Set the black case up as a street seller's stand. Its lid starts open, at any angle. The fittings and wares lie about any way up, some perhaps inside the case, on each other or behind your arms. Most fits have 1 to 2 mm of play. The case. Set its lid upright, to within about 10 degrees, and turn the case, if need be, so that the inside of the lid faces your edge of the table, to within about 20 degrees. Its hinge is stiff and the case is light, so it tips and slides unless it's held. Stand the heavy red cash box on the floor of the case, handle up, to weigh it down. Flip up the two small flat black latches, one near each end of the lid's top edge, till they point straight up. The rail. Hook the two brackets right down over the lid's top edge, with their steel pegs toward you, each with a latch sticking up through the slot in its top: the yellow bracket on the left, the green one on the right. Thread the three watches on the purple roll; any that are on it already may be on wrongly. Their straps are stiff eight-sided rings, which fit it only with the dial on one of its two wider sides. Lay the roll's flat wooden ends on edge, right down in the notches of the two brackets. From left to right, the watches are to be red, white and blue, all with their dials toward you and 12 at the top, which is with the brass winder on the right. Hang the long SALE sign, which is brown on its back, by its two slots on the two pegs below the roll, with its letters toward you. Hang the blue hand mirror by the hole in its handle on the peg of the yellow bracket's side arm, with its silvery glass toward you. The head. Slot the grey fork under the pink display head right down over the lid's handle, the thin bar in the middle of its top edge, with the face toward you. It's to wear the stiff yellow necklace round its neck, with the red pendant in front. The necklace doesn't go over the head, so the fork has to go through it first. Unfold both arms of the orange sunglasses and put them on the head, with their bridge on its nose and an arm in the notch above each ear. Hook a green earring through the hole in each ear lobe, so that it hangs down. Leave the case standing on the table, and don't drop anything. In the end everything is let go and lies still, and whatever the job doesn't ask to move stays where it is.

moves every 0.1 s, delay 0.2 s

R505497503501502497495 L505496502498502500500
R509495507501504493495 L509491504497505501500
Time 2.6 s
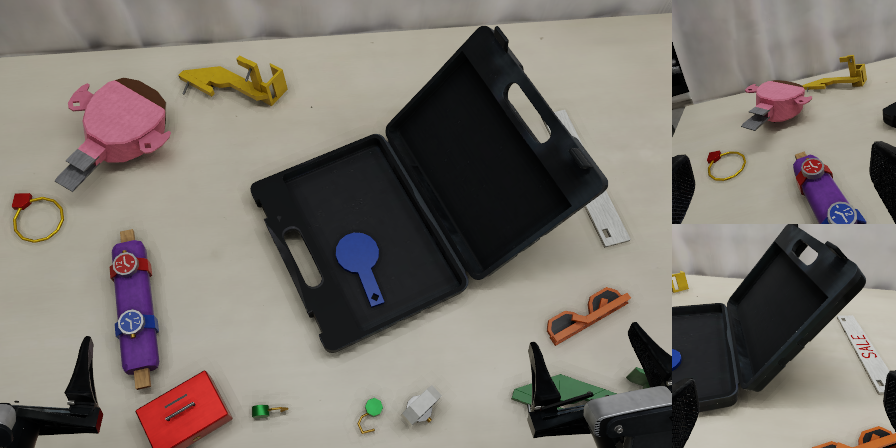C565 R560666297487526596598491516100 L418661296502520598599512496100

R521490516502508485485 L520482510493510502489
R529485523503511478487 L529472516491515501489
R537482531502510470478 L542465524489519501484
R540482535501509465484 L550464530489521501489
R541490538498504466476 L555470534489521502484
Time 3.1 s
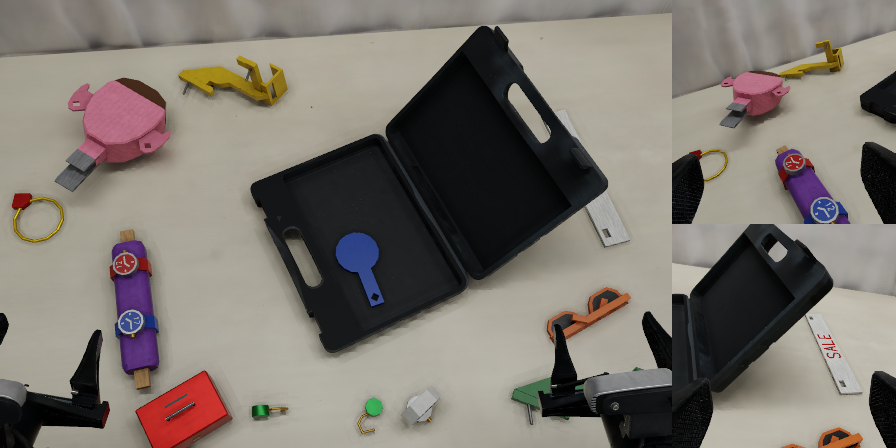C565 R568664303504528596596472504077 L425657300514534593597515480084

R540498540496500468483 L557477536488520502489
R536510537495494474476 L559486536489519502485
R534517534495491479484 L561492536490519502489
R531524527498489487477 L562500534490517502484
R530527522500489492484 L563503532492516502489
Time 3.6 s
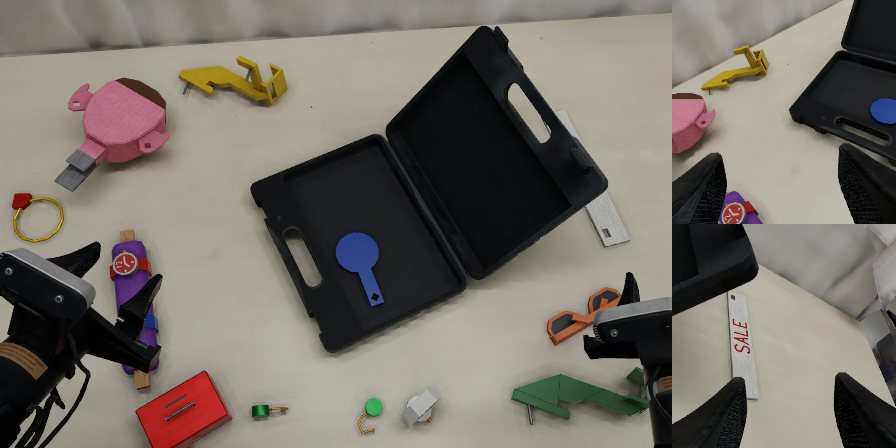C565 R586667318519531593577437505039 L447650315537552577586512451059

R522524521503487498478 L563509529492515502485
R512521523504485502485 L562514526492514502489
R493512533502480503489 L562519522493514502484
R478507542499477503500 L562523518493513502489
R467502546497477502495 L561528514494513502485
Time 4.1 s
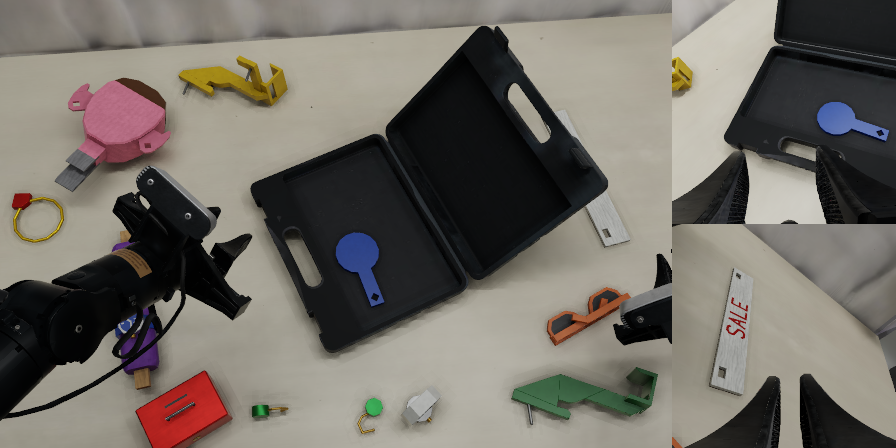C565 R594679328504531595574435519006 L471658327548565559573508432033

R462502546495479501500 L560530512494512502489
R469502534494484501500 L558533508495511502486
R477503524495489501500 L558534506495511502491
R487504512496495501500 L556537505496512502494
R494504505497498501500 L554538507496513502500
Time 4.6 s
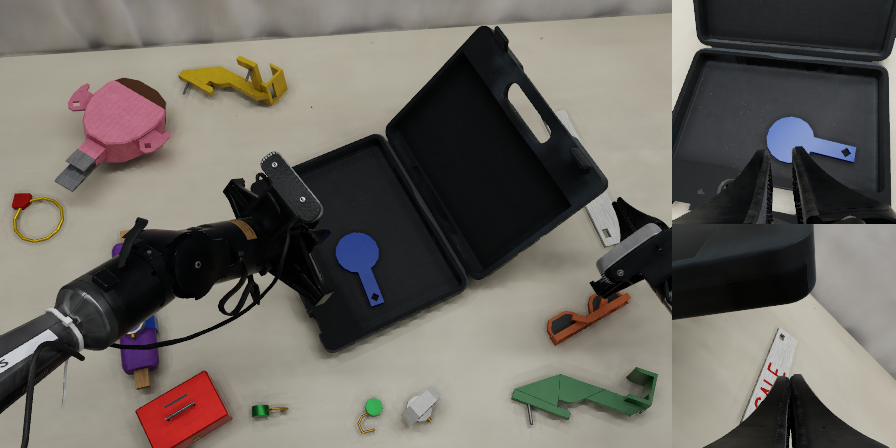C565 R581678344477535591565436541000 L494674331553574542559503420008

R498503502 L552539512497515501495
R500502501 L550539516497516500500
R499502501 L546536515498517498500
R499503501 L542533514499517497500
R499502501 L533523510500514497500
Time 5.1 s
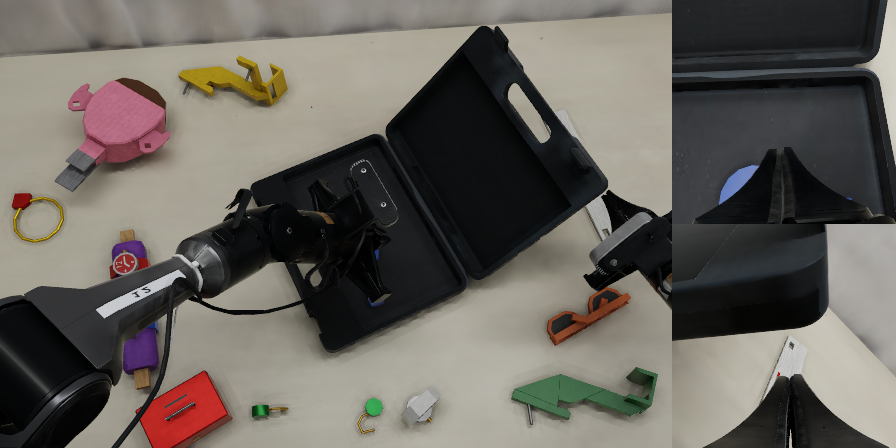C565 R580678346476536590565437543000 L513692336557577527542501409000

R499502500 L525515507500510497500
R500502500 L514505504499505497500
R500502500 L508499503499502497500
R500502501 L505496501
R499502501 L504495501
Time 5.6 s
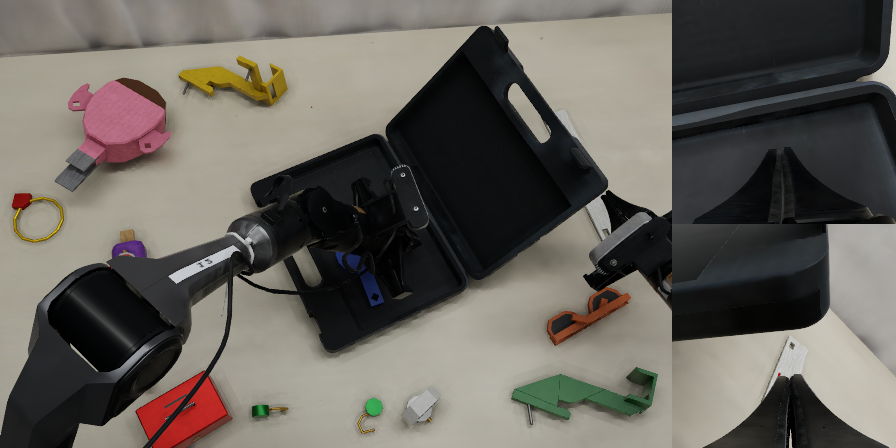C565 R580678346476536590565437543000 L522701339561576520530501405000

R500502501 L504495501
R500502500 L503496501
R500502500 L503496501
R500502500 L503495501
R500502500 L503496501
R500502500 L503496501
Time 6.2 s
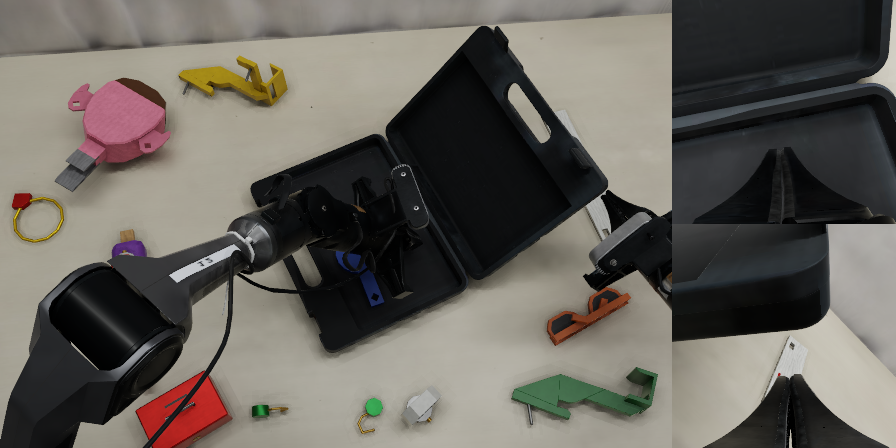C565 R580678346476536590564437543000 L522701339562576520530501405000

R500502501 L504496500
R500502501 L504496500
R500502501 L503496500
R500502500 L504496500
R500502500 L504496500
L503496501
L503496501
L504496500
L504496500
L503496500
L503496500
L504496500
L503496501
L503496500
L503496500
L503497500
L501499500500500500500
L500500500
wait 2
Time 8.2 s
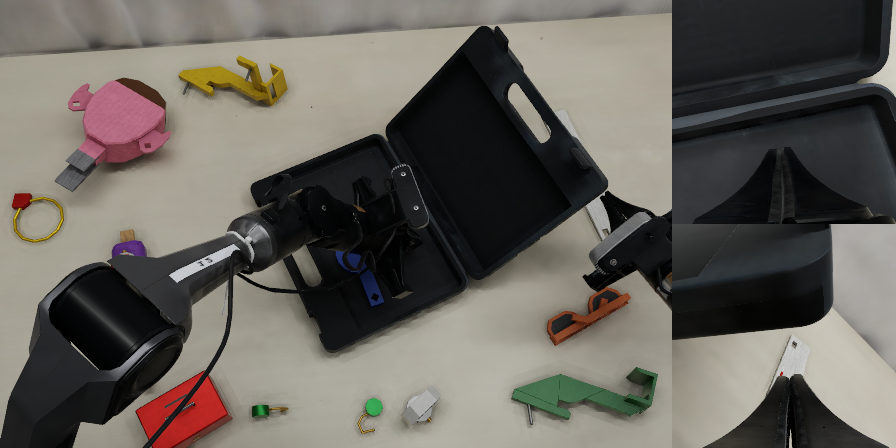C565 R580679346476537590565437543000 L522701339562576520530501404000

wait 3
R499500504 L501503499
R497501507 L502506499
R495501512 L503512499
R494501514501501500500 L504515498499500499500
R496501514 L504514499
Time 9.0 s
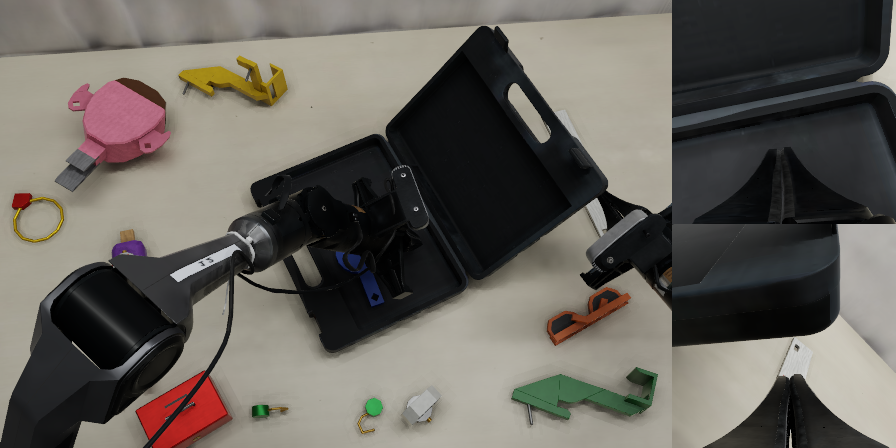C565 R578679347474537589564438545000 L522702339562576519529500404000

R497498510 L503513500
R497496507502501499500 L502511500500499499500
R497495505 L502510500
R498496504 L502508500
R499496502 L501508500
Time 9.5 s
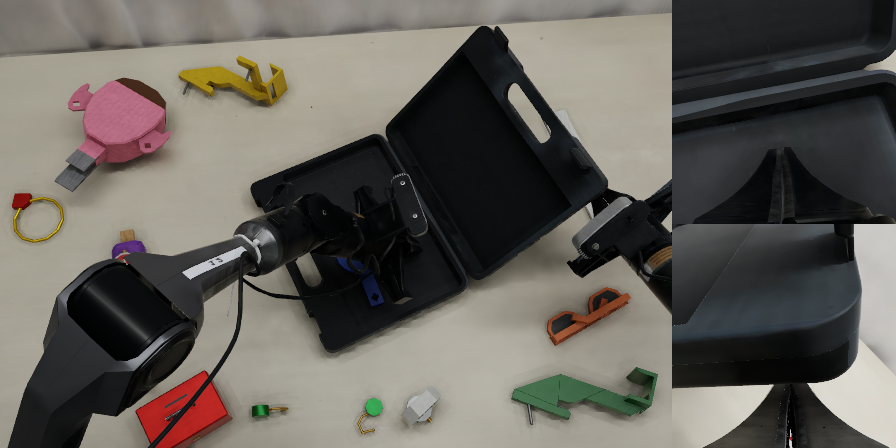C565 R575680351474537589564438544000 L523707339563575519530499404000

R499495500 L501509500
R500495499 L501507499
R501495499 L501506499
R502495499 L500506499
R502496499 L500506499
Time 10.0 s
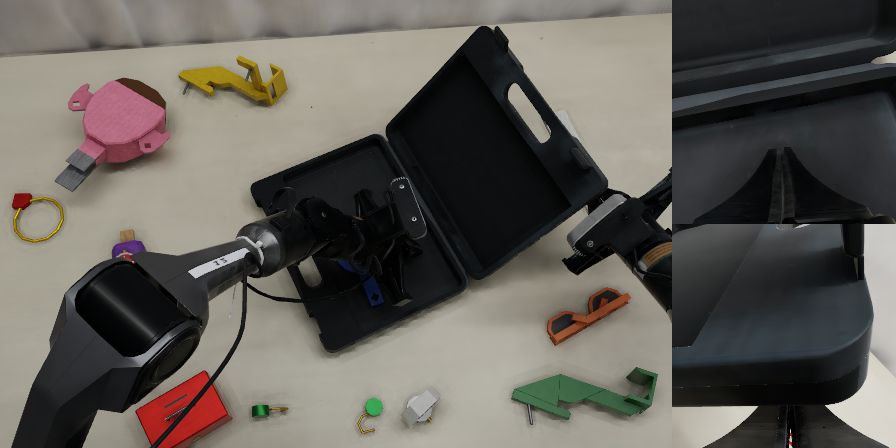C565 R574679351474537589564438544000 L523709339563575519530499405000

R501496499 L500506498
R502496499 L500506498
R501496499 L500506498
R501496499 L500506498
R502496499 L500506498
R502496499 L500506498
R502496499 L499505498
R502496499 L499505498
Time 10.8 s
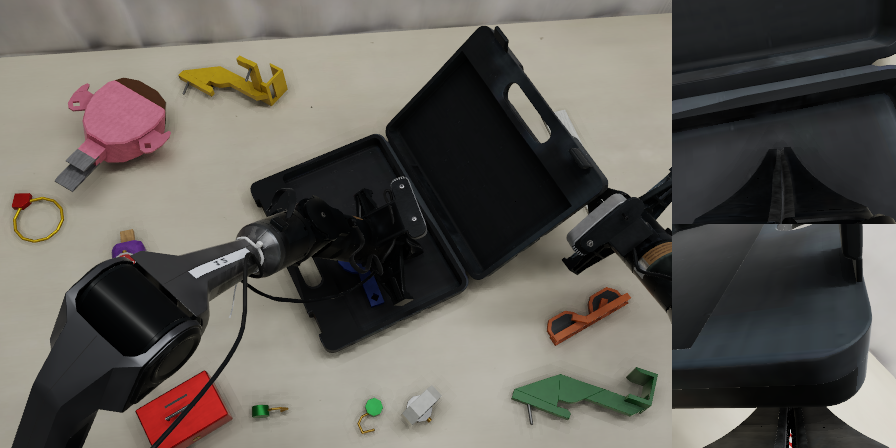C565 R574679352474537589564438544000 L523709340564575519530499405000

R502496499 L499505498
R501497499 L499505498
R501498499 L499505498
L499505498
L499505498
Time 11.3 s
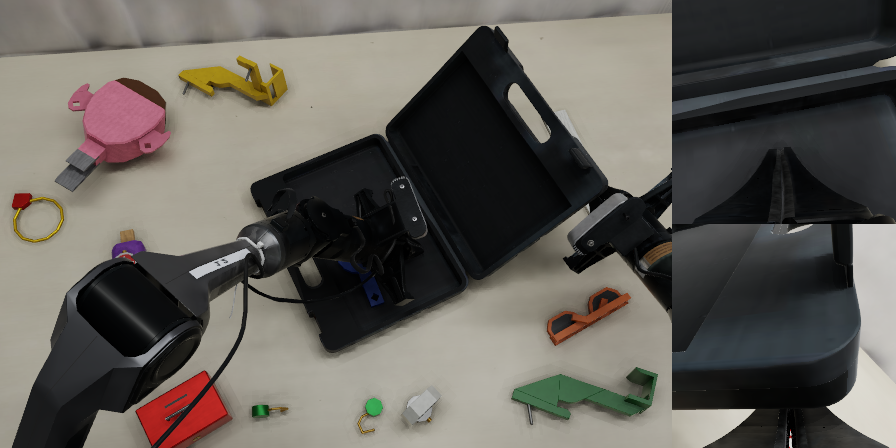C565 R575678352475536590564437543000 L523709340564575520530499405000

L499505498
L499505498
L499507498
L499507498
L499507498
L499507498
L498519498
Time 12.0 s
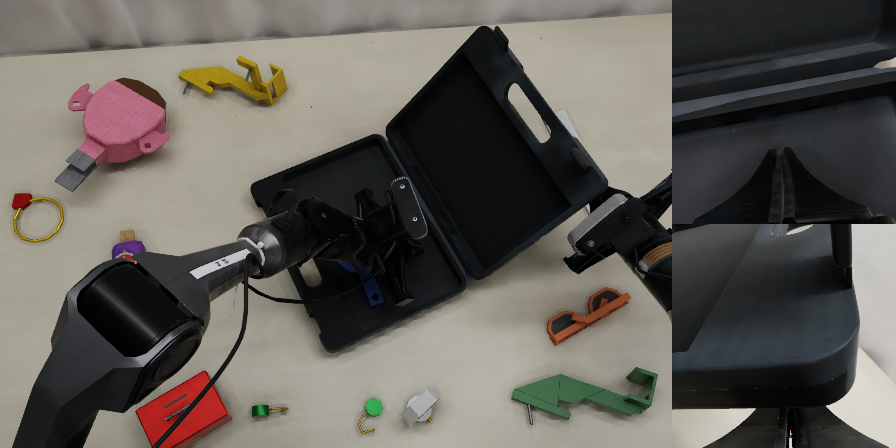C565 R575678351475536590564437543000 L523709340564574520530500405000

L498522498
L498520497
L496523496498500502500
L495525496497500503500
L495526496497500504500
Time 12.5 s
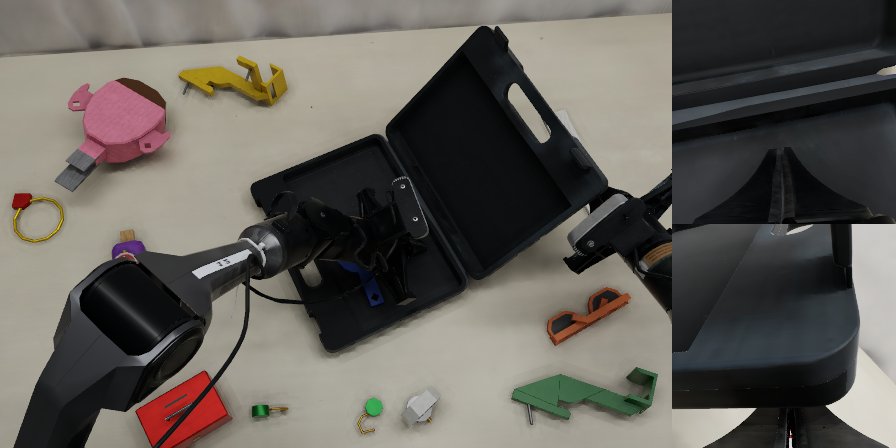C565 R575678351475536590564437543000 L525709340566572521530500405000

L494528495497500504500
L494530495497500504500
L493531495497500504500
L492533495497500505500
L492534494497500505500
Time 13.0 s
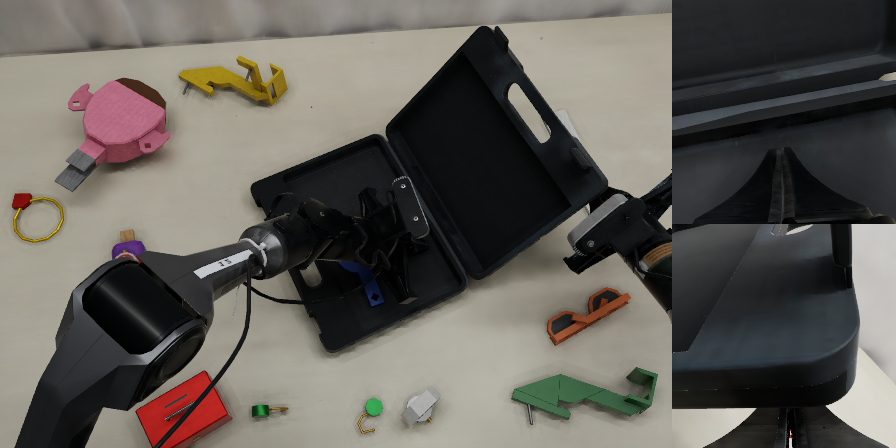C565 R575678351475536590564437543000 L525709341567571522531500405000

L491536494497500506500
L491537494496500506500
L491538493496500506500
L490540493496500506500
L489539492496500507500
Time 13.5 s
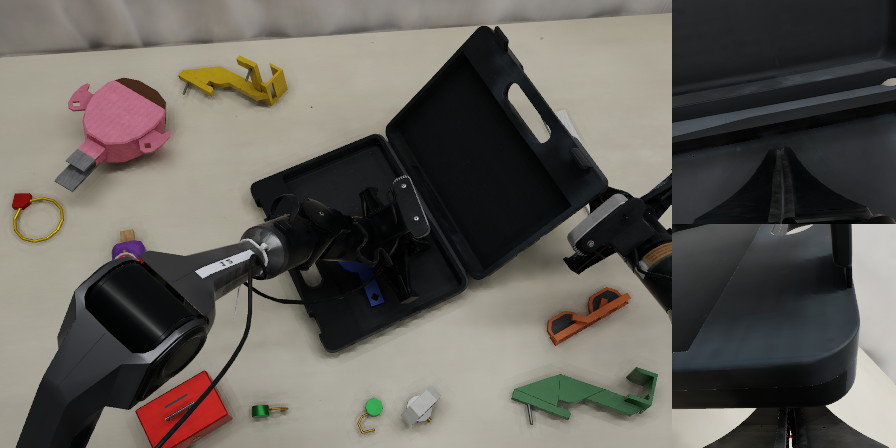C565 R575678351475536590564437543000 L526709341568570522531501405000

L489539492496500507500
L488539492496500507500
L488539492496500507500
R498498499 L488539491495500507500
R496495498 L488539491495500508500
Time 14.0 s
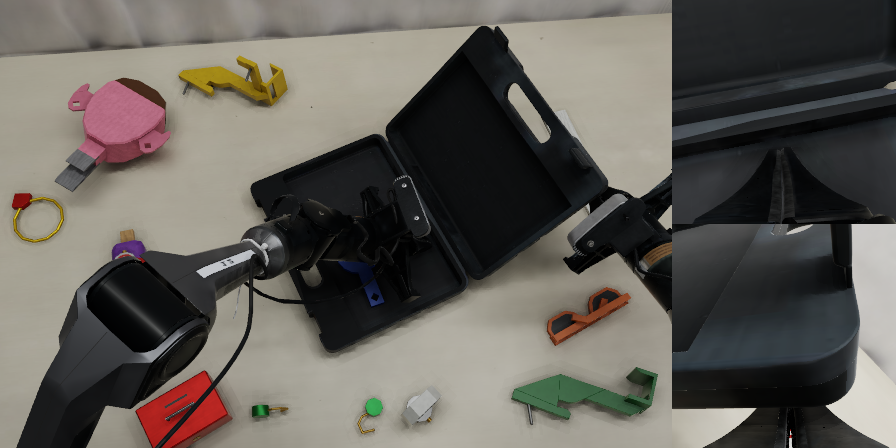C565 R575678351475536590564437543000 L526709342569569523531501405000

R491489496501500500500 L488539491495500508500
R487484494502500500500 L488539491495500507500
R482479492504499500500 L488539491496500507500
R475472493506498501500 L488539491496500507500
R468467493508496501500 L488539491495500508500
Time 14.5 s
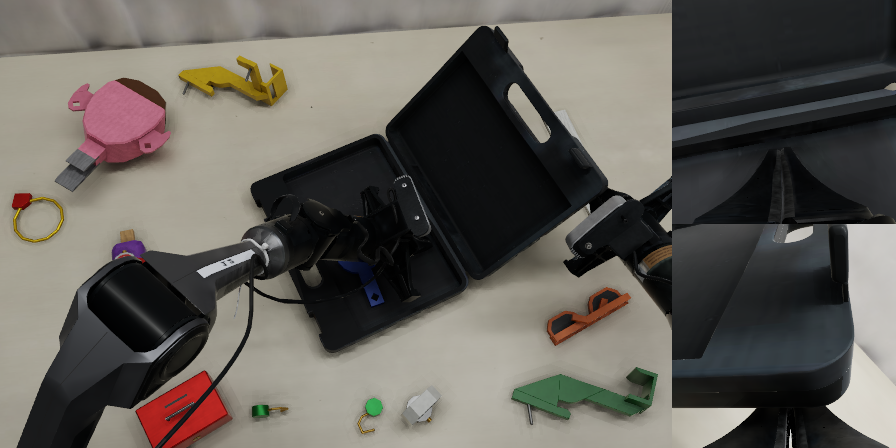C565 R575676349479538590564435542000 L527709342569569523531501405000

R461462494511494501500 L487539491495500508500
R457460494512492500500 L487539491495500508500
R455461493513491500500 L487539491495500507500
R453463493513491500500 L487539491495500507500
R452465492513491500500 L487539491495500508500
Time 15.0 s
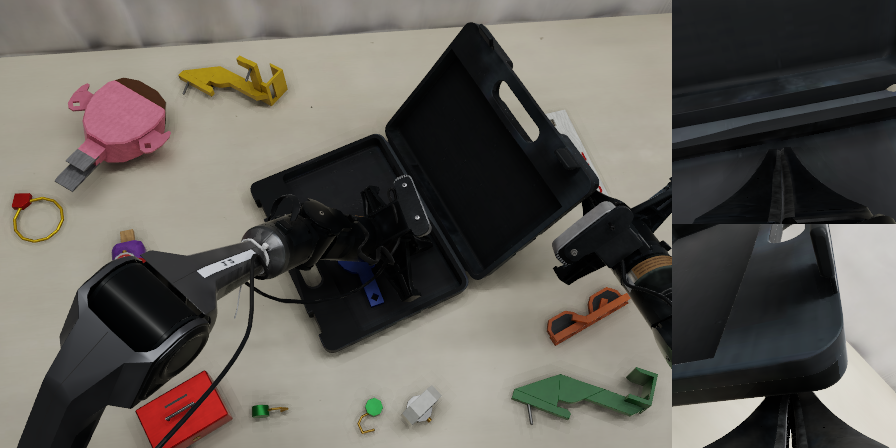C565 R569670345484537592564433538000 L527709342569569523531501405000

R452467492512491499500 L487539491495500508500
R454471492511491499500 L488539491495500507500
R459475494510492499500 L488539490495501507500
R464478495510492499500 L488539490496501507500
R468480496509492499500 L488539489496501508500
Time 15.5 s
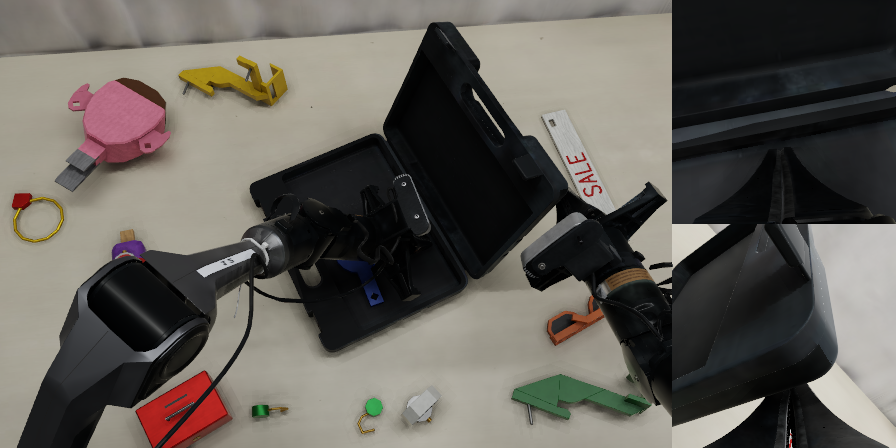C565 R558663340483530594563430534000 L526709342568569523531501405000

R470482497508492499500 L488539489495501508500
R472483498508493499500 L488539489495500508500
R473483498507493499500 L488539489495500507500
R474484498507493499500 L488539489495500507500
R474484498507493499500 L488539489495501507500
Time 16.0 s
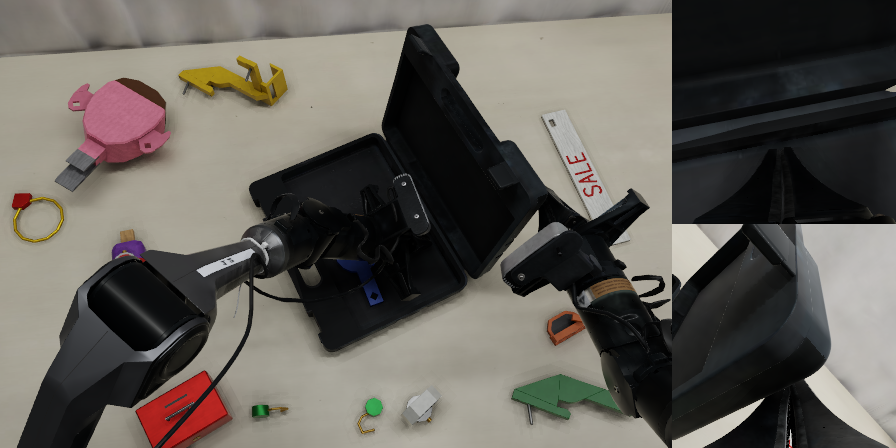C565 R553661338483527595562428532000 L526709342568569523531501405000

R476484499507493499500 L488540489495501508500
R479485500506493499500 L488539489495501508500
R481486501506493499500 L488539489495500507500
R482486502506493499500 L488539489495500507500
R482486502506493499500 L488539489495500507500
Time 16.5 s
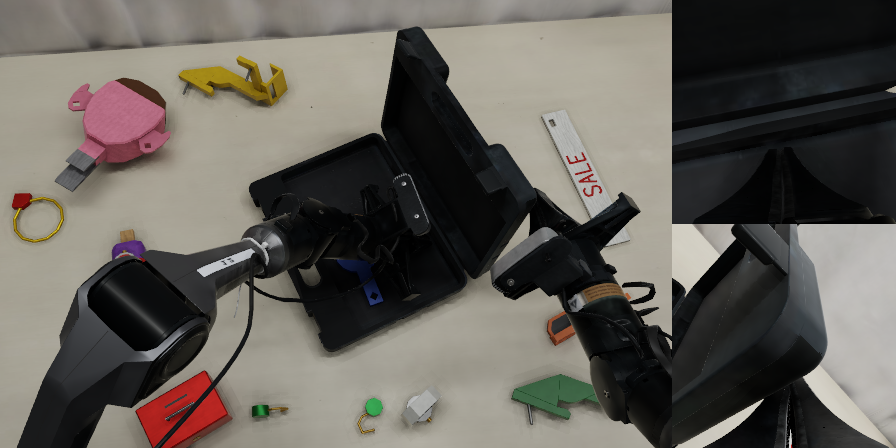C565 R551660337482526595561428531000 L526709342568569523531501405000

R482486502506494499500 L488539488495501508500
R482486502506494499500 L488539488495501508500
R482486502506493499500 L488539488495501508500
R482486502506493499500 L488539488495500507500
R482486502506493499500 L488539489495500507500
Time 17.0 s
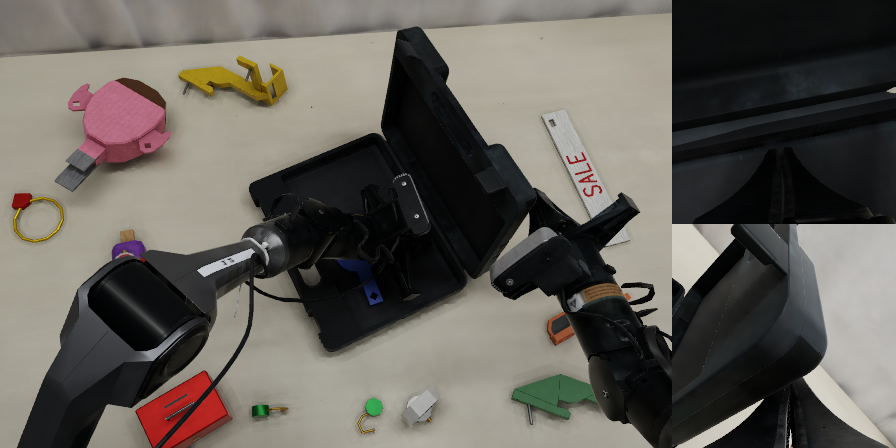C565 R551660337483526595562428531000 L526709342569569523531502405000

R481486502506493499500 L488539489495501508500
R480485502506493499500 L488539488495501508500
R477485501507493499500 L488539488495500508500
R475484500507493499500 L488539488495500507500
R474484499507493499500 L488539488495501507500
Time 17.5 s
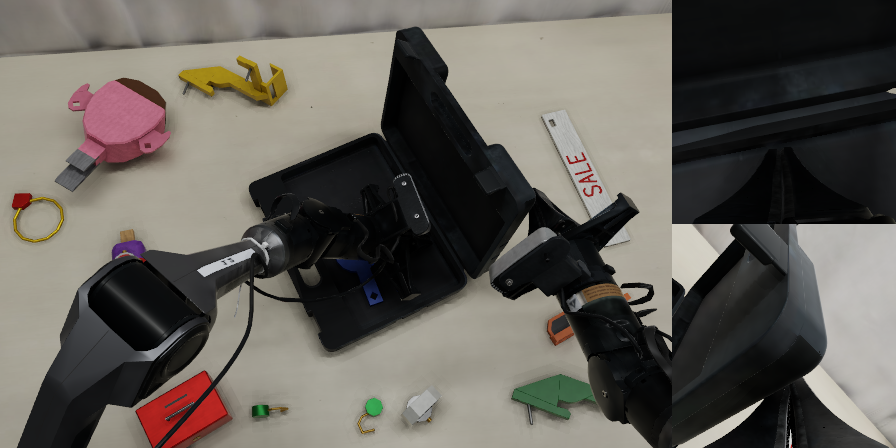C565 R551660337483526595562427531000 L526709343569569524531502405000

R475485499507493499500 L488539488495501508500
R477485500507493498500 L488539488494501508500
R479485500507494498500 L488539487494501507500
R480486501506494499500 L488539487494501507500
R482486501506494499500 L488539487495501507500
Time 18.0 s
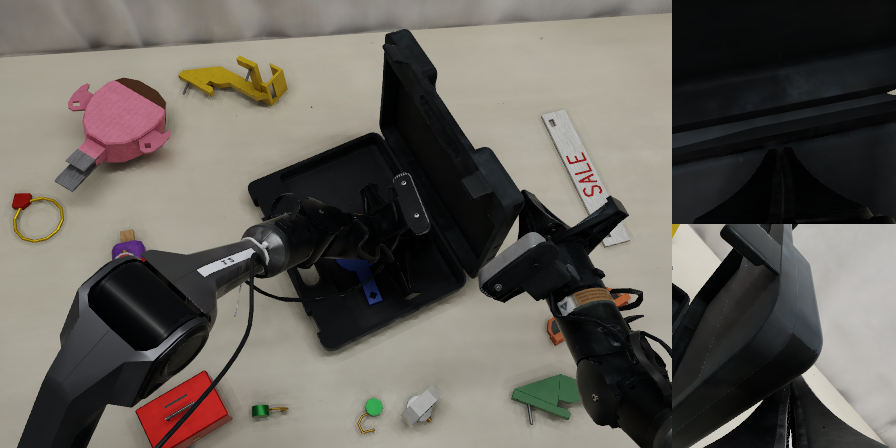C565 R547660336482524595561426530000 L526709343568569524531502405000

R483486502506493499500 L488539487495501507500
R483487502506493499500 L488539487495501507500
R483486502506494499500 L488539487494501507500
R483486502506494499500 L488538487494501507500
R483486502505494499500 L488539487494501507500
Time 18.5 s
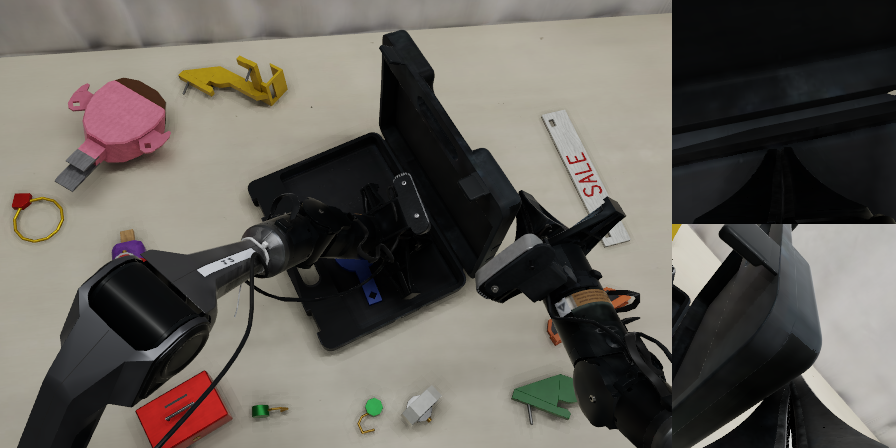C565 R547659336482524595560426530000 L526709343568569524531502405000

R483486502505494499500 L488539487494500507500
R483487502505494499500 L488539487494500507500
R488490501504495500500 L488539487494501508500
R496496501501498500500 L488539487494501508500
R500499500500500500500 L488539487494500507500
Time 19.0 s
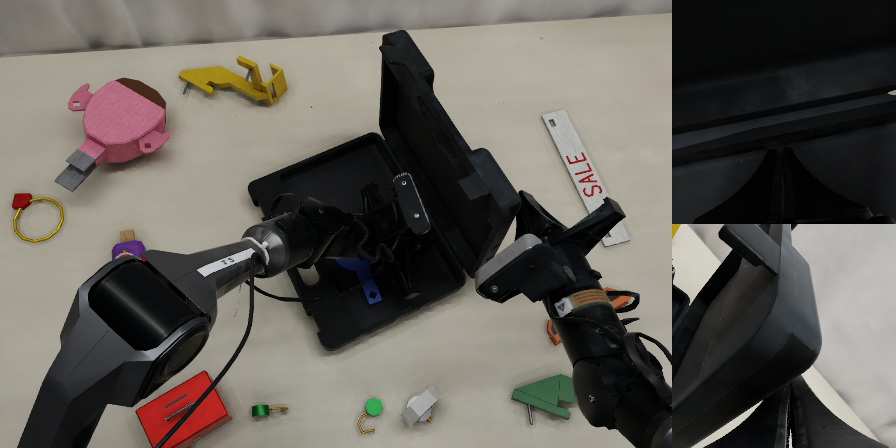C565 R547659336482524596561426530000 L526709343568569524531502405000

R498499500 L488539487494501507500
R498498501 L488539487495501507500
R497498501 L488539487495501507500
R497498501 L488539487495501508500
R497498501 L488539487495501507500
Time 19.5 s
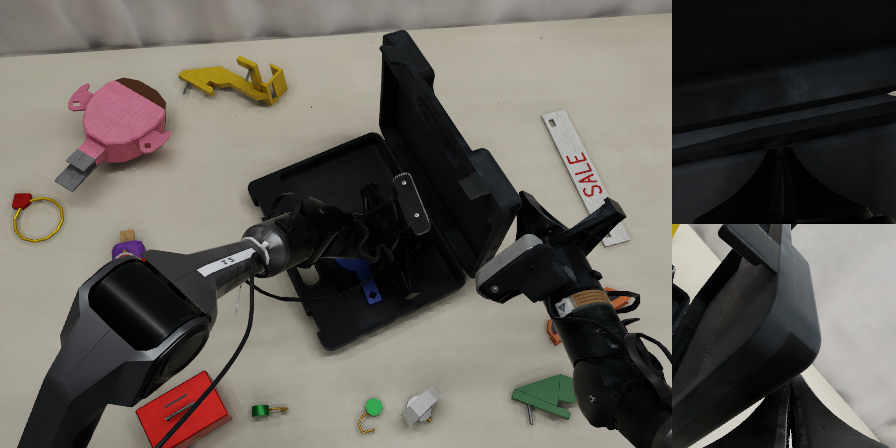C565 R547660336482524595560426530000 L526709343568569524531502405000

R497498501 L488539487494501507500
R497498501 L488539487494501507500
R497498501 L488539487494501507500
R497498500 L488539487494501508500
R498498501 L488539487494501507500
R498498501 L488539487494501507500
R498499500 L488539487494501507500
R498499500 L488539487494501507500
R498498501 L488539487494501507500
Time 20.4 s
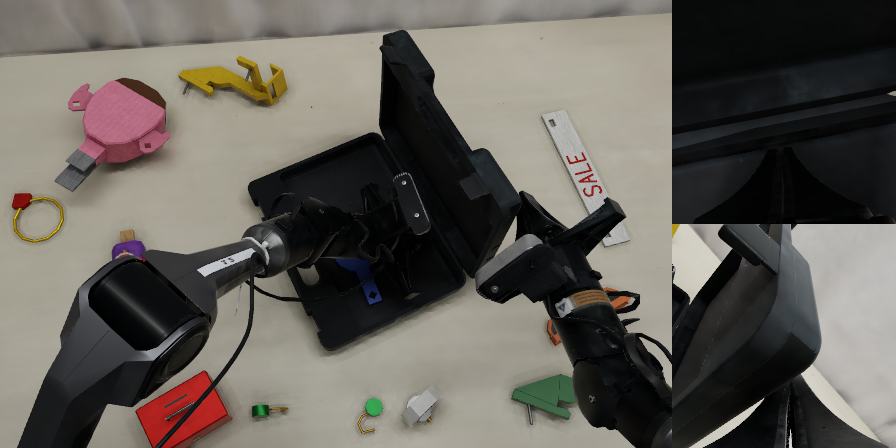C565 R547660336482524595561426530000 L526709343568569524531502405000

R498498501 L488539487495501507500
R498498501 L488539487495501507500
R498499501 L488539487495501508500
R498498501 L488539487494501507500
R498498501 L488539487494501507500
R498498501 L488539487494501507500
R498499501 L488539487494501507500
R498499501 L488539487494501507500
R498498501 L488539487494501507500
R498498500 L488539487494501507500
R498499500 L488539487494501507500
R498499501 L488539487494501507500
R501498499 L487535487494501507500
R504498498 L487532487494501507500
R511496492 L485525487494500507500
R516495486500501500500 L484517488495500507500
R526495483497505499514 L481506487495501507500
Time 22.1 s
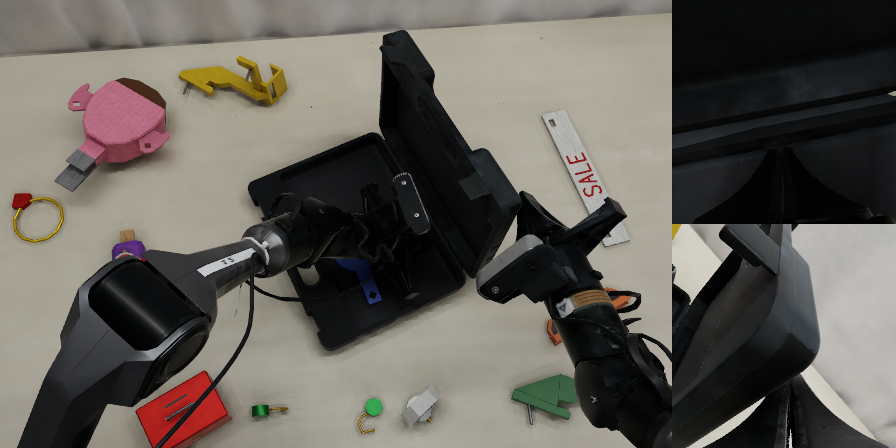C565 R547658335481523595560425530000 L526709343568569524532501405000

R535497482494509497506 L479494487496501506500
R542501487490514496500 L474479489497499505500
R545503493488517496500 L472466491498498503500
R536497496485514498500 L466451498500494501500
R528491496483510501505 L463438504502490499500
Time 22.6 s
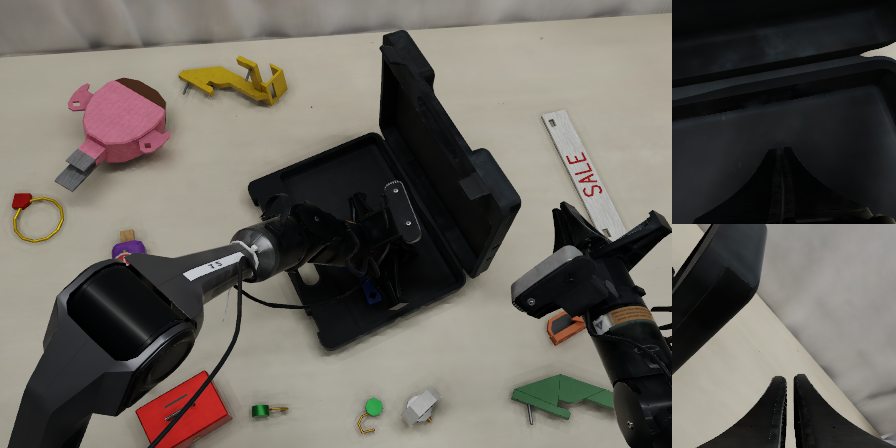C565 R558656330491529595559425529004 L520708338562576520531500405000

R502481496487498506506 L459432505503487497500
R486481495490492508505 L454432505504485497500
R480482497496488508500 L468451504503489497500
R472472498501484510500 L465454504504487497500
R465461499505481511500 L459451501505486497500
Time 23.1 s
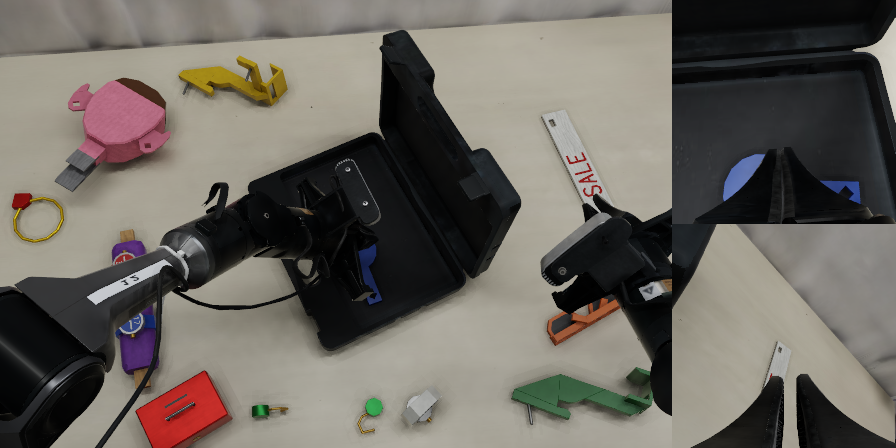C565 R561650329491546588561433541007 L503687336558576530545500411000

R455461502502480514505 L449444498506482496500
R450467504497480516505 L445441497507481494500
R446484509486483517505 L443443494508480493500
R442499512477485519500 L442446491509480492500
R441513512469488517500 L441448487510480491500
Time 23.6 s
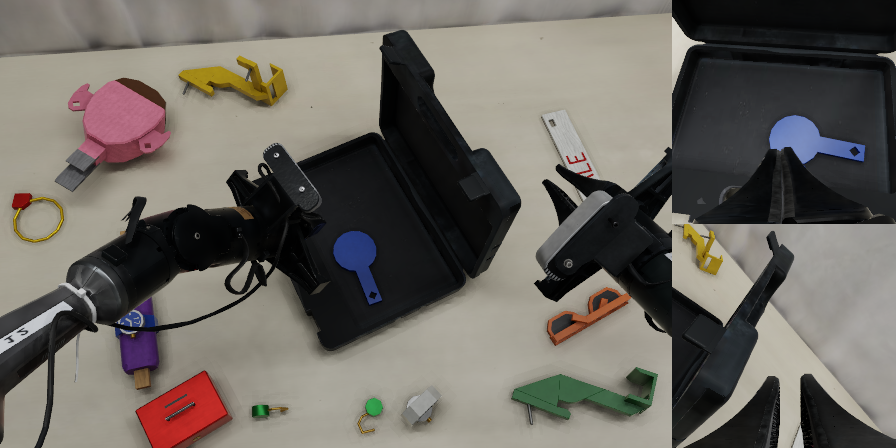C565 R546635329463539584559440554011 L487672334553573543561503421000

R441520510466491514500 L441450485511480490500
R442526507463495510505 L440453481512480489500
R443529505462497506505 L440456478512480488500
R445534502462501501505 L444461476513481488500
R447537499463504498500 L449465476513482488500
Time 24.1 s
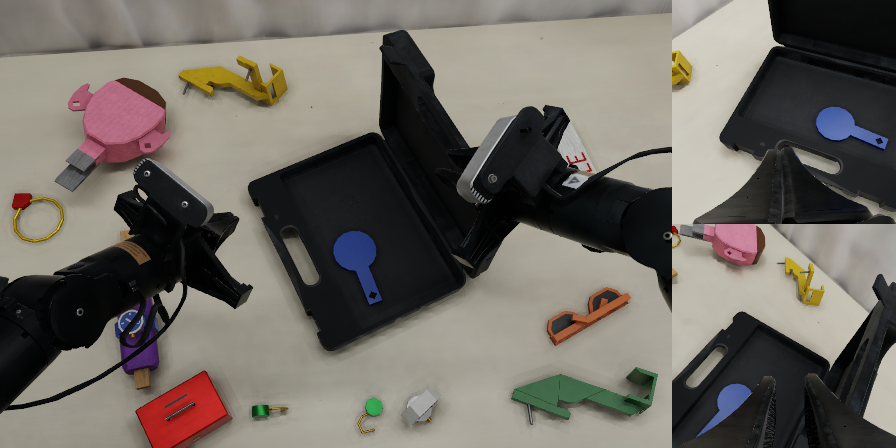C565 R520639334441559555555480581016 L464656326546562564580503440000

R450541496465508493500 L461472481511486490500
R452543495467511490500 L470477486509490492500
R455546493470514486505 L482482493507494494500
R457547491473517484505 L491486497505497496500
R464552491480520482500 L496489499503499498500
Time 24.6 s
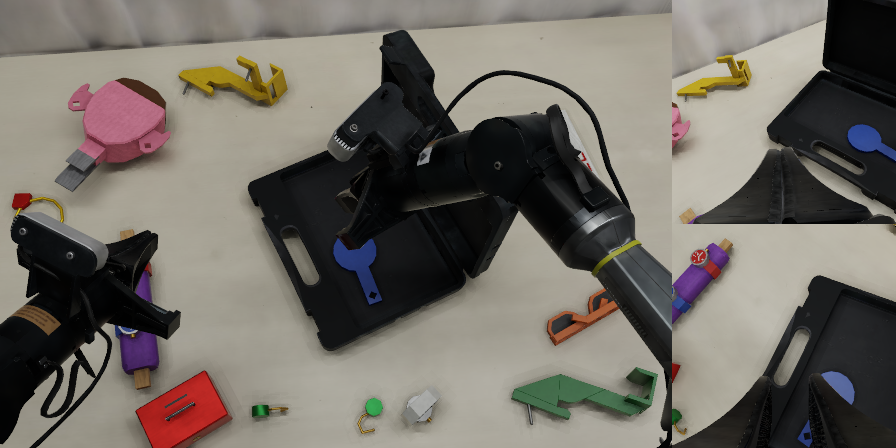C565 R496654333448582524560515579020 L448647318538548579590499457000

R471555493485521482500 L497490499503499499500
R482561497492521483500 L497490499503499499500
R490566500498521485500 L497490499503499499500
R497565502503518488500 L497490499503499499500
R501564503506516490500 L497490499503499499500
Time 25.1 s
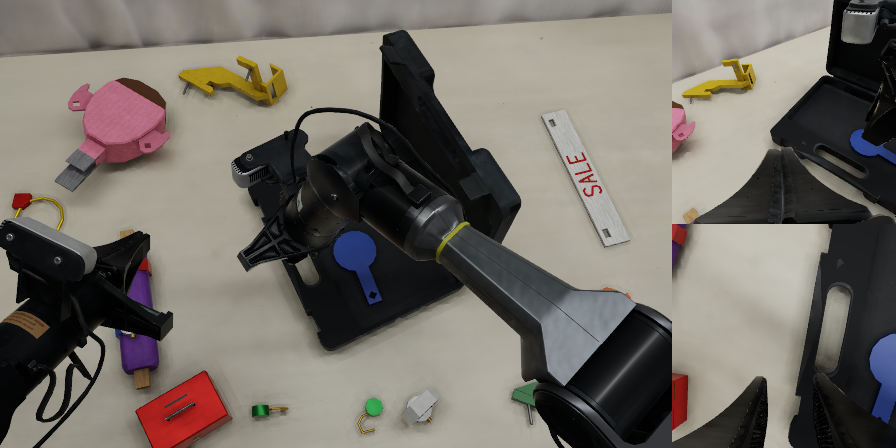C565 R481675328473596513580514558024 L447647317538547580591498458000

R503550503505511493500 L497490499503499499500
R503538502504508495500 L497490499503499499500
R504521503503505498500 L497490499503499499500
R504512503502503499500 L498492500
R505507503 L499494500
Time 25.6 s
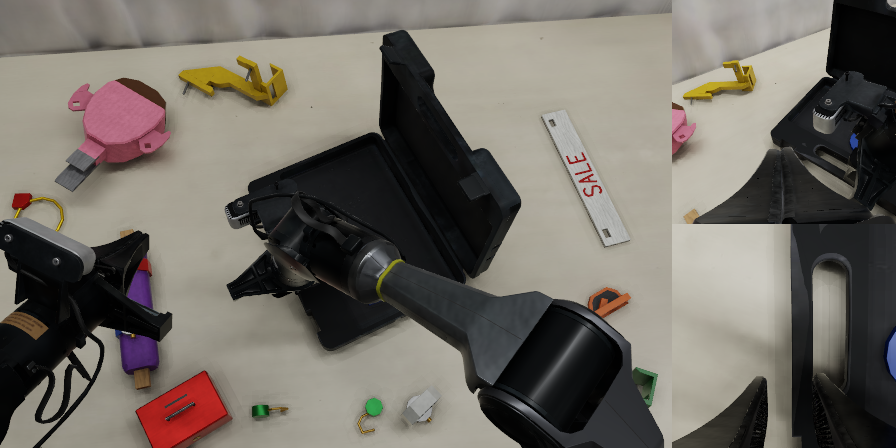C565 R480696327488597522589501545024 L446646317538545580591498458000

R504505502 L499495500
R505505501 L500496501
R505505501 L500496501
R505505502 L500496500
R505505502 L500496501
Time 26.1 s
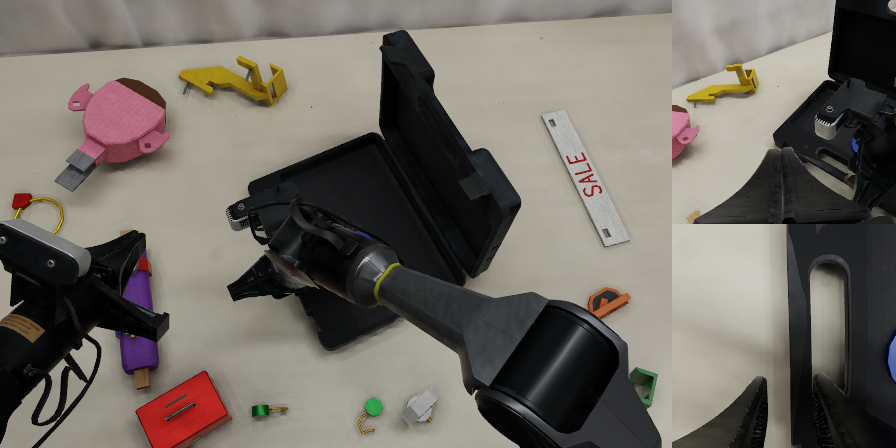C565 R480696327487596523590501544024 L446645317538545581591499458000

R505505502 L500496501
R505505502 L501496500
R505505502 L501496500
R504505501 L501496500
R503504501 L500496501
R502502501 L500496501
R501502501 L501496500
R501502501 L501496500
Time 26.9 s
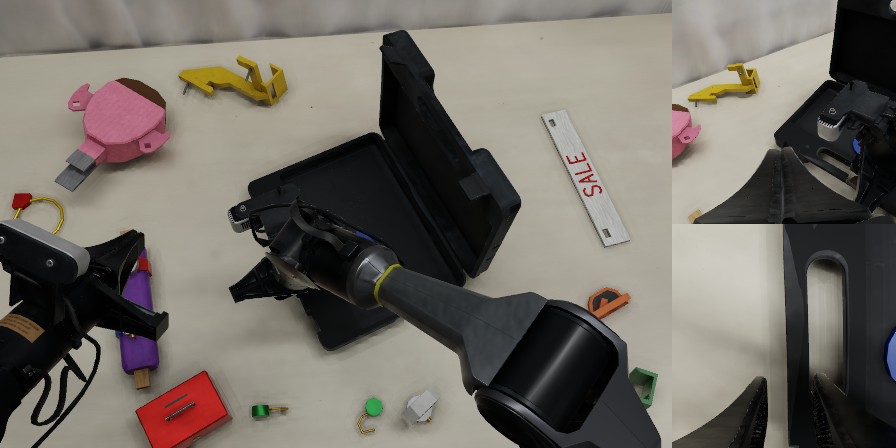C565 R480697327488596523590500544024 L446645317538545581591499459000

R501501501 L501496500
R501501501 L501496501
L501496500
L501496500
L500496501
L500496501
L501496500
L501496500
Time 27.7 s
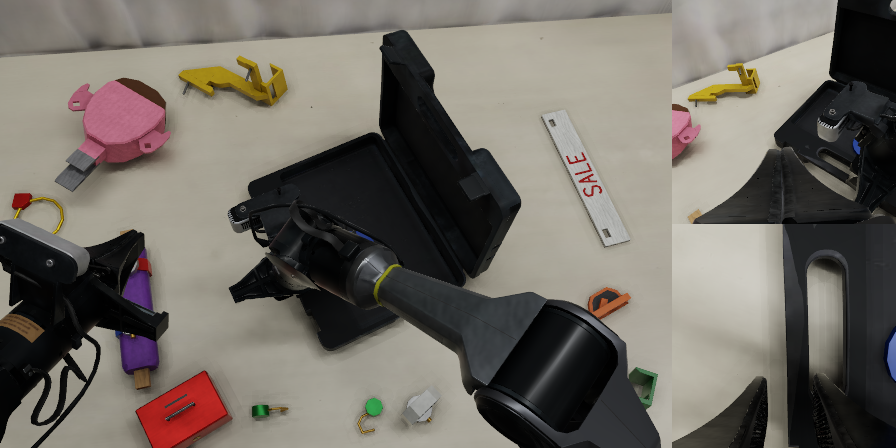C565 R480697327488597523590500544024 L446645317538545581591499459000

L501496500
L501496500
R502503502 L501496500
R503506504500501500500 L500496501
R502512505 L501496501
R501517505 L501496500
R501513503 L501496500
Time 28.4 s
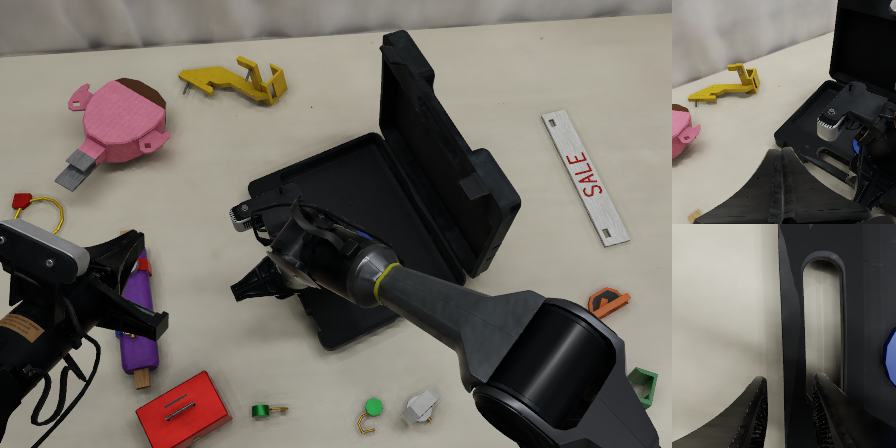C565 R481699328488597523590500543024 L446645317538545581591499459000

R500512503 L501496500
R500511503 L501496500
R499511503 L501496500
R499510503 L500496501
R499509503 L500496501
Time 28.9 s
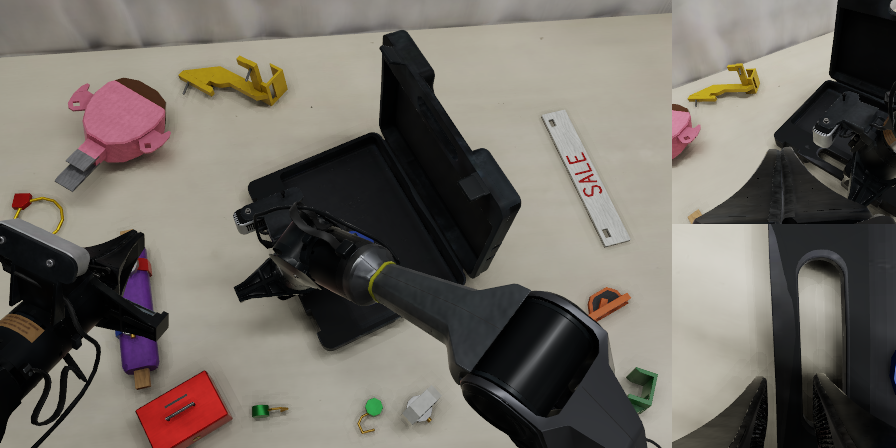C565 R481704330489597523590500543024 L446645317537545581591499459000

R499509503 L501496500
R499506503 L501496500
R498505503 L501496500
R498504503 L501496500
R498502502 L501496500
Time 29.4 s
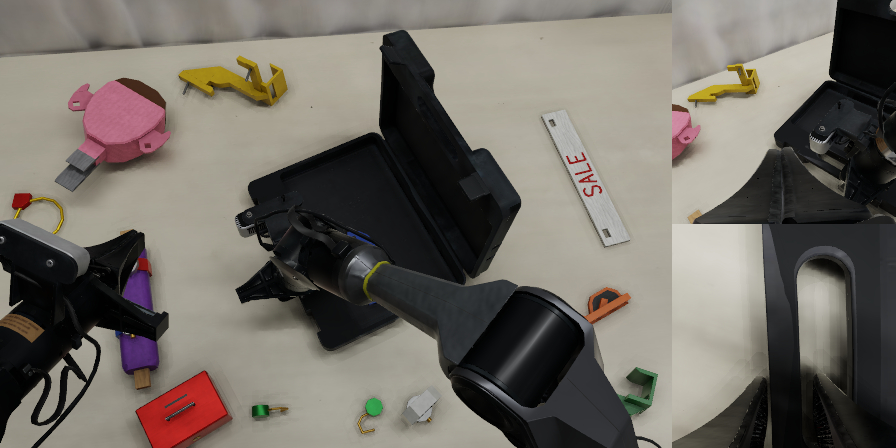C565 R481708330489597523590500543024 L446645317538545581591499459000

R498500502 L501496501
R498498502 L501496501
R498498502 L501496500
R498498502500501501477 L501496500
R498498502500501501477 L501496501
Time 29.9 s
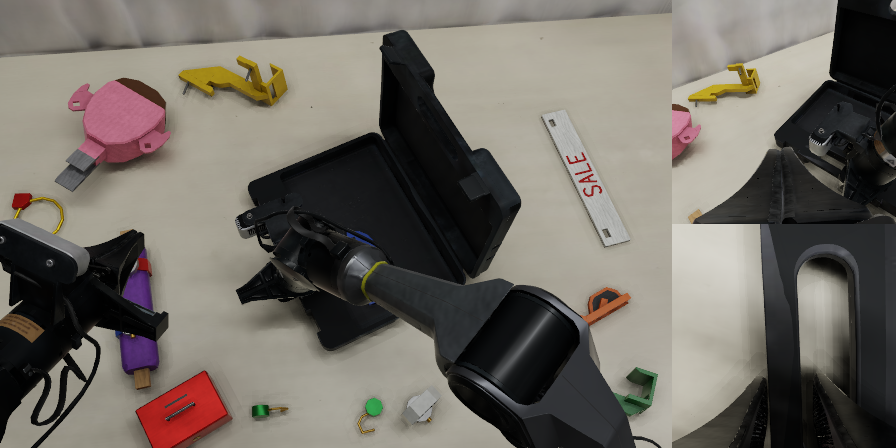C565 R481709330489597523590500543024 L446645317537545581591499459000

R499498502500501500487 L501496501
R499498501500501500487 L501496500
R499498501500501500487 L501496500
R499498501 L501496501
R499498501 L501496501
R499498501 L501496500
R499498501 L501496500
L501496500
L501496501
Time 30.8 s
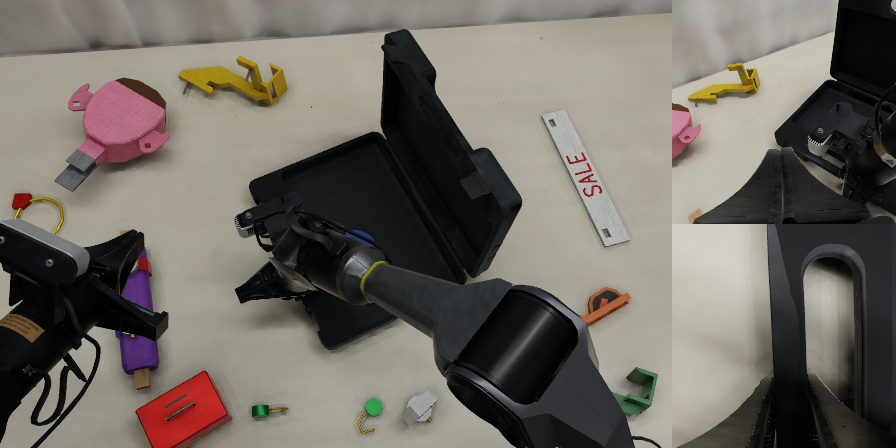C565 R480709331489597523591500542015 L446645317537545581591498459000

L501496501
L501496500
L501496500
L501496501
L501496501
L501496500
L501496500
L501496501
L501496501
L501496501
L501496501
L501496501
L501497500
L501497500
L501497501
L501497501
L501497500
L501497500
L501497501
R500497499 L501497501
R500496498500499500490 L501497500
R502495496500496500490 L501497500
R504493494500492500490 L501497501
R507493489500486500490 L501497501
R509494486501481500490 L501497500
R510495486502477500490 L501497500
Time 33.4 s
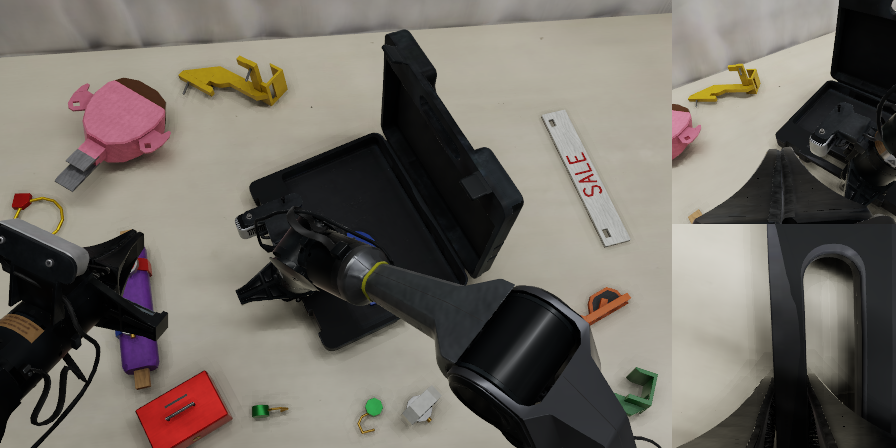C565 R481708329489597522590500544015 L446645317537545581591498459000

R509496486502475501490 L501497501
R509496487502473501490 L501497501
R509496488503472502490 L501497500
R510496490503472502490 L501497500
R510497491503473502490 L501497500
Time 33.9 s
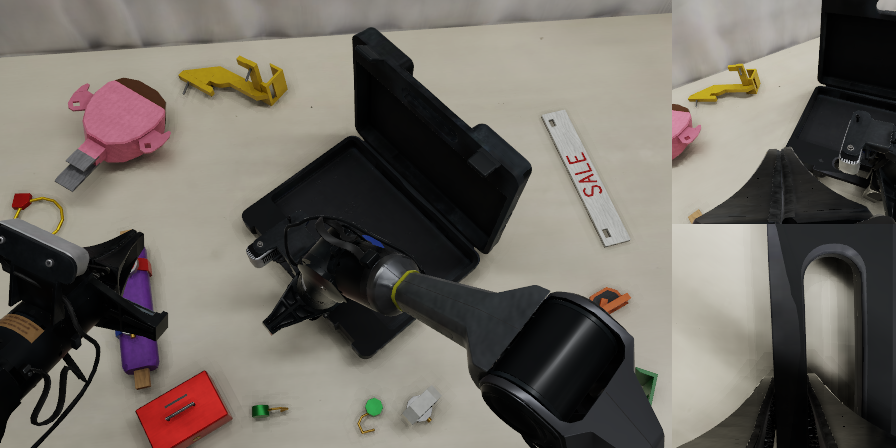C565 R488708322485598516572500569015 L446645317537545581591498459000

R511496493503473502490 L501497501
R511496494503473502490 L501497501
R512497494503473502490 L501497500
R513497495503473502490 L501497500
R513497496503473502490 L501497501
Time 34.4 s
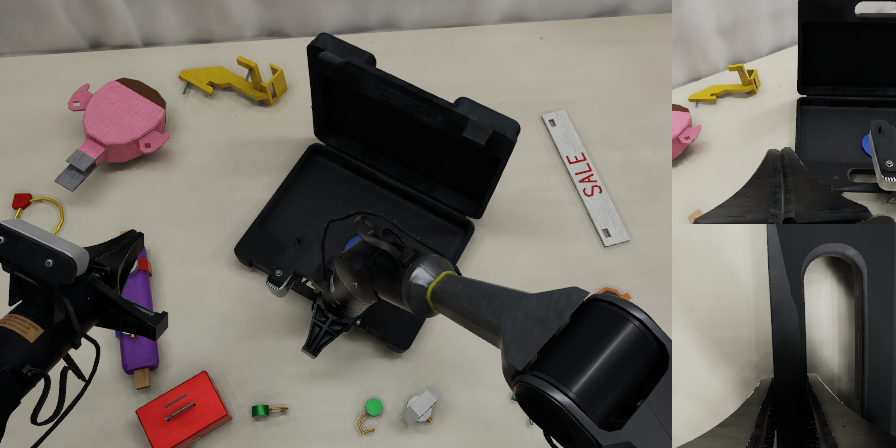C565 R494708318480598508546502589015 L446645317537545581591498459000

R513497498503475502490 L501497501
R508497500503481502490 L501497500
R506498501503483502490 L501497500
R505498501503485503490 L501498500
R506498501503485503490 L501497500
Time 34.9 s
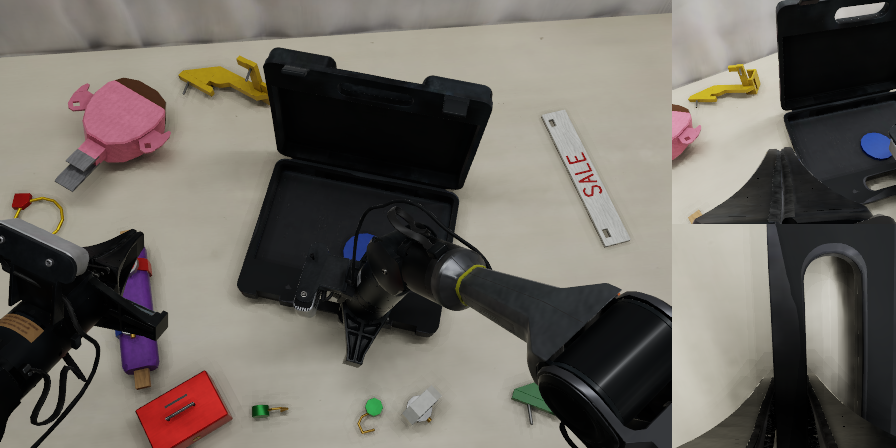C565 R500708316478597502520502598015 L446645317537545581591499459000

R503498501503489502490 L501497500
R502500502503490502490 L501497500
R502502502502491502490 L501497500
R501502502502492502490 L501497500
R500503502502494502490
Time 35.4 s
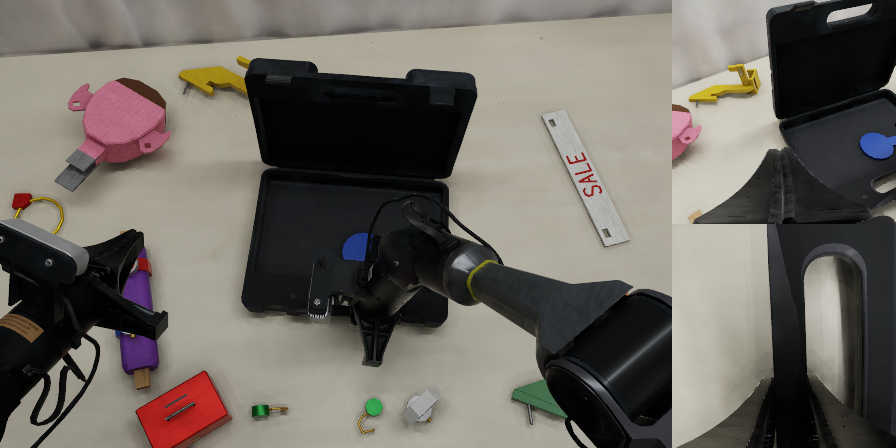C565 R502708316477597500507502600015 L446645317537545581591499459000

R498503502503496502490
R498503502503497502490
R498503502502497502490
R497503502502498501490
R497502502502498501490
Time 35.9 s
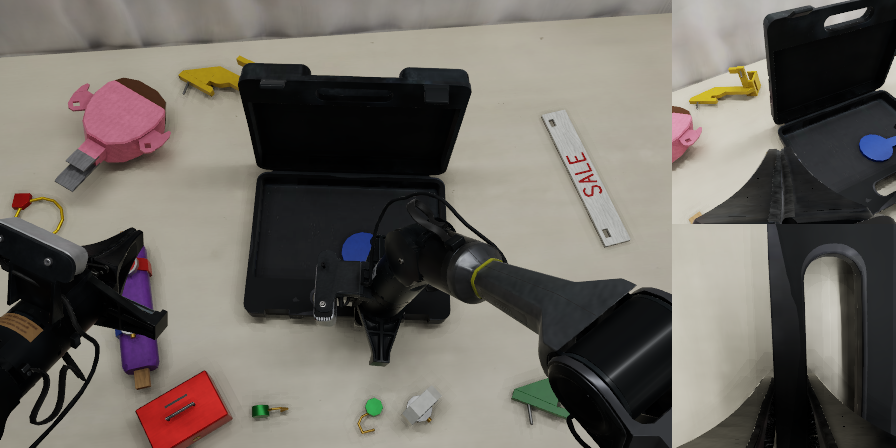C565 R503708316476597499504502600015 L446644317537544582591499459000

R497502502502498501490
R498502503502498501490
R498502503502498502490
R498502503502498502490
R498502502502498501490
R497502502502498501490
R497502502502498501490
R498502503502498501490
R498502503502498502490
R498502503502498501490
R497502502502498501490
R497502502502498501490
R498502503502498501490
R498502503502498501490
R498502503502498502490
R498502503502498501490
R498502503502498501490
R497502502502498501490
R497502502502498501490
R498502503502498501490
R498502503502498501490
R498502502
R499500501501499500490
R500500500500500500490
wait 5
R499500501501500500514
R499500500500500500514
R500500500500500500512
hold
R501502498
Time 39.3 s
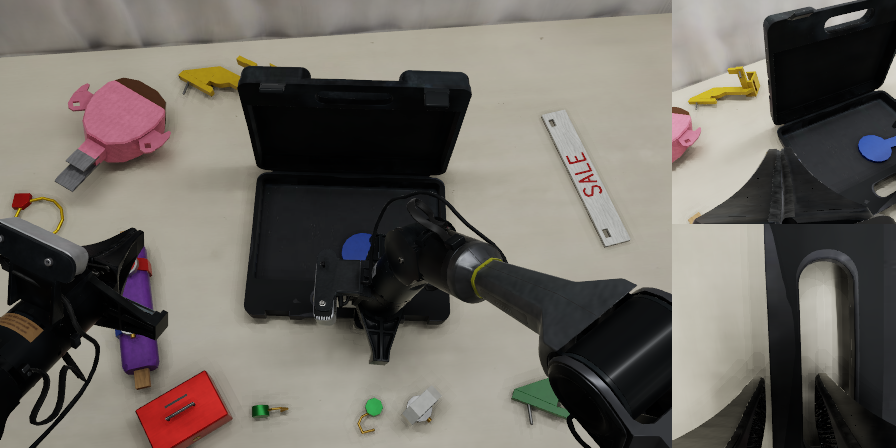C565 R502708317476597500503501600027 L446644317538544581591499459000

R501502498
R501502498
R502499498 L500507496498502502514
R502495499 L500514492495504504508
R504488499 L500529483490509509519
R506482500 L500542475486512513514
R509473502501503501500 L501556466482516517529
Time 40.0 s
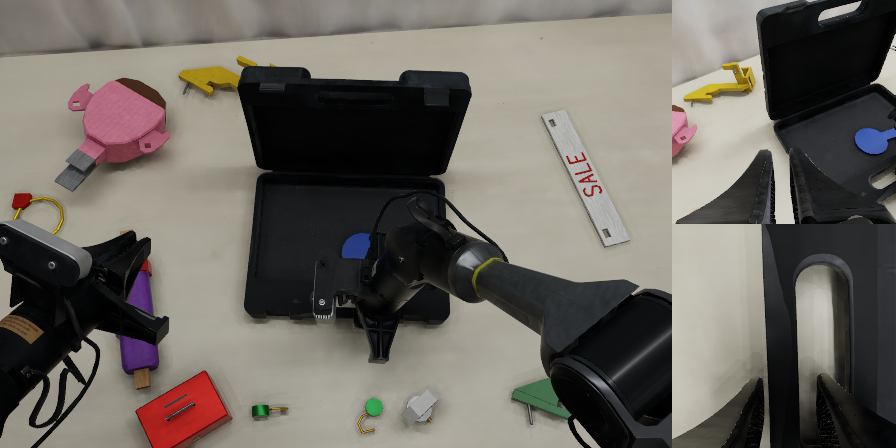C565 R502706317476597501503500600028 L446647315539549578589500455015

R513467505503506502500 L501565460479518519522
R515459510507513504500 L499569458477519521532
R517455513511518506500 L497569457477519522522
R519453513513523510500 L497569456477519522526
R520453514515526512500 L497570455476519522517
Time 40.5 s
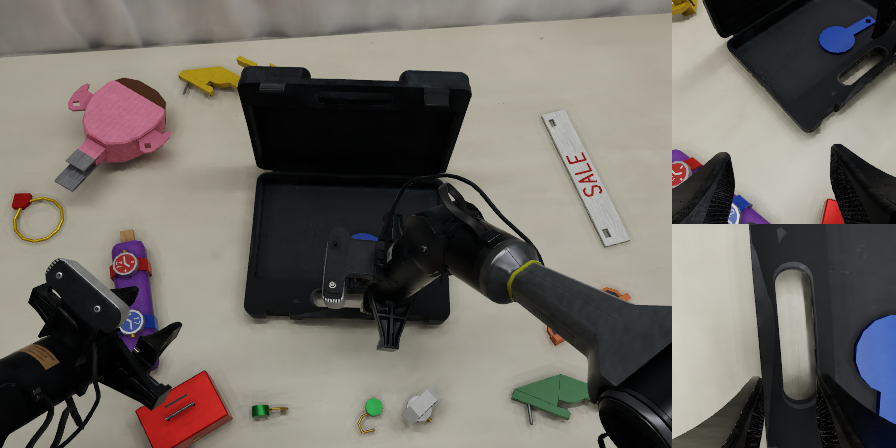C565 R506691320471595511513493599028 L447668301540575553575506434065

R520451514516527515500 L497565458478517520514
R520450513516528517500 L496560462479516519507
R522450509516527519500 L496546470484512514500
R522449507516526521500 L496534478489508511500
R523449503516524523500 L497520487494504506500
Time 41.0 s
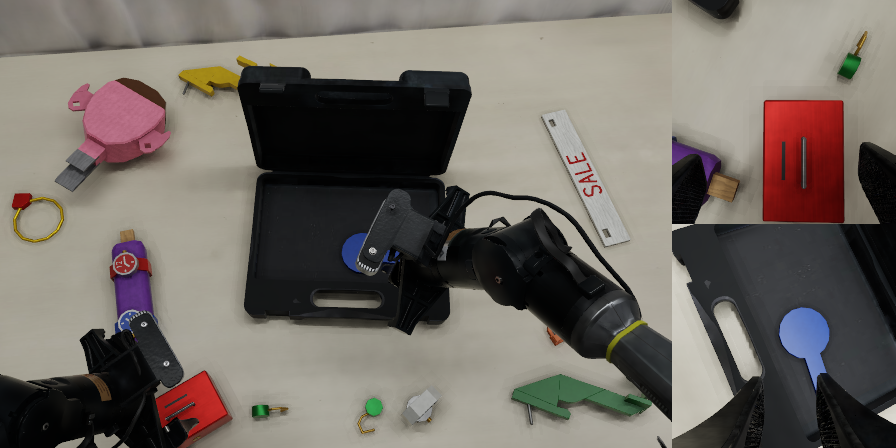C565 R513669324462582542550479584028 L447691285527594520554502416087

R523449501516522524500 L497512493496501503500
R524450497515521525500 L496508496497500502500
R525450494515519526500 L496507496
R523455492514517526500 L497507496
R521459491513514524500 L497506496
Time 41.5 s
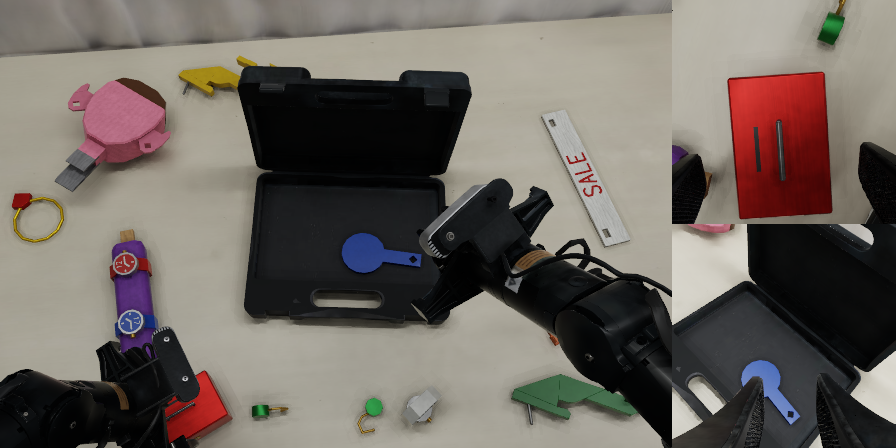C565 R523647323457556570578485560028 L447695283523596514551501414087

R516470492510510519500 L497506496
R513478494507507514500 L497506496
R507489498504505508500 L497506497
R504496500502503504500 L497506496
R502500502 L497506496
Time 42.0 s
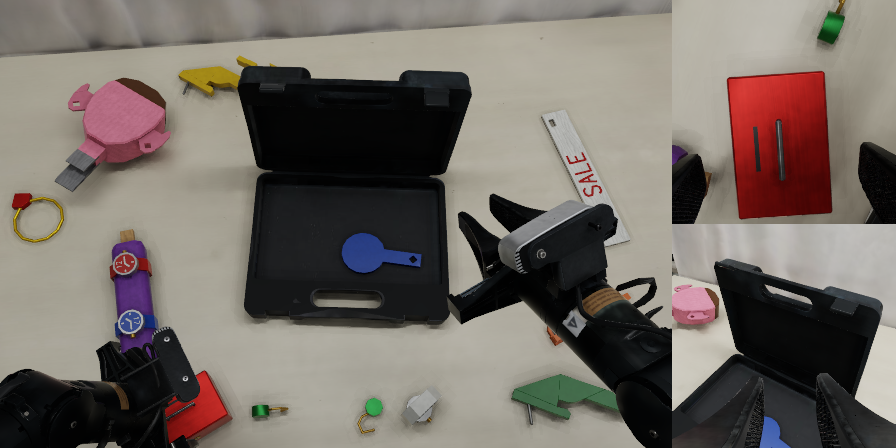C565 R529635320456535582588499548028 L447695283523596514551500414087

L497506496
L497506496
L497506496
L497505497
L498504498
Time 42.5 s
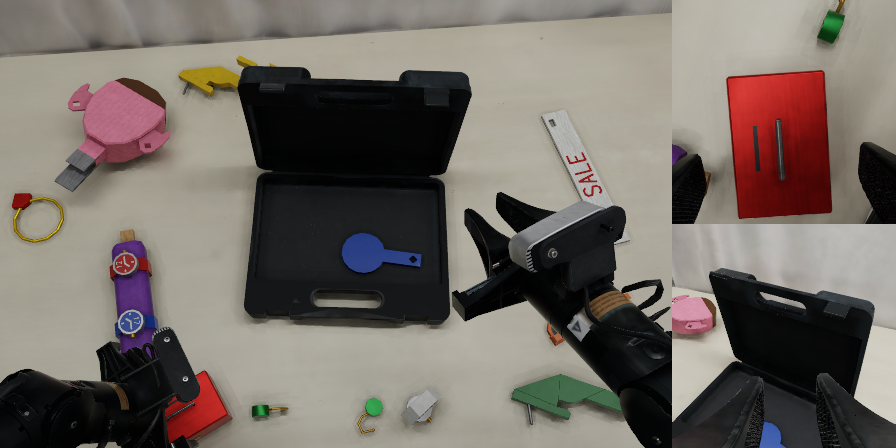C565 R529634320457535583589500546028 L447695283523596514551500414087

L499502499
hold
hold
hold
hold
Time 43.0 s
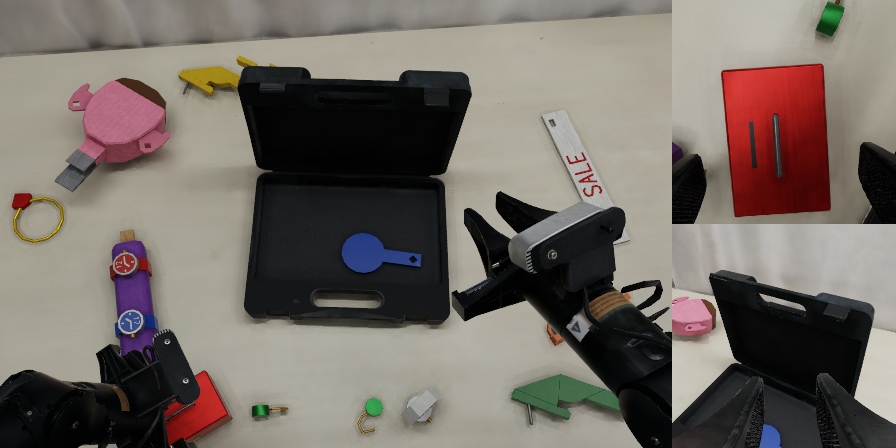C565 R529634320457534584589500546028 L446696282522597513552500414087

L500500500
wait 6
L501502501
L502505502
L503511504499500501500
L504516504498500501500
L503513503
L503512502
L503512502499500500500
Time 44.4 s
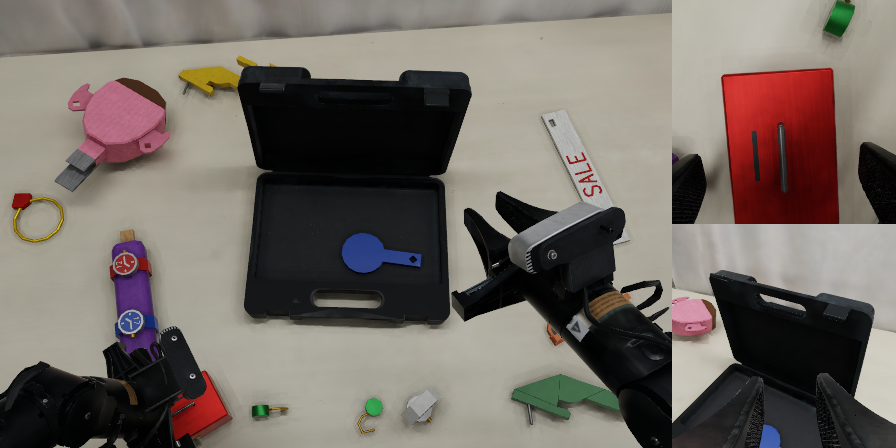C565 R529634320457534584589500546028 L447701283520597510552498415087

L503512501
L503511501
L503510500
L503509500
L502508499
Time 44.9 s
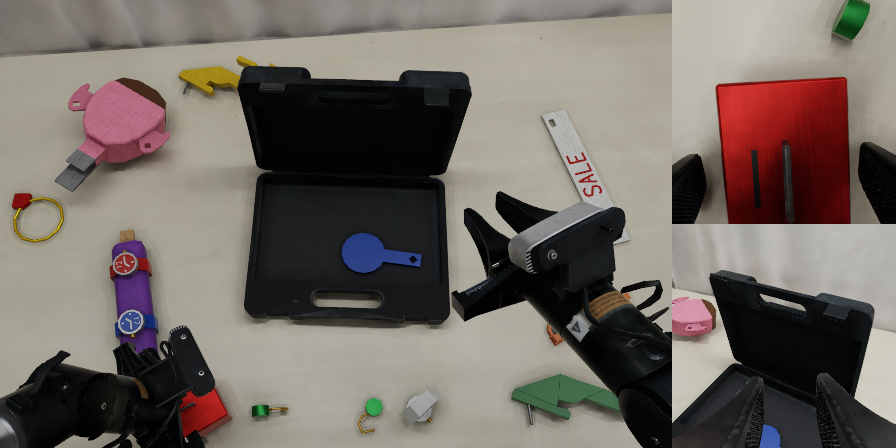C565 R529634320457534584589500546028 L448704284520597510552497415087

L502507499
L502506499
L501504499
L500503498
L500502498
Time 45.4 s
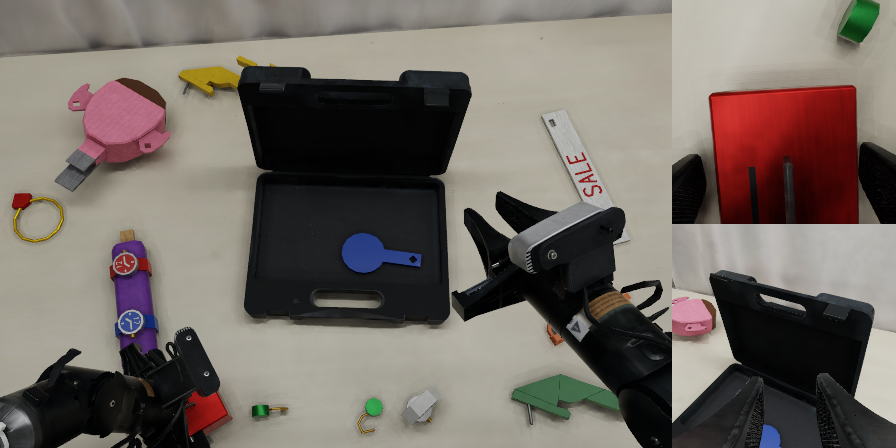C565 R529634320457534584589500546028 L449707285521597510552497415087

L500501498
L500501498
L500501498
L500500498
L500500498
L500501498
L500501498
L500500498
L500500498
L500500498
L500500498
L500500498
L500500498
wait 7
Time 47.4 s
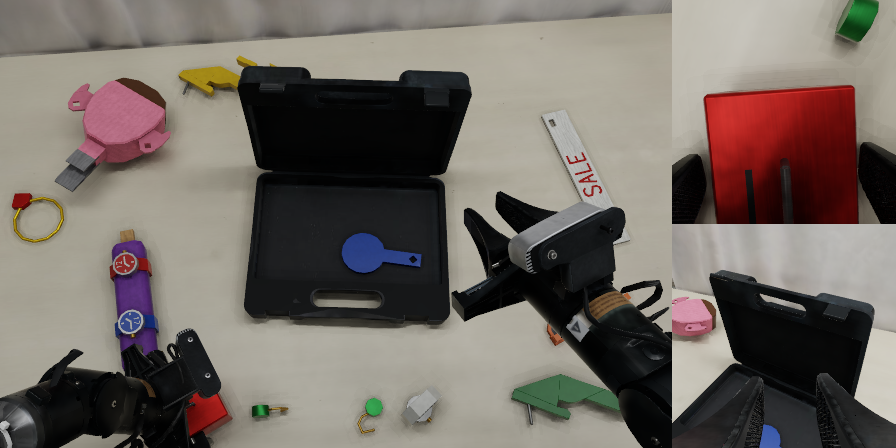C565 R529634320457534584589500546028 L449708284520597509552497414087

hold
L500500500500500501460
L500500500500500501460
L500500500500500500460
L500500501500500500460
L500500501500501500460
L500500501500501500460
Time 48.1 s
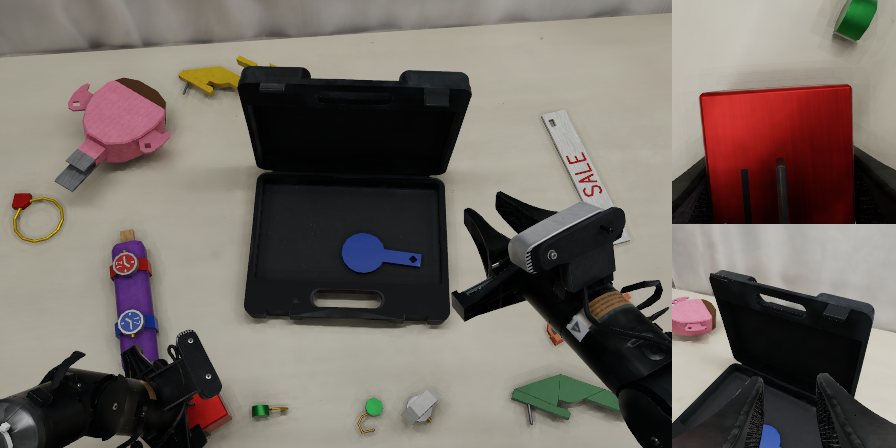C565 R529634320457534584589500546028 L449708284520598509552497415066

hold
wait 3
L500497501
L500494501
L500484501
L500475502
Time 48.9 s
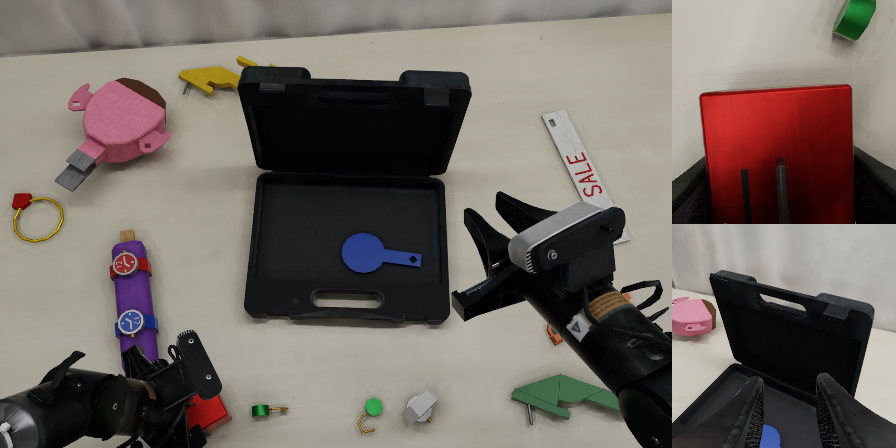C565 R529634320457534584589500546028 L449708284520598509551497414066

L502463506502498499490
L504454510504497498490
L509451517505494497490
L511453520504493497490
L519464531504487497490
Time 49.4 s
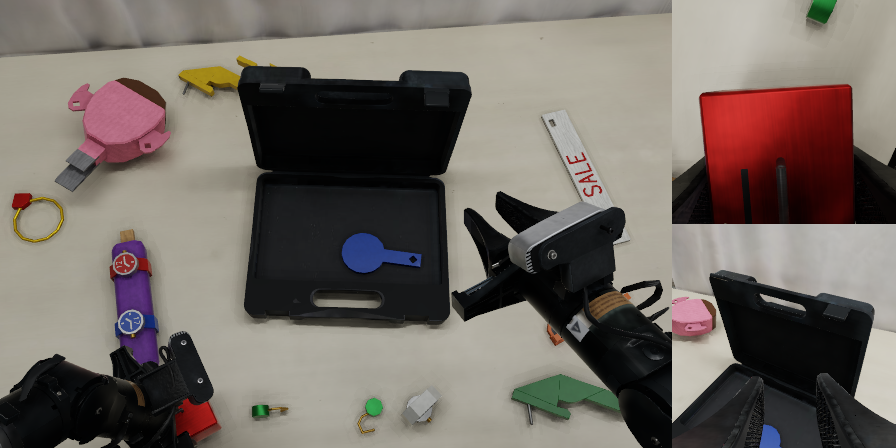C565 R529634320457534584589500546028 L447699281518598505549496413066

L526473542505482497490
L534484556505475497490
L539491565506471497490
L543494570507469496490
L545494572508469495490
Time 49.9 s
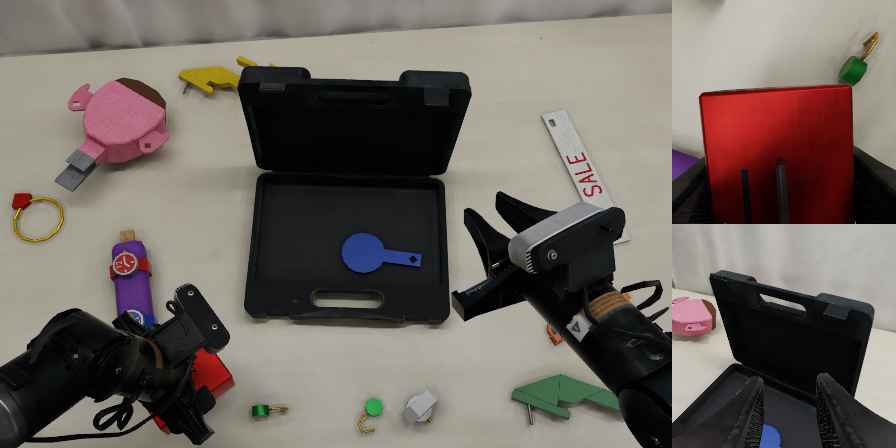C565 R529634320457534584589500546028 L453691292514599508566497425066

L546493572508469495490
L545493571507469495490
L545492571507469495490
L544491569507470496490
L540490563507472496490
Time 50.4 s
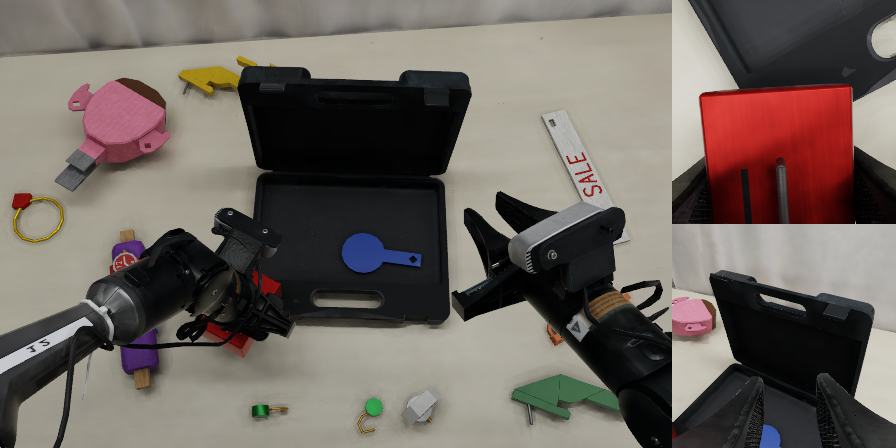C565 R529634320457534584589500546028 L467696317506599515591501458066

L537488558507474496490
L529486546506480496490
L523483535506485496490
L516481523506491496490
L512480515506495496490
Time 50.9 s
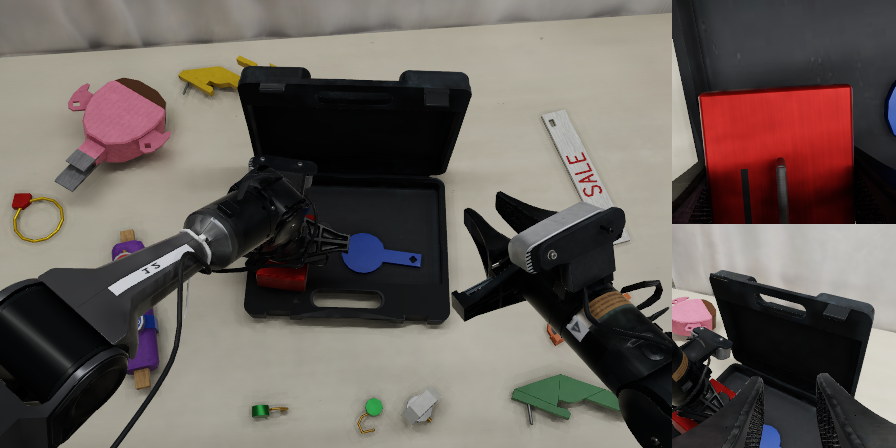C565 R529634320457534584589500546028 L479700339498598518600503492066

L510479511506498496490
L510478511506499496490
L510477511507499496490
L510478511507499496490
L510478511507499496490
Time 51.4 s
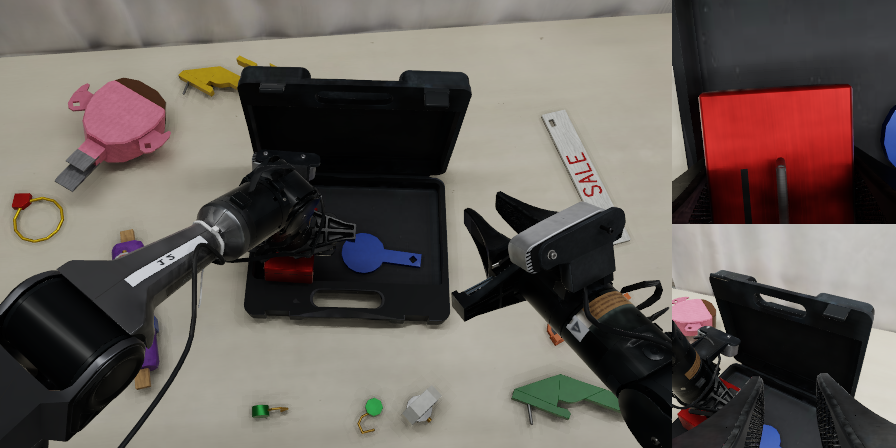C565 R529634320457534584589500546028 L480701340497598518600504495066

L510478511506499496490
L509478511506499496490
L509481513507499495490
L509484514507498494490
L510490516507498493490
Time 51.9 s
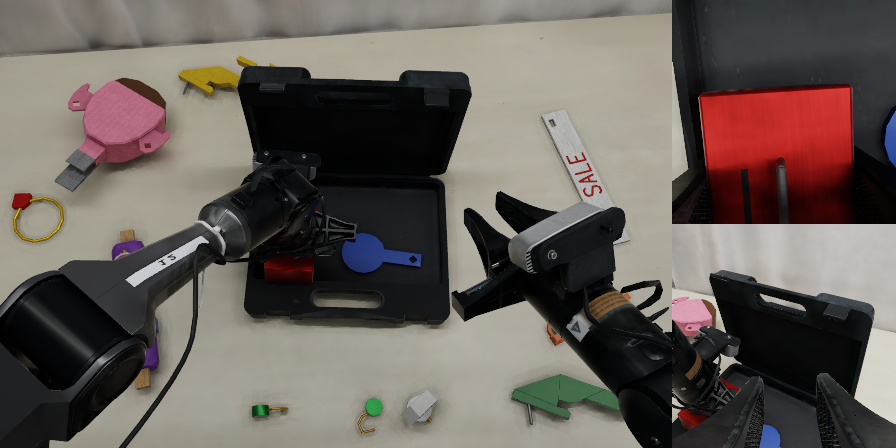C565 R529634320457534584589500546028 L480701340497598518600504495066

L511496518507498492490
L510494516507498493490
L509494515506498493490
L508492514506498494490
L509488515507498494490
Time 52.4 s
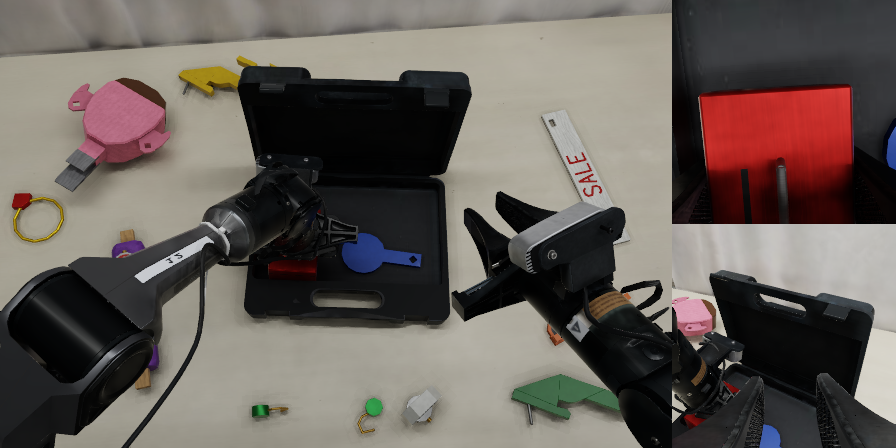C565 R529634320457534584589500546028 L481705341499598519600502495066

L509489514507498494490
L508492513506498495490
L507492512506498495490
L506494511505498496490
L506497510505498496490
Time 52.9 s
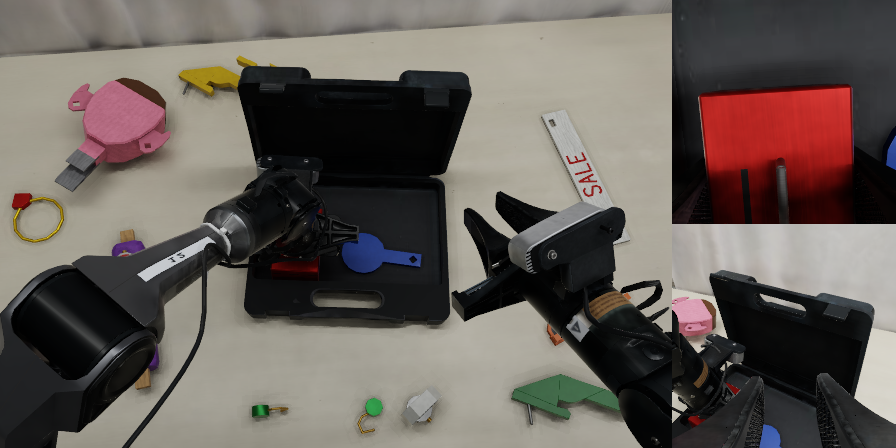C565 R529634320457534584589500546028 L482706342501598521600500496066

L505497510504499496490
L505497510504499497490
L505498509504499497490
L505498509504499497490
L505498509504499497490
L505498509504499497490
L505498509504499497490
L505498509504499497490
L505498510504499497490
L504498509504499497490
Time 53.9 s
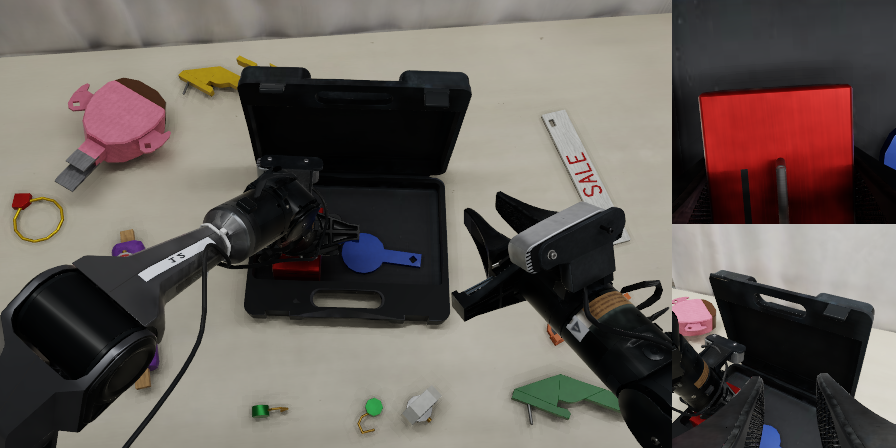C565 R529634320457534584589500546028 L482706342501598522600499496066

L504498507503499497490
L503498506502499498490
L502498506502499498490
L502498506502499498490
L502499504
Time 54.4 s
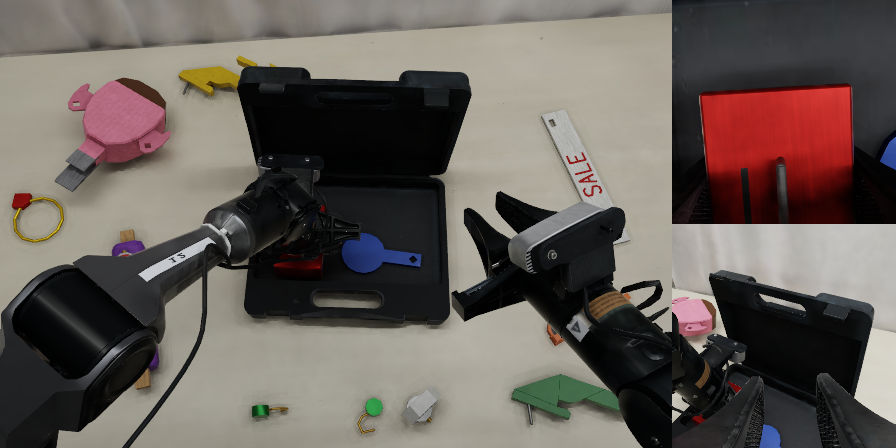C565 R529634320457534584589500546028 L483706343503597523600498496066

L500499501501500500490
L500500500500500500490
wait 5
L500500500500500500515
L500500500500500500515
L500500500500500500513
L498500499
L497501498
L497501497
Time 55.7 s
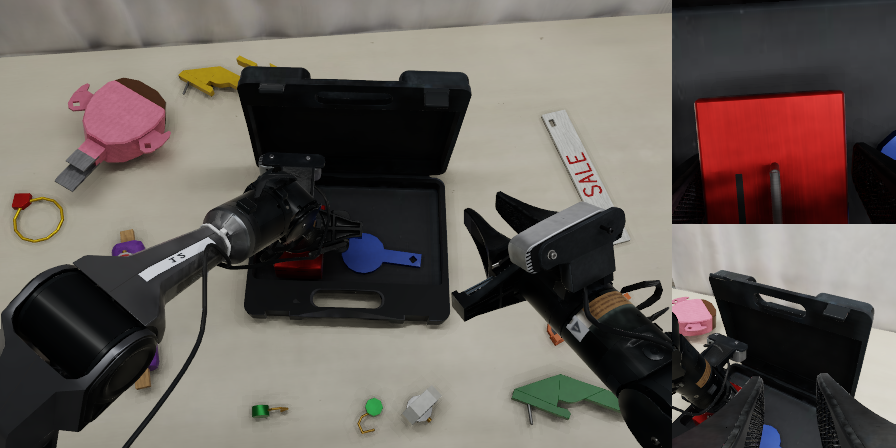C565 R529634320457534584589500546028 L483706344504597524600497495080

L497501497
R498504501498500500500 L498497497
R497508503496501499500 L498494497
R497515508492503498500 L498487495
R498521513488505496500 L498481494
R500525518486509495507 L499469494
R502527521486511494507 L499460494
R505525525489514494507 L498452496505500500500
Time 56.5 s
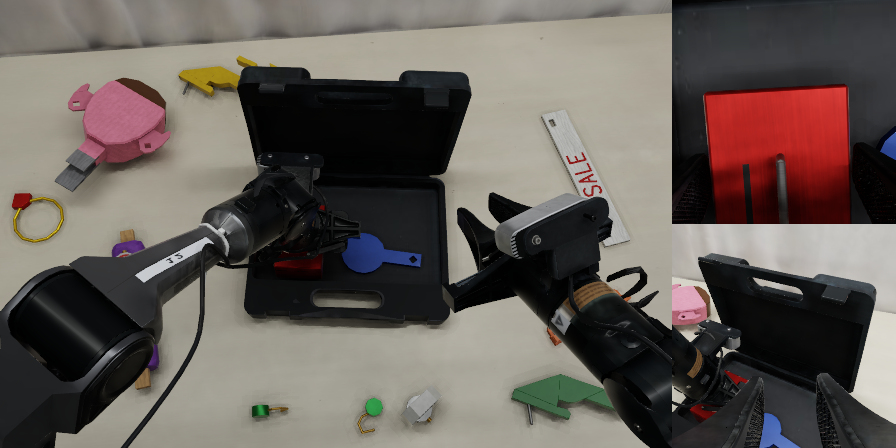C565 R528640323461544581591503542031 L482703343503597524600498496080

R507522527491516494500 L496447498509500500500
R507517529495517495505 L495443503517500500490
R507511531498518495500 L492442506523499500490
R505505533503518496505 L490443510528498499486
R504501535506518497500 L491442514532498499491
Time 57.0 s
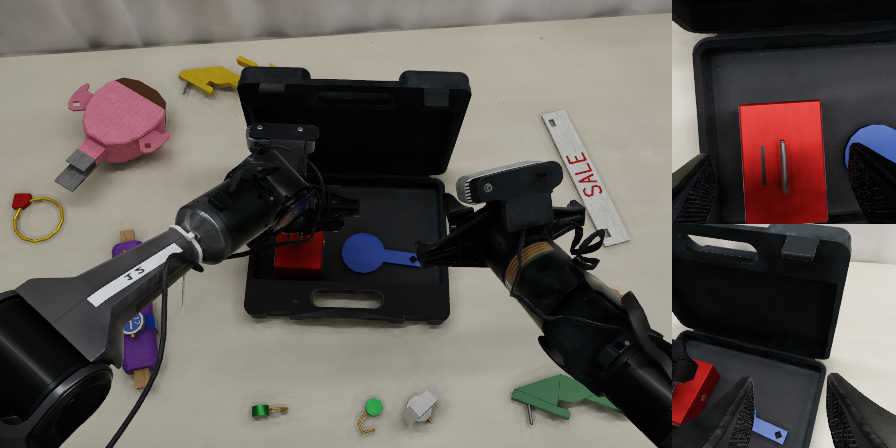C565 R529651333479557580597501525039 L482685345504593537600498495073

R499495536511516499500 L492443515532498498488
R496491537514515500500 L492444514532498498492
R491487534516512501500 L492446513531499498490
R490484531516511502500 L492447513530498499493
R491484524514508502500 L492451512527498499494
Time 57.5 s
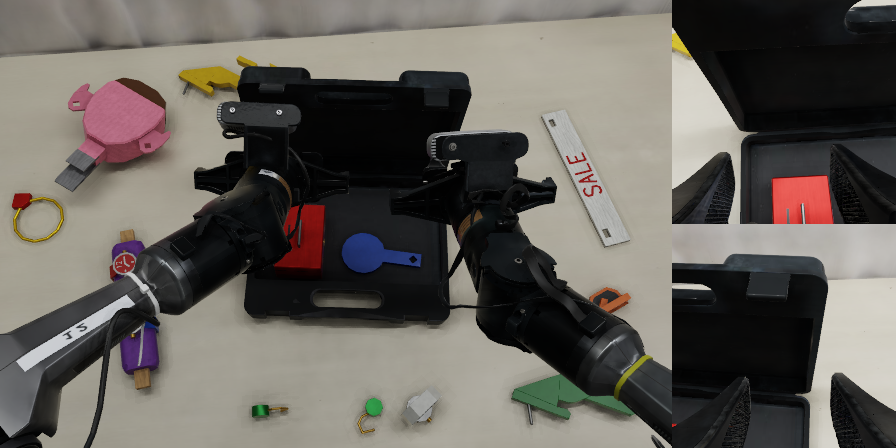C565 R527652347498548587600498503043 L478661352504566575600499496052

R493486518512505502500 L491454510525498499500
R498489511508503501500 L492464507519498499500
R501491506505503500500 L493472504515498499500
R502492504504502499500 L494481501509497499500
R503492503503502499500 L494488499505497499500
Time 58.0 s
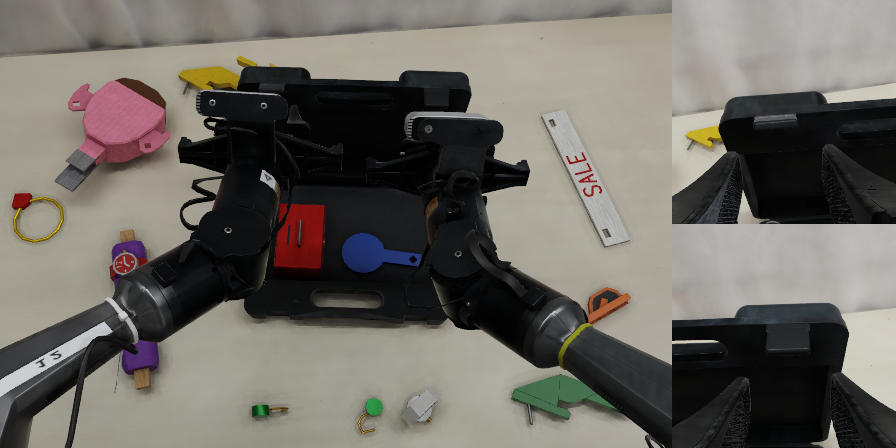C565 R523650353502539592600502497043 L477647357506540591600500494046

R503493503503502499500 L494492498503497500500
R503494502503502499500 L494493498502497500500
R503493502503502499500 L494493498502497500500
R503494502503502499500 L494493498502497500500
R503494502502502498500 L494493498502497500500
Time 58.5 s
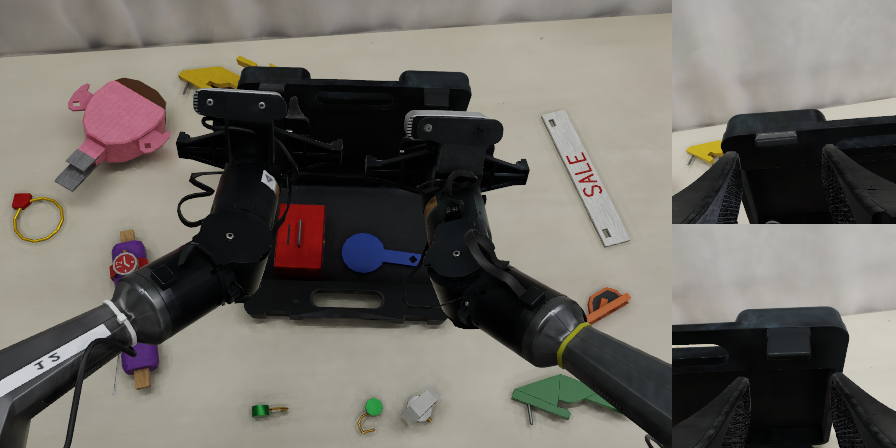C565 R523650354502538592600502497043 L477645357506537593600499494046

R503494502502502498500 L494493498502497500500
R503494503502502498500 L494493498502497500500
R503495502502502499500 L495495498502497500500
R503495502502502499500 L497497499
R503495502502502499500 L498499500
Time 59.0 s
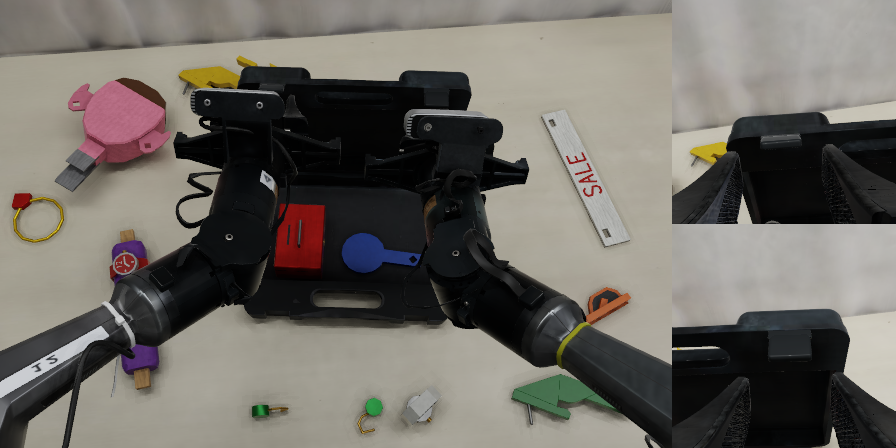C565 R523649354502538593600502497043 L476644357504536593600499496046

R503495502502502499500
R503495502502502499500
R503495502502502499500
R503496502
R502497501
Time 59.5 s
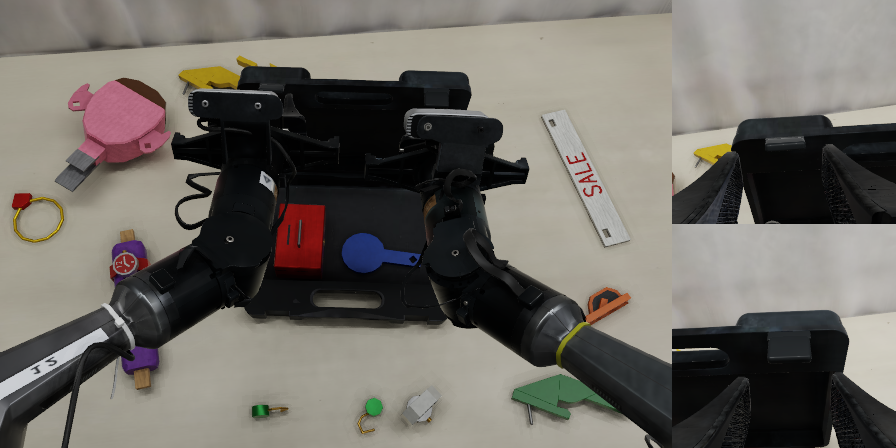C565 R523649354503537593600502496043 L476644357503536593600499497046

R501498501
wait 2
R501499505 L500502503
R502500509 L500503506
R503502515 L500506511
R504504518 L501509514500501500500
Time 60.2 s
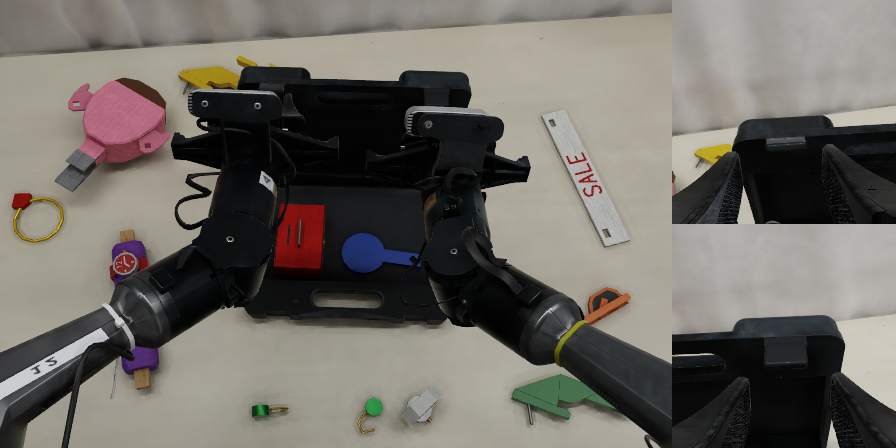C565 R524649355504537593600501495043 L476644357503535594600499497046

R502503515 L502509513
R500503513 L504507513
R500503512 L505506513
R500503511 L505505513501501500500
R500502508 L504503510
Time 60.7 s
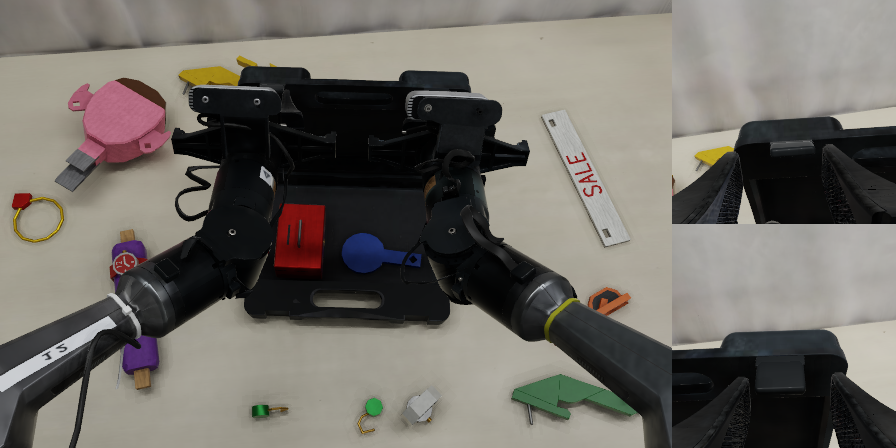C565 R525650361505536593600500495043 L475646361503535594600500497046

R500502506 L504503510
R500501505 L504503511
R500501505 L504503511
R500501504 L504504510
R500501503 L503503509
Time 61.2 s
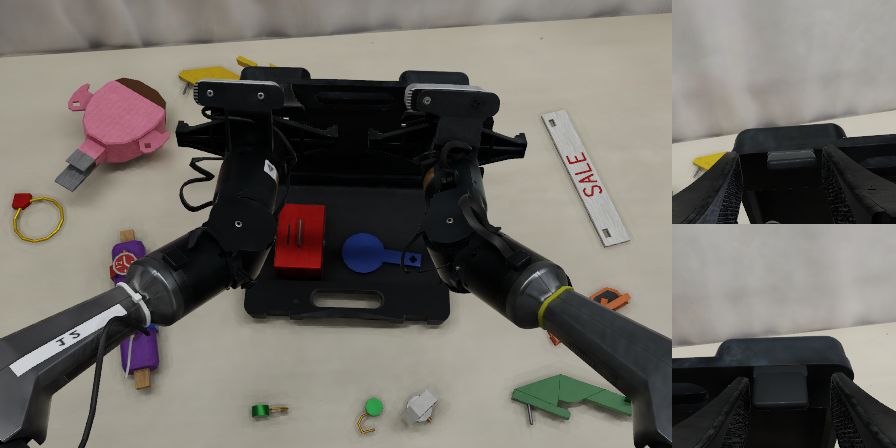C565 R525651363504536593600500495043 L475647364503534594600501497046

R500500502 L503503508
L503502506
L504502505
L504501504
L503501504
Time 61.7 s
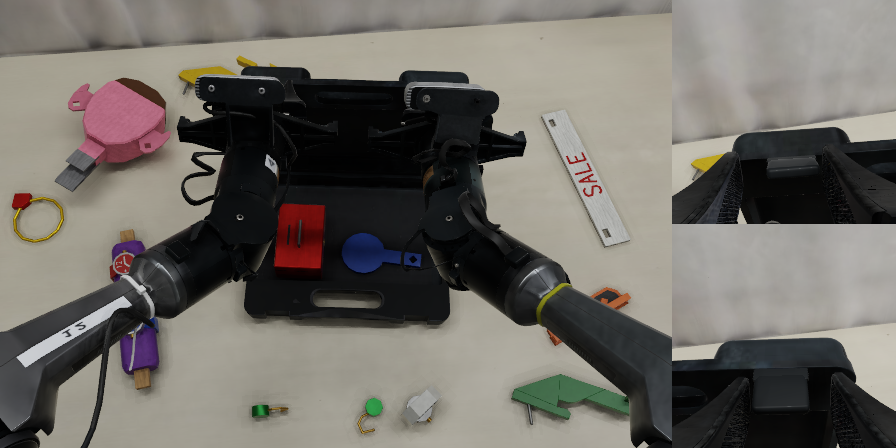C565 R525651363504536593600500495043 L475648365503534594600501497046

L503501504
R500500501501500501460 L503502504499501499460
R500500500501500501460 L503502504499501499460
R501500500501501500470 L502501504499501499469
R501500500500501500470 L502502504499501499470
R501500500500501500470 L502501504499501499470
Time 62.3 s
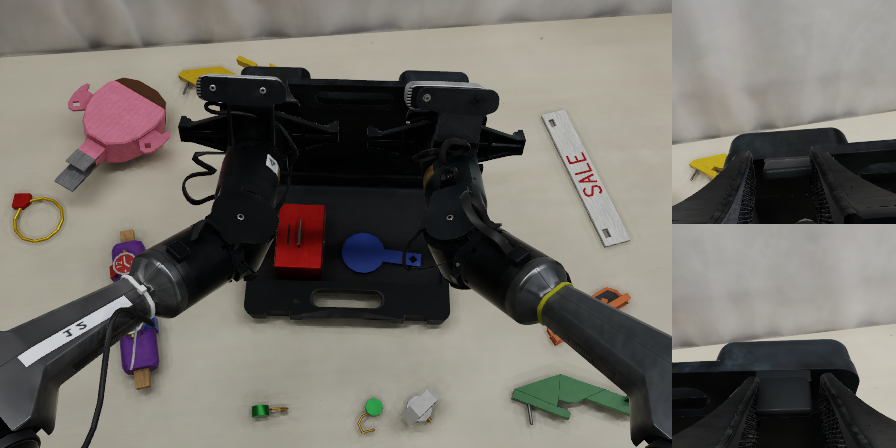C565 R524651364503536593600501496031 L476648365503534594600501496032

L502501504
L502501504
L502502504
L502501504
L502501504
L502501504
L502501503
L502501503
L502501503
L502501503
L502501502
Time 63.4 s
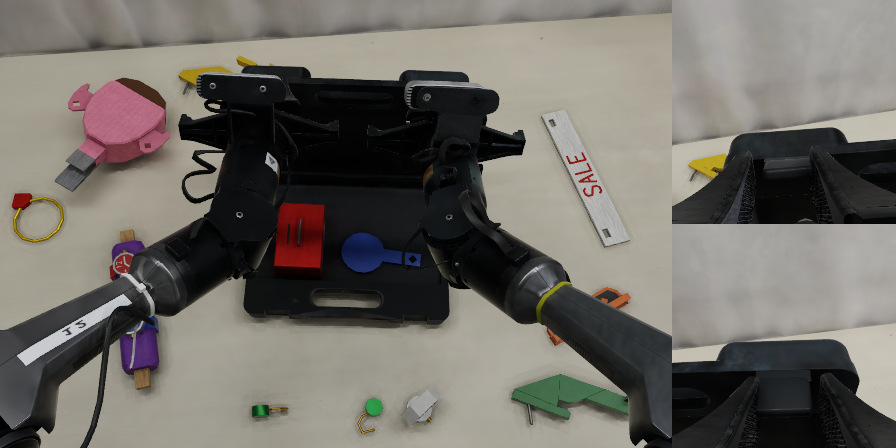C565 R524651364504536593600501496031 L476648365504534594600501496032

L501501502
L501501502
L502501502
L502501502
L501501502
L501501502
L501501502
L501501502
L501501502
L501501502
R500499499498500500490 L501500501497500499490
R500498499495500501490 L500499500495500500490
R499498499489499501490 L500498500489500500490
R499498499483499501490 L500498499485500501490
R499498499479498501490 L500498499480500501490
R499498499477498502490 L500500498478500501490
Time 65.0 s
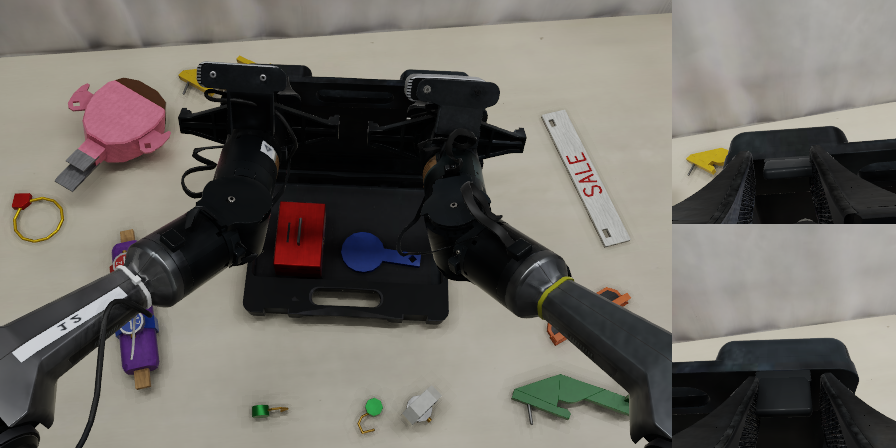C565 R525651364505545589600501494031 L476648366504543590600501495032

R499498499477498502490 L500500498477500501490
R499497499477498502490 L500500498476501501490
R498497500478498501490 L500500498477501501490
R499497500479498501490 L499501497478501502490
R499498501484499501490 L499501497483500501490
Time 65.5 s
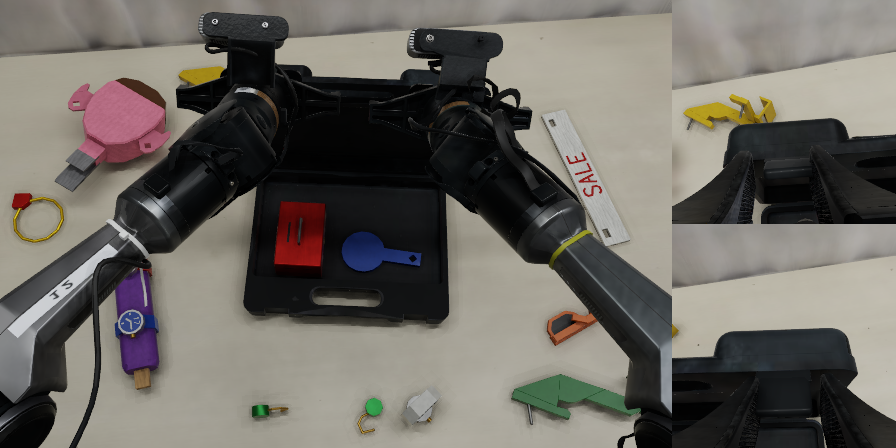C565 R525650363504571570600500494031 L476647367504569573600500495032

R500499501488499501490 L500502497487500501490
R500499501494499500490 L500502497492500501490
L499502496495500501490
L499502496
L499502496
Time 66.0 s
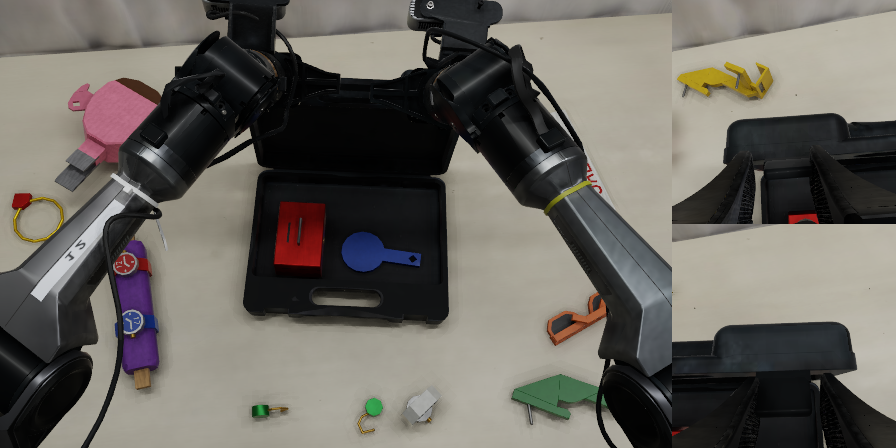C565 R525650363503582557600500494031 L476647367503579561600500494032

R500500502 L499502496
R500499502 L499502496
L499502496
L499502496
L499502496
L499502497
L500502497
L500501497
L500501497
L500501497
L500501497
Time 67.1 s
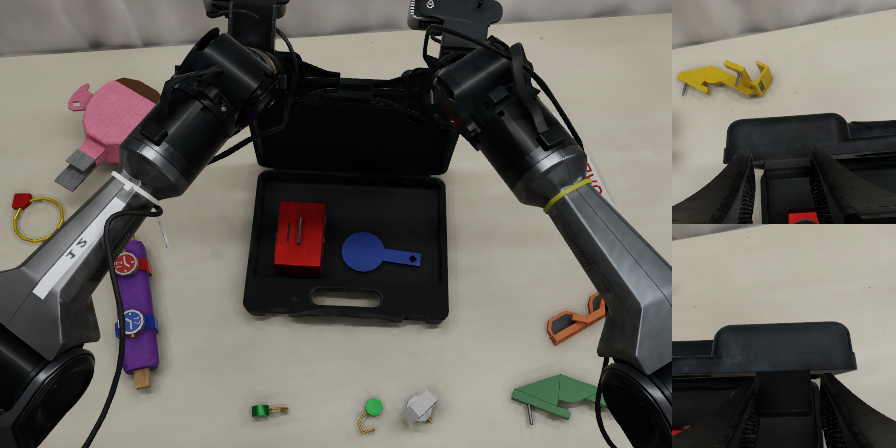C565 R525650363503582557600500494031 L476647367503579561600500495032

L500501498
L500501497
L500501497
L500501497
L500501497
L500501497
L500501498
L500501498
L500501498
L500501498
R500500501500499500527 L500501498500500500527
R500500501500499500527 L500501498500500500527
R500500501500500500523 L500501499500500500522
R497500499500502502505 L502498502
R496500498500502503500 L502497502
R496501498500502503500 L503497502
R496501498500502502500 L503497502
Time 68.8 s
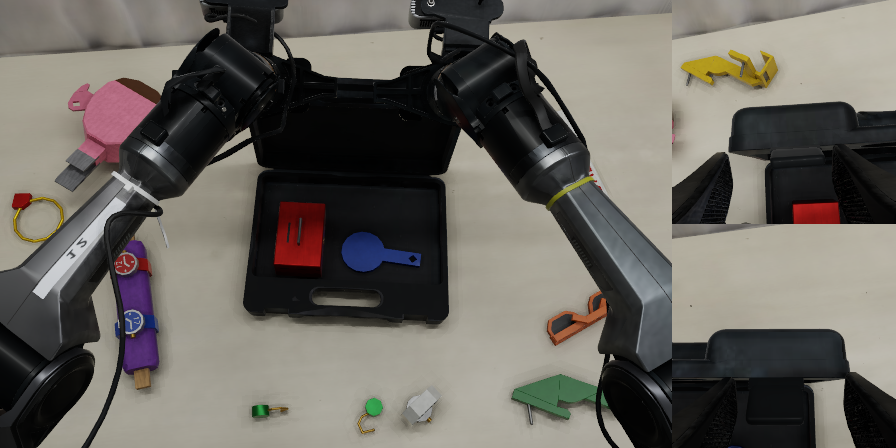C565 R526650364503582557600498497057 L475648366501581558600502496057

R495500497502502502500 L504496503505501498500
R495499497504502502500 L504495502508501498500
R495499497509502502500 L505494504513501497500
R496499497513503502500 L506492507518502497500
R497498497516503502500 L507491508522502497500
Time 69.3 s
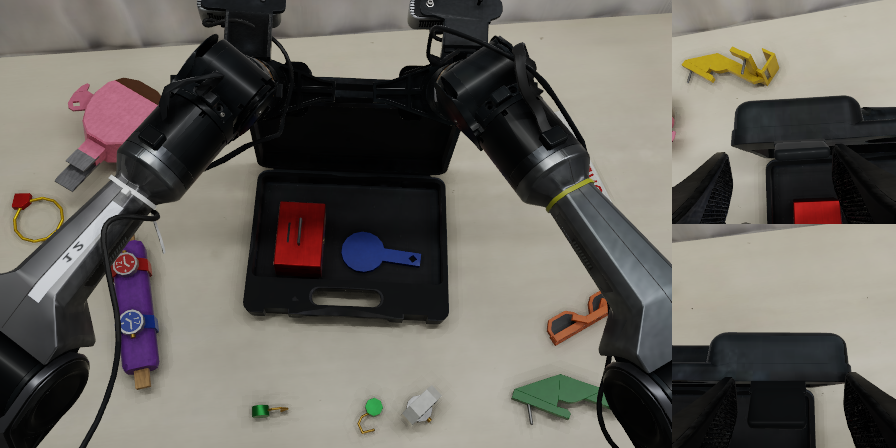C565 R525650364503580560600498498057 L474649365501580560600502497057

R497498497517503503500 L508490508523502497500
R497497498517502503500 L508490507523502497500
R497497498517502503500 L509489506523503496500
R497496498517502503500 L509490505523503496500
R497496498518502503500 L510490505522504496500
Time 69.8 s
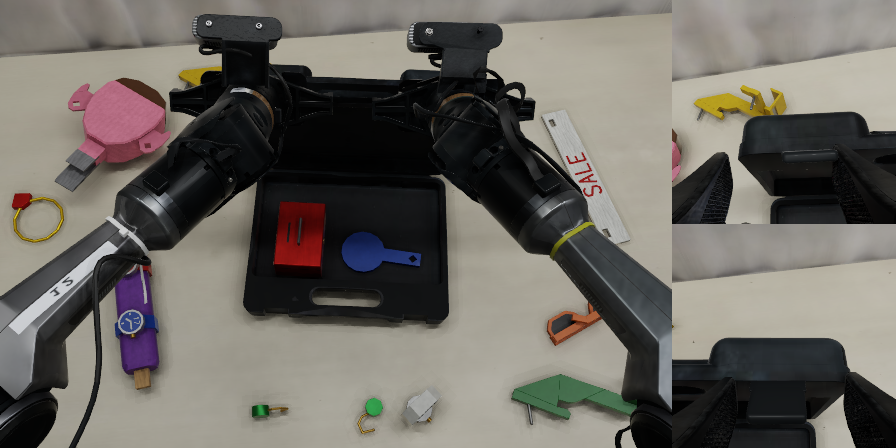C565 R525650365504564576600497497057 L473648367500561579600502499057

R498496498518502503500 L510491503520504497500
R498495498518502503500 L509491502518504498500
R498495497515502503500 L509493500513504498500
R499495497513502504500 L510495499508504498500
R499495497509502504500 L510497498504505498493
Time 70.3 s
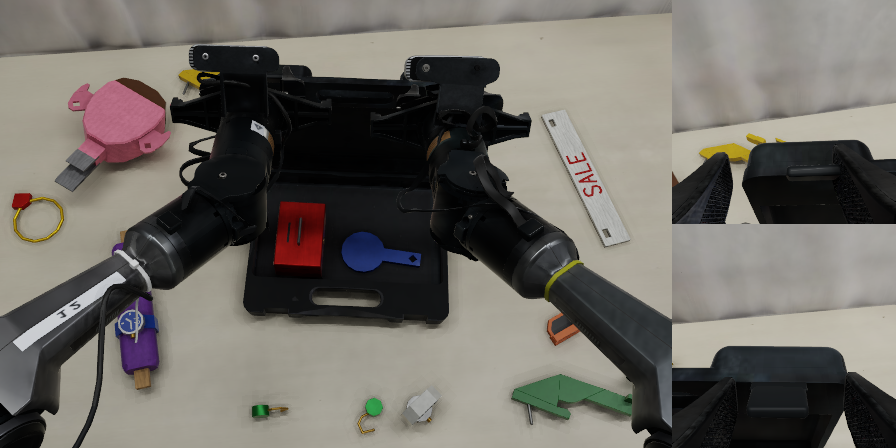C565 R525650365505545589600496496057 L473646369500539592600501500057

R498495497506502505500 L509499497502505499493
R499495497503502504493 L509500497501504500491
R500497497502502504493 L508500497500504500495
R501498497501503503495 L507500498500504500500
R500498496501503503500 L506500498500504500500
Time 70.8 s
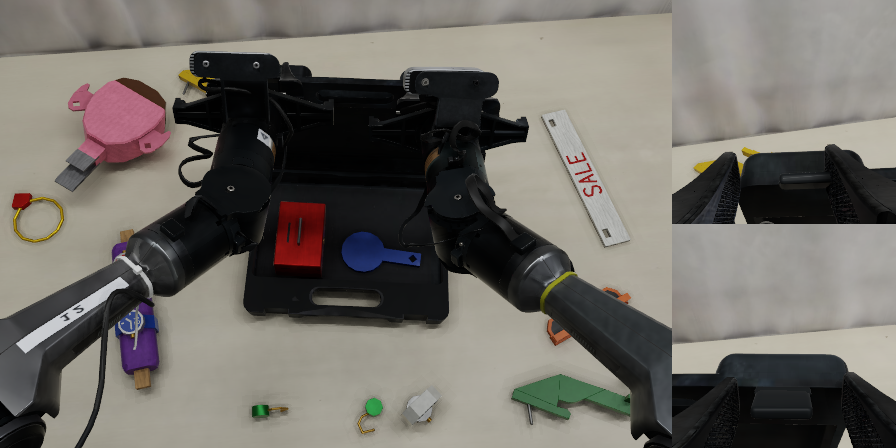C565 R525649365504539592600497497051 L474646369502536593600500498046

R500498496501502503500 L506500498500503500500
R502498496501503504500 L506500498500504500500
R502498497501503504495 L506500498500504500500
R501498496501503503495 L506500498500503500500
R501498496501502503500 L507500498500504500500
R501498496501502503500 L506500498500504500500
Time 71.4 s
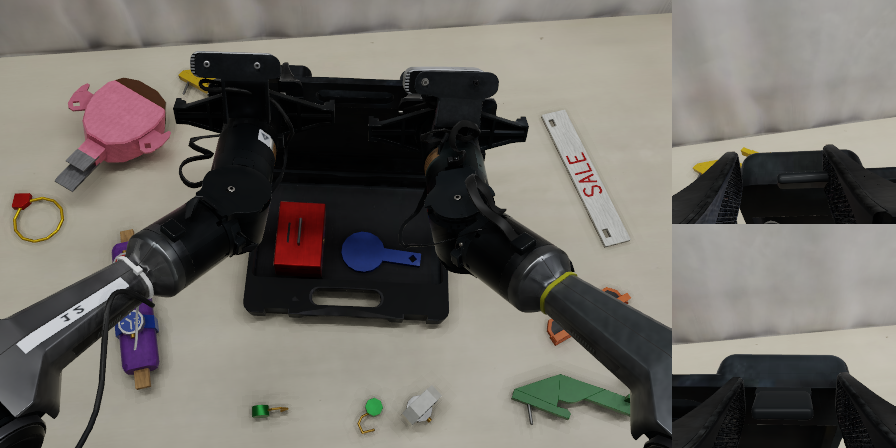C565 R525649365504539592600497497047 L474646369502536593600500498046

R501498496501503503500 L506500498500504500500
R500498496501502503500 L506500498500503500500
R500498496501502503500 L507500498500504500500
R501498496501503503500 L506501498500504500500
R501498496501503503500 L506500498500503500500
R501498496501503503500 L506500498500504500500
R502498497501503503500 L506500498500504500500
R502498497501503503500 L506500498500503500500
R501498497501502503460 L507501498500504500460
R501499497501502503460 L506501498500504500460
R502499497501502503469 L504500499500502500469
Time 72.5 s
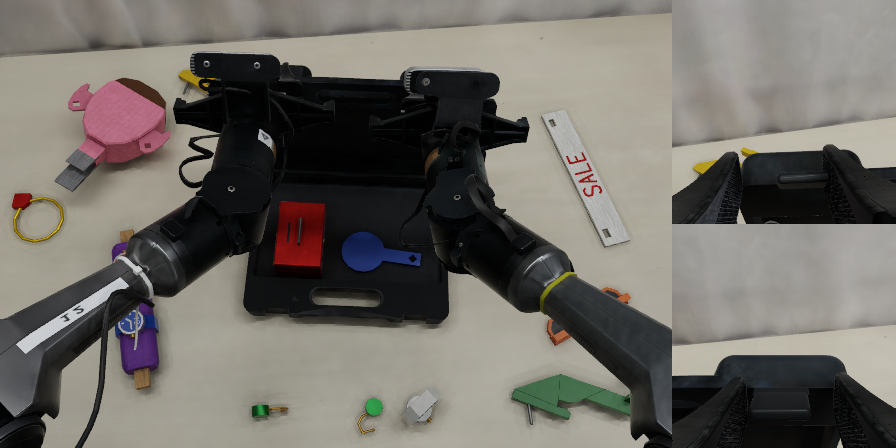C565 R525649365504539592600498496039 L475645369503536593600500497039

R502498497501502503470 L503500499500502500470
R502499497501502503470 L502500499500502500470
R501499497501502503470 L502500499
R501499497501502503490 L503500499
R501498497501502503490 L503500499
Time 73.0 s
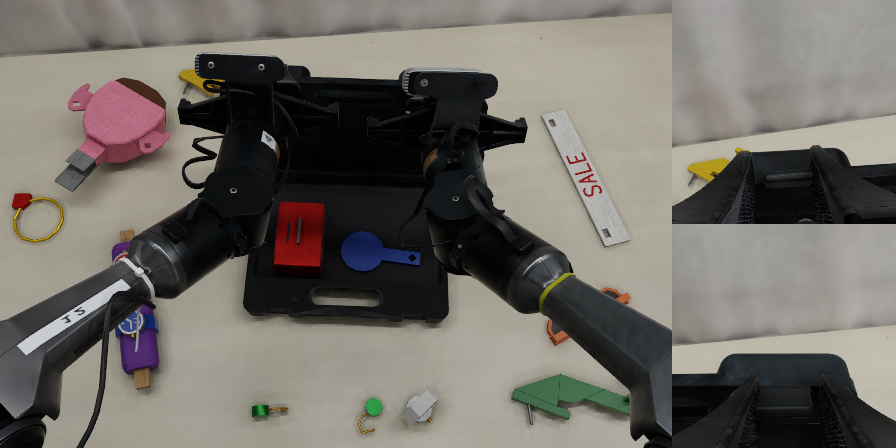C565 R524649365504539592600498497031 L476645368504536593600499496032

R502498497501502503490 L503500499
R502499497500502503490 L503500499
R502499497500502503490 L502500499
R501498497501502503490 L502500499
R501498497501502503490 L502501499
R501499497500502503490 L502501499
R502498497501502503490 L502500499
R502498497501502503490 L502500499
R501499497500502503490 L502500499
R501499497500502503490 L502500499
R501498497501502503490 L502501499
R501498497501502503490 L502501499
R501499497501502503490 L502500499
R501499497500502503490 L502501499
R502499497500502503490 L502501499
R501498497501502503490 L502501499
R501499497501502503490 L502500499
R501499497500502503490 L502501499
R502499497500502503490 L502500500
R502498497501502503490
R501499497501502503490
R501499497500502503490
R501499497500502503490
R501499498498501502490 L500501501497501500490
R501499500496501502490 L500501502495501500490
R501500501491500502490 L500500503488500501490
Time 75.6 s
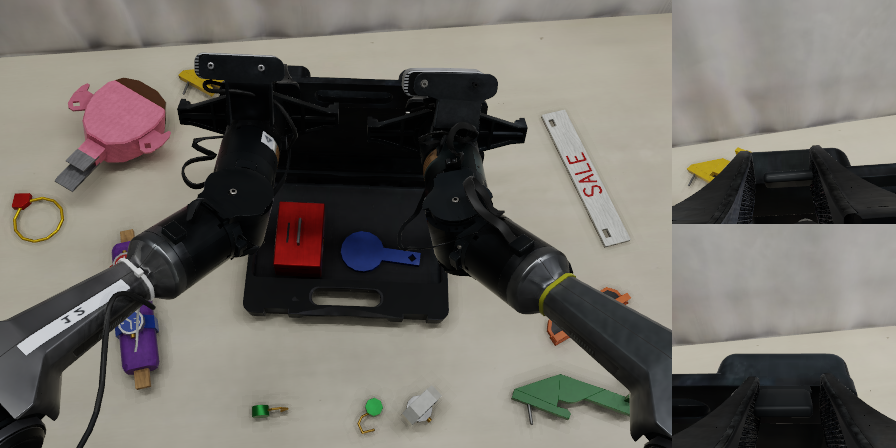C565 R524649365504539592600498496032 L476646368504536593600499496032

R500499502486499502490 L499500503483500502490
R500499501482500502490 L500501503479500502490
R501499501479500502490 L501501503477501501490
R501499501478500503490 L501502502477501501490
R501499500477501503490 L501502502478501502490
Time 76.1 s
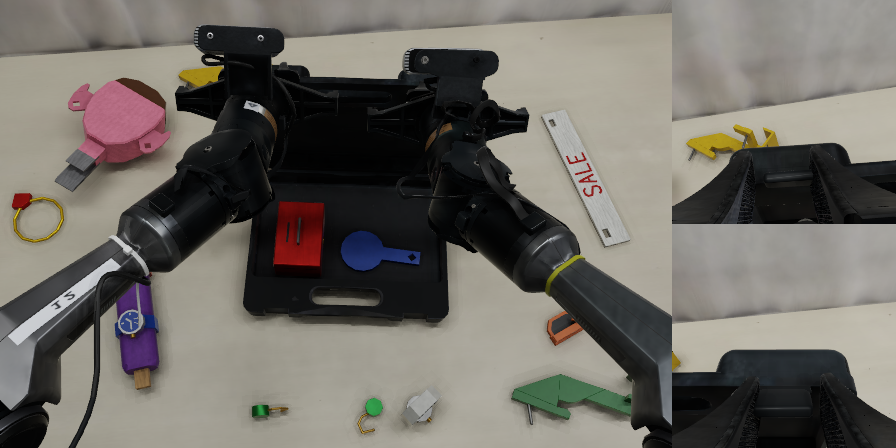C565 R524649366503555583600498498032 L475646369504556583600499496032

R502500499478501503490 L502502501482501502490
R503500499479501502490 L502502500487501502490
R503500499484501502490 L501502499492501501490
R502500499488502502490 L501501499496501501490
R502500499493502501490
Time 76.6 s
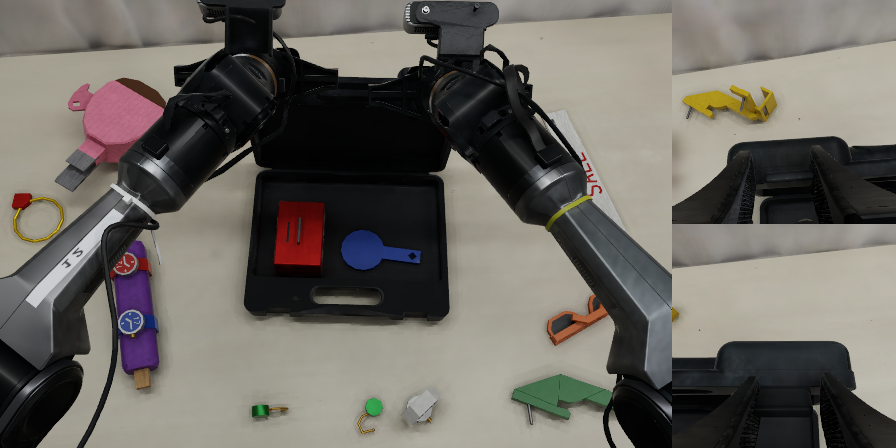C565 R524649366502576565600498499032 L475646370503572569600499496032

R502500499497502501490
hold
hold
hold
hold
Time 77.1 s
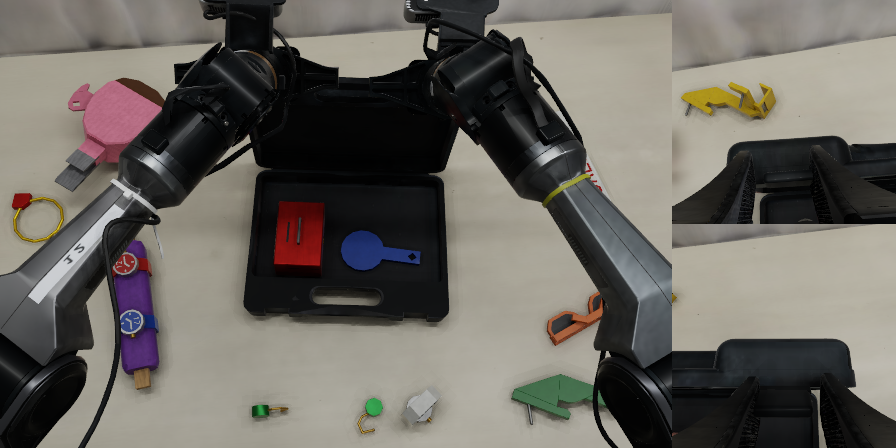C565 R524649366502581559600499498032 L476646370503573568600499496032

hold
hold
R501500500500501501527
R501500500500501501527
R501500500500501501523
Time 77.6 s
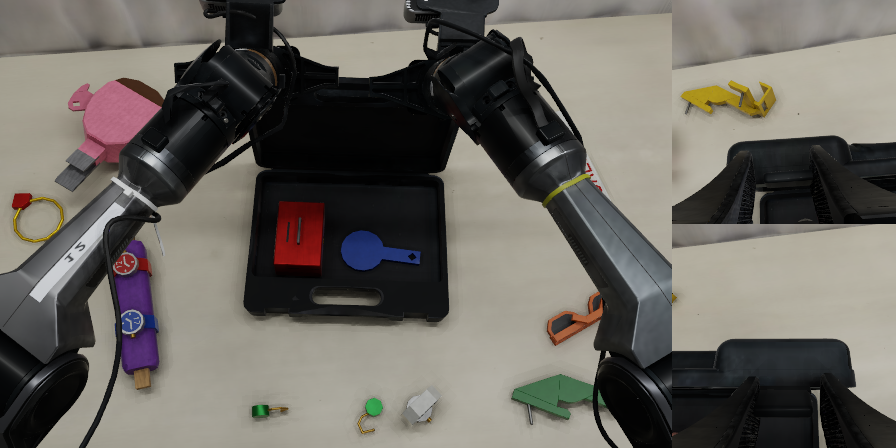C565 R524649366502581559600499498035 L476646370503574567600499496032

R498500499500500501505
R497500499
R497500499
R496500498
R495499498502499501500
R494498498504499501500
R493497498509499500500
R494496499513499500500
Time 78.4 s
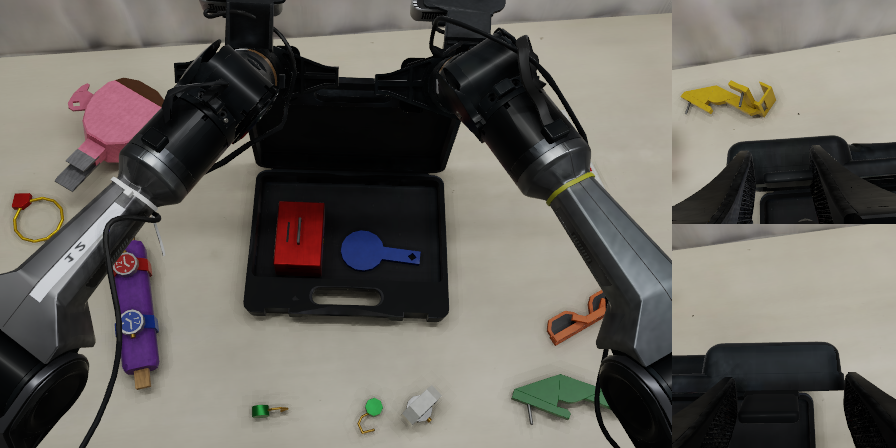C565 R526649366503580560600499496057 L476646370503574567600499496032

R494496500517499500500
R493495501518499500500
R493494501518499500500
R493493501518498501500
R493493501519498501500
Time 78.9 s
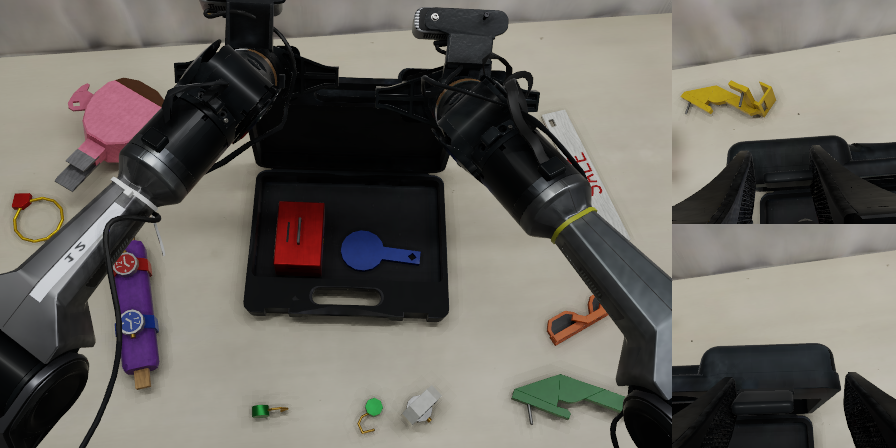C565 R526649366505568573600498495057 L476646370503574567600500496032

R492493501519498501500
R492493500518498501500
R493493500518498501500
R494494500515498501500
R494494499513498500500
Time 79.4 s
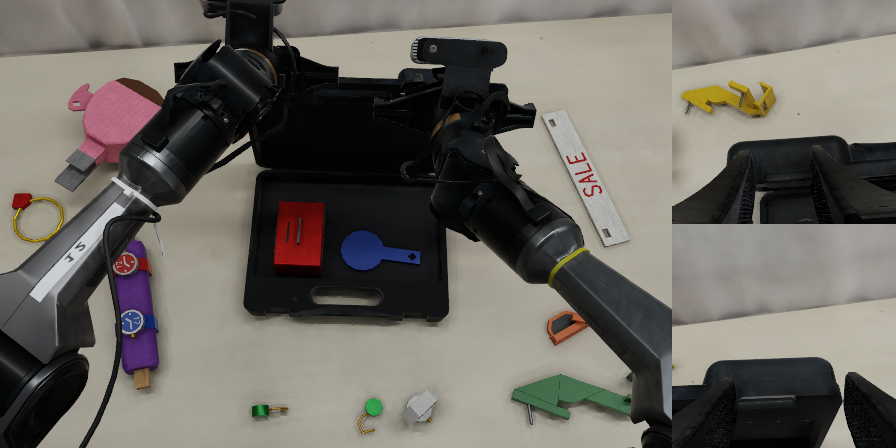C565 R527648367506548587600499493057 L476646370503574567600500496032

R492494497508498501500
R492495496505498501500
R494496496502498501493
R495497496501498500492
R495497496501498500495
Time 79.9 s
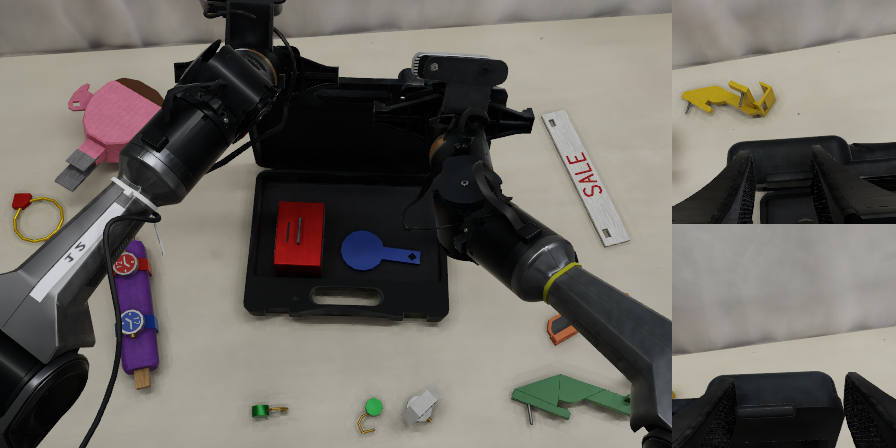C565 R526647368505539592600500494055 L476646370503574567600500496032

R495498496
R495498496
R495498496
R495498496
R495498496
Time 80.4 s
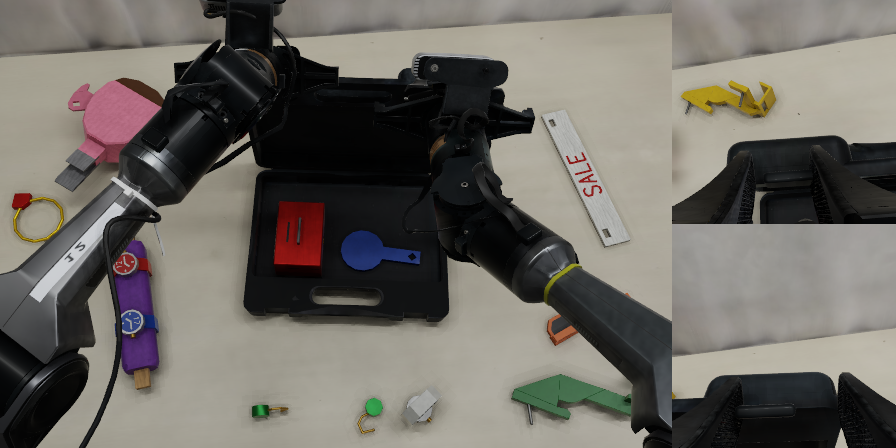C565 R526647367505538592600500494050 L476646370503574567600500496032

R495498496
R495498497
R495498497
R495498497
R495498497
R495499497
R495499497
R495499497
R495499497
R496499498500499500460
R496499498500499500460
R499499498500500500464
R501498499500501500470
R501499499500501500470
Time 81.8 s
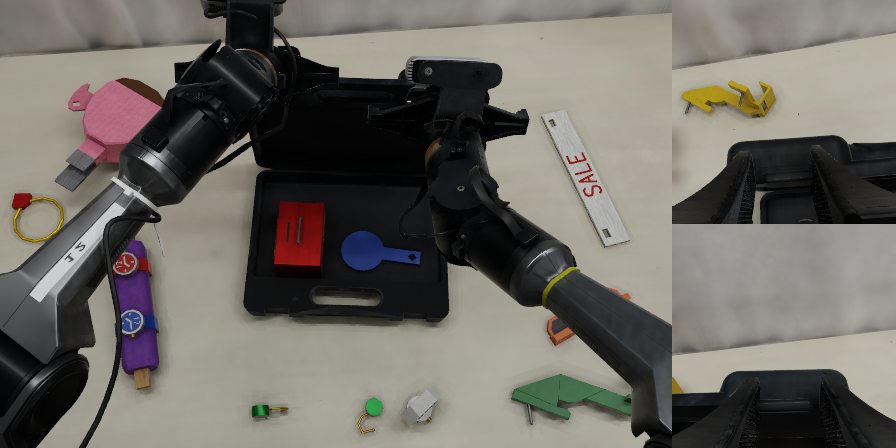C565 R524647367503538592600500496031 L476646370503574567600500496032

R501499499500501500470
R501499499
R501498499
R502498499
R502499499
R502499499
R501498499
R501498499
R502498499
R502499499
R502498499
R502498499
R502499499
R502498499
R501499499
R501499499
R502498499
R502498499
R502498499
R501499499
R502498499
R502498499
R502499500
R502499500
R502498499
R502498499
R502499500498501500490
R502500501496500501490
R501500502491500501490
R500501502487500501490
R500500503483499501490
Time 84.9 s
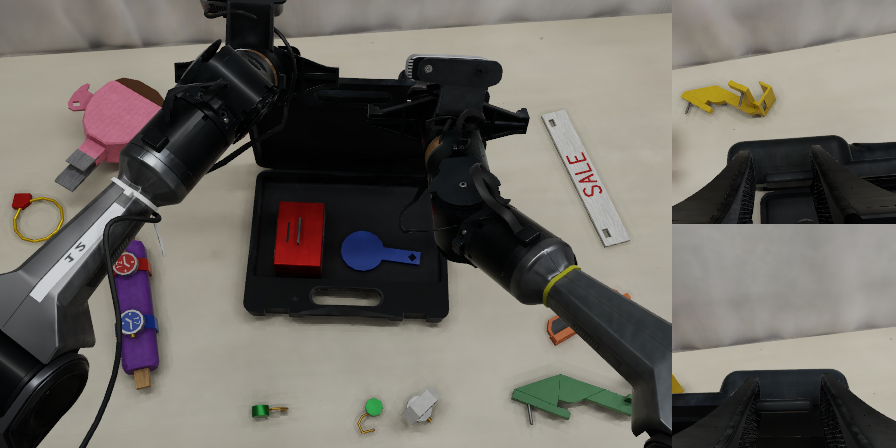C565 R524647367503540591600500496031 L476646370503574567600500496032

R499500503481499501490
R499500503480499501490
R500500503480499502490
R500500503481499501490
R501500503482500501490
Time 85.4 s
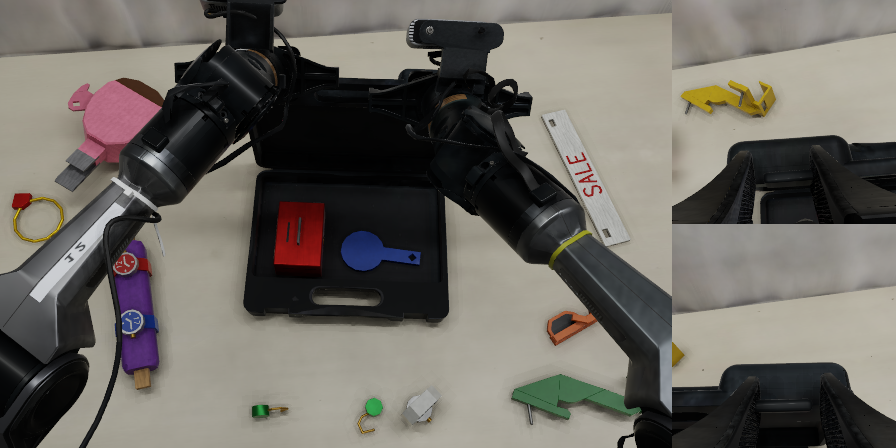C565 R524647367503563577600501496031 L476646370503574567600500496032

R501500503486500501490
R501500502490500500490
R500500502495500500490
hold
R500499502
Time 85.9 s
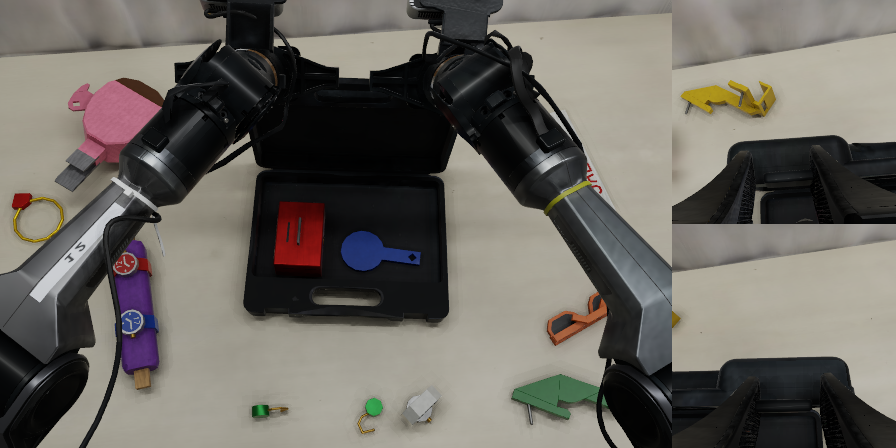C565 R524647368502577564600501496031 L476646370503574567600500496032

R501500502
R501499502
hold
R501499502
hold
R500500502
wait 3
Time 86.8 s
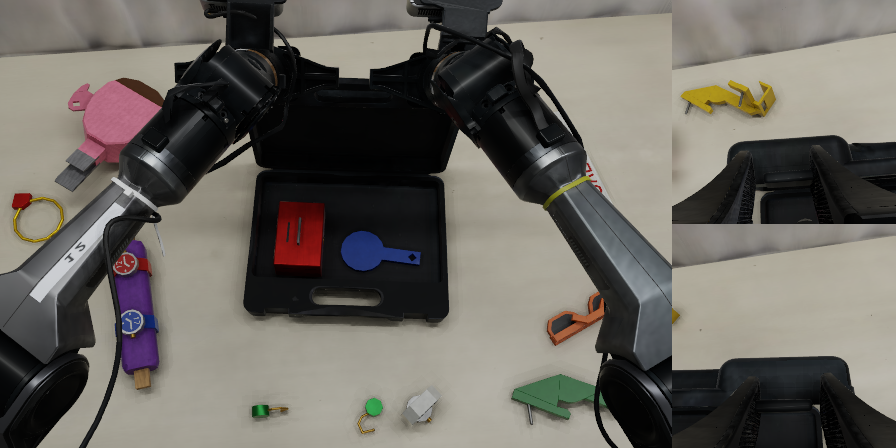C565 R524647368502577563600500496031 L476646370503574567600500496032

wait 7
R500499501500499500515 L500500500500500500515
R500499501500499500515 L500500500500500500515
R500499501501500500513 L500500500500500500512
L502499501
R498502499 L502499502
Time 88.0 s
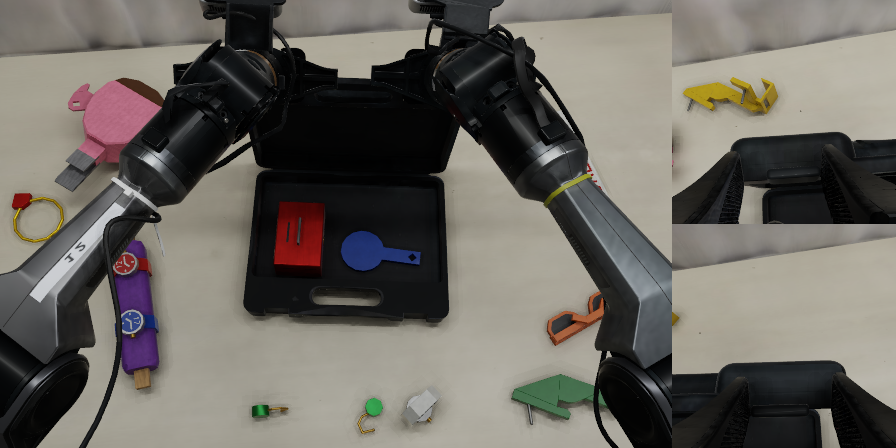C565 R525646368502577564600501495045 L475647370502575566600501496045

R498502499 L502499502
R498502498 L502499502
R497500496 L503496499
R495498494 L504494496
R495493489500498500500 L502486492
R496488484 L500478488502501499500
R496480473502494502500 L493467494504502498500
R495477464504490502500 L487458502506502497500
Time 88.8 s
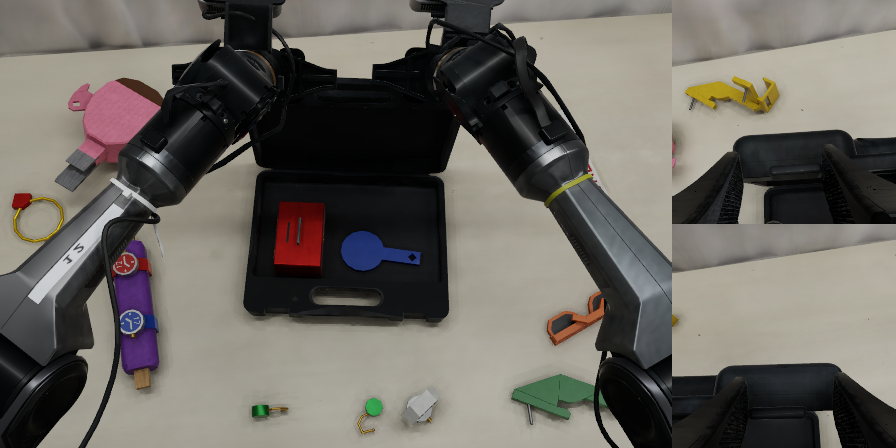C565 R525645368502576565600501496045 L474645368502575566600501497045

R495477454508483504500 L480452517509503497500
R493478448511478505500 L474450528511503497500
R493482443515475506500 L474461538513503498506
R495486439518475506500 L477475545514502498506
R499492438521478506500 L486500554515502499505
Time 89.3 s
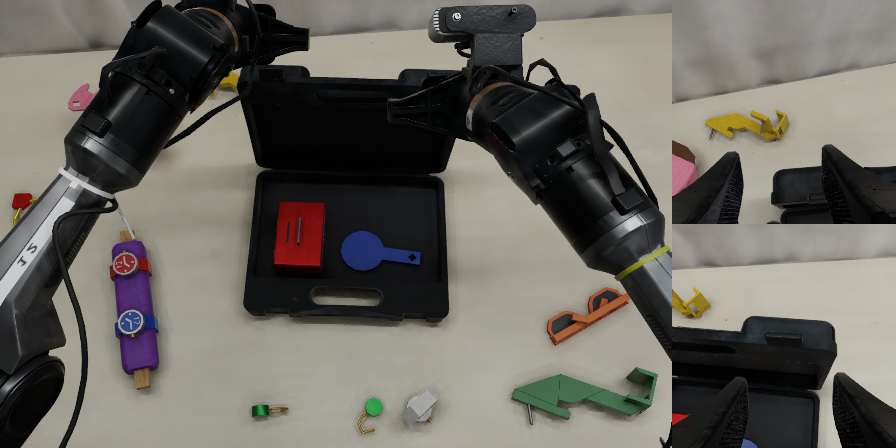C565 R525636350485569571599504516045 L466627375505566575600500494048

R503496438523481507500 L492518559516502499500
R506500445522485506500 L496530560517504498500
R508502451521488505500 L497538559517505499500
R507503464516492504500 L497544555517507498500
R506503474512495503500 L497547551516509497500
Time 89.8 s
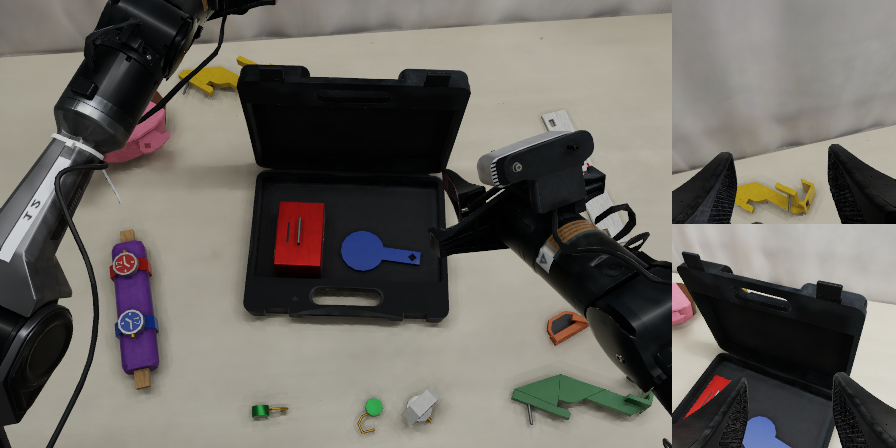C565 R528634327462544581591502542045 L460635397508550586600501490053

R502502485507497503500 L500554541515513494506
R501501492504498502500 L503560534514516493506
R500501496 L506562521511518491500
R500501497 L508560512509519490500
R499501497 L509556501506520489500
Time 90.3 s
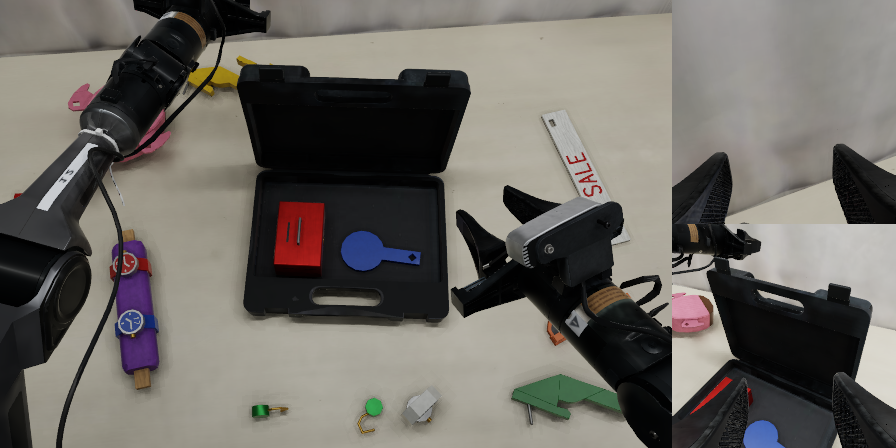C565 R530635321457535583589499546045 L459660413524534591597500474058

R499502497 L509551494505519488500
R499502497 L507539491503515488500
R499501497 L506527491501512490500
R499502497 L504512494501507493500
R499502497 L503502497501504495500
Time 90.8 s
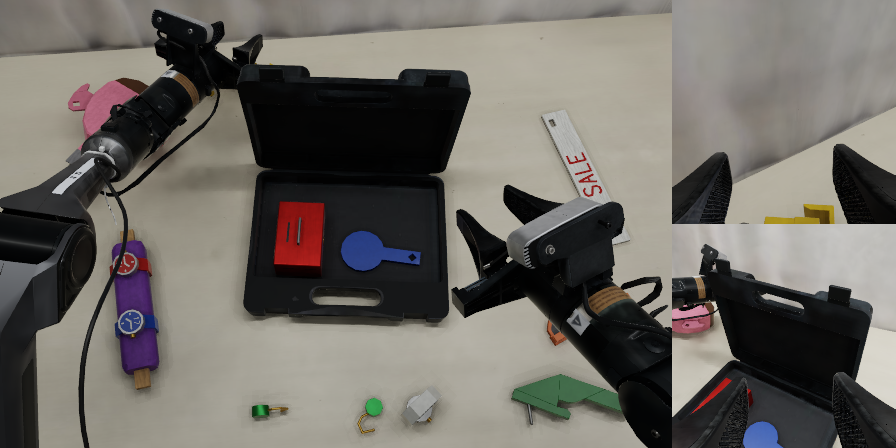C565 R530634321457535583589499546045 L461680411546526585588491454058

R499502497 L501498499501501497500
R499502497
R499502497
R499502497
R499501497
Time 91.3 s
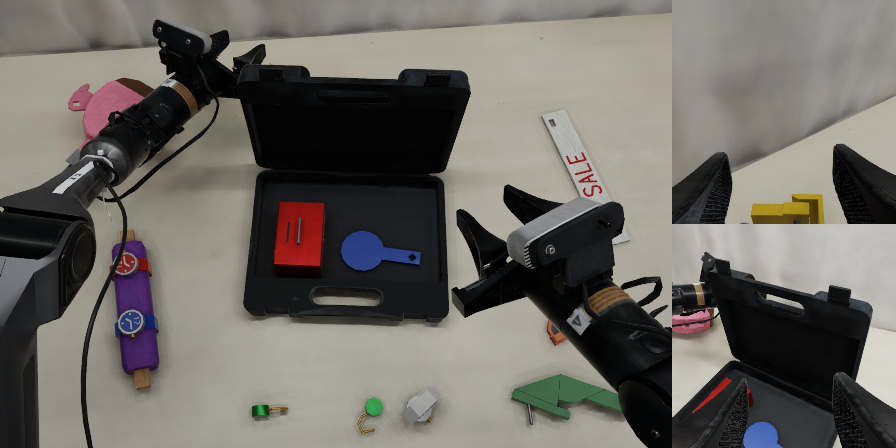C565 R530635321457535583589499546045 L462682410551524583586489450058

hold
hold
hold
hold
hold
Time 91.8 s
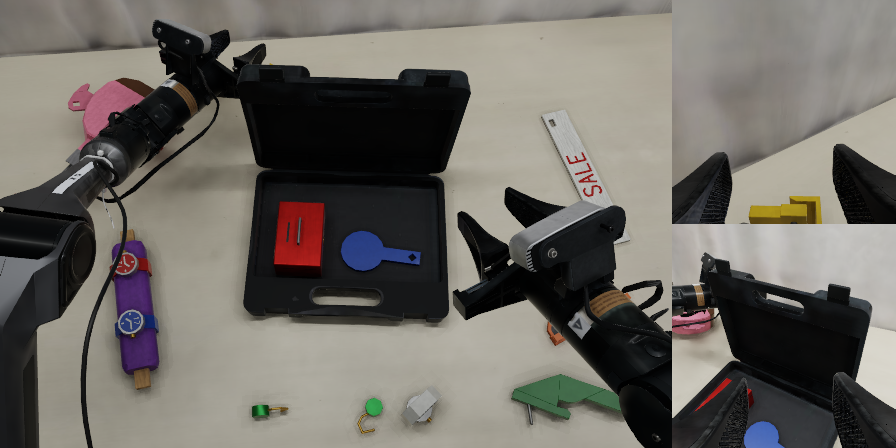C565 R530635320457534583589500546045 L462682410551523583586488450058

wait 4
L500504500
L500507499
L501513500
L502516500
L503514500501501500500
L504511500
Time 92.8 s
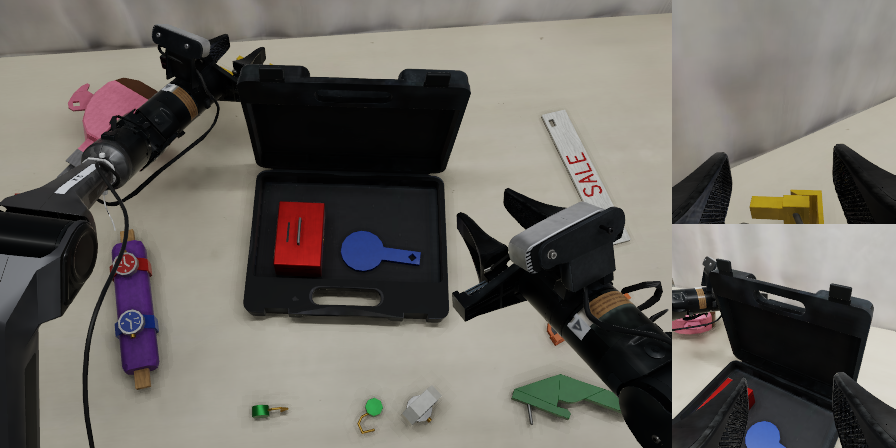C565 R530635320457534583589500546045 L462685410551523583586486451058

L504507501
L504506502
L505504502
L504500502
L504498503
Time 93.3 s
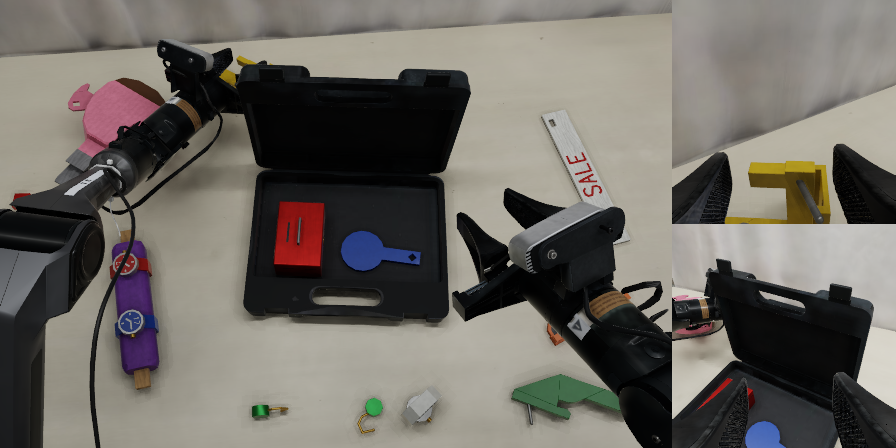C565 R530635320457534583589500546045 L462692409551524582586485451058

L504498504503501501500
L504497503
L504495502
L504493502
L504493502
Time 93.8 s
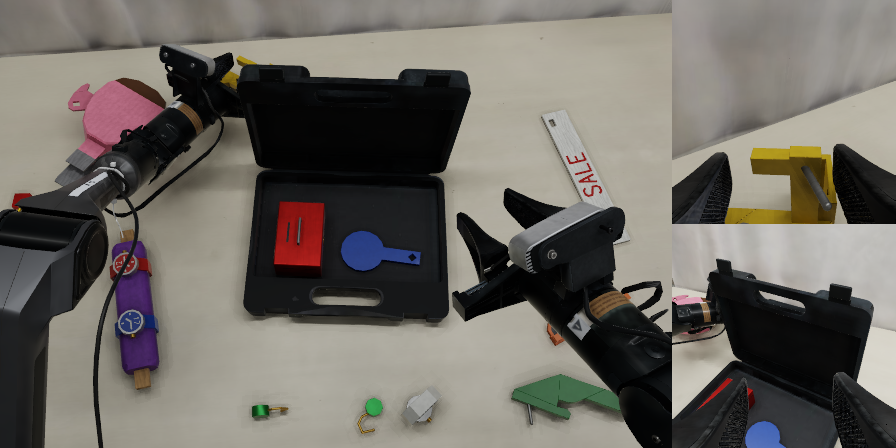C565 R530635320457534583589500546045 L462694410551524582586485451058

L504493502
L503493502
L503493502502501500460
L504493502502501500460
L504493502502501500460
L504493502502501501465
L504493502502501501465
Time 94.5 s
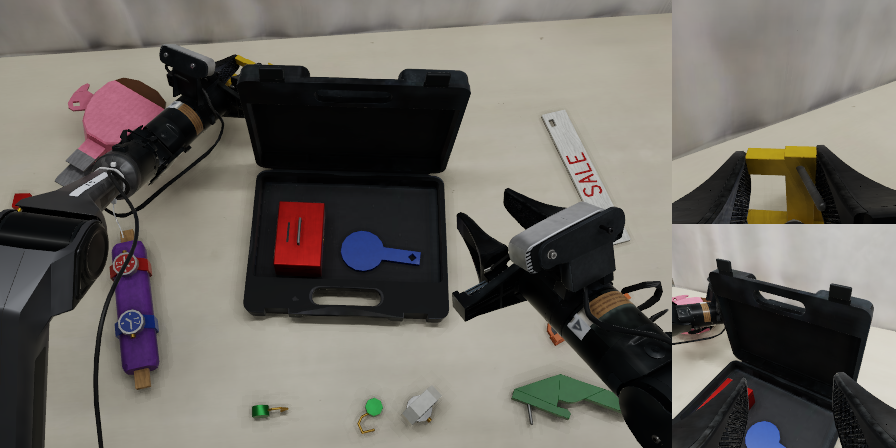C565 R530635320457534583589500546045 L462694410551524583586485451037

L504493502502501501465
L504493502
L503493502
L503494502
L503495501
L502496501
L502496501
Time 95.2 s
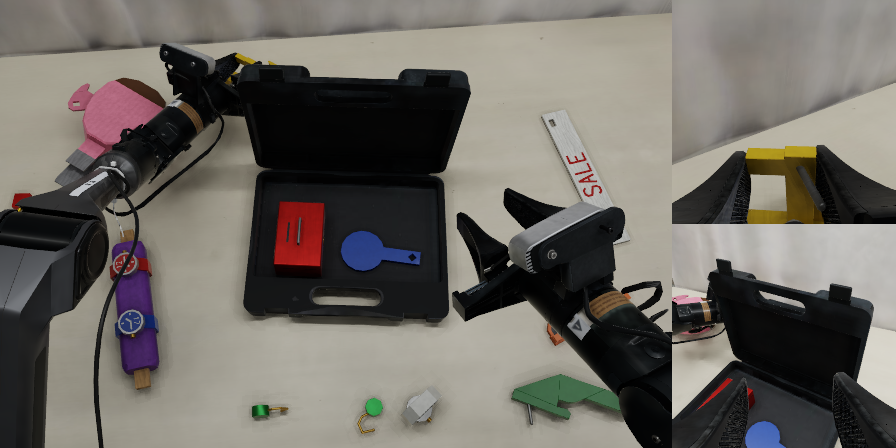C565 R530635320457534583589500546045 L462693410551523583586485451037

L502496501
L502496500
L502497500
L502497500
L502497500
L502497500
L502497500
L502497500
L502497500
L502497500
L502497500
L502497500
L501497501
L501497501
L500498501
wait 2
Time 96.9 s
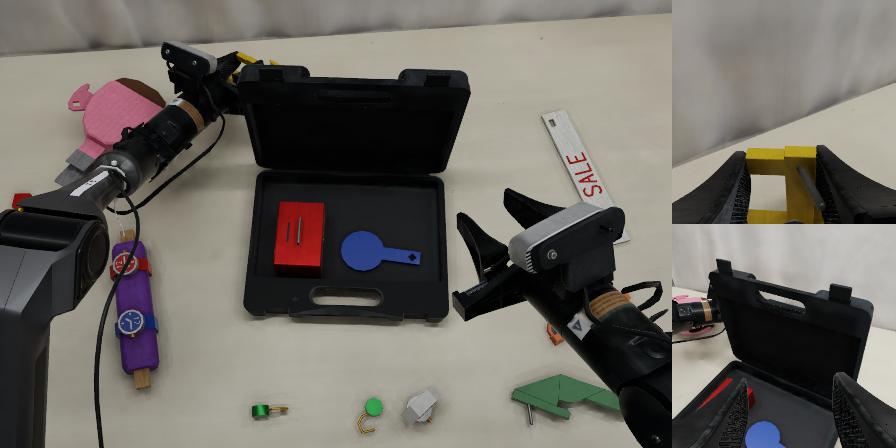C565 R530635320457534583589500546045 L462693411552523582586486450037

hold
L499497500
L499494499
L498485501
L497475502500499498490
L496463508499498495490
L496454513498497492490
L495448519497496489490
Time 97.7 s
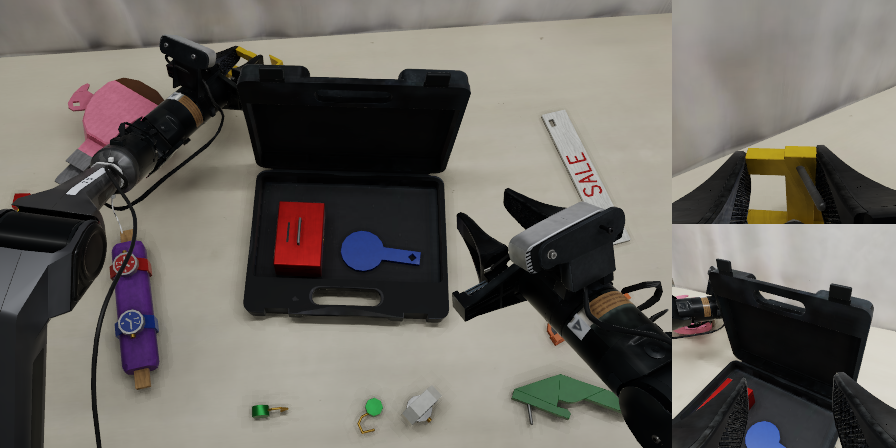C565 R530635320457534583589500546045 L463689411552523582586486450037

L494446522496495486490
L499442517495494485490
L504439510495493484490
L508438499495492485490
L515437490496492485490
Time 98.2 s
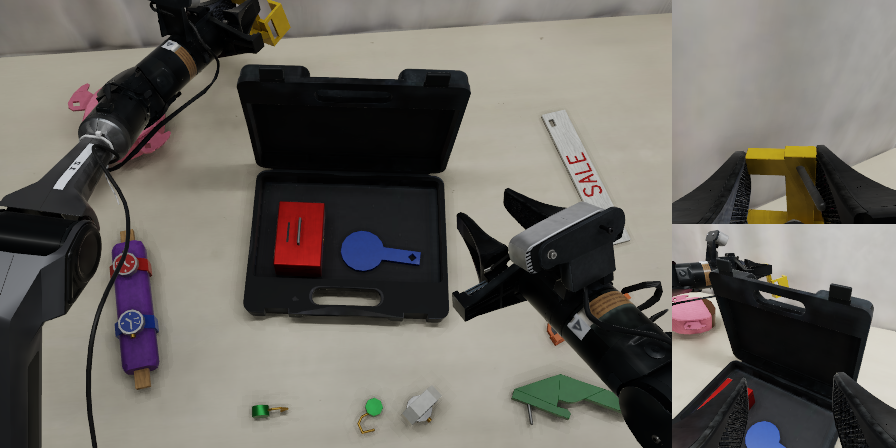C565 R530635320457534583589500546045 L462665419549518585585468458037

L519436482496492486490
L518437478496492485490
L515442474494492483490
L512446471493492483490
L506467479493494487490
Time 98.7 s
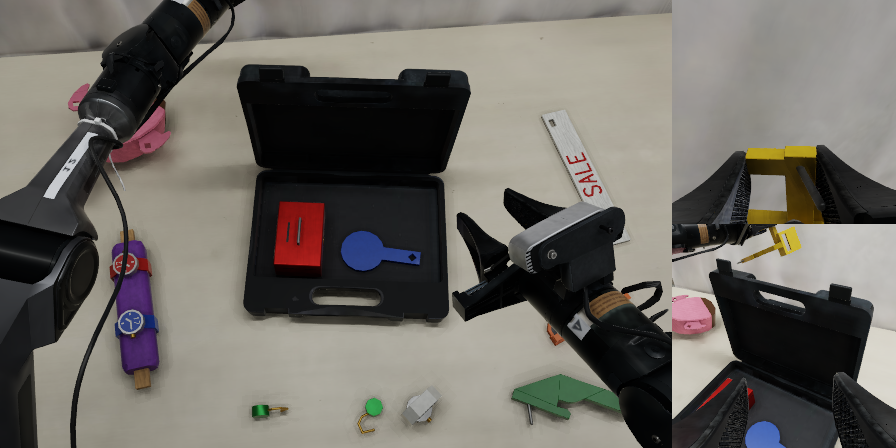C565 R530635320457534583589500546045 L470640414543511589582454466037

L502486488494496492490
L504466469493494486490
L507439446490491477490
L507430439490491474490
L505432442493493475490
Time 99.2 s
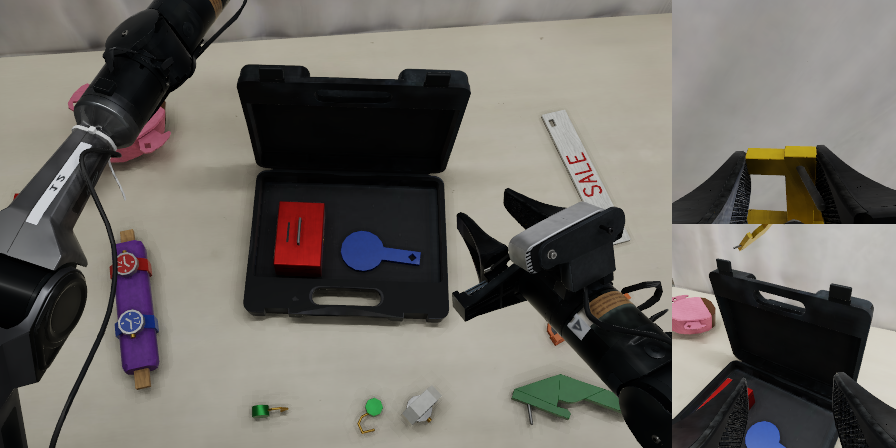C565 R530635320457534583589500546045 L474623405537510592574437477037

L498451449492495478490
L494468454490494481490
L494480456489496481490
L497485455488498481490
L507502462488504484490
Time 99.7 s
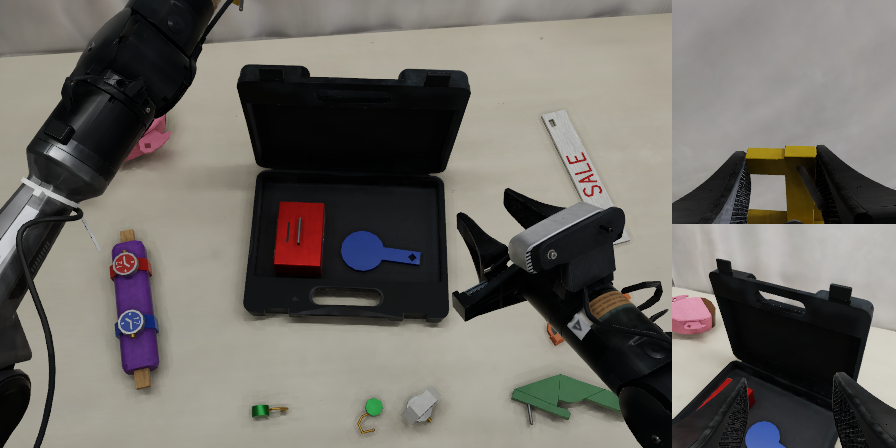C565 R530635320457534583589500546045 L476593379530506595549413490037

L514518470488508487490
L523538480488512491490
L529549486489516493490
L528562488490517490490
L523570488491515485490
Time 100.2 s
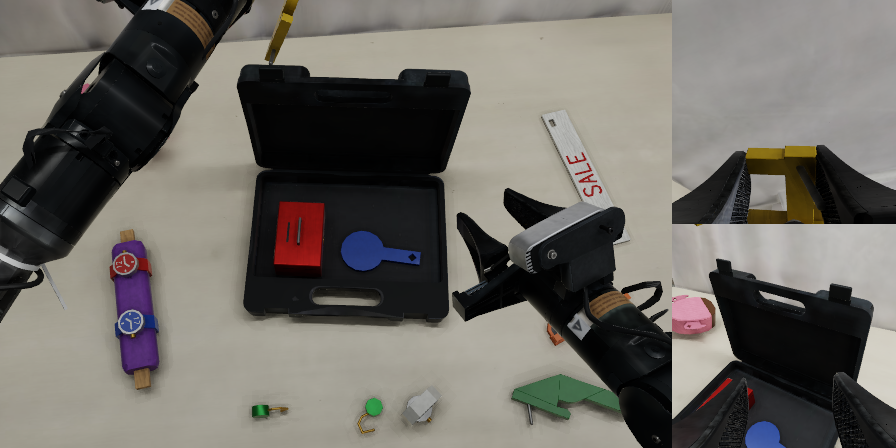C565 R530635320457534583589500546045 L482598367541514590532405500037

L504563493494506482490
L492540499497500487490
L476532504500492486490
L462531505501486486490
L451540505501482487490
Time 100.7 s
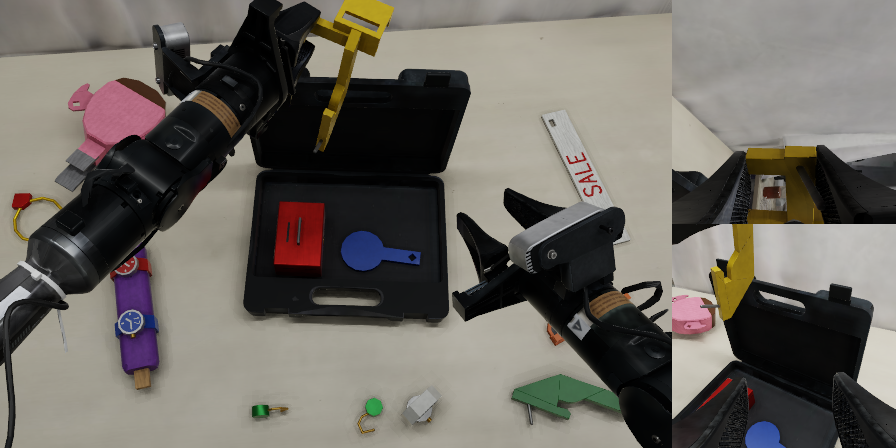C565 R530635320457534583589500546045 L487622363554515583516402508037

L446541505500479491490
L446536504500479494490
L456524502501483497490
L464516502501486499490
L477507501502492500490
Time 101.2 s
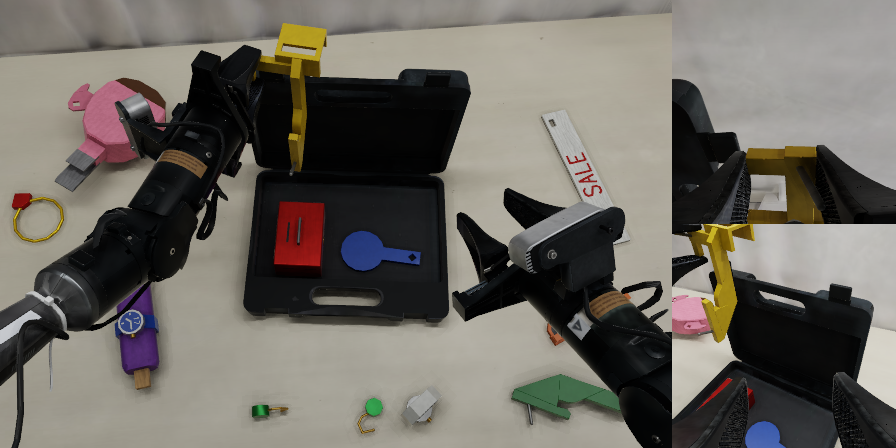C565 R530635320457534583589500546045 L469638363534510594499401511037

L486503501502495500490
L490501501501497500490
L492501501
L493502500
L493502500
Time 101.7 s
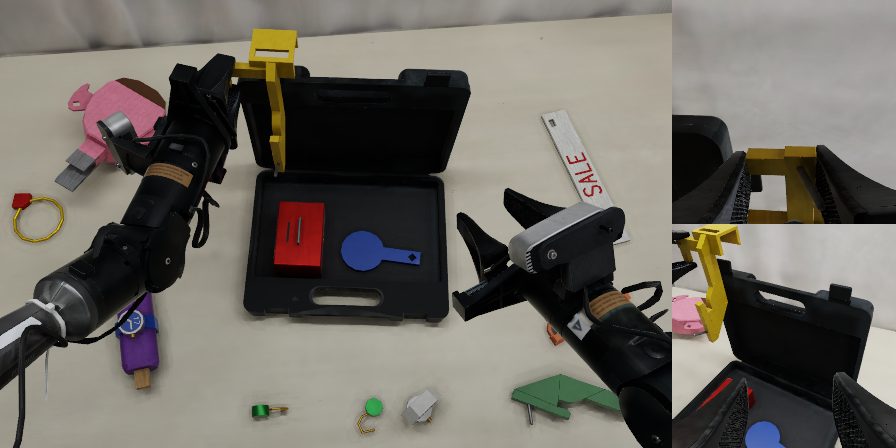C565 R530635320457534583589500546045 L466639363529508595498400509037

L493502501
L493503501
L493503501
L493502501
L493503501
L493503501
L493503501
L493503501
L493502501
L494502500
L495501500
L496501500
L497501500
L497500500
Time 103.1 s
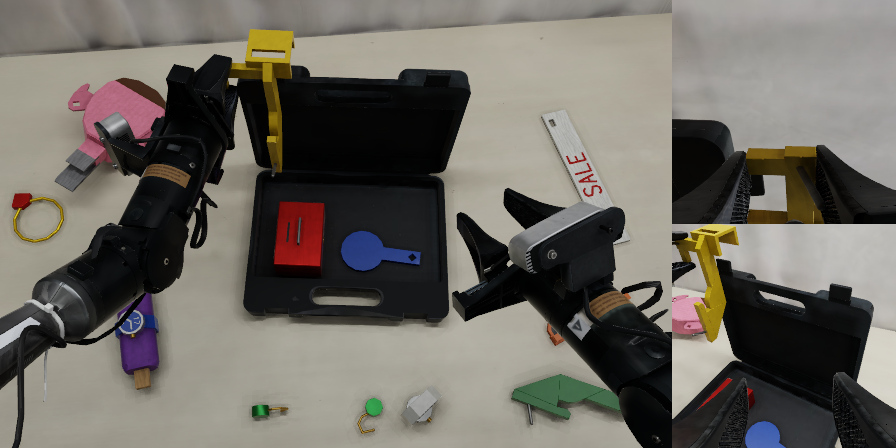C565 R530635320457534583589500546045 L465639363528509596499400509037

L497500500
L497500500
L497500500
L497500500
L498500500
L498500500
hold
L498501502
L498502504
L498505507501499501490
L498507510
L499511511501498500490
L500512512
L501512510
L501511508
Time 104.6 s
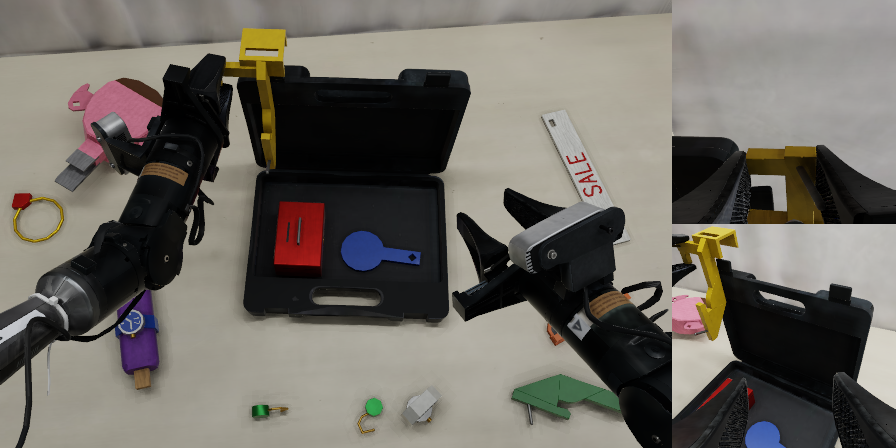C565 R530635320457534583589500546045 L463642365525508596499400508037

L502509506
L502510504
L502511504
L502513503
L502513502
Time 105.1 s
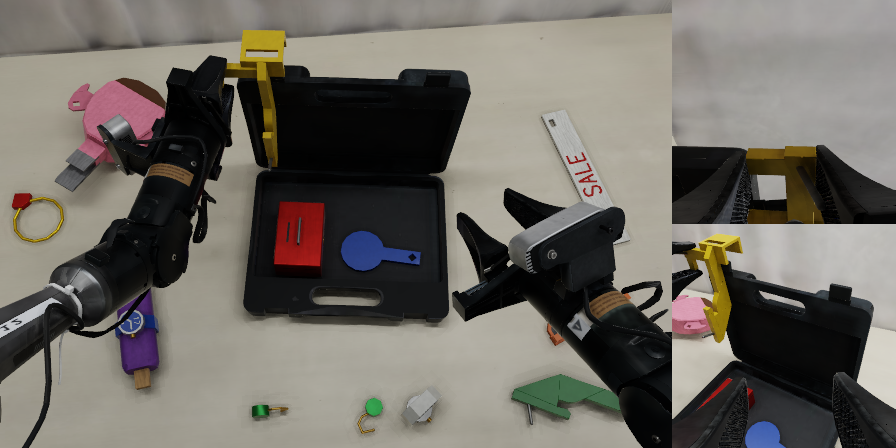C565 R530635320457534583589500546045 L462645367525506597498400507037

L502513502
L502510501
L501508501
L501507501
L501507501
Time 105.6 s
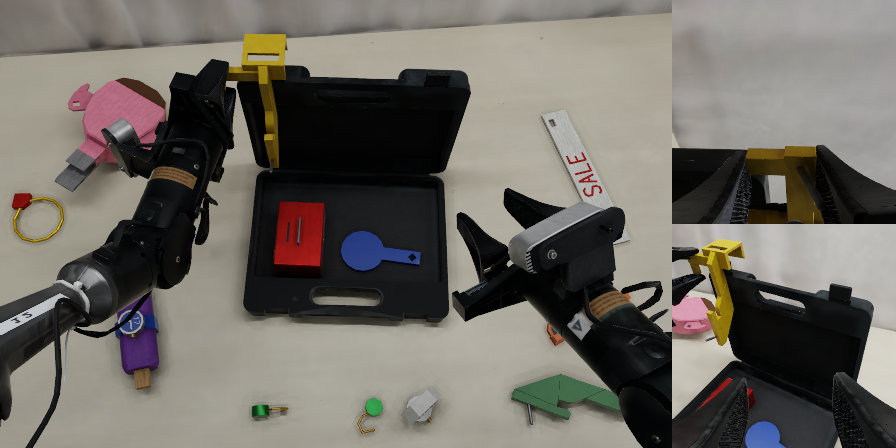C565 R530635320457534583589500546045 L462647368525506597498400507037

L502507501
L502507501
L502507501
L501507501
L501506501
L501505500
L501505500
L501504500
L501504500
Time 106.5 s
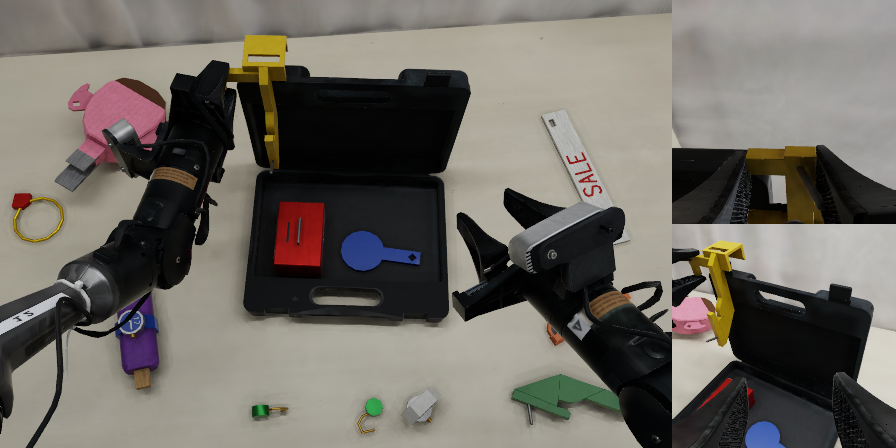C565 R530635320457534583589500546045 L462647368525507597498400507037

L501504500
L501504500
L501504500
L501504500
L501503500
L501503501
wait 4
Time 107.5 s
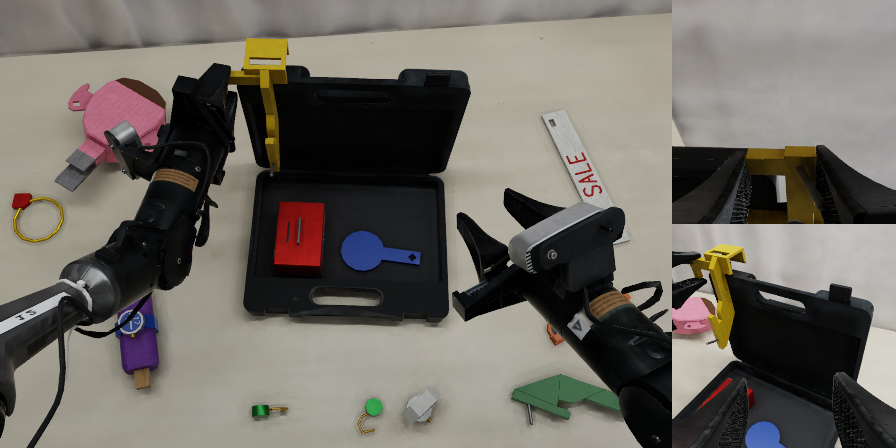C565 R530635320457534583589500546045 L463649368525507596498400508037

hold
L500501500
L500502500
L500505500500500501490
L500508500
L500509500
L500509500
L500509500
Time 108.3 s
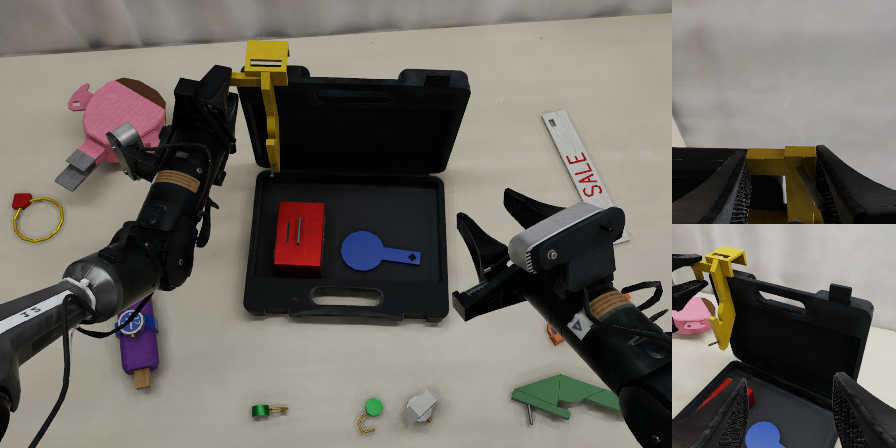C565 R530635320457534583589500546045 L463650368525507596499400508037

L500508500
L500509500
L500509500
L500508500
L500509500
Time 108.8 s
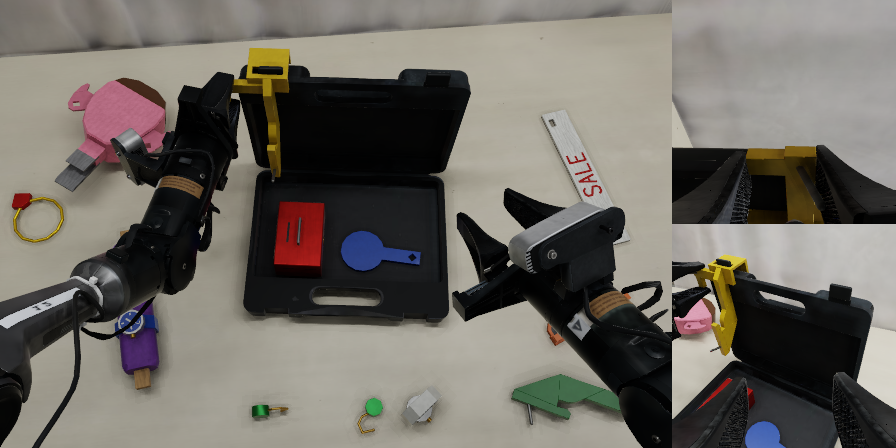C565 R530635320457534583589500546045 L463654368525507596499400508037

L500509500
L500508500
L500507500
L500507500
L499506499
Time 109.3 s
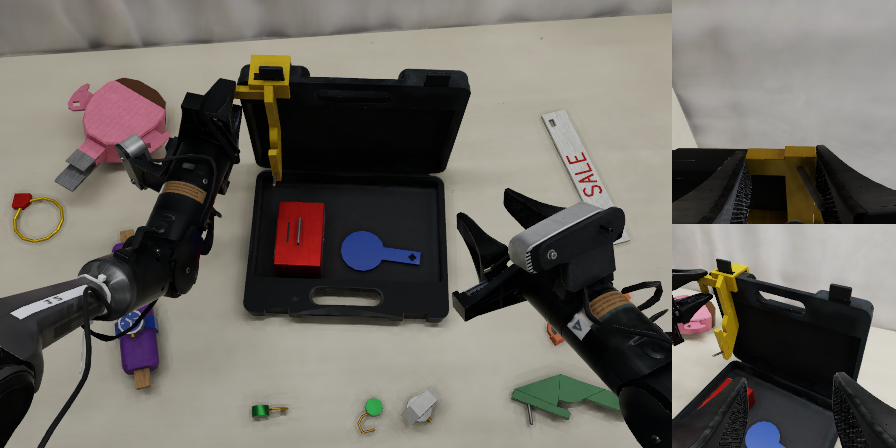C565 R530635320457534583589500546045 L463656368525507597499400507037

L499506499
L499506499
L499506499
L499506499
L500506499
L500505499
L500505500
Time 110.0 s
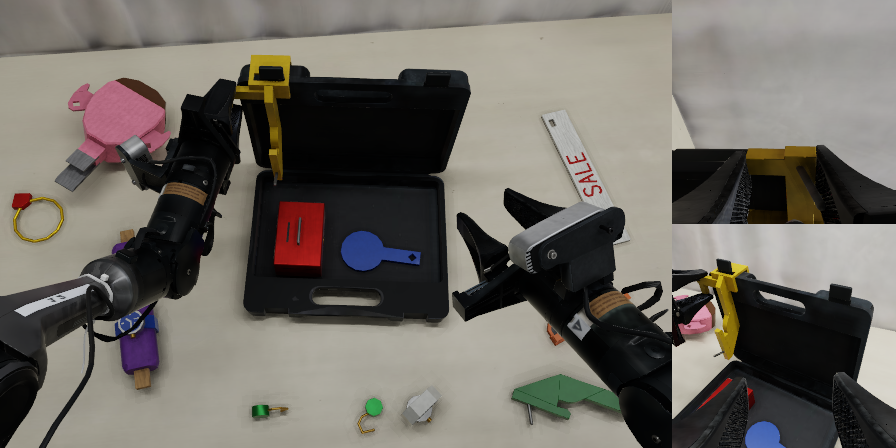C565 R530635320457534583589500546045 L463656368525506597499400506037

L500505500
L500505499
L500505499
L500505500
L500505500
L500505499
L499505499
L500505500
L500505500
L500505499
L500505499
L500505500
L500505500
L500505499
L500505499
L500505500
L500505500
L500504500
L500501500500500500490
L500500500
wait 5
L500500500500500500518
L500500500500500500518
L500500500500500500515
hold
hold
hold
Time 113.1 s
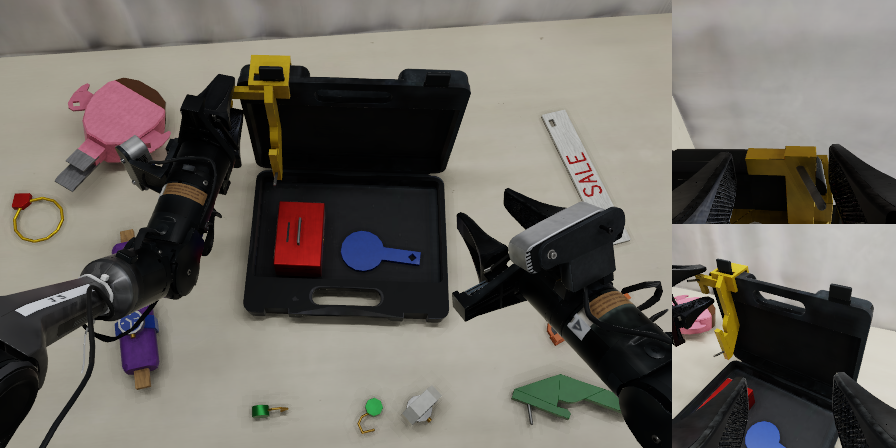C565 R530635320457534583589500546045 L463656368525506597499400506053

hold
R504507502498501497500 L500500497
R508513504497501493500 L500499494
R518526507494502484500 L498499487
R526538509492502477500 L496497482
R536548509488502471506 L494493475502501504500
R542555508485501467506 L494490470504502507500
R547559503481499466507 L492489468506503515500
R549559498479498467500 L491488468508503521500
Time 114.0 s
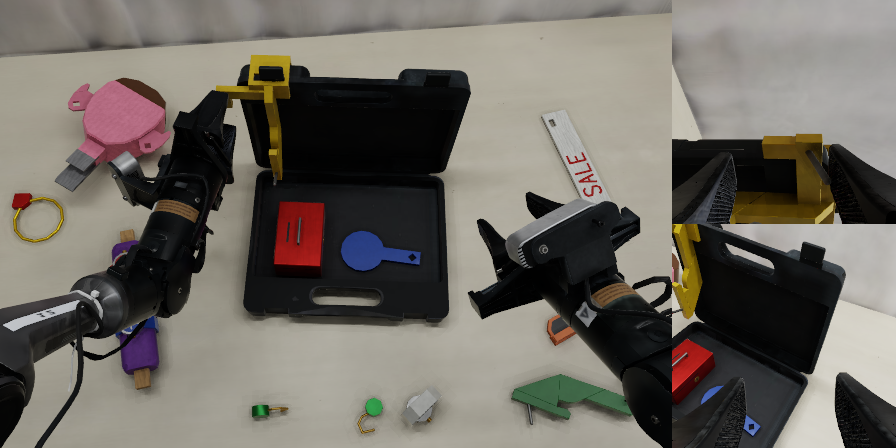C565 R540646323471551581587479544050 L460657361526507596502400507053

R551557490477496469505 L492487469509505528500
R552555485475495470500 L494486470510506532500
R552554478473493473505 L494486472510507534500
R551552472471491475500 L494489472509507535500
R549548465468490479505 L492491472509506535500
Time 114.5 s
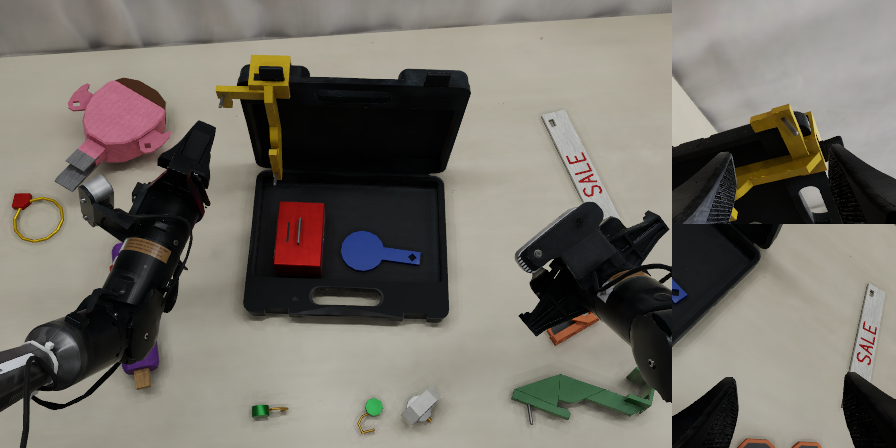C565 R560668321497579561571459557058 L457652349530506595536407494053

R547546459466489482500 L492492472509506535500
R544542452465488486500 L492492472509506535500
R541537448464487490500 L492492472509506535500
R534532447466487494500 L492492472509506535500
R529527447467488497500 L491493472509506535500
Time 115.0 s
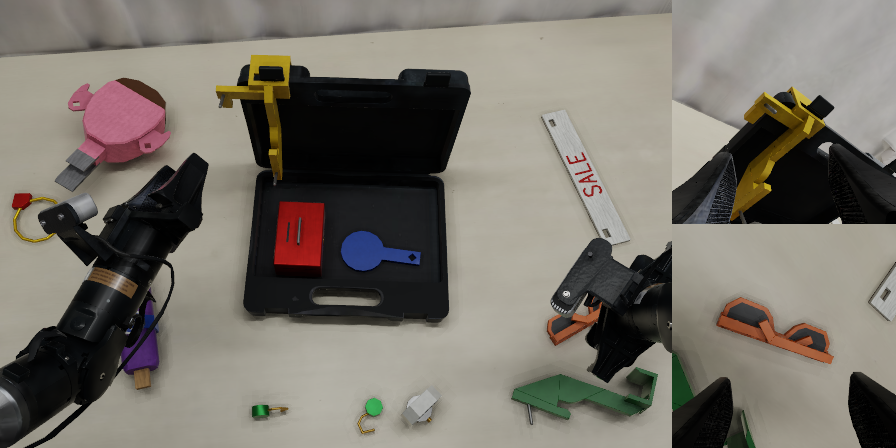C565 R580684307512596525552472581062 L454648337536509593573435479053

R520520457474491500500 L491493472509506535500
R513514465480493501500 L491493472509506535500
R506509477487496502500 L492494474508506533500
R502506485491498501500 L492495477507505530500
R500505490494499501500 L494497482505504523500
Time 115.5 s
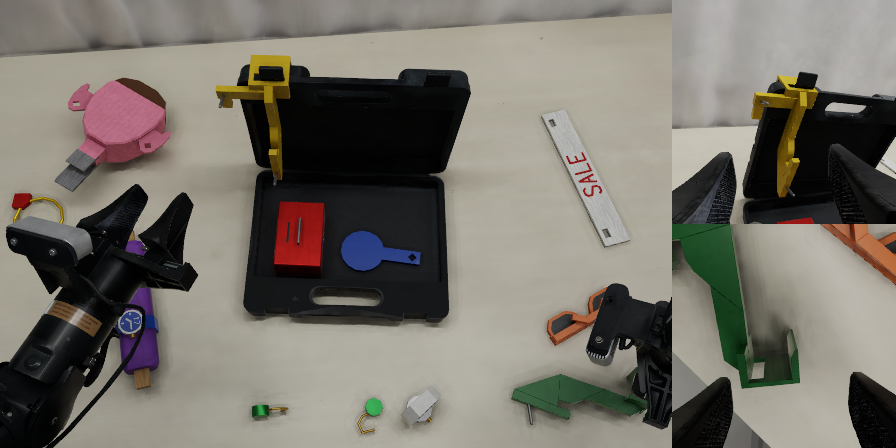C565 R588691294514599499541495591062 L450643326539514591591478465053

R500504491495500501500 L496498487504503517500
R499504491495500501500 L498499492502502509500
R499504491495500501500 L499500496501501505500
R499504492495500501500 L499500498
R499504492495500501500
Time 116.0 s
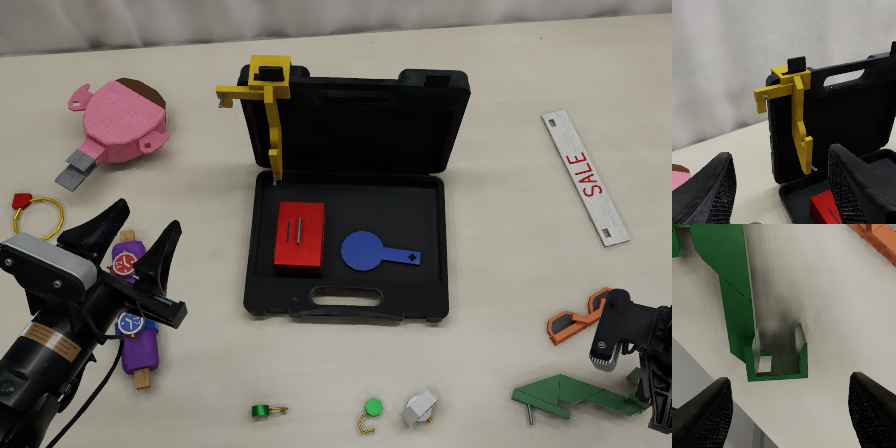C565 R589691293514599498540496591062 L449642321540517590592500460053

R499503492495500501500
R499503492495500501500
R499503492495500501500
R499503492496500501500
R499503492496500501500
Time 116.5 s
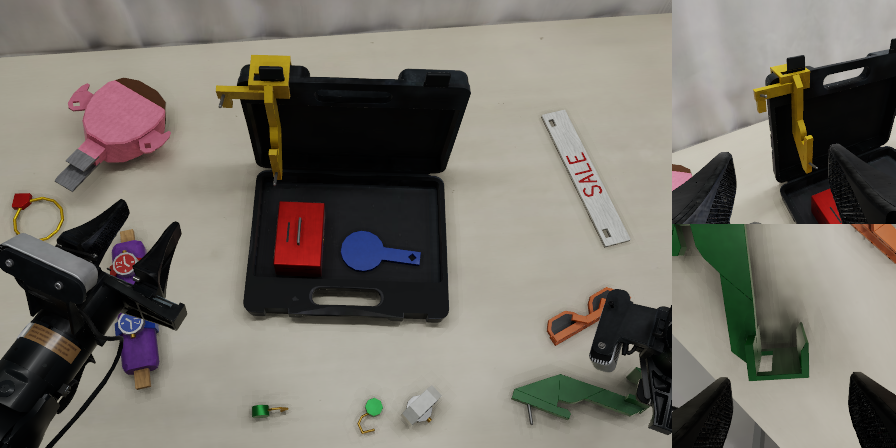C565 R589691293514599497540497591062 L449642321540518590592500460053

R499503492496500501500
R499503493496500501500
R499502495497500501500
R500500499499500500500
R500500501500500500500
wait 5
R500503500
R500505500
R500512499
R500518496498499501500
R500515496
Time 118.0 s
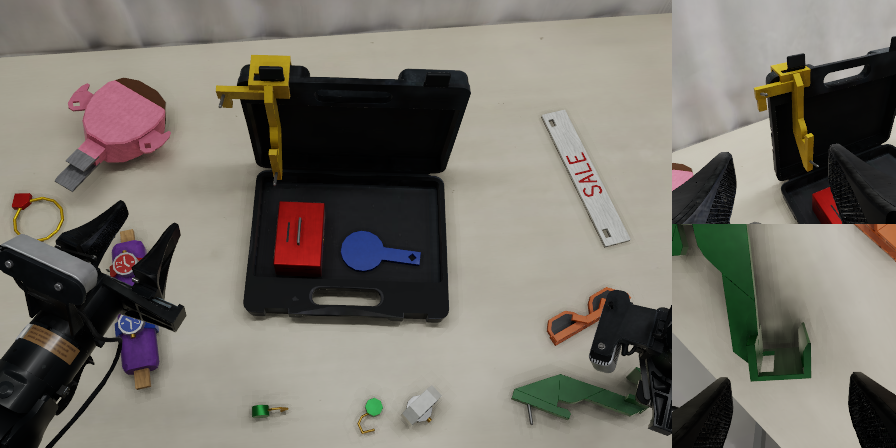C565 R589692293514599497540497592062 L449642321539518590592501460053

R500514496
R501513496
R501514496498500500500
R501513497
R501512497
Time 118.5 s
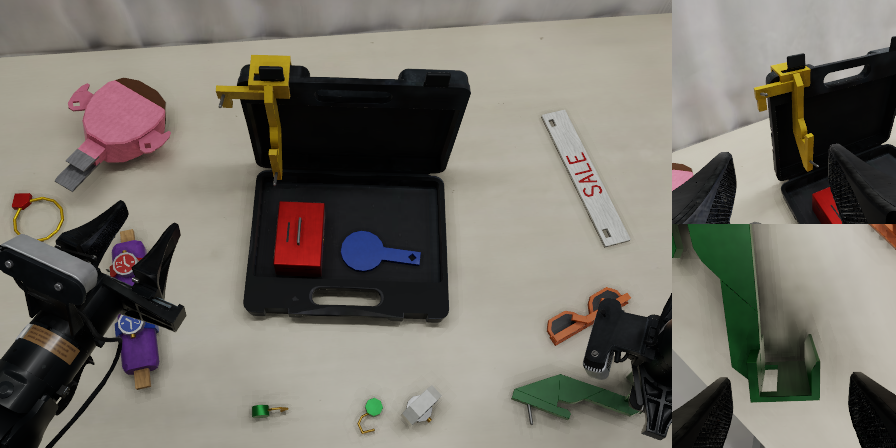C565 R589697292514599496538499592062 L449642321539518590592501460053

R501511497
R501509497
R501508497
R501508497
R501506497
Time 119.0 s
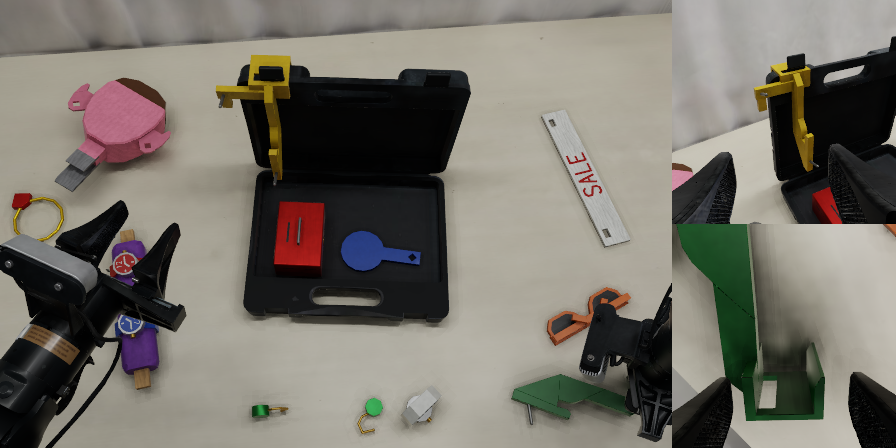C565 R589701292514599495538499593062 L449642321539518590592501460053

R501504497
R500503496
R500503496
R500503496
R500503497
R500502497499502501460
R500502497499502501460
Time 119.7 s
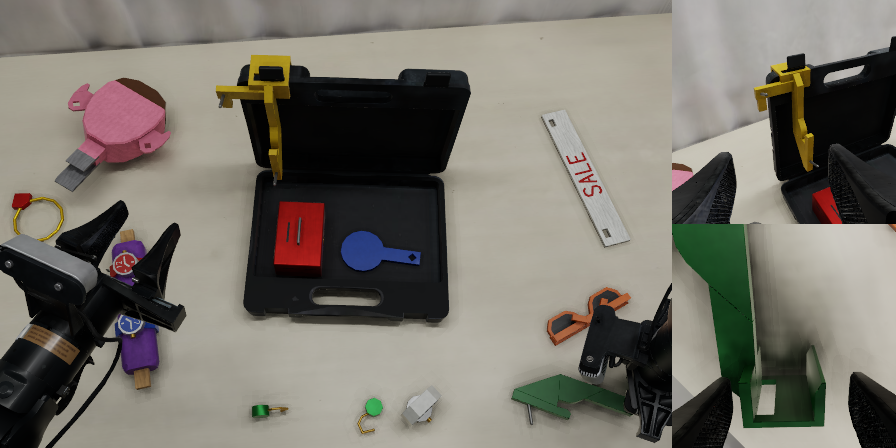C565 R589702292514599495538499593062 L449642321539518590592501460053

R500502497499501501460
R500502497499501500460
R500502497499501500460
R499502497499501501460
R499502498
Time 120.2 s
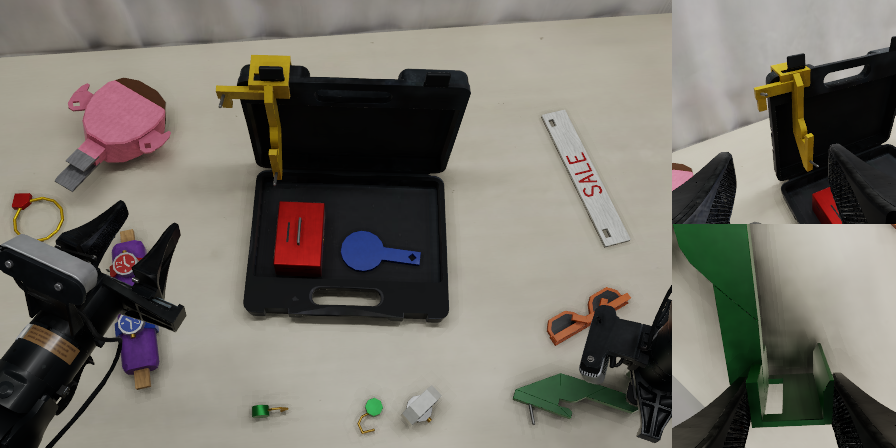C565 R589702292514599495538499592042 L449642321539518590592501460053

R499502498
R499502498
R500502498
R500502498
R500502498
R499502498
R499502498
R499499498 L502499498498500496500
R499495498 L504498495497500492500
R498487501501501500490 L509494490495501485500
R496480503502501500490 L513491486493502478500
R489475516509502501490 L516490482491502473500
R482474526514502501490 L517490480490502470500
R469477539522504503490 L517490480489502468494
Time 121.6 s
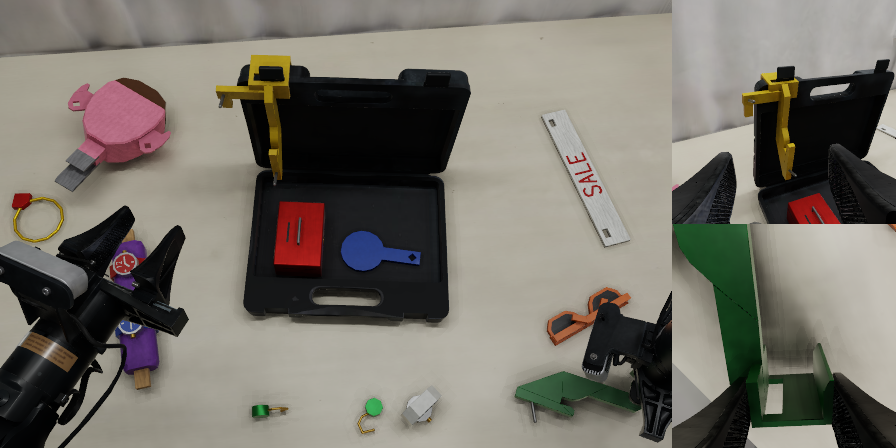C565 R589699292514599496540498592042 L452639318543515589590484459053

R461481547527506505490 L515490480489502468494
R453481551531508510490 L515491481488501467494
R448480550532509513490 L515491482487501468500
R443476544531509517490 L515491485484501468500
R441473540530508519490 L515491487482501468500
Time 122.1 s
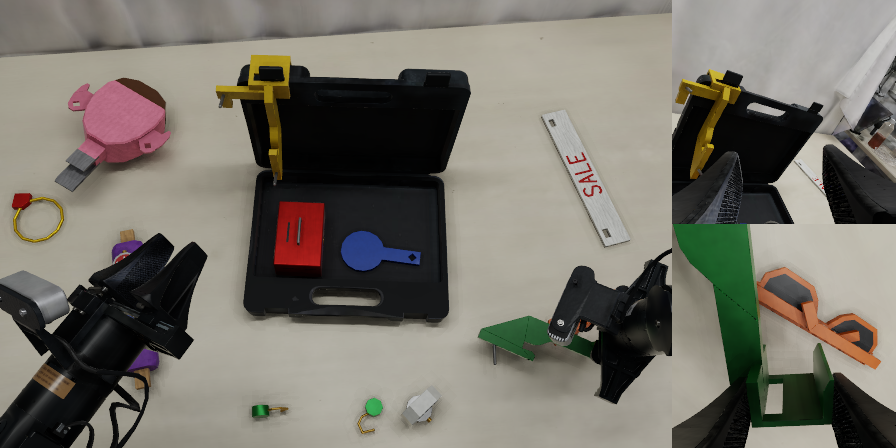C565 R574691309507596528546472584042 L461632309552504585568437462045

R439468533528508523490 L518488489481502468495
R438464529527507526490 L518485490480502468495
R448463521523507525490 L520488492479503469495
R458464517520508523490 L521489491478503470500
R441450508521507535490 L522490491478503470500
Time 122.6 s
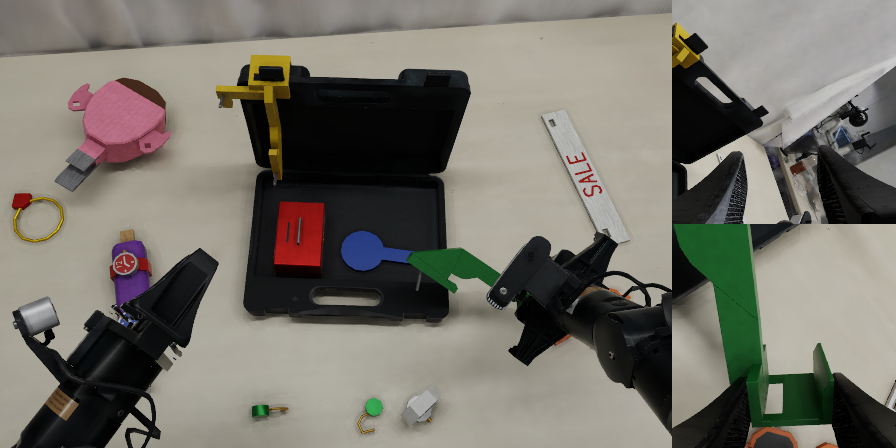C565 R550682321486579559562461568042 L467626304555499583530407479039

R419434502524504549490 L522489491479503470500
R426438496520500545490 L522490491479504471495
R444449494514499538490 L523489491479504471495
R458454488509498534490 L523490490479504471495
R459453482507497536490 L523490490479504470500
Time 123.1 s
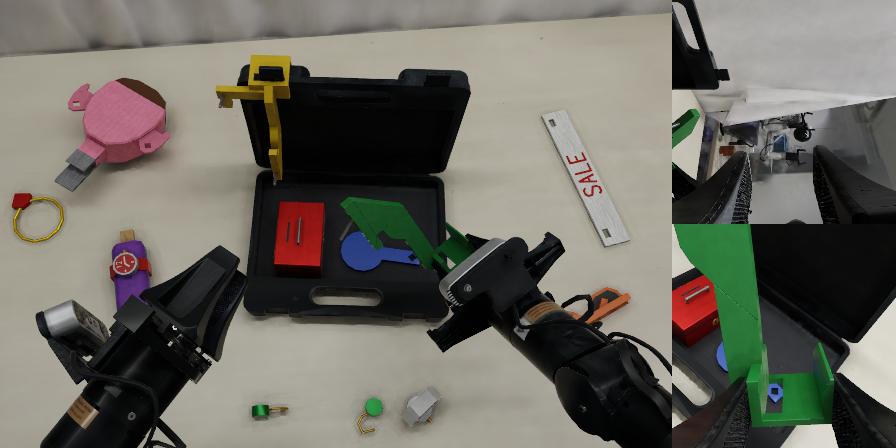C565 R524664321457549575580482557042 L475620300559498581487401507034

R461447477506495538490 L523490490479504470500
R464444475505495539490 L523489490479504470500
R470445472502494541490 L523488491479504471500
R475446470501493541490 L523489491479504471500
R482450471499493538490 L524490495477504472495
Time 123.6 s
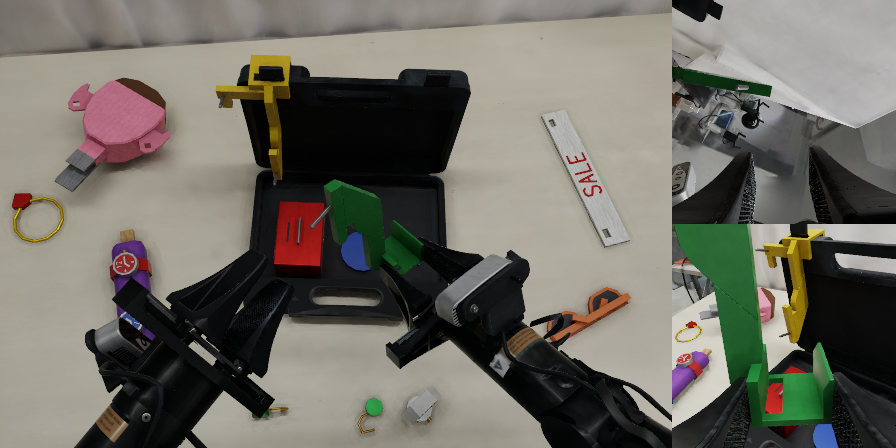C565 R509649313436521574577517562042 L484614297562494579449421534031

R486452472499493535490 L524490498475504473495
R492461479499495527490 L525490502474505475500
R497469484499496521490 L527491503473506476500
R500479491500498513490 L526493504474507479500
R502485495501499508490 L525494504476506481500
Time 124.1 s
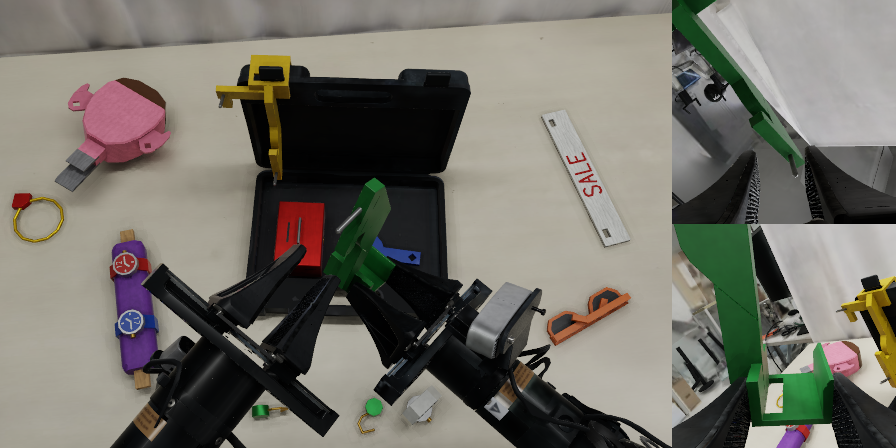C565 R502635303426497567558547566042 L492608297563495578428460556027

R502488497502500505490 L520497502481505486500
R502489497502500504490 L516500501486504489500
R502489498502500504490 L511503500491503494500
R503489498503500504490 L509505499495503498500
R503489498503500504490 L507505499497502500500
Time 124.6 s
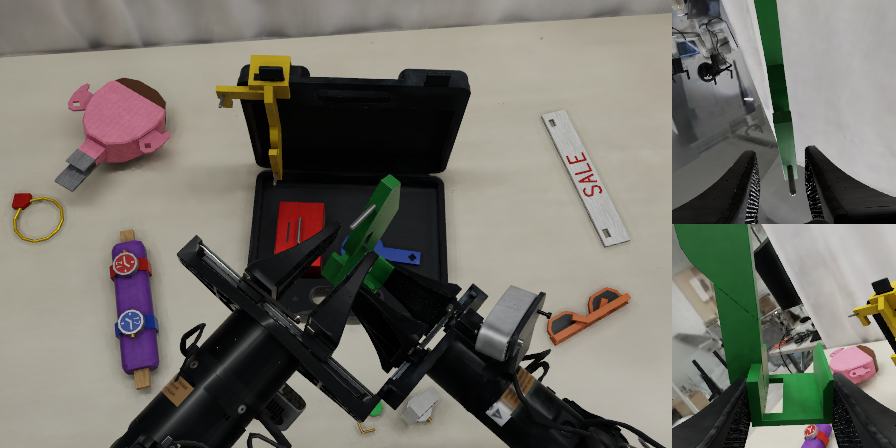C565 R502634302426495567556551566042 L498605299565499576424490565027

R502489497503500504490 L507505498
R501489497503499503490 L506505499
R502489498503500503490 L506505499
R502490498503500503490 L506505499
R501490497503500503490 L506505498
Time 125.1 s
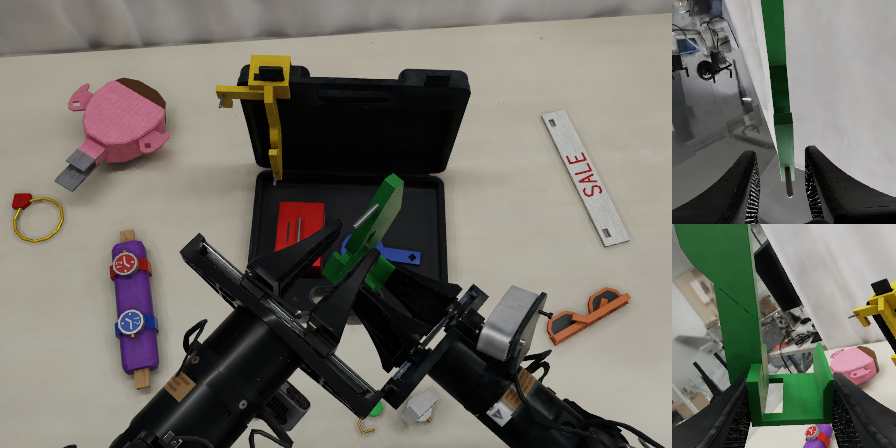C565 R502634302426494567555551566042 L498605299565500576425491565027

R502490497503500503490 L506505498
R502490498503500503490 L505504498
R502490498503500503490 L505503499
R502490498503500503490 L504503499
R502490498503500503490 L504502499
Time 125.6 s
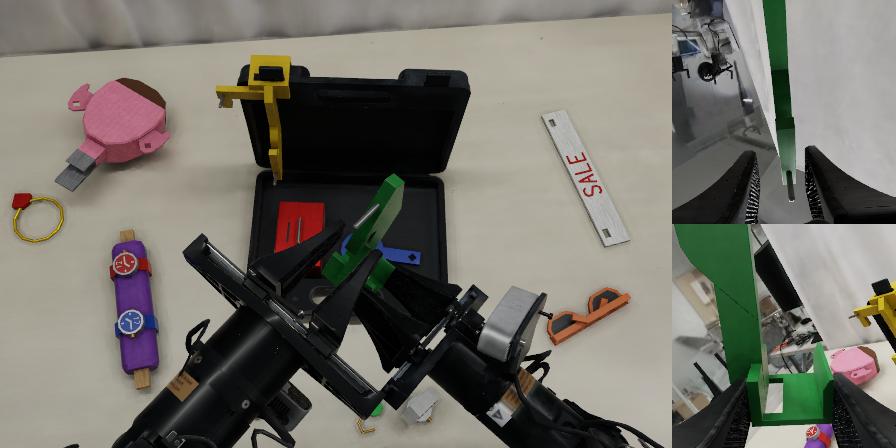C565 R502634302426494567555551566042 L499606299566500575425491566027

R502490498503500503490 L502502499
R502490498503500502490 L502502499
R502490498503500502490 L502502499
R501491498502500502490 L502502499
R501492498 L502502499
R501492499 L502502499
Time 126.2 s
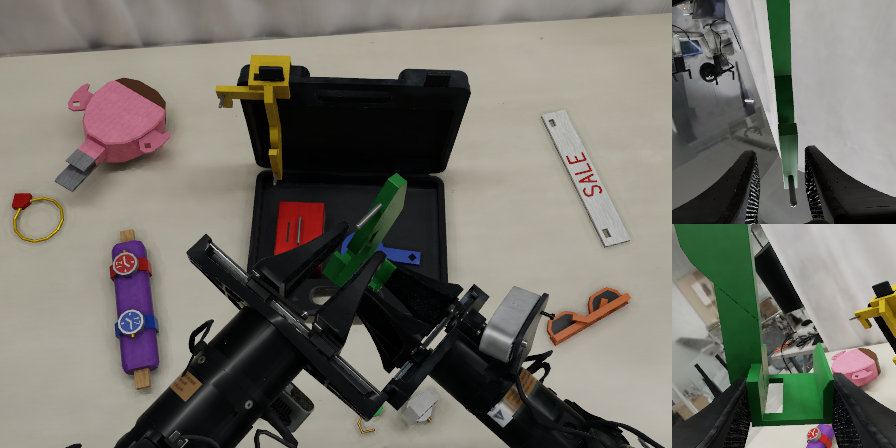C565 R502633302426493567555551566042 L499606299566500575425491566027

R501492499 L502502499
R501492499 L502502500
R501492499
R501492499
R501492498
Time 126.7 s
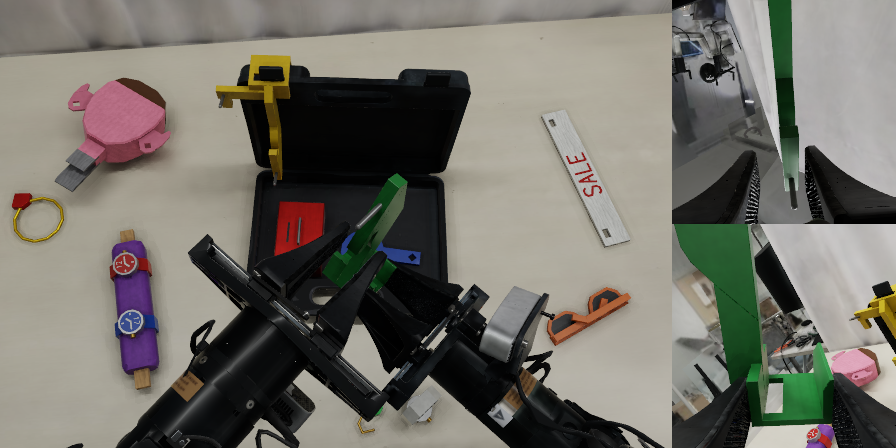C565 R502633302426493567555551566042 L499606299566501575425491566027

R501492498
R501494499
R500498500501500500490
R500500500500500500490
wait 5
L500502501
L500504503
L501507506
L502509509501500500500
L505510511
L507508511
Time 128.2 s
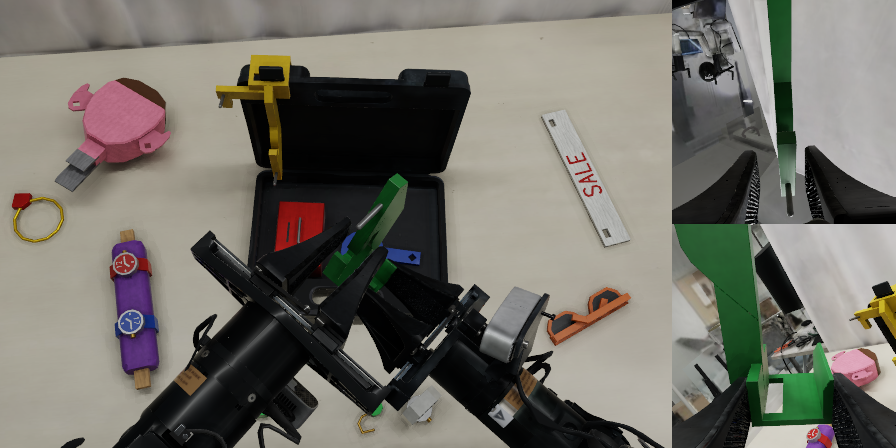C565 R502633302426493567555551566042 L500607300566500575425494566027

L509506510
L508503508
L507500506
L506497506
L506497506501501499500
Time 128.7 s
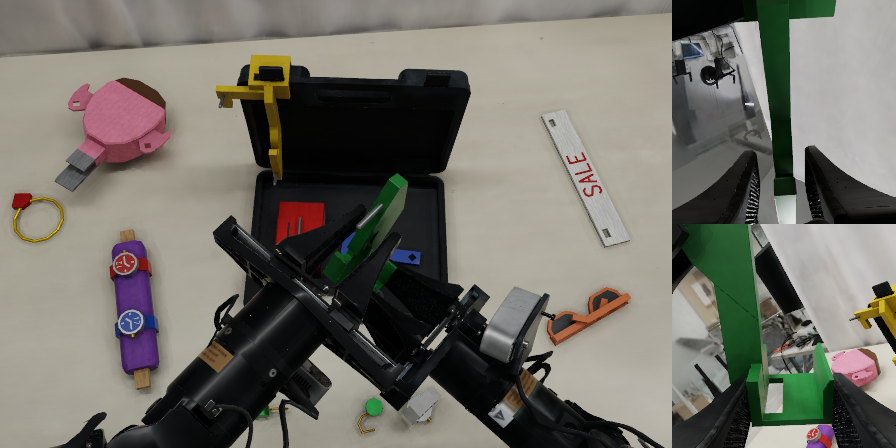C565 R502633302426493567555551566042 L503610304567502575426493567027

L506497506
L505497505
L504497504
L502497502
L501498501
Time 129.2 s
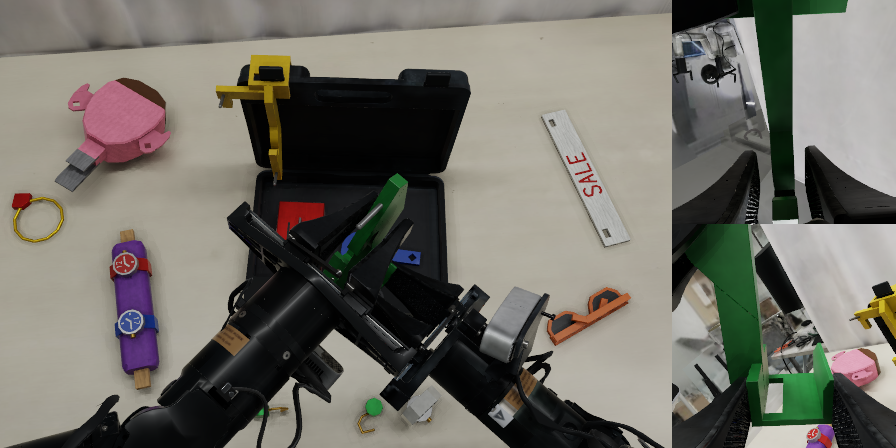C565 R502633302426493567555551566042 L505610307567501574426494567027

L501498500
L500498500
L500498500
L500497500
L500498499
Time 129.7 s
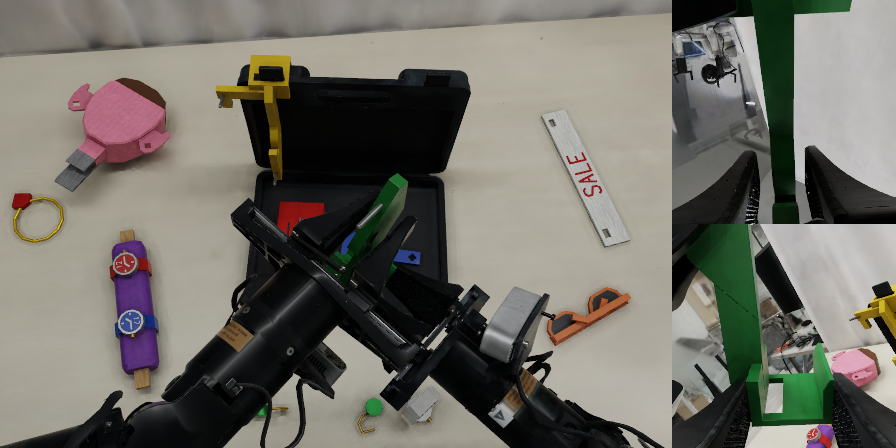C565 R502633302426493567555551566042 L505610307567501574426494567027

L500498500
L500498500
L500498500
L500498499
L500498500
L500498500
L500498500
L500498499
L500498499
L499498500
L499498500
L500498500
L499498500
L499498499
hold
L500498499
hold
L499498499
L499498500501499500474
L500498500501499500474
L499498500501500500489
L499498500501500500491
L499498499501500500491
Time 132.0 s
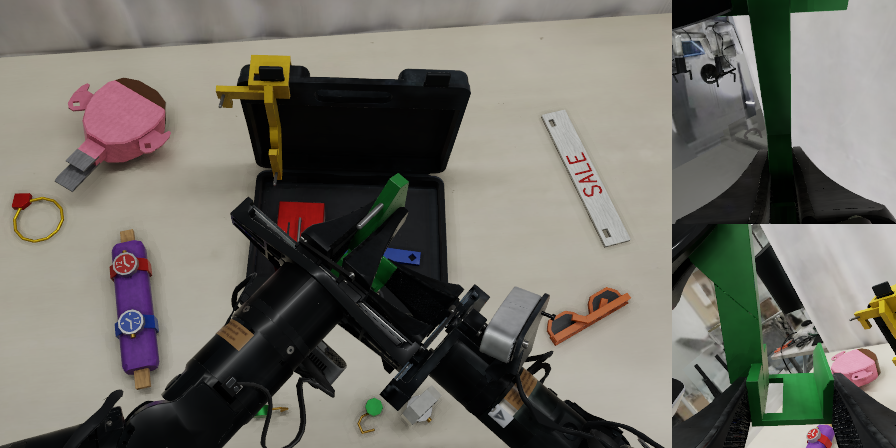C565 R502633302426493567555551566042 L505610307567501574426494567010

L500498499501500500491
L500498499
L500498499
hold
L500498499
hold
hold
hold
R500500500500500500514
R500500500500500500510
R500500500500500500508
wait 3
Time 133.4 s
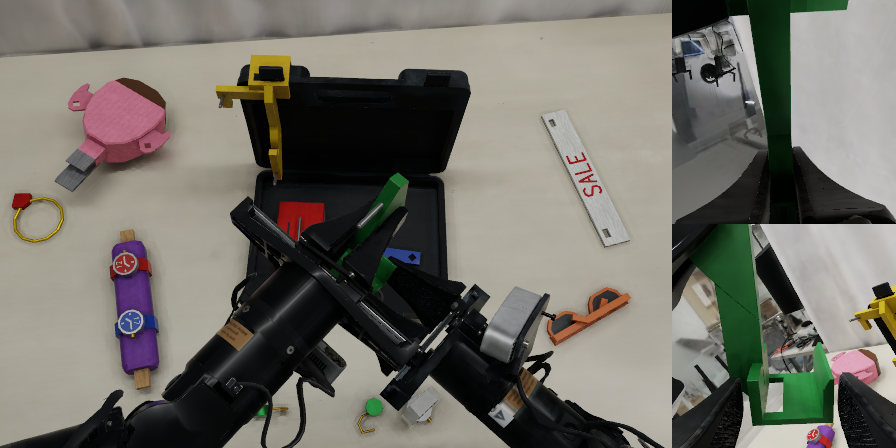C565 R502633302426493567555551566051 L505609308567501574426493567010

R501501499
R503502497
R508503493
R512504489
R510506492
R509508493498500497500
R508508493498500497500
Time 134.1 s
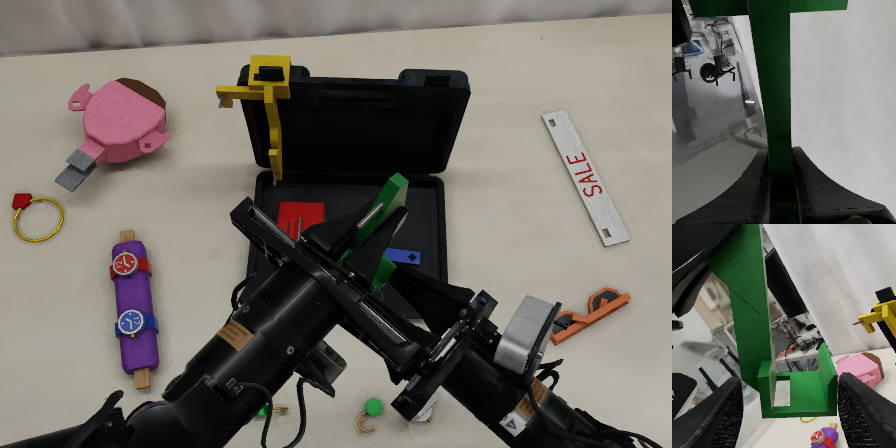C565 R505632300426490567554552566051 L505609307567501574426493567010

R508508492498500497500
R508509492498500497500
R507509494
R506509495
R506508494
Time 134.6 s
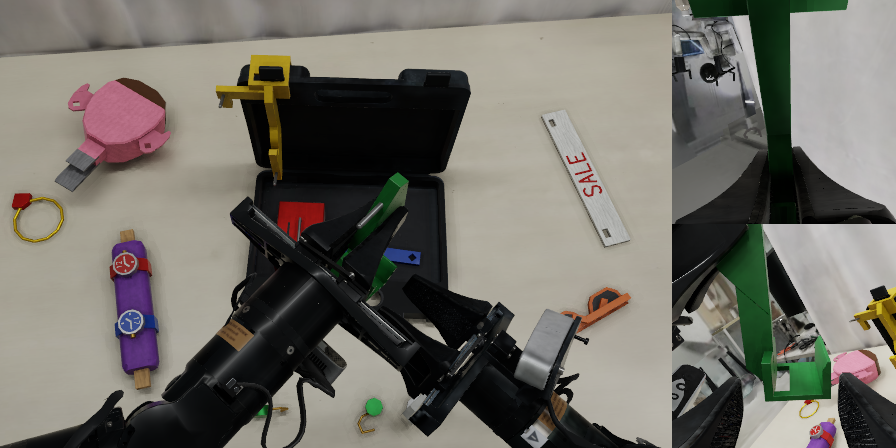C565 R508632297426491567554552566051 L505609307567501574426493567010

R506508494
R504508496
R501508498
R500507498
R500507499
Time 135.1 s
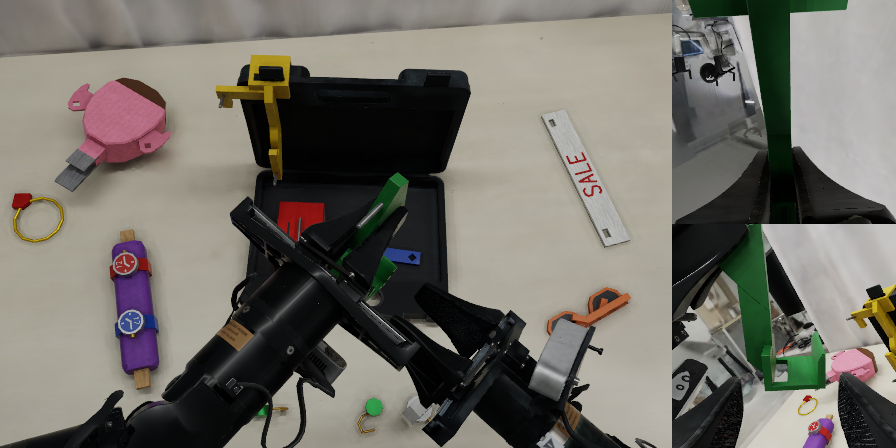C565 R510633295427492567555552566051 L505609307567501574426493567010

R500507499
R500507499
R499507498
R500507499
R500507499
R500506499
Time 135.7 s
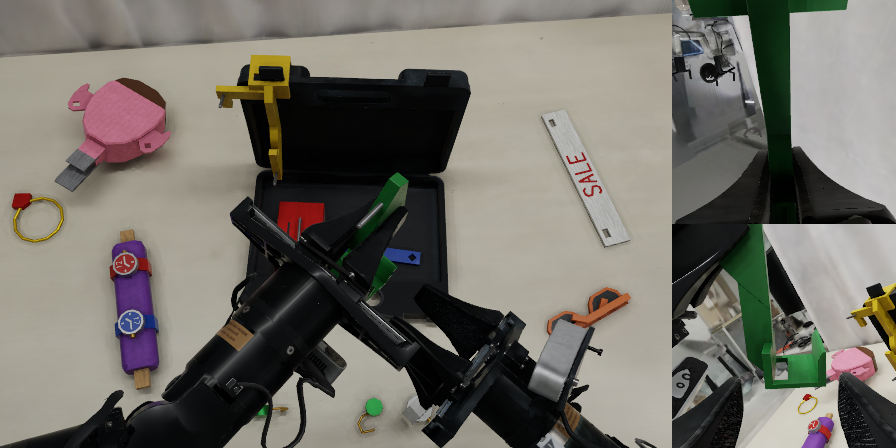C565 R510633295426492567555552566051 L505609307567501574426493567010

R500506499
R500506499
R500506499
R500506499
R500506500
R500506500
R500505499
R500505499
R500505499
R500505499
R500504499
R500504499
R500505499
R500504499
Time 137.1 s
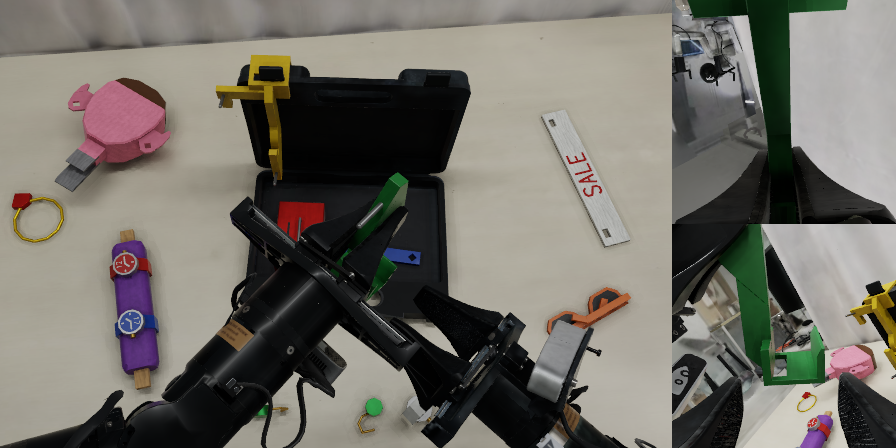C565 R510633295426493567555552566051 L505609307567501574426493567010

R500504499
R497502494499496499500 L498493500503502502491
R494501488499493499500 L497487501505504503491
R490501476498487497500 L500477501511508508491
R488500468498483495500 L502468501516511511491
R489503464497481493500 L510469500522513516491
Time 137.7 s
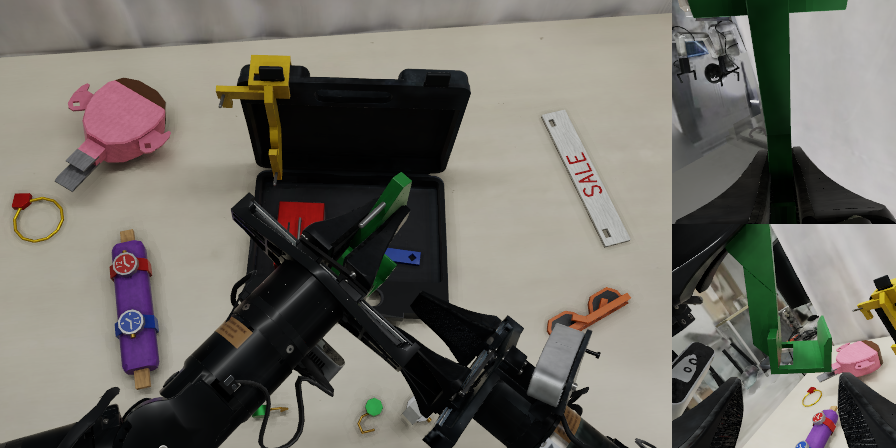C565 R509633293423493564552552568051 L506608308569500573428490568010

R491505463497481491500 L517474500526514519491
R504511471497488486500 L522486501526513521491
R517515479497494482500 L526498504525512523491
R534514501498507482500 L532514511531513533491
R546511520500518484500 L537523517538516541491
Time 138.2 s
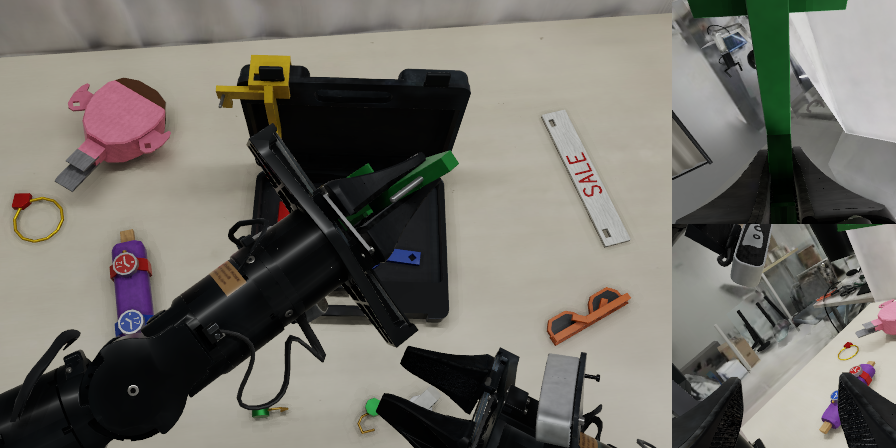C565 R508635279411506545542549576051 L512596309581497558448451570010

R554503531502526489500 L527522514531512534491
R556495532504530493500 L515517509520508522491
R538494521503521496500 L504509504508504510491
R520497510501511498500 L500503503504502504491
R506499502500503499500 L499501503
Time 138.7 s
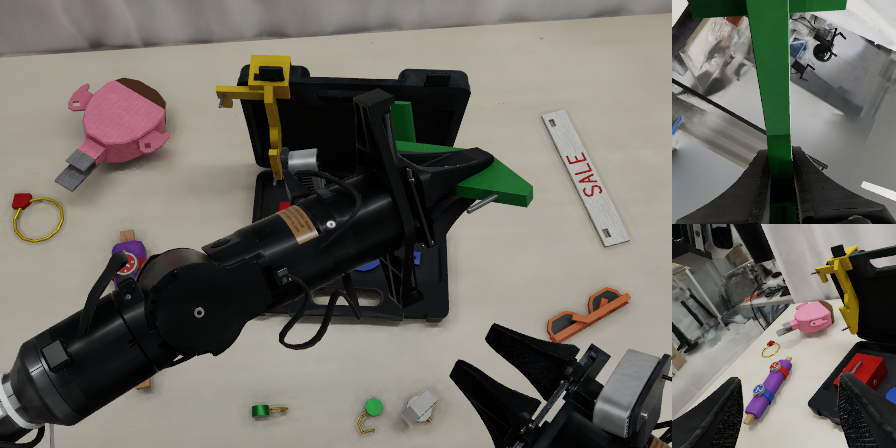C565 R526636288429516569568540561051 L522603313588511546483417553010

R502500500 L499501503
L499501502
L499501503
L499501503
L499502503
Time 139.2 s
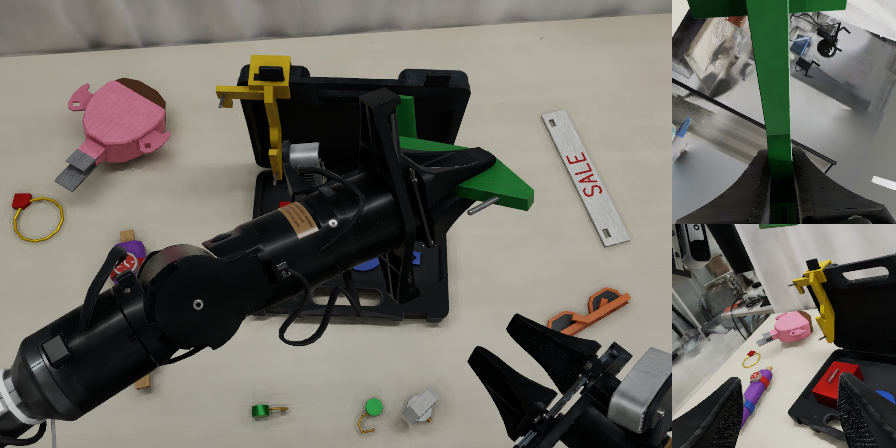C565 R529635289433516572571539558051 L522603313588511545485415550010

L499502502
L499502502
L499502503
L499502503
L499502502
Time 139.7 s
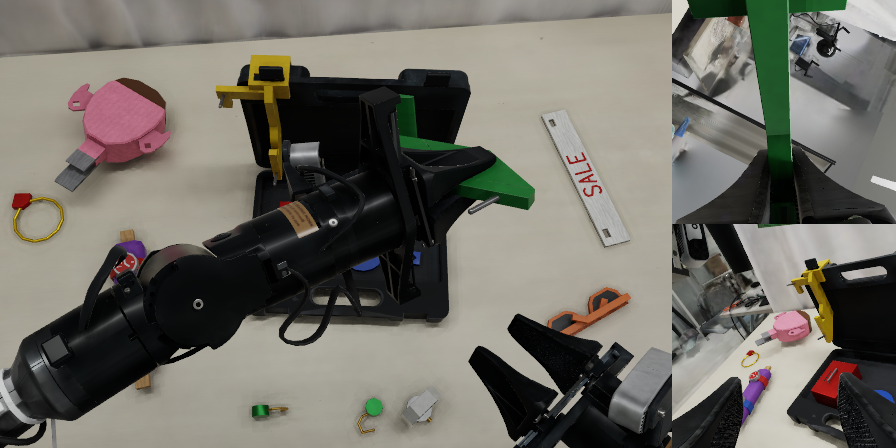C565 R529635289433516572572539558051 L522602313588511545485415551010

L499502502
L499502502
L499502502
L499502502
L499502502
L499502502
L499501501
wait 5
L500500500
hold
hold
hold
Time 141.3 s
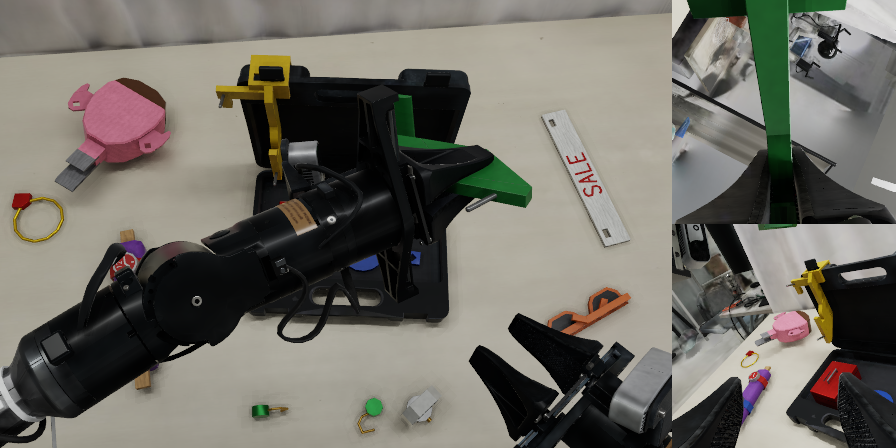C565 R529635289433516573572539558051 L522603314588512545485415551010

hold
hold
hold
hold
hold
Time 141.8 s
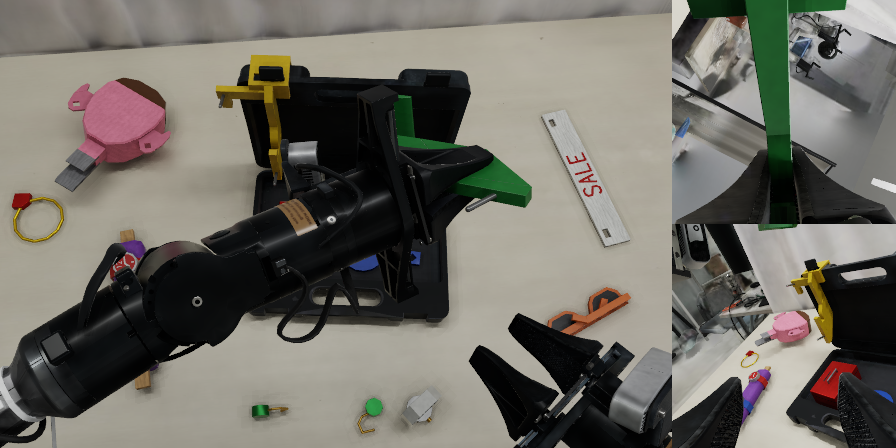C565 R529635289433516573572539558051 L522603314588512545485415551010

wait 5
R506498503500503499500 L500501502501500501491
R511496506499506497500 L499503505502499503491
R523492512498513495500 L500509509504499508491
R532490516497518494500 L500515513506499512491
R543488518496523493500 L501523518509498518491
R549488518496526493500 L501528521512498523491
R553487516496528494500 L502532523514498527491
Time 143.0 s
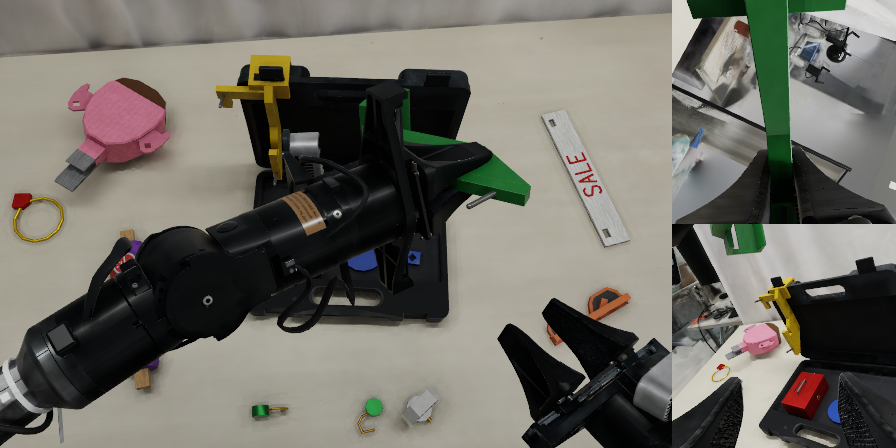C565 R539631294449520584584535542051 L522606316586519546495411546010

R555487515496529494500 L502535525516498529491
R551490517496527494500 L502536527516498531491
R546494521496524492500 L502537528517498532491
R539502530495520490500 L502537528517498532491
R536508538495518488500 L503536527517499532491
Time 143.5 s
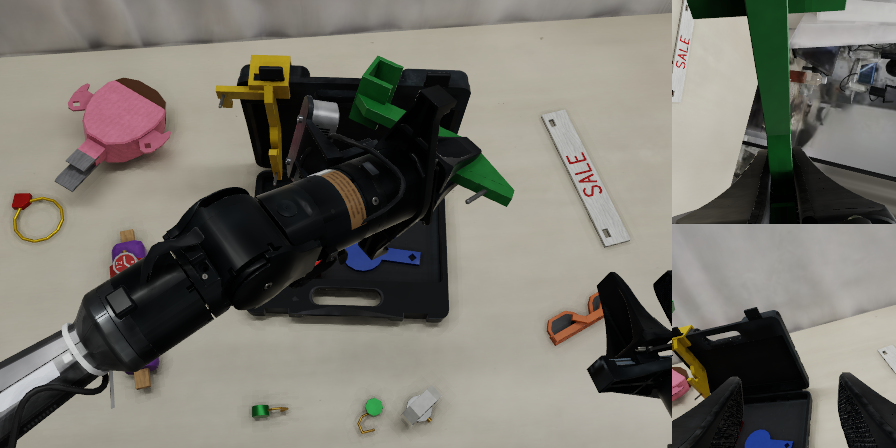C565 R560624300487525596596528505051 L522621327572543554533410528010

R537513542494514487500 L503536526517499532491
R537514543495511487500 L503536526517499532491
R540516539496509489500 L502535525517499533491
R543517534496510490500 L502535526517499533491
R544518526497511492500 L502535526518500534491
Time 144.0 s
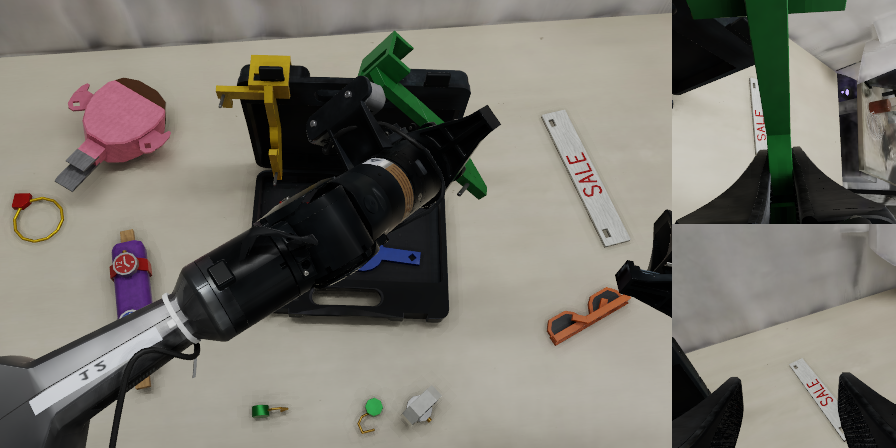C565 R575628314514532594597513481051 L523635338551556565567426512010

R543518520497511493500 L502534526518500534491
R533515514497508495500 L502534526518500534491
R524512510498505497500 L501533526518499534491
R513509506498503499500 L501529524516499531491
R506506504 L500527522515499529491
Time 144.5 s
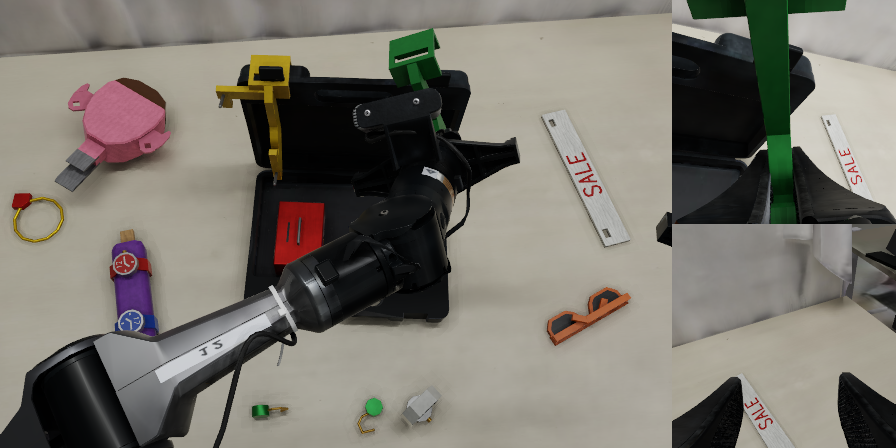C565 R592633323532534589594501466051 L524652350521557580594467498010

R502505503 L500519516512499522491
R501504502 L499512511509500517491
R500504502 L499504505505500510491
R500504502 L499498501503500505491
R500504503 L500496498
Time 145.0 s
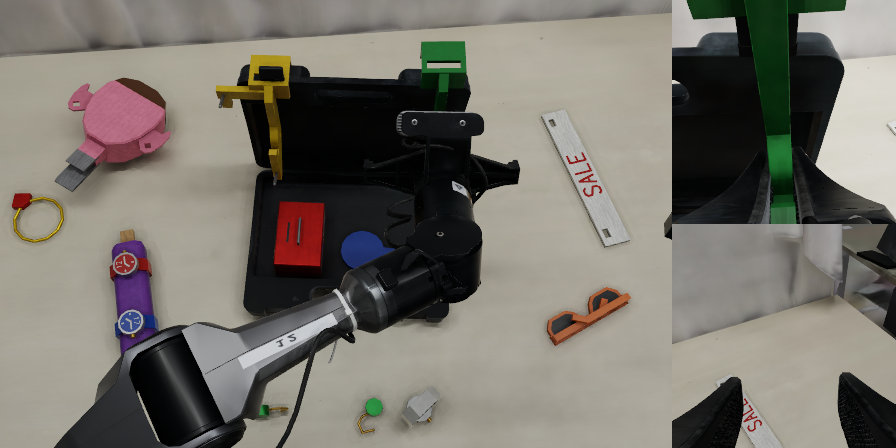C565 R594634323533534588594500465051 L524661357507549587600495495010

R500504503 L500496498
R500504503 L500497498
R499504503 L500498498
R499504503 L500498498
R499504503 L500498498
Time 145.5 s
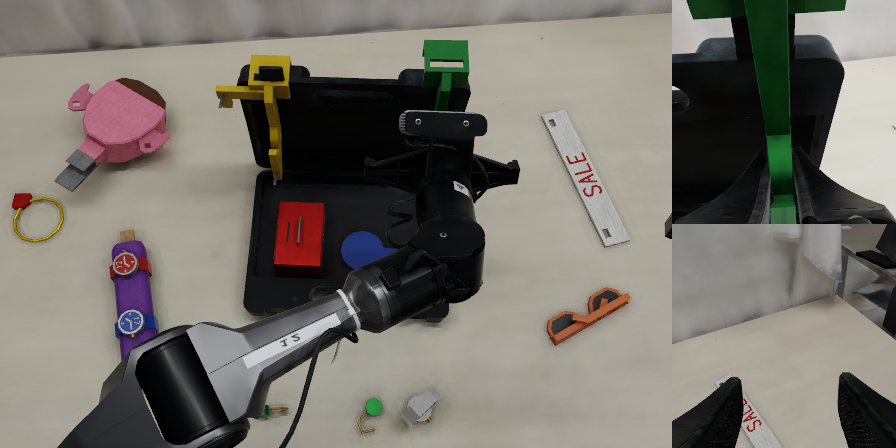C565 R594634323533534588593500464051 L524661358506548587600497495010

R500504503 L500498498
R500504503 L500498498
R499504503 L500498498
R499504503 L500499498
R499504503 L500499498
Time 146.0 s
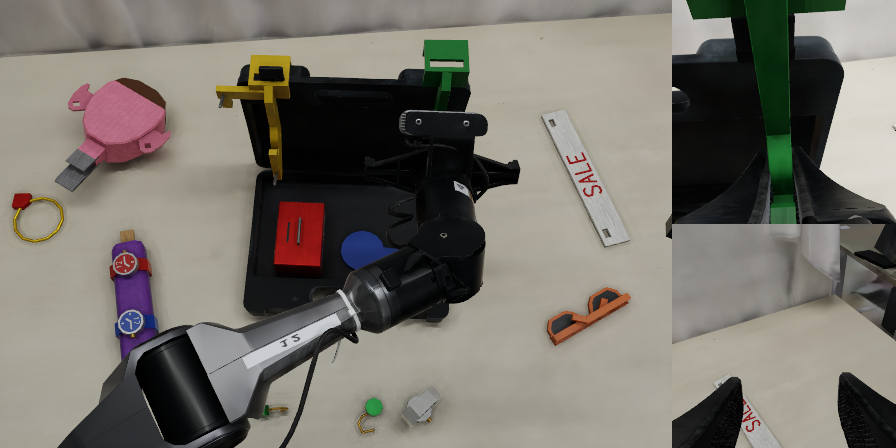C565 R594634323534534588593500464051 L524661357505548588600497495010

R499504503 L500499498
R499504503
R499504503
R499504503
R499504503
R499504503
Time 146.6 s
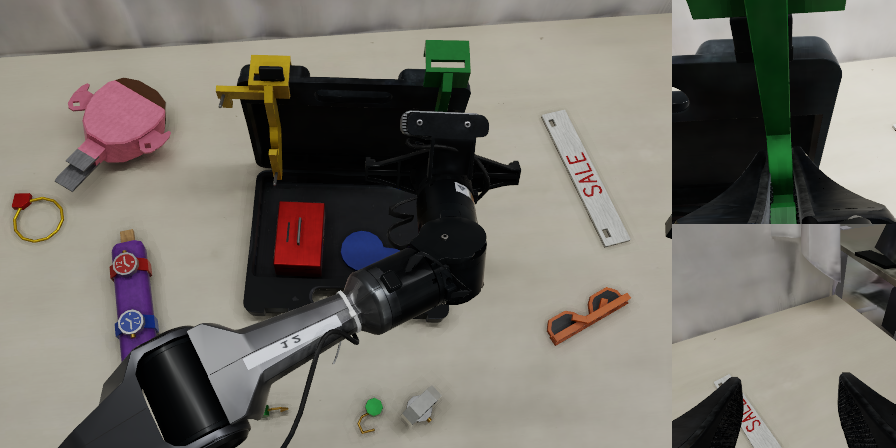C565 R594634323534534588593500464051 L524660357505548588600497495010

R499504503
R499503502
R499502502
R499502501
R500502501
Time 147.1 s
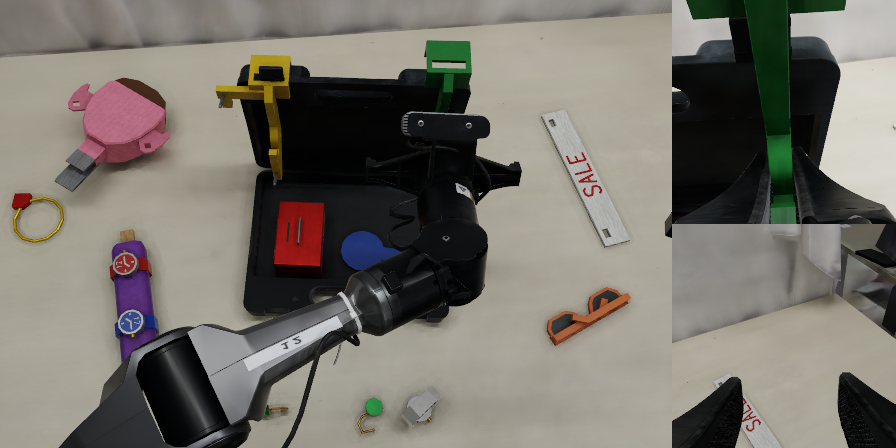C565 R594634323534534588593500464051 L524660357505547588600498495010

hold
R499502500 L499500503
R499502500 L498500506
L498501510502499500491
L499502514503499500491
L499504517503499500491
L498505519503498500491
L498508516
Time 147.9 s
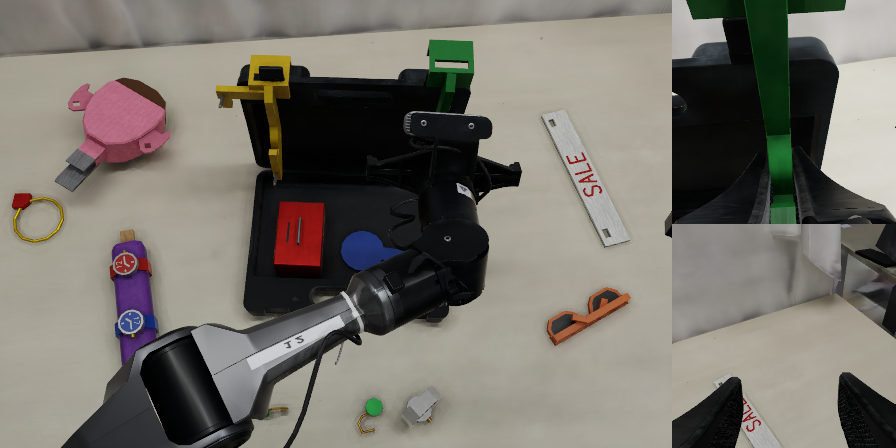C565 R594634324534534588593500464051 L525661359504546589600501495010

L498509513
L499508509
L499507508
L500508507
L500511506
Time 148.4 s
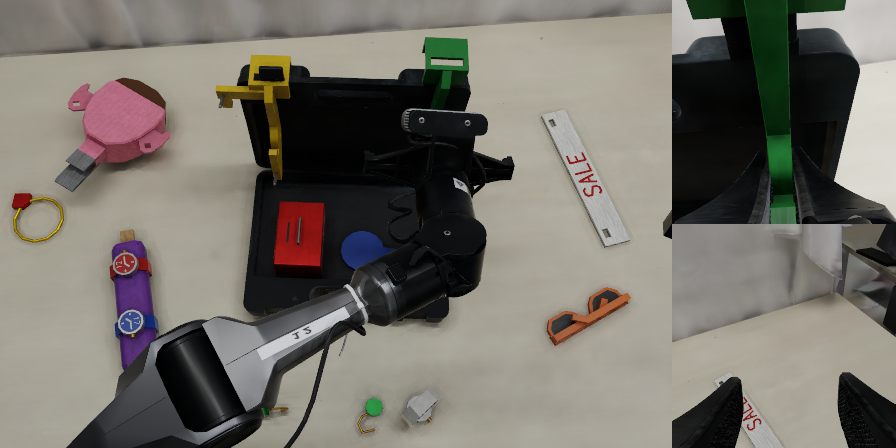C565 R594635324533535588593500464051 L524664362502544590600502497010

L500511505
L500511505
L499510505
L499508505
L499506505
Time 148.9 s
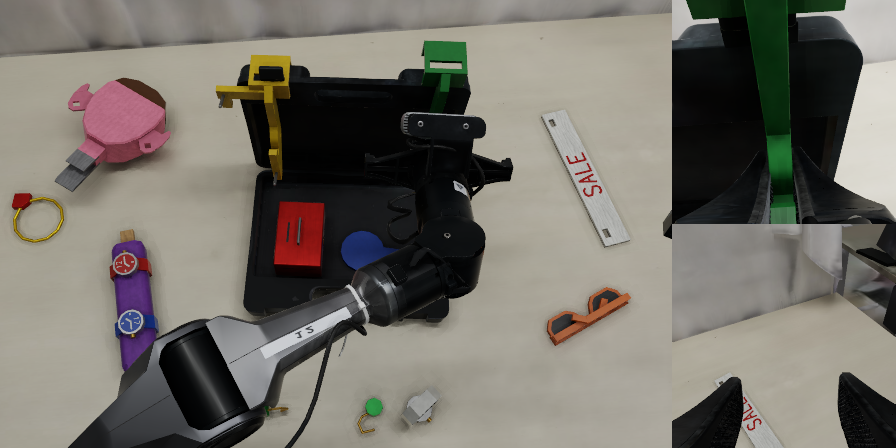C565 R594635324533535588593500464051 L524666362502544590600501497010

L499505505
L499505505
L499504505
L499504505
L499504504
L499504504
L499504504
L499504504
L499504504
L499503504
L499503503
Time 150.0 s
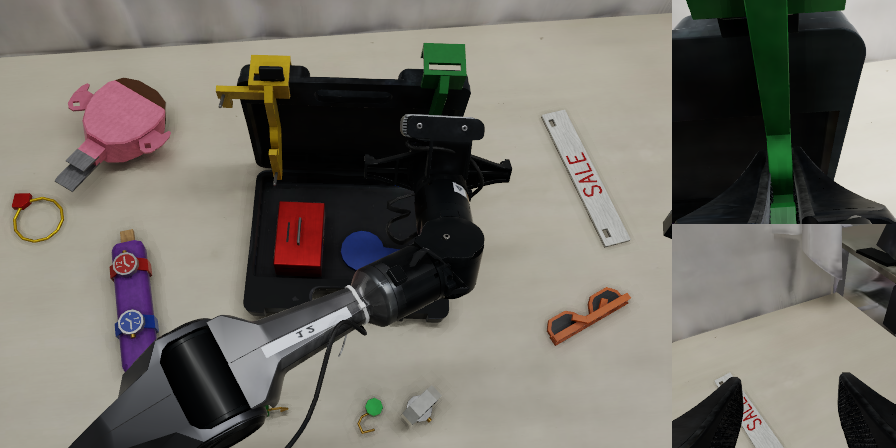C565 R594635324533535588593500464051 L524667363503544590600501497010

L500502502
L500502501
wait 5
L500502502
L500503502
L501506502501500500491
L501506502
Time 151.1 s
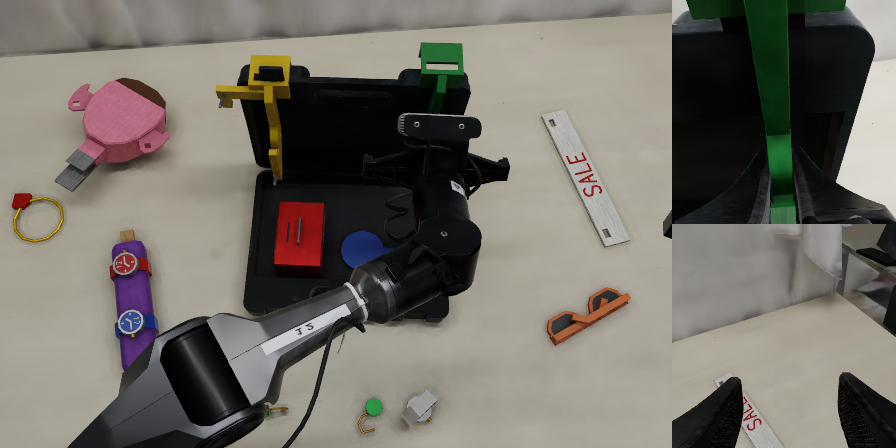C565 R594635324533535588593501464051 L524668364503544590600500497010

L501505502
L501507502501500500491
L501510502
L501510502
L501511502
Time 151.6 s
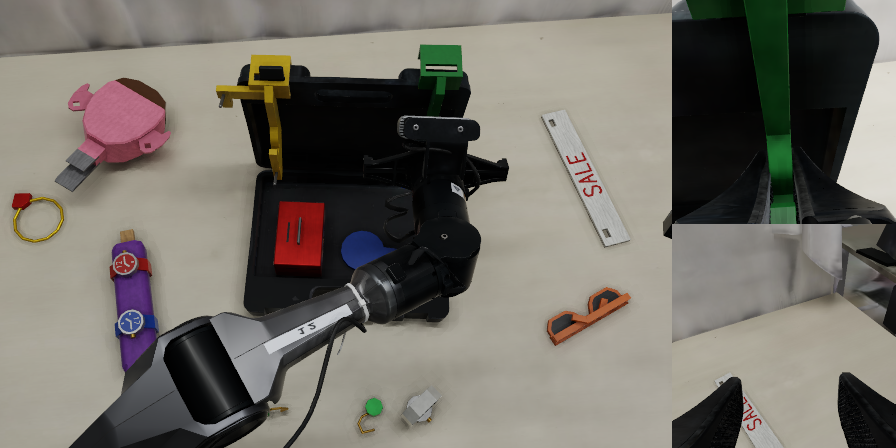C565 R594635324533535588593501464051 L524670364503542590600499497010

L500511502
L499510501
L499510501
L499511502
L499509502
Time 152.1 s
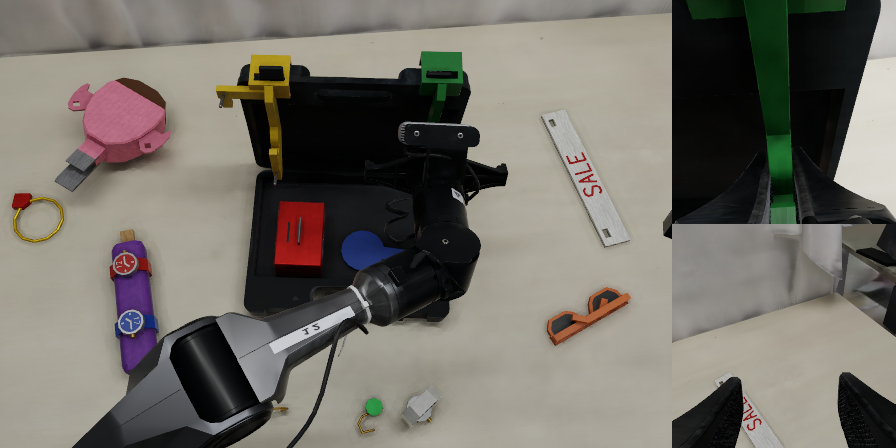C565 R594635324533535588593501464051 L525673364504542590600500496010

L499509502
L499510502
L499510502
L498511501
L498512501
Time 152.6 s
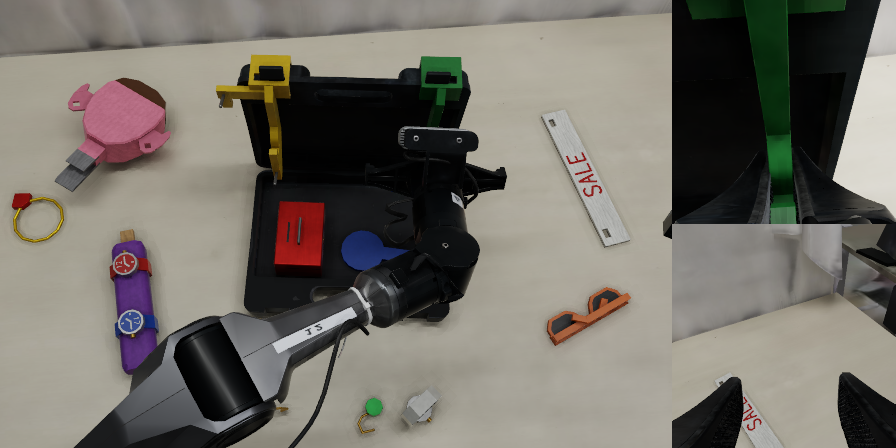C565 R594635324533535588593501464051 L525675365504542591600499496010

L498511501
L498511501
L498511501
L498511501
L498510501
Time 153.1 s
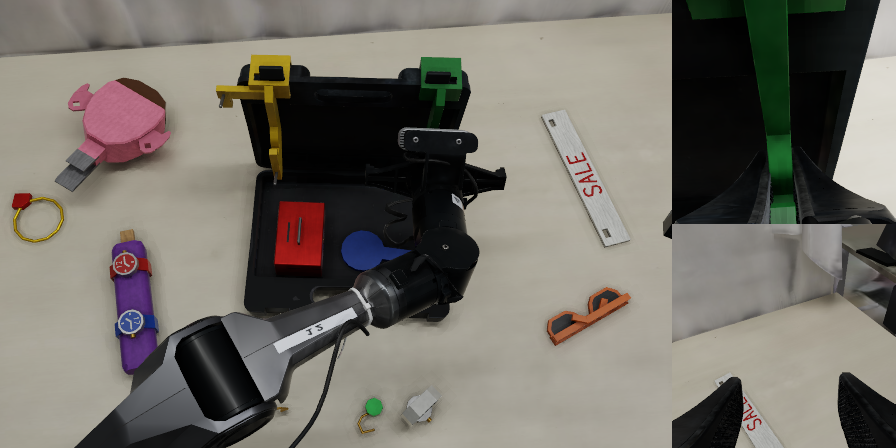C565 R594635324533535588593501464051 L525675365504541591600499496010

L498510501
L498510501
L498509501
L498509501
L498509501
L498509501
L498508501
L498508500
L498507501
L498507500
L498506500
L498506500
L498506500
L498505500
L498505500
L498505500
L498505500
L498505500
L498505500
L498505500
L499503500
L500501500500500500491
L500499500
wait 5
L500500500500500500514
L500500500500500500514
L500500500500500500511
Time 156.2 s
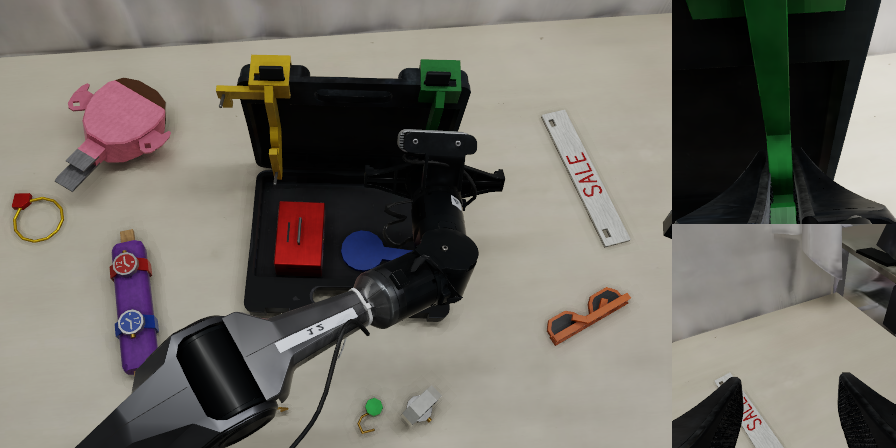C565 R594635324533535588593501464051 L525676365504541591600500496012

L502496499
L504491498
L504491498
R497504503500500504500 L504489495
R495507506499500508500 L505486491
R490517513497500516500 L504483483
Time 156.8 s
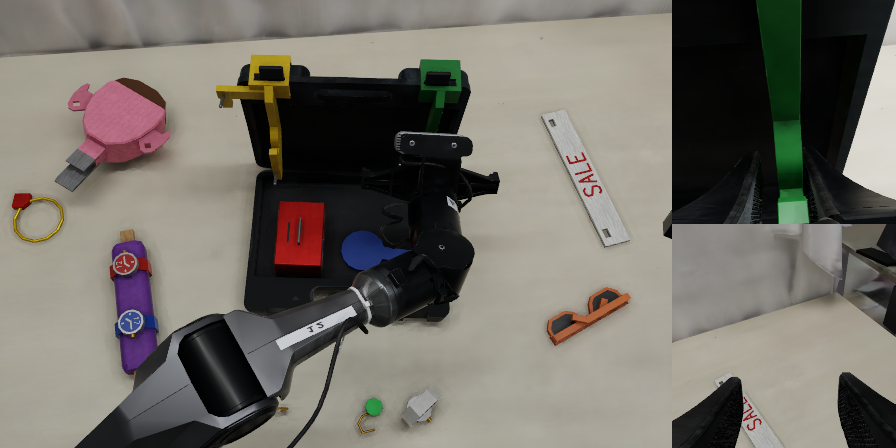C565 R594635324533535588593501464051 L524679365503543590600501496023

R486524518495501523500 L503478478
R479531521493503531495 L505466470502500497500
R475534523491504535495 L505456466502500497500
R471537522490506536495 L506442465502500497500
R469537521488506536500 L505432466502500498500
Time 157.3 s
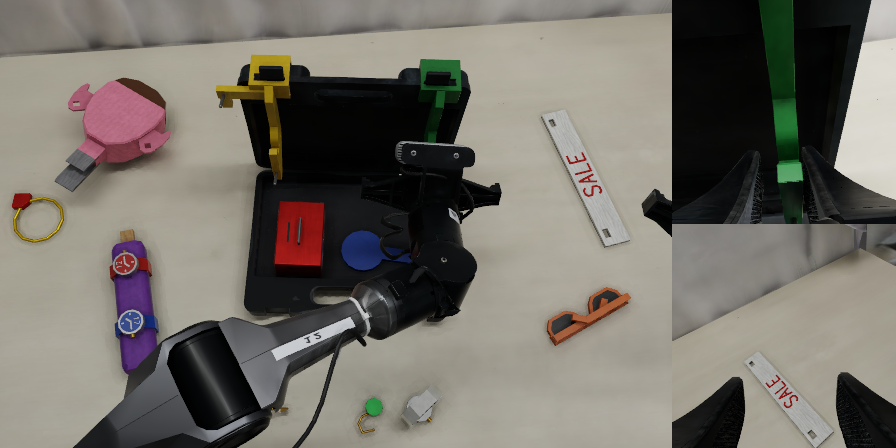C565 R588645331522550584588526462047 L524675359503544590600501496023

R466538518487508536500 L504427466501501499500
R463537517486509536500 L504423465500502499500
R460537514484510535495 L497426468499503499500
R459537512483510534495 L490430470497505500500
R456537509481511532495 L474442481494506501500
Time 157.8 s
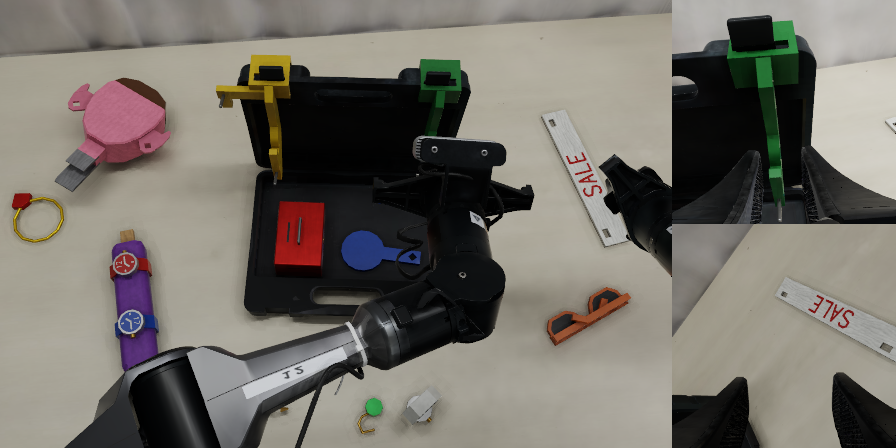C565 R574662338500571571563554445042 L526651347505545589600501494023

R454536507480512531500 L462451490492506502500
R452536504479513530500 L448462497491507503500
R452535502478513529500 L437472503491507504500
R450534499476514527495 L435477500492509503500
R449533497475514526495 L436478496493510502500
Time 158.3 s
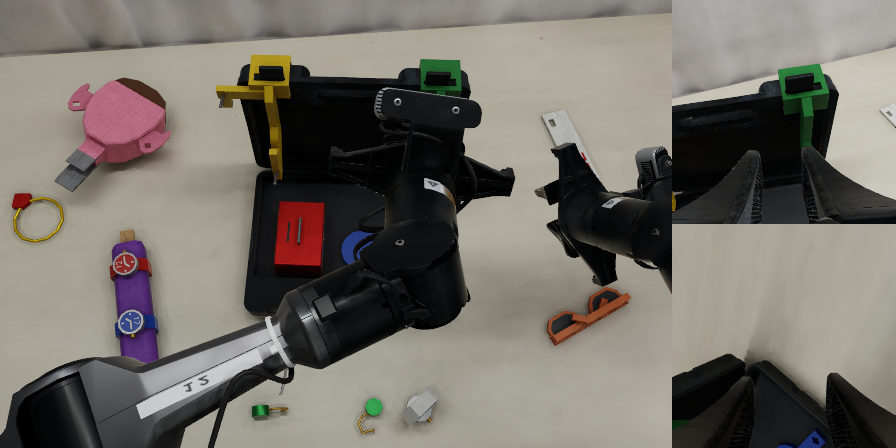C565 R556679341479584550529554421038 L510635343509556582599504486023

R448532493473515525500 L439479488494511500500
R448532491472515524500 L439481483496511498500
R451528489473515521500 L441483477498510496500
R454525488475514519500 L442485473500510495500
R464517490480511514500 L445488469503510494500
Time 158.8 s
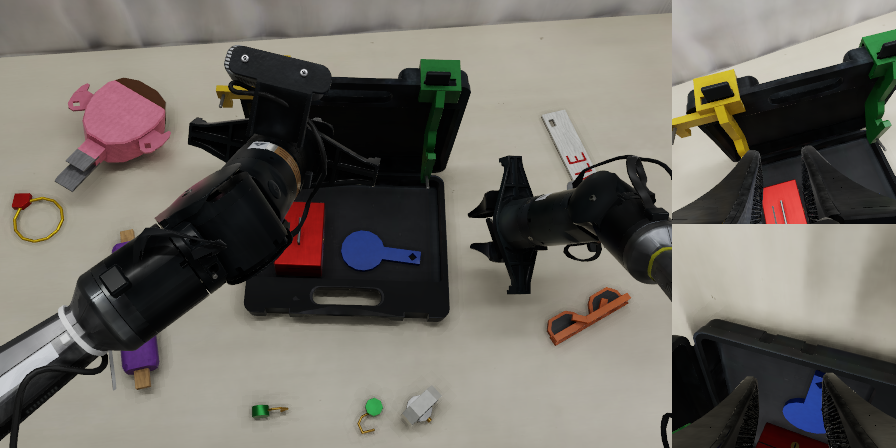C565 R537694339460588526497527404034 L481631339517565574597503475023

R472511492484508511500 L448491467506510494500
R483504496491504507500 L455496468511509493500
R490500497495502505500 L460500470516509492500
R494497498497501503500 L467503476521507492500
R495497498498500503500 L472504481523506492500
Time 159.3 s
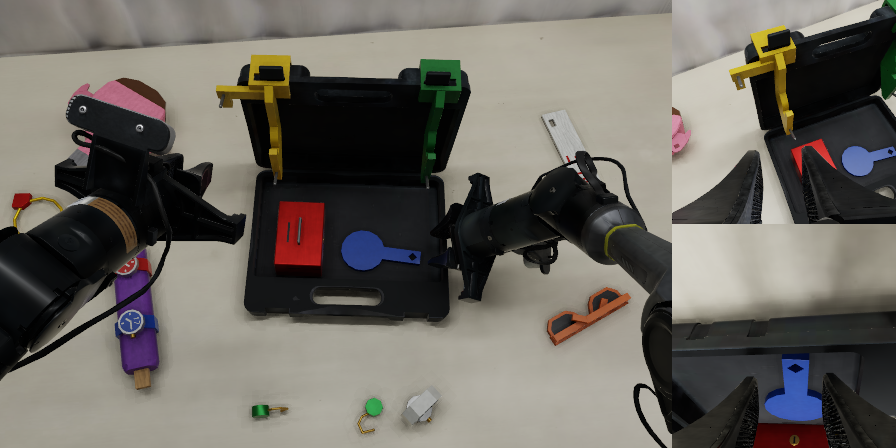C565 R528699337453587515484508402034 L458632326529560575594499465023

R495497498498500503500 L481500487521503494500
R495497498498499503500 L486496492518502495500
R495497498498500503500 L493491496512501496500
R496497498498500502500 L497488498508501498500
R496497498 L501487499505501498500
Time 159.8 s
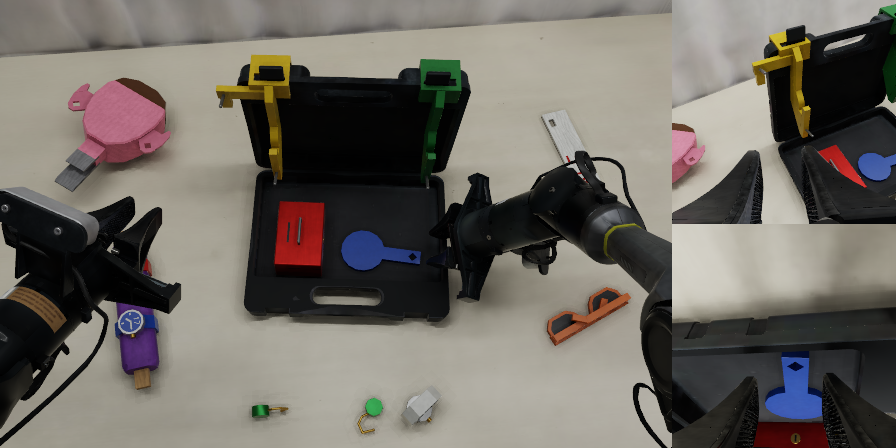C565 R528699337452587515484508402034 L448637321536541584592501461023

R496497498 L502488499504500498500
R496497498 L502489499504500498500
R496497498 L501489499504500498500
R496497498 L502489499504501499500
R497498498 L503489498504502499500
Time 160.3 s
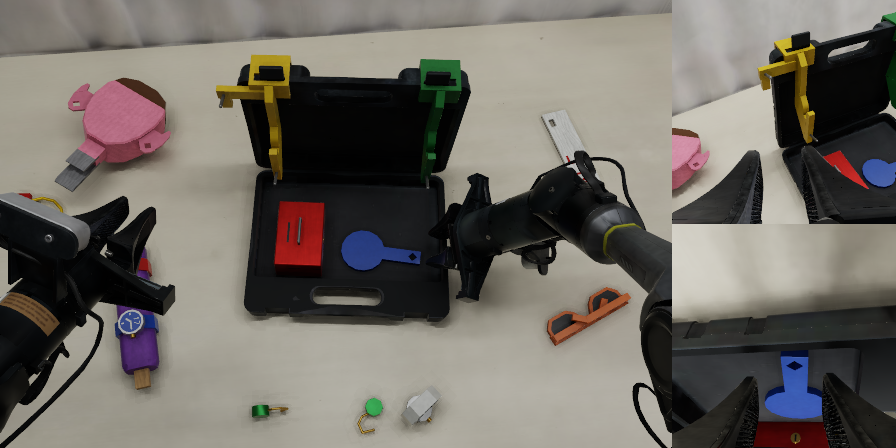C565 R528699336452587514484507402034 L448637321535540585592501462023

R498498499 L503489498503502499500
L503489499503501499500
L503489499503501499500
L502489499503501498500
L502489499503501499500
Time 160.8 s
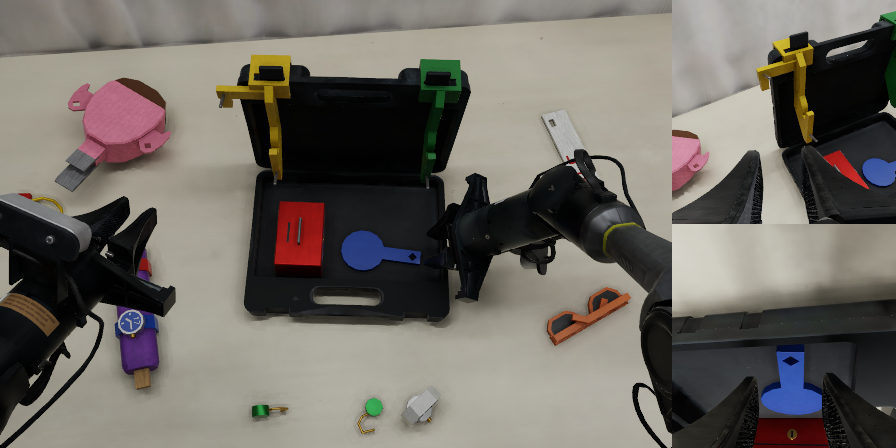C565 R527699336451586513484506401034 L448637321535540585592501461023

L502489499503501499500
L503489499503501499500
L502489499503501499500
L502489499503501498500
L502489499503501499500
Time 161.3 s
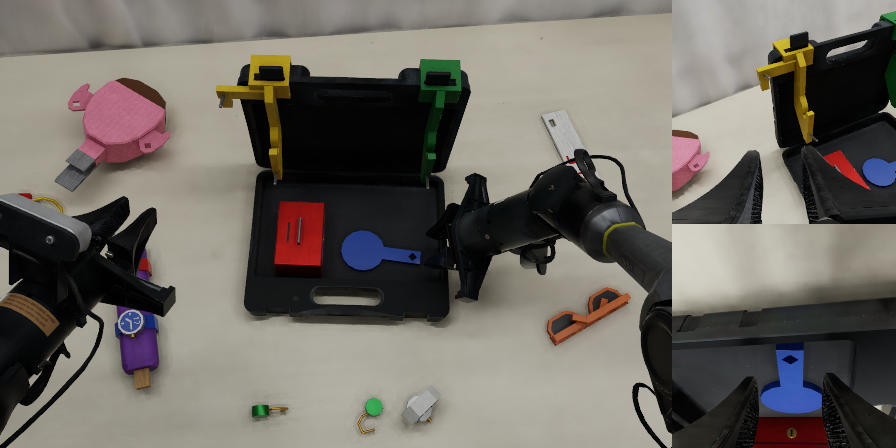C565 R527699336451586513484506401034 L448637321536540585592501461023

L502489499503501499500
L502489499503501499500
L502489499504501499500
L502489499503501499500
L502489499503501499500
L502489499503501499500
L502489499503500499500
R498504501499500501500 L502489499503500498500
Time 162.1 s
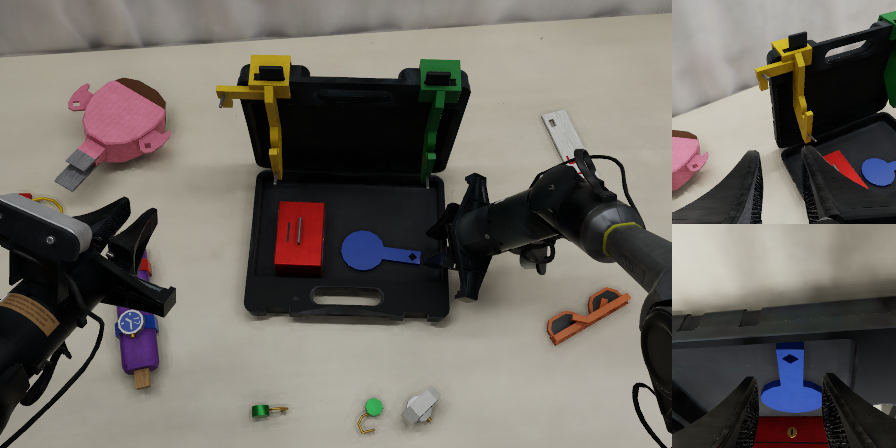C565 R527699336451586513484506401034 L448637321536540584592501460023

R496507501498499501500 L501490499503500498500
R493513503497499500500 L502490499503501499500
R492516503497499500500 L503490499503501499500
R492515503497499500500 L503490499503501499500
R493513503 L503491499503501499500
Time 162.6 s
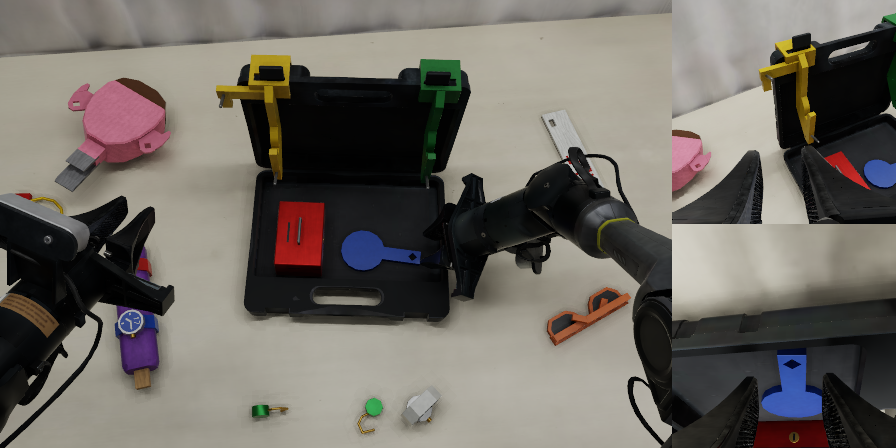C565 R525702337450586510484503401034 L448636321535539585592501462023

R494511503 L503491499503501499500
R495510503 L503491499503502499500
R495509503 L503491499503502499500
R497507504 L503491499503501499500
R497507504 L502491499503501499500
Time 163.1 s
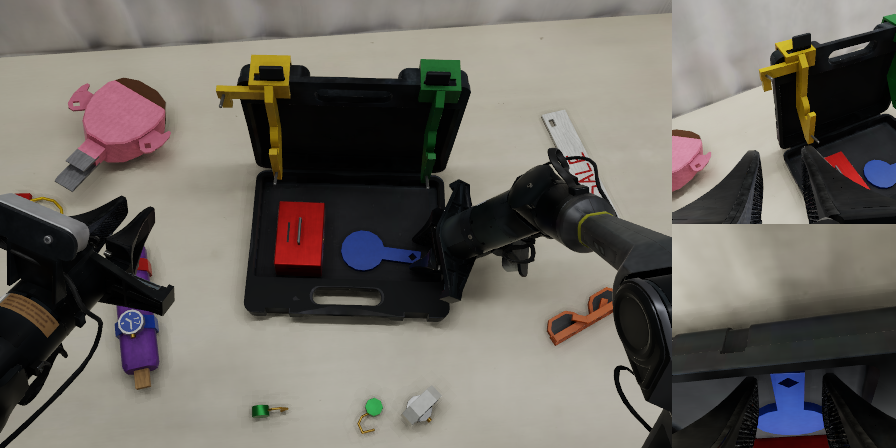C565 R523706337450586508484499401034 L448636321535539585592501461023

R497508504 L501490500503500498500
R498506503 L501491500503501499500
R499504502 L502491499503501499500
R500503502 L502491499503501499500
R501502502 L501491500503500499500
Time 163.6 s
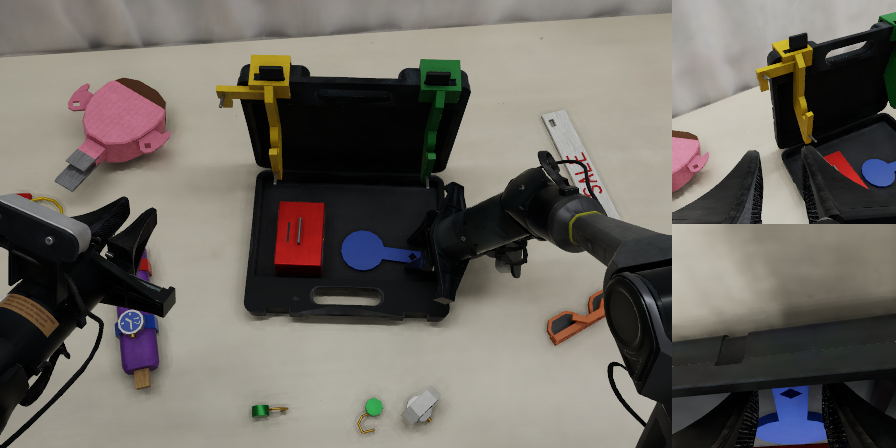C565 R521708337450586508484499401034 L448636320536539585592501460023

R501502502 L501491500503500499500
R501503501 L501491500503500498500
R501502502501499499467 L501491500503500499500
R501502502501499499467 L502491500503501499500
R501503501501499499481 L502491499503501499500
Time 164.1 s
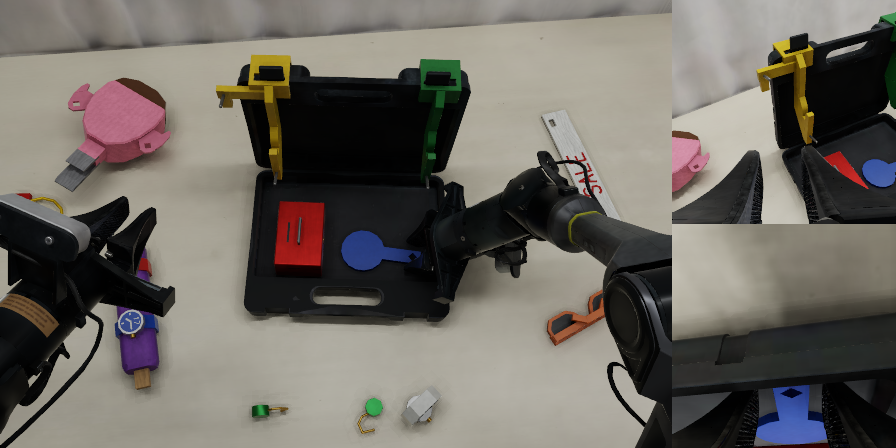C565 R521708338449586508484500401020 L448636321536539585592501461023

R501503500501499499483 L502491499503501499500
R501503500501499499483 L501491500
R501503500501499499483 L501491500
R501503500 L502491499
R501503500 L501491500
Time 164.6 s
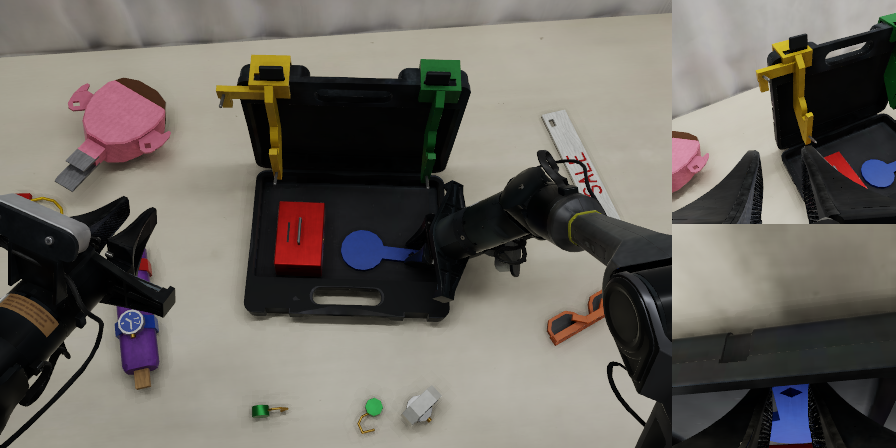C565 R521708338449586508484500401019 L448636320536539585592501460023

R501503500 L501491500
R501502500 L501491500503500499500
R501502499 L501491500
R501502499 L501491500
R500502498 L501491500
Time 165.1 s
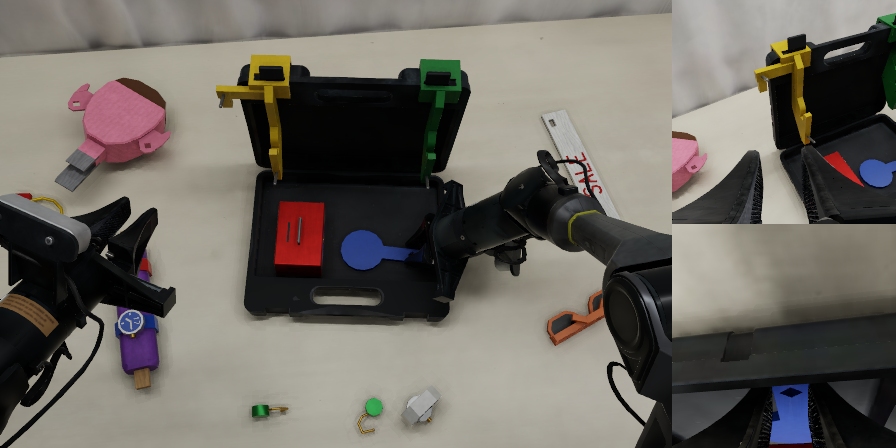C565 R521708338449586509485501401019 L448636320536539585592500461023

R500502498 L502491499503501499500
R501502499 L502491499503501499500
R501502498 L502491499503501500500
R501502499 L502491500503501500500
R500502499 L502491500503501499500
R500502498 L502491499503501499500
R501502499 L502491499503501499500
R501502499 L502491500
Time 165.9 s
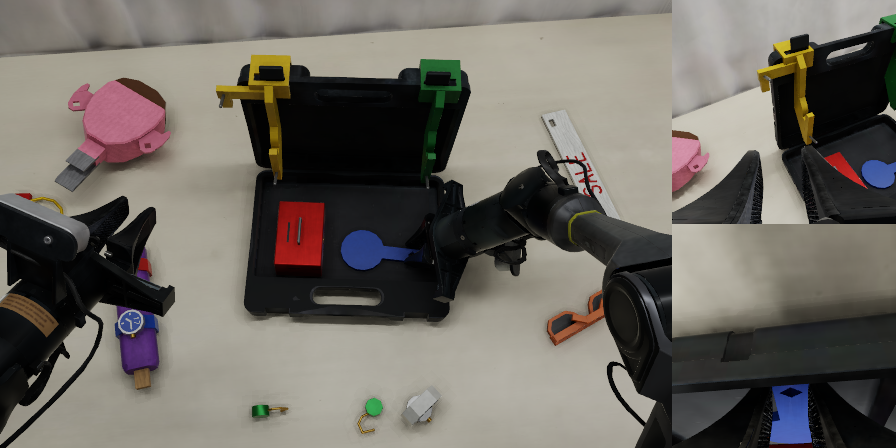C565 R521708338449586509485501401019 L448636321536539585592501461023

R500502498 L501491500
R500502499 L501491500
R501502499 L502491499
R501502499 L501491500
R500502498 L501491500
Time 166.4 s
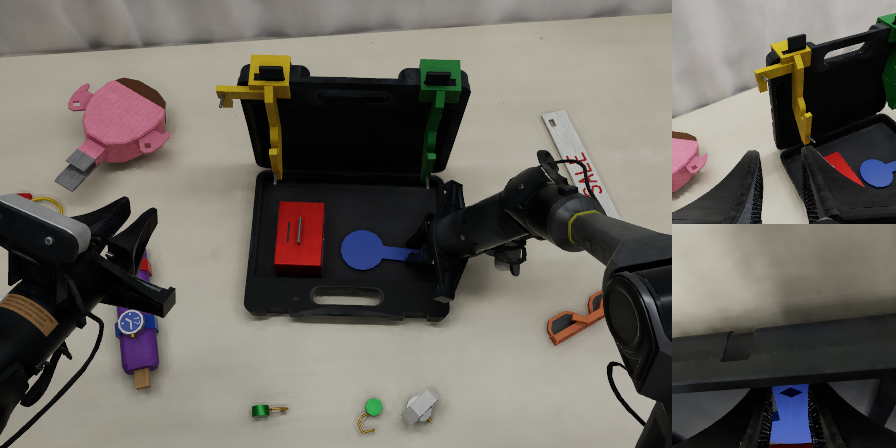C565 R521708338449586509485501401019 L448636320536539585592501460023

R501502499 L501491500
R501502499 L501491500
R500502498 L501491500
R501502499 L501492500
R501502499 L501494500
R501502498 L501495500
R500502499 L501496500
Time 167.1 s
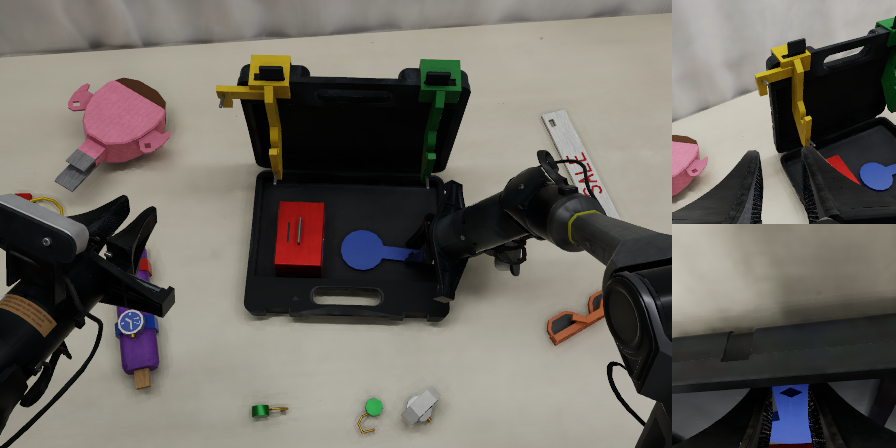C565 R521708338449586509485501401019 L448635320537538585592501460023

R501502499 L501497500
R501502498 L500497500
R501502498 L500498500
R501502499 L500498500
R500499498 L501497501503501504500
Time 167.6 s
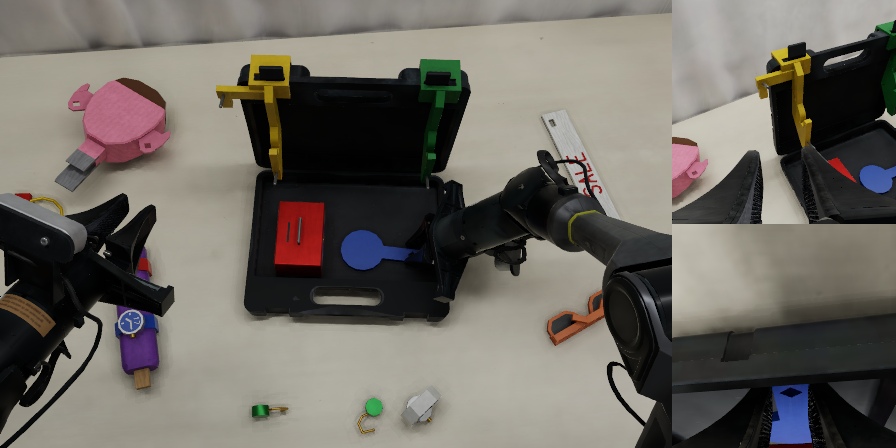C565 R521708338449586509485501401019 L448635320537537585592500460023

R500495498 L502496501505502506500
R502484497 L504494501511505512500
R504474497501499499490 L506493501516507517500
R509458492503497497490 L507494501516507517505
R512448487504495496490 L507498500514507515505
R519443481507492493490 L521501491520516523505
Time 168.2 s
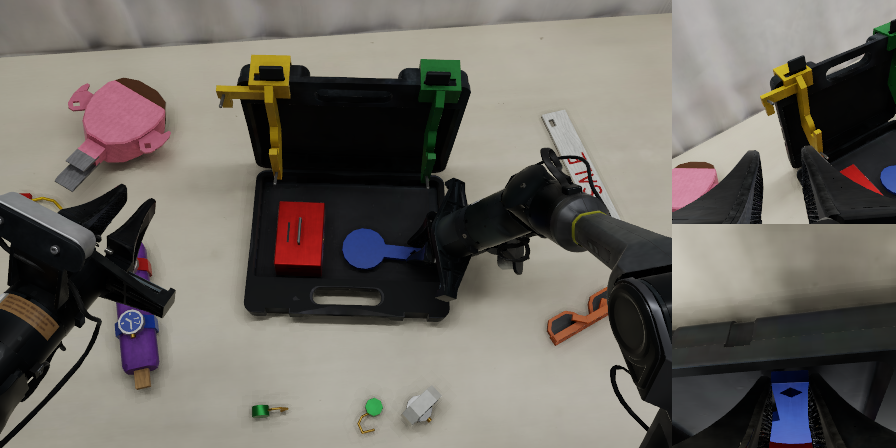C565 R522703337451586509486502401019 L449631321537529588588521457025

R525444477509491491490 L535504483527525533500
R528455480512488487490 L539509477525528533500
R529466483514487483490 L536513475520526529500
R528479492518485480490 L531519475514523523505
R519488496513489485490 L521519480507518516505
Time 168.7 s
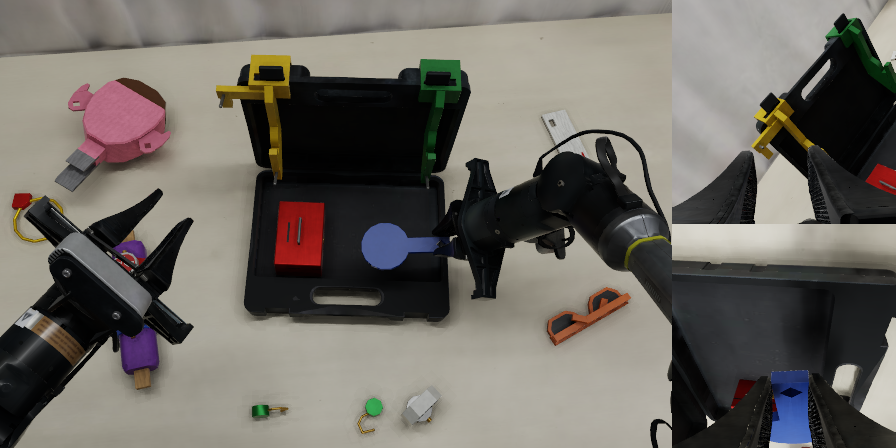C565 R530682332460590516502519402019 L460631316553519583558563449030

R517492502515488484490 L522523476505520518500
R516489508519485482490 L521529473504521520500
R518485512523481479490 L520535470504521522500
R516479515525479478490 L514533476503517518500
R513476516525478479490 L509527482501512513500
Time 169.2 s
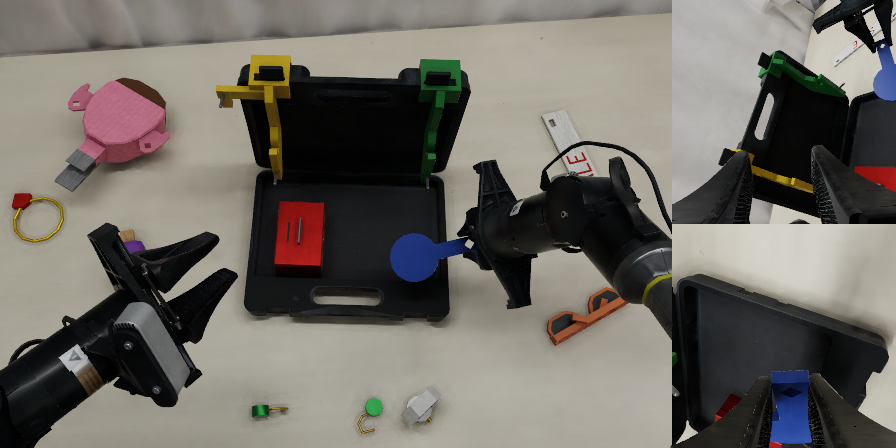C565 R537679331477593530527535410019 L470638306570525567522581446035

R508473516526477479490 L505518490500506507500
R505470516526477480490 L502513496499502504500
R501467515526476480490 L500510499498500503500
R497465513526476481490 L499509500498499502500
R493463511526475481490 L499508501498499501500
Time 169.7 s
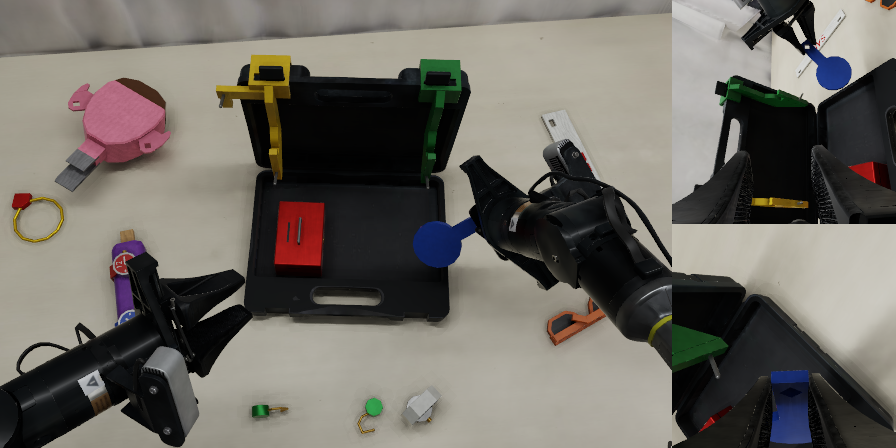C565 R539671337488584553563548439019 L473643301575530559508584447035

R489461509526475482490 L499508501
R485460506527474482490 L499508501
R482459504527474482490 L499508501497499501500
R487470502519482488490 L499508501497498501500
R493480501511490493490 L499508501497498501500
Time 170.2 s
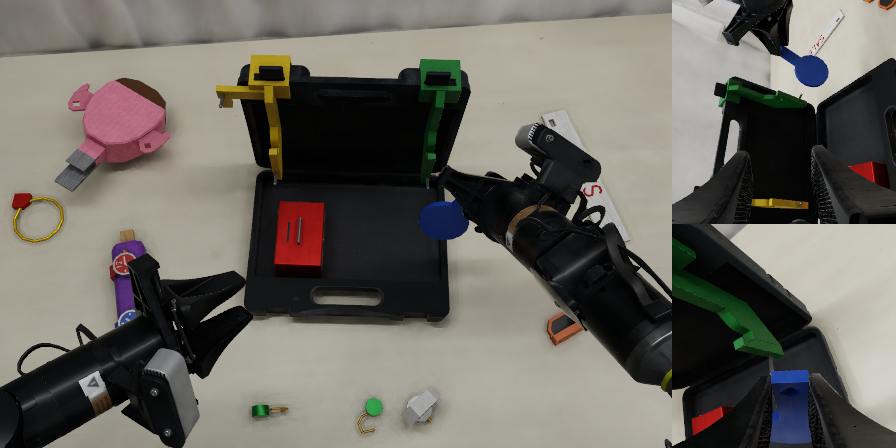C565 R535659340484566573588543481019 L473643301575530559508584447035

R498488500506496497490 L498507502498498501500
R500491500504498499490 L498507502498498502500
R501491500503499500490 L498508503498498502500
R501491500503499500490 L498507503
R500491500503499500490 L498506503
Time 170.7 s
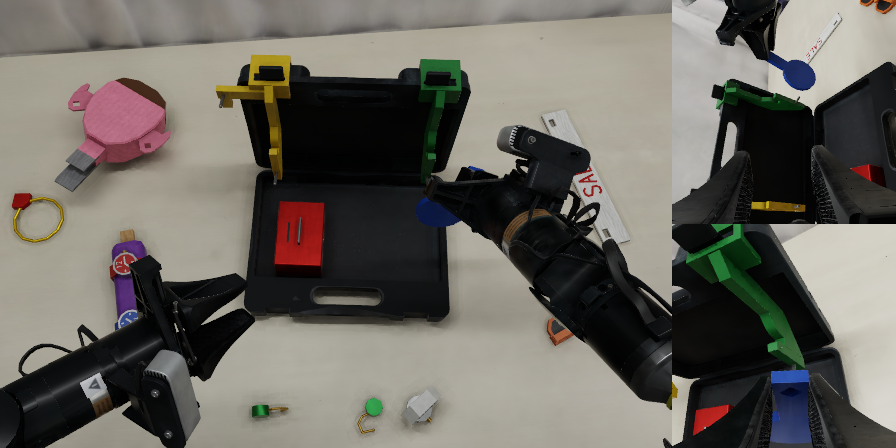C565 R533656340482562576592538491019 L473643300575531558507584446035

R500491500503500501490 L497506503
R500491500503500501490 L498506503
R501491500503500501490 L498506503
R501491500503500501490 L498506503
R501491500503500501490 L498506503
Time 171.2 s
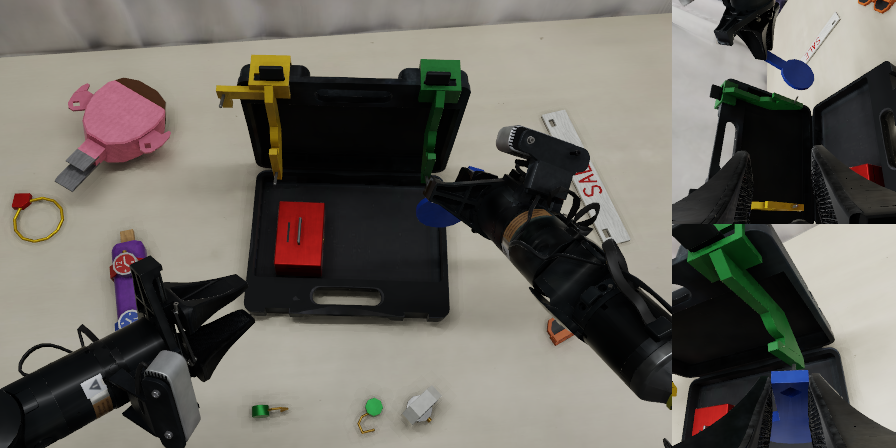C565 R533656340482562576592538492019 L473643300575531558507584446035

R501491500503500501490 L498506503
R501491500503500501490 L498506503
R501491500503500501490 L498505503
R501491500503500501490 L498505503
R501491500503500501490 L498505502
R501493501 L498505502
R500495501 L498505502
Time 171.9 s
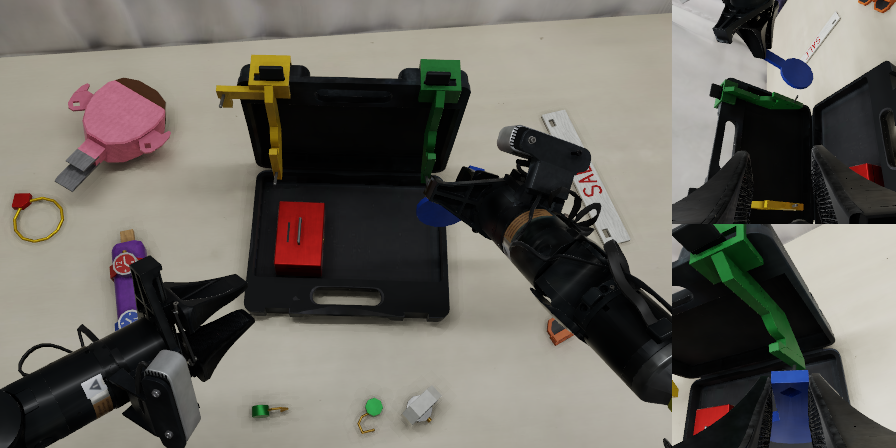C565 R533655340481561577592538492019 L473643300575531558508583445035

R500498500 L498505503
L498505503
L498505502
L498505502
L498505502
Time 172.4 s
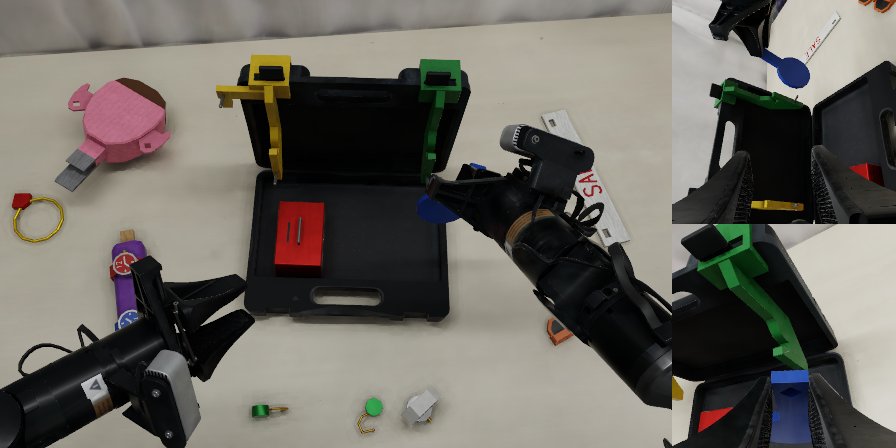C565 R533654340481560578592539493019 L473643300575531558508583445035

L498505503
R491489498507491494490 L498505503
R482479496515483489490 L498505502
R475472491520476485490 L498504502
R471470488522474483490 L498505502
R469472484522473483490 L498505503
R468474480522473483490 L498505503
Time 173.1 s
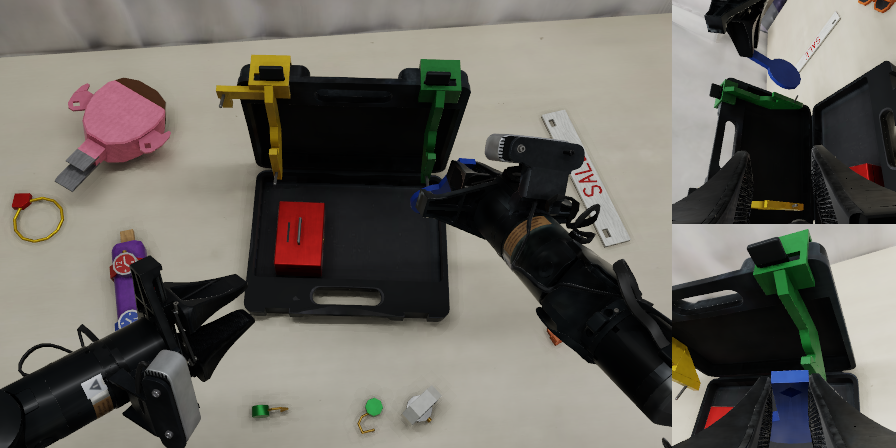C565 R527647338470548583595526518019 L473643300575531558508583445035

R476483483516480486490 L498505502
R483491488510487490490 L498504502
R476489475516479486490 L498505502
R464484459525468480490 L498505503
R465484460524469481490 L498505503
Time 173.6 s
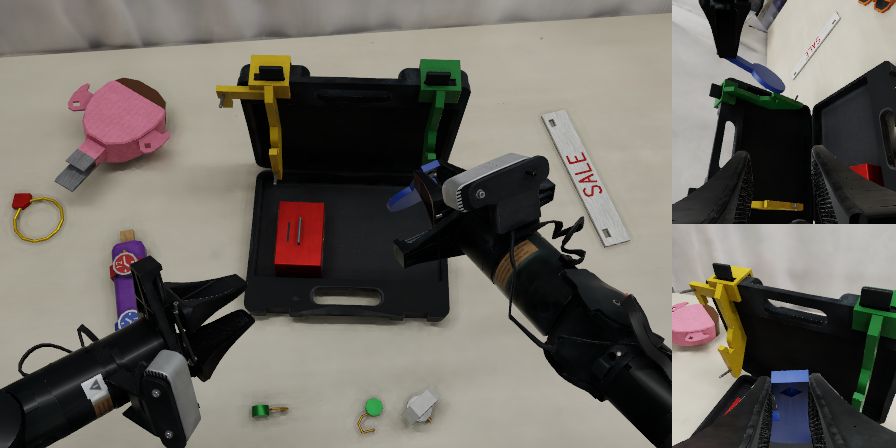C565 R517640332455536582588505546019 L473643300575531558508583445035

R473487470519477486490 L498505502
R481492476514483489490 L498504502
R483494476514484489490 L498504502
R481497467517479486490 L498505503
R479499460519476484490 L498505503
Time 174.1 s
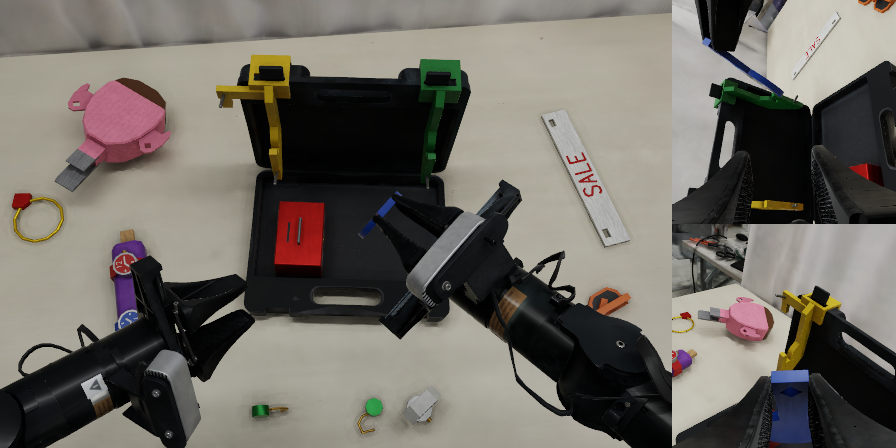C565 R506634318434526570565473571019 L473643300575531558507583445035

R477505459519474483490 L498505503
R476511462519474483490 L498504502
R474515474518474485490 L498504502
R472518484517475486490 L498504502
R469519494517476490490 L498505503
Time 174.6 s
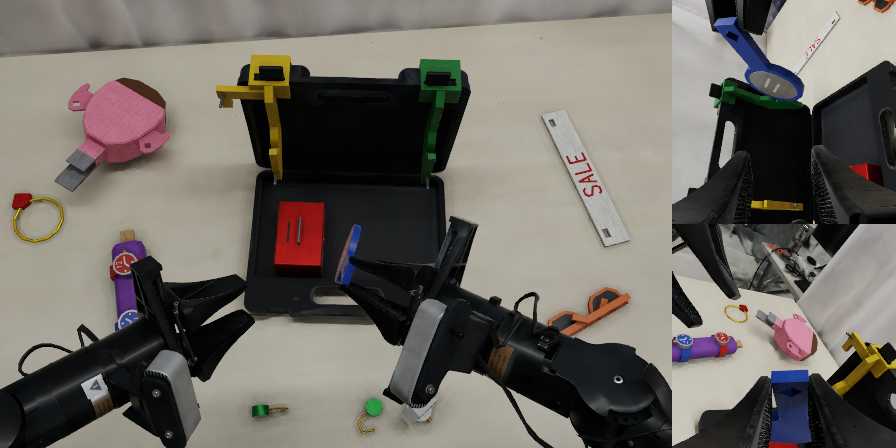C565 R497635303418526550529444577019 L473643300575532558507583445035

R469518503517478493490 L498505503
R472512509517482497490 L498505503
R474506511517484501490 L498504502
R481502511514489503490 L498504502
R486500511511493503490 L498504502
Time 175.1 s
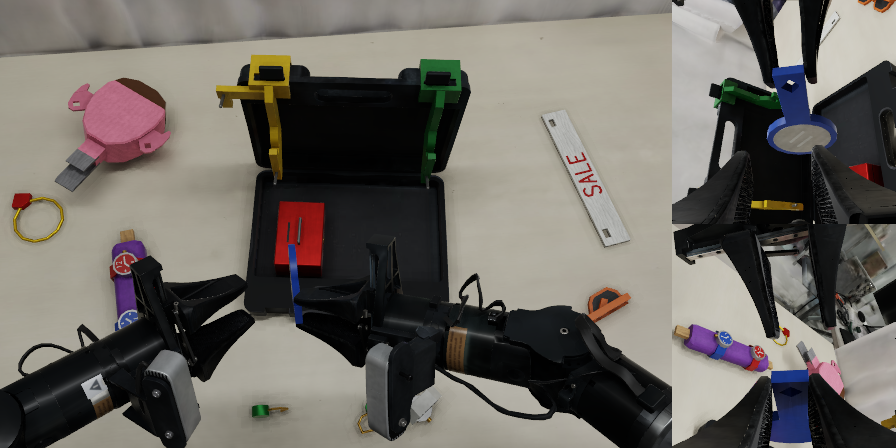C565 R484644299407528525493423563019 L473643300575532558507583445035

R493498510506497503490 L498505503
R496497509502500502490 L498505503
R498497508 L498505502
R498498508 L498504502
R499499507 L498504503
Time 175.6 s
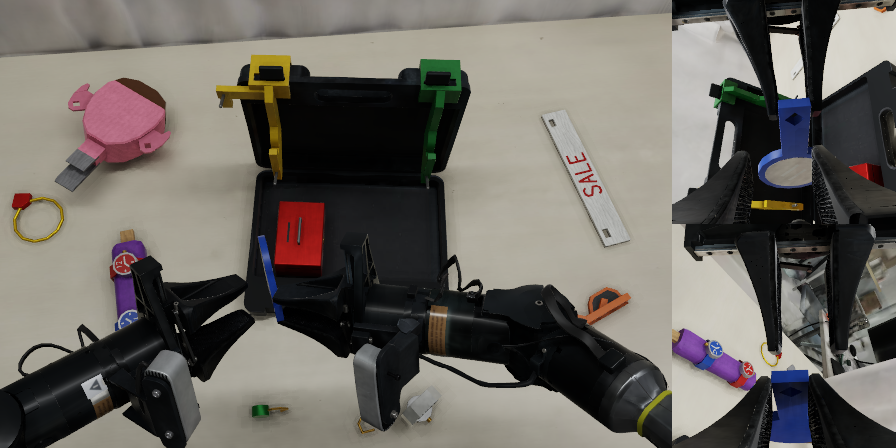C565 R481645300405525520490417555019 L473643300575532558507583445035

R499499507 L498505503
R499499507 L498505502
R499499507 L498504502
R499499507 L498504502
R499499507 L498505503
R499499507 L498505503
R499498506 L498505503
R499498504 L498504502
R499499502 L498504502
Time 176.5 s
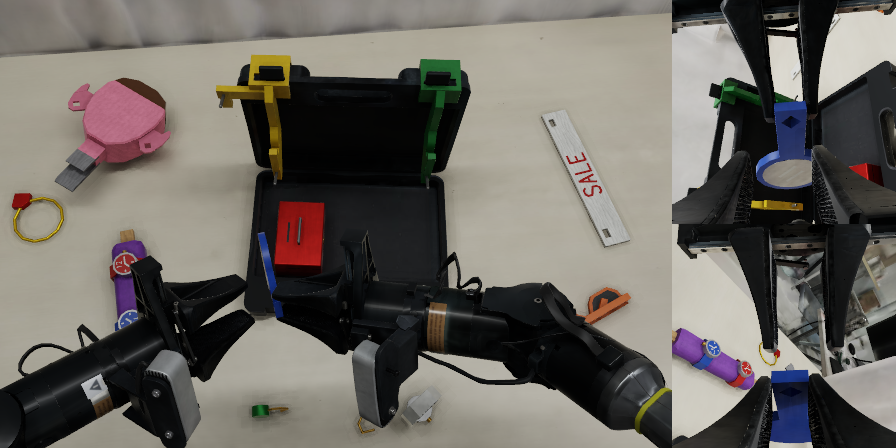C565 R481644301405524521491417555019 L473643300575532558507583445035

L498504503
L498505503
L498505503
L498504502
L498504502
L498504503
L498505503
L498504502
L498504502
L498504502
L498505503
L498505503
L498503502
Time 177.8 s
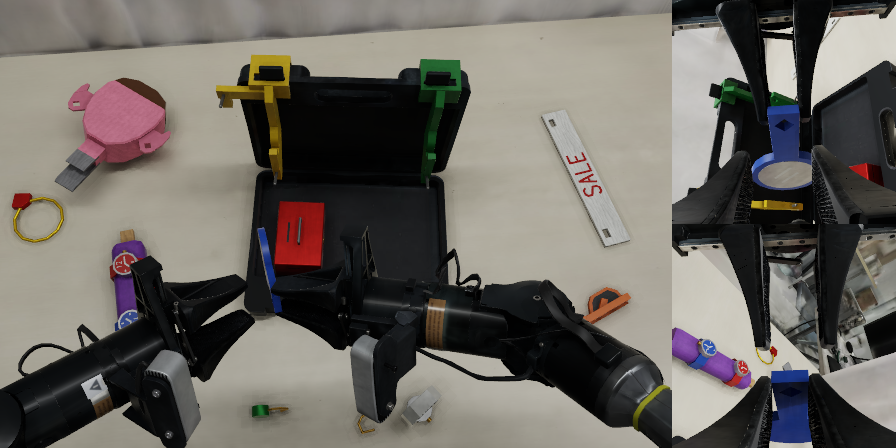C565 R481644302405524522492417556019 L473643300575532558507583445035

L499501500500500500500
L500500500
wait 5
L501502503
L502504505500498500500
L505505507
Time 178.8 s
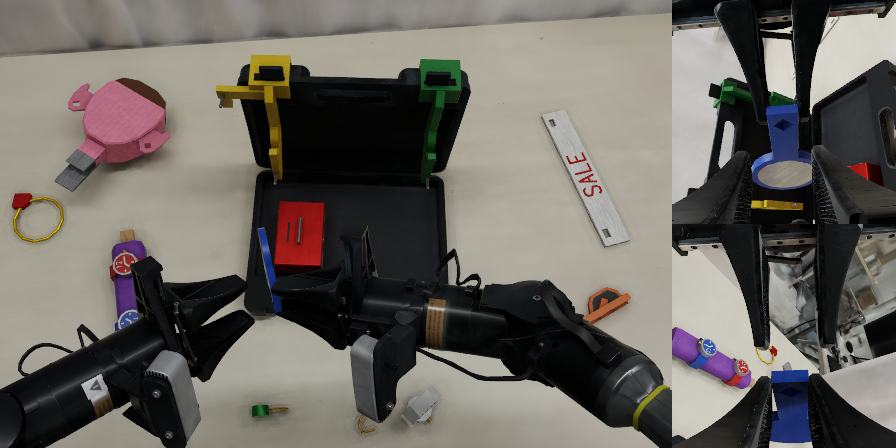C565 R481644302405524522492417556019 L473644300575532558507584446035

L508508510
L510510512
L510510511
L507507509
L507505507
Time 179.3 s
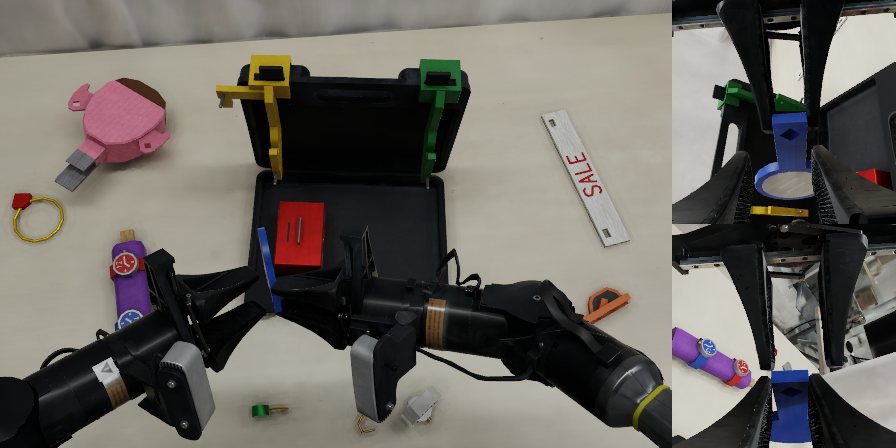C565 R481644302405524522492417556019 L476645304574530560509584446035

L507503506
L508502506
L507501506
L506500505
L506501505
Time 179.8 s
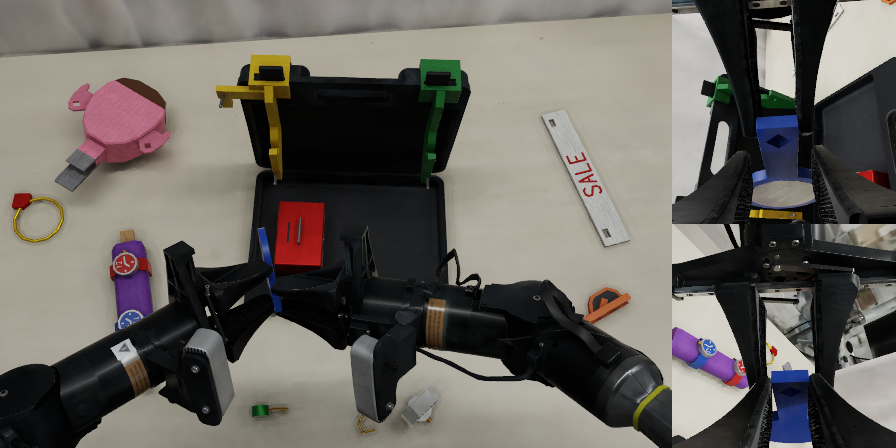C565 R481644302405524522492417556019 L479648306574532560508583445035

L504501504
L503500503
L502499501
L502499501
hold
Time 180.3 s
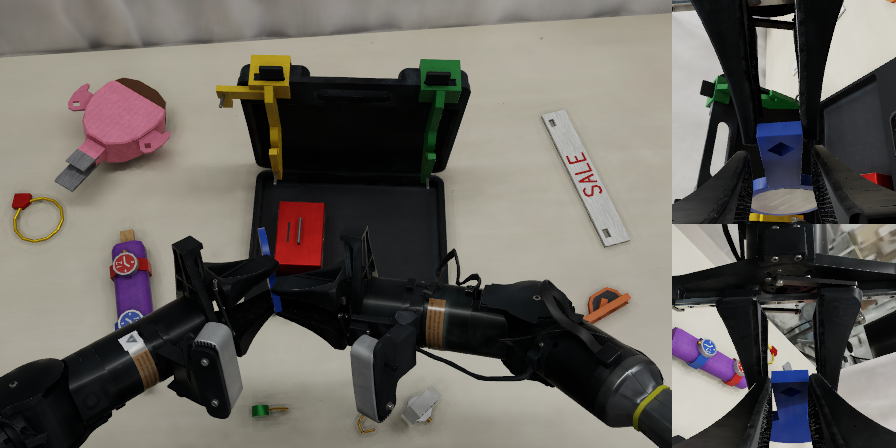C565 R481644302405524522492417556019 L480648307573532560508583445035

hold
hold
hold
hold
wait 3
L500501500500500500466
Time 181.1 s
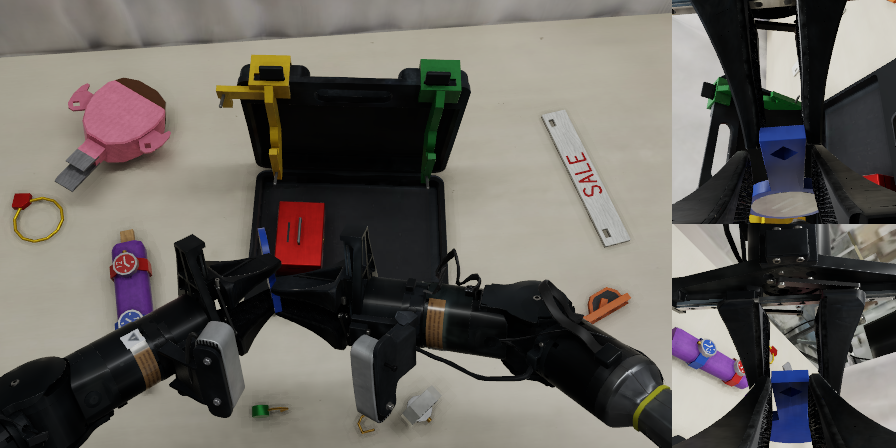C565 R481644302405524522492417556019 L480648307573532560508584446035

L500500500500500500466
L500500500500500500481
L500500500500500500482
L500500500500500500482
L500500500500500500482
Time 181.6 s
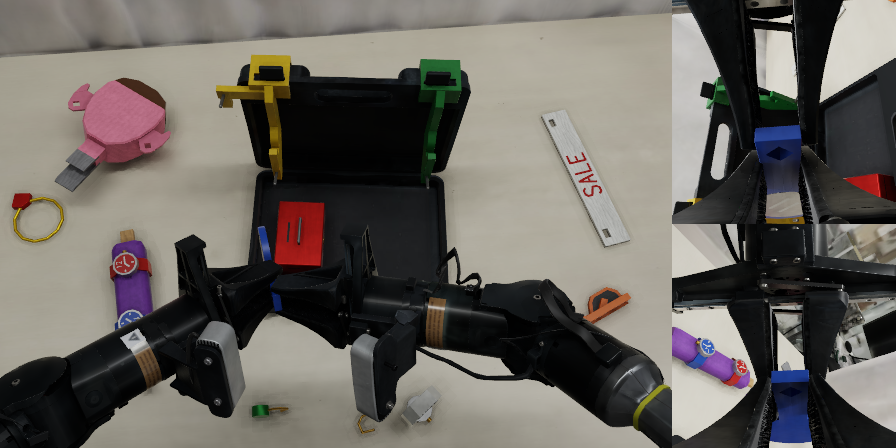C565 R481644302405524522492417555019 L480648307573532560508584446019

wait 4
R500501500500500500514
R500501500500500500510
R500501500500500500508
hold
hold
hold
R503501499
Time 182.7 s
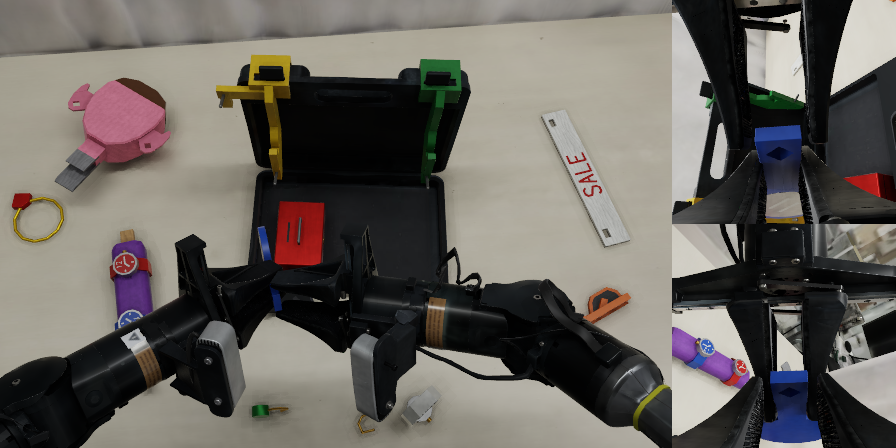C565 R481644302405523522492417555028 L480648307573532560508584446019

R505500498
R511498496
R516496494
R513495494
R512495493
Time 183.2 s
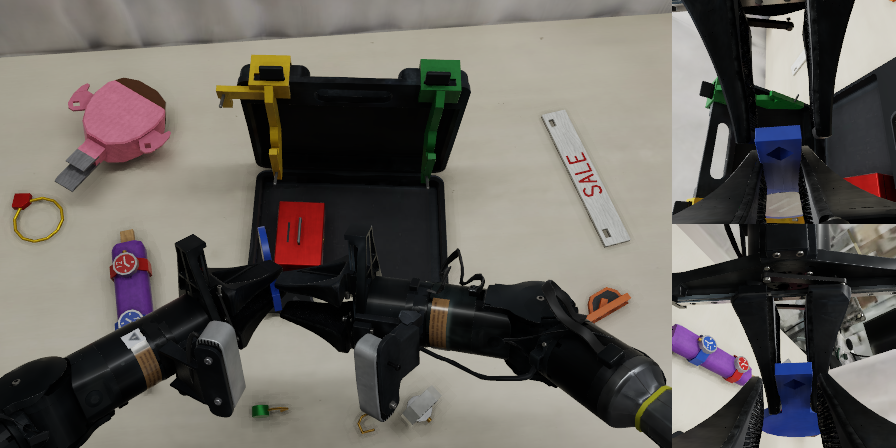C565 R483644302406524523492417556028 L480648307573532560508584446019

R512495494
R512495494
R511495494
R509496494
R509497494
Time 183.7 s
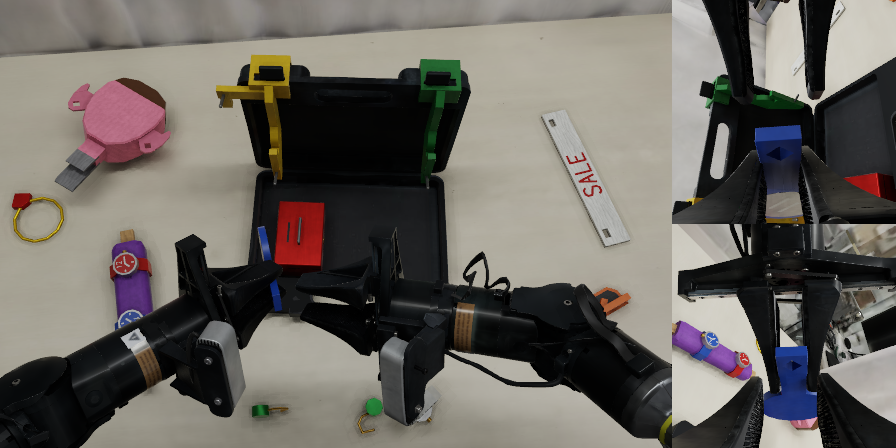C565 R487643301405524522492417556028 L480648307573532560508584446019

R509497494
R509497495
R506497495
R504498496
R502498496
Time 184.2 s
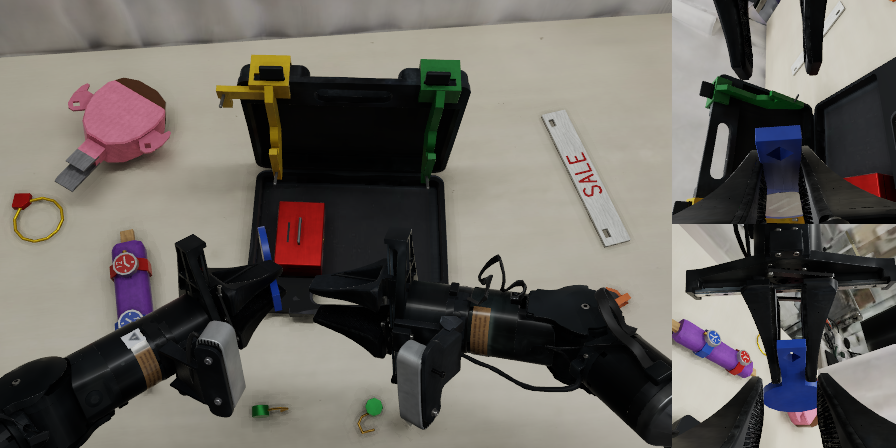C565 R490642300405523522493417556028 L480648307573532560508584446019

R502498497
R502498497
R502498497
R502498497
R502498497
R502498497
R501499498
hold
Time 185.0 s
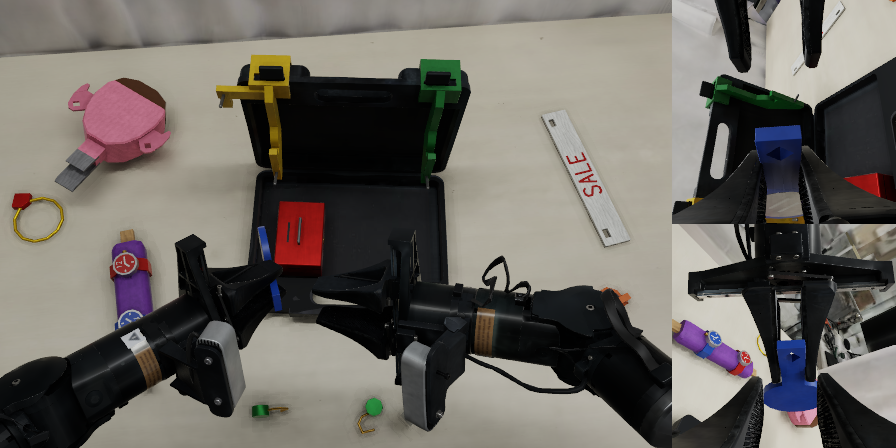C565 R491642300405523522492417555028 L480648307573532560508584446019

hold
hold
R504500502498502501500 L498499506498496499490
R507500504496505503500 L496499513495493498490
R515501508491511508500 L493499526489486496490
R521500513487517512500 L490500537484480494490
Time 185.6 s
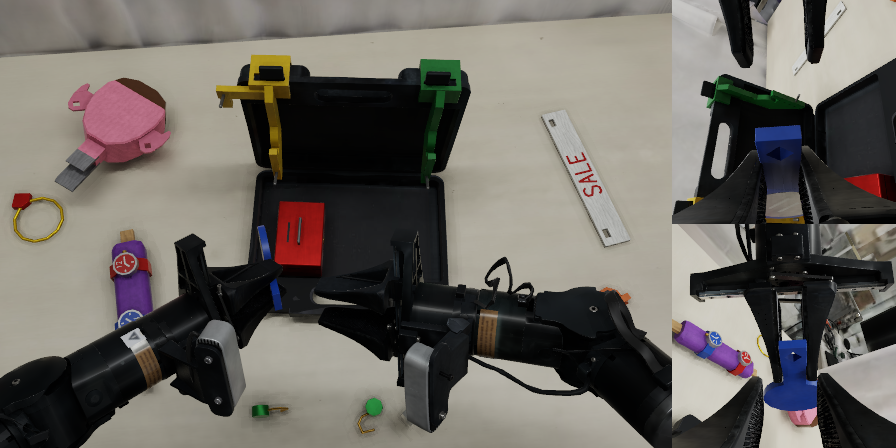C565 R492642300405523522493418556028 L480648308573532561509583445019

R527498518483522516500 L490501535484481494490
R531498520481525518500 L490503528485483494490
R534499523480527519500 L485505540479474490490
R535500523480527519500 L480505557472464486490
R535500523479527519500 L476506559471460484490
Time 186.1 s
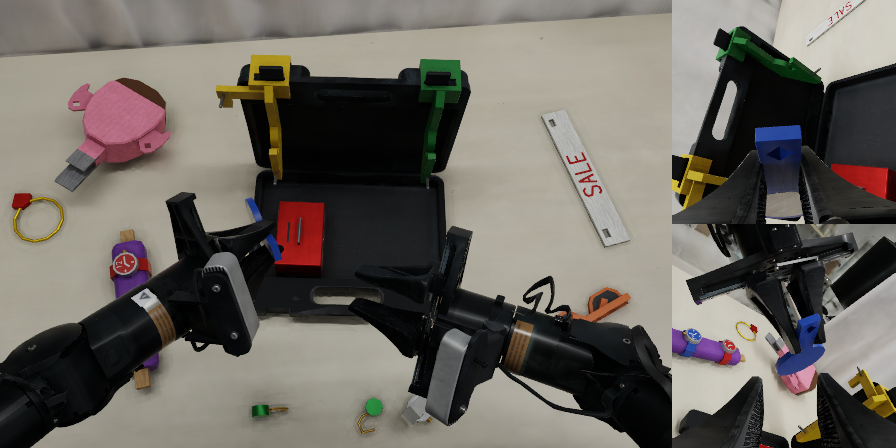C565 R502642305411513544526434571028 L478647320560539570530570435019

R535500522479527519500 L475507551474462484490
R536501522479527519500 L477510540477466485490
R536502522479526519500 L478512535479468486490
R535502520479525518500 L479514531479468486490
R534502519480524517500 L479515528480468486490
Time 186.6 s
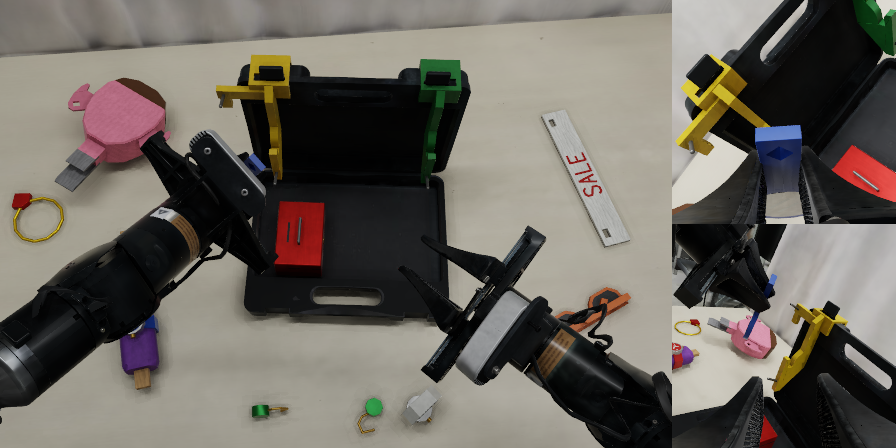C565 R516642313431508571565466567028 L471648341532555577573537443019

R529503516482522515500 L480516525480467486490
R525502514485519513500 L480517522480467486490
R517499510490513509500 L481517518482469486490
R511497507494508506500 L482517514483471487490
R504497503498504502500 L485514510487477491490
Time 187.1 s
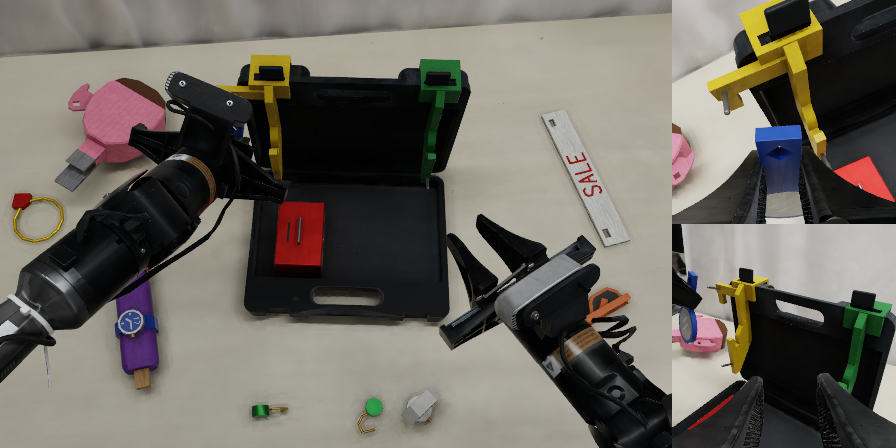C565 R528644320452515587587498549028 L465654351512570571596510474019

R501496502 L488511507490482494490
R500496501 L491507503494489497490
R499496501 L493504501497494498490
R498496500 L493502500499497499490
R498496500 L494501501
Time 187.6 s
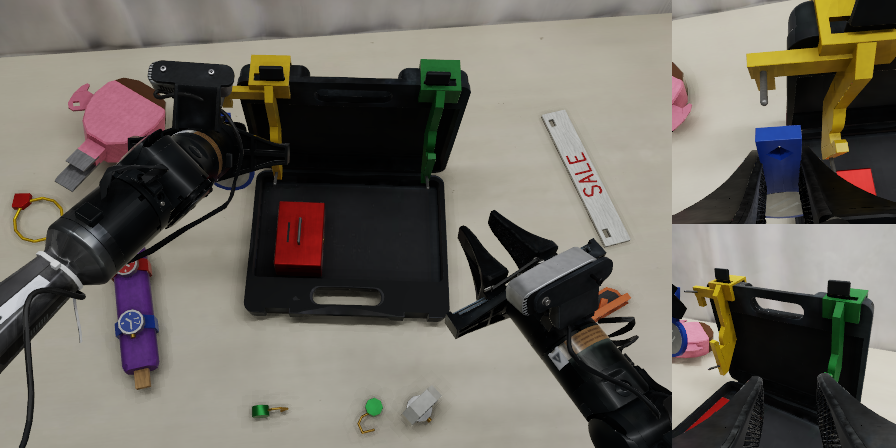C565 R530644320455517588589501545028 L463658354505577564600499494019

R498496500 L494501501
R498496500 L495501500
R498496500 L495501500
R498496501 L495501500
R498496501 L495501500
R497496501 L495501500
R497496500 L495501500
R498496501 L496501500
R498496501 L497501500
R498496501 L498501499
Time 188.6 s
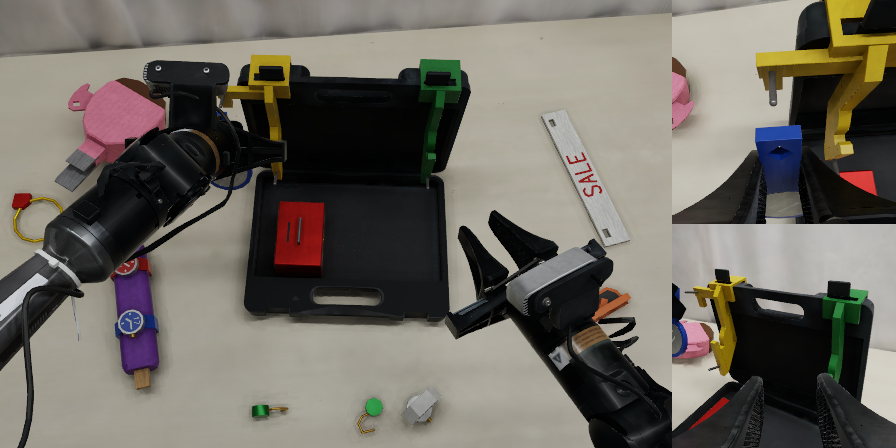C565 R530644320455516588589501545028 L462658354504577564600498496019

R497496500 L499501499
R497496500 L499501499
R497497501 L499501499
R498496501 L499501499
R498496501 L499501499
R498496501 L499501499
R497496500 L499501499
R497496500
R497496501
R498497501
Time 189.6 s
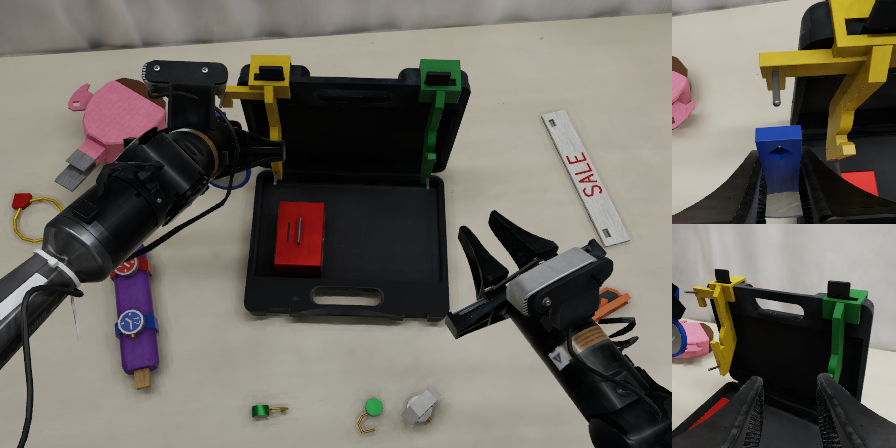C565 R530644320455516588589501545028 L462658354504577563600498496019

R498496501
R498496501
R498496501 L499500502
R497497500 L500500504
R497496500 L500499507
R497496501 L501499509
R498496501 L502499511
R498496501 L502500510500500501490
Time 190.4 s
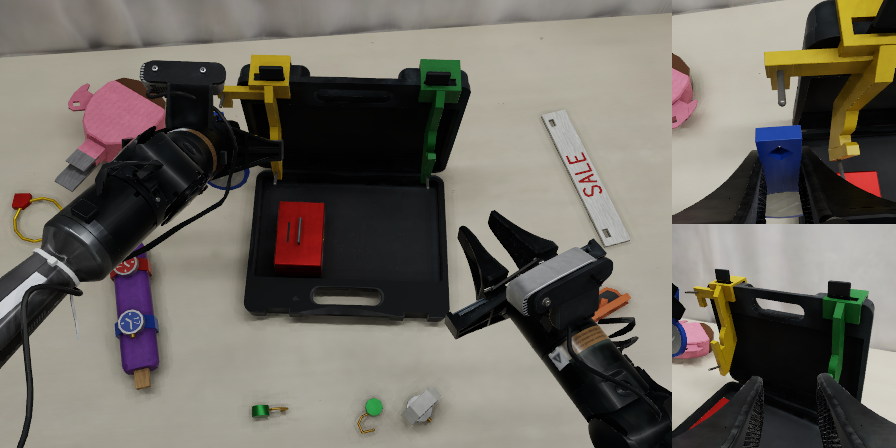C565 R530644320455516588589501545028 L461658355503577563600498497019

R498497501 L502500509
R498497501 L502500507
R498497501 L501499505
R498497501 L501499504
R497496500 L501500503
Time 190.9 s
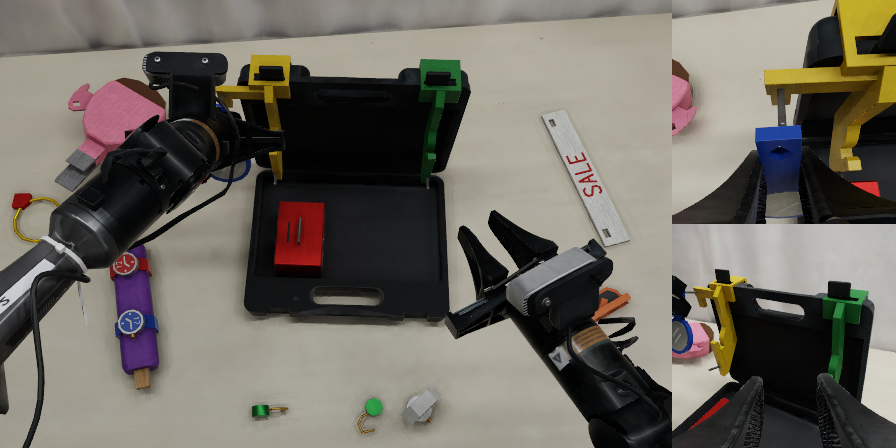C565 R530644320455516588589501545028 L461658357503577563600498498019

R497496500 L501500503
R498497501 L501500503
R498497501 L501500503
R498497501 L501500503
R497496500 L501500503
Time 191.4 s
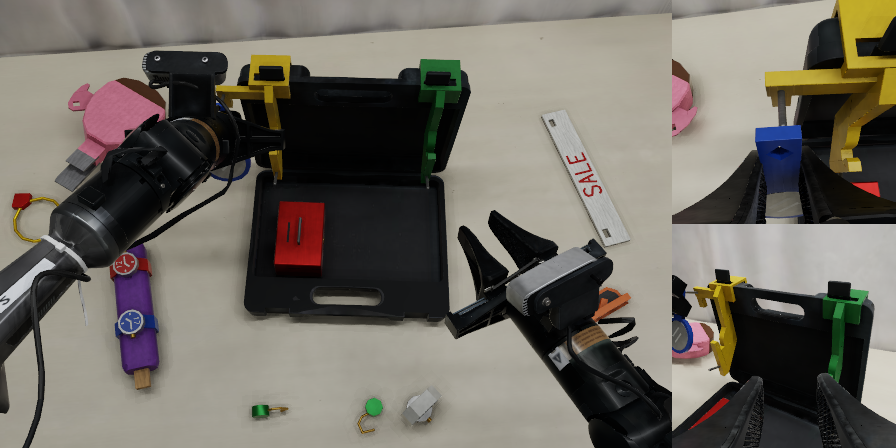C565 R530644320455516588589501545028 L461658358503577563600498498019

R497497500 L501500502
R498497501
R498497501
R498497501
R497496500
R497497500
R498497501
R498497501
R498497501
R497497500
R497496500
R498496501
R498497501
R498497501
R497497500
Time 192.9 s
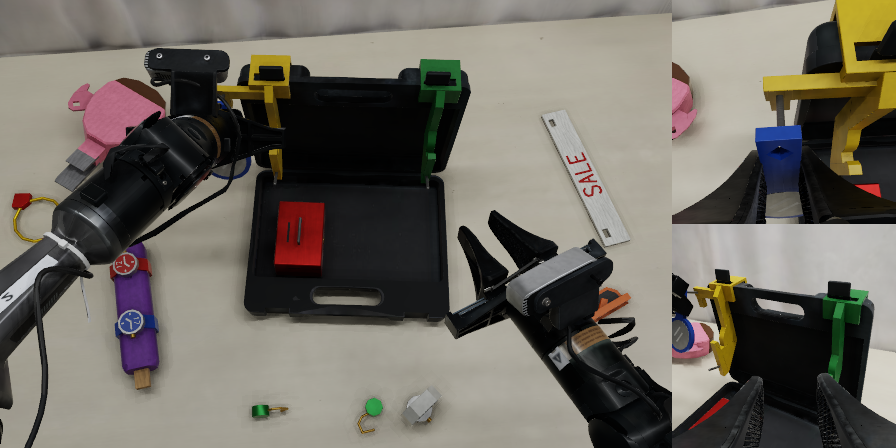C565 R530644320455516588589501545028 L461658358503577563600499497019

R497496500
R498497501 L501500502
R498497501 L501500503501500500490
R498497501 L501501506
R497497500 L500502507
R498497501 L501501509
R498497501 L500501510
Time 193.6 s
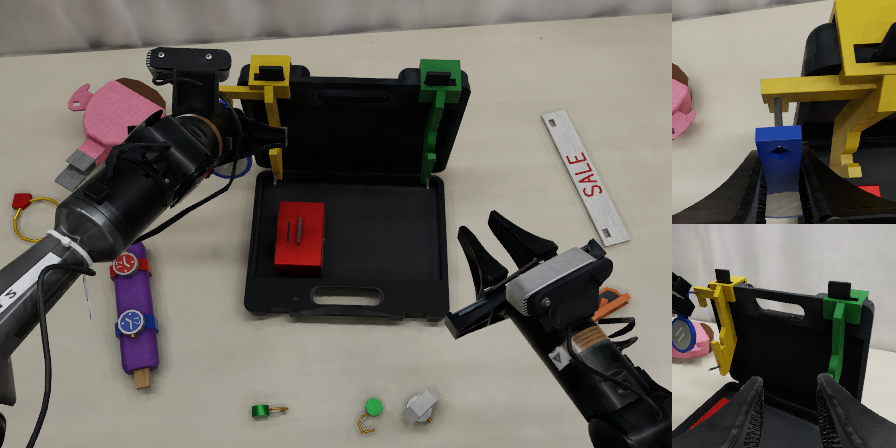C565 R530644320455516588589501545028 L462659359502578563600499497019

R498497501 L501501510
R497496500 L501501510
R498497501 L502500509504501499490
R498497501 L503499508507501499490
R498497501 L503499507511501499490
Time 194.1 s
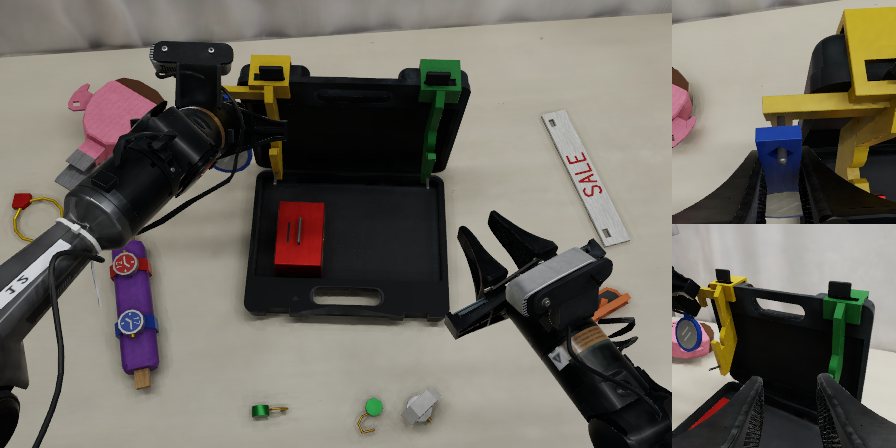C565 R530644320455516588589501545028 L462660362502577563600499498019

R498497501 L501501505513501499490
R498497501 L501501503513501499490
R498497501 L502498501511501499490
R498497501 L502498500507501499490
R498496501 L502498499504501499490
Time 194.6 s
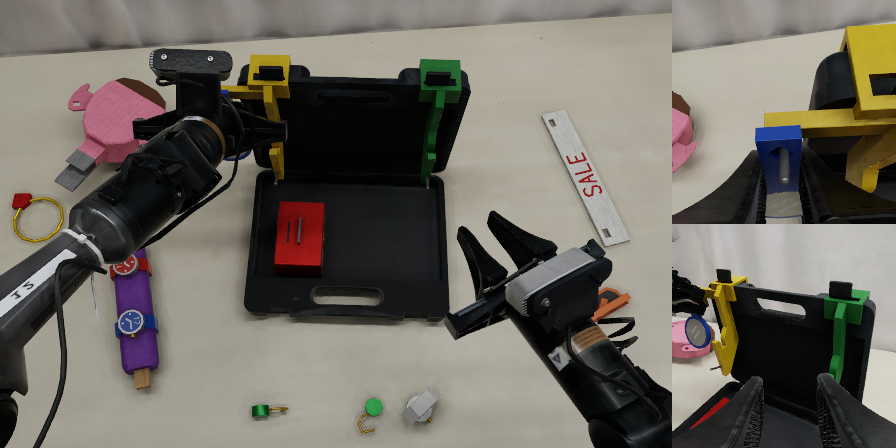C565 R530644320455516588589501545028 L461661365502567574600500497019

R498497501 L502498497
R498498501 L502498497
R498498500 L502498497
R498498500 L502498497
R499498501 L502498497
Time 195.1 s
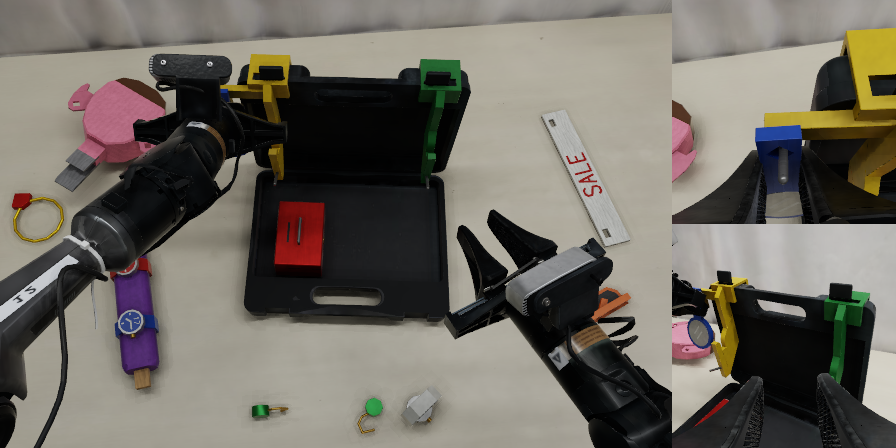C565 R530644320455516588589501546028 L461661366502565576600499498019

R499498501 L502498497
R499498501 L502498497
R498498500 L502498497
R498498500 L502498497
R498498500 L502498497
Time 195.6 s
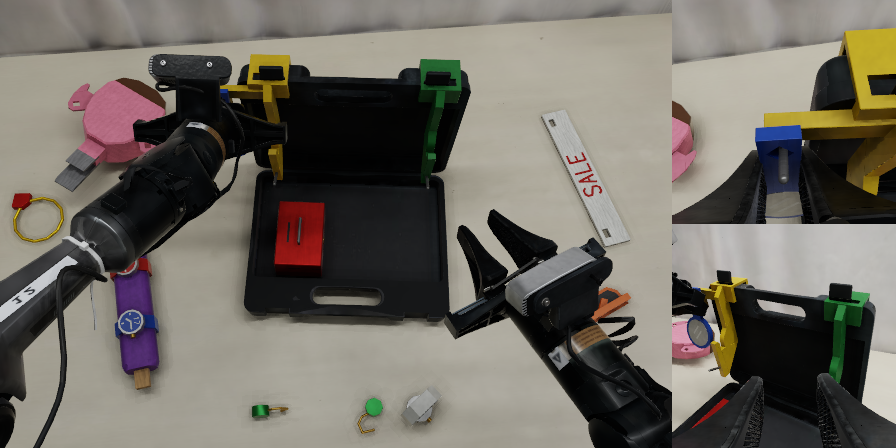C565 R530644320455516588589500545028 L461661366503565576600499497019

R499498501 L502498497
R499498501 L502499498
R499498501 L502499498
R498498500 L502499499
R498498500 L502499499
R498498500
R499498501
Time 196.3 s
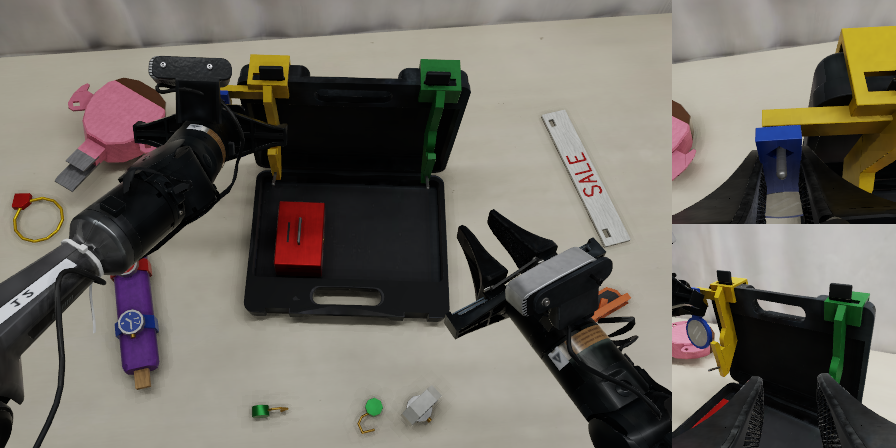C565 R530644320455516588589501545028 L462660365503565576600499497019

R499498501
R499498501
R498498500
R498498500
R498498500
R499498501
R499498501
R499498501 L499500500500500500514
R498498500 L500500500500500500509
R498498500 L500500500500500500507
R498498500 L499500500
R498498501
R499498501
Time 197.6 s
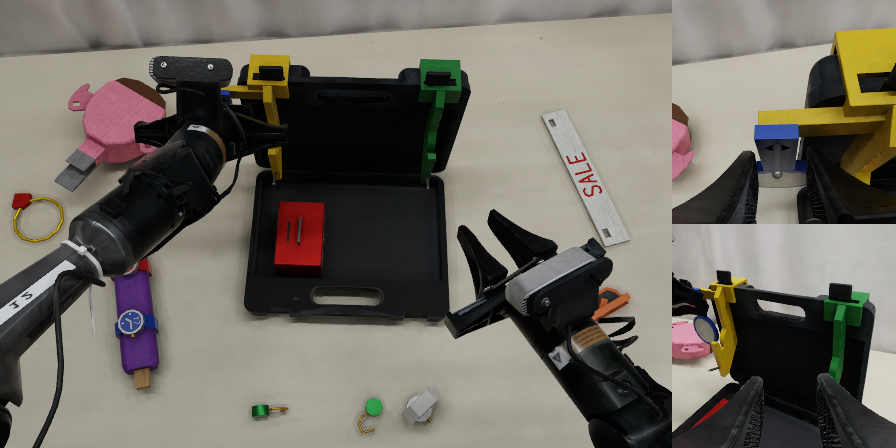C565 R530644320455516588589501545028 L462660365504565576600499496028

L499500498
L498499496499499501500
L498495491
L497492486
L492496478495498501500
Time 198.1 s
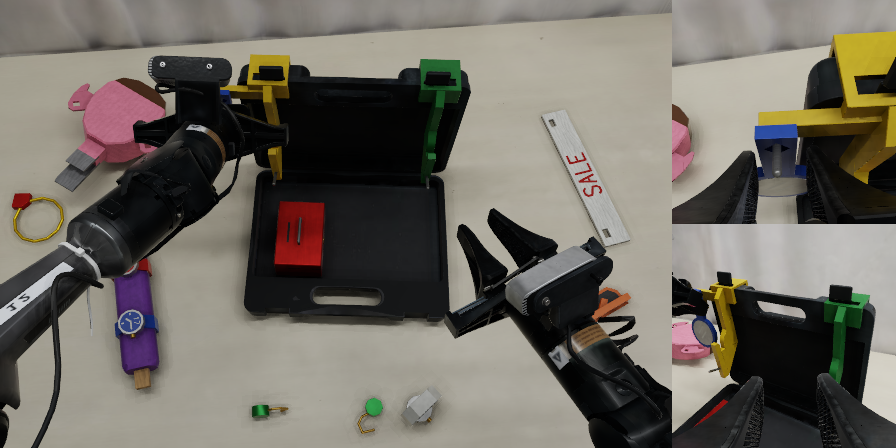C565 R529643320455516588589500546028 L462659364504564577600499496028

L488501472492498500500
L480515467486496500508
L474526465482495500508
L467539464478493500513
L463547463475493500509
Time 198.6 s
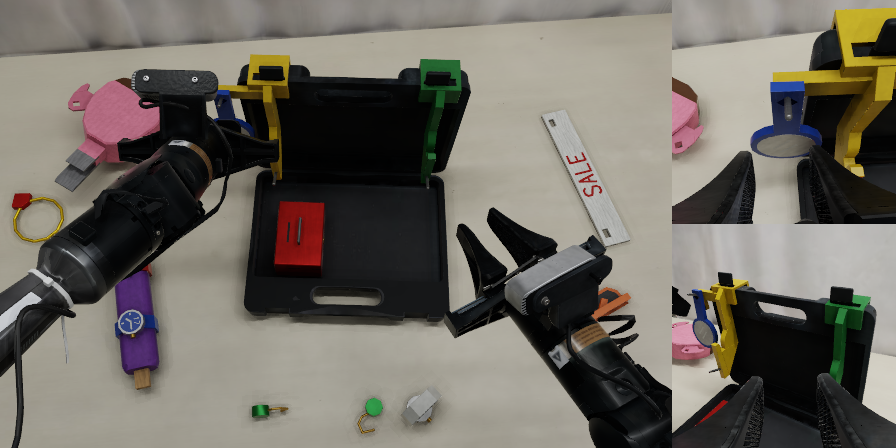C565 R529643320455516588589500546028 L459658353503571570600497498036

L461550463473493499513
L462550462473493499509
L463550461473493498512
L464550460473493498508
L464549460473493498510
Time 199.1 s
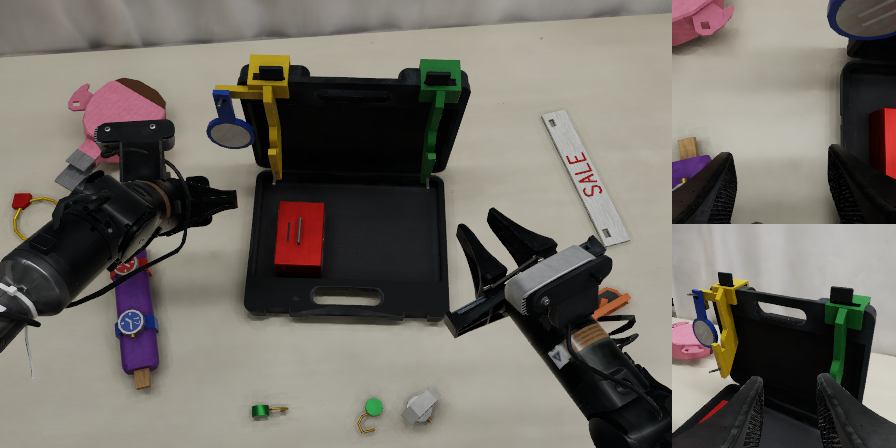C565 R529643320455516588589500546028 L444676339499590543599496509056

L465550460472494498506
L468548462474494498500
L471544464476495498500
L479533472481496498500
L485525478485497499500
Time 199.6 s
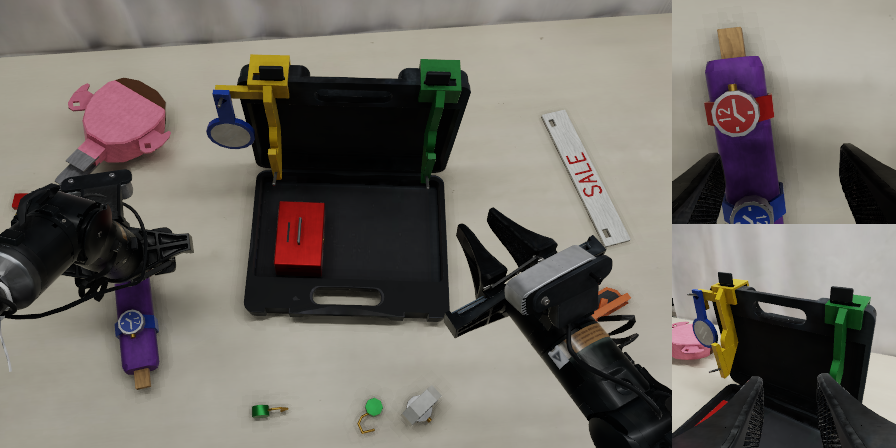C565 R529643320455516588589500546028 L430693324499599513598498519066

L492516485490498499500
L496510490493499499500
L498507492495499499500
L499506493495499499500
L499506493495499499500
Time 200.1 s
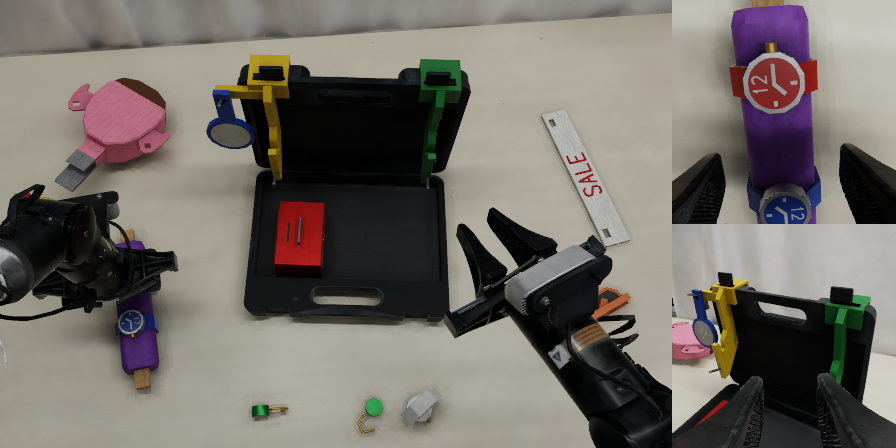C565 R529643320455516588589500546028 L427698321500600505598499521066

L499506493495499499500
L499506493495499499500
L499506493495499499500
L499506494496499499500
L499504495497500500500
L500503496
L500503496
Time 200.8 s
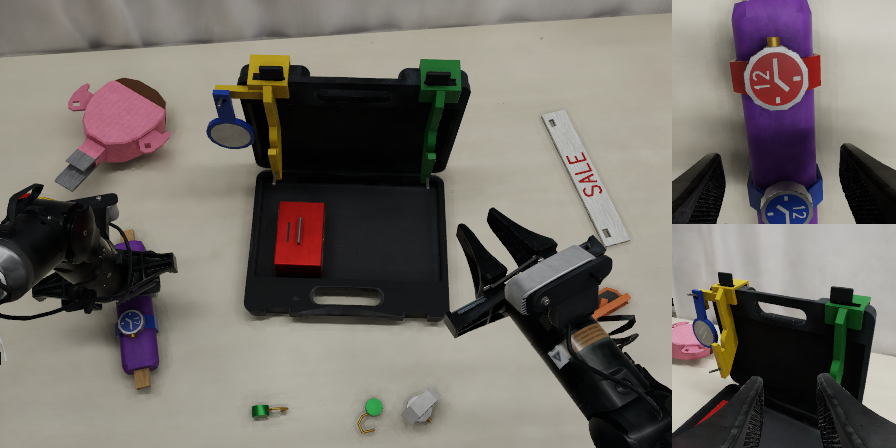C565 R529643320455516588589500546028 L427698320501600503598499522066

L499504496
L499503496
L499503496
L499503496
L499503496
L500503496
L500503496
L500503497
L500502498
L500502498
L500502498
L500502498
L500502498
L500505499
L501507500
L502513501
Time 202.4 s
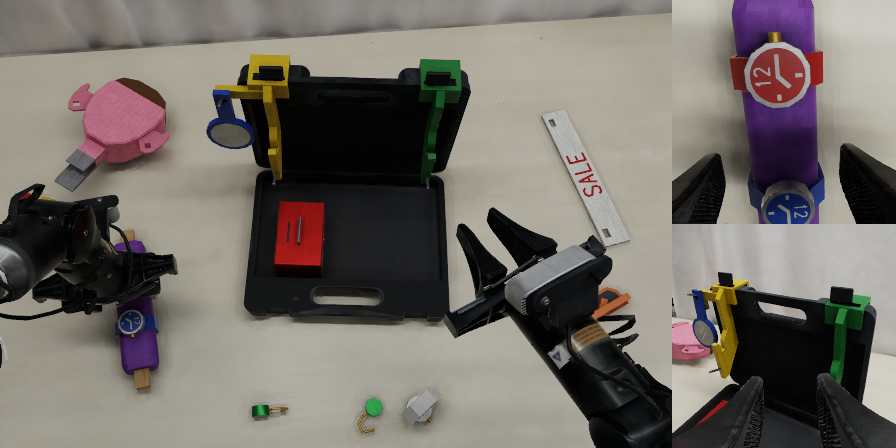C565 R529643320455516588589500546028 L427699319500600501598499522066

L503518501499500499500
L502514503
L502513504
L502512504
L502513504
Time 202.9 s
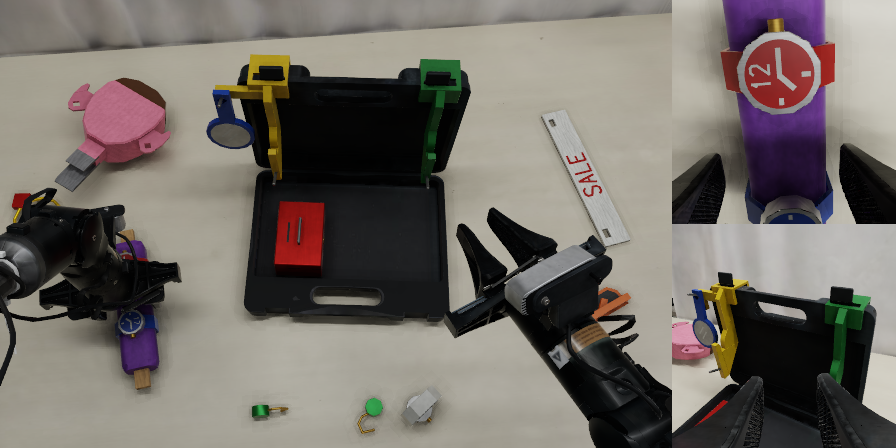C565 R529643320455516588589500546028 L427705318501600498598500521066

L502511504
L501510504
L501509504
L501508503
L501507503
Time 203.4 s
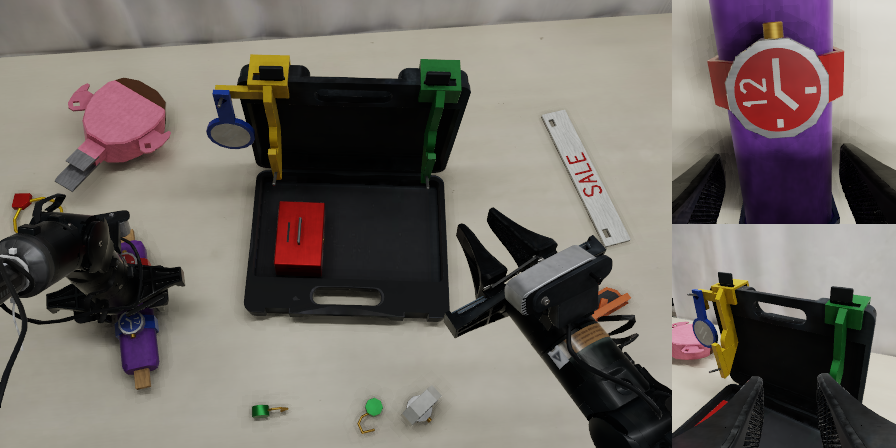C565 R529643320455516588589500546028 L427709319501600498598500521066

L501506503
L502504503
L502503503
L501503503
L501503503
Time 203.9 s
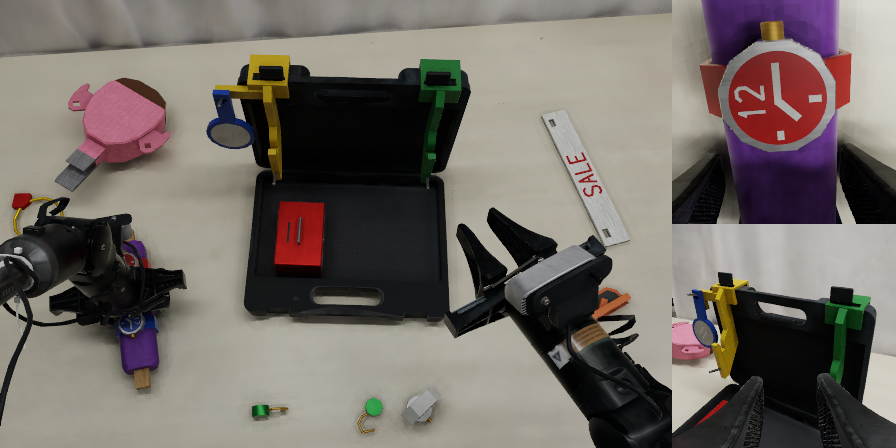C565 R529643320455516588589500546028 L427711319501600498598500521066

L501503503
L501503503
L501503503501499500460
L501503503501499500460
L500500500500500500500
L500500500500500500508
L500500500500500500508
L500500500500500500507
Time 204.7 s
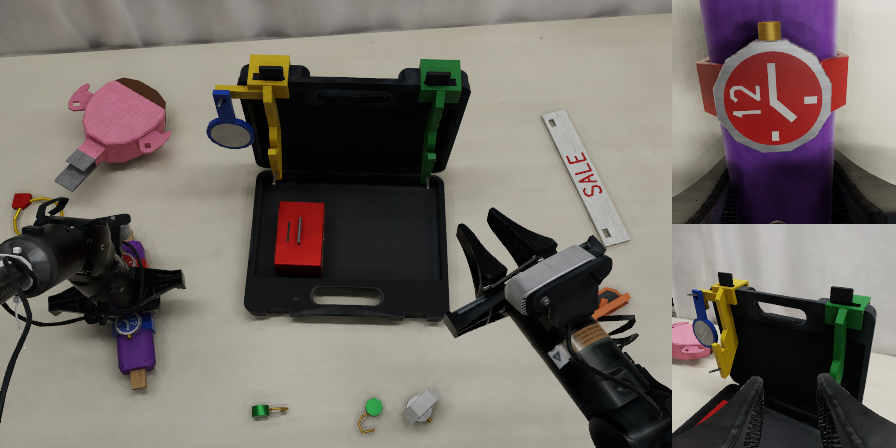C565 R529643320455516588589500546028 L426711319501600498598500522044

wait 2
L500499500
L500496500
L499495500
L500495501
L500495502
L500495503
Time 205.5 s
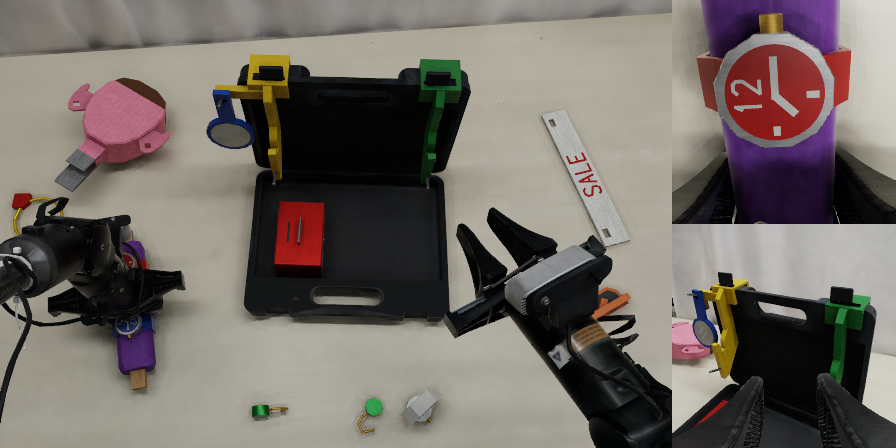C565 R529643320455516588589500546028 L426711318500600496598500521051

L500495504502500500460
L501495504502500500460
L501495504502500500460
L500495504502500500460
L500495504502500500460
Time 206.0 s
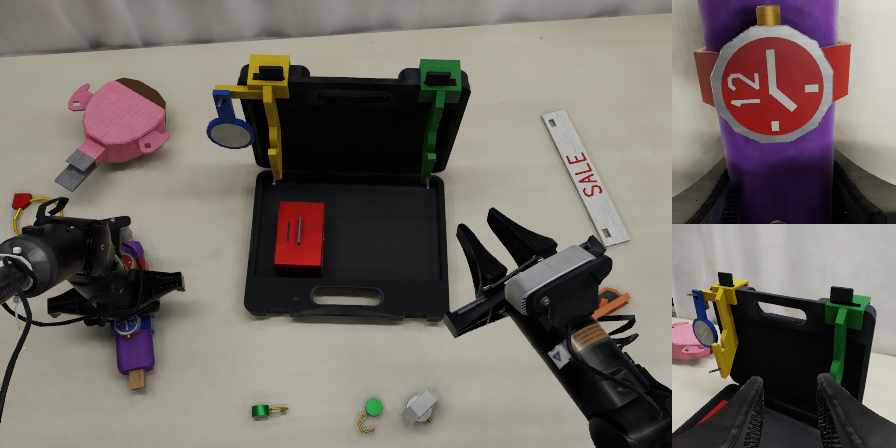C565 R529643320455516588589500546028 L426711317500600496598501521044

L500495504
L500495504
L500495504
L500495504
L500496504
L500496503
L500497503
L500498503
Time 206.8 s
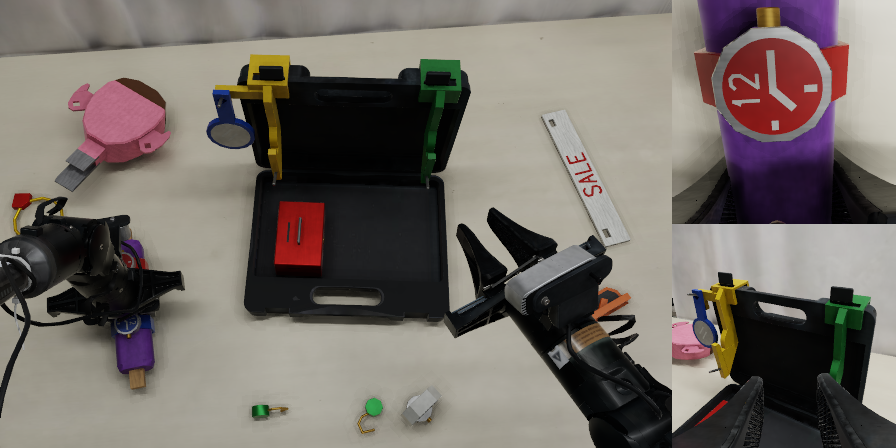C565 R529643320455516588589500546028 L426710318500600496598500521044

L500498503
L501498503
L501498503
L500498503
L500498503
L500498503
L501498503
L501498503
L500498503
L500498503
L500498503
L500498503
L501498503
L501498503
L501498503
L500498503
L500499503
R503504499496501500500 L500496503
R506507498493502499500 L500493502
R506517490482501498513 L503484502
R505522481475500497513 L506477502501499499490
R497523472471496498518 L518471502502498497490
R489523467470493499512 L530468502503497495490
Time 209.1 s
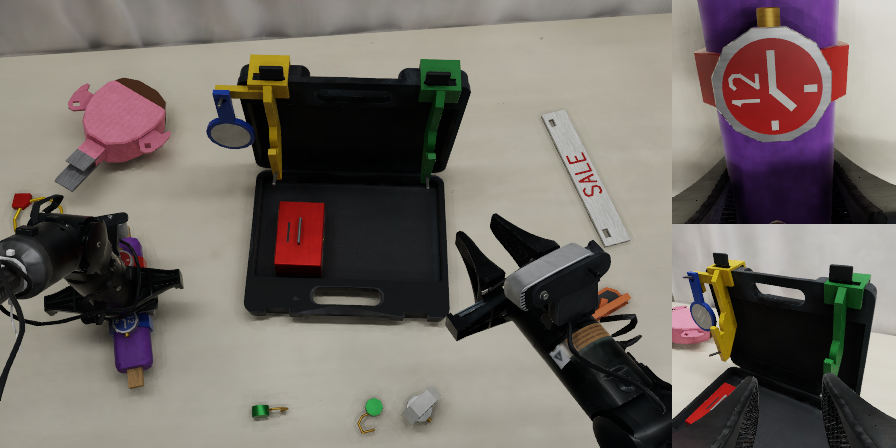C565 R530647318456530585589504545040 L426706318501600497598500522044

R479520465471490500512 L547468501503495492490
R473517465472488500507 L559469501504493489490
R477513472477491499505 L566471501504492487490
R482511479482494500500 L569471501505492487490
R489508488489497500500 L570471501505492487490
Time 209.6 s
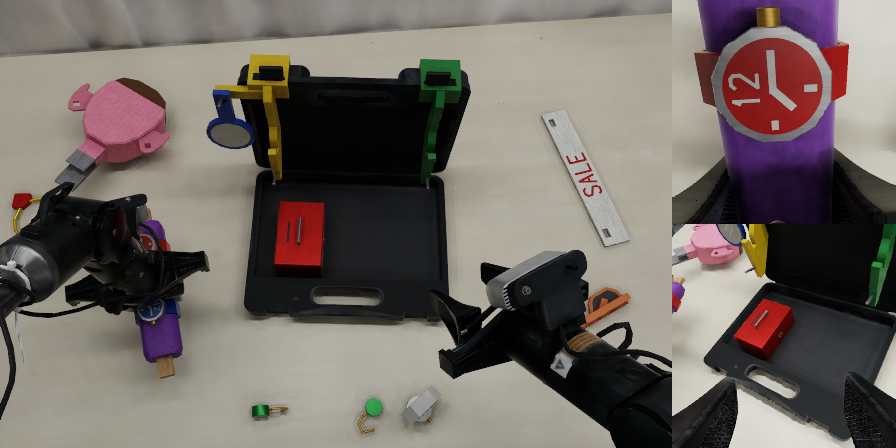C565 R524654306449559562584520551058 L443694319510600502596490526044

R495505494494499500500 L570470502505492486490
R497502498497500501500 L570470502505491486490
R498502499 L570471501505491486490
R498502499 L570470502505491487490
R498502499 L571470503506491486490
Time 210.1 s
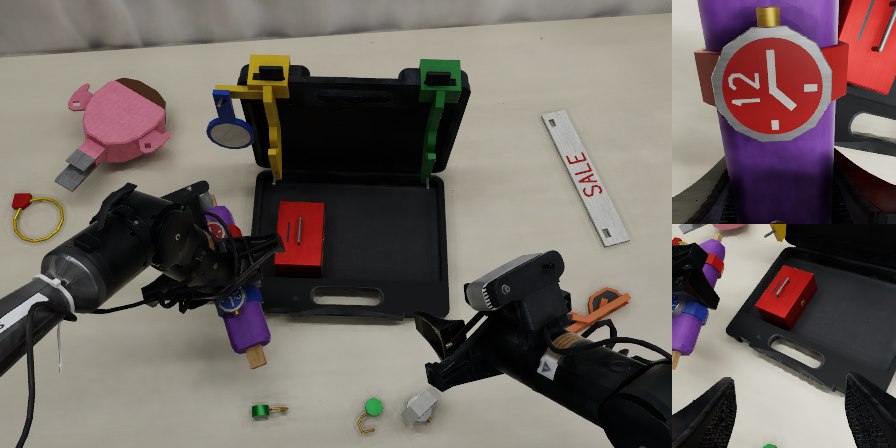C565 R522655303448565556583523551058 L467685319523597509591476533044

R498502499 L571471504506491486490
R498502499 L570473504506492487490
R499502499 L565475505505493488490
R499502499 L560476505505493489490
R499502499 L547481505504494491490
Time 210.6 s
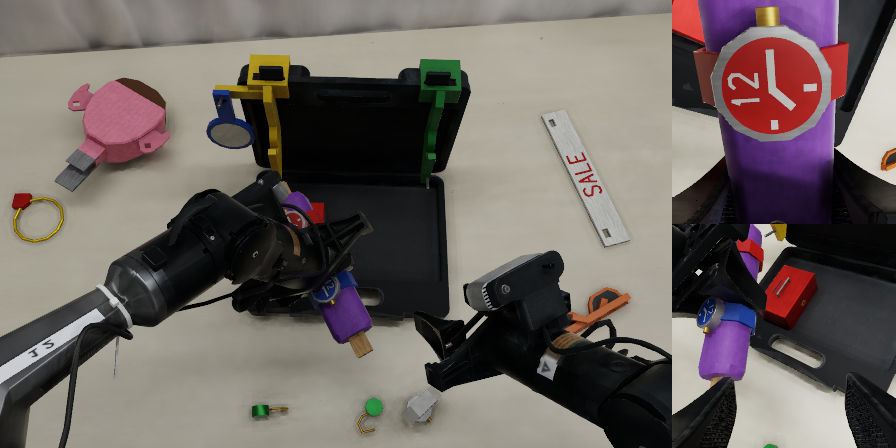C565 R522655303448565556583524551058 L497672319538590520581457540044

R498502499 L536485504504496492490
R498502499 L521492504503498495490
R499502499 L513496504503499497490
R499502499 L508498504502499498490
R499502499 L507498504
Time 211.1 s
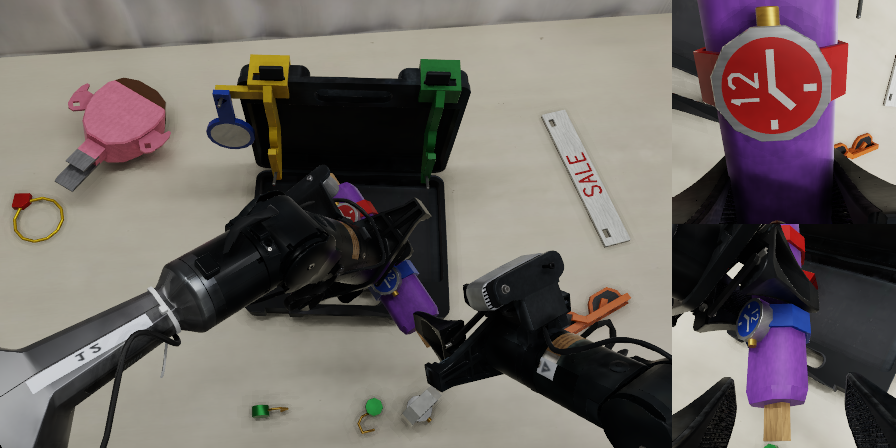C565 R522655303448565556583524551058 L509668319543587524576451543044

R499502499 L507497504502500498490
R499502499 L507497504502500498490
R499502499 L507497503502500498490
R499502499 L507498503
L507498503
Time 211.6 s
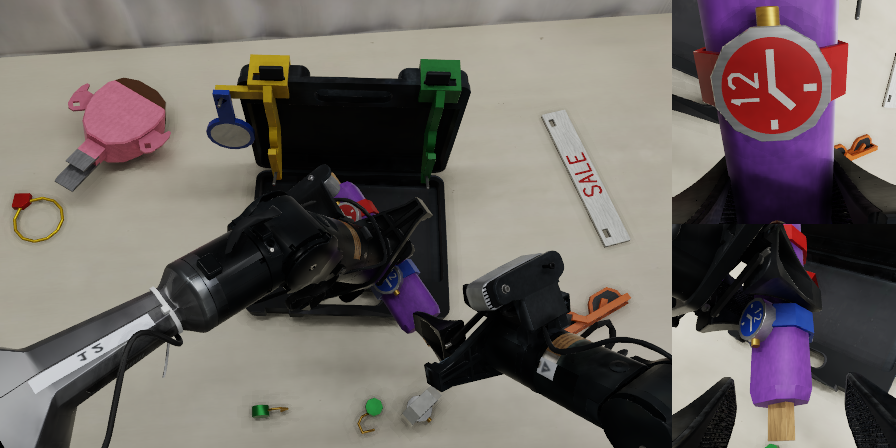C565 R521655303447564555583524550058 L509668320543587525575451544044

L507498503
L507498503
L507498503
L506498503
L504499502
L502499501
hold
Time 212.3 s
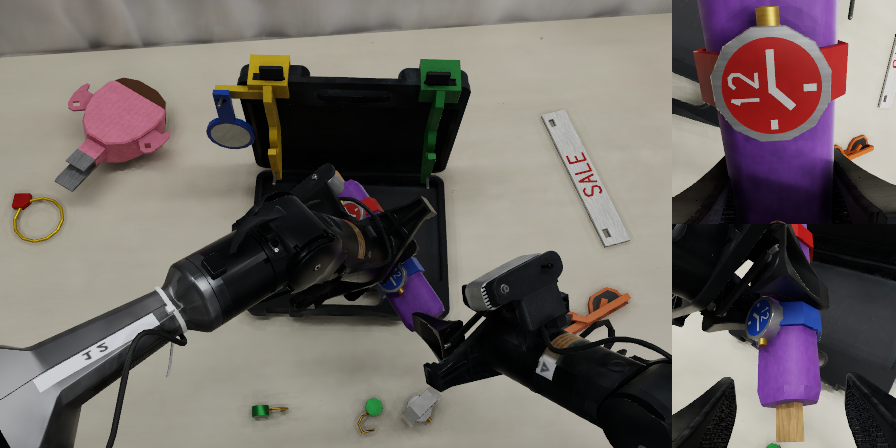C565 R521655303447565555583525550058 L511667320544586526575449543044

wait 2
R498502502499500499500
R497503504
R494505507499500498500
R492506510500500498500
R491505512
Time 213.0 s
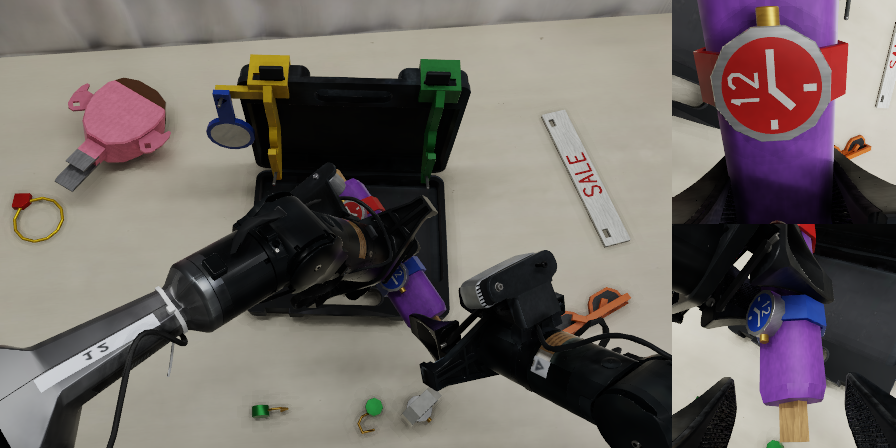C565 R520657303448567553583525550058 L511667320544586526575449543044

R493504512
R494501510
R495501509
R496503507
R496504507
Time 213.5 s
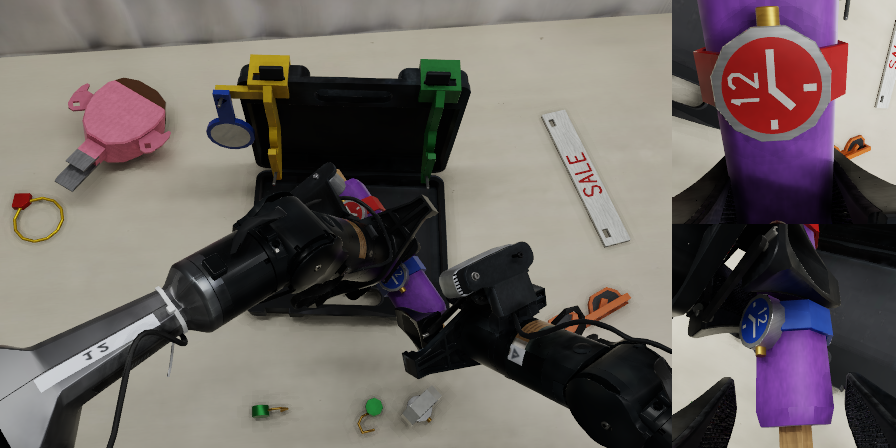C565 R517661306449568552583525549058 L511667321544586526575449543044

R497503506
R497503506
R497502505
R497501504
R498500503
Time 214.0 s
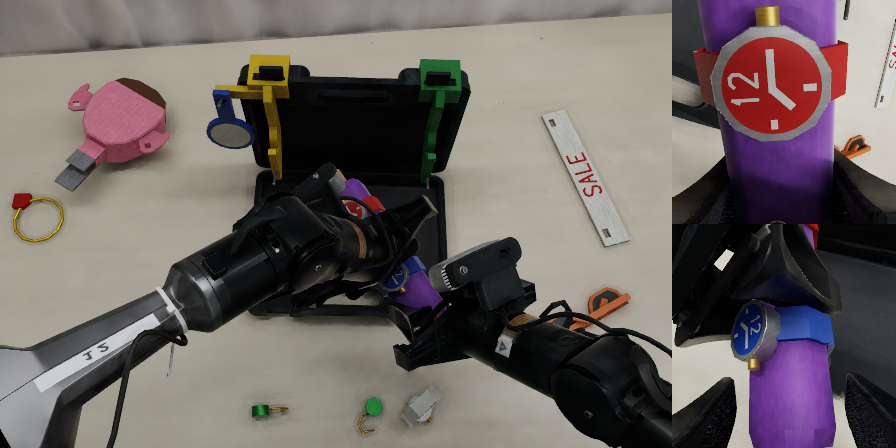C565 R516663308450569552584525548058 L511667321544586526575449543044

R499498502
R500498501
R500498501
R500498501
R500498501
R500498501
R500498501
R500498501
R500498501
R500498501
hold
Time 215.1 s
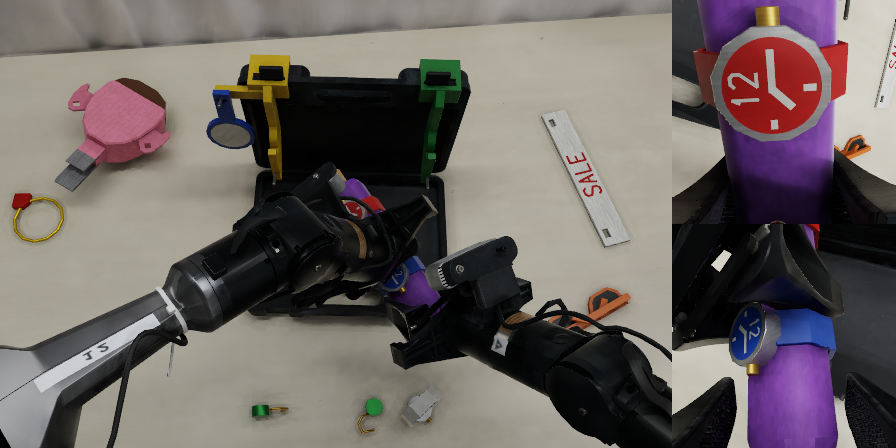C565 R516664308450568553584525549058 L511667321544586526575449543044

hold
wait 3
R500499501500500500460
R500499500500500500460
R500499500500500500460
R500499500500500500460
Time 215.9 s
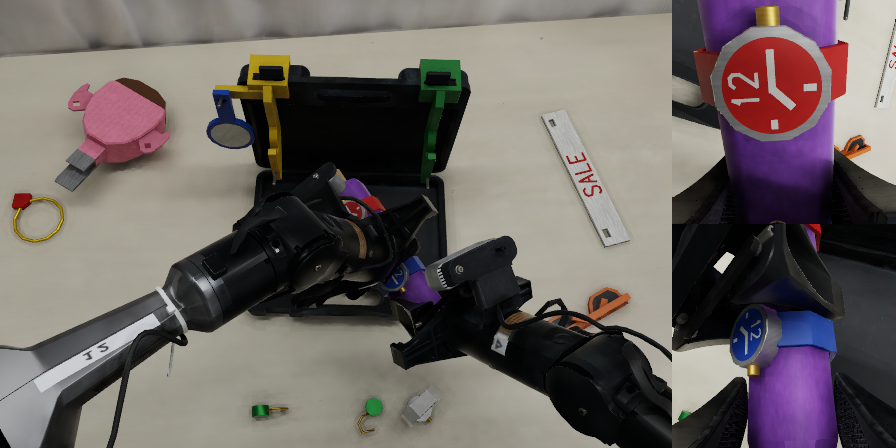C565 R515664308449568553584524549042 L511667321544586526575449543044

R500499500500500500460
R500499500500500500460
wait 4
L500500500500500500514
L500500500500500500510
L500500500500500500508
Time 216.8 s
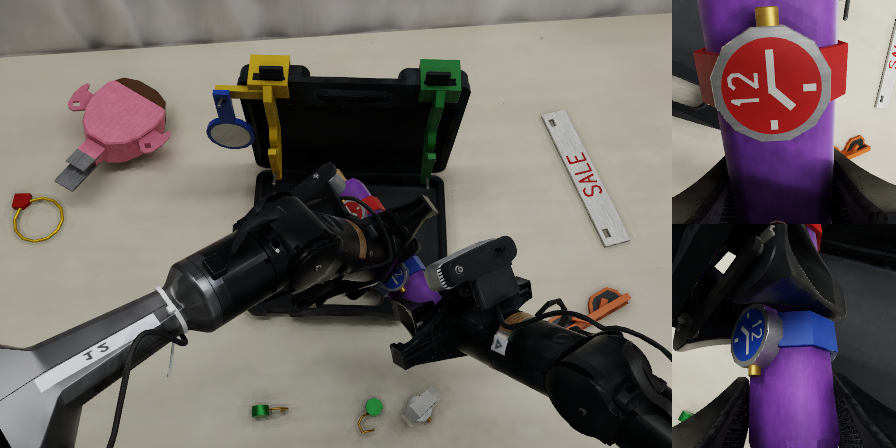C565 R515664308449568553584524549042 L511667321544586526575449543045

hold
R499498501
R500498501
R500498501 L498498499
R500498502 L496496499
R499498501 L493490498
R499498501 L489485496
R499498501 L486481494
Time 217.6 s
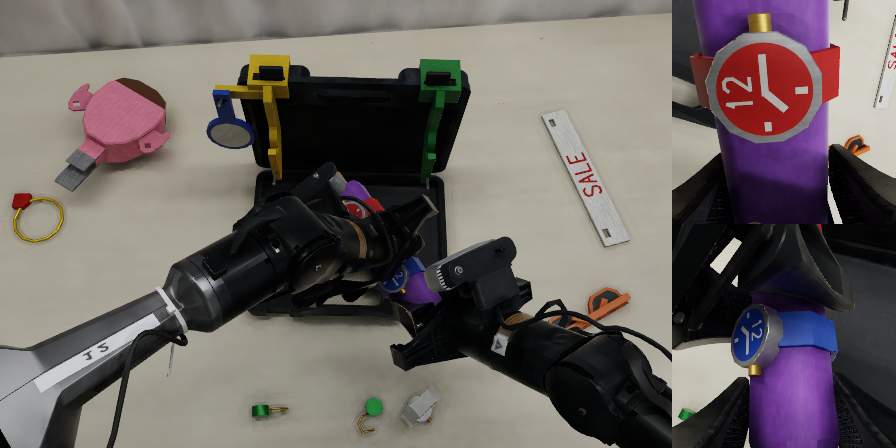C565 R516664308450569552584524549042 L511667321544586526574448543053

R500498501 L485479493
R500498501 L487483494
R500498501 L488486496
R499498501 L491491498
R499498501 L492495500
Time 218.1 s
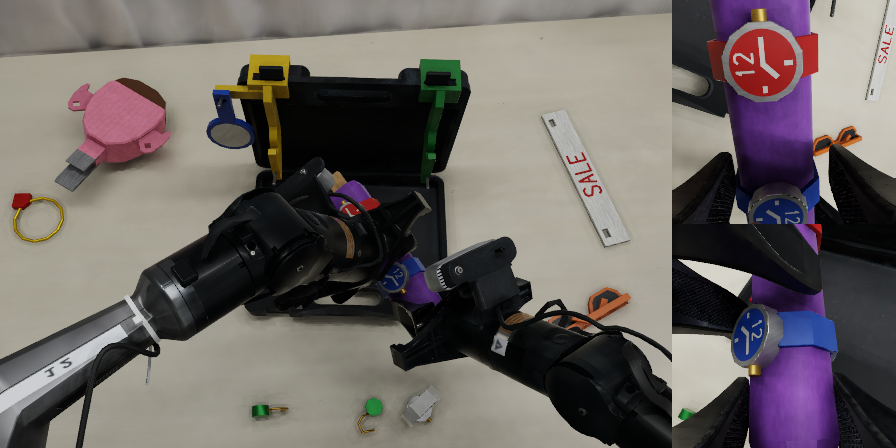C565 R516664308450569552584524549042 L508659318545585526574448542053

R499498501 L494498501
R500498502 L494499501
R500498502 L495499501
R500498501 L495499501
R499498501 L495499501
R499498501 L495499501
R499498501 L495499501
R499498501 L495499501
R500498501 L497499500
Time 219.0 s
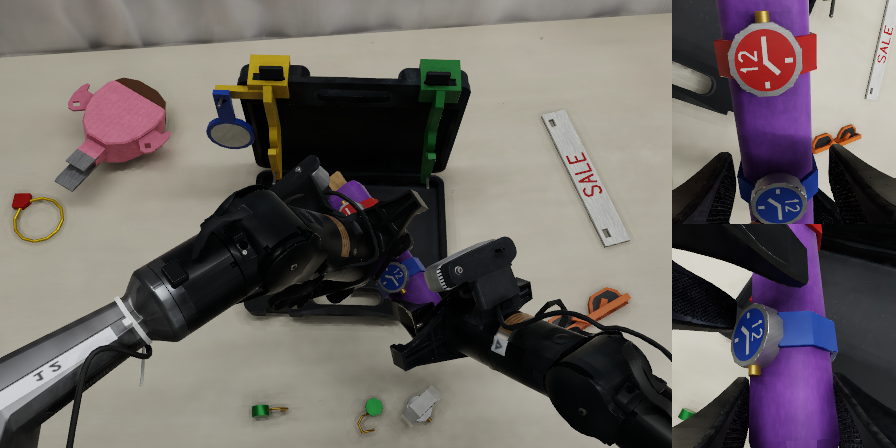C565 R516664308450569552584524549042 L507658317545586526574448542053

R500498502
R500498502
R499498501
R499498501
R499498501
R499498501
R500498501
R500498502
R500498502
R499498501
R499498501
R499498501
R499498501
R500498501
R500498502 L499500502502499501500
R500498502 L498499504504498502500
R499498501 L493498510507495504511
R499498501 L491498513509493505511
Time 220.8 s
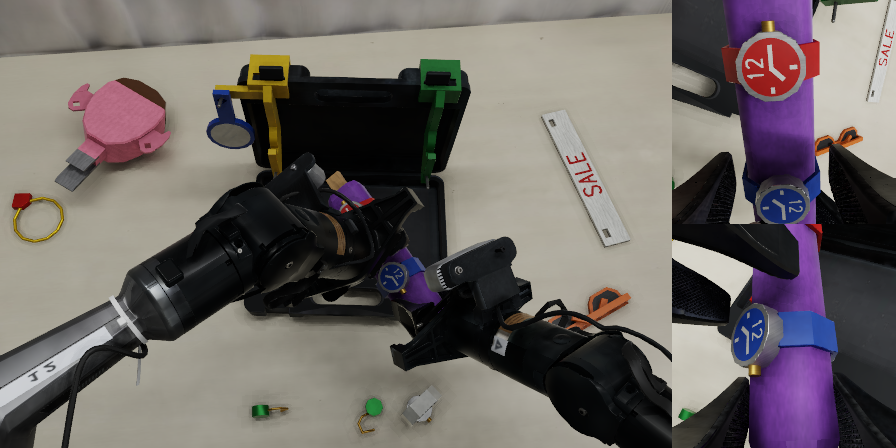C565 R516664308450569552584524549042 L505658319543586528575449542053

R499498501 L493498511508493504506
R499498501 L495499509507494504505
R499498501 L496500508506495503505
R500498502 L496501507505495503500
R500498502 L496501506505496503500
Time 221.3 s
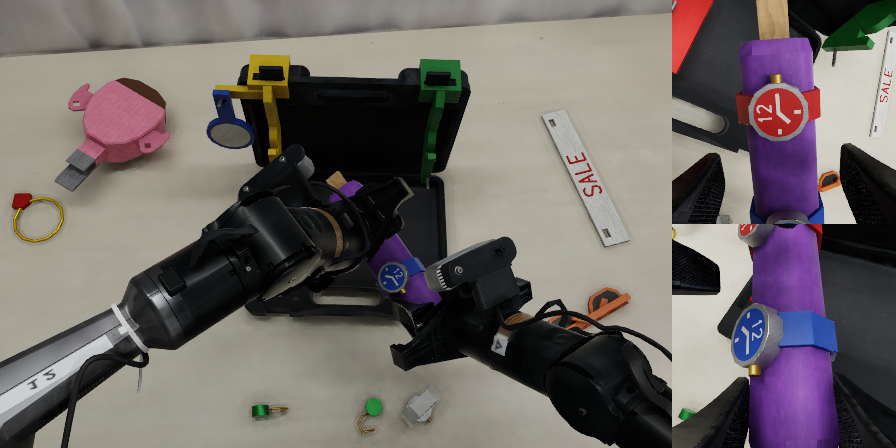C565 R516664308450569552584524549042 L502657323535585539575450543067

R500498501 L497502505504496503500
R499498501 L497503504504497503500
R499498501 L496503505504496504500
R499498501 L497504502502497503500
R499498501 L499505500
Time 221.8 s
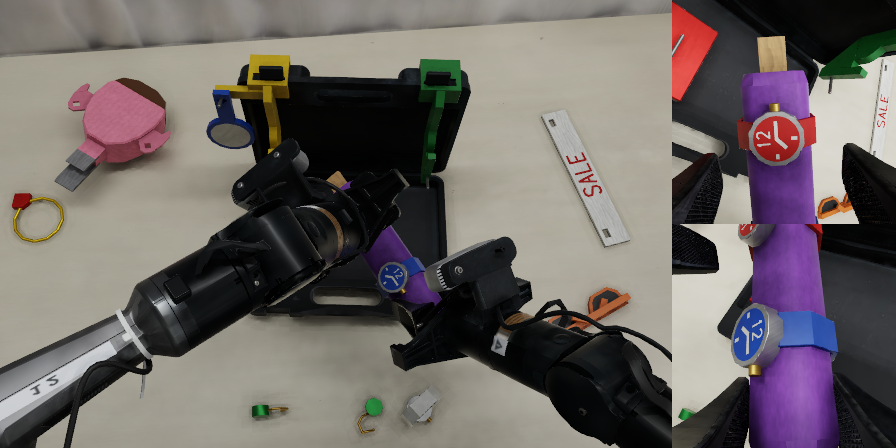C565 R516664308450569552584524549042 L500655327529583549575449543068

R500498501 L501506499
R500498502 L501506498
R500498502 L502506498
R499498501 L502506498
R499498501 L502506498
R499498501 L502506498
R499498501 L502506498
R500498501 L501506498
R500498501 L501505499
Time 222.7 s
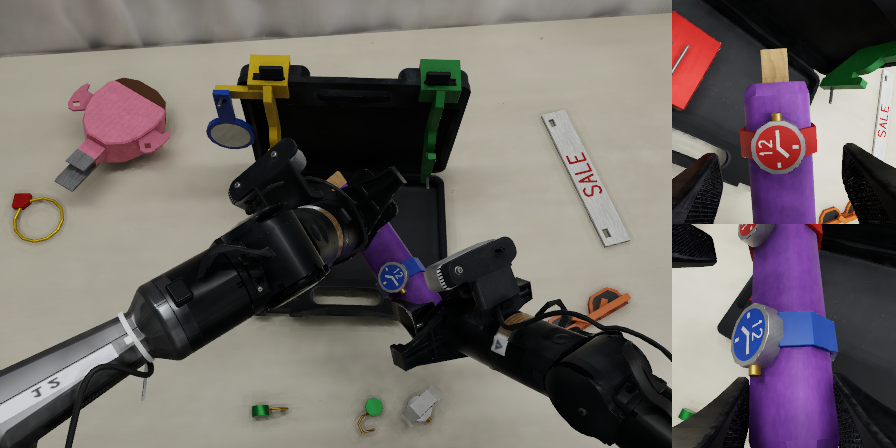C565 R516664308450569552584524549042 L499655327527582550575449543068

R500498502 L500504499
R499498501 L500504500
R499498501 L500503500
R499498501 L500503500
R500498502 L499503500
R500498502 L499502499
R500498501 L500502499
R499498501 L500503500
R499498501 L499503500
R499498501 L499502500
R499498501 L500502500
R499498501 L499502500
R500498502 L499502500
R500498502 L499502500
R500498501 L500502500
R499498501 L500504502
R499498501 L500506505
R499498501 L502510508
R499498501 L504513511
R500498501 L504510509
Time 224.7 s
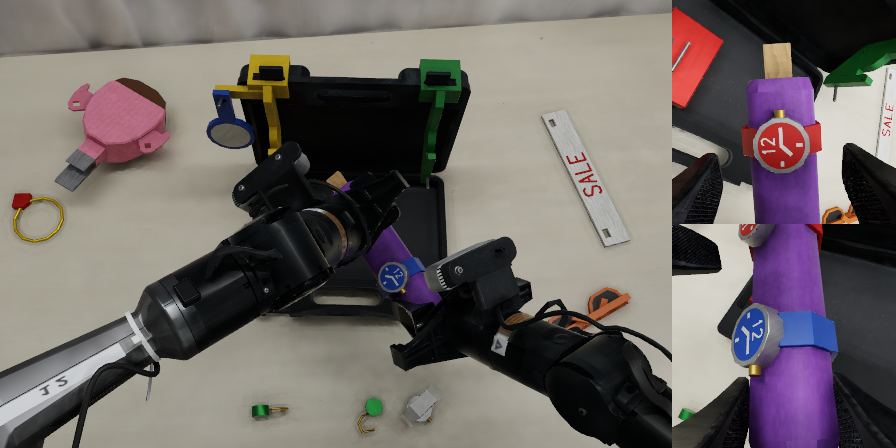C565 R516664308450569552584524549042 L500658327526583549575451544068

R500498502 L503508510
R500498502 L503507510
R499498501 L503507510
R499498501 L503508509501500498500
R499498501 L503507509
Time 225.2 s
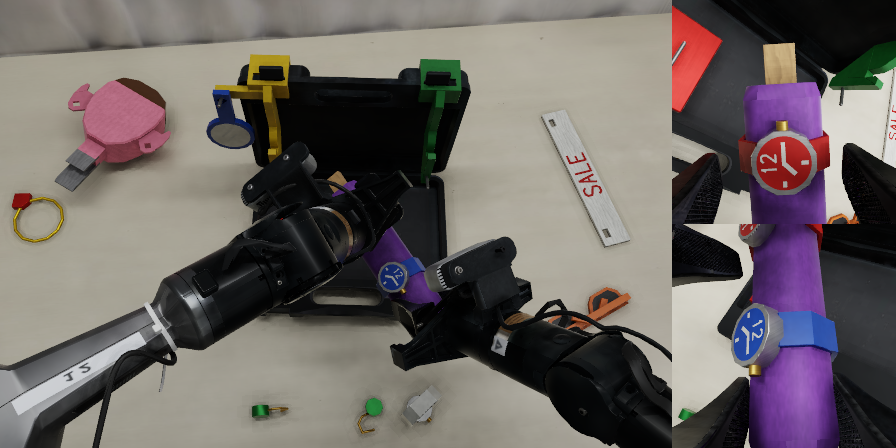C565 R516664308450569552584524549042 L501662329526584549575451544068

R500498501 L503507508
R500498501 L502506508
R499498501 L501506507
R499498501 L500504506
R499498501 L500502505
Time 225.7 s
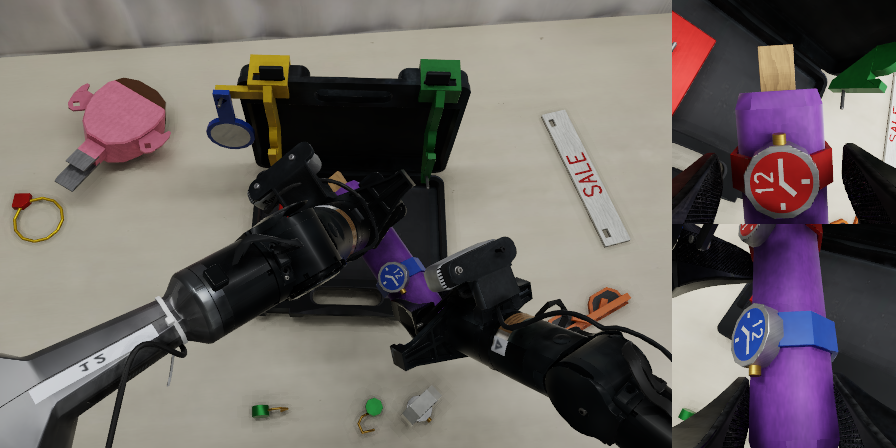C565 R516664308450569552584524549042 L502664331527583549575450544068

R500498502 L500501504
R500498502 L500501504
R500498501 L500501504
R499498501 L500501504
R499498501 L500500504501500499460
R499498501 L499500503501500499460
R499498501 L499500502500500500460
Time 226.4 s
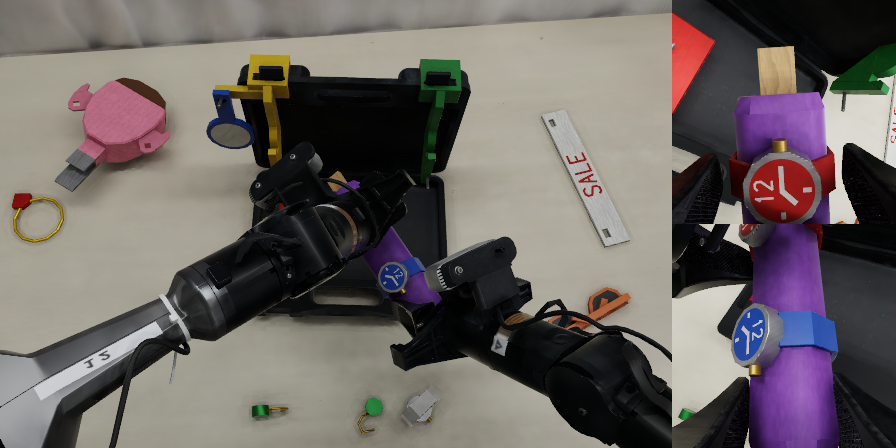C565 R516664308450569552584524549042 L502665332527583549575450543054

R500498501 L499500501500500500460
R500498502 L499500501500500500460
R500498502 L499500501500499500460
R499498501
R499498501
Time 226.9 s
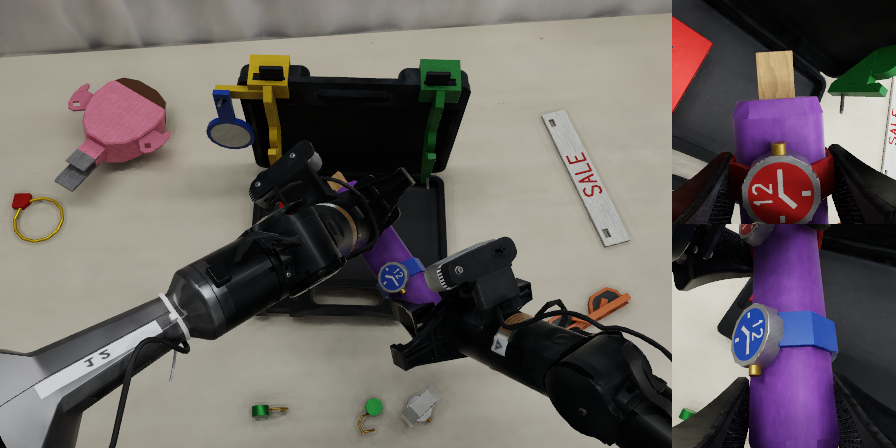C565 R516664308450569552584524549042 L502665332527583549575450543052

R499498501
R499498502
R499498501
R500498502
R500498502
R500498501
R499498501
R499498501
R499498501
R499498501
R499498502
R500498502
R500498502
R499498502
R499498501
R499498501
R499498501
R499498502
R500498502
R500498502
R499498501
R499498501
R499498501
R500498502 L499499502
R500498502 L498499505
R500498502 L495499510
R499498501 L493498514
R499498501 L491498518
R499498501 L491498520
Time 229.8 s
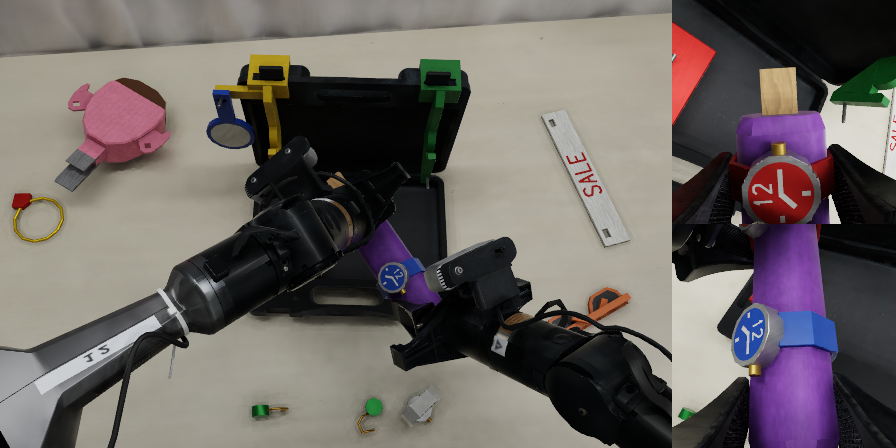C565 R516664308450569552584524549042 L500665334526583550575450544052

R499498502 L489497523
R499498502 L488496526
R500498502 L484498527500503499490
R500498502 L480499527500503500490
R499498502 L473503516499505503490
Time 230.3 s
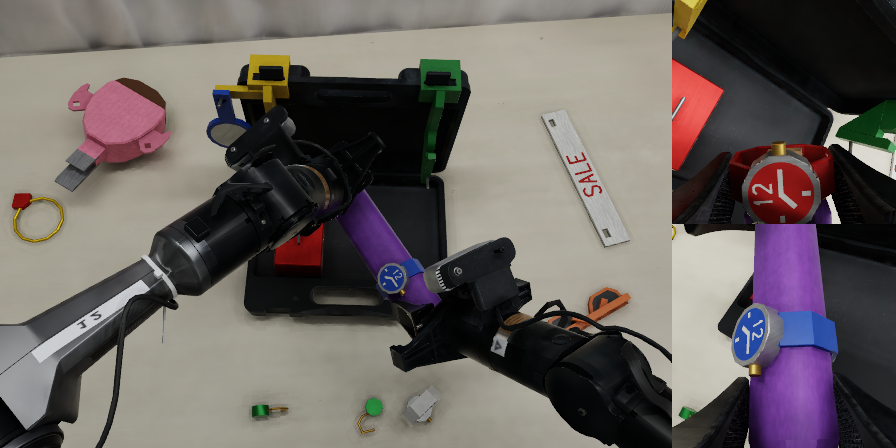C565 R515664308449569552583524550042 L493665345524584549575452545052

R500498502 L468506506497506505490
R500498502 L461515489495509510490
R500498502 L454520476492510513490
R499498502 L450523469491511514490
R499498502 L449525467491511514490
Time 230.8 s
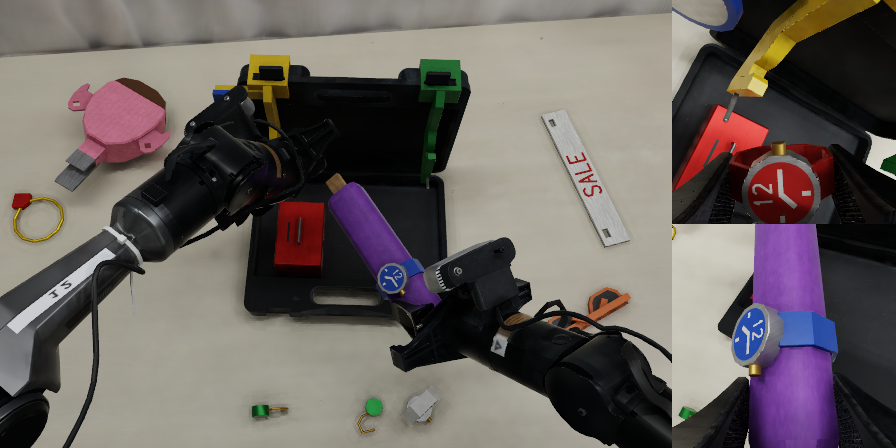C565 R515664308449569552583524550042 L478671346518589542583463542052

R500498502 L449528471493512514490
R499498502 L451531474494513513490
R499498502 L452536480495514512490
R499498502 L454539486496515511490
R500498502 L458537491498515510490
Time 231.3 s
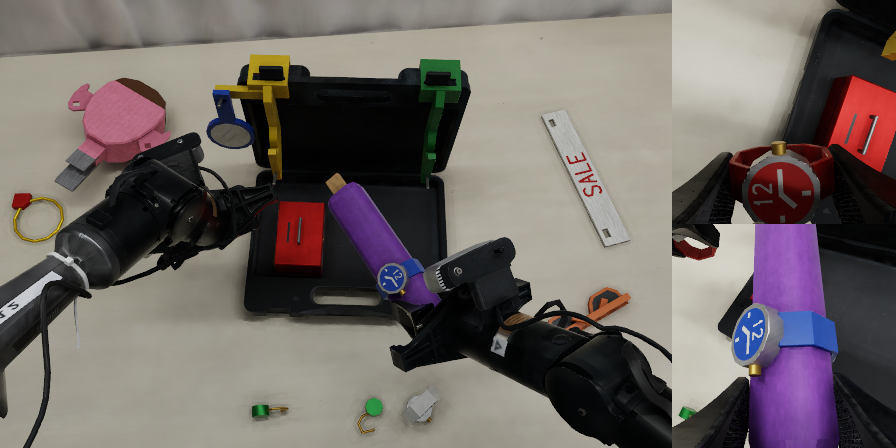C565 R515664308449569552583524550042 L456684334505596527594487532052

R500498502 L462534493499514509490
R500498502 L472527495500511507490
R500498502 L480521497500508505490
R499498502 L491511499500505502490
R499498501 L497505500501504500490
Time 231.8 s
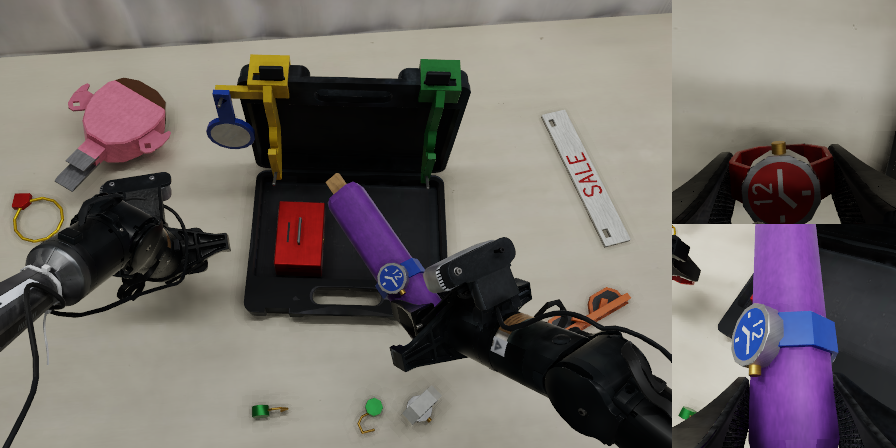C565 R515664308449569552583524550042 L441696330498597522598498518052

L500502500
L501502500
hold
hold
L502501499
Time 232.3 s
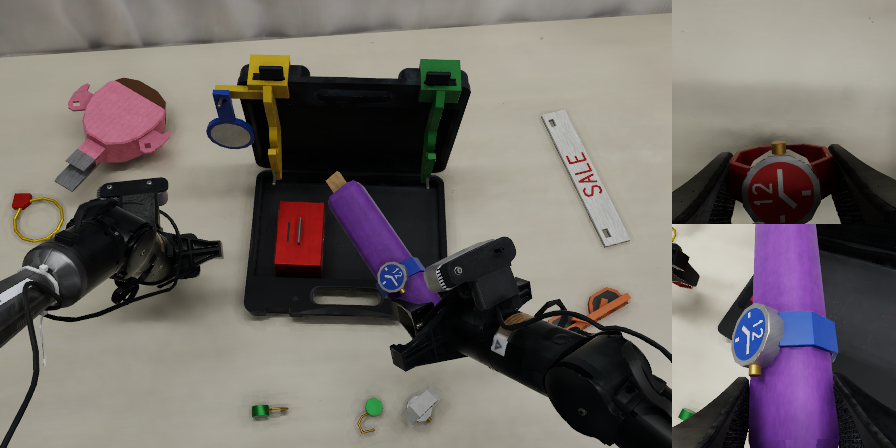C565 R515664308449569552583524550042 L439698330497597523599500514052

L502501499
hold
hold
hold
hold
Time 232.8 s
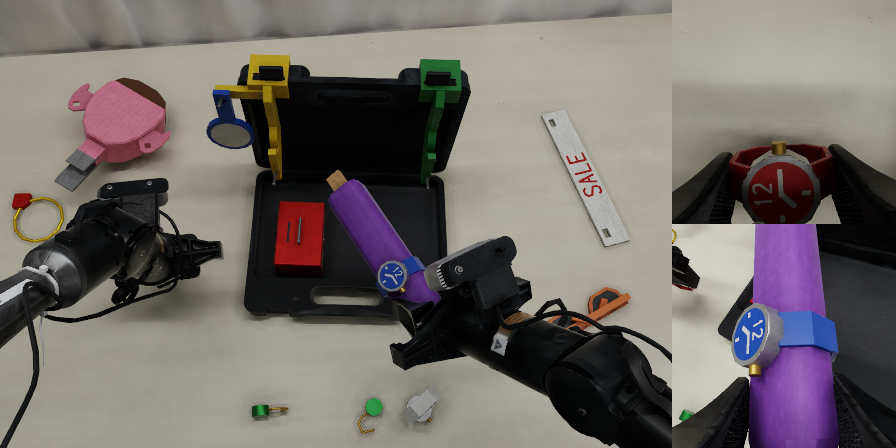C565 R515664308449568553584524549042 L439698330497597523599500514052

hold
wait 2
L501502500500500501490
L502506500
L501512500501500503490
L501517500502500504490
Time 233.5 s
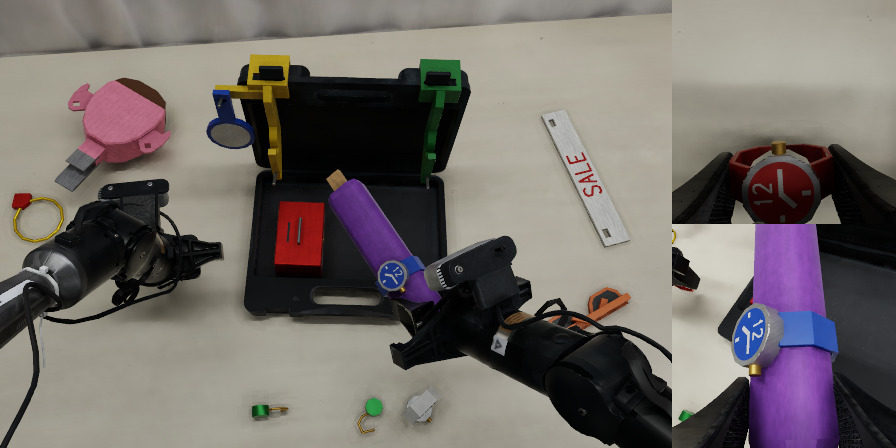C565 R515664308449568553584524549042 L439698330498597523599499514052

L501515500501500504490
L501513501501500503490
L501511501
L501511500
L501511500
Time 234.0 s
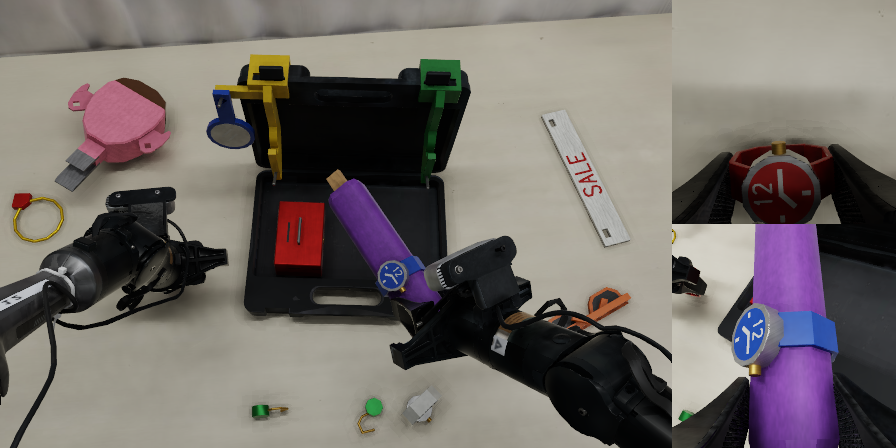C565 R515664308449568553584524549042 L440703330494597525599502514052

L501509500
L501509500
L500510499500500502490
L500508499
L501505499
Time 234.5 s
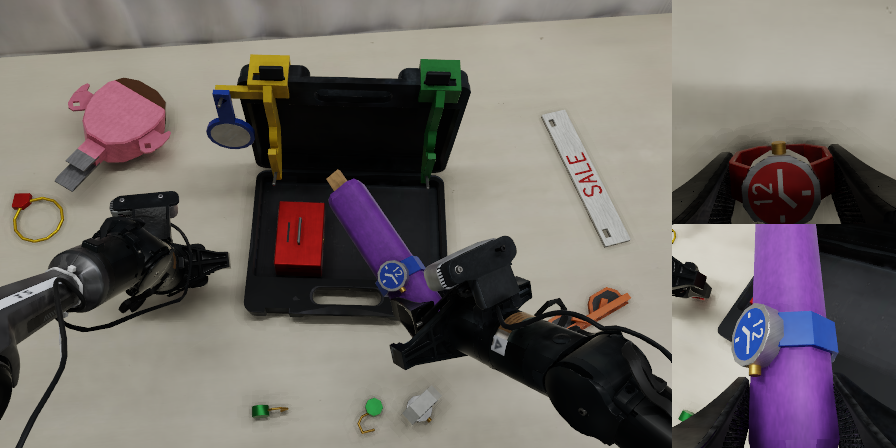C565 R515664308449568553584524549042 L440707330494597525599503515052

L501503499
L501503499
L501503499
L501503499
L500502499
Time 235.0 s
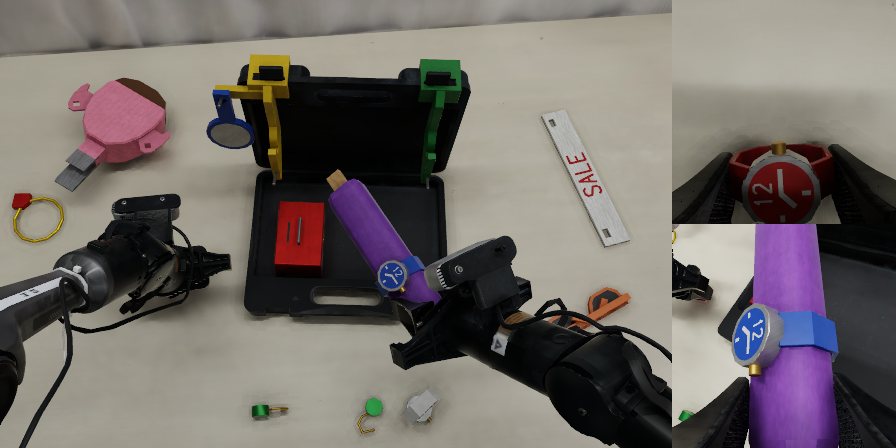C565 R515664308449568553584524549042 L440707330493596526599503515052

L500502499
L500502499
L500502499
L500502499
L500502499
L500502499
L500502499
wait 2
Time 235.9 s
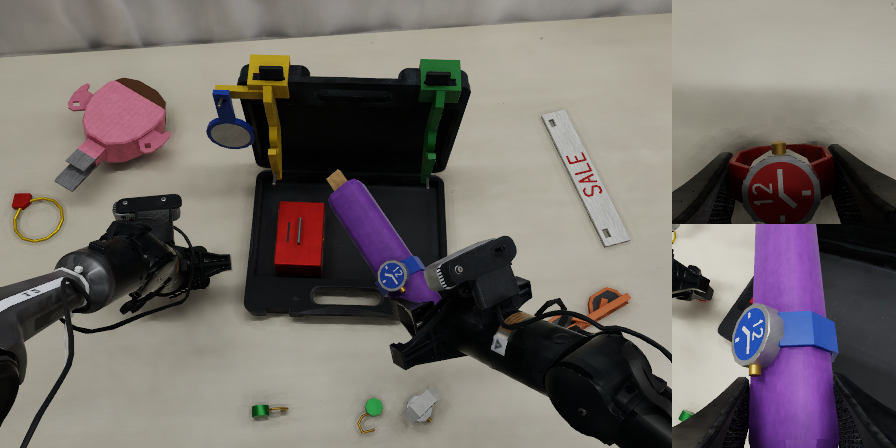C565 R515664308449568553584524549042 L440707330493596526599504514052

hold
hold
L500501499500500500514
L500501499500500500510
L500501499500500500508
hold
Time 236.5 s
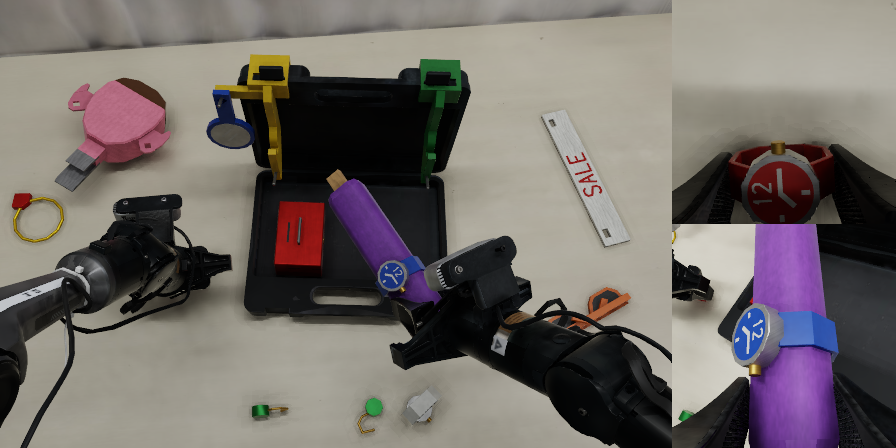C565 R515664308449568553584524549042 L440708330492596525599504514062

L501497502
L501497502
L500494501
L501490501
L501482498
L502474495
L502463487501506500500
L503457480501511500500
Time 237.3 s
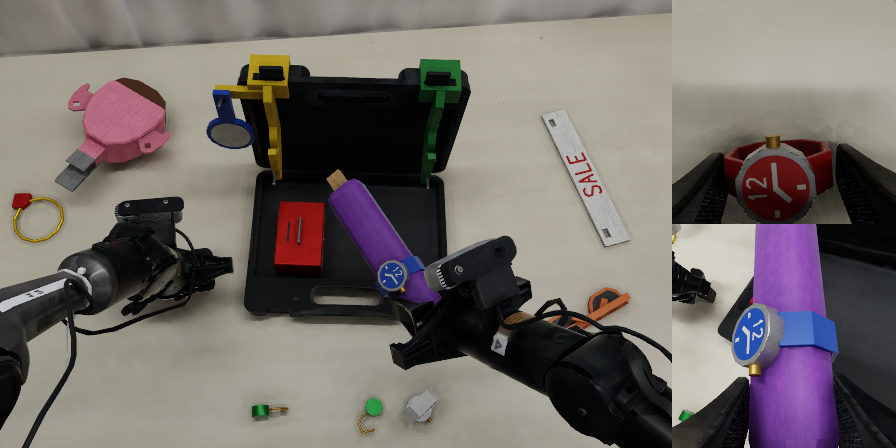C565 R515664308449568553584524549042 L440706329492596526599504514062

L505455470502520500500
L505456463502527500500
L508462460503532500500
L511467461505535500500
L520478470506536500500
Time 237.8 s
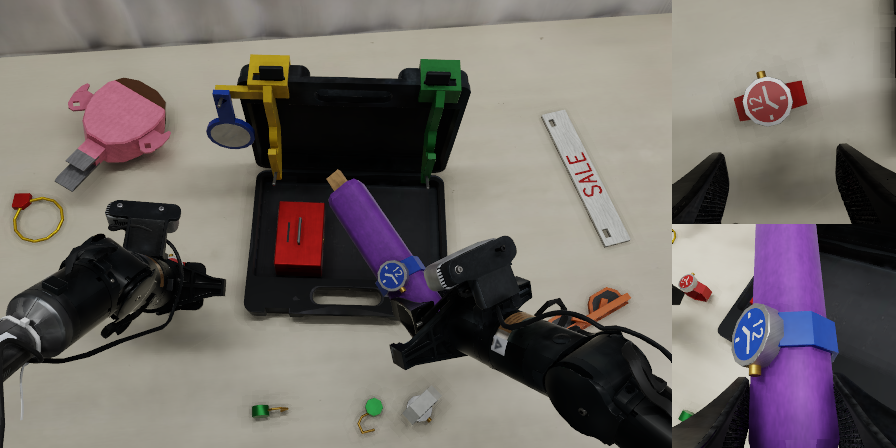C565 R515664308449568553584524549042 L442690318499596529599505487062

L527485479508537500500
L536494489509536501500
L543499497511536500500
L547501500512536500500
L548503499512536500500
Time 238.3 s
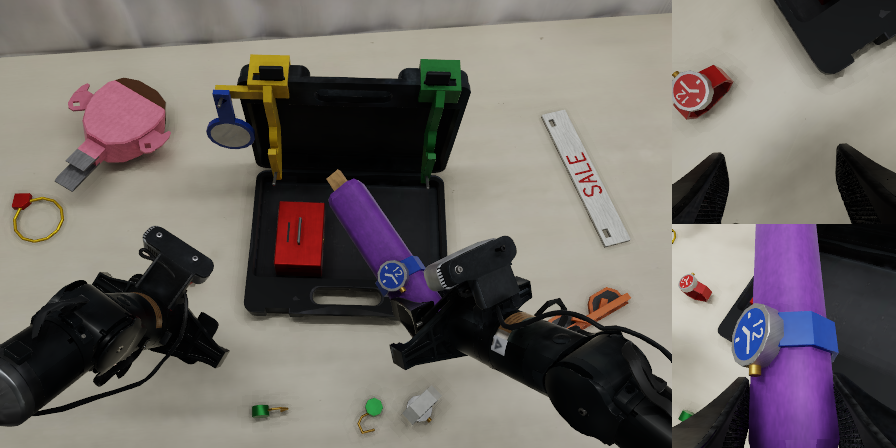C565 R515664308449568553584524549042 L453686310514593533580510440062

L548504495513535501500
L548504493513535501500
L547504490514534500500
L546503489515535501500
L546503486516534500500
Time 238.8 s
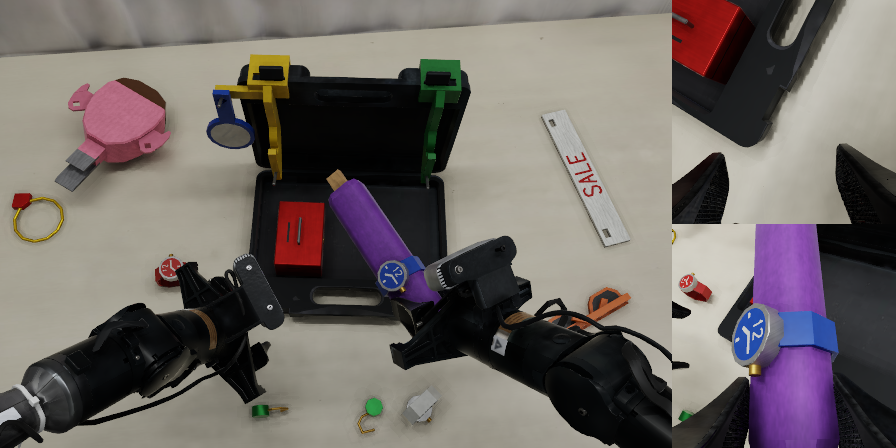C565 R515664308449568553584524549042 L470689308528589536545521413062

L546503484516533500500
L534500487512524499500
L522498491508516498500
L535500480515527499504
L553504467523542499500
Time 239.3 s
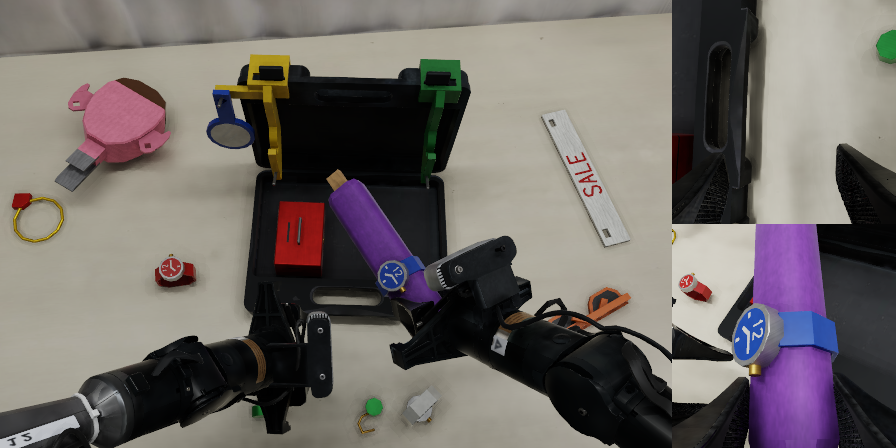C565 R515664308449568553584524549042 L488693301543583535503538407061

L555505462526544499500
L547503466526539499500
L535500472523530498500
L529499475520525497500
L522498481515518497500
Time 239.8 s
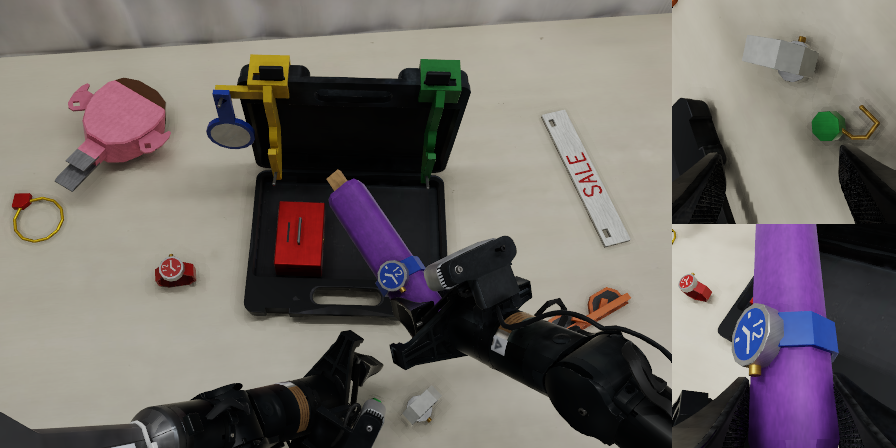C565 R515664308449568553584524549042 L505697288559575530460559430065

L516497486511513497500
L509496494506507498500
L505495499503502498500
L503495501
L503494501
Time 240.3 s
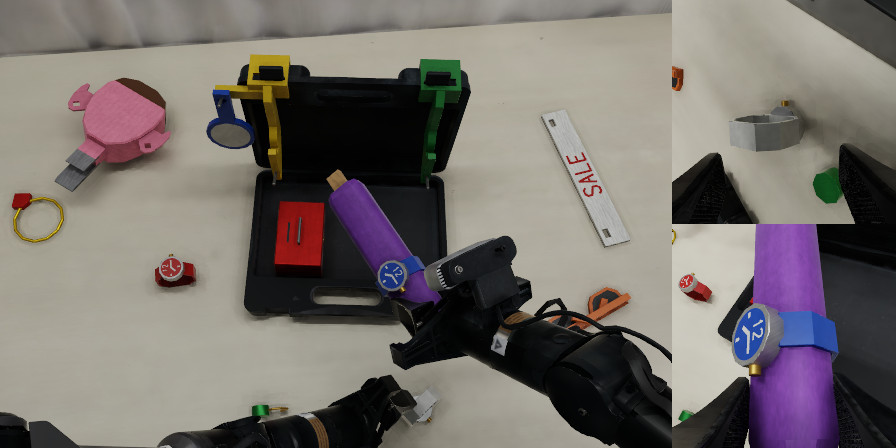C565 R515664308449568553584524549042 L512698281566570527447569451065

L502494502
L502494503
L502494503
L502494503
L502494503
L502494503
L502494503
L502494503
L502495503
L502495503
L502494503
L502495503
L501495503
L502495503
L502495503
L502495503
L502495503
L502495503
L501495502
L501495502
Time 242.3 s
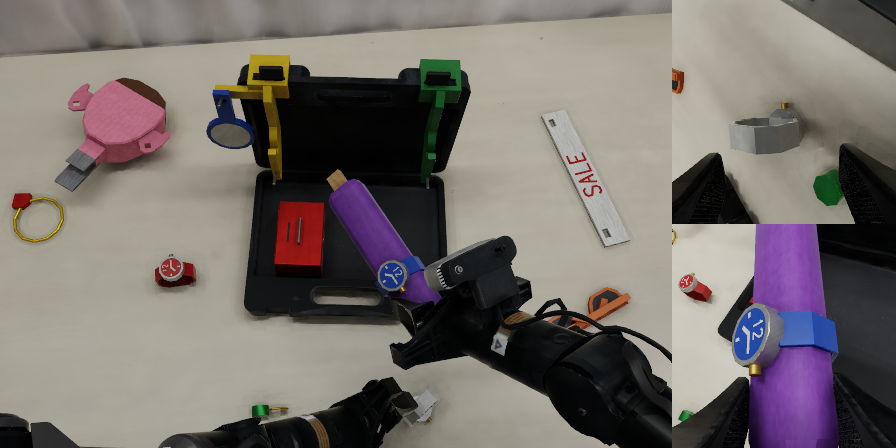C565 R515664308449568553584524549042 L512698281567569527447570452065

L501496502
L501496501
L501497501
L500499500
L500500500500500500500
hold
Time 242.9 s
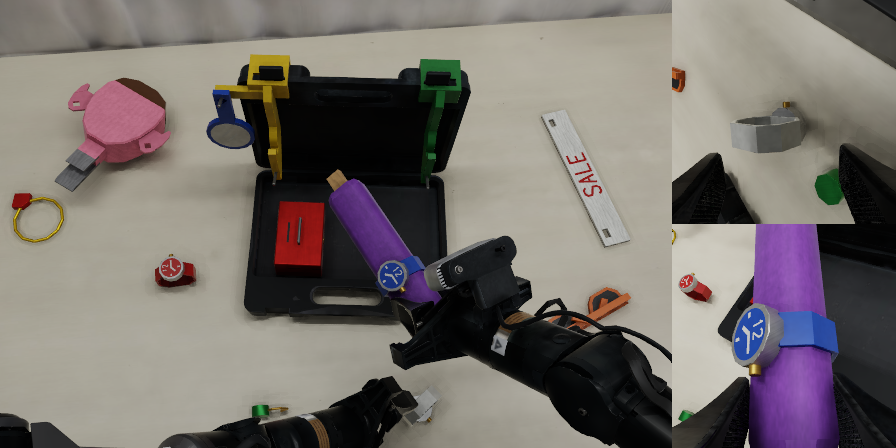C565 R515664308449568553584524549042 L512698281567569527447570452065

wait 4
L502501502
L505502504
L512503507500499500500
L517504509
L514503508
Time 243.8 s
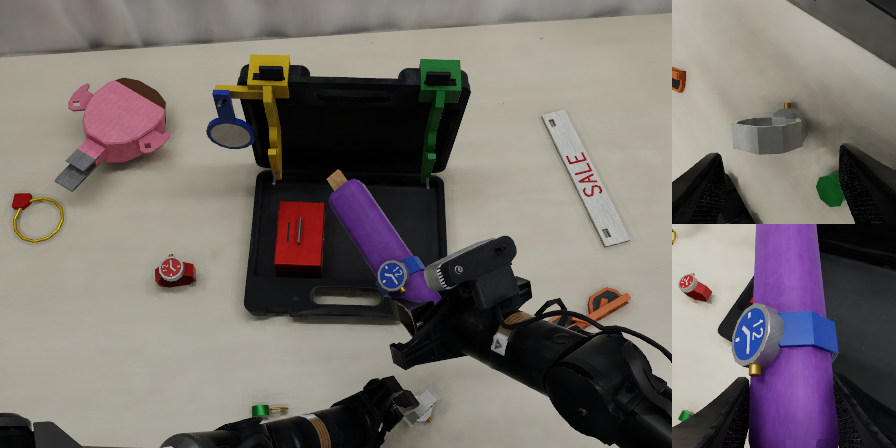C565 R515664308449568553584524549042 L513698281567569527447570452065

L512504508
L511505507
L511505507
L510504506
L509504505
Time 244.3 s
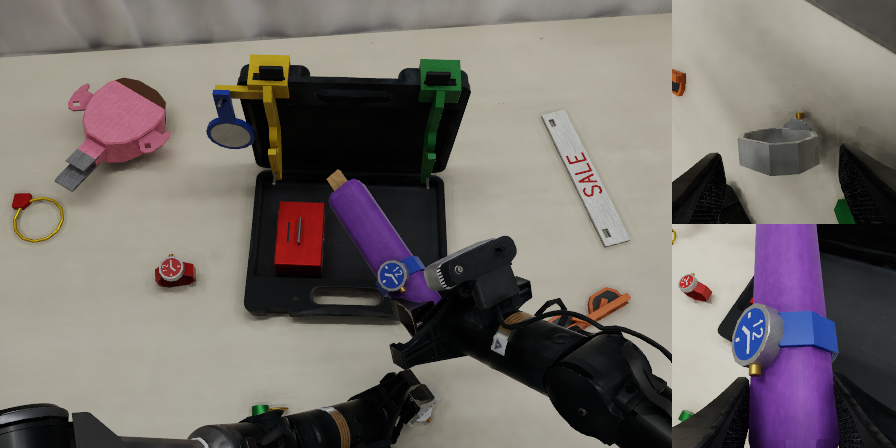C565 R515664308449568553584524549042 L517701283567569528447570452065

L509504505
L508502504
L508501504
L507500505
L506499504
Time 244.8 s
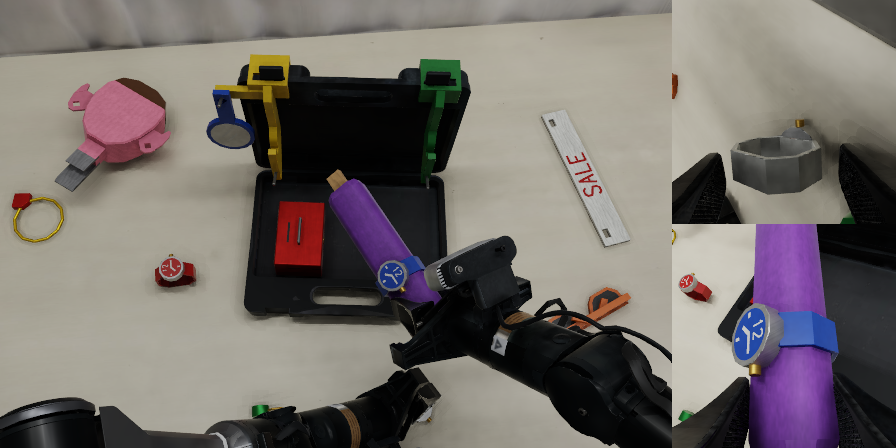C565 R515664308449568553584524549042 L520703284566570528446569452065

L506498504
L505497504500499497500
L505496503500499497500
L505496503500500497500
L504497503
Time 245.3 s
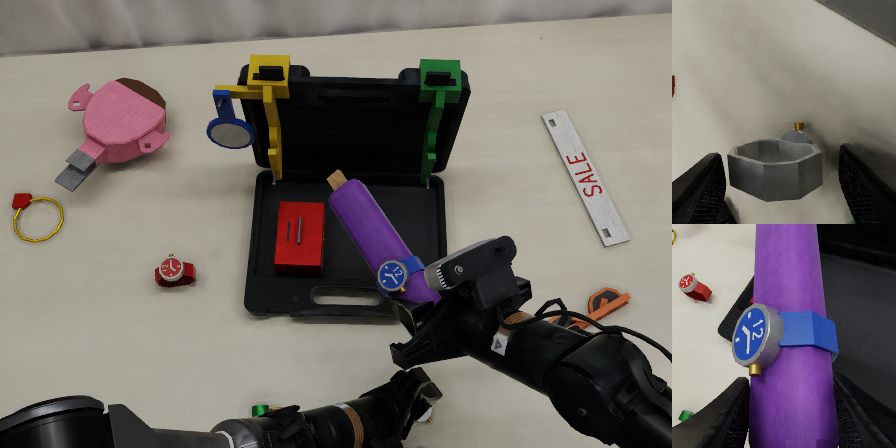C565 R515664308449568553584524549042 L520704285566570528447569451065

L504497503
L503497503
L503497503
L503497503
L503497503
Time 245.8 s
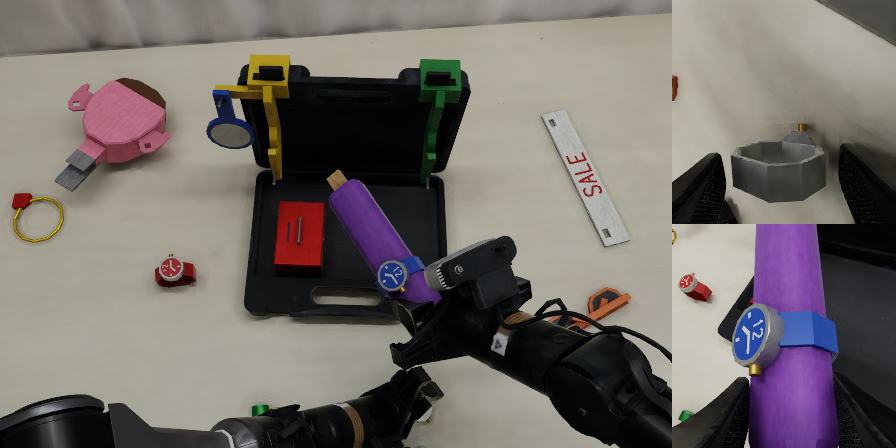C565 R515664308449568553584524549042 L520704285566570527447569451065

L503497503
L503497503
L503497502
L502498501
L502499501
L502499501
hold
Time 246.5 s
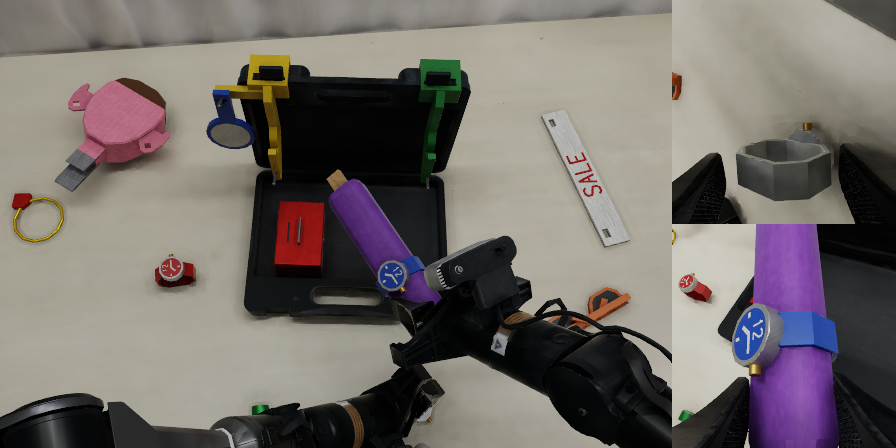C565 R515664308449568553584524549042 L521703285567569527448570451065

L502499501
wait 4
L500500500500500500460
L500500500500500500460
L500500500500500500460
L500500500500500500460
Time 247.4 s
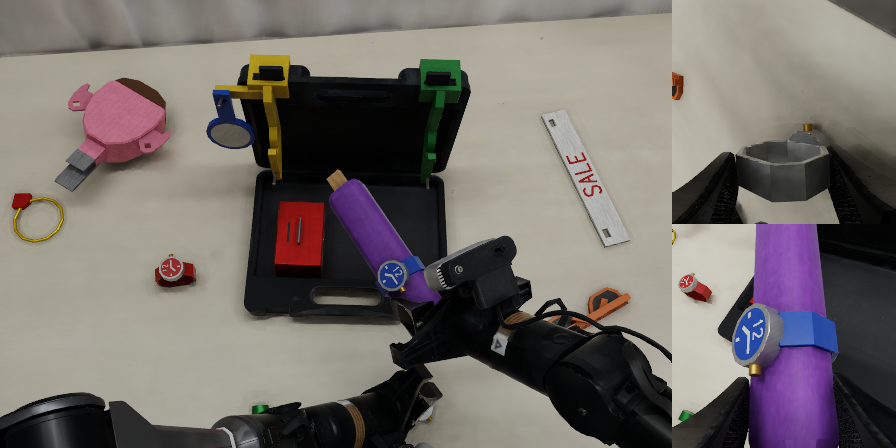C565 R515664308449568553584524549042 L521703285567569527448570451050

L500500500500500500460
L500500500500500500460
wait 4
R502500505503499498490 L499496500
R504500510505498496490 L499493500
R506501519512495491490 L498486499499499500490
R507502527517493486490 L496477498498498501490
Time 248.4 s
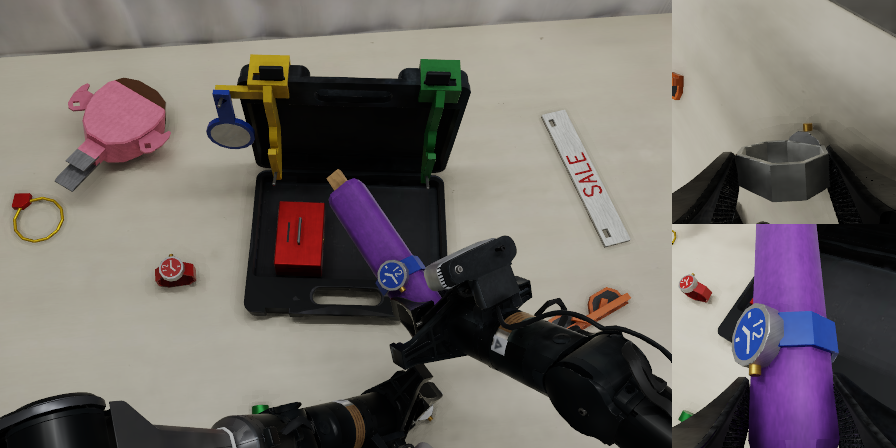C565 R515663309449568553584523550042 L521703285567569527448570451050

R507502533522490482490 L494476494495497501490
R506501535525488480490 L492479492493496501490
R504500528521489483490 L476477484483488504490
R503500521517491486490 L461472476474481507490
R498503525524483480490 L450474474470476510490
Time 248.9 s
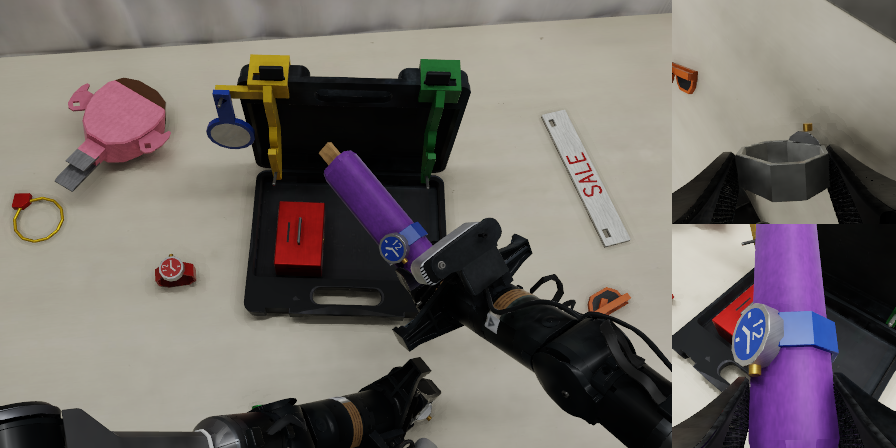C565 R517663321455561565577490563042 L519695284565571526450566444050

R493505532534474472490 L445483475471473511490
R489506526532473473490 L441489477474472513490
R487506516524476479490 L440491477476473513490
R485507507519478483490 L438490476478473513490
R485510504518478483490 L437490476479473513490
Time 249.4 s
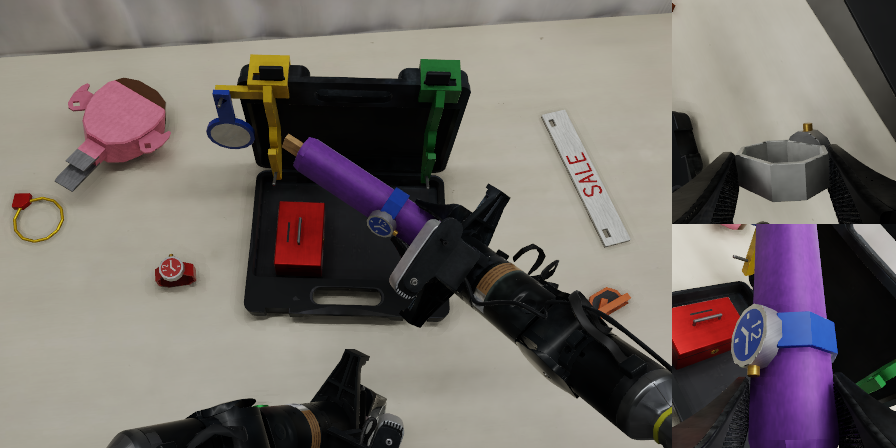C565 R515663330451549573551449569042 L502685277550584520471538412050

R482512499519475484490 L434491476481471514490
R481515495519474484490 L432492477482470514490
R479517489518472486490 L433496481483470514490
R479519484517471487490 L435500484483472514490
R480521478515470489490 L443509491482478511490
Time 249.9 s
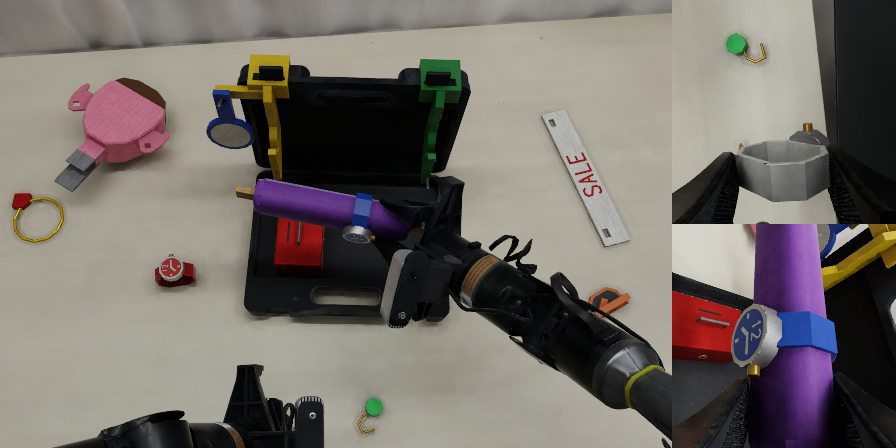C565 R506666331435541564510421560042 L476678269528595512511509401050

R480522473514469490490 L450515494480482508490
R482523467513468493490 L462519498478487501490
R483523462512467495490 L472519500478490495490
R487521460510469497490 L482516503481490486490
R490519460508471498490 L489512505484489481490
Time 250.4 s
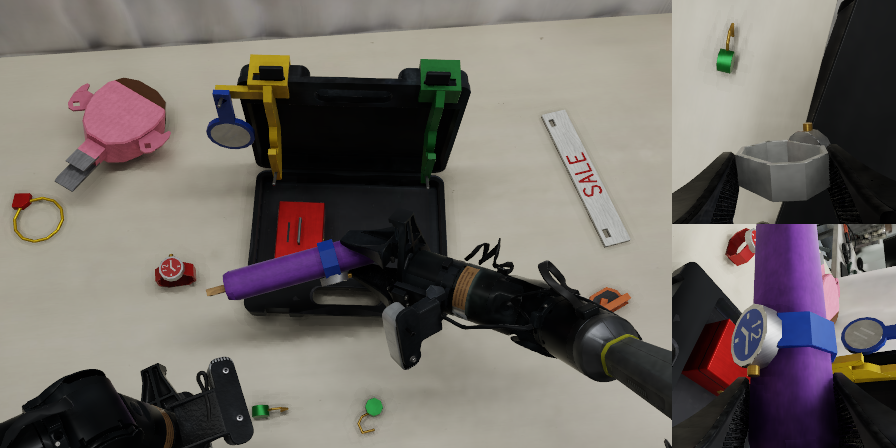C565 R497673321416538539477410538042 L458682271521598495541487410050

R495515468505479499490 L494508508489489479490
R498512475503485500490 L498504511493489478490
R500509485500492500490 L500502509496492482490
R502507492499497500490 L502501505497494486490
R503506496 L503500498497498491490
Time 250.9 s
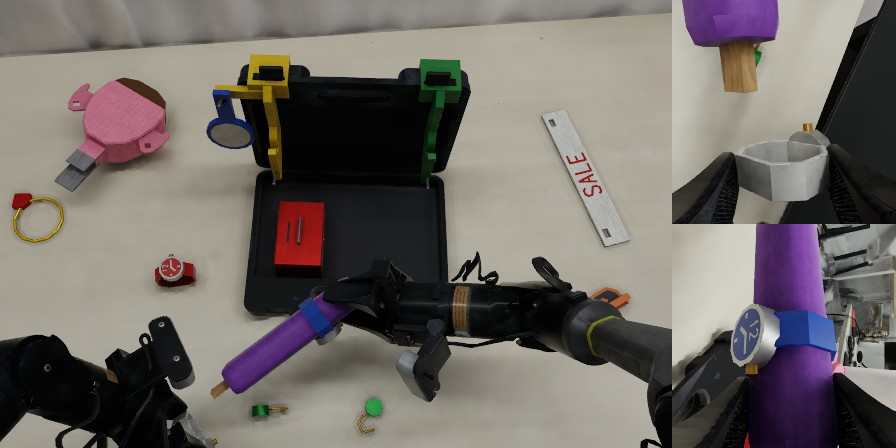C565 R494677310408536517468408520042 L454685277545589491551466421050

R503505498 L503500493497501494490
R503506498497501500490 L503500490497502496490
R503506498497501500490 L504501489496502497490
R503506498497501500490 L504501489496502498490
R503505497 L504501489496502498490
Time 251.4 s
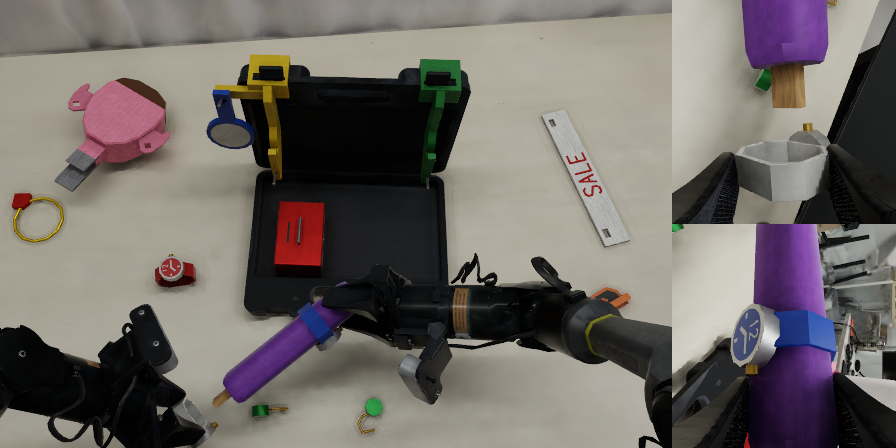C565 R494677309408535515468407519042 L453685280552585494552463423050

R503505498 L503501489496502498490
R503505498 L503501490496502498490
R503505498 L503501490496502498490
R503505498 L503501489496502498490
R503505497 L504501489496502498490
R502504498 L504501489496502498490
R501503498 L503501489496502498490
R501502499 L503501490496502498490
R501502499 L503501490496502498490
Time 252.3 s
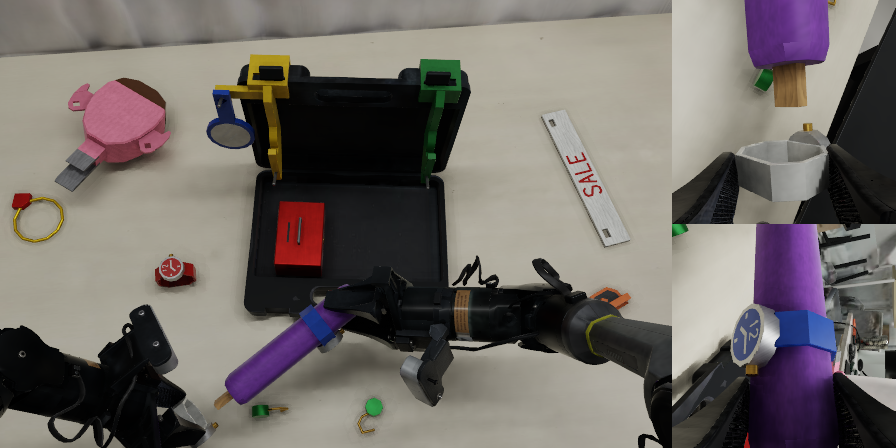C565 R494678309408536515467408520042 L453685280552585494552463423050

R501502499 L503501489496502498490
R501502499 L504501489496502498490
R501502499 L504501489496502498490
L503501489496502498490
L503501490496502498490
L503501490496502498490
L503501489496502498490
L503501489496502498490
L504501489496502498490
L504501489496502498490
L503501492497502498490
L501500498499500499490
L500500500500500500490
hold
L501500498
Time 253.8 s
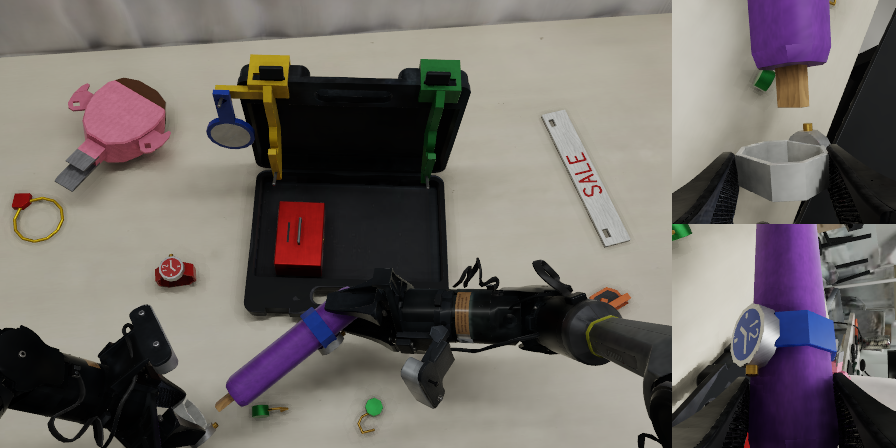C565 R494679308408536515467408521042 L453685280552585495552463423050

L501500497
L502500497
L502500497
L502500497
L501500496
L501499496
L501500496
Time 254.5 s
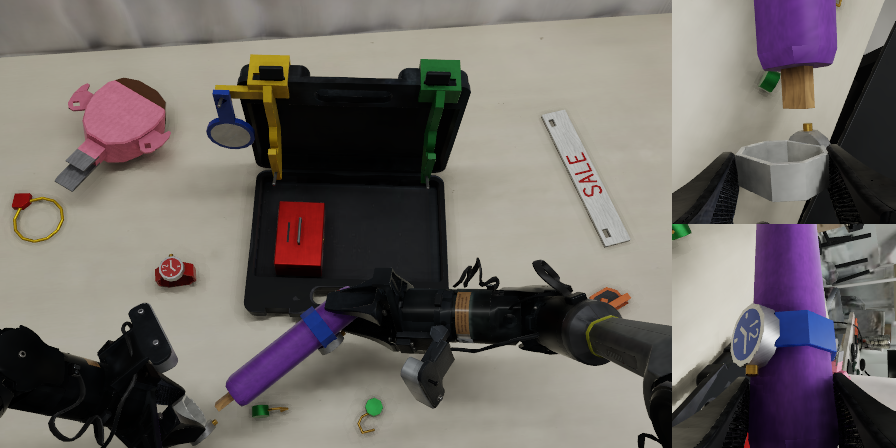C565 R494679308408536515467408521042 L453686281552585496553464423050

L502500496
L502500496
L501500496
L501500496
L501500496
L502499496
L502499496
L502500496
L501500496
L501499497
L501499496
L502500496
L502500496
L502500496
L501499496
L501500496
L501500496
L503499497
L505499498
L509498500
L512498501
L515497502500501499490
L516497503
L517496503
L516496502
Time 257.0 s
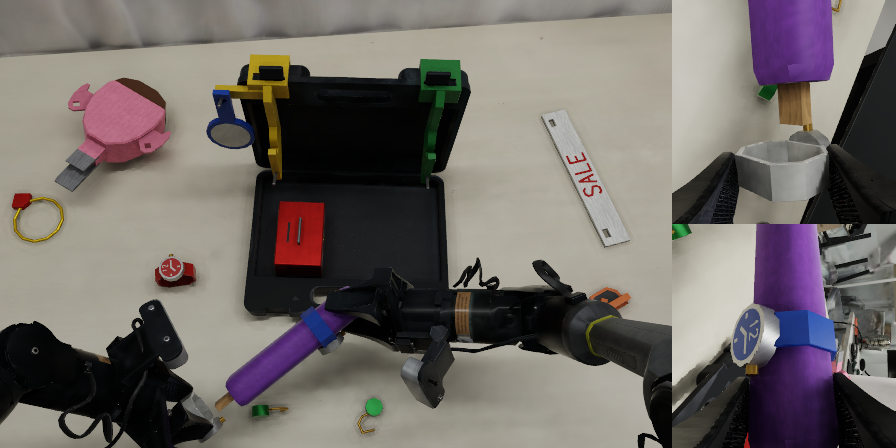C565 R494679308408536515467408521042 L456685282551586495552465422050

L514497501
L512497501
L512498501500501498490
L511497500
L510498500
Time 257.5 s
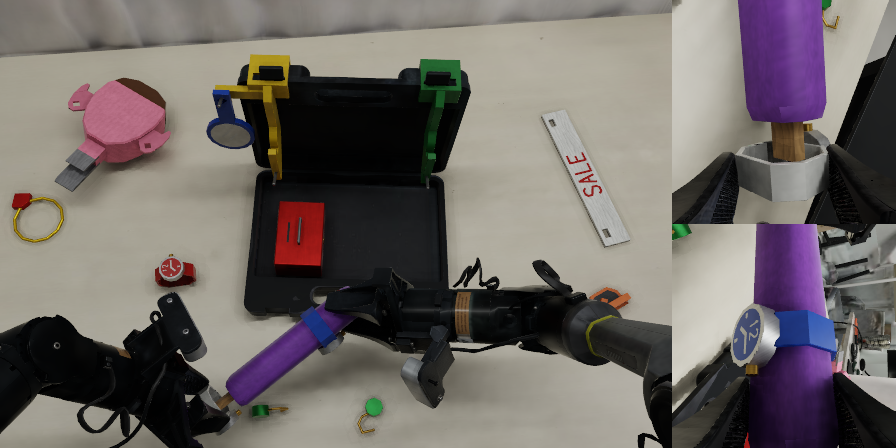C565 R494679308408536515467408521042 L461685284551586496552465422050

L509498500
L507498499
L506498498
L505498498
L504498498
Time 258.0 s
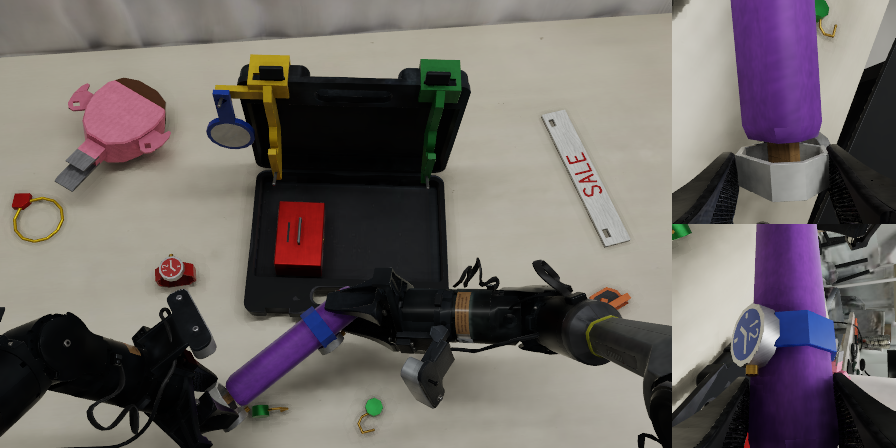C565 R494679308408536515467408521042 L462684284551586496552465422050

L504498498
L504499497
L504499497
L504499497
L504499497
L504499497
L503499498
L502499498
L502499498
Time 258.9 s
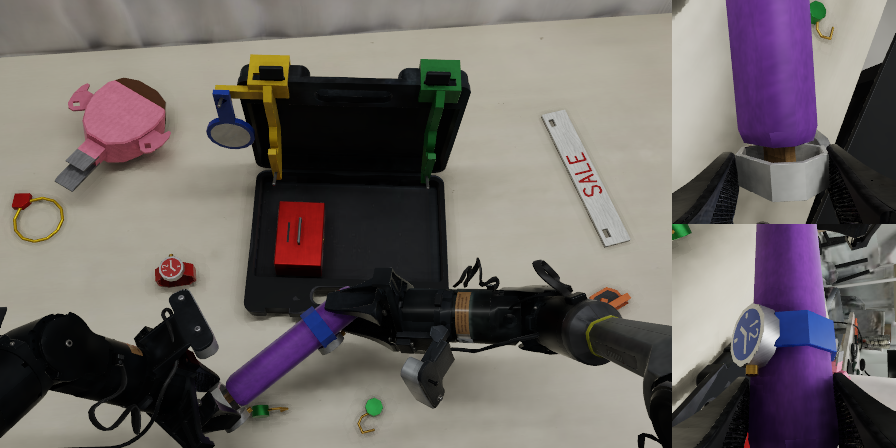C565 R494679308408536515467408521042 L463684284552585496551465422050

L502499498
L502499499
L502499499
L502499499
L502499499
L502499499
L502499499
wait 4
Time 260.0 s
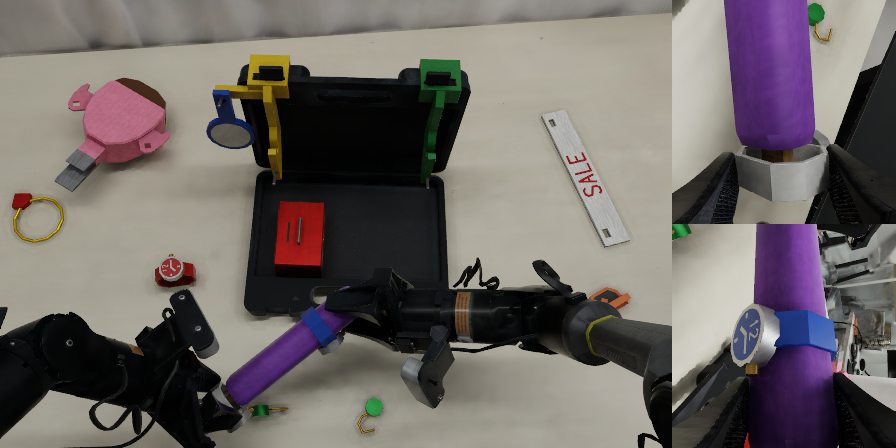C565 R494679308408536515467408521042 L464684284552585496551464422050

L500500500501500501490
L499500501502500502490
L498500502503499502490
L497500503503500503490
L497499503503500502490
L498499502
L498499501
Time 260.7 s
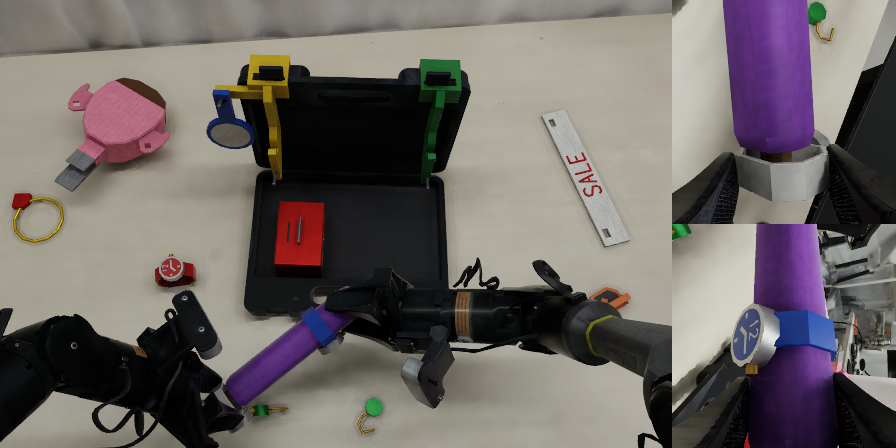C565 R494679308408536515467408521042 L464684284551586496552466422050

L498499501
L498499500
L498499500
L498499500
L498499500
L498499500
L498499500
hold
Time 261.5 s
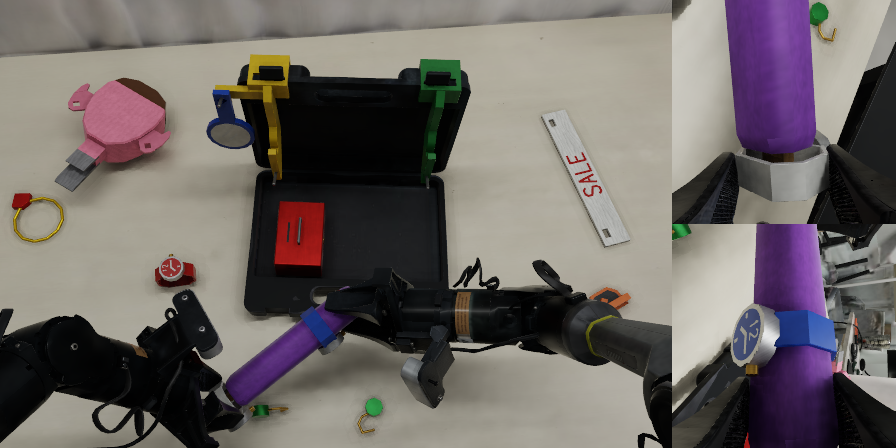C565 R494679308408536515467408521042 L464684284551586497552467422050

hold
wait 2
L501500501
L503500502
L505500504
L507499506
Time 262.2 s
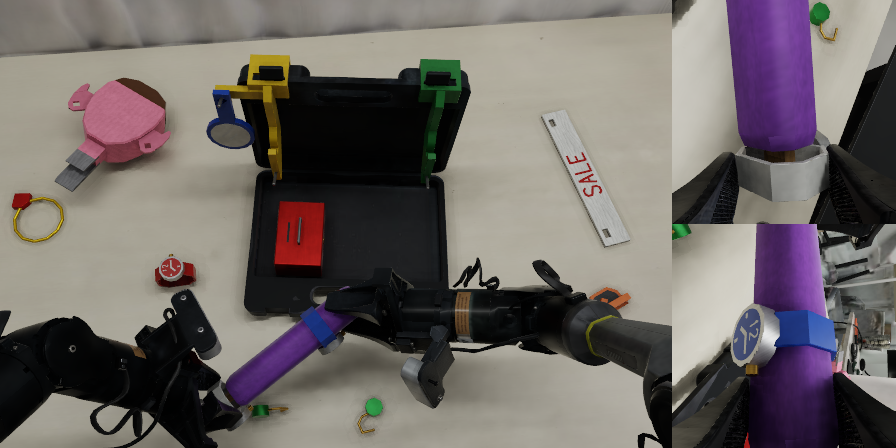C565 R494679308408536515467408521042 L464684284550586498552468421050

L508499507
L506500506
L506500506
L507500506
L509499506
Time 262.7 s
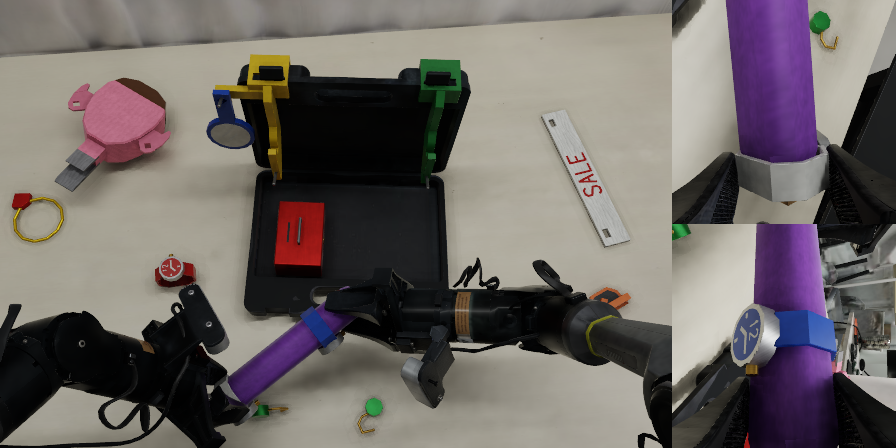C565 R494679308408536515468408521042 L465683286550586498552468421050

L507499505
L507500505
L507500505
L508499506
L507500505
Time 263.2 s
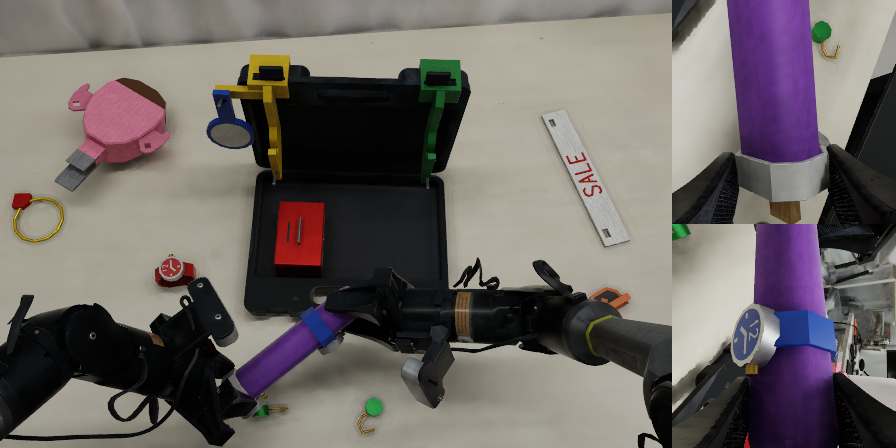C565 R494679308408536515468408521042 L468683288550586498552468421050

L507500505499499499490
L507500506
L508500507
L508499506
L508499506
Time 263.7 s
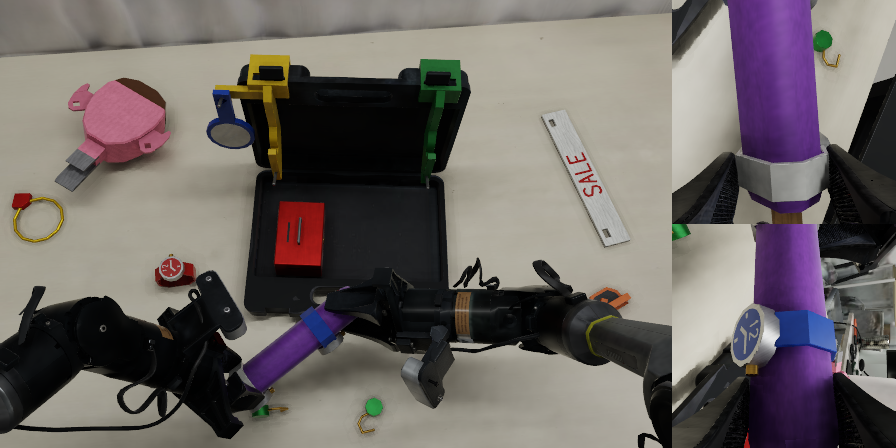C565 R494679308408536515468408521042 L470683289550586498552468421050

L509499506
L509500506
L509499507
L510499507
L510499507
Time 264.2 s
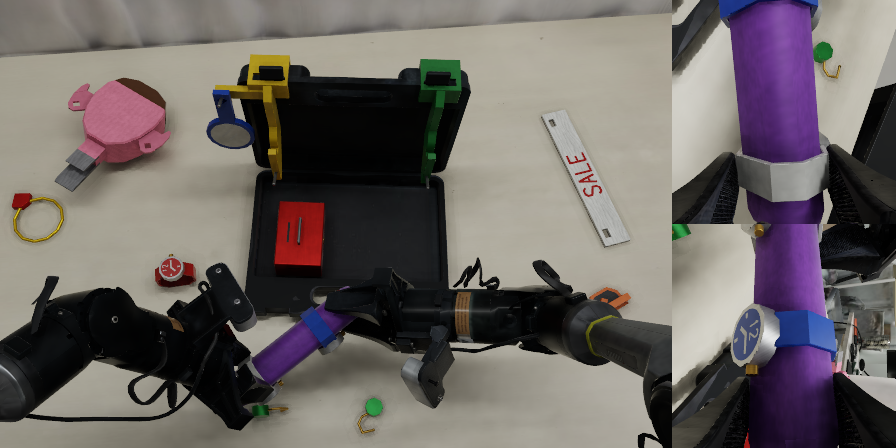C565 R494679308408536515468408521042 L472682291550586498552468421050

L508500505
L507500506
L508499506
L509499507
L507499505
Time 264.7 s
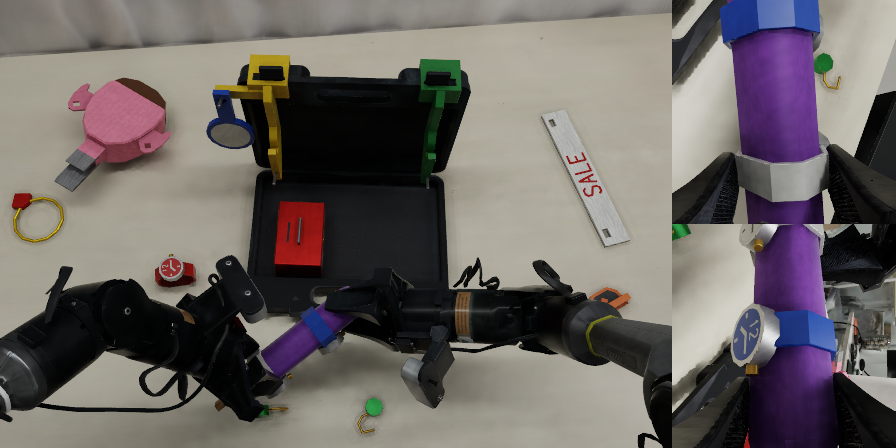C565 R494679308408536515468408521042 L475682293551586498552468421050

L507499506
L508499506
L509499507
L507499505
L507499506
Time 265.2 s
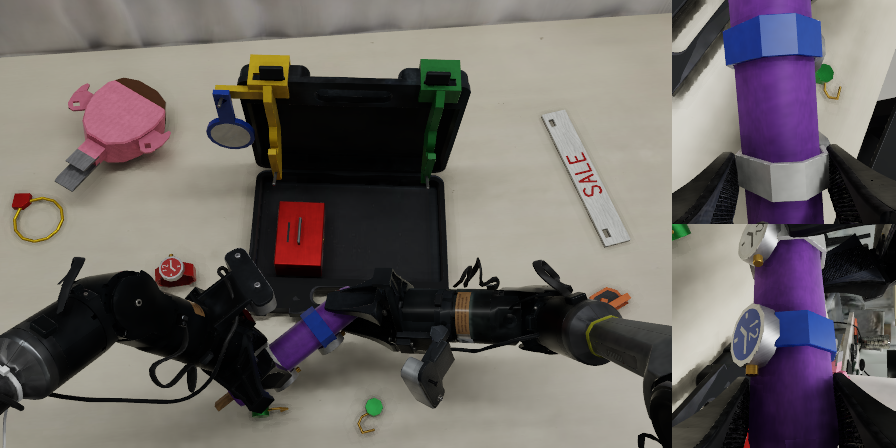C565 R494679308408536515468408521042 L477681295551586498553467422050

L508499506
L510499507
L508499506
L507499505
L506499505
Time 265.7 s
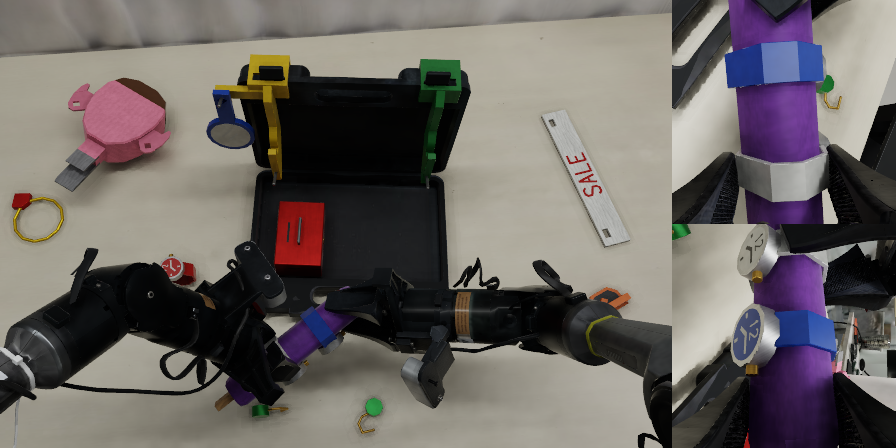C565 R494679308408536515468408521042 L480681297551586498553467422050

L505499504
L504500503
L503500502
L503500502
L503500502
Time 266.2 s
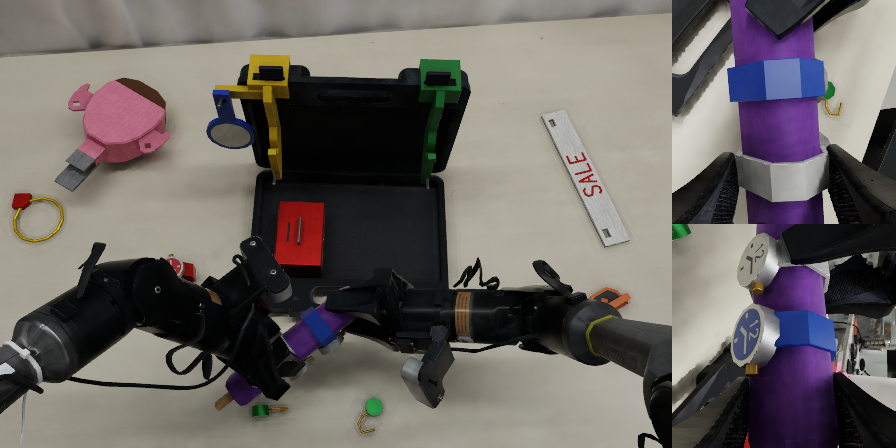C565 R494679308408536515468408521042 L481681298551586498553467422050

L503500502
L503500501
L502500501
L502500501
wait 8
L500500500500500500514
L500500500500500500513
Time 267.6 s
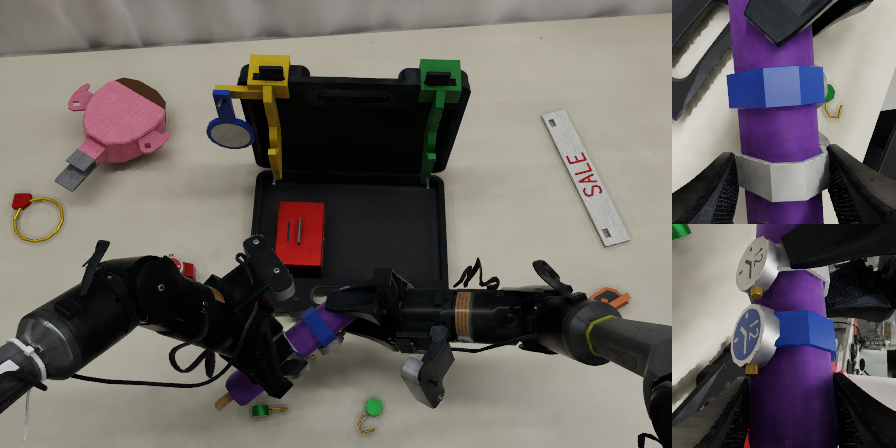C565 R494679308408536515468408521042 L481681298551586498553467422050

L500500500500500500511
hold
hold
hold
L497498500
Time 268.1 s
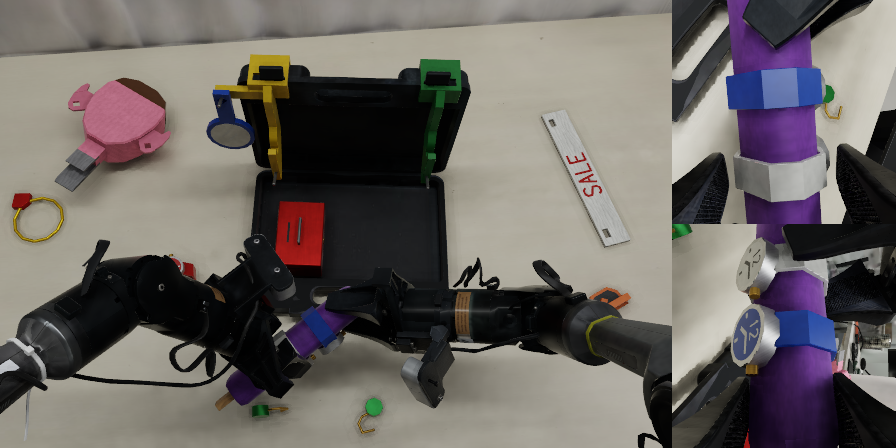C565 R495679308408536515467408521042 L481680298551586498553468421062

L495496500
L490489500
L486481501500499500500
L478477505499494503500
L472477509499490506500
L464485516497482511500
L459491521496476514500
L456504527496470515507
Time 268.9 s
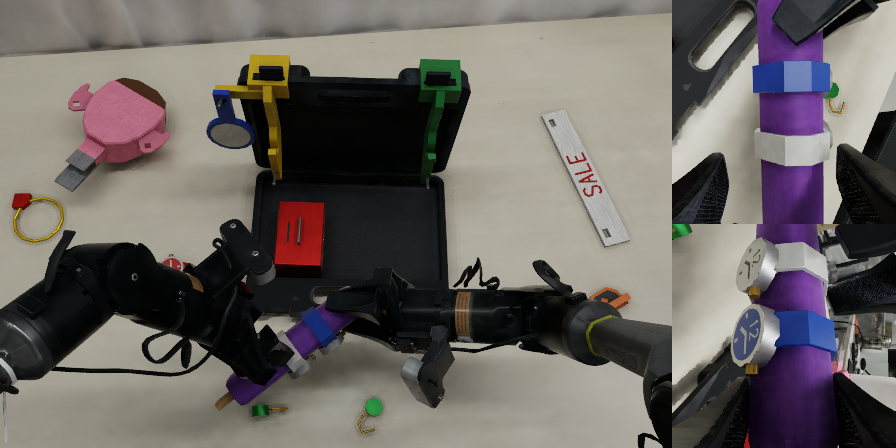C565 R495679308408536515467408521042 L474673301547588502561469427062

L455513531497467515507
L455525534499465514506
L456534538501464513500
L456542539503464512500
L455546536503464512500
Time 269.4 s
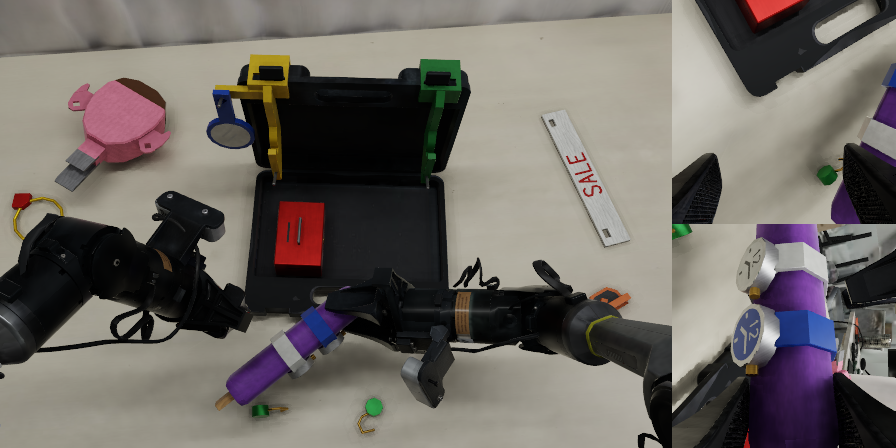C565 R494679308408536515467408521042 L458678313525596514591482463071

L458544533503467511500
L461539530503469510500
L470529522503477508500
L477520516502484505500
L485511508501491503500
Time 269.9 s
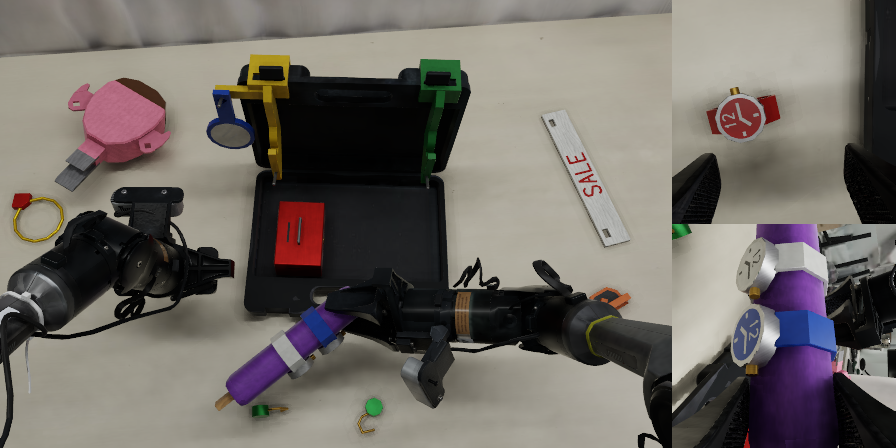C565 R494679308408536515467408521042 L445693325504597523600496503071

L490506503501496502500
L494503500
L495503500
L495503499
L495503498
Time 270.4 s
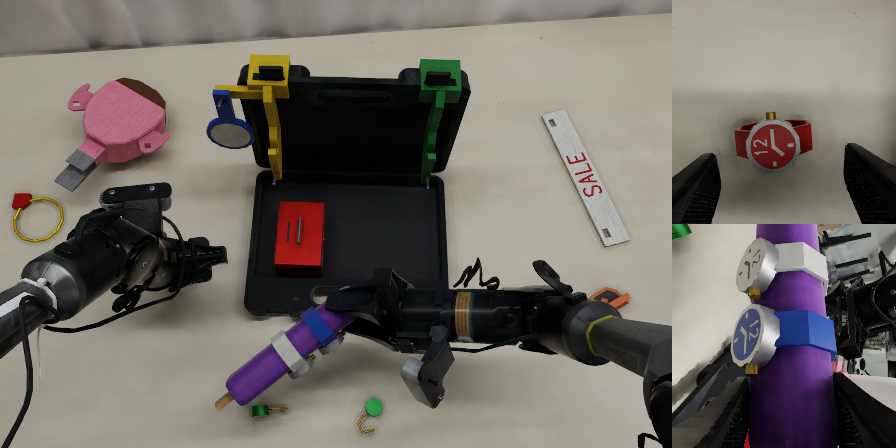C565 R494679308408536515467408521042 L441697328498597525599498513071

L495503497
L495503498
L495503498
L495503498
L495503498
L495503498
L496503498
L497502498
L498501499
hold
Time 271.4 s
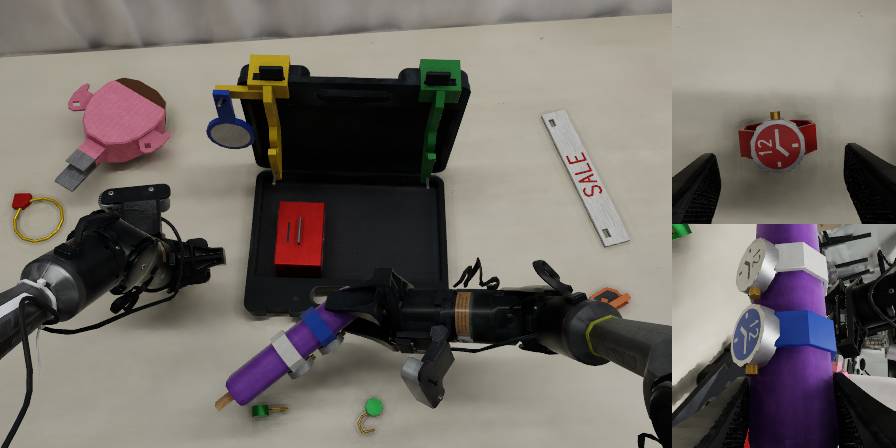C565 R494679308408536515467408521042 L440697328497597525599499513071

hold
L499504501499499500500
L499508502
L499514504498498500500
L500516506
L500515506499498500500
L500511507
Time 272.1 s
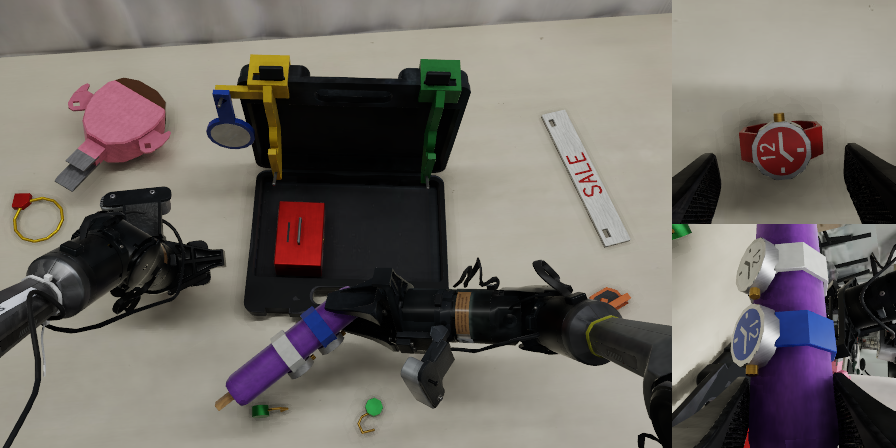C565 R494679308408536515467408521042 L440701328497597523599500515071

L500509506
L500507506
L500507506
L500505504
L500506503
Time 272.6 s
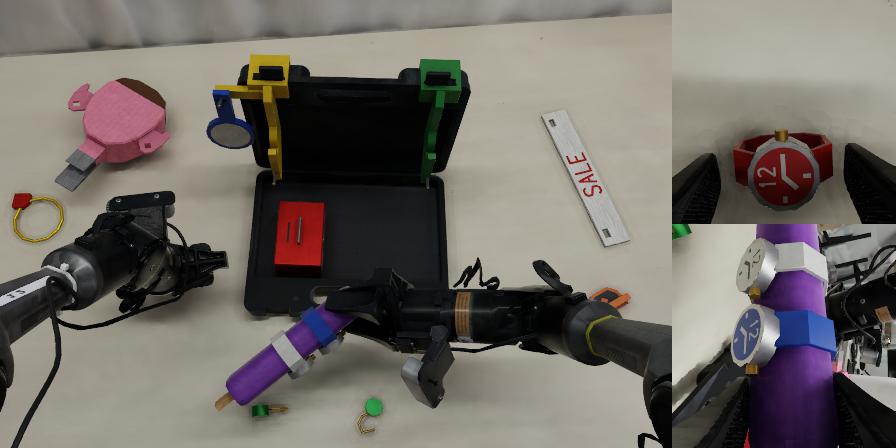C565 R494679308408536515467408521042 L440706330496597522599500515071

L500506503
L500505503
L500503502
L499501501
hold
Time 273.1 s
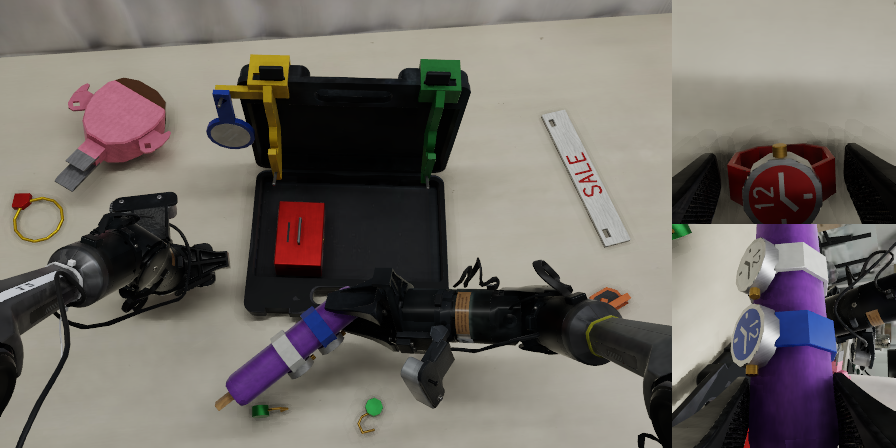C565 R494679308408536515467408521042 L440708330496597523599500515071

hold
hold
L500499500500500501460
L500499500500500501460
L500500500500500500460
L500500500500500500460
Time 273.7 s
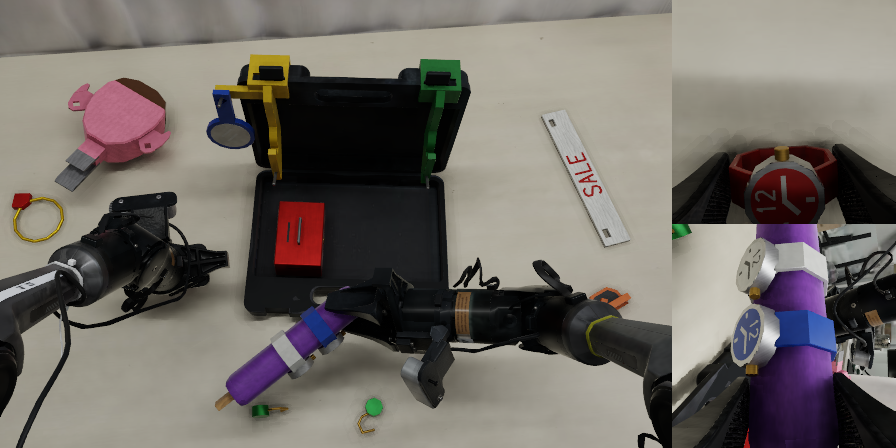C565 R494679308408536515467408521042 L439708331496597523599500516052

L501500500500500500460
L501500500500500500460
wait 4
R498500496499501498490 L501496500
R496500493498502495490 L501492500
R496500485495506490490 L500484501500501500490
R496498479493510487490 L500476502501502500490
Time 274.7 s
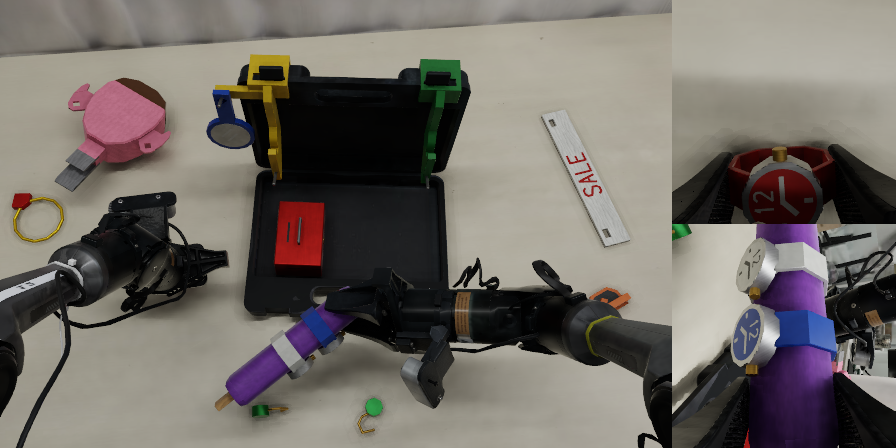C565 R494679307408537515466408522042 L439708331496597523599500516052

R501495475492516486490 L500470508505508501490
R505493474491520486490 L501468512508513502490
R514489477491525490490 L501472517513521504490
R520486479491528493490 L499475521515526506490
R531480483492533500490 L500477523518530508490
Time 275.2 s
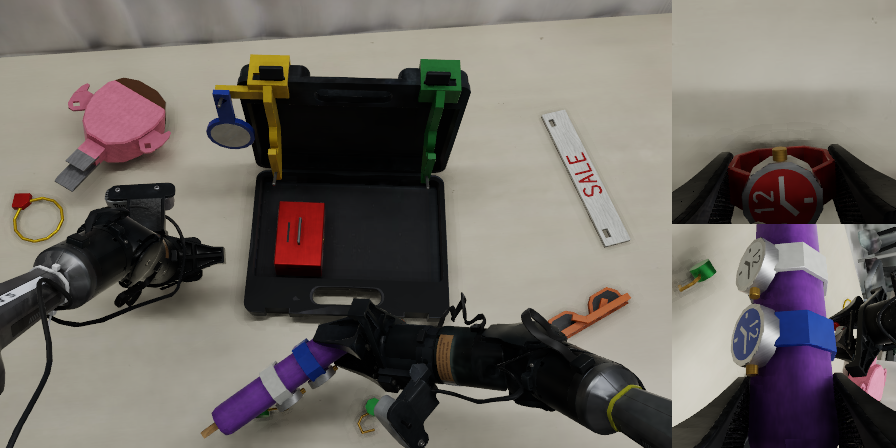C565 R493676296420555525455418537042 L439700333497596528600502505052

R539475487492536505490 L501479521519532509490
R542476493493534509490 L504479519519532510490
R541478497492532511490 L505478518519532511490
R536482502490530513490 L507479514517529510490
R533484506489530514490 L508480510515526508490
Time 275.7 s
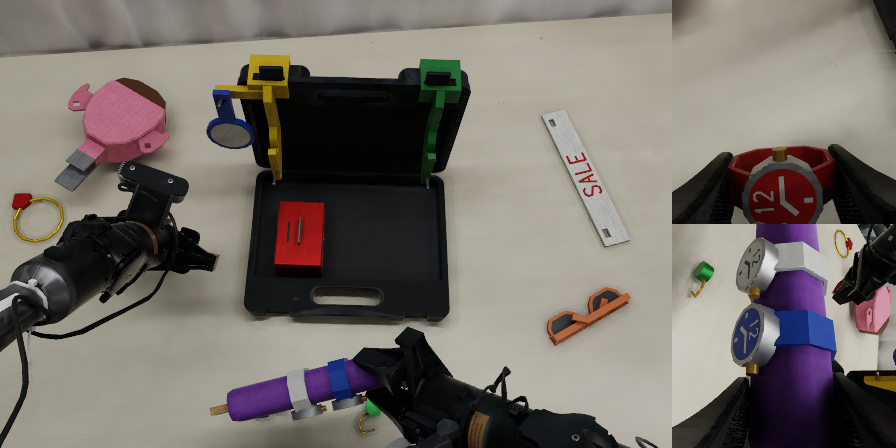C565 R505667288432555549481422560042 L440694341503587550592517465052

R521491514485529514490 L514474508522535512490
R512497520482528512490 L520466508529546517490
R498500527480526512490 L518469507526539515490
R489503533478525512490 L513474506520527512490
R486505534480522511490 L512478502517522509490
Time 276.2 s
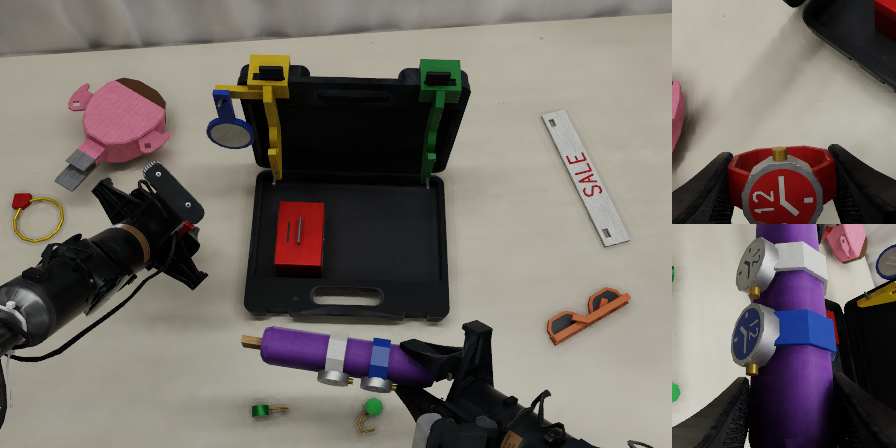C565 R512665291442555560515435574042 L444687344517574565564541436052

R485505533482520511490 L513478498518524510490
R489503526487515509490 L517476494521527511490
R493501520491512507490 L519474492522529512490
R496498513496507504490 L520474489523529512490
R498496508499504502490 L521475487523528511490
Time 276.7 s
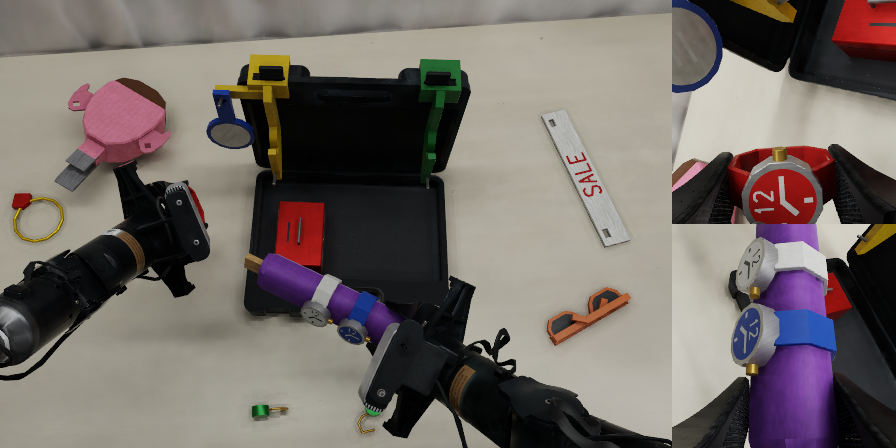C565 R507669303451565558544461581042 L451679343534560572527567431052

R500495505 L522476482524528512490
R500495504 L521476480524527511490
R500495504 L520477479523525510490
R500495504 L518479479522524509490
R500495504 L514483483517518506490
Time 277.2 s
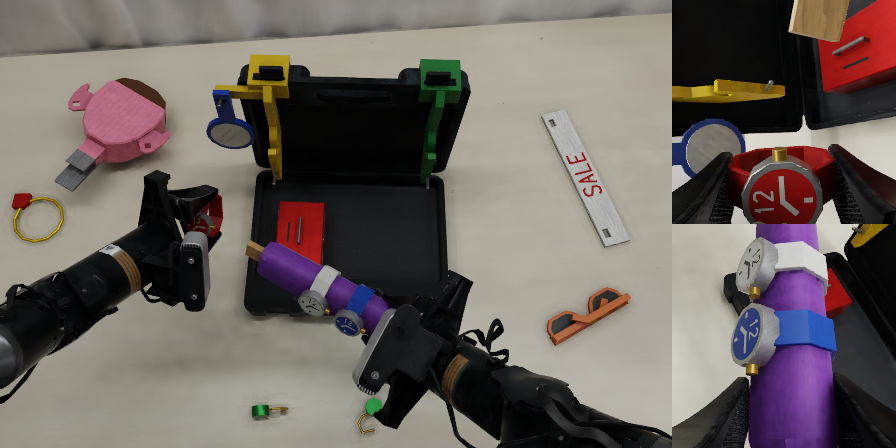C565 R506670304452566558547464580042 L460672336555546570490586450052

R500495504 L510486487513513504490
R500495504 L505490493508507502490
R500495504 L502492497505503500490
R501497503 L500494499503501500490
R502498502 L500494499
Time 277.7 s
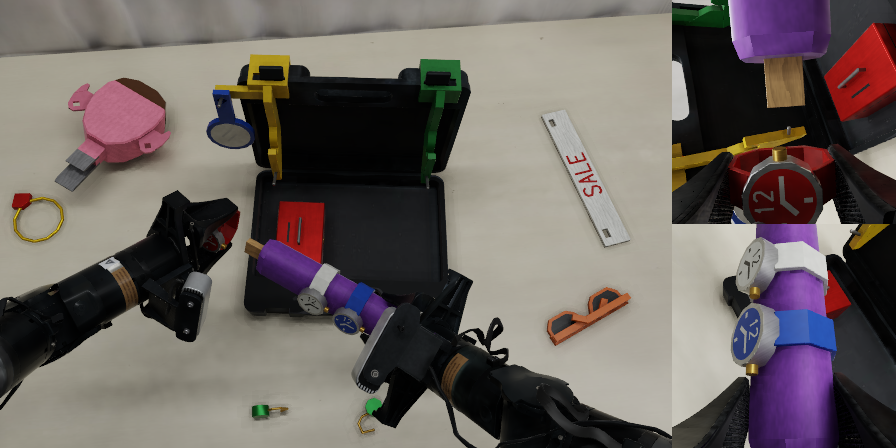C565 R506669304452565558548464580042 L464668331564540565477591466052

R502499502 L499494500
R502499502 L499494500
R502499502 L499495500
R502499502 L499495500
R502499502 L499495500
R502499502 L499495500
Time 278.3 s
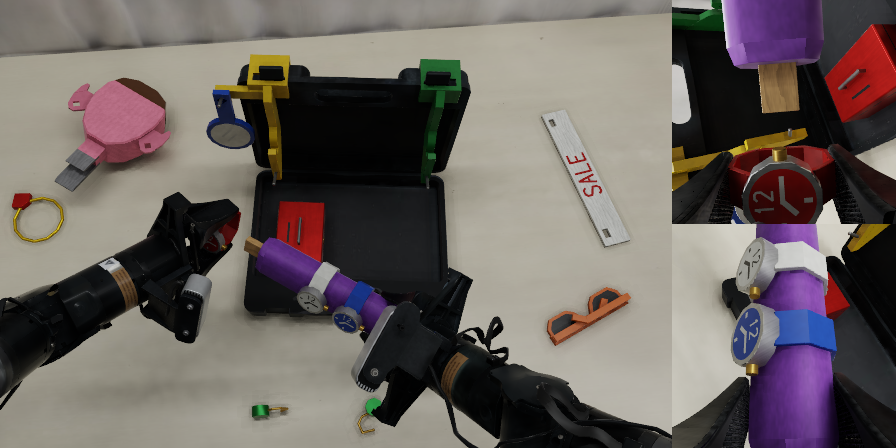C565 R506669304452565558548464580042 L464668331565540565476591467052

R501499502 L499494500
R501499502 L499494500
R501499502 L499494500
R501498502 L499495501
R501498502 L499495501
R501498502 L499496500
R502499501 L500496500
R502499502 L500496500
R502499502 L500496500
R502499501 L499496500
R501499501 L499496501
L500497501
R501499501 L500497501
R501499501 L500497500
R501499501 L500497500
R501499501 L501497499
L503498499
R501499501 L506499497
L509499495501499498490
L511500494
L512500494
L512501494499499499490
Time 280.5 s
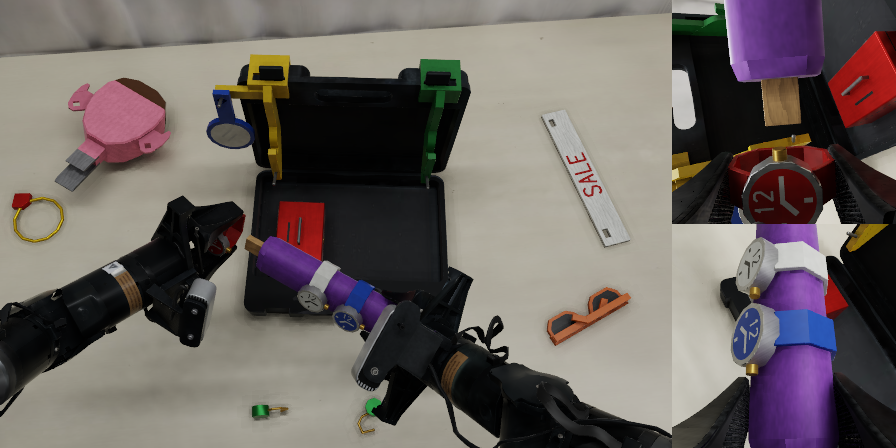C565 R506669305452565559548464580042 L466668330565539565477592468052

L510501494
L508501495
L507501496
L507501496
L507501496
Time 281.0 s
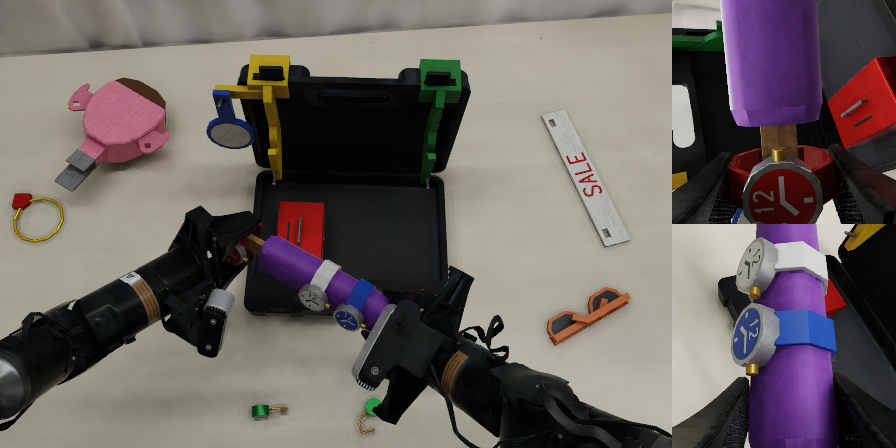C565 R506669305452565559548463579042 L470669327566539565478592467052

L505501497499499499490
L504501498
L502501498
L502501499
hold
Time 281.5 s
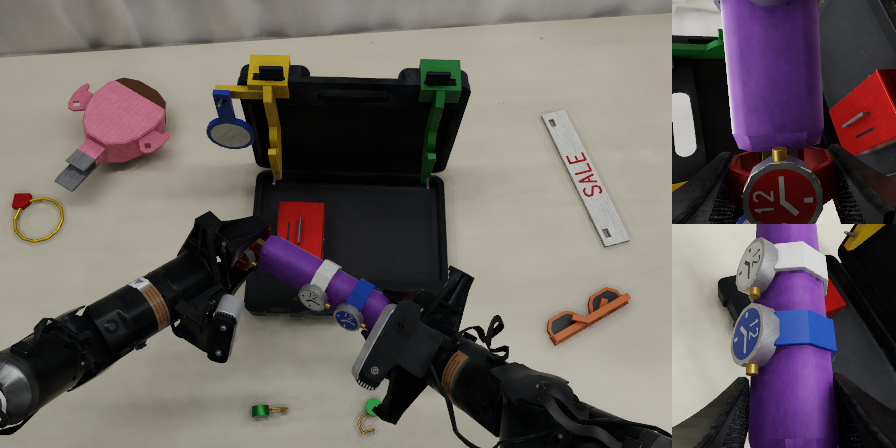C565 R506669305452565559548463579042 L473669326566538565479592467052

hold
hold
hold
hold
hold
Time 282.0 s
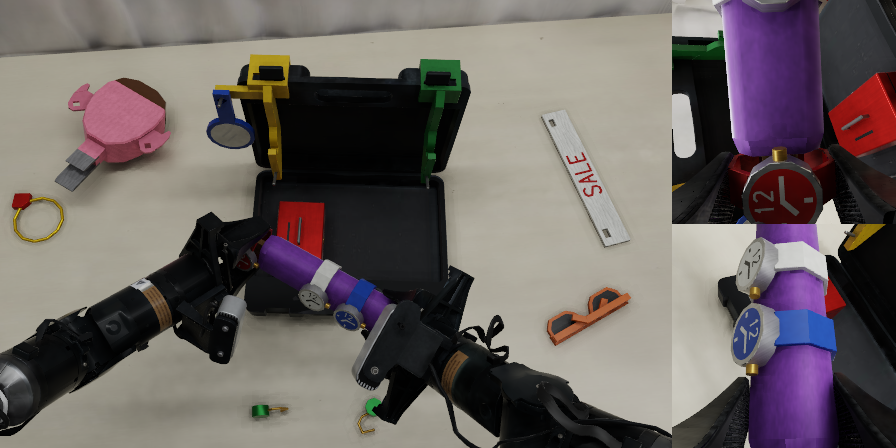C565 R506669305452565559548463579042 L473669326566538565479592467052

hold
L502500499
L504500497
L506500497
L507500496
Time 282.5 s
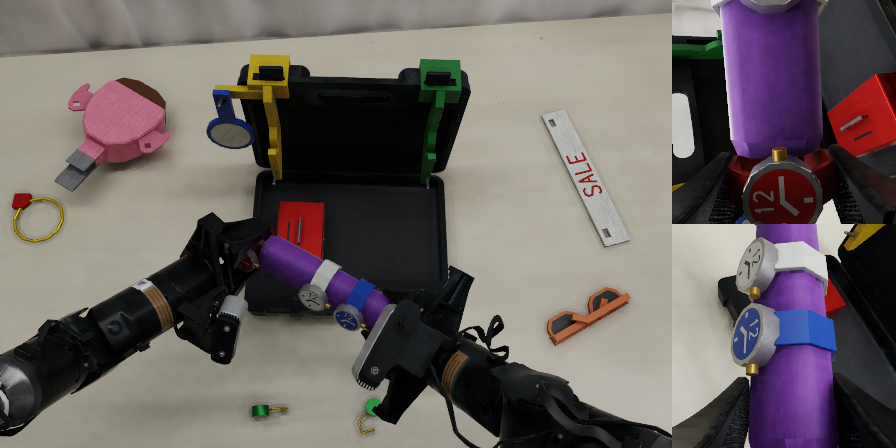C565 R506669305452565559548463579042 L473669326565539565479592467052

L507500496
L506500497
L506499497
L506499497501499500490
L507499497
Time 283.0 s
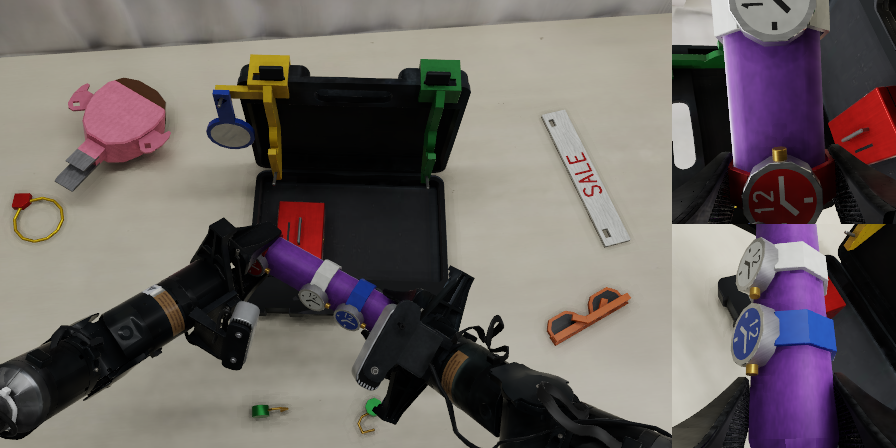C565 R506669305453565559548463579042 L477669324565539565479592467052

L506499498
L505499498
L506499497
L507499496
L506499497
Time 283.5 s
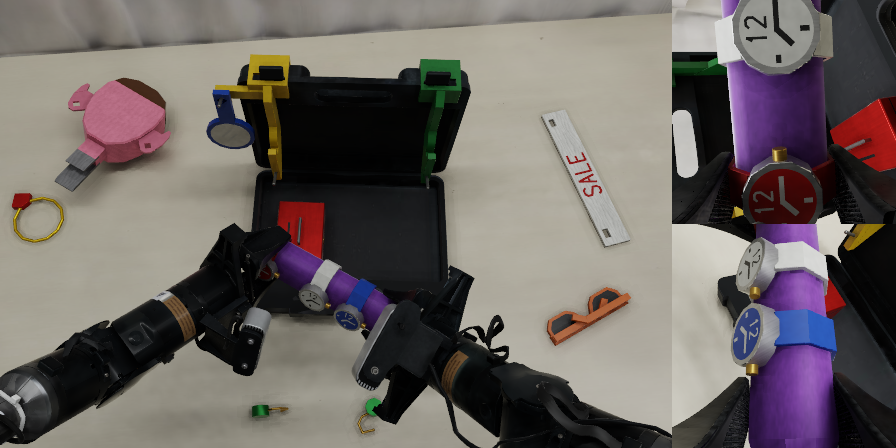C565 R506669305453565559548463579042 L479669323565539566479592467052

L506499498
L507499497
L508499497
L507499498
L506499498
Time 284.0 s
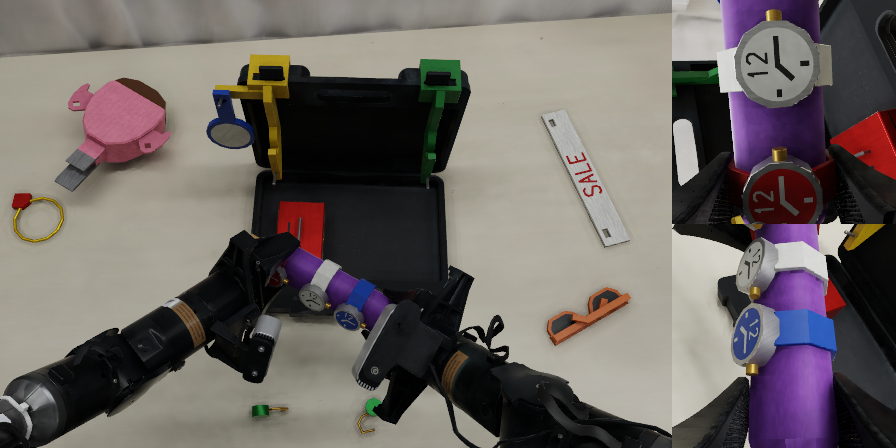C565 R506669305453565559548463579042 L482669321565538566479592467052

L507499498
L506499499
L504499500
L503499501
L503499502
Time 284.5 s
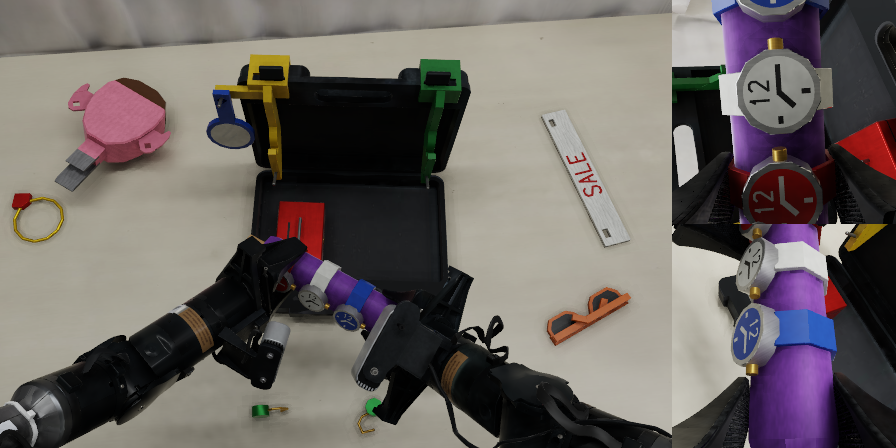C565 R506669305452565559548463580042 L483669320565538566479592467052

L502499502
L502499502
L502499502
L502499502
L503499502
L502499501
L502498501
L502498501
L502498501
L502498501
L502499501
L502499501
L502499501
L502499501
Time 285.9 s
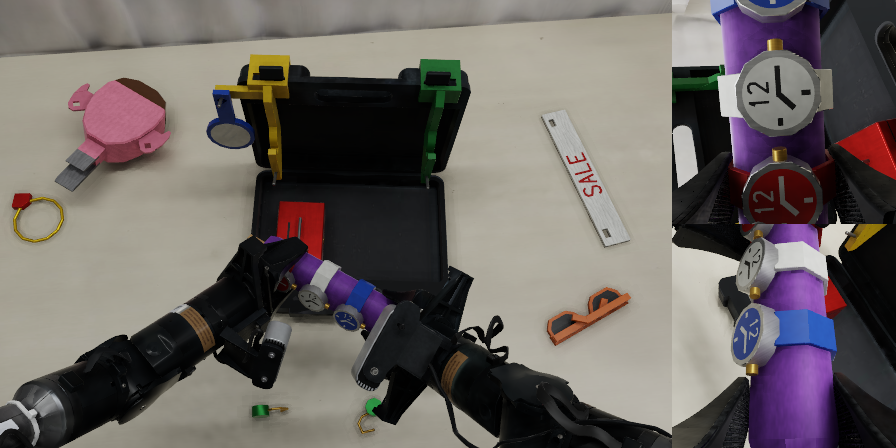C565 R506669305452565559548463579042 L484669320564539566479592467052

L501499501
L501499500
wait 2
L501499500500500499514
L501499500500500499513
L501499500500500499511
hold
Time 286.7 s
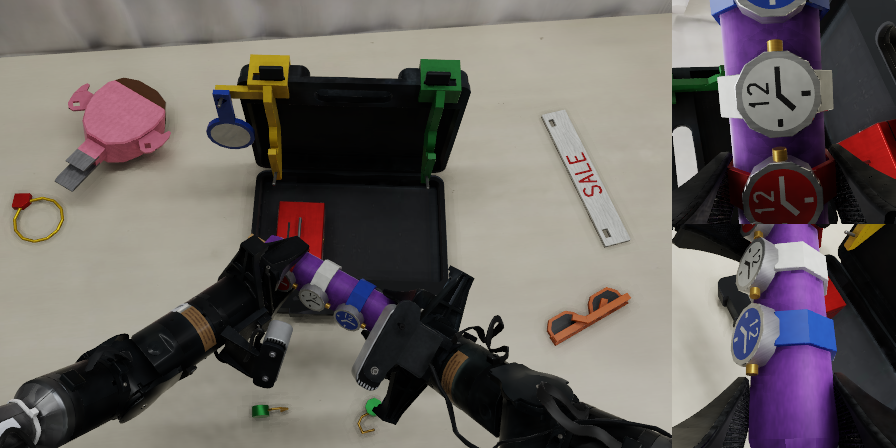C565 R506669305453565559548463579042 L484670320564539566478592467058

L500498500
hold
R498497505502498500490 L498497499
R497495510504497500490 L495496498
R495492517506496500490 L490494493
R494491521507495499490 L485492488
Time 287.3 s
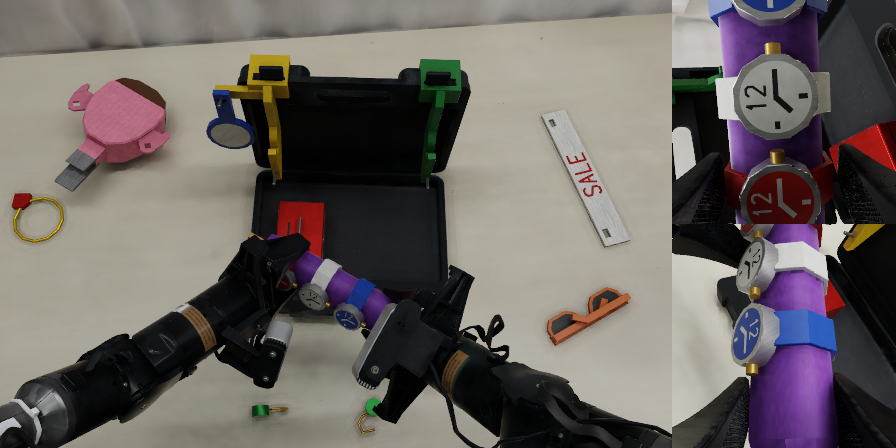C565 R506668306452565559548463579042 L484670320565539566479592467064

R492486546515489497490 L476492484498497497500
R491481570522483495490 L470494482495495496500
R495484570522481493490 L464495485490490490500
R499490557518481493490 L462494488488487486500
R508498548515481492490 L463492494485484480500
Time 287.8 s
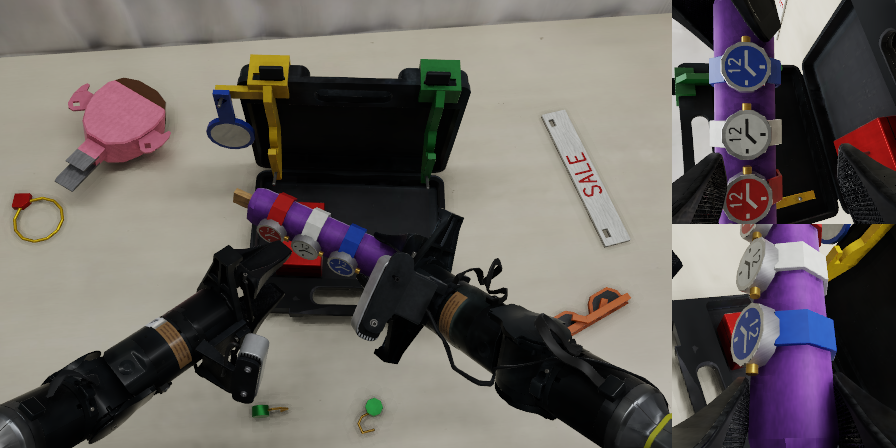C565 R504662326445553565534444575042 L477664315565535567486593465064

R517503548514481492490 L466491498484483477500
R522506543512482492490 L471489501484484474500
R524508537511484493490 L474488503484484473500
R519507525507488496490 L477487504485485472500
R515506516505491497490 L479484505486485471500
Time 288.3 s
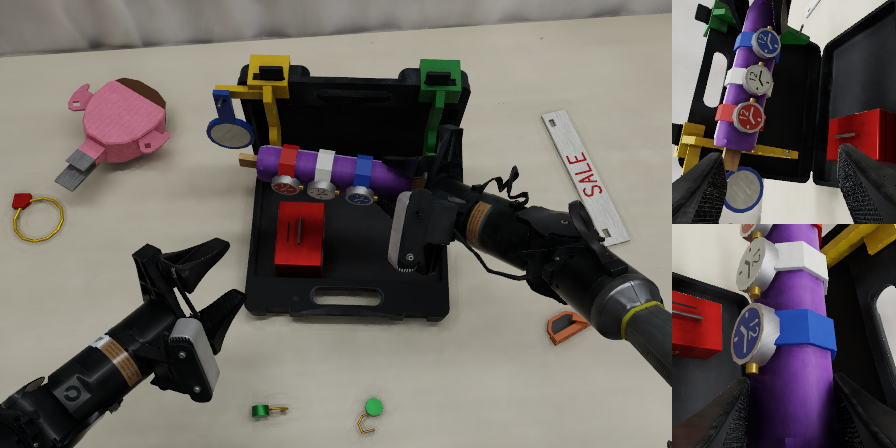C565 R510663345436548560511428569042 L466659314560530574521584450064

R507503507502495499490 L479484506486485471500
R503502503 L479483506486485471500
L479483507485484470500
L479483508485484470500
L478482509485484470500
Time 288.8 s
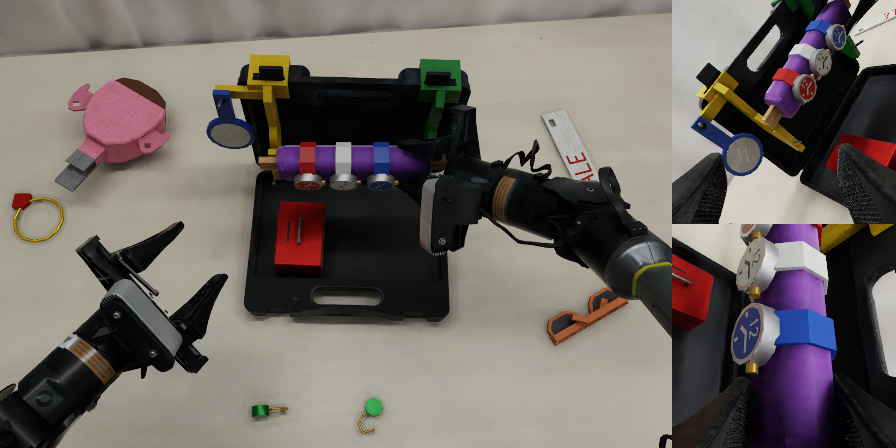C565 R514664350432548556500424565042 L459651317554521582563554444064

L478481509486484470500
L480482507487485472500
L482484506488486474500
L486488505490489480500
L490491503493492486500
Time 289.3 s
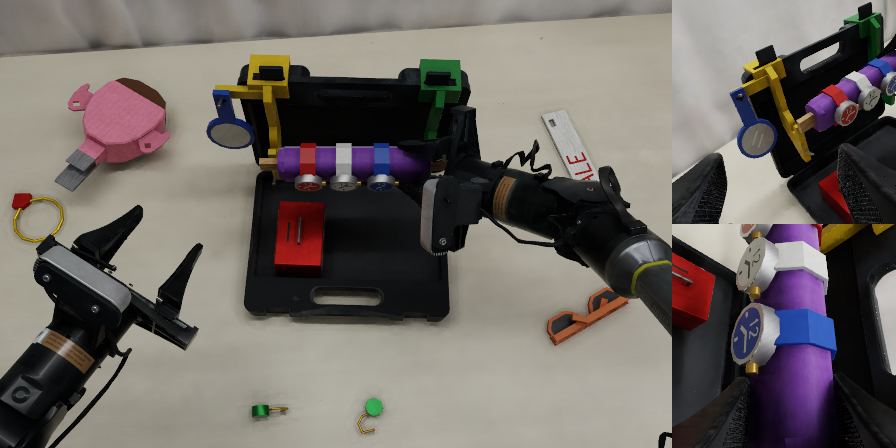C565 R515665350432548556500424565042 L451645320543518588588515454064

L494495500496496492500
L496497499498498496500
L498498499
L498498499
L498498499
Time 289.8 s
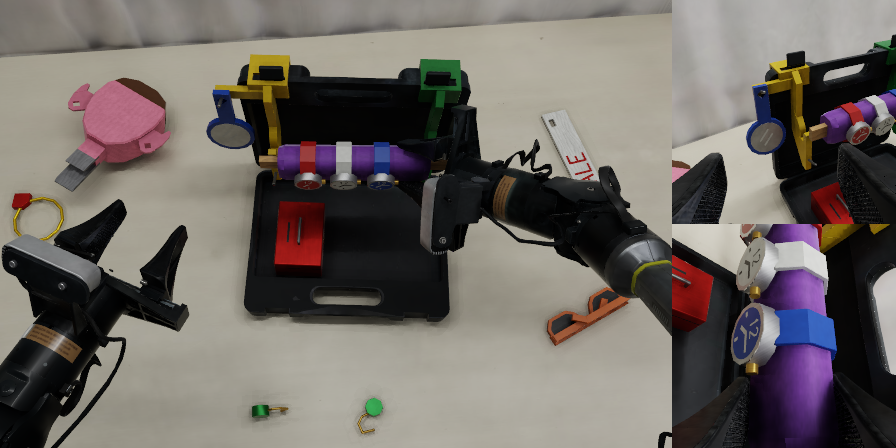C565 R515665350432547556501424565042 L449643321539519590592500460064

L498498499
L498498499
L498498499
L498498499
L498498499
L498498499
L498498499
L498498499
L498498499
L498498500
L499498500
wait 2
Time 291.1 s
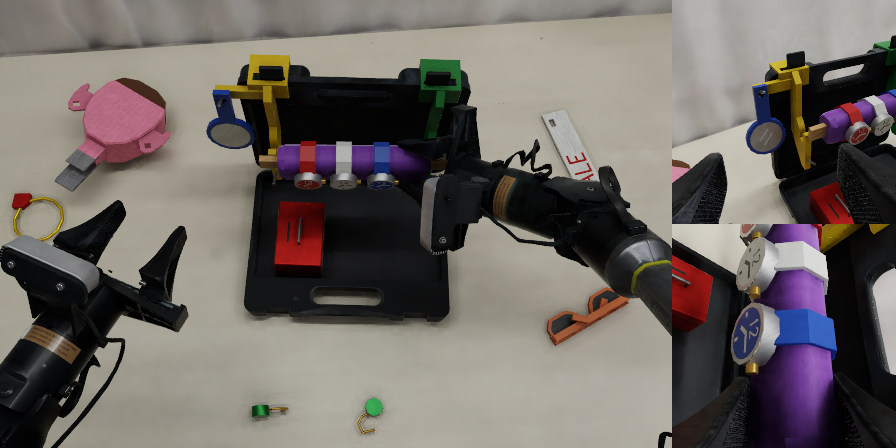C565 R515665350432547556501424565042 L449643321539519590592500460064

hold
R500500501
R500500503
R500500507
R500501510500501501490
R500501511
R500501510
R500500509501500500490
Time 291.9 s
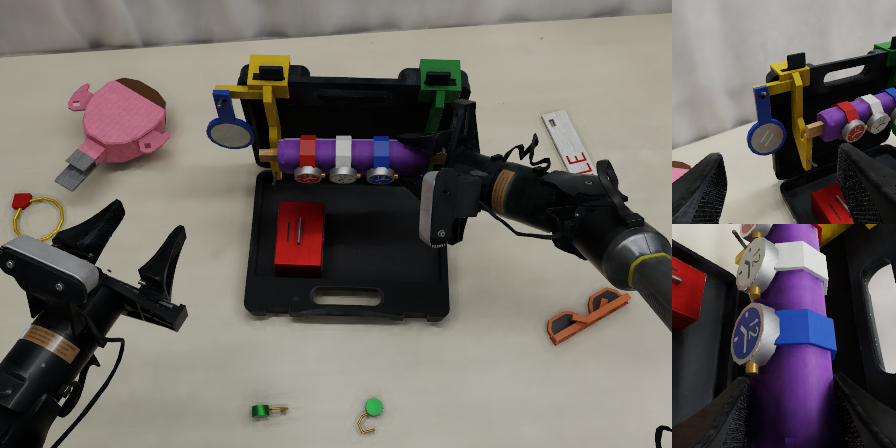C565 R514665353432547557502424565042 L449642321539519590592500460064

R500500509
R500501509
R500501508501500500490
R501500506
R500500504
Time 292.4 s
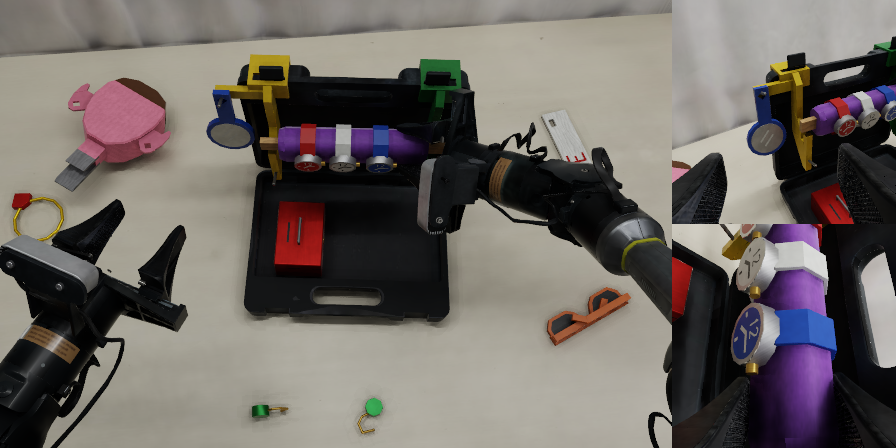C565 R515666357432546557502424565042 L449642321539519590592500460064

R500499503
hold
hold
hold
hold
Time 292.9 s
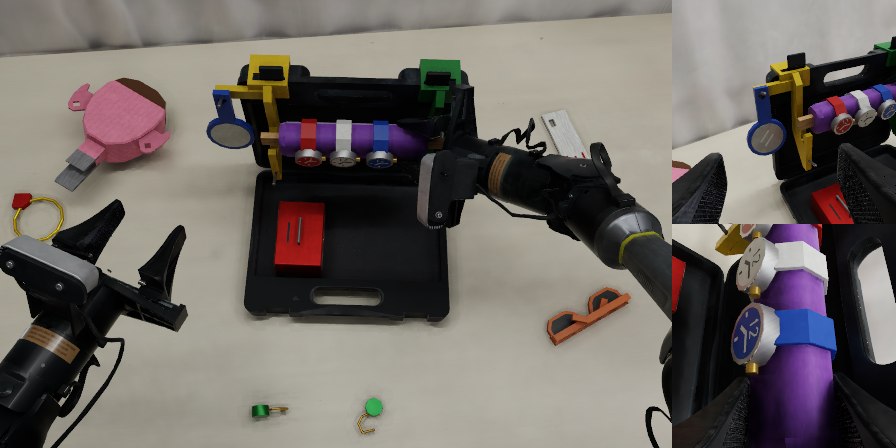C565 R515666358432546557502423564042 L449642321539519590592500460064

R500502499
R500505499
R500508499
R499510499501500500490
R499511498
R499512498
R499512498
R499510497
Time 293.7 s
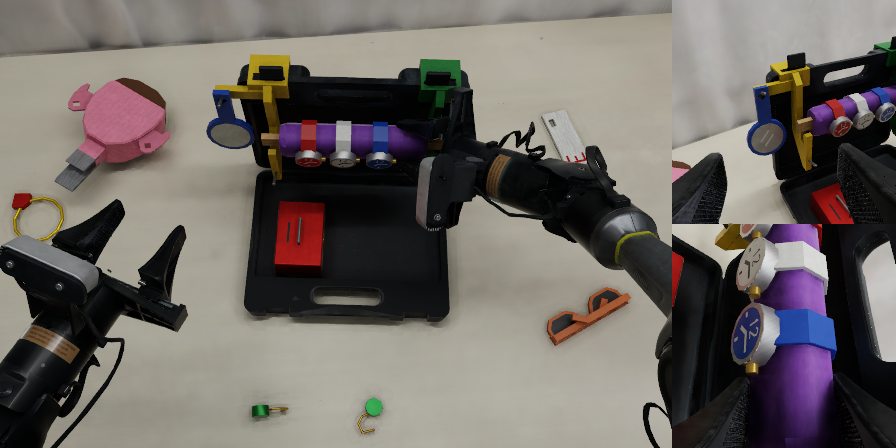C565 R515668359432545559503422563042 L449642321539519590592500460064

R499511497
R499513497
R500513498
R500512498
R500510498
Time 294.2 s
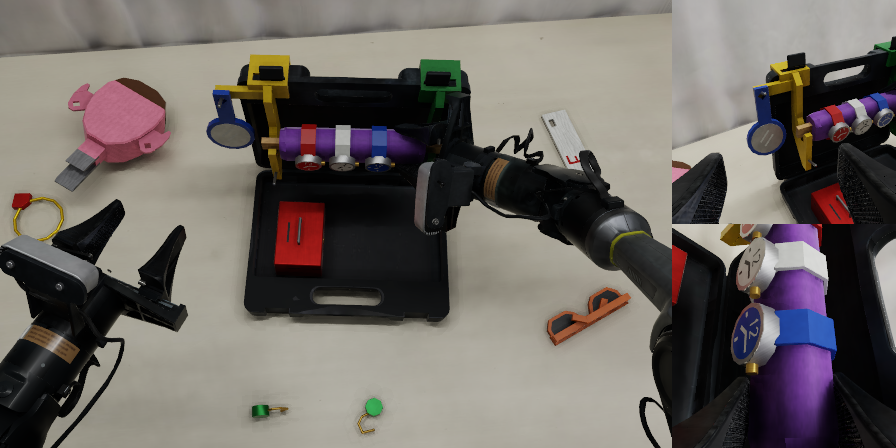C565 R514671359432545558502422562042 L449642321539519590592500460064

R500508497
R501507497
R501507497
R501507497
R501507497
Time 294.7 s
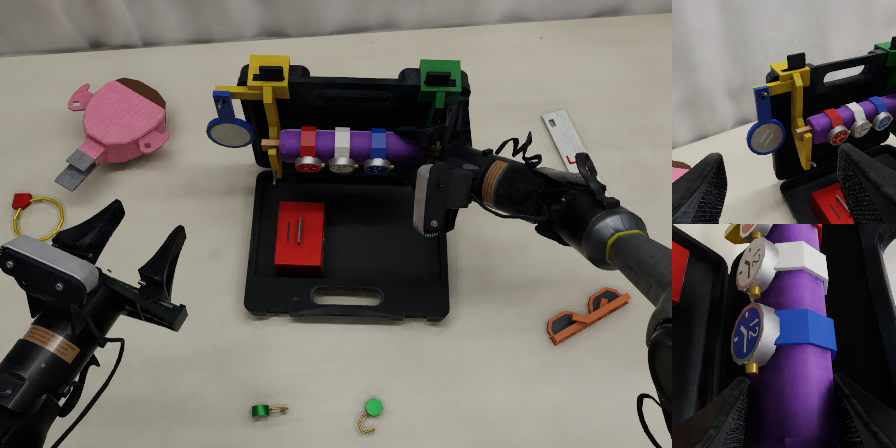C565 R514672359432544558503422562042 L449642321539519590592500460064

R501507497
R501506497
R501506497
R501505497
R501505497
R501506497
R501506497
R501505497
R501506497
R501506497
R501506497
R501505497
R501506497
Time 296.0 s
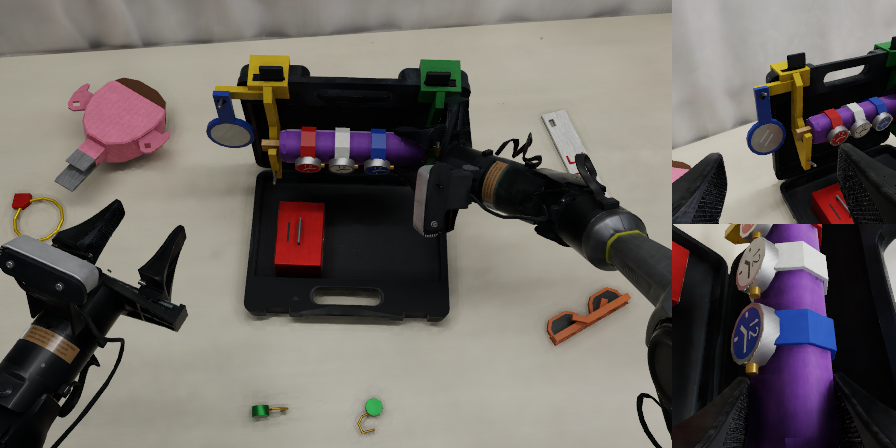C565 R514672359432544559503422562042 L449642321539519590592500460064

R500505497
R501505497
R501505497
R501505498
R500505497
R501505498
R501505497
R500504498
R500501499500500500490
R500500500
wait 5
R500500500500500500514
R500500500500500500509
R500500500500500500507
hold
hold
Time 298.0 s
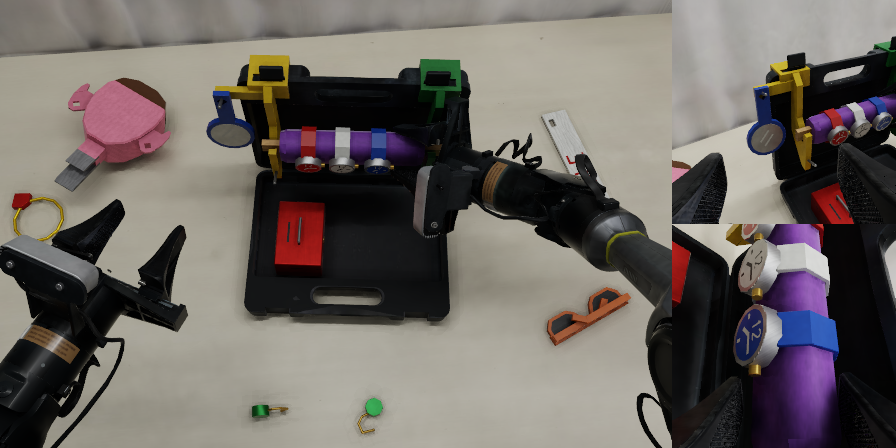C565 R514672359432544558503422562051 L449642321539519590592500460064

hold
R502498499
R504497497
R510494493
R515490488
R522484480501505499500
R525480474501509499500
R530480467501516498500
R535481464501523498500
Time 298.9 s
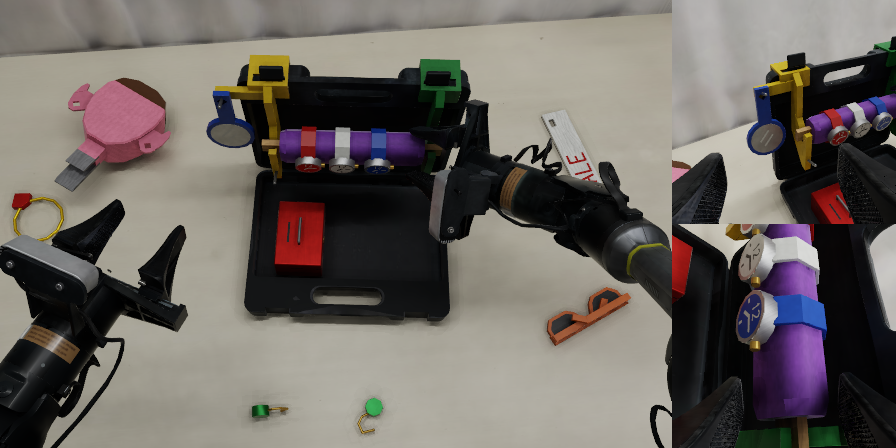C565 R520667354434543561506421561051 L449642321539519590592500460064

R544487471499529498500
R548493479497531497500
R554500497494531498500
R560505510493531498500
R547505512494523499505
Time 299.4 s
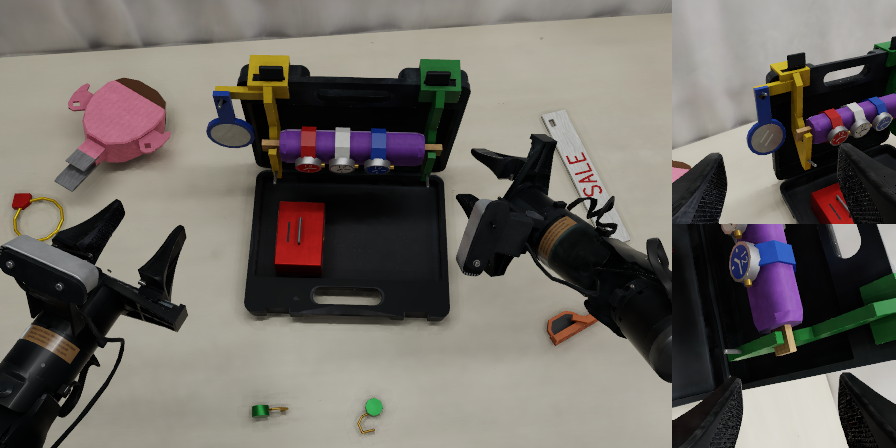C565 R536662344458545579524422557051 L449642321539519590592500460064

R533501510497516499505
R555509514491526500500
R584520519483540502500
R588529511477543505500
R573532499476538508500
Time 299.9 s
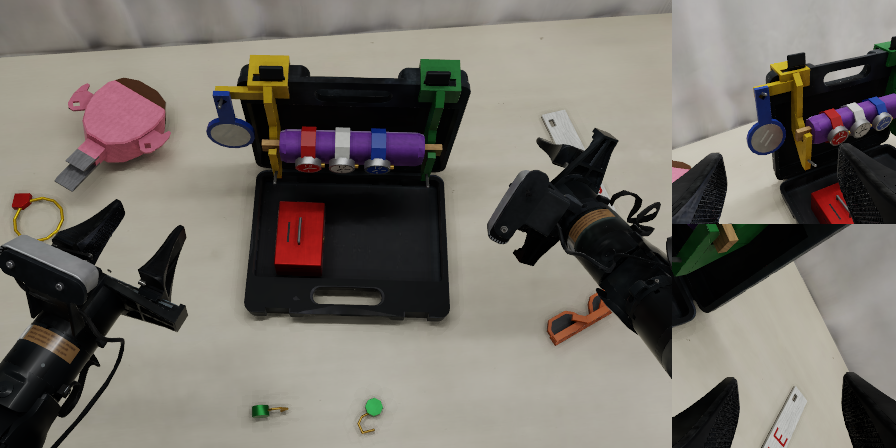C565 R556664350487553584543427553055 L449642321539519590592500460064

R552532489477529510500
R542530486478525512500
R533529482478523514505
R526528480477522517505
R516527482478519519500
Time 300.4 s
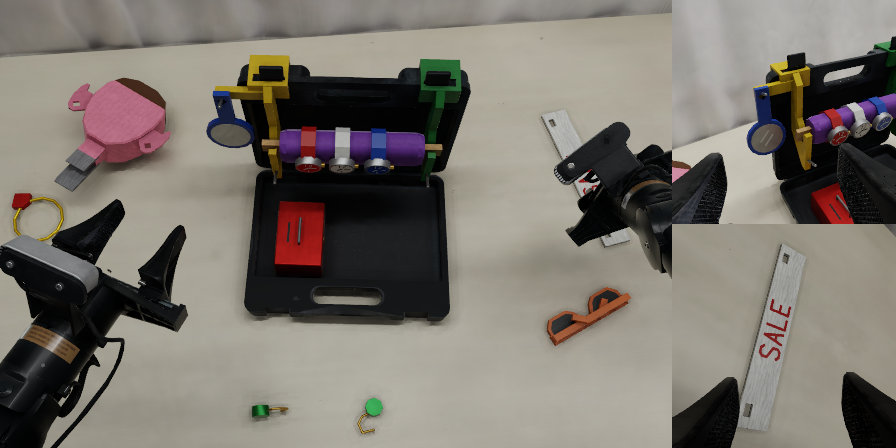C565 R584677349517579559578452541057 L449642321539519590592500460064

R510526486479516520500
R506528499483512519500
R505530511485509518500
R506532524489506515500
R507532530492503512500
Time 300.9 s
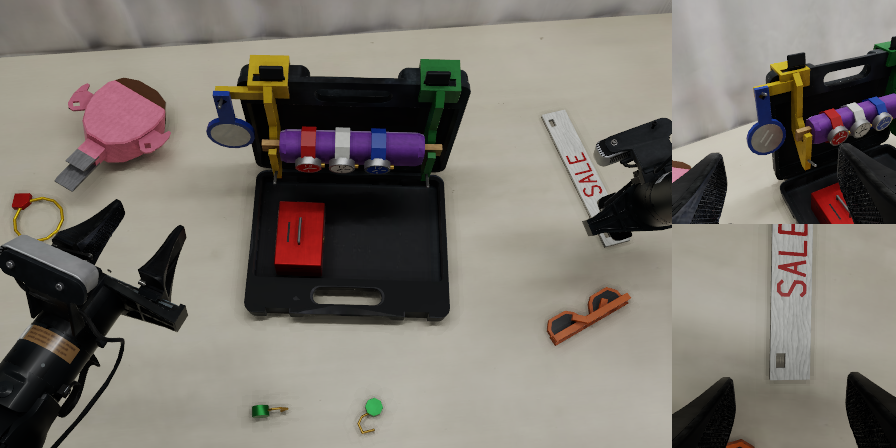C565 R590688347505594533595485528059 L449642321539519590592500460064

R505526525495501508500
R504519518496500506500
R501510508497499503500
R500504502
R498501499
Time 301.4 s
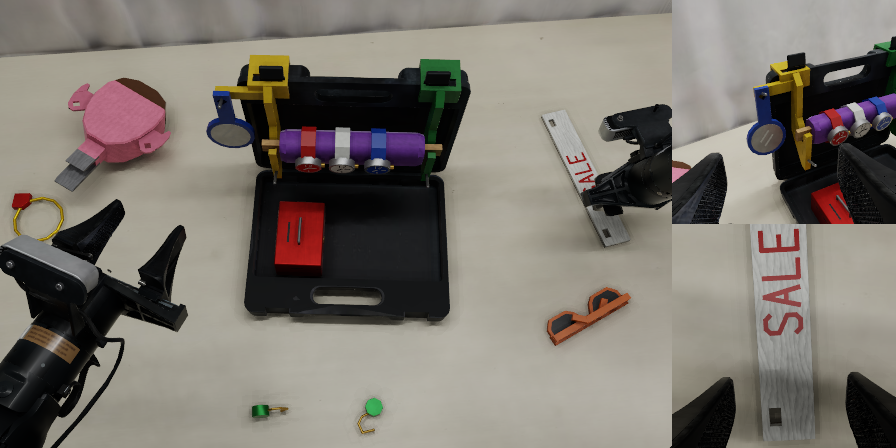C565 R592698357496596526597498524059 L449642321539519590592500460064

R498500498
R498500498
R498500498
R498500498
R498500498
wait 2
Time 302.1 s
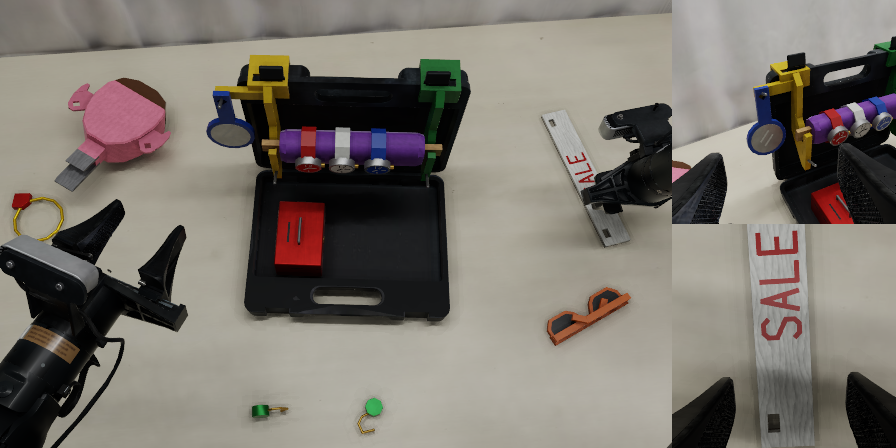C565 R592699357495597525597499524059 L449642321539519590592500460064

hold
hold
R500503501
R500506502501500501500
R500512504
R499517506500500502500
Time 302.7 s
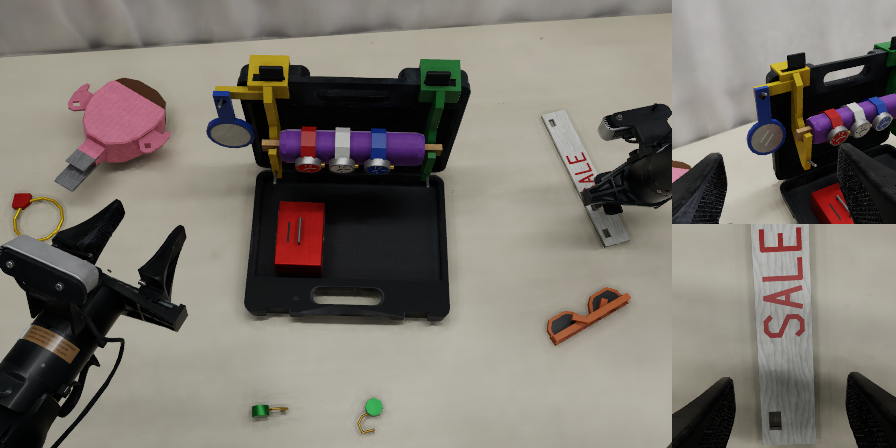C565 R592700357494597524597499525059 L449642321539519590592500460064

R500513505
R499512505
R499510507
R499510508
R500506506
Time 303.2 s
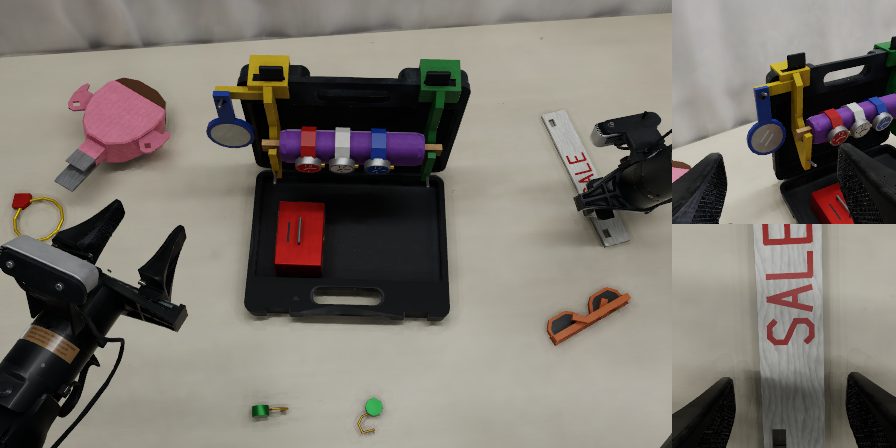C565 R591706357492597522597502525059 L449642321539519590592500460064

R500505506
R499505506
R499507506
R499506506
R499505505
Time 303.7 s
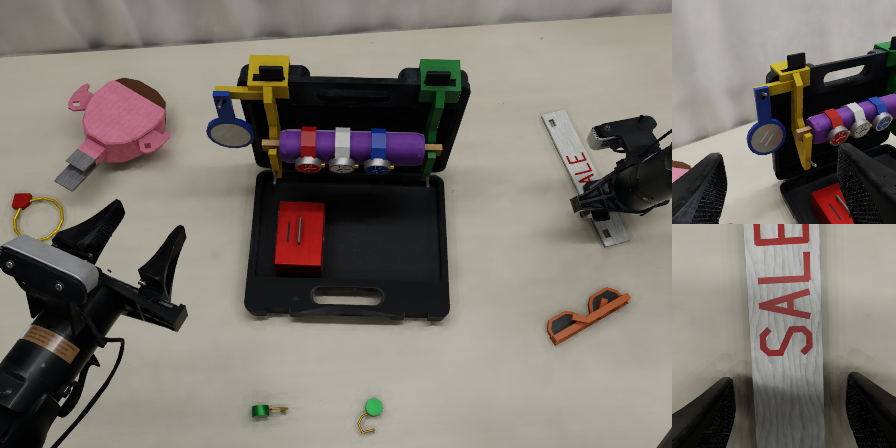C565 R592709358492597523597502525059 L449642321539519590592500460064

R499505505
R500503505
R500501504
R499501503
R499501503
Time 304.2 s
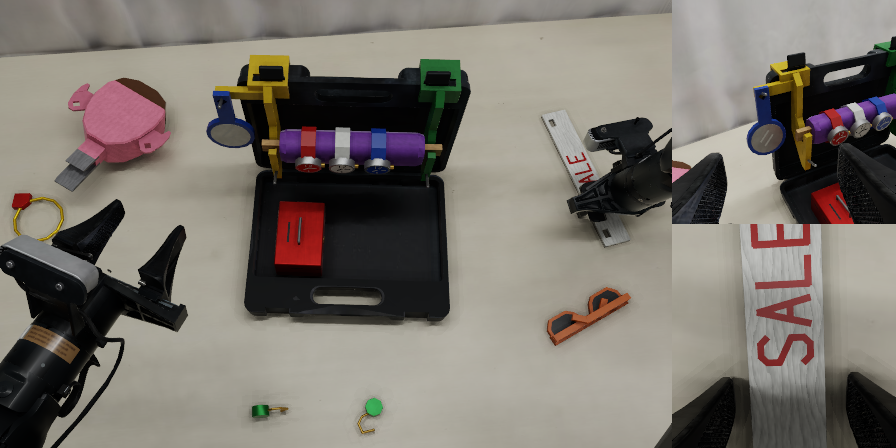C565 R591710359492597523597502525059 L449642321539519590592500460064

R499501503
R500501503
R500501503
R499501503
R499501503
R499501503
R499501503
R499501502
R499501502
R500501502
R500501502
hold
R500501502501500500460
R500501501501500500460
R500501501501500500460
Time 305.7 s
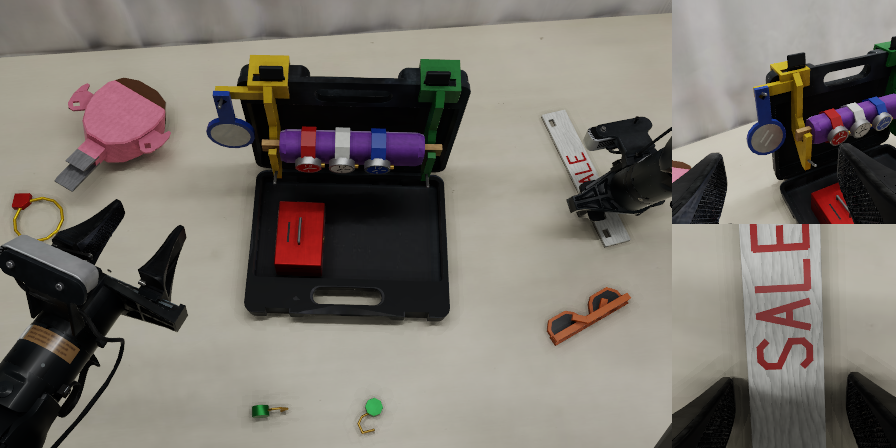C565 R591710360492597524597502525047 L449642321539519590592500460064

R501501501501500500463
R501501501501500500463
R501501500500500500463
hold
hold
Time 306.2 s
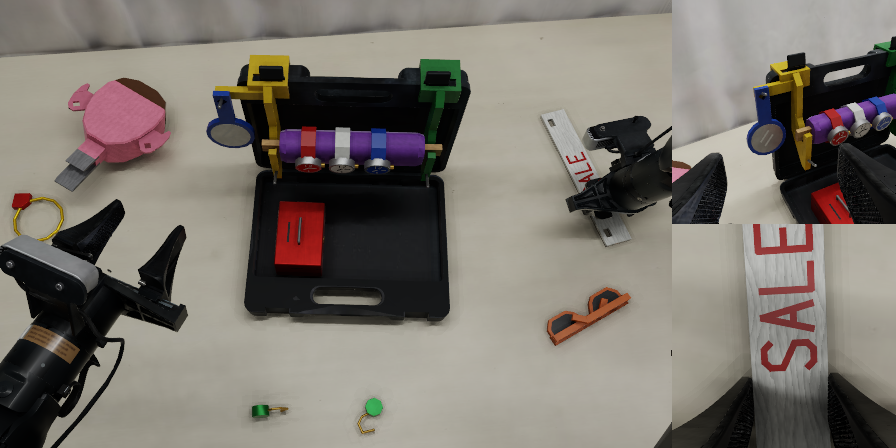C565 R591710360492597524597502526039 L449642321539519590592500460064

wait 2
R500498500
R500495500
R499487497
R498479494500499500490
R491472485501496498490
R486468476502492496490
R476473462502487495490
R470478452501483493490
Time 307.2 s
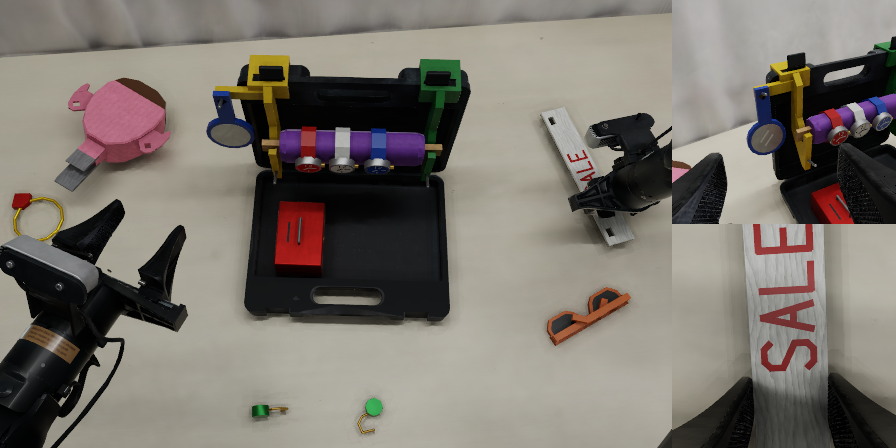C565 R589704356491597524596502528039 L449642321539519590592500460064

R466482447502481492490
R466483445503480492490
R466484445504480492490
R466484445504480492490
R466484445503480492490
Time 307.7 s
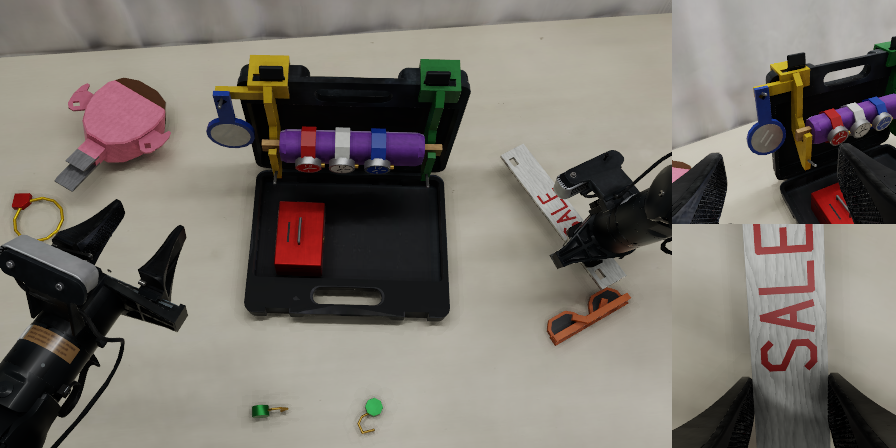C565 R575697334493597523586495550039 L449642321539519590592500460064

R466484444503480492490
R466485444503480492490
R466486443502481493490
R464487453502480492490
R463488464503478491490
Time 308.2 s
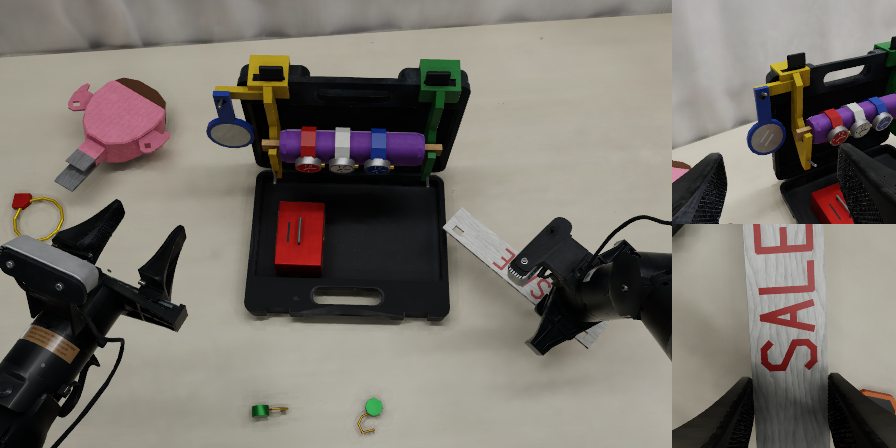C565 R559690312495597526567484573039 L449642321539519590592500460064

R459489485505475490490
R456489500507473489490
R452488515509471488490
R449488523510469488490
R449488526509469488490
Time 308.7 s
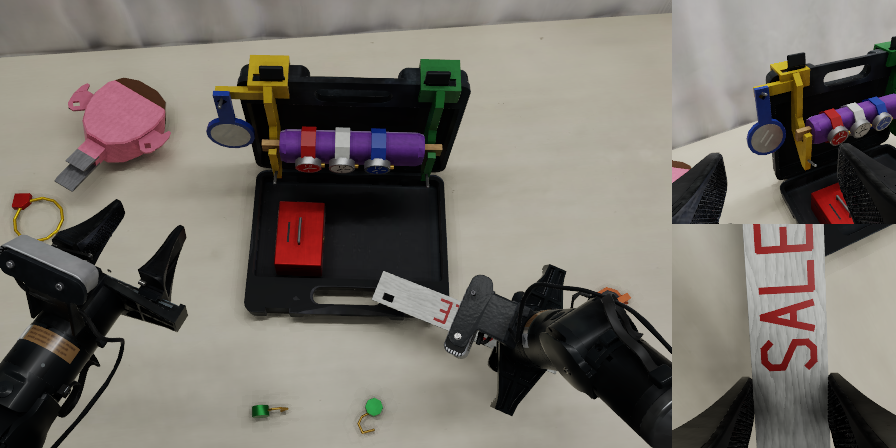C565 R540686305497595530532472591039 L449642321539519590592500460064

R449489526509468488490
R449488526509467488490
R449488526510466487490
R449488526510466487490
R449488526510467487490
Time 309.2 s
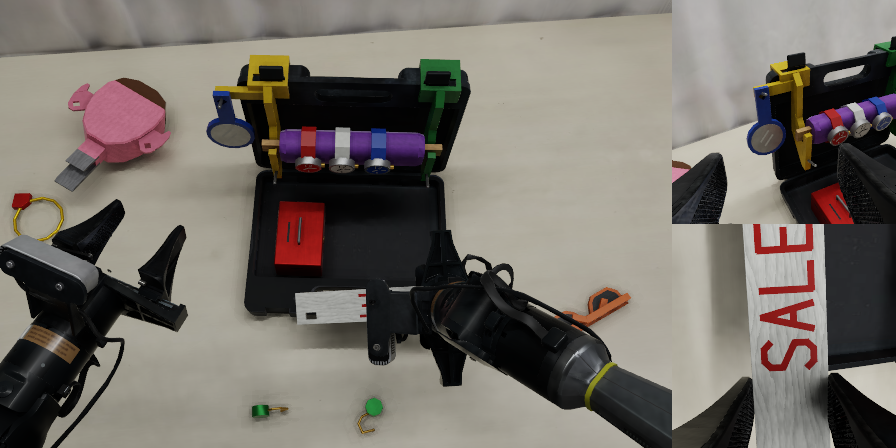C565 R518682315495592540485460590039 L449642321539519590592500460064

R449488526510467487490
R449487525510466487490
R449487525510466486490
R449486525510466486490
R453487523509469487490
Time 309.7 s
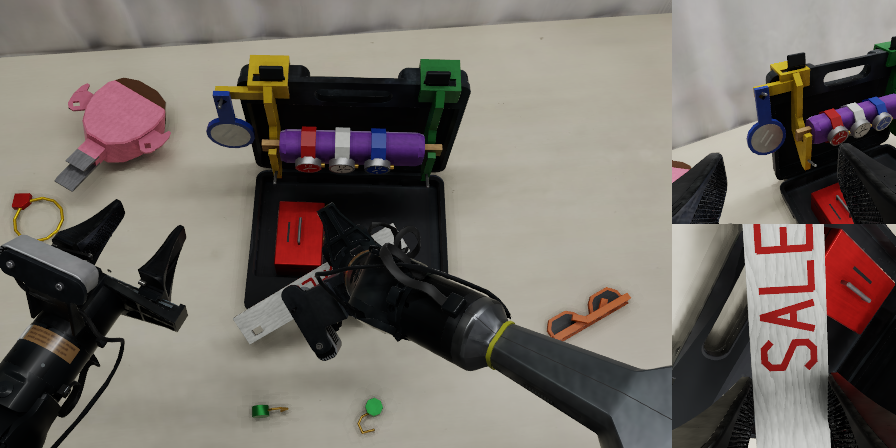C565 R498679324489588546444456570039 L449642321539519590592500460064

R457488521508471489490
R468491515506478491490 L494503501499498503500
R477493510505484494490 L489506503498497505500
R489495504502491496490 L481509504497494508500
R496496501501496498490 L475511505496491509500
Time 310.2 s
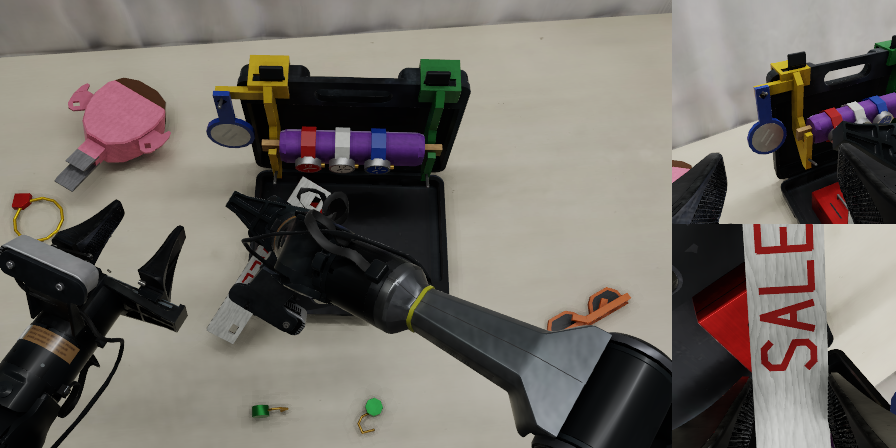C565 R478675334482585550415461535039 L448643321537520591592501462064

R499497500 L458525502488489519500
R501498499 L443539498480487528500
R501497499 L457533496483491522500
R501497499 L478521496489496513500
R501497499 L495507498497500506500
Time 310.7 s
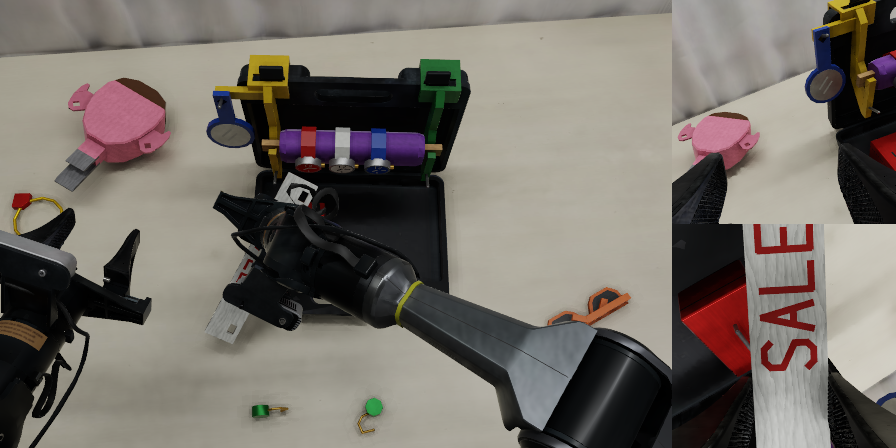C565 R477675334481585550413462532039 L431653322516542589595518474064

R501497499
R501497499
R500497499
R500497500
R500497500
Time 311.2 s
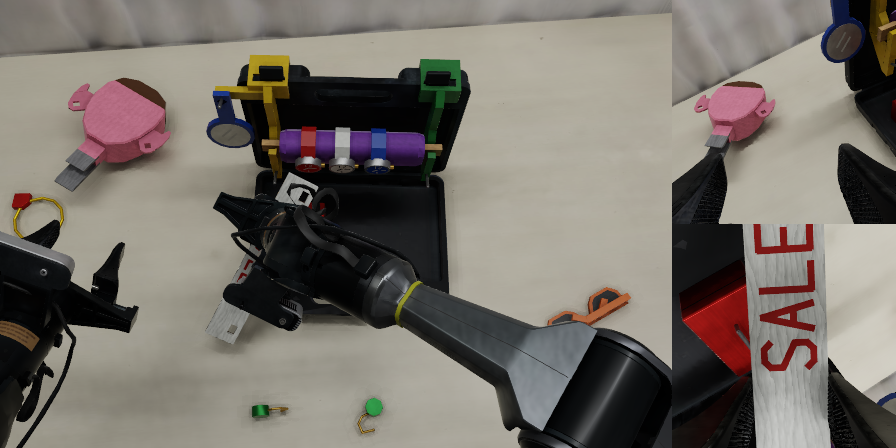C565 R477675334482585550413463532039 L430655321515545588594522473064

R500497501
R500497501
R500497501 L499506495495503503500
R500497501 L498512490491507507500
R500497500 L499513485489512509500
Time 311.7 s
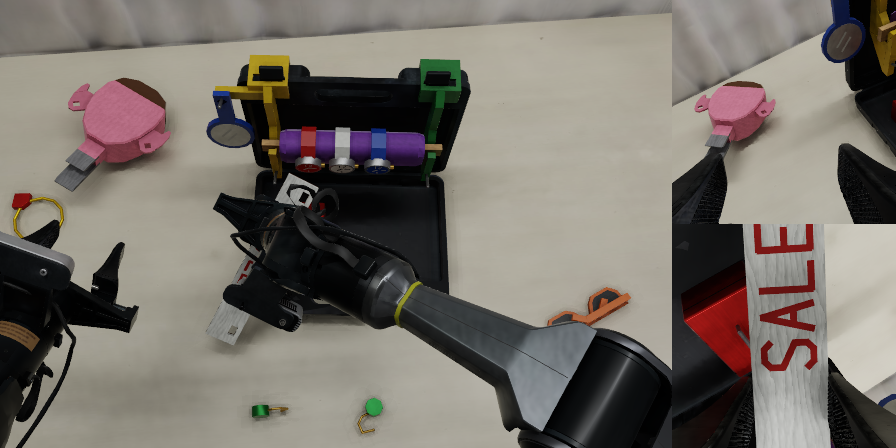C565 R477675334482585550413463532039 L430655321514546588594523473064

R500497500 L501511482489515508500
R500498500 L510501482494520506500
R500498500 L517494483499523504500
R500498500 L522483486506525504500
R500498500 L525474488511526503500
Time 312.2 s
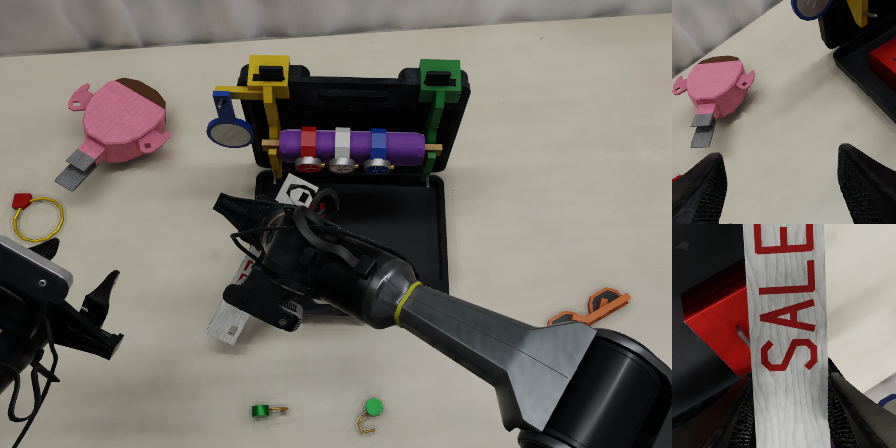C565 R477675334482585550413463532038 L429658316522558579585528456064

R500498500 L527477489511527504500
R500498500 L528483488510527506500
R500498500 L527504484502527510500
L525521481495527514500
L520535478489526519500
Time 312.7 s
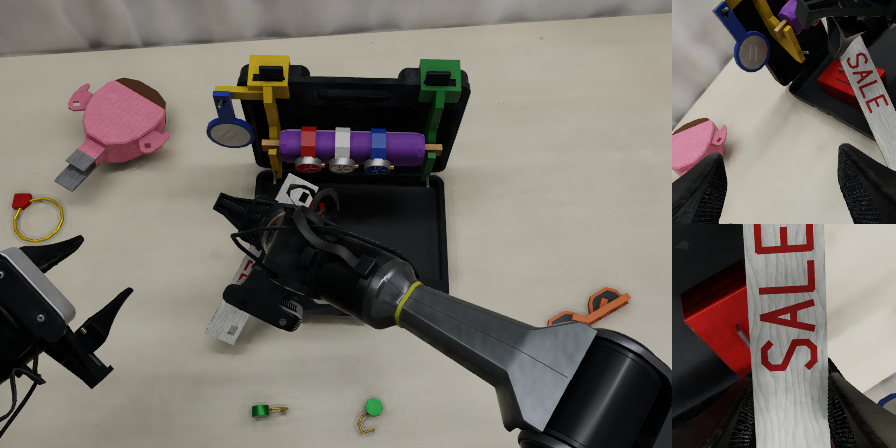C565 R477675334482585550413463532038 L437651311543552574564540434064

L516545476486526522500
L511547475486526524500
L507546474486526525500
L502542476488526526500
L499539477489526526500
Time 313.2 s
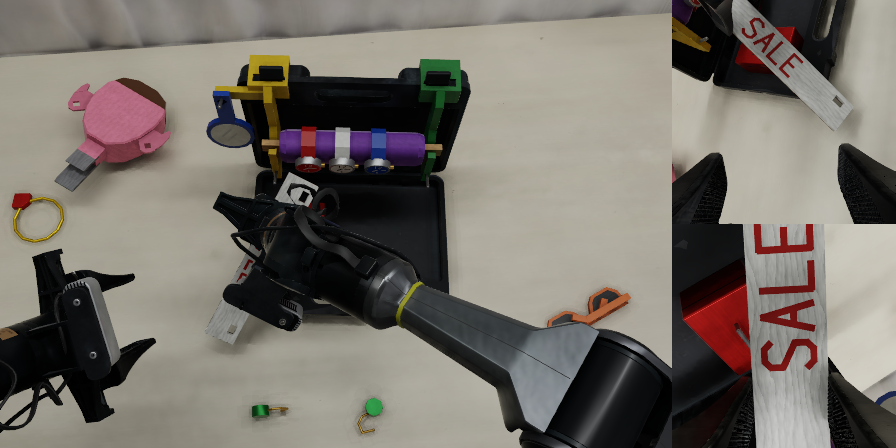C565 R477675334482585550413462532038 L443664303547573549525543413064

L495536480491526526500
L493533482493526526500
L491529486495526526500
L490526489496526526500
L490522494499527526500
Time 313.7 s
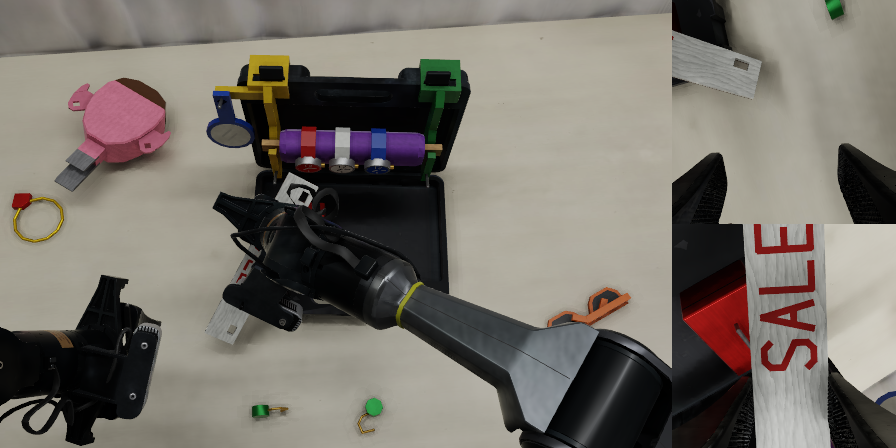C565 R477675334482585550413462532038 L442678295530592525477533408064

L490520497500528526500
L491517502502528525500
L493514506504528525500
L497510509505529524500
L500508511506529523500
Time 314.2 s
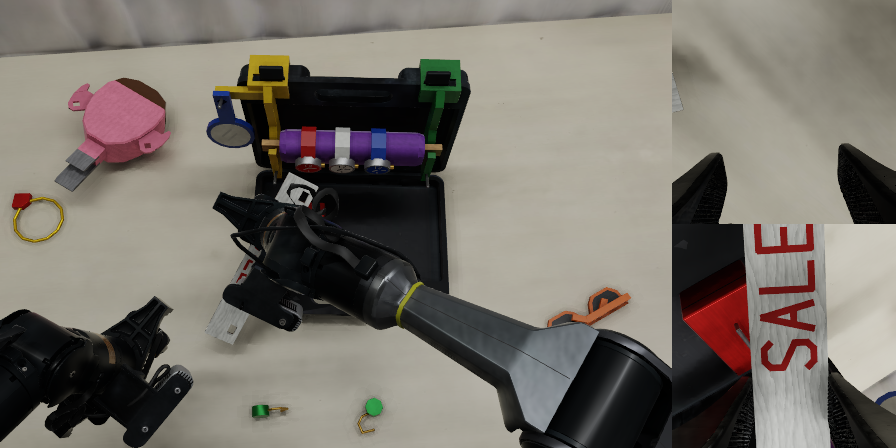C565 R477675334482585550413462532038 L438686294500598519432514428064

L503506514507530522500
L507505515508530521500
L512503516510531520500
L517501517510531520500
L522500516511531519500
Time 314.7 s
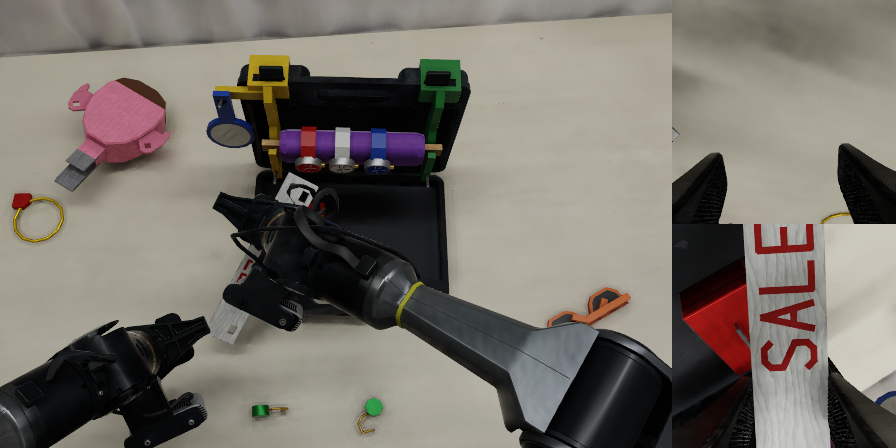C565 R477675334482585550413462532038 L439688300483593534407496463064

L527499515512532518500
L532498512512532516500
L536498511512533515500
L537498507512531514500
L538498505511529513500
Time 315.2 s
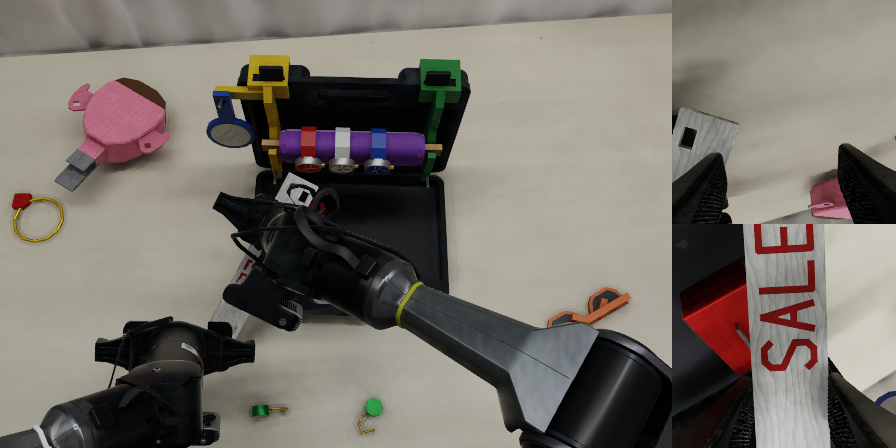C565 R477675334482585550413462532038 L451687306484581557403477505064

L530498502509522510500
L522500500506517508500
L511501499504509505500
L504503499502505504500
L500503499500502503500
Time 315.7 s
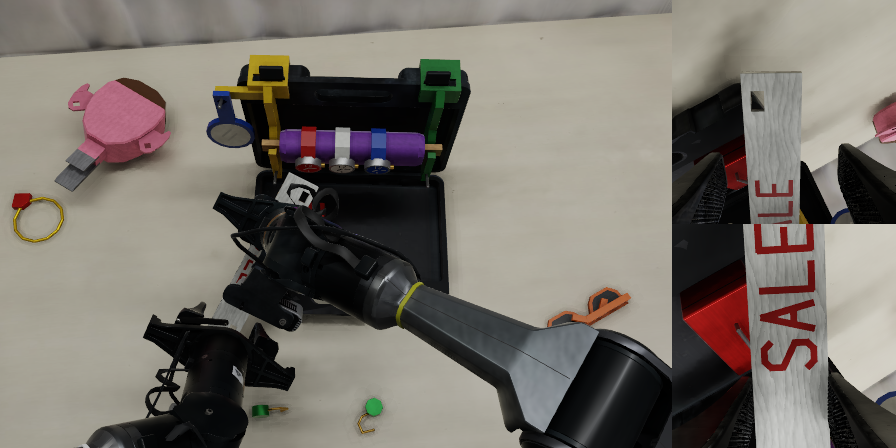C565 R477675334482585550413462532038 L463685308495572569411465529064

L499504499500501503500
L498504499500501503500
L498504499500501503500
L498503499500501503500
L498504499500501503500
L498504499499501503500
L498504498499501503500
L498504499500501503500
L498503499500501503500
L498504499500501503500
L498504499500501503500
L498504498499501503500
L498504498499501503500
L498504498499501503500
L498504499500501503500
L497504499500501503500
L497504498499501503500
L497504498499501503500
L497504498499501503500
L497504498500501503500
L497504499500501503500
L497504498499500503500
L498503499
L499501500500500501500
L500500500500500500500
hold
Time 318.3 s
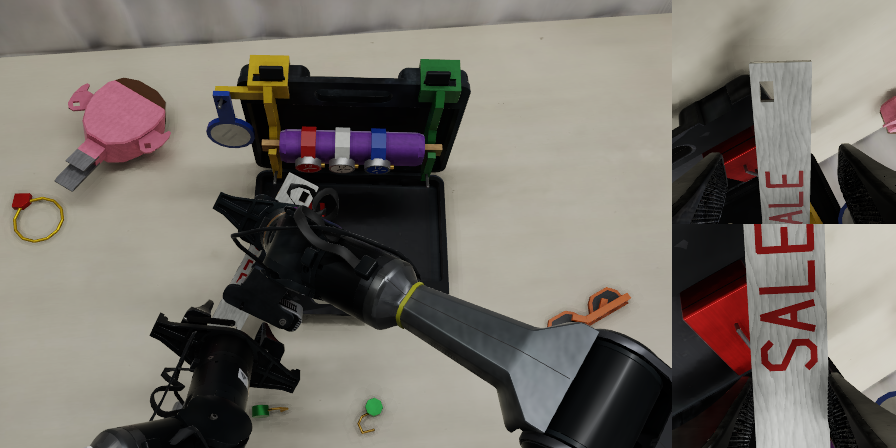C565 R477675334482585550413462532038 L464685308496572570411466530064

L498501499
L498501500
L498501500
L498501499
L498501499
L498501500
L497501500
L497501500
L498501499
L498501499
L498501499
L497501500
L497501500
L497501500
L498501499
L498501499
L498501500
L497501500
L497501500
L498501499
L498501499
L498501500
L497501500
L497501500
L498501499
L496503500501500503500
L494505501501499505500
L492510504501498507500
L490515507501498508500
L490516510501499507500
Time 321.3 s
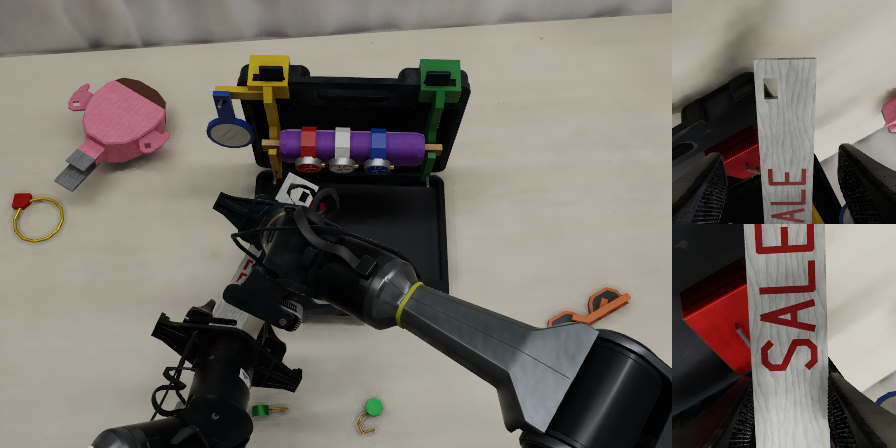C565 R477675334482585550413462532038 L465686308496572570411466530064

L491514511501499505500
L493512508501500504500
L494511506500500503500
L493511505500500503500
L492512505499500503500
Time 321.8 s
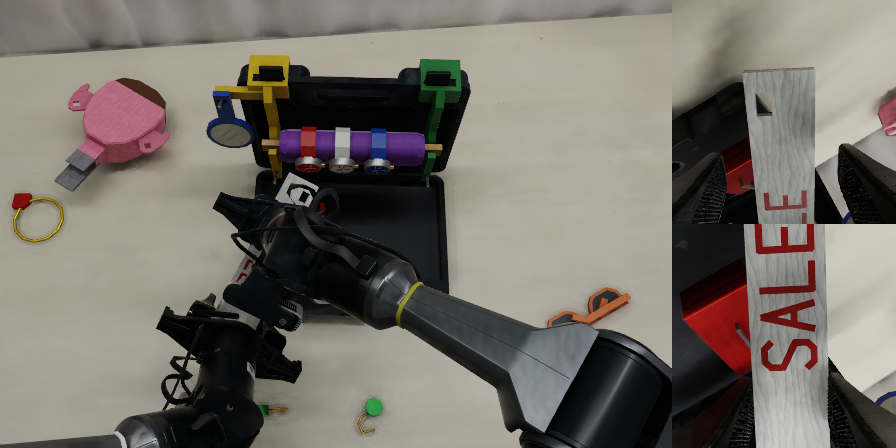C565 R477675334482585550413462532038 L464689312493570571412462528064

L492512504499500504500
L492512504499500504500
L492511504499500504500
L492509502499500503500
L493507500499500503500
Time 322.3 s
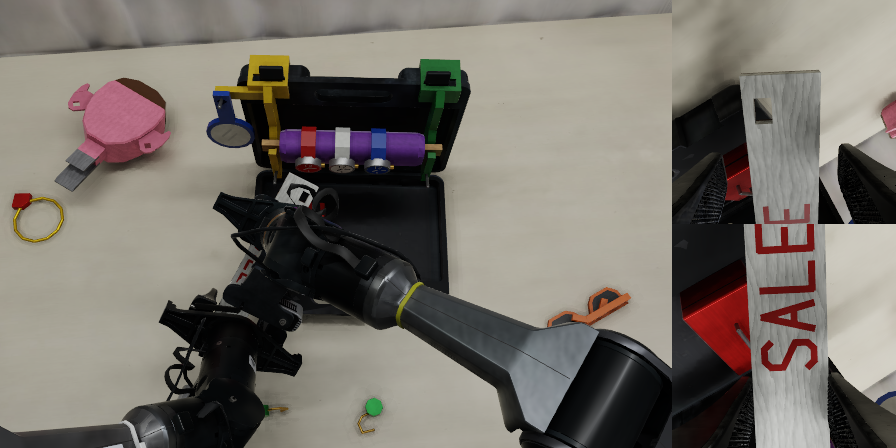C565 R477675334482585550413462532038 L463692314493570571412462528064

L493507499499500504500
L492507498499500504500
L492506498499500504500
L493506498499500504500
L493506498499500504500
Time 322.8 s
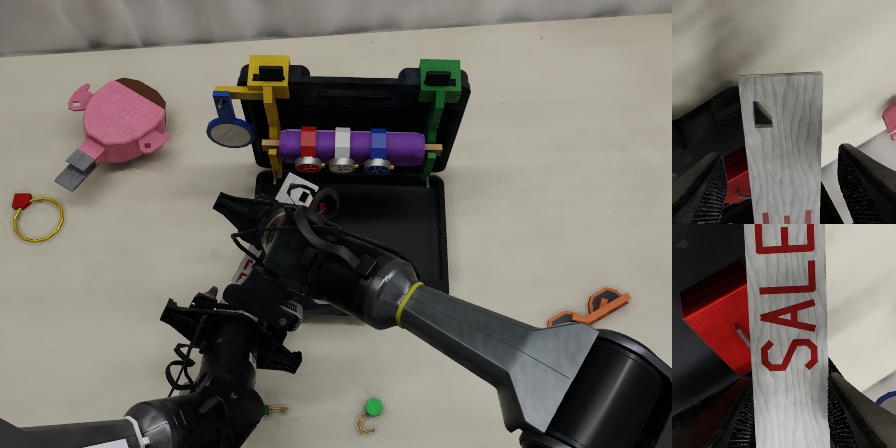C565 R477675334482585550413462532038 L464692315493570571412463529064

L492506498499500504500
L493506498499500503500
L493506498499500503500
L492506498499500504500
L492506498499500504500
L492505499500500504500
L492505499500500504500
L492506498499500504500
L492506498499500504500
L492506498499500504500
L492506498499499504500
L492506498499499504500
L492506498499500504500
L492506498499499504500
L492506498499499504500
L492505498499499504500
L492505498499499503500
L492505498499499504500
L492505498499499504460
L492505498499499504460
L492505498499500504460
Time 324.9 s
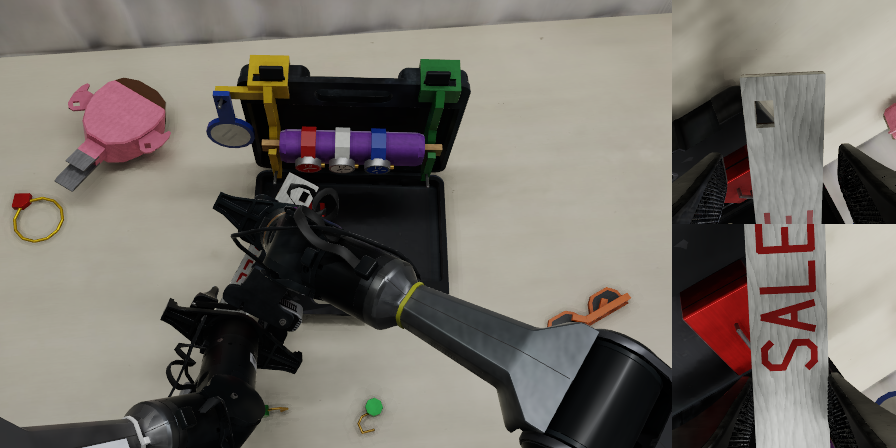C565 R477675334482585550413462532038 L464692315493570571412463529057

L492505498499500503462
L493505498499500503462
L493505498499500503462
L493505498499500503490
L493505498499500503490
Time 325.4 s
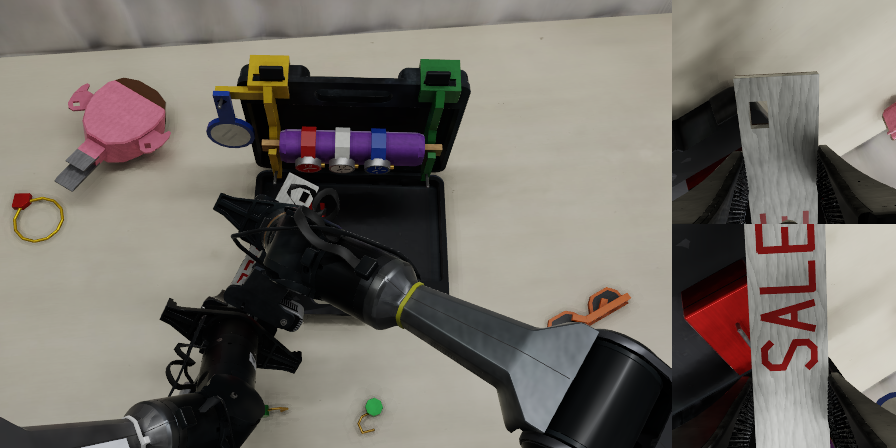C565 R477675334482585550413463531038 L463692315493570571412462528039

L493505498499500503490
L493505498499500503490
L494504498
L495504499
L495504499
L495503499
R500498501500500500514 L496503499
R500499501500500500510 L496503499
R500499501500500500508 L496503499
hold
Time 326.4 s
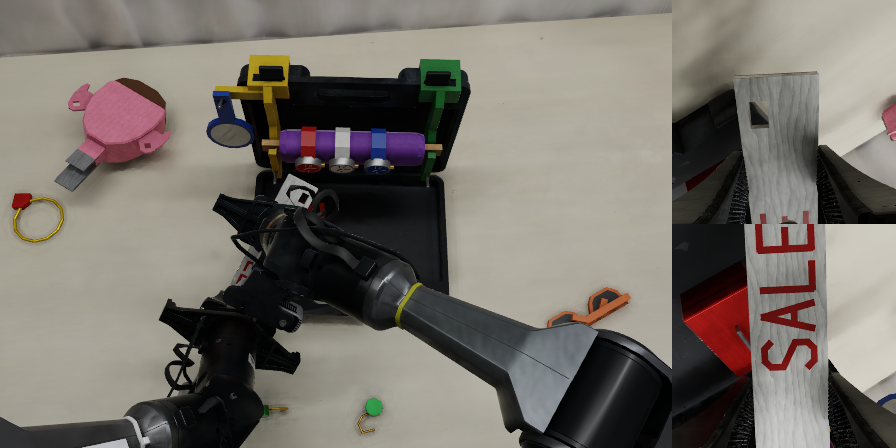C565 R477675334481585550413462531043 L462693314492570571412461529039

R501501499 L502498501
R501501499 L502498501
R501499498 L502498501
R502497497 L502498501
R503492493 L502498501
R505488490 L502498501
R506485488 L502498501
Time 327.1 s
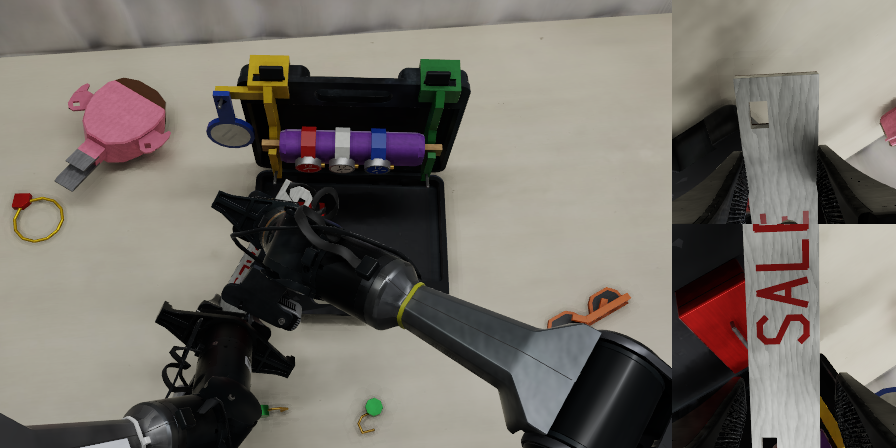C565 R477673334481584551413461531048 L461694314491571570413460529039

R505483486 L502498501
R505487487 L502498501
R504490488 L502498501
R503496492 L501498501
R502500495
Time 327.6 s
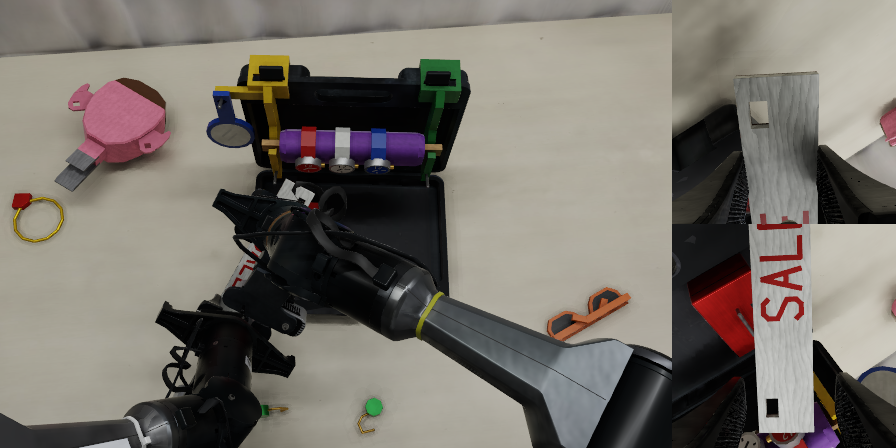C565 R479666330481584551414461531048 L461694314491571570413460529039

R501502497
R500503497
R500502497
R500503497
R500503497
R500503497
R503498503498502501500 L500499501502497502490
R505494509498504502500 L500499501503495503490
R509480519498508506500 L509500498503493503490
R514470529497512509500 L519503493501492502490
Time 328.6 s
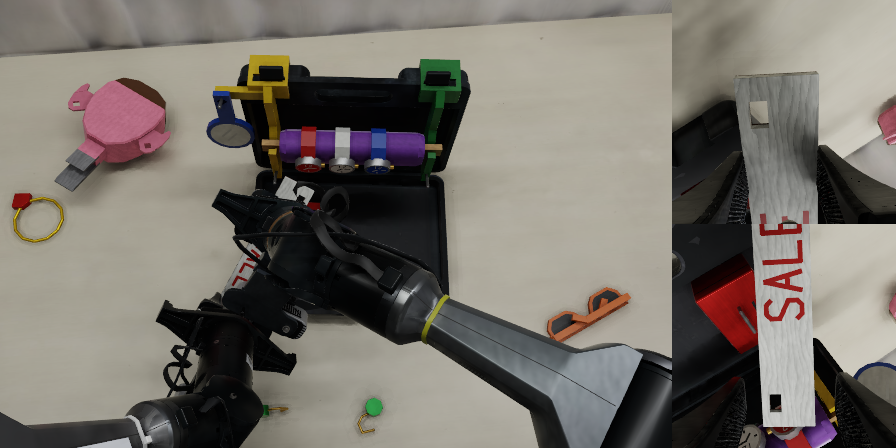C565 R479663330480584551414460533048 L461693315488569571413458526039

R523462532497517513500 L539506487499495496490
R528461531496519516500 L553507483496498490490
R536467522495522519500 L563506482496500483490
R541470516495524523500 L568503484496500477490
R544476508494526525500 L567501489497495471490
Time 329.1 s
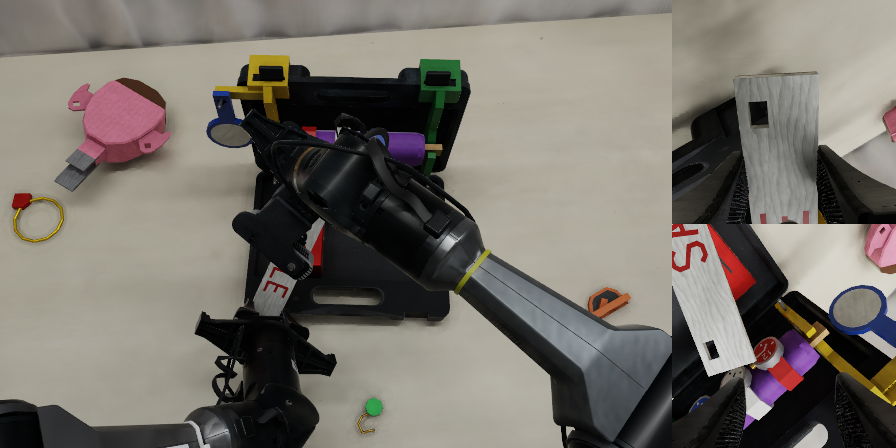C565 R487648342476581554432447550048 L477694312489570570409465520039

R545481504494527526500 L564498494497491468490
R544484500495527527500 L553496502498485468490
R544485498496528528500 L544496508499481469490
R544485496497527528500 L535495512499478470490
R543485496497527529500 L530495515500476471490
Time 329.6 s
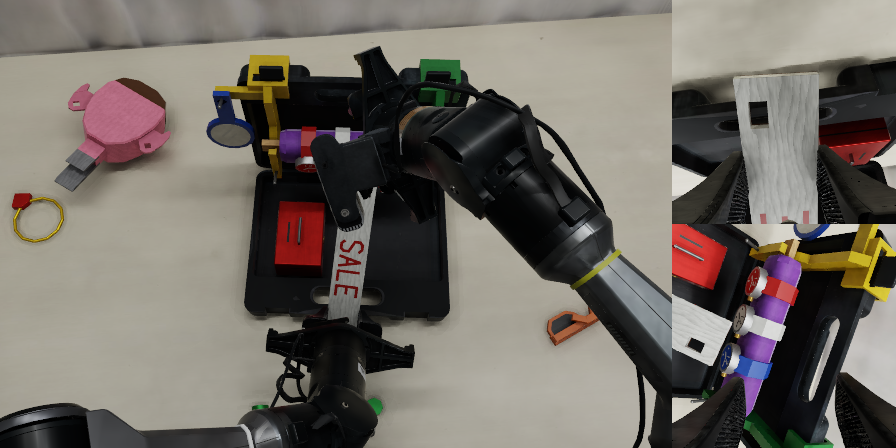C565 R506638344470575559476434572048 L500692312507571570400504505039

R543487494497527529500 L527493519500476471490
R542488492498527529500 L523493522501475471490
R541490490498527529500 L519492525501475472490
R541491489499527529500 L517492526502474472490
R540492487500527530500 L515491527502474472490
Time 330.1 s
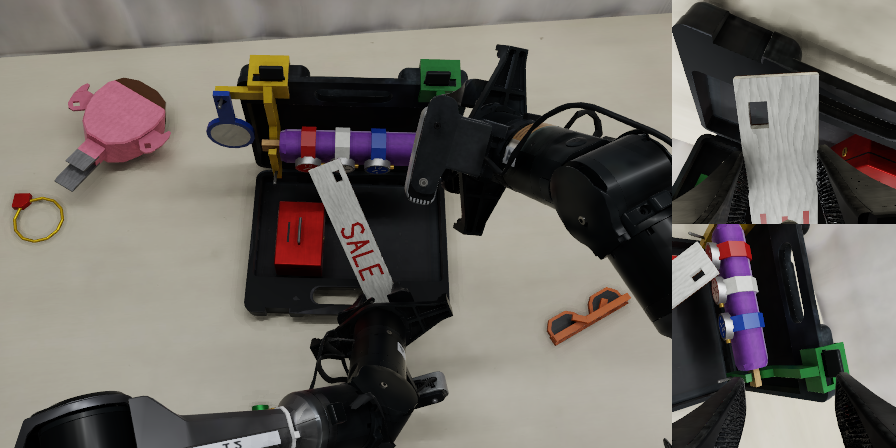C565 R525631340468565569529438573048 L510690319509568573414542472039

R540493486501527530500 L514491528502474472490
R538495485502526530500 L512491528503475471490
R538496485502526530500 L511491528503476471490
R537499484503525530500 L509491529504476471490
R536500484503525530500 L508491530504476471490
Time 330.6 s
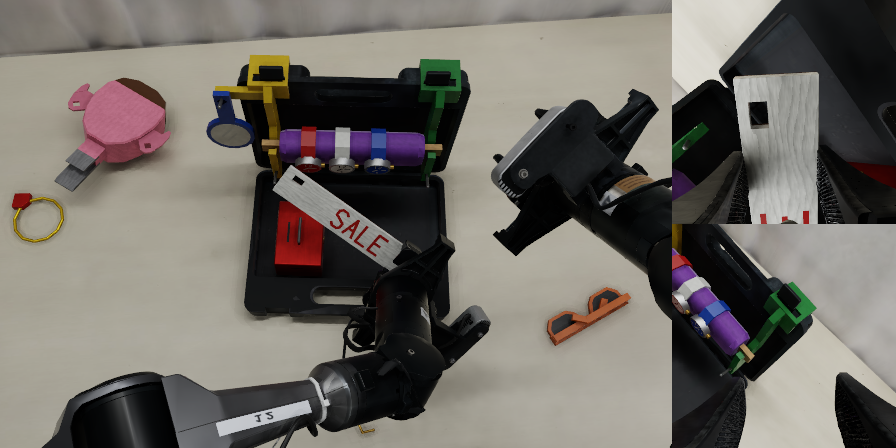C565 R541627333472552581574457553048 L516686330507562578451570448039

R531506487504524528500 L503491531505478474490
R527511491504522527500 L498490532506480477490
R518518496504518523500 L495492528506485484490
R511521500504514518500 L493493524506489490490
R504518502504510514500 L496496514504494495490
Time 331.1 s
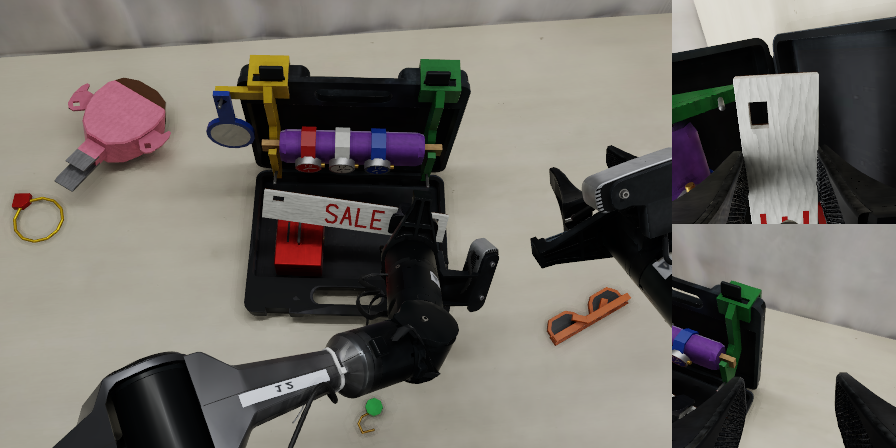C565 R552629328481541589595485527048 L516684340502556583491583445039

R501513503504506509500 L499497507503498498490
R500507503503503505500 L502498503
R500503502502501502500 L503499502
R500502501 L503499501
R500502501 L503499501
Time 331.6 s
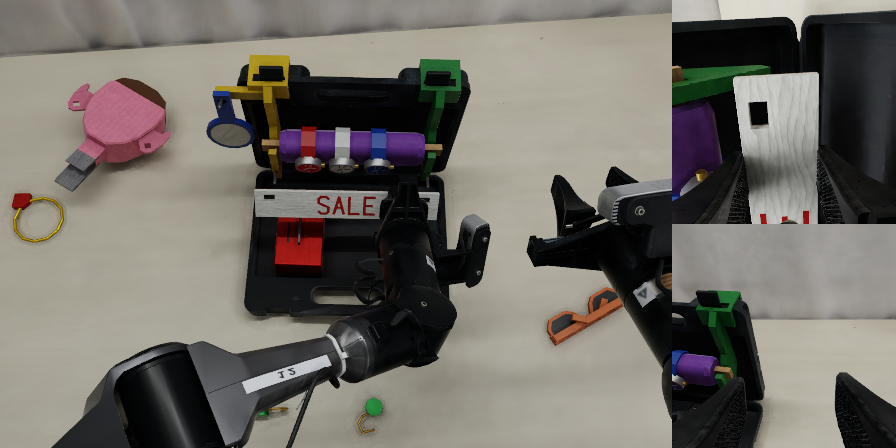C565 R554635328486535593599501515048 L514683345498553585499585447039

R500502501 L503499501
R500502501 L503499501
R500502501 L503499501
R500502501 L502499501
R500502501 L502499501
R500502501
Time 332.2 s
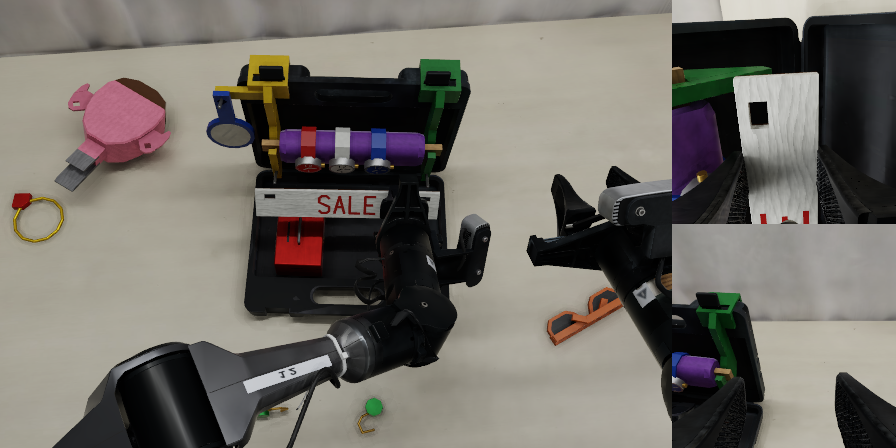C565 R554635328486535593599501515048 L515683345498552585499585448039

hold
hold
hold
L502501501
L502501502499501499490
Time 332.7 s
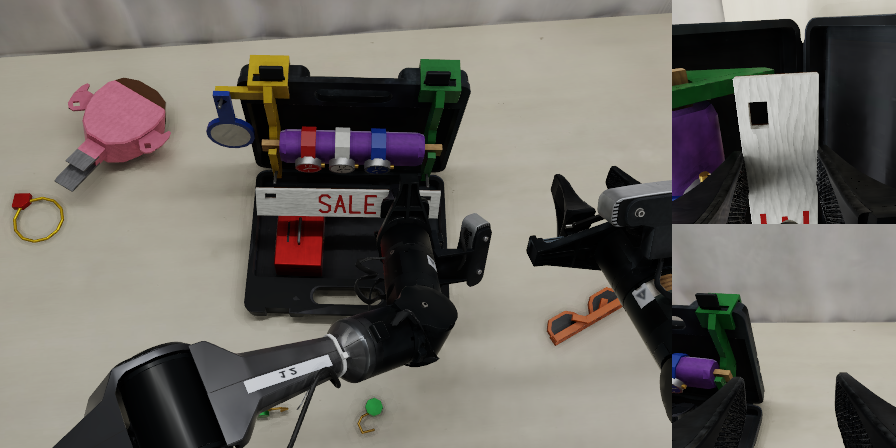C565 R554635328486534593599501515048 L515682345499552586499586448039

L503502505
L503502507
L503502507
L502503505498502500490
L502503504498502500490
L502503502
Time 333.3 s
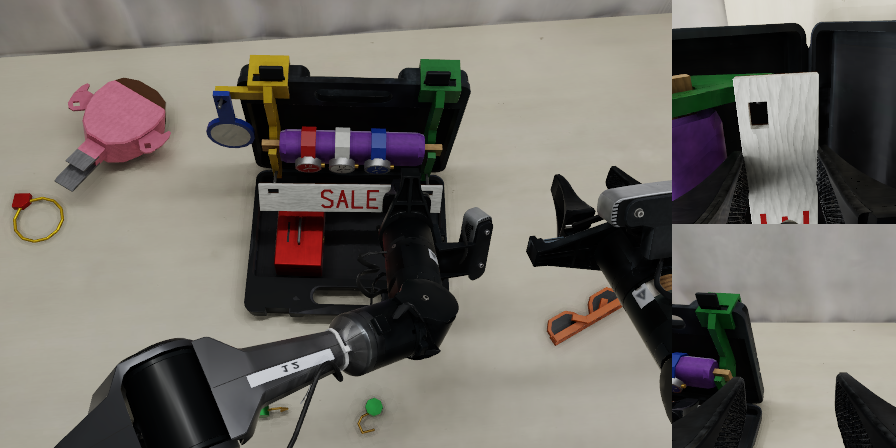C565 R554635328486534593599501515048 L516683348499552586500586448039

L501503501
L501503500
L501503500
L501503500
L501502500
L501502499
L500502499
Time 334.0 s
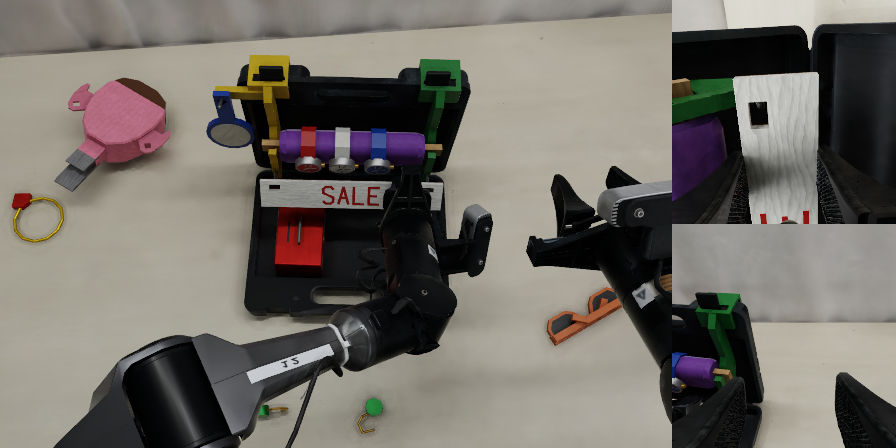C565 R554635328486534593599501515048 L516683348500552585500585448039

hold
hold
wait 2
L500502501
L500501502
L499502505
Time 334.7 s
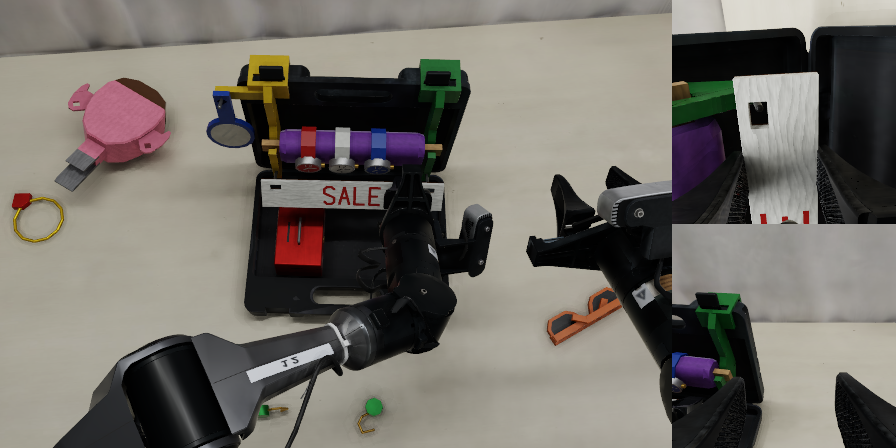C565 R554635328486534593599501515048 L516683348501553585500585447039

L500502507
L501502509
L501502509
L501502508
L501502508
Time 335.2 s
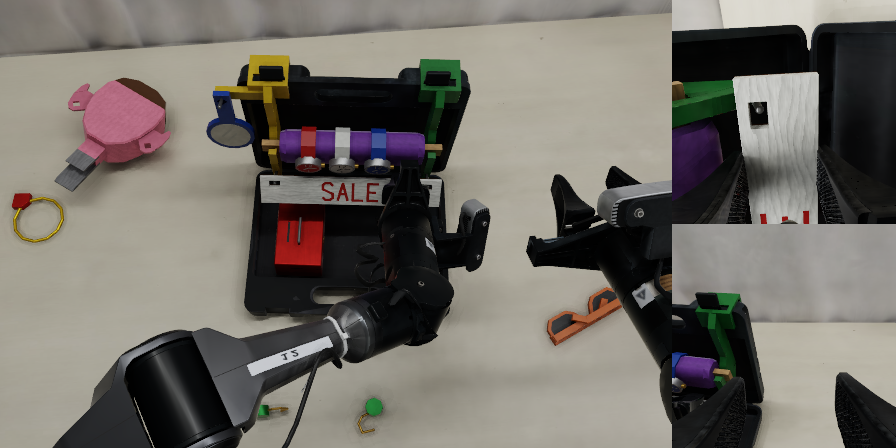C565 R554635328486534593599501515048 L516684351500553585499585447039

L502502506504500500490
L502502504507500500490
L502501503511500499490
L500501502513499500490
L499501501515499500490
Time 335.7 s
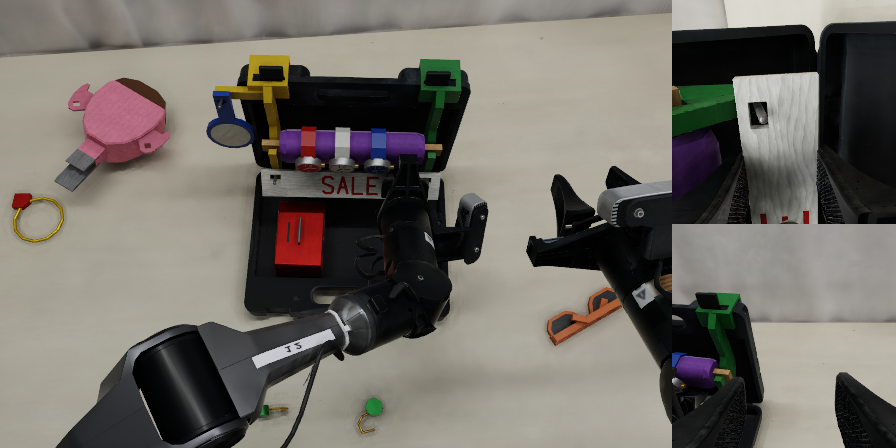C565 R554635328486534593599501515048 L516685354501549587501587451039

L499501500516499500490
L499500500514499500490
L499500500512499500490
L499499499507499500490
L498500498504499500490
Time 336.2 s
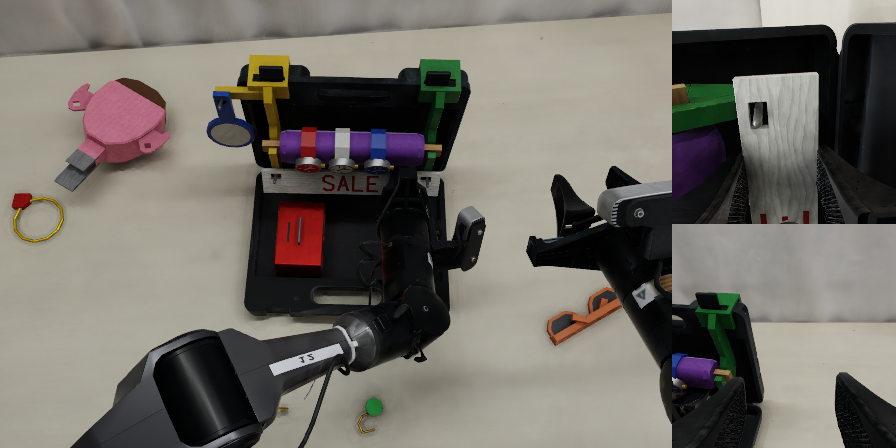C565 R554635328486534593599501515048 L516686355501533594501594467039

L499500498
L499500498
L498500498
L498500498
L499499498
L499499498
L498500498
L498499498
L498500498
L498500498
L499499498
L499499498
L498500498
L499500498
L498500498
L498500498
L499499498
L499500498
L498500498
L498499498
L499500498
L499500498
L499499498
L499500499
L500500499501500500490
L500500500
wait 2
L501500498
L501500498
hold
L500500499500500500514
L500500499500500500509
L500500499500500500507
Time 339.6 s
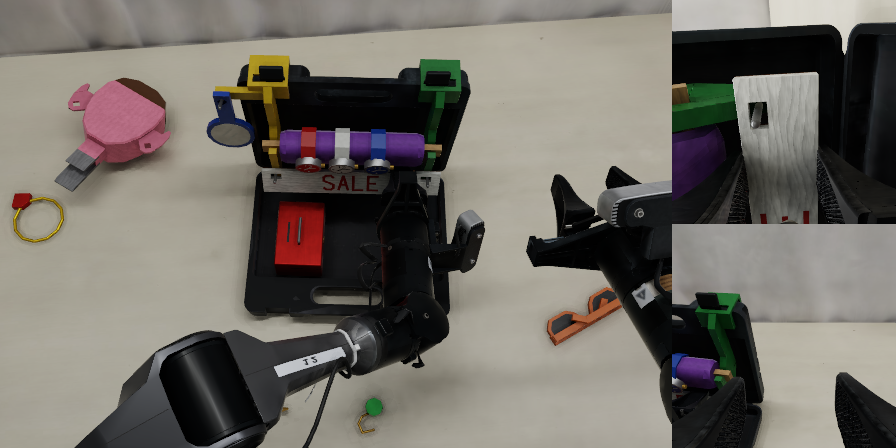C565 R554635328486534593599501515048 L516686355501531595501595469039

hold
hold
hold
hold
L500499497
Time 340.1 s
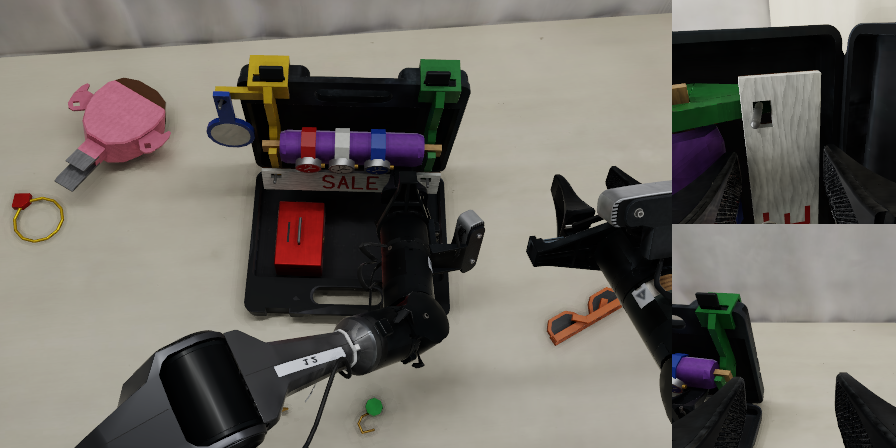C565 R554635328486534593599501515048 L516686355501531595501595469047

L499497495
L499495487
L499492480
L491485474498497499500
L483480472496494499500
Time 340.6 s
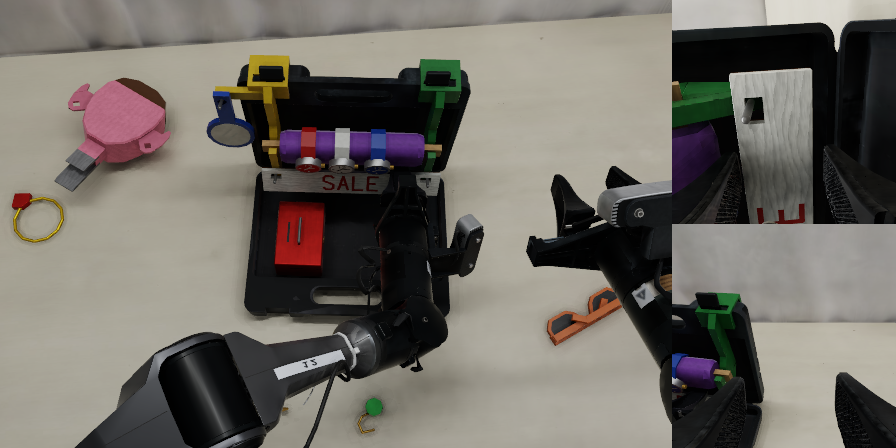C565 R554635328486534593599501515048 L516686353501531595499595469047

L466474476492489500500
L453471480488486501500
L443469483485484502500
L438469484483483503500
L434474489482483501500
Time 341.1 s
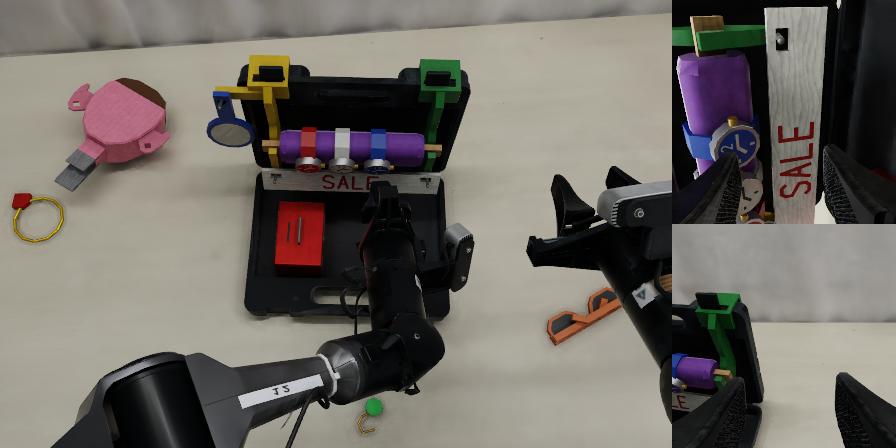C565 R554635328486534593599501515048 L505675342490542590505591459047

L432479493482482499500
L432489500481483493500
L432496505481484490500
L432502510481484486500
L435504512482485483500
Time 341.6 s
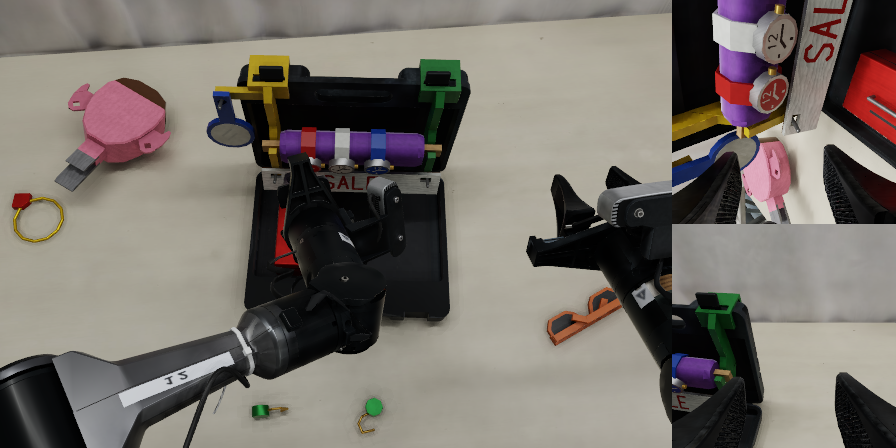C565 R554635328486534593599501515048 L478666341472562573522578442047

L438505513483486482500
L440504514483486481500
L440504513483486481505
L440504513483486481505
L443504518487487481500
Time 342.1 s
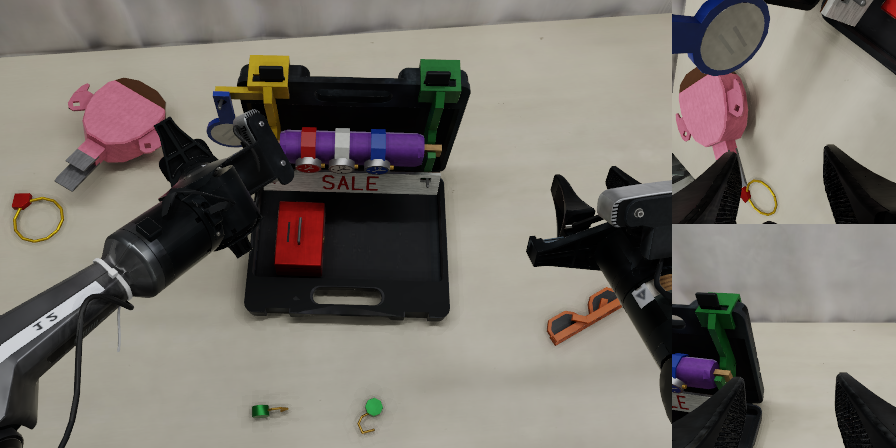C565 R554635328486534593599501515048 L448669345473584547554554435049

L446504522490488481500
L451513528494490483500
L456522532498492484500
L460530538502494485500
L462533543506494486500
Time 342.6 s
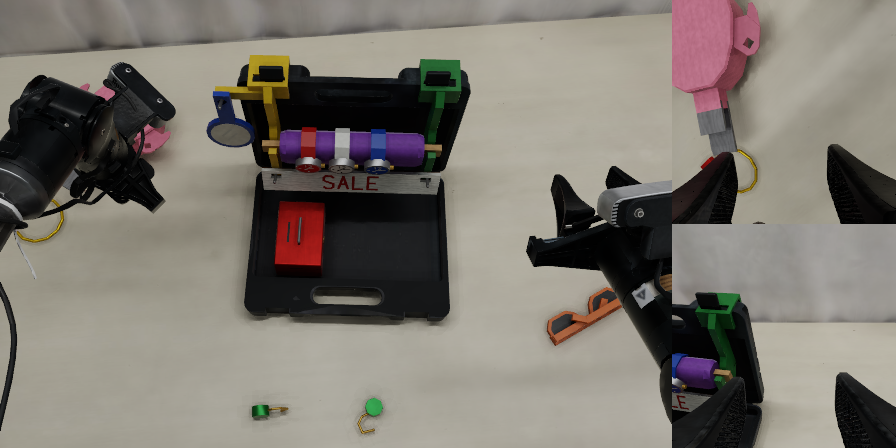C565 R554635328486534593599501515048 L424673353486595529576529442052

L465530543508495488500
L467527541508495489500
L476518533507497491500
L482512527507498493500
L491504518505499496500
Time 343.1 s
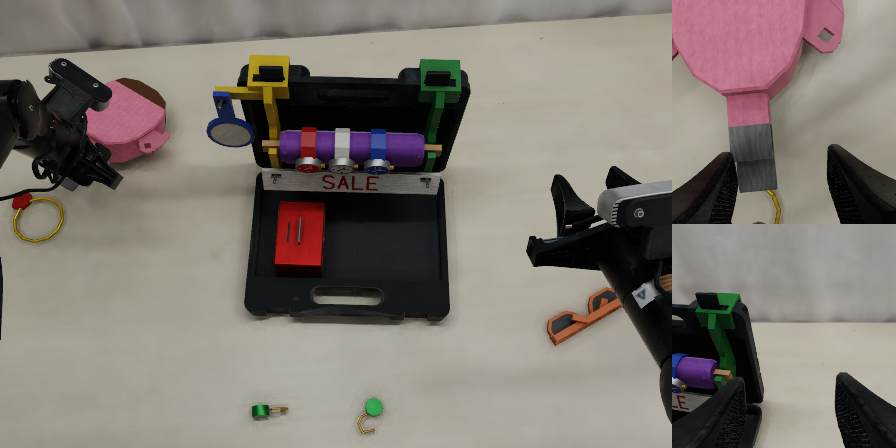C565 R554635328486534593599501515048 L409687366499595532585517451052

L497499513505500498500
L500496509504500499500
L500496508504500499500
L500496507503500499500
L500496507
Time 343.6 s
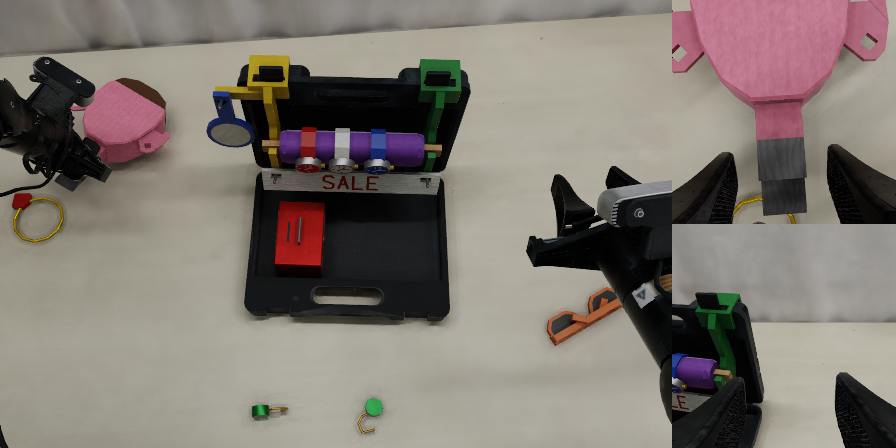C565 R554635328486534593599501515048 L406689368501594534586516452052

L501497507
L501497507
L501496507
L501496507
L500496507
L500497506
L500497506
L501497506
L501497506
L501497506
L501497506
L501497506
L500497506
L500498505
L500499503
hold
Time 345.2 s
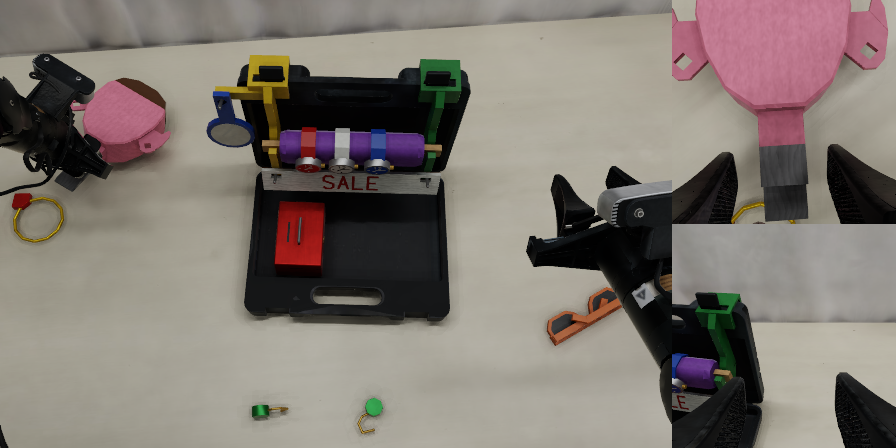C565 R554635328486534593599501515048 L407689370502593536586516452052

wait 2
L501504503
L503507504500501501500
L504513506
L503516506
L503515506
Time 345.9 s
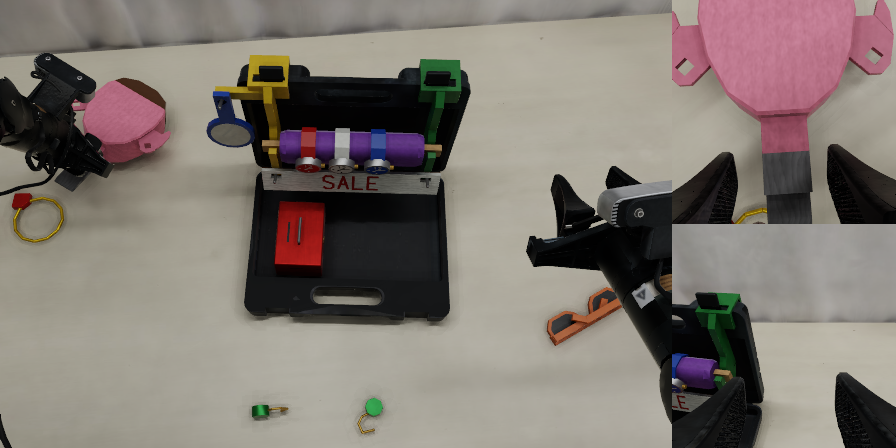C565 R554635328486534593599501515048 L406691371502593536586517452052

L503513506
L503510505
L504508505
L504508504
L503506503
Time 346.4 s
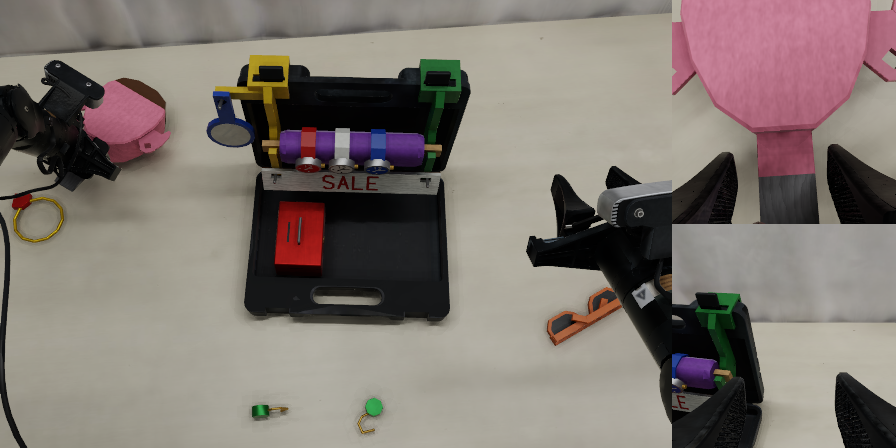C565 R554635328486534593599501515048 L407696373502593536586517452052

L503506503
L503506503
L503504503
L503502502
L503500501
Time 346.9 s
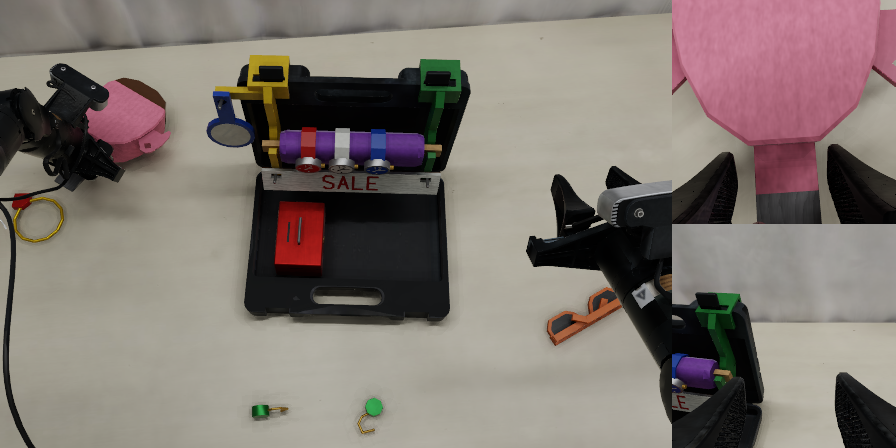C565 R554635328486534593599501515048 L407699374502593536586517452052

L503499500
L503500500
L503500500
L502500500
L502500500
hold
L502500500
L502500500
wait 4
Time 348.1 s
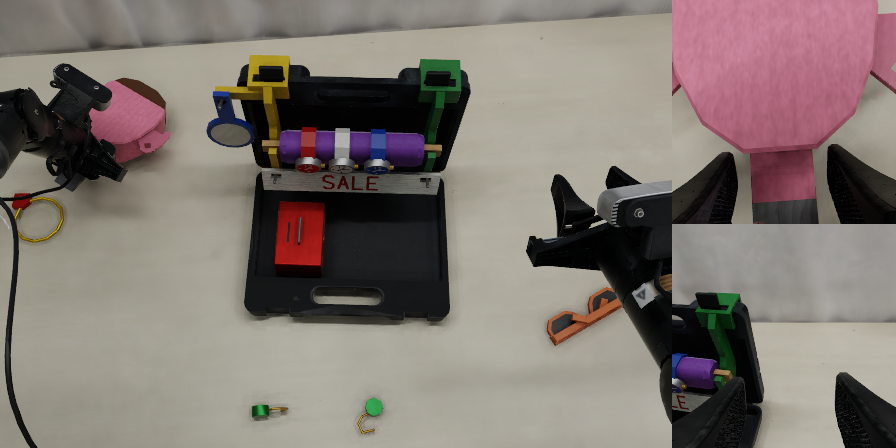C565 R554635328486534593599501515048 L408699374502593536586517452052

hold
hold
L500500500500500500460
L500500500500500500460
L500500500500500500463
L500500499500500500471
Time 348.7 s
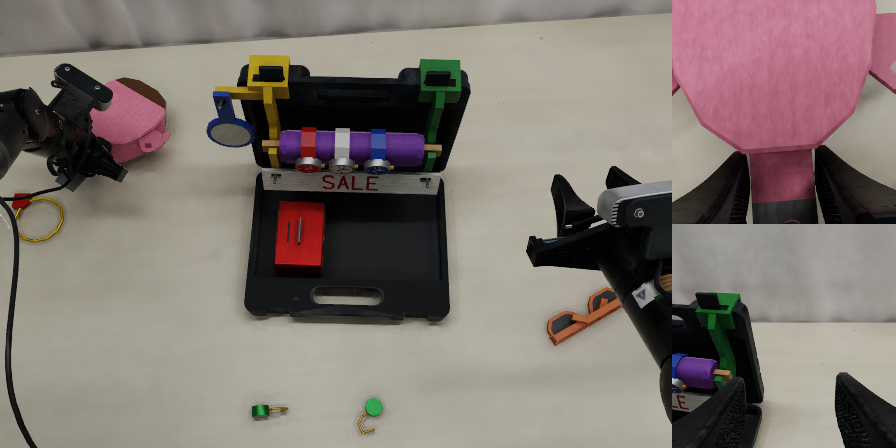C565 R554635328486534593599501515048 L408699374502593536586517452030

L499500499500500500471
L500500499500500500471
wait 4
R498499498499500501500 L499497499
R495499497497500502500 L499493498
R485497492493499507500 L499483498500500501490
R478495487489499511500 L498474498501501502490
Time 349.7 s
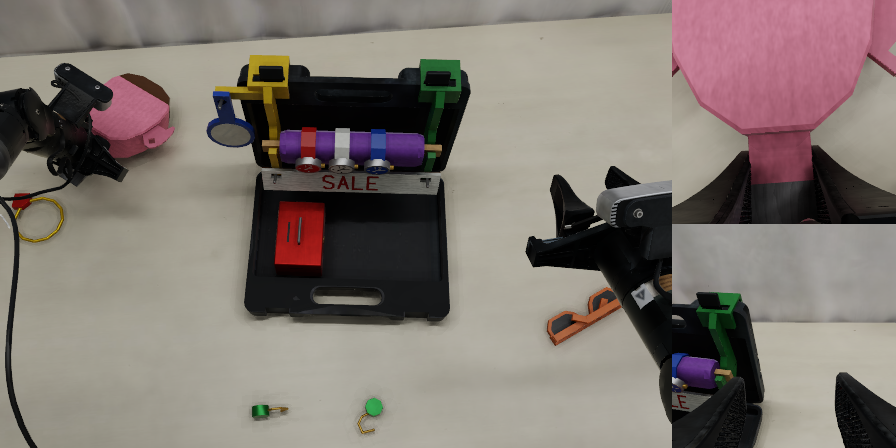C565 R554635328485535593599501515048 L408699374502593536586517452030

R468493481484499516500 L494459500506503507490
R462492476481499519500 L492446505512506511490
R456490472478498522500 L490437507518510517490
R453490470476498524500 L489435507522513521490
R450490469474498525500 L491435505524516524490
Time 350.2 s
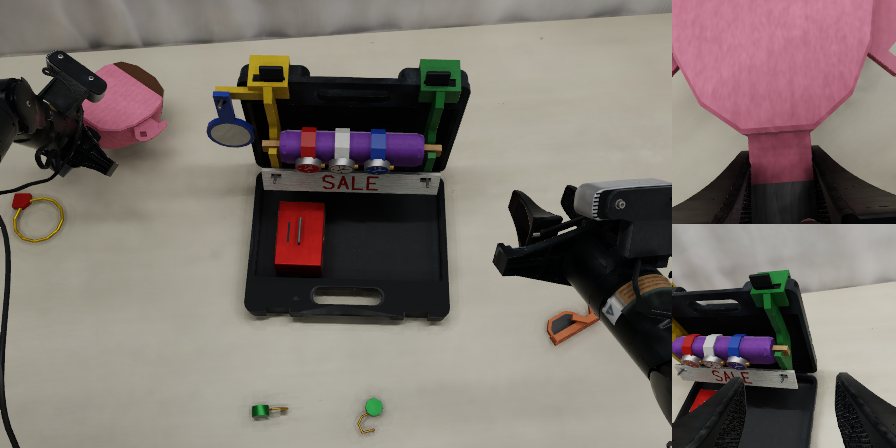C565 R539632320472548583595526517048 L406686374495590543580529448030

R447492468473498526500 L493434504525517524490
R447491468473497526500 L499432501525519524490
R447491468473497526500 L504431499525519524490
R450490470475497524500 L511430495525520524490
R453490472477497522500 L516431492525521523490
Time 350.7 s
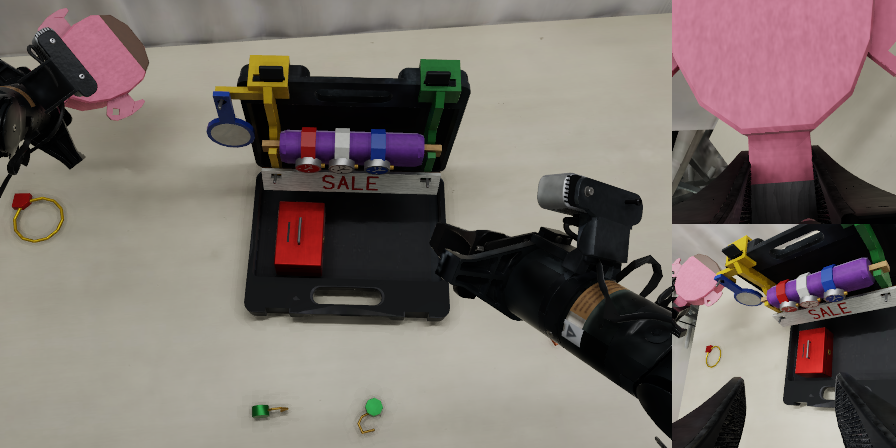C565 R520627308451559565581558508048 L403666375483572567554564445030

R465492479482498517500 L523434486524522522490
R475494485487499512500 L527436483523523522490
R486496492492499507500 L544430466528530528490
R493497496496500503500 L559422452534538534490
R496497498 L549439460527529525490
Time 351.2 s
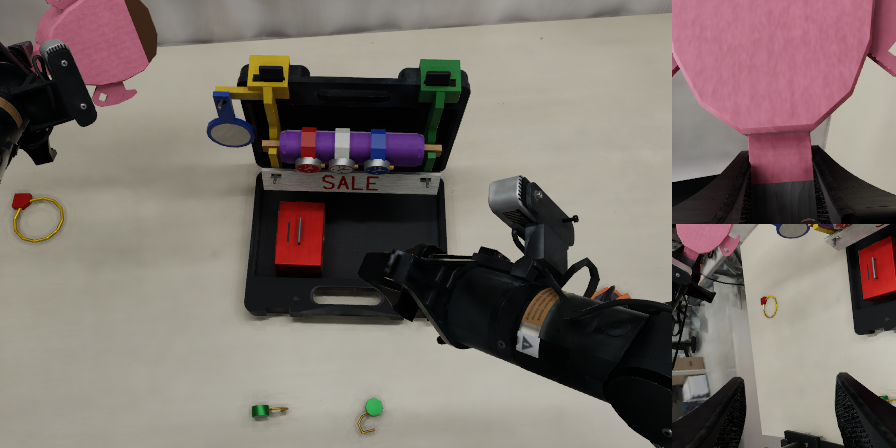C565 R504625299434560546564576492048 L412640369491541591508591460030

R498497500 L532459475518518515490
R499498501 L528473474513515511490
R500498502 L533476464514519514490
R500498502 L544477452517524518490
R500498502 L549478446518527519490
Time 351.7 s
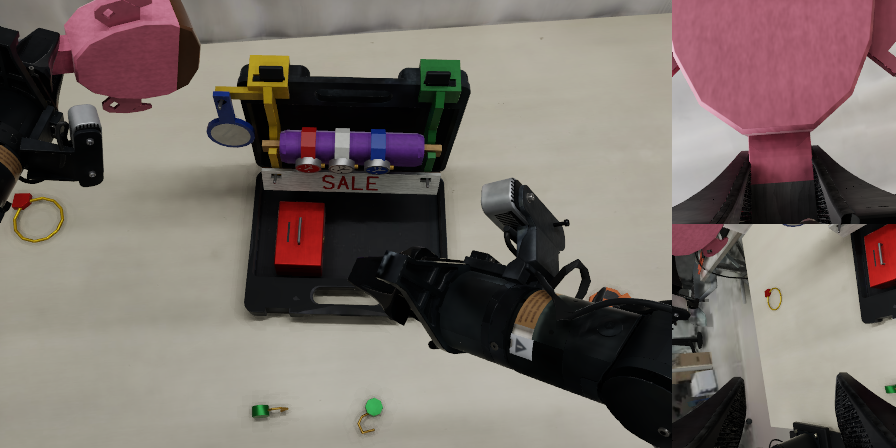C565 R503625298433559545563577491048 L426624357513517598473595487030

L549484442517527518490
L547491440516526518490
L545498439515525518490
L543504439514525518490
L544505443515525517490
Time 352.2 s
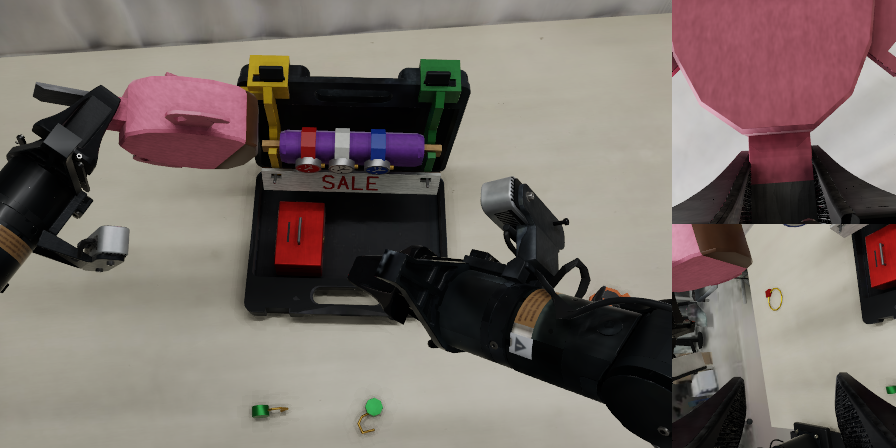C565 R503624299433559545562578491048 L447619333548504587448581525030

L547506446516526516490
L551503449519526514490
L553500451521526512490
L548498454522524509490
L543495457521521506490
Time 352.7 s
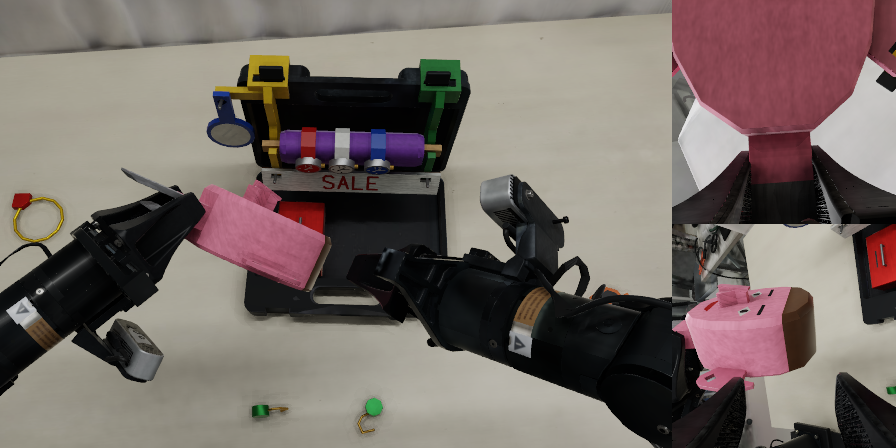C565 R503624299433559545563577491048 L466622313575503566446561558030

L531495467516515503490
L521496477511511502490
L510498490505505500490
L504499497
hold
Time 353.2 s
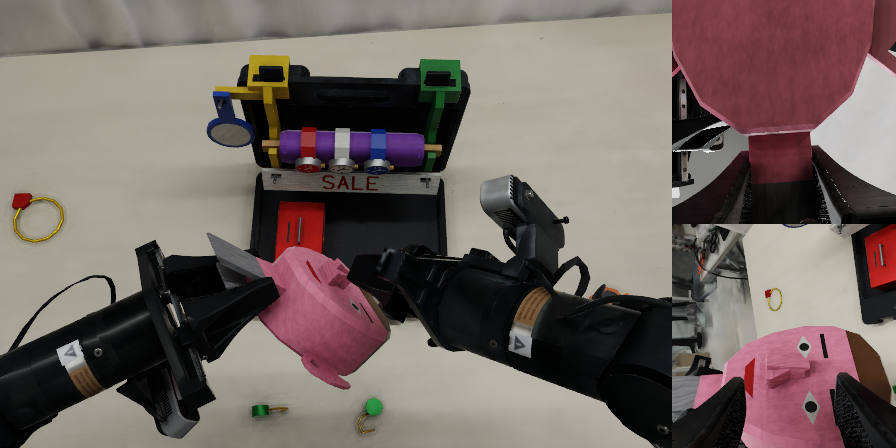C565 R503624299433559545563577491048 L481621298590498544460537584030

hold
hold
hold
hold
hold
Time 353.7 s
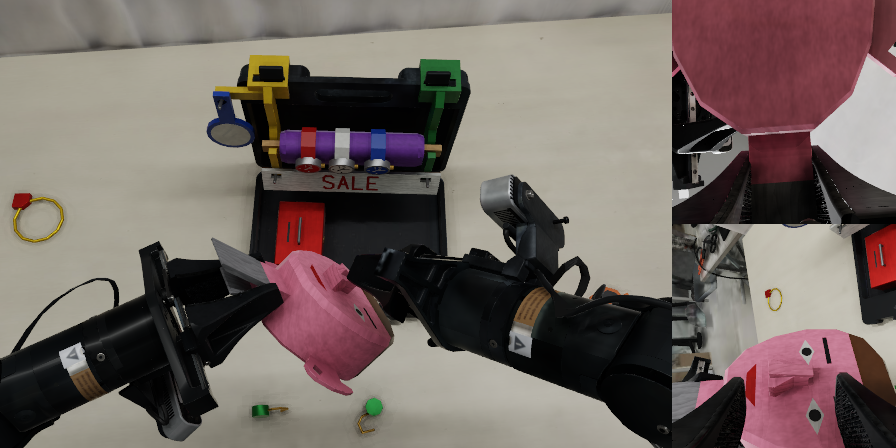C565 R503624299433559545563577491048 L481621298590497543461537584030

hold
hold
hold
hold
hold
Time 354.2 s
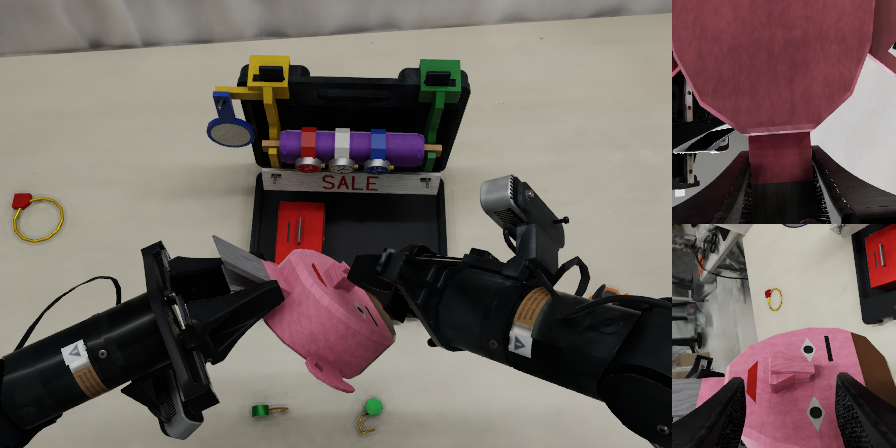C565 R503624299433559545563577491048 L482621298590497544461538584030

R499503502
R498505503
R494509506501500501500
R491511509
R489512509
R489511507
R491508505
R492507504501499501500
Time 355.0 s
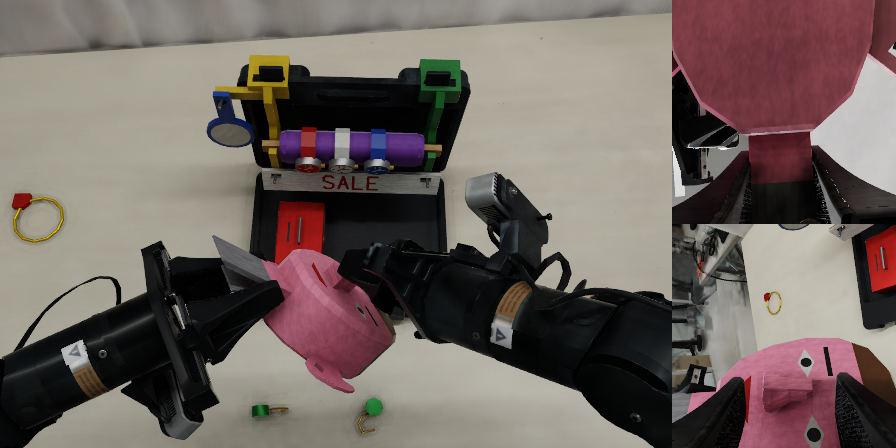C565 R500628302434559546563577491048 L482621298590497544461538584030

R492507504
R492507504
R493506503
R494505502
R494505502
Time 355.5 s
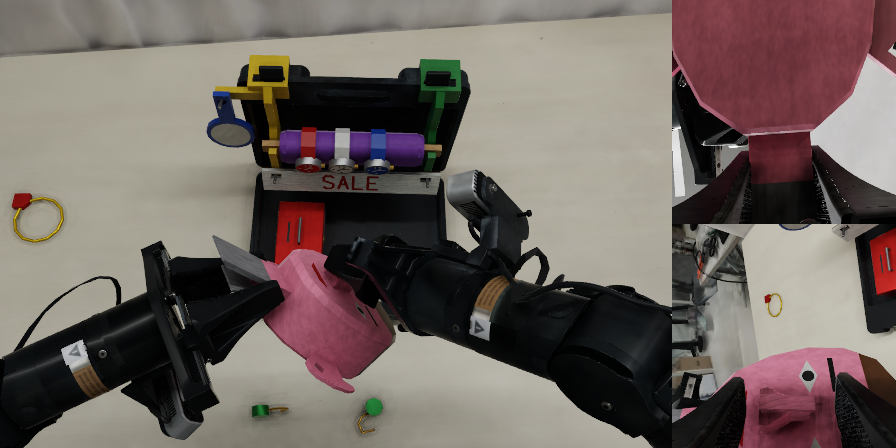C565 R498630304434559546562578491048 L482621298590497544461538584030

R495505501
R497504501
R498503500
R499502500
R499502500
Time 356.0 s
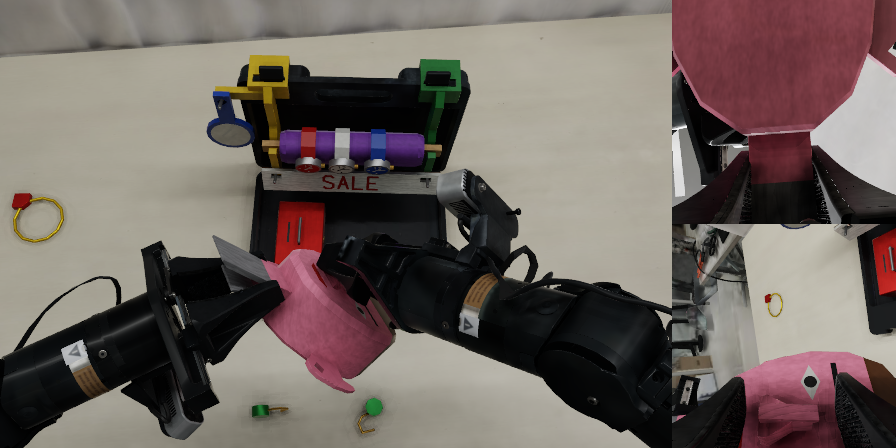C565 R497631304433558546562578491048 L482621298590497544461538584030

R499502500
R499502500
R499502500
hold
hold
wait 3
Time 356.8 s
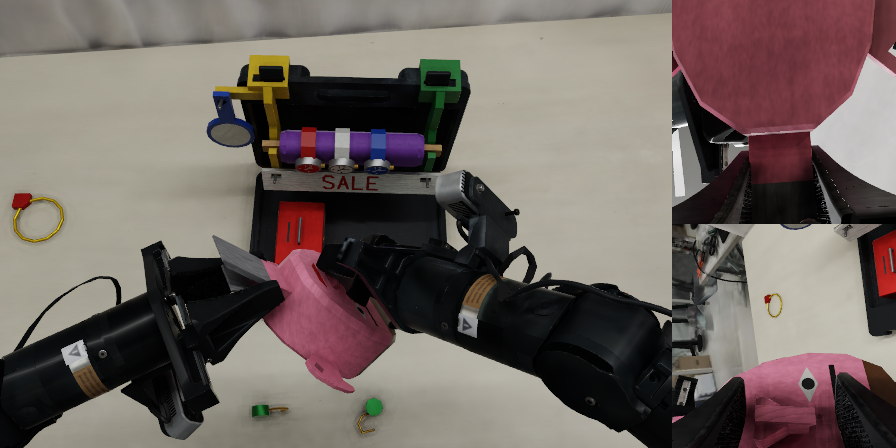C565 R497631304433558547562578492048 L482621298590497544461538584030

R500500500499500500460
R500500500499500500460
R500500500500500500467
R500501499500499500471
R500501499499499500471
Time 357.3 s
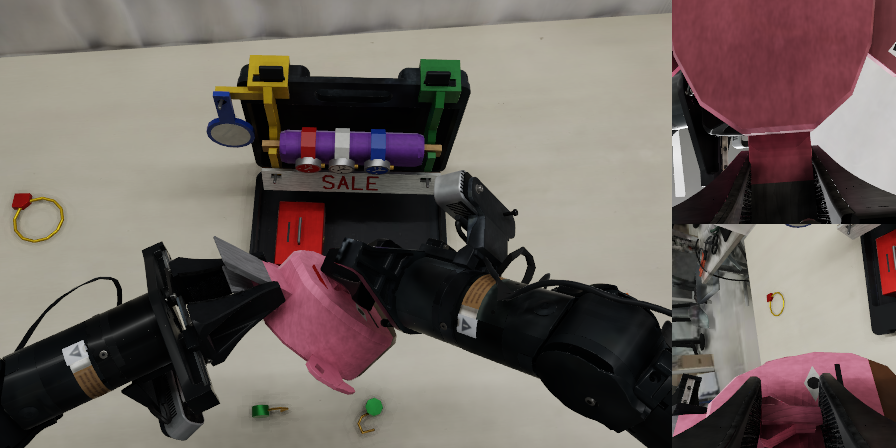C565 R496631304433558546562578493030 L482621298590497543461538584030

R500501499500500500471
hold
hold
hold
hold
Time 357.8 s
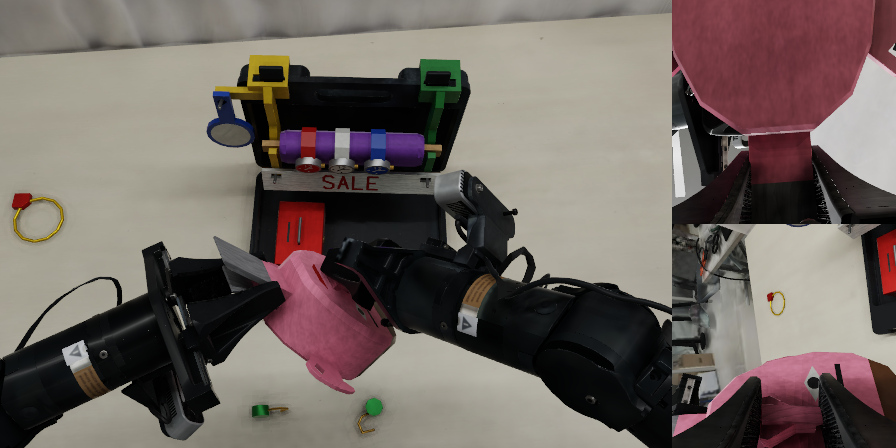C565 R496631304432557546562578493030 L482621298590497543461538584030

L500499500500500500514
L500499500500500500510
L500499500500500500508
R500497501
R500495501
R500495501
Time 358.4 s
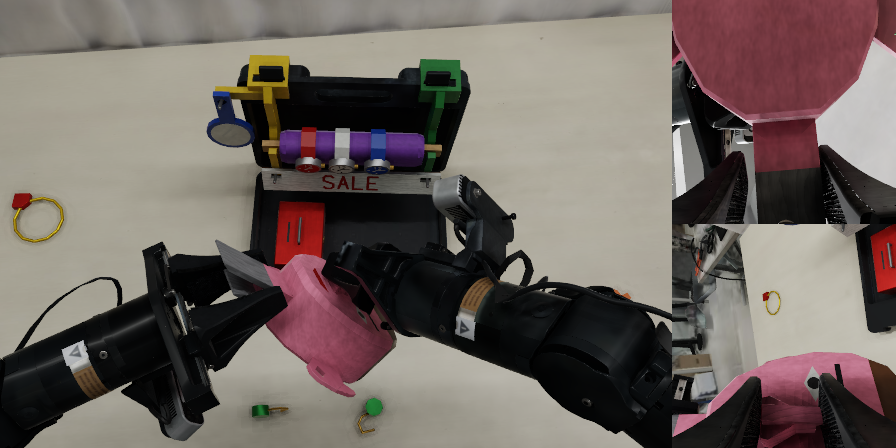C565 R496633304433559546562578491030 L482621298590497543461538584040

R500495501 L497500500
R500495501 L495500499
R500495501 L490501496
R500495501 L486503493
R500496501 L489505493
R500497500 L490508493
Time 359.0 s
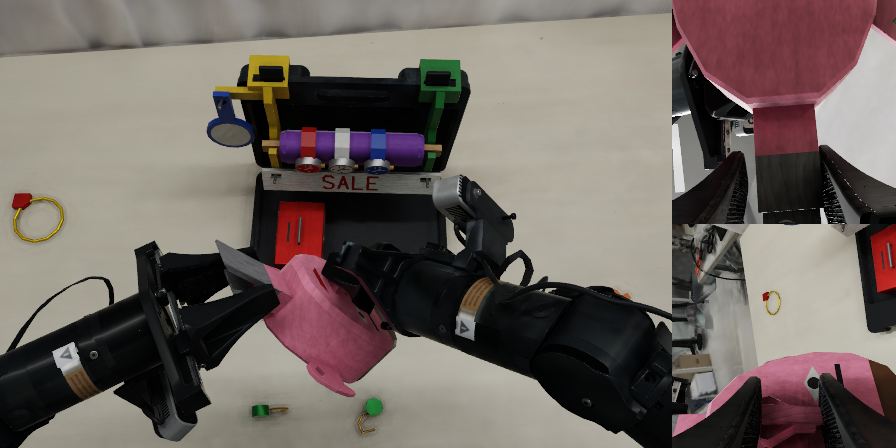C565 R496632304433559546562578492030 L479619297590495544461538584040

R500497500 L491509494
R500497500 L491509494
R500497500 L492510494
R500497500 L493509495
R500497500 L493509495
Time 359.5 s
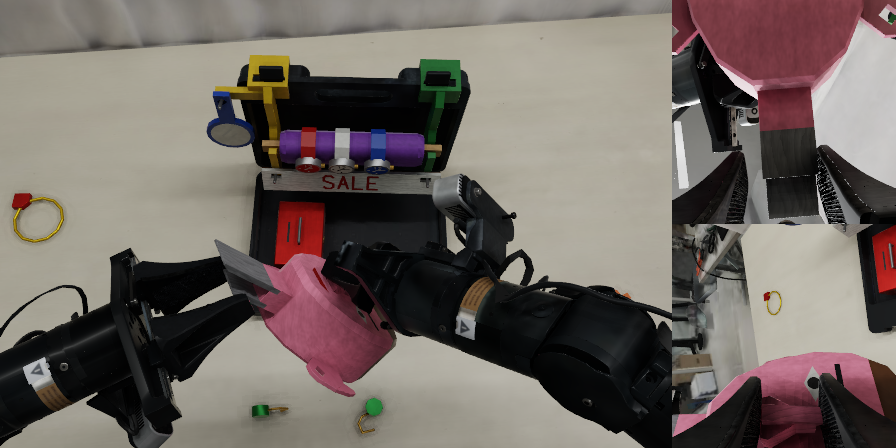C565 R496632304433558546562578492030 L475619295590495543462538584040

R500497500 L493509495
R500498500 L494509496
L496509497
R500498500 L498509498
L499509499
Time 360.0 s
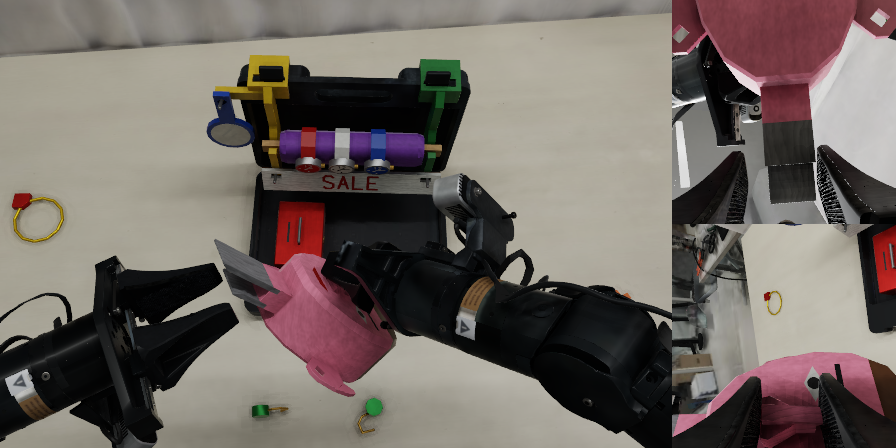C565 R496632304433558546562578492030 L473619294590495543462538584040

R500498500 L499508500
L499508500
L500508500
L500508500
L500508500
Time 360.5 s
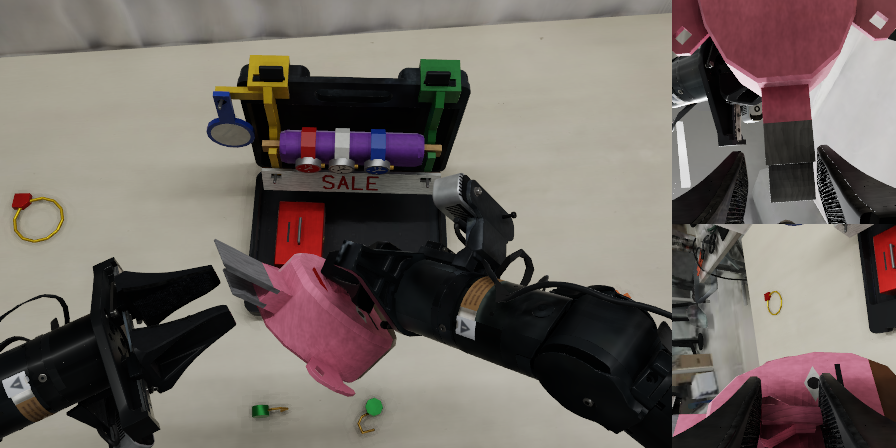C565 R496632304433558546562578492030 L472619293590495543462538584040

L499508500
L499508500
L500508500
L500508500
L500508500
L499508501
L499508501
L500508501
L500508500
L500508500
L499508500
L499508501
L499508501
L500508500
L500508500
L500508500
L500508500
R501497507503500499490 L494506501497497500500
R503494513507500497490 L489504503495494498500
R504490526515500494490 L478499504490488493500
R505488536522500492490 L469497505486484489500
R506485546529500488490 L462496505483480484500
R507482551533500486490 L460496503482478480500
R507479550534499484490 L463502503481477478500
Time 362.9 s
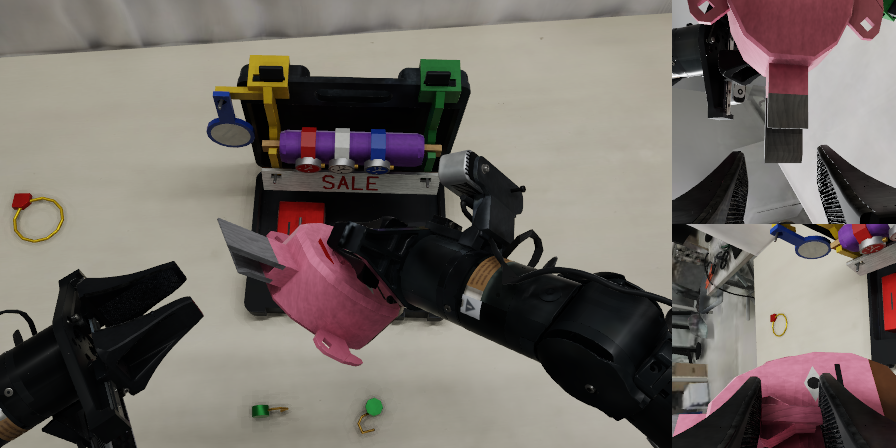C565 R498627313436552557567574508030 L463615294580489558454550573040

R507477548535498483490 L466506502481477477500
R506476544535498481490 L470508502484479478500
R503484530524498486490 L476510506488481483500
R502484528523498486490 L477512507488480481500
R502482528525497484490 L478508507490482477500
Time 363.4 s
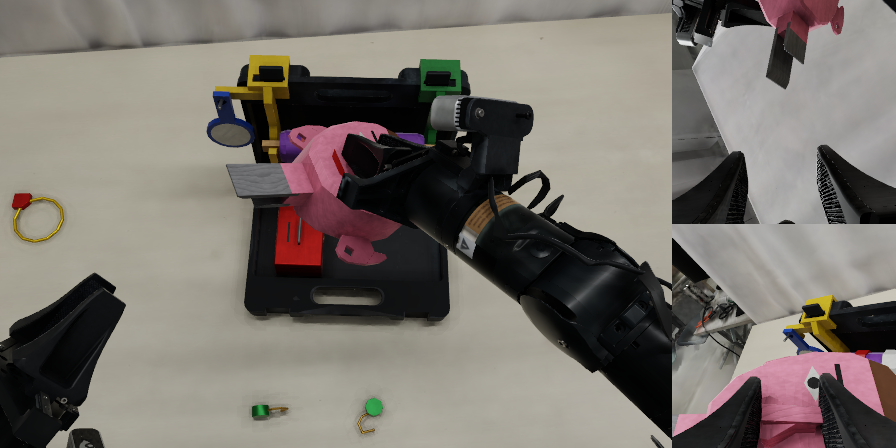C565 R502618331444534575579549537030 L449613293554481582455576547040

R503479532530497481490 L475502507491482472500
R501481527527497482490 L464487511496485468500
R499485520522497484490 L456474512500487466500
R497481524531495476490 L447462513505488464500
R497475530542493468490 L441456513507489462500
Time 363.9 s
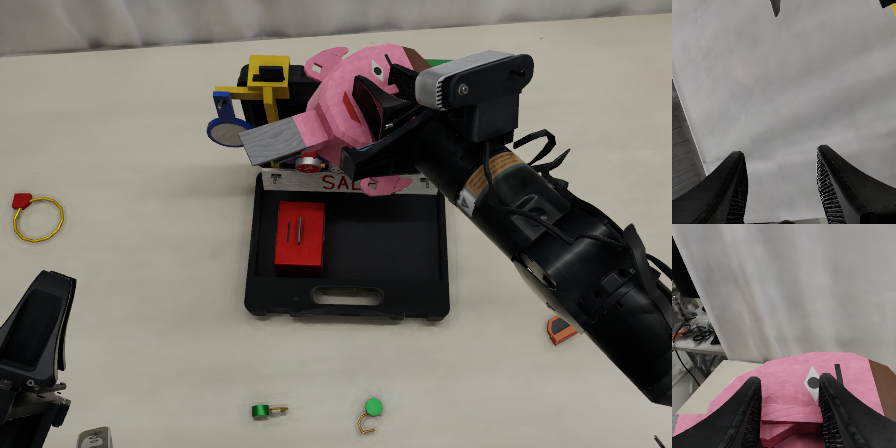C565 R503610341447519582585518550030 L441610295528474592475591533040

R496477527540493468490 L434459513507490460500
R494483519532494474490 L428465514506490459500
R492489513527494477490 L428473514506490460500
R491491512527494476490 L431479513506491462500
R490495511527493474490 L432487512506492462500
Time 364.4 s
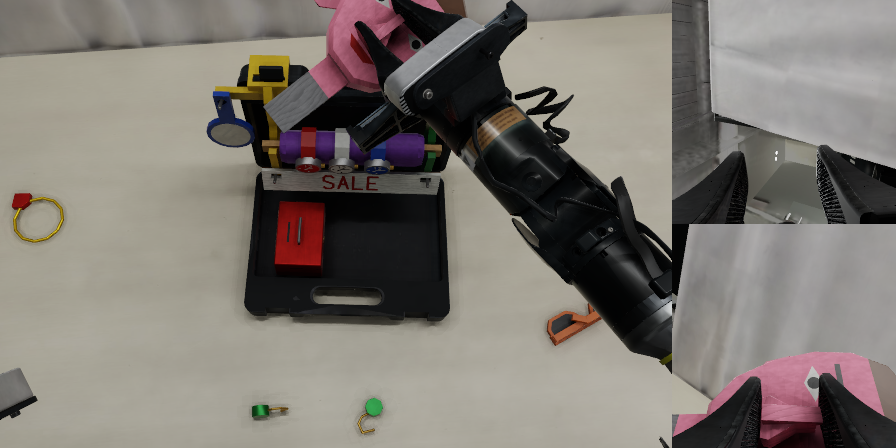C565 R503602351444499583577464552030 L417593300498457590517589543040

R489497509527493473490 L430493512505492461500
R488502507527492473490 L428502512504492460500
R488505506527492473490 L428508513503491460500
R488510504526491473490 L432516513503492461504
R488513503525490473490 L434521513502492461500
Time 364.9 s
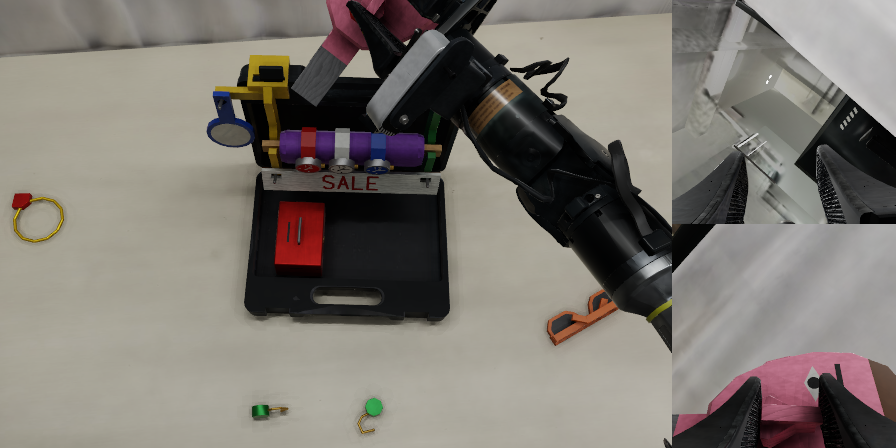C565 R501600354435490575553423536030 L391588304466458584553566554040

R489517502525489472490 L439529514502492461500
R489521500524489472490 L442533514502492461500
R492518500516492481490 L461527509500494473500
R494512500508495490490 L480518506499497485500
R497507501502498496490 L493509504499500494500
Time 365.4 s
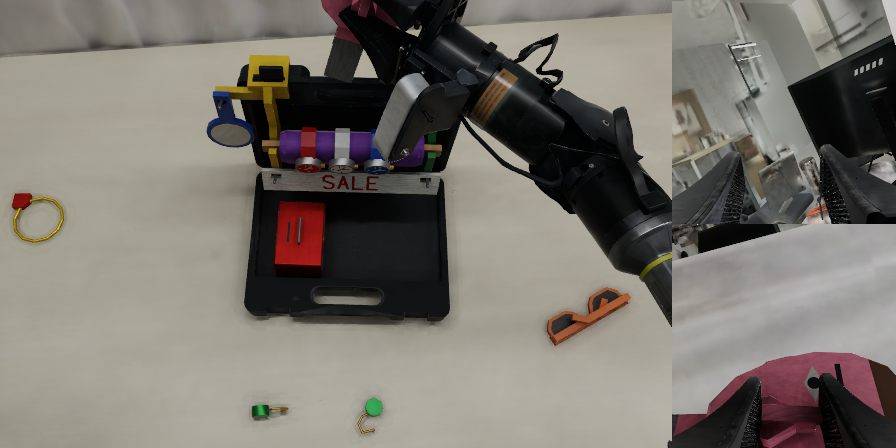C565 R498604355422492562518402510030 L368597308440478577571530564043

R498505502 L497505503
R499506502 L497505503
R499506502 L498504503
R499506502 L497504503
R499506502 L497504503
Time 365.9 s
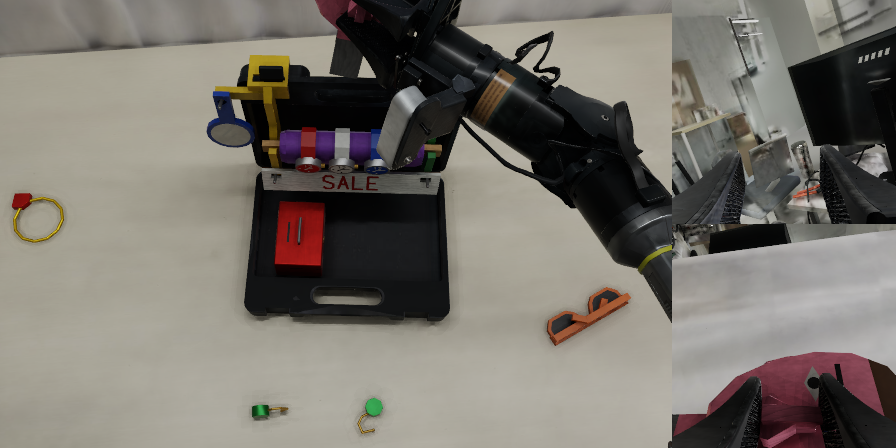C565 R497604355421492560515401507030 L367598308440481577573526563043

R498506502 L497505503
R499506502 L497505503
R499505501 L497505503
R499503501 L497505502
R499503501 L497505502
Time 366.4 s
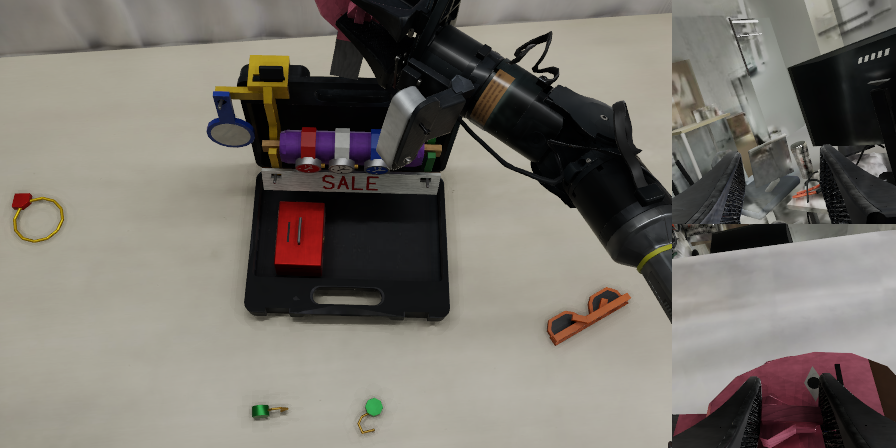C565 R497605355421493560515401508030 L367598308440480577573526563043

R499503501 L498504502
R499503501 L498503502
R499503501 L498503502
R499503501 L498503502
R499502500 L499503502
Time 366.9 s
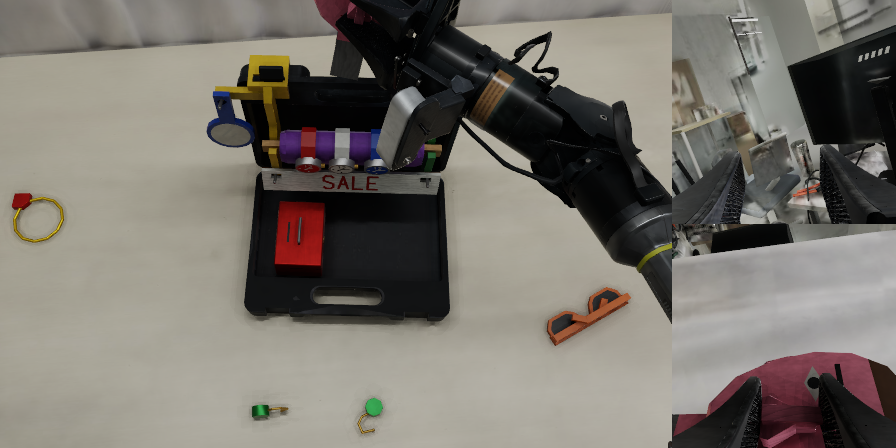C565 R497605355421493560515401508030 L367598308440481577573526563043

L499503502
L498503501
L498503501
L499503501
L499503502
L499503502
L499503501
R499507500506497494490 L484516505499497488500
R498513499512493487490 L470530510500495476500
R498515498513492486490 L464544515499494466500
R499512499511494488490 L466552517499495462500
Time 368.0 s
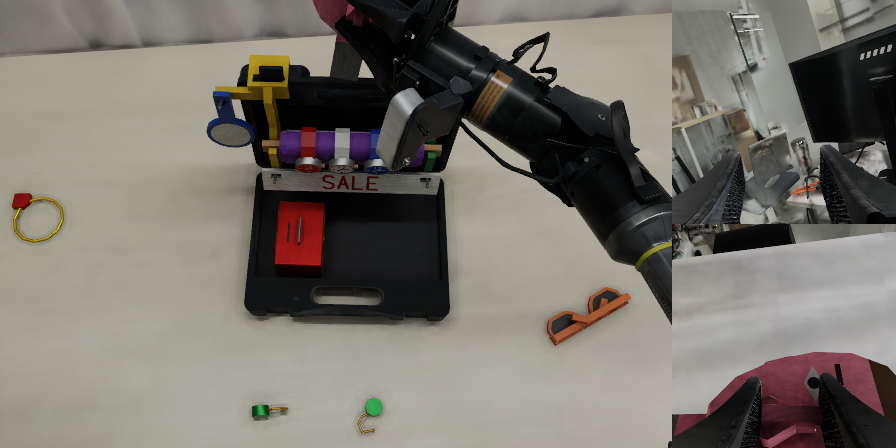C565 R496607355419494558510401504030 L363601309436486576573520565043

R500505499507497493490 L469571521499492451500
R500499500504498497490 L470588523499489441500
R501497500 L478570515499490454500
R501497501 L488543506499493472500
R502498501 L496534506499495478500
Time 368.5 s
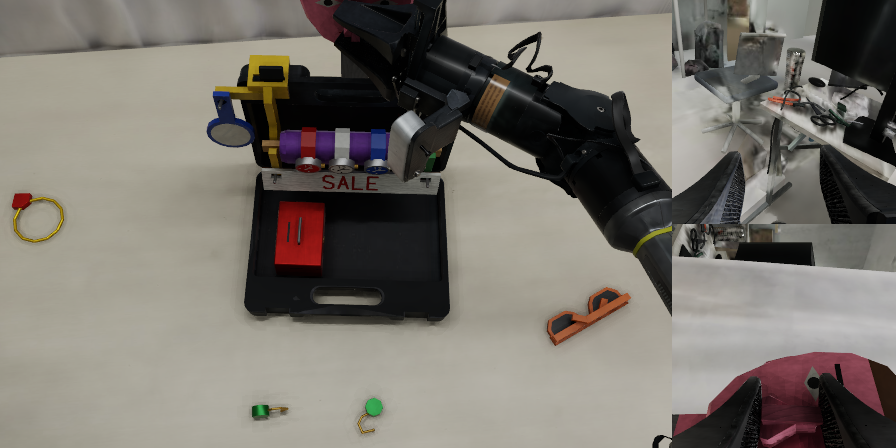C565 R496611354415498553499400495030 L350625316431526568564477573043

R502498501 L498540510499494474500
R502498501 L502553513498493467500
R501498501 L508559513498492463500
R501498501 L515558514497493462500
R501498501 L520556515497493462500
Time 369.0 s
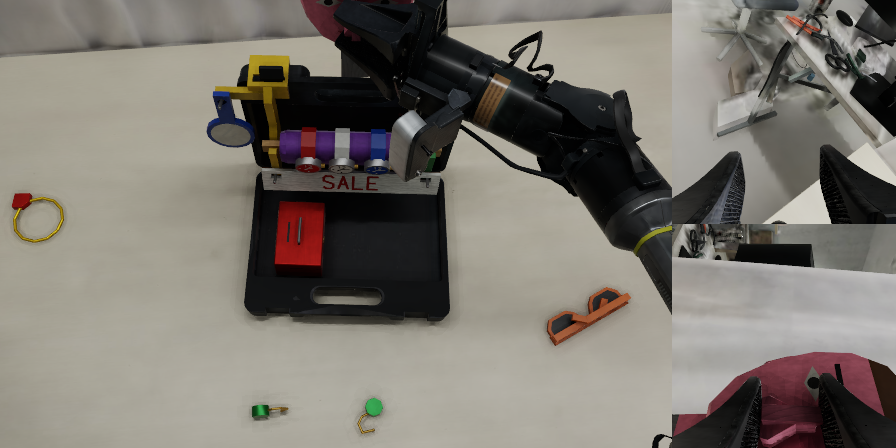C565 R496611354415498552499400495030 L348646320443556560539454580043

R501498501 L526553516497493462500
R501498501 L530550516497493462500
L534547516496494462500
L537543516496494462500
L541539516495494462500
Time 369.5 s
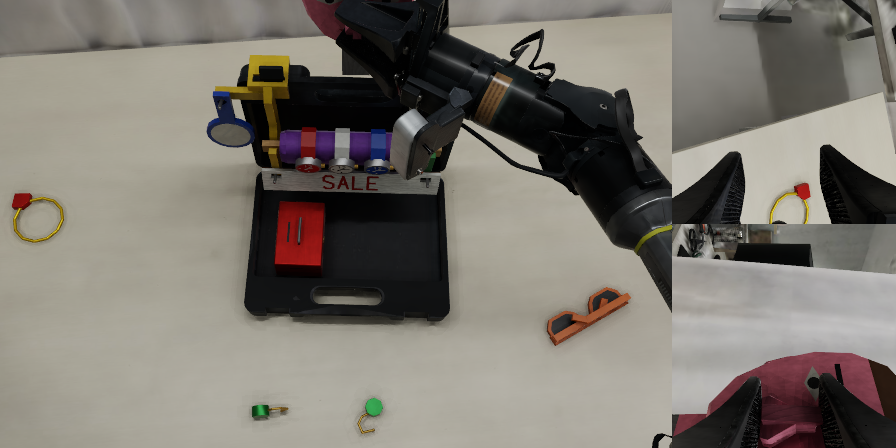C565 R496610354415498552499400494030 L355665325469579553505445584043

L544536516495494462500
L546531517495494462500
L547527517495495462500
L540524522496494463500
L534522526496493464500
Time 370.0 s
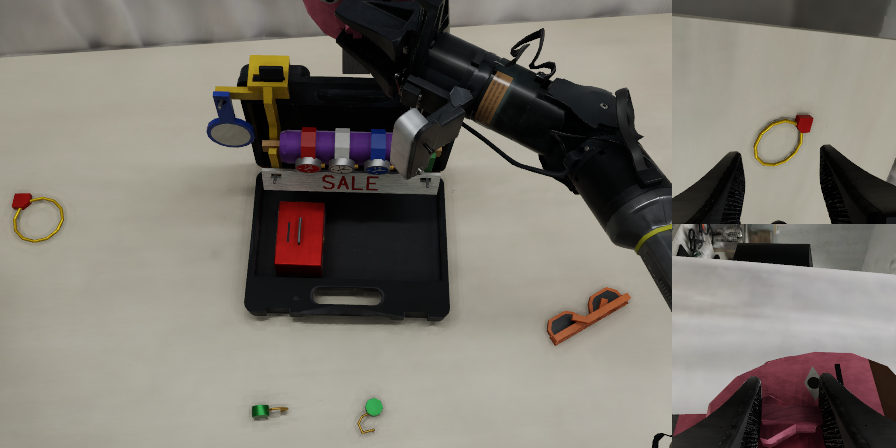C565 R496610355415498552499400494030 L371681333511587548466458584043

L518526535496490466500
L506530541496487468500
L496533543497487472500
L492534541497487475500
L494527530497490480500
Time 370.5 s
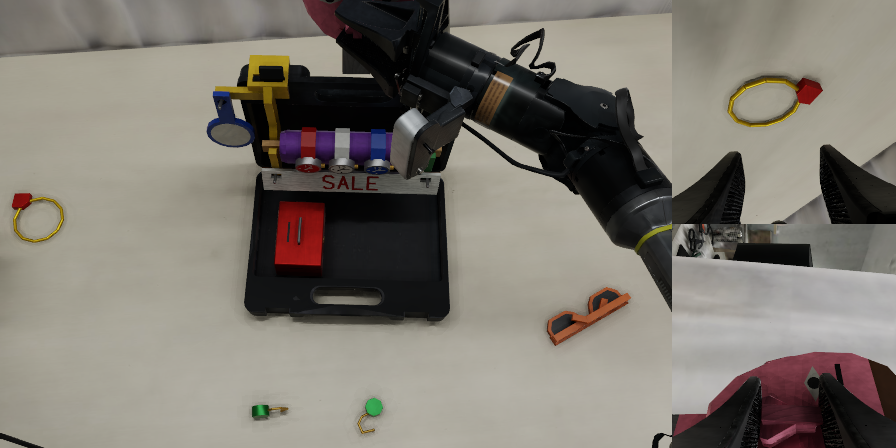C565 R496610355415498552499400494030 L375693348539578549439482577043

L497520520498493485500
L502509509499497490500
L503503502499499494500
L504500499499500496500
L504499498
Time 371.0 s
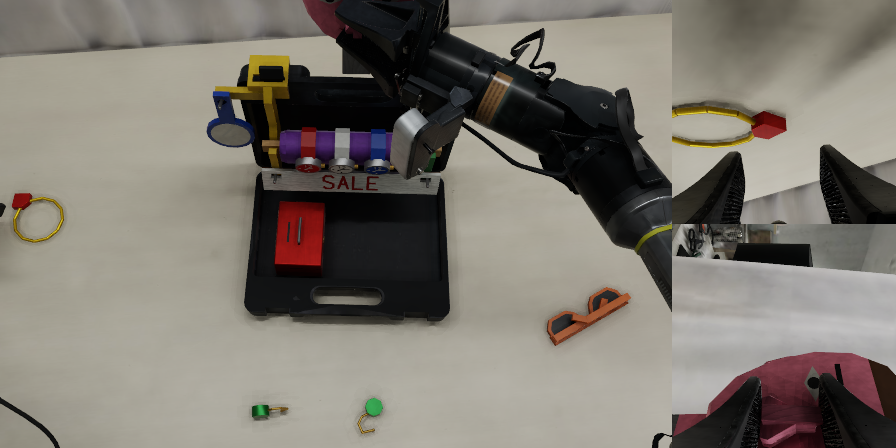C565 R496610355415498552499400494030 L373701357546571553429495570043

L504500497
L504500497
L504500497
L504500497
L505500497
L504500497
L504500497
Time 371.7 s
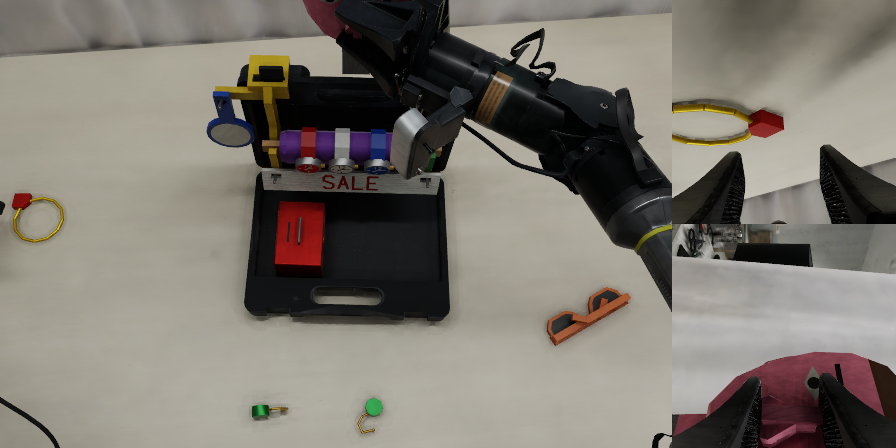C565 R496610355415498552499400494030 L373701357546571553428495570043

L503500498
L503500498
L503500498
L503500498
L503500498
L503500498
L502500498
L501501499
hold
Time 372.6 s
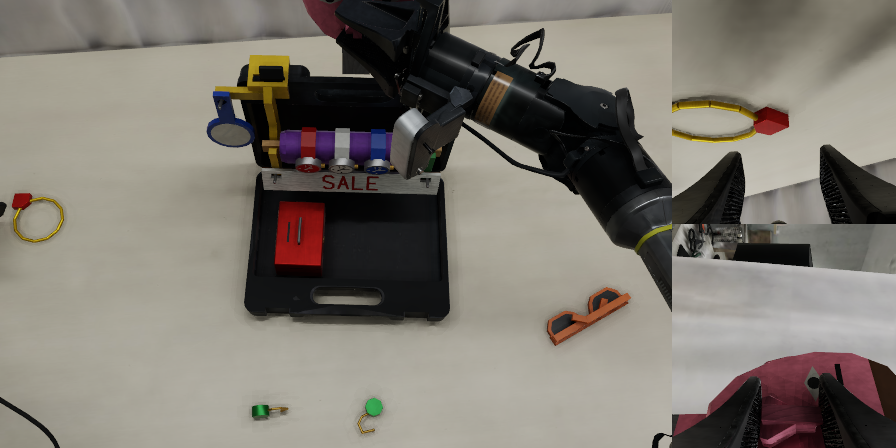C565 R496610355415498552499400494030 L373701357548571552429497570043

hold
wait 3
L503502501
L505505503501500501500
L508511505
L510516507
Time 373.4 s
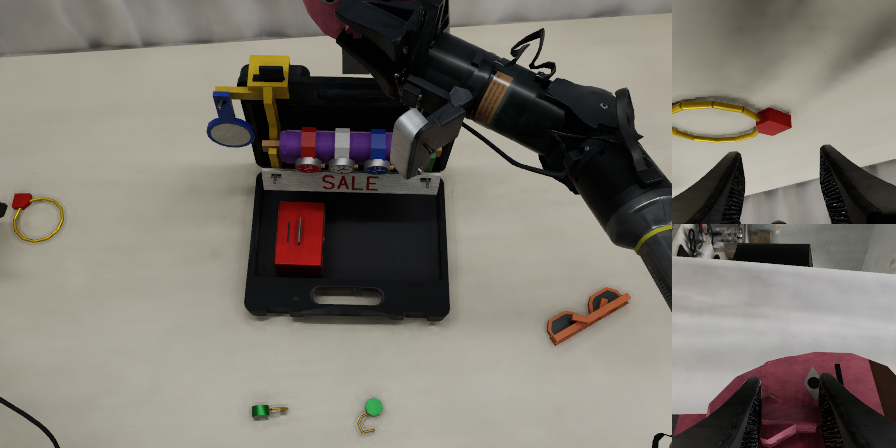C565 R496610355415498552499400494030 L373701357548570552428497570043

L511515505
L511515505
L510514505
L510513506
L508510504
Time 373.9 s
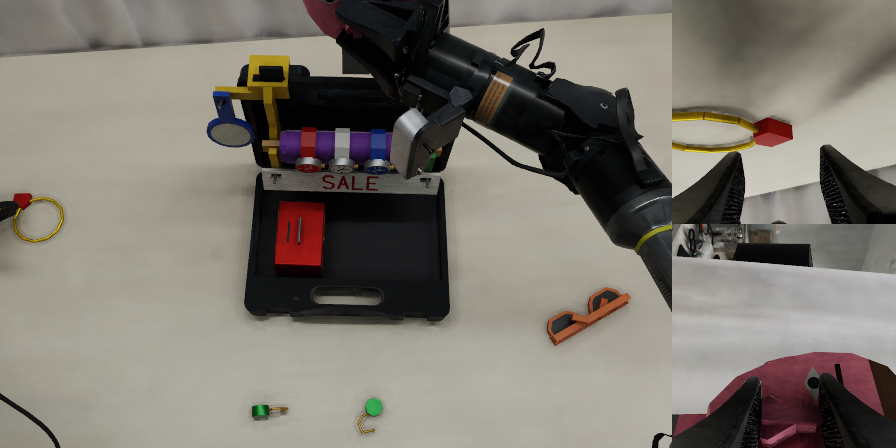C565 R496610355415498552499400494030 L376705359548570553428497569043

L507509503
L507509503
L507510505
L507509505
L506508504
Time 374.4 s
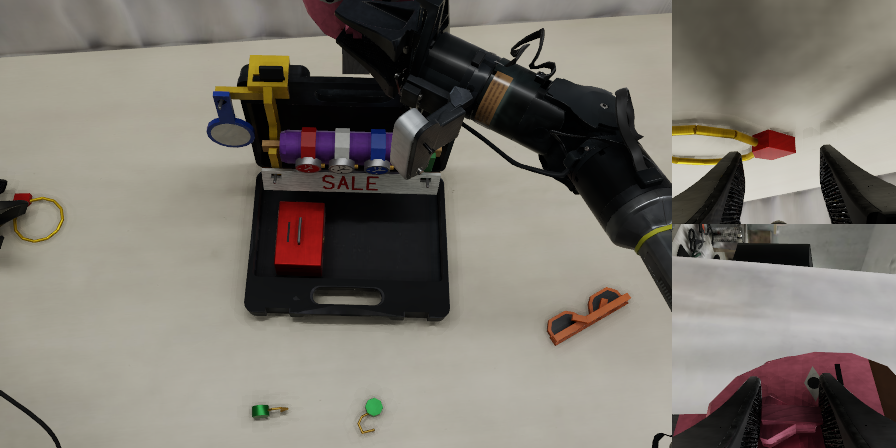C565 R496610355415498552499400494030 L378708361548570553428497569043

L505507504
L503505504
L503503503
L502503502
L502503502
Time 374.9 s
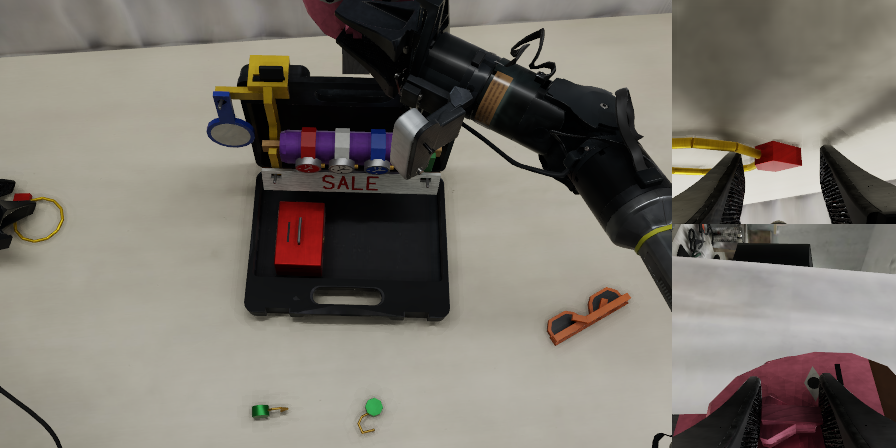C565 R496610355415498552499400494030 L379710362548570553428498569043

L502503502
L502503502
L502503502
L502503502
L501503501
L500503500
L500503500
L500503500
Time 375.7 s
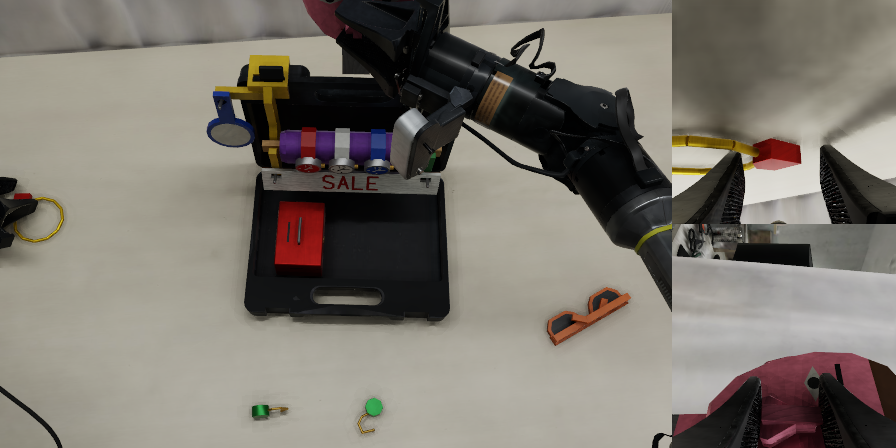C565 R496610355415498552499400494030 L379709362548570553428497569043

L500503500500500501460
L500503500500500501460
L500503499500500501472
L499503498500500501477
L499503498500500501477
L499502498500500500477
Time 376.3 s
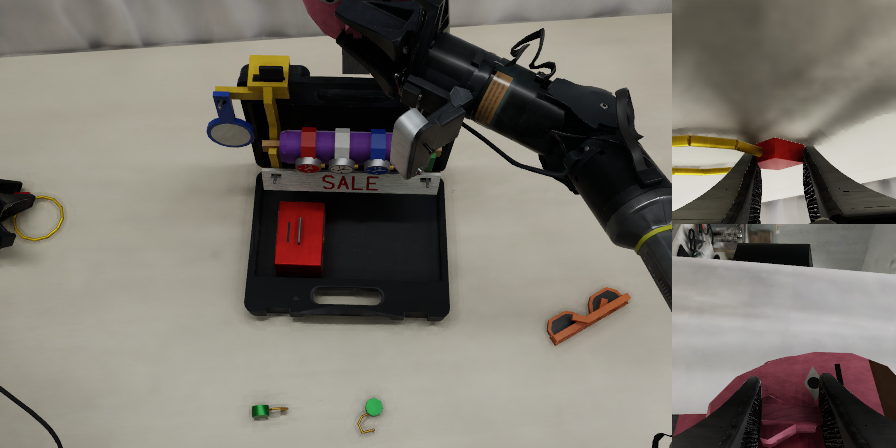C565 R496610355415498552499400494030 L380709363548570553428496570024

L499503498
L499503498
L499503498
L499503498
L499503498
L499503498
L499503498
L499503498
L499503498
L499503498
L500499497
L500495497
L501487497499501501490
L502480497500502502490
L505474497501508506490
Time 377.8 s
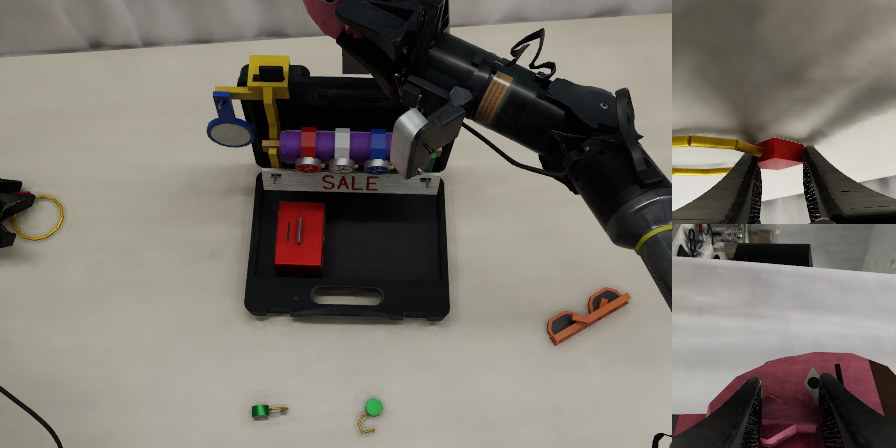C565 R496610355415498552499400494030 L380709363548570554428496569025

L508469499502513508490
L514472499504521512490
L517475500505526515490
L518479500506530518490
L517480499507532519490
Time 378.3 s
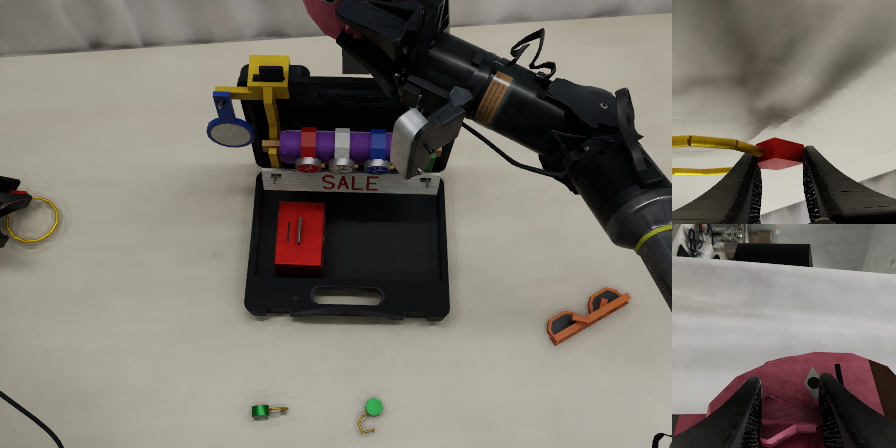C565 R496610355415498552499400494030 L382705361547575546443487581025

L514481499507533520490
L512481499507533520490
L510480499506533520490
L509480499506533520490
L507479499505533520490
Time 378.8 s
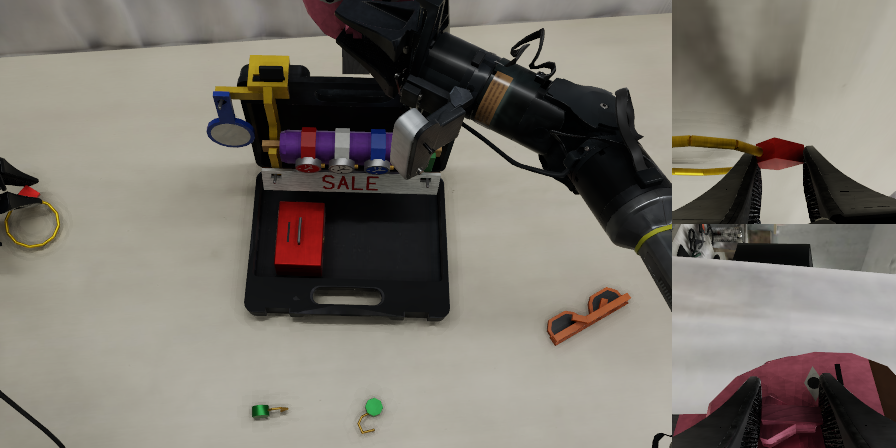C565 R496610355415498552499400494030 L387703360543585531488471595025

L506478500505533519490
L504477500504533520490
L503477500504533520490
L501476501504532520490
L499475501504532520490
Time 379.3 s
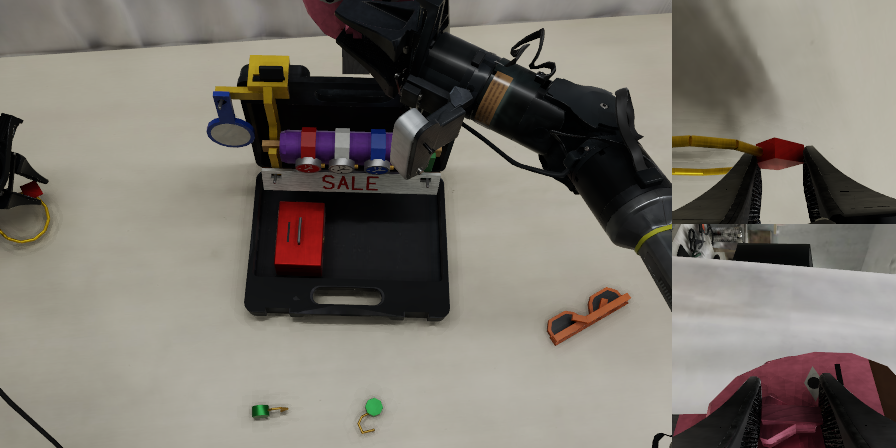C565 R496610355415498552499400494030 L389700360532593518539470587025

L498473502504532521490
L497471503503532521490
L496470503502531521490
L495470503502531521490
L496475502501521515490
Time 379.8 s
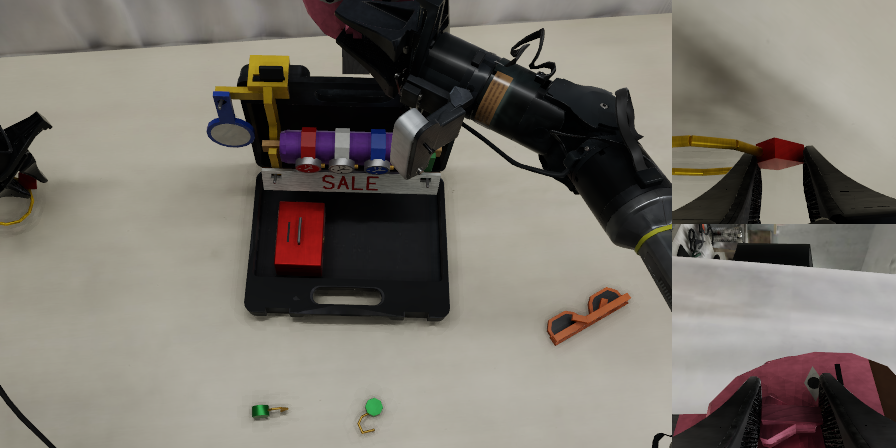C565 R496610355415498552499400494030 L389695361513599510579483558025

L497479502501511509490
L498482501501503504490
L498484501
L499485501
L499485501
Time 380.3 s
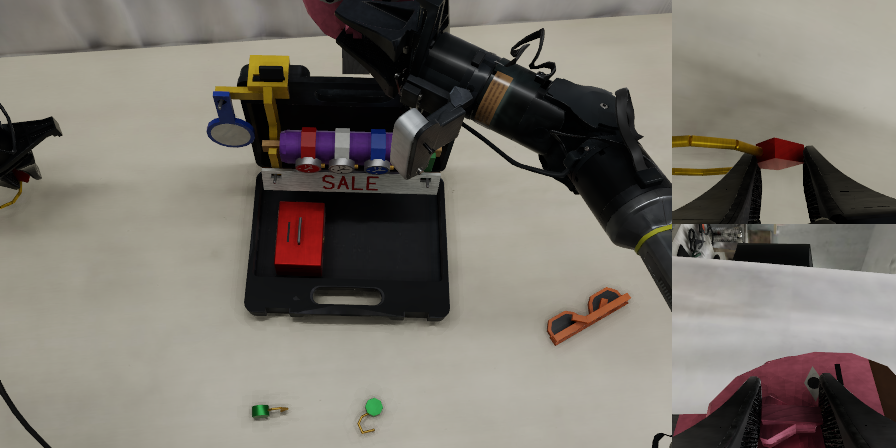C565 R496610355415498552499400494030 L388693361504600508590493542025

L499485501
L499485501
L499485501
L499487501
L500491501
L501495501
hold
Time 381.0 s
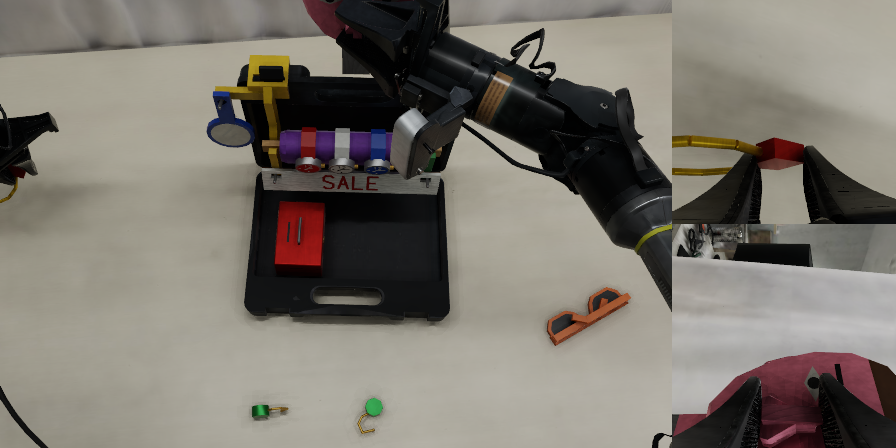C565 R496610355415498552499400494030 L388690361503600509591493542025

hold
hold
hold
L499501498499509506490
L498502496497519512490
L498507491494528516490
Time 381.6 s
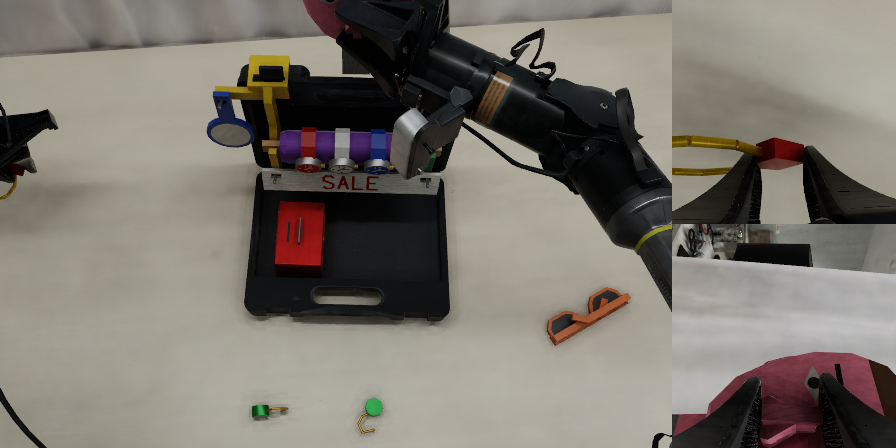C565 R496610355415498552499400494030 L388689361502600509591494541025

L498513486491531518490
L498517484490532517490
L497517485490533517490
L496514487490533516490
L496513488489533516490
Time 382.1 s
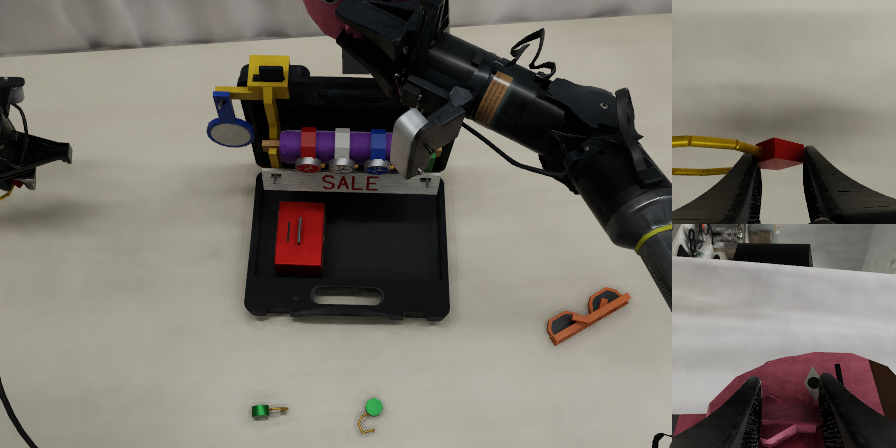C565 R496610355415498552499400494030 L388692356482598501598518501025

L497511489489533515490
L498511490488534515490
L498510491488534514490
L499509492488534514490
L499508493487533514490
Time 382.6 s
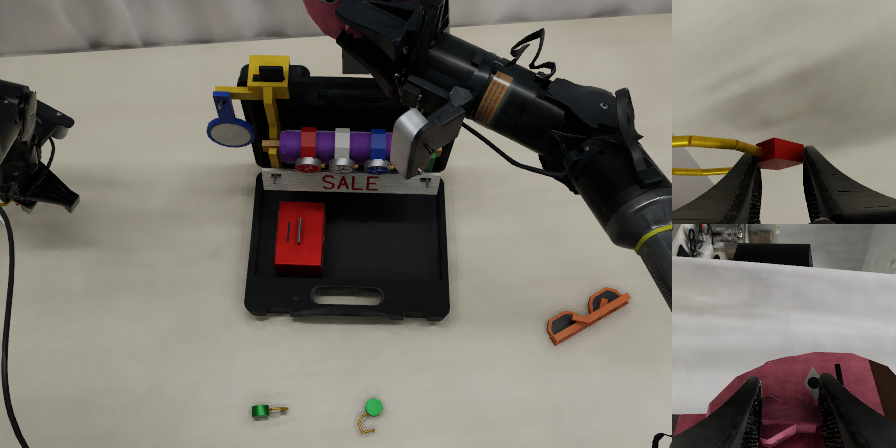C565 R496610355415498552499400494030 L387695352465594498586532459025

L500507493487533514490
L501506494486533514490
L502506495485534513490
L503506496485534513490
L503505496485534513490
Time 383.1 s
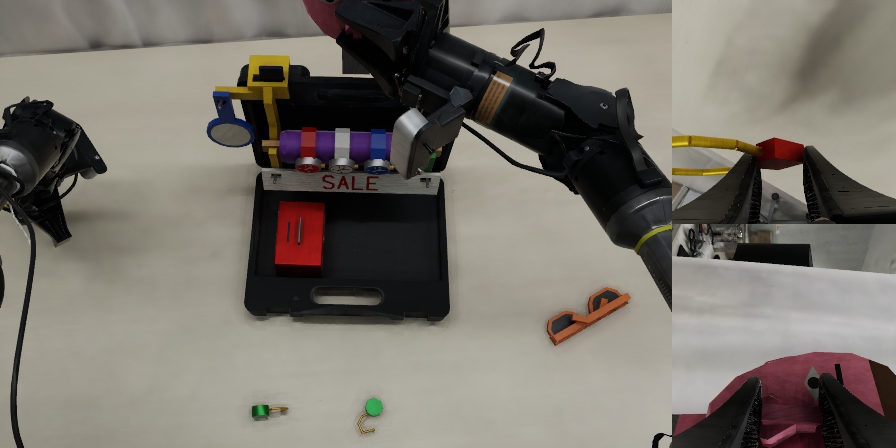C565 R496610355415498552499400494030 L388697350447585503548533418025

L505505497485533513490
L505505497484533513490
L507505497483533513490
L508506497483533513490
L508506498484531512490
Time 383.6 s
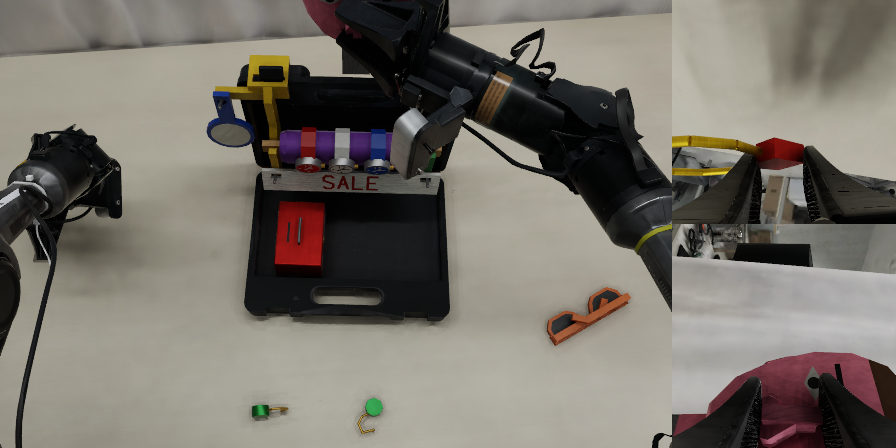C565 R496610355415498552499400494030 L390698349437576514501519402025

L508506498485529511490
L506505498488522509490
L505504497491517507490
L502504497494510504490
L501504496496506502490
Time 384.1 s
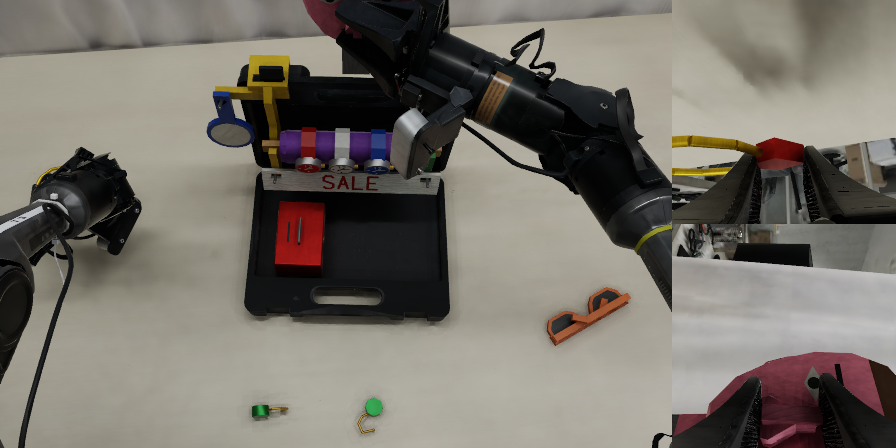C565 R496610355415498552499400494030 L393698350434571524466501406025

L500505496497503501490
L500505496497502500490
L500505496497502500490
L500505495497502500490
L500505495497501500490
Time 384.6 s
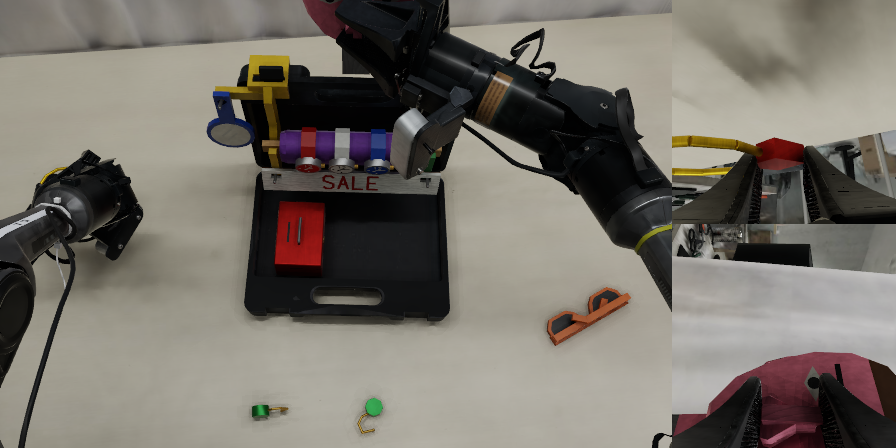C565 R496610355415498552499400494030 L393698350434570526463499407025

L499505495497501500490
L499505495497501500490
L499505495497501500490
L499505495
L499505495
L499505495
L500505495
L500505496
L499504496
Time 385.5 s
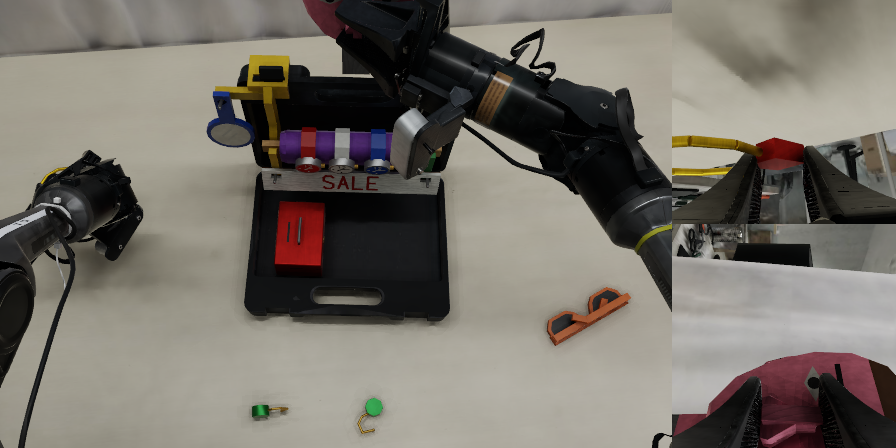C565 R496610355415498552499400494030 L393698350434570526462498408025

L500504497
L500504497
L500503497
L500504497
L500504497
L500504497
L500504497
L500504497
L500503497
L500502498
L499502499
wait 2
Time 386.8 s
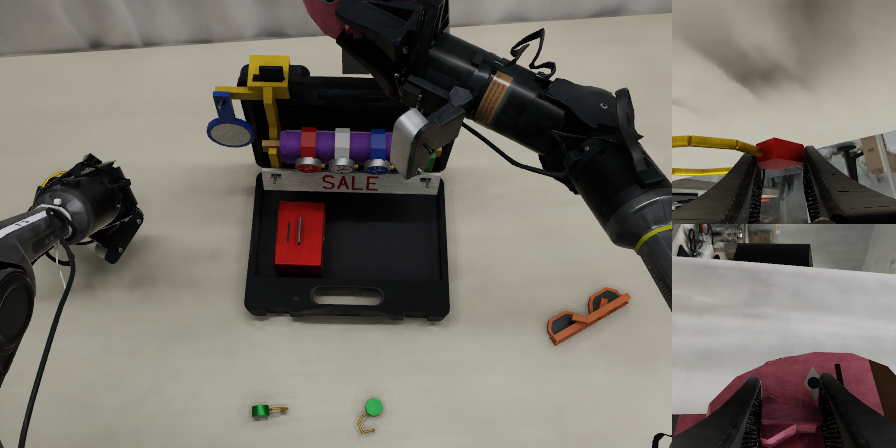C565 R496610355415498552499400494030 L393699349434571525461497408025

L498505499
L496509499
L495515500
L495518502500500501490
L495515502
L495513501
L496512501501500502490
L496512501
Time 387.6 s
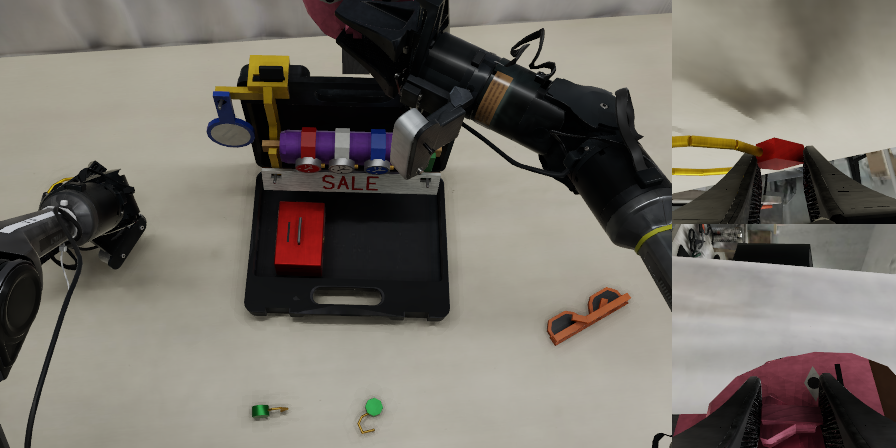C565 R496610355415498552499400494030 L393704349435571526461497408025

L496512501
L497509501
L497508501
L497509500
L497508500
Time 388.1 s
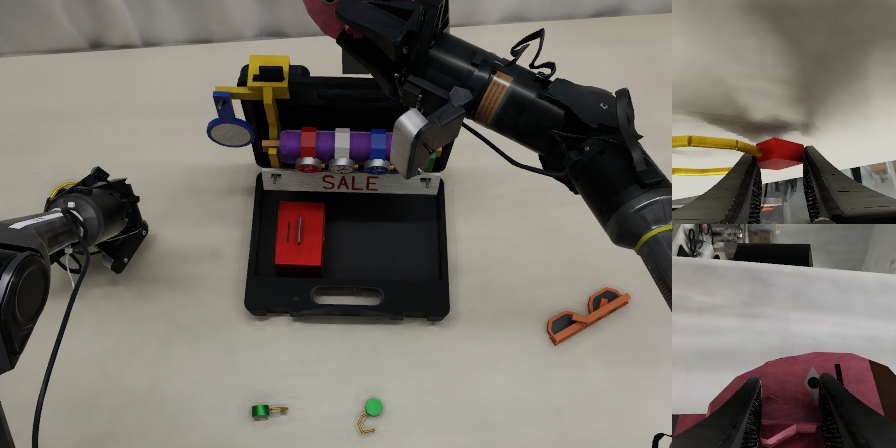C565 R496610355415498552499400494030 L392707349434570526460497408025

L497506500
L497504500
L497502500
L497502500
L497502500
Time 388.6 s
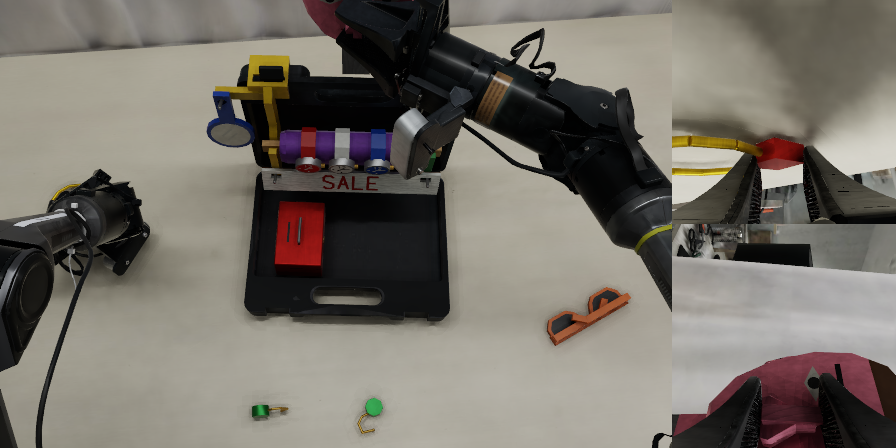C565 R496610355415498552499400494030 L392709349434570526460497408025

L497502500
L497502500
L497502500
L498502500
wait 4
L499500500500500500514
L499500499500500500510
L500500499500500500508
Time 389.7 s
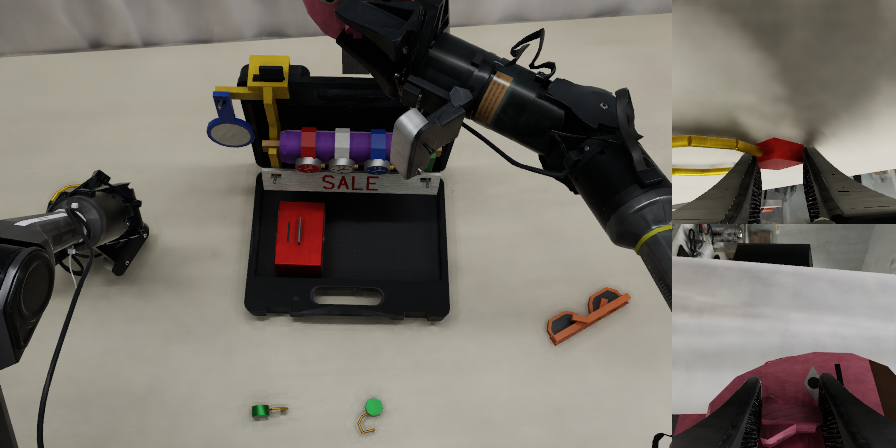C565 R496610355415498552499400494030 L392709349434570526460497408025

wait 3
L503497499
L505495498
L510489496
L515484493
L517481490501497495500
L516481487502494490500
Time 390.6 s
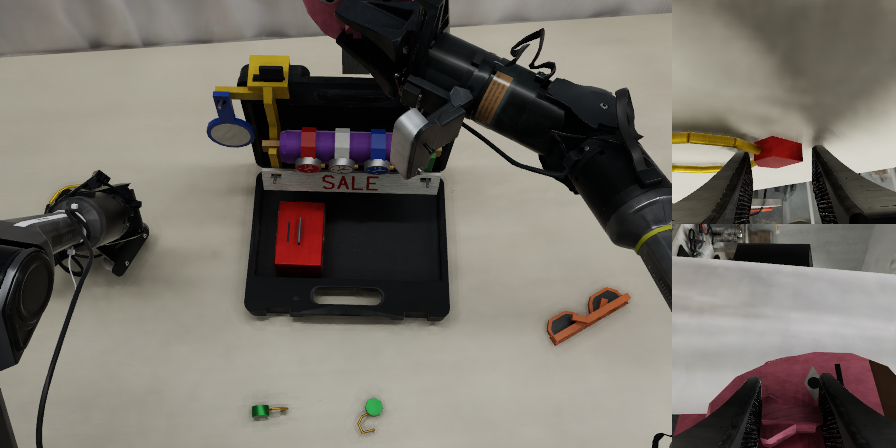C565 R496610355415498552499400494030 L393709349434570526460497408035

L510484487505490482500
L507489488507488477500
L503490493511486472500
L501488497514485471500
L499482504518485471500
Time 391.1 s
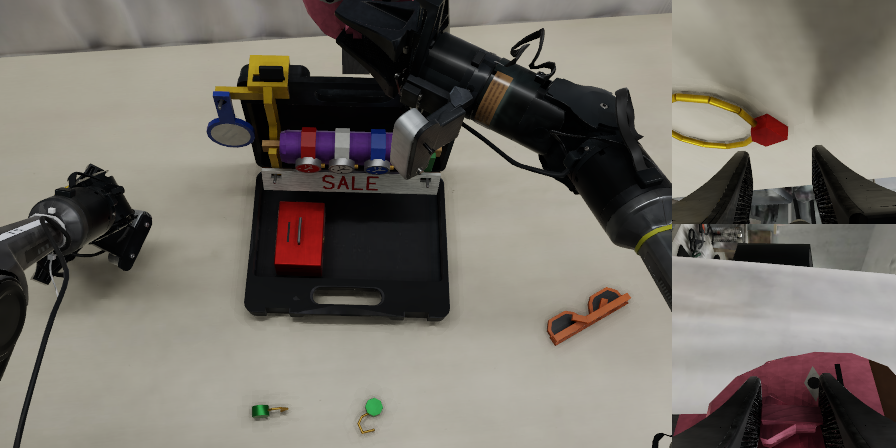C565 R496610355415498552499400494030 L397703344447582524475512404035

L499477509521485472500
L494475515524484475500
L489473520526483478500
L477479527529481482495
L467483532531480485495
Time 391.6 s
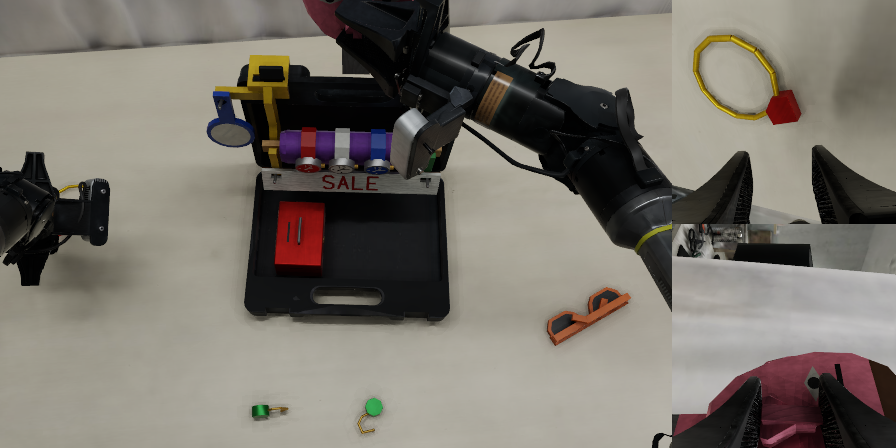C565 R496610355415498552499400494030 L394696346469588535503538408035

L465494535532478479500
L466503536533479473500
L480510527526485471500
L493510519519490473500
L502508512515493471500
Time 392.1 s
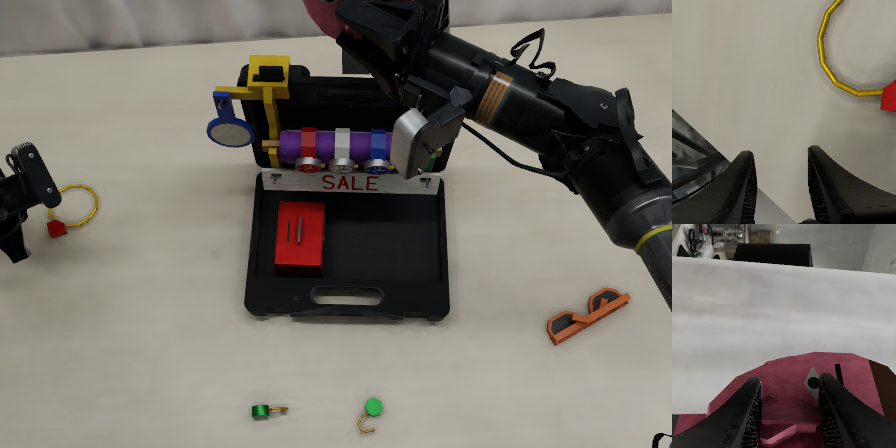C565 R496610355415498552499400494030 L381695357477576561542564436030

L506508509514495469500
L508509503513494465500
L509509499511495463500
L513507495508496462500
L516505491506497462500
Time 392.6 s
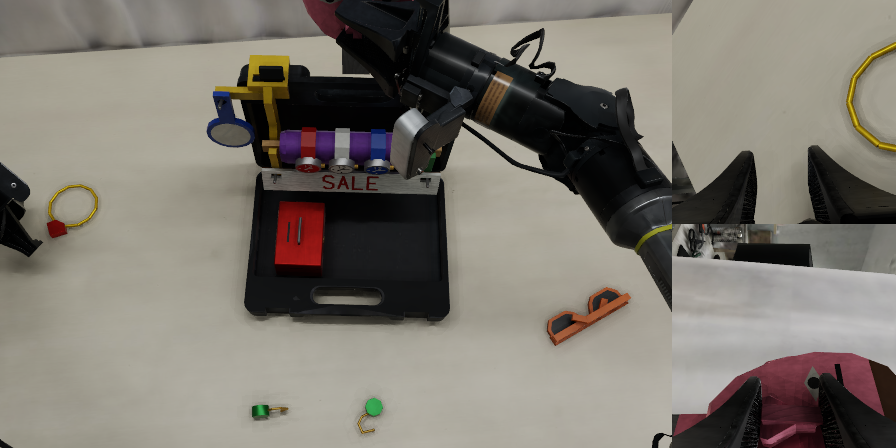C565 R496610355415498552499400494030 L380700360499568574573551454030

L517503489503498464500
L517501488502499466500
L514499490501500473500
L511498492501500480500
L507497496501500489500
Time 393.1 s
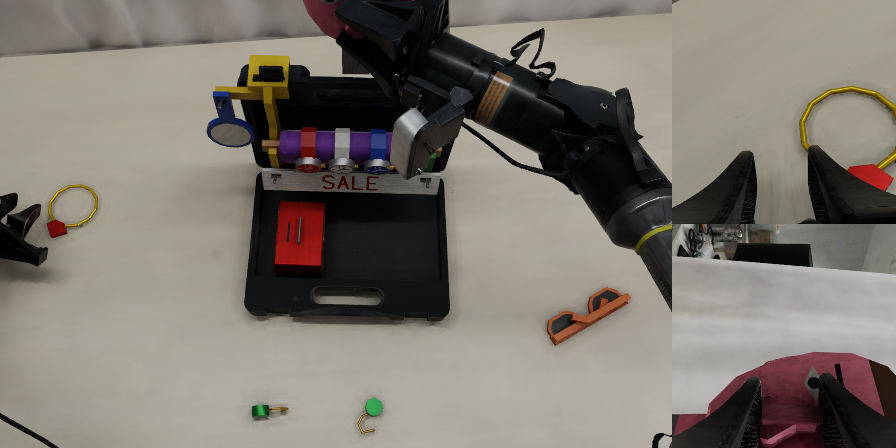C565 R496610355415498552499400494030 L386704355527557577592509461030

L505497499501500494500
L503496501501500497500
L502497502
L501497502
L501496502
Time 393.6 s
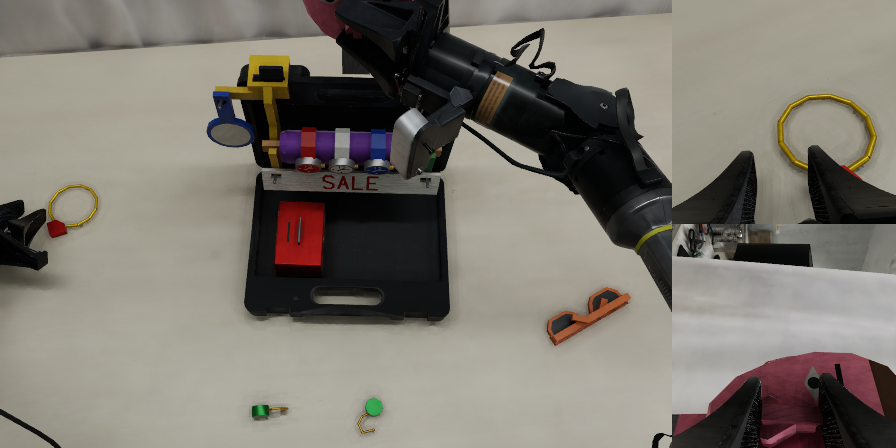C565 R496610355415498552499400494030 L387704354532555577592501462030

L501496502
L501496502
L501496502
L501496502
L501496502
L501496502
L501497502
L500497502
L499498501
L499499501
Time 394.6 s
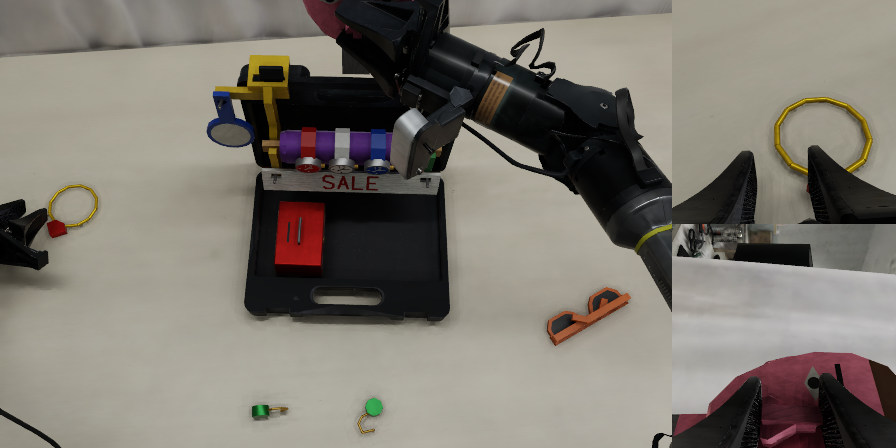C565 R496610355415498552499400494030 L388703354533555577592500461030

L499499501
L499499501
hold
L499499501
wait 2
L500501504
L501502507501500501500
L503506513
L504507518501501501500
L504505515
L504505514
L504506514
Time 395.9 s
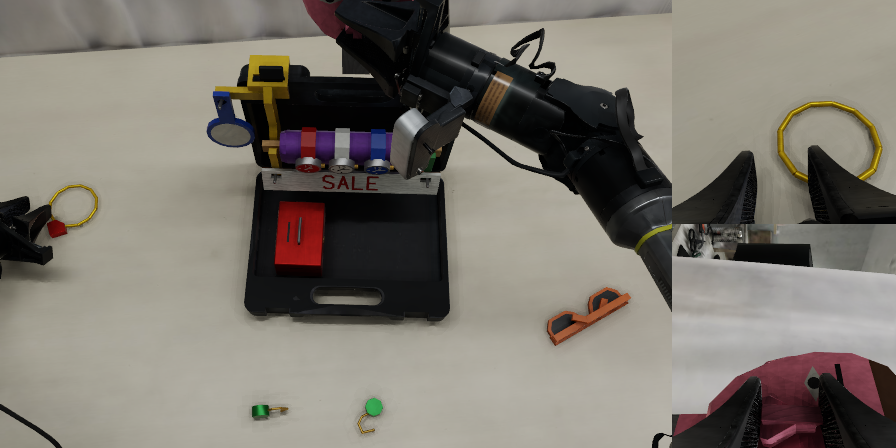C565 R496610355415498552499400494030 L388705357533554578592498462030

L504506514
L504506513
L503505511
L502505511
L502504510
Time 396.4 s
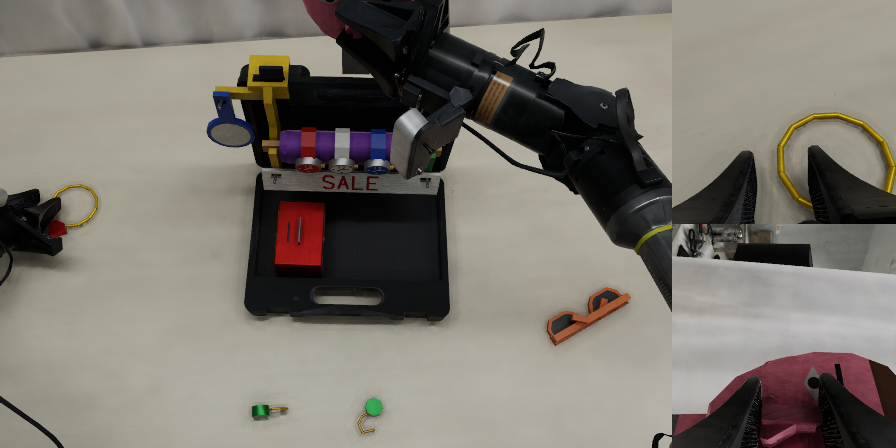C565 R496610355415498552499400494030 L390708361534553578592498462030

L502504509
L502503508
L501502507
L501501505
L500501504
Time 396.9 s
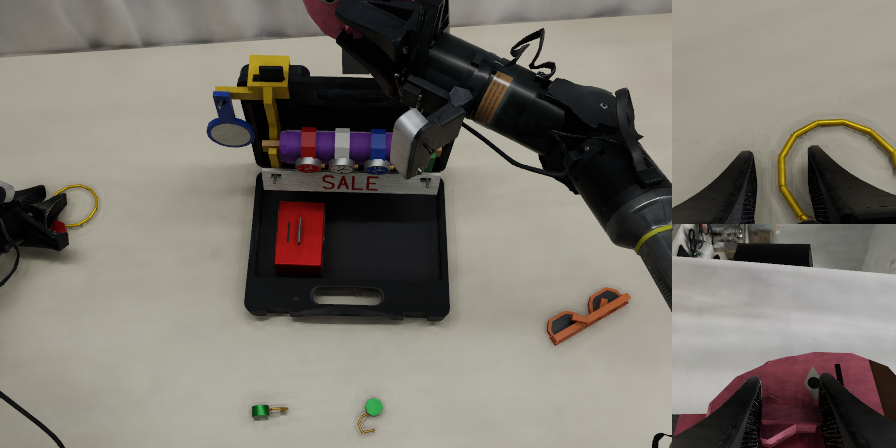C565 R496610355415498552499400494030 L391709363533553578592498462030

L500501504
L500501503
L500501503
L500500504
L500500504
L500500503
L500500503
L500501503
L500501503
L500500503
L500500503
L500500503
L500500503
L500500503
L500500503
L500500502
hold
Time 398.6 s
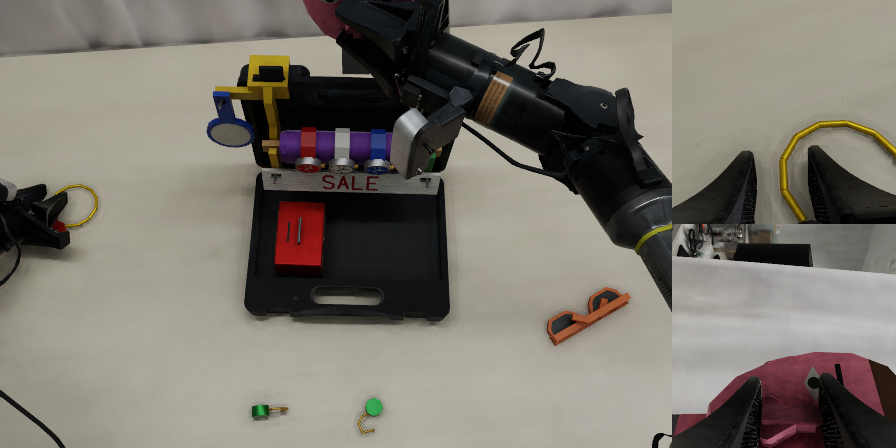C565 R496610355415498552499400494030 L391710364533554578592499461030

hold
hold
L500500501500501500471
L500500501500501500471
L500500500500500500485
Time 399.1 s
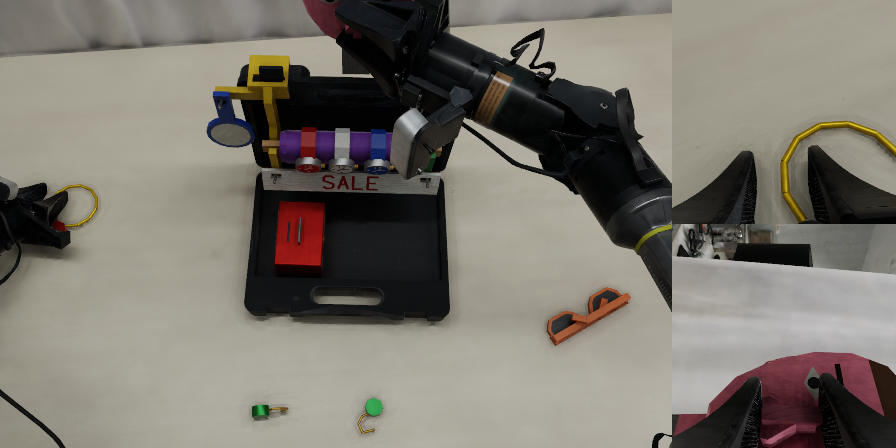C565 R496610355415498552499400494030 L391710364533554577592500461023

L501501499
L502501498
L502501498
L501501498
L501501498
L501501498
L501501498
L501501498
L501501498
L501501499
L501501499
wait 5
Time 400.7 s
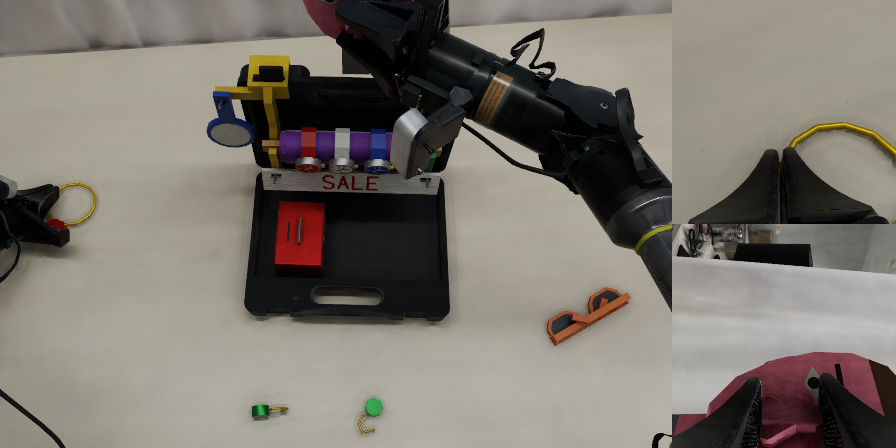C565 R496610355415498552499400494030 L391709364532554578592501461003

hold
L501501499
hold
L501501499500500499526
L501501499500500500526
L501501499500501500518
L500500500
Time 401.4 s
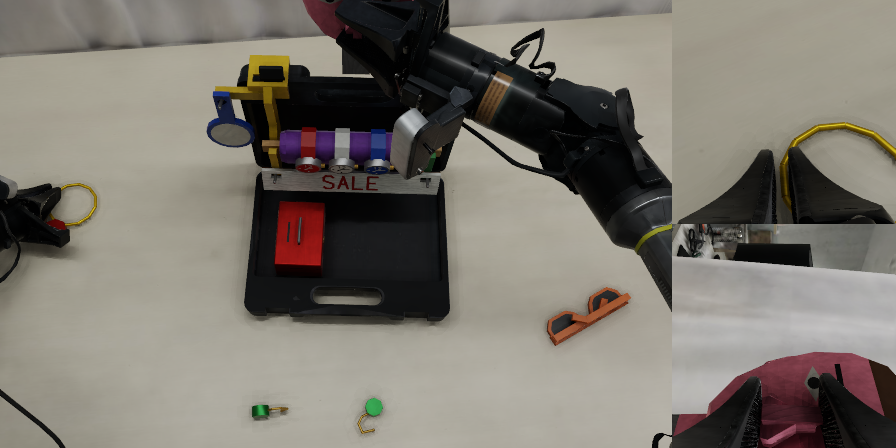C565 R496610355415498552499400494030 L391710364533554578592500461025

hold
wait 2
L498497499
L497495496501500500500
L495492491
L493489487
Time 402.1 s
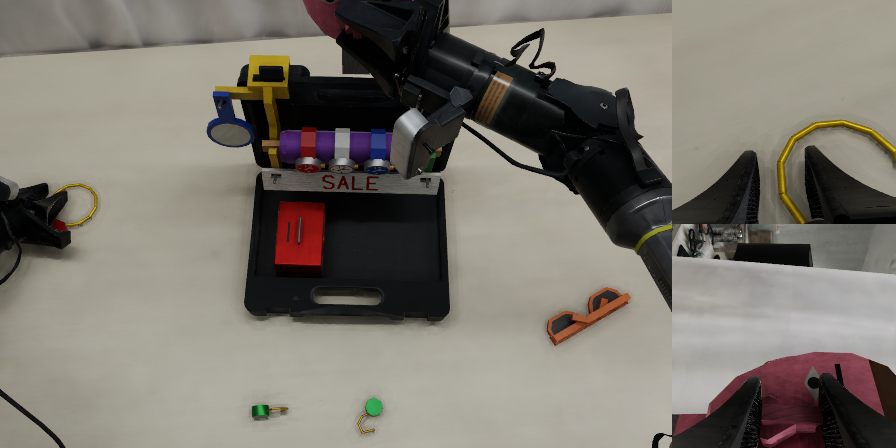C565 R496610355415498552499400494030 L391710364533554577592500460027

L493489489
L492486487
L491483485
L491483485
L492484487
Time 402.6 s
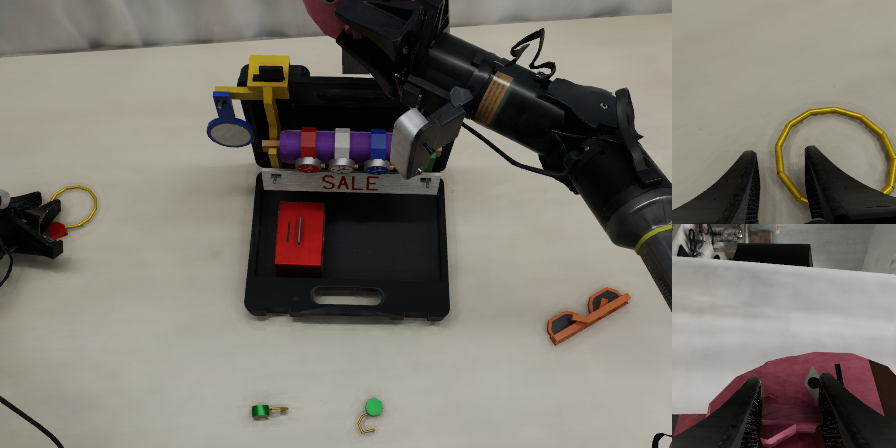C565 R496610355415498552499400494030 L389708359533555577592500460027

L496488493
L498491497
L499492499
L499493500
L499493500
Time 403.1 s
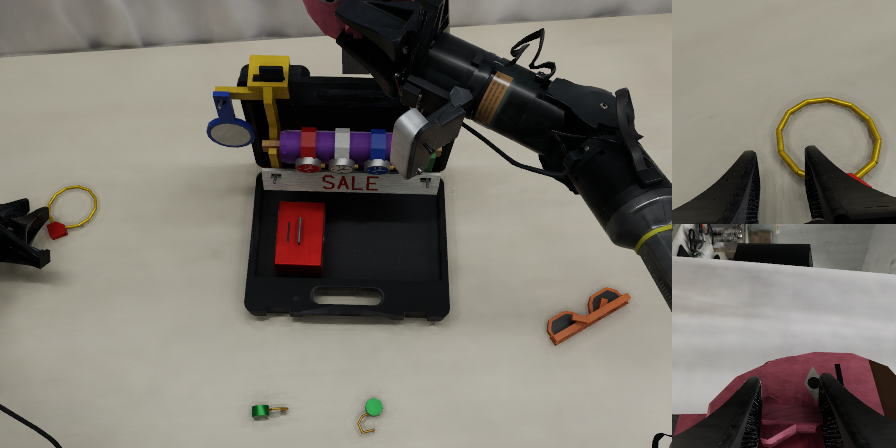C565 R496610355415498552499400494030 L388705355534554577592500460027

L498493500
L498493500
L498493500
L498493501
L498493501
L499494500
L499495500
L499495500
L499495500
L499495500
L499496500
L498496501
L498496501
L499496501
L499496501
L499496501
L499496501
L499496501
L499496501
L499497500
L499498500
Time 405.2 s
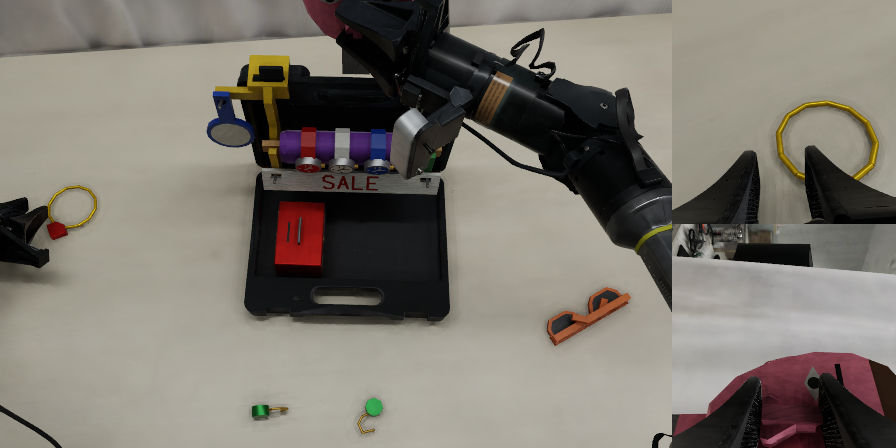C565 R496610355415498552499400494030 L388704355534554577592500460027

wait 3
L500501502
L502503504499499500500
L503504507499498500500
L502505508
L503507509499497500500
L503509509499497501500
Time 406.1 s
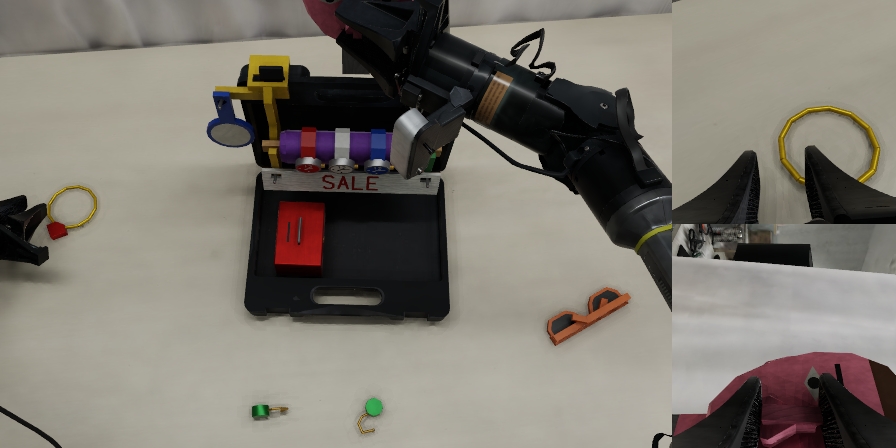C565 R496610355415498552499400494030 L388703356533553578592500461027

L503510510499497501500
L503511510
L503510509
L502510509
L501510510
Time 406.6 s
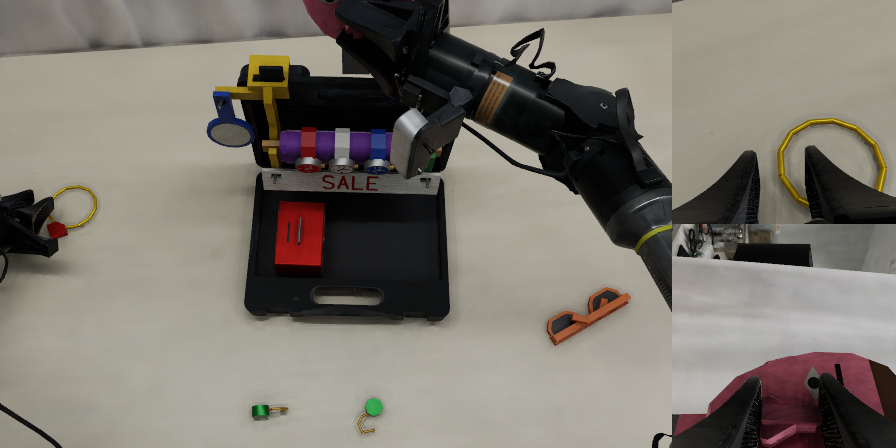C565 R496610355415498552499400494030 L390705359531553579593498464027

L501511510
L501510509499499502500
L501510508
L501511508
L500512507
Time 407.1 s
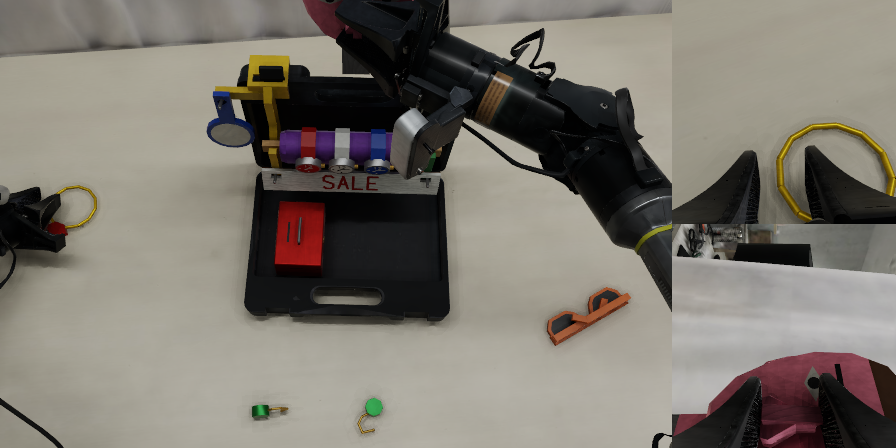C565 R496610355415498552499400494030 L390707361531553579594498465027

L500512505
L500513504
L500512504
L500511504
L500511503
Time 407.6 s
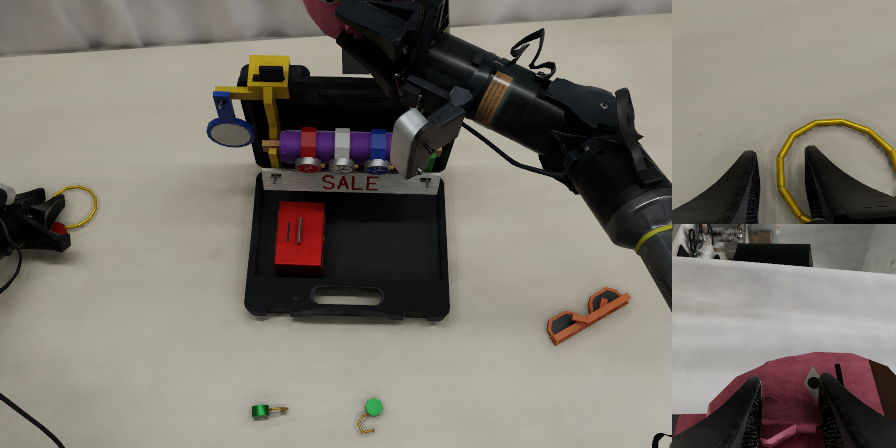C565 R496610355415498552499400494030 L390710362530553579594498466027

L501511502
L501510502
L501510501
L502510501
L502510501
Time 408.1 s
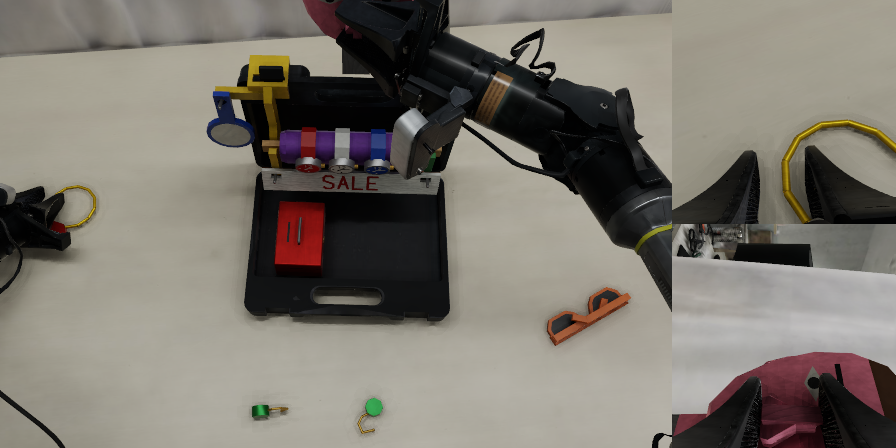C565 R496610355415498552499400494030 L390710363529552580594499466027

L502510501
L502510501
L502510501
L501510500
L500500500500500500500
L500500500
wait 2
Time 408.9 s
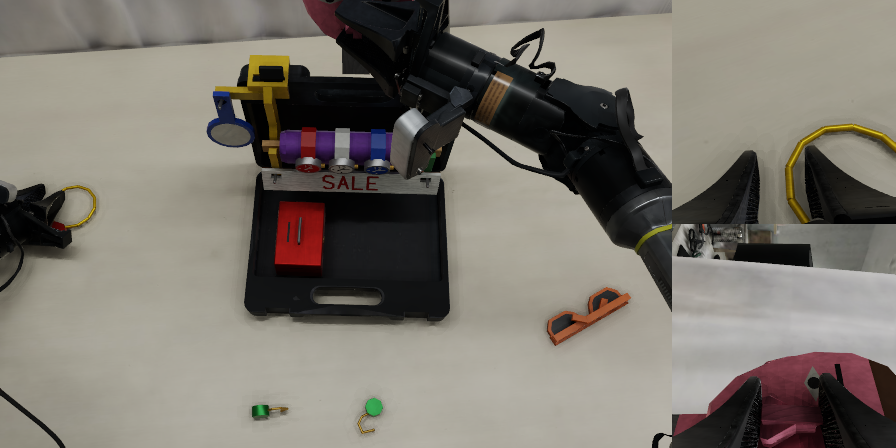C565 R496610355415498552499400494030 L390710364529552580594500466027

L500501499500500500474
L500501499500500500474
L500500500500500500488
hold
hold
hold
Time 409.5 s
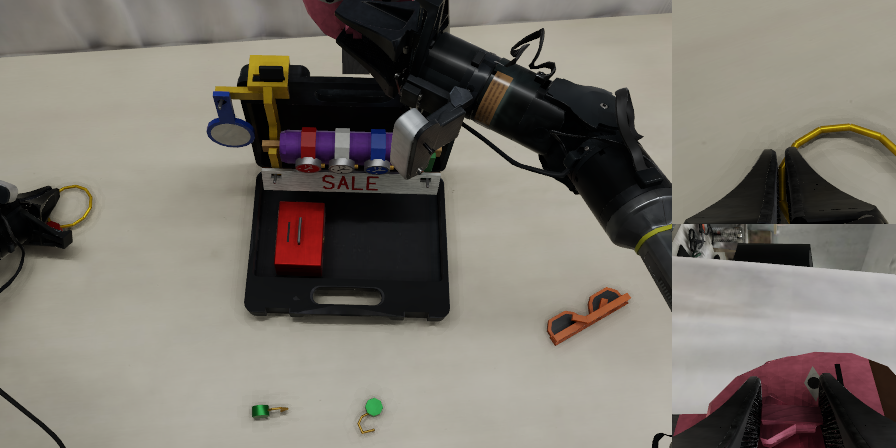C565 R496610355415498552499400494030 L390710364530552580594500466005

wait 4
L499498499
L499496498
L501487498
L503479497
L514468495502499500496
L525459494506500500496
L541458490510499500496
L550459489512498500496
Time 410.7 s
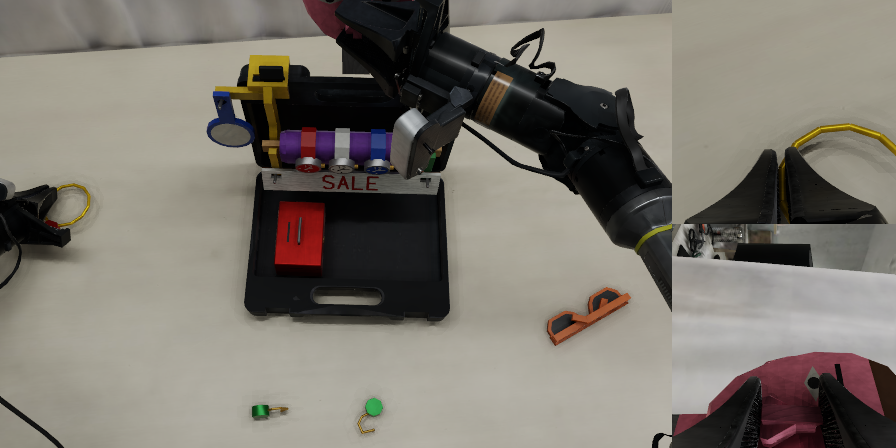C565 R496610355415498552499400494030 L393704362529553580594500467005

L556459487515498500496
L558457488516498500496
L557456488517497500496
L556455487517496500496
L555455486517496500496
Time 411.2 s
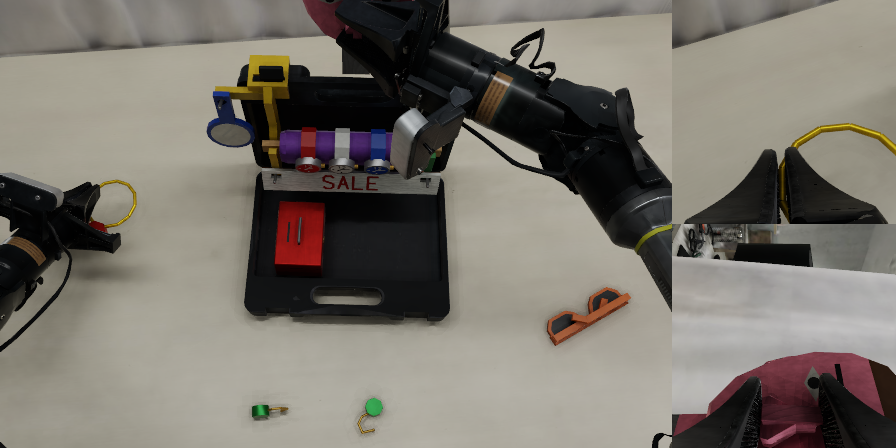C565 R496610355415498552499400494030 L414694357527544586595504468005

L554456486517496499496
L554456486517496499497
L554456485517495499497
L553455487517495498497
L551455489516494498497
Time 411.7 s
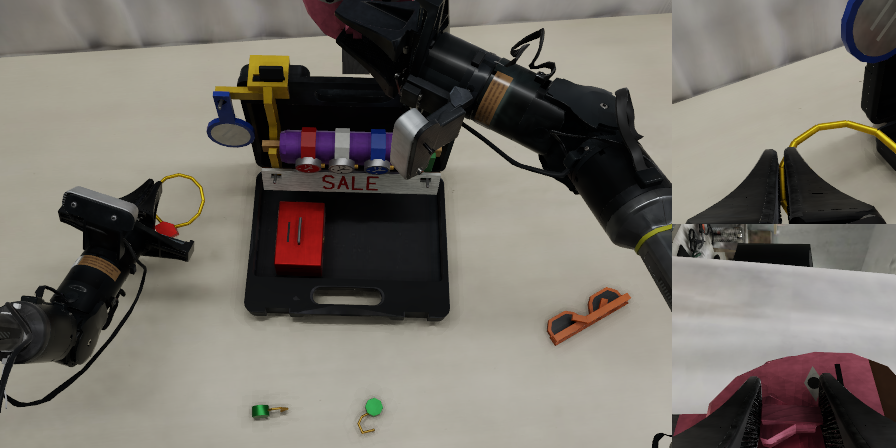C565 R496610355415498552499400494030 L442679351524527593595511472004

L550454495513494496497
L550450502510495495497
L550449510507495493497
L550452514504496492497
L551452516502497492497
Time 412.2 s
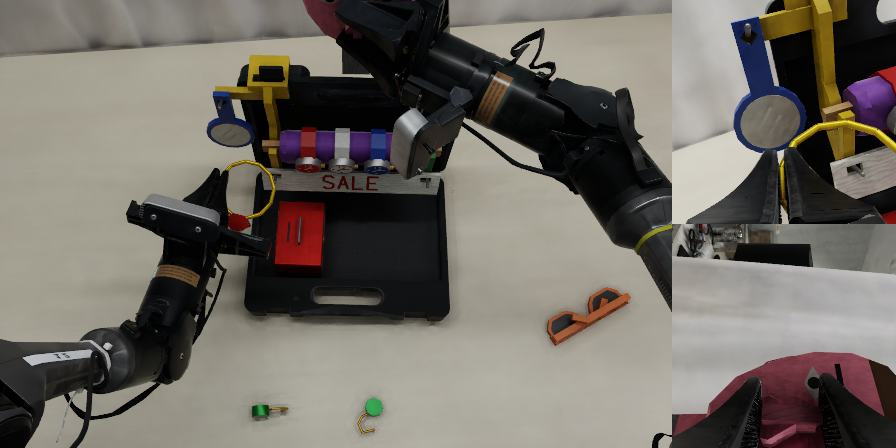C565 R496610355415498552499400494030 L465666349519514597597513479004

L551453516501497492497
L547458515501497493497
L543463514501498494497
L531472511501498496497
L522477508501498497497
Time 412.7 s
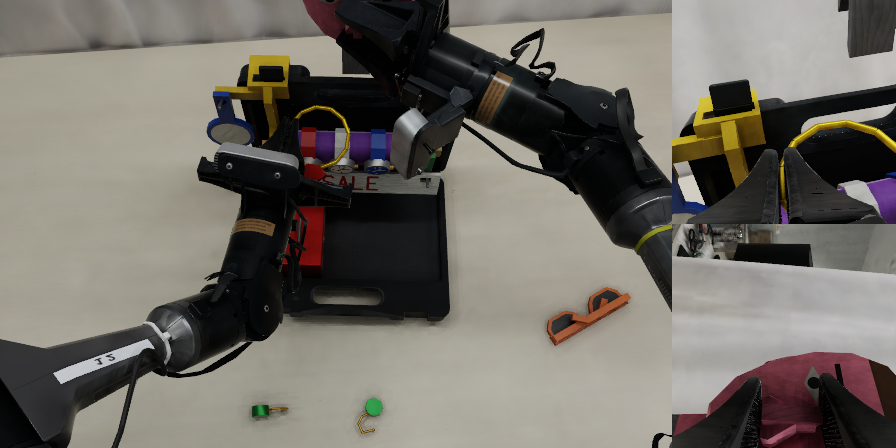C565 R496610355415498552499400494030 L486650356517511598598503483004

L511485504
L504489502
L501491500
L500491500
L500490500
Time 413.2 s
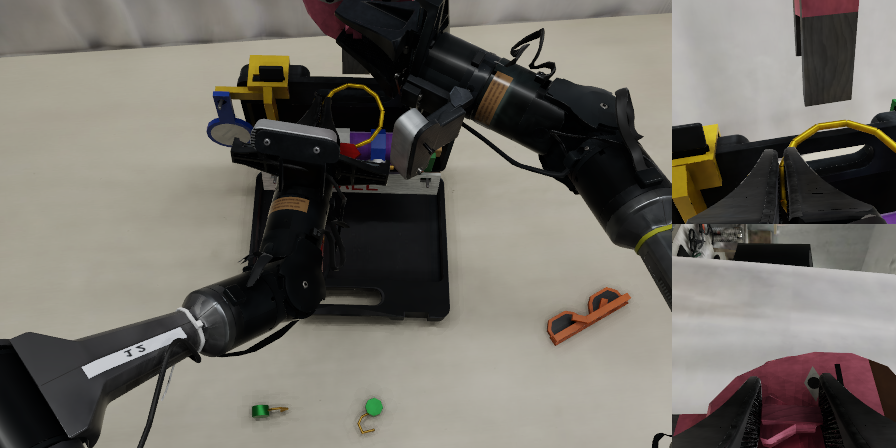C565 R496610355415498552499400494030 L491647358516512598599502484004

L500490500
L501490500
L500490500
L500490500
L500490501
L500490500
L500490500
L500490501
L500490501
L500490500
L500490500
L500490501
L500490501
L500490500
L500490500
L500490501
L500490501
L500490500
L500489500
L500489500
L500492500
L500497500500500500497
L500500500
hold
L499496500
L499494500
L499494500
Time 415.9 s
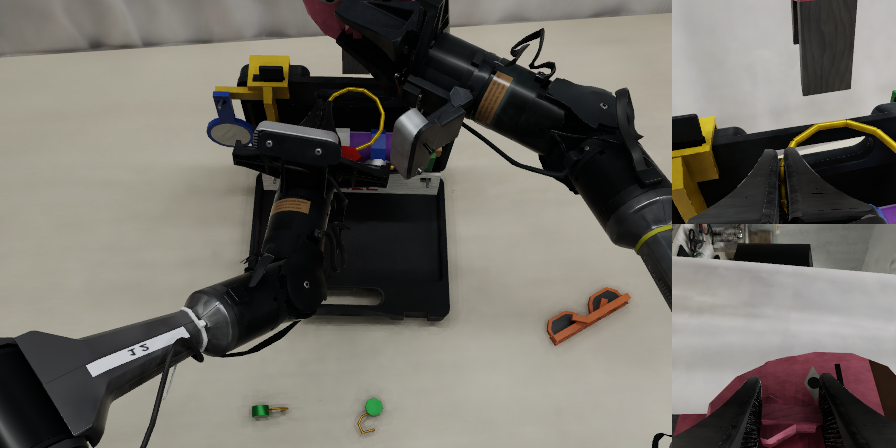C565 R496610355415498552499400494030 L492648358516513598599502484004

L499494500
L499494500
L499494500
L499493500
L499494500
L499494500
L499494500
L499494500
L499494500
L499494500
L499494500
L499495500
L499495500
L499495500
L499495500
L499495500
L499495500
L499495500
L499496500
L500498500
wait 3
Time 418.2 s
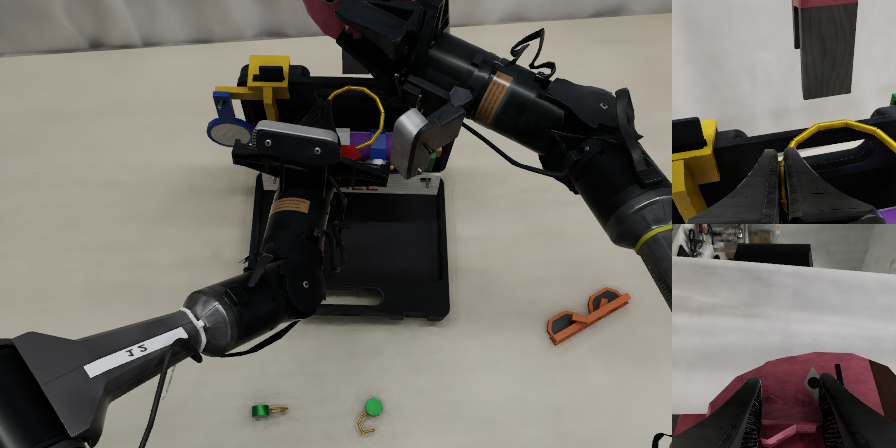C565 R496610355415498552499400494030 L491648358516513598599502484004

L499498503
L498498505
L499497510501500501497
L500497514
L501498518
L502502520500501502497
L502504520
L502504518
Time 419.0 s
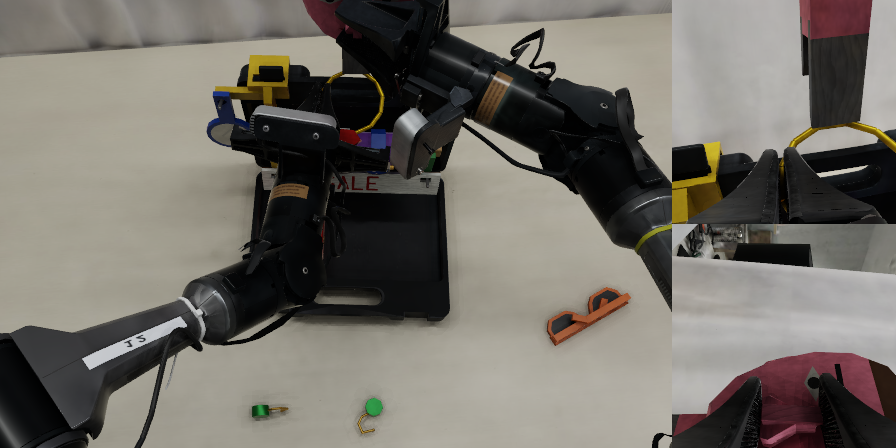C565 R496610355415498552499400494030 L491644363515509598599502484004

L502505515
L502506513499501502497
L502506512
L502506512
L502507510
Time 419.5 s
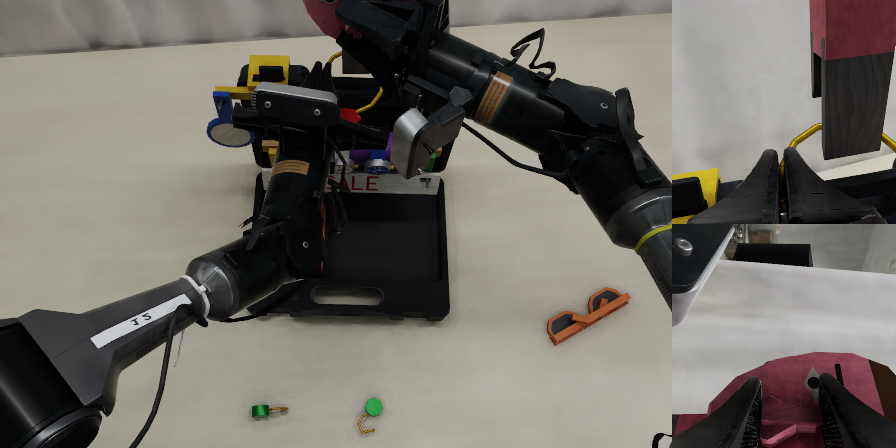C565 R496610355415498552499400494030 L491643368516508598599503484004

L502507509499501501497
L502507509
L502507507
L501507506
L501508504
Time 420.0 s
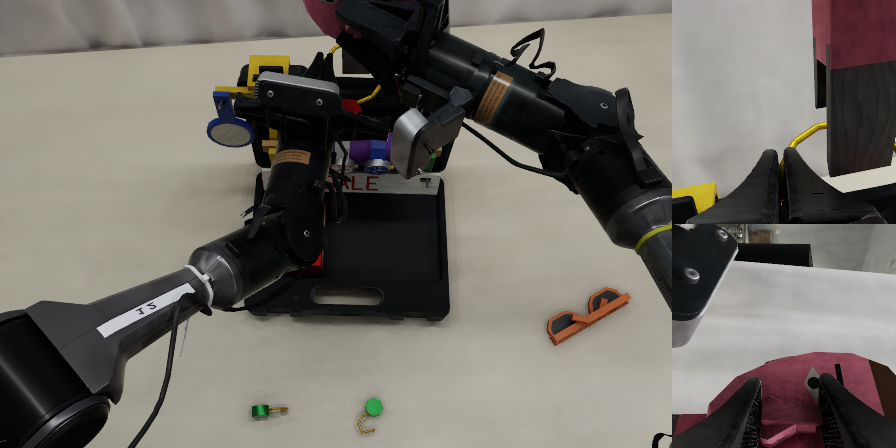C565 R496610355415498552499400494030 L492643371516508598599503484004

L501508503
L501508503
L501508503
L500508503
L501508503
L500507503
L500505502
L500505502
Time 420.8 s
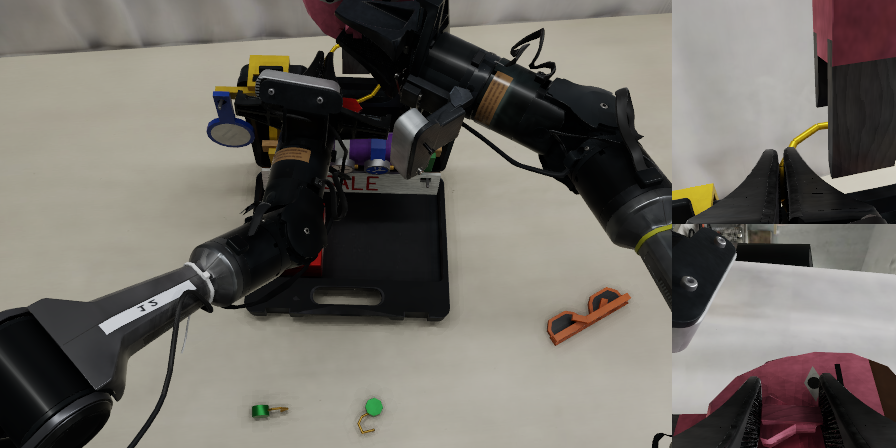C565 R496610355415498552499400494030 L492643371516508598599504483004

L500505502
L500505502
L501505502
L500505502
L500504502
L500503501
L500503501
L501503501
L500503501
L500503501
L500503501
L500503501
L501503501
L501502501
L500502501
hold
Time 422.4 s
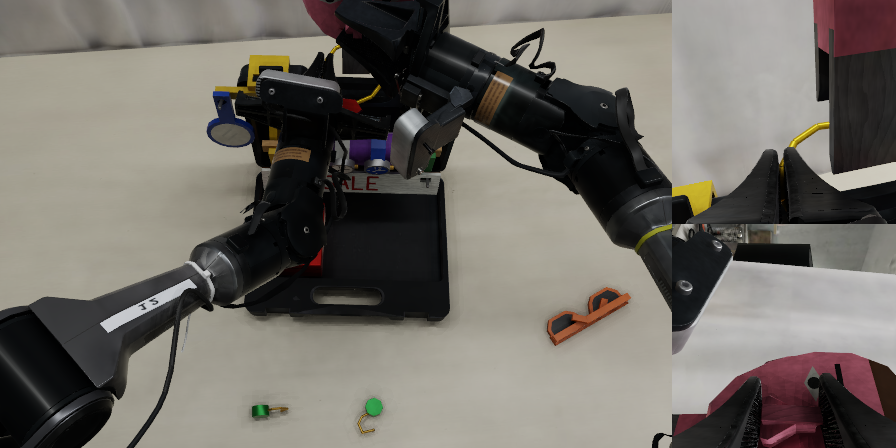C565 R496610355415498552499400494030 L492644371517509598598504483004

hold
R500502500
R500504501499500500490
R500508502
R500512503
R500516503499500501490
R499517503
R500516503
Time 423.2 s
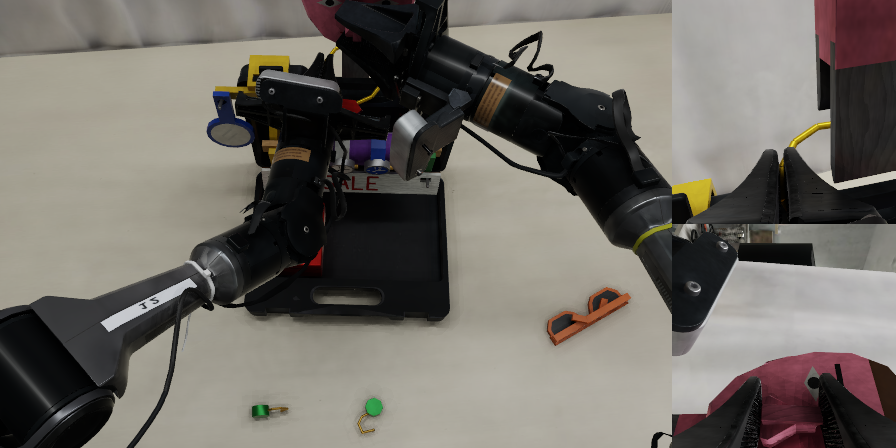C565 R496613355415499553499400496030 L492645372517509598598504483004

R500516504
R500515503
R500513502
R500510501
R500509501
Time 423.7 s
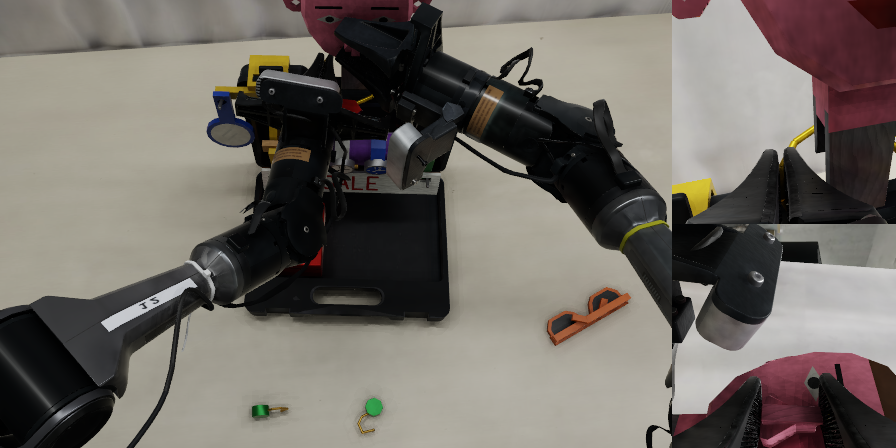C565 R496619356415499553499400496030 L492645372517509598598504483004

R500508501
R500509501
R500508501
R500506501
R500504500
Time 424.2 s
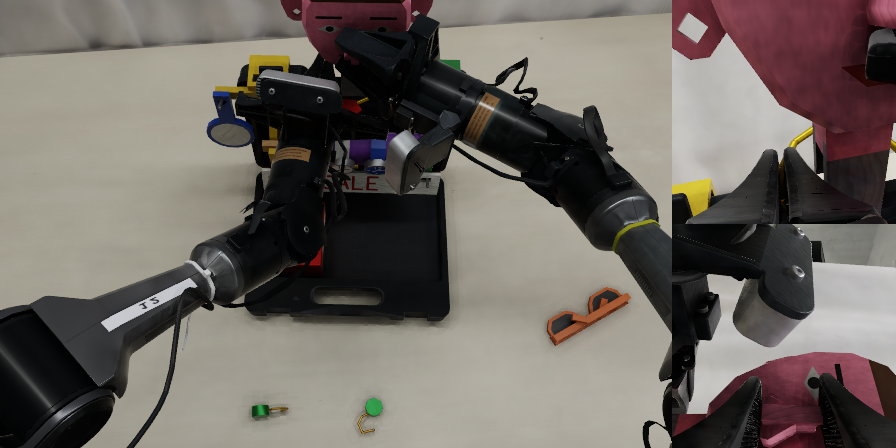C565 R496623357415499553499400496030 L492645372517509598598504483004

hold
hold
hold
hold
hold
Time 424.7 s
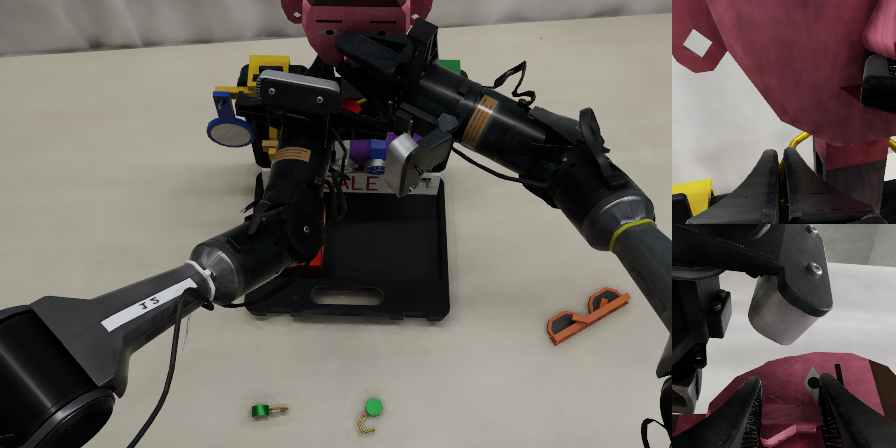C565 R496624357415498553499400496030 L492645372517509598598504483004

hold
hold
hold
hold
R500501500
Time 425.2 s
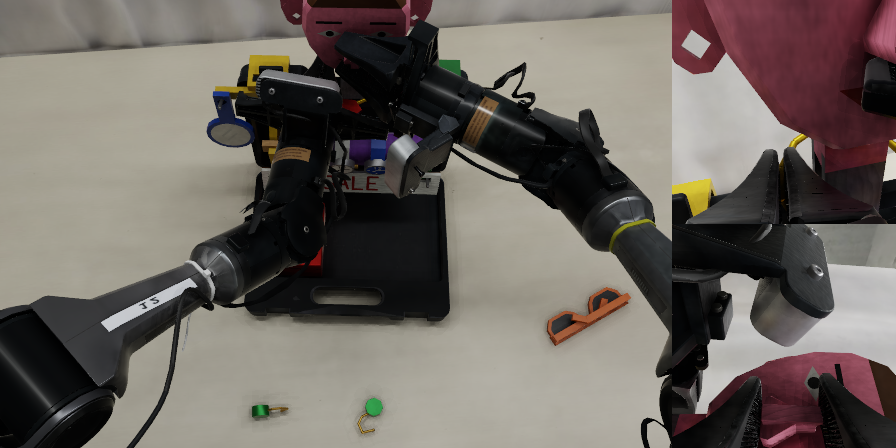C565 R496624357415498552500400495030 L492645372517509598598504483004

R500503500
R500505501
R500506501499500501490
R500504500
R500501500
hold
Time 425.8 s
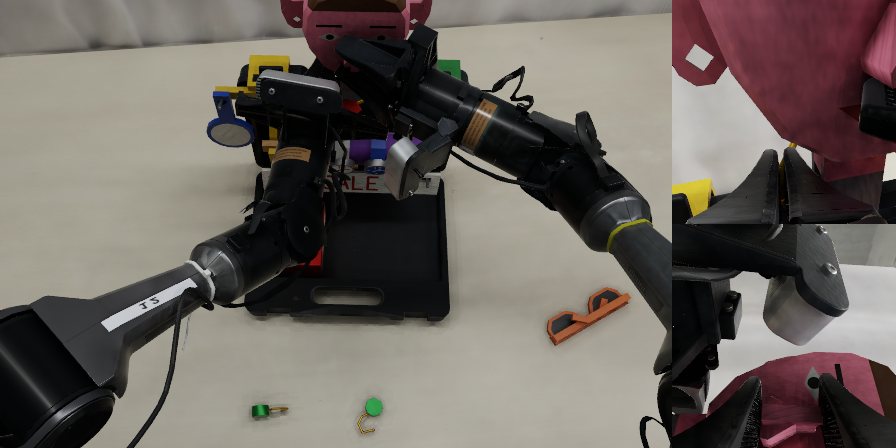C565 R496626357415498552500400496030 L492645372517509598598504483004

hold
hold
L500500500500500500514
L500500500500500500512
L500500500500500500508
hold
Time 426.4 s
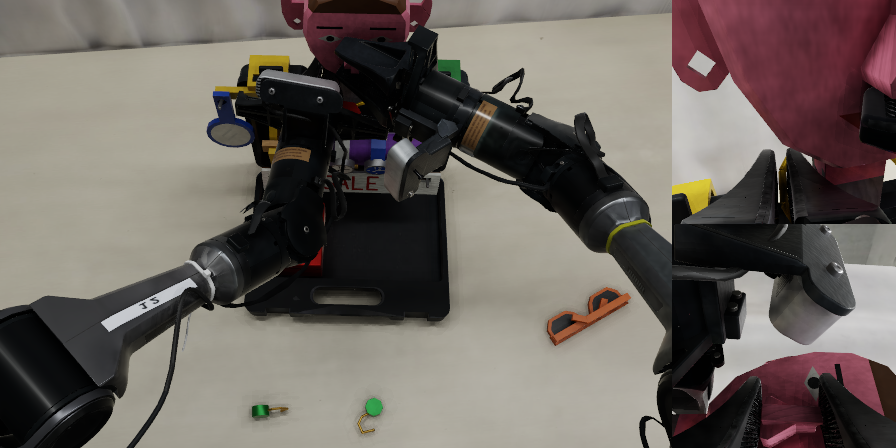C565 R496626357415498552500400496030 L492644372517509598598504483015

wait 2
L500499497
L500498493
L499499487
L497499481
L493497472500501500500
L491494466501501499500
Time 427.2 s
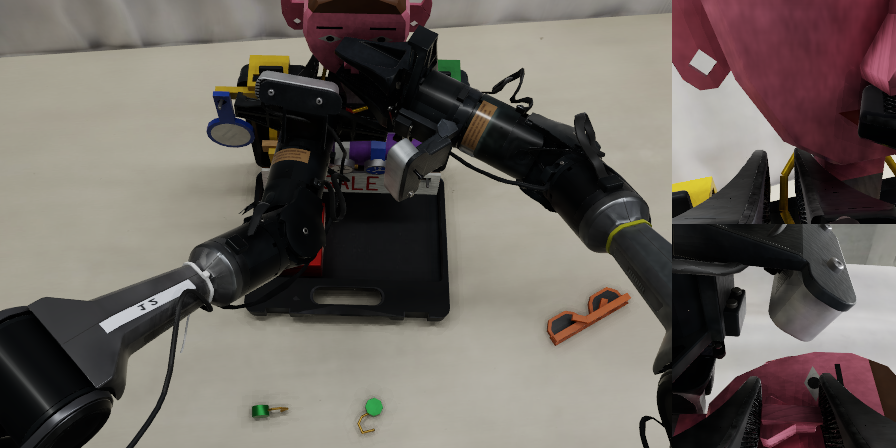C565 R496626357415498552500400496030 L492645371517510598598504483015

L482487465501503497500
L476480465502505496500
L466473465503508495500
L461470465503511495500
L456477463501512496500
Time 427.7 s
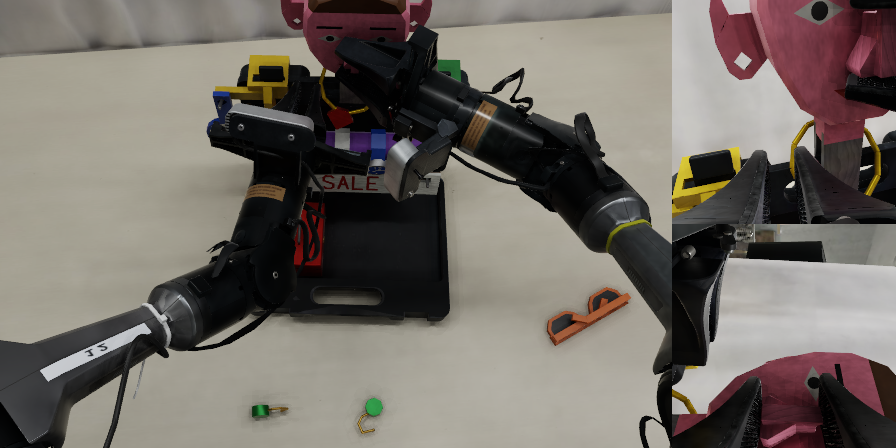C565 R496626357415498552501400497030 L485639356523508597597501477015

L455483460499512498500
L456496455497511501500
L456506453496509502500
L458518452495507504500
L459525453494505505500
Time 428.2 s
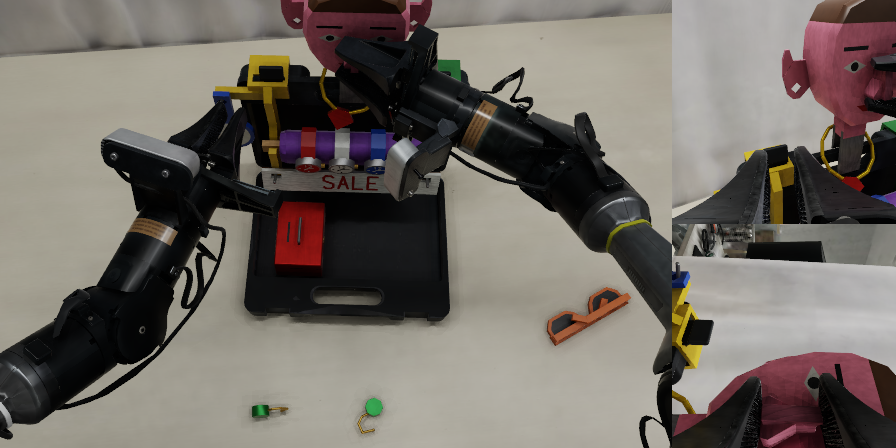C565 R496626357415498552501400496030 L466631340537507593593497463015

L464528457493503505500
L468530461493501505500
L477525471495500504500
L483521479496499503500
L491513488498500502500
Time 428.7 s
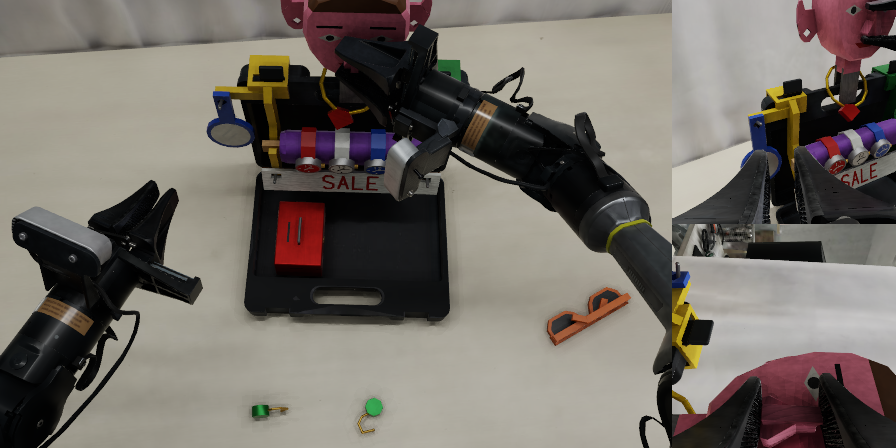C565 R496626357415498552501400496030 L451639324540516590592500460015

L495507494
L498504497
L499504497
L499504497
L498504497
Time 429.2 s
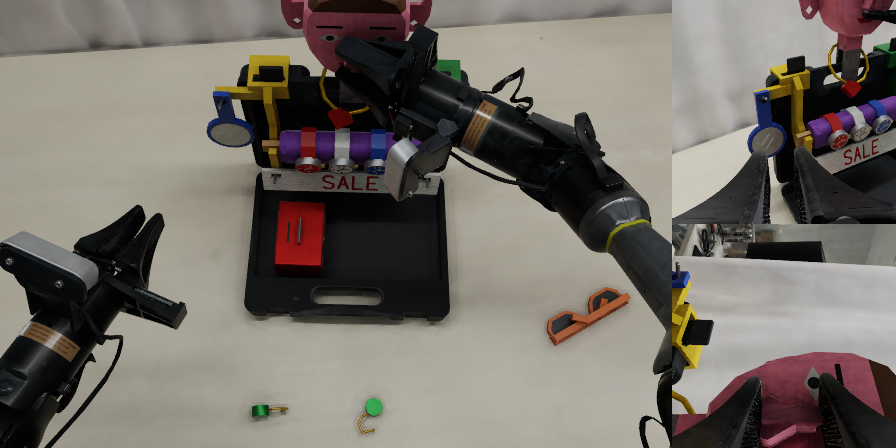C565 R496626357415498552501400496030 L449642321540518590591501460015

L498504497
L498504498
L499504498
L499504498
L499504497
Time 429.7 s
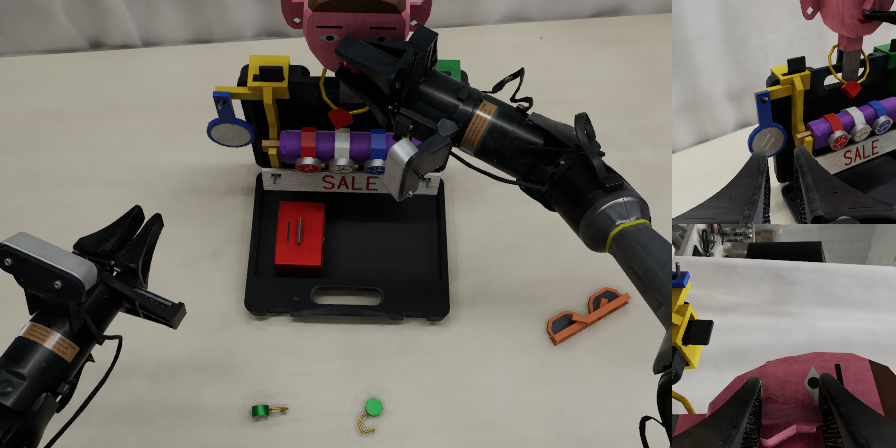C565 R496626357415498552501400496030 L449642321539518590592501460015

L499504497
L499504498
L499504498
L499504497
L499504497
L499504498
L499504498
L499504497
L499504498
L499504498
L499504497
L499504497
L499504498
L499504498
L499503498
L500501499
L500500500
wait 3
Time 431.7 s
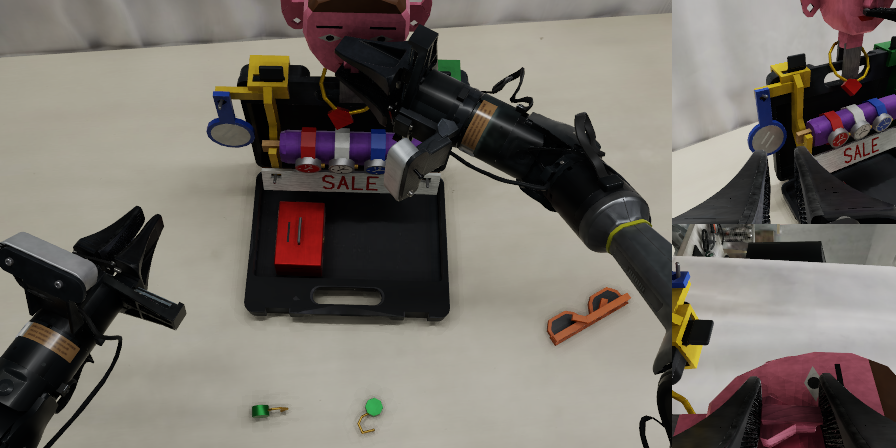C565 R496626357415498552501400496030 L449642321539519590592501460015

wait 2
R500502500
R500503500
R500506500
R500509501
R500509500
R499512500
R499513500
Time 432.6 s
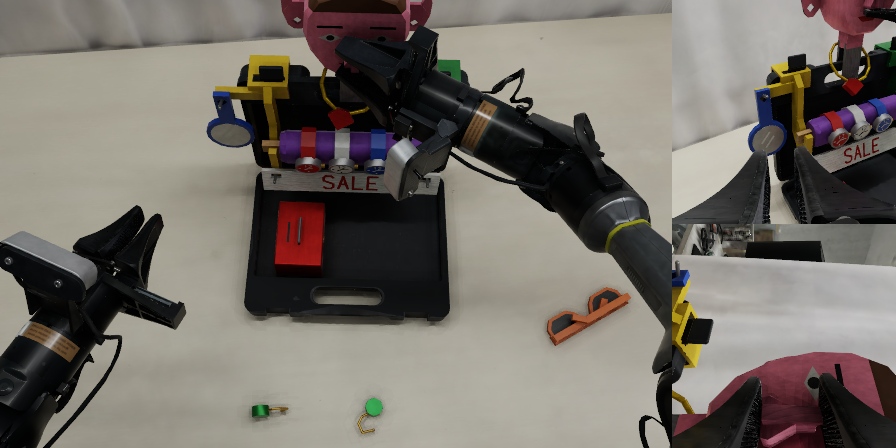C565 R496626357415497553501400496030 L449642321539519590592501460015

R499512500
R499512500
R499512500
R499512500
R499511500
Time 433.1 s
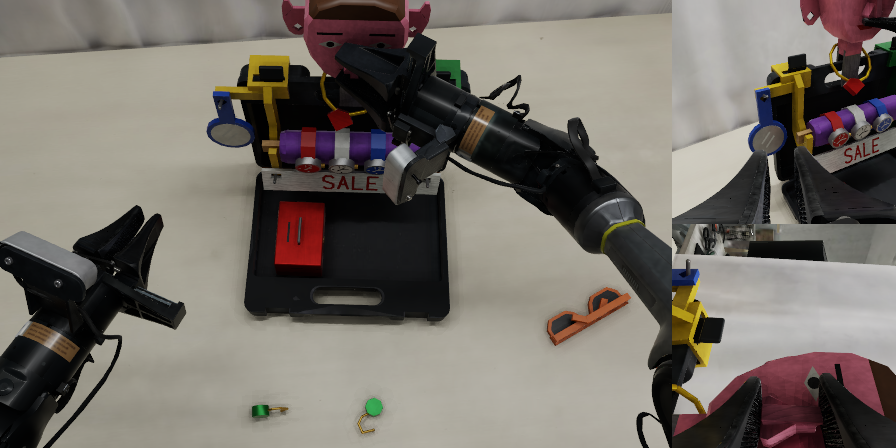C565 R496629358415497553501400496030 L449642321539519590592501460015

R500510500
R500509500
R500508500
R500507500
R500506500
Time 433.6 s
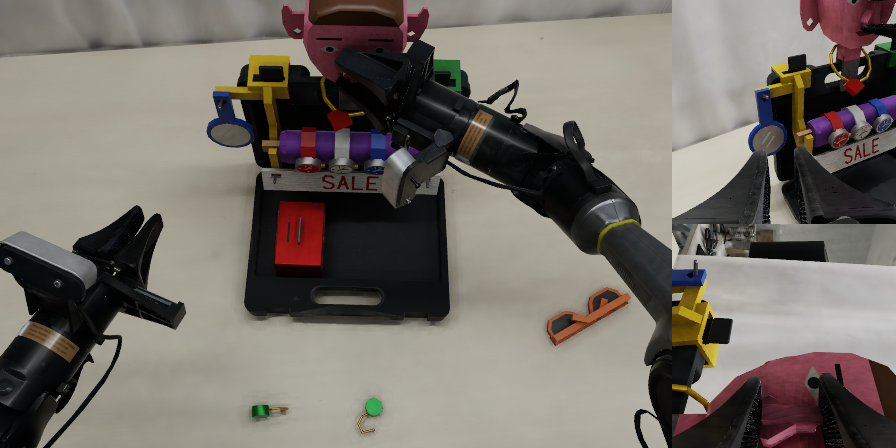C565 R496631358415497552501400496030 L449642321539519590592501460015

R500506500
R500505500
R500503500
R500503500
R500503500
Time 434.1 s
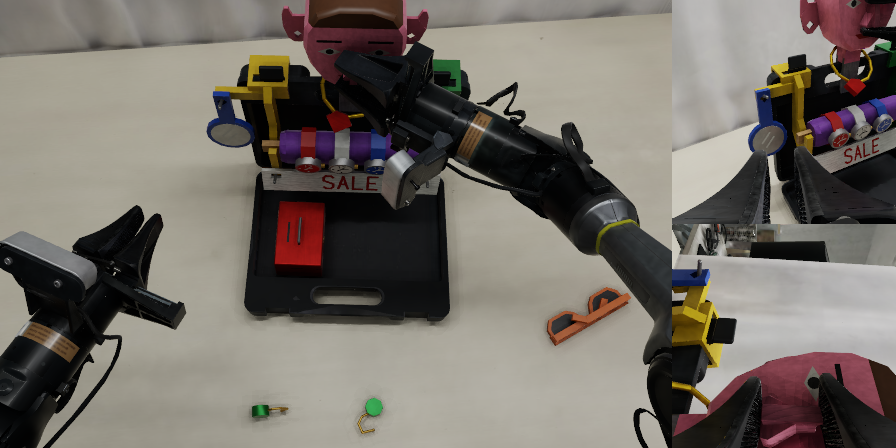C565 R496631358415497552501400496030 L449642321539519590592501460015

R500503500
R500503500
R500503500
R500503500
R500503500
R500502500
R500502500
R500502500
R500502500
R500502500
R500502500
R500502500
hold
hold
hold
hold
hold
R500500500
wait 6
R500500500500500500514
R500500500500500500514
R500500500500500500512
hold
hold
hold
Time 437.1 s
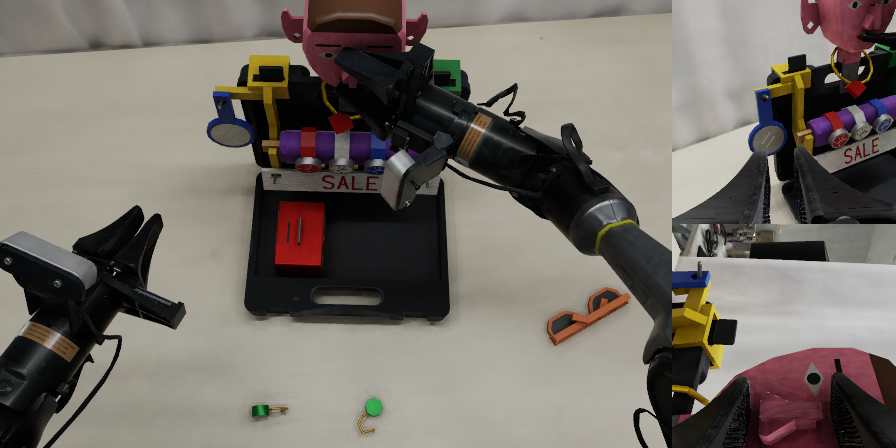C565 R496632358415497552502400497043 L449642321539519590592501460015

hold
R502499499 L507503501497502499500
R505499497 L513507501494503499500
R511499493 L528516501487506499505
R518498489 L540526500480509499505
R523496483499501503500 L546533495476512500507
R525496479496502507500 L548534489476513500505
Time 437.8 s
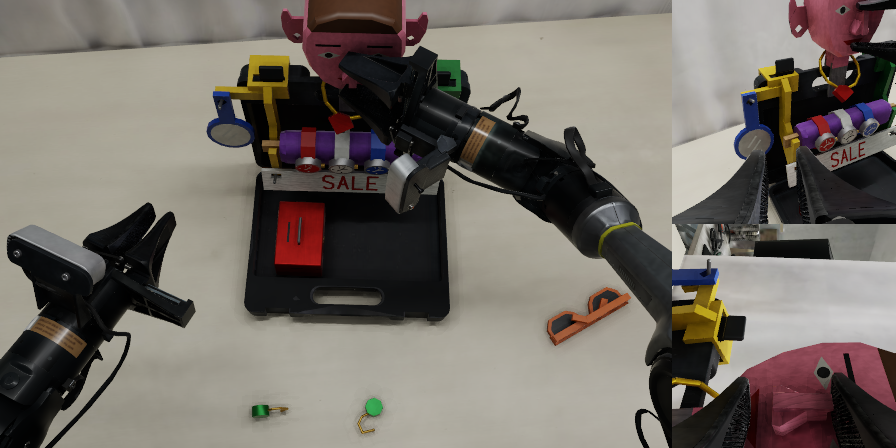C565 R499633357415498553501400498043 L456643322544524586589495455020

R524498476489505513500 L566552477465513505507
R523498476484507518500 L583568468454514509505
R521498477480509522500 L565561474462507511506
R519499477478510524500 L538548483474500511505
R519499477476511525500 L527540482480497512507
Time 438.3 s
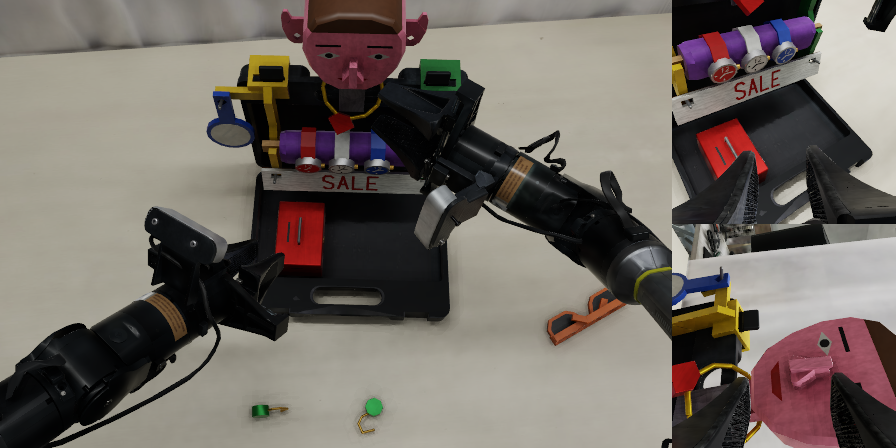C565 R507636348419497558512401512043 L480659316555557560582477447029

R519500478476511526500 L531542475480499515505
R518502478475511526500 L534548465479500517506
R518503479475511525500 L532551460480499519500
R519503479475512525500 L527552456482497521500
R519504479474512525500 L523551454485496523500
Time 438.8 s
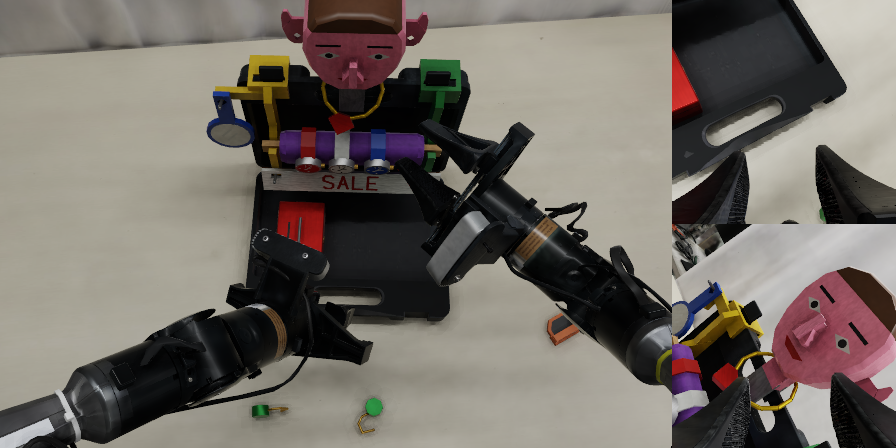C565 R515638338432496573549423541043 L497678305541583537586477455040

R519505478474512525500 L517547456489495523500
R519506478474511525500 L512544458492495522500
R519507478474511525500 L505534468495496518500
R519507478474511525500 L501525477498497514500
R517507479476511523500 L497515489500498509500
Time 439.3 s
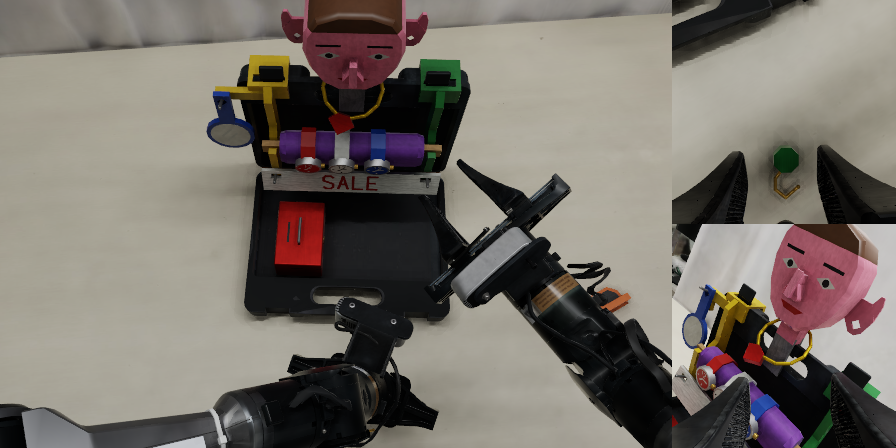C565 R523641329445504584576460552043 L507695288516596524592493462040

R516507480478510522500 L495509496500498506500
R512505485483508516500 L494506499501499504500
R509503489488505512500 L495505500501500504500
R505500494494503507500 L495505500501500504500
R502498496498501504500 L495505499501500504500
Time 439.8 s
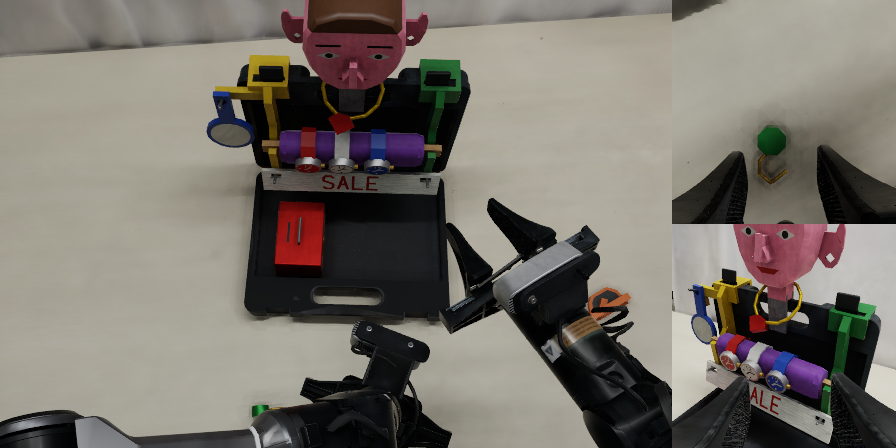C565 R529644321454516587588496547043 L508697285512597523593497464040

R500497498 L494505499501500503500
R500497499 L494505499501500503500
R500496499 L494505499500500504500
R500496499 L493505499500500504500
R500496499 L493505499500500504500
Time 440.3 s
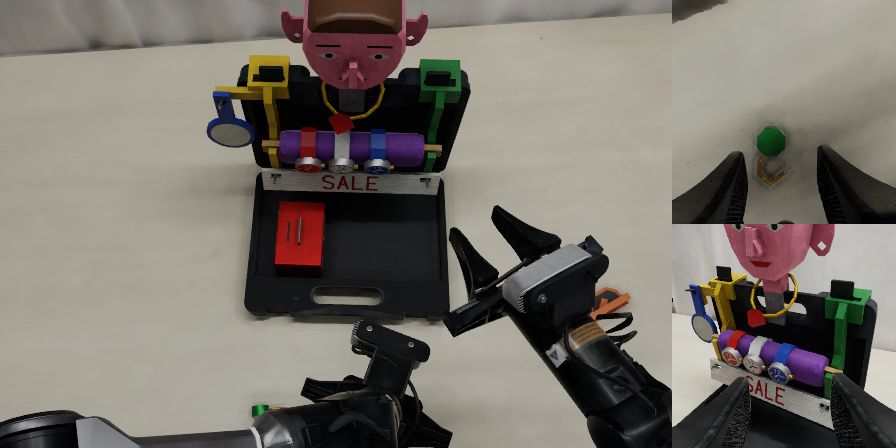C565 R529644321455517587589500546043 L508697285512597523593497465040

R500496499 L494505499500500504500
R500496499 L494505499500500504500
R500497499 L494505499501500503500
R500497499 L495505499500500503500
R499497499 L495505499500500503500
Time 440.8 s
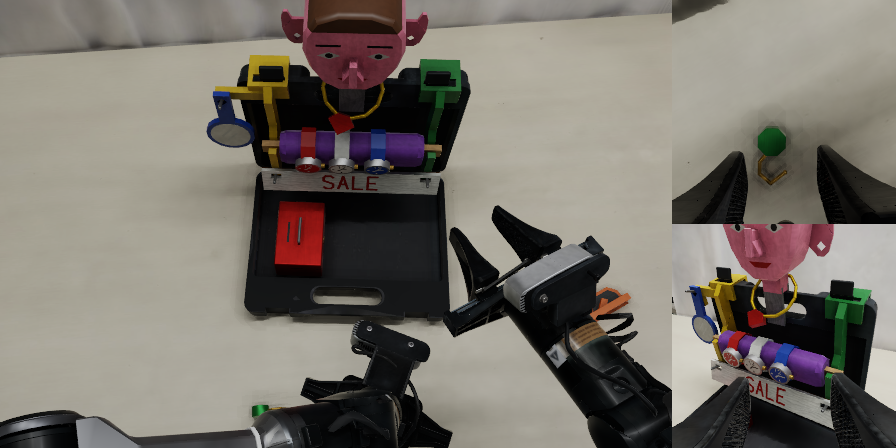C565 R529644321455517587589501546043 L508697285512597523594497465040

R499497499 L493505499500500504500
R500498499 L494505499500500504500
R500497500 L494505499500500504500
R500497500 L494505499500500504500
R500497499 L494506499500500503500
R499497499 L494506499500500503500
R499497499 L494506499500500504500
R500498500 L493506499500500504500
R500498500 L493506499500500504500
R500497500 L494506499500500504500
R500497500 L494506499500500504500
R499497499 L494506499500500504500
R499497499 L494505499500500503500
R500497500 L496504499
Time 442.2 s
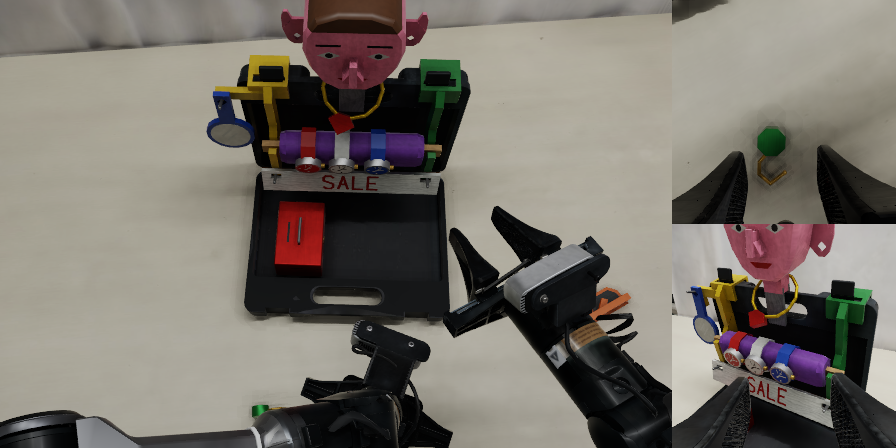C565 R529644320454517587589501546043 L508697285512597523594497465040

R500497500 L499501500500500500500
R500497500 L501500500
R500497499
R500497500
R499498500 L498501500
R499498500 L498501500
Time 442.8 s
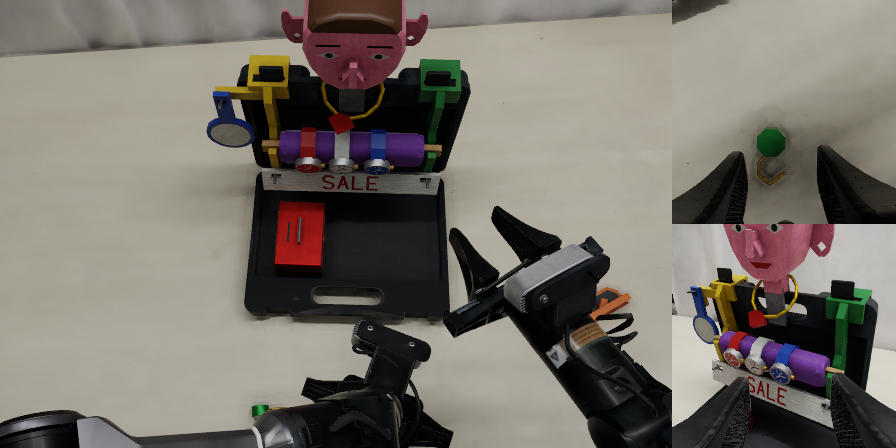C565 R529644320454517587589501546043 L508697285512597523594497465040

R500497500 L498501500
R500497500 L498501500
R500497500 L498502500
R500498500 L498501500
R500497500 L498501500
R500497500 L498501500
R500497500 L498501500
R500497500 L498501500
R500498500
R500497500
R500497500
R500498500
R500498500
R500497500
R500497500
R500497500
R500497500
R500498500
R500498500
R500498500
R500498500
R500498500
R500498500 L499504501
R500498500 L498508503500502500500
R500498500 L498516504501504501500
R500498500 L499522506501506501500
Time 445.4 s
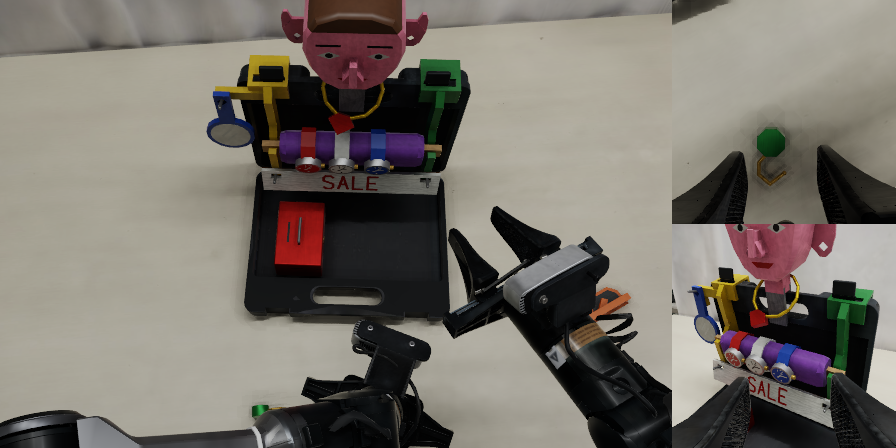C565 R529644320454517587589501546043 L508697285511597523594498465040

L501517506501505500500
L501515507501505500500
L502514507502505500500
L502514506502504500500
L502513506502503499500
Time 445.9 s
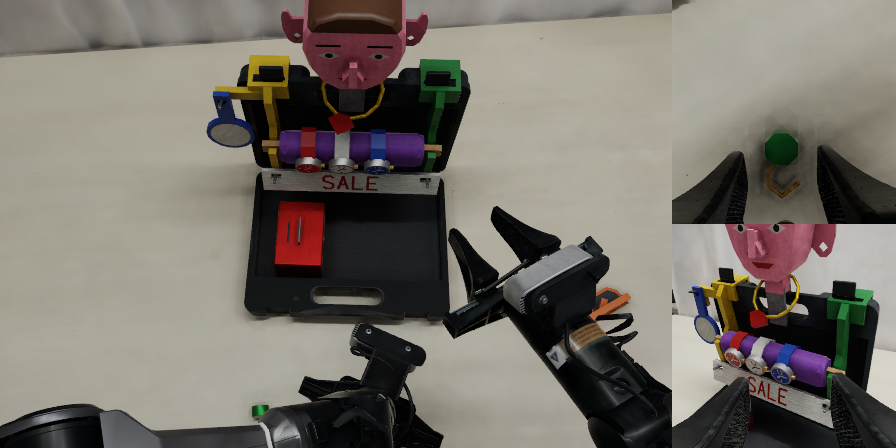C565 R529644320454517587589501546043 L506704286510597522592500460040

L503511506
L504510506
L504510505
L503509505
L503508505
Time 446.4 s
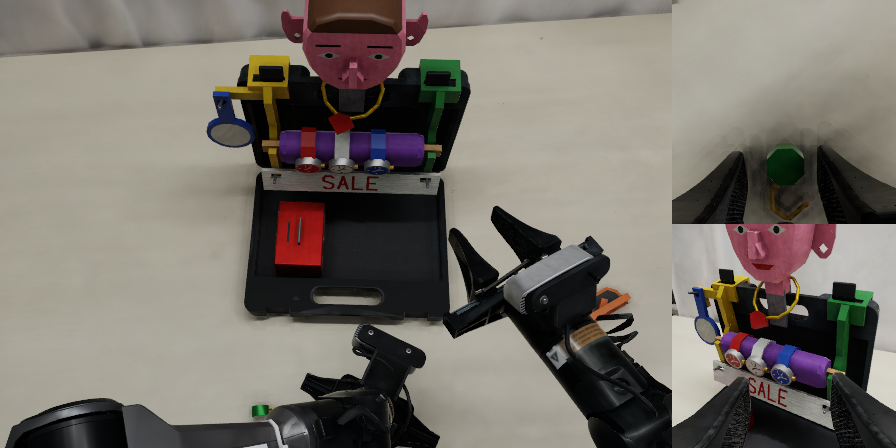C565 R529644320454517587589501546043 L506708287510597523590501457040

L502506504
L502504503
L502502503
L502501503
L502501503
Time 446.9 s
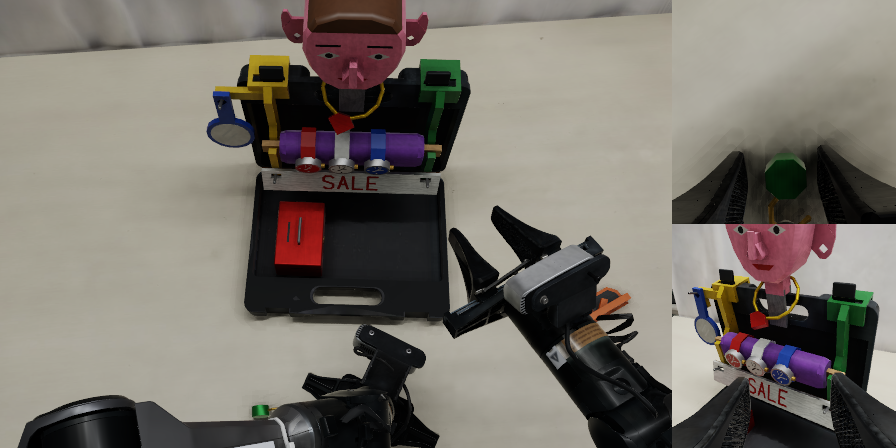C565 R529644320454517587589501546043 L507711288510597523590501457040

L502501503
L502501503
L502501503
L501501502
L501501501
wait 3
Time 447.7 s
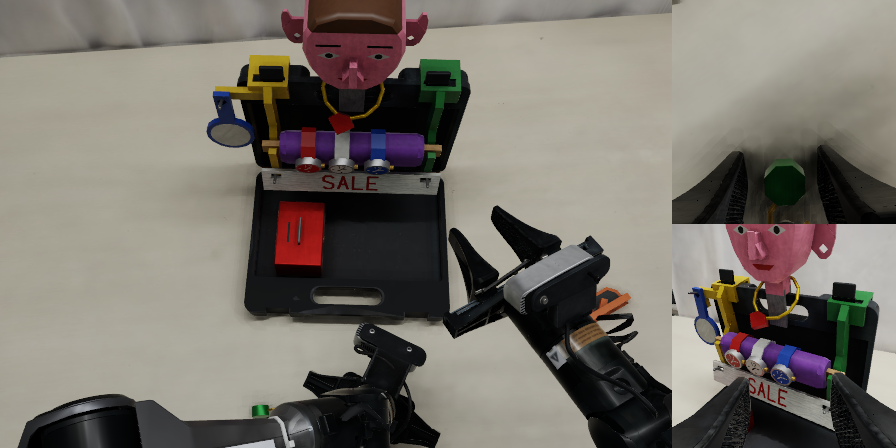C565 R529644320454517587589501546043 L507711288511596524590500457040

L500501500500500500460
L500501500500500501460
L500501499499500501476
L500501499499500500481
L500501499499500501481
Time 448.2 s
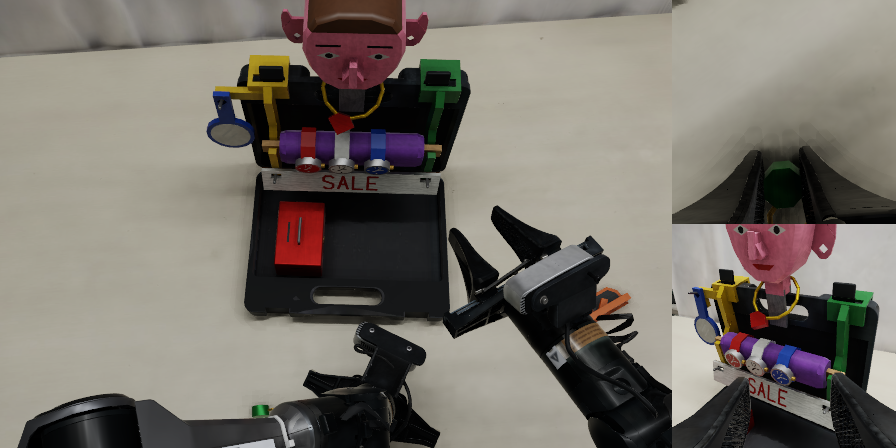C565 R529644320454517587589501546043 L507711289511596524590500457021

L500501500500500501481
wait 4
L500498499
L500494499
L499485500499499500490
L499476502499498499490
L498464509496493495490
L497455516494489491490
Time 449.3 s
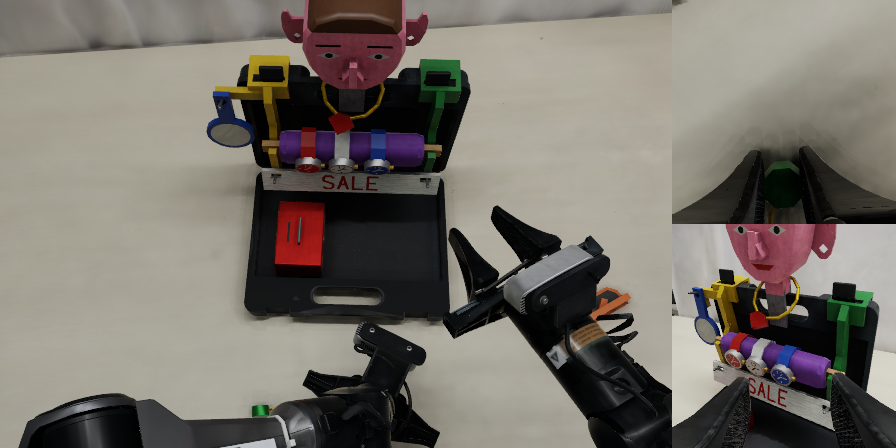C565 R529644320454517587589501546043 L506710288510597523590501457021

L494451526491482487490
L490452532489478484490
L488453536487474482490
L488453537487473481490
L489452537487473481490
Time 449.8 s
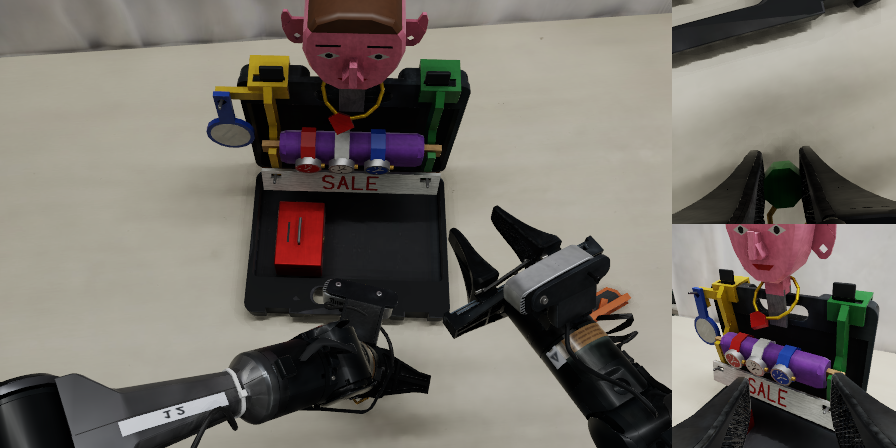C565 R529644320454517587589501546043 L502695299518597514597484484021

L489451537487474481490
L488451537487473481490
L488451537487473481490
L488451536487473481490
L488451536486473481490
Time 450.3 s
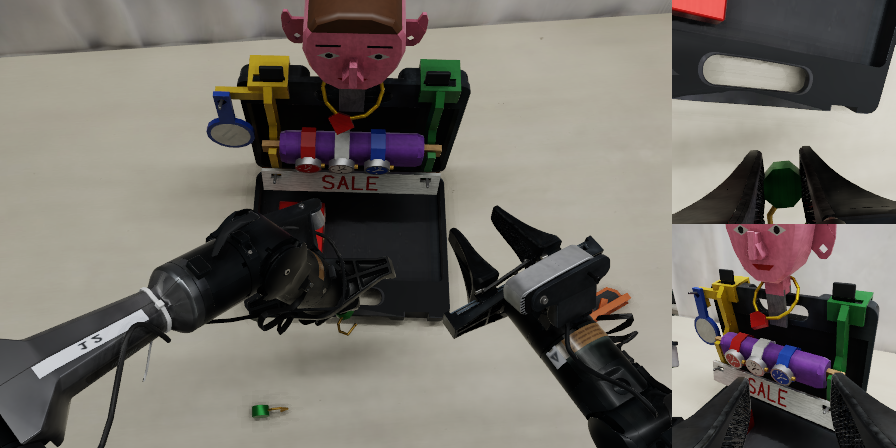C565 R529644320454517587589501546043 L495681316536593507589464528021

L488451536486472481490
L488451536486472481490
L488452536486472481490
L488453536486472481490
L488455536486472481490
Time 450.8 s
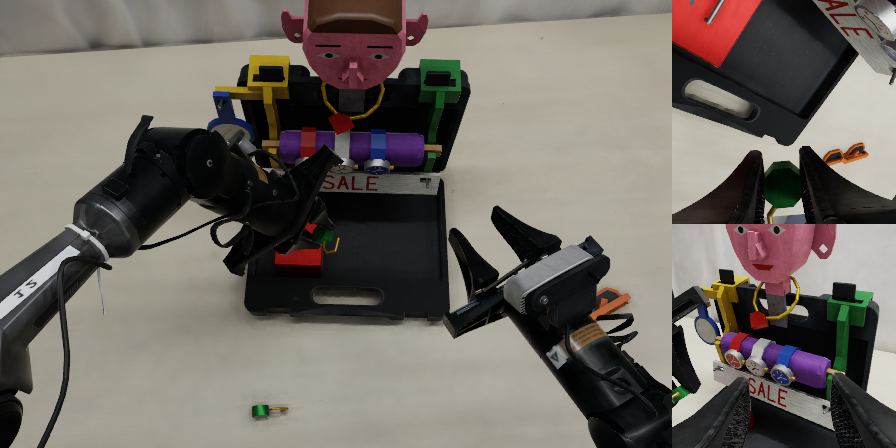C565 R529644320454517587589501546043 L490666331552585509563455564021

L487455536486472481490
L487454536486472481490
L487454536485472481490
L491458534486473480490
L495462533487473479490
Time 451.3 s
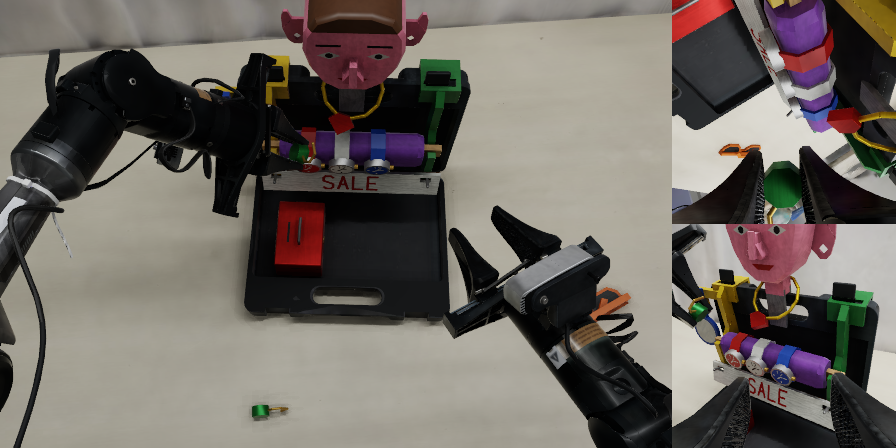C565 R529644320454517587589501546043 L483650349566572520515461591021

L503472530488475477490
L510479529489475475490
L515485526492477475490
L517490522493479476490
L514493516495484481490
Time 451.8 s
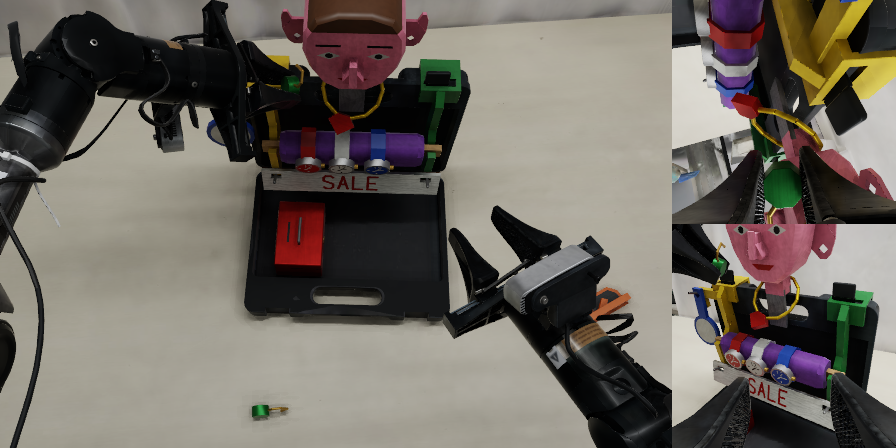C565 R529644320454517587589501546043 L483642362575556535472479594021

L512493510496488485490
L509492503498494491490
L507492499500497495490
L505492497500499497490
L505493497
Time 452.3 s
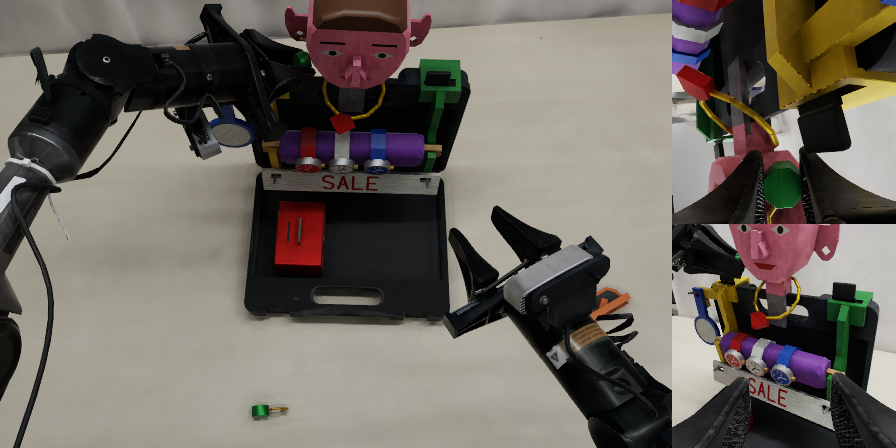C565 R529644320454517587589501546043 L486642367577546545455490589021

L505492496
L505492496
L505492496
L504492496
L505492496
L504493497
L503493497
L503493497
L503493497
L503493497
L503493497
L503493497
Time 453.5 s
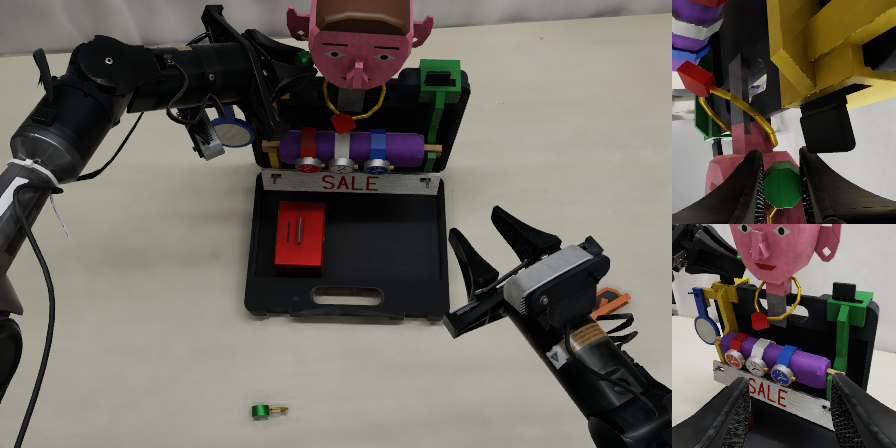C565 R529644320454517587589501546043 L486642367577546545454491588021

L502494498
L501495498
L500495499
L500495499
L500495499
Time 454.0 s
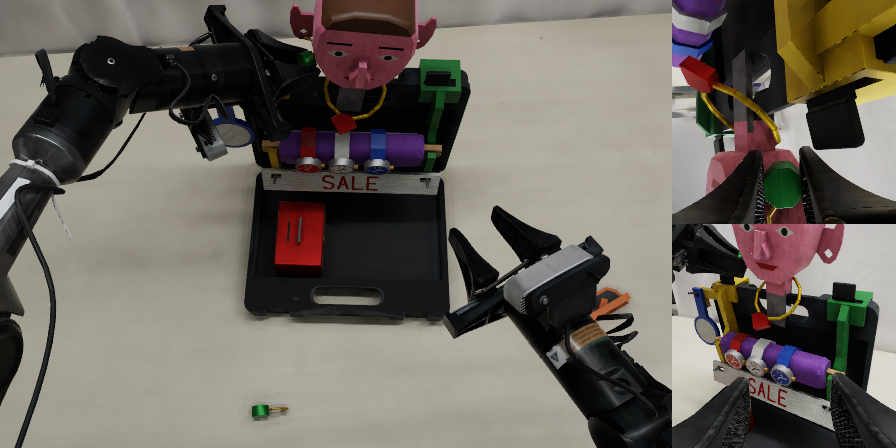C565 R529644320454517587589501546043 L487642367577545545454491588021

L500495499
L500495499
L500496499
L500497499
L500498499
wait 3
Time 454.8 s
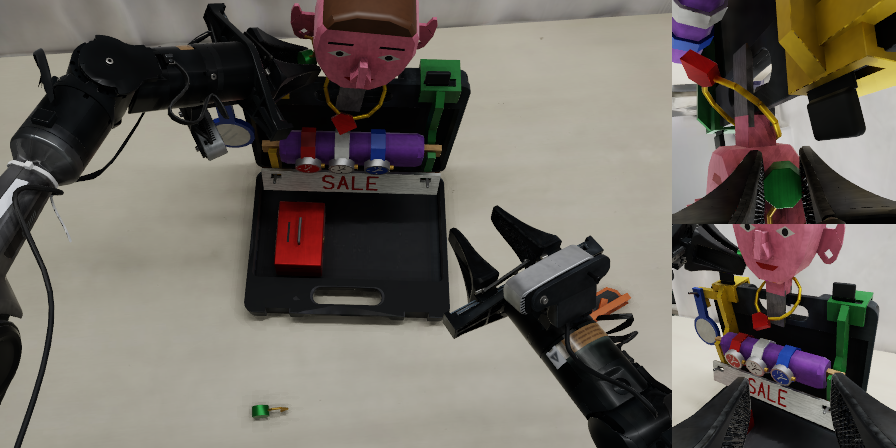C565 R529644320454517587589501546043 L487641367577545545454491588021

hold
L498500501501501501490
L496501501501502501490
L494501501500505502490
L494502501500507503490
L493503501500509504490
L491507502500509505490
L490510503500509505490
L490510503500509505490
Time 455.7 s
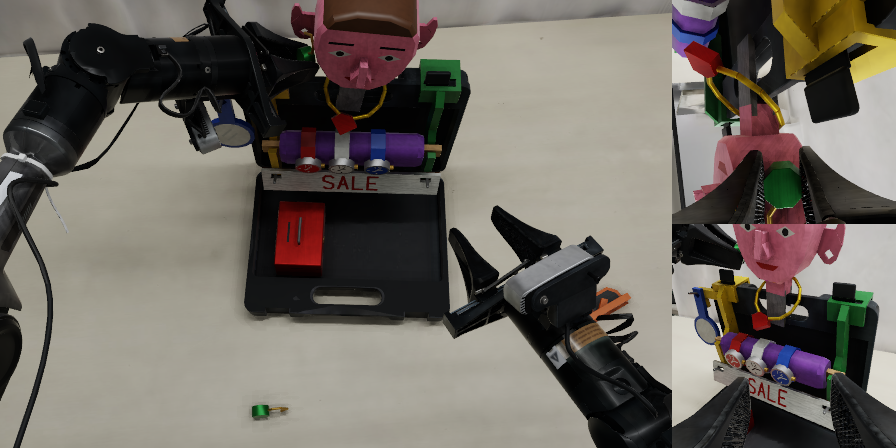C565 R529644320454517587589501546043 L487639366580545539461490591021

L490510503500509505490
L490509502500509505490
L491509502500508505490
L492508502499506504490
L493508502499504503490
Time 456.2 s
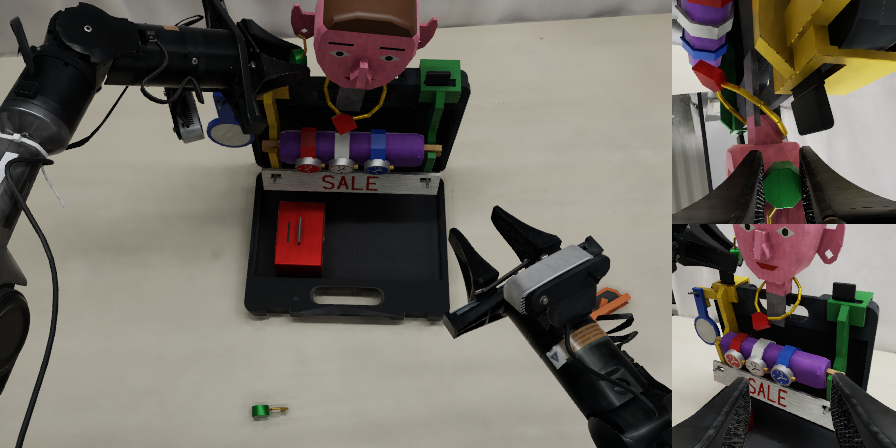C565 R529644320454517587589501546043 L485640366582548531470490595021

L494507503500502502490
L495507503
L495506503
L495506503
L495507503
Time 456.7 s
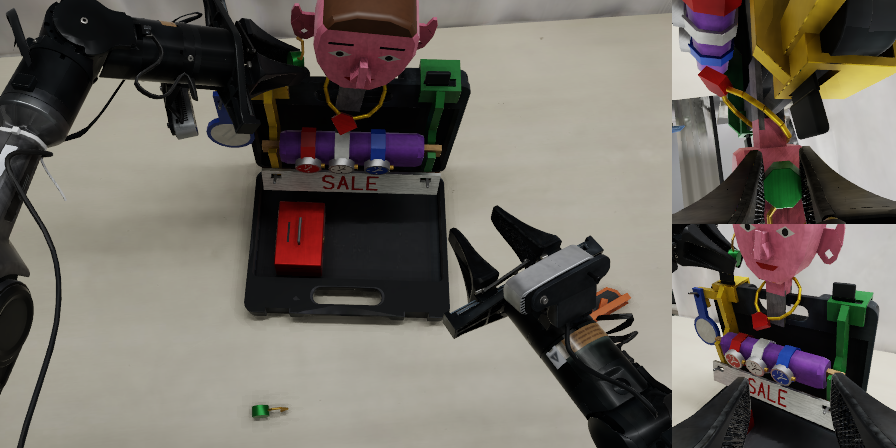C565 R529644320454517587589501546043 L484641366583549528474489596021

L495507503
L495507503
L495507503
L495507503
L495507503
L496505502
L496504502
L497504502
L497504502
L496504502
L497504502
L497504501
L497504501
L497504502
L497504502
L497504502
L497504502
L497504502
L497504501
L498502501
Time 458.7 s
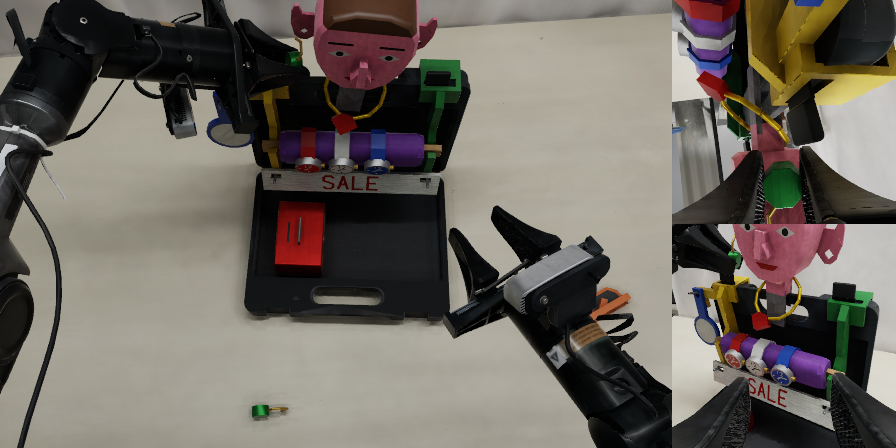C565 R529644320454517587589501546043 L483642367582549528474489596021

L498501500
hold
L500500500499500503490
L502500500499500505490
L503499501498499508490
L505498502497498510490
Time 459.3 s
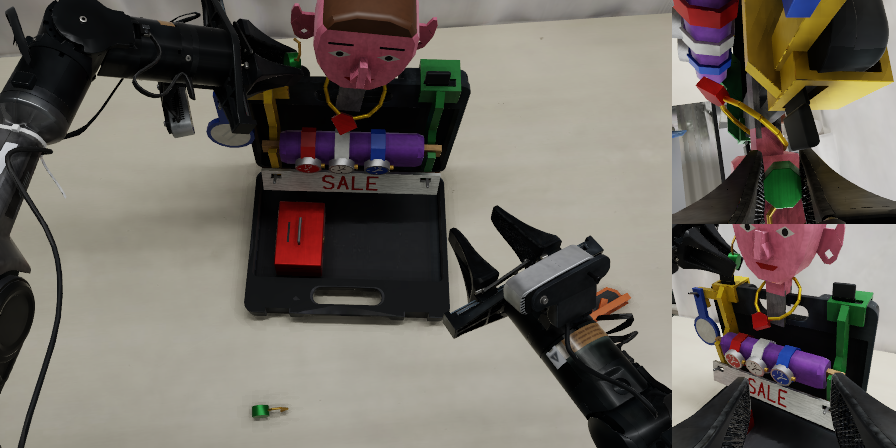C565 R529644320454517587589501546043 L483642367582551527475488596021

L507498500497498509490
L507499498497498508490
L505501498498499505490
L504501499
L503501498
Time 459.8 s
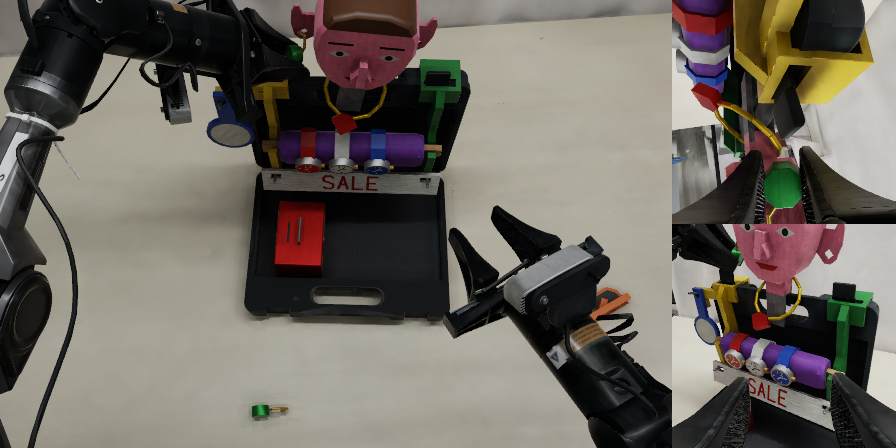C565 R529644320454517587589501546043 L483641368574561528475487596021

L503501498
L504500498
L504500498
L503500498
L504500498
L504500498
L504500498
L504500498
L503500498
L504500498
L504500498
L504500498
L504500498
L504500498
L503500498
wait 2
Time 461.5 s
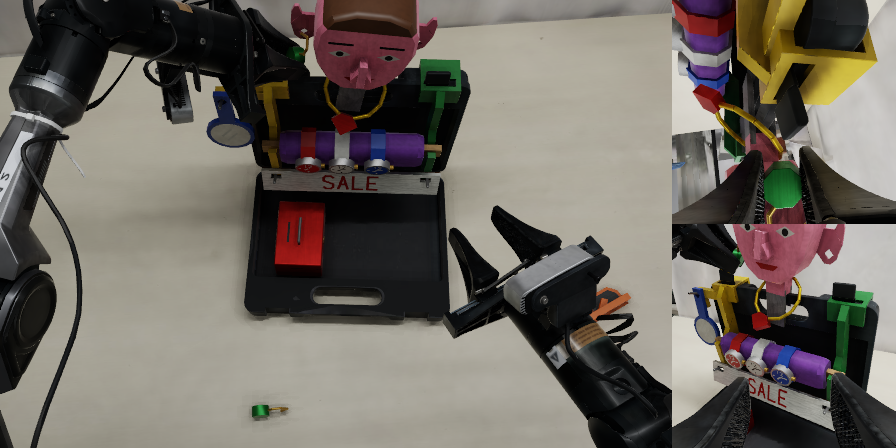C565 R529644320454517587589501546043 L484641368573562527475488596021

hold
hold
hold
L501500500
hold
L501499501500499501490
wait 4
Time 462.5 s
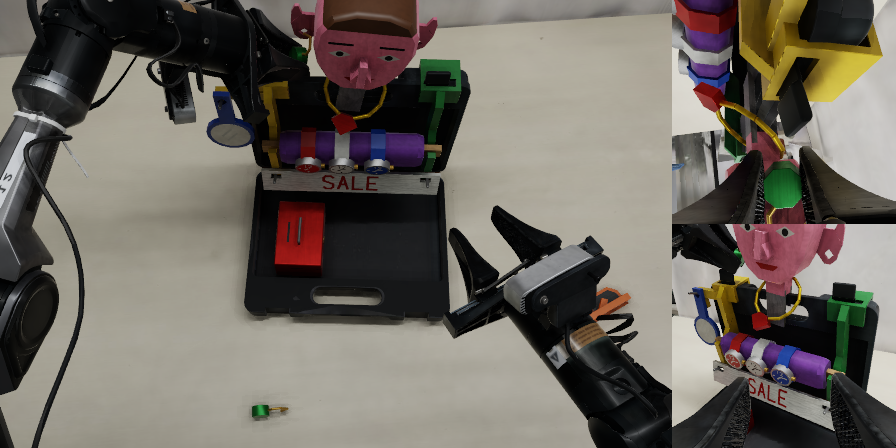C565 R529644320454517587589501546043 L484641368573563528474488596021

hold
L500500501500499499490
L500500502500498498490
L500500504500495496490
L501501506500493495490
L501500507500490493490
L500498506501489492490
L500497505501489492490
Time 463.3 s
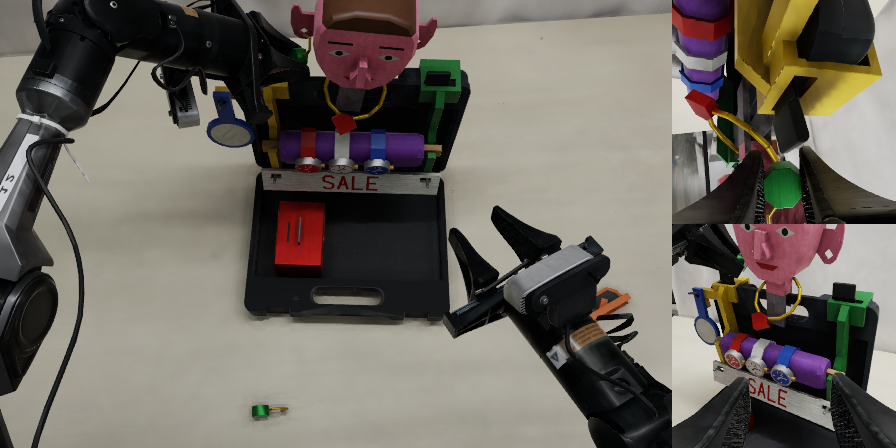C565 R529644320454517587589501546043 L484643369572562530470489595021

L499497505502489492490
L499496504502492494490
L499495503503494495490
L499494502503497497490
L499494501503498498490
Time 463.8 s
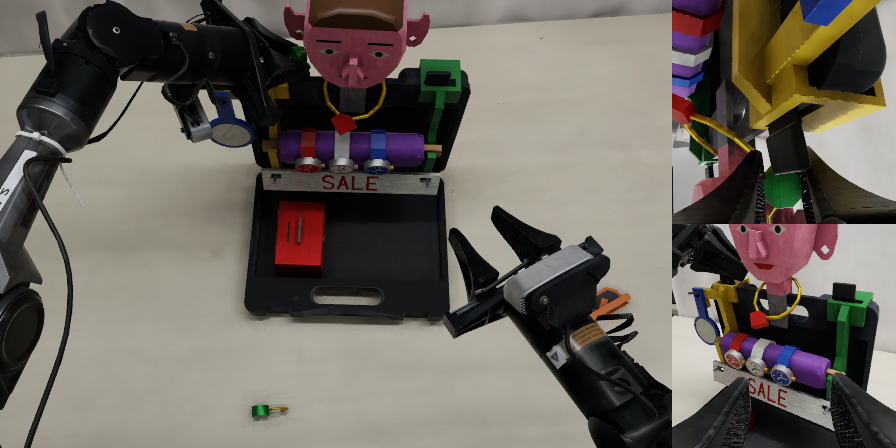C565 R529644320454517587589501546043 L484645371572556540456492590021

L499494501
L499494501
L499494500
L499494500
L499494500
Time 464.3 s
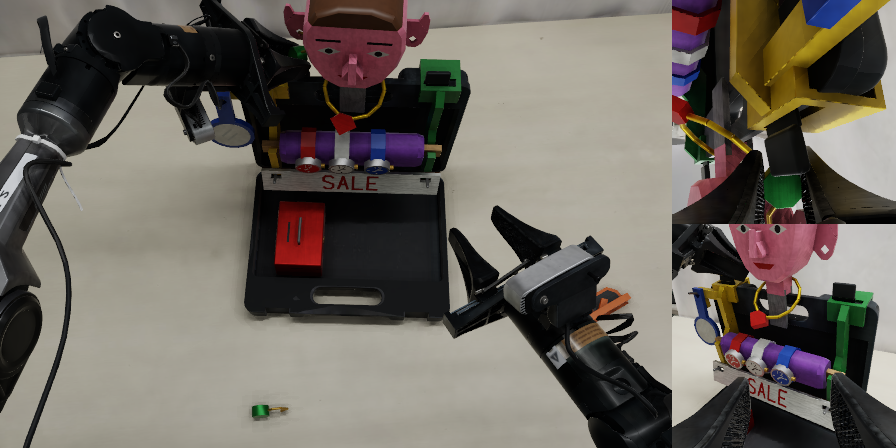C565 R529644320454517587589501546043 L484645371572555541456492589021

L499494500
L499494500
L499495500
L499496501
L499498501
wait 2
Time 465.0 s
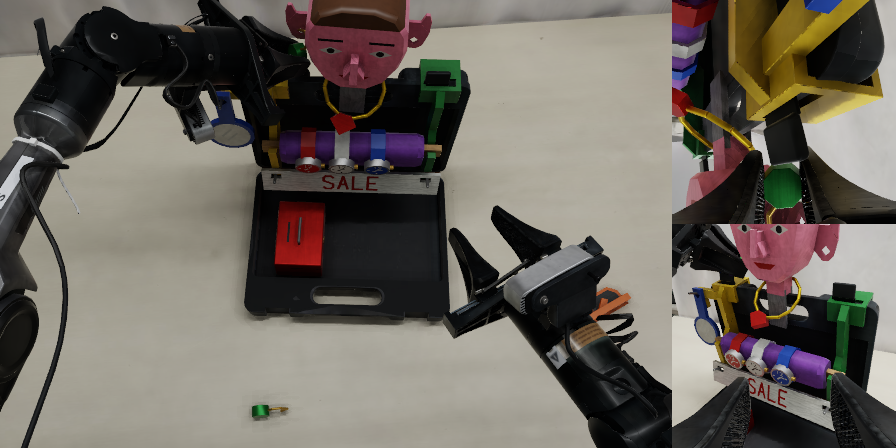C565 R529644320454517587589501546043 L484644371573554542455491589021

L498500501499499500490
L497501501
L496503502498498499490
L495504502498497499490
L495505502497496499490
L495505502497496498490
L495504502497496498490
L495504502497497499490
L495504503497498499490
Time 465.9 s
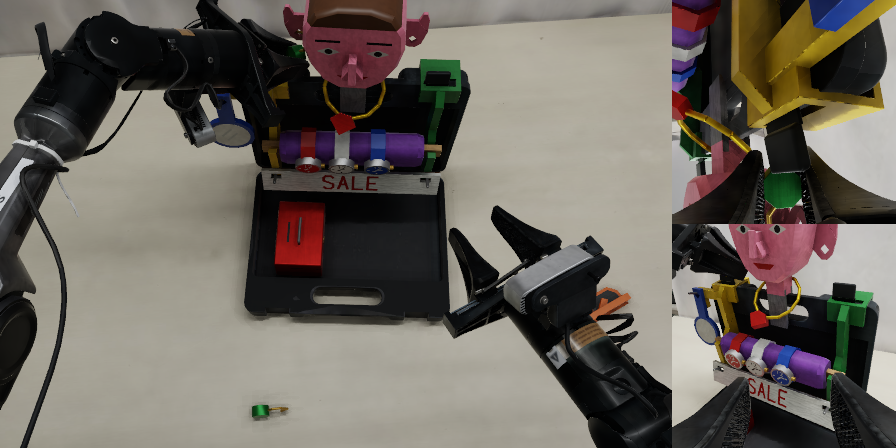C565 R529644320454517587589501546043 L484644371572554544453492588021

L496504502498498500490
L496503502
L496503502
L496503502
L496504502
L496504502
L496504502
L496503502
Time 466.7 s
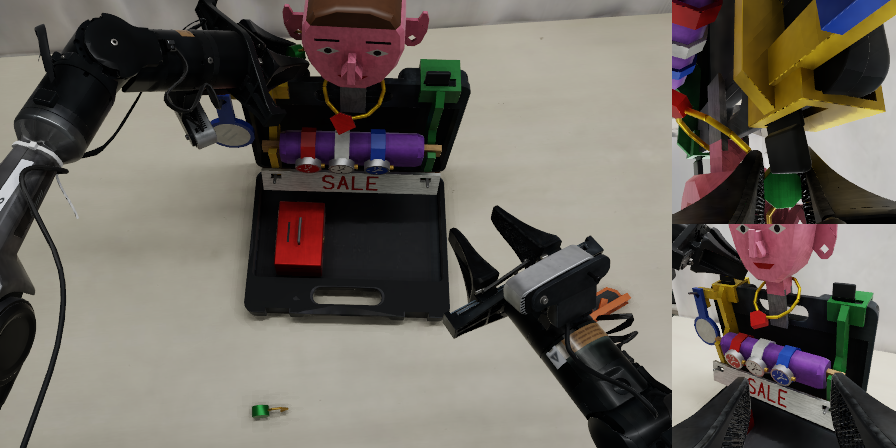C565 R529644320454517587589501546043 L484644371572553544451494587021

L496503502
L496503502
L496503502
L496503502
L496503502
L497503501
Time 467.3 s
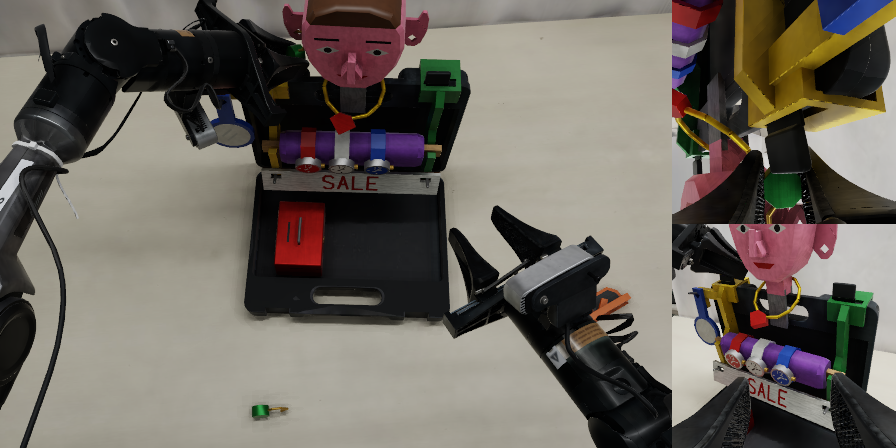C565 R529644320454517587589501546043 L483644371572553544451494587021

L499502500
L501502500
L501501499
hold
L501501499
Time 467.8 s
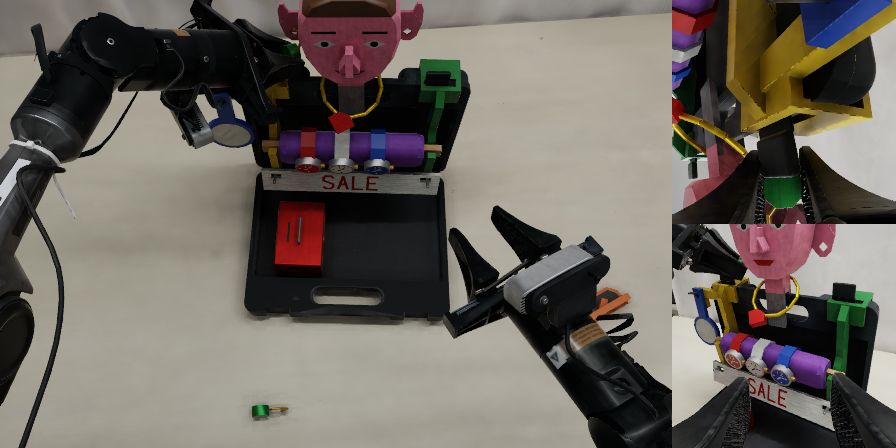C565 R529644320454517587589501546043 L482645372571554545450495586021

L502501499
L502501499
L502501499
L502501499
L502501499
L503501498499502501490
L505500497498503501490
L507498497498504502490
L508496497497505503490
L506496498499505504490
L505496499501505505490
L504497500504505506490
L504496500506505506490
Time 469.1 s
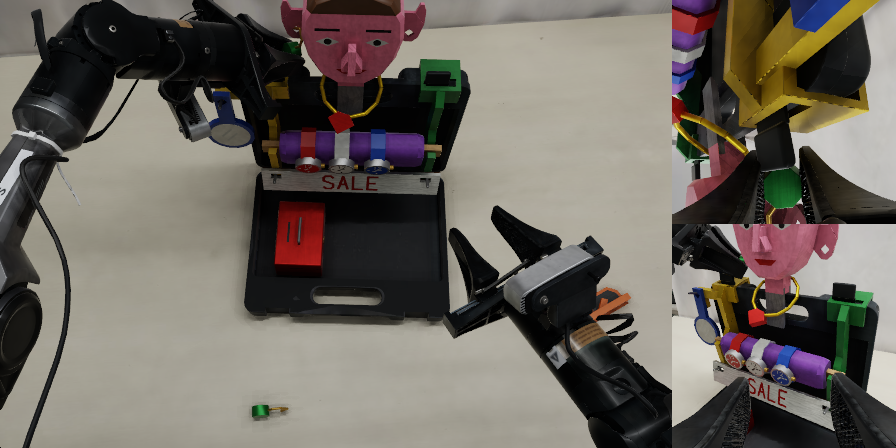C565 R529644320454517587589501546043 L482644372570558541453494588021

L504496500508506506490
L504496501508506506490
L502496502508507507490
L500495503507508507490
L499496504507508507490
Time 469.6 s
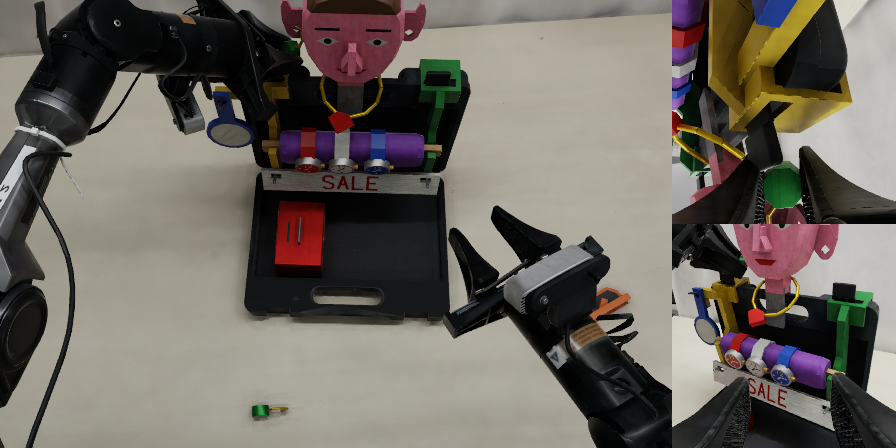C565 R529644320454517587589501546043 L482644373568561541459486590021

L500496504507509507490
L498496505507508508490
L497496506507508508490
L497496507509507508490
L497496507510506508490
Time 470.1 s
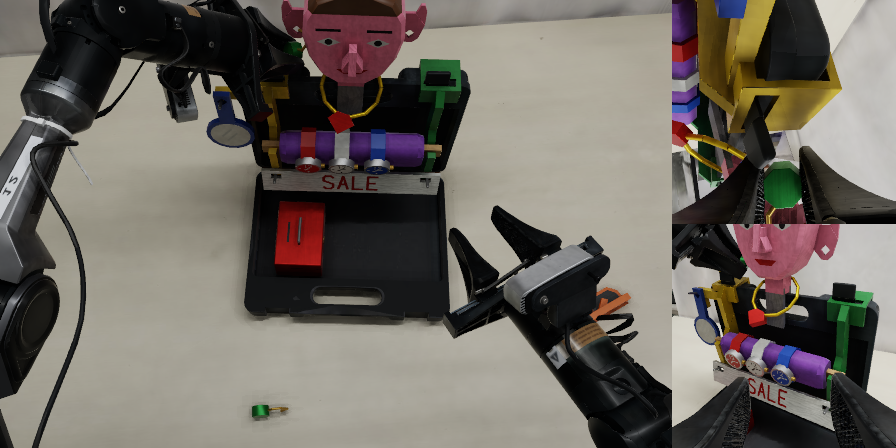C565 R529644320454517587589501546043 L482644372567565536470479593021

L495496509511505509490
L494496510511504509490
L492496512512504508490
L500500500500500500490
L500500500500500500490
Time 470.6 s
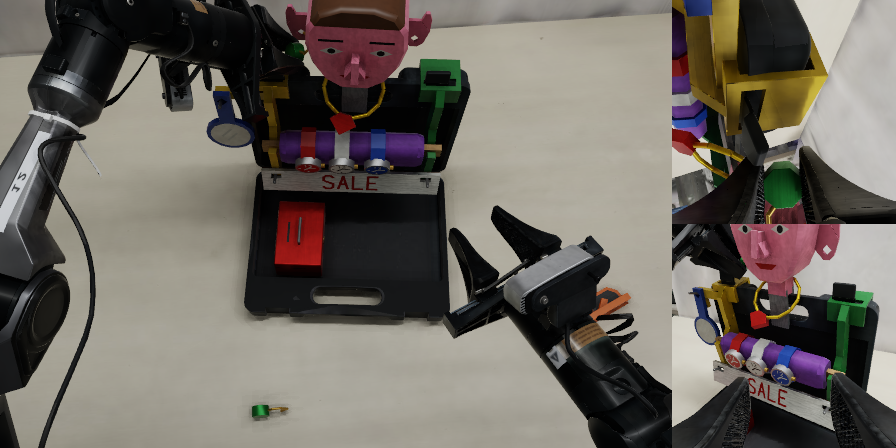C565 R529644320454517587589501546043 L483644372564569535481470594021

L498501502
L498500502
L499500502
L498500502
L498499502501501502490
L498498502502502503490
L497496502503503503490
L497496504506504504490
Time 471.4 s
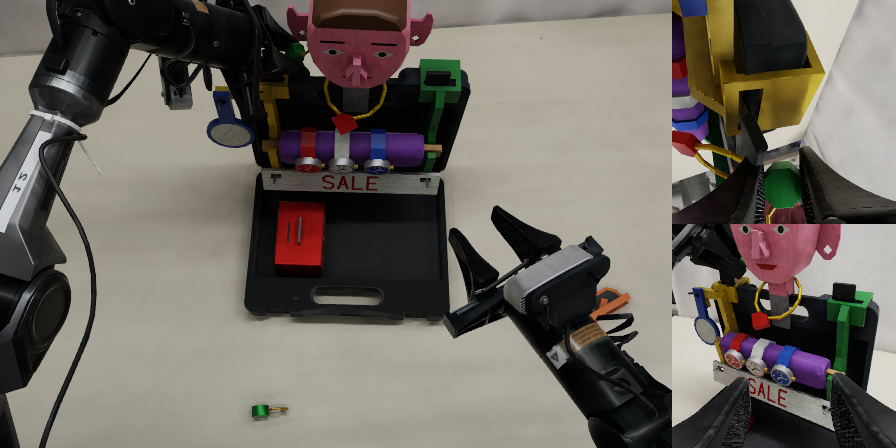C565 R529644320454517587589501546043 L483644372564569534482470594021

L496496506508504504490
L496496507510505504490
L495496508511506505490
L495495509511506505490
L494495510511505505490
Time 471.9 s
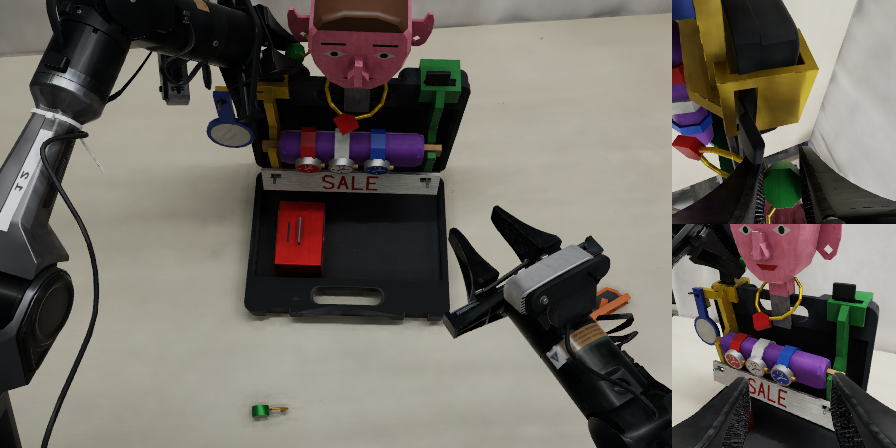C565 R529644320454517587589501546043 L483644372563570533489466593021

L494495512512505505490
L493495513512505504490
L493495514513505504490
L493495515513504504490
L492496517513504503490
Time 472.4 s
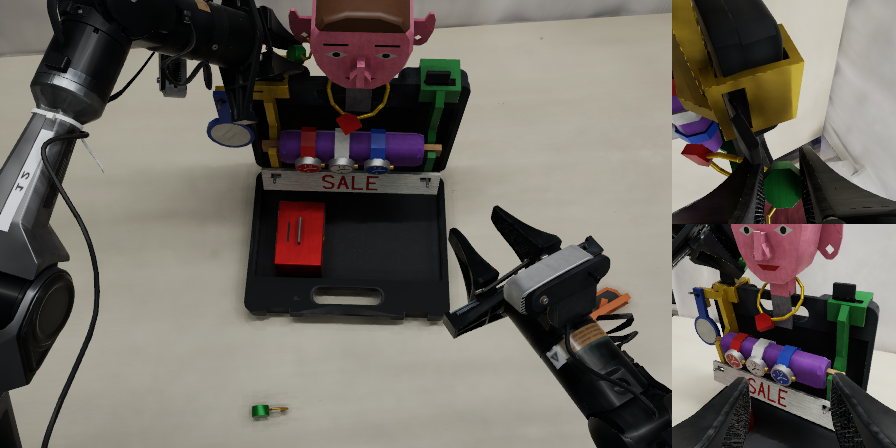C565 R529644320454517587589501546043 L483644372564570533498459591021

L491497518513503503490
L490496520513503503490
L490496520513503502490
L489496520512503502490
L489496520511502502490
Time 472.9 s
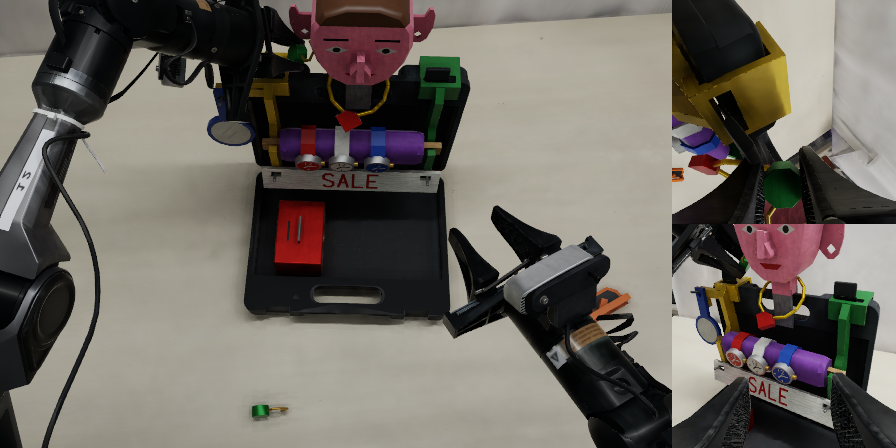C565 R529644320454517587589501546043 L483644372564569534509450586021

L489496518509500501490
L489496517508498501490
L489496516507497500490
L489496516506497500490
L489496515506497500490
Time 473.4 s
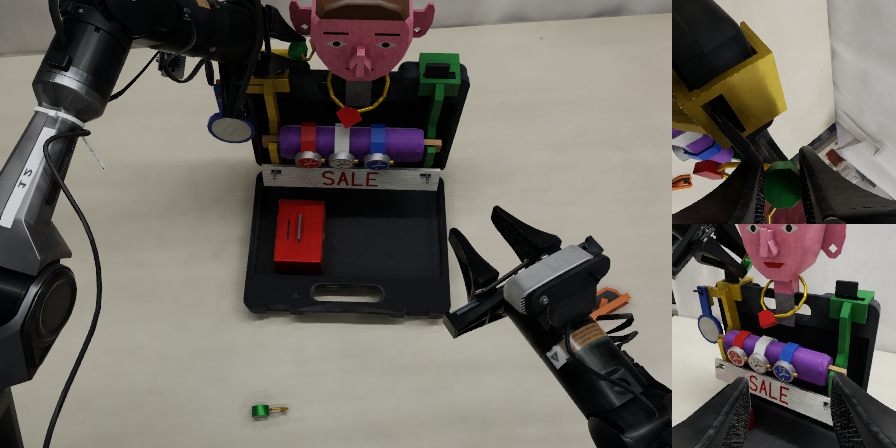C565 R529644320454517587589501546043 L483644374565568534514445583021

L489496515505497500490
L489496515505497500490
L489496515505497500490
L489496514505497500490
L489496514505497500490
L489496514505497500490
L489496514505497500490
L489496514505497500490
L489496514505497500490
L490496512504497500490
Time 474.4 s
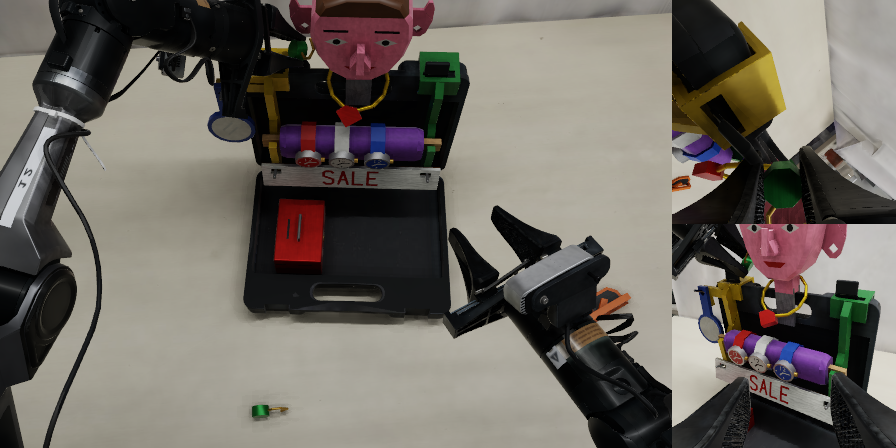C565 R529644320454517587589501546043 L483644374565568535514445582021

L490497510504497501490
L491497509503498501490
L492497508503498501490
L492497508503498501490
L492497507503498501490
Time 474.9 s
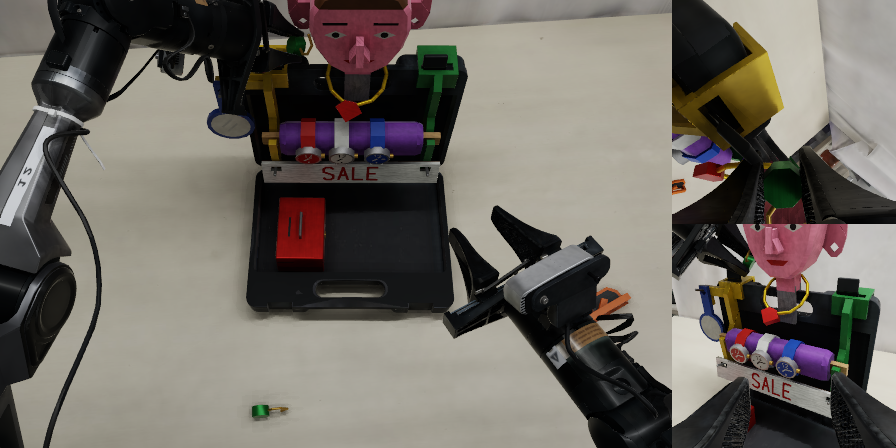C565 R529644320454517587589501546043 L483644376565567536513443581021

L492497507503498501490
L493496506503498501490
L495496504503499501490
L496497503503499501490
L497497502503499500490
L497498501503498501490
L498499500
L499499499
L500499498
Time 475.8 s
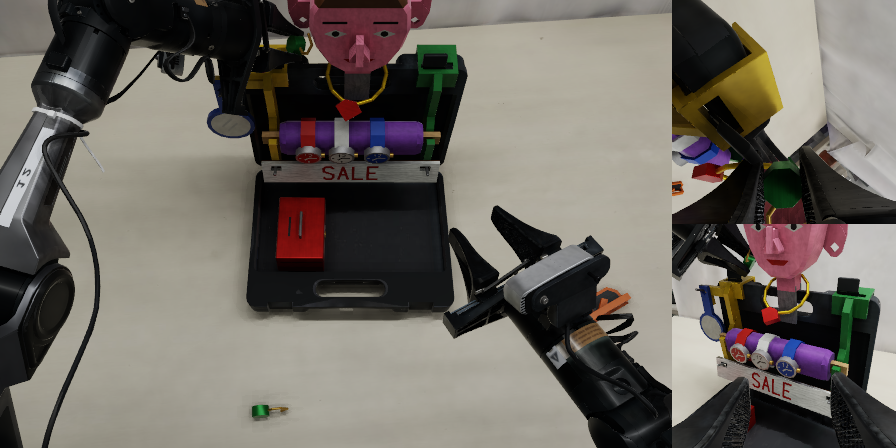C565 R529644320454517587589501546043 L483644376565566538512442581021

L500499497
L500499496
L500499495
L500499495
L500499495
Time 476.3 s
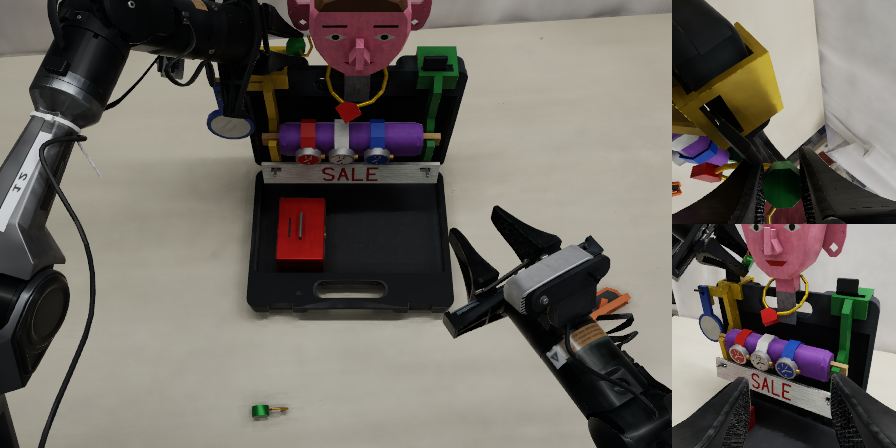C565 R529644320454516587589501546043 L483643375565566538511442581021

L500499496
L500500495
L500500495
L499500495
L499500495
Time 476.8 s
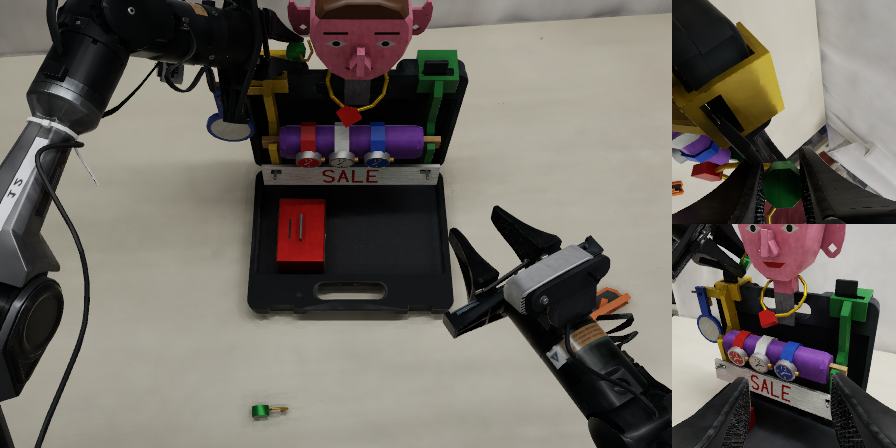C565 R529644320454516587589501546043 L483643373564566539511442581021

L499500495
L499500495
L499500495
L499500495
L499500495
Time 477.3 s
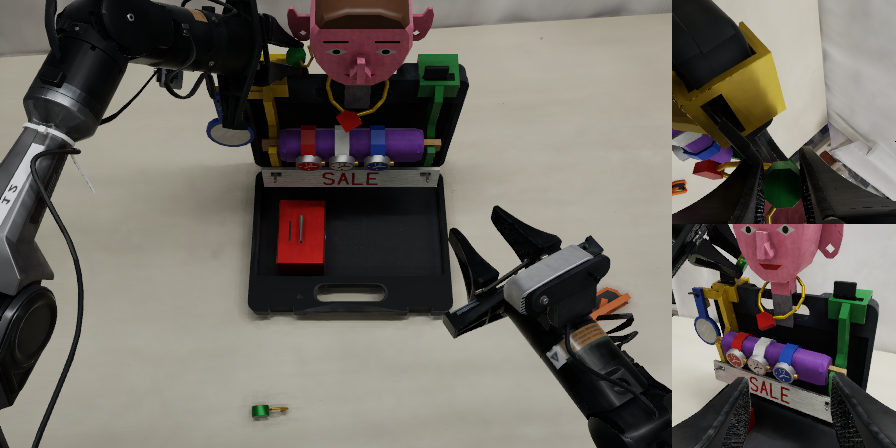C565 R529644320454516587589501546043 L483643371564566539511442580021

L499500494
L500500495
L500500495
L501500495
L500500495
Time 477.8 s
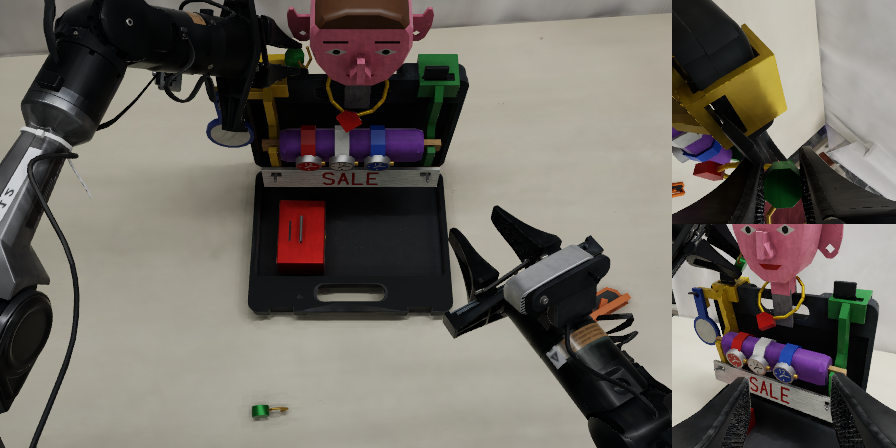C565 R529644320454516587589501546043 L483643371564566540510441580021

L500500495
L501500495
L501500495
L501500495
L501500495
L501500495
L501500496
L502500496
L502500496
L502500497
L502500497
L502500497
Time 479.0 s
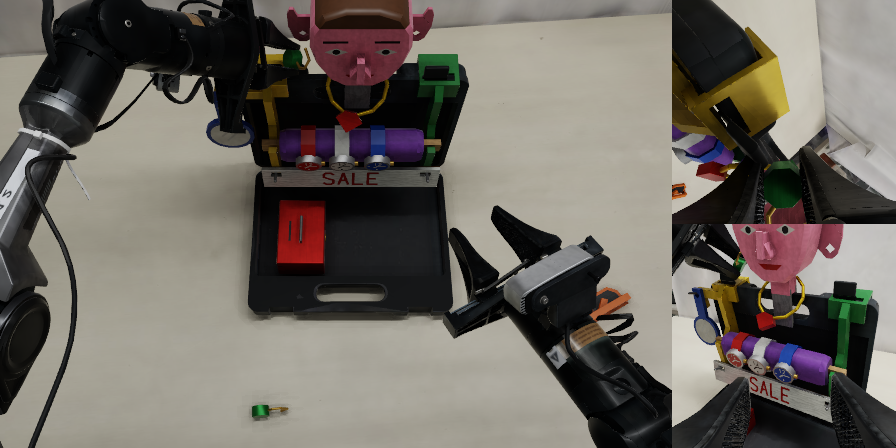C565 R529644320454516587589501546043 L482643371563566540511441580021

L502500497
L502500497
L502500497
L502500497
L502500497
L502500497
L502500497
L503500498
L503499498
L500498498
L498497498
L497495498
L496493498
L496491498501500500490
L496489499
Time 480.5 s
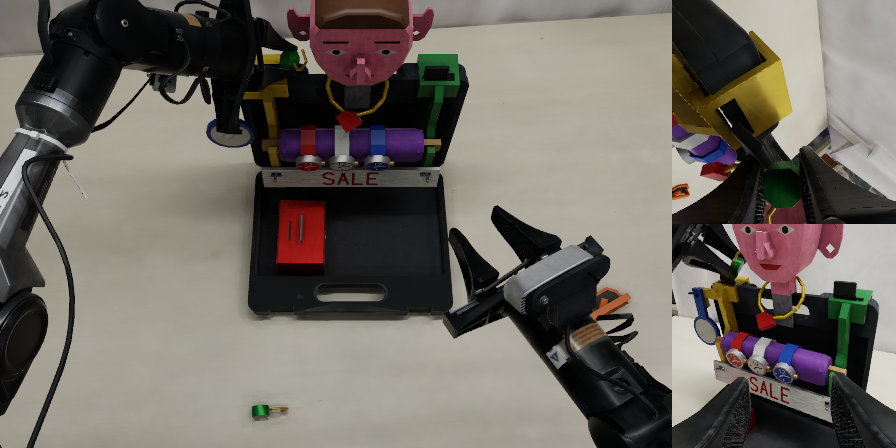C565 R529644320454516587589501546043 L481643370563567540512441580021

L498487498
L498487497
L499488497
L499488496
L500488496
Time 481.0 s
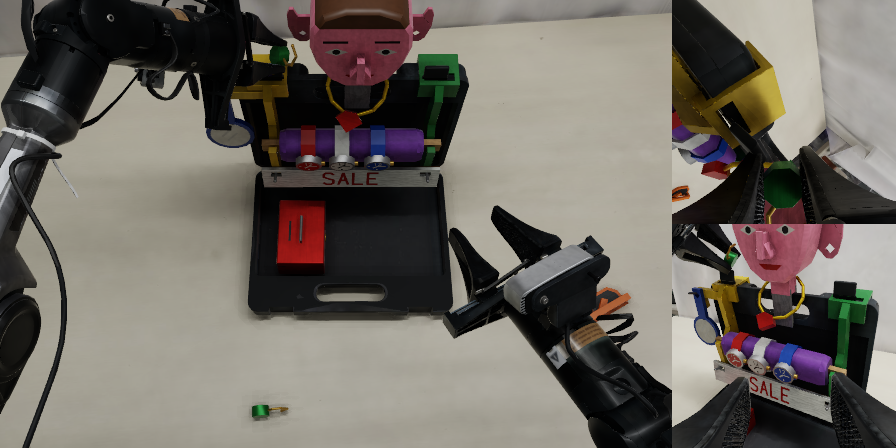C565 R529644320454516587589501546043 L478641370562567541512440579021

L500488495
L499487496501500500490
L498488498
L499491501504500502490
L500494504505500503490
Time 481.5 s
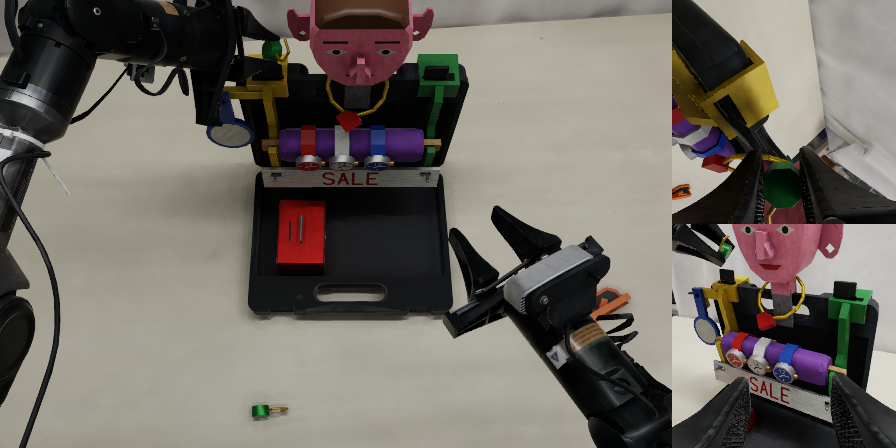C565 R529644320454516587589501546043 L476638370561567542513439578021

L501496504505500503490
L502497505506500503490
L502497506506501503490
L504497503504501502490
L506498500
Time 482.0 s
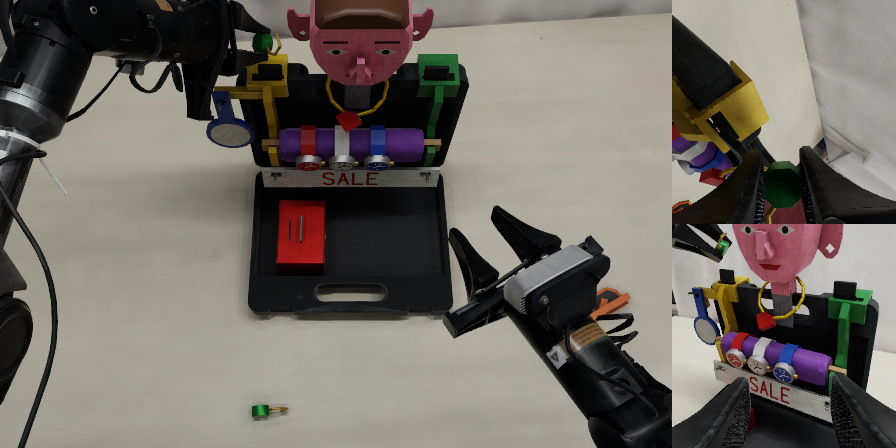C565 R529644320454516587589501546043 L474637372557567547515435575021

L507498499
L507497499
L508497499
L508497499
L508497499
L508497499
L508497499
L507497499
L504498500
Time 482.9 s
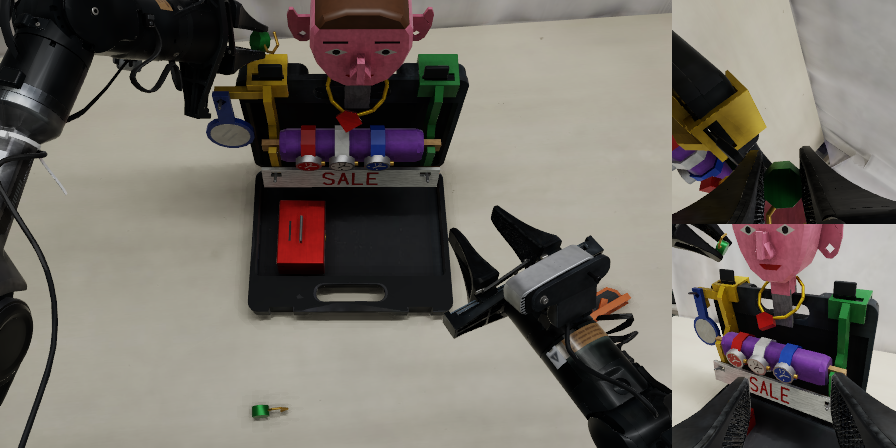C565 R529644320454516587589501546043 L474637372557568547516435574021

L502499501
hold
hold
hold
hold
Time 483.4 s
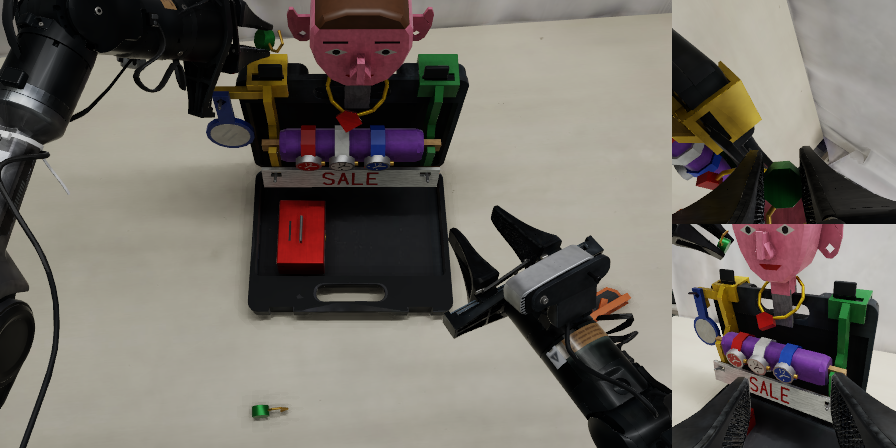C565 R529644320454516587589501546043 L475636372557567547517434573021

hold
hold
hold
L500502499
L499501499
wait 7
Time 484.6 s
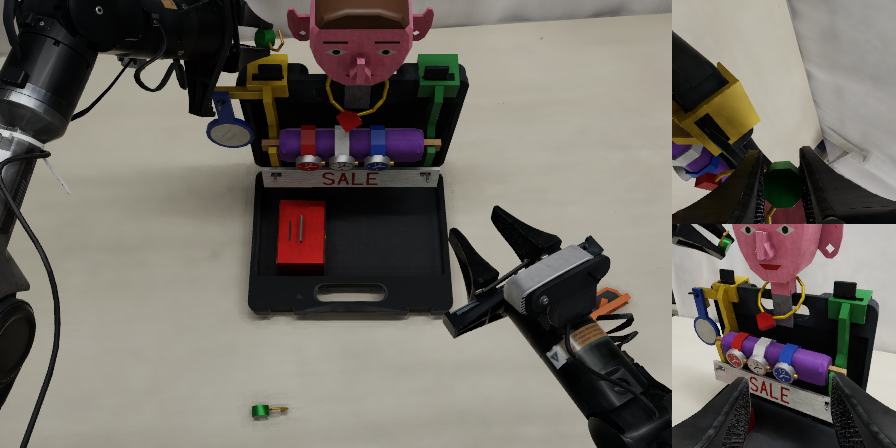C565 R529644320454516587589501546043 L475637372557567547516434573021

hold
L500498499
L500498499
L501500500
L502501501
L505502501500501499490
L507503502
L508505502500501498490
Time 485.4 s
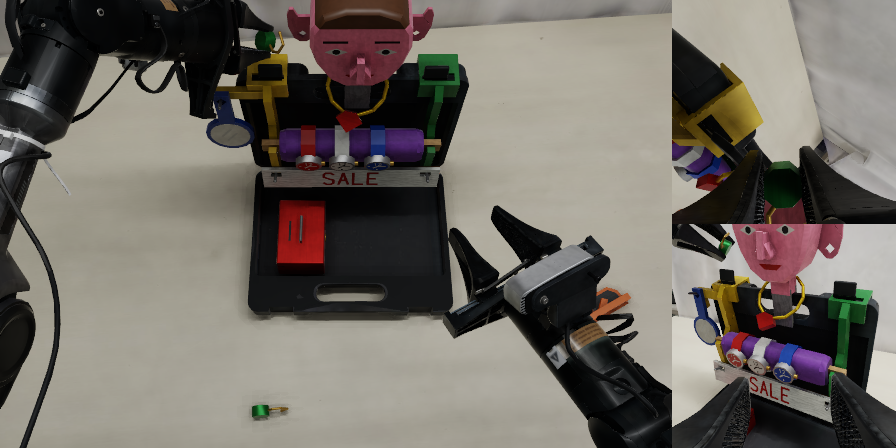C565 R529644320454516587589501546043 L475637373557567547516434574021

L510506502
L510507503
L509508503499502500490
L508509503
L507508504
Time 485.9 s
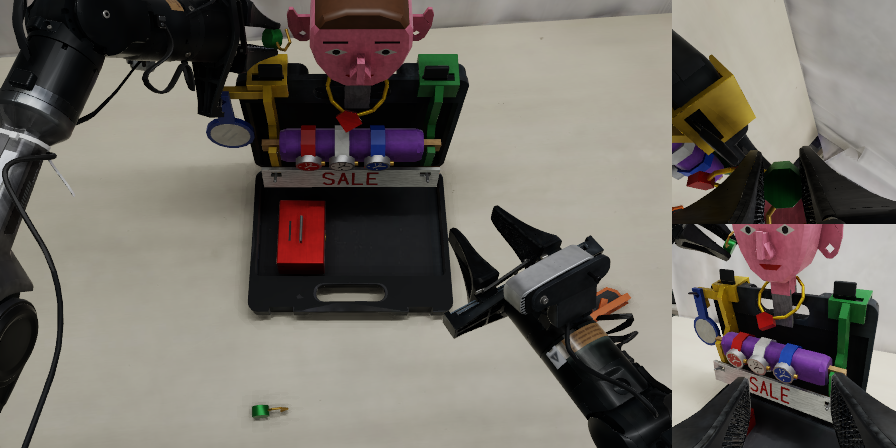C565 R529644320454516587589501546043 L477638373559565548515434573021

L508506504
L508504504
L508503504
L508503504
L507503504
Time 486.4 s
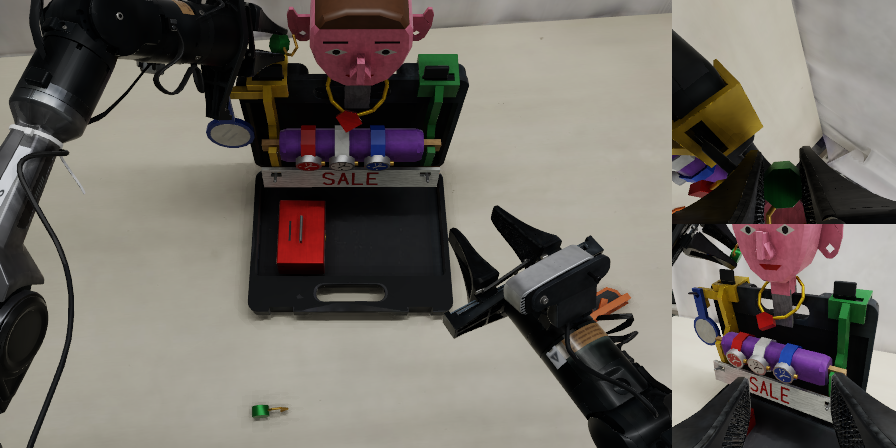C565 R529644320454516587589501546043 L479641374559566546515435574021

L507503504
L505502503
L504501502
L504500502
L504500502
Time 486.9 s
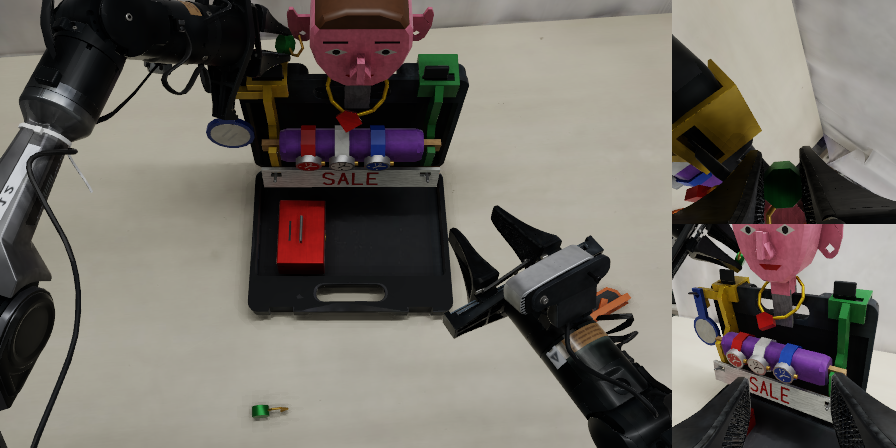C565 R529644320454516587589501546043 L480642375559566546515435574021

L504500501
L503501501
L503501501
L503501501
L503501501
L503501501
L503501501
L503501501
L503501501
L503501501
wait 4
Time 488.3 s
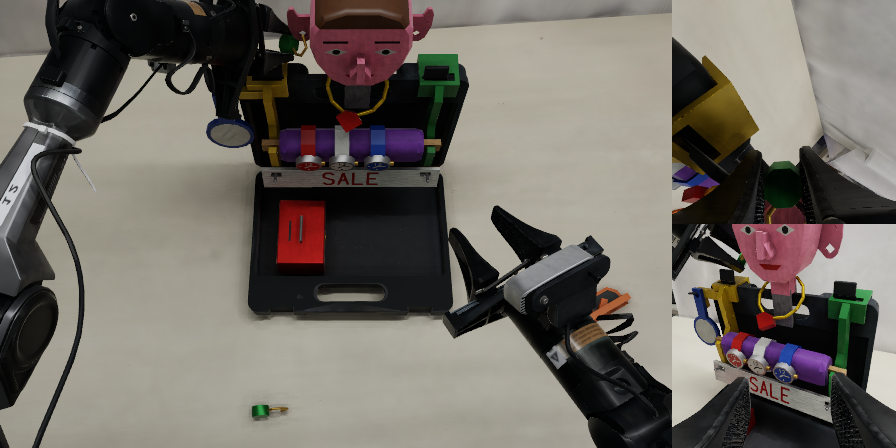C565 R529644320454516587589501546043 L481642375560566546516434574021

L498500501
L497500502500499500490
L496500504
L496500505499498500490
L495500506497496498490
L495501505496495497490
L495503503493493496490
L494503502492493496490
L494503502492493496490
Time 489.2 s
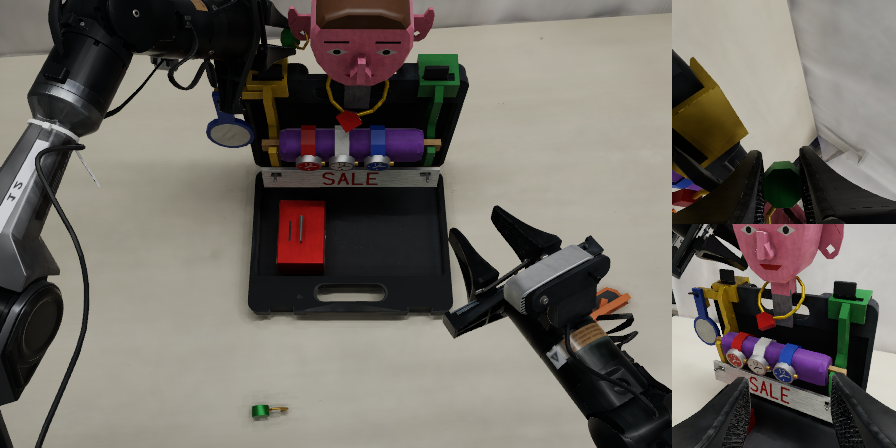C565 R529644320454516587589501546043 L481642377560565547512435575021

L493503501493494498490
L493503501495496499490
L494502500497497500490
L494502500
L494502500
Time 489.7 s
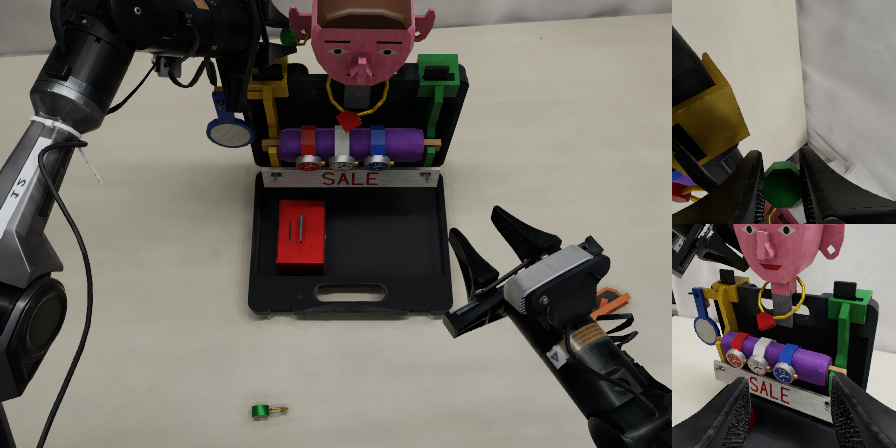C565 R529644320454516587589501546043 L481642378559566547503441580021

L494502500
L494502500
L494502500
L494502500
L495502500
L496502499
L496502499
L496501499
L496501499
L496502499
L496502499
L496502499
L496501499
L496501499
L497501499
L497501499
L497501499
L497501499
L497501499
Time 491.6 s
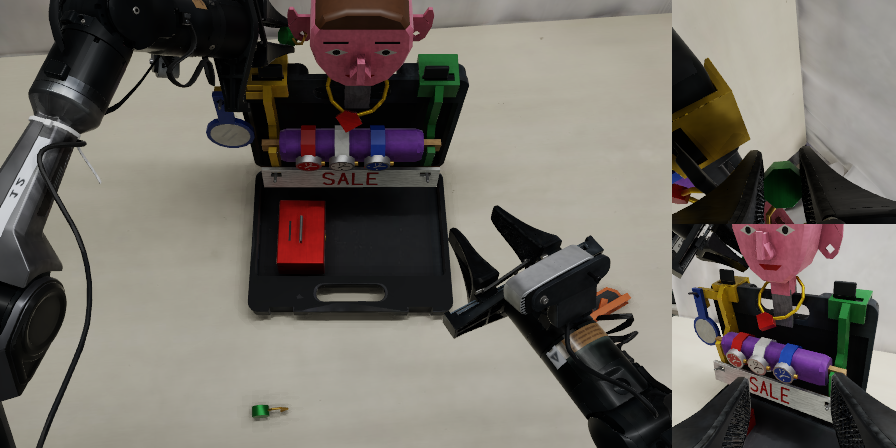C565 R529644320454516587589501546043 L480642378559566547502441580021

L497501499
L498501499
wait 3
L500500499499500500514
L500500499499500500507
L500500499500500500505
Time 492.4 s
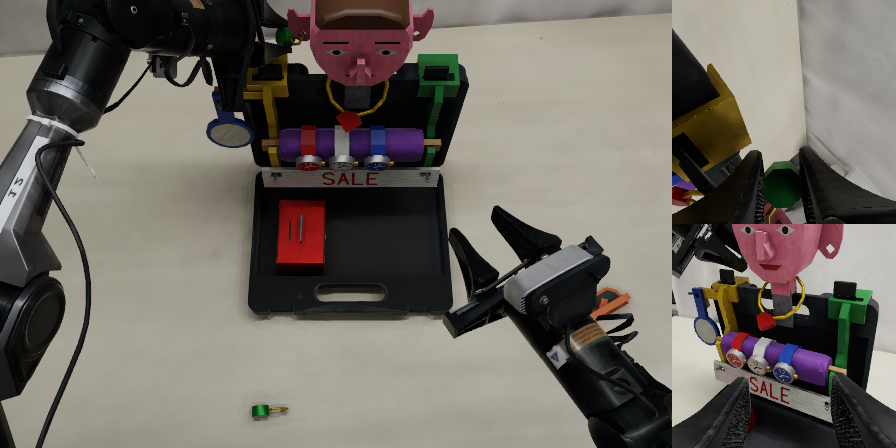C565 R529644320454516587589501546043 L480643378558566547502441581022

hold
hold
hold
hold
L499497499
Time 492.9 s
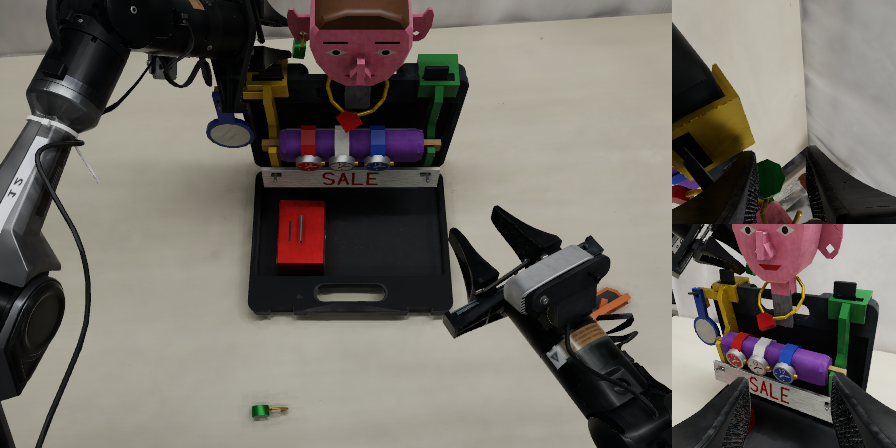C565 R529644320454516587589501546043 L480643377558567546502442581028

L498495497
L493490493
L488485490
L484481487
L483479485
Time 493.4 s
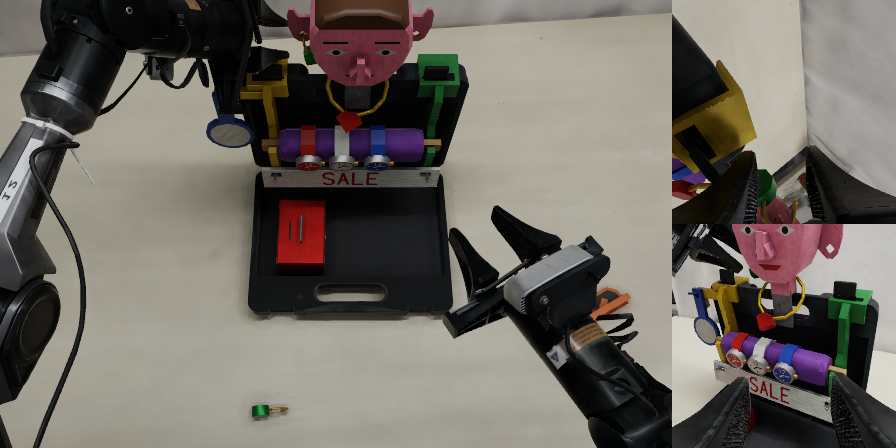C565 R529644320454516587589501546043 L478641376558567547501442581028

L487483487
L491486490
L496493493
L499497496
L501498498
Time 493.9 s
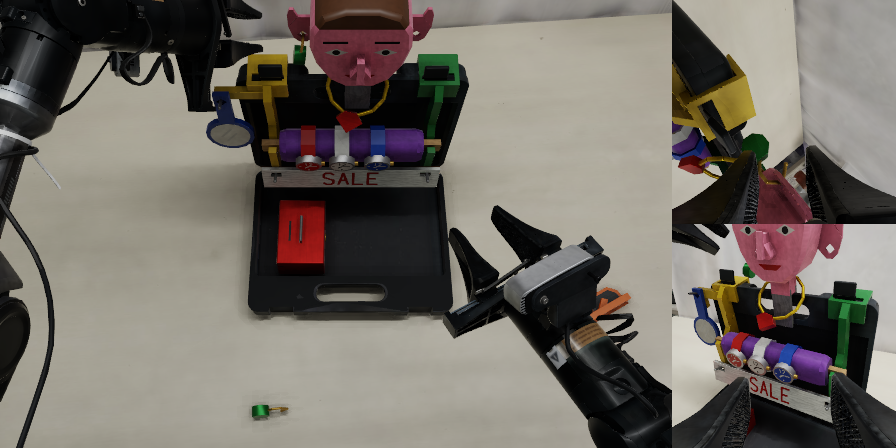C565 R529644320454516587589501546043 L472634372558566548501441581028

L501499498
L501499498
L501498498
L502498498
L502498498
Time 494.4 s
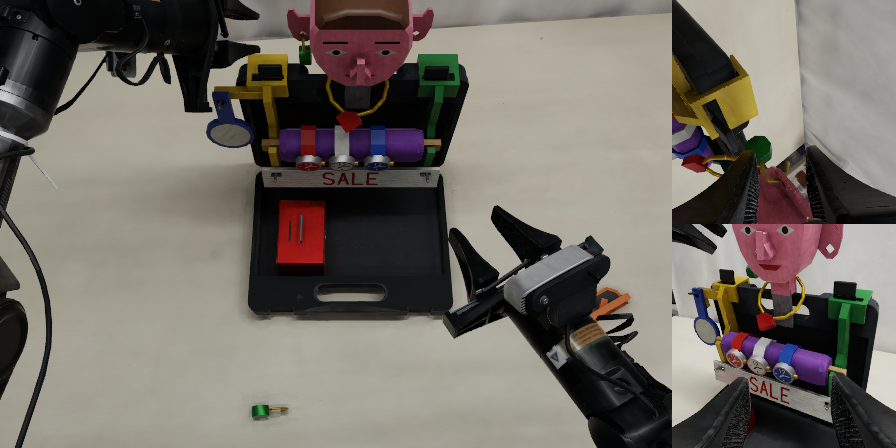C565 R529644320454516587589501546043 L472634372558567547501441581028

L502498498
L502498498
L502498498
L502498498
L502498498
L501498499
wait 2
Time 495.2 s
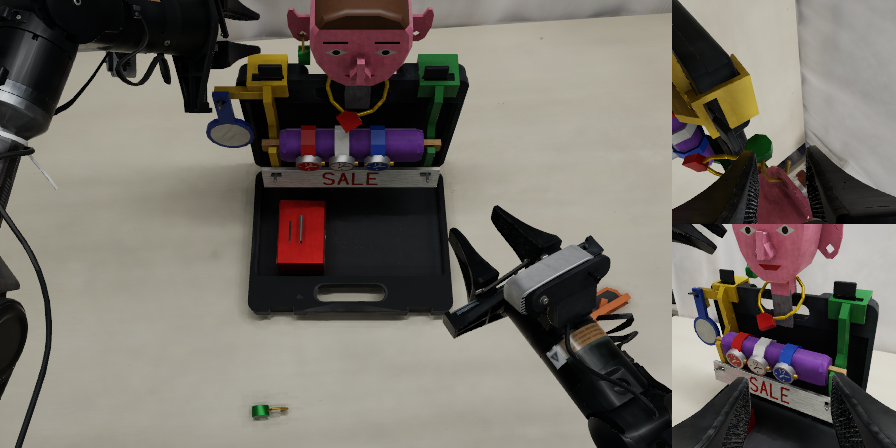C565 R529644320454516587589501546043 L472634371558567547502442581028

hold
hold
hold
hold
hold
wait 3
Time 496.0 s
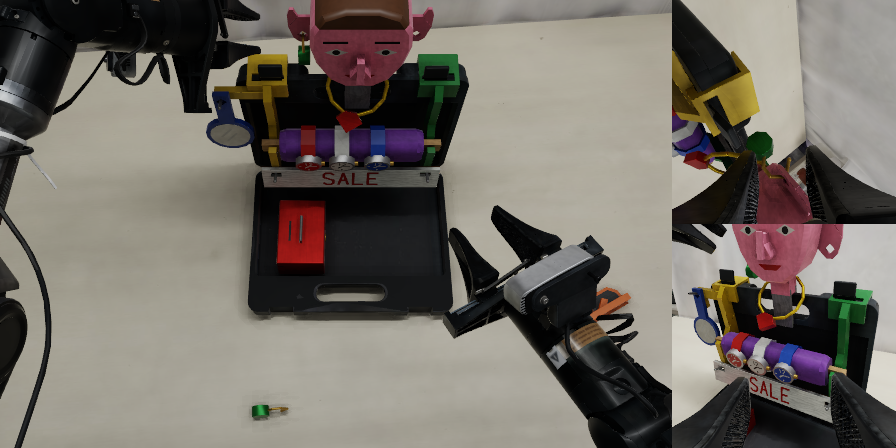C565 R529644320454516587589501546043 L472633371558566547502442581028

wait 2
R495504501498499497500 L500501497502502503500
R491508503496497495500 L499501494505503505500
R480519504493494489500 L495502486510506510500
R472530504489491485500 L491503481514508515500
R468537503487489481500 L488503477519511520500
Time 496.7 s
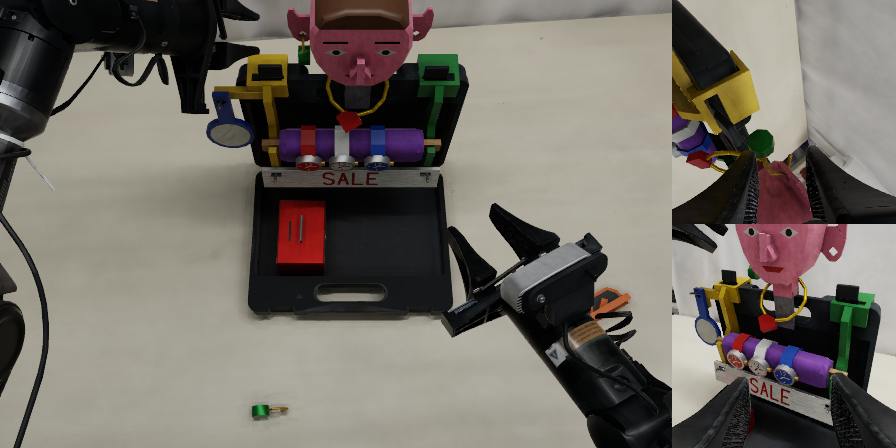C565 R528643321453518587588499548043 L472633370558567547505440579028

R469539501487489481500 L488503474522513523500
R447559488482478472500 L487504472524514525500
R425579476477466462500 L486504472524514525500
R439564475481471470495 L485504472525514526500
R464544480488480481495 L485503472525514526500
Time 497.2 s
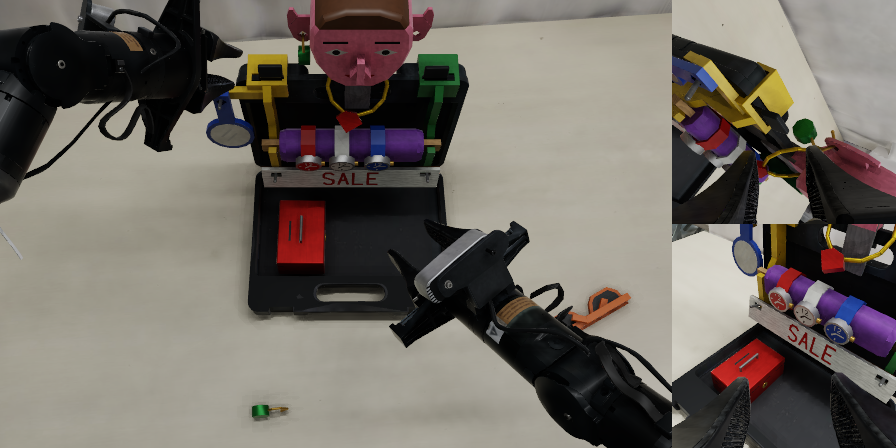C565 R511659320446547570573486566043 L466633359549568555535427559028

R474532479490484488500 L486502472525514525500
R467535474489480487500 L486502472524514525500
R462542464488476484500 L486502472524514525500
R463545458487474483500 L486502472525515525500
R467544454487474484500 L486502472525515526500
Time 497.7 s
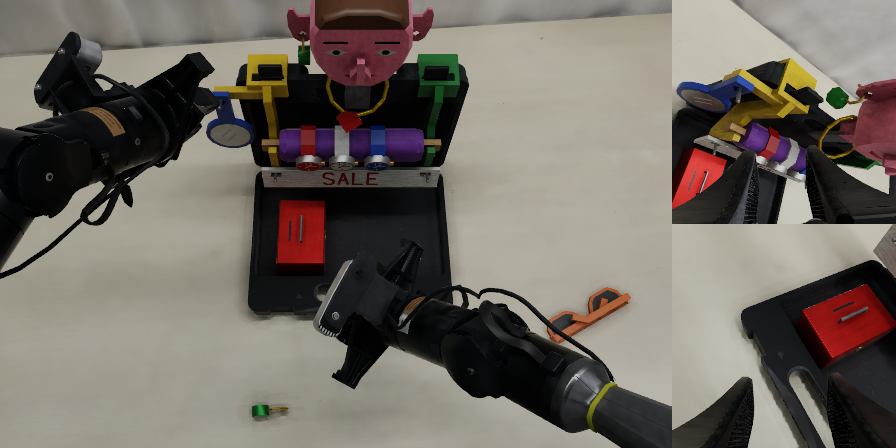C565 R491679309445574538539482590039 L460634345538563568571433522028

R469543452487473485500 L487502472525515526500
R473538453488475488500 L487502472525515525500
R477534456489477489500 L487501472525515525500
R485525465491483492500 L488501471525515525500
R490519473493487494500 L489501471524515525500
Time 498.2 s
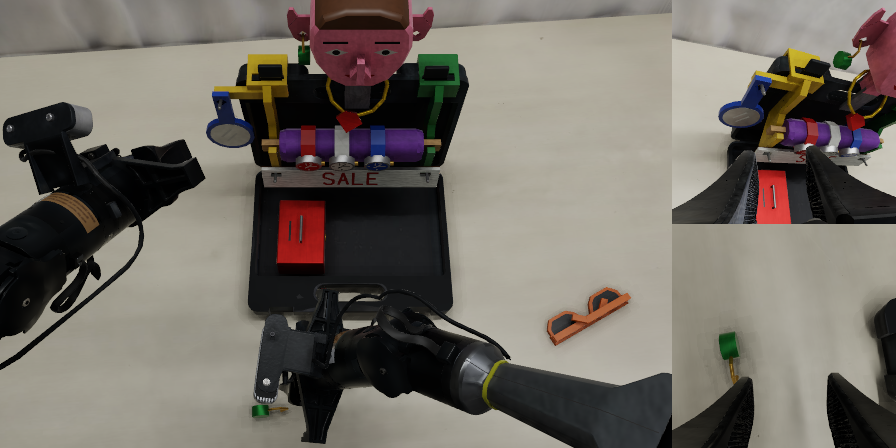C565 R479693294451587511506491599039 L454634334534553578589456491028

R496512483495493496500 L490501474522514523500
R499507491497496498500 L491501477520512520500
R501505494498498499500 L494501484515509515500
R502504495 L496501489510506509500
R502504495 L499501494506503504500
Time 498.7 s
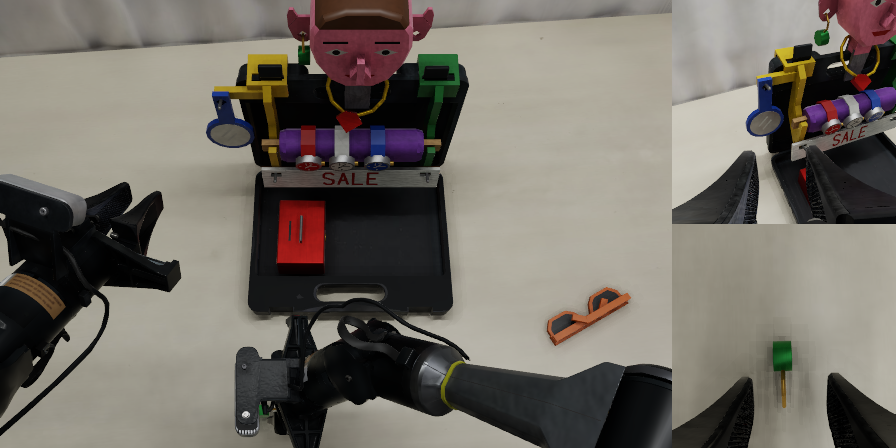C565 R475698287455589500492497600039 L449634322535540585593493465028

R502505496498500498500 L499501498503501501500
R502505496498500498500
R502505496498500498500
R503505496
R503505496
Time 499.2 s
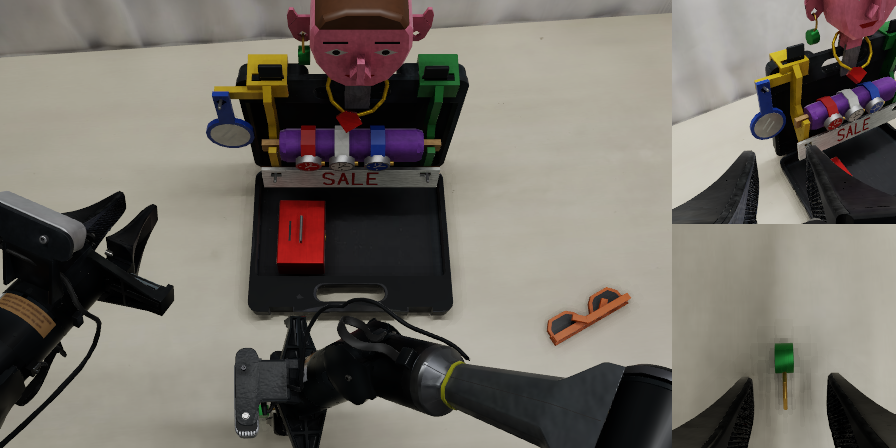C565 R475698286455589499492496600039 L448634320536537585592501461028

R503505496
R503505496
R503505496
R502504496
R502503497
R502502498
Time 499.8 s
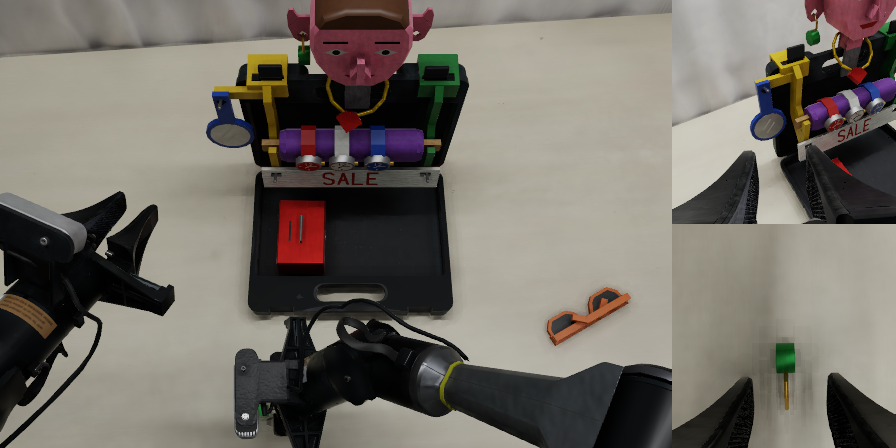C565 R475698286455589499492497600039 L448634320536536586592501461028

R502502499
R501501499
R501501499
R501501499
R501501499
R501501499
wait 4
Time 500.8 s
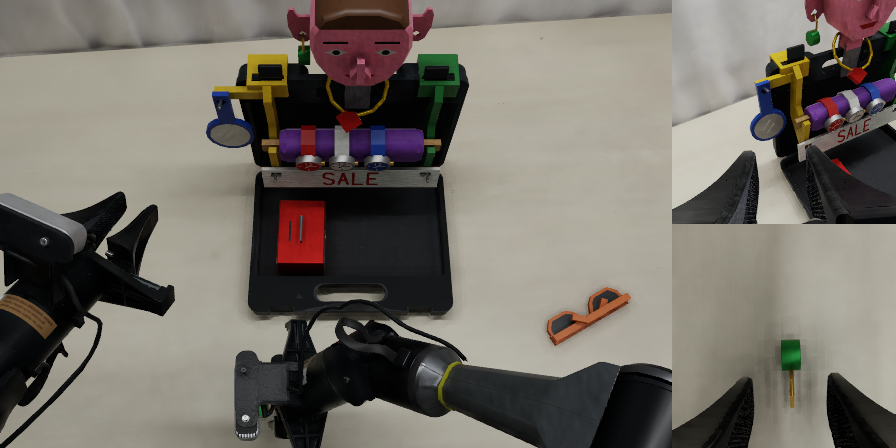C565 R476699285456590498492498600039 L448634320536536586592501461028

R499503501
R498506501
R495512502
R492515503500501501500
R492511504
R491509504501501503500
R491508504502501503500
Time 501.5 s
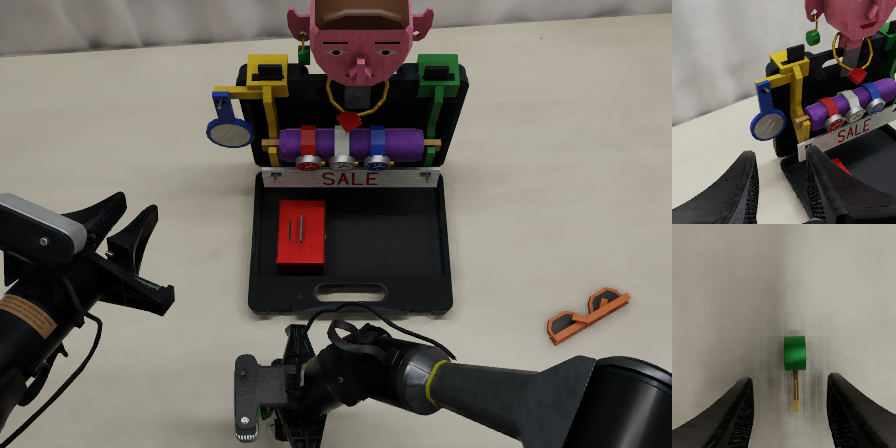C565 R475704285458591496492500600039 L448634320536536586592501461028

R491508504502501502500
R491508503
R492507503
R492506503
R493504504
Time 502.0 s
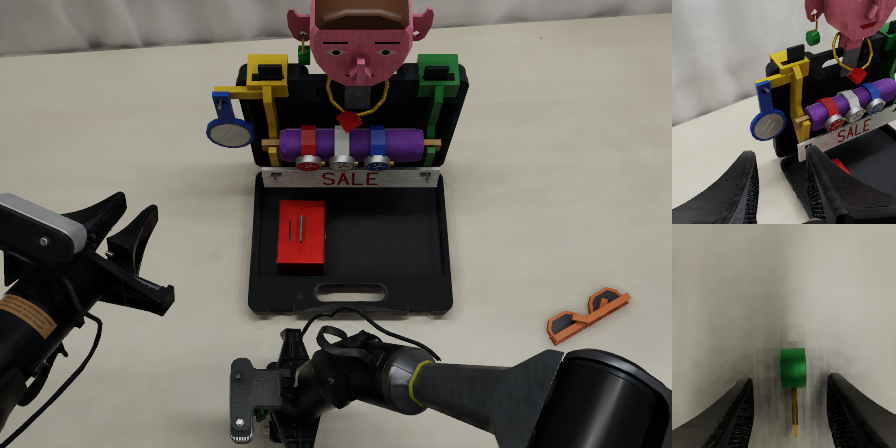C565 R473708285458591497492500600039 L448634320536536586592501461028

R493503504
R493503504
R494501503
R496501503
R498501503
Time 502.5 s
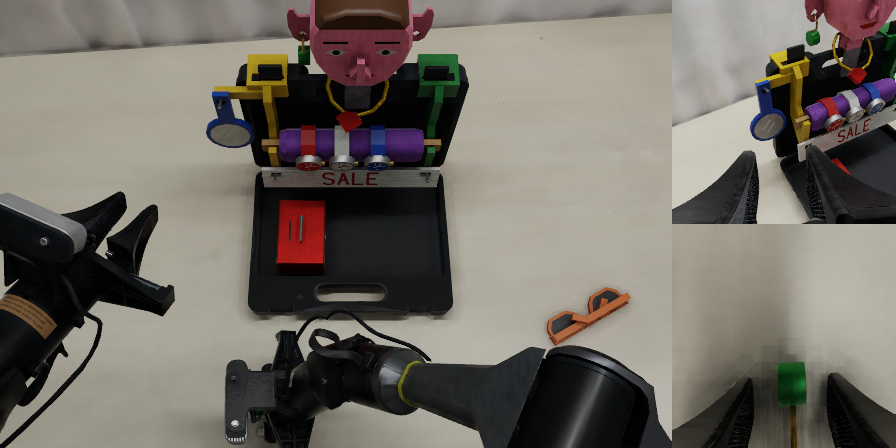C565 R472710285457590497492500600039 L448634320536536586592501461028

R498501503
R498501503
R498501503
R498501503
R499501503
R499501502
R499501502
R500501502
R500501502
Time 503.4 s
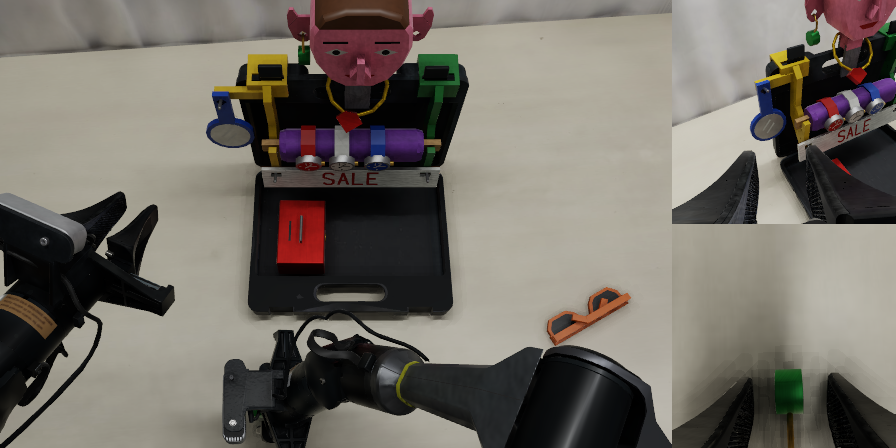C565 R471710286456590498493499600039 L448634320536536586592501461028

R500501502501500500462
R500501501501500500462
R501501502501500500476
R501501502500500500489
R501501502500500500489
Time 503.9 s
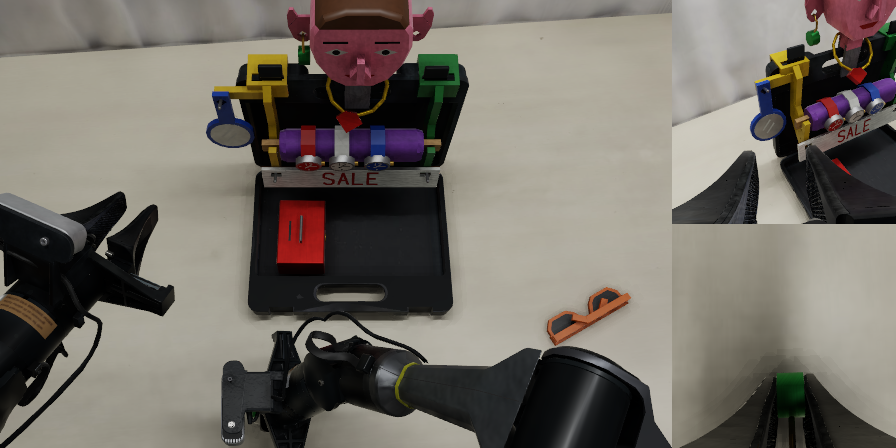C565 R470710285456590498492499600013 L448634320536536586592501461028

R501501501500501500489
R501501501
R501501502
R501501502
R501501501
R501501501
R501501501
R501501502
R501502502
R501501501
R501498501
R502494501
R503485503500502500490
R504476505500503501490
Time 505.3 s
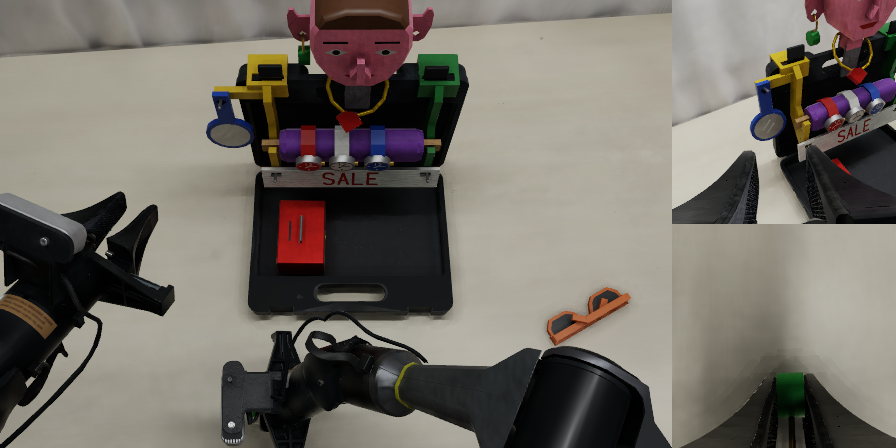C565 R470710285456590498493499600013 L448634320536536586592501461028

R506468511499510502490
R508464517498516504490
R511465526498525506490
R514467532497531508490
R517471534496536509490
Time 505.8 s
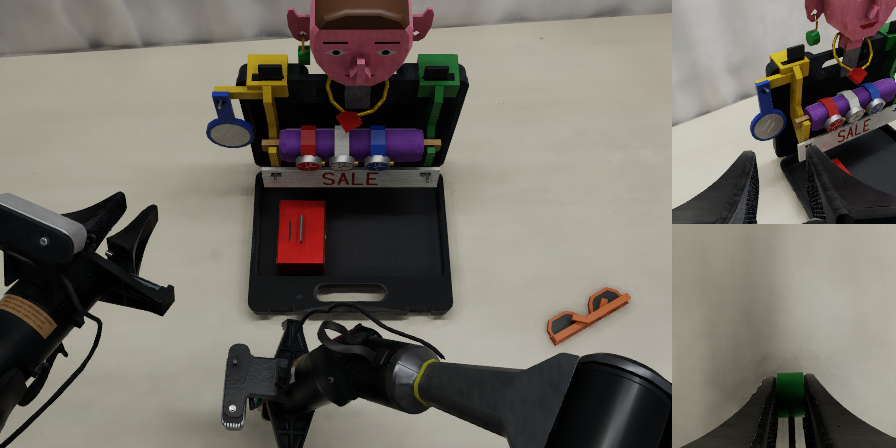C565 R472702289455589502504501600013 L448634320536536586592501461028

R519472535496537511490
R520471534496537513490
R520470533496536514490
R521469532496535515490
R522469530495535516490
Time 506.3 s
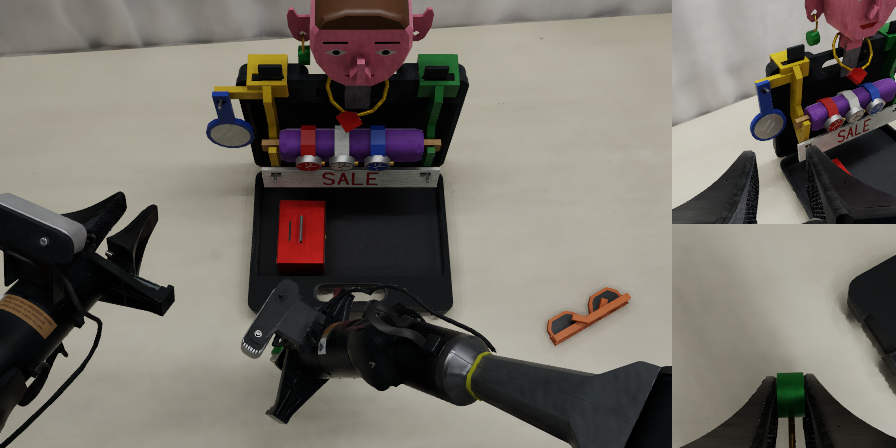C565 R478692301449584519550510586013 L448634320536536586592501461028

R523469529495534518490
R524469528495533519490
R524468526496532521490
R525467525495532522490
R522474520498525516490
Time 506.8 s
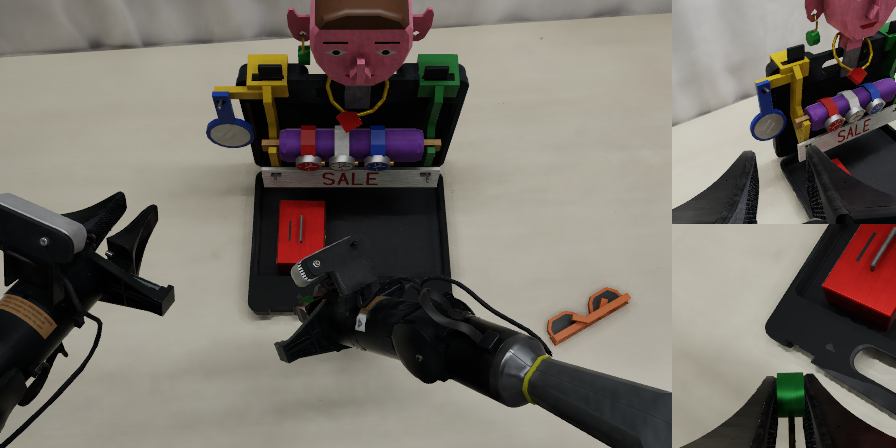C565 R488681313446574539581533548013 L448634320536536586592501461028

R518481516500518510490
R528470519496528523490
R541455524493541537490
R537456522493538537490
R527465517495529529490
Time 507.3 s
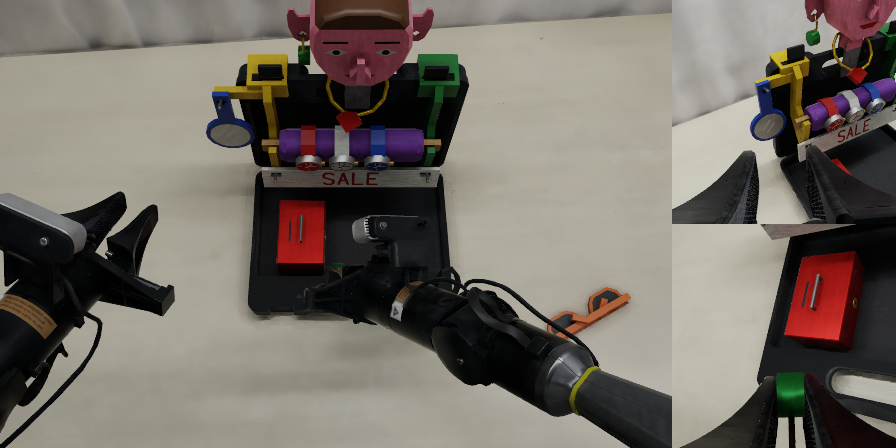C565 R498672321446563556580558511013 L448634320536536586592501461028

R514477508497516519490
R508483502498509515490
R512479502498511518490
R518474505497515523490
R524469506497517528490
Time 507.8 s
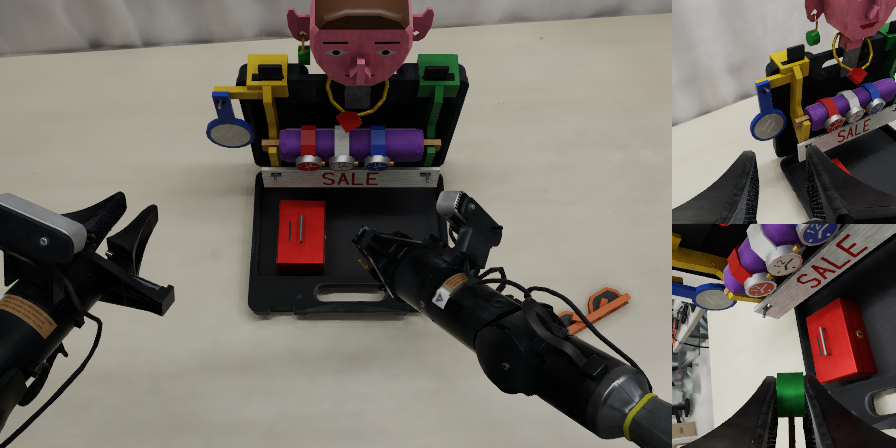C565 R504663325446552566559580485013 L448634320536536586592501461028

R526467506497518531490
R526467503496518533490
R525467501496517534490
R523466506496517534490
R521466511496517534490
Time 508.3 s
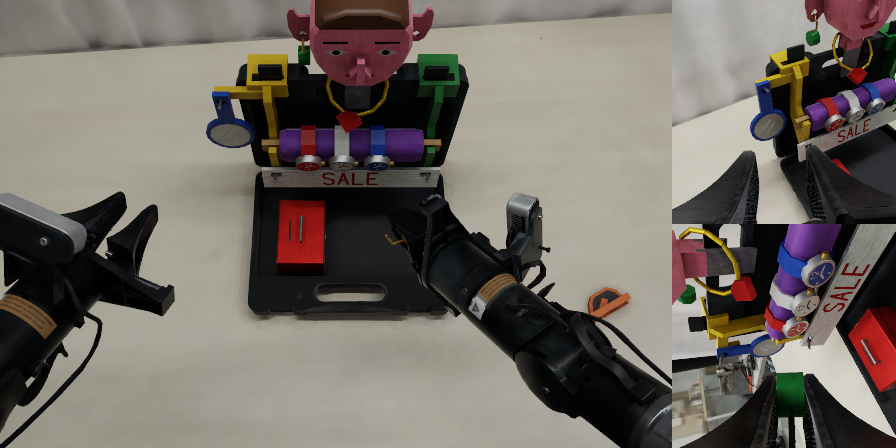C565 R513653327448536577515593466013 L448634320536536586592501461028

R517467524494518532490
R515468534493520532490
R512469543491521532490
R510474547489522531490
R509479548488521531490
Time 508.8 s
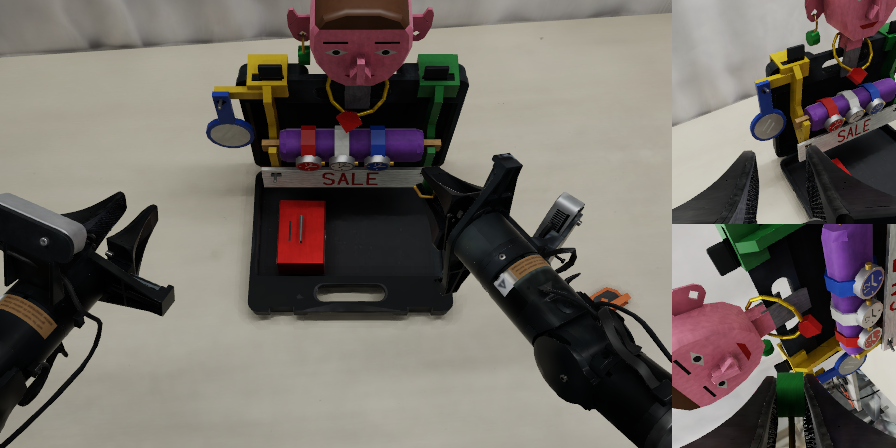C565 R519642337456525586466584459013 L448634320536536586592501461028

R508484547488520530490
R506490544487518530490
R504493542487517530490
R503496538488515529490
R501497535489514527490
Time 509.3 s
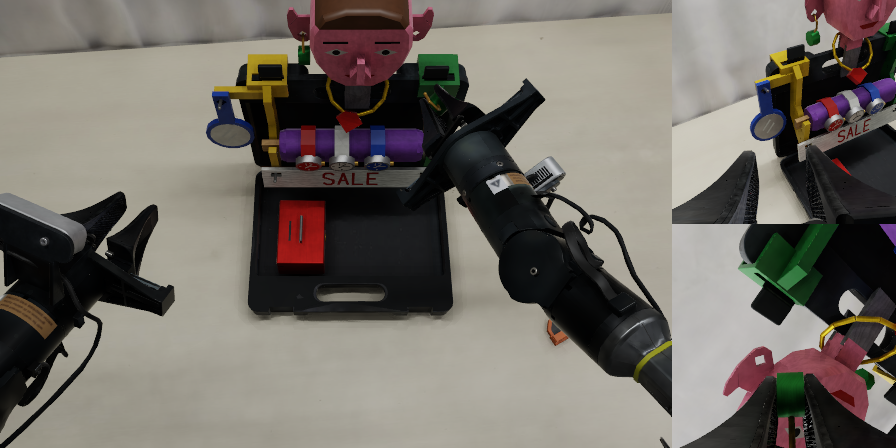C565 R520637357471526592424552462013 L448634320536536586592501461028

R500498526491510521490
R500498518493507516490
R500497509497503509490
R500496504499501504490
R500495501
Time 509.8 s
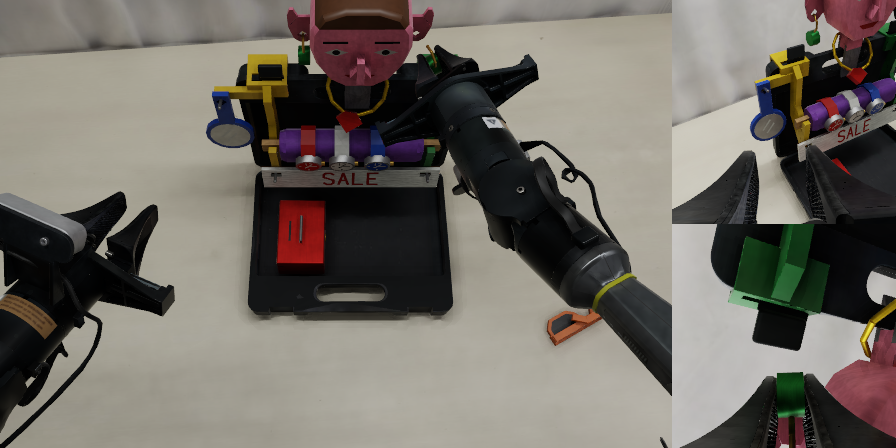C565 R520638367478531593408524470013 L448634320536536586592501461028

R500494501
R500494500
R500494500
R500494500
R500494500
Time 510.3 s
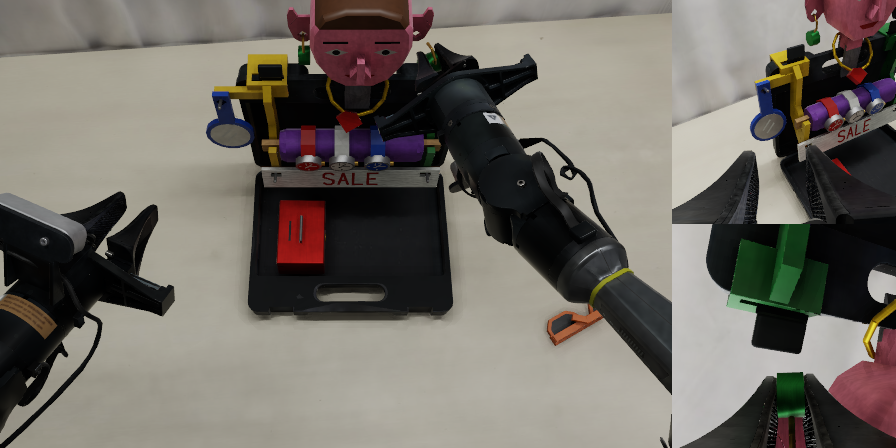C565 R520638367478531592407523471013 L448634320536536586592501461028

R500495502502499501490
R499496503503499501490
R498497505504499502490
R498498507505499502490
R499499507506499502490
R500499508506499501490
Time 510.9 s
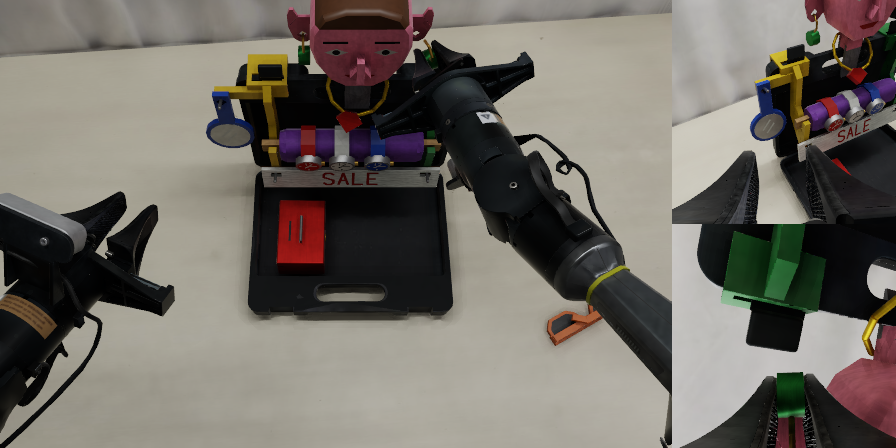C565 R519638368477529593407522470013 L448634320536536586592501461028

R501499508504500501490
R501499508503500500490
R502498508
R503495507503500501490
R504494505503500501490
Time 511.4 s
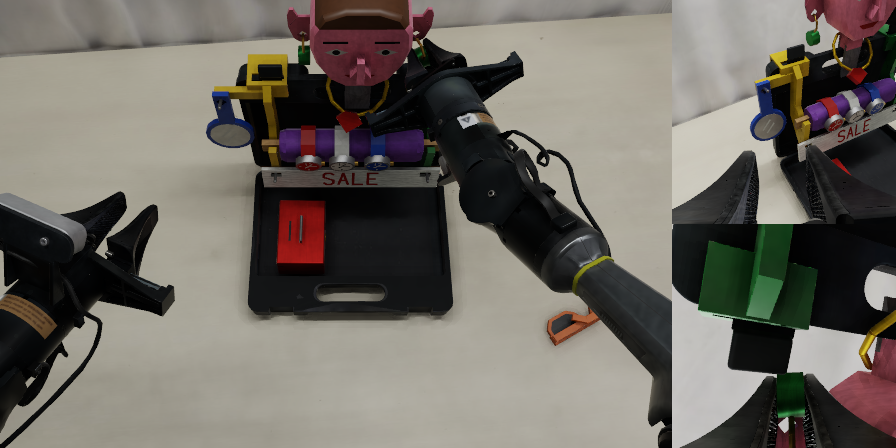C565 R517640371476526593407522470013 L448634320536536586592501461028

R504492503504500501490
R503492502504500501490
R503493502504500501490
R503494501503500501490
R502495501
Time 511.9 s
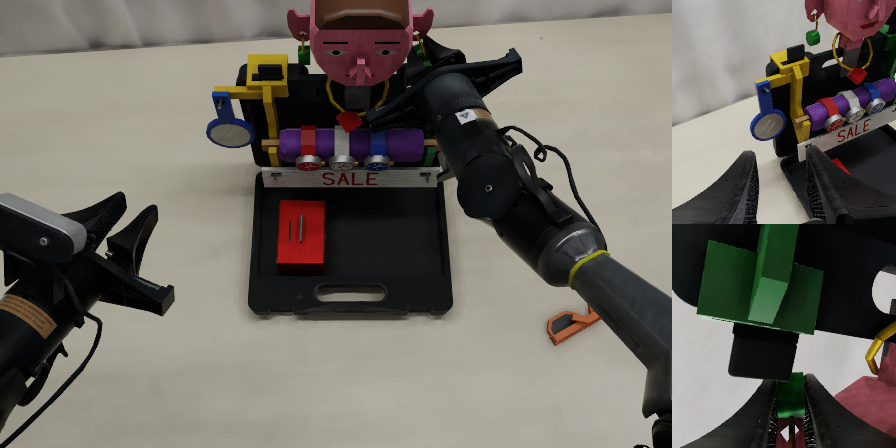C565 R518640373476526594407522470013 L448634320536536586592501461028

R501496500
R501497500
R501497500
R501497500
R499498499498500500490
R497499498496500499490
R496501497494500498490
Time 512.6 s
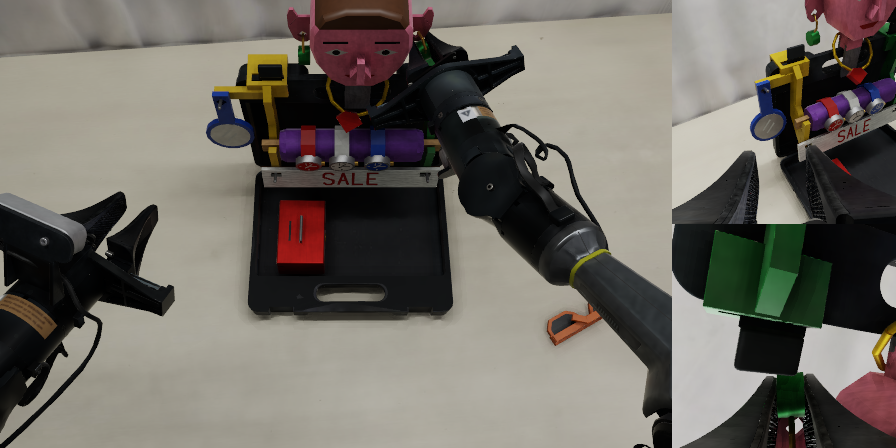C565 R518639373477525594407523471013 L448634320536536586592501461028

R495502496492500498490
R494502496494499499490
R493502497497498499490
R493501497499497500490
R493501497499497500490
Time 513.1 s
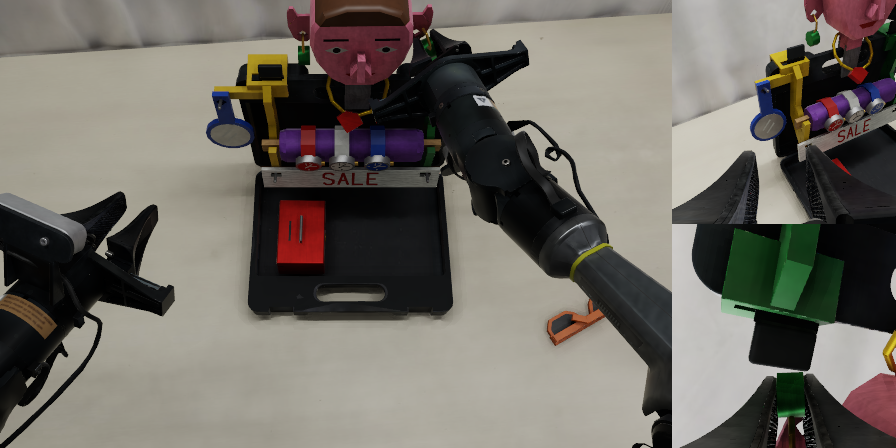C565 R519639373481531593407523473013 L448634320536536586592501461028

R493501497499497501490
R493501497499497501490
R493500498
R494500498
R494501497
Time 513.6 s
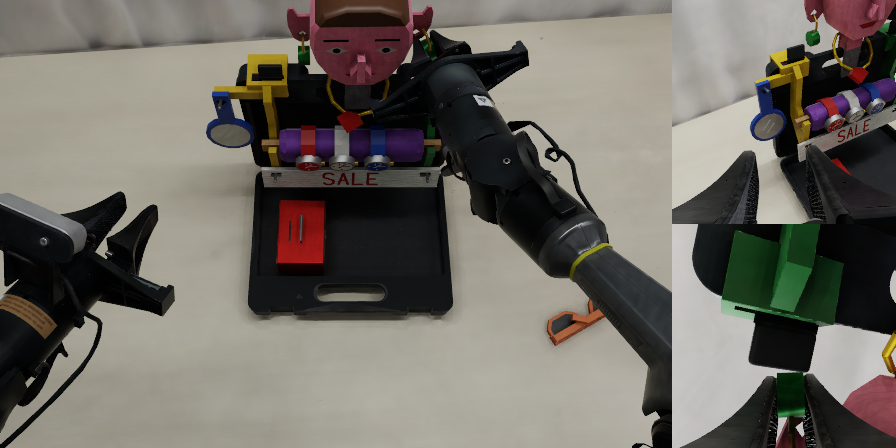C565 R519639373481532593407523473013 L448634320536536586592501461028

R493503497
R491504496
R490505496
R490506495
R490507495
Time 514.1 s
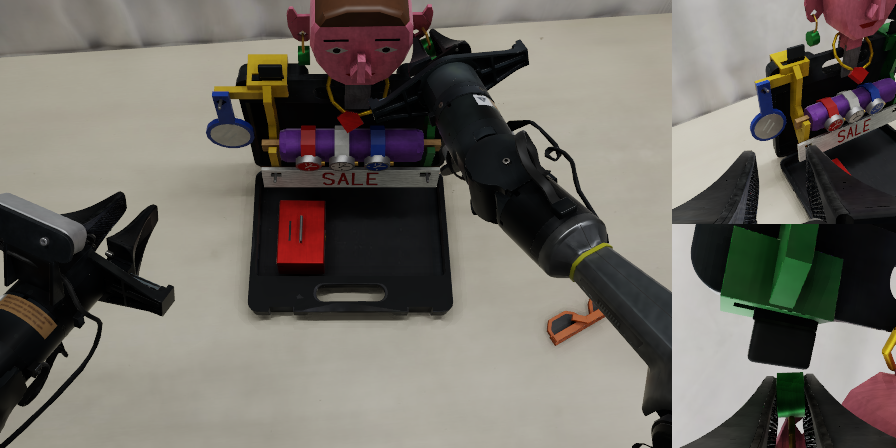C565 R519639373480531593407523473013 L448634320536536586592501461028

R492507496
R493507496
R495507497
R495507497
R495507497
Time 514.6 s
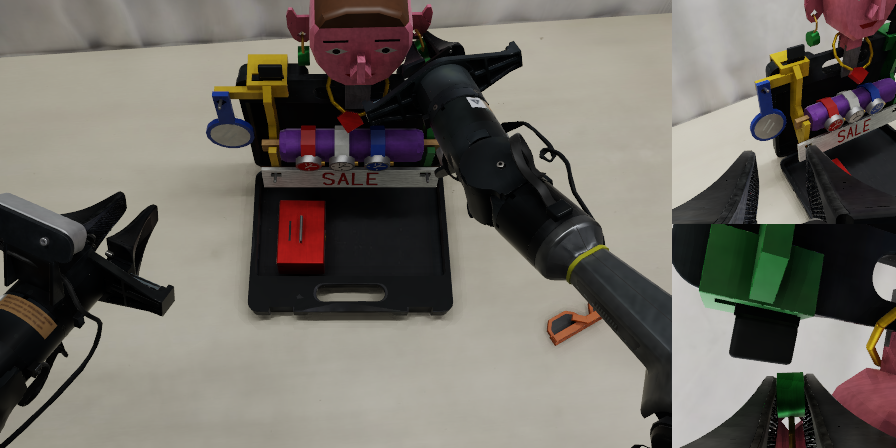C565 R517639373479531593407522472013 L448634320536536586592501461028

R495507497
R495507497
R495507497
R497507498499499499490
R499506499500500500490
R500506499
R500507499
R499507498
R498507498
R498507498
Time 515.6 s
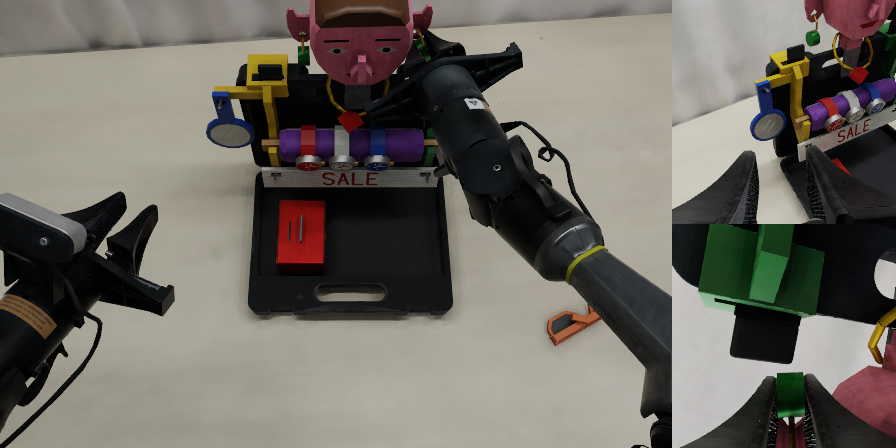C565 R518639373479529593406521472013 L448634320536536586592501461028

R498507498
R497507498
R498507498
R498507498
R498507498
R497508498
R498508498
R498509498
R498510498
R498510498
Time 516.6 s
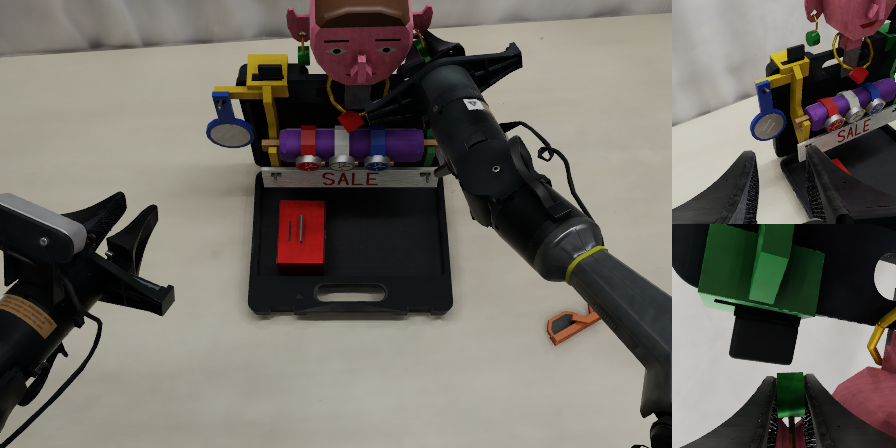C565 R517639373479529593406522472013 L448634320536536586592501461028

R498510498
R498509498
R498508498
R498508498
R498508498
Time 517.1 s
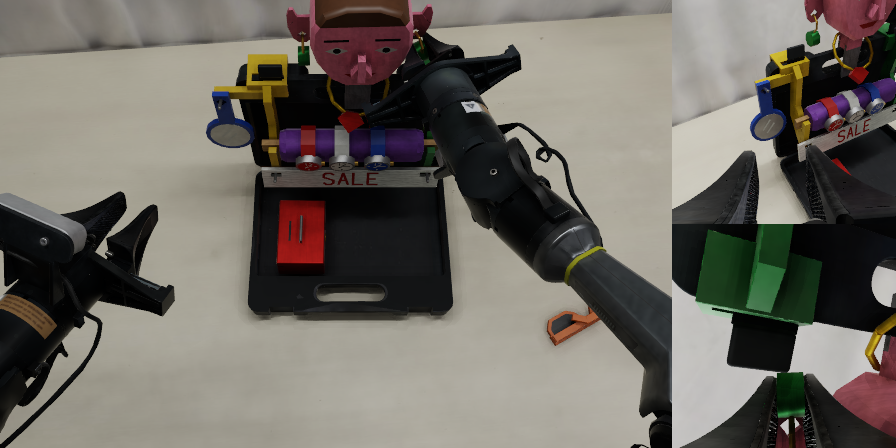C565 R517640373479529593406522472013 L448634320536536586592501461028

R498507498
R498507498
R498507498
R498507498
R498507498
R498507498
R498508499
R498507500
R499506501
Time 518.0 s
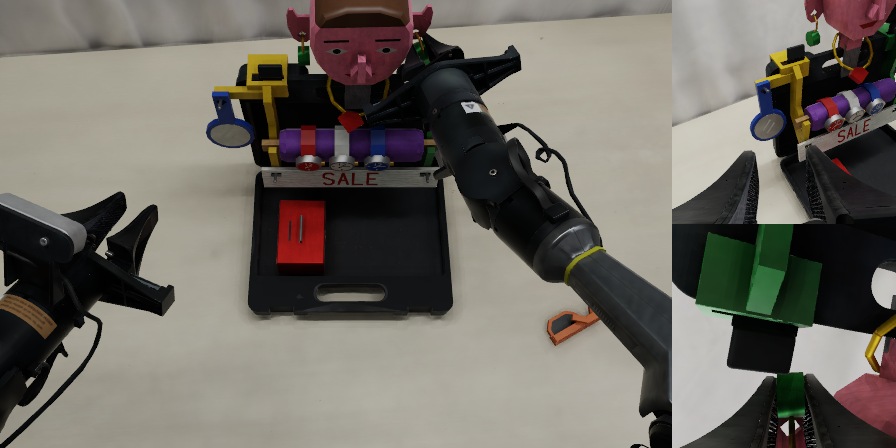C565 R517640373479530593407522472013 L448634320536536586592501461028

R499504501
R498503502
R499503502
R499504503
R499503503
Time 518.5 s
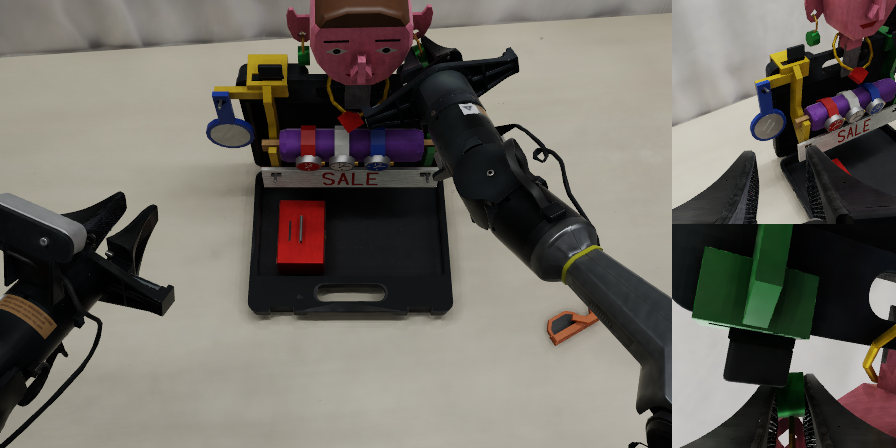C565 R517641373479530593407522472013 L448634320536536586592501461028

R499503504
R499503504
R499503503
R499503502
R499503501
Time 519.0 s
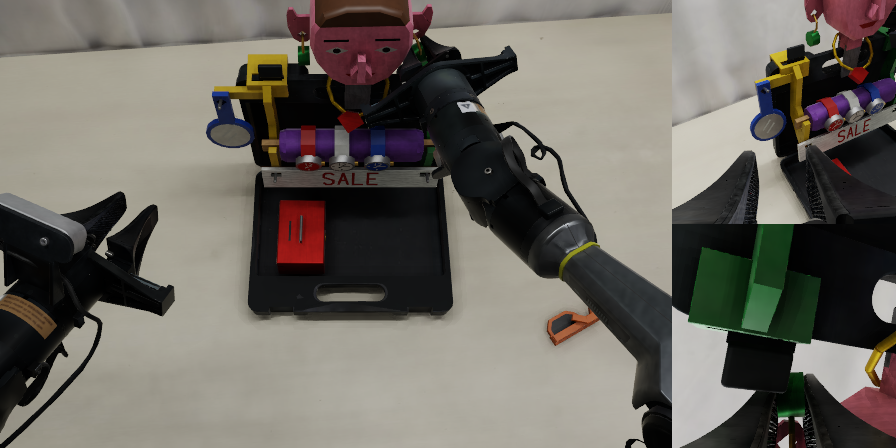C565 R517642374479530593407522472013 L448634320536536586592501461028

R499503501
R499503501
R499503501
R499503501
R499503501
R499503501
R499503501
R500503501
R500502501
R500501501
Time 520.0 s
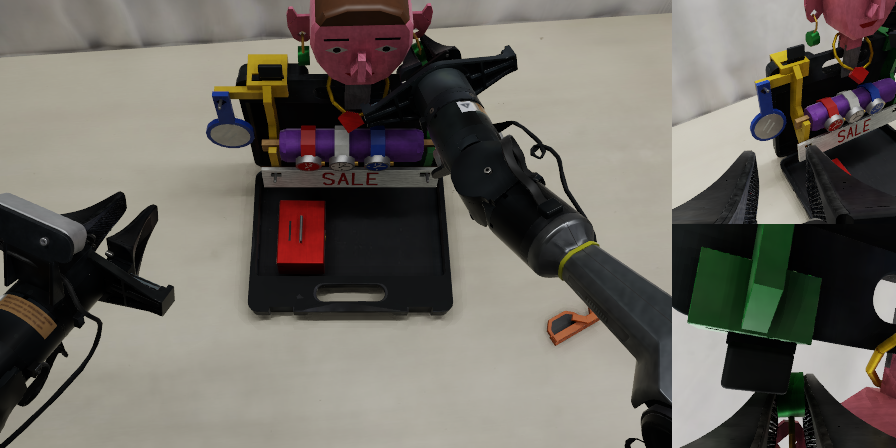C565 R517642374479530593407522472013 L448634320536536586592501461028

R500500500
hold
R500499500
R501499501
hold
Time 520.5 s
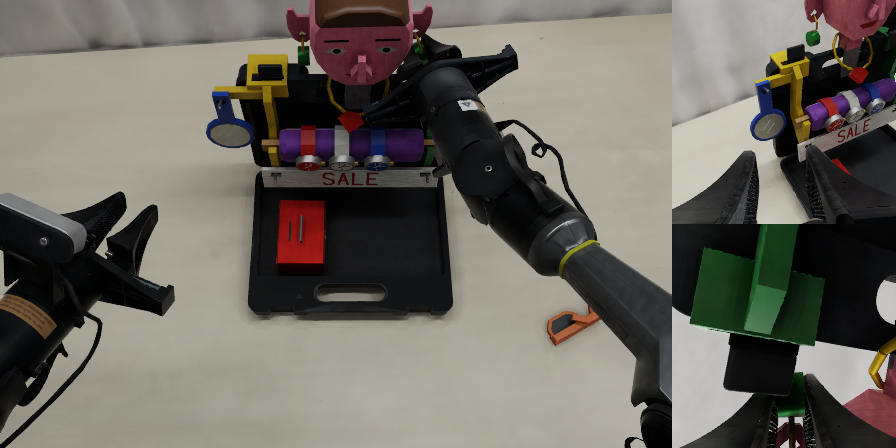C565 R517642374479530593407522472013 L448634320536536586592501461028

R500499502
R499499503
R499499502
hold
hold
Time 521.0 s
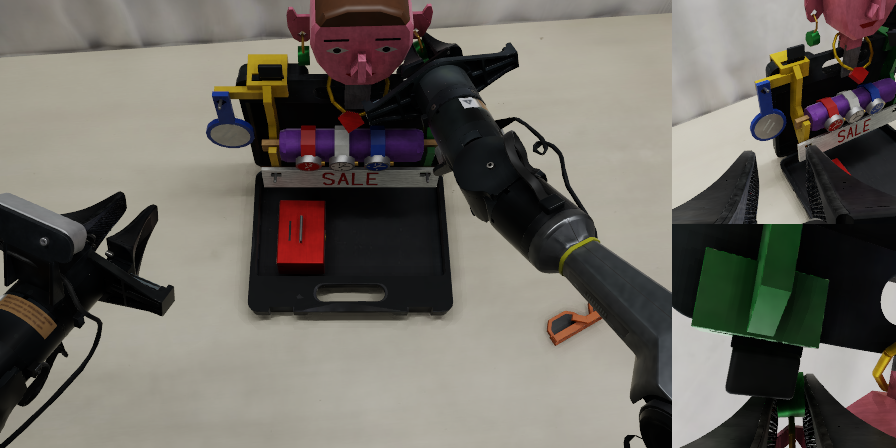C565 R518642375479531593407522472013 L448634320536536586592501461028

hold
hold
hold
R500499501
R500499502
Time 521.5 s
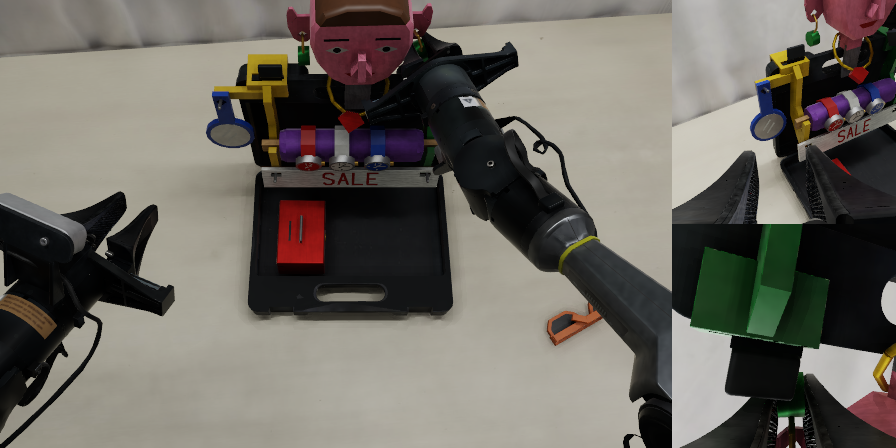C565 R517642375479531593407522471013 L448634320536536586592501461028

R500499503
R500499504
R500498504
R499498504
R499498503
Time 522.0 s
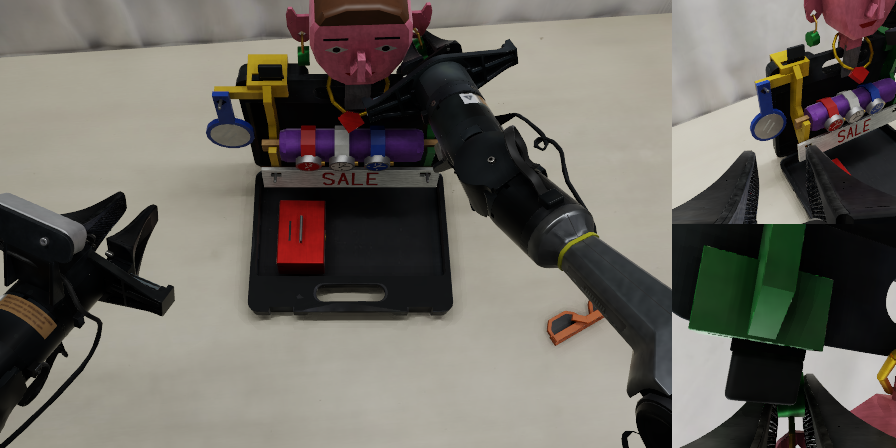C565 R518642376479531593407522471013 L448634320536536586592501461028

hold
hold
hold
hold
R500499500500500500514
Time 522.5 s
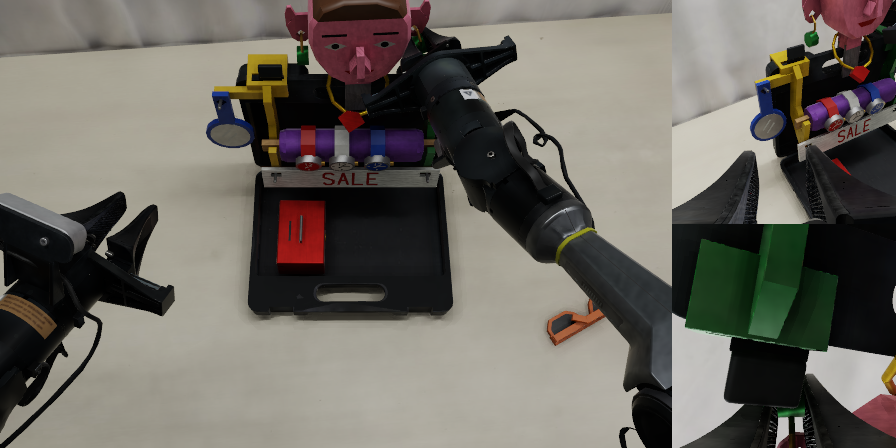C565 R517642377479531593407522471013 L448634320536536586592501461028

R500499500500500500507
hold
hold
hold
hold
hold
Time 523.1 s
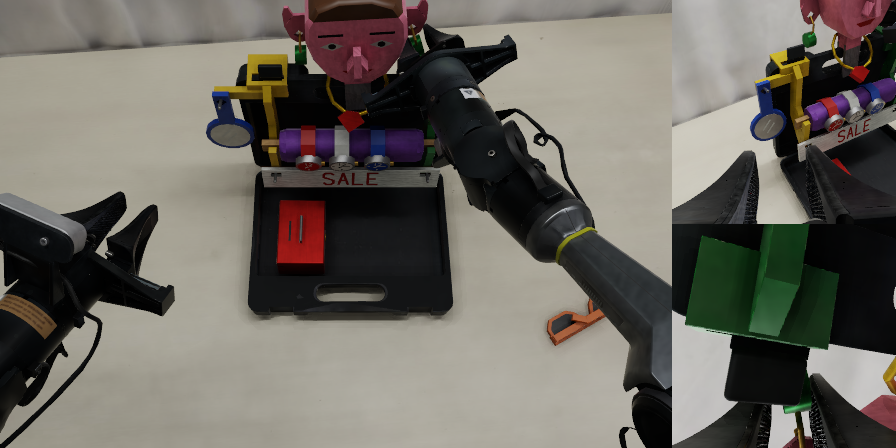C565 R517642377479531593407522471020 L448634320536536586592501461028

R501498497
R502496494
R504494487
R505492480
R504493482
R504493483
R504494484
R504495484
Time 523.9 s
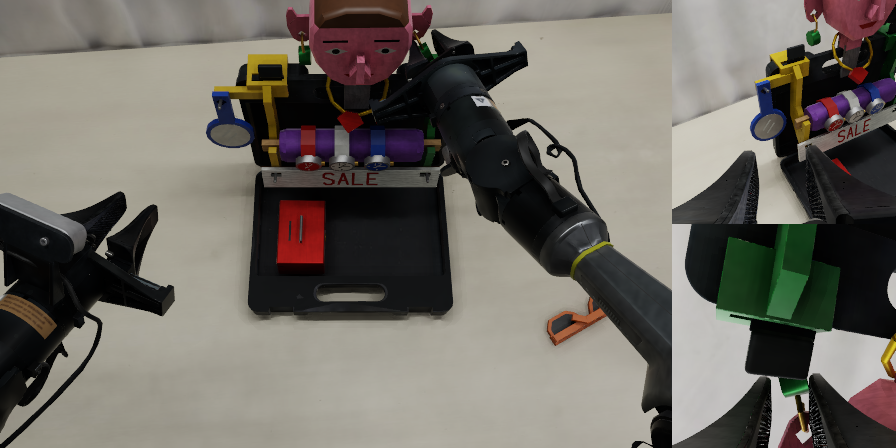C565 R519640373479531593407522471020 L448634320536536586592501461028

R504495486
R503496488
R503497491
R503497491
R504497490
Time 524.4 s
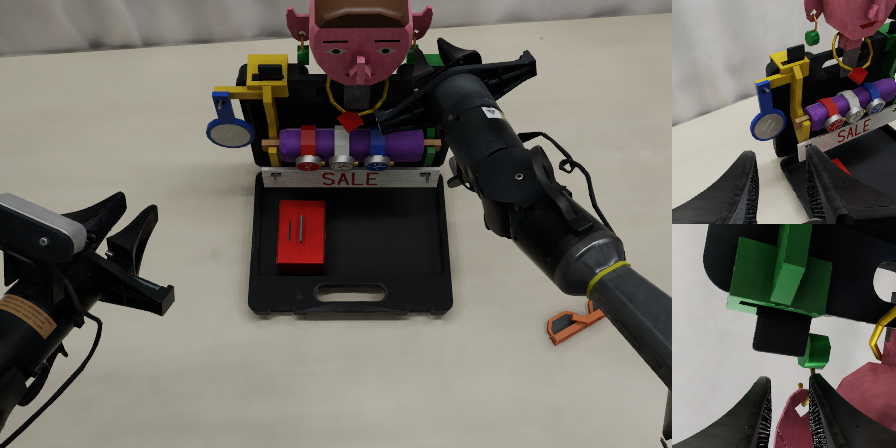C565 R520638369478531592407521471020 L448634320536536586592501461028

R504496489
R503497491
R503498494
R502499496
R502500496
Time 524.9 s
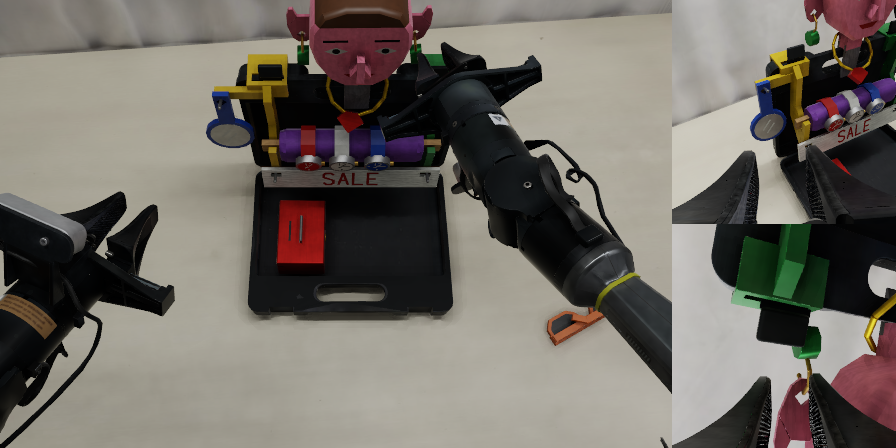C565 R521637366478531593407521471020 L448634320536536586592501461028

R502500496
R502499496
R502499497
R502499497
R502498497
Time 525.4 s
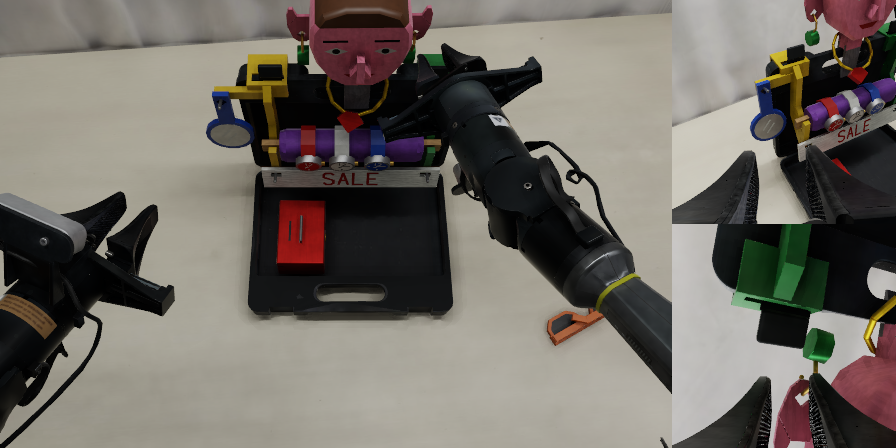C565 R521637366478531592407521471020 L448634320536536586592501461028

R502499497
R502499497
R502499497
R502499497
R502499497
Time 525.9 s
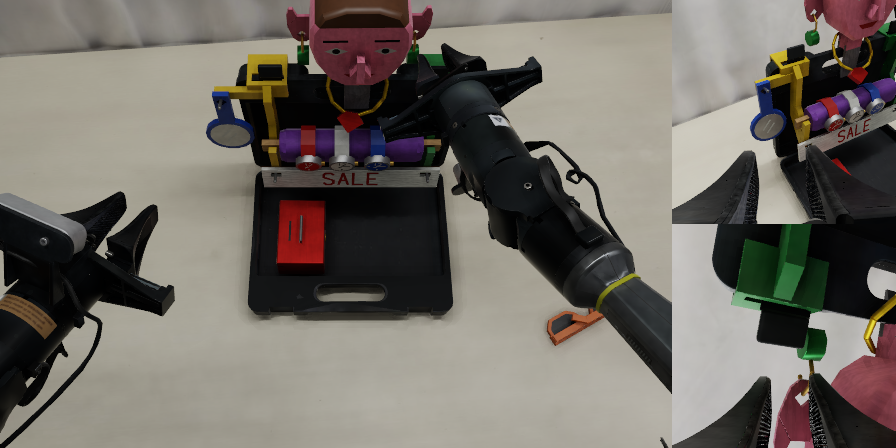C565 R521637366478531592407521471020 L448634320536536586592501461028

R502499497
R502499497
R505498495501498497500
R508497494502496494500
R510497490503491489500
R511496487504487485500
R525508472501479471500
R539520459498473459500
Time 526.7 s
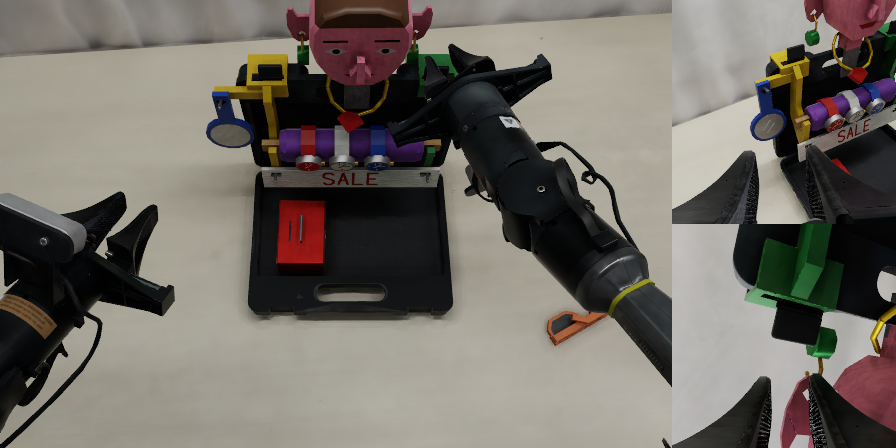C565 R524636365475531592411529466020 L448634320536536586592501461028

R538525460495477461500
R531526467493484469500
R530531469491489474500
R533538465489488473500
R536548466486487471500
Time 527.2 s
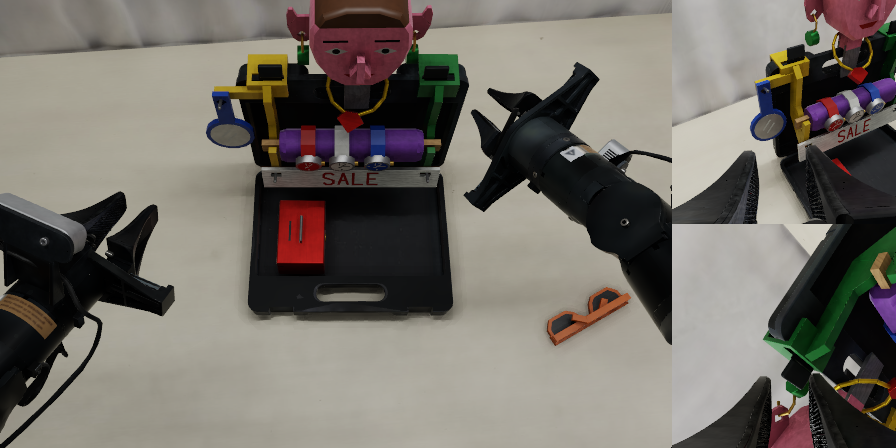C565 R536643353466547582442558443020 L448634320536536586592501461028

R535555468484486469500
R533559471483485470505
R532562473482485470505
R533564472480484471500
R535563471479483472500
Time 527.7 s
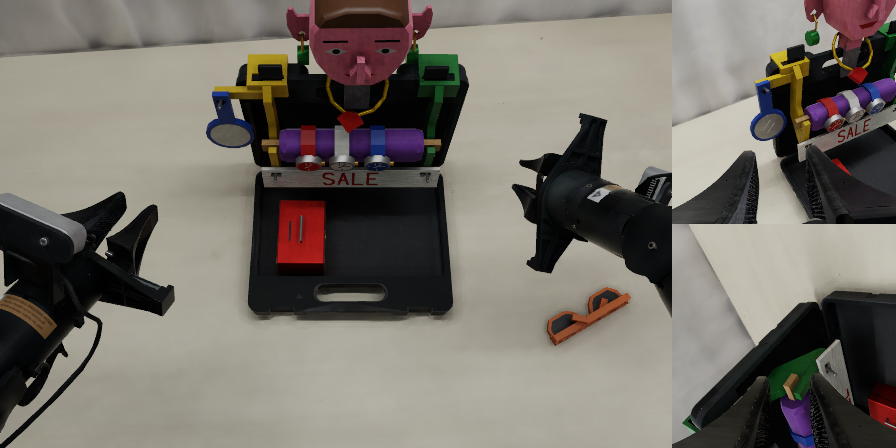C565 R551663340477575563482560422023 L448634320536536586592501461028

R537558467478482473500
R538555465478482473500
R540550462477481474500
R542546460476481475500
R540539461477482478500
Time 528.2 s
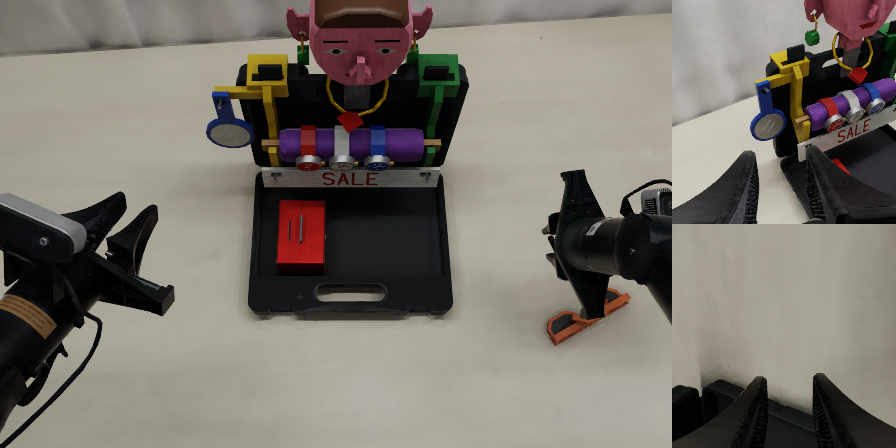C565 R563683330495592538516538409024 L448634320536536586592501461028

R538533463478483480500
R529524470483486485500
R522517476487489489500
R513511485492493494500
R507507490495497496500
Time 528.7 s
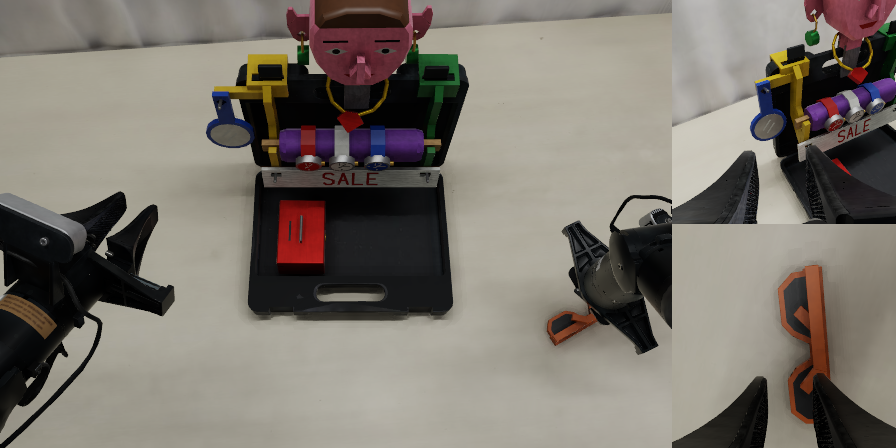C565 R578696317515598513544505410024 L448634320536536586592501461028

R504505493497498498500
R503504493497499498500
R502504493497499499500
R502504493
R502504494
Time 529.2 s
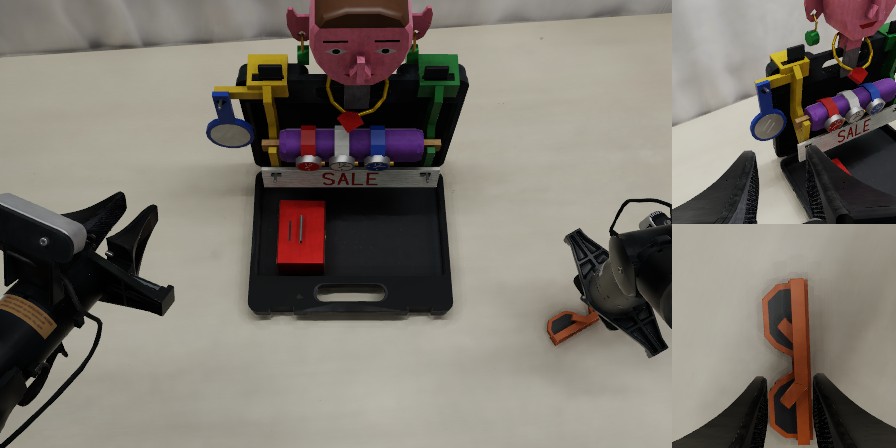C565 R579697316517598511546502411024 L448634320536536586592501461028

R502504494
R501504494
R501504494
R501504494
R501504494
R501504494
R501504495
R501503497
R501501498
hold
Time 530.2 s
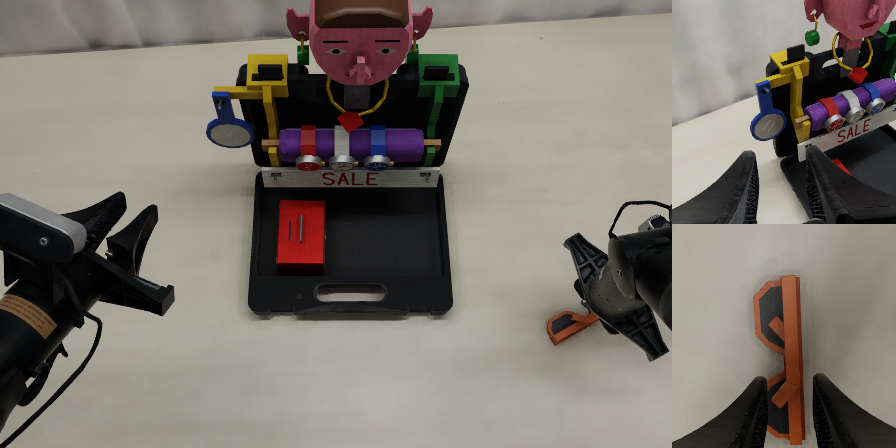C565 R579698315518598510546500411024 L448634320536536586592501461028

hold
R501503500
R501506501
R502512502
R502516503
R502513504
R502511505
R502510505
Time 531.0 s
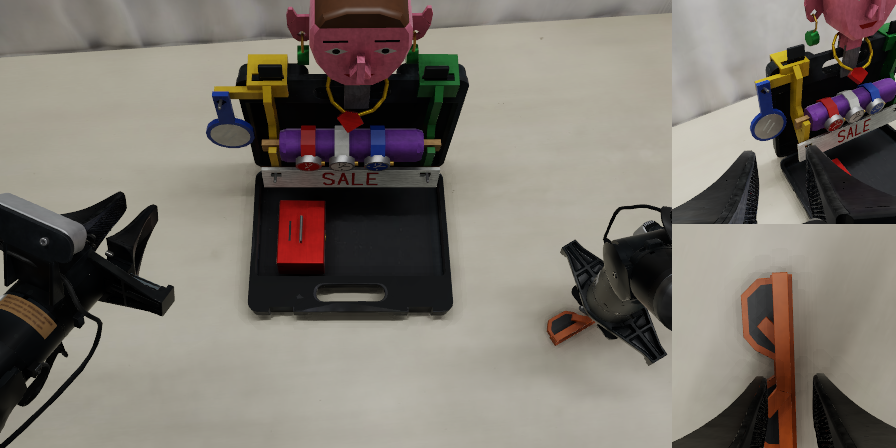C565 R580703314518598507548497412024 L448634320536536586592501461028

R502510504
R502510504
R502509504
R502509504
R502507504
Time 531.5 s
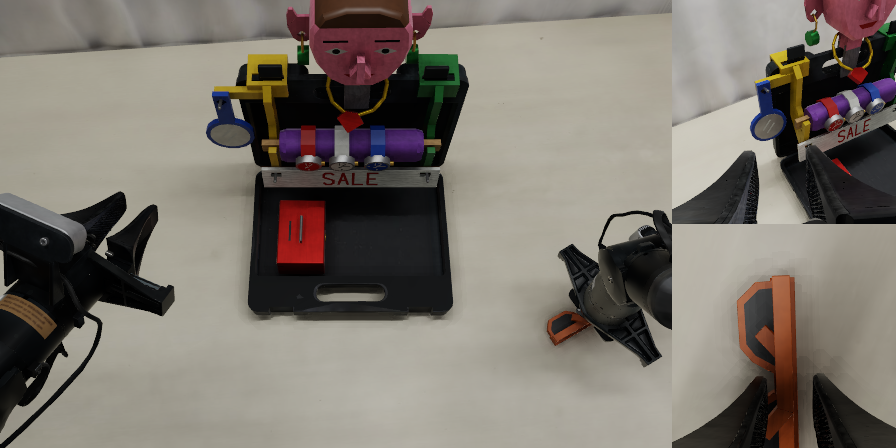C565 R581706315518598507548497412024 L448634320536536586592501461028

R502506504
R501504503
R500502503
R500501502
R500501502
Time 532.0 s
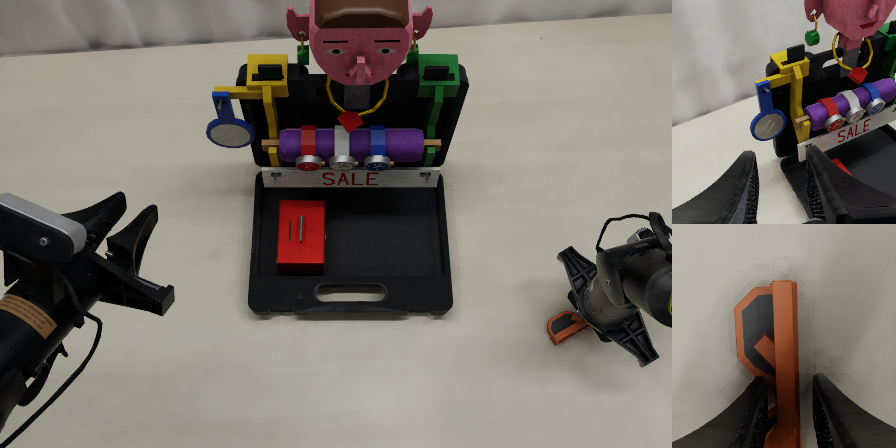C565 R581709315518598507548497412024 L448634320536536586592501461028

R500500502
R500500503
R500500503
R500500503
R500500503
R500500503
R500500502
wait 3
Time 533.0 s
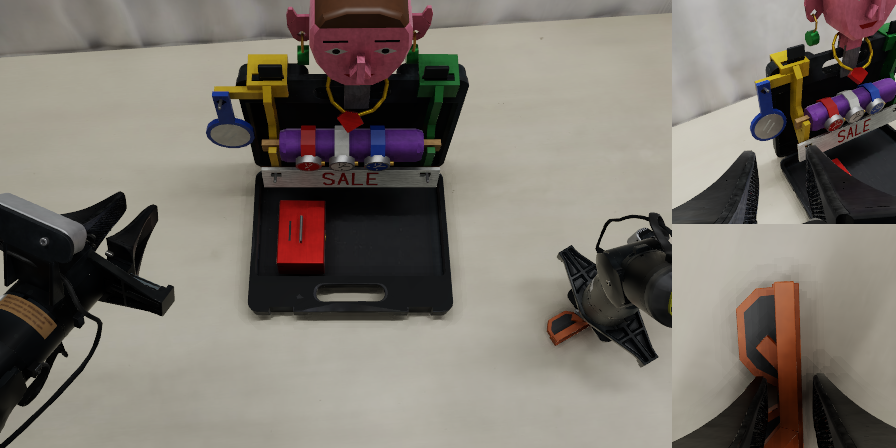C565 R581709316518598508547498412024 L448634320536536586592501461028

hold
R500500500501500499477
R500500500500500499477
R500500500500500499489
R499500500500500500493
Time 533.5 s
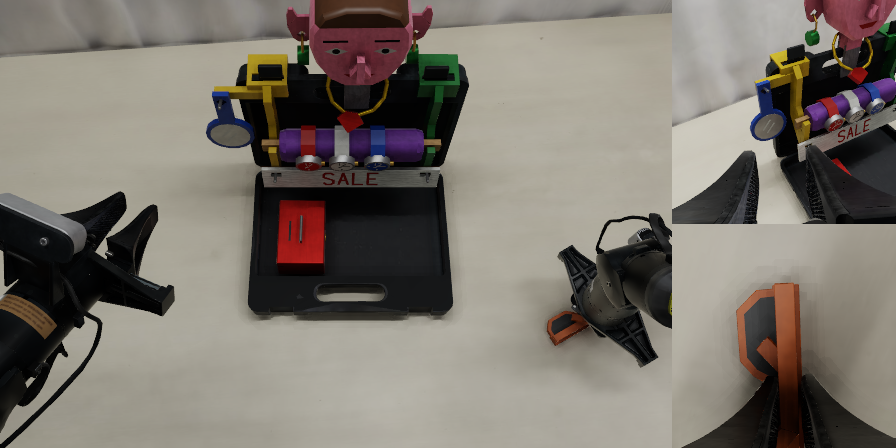C565 R582709316519598509546499411009 L448634320536536586592501461028

R499500500500499500493
R499500500500499500493
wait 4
R499496500 L505501500499501498500
R499493500 L510503500499502495500
R497484501501498500493 L511503500499502493500
R494475503502497500493 L512503500498501493500
R485466507505492499493 L531508498495504480500
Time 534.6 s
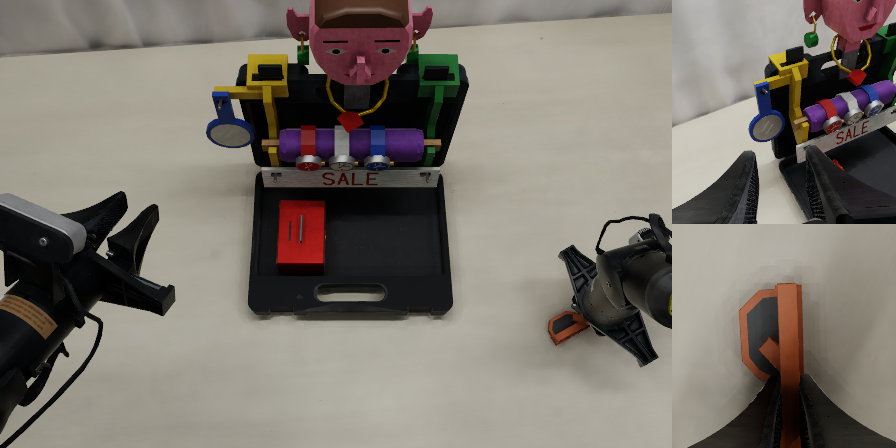C565 R582708316519598509547499412009 L450634320538535586592497460028

R477461511509487498493 L551512496491506466500
R463460516514480497493 L552513495490506465500
R453461519518475497493 L542510495490505469500
R446462515520471498493 L527507496493503478500
R444463511521470499493 L519504496495503485500
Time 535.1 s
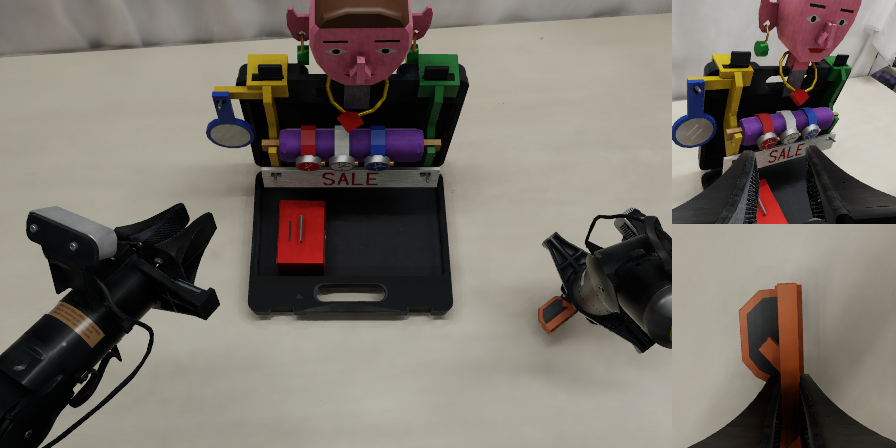C565 R571695320518595525565508424009 L465638319554526580582462457028

R441463510521469501493 L512503497498502493500
R439463510521469502493 L508503499499502497500
R438465515521469503493 L505504499
R436466519521468503493 L503505500
R435467521522468504493 L503504500
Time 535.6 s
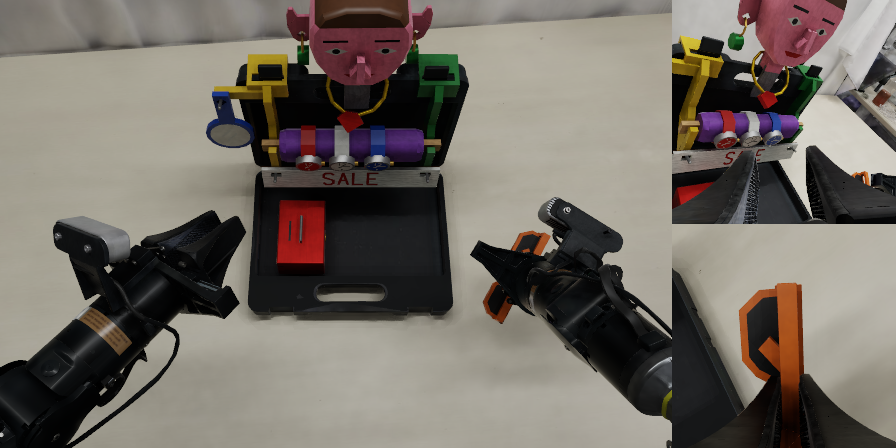C565 R547682323500584554590524463009 L469638318558521578575450457028

R433466522522467504493 L503504500
R435466518521468505493 L502504500
R437468513519470504493 L502504500
R417458504526461506493 L502504500
R395446496533452509493 L502504500
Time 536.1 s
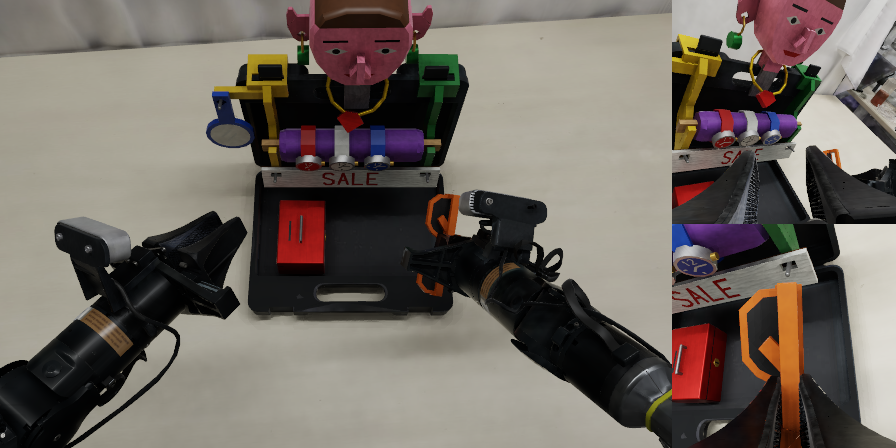C565 R522672329469568567594533510009 L469638318559521578575450457028

R412451494529460508493 L502504500
R440460495522474507493 L502504500
R457467492517481506493 L502504500
R456469488518480506493 L502504500
R460470487516482507493 L502504500
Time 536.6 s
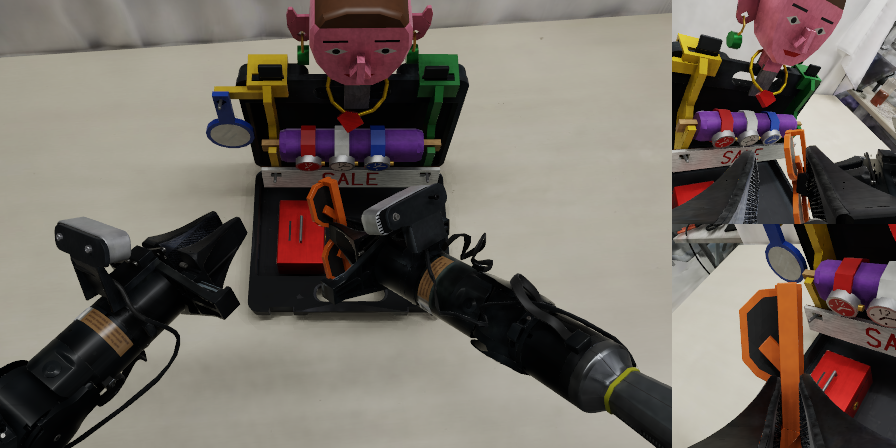C565 R493659327433543560574528561009 L469638318559521578575449457028

R467473488513485506493 L502503500
R480480494509491504493 L502503500
R489486498505495503493 L502503500
R494489500504498502493 L502502500
R495489501503499502493 L502501500
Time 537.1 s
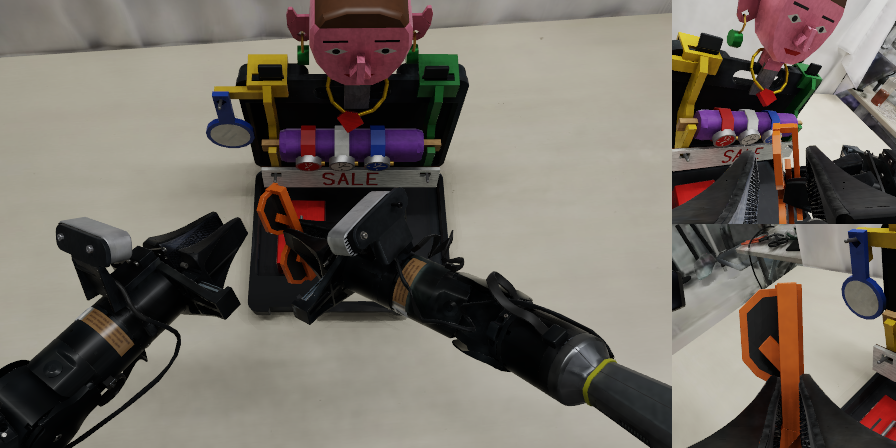C565 R483654323421533553561523576009 L469638318559521578575450458028

R495489501503499502493 L502501500
R496489502502499502493 L502501500
R496489502502500502493
R496490502502500502493
R497491502
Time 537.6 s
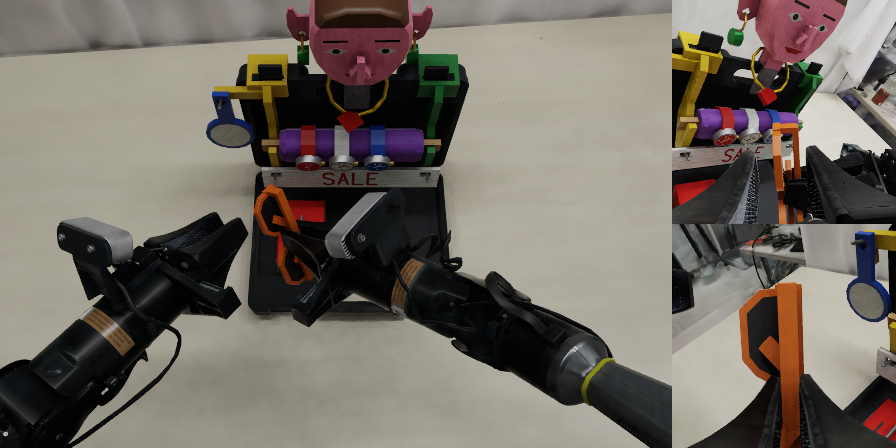C565 R482653323421532552560522577009 L469639318559522578575450458028

R497490503
R497490503
R497491503
R497491503
R497491503
R498491503
R497491503
R497491503
R497491503
R497490503502500503493
R498491503
R498492502
R498492501
R498493501
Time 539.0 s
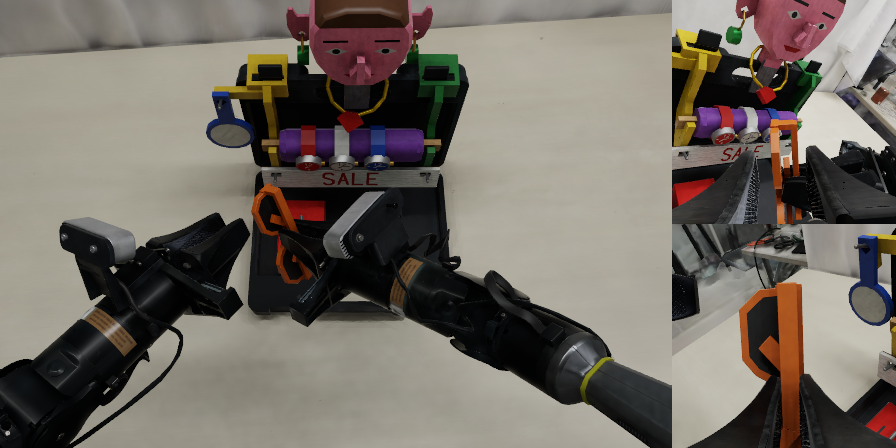C565 R482653323420532552559522578009 L470639318559522578575450457028

R498493501
R498493501
R499495501501500501493
R500498501
R500500500500500500493
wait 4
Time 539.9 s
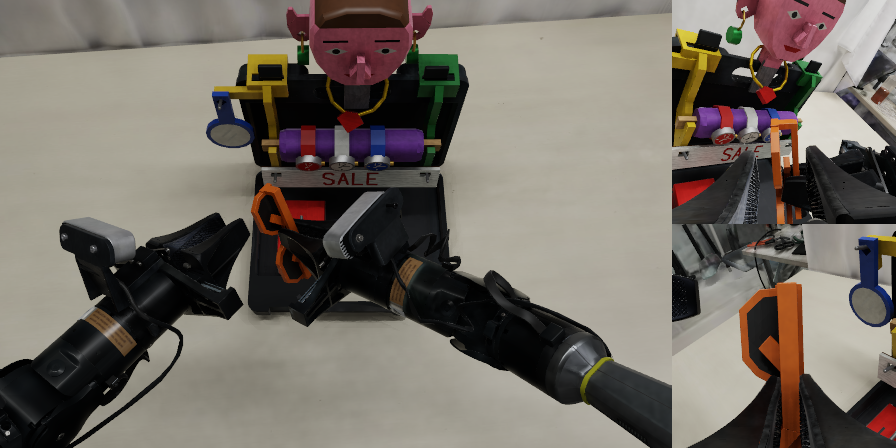C565 R482653323420531552559521578009 L470639318559522578575450457028

hold
L500502502
L501504505
L503505509
L505506513500500499500
L506505515
L507502514
L505498512
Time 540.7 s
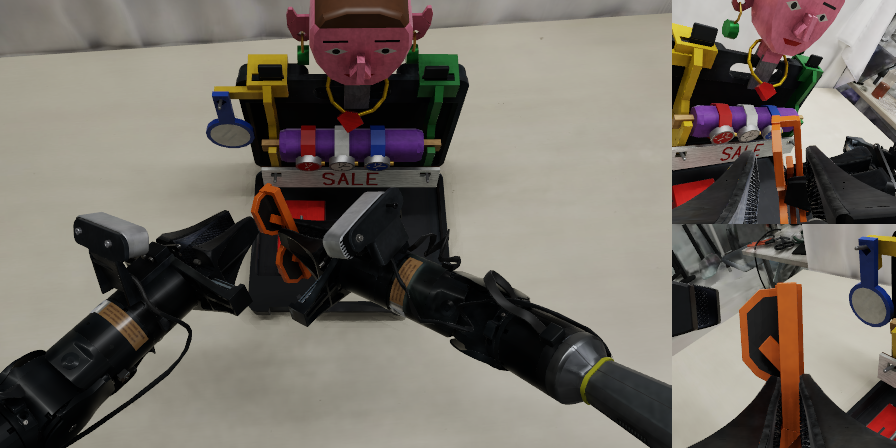C565 R482653323420531552559521578009 L472642321560523577575451456028

L504497510
L503497509
L503497509
L503497509
L502497509
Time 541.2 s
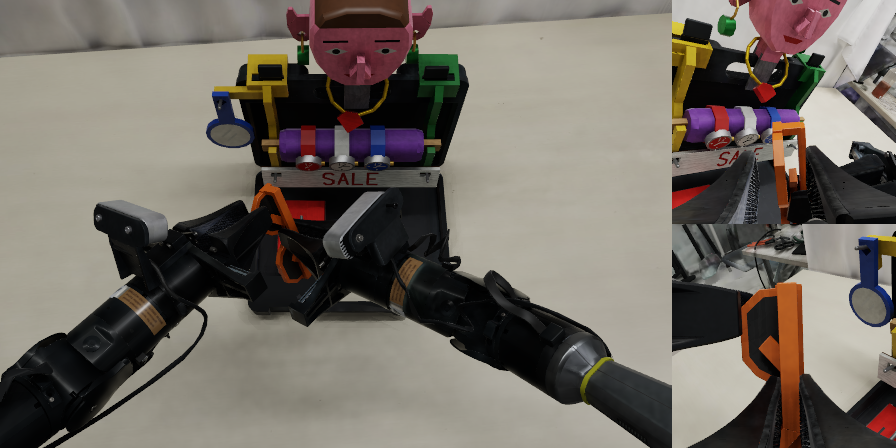C565 R482653323420531552559521578009 L475643324560523576575451455028

L502497508
L501496506
L499496505
L499495503
L499496503
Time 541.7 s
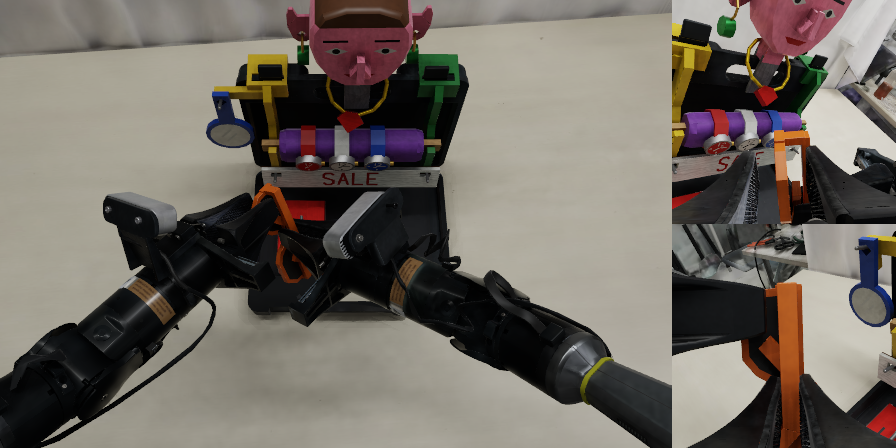C565 R482653323420531552559521578009 L476644326560523577575451456028

L499496503
L499496502
L499496502
L498496502
L499496502
L499496502
L499496502
L499496502
L499496502
L499496502
L499496502
L499497501
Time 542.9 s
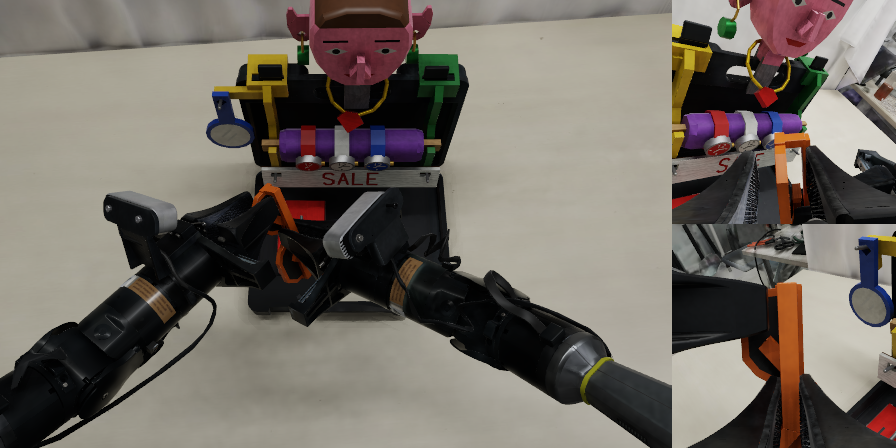C565 R482653323420531552559521578009 L476644326560522577575451456028

L499498501
hold
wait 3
L499500500501500500473
L499500500500500500473
L499500500500501500488
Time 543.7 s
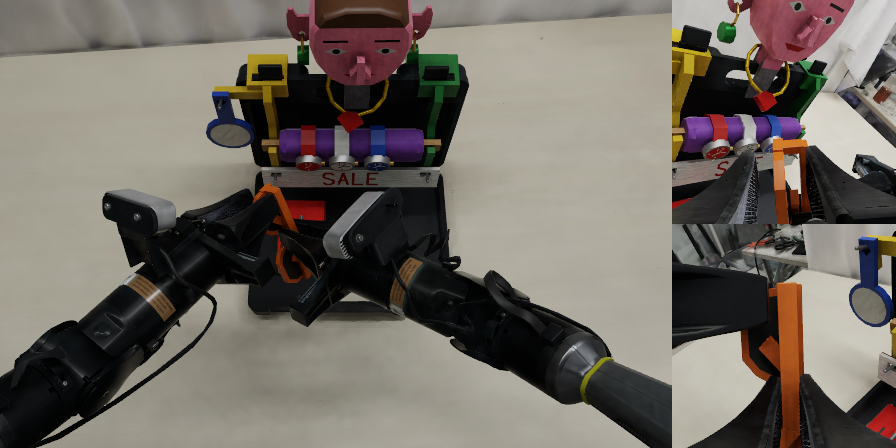C565 R482653323420531552559521578009 L476643327560522577575450456013

L500500500500501500495
L501500499500501500495
L501500499500500500495
hold
hold
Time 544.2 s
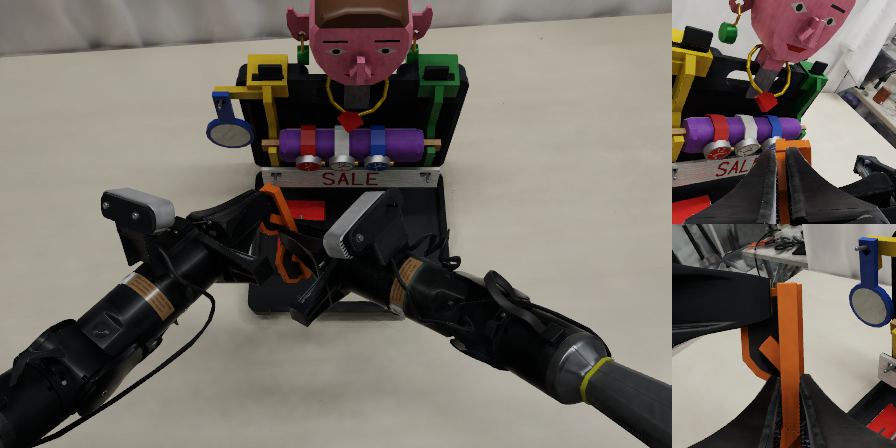C565 R482653323420531552559521578009 L476643327560522577575450456006

hold
hold
R500500500500500500514
R500500500500500500510
R500500500500500500507
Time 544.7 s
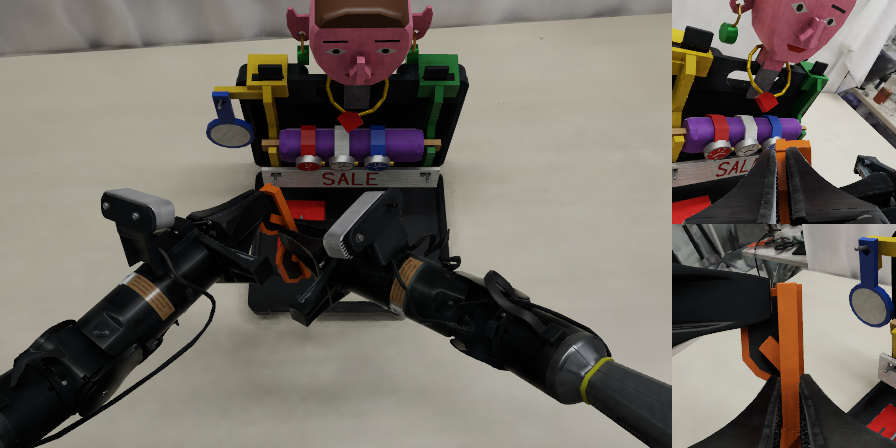C565 R482653323420531552559521578011 L476643327560522577575450456006

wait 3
R503500500
R506499499500501500500
R511498495
R515496492
R513496494
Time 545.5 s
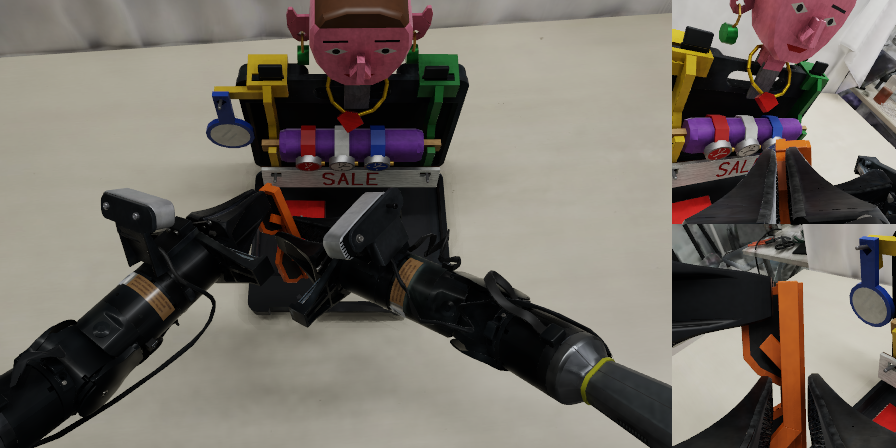C565 R483653322420531552559521578018 L476643327559522577575450456006

R512496494
R512497494
R512498494
R511498495
R509499496
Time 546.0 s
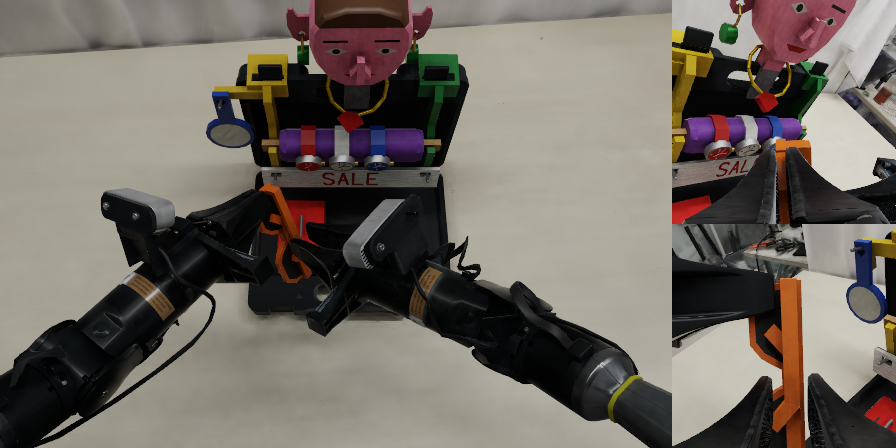C565 R487651319420531552559521578018 L476643327559522577575450456006

R509499496
R510499496
R510499496
R508499498
R506500499
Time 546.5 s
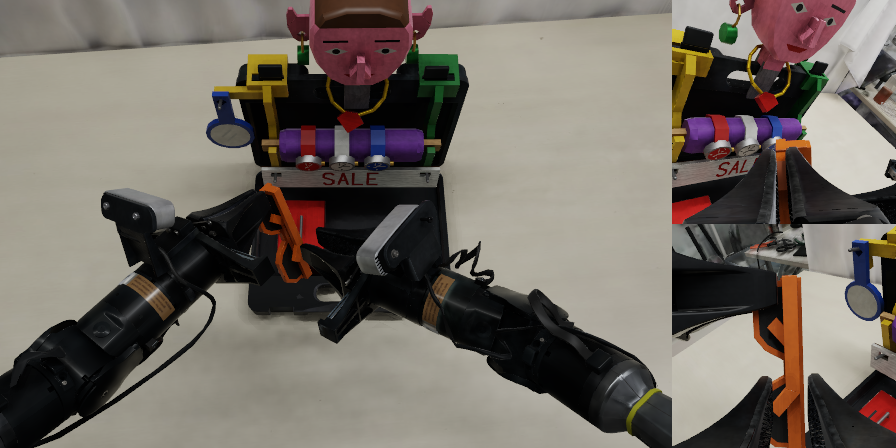C565 R489650318420531552559521578018 L476643327559522577575450456006

R505501500
R504501500
R504501500
R504501500
R504501500
R504501500
R504501500
R503501501
R503500501
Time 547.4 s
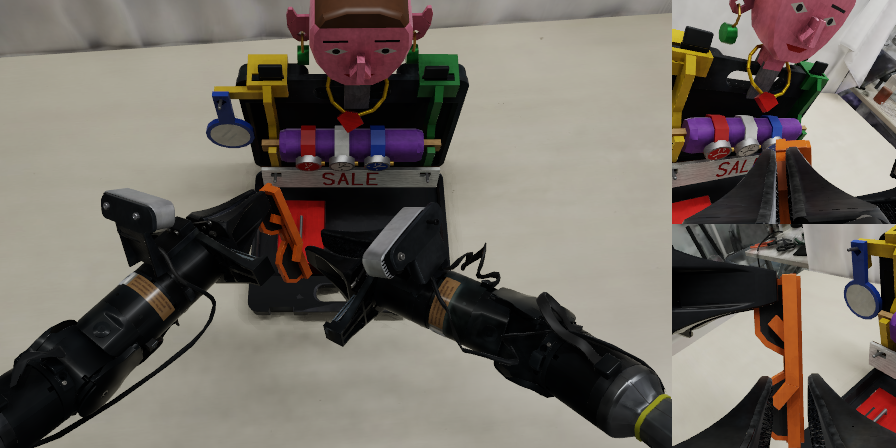C565 R490650317420531552559521578018 L476643327560522577575450456006

R502501501
R502501501
R502500501
R502501500
R502500501
R502500501
R502500500
R502500501
R502500501
R502500500
R502500500
R502500501
R502500500
R502500500
R501499500
R501497499501501501500 L501500499
R501496499
R501494499502501503500
R501495499503502503500
R501495499503501503500
R500495499502501502500
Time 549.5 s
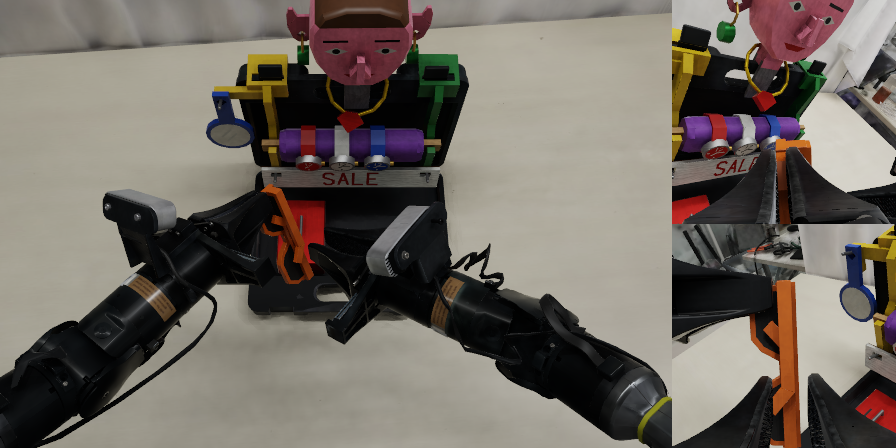C565 R491649318421530553560522577018 L476643327560522577575450456006

R499495498
R499496498
R500497499
R500498499
R500498499
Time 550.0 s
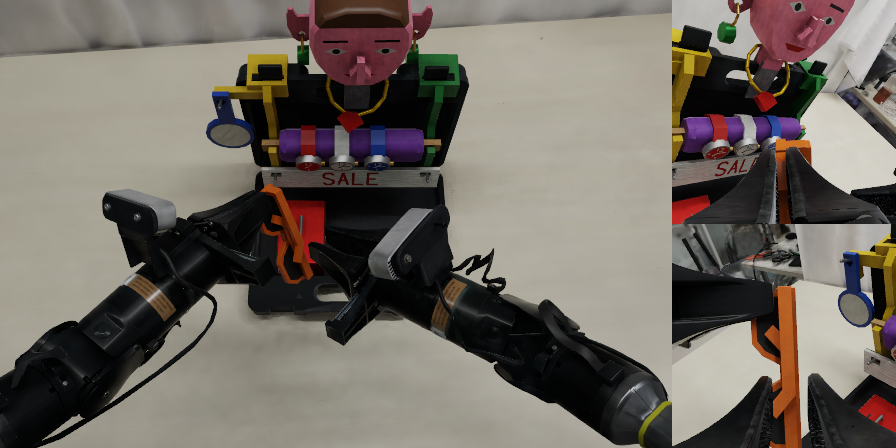C565 R491648318421527555560522577018 L476643327560522577575450456006

R500498499
hold
hold
hold
hold
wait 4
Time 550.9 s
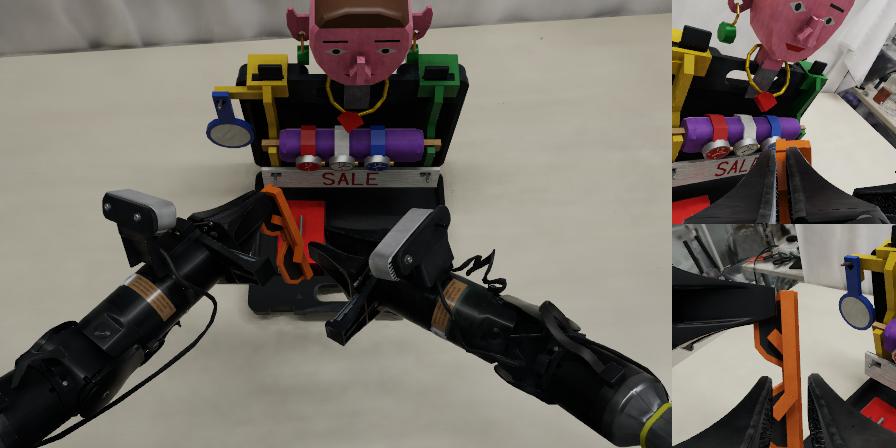C565 R491647317421527555560521577018 L476643327560522577575450456006

R498502502
R495503504
R491504507
R487506510
R488503510
R488502509
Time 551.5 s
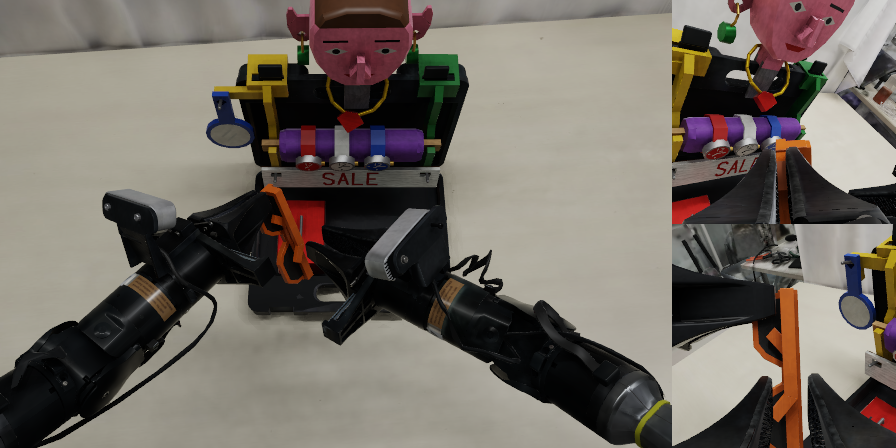C565 R489649318421527555561521577018 L476643327560522577575450456006

R489500508
R489501507
R489500507
R489500507
R490499507
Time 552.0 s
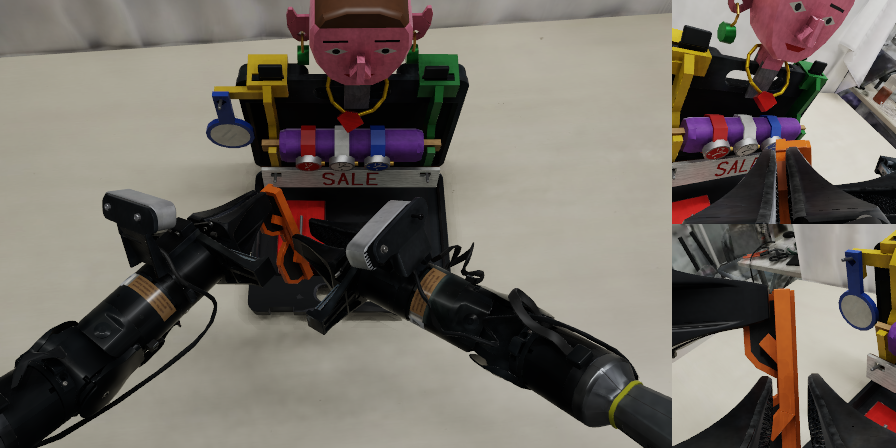C565 R486650321422528555561521576018 L476643327560522577575450456006

R491499506
R491499505
R493498504
R494498503
R495497502
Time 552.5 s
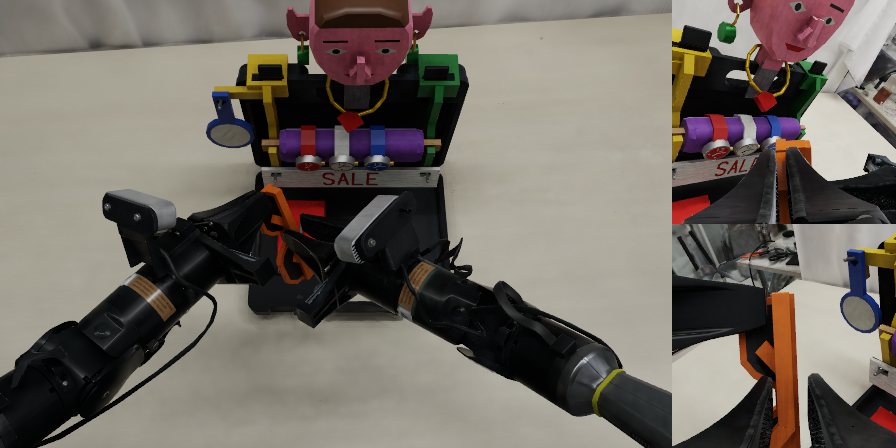C565 R484651323422528555561521576018 L476643327560522577575450456006

R496498502
R496498502
R496498502
R496498502501499501495
R496498502501499501495
R496498502501499501493
R496498502500499502494
R497498503500499501495
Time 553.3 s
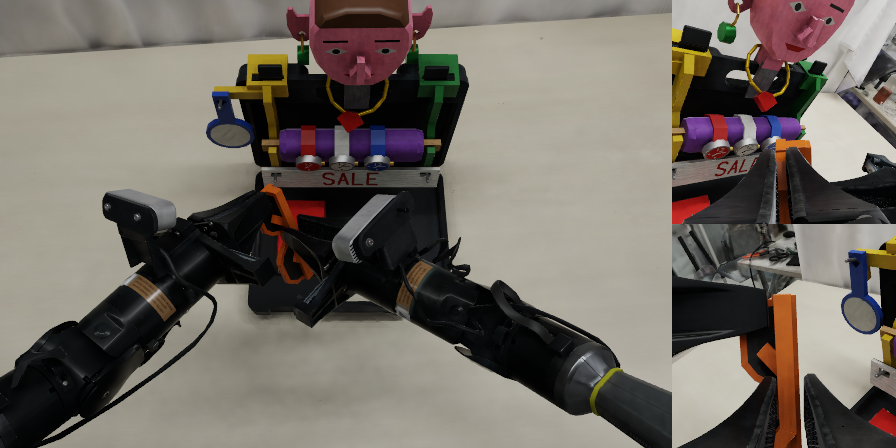C565 R484651322421528555561521576012 L476643327560522577575450456006

R497498502500499501495
R497499503500499501495
R497498503501499501495
R497498503500499501506
R497498503
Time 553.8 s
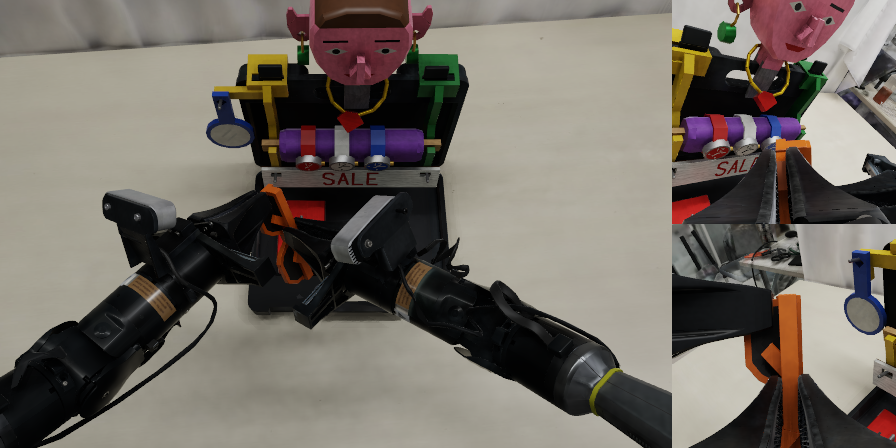C565 R483651322421528555561521577008 L476643327560522577575450456006

R497498503
R496498503
R497498503
R497498502
R497498502
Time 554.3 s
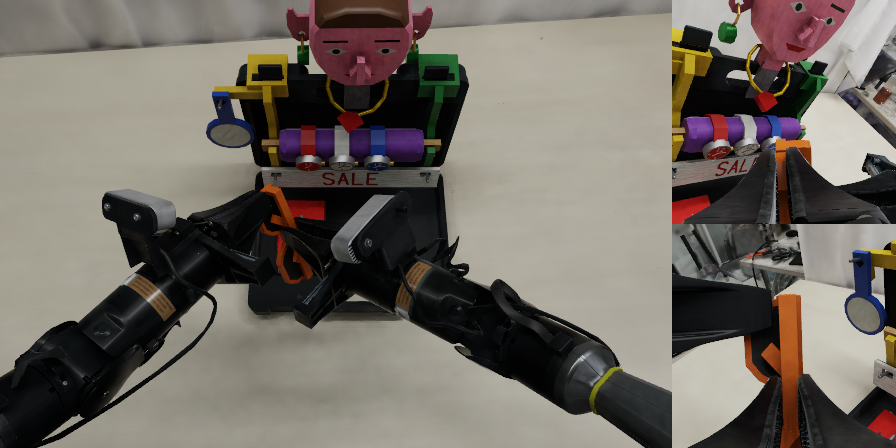C565 R483651322421528554560521577008 L476643327559522577575450456006

R497498502
R497498502
R497498502
R497498502
R498498502
R498498502
R498498502
R498498502
R498498502
R498498502
R498498502
R498498501
R498498501
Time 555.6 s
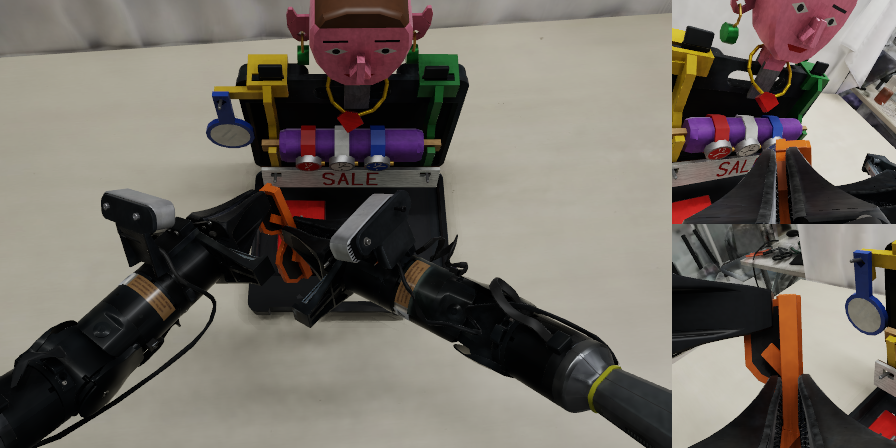C565 R483651323421528554560521577008 L476643327559522578575450457006

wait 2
R500499501 L500500500502500502495
L498499501503500504495
R501499501 L498499501506502508495
R502499501500501500500 L498498501509503511495
R503499501 L497498501511503515495
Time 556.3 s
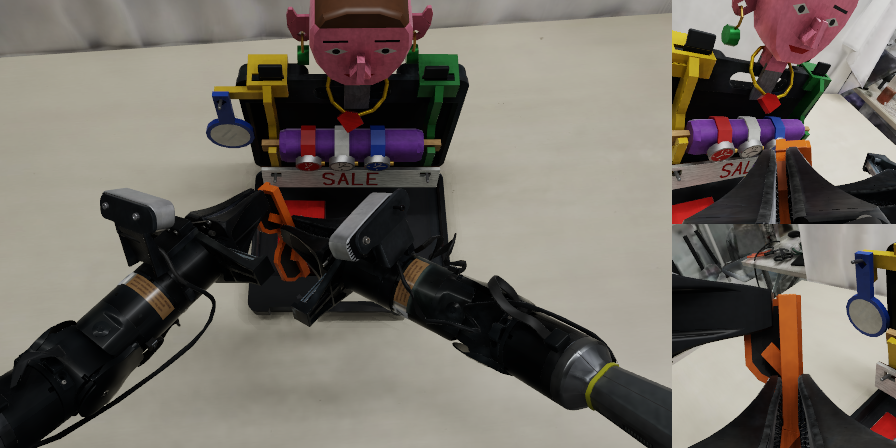C565 R483651323420528554560521578008 L475643327559522578576452456006

R503500501 L497498502513504517495
R503500501 L497498502513504518495
R503500501 L498498502513504517495
R503500501 L498498502513504517495
R503500501 L498498502513503518495
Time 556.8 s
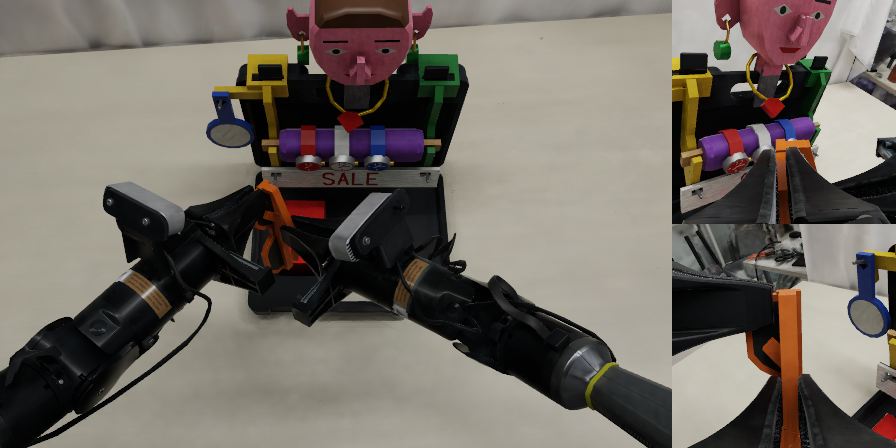C565 R482651323420528553559521578009 L475642327559521578580475446006

R503500501 L497498502513503518495
R503500501 L498498502513504518495
R503500501 L498498502513504517495
R503500501 L498498502513503517495
R502500501 L498498502513503517495
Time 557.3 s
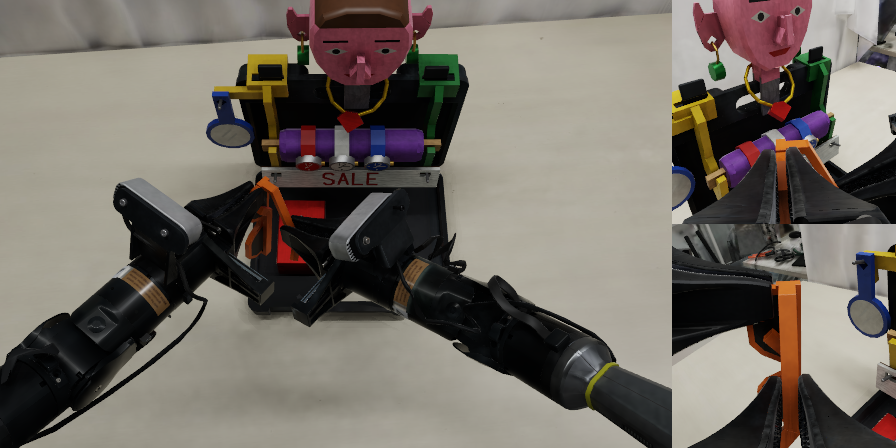C565 R483651323420528554559521578009 L475641328559521578579502439006

R502500501 L498498502513503517495
R502500501 L498498502512503517495
R502500501 L498498502512503517495
R502500501 L498498502513503517495
R502500501 L498498502513503517495
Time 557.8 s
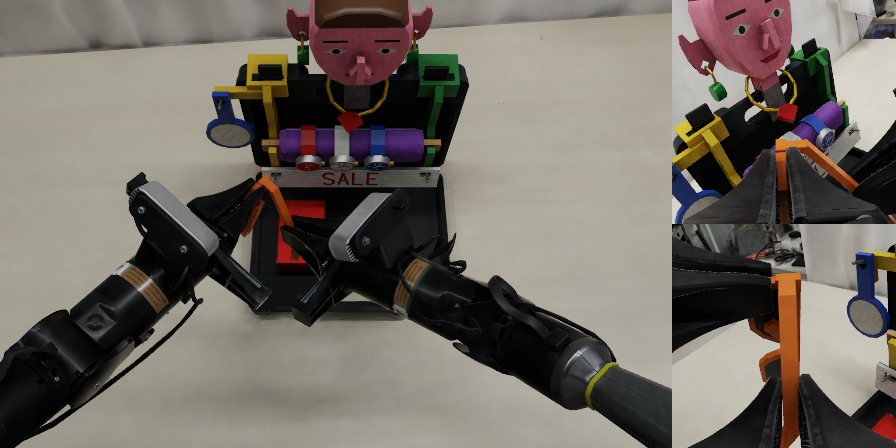C565 R483651323420528554559521578008 L475640328559521578573529438006

R502500500 L498498501513504517495
L498498501512503517495
L498498501512503517495
L499498500513504518495
L499498500512503517495
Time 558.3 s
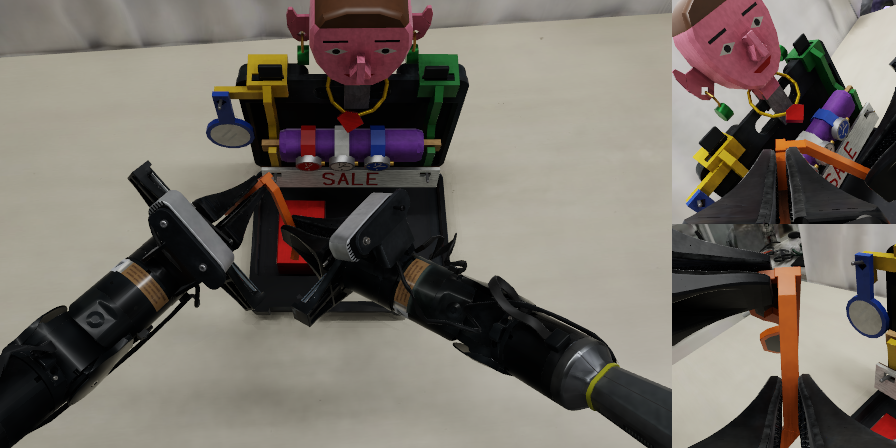C565 R483651323420527554560520578008 L475639328559521578559554441006

L499498500512503517495
L499499500513503517495
L499499501512503516495
L498499501511503515495
L498499501510502514495
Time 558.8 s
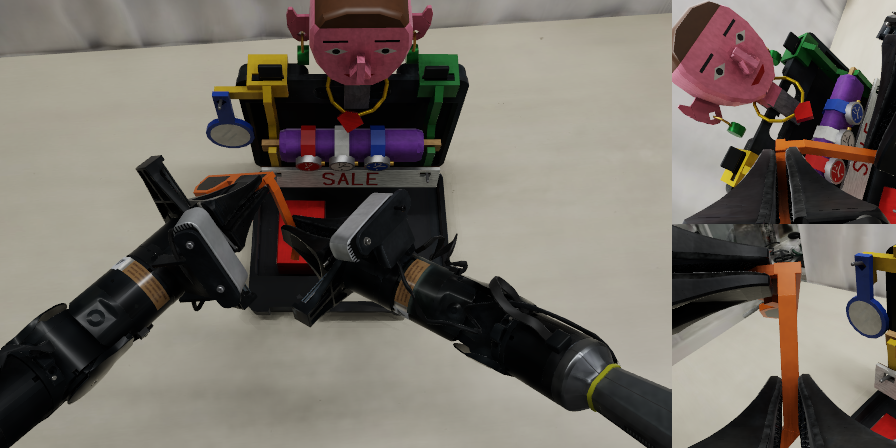C565 R483651323420528554560520578008 L476638328560520578541576449006

L498499501508502512495
L498500501507501510495
L497500501503500505495
L497500501502499504495
L496501501
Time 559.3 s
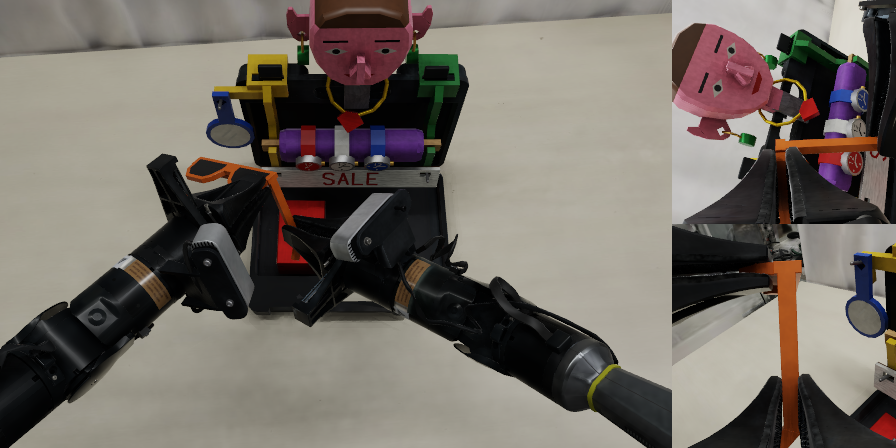C565 R483651323421528554560521577008 L477637328560520577527586456006

L496501501
L496501501
L496501501
L496501502
L496501502
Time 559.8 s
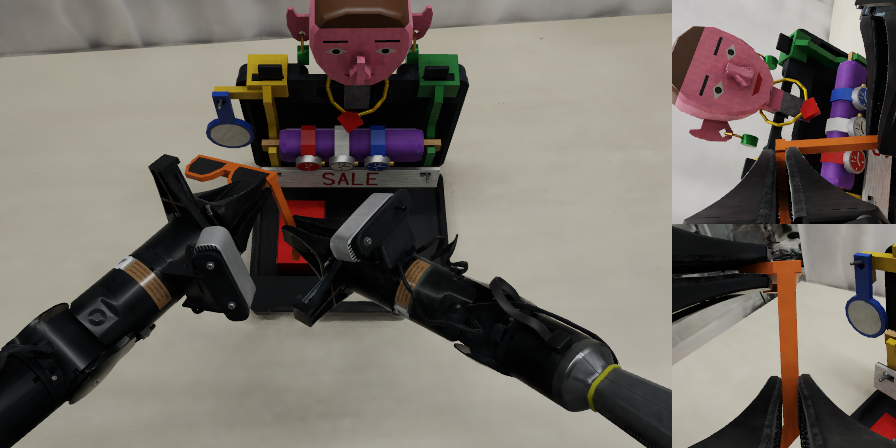C565 R483650323421528554560521577008 L477637328560520578527586456006

R500501501499500499515 L496501501
R500501501499500499515 L496501501
R500500500500500499510 L496501502
R497498498502498499500 L496501502
R497498498503498499500 L496500502
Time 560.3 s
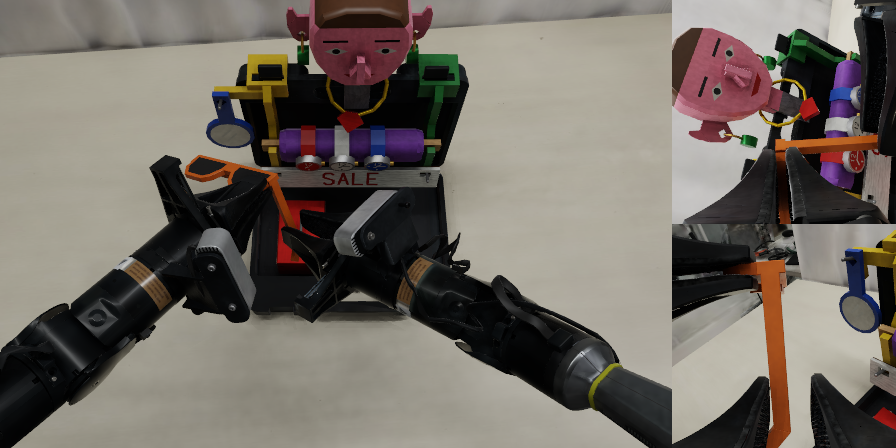C565 R484651323422529555561523575022 L477637327560521577526586457006

R497498498503498499500 L496500503
R497498498503498499500 L496500503
R498498496502498499500 L496500503
R500498495502498499500 L496500503
R505497492502498499500 L496500503
R508496490502498499500 L495501503
R507497491502498499500 L495501503
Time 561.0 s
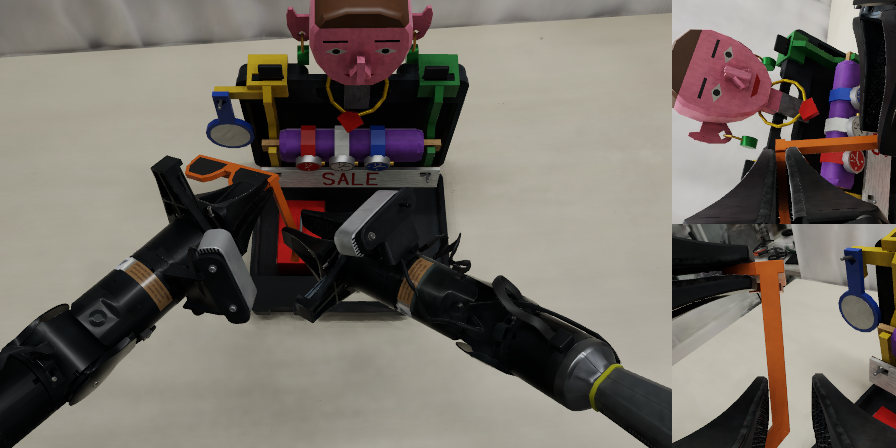C565 R485651323422529555561523575023 L477637327560521577526586457006

R505498490502498498500 L495501503
R503498488502496498500 L495501503
R502498488503496498500 L495500503
R502498488503496498500 L495501503
R502498488503496498500 L495500503
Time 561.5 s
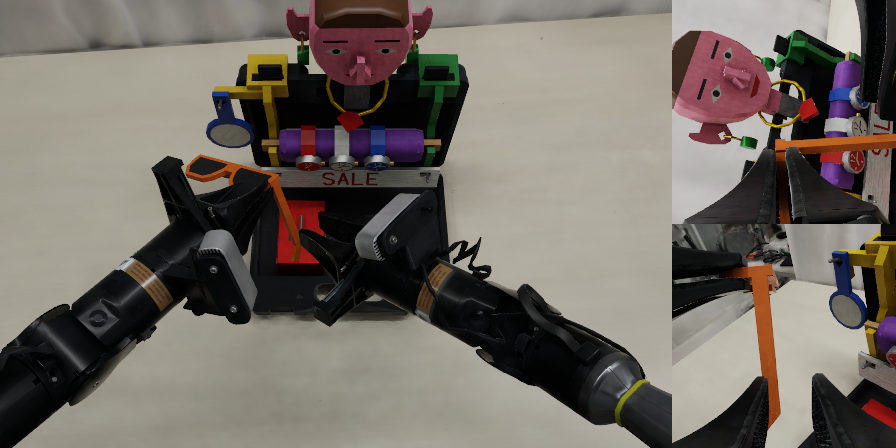C565 R489649322423529556563524574023 L477637327560521577525587457006

R502498488502496498500 L495500503
R500499489502496498500 L495501503
R498500491502496498500 L495501503
R496500492502496498500 L495500503
R495500493502496499500 L495500503
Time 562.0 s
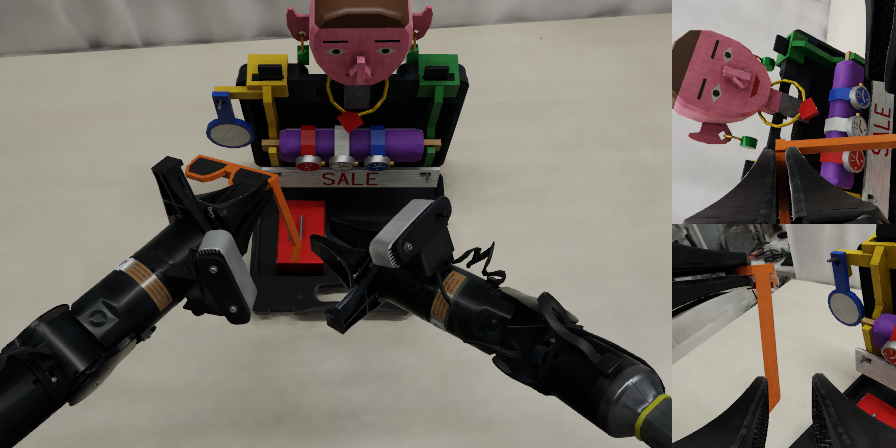C565 R492648320422529556563523574023 L477637327560521577525587457006

R495500493502496499500 L495501503
R495500493503496499500 L495501504
R494500493503496499500 L495501503
R494500492503496499500 L495501503
R494499493503496499500 L495501503
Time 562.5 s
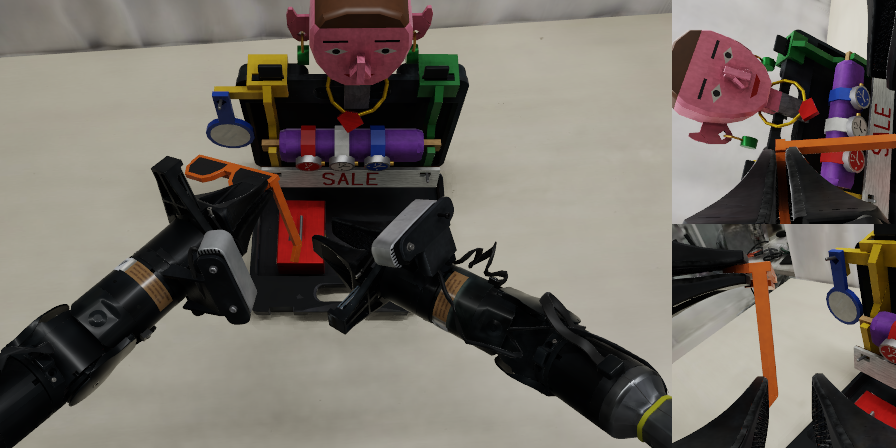C565 R492649320423529556563524574023 L477637327560521577525587457006

R493499493503496499500 L495500504
R493498493503496499500 L495501503
R493498492503496499500 L496501503
R493498492503496499500 L496501503
R493498493503496499500 L496501503
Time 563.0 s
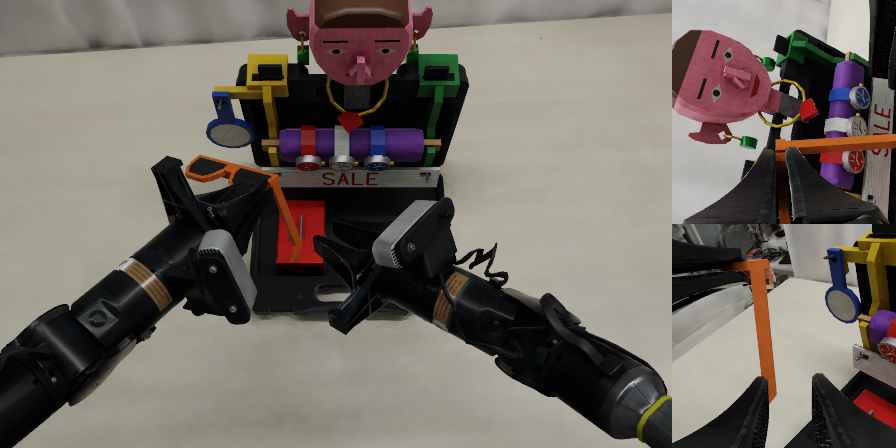C565 R492649320423529557563524574023 L477637327560521577525587457006

R494499493503496499500 L496501503
R494499493503496499500 L496501503
R493499493503495499500 L496501502
R493499492503495499500 L496501502
R493499492503495499500 L496501503
R493498492503495499500 L496501503
R493498492503495499500 L496501503
R493498492503496499500 L496501503
R493498493503496499500 L496501503
R493498493503496499500 L496501503
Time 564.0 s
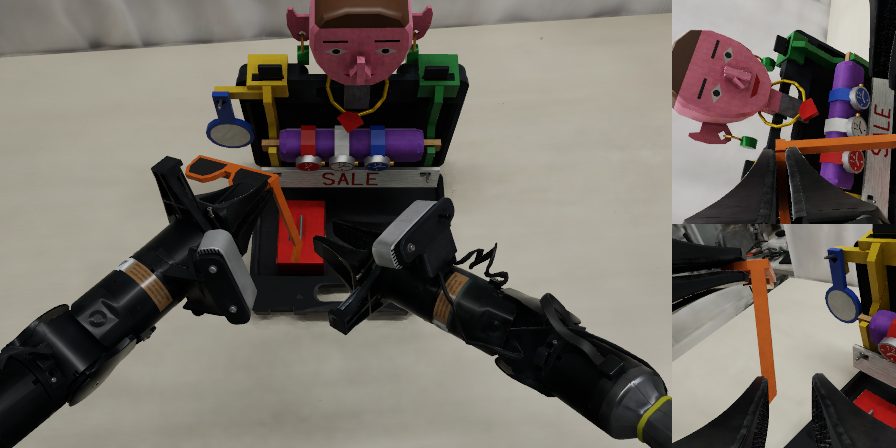C565 R492649320423529556563524574023 L477637327560521577526586457006

R493498493503496499500 L496501503
R493498493503496499500 L496501503
R494500493501496501500 L494501506497497498495
R495502493498497502500 L493502510494495497495
R497505493493498507500 L492502513491493495495
R498508493489500510500 L492501515490492495495
R500512493484501514500 L488503527475484487495
R501515494480502516500 L484506537461476479495
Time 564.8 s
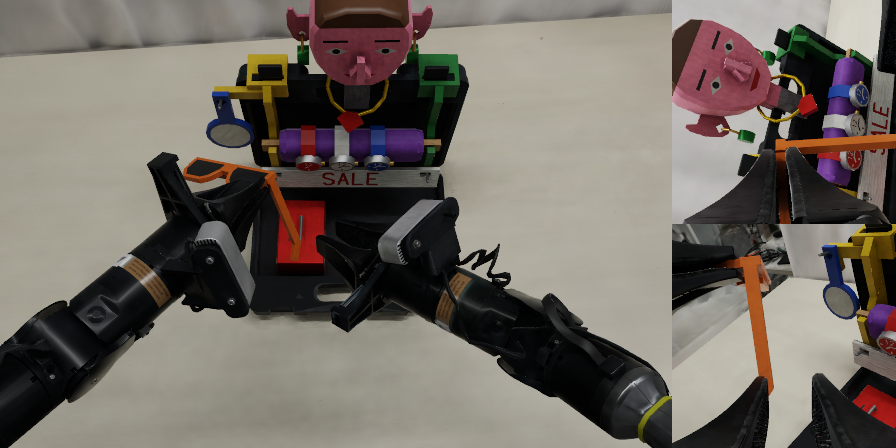C565 R493650320423529557563533570023 L476637329558524578530583453006

R503516495478503518500 L485507533463477480495
R503517494477503518500 L488508522471482484495
R502515494479502516500 L491509515475485486495
R500514494482502515500 L493507513474485486495
R498511494487500511500 L495506511472485484495
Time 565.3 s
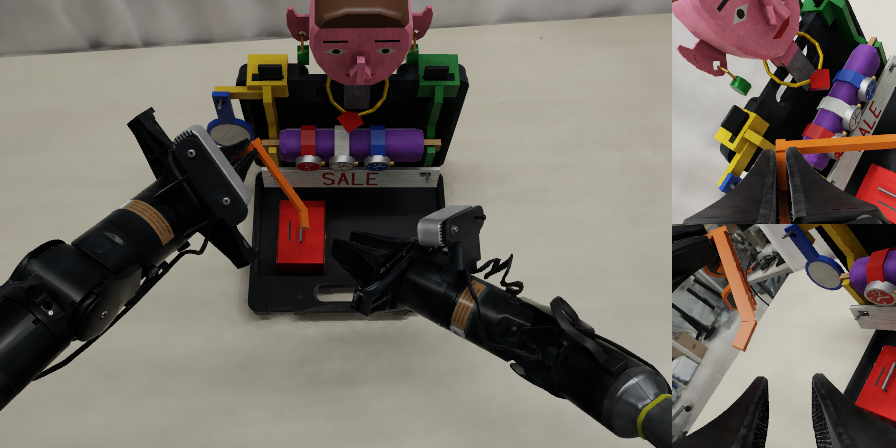C565 R497655320422528556559563551023 L472637338546543578558553437006

R496508493491499508500 L497505508470485483495
R495504494496498504500 L500504505470485482495
R494503494499497502500 L502504502469486482495
R493502494500496501500 L507506498469486482495
R493502494500496500500 L511509496469487483495
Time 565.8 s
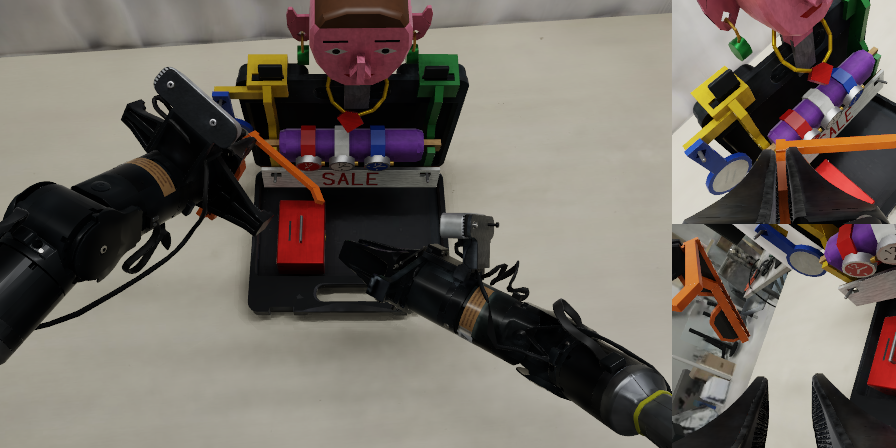C565 R499658320421527556552578536023 L472638340543560568577515438006

R493502494501496500500 L520520493470488484495
R493502494501496499500 L526529491471489486495
R493502494502496499500 L529537490474489488495
R493502494502496499500 L532540489477490490495
R493503494502496499500 L525532492483492492495
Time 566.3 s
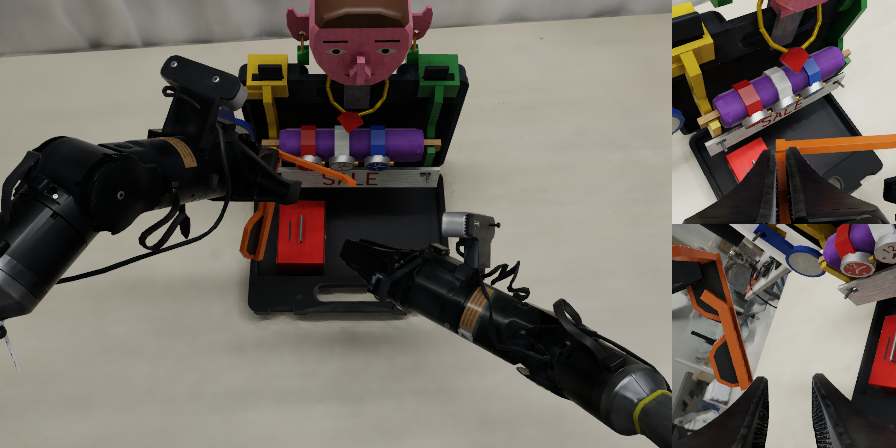C565 R499658320421526556551579535023 L479643338547573549586476454006

R493502494502496499500 L518526494487493494495
R493502494502495499500 L509517498492495497495
R493503493502495499500 L504510501496497498495
R492503493502495499500 L501507502497498499495
R492502493502495499500 L500506503
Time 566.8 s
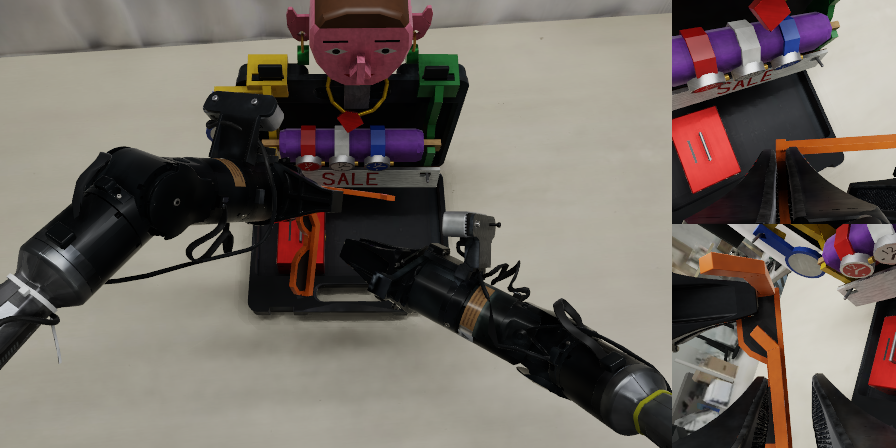C565 R499658321421526556551579534023 L487653334549578539586462467006

R492503493502495499500 L499506503
R492503493502495499500 L499505502
R492503493502495499500 L499504502
R492502493502495499500 L499505502
R492502493502495499500 L499505502
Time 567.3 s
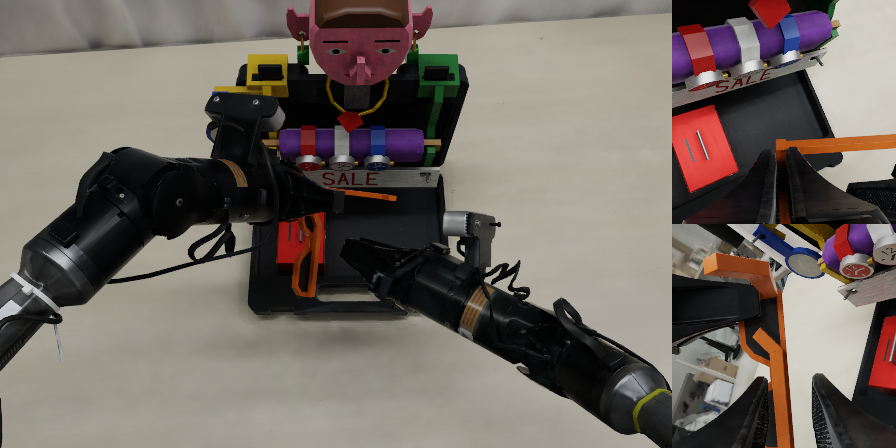C565 R499658321421526556551579534023 L488653334550578539586461468006

R493502493502496498500 L499505502
R494502493502496498500 L499505502
R494502494502496498500 L499505502
R495502494502496498500 L499504502
R495502494502496498500 L499503502
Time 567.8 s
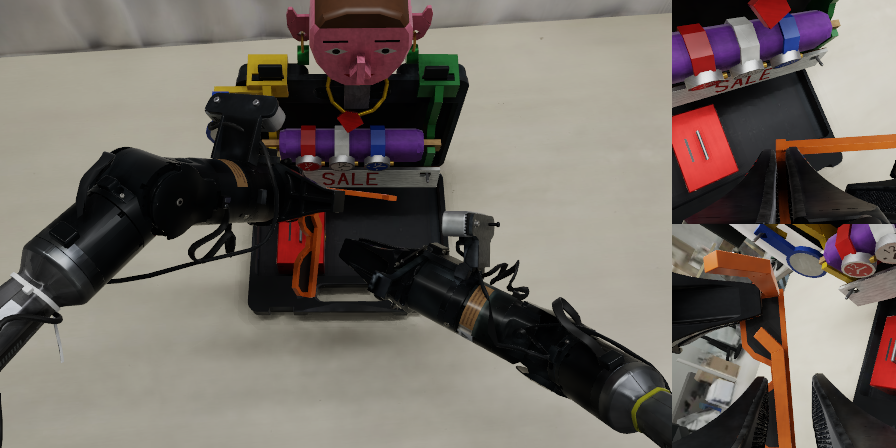C565 R499658321421526556550579535023 L488653334550578538586461468006

R494502494502497498500 L499502502
R494502494501497499500 L499501501
R495502494501497499500
R495502495501497499500
R495502495501497499500
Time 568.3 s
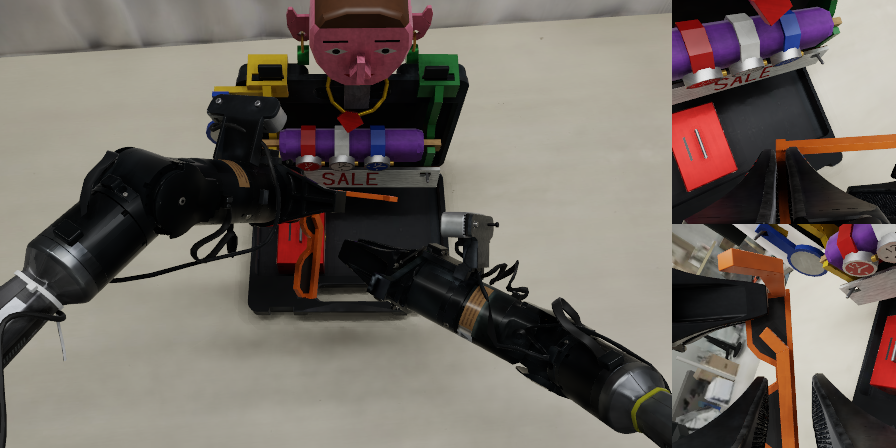C565 R499658320421526555550579535023 L488654334550578538586461468006

R495502495501497499500
R495501495501497499500
R495501495501497499500
R496501496501497499500
R496501495501497499500
R496501496
R495501496
R496501496
R497501497
R499500499500499500500
R500500500500500500500
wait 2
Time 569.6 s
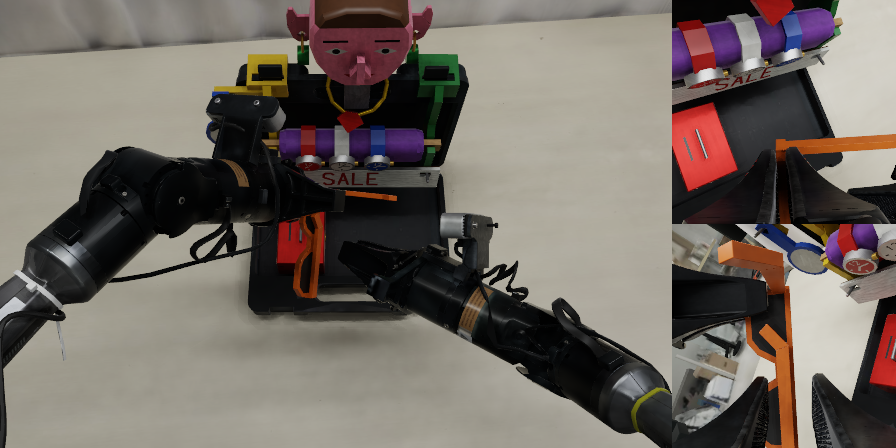C565 R499659320421526555551579536023 L488654334550578538586460469006

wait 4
R495501499
R491501499501498500500
R486504502
R483504504501498500500
R485500504502498501500
R486498505502498502500
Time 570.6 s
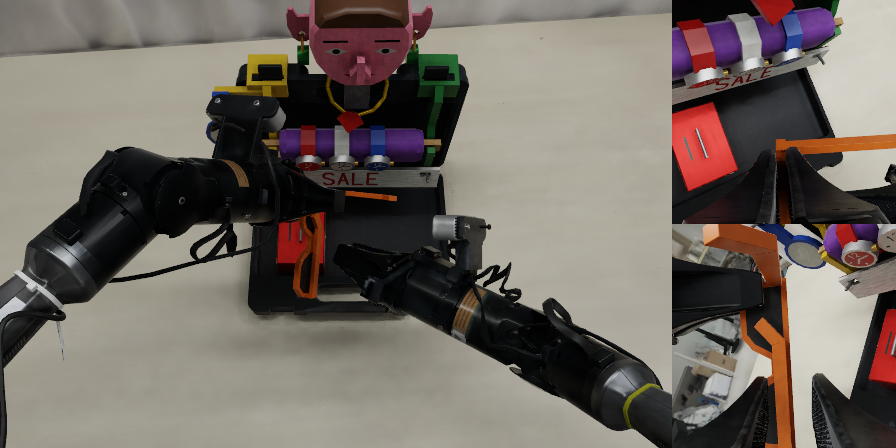C565 R497661320420528554551578536023 L488654334550578538586460469006

R487497505502498502500
R487497505
R488497505
R489497506
R490497506
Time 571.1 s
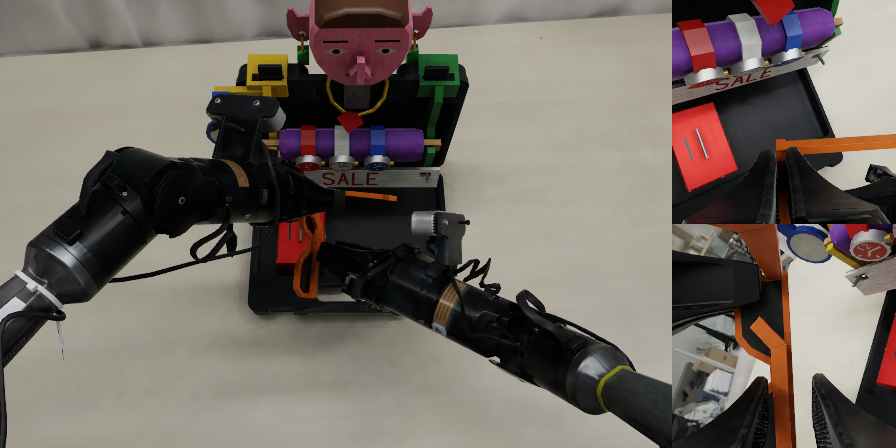C565 R492662322419527553550578537023 L488654334550578538586460469006

R491496505
R491496504
R493495503
R495495502
R496495501
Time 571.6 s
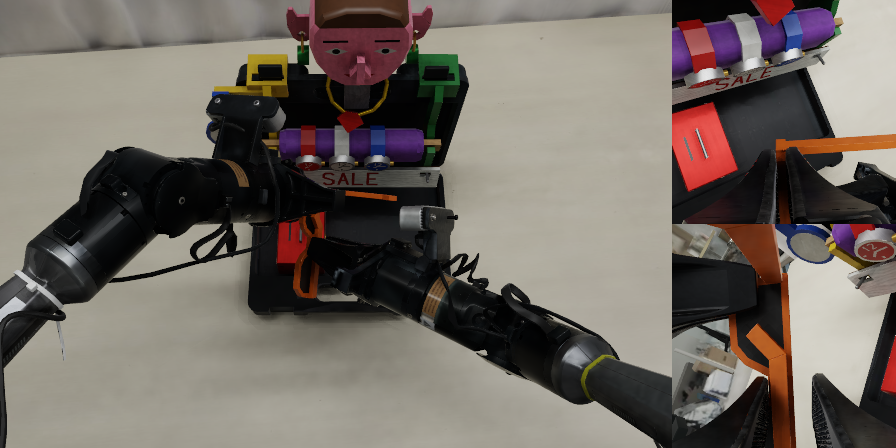C565 R490663323419527553550578537023 L488654334550578538586460469006

R496495501
R496495501
R496496501
R496496501502500501495
R496495501502500501495
R496495500502499501491
R497496501501500501491
R497497501501500501493
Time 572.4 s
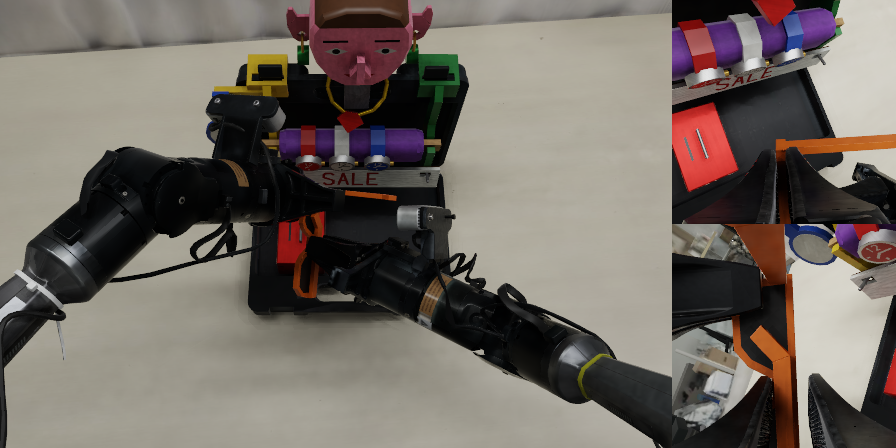C565 R489663323419527553550578537016 L488654334549578538586460469006

R498498501501500500495
R499498501501500500495
R499498501501500500495
R499498501501500500495
R498498501501500500506
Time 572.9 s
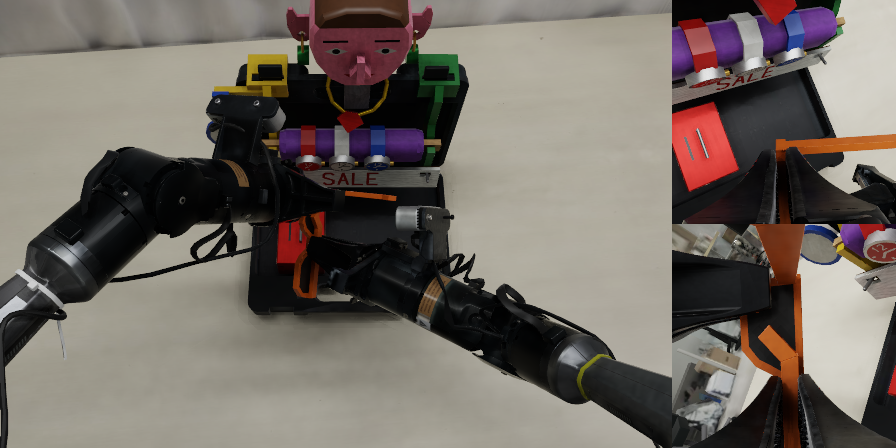C565 R489662323419526553550578538008 L488655334549578538586460469006

R498498501
R498498501
R499498502
R499498502
R499498501
R498498501
R498498501
R498498501
R499498501
R499498501
R499498502
R499498501
R498498501
R498498501
R498498501
R499498502
R499498502
R499498501
R498498501
R498498501
R499498501
R499498502
R499498502
R498498501
R498498501
R499499501 L497500501499498499495
R500499501 L494500502498496498495
R500500500 L490503503495492496495
R500500500500500500500 L486506503493489494495
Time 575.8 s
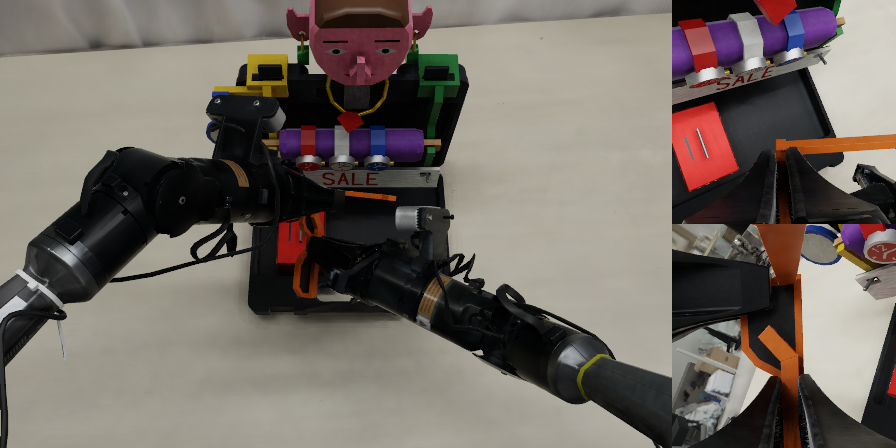C565 R489662323419526553550578538009 L488655335549578538587460470006

R501501500 L484508503491486493495
R501502500 L483510503491485492495
R501502500 L482510501490484492495
R502502500 L482511501490484492495
R501502500 L483512499490485492495
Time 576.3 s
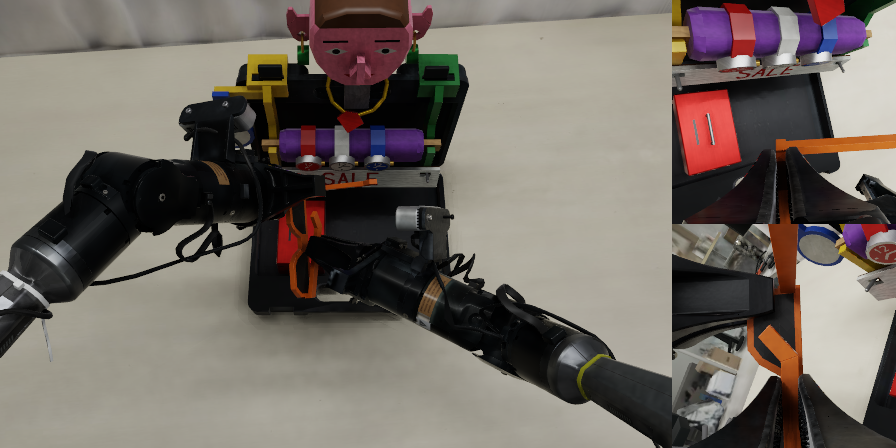C565 R489662323419525553549578538009 L482657335550578538586451488006

R502502500 L483512499490485492495
R502502500 L484512498490485492495
R502502500 L484513496490484492495
R502502500 L484513495490484492495
R502502500 L484513494490484492495
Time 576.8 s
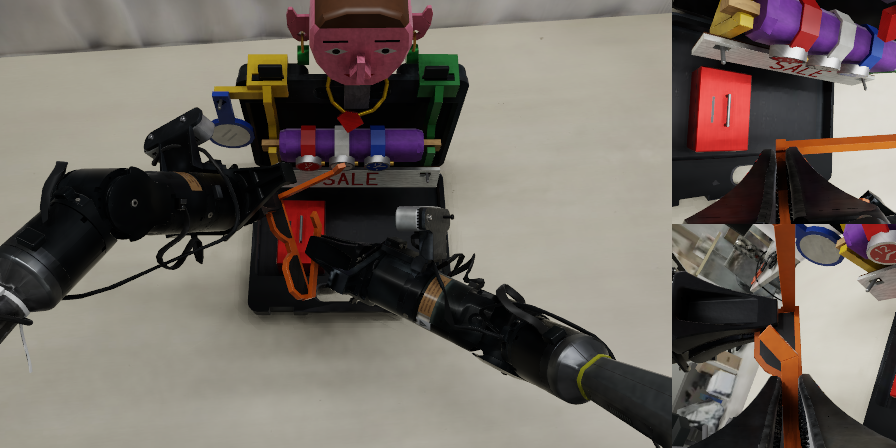C565 R489662323419525553549578539009 L475662335550578538580442516006

R502502501 L485514494490485492495
R501502501 L486514493490485492495
R501501501 L486513492490485493495
L487513491490484493495
L487514490490484493495
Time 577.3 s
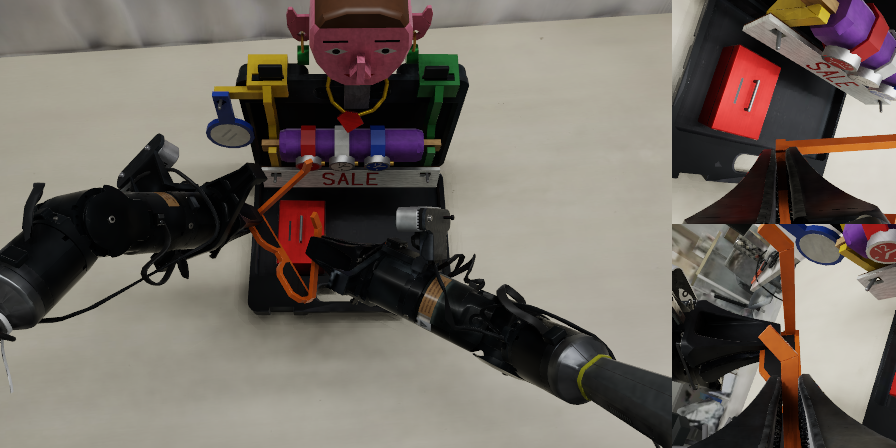C565 R489662323419525553549578539009 L470667332550578538567438540006

R501502501 L488514489490484492495
R501502501 L489514488489484492495
L489514487490485492495
L490514487490485492495
L491514486490485492495
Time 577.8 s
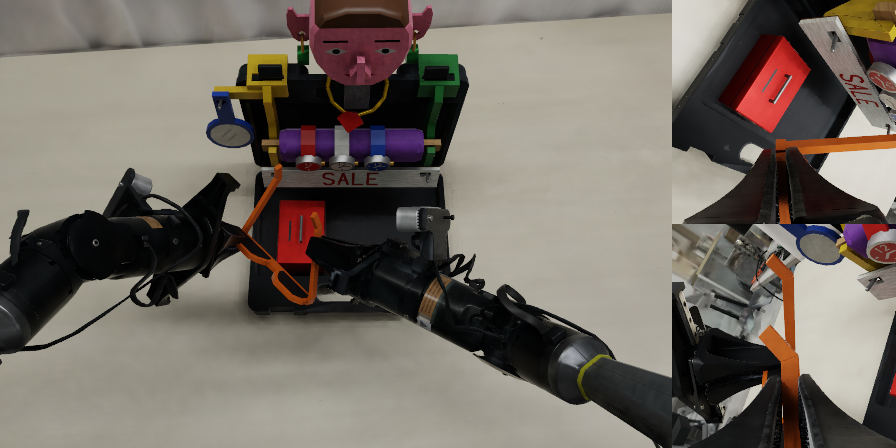C565 R489662323419525552549578539009 L465672328550578538550439561006

L493513485490485492495
L494513484489485492495
L495512483490486493495
L496511484491487494495
L497509487493489495495
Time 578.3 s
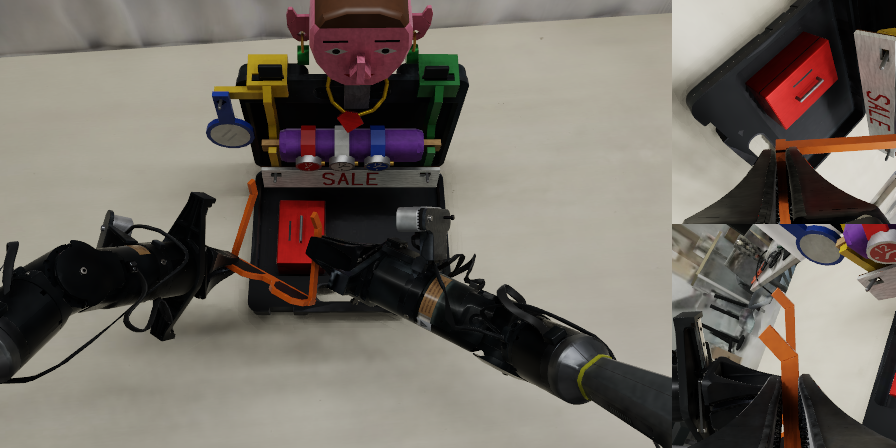C565 R489662323419525552549578539009 L463676322550578538530443576006

L498507490494491496495
L498506491495493497495
L498506491495493497495
L499506491496493497495
L499506492496494497495
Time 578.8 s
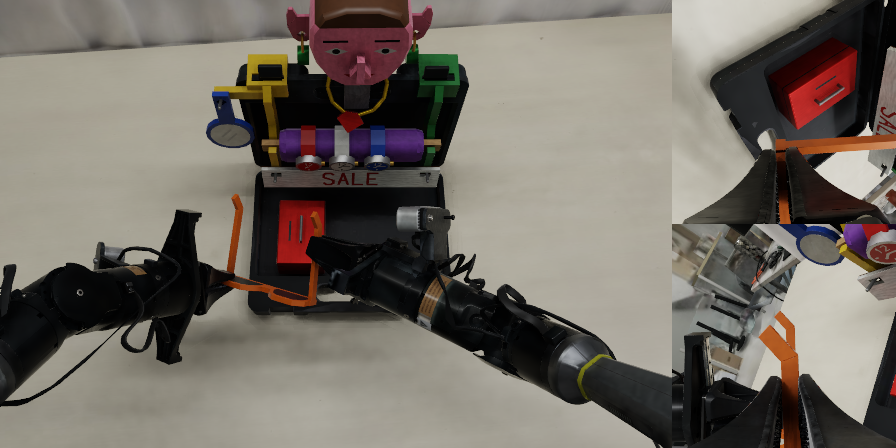C565 R489662323419525553549578538009 L462679318550578538514450585006

L499506493496494497495
L499504495498496498495
L499503496498497499495
L499503497
L499503497
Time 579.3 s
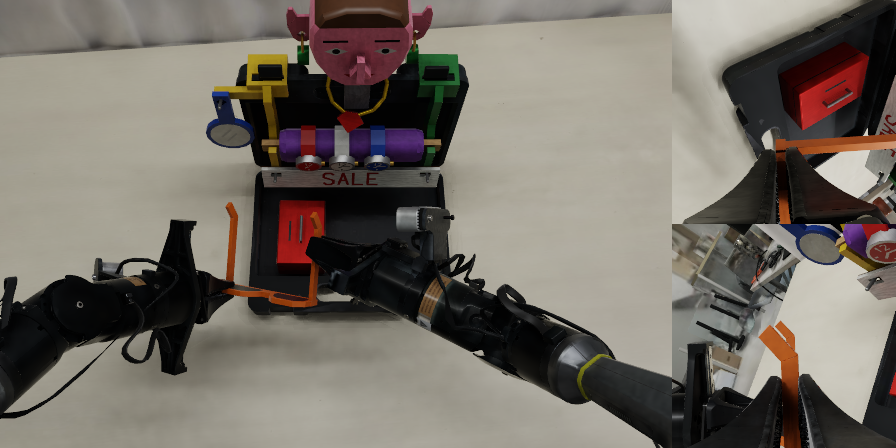C565 R489662323419525552549578539009 L462680316550578538508452587006

L499502497
L499502497
L499502497
L498503498
L499503498
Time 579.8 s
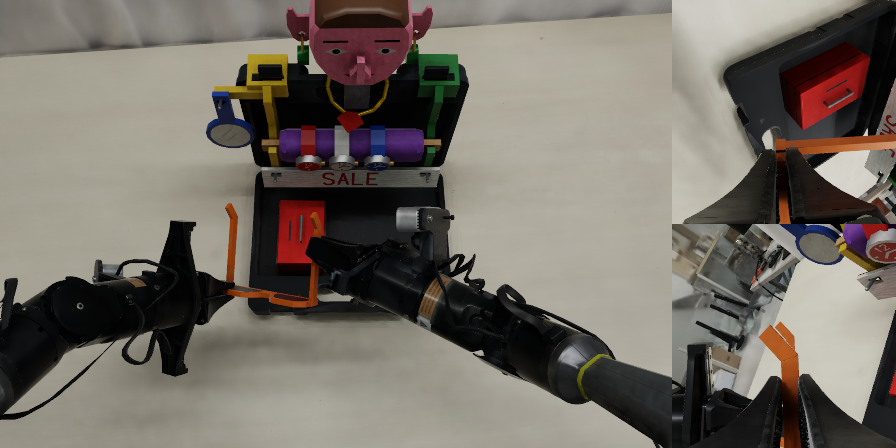C565 R489662323419525552549578539009 L462680316550578538508452588006

L499502498
L498502498
L499503498
L499503498
L498503498
L498502498
L499502498
L499503498
L498503498
L498502498
L499502498
L499502498
L499503498
L498503498
L498503498
L498502498
R500500500500500499514 L499502498
R500500500500500499515 L499503497
R500499499500500500509 L499503498
R497496498 L498502498
R497495498 L498502498
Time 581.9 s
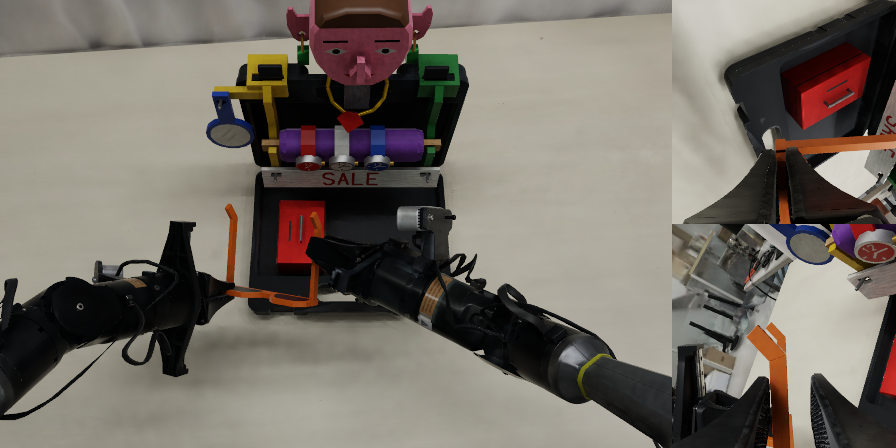C565 R490664324420528553551577537022 L462680316550578538507453588006

R497495498 L498502498
R497495498 L499502498
R499495497 L499502498
R501494496 L498502498
R505494493 L498502498
R509493490 L498502499
R509493491 L498503498
R508492491 L498503499
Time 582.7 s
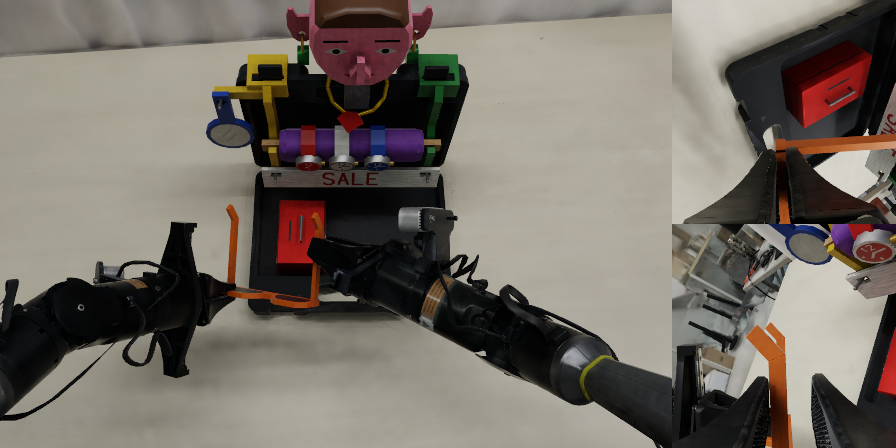C565 R491663323420528553552577537022 L463680315550578538507453588006

R505491491 L498503499
R502486489502497503500 L497504499
R500485488502497503500 L497504499
R500485488502496503500 L497504499
R501486488503496503500 L498504499
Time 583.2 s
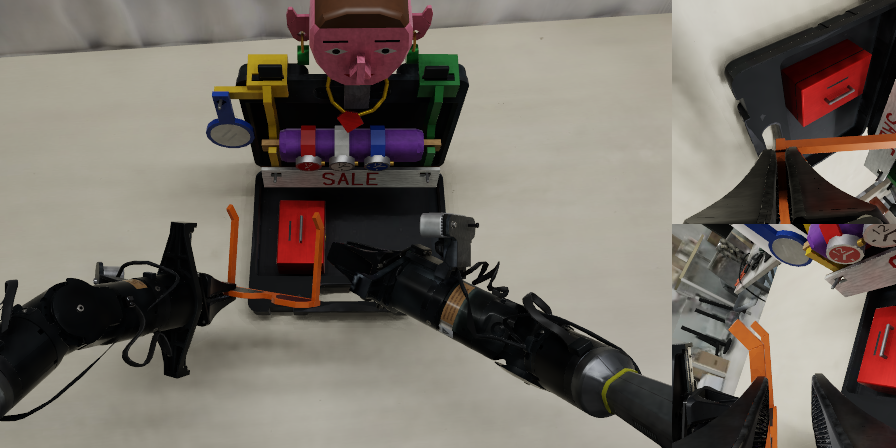C565 R496664322422530555554577534022 L463679315550578538506453588006

R499487489503496503500 L497504499
R496487491503496503500 L498503499
R494487492503496504500 L498503499
R494488493503496504500 L498503499
R493488493503496504500 L498503499
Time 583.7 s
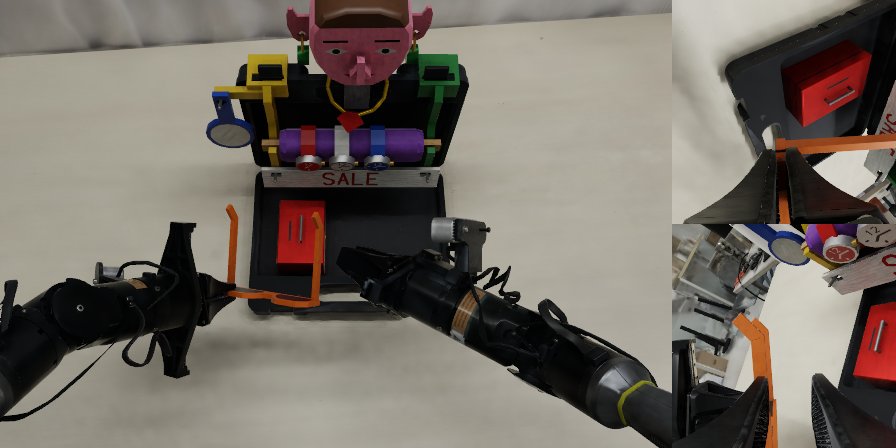C565 R498664320422530555554577533022 L463679315550578538506453588006

R493487493503496504500 L498503499
R492486493503496504500 L498503499
R492487493503496504500 L498502500
R492486493503496504500
R492487493503496504500
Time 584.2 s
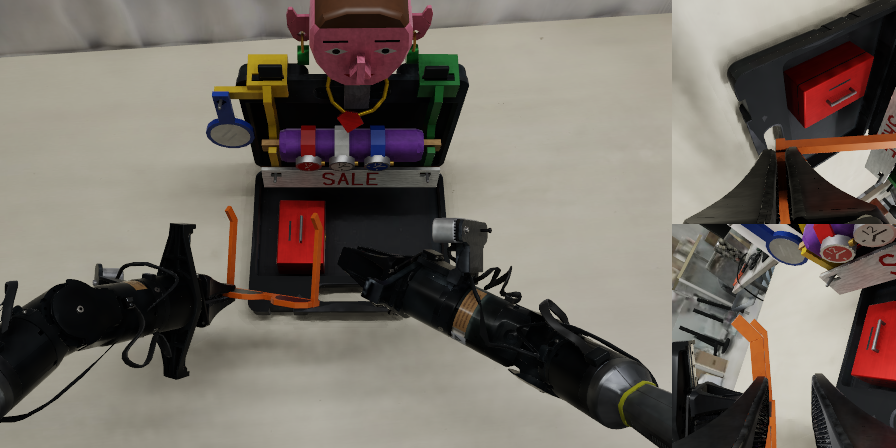C565 R499664320423531555554577533022 L462680315550578538506453588006

R492487492503496504500
R492487492503496504500
R492487493503496504500
R492486493503496504500
R492486493503496504500
R492486493503496504500
R492486493503496504500
R492486493504496504500
R493488494503496503500
R494491495502497502500
R495493496502497502500
R495494497502498502500
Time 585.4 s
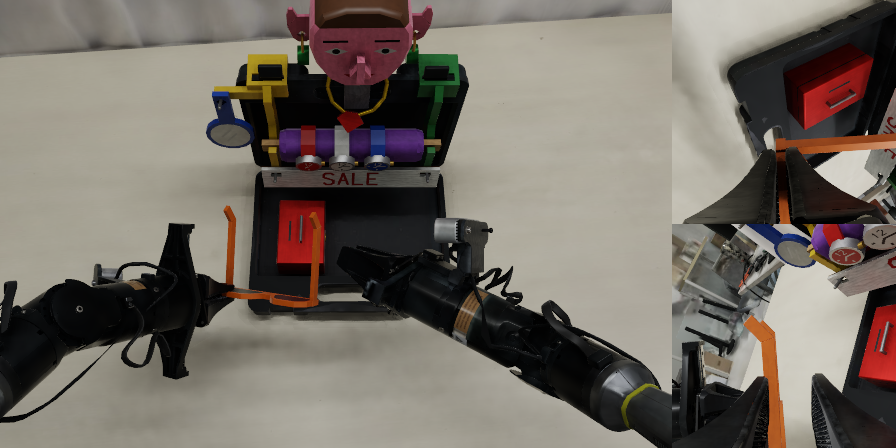C565 R498662320421529555552578534022 L462680315550578538506453588006

R495494497502498502500
R496494497502498501500
R496494497502498501500
R496495498502498501500
R496495498
R496495498
R499495505500501502500 L494499497499502500495
R501494512498505502500 L488498494498503500495
R508494526493513503500 L476494485494506500495
R514495539489520504500 L468489478491509499495
R521497546484526506507 L464487473491514500495
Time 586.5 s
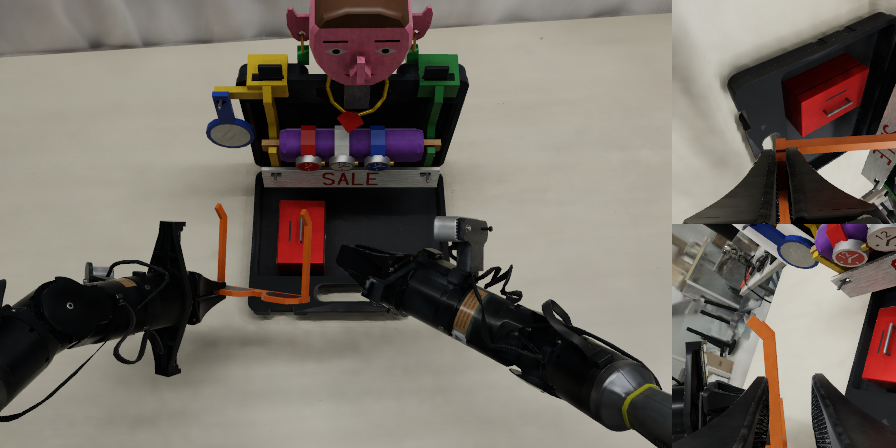C565 R499661322423529557553579531022 L457679315550578537505455589006

R525499549481528507507 L465486473493518502495
R527501545478529508507 L478486480499523504495
R526503540477529510500 L488488485504527506495
R523504531477526511505 L501490491510531509495
R520505524478524511500 L508492495513533510495
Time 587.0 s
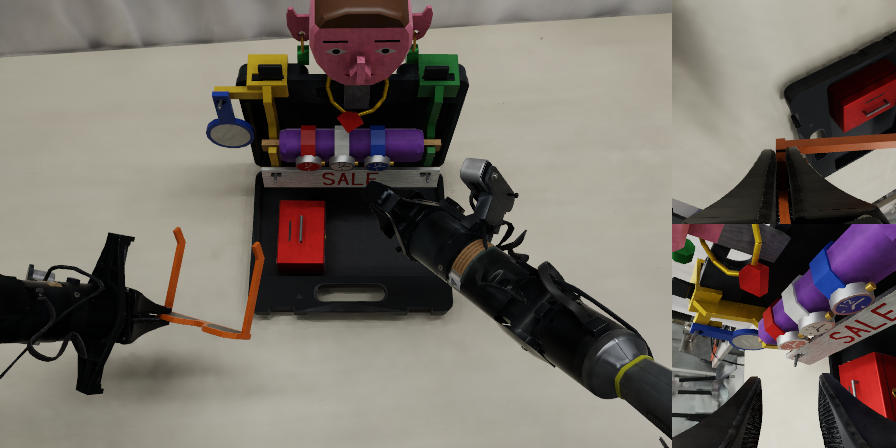C565 R508660340446541574551586490031 L444676306552583519527463589006

R517506519471527516505 L511494498515533511495
R515507515463532521500 L513495498515534511495
R508507508467527519505 L513496499515534511495
R503506502475519515500 L512496500516534511495
R496504496477514514505 L512496500516534511495
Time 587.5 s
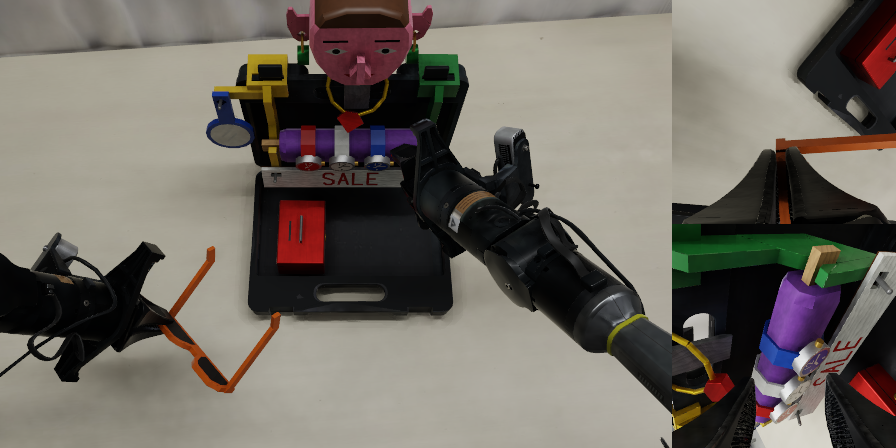C565 R515661348463559572524581446037 L447675305547587513563456564006

R491502494475514517500 L512496501516534511495
R485498489472514519505 L513496502516533511495
R481495485470513520500 L513496502516533511495
R475490480469510521505 L513496502516533511495
R472486476469508522500 L512496503517533511495
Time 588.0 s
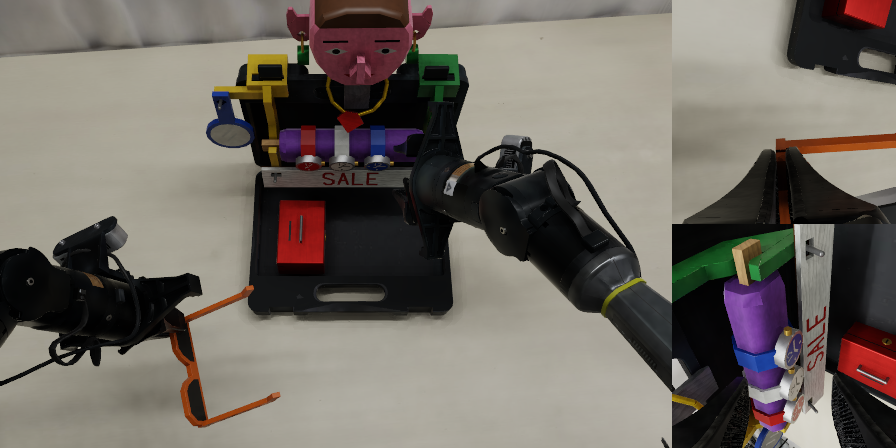C565 R512661345462576553491554416045 L451674304538592512591461514006

R468482472469505522505 L512495503517533511495
R466478469468503522500 L513495503517533511495
R468484469468502523505 L513494503517533511495
R470491470468502523500 L513494503517533511495
R475504476469503524500 L513494503517533510495
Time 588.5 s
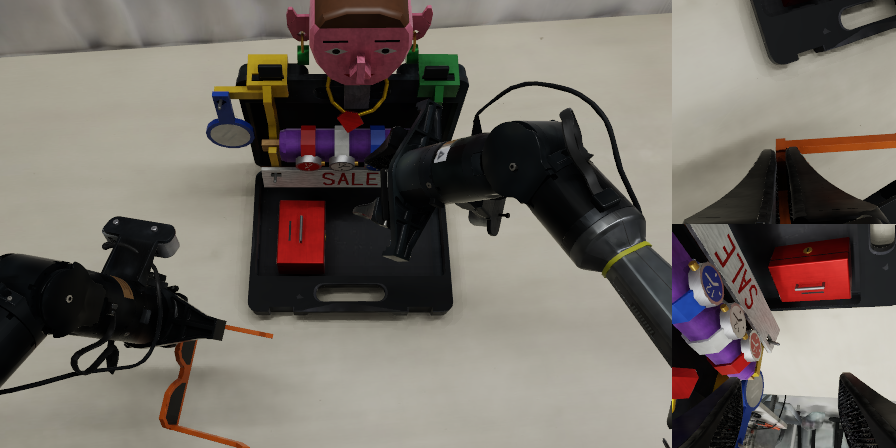C565 R501654334442578524474510404052 L455674304529594516591478465006

R479512481470505525500 L514494503517533510495
R485516488471508526500 L514494503517533510495
R488516492473509526500 L514494502517533511495
R491512498476511525500 L514493502518533511495
R494508503479512523500 L514493502518533510495
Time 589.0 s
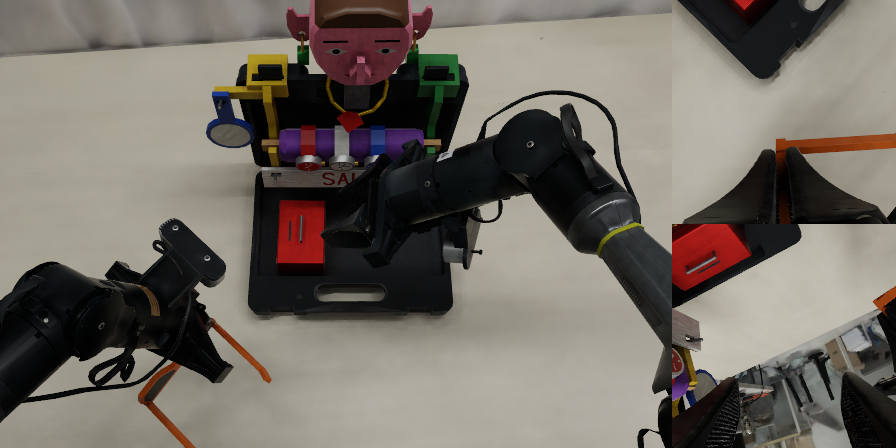C565 R495657327422562503470467411054 L458674304524595522571499429006

R496505505485510518500 L514493502518533510495
R497502505489508514500 L514493501517533510495
R498501502493504508500 L515496501517532512495
R498500500496502505500 L517498502518532513495
R498500499497500502500 L522500504519530514495
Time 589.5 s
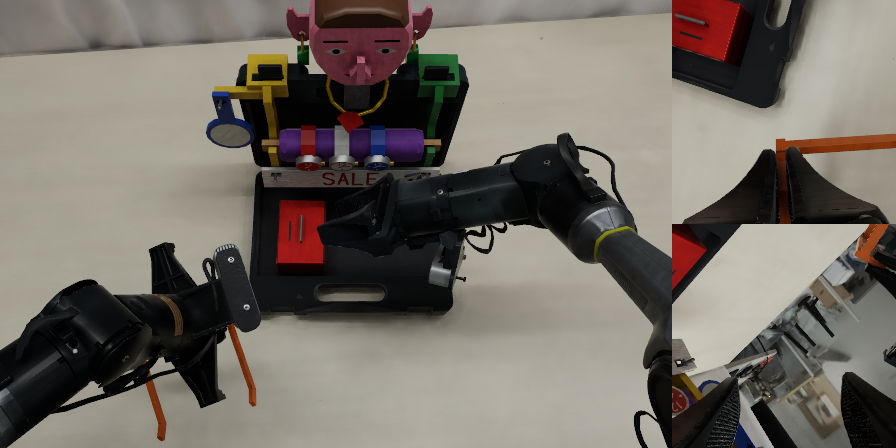C565 R493660328409542504469441425054 L463672304522592532531525408006

R498501499 L526502506520528516495
R498501499 L528504507520526517495
R498501499 L529503508520525516495
R498500499 L531501509521524515495
R498500498 L533500509522525515495
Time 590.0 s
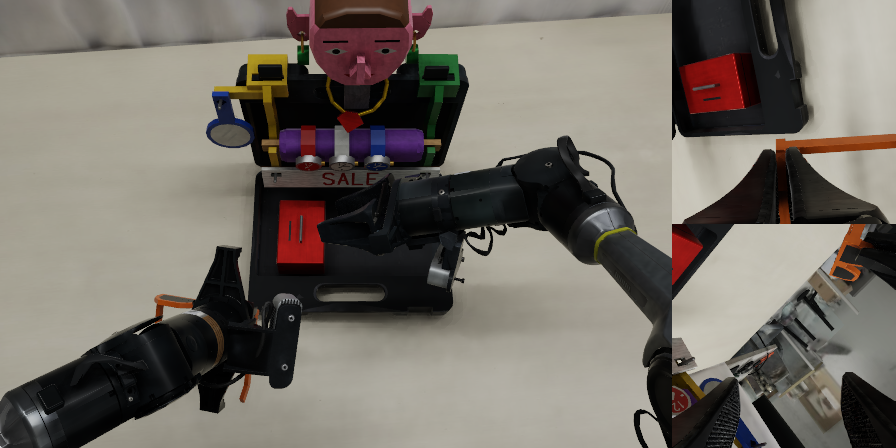C565 R493660329409541505469440427054 L471674306518586547484550415006

L534499509522525515495
L534499509522525515495
L534498509522525515495
L534498509522525515495
L532498508520523514495
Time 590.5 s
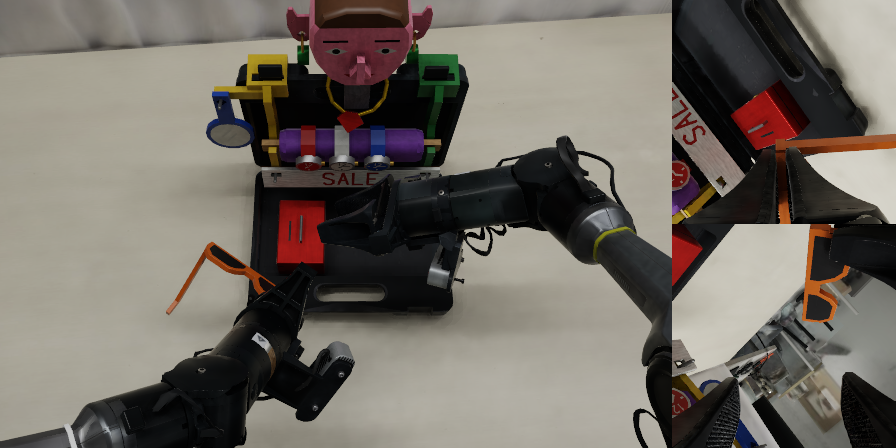C565 R493660328409541504469439427054 L483676310519574565440561448006

L530498507519522513495
L524497505515517510495
L519497504511512507495
L512497502506506503495
L508496501503503500495
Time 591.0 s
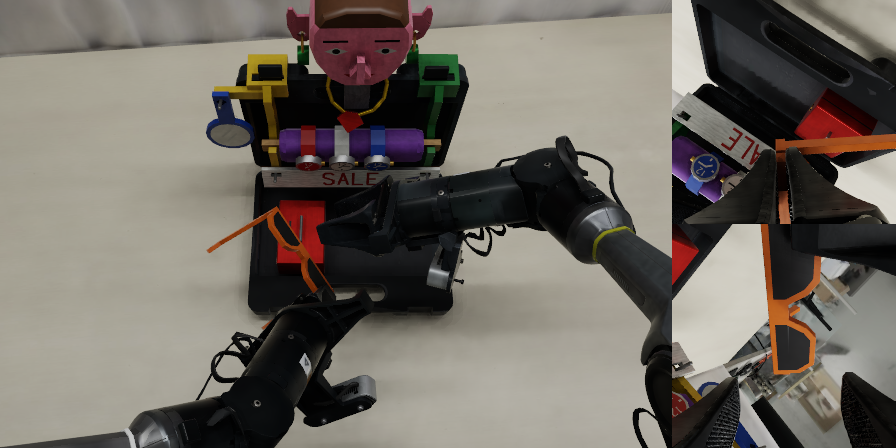C565 R493660328409540504470438428054 L492678313527563573419556482006

L506495500
L505496500
L504496500
L504496500
L504496500
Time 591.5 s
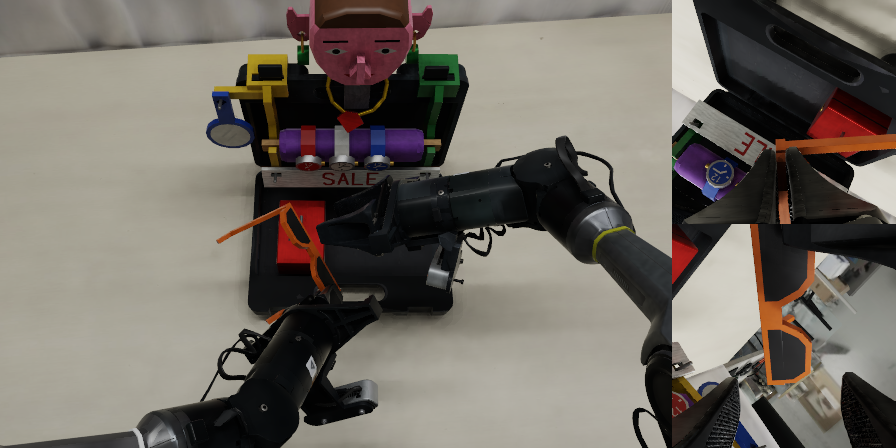C565 R493660328408540504470438428054 L493678313528562573418555486006

L504496500
L504496500
L503496500
L504496500
L503496500
L503496500
L503497500
L503497500
L503496500
L503497500
L503497500
L503497500
L503497500
L503497500
L502497500
L501498501
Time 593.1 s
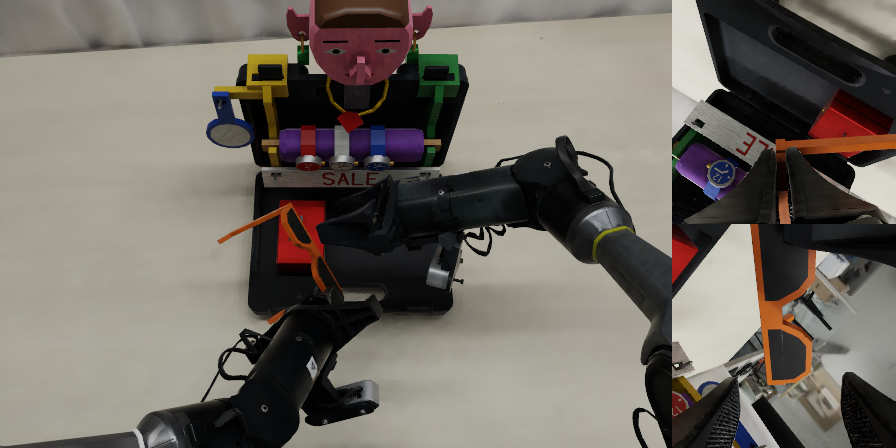C565 R493660328408540504470438428054 L494677313529562573418556486006

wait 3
R497501501
R493502501500500501500
R488505501499501502500
R484506501
R484508502
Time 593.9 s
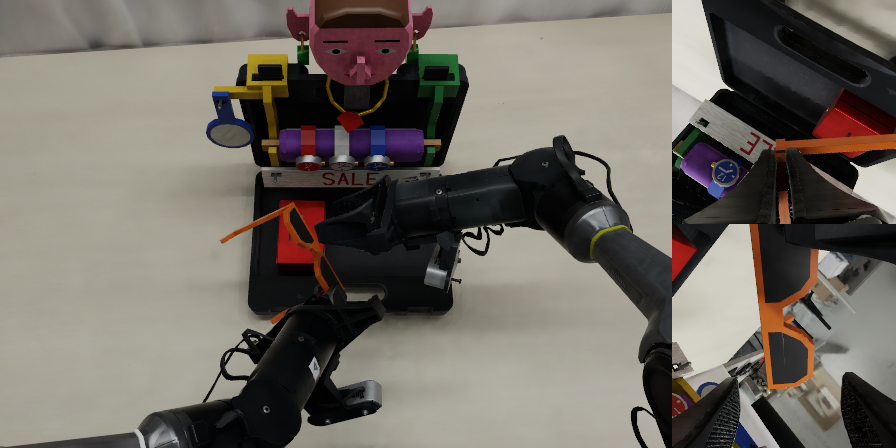C565 R491661328408539503471436429054 L494677313529561574418556486006

R486508503
R489506504
R491505504
R492504503
R492504503
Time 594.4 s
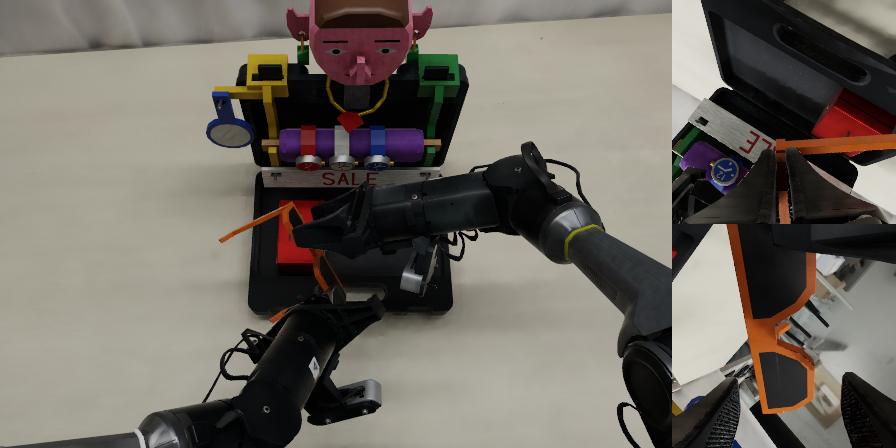C565 R486663328408538503471435430054 L494677313529561574418556486006

R493504503
R493504503
R494504503
R496503503
R498502503
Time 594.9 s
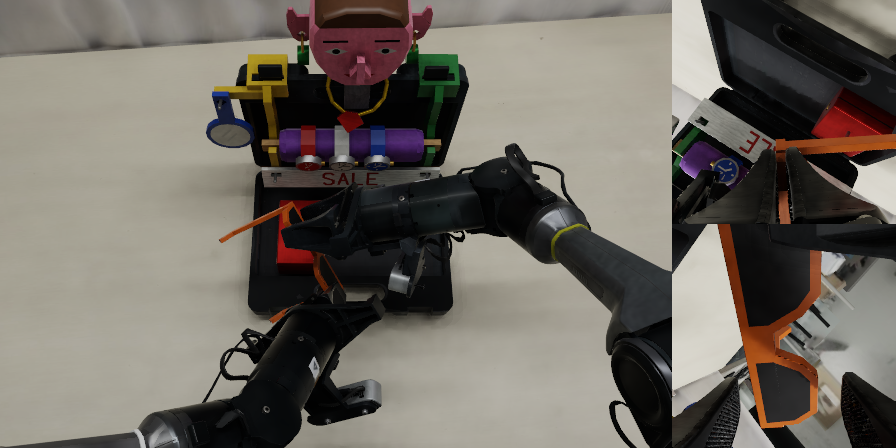C565 R483664328408538503471435430054 L494677313529561574418556486006

R499501502
R500501502
R500501502
R500501502
R500501502
R500501502
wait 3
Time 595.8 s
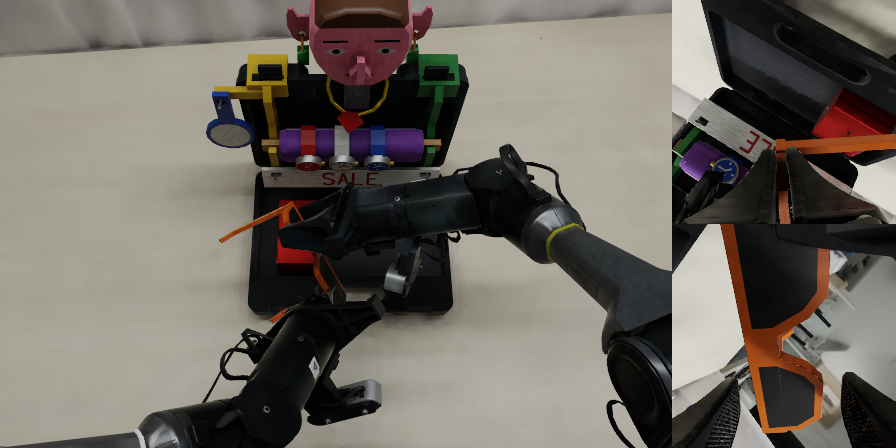C565 R482665329408539504470436429054 L494677313529561574418556486006

hold
hold
R500500500500500500495
R500500500500500500495
R500500500500500500491
R500500500500500500491
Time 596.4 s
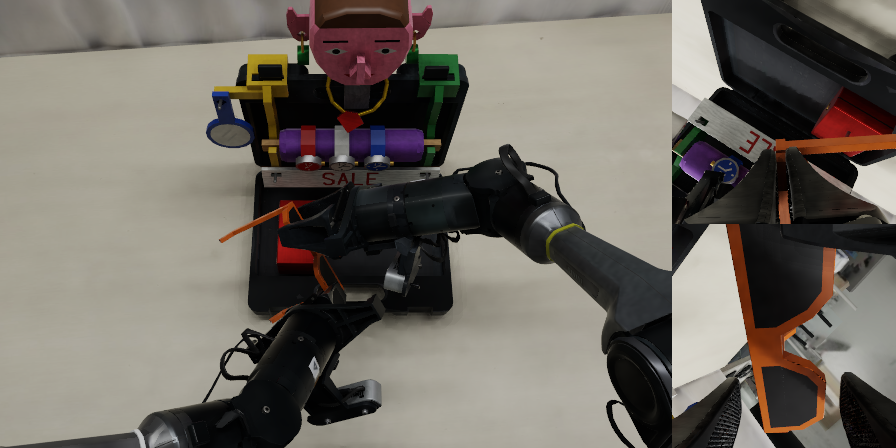C565 R482665329408539504470436429051 L494677313529561574418556486006

R500500500500500500491
R500500500499500500491
R500500500500500500491
R500500500500500500491
R500500500500500500491
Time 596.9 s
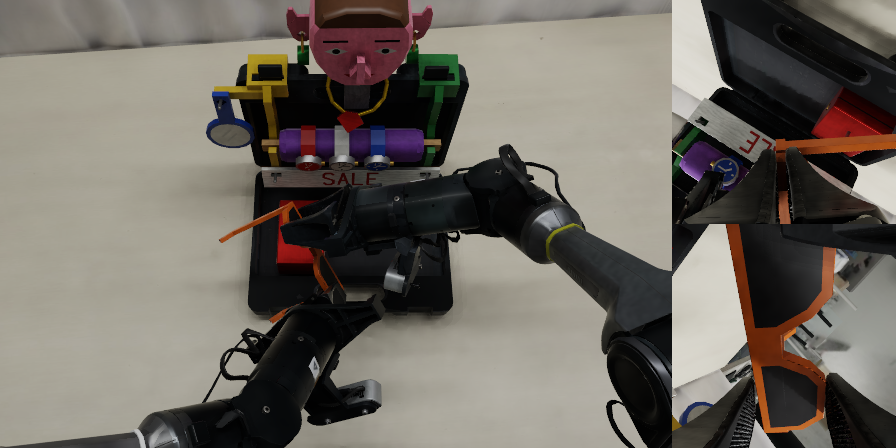C565 R482665329408539504470436429034 L494677313529561574418556486006

R500500500500500500491
R500500500500500500495
R500500500500500500495
R500500500500500500495
R500500500500500500505
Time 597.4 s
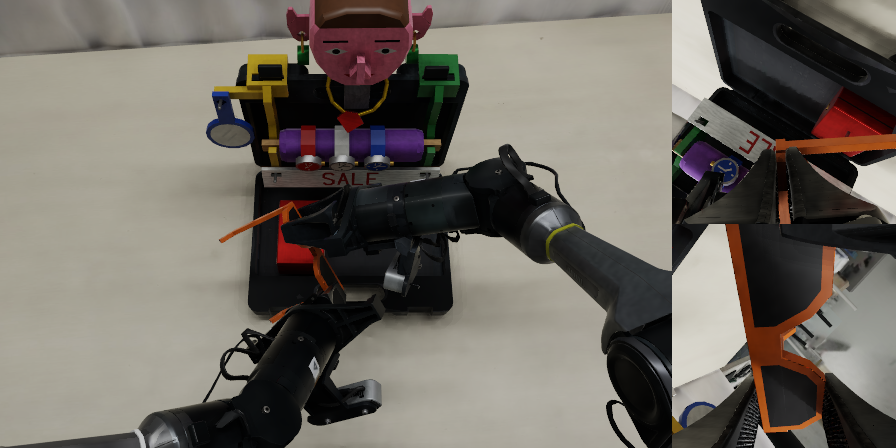C565 R482665329408539504470437429033 L494677313529561574418556486006

hold
hold
L500500500500500500514
L500500500500500500510
L500499500500500500507
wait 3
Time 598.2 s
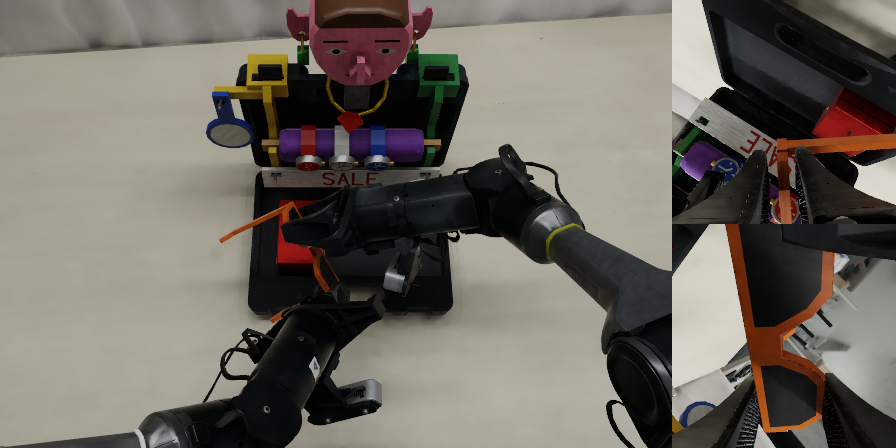C565 R482665329408539504470437429033 L494677313529561574418556486016

L499498498
L498497497501499501500
L496493492
L494489487
L492486483
L491486481
L490490483
L490494486
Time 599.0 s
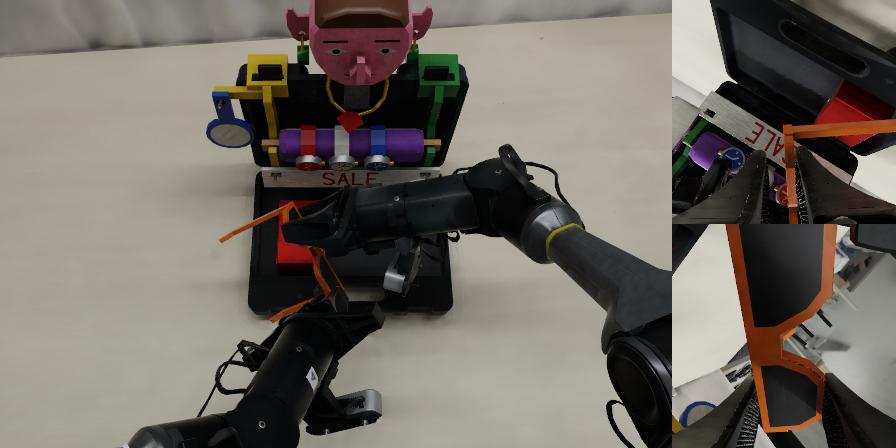C565 R482665329408539504470437429033 L494672309529559575418556487016

L492498491
L494501494
L495503496
L495503497
L495503497
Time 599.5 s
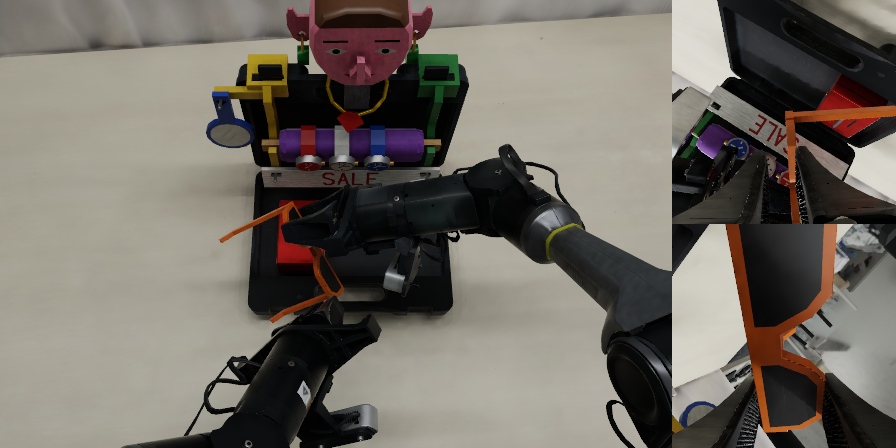C565 R482665329408539504470437429033 L493669306528559575418556487016

L495503497
L495503497
L496502497
L496502498
L496503498
L496502497
L496502497
L496502498
L496502498
L496502497
L496502497
L496502498
L496502498
L496502498
L496503497
L496503498
L497502498
L497502498
L497502498
L497502498
L495500499497499497500
L493498501496497493500
L488494503494493486500
L485490505492489480500
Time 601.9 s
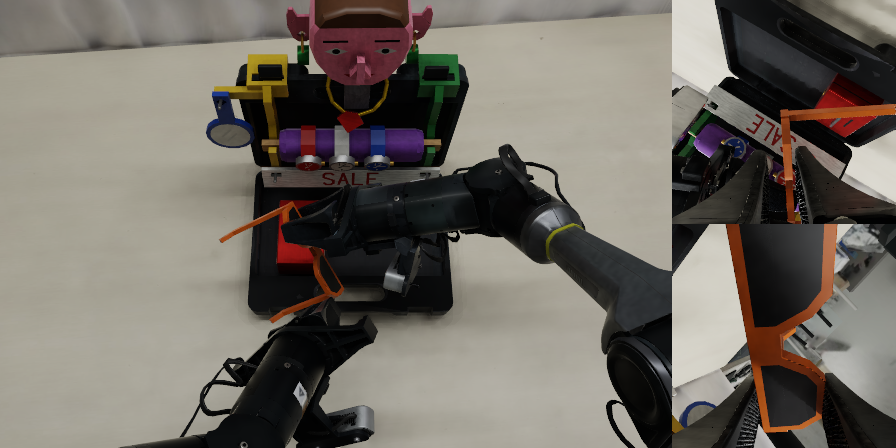C565 R482665329408539504470437429033 L491669306529560575419557485016

R499498499503499499500 L481487506490486474500
R499495498507498498500 L480484507489484470500
R497489498515497495500 L479484506488483468500
R496483499523496492500 L479483507488483468500
R496476500530495490500 L479483507488483468500
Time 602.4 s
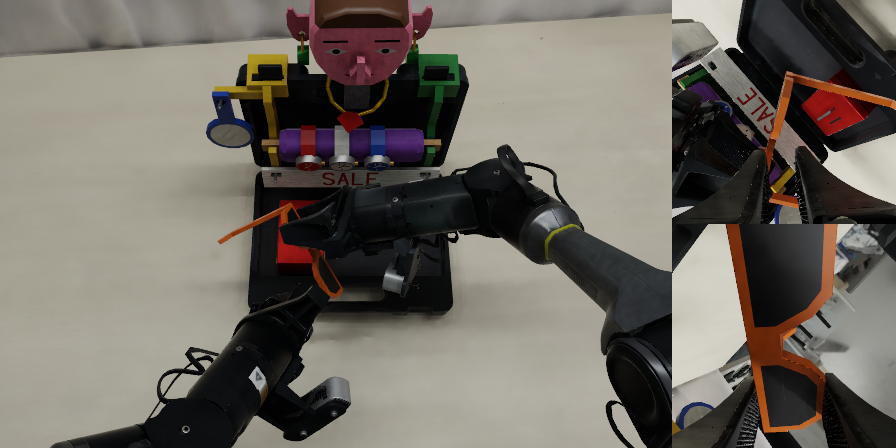C565 R481664329408540504471440426033 L483663308534557575447577464016

R496471501535495489500 L479483507487483467500
R497467502537496489500 L479483506487483467500
R498464502538496490500 L479483505487483467500
R499460503538497490500 L479482505488484467500
R500456503539498491500 L480482506488484467500
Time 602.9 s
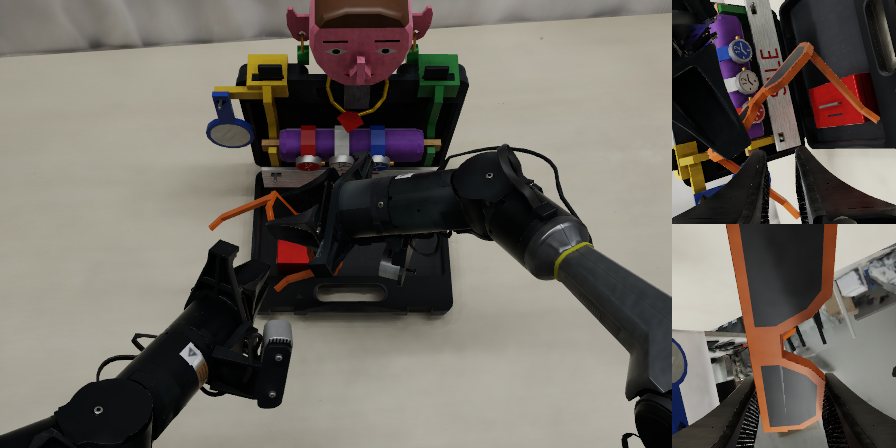C565 R479654328412546515472476407033 L474656312538553576490584447016

R501451504540499492500 L480482506488484467500
R503447504540500493500 L481482506488484466500
R505442504540501494500 L480481506488483466500
R506438504541503495500 L481480506489484466500
R508433502541504497500 L481479506489484466500
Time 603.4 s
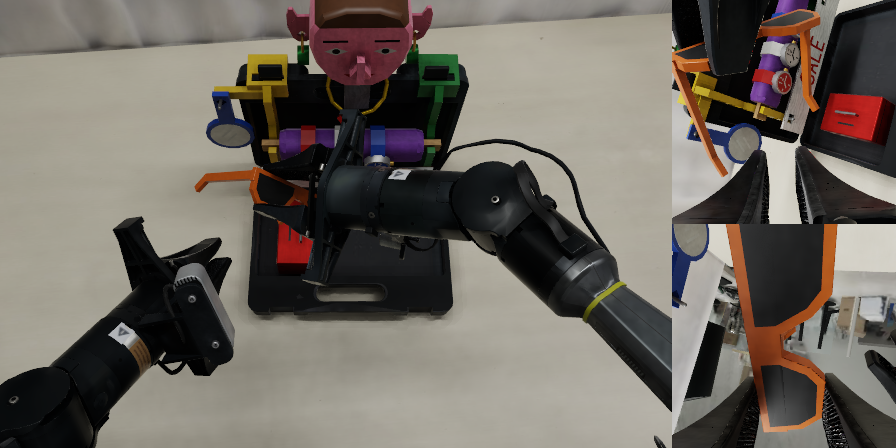C565 R478637327415542532478527406033 L464648315540546579539570440016

R510430501541505498500 L481479507489484466500
R514426499541507499500 L481478507490484467500
R517423496540508499500 L481476508491485467500
R515437497533508500500 L482474508493486469500
R513451499525506501500 L484474508494487472500
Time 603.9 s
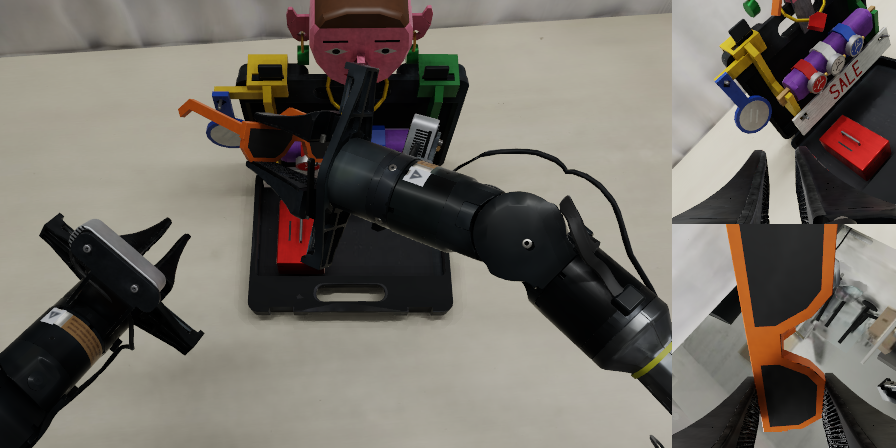C565 R480609326418520553476573436033 L454642318537543582580530448016

R516461517529516498500 L488477506497490478500
R521462534535525495500 L491480505498492483500
R523480546531530491500 L495485504500495490500
R521504552523531488500 L498488503502498494500
R519526553516531484500 L499490503502499497500
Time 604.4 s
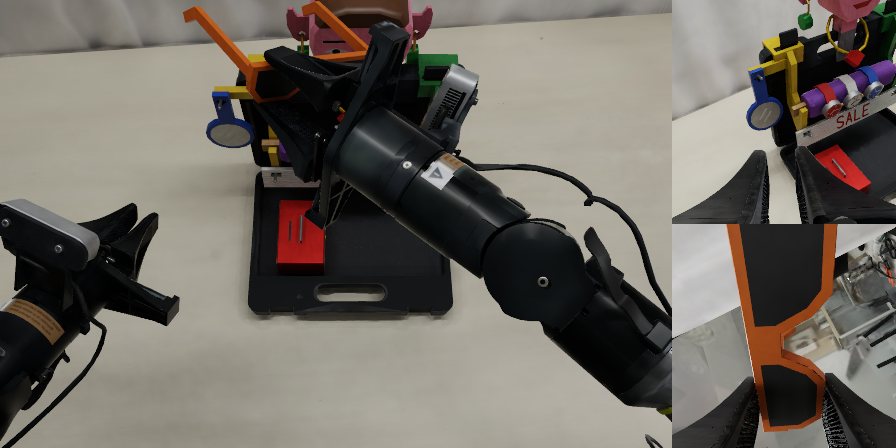C565 R483595330428500569471591469033 L449637319537540584591504459016

R518538552513531483500 L499491503503499497500
R518542544512529481500 L499491503503499498500
R518541537511526481500 L499491503503499498500
R513531524510519484500 L499491503503499498500
R510521516509513487500 L499491503503499498500
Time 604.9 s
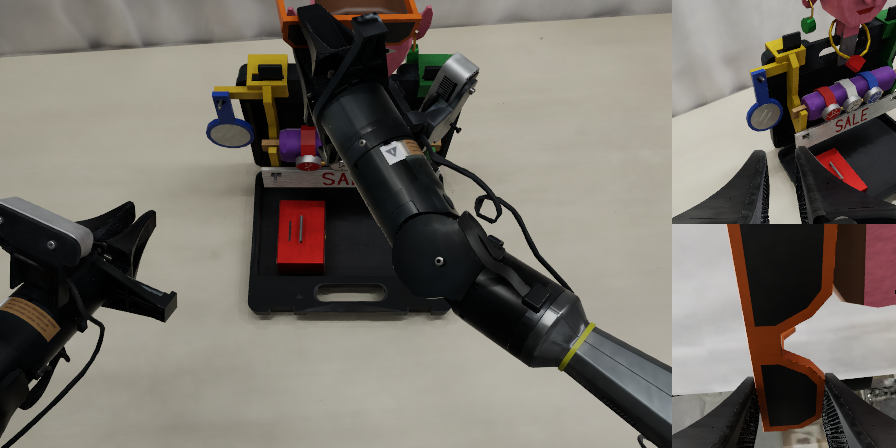C565 R490610352462497592487599497033 L449636320537540584591501460016

R506508507507508492500 L499491503503499498500
R504500503505504495500 L499491503503499498500
R503495500505502496500 L499491502503499498500
R503495500504502497500 L500492502
R503495500504502497500 L500495501
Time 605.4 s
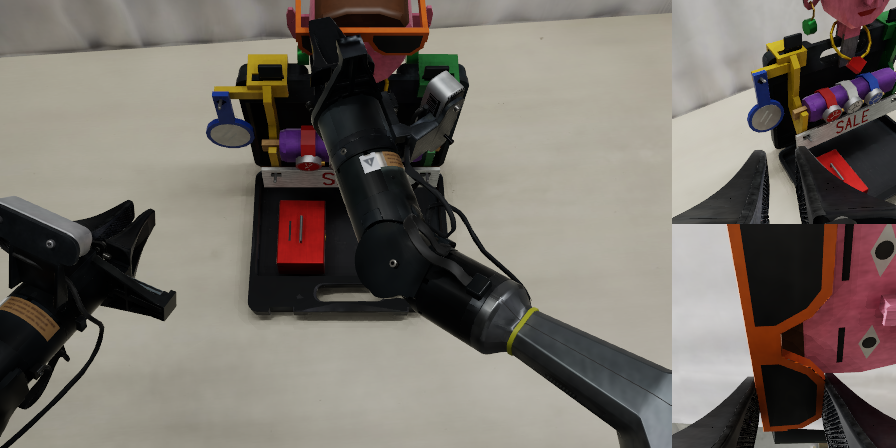C565 R491617356471497596496600502033 L449635320537538585592501460016

R503495500504502497500 L500496501
R503495500504502497500 L500497501
R503495500504502497500 L500497500
R503496500504502497500 L500497500
R503496500504502497500 L500497500
R503496500504502498500 L500498501
R503496500503502497500 L500498501
R503496500503501497500 L500497501
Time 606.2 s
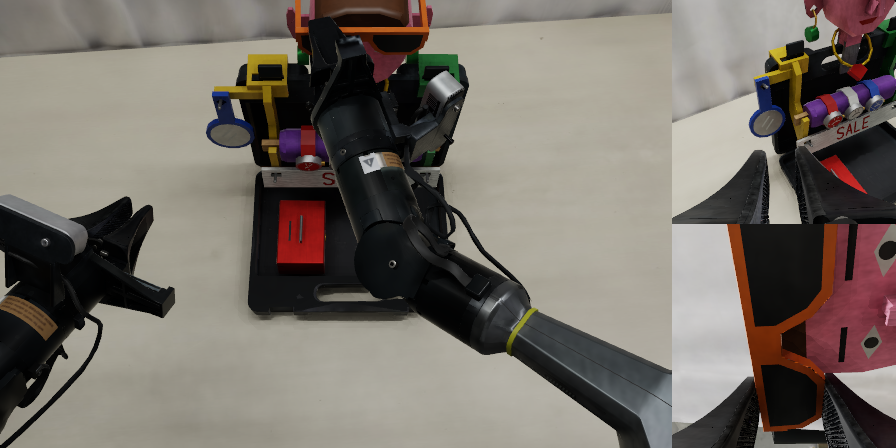C565 R491617356471496596496600503033 L448635320536537585592500461016

R503496500503501497500 L501498500
R503496501503501498500 L501498500
R502496500503501498500 L501498500
R502496500503501498500 L500498501
R502496500503501498500 L500498500
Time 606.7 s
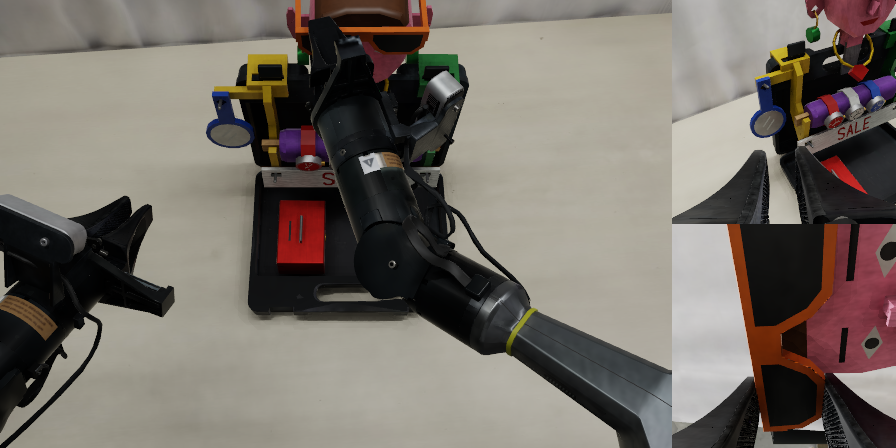C565 R491617356471496596497600503033 L448635320536537585592500461016

R503496500503501498500 L501498500
R502496500503501498500 L501498500
R502497500503501498500 L501498500
R502497500503501498500 L501498500
R503497500503501498500 L501498500
R503497500502501499500 L501498500
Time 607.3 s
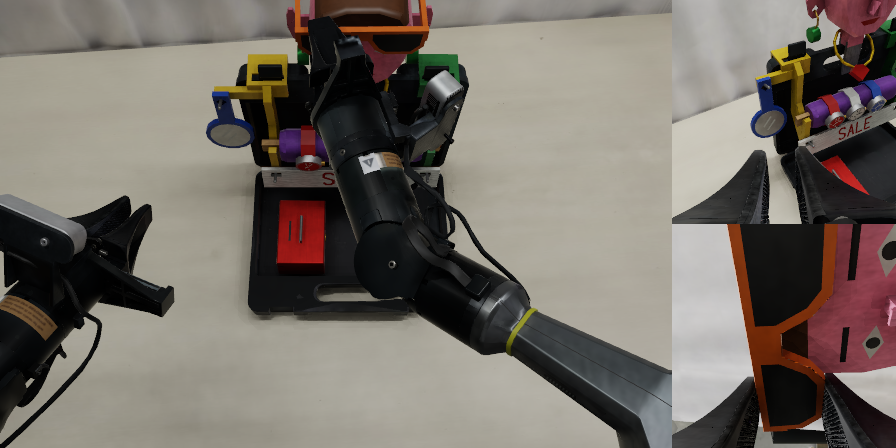C565 R491616356471496596497600504033 L448635320536537586592500461016

R503497500 L501498500
R503497500 L501498500
R504499502502502499500 L501498500
R505500503502502499500 L501498500
R505504505502502499500 L501498500
R504508507502503499500 L501498500
R505511508502503499500 L501498500
R505510508502503499500
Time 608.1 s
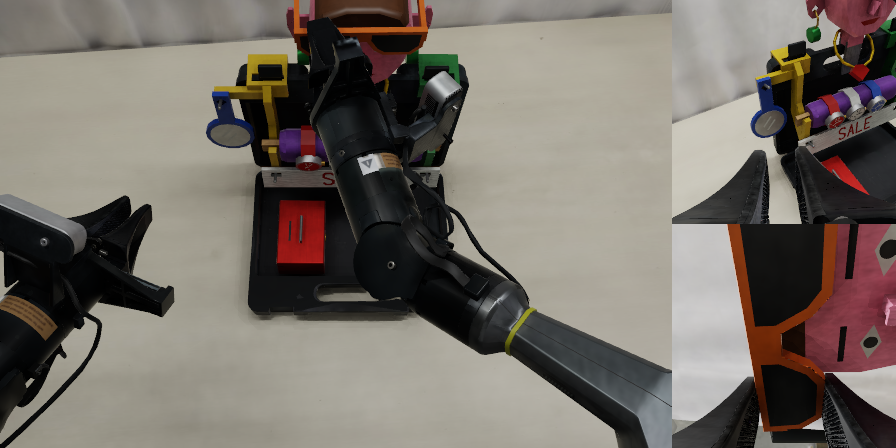C565 R491618356471496596498600504033 L448635320536537586592500461016

R505508507503503499500
R505505506503503499500
R506505506503503499500
R506505506502502499500
R505503505502502499500
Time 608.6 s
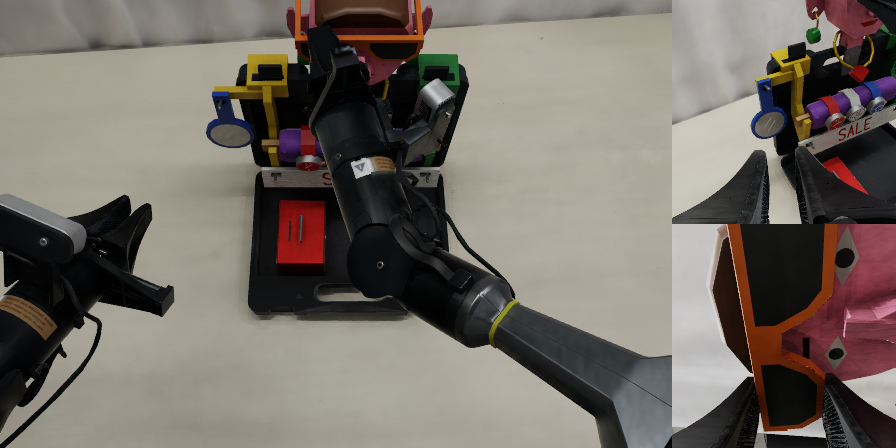C565 R491622358473496596498600504033 L448634320536537586592500461016

R505502504502502499500
R504502503503502499500
R505500503503502499500
R505499503503502499500
R505498502503502499500
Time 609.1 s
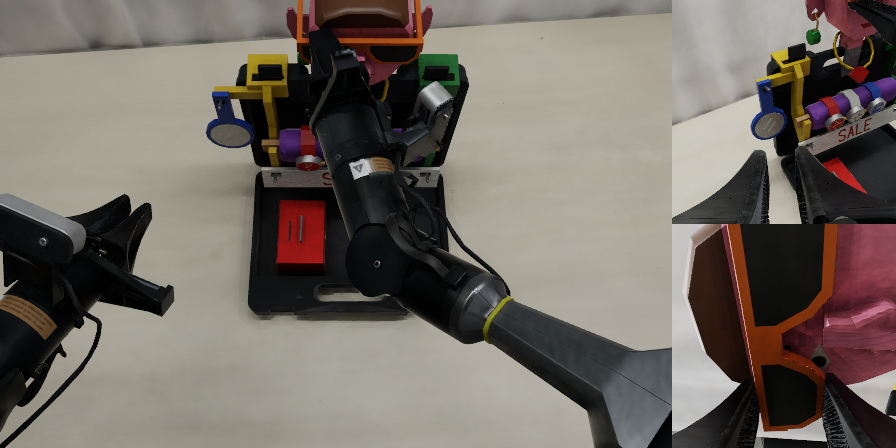C565 R491624359473496596498600503033 L448634320536537586592500461016

R505497502503502499500
R505497502502502499500
R504497502
R504498502
R504497502
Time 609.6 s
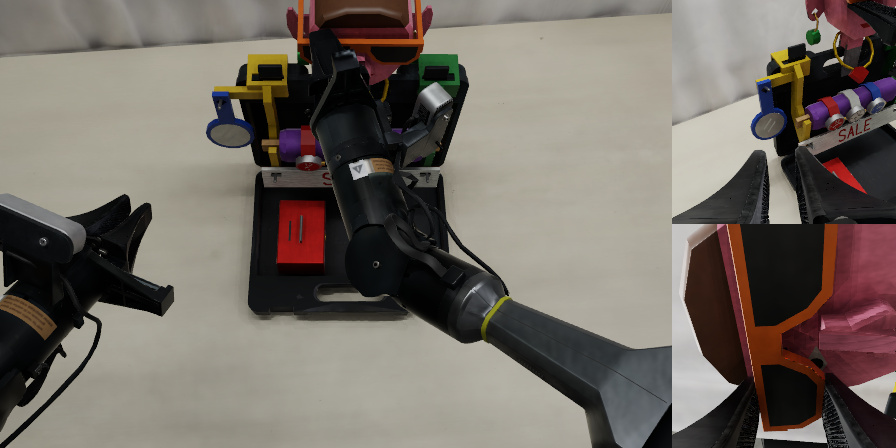C565 R491625360474496596498600504033 L448634320536537586592500461016

R504497502
R504497501
R504497502
R504497502
R504497502
R504497501
R504497502
R504498502
R504497501
R504497501
R504497501
R504497502
R504497501
R504498501
R503498501
R503498501
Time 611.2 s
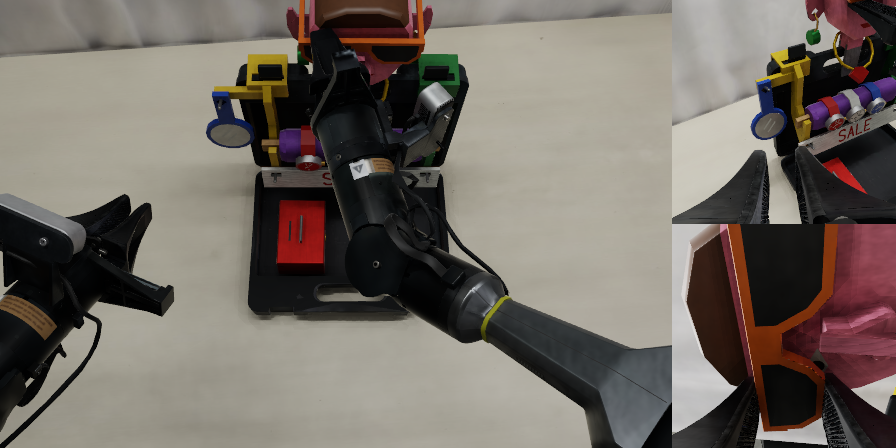C565 R492624360474495596499600504033 L448634320536537586592500461016

R503498501
R502500501
R501503502501500499500
R501505503
R501507503500499499500
R501507503
R501508503
R501509503
R501508502
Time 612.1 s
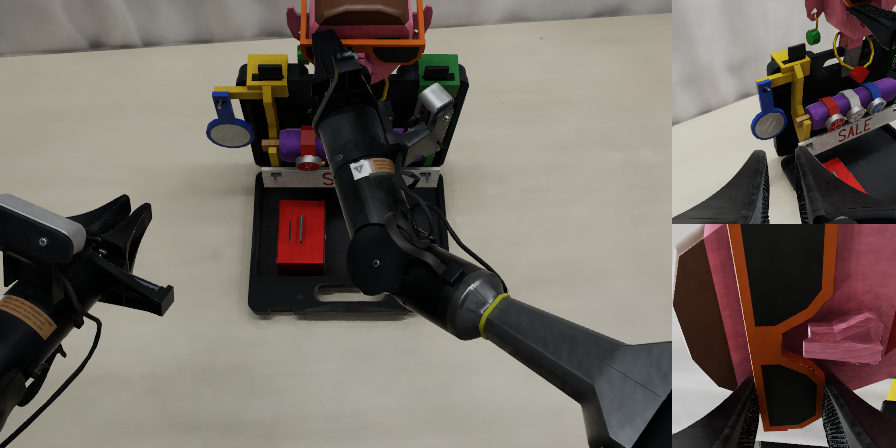C565 R492626361474496596499600504033 L448634320536537586592500461016

R501506502
R502505501
R502503501
R502503501
R502502501
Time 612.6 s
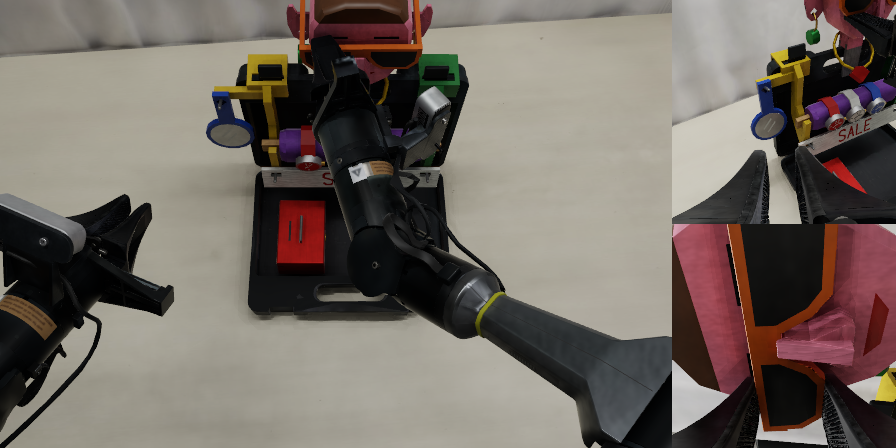C565 R492629361473496596500600504033 L448634320536537586592500461016

R502503501
R502503501
R502503501
R502503501
R502502501
R502502501
R502502501
R502502501
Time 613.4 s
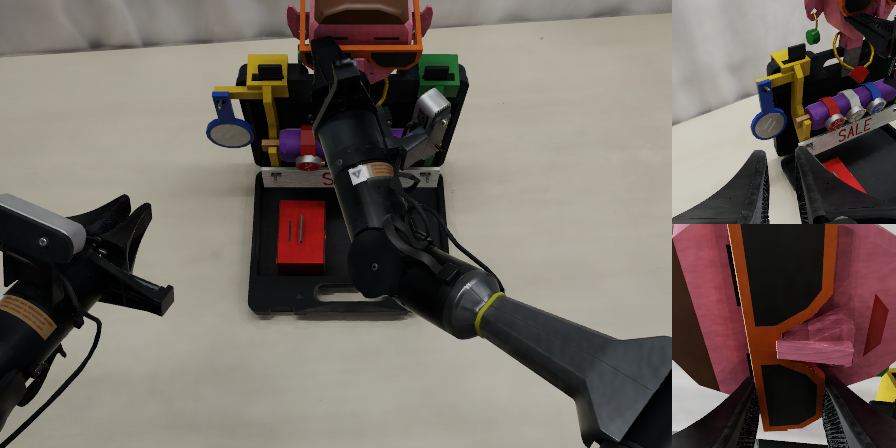C565 R492629361473495596500600505033 L448634320536537586592500461016

R502502501
R502502501
R501502501
R501502501
R501502501
R501502501
R501502501
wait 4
R499501500500499500514
R499501500500499500508
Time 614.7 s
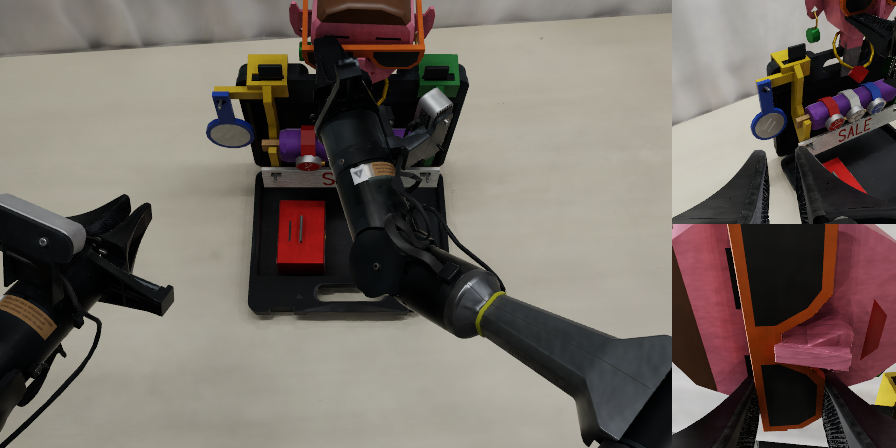C565 R492629361473495596500600505033 L448634320536537586592500461016

hold
R498497499
R498497499
R498498499
R498497499
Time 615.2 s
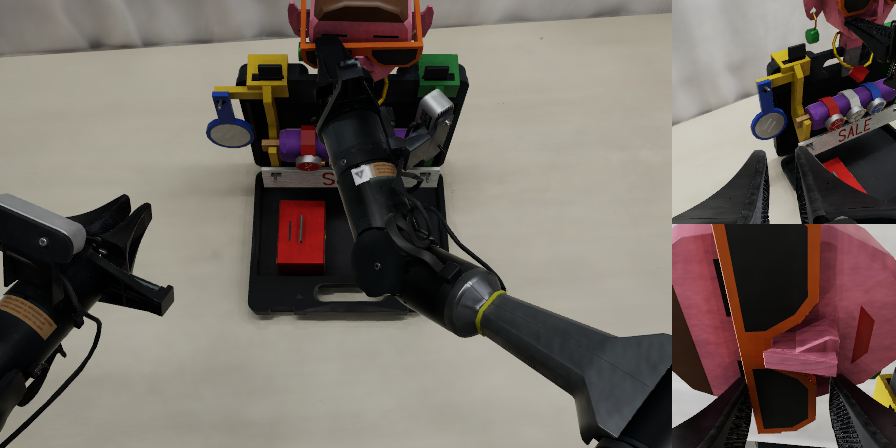C565 R493630362473496596499600504041 L448634320536537586592500461016

R498497496
R498496493
R499497487
R501497481
R501496484
R502496485
R502495485
R502494485
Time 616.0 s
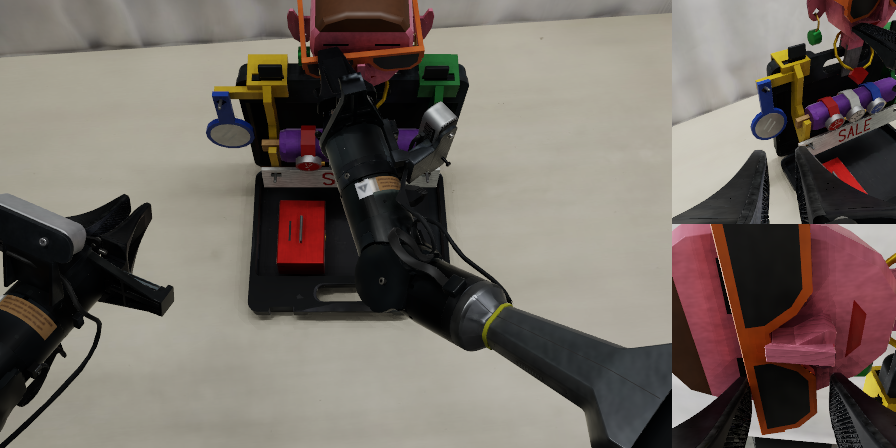C565 R493631358473496596500600504041 L448634320536537586592500461016

R502494486
R501494488
R501491488
R501490488
R501489488
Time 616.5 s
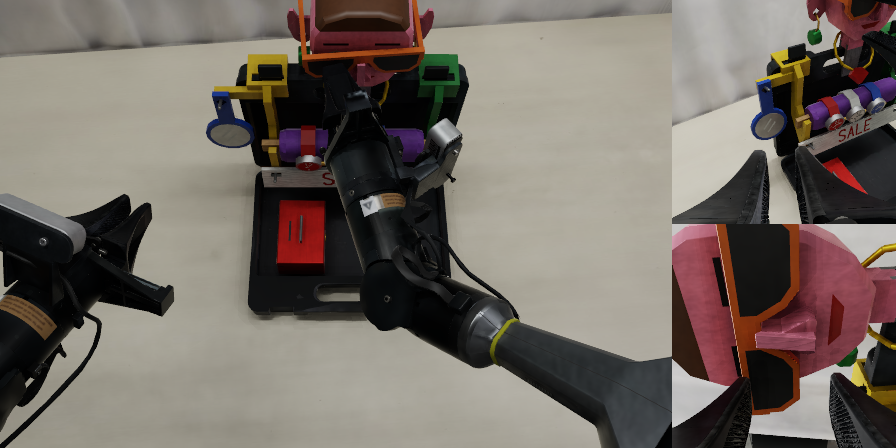C565 R495633354473497596501600503041 L448634320536537586592500461016

R501489491
R500489493
R500489494
R500489495
R499489495
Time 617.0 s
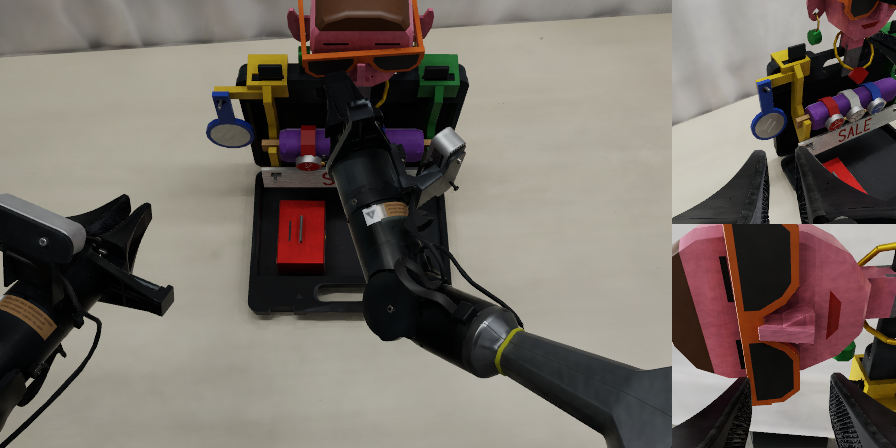C565 R495632352473497596501600503041 L448634320536537586592500461016

R499489495
R499490495
R499489495
R500489495
R499490495
R499490495
R500489496
R499489496
R499490496
R499490495
R499490496
R499490496
R500490496
R500490496
R499490495
R499490495
R499490496
R500490496
R499489495
R499490496
R502491494503499498500
R505492492504499495500
R510494487506498487500
R514495483508496481500
R519496479510495474500
R521498476511495470500
R521500474511494467500
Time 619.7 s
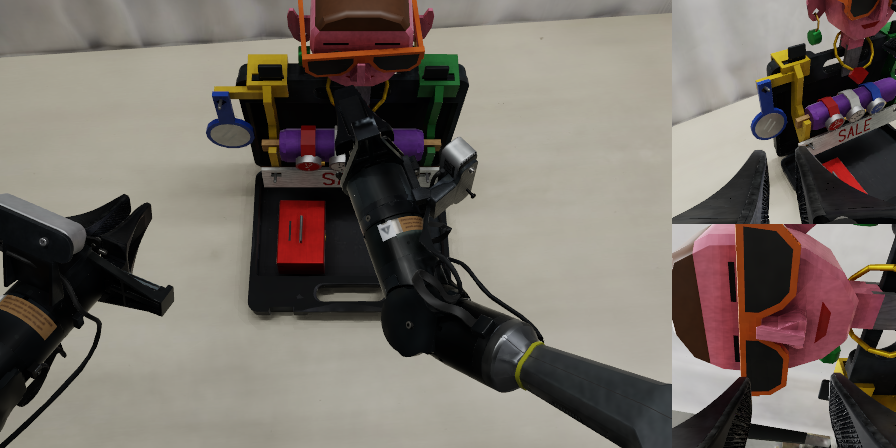C565 R500634348470498595519598508041 L448634320536537586592500461016

R521501474511494466500
R522502474510493466500
R522502474511493466500
R521503474511493466500
R521503474511493466500
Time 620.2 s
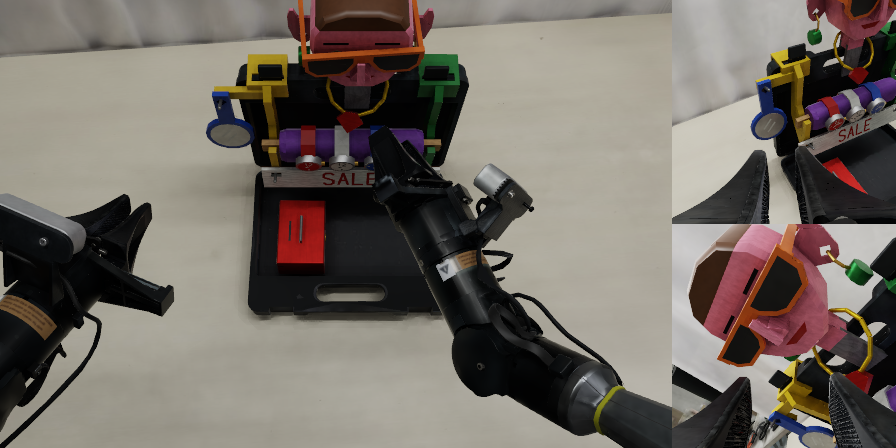C565 R510637339463501593555581521041 L448634320536537586592500461016

R521504474511494466500
R522505474510494466500
R522505475510494465500
R522505475510493465500
R520505476510493468500
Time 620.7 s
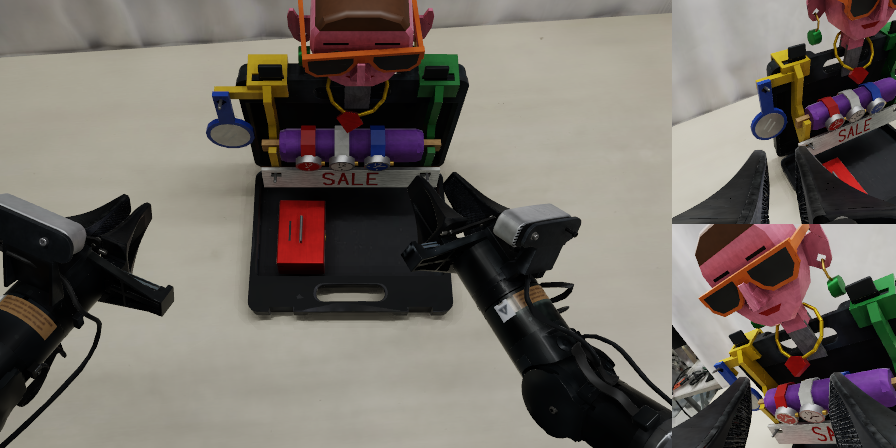C565 R521641329457510590584541536041 L448634320536537586592500461016

R518504478509494471500
R513502483507495478500
R509500488506496484500
R504498493504497491500
R501496495503498497500
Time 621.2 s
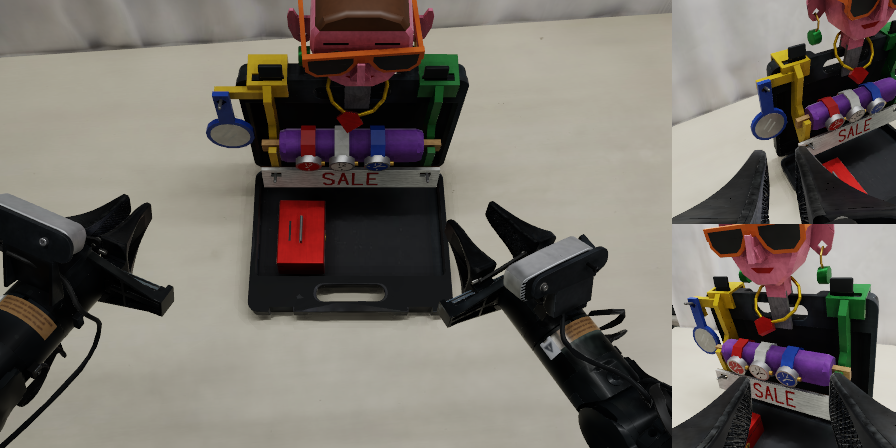C565 R529645322455517588589504545041 L448634320536537586592500461016

R499494497
R499494498
R499493498
R499493498
R499493498
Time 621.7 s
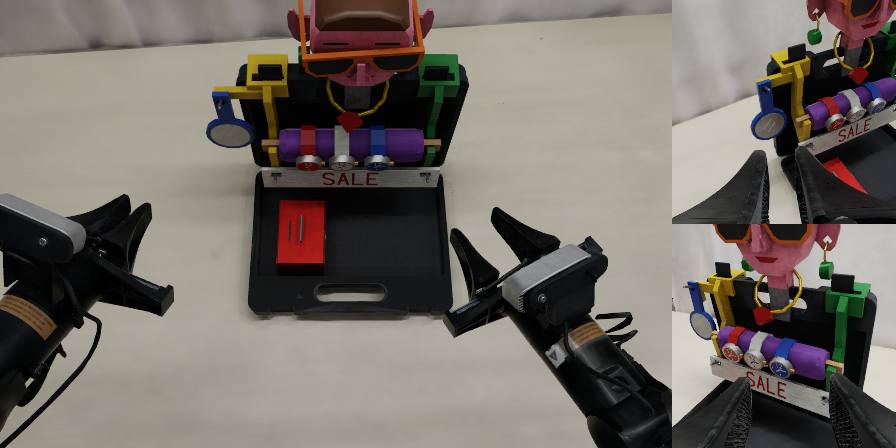C565 R529645321455518587589500546041 L448634320536537586592500461016

R499493498
R499493498
R499493498
R499494499
R499495499
R499496500
R499497500
R499497500
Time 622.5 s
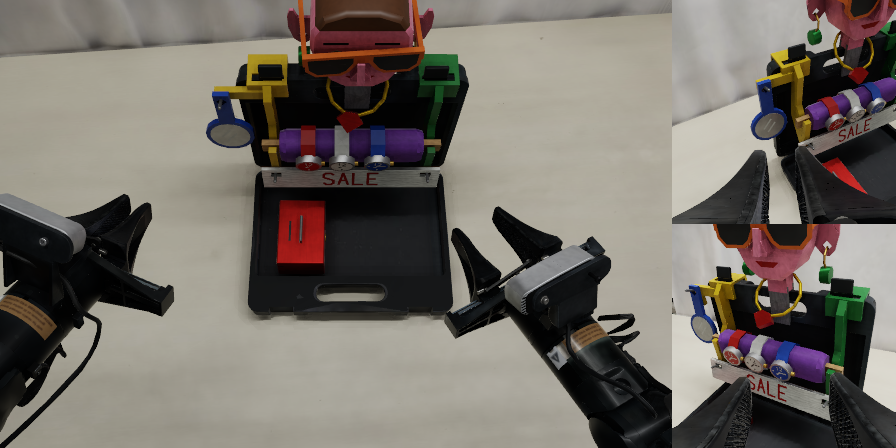C565 R530644320455517588589500546041 L448634320536537586592500461016

R499497500
R499497500
R499497500
R499497500
R499497500
R500497500
R500497500
R499498500
R499498500
R499498500
R500498500
R500498501
R500498501
R499498500
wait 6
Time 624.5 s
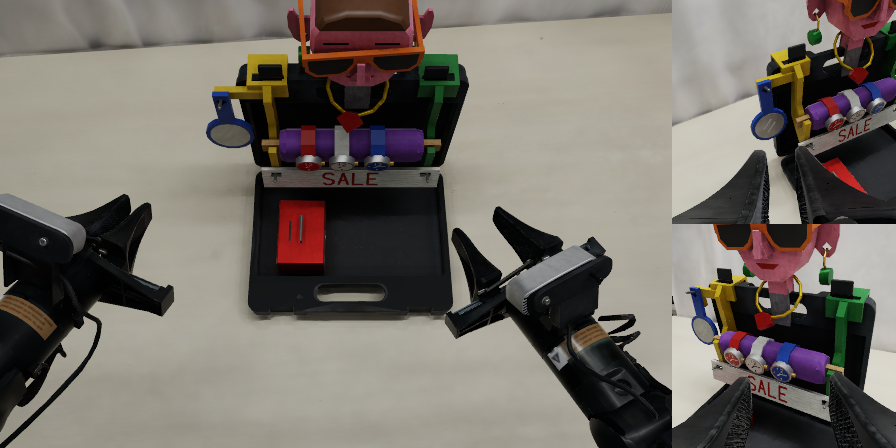C565 R530644320455517588589501546041 L448634320536537586592500461016

done
